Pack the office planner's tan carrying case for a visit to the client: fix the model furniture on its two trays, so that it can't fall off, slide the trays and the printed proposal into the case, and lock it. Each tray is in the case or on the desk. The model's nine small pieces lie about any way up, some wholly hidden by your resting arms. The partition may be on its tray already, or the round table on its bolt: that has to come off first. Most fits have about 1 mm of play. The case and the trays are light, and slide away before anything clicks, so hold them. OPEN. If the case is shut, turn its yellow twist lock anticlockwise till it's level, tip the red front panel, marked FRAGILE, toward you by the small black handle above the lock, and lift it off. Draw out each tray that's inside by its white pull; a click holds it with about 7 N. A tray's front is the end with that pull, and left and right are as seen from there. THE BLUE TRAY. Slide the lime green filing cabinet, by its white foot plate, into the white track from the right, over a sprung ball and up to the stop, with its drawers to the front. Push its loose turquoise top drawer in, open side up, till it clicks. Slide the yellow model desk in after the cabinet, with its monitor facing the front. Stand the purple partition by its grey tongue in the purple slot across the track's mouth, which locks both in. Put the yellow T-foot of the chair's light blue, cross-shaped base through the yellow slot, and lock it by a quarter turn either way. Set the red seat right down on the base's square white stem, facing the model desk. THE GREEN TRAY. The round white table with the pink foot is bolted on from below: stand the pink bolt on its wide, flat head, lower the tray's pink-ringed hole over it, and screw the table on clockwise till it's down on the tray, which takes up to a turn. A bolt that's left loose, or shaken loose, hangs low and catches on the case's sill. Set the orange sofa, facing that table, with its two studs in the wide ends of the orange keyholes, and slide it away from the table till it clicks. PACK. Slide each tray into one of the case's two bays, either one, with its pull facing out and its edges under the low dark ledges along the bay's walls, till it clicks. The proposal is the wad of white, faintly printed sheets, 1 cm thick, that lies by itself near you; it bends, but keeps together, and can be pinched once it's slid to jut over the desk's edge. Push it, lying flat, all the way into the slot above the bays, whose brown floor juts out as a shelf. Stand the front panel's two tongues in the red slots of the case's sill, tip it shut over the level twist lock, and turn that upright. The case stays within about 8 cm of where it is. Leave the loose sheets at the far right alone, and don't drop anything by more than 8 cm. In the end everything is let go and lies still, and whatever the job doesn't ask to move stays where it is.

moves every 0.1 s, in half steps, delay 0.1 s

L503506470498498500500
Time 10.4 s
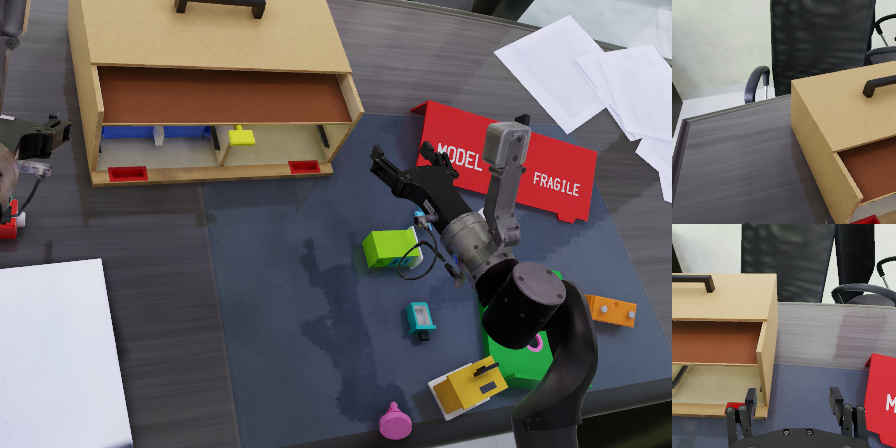C554 R582645376465529589593501536071e624638240 L472641352493556583600501507071e483635224

L505514442494496499500
L506522426492494497500
L504514450494496497500
L495528457488492496500
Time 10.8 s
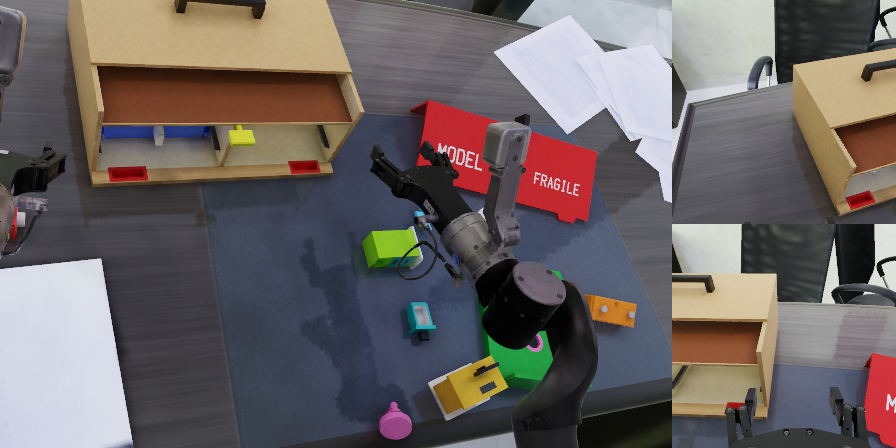C554 R582645376465529589593501536071e624638240 L473643342491559581600501510071e485637218

L483544455483488495500
L480554448479484495500e474494474
L487532468486490496500
L479536466484490501500
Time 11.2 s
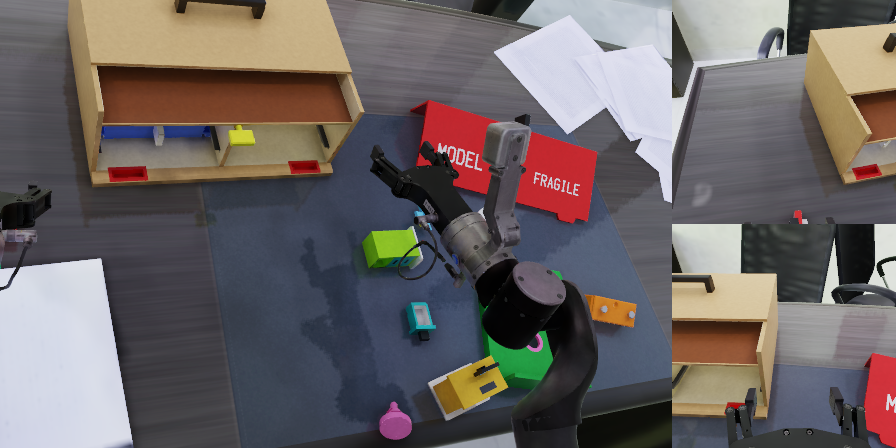C554 R582645376465529589593501536071e624638240 L471650334488567573598498518071e485637214

L479544464482488499500
L479546466482488499500
L484536473486492498500
L490522484492496499500e477490494
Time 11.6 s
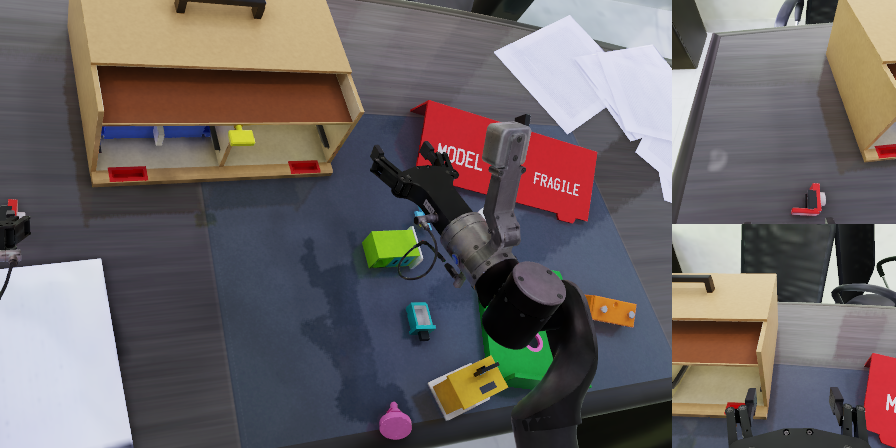C554 R582645376465529589593501536071e624638240 L468657328484574565597499525071e480635212

L489520494492496499500
L486520500490494500500
L489516504492494499500
L491512507494496499500e478490511
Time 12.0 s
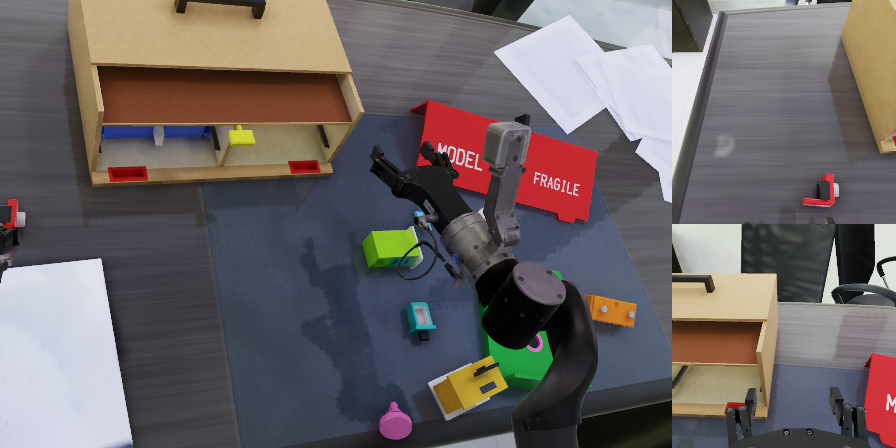C554 R582645376465529589593501536071e624638240 L465662326482579559596500529071e477634213

L493514505494496497500e472488508
L485512504
L489512502496498501500
L492510501494496501500
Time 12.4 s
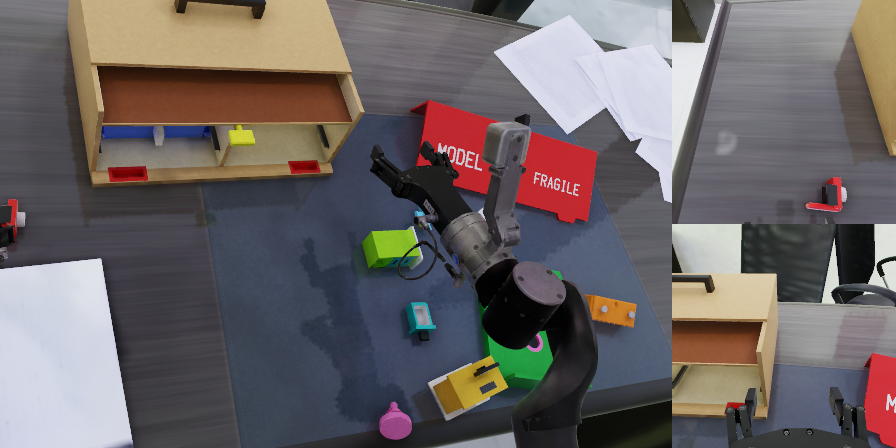C554 R582645376465529589593501536071e624638240 L464664327482581556595499532071e473633215

L495504503e485492508
L499500504e478490500
L494500499
hold
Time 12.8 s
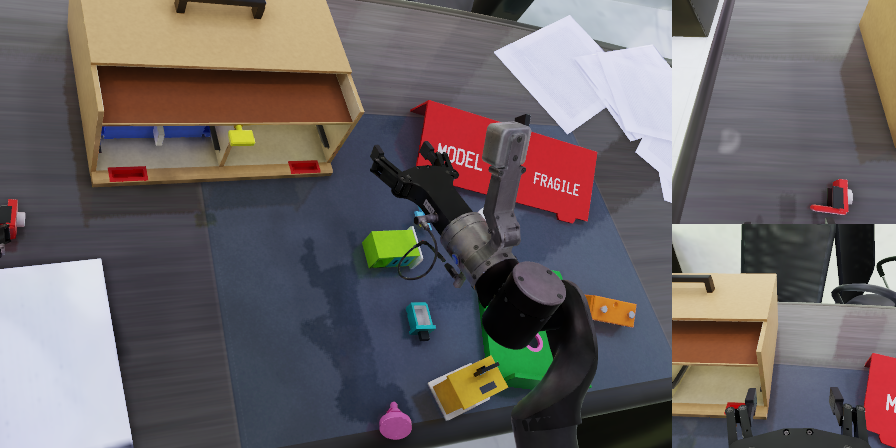C554 R582645376465529589593501536071e624638240 L463665328481582554594500533071e472632216

hold
hold
L498522500
L498544500500502500500
L499550496e460480485
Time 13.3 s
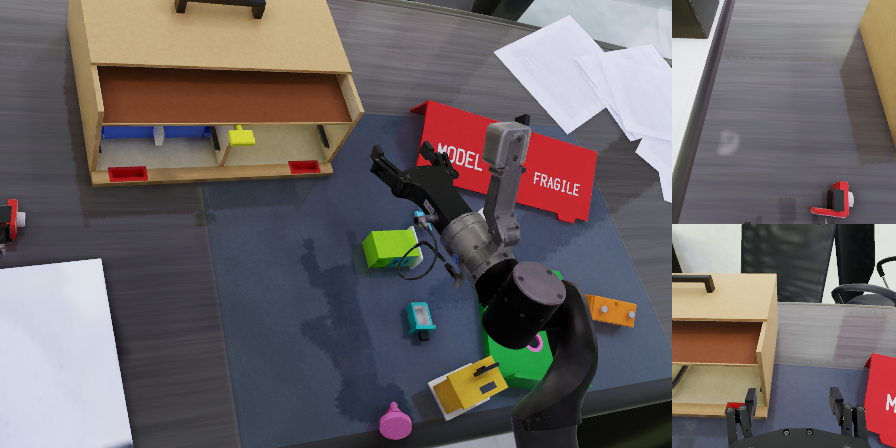C554 R582645376465529589593501536071e624638240 L463667328481581555594500533071e470631216

L499542494e461478490
L499520482
L507506471
L513502458
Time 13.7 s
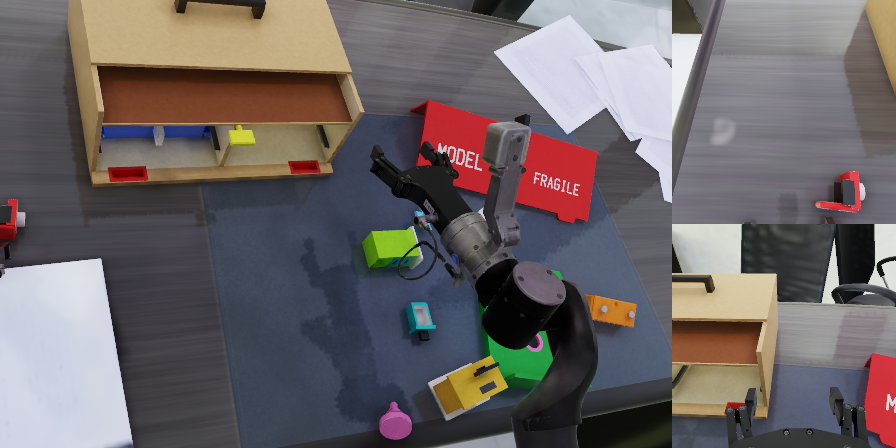C554 R582645376465529589593501536071e624638240 L463674326481582554595500532071e465628212

L512502449e477484452
L515502446500502500500e472478447
L515506442
L512510461
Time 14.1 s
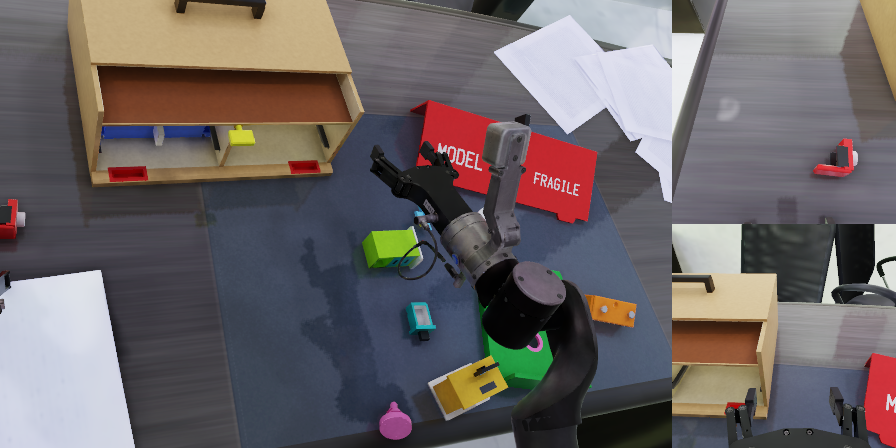C554 R582645376465529589593501536071e624638240 L465672317481581556595500532071e462626204

L510510465
L510512461
L513512458496504499500e485482467
L509512471e485484479
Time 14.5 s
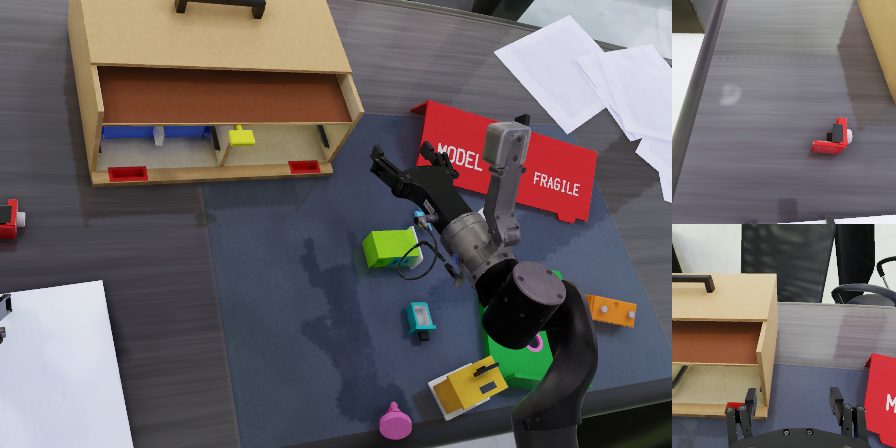C554 R582645376465529589593501536071e624638240 L467672312481581556595500532071e461624198

L508512475
L510512475
L510512473
L508512475
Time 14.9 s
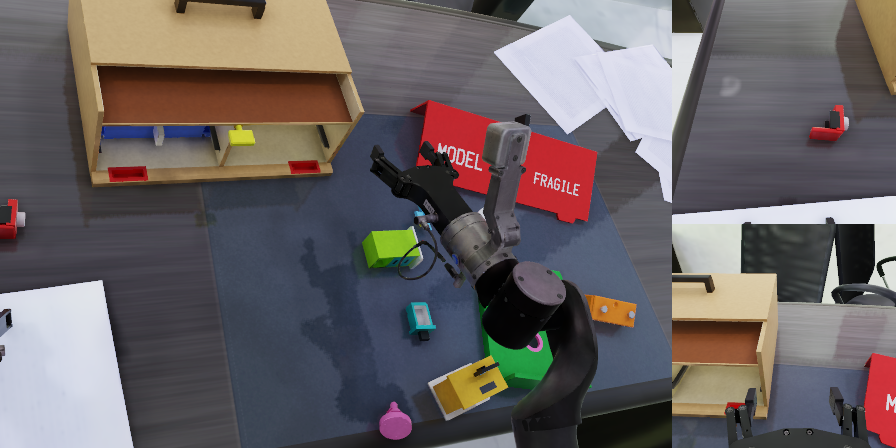C554 R582645376465529589593501536071e624638240 L468672308482581556595500531071e459622195

L508512475
L508512475
L508512477
L505512483
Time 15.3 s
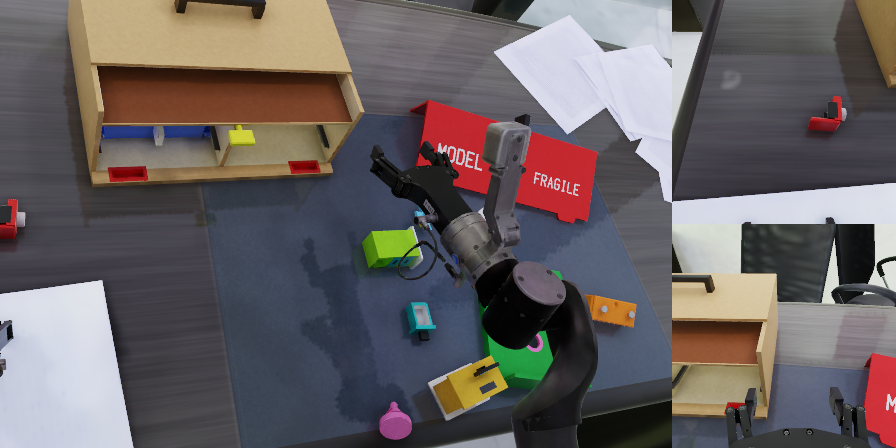C554 R582645376465529589593501536071e624638240 L469672306482581556595500530071e459621193

L504512488
L504512490
L504512490
L504512490
L504512490
L504512490
L504512490
L504512490
L504512490
L504512490
L504512490
L504512490
L499488508488500496500
L492464525479498493500
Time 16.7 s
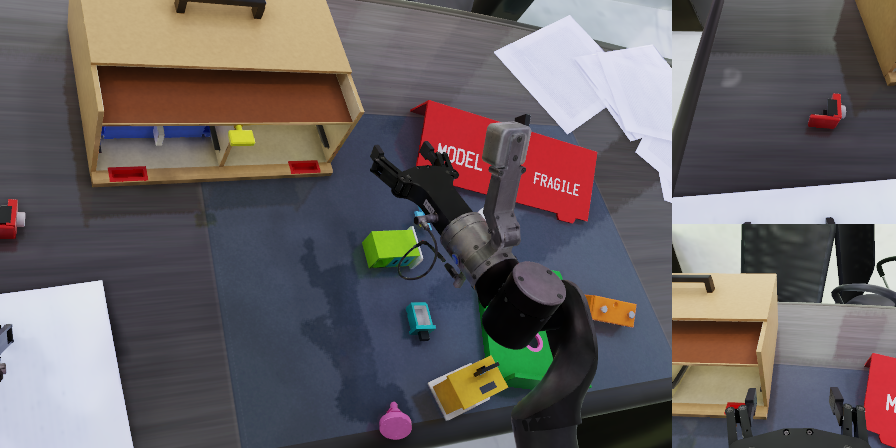C554 R582645376465529589593501536071e624638240 L469672304482582554595500530071e459621194

L486468546475498492500
L482476560477496490500e482498615
L483488556473496490500e427438616
L474490550471496493500
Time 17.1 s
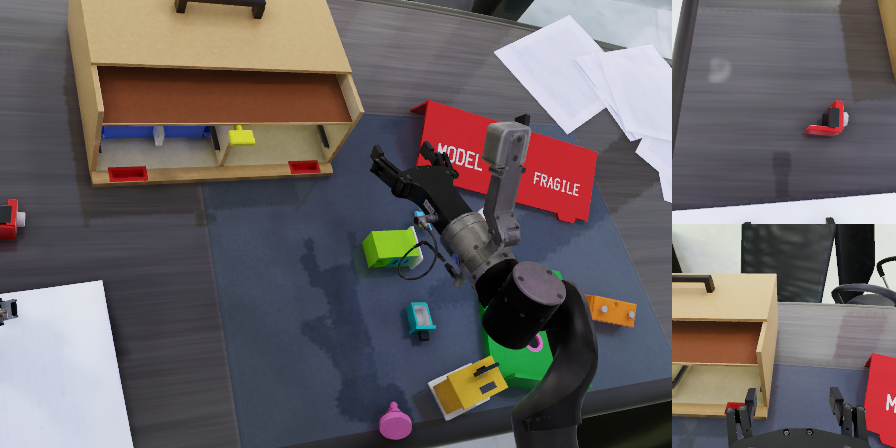C554 R582645376465529589593501536071e624638240 L469670310491593536595498531071e459623211

L466494547474498498500
L471500544476498498500
L481516529488498500500e483452556
L485526518
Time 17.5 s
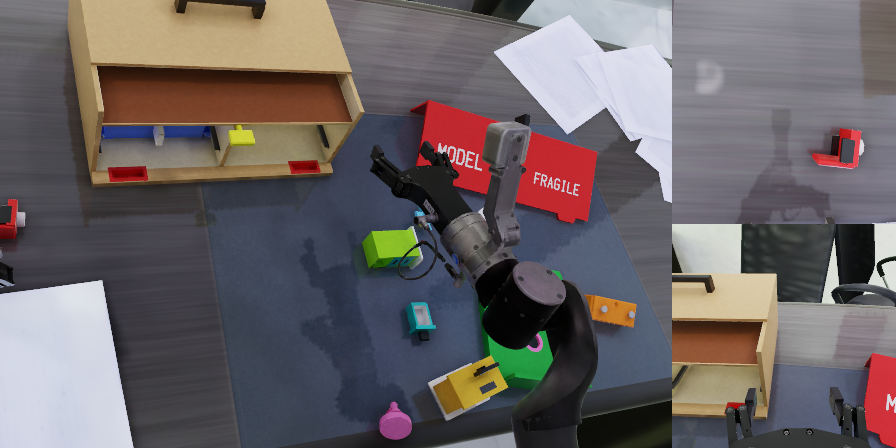C554 R582645376465529589593501536071e624638240 L467672316495598518595499533071e448609229

L500520490
L508508475
L514502464e471466477
L513500458500502500500e468458475
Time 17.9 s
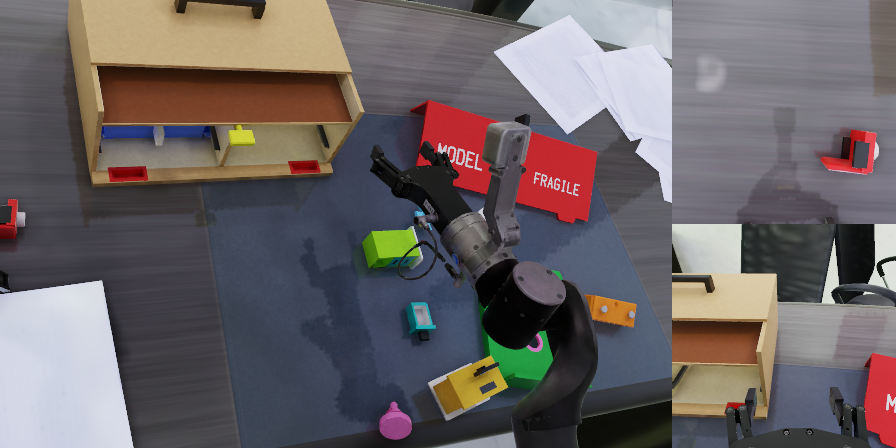C554 R582645376465529589593501536071e624638240 L466675315494598517594500534071e445606229

L504498472
L508498477500504500500
L512498476
L513500472e484476483
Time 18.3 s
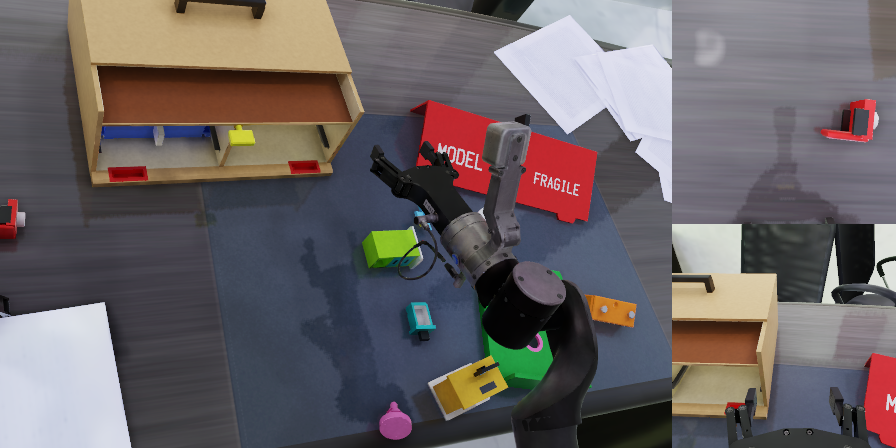C554 R582645376465529589593501536071e624638240 L467675309494598517595500532071e441601225

L507500483e487476494
L504498486500504500500
L506498487
L506500487
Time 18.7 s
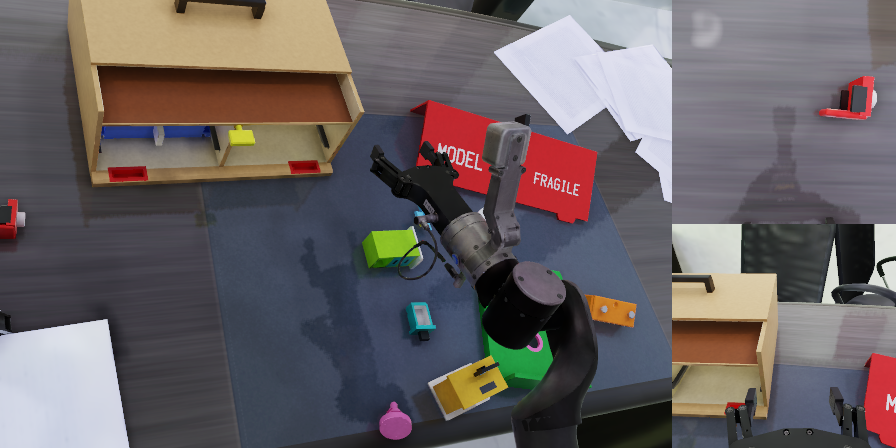C554 R582645376465529589593501536071e624638240 L469676305494598517595500531071e439598223

L506502485
L506500485e491482494
L508500485e491480494
L506500491
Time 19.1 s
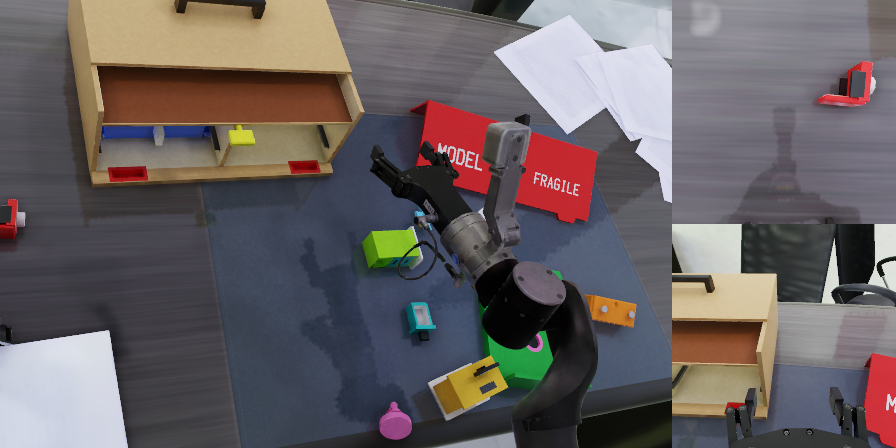C554 R582645376465529589593501536071e624638240 L469676302495598517595500531071e438596222

L505500495
hold
hold
hold
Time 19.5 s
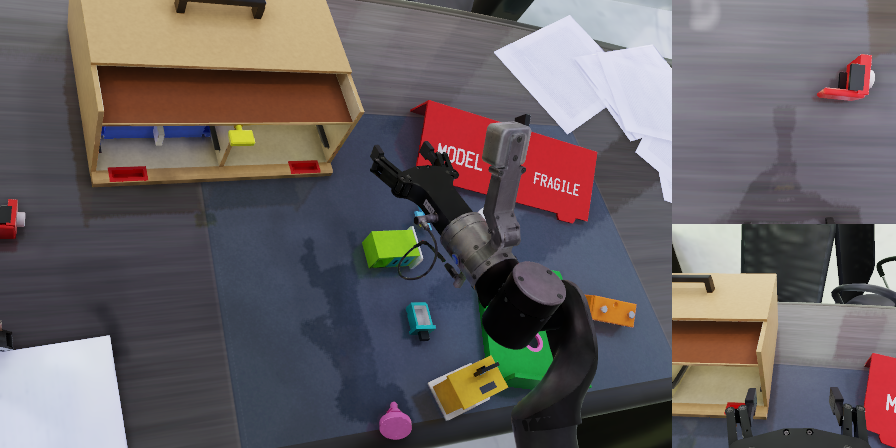C554 R582645376465529589593501536071e624638240 L470676301494598517595500531071e437594221

hold
R517500505 L501470506504500499500
R535500508 L500440512507498495500
R545500509 L495426521509496495500
R551500512 L494430509516490488500
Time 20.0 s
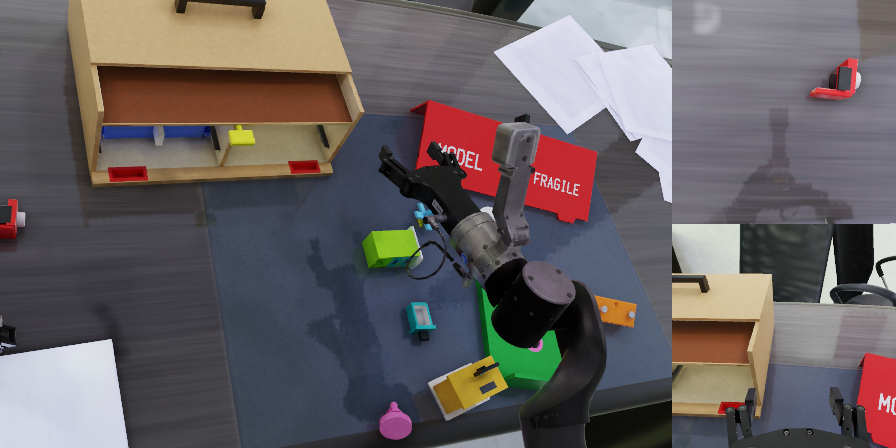C554 R586645377465529589593501536071e626637241 L471670301497598518595497531071e436591219

R559502514 L501436492526486480500
R541502509 L500448476526482476500
R515500505 L501456466524482476500
L502466460523484473500
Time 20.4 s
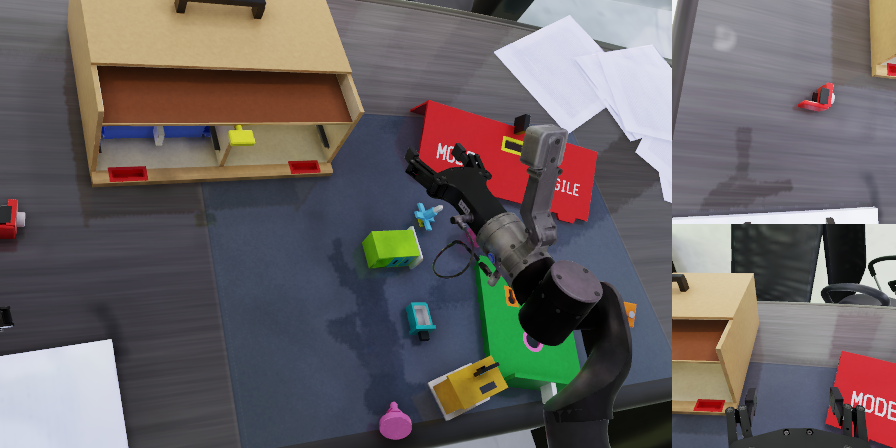C554 R595645378465529589593501536071e630637241 L472658300510593535589476539071e433580207

L505472456523486473500
L502480450520484475495
L505484444519484473495
L507490442517486472494
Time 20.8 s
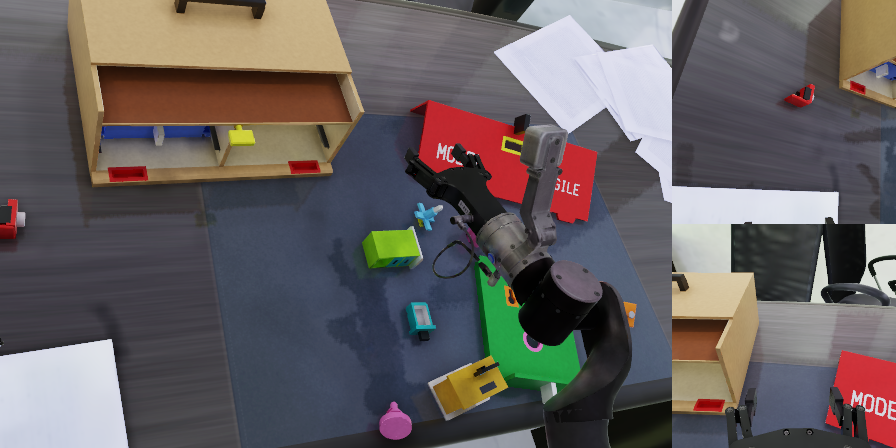C554 R595645378465529589593501536071e630637241 L475652292524582552577451542068e434561192

L508492440517486472500
L510494439517484470500
L509498435517484470500
L511500429520482475495
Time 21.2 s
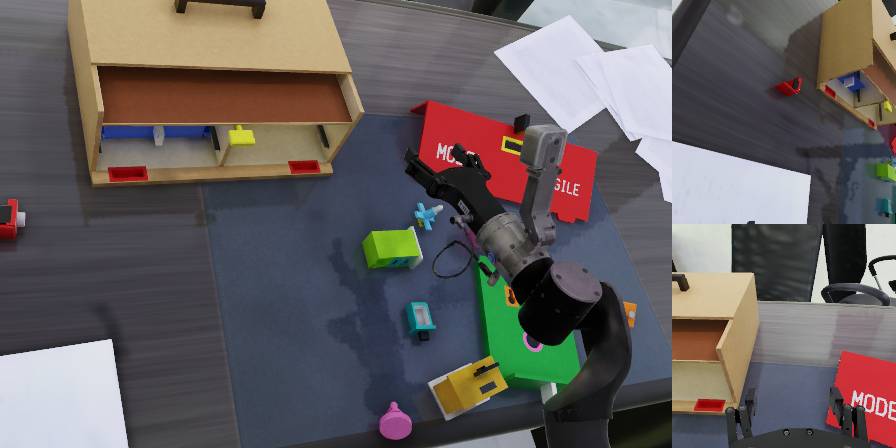C554 R594645378465529589593501536071e630637242 L478649281535566566559430540064e438548186

L514502425522482477495
L512506449510490485500
L510508449511490494495
L511500443525484498500e491520503
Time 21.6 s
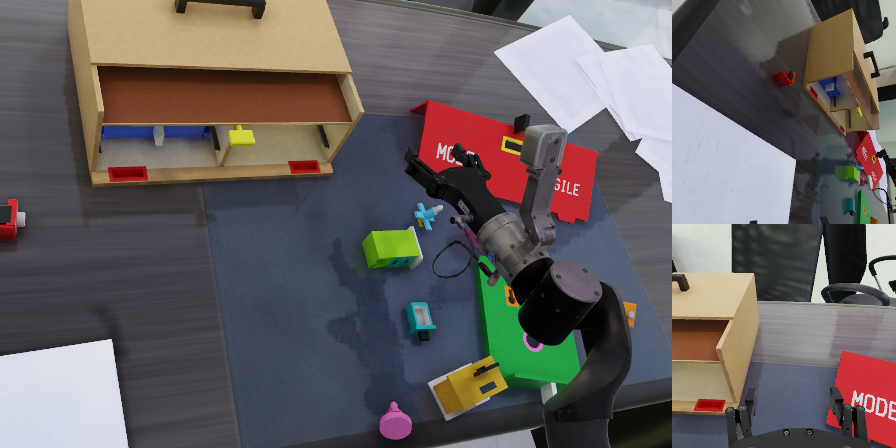C554 R594645378465529589593501536071e630637242 L480648270536552578545418534059e439544186

L515508442517486497500e489526502
L517510444515488496500
L516506440523484498500
L518514438517486495500
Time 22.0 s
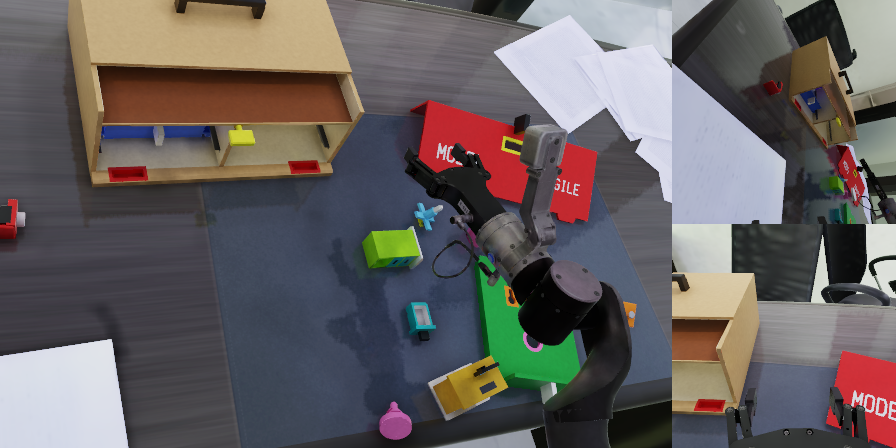C554 R594645378465529589593501536071e630637242 L482648261528540587541413526055e438548187

L520520436512486486493
L519518434514484478493
L520518449507490481495
L519516456509502479500
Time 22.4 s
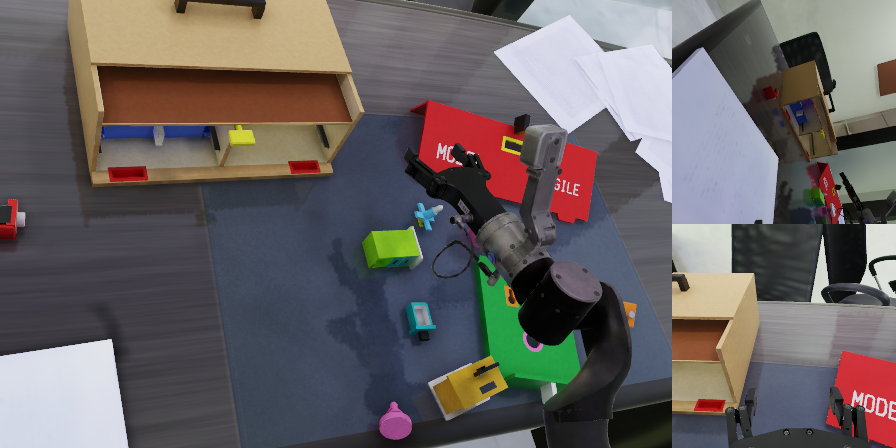C554 R594645378465529589593501536071e630637242 L485650247519525595529406519049e434565192

L510510477510500485500
L504514490501492496500
L505514483508482487500e527534423
L507524467516476476500e561556360
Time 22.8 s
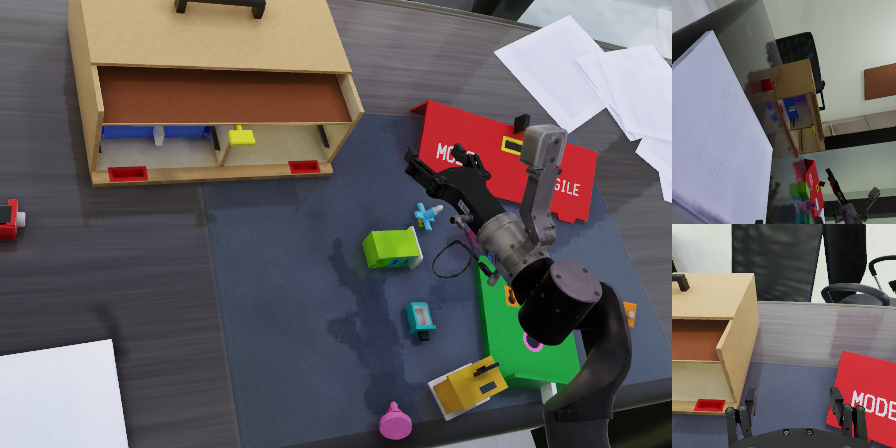C554 R594645378465529589593501536071e630637242 L487652243522519596521403514049e434573192

L501534456525468470500e602572306
L482562450525464474500e630584286
L456584444519462481500e648582289
L439596441513462492500e649568315
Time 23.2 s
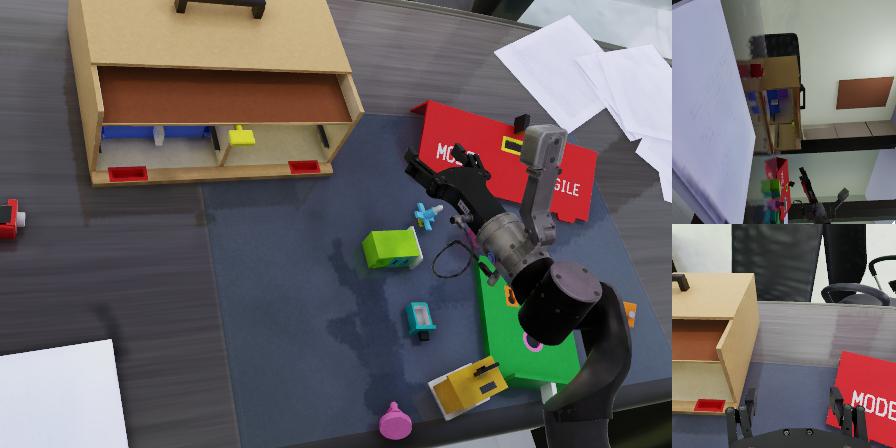C554 R594645378465529589593501536071e630637242 L496655244522503598502400503049e441584180

L438582445504470501500e623542368
L460558469495482503500
L488534502
L494528509e535522483
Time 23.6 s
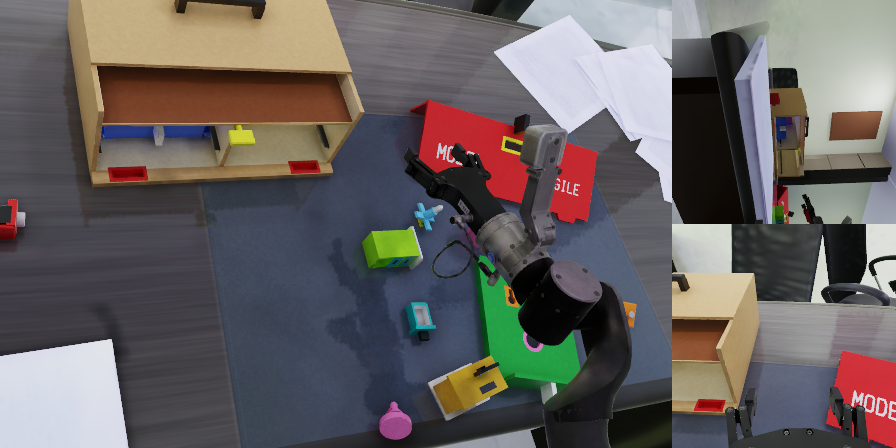C554 R594645378465529589593501536071e630637242 L489668236507500600499400500049e459593159

L496524510e538518480
L491518507
L493516503
L495516507
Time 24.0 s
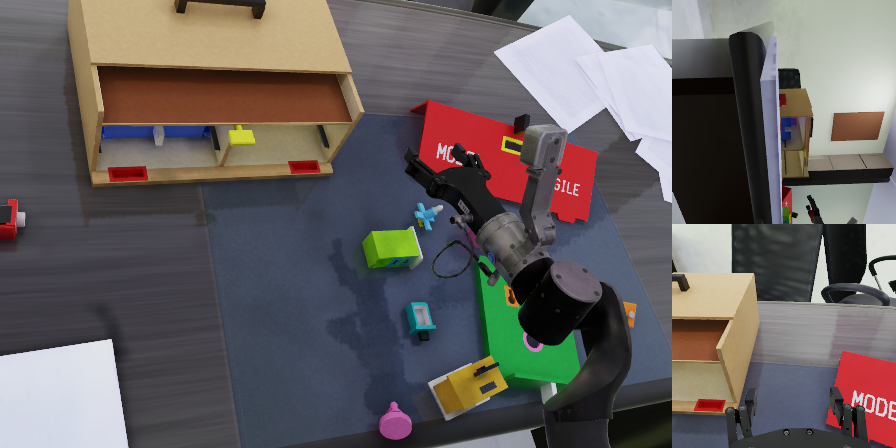C554 R594645378465529589593501536071e630637242 L488672237507500600499400500049e464596157

L497516508e530514489
L497514506e535514485
L491510503
L494506501
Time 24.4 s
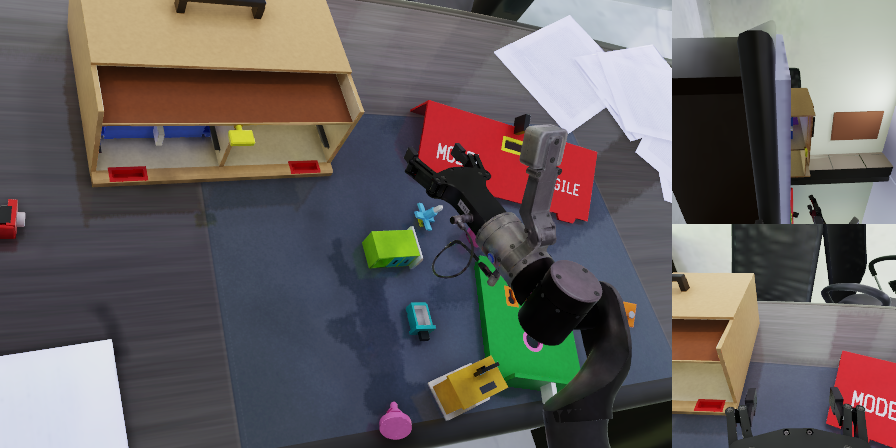C554 R594645378465529589593501536071e630637242 L488675238507500600499400500049e468599155

L495502503
L495500503
L497500504
L497500504
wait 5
L499500520
L497500542
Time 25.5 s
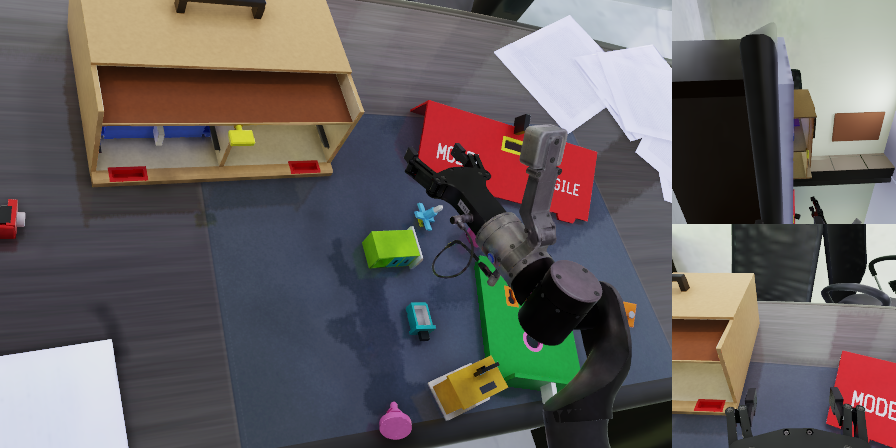C554 R594645378465529589593501536071e630637242 L488675238507500600499400500049e469599155

L497496534
L495496530e513508496
L497500530500502502500e517508495
L495498530
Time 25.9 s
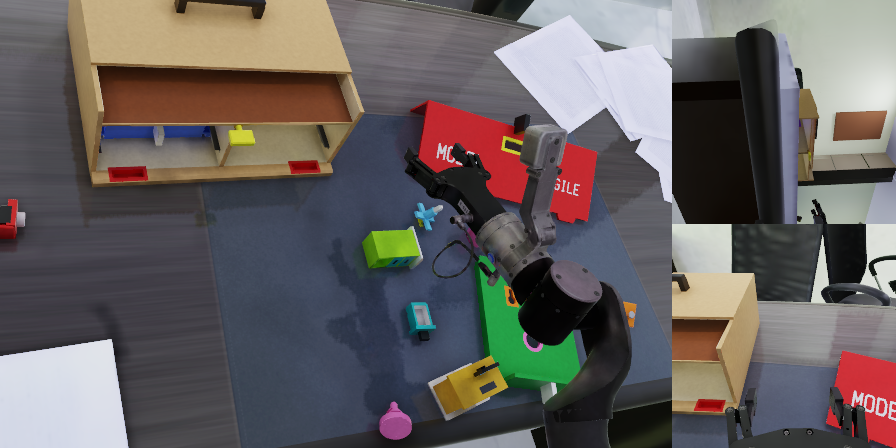C554 R594645378465529589593501536071e630637242 L488675246507500600500400500049e469600156

L497498516
L499498516
L499500516
L499498518e515508496
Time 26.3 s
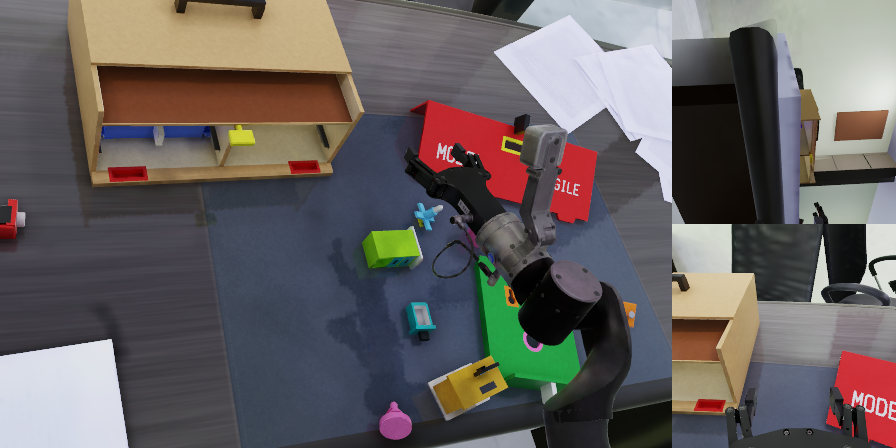C554 R594645378465529589593501536071e630637242 L487675249507500600501400500049e471602156

L499498516e517508495
L498498514
L500500512
L500498512
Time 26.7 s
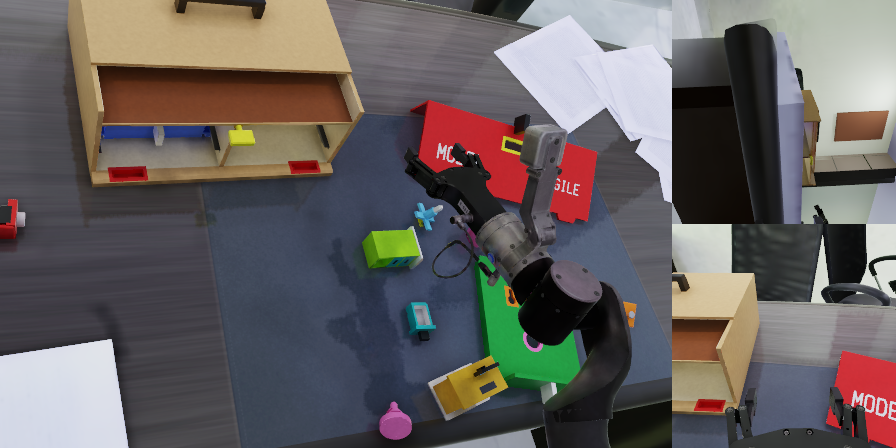C554 R594645378465529589593501536071e630637242 L487675252507500600501400500049e472603155

L499498506502500498460
L500498502502500498460
L500500500500500500463
L500500500500500500482
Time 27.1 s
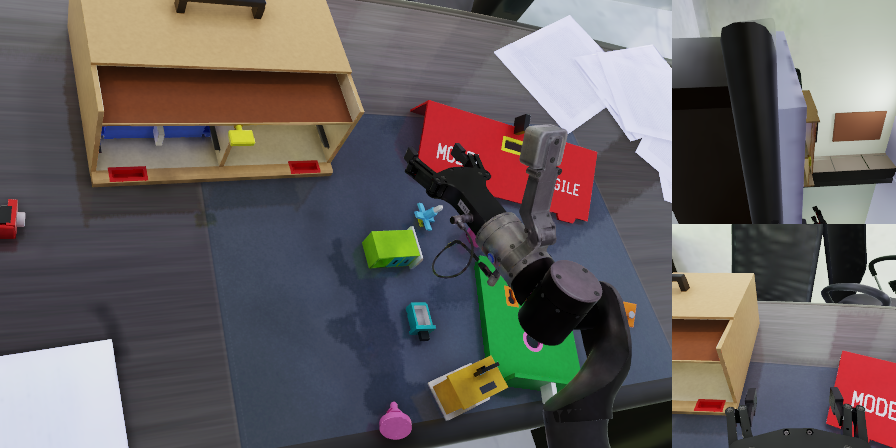C554 R594645378465529589593501536071e630637242 L487675254507499600500400499015e472603156

L500502498498500500491
L500502498500500500491
L500502498500500500491
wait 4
L503456496
L503410492
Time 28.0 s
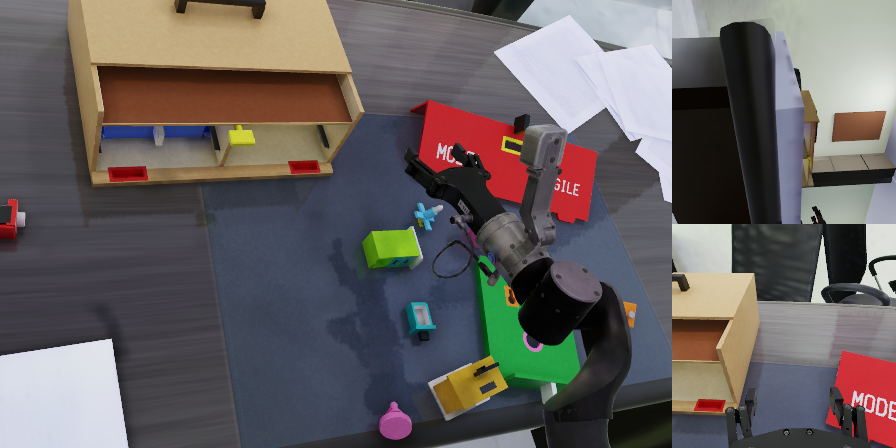C554 R594645378465529589593501536071e630637242 L487675254507499600500400499011e472603156

L517384509
L528386527
L541392547e495448483
L548402556e502468486
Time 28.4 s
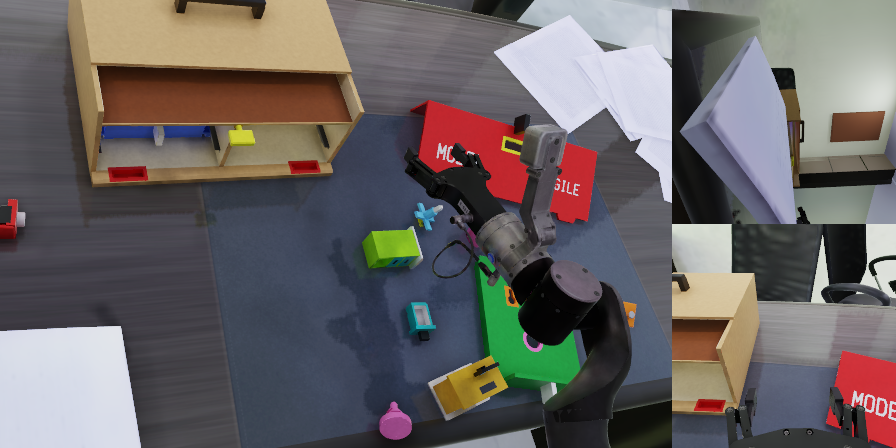C554 R594645378465529589593501536071e630637242 L491656256507501600500400501011e467589152

L547424558504502499491
L546446556504504499491
L548458554504506499491
L528466537506504499491
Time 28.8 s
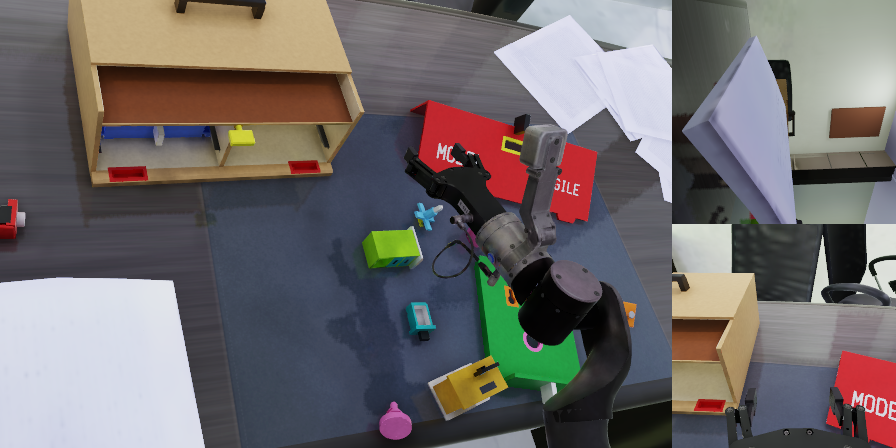C554 R594645378465529589593501536071e630637242 L499645265509502600500400502011e467587151

L530472539
L541480549502504500491
L551472559504506499491
L532474540506504499491e519536507
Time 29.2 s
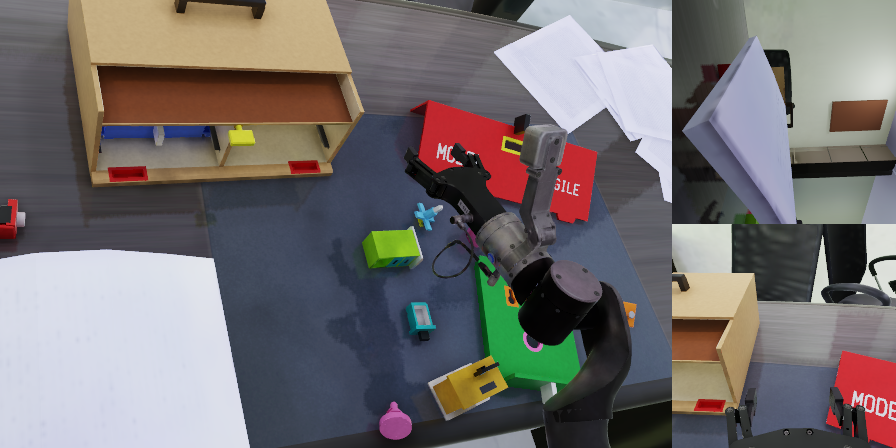C554 R594645378465529589593501536071e630637242 L507642275512503599500400503011e469594153

L532476540506502499491e523540508
L540482551504504501491
L549474561506506499491
L530476539506502499491
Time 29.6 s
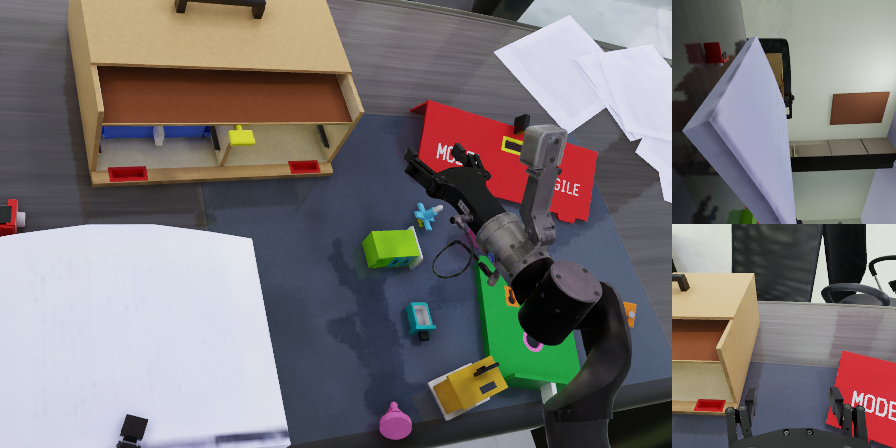C554 R594645378465529589593501536071e630637242 L514641281515503599501400503011e472601155

L532476540506502499491
L543480549504504499491
L549476559506506499491
L530480539504504499491
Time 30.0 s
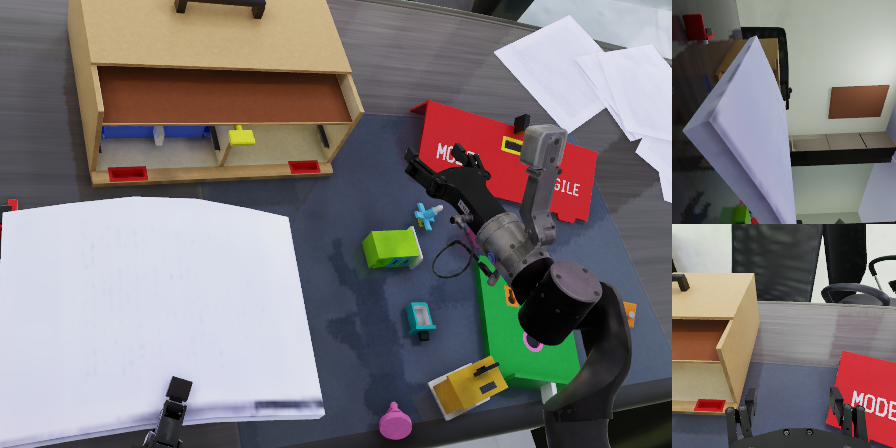C554 R594645378465529589593501536071e630637242 L523640291518502598501400502011e476611160

L530480539504504499491
L541480549e538546530
L551476559506506499491e544554542
L530478537504504499491
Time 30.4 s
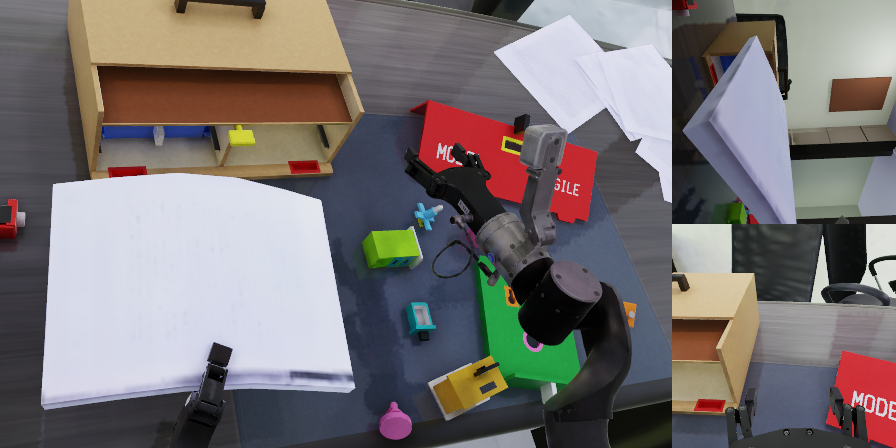C554 R594645378465529589593501536071e630637242 L531638300521502598501400502011e481620166

L528480537504502499491
L541480547504504499491
L551476559504506499491
L530478539
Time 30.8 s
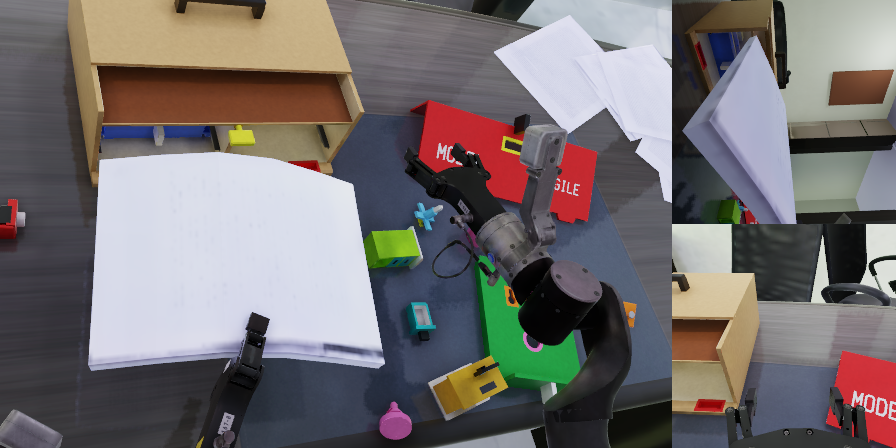C554 R594645378465529589593501536071e630637242 L538638306524502597500400502011e487626172

L524480542
L525484557504498499491
L532480568506498499491
L513482571506490499491
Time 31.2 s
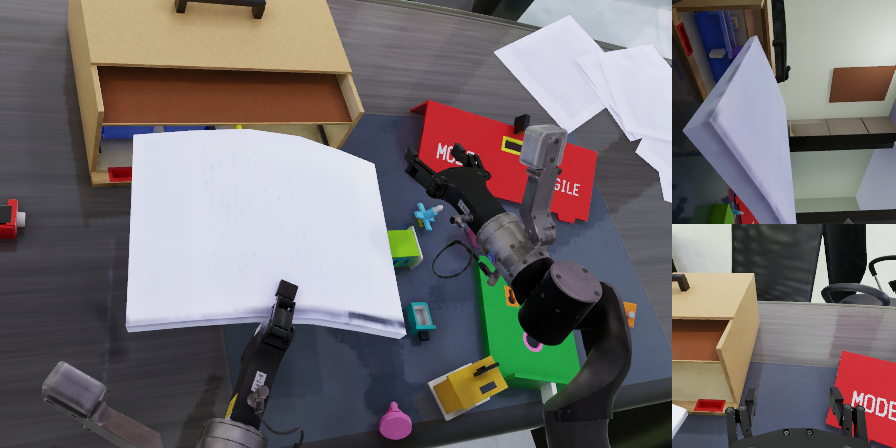C554 R594645378465529589593501536071e630637242 L544637316525502597500400502011e492632181

L495486568504486501491
L490486561502486500491
L494484538504492499491
L491486529504492499491
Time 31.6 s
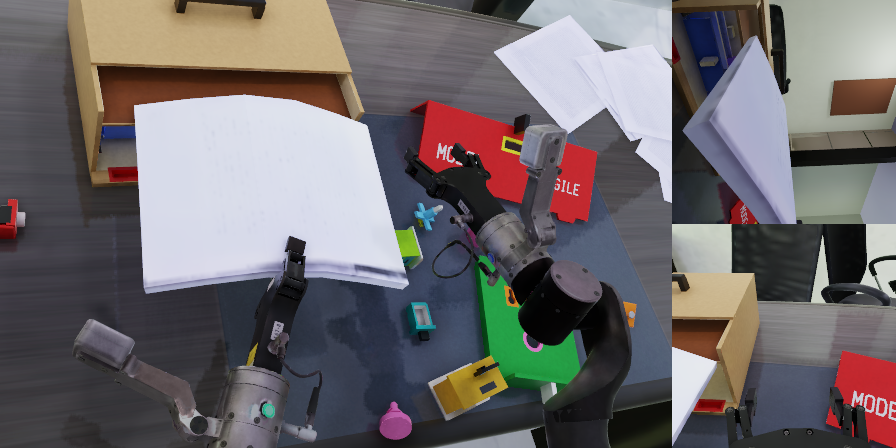C554 R594645378465529589593501536071e630637242 L546636329517501598501400501011e500637192

L487490530504492501491
L487488530504492501491e492508535
L486486526504492499491e484506534
L488486522504494501491
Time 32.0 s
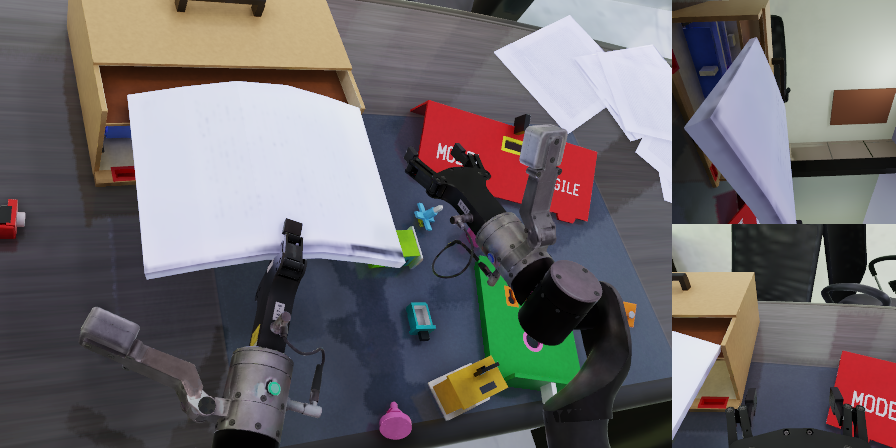C554 R594645378465529589593501536071e630637242 L544637333513501599500400501011e502638196

L495488517
L493488517502496500491
L493488517504494501491
L491488517504494501491e485502528
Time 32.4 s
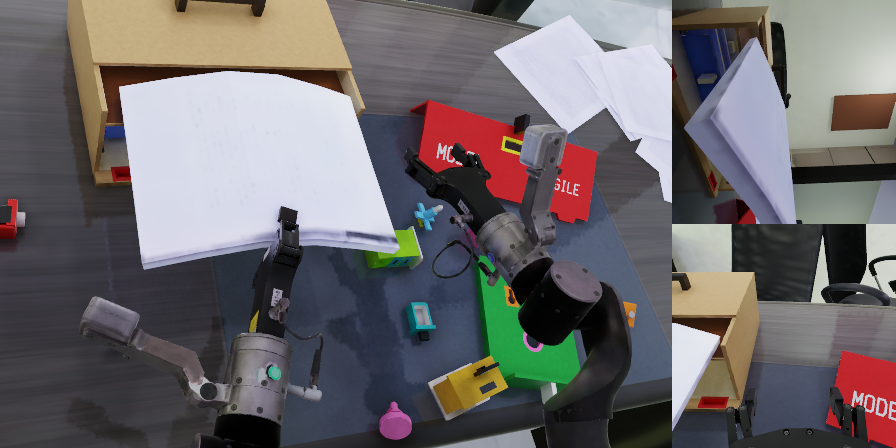C554 R594645378465529589593501536071e630637242 L543637337510501599500400501011e501639200

L494486511e475502526
L499484506
L500488502
L498490502
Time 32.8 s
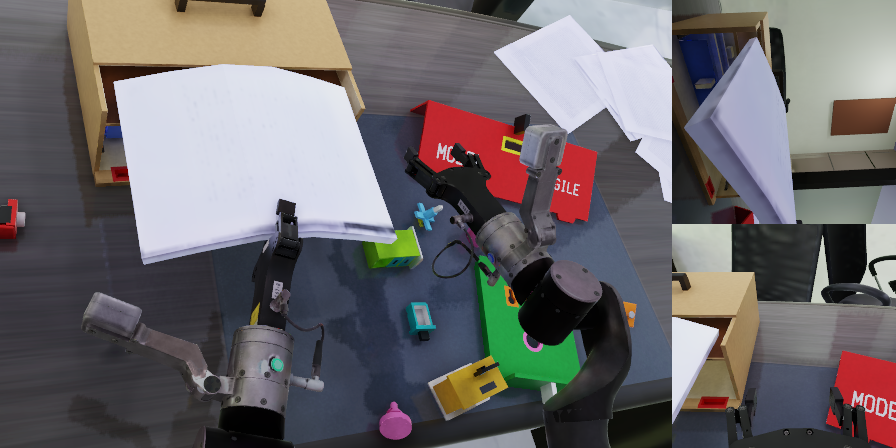C554 R594645378465529589593501536071e630637242 L542636339507501600500400501011e499639203

L497488504
L498490502
L498492502
L498496500
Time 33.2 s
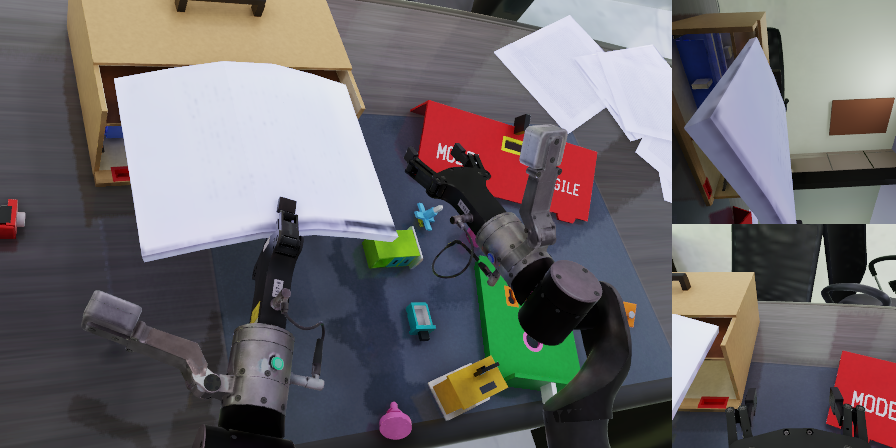C554 R594645378465529589593501536071e630637242 L542636339508500600501400500011e499639204

hold
hold
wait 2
L501522504
L503546507500496500491
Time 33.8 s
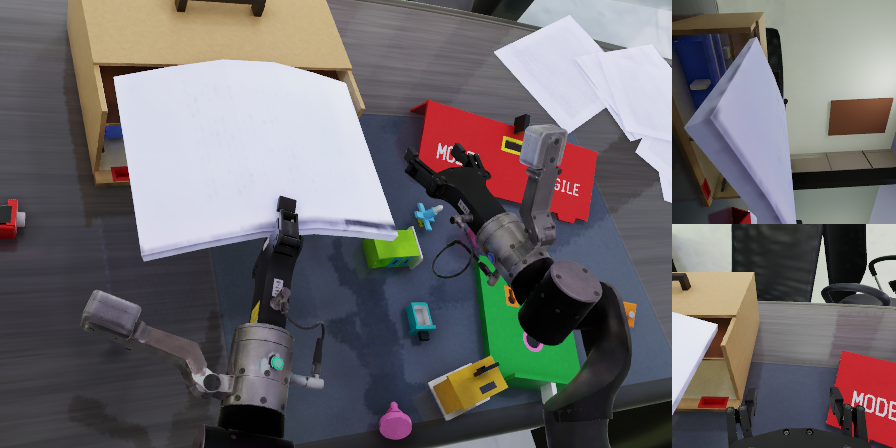C554 R594645378465529589593501536071e630637242 L542635339507499600501400499011e499639204

L505564507
L509562508498496500491
L497544530e498502536
L488524551e487502555
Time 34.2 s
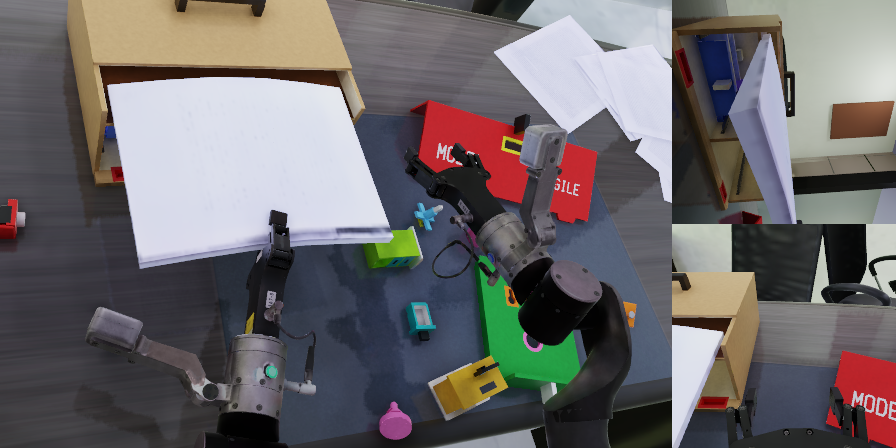C554 R594645378465529589593501536071e630637242 L542646341505499600500400499011e501639206

L479504566
L479502568
L478502563
L481500554
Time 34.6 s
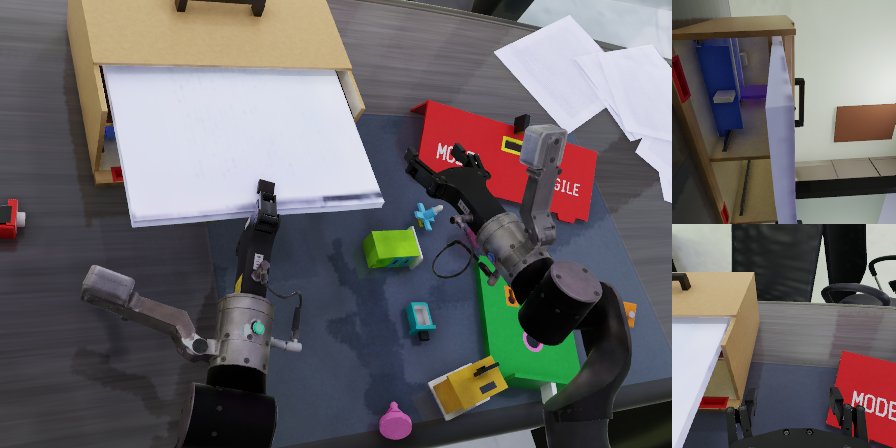C554 R594645378465529589593501536071e630637242 L539647351505499600501400499011e500639215

L487502544e486492546
L494502527e480494533
L495500521
L495504519
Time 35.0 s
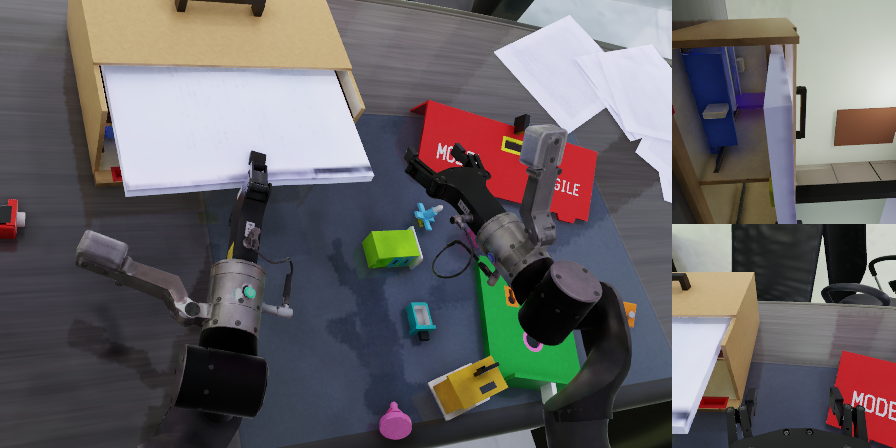C554 R594645378465529589593501536071e630637242 L536647360504499600500400499011e498638224

L495504519
L495502517
L497502516e486492524
L495502515e482492525
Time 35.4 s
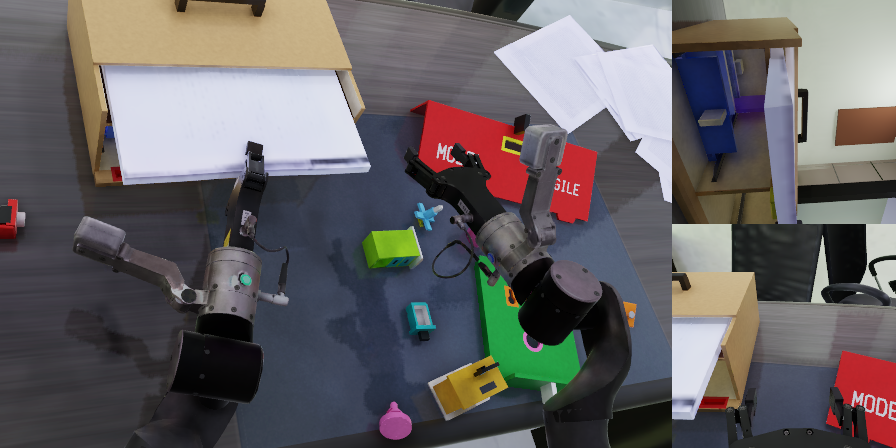C554 R594645378465529589593501536071e630637242 L535647364504499600500400499011e498637227

L497502516
L496504514
L499504508
L501502504
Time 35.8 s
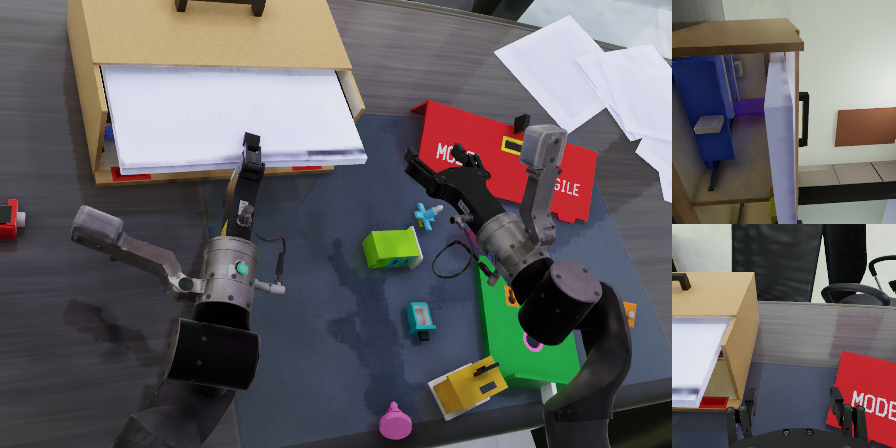C554 R594645378465529589593501536071e630637242 L534647366504499600501400499011e496636230

hold
hold
hold
L502504500
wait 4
L500500500500500500515
L500500500500500500515
L500500500500500500512
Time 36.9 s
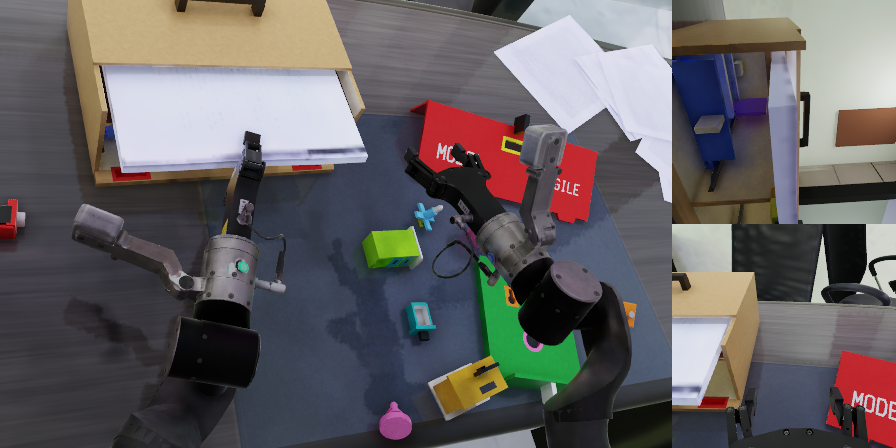C554 R594645378465529589593501536071e630637242 L534647367504499600501400499016e496636231

hold
hold
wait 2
R496508475496500499490 L499502469500500502505
R490514452494500497490 L498500439499498504505
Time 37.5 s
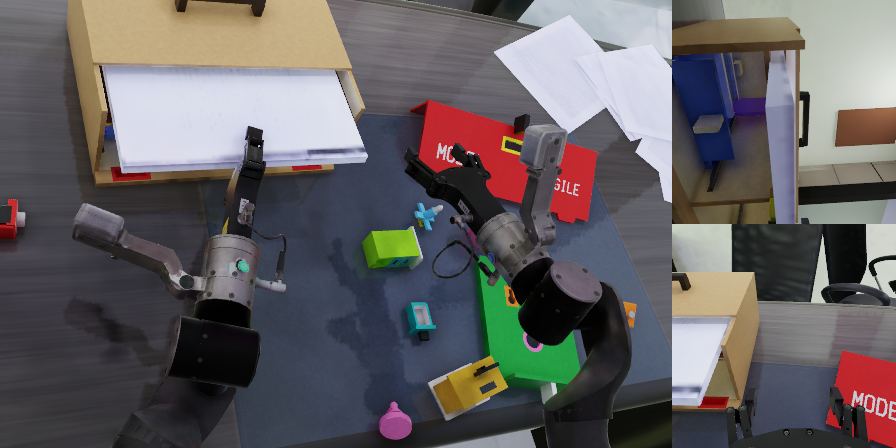C554 R594645378465529589593501536070e630637241 L534647366504499600501400499024e495636230

R487518445494502497494 L499508431497498506500
R465526476490502496491 L503508458494500513506
R444534505485502495491 L503506480495498521506
R432532519485502495494 L502500490496496524500
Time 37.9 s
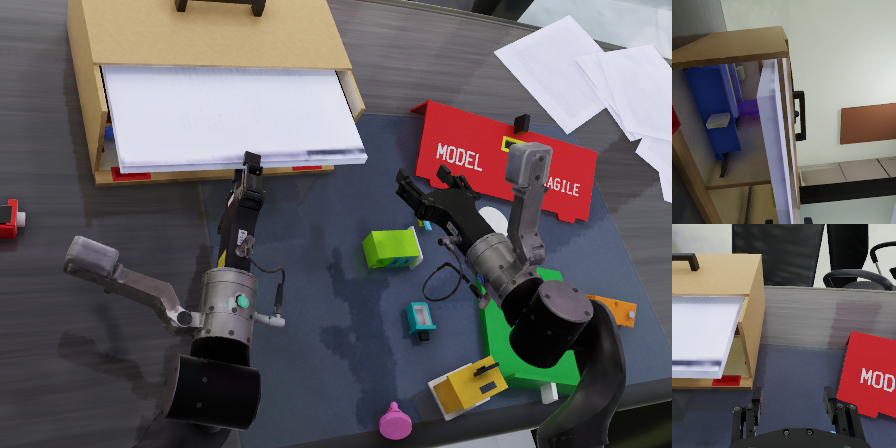C554 R590650371468536588594500535057e628637236 L533647357503501600509400501031e492637223

R457514515492500499500 L503500496498498514500
R459516518492500499489 L502498498495500515500
R451526527488502496489 L502500498495498521500
R432528532486502496493e469496556 L504496499496496526500
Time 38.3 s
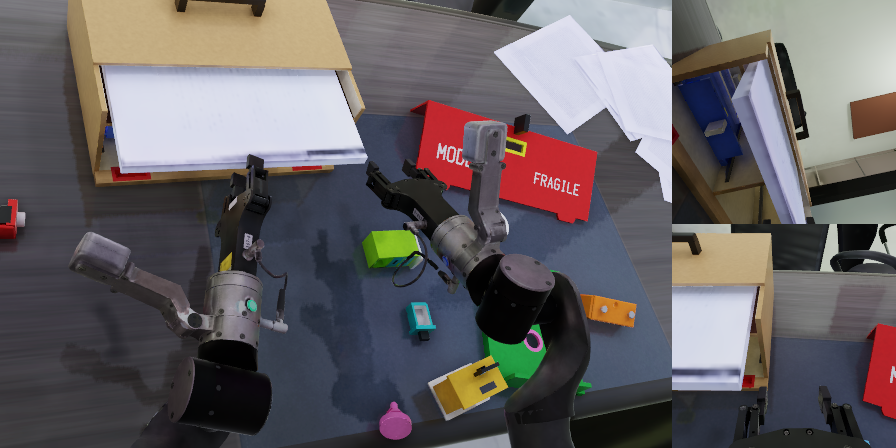C554 R583654374469542585594500534050e623638242 L534648356501504600520402504034e490637224

R456512519492500497500e490494539 L504500499497498516500
R467510531496498497485 L502498498497498516506
R474514546496500497485 L500500498495498521506
R470512550496502499490 L504498499496498522505
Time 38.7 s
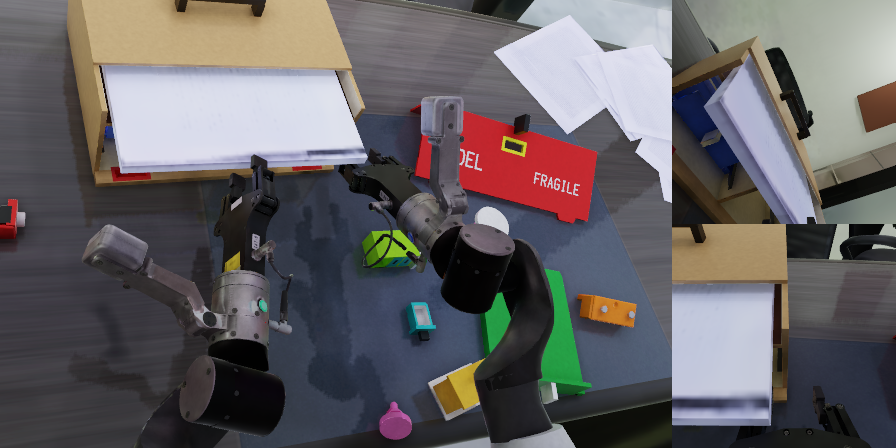C554 R572659381471549582594500533035e618637252 L534647355497507600535407508037e488636227

R479504531 L502498500498498514500
R484508526e503490531 L502502500497498516500
R488510524e509490530 L502502500497498520500
R494510525 L502502498495498517500
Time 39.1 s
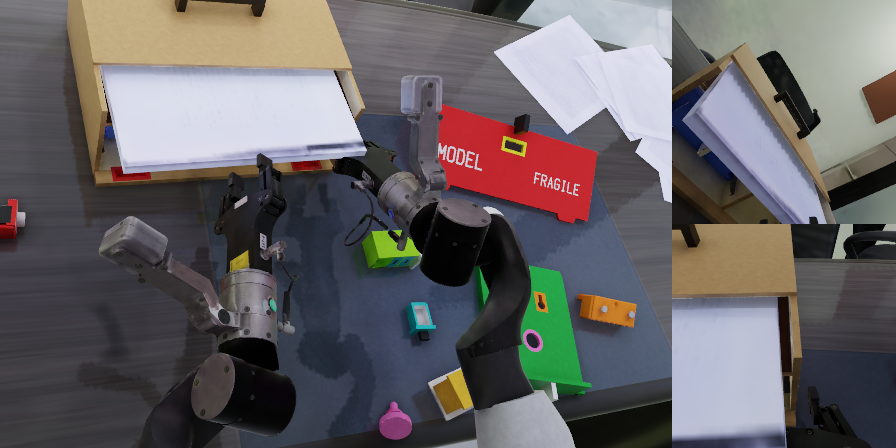C554 R568661387471550582595501532029e615635259 L535647355495509599547412510040e487635229

R495510521 L502500500496498514500
R494508515 L502500500498500510500
R495502507 L504500501496498522506
R496500501 L504502499493496533506
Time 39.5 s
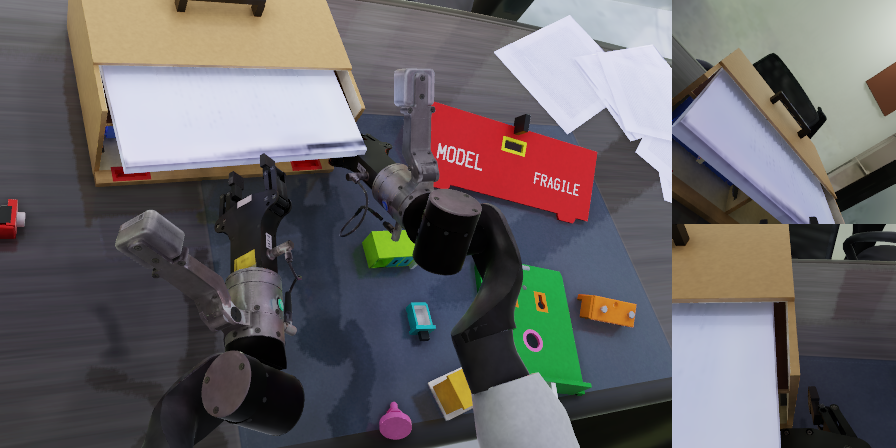C554 R568663391472550582595501532029e615633263 L535647355492510599556418513041e487634232

Re513496506 L506500499492496537508
Re515496506 L506498501492496537506
L508500501492494537508
L508498501494494538505
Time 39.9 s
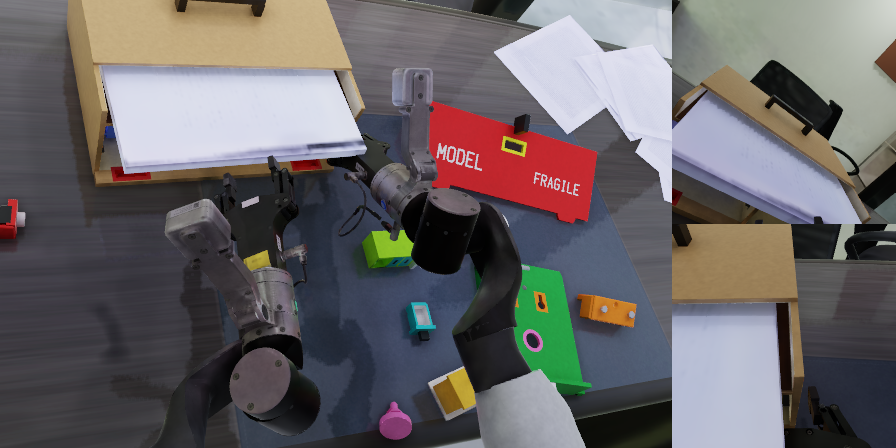C554 R567663391471550582595501532029e617633264 L535647355486513598573434519049e487633235

L508500499492496537507
L506500499492496537505
L506498501492496537508
L506498501492496537506
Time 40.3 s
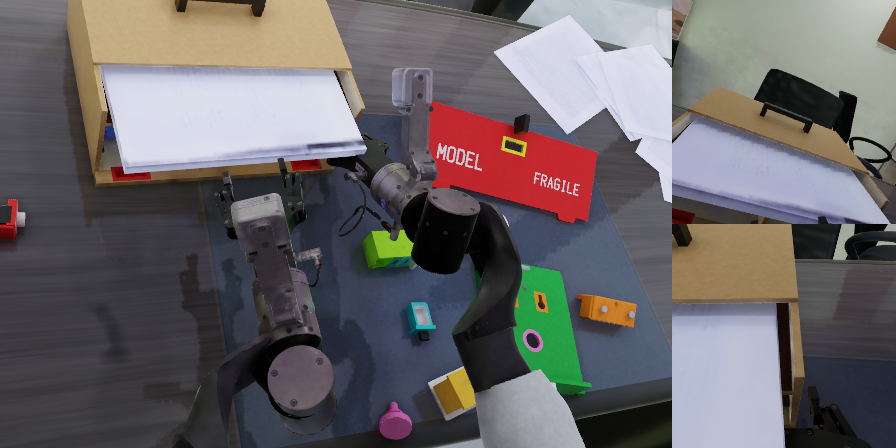C554 R567663391471550582595501532029e617633264 L536647355479514597587457525057e489631240

Re513496506 L506498501494494538508
Re515496506 L506498501494494538505e530502505
L508500499492496537507e533506499
L503506496490494537505
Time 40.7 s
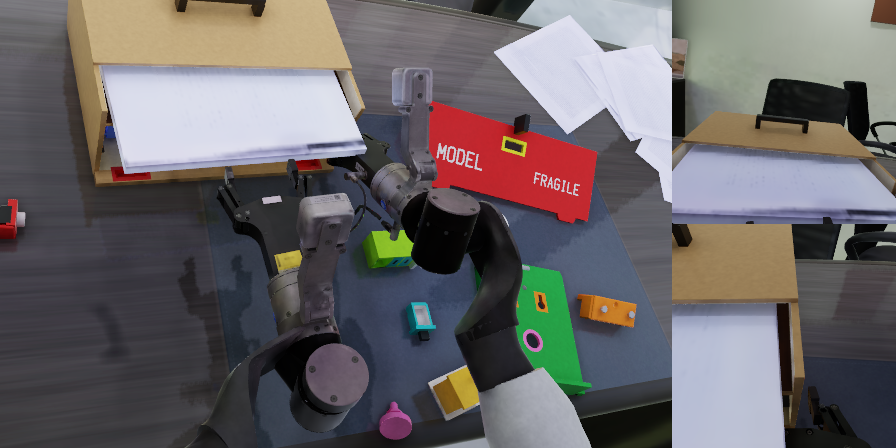C554 R567663391471550582595501532029e618633264 L537646356472511595594484530066e493630244

R500500500500500500472 L500506498495496521500
R500500500500500500472 L502502500499498506500
R500500500500500500483
hold
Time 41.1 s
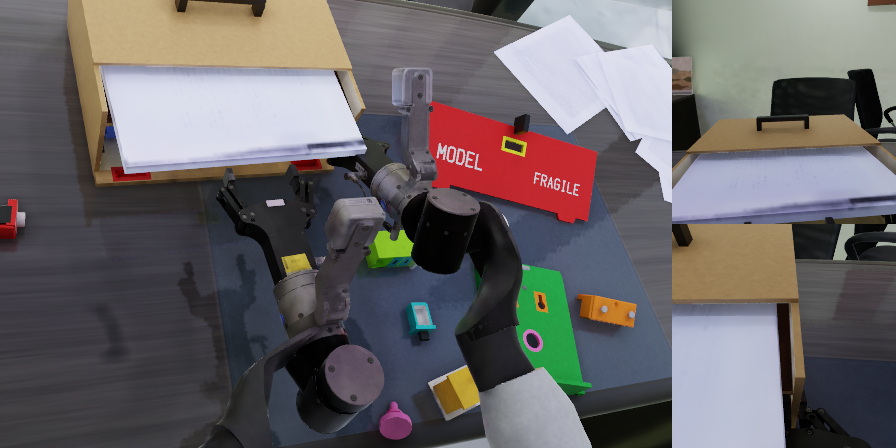C554 R567663391472550582595501533006e618632265 L537646355467510594594500533070e496630244

hold
R500500500500500500496
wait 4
L495498519
L488496537500502500500
R500500498 L482488548
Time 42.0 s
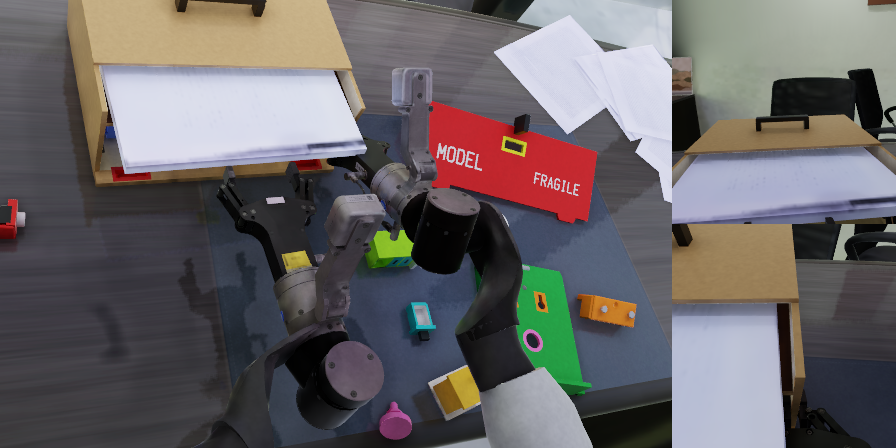C554 R567663391472550582595501533006e619632265 L537647356467510594594500533070e497630245

R501500496 L480484549e510494514
R501500496 L479488555e516492517
L480496551
L481498545
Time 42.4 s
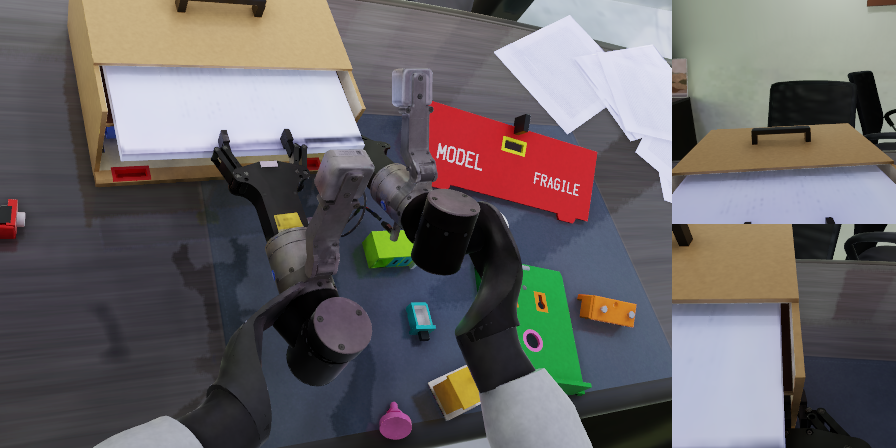C554 R567663391472550582595500532006e619632264 L534644367468510594595500532070e498628249

L487498528
L490500523
L492502523
Re510498504 L490500523
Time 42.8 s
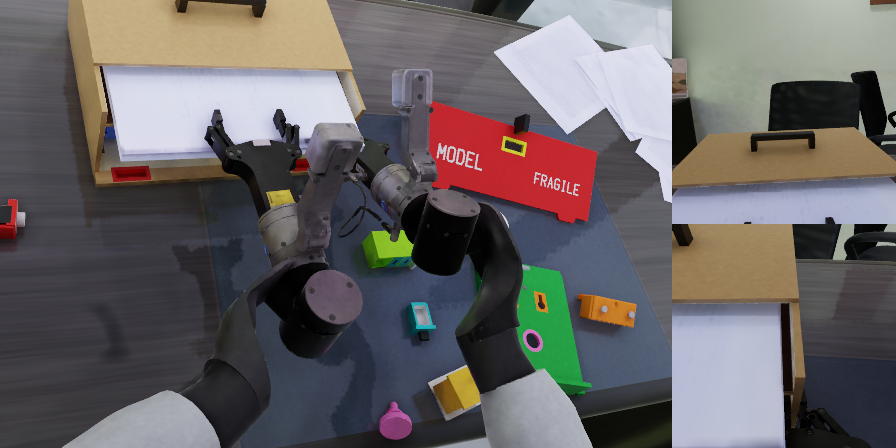C554 R567663391472550582595500532006e619633264 L531644373468510594595500532070e500626252

Re511496506 L493500517
L494500513
L496500514
L494500515e495486517
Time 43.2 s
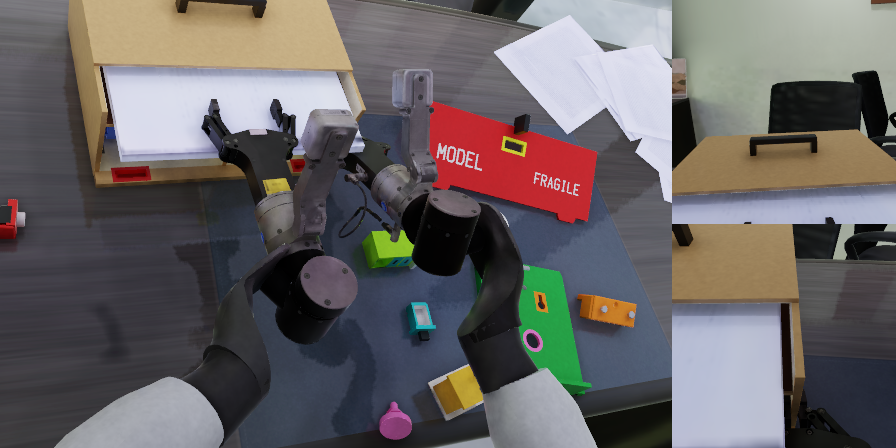C554 R567663391472550582595501533006e620632265 L530644376468510594595500532070e501624254

L494500515e495484519
L494500511
L495502505
hold
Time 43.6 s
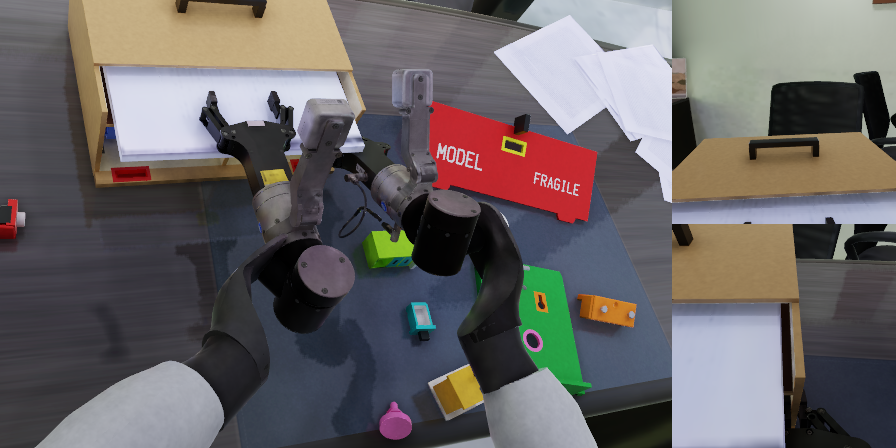C554 R567663391472550582595500532006e620632265 L529644379468510594595500532070e500622257

hold
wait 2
L511498471
L519496444
L523502435
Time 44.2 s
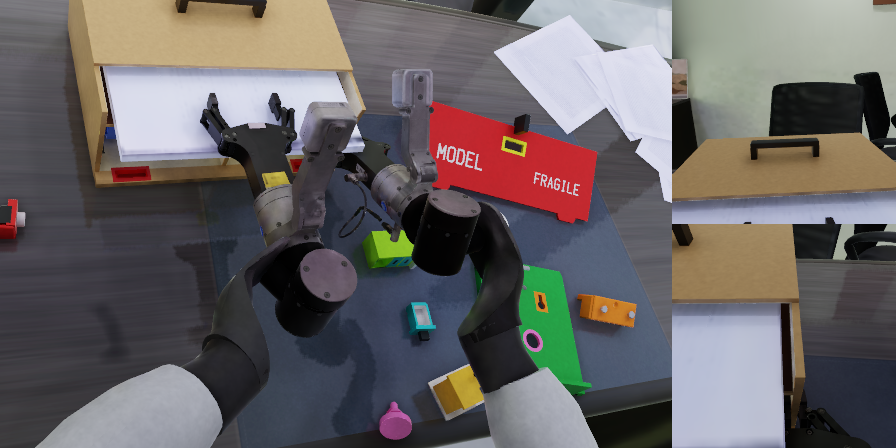C554 R567663391472550582595500532006e620632265 L530643376468510594595500533070e499623255

L523508433
L524508429
L523510431
L509520471e507520469
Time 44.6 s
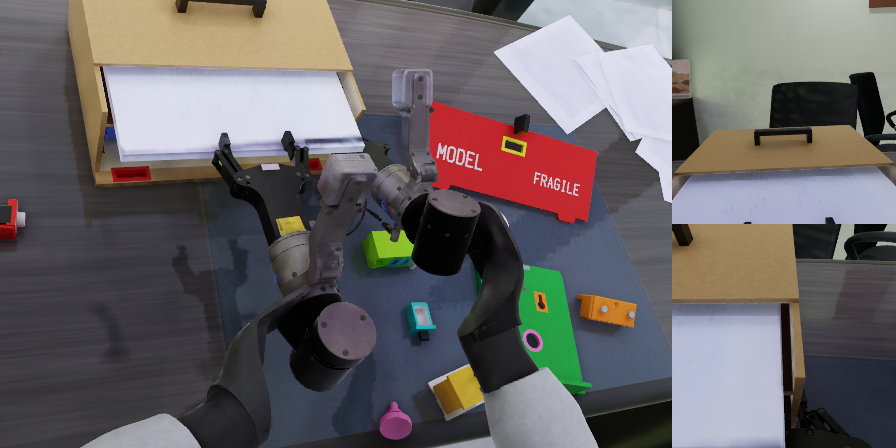C554 R567663391472550582595500532006e620632265 L535643363468510594595500532070e497628249

L496530510e517512484
L483522530
L482502538
L482490546
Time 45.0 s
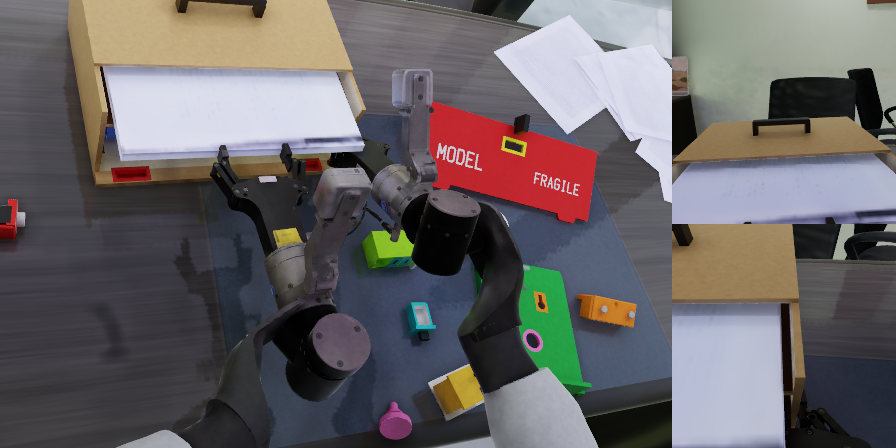C554 R567663391472550582595500532006e620632265 L535647364468510594595500532070e498629247

L481490544
L484492538
L488494524
L489498518
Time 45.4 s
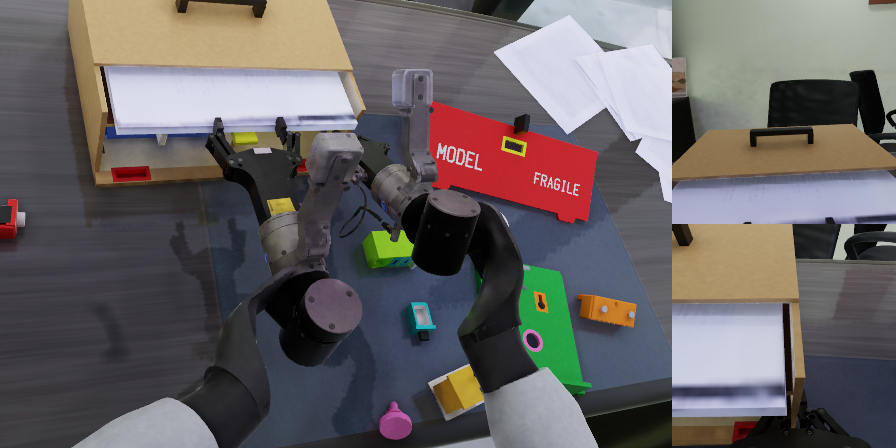C554 R567663391472550582595501532006e620632265 L532646371468510594595500532070e500627251

L491500519
L491500519
L492500511
L492500509
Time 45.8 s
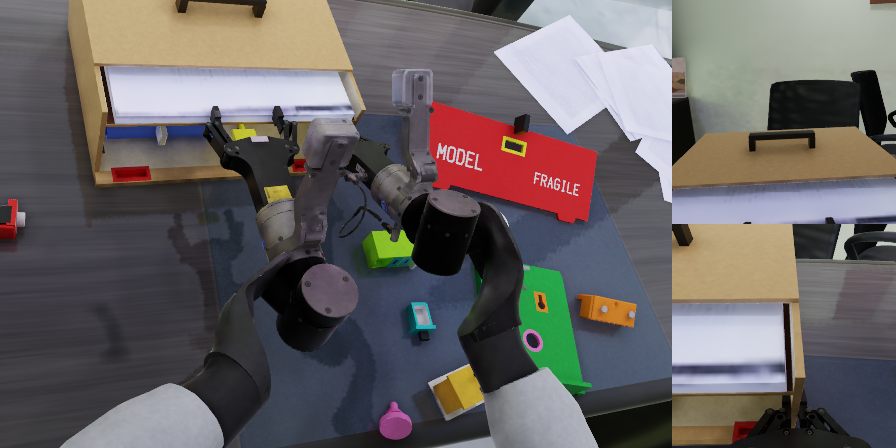C554 R567663391472550582595501532006e620632265 L531645375468510594595500532070e501625253

L492500513
L492500515e493486517
L492500515e493486519
L492498511
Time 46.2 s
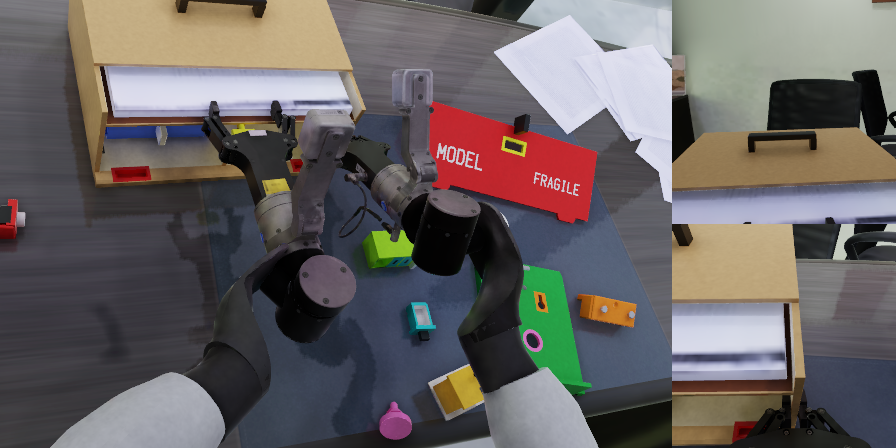C554 R567663391472550582595501532006e620632265 L530646377468510594595499532071e501624255

L493500505
hold
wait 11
R500500500500500500516
R500500500500500500516
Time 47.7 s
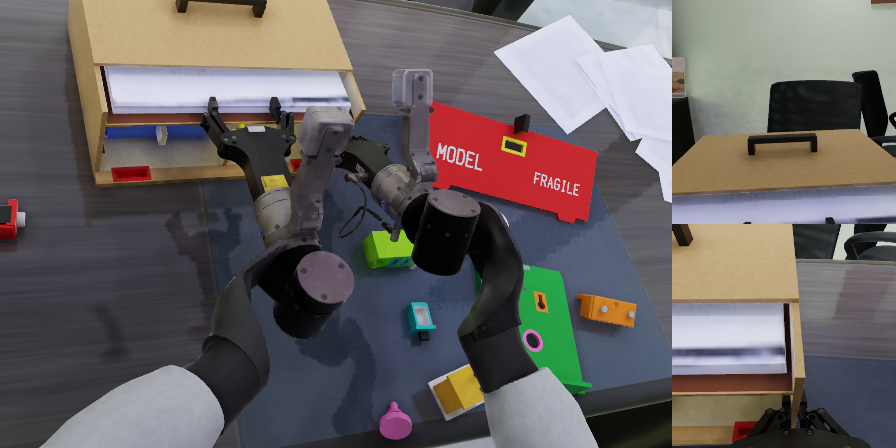C554 R567663391472550582595501532006e620632265 L530645378468510594595500532071e500623256

R500500500500500500513
hold
hold
hold
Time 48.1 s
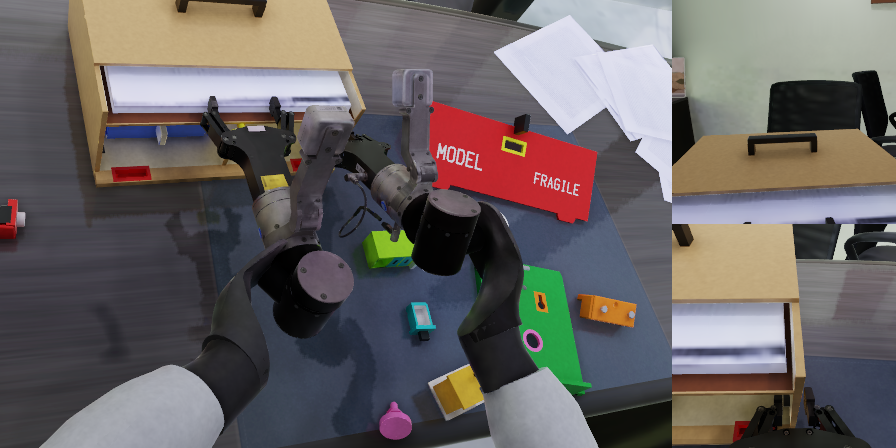C554 R567663391472550582595501532021e621632264 L530645378468510594595500532071e500623256

hold
R504486474502496500500 L506500475
R509474447502492502500 L516498450
R510480451502494502500 L522502453
R489500468508484503500 L516502452490502496500
R464512474513472508500 L503498442481502493500
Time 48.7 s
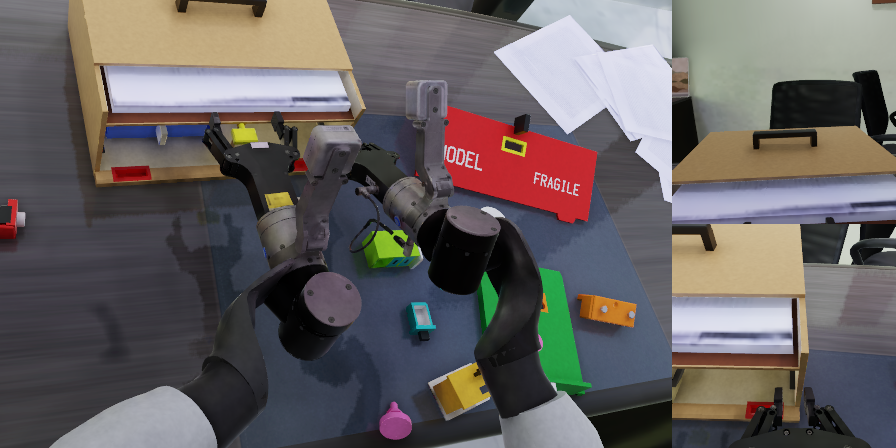C554 R568659384468548582593501536021e625634259 L531645372467510594594500533071e498625253

R458522473511466506500 L491492458474502488491
R456526473509464506500 L475490480470502487491
R454522474509464506494 L465484492470500487482
R452520474508464503494 L462482496469500489487e495502495
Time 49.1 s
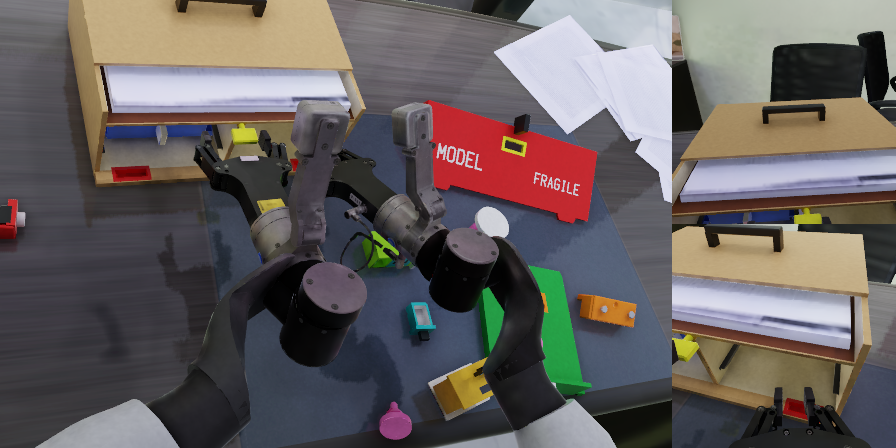C554 R557661378444537574580503560020e632632259 L528646364470533589595501532061e492627249

R444520473506464501491 L464492496469500489480e505504495
R440520472504464501494 L469510493470498485486
R460514483502478500500 L483508495481500491491
R462514484500482498500 L484520497485500494489
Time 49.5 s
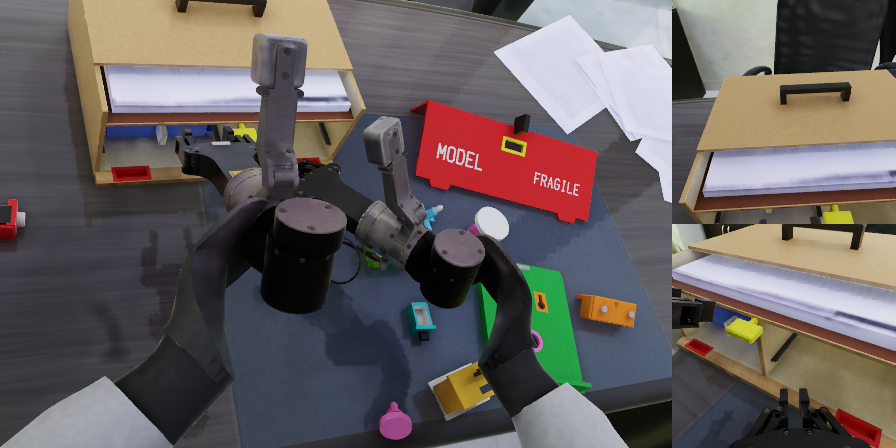C554 R546664372426533559563502578010e632630264 L520646363472554580595501532040e491627249

R445518475501478496500 L485538495481500493491
R436518471501476496500 L478548496479500493494
R437518476501482496491 L482552497483500493495
R444516481499486496491 L486552498487500494500
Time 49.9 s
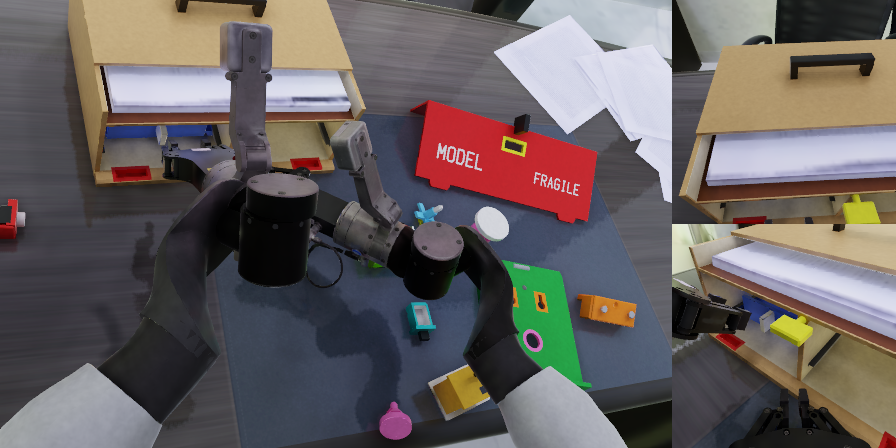C554 R536668367419535548551501586007e629629268 L517654362476566572595500532030e490626250

R448514482498490498500 L486550498488500496500
R459510487500492498500 L490542498490500498500
R471510489500494498500 L494528499
R480510499 L500512498
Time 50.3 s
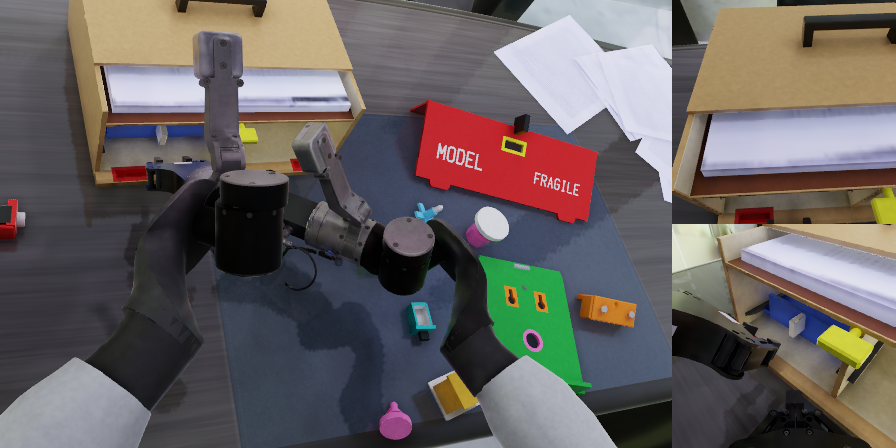C554 R527670364417537542545500589000e624629271 L514663362477571566595500532027e490626250

R481510503
R483510505
R485508506
R487508506
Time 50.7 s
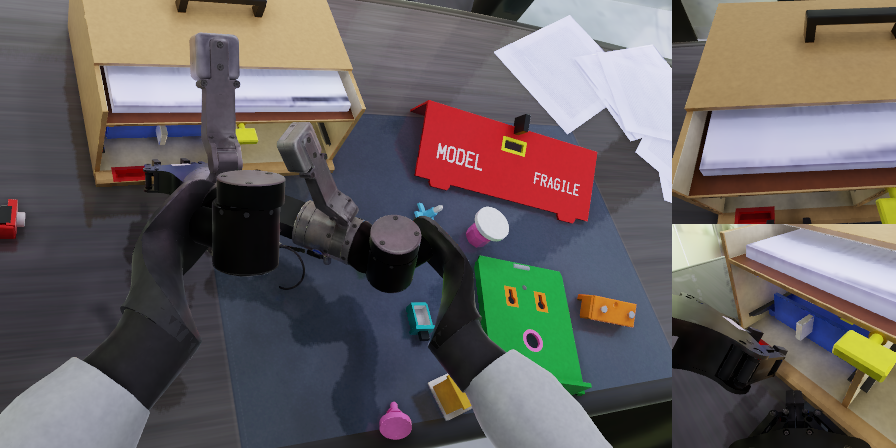C554 R523672364417537541544500590000e621628272 L513664362477572566595500532027e490626250

R487508504
R487508506
R491506505
R496502501
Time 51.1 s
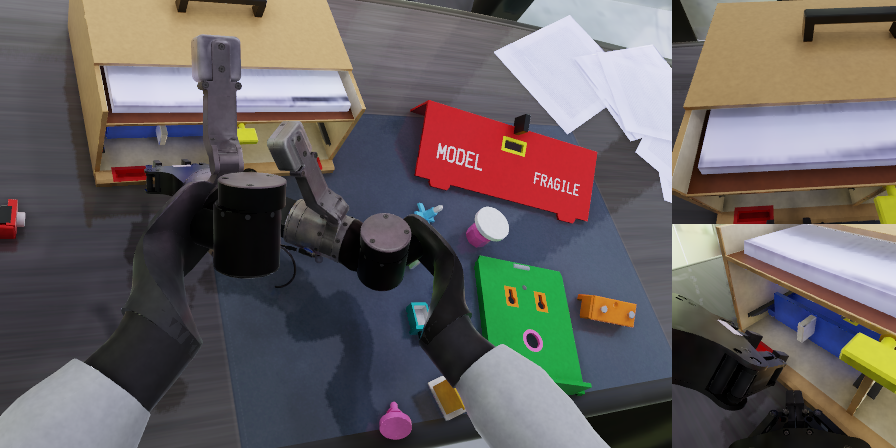C554 R521674365417537541544500590000e618628274 L514664362477572566595500532027e490626250

hold
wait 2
L490506523
L481512542
L476510547
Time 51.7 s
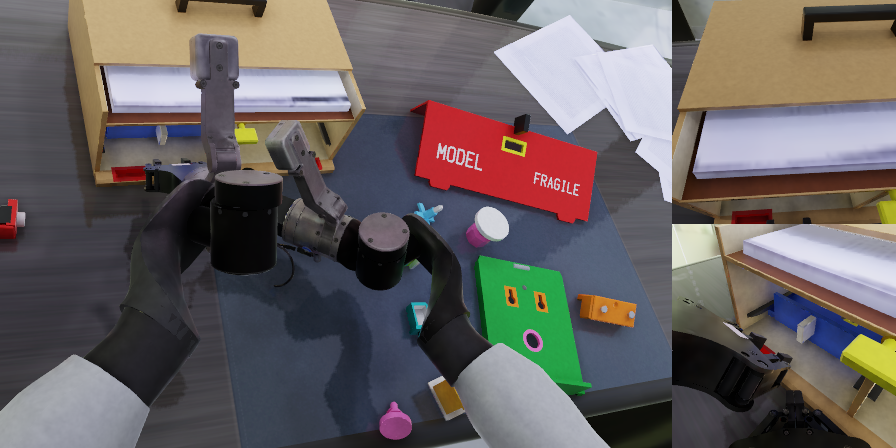C554 R521674365417537541544500590000e618628274 L513665364478572566595500532027e490625251

L483504540
L489502529
L492500525
L495500521
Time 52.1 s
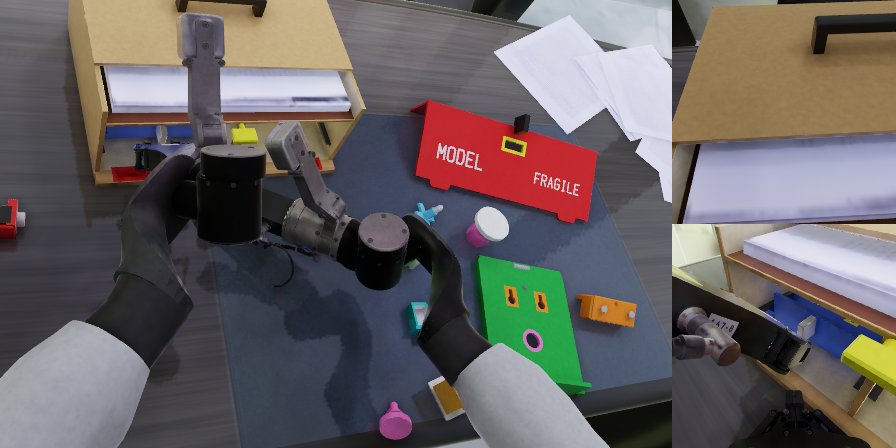C554 R521674365417537541544500590000e618628274 L510667371478572566595500532027e490621256

L495496519e493480521
L497496518e491480521
L491494519
L491498517
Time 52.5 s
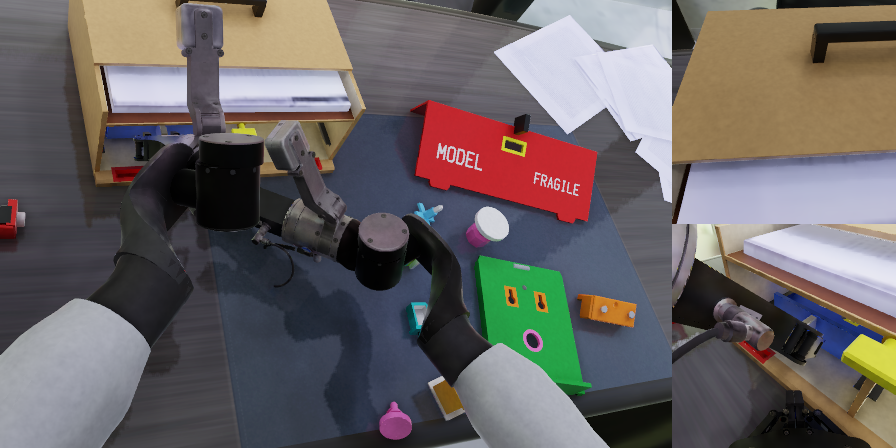C554 R521674365417537541544500590000e618628274 L509667374478572566595500532027e490619259

L494498513
L498496510500500500474
L501496506500500500474
L502496502500500500484
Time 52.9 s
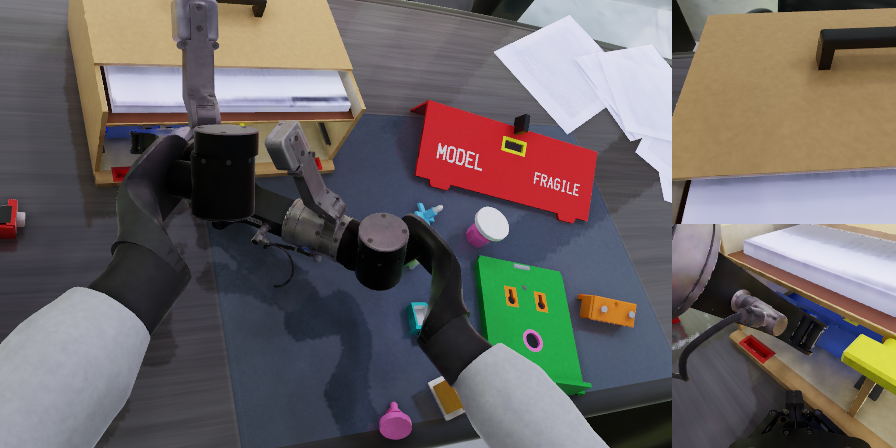C554 R521674365417537541544500590000e618628274 L508668376478572566595500532012e490617261

L498496502500498500494
L498496502500498500494
L498498502500500500494
hold
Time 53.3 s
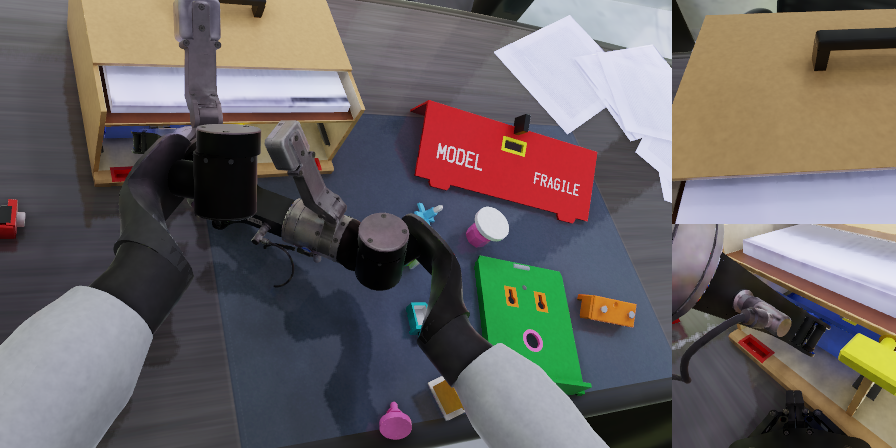C554 R521674365417537541544500590000e618628274 L508667377478572566595500532008e490617261

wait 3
L504504499
L511510496
L514512490
L516514486
L518514479
L521514473
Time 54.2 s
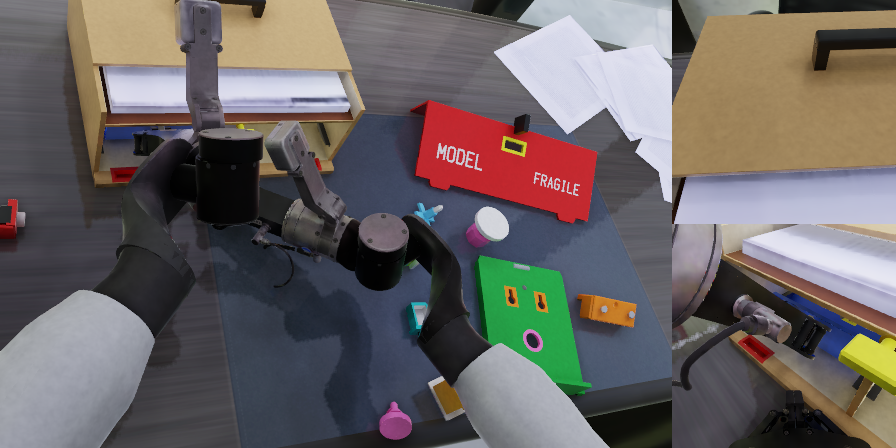C554 R521674365417537541544500590000e618628274 L509668376477571567594500533008e490618260

L518514475e489504492
L518514477e486500496
L514510478
L514508478
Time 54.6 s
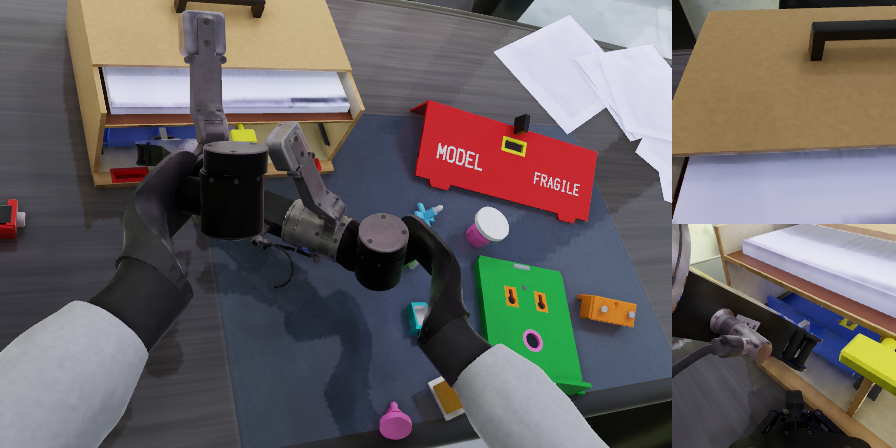C554 R521674365417537541544500590000e618628274 L510668373477571567594500533008e488619259

L514508478
L511506480
L511506484
L510506489
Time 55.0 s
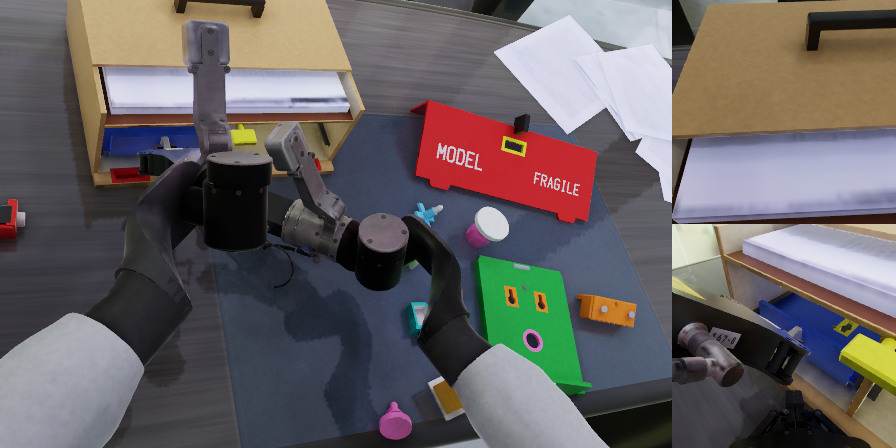C554 R521674365417537541544500590000e618628274 L511668370477571566595500533008e487620257

L507506493
L507506495
L507506495
L507506495
L507506495
L505506495
L505506497
L505506497
L505504497
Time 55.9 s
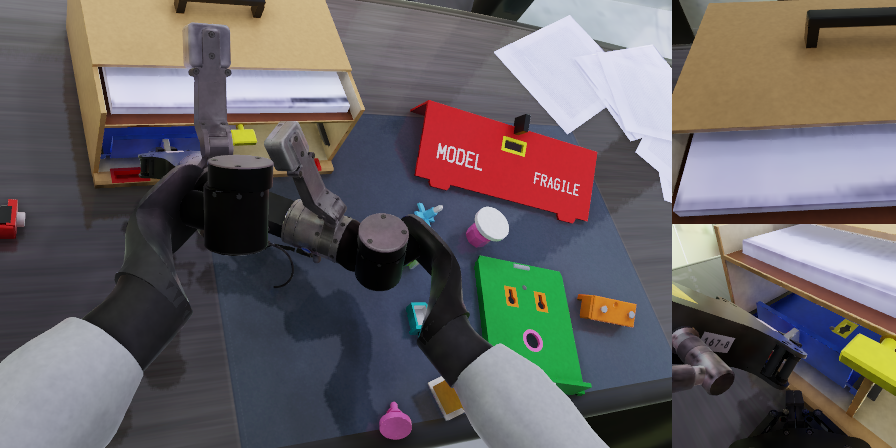C554 R521674365417537541544500590000e619628273 L511668369477571566595500533008e487620256

L505504497
L504504499
L504504499
L505504497
L504504499
L504504499
L504504499
L504504499
L504504499
R522484489 L502502498
R546470479 L502502500
R561464471 L500500500
R542480476
R542478480498502498500
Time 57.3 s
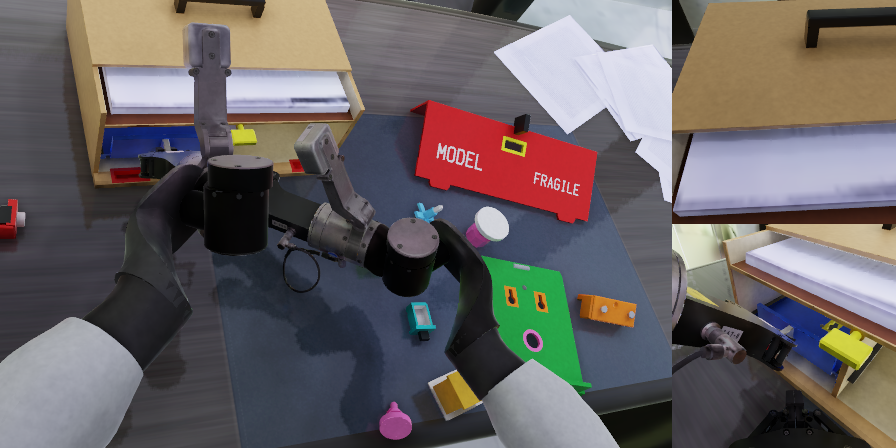C554 R529668362417537542545500589000e627629269 L511668369477571566595500532008e487620256

R552472478497506495500
R564462480497508495500
R541476482
R541474486496506497500
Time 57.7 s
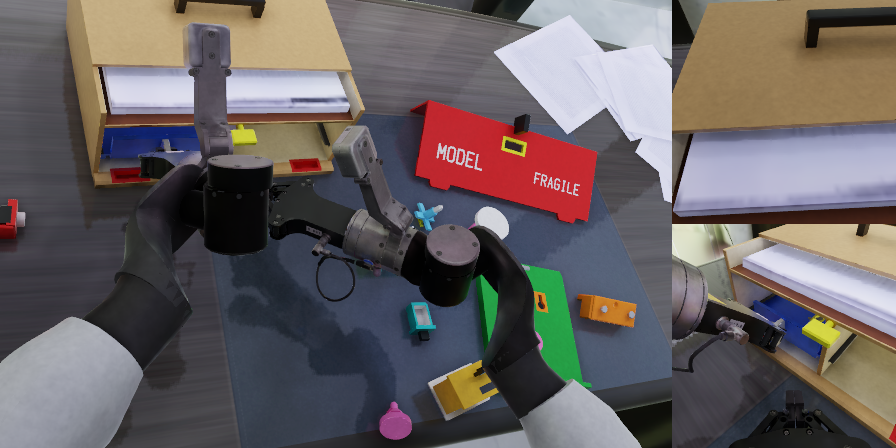C554 R537663359420540544548500588000e635629265 L511668369477571566595500532008e487620256

R551466484495510495500
R561456486497512493500 Le492490509
R541472486499506496500 Le492490509
R540472488497506495500
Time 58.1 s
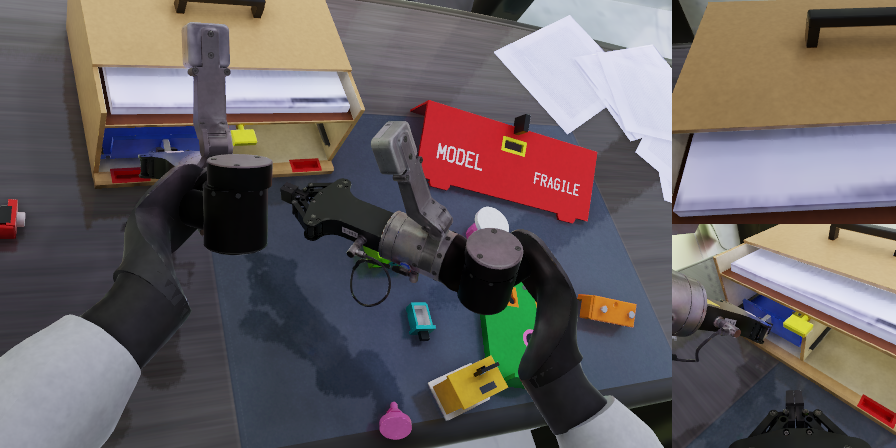C554 R548655357424544549554501584000e643628260 L512668369477572566595500532008e486620257

R551466486495510495500
R559452487497512493500
R538472488497508495500
R538470490497508495500
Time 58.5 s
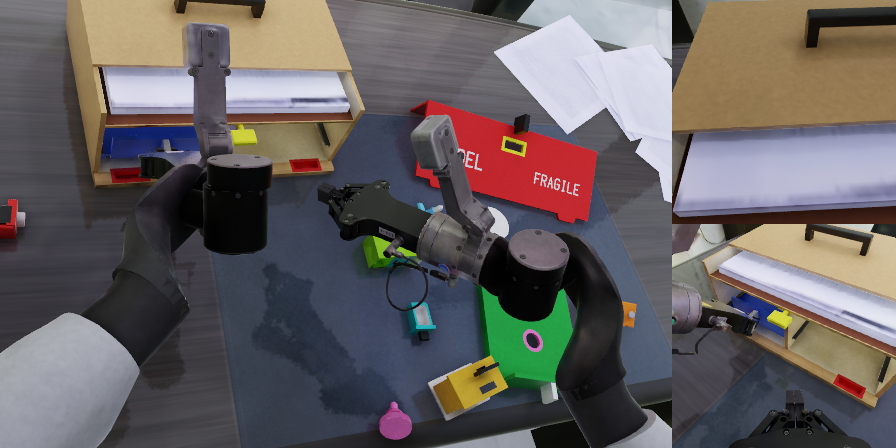C554 R557648355430548553560501580000e649626256 L512668369477572566595500532008e486619257

R551466488495510495500
R560452489497512493500
R540470490497508495500
R538468490497508495500
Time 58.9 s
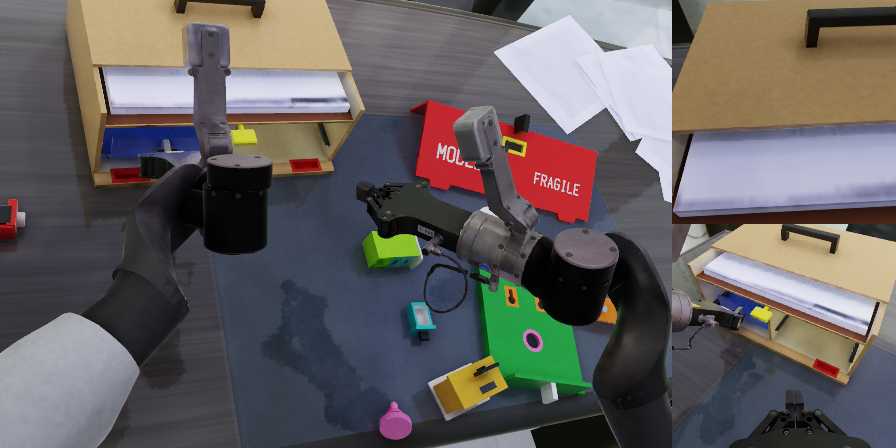C554 R567641354436552556566501575000e653624253 L512668369477572566595500532008e486619257

R550464490495512495500
R558452491497514493500 Le495490507
R538470492497508495500 Le492490509
R519482523489508506500
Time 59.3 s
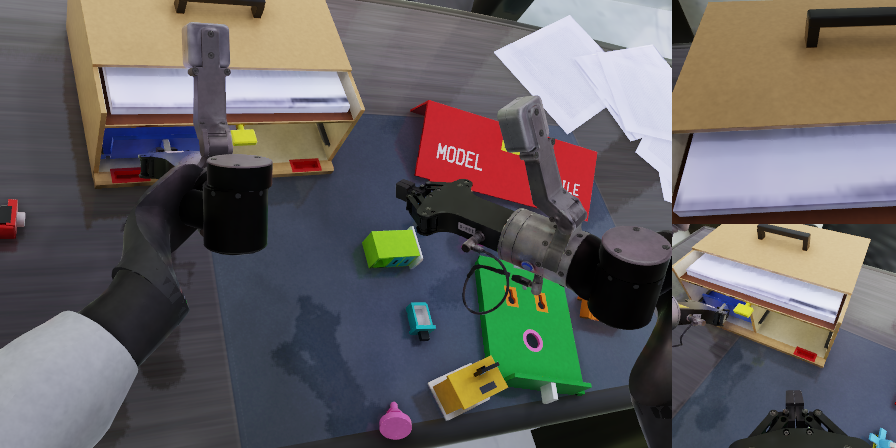C554 R576634353443556560572500569000e654624252 L512668369477572566595500532008e485619257

R511488555479512517500
R503476567476516524500
R494472562475516526500
R477476557475516526500e466492561
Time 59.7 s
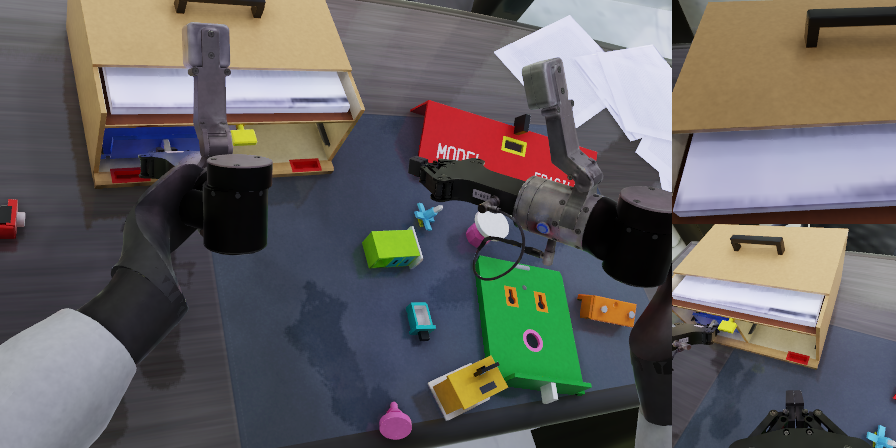C554 R578632362442559556577519561000e648625260 L512668369477572566595500532008e485618258

R465480553475516526500e482478562
R456488550474514524500
R446490548474514524500
R457492526485506516500
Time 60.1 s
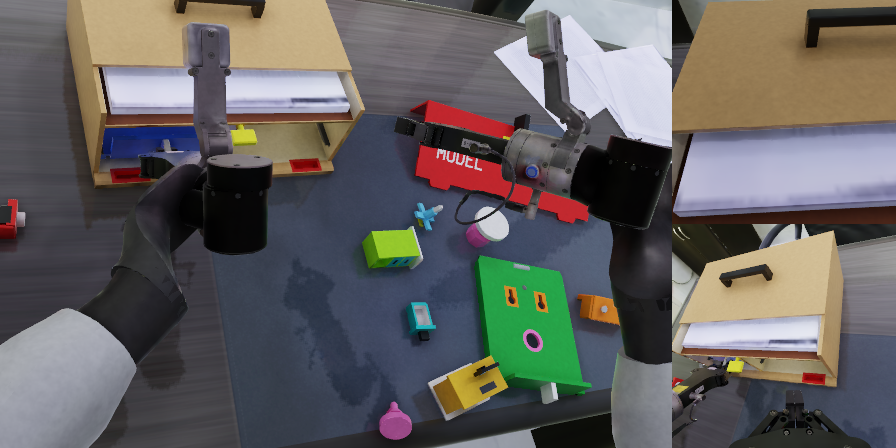C554 R571629372437558552578543545000e640623271 L512668369477572566595500532008e485618258

R454494521488506514500
R443498525483510518500e455496527
R440496521483508518500e467490527
R444502521486508514500
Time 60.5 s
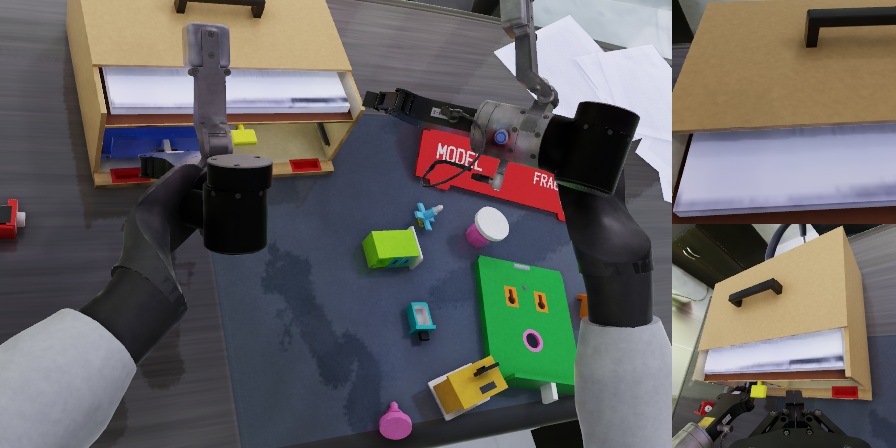C554 R561628377434556550575557535000e630623277 L512668369477572566595500532008e485618258

R436504522483510516500
R424504518481508519500 Le495490507
R422502518483508519500e472484526 Le495490507
R424504516485508516500e480482523
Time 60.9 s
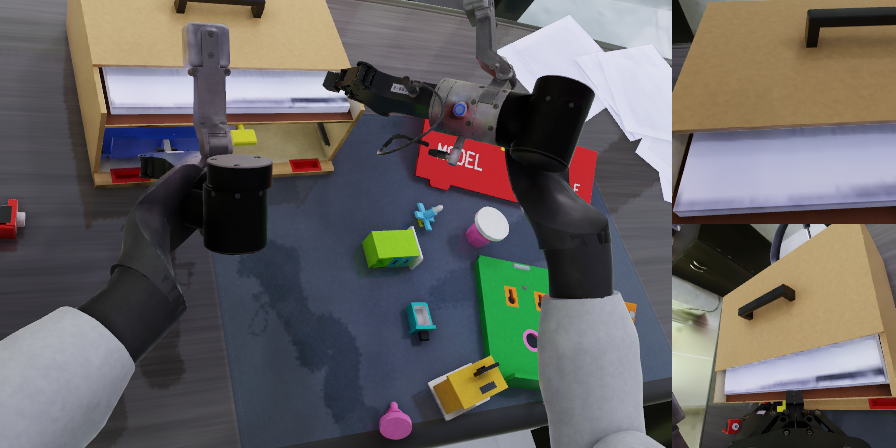C554 R548629381431555547569569522000e620622281 L512668369477572566595500532008e484618258

R431512515486508510500
R450506508490504511500
R446504506492504511500
R440508509490506511500e471488514
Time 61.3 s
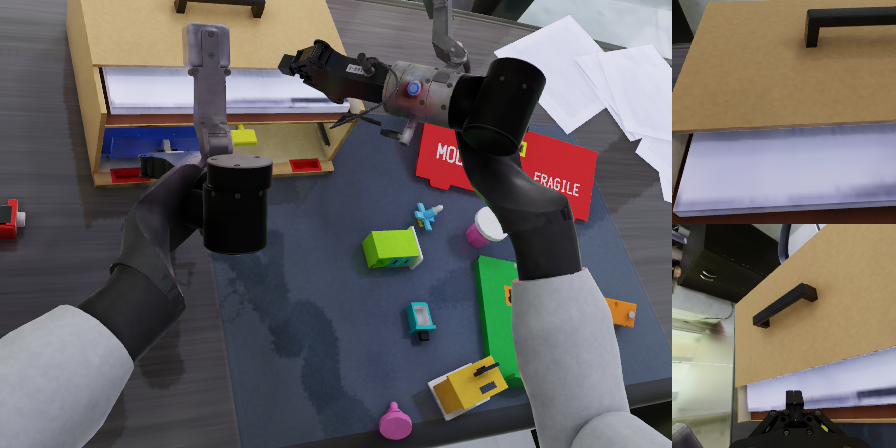C554 R537631383429553546565575514000e615620285 L512668369477572566595500532008e484617258

R422510506488504512500e465482517
R449508504493504507500
R447508504492504509500
R440510507490504511500
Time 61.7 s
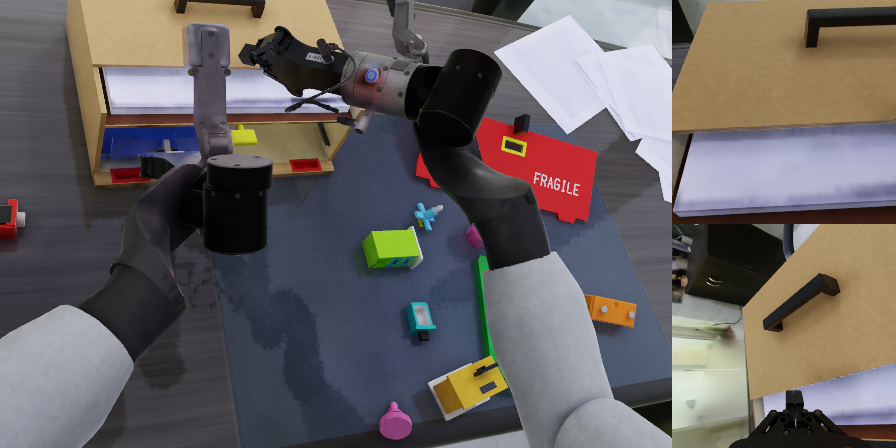C554 R525633385428552546560580505000e608617287 L512668369477572566595500532008e484617258

R435512504490504511500
R449508504493504507500
R463516504495502503500e494482515
R477520506e506484515
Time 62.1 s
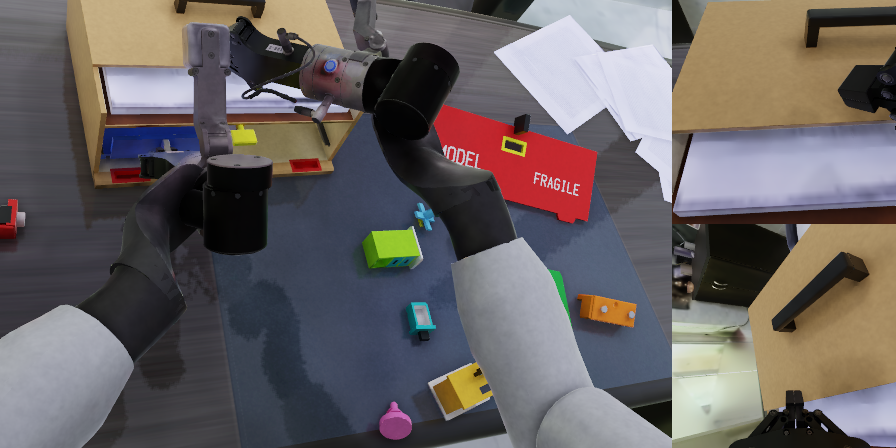C554 R514635386426550545555583498000e602614288 L512668369477572566595500532008e484617258

R489526508500500500500
R491520507
R491516505
R491508503 Le495490507
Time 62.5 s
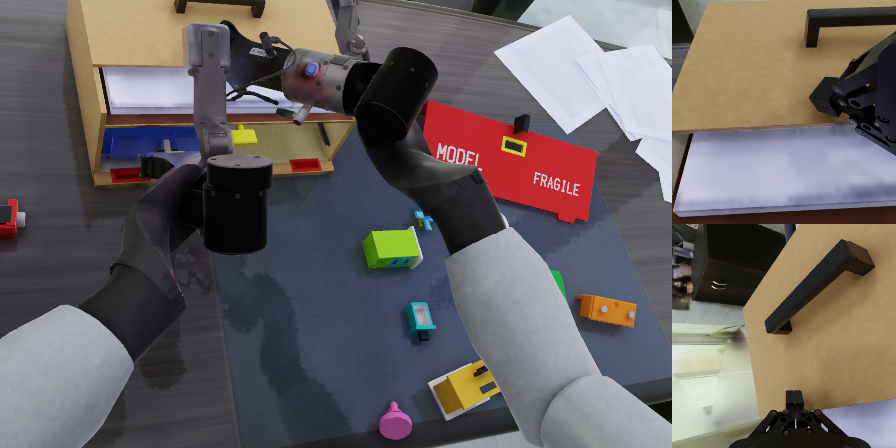C554 R511639387426550544555583498000e601612290 L512668369477572566595500532008e484617258

R498508500 Le495490507
R500510498e515498505
R503514496e519500505
R507518497
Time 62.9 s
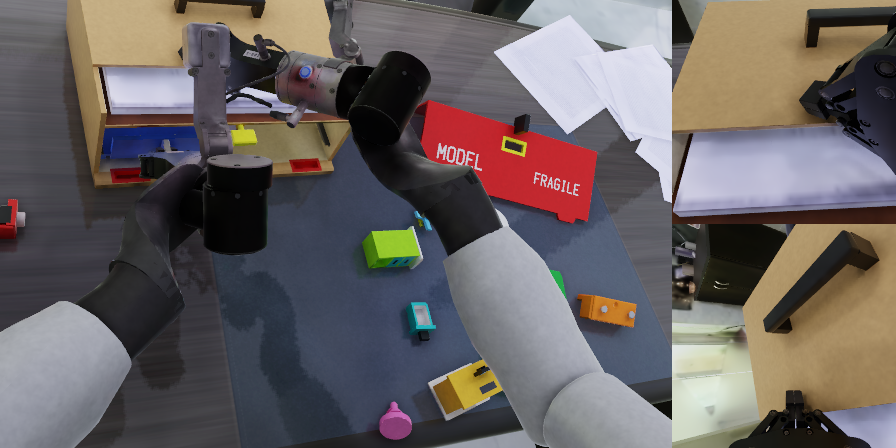C554 R510640387425549544554584498000e602611291 L512668369477572566595500532008e483616259

R507516497
R507516497
R507516497
R507516497
R507516497
R507516497
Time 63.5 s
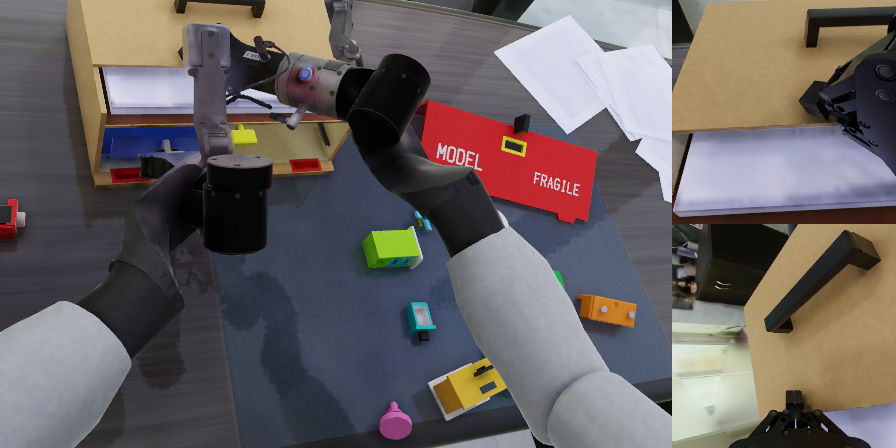C554 R510640387425548545554584499000e603611291 L512668369477572566595500532008e483616259

R506514499
R504514499
R504514499
R506514499
R506514499
R504514499
R504514499
R506514499 L502498490
R506514499 L504496476498498500494
R504514499 L507496467
R504514499 L508496465
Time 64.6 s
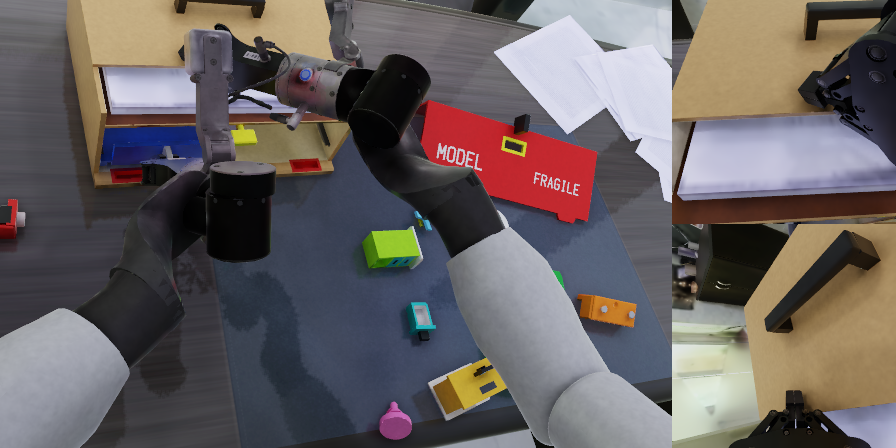C554 R510640387425548545553585499000e603612291 L512668367477572565595500533008e482617258

R506514499 L508498463
R506514499 L511498459
R504514499 L514502450
R504514499 L517504442
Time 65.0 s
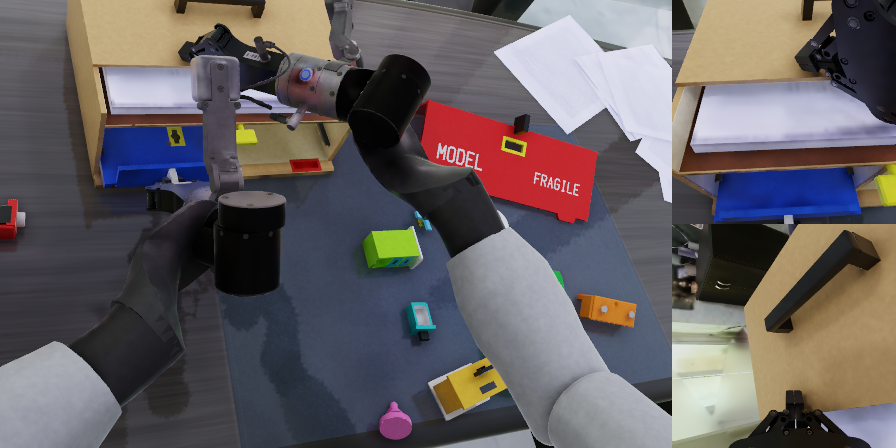C554 R510640387425548545553585499000e603612291 L515668359477573565594500533008e481620253

R506514499 L517504442e501532454
R506514499 L516504448e507532457
R504514499 L513502456
R504514499 L506502475
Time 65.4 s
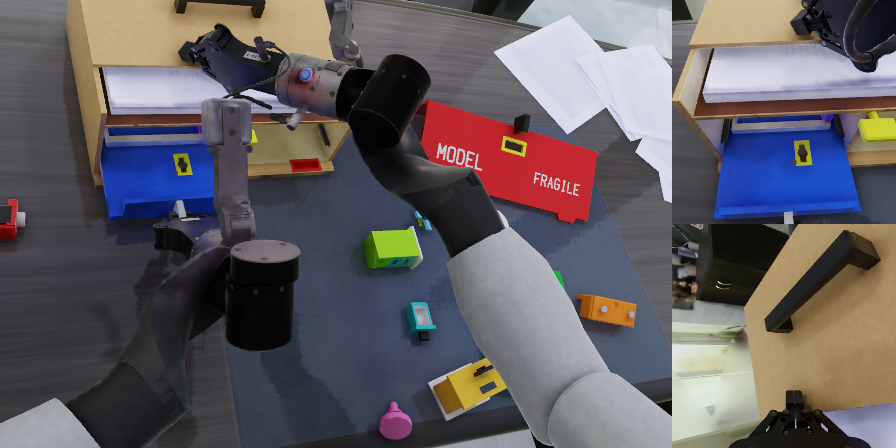C554 R510640387425548545553585499000e603612291 L519668347477572565594500533008e480626245

R506514499 L503500480
R506514499 L505500479
R504514499 L505500479e512518474
R504514499 L505500483e516518474
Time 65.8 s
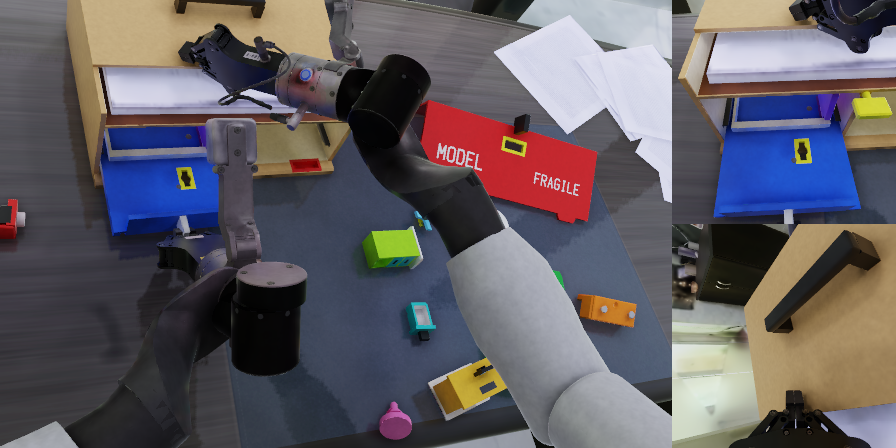C554 R510640387425548545553585499000e603612291 L521669342477572565595500533008e481628242

R506514499 L505500485
R506514499 L502500486
R504514499 L502500486
R506514499 L502498486e516514476
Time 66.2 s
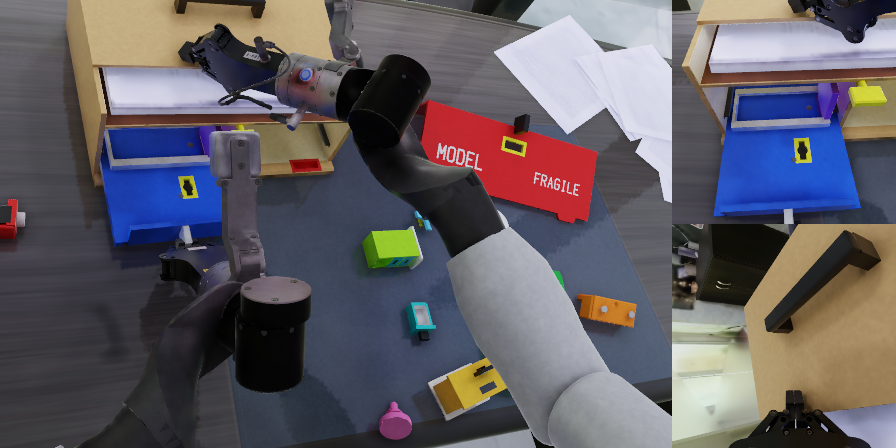C554 R510640387425548545553585499000e603612291 L522669339477572565594500533008e483630239

R506514499 L502498490e520516477
R506514499 L501500496
R506514499
R504514499 L498498502
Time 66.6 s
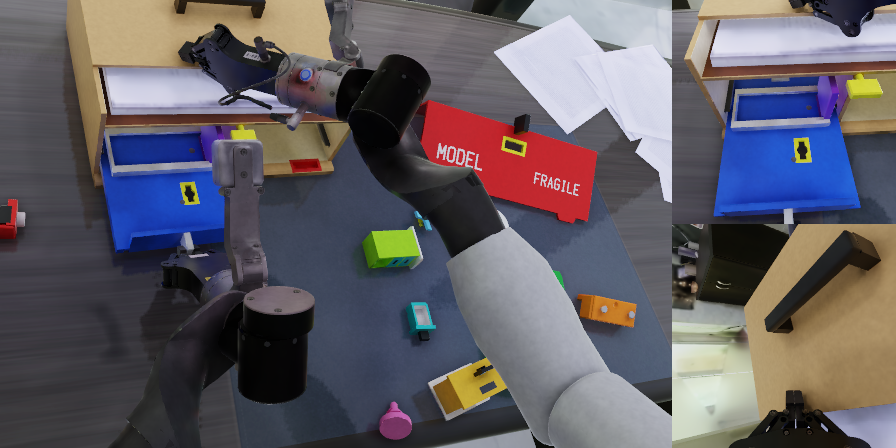C554 R510640387425548545553585499000e603612291 L523669337477572565595500533008e485632236

R504514499 L498498502
R506514499 L498498502
R506514499 L498498502
R504514499 L498498502
R506514499
R506514499
R506514499
R506514499
R504514499
R504514499
R520490489 L498500500
R536466479500500500500 L496500499498502500494
R529466486
R509476497 L498500500498500500516e512508490
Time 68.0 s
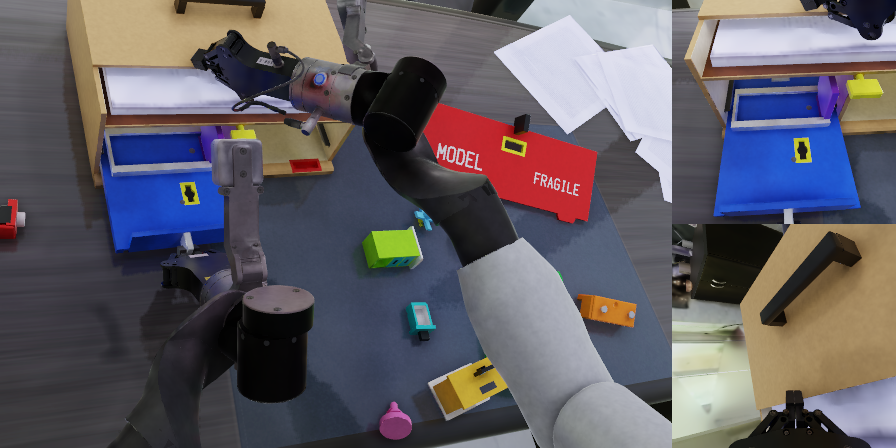C554 R514638384426550544555583498000e606614290 L523669337478573565595500532008e485632235

R498488500 L498502500500500500516e512508490
R498490500 L500502498500500498513
R498490502
R500494502
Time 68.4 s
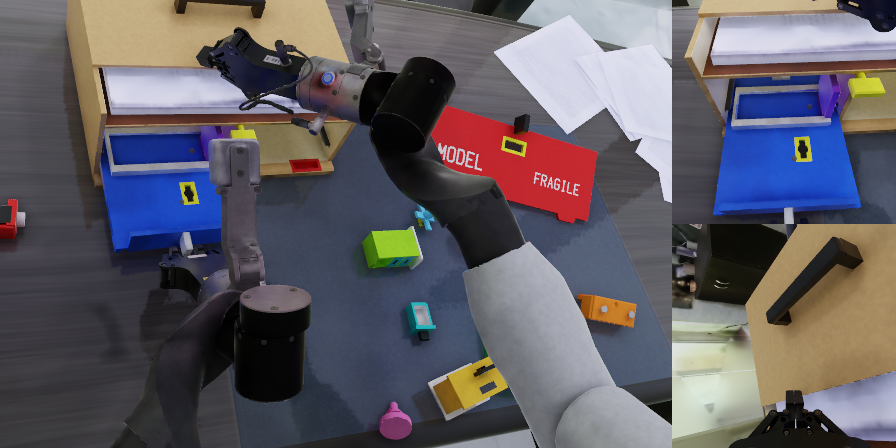C554 R515637384425549545554584498000e608615289 L522669337478573565595500532022e486633234

R500494502
R500496500
hold
hold
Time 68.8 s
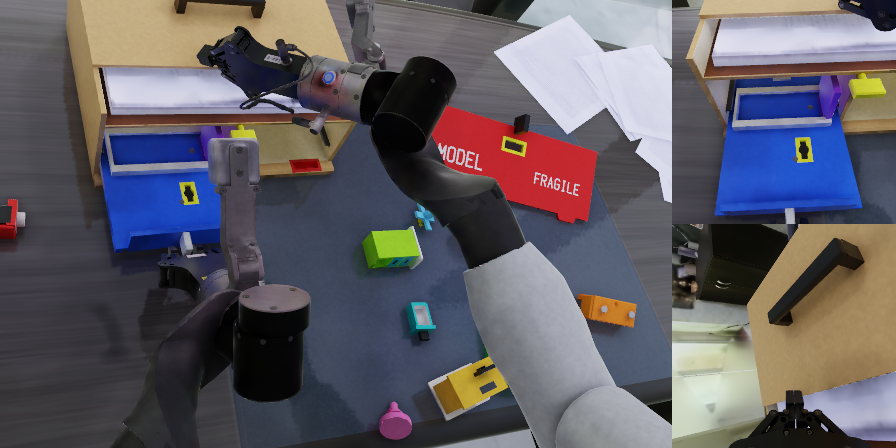C554 R515636384425549545554584498000e608615289 L522669337478573565595500532022e486633234

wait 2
L501472496498506500500
L500442490498512502500
L495444495502510502500
Re511494506 L491466503502520500500e490502484
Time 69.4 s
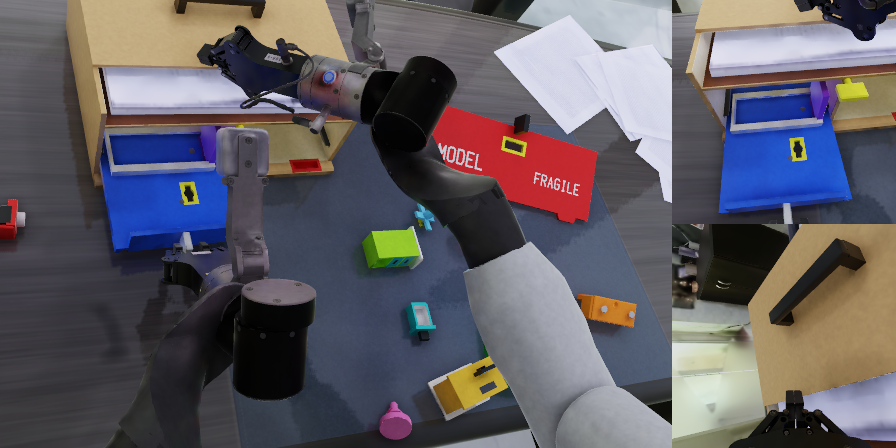C554 R515636384425549545554584499000e608615289 L523663335481574565596500527022e485633234

Re513492508 L488484502498532502500e473498481
L480492499496534501500
L477494502497534504500
L475490506499534504500
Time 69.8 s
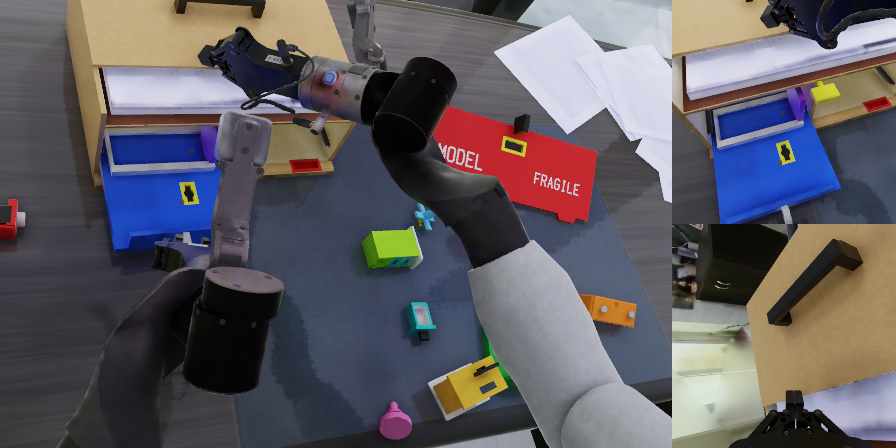C554 R515637384425549545554584498000e609614290 L522660335496575566600501505022e478631231

L477490506497536504500
L477492504497536506500
L477494506499536506500e414430519
L477498506499536506500e414422521
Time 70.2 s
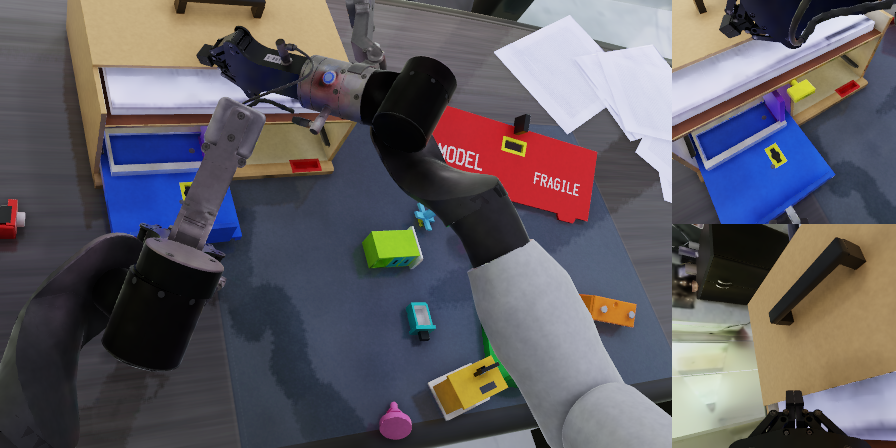C554 R515636384425549545554584499000e609614290 L520658336514576563597501478022e464623233

L470496507499536506500
Re511492508 L472496508497536506500
Re511492508 L473498506497534506500
L474500508499534506500
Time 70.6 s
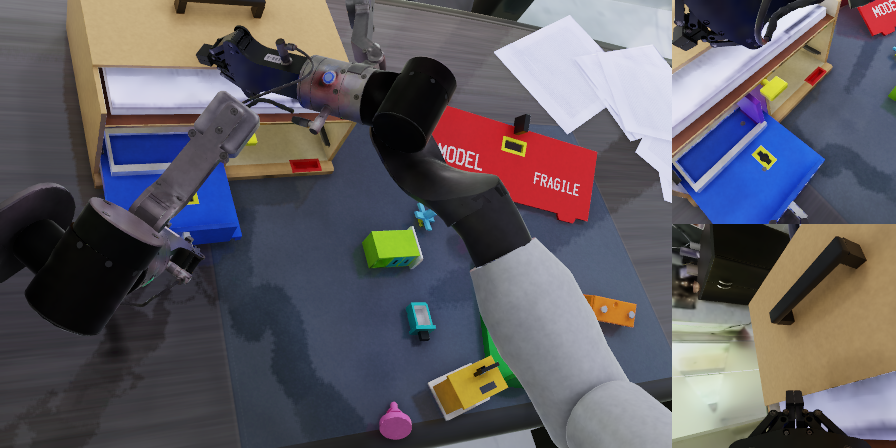C554 R515636384425548545553585498000e610613290 L517658336529578556588502452022e451609236

L475500506497536504500
L473502506497536504500e474436522
L470500509499534506500
L472502508499534506500
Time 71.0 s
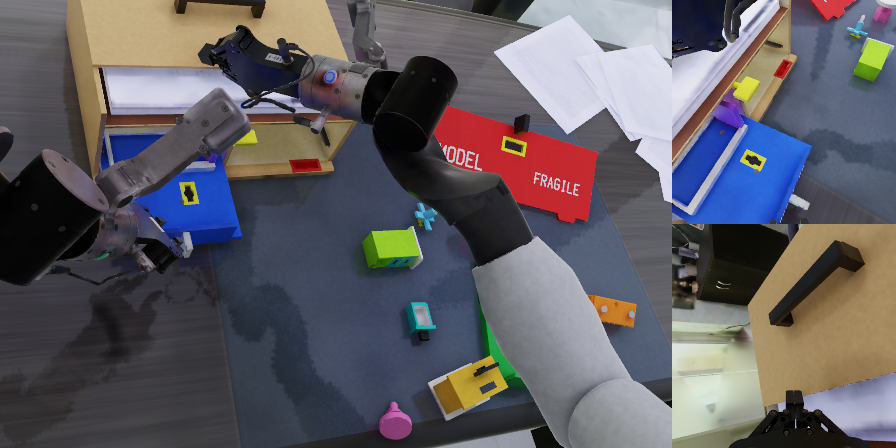C554 R515636384425549545554584499000e611613291 L515659336542579545571502430022e445598240

L476502508497536504500
L476504508497534504500
L478504511497534504500
L485502508500520502500
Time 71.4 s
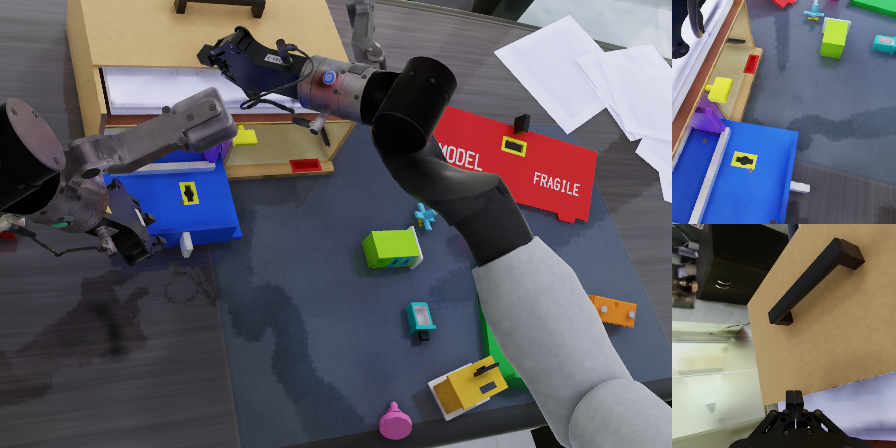C554 R515636384425549545554584498000e611613291 L512659336550580533553502415022e445591245

L485502508499520504500
L488506502497530504500
Re509494506 L487504508500520502500
Re509494506 L491500509
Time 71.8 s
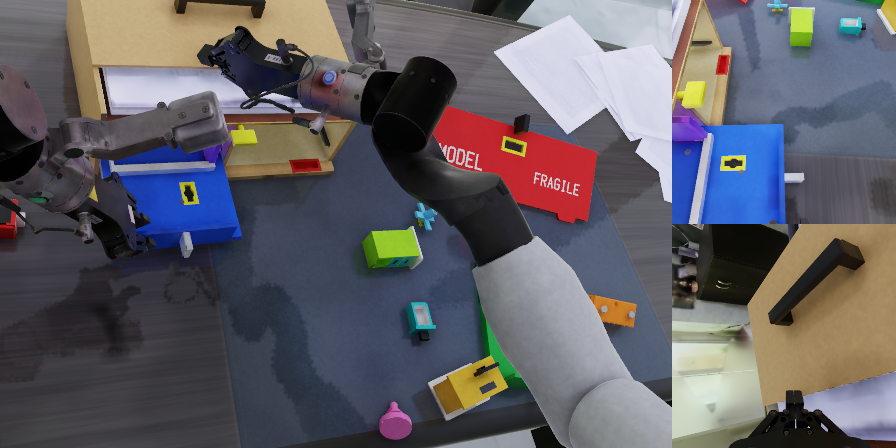C554 R515636384425549545554584498000e611613291 L509661336554582520534501406022e447588250

L495500503
hold
hold
hold
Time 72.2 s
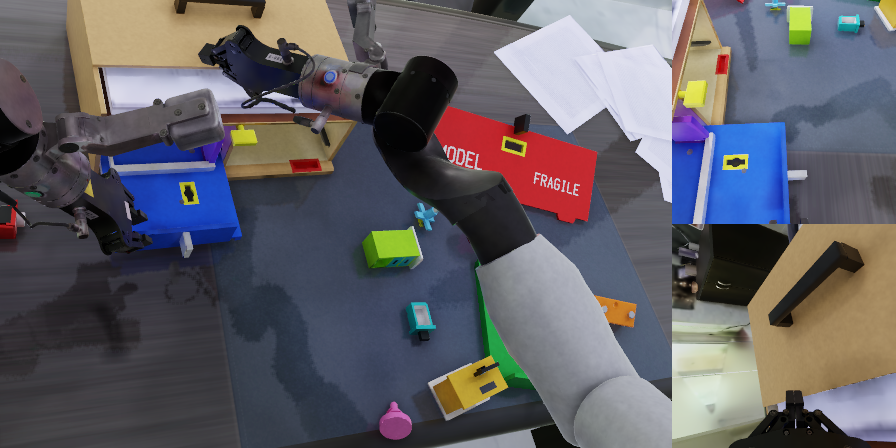C554 R515636384425549545554584499000e612612291 L509661337554582520533501405022e448588251

hold
hold
hold
hold
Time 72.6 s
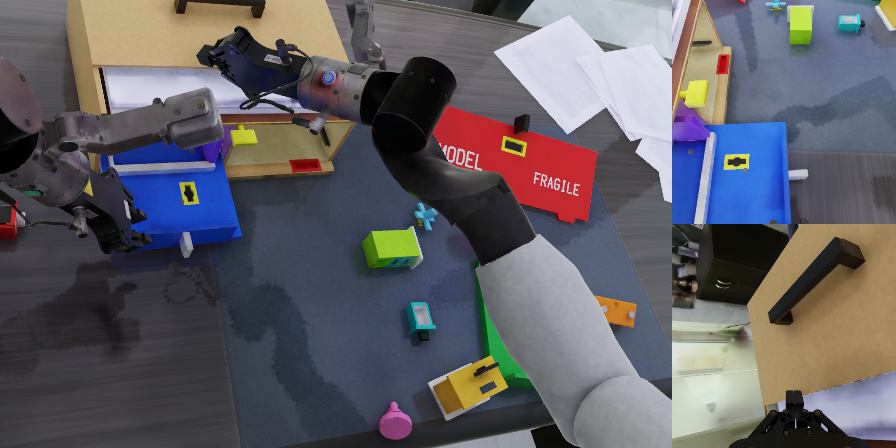C554 R515636384425549545554584498000e612612291 L508661337554582520533501405022e448587251

L510512504
L517520507
L519524505
L514524502
L508516501
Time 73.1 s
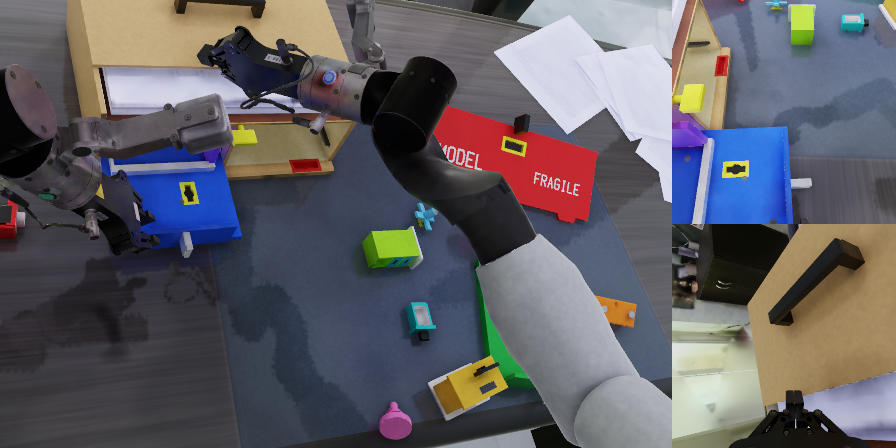C554 R515636384425549545554584499000e612612291 L511663339554582520532502405022e450589253

L506514501
L506514501
L508516501
L508516501
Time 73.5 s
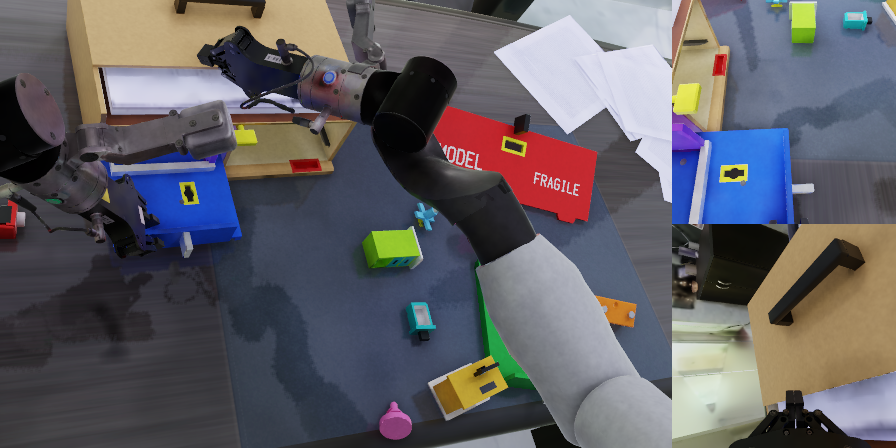C554 R515636384425549545554584499000e612612291 L512665339554582520532502405022e451590254

L508516501
L506512499500500500478
L502506498500500500478
L500502498500500500488
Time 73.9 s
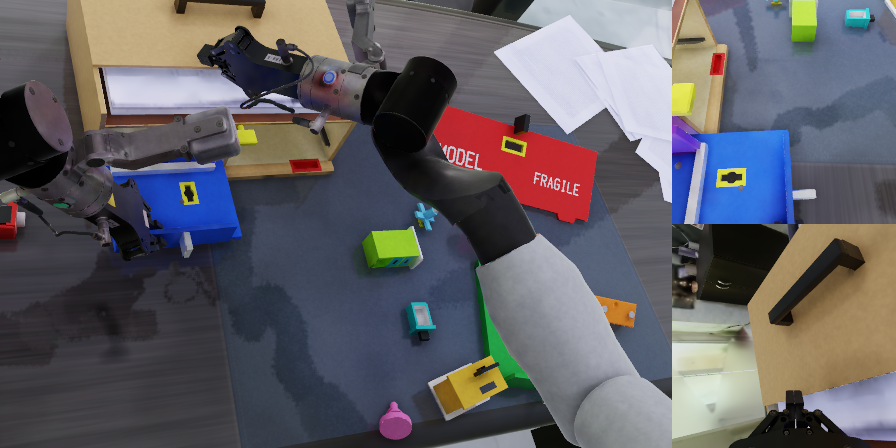C554 R515636384425549545554584499000e612612291 L514668340554582520532502405010e452591255

hold
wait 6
L511498471
L519496442498498500496
L522494441
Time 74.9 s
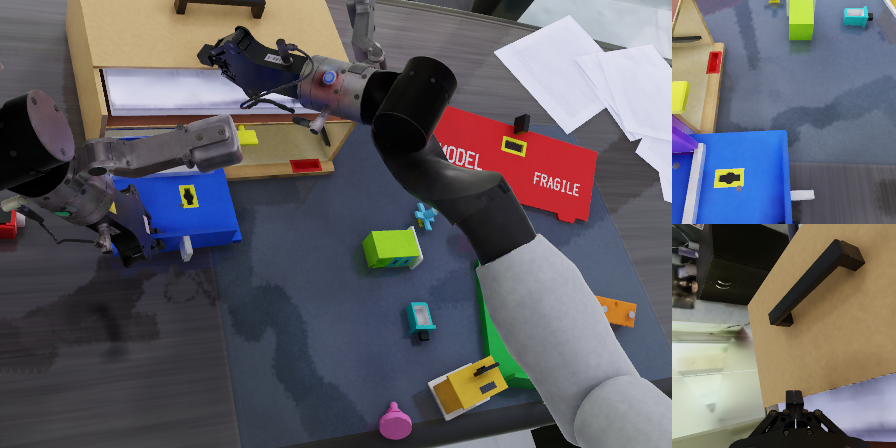C554 R515636384425549545554584499000e612612291 L515668336554582521533502406006e450591253

L522496441
L524496437
L528496428498500500495
L518496454
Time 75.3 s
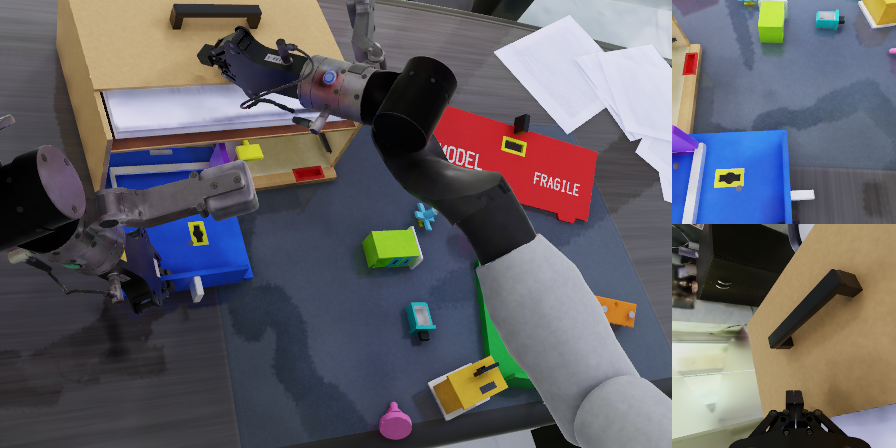C554 R515636384425549545554584499000e612612291 L519667324553582520534501406006e445591245

L523496455
L535496447
L543494432
L532494454
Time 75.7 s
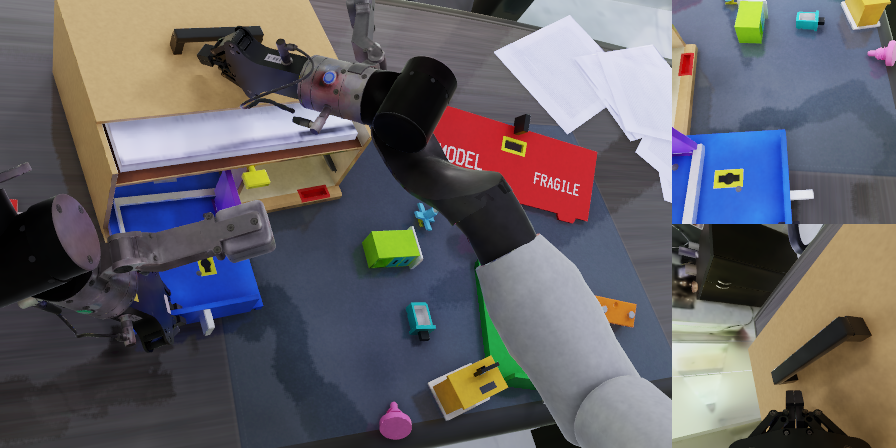C554 R515636384425549545554584499000e612612291 L523667314553583521535501406006e443592240

L532498465e500516486
L534502467e504520488
L539504462
L534502467
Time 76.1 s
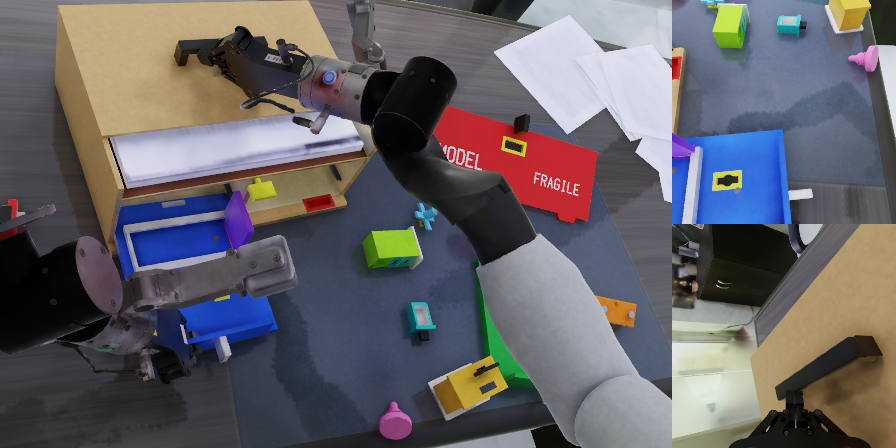C554 R515636384425549545554584499000e612612291 L528667308552583521535502406007e442594237

L531502469497506495495
L529502468497506495494
L527502470496504497494
L525508474496504497494
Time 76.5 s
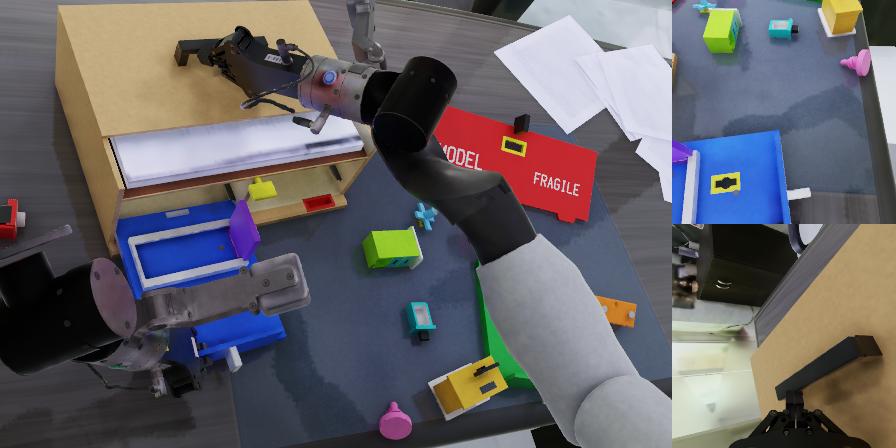C554 R515636384425549545554584499000e612612291 L531667306553582522535503406008e442595236

L520514479496504497494
L518518479496504497494
L518518479496504497493
L515514480494504497493
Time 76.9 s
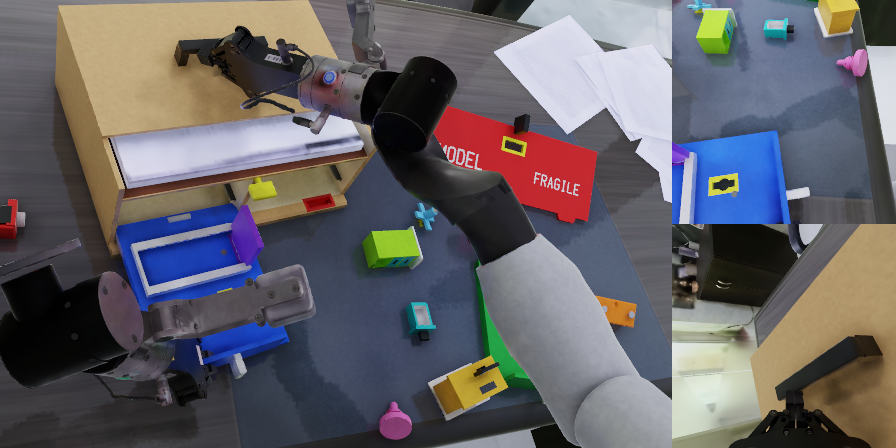C554 R515636384425549545554584499000e612612291 L533669305553582522535503406009e443596236

L515508480494504497493
L513506482494504497493
L513506482494504497493
L513506482496504497493
L513504482
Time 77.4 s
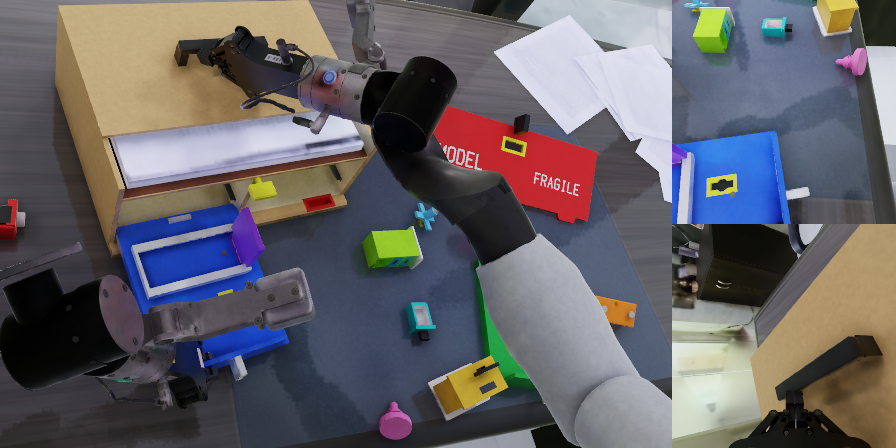C554 R515636384425549545554584499000e612612291 L533670304553582522534503406009e443597236

L510504485
L506502489
hold
hold
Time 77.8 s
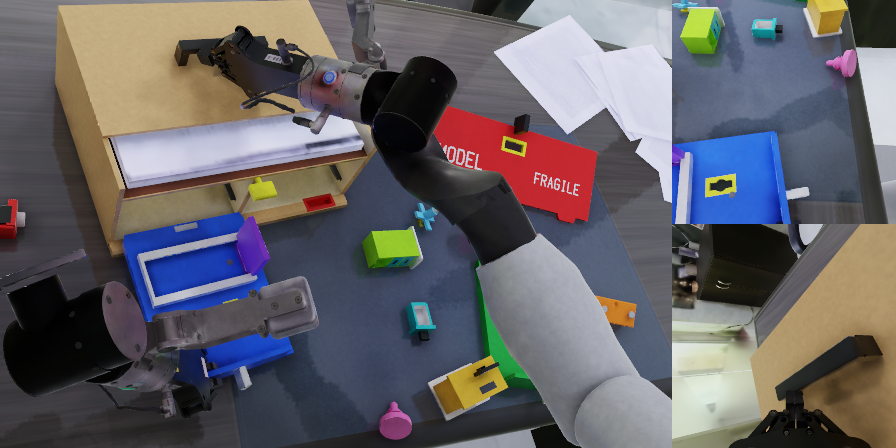C554 R515636384425549545554584499000e612612291 L535671301555582519532500405009e443597236

L495500507
L495500507
L495500507
L495500507
L495500505
L497500506
L497500506
L497500506
R486502502 L497500506
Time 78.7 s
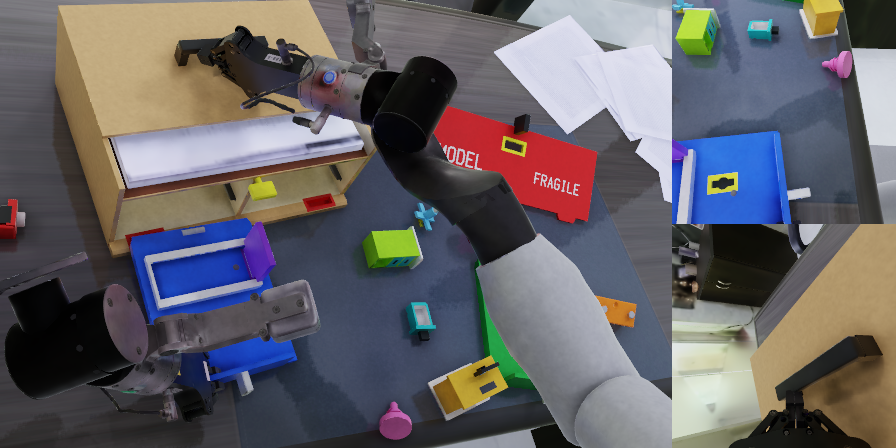C554 R515636384425549545554584499000e612612292 L535671301555582519532500405009e443597236

R471504501 L497500506
R472504512 L497500504
R485502520
R494502523
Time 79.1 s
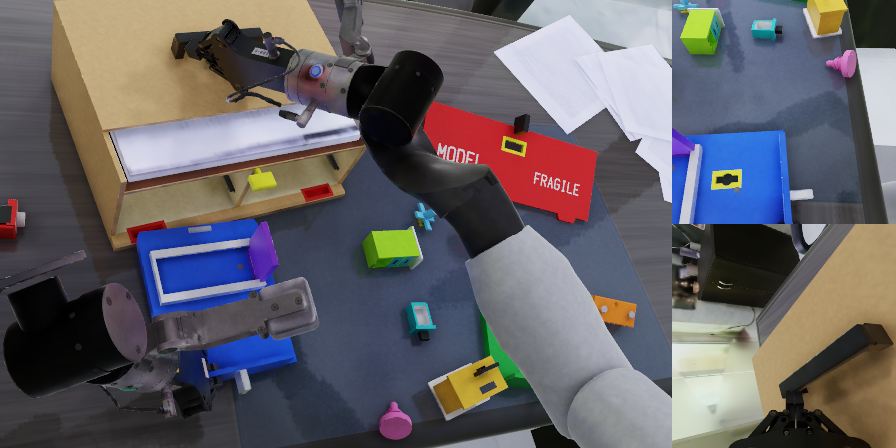C554 R511636385425548545553585499000e609611293 L535671302554582520533501405007e443597236

R497502516
R500502512
R500504514
R499504516
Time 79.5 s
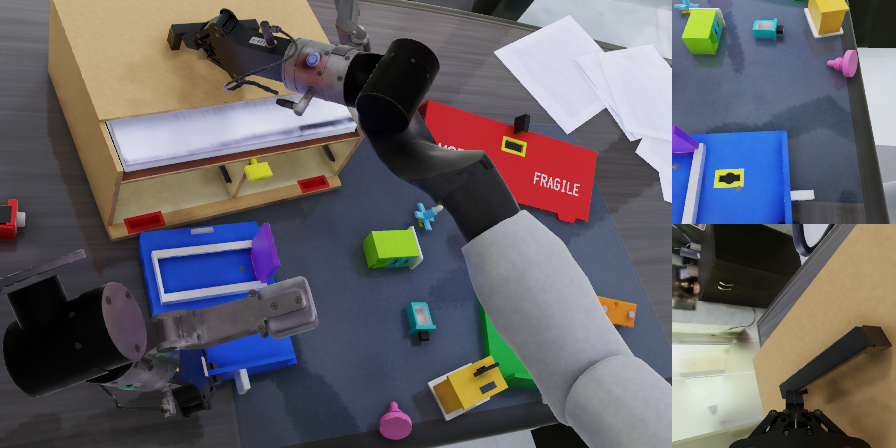C554 R510636389425548545553585499000e606607295 L535671302554582520533501406006e443597236

R499504516
R501504516
R502504512
R503506507
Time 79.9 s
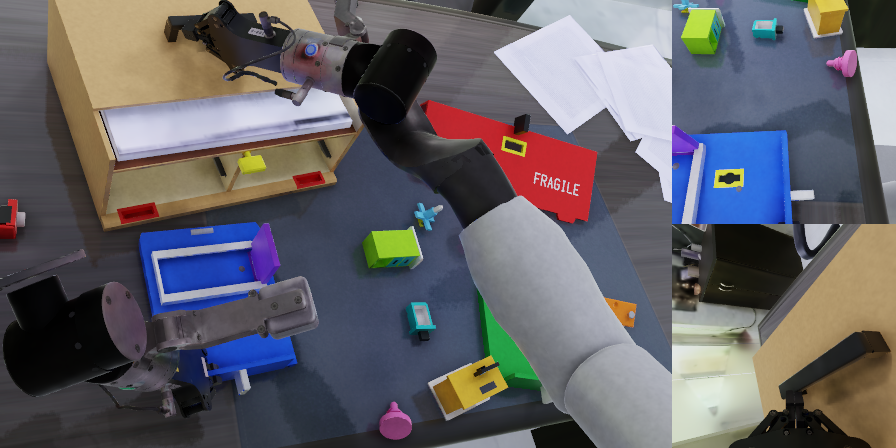C554 R509636392424548545553585499000e604604296 L535671302554582520533501406006e443597236

R502504502e507494505
R502506500e509494506
R504504501
R504502501
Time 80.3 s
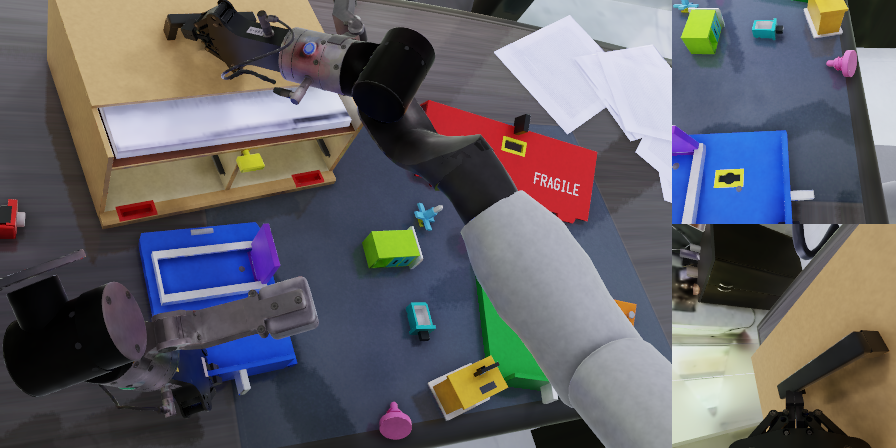C554 R509636392425548545553584499000e604603297 L535671302554582520533501406006e443597236

hold
hold
hold
hold
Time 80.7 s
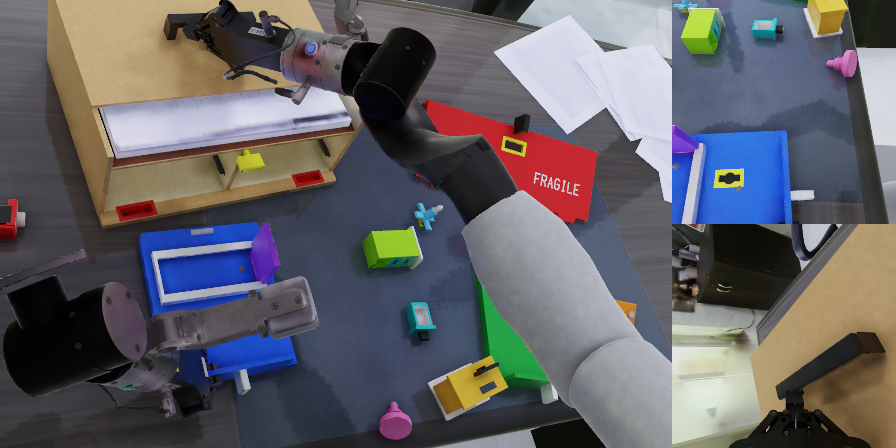C554 R510637392425549545554584499000e604603297 L535671302554582520533501406006e443597236

hold
hold
R501500494
R502500488
R490502486
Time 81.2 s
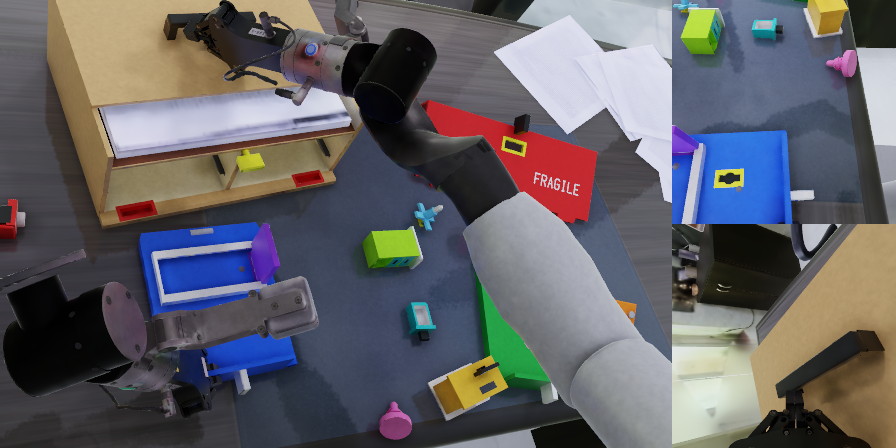C554 R510636392425549545554584499000e605603297 L535671302554582520533501405006e443597236

R480502487
R470500485
R468500485
R481500505
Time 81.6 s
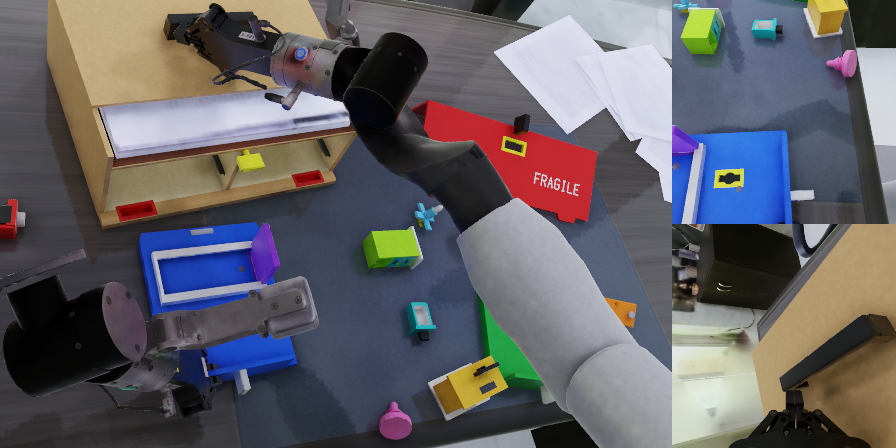C554 R506637390425549545554584498000e604604297 L535671302554582520533501405006e443597236

R494500527
R500496526
R502496527
R500498526
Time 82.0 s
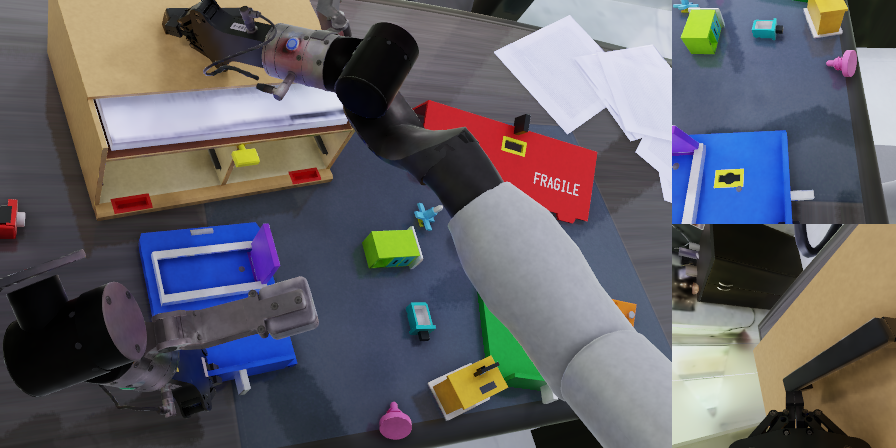C554 R505637392425549544554584498000e600601298 L535671302554582520533501405006e443597236

R502500527
R503500517
R502500514
R501500516
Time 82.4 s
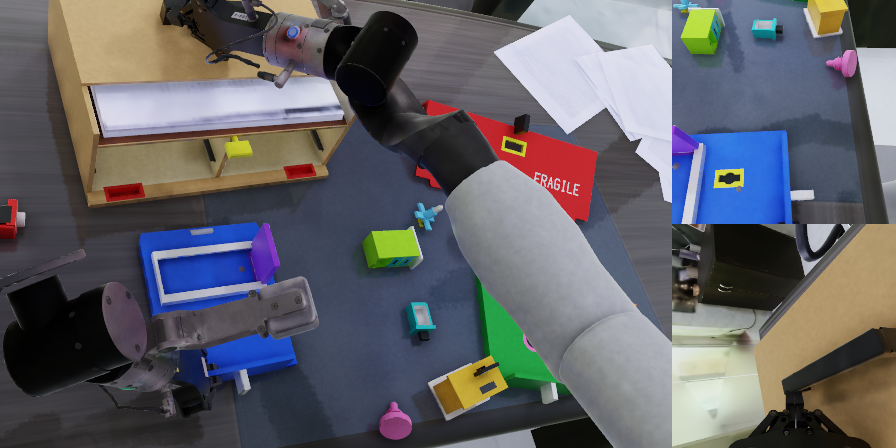C554 R504637397424548544553585499000e595594300 L535671302554582520533501405006e443597236

R503500517
R503500517
R503500519
R504500511500504498500
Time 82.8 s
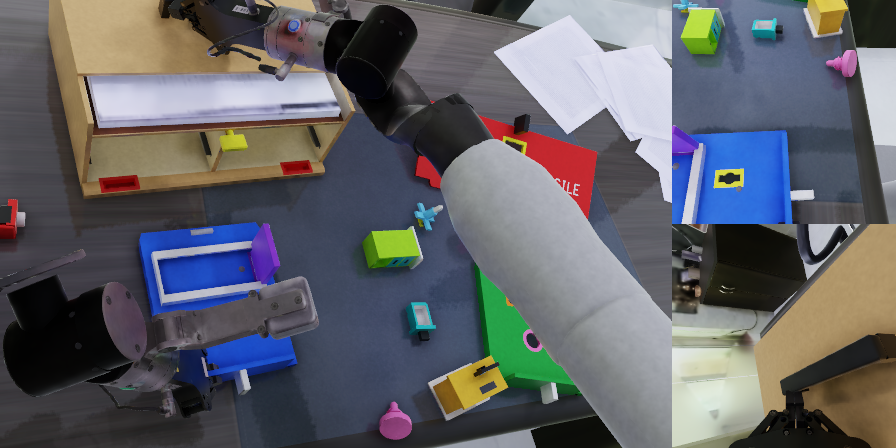C554 R504637399424548545553585499000e589587300 L535671302554582520533501405006e443597236

R503500505
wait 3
R509498493
R519496485
R540492466e631622491
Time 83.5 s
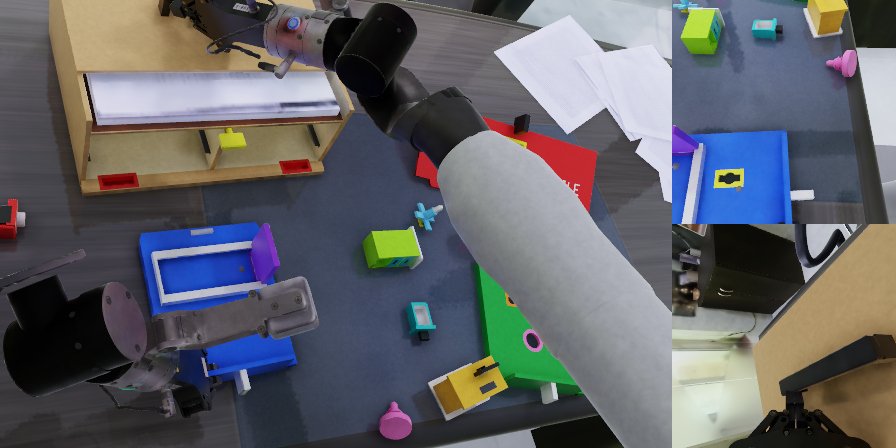C554 R505636400425549546554584498000e588587300 L535671302554582520533501405006e443597236

R561488447e645628479
R560492443e614594472
R559486449508496491500e592564472
R559482459515496484500
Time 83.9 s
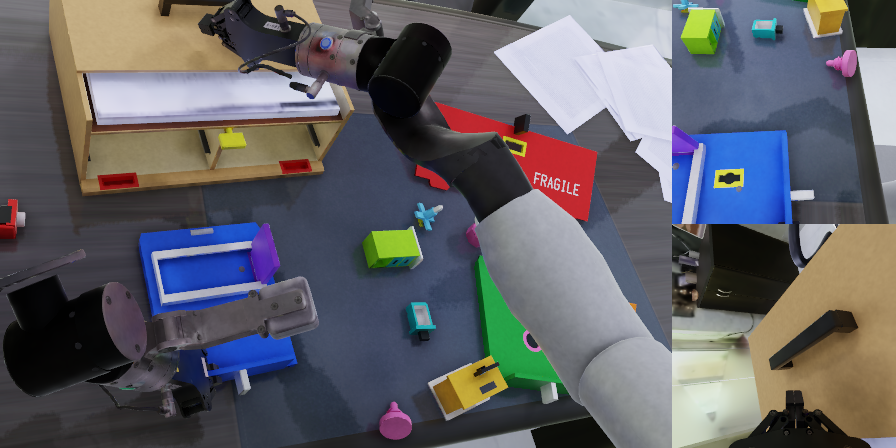C554 R513634394426549546554584498000e607603298 L535671302554582520533501405006e443597236

R545480471514498486500
R539486482515498480500
R534484487521498471500
R534480493525498468500
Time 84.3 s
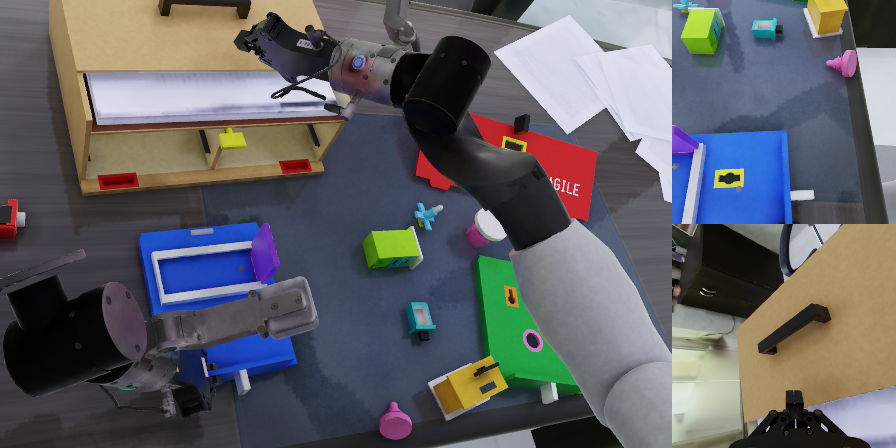C554 R525631389434554552566574507000e619608295 L535671302554582520533501405006e443597236

R527478494525496468500
R527478498525496468514
R527478498525496468505
R527480496524496467500
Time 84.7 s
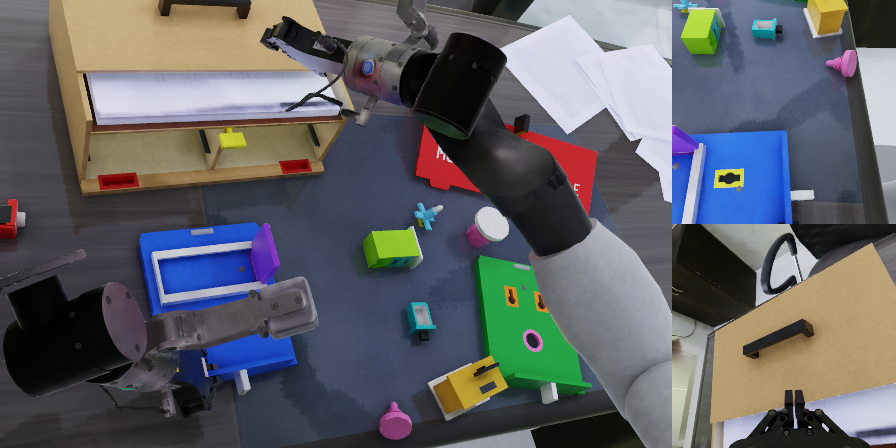C554 R531628389445558560580557518002e624606295 L535671302554582520533501405006e443597236

R527480496525496468500
R525478496525496468505
R523482494525496468506e511498498
R523482494525496470506e511500498
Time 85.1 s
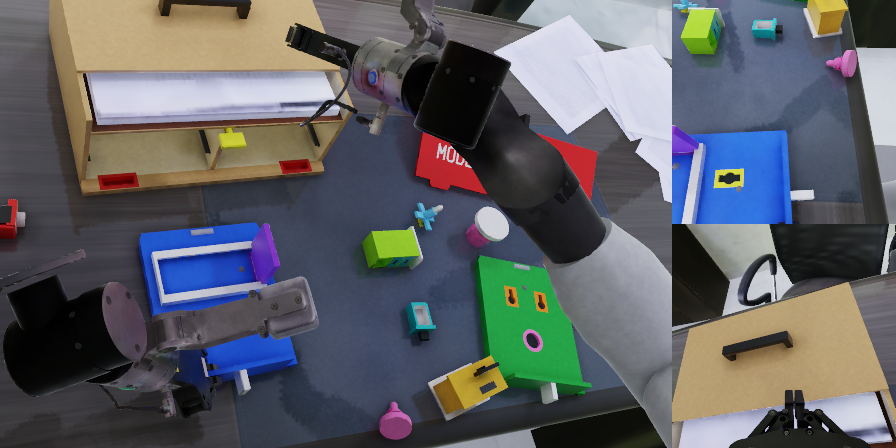C554 R539624389460557572591529528002e628603296 L535671302554582520533501405006e443597236

R522488491525498470500
R524490492525498468505
R520488489525496470500
R522486491525496470500
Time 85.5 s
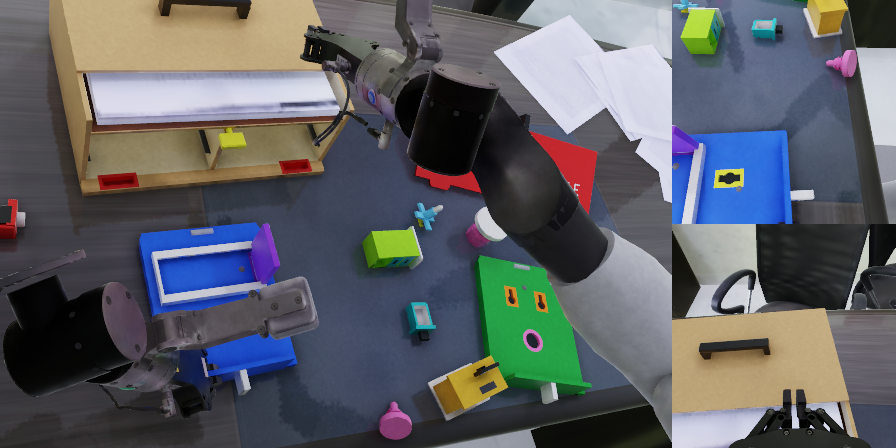C554 R543621389470552580595506531005e630603296 L535671302554582520533501405006e443597236

R522488489525496468500
R520488489527496468500
R518490489527496470500
R518492487525496470500
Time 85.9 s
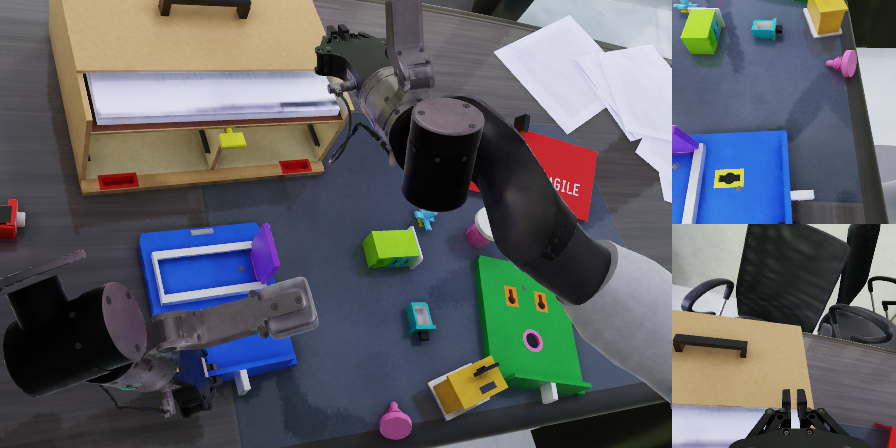C554 R549618388480539590592476531006e634601296 L535671302554582520533501405006e443597236

R518492487527498470500
R518492487527496470506e515504492
R517496484527496470506
R517500484525496470507
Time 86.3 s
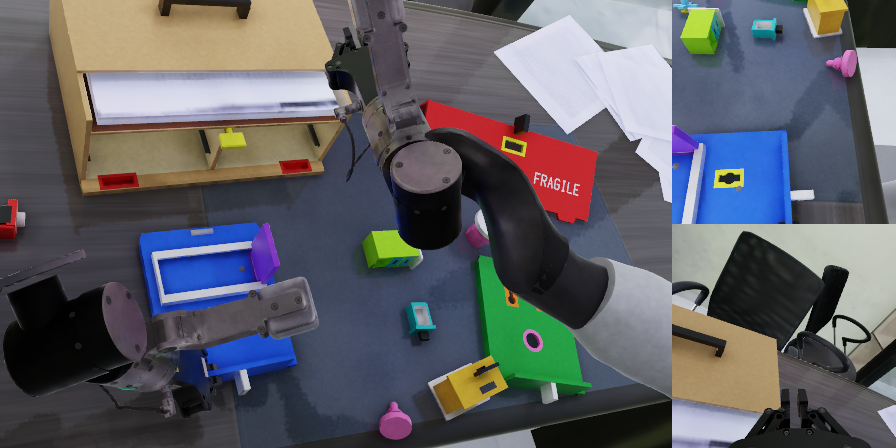C554 R553614386485523596584451524009e637600295 L535671302554582520533501405006e443597236

R517502484525496470500
R519496485527496470505
R517496484527494472500
R515496484527494472500
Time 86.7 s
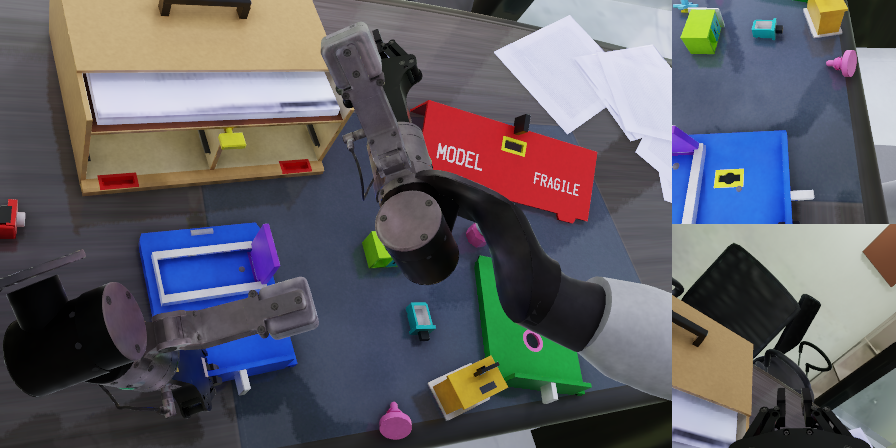C554 R557613384486506599571431514016e641599294 L535671302554582520533501405006e443597236

R517496484527494470500
R515496484527494470505e520500489
R517496484527494472505e520502487
R512508490513498484500
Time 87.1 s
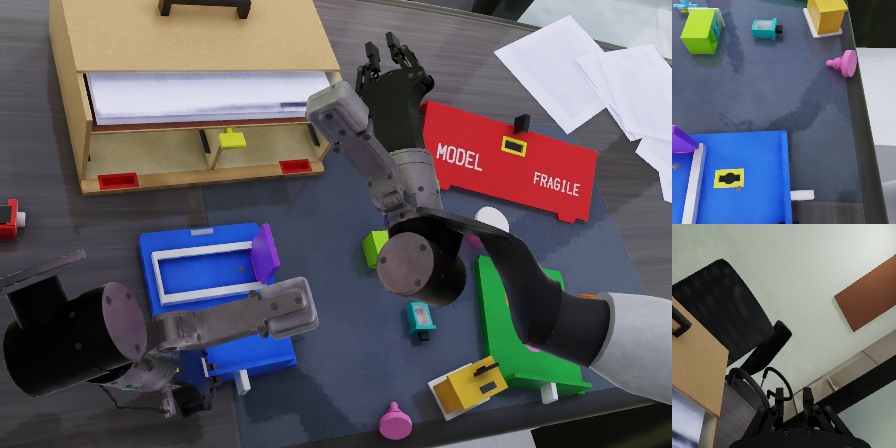C554 R560611381482490598556418502019e645598293 L535671302554582520533501405006e443597236

R511510492511498484500
R508500489517496482500
R512502490517496481500
R510500489517496482505
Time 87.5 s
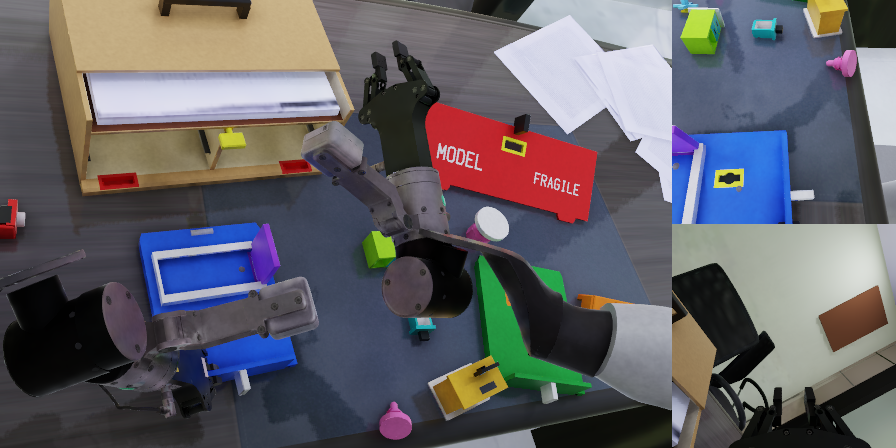C554 R562611379477481596546411493022e647597292 L535671302554582520533501405006e443597236

R510498489517494481505
R510500489517494481500
R507500495510498489500e509504491
Re503510492
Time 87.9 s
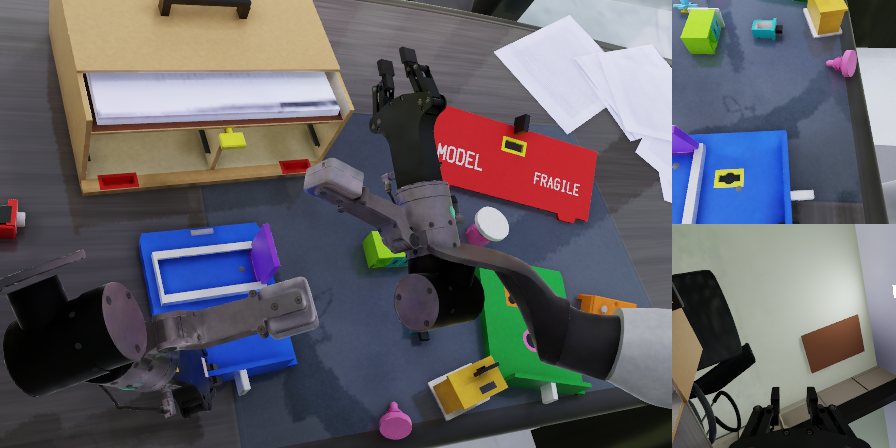C554 R564610377470472591533407482026e650595291 L535671302554582520533501405006e443597236

R502504498
R500504498
hold
hold
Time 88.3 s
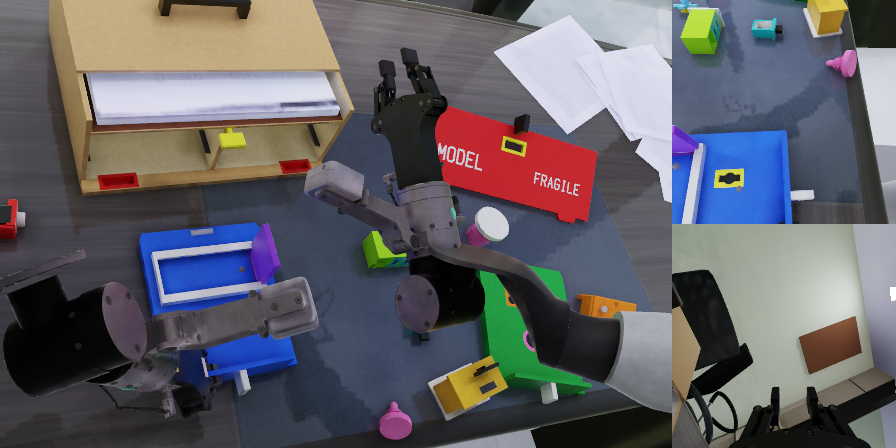C554 R564610377470471591533407482026e651596290 L535671302554582520533501405006e443597236

hold
R503500492512496488500
R508498485524492476500
R516502486527490472506
R516500486527490472506
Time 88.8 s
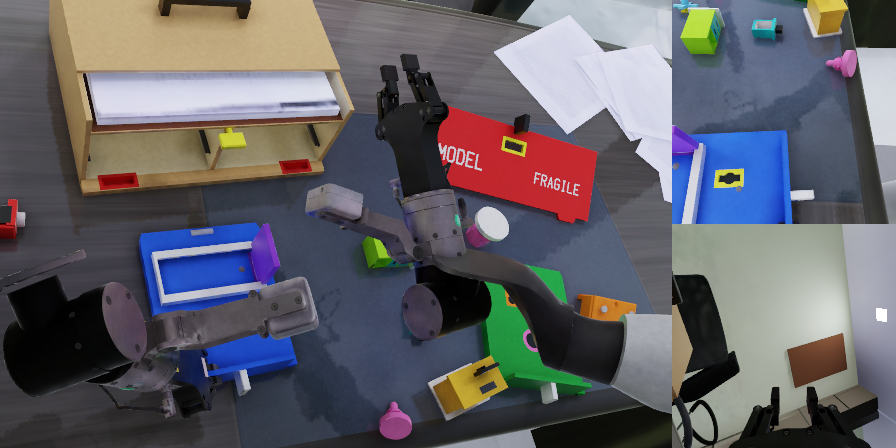C554 R564610375465467588526407475026e652595290 L535671302554582520533501405006e443597236

R514500486527490470507
R512500486527490470500
R512500486527490472505e520492489
R513502484527488472500e520494487
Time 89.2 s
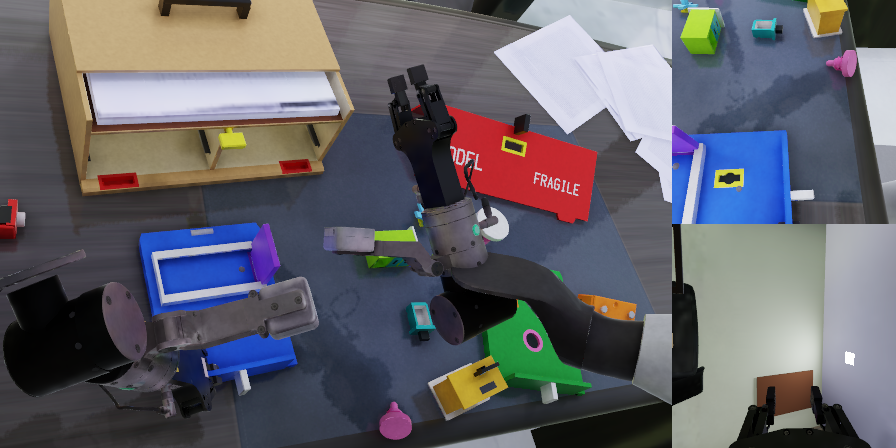C554 R566610371449459575508411456035e656590289 L535671302554582520533501405006e443597236

R514508486525488472505
R512508486525488472500
R508502485525488472500
R509504483525486470500
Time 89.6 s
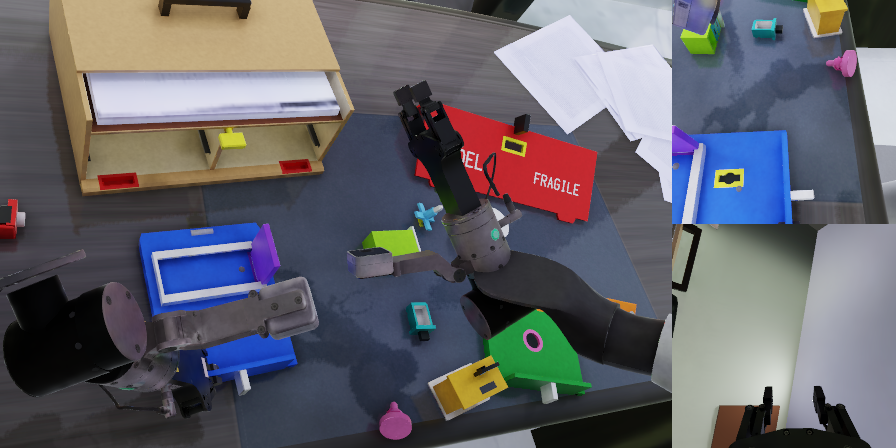C554 R568611367434458562495420440040e659588288 L535671302554582520533501405006e443597236

R508506485523486469505
R508506487523486471505
R506506485523486471506
R505508485523484469500e513484492
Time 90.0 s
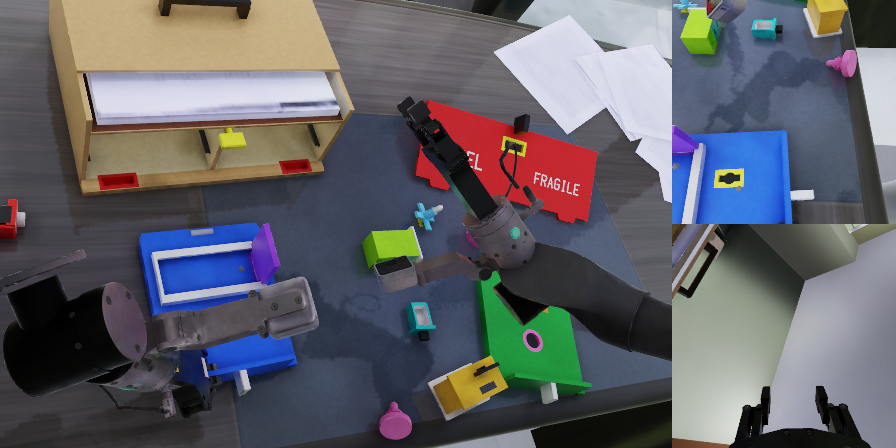C554 R569613363419464547487433427045e661583287 L535671302554582520533501405006e443597236

R504510486521484469505e511486494
R506510489521486471500
R502512486521484471505
R502512486521484469500
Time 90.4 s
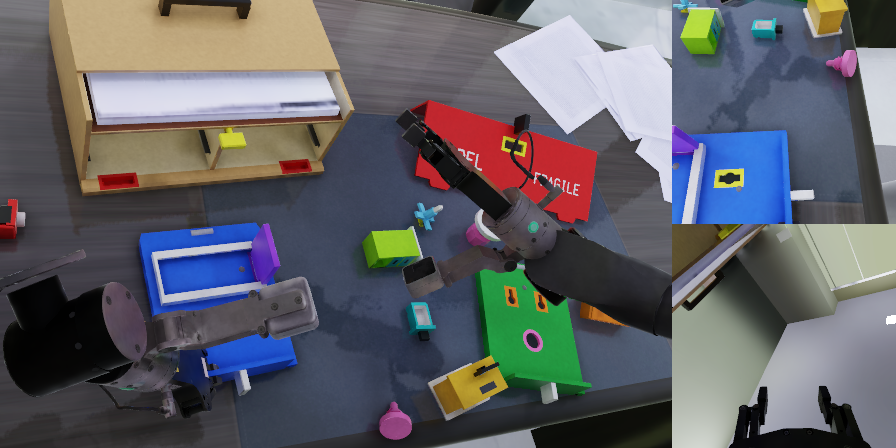C554 R569615359409476533484447417050e663580287 L535671302554582520533501405006e443597236

R500514488521484469505
R500514488519484469500
R496516487517484468505
R496516487517482468500
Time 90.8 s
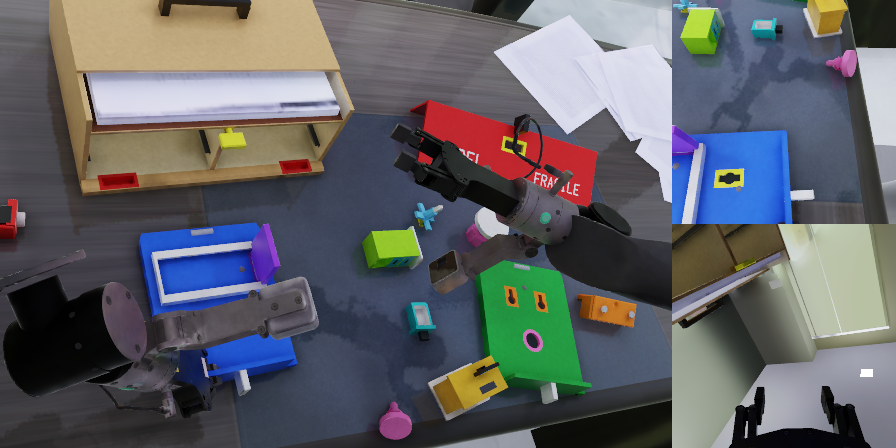C554 R568620355402496518485465408056e663575287 L535671302554582520533501405006e443597236

R494518485517482468500
R492520487517482468500
R486524486517482468500
R482526485517482468500
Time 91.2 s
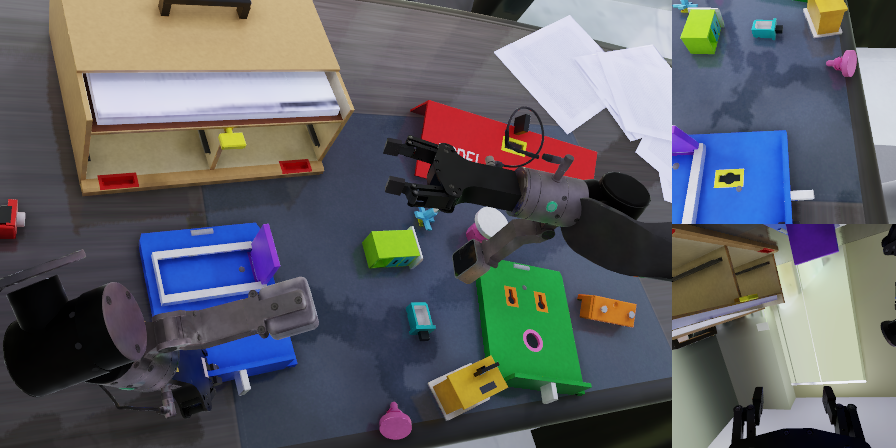C554 R567625351402518506491479403058e663570289 L535671302554582520533501405006e443597236

R480528485515480468506
R480530485513480468506
R478532486513480468506e479486517
R476536486514480466500e475488518
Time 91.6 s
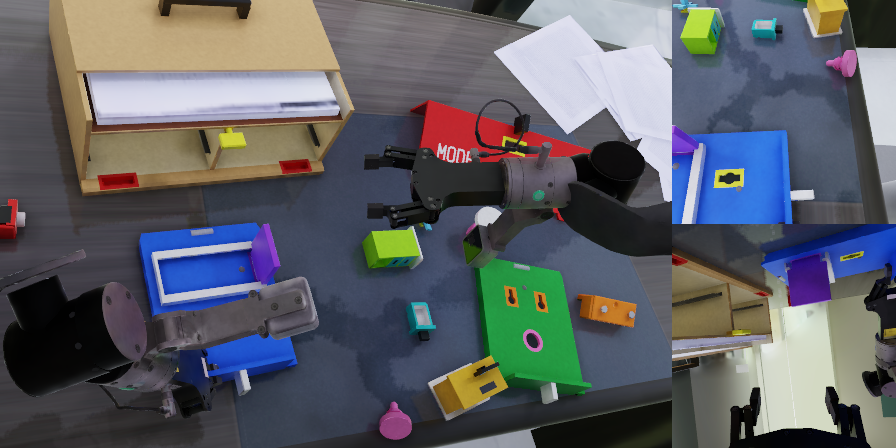C554 R564633348409541495501490400064e659565292 L535671302554582520533501405006e443597236

R470536487513480468500
R468540485513480468500
R468544485511480467500
R468546483512480465500
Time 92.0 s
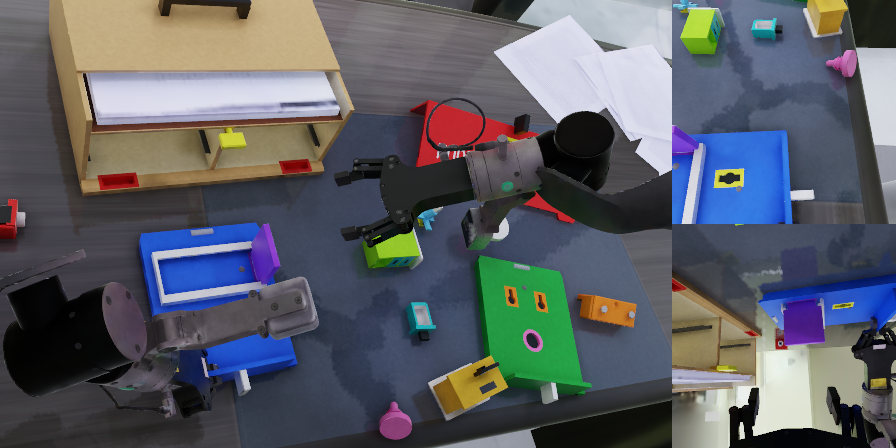C554 R559642345422562488513498401066e652562297 L535671302554582520533501405006e443597236

R470544487511482467500
R473536490508484473500
R479530493507488479500
R488516498504494488500
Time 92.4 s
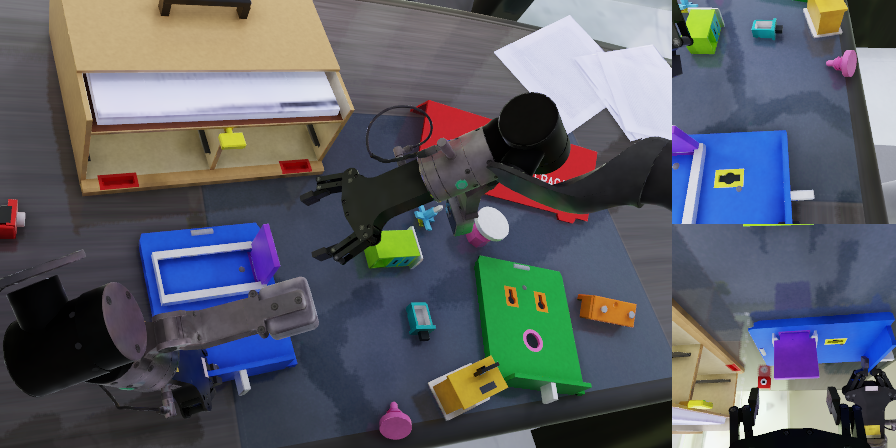C554 R554650342438577485524500403066e642559302 L535671302554582520533501405006e443597236

R490512496504494490505
R492516497504494488505
R490516496504494488500e483508507
R492512499504494490500e487510506
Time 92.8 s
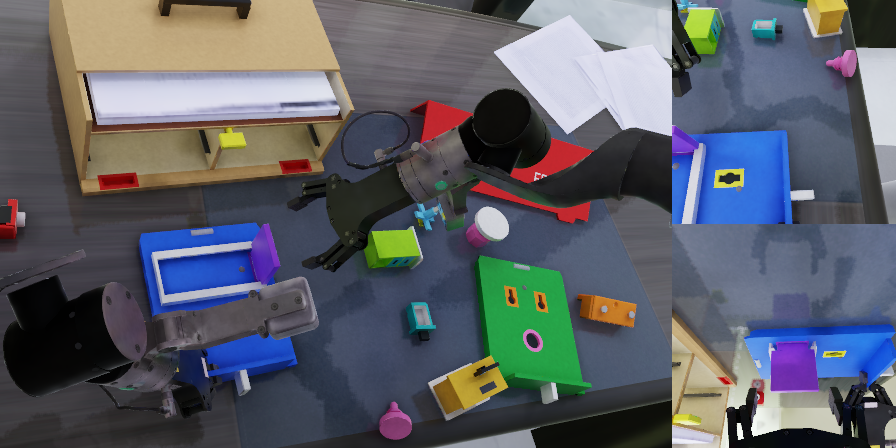C554 R552654341445582485528501404070e637559303 L535671302554582520533501405006e443597236

R490512496501496492500
R491514494504496490500
R490514496504494490500
R494508497501496494500
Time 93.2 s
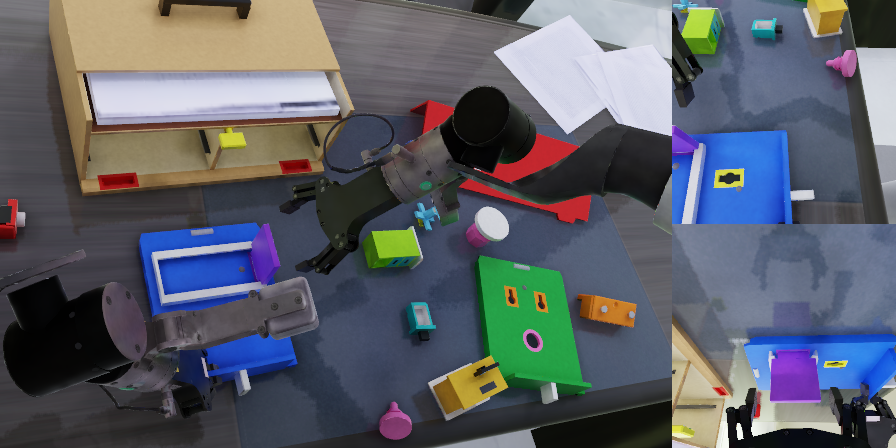C554 R551656341451586485531501405070e635560305 L535671302554582520533501405006e443597236

hold
hold
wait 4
R495506495
R491510491500502500500
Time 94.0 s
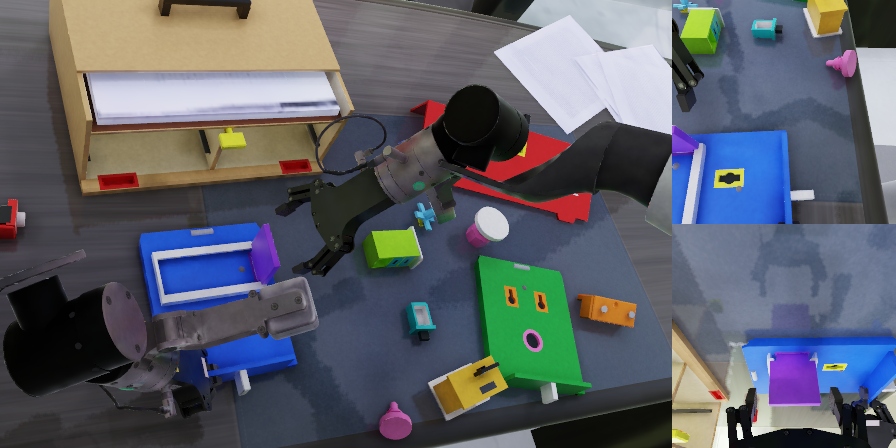C554 R550657341453587485532501405070e633560305 L535671302554582520533501405006e443597236

R487520490
R485524492
R487524494
R490512496
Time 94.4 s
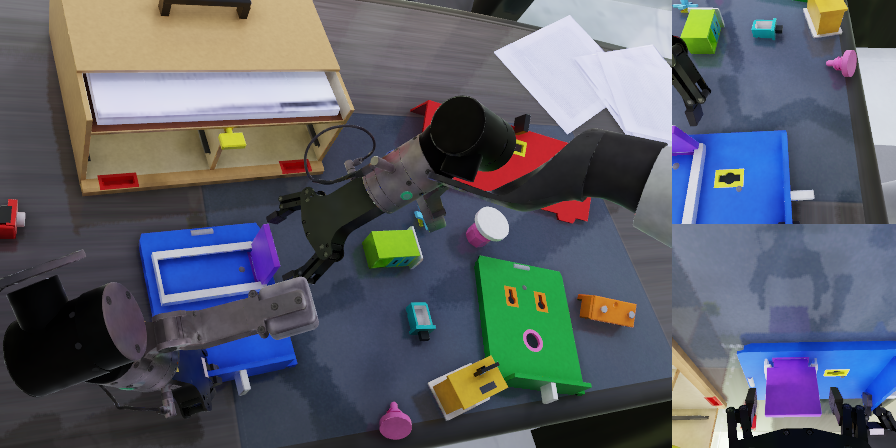C554 R548661339453587485531500405070e631561306 L535671302554582520533501405006e443597236

R492510497
R490510498
R490514496
R490512496
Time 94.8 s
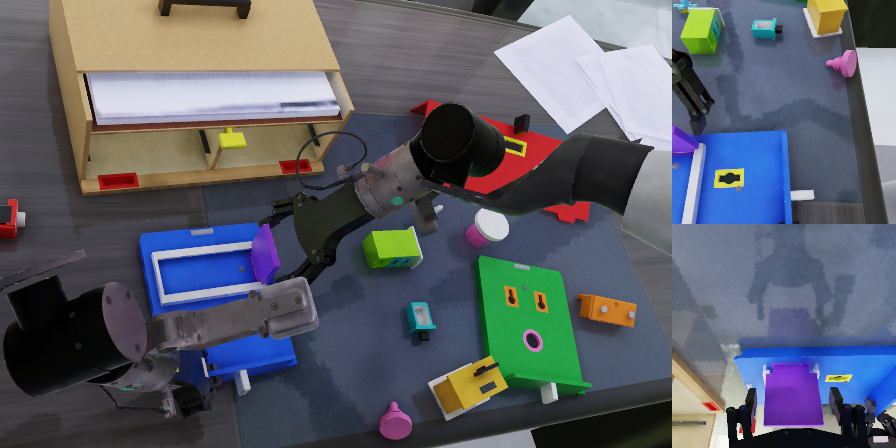C554 R547663339453587485531500405070e630563306 L535671302554582520533501405006e443597236

R490512498
R492508499
R494504499500500500460
R496500499500500500460
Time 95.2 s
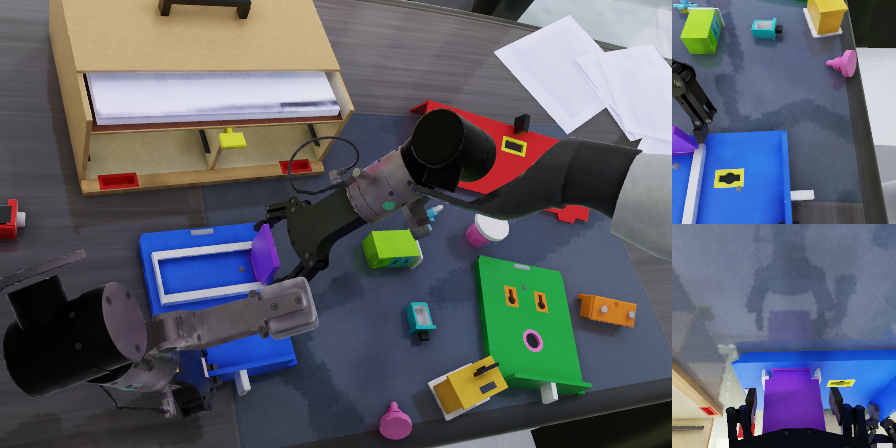C554 R546665338453587485532500405065e629564306 L535671302554582520533501405006e443597236

R498500500500500500460
R498500500500502502460
R498500500500502502460
R498500500500500500460
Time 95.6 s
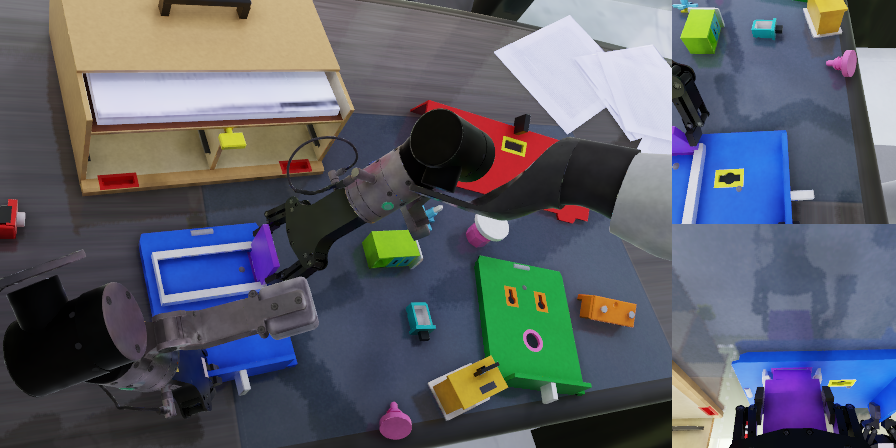C554 R546665338453587485531500405055e628564306 L535671302554582520533501405006e443597236

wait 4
R500490500
R500482500
R500462500
R500450502
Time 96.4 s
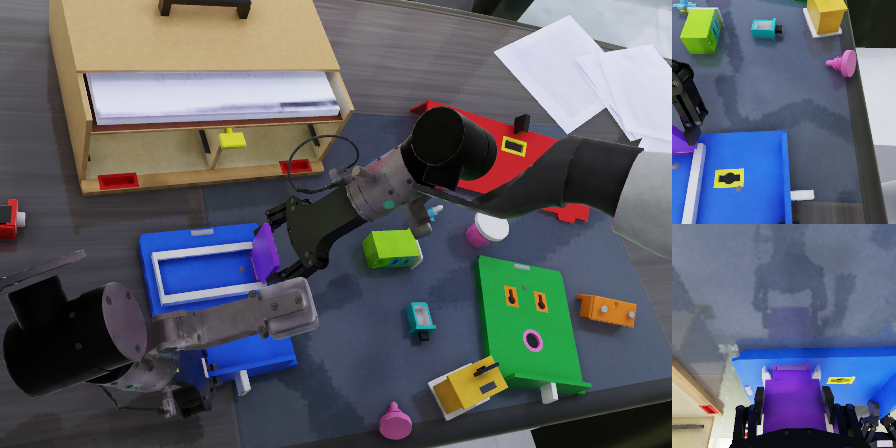C554 R546663338454587485531500405055e629563306 L535671302554582519533501405006e443597236

R499464504
R501486504
hold
hold
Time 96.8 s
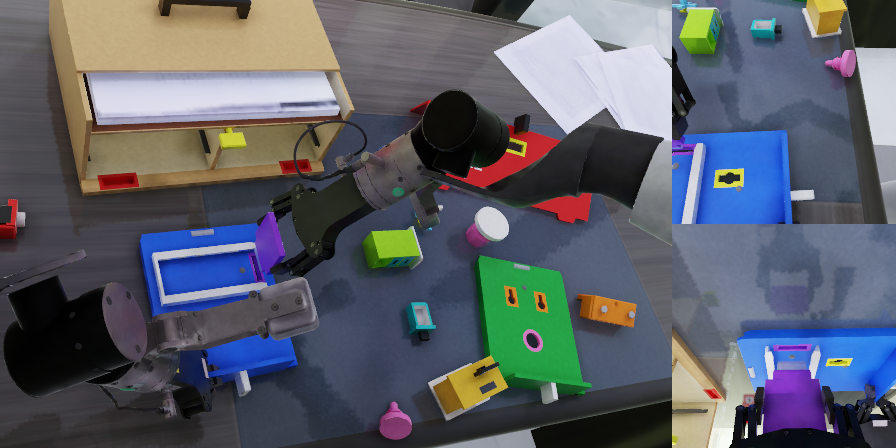C554 R545658338453587485531500405055e630560306 L535671302554582519533501405006e443597236

L500500500500500500514
L500500500500500500512
L500500500500500500509
hold
hold
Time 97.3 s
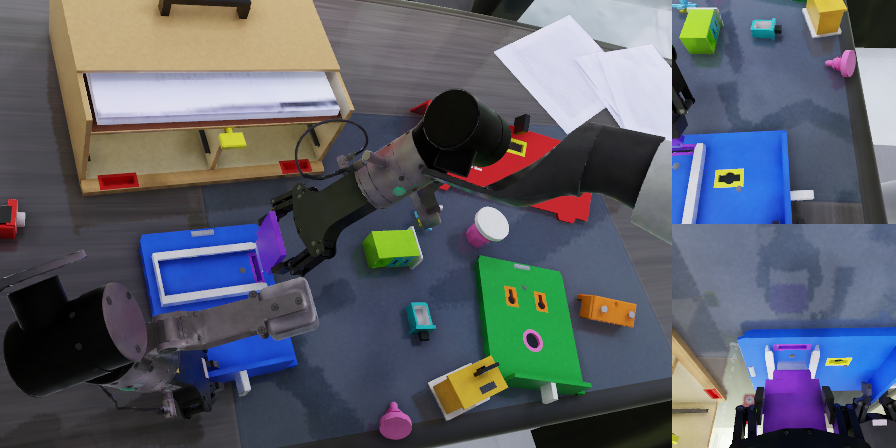C554 R545658338453587485531500405055e630560306 L535671302554582519533501405016e443597236

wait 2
R500478498491506505490 L479472493
R503458496480512511490 L458446483
R502464502477514515490 L442440483
R503484507478514513490 L441448478
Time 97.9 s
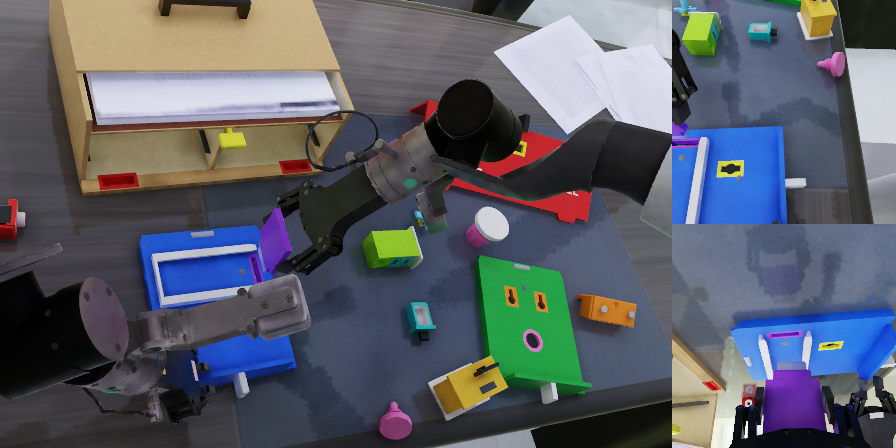C554 R546653337448583479527493404055e632560305 L530665299555582518532500405016e440593232

R504496503480512511490 L447458477
R502498500480512513490 L447458479
R502496500478514513490 L445456477
R504500501480514511490 L447460479
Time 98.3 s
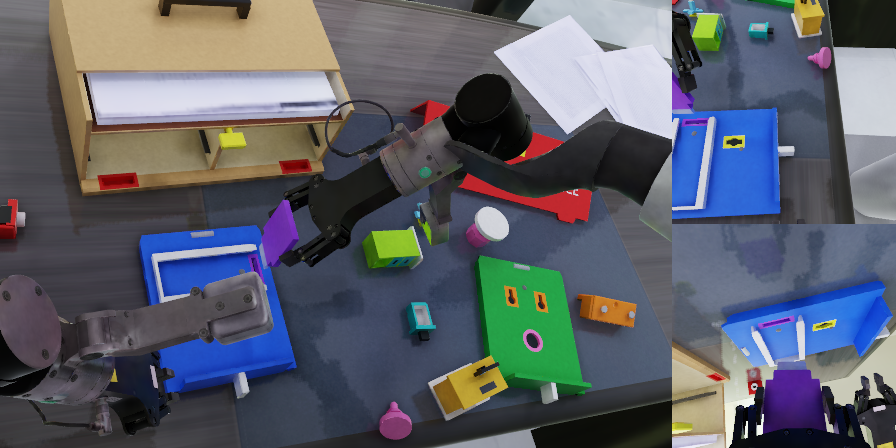C554 R546651337440575473520481404055e634564305 L521657294555582518532500405016e435586223

R502500500480514511490 L447460477
R500498498478512513490 L445456475
R500498500480512511490 L447458479
R500500502480514509490 L447460479
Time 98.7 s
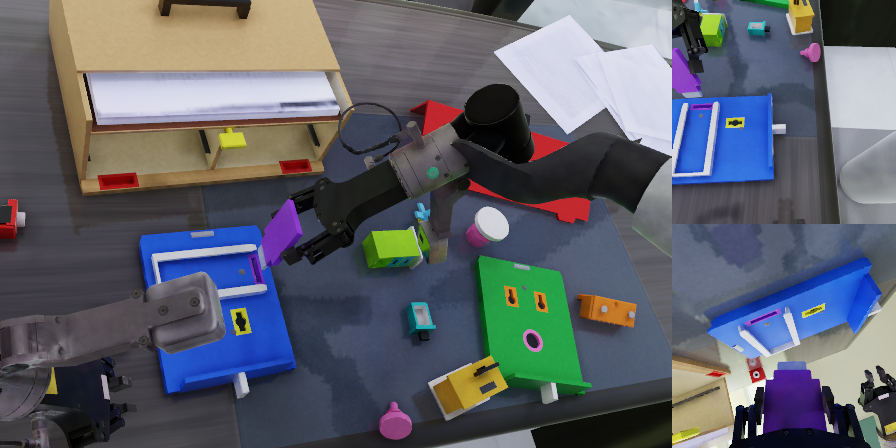C554 R546649337432565468514468406055e636568304 L511649288555582518532500405016e432578212

R498498498476514510490 L445458477
R498500498478512511490 L447458477
R496502499478512509490 L445458477
R494500497478514509490 L443458475
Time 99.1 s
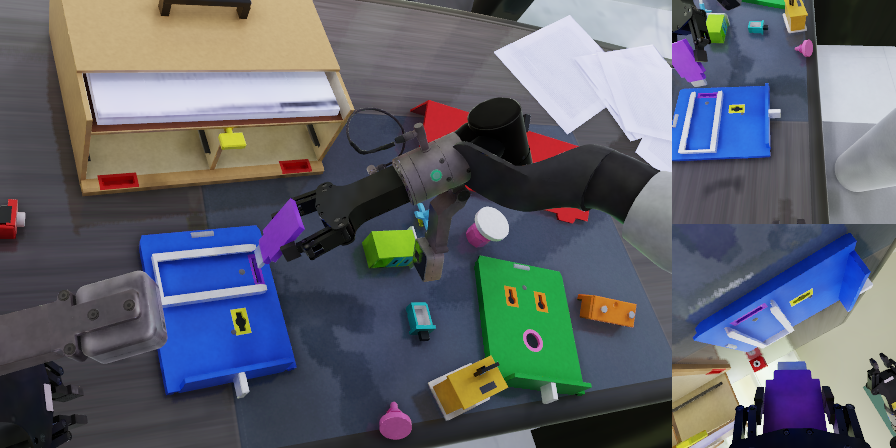C554 R545648337424555465508455411055e636573304 L501642283555582518532500405016e432570201

R494500497478514509490 L447460479
R493498495474516510490 L469476491
R490498496470518511490 L488490500
R489500494466518511490 L496496501
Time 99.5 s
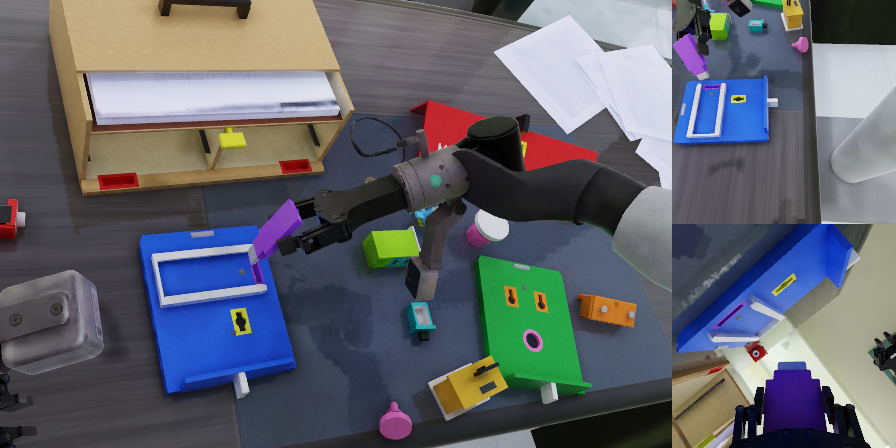C554 R544647336417543465503441419055e637577303 L493635278555582519532500405016e434565192

R487500494466520511490 L498496502
R485500494466520511490
R485500492466518511490
R483502491466520509490
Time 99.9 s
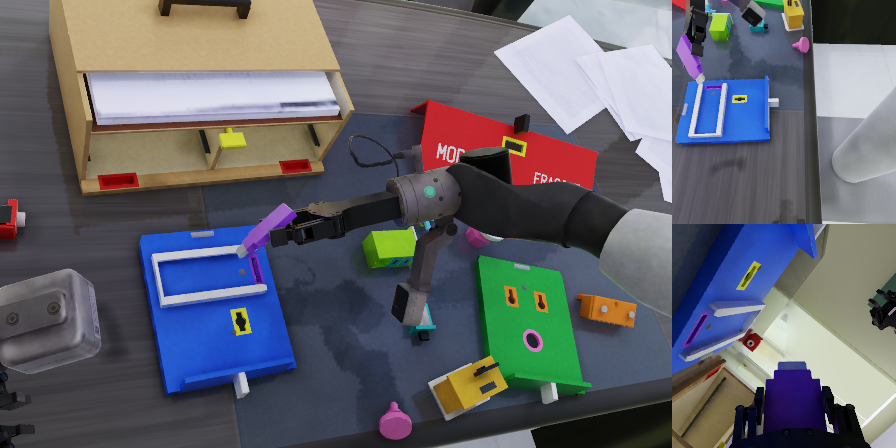C554 R541646335409526469498421438055e638583302 L493635279555582519532501405016e434565192

R483502493466520509490
R482500489464518508490
R479502491465518506490
R478502488465518506490
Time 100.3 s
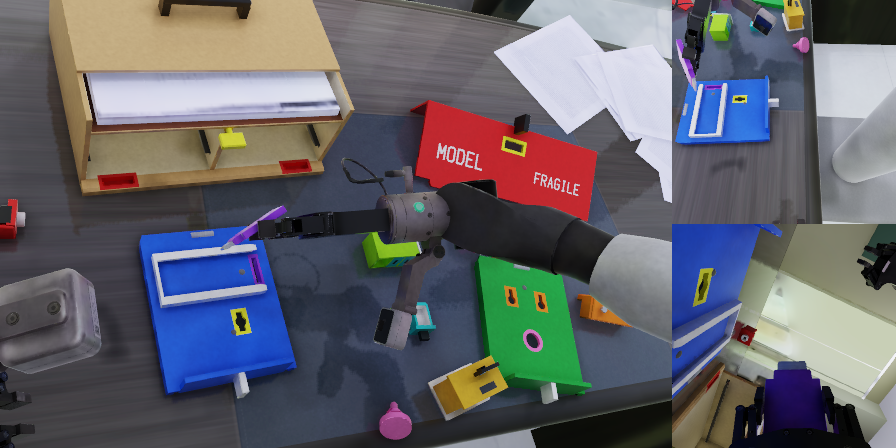C554 R537645335403514478496408460055e640588299 L493635279555582519532501405016e434565192

R478502488465518506490e517530481
R478502488465518506490e517530481
R476500488465520506490
R474504486465518504490
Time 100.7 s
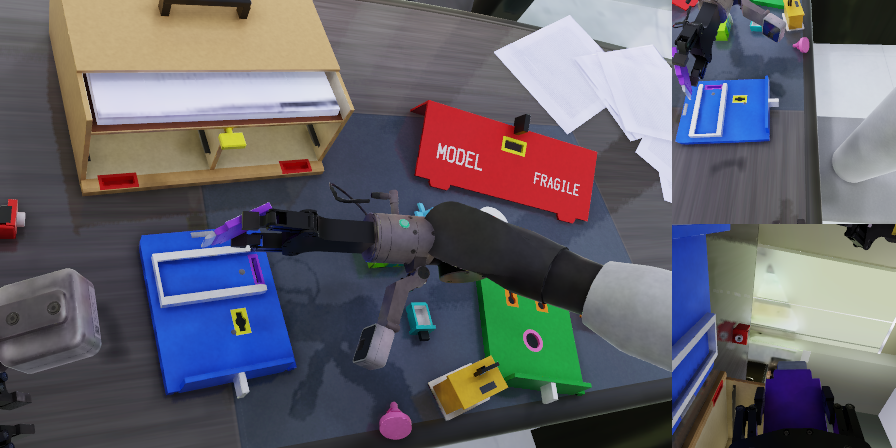C554 R532644334401505489497401485055e642593296 L493635279554582519532501405016e434565192

R474504486465518504490
R472506487465518504490
R470506487465518504490
R470506485463518502490
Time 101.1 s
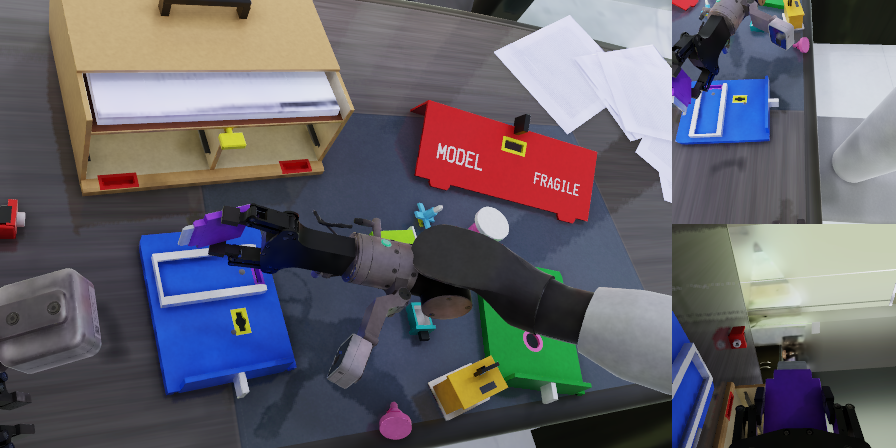C554 R527645332400501503500401511055e644597294 L493635279554582519532501405016e434565192

R468506485463516502490
R468508485465516502490
R464510484465518502490
R460510481463516502490
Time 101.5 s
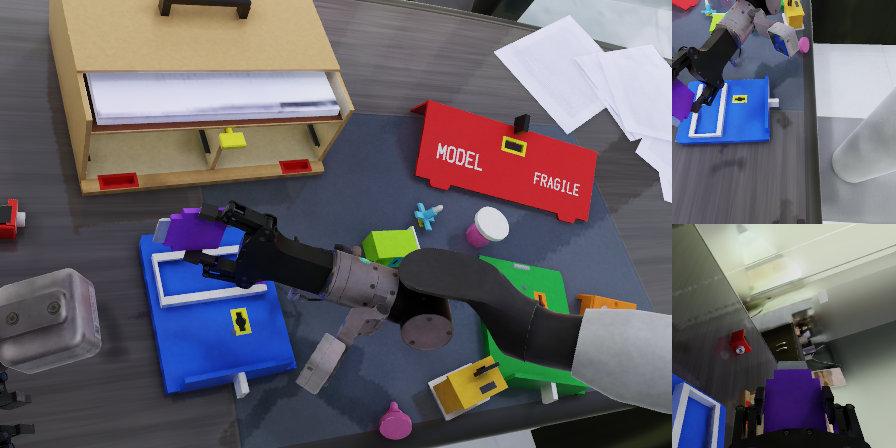C554 R522646331401501514504406533055e644599292 L493635279554582519532501405016e434565192

R460510481463516502490
R460510483464516500490
R459510479464514500490
R456510481463514502490e482534485
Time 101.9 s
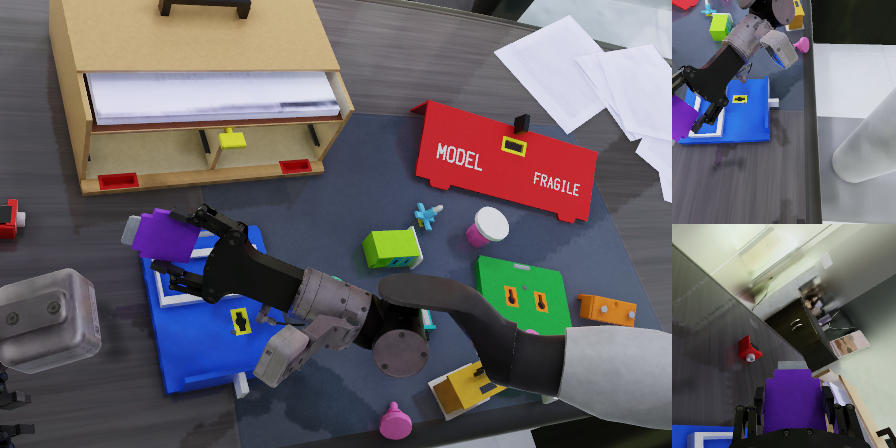C554 R515648329404506527510417556055e643603291 L493635279554582519532501405016e434565192

R455514481464516500490e478538484
R455516481464516500490
R453516478464516500490
R451520480464516500490
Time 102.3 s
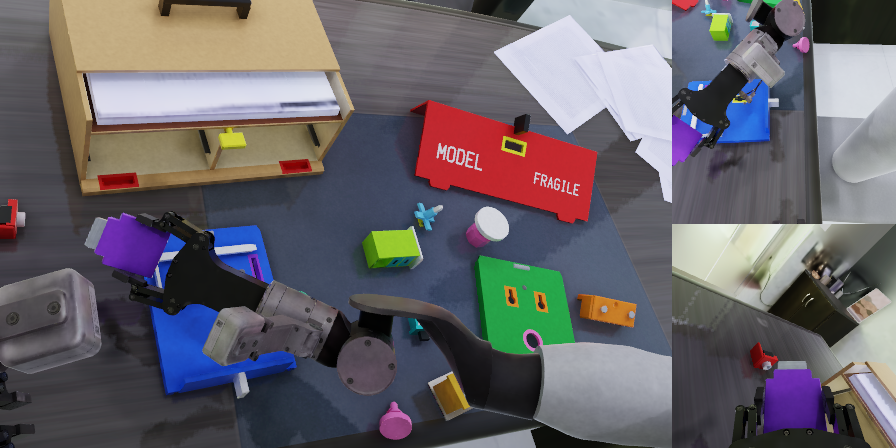C554 R505652327408516537519437575055e637609288 L493635279554582519532501405016e434565192

R447522477464514500490
R447524479464514500490
R446526481464516498490
R444530481464516498490
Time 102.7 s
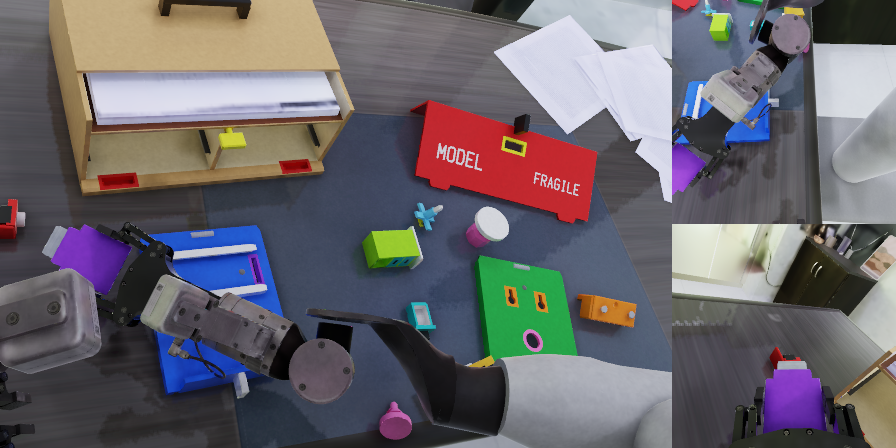C554 R497656324412525541527455585055e630615287 L493635279554582519532501405016e434565192

R440530480462516498490
R440534482462516498490
R442530483466516499490e432532469
R463520488478510498490e455522475
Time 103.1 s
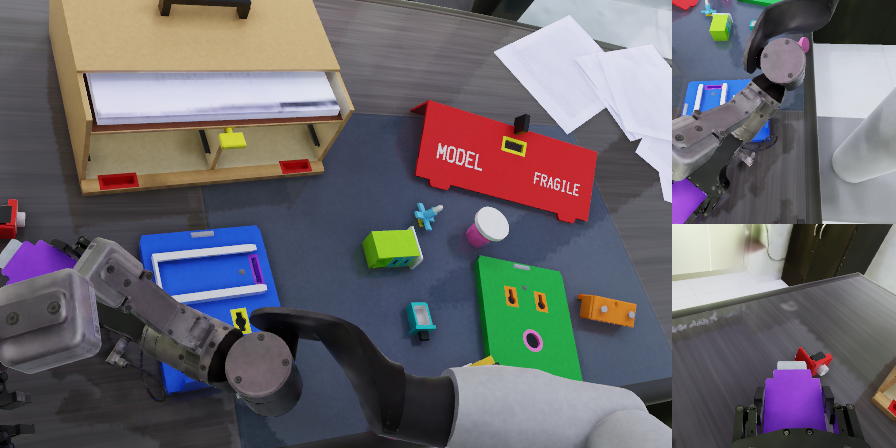C554 R486663321418539542537479591056e618620284 L493635279554582519532501405016e434565192

R471518489482508499490
R473522492482508499490
R469522489482508499490
R475518490484506497490
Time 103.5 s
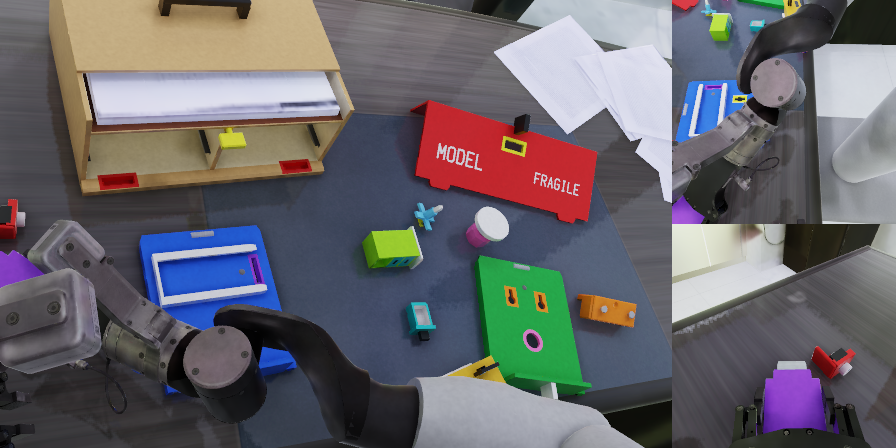C554 R479667319422546542544493590056e609624279 L493635279554582519532501405016e434565192

R485512494490504498490
R490510496
R496514497
R497516495496500499490
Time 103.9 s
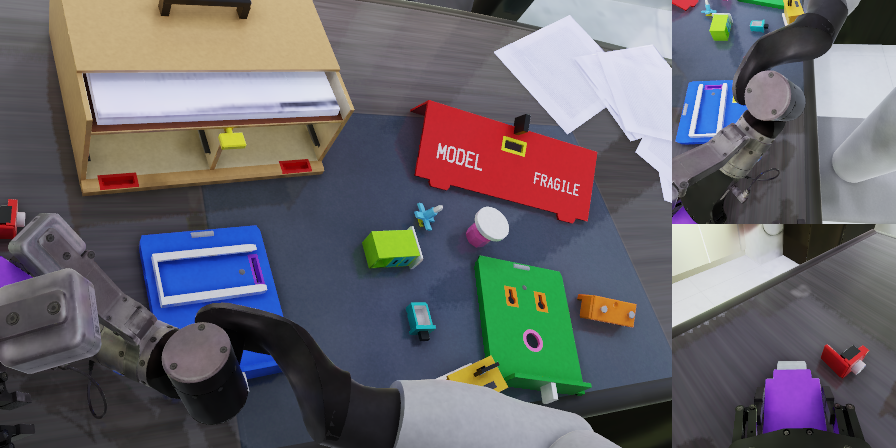C554 R476670318423549541546497589055e604624278 L493635279554582519532501405016e434565192

R495518495
R495518495
R495514495498502502490
R497508493
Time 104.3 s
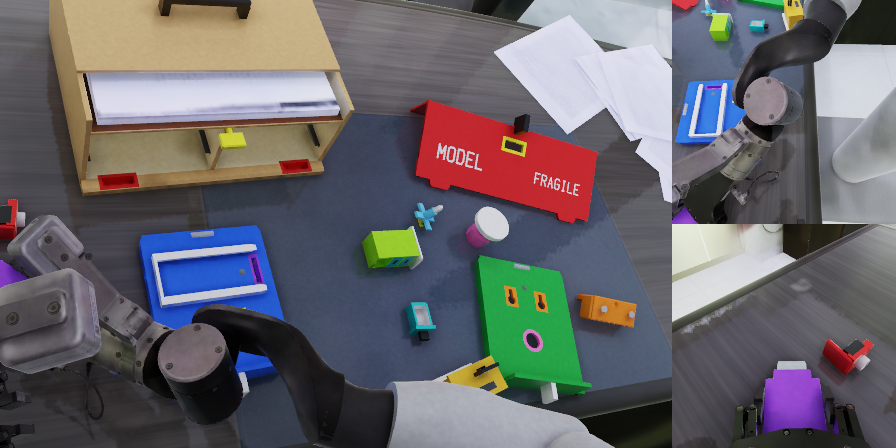C554 R476673318424550541546499589055e603624277 L493635279554582519532501405016e434565192

R497504495e497496506
Re499494508
hold
hold
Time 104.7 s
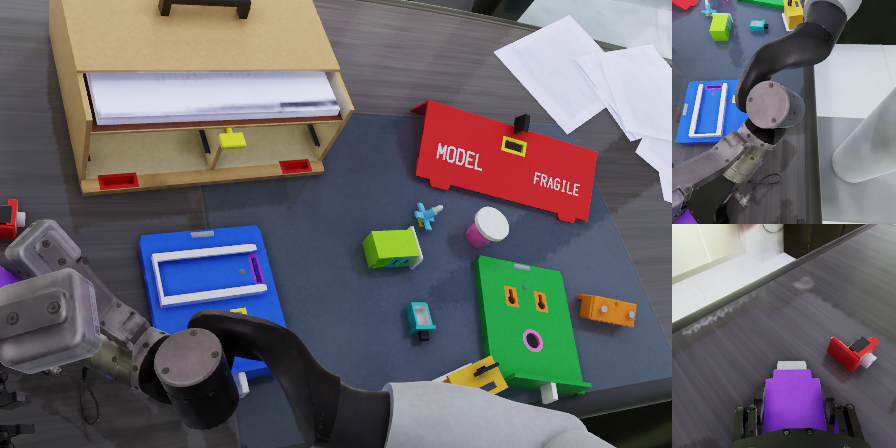C554 R475674318423550540547500588055e603624278 L493635279554582519532501405016e434565192

hold
R500500500500500498514
R500500498500500498512
R500500500500500500510
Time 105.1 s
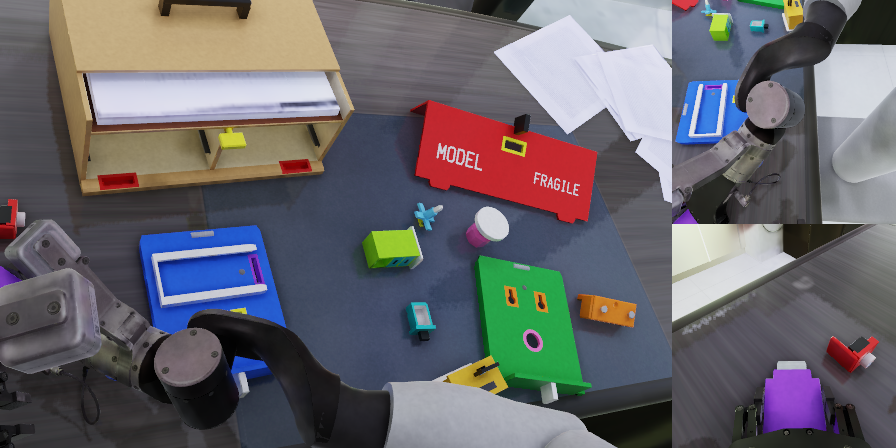C554 R476674318424550541547499588060e603624278 L493635279554582519532501405016e434565192

hold
hold
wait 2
R525486494499498496500
R553472488499496492500
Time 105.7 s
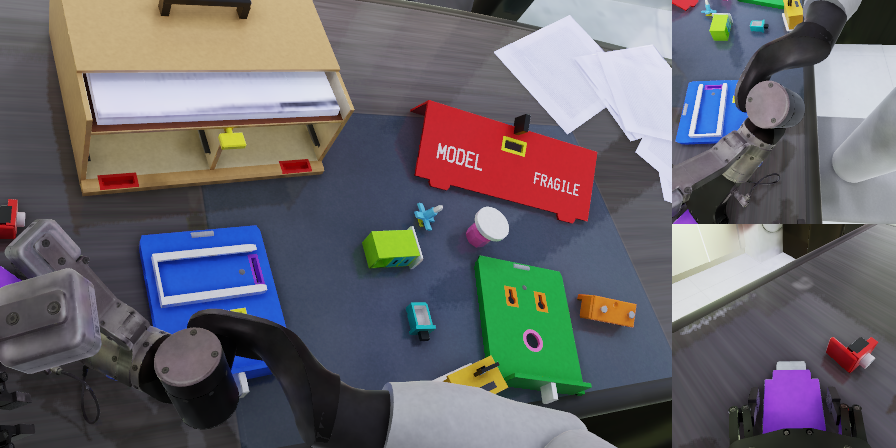C554 R476673317424551540546500589066e604624278 L493635279554582519532501405016e434565192

R552468492501498494500
R554472507500496486500
R560474518498492477500
R552472529499492480500
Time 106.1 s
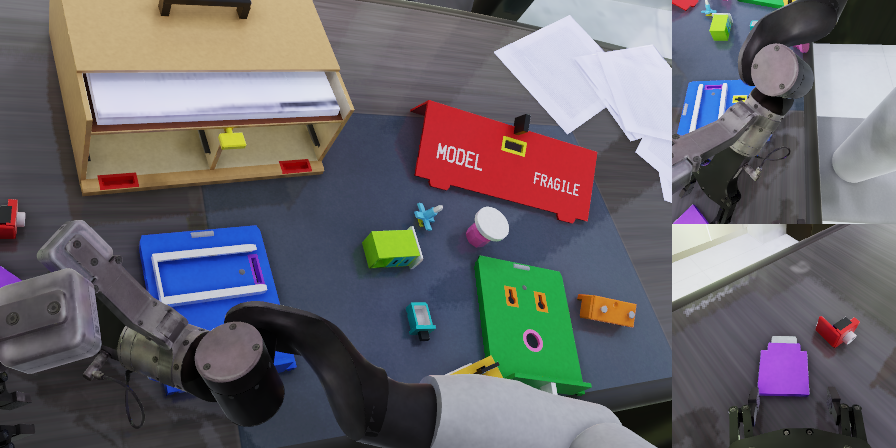C554 R487669316428559537543497590066e613622281 L493635279554582519532501405016e434565192

R552472529499492480500
R560476528498490473500
R552476529499492480500
R552478529501492480500
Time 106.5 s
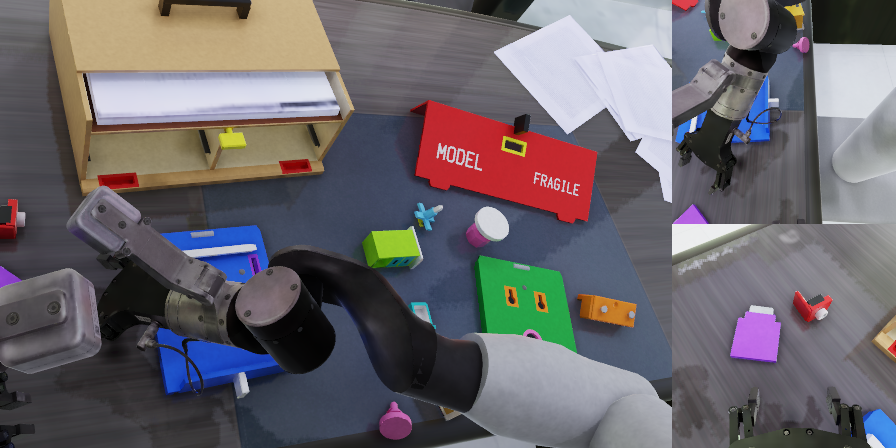C554 R499665320437571531536492593066e618616288 L493635279554582519532501405016e434565192

R563484526498492473500
R550486526500494478500
R550484528499492480500
R563490526498490473500
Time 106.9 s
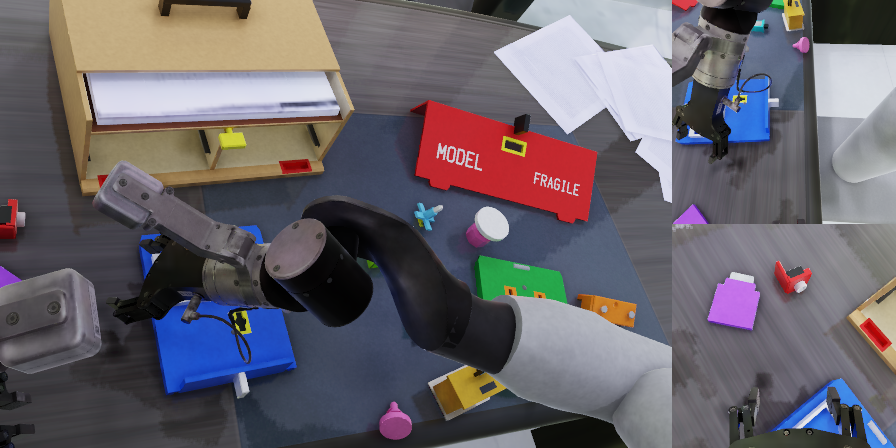C554 R508663324447580527530488595066e621610293 L493635279554582519532501405016e434565192

R554490529502494478500
R552490527500492478500e510428538
R563496524498490473500e509412542
R557490538504492476500
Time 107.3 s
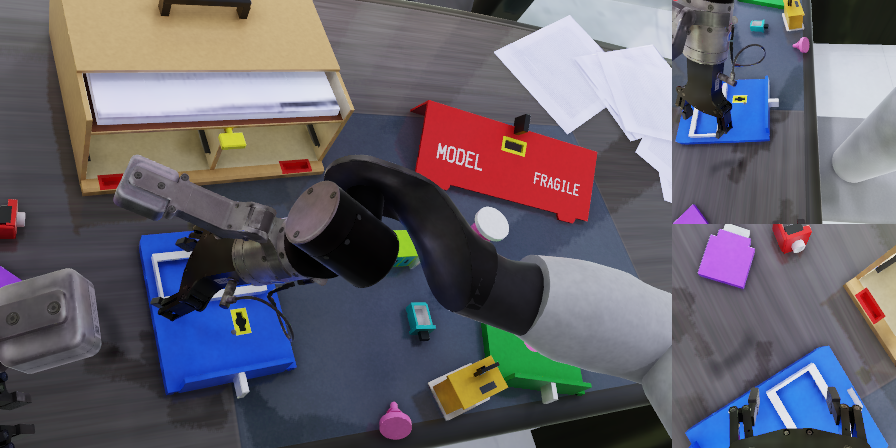C554 R521662327461590520520487597066e623598300 L493635279554582519532501405016e434565192

R556492531502492476496
R566496529499492471500
R556496529500494478500e495422521
R556494531502492478500e489416518
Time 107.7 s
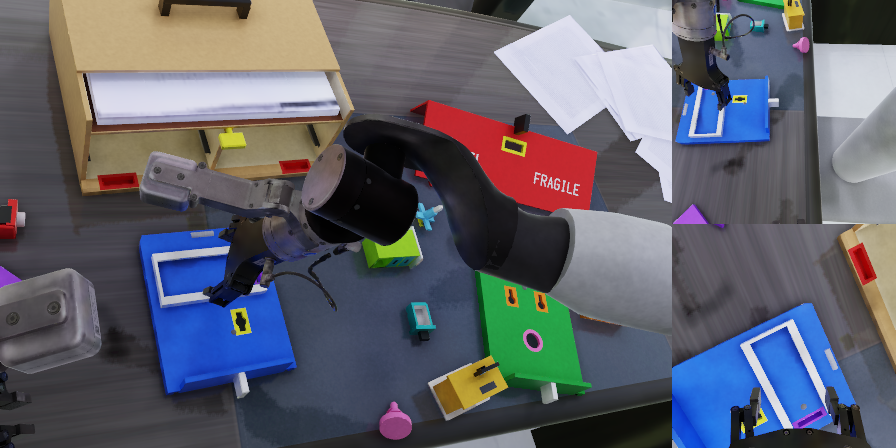C554 R532662332476596517511485598063e624584305 L493635279554582519532501405016e434565192

R567496535501490472500
R552494531502492478500
R552496529500492478500
R563500526499490471500e465426504
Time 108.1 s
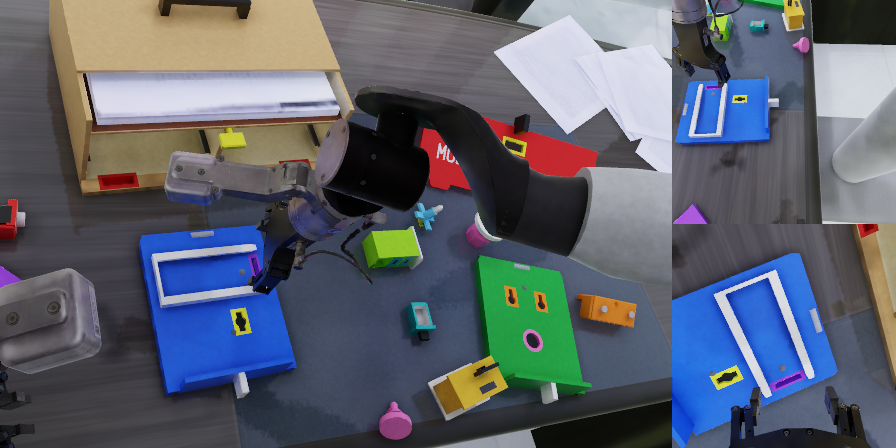C554 R544662337491599515503486599063e621570307 L493635279554582519532501405016e434565192

R552498529502492476500e465432501
R554494531502492476500
R564498529498490473500
R552498527500492478500
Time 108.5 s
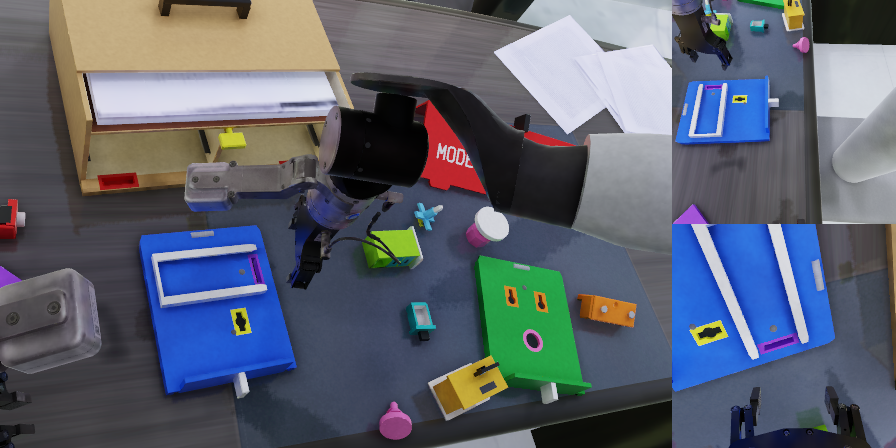C554 R556662341508599512494488599063e615559308 L493635279554582519532501405016e434565192

R552500527500492476495
R561502526499490471495
R553500525500492478500
R551500524500492478500
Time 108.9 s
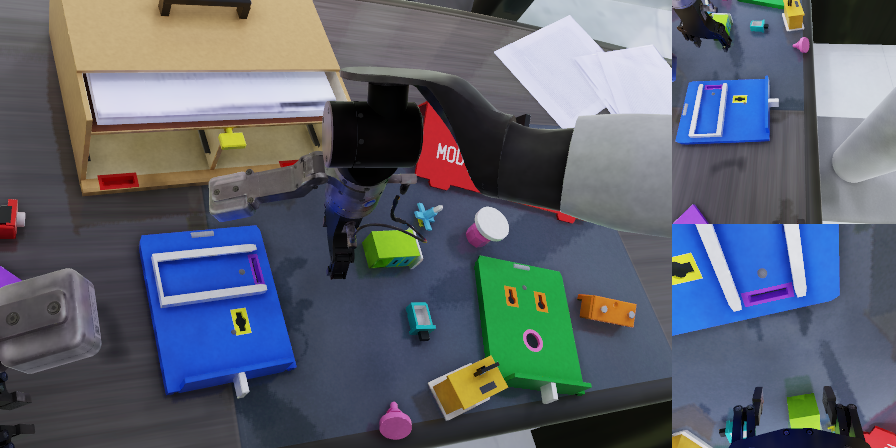C554 R567663346524596512486491599058e608554307 L493635279554582519532501405016e434565192

R555500523498490475500
R551502522500492478500
R530500515500496488500e508518503
R523500510500496490500e515524506
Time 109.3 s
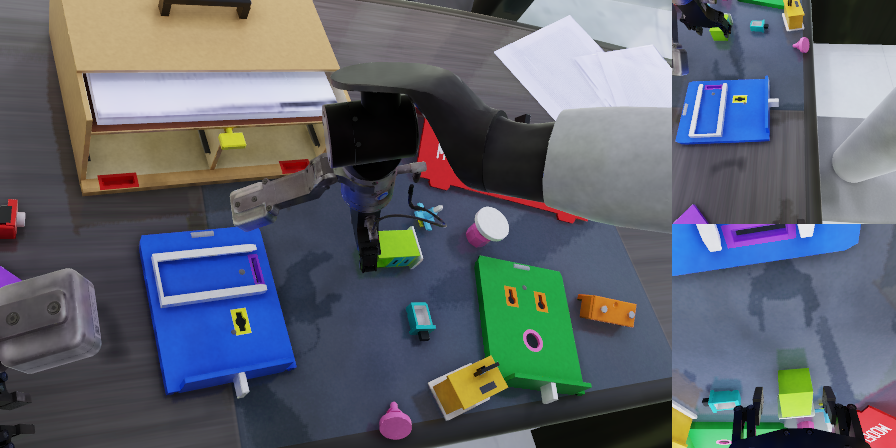C554 R577662350538592513479494598058e603553306 L493635279554582519532501405016e434565192

R522506504497498491500
R523506506498496489500
R521504507497496491500
R517504505499498494500e508516503
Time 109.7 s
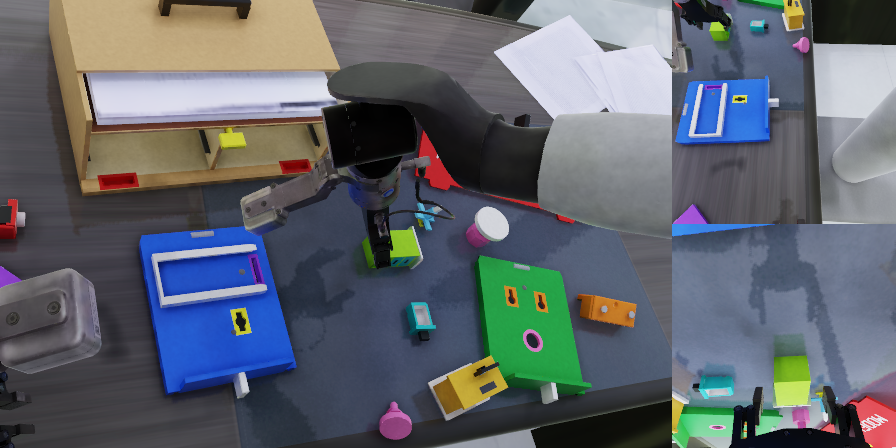C554 R581663352543589513477497597058e604556307 L493635279554582519532501405016e434565192

R515502505499498494500e510518504
R514506500497498495500
R514504504499498494500
R514502504499498494500
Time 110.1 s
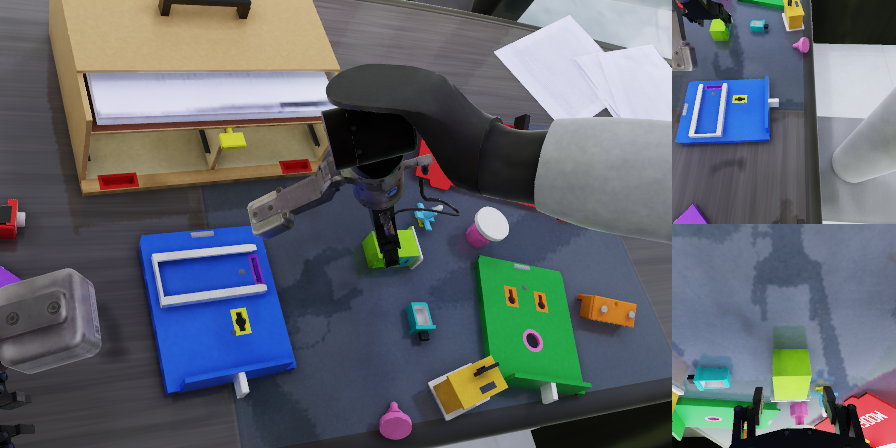C554 R585663353547587513475499597058e605558307 L493635279554582519532501405016e434565192

R506502501
Re506508501
Re506508501
R501504496
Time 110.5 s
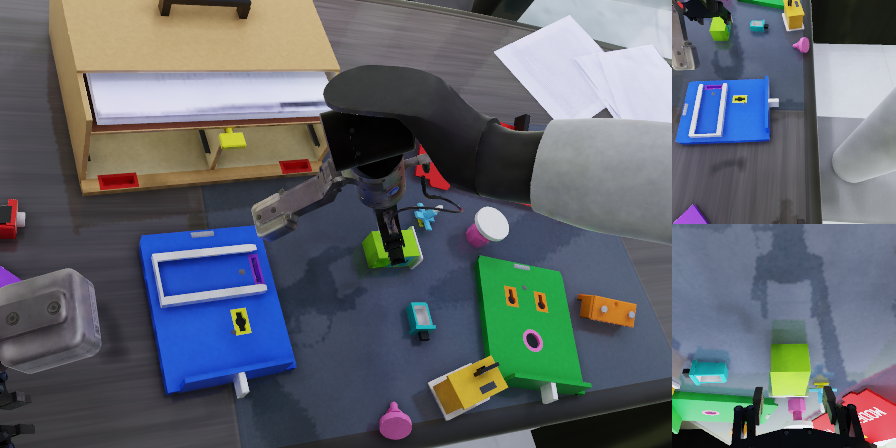C554 R586663353549586514474499597058e604559307 L493635279554582519532501405016e434565192

hold
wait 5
R508516503
R515528505
R518532503
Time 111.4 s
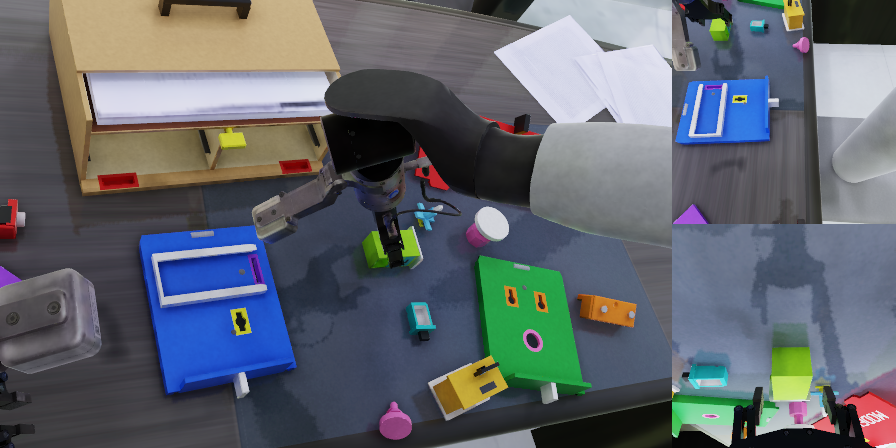C554 R587665353549586513474500597058e605560307 L493635279554582519532501405016e434565192

R516526503
R512518502
R510514504
R508512503e512520502
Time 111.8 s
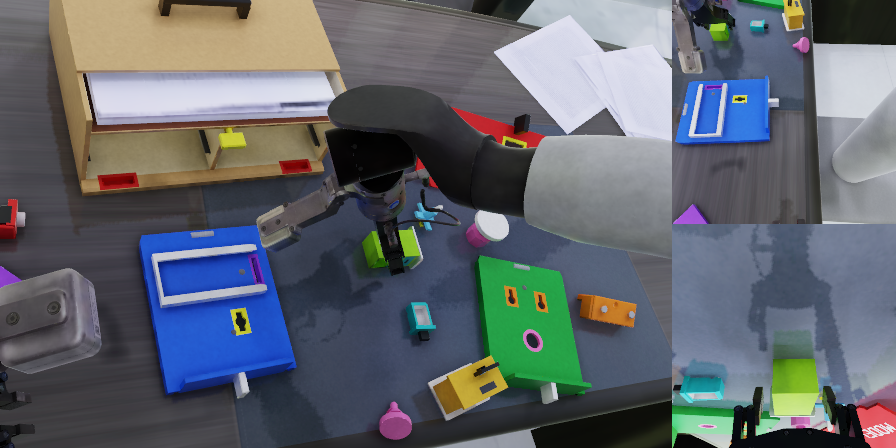C554 R589669354549586513474500597058e606563308 L493635279554582519532501405016e434565192

R510514504e514522502
R507516497
R508514499
R506508503
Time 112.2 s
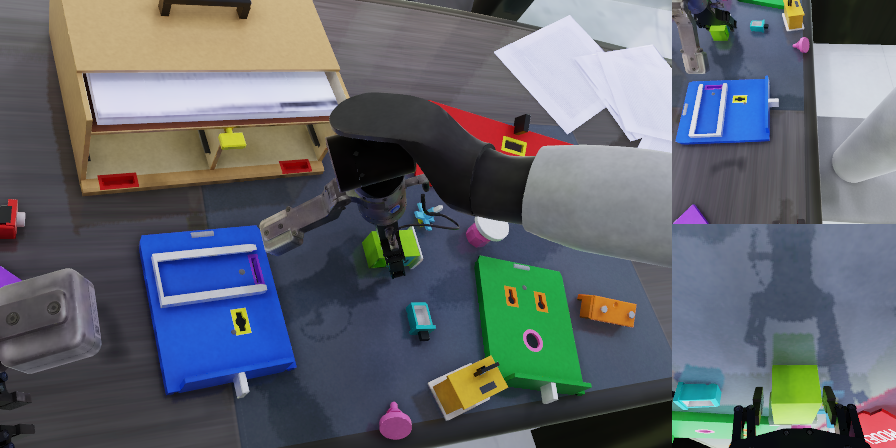C554 R591672354549586513474500597058e608566308 L493635279554582519532501405016e434565192

R504504503500502500460
R500502502502502500460
R498500500500500500460
R498500500500498500462
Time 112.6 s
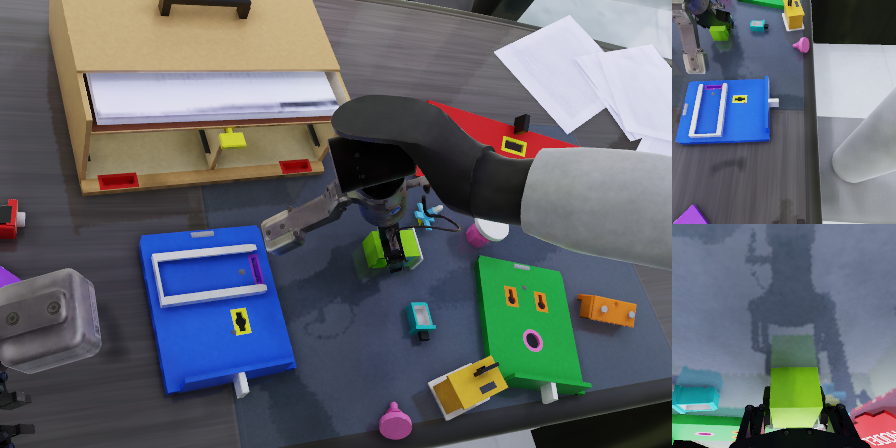C554 R592673354549586513475499597040e608567308 L493635279554582519532501405016e434565192

R498500502500498500462
R498500500500500500462
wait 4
R492482497499500508490 L508518524506508499500
R486464496496500514490 L519534548514514498500
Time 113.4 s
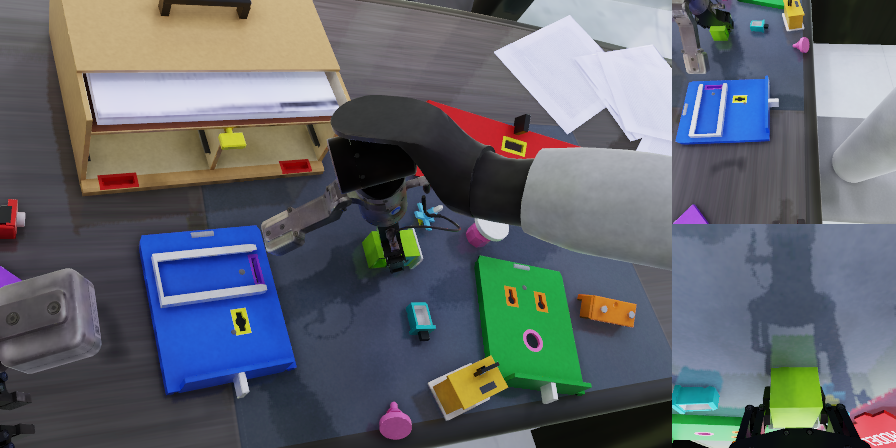C554 R592673354549586513475499597040e608567308 L493635279554582519532501405016e434565192

R486452500495500517490 L524542552516516499500
R484468497495500519490 L526542551515516494515
R481484495494500523490 L528542553514514490515
R481492493494500525490 L526546555514512490510
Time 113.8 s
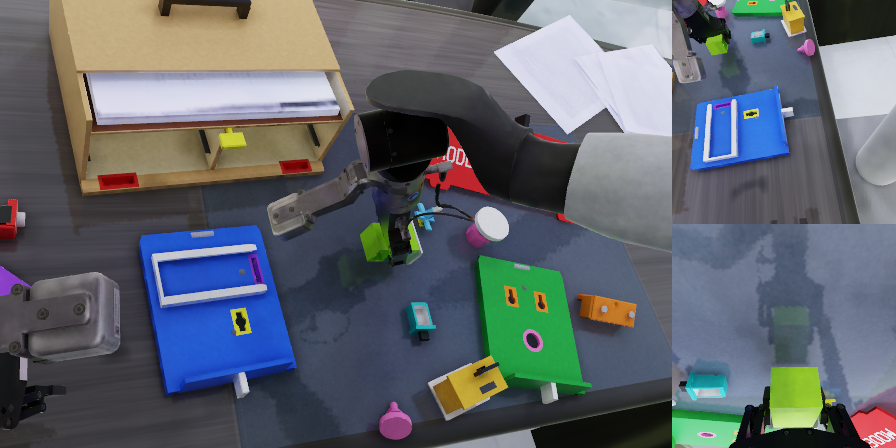C554 R588667353537592510474500597040e616562308 L497642291559577523521513403025e432571202

R490492498495500515490 L515530531507506495500
R490494496495500515490 L515530531504504490515
R483494493495500521490 L521536546506504485515
R481492493494502525490 L526546555507502483510
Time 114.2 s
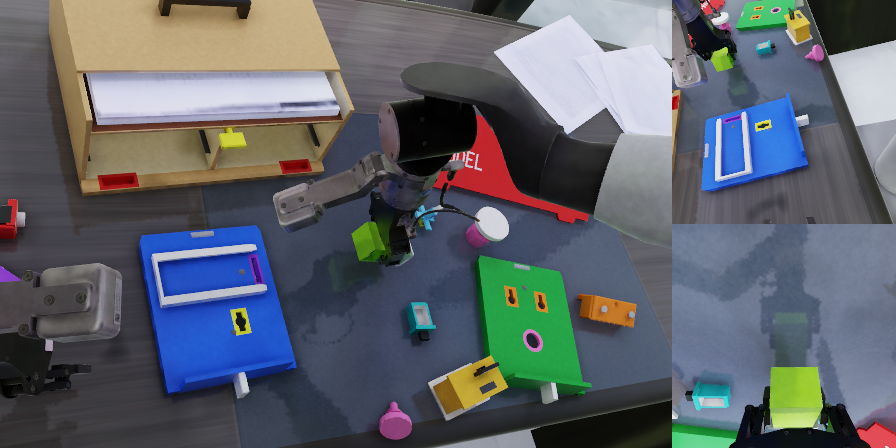C554 R584666352524597506473500596040e623561307 L501648299565572526517519403039e432577211

R488494496495502515490 L517532531504500490500
R488496496495500515490 L517532533500498488514
R483498493493500519490 L521536546499498482514
R483496493492500523490 L526546555498496477510
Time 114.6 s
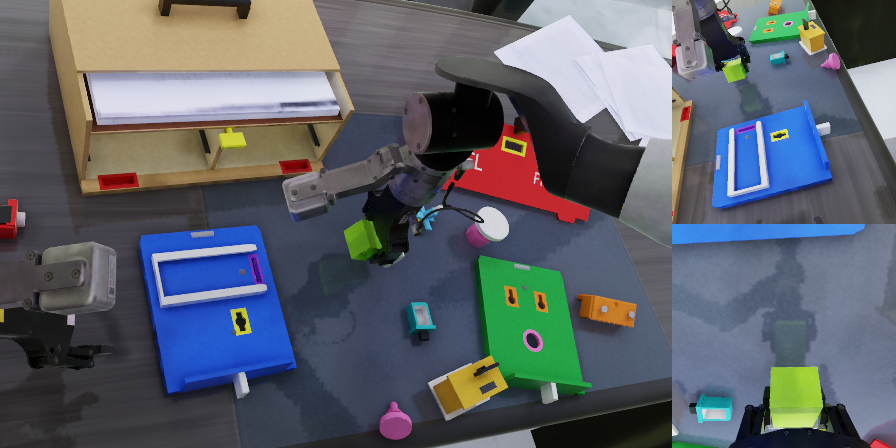C554 R580665350510599503473500596040e629562306 L504654308572564528519520404052e434583219

R490498496495500515490 L515532531498496486500
R489496494495502517490 L515532531494496485509
R480496489492500525490 L521536546489494478509
R483496493492500523490 L521538544489494478506
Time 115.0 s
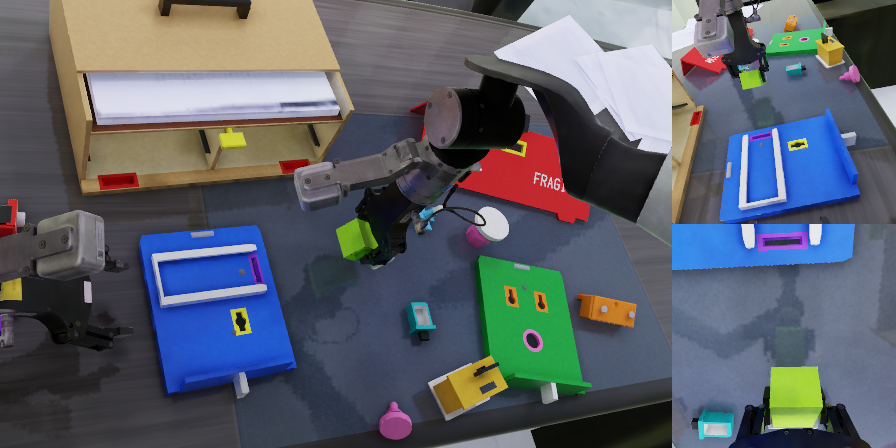C554 R576664349496600498472501596040e634563305 L508660317579554529525515404063e438591227

R483496493492500525490 L524538542489492480505e540556543
R475494490491500531490 L529542547485492477500e551560549
R486496496495502521490 L527532535489494482500
R485496494492502523490 L531528523495496491500
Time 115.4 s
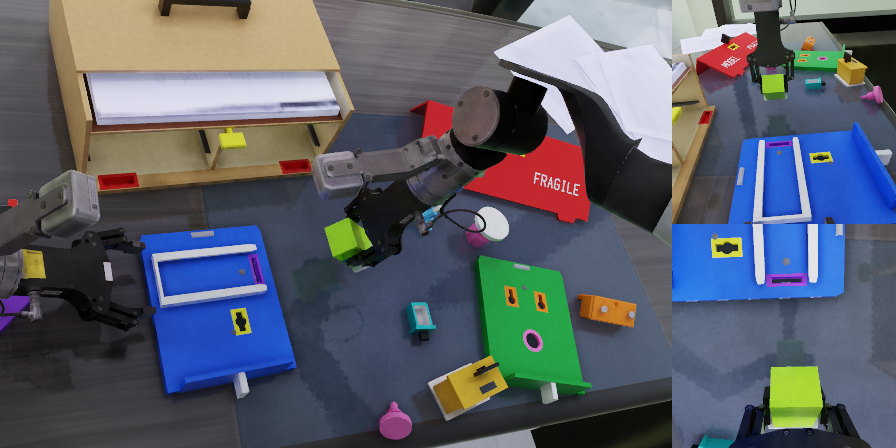C554 R572663347477597492471501596040e640566303 L513667326585545529531503405070e445601236

R473492490489500533490 L542526519
R475494492488500537490 L533518509
R475496490488500537490 L514510500
R476496488488500535490 L500506498
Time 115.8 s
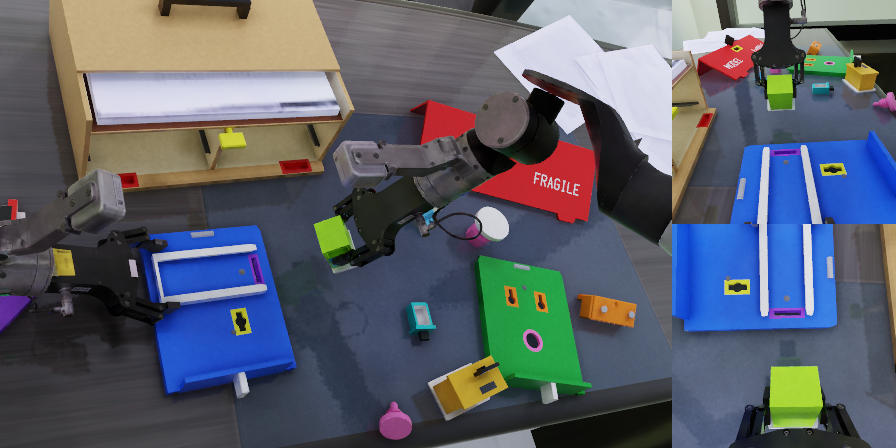C554 R565661345455588485470500595040e644571301 L518670329586542529532501405070e450605241

R474496488488500535490 L502504498
R474496488488500537490 L503504496
R474496488488500537490 L503504496
R476500488488500535490 L502504498
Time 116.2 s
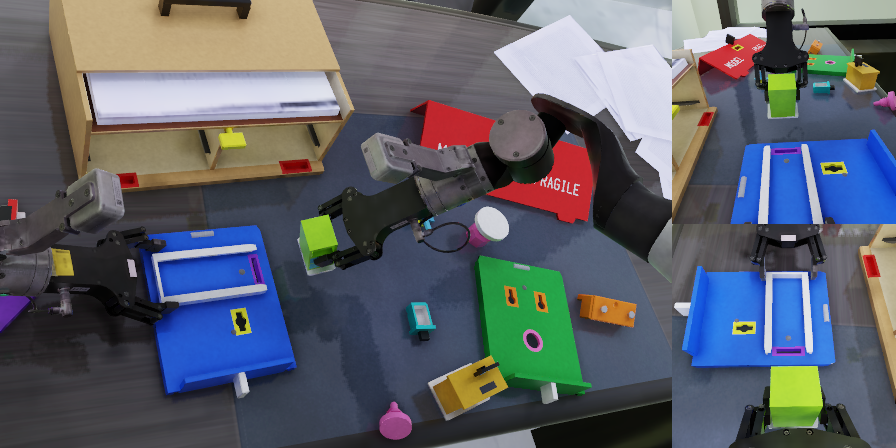C554 R558659342434572479469499595040e646578299 L518670329586542529532501405070e450605241

R475502490489500533490
R483504491491500521490
R491512494494500509490
R490514496497500506490
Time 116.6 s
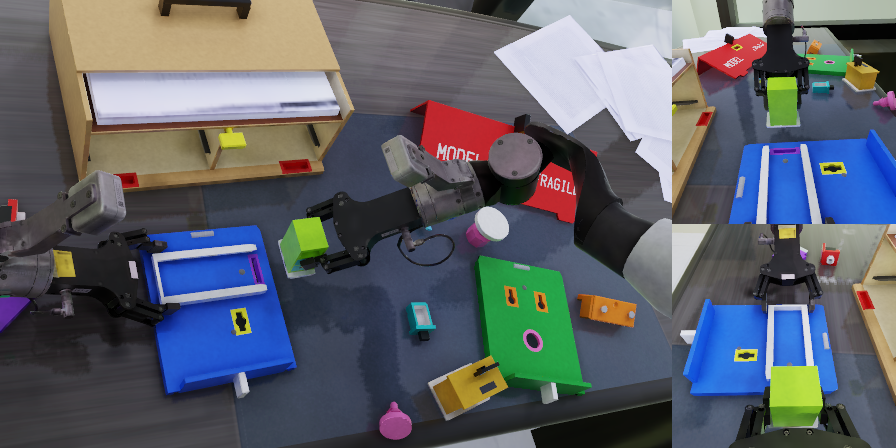C554 R554659341421556474469500595040e644585299 L518671329586542529532501405070e450605241

R491514494497500506490
R491512494497500506490
R493512495499500506490
R493514495499500506490
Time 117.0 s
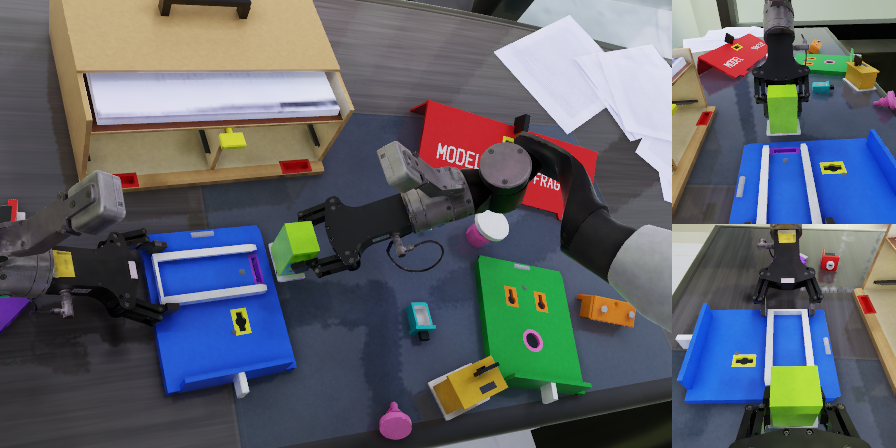C554 R552661340419553474469500595040e642587299 L518671329586542529532501405070e450605241

R492512497
R496508499 L500500500498500500460
L500500500498500500460
L500498500500500500460
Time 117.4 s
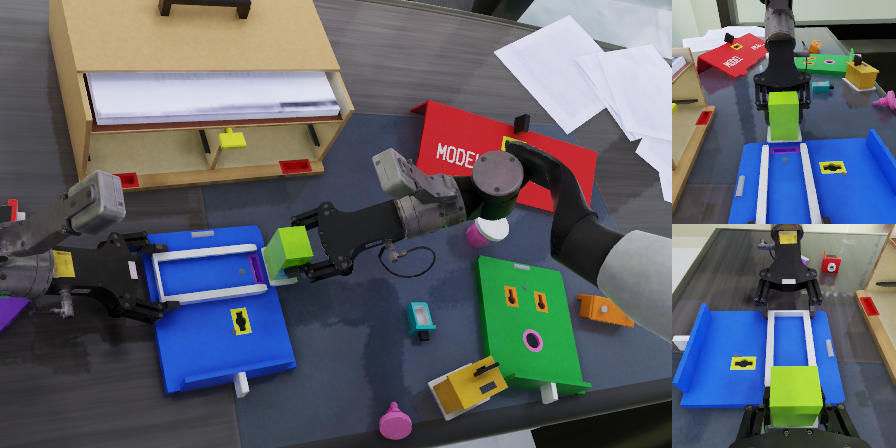C554 R551663339418550474469499595040e641589299 L518671329586543529532500405064e450605241

L500498500500500500460
L500498500500500500460
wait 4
R492504497498500502490
R487508494
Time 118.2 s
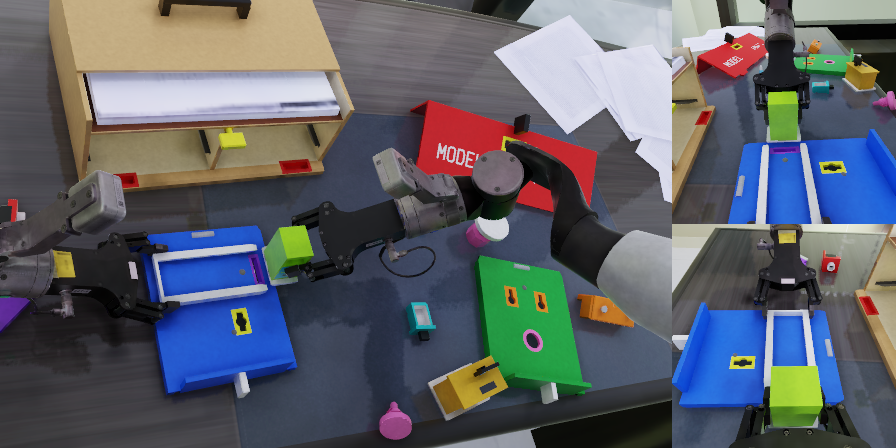C554 R551663339418550474469499595040e640590299 L518671329586543529532500405064e450605241

R489510494
R488506496
R488502496
R487502494
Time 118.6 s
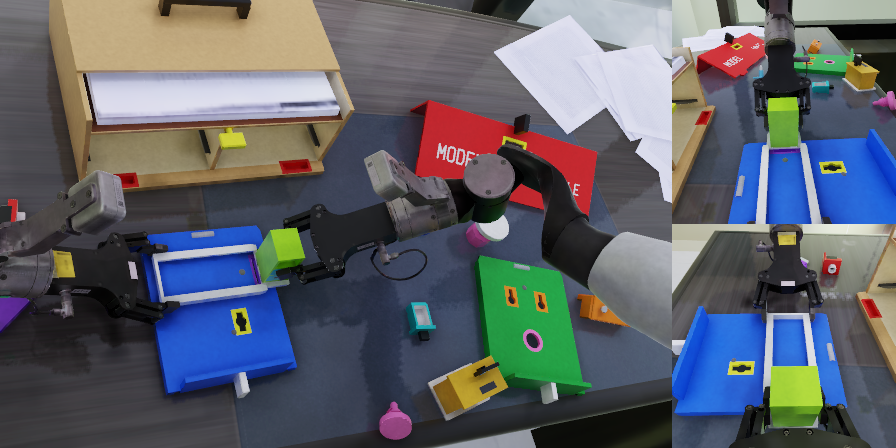C554 R549664339417549473469500595040e639591299 L518671329586543529532500405064e450605241

R485502494
R489502494
R494500497
hold
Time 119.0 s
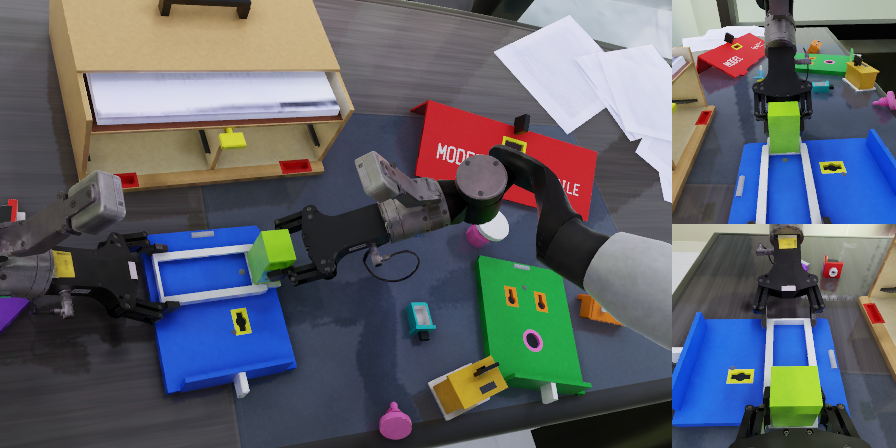C554 R546664338417549473469500595040e638591299 L518671329586543529532500405064e450605241

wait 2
R486500496
R473500492
R460500485498498502490
R452500482
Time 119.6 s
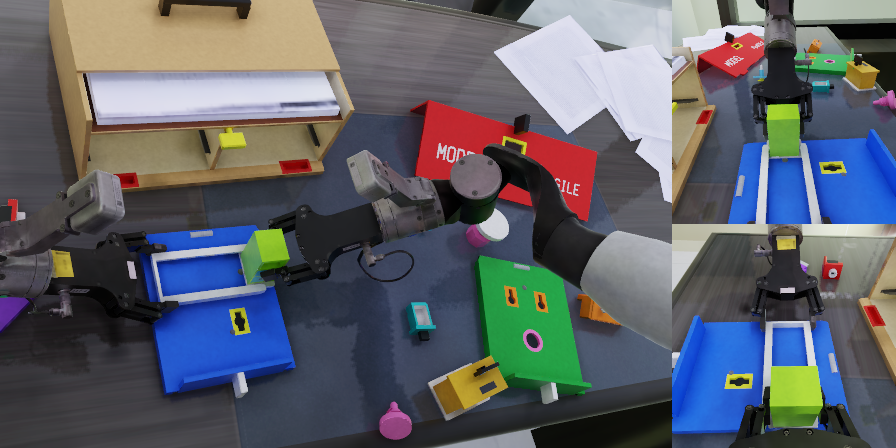C554 R544664337417550474470500595040e638591299 L518671329586543529532500405064e450605241

R439500476
R435500473
R456500481 L504500499
R500500500
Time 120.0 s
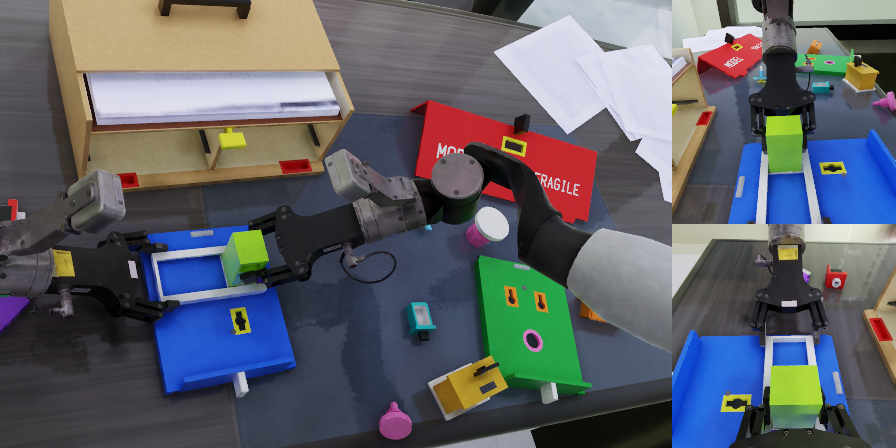C554 R537664335417549473469501595040e635591300 L518671329586543529532500405064e450605241

R500500500500500500490
R492506501 L496504499
L496504499
hold
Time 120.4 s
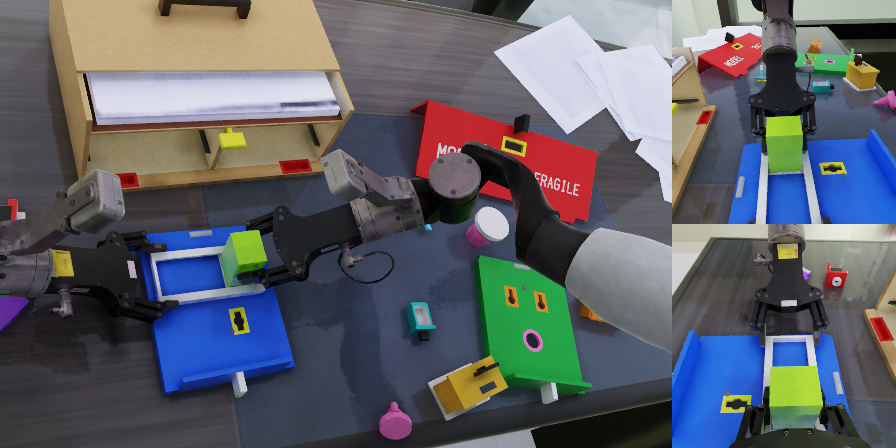C554 R537665335418550473469501595040e635591300 L518671329586543529532500405064e450605241

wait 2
R502500500500500500514
R502500500500500500512
R502500500500500500510
hold
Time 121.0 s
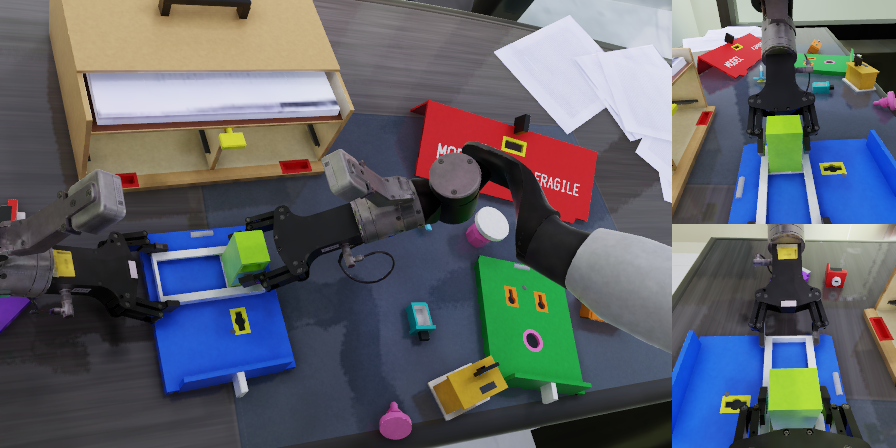C554 R537665335418550473469501595050e635591300 L518671329586543529532500405064e450605241

hold
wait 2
R525486508
R548470516
R557462525
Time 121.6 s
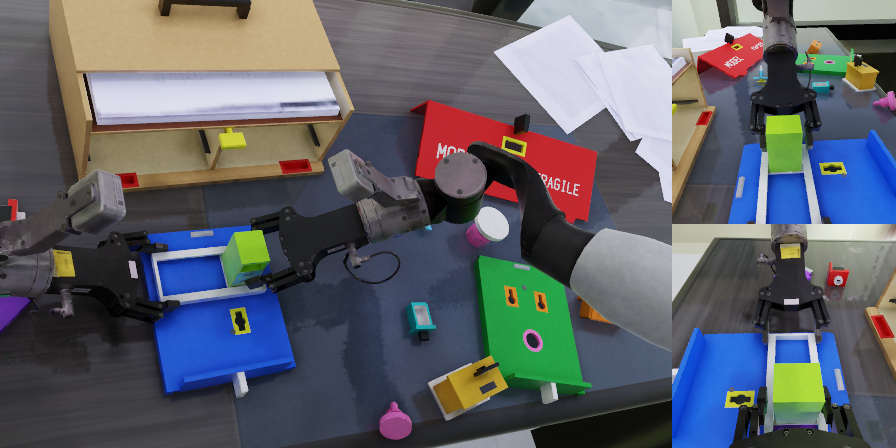C554 R541663336418550472468501595050e637590300 L518671329586542529532500405064e450605241

R545476519506502487491
R536490516511500471491
R519500507514498464489
R505508505516498464494
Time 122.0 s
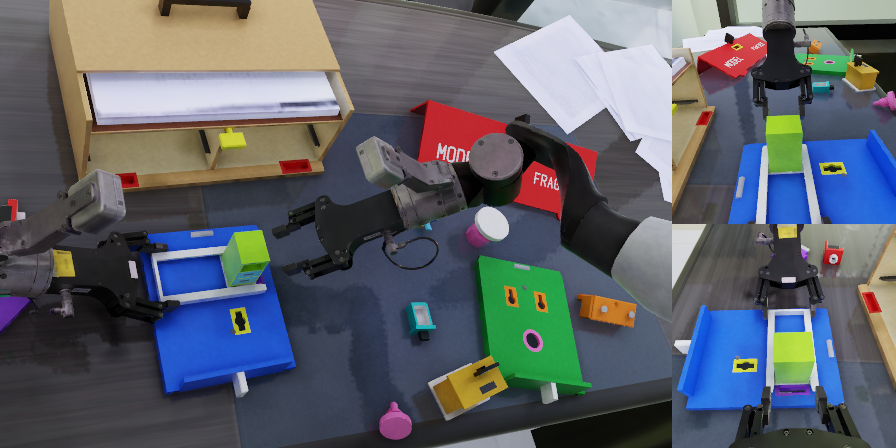C554 R549661339423559474469502595043e642585299 L518671329586542529532500405064e450605241

R496514499514498464493
R494516499514498462495
R490516496514498462491
R490518496514498462493e465484515
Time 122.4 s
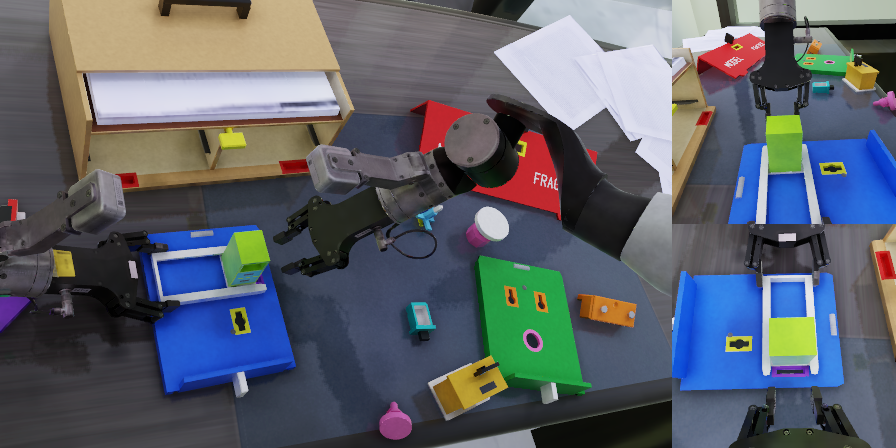C554 R551665340445582482470501595033e640577302 L518671329586542529532500405064e450605241

R490520496510498473479e468498511
R485514495506498487482
R492516499504498490488
R494516499504498490500
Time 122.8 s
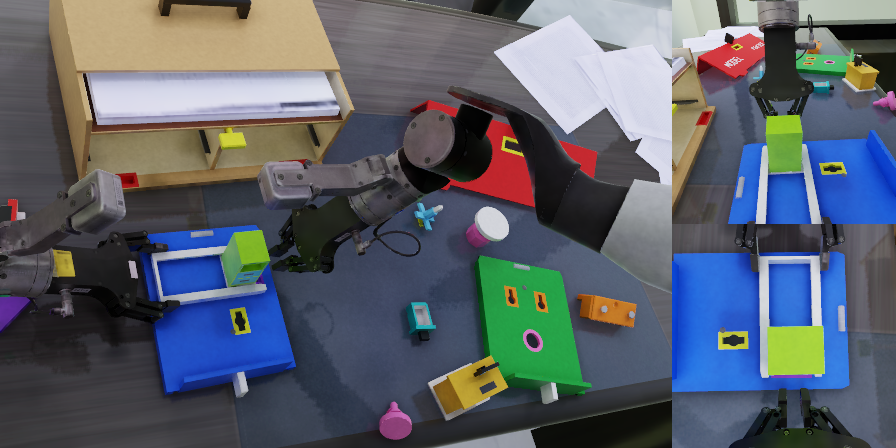C554 R550668339459590487469500595013e635575304 L518671329586542529532500405064e450605241

R496514499504500490500
R496514499504500490500
R496512501503500492500
R496506501
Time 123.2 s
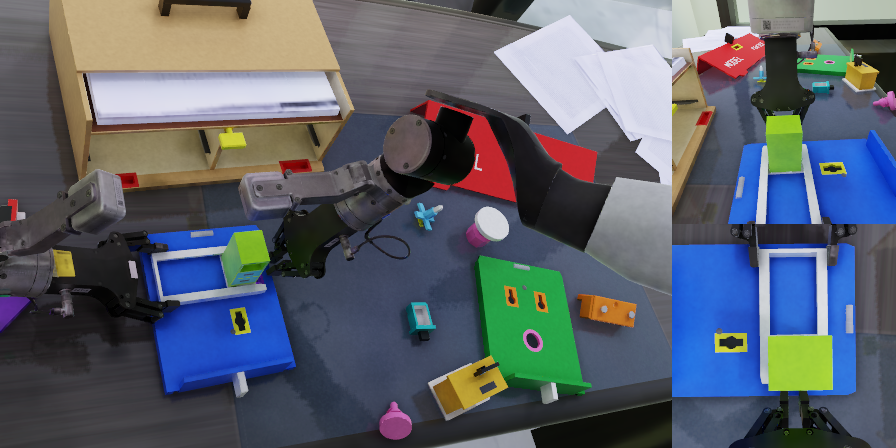C554 R549672339466593489469500595010e631576305 L518671329586542529532500405064e450605241

hold
hold
hold
R488502498
R477500494502500498500
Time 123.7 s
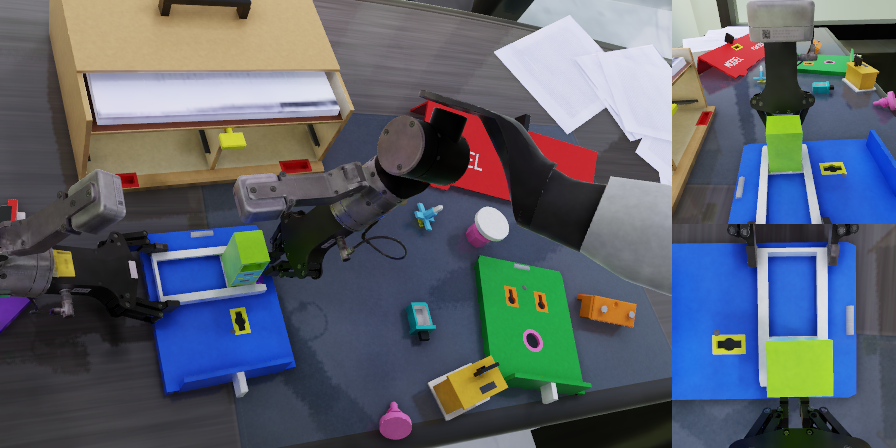C554 R548672339467594489469500595010e629576306 L518671329586542529532500405064e450605241

R465500488
R458500483
R450500482
R441498478
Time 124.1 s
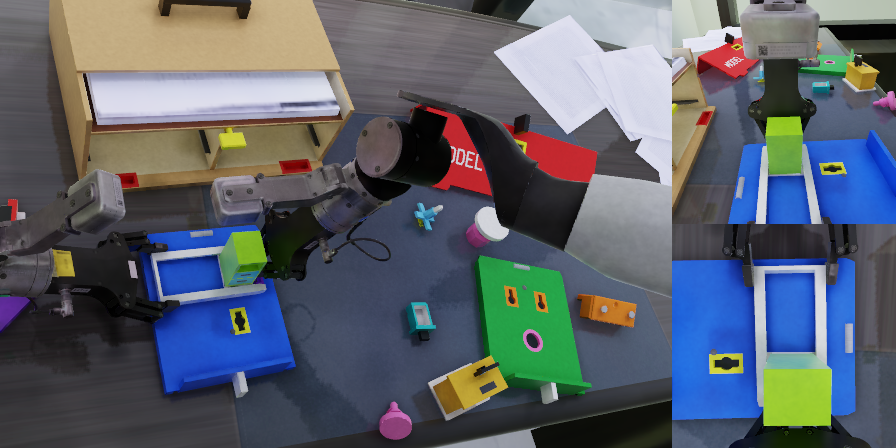C554 R543673338469594491470499595010e625576306 L518671329586542529532500405064e450605241

R456494483
R447494479499494504500
R445498475
R462500484
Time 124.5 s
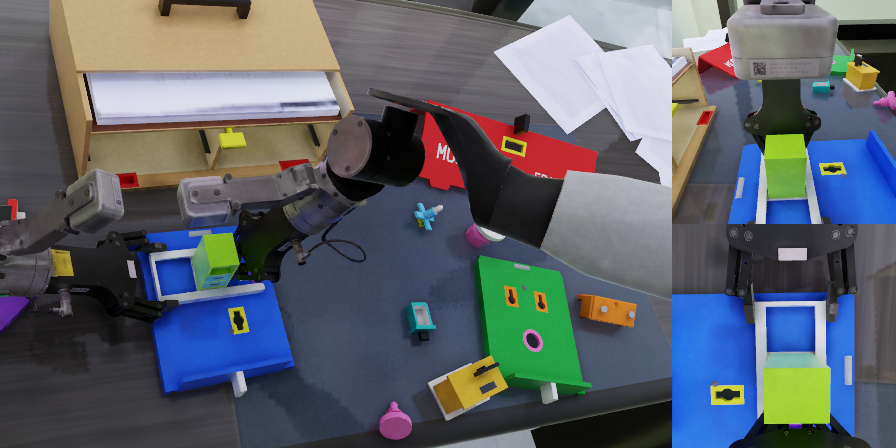C554 R535672335468594490468499595010e620577307 L518671329586542529532500405064e450605241

R481502493
R483500493
R483500493
R481500493e492512499
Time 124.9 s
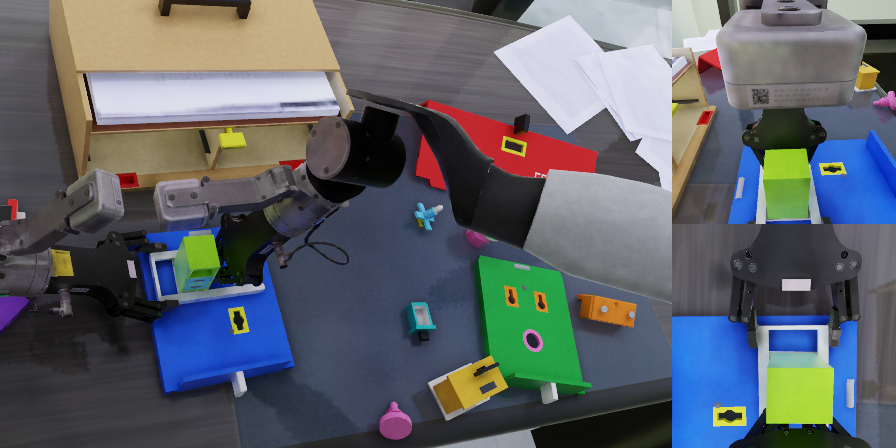C554 R531672333468594490468499595010e617578307 L518671329586542529532500405064e450605241

R483500493e494512499
R483500491
R483500491
R485502494
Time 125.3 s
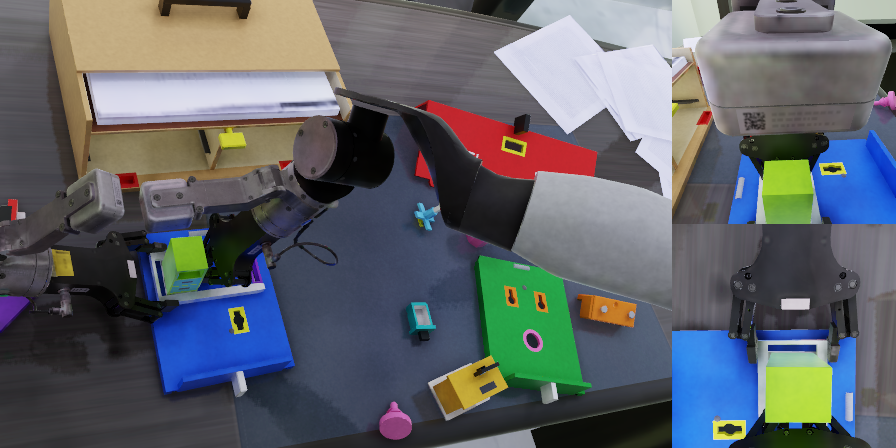C554 R527672332468594490468499595010e615579307 L518671329586542529532500405064e450605241

R491502494
R496500497
hold
hold
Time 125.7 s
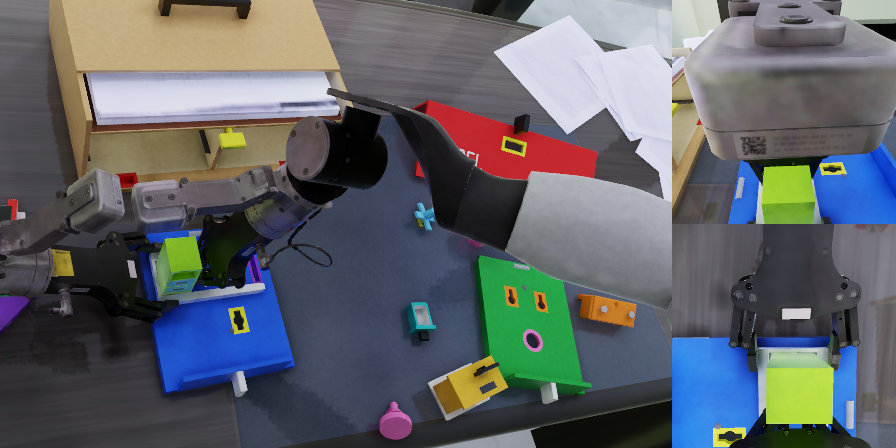C554 R526672332468594490468499595010e613580307 L518671329586543529532500405064e450605241

R520480501504496501500
R540460504506492501500
R558466507516482501500
R565486500524472502500
R570498491524468500500
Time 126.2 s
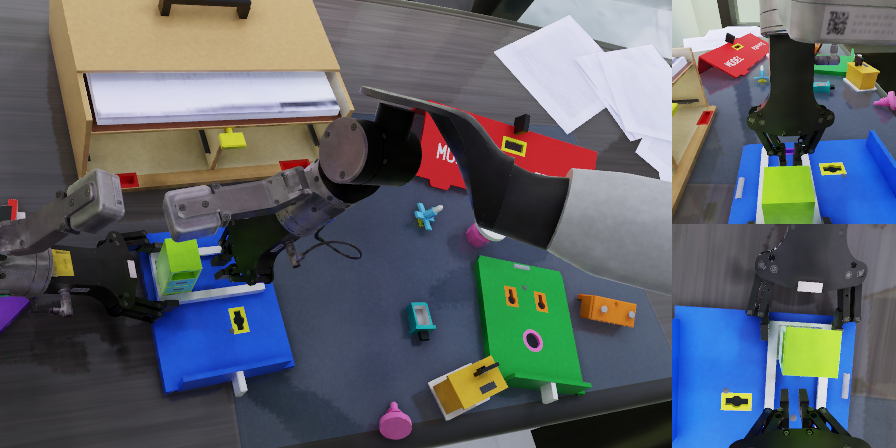C554 R534667332468595495459491591010e623575307 L518671329586543529532500405064e450605241

R572498491522468500500
R570496493519466497500
R572498491517464495500
R572498493517464495506e556482481
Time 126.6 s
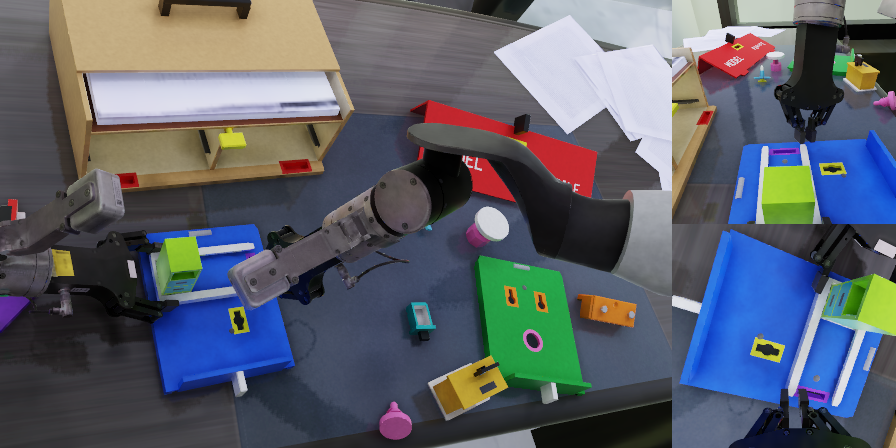C554 R548667331470595502438479575010e635569305 L518671329586543529532500405064e450605241

R574498492515464494506e556484479
R575498490511464492507
R574498492510464489500
R574496494508464489505
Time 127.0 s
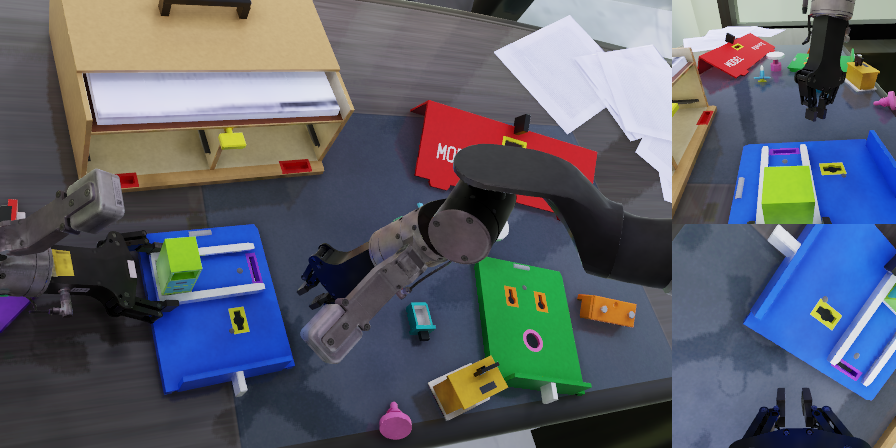C554 R560667329473596504421475556016e644566301 L518671329586543529532500405064e450605241

R574496492508464489500
R576496492506464489505
R576498492504462488500
R576498494502462486500e534496477
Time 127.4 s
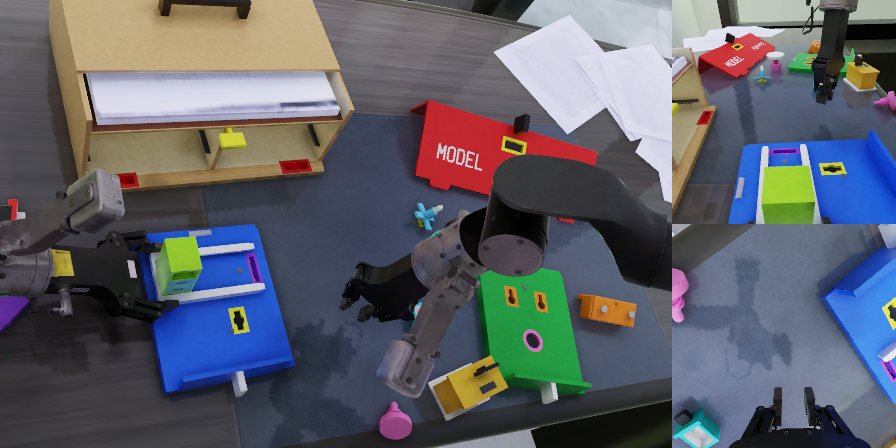C554 R575667327479598503407480531021e651562297 L518671329586543529532500405064e450605241

R576498492500464486500e532500477
R568498493500468488500
R560498493500474490500
R547498495500478490500
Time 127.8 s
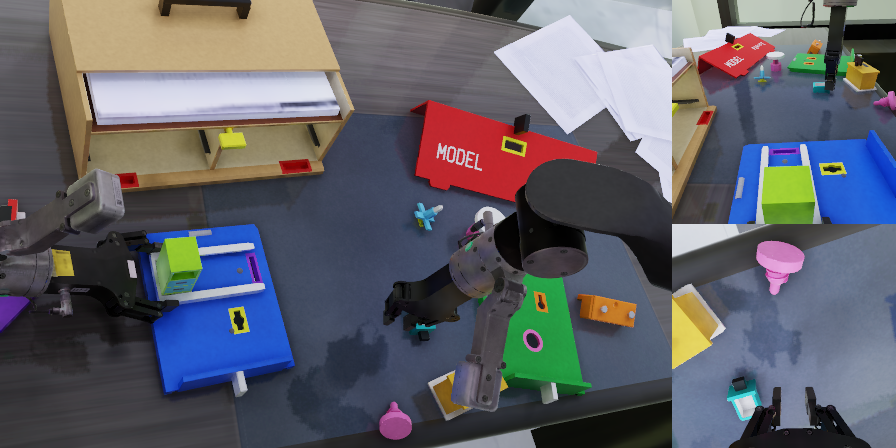C554 R591667326489599499401489503023e657561293 L518671329586543529532500405064e450605241

R527498498499488494500
R521498497499490496505
R525498498499490496505
R527500498499490496500
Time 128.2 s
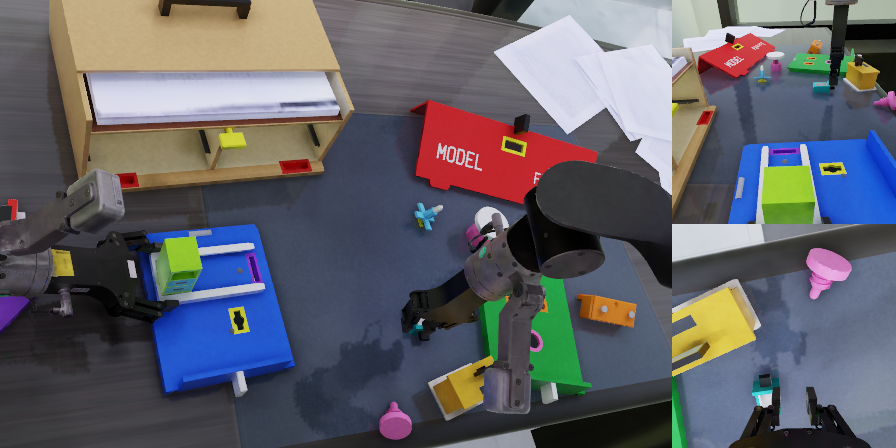C554 R597666324494600497400494492026e659560292 L518671329586543529532500405064e450605241

R522500500499492496500e509508493
R518498501499492496500e509510493
R516500499501492496500
R516500499501494496500
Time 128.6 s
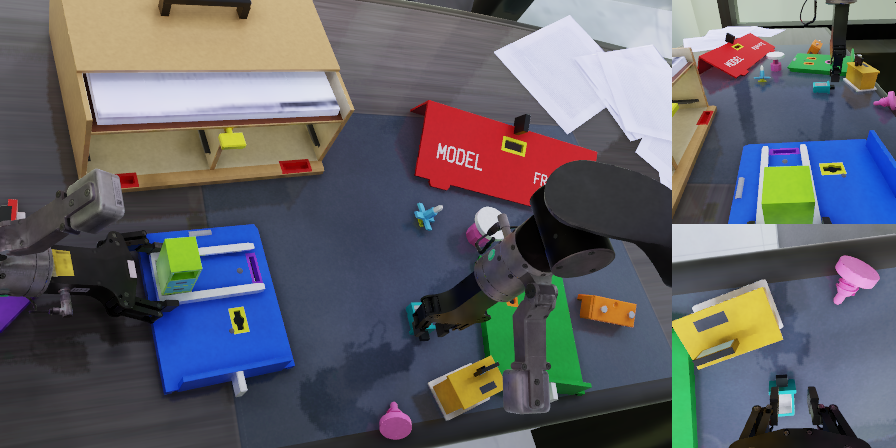C554 R600666324497600496401496486028e660560291 L518671329586543529532500405064e450605241

R515500496498494498500
R511500498
R506500501
hold
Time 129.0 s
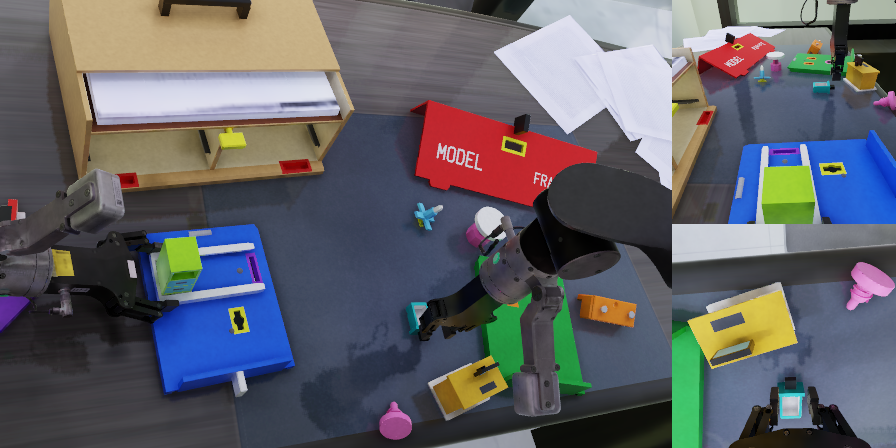C554 R603666324499600496402498482028e661561290 L518671329586543529532500405064e450605241

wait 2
R502514500500500498500
R502524500
R499528496499500496500
R499524496
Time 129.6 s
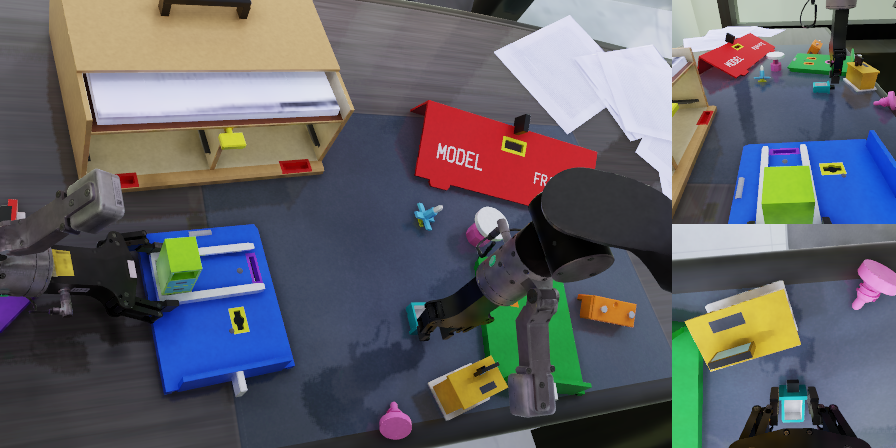C554 R603669324500600496402499483028e660562291 L518671329586543529532500405064e450605241

R499516496
R502514498
R500514498
R500516498
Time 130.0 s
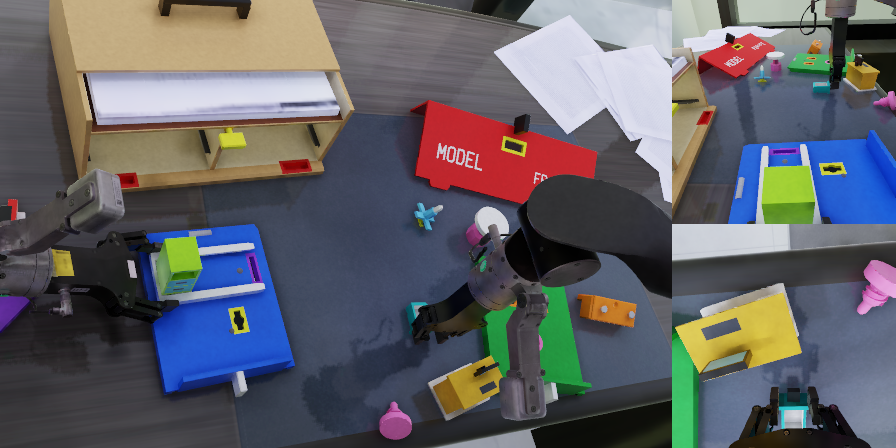C554 R603672324501600496402500483028e659563292 L518671329586543529532500405064e450605241

R499518496
R500516498
R500510498500500500473
R500504498500500500473
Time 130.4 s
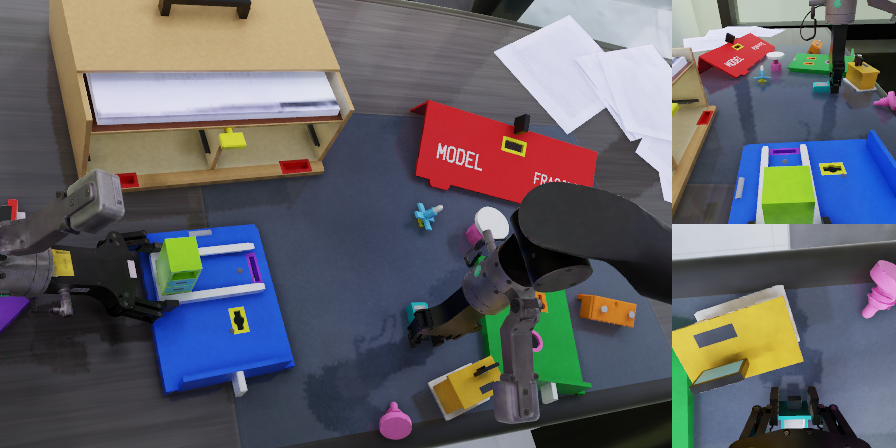C554 R603675324501600496402500483028e658564292 L518671329586543529532500405064e450605241

R500502498500500500483
R500502498500500500489
R498500498500500500489
R499500496500500500489
R500500498
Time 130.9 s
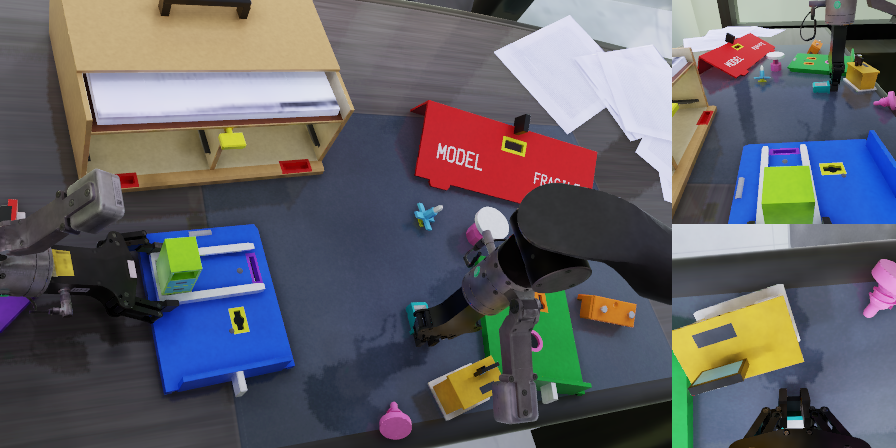C554 R603675324501600496402500482012e658564292 L518671329586543529532500405064e450605241

hold
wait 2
R477472494
R453444490500498500490
R428450492502494502490
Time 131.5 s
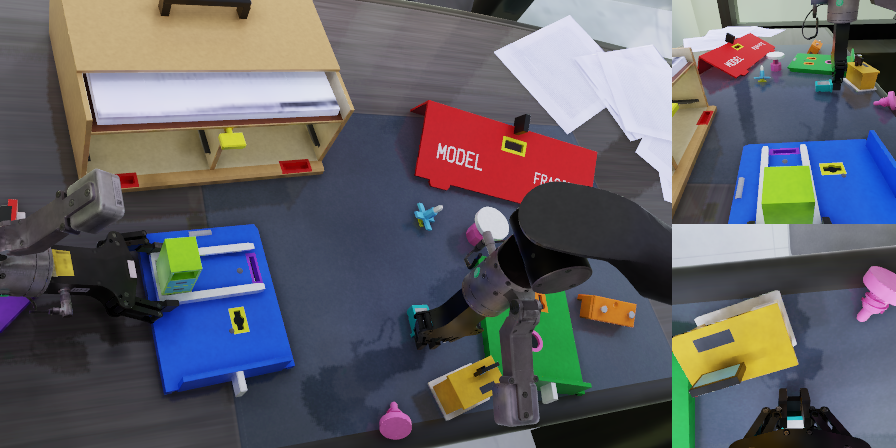C554 R601672322502600495401501483012e657563293 L518671329586543529532500405064e450605241

R424472494504494501490
R423484488502494500490
R421486485502494500490
R423488486502494500490
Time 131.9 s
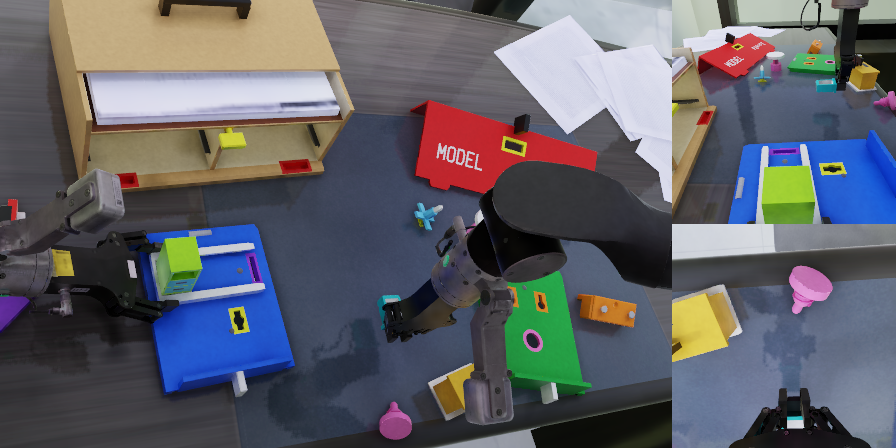C554 R589667321501600496402501481012e651561297 L518671329586543529532500405064e450605241

R424488484502494502490
R423488486502494502490
R425488488
R423488486502496500490
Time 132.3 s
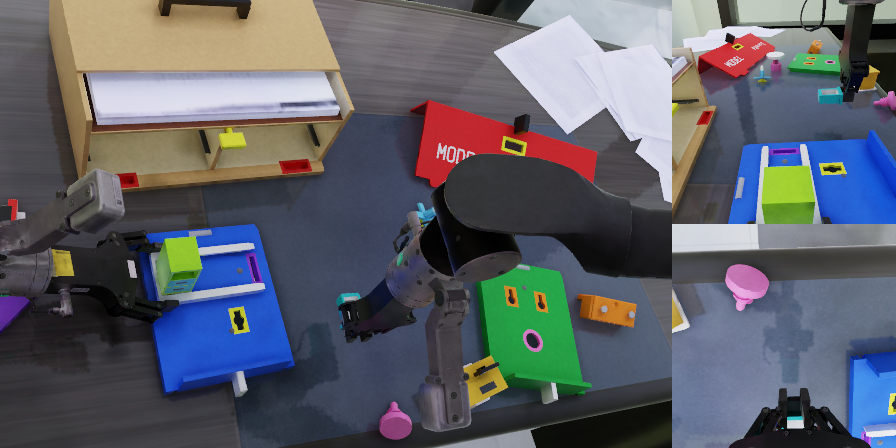C554 R573664317501600498403500478012e640560303 L518671329586543529532500405064e450605241

R423488486502494500490
R423488486502494500490
R423488486
R423488486502496500490
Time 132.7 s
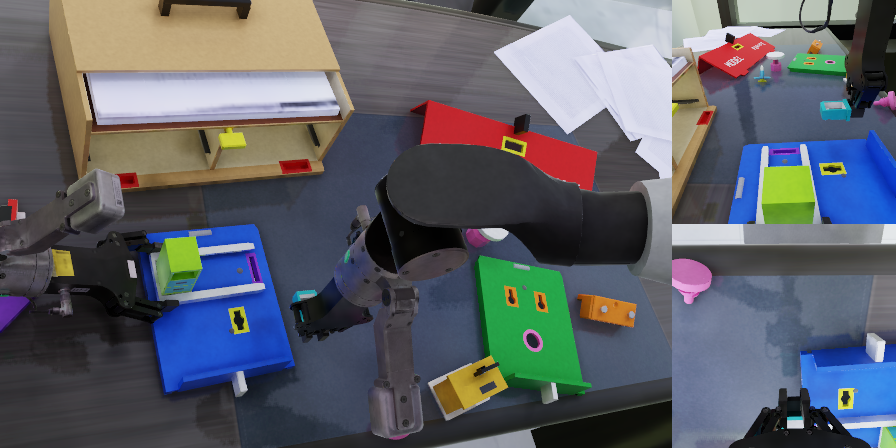C554 R558662315501600499403501475012e628560306 L518671329586543529532500405064e450605241

R423488486502494502490e426484506
R423488486502494502490e424480504
R427486490502494500490
R433488489
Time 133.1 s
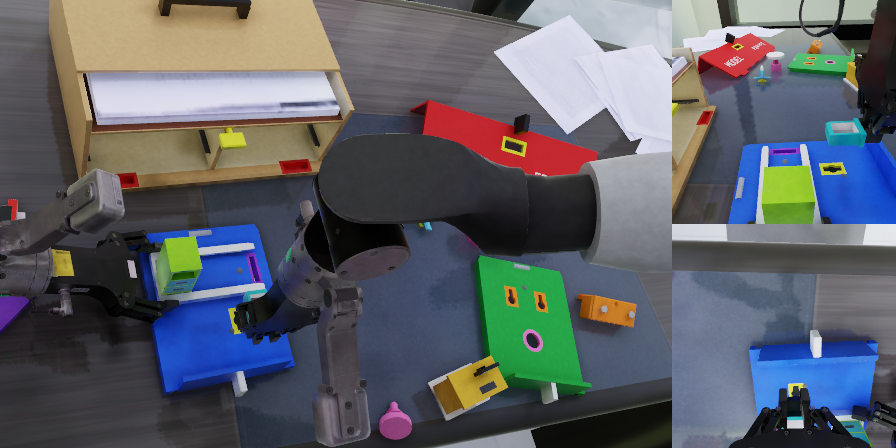C554 R543660311500600499404500472012e615559307 L518671329586543529532500405064e450605241

R441488490502496500490
R453492490e452486494
R469494493e464484494
R477500504
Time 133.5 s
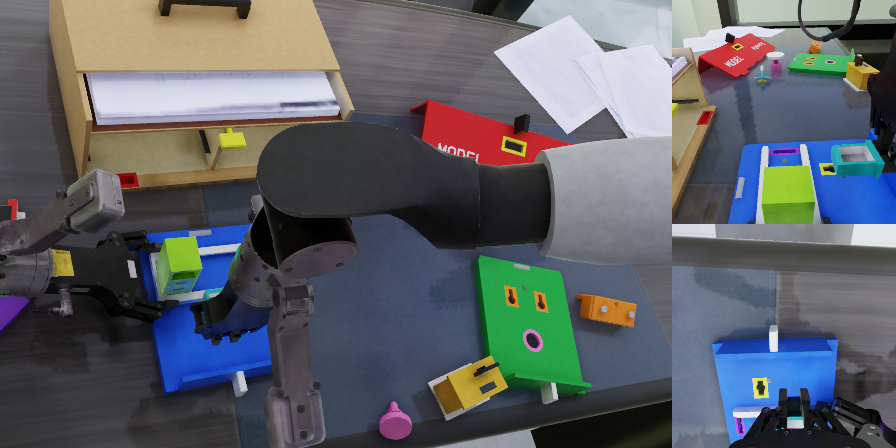C554 R533658309501600499405500470012e605558307 L518671329586543529532500405064e450605241

R478506509
R479508505
R481508503
R483506503
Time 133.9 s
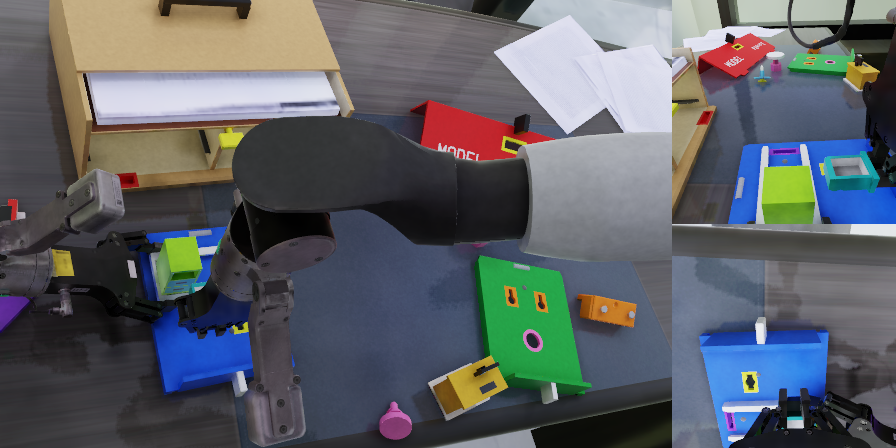C554 R530659311501600500404501470012e600558306 L518671329586543529532500405064e450605241

R484506501500498500490
R484506501
R488506502
R494504501
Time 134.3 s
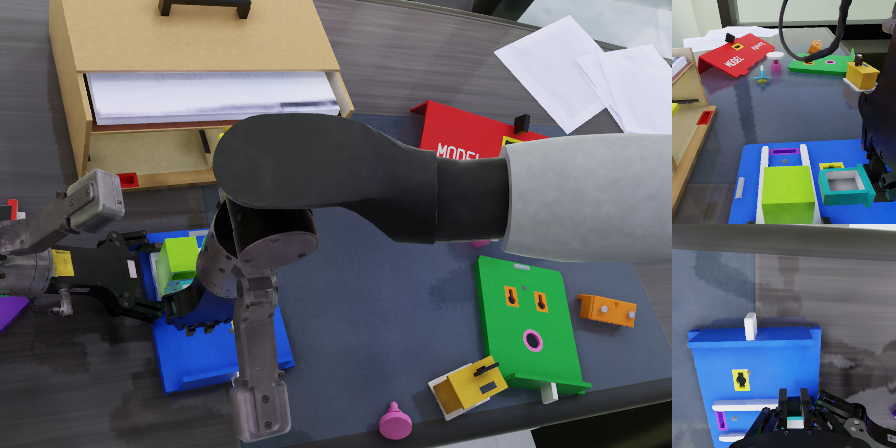C554 R527660311501600500405501470012e598559306 L518671329586543529532500405064e450605241

hold
hold
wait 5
R497498506502500502490
R494498511501500504490
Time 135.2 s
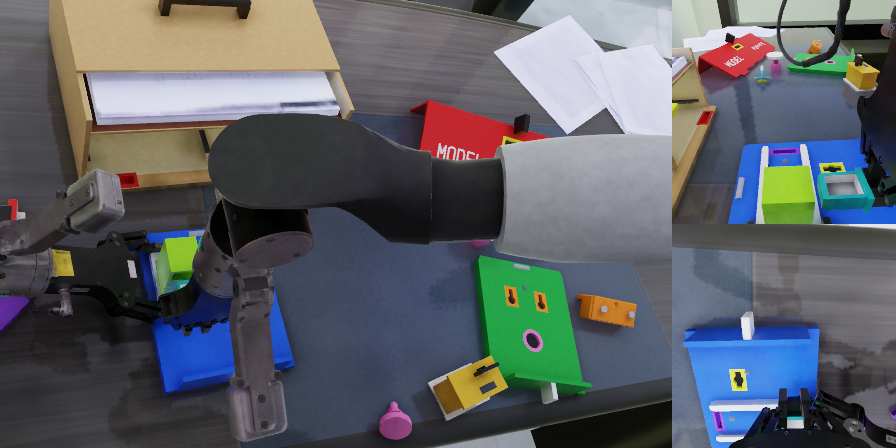C554 R526661312500600500405500470012e597560306 L518671329586543529532500405064e450605241

R494496515501502504490
R495496517
R495498515
R496498514
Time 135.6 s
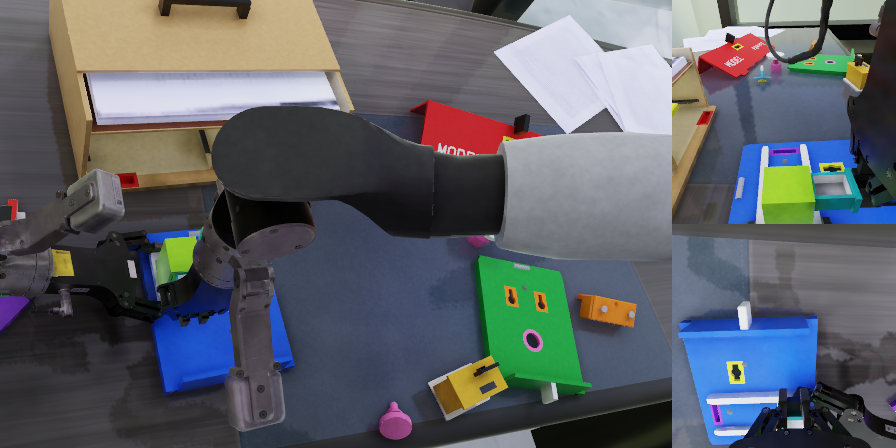C554 R525660314499600501405499470012e597560306 L518671329586543529532500405064e450605241

R497498508
hold
hold
hold
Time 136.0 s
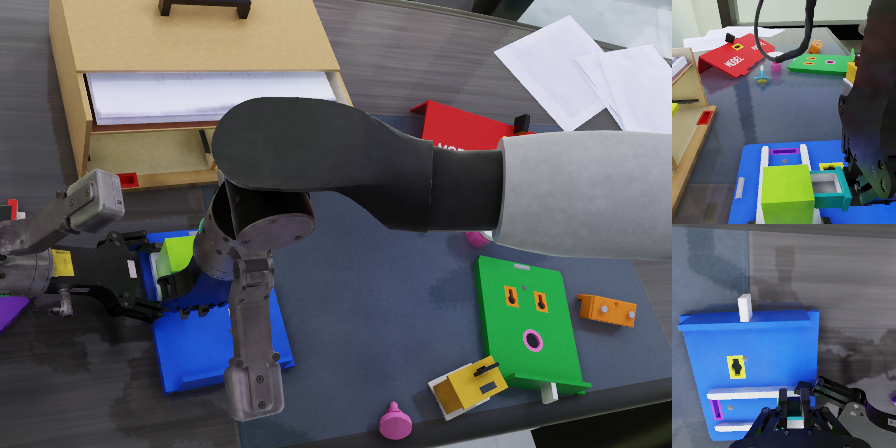C554 R525660316498600501405499470012e597560306 L518671329586543529532500405064e450605241

R495500507
R493500517
R496500514
R496498514500498500490
R496498514
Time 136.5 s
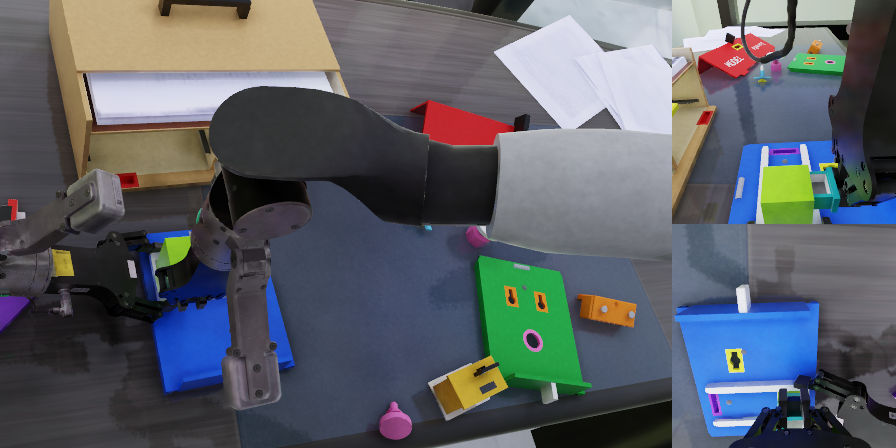C554 R524660318498600501405499470012e596561306 L518671329586543529532500405064e450605241

R495498515
R495498515
R495498517
R495498521500500502490
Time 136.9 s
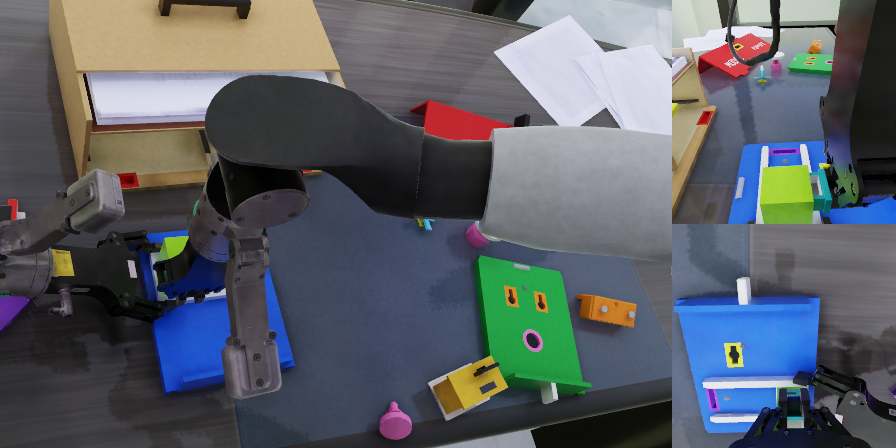C554 R524660319499600500405499468012e595561305 L518671329586543529532500405064e450605241

R495498517
R498498514
R499498508
R499498506
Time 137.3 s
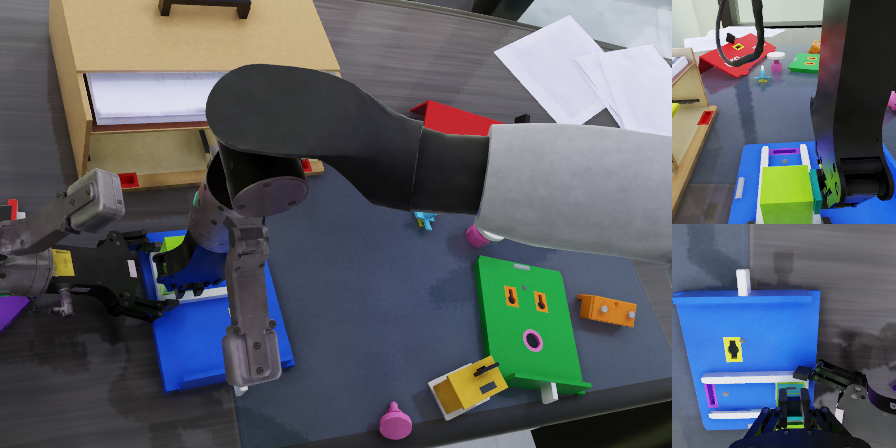C554 R523660321498600499405498468012e595562305 L518671329586542529532500405064e450605241

R499498506
R499498504
R499498504
R499498504
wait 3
R500498502500502500514
R500500502500502500512
R500500502500500500509
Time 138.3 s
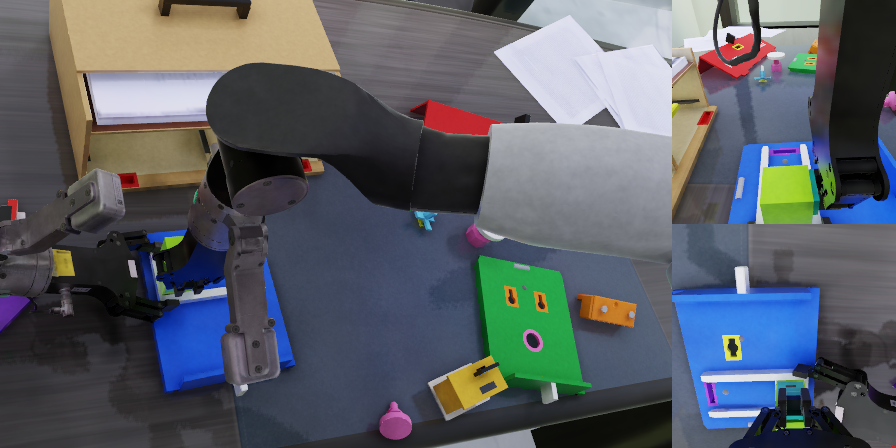C554 R523660322498600500405498469017e595562305 L518671329586542529532500405064e450605241

hold
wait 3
R523476498498510500500
R545452495498518498500
R566460494496524497500
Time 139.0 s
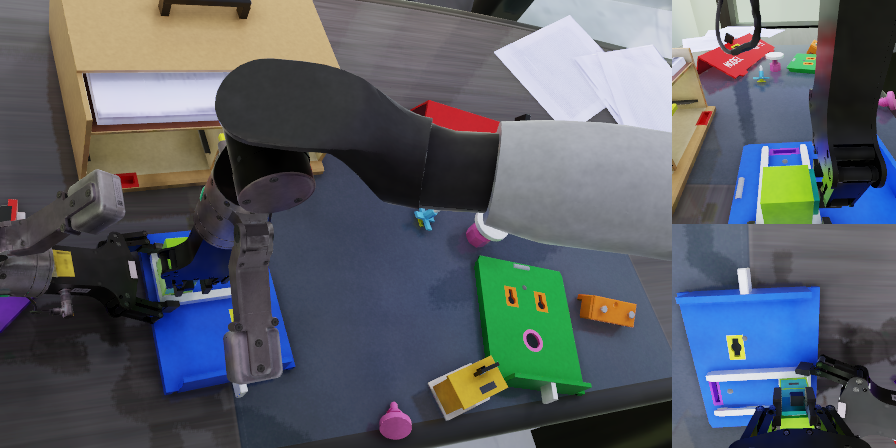C554 R525657322498600500404498474022e598560306 L518671329586542529532500405064e450605241

R571482487494526499500
R567496486492524497500
R569498487492524497505e553472498
R573498485492526499505e558468495
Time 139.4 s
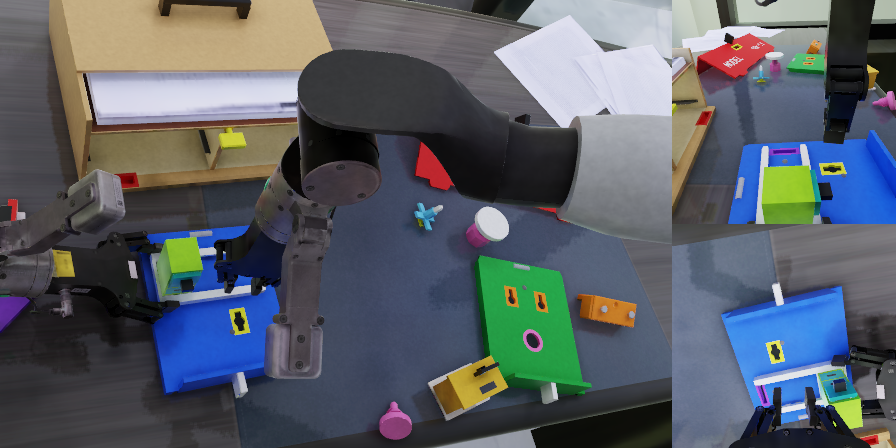C554 R536653322498600498401498490022e609556307 L518671329586542529532500405064e450605241

R571496489494522497500
R569498487492524499506
R572498483492528501506
R565500486492524499500
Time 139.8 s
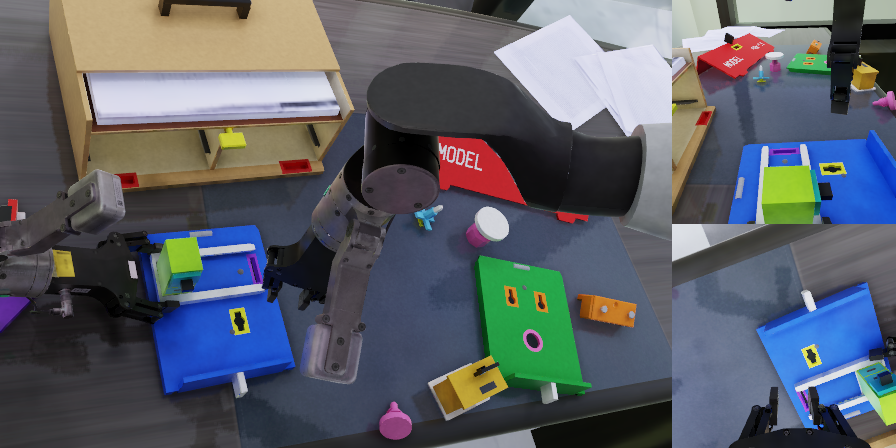C554 R551652320497600493401498511030e621551306 L518671329586542529532500405064e450605241

R563500484490524500506e555484487
R572500483489526502505e564486480
R567500488492524501500
R563500484491524503506
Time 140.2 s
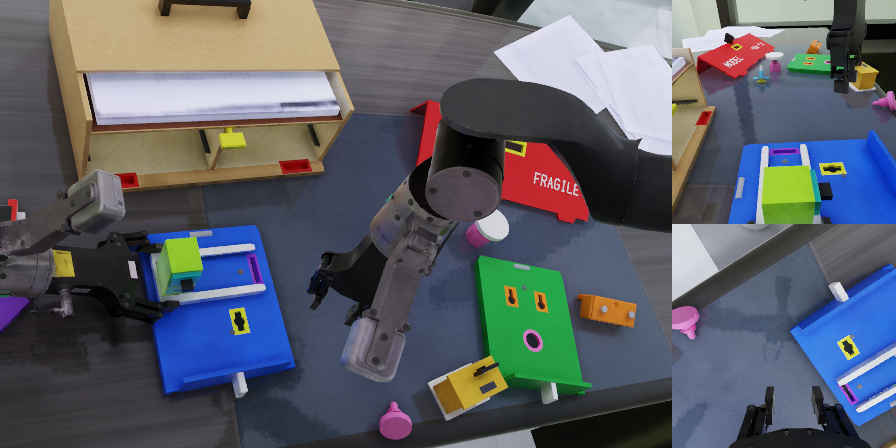C554 R564652319495599489404498529037e634549303 L518671329586542529532500405064e450605241

R568500483489526502505
R563502484489524502500
R561502484489524504506
R568502481487526506506
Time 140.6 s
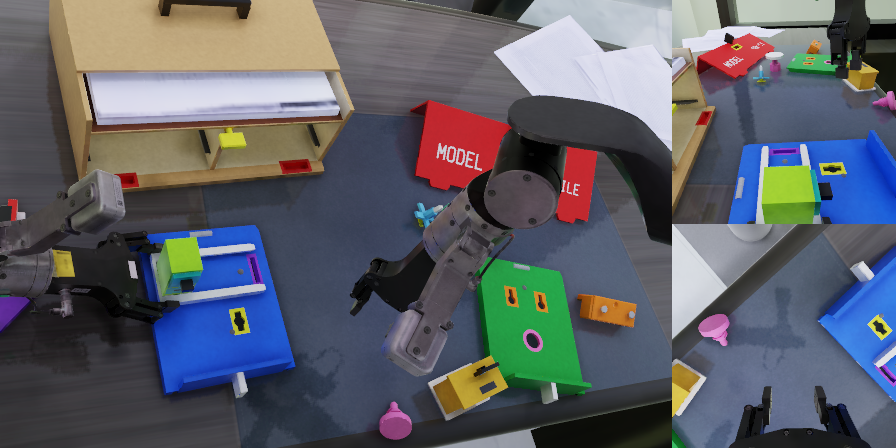C554 R576652318490598485411498545042e647550298 L518671329586542529532500405064e450605241

R559502485489524506500
R559502483489524506506e568526456
R566502480489526508505e574532445
R557504483489522508500
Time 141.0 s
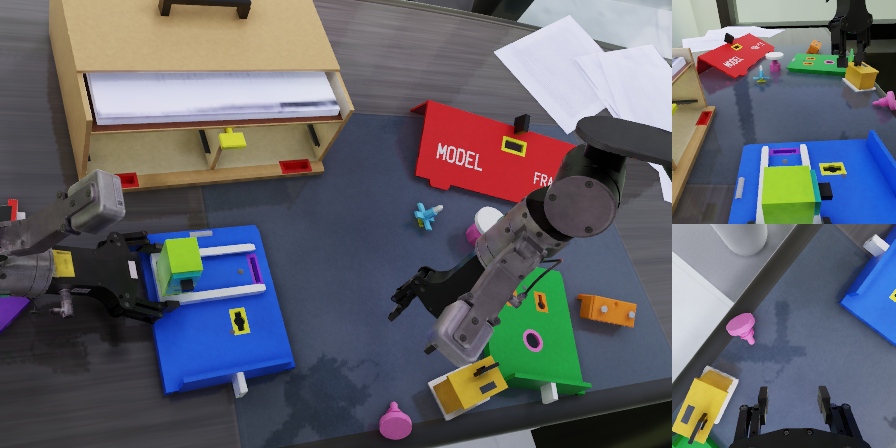C554 R589652317483597482421497561050e659553290 L518671329586542529532500405064e450605241

R555506483489522508500
R564506482486524510500
R557506483488522510500
R557504487488522510507e544532442
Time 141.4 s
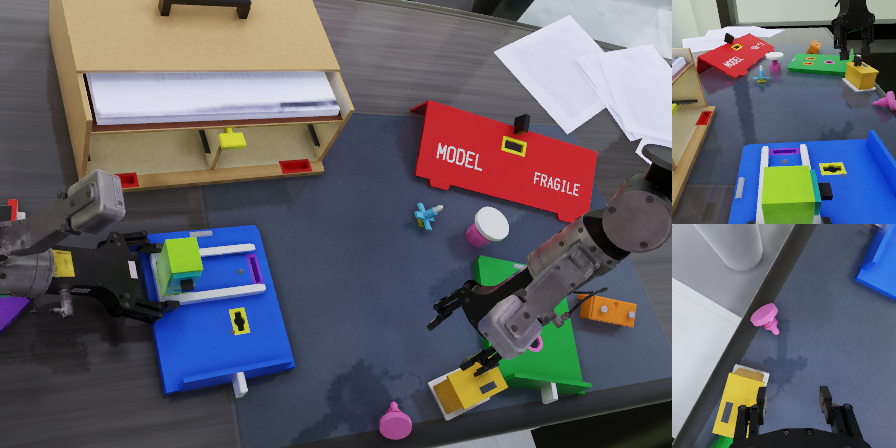C554 R600653315475594479430497572052e670557280 L518671329586542529532500405064e450605241

R555504485488522512507
R553508486488522512505
R529506486493512507500
R524506488493508505500
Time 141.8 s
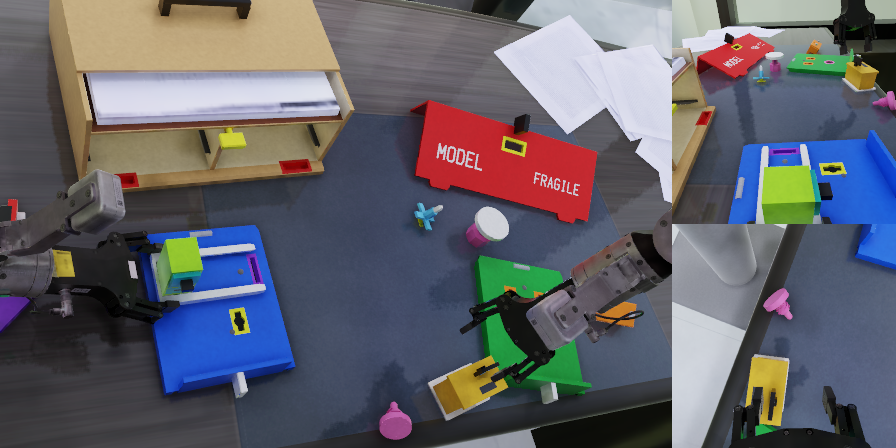C554 R611654314464591478442497582058e677562270 L518671329586542529532500405064e450605241

R525504486493508507500
R526506488493510505500
R518504489495508505500
R514502488495506505500
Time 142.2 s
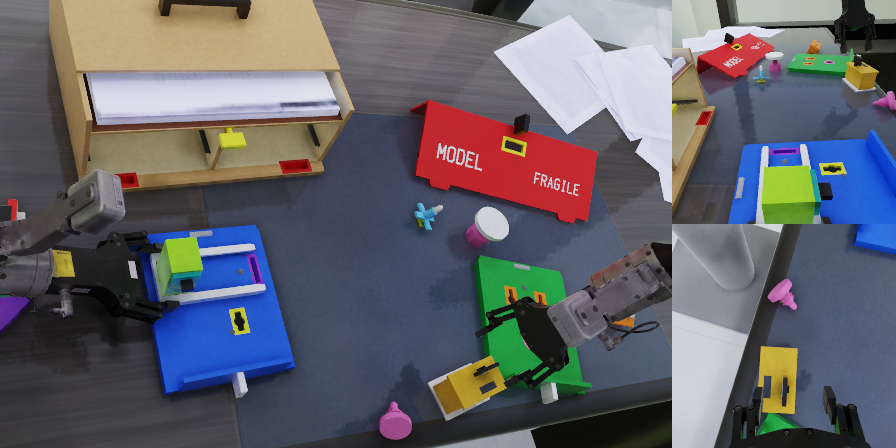C554 R617655314460589478449498586058e680564265 L518671329586542529532500405064e450605241

R514504488493504505500
R512504488495504503500
R512504490495504503500
R510502489495504505500
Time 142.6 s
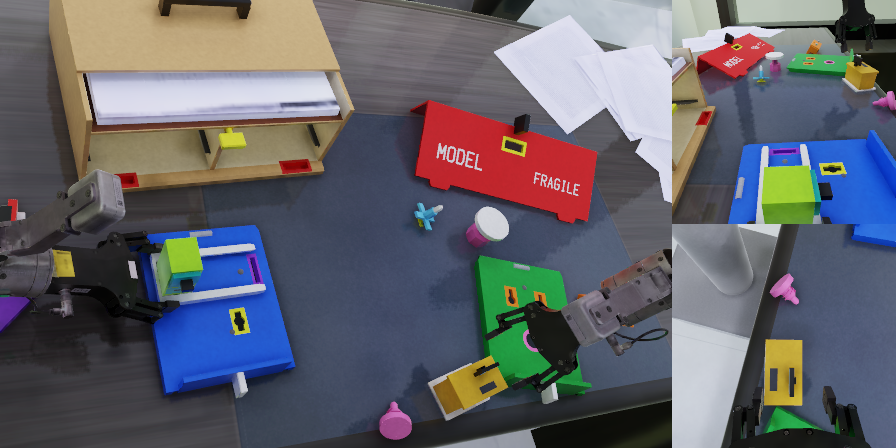C554 R620655313457587478452498588058e681564263 L518671329586542529532500405064e450605241

R506502491
R500502490
R496500489
R496500489
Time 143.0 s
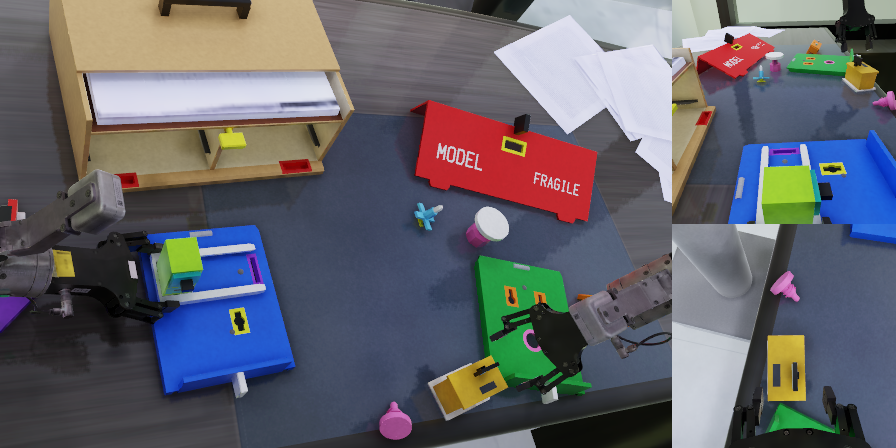C554 R621655313455587478454498589058e681565262 L518671329586542529532500405064e450605241

R496500489
R495500491
R497500493
R499500496
hold
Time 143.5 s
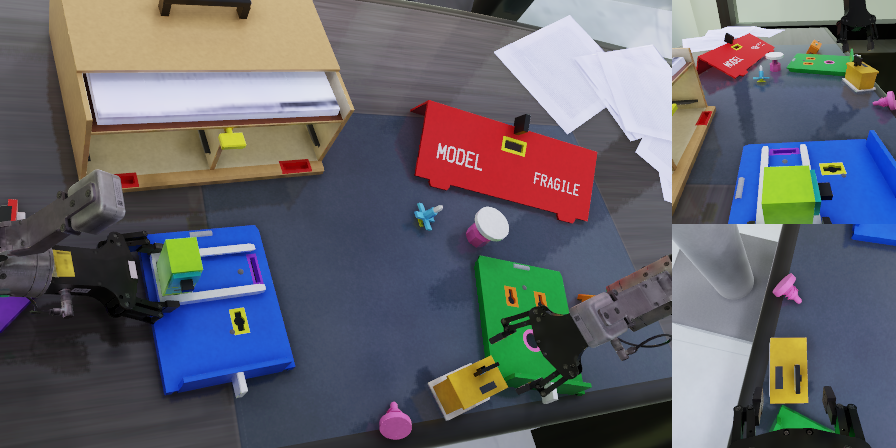C554 R621655312455586478454499589058e681565262 L518671329586542529532500405064e450605241

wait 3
R491518494
R484532489
R482536485
R485530490498500498500
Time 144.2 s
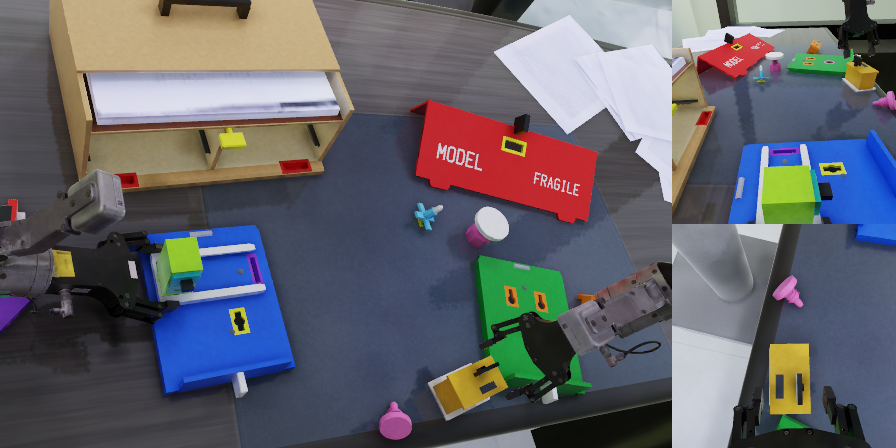C554 R619659311454586477454499589058e681565263 L518671329586542529532500405064e450605241

R489522492
R491518494
R492516497
R494514497
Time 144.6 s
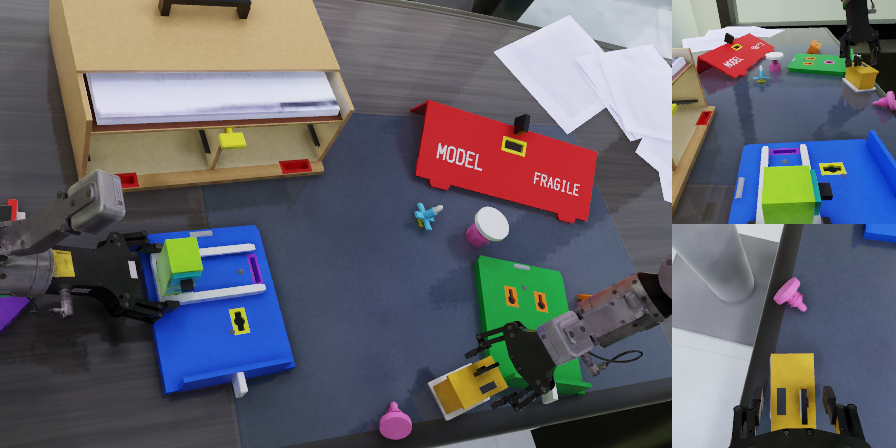C554 R617663309455586477454500589058e680565265 L518671329586542529532500405064e450605241

R494514497e500510502
R494514497e500510502
R494514497
R498508500500500500460
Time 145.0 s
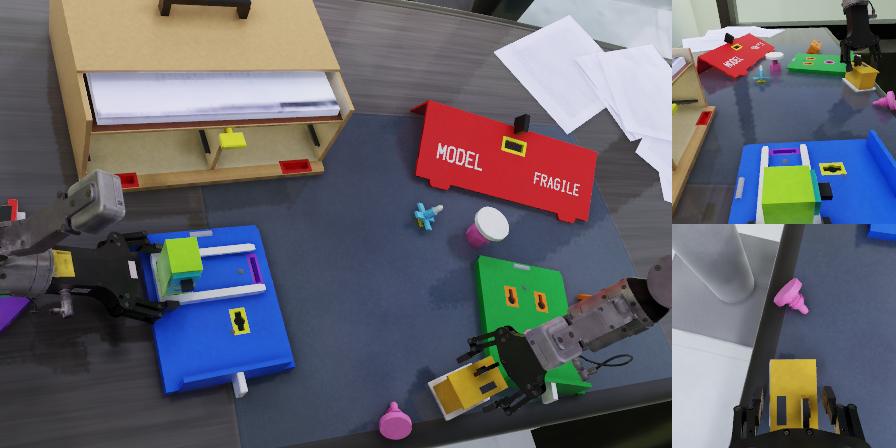C554 R615666308455586477454500589058e679566266 L518671329586542529532500405064e450605241

R498502502500500500460
R500500502502500498460
R500500502502500498460
R500500502500502500460
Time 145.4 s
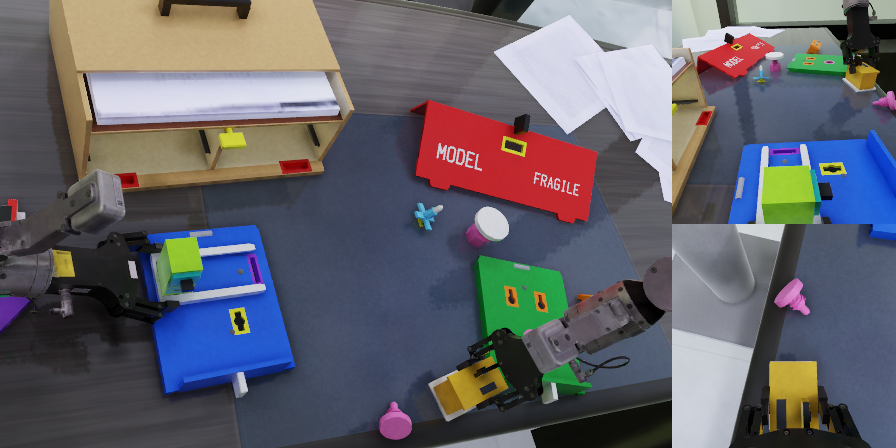C554 R615666308455586477454500589044e679566266 L518671329586542529532500405064e450605241

R501502504500502500460
R502502502
hold
hold
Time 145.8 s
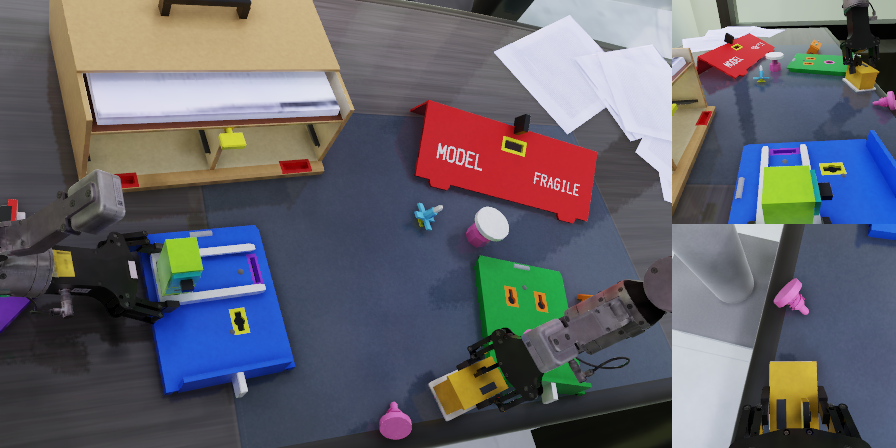C554 R615666308455586477454500589044e679566267 L518671329586542529532500405064e450605241

hold
R477474515505496495490
R457448528508494489490
R435454538512492490490
R431478541512492490490
R431492538510492487490
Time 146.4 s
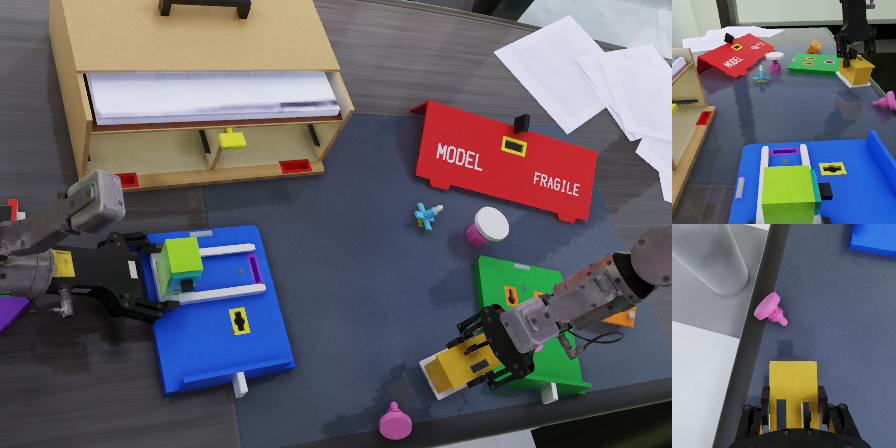C554 R607661313462591480452499588044e677564271 L518671329586542529532500405064e450605241

R454492523507494493490
R454492523505496497490
R446494532505500497490
R431492538509498497490
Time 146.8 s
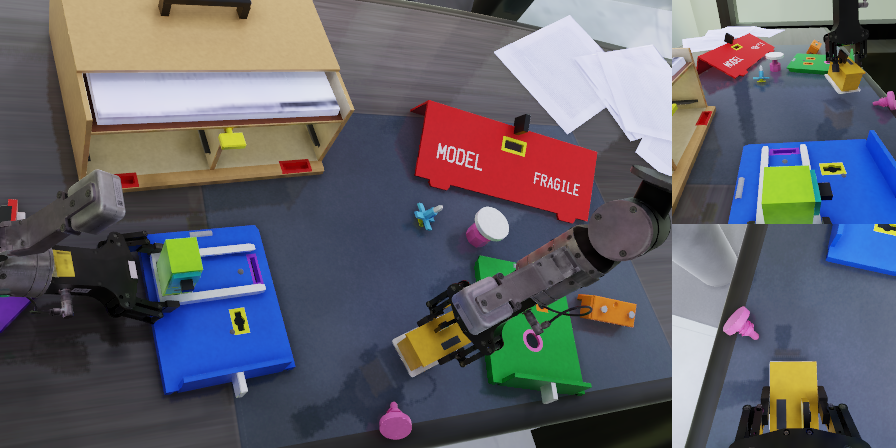C554 R597660319468593484449498586044e670563280 L518671329586542529532500405064e450605241

R458496522
R456496521502500500490
R446496532500506502490
R431494538502504502490
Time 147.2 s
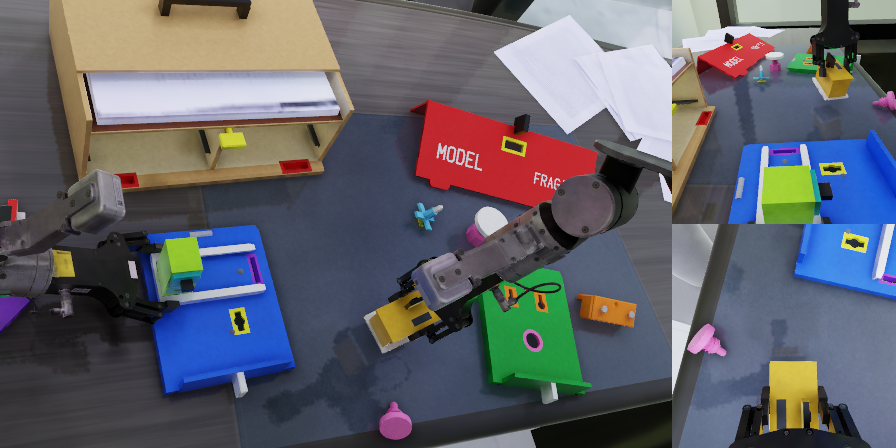C554 R587659325469594487450495586044e664562288 L518671329586542529532500405064e450605241

R458498524e474514522
R456496521499506506490e477518519
R445496528494512509490
R433496536494512509490
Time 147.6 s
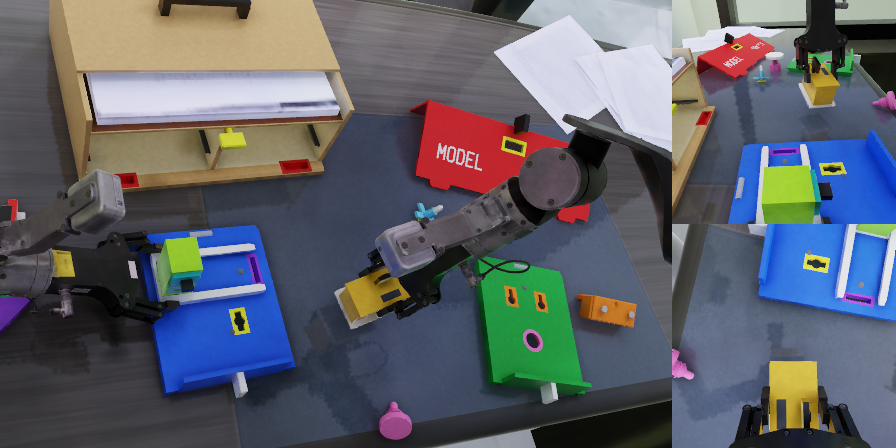C554 R577658330466593488453494588044e657564293 L518671329586542529532500405064e450605241

R457498526497506506490
R458498524495508507490
R451496527490512511490
R449496526490512511490
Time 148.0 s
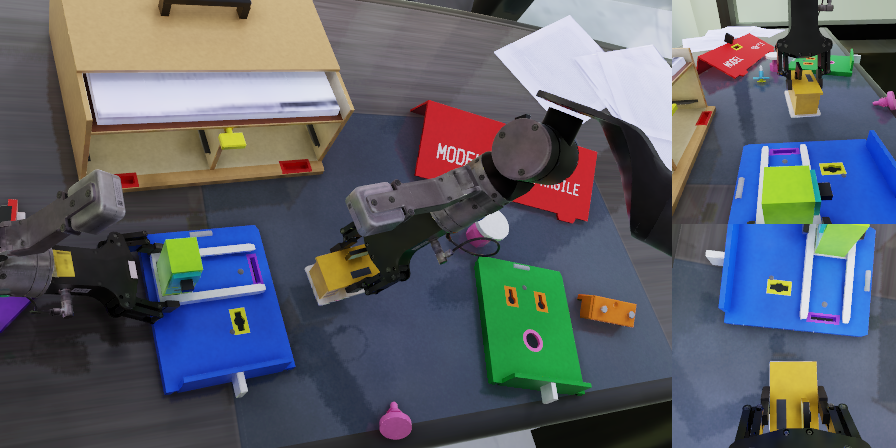C554 R567658336460591487460495591044e650567298 L518671329586542529532500405064e450605241

R460498522491510509490
R476498512495506505490
R481506507497504504490
R481512503
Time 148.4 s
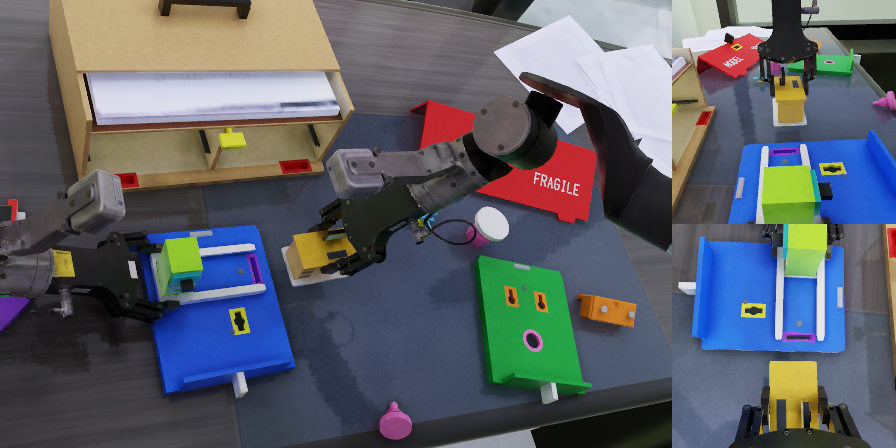C554 R560658340455588486466498594044e645569301 L518671329586542529532500405064e450605241

R482514501496502501490
R484510501
R486508502497502504490
R486506502e494518501
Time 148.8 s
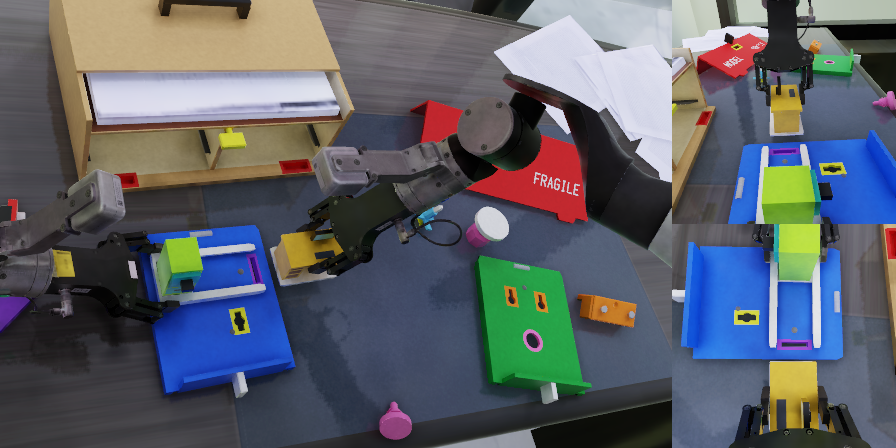C554 R557660341454587485467499594044e642571302 L518671329586542529532500405064e450605241

R488508502497502504490
R486508500
R492504499
R494500499
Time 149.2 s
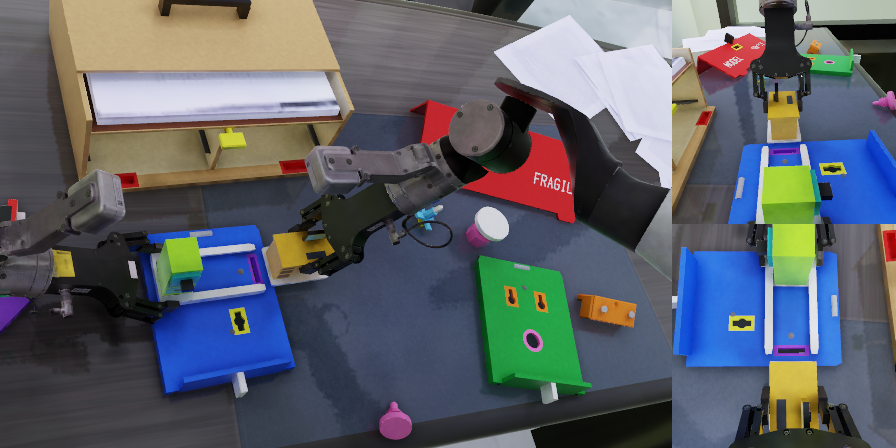C554 R555662341452587484468499595044e641574302 L518671329586542529532500405064e450605241

R496498499
R496498499
R496496499
R498496500
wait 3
R492504499
R486508496498502500490
R485508494
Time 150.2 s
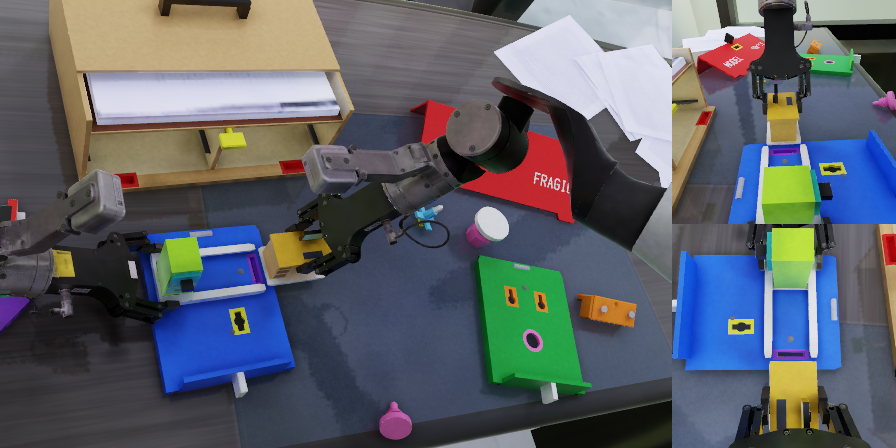C554 R554662341452586484468500595044e641574302 L518671329586542529532500405064e450605241

R488504496
R486502496
R485502495
R485502494
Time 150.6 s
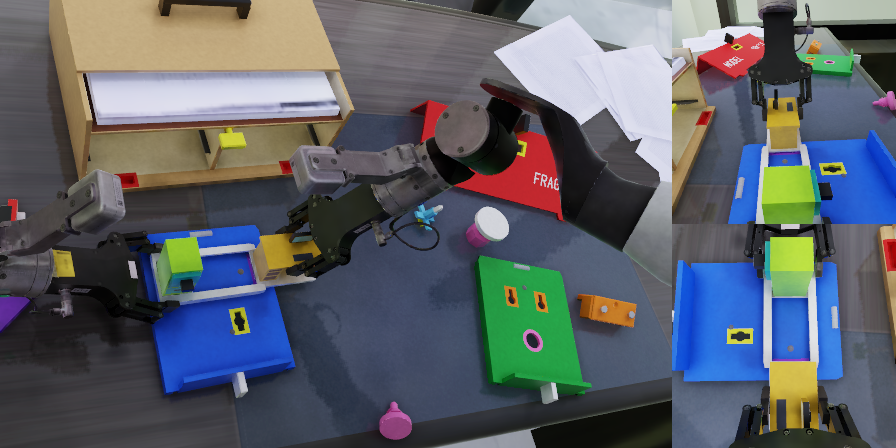C554 R551663340452586484469500595044e639575303 L518671329586542529532500405064e450605241

R490500496
R494500497
hold
hold
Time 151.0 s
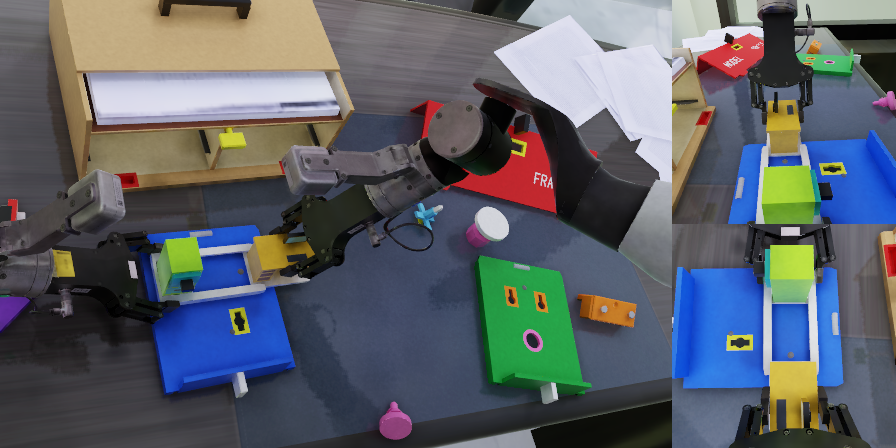C554 R550663339452586484469500595044e638575303 L518671329586542529532500405064e450605241

hold
R488502496
R477500492
R465500488
R458500485
R446500481
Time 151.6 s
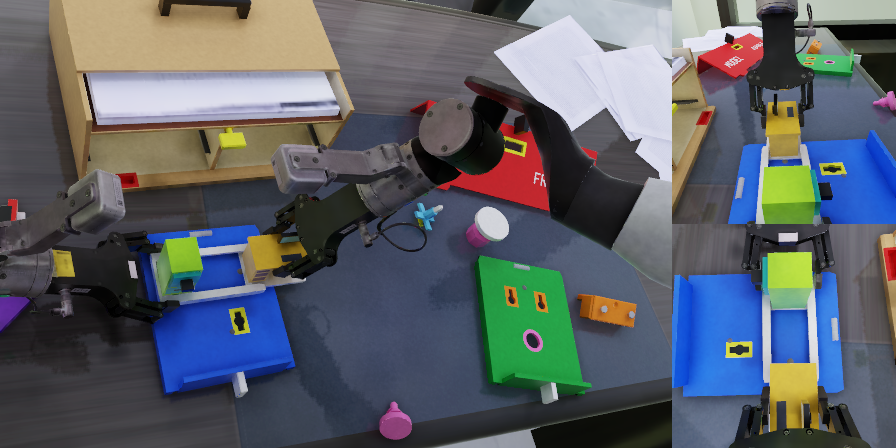C554 R548663339453587484470501595044e637575304 L518671329586542529532500405064e450605241

R450500482
R500500500500500500490
R500500500500500500490
hold
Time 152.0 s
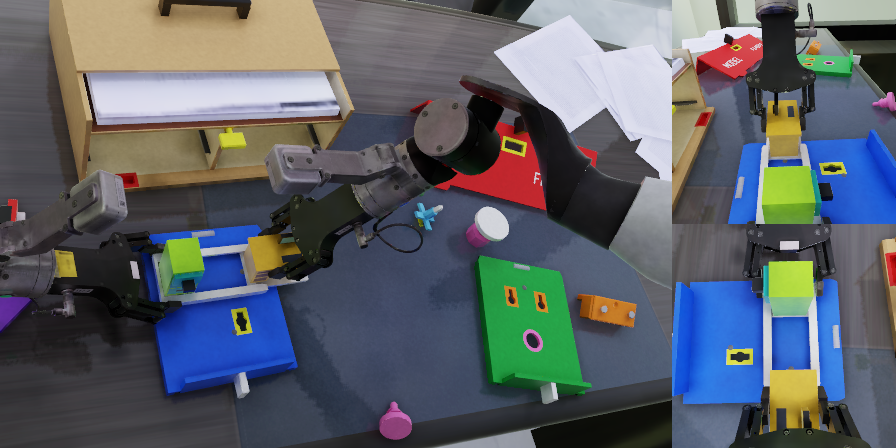C554 R546663338453587484470501595044e636575304 L519671329586542529532500405064e450605241

hold
hold
hold
R500500500500500500514
R500500500500500500512
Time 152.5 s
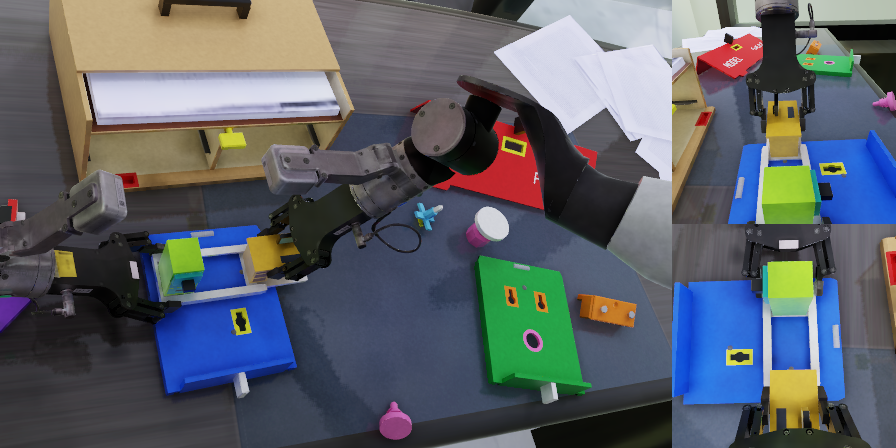C554 R546663338454587484470502595044e636575304 L519671329586542529532500405064e450605241

R500500500500500500510
hold
hold
hold
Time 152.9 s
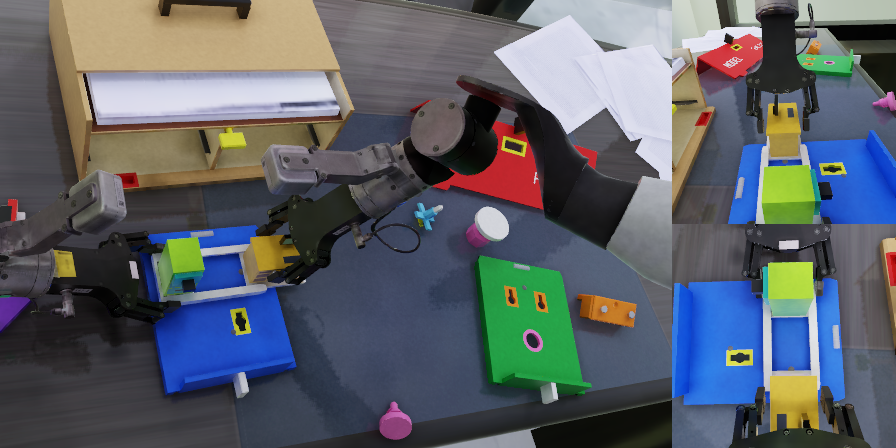C554 R546663338454587484470502595054e636574304 L519671329586542529532500405064e450605241

hold
R515470506
R529440511
R542422519505500493486
R546418518508500487486
R551466520508498485469
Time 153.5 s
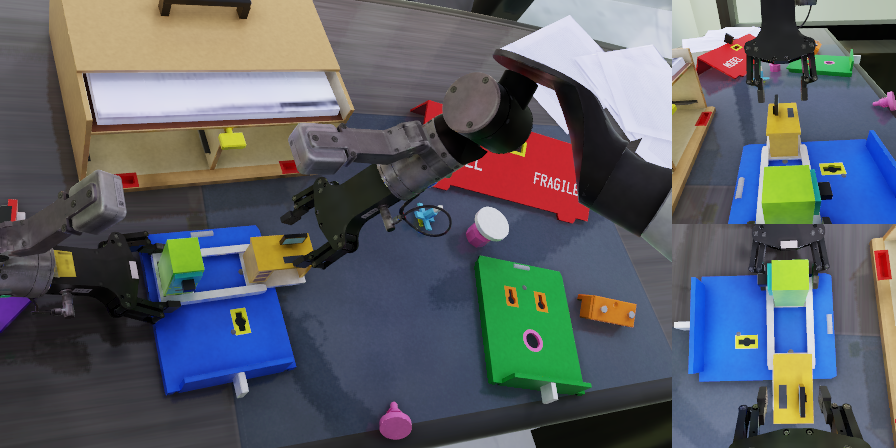C554 R551654339456588484470502595050e639570303 L519671329586542529532500405064e450605241

R557516523508498487476
R546532514504500490485
R527544506501500494491
R516560503501500496494
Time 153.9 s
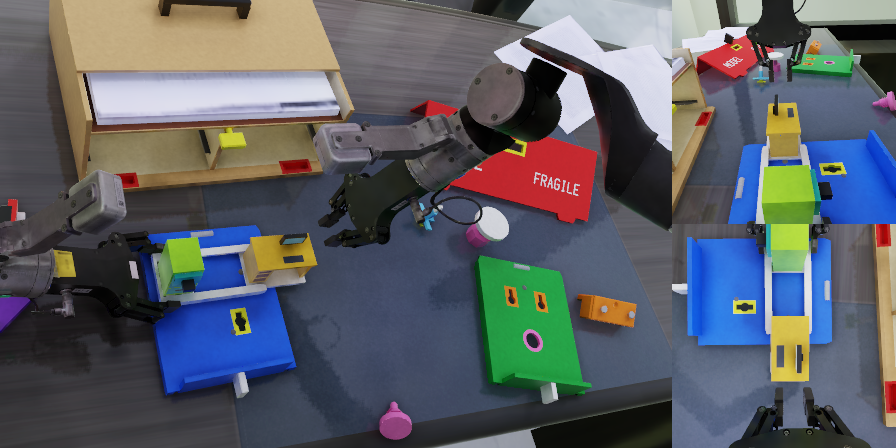C554 R561653343464593489469499595018e642566302 L519671329586542529532500405064e450605241

R514566500501500494500
R509540497
R504532499e498526500
R502532500e496526499
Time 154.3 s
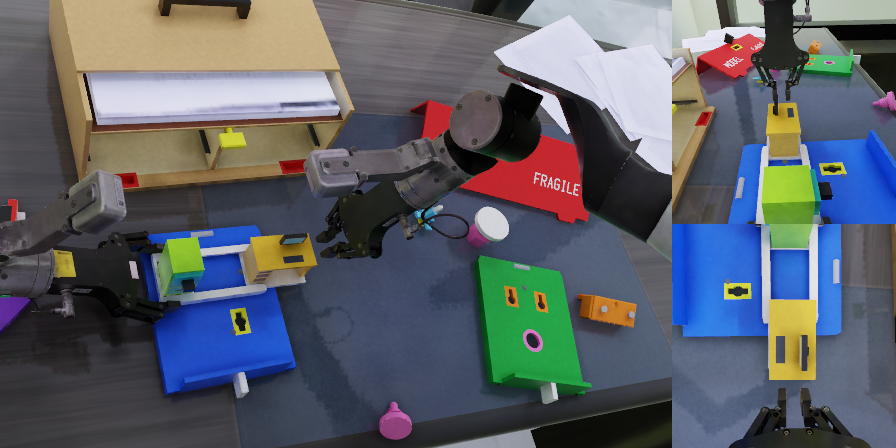C554 R563662344466594490468499595014e641570302 L519671329586542529532500405064e450605241

R501534496
R500528498
R502524498
R502520498500500498500
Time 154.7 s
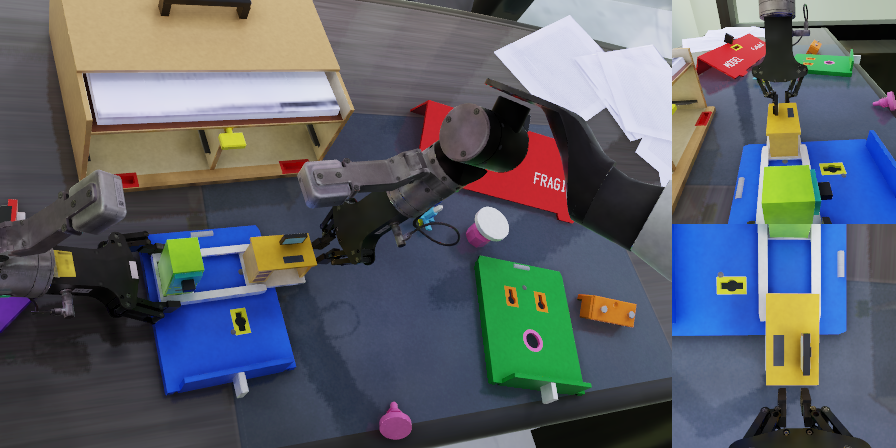C554 R563667344466593490468499595014e640573303 L519671329586542529532500405064e450605241

R502518498
R502518498
R504518499
R502514498
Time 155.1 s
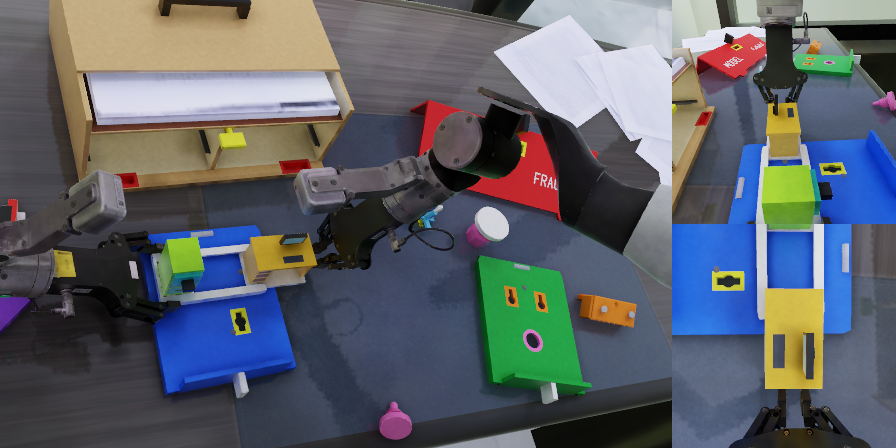C554 R563670344467594490468499595014e639575303 L519671329586542529532500405064e450605241

R500508498
R500504498
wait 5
R490502496
R481504493
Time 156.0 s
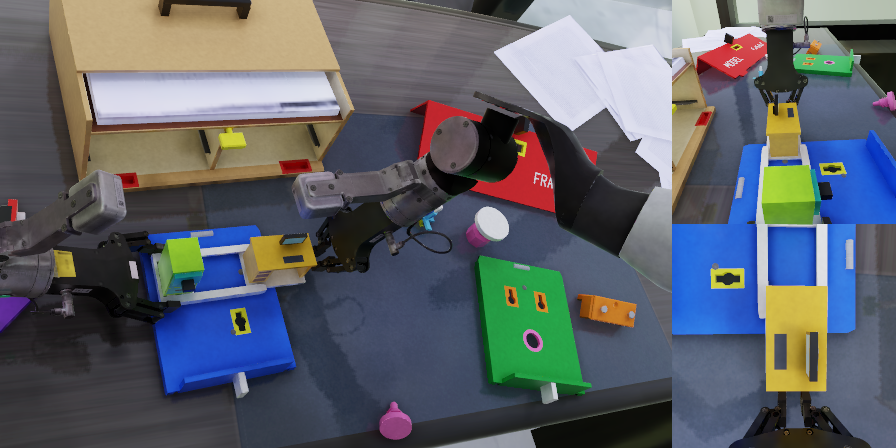C554 R563672344467594490468499595014e639575303 L519671329586542529532500405064e450605241

R471502489498500498500
R465500488
R458498487
R450498482
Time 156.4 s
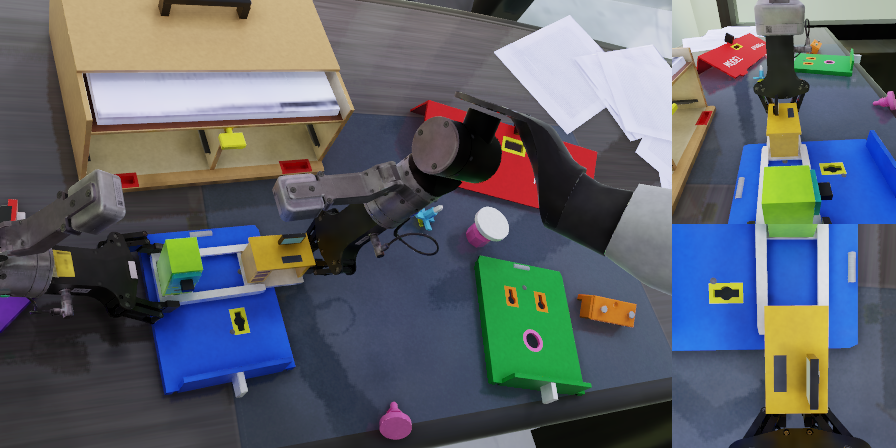C554 R559673343469595490469500595014e636576304 L518671329586543529532500405064e450605241

R454496482 L504498499
R500500500500500500500 L504498499
R500500500 L504498499
R506500501 L506498499
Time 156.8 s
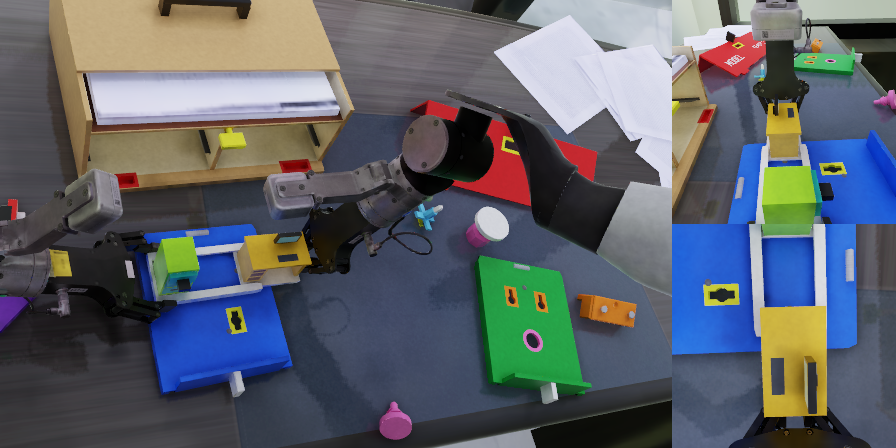C554 R558673343470595491470500596014e634576304 L518671329585543529532500405064e450605241

R506498501 L506498499
R504498501 L506498499
L504498499
L504498499
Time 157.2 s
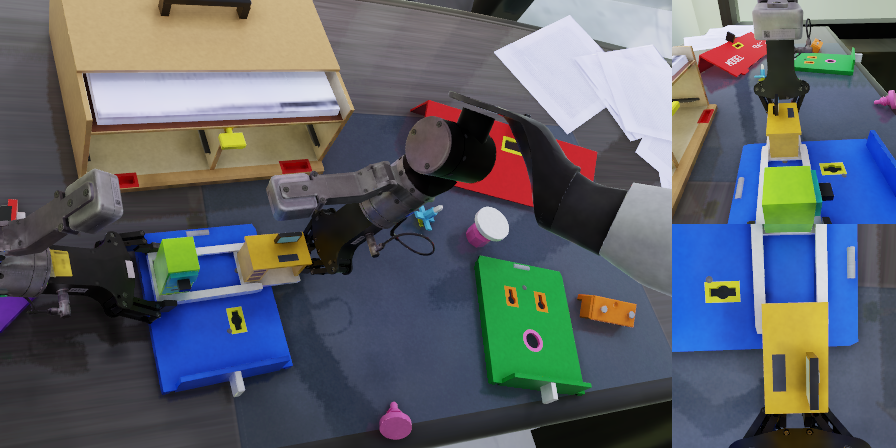C554 R559673343470595491470500595014e635576304 L518671329585543529532500405064e450605241

L504498499
R506484501499500504500 L504498499
R512470502499498506500
R513480506
R507498507500498502500
R507510505
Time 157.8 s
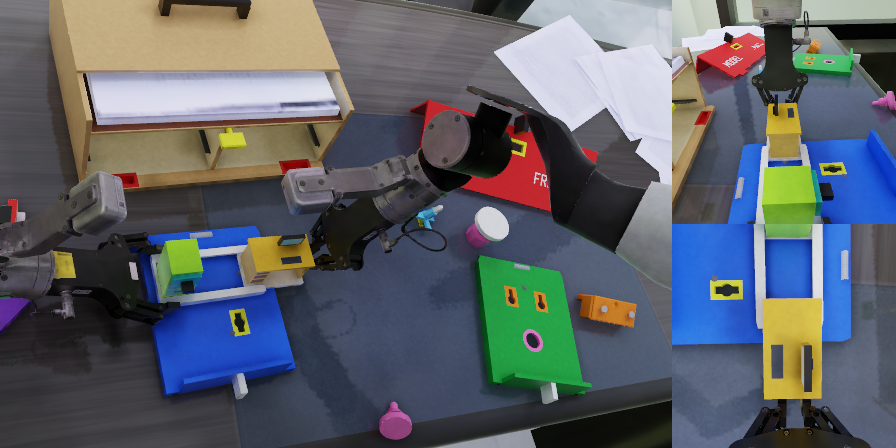C554 R561670343468594490469500595014e638575303 L519671329586543529532500405064e450605241

R509514506500498502500
R504510501
R502504498
R502502500
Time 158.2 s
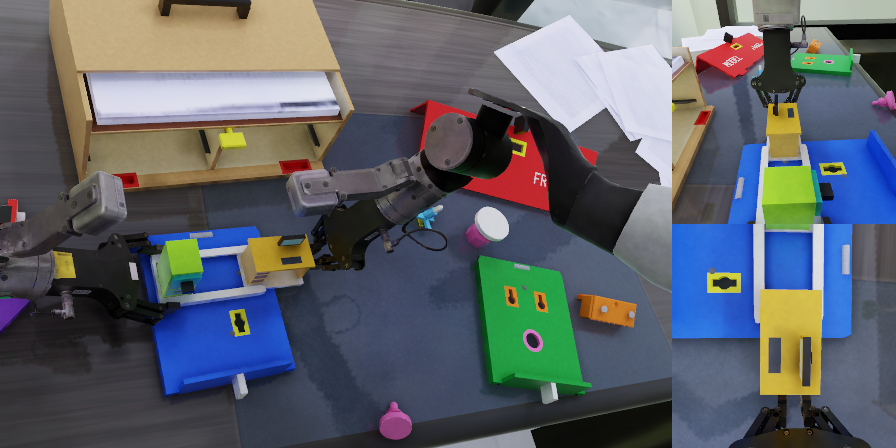C554 R562672344467594489468499595014e638576303 L519671329586543529532500405064e450605241

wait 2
R493502495
R485502490
R472500483498502500500
R464500482
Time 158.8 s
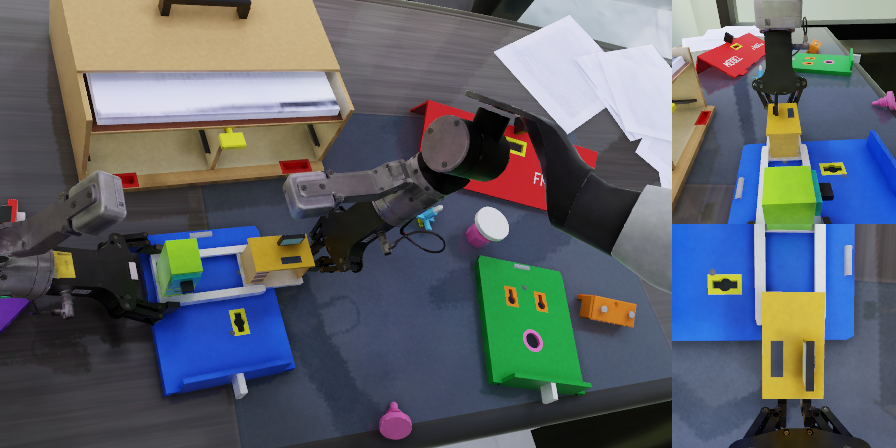C554 R561672343467594490469500595014e637576303 L519671329586543529532500405064e450605241

R458498483
R453498480
R456496481
R447494477499496506500 L506500501
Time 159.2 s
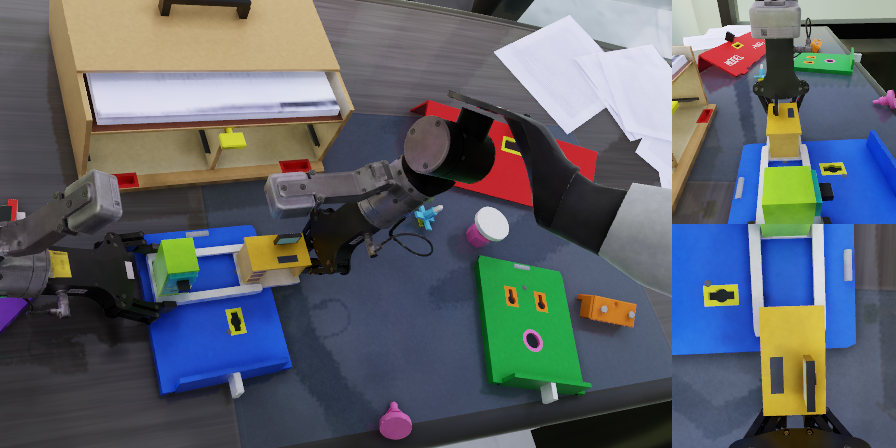C554 R557673342469595491471500596013e634576304 L517671329585543529532500405064e450605240

R453494480 L506500499
R458496481 L506500499
R470496485 L506500499
R472496485 L506500499
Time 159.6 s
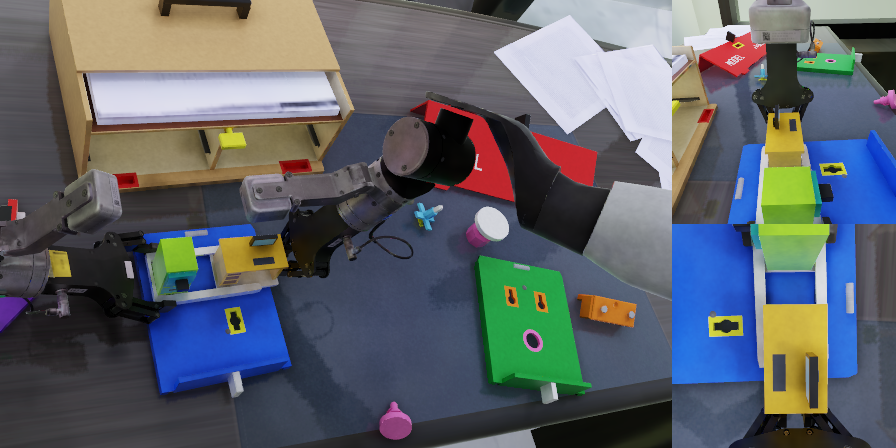C554 R551673340468594491470499595013e631577305 L517671329585543529533500405064e450605240

R472496485 L506500499
R470496485 L506500499
R472496485 L504500499
R472496485 L504500499
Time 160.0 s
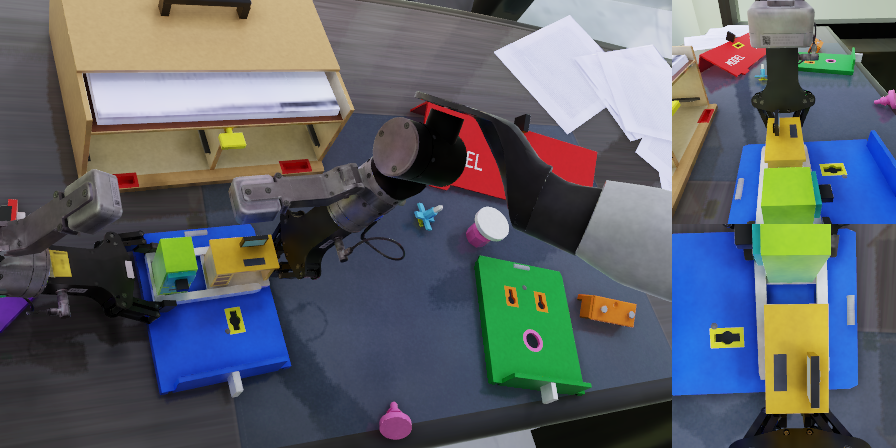C554 R548673339469594491470499595013e630578305 L517671329585543529533500405064e450605240

R472496485 L506500499
R478496488 L504500499
R483496491 L504500499
R485496492 L504500499
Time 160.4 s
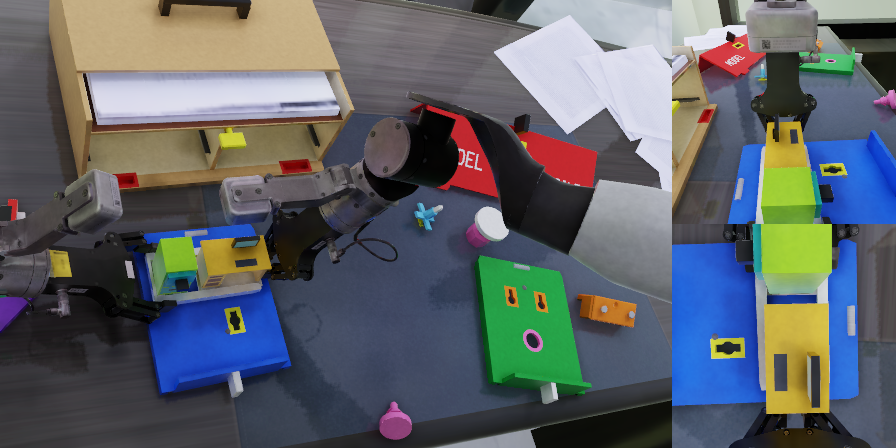C554 R546673338469594491470499595013e628578305 L518671329585543529533500405064e450605240

R485496492 L504500499
R485496492 L504500499
R485496492 L504500499
R487496492 L504500499
R489496492 L504500499
R489496492 L504500499
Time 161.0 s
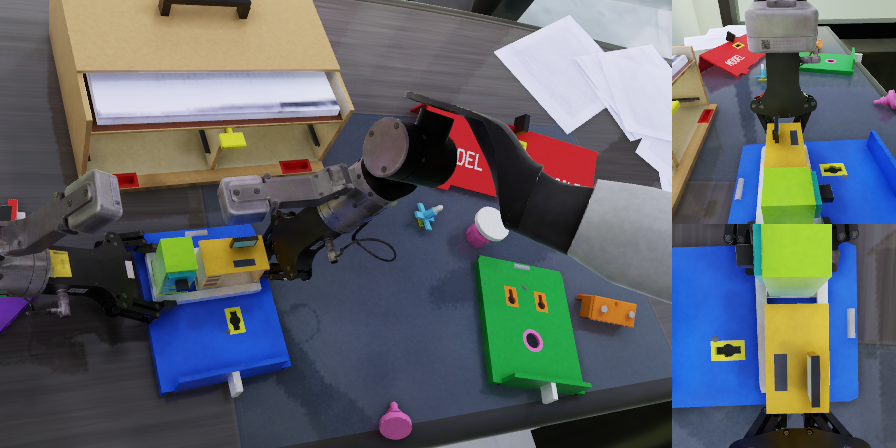C554 R546673338468594491470500595013e628578306 L518671329585543529533500405064e450605240

R489496492 L504500499
R489496492 L504500499
R489496492 L504500499
R489496492 L504500499
R489496492 L504500499
R489496492 L504500499
R489496492 L504500499
R489496492 L504500499
R489492492 L504500499
R489486492 L504500499
R485488492 L504500499
R477488490
R474490488
R475490490
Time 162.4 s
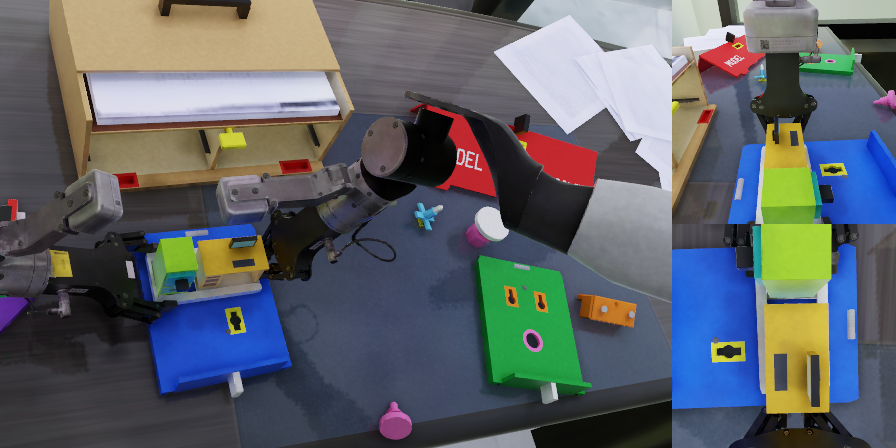C554 R545672338469595491470500596013e628578306 L518671329586543529532500405064e450605241

R485492494
R485492494
R487492494
R487492494
R487492494
R487492494
R487492494
R487492494
R487492494
R487492494
R487492494
R487492494
R487492494
R487490494
R483490493
R479490491
R475490490
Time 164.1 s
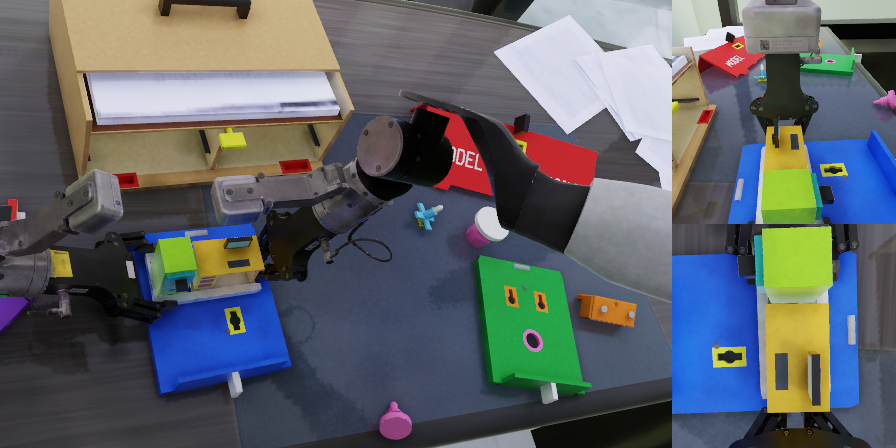C554 R544672337469595490470500596013e627578306 L518671329586543529532500405064e450605241

R473490490
R479490491
R483492493
R483492493
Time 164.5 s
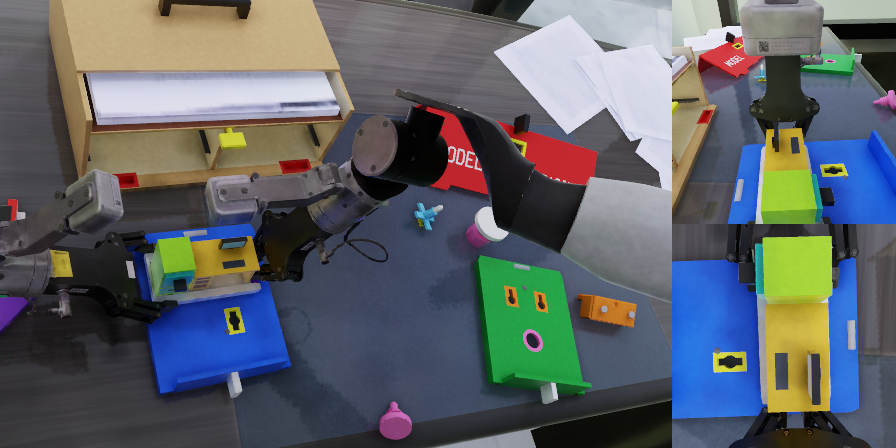C554 R543672337469595490470500596013e626578306 L518671329586543529532500405064e450605241

R483492493
R483492493
R483492493
R483492493
R483492493
R483492493
R483492493
R483492493
R483492493
R483492493
R508476503500498502500
R533460511502498500500
R554466527506492499500
R568484541512486498500
R574496542513484496500 L496502501
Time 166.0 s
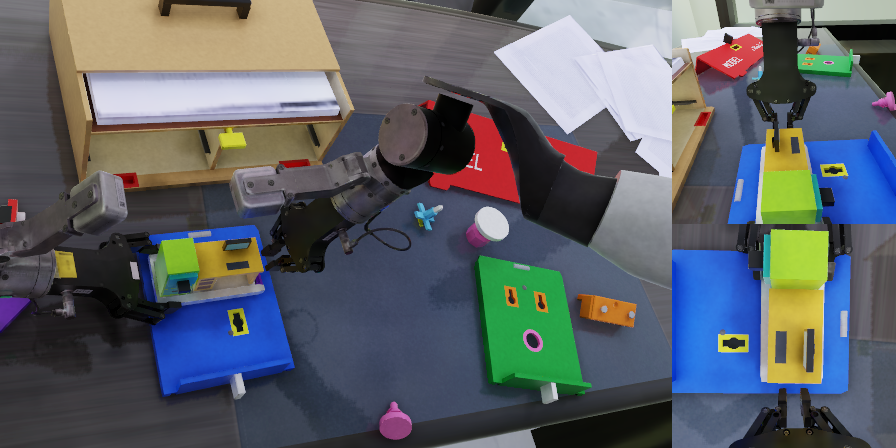C554 R547667338468594490467498594013e631574305 L519671329586542529532500405064e450605241

R552496529509490497500 L496502499
R552496529509490497500
R561496534511484498500
R573496540512484498500
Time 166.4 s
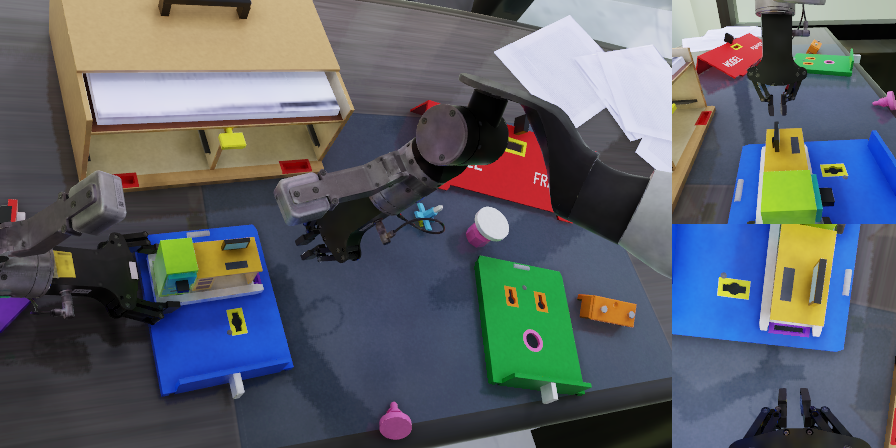C554 R559666345470595494455491589013e637571304 L519671329586543529532500405064e450605241

R554498531509490497500e528502488
R554498529509490497507e528504488
R558496532510486500507
R573498538512484498505
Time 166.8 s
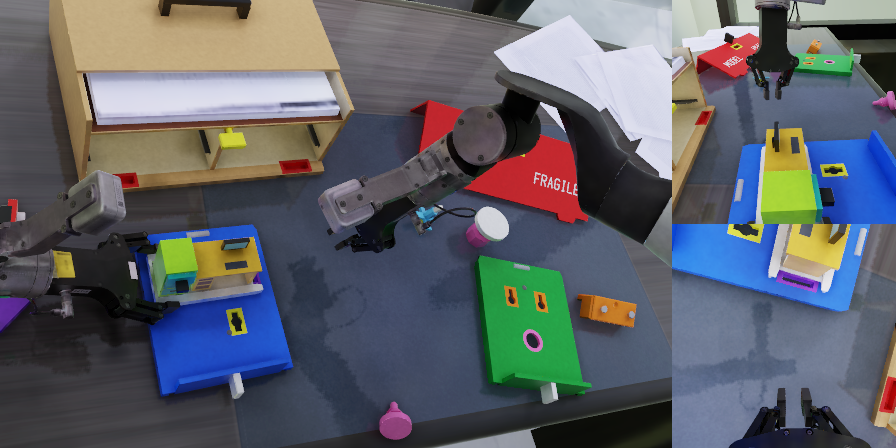C554 R570665351472596498445486583017e642571302 L518671329586543529532500405064e450605241

R554498531509490497500
R554496531508492499500
R561494534512486500500
R576496543514486498500
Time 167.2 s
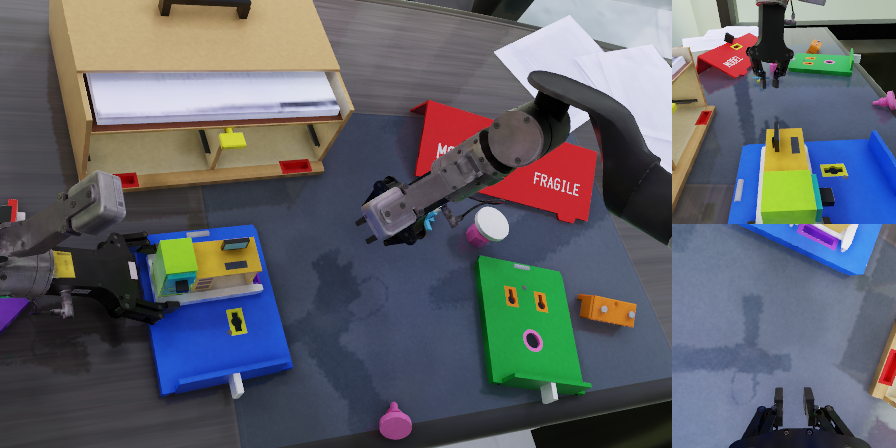C554 R579665355472596500438481576020e646570300 L518671329586543529532500405064e450605241

R554498531509490497500
R554496529509490497507
R561496534511486498507
R571496540512486498505
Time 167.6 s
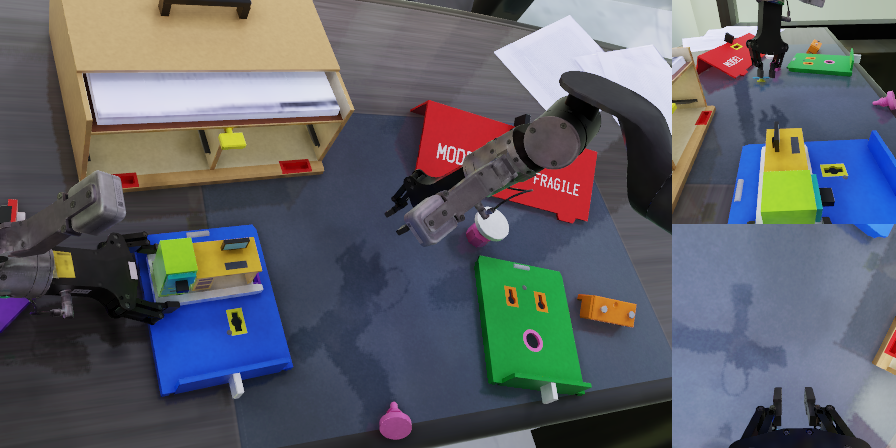C554 R591665362472596505429476566024e650569298 L518671329586543529532500405064e450605241

R554496531511490498500e516508490
R545496523509492497500e513508492
R539498521506492499500
R539500521506494499500
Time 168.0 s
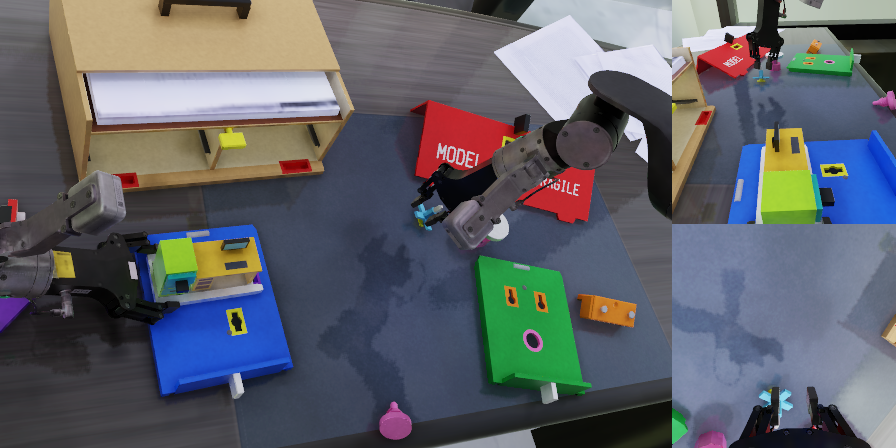C554 R601664367473596509423473558026e652570296 L518671329586543529532500405064e450605241

R534500518504496499500
R528502513504496499500
R524500512
R523500508502498498500
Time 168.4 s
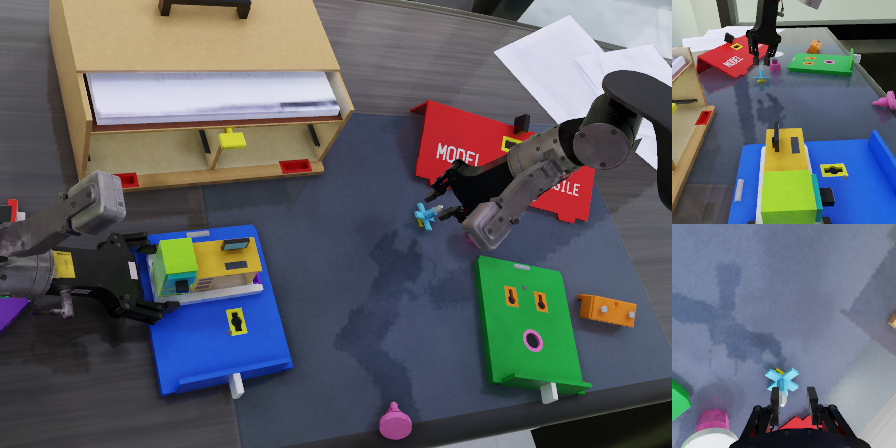C554 R606663371472595511421471553026e653570296 L518671329586543529532500405064e450605241

R523500508502498498500
R521502509502498498500
R521500509502498498500
R515502506
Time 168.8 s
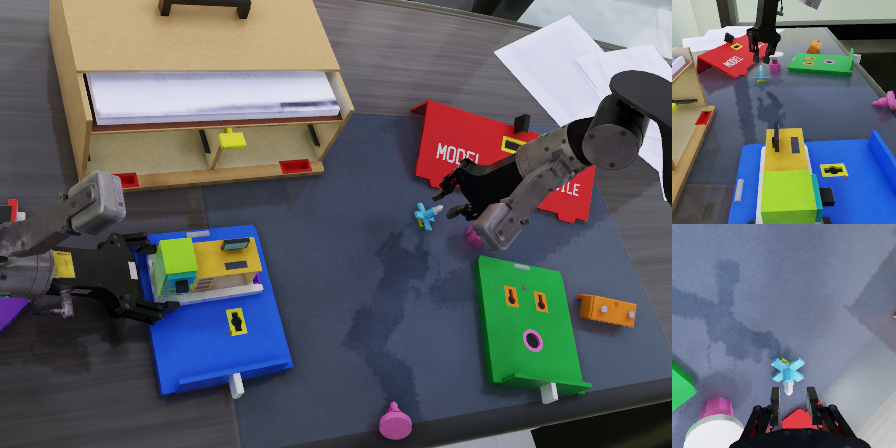C554 R609663372472595512419470551026e653570296 L518671329586543529532500405064e450605241

R510502504
R506502503
R504500501
R504500501
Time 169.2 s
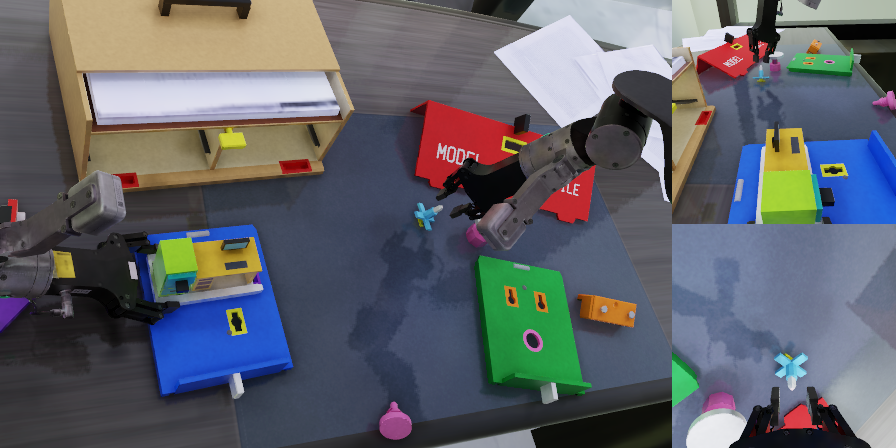C554 R610663372473595512419470551026e653570296 L518671329586543529532500405064e450605241

R504500501
R504500501
R504500503
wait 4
R496514501500498502500
R491526503
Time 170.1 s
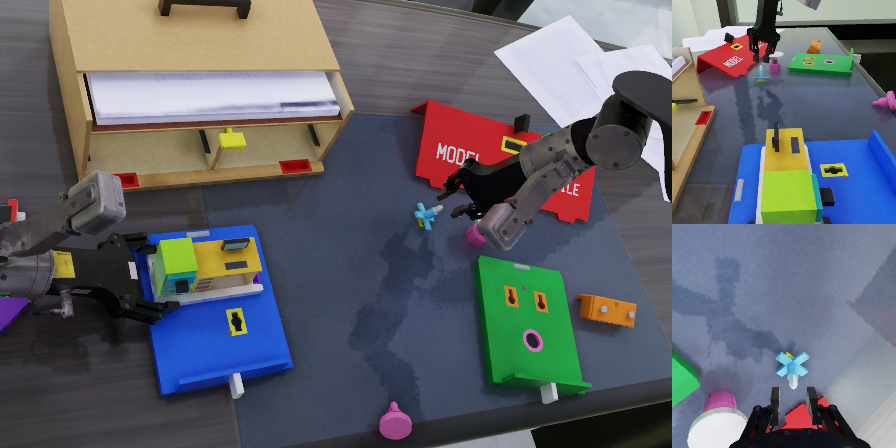C554 R610664373473595512419470551026e653571296 L518671329586543529532500405064e450605241

R490530500
R490524500500498502500
R494516501
R496514499
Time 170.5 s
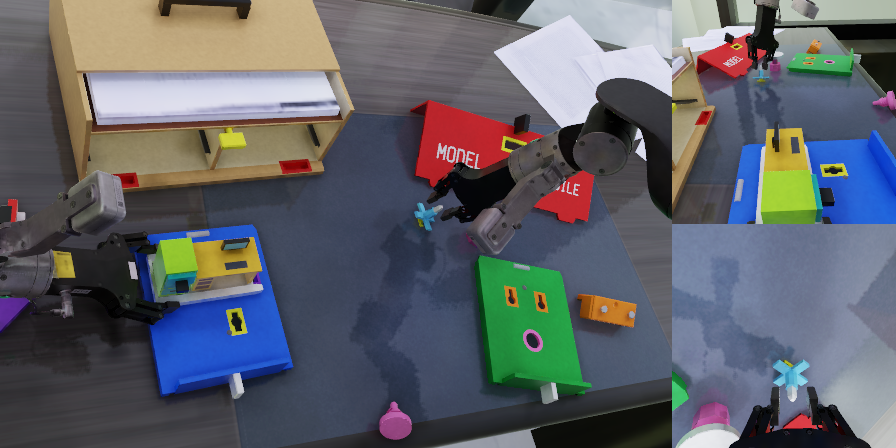C554 R609668373471595512419469550026e651573297 L518671329586543529532500405064e450605241

R494514499
R494516499
R496516501
R496516501
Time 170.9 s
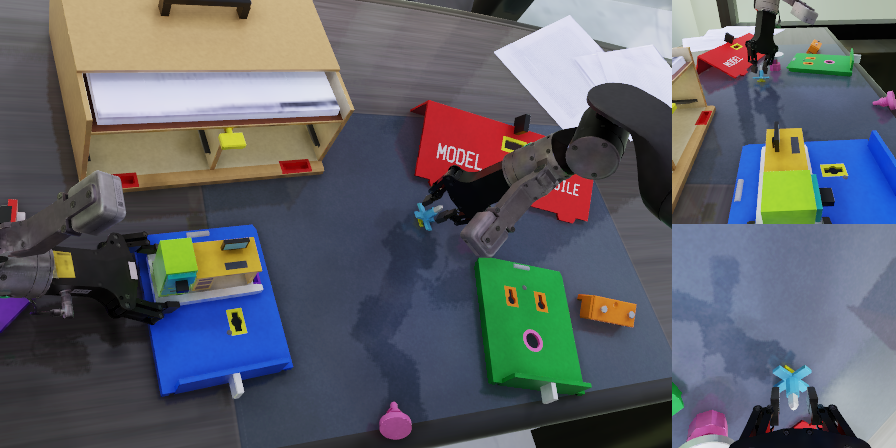C554 R608670374471595512419469550026e650574298 L518671329586543529532500405064e450605241

R496510499498500500474
R496506497498498500474
R498502498500500500485
R498502500500500500490
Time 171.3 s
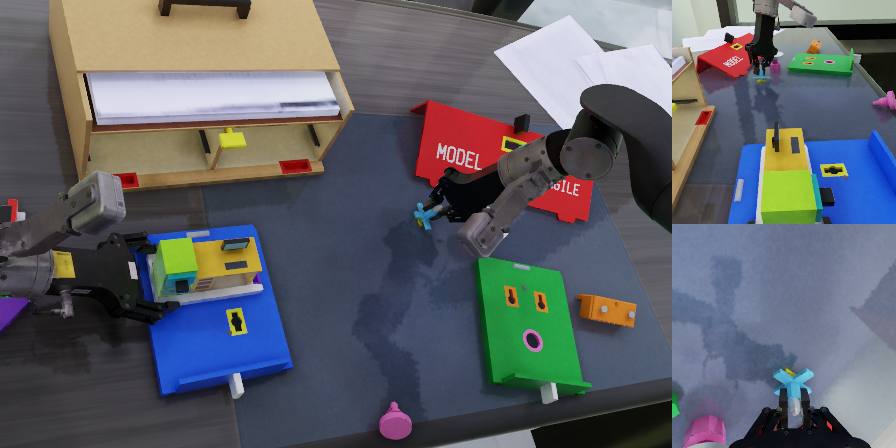C554 R608672374471595511419469550011e648575299 L518671329586543529532500405064e450605241

R500502498500500500490
R500502498500500500490
hold
hold
hold
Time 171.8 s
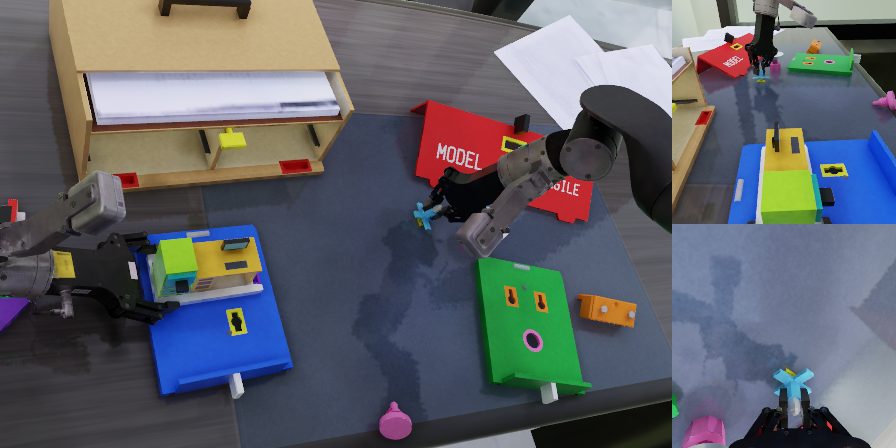C554 R608672374471595512419469550011e650574298 L518671329586543529532500405064e450605241

hold
R504476472
R509452443
R488456439503498496490
R462474447505498495490
R444488444503498494490
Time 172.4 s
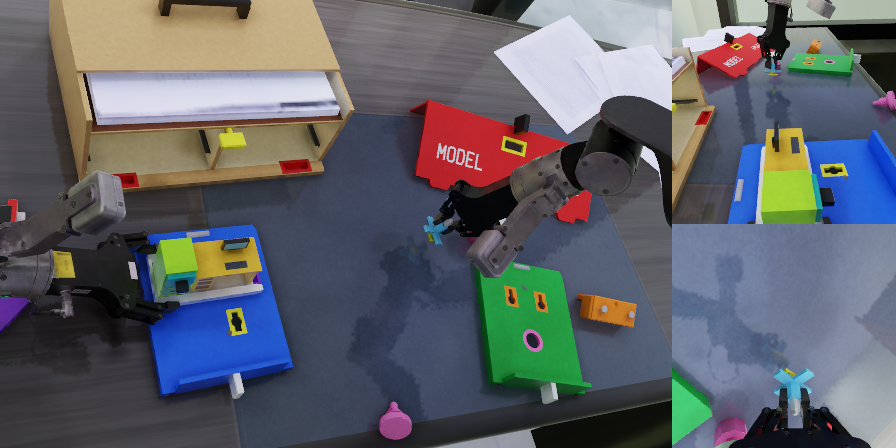C554 R607667364474596512418471550011e658570293 L518671329586543529532500405064e450605241

R465492464
R461492467503498494490
R455490464504500490490
R437490451504496490490
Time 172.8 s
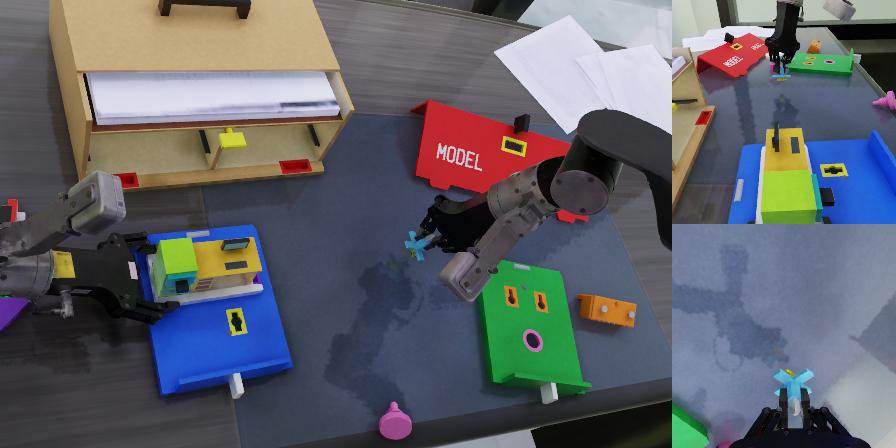C554 R601666357478597514417474549011e660569291 L518671329586543529532500405064e450605241

R454492468503496494490
R454492468503498494490e491508507
R451492468504500490490e484510512
R430492454501496492490
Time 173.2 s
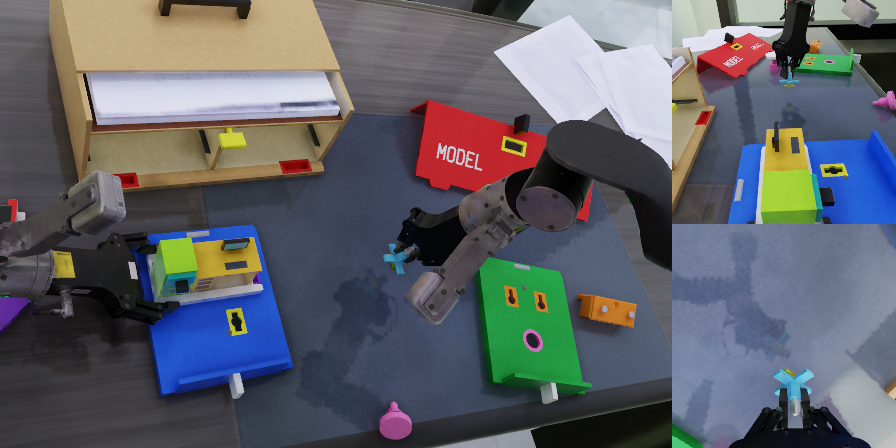C554 R590665348485598516415479548011e658568293 L518671329586543529532500405064e450605241

R452494468
R454492470503498494490
R447492467504500490490
R430492456504496490490
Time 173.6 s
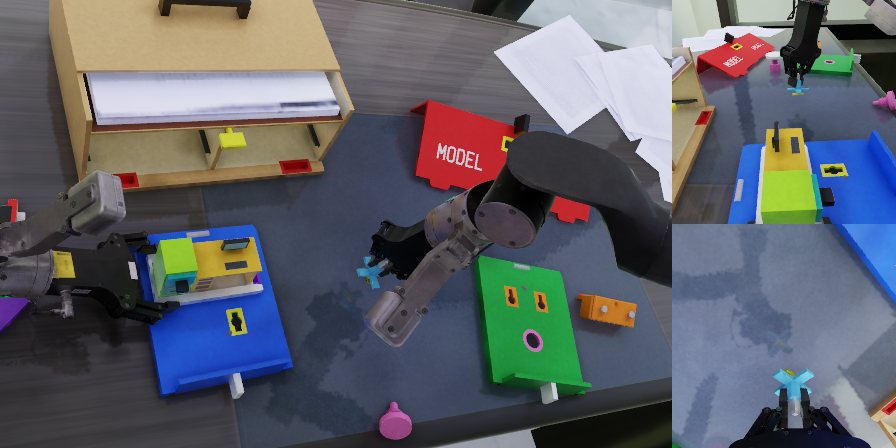C554 R581664341491598517414484548011e652569296 L518671329586543529532500405064e450605241

R452492472503498494490
R454492472503498494490
R447492467503498492490
R432490459504496490490
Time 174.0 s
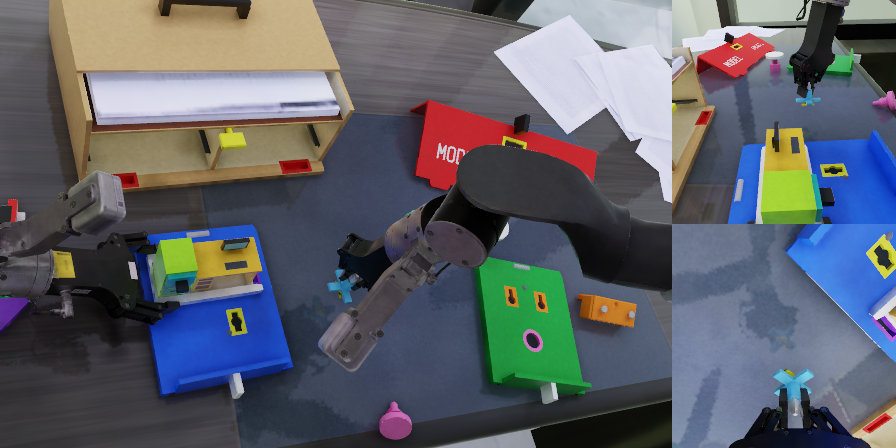C554 R571664334497598519413488547011e644569301 L518671329586543529532500405064e450605241

R452492474503498494490e446480522
R452490474505498495490e440476519
R450490472506498489490
R433490461504496488490
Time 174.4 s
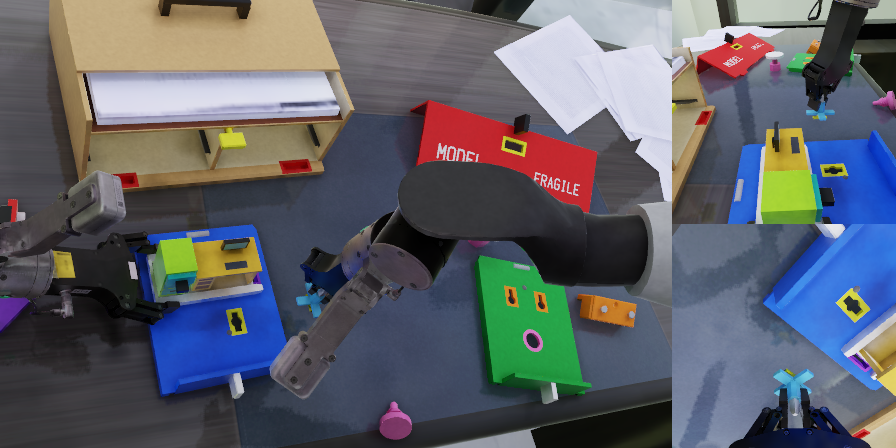C554 R562663329501598521412491547011e634567305 L518671329586543529532500405064e450605241

R453494476503498494490
R451492478503498494490e430474507
R449492478503500492490e416466505
R444488481505496493490
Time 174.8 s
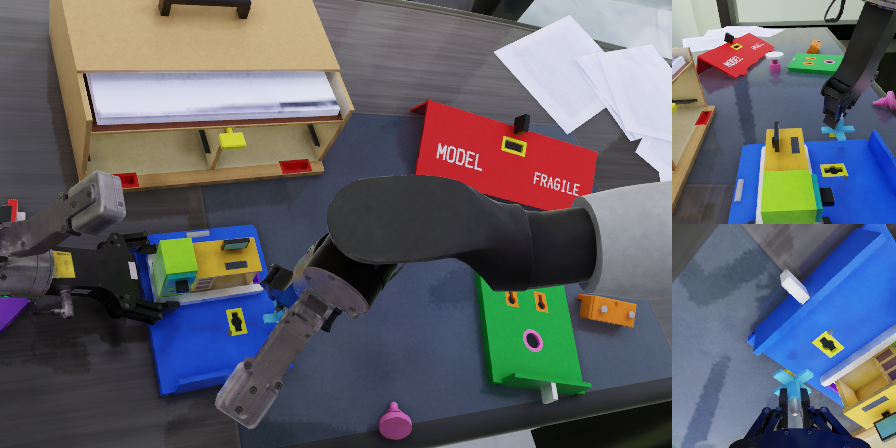C554 R551662321508597522411497545011e618565308 L518671329586543529532500405064e450605241

R458492487505498493490
R469496489503500494490
R480504501e462480496
R490512511e472480496
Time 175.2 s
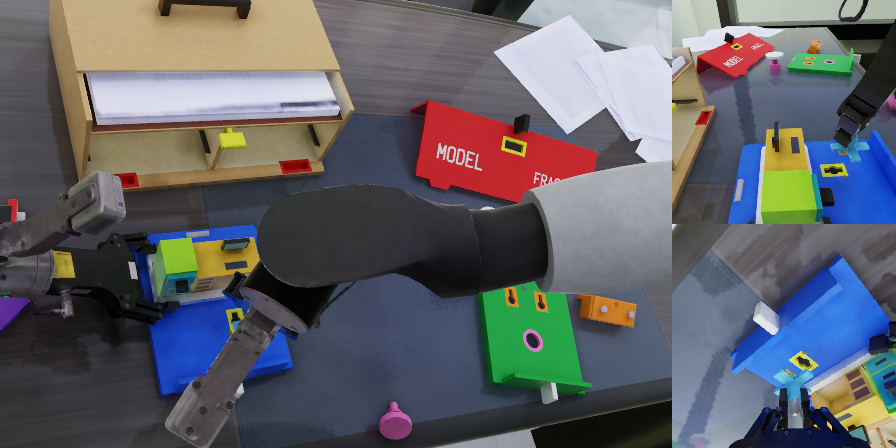C554 R543662317512596524410500544011e606563308 L518671329586543529532500405064e450605241

R495510519
R494510513
R492510509
R495512507
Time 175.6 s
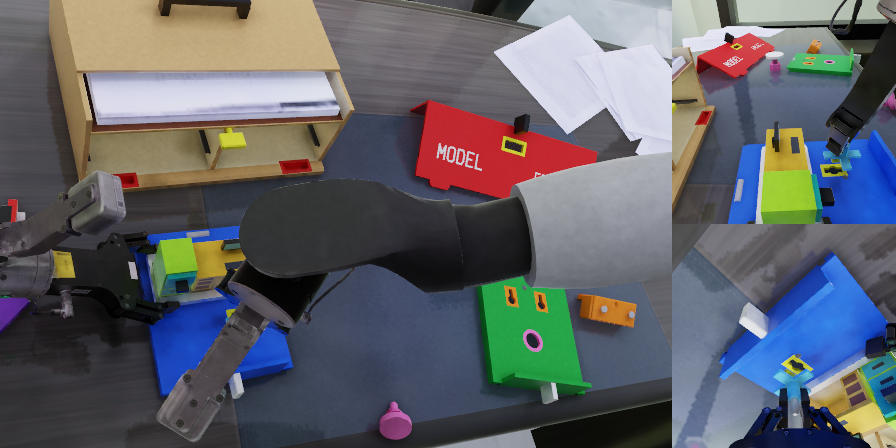C554 R542664320512596524410500544011e603561307 L518671329586543529532500405064e450605241

R494512509e484496497
R495510507e484494497
R497502508
R497498506
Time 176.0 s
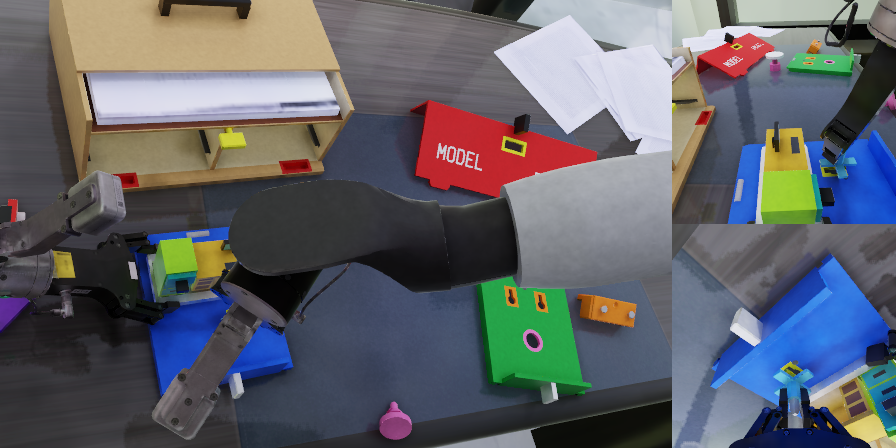C554 R541666321512596524410500544011e601561307 L518671329586543529532500405064e450605241

R497496504
R497496504
R497496504
R498498502
R498498502
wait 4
R500502500
R498502498
R498506498
R500510498
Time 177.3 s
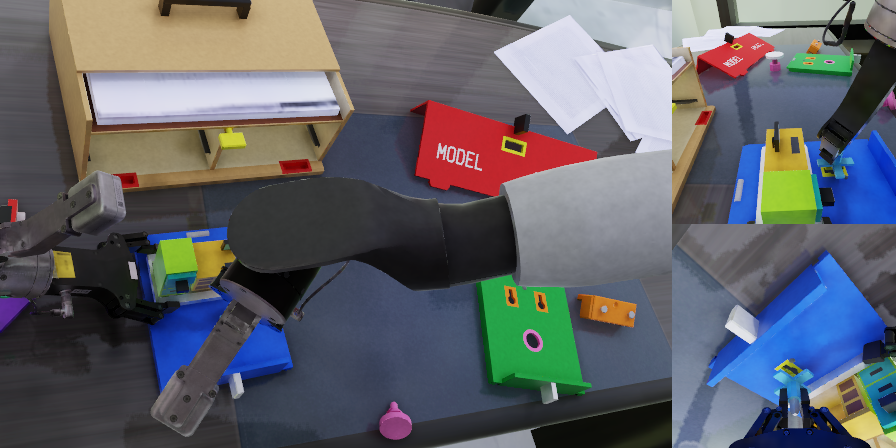C554 R541666321512596524410500544011e600561307 L518671329586543529532500405064e450605241

R502510498
R504508501
R502506500
R500508500
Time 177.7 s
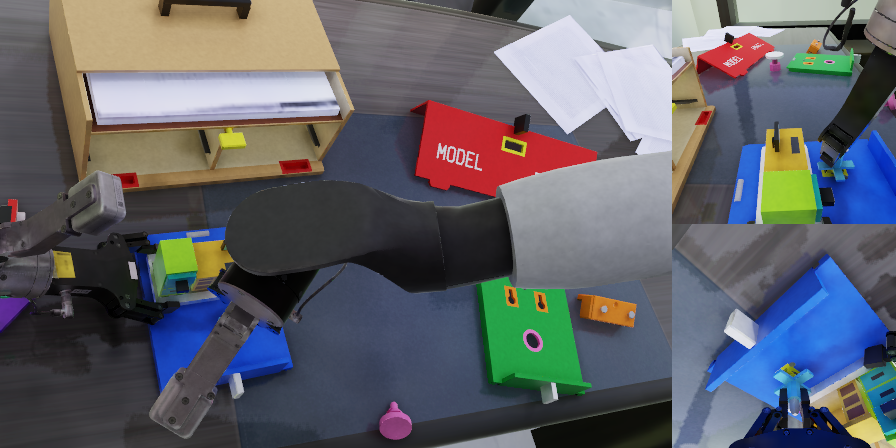C554 R541667321512596524410500544011e600562307 L518671329586543529532500405064e450605241

R500508500
R500506500
R502504500
R502504500
R502504500
R502504500
R502504500
R500504500
R500504500
R502504500
R502504500
R502504500
R502504500
R502500498
R502498498
R502494500500500502490
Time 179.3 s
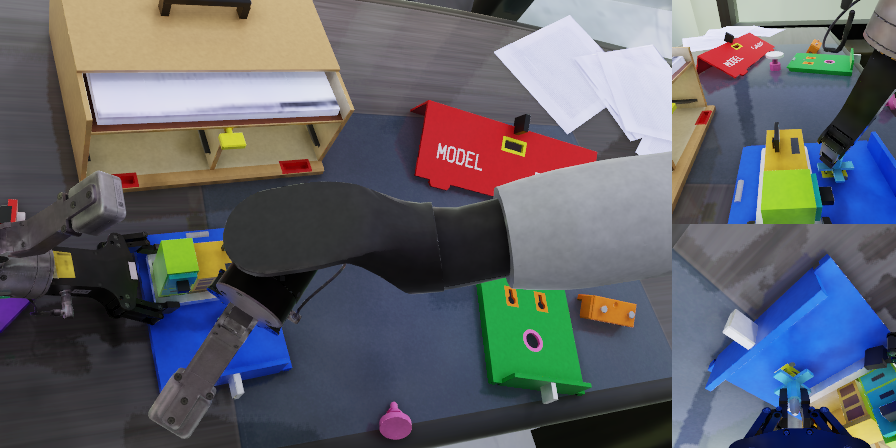C554 R541668321512596524410500544011e600562307 L518671329586543529532500405064e450605241

R502492500
R502494500
hold
hold
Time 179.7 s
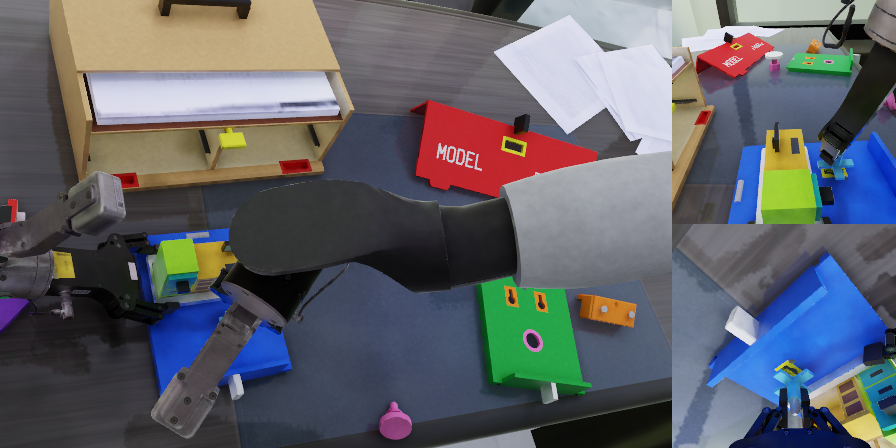C554 R541667321511596524410499544012e601561307 L518671329586543529532500405064e450605241

hold
R500500498
R500502498498500502490
R500506498
R502510500
R500510498
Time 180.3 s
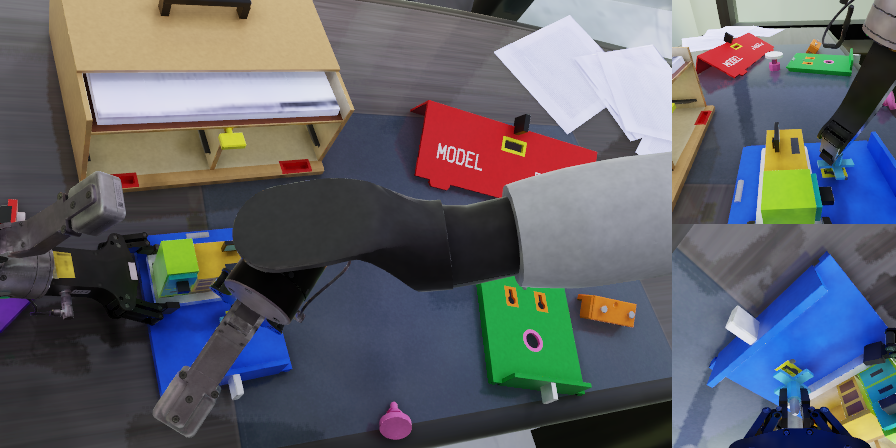C554 R541667321510597524410499544012e602562307 L518671329586543529532500405064e450605241

R502506500
R500506500
R500508500
R500508500
R500508500
R500508500
R500508500
R500506500
R500506500
R500508500
R500508500
R500506500
R500506500
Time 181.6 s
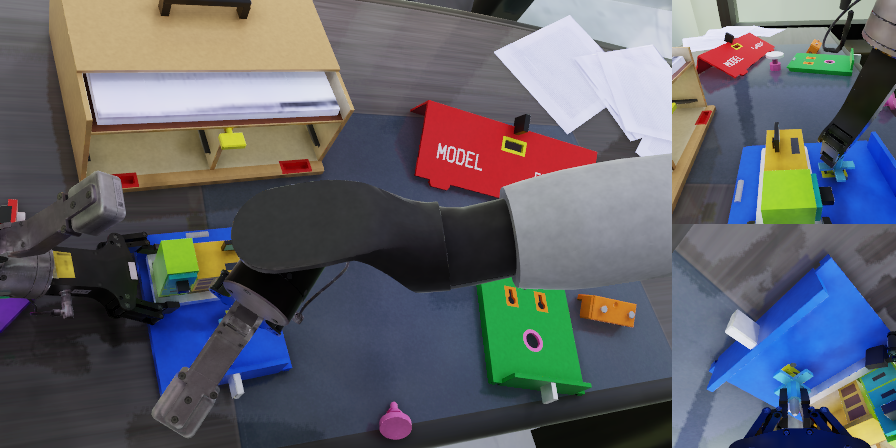C554 R541668321510597523410499544011e601562307 L518671329586543529532500405064e450605241

R500508500
R500508500
R500506500
R500502500
R500498500502500498490
R502496502
R502492502
R502494502
hold
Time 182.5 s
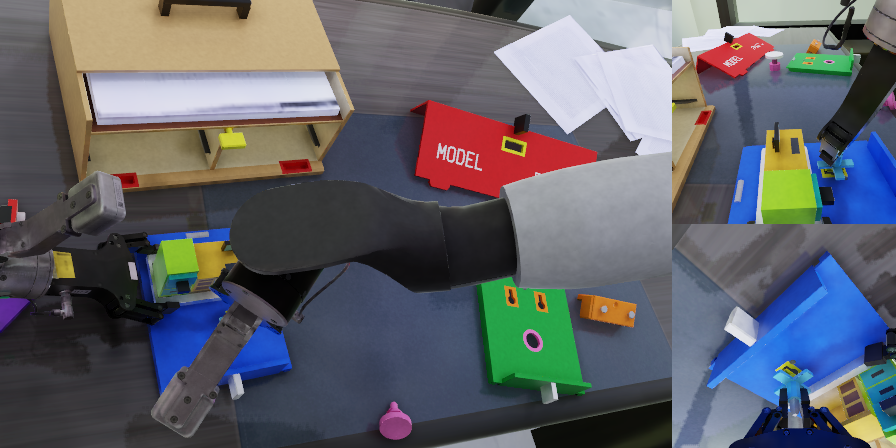C554 R541667321511596524410499545011e601562307 L518671329586543529532500405064e450605241

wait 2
R500502500
R500502498502500500490
R500506498
R500508498
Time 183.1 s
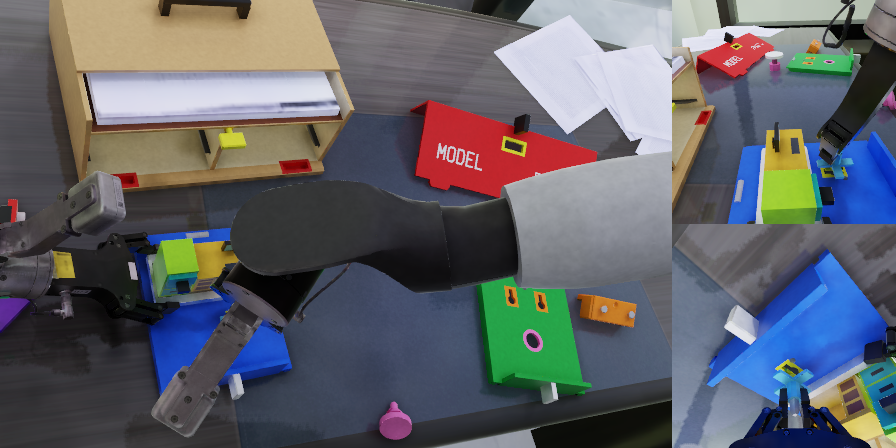C554 R541667321511596525411499545011e601561307 L518671329586543529532500405064e450605241

R500508500
R500508500
R498508500
R498510498
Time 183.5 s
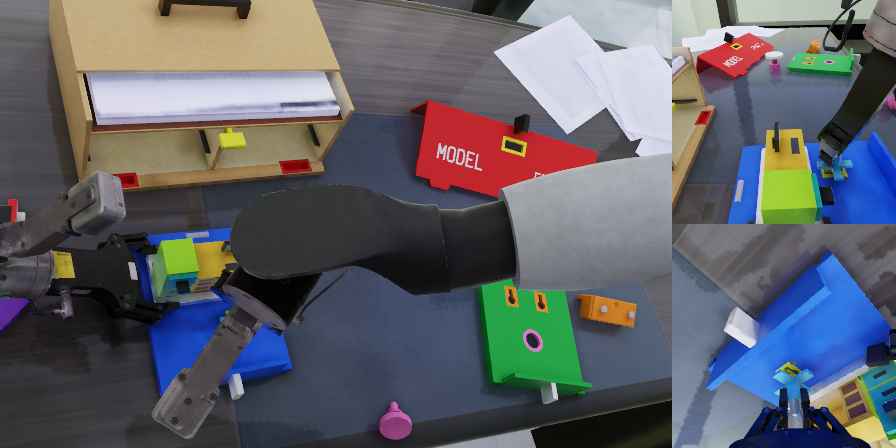C554 R541668321511596525411499545011e601562307 L518671329586543529532500405064e450605241

R498508498
R498504498
hold
hold
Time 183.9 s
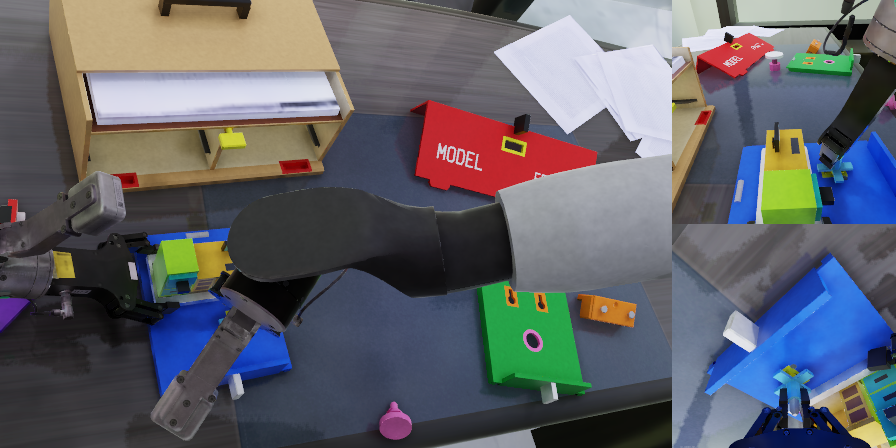C554 R541669321511596525410499545011e601563307 L518671329586543529532500405064e450605241

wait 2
R500506500
R500510500
R498506500500484500490
R498502500500470500490
R498500500500464500490
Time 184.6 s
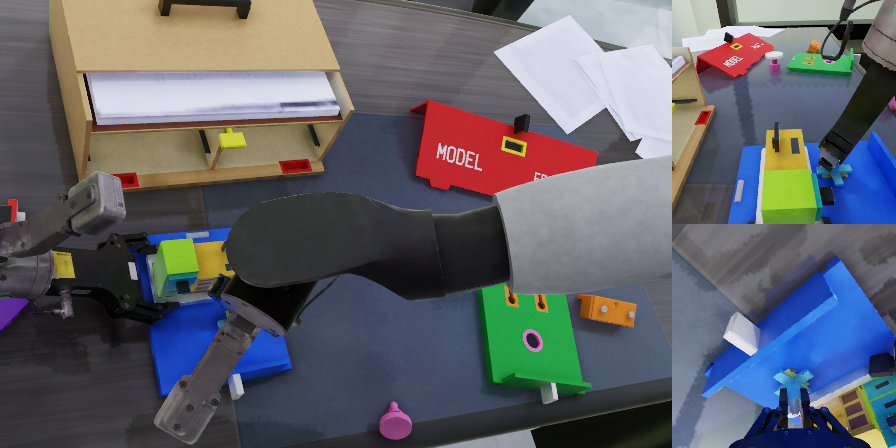C554 R541670321509596526408499538011e601563307 L518671329586543529532500405064e450605241

R498500500500464500490
R498500498500464500490
R498500498500464500490
R498500498498464500490e522500504
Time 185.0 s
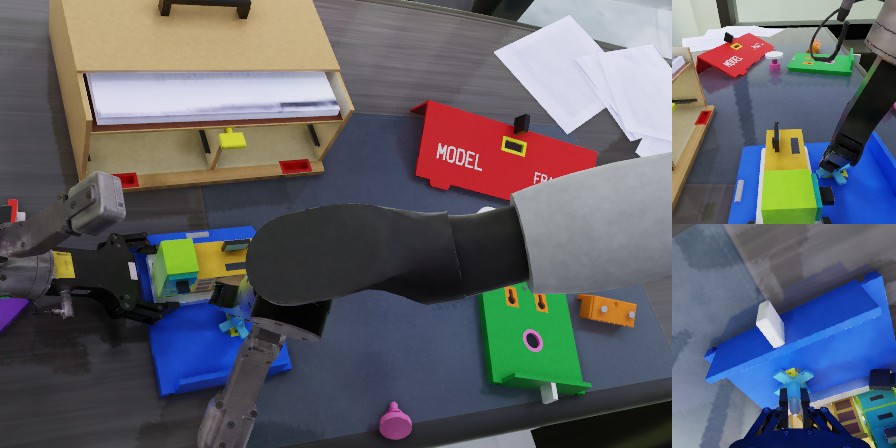C554 R540670321503596528401499514011e603560307 L518671329586543529532500405064e450605241

R498500498498462500490e524502504
R498502498498464500490
R498500498500466500490
R498500498500466500490
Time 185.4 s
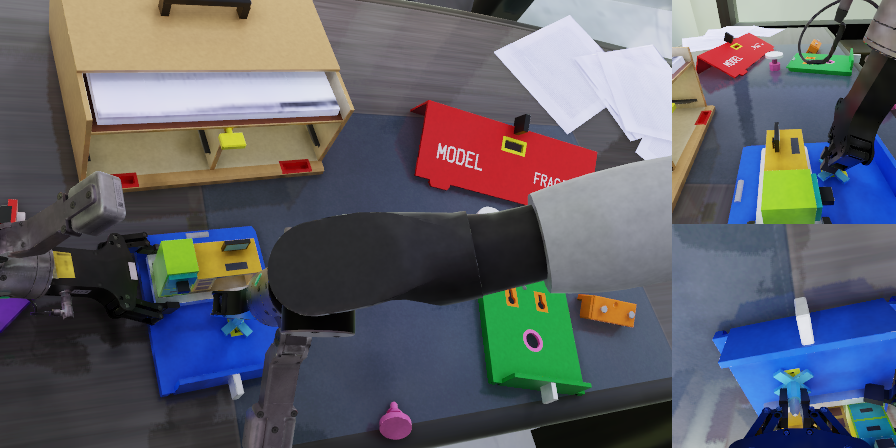C554 R540670322496596527401500487011e606559307 L518671329586543529532500405064e450605241

R499500496500464500490
R498500498500464500490e524502502
R498500498498464500490e526506502
R501502496498480502490
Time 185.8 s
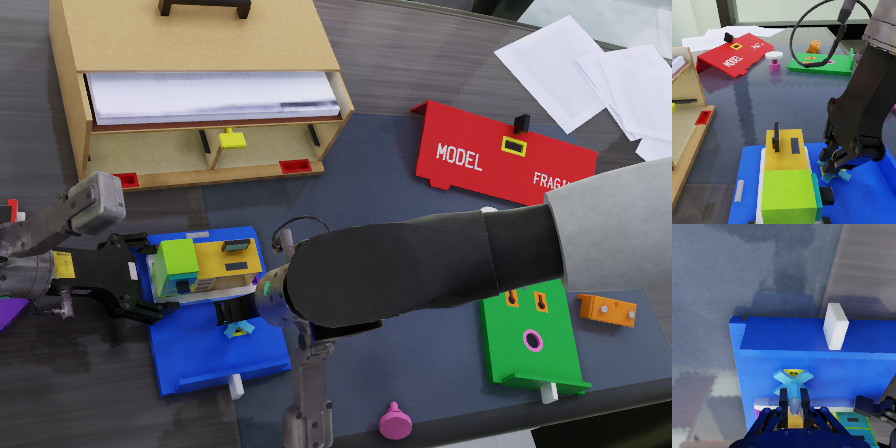C554 R539670321490596526408500461011e608557307 L518671329586543529532500405064e450605241

hold
hold
hold
hold
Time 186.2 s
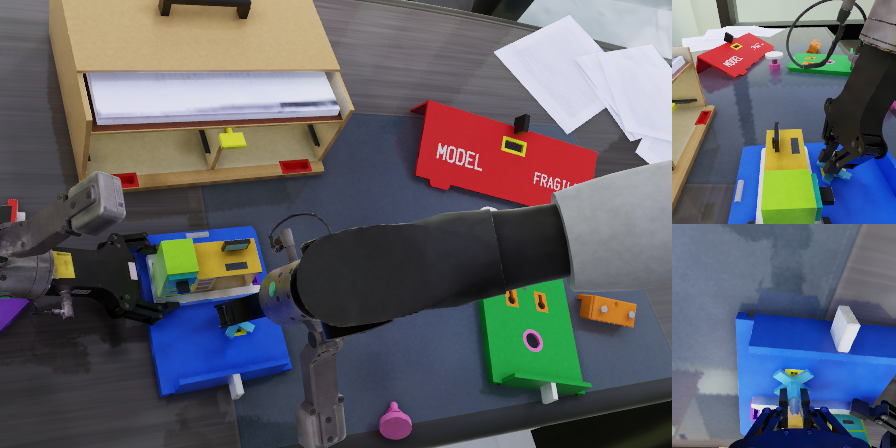C554 R539670321487596525410499457011e611558307 L518671329586543529532500405064e450605241

R500500498500484500490
R498502498502468500490
R500502498502462500490
R500500498500462500490e524504502
R500500498498462500490e526510502
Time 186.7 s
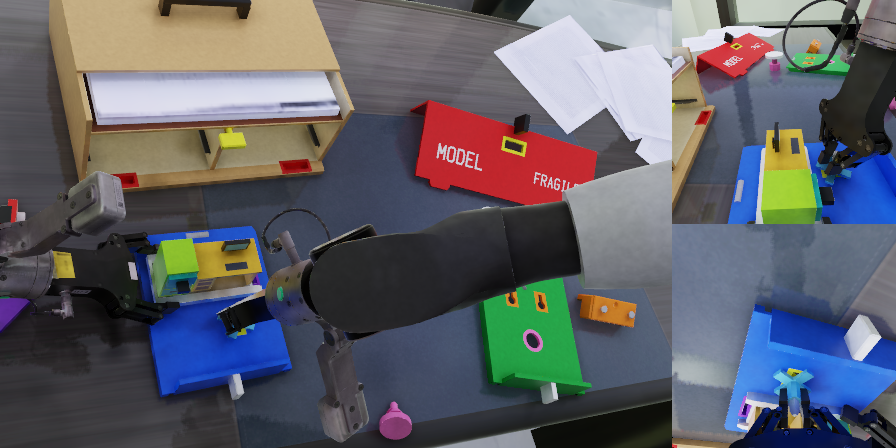C554 R539670321482596523422500438011e612556307 L518671329586543529532500405064e450605241

R500502498498464502490
R500502498500464500490
R500500498500464500490
R500500498500462500490e516508501
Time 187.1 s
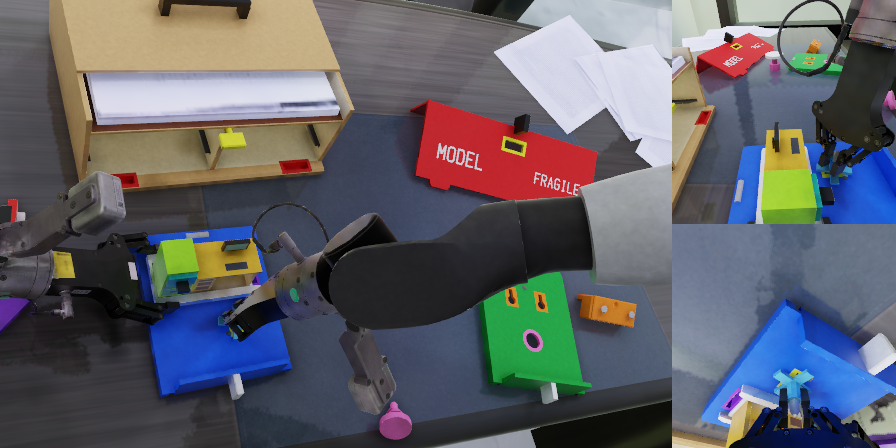C554 R538670320476596517442500418011e616557307 L518671329586543529532500405064e450605241

R500502498500462500490e518514501
R500502500500480500490
hold
hold
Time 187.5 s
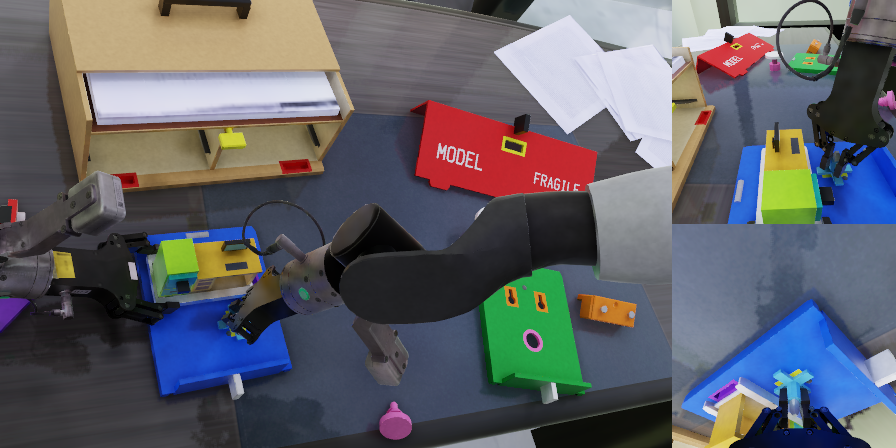C554 R538670320473596512460500408011e618557307 L518671329586543529532500405064e450605241

hold
R502502502500500500514 L500500500500500500514
R502502500500500500512 L500500500500500500508
R502500500500502500509 L500500500500500500507
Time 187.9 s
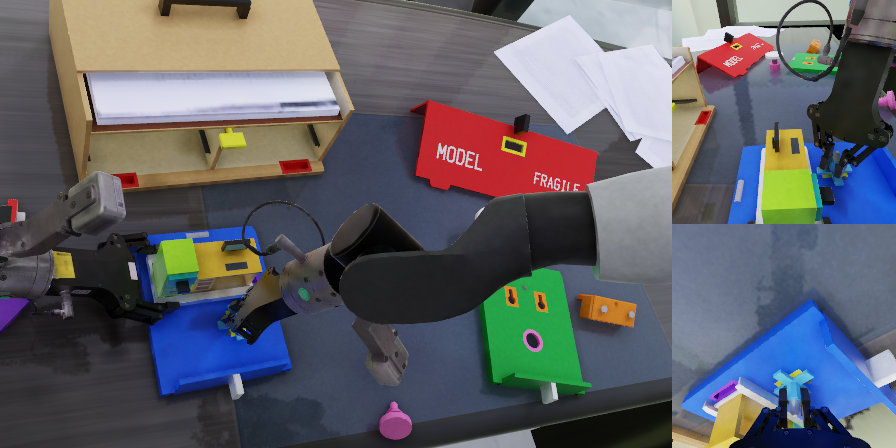C554 R538670320473596511460500408017e618558307 L518671329586543529532500405066e450605241

R499498504
hold
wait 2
R504474499 L473488492499504506500
R511452496 L446478485500508510500
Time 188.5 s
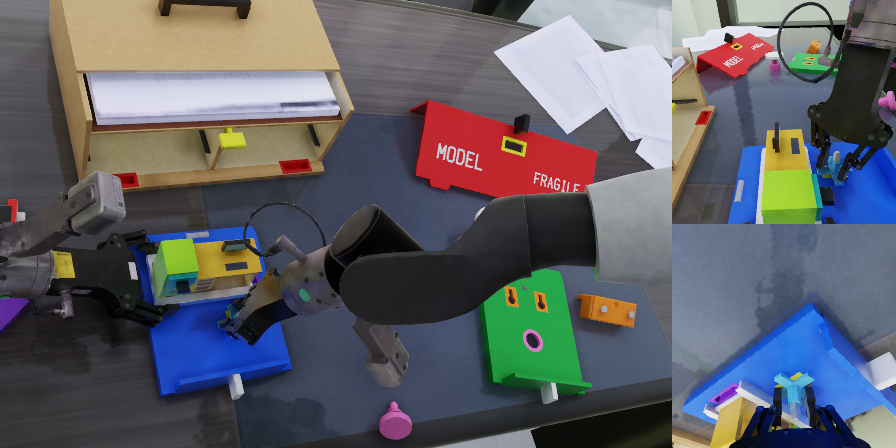C554 R539670320474596511459500409022e618557307 L518671328586543528531500405070e450604240

R511454498 L447478489502506511500
R506478501 L459486493503510519500
R502494500e510508500 L463490490503518529500
Re508512501 L459486493502522535500
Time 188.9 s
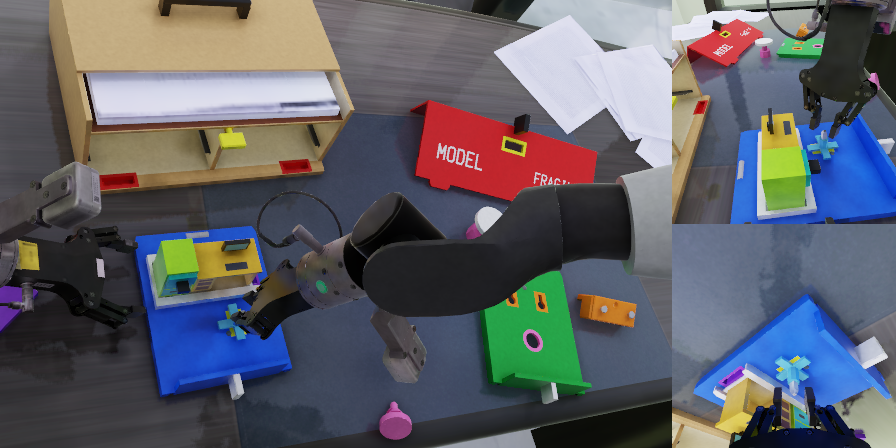C554 R540663320473596512459500409022e621553306 L509668326582553523524504403070e446599239

L461488494502522535500
L460488496505520533500
L461488494505520533500
L459488493503522533500
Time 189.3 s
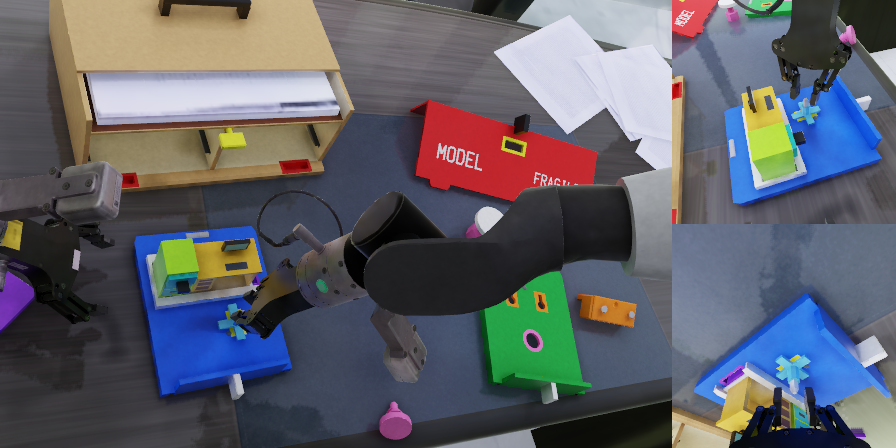C554 R540663319473596512459500409022e622554306 L500667324569571513508510401070e444592242

L461488494503522533500
L460488496502520535500
L463488492503522533500
L462488494503522533500
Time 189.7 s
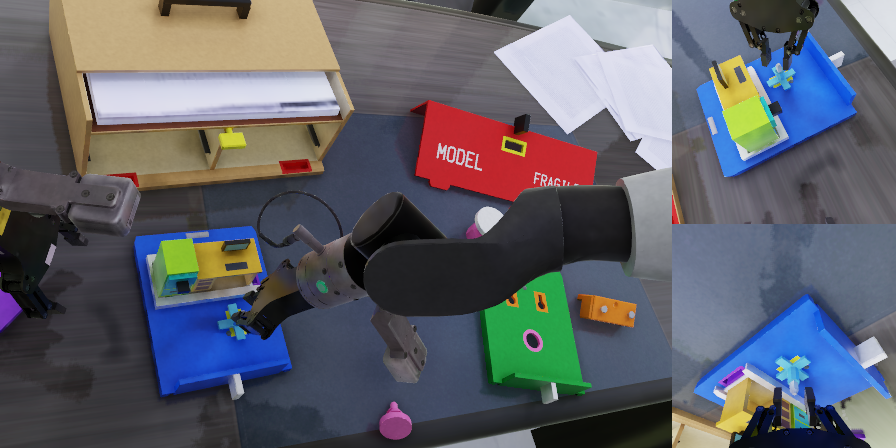C554 R540663319473596512459500409022e622555307 L492665322551586505490511401070e443586244

L462490494503522533500
L464488494503522533500e497454516
L463488492503522533500e498452514
L461490494505520533500
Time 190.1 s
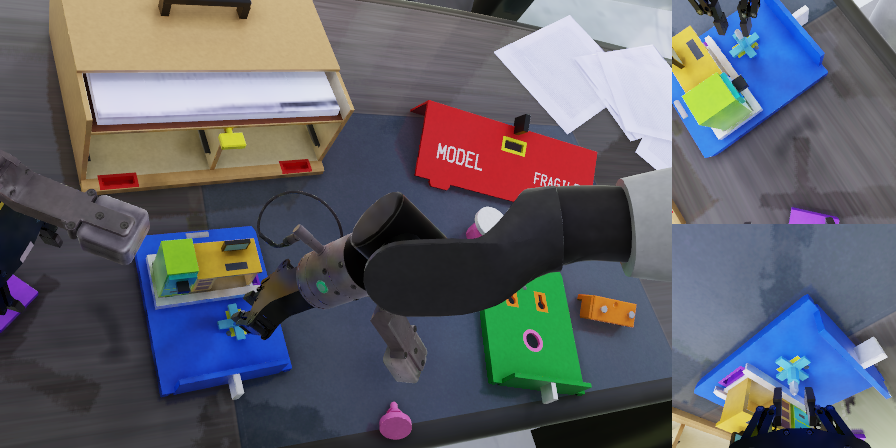C554 R540663319473596512459500409022e622555307 L484663321530595500473509404070e443580247

L470492495504516527500
L479494495501514520500
L486494496500508512500e502470511
L490496496500506510500e502466511
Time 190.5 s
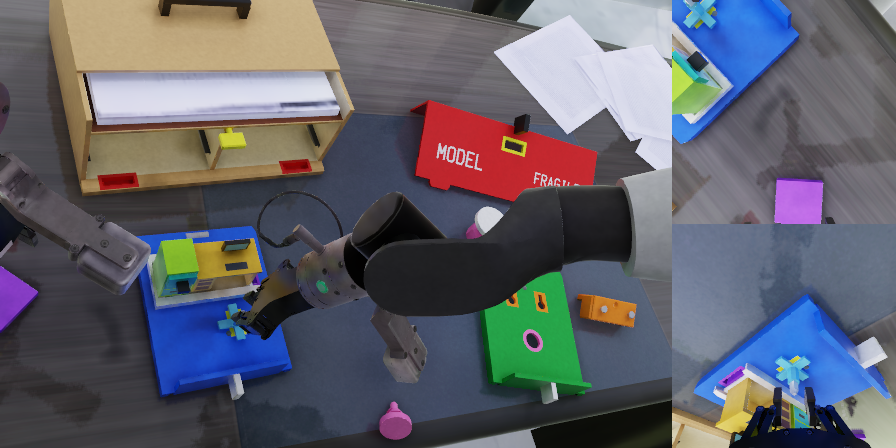C554 R540663319473596512459500409022e622555307 L478662320514599500462505408070e442575248

L484494497502508514500
L484496497502508514500
Re504510501 L486496498500508512500
Re504510501 L486496498500508512500e506470511
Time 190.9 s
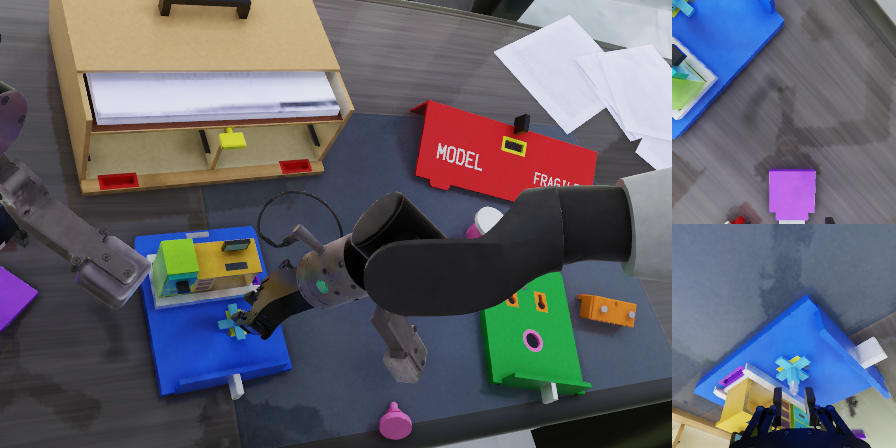C554 R540663319474596512459500409022e622555307 L475661319505600500457502410070e443570249

L490496498500506510500e506466511
L492496499501504506500
hold
hold
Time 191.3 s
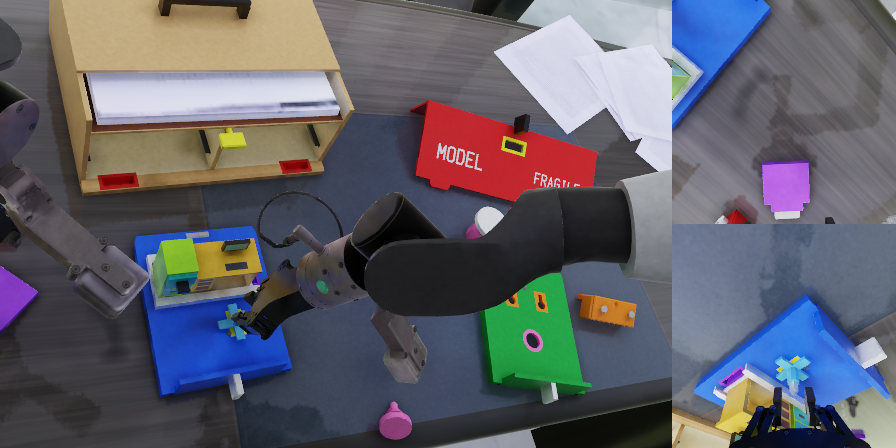C554 R540663319473596512459500409022e623556307 L474661319500600500454500411070e444567251

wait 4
L500522500
L500542502
L501550496
L501540496
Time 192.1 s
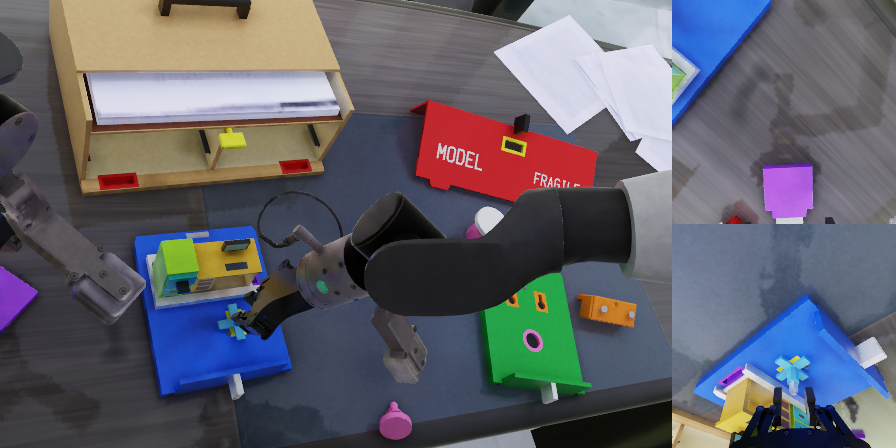C554 R540663319473596512459500409022e623556307 L473665319500600501454501411070e444568252

L500532498e510500514
L500526498e510496514
L498518500
L500514502
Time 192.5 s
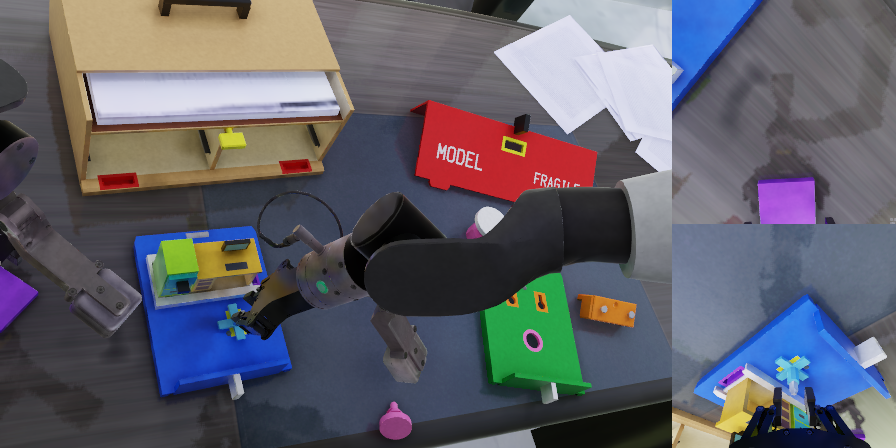C554 R540663319473596512459500409022e623556307 L474671319500600500454500411070e446569253

L502516500
L501520496
L501520496
L500514498
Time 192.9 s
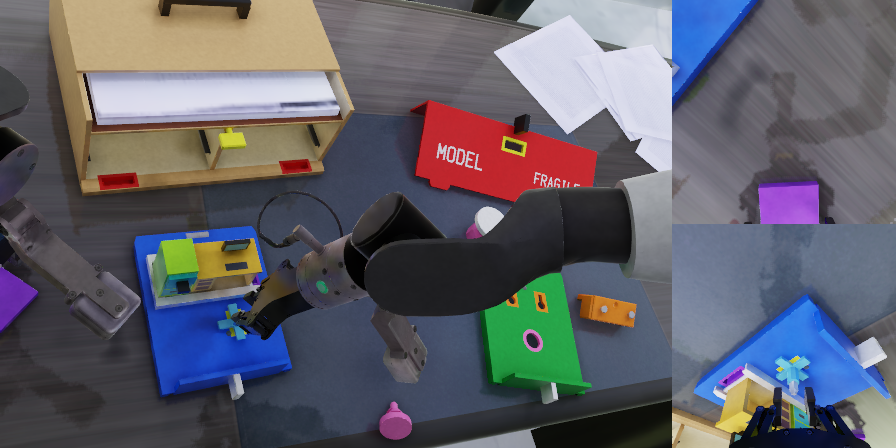C554 R540663319473596512459500409022e623556307 L473674319500600501454501411070e446570254

L502506498498502500460
L502504500498502498460e505492507
L500504498498500500460
L498502500500500500460
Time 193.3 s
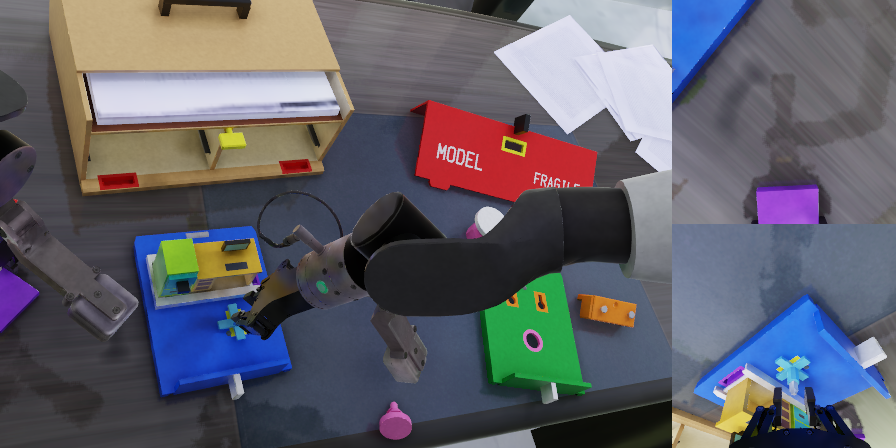C554 R540663319473596512459500409022e623556307 L474675319501600500453500412056e447570255

L500502500500500500460
L500502500500500500460
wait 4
R485472508500484502500 L512470502499494492490
R471444518501470506500 L524438504499490484490
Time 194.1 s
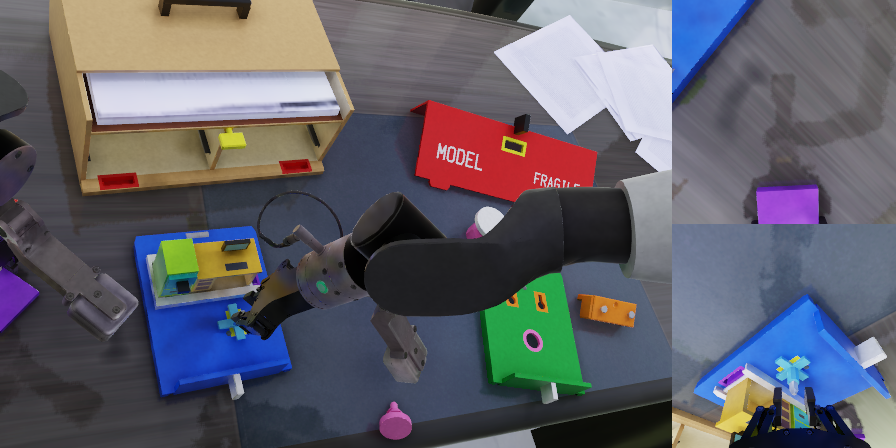C554 R540663319473596512459500409022e623556307 L474675319501600500453500412056e447569255

R461428528503468509515 L533434511498486475490
R463430526503468507515 L538452516499484471490
R477454519503480505511 L523476510499490480490
R477454519503480505516 L523480508497490479490
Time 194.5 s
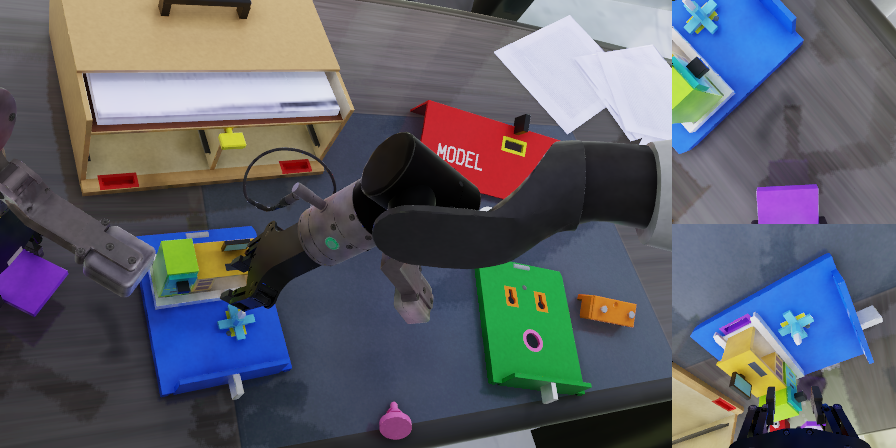C554 R534652322468595505481498402035e622550306 L480665320517599498462505408056e445567253

R471444516501472506514 L533476507496486473490
R474452520501480504509 L523480508497488479490
R474452520501480504514 L523480508497488479490e498494498
R469444517501470506513 L533474507496486473490e498496498
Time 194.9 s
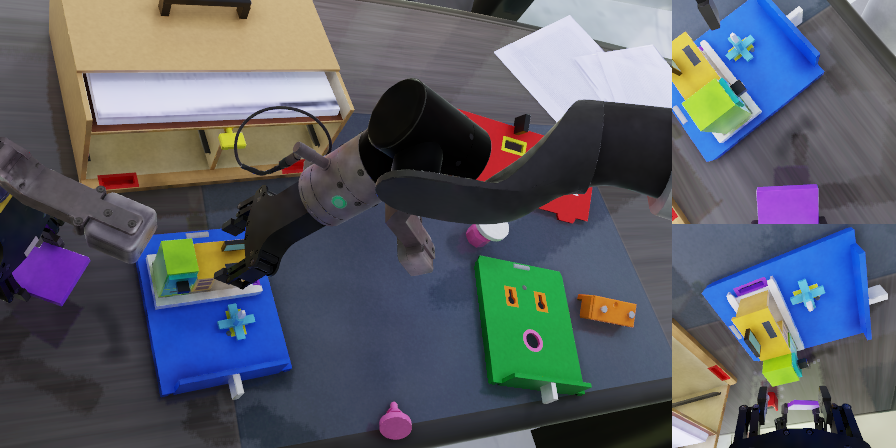C554 R530643325464593500496499400050e620545305 L486662322531595499470508405056e444569252

R477454519503480507509 L521478509499490482490
R477456519503480505509 L523476510499488482490
R471446516501472506507 L533474509496486473490
R474454520503480505505 L523480508497490479490
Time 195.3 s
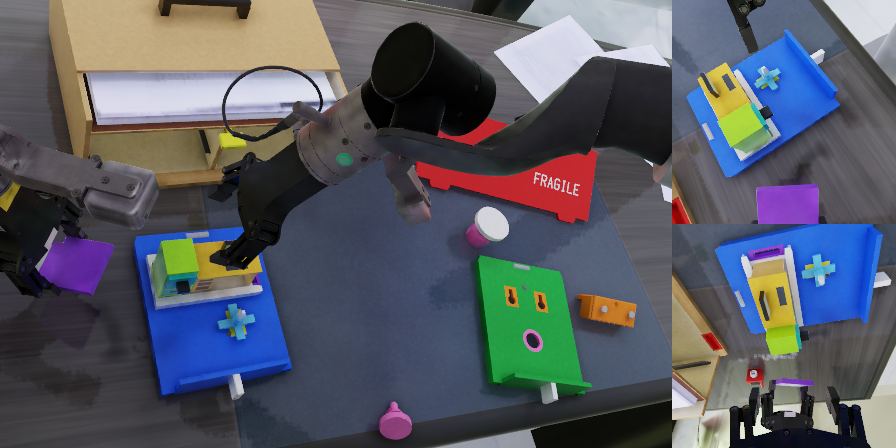C554 R524633328461592492517499401066e617541303 L493657323548588500482510402056e444569251

R490480513504494501500 L525480508497488479490
L537470508497484471490
L541468511497482467490
L541470511498482465490
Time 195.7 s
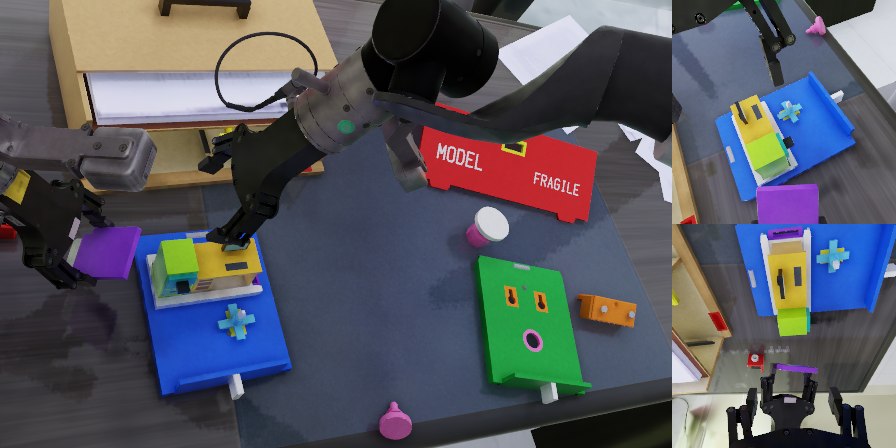C554 R522628330460591492522501402069e614539303 L500653325563577504494510401056e443572250

L541468511496482465490
L539468510495482467490
L537470512497484469490
L533476507498486473490
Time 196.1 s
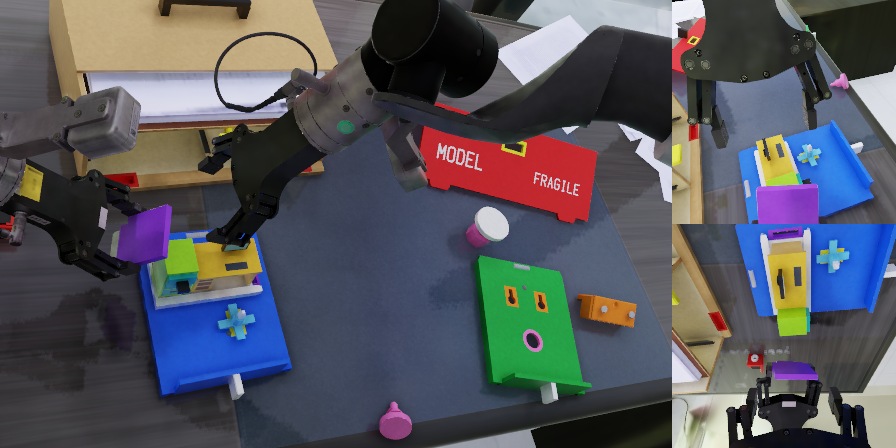C554 R522628330460591492522501402069e614539303 L508647327579560511509507401056e442576248

L528480504497490479490
L514486500498494488490
L512486504500496490490
L514484504500494490490
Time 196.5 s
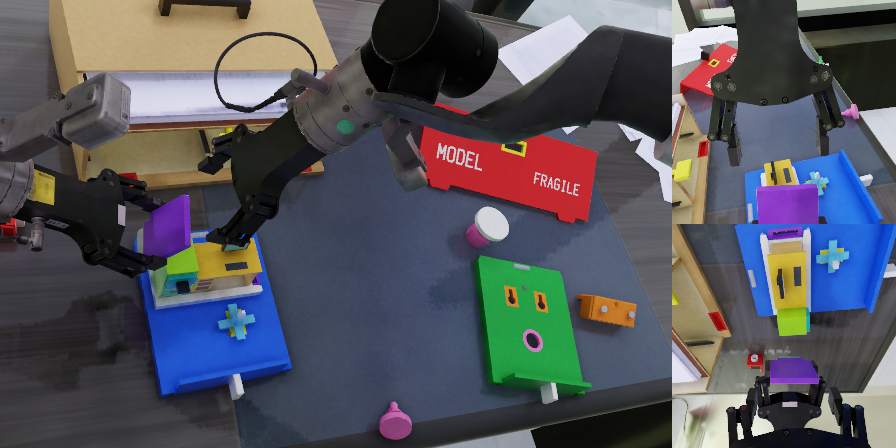C554 R522628330460591492522501402069e614539303 L512644328585551516516503401056e442579246

L515484505500494488490
L514486502500496488490
L512486502500496490490
L514486504500496490490
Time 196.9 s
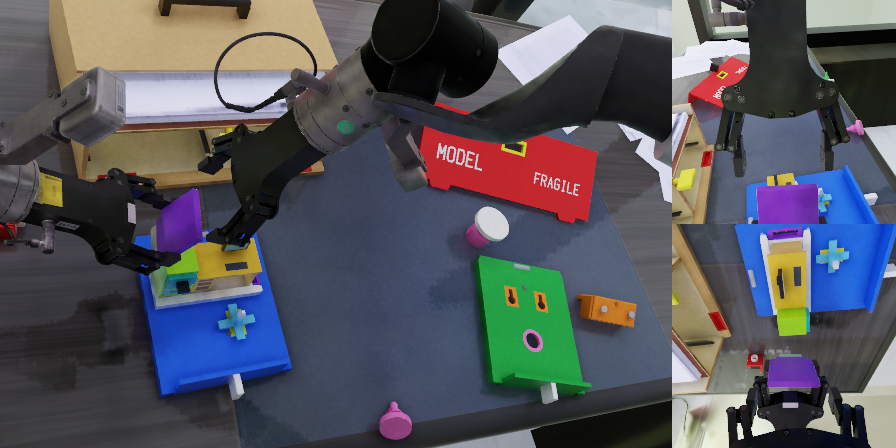C554 R522628330460591492522501402069e614539303 L515643329587545518520501402056e442580246

L512486504499496492490
L506492501
L502492500
L500494500
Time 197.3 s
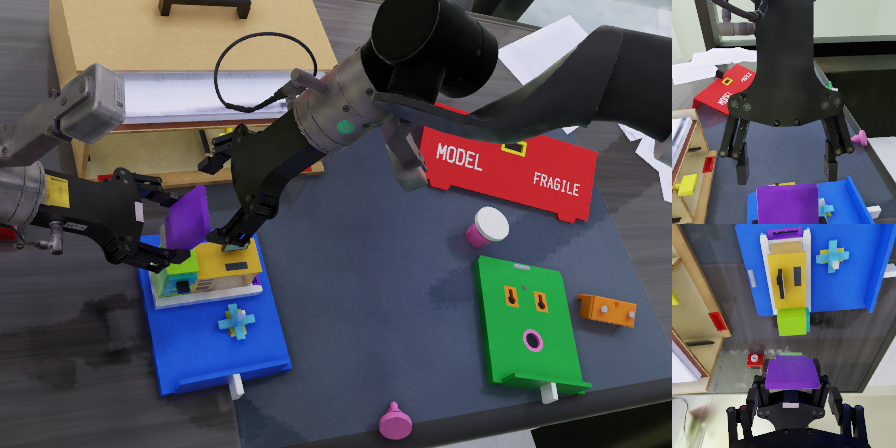C554 R522628330460591492522501402069e614539303 L517642329589541520522499403056e442581245

L500494500
L500494500
L500496500
hold
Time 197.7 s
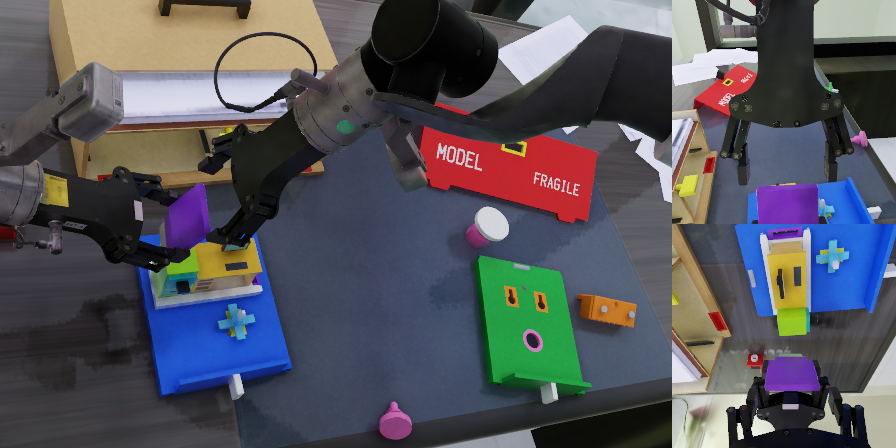C554 R522628330460591492522501402069e614539303 L517641329589541521523500403056e442581245

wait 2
R494514499498498500500
R490526498
R488532496
R490526498498500502500
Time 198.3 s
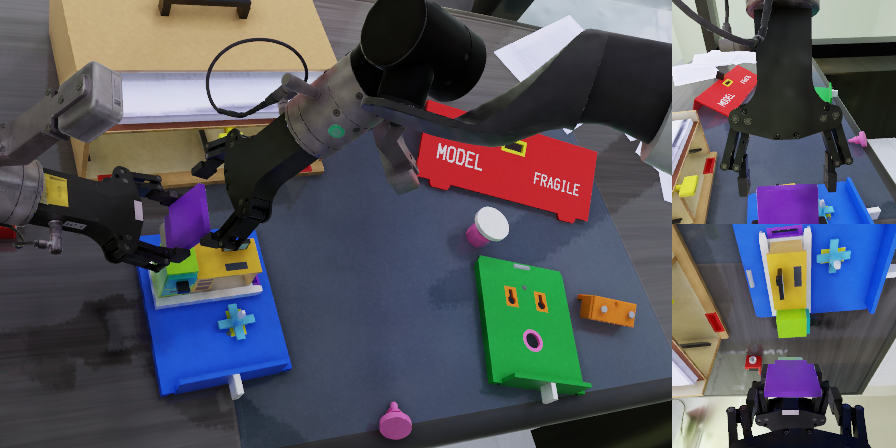C554 R521631330460591491523500403069e612540303 L517641329589541520523500403056e442581245

R494518499
R496514499
R494514499
R492516499
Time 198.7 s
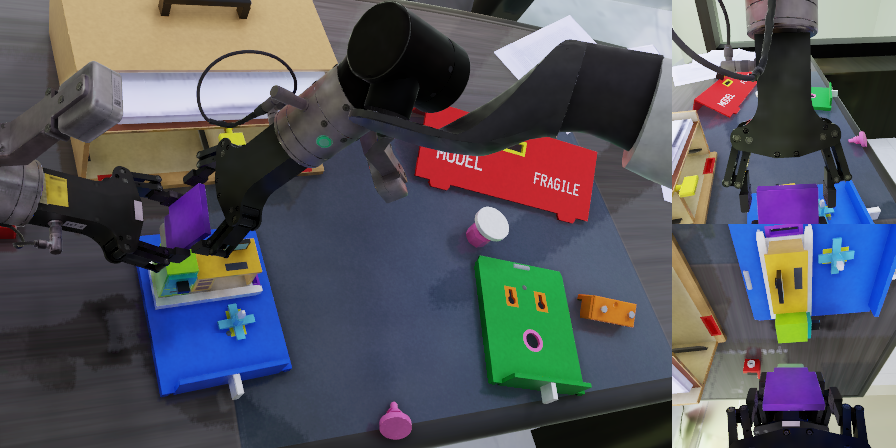C554 R520634329460591490523500403069e611543304 L517641329589541520523500403056e442581245

R492516499
R494516497
R496510499
R498504500498500500460
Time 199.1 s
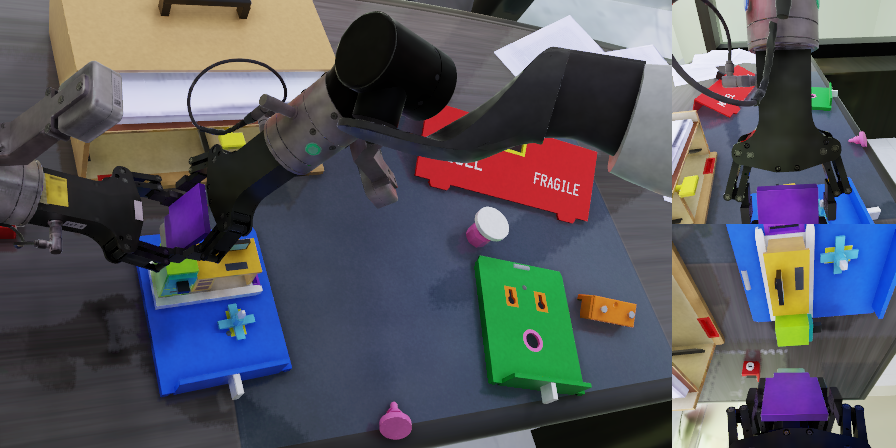C554 R518637329460591490523500403069e610544304 L517641329589541520523500403056e442581245

R498502500500500500460
R500502500500500500460
R500502500500500500460
R500502500500500500460
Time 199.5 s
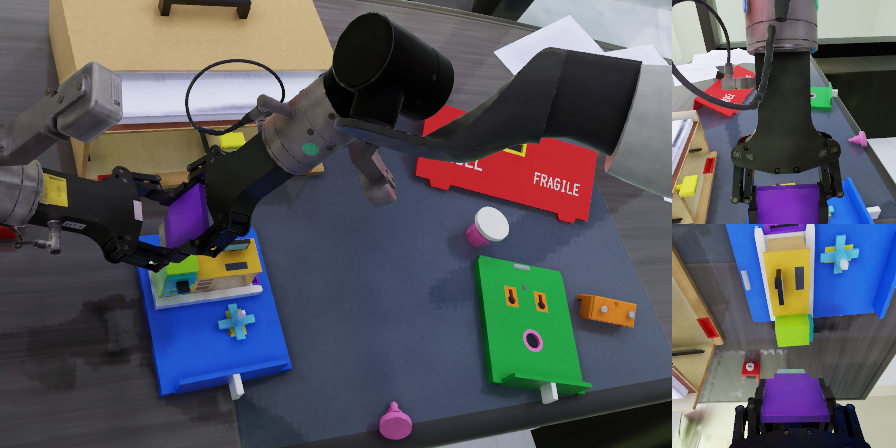C554 R518637329460591490523500403056e609544305 L516641329589541520523500403056e442581245

R500502500500500500460
hold
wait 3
L502498500500500500514
L502498500500500500509
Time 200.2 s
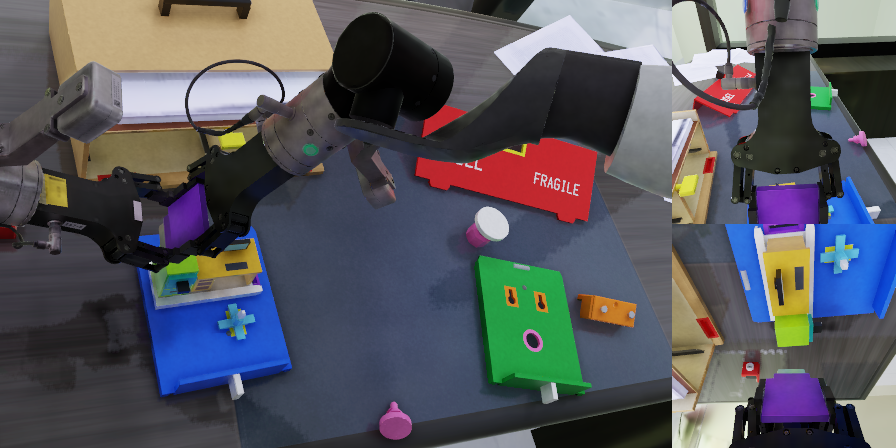C554 R518637329460591490523499403056e609545305 L516641329589541520523499403056e442581245

L502498500502500500507
L498504500
L498504498
hold
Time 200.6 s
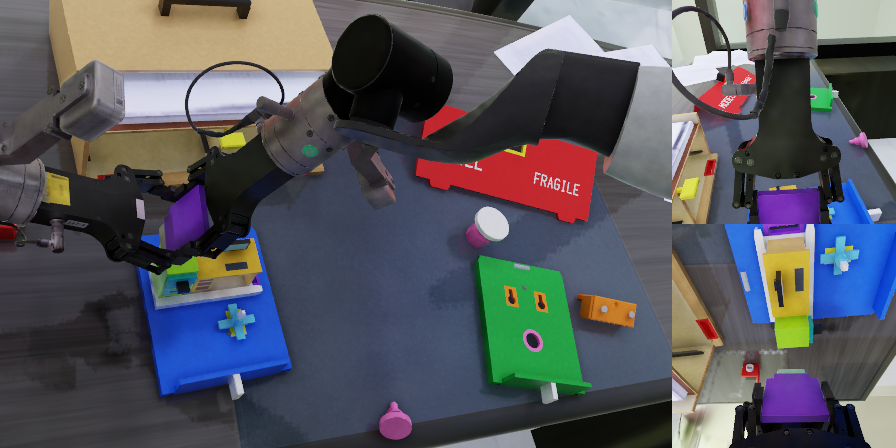C554 R518638329460591490523499403056e609545305 L517640329589541521523500403064e442581245

R527486508504496490490 L473492494
R554476517505494481490 L447480487
R551476520507496481490 L447478491
R553484521507496479490 L472486499
R566492521508494473490 L494496501
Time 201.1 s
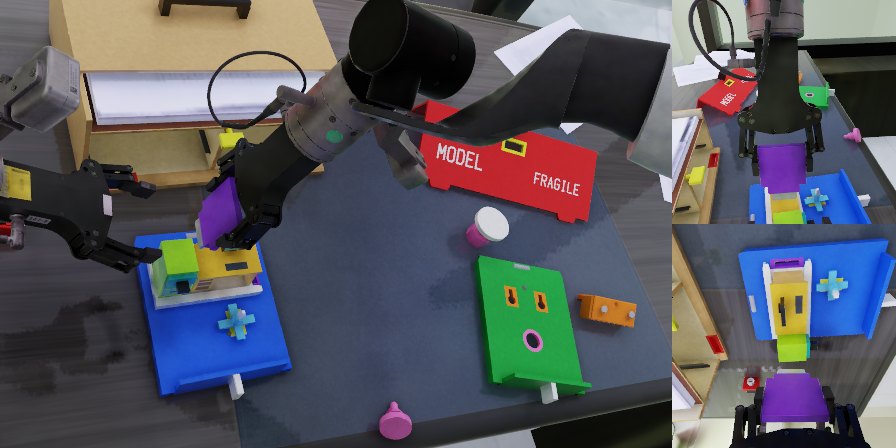C554 R527635331471595492526500403056e609540303 L509638327589541520522500403064e440579242

R554494519508496477490e503490496
R544518517507496483490e505510505
R541542513505496485490
R547556512505496483490
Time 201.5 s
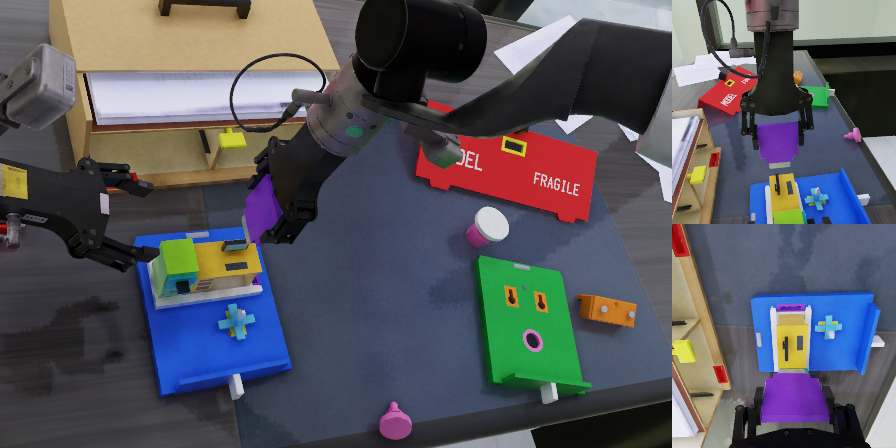C554 R538636335486599497530501405056e609538302 L509637327589541520522500403064e439579241

R535562508505498485490
R525564506502498488490e499546516
R518558503499498492490e503552517
R511548498499500496490
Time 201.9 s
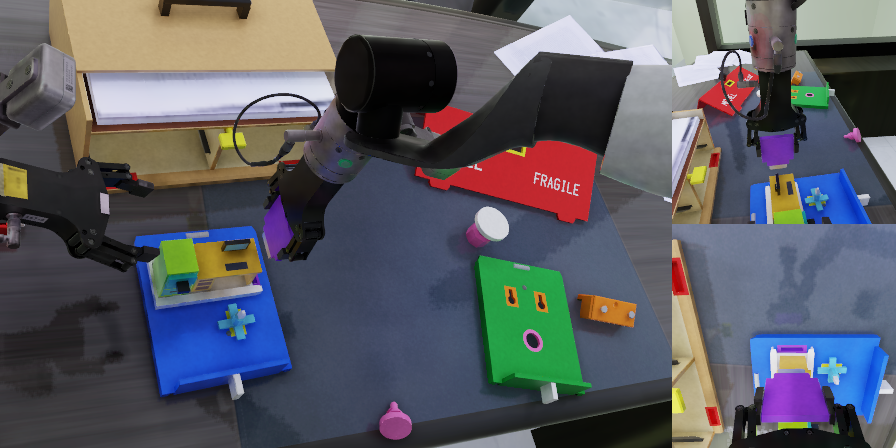C554 R544648338497600500532501405056e607543304 L509637327589541521522500403064e439579241

R508528499
R502522498
R496522499
R496524497e501530508
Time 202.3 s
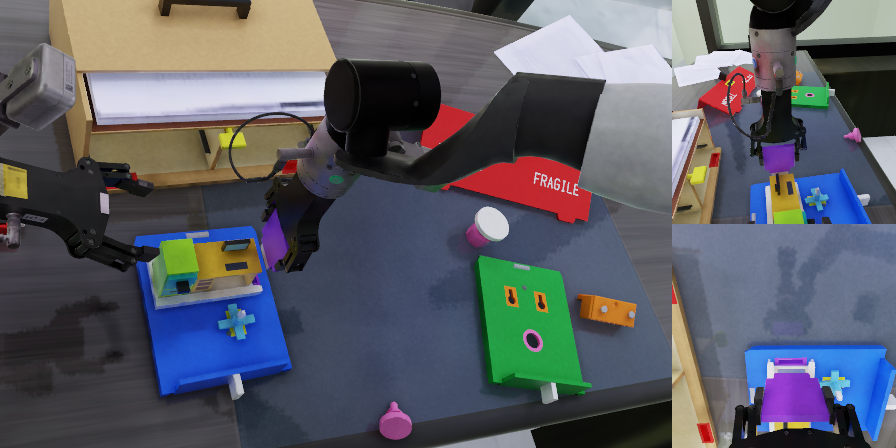C554 R545654337498600500532501405056e607548305 L509637327589541521522500403064e439579241

R496520499e505530507
R497518495
R496516497
R498514500
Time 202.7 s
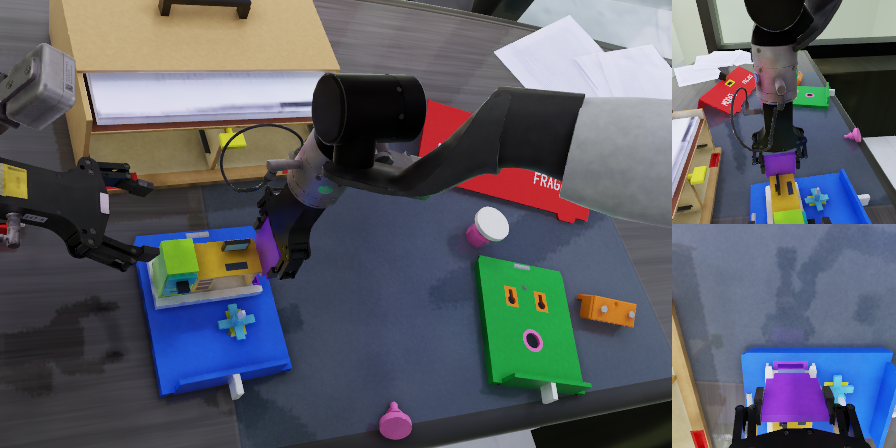C554 R544658337498600500532500405056e607553306 L509637327589541521522500403064e439579241

R496514499
R498510498
R498504500
hold
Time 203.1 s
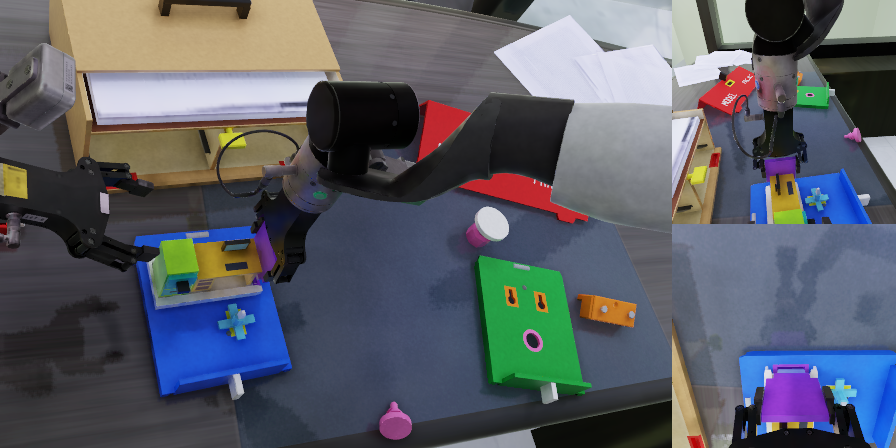C554 R544660337498600500532500405056e606554307 L509637327589541521522500403064e439579241

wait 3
R500502498501500494490
R499504496502500490490
R498506498
R500508500
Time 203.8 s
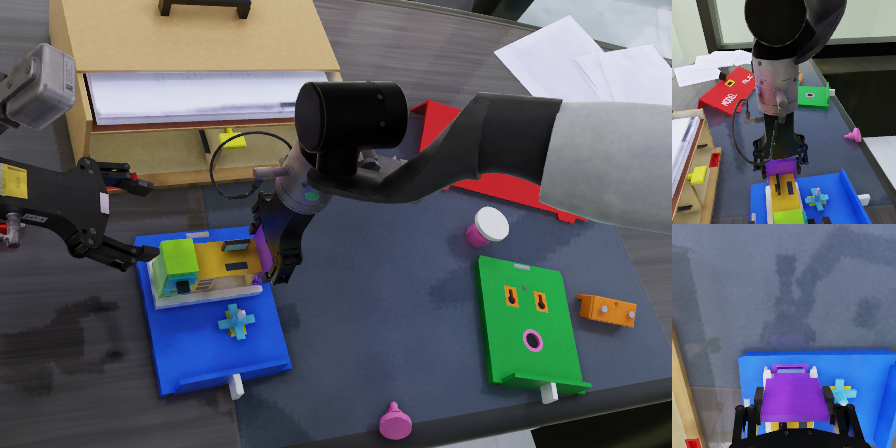C554 R543660336502600500532500405056e603554306 L509637327589541521522500403064e439579241

R502508500
R502506500
R502506502
R502506502
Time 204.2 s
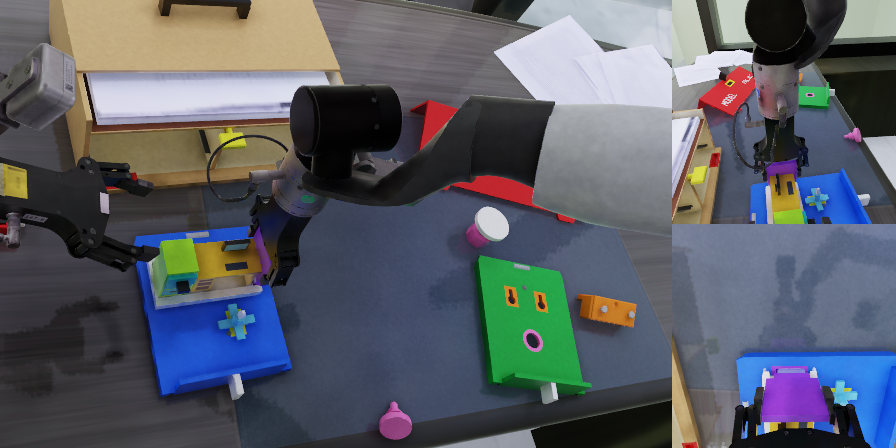C554 R543661336502600500532500405056e603555306 L509637327589541521522500403064e439579241

R502506500
Re506508503
hold
hold
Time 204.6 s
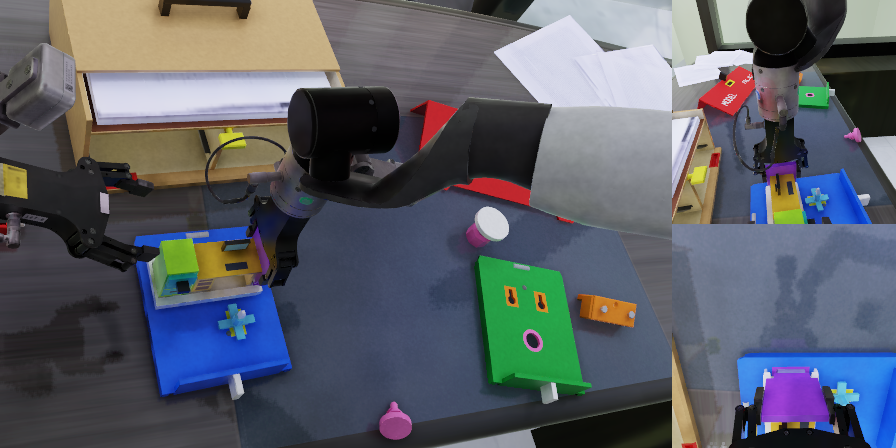C554 R543662336502600501533500405056e603556306 L509637327589541521522500403064e439579241

hold
hold
R502506500
R502512502
R502516500
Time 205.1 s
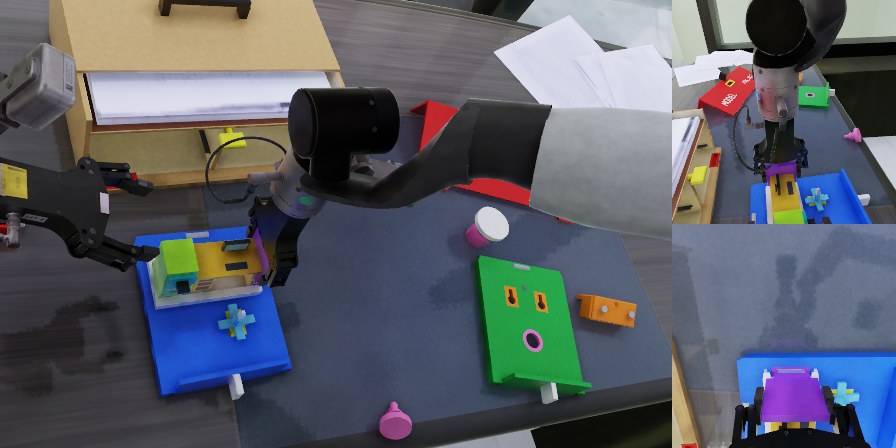C554 R543662337502600501532500405056e603556307 L509637327589541521522500403064e439579241

R502512500
R502506500
hold
hold
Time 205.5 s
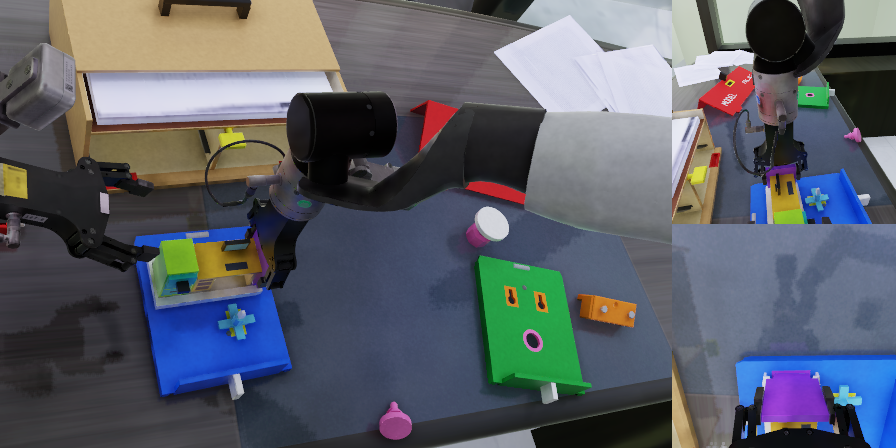C554 R543664337502600500532500405056e603558307 L509637327589541521522500403064e439579241

hold
R502502500500500500514
R502502500500500500512
R502502500500500500510
hold
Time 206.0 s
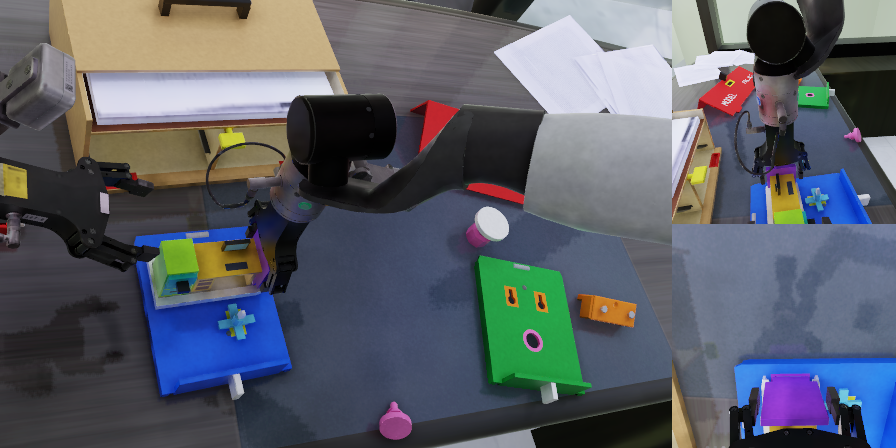C554 R544665337503600500532499405066e603558307 L509637327589541521522500403064e439579241

R498498500
R498498500
hold
R498478500 L475516504496502510500
R498456500 L450534508495502519500
R498450502 L448538510496502522500
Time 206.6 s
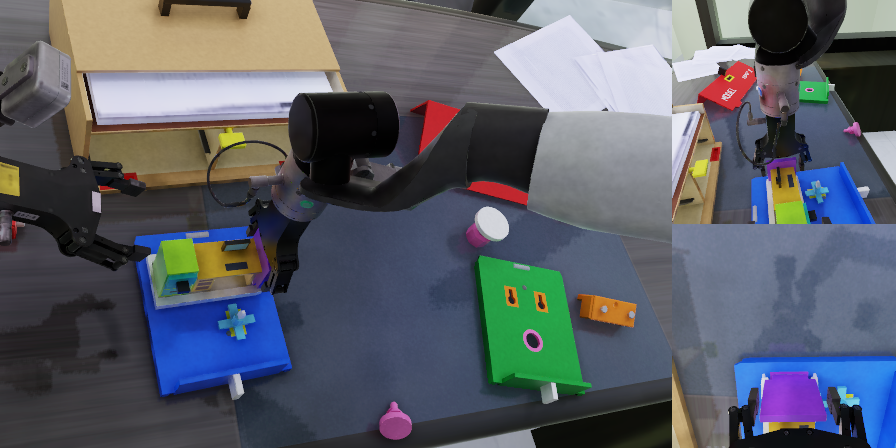C554 R544662336503600500532499405066e603557307 L505639328587545520522500402064e440578242

R498472502 L448538508494502523487
R498492502 L446540509494502525487
R500500500 L450536510495502521491
L450538508495502521486
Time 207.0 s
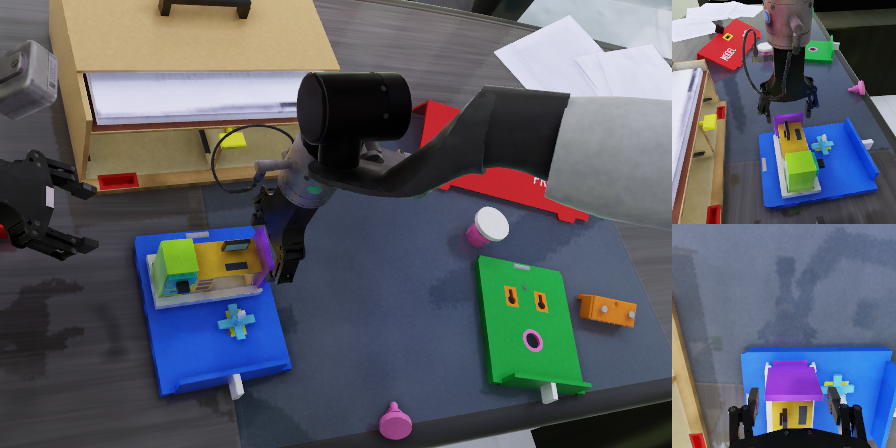C554 R544657337502600501532500405066e604553306 L495646330580558518521501402053e441577245

L444542507494502525487
L448538508495502521491
L450536508495504521487
L448540508494504523489
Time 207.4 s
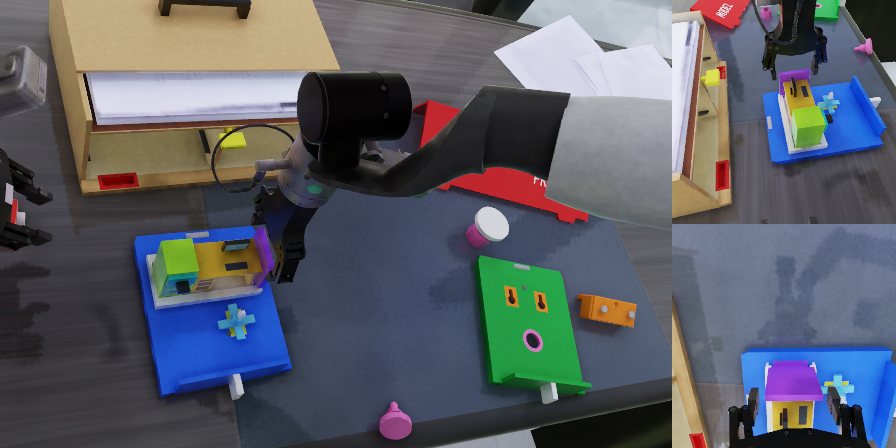C554 R544657337502600501532500405066e604553306 L484654331570570515520501402039e443576249

L452536508496502522493
L473522504498502512500
L479518503496502510494
L477520502496502512494
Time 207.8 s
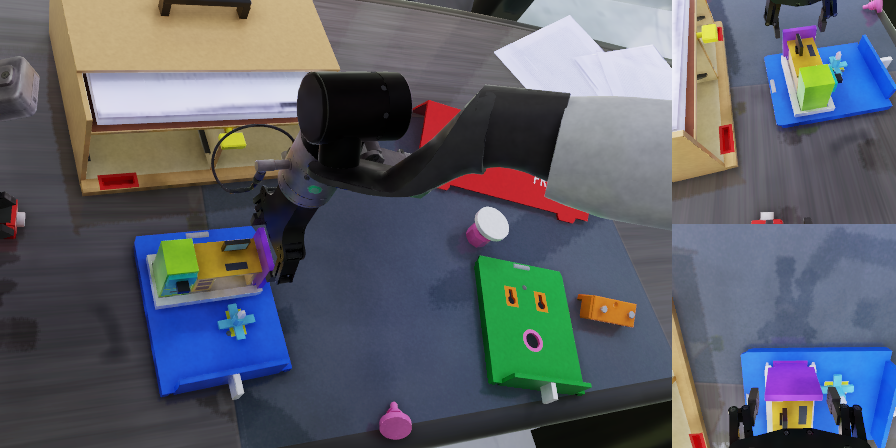C554 R544657337502600501532500405066e604553306 L475660333559580512518501402028e446577253

L477520502496502512495
L482516501499500508500
L486514500499500506500
L488512500497502506500e510492514
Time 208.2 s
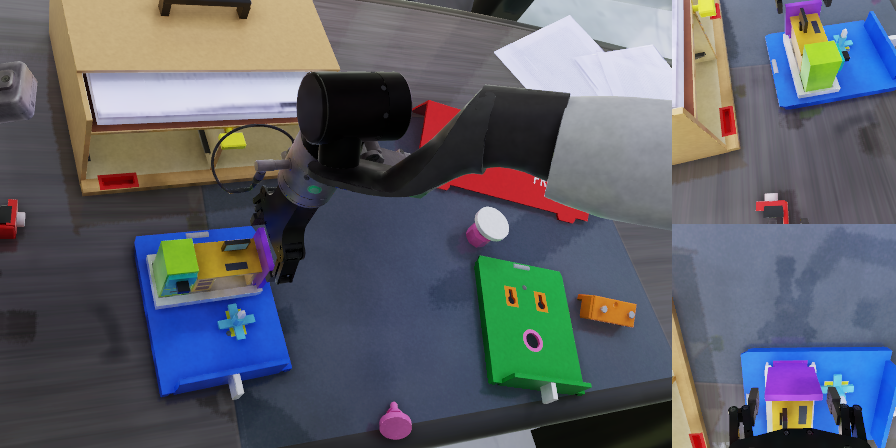C554 R543657337502600500532500405066e604553306 L470663334554584510518501402023e448577255

L490512500497502506500e512490516
L488512500497502508500
L488510500499500508500
L492508499
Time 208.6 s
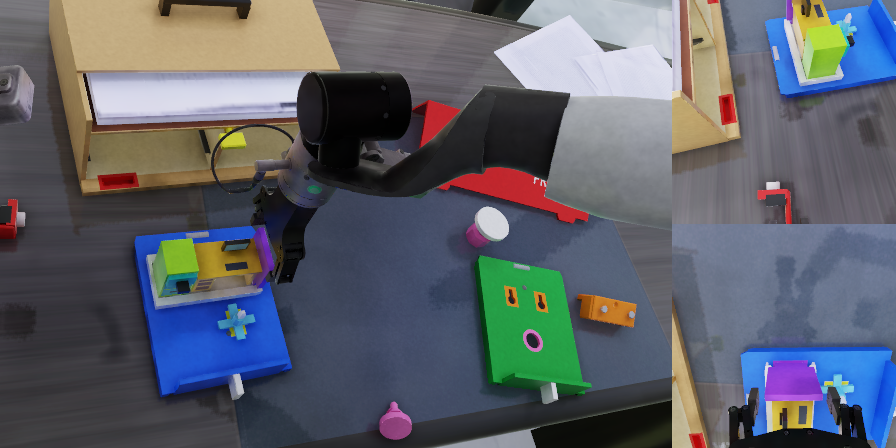C554 R543657337502600501532500405066e604553306 L467665334550586509517500402023e449576257

L498504498
L500504498
L500504498
L500504498
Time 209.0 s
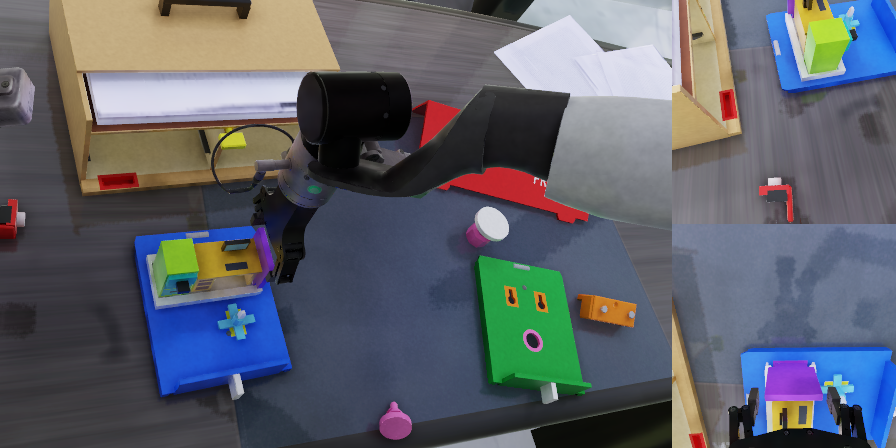C554 R543657337502600500532500405066e604553306 L467666334549587510518501402023e449576257

L503504496
L503504496
L503504496
L503502496
hold
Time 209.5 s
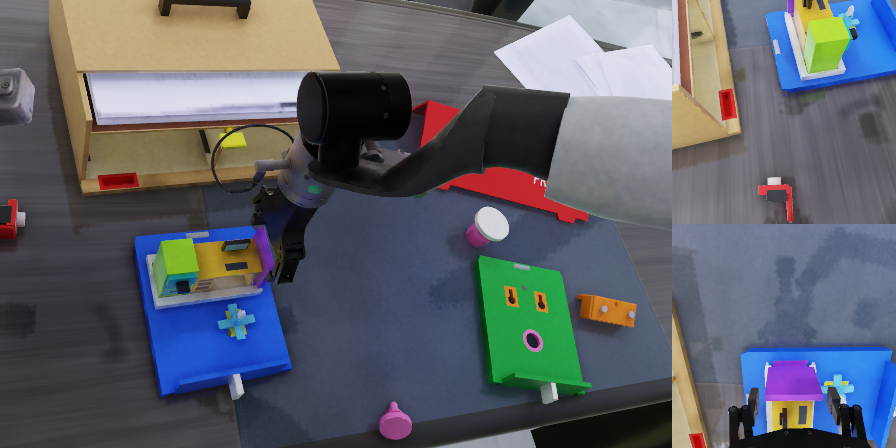C554 R543657337502600500532500405066e604553306 L467666334549587509517501402023e449576257

hold
hold
hold
L506512501
L512524504
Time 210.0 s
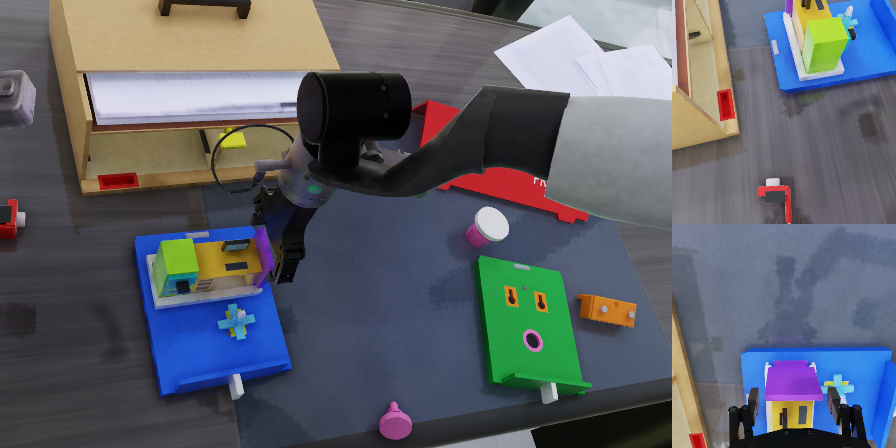C554 R543657337502600500532500405066e604553306 L467666334549587509517501402023e449576257

L516528503
L514524502
L510514502
L508512501
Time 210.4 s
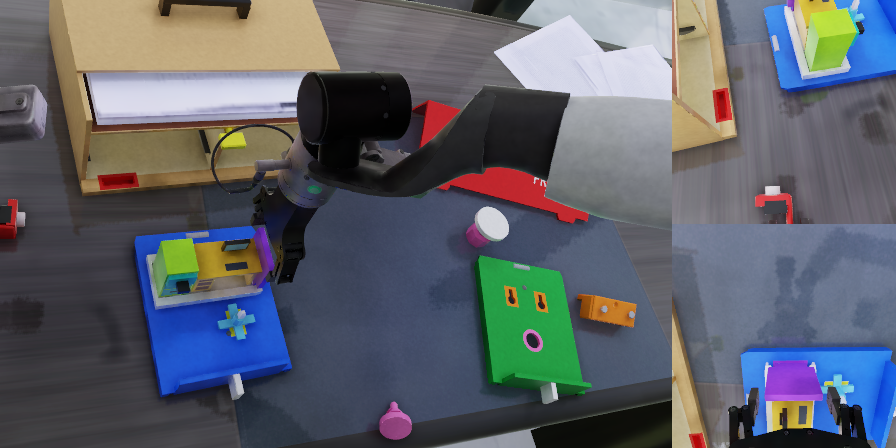C554 R543657337502600500532500405066e604553306 L469670334549587509517500402023e451578259

L508512501
L510514502
L510514502
L510514502
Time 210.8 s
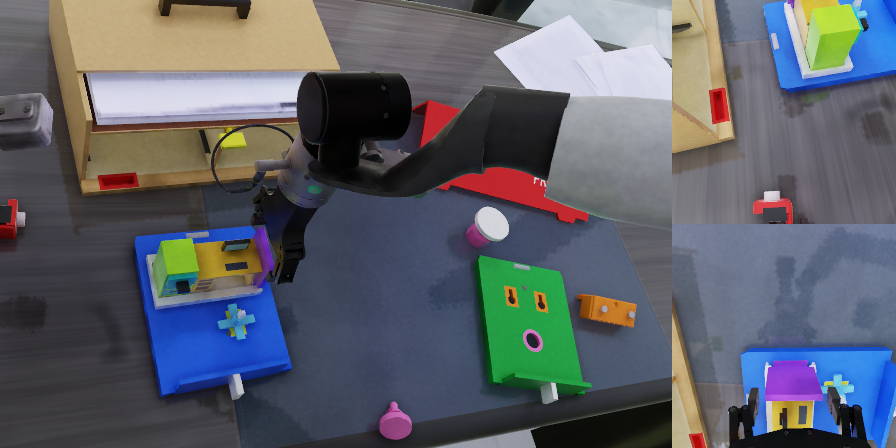C554 R543657337502600500532500405066e604553306 L470673335549587509517500402023e452579259

L508508501502500500478
L504502501502500500478
L502500500500500500488
hold
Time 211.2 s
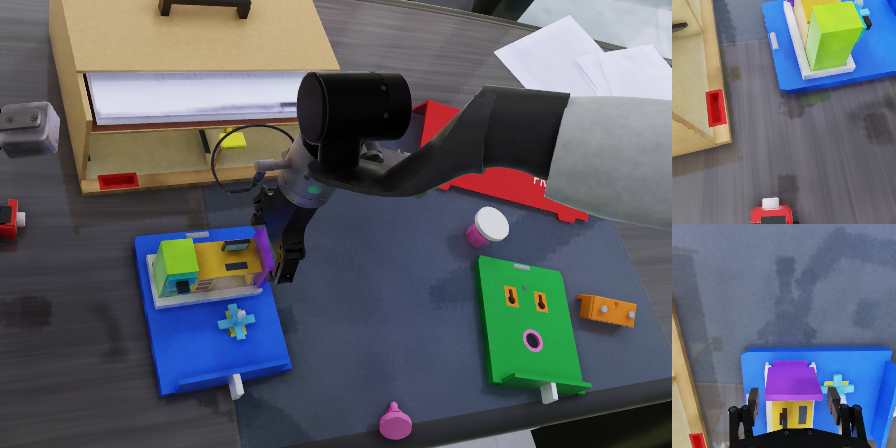C554 R543657337502600500532500405066e604553306 L472674335549587509517501402006e452580259

hold
hold
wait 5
L506458491498500510496
L509418483495500519496
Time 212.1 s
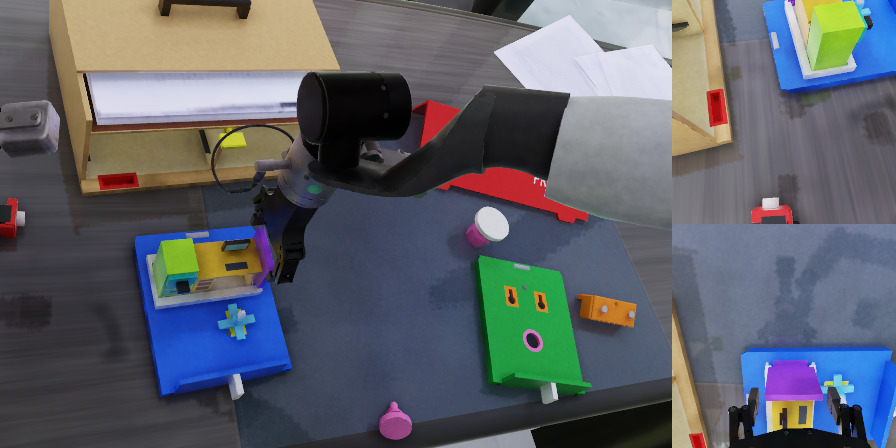C554 R543657337502600500532500405066e604553306 L472674334547588509518500402006e451578259

L525408468495500530496
L537430449496500536496
L549458435495502532496
L547474437496502526496
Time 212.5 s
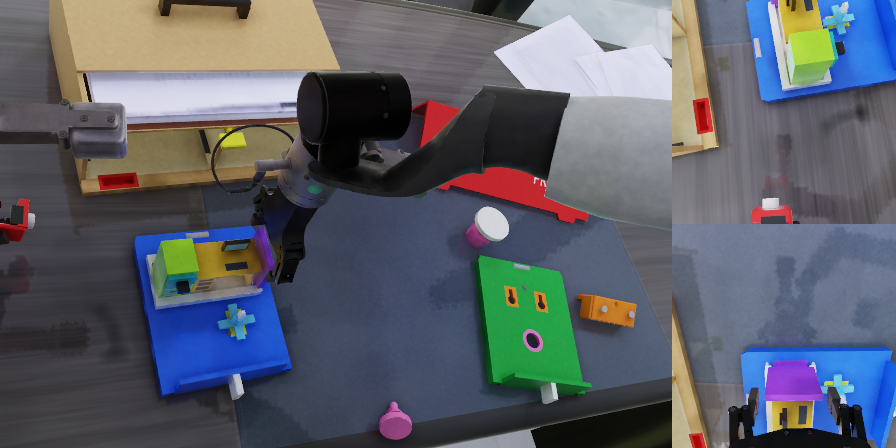C554 R543657337502600500532500405066e604553306 L476660327527596505520500402006e445563253

L545486436496502524496
L528490462498500514496
L529496460498500514496
L530502450496500522496
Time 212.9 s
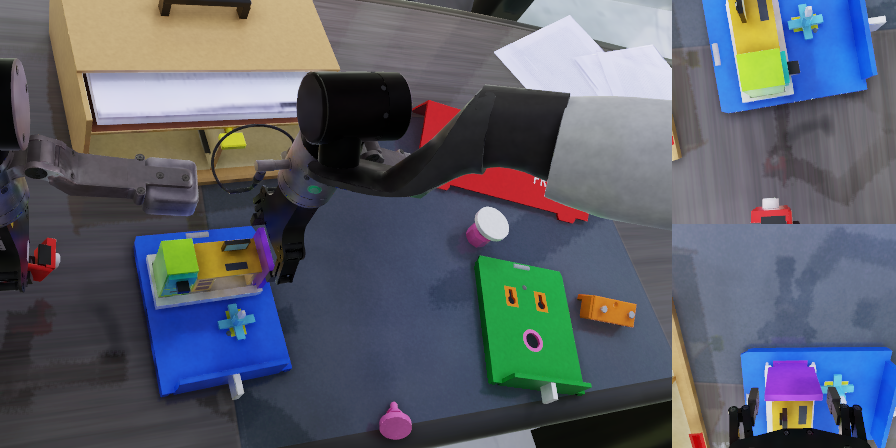C554 R543657337502600500532500405066e604553306 L483657316513599503520500402006e444558250

L545504436494502523496e508500511
L533502459495502515496e505506509
L537510459495502515496
L537518449496500524496
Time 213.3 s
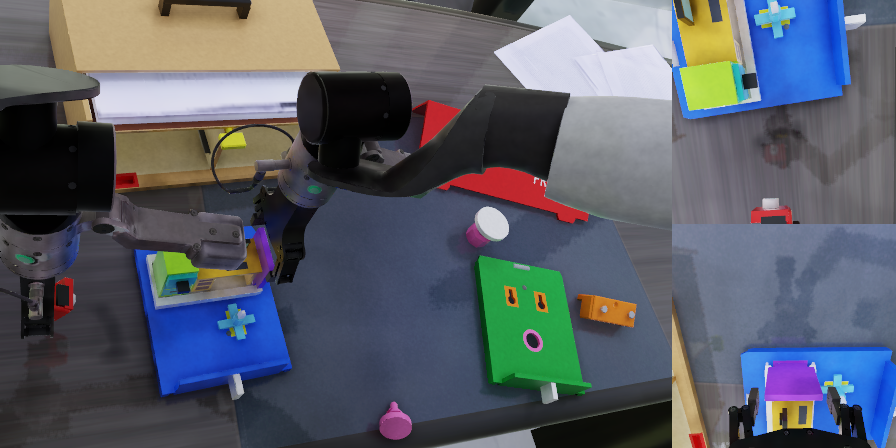C554 R543657337502600500532500405066e604553306 L489658307498600500522500402006e446557253

L544520442494502523496
L533528457493502521496
L523532473495502519496
L518532479495500517496
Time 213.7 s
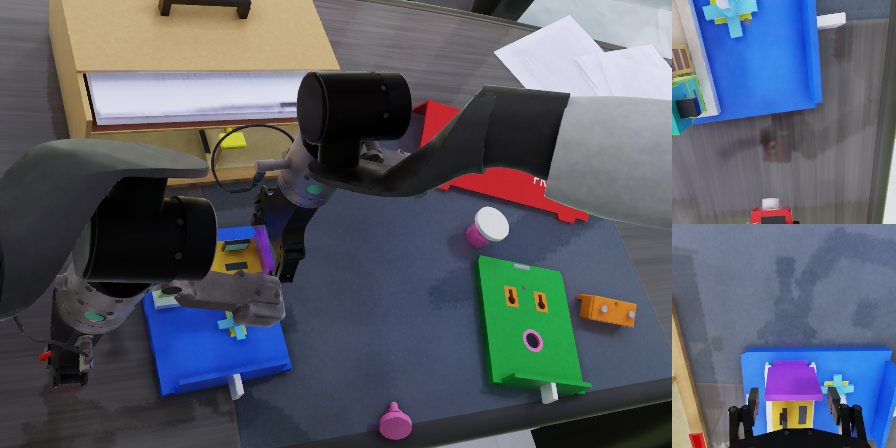C554 R543657337502600500532500405066e604553306 L495661299483599496522500403006e451559259

L513528482496500514496e554474545
L501516496500502512496
L498512502501502506496
L500514500
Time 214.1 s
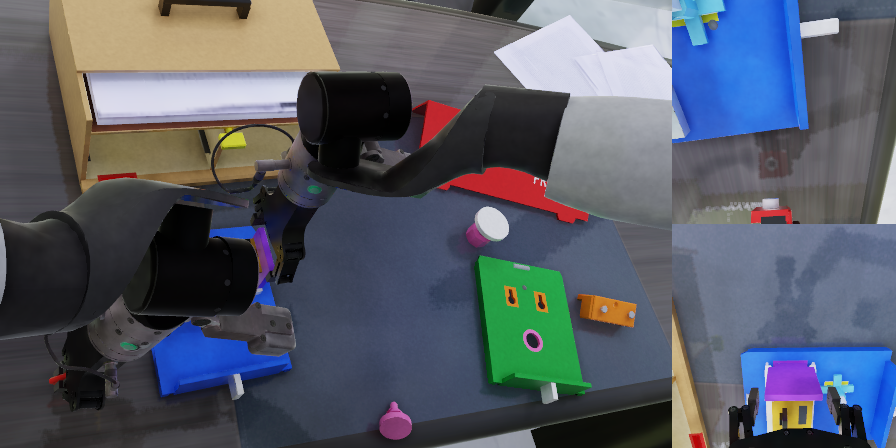C554 R543657337502600500532500405066e604553306 L497666295474596493523500403006e460558267

L500518498e518494513
L501518496500500502496e522490514
L495514503
L498512502
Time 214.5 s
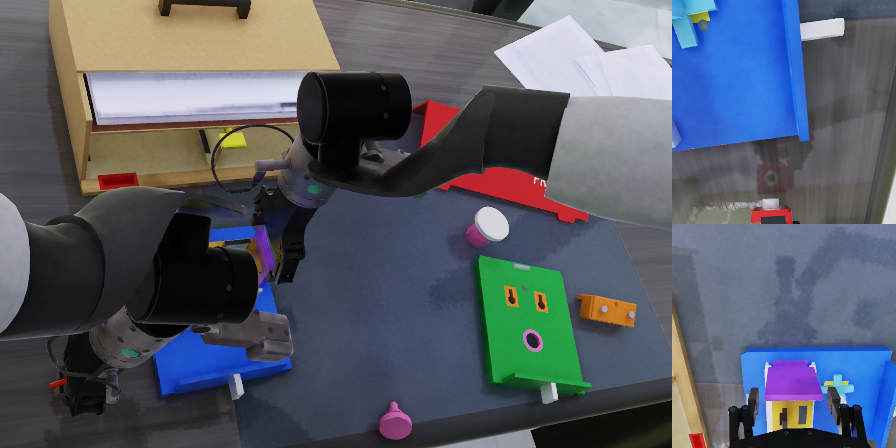C554 R543657337502600500532500405066e604553306 L498670295473596494522500403006e463557269

L500508498
L500504498e509496506
Le509494506
hold
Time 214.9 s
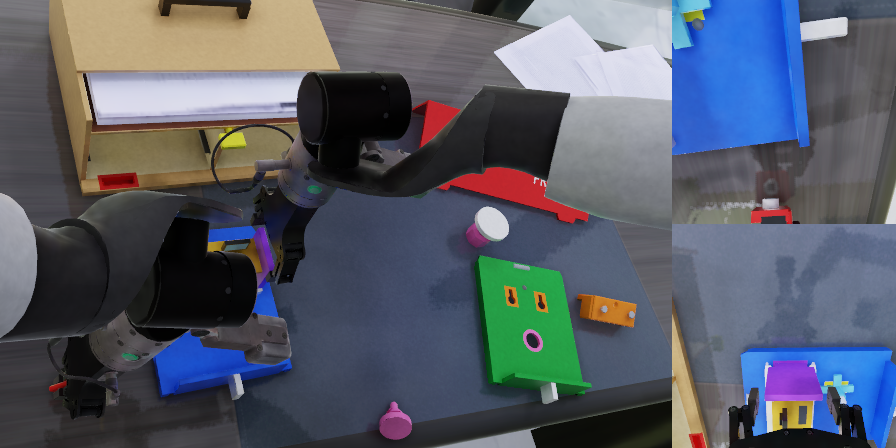C554 R543657337502600500532500405066e604553306 L498671294473596493523500403006e463557270

hold
hold
hold
hold
hold
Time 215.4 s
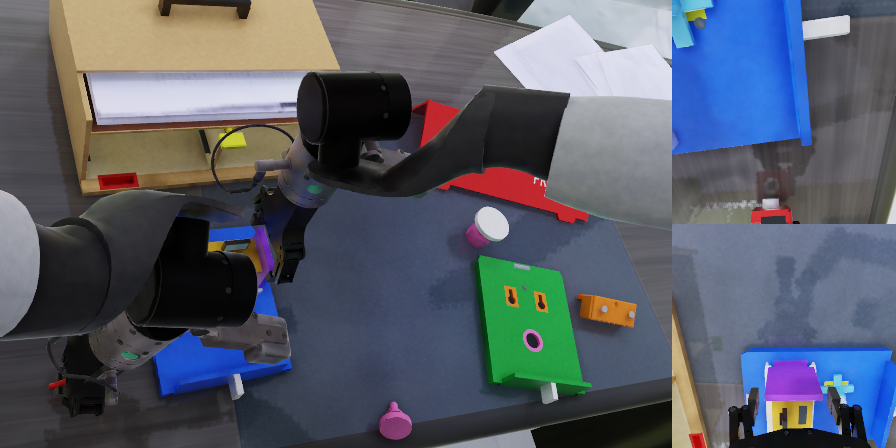C554 R543657337502600500532500405066e604553306 L497671295472596494522500403006e464557270

hold
L500500500500500502514
L500500500500500502512
L502500500500500500510
hold
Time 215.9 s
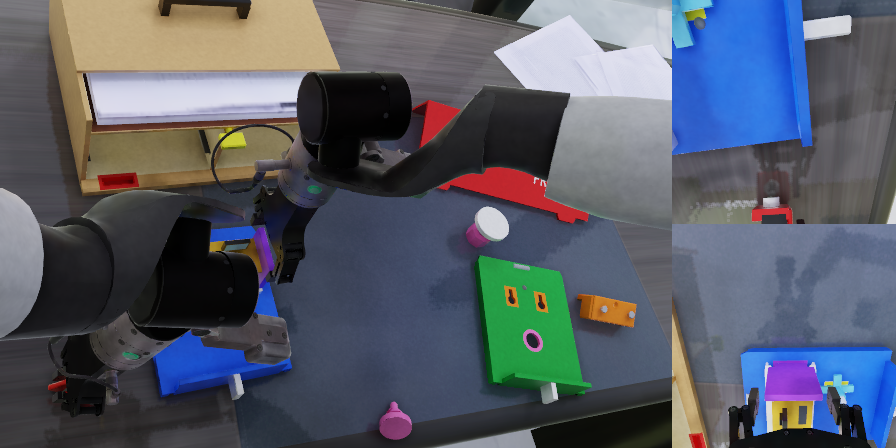C554 R543657337502600500532500405066e604553306 L497671295472596494522500403015e464557270

hold
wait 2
L506478501501500492500
L510456502503500484500
L503460505508500473500
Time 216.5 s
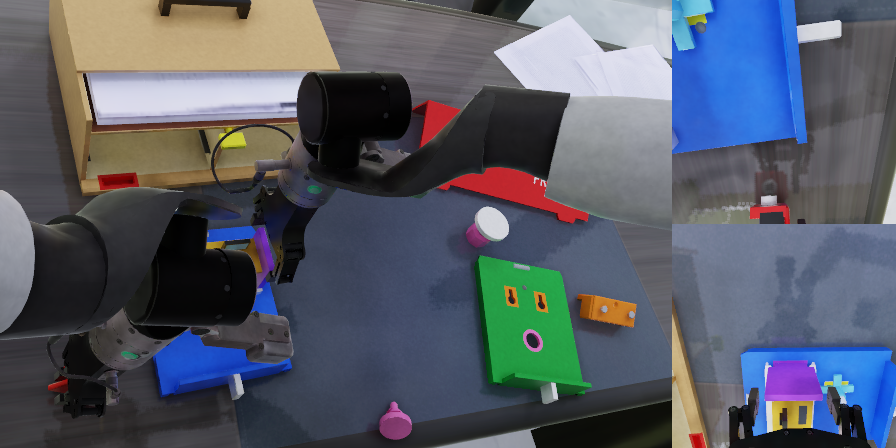C554 R543657337502600500532500405066e604553306 L498669294475597494522499403017e462555268

L497480506510500465500
L488494496508498463500
L488496496508498463500
L489498494508498463500
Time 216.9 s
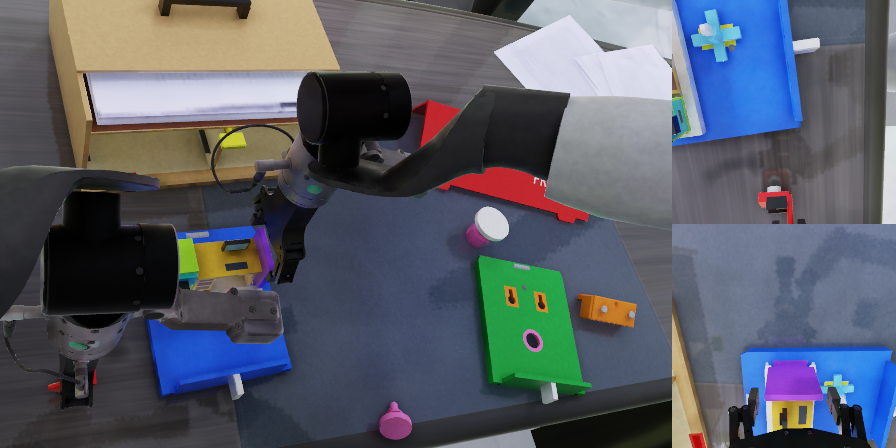C554 R543657337502600500532500405066e604553306 L499665295500600500522500402017e450552256

L486498496508498463500e435538413
L486500496508498465500e440550409
L491502492506498462500
L491502494506498462500
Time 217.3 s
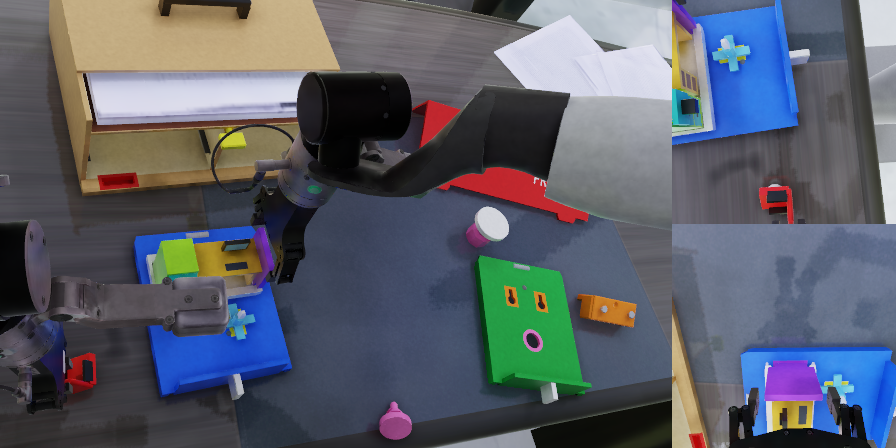C554 R543657337502600500532500405066e604553306 L497664295526596506521501402017e438558240

L486504496508498463500
L485506495506498462505e480544438
L485506494506498464505e484544447
L486504496508496463500
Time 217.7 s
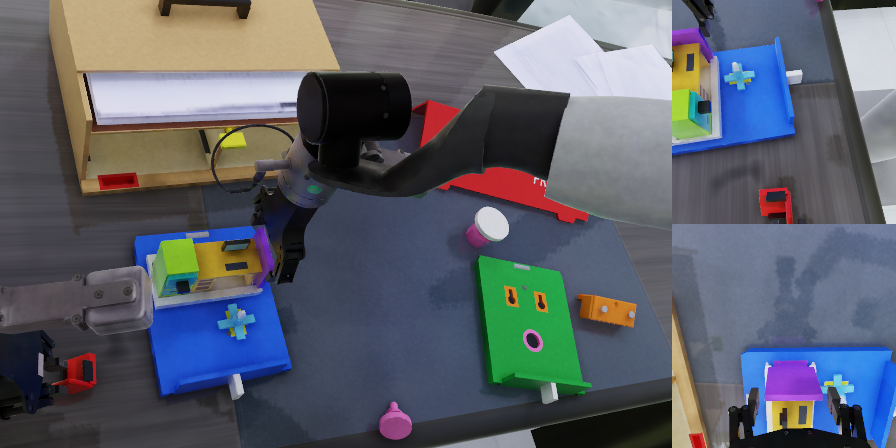C554 R543657337502600500532500405066e604553306 L496664295549587511521500402018e434563228

L489504494506498462500
L488506496501498480500
L490508496
hold
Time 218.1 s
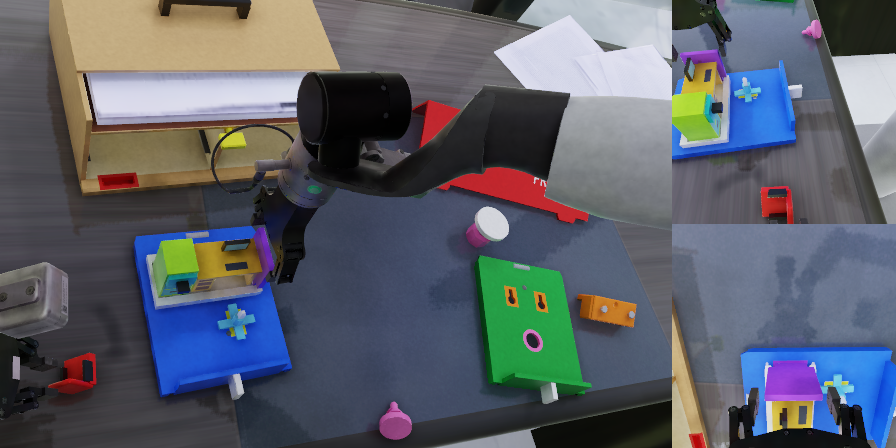C554 R543657337502600500532500405066e604553306 L494664294567573515522500403021e432568223

hold
L510512500
L518520501502500502500
L522520500
L519518495
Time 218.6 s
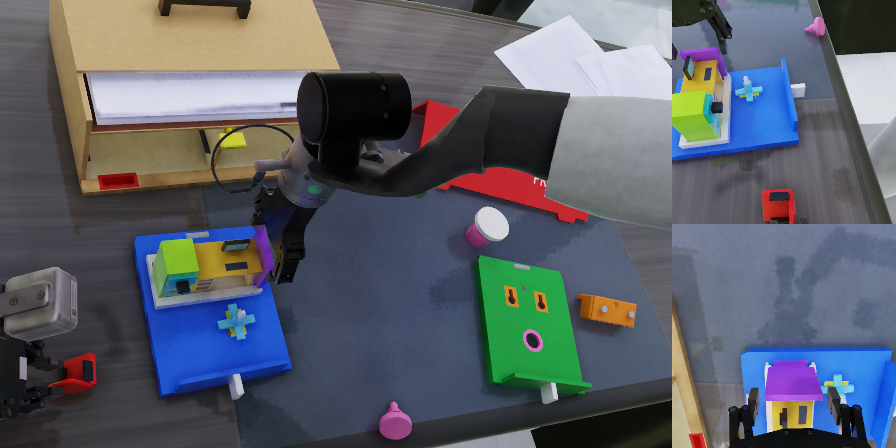C554 R543657337502600500532500405066e604553306 L496667295566573517523501403021e433569225

L513512496
L511510498
L510512500
L510514500
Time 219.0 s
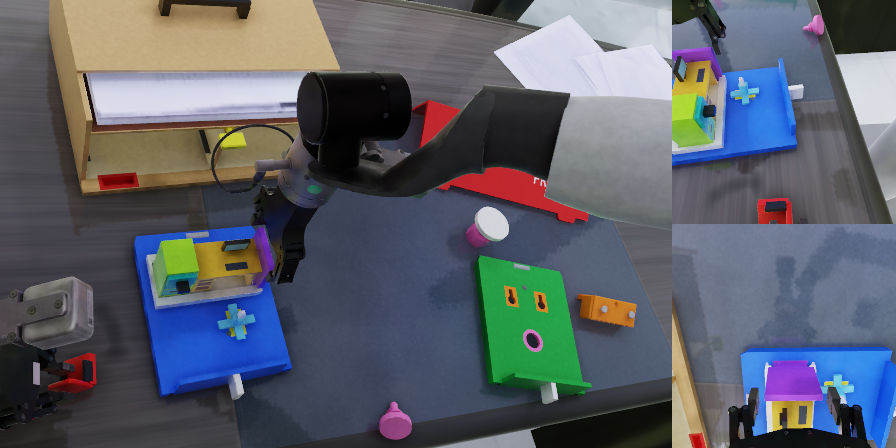C554 R543657337502600500532500405066e604553306 L498669295566573516523501403021e433570227

L510514500
L510512500
L506508499500502500479
L502504498500502500479
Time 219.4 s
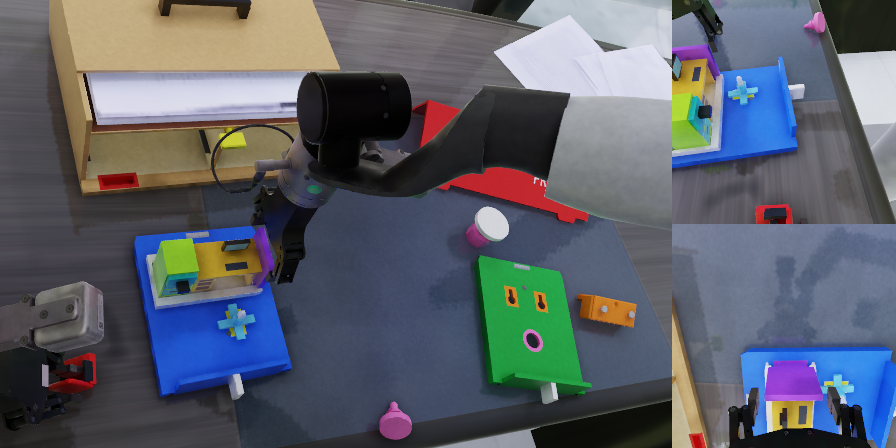C554 R543657337502600500532500405066e604553306 L500671295566573516523501403017e434571228

L500502498500500502488
hold
hold
hold
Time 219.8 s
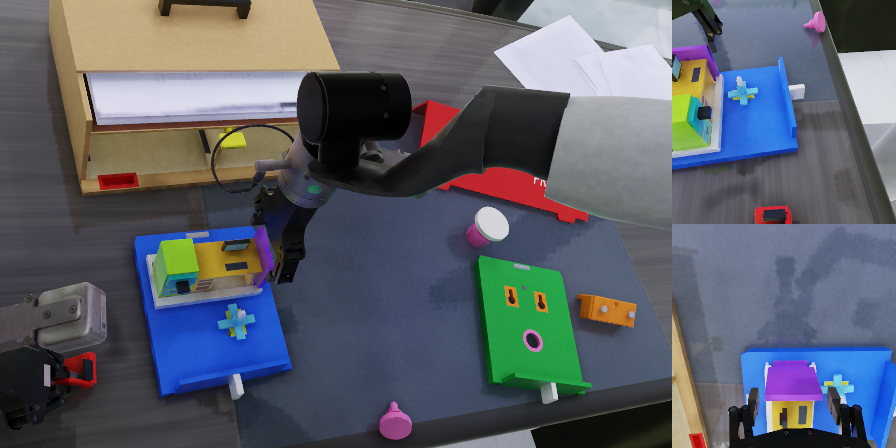C554 R543657337502600500532500405066e605553306 L500671295566574516523501403006e434571229

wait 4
R518486503494510509500
R537474508489522520500
R550466516488530524500
R548466514488530524500
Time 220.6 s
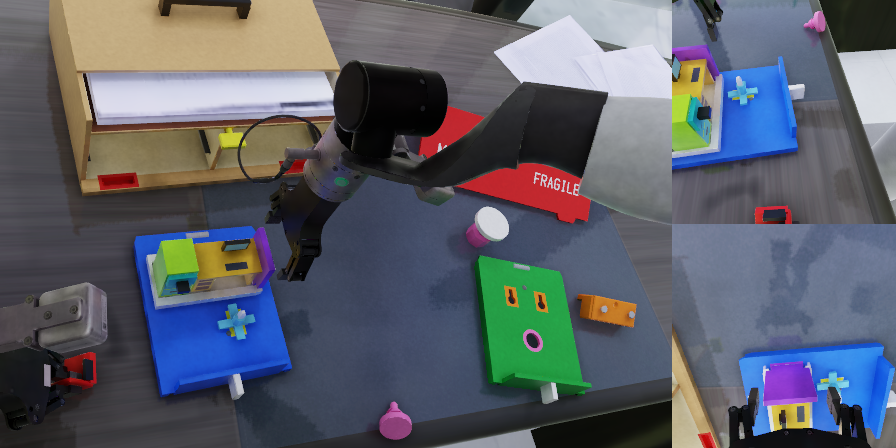C554 R548655337494600495523497403066e614553306 L500671295566574516522502403006e434571229

R547466512488530524500
R546468514488530524500
R542470513488530524500
R541472513488532522500
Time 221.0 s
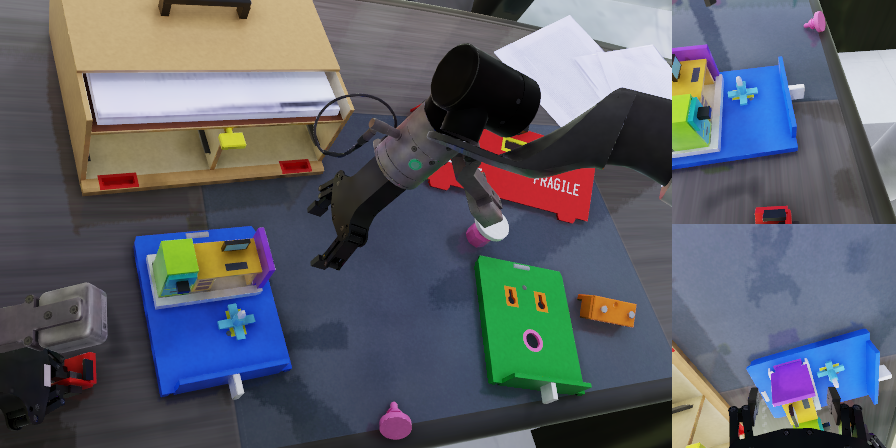C554 R557648339475596490503490401066e632553304 L500671295566574516522502403006e434571229

R539476510487534520500
R537478510487534518500
R533480509487534516500
R529482507487534516500
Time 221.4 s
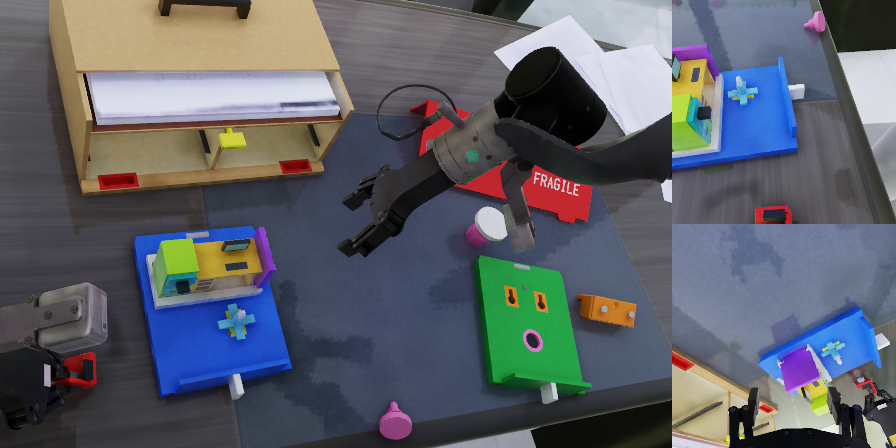C554 R564643342459591489482480404066e646556300 L500671295566574516522502403006e434571229

R525486506488534514500
R525488506486534514500
R524488504486534512500
R523490506486536510500
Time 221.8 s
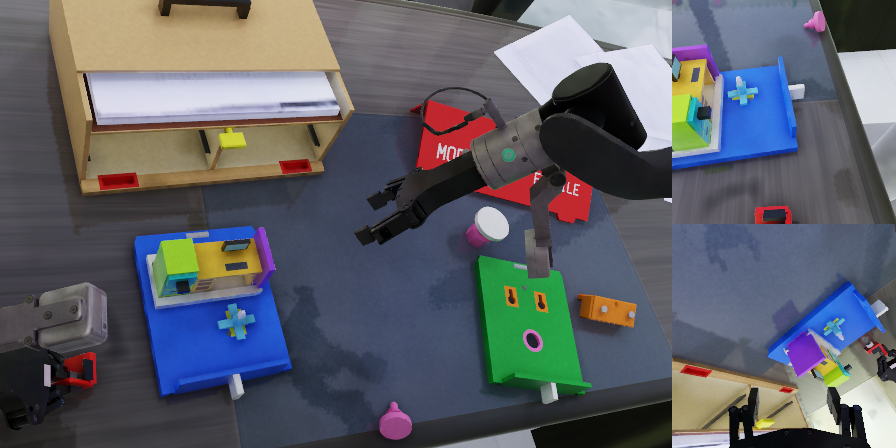C554 R568640343448585492462468413066e655559295 L500671295566574516522502403006e434571229

R520490503484534510500
R520492503484534510500
R518494503483534507500
R516494503483534505500
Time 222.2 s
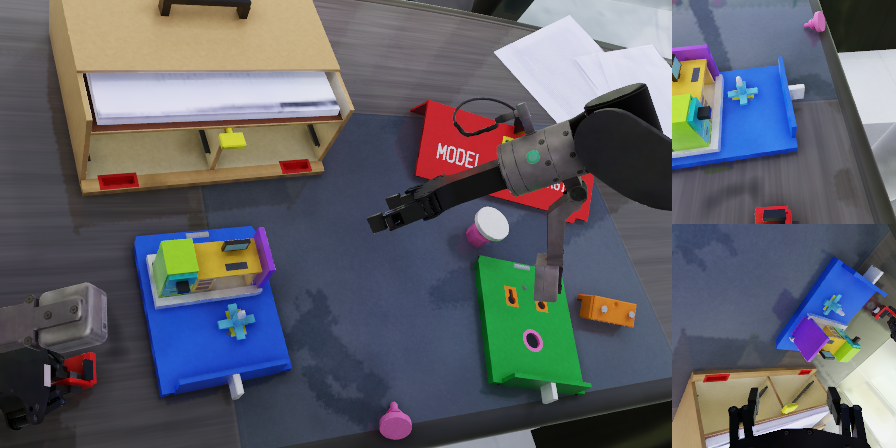C554 R572637344440580497444456430066e661562290 L500671295566574516522502403006e434571229

R514494502483534505500
R512496500481534503500
R512500500479534503500
R508498499479532503500
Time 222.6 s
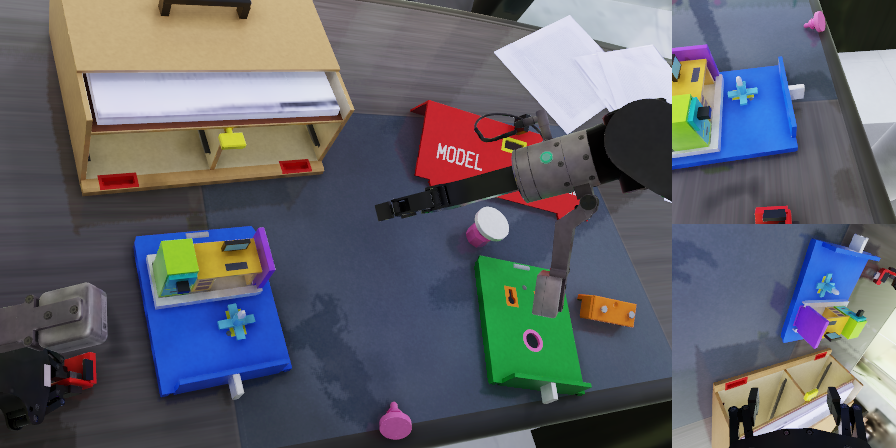C554 R574636345437578501431445452066e665563287 L500671295566574516522502403006e434571229

R508500501480532501500
R506500503480530501500
R504502503478530500500
R504504503476530500500
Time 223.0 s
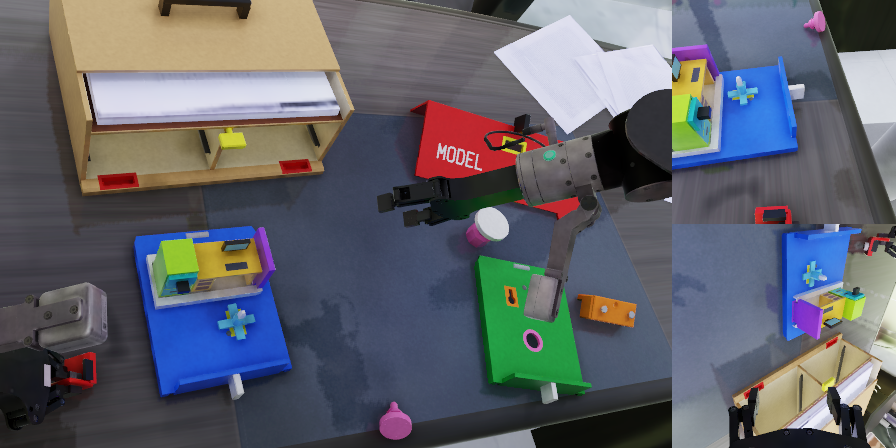C554 R575636345437577503425439475066e666562286 L500671295566574516522502403006e434571229

R502506500476530500500
R500506500476528500500
R496508499474526500500
R494510501472526498500
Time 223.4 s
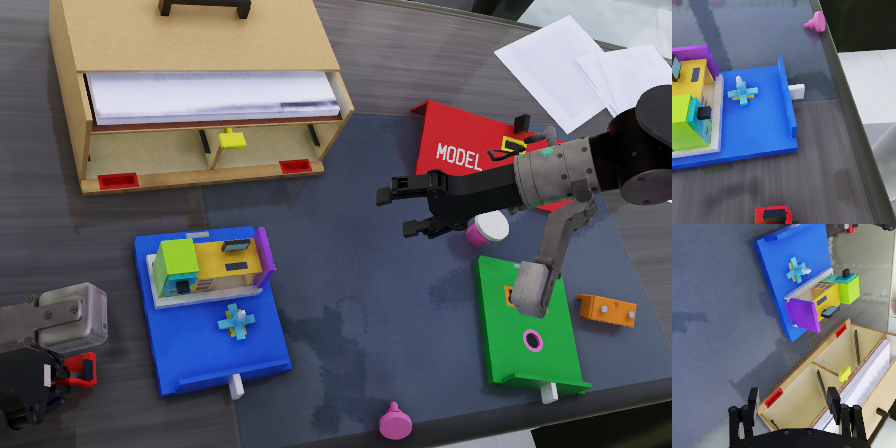C554 R574637344436577502423436507066e665561286 L500671295566574516522502403006e434571229

R498508502484516497500
hold
hold
hold
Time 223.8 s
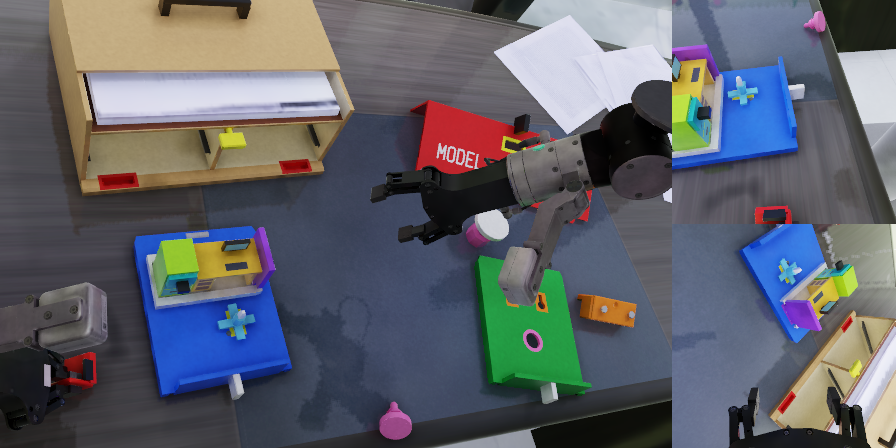C554 R574638345437578501424439520066e663561288 L500671295566574516522502403006e434571229

hold
R496504499488510500500
R492510497475520502500
R488516498471524501500
R488522496469524501500
R485524494467522501500
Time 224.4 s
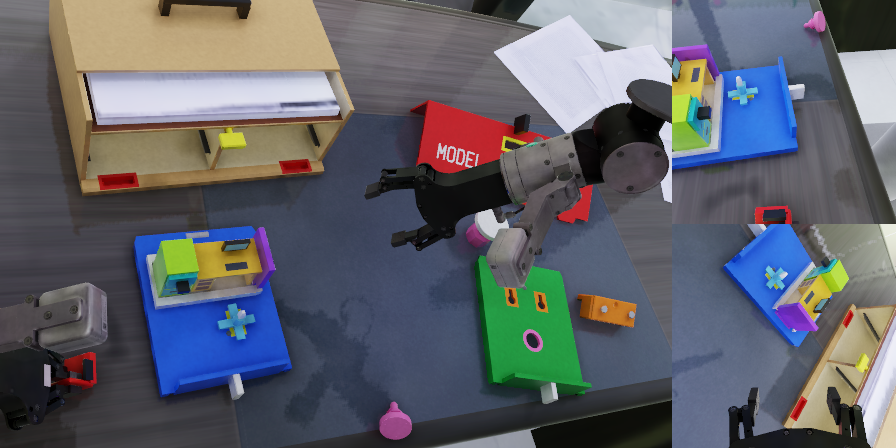C554 R572640344436577497429442541066e661561290 L500671295565574516522502403006e434571229

R485526495467520501500
R481528495467520503500
R479532493467520503500
R477536490465518504500
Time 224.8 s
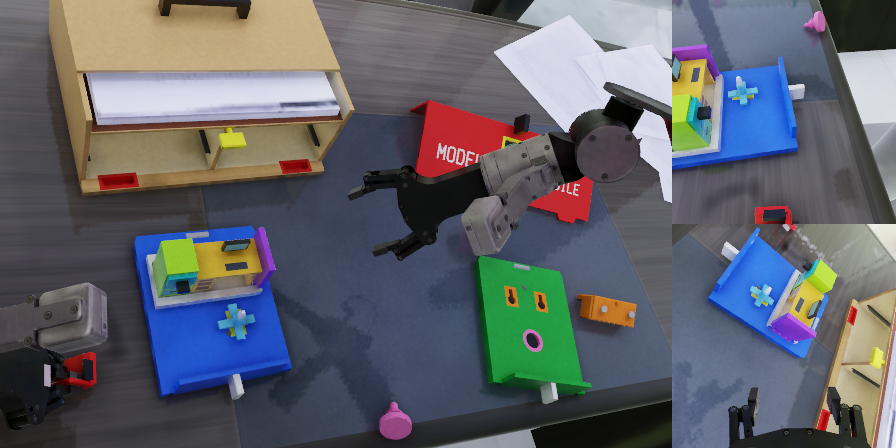C554 R568644343433573489439453563066e656563294 L500671295565574516522502403006e434571229

R473538492465516506500
R469544491466516507500e469548519
R463544490466516509500e469554515
R459548487464516510505
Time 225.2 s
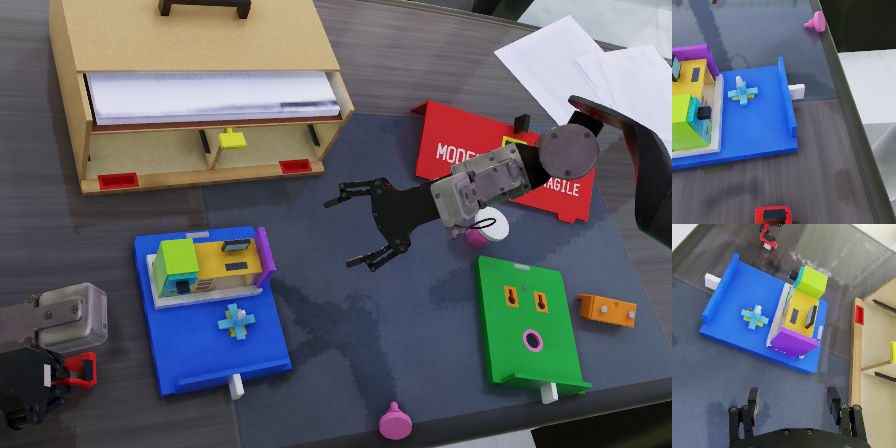C554 R562651342427566481450468580066e650570298 L500671295565574516523502403006e434571229

R458552487464514510505
R454556484466514513500
R452556484465514515500
R454556482468512513500 L513476506497500506496
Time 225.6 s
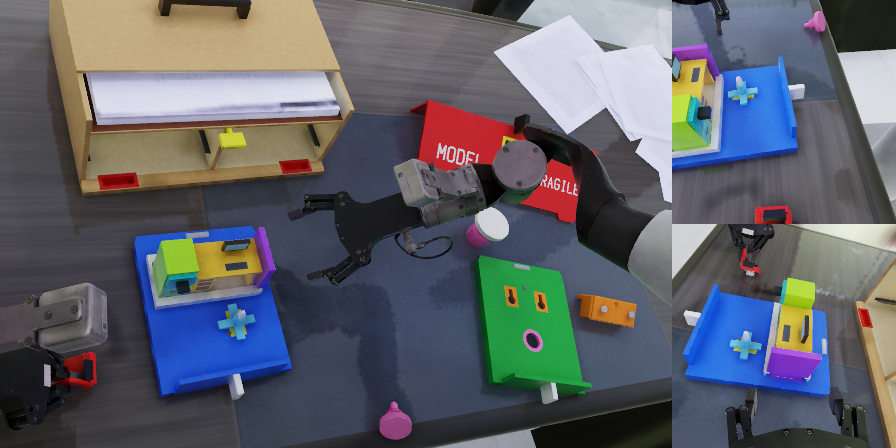C554 R554658340420555475460483590070e643580300 L500671295565574516523502403006e434571229

R454554484472512510500 L526450512496498512496
R465540488481508507500 L529446519499498508496e497490493
R464530486489504504500 L542456531500498514496e505494519
R458526485 L555470535496496524496
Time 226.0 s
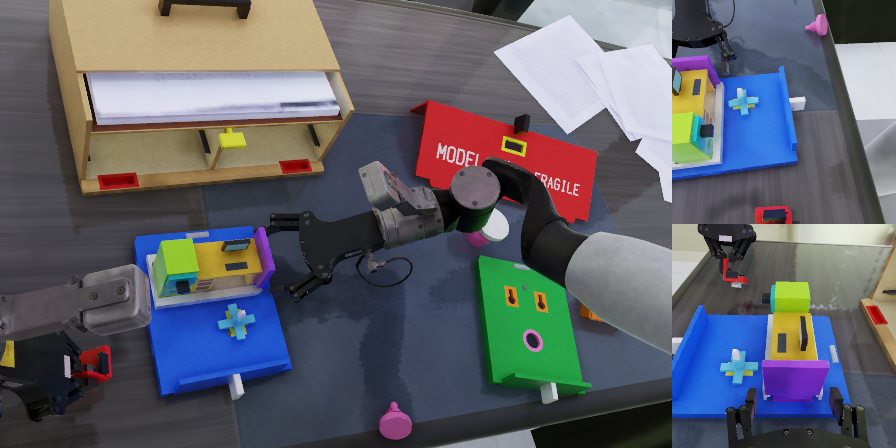C554 R545668337414543472468499595070e632592300 L504665296559580514524499403006e434568230

R464518486 L556472529497500518496
R485510494 L554472531499500518496
R498504500 L557474536496496524496
L556472531497500518496
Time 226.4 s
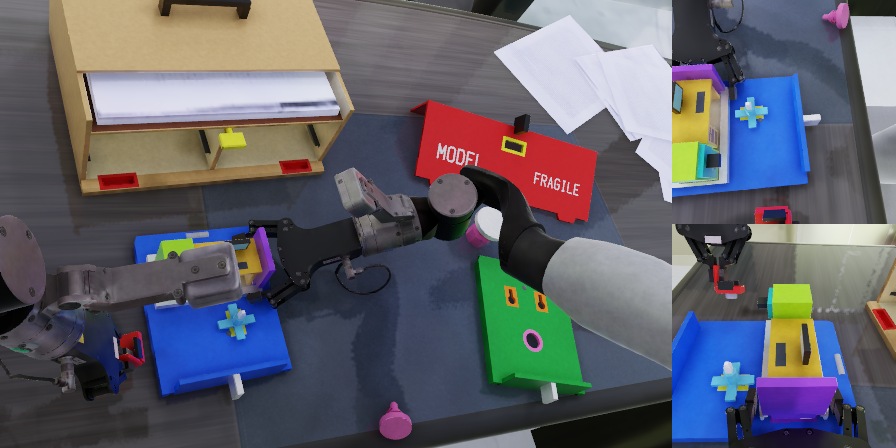C554 R540671336414542472468499595070e629595300 L513662301544589511528498404006e438566240

L556474531497500518496
L559476536496496524496
L553474533499500518496
L553474533497500518496
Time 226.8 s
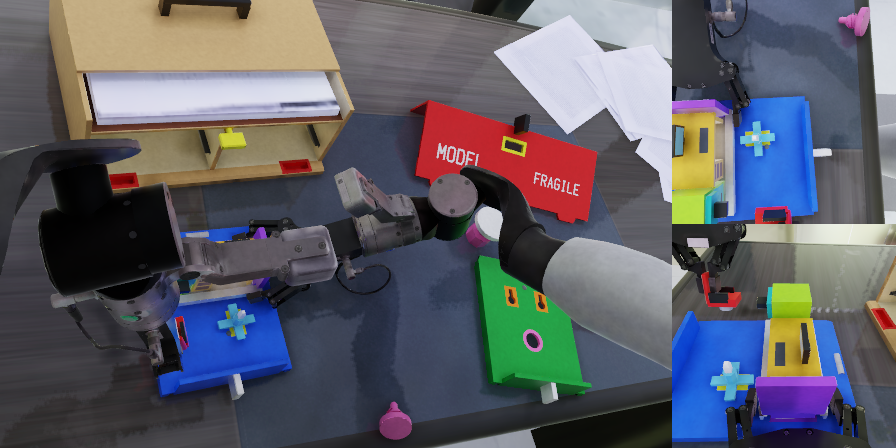C554 R540671336414542472468499595070e629595300 L523659305529595508530498405006e447564255

L557474536494496523496
L557474534497500518496
L550478530500500514496
L542482527497496516496
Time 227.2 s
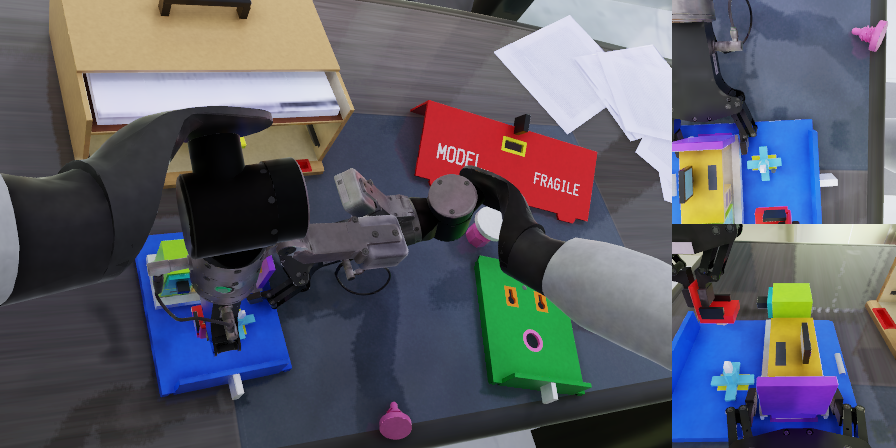C554 R540671336414542472468499595070e629595300 L531656310514599504532499405006e460562268

L546480526498498514496e578466543
L541484523498498512496e572456534
L521486522503500509496
L514498514501500504496
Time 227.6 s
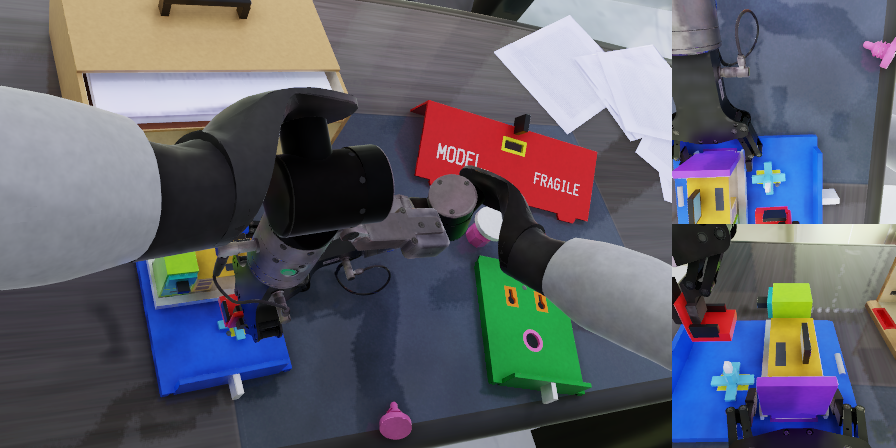C554 R540671336414542472468499595070e629595300 L538654313504600501534499406006e473558275

L513506510
L515510506500498502496e535474510
L515510505e541466511
L508506515501500504496
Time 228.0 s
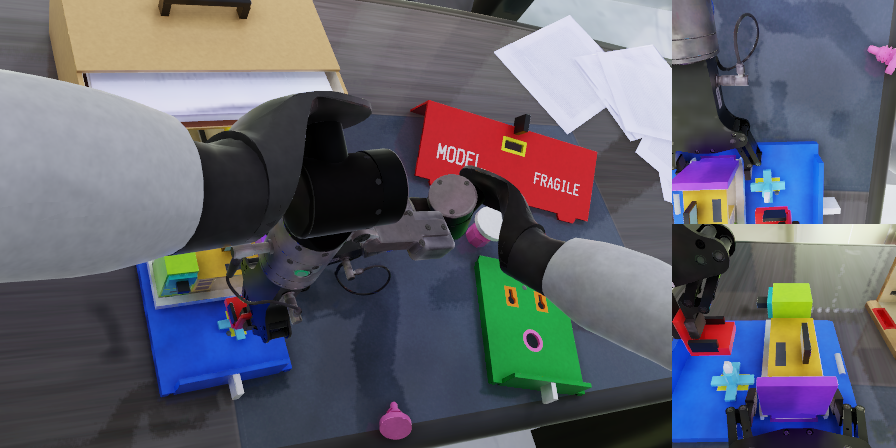C554 R540671336414542472468499595070e629595300 L540656314502600500535499406006e478556277

L510506514
L513506508502500502496
R500500500498500500460 L512502504e522482504
R500500500498500500460 L510498502e518480501
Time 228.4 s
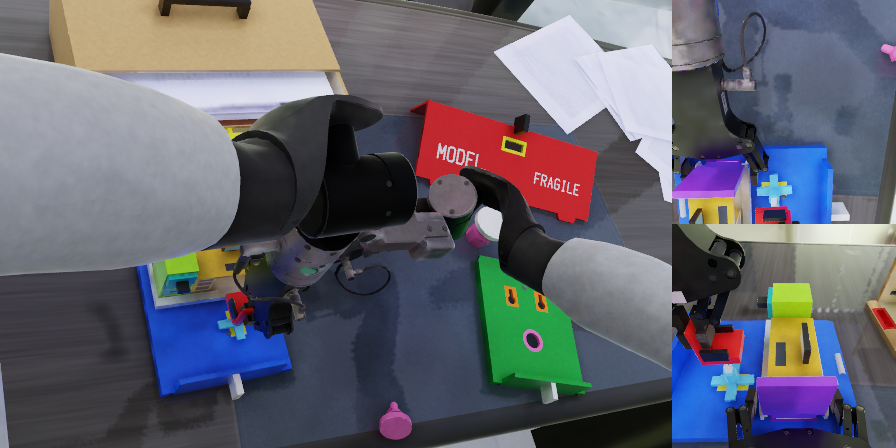C554 R540671336414542472468500595067e629595300 L541658315499600500535500406006e483554278

R500500500500500500460 L503492509
R500500500500500500460 L505494507
R500500500500500500460 L507496505
L506496503
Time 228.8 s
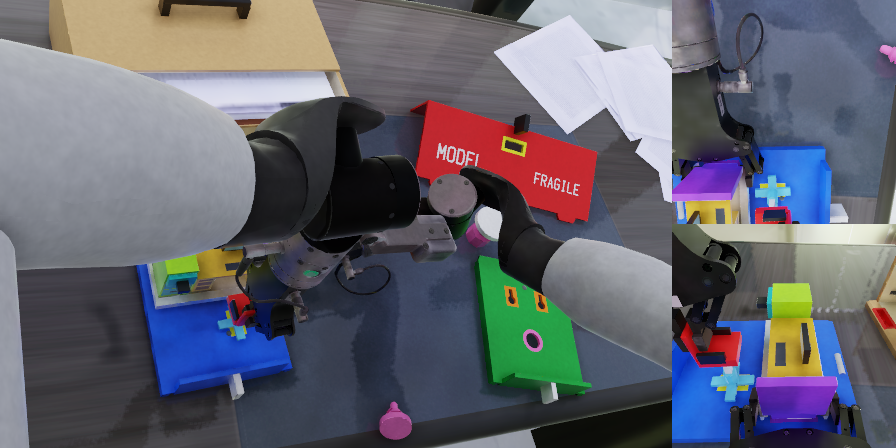C554 R540671336414542471468500595064e629595300 L541658315499600500535501406006e485552279

L504498503
hold
hold
hold
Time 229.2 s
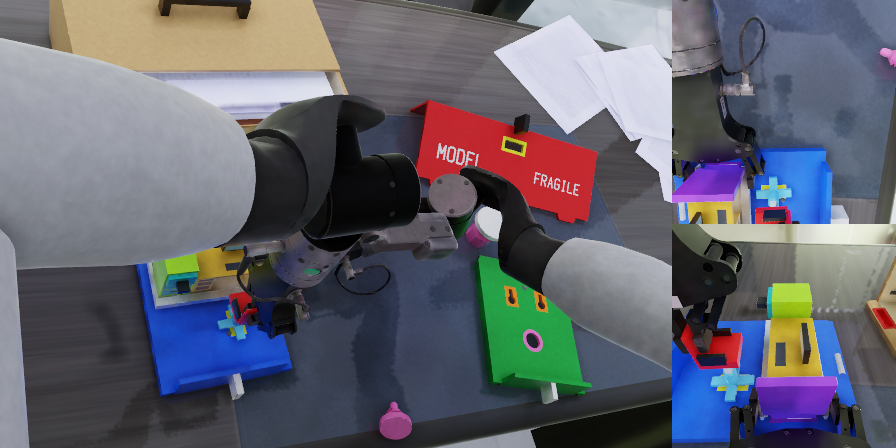C554 R540671336414542471468500595064e629595300 L541657316499600501535501406006e485552279

hold
L502506498
L502512498498500498496
L500512498
L498514498e512490502
L498516498e516490503
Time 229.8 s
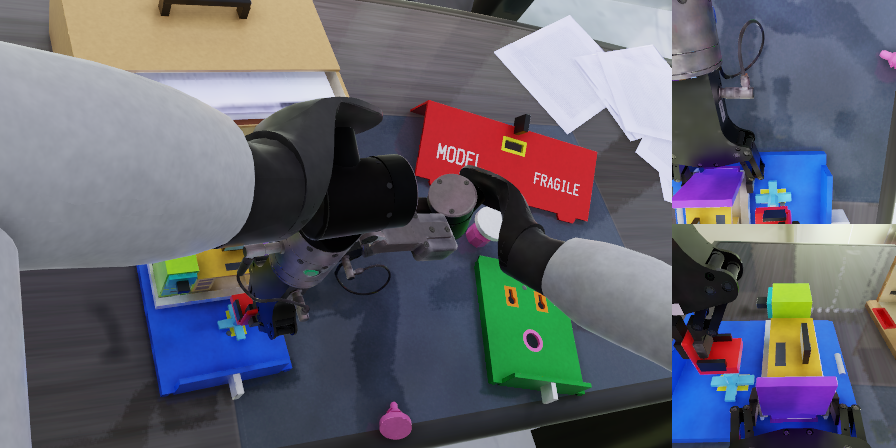C554 R540671336414542471468500595064e629595300 L542658316500600500535500406006e485553279

L496510499
L498506498
hold
hold
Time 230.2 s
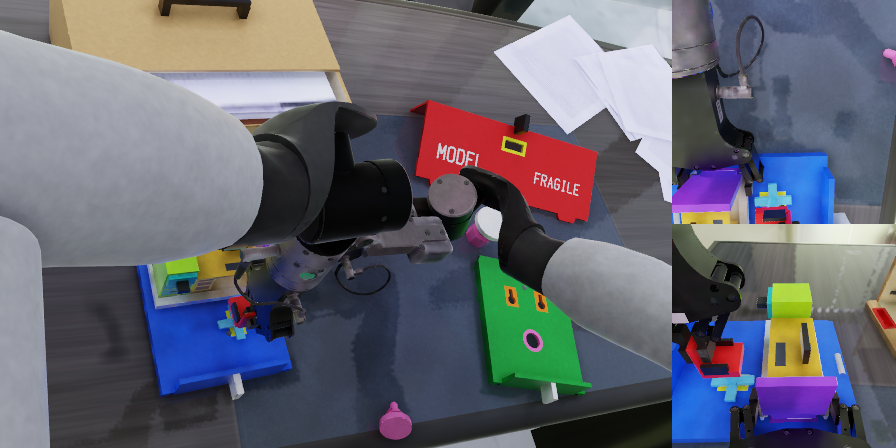C554 R540671336414542471468500595064e629595300 L542660316500600500535500406006e487551279

hold
L500506498
L500510498
L500512498
L498512498
L500508498
L500504498
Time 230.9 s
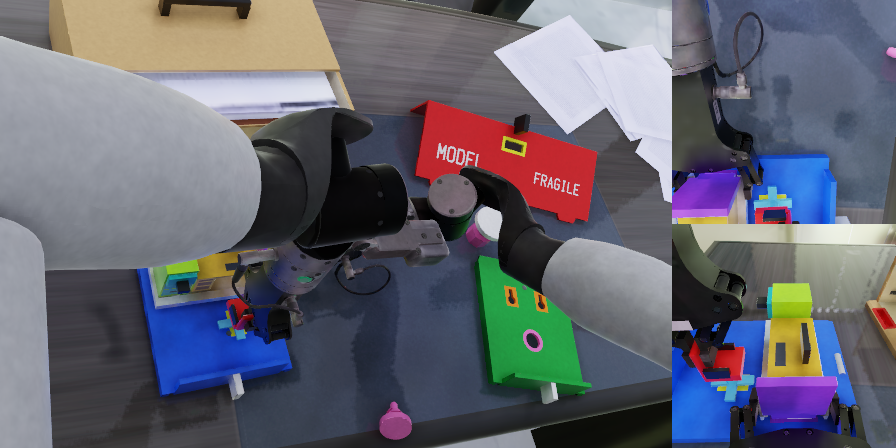C554 R540671336414542471468500595064e629595300 L542662316500600500535500406006e487552279

hold
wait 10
R500500500500500500514 L500502498498502500514
R500500500500500500508 L500502498498502500512
R500500500500500500507 L498502500500500500509
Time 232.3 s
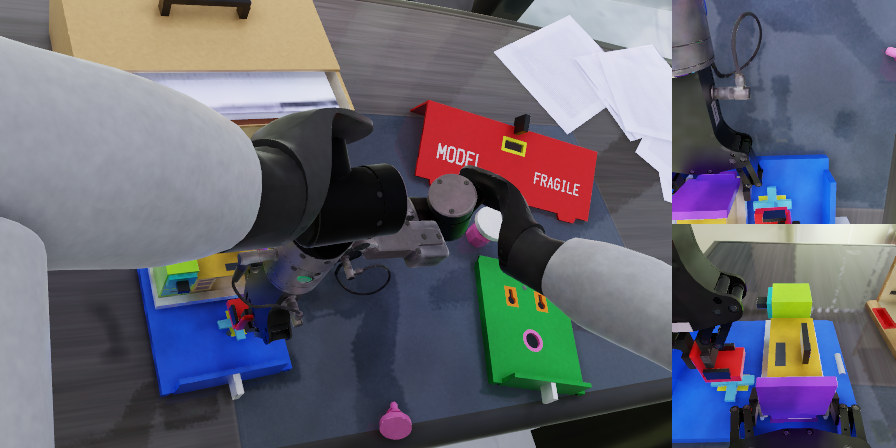C554 R540671336414542471468500595066e629595300 L542662316501600500534499406011e487552279

hold
hold
hold
hold
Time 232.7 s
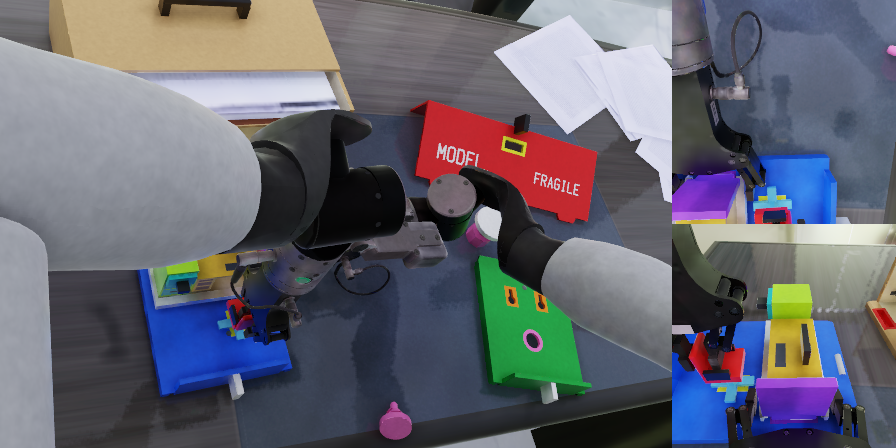C554 R540671336414542471468500595070e629595300 L542662316500600500534500406016e487553279

R533482509500500498500 L490468500498502498500
R566462519501500496500 L479438503499504496500
R573450522506502491500 L482450509
R563446514506500485500 L493480507
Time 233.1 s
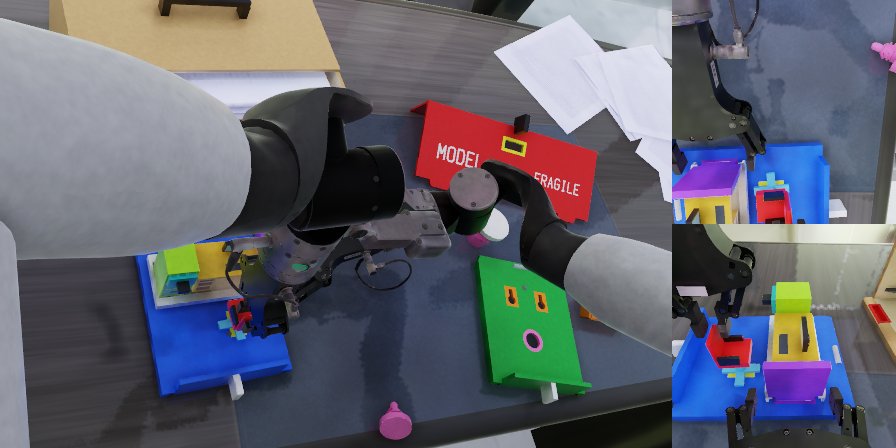C554 R546668337415543471468501595071e633592300 L540657315502600498533497406016e485549278

R554442507506498485500
R531462507505500493500
R532464505506502491500 L473496504499506494500
R545458499507500483500 L444492505498510489500
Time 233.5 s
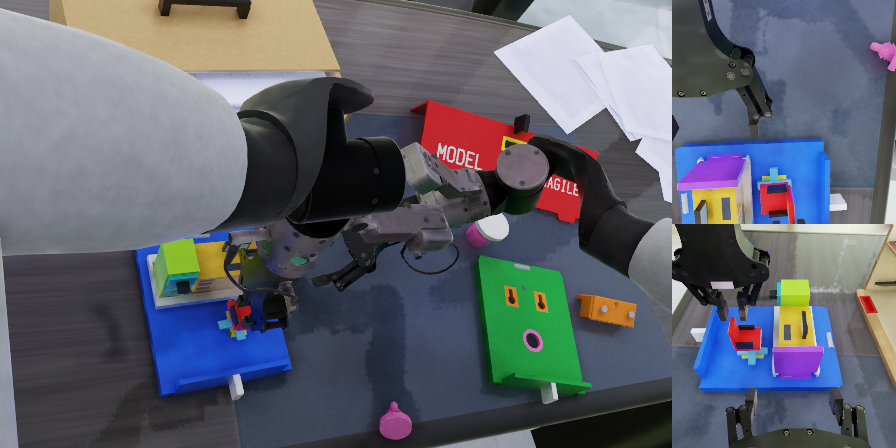C554 R557658338420553473468500595071e645580299 L539655315504600498531497405016e483546276

R554442505509500481500 L424488508496510489500
R532460505506500491500 L455492505499506494500
R525466496506500489492 L451496504500502498500e456506483
R531464483507500479492 L439498502501504496500e447512477
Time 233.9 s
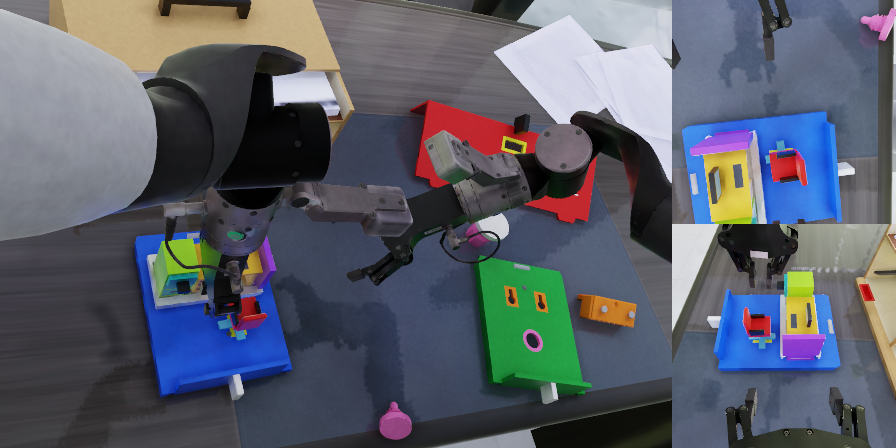C554 R565651338426562475468500595070e653571296 L528653317509600497525495403016e475544272

R533454485510500477495 L433498503
R522460479509500479492 L431502501500498500500
R514470474510500477493e528474476 L426502504501496506500
R509474471510498477495 L428504505503494507500e457518477
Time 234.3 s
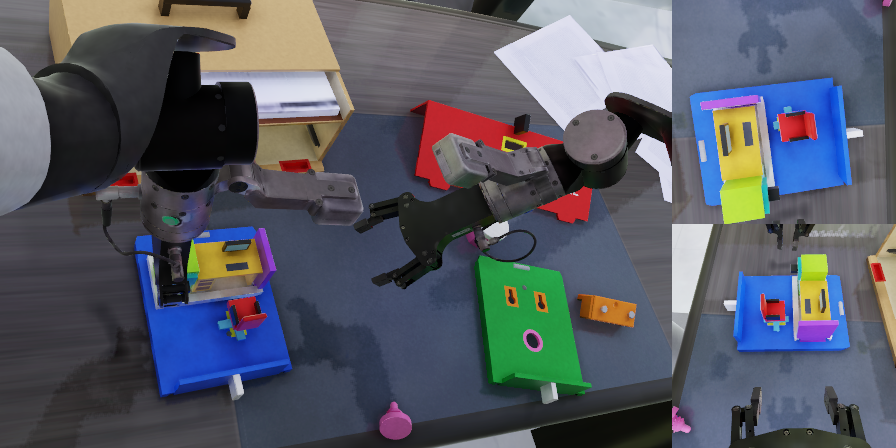C554 R571645334438575479469501595059e659563292 L515653317510599497524495403016e466545268

R497478467509498479492 L430506505502490511500e455526479
R492484462510500477492 L433514501500484510500
R490490462509498479495 L439514502502484512500
R479498454512498476492 L461508504503490509500
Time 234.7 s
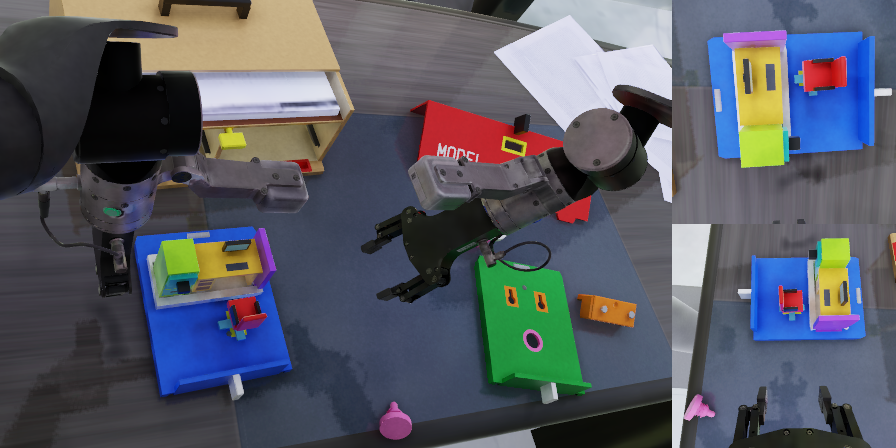C554 R571642327451586484469501595050e660559290 L501655318502600499532498405016e460547264

R466508444513498468493 L488504498e487514494
R471504457507496479495 Le488516496
R467508464507496483491 L503502496
R459518463510500477492
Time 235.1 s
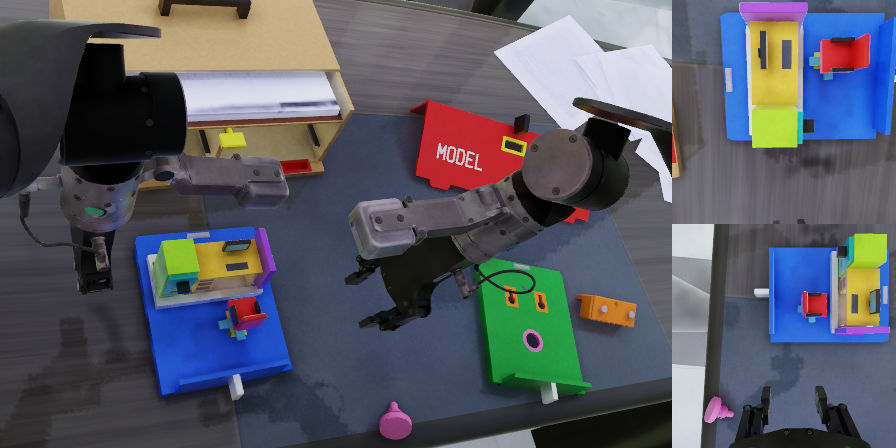C554 R567644319467594490469500595042e655555294 L497655318500600500534500406016e458549263

R453516454507496479495
R452522460505496481495
R447530465507498479495e416520541
R440534460507496479500e400524541
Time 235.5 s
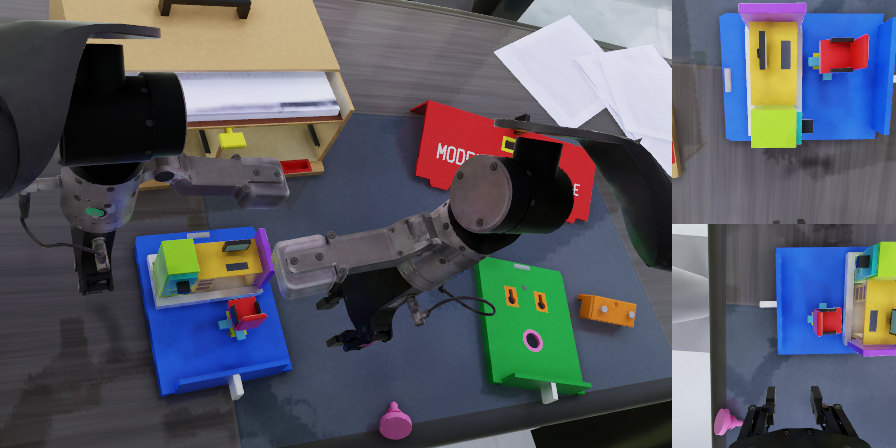C554 R558648312483598495469499595033e642555301 L497655318500600500534500406016e458549263

R437534464505498483500
R438536472505498483500
R441536474505498485500
R459524479504498490500e426498506 Le494510497
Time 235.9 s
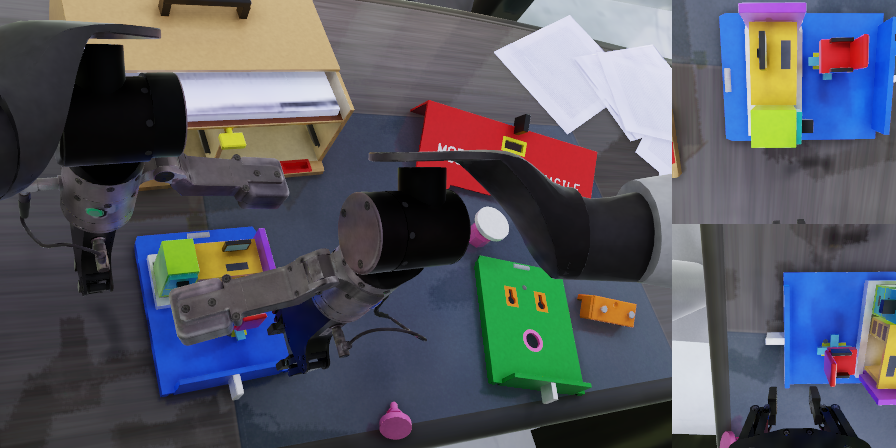C554 R547654306496600500469499595031e623560307 L497655318500600500534500406016e457550263

R466518484501498494500e437488502 Le494510497
R472516498505498493500
R470516495503500492500
R475516490501500494500
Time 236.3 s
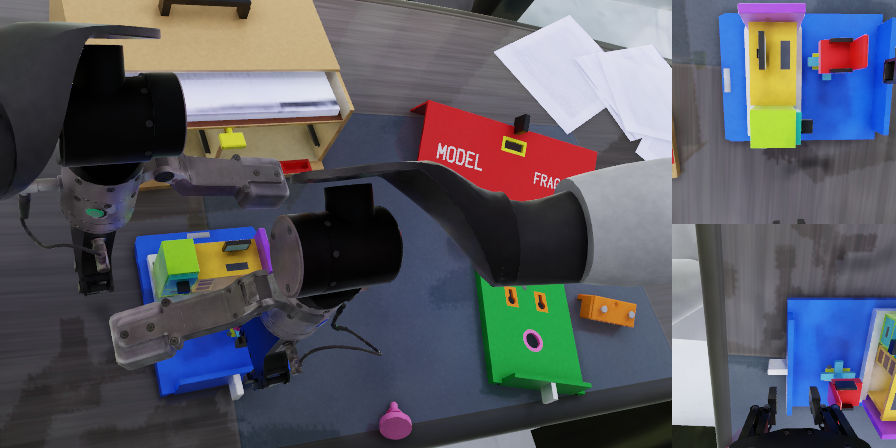C554 R541658303501600501468499595031e612560308 L498655318500600500535500406016e457550263

R479512493503500496500e454482495
R483510493e457472493
R487506504505498497500
R487506504503500494500
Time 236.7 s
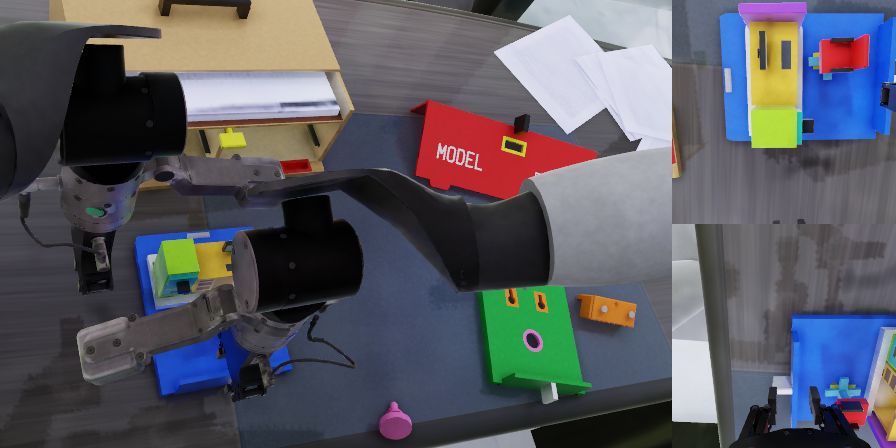C554 R537661301505600502468500595031e602558307 L497655318500600500534500406016e457550263

R486506498
R486508496e465478490
R493506495e473476492
R499498508
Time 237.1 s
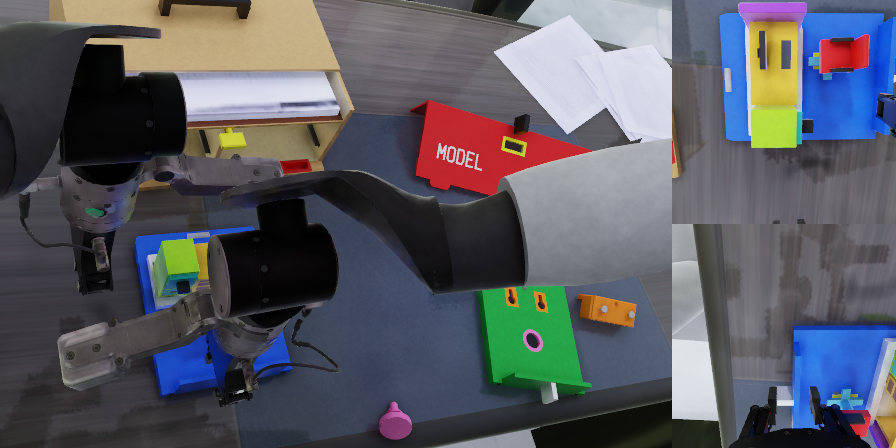C554 R534662300507600501469501595031e597557306 L497655318500600500534500406016e457551263

R499498506
hold
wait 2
R500514502502500498500
R502526502
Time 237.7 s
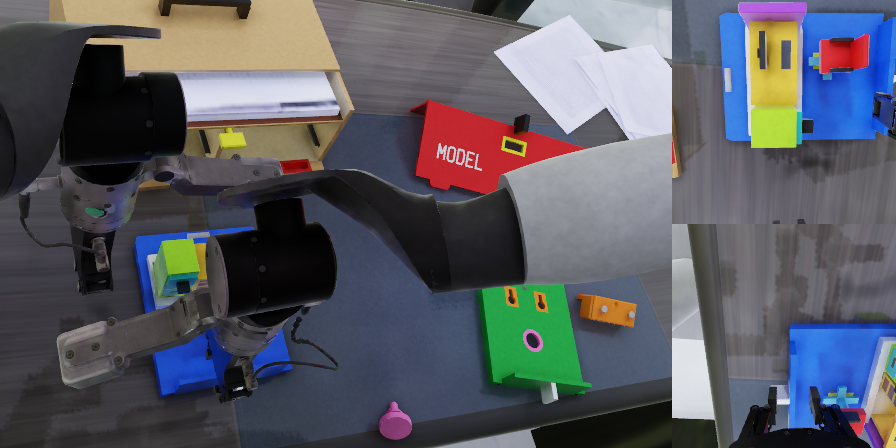C554 R534663301507600503468499595031e596555305 L497655318500600500534500406016e457551263

R502532498
R502528500e483500495
R500516500e483488493
R503510505
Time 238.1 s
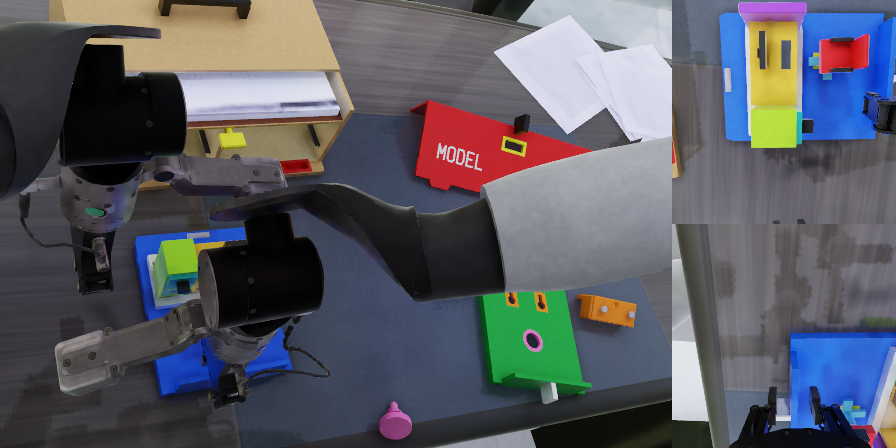C554 R534668301508600503469500595031e594557305 L497655318500600500534500406016e457551263

R501512504
R502516500
R502518498
R502516498
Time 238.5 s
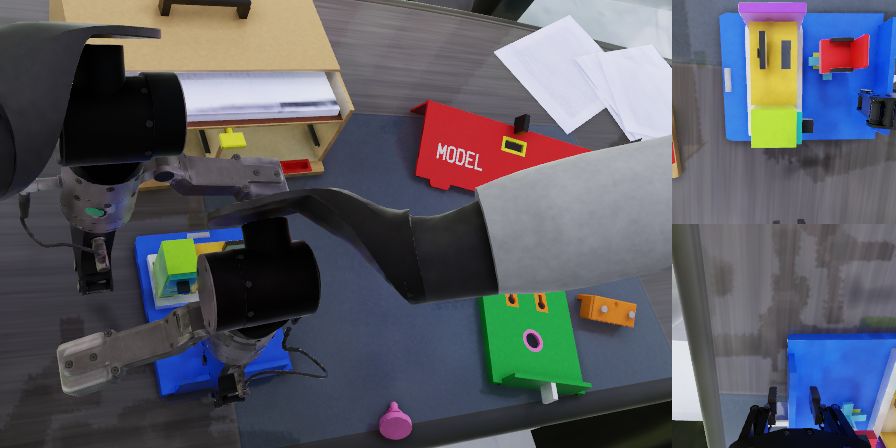C554 R535670301508600504469499595031e593557304 L497655318500600500534500406016e457551263

R500510498e492498497
R500506500500500500470e492496497
R499500504502500500470
R500500502500500500481
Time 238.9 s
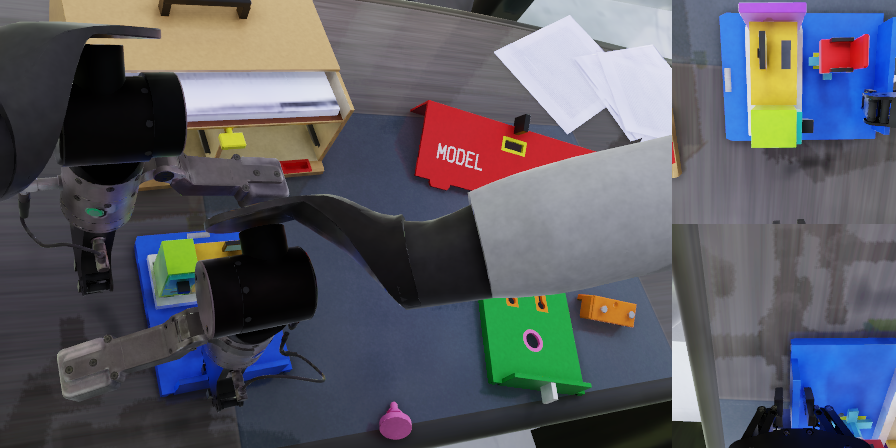C554 R535672301508600503468500595020e592558304 L497655318500600500534500406016e457551263

hold
hold
hold
hold
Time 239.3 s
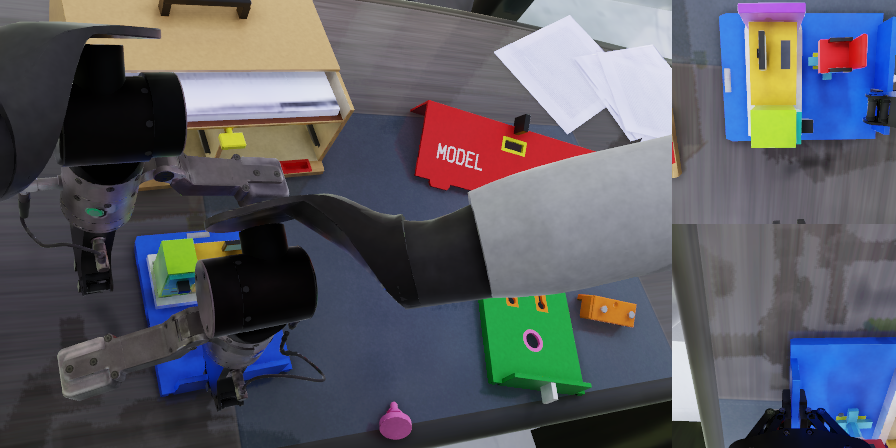C554 R535672301508600503469500595006e592557304 L497655318500600500534500406016e457551263

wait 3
R514482516 L512494528506496491500
R527462531 L526486555511490482500
R532458540502498500496 L525484561513488482500
R539476547 L523486556513488484500
R549492550 L525486557513488484500
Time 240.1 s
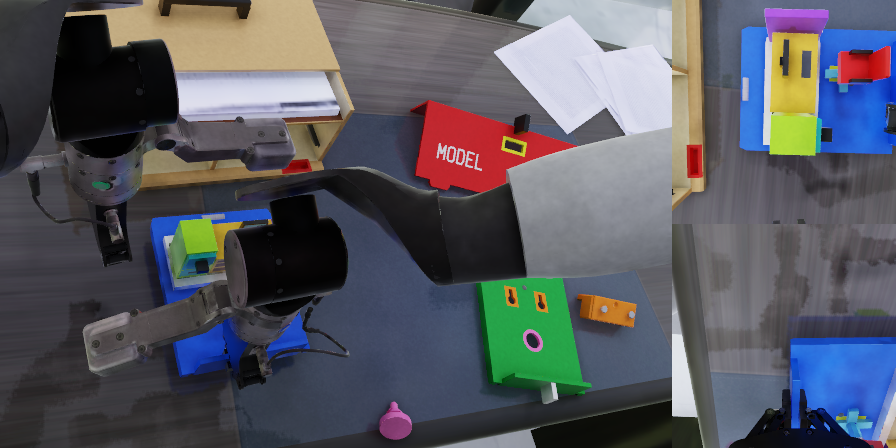C554 R539666306507600503467500594006e596552304 L502653327510599507540502408016e456553263

R558500558502500498496 L525484559513490484500
R538500539e535504508 L516490539508494489500
R536500538e539510508 L518490539508492489496
R542502539498498500496 L525488549510490485500
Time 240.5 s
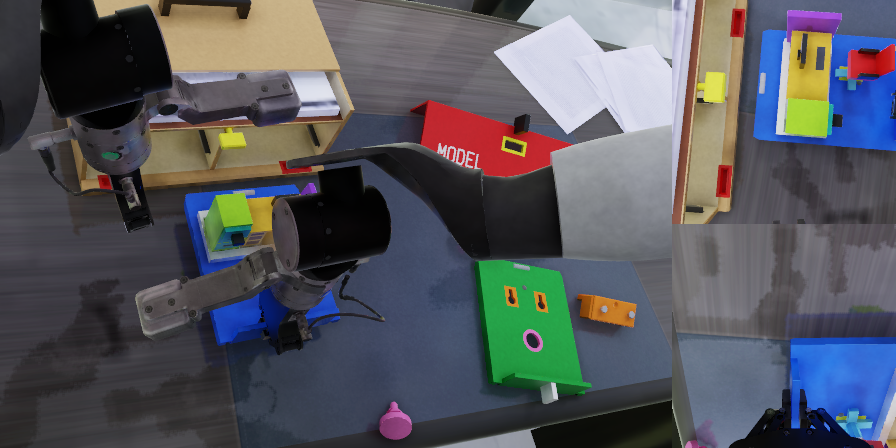C554 R548666316508600505466498594006e603549305 L506650337519597515546504411016e456556264

R552502553 L527486559513490482500
R538498541e536508504 L518492539508494487500
R524502542e529522507 L519490544510492487500
R513512543 L529484557513488484500
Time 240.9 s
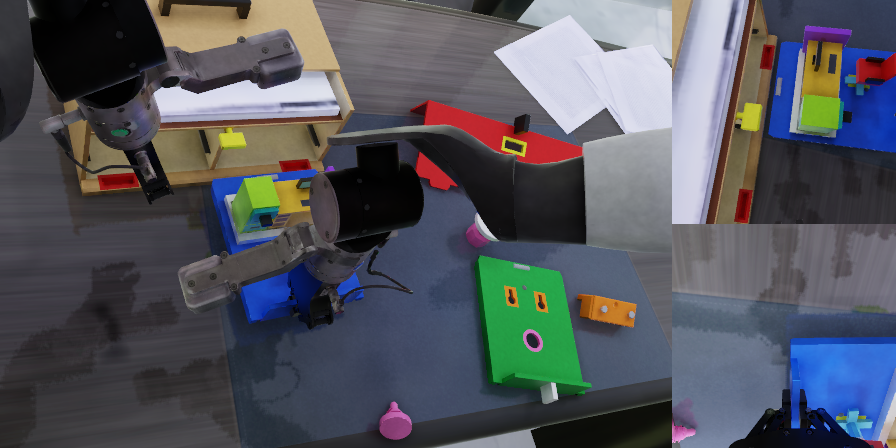C554 R556666324509599505464499593006e609549306 L509648345527594522551505414013e457559265

R515514547 L529484559513488484500
R510508528 L529484559513490482500e509536509
R505504507e517520505 L530484564513488480500e511540510
R500502498e519522505 L529486557511488482500
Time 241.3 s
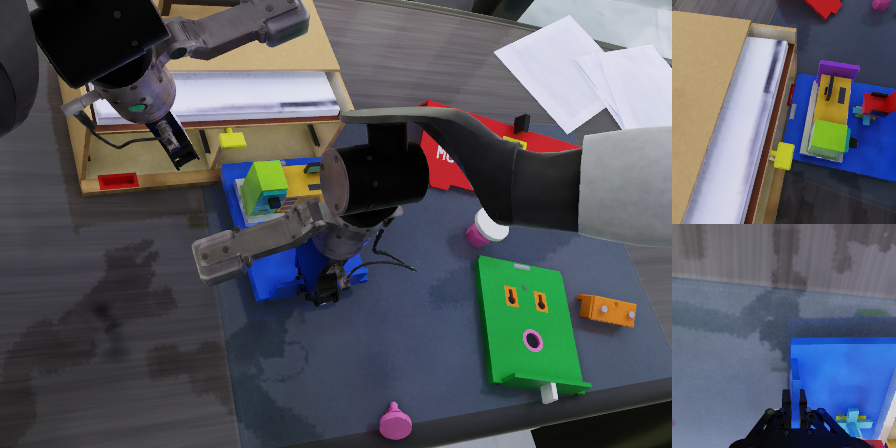C554 R558668331508600504465499594006e611552307 L515645356535588532558507419013e458564267

R499502496 L529486557513490482495
L530482564515488480495
L527486559513488482500
L529486557511490484500
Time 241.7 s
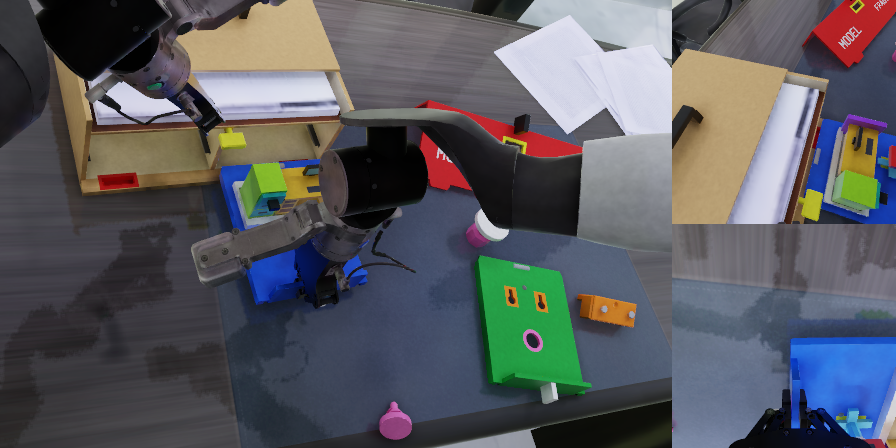C554 R558668331508600504465499594006e613555307 L521641370544577545567505426006e462571269

Re512512502 L530484564513488482500
Re514514502 L529484559513488482500
R499502496 L527488557511488482496
L527490557511490484500
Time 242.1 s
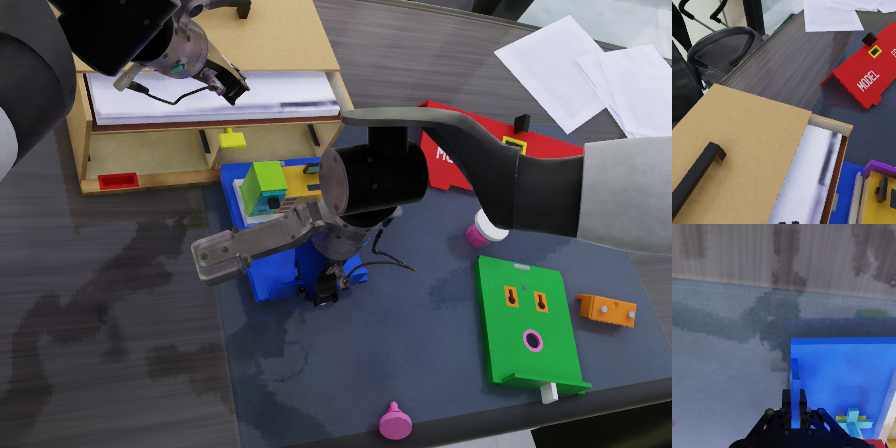C554 R558668331508600504465499594006e614556307 L526638382549567555573503431003e468576273

L526490553510490485500
L519494535508492489500e529526509
L515508523505496495500
L512520516
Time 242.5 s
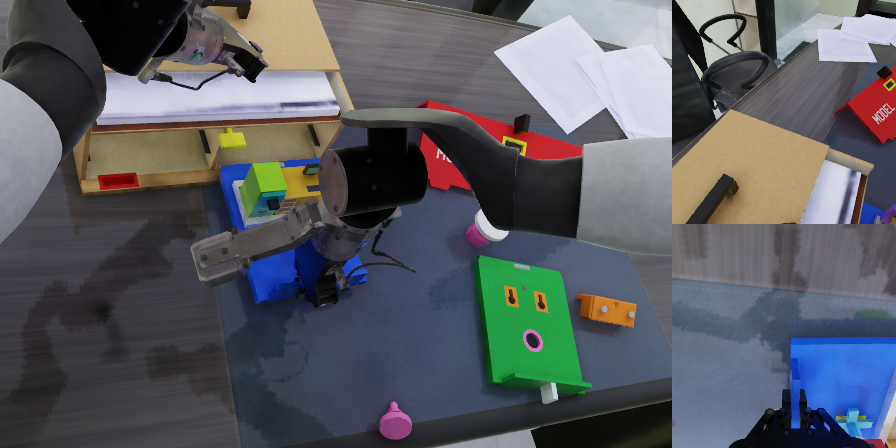C554 R558668331508600504465499594006e614557307 L530636391551559562577501436000e475580275

L512522514501498496500
L508518511
Re510508502 L507516507
Re510508502 L506512503
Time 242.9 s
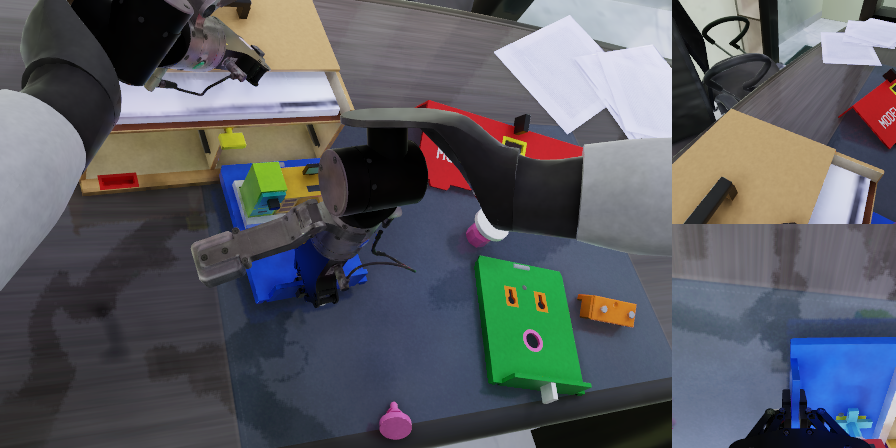C554 R558668331508600504465499594006e614557307 L532640393552558563578499437000e479583276

L502512498
L501514496
L501516496
L501516494
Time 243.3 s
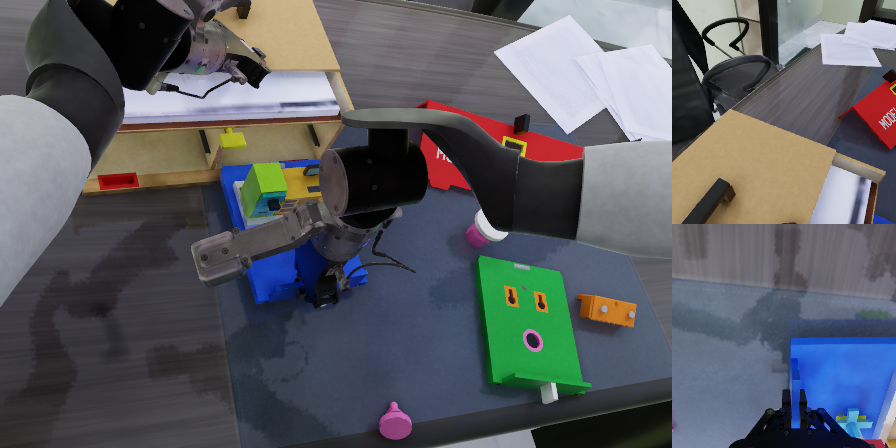C554 R558668331508600504465499594006e615558307 L532641394552557564577499437000e480584277

L499516494
L499516494
L501516494
L499516494
L499516494
L499516494
L499516494
L499516494
L499516494
L499516494
L501516494
L499516494
R494500509 L499516494
R491502517498498500496 L499516494
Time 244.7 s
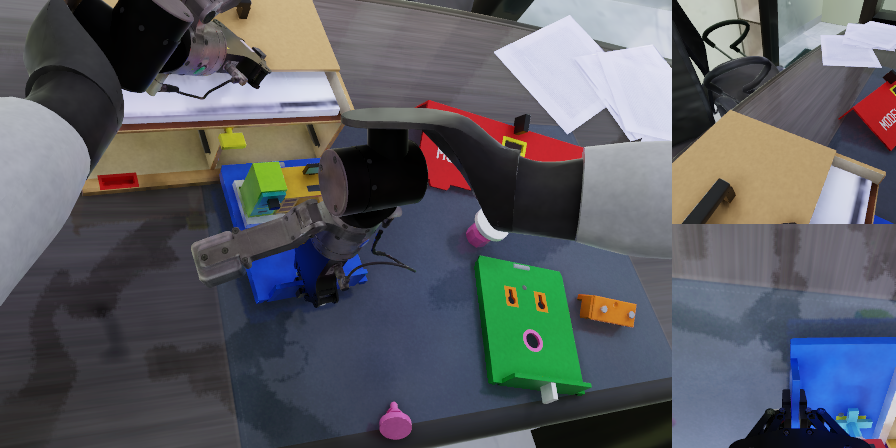C554 R558668331508600504465499594006e615558308 L532641394552556564578500437000e480584276

R489502520 L499516494
R493502517 L499516494
R494502515 L499516494
R493500517 L499516494
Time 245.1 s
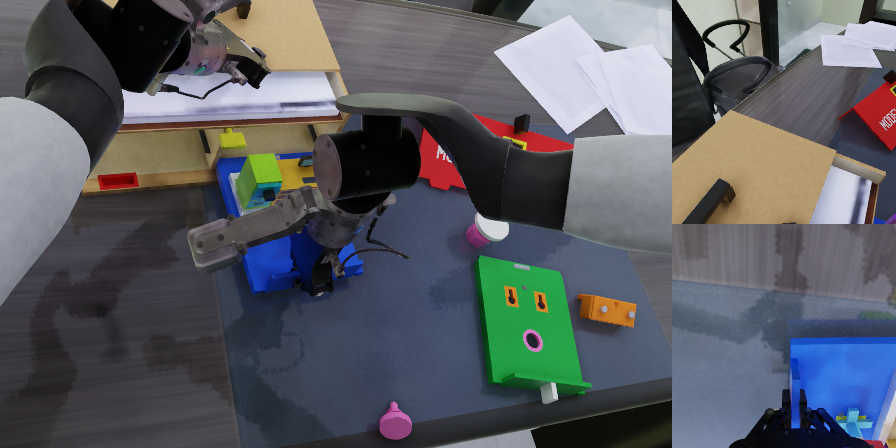C554 R557668334508600503465500594006e612559308 L532641394552556564578500437000e480584276

R494500515 L499516494
R494500513 L499516494
R497502508 L501516494
R497502504 L501516494
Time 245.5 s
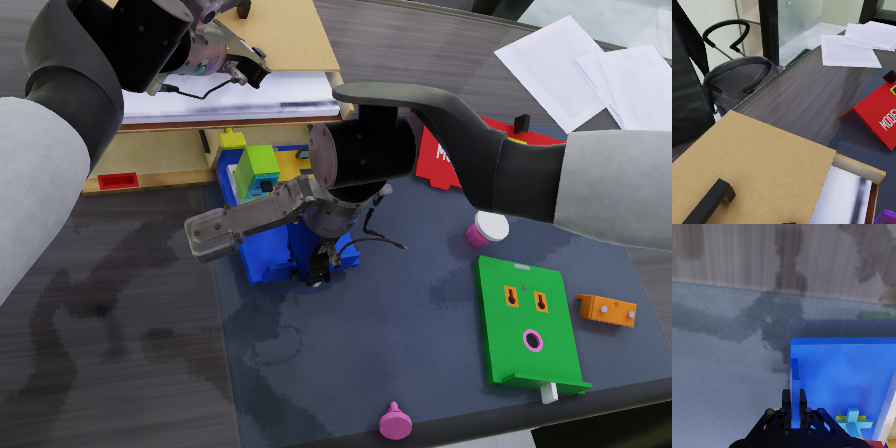C554 R556668337508600503465500594006e611559308 L532641394552556564578500437000e480584276

L499516494
L499516494
L501516494
L501516494
L499516494
L499516494
L499516494
L501516494
L501516494
L499516494
L499516494
R492500525 L499516494
R484500550 L501516494
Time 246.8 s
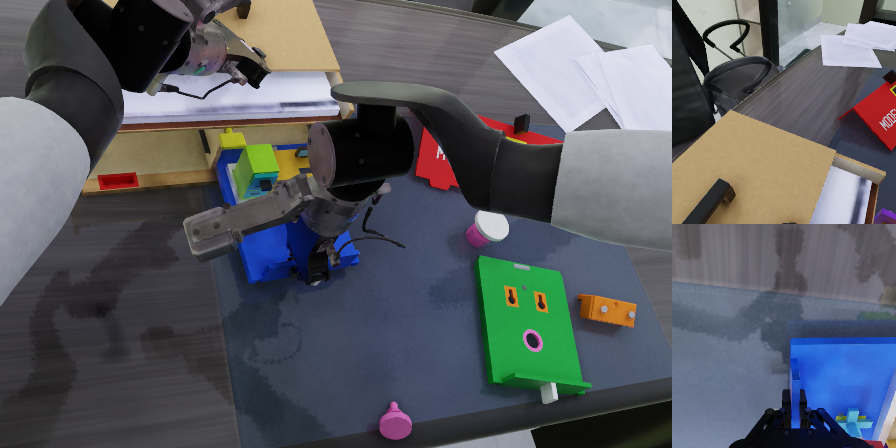C554 R555668337509600503464500593006e610559308 L532641394552556564578500437000e480584276

R476498571 L501516494
R475500579 L501516494
R484500552e474532498 L503514492
R482500548e470538495 L503514492
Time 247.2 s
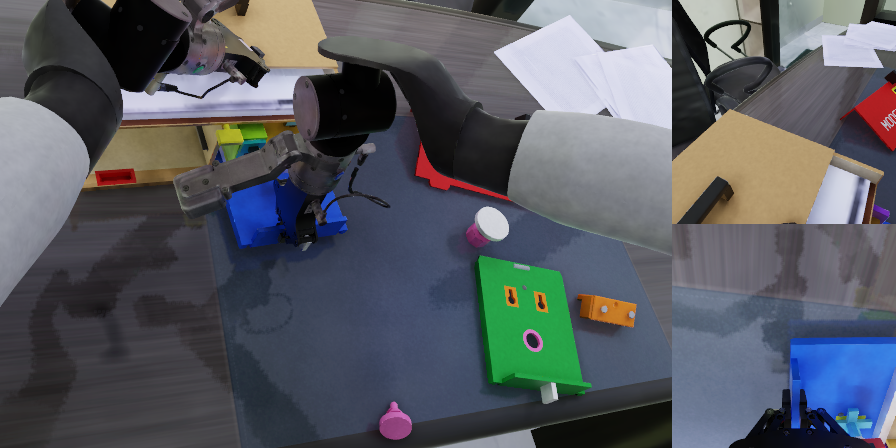C554 R551668350509600503463500593006e601564307 L532641394552556564578500437000e480584276

R476500559 L503514492
R482500550 L503514492
R493502519 L503514492
R499500504 L503514492
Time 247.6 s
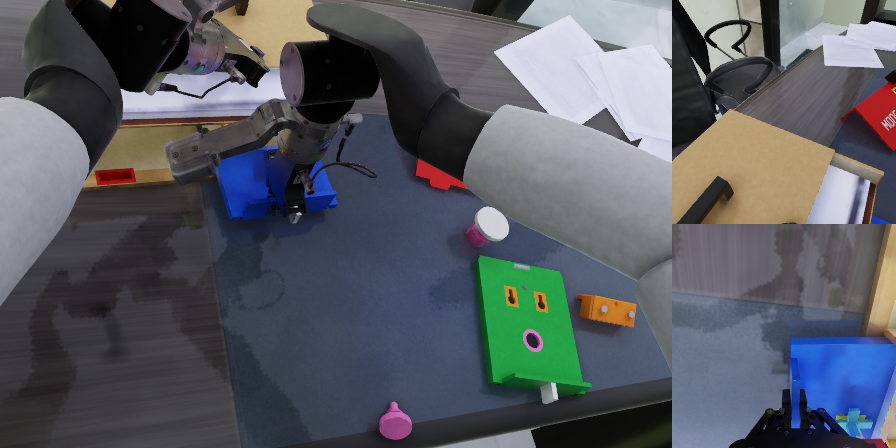C554 R548668358508600503464500593006e594570305 L532641394552556565578500437000e480584276

R502500502500500500515 L503514492
R502500502500500500515 L503514492
R502500500500502500512 L503514492
L503514492
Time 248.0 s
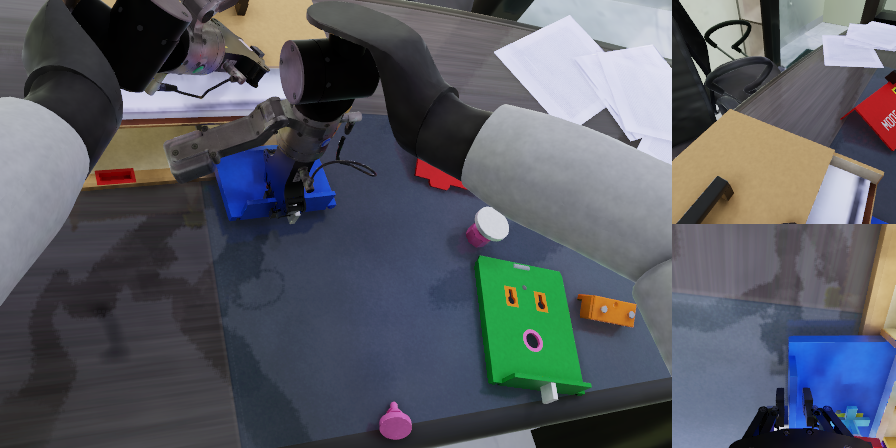C554 R547668359508600503464500593017e594570305 L532641394552556565578500437000e480584276

L503514492
L503514492
L503514492
R500476500 L503514492
R498452500 L503514492
R498450502506510513500 L503514492
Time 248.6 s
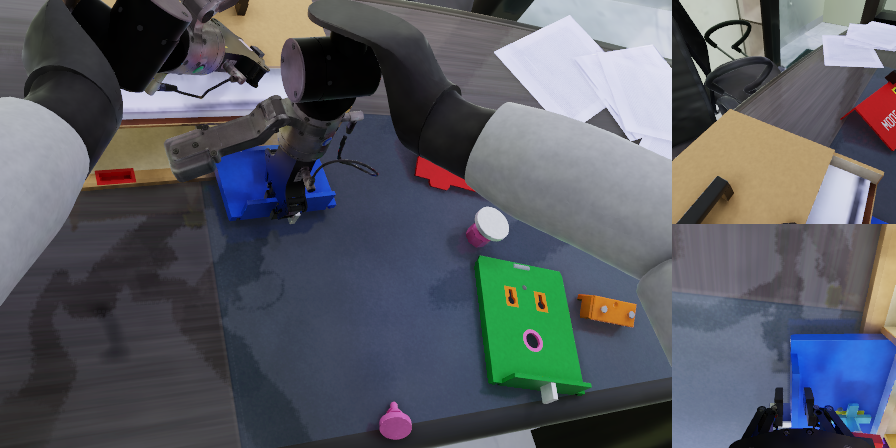C554 R547666358508600503464500593019e596569306 L532641394552556565578500437000e480584276

R500462500510520524500 L503514492
R511468496507524530500 L503514492
R507470493507524530500 L503514492
R511474494509524530500 L503514492
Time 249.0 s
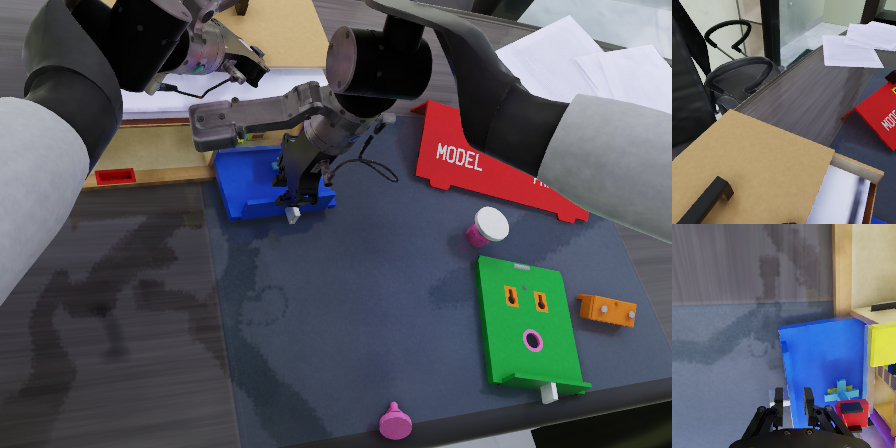C554 R547659358495600508476491597019e608562308 L532641394552556565578500437000e480584276

R512478490509524530500 L503514492
R516484486507524530500 L503514492
R517490484507524530500 L503514492
R517492484507524530506e594552471 L503514492
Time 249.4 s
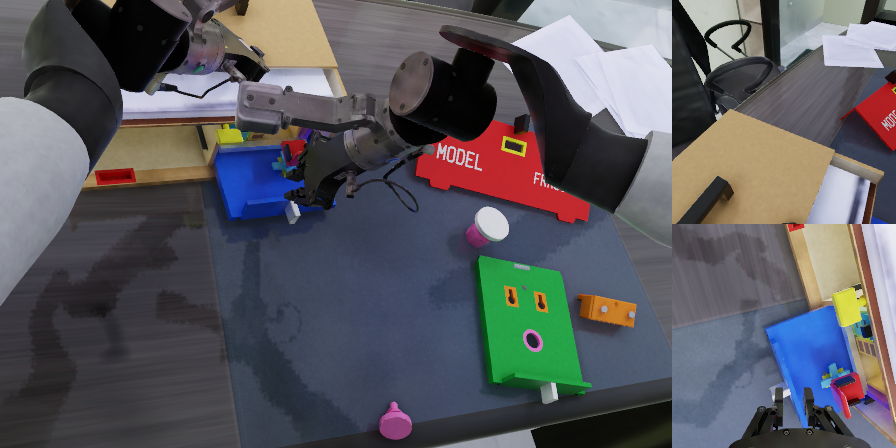C554 R549654358477595518497480598019e628564306 L532641394552556565578500437000e480584276

R519496483505526529506e589558466 L503514492
R519500481505526531506 L503514492
R521502481507524530500 L503514492
R523504481507524530500 L503514492
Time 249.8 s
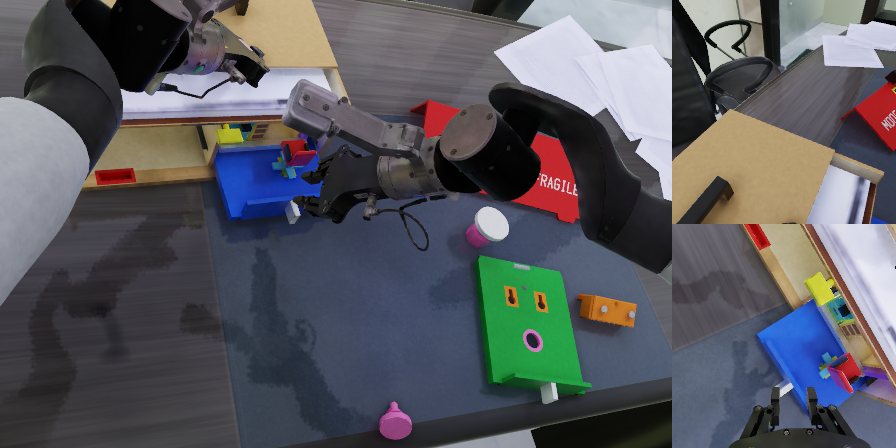C554 R553652356460586532522475594026e647575299 L532641394552556565578500437000e480584276

R523506481507524530500 L503514492
R523510481507524530500 L503514492
R521514481505524529500 L503514492
R521518481506526527506 L503514492
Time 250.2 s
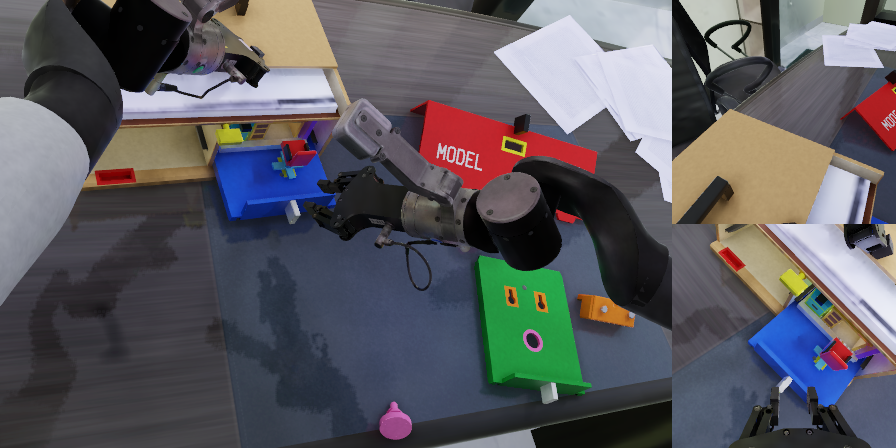C554 R556651354450574544541475588027e658581291 L532641394552556565578500437000e480584276

R521520483508526528506 L503514492
R519526481507524530505 L503514492
R521530483505524529500 L503514492
R519536485506524527500 L503514492
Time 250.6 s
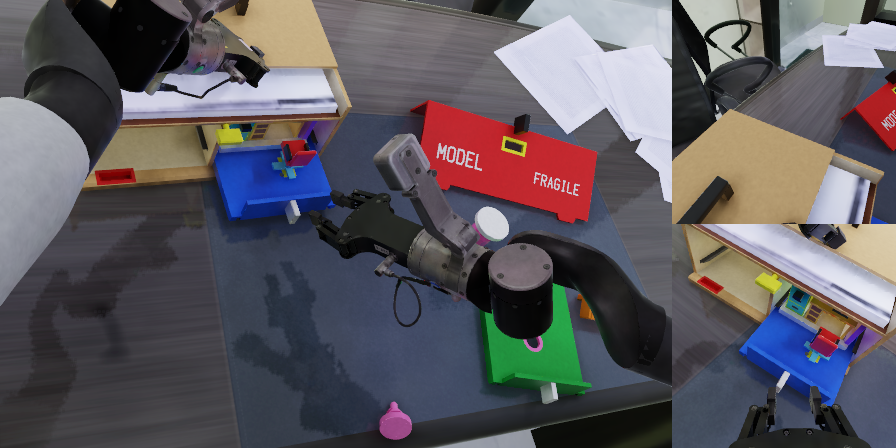C554 R560653352444557560563482575033e665587282 L532641394552556565578500437000e480584276

R515540484506524527500 L503514492
R510550485506524527500 L503514492
R508554487506524527500 L503514492
R498560500504520523500 L503514492
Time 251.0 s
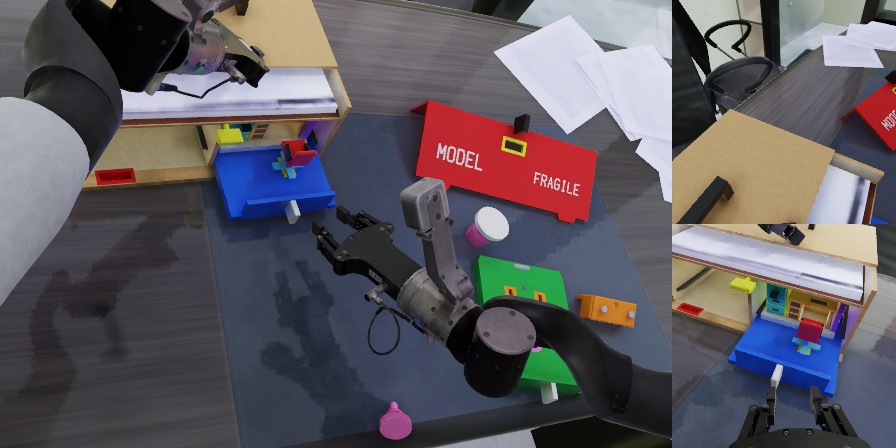C554 R563659351446541574578493562033e664595279 L532641394552556565578500437000e480584276

R488564512503516517500e461566492 L503514492
R491540509501508508500e475544492 L503514492
R496518499 L503514492
R494502509 L503514492
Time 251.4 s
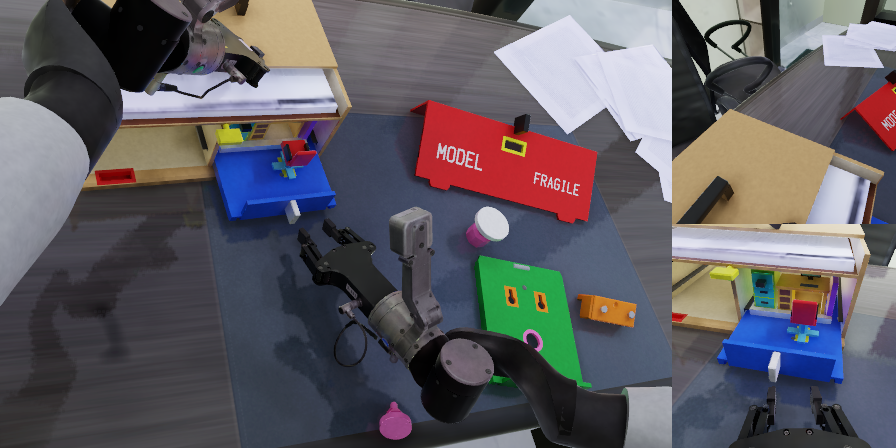C554 R562668353449534579584499554033e659604278 L532641394552556565578500437000e480584276

R491500521 L503514492
R490494525 L503514492
R492490523 L503514492
R486492534 L503514492
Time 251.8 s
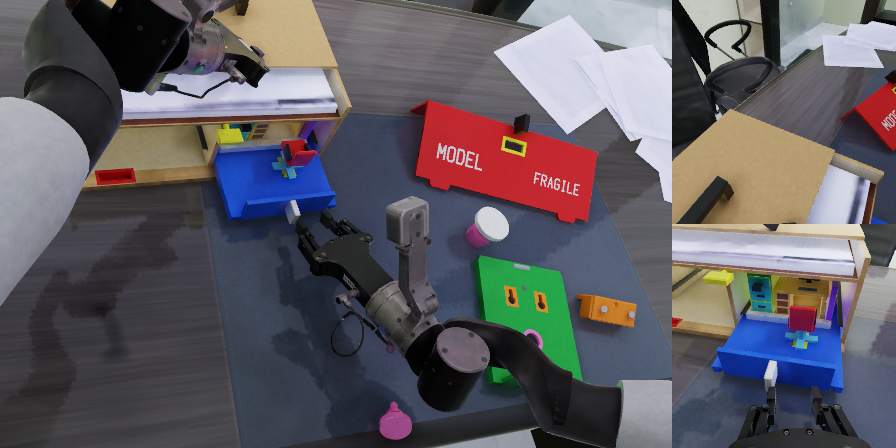C554 R561667356449534579584500554033e657605279 L532641394552556565578500437000e480584276

R480494547 L503514492
R478492561 L503514492
R478492559 L503514492
R485492540 L503514492
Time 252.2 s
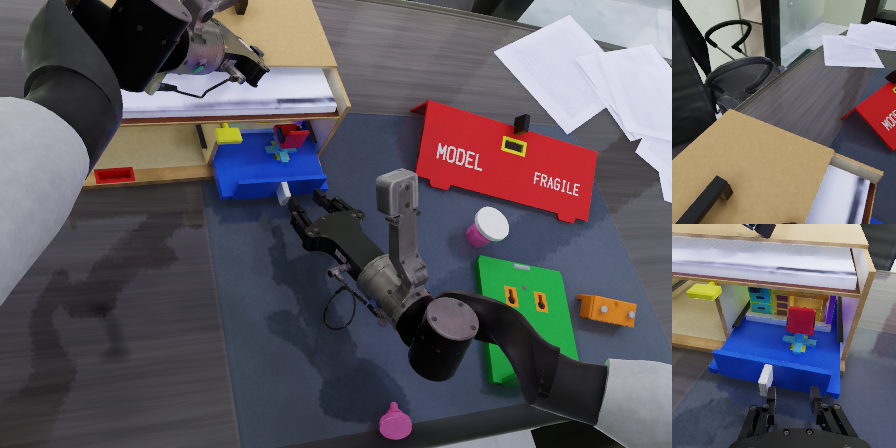C554 R558667363449535579584500554033e654605281 L532641394552556565578500437000e480584276

R485496530 L503514492
R483496530 L505514493
R485496530 L506514491
R486496524e483510503 L506514491
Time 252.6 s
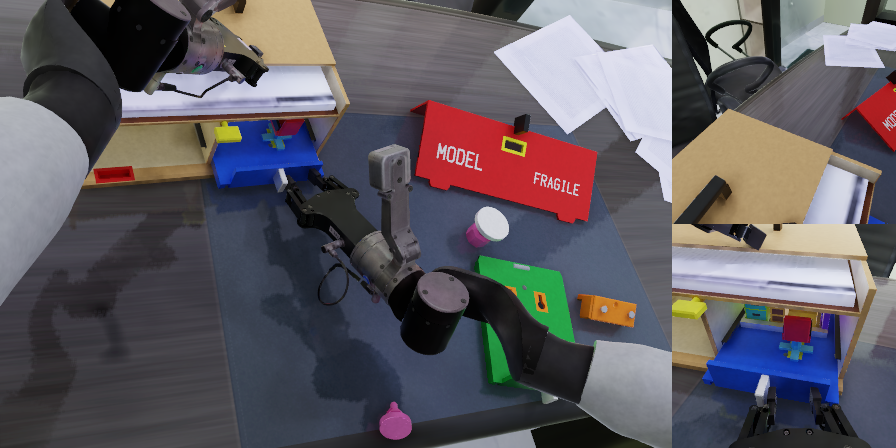C554 R556667371449534579584500554033e650606284 L532641394552556565578500438000e480584276

R489496516e488510500 L506514491
R494502501 L508514491
R498506489 L508514491
R498510486 L506514491
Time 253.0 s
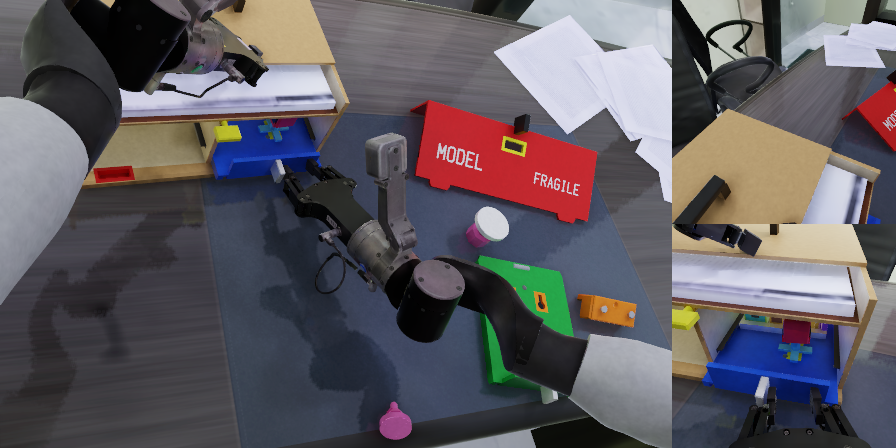C554 R554666374450534580584499554033e648607284 L531641394552556565578500438000e480584276

R499512482 L506514491
R499512482 L508514491
R498510488 L508514491
R497506491 L508514491
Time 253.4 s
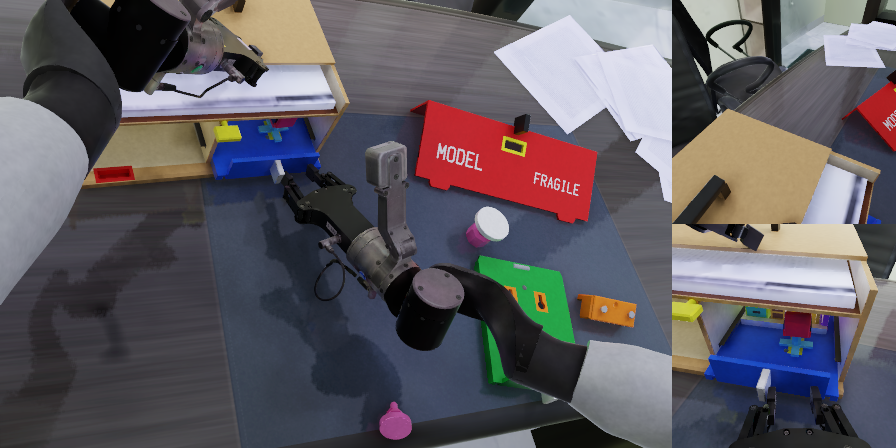C554 R555667373450533580585500553033e648608284 L531641394552556565578500438000e480584276

R497504493 L506514491
R497504493 L506514491
R497504493 L508514491
R497504493 L508514491
R497504495 L506514491
R497502495 L506514491
R497502495 L508514491
R496502497 L508514491
R496502497 L506514491
R496502497 L506514491
R498502498 L508514491
L508514491
L506514491
L506514491
R502496478505498505500 L496490477499500496500
R506492461513498508500 L484466461499496492500
R510492461511500508500 L479458466500494490500
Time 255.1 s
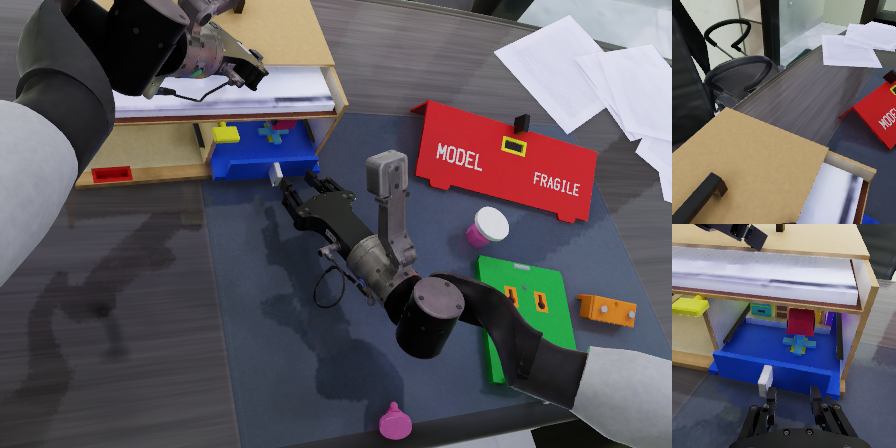C554 R555667370448532580584500554033e649608283 L532641392552556564578499438000e478584276

R515504494507504505500 L498462465499490480500
R509510518508504503500 L515470456497484469500
R507508519504504501500 L519480446496484463514
R510500516 L518482448496484463506
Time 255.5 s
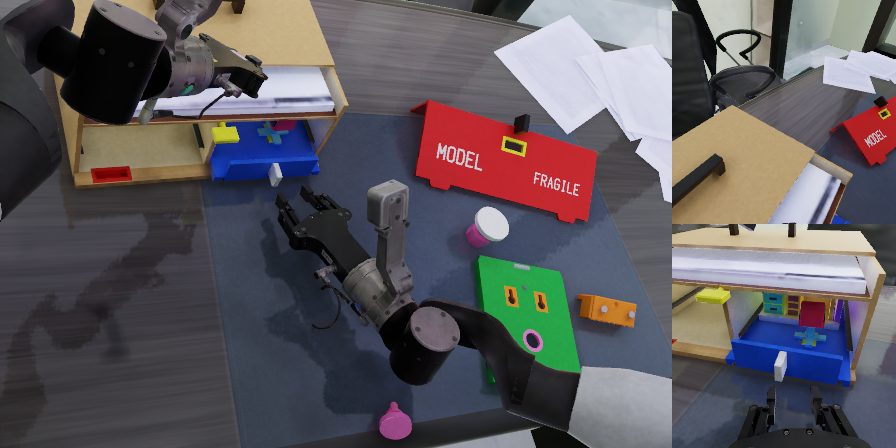C554 R554669365446525580583501556033e649610280 L531635383555549568582484446001e463587267

R510494514 L515482458496482463500
R510492514 L516482462496482463500e479550454
R512492514 L513486468496482465500e487552457
R512492514 L513486470494482463500
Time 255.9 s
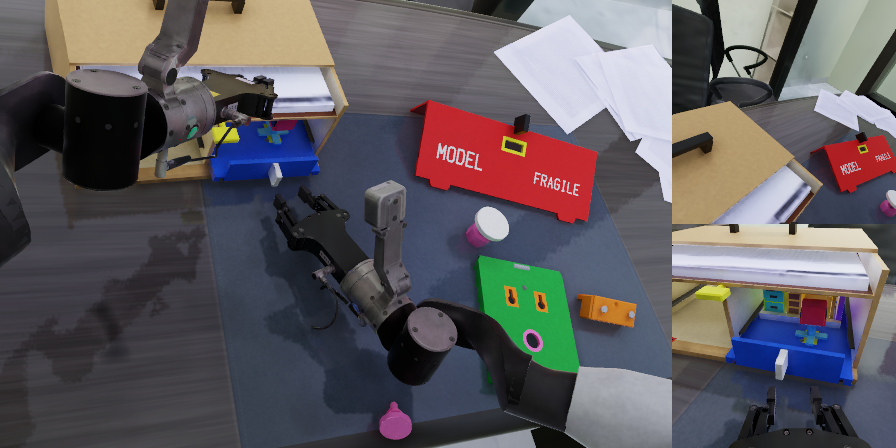C554 R553669365446525580583501556033e649611280 L534632375557538573582464455003e457594259

R510494512 L512488474494482463506
R507496507 L510490477496480463506
R505498505 L509494481496480465505
R502498502 L509496483494482465500
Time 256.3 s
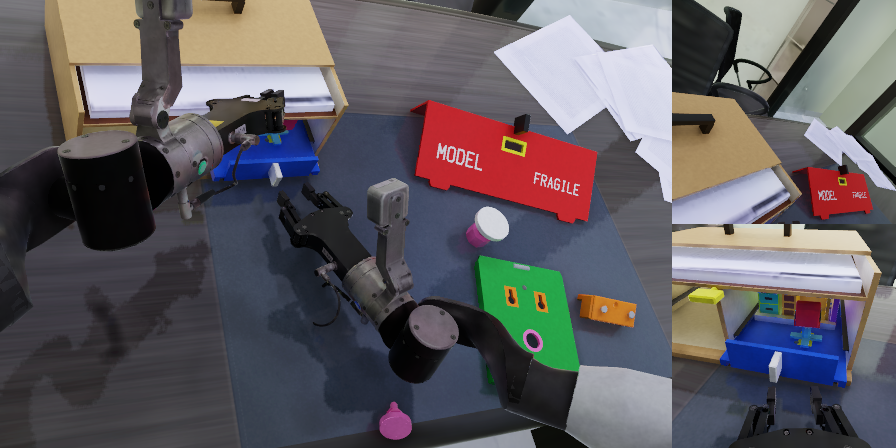C554 R554669366447525581583500555033e649611280 L536630370555526579574441468006e456603252

L508496489494482463500
L509500491496482463500
L509506493494482463505
L509508495494482463505
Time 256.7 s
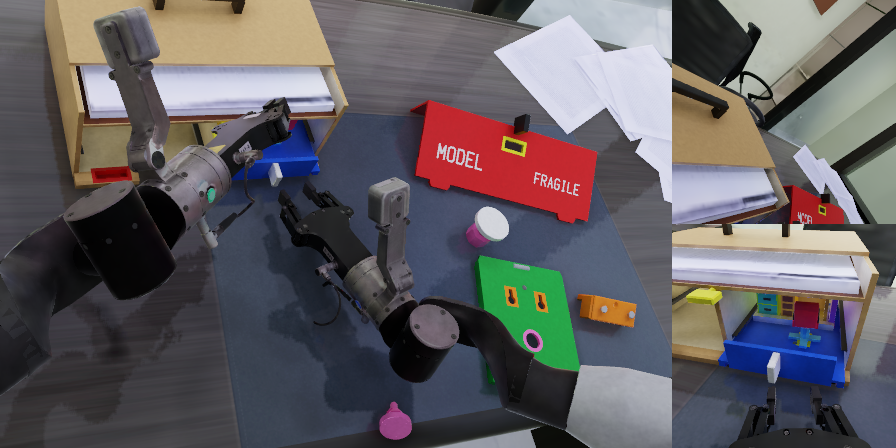C554 R555669366447524581584500555033e649611280 L538630367550516585560423479007e459611246

L506512501496482463505
L507518505494482463500e546550479
L502530511494480465500e554550482
L502534512494480463500
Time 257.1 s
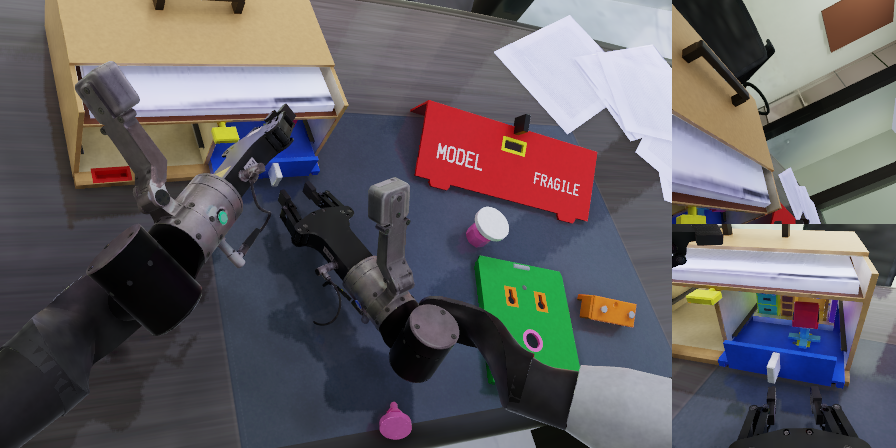C554 R555669366447524581584500555033e649611280 L539633367541507591537408490013e467620242

L499546518492480462500
L498554524494480463500
L499554530495482469500
L499548530494486477500
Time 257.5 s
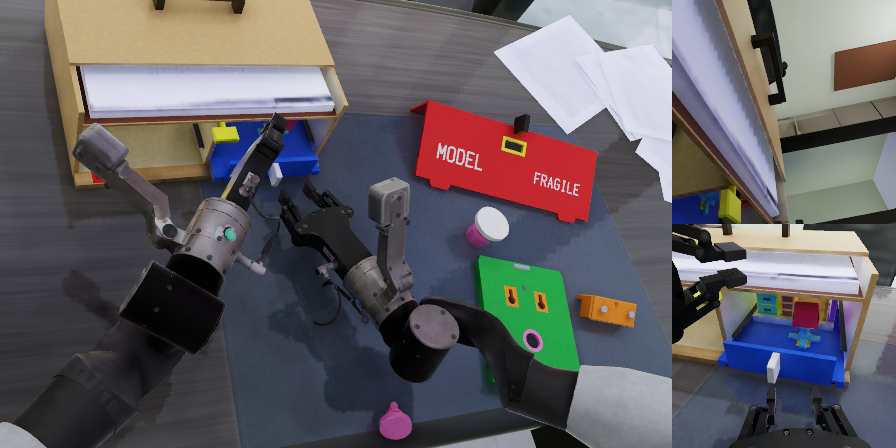C554 R555669366447524581584500555033e649611280 L540642370530501595513401497013e479627241

L498534528495490481500
L497522520498492486500
L499510520499494494500
L502502523
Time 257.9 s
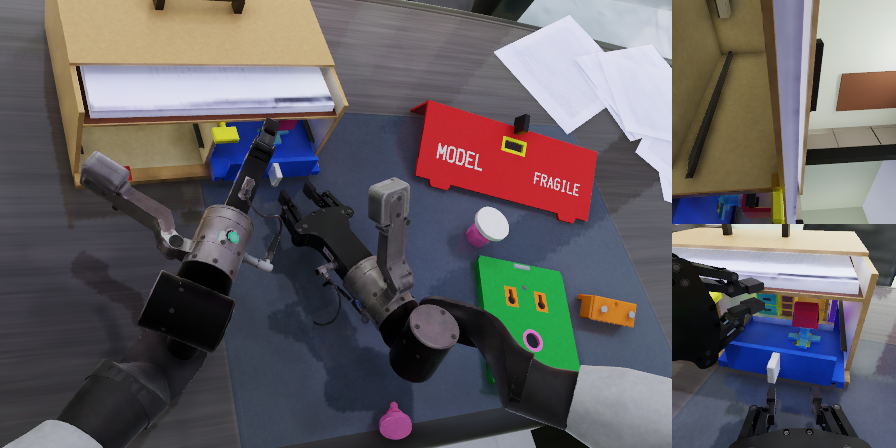C554 R555669366447524581584500555033e649611280 L540649375524500597501400500013e487629243

L502496525
L500492524
L500494522500498498500
L501492520
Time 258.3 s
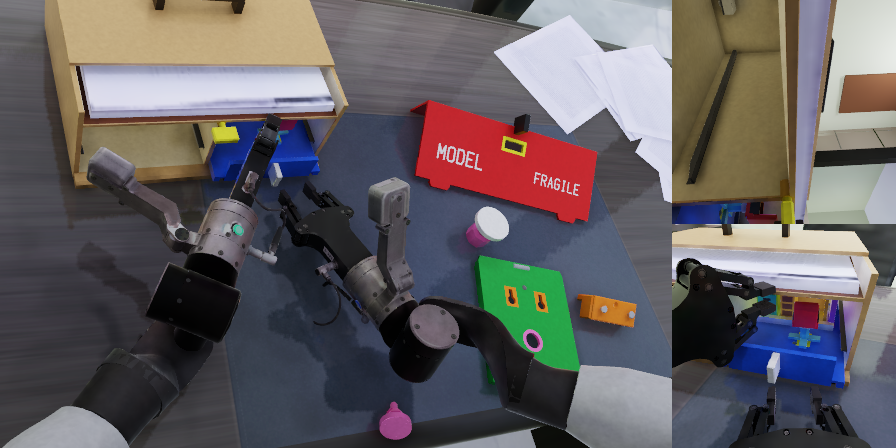C554 R555669366447524581584500555033e649611280 L541650378523501597501400501013e490629246

L501494520
L499494516
L498492512500500498488
L497492508500500498488
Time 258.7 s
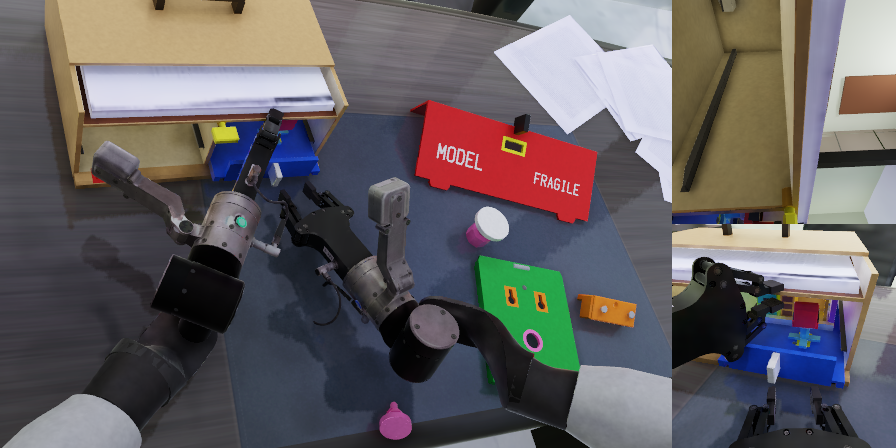C554 R555669366447524581584500555033e649611280 L541651380523501597501400501013e492628248

L495494505500498500494
L495498503
L495498503
L495498503
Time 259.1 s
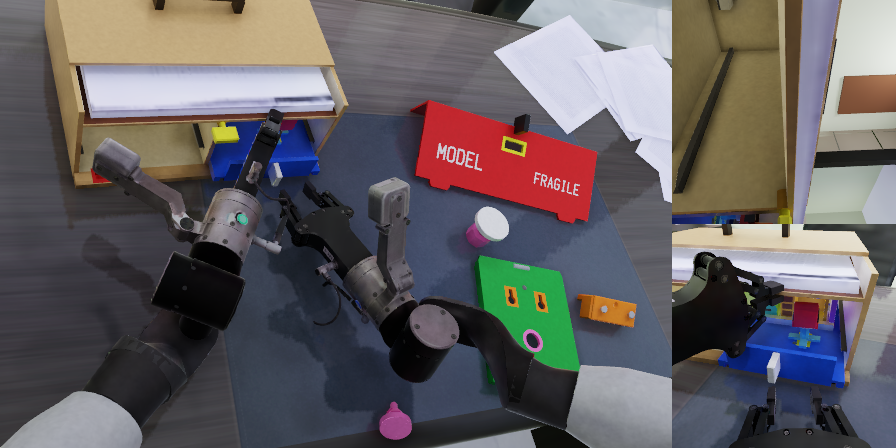C554 R555669366447524581584500555033e649611281 L542650381523500597500400500004e492628248

L495498503
L495498503
L498498502
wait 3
R492496509
R485494518502502500500
R481492529
R482494536
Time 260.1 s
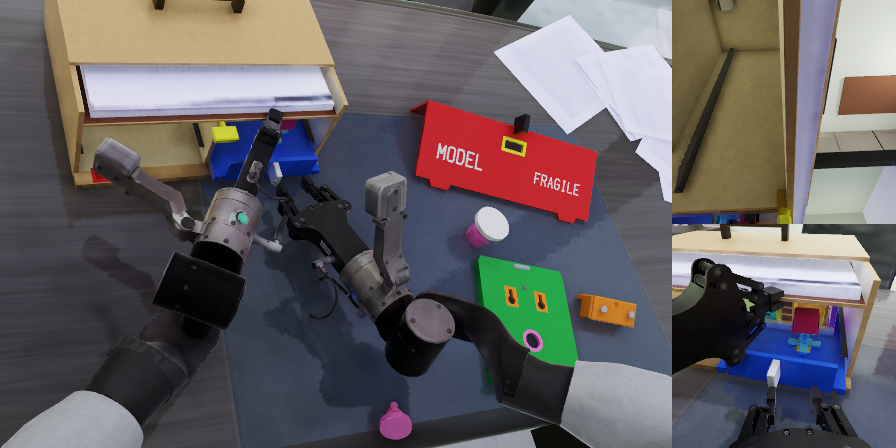C554 R553668369447524582584500554033e647611282 L541650381523501597500400501004e492628248

R482494552
R480494562
R482494546 L504500499e491494507
R486494536 L504500499e491492509
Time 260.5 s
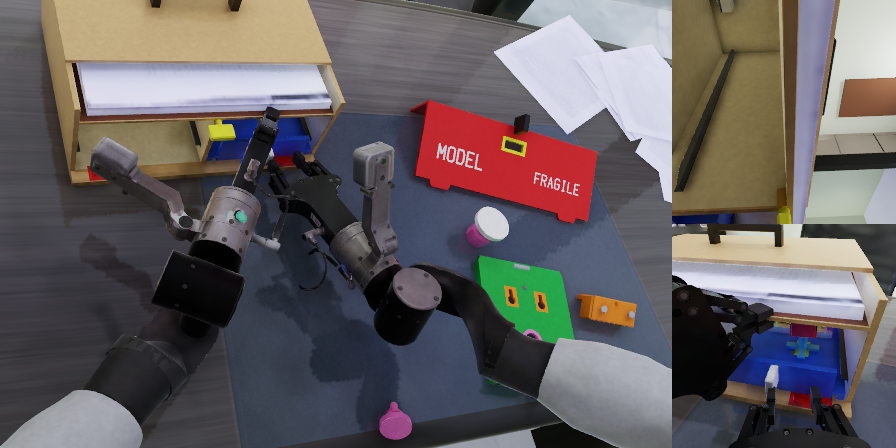C554 R550667378448524582584500554033e641612285 L540650381522501598500400501004e492627248

R487496532 L504500499
R489496533 L504500499
R490496527 L511500496
R493494521 L515500492
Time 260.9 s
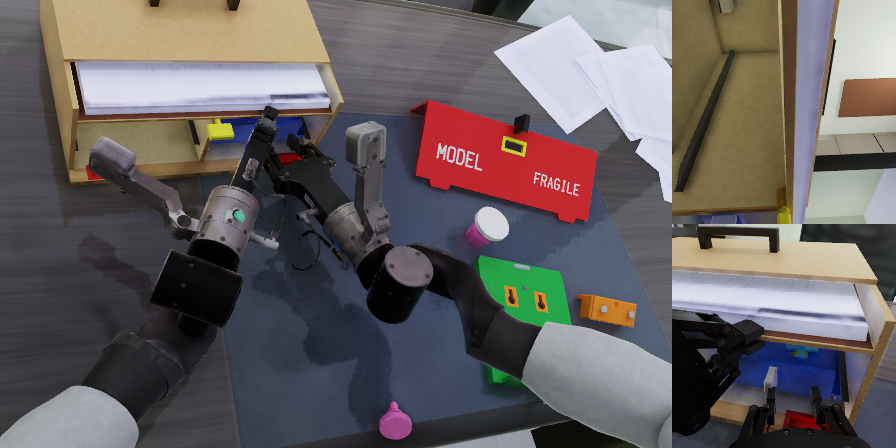C554 R547667384447523582584500554033e636612287 L540650382522501598500400501004e491627249

R493494517 L518500491
R496496512 L518500491
R497494516 L522500491
R499494520 L524500492
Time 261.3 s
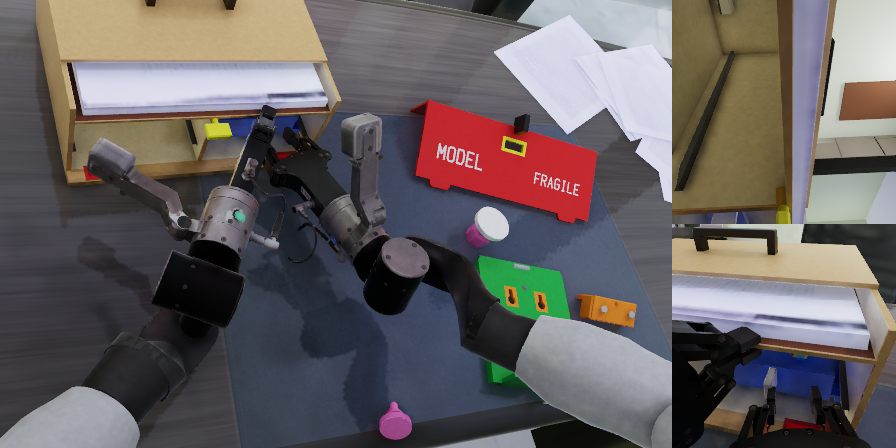C554 R546666385447524581584500555033e634612288 L539650382520501598501400501004e491627249

R500492524e486506500 L524500490500506498497
R500492524e486506500 L526500490500506498497
R501494516 L526500490500506498498
R503496509 L524500492
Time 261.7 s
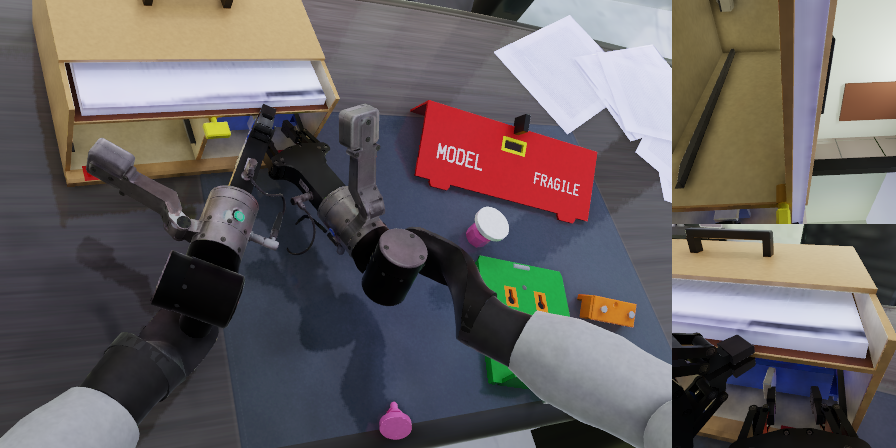C554 R545666388447524581584499555034e633613288 L539650382520501598500400501004e491627249

R503494507 L524500492
R503496507 L524500492
R501496506 L522500491
R503496507 L522500491
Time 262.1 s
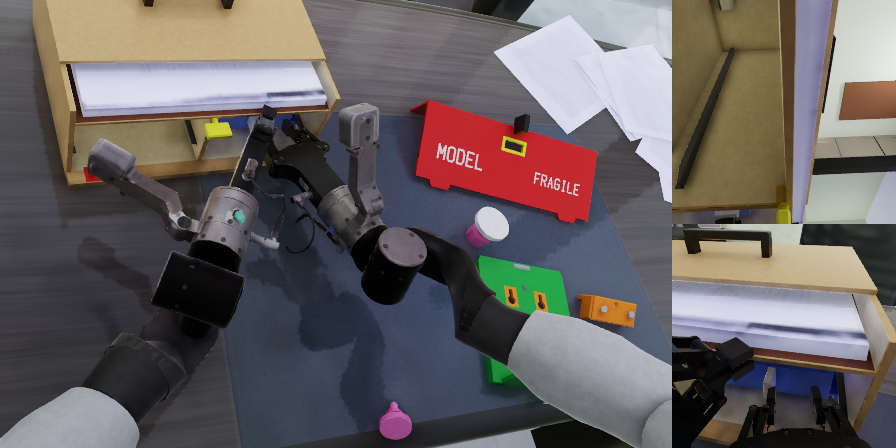C554 R545666388447524581584500555034e632613288 L539650381520501598500400501004e491627249

R501494504 L522500491
R501494504 L521500493
R501494504 L521500493
R501496504 L519500493
R501496504 L519500493
R501496504 L521500493
R501496504 L521500493
R501496504 L519500493
R501496504 L519500493
R506496475500498502500 L521500493
R511498445500496502500 L521500493
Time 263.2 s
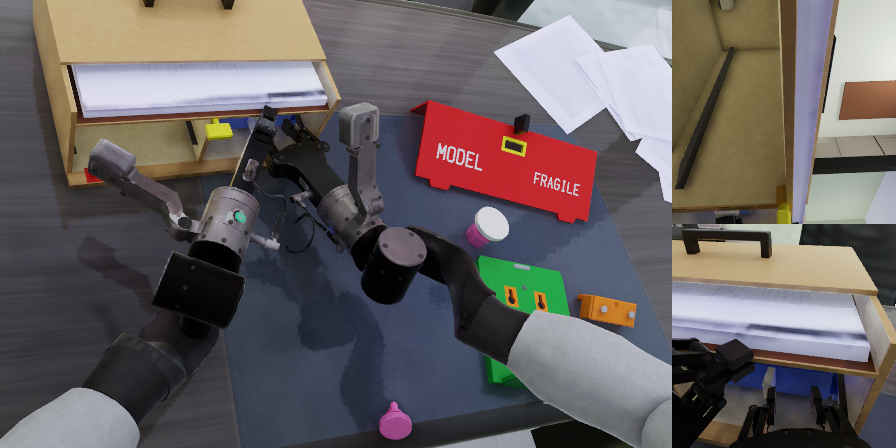C554 R545666389447524582584500554034e632613288 L540650381521501598500400501004e491627249

R523492431 L511500496
R531486432 L494500501
R536474439 L483500505
R521488459 L483500505
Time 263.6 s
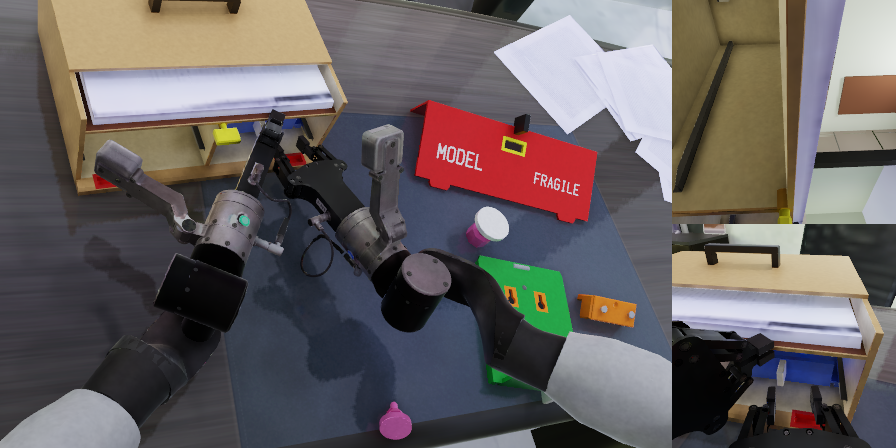C554 R550661378446522581584500555034e644611284 L542650380524501597500400501004e491627249

R507502479 L485500504500498500524
R500510490 L485500504500496500524
R499510492 L485502506500496500519
R499510494 L485502506500496502505
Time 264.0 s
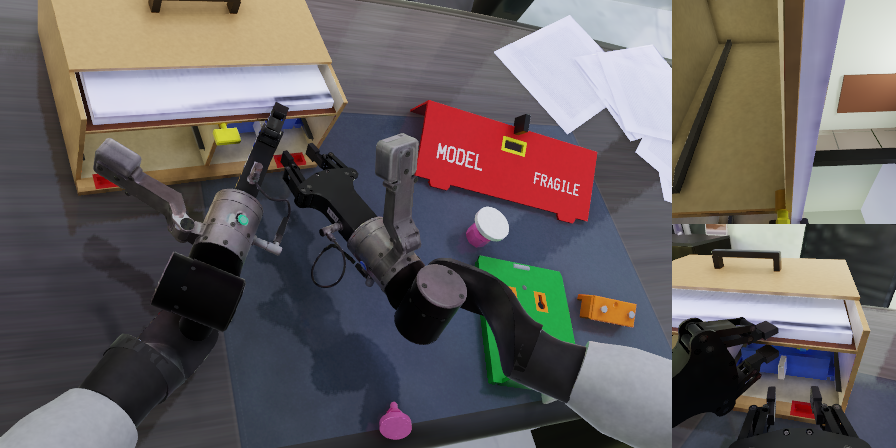C554 R552659375446522581583501555034e648609283 L542649380524500597499400500022e491627249

R499508494 L485504504
R499506496 L489502502
R501504496 L494502501
hold
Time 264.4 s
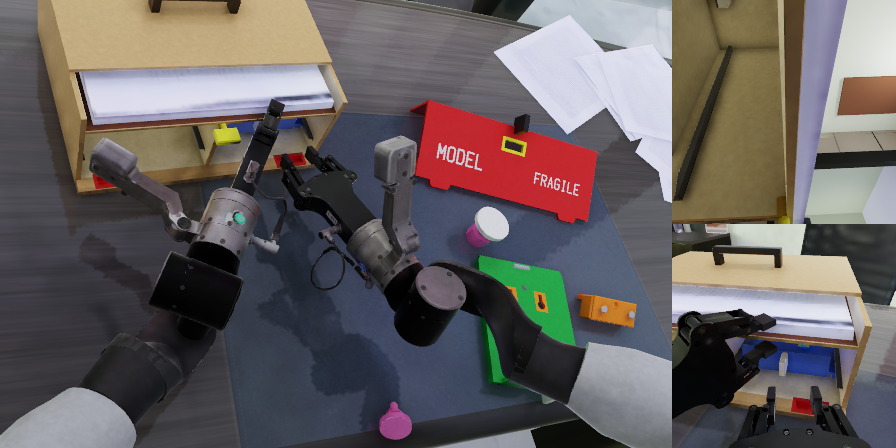C554 R552660374446523581583501556034e648609283 L541650381523500597500400500027e490627249

hold
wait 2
L492500472
L485500443
L486506433498502500500
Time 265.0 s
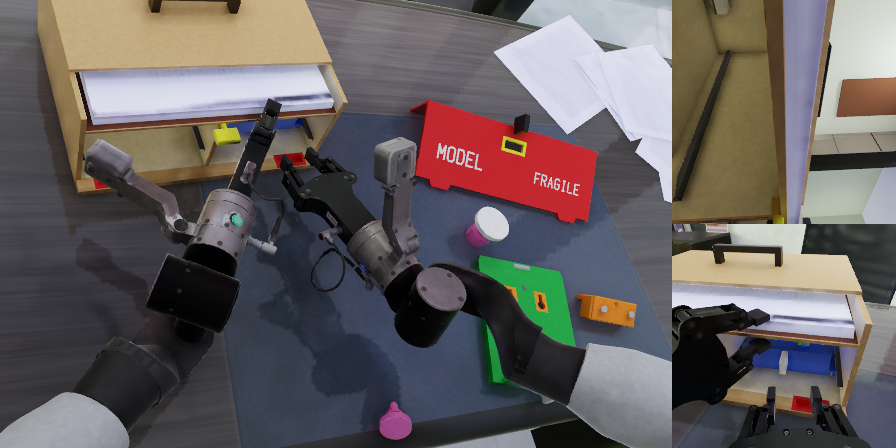C554 R552660374446523581583500556034e648609282 L539649378522500598500400500027e487627246

L489502431494510509500
L485494429491516517500
L482490434491516517500
L489490431489518518500
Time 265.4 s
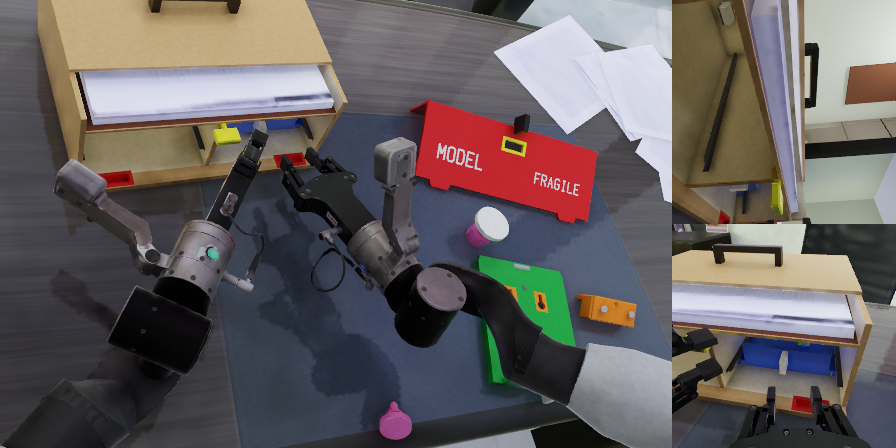C554 R552660374446523581583500556034e648609282 L535648365528507596508400505027e475628237

L492490426488520522500
L493490442491516519500
L501492441489518518505
L509490431488522522505
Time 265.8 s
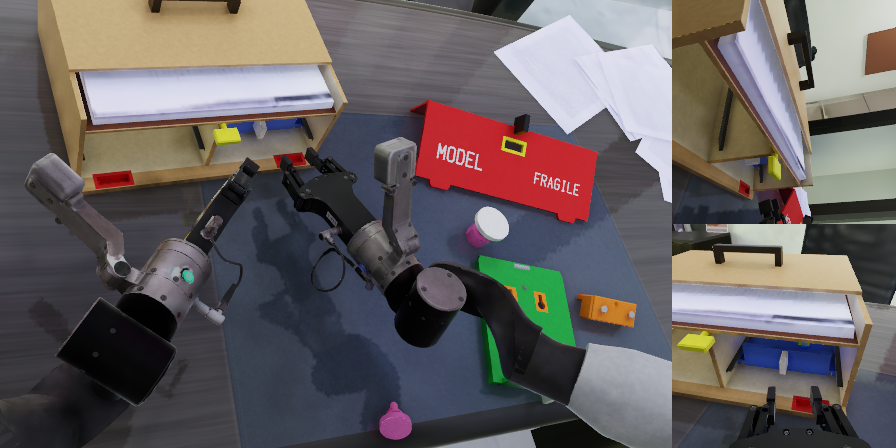C554 R552660374446523581583500556034e648609282 L533647353538519591522403511027e461622230

L506486448493516517500
L512490449491516519500e475482482
L520492436486520522500e472478483
L516490452492516515500
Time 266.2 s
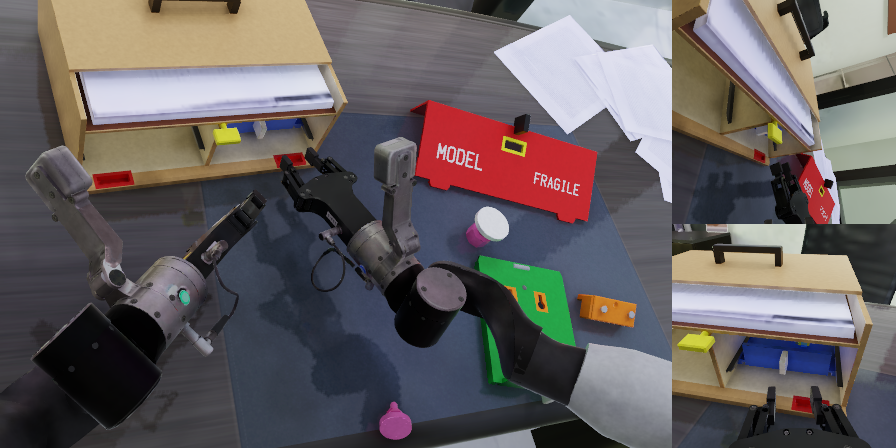C554 R552660374446523581583500556034e648609282 L535646343544531584536408515031e454617227

L522492453493516517507
L528496440488520522507
L526492452491516517505
L529494458491516517505
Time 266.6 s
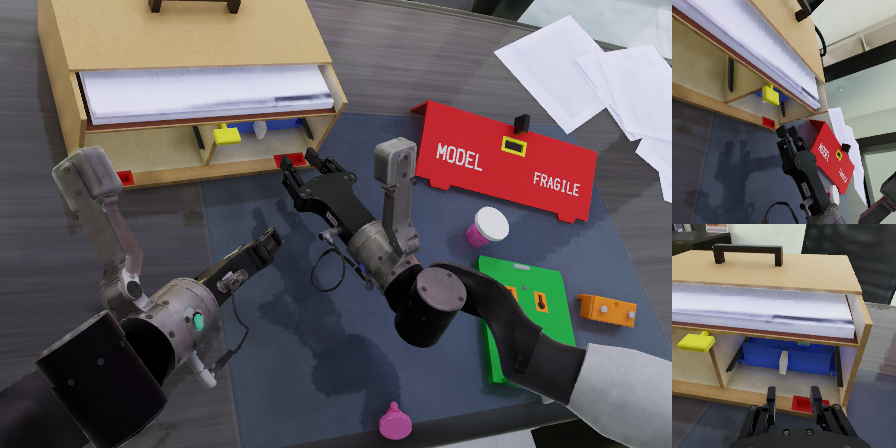C554 R552660374446523581583500556034e648609282 L539645330549545575551416517037e450613226

L539502446489520520500
L536496455494516515500
L540498456492516515505
L547504449489520520500
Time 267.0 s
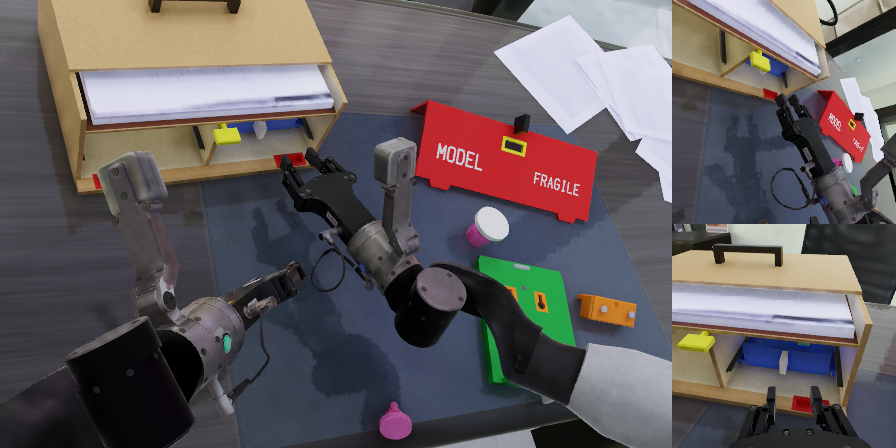C554 R552660374446523581583500556034e648609282 L545646321550557566564425517042e449611229

L548500455491518517500e522514526
L549504457492516515500e530520529
L556510454489518516500
L558510455491518517500
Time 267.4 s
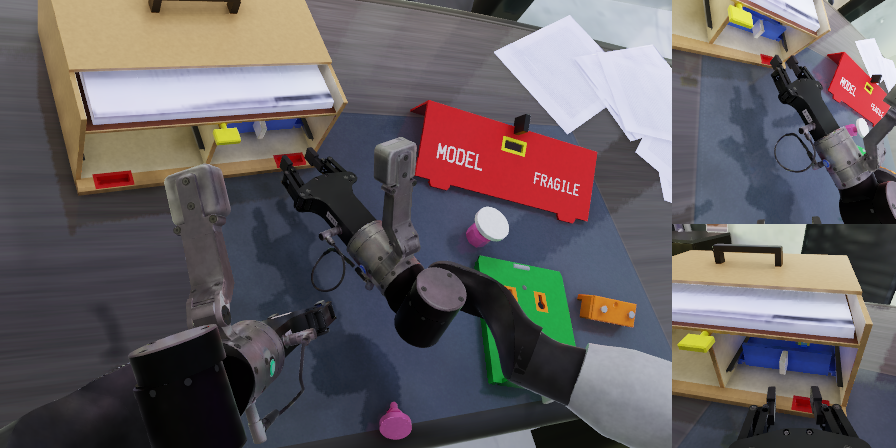C554 R552660374446523581583500556034e648609282 L553648312548568555575435514045e454613235

L559510461493518517506
L563518460491518517506
L565520460489518516500
L545514473494512509500
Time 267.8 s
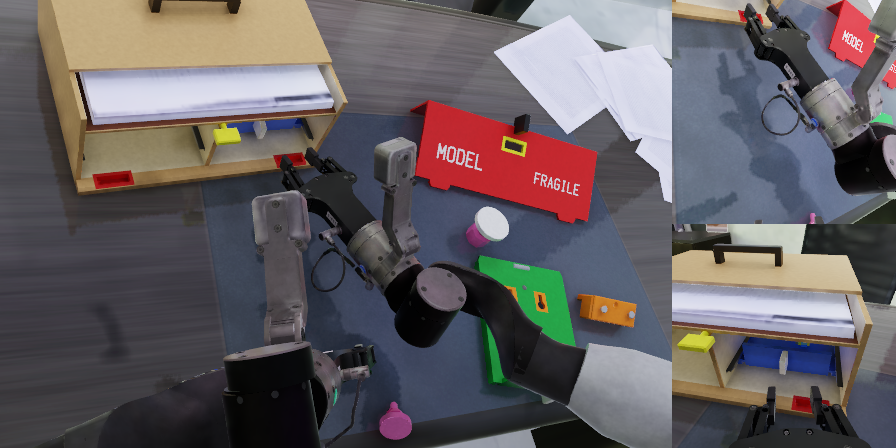C554 R552660374446523581583500556034e648609282 L564651304545578544584447509050e462615244

L544516477494510509500
L553526472492512513500e546492552
L566528468492514513500e555484562
L544520481496510512500
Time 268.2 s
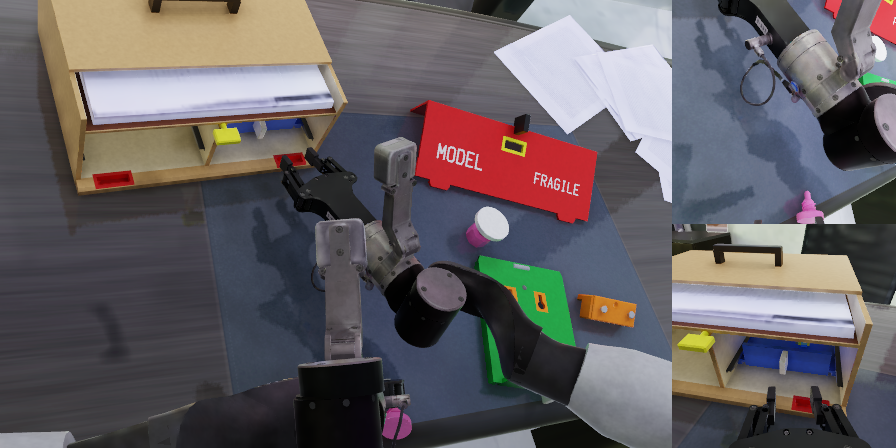C554 R552660374446523581583500556034e648609282 L572655299542583537588453506051e470616251

L537518484496508510500
L535518483497508508500
L535516483497508508500e530472541
L529514486497506506500e521464544
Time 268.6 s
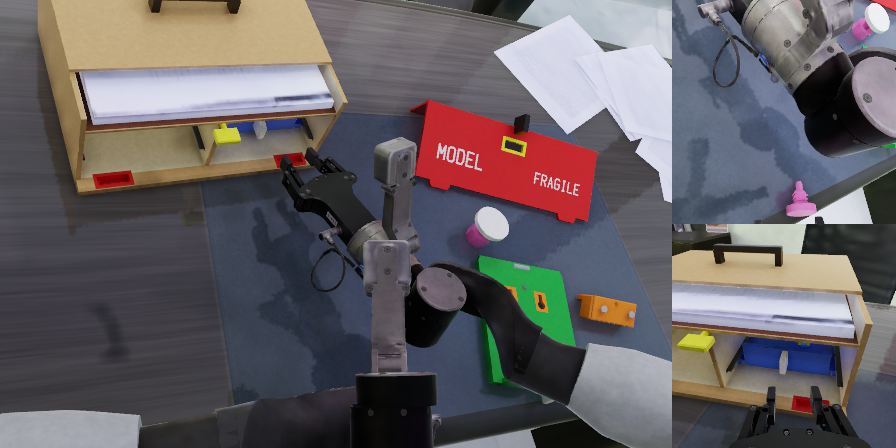C554 R552660374446523581583500556034e648609282 L581660294538587531592460502051e479615258

L521508497501506506500
L517508495499504504500
L515506492497504504500
L513508492e512474524
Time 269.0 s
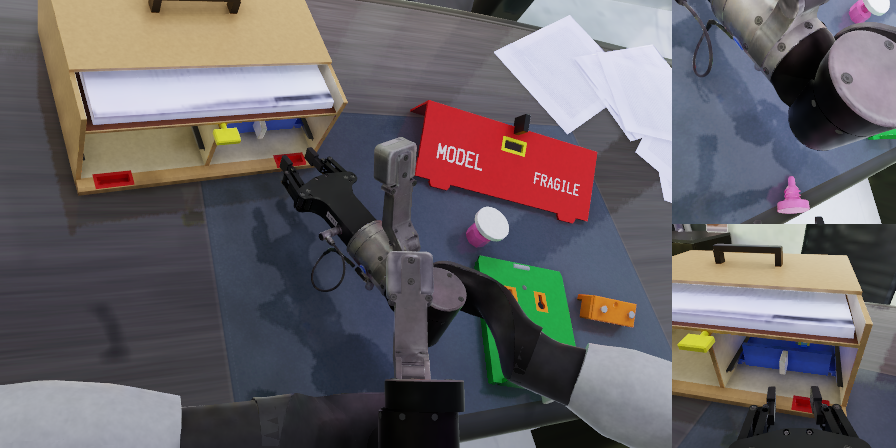C554 R552660374446523581583500556034e648609282 L585662293535589529593463500051e482610264

L515506492500504502500e512468528
L512506498501504504500
L511504496
L507502497
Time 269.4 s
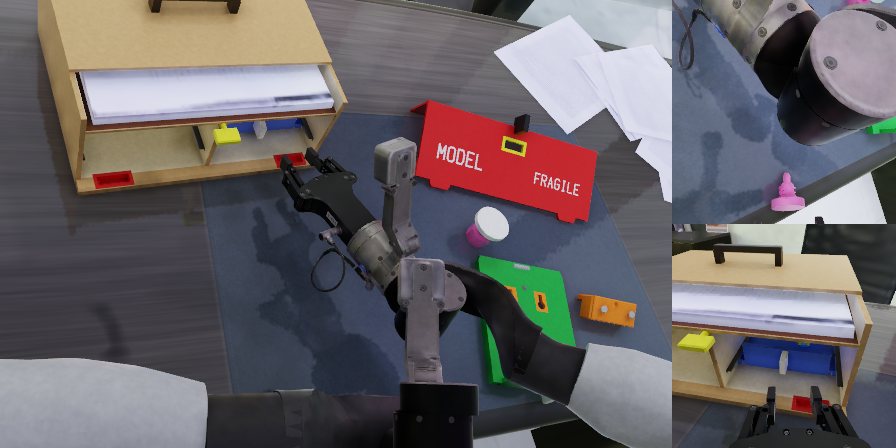C554 R552660374446523581583500556034e648609282 L587663292534590528594465498051e485607268

Le501492506
Le501492506
hold
hold
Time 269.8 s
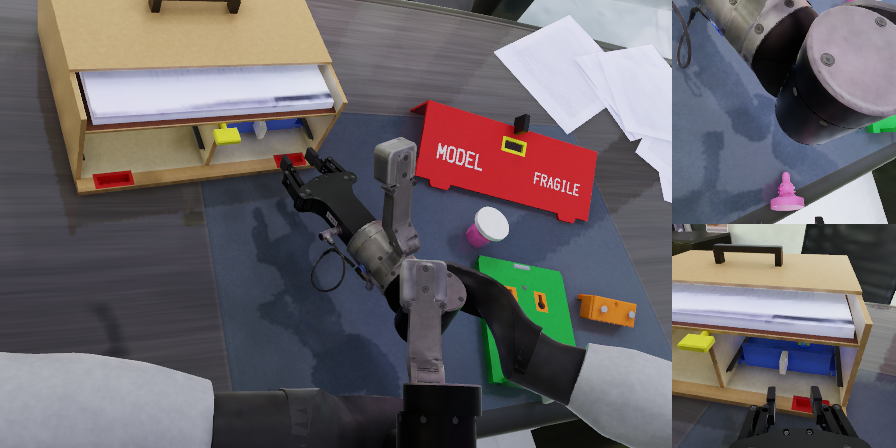C554 R552660374446523581583500556034e648609282 L587663292534590527594465498051e485606268

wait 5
L497504504494494489500
L495508505490488476500
L494518509492488485500
L501524506497496495500
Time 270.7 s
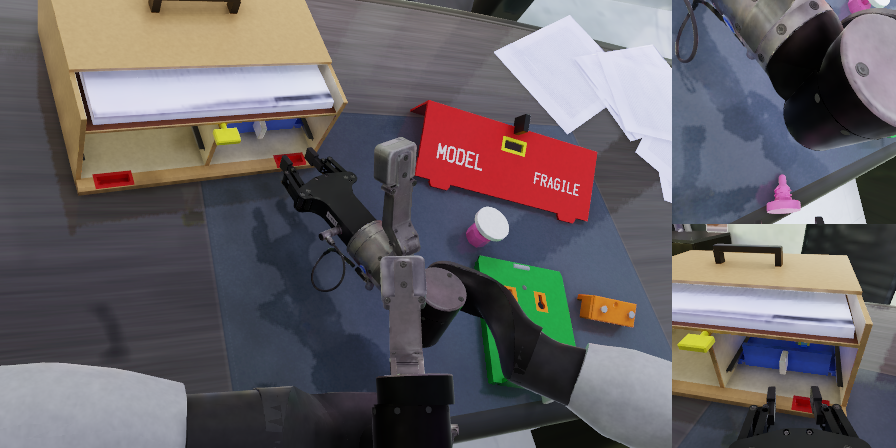C554 R552660374446523581583500556034e648609282 L588664293541587526590457504051e482608266

L509520506
L504514501
L504510501
L506512503
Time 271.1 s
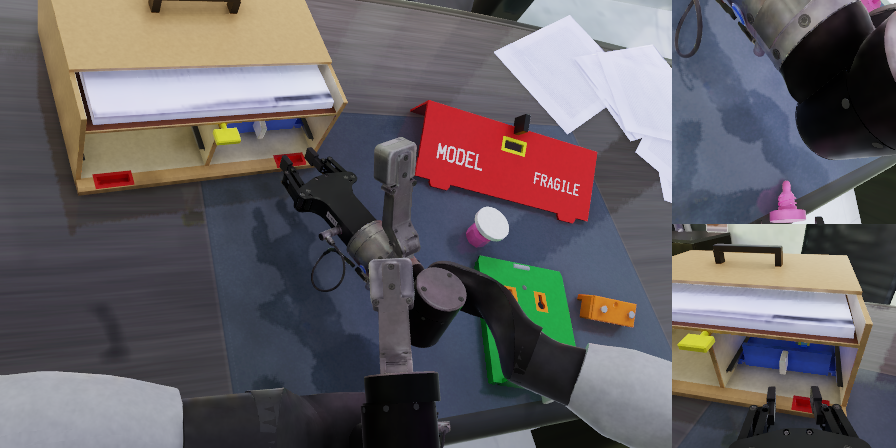C554 R552660374446523581583500556034e648609282 L588668294542587525589455505051e482609265

L506514503
L506516501
L506514501
L504510501
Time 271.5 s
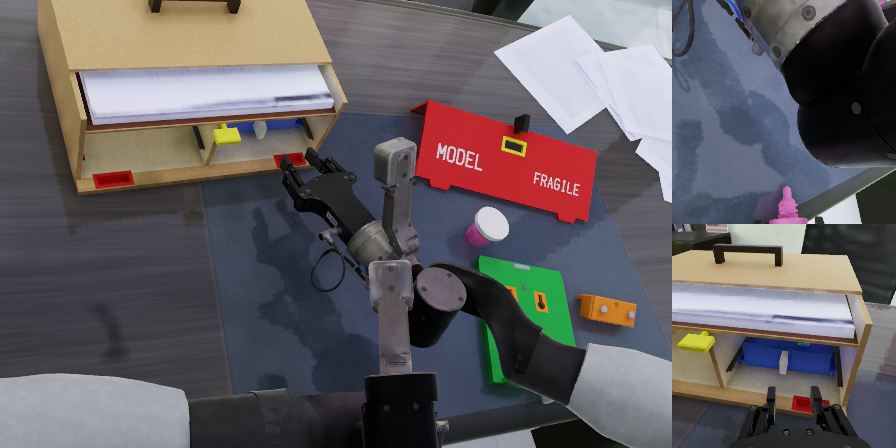C554 R552660374446523581583500556034e648609282 L590670294542587526589455505051e483610265

L502504500500500502460
L500502500500500502460
L500500498500500500460
L500500500500500500465
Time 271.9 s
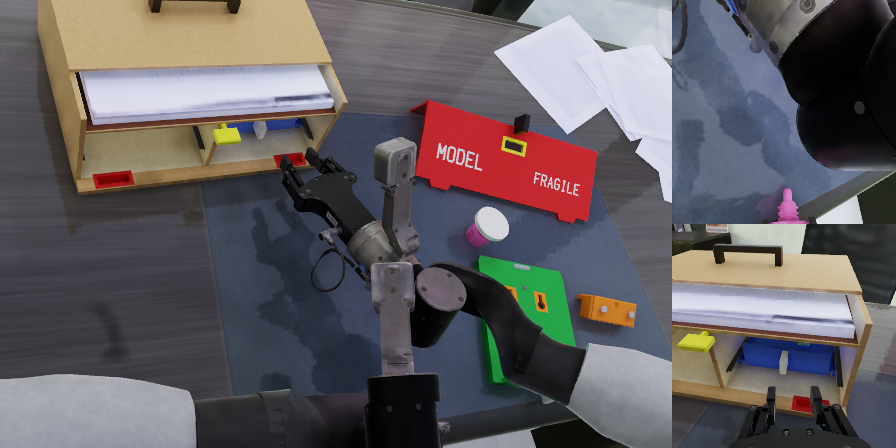C554 R552660374446523581583500556034e648609282 L590671294542587525590456505037e484610265

L500500500500500500465
L500500500500500500465
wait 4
R508488475494494497500 L489474506509500497490
R516476448487490494500 L478448511515500494490
R518476454489492494500 L478450511513502494490
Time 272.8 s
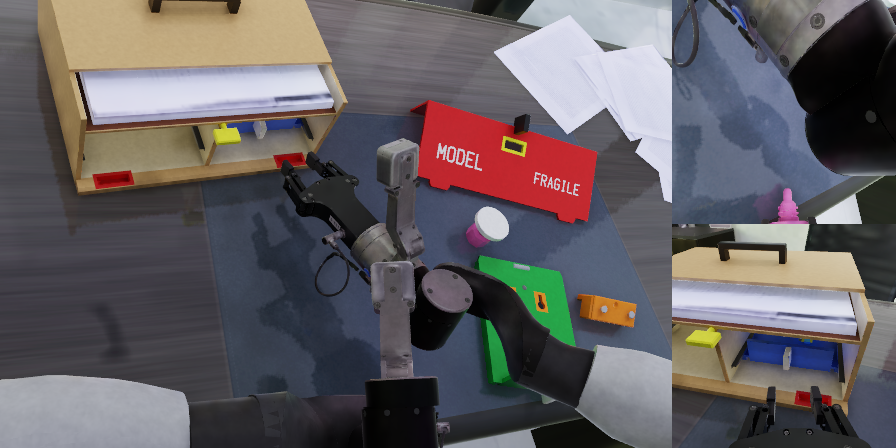C554 R553659370444527578582501558034e651607282 L589668295543586528589455503037e482610264

R504470464483488493500 L469464519522502491490
R494466463473484490500 L455472525532502489490
R487450466473480490500 L442478521532502489490
R483450467473478490500 L442478521532504487490
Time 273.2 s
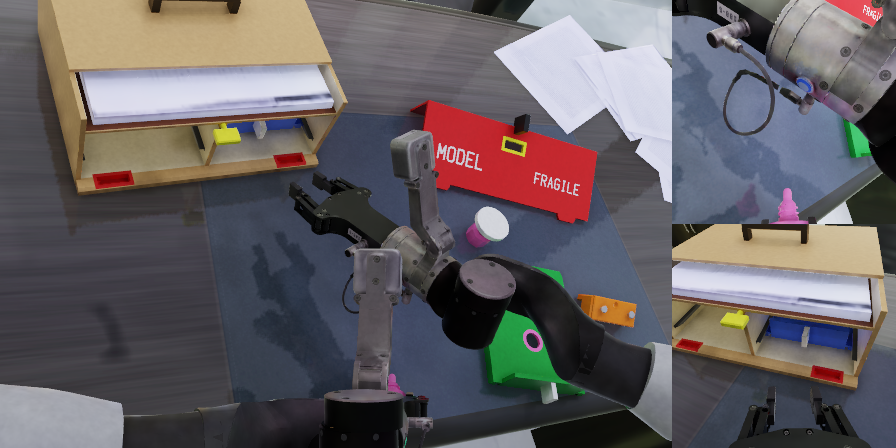C554 R554655361439543567576506565034e659599281 L582660299549576542586449493037e471607261

R484452471472480487500 L444478523534504487490
R484452473474480488500 L442480523532502489490
R482450473473480490500 L442480519532502489490
R484454473473480490500 L442480521532502487490e443492436
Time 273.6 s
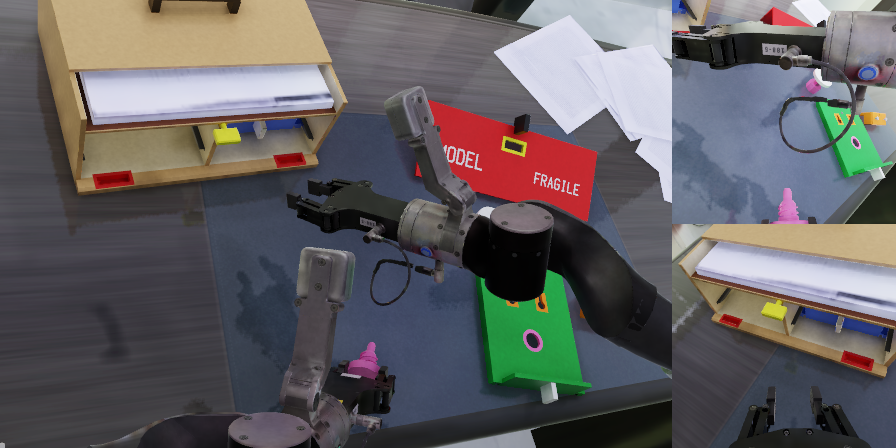C554 R551649352436562545566516573034e661592284 L572655304557558558580445476037e457604251

R482452475473480490500e477486529 L442482519531502487490e450494435
R479454476471480489500e468486533 L442484521531502487490
R478456474471480489500 L441482525532502489490
R480456474472480487500 L439484525532502489490
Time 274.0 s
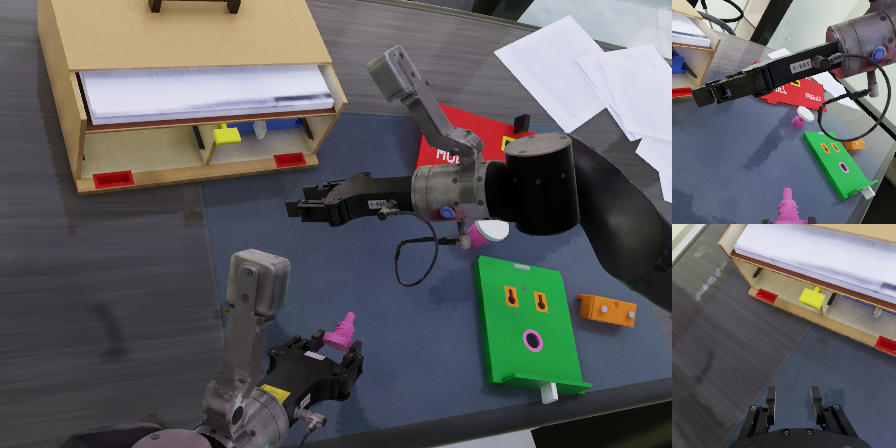C554 R548642345437575520556527578034e656588290 L562649309564536568573444460037e448602240

R478456474471480489500 L439484525532502489490
R478456474471480489500 L439486525532500489490
R478460472472480487500e446432544 L441484525532500489490
R478462472471480489500e444388546 L442484523532502487490
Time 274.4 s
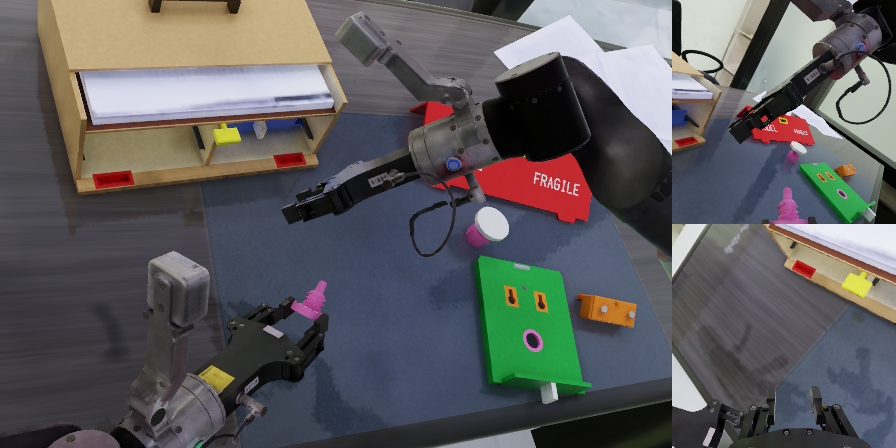C554 R544634337442581492548541578034e647582298 L551644314568512572567449446037e444600234

R491474492487488492500 L463492516519500493490
R496478499491490491500 L467496515517500497490
R491478482483488491500 L467484515521502493490
R488478484484488489500 L463488518521500493490e506516489
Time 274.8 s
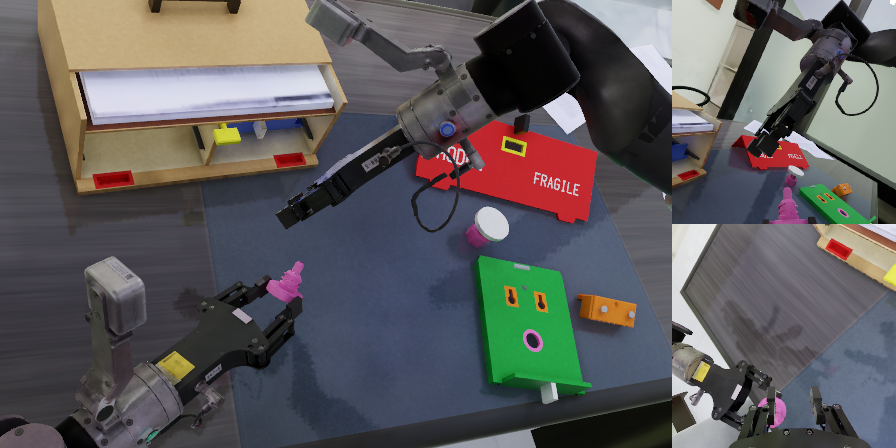C554 R542630332448582474542550576034e639567303 L543641316569495572563455436037e443601231

R496486497493494493500 L480494511511500496490e506514491
R494496497497496495500 L484496510509500495490
R491498491492494497500e469466503 L484490510511500496490
R490498488493494495500e463462504 L482494511511500496490
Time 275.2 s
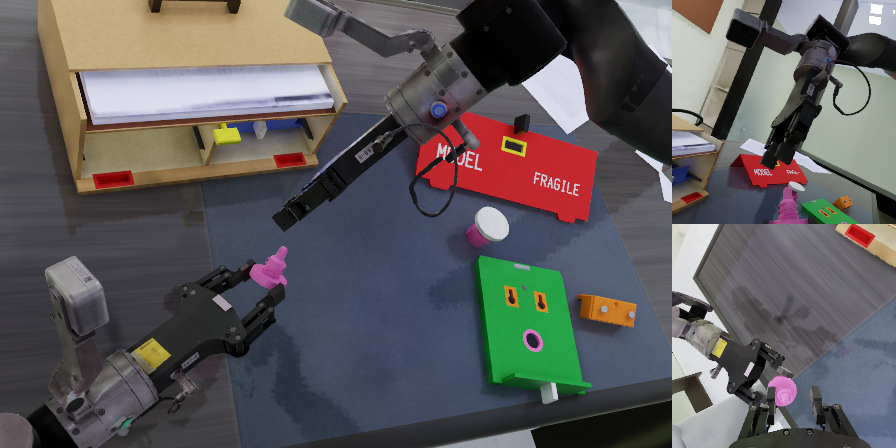C554 R540628330453581465540555574034e632559305 L539639319570486570561459432037e444603230

R495498495497496493500 L487494508509500495490
R493498493496496497500 L487494508509500497490
R493500491494496497500 L487494506509500497490
R493500491494496497500e466468499 L487494508509500497490
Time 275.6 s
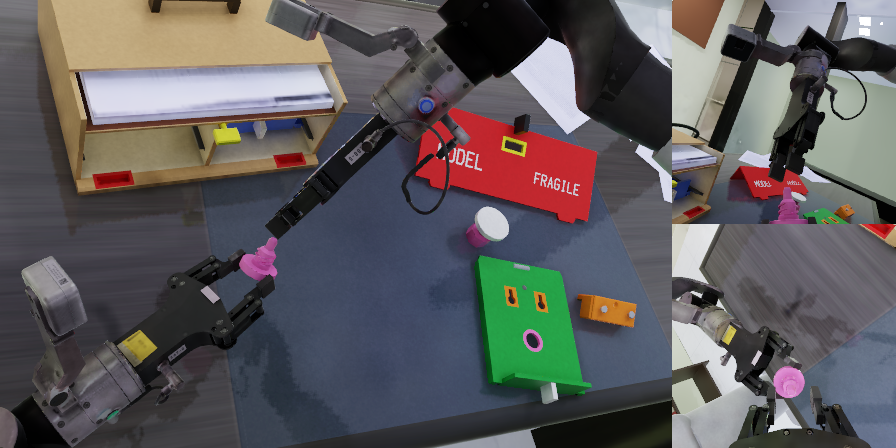C554 R539627328456581460539557573034e626554306 L536638320569480569560462429037e445604230

R495500493e468462497 L491496507507500497490
R501500504 L495496503
R501498504
hold
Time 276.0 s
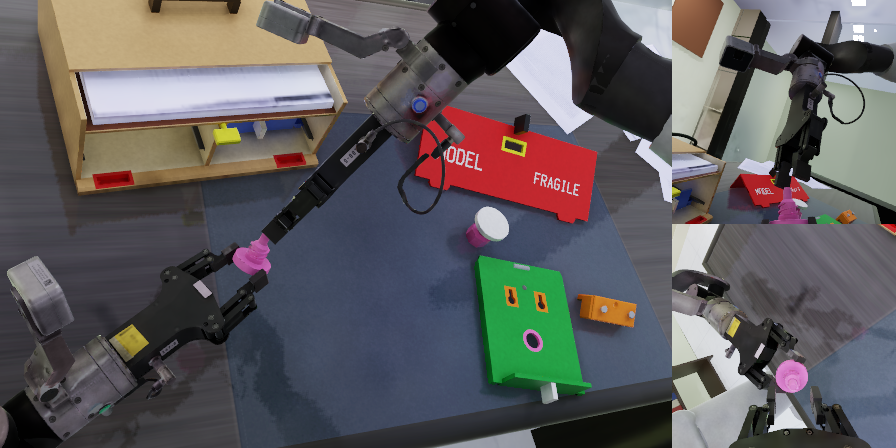C554 R538628326458580458538558572034e622550306 L534637321569476568559464428037e445605231

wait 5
R493510495
R489520490498498498500
R490524486
R492520489e478484498
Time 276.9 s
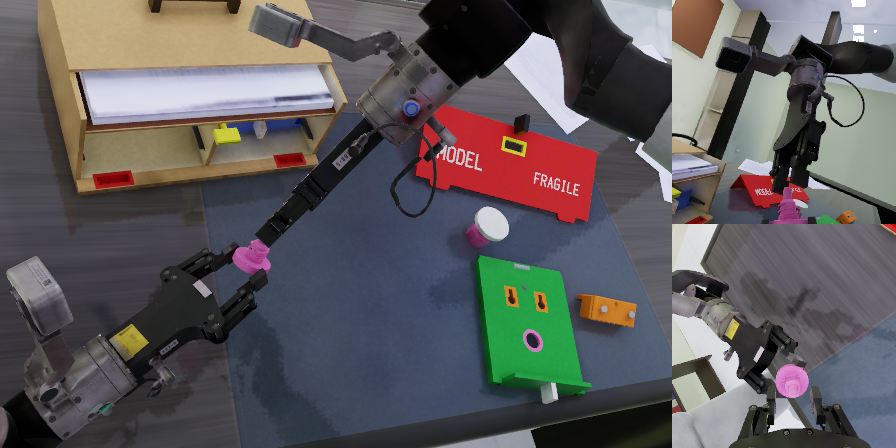C554 R537629326458581458538558572034e621550306 L534637321569476568559464428037e445605231

R497512495e481476495
R500510498
R497510495
R495514493
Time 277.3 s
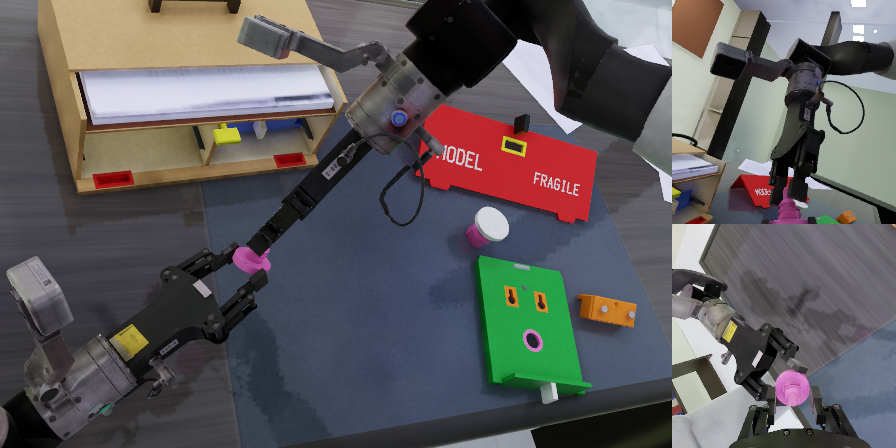C554 R535632325459581457538558572034e617548306 L534637321569476568559464428037e445605231

R496516489
R495512491e490494498
R497506493500500500467e490492498
R500502498500500500467
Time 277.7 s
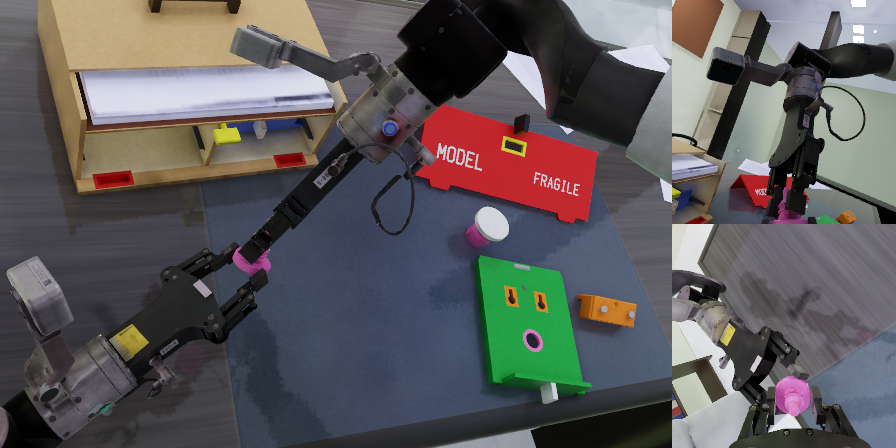C554 R534634323459580457538558572028e617548306 L534637321569476568559464428037e445605231

R500500500500500500479
R500500500500500500482
R500500500500500500482
R500500500500500500482
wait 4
L500500500500500500514
L500500500500500500509
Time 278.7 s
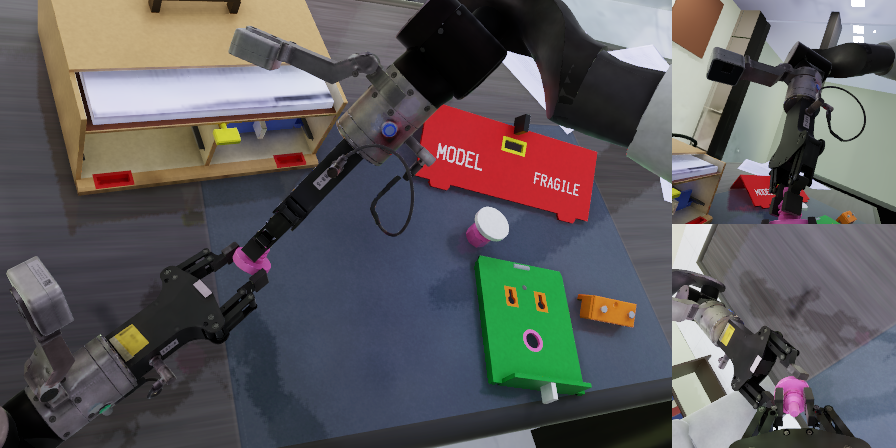C554 R534634323459581457538558572019e616548306 L534637321569476568559464428037e445605231

L500500500500500500507
hold
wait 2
R519492509508496501490 L479508480
R539484521516490503490 L458516461
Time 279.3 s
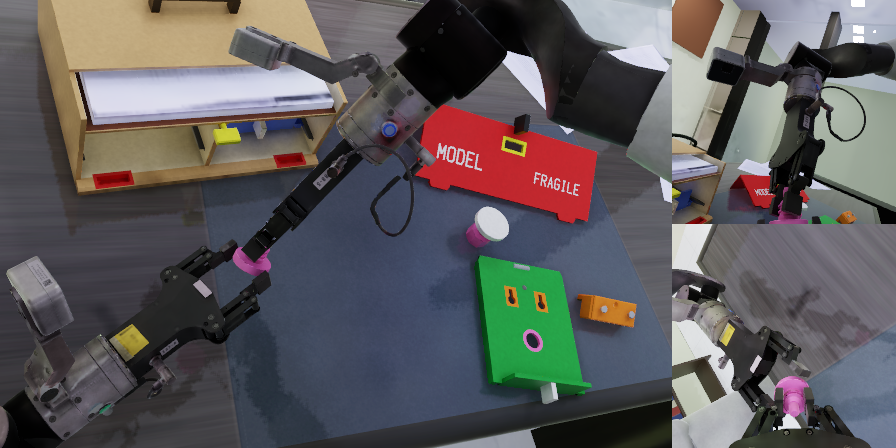C554 R534634323459581457538558572019e616548306 L534637321569476568559464428045e445605231

R535480520514492502490 L457518463
R526516514516490503490 L481512481
R526552512520486501490 L495502495
R529562509518486499490
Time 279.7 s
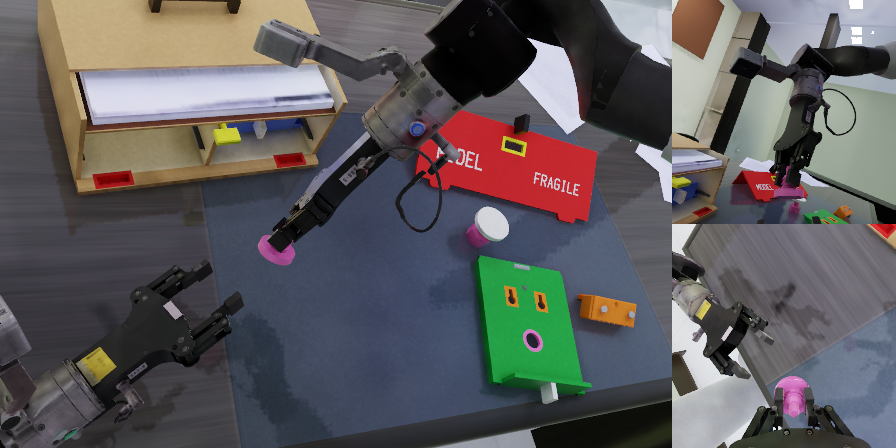C554 R541635327461585465531548582019e622545304 L528639315569476568559464428045e443603226

R518566501521488497490e525534506
R511572498525490498490e527540506 Le500506488
R502558488518492499490 Le500506488
R489552478521496493490
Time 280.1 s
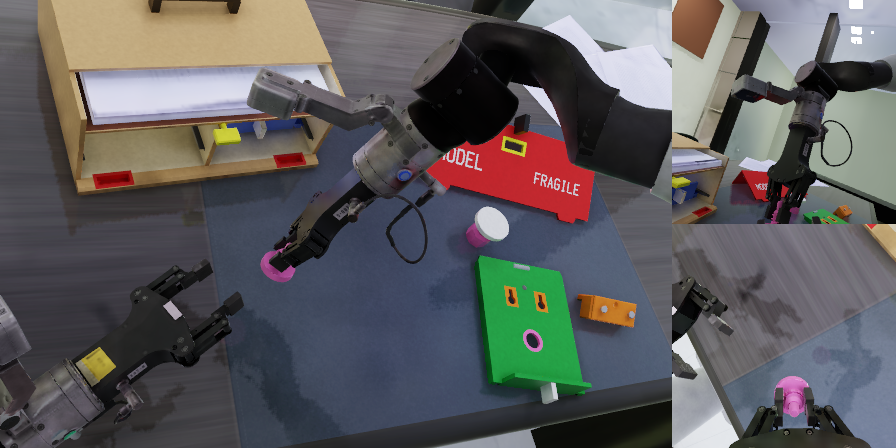C554 R545649329465591477525533591019e625550305 L528639315569476568559464428045e443603225

R476554472530498491490
R479536468517498495490e501524504
R477528466515500494490e495526505
R474528474519504493490
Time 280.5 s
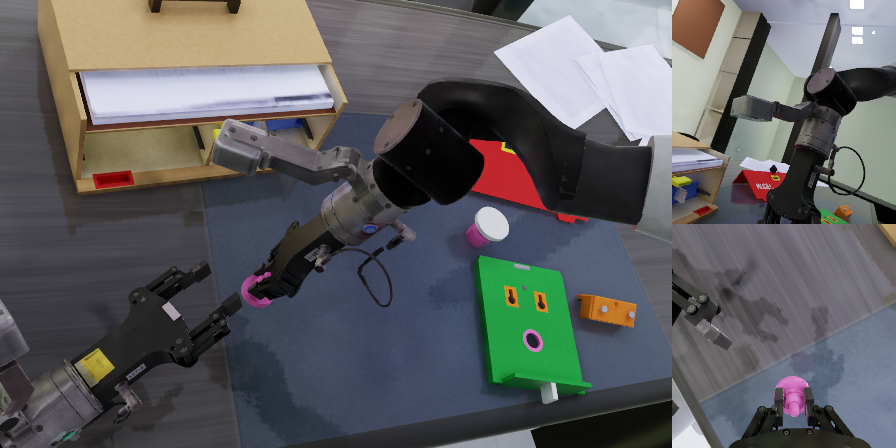C554 R542657325469595490524518595019e625553306 L528639315569476568559464428045e443604225

R472530461517502493490
R480520474511502496490
R487520482504500499490
R491522491504500499490
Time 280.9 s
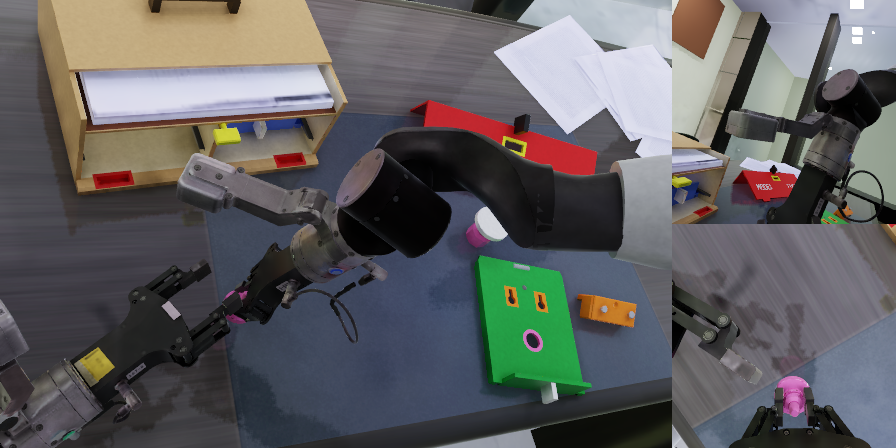C554 R538662321474596503529504596019e622557307 L528639315569476568559464428045e443604225

R493522491
R495520491502500498490
R497518495
R497516495
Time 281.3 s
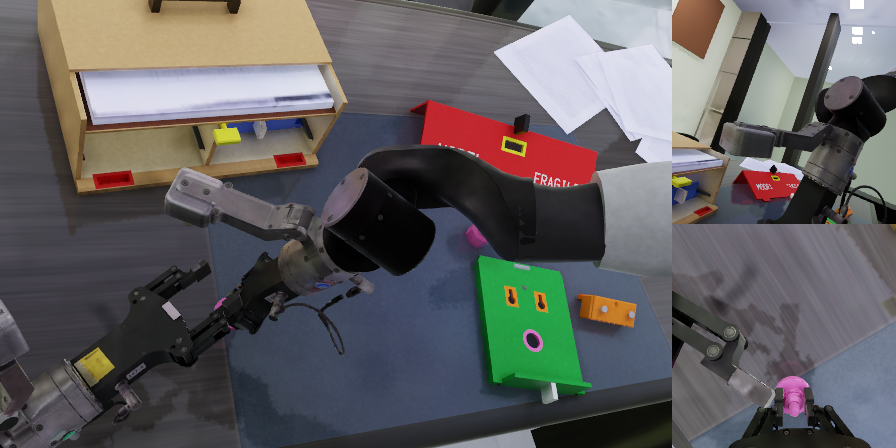C554 R536665320474596506529502596019e619559307 L528639315569476568559464428045e443604225

R497516495502500498490
R497516495 Le502506490
R499510496 Le502506490
R500504498
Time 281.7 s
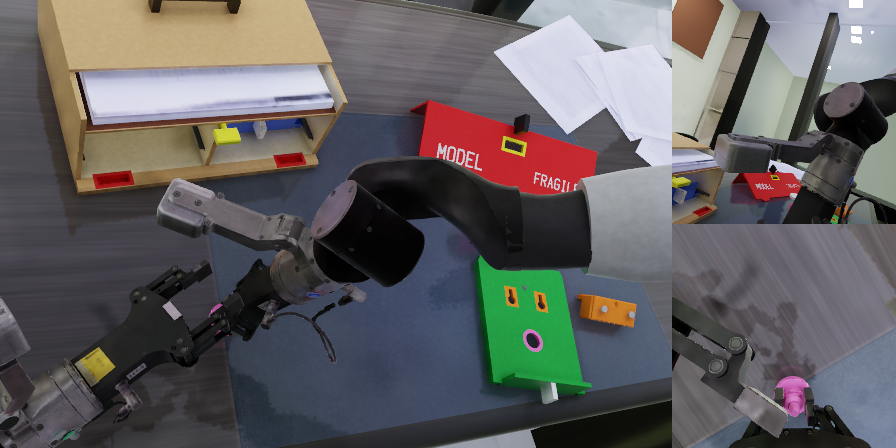C554 R536668319475597507529500596019e618561308 L528639315569476568559464428045e443604224

hold
hold
hold
R500508500
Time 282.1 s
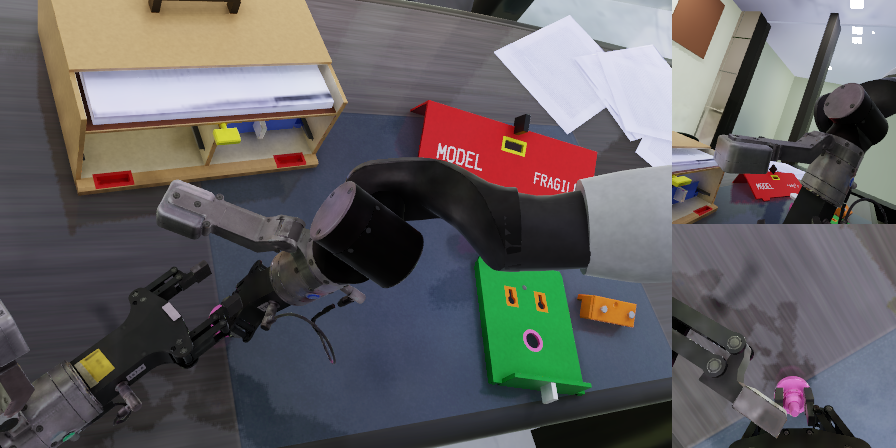C554 R536668319475597507529500596019e618561308 L528639315569476568559464428045e443605224

R500514500502500502490
R500516500
R502516498
R500514500
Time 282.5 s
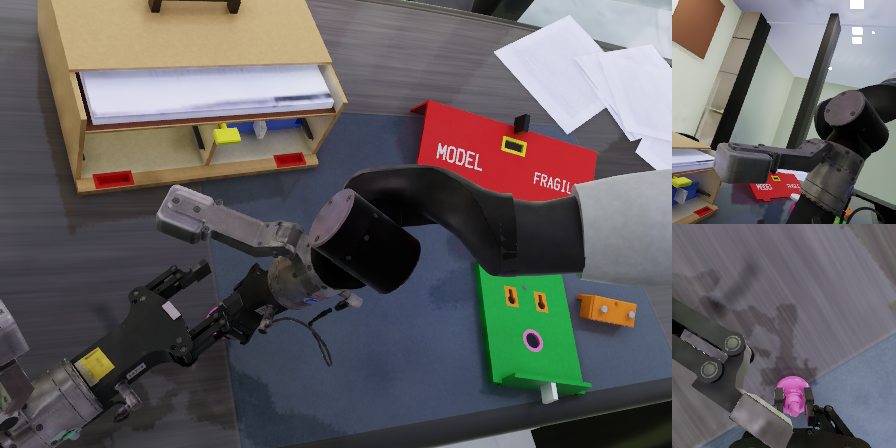C554 R535671319474596508529500596019e618562308 L528639315569476568559464428045e443605224

R500510500
hold
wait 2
R500502498500500502526
R500502498500500502526
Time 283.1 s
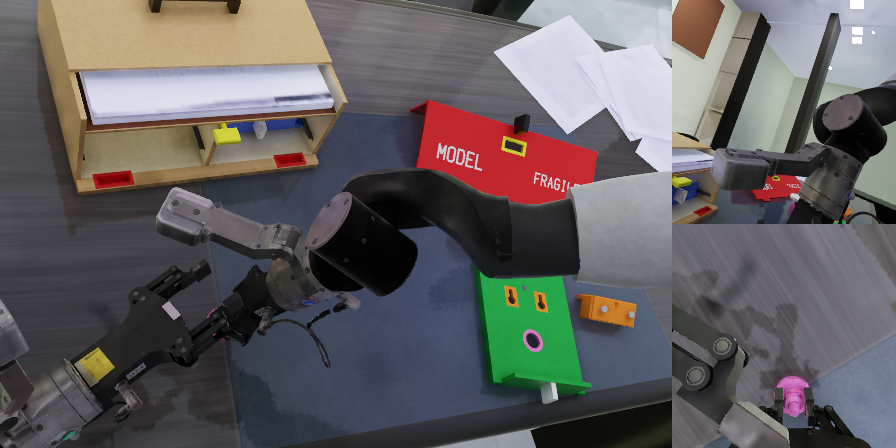C554 R535672320474596508529500596019e617563308 L528639315569476568559464428045e443605223

R502502498500500500522
R500500500500500500506
hold
hold
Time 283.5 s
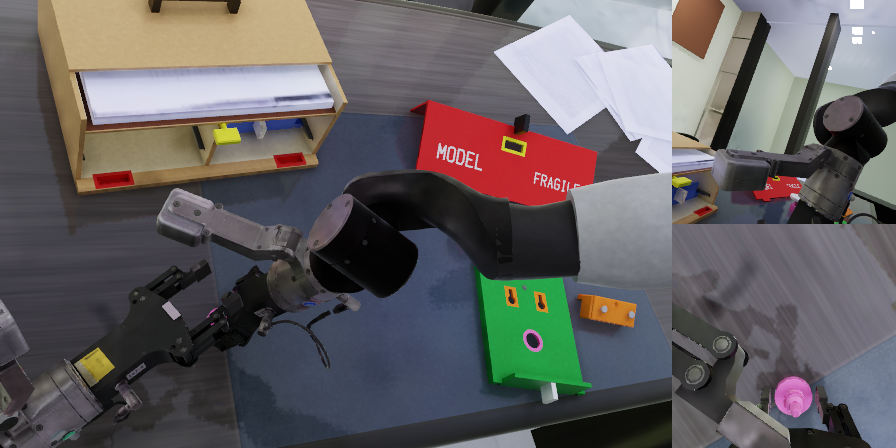C554 R535672319474596508529500596044e619563308 L528639315569476568559464428045e443605223

hold
R521468495497498504500
R540438492497496508500
R561450502496494514500
R569478501493492517500
R579496499491492519500
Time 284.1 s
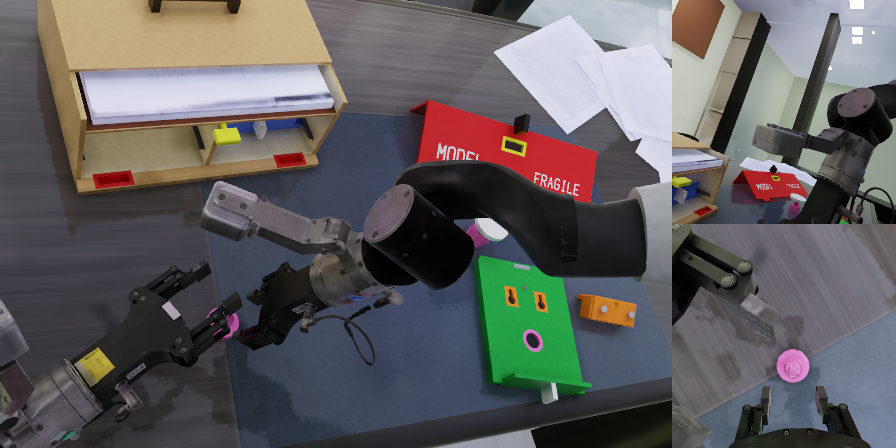C554 R544665318467594503524505597044e630558305 L528639315569476568559464428045e443605223

R553496500494496513500e575512474
R554498503496498510500e572516471
R559496495496492514500
R576498496495492515500
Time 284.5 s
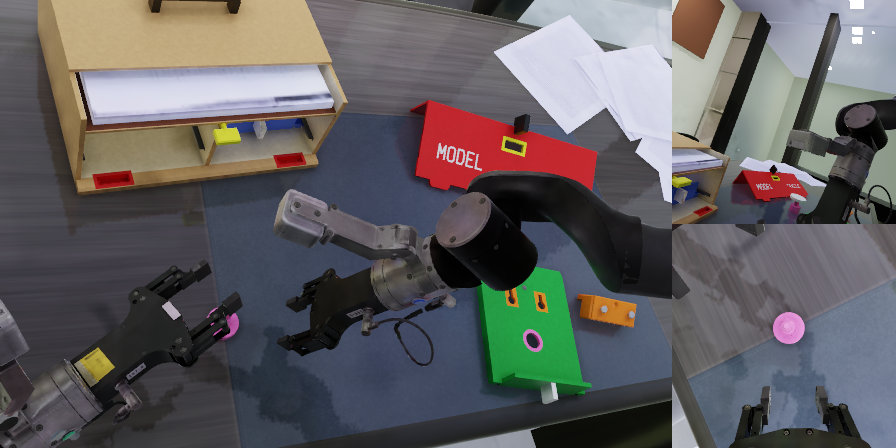C554 R556664317457590498518511598044e646560300 L528639315569476568559464428045e443605223

R553498500496498510500
R552498502499498506495e552516464
R561496500501492506495e560518453
R573498498499496508500
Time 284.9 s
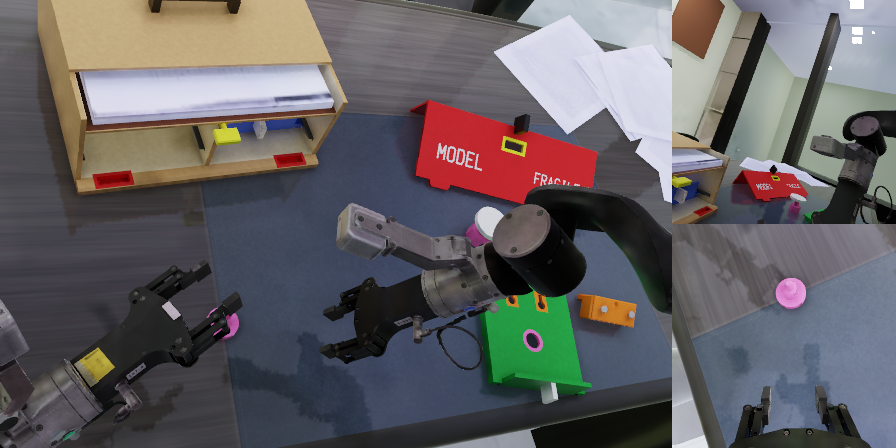C554 R566664317452588494512513598043e657560293 L528639315569476568559464428045e443605223

R549498498499498506500
R551498500502498502500
R563494500504494499500
R575496500504496499500e550516441
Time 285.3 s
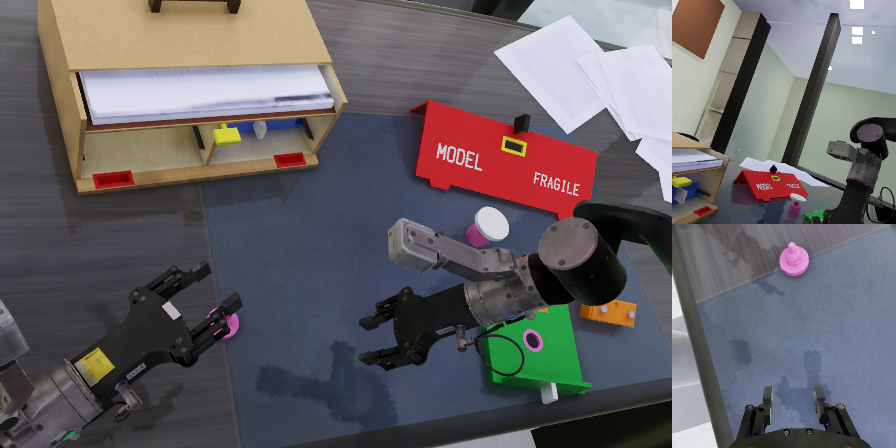C554 R578664316450586492508514599040e666562285 L528639315569476568559464428045e443605223

R548494502e538520455
R549498500503500496494
R561498498506494491494
R573496500506496491495
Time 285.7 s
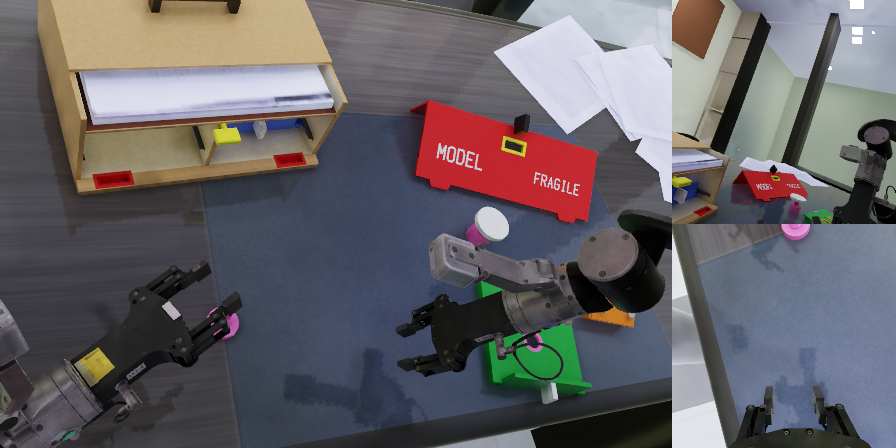C554 R592664315453588493505511599037e674564276 L528639315569476568559464428045e443605223

R549496500505498495500
R549496500506498491500
R561496498505496485500
R573496500505498481500
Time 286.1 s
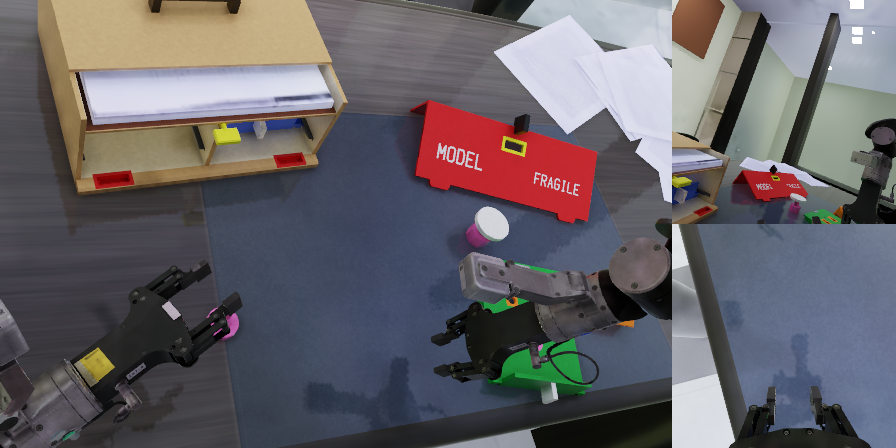C554 R602663315458591494502507600033e678564269 L528639315569476568559464428045e443605223

R548494502506498489500e515512468
R546494501504498486495e513512472
R563498498504498478495
R567498497504498474500
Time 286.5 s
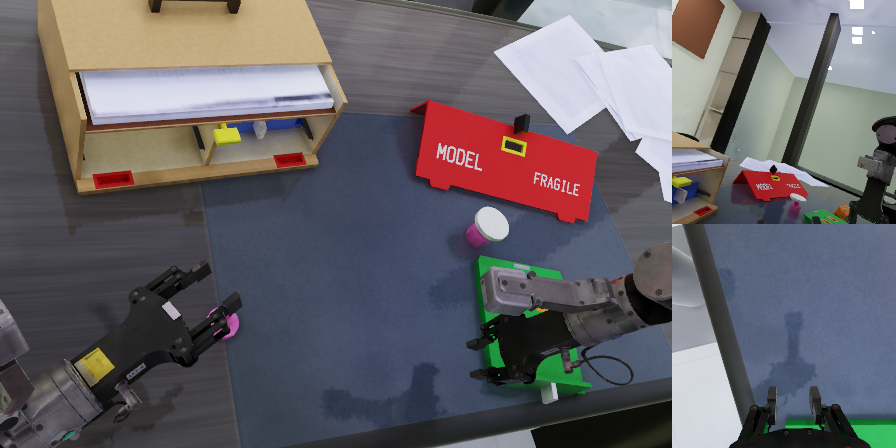C554 R615663315470595497501504600032e681565262 L528639315569476568559464428045e443605223

R563496496504498474500
R557496499504500476500
R549496500504500478500
R528496501502500486500
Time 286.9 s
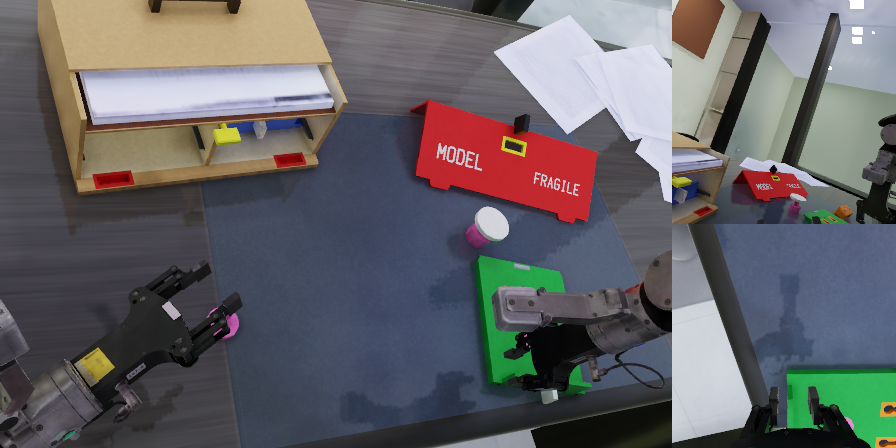C554 R630663314491600499500501600029e682566258 L528639315569476568559464428045e443605223

R522498500502500490500
R526498500502500488500
R525498498502500488500
R518498499502498490500
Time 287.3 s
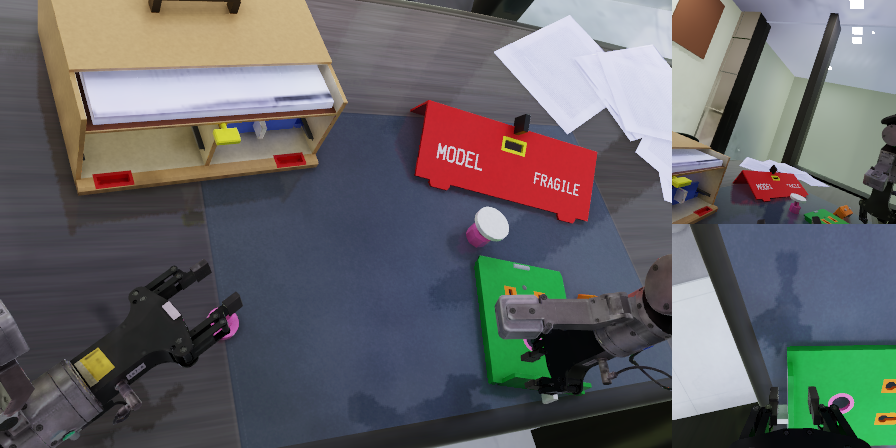C554 R635663314500600500500500600029e683566258 L528639315569476568559464428045e443605223

R514498500499500492500
R514498500499500494500
R514498502501500492500
R516498503501500492500
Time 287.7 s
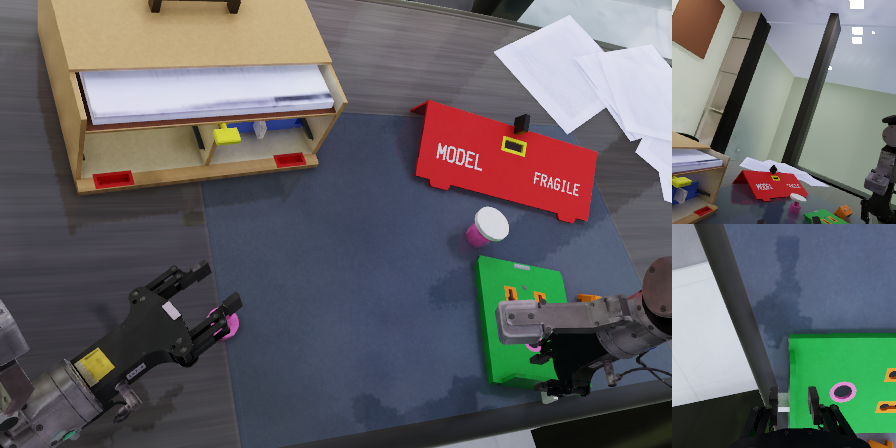C554 R639662314506600500499500600029e682566258 L528639315569476568559464428045e443605223

R510498500
hold
hold
hold
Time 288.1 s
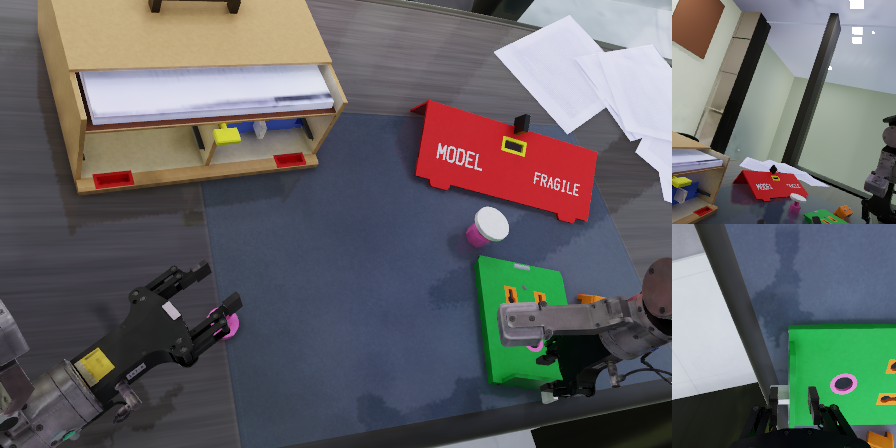C554 R641662314509600500499500600029e682566258 L528639315569476568559464428045e443605223

hold
R502516502
R504528503
R504530499
R504526499
R502516498
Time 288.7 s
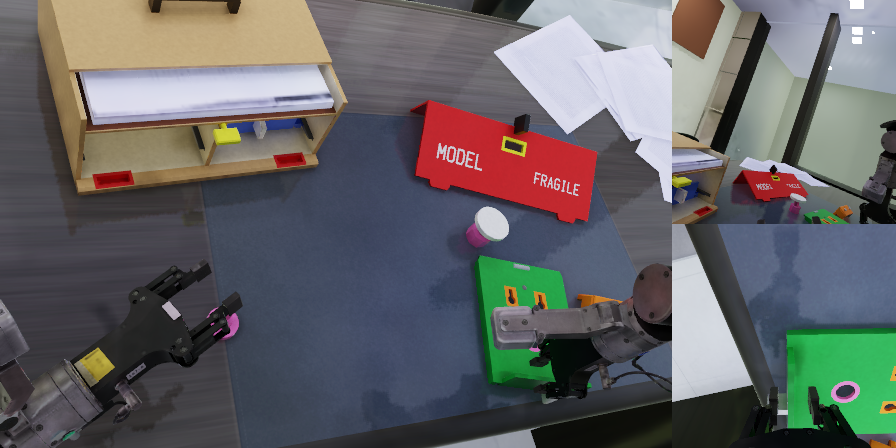C554 R641666314508600501499499600029e682566259 L528639315569476568559464428045e443605223

R502514498
R500514500
R502516498
R502516498
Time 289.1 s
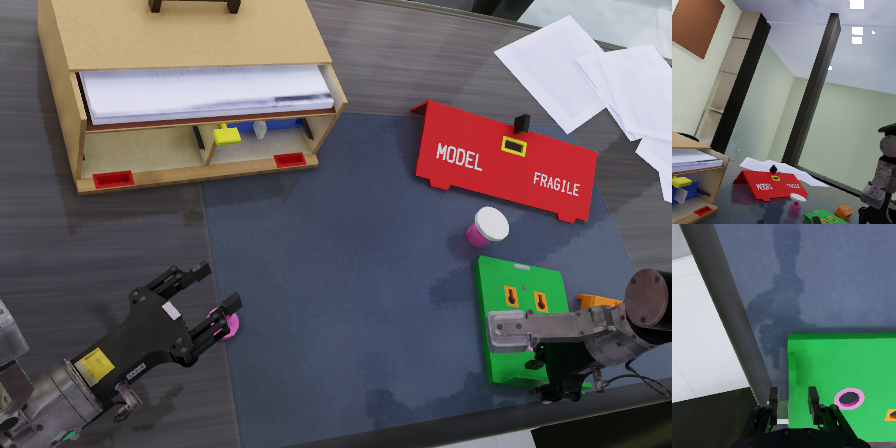C554 R641669314508600501499499600029e682566261 L528639315569476568559464428045e443605223

R502518498
R502512500
R502504498500500498472
R500500500500500498472
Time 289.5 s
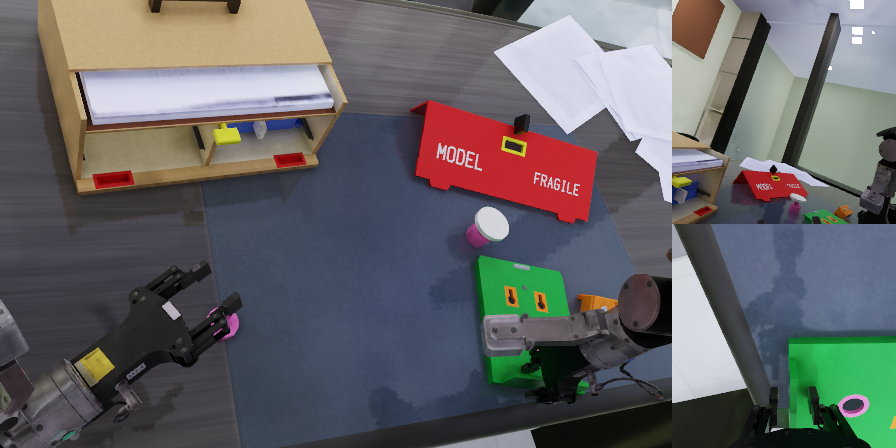C554 R642672314509600501499499600023e681566262 L528639315569476568559464428045e443605223

R500502500500500500483
hold
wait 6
R482476497500498500496 L475500506
R466452497500496500496 L447500514
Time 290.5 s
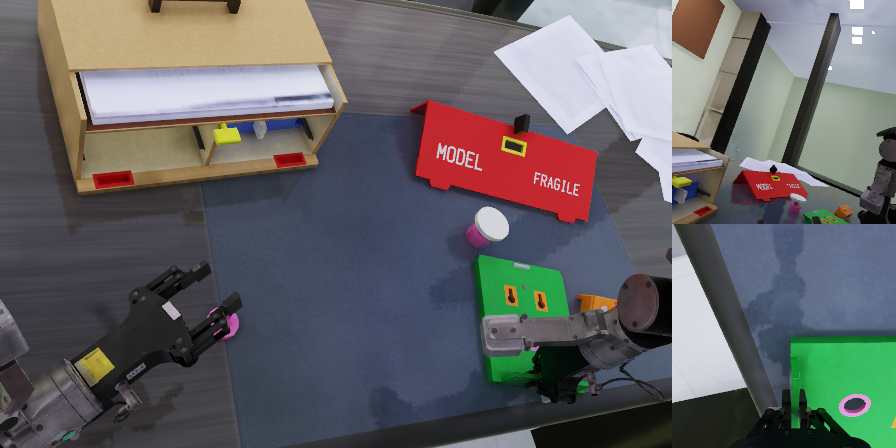C554 R641672314509600501499499600006e681566262 L528639315569476568559464428045e443605223

R459444502504494501496 L436502518
R449458504504494501496 L440500519
R436470498502494500496 L440500519
R426474496502492500496 L438498520
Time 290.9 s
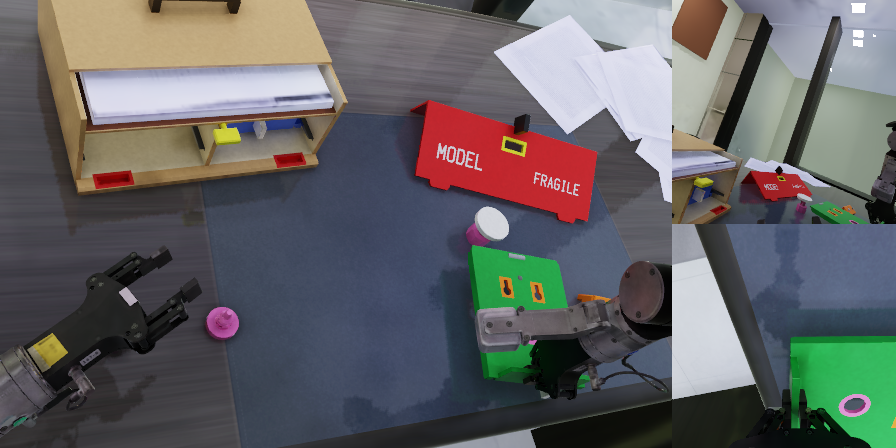C554 R633663312509600501496500600006e680565263 L517639317569476568558463427045e442602222

R451484500502494500496 L459498514
R451488500502494500496 L459498514
R439488498500494500496 L451498514
R424484494500490500496 L436498520
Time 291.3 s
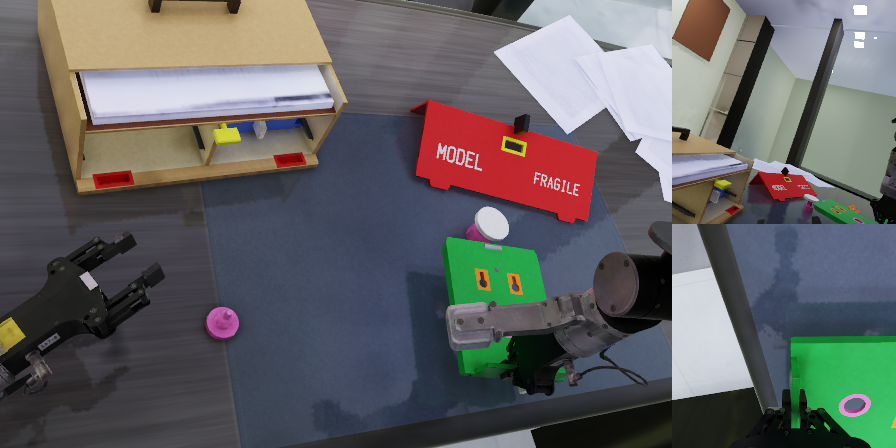C554 R622660311509600501493499600006e677563271 L508639319569476568558463427045e441601221

R454490499502492500496 L459498514
R452494496502492500496 L485498508
R438494494500494500496
R422492492500492500496
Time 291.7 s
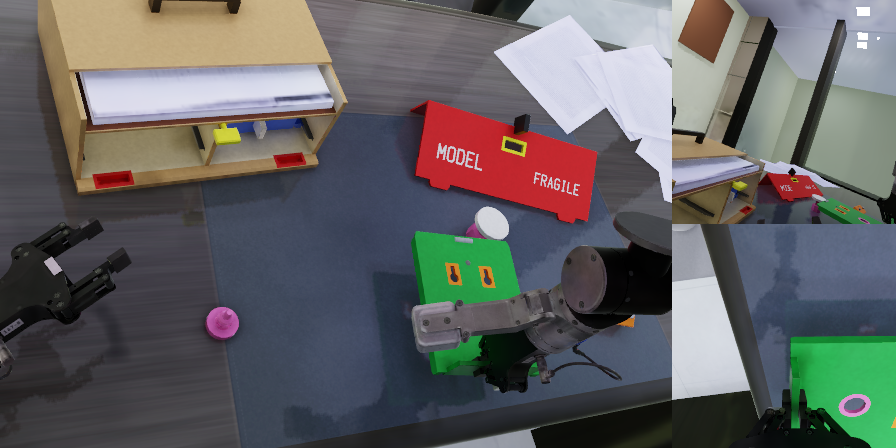C554 R610658310509600502488499599006e671563279 L501640321569476568559464428045e440600221

R452496496500494500496
R452498496500494500496
R438498496500494500496
R422496494502490500496
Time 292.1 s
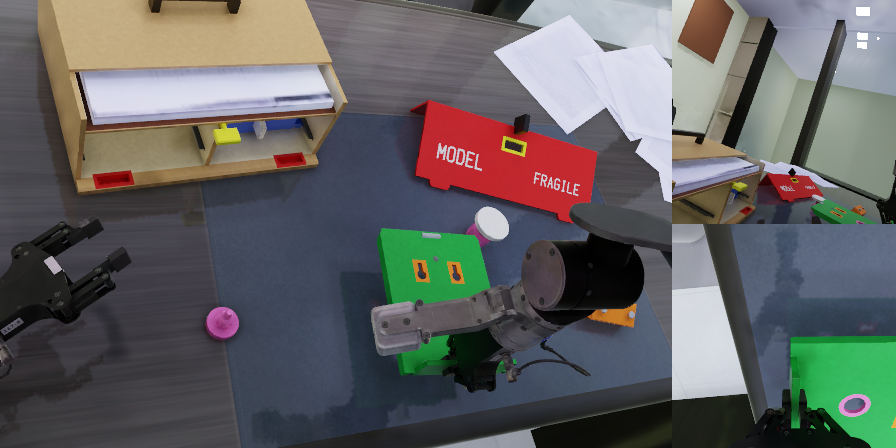C554 R601657309509600501485500599006e665563286 L501639321569476568559464428045e440600221

R452498496502494500496
R452500496500494500496
R438502496500494500496
R425498498502490500496
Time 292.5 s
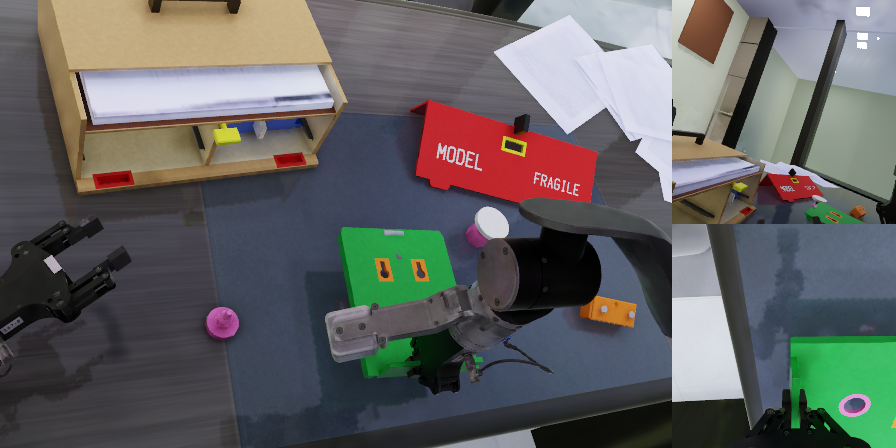C554 R587657307508600501480500598006e655563295 L501639321569476568559464428045e440600221

R455496503504494499496
R455498503502494498496e443476525
R439500500502494498496
R423500498502492500496
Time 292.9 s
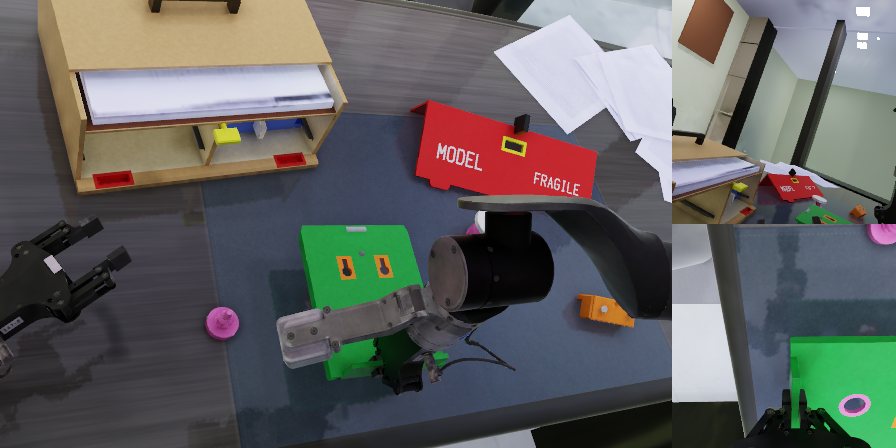C554 R578657306509600502477501597006e644559301 L501639321569476568559464428045e440600221

R452500498502494500496
R452502498502494500496
R438504496500494500496e429486515
R424502494502492500496e415484515
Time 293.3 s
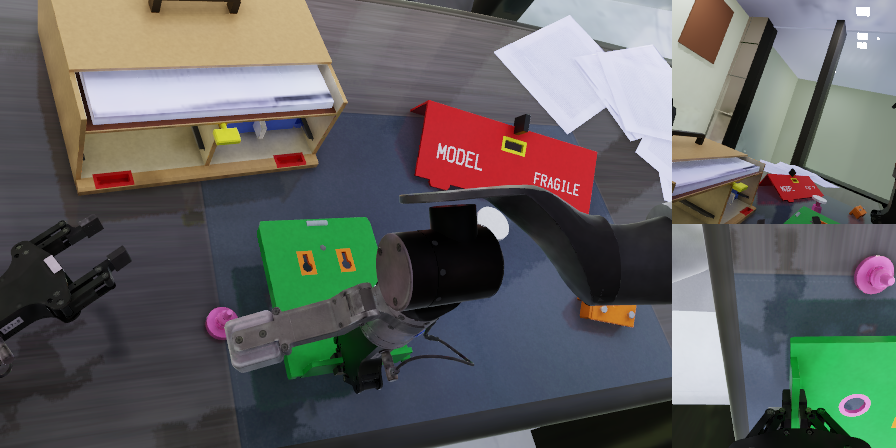C554 R565658305508600502472500596006e630558305 L501639321569476568559464428045e440600221

R453500503504494499496
R453500501502494500496
R444502497500494500496
R436502492500494500496e427482498
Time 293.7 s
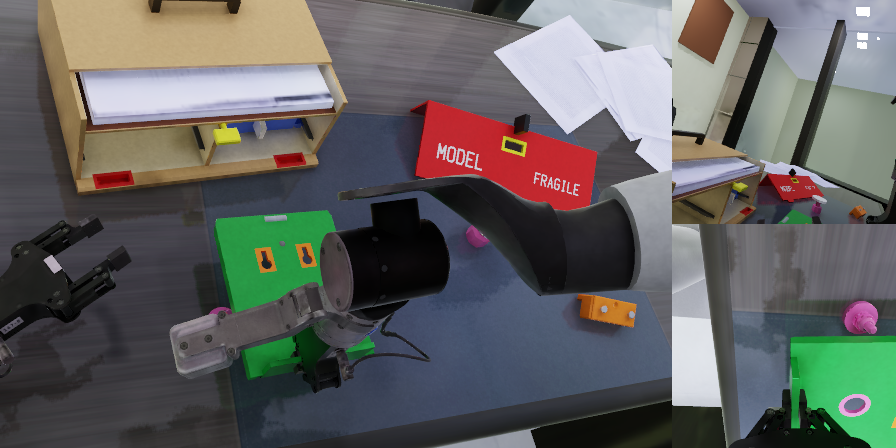C554 R555658304508600504469499595006e619556307 L501639321569476568559464428045e440600221

R447504491500494500496e432474493
R461504504504494501496
R471504505
R476506500e461482492
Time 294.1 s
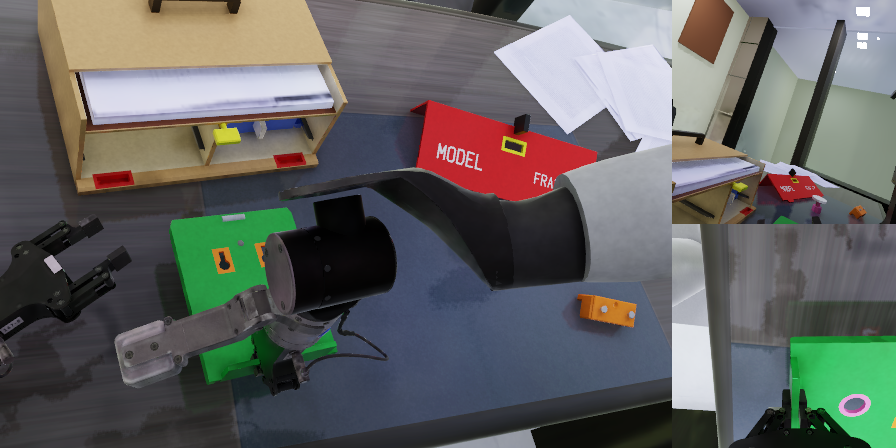C554 R545659303508600504465499594006e607553307 L501639321569476568559464428045e440600221

R478506498e459476489
R483502507502496498496
R485500506
R486502502
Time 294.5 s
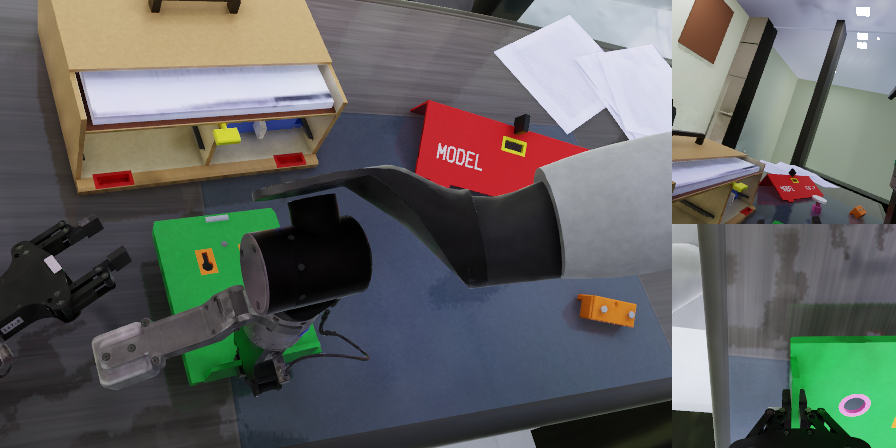C554 R540660302508600503464500593006e600551305 L501639321569476568559464428045e440600221

R484504501
R488504498e475486490
R494502497e481484491
R499498508
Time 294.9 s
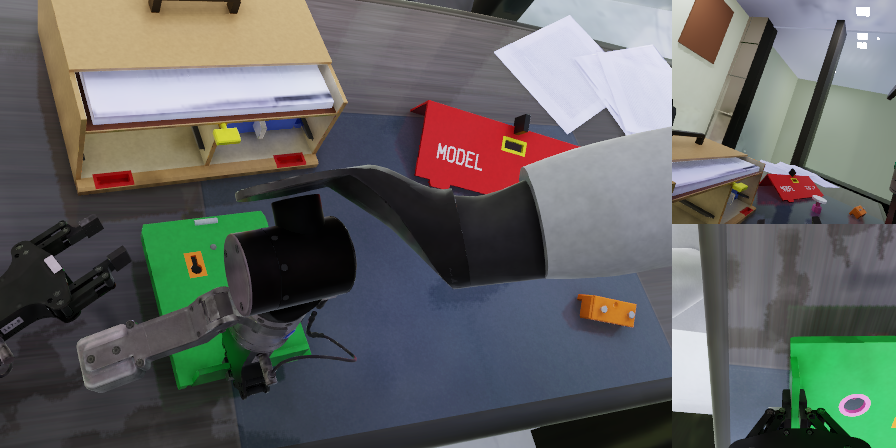C554 R538661301508600502464501593006e597550304 L501639321569476568559464428045e440600221

R499498506
R497498504
hold
hold
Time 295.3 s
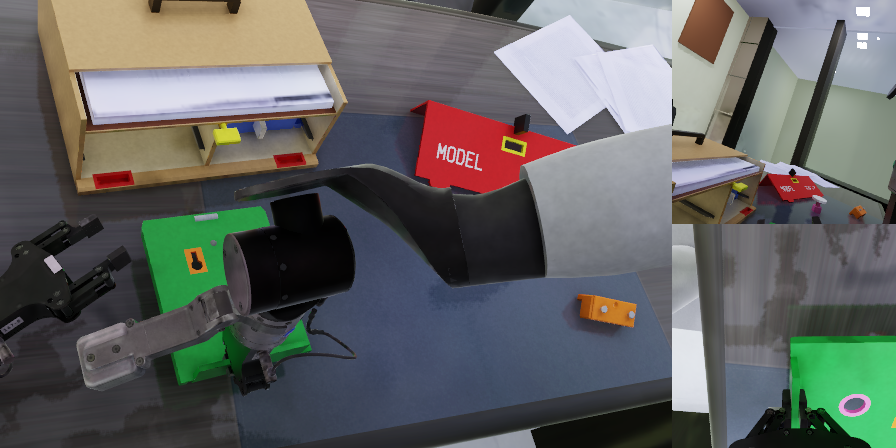C554 R538661302508600504463500593006e596549304 L501639321569476568559464428045e440600221

R500500498502498500496
hold
R500514498
R500526500
R500532498
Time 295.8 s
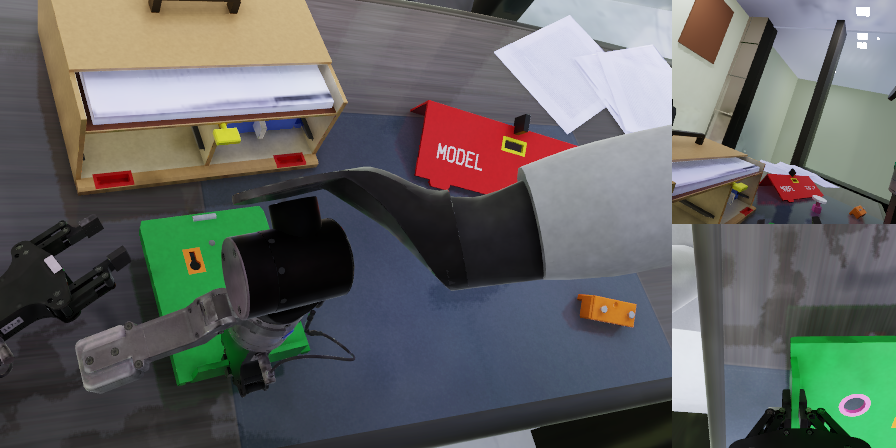C554 R538662302508600504463499593006e596550304 L501639321569476568559464428045e440600221

R500530498
R500520500
R502518500
R500518500
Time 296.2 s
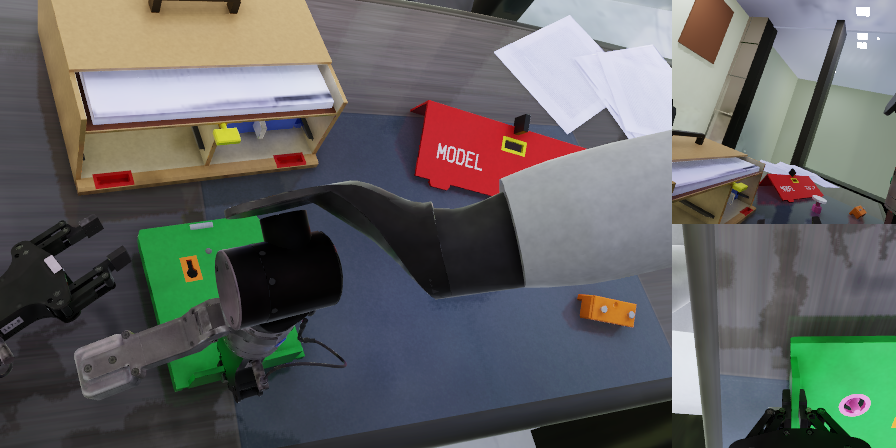C554 R538667302508600504463499593006e595553304 L501639321569476568559464428045e440600221

R500516498
R500516498
R500518500
R500518500
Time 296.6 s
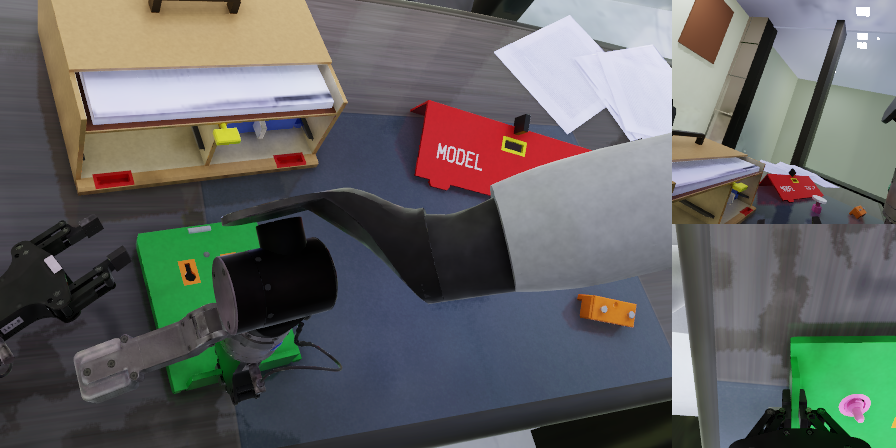C554 R538669302508600504463499593006e594555304 L501639321569476568559464428045e440600221

R500512498
R500506498
hold
hold
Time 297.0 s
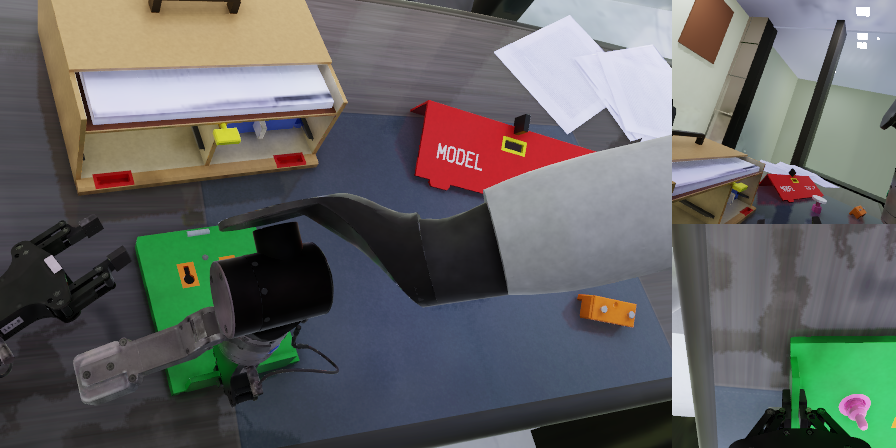C554 R538671302508600504463499593006e594556305 L501639321569476568559464428045e440600221

R500502500500500500514
R500502500500500500512
R500502500500500500509
hold
hold
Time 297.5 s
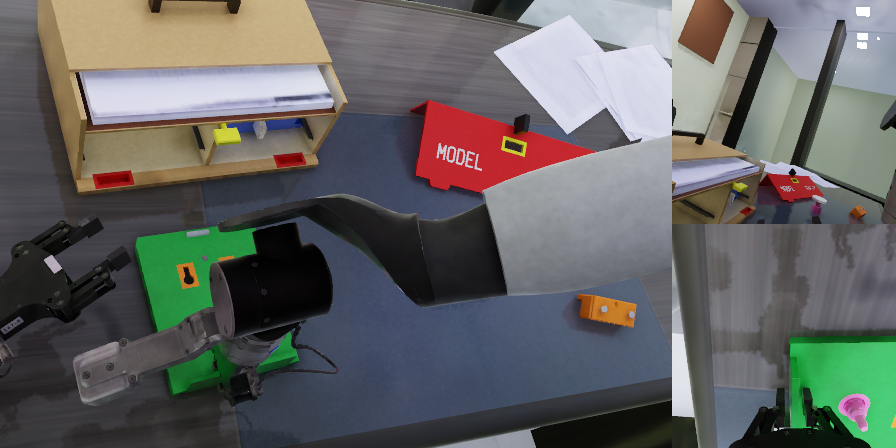C554 R538671302508600504463499593017e594555304 L501639321569476568559464428045e440600221

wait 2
R505468505500492500500
R513438508500484500500
R526442525500472500500
R539464535500464498500
R549476538501462496500e542472501
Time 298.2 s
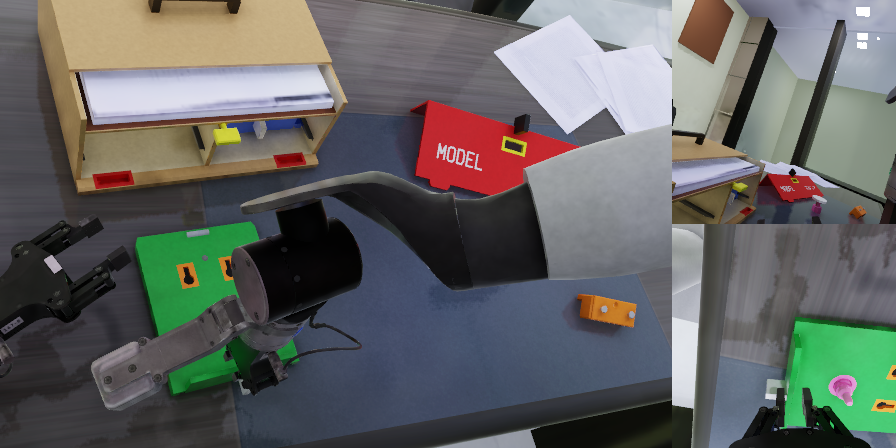C554 R541663304507600504449500586017e597547303 L501639321569476568559464428045e440600221

R547478536500462498500e554484505
R544482529496464499500
R546482530498464500500
R547482536500464498505e553488500
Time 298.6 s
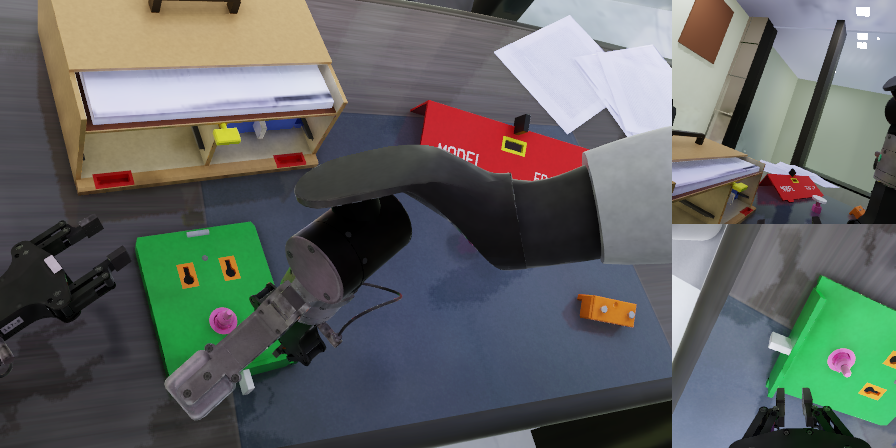C554 R549660311506600506426501567017e605542303 L501639321569476568559464428045e440600221

R547484534498462498505e558498503
R542488527496464499505
R546490528498462500500
R548490532498462498505e559506499
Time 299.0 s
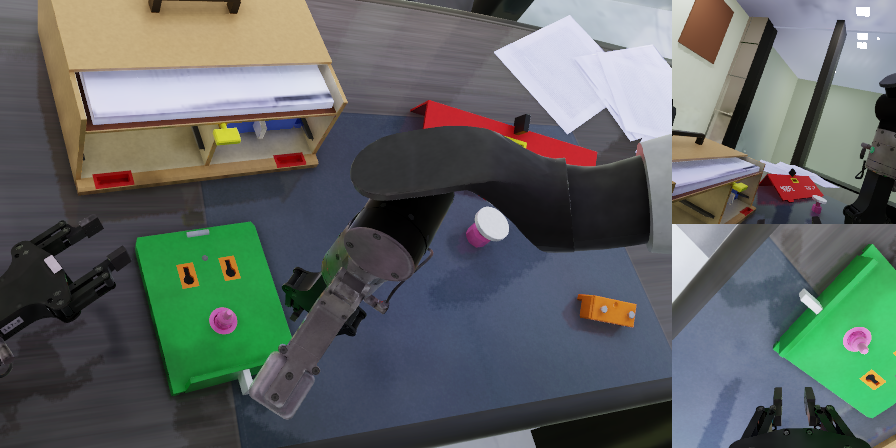C554 R558657318505600506410502543022e614540303 L501639321569476568559464428045e440600221

R547490534498464498505e564518502
R542494529496464501507
R542494531498464500500
R545494534500464500506e558522495
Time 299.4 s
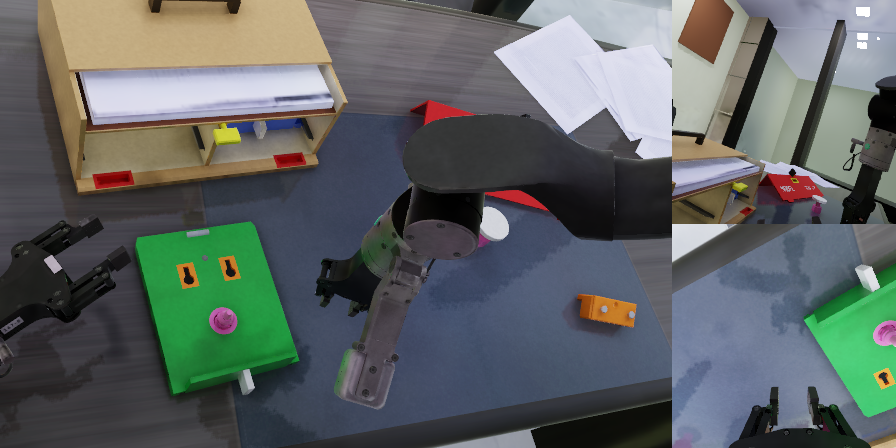C554 R567656324505600506401504515029e624541303 L501639321569476568559464428045e440600221

R545492536498464500500e565532496
R542498529496464501506
R540498531498464500500
R544498531498464500506e548526492
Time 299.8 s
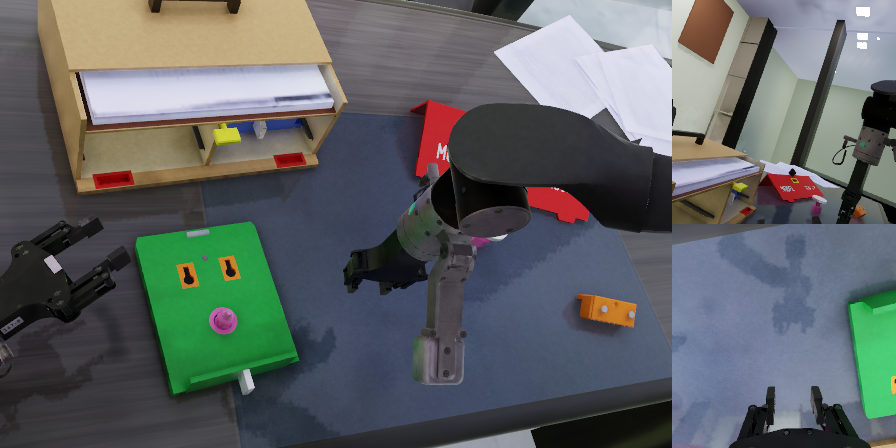C554 R575655330503600507401504487036e634545302 L501639321569476568559464428045e440600221

R545496536500464500500e552534490
R544500531498464500506
R540500529496462499500
R542498531498464500506
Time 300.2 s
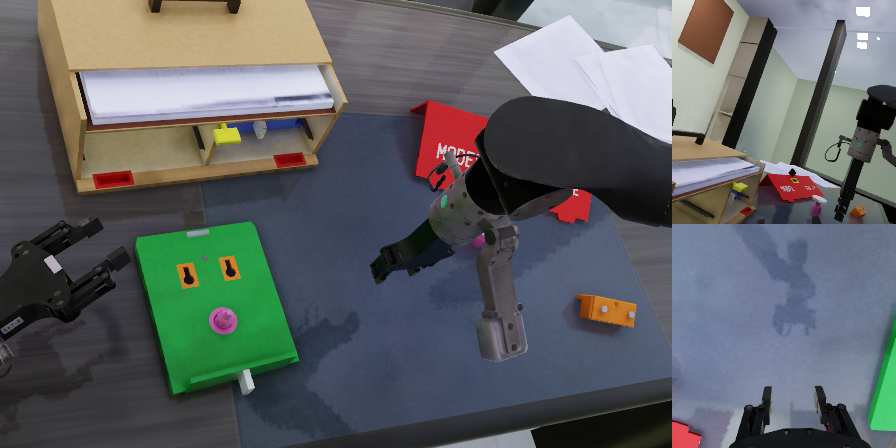C554 R584655337503600507409505459042e642549300 L501639321569476568559464428045e440600221

R544498531498464500505e536530490
R542500531498464502507e534532489
R540502531498464502500
R542502529498464500506
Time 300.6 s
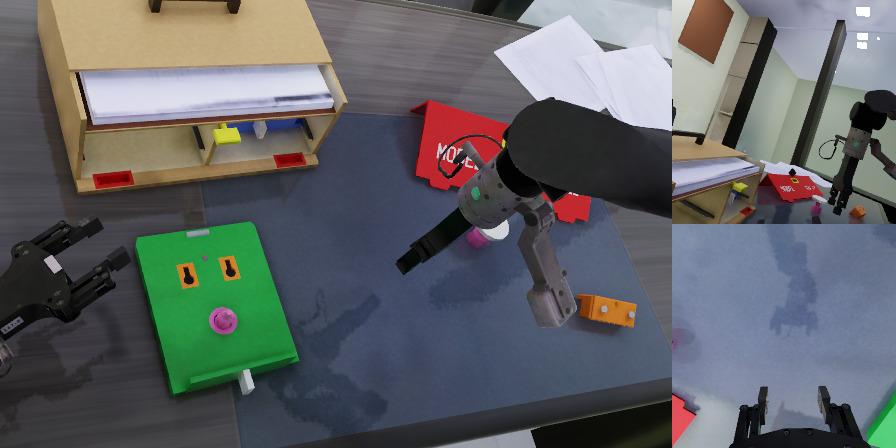C554 R593655343502600506425506434050e648554298 L501639321569476568559464428045e440600221

R542502529496464501500
R542504527496464501506e498478498
R546502530496462499500e486458500
R551496537499460496506
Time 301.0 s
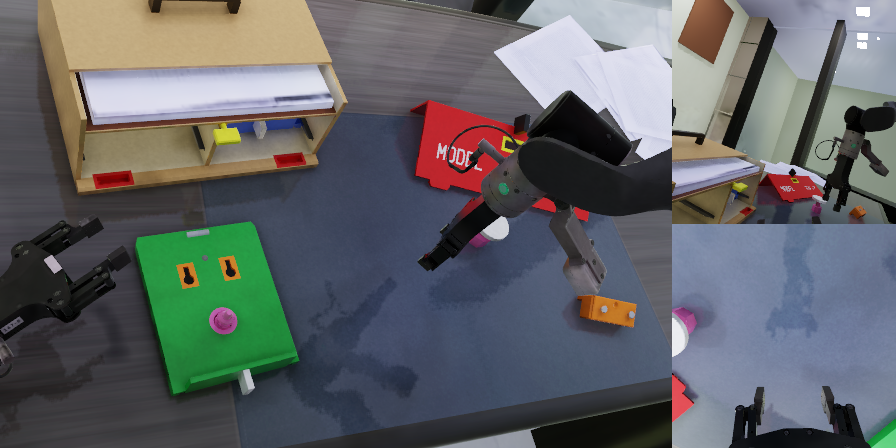C554 R601656349499600504446503416056e650555297 L501639321569476568559464428045e440600221

R547494538500462498500
R545498534500462498505
R545498534500462498500e506508499
R543500533500462498500e510518500
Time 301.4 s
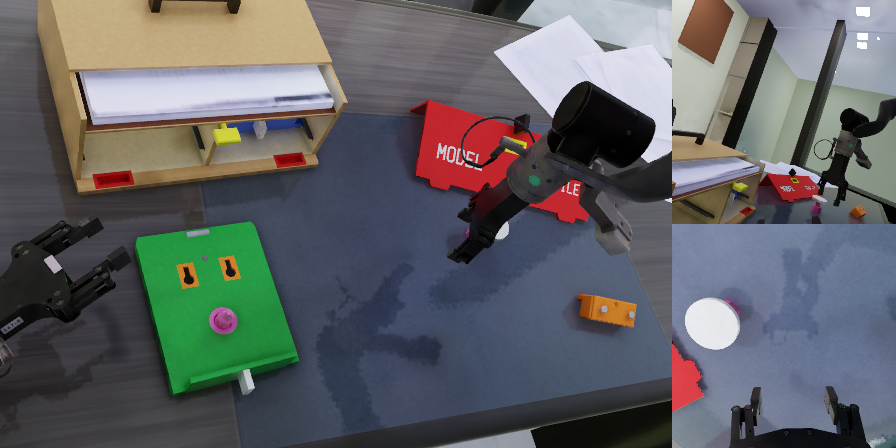C554 R610656356500600503473503404063e648550297 L501639321569476568559464428045e440600221

R542504531498464502500
R544504531498464500505
R547502534498464498505
R525502518498478500500
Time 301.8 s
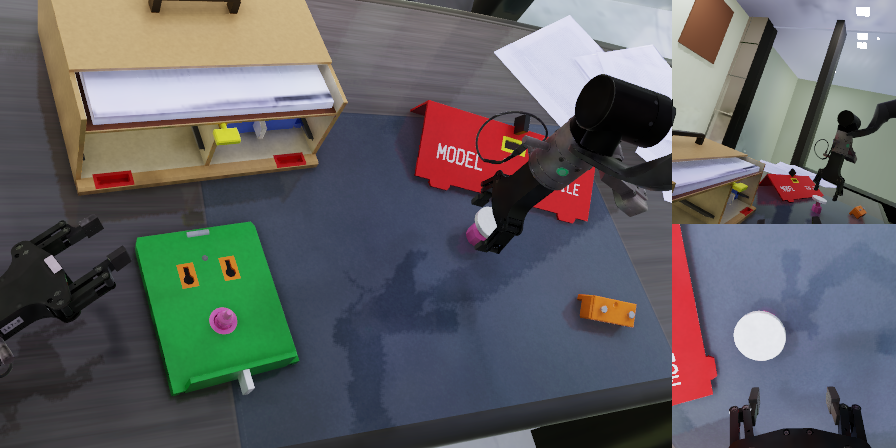C554 R619656362500600502501502400066e648552298 L501639321569476568559464428045e440600221

R524502516500482500500
R523502518500476500500
R529502521500476498500
R516502511498486500500
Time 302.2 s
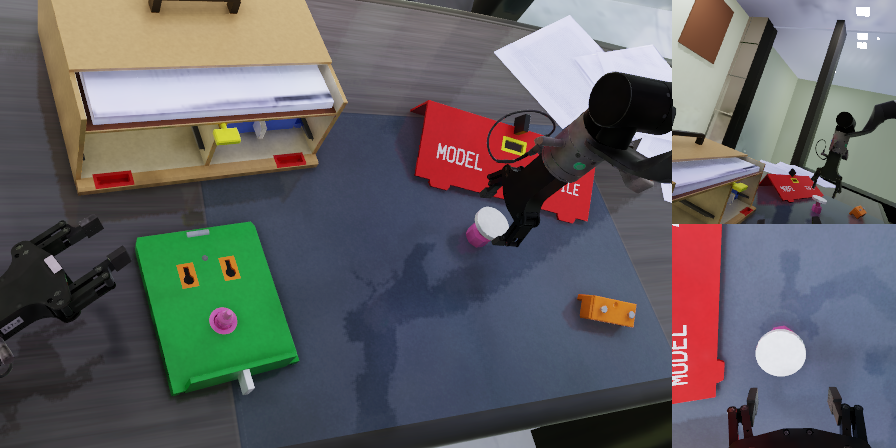C554 R624656366500600502517502402068e647553298 L501639321569476568559464428045e440600221

R513502508498490500500
R513502510500488500500
R513502510500488500500
R513500508500490500500
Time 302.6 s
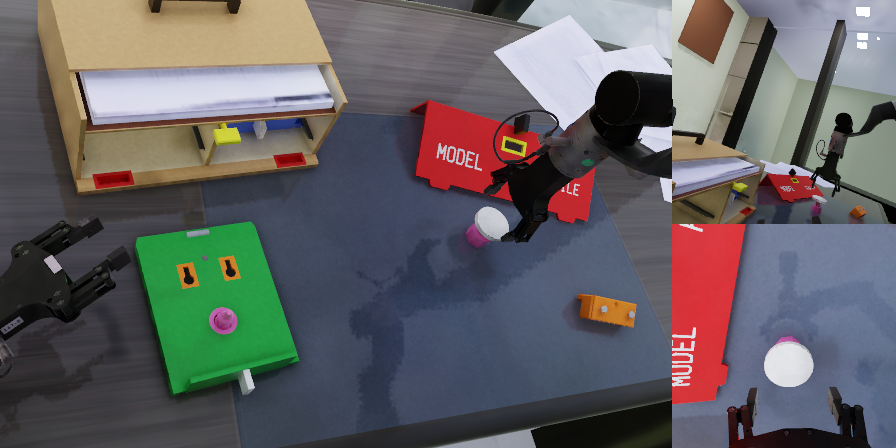C554 R626657368500600501525501403068e646554299 L501639321569476568559464428045e440600221

R511500510500490500500
R511502510500488500500
R511502508498490500500
R506500503
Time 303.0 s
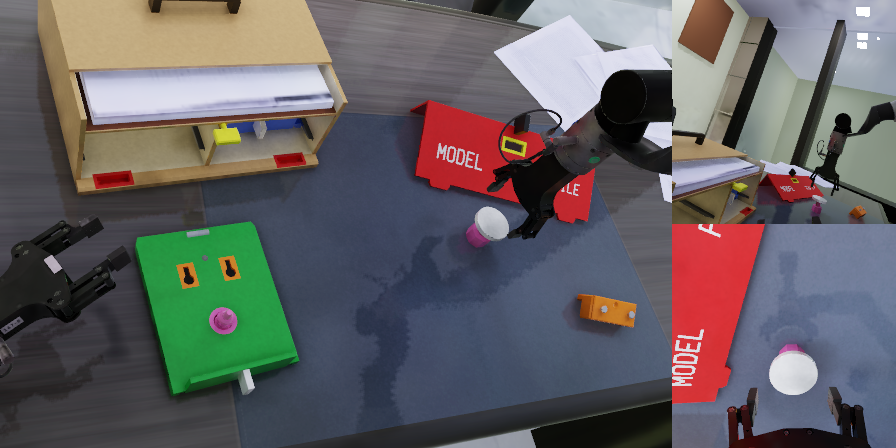C554 R629657370500600501534501406068e645555300 L501639321569476568559464428045e440600221

hold
hold
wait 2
R498516500500502502500
R498526498500504502500
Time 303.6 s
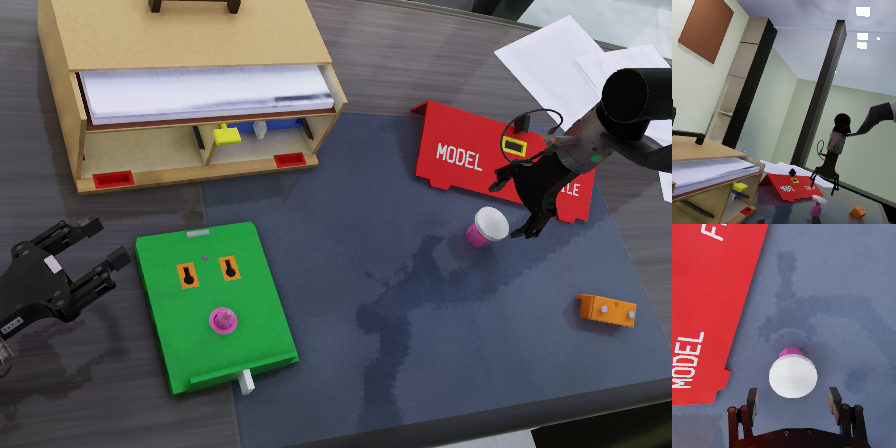C554 R630657370500600500535500406068e645556300 L501639321569476568559464428045e440600221

R498530498500504502500
R498524500500504502500
R500514500
R500512500
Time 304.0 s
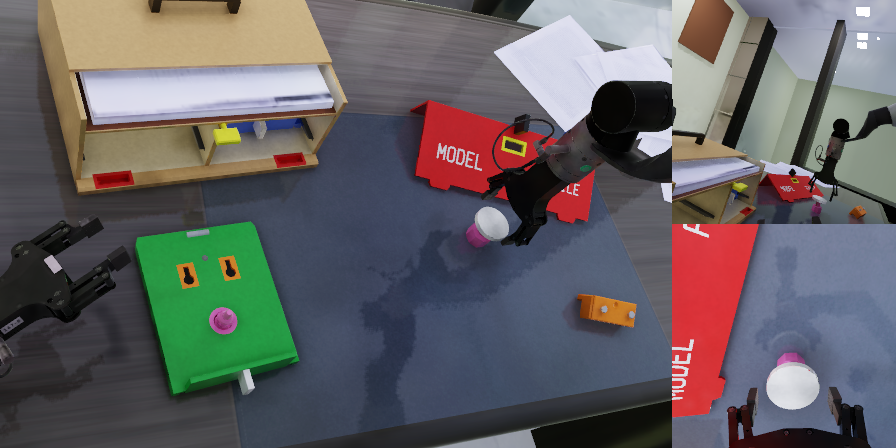C554 R630662369499600500532500405068e644559301 L501639321569476568559464428045e440600221

R498512502
R498514502
R498514502
R498514502
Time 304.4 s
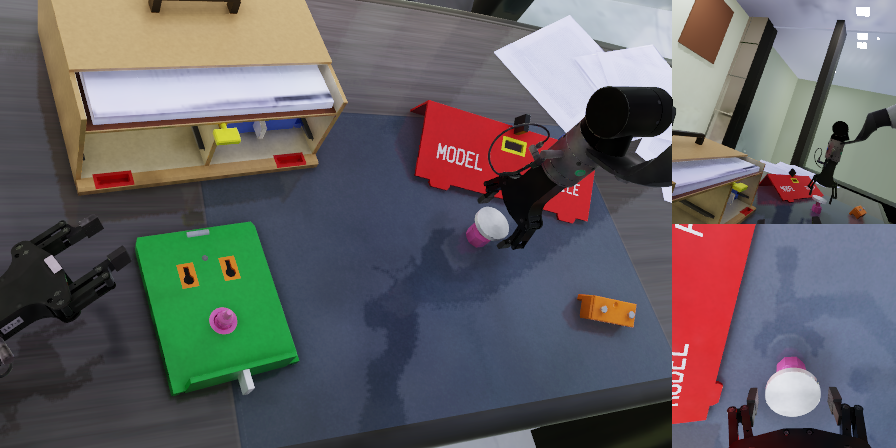C554 R630665369499600500532500405068e643560301 L501639321569476568559464428045e440600221

R498508500500500500460
R498502500500500500460
R500500502500500500460
R500500502500500500460
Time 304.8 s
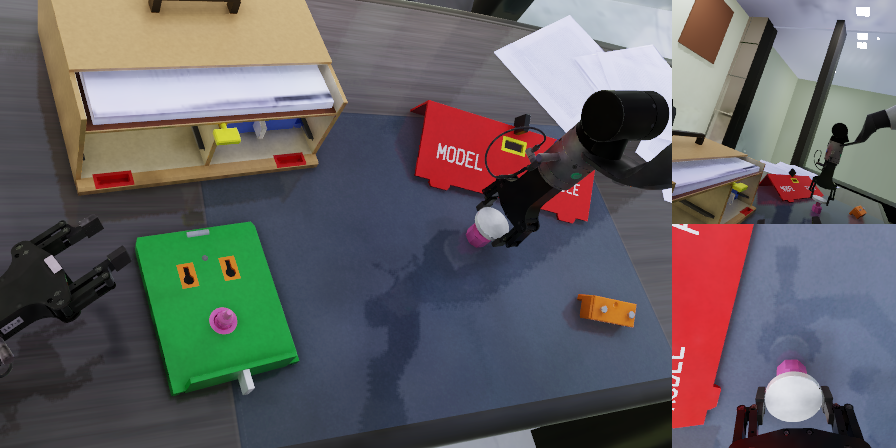C554 R629666369499600500532500405053e643561301 L501639321569476568559464428045e440600221

R500500502500500500460
R498500500500500500460
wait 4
R483482491499498504490 L527508486499510506500
R468464483499494508490 L553514474498518510500
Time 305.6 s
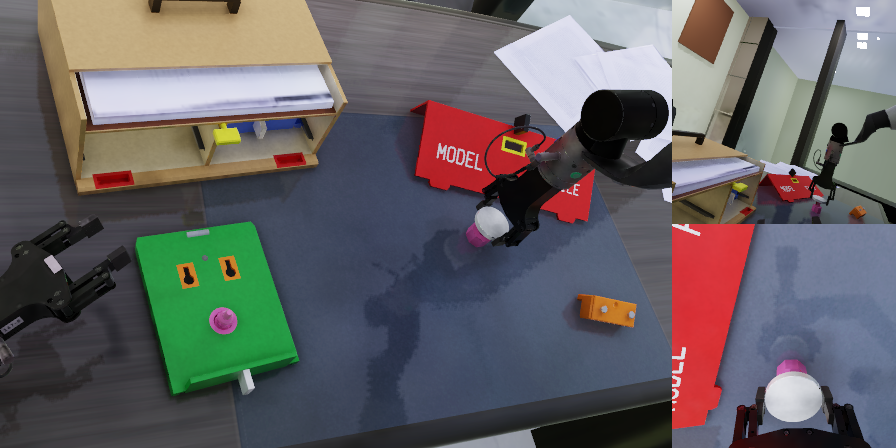C554 R629666369499600499532500405053e643560301 L502640321570477567558465427045e440600221

R462450482498494510490 L566516468498520510500
R479466493501496506490 L542508480499512506500
R468482487499496504490 L536510479501512508495
R450490472497494506490 L543518472502516512495
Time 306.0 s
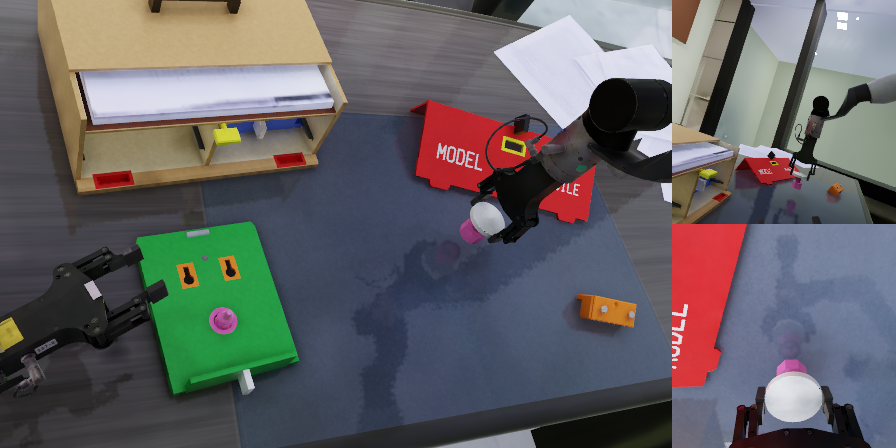C554 R622659366494600498536500407053e646556300 L512642316579482559552468421044e440600223

R435490465497492508490 L552522466500518514500
R457492479499494506490 L534514477500512510500
R459492479496498497490 L528514478500512512494
R448490473494500489490 L531524473501514516494
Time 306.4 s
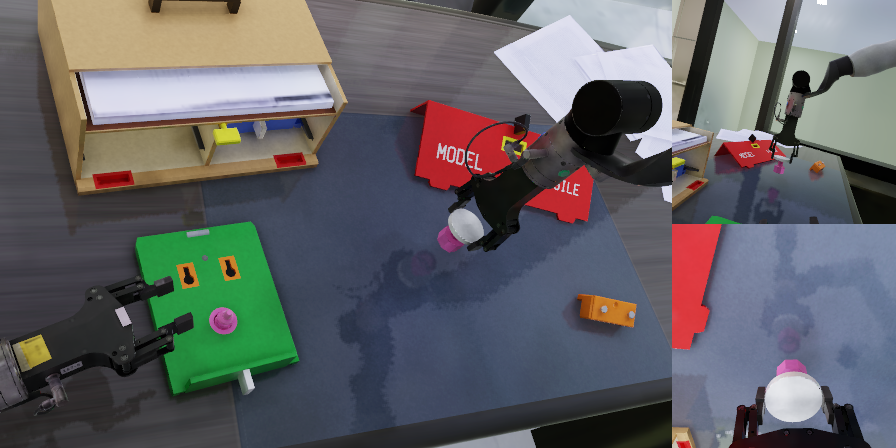C554 R613658360491599496540500408053e646554299 L520645311585488551547472416041e440600224

R431488465492498489490 L535526469503514519500
R453490478495498493490 L524518479502508512500
R457492479501496494490 L517518482502508512494e499502494
R448492473503496494490 L516530478501508518494
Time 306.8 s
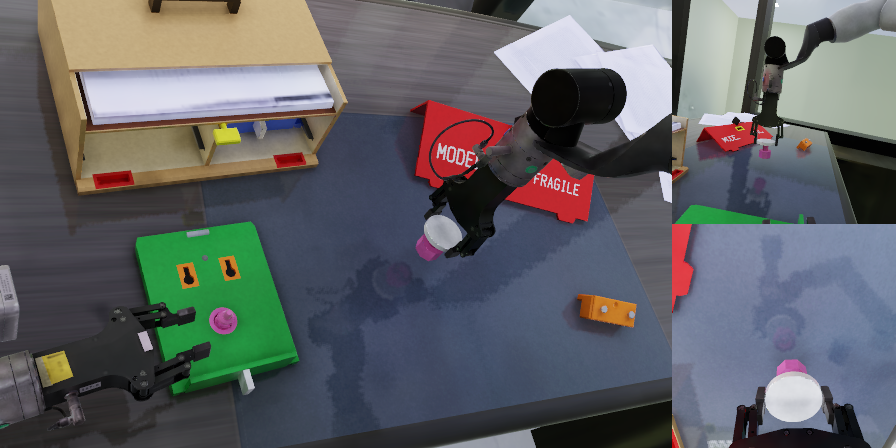C554 R603657355497600491540493409053e640551301 L526650306590497544542478412035e440599225

R433490465503494494490 L516534478501508520500
R455492479503496496490 L511522484502506512500
R455492479506490501490 L504522488504504515500
R447492475510488502490 L502532486503506521500
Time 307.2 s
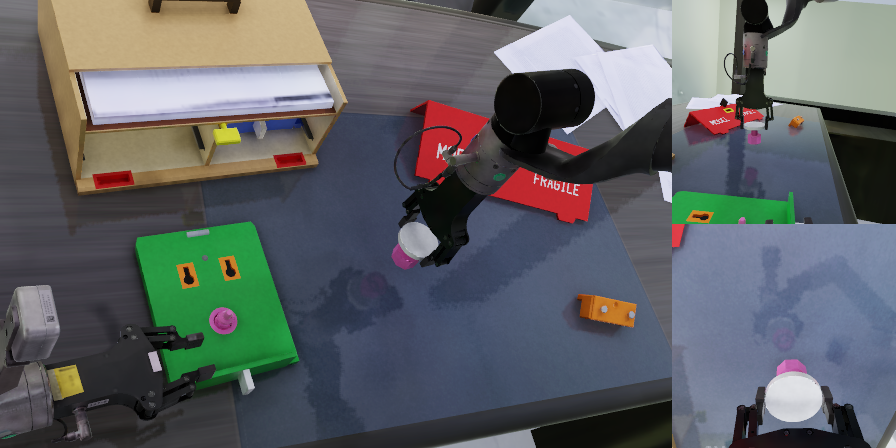C554 R592656348501600493542494410053e635548302 L529656302592508538539486409029e440598224

R432488467510484504490e480472499 L503534484502506523500
R455490479508488503490e482478499 L501522492502502514500
R459492479506486501490 L499524494502502514494
R450492474504482499490 L495534495505502521494
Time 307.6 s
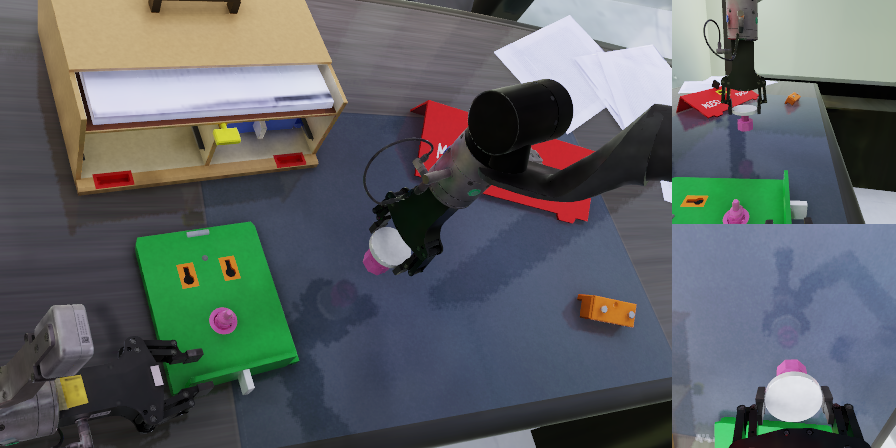C554 R581654343499600499551499414053e632545302 L530662300591520536538493408029e439597224

R433490465502476500490 L495536495504502523495
R455492481502484500490 L497522495502502514500
R456494481502486500490 L510514502501500506500
R445492475502484500490e455482501 L523516510
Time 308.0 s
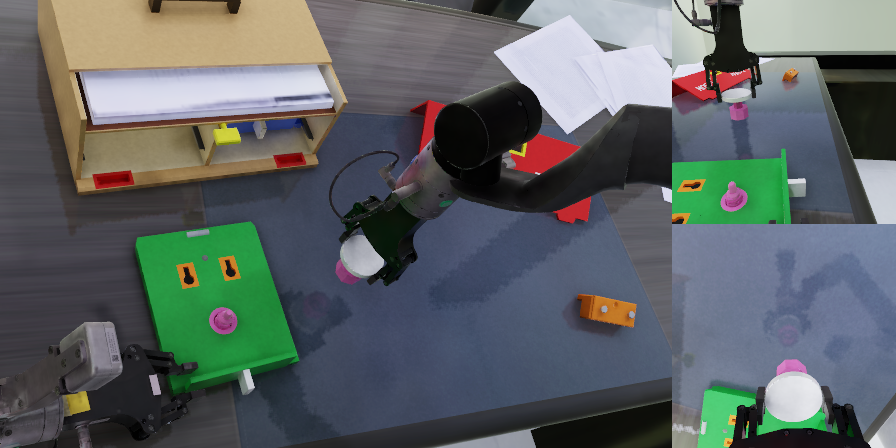C554 R571653337499600500561500421053e627543303 L530667299589530535537499407023e439597225

R433490465502482500490e445478501 L533518509500500502500
R459492479502488498490 L521514505
R459494479500490498490 L508508499
R445492475500490500490 L500506498
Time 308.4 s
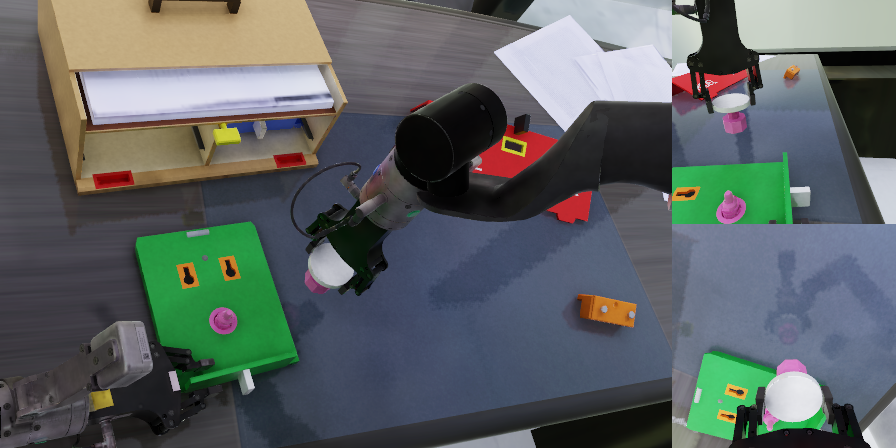C554 R561652332499600500568501427053e620540303 L534669301588531536537500407023e441599227

R430490466502488500490 L498506498
R457494479502492500490 L499504496
R455494477500492500490e459490493 L498502498
R451496476500492500490e453490492
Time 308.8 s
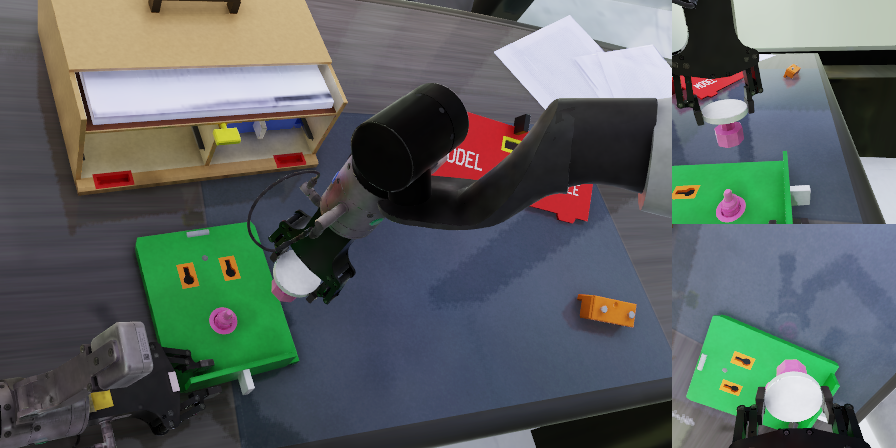C554 R550650326500600501573501432053e612540303 L534670301588531536537500407023e441599228

R449492478502490500490
R460492483502492500490
R471494489
R479504495
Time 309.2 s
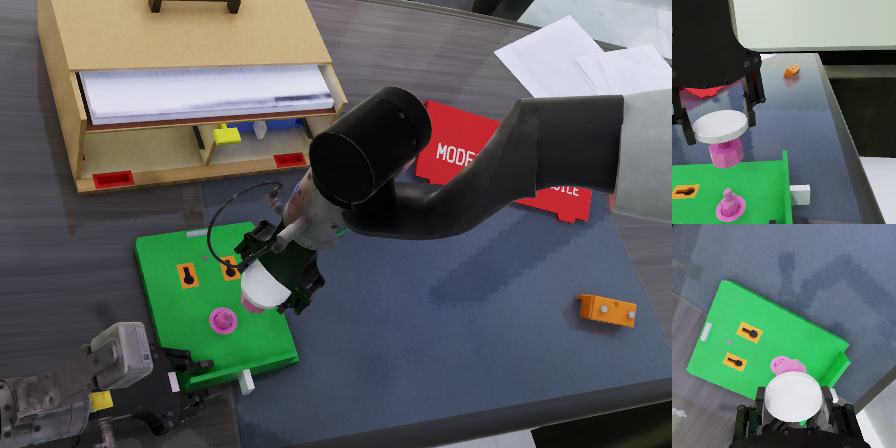C554 R542650321500600501577501436053e605538302 L534670301588531536537500407023e441599227

R485512495500498500490
R487516494
R488514496
R488512498
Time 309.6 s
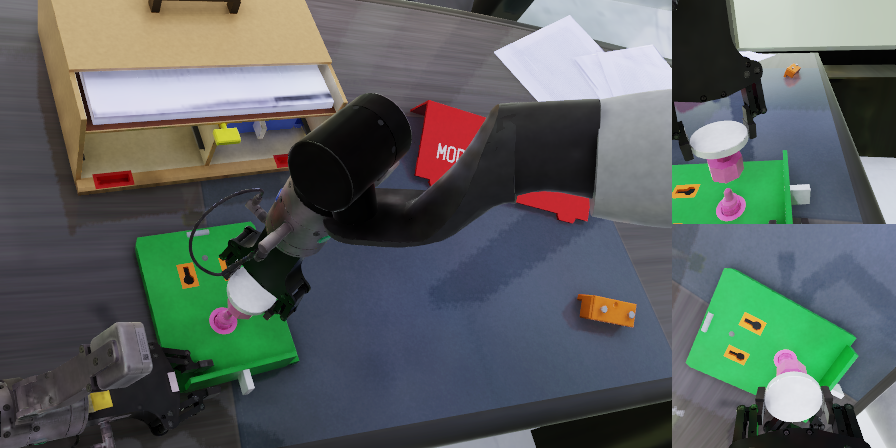C554 R539652320500600500578501437053e601540302 L534670301588531536537500407023e441599227

R490512498502498500490
R490510498
R492510499
R496506501 L500500500500500500478
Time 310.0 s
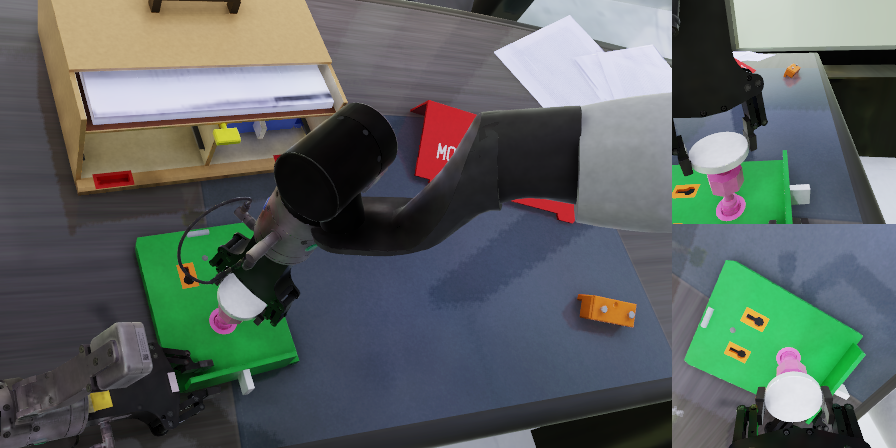C554 R537654319500600501579501438053e600541302 L534670301588531536537500407023e441599227

L500500500500500500478
L500500500500500500487
hold
hold
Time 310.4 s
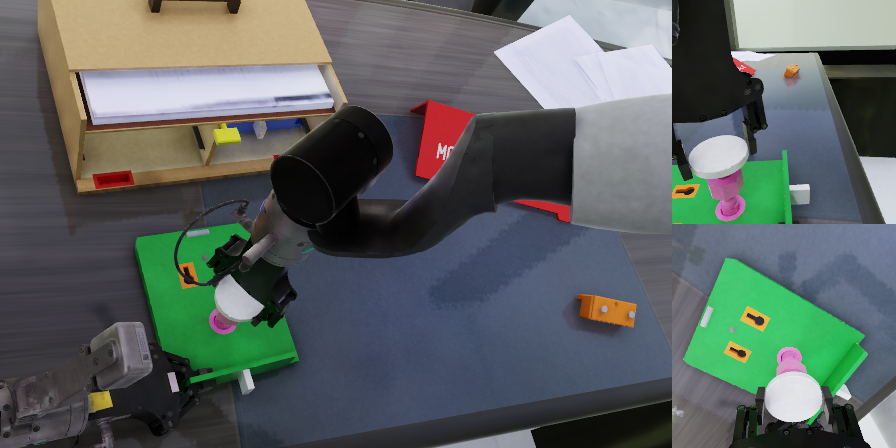C554 R536654319500600501579501438053e599542302 L534670301588531536537500407006e441599227

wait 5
R500510500
R500518502498500502490
R500516500
R500514500
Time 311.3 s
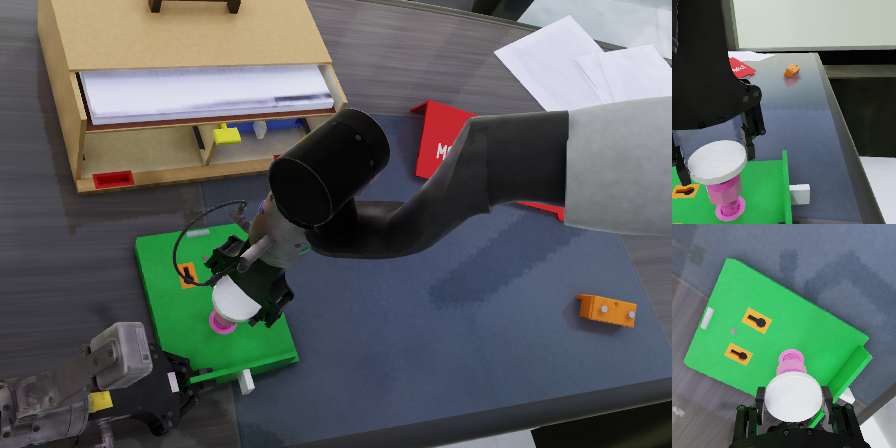C554 R536656319499600501578501438053e599543303 L534670301588531536537500407006e441599227

R500514500
R500516498
R500516498
R500516498
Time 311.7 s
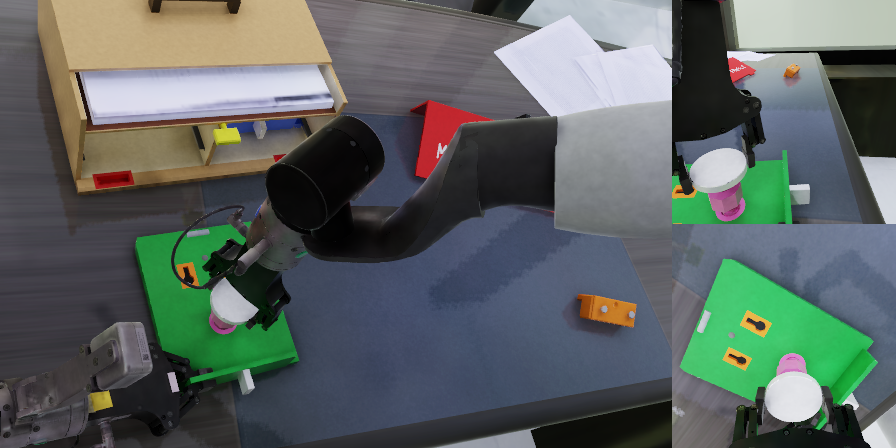C554 R536659319499600501578501438053e598545303 L534670301588531536537500407006e441599227

R500512498
R500506500
R500506500
R500506500
R500506500
R500506500
R500506500
R500506500
R500506500
R500506500
R500506500
R500506500
R500506500
R500506498
R500504500500530500504
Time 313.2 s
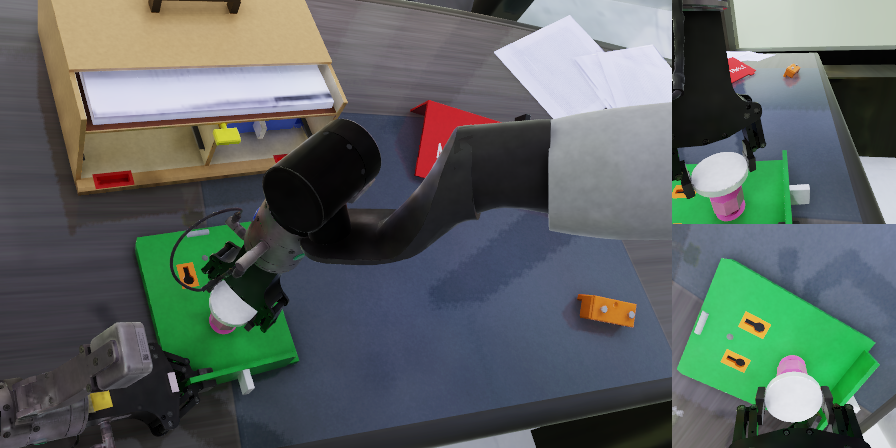C554 R536660319499600500578501438053e598546304 L534670301588531536537500407006e441599227

R500504500500562502500
R500504500500576502500
R498500500500576502500
R498502498500574502500e534556516
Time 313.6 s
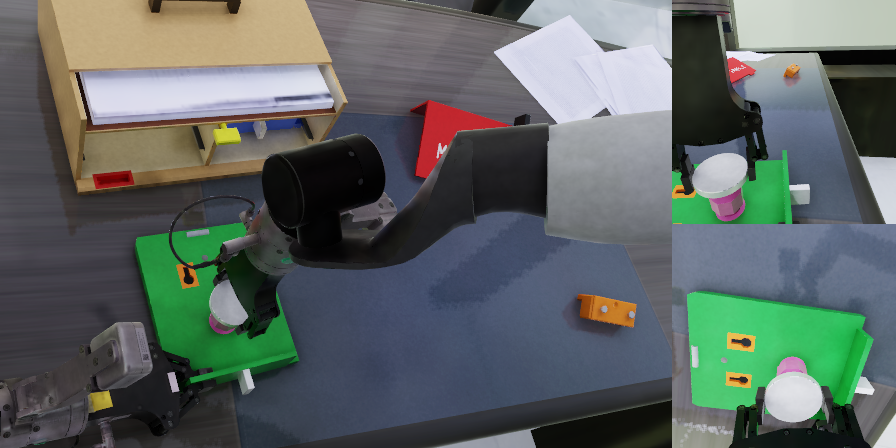C554 R536661319499600501551502414053e600549305 L534670301588531536537500407006e441599227

R498502498498574502500e538570516
R498502498497576504500
R498504498497576504500
R498504498498580502500
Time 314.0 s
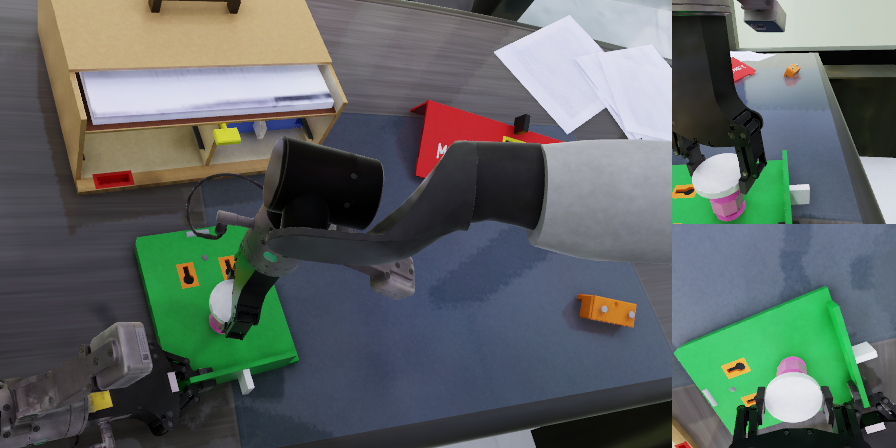C554 R536661319499600502494502400053e607562308 L534670301588531536537500407006e441599227

R502502500500586500500
R502500500500596500500e475444494
R508500501500606498500e475444494
R510500502501608496500e481462495
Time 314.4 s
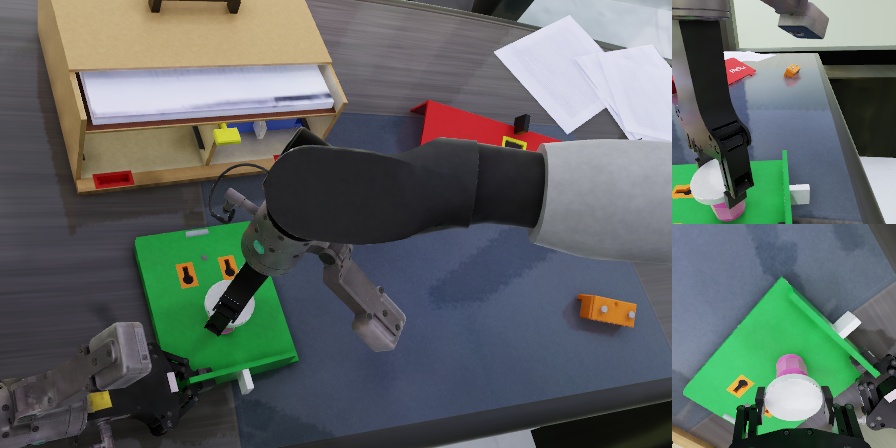C554 R535661320497600502450500413054e607562308 L534670301588531536537500407006e441599227

R510500500499604496500e490484496
R508502499499590496500
R504502499498578498500
R500502498500574500500
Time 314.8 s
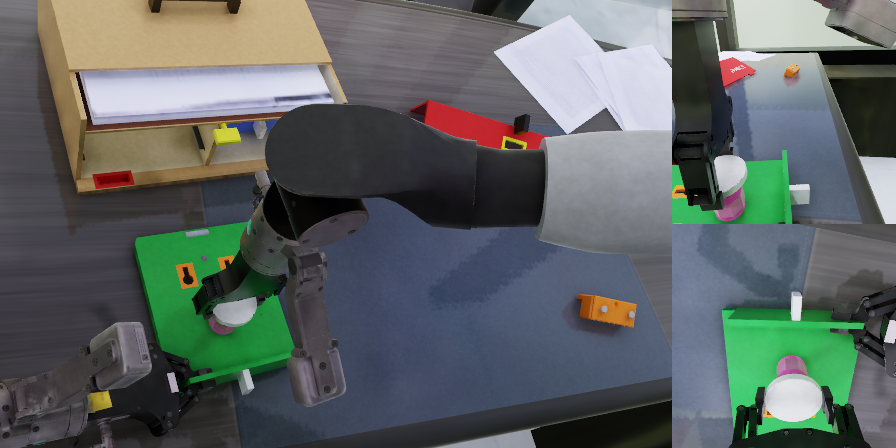C554 R536661320500600502406500466054e605558307 L534670301588531535537500407006e441599227

R500502498500574500500
R500502498500574502500
R500502498500576502500
R500500498500544502500
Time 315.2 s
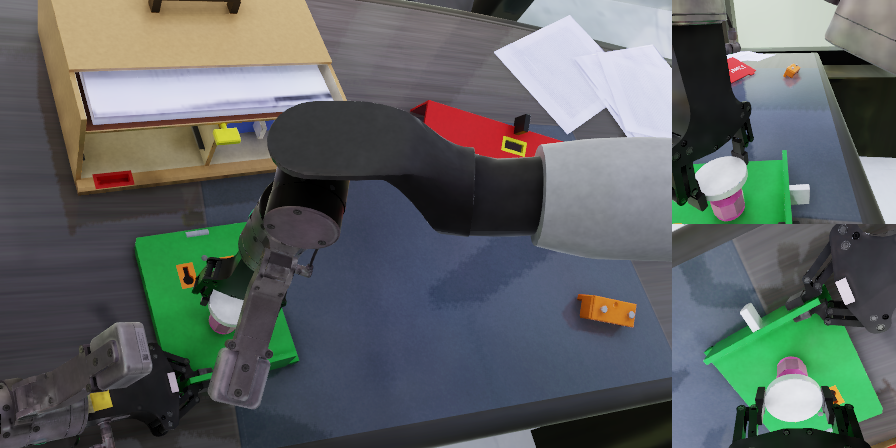C554 R536662320501600502402500520054e606560307 L534670301588531536537500407006e441599227

R498500498498512500500
hold
hold
hold
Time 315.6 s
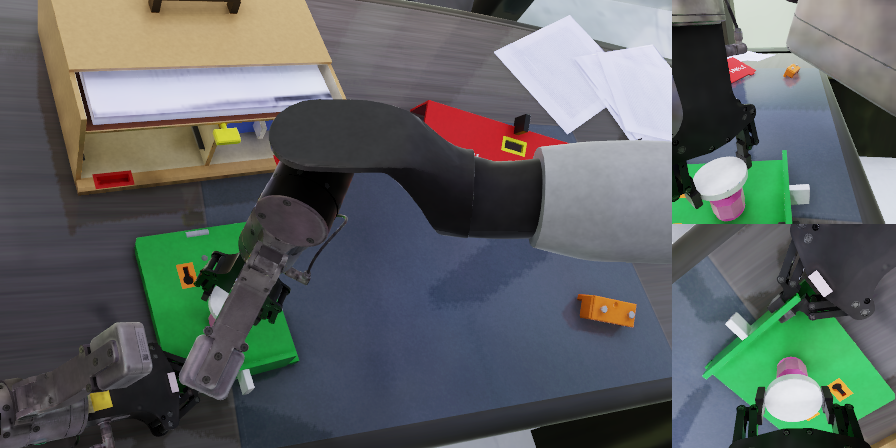C554 R536662320501600502405500532054e607561307 L534670301588531536537500407006e441599227

hold
R500500498500500500518
R500500498500500500518
R500500500500500500514
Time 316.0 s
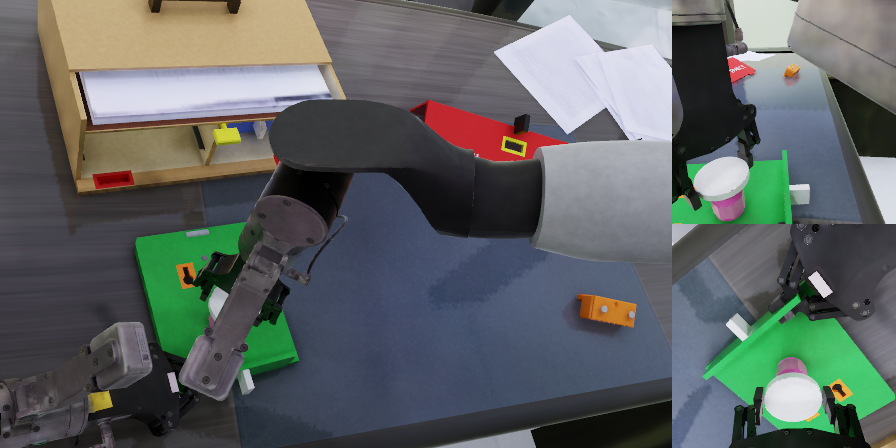C554 R536662320501600502405500532062e607561307 L534670301588531535537500407006e441599227

hold
hold
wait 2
R500500500500460500500
R500500500500420500500
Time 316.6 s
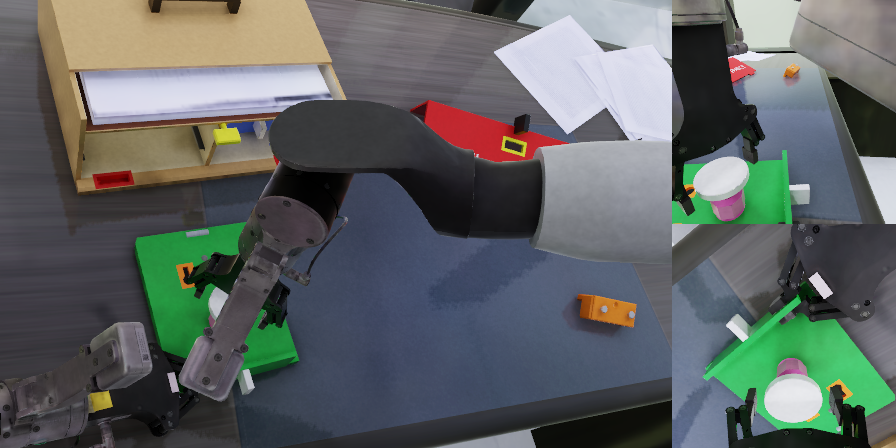C554 R536662319501600501404500527070e606561307 L534670301588531535537500407006e441599227

R502500502500406498500
R502498502500406498500
R502498502500406498500
R502498502500406498500
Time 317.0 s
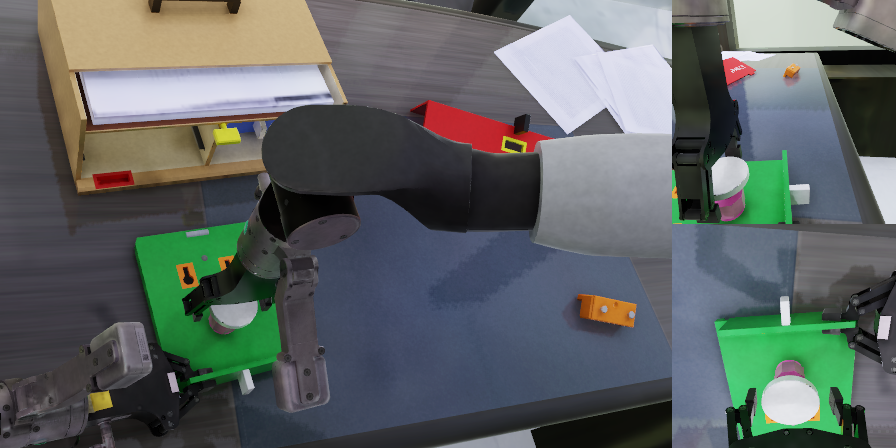C554 R536662319500600501408501460070e605559307 L534670301588531535537500407006e441599227

R502498502500408498500
R502498500500408498500e508530503
R501500496498408498500e515550505
R499504492494408497500
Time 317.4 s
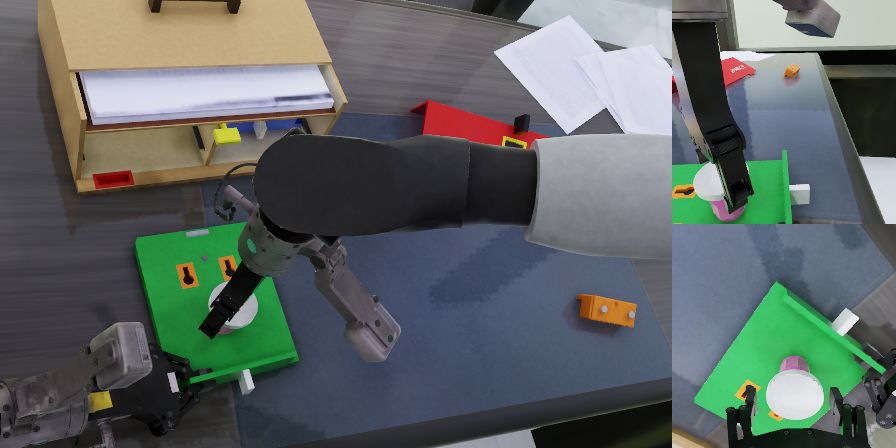C554 R536661320501600503454503411070e605560307 L534670301588531535537500407006e441599227

R501502494497402495500
R509500497499388494500
R514498498500370490500e447402479
R527496498500356486500e447404475
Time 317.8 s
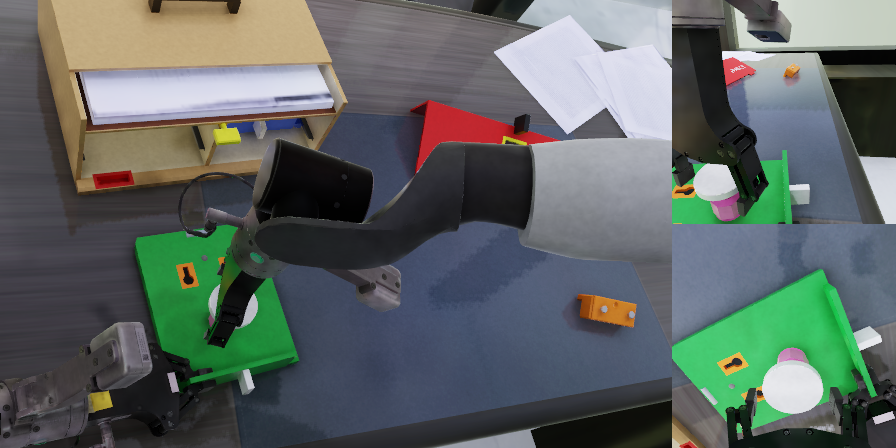C554 R533662319496600502492502400070e604561307 L534670301588531535537500407006e441599227

R539496498503350480500e457422477
R544496501505360481500e469440481
R532496505504380486500
R515496505501400492500
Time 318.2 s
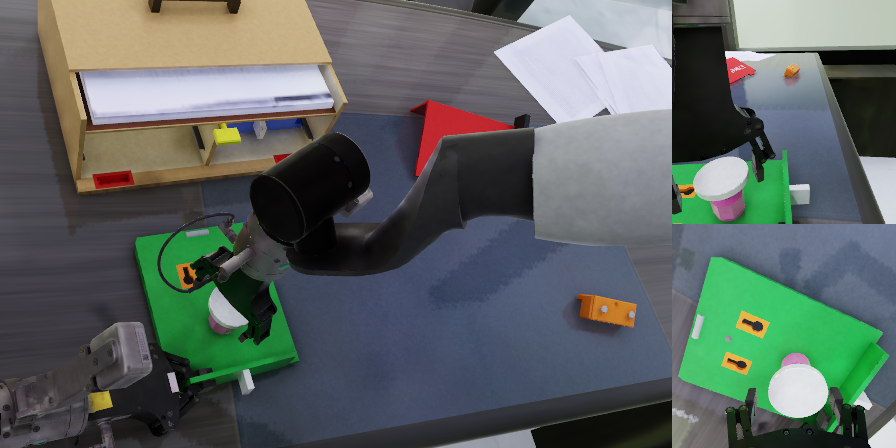C554 R535662319499600501579502439070e597548304 L534670301588531535537500407006e441599227

R506498503501446496460
R503498505500486498460
R503500505502500500460
R501500504502500500460
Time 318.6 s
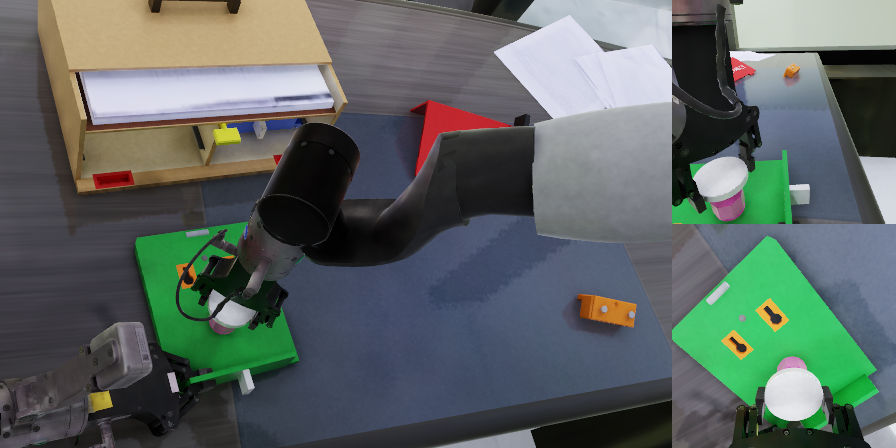C554 R536662318501600501595500468053e595545302 L534670301588531535537500407006e441599227

R501498504502500500460
R501498504500500500460
R501500504
hold
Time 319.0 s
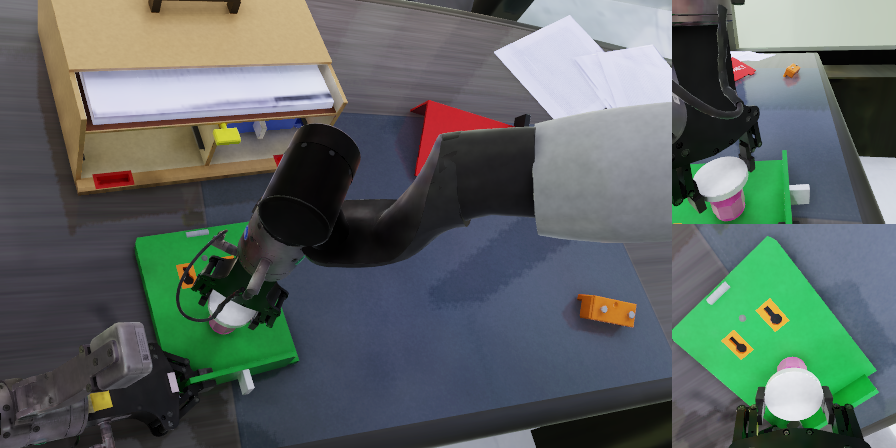C554 R536662318501600502595500469053e595545302 L534670301588531536537500407006e441599227

hold
hold
R500500502502508498504
R500500500502516498500
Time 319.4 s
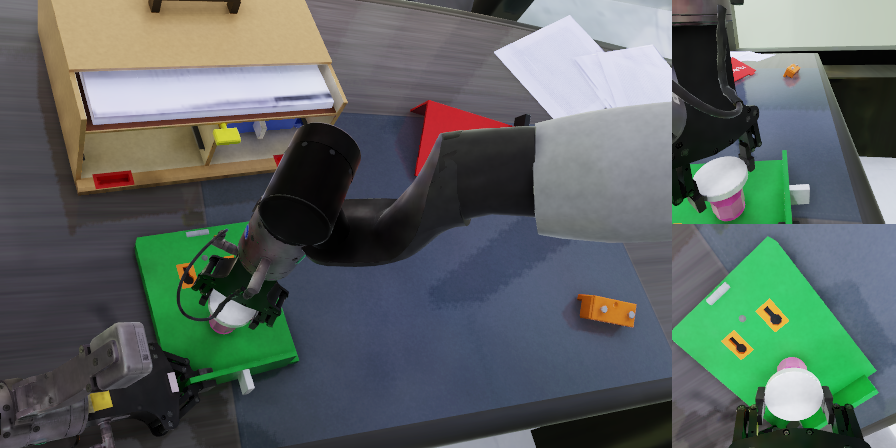C554 R536662319501600502595500468053e595545302 L534670301588531536537500407006e441599227

R498500498502518498500
R498502498502518498500
R498502498504518499500
R499502496504518499500
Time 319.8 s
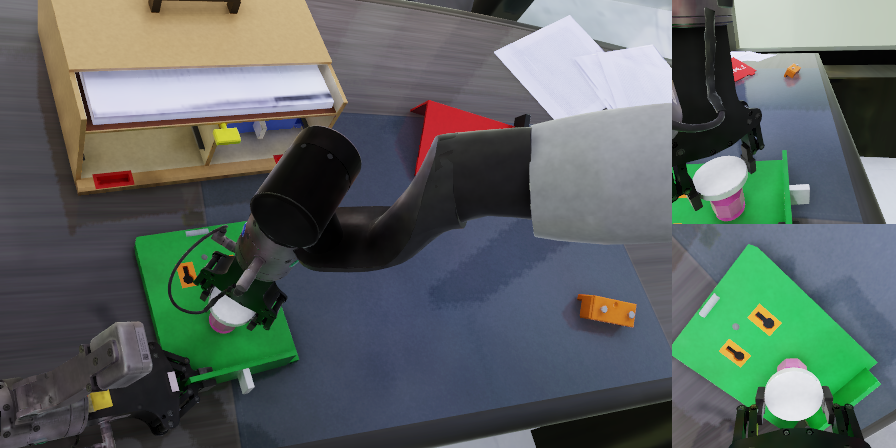C554 R536662319502600504589500455054e594546302 L534670301588531536538500407006e441599227

R497502495502518498500
R497502495502518498500
R497502495502518498500
R497502495502520500500
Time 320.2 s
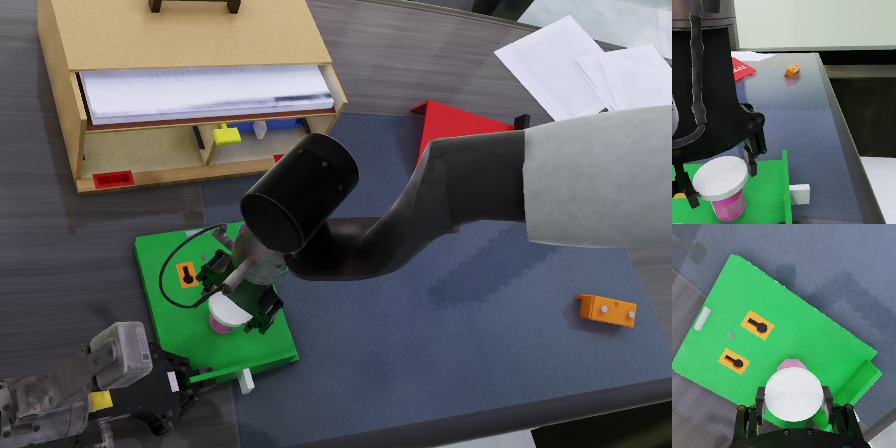C554 R536662319504600506582500443053e593546302 L534670301588531536538500407006e441599227

R497504495502530500500
R497504495500540500500
R497502495500546500500
R496502497500548500500
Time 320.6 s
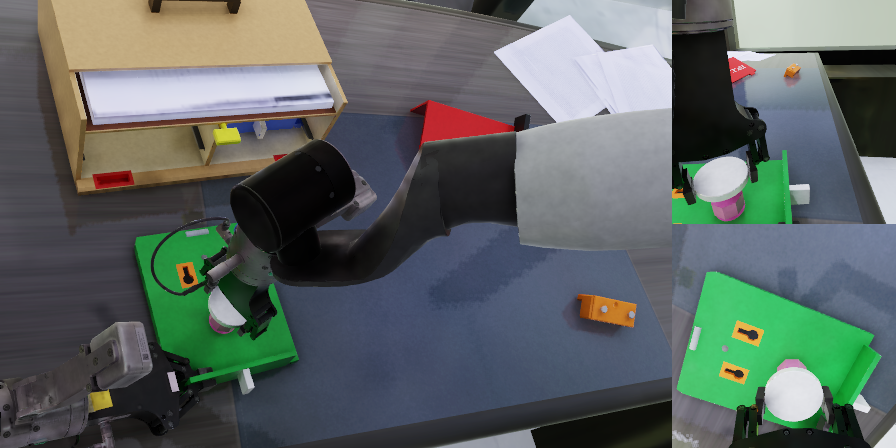C554 R535662319506600506566501425053e593549303 L534670301588531536537500407006e441599227

R496504497500550502500e518542513
R496504497498552502500e522546516
R496504497498552502500
R496504497500550502500
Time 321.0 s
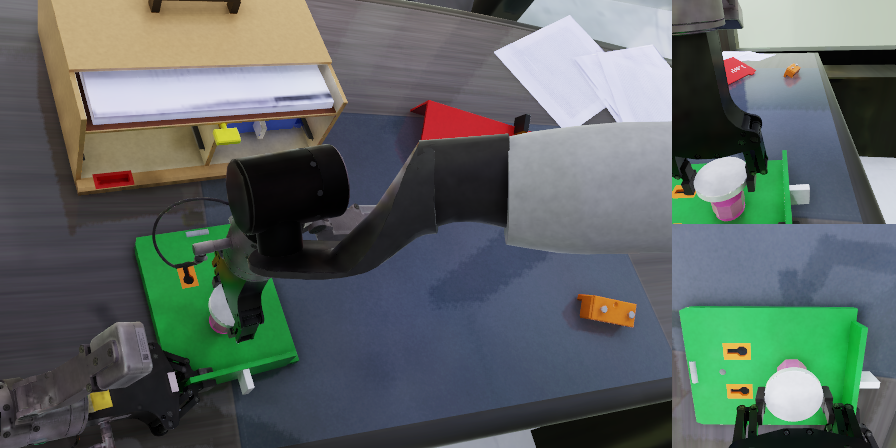C554 R535662319508600504534501406053e596556305 L534670301588531536537500407006e441599227

R496504497500550502500
R496504497498552502500
R496504497497554504500e486482496
R500502500500554500500
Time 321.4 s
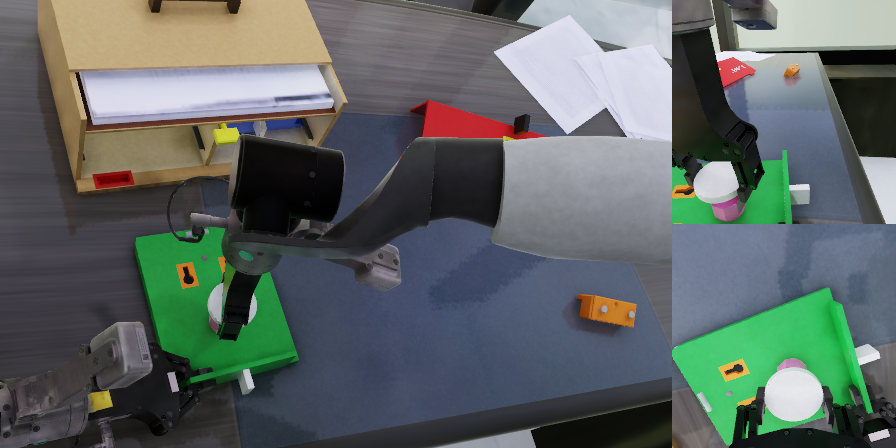C554 R535662320508600501502501400053e599563306 L534670301588531536537500407006e441599227

R500502500500558500500
R500504500500562500500
R500504500500562500500e479462491
R502502500502562500500e479462491
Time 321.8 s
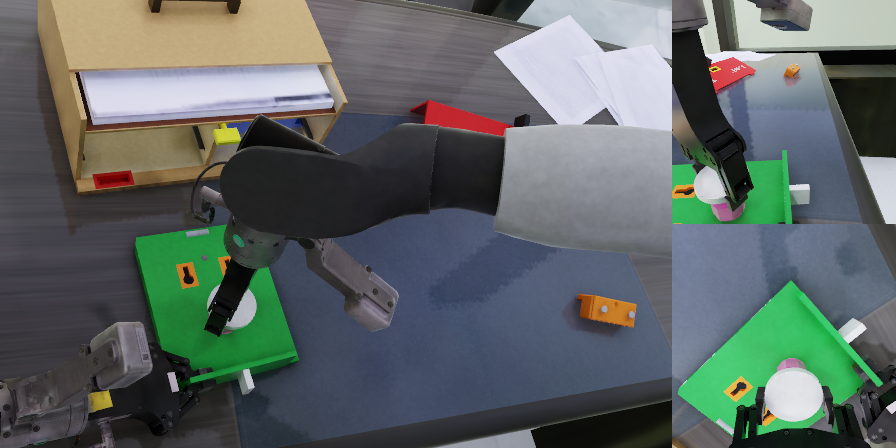C554 R535663320506600497459500409054e597559306 L534670301588531536537500407006e441599227

R504502501502558498500
R504502501500556498500
R502502500500556498500e515510505
R502502500502556500500e527522510
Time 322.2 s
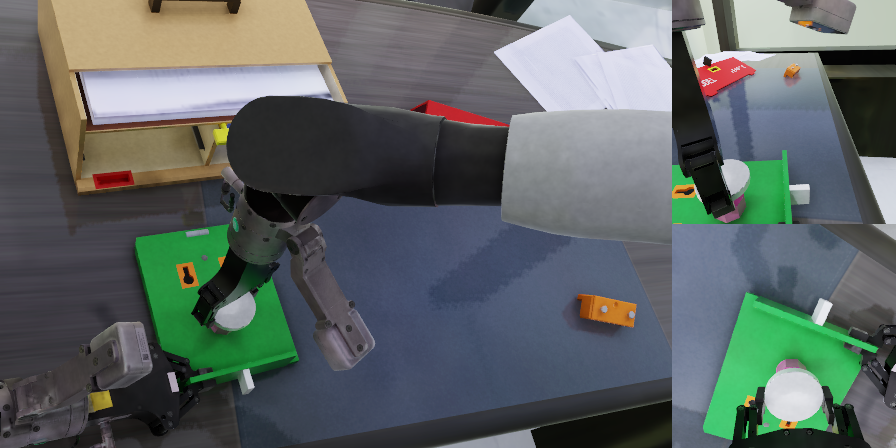C554 R535663320505600495428500431054e595554304 L534670301588531536537500407006e441599227

R501502496500556502500
R501502496500556502500
R501502496500556500500
R503500496498556500500e525518506
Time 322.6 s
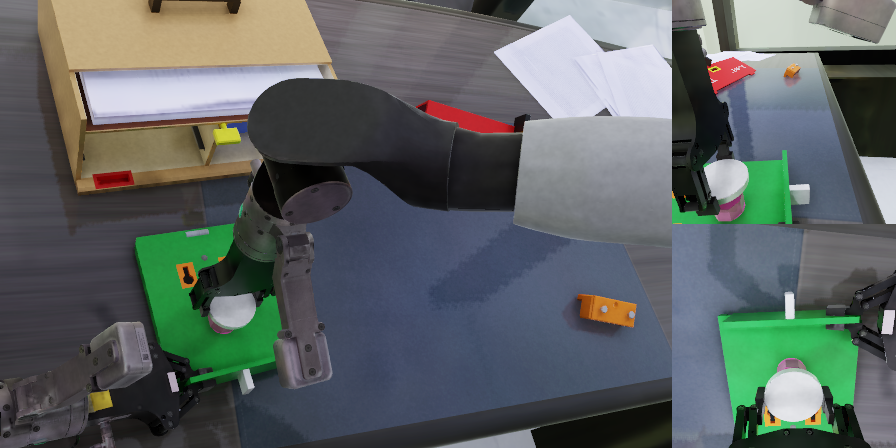C554 R536663321502600494404501471054e600556306 L534670301588531536537500407006e441599227

R503500496500556502500e529520507
R501502494500558502500
R501500494500556502500
R501500494498556502500
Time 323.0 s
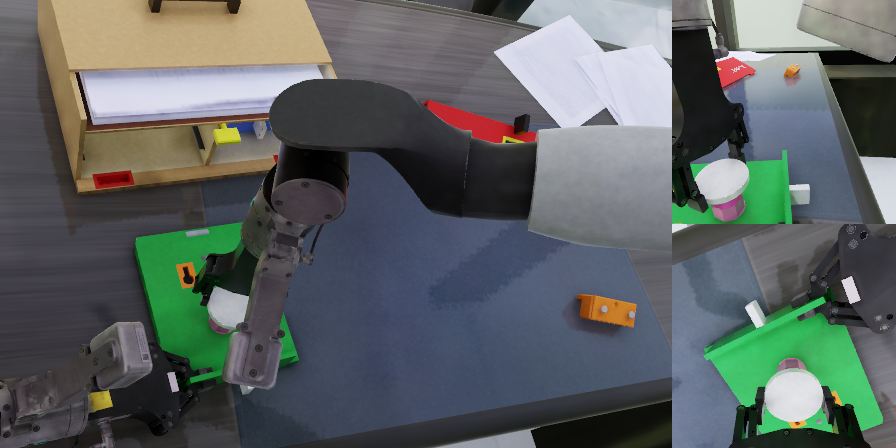C554 R536663321500600494400500507054e604558307 L534670301588531536537500407006e441599227

R501502496498532502500
R499502496500508500500
R497500495
R497500495
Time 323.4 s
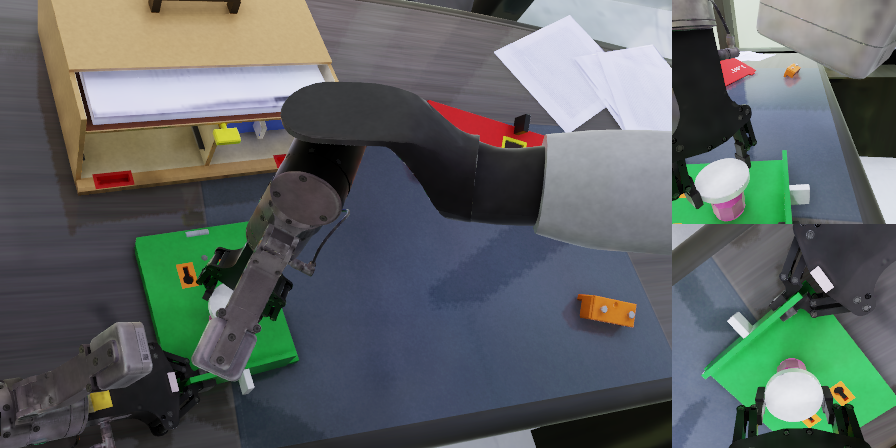C554 R537663321498600494405500531054e606559307 L534670301588531536537500407006e441599227

R497500495
R497500495
R497500495
hold
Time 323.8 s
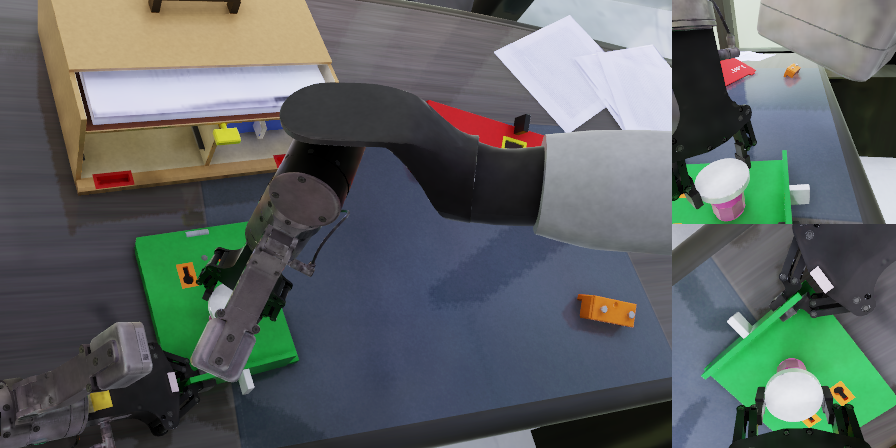C554 R537663321498600494405500531054e606559307 L534670301588531536537500407006e441599227

hold
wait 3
R500500500498500500518
R500500500498500500518
R502500502500500500514
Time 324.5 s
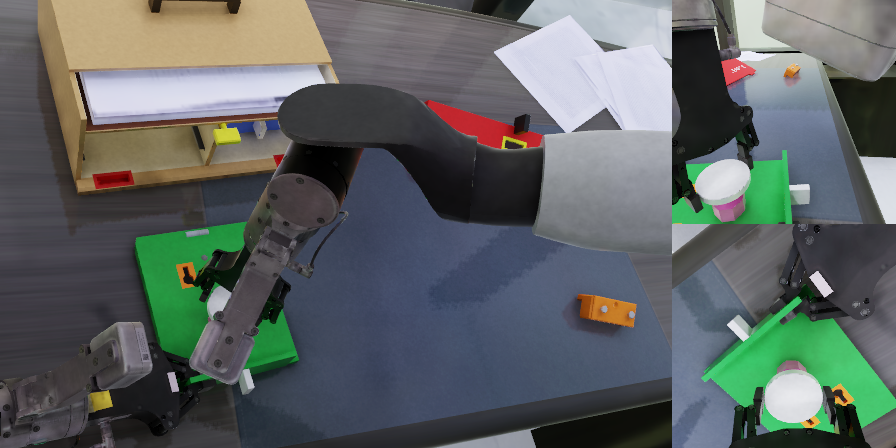C554 R536663320498600494405500531057e606559307 L534670301588531536537500407006e441599227

hold
hold
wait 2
R500500502502480502500
R500500500502458502500
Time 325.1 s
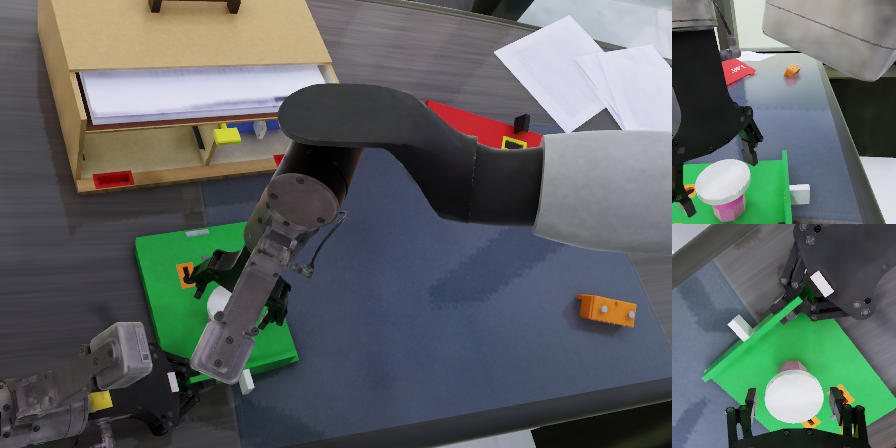C554 R536663320498600494405500531070e606559307 L534670301588531536537500407006e441599227

R500500498502450502500
R498500498502448502500
R500498500500448502500
R500498500500448502500
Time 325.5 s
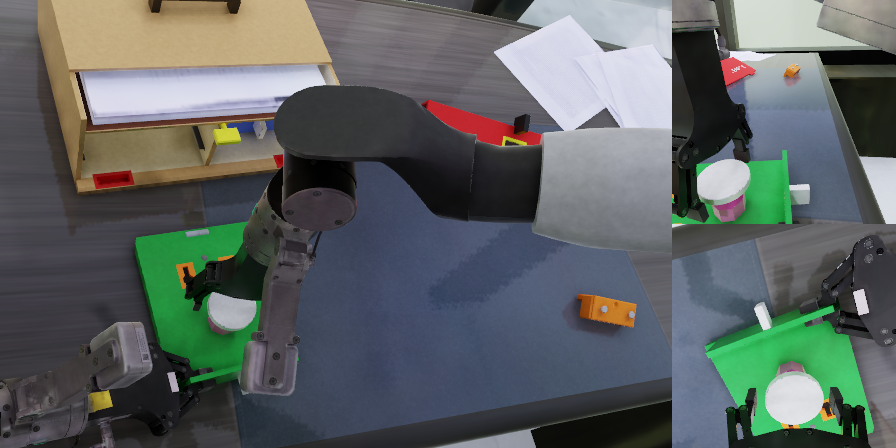C554 R536663319498600494400497492070e605558307 L534670301588531536537500407006e441599227

R498500500501446504500
R498500498501442504500e504512503
R500500498501428504500e506518503
R497500495499418506500
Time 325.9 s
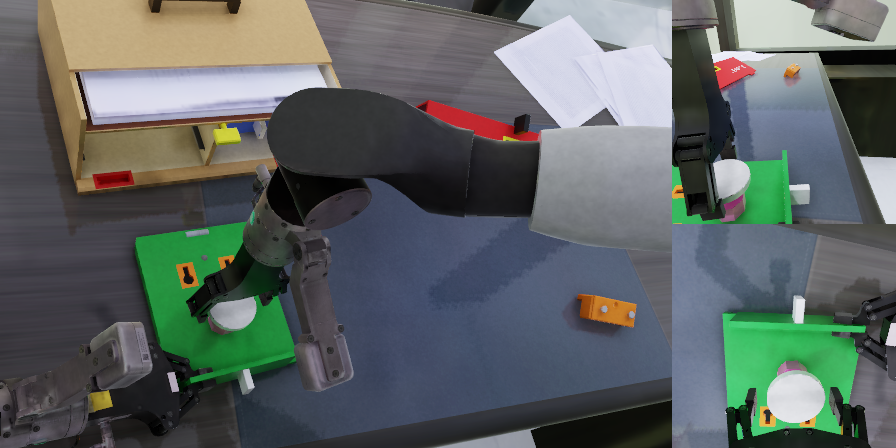C554 R536663320498600494413496451070e604559307 L534670301588531536537500407006e441599227

R499500494499416504500
R499500496501416506500
R497502493499418506500
R500502490497412506500
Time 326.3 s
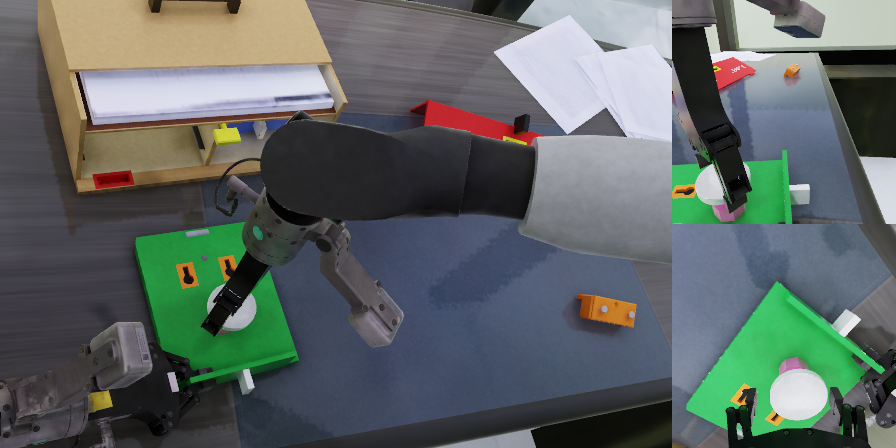C554 R536663321498600496455495411070e606564308 L534670301588531536537500407006e441599227

R504502490498438502460
R509500491498460498460e490480498
R509498493499482496460e490482498
R504498499500496498460
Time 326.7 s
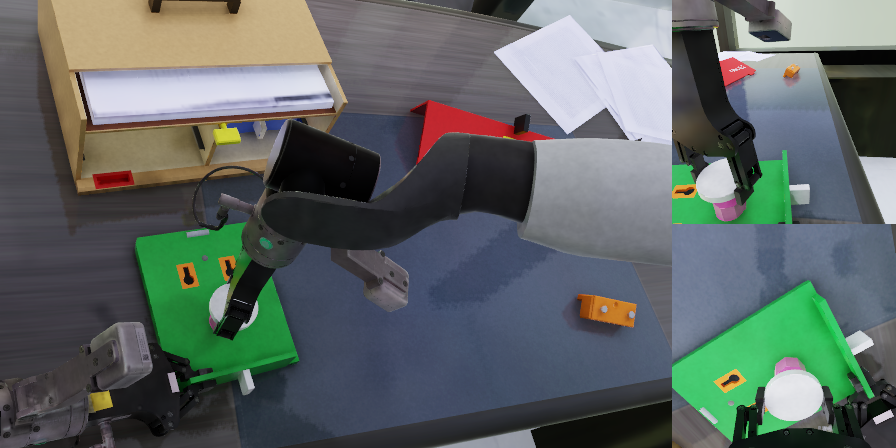C554 R536663319497600493485493401053e606564308 L534670301588531535537500407006e441599227

R502500500500500500460
R500500500500500500460
hold
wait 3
R500500500500524500504
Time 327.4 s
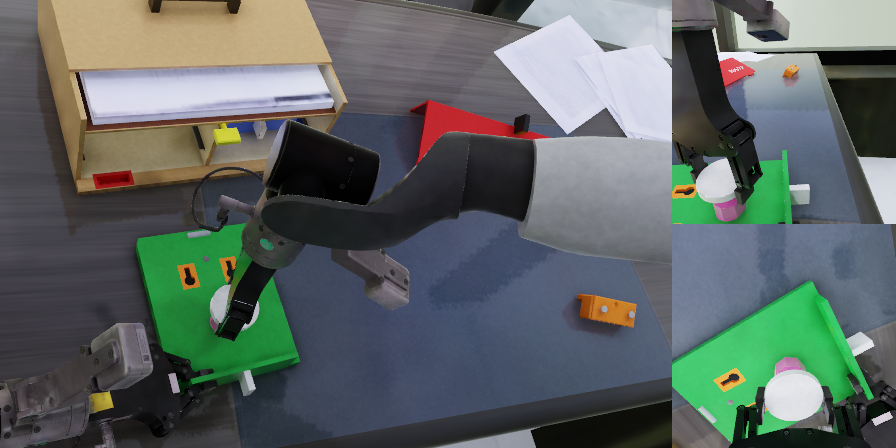C554 R536663319498600493486493401053e606564308 L534670301588531535537500407006e441599227

R500500500502548500500
R500502498500564500500
R498502498500574500500e492456497
R500500498500582500500e490448496
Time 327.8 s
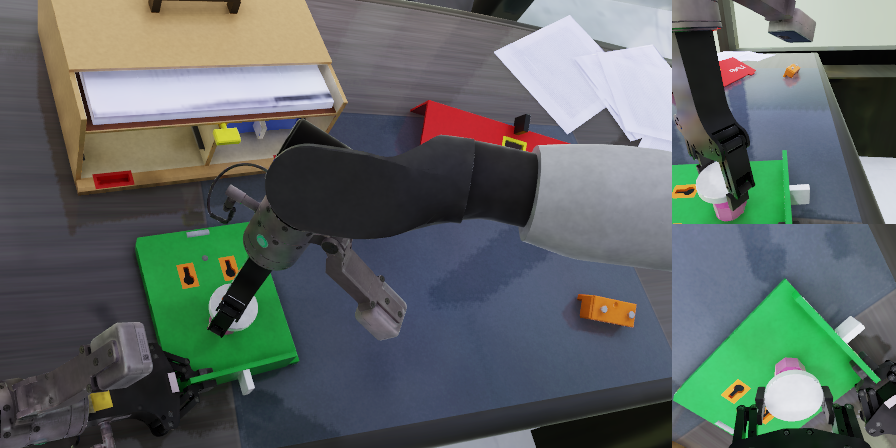C554 R535663320495600495456494410054e608565308 L534670301588531535537500407006e441599227

R502500500500584498500e496464497
R505500497500578498500
R501500496500574500500
R501500494498574502500
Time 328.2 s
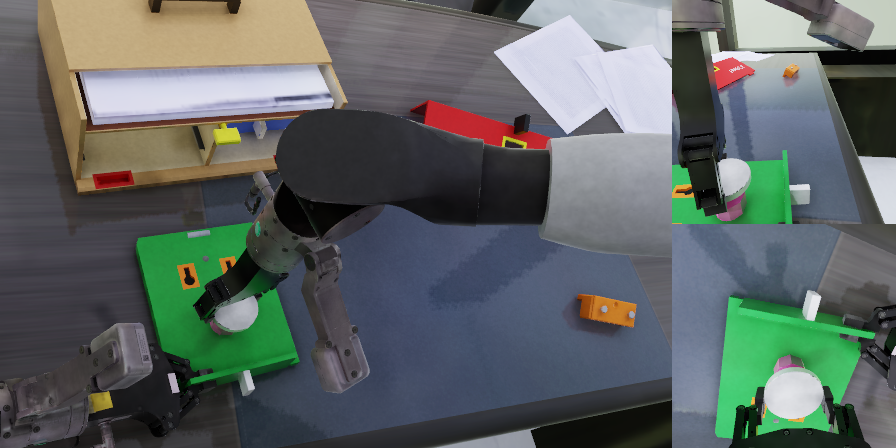C554 R536663320494600499417495444054e607559307 L534670301588531535537500407006e441599227

R499500494498574502500
R497500493500574502500
R497500493500574502500
R495500491497542504500e512518502
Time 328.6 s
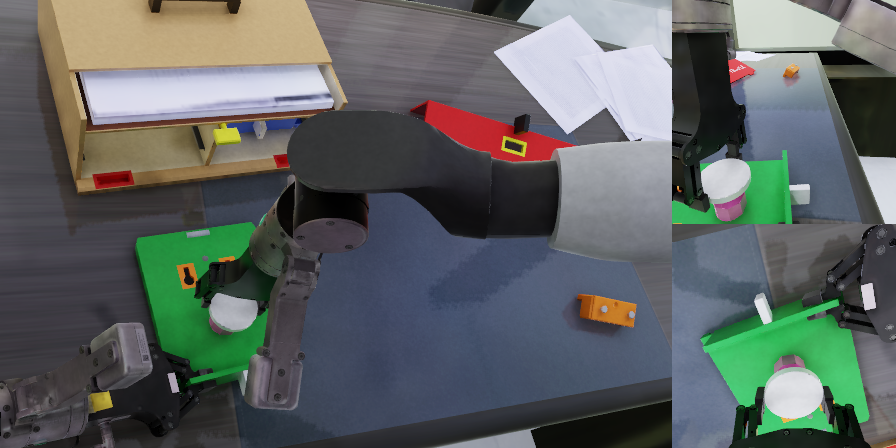C554 R536663321494600504400494503054e610560308 L534670301588531535537500407006e441599227

R493500491497510504500e508514501
R493500493
R493500493
R495500493
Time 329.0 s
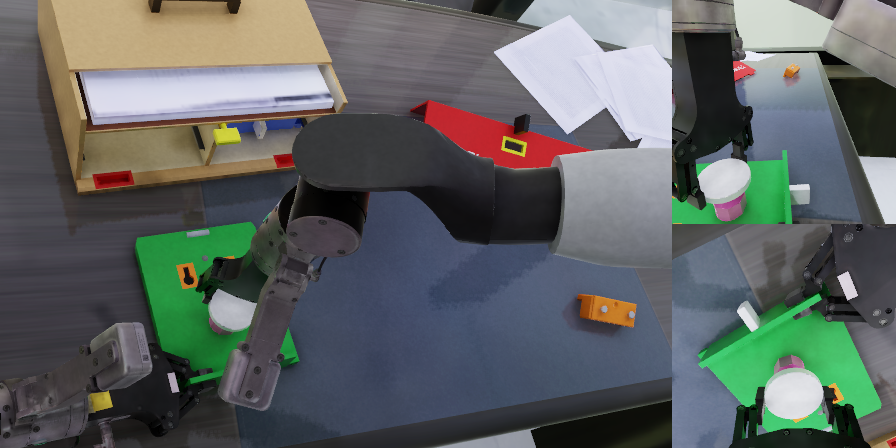C554 R537663321494600504401493514054e611562308 L534670301588531535537500407006e441599227

R495500493
R495500493
R495500493
R495500495
R495500495
R495500493
R495500493
R495500495
R495500495500500500518
R495500493500500500518
R498500498500500500513
R507502505
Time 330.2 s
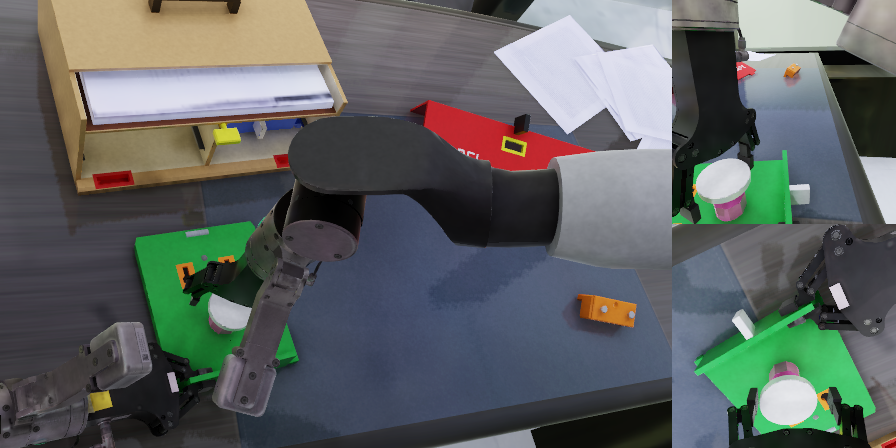C554 R535663319493600503401492514069e611562308 L534670301588531536537500407006e441599227

R505502505
R503502505
R504502503
R522472512502506500500
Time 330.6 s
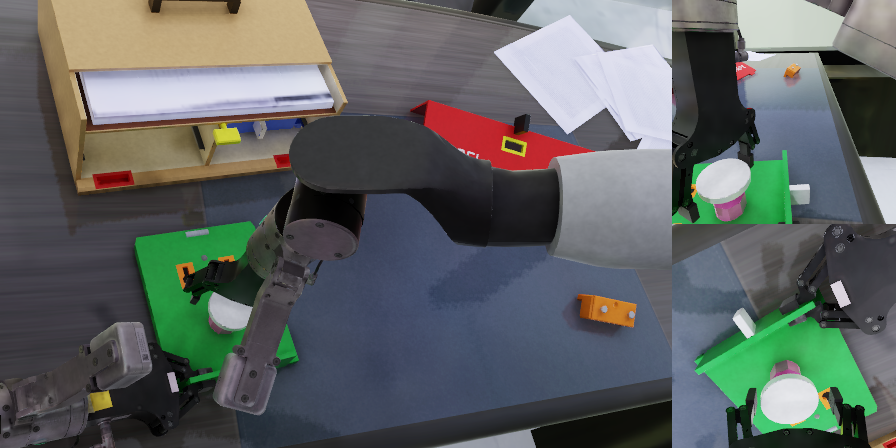C554 R535663319493600503401492514070e611562308 L534670301588531536537500407006e441599227

R541442521504510501500
R553448535506516501500
R559472538508520501500
R565488537506520501500
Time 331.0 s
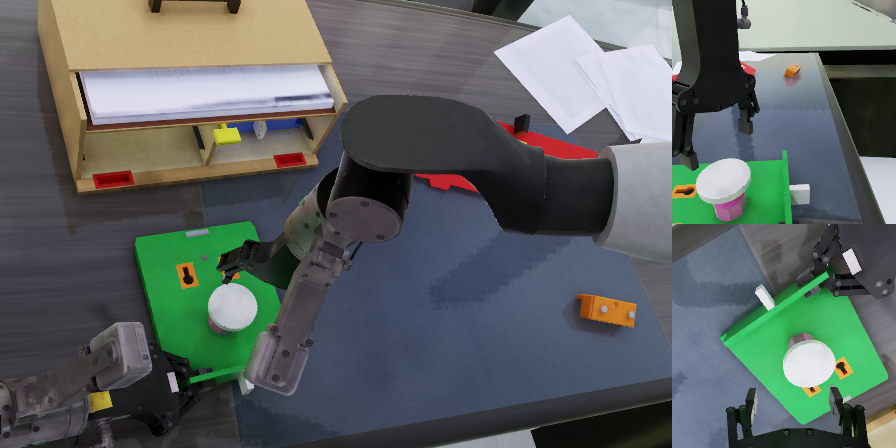C554 R544656324493600507403492522070e619557307 L534670301588531536537500407006e441599227

R544490527504514501500
R544490527506514503500
R556490529506518503500
R570490534506522501500e553482484
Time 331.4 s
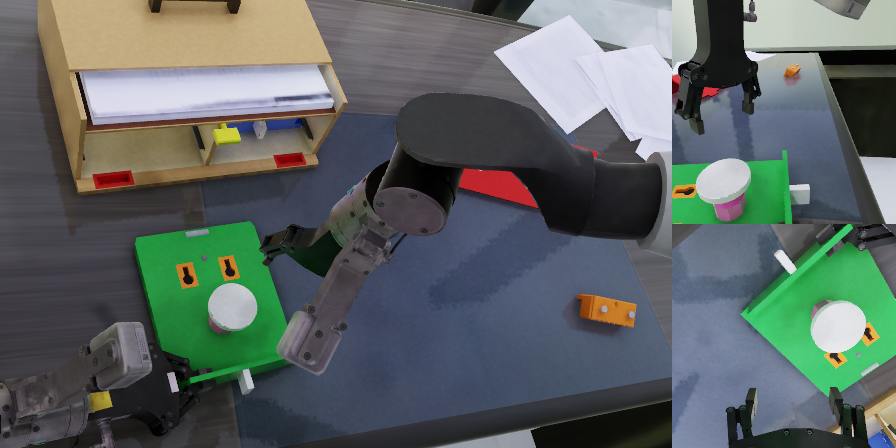C554 R554654330493599511406490533070e629555305 L534670301588531536537500407006e441599227

R547492524506514501500e534484487
R547492522506514501500
R559492524506518501500
R571490528508520501500
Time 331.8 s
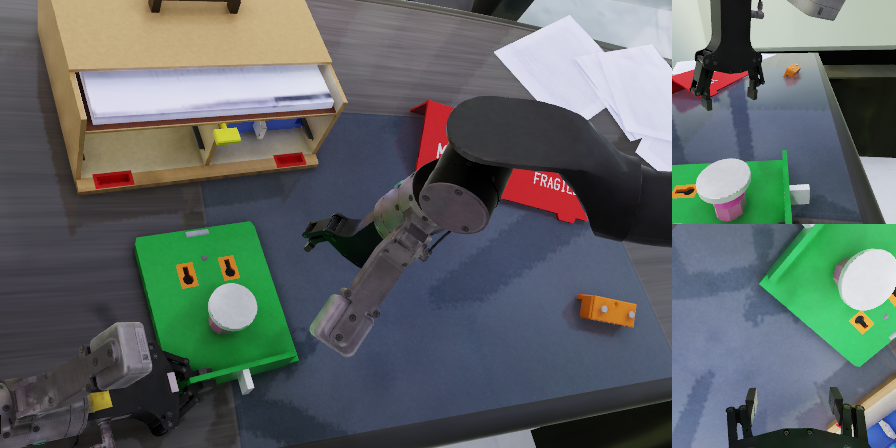C554 R564653334494599515410489542070e636553303 L534670301588531536537500407006e441599227

R547492520506514501500
R550494516506514501496
R560494520506518503500
R573494522506522503500
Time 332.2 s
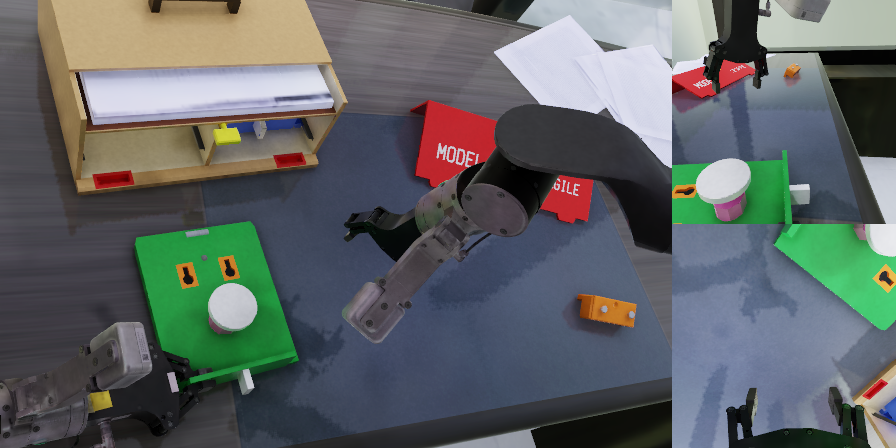C554 R577652339496598520417486553068e646553299 L534670301588531536537500407006e441599227

R550494516506516501500
R550494514506514501500
R560494516506518501500
R574496518508522501500
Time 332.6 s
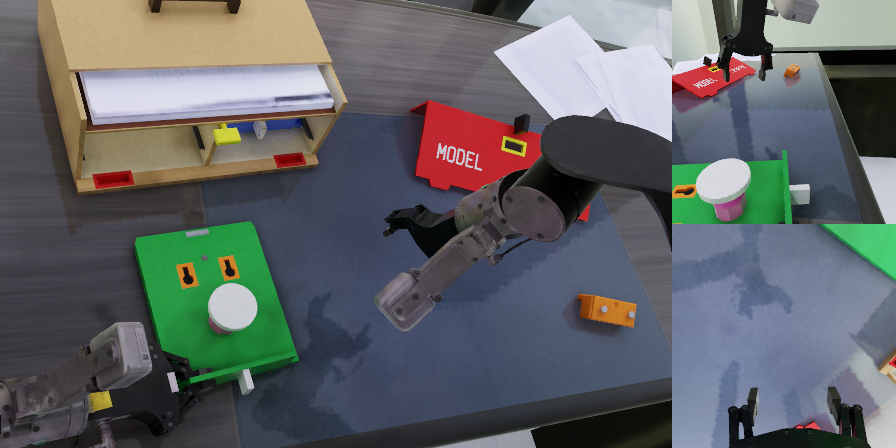C554 R589651342498597524424483563067e654553294 L534670301588531536537500407006e441599227

R549496512506514503500e537514474
R549498510504514503495e537516472
R561498510506518501495
R573500510506522501500
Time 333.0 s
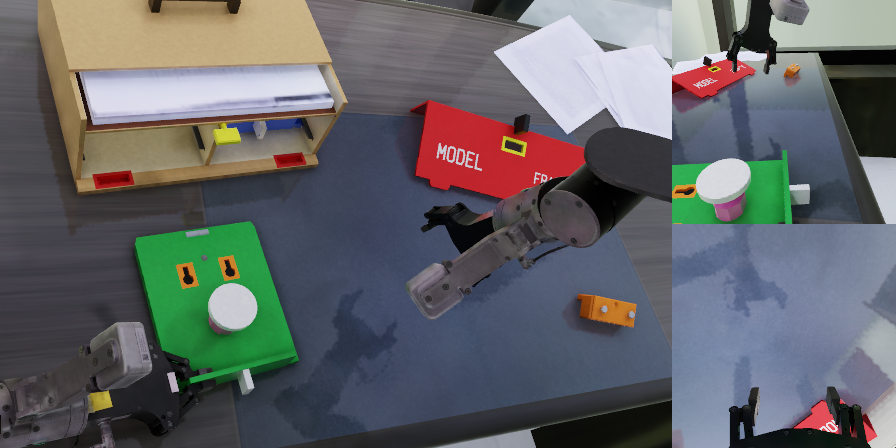C554 R601651345500596528432479570064e662555288 L534670301588531536537500407006e441599227

R552500506504516503500
R551498508506516503500
R561500510508518501500
R573502510506520501500
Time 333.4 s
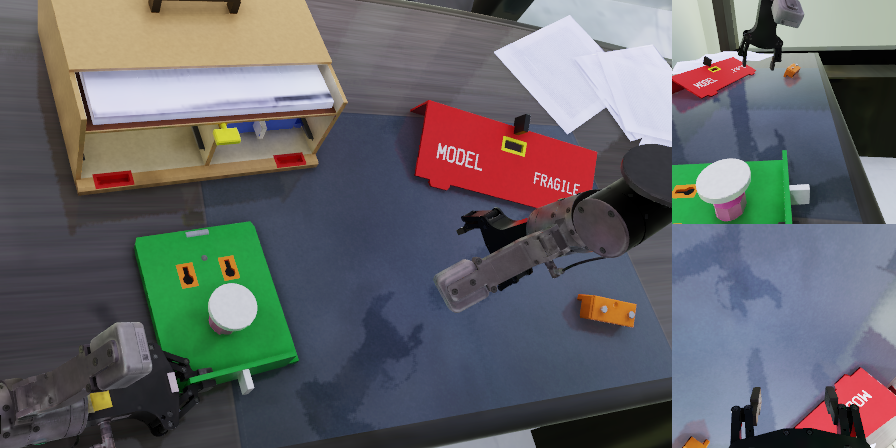C554 R611651346503595531440477577062e668557282 L534670301588531536537500407006e441599227

R552500506504514501500
R552500506506516501495e526520466
R564502506508518501495e529524458
R575508500506522503500
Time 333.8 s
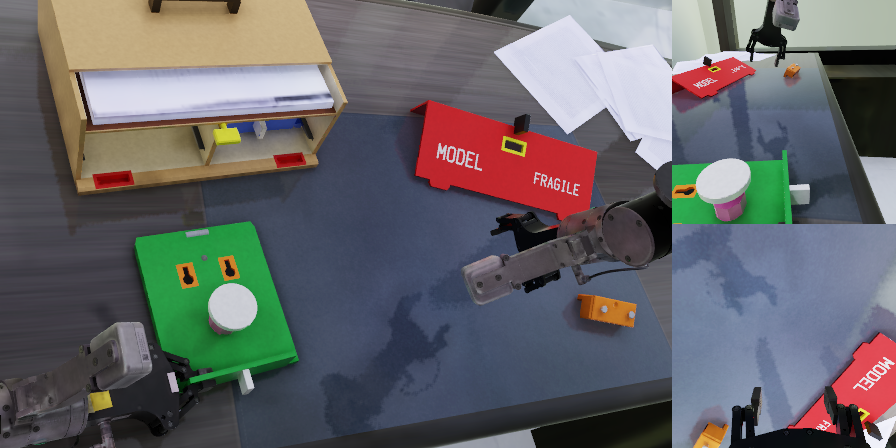C554 R625651348507593535451473583060e674560275 L534670301588531536537500407006e441599227

R551506500504516503500
R553506500504514501500
R565508500506518501500
R577510498506522501500
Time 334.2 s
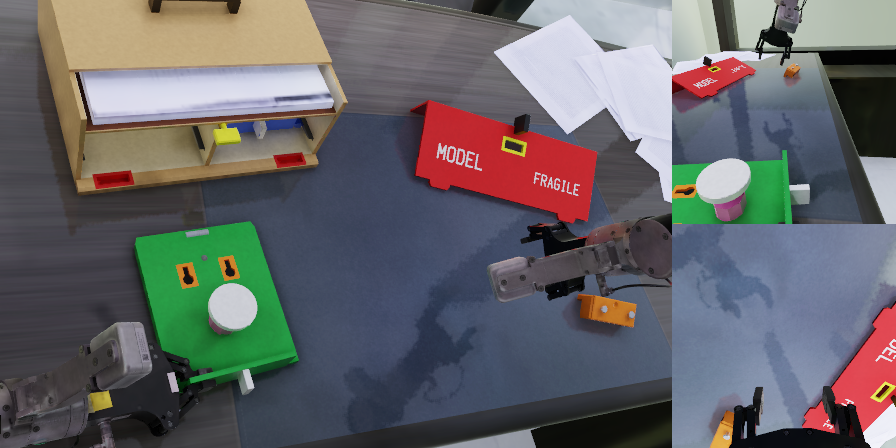C554 R637652348510592537461469587058e678563268 L534670301588531536537500407006e441599227

R555508499504514501500
R553510496504514501500
R563512496506518501500
R576516492506522501500
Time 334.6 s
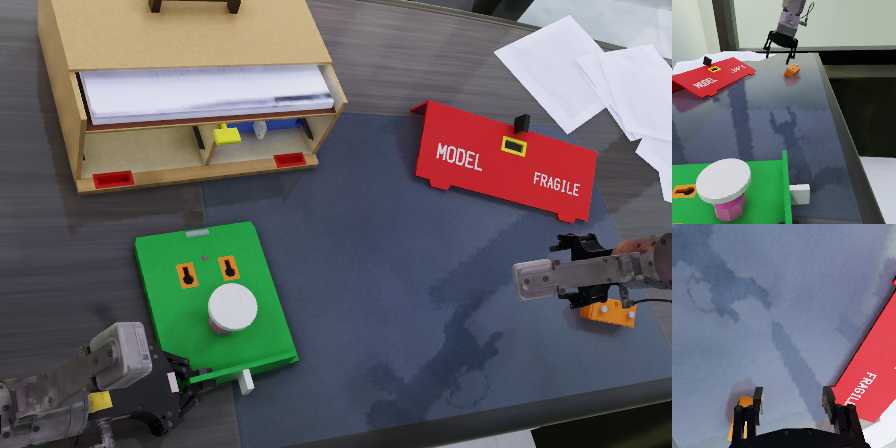C554 R649654348514591539472466590058e681565261 L534670301588531536537500407006e441599227

R554512494504514501500
R552514492504514501500
R562516490506516501500
R571522485506518501495
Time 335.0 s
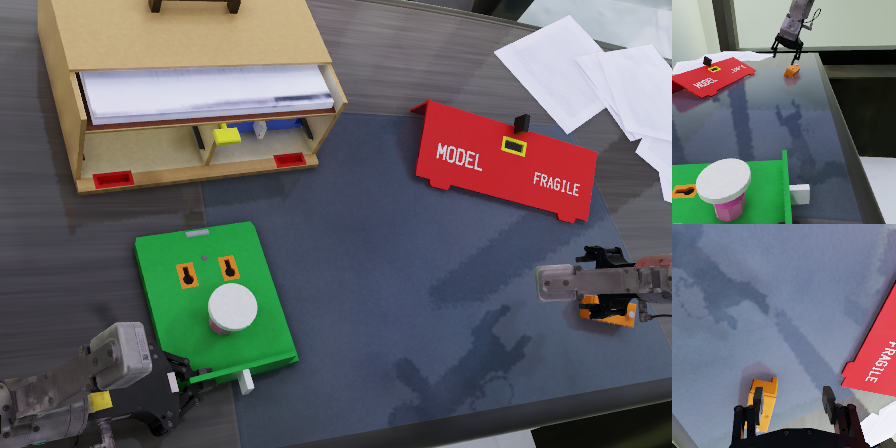C554 R661657347518590541482462591058e683566255 L534670301588531536537500407006e441599227

R553516488504514503500
R542514491502512502500
R539512494504510501500
R538512492502510500500
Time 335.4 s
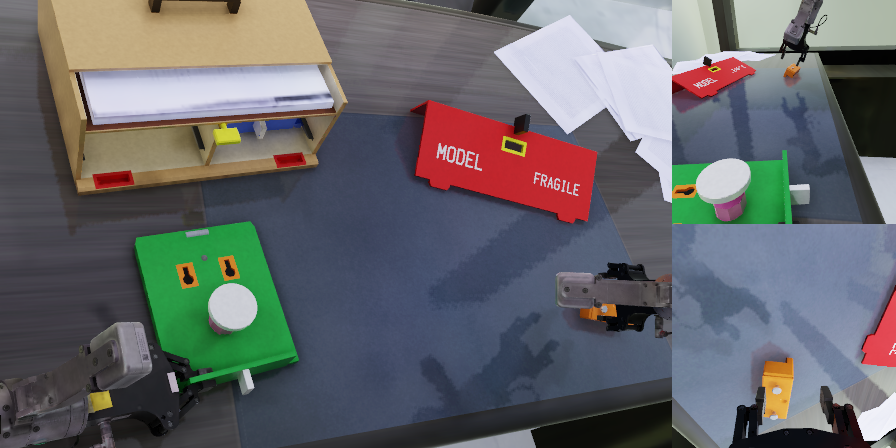C554 R671660345521588542491459591053e684568251 L534670301588531536537500407006e441599227

R530510491502508500500
R523508496502506500500
R519508495502506500500
R517506497
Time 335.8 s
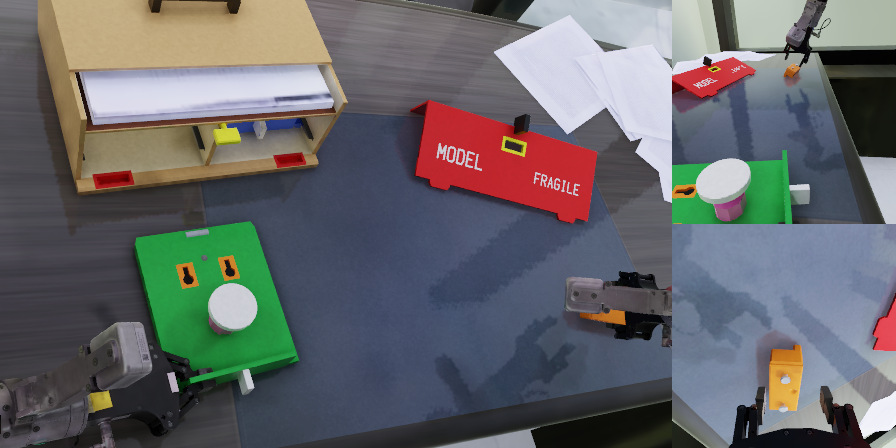C554 R677662344523588542496458591053e685568249 L534670301588531536537500407006e441599227

R517504495500504500500
R517504497500504500500
R515504496502504500500
R511504498
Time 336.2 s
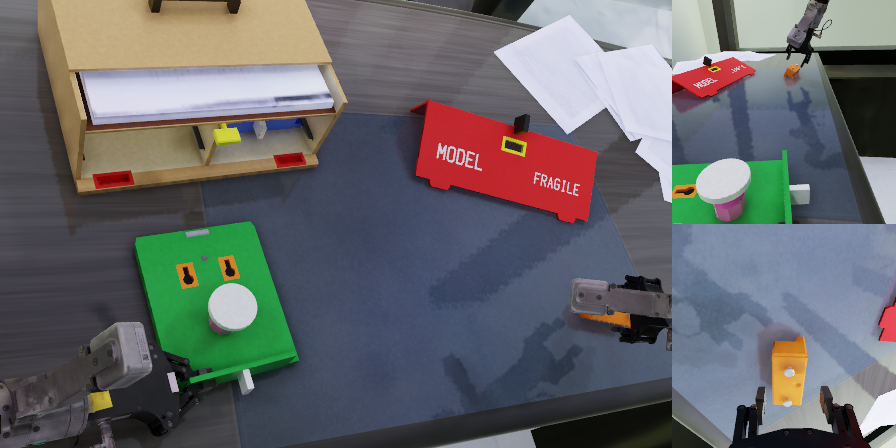C554 R680662343524588542498457590053e685568248 L534670301588531536537500407006e441599227

R505504497e500492502
hold
hold
hold
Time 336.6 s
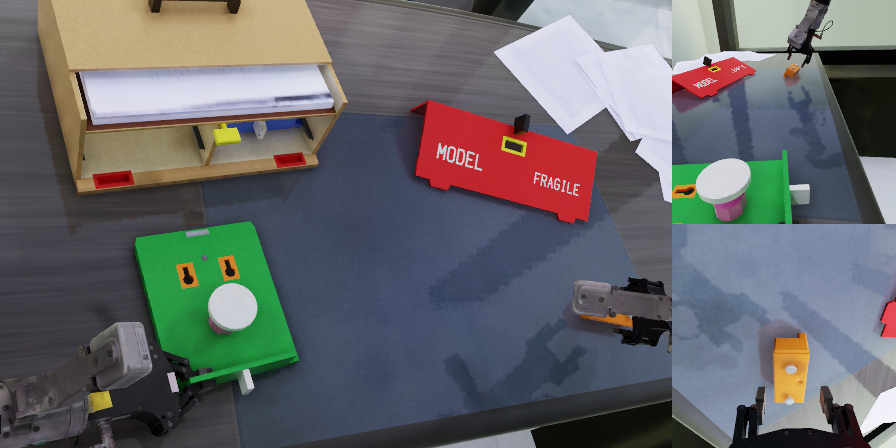C554 R681663343524587542499457590053e685568247 L534670301588531536537500407006e441599227

hold
hold
hold
hold
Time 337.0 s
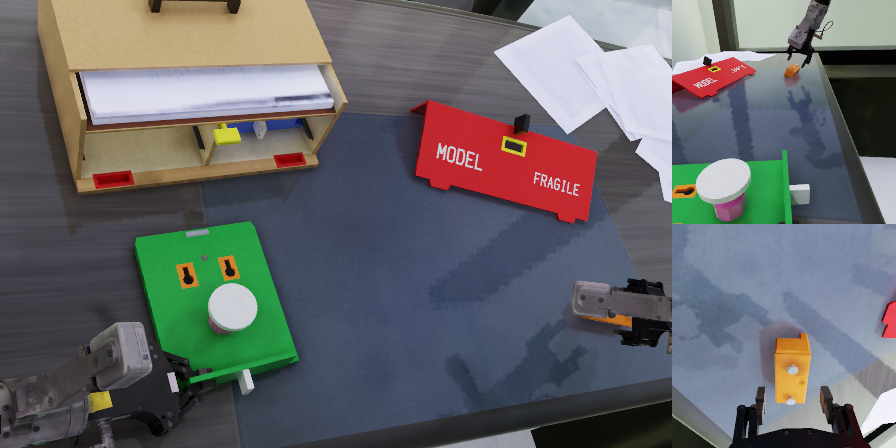C554 R681663343524587542499457590053e685568248 L534670301588531536537500407006e441599227

hold
R505512507
R510522512502502500500
R511528510
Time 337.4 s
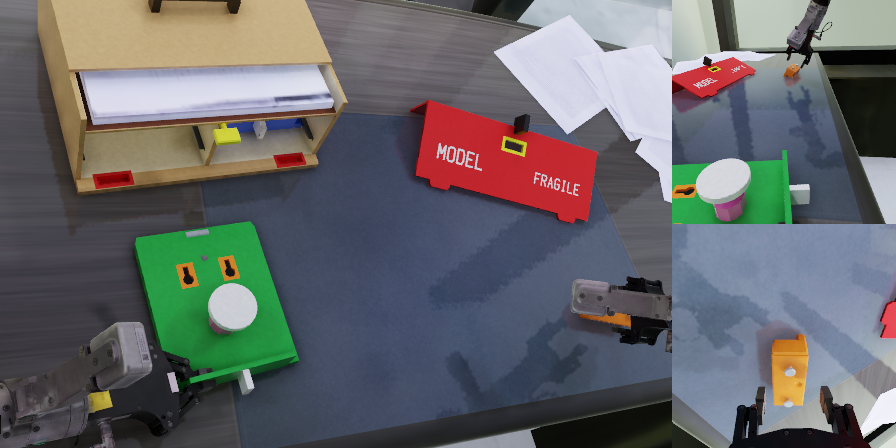C554 R681663344524587543499456590053e685567248 L534670301588531536537500407006e441599227

R509524506
R505516505
R504512503
R503514505
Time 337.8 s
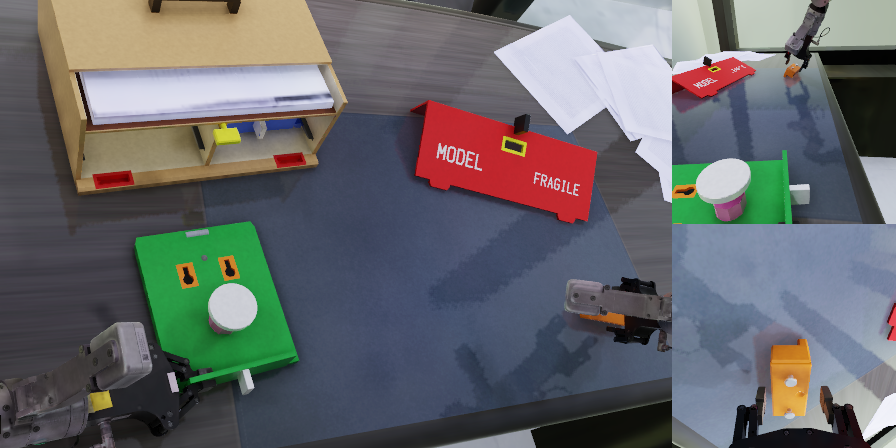C554 R683668346524587543500456590053e684567253 L534670301588531536537500407006e441599227

R503516505
R505516505
R504514503
R502508500498500500460
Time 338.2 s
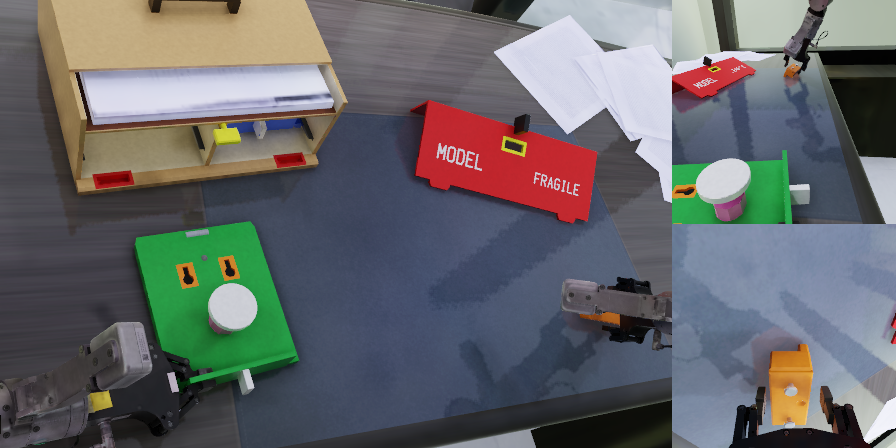C554 R683670347524587543500456590053e683567255 L534670301588531536537500407006e441599227

R500504498500500500460
R500502498500500500460
R500502498500500500466
R500502498498500500466
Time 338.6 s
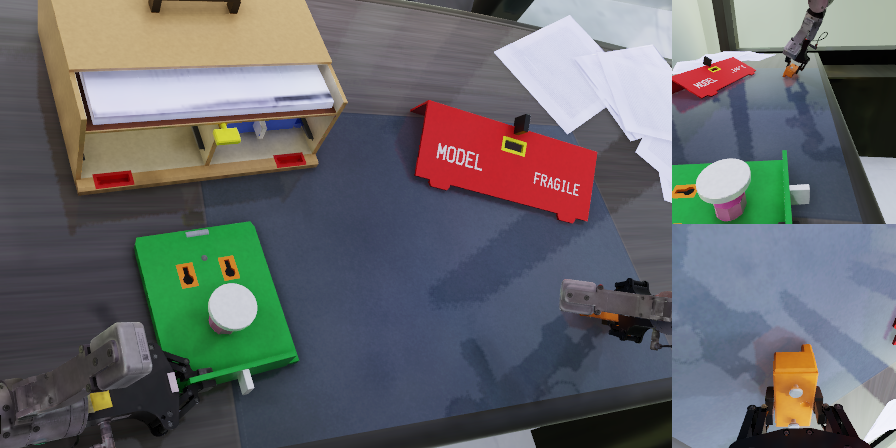C554 R683671347524587543500456590036e683567256 L534670301588531536537500407006e441599227

R500502498498500500466
hold
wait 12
L500500500500500500514
L500500500500500500512
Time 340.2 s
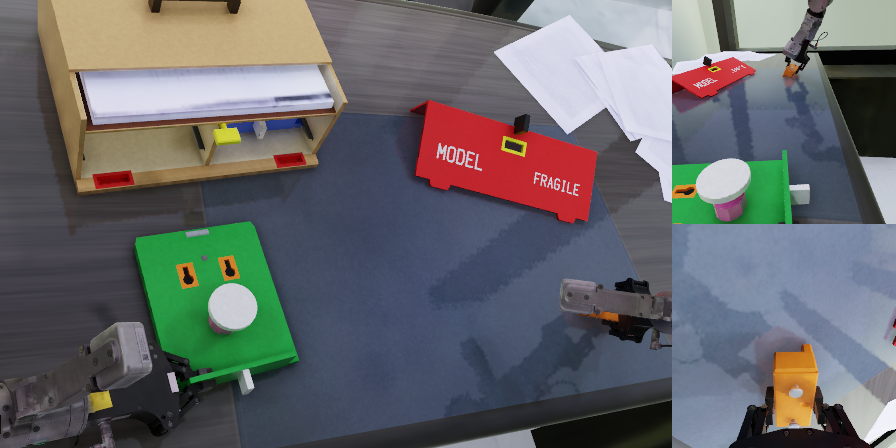C554 R683671347524587543500456590036e683567256 L534670301588531536537500407007e441599227

L500500500500500500509
hold
hold
hold
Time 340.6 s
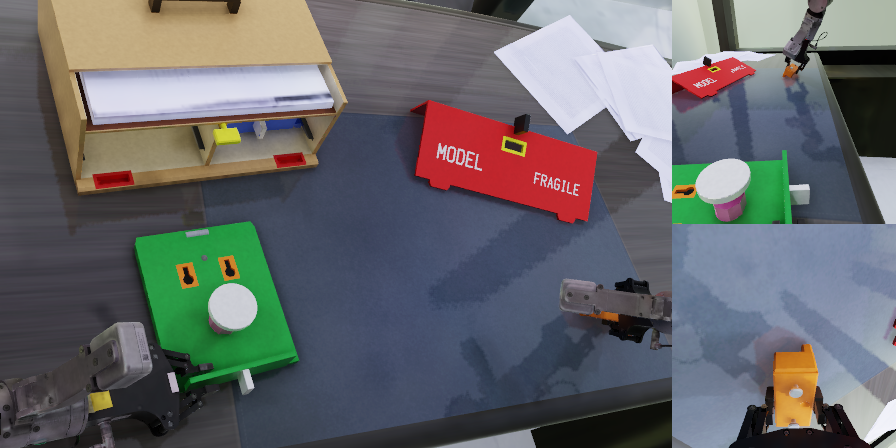C554 R683671347524587543500456590036e683567255 L534670301588531536537500407016e441598227

hold
R488474496499500506490 L477492490
R475448494498498510490 L455484481
R467428501502498512490 L438480480
R479450507505500509490 L461486490
R455446503503498519490 L467460515499510506500
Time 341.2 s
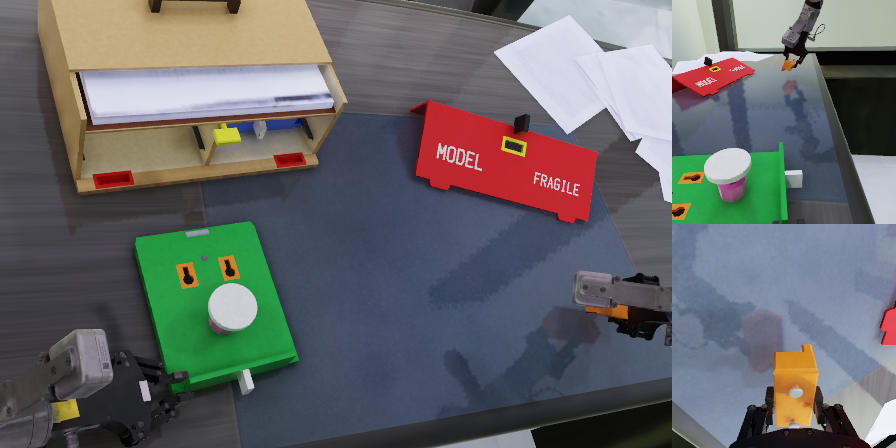C554 R680664345520589540501459591036e685567250 L527668297588531535537499407016e438595223

R424432492499494530490 L464430533499520508500
R403416497502492539490 L467406568502522511500
R404420495502494539490 L482408576500526512500
R417436497501496533490 L494414572500524510500
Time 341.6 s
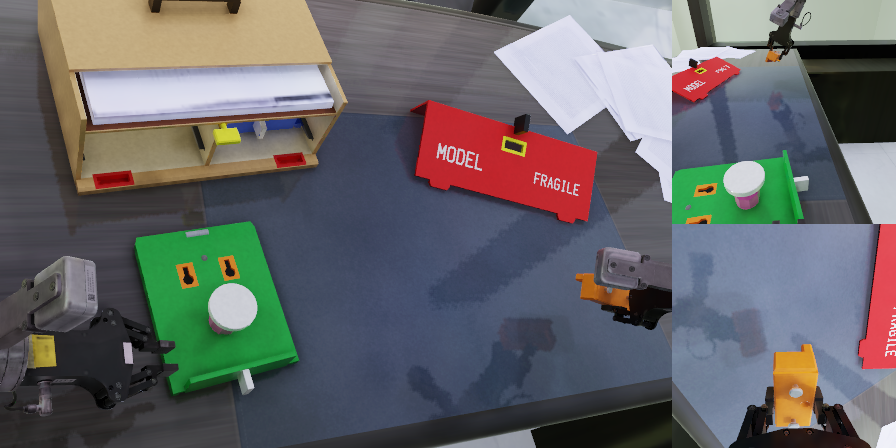C554 R664651343498592539508461592036e686569243 L521656303590538520523498403016e437589227

R430452497501496529490 L497426566501520508500
R434460495502496527490 L499438557501518508500e519494556
R460474498502496514490e501490496 L500458540501510504500e515498535
R460478500502496514490e500488500 L502458539501510504500
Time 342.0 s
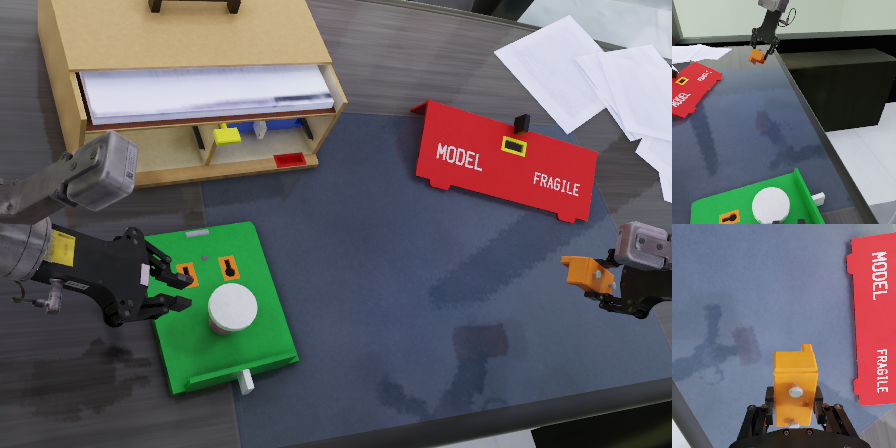C554 R649642341479590538513463592036e686570240 L521643314590543507509498400016e440587238

R447484491499496520490 L502454541499516508500
R435480489498494526490 L503438555501518508500
R460484498499496516490 L502458539501510504500
R460486498499498516490 L510466536501510504507
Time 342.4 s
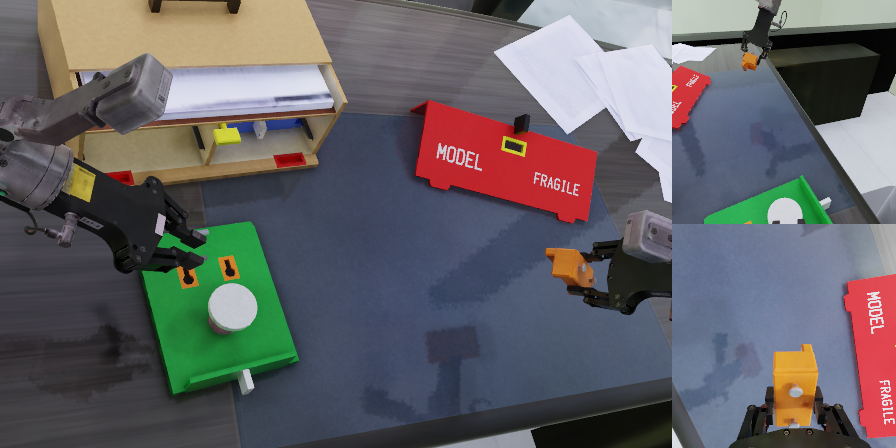C554 R639639339465586536515467593036e686569240 L521634321588547497498496400016e445584249

R440484494500496524490 L519468535497516506507
R434482493500496524490 L526460543499516506505e549460571
R434486493500496524490 L514478529501508504500e528462543
R428488492499494528490 L500494512
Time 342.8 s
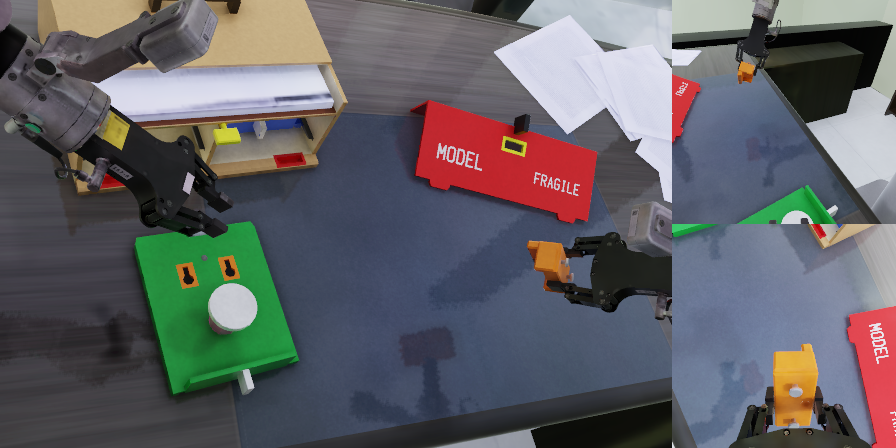C554 R628636338451580534518471594036e686569241 L525628327586549488489495401023e451580258

R435492491498494526490 L495500503
R435494491498496524490
R431494491500496526490
R433496487498494524490 Le499480504
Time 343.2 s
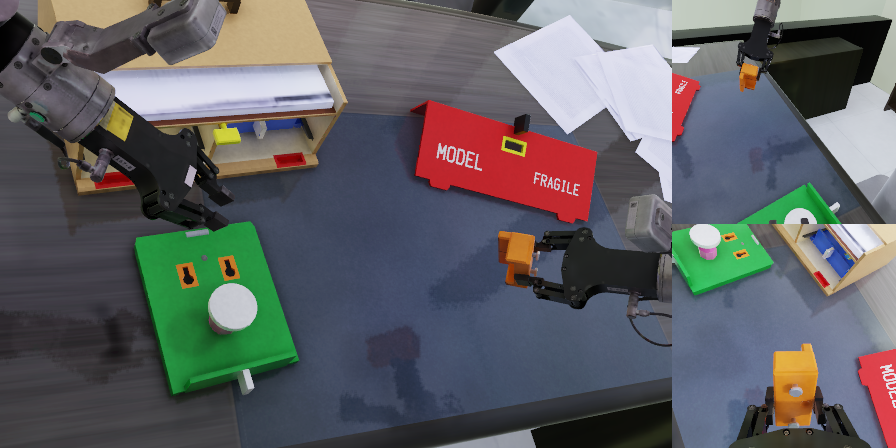C554 R614634336435569532520475595036e686569244 L525628328586550487488495401023e452578260

R435500488498494524490 Le499478504
R431500489498494528490 L496502501
R437504490496496526490
R437506490496496524490
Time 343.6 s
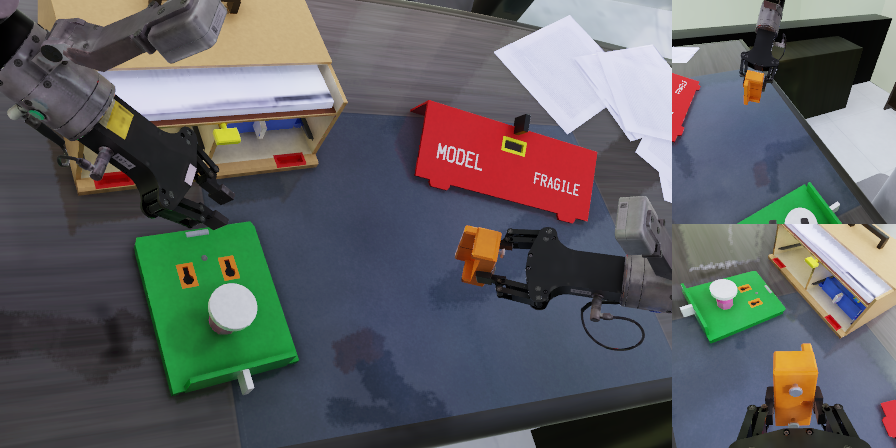C554 R600634334422555528521481596036e685568249 L525627328585550487488496401023e452576261

R431504489498494526490
R435506488498494524490 Le501478504
R435508488498496524490 Le501476504
R431508487496494526490
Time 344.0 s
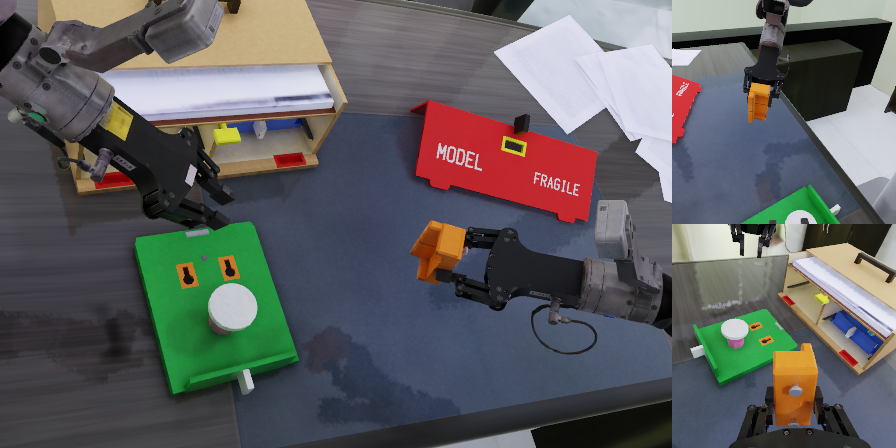C554 R588634332413542525521485597036e683567257 L525627328586549488489495401023e452575261

R435508486496494524490
R435508488496494524490e476528551
R429508487496494528490e471538552
R434508485496496526490
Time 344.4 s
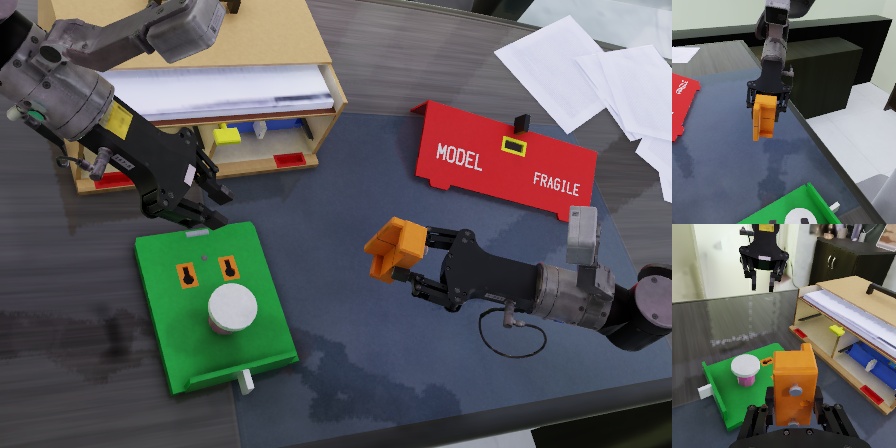C554 R573634330405523521519491598036e677569270 L525627328586550487488495401023e453573261

R434510483496496526490 Le503480505
R429502489498496528490 Le503480505
R433506487498494524490
R433504487498494526490
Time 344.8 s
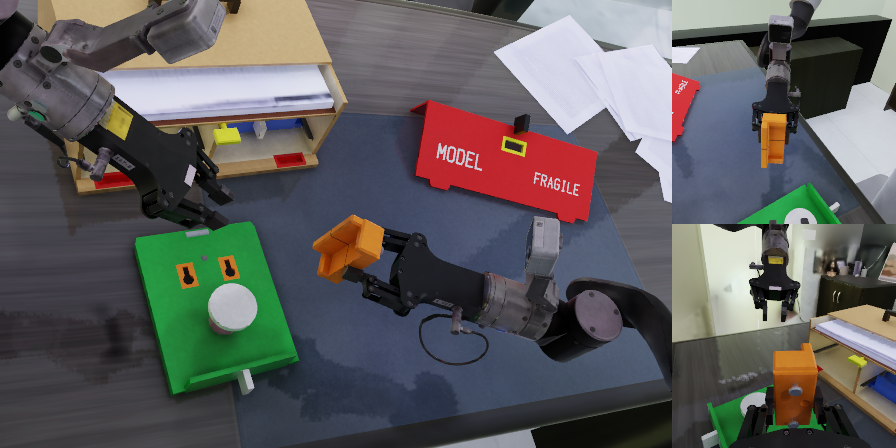C554 R559635327402505517517497598036e669577280 L525627328585550487488495401023e453571262

R433500491498496528490
R435500489496496524490
R461502494498498514490e474542508
R468500495500498512490e482540499 Le503482505
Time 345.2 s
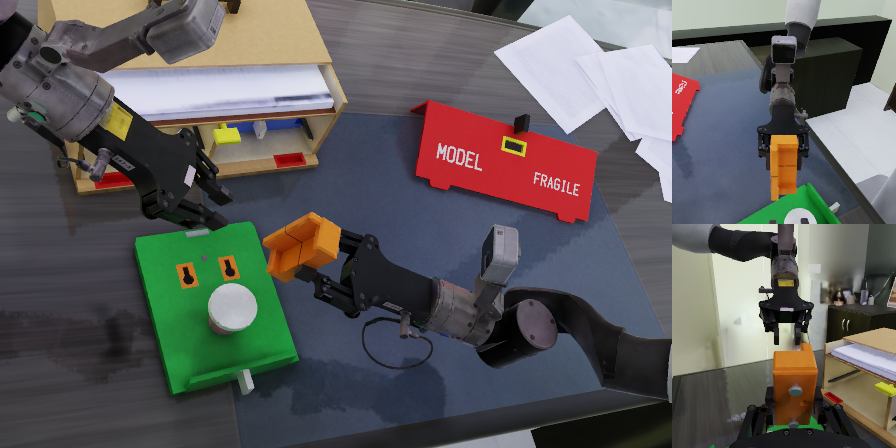C554 R547635325402489514514501599036e660586288 L525628328586550487488495401023e453571262

R470498497500498514490 Le505480505
R468498495498498514490
R474498496498498510490
R480498497499498508490
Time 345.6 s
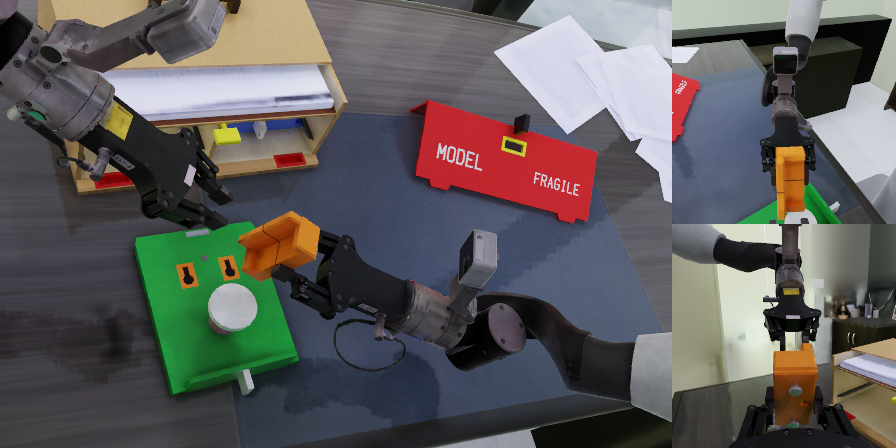C554 R542635324403481513513503599036e656592288 L525627328585550487488495401023e453569262

R482496499501500506490e492530489
R484498499501500506490e494532485
R486498502499500508490
R486498500499500508490 Le503486505
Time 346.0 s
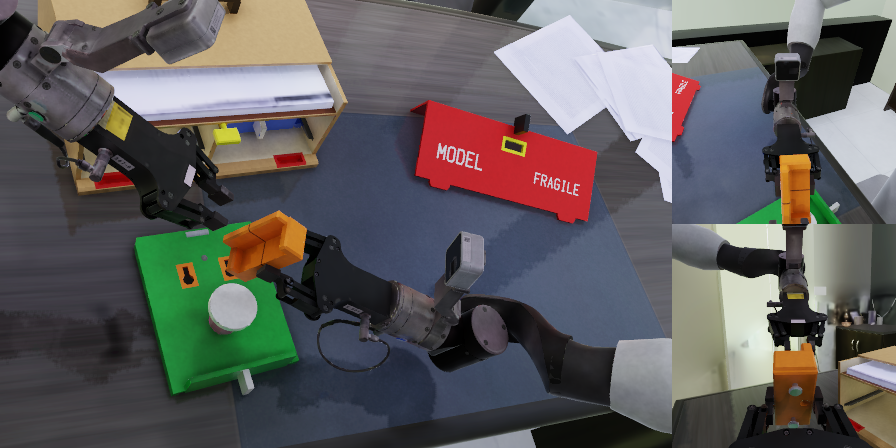C554 R538634323403477512512504599036e653597287 L525628328586550487488495401023e453569262

R488496500 Le505484505
R494498501
R499496504e504510490
R500496502e504510490
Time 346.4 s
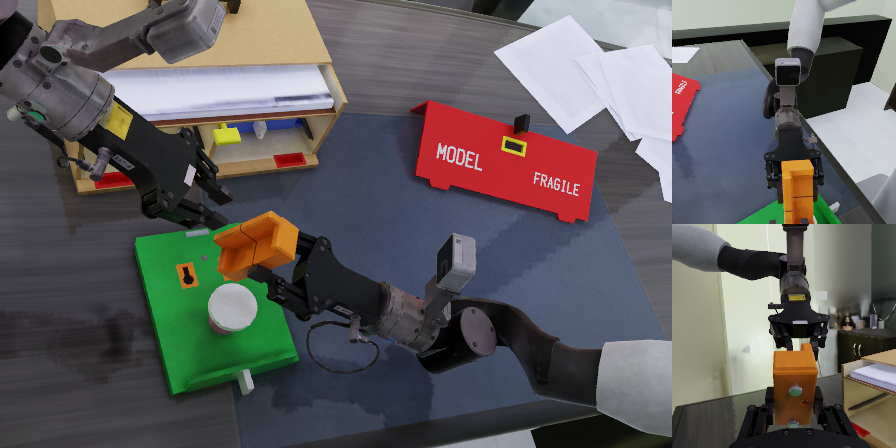C554 R536635323404474512511505599036e651600287 L525627328586550488488495401023e454567263

R502498502
hold
R501496504
hold
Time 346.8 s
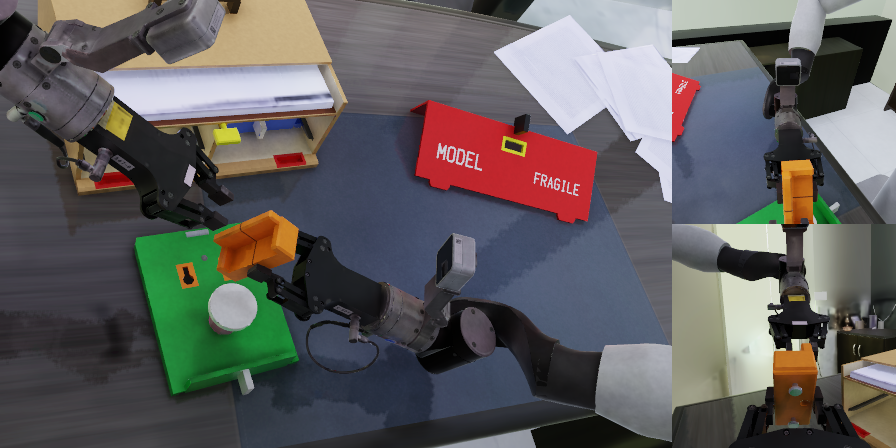C554 R536634323404474512511505599036e652601287 L525627328586550488488495401023e454567263

hold
hold
hold
hold
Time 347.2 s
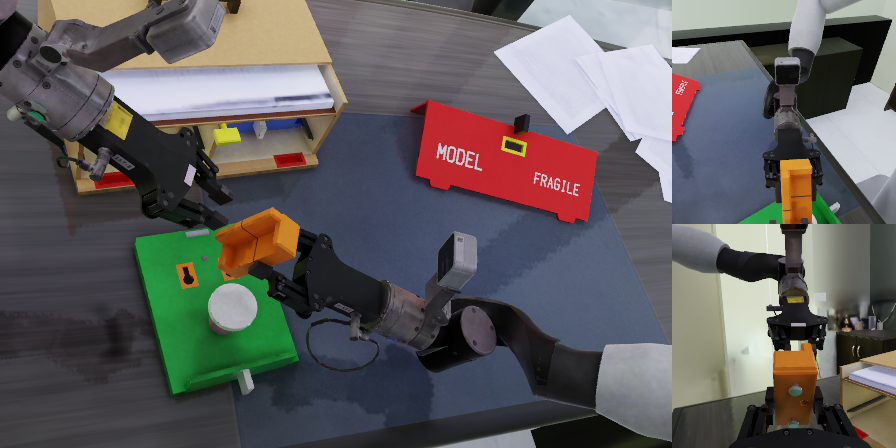C554 R536634323404474512511505599036e652601286 L525627328586550488488495401023e454567263

L516508499
L527514496500498502500
L532518491
L524516492
L517510495
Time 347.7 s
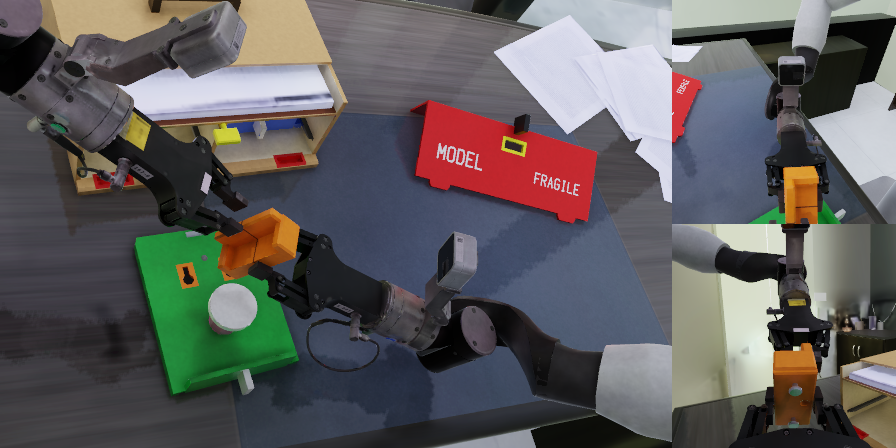C554 R536634323404474512511505599036e652601286 L529629328585551489490496401023e455567264

L513512494
L513512494
L513512492
L513512492
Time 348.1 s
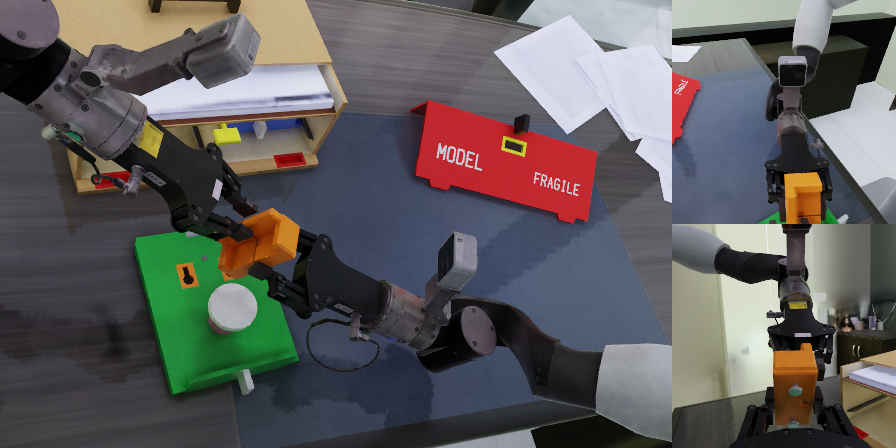C554 R536634323404474512511505599036e652601286 L532631328585551489490496401023e456567264

L515512494
L511510494e505492505
L505506495500500500478e504490503
L499504496502500502478
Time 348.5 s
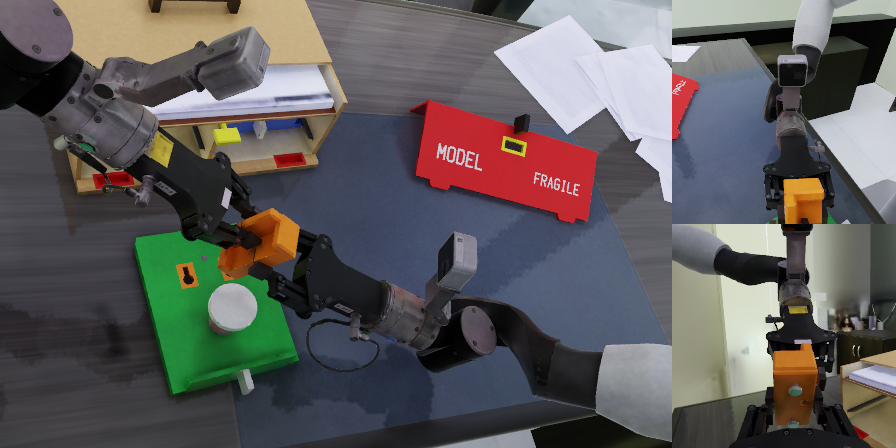C554 R536634323404474512511505599036e652601286 L534632327586551489490496401018e456567265

L500500498500500500487
L500500500500500500492
L498500500500500500492
L498500500500500500492
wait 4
R500500500500500500514
R500500500500500500509
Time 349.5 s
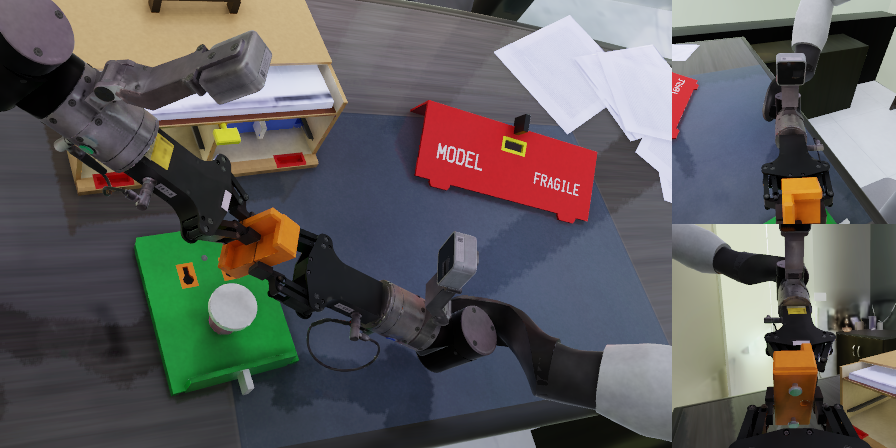C554 R536634323404474512511504599036e652601286 L534633327585551489490496401010e456566265

R500500500500500500507
hold
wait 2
R529508497 L495506503498496510492
R558516493 L489512506497492520492
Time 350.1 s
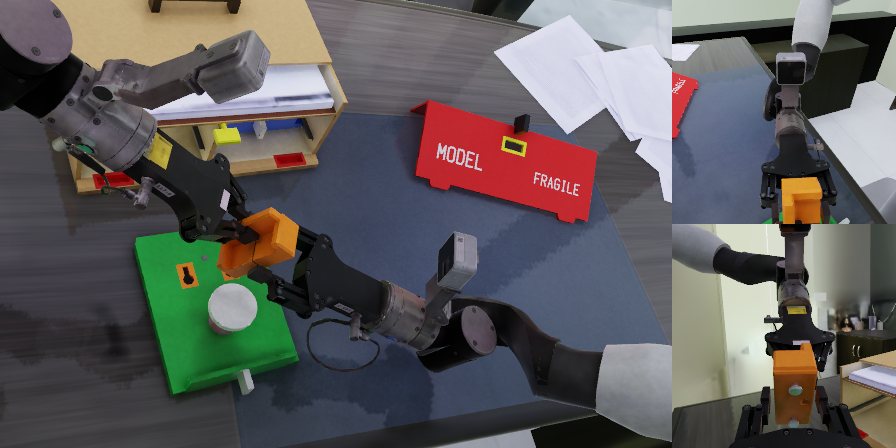C554 R537634323404474512511504599044e653601286 L533633327585552489490495401010e456566265

R564520494 L487508508499494520492
R558530489501494492500e531504469 L491512509498492522492
R557540487502488486500e529502470 L497522508498490526492
R549534496502494488500 L502518502498492522492
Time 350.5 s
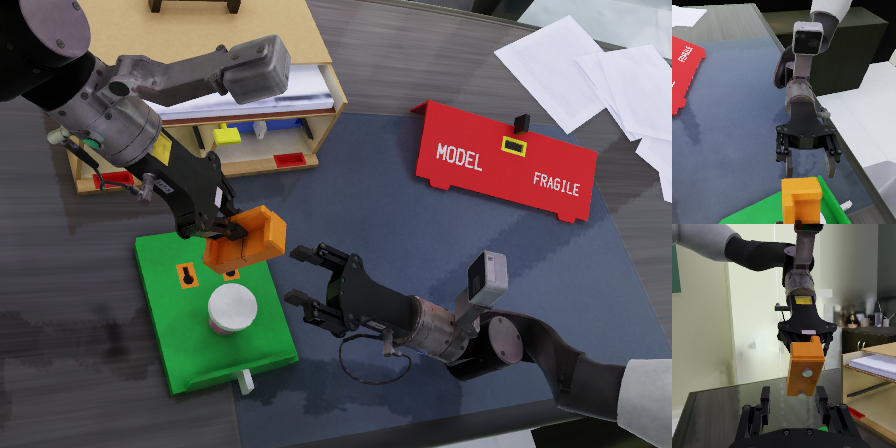C554 R546637320404475509508504600044e657600282 L531636329578562493497493400010e456562265

R534538493505488483493 L501520504498492526492
R523546485506478475493 L499528508497488532492
R522552489507476469494 L503530509499488534492
R518548491509476469500 L501532506498488536492
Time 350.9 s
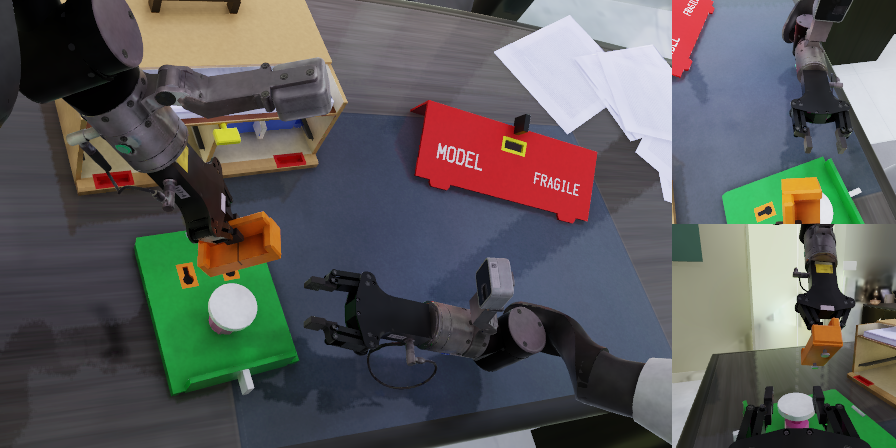C554 R554648317400491495495500600038e660598281 L531642331562578498508491401010e460556267

R516548490509476471500e494494509 L501532506496488536492
R514546490509476471500e492498511 L501530508496488536492
R510546489506476473494 L501530508496488536492
R508546487506476473494 L500530510496488536492e545504525
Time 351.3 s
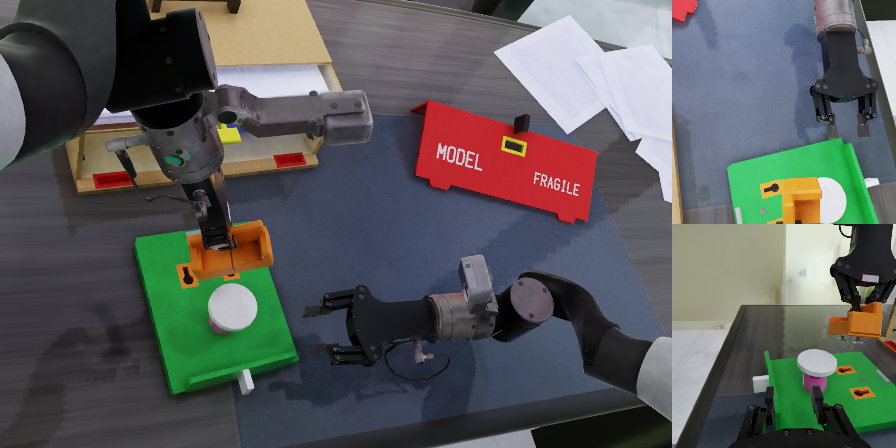C554 R558659314403514478477498597036e658597284 L530648332541591501520492402010e467552271

R491548482506478475489 L498532510496488536492e548510526
R475546478505480479492 L505532509497488532492
R478524486504490488495 L505520505499494520492
R473510492 L501520504499494518492
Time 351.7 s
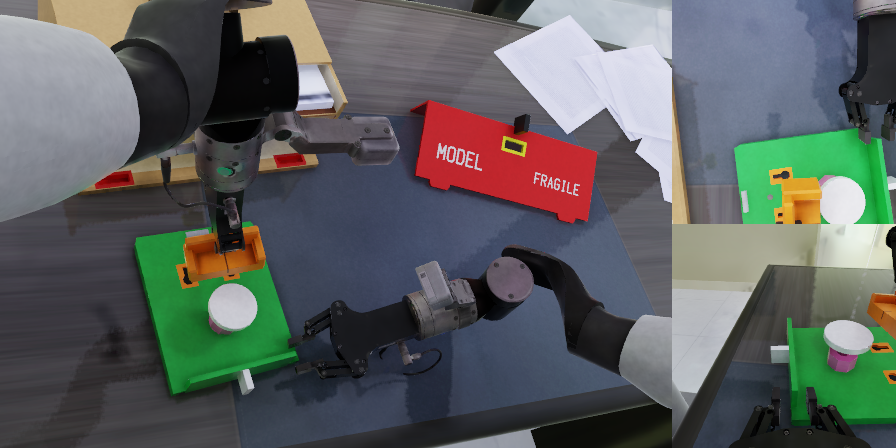C554 R556668310411530465463500593024e654597287 L530654334518598501529496405010e477553276

R467510489 L495524505498490522492
R462510484 L501524504496492522492
R480506489 L502524502497494516492
R493502495 L500524502498496510492e513526508
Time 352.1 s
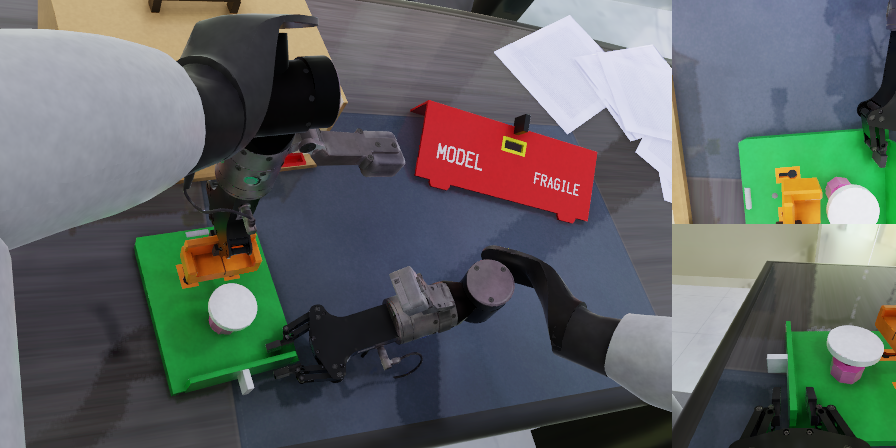C554 R551670308412531465463499593024e652598289 L530658335505600501535499406010e484555279

L498524500e503526505
L504520499500498502492
L500516500
L500516498499500504492
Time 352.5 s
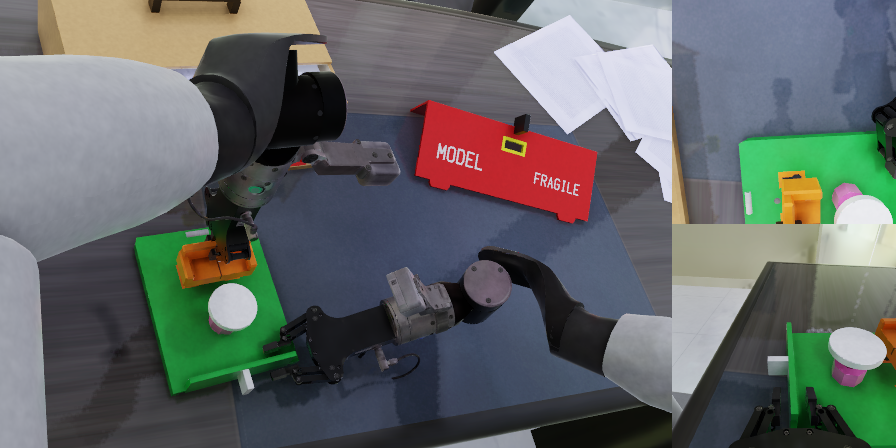C554 R550670308412531465463499593024e651598289 L529662336501600501537500407010e487559280

L500516500
L500514500499498504492
R500500500500498500477 L498508500
R500500500500498500477 L500504500
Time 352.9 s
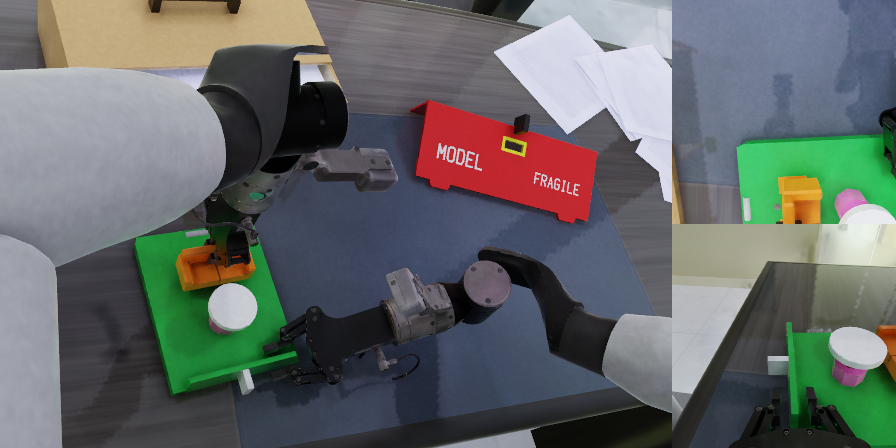C554 R550670308412531465463499593019e651598289 L530664336499600500537501407010e488561281

R500500500500500500487
hold
hold
hold
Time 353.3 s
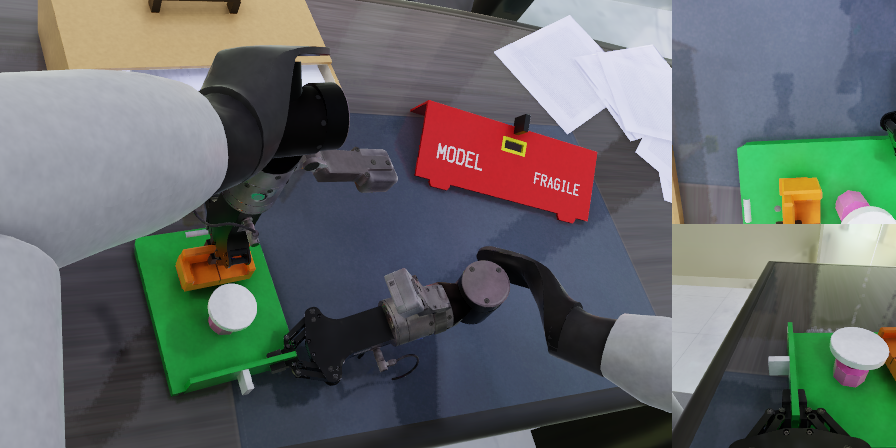C554 R550670307412531465463500593006e651598289 L530665336499600500538501407010e488561281

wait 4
L498500498
L499500496499500504492
L499504496
L500506500
L500506502
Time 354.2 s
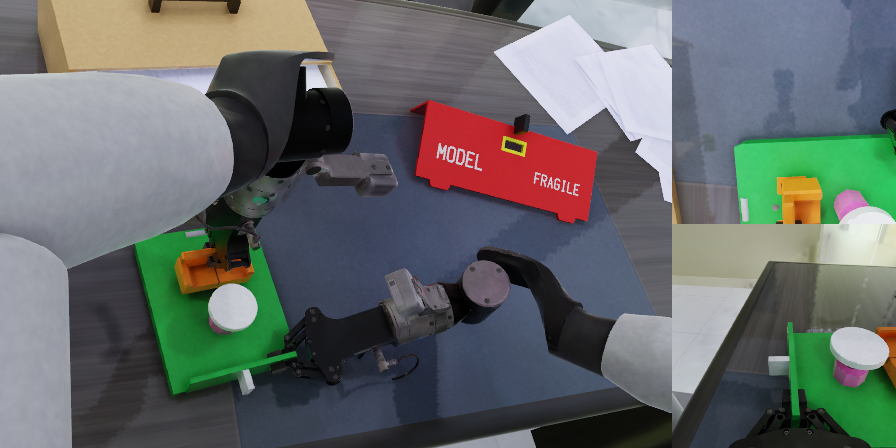C554 R550670307412531465463500593006e651598289 L529665335497600500538501407010e489561281

L502504500
L500508498
L498514500
L498512498
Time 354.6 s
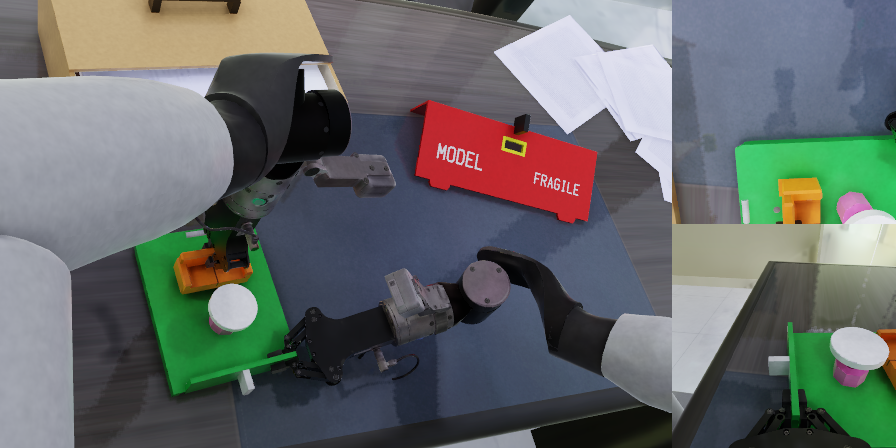C554 R550670307412531465463500593006e651598289 L529666336497600500538501407010e489562281

L500504500
hold
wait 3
L499500506
L498500512500500498492
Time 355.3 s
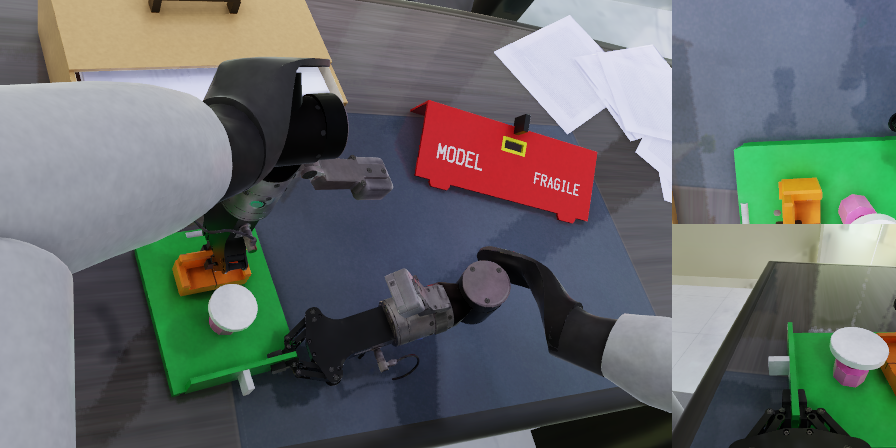C554 R550670307412531465463500593006e651598289 L529667336497600500538501407010e490563281

R502500498 L495500515
R503500494 L494498515
R503500492 L492498515
R502500490 L487498516e496512499
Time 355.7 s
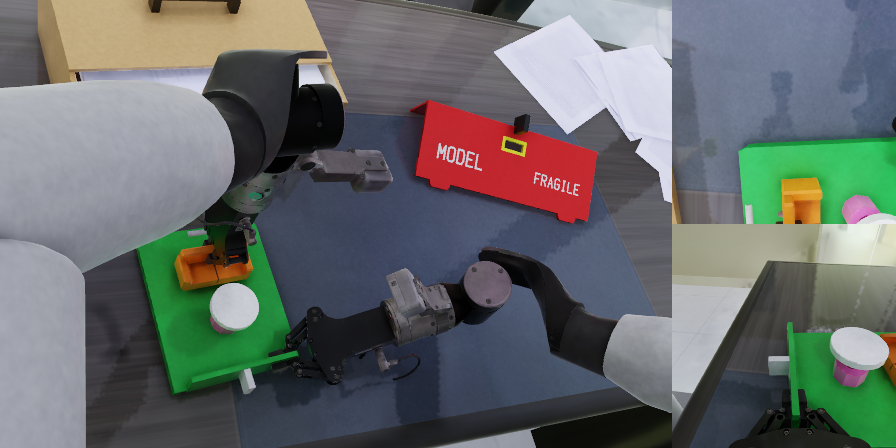C554 R550670308412531465463499593006e651598289 L530667337499600499538500407010e491563281

R500500490 L487496520e494514499
R499500496 L494498513
R501500496 L494498511
R501500494 L492496511
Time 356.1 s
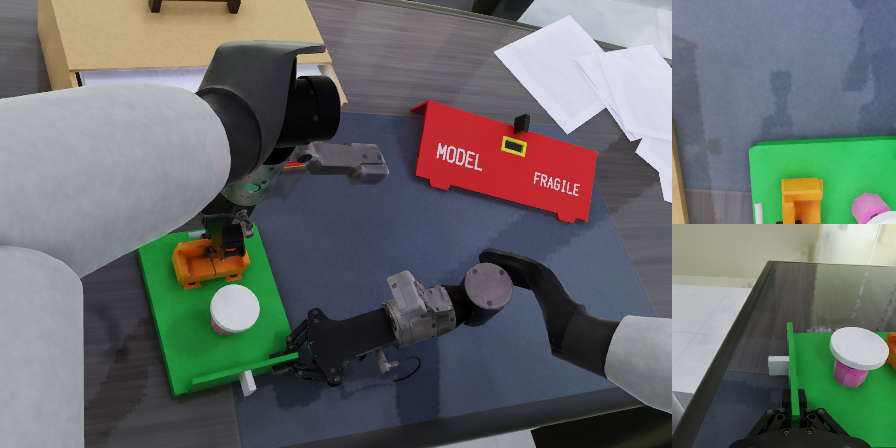C554 R551670307412531465463499593006e652598288 L529667339499600499537499407010e491565281

R499500494 L492496509
R499500496 L492496509
R499500496 L492496509
R501500496 L492496509
L492498509
L494498509
L494496509
L492496509
L493498507
L493498507
L492498509
R501500496500500500514 L494496509
R501500496500500500512 L492496509
R500502498500500500509 L492498509
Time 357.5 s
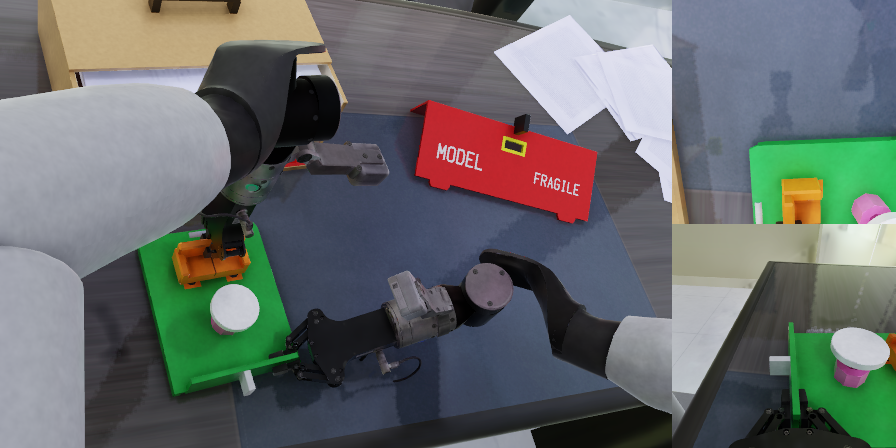C554 R551670307412531465463499593012e652598288 L528667339499600499537500407010e491565281

L497498506
L497498504
hold
hold
R527494508 L502500498
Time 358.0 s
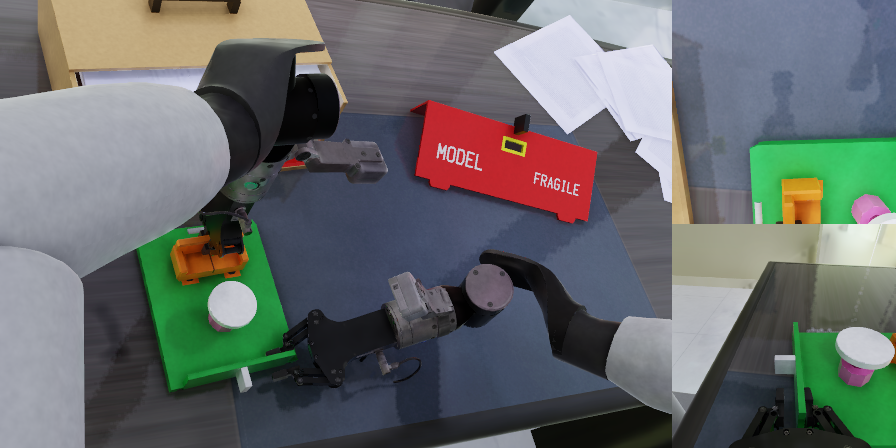C554 R551670307411531465463499593018e652597288 L528667340498600500538500407010e491565281

R554486519 L505502493
R555486521 L503502494
R559494524 L498502498500500500514
R568498521 L498502498500500500512
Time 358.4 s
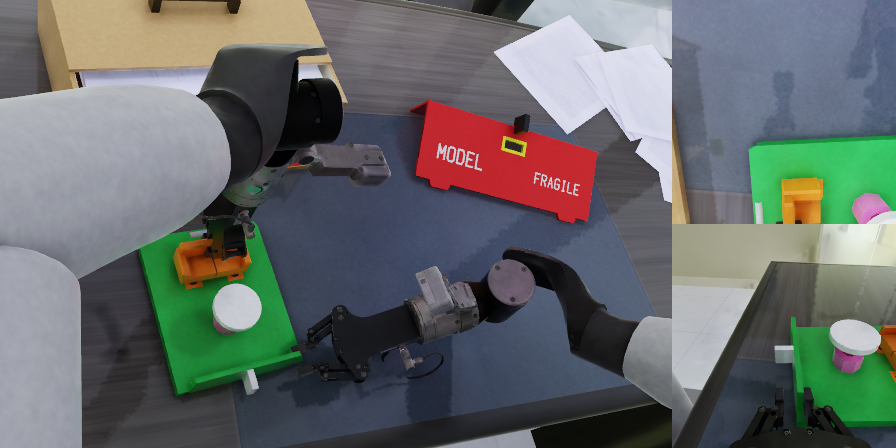C554 R559668308412531464462500593018e655596287 L529667340498600500537501407010e491565281

R571500526 L501502496498500500509
R539498521 L508504489
R510498514 L508504489
R499496508 L508504491
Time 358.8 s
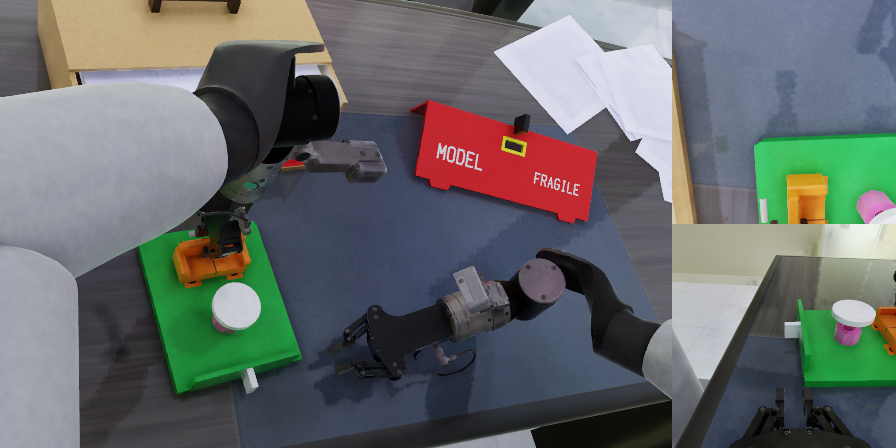C554 R569669311412531464462500593017e658594285 L528667340497600501538502408020e490565281

R499496508 L505502493
R498496510 L505472493
R498496510 L505442497
R499496508 L501434504
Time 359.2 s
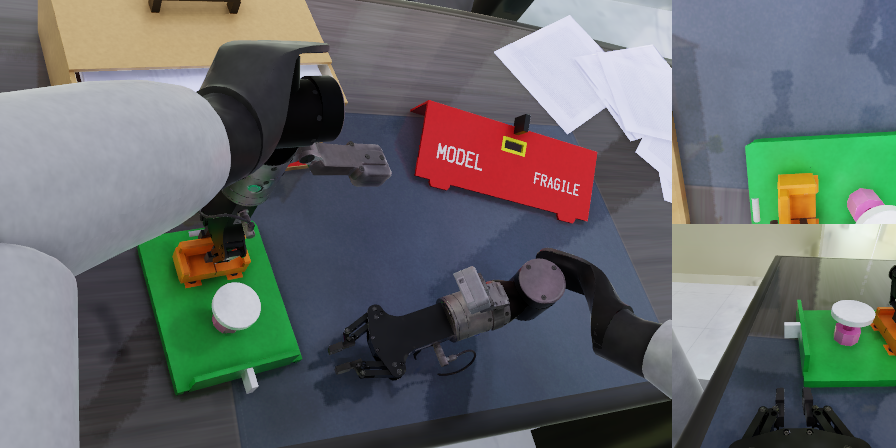C554 R569669311412531464462500593017e658594285 L529664339498600499537500407020e489564281

R497498504 L505448481502500498500e461472488
R497498504 L510460449503500496500e442478483
L514470450501500494500
L513484447501500494500
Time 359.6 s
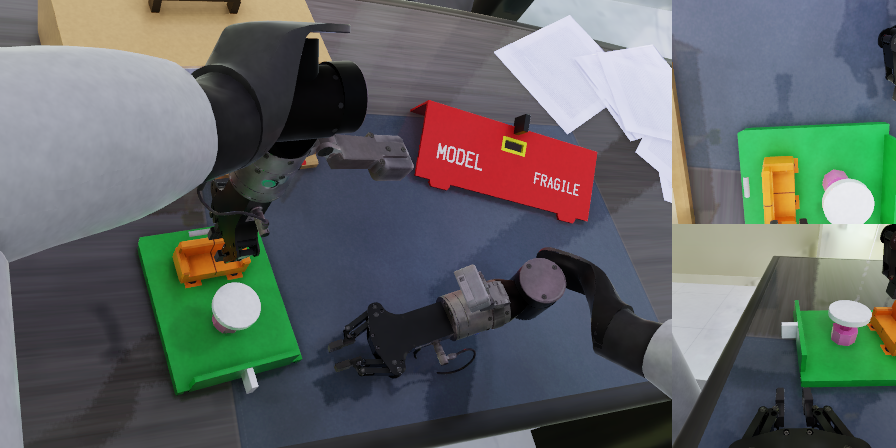C554 R569668311412531465463500593017e658594285 L530655333499600500538501407020e483558279

L512498437503500494500
L516506426501502494500
L519512422501502494500e462504484
L518512428501500494500e468500485
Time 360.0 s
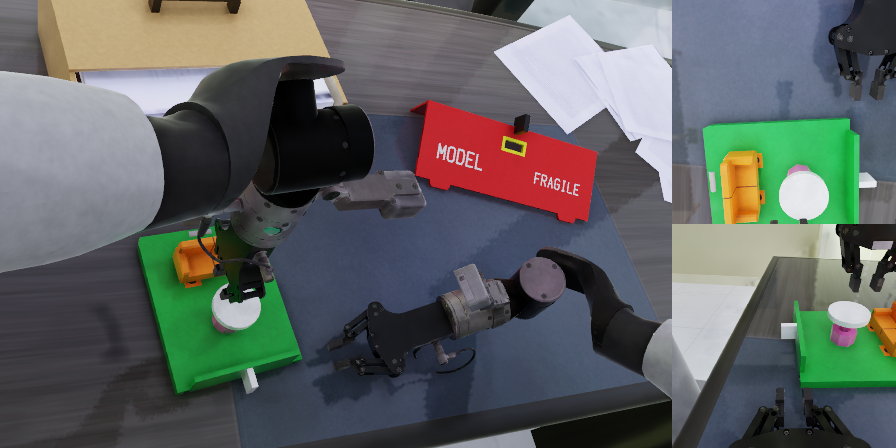C554 R569668312412531465463499593017e658594285 L533655321503600502538501407020e473560276

L508510438
L507506457500502498500
Re494492509 L510514463499502496506
Re494490509 L506516473501500496506e498486498
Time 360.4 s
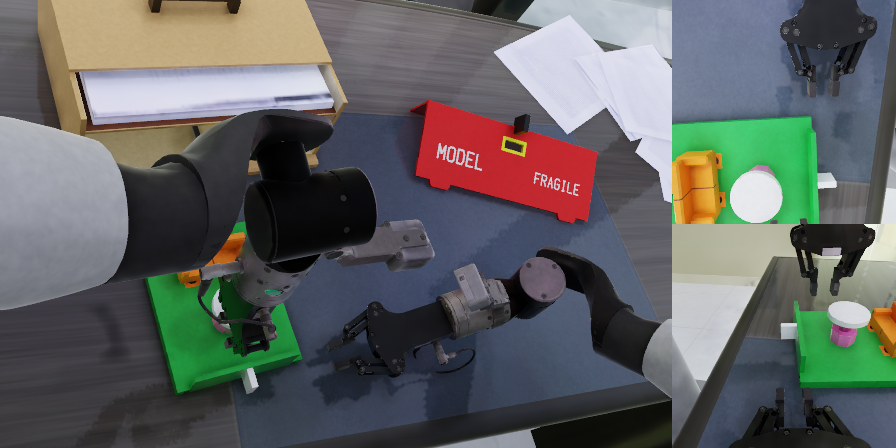C554 R569668312412531465463499593017e658594285 L535657310505600503537501407021e469561273

L504518474500500498505e506476501
L496512485
L500508486
L504508486e510478502
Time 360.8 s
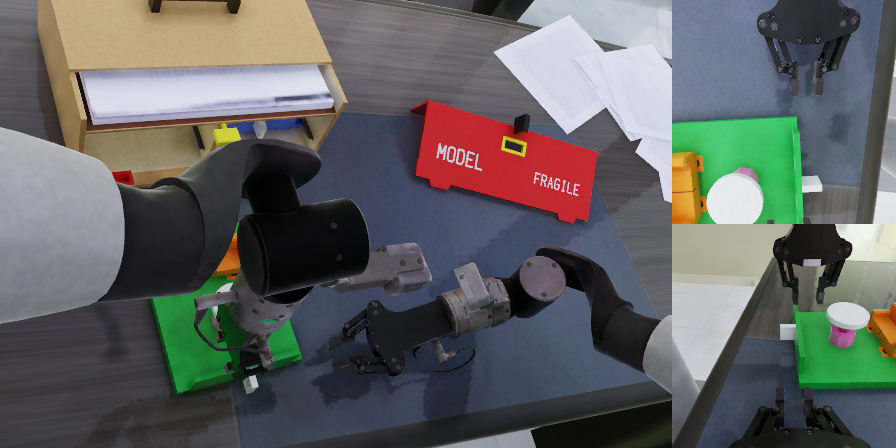C554 R569668312412531465463499593017e657593286 L536660306506600504537501407026e469559273

L504510486e514468502
L497506491502500500500
L500506490
L499506492e514474502
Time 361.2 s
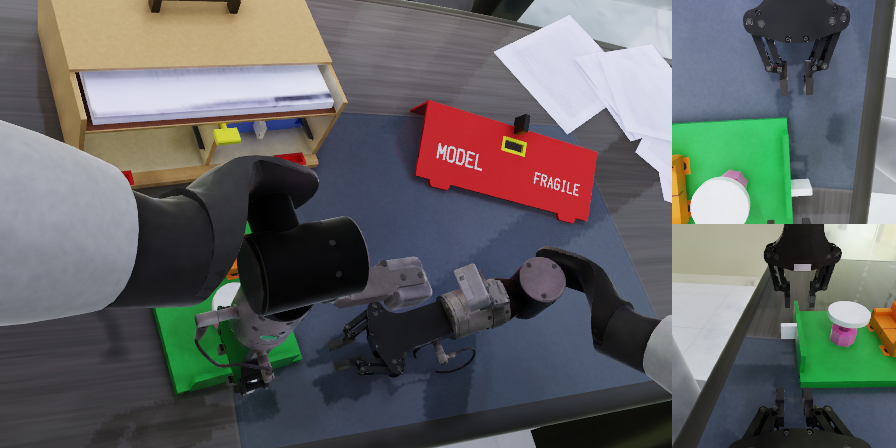C554 R569668312412531465463499593017e657593286 L537661303507600504537501407026e471556274

L501504496e516472503
L495498503
hold
hold
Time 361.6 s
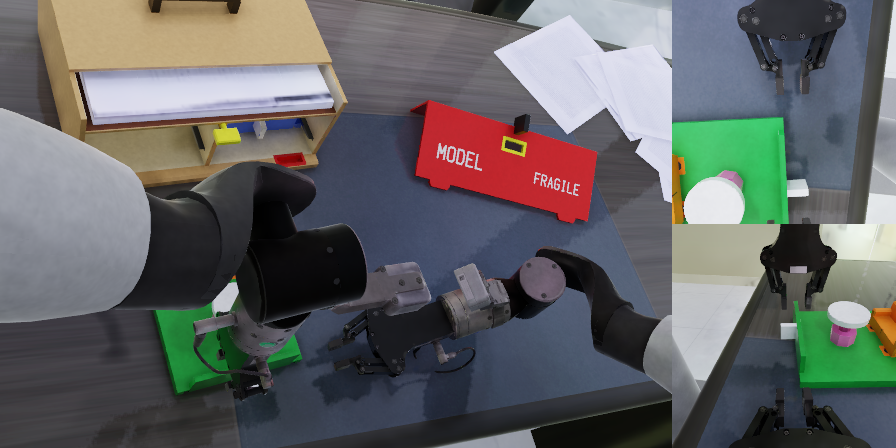C554 R569668312412531465463499593017e657593287 L537662302507600504537501407027e472553274

hold
L502514502
L504526503
L502532500
L502526500e515502506
L500516502e515494505
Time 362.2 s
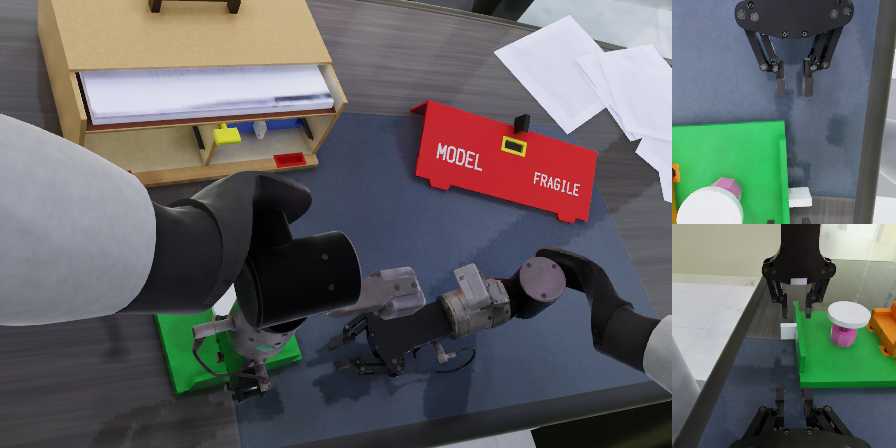C554 R569668312412531465463499593017e657593287 L538666302507600504537501407027e473555275

L498512502
L499512504
L502516502
L500518500
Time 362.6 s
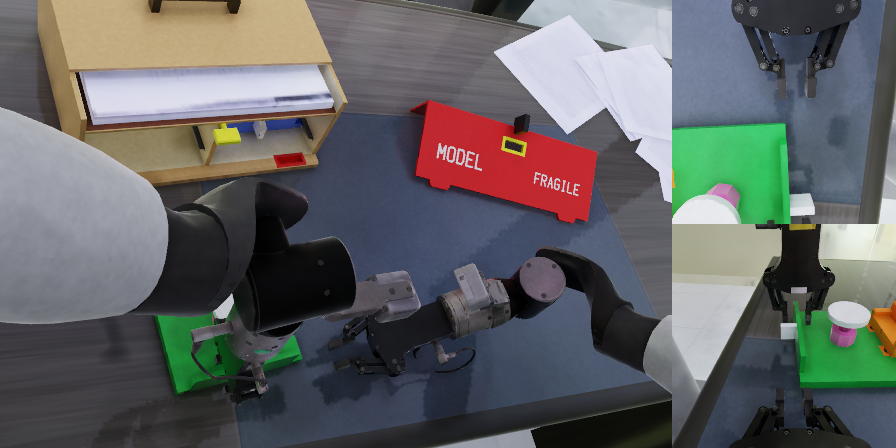C554 R569668312412531465463499593017e657593287 L538669303507600504537501407027e476555276

L500518500
L500512500500500500474
L500506500500500500474
L500502500500500500484
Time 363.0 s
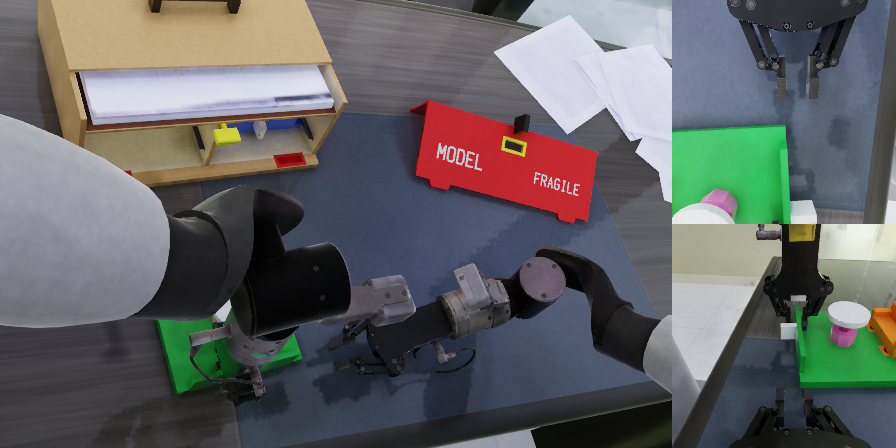C554 R569668312412531465463499593017e657593287 L538671303507600504537501407017e476557277

hold
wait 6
R507482530500506498500 L482476513
R512464561501512496500 L463452526
R493460570501514494500 L448460544502496500496
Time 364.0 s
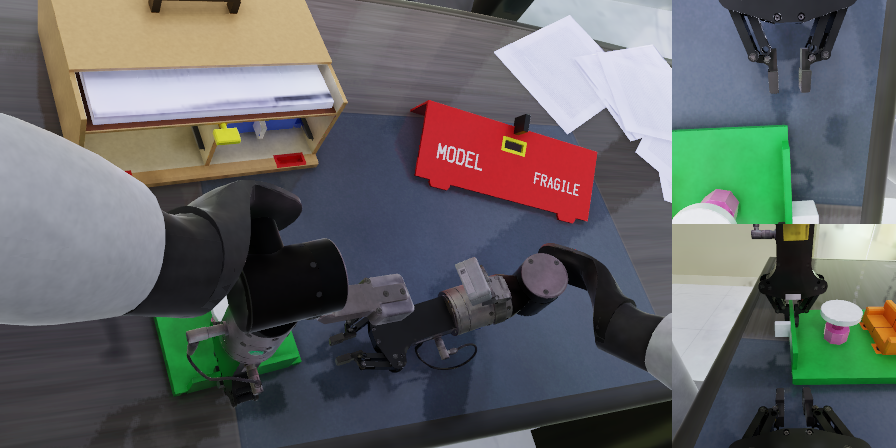C554 R569666315411532467465500594017e658592287 L536669303507600502537499407006e475556276

R470466562501514494500 L446482548
R455468555501514494500 L442496545
R468478535501510496500 L460496534
R466478533501508496495 L472500534e483512493
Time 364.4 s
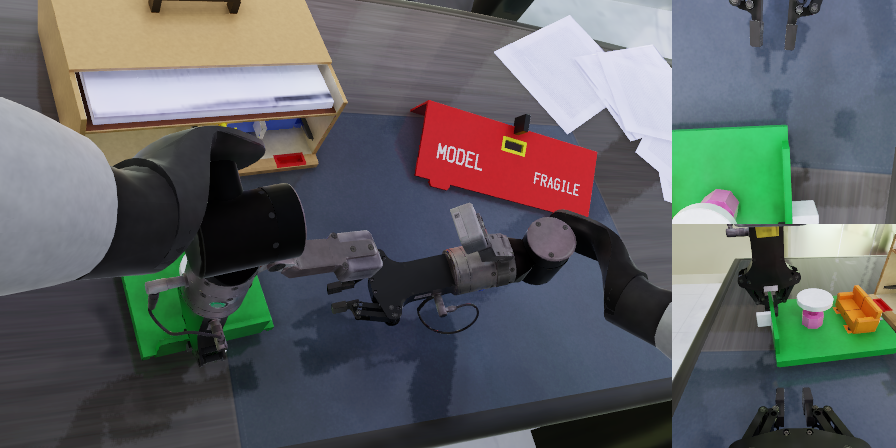C554 R564660327410536477476501597017e657589289 L526666311507600502538500407006e471552273

R461478542501512494495 L476504535e485520495
R449470551501514496500 L474508538
R467478531500508498500 L483504528
R467478531501508496500 L492500515
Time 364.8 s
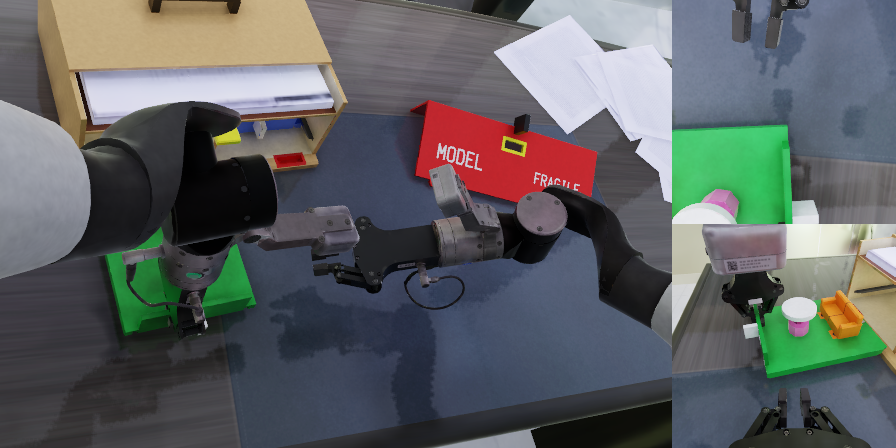C554 R557656336409539484484502599013e655587291 L521667317507600503538500408006e470554273

R458478544501512494500 Le490510496
R447470550501514496500e480502513 Le488512496
R464478533500510498500e487504506 L504496501
R467480531501510496500 L502496502
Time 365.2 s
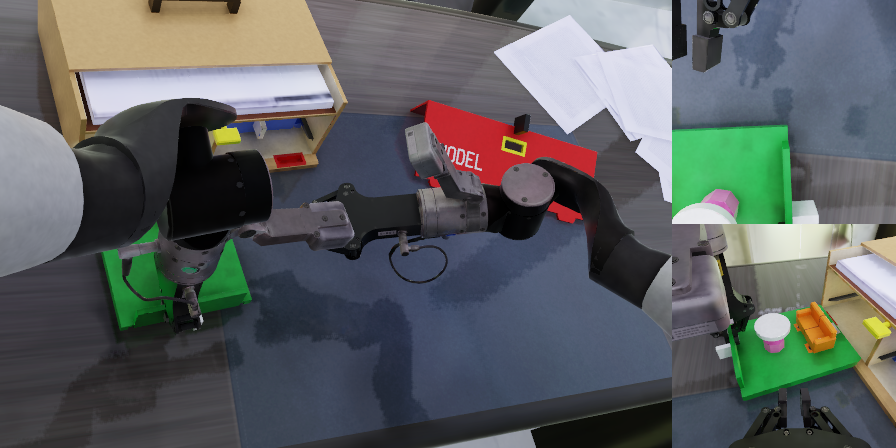C554 R549652344410542492493502600013e651586294 L521668317507600503538500408006e469556273

R459482540499512494500 L502496502
R446470548501512496500 L499496504
R464478533501508496500 L500496502
R466480533501510496500 L500498502
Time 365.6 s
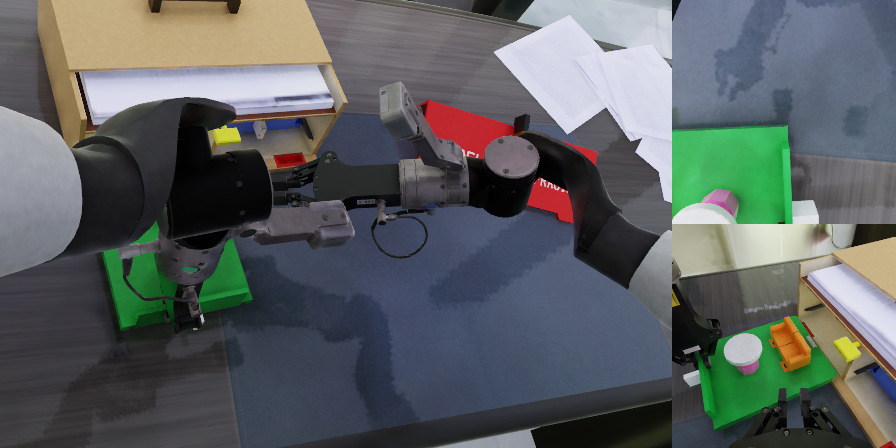C554 R541648352411545500501503600013e647585297 L521668318507600503538500408006e469556273

R460478544501514496500
R447472550501514496500
R464480535501508496500
R464480533501508496500
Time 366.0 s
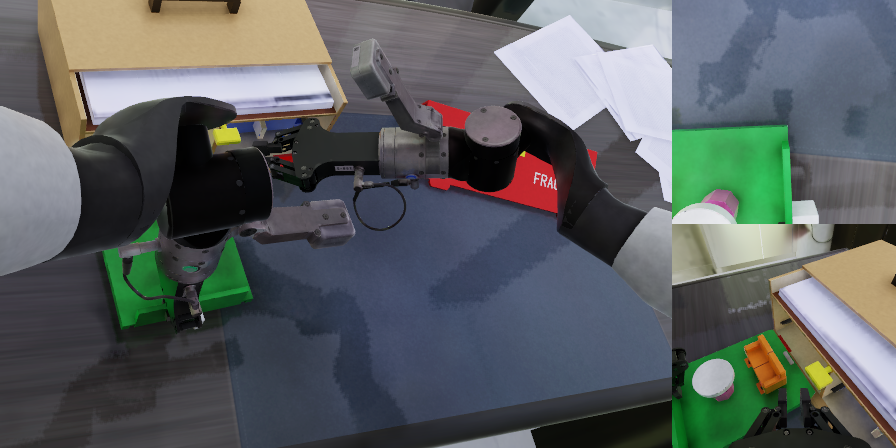C554 R534645360413548507510502599013e641584300 L521667318507600503538500408006e469556273

R460478544501514494500e464504512
R447470550501514494500e453504515
R462478532500508498500
R464484533500510498500
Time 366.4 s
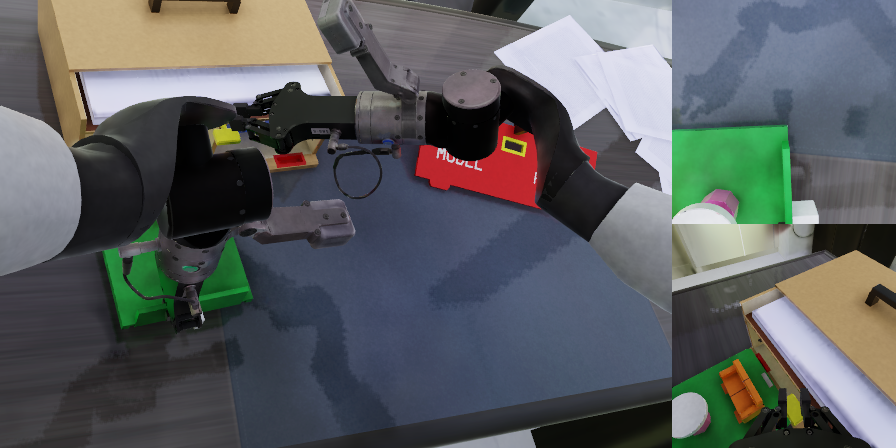C554 R526640368416552514518502598013e633584303 L521667318507600503538500408006e469556273

R460482544501514494500
R448474548501514494500
R462478532500508498500
R462484534500508498494
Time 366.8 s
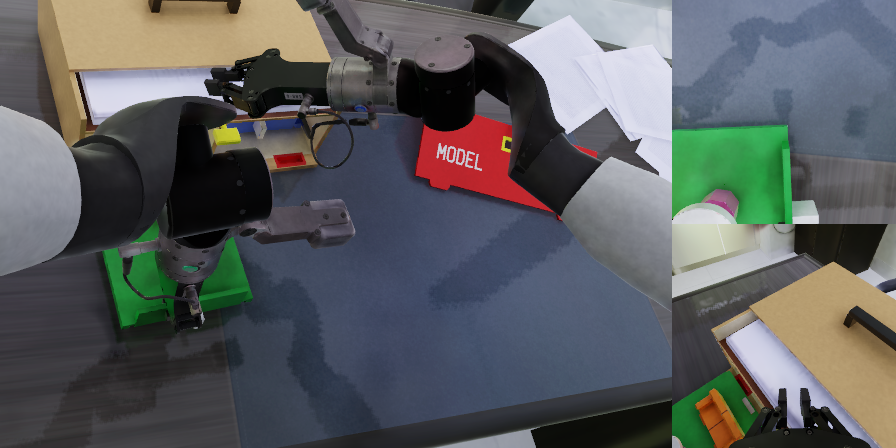C554 R518637377419554522526501596013e624583305 L521667318507600503538500408006e469556273

R457490542499512496494
R449486540499512496500
R463488530501508496500
R477506519500504498496
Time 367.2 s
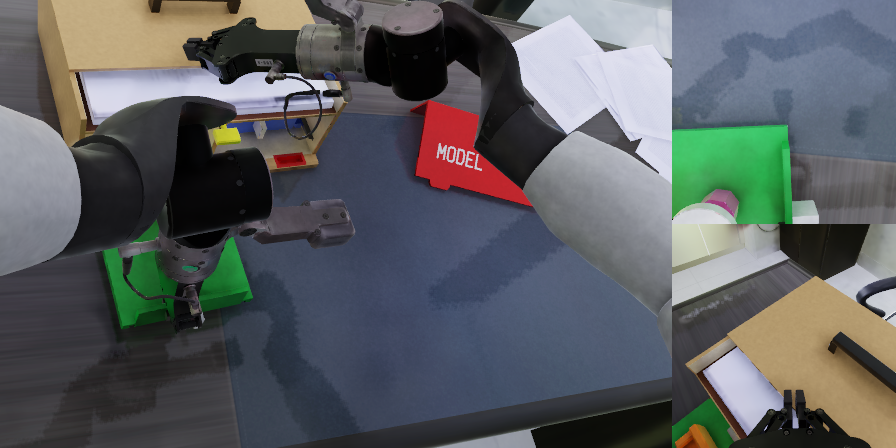C554 R510635384422557527533500594004e612582306 L521667318507600503538500408006e469556273

R485522508
R488530502
R490530500
R492524501
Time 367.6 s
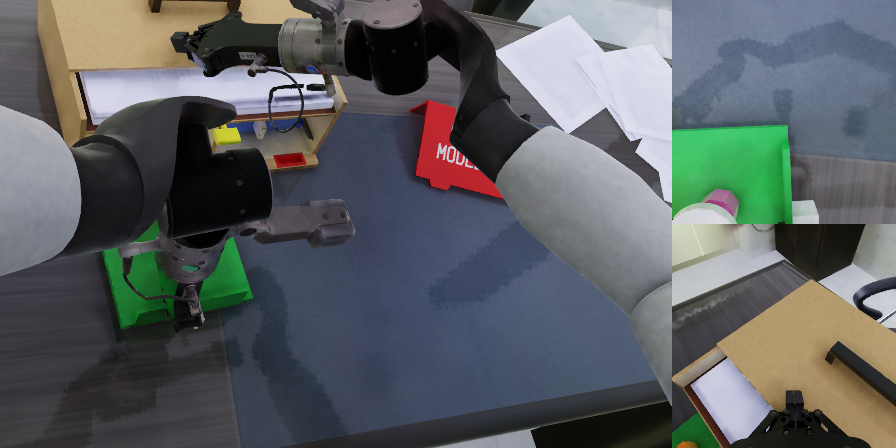C554 R507637386423557529535500594000e605582306 L521667318507600503538500408006e469556273

R494518499
R498516498
R503516494
R505518495
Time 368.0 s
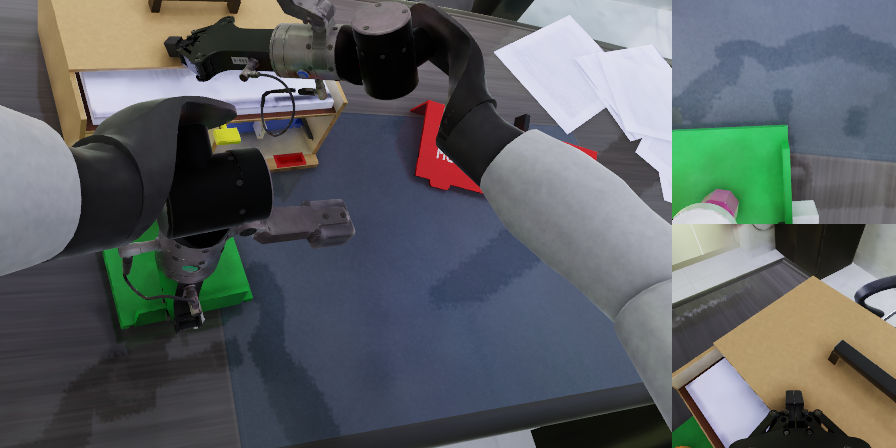C554 R505640387423557529535500594000e602584305 L521667318507600503538500408006e469556273

R505518495
R505516495
R505516497
R505516497
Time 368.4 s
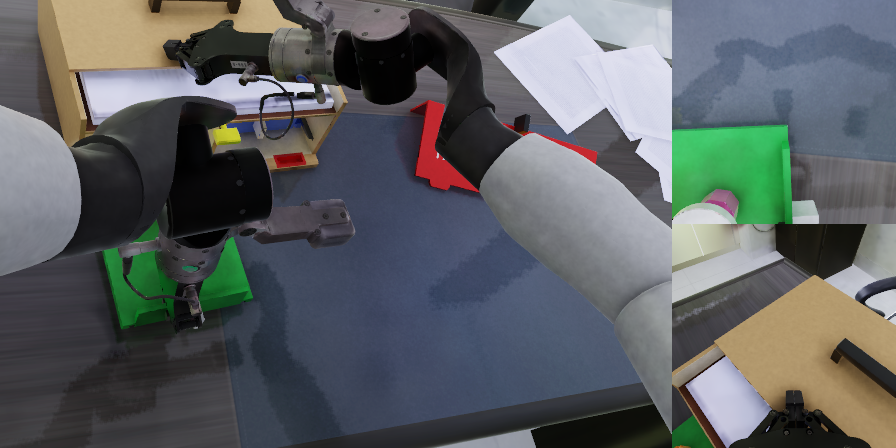C554 R505641386422556529534499594000e602584305 L521667318507600503538500408006e469556273

R505516497
R505516495
R505514495
R505516495
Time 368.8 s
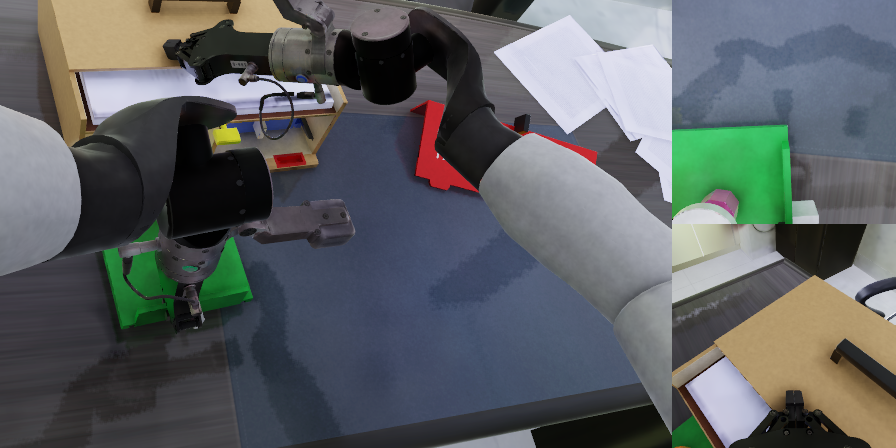C554 R505641386422556529534499594000e602584305 L521667318507600503538500408006e469556273

R505516495
R505516495
R505514495
R505514495
R505514497
R505514497
R505514495 L494500509
R505514495 L489500516496500497496
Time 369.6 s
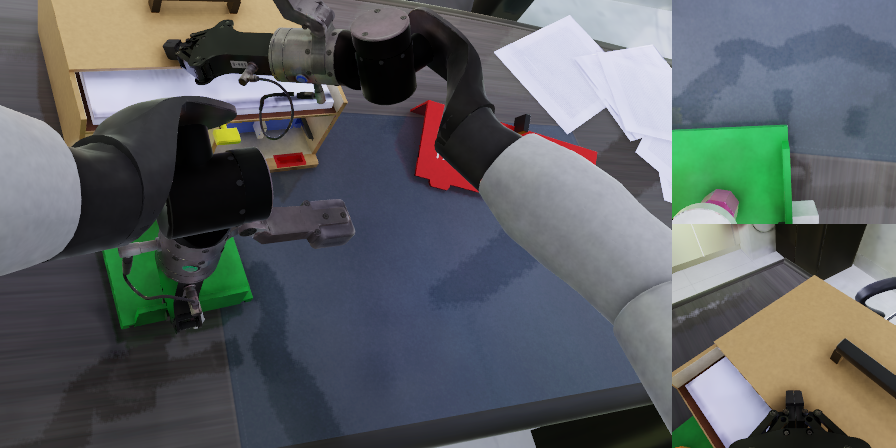C554 R505641386422556529534500594000e602585305 L521667318507600503538500408006e469556273

R505514495 L487500518
R505514497 L489500516
R505514497 L491500517
R505514495 L489500520e500512502
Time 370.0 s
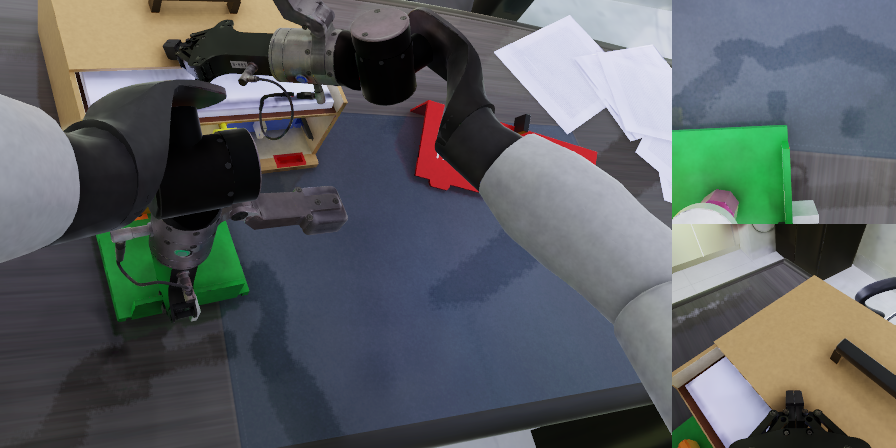C554 R505641386422556529534500594000e602585305 L520667320509600500538497408006e469556273

R505514495 L486500522e498514502
R505514495 L491502517
R505514495 L499502508
R505514495
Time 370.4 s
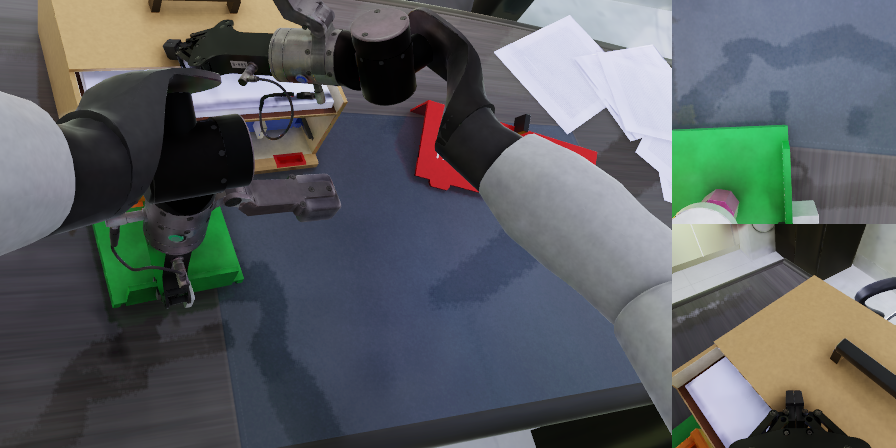C554 R505641386422556529534499594000e602585305 L517667324508600502538498408006e469557273

R505514495
R505514495
R505514495
R505514495
R505514495
R505514495
R505514495
R505514495
R505514495
R505514495
R505514495
R505514495 L492500525
R505514495 L482500550
R505514495 L473502569
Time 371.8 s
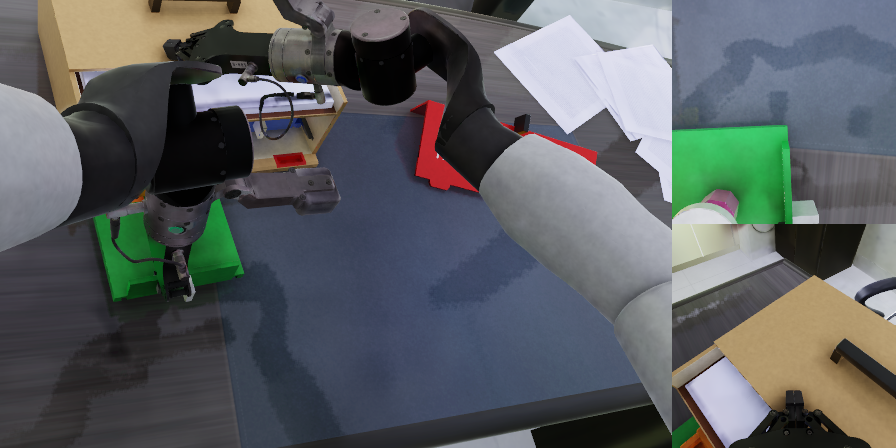C554 R505641386422556529535499594000e602585305 L517667327509600501538498407006e471558274

R505514495 L470502572
R505514495 L478502547e511528508
R505514495 L481502540e507530505
R505514495 L488500539
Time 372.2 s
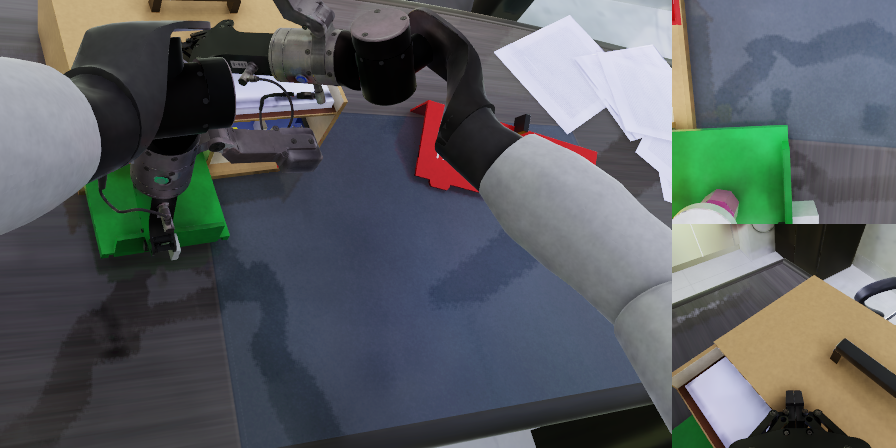C554 R505641386422556529535499594000e602585305 L512667338507600502537499407006e476561277

R505514495 L483500542
R505514495 L487502532
R505514495 L491500517
R505514495 L497500506e496510499
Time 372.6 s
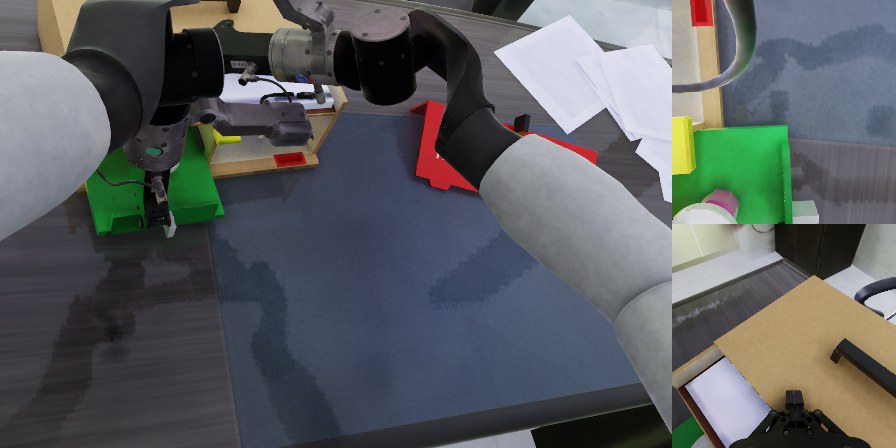C554 R505641386422556529535499594000e602585305 L510667344508600502538498408006e479564278

R505514495 L500500500500498500516e494508497
R505514495 L502500498500496498516
R505514495 L498500500500498500513
R505514495
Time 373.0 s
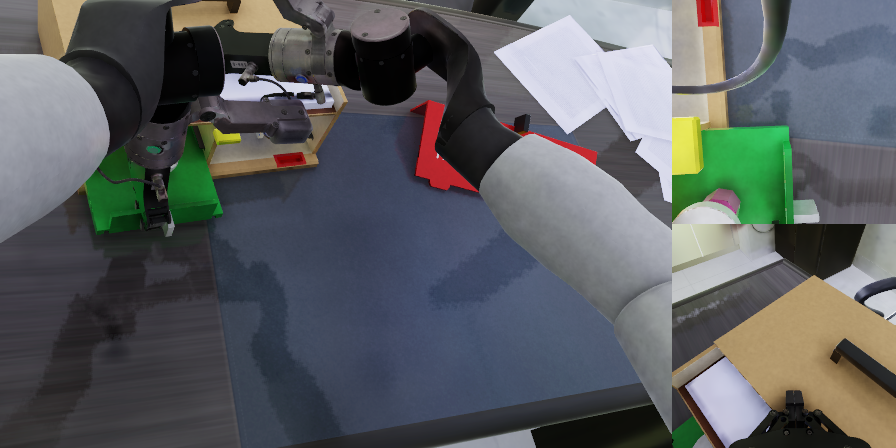C554 R505641386422556529535499594000e602585305 L509667345508600502539499408019e479565278

R505514495
R505514495
R505514495
R505514495 L498476500
R505514495 L496452499
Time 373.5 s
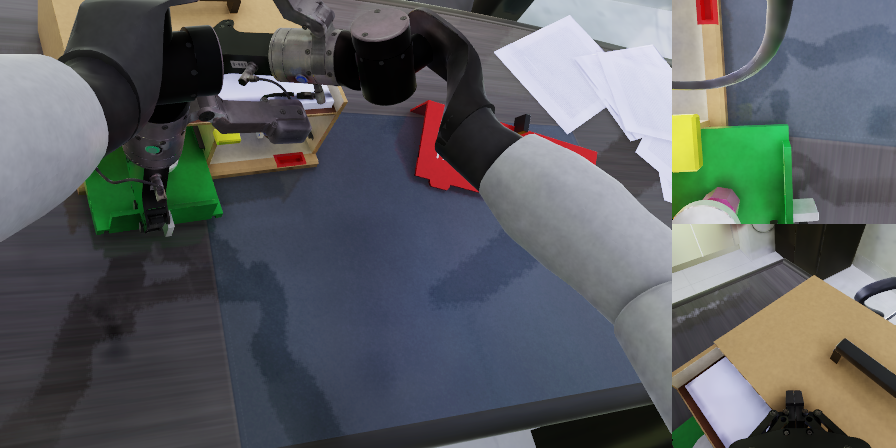C554 R505641386422556529535499594000e602585305 L509667345508600502539499408020e478565278

R505514495 L496460501
R505514495 L500484502
R505514495
R505514495
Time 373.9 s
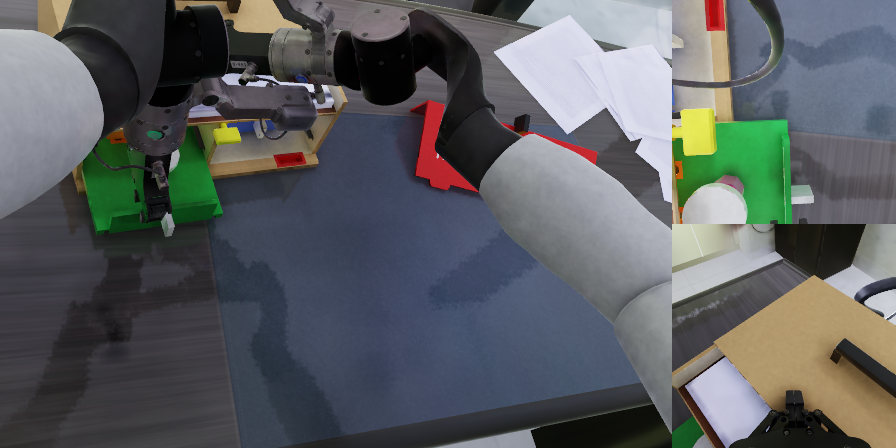C554 R505641386422556529535499594000e602585305 L509661345508600502539499408020e476561277

R505514495
R505514495
R505514495
R505514495
R505514495
R505514495
R505514495
R505514495
R505514495
R505514495 L500488500511490494500
R505514495 L502476498522478489500
R505514495 L501468494525474486500
R505514495 L506470491525476484500
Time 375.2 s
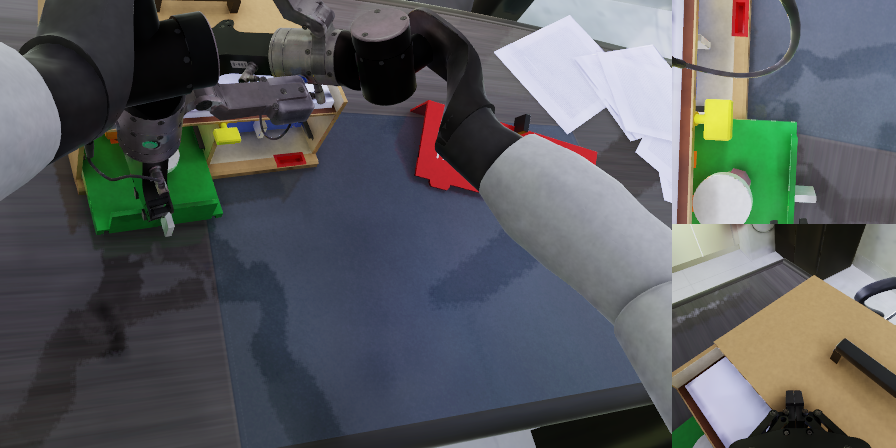C554 R505641386422556529535499594000e602585305 L509659345511598513548506413020e468561273

R505514495 L504476488525476484500
R505514495 L507482483525476486500
R505514495 L509486483525476486500
R505514495 L509490481523476483500
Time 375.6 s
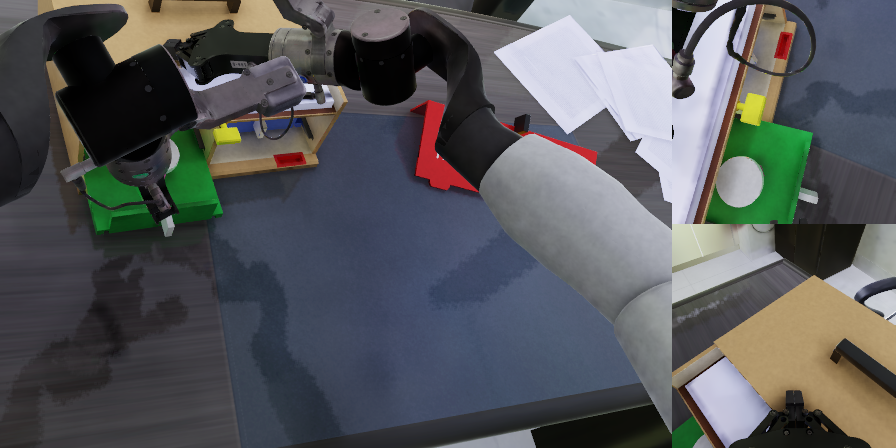C554 R505641386422556529535499594000e602585305 L509654344516592535564517425020e454565263

R505514495 L507492479523476483505
R505514495 L507494479525476486505
R505514495 L510498477525474486506
R505514495 L512500476523474483500
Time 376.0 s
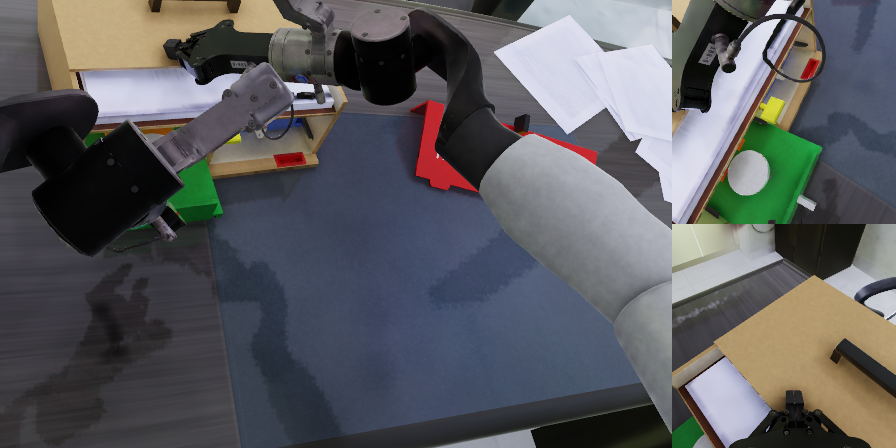C554 R505641386422556529535499594000e602585305 L511651342517582555579522442025e446573253

R505514495 L510504475523476483500
R505514495 L508506477525476486500
R505514495 L508512477525476486500
R505514495 L512514478523476485500
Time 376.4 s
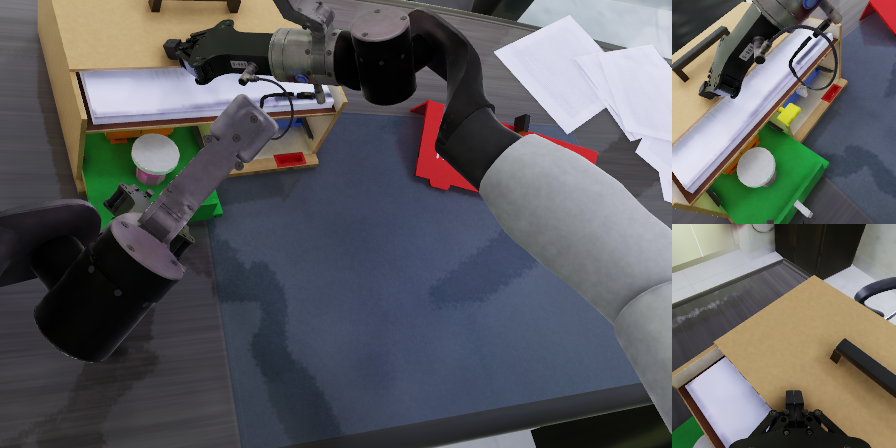C554 R505641386422556529535499594000e602585305 L512650339514570570589523460027e443580247

R505514495 L510520475523476485505
R505514495 L510524475523476485505e513560484
R505514495 L512530476521476485505e518566487
R505514495 L511532480521476485500
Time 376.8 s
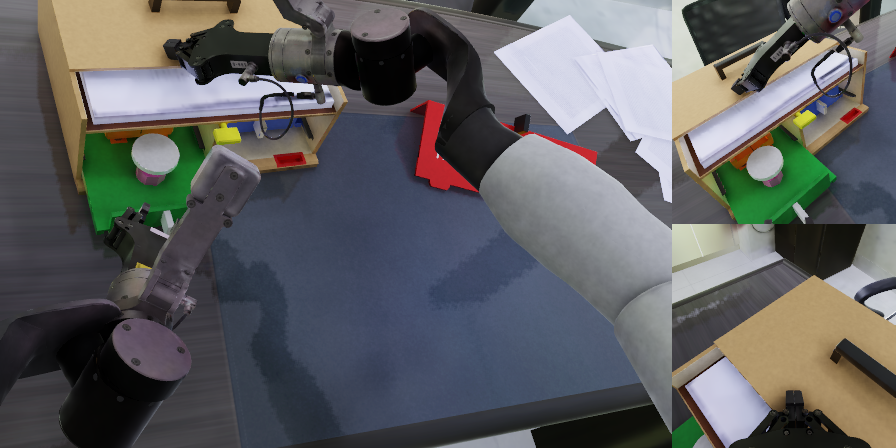C554 R505641386422556529535499594000e602585305 L513652336504552585597518484032e444591244

R505514495 L509538483523476485500
R505514495 L507544483523476485500
R505514495 L506552485523476485500
R505514495 L506556487523474485500
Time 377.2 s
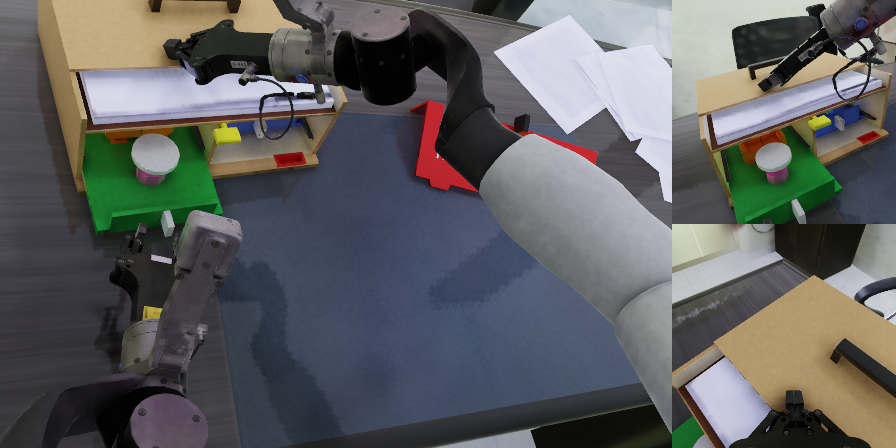C554 R505641386422556529535499594000e602585305 L513657334493535593600509504033e451604243

R505514495 L504562503518480489500e558578481
R505514495 L503566517513484492500e558572477
R505514495 L496542514505490495500
R505514495 L500518502
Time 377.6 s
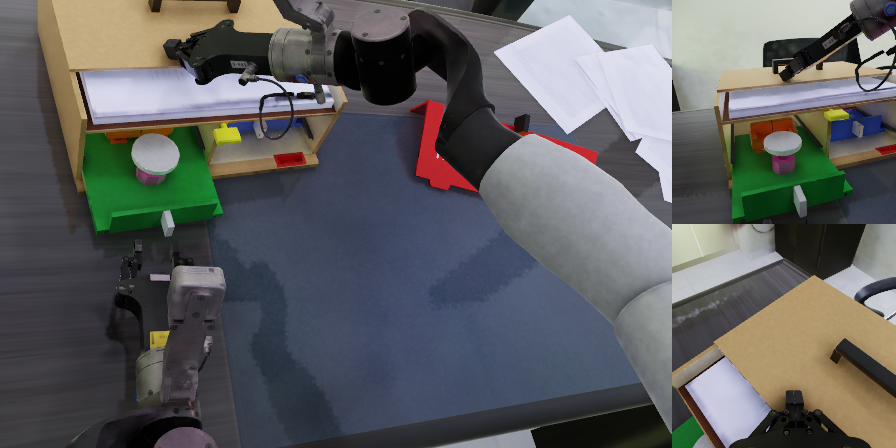C554 R505641386422556529535499594000e602585305 L514667335482524595598500518033e460616241

R505514495 L496500512
R505514495 L491500521
R505514495 L488494526
R505514495 L490488523e502508490
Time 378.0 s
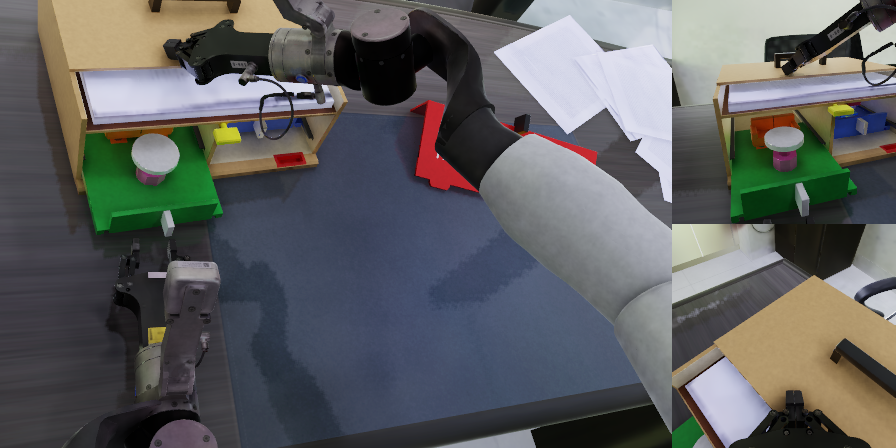C554 R505641386422556529535499594000e602585305 L513668338482525595598500519033e462617241

R505514495 L486490536e504510490
R505514495 L477498545
R505514495 L469498556
R505514495 L475494557
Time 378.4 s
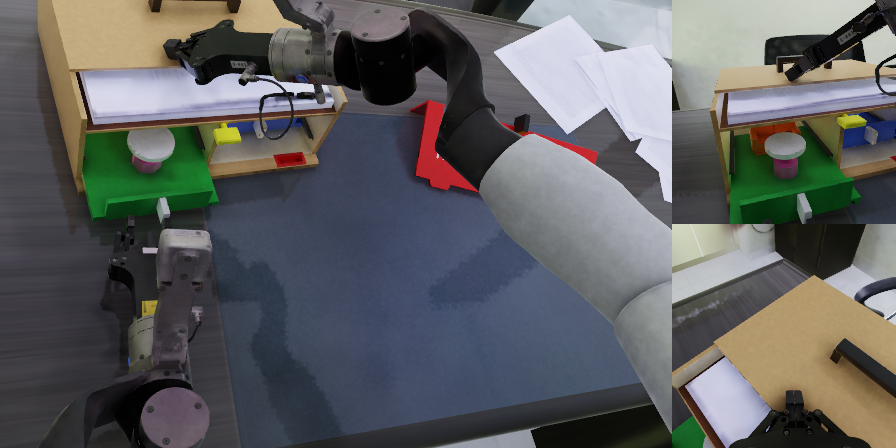C554 R505641386422556529535499594000e602585305 L510668345483525595598500518033e462618241

R505514495 L481492540
R505514495 L485494532
R505514495 L487496530e508504503
R505514495 L485494530e510504504
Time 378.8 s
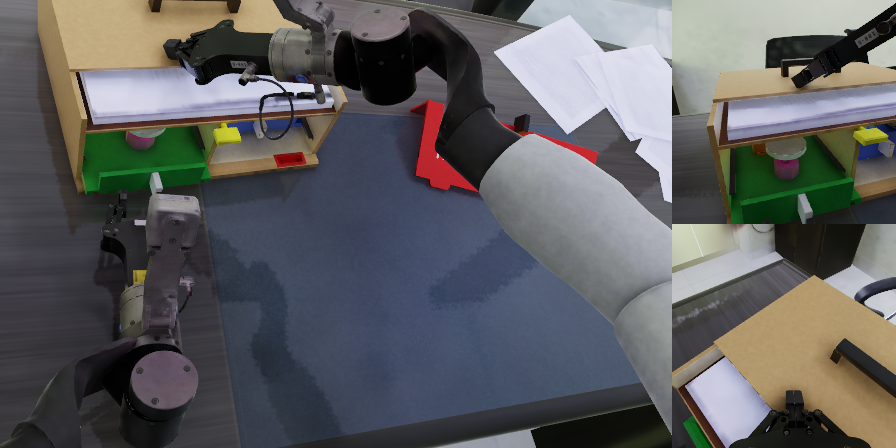C554 R505641386422556529535499594000e602585305 L507667352482525595598500518034e463617243

R505514495 L488498522
R505514495 L494502515
R505514495 L499502506
R505514495 L503502496
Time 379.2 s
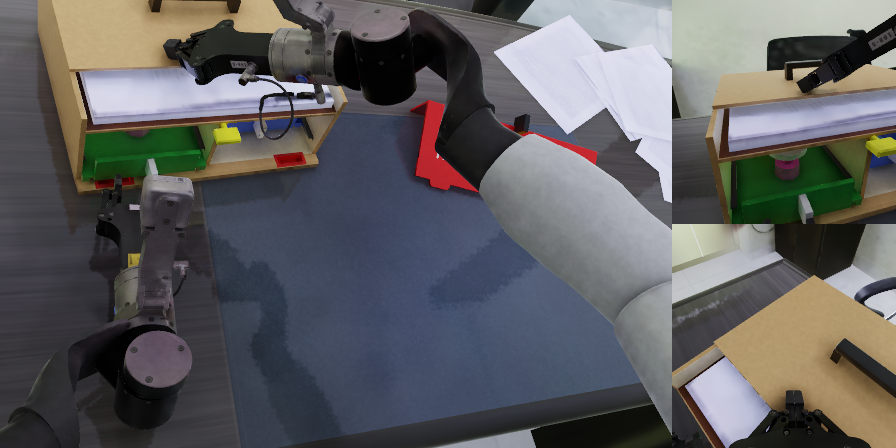C554 R505641386422556529535499594000e602585305 L505667356482525595598500518034e464617244

R505514495 L506506491
R505514495 L508510487
R505514495 L510510487
R505514495 L507506493
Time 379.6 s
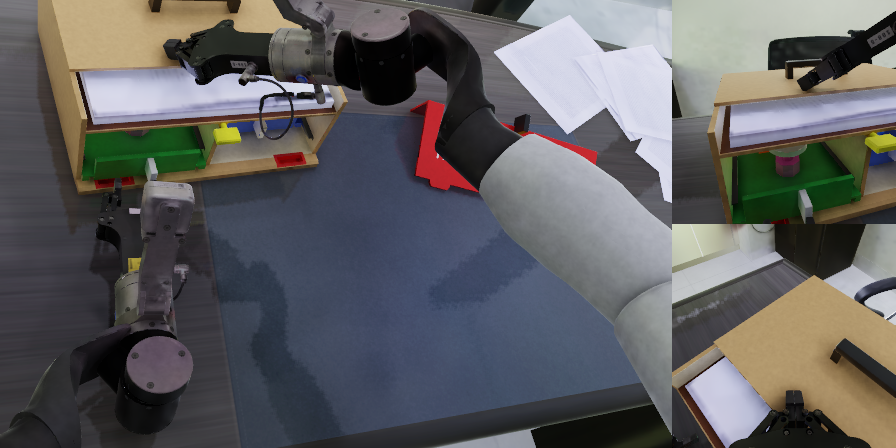C554 R505641386422556529535499594000e602585305 L505668355482524595598500519034e464618243

R505514495 L505502497
R505514495 L504502499
R505514495
R505514495
R505514495
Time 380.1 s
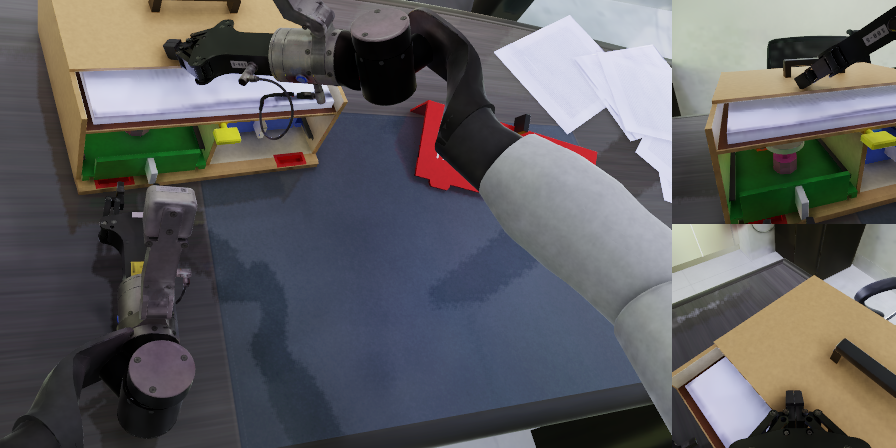C554 R505641386422556529535499594000e603585305 L506668354482524595598500519034e464618243

R505514495
R505514495
R505514495
R505514495
R505514495
R505514495
R505514495
R519490485496500501500
R532464475495502505500
R534456479497502508500
R520464467489506516500
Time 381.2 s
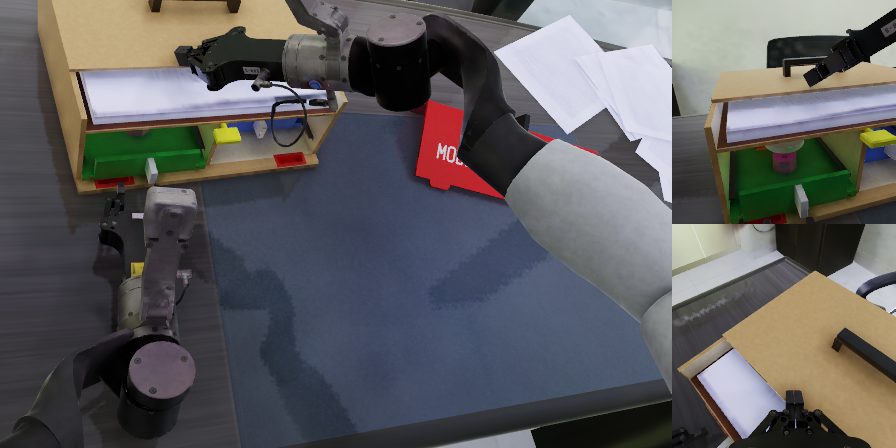C554 R509639384422556528535502593000e610584306 L506668354482524595598500519034e464618243

R514474450478512523500
R516486440474514524514
R515486444474514526506
R512486449474512526500
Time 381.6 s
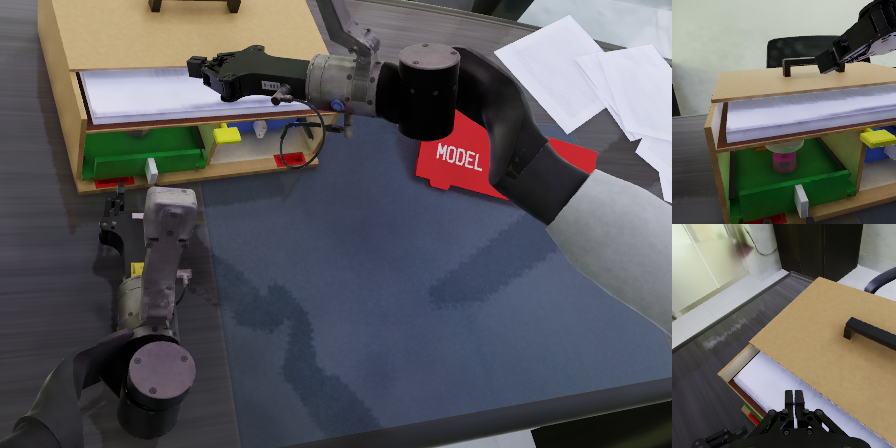C554 R512633374416547528542522588005e626588303 L506668354482524595598500519034e464618243

R511488455474512524500
R510488461474514524500e539546470
R510488463474514526505e534548467
R509492467473514528506
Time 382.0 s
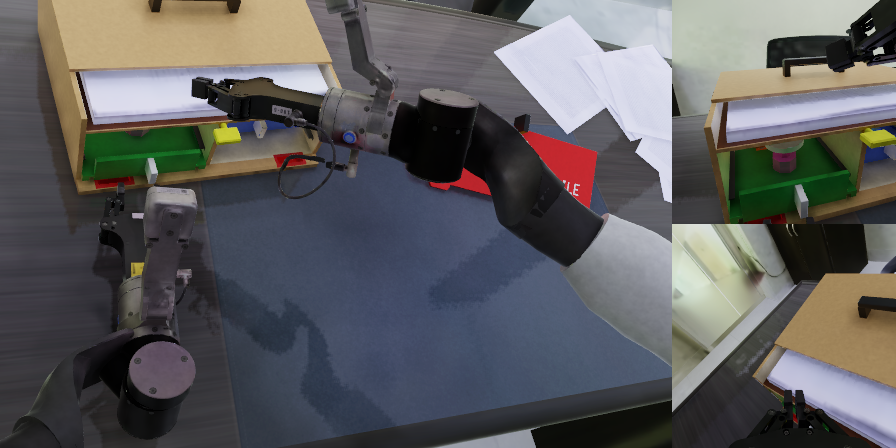C554 R514631366412538528544542579003e634595299 L506668354482524595598500519034e464618243

R510494473474514526505
R508496477474514524500
R507496479474516524500
R507500483474516524500
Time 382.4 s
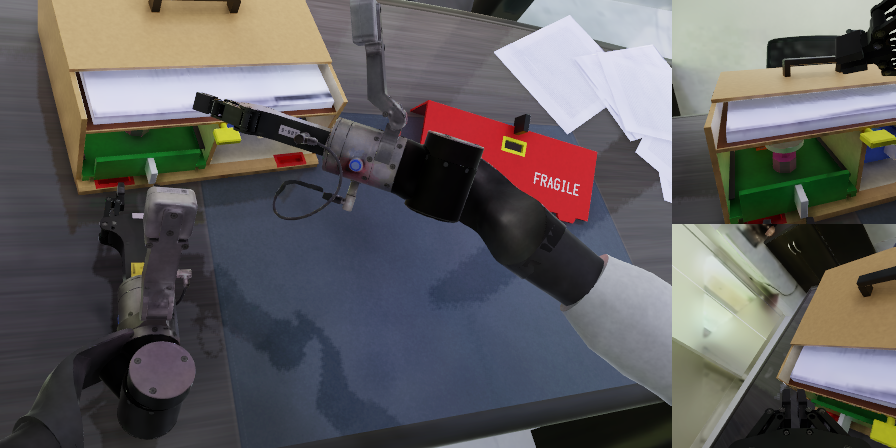C554 R515629360409526532541567562006e639603292 L506668354482524595598500519034e464618243

R506504485474514526500
R506508491474514526505
R503512492474514524505
R501516494474514526506
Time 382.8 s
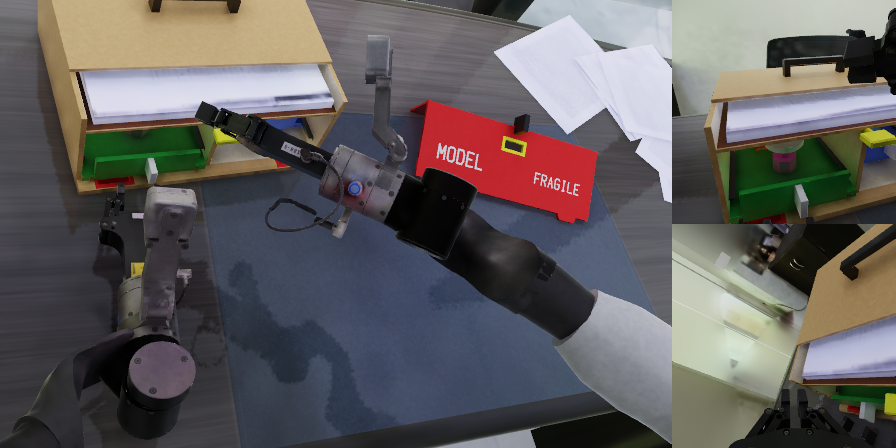C554 R516631358409517537533583544009e641609287 L506668354482524595598500519034e464618243

R499518496474514526500e487542466
R499530504474514524500
R501534508474514526500
R499548516474516526500
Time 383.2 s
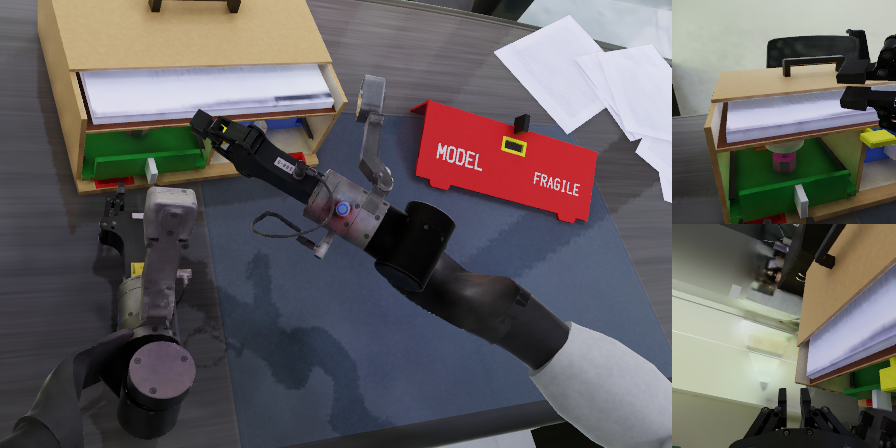C554 R516635358410508544520595525013e638617281 L506668354482524595598500519034e464618243

R497556520474516524500
R492554523476514521500
R490544525481510517500
R490534523486508514500
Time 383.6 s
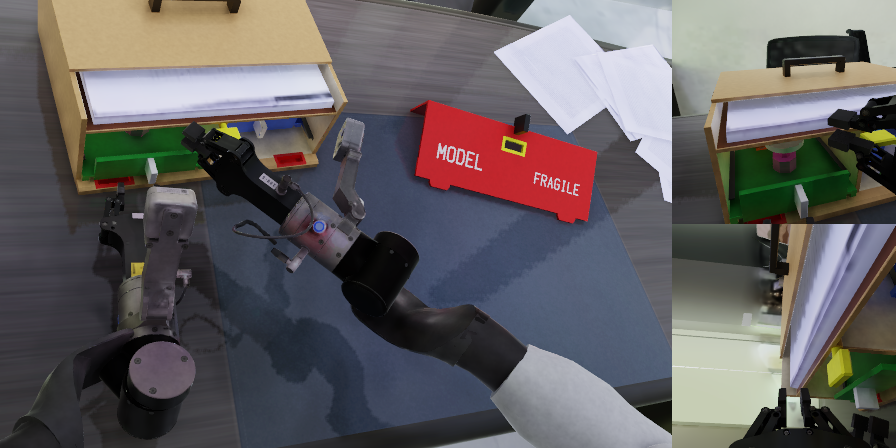C554 R515645361414502551506600507013e630623278 L506668354482524595598500519034e464618243

R494522515491506509500
R490508513495504505500
R486500514
R486496514
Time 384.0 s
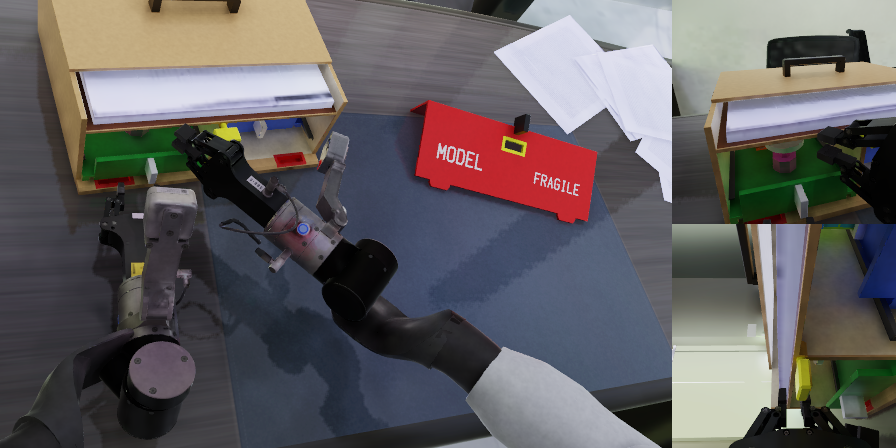C554 R513650364416501554501600500013e625624277 L506668354482524595598500519034e464618243

R486494514
R488494512
R486494510
R486494510
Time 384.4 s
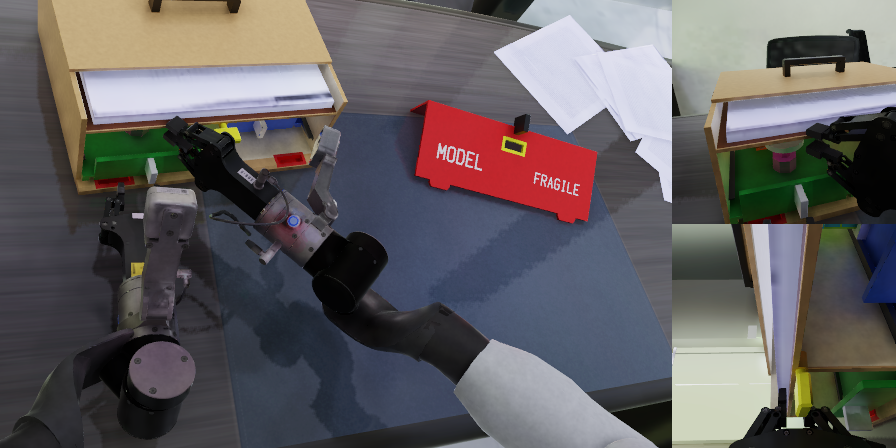C554 R510650366416500555500600500013e621624278 L506668354482524595598500519034e464618243

R491496509
R495494505500500502487
R499494504500500502487
R500494502500500500494
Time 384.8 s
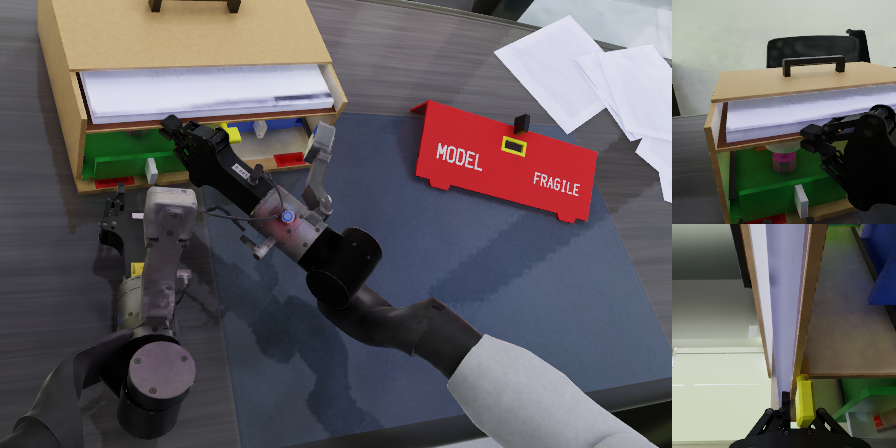C554 R509650367416500554500600500005e619624279 L506668354482524595598500519034e464618243

hold
Re497504493
Re495504493
hold
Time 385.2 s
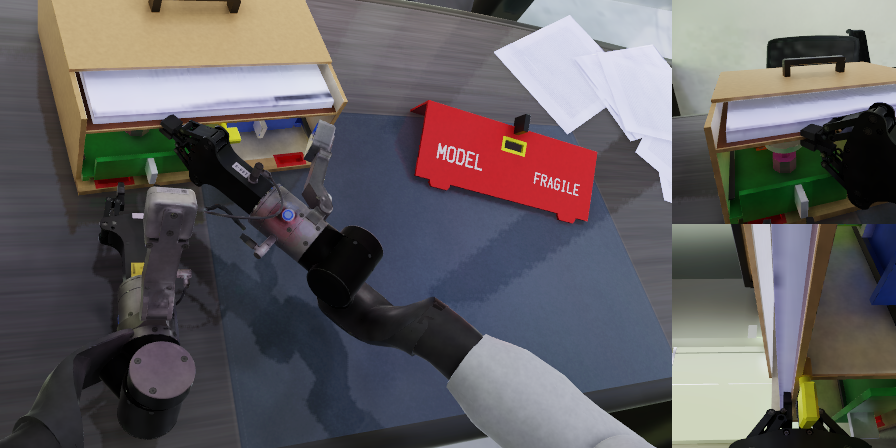C554 R509650367416500554500600500004e619624279 L506668354482524595598500519034e464618243

hold
hold
hold
L496494510
L493490519
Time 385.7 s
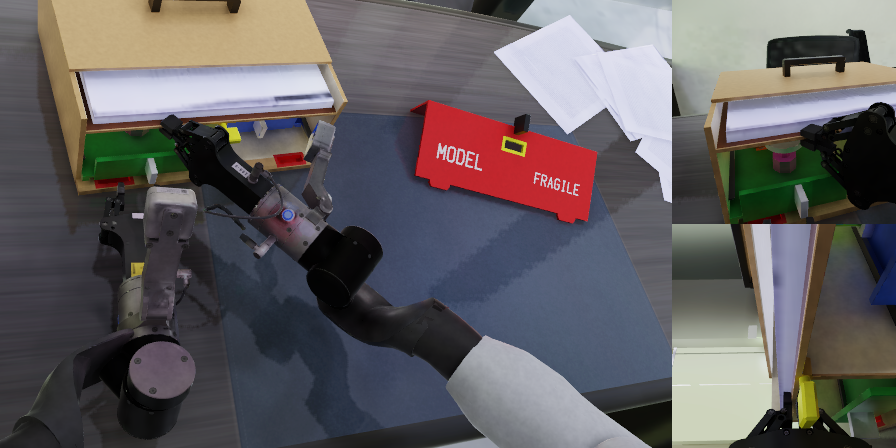C554 R509650367416500554500600500004e619624279 L506668354482524595598500518034e464618243

L484486536
L478486547
L482490534
L481488529
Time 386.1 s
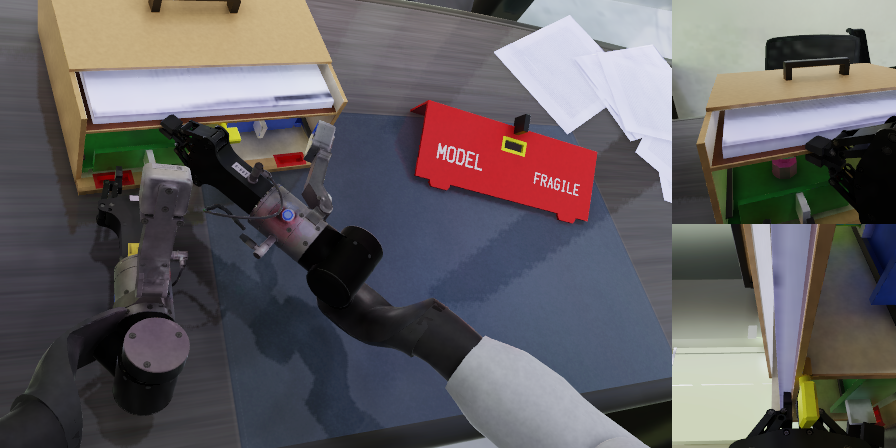C554 R509650367416500554500600500004e619624278 L504667360483525595598500518034e465617245

L483492530
L481488531
R499500496 L484490526
R498500489 L486490522
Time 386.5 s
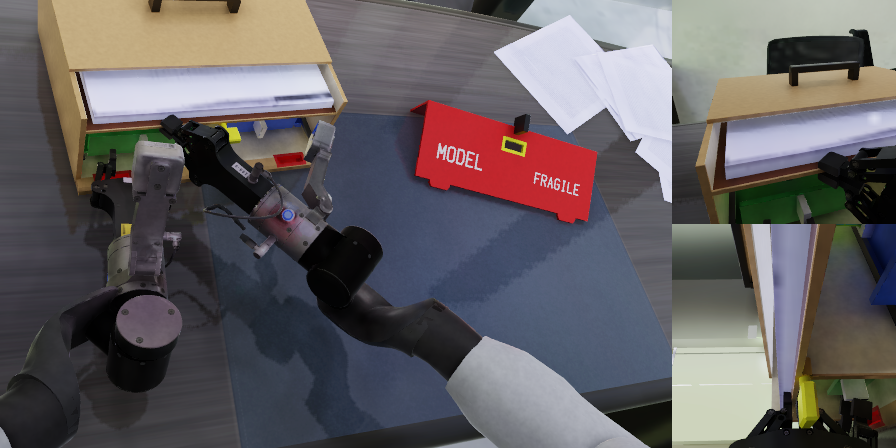C554 R509650367416500554500600500004e619624278 L502667365483525595598500518034e466616247

R496500487 L487490520
R494500487 L482488521
R494500489 L478486521
R494500489 L480486521
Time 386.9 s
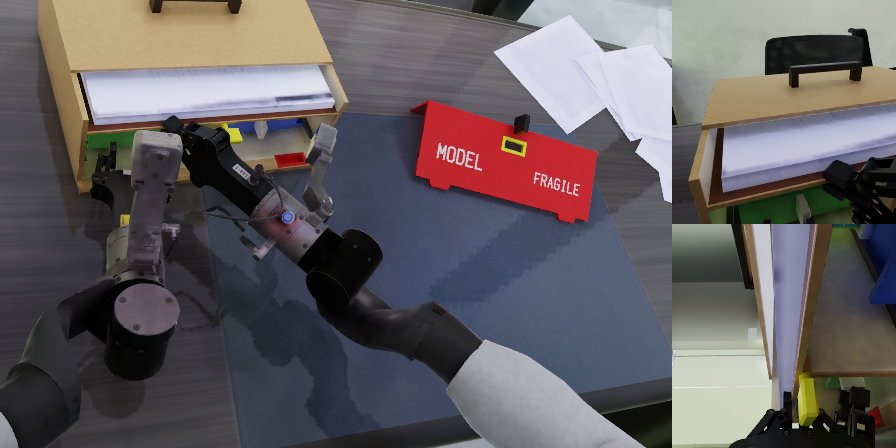C554 R509650367417500556500600500004e619625278 L501667367484525595599500517034e467616248

R493500491 L485488518
R493500491 L486490512
R494500489 L486488510
R494500489 L486486510
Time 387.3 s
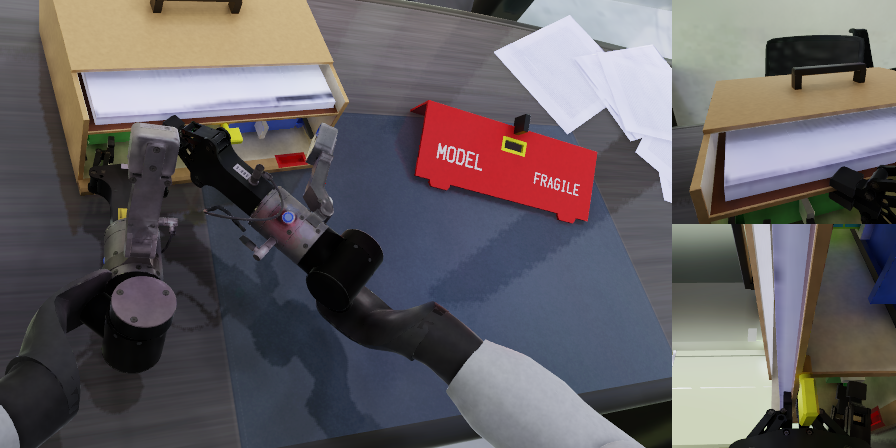C554 R509650367417501556500600500004e619625278 L500667369484525595599500517034e467616249

R492500489 L486486510
R492500489 L486486510e502504498
R494500489 L486486510e502504498
R492500489 L487488508
R492500489 L487488508
R492500489 L487488508
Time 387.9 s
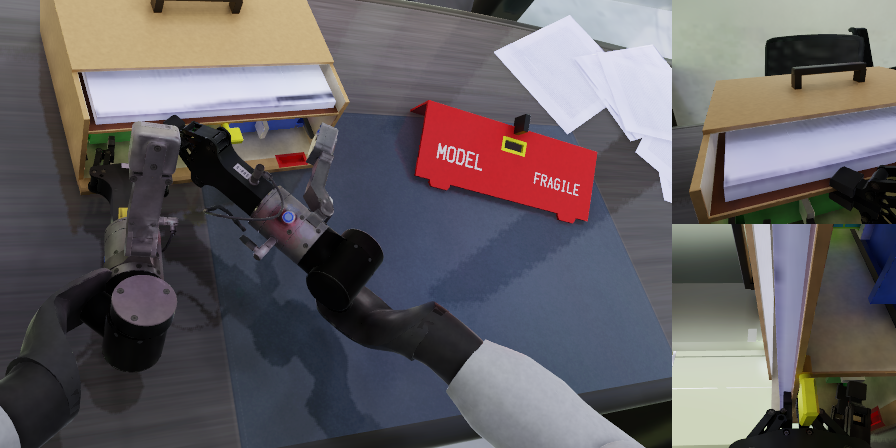C554 R509650367417501556500600500004e619625278 L501667369484526595599500517034e467617248

R492500489 L487488508
R492500489 L487486508
R492500489 L487486508
R492500489 L487488508
R492500489 L500492488
R492500489 L513496468
R495500491 L523490447
R498500498 L521480434
R502500502 L514472441
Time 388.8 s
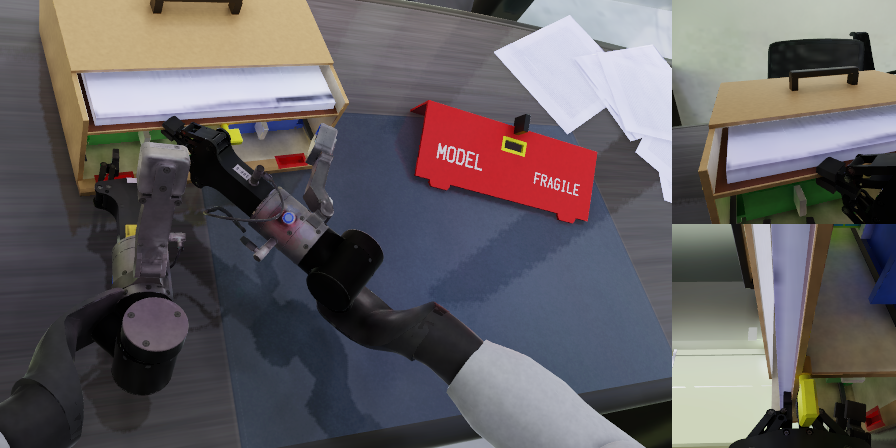C554 R509650367417500555500600500004e619625278 L503664362482524595598500519034e465617246

R502500502500500500524 L480480458498488502500
R502500502500500500524 L449486467498474502500
R502502502500500500519 L430494495498470500494e508516485
R503504505 L431504515498474498494e517518493
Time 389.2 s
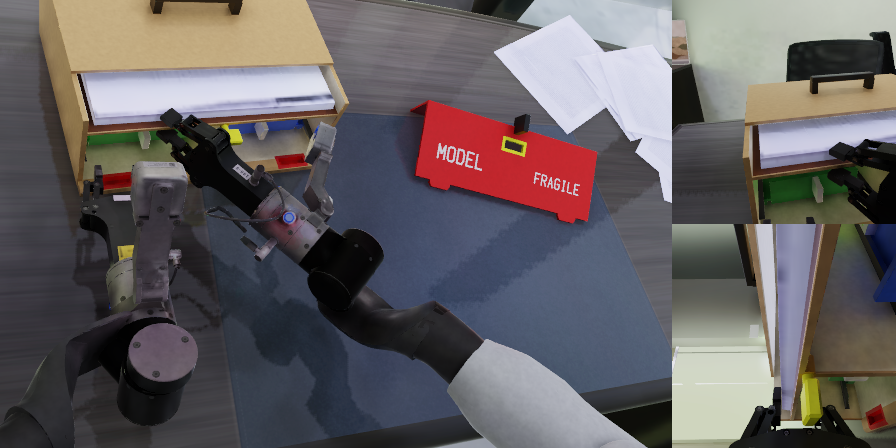C554 R509649366416499554499600500025e619625278 L498661354471525592596501530033e462617242

R503504505 L453508515498482498495
R503504505 L472510526500492500500
R502504502 L479512539
R527502486 L481504531
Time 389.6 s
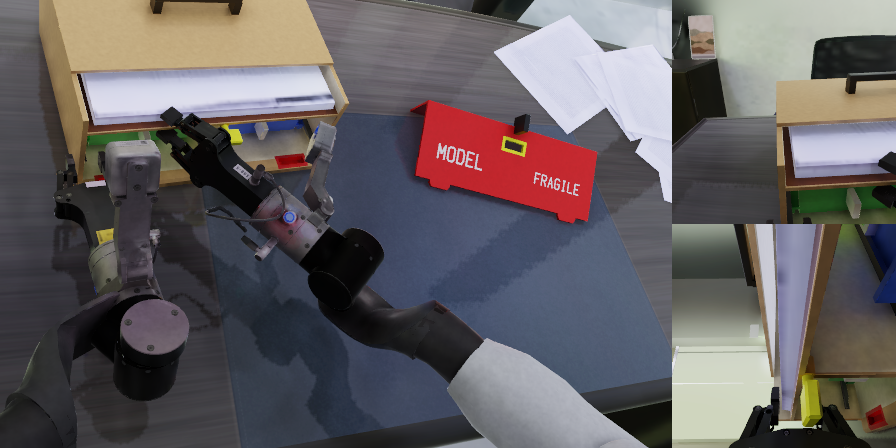C554 R509649367416500554499600500026e620625278 L490663358463526589592501538028e465619242

R551498470503502496500 L490494513
R558502467 L499494504
R536484479510504485500 L497496504
R517466493519508473500 L497496504
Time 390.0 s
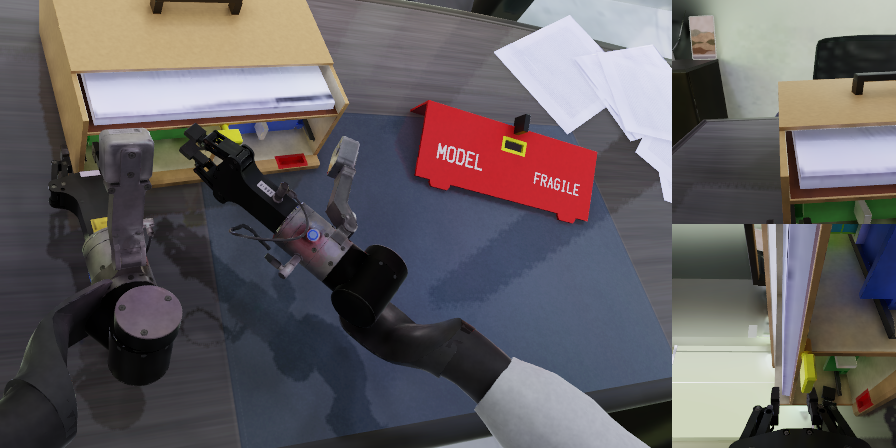C554 R517648362417501556503600502026e629625275 L488664361462526589592501539028e466619243

R508454499523508469500 L498494502
R506456501525508472500 L500496502e503506492
R507462505525508472507e513492506 Le503508492
R507470507523508469507e507492507 L500504498
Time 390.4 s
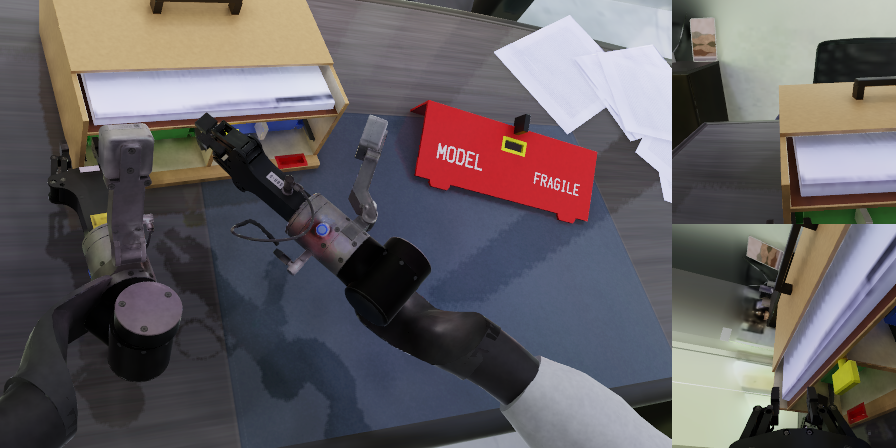C554 R519641362422510562525595517028e634623276 L488662361462525589592500539028e466619243

R508476511523510469511 L500504498
R508478511525510470507
R507484509525508472510
R509488509523508471507
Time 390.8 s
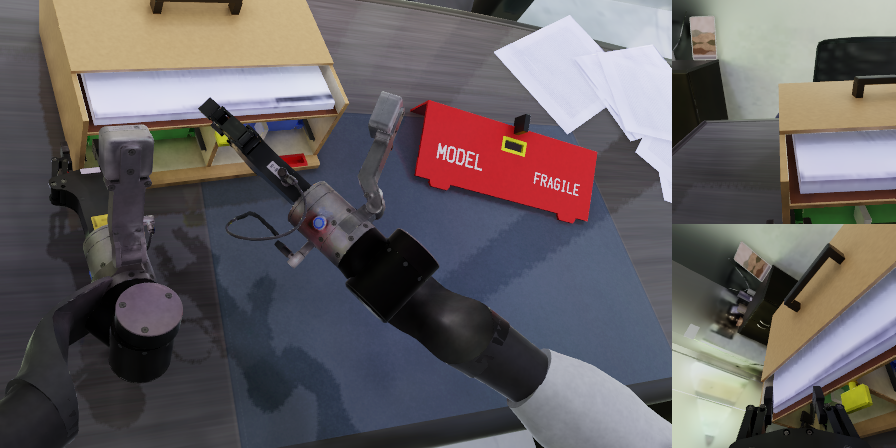C554 R521637365429515569547583530040e635621278 L488663361462525589592500539028e467620243

R510494512523510469510
R508494511525510470506
R506500511523508469509
R507502509523508469506
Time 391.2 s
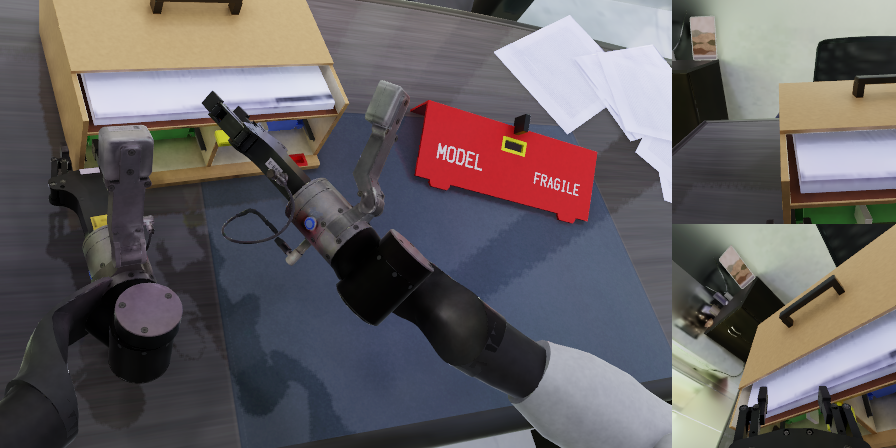C554 R523637367438518577566564539051e635618281 L488663361462525589592500539028e467620243

R507506509523508469510
R507510509523508469507
R505514509523510469508e479504503
R505516509523510469505e475508502
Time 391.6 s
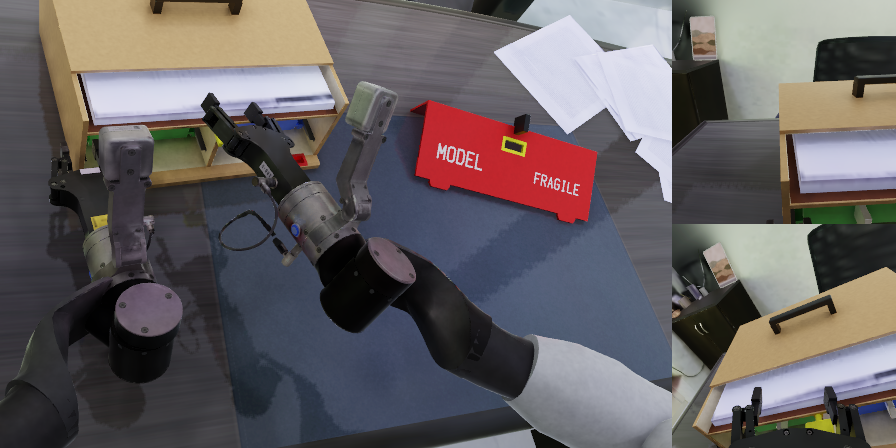C554 R525638369448516584581540543061e633617284 L488663361462525589592500539028e467620243

R501524504519508471507
R504528503516508474505
R500518502513506482500
R500516502510504485500
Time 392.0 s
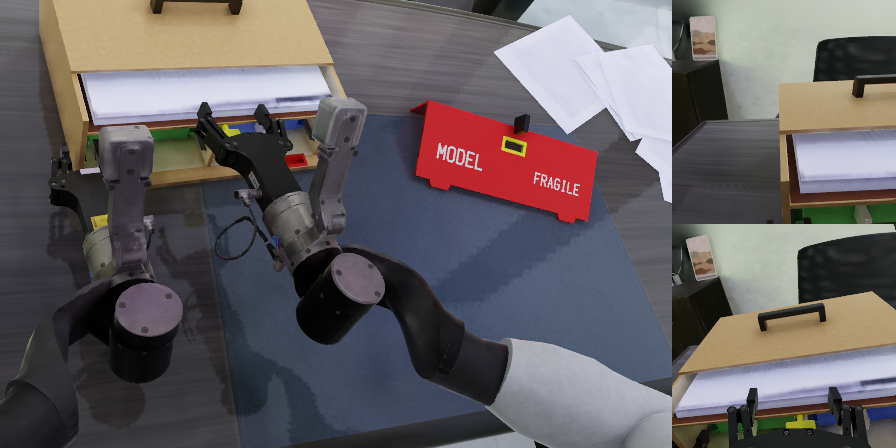C554 R526641371455514588589519542068e629618284 L488663361462525589592500539028e467620243

R500514502510504485500 Le503508492
R502516502511504484500 Le503508492
R500516502510504485500
R502512502508502489500
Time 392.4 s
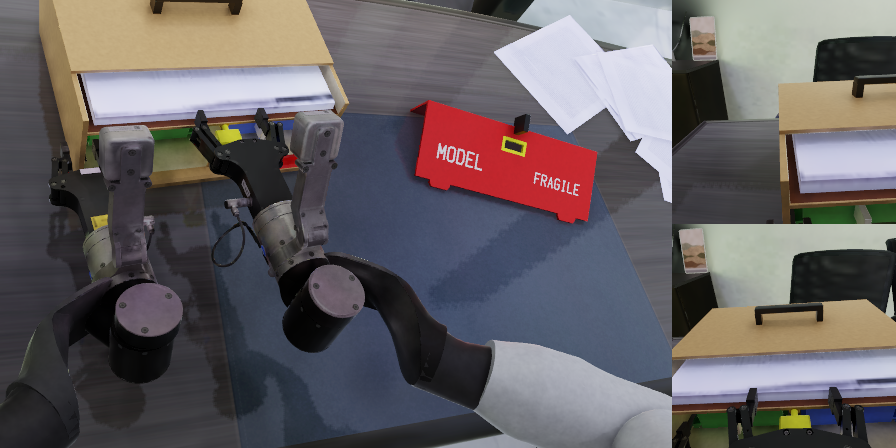C554 R526645371460511591592505540069e626618285 L488663361462525589592500539028e467621242

R500506500503500494500 L500498500500500500473
L498498500500500500473
L498498500500500500484
hold
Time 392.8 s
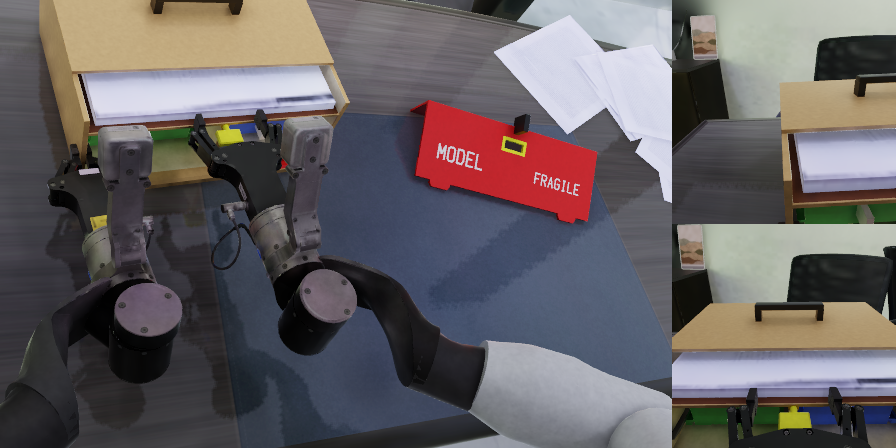C554 R526646371461510591592501539069e624618285 L488663361462526589592500539006e467621242

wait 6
R497500508
R494500515
R491500517
R494498509
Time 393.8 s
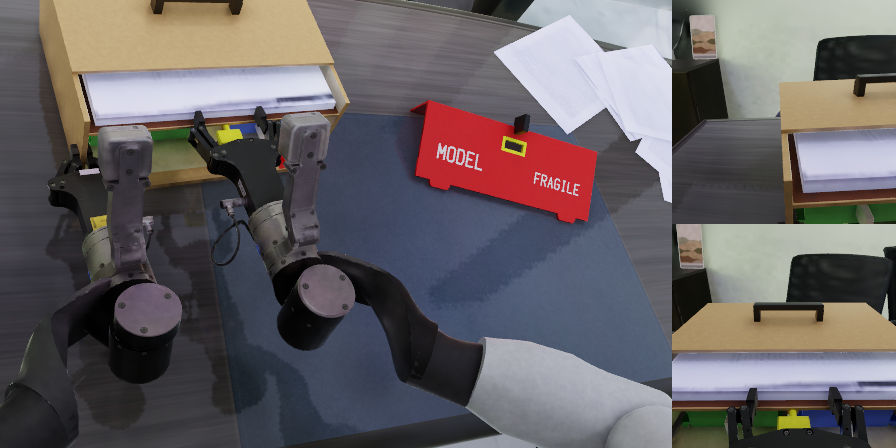C554 R526646372461511591592500539069e624618285 L488663361462526589592500539006e467621242

R494498509
R492500511 L500500500
R492498515 L500500498
R494498513 L502500498
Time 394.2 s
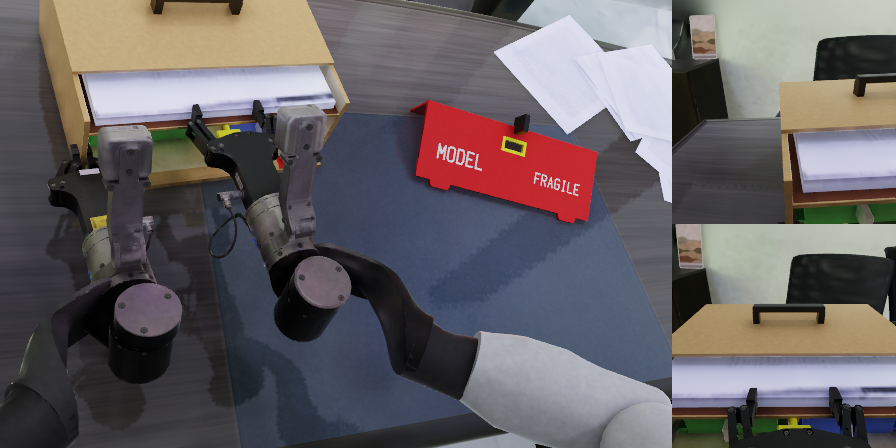C554 R525646375461511591592500539069e622618286 L488663361462526589592500539006e467621242

R497498508
R499500506
R501500504
R501500504
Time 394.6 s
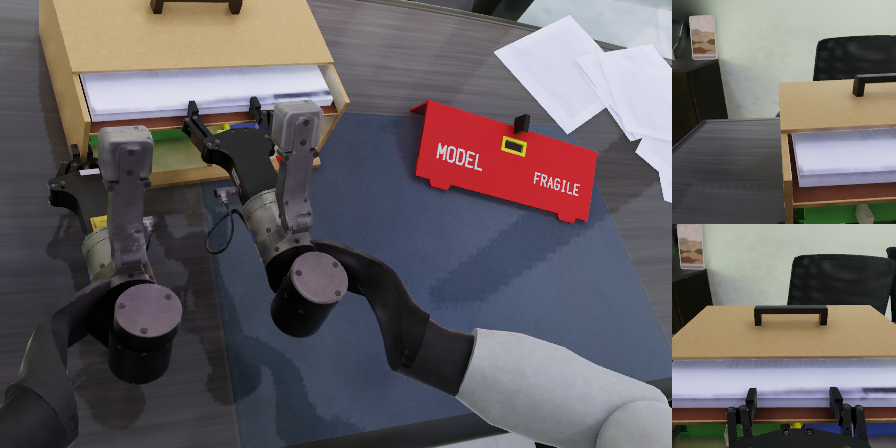C554 R524646376461510591592500540070e621618286 L488663361462526589592500539006e467621242

R501500504
R501500504
R501500504
R501500504
R501500504
R501500504
R501500504
R501500504
R501500504
R501500504 L500500498500500500516
R501500504 L500500498500500500516
R501498504 L500502498500500500513
L496504497
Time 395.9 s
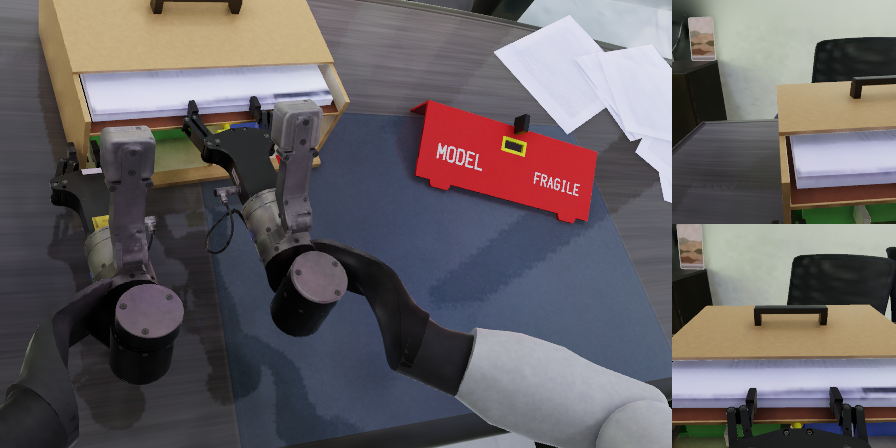C554 R524646376461510591592500540070e621618286 L488662361463525589592500538019e467621241

L498504498
L498504498
hold
R514498474 L510494473
R525496445 L521486447
R518504448 L523490455
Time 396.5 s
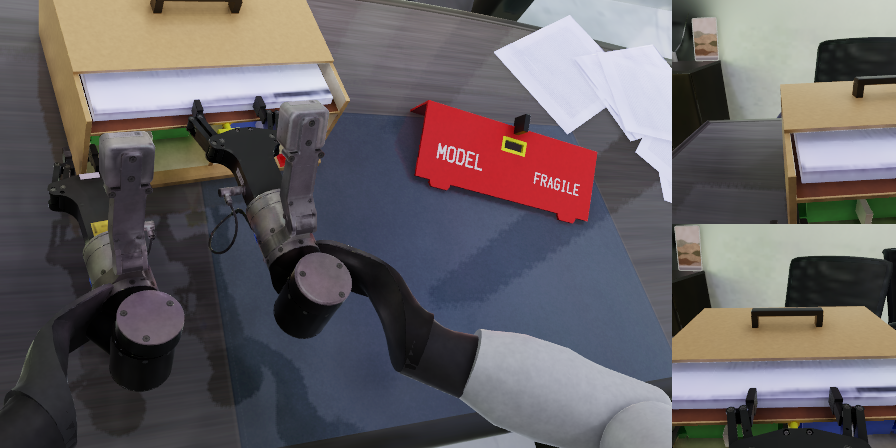C554 R526645374462510592592500539070e623617286 L489662357462525589592501539021e466621240

R534510465496500499500 L510488463
R560506477492504499500 L496480461e484506461
R562508482492504499500 L494480463e486508459
R559506499492504499500 L472486485
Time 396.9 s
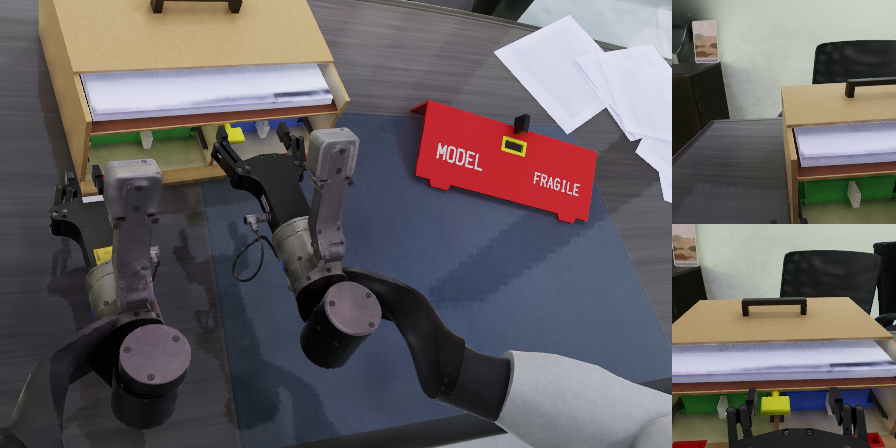C554 R535645368463513592593501537070e632617283 L490659349462525589592501539021e462621234

R563508514488506498500 L450486508
R571506524488506498500e545492483 L436482518
R542502513494504499500e529500484 L459484514
R546508514492504499500 L459484516e491496492
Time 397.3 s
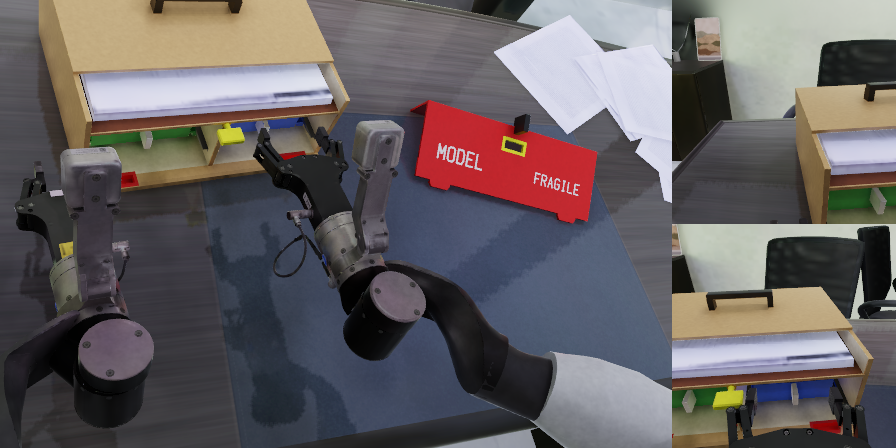C554 R547646372467519592594502533070e641615281 L482657349462526589592500539021e458620230

R554508517490504498500 L452486523e489494492
R573504526490508496500 L433488524
R542502513494504499500 L457492515
R542502513494502499491 L464490523
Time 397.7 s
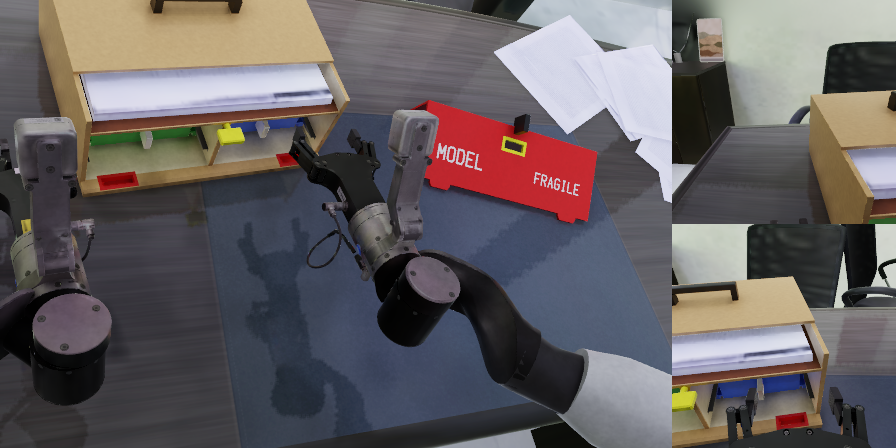C554 R558647376471525592596503529070e647613280 L473655353463526589592500539021e456618229

R554506519490504498491 L462494534
R571504528490508496493 L447492540
R542500515494504499500e518496489 L465492527
R542502515494504499495e518496487 L486492512
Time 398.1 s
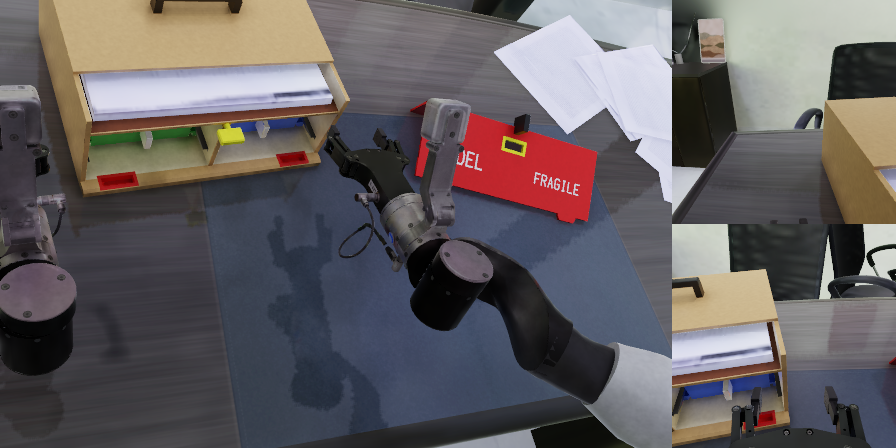C554 R568648380474531592597504526061e651610279 L466655358463526589592500538021e455616231

R554508517490504498495 L499496504
R571508524488506496500 L501496504
R548502516494504497500 L501496504
R546500518494504497495 L502496502
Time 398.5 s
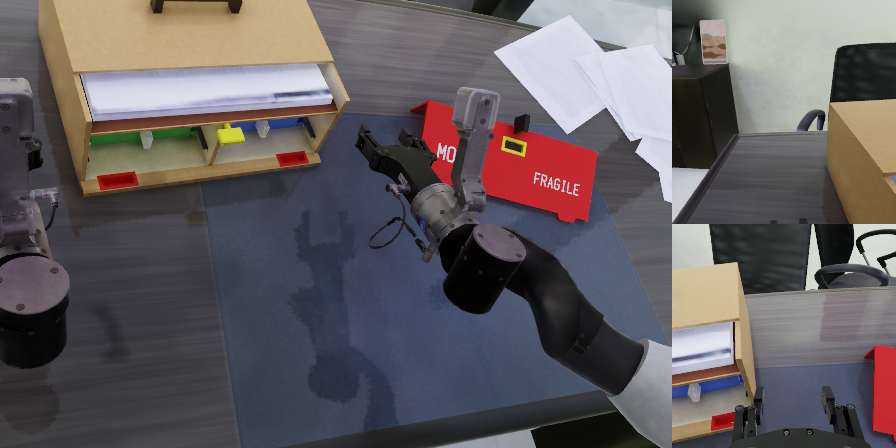C554 R580648384478537590597504522056e656607278 L464655359462526589592501539021e455616231

R554506519490506498495
R572504528490508498500
R544502517494504499500
R546502518494504497494
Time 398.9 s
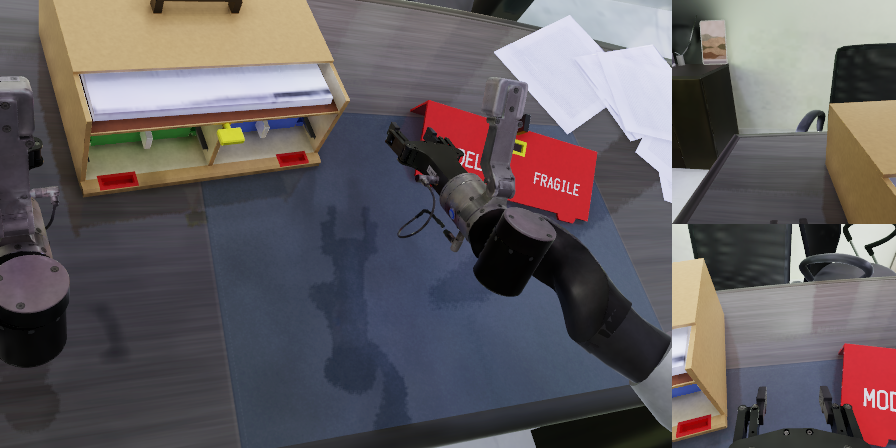C554 R589649388481542589598505518052e659604277 L464654359462525589592501539021e455616232

R553506521490504496494
R574504528488508496500e511492494
R546500518494506499500e505500493
R544504515494504499495
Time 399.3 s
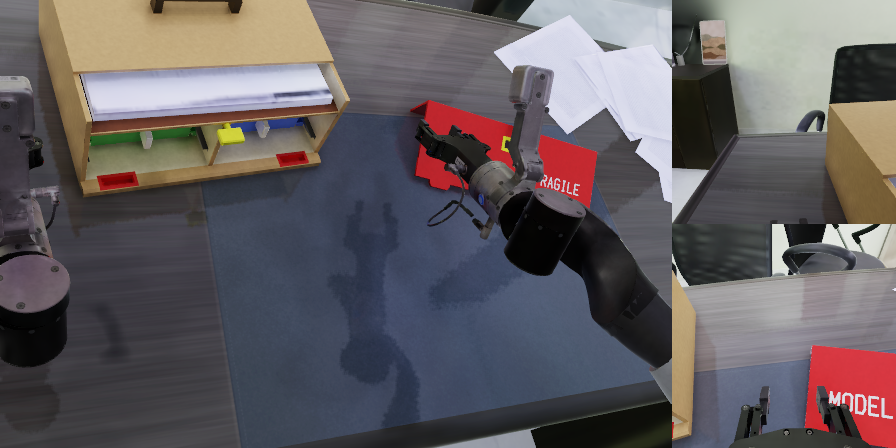C554 R601649393486548587599504514046e661601277 L464654359462525589592501539021e455616232

R554512517490504498495
R574506528490508496500
R546500518494506497500
R546502518492504499500
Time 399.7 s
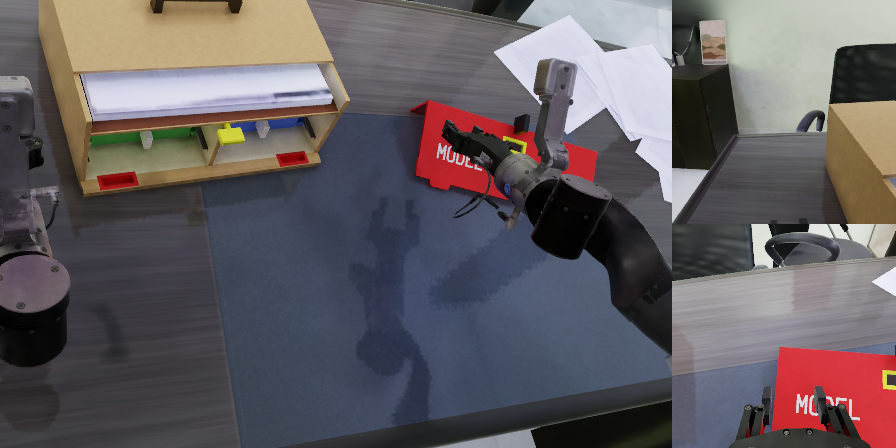C554 R612650397490553584599503510041e662600277 L464654359462525589592501539021e455616232

R555506521490504498500
R574502528490508496500
R544502517494506497500
R544502517494504499493
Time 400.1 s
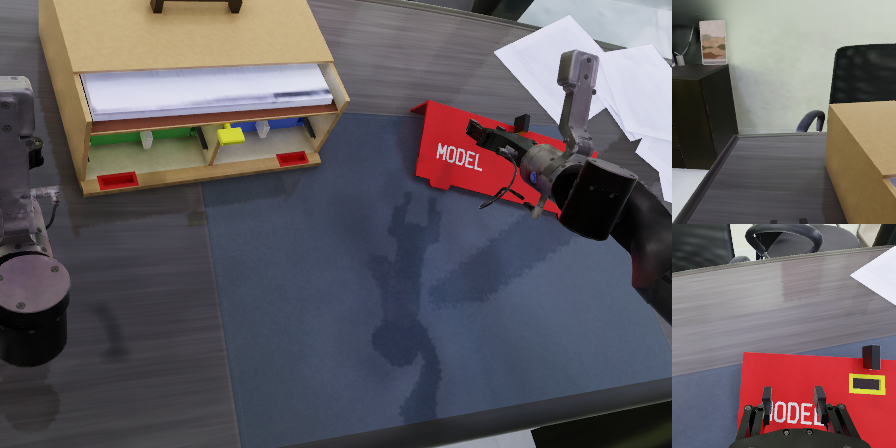C554 R623651402494558581600503506041e663598279 L464654359462525589592501539021e455616232

R555506521490504498493
R567504525490508496495e490498513
R544500519494506497500e489504508
R528504515494502501500
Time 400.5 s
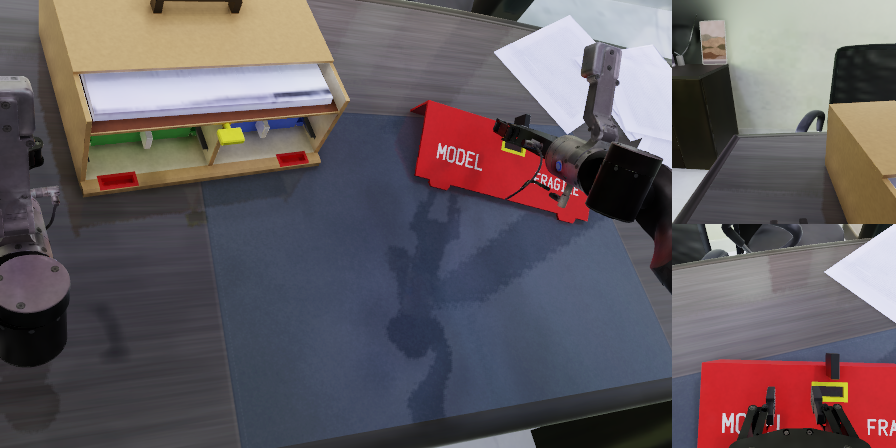C554 R633652405498563578600501502035e662596280 L464654359462525589592501539021e455616232

R528506513494502501500
R532502513494504497500
R523504510
R515504506496500499500
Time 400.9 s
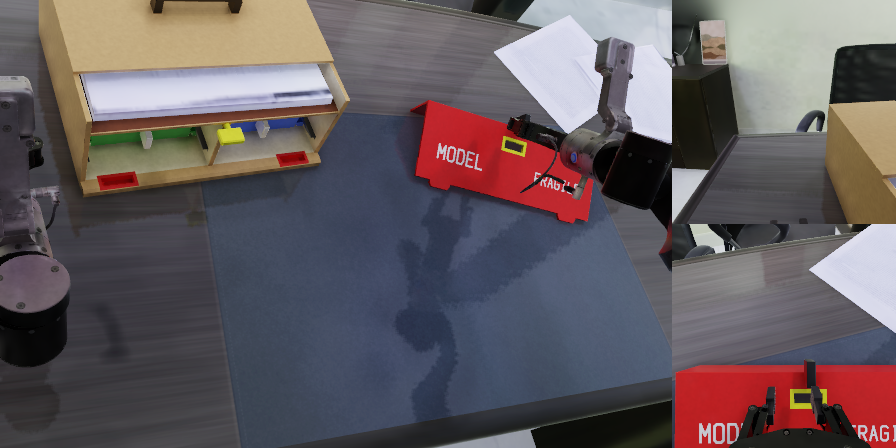C554 R640652409500566575600501499035e660596283 L464654359462525589592501539021e455616232

R514506504
R509504506498502500500
R510504504
R510504504496500497500
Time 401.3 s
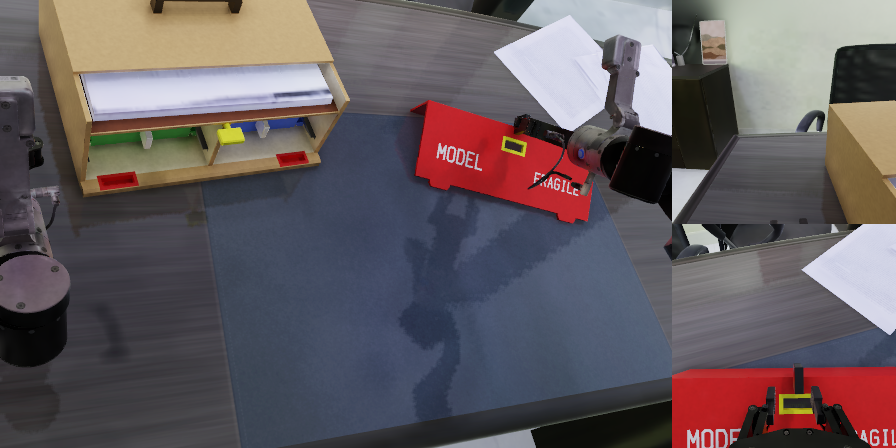C554 R643652410500567574600501498035e659595284 L464654359462525589592501539021e455616232

R512504504
R504502503
R498504500
R496506497
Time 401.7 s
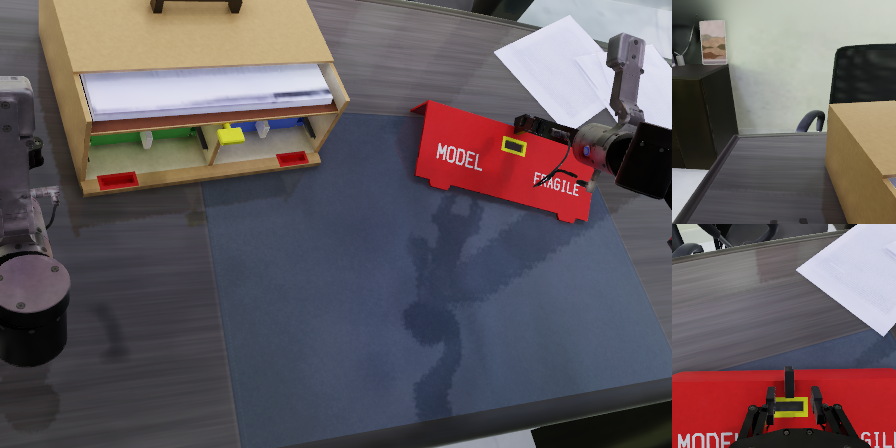C554 R646652411501568574600500498035e658594285 L464654359462525589592501539021e455616232

R496506497
R496504497
R496504497
R498504498
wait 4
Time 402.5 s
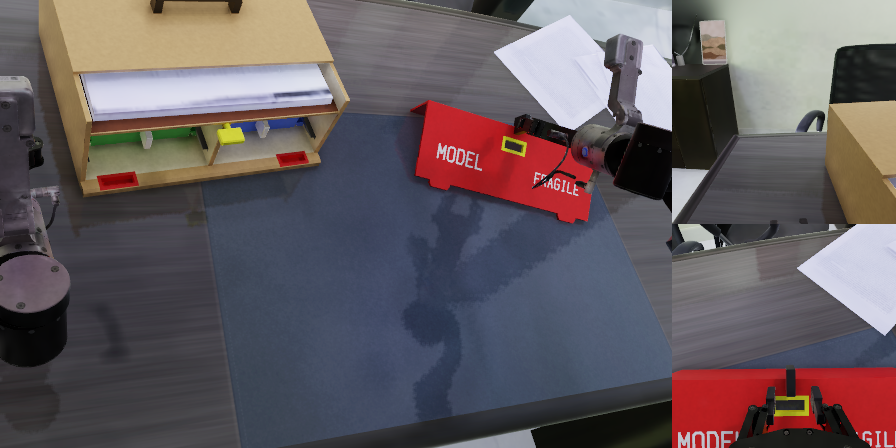C554 R645652411501568573600500498035e658595285 L464654359462525589592501539021e455616232

hold
R498510512
R498518522
R498518526
R498512522
R500506514
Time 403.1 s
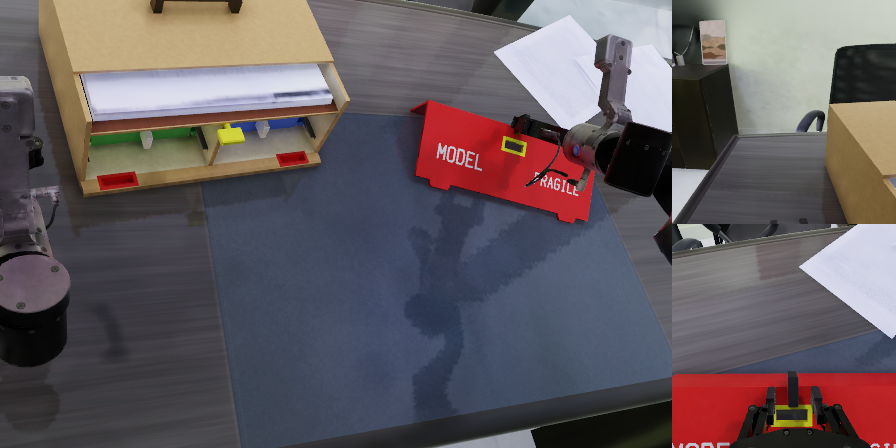C554 R645656414501568573600500499035e654595288 L464654359462525589592501539021e455616232

R500504512
R500504512
R500506514
R500508514
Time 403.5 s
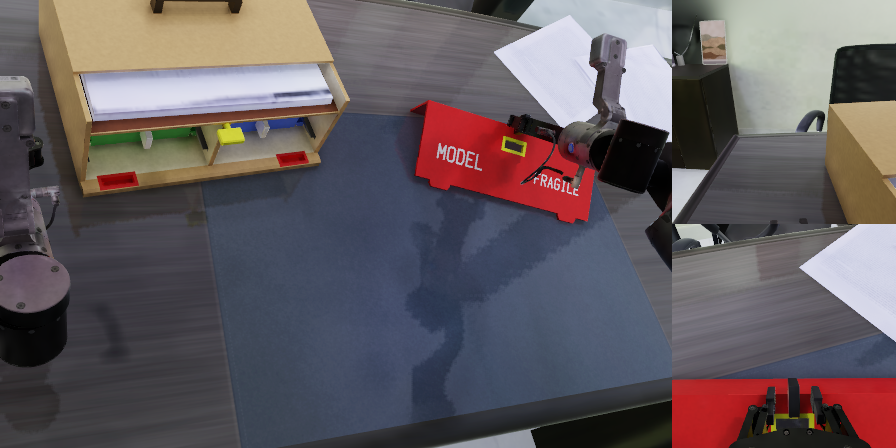C554 R645658416501568573600500498035e651595290 L464654359462525589592501539021e455616232

R500508512
R500504510
R501498506500502500466
R500496502500502500466
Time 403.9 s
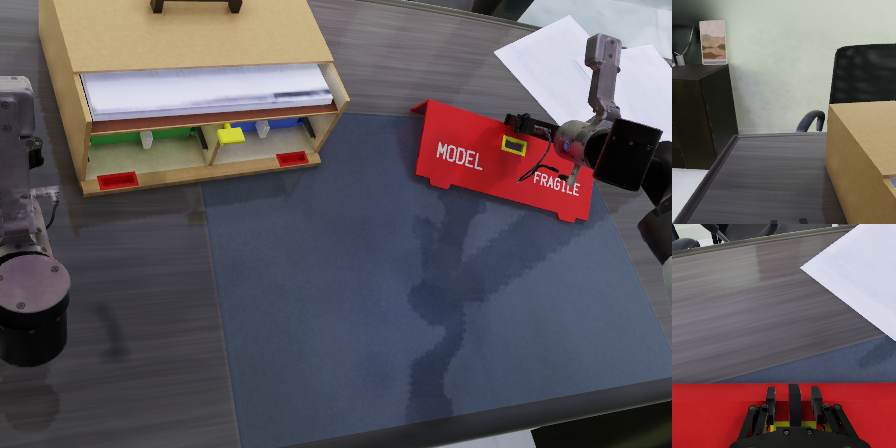C554 R645659418501568573600500498029e648595292 L464654359462525589592501539021e455616232

R500498502500500500478
R500498502500500502492
R500498502500500500492
R500496502500500500492
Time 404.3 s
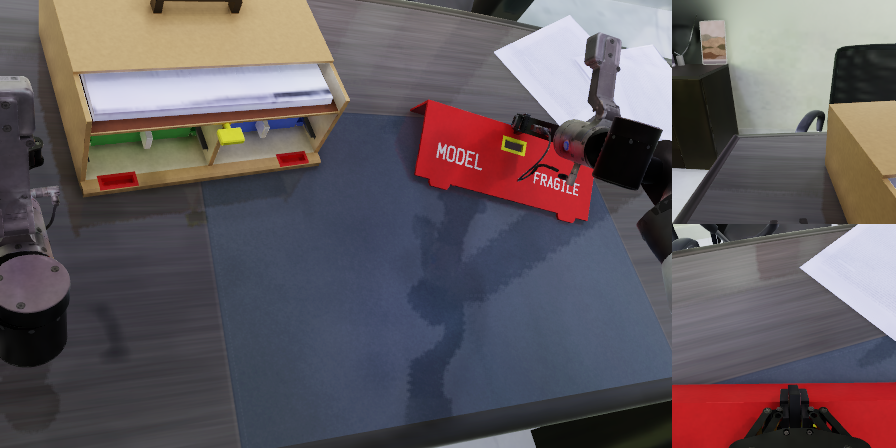C554 R645659418501568573600500498010e648595293 L464654359462525589592501539021e455616232

hold
hold
hold
hold
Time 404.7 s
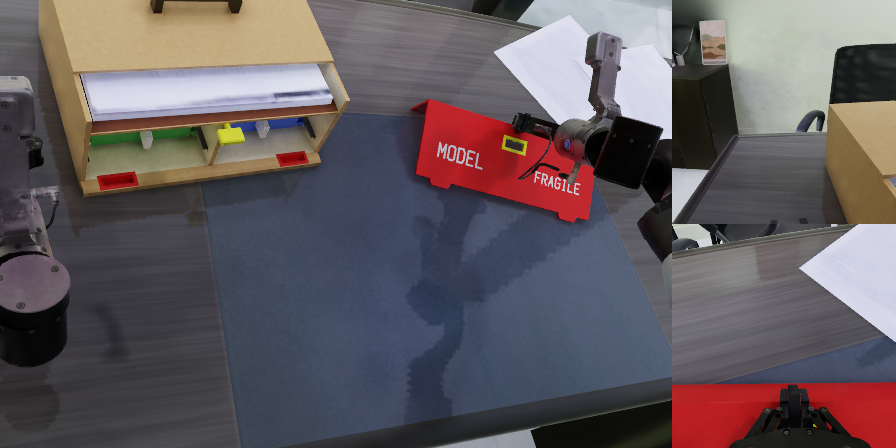C554 R645659418501568573600500498010e649595292 L464654359462525589592501539021e455616232

R490494472502508500492
R483490443504514501492
R477492427502514500492
R482500426500516500492
R479500430500514500492
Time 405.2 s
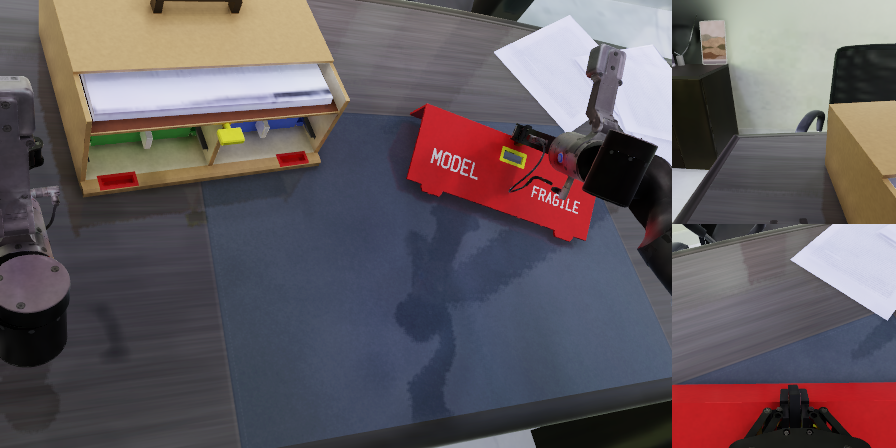C554 R642657408509567574599500487010e656599284 L464654359462525589592501539021e455616232

R482506436500512500492
R487504453500510500492
R492506462500508500492
R493506468500508500492
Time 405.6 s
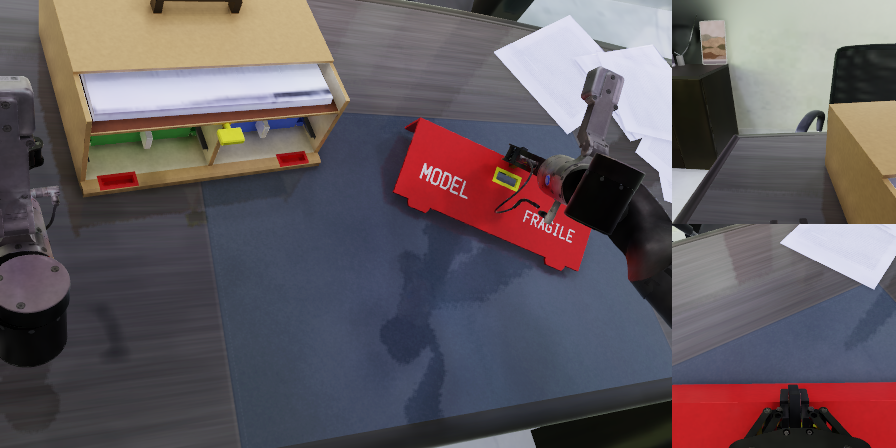C554 R639657398515567573598500480010e661601278 L464654359462525589592501539021e455616232

R494508473500506500492
R495506479
R499504482500504500492
R501504484e498514489
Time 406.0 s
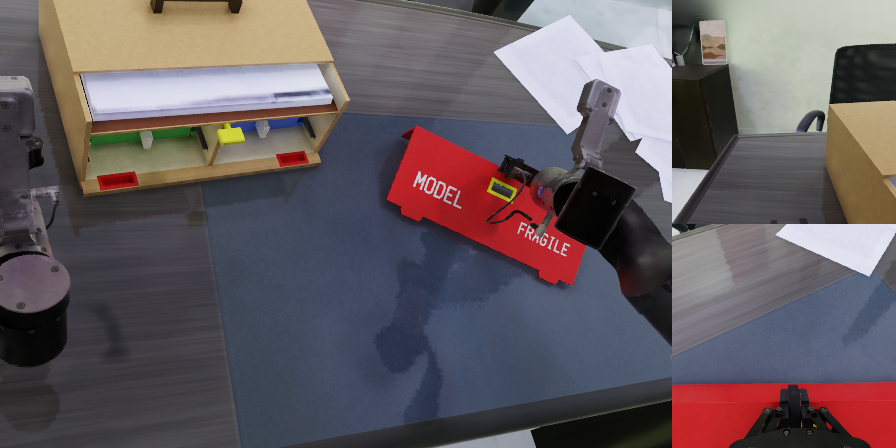C554 R637658393517567572597501476010e662603275 L464654359462525589592501539021e455616232

R496504485500504500492e498514489
R495506483
R494504485500504500492
R499502492500502500514
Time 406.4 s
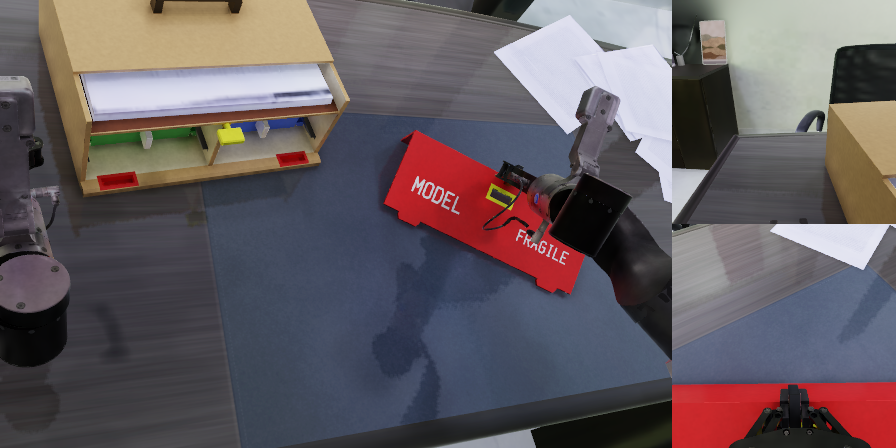C554 R637659390520567572596500473010e662604274 L464654359462525589592501539021e455616232

R500502498500500500511
R500502498500500500509
R502504498
R502504498
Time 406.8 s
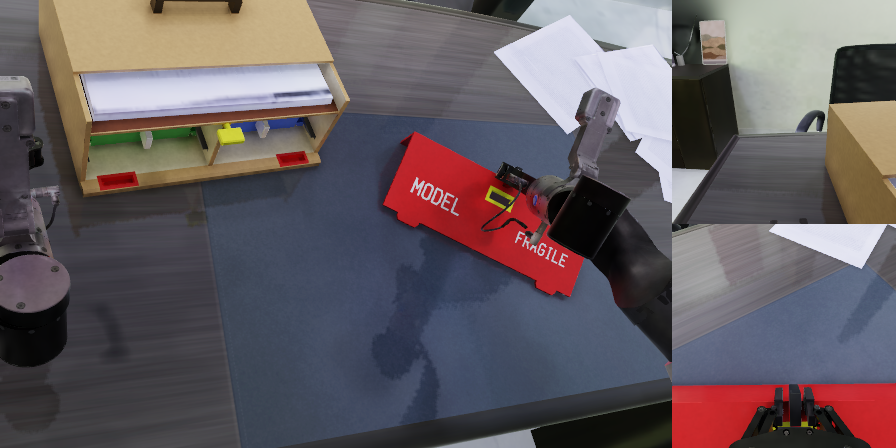C554 R637659389520567572596500472020e662604274 L464654359462525589592501539021e455616232

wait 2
R500502498485500504500
R500502498472500508500
R501490506470500509500
R499490506470500509500
R499490506472502510500
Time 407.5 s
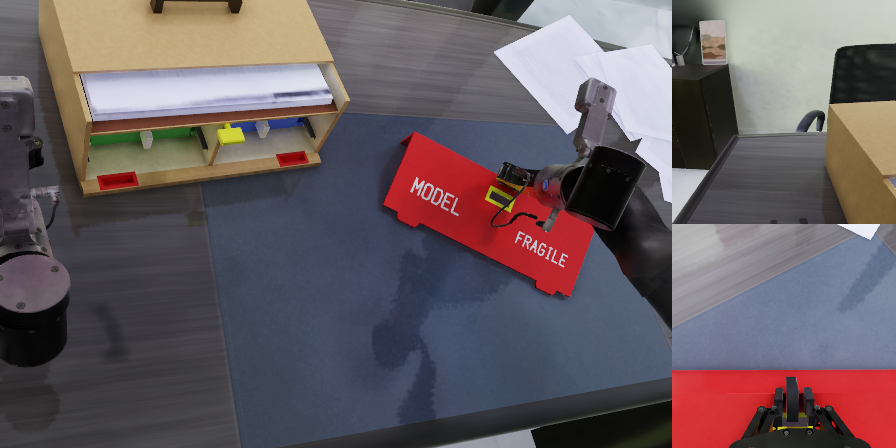C554 R637661387517580557596499473020e659603278 L464654359462525589592501539021e455616232

R497492506470502511500
R497492506470500511500
R499490508470500509500
R499490506470502509500
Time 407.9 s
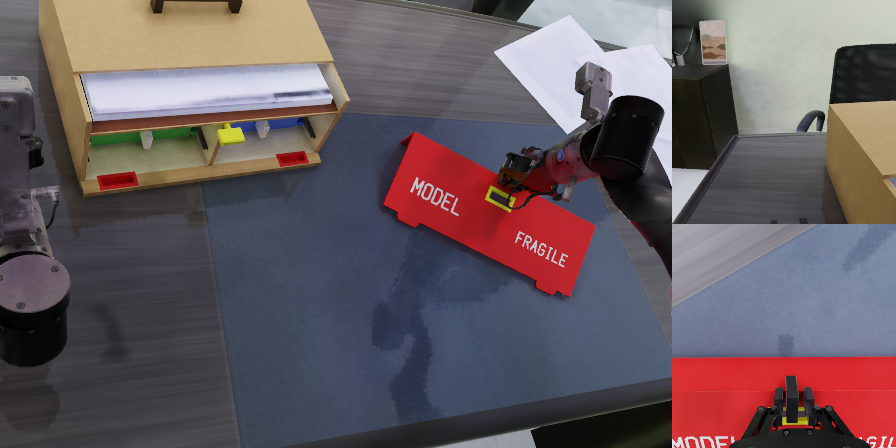C554 R637661387511592537596500473020e652600287 L464654359462525589592501539021e455616232

R495492505470502509500
R495492505483500505480e468460537
R495492507495500503480e494476515
R503494505500500500490
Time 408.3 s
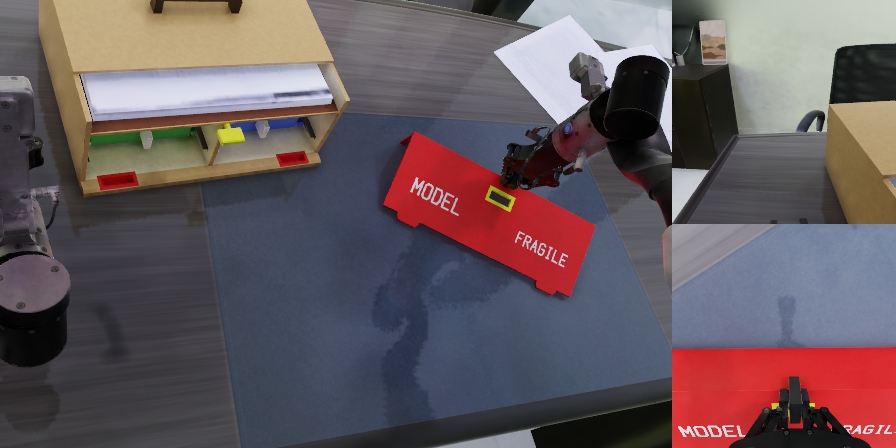C554 R636660387506597522596501472011e644594295 L464654359462525589592501539021e455616232

R504496503500500500492
R500496502502500500492
R500496502502500500492
hold
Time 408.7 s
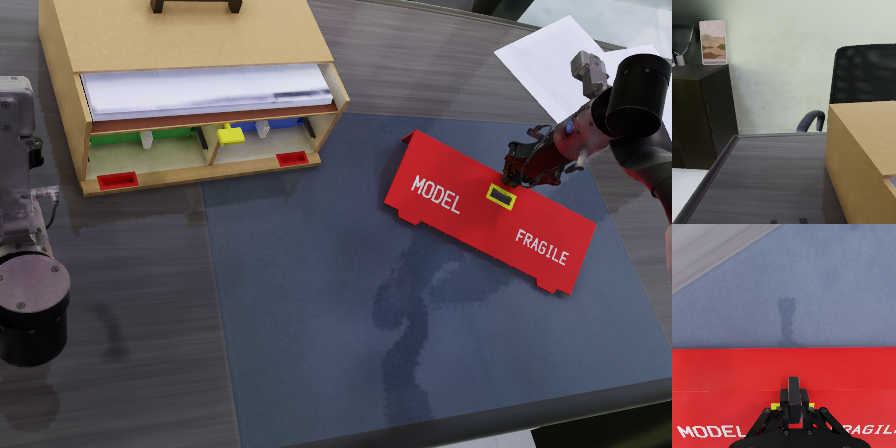C554 R636660388506597522596501472010e644593296 L464654359462525589592501539021e455616232

hold
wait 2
R492458497508496499492
R483416493518494501492
R469408493530490503492
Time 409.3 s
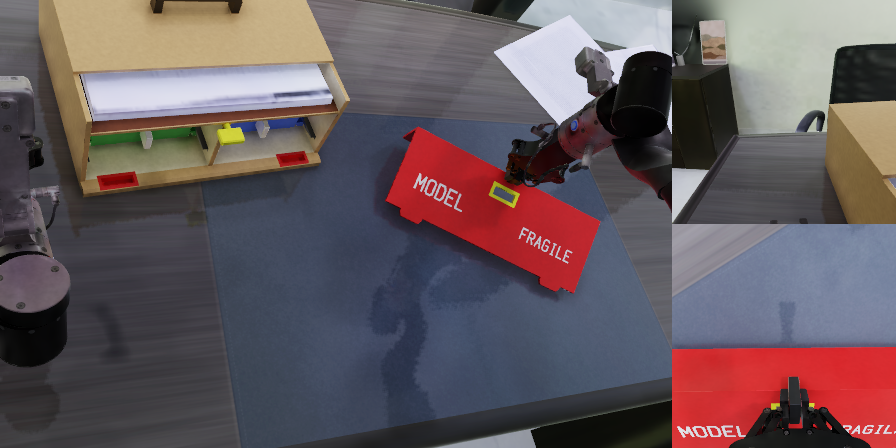C554 R635655387505597525596502473010e648593293 L464654359462525589592501539021e455616232

R461426488536486502492e582486444
R445444477536484502492e576484443
R438452470537486498492
R428468470530486501492
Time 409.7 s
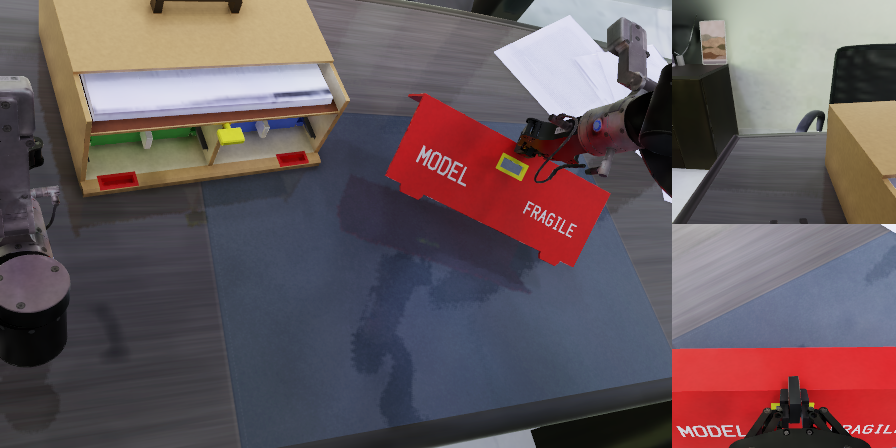C554 R626639385501587549598509482010e661592284 L464654359462525589592501539021e455616232

R428478470526488502492
R433482473524490502492
R430486470522490502492
R428490470522490502492
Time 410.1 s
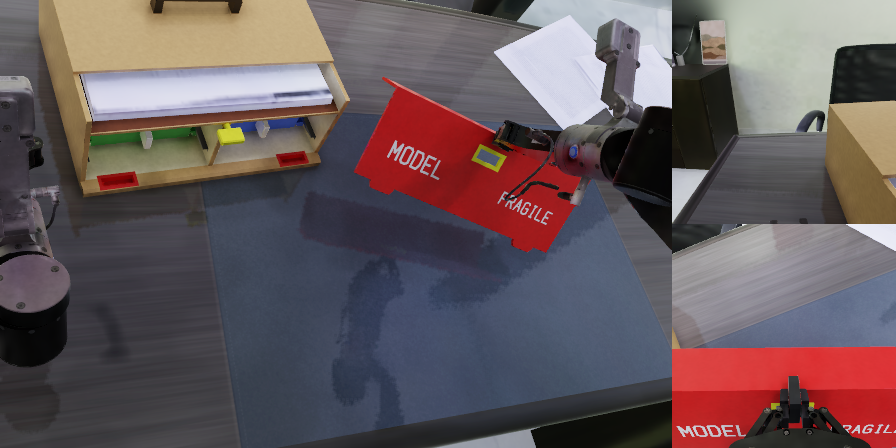C554 R613634380496576565599513492010e666593277 L464654359462525589592501539021e455616232

R426492470522490502492
R449498478512492500492
R447500479512494502492
R438496480518494501492
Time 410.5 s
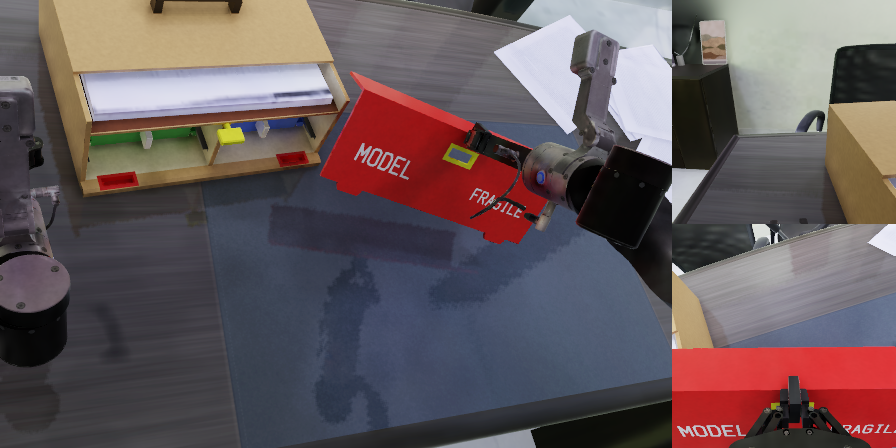C554 R601632376492566574599513498010e666596276 L464654359462525589592501539021e455616232

R420500469520490503492
R445502477512492502492
R447504477512494502492
R439498478518494501492
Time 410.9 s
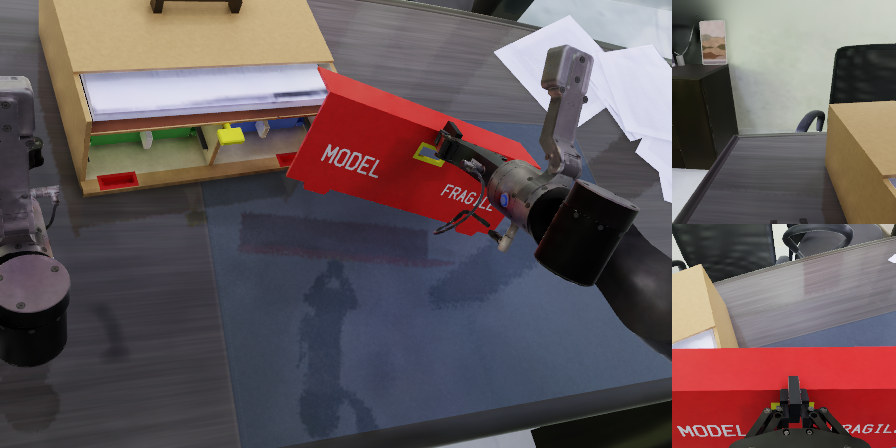C554 R591631372488558580599514504010e664599275 L464654359462525589592501539021e455616232

R418504467518490503492
R445506475510492504492
R447506477512494502492
R439500478518494501492
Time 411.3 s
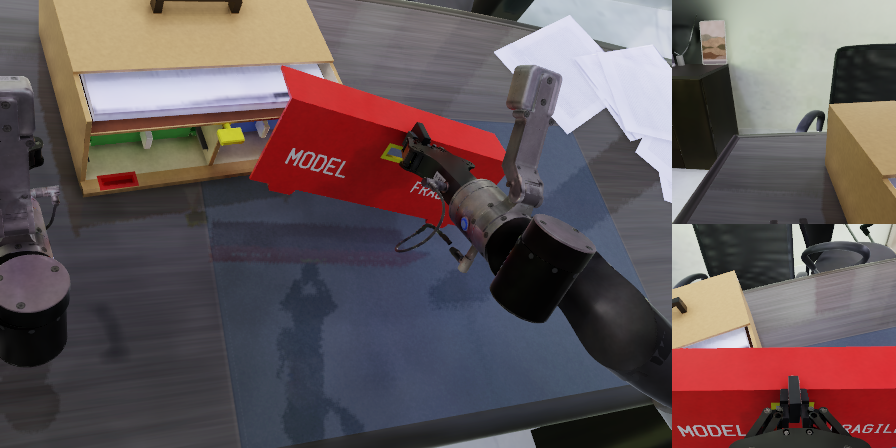C554 R579631368484549586598514510010e661604276 L464654359462525589592501539021e455616232

R420508467518490503492
R447506477512494504492e473534492
R449508478512494502492e471536489
R439506478520492503492
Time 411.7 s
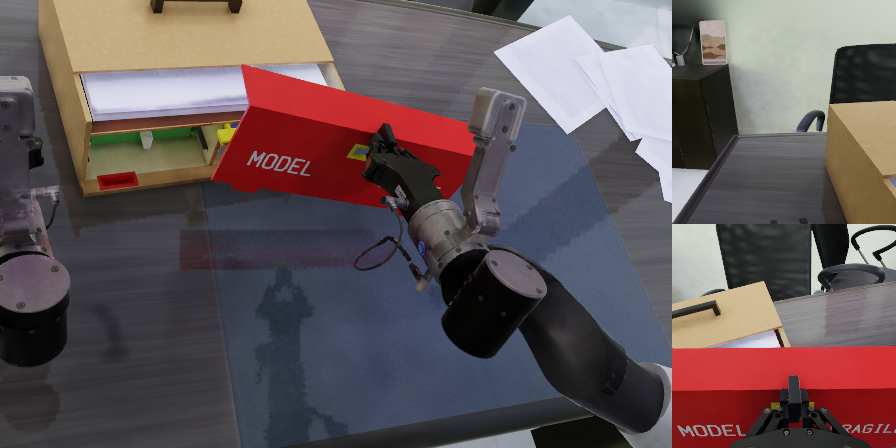C554 R567630364480536591598513516010e654611276 L464654359462525589592501539021e455616232

R422512469520490503492
R449514478512494502492
R449510480514494502492
R439508478524492502492
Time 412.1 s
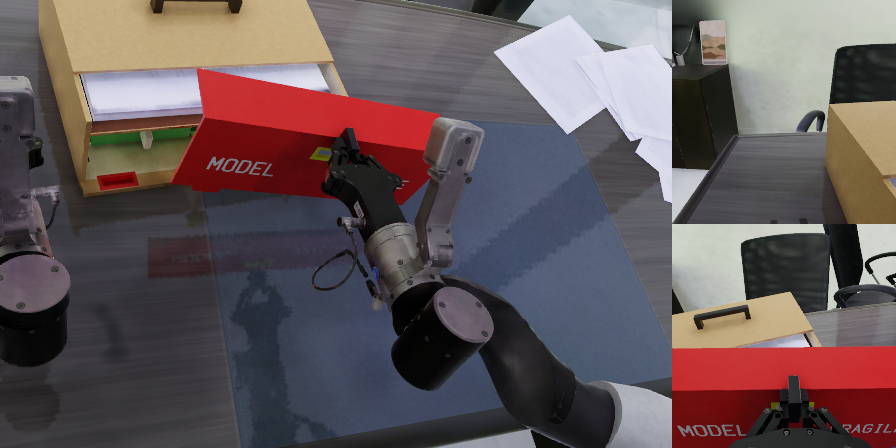C554 R556631360476524594597511522010e648617275 L464654359462525589592501539021e455616232

R430516470522488502492e460538481
R434522471526488502492e461538478
R439524474530488505492
R456524481518492501492
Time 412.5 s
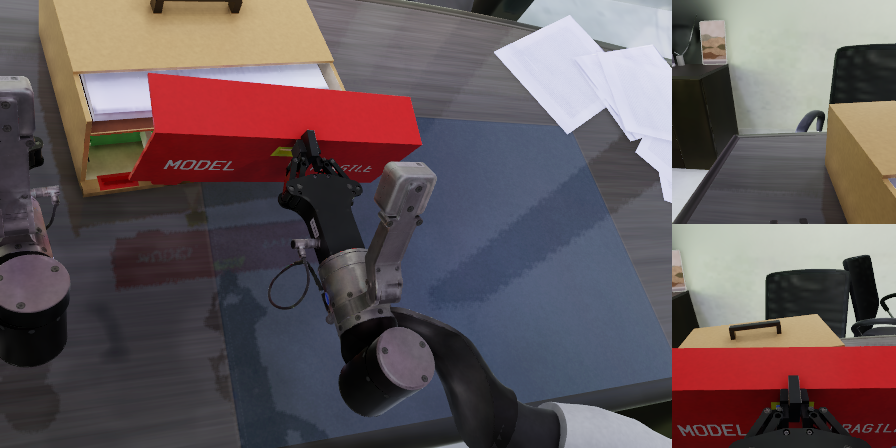C554 R544633356469504595595508531010e641622272 L464654359462525589592501539021e455616232

R466526486518492501492
R467518491526490502492
R471526489520492499492
R480522501510496500492
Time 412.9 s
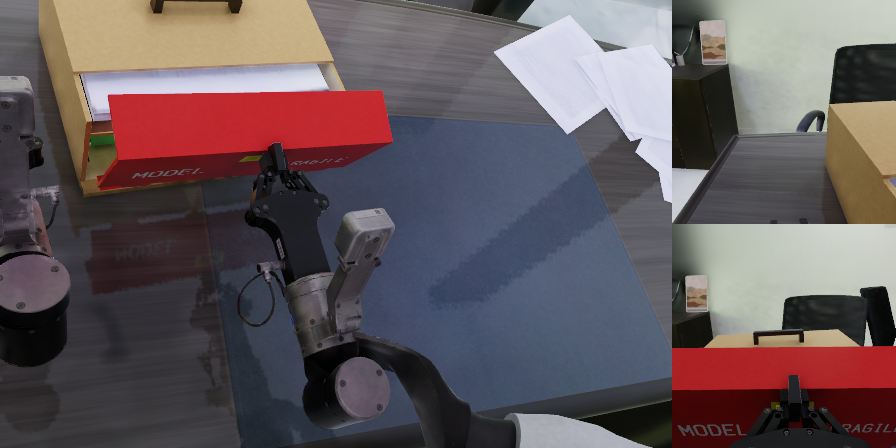C554 R537637354463489592593503537010e636625272 L464654359462525589592501539021e455616232

R484516510506496501492
R488510512506498501492
R488506510
R487506506504498503492
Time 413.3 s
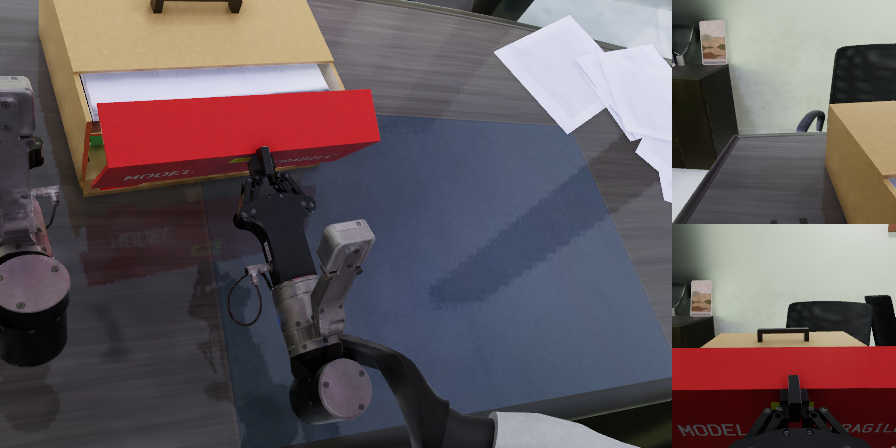C554 R535641356462485591592501539010e632626272 L464654359462525589592501539021e455616232

R489506506
R491506509504498501492
R491504507
R491500503
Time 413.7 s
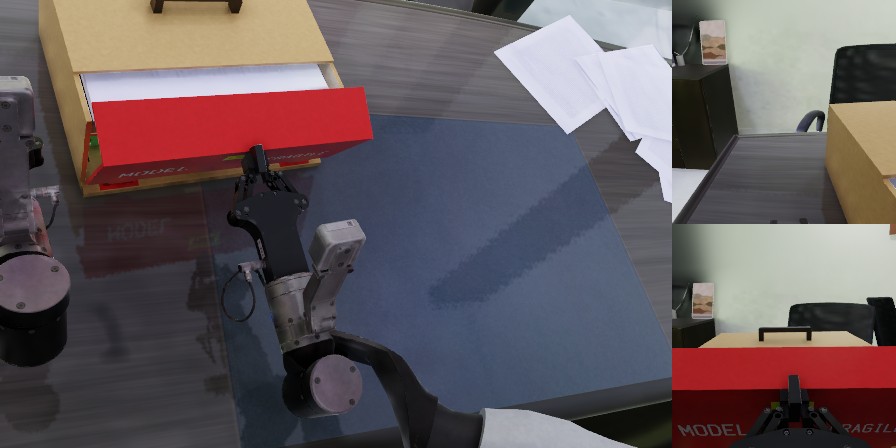C554 R534643357461483591592501539010e629627272 L464654359462525589592501539021e455616232

R494496499
R494494497
R494494497
R494494497
R494494497
R496496497
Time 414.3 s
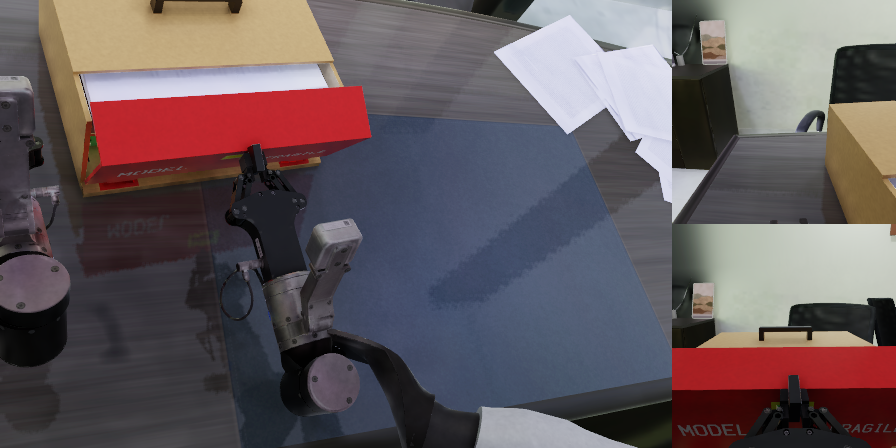C554 R533643358461483591592500540010e629627272 L464654359462525589592501539021e455616232

hold
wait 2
R497504504498498500492
R497510508
R498512510496500497491
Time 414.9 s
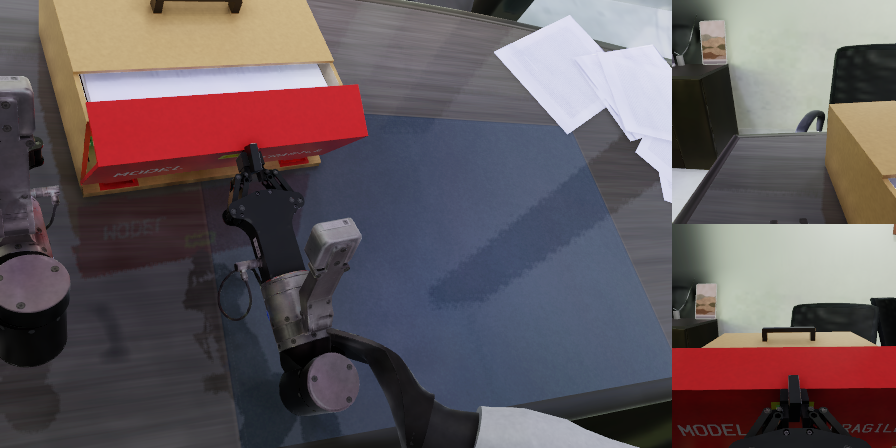C554 R532643358460483590591501541010e628627273 L464654359462525589592501539021e455616232

R500516510
R499514508496500497492
R499512508
R499508506
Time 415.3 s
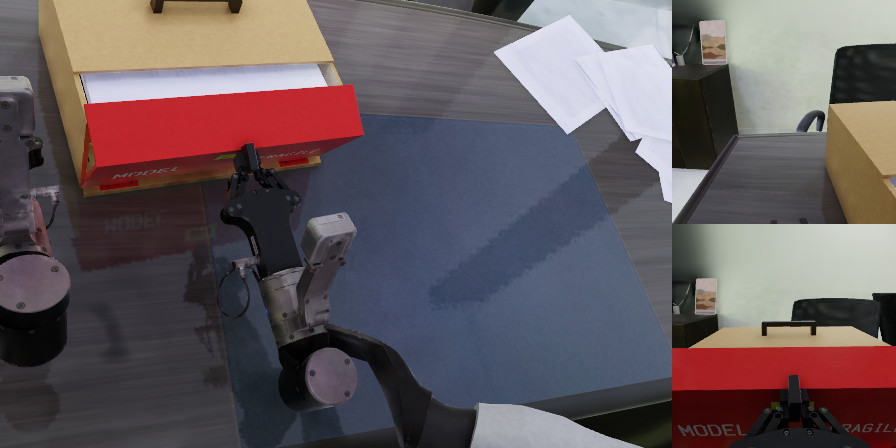C554 R532645359460485590591501541010e628627273 L464654359462525589592501539021e455616232

R500506502
R500506500
R502506500
R502506500
R502506500
R500506500
R500506500
R502504500
R502504500
R500504500
R500504500
R502504500
R496500512490500496492
R493496521481500493492
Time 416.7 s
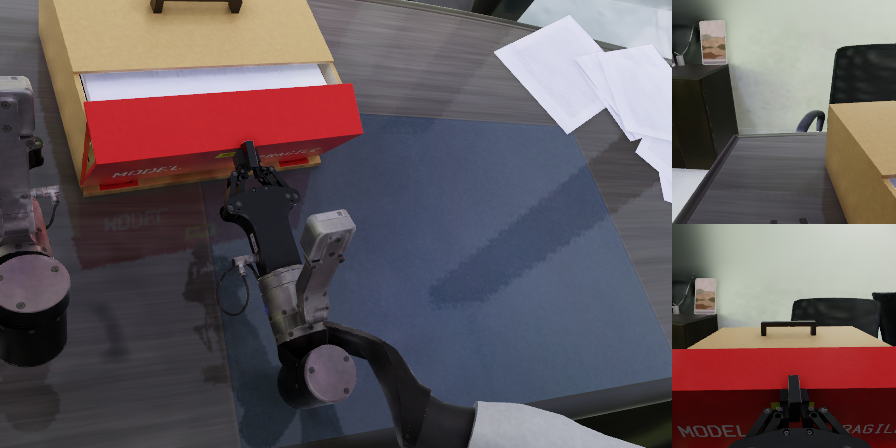C554 R532645360460486591591501541010e627626274 L464654359462525589592501539021e455616232

R490492525477500490491
R490494523479500491491
R490494523479500491491
R493496521481500491491
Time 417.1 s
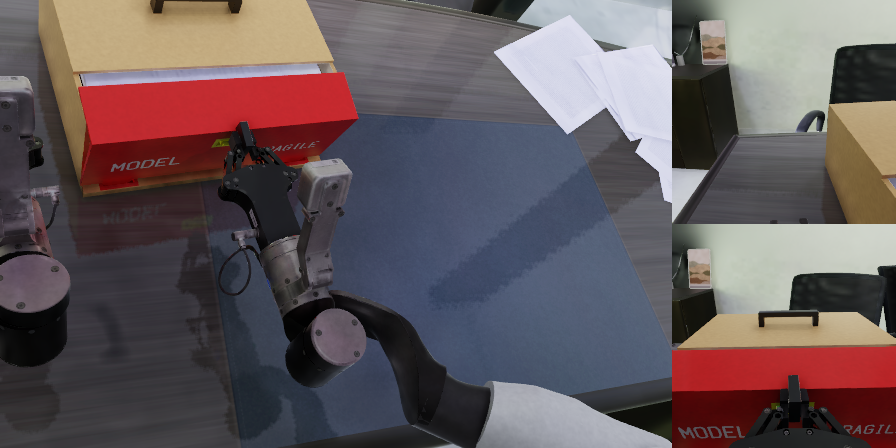C554 R530644365460502591591501540010e628624277 L464654359462525589592501539021e455616232

R496498514487500494491
R496498512491500494491
R496500512489500494491
R496498512489500494491
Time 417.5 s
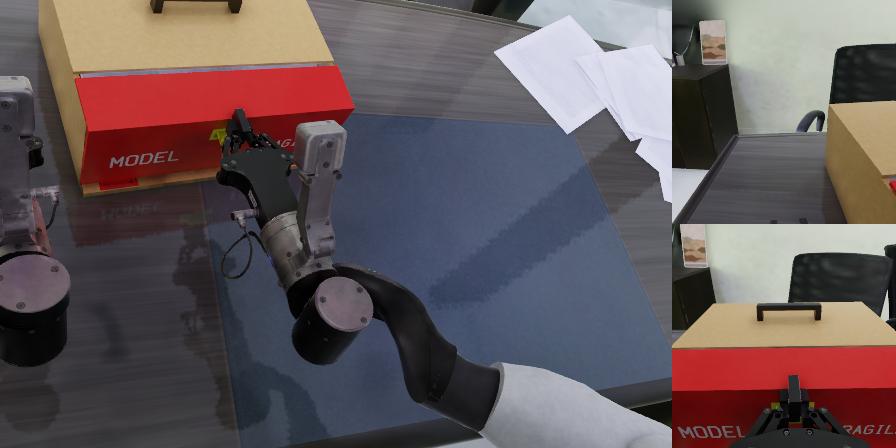C554 R528643368460513591591501540010e628622279 L464654359462525589592501539021e455616232

R496498512488500496492
R496498514488500496492
R498498510492500497492
R501498504
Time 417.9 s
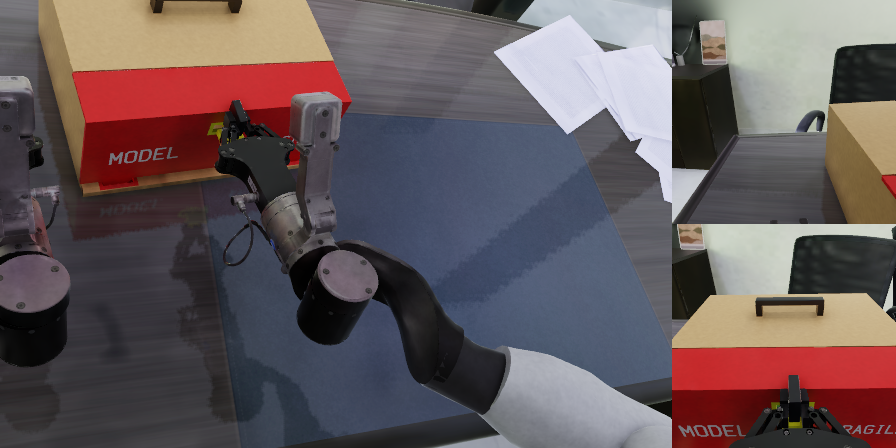C554 R527643370460522589591501541010e627621281 L464654359462525589592501539021e455616232

hold
hold
hold
R502500500500502500534
R500500500500502500534
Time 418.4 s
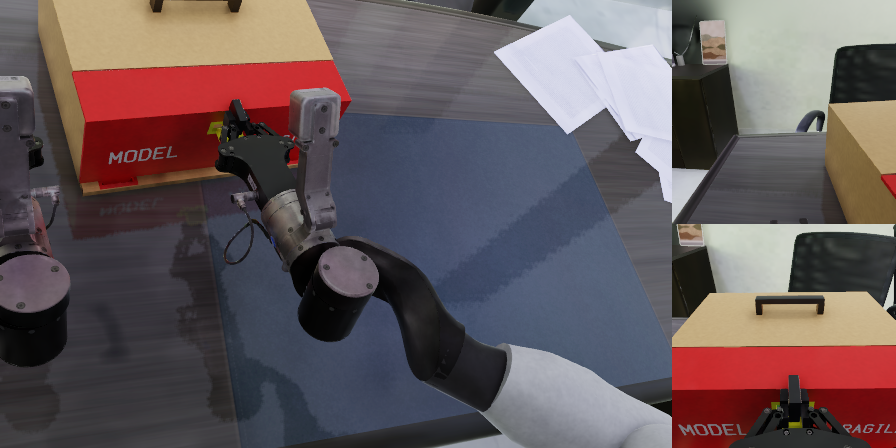C554 R527643370460523589591501541013e627620282 L464654359462525589592501539021e455616232

R500498502502500500528
R500498500502500500509
hold
hold
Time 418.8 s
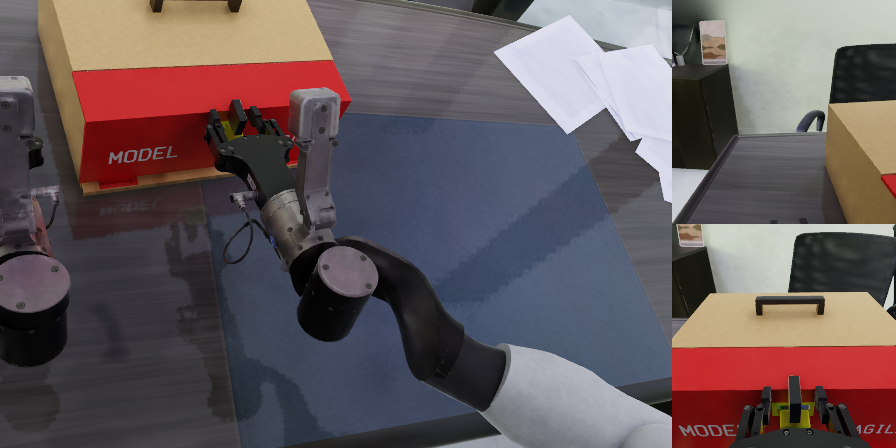C554 R527643370460522589591501541043e627621282 L464654359462525589592501539021e455616232

hold
hold
R512494474
R525488447
R527488435
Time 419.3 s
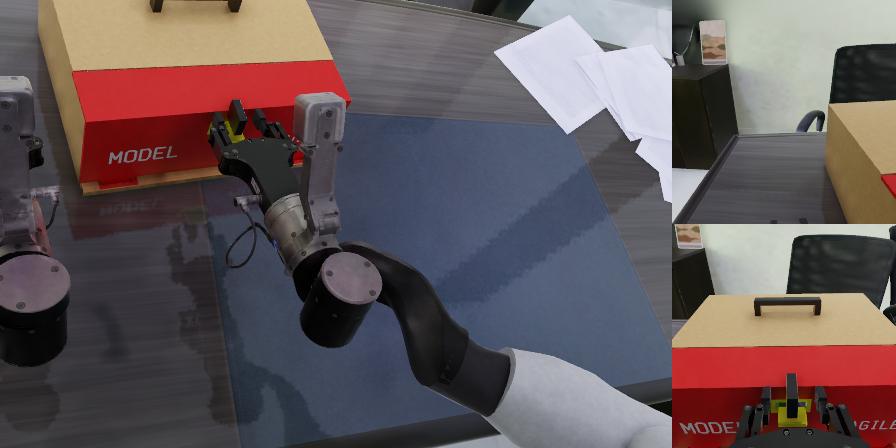C554 R529642367461522589592501540043e629621281 L464654359462525589592501539021e455616232

R518498454509498483500
R511506471517496470500
R505510485520494465495
R503506494520494465495
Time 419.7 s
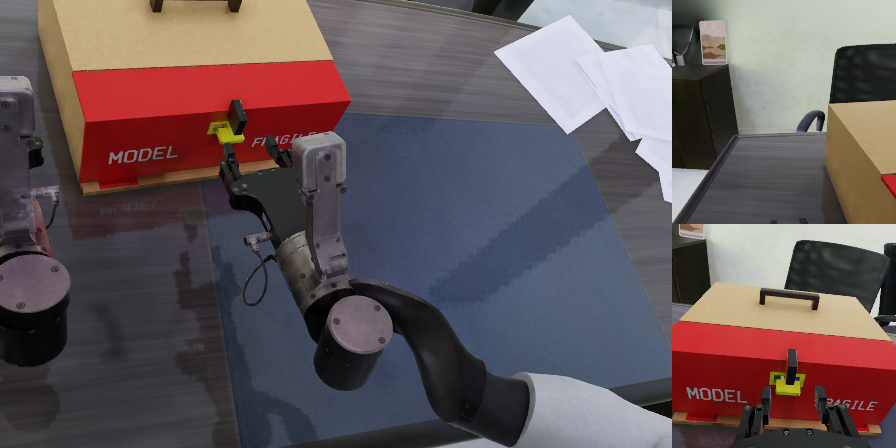C554 R532642359462520590590485541043e634621279 L464654359462525589592501539021e455616232

R502506498520496465495
R502508500520496465500e495498505
R500508500520496467500e493498505
R498512500520496467500
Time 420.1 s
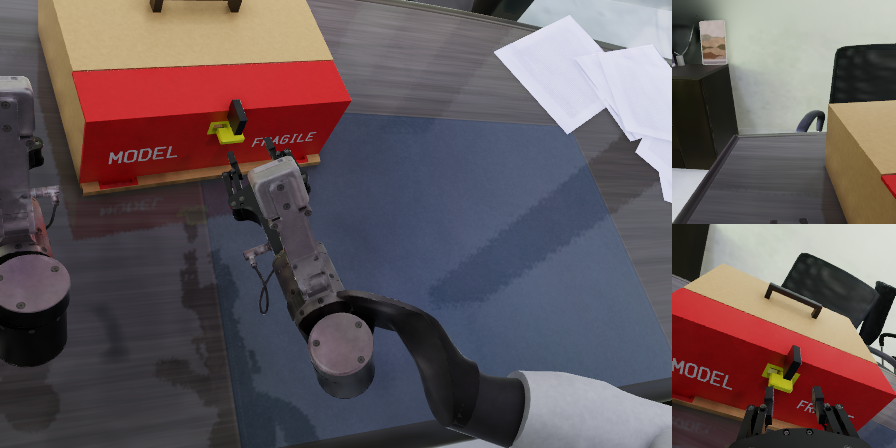C554 R533642359464516592582460540038e634619281 L464654359462525589592501539021e455616232

R498510500520494465500
R498508502520494465500
R497508504520496467500
R499510504520496467500
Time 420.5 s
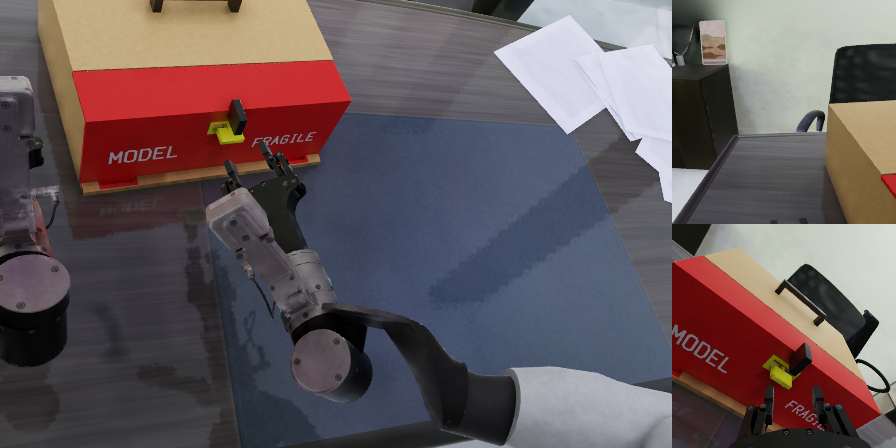C554 R533645358464512593566433534037e632617284 L464654359462525589592501539021e455616232

R498508502522496465495
R497508504522496465495
R495508503520496465500
R495508503520494465500
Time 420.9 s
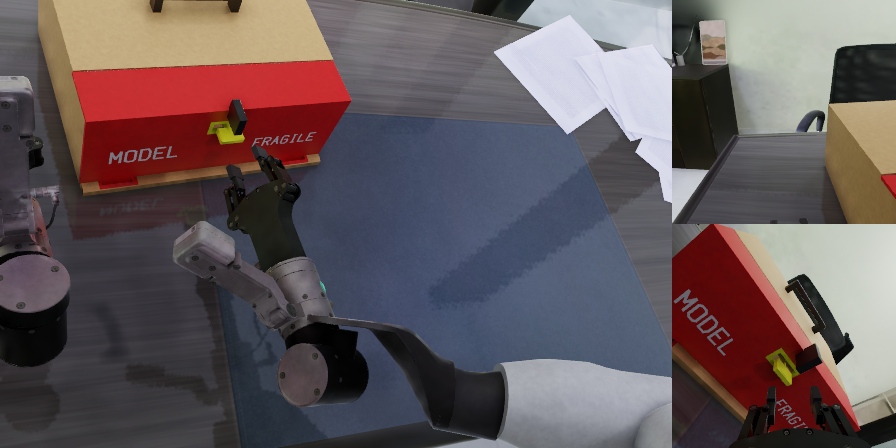C554 R533647359464507593546415524033e630615286 L464654359462525589592501539021e455616232

R495508503520494465500e491494509
R497508506522496467500e491494507
R497510506520496467495
R495512505520496465495
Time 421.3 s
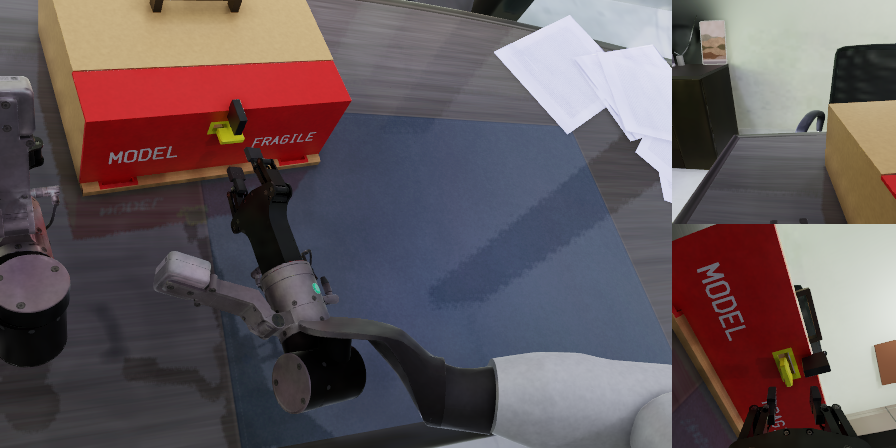C554 R532649359462503592523404512032e628613288 L464654359462525589592501539021e455616232

R494504511516496474489
R492502513508498485492
R494500515506498489495
R492500515508498489500
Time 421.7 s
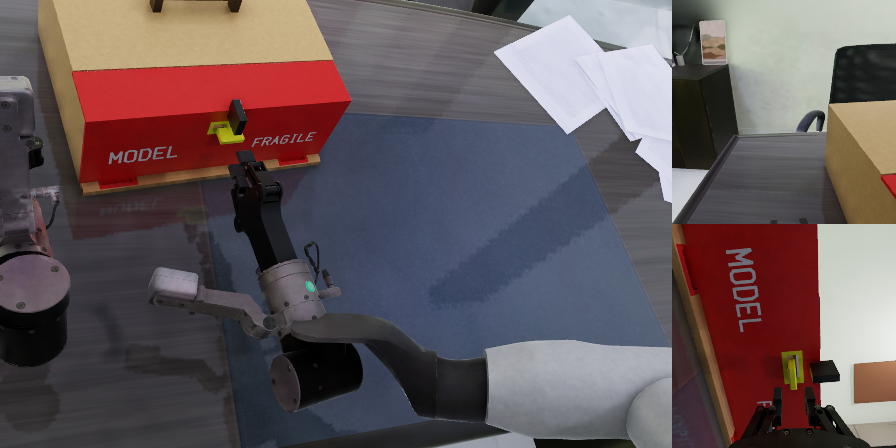C554 R532651361460501592507400504021e626611291 L464654359462525589592501539021e455616232

R494502515508500487500
R494500509505500493500
R497498504
hold
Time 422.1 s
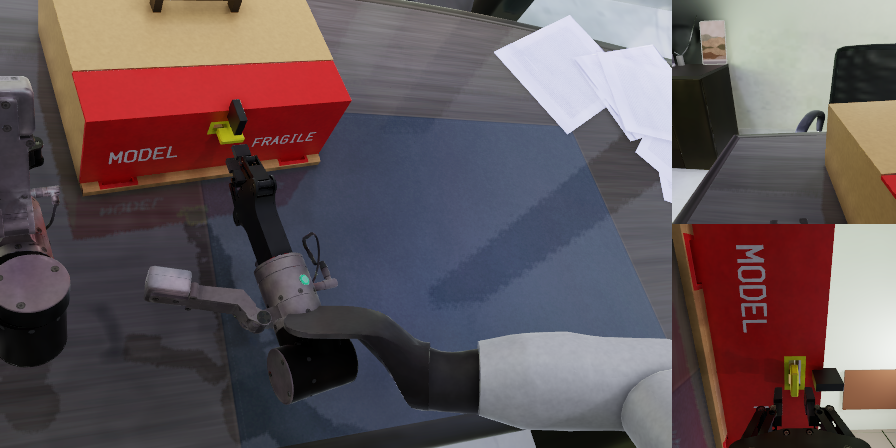C554 R531651363460499592501400500021e624610292 L464654359462525589592501539021e455616232

hold
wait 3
R494498513
R491498521
R490498523
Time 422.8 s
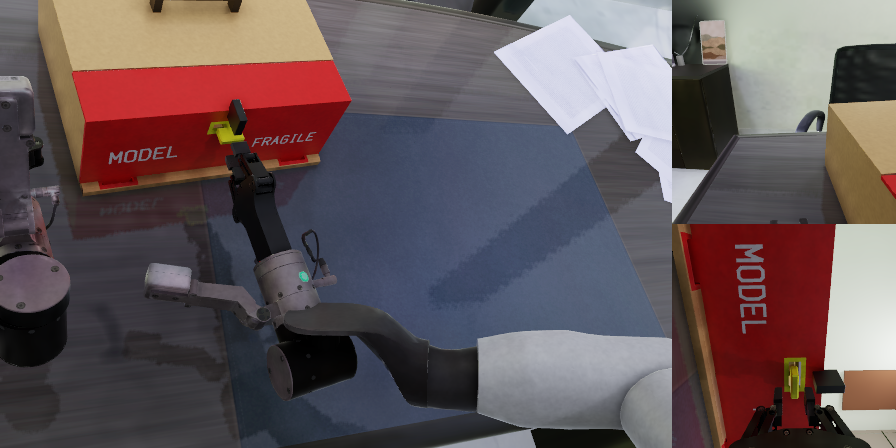C554 R530651364459499591501400499021e623610293 L464654359462525589592501539021e455616232

R491500517
R492500515
R492500513
R494500515
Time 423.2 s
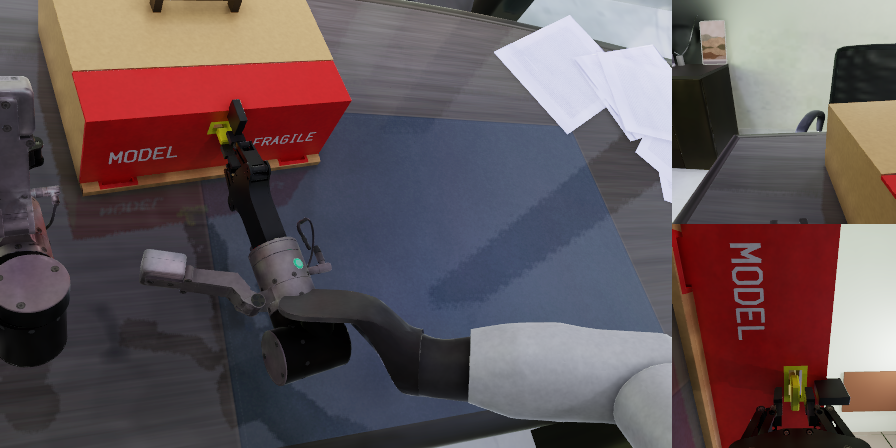C554 R528651368459499591501400499021e621609293 L464654359462525589592501539021e455616232

R496500514
R497500508498500500480
R498500502498500500480
R500498500500500500489
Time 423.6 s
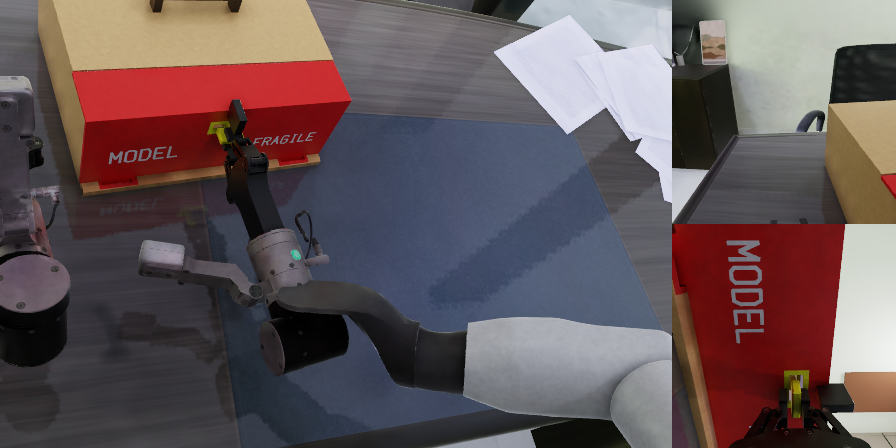C554 R528651370459499591501400499010e620609294 L464654359462525589592501539021e455616232

R500502498500500500494
R498502498498500500494
R500502498498500500494
R500500498484500534494
R500500498471500566494
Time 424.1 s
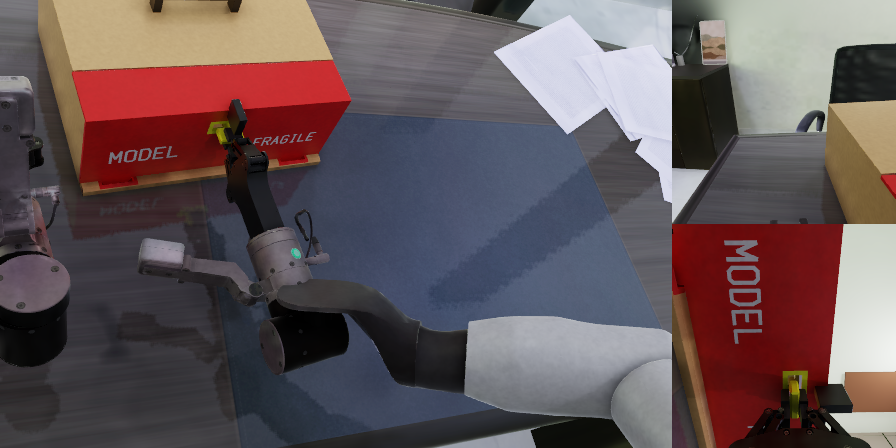C554 R528650370460499591501400500008e620609294 L464654359462525589592501539021e455616232

R500502498465500579494
R500500498465500579494
R500500498465500579494
R500500498465500579494e505542456
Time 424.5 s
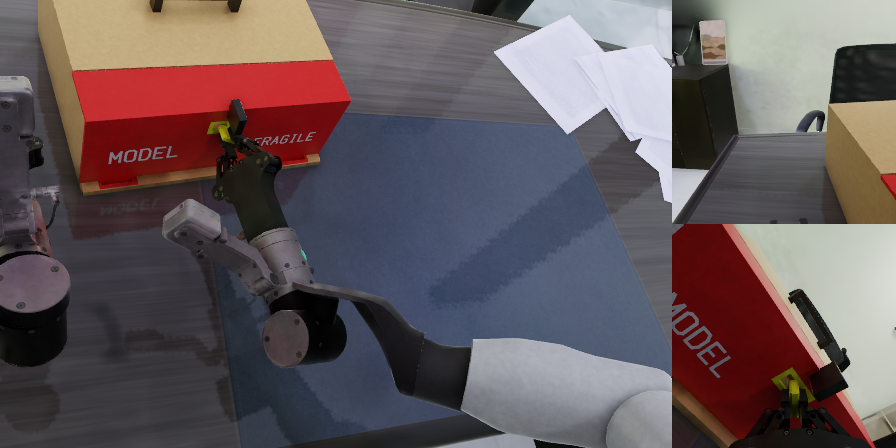C554 R528651370459499591556421524008e622616287 L464654359462525589592501539021e455616232

R500500498465500579493e499542453
R500500500463502581493
R500500498463502581493
R500498498465500579493
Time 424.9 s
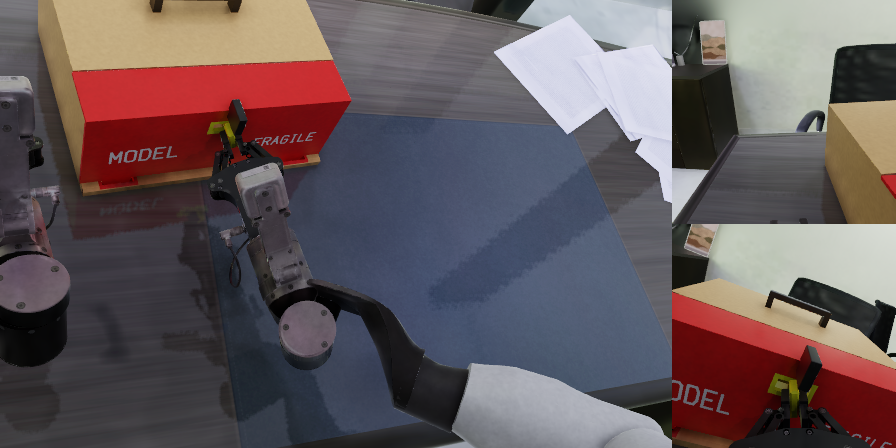C554 R528651370460500591588473539008e623623280 L464654359462525589592501539021e455616232

R500498500481500545494
R500498500496500512494
hold
hold
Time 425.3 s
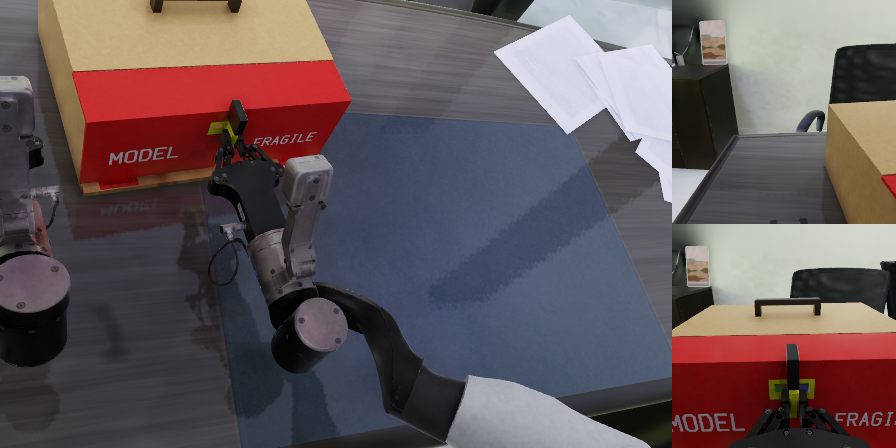C554 R528651370460500592591501540008e622626276 L464654359462525589592501539021e455616232

R498498500500500502514
R498498500500500502510
R500500500500500500508
hold
hold
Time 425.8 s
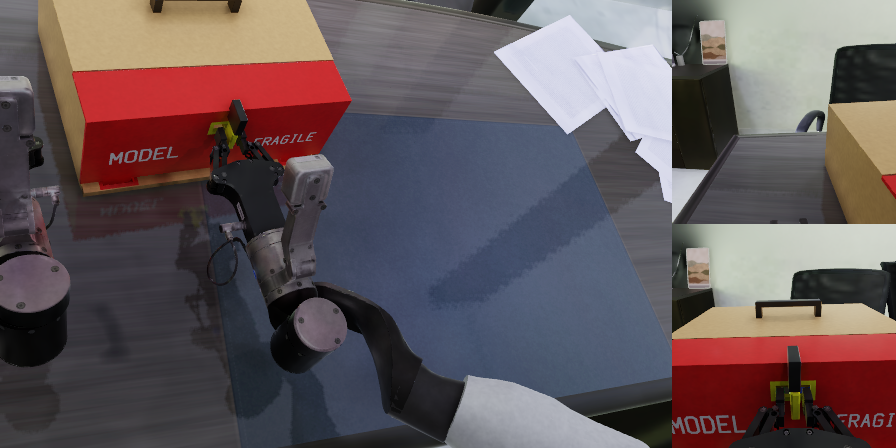C554 R527650370460500591591502540017e622626276 L464654359462525589592501539021e455616232

hold
R512500476
R519498456
R519502456
R520480453
R525456443
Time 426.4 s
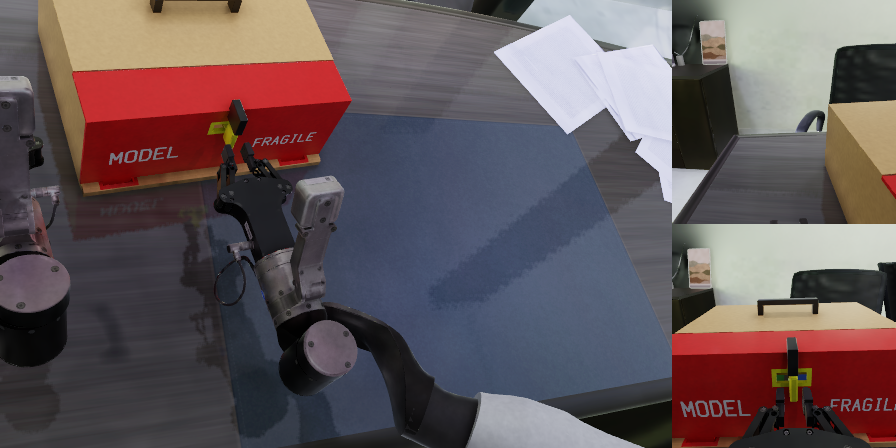C554 R531649363460500592592502540017e627626273 L464654359462525589592501539021e455616232

R515464460
R506490485
hold
hold
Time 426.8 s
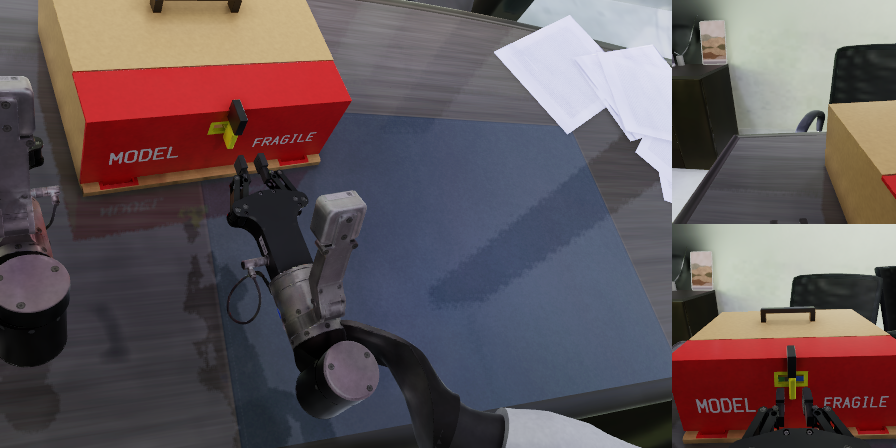C554 R533644357460500591591502540017e633626272 L464654359462525589592501539021e455616232

hold
hold
R506494489500500500540 L504492490500500500540
R509490479500500500540 L507484481500500500540
R508490477500500500538 L508484477498500500535
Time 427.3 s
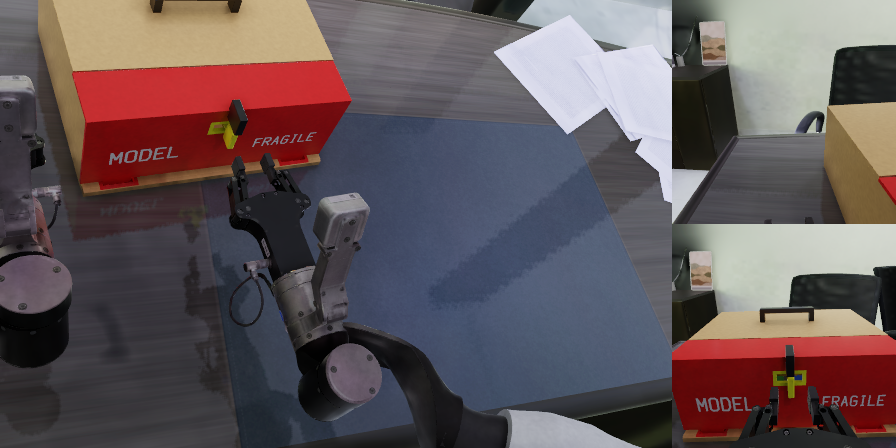C554 R534643355460500592592502540038e634626271 L465653358462525589592500539041e454616231

R507492483500500500518 L505490481498500500516
R504492486500500500508 L505490485500500500506
R506494489 L502494486
R504494486 L502494486
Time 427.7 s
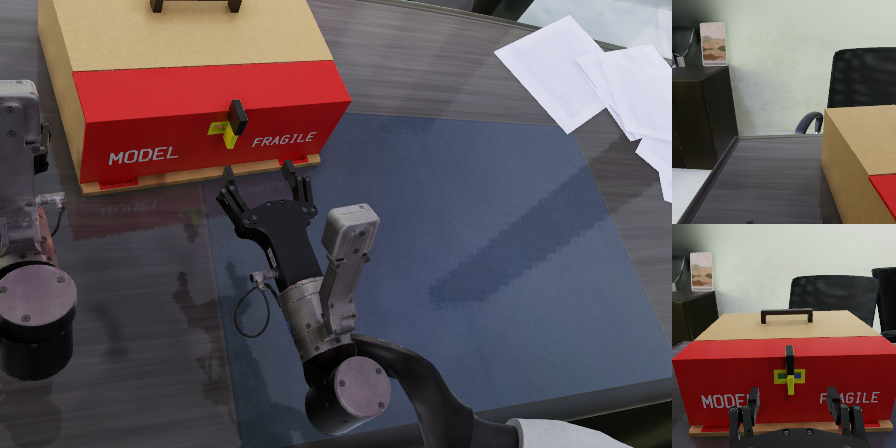C554 R535642352460500592592502540066e637626270 L466650355463525589592500538066e452615229

R506494489 L502492486
R504494488 L504492486
R503498492 L501498492
L499502496
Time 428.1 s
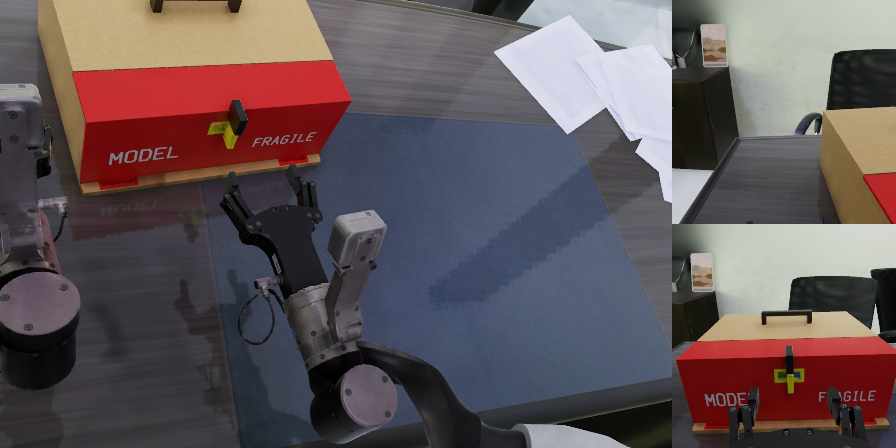C554 R536640350460500592592502540066e638625269 L467648353463525589592500538066e452614228

L496502497
L496502497
L498502498
L498504498
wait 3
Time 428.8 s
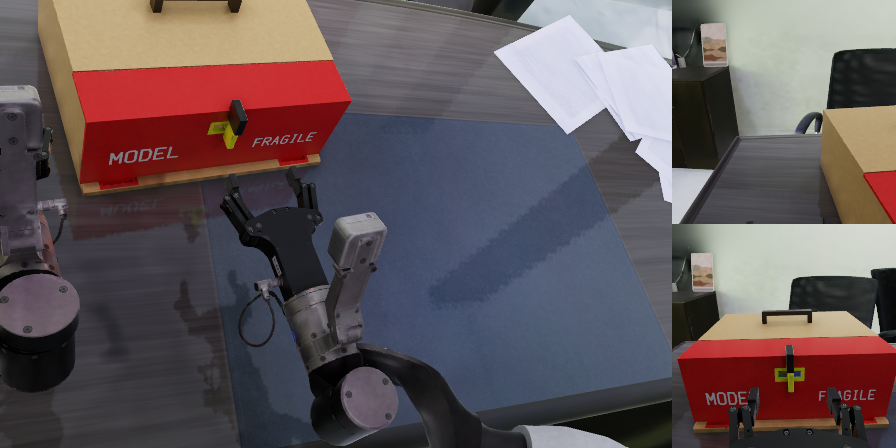C554 R536641350460500592592502540066e638625269 L467649353463526589592501539066e451614227

hold
hold
hold
hold
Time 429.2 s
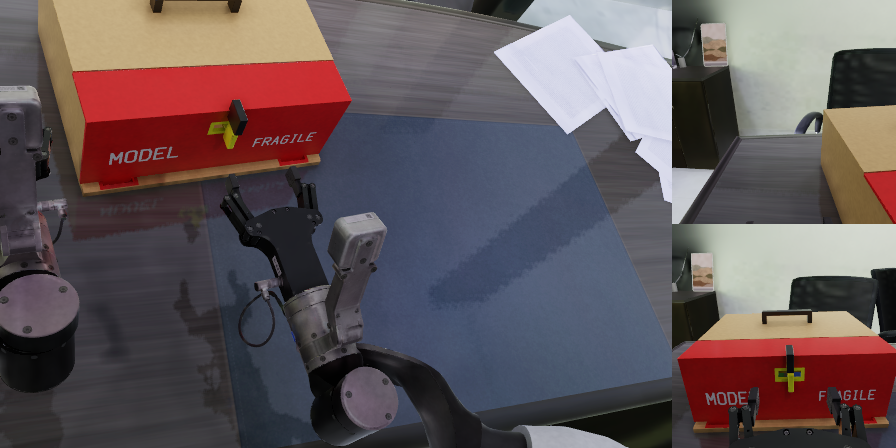C554 R536641350460500592592502540066e638625269 L467649353463526589592501539066e451614227

hold
hold
hold
hold
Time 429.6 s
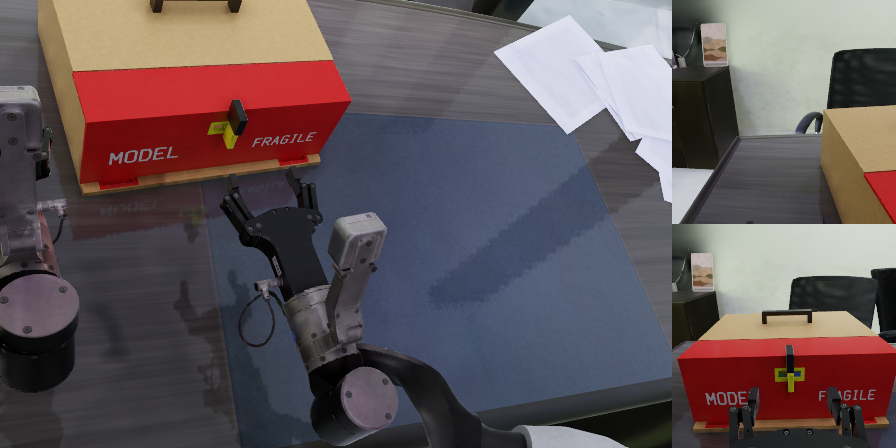C554 R536641350460500592592502540066e638625269 L467649353463526589592501539066e451614227

hold
hold
hold
hold
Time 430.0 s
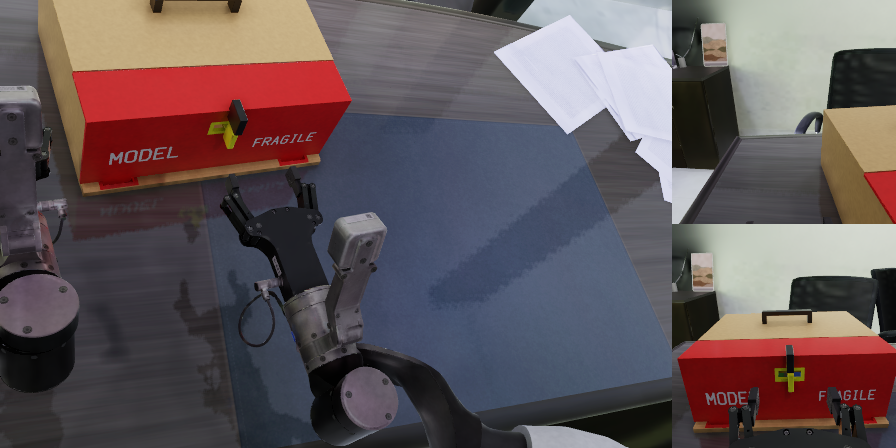C554 R536641350460500592592502540066e638625269 L467649353463526589592501539066e451614227

done
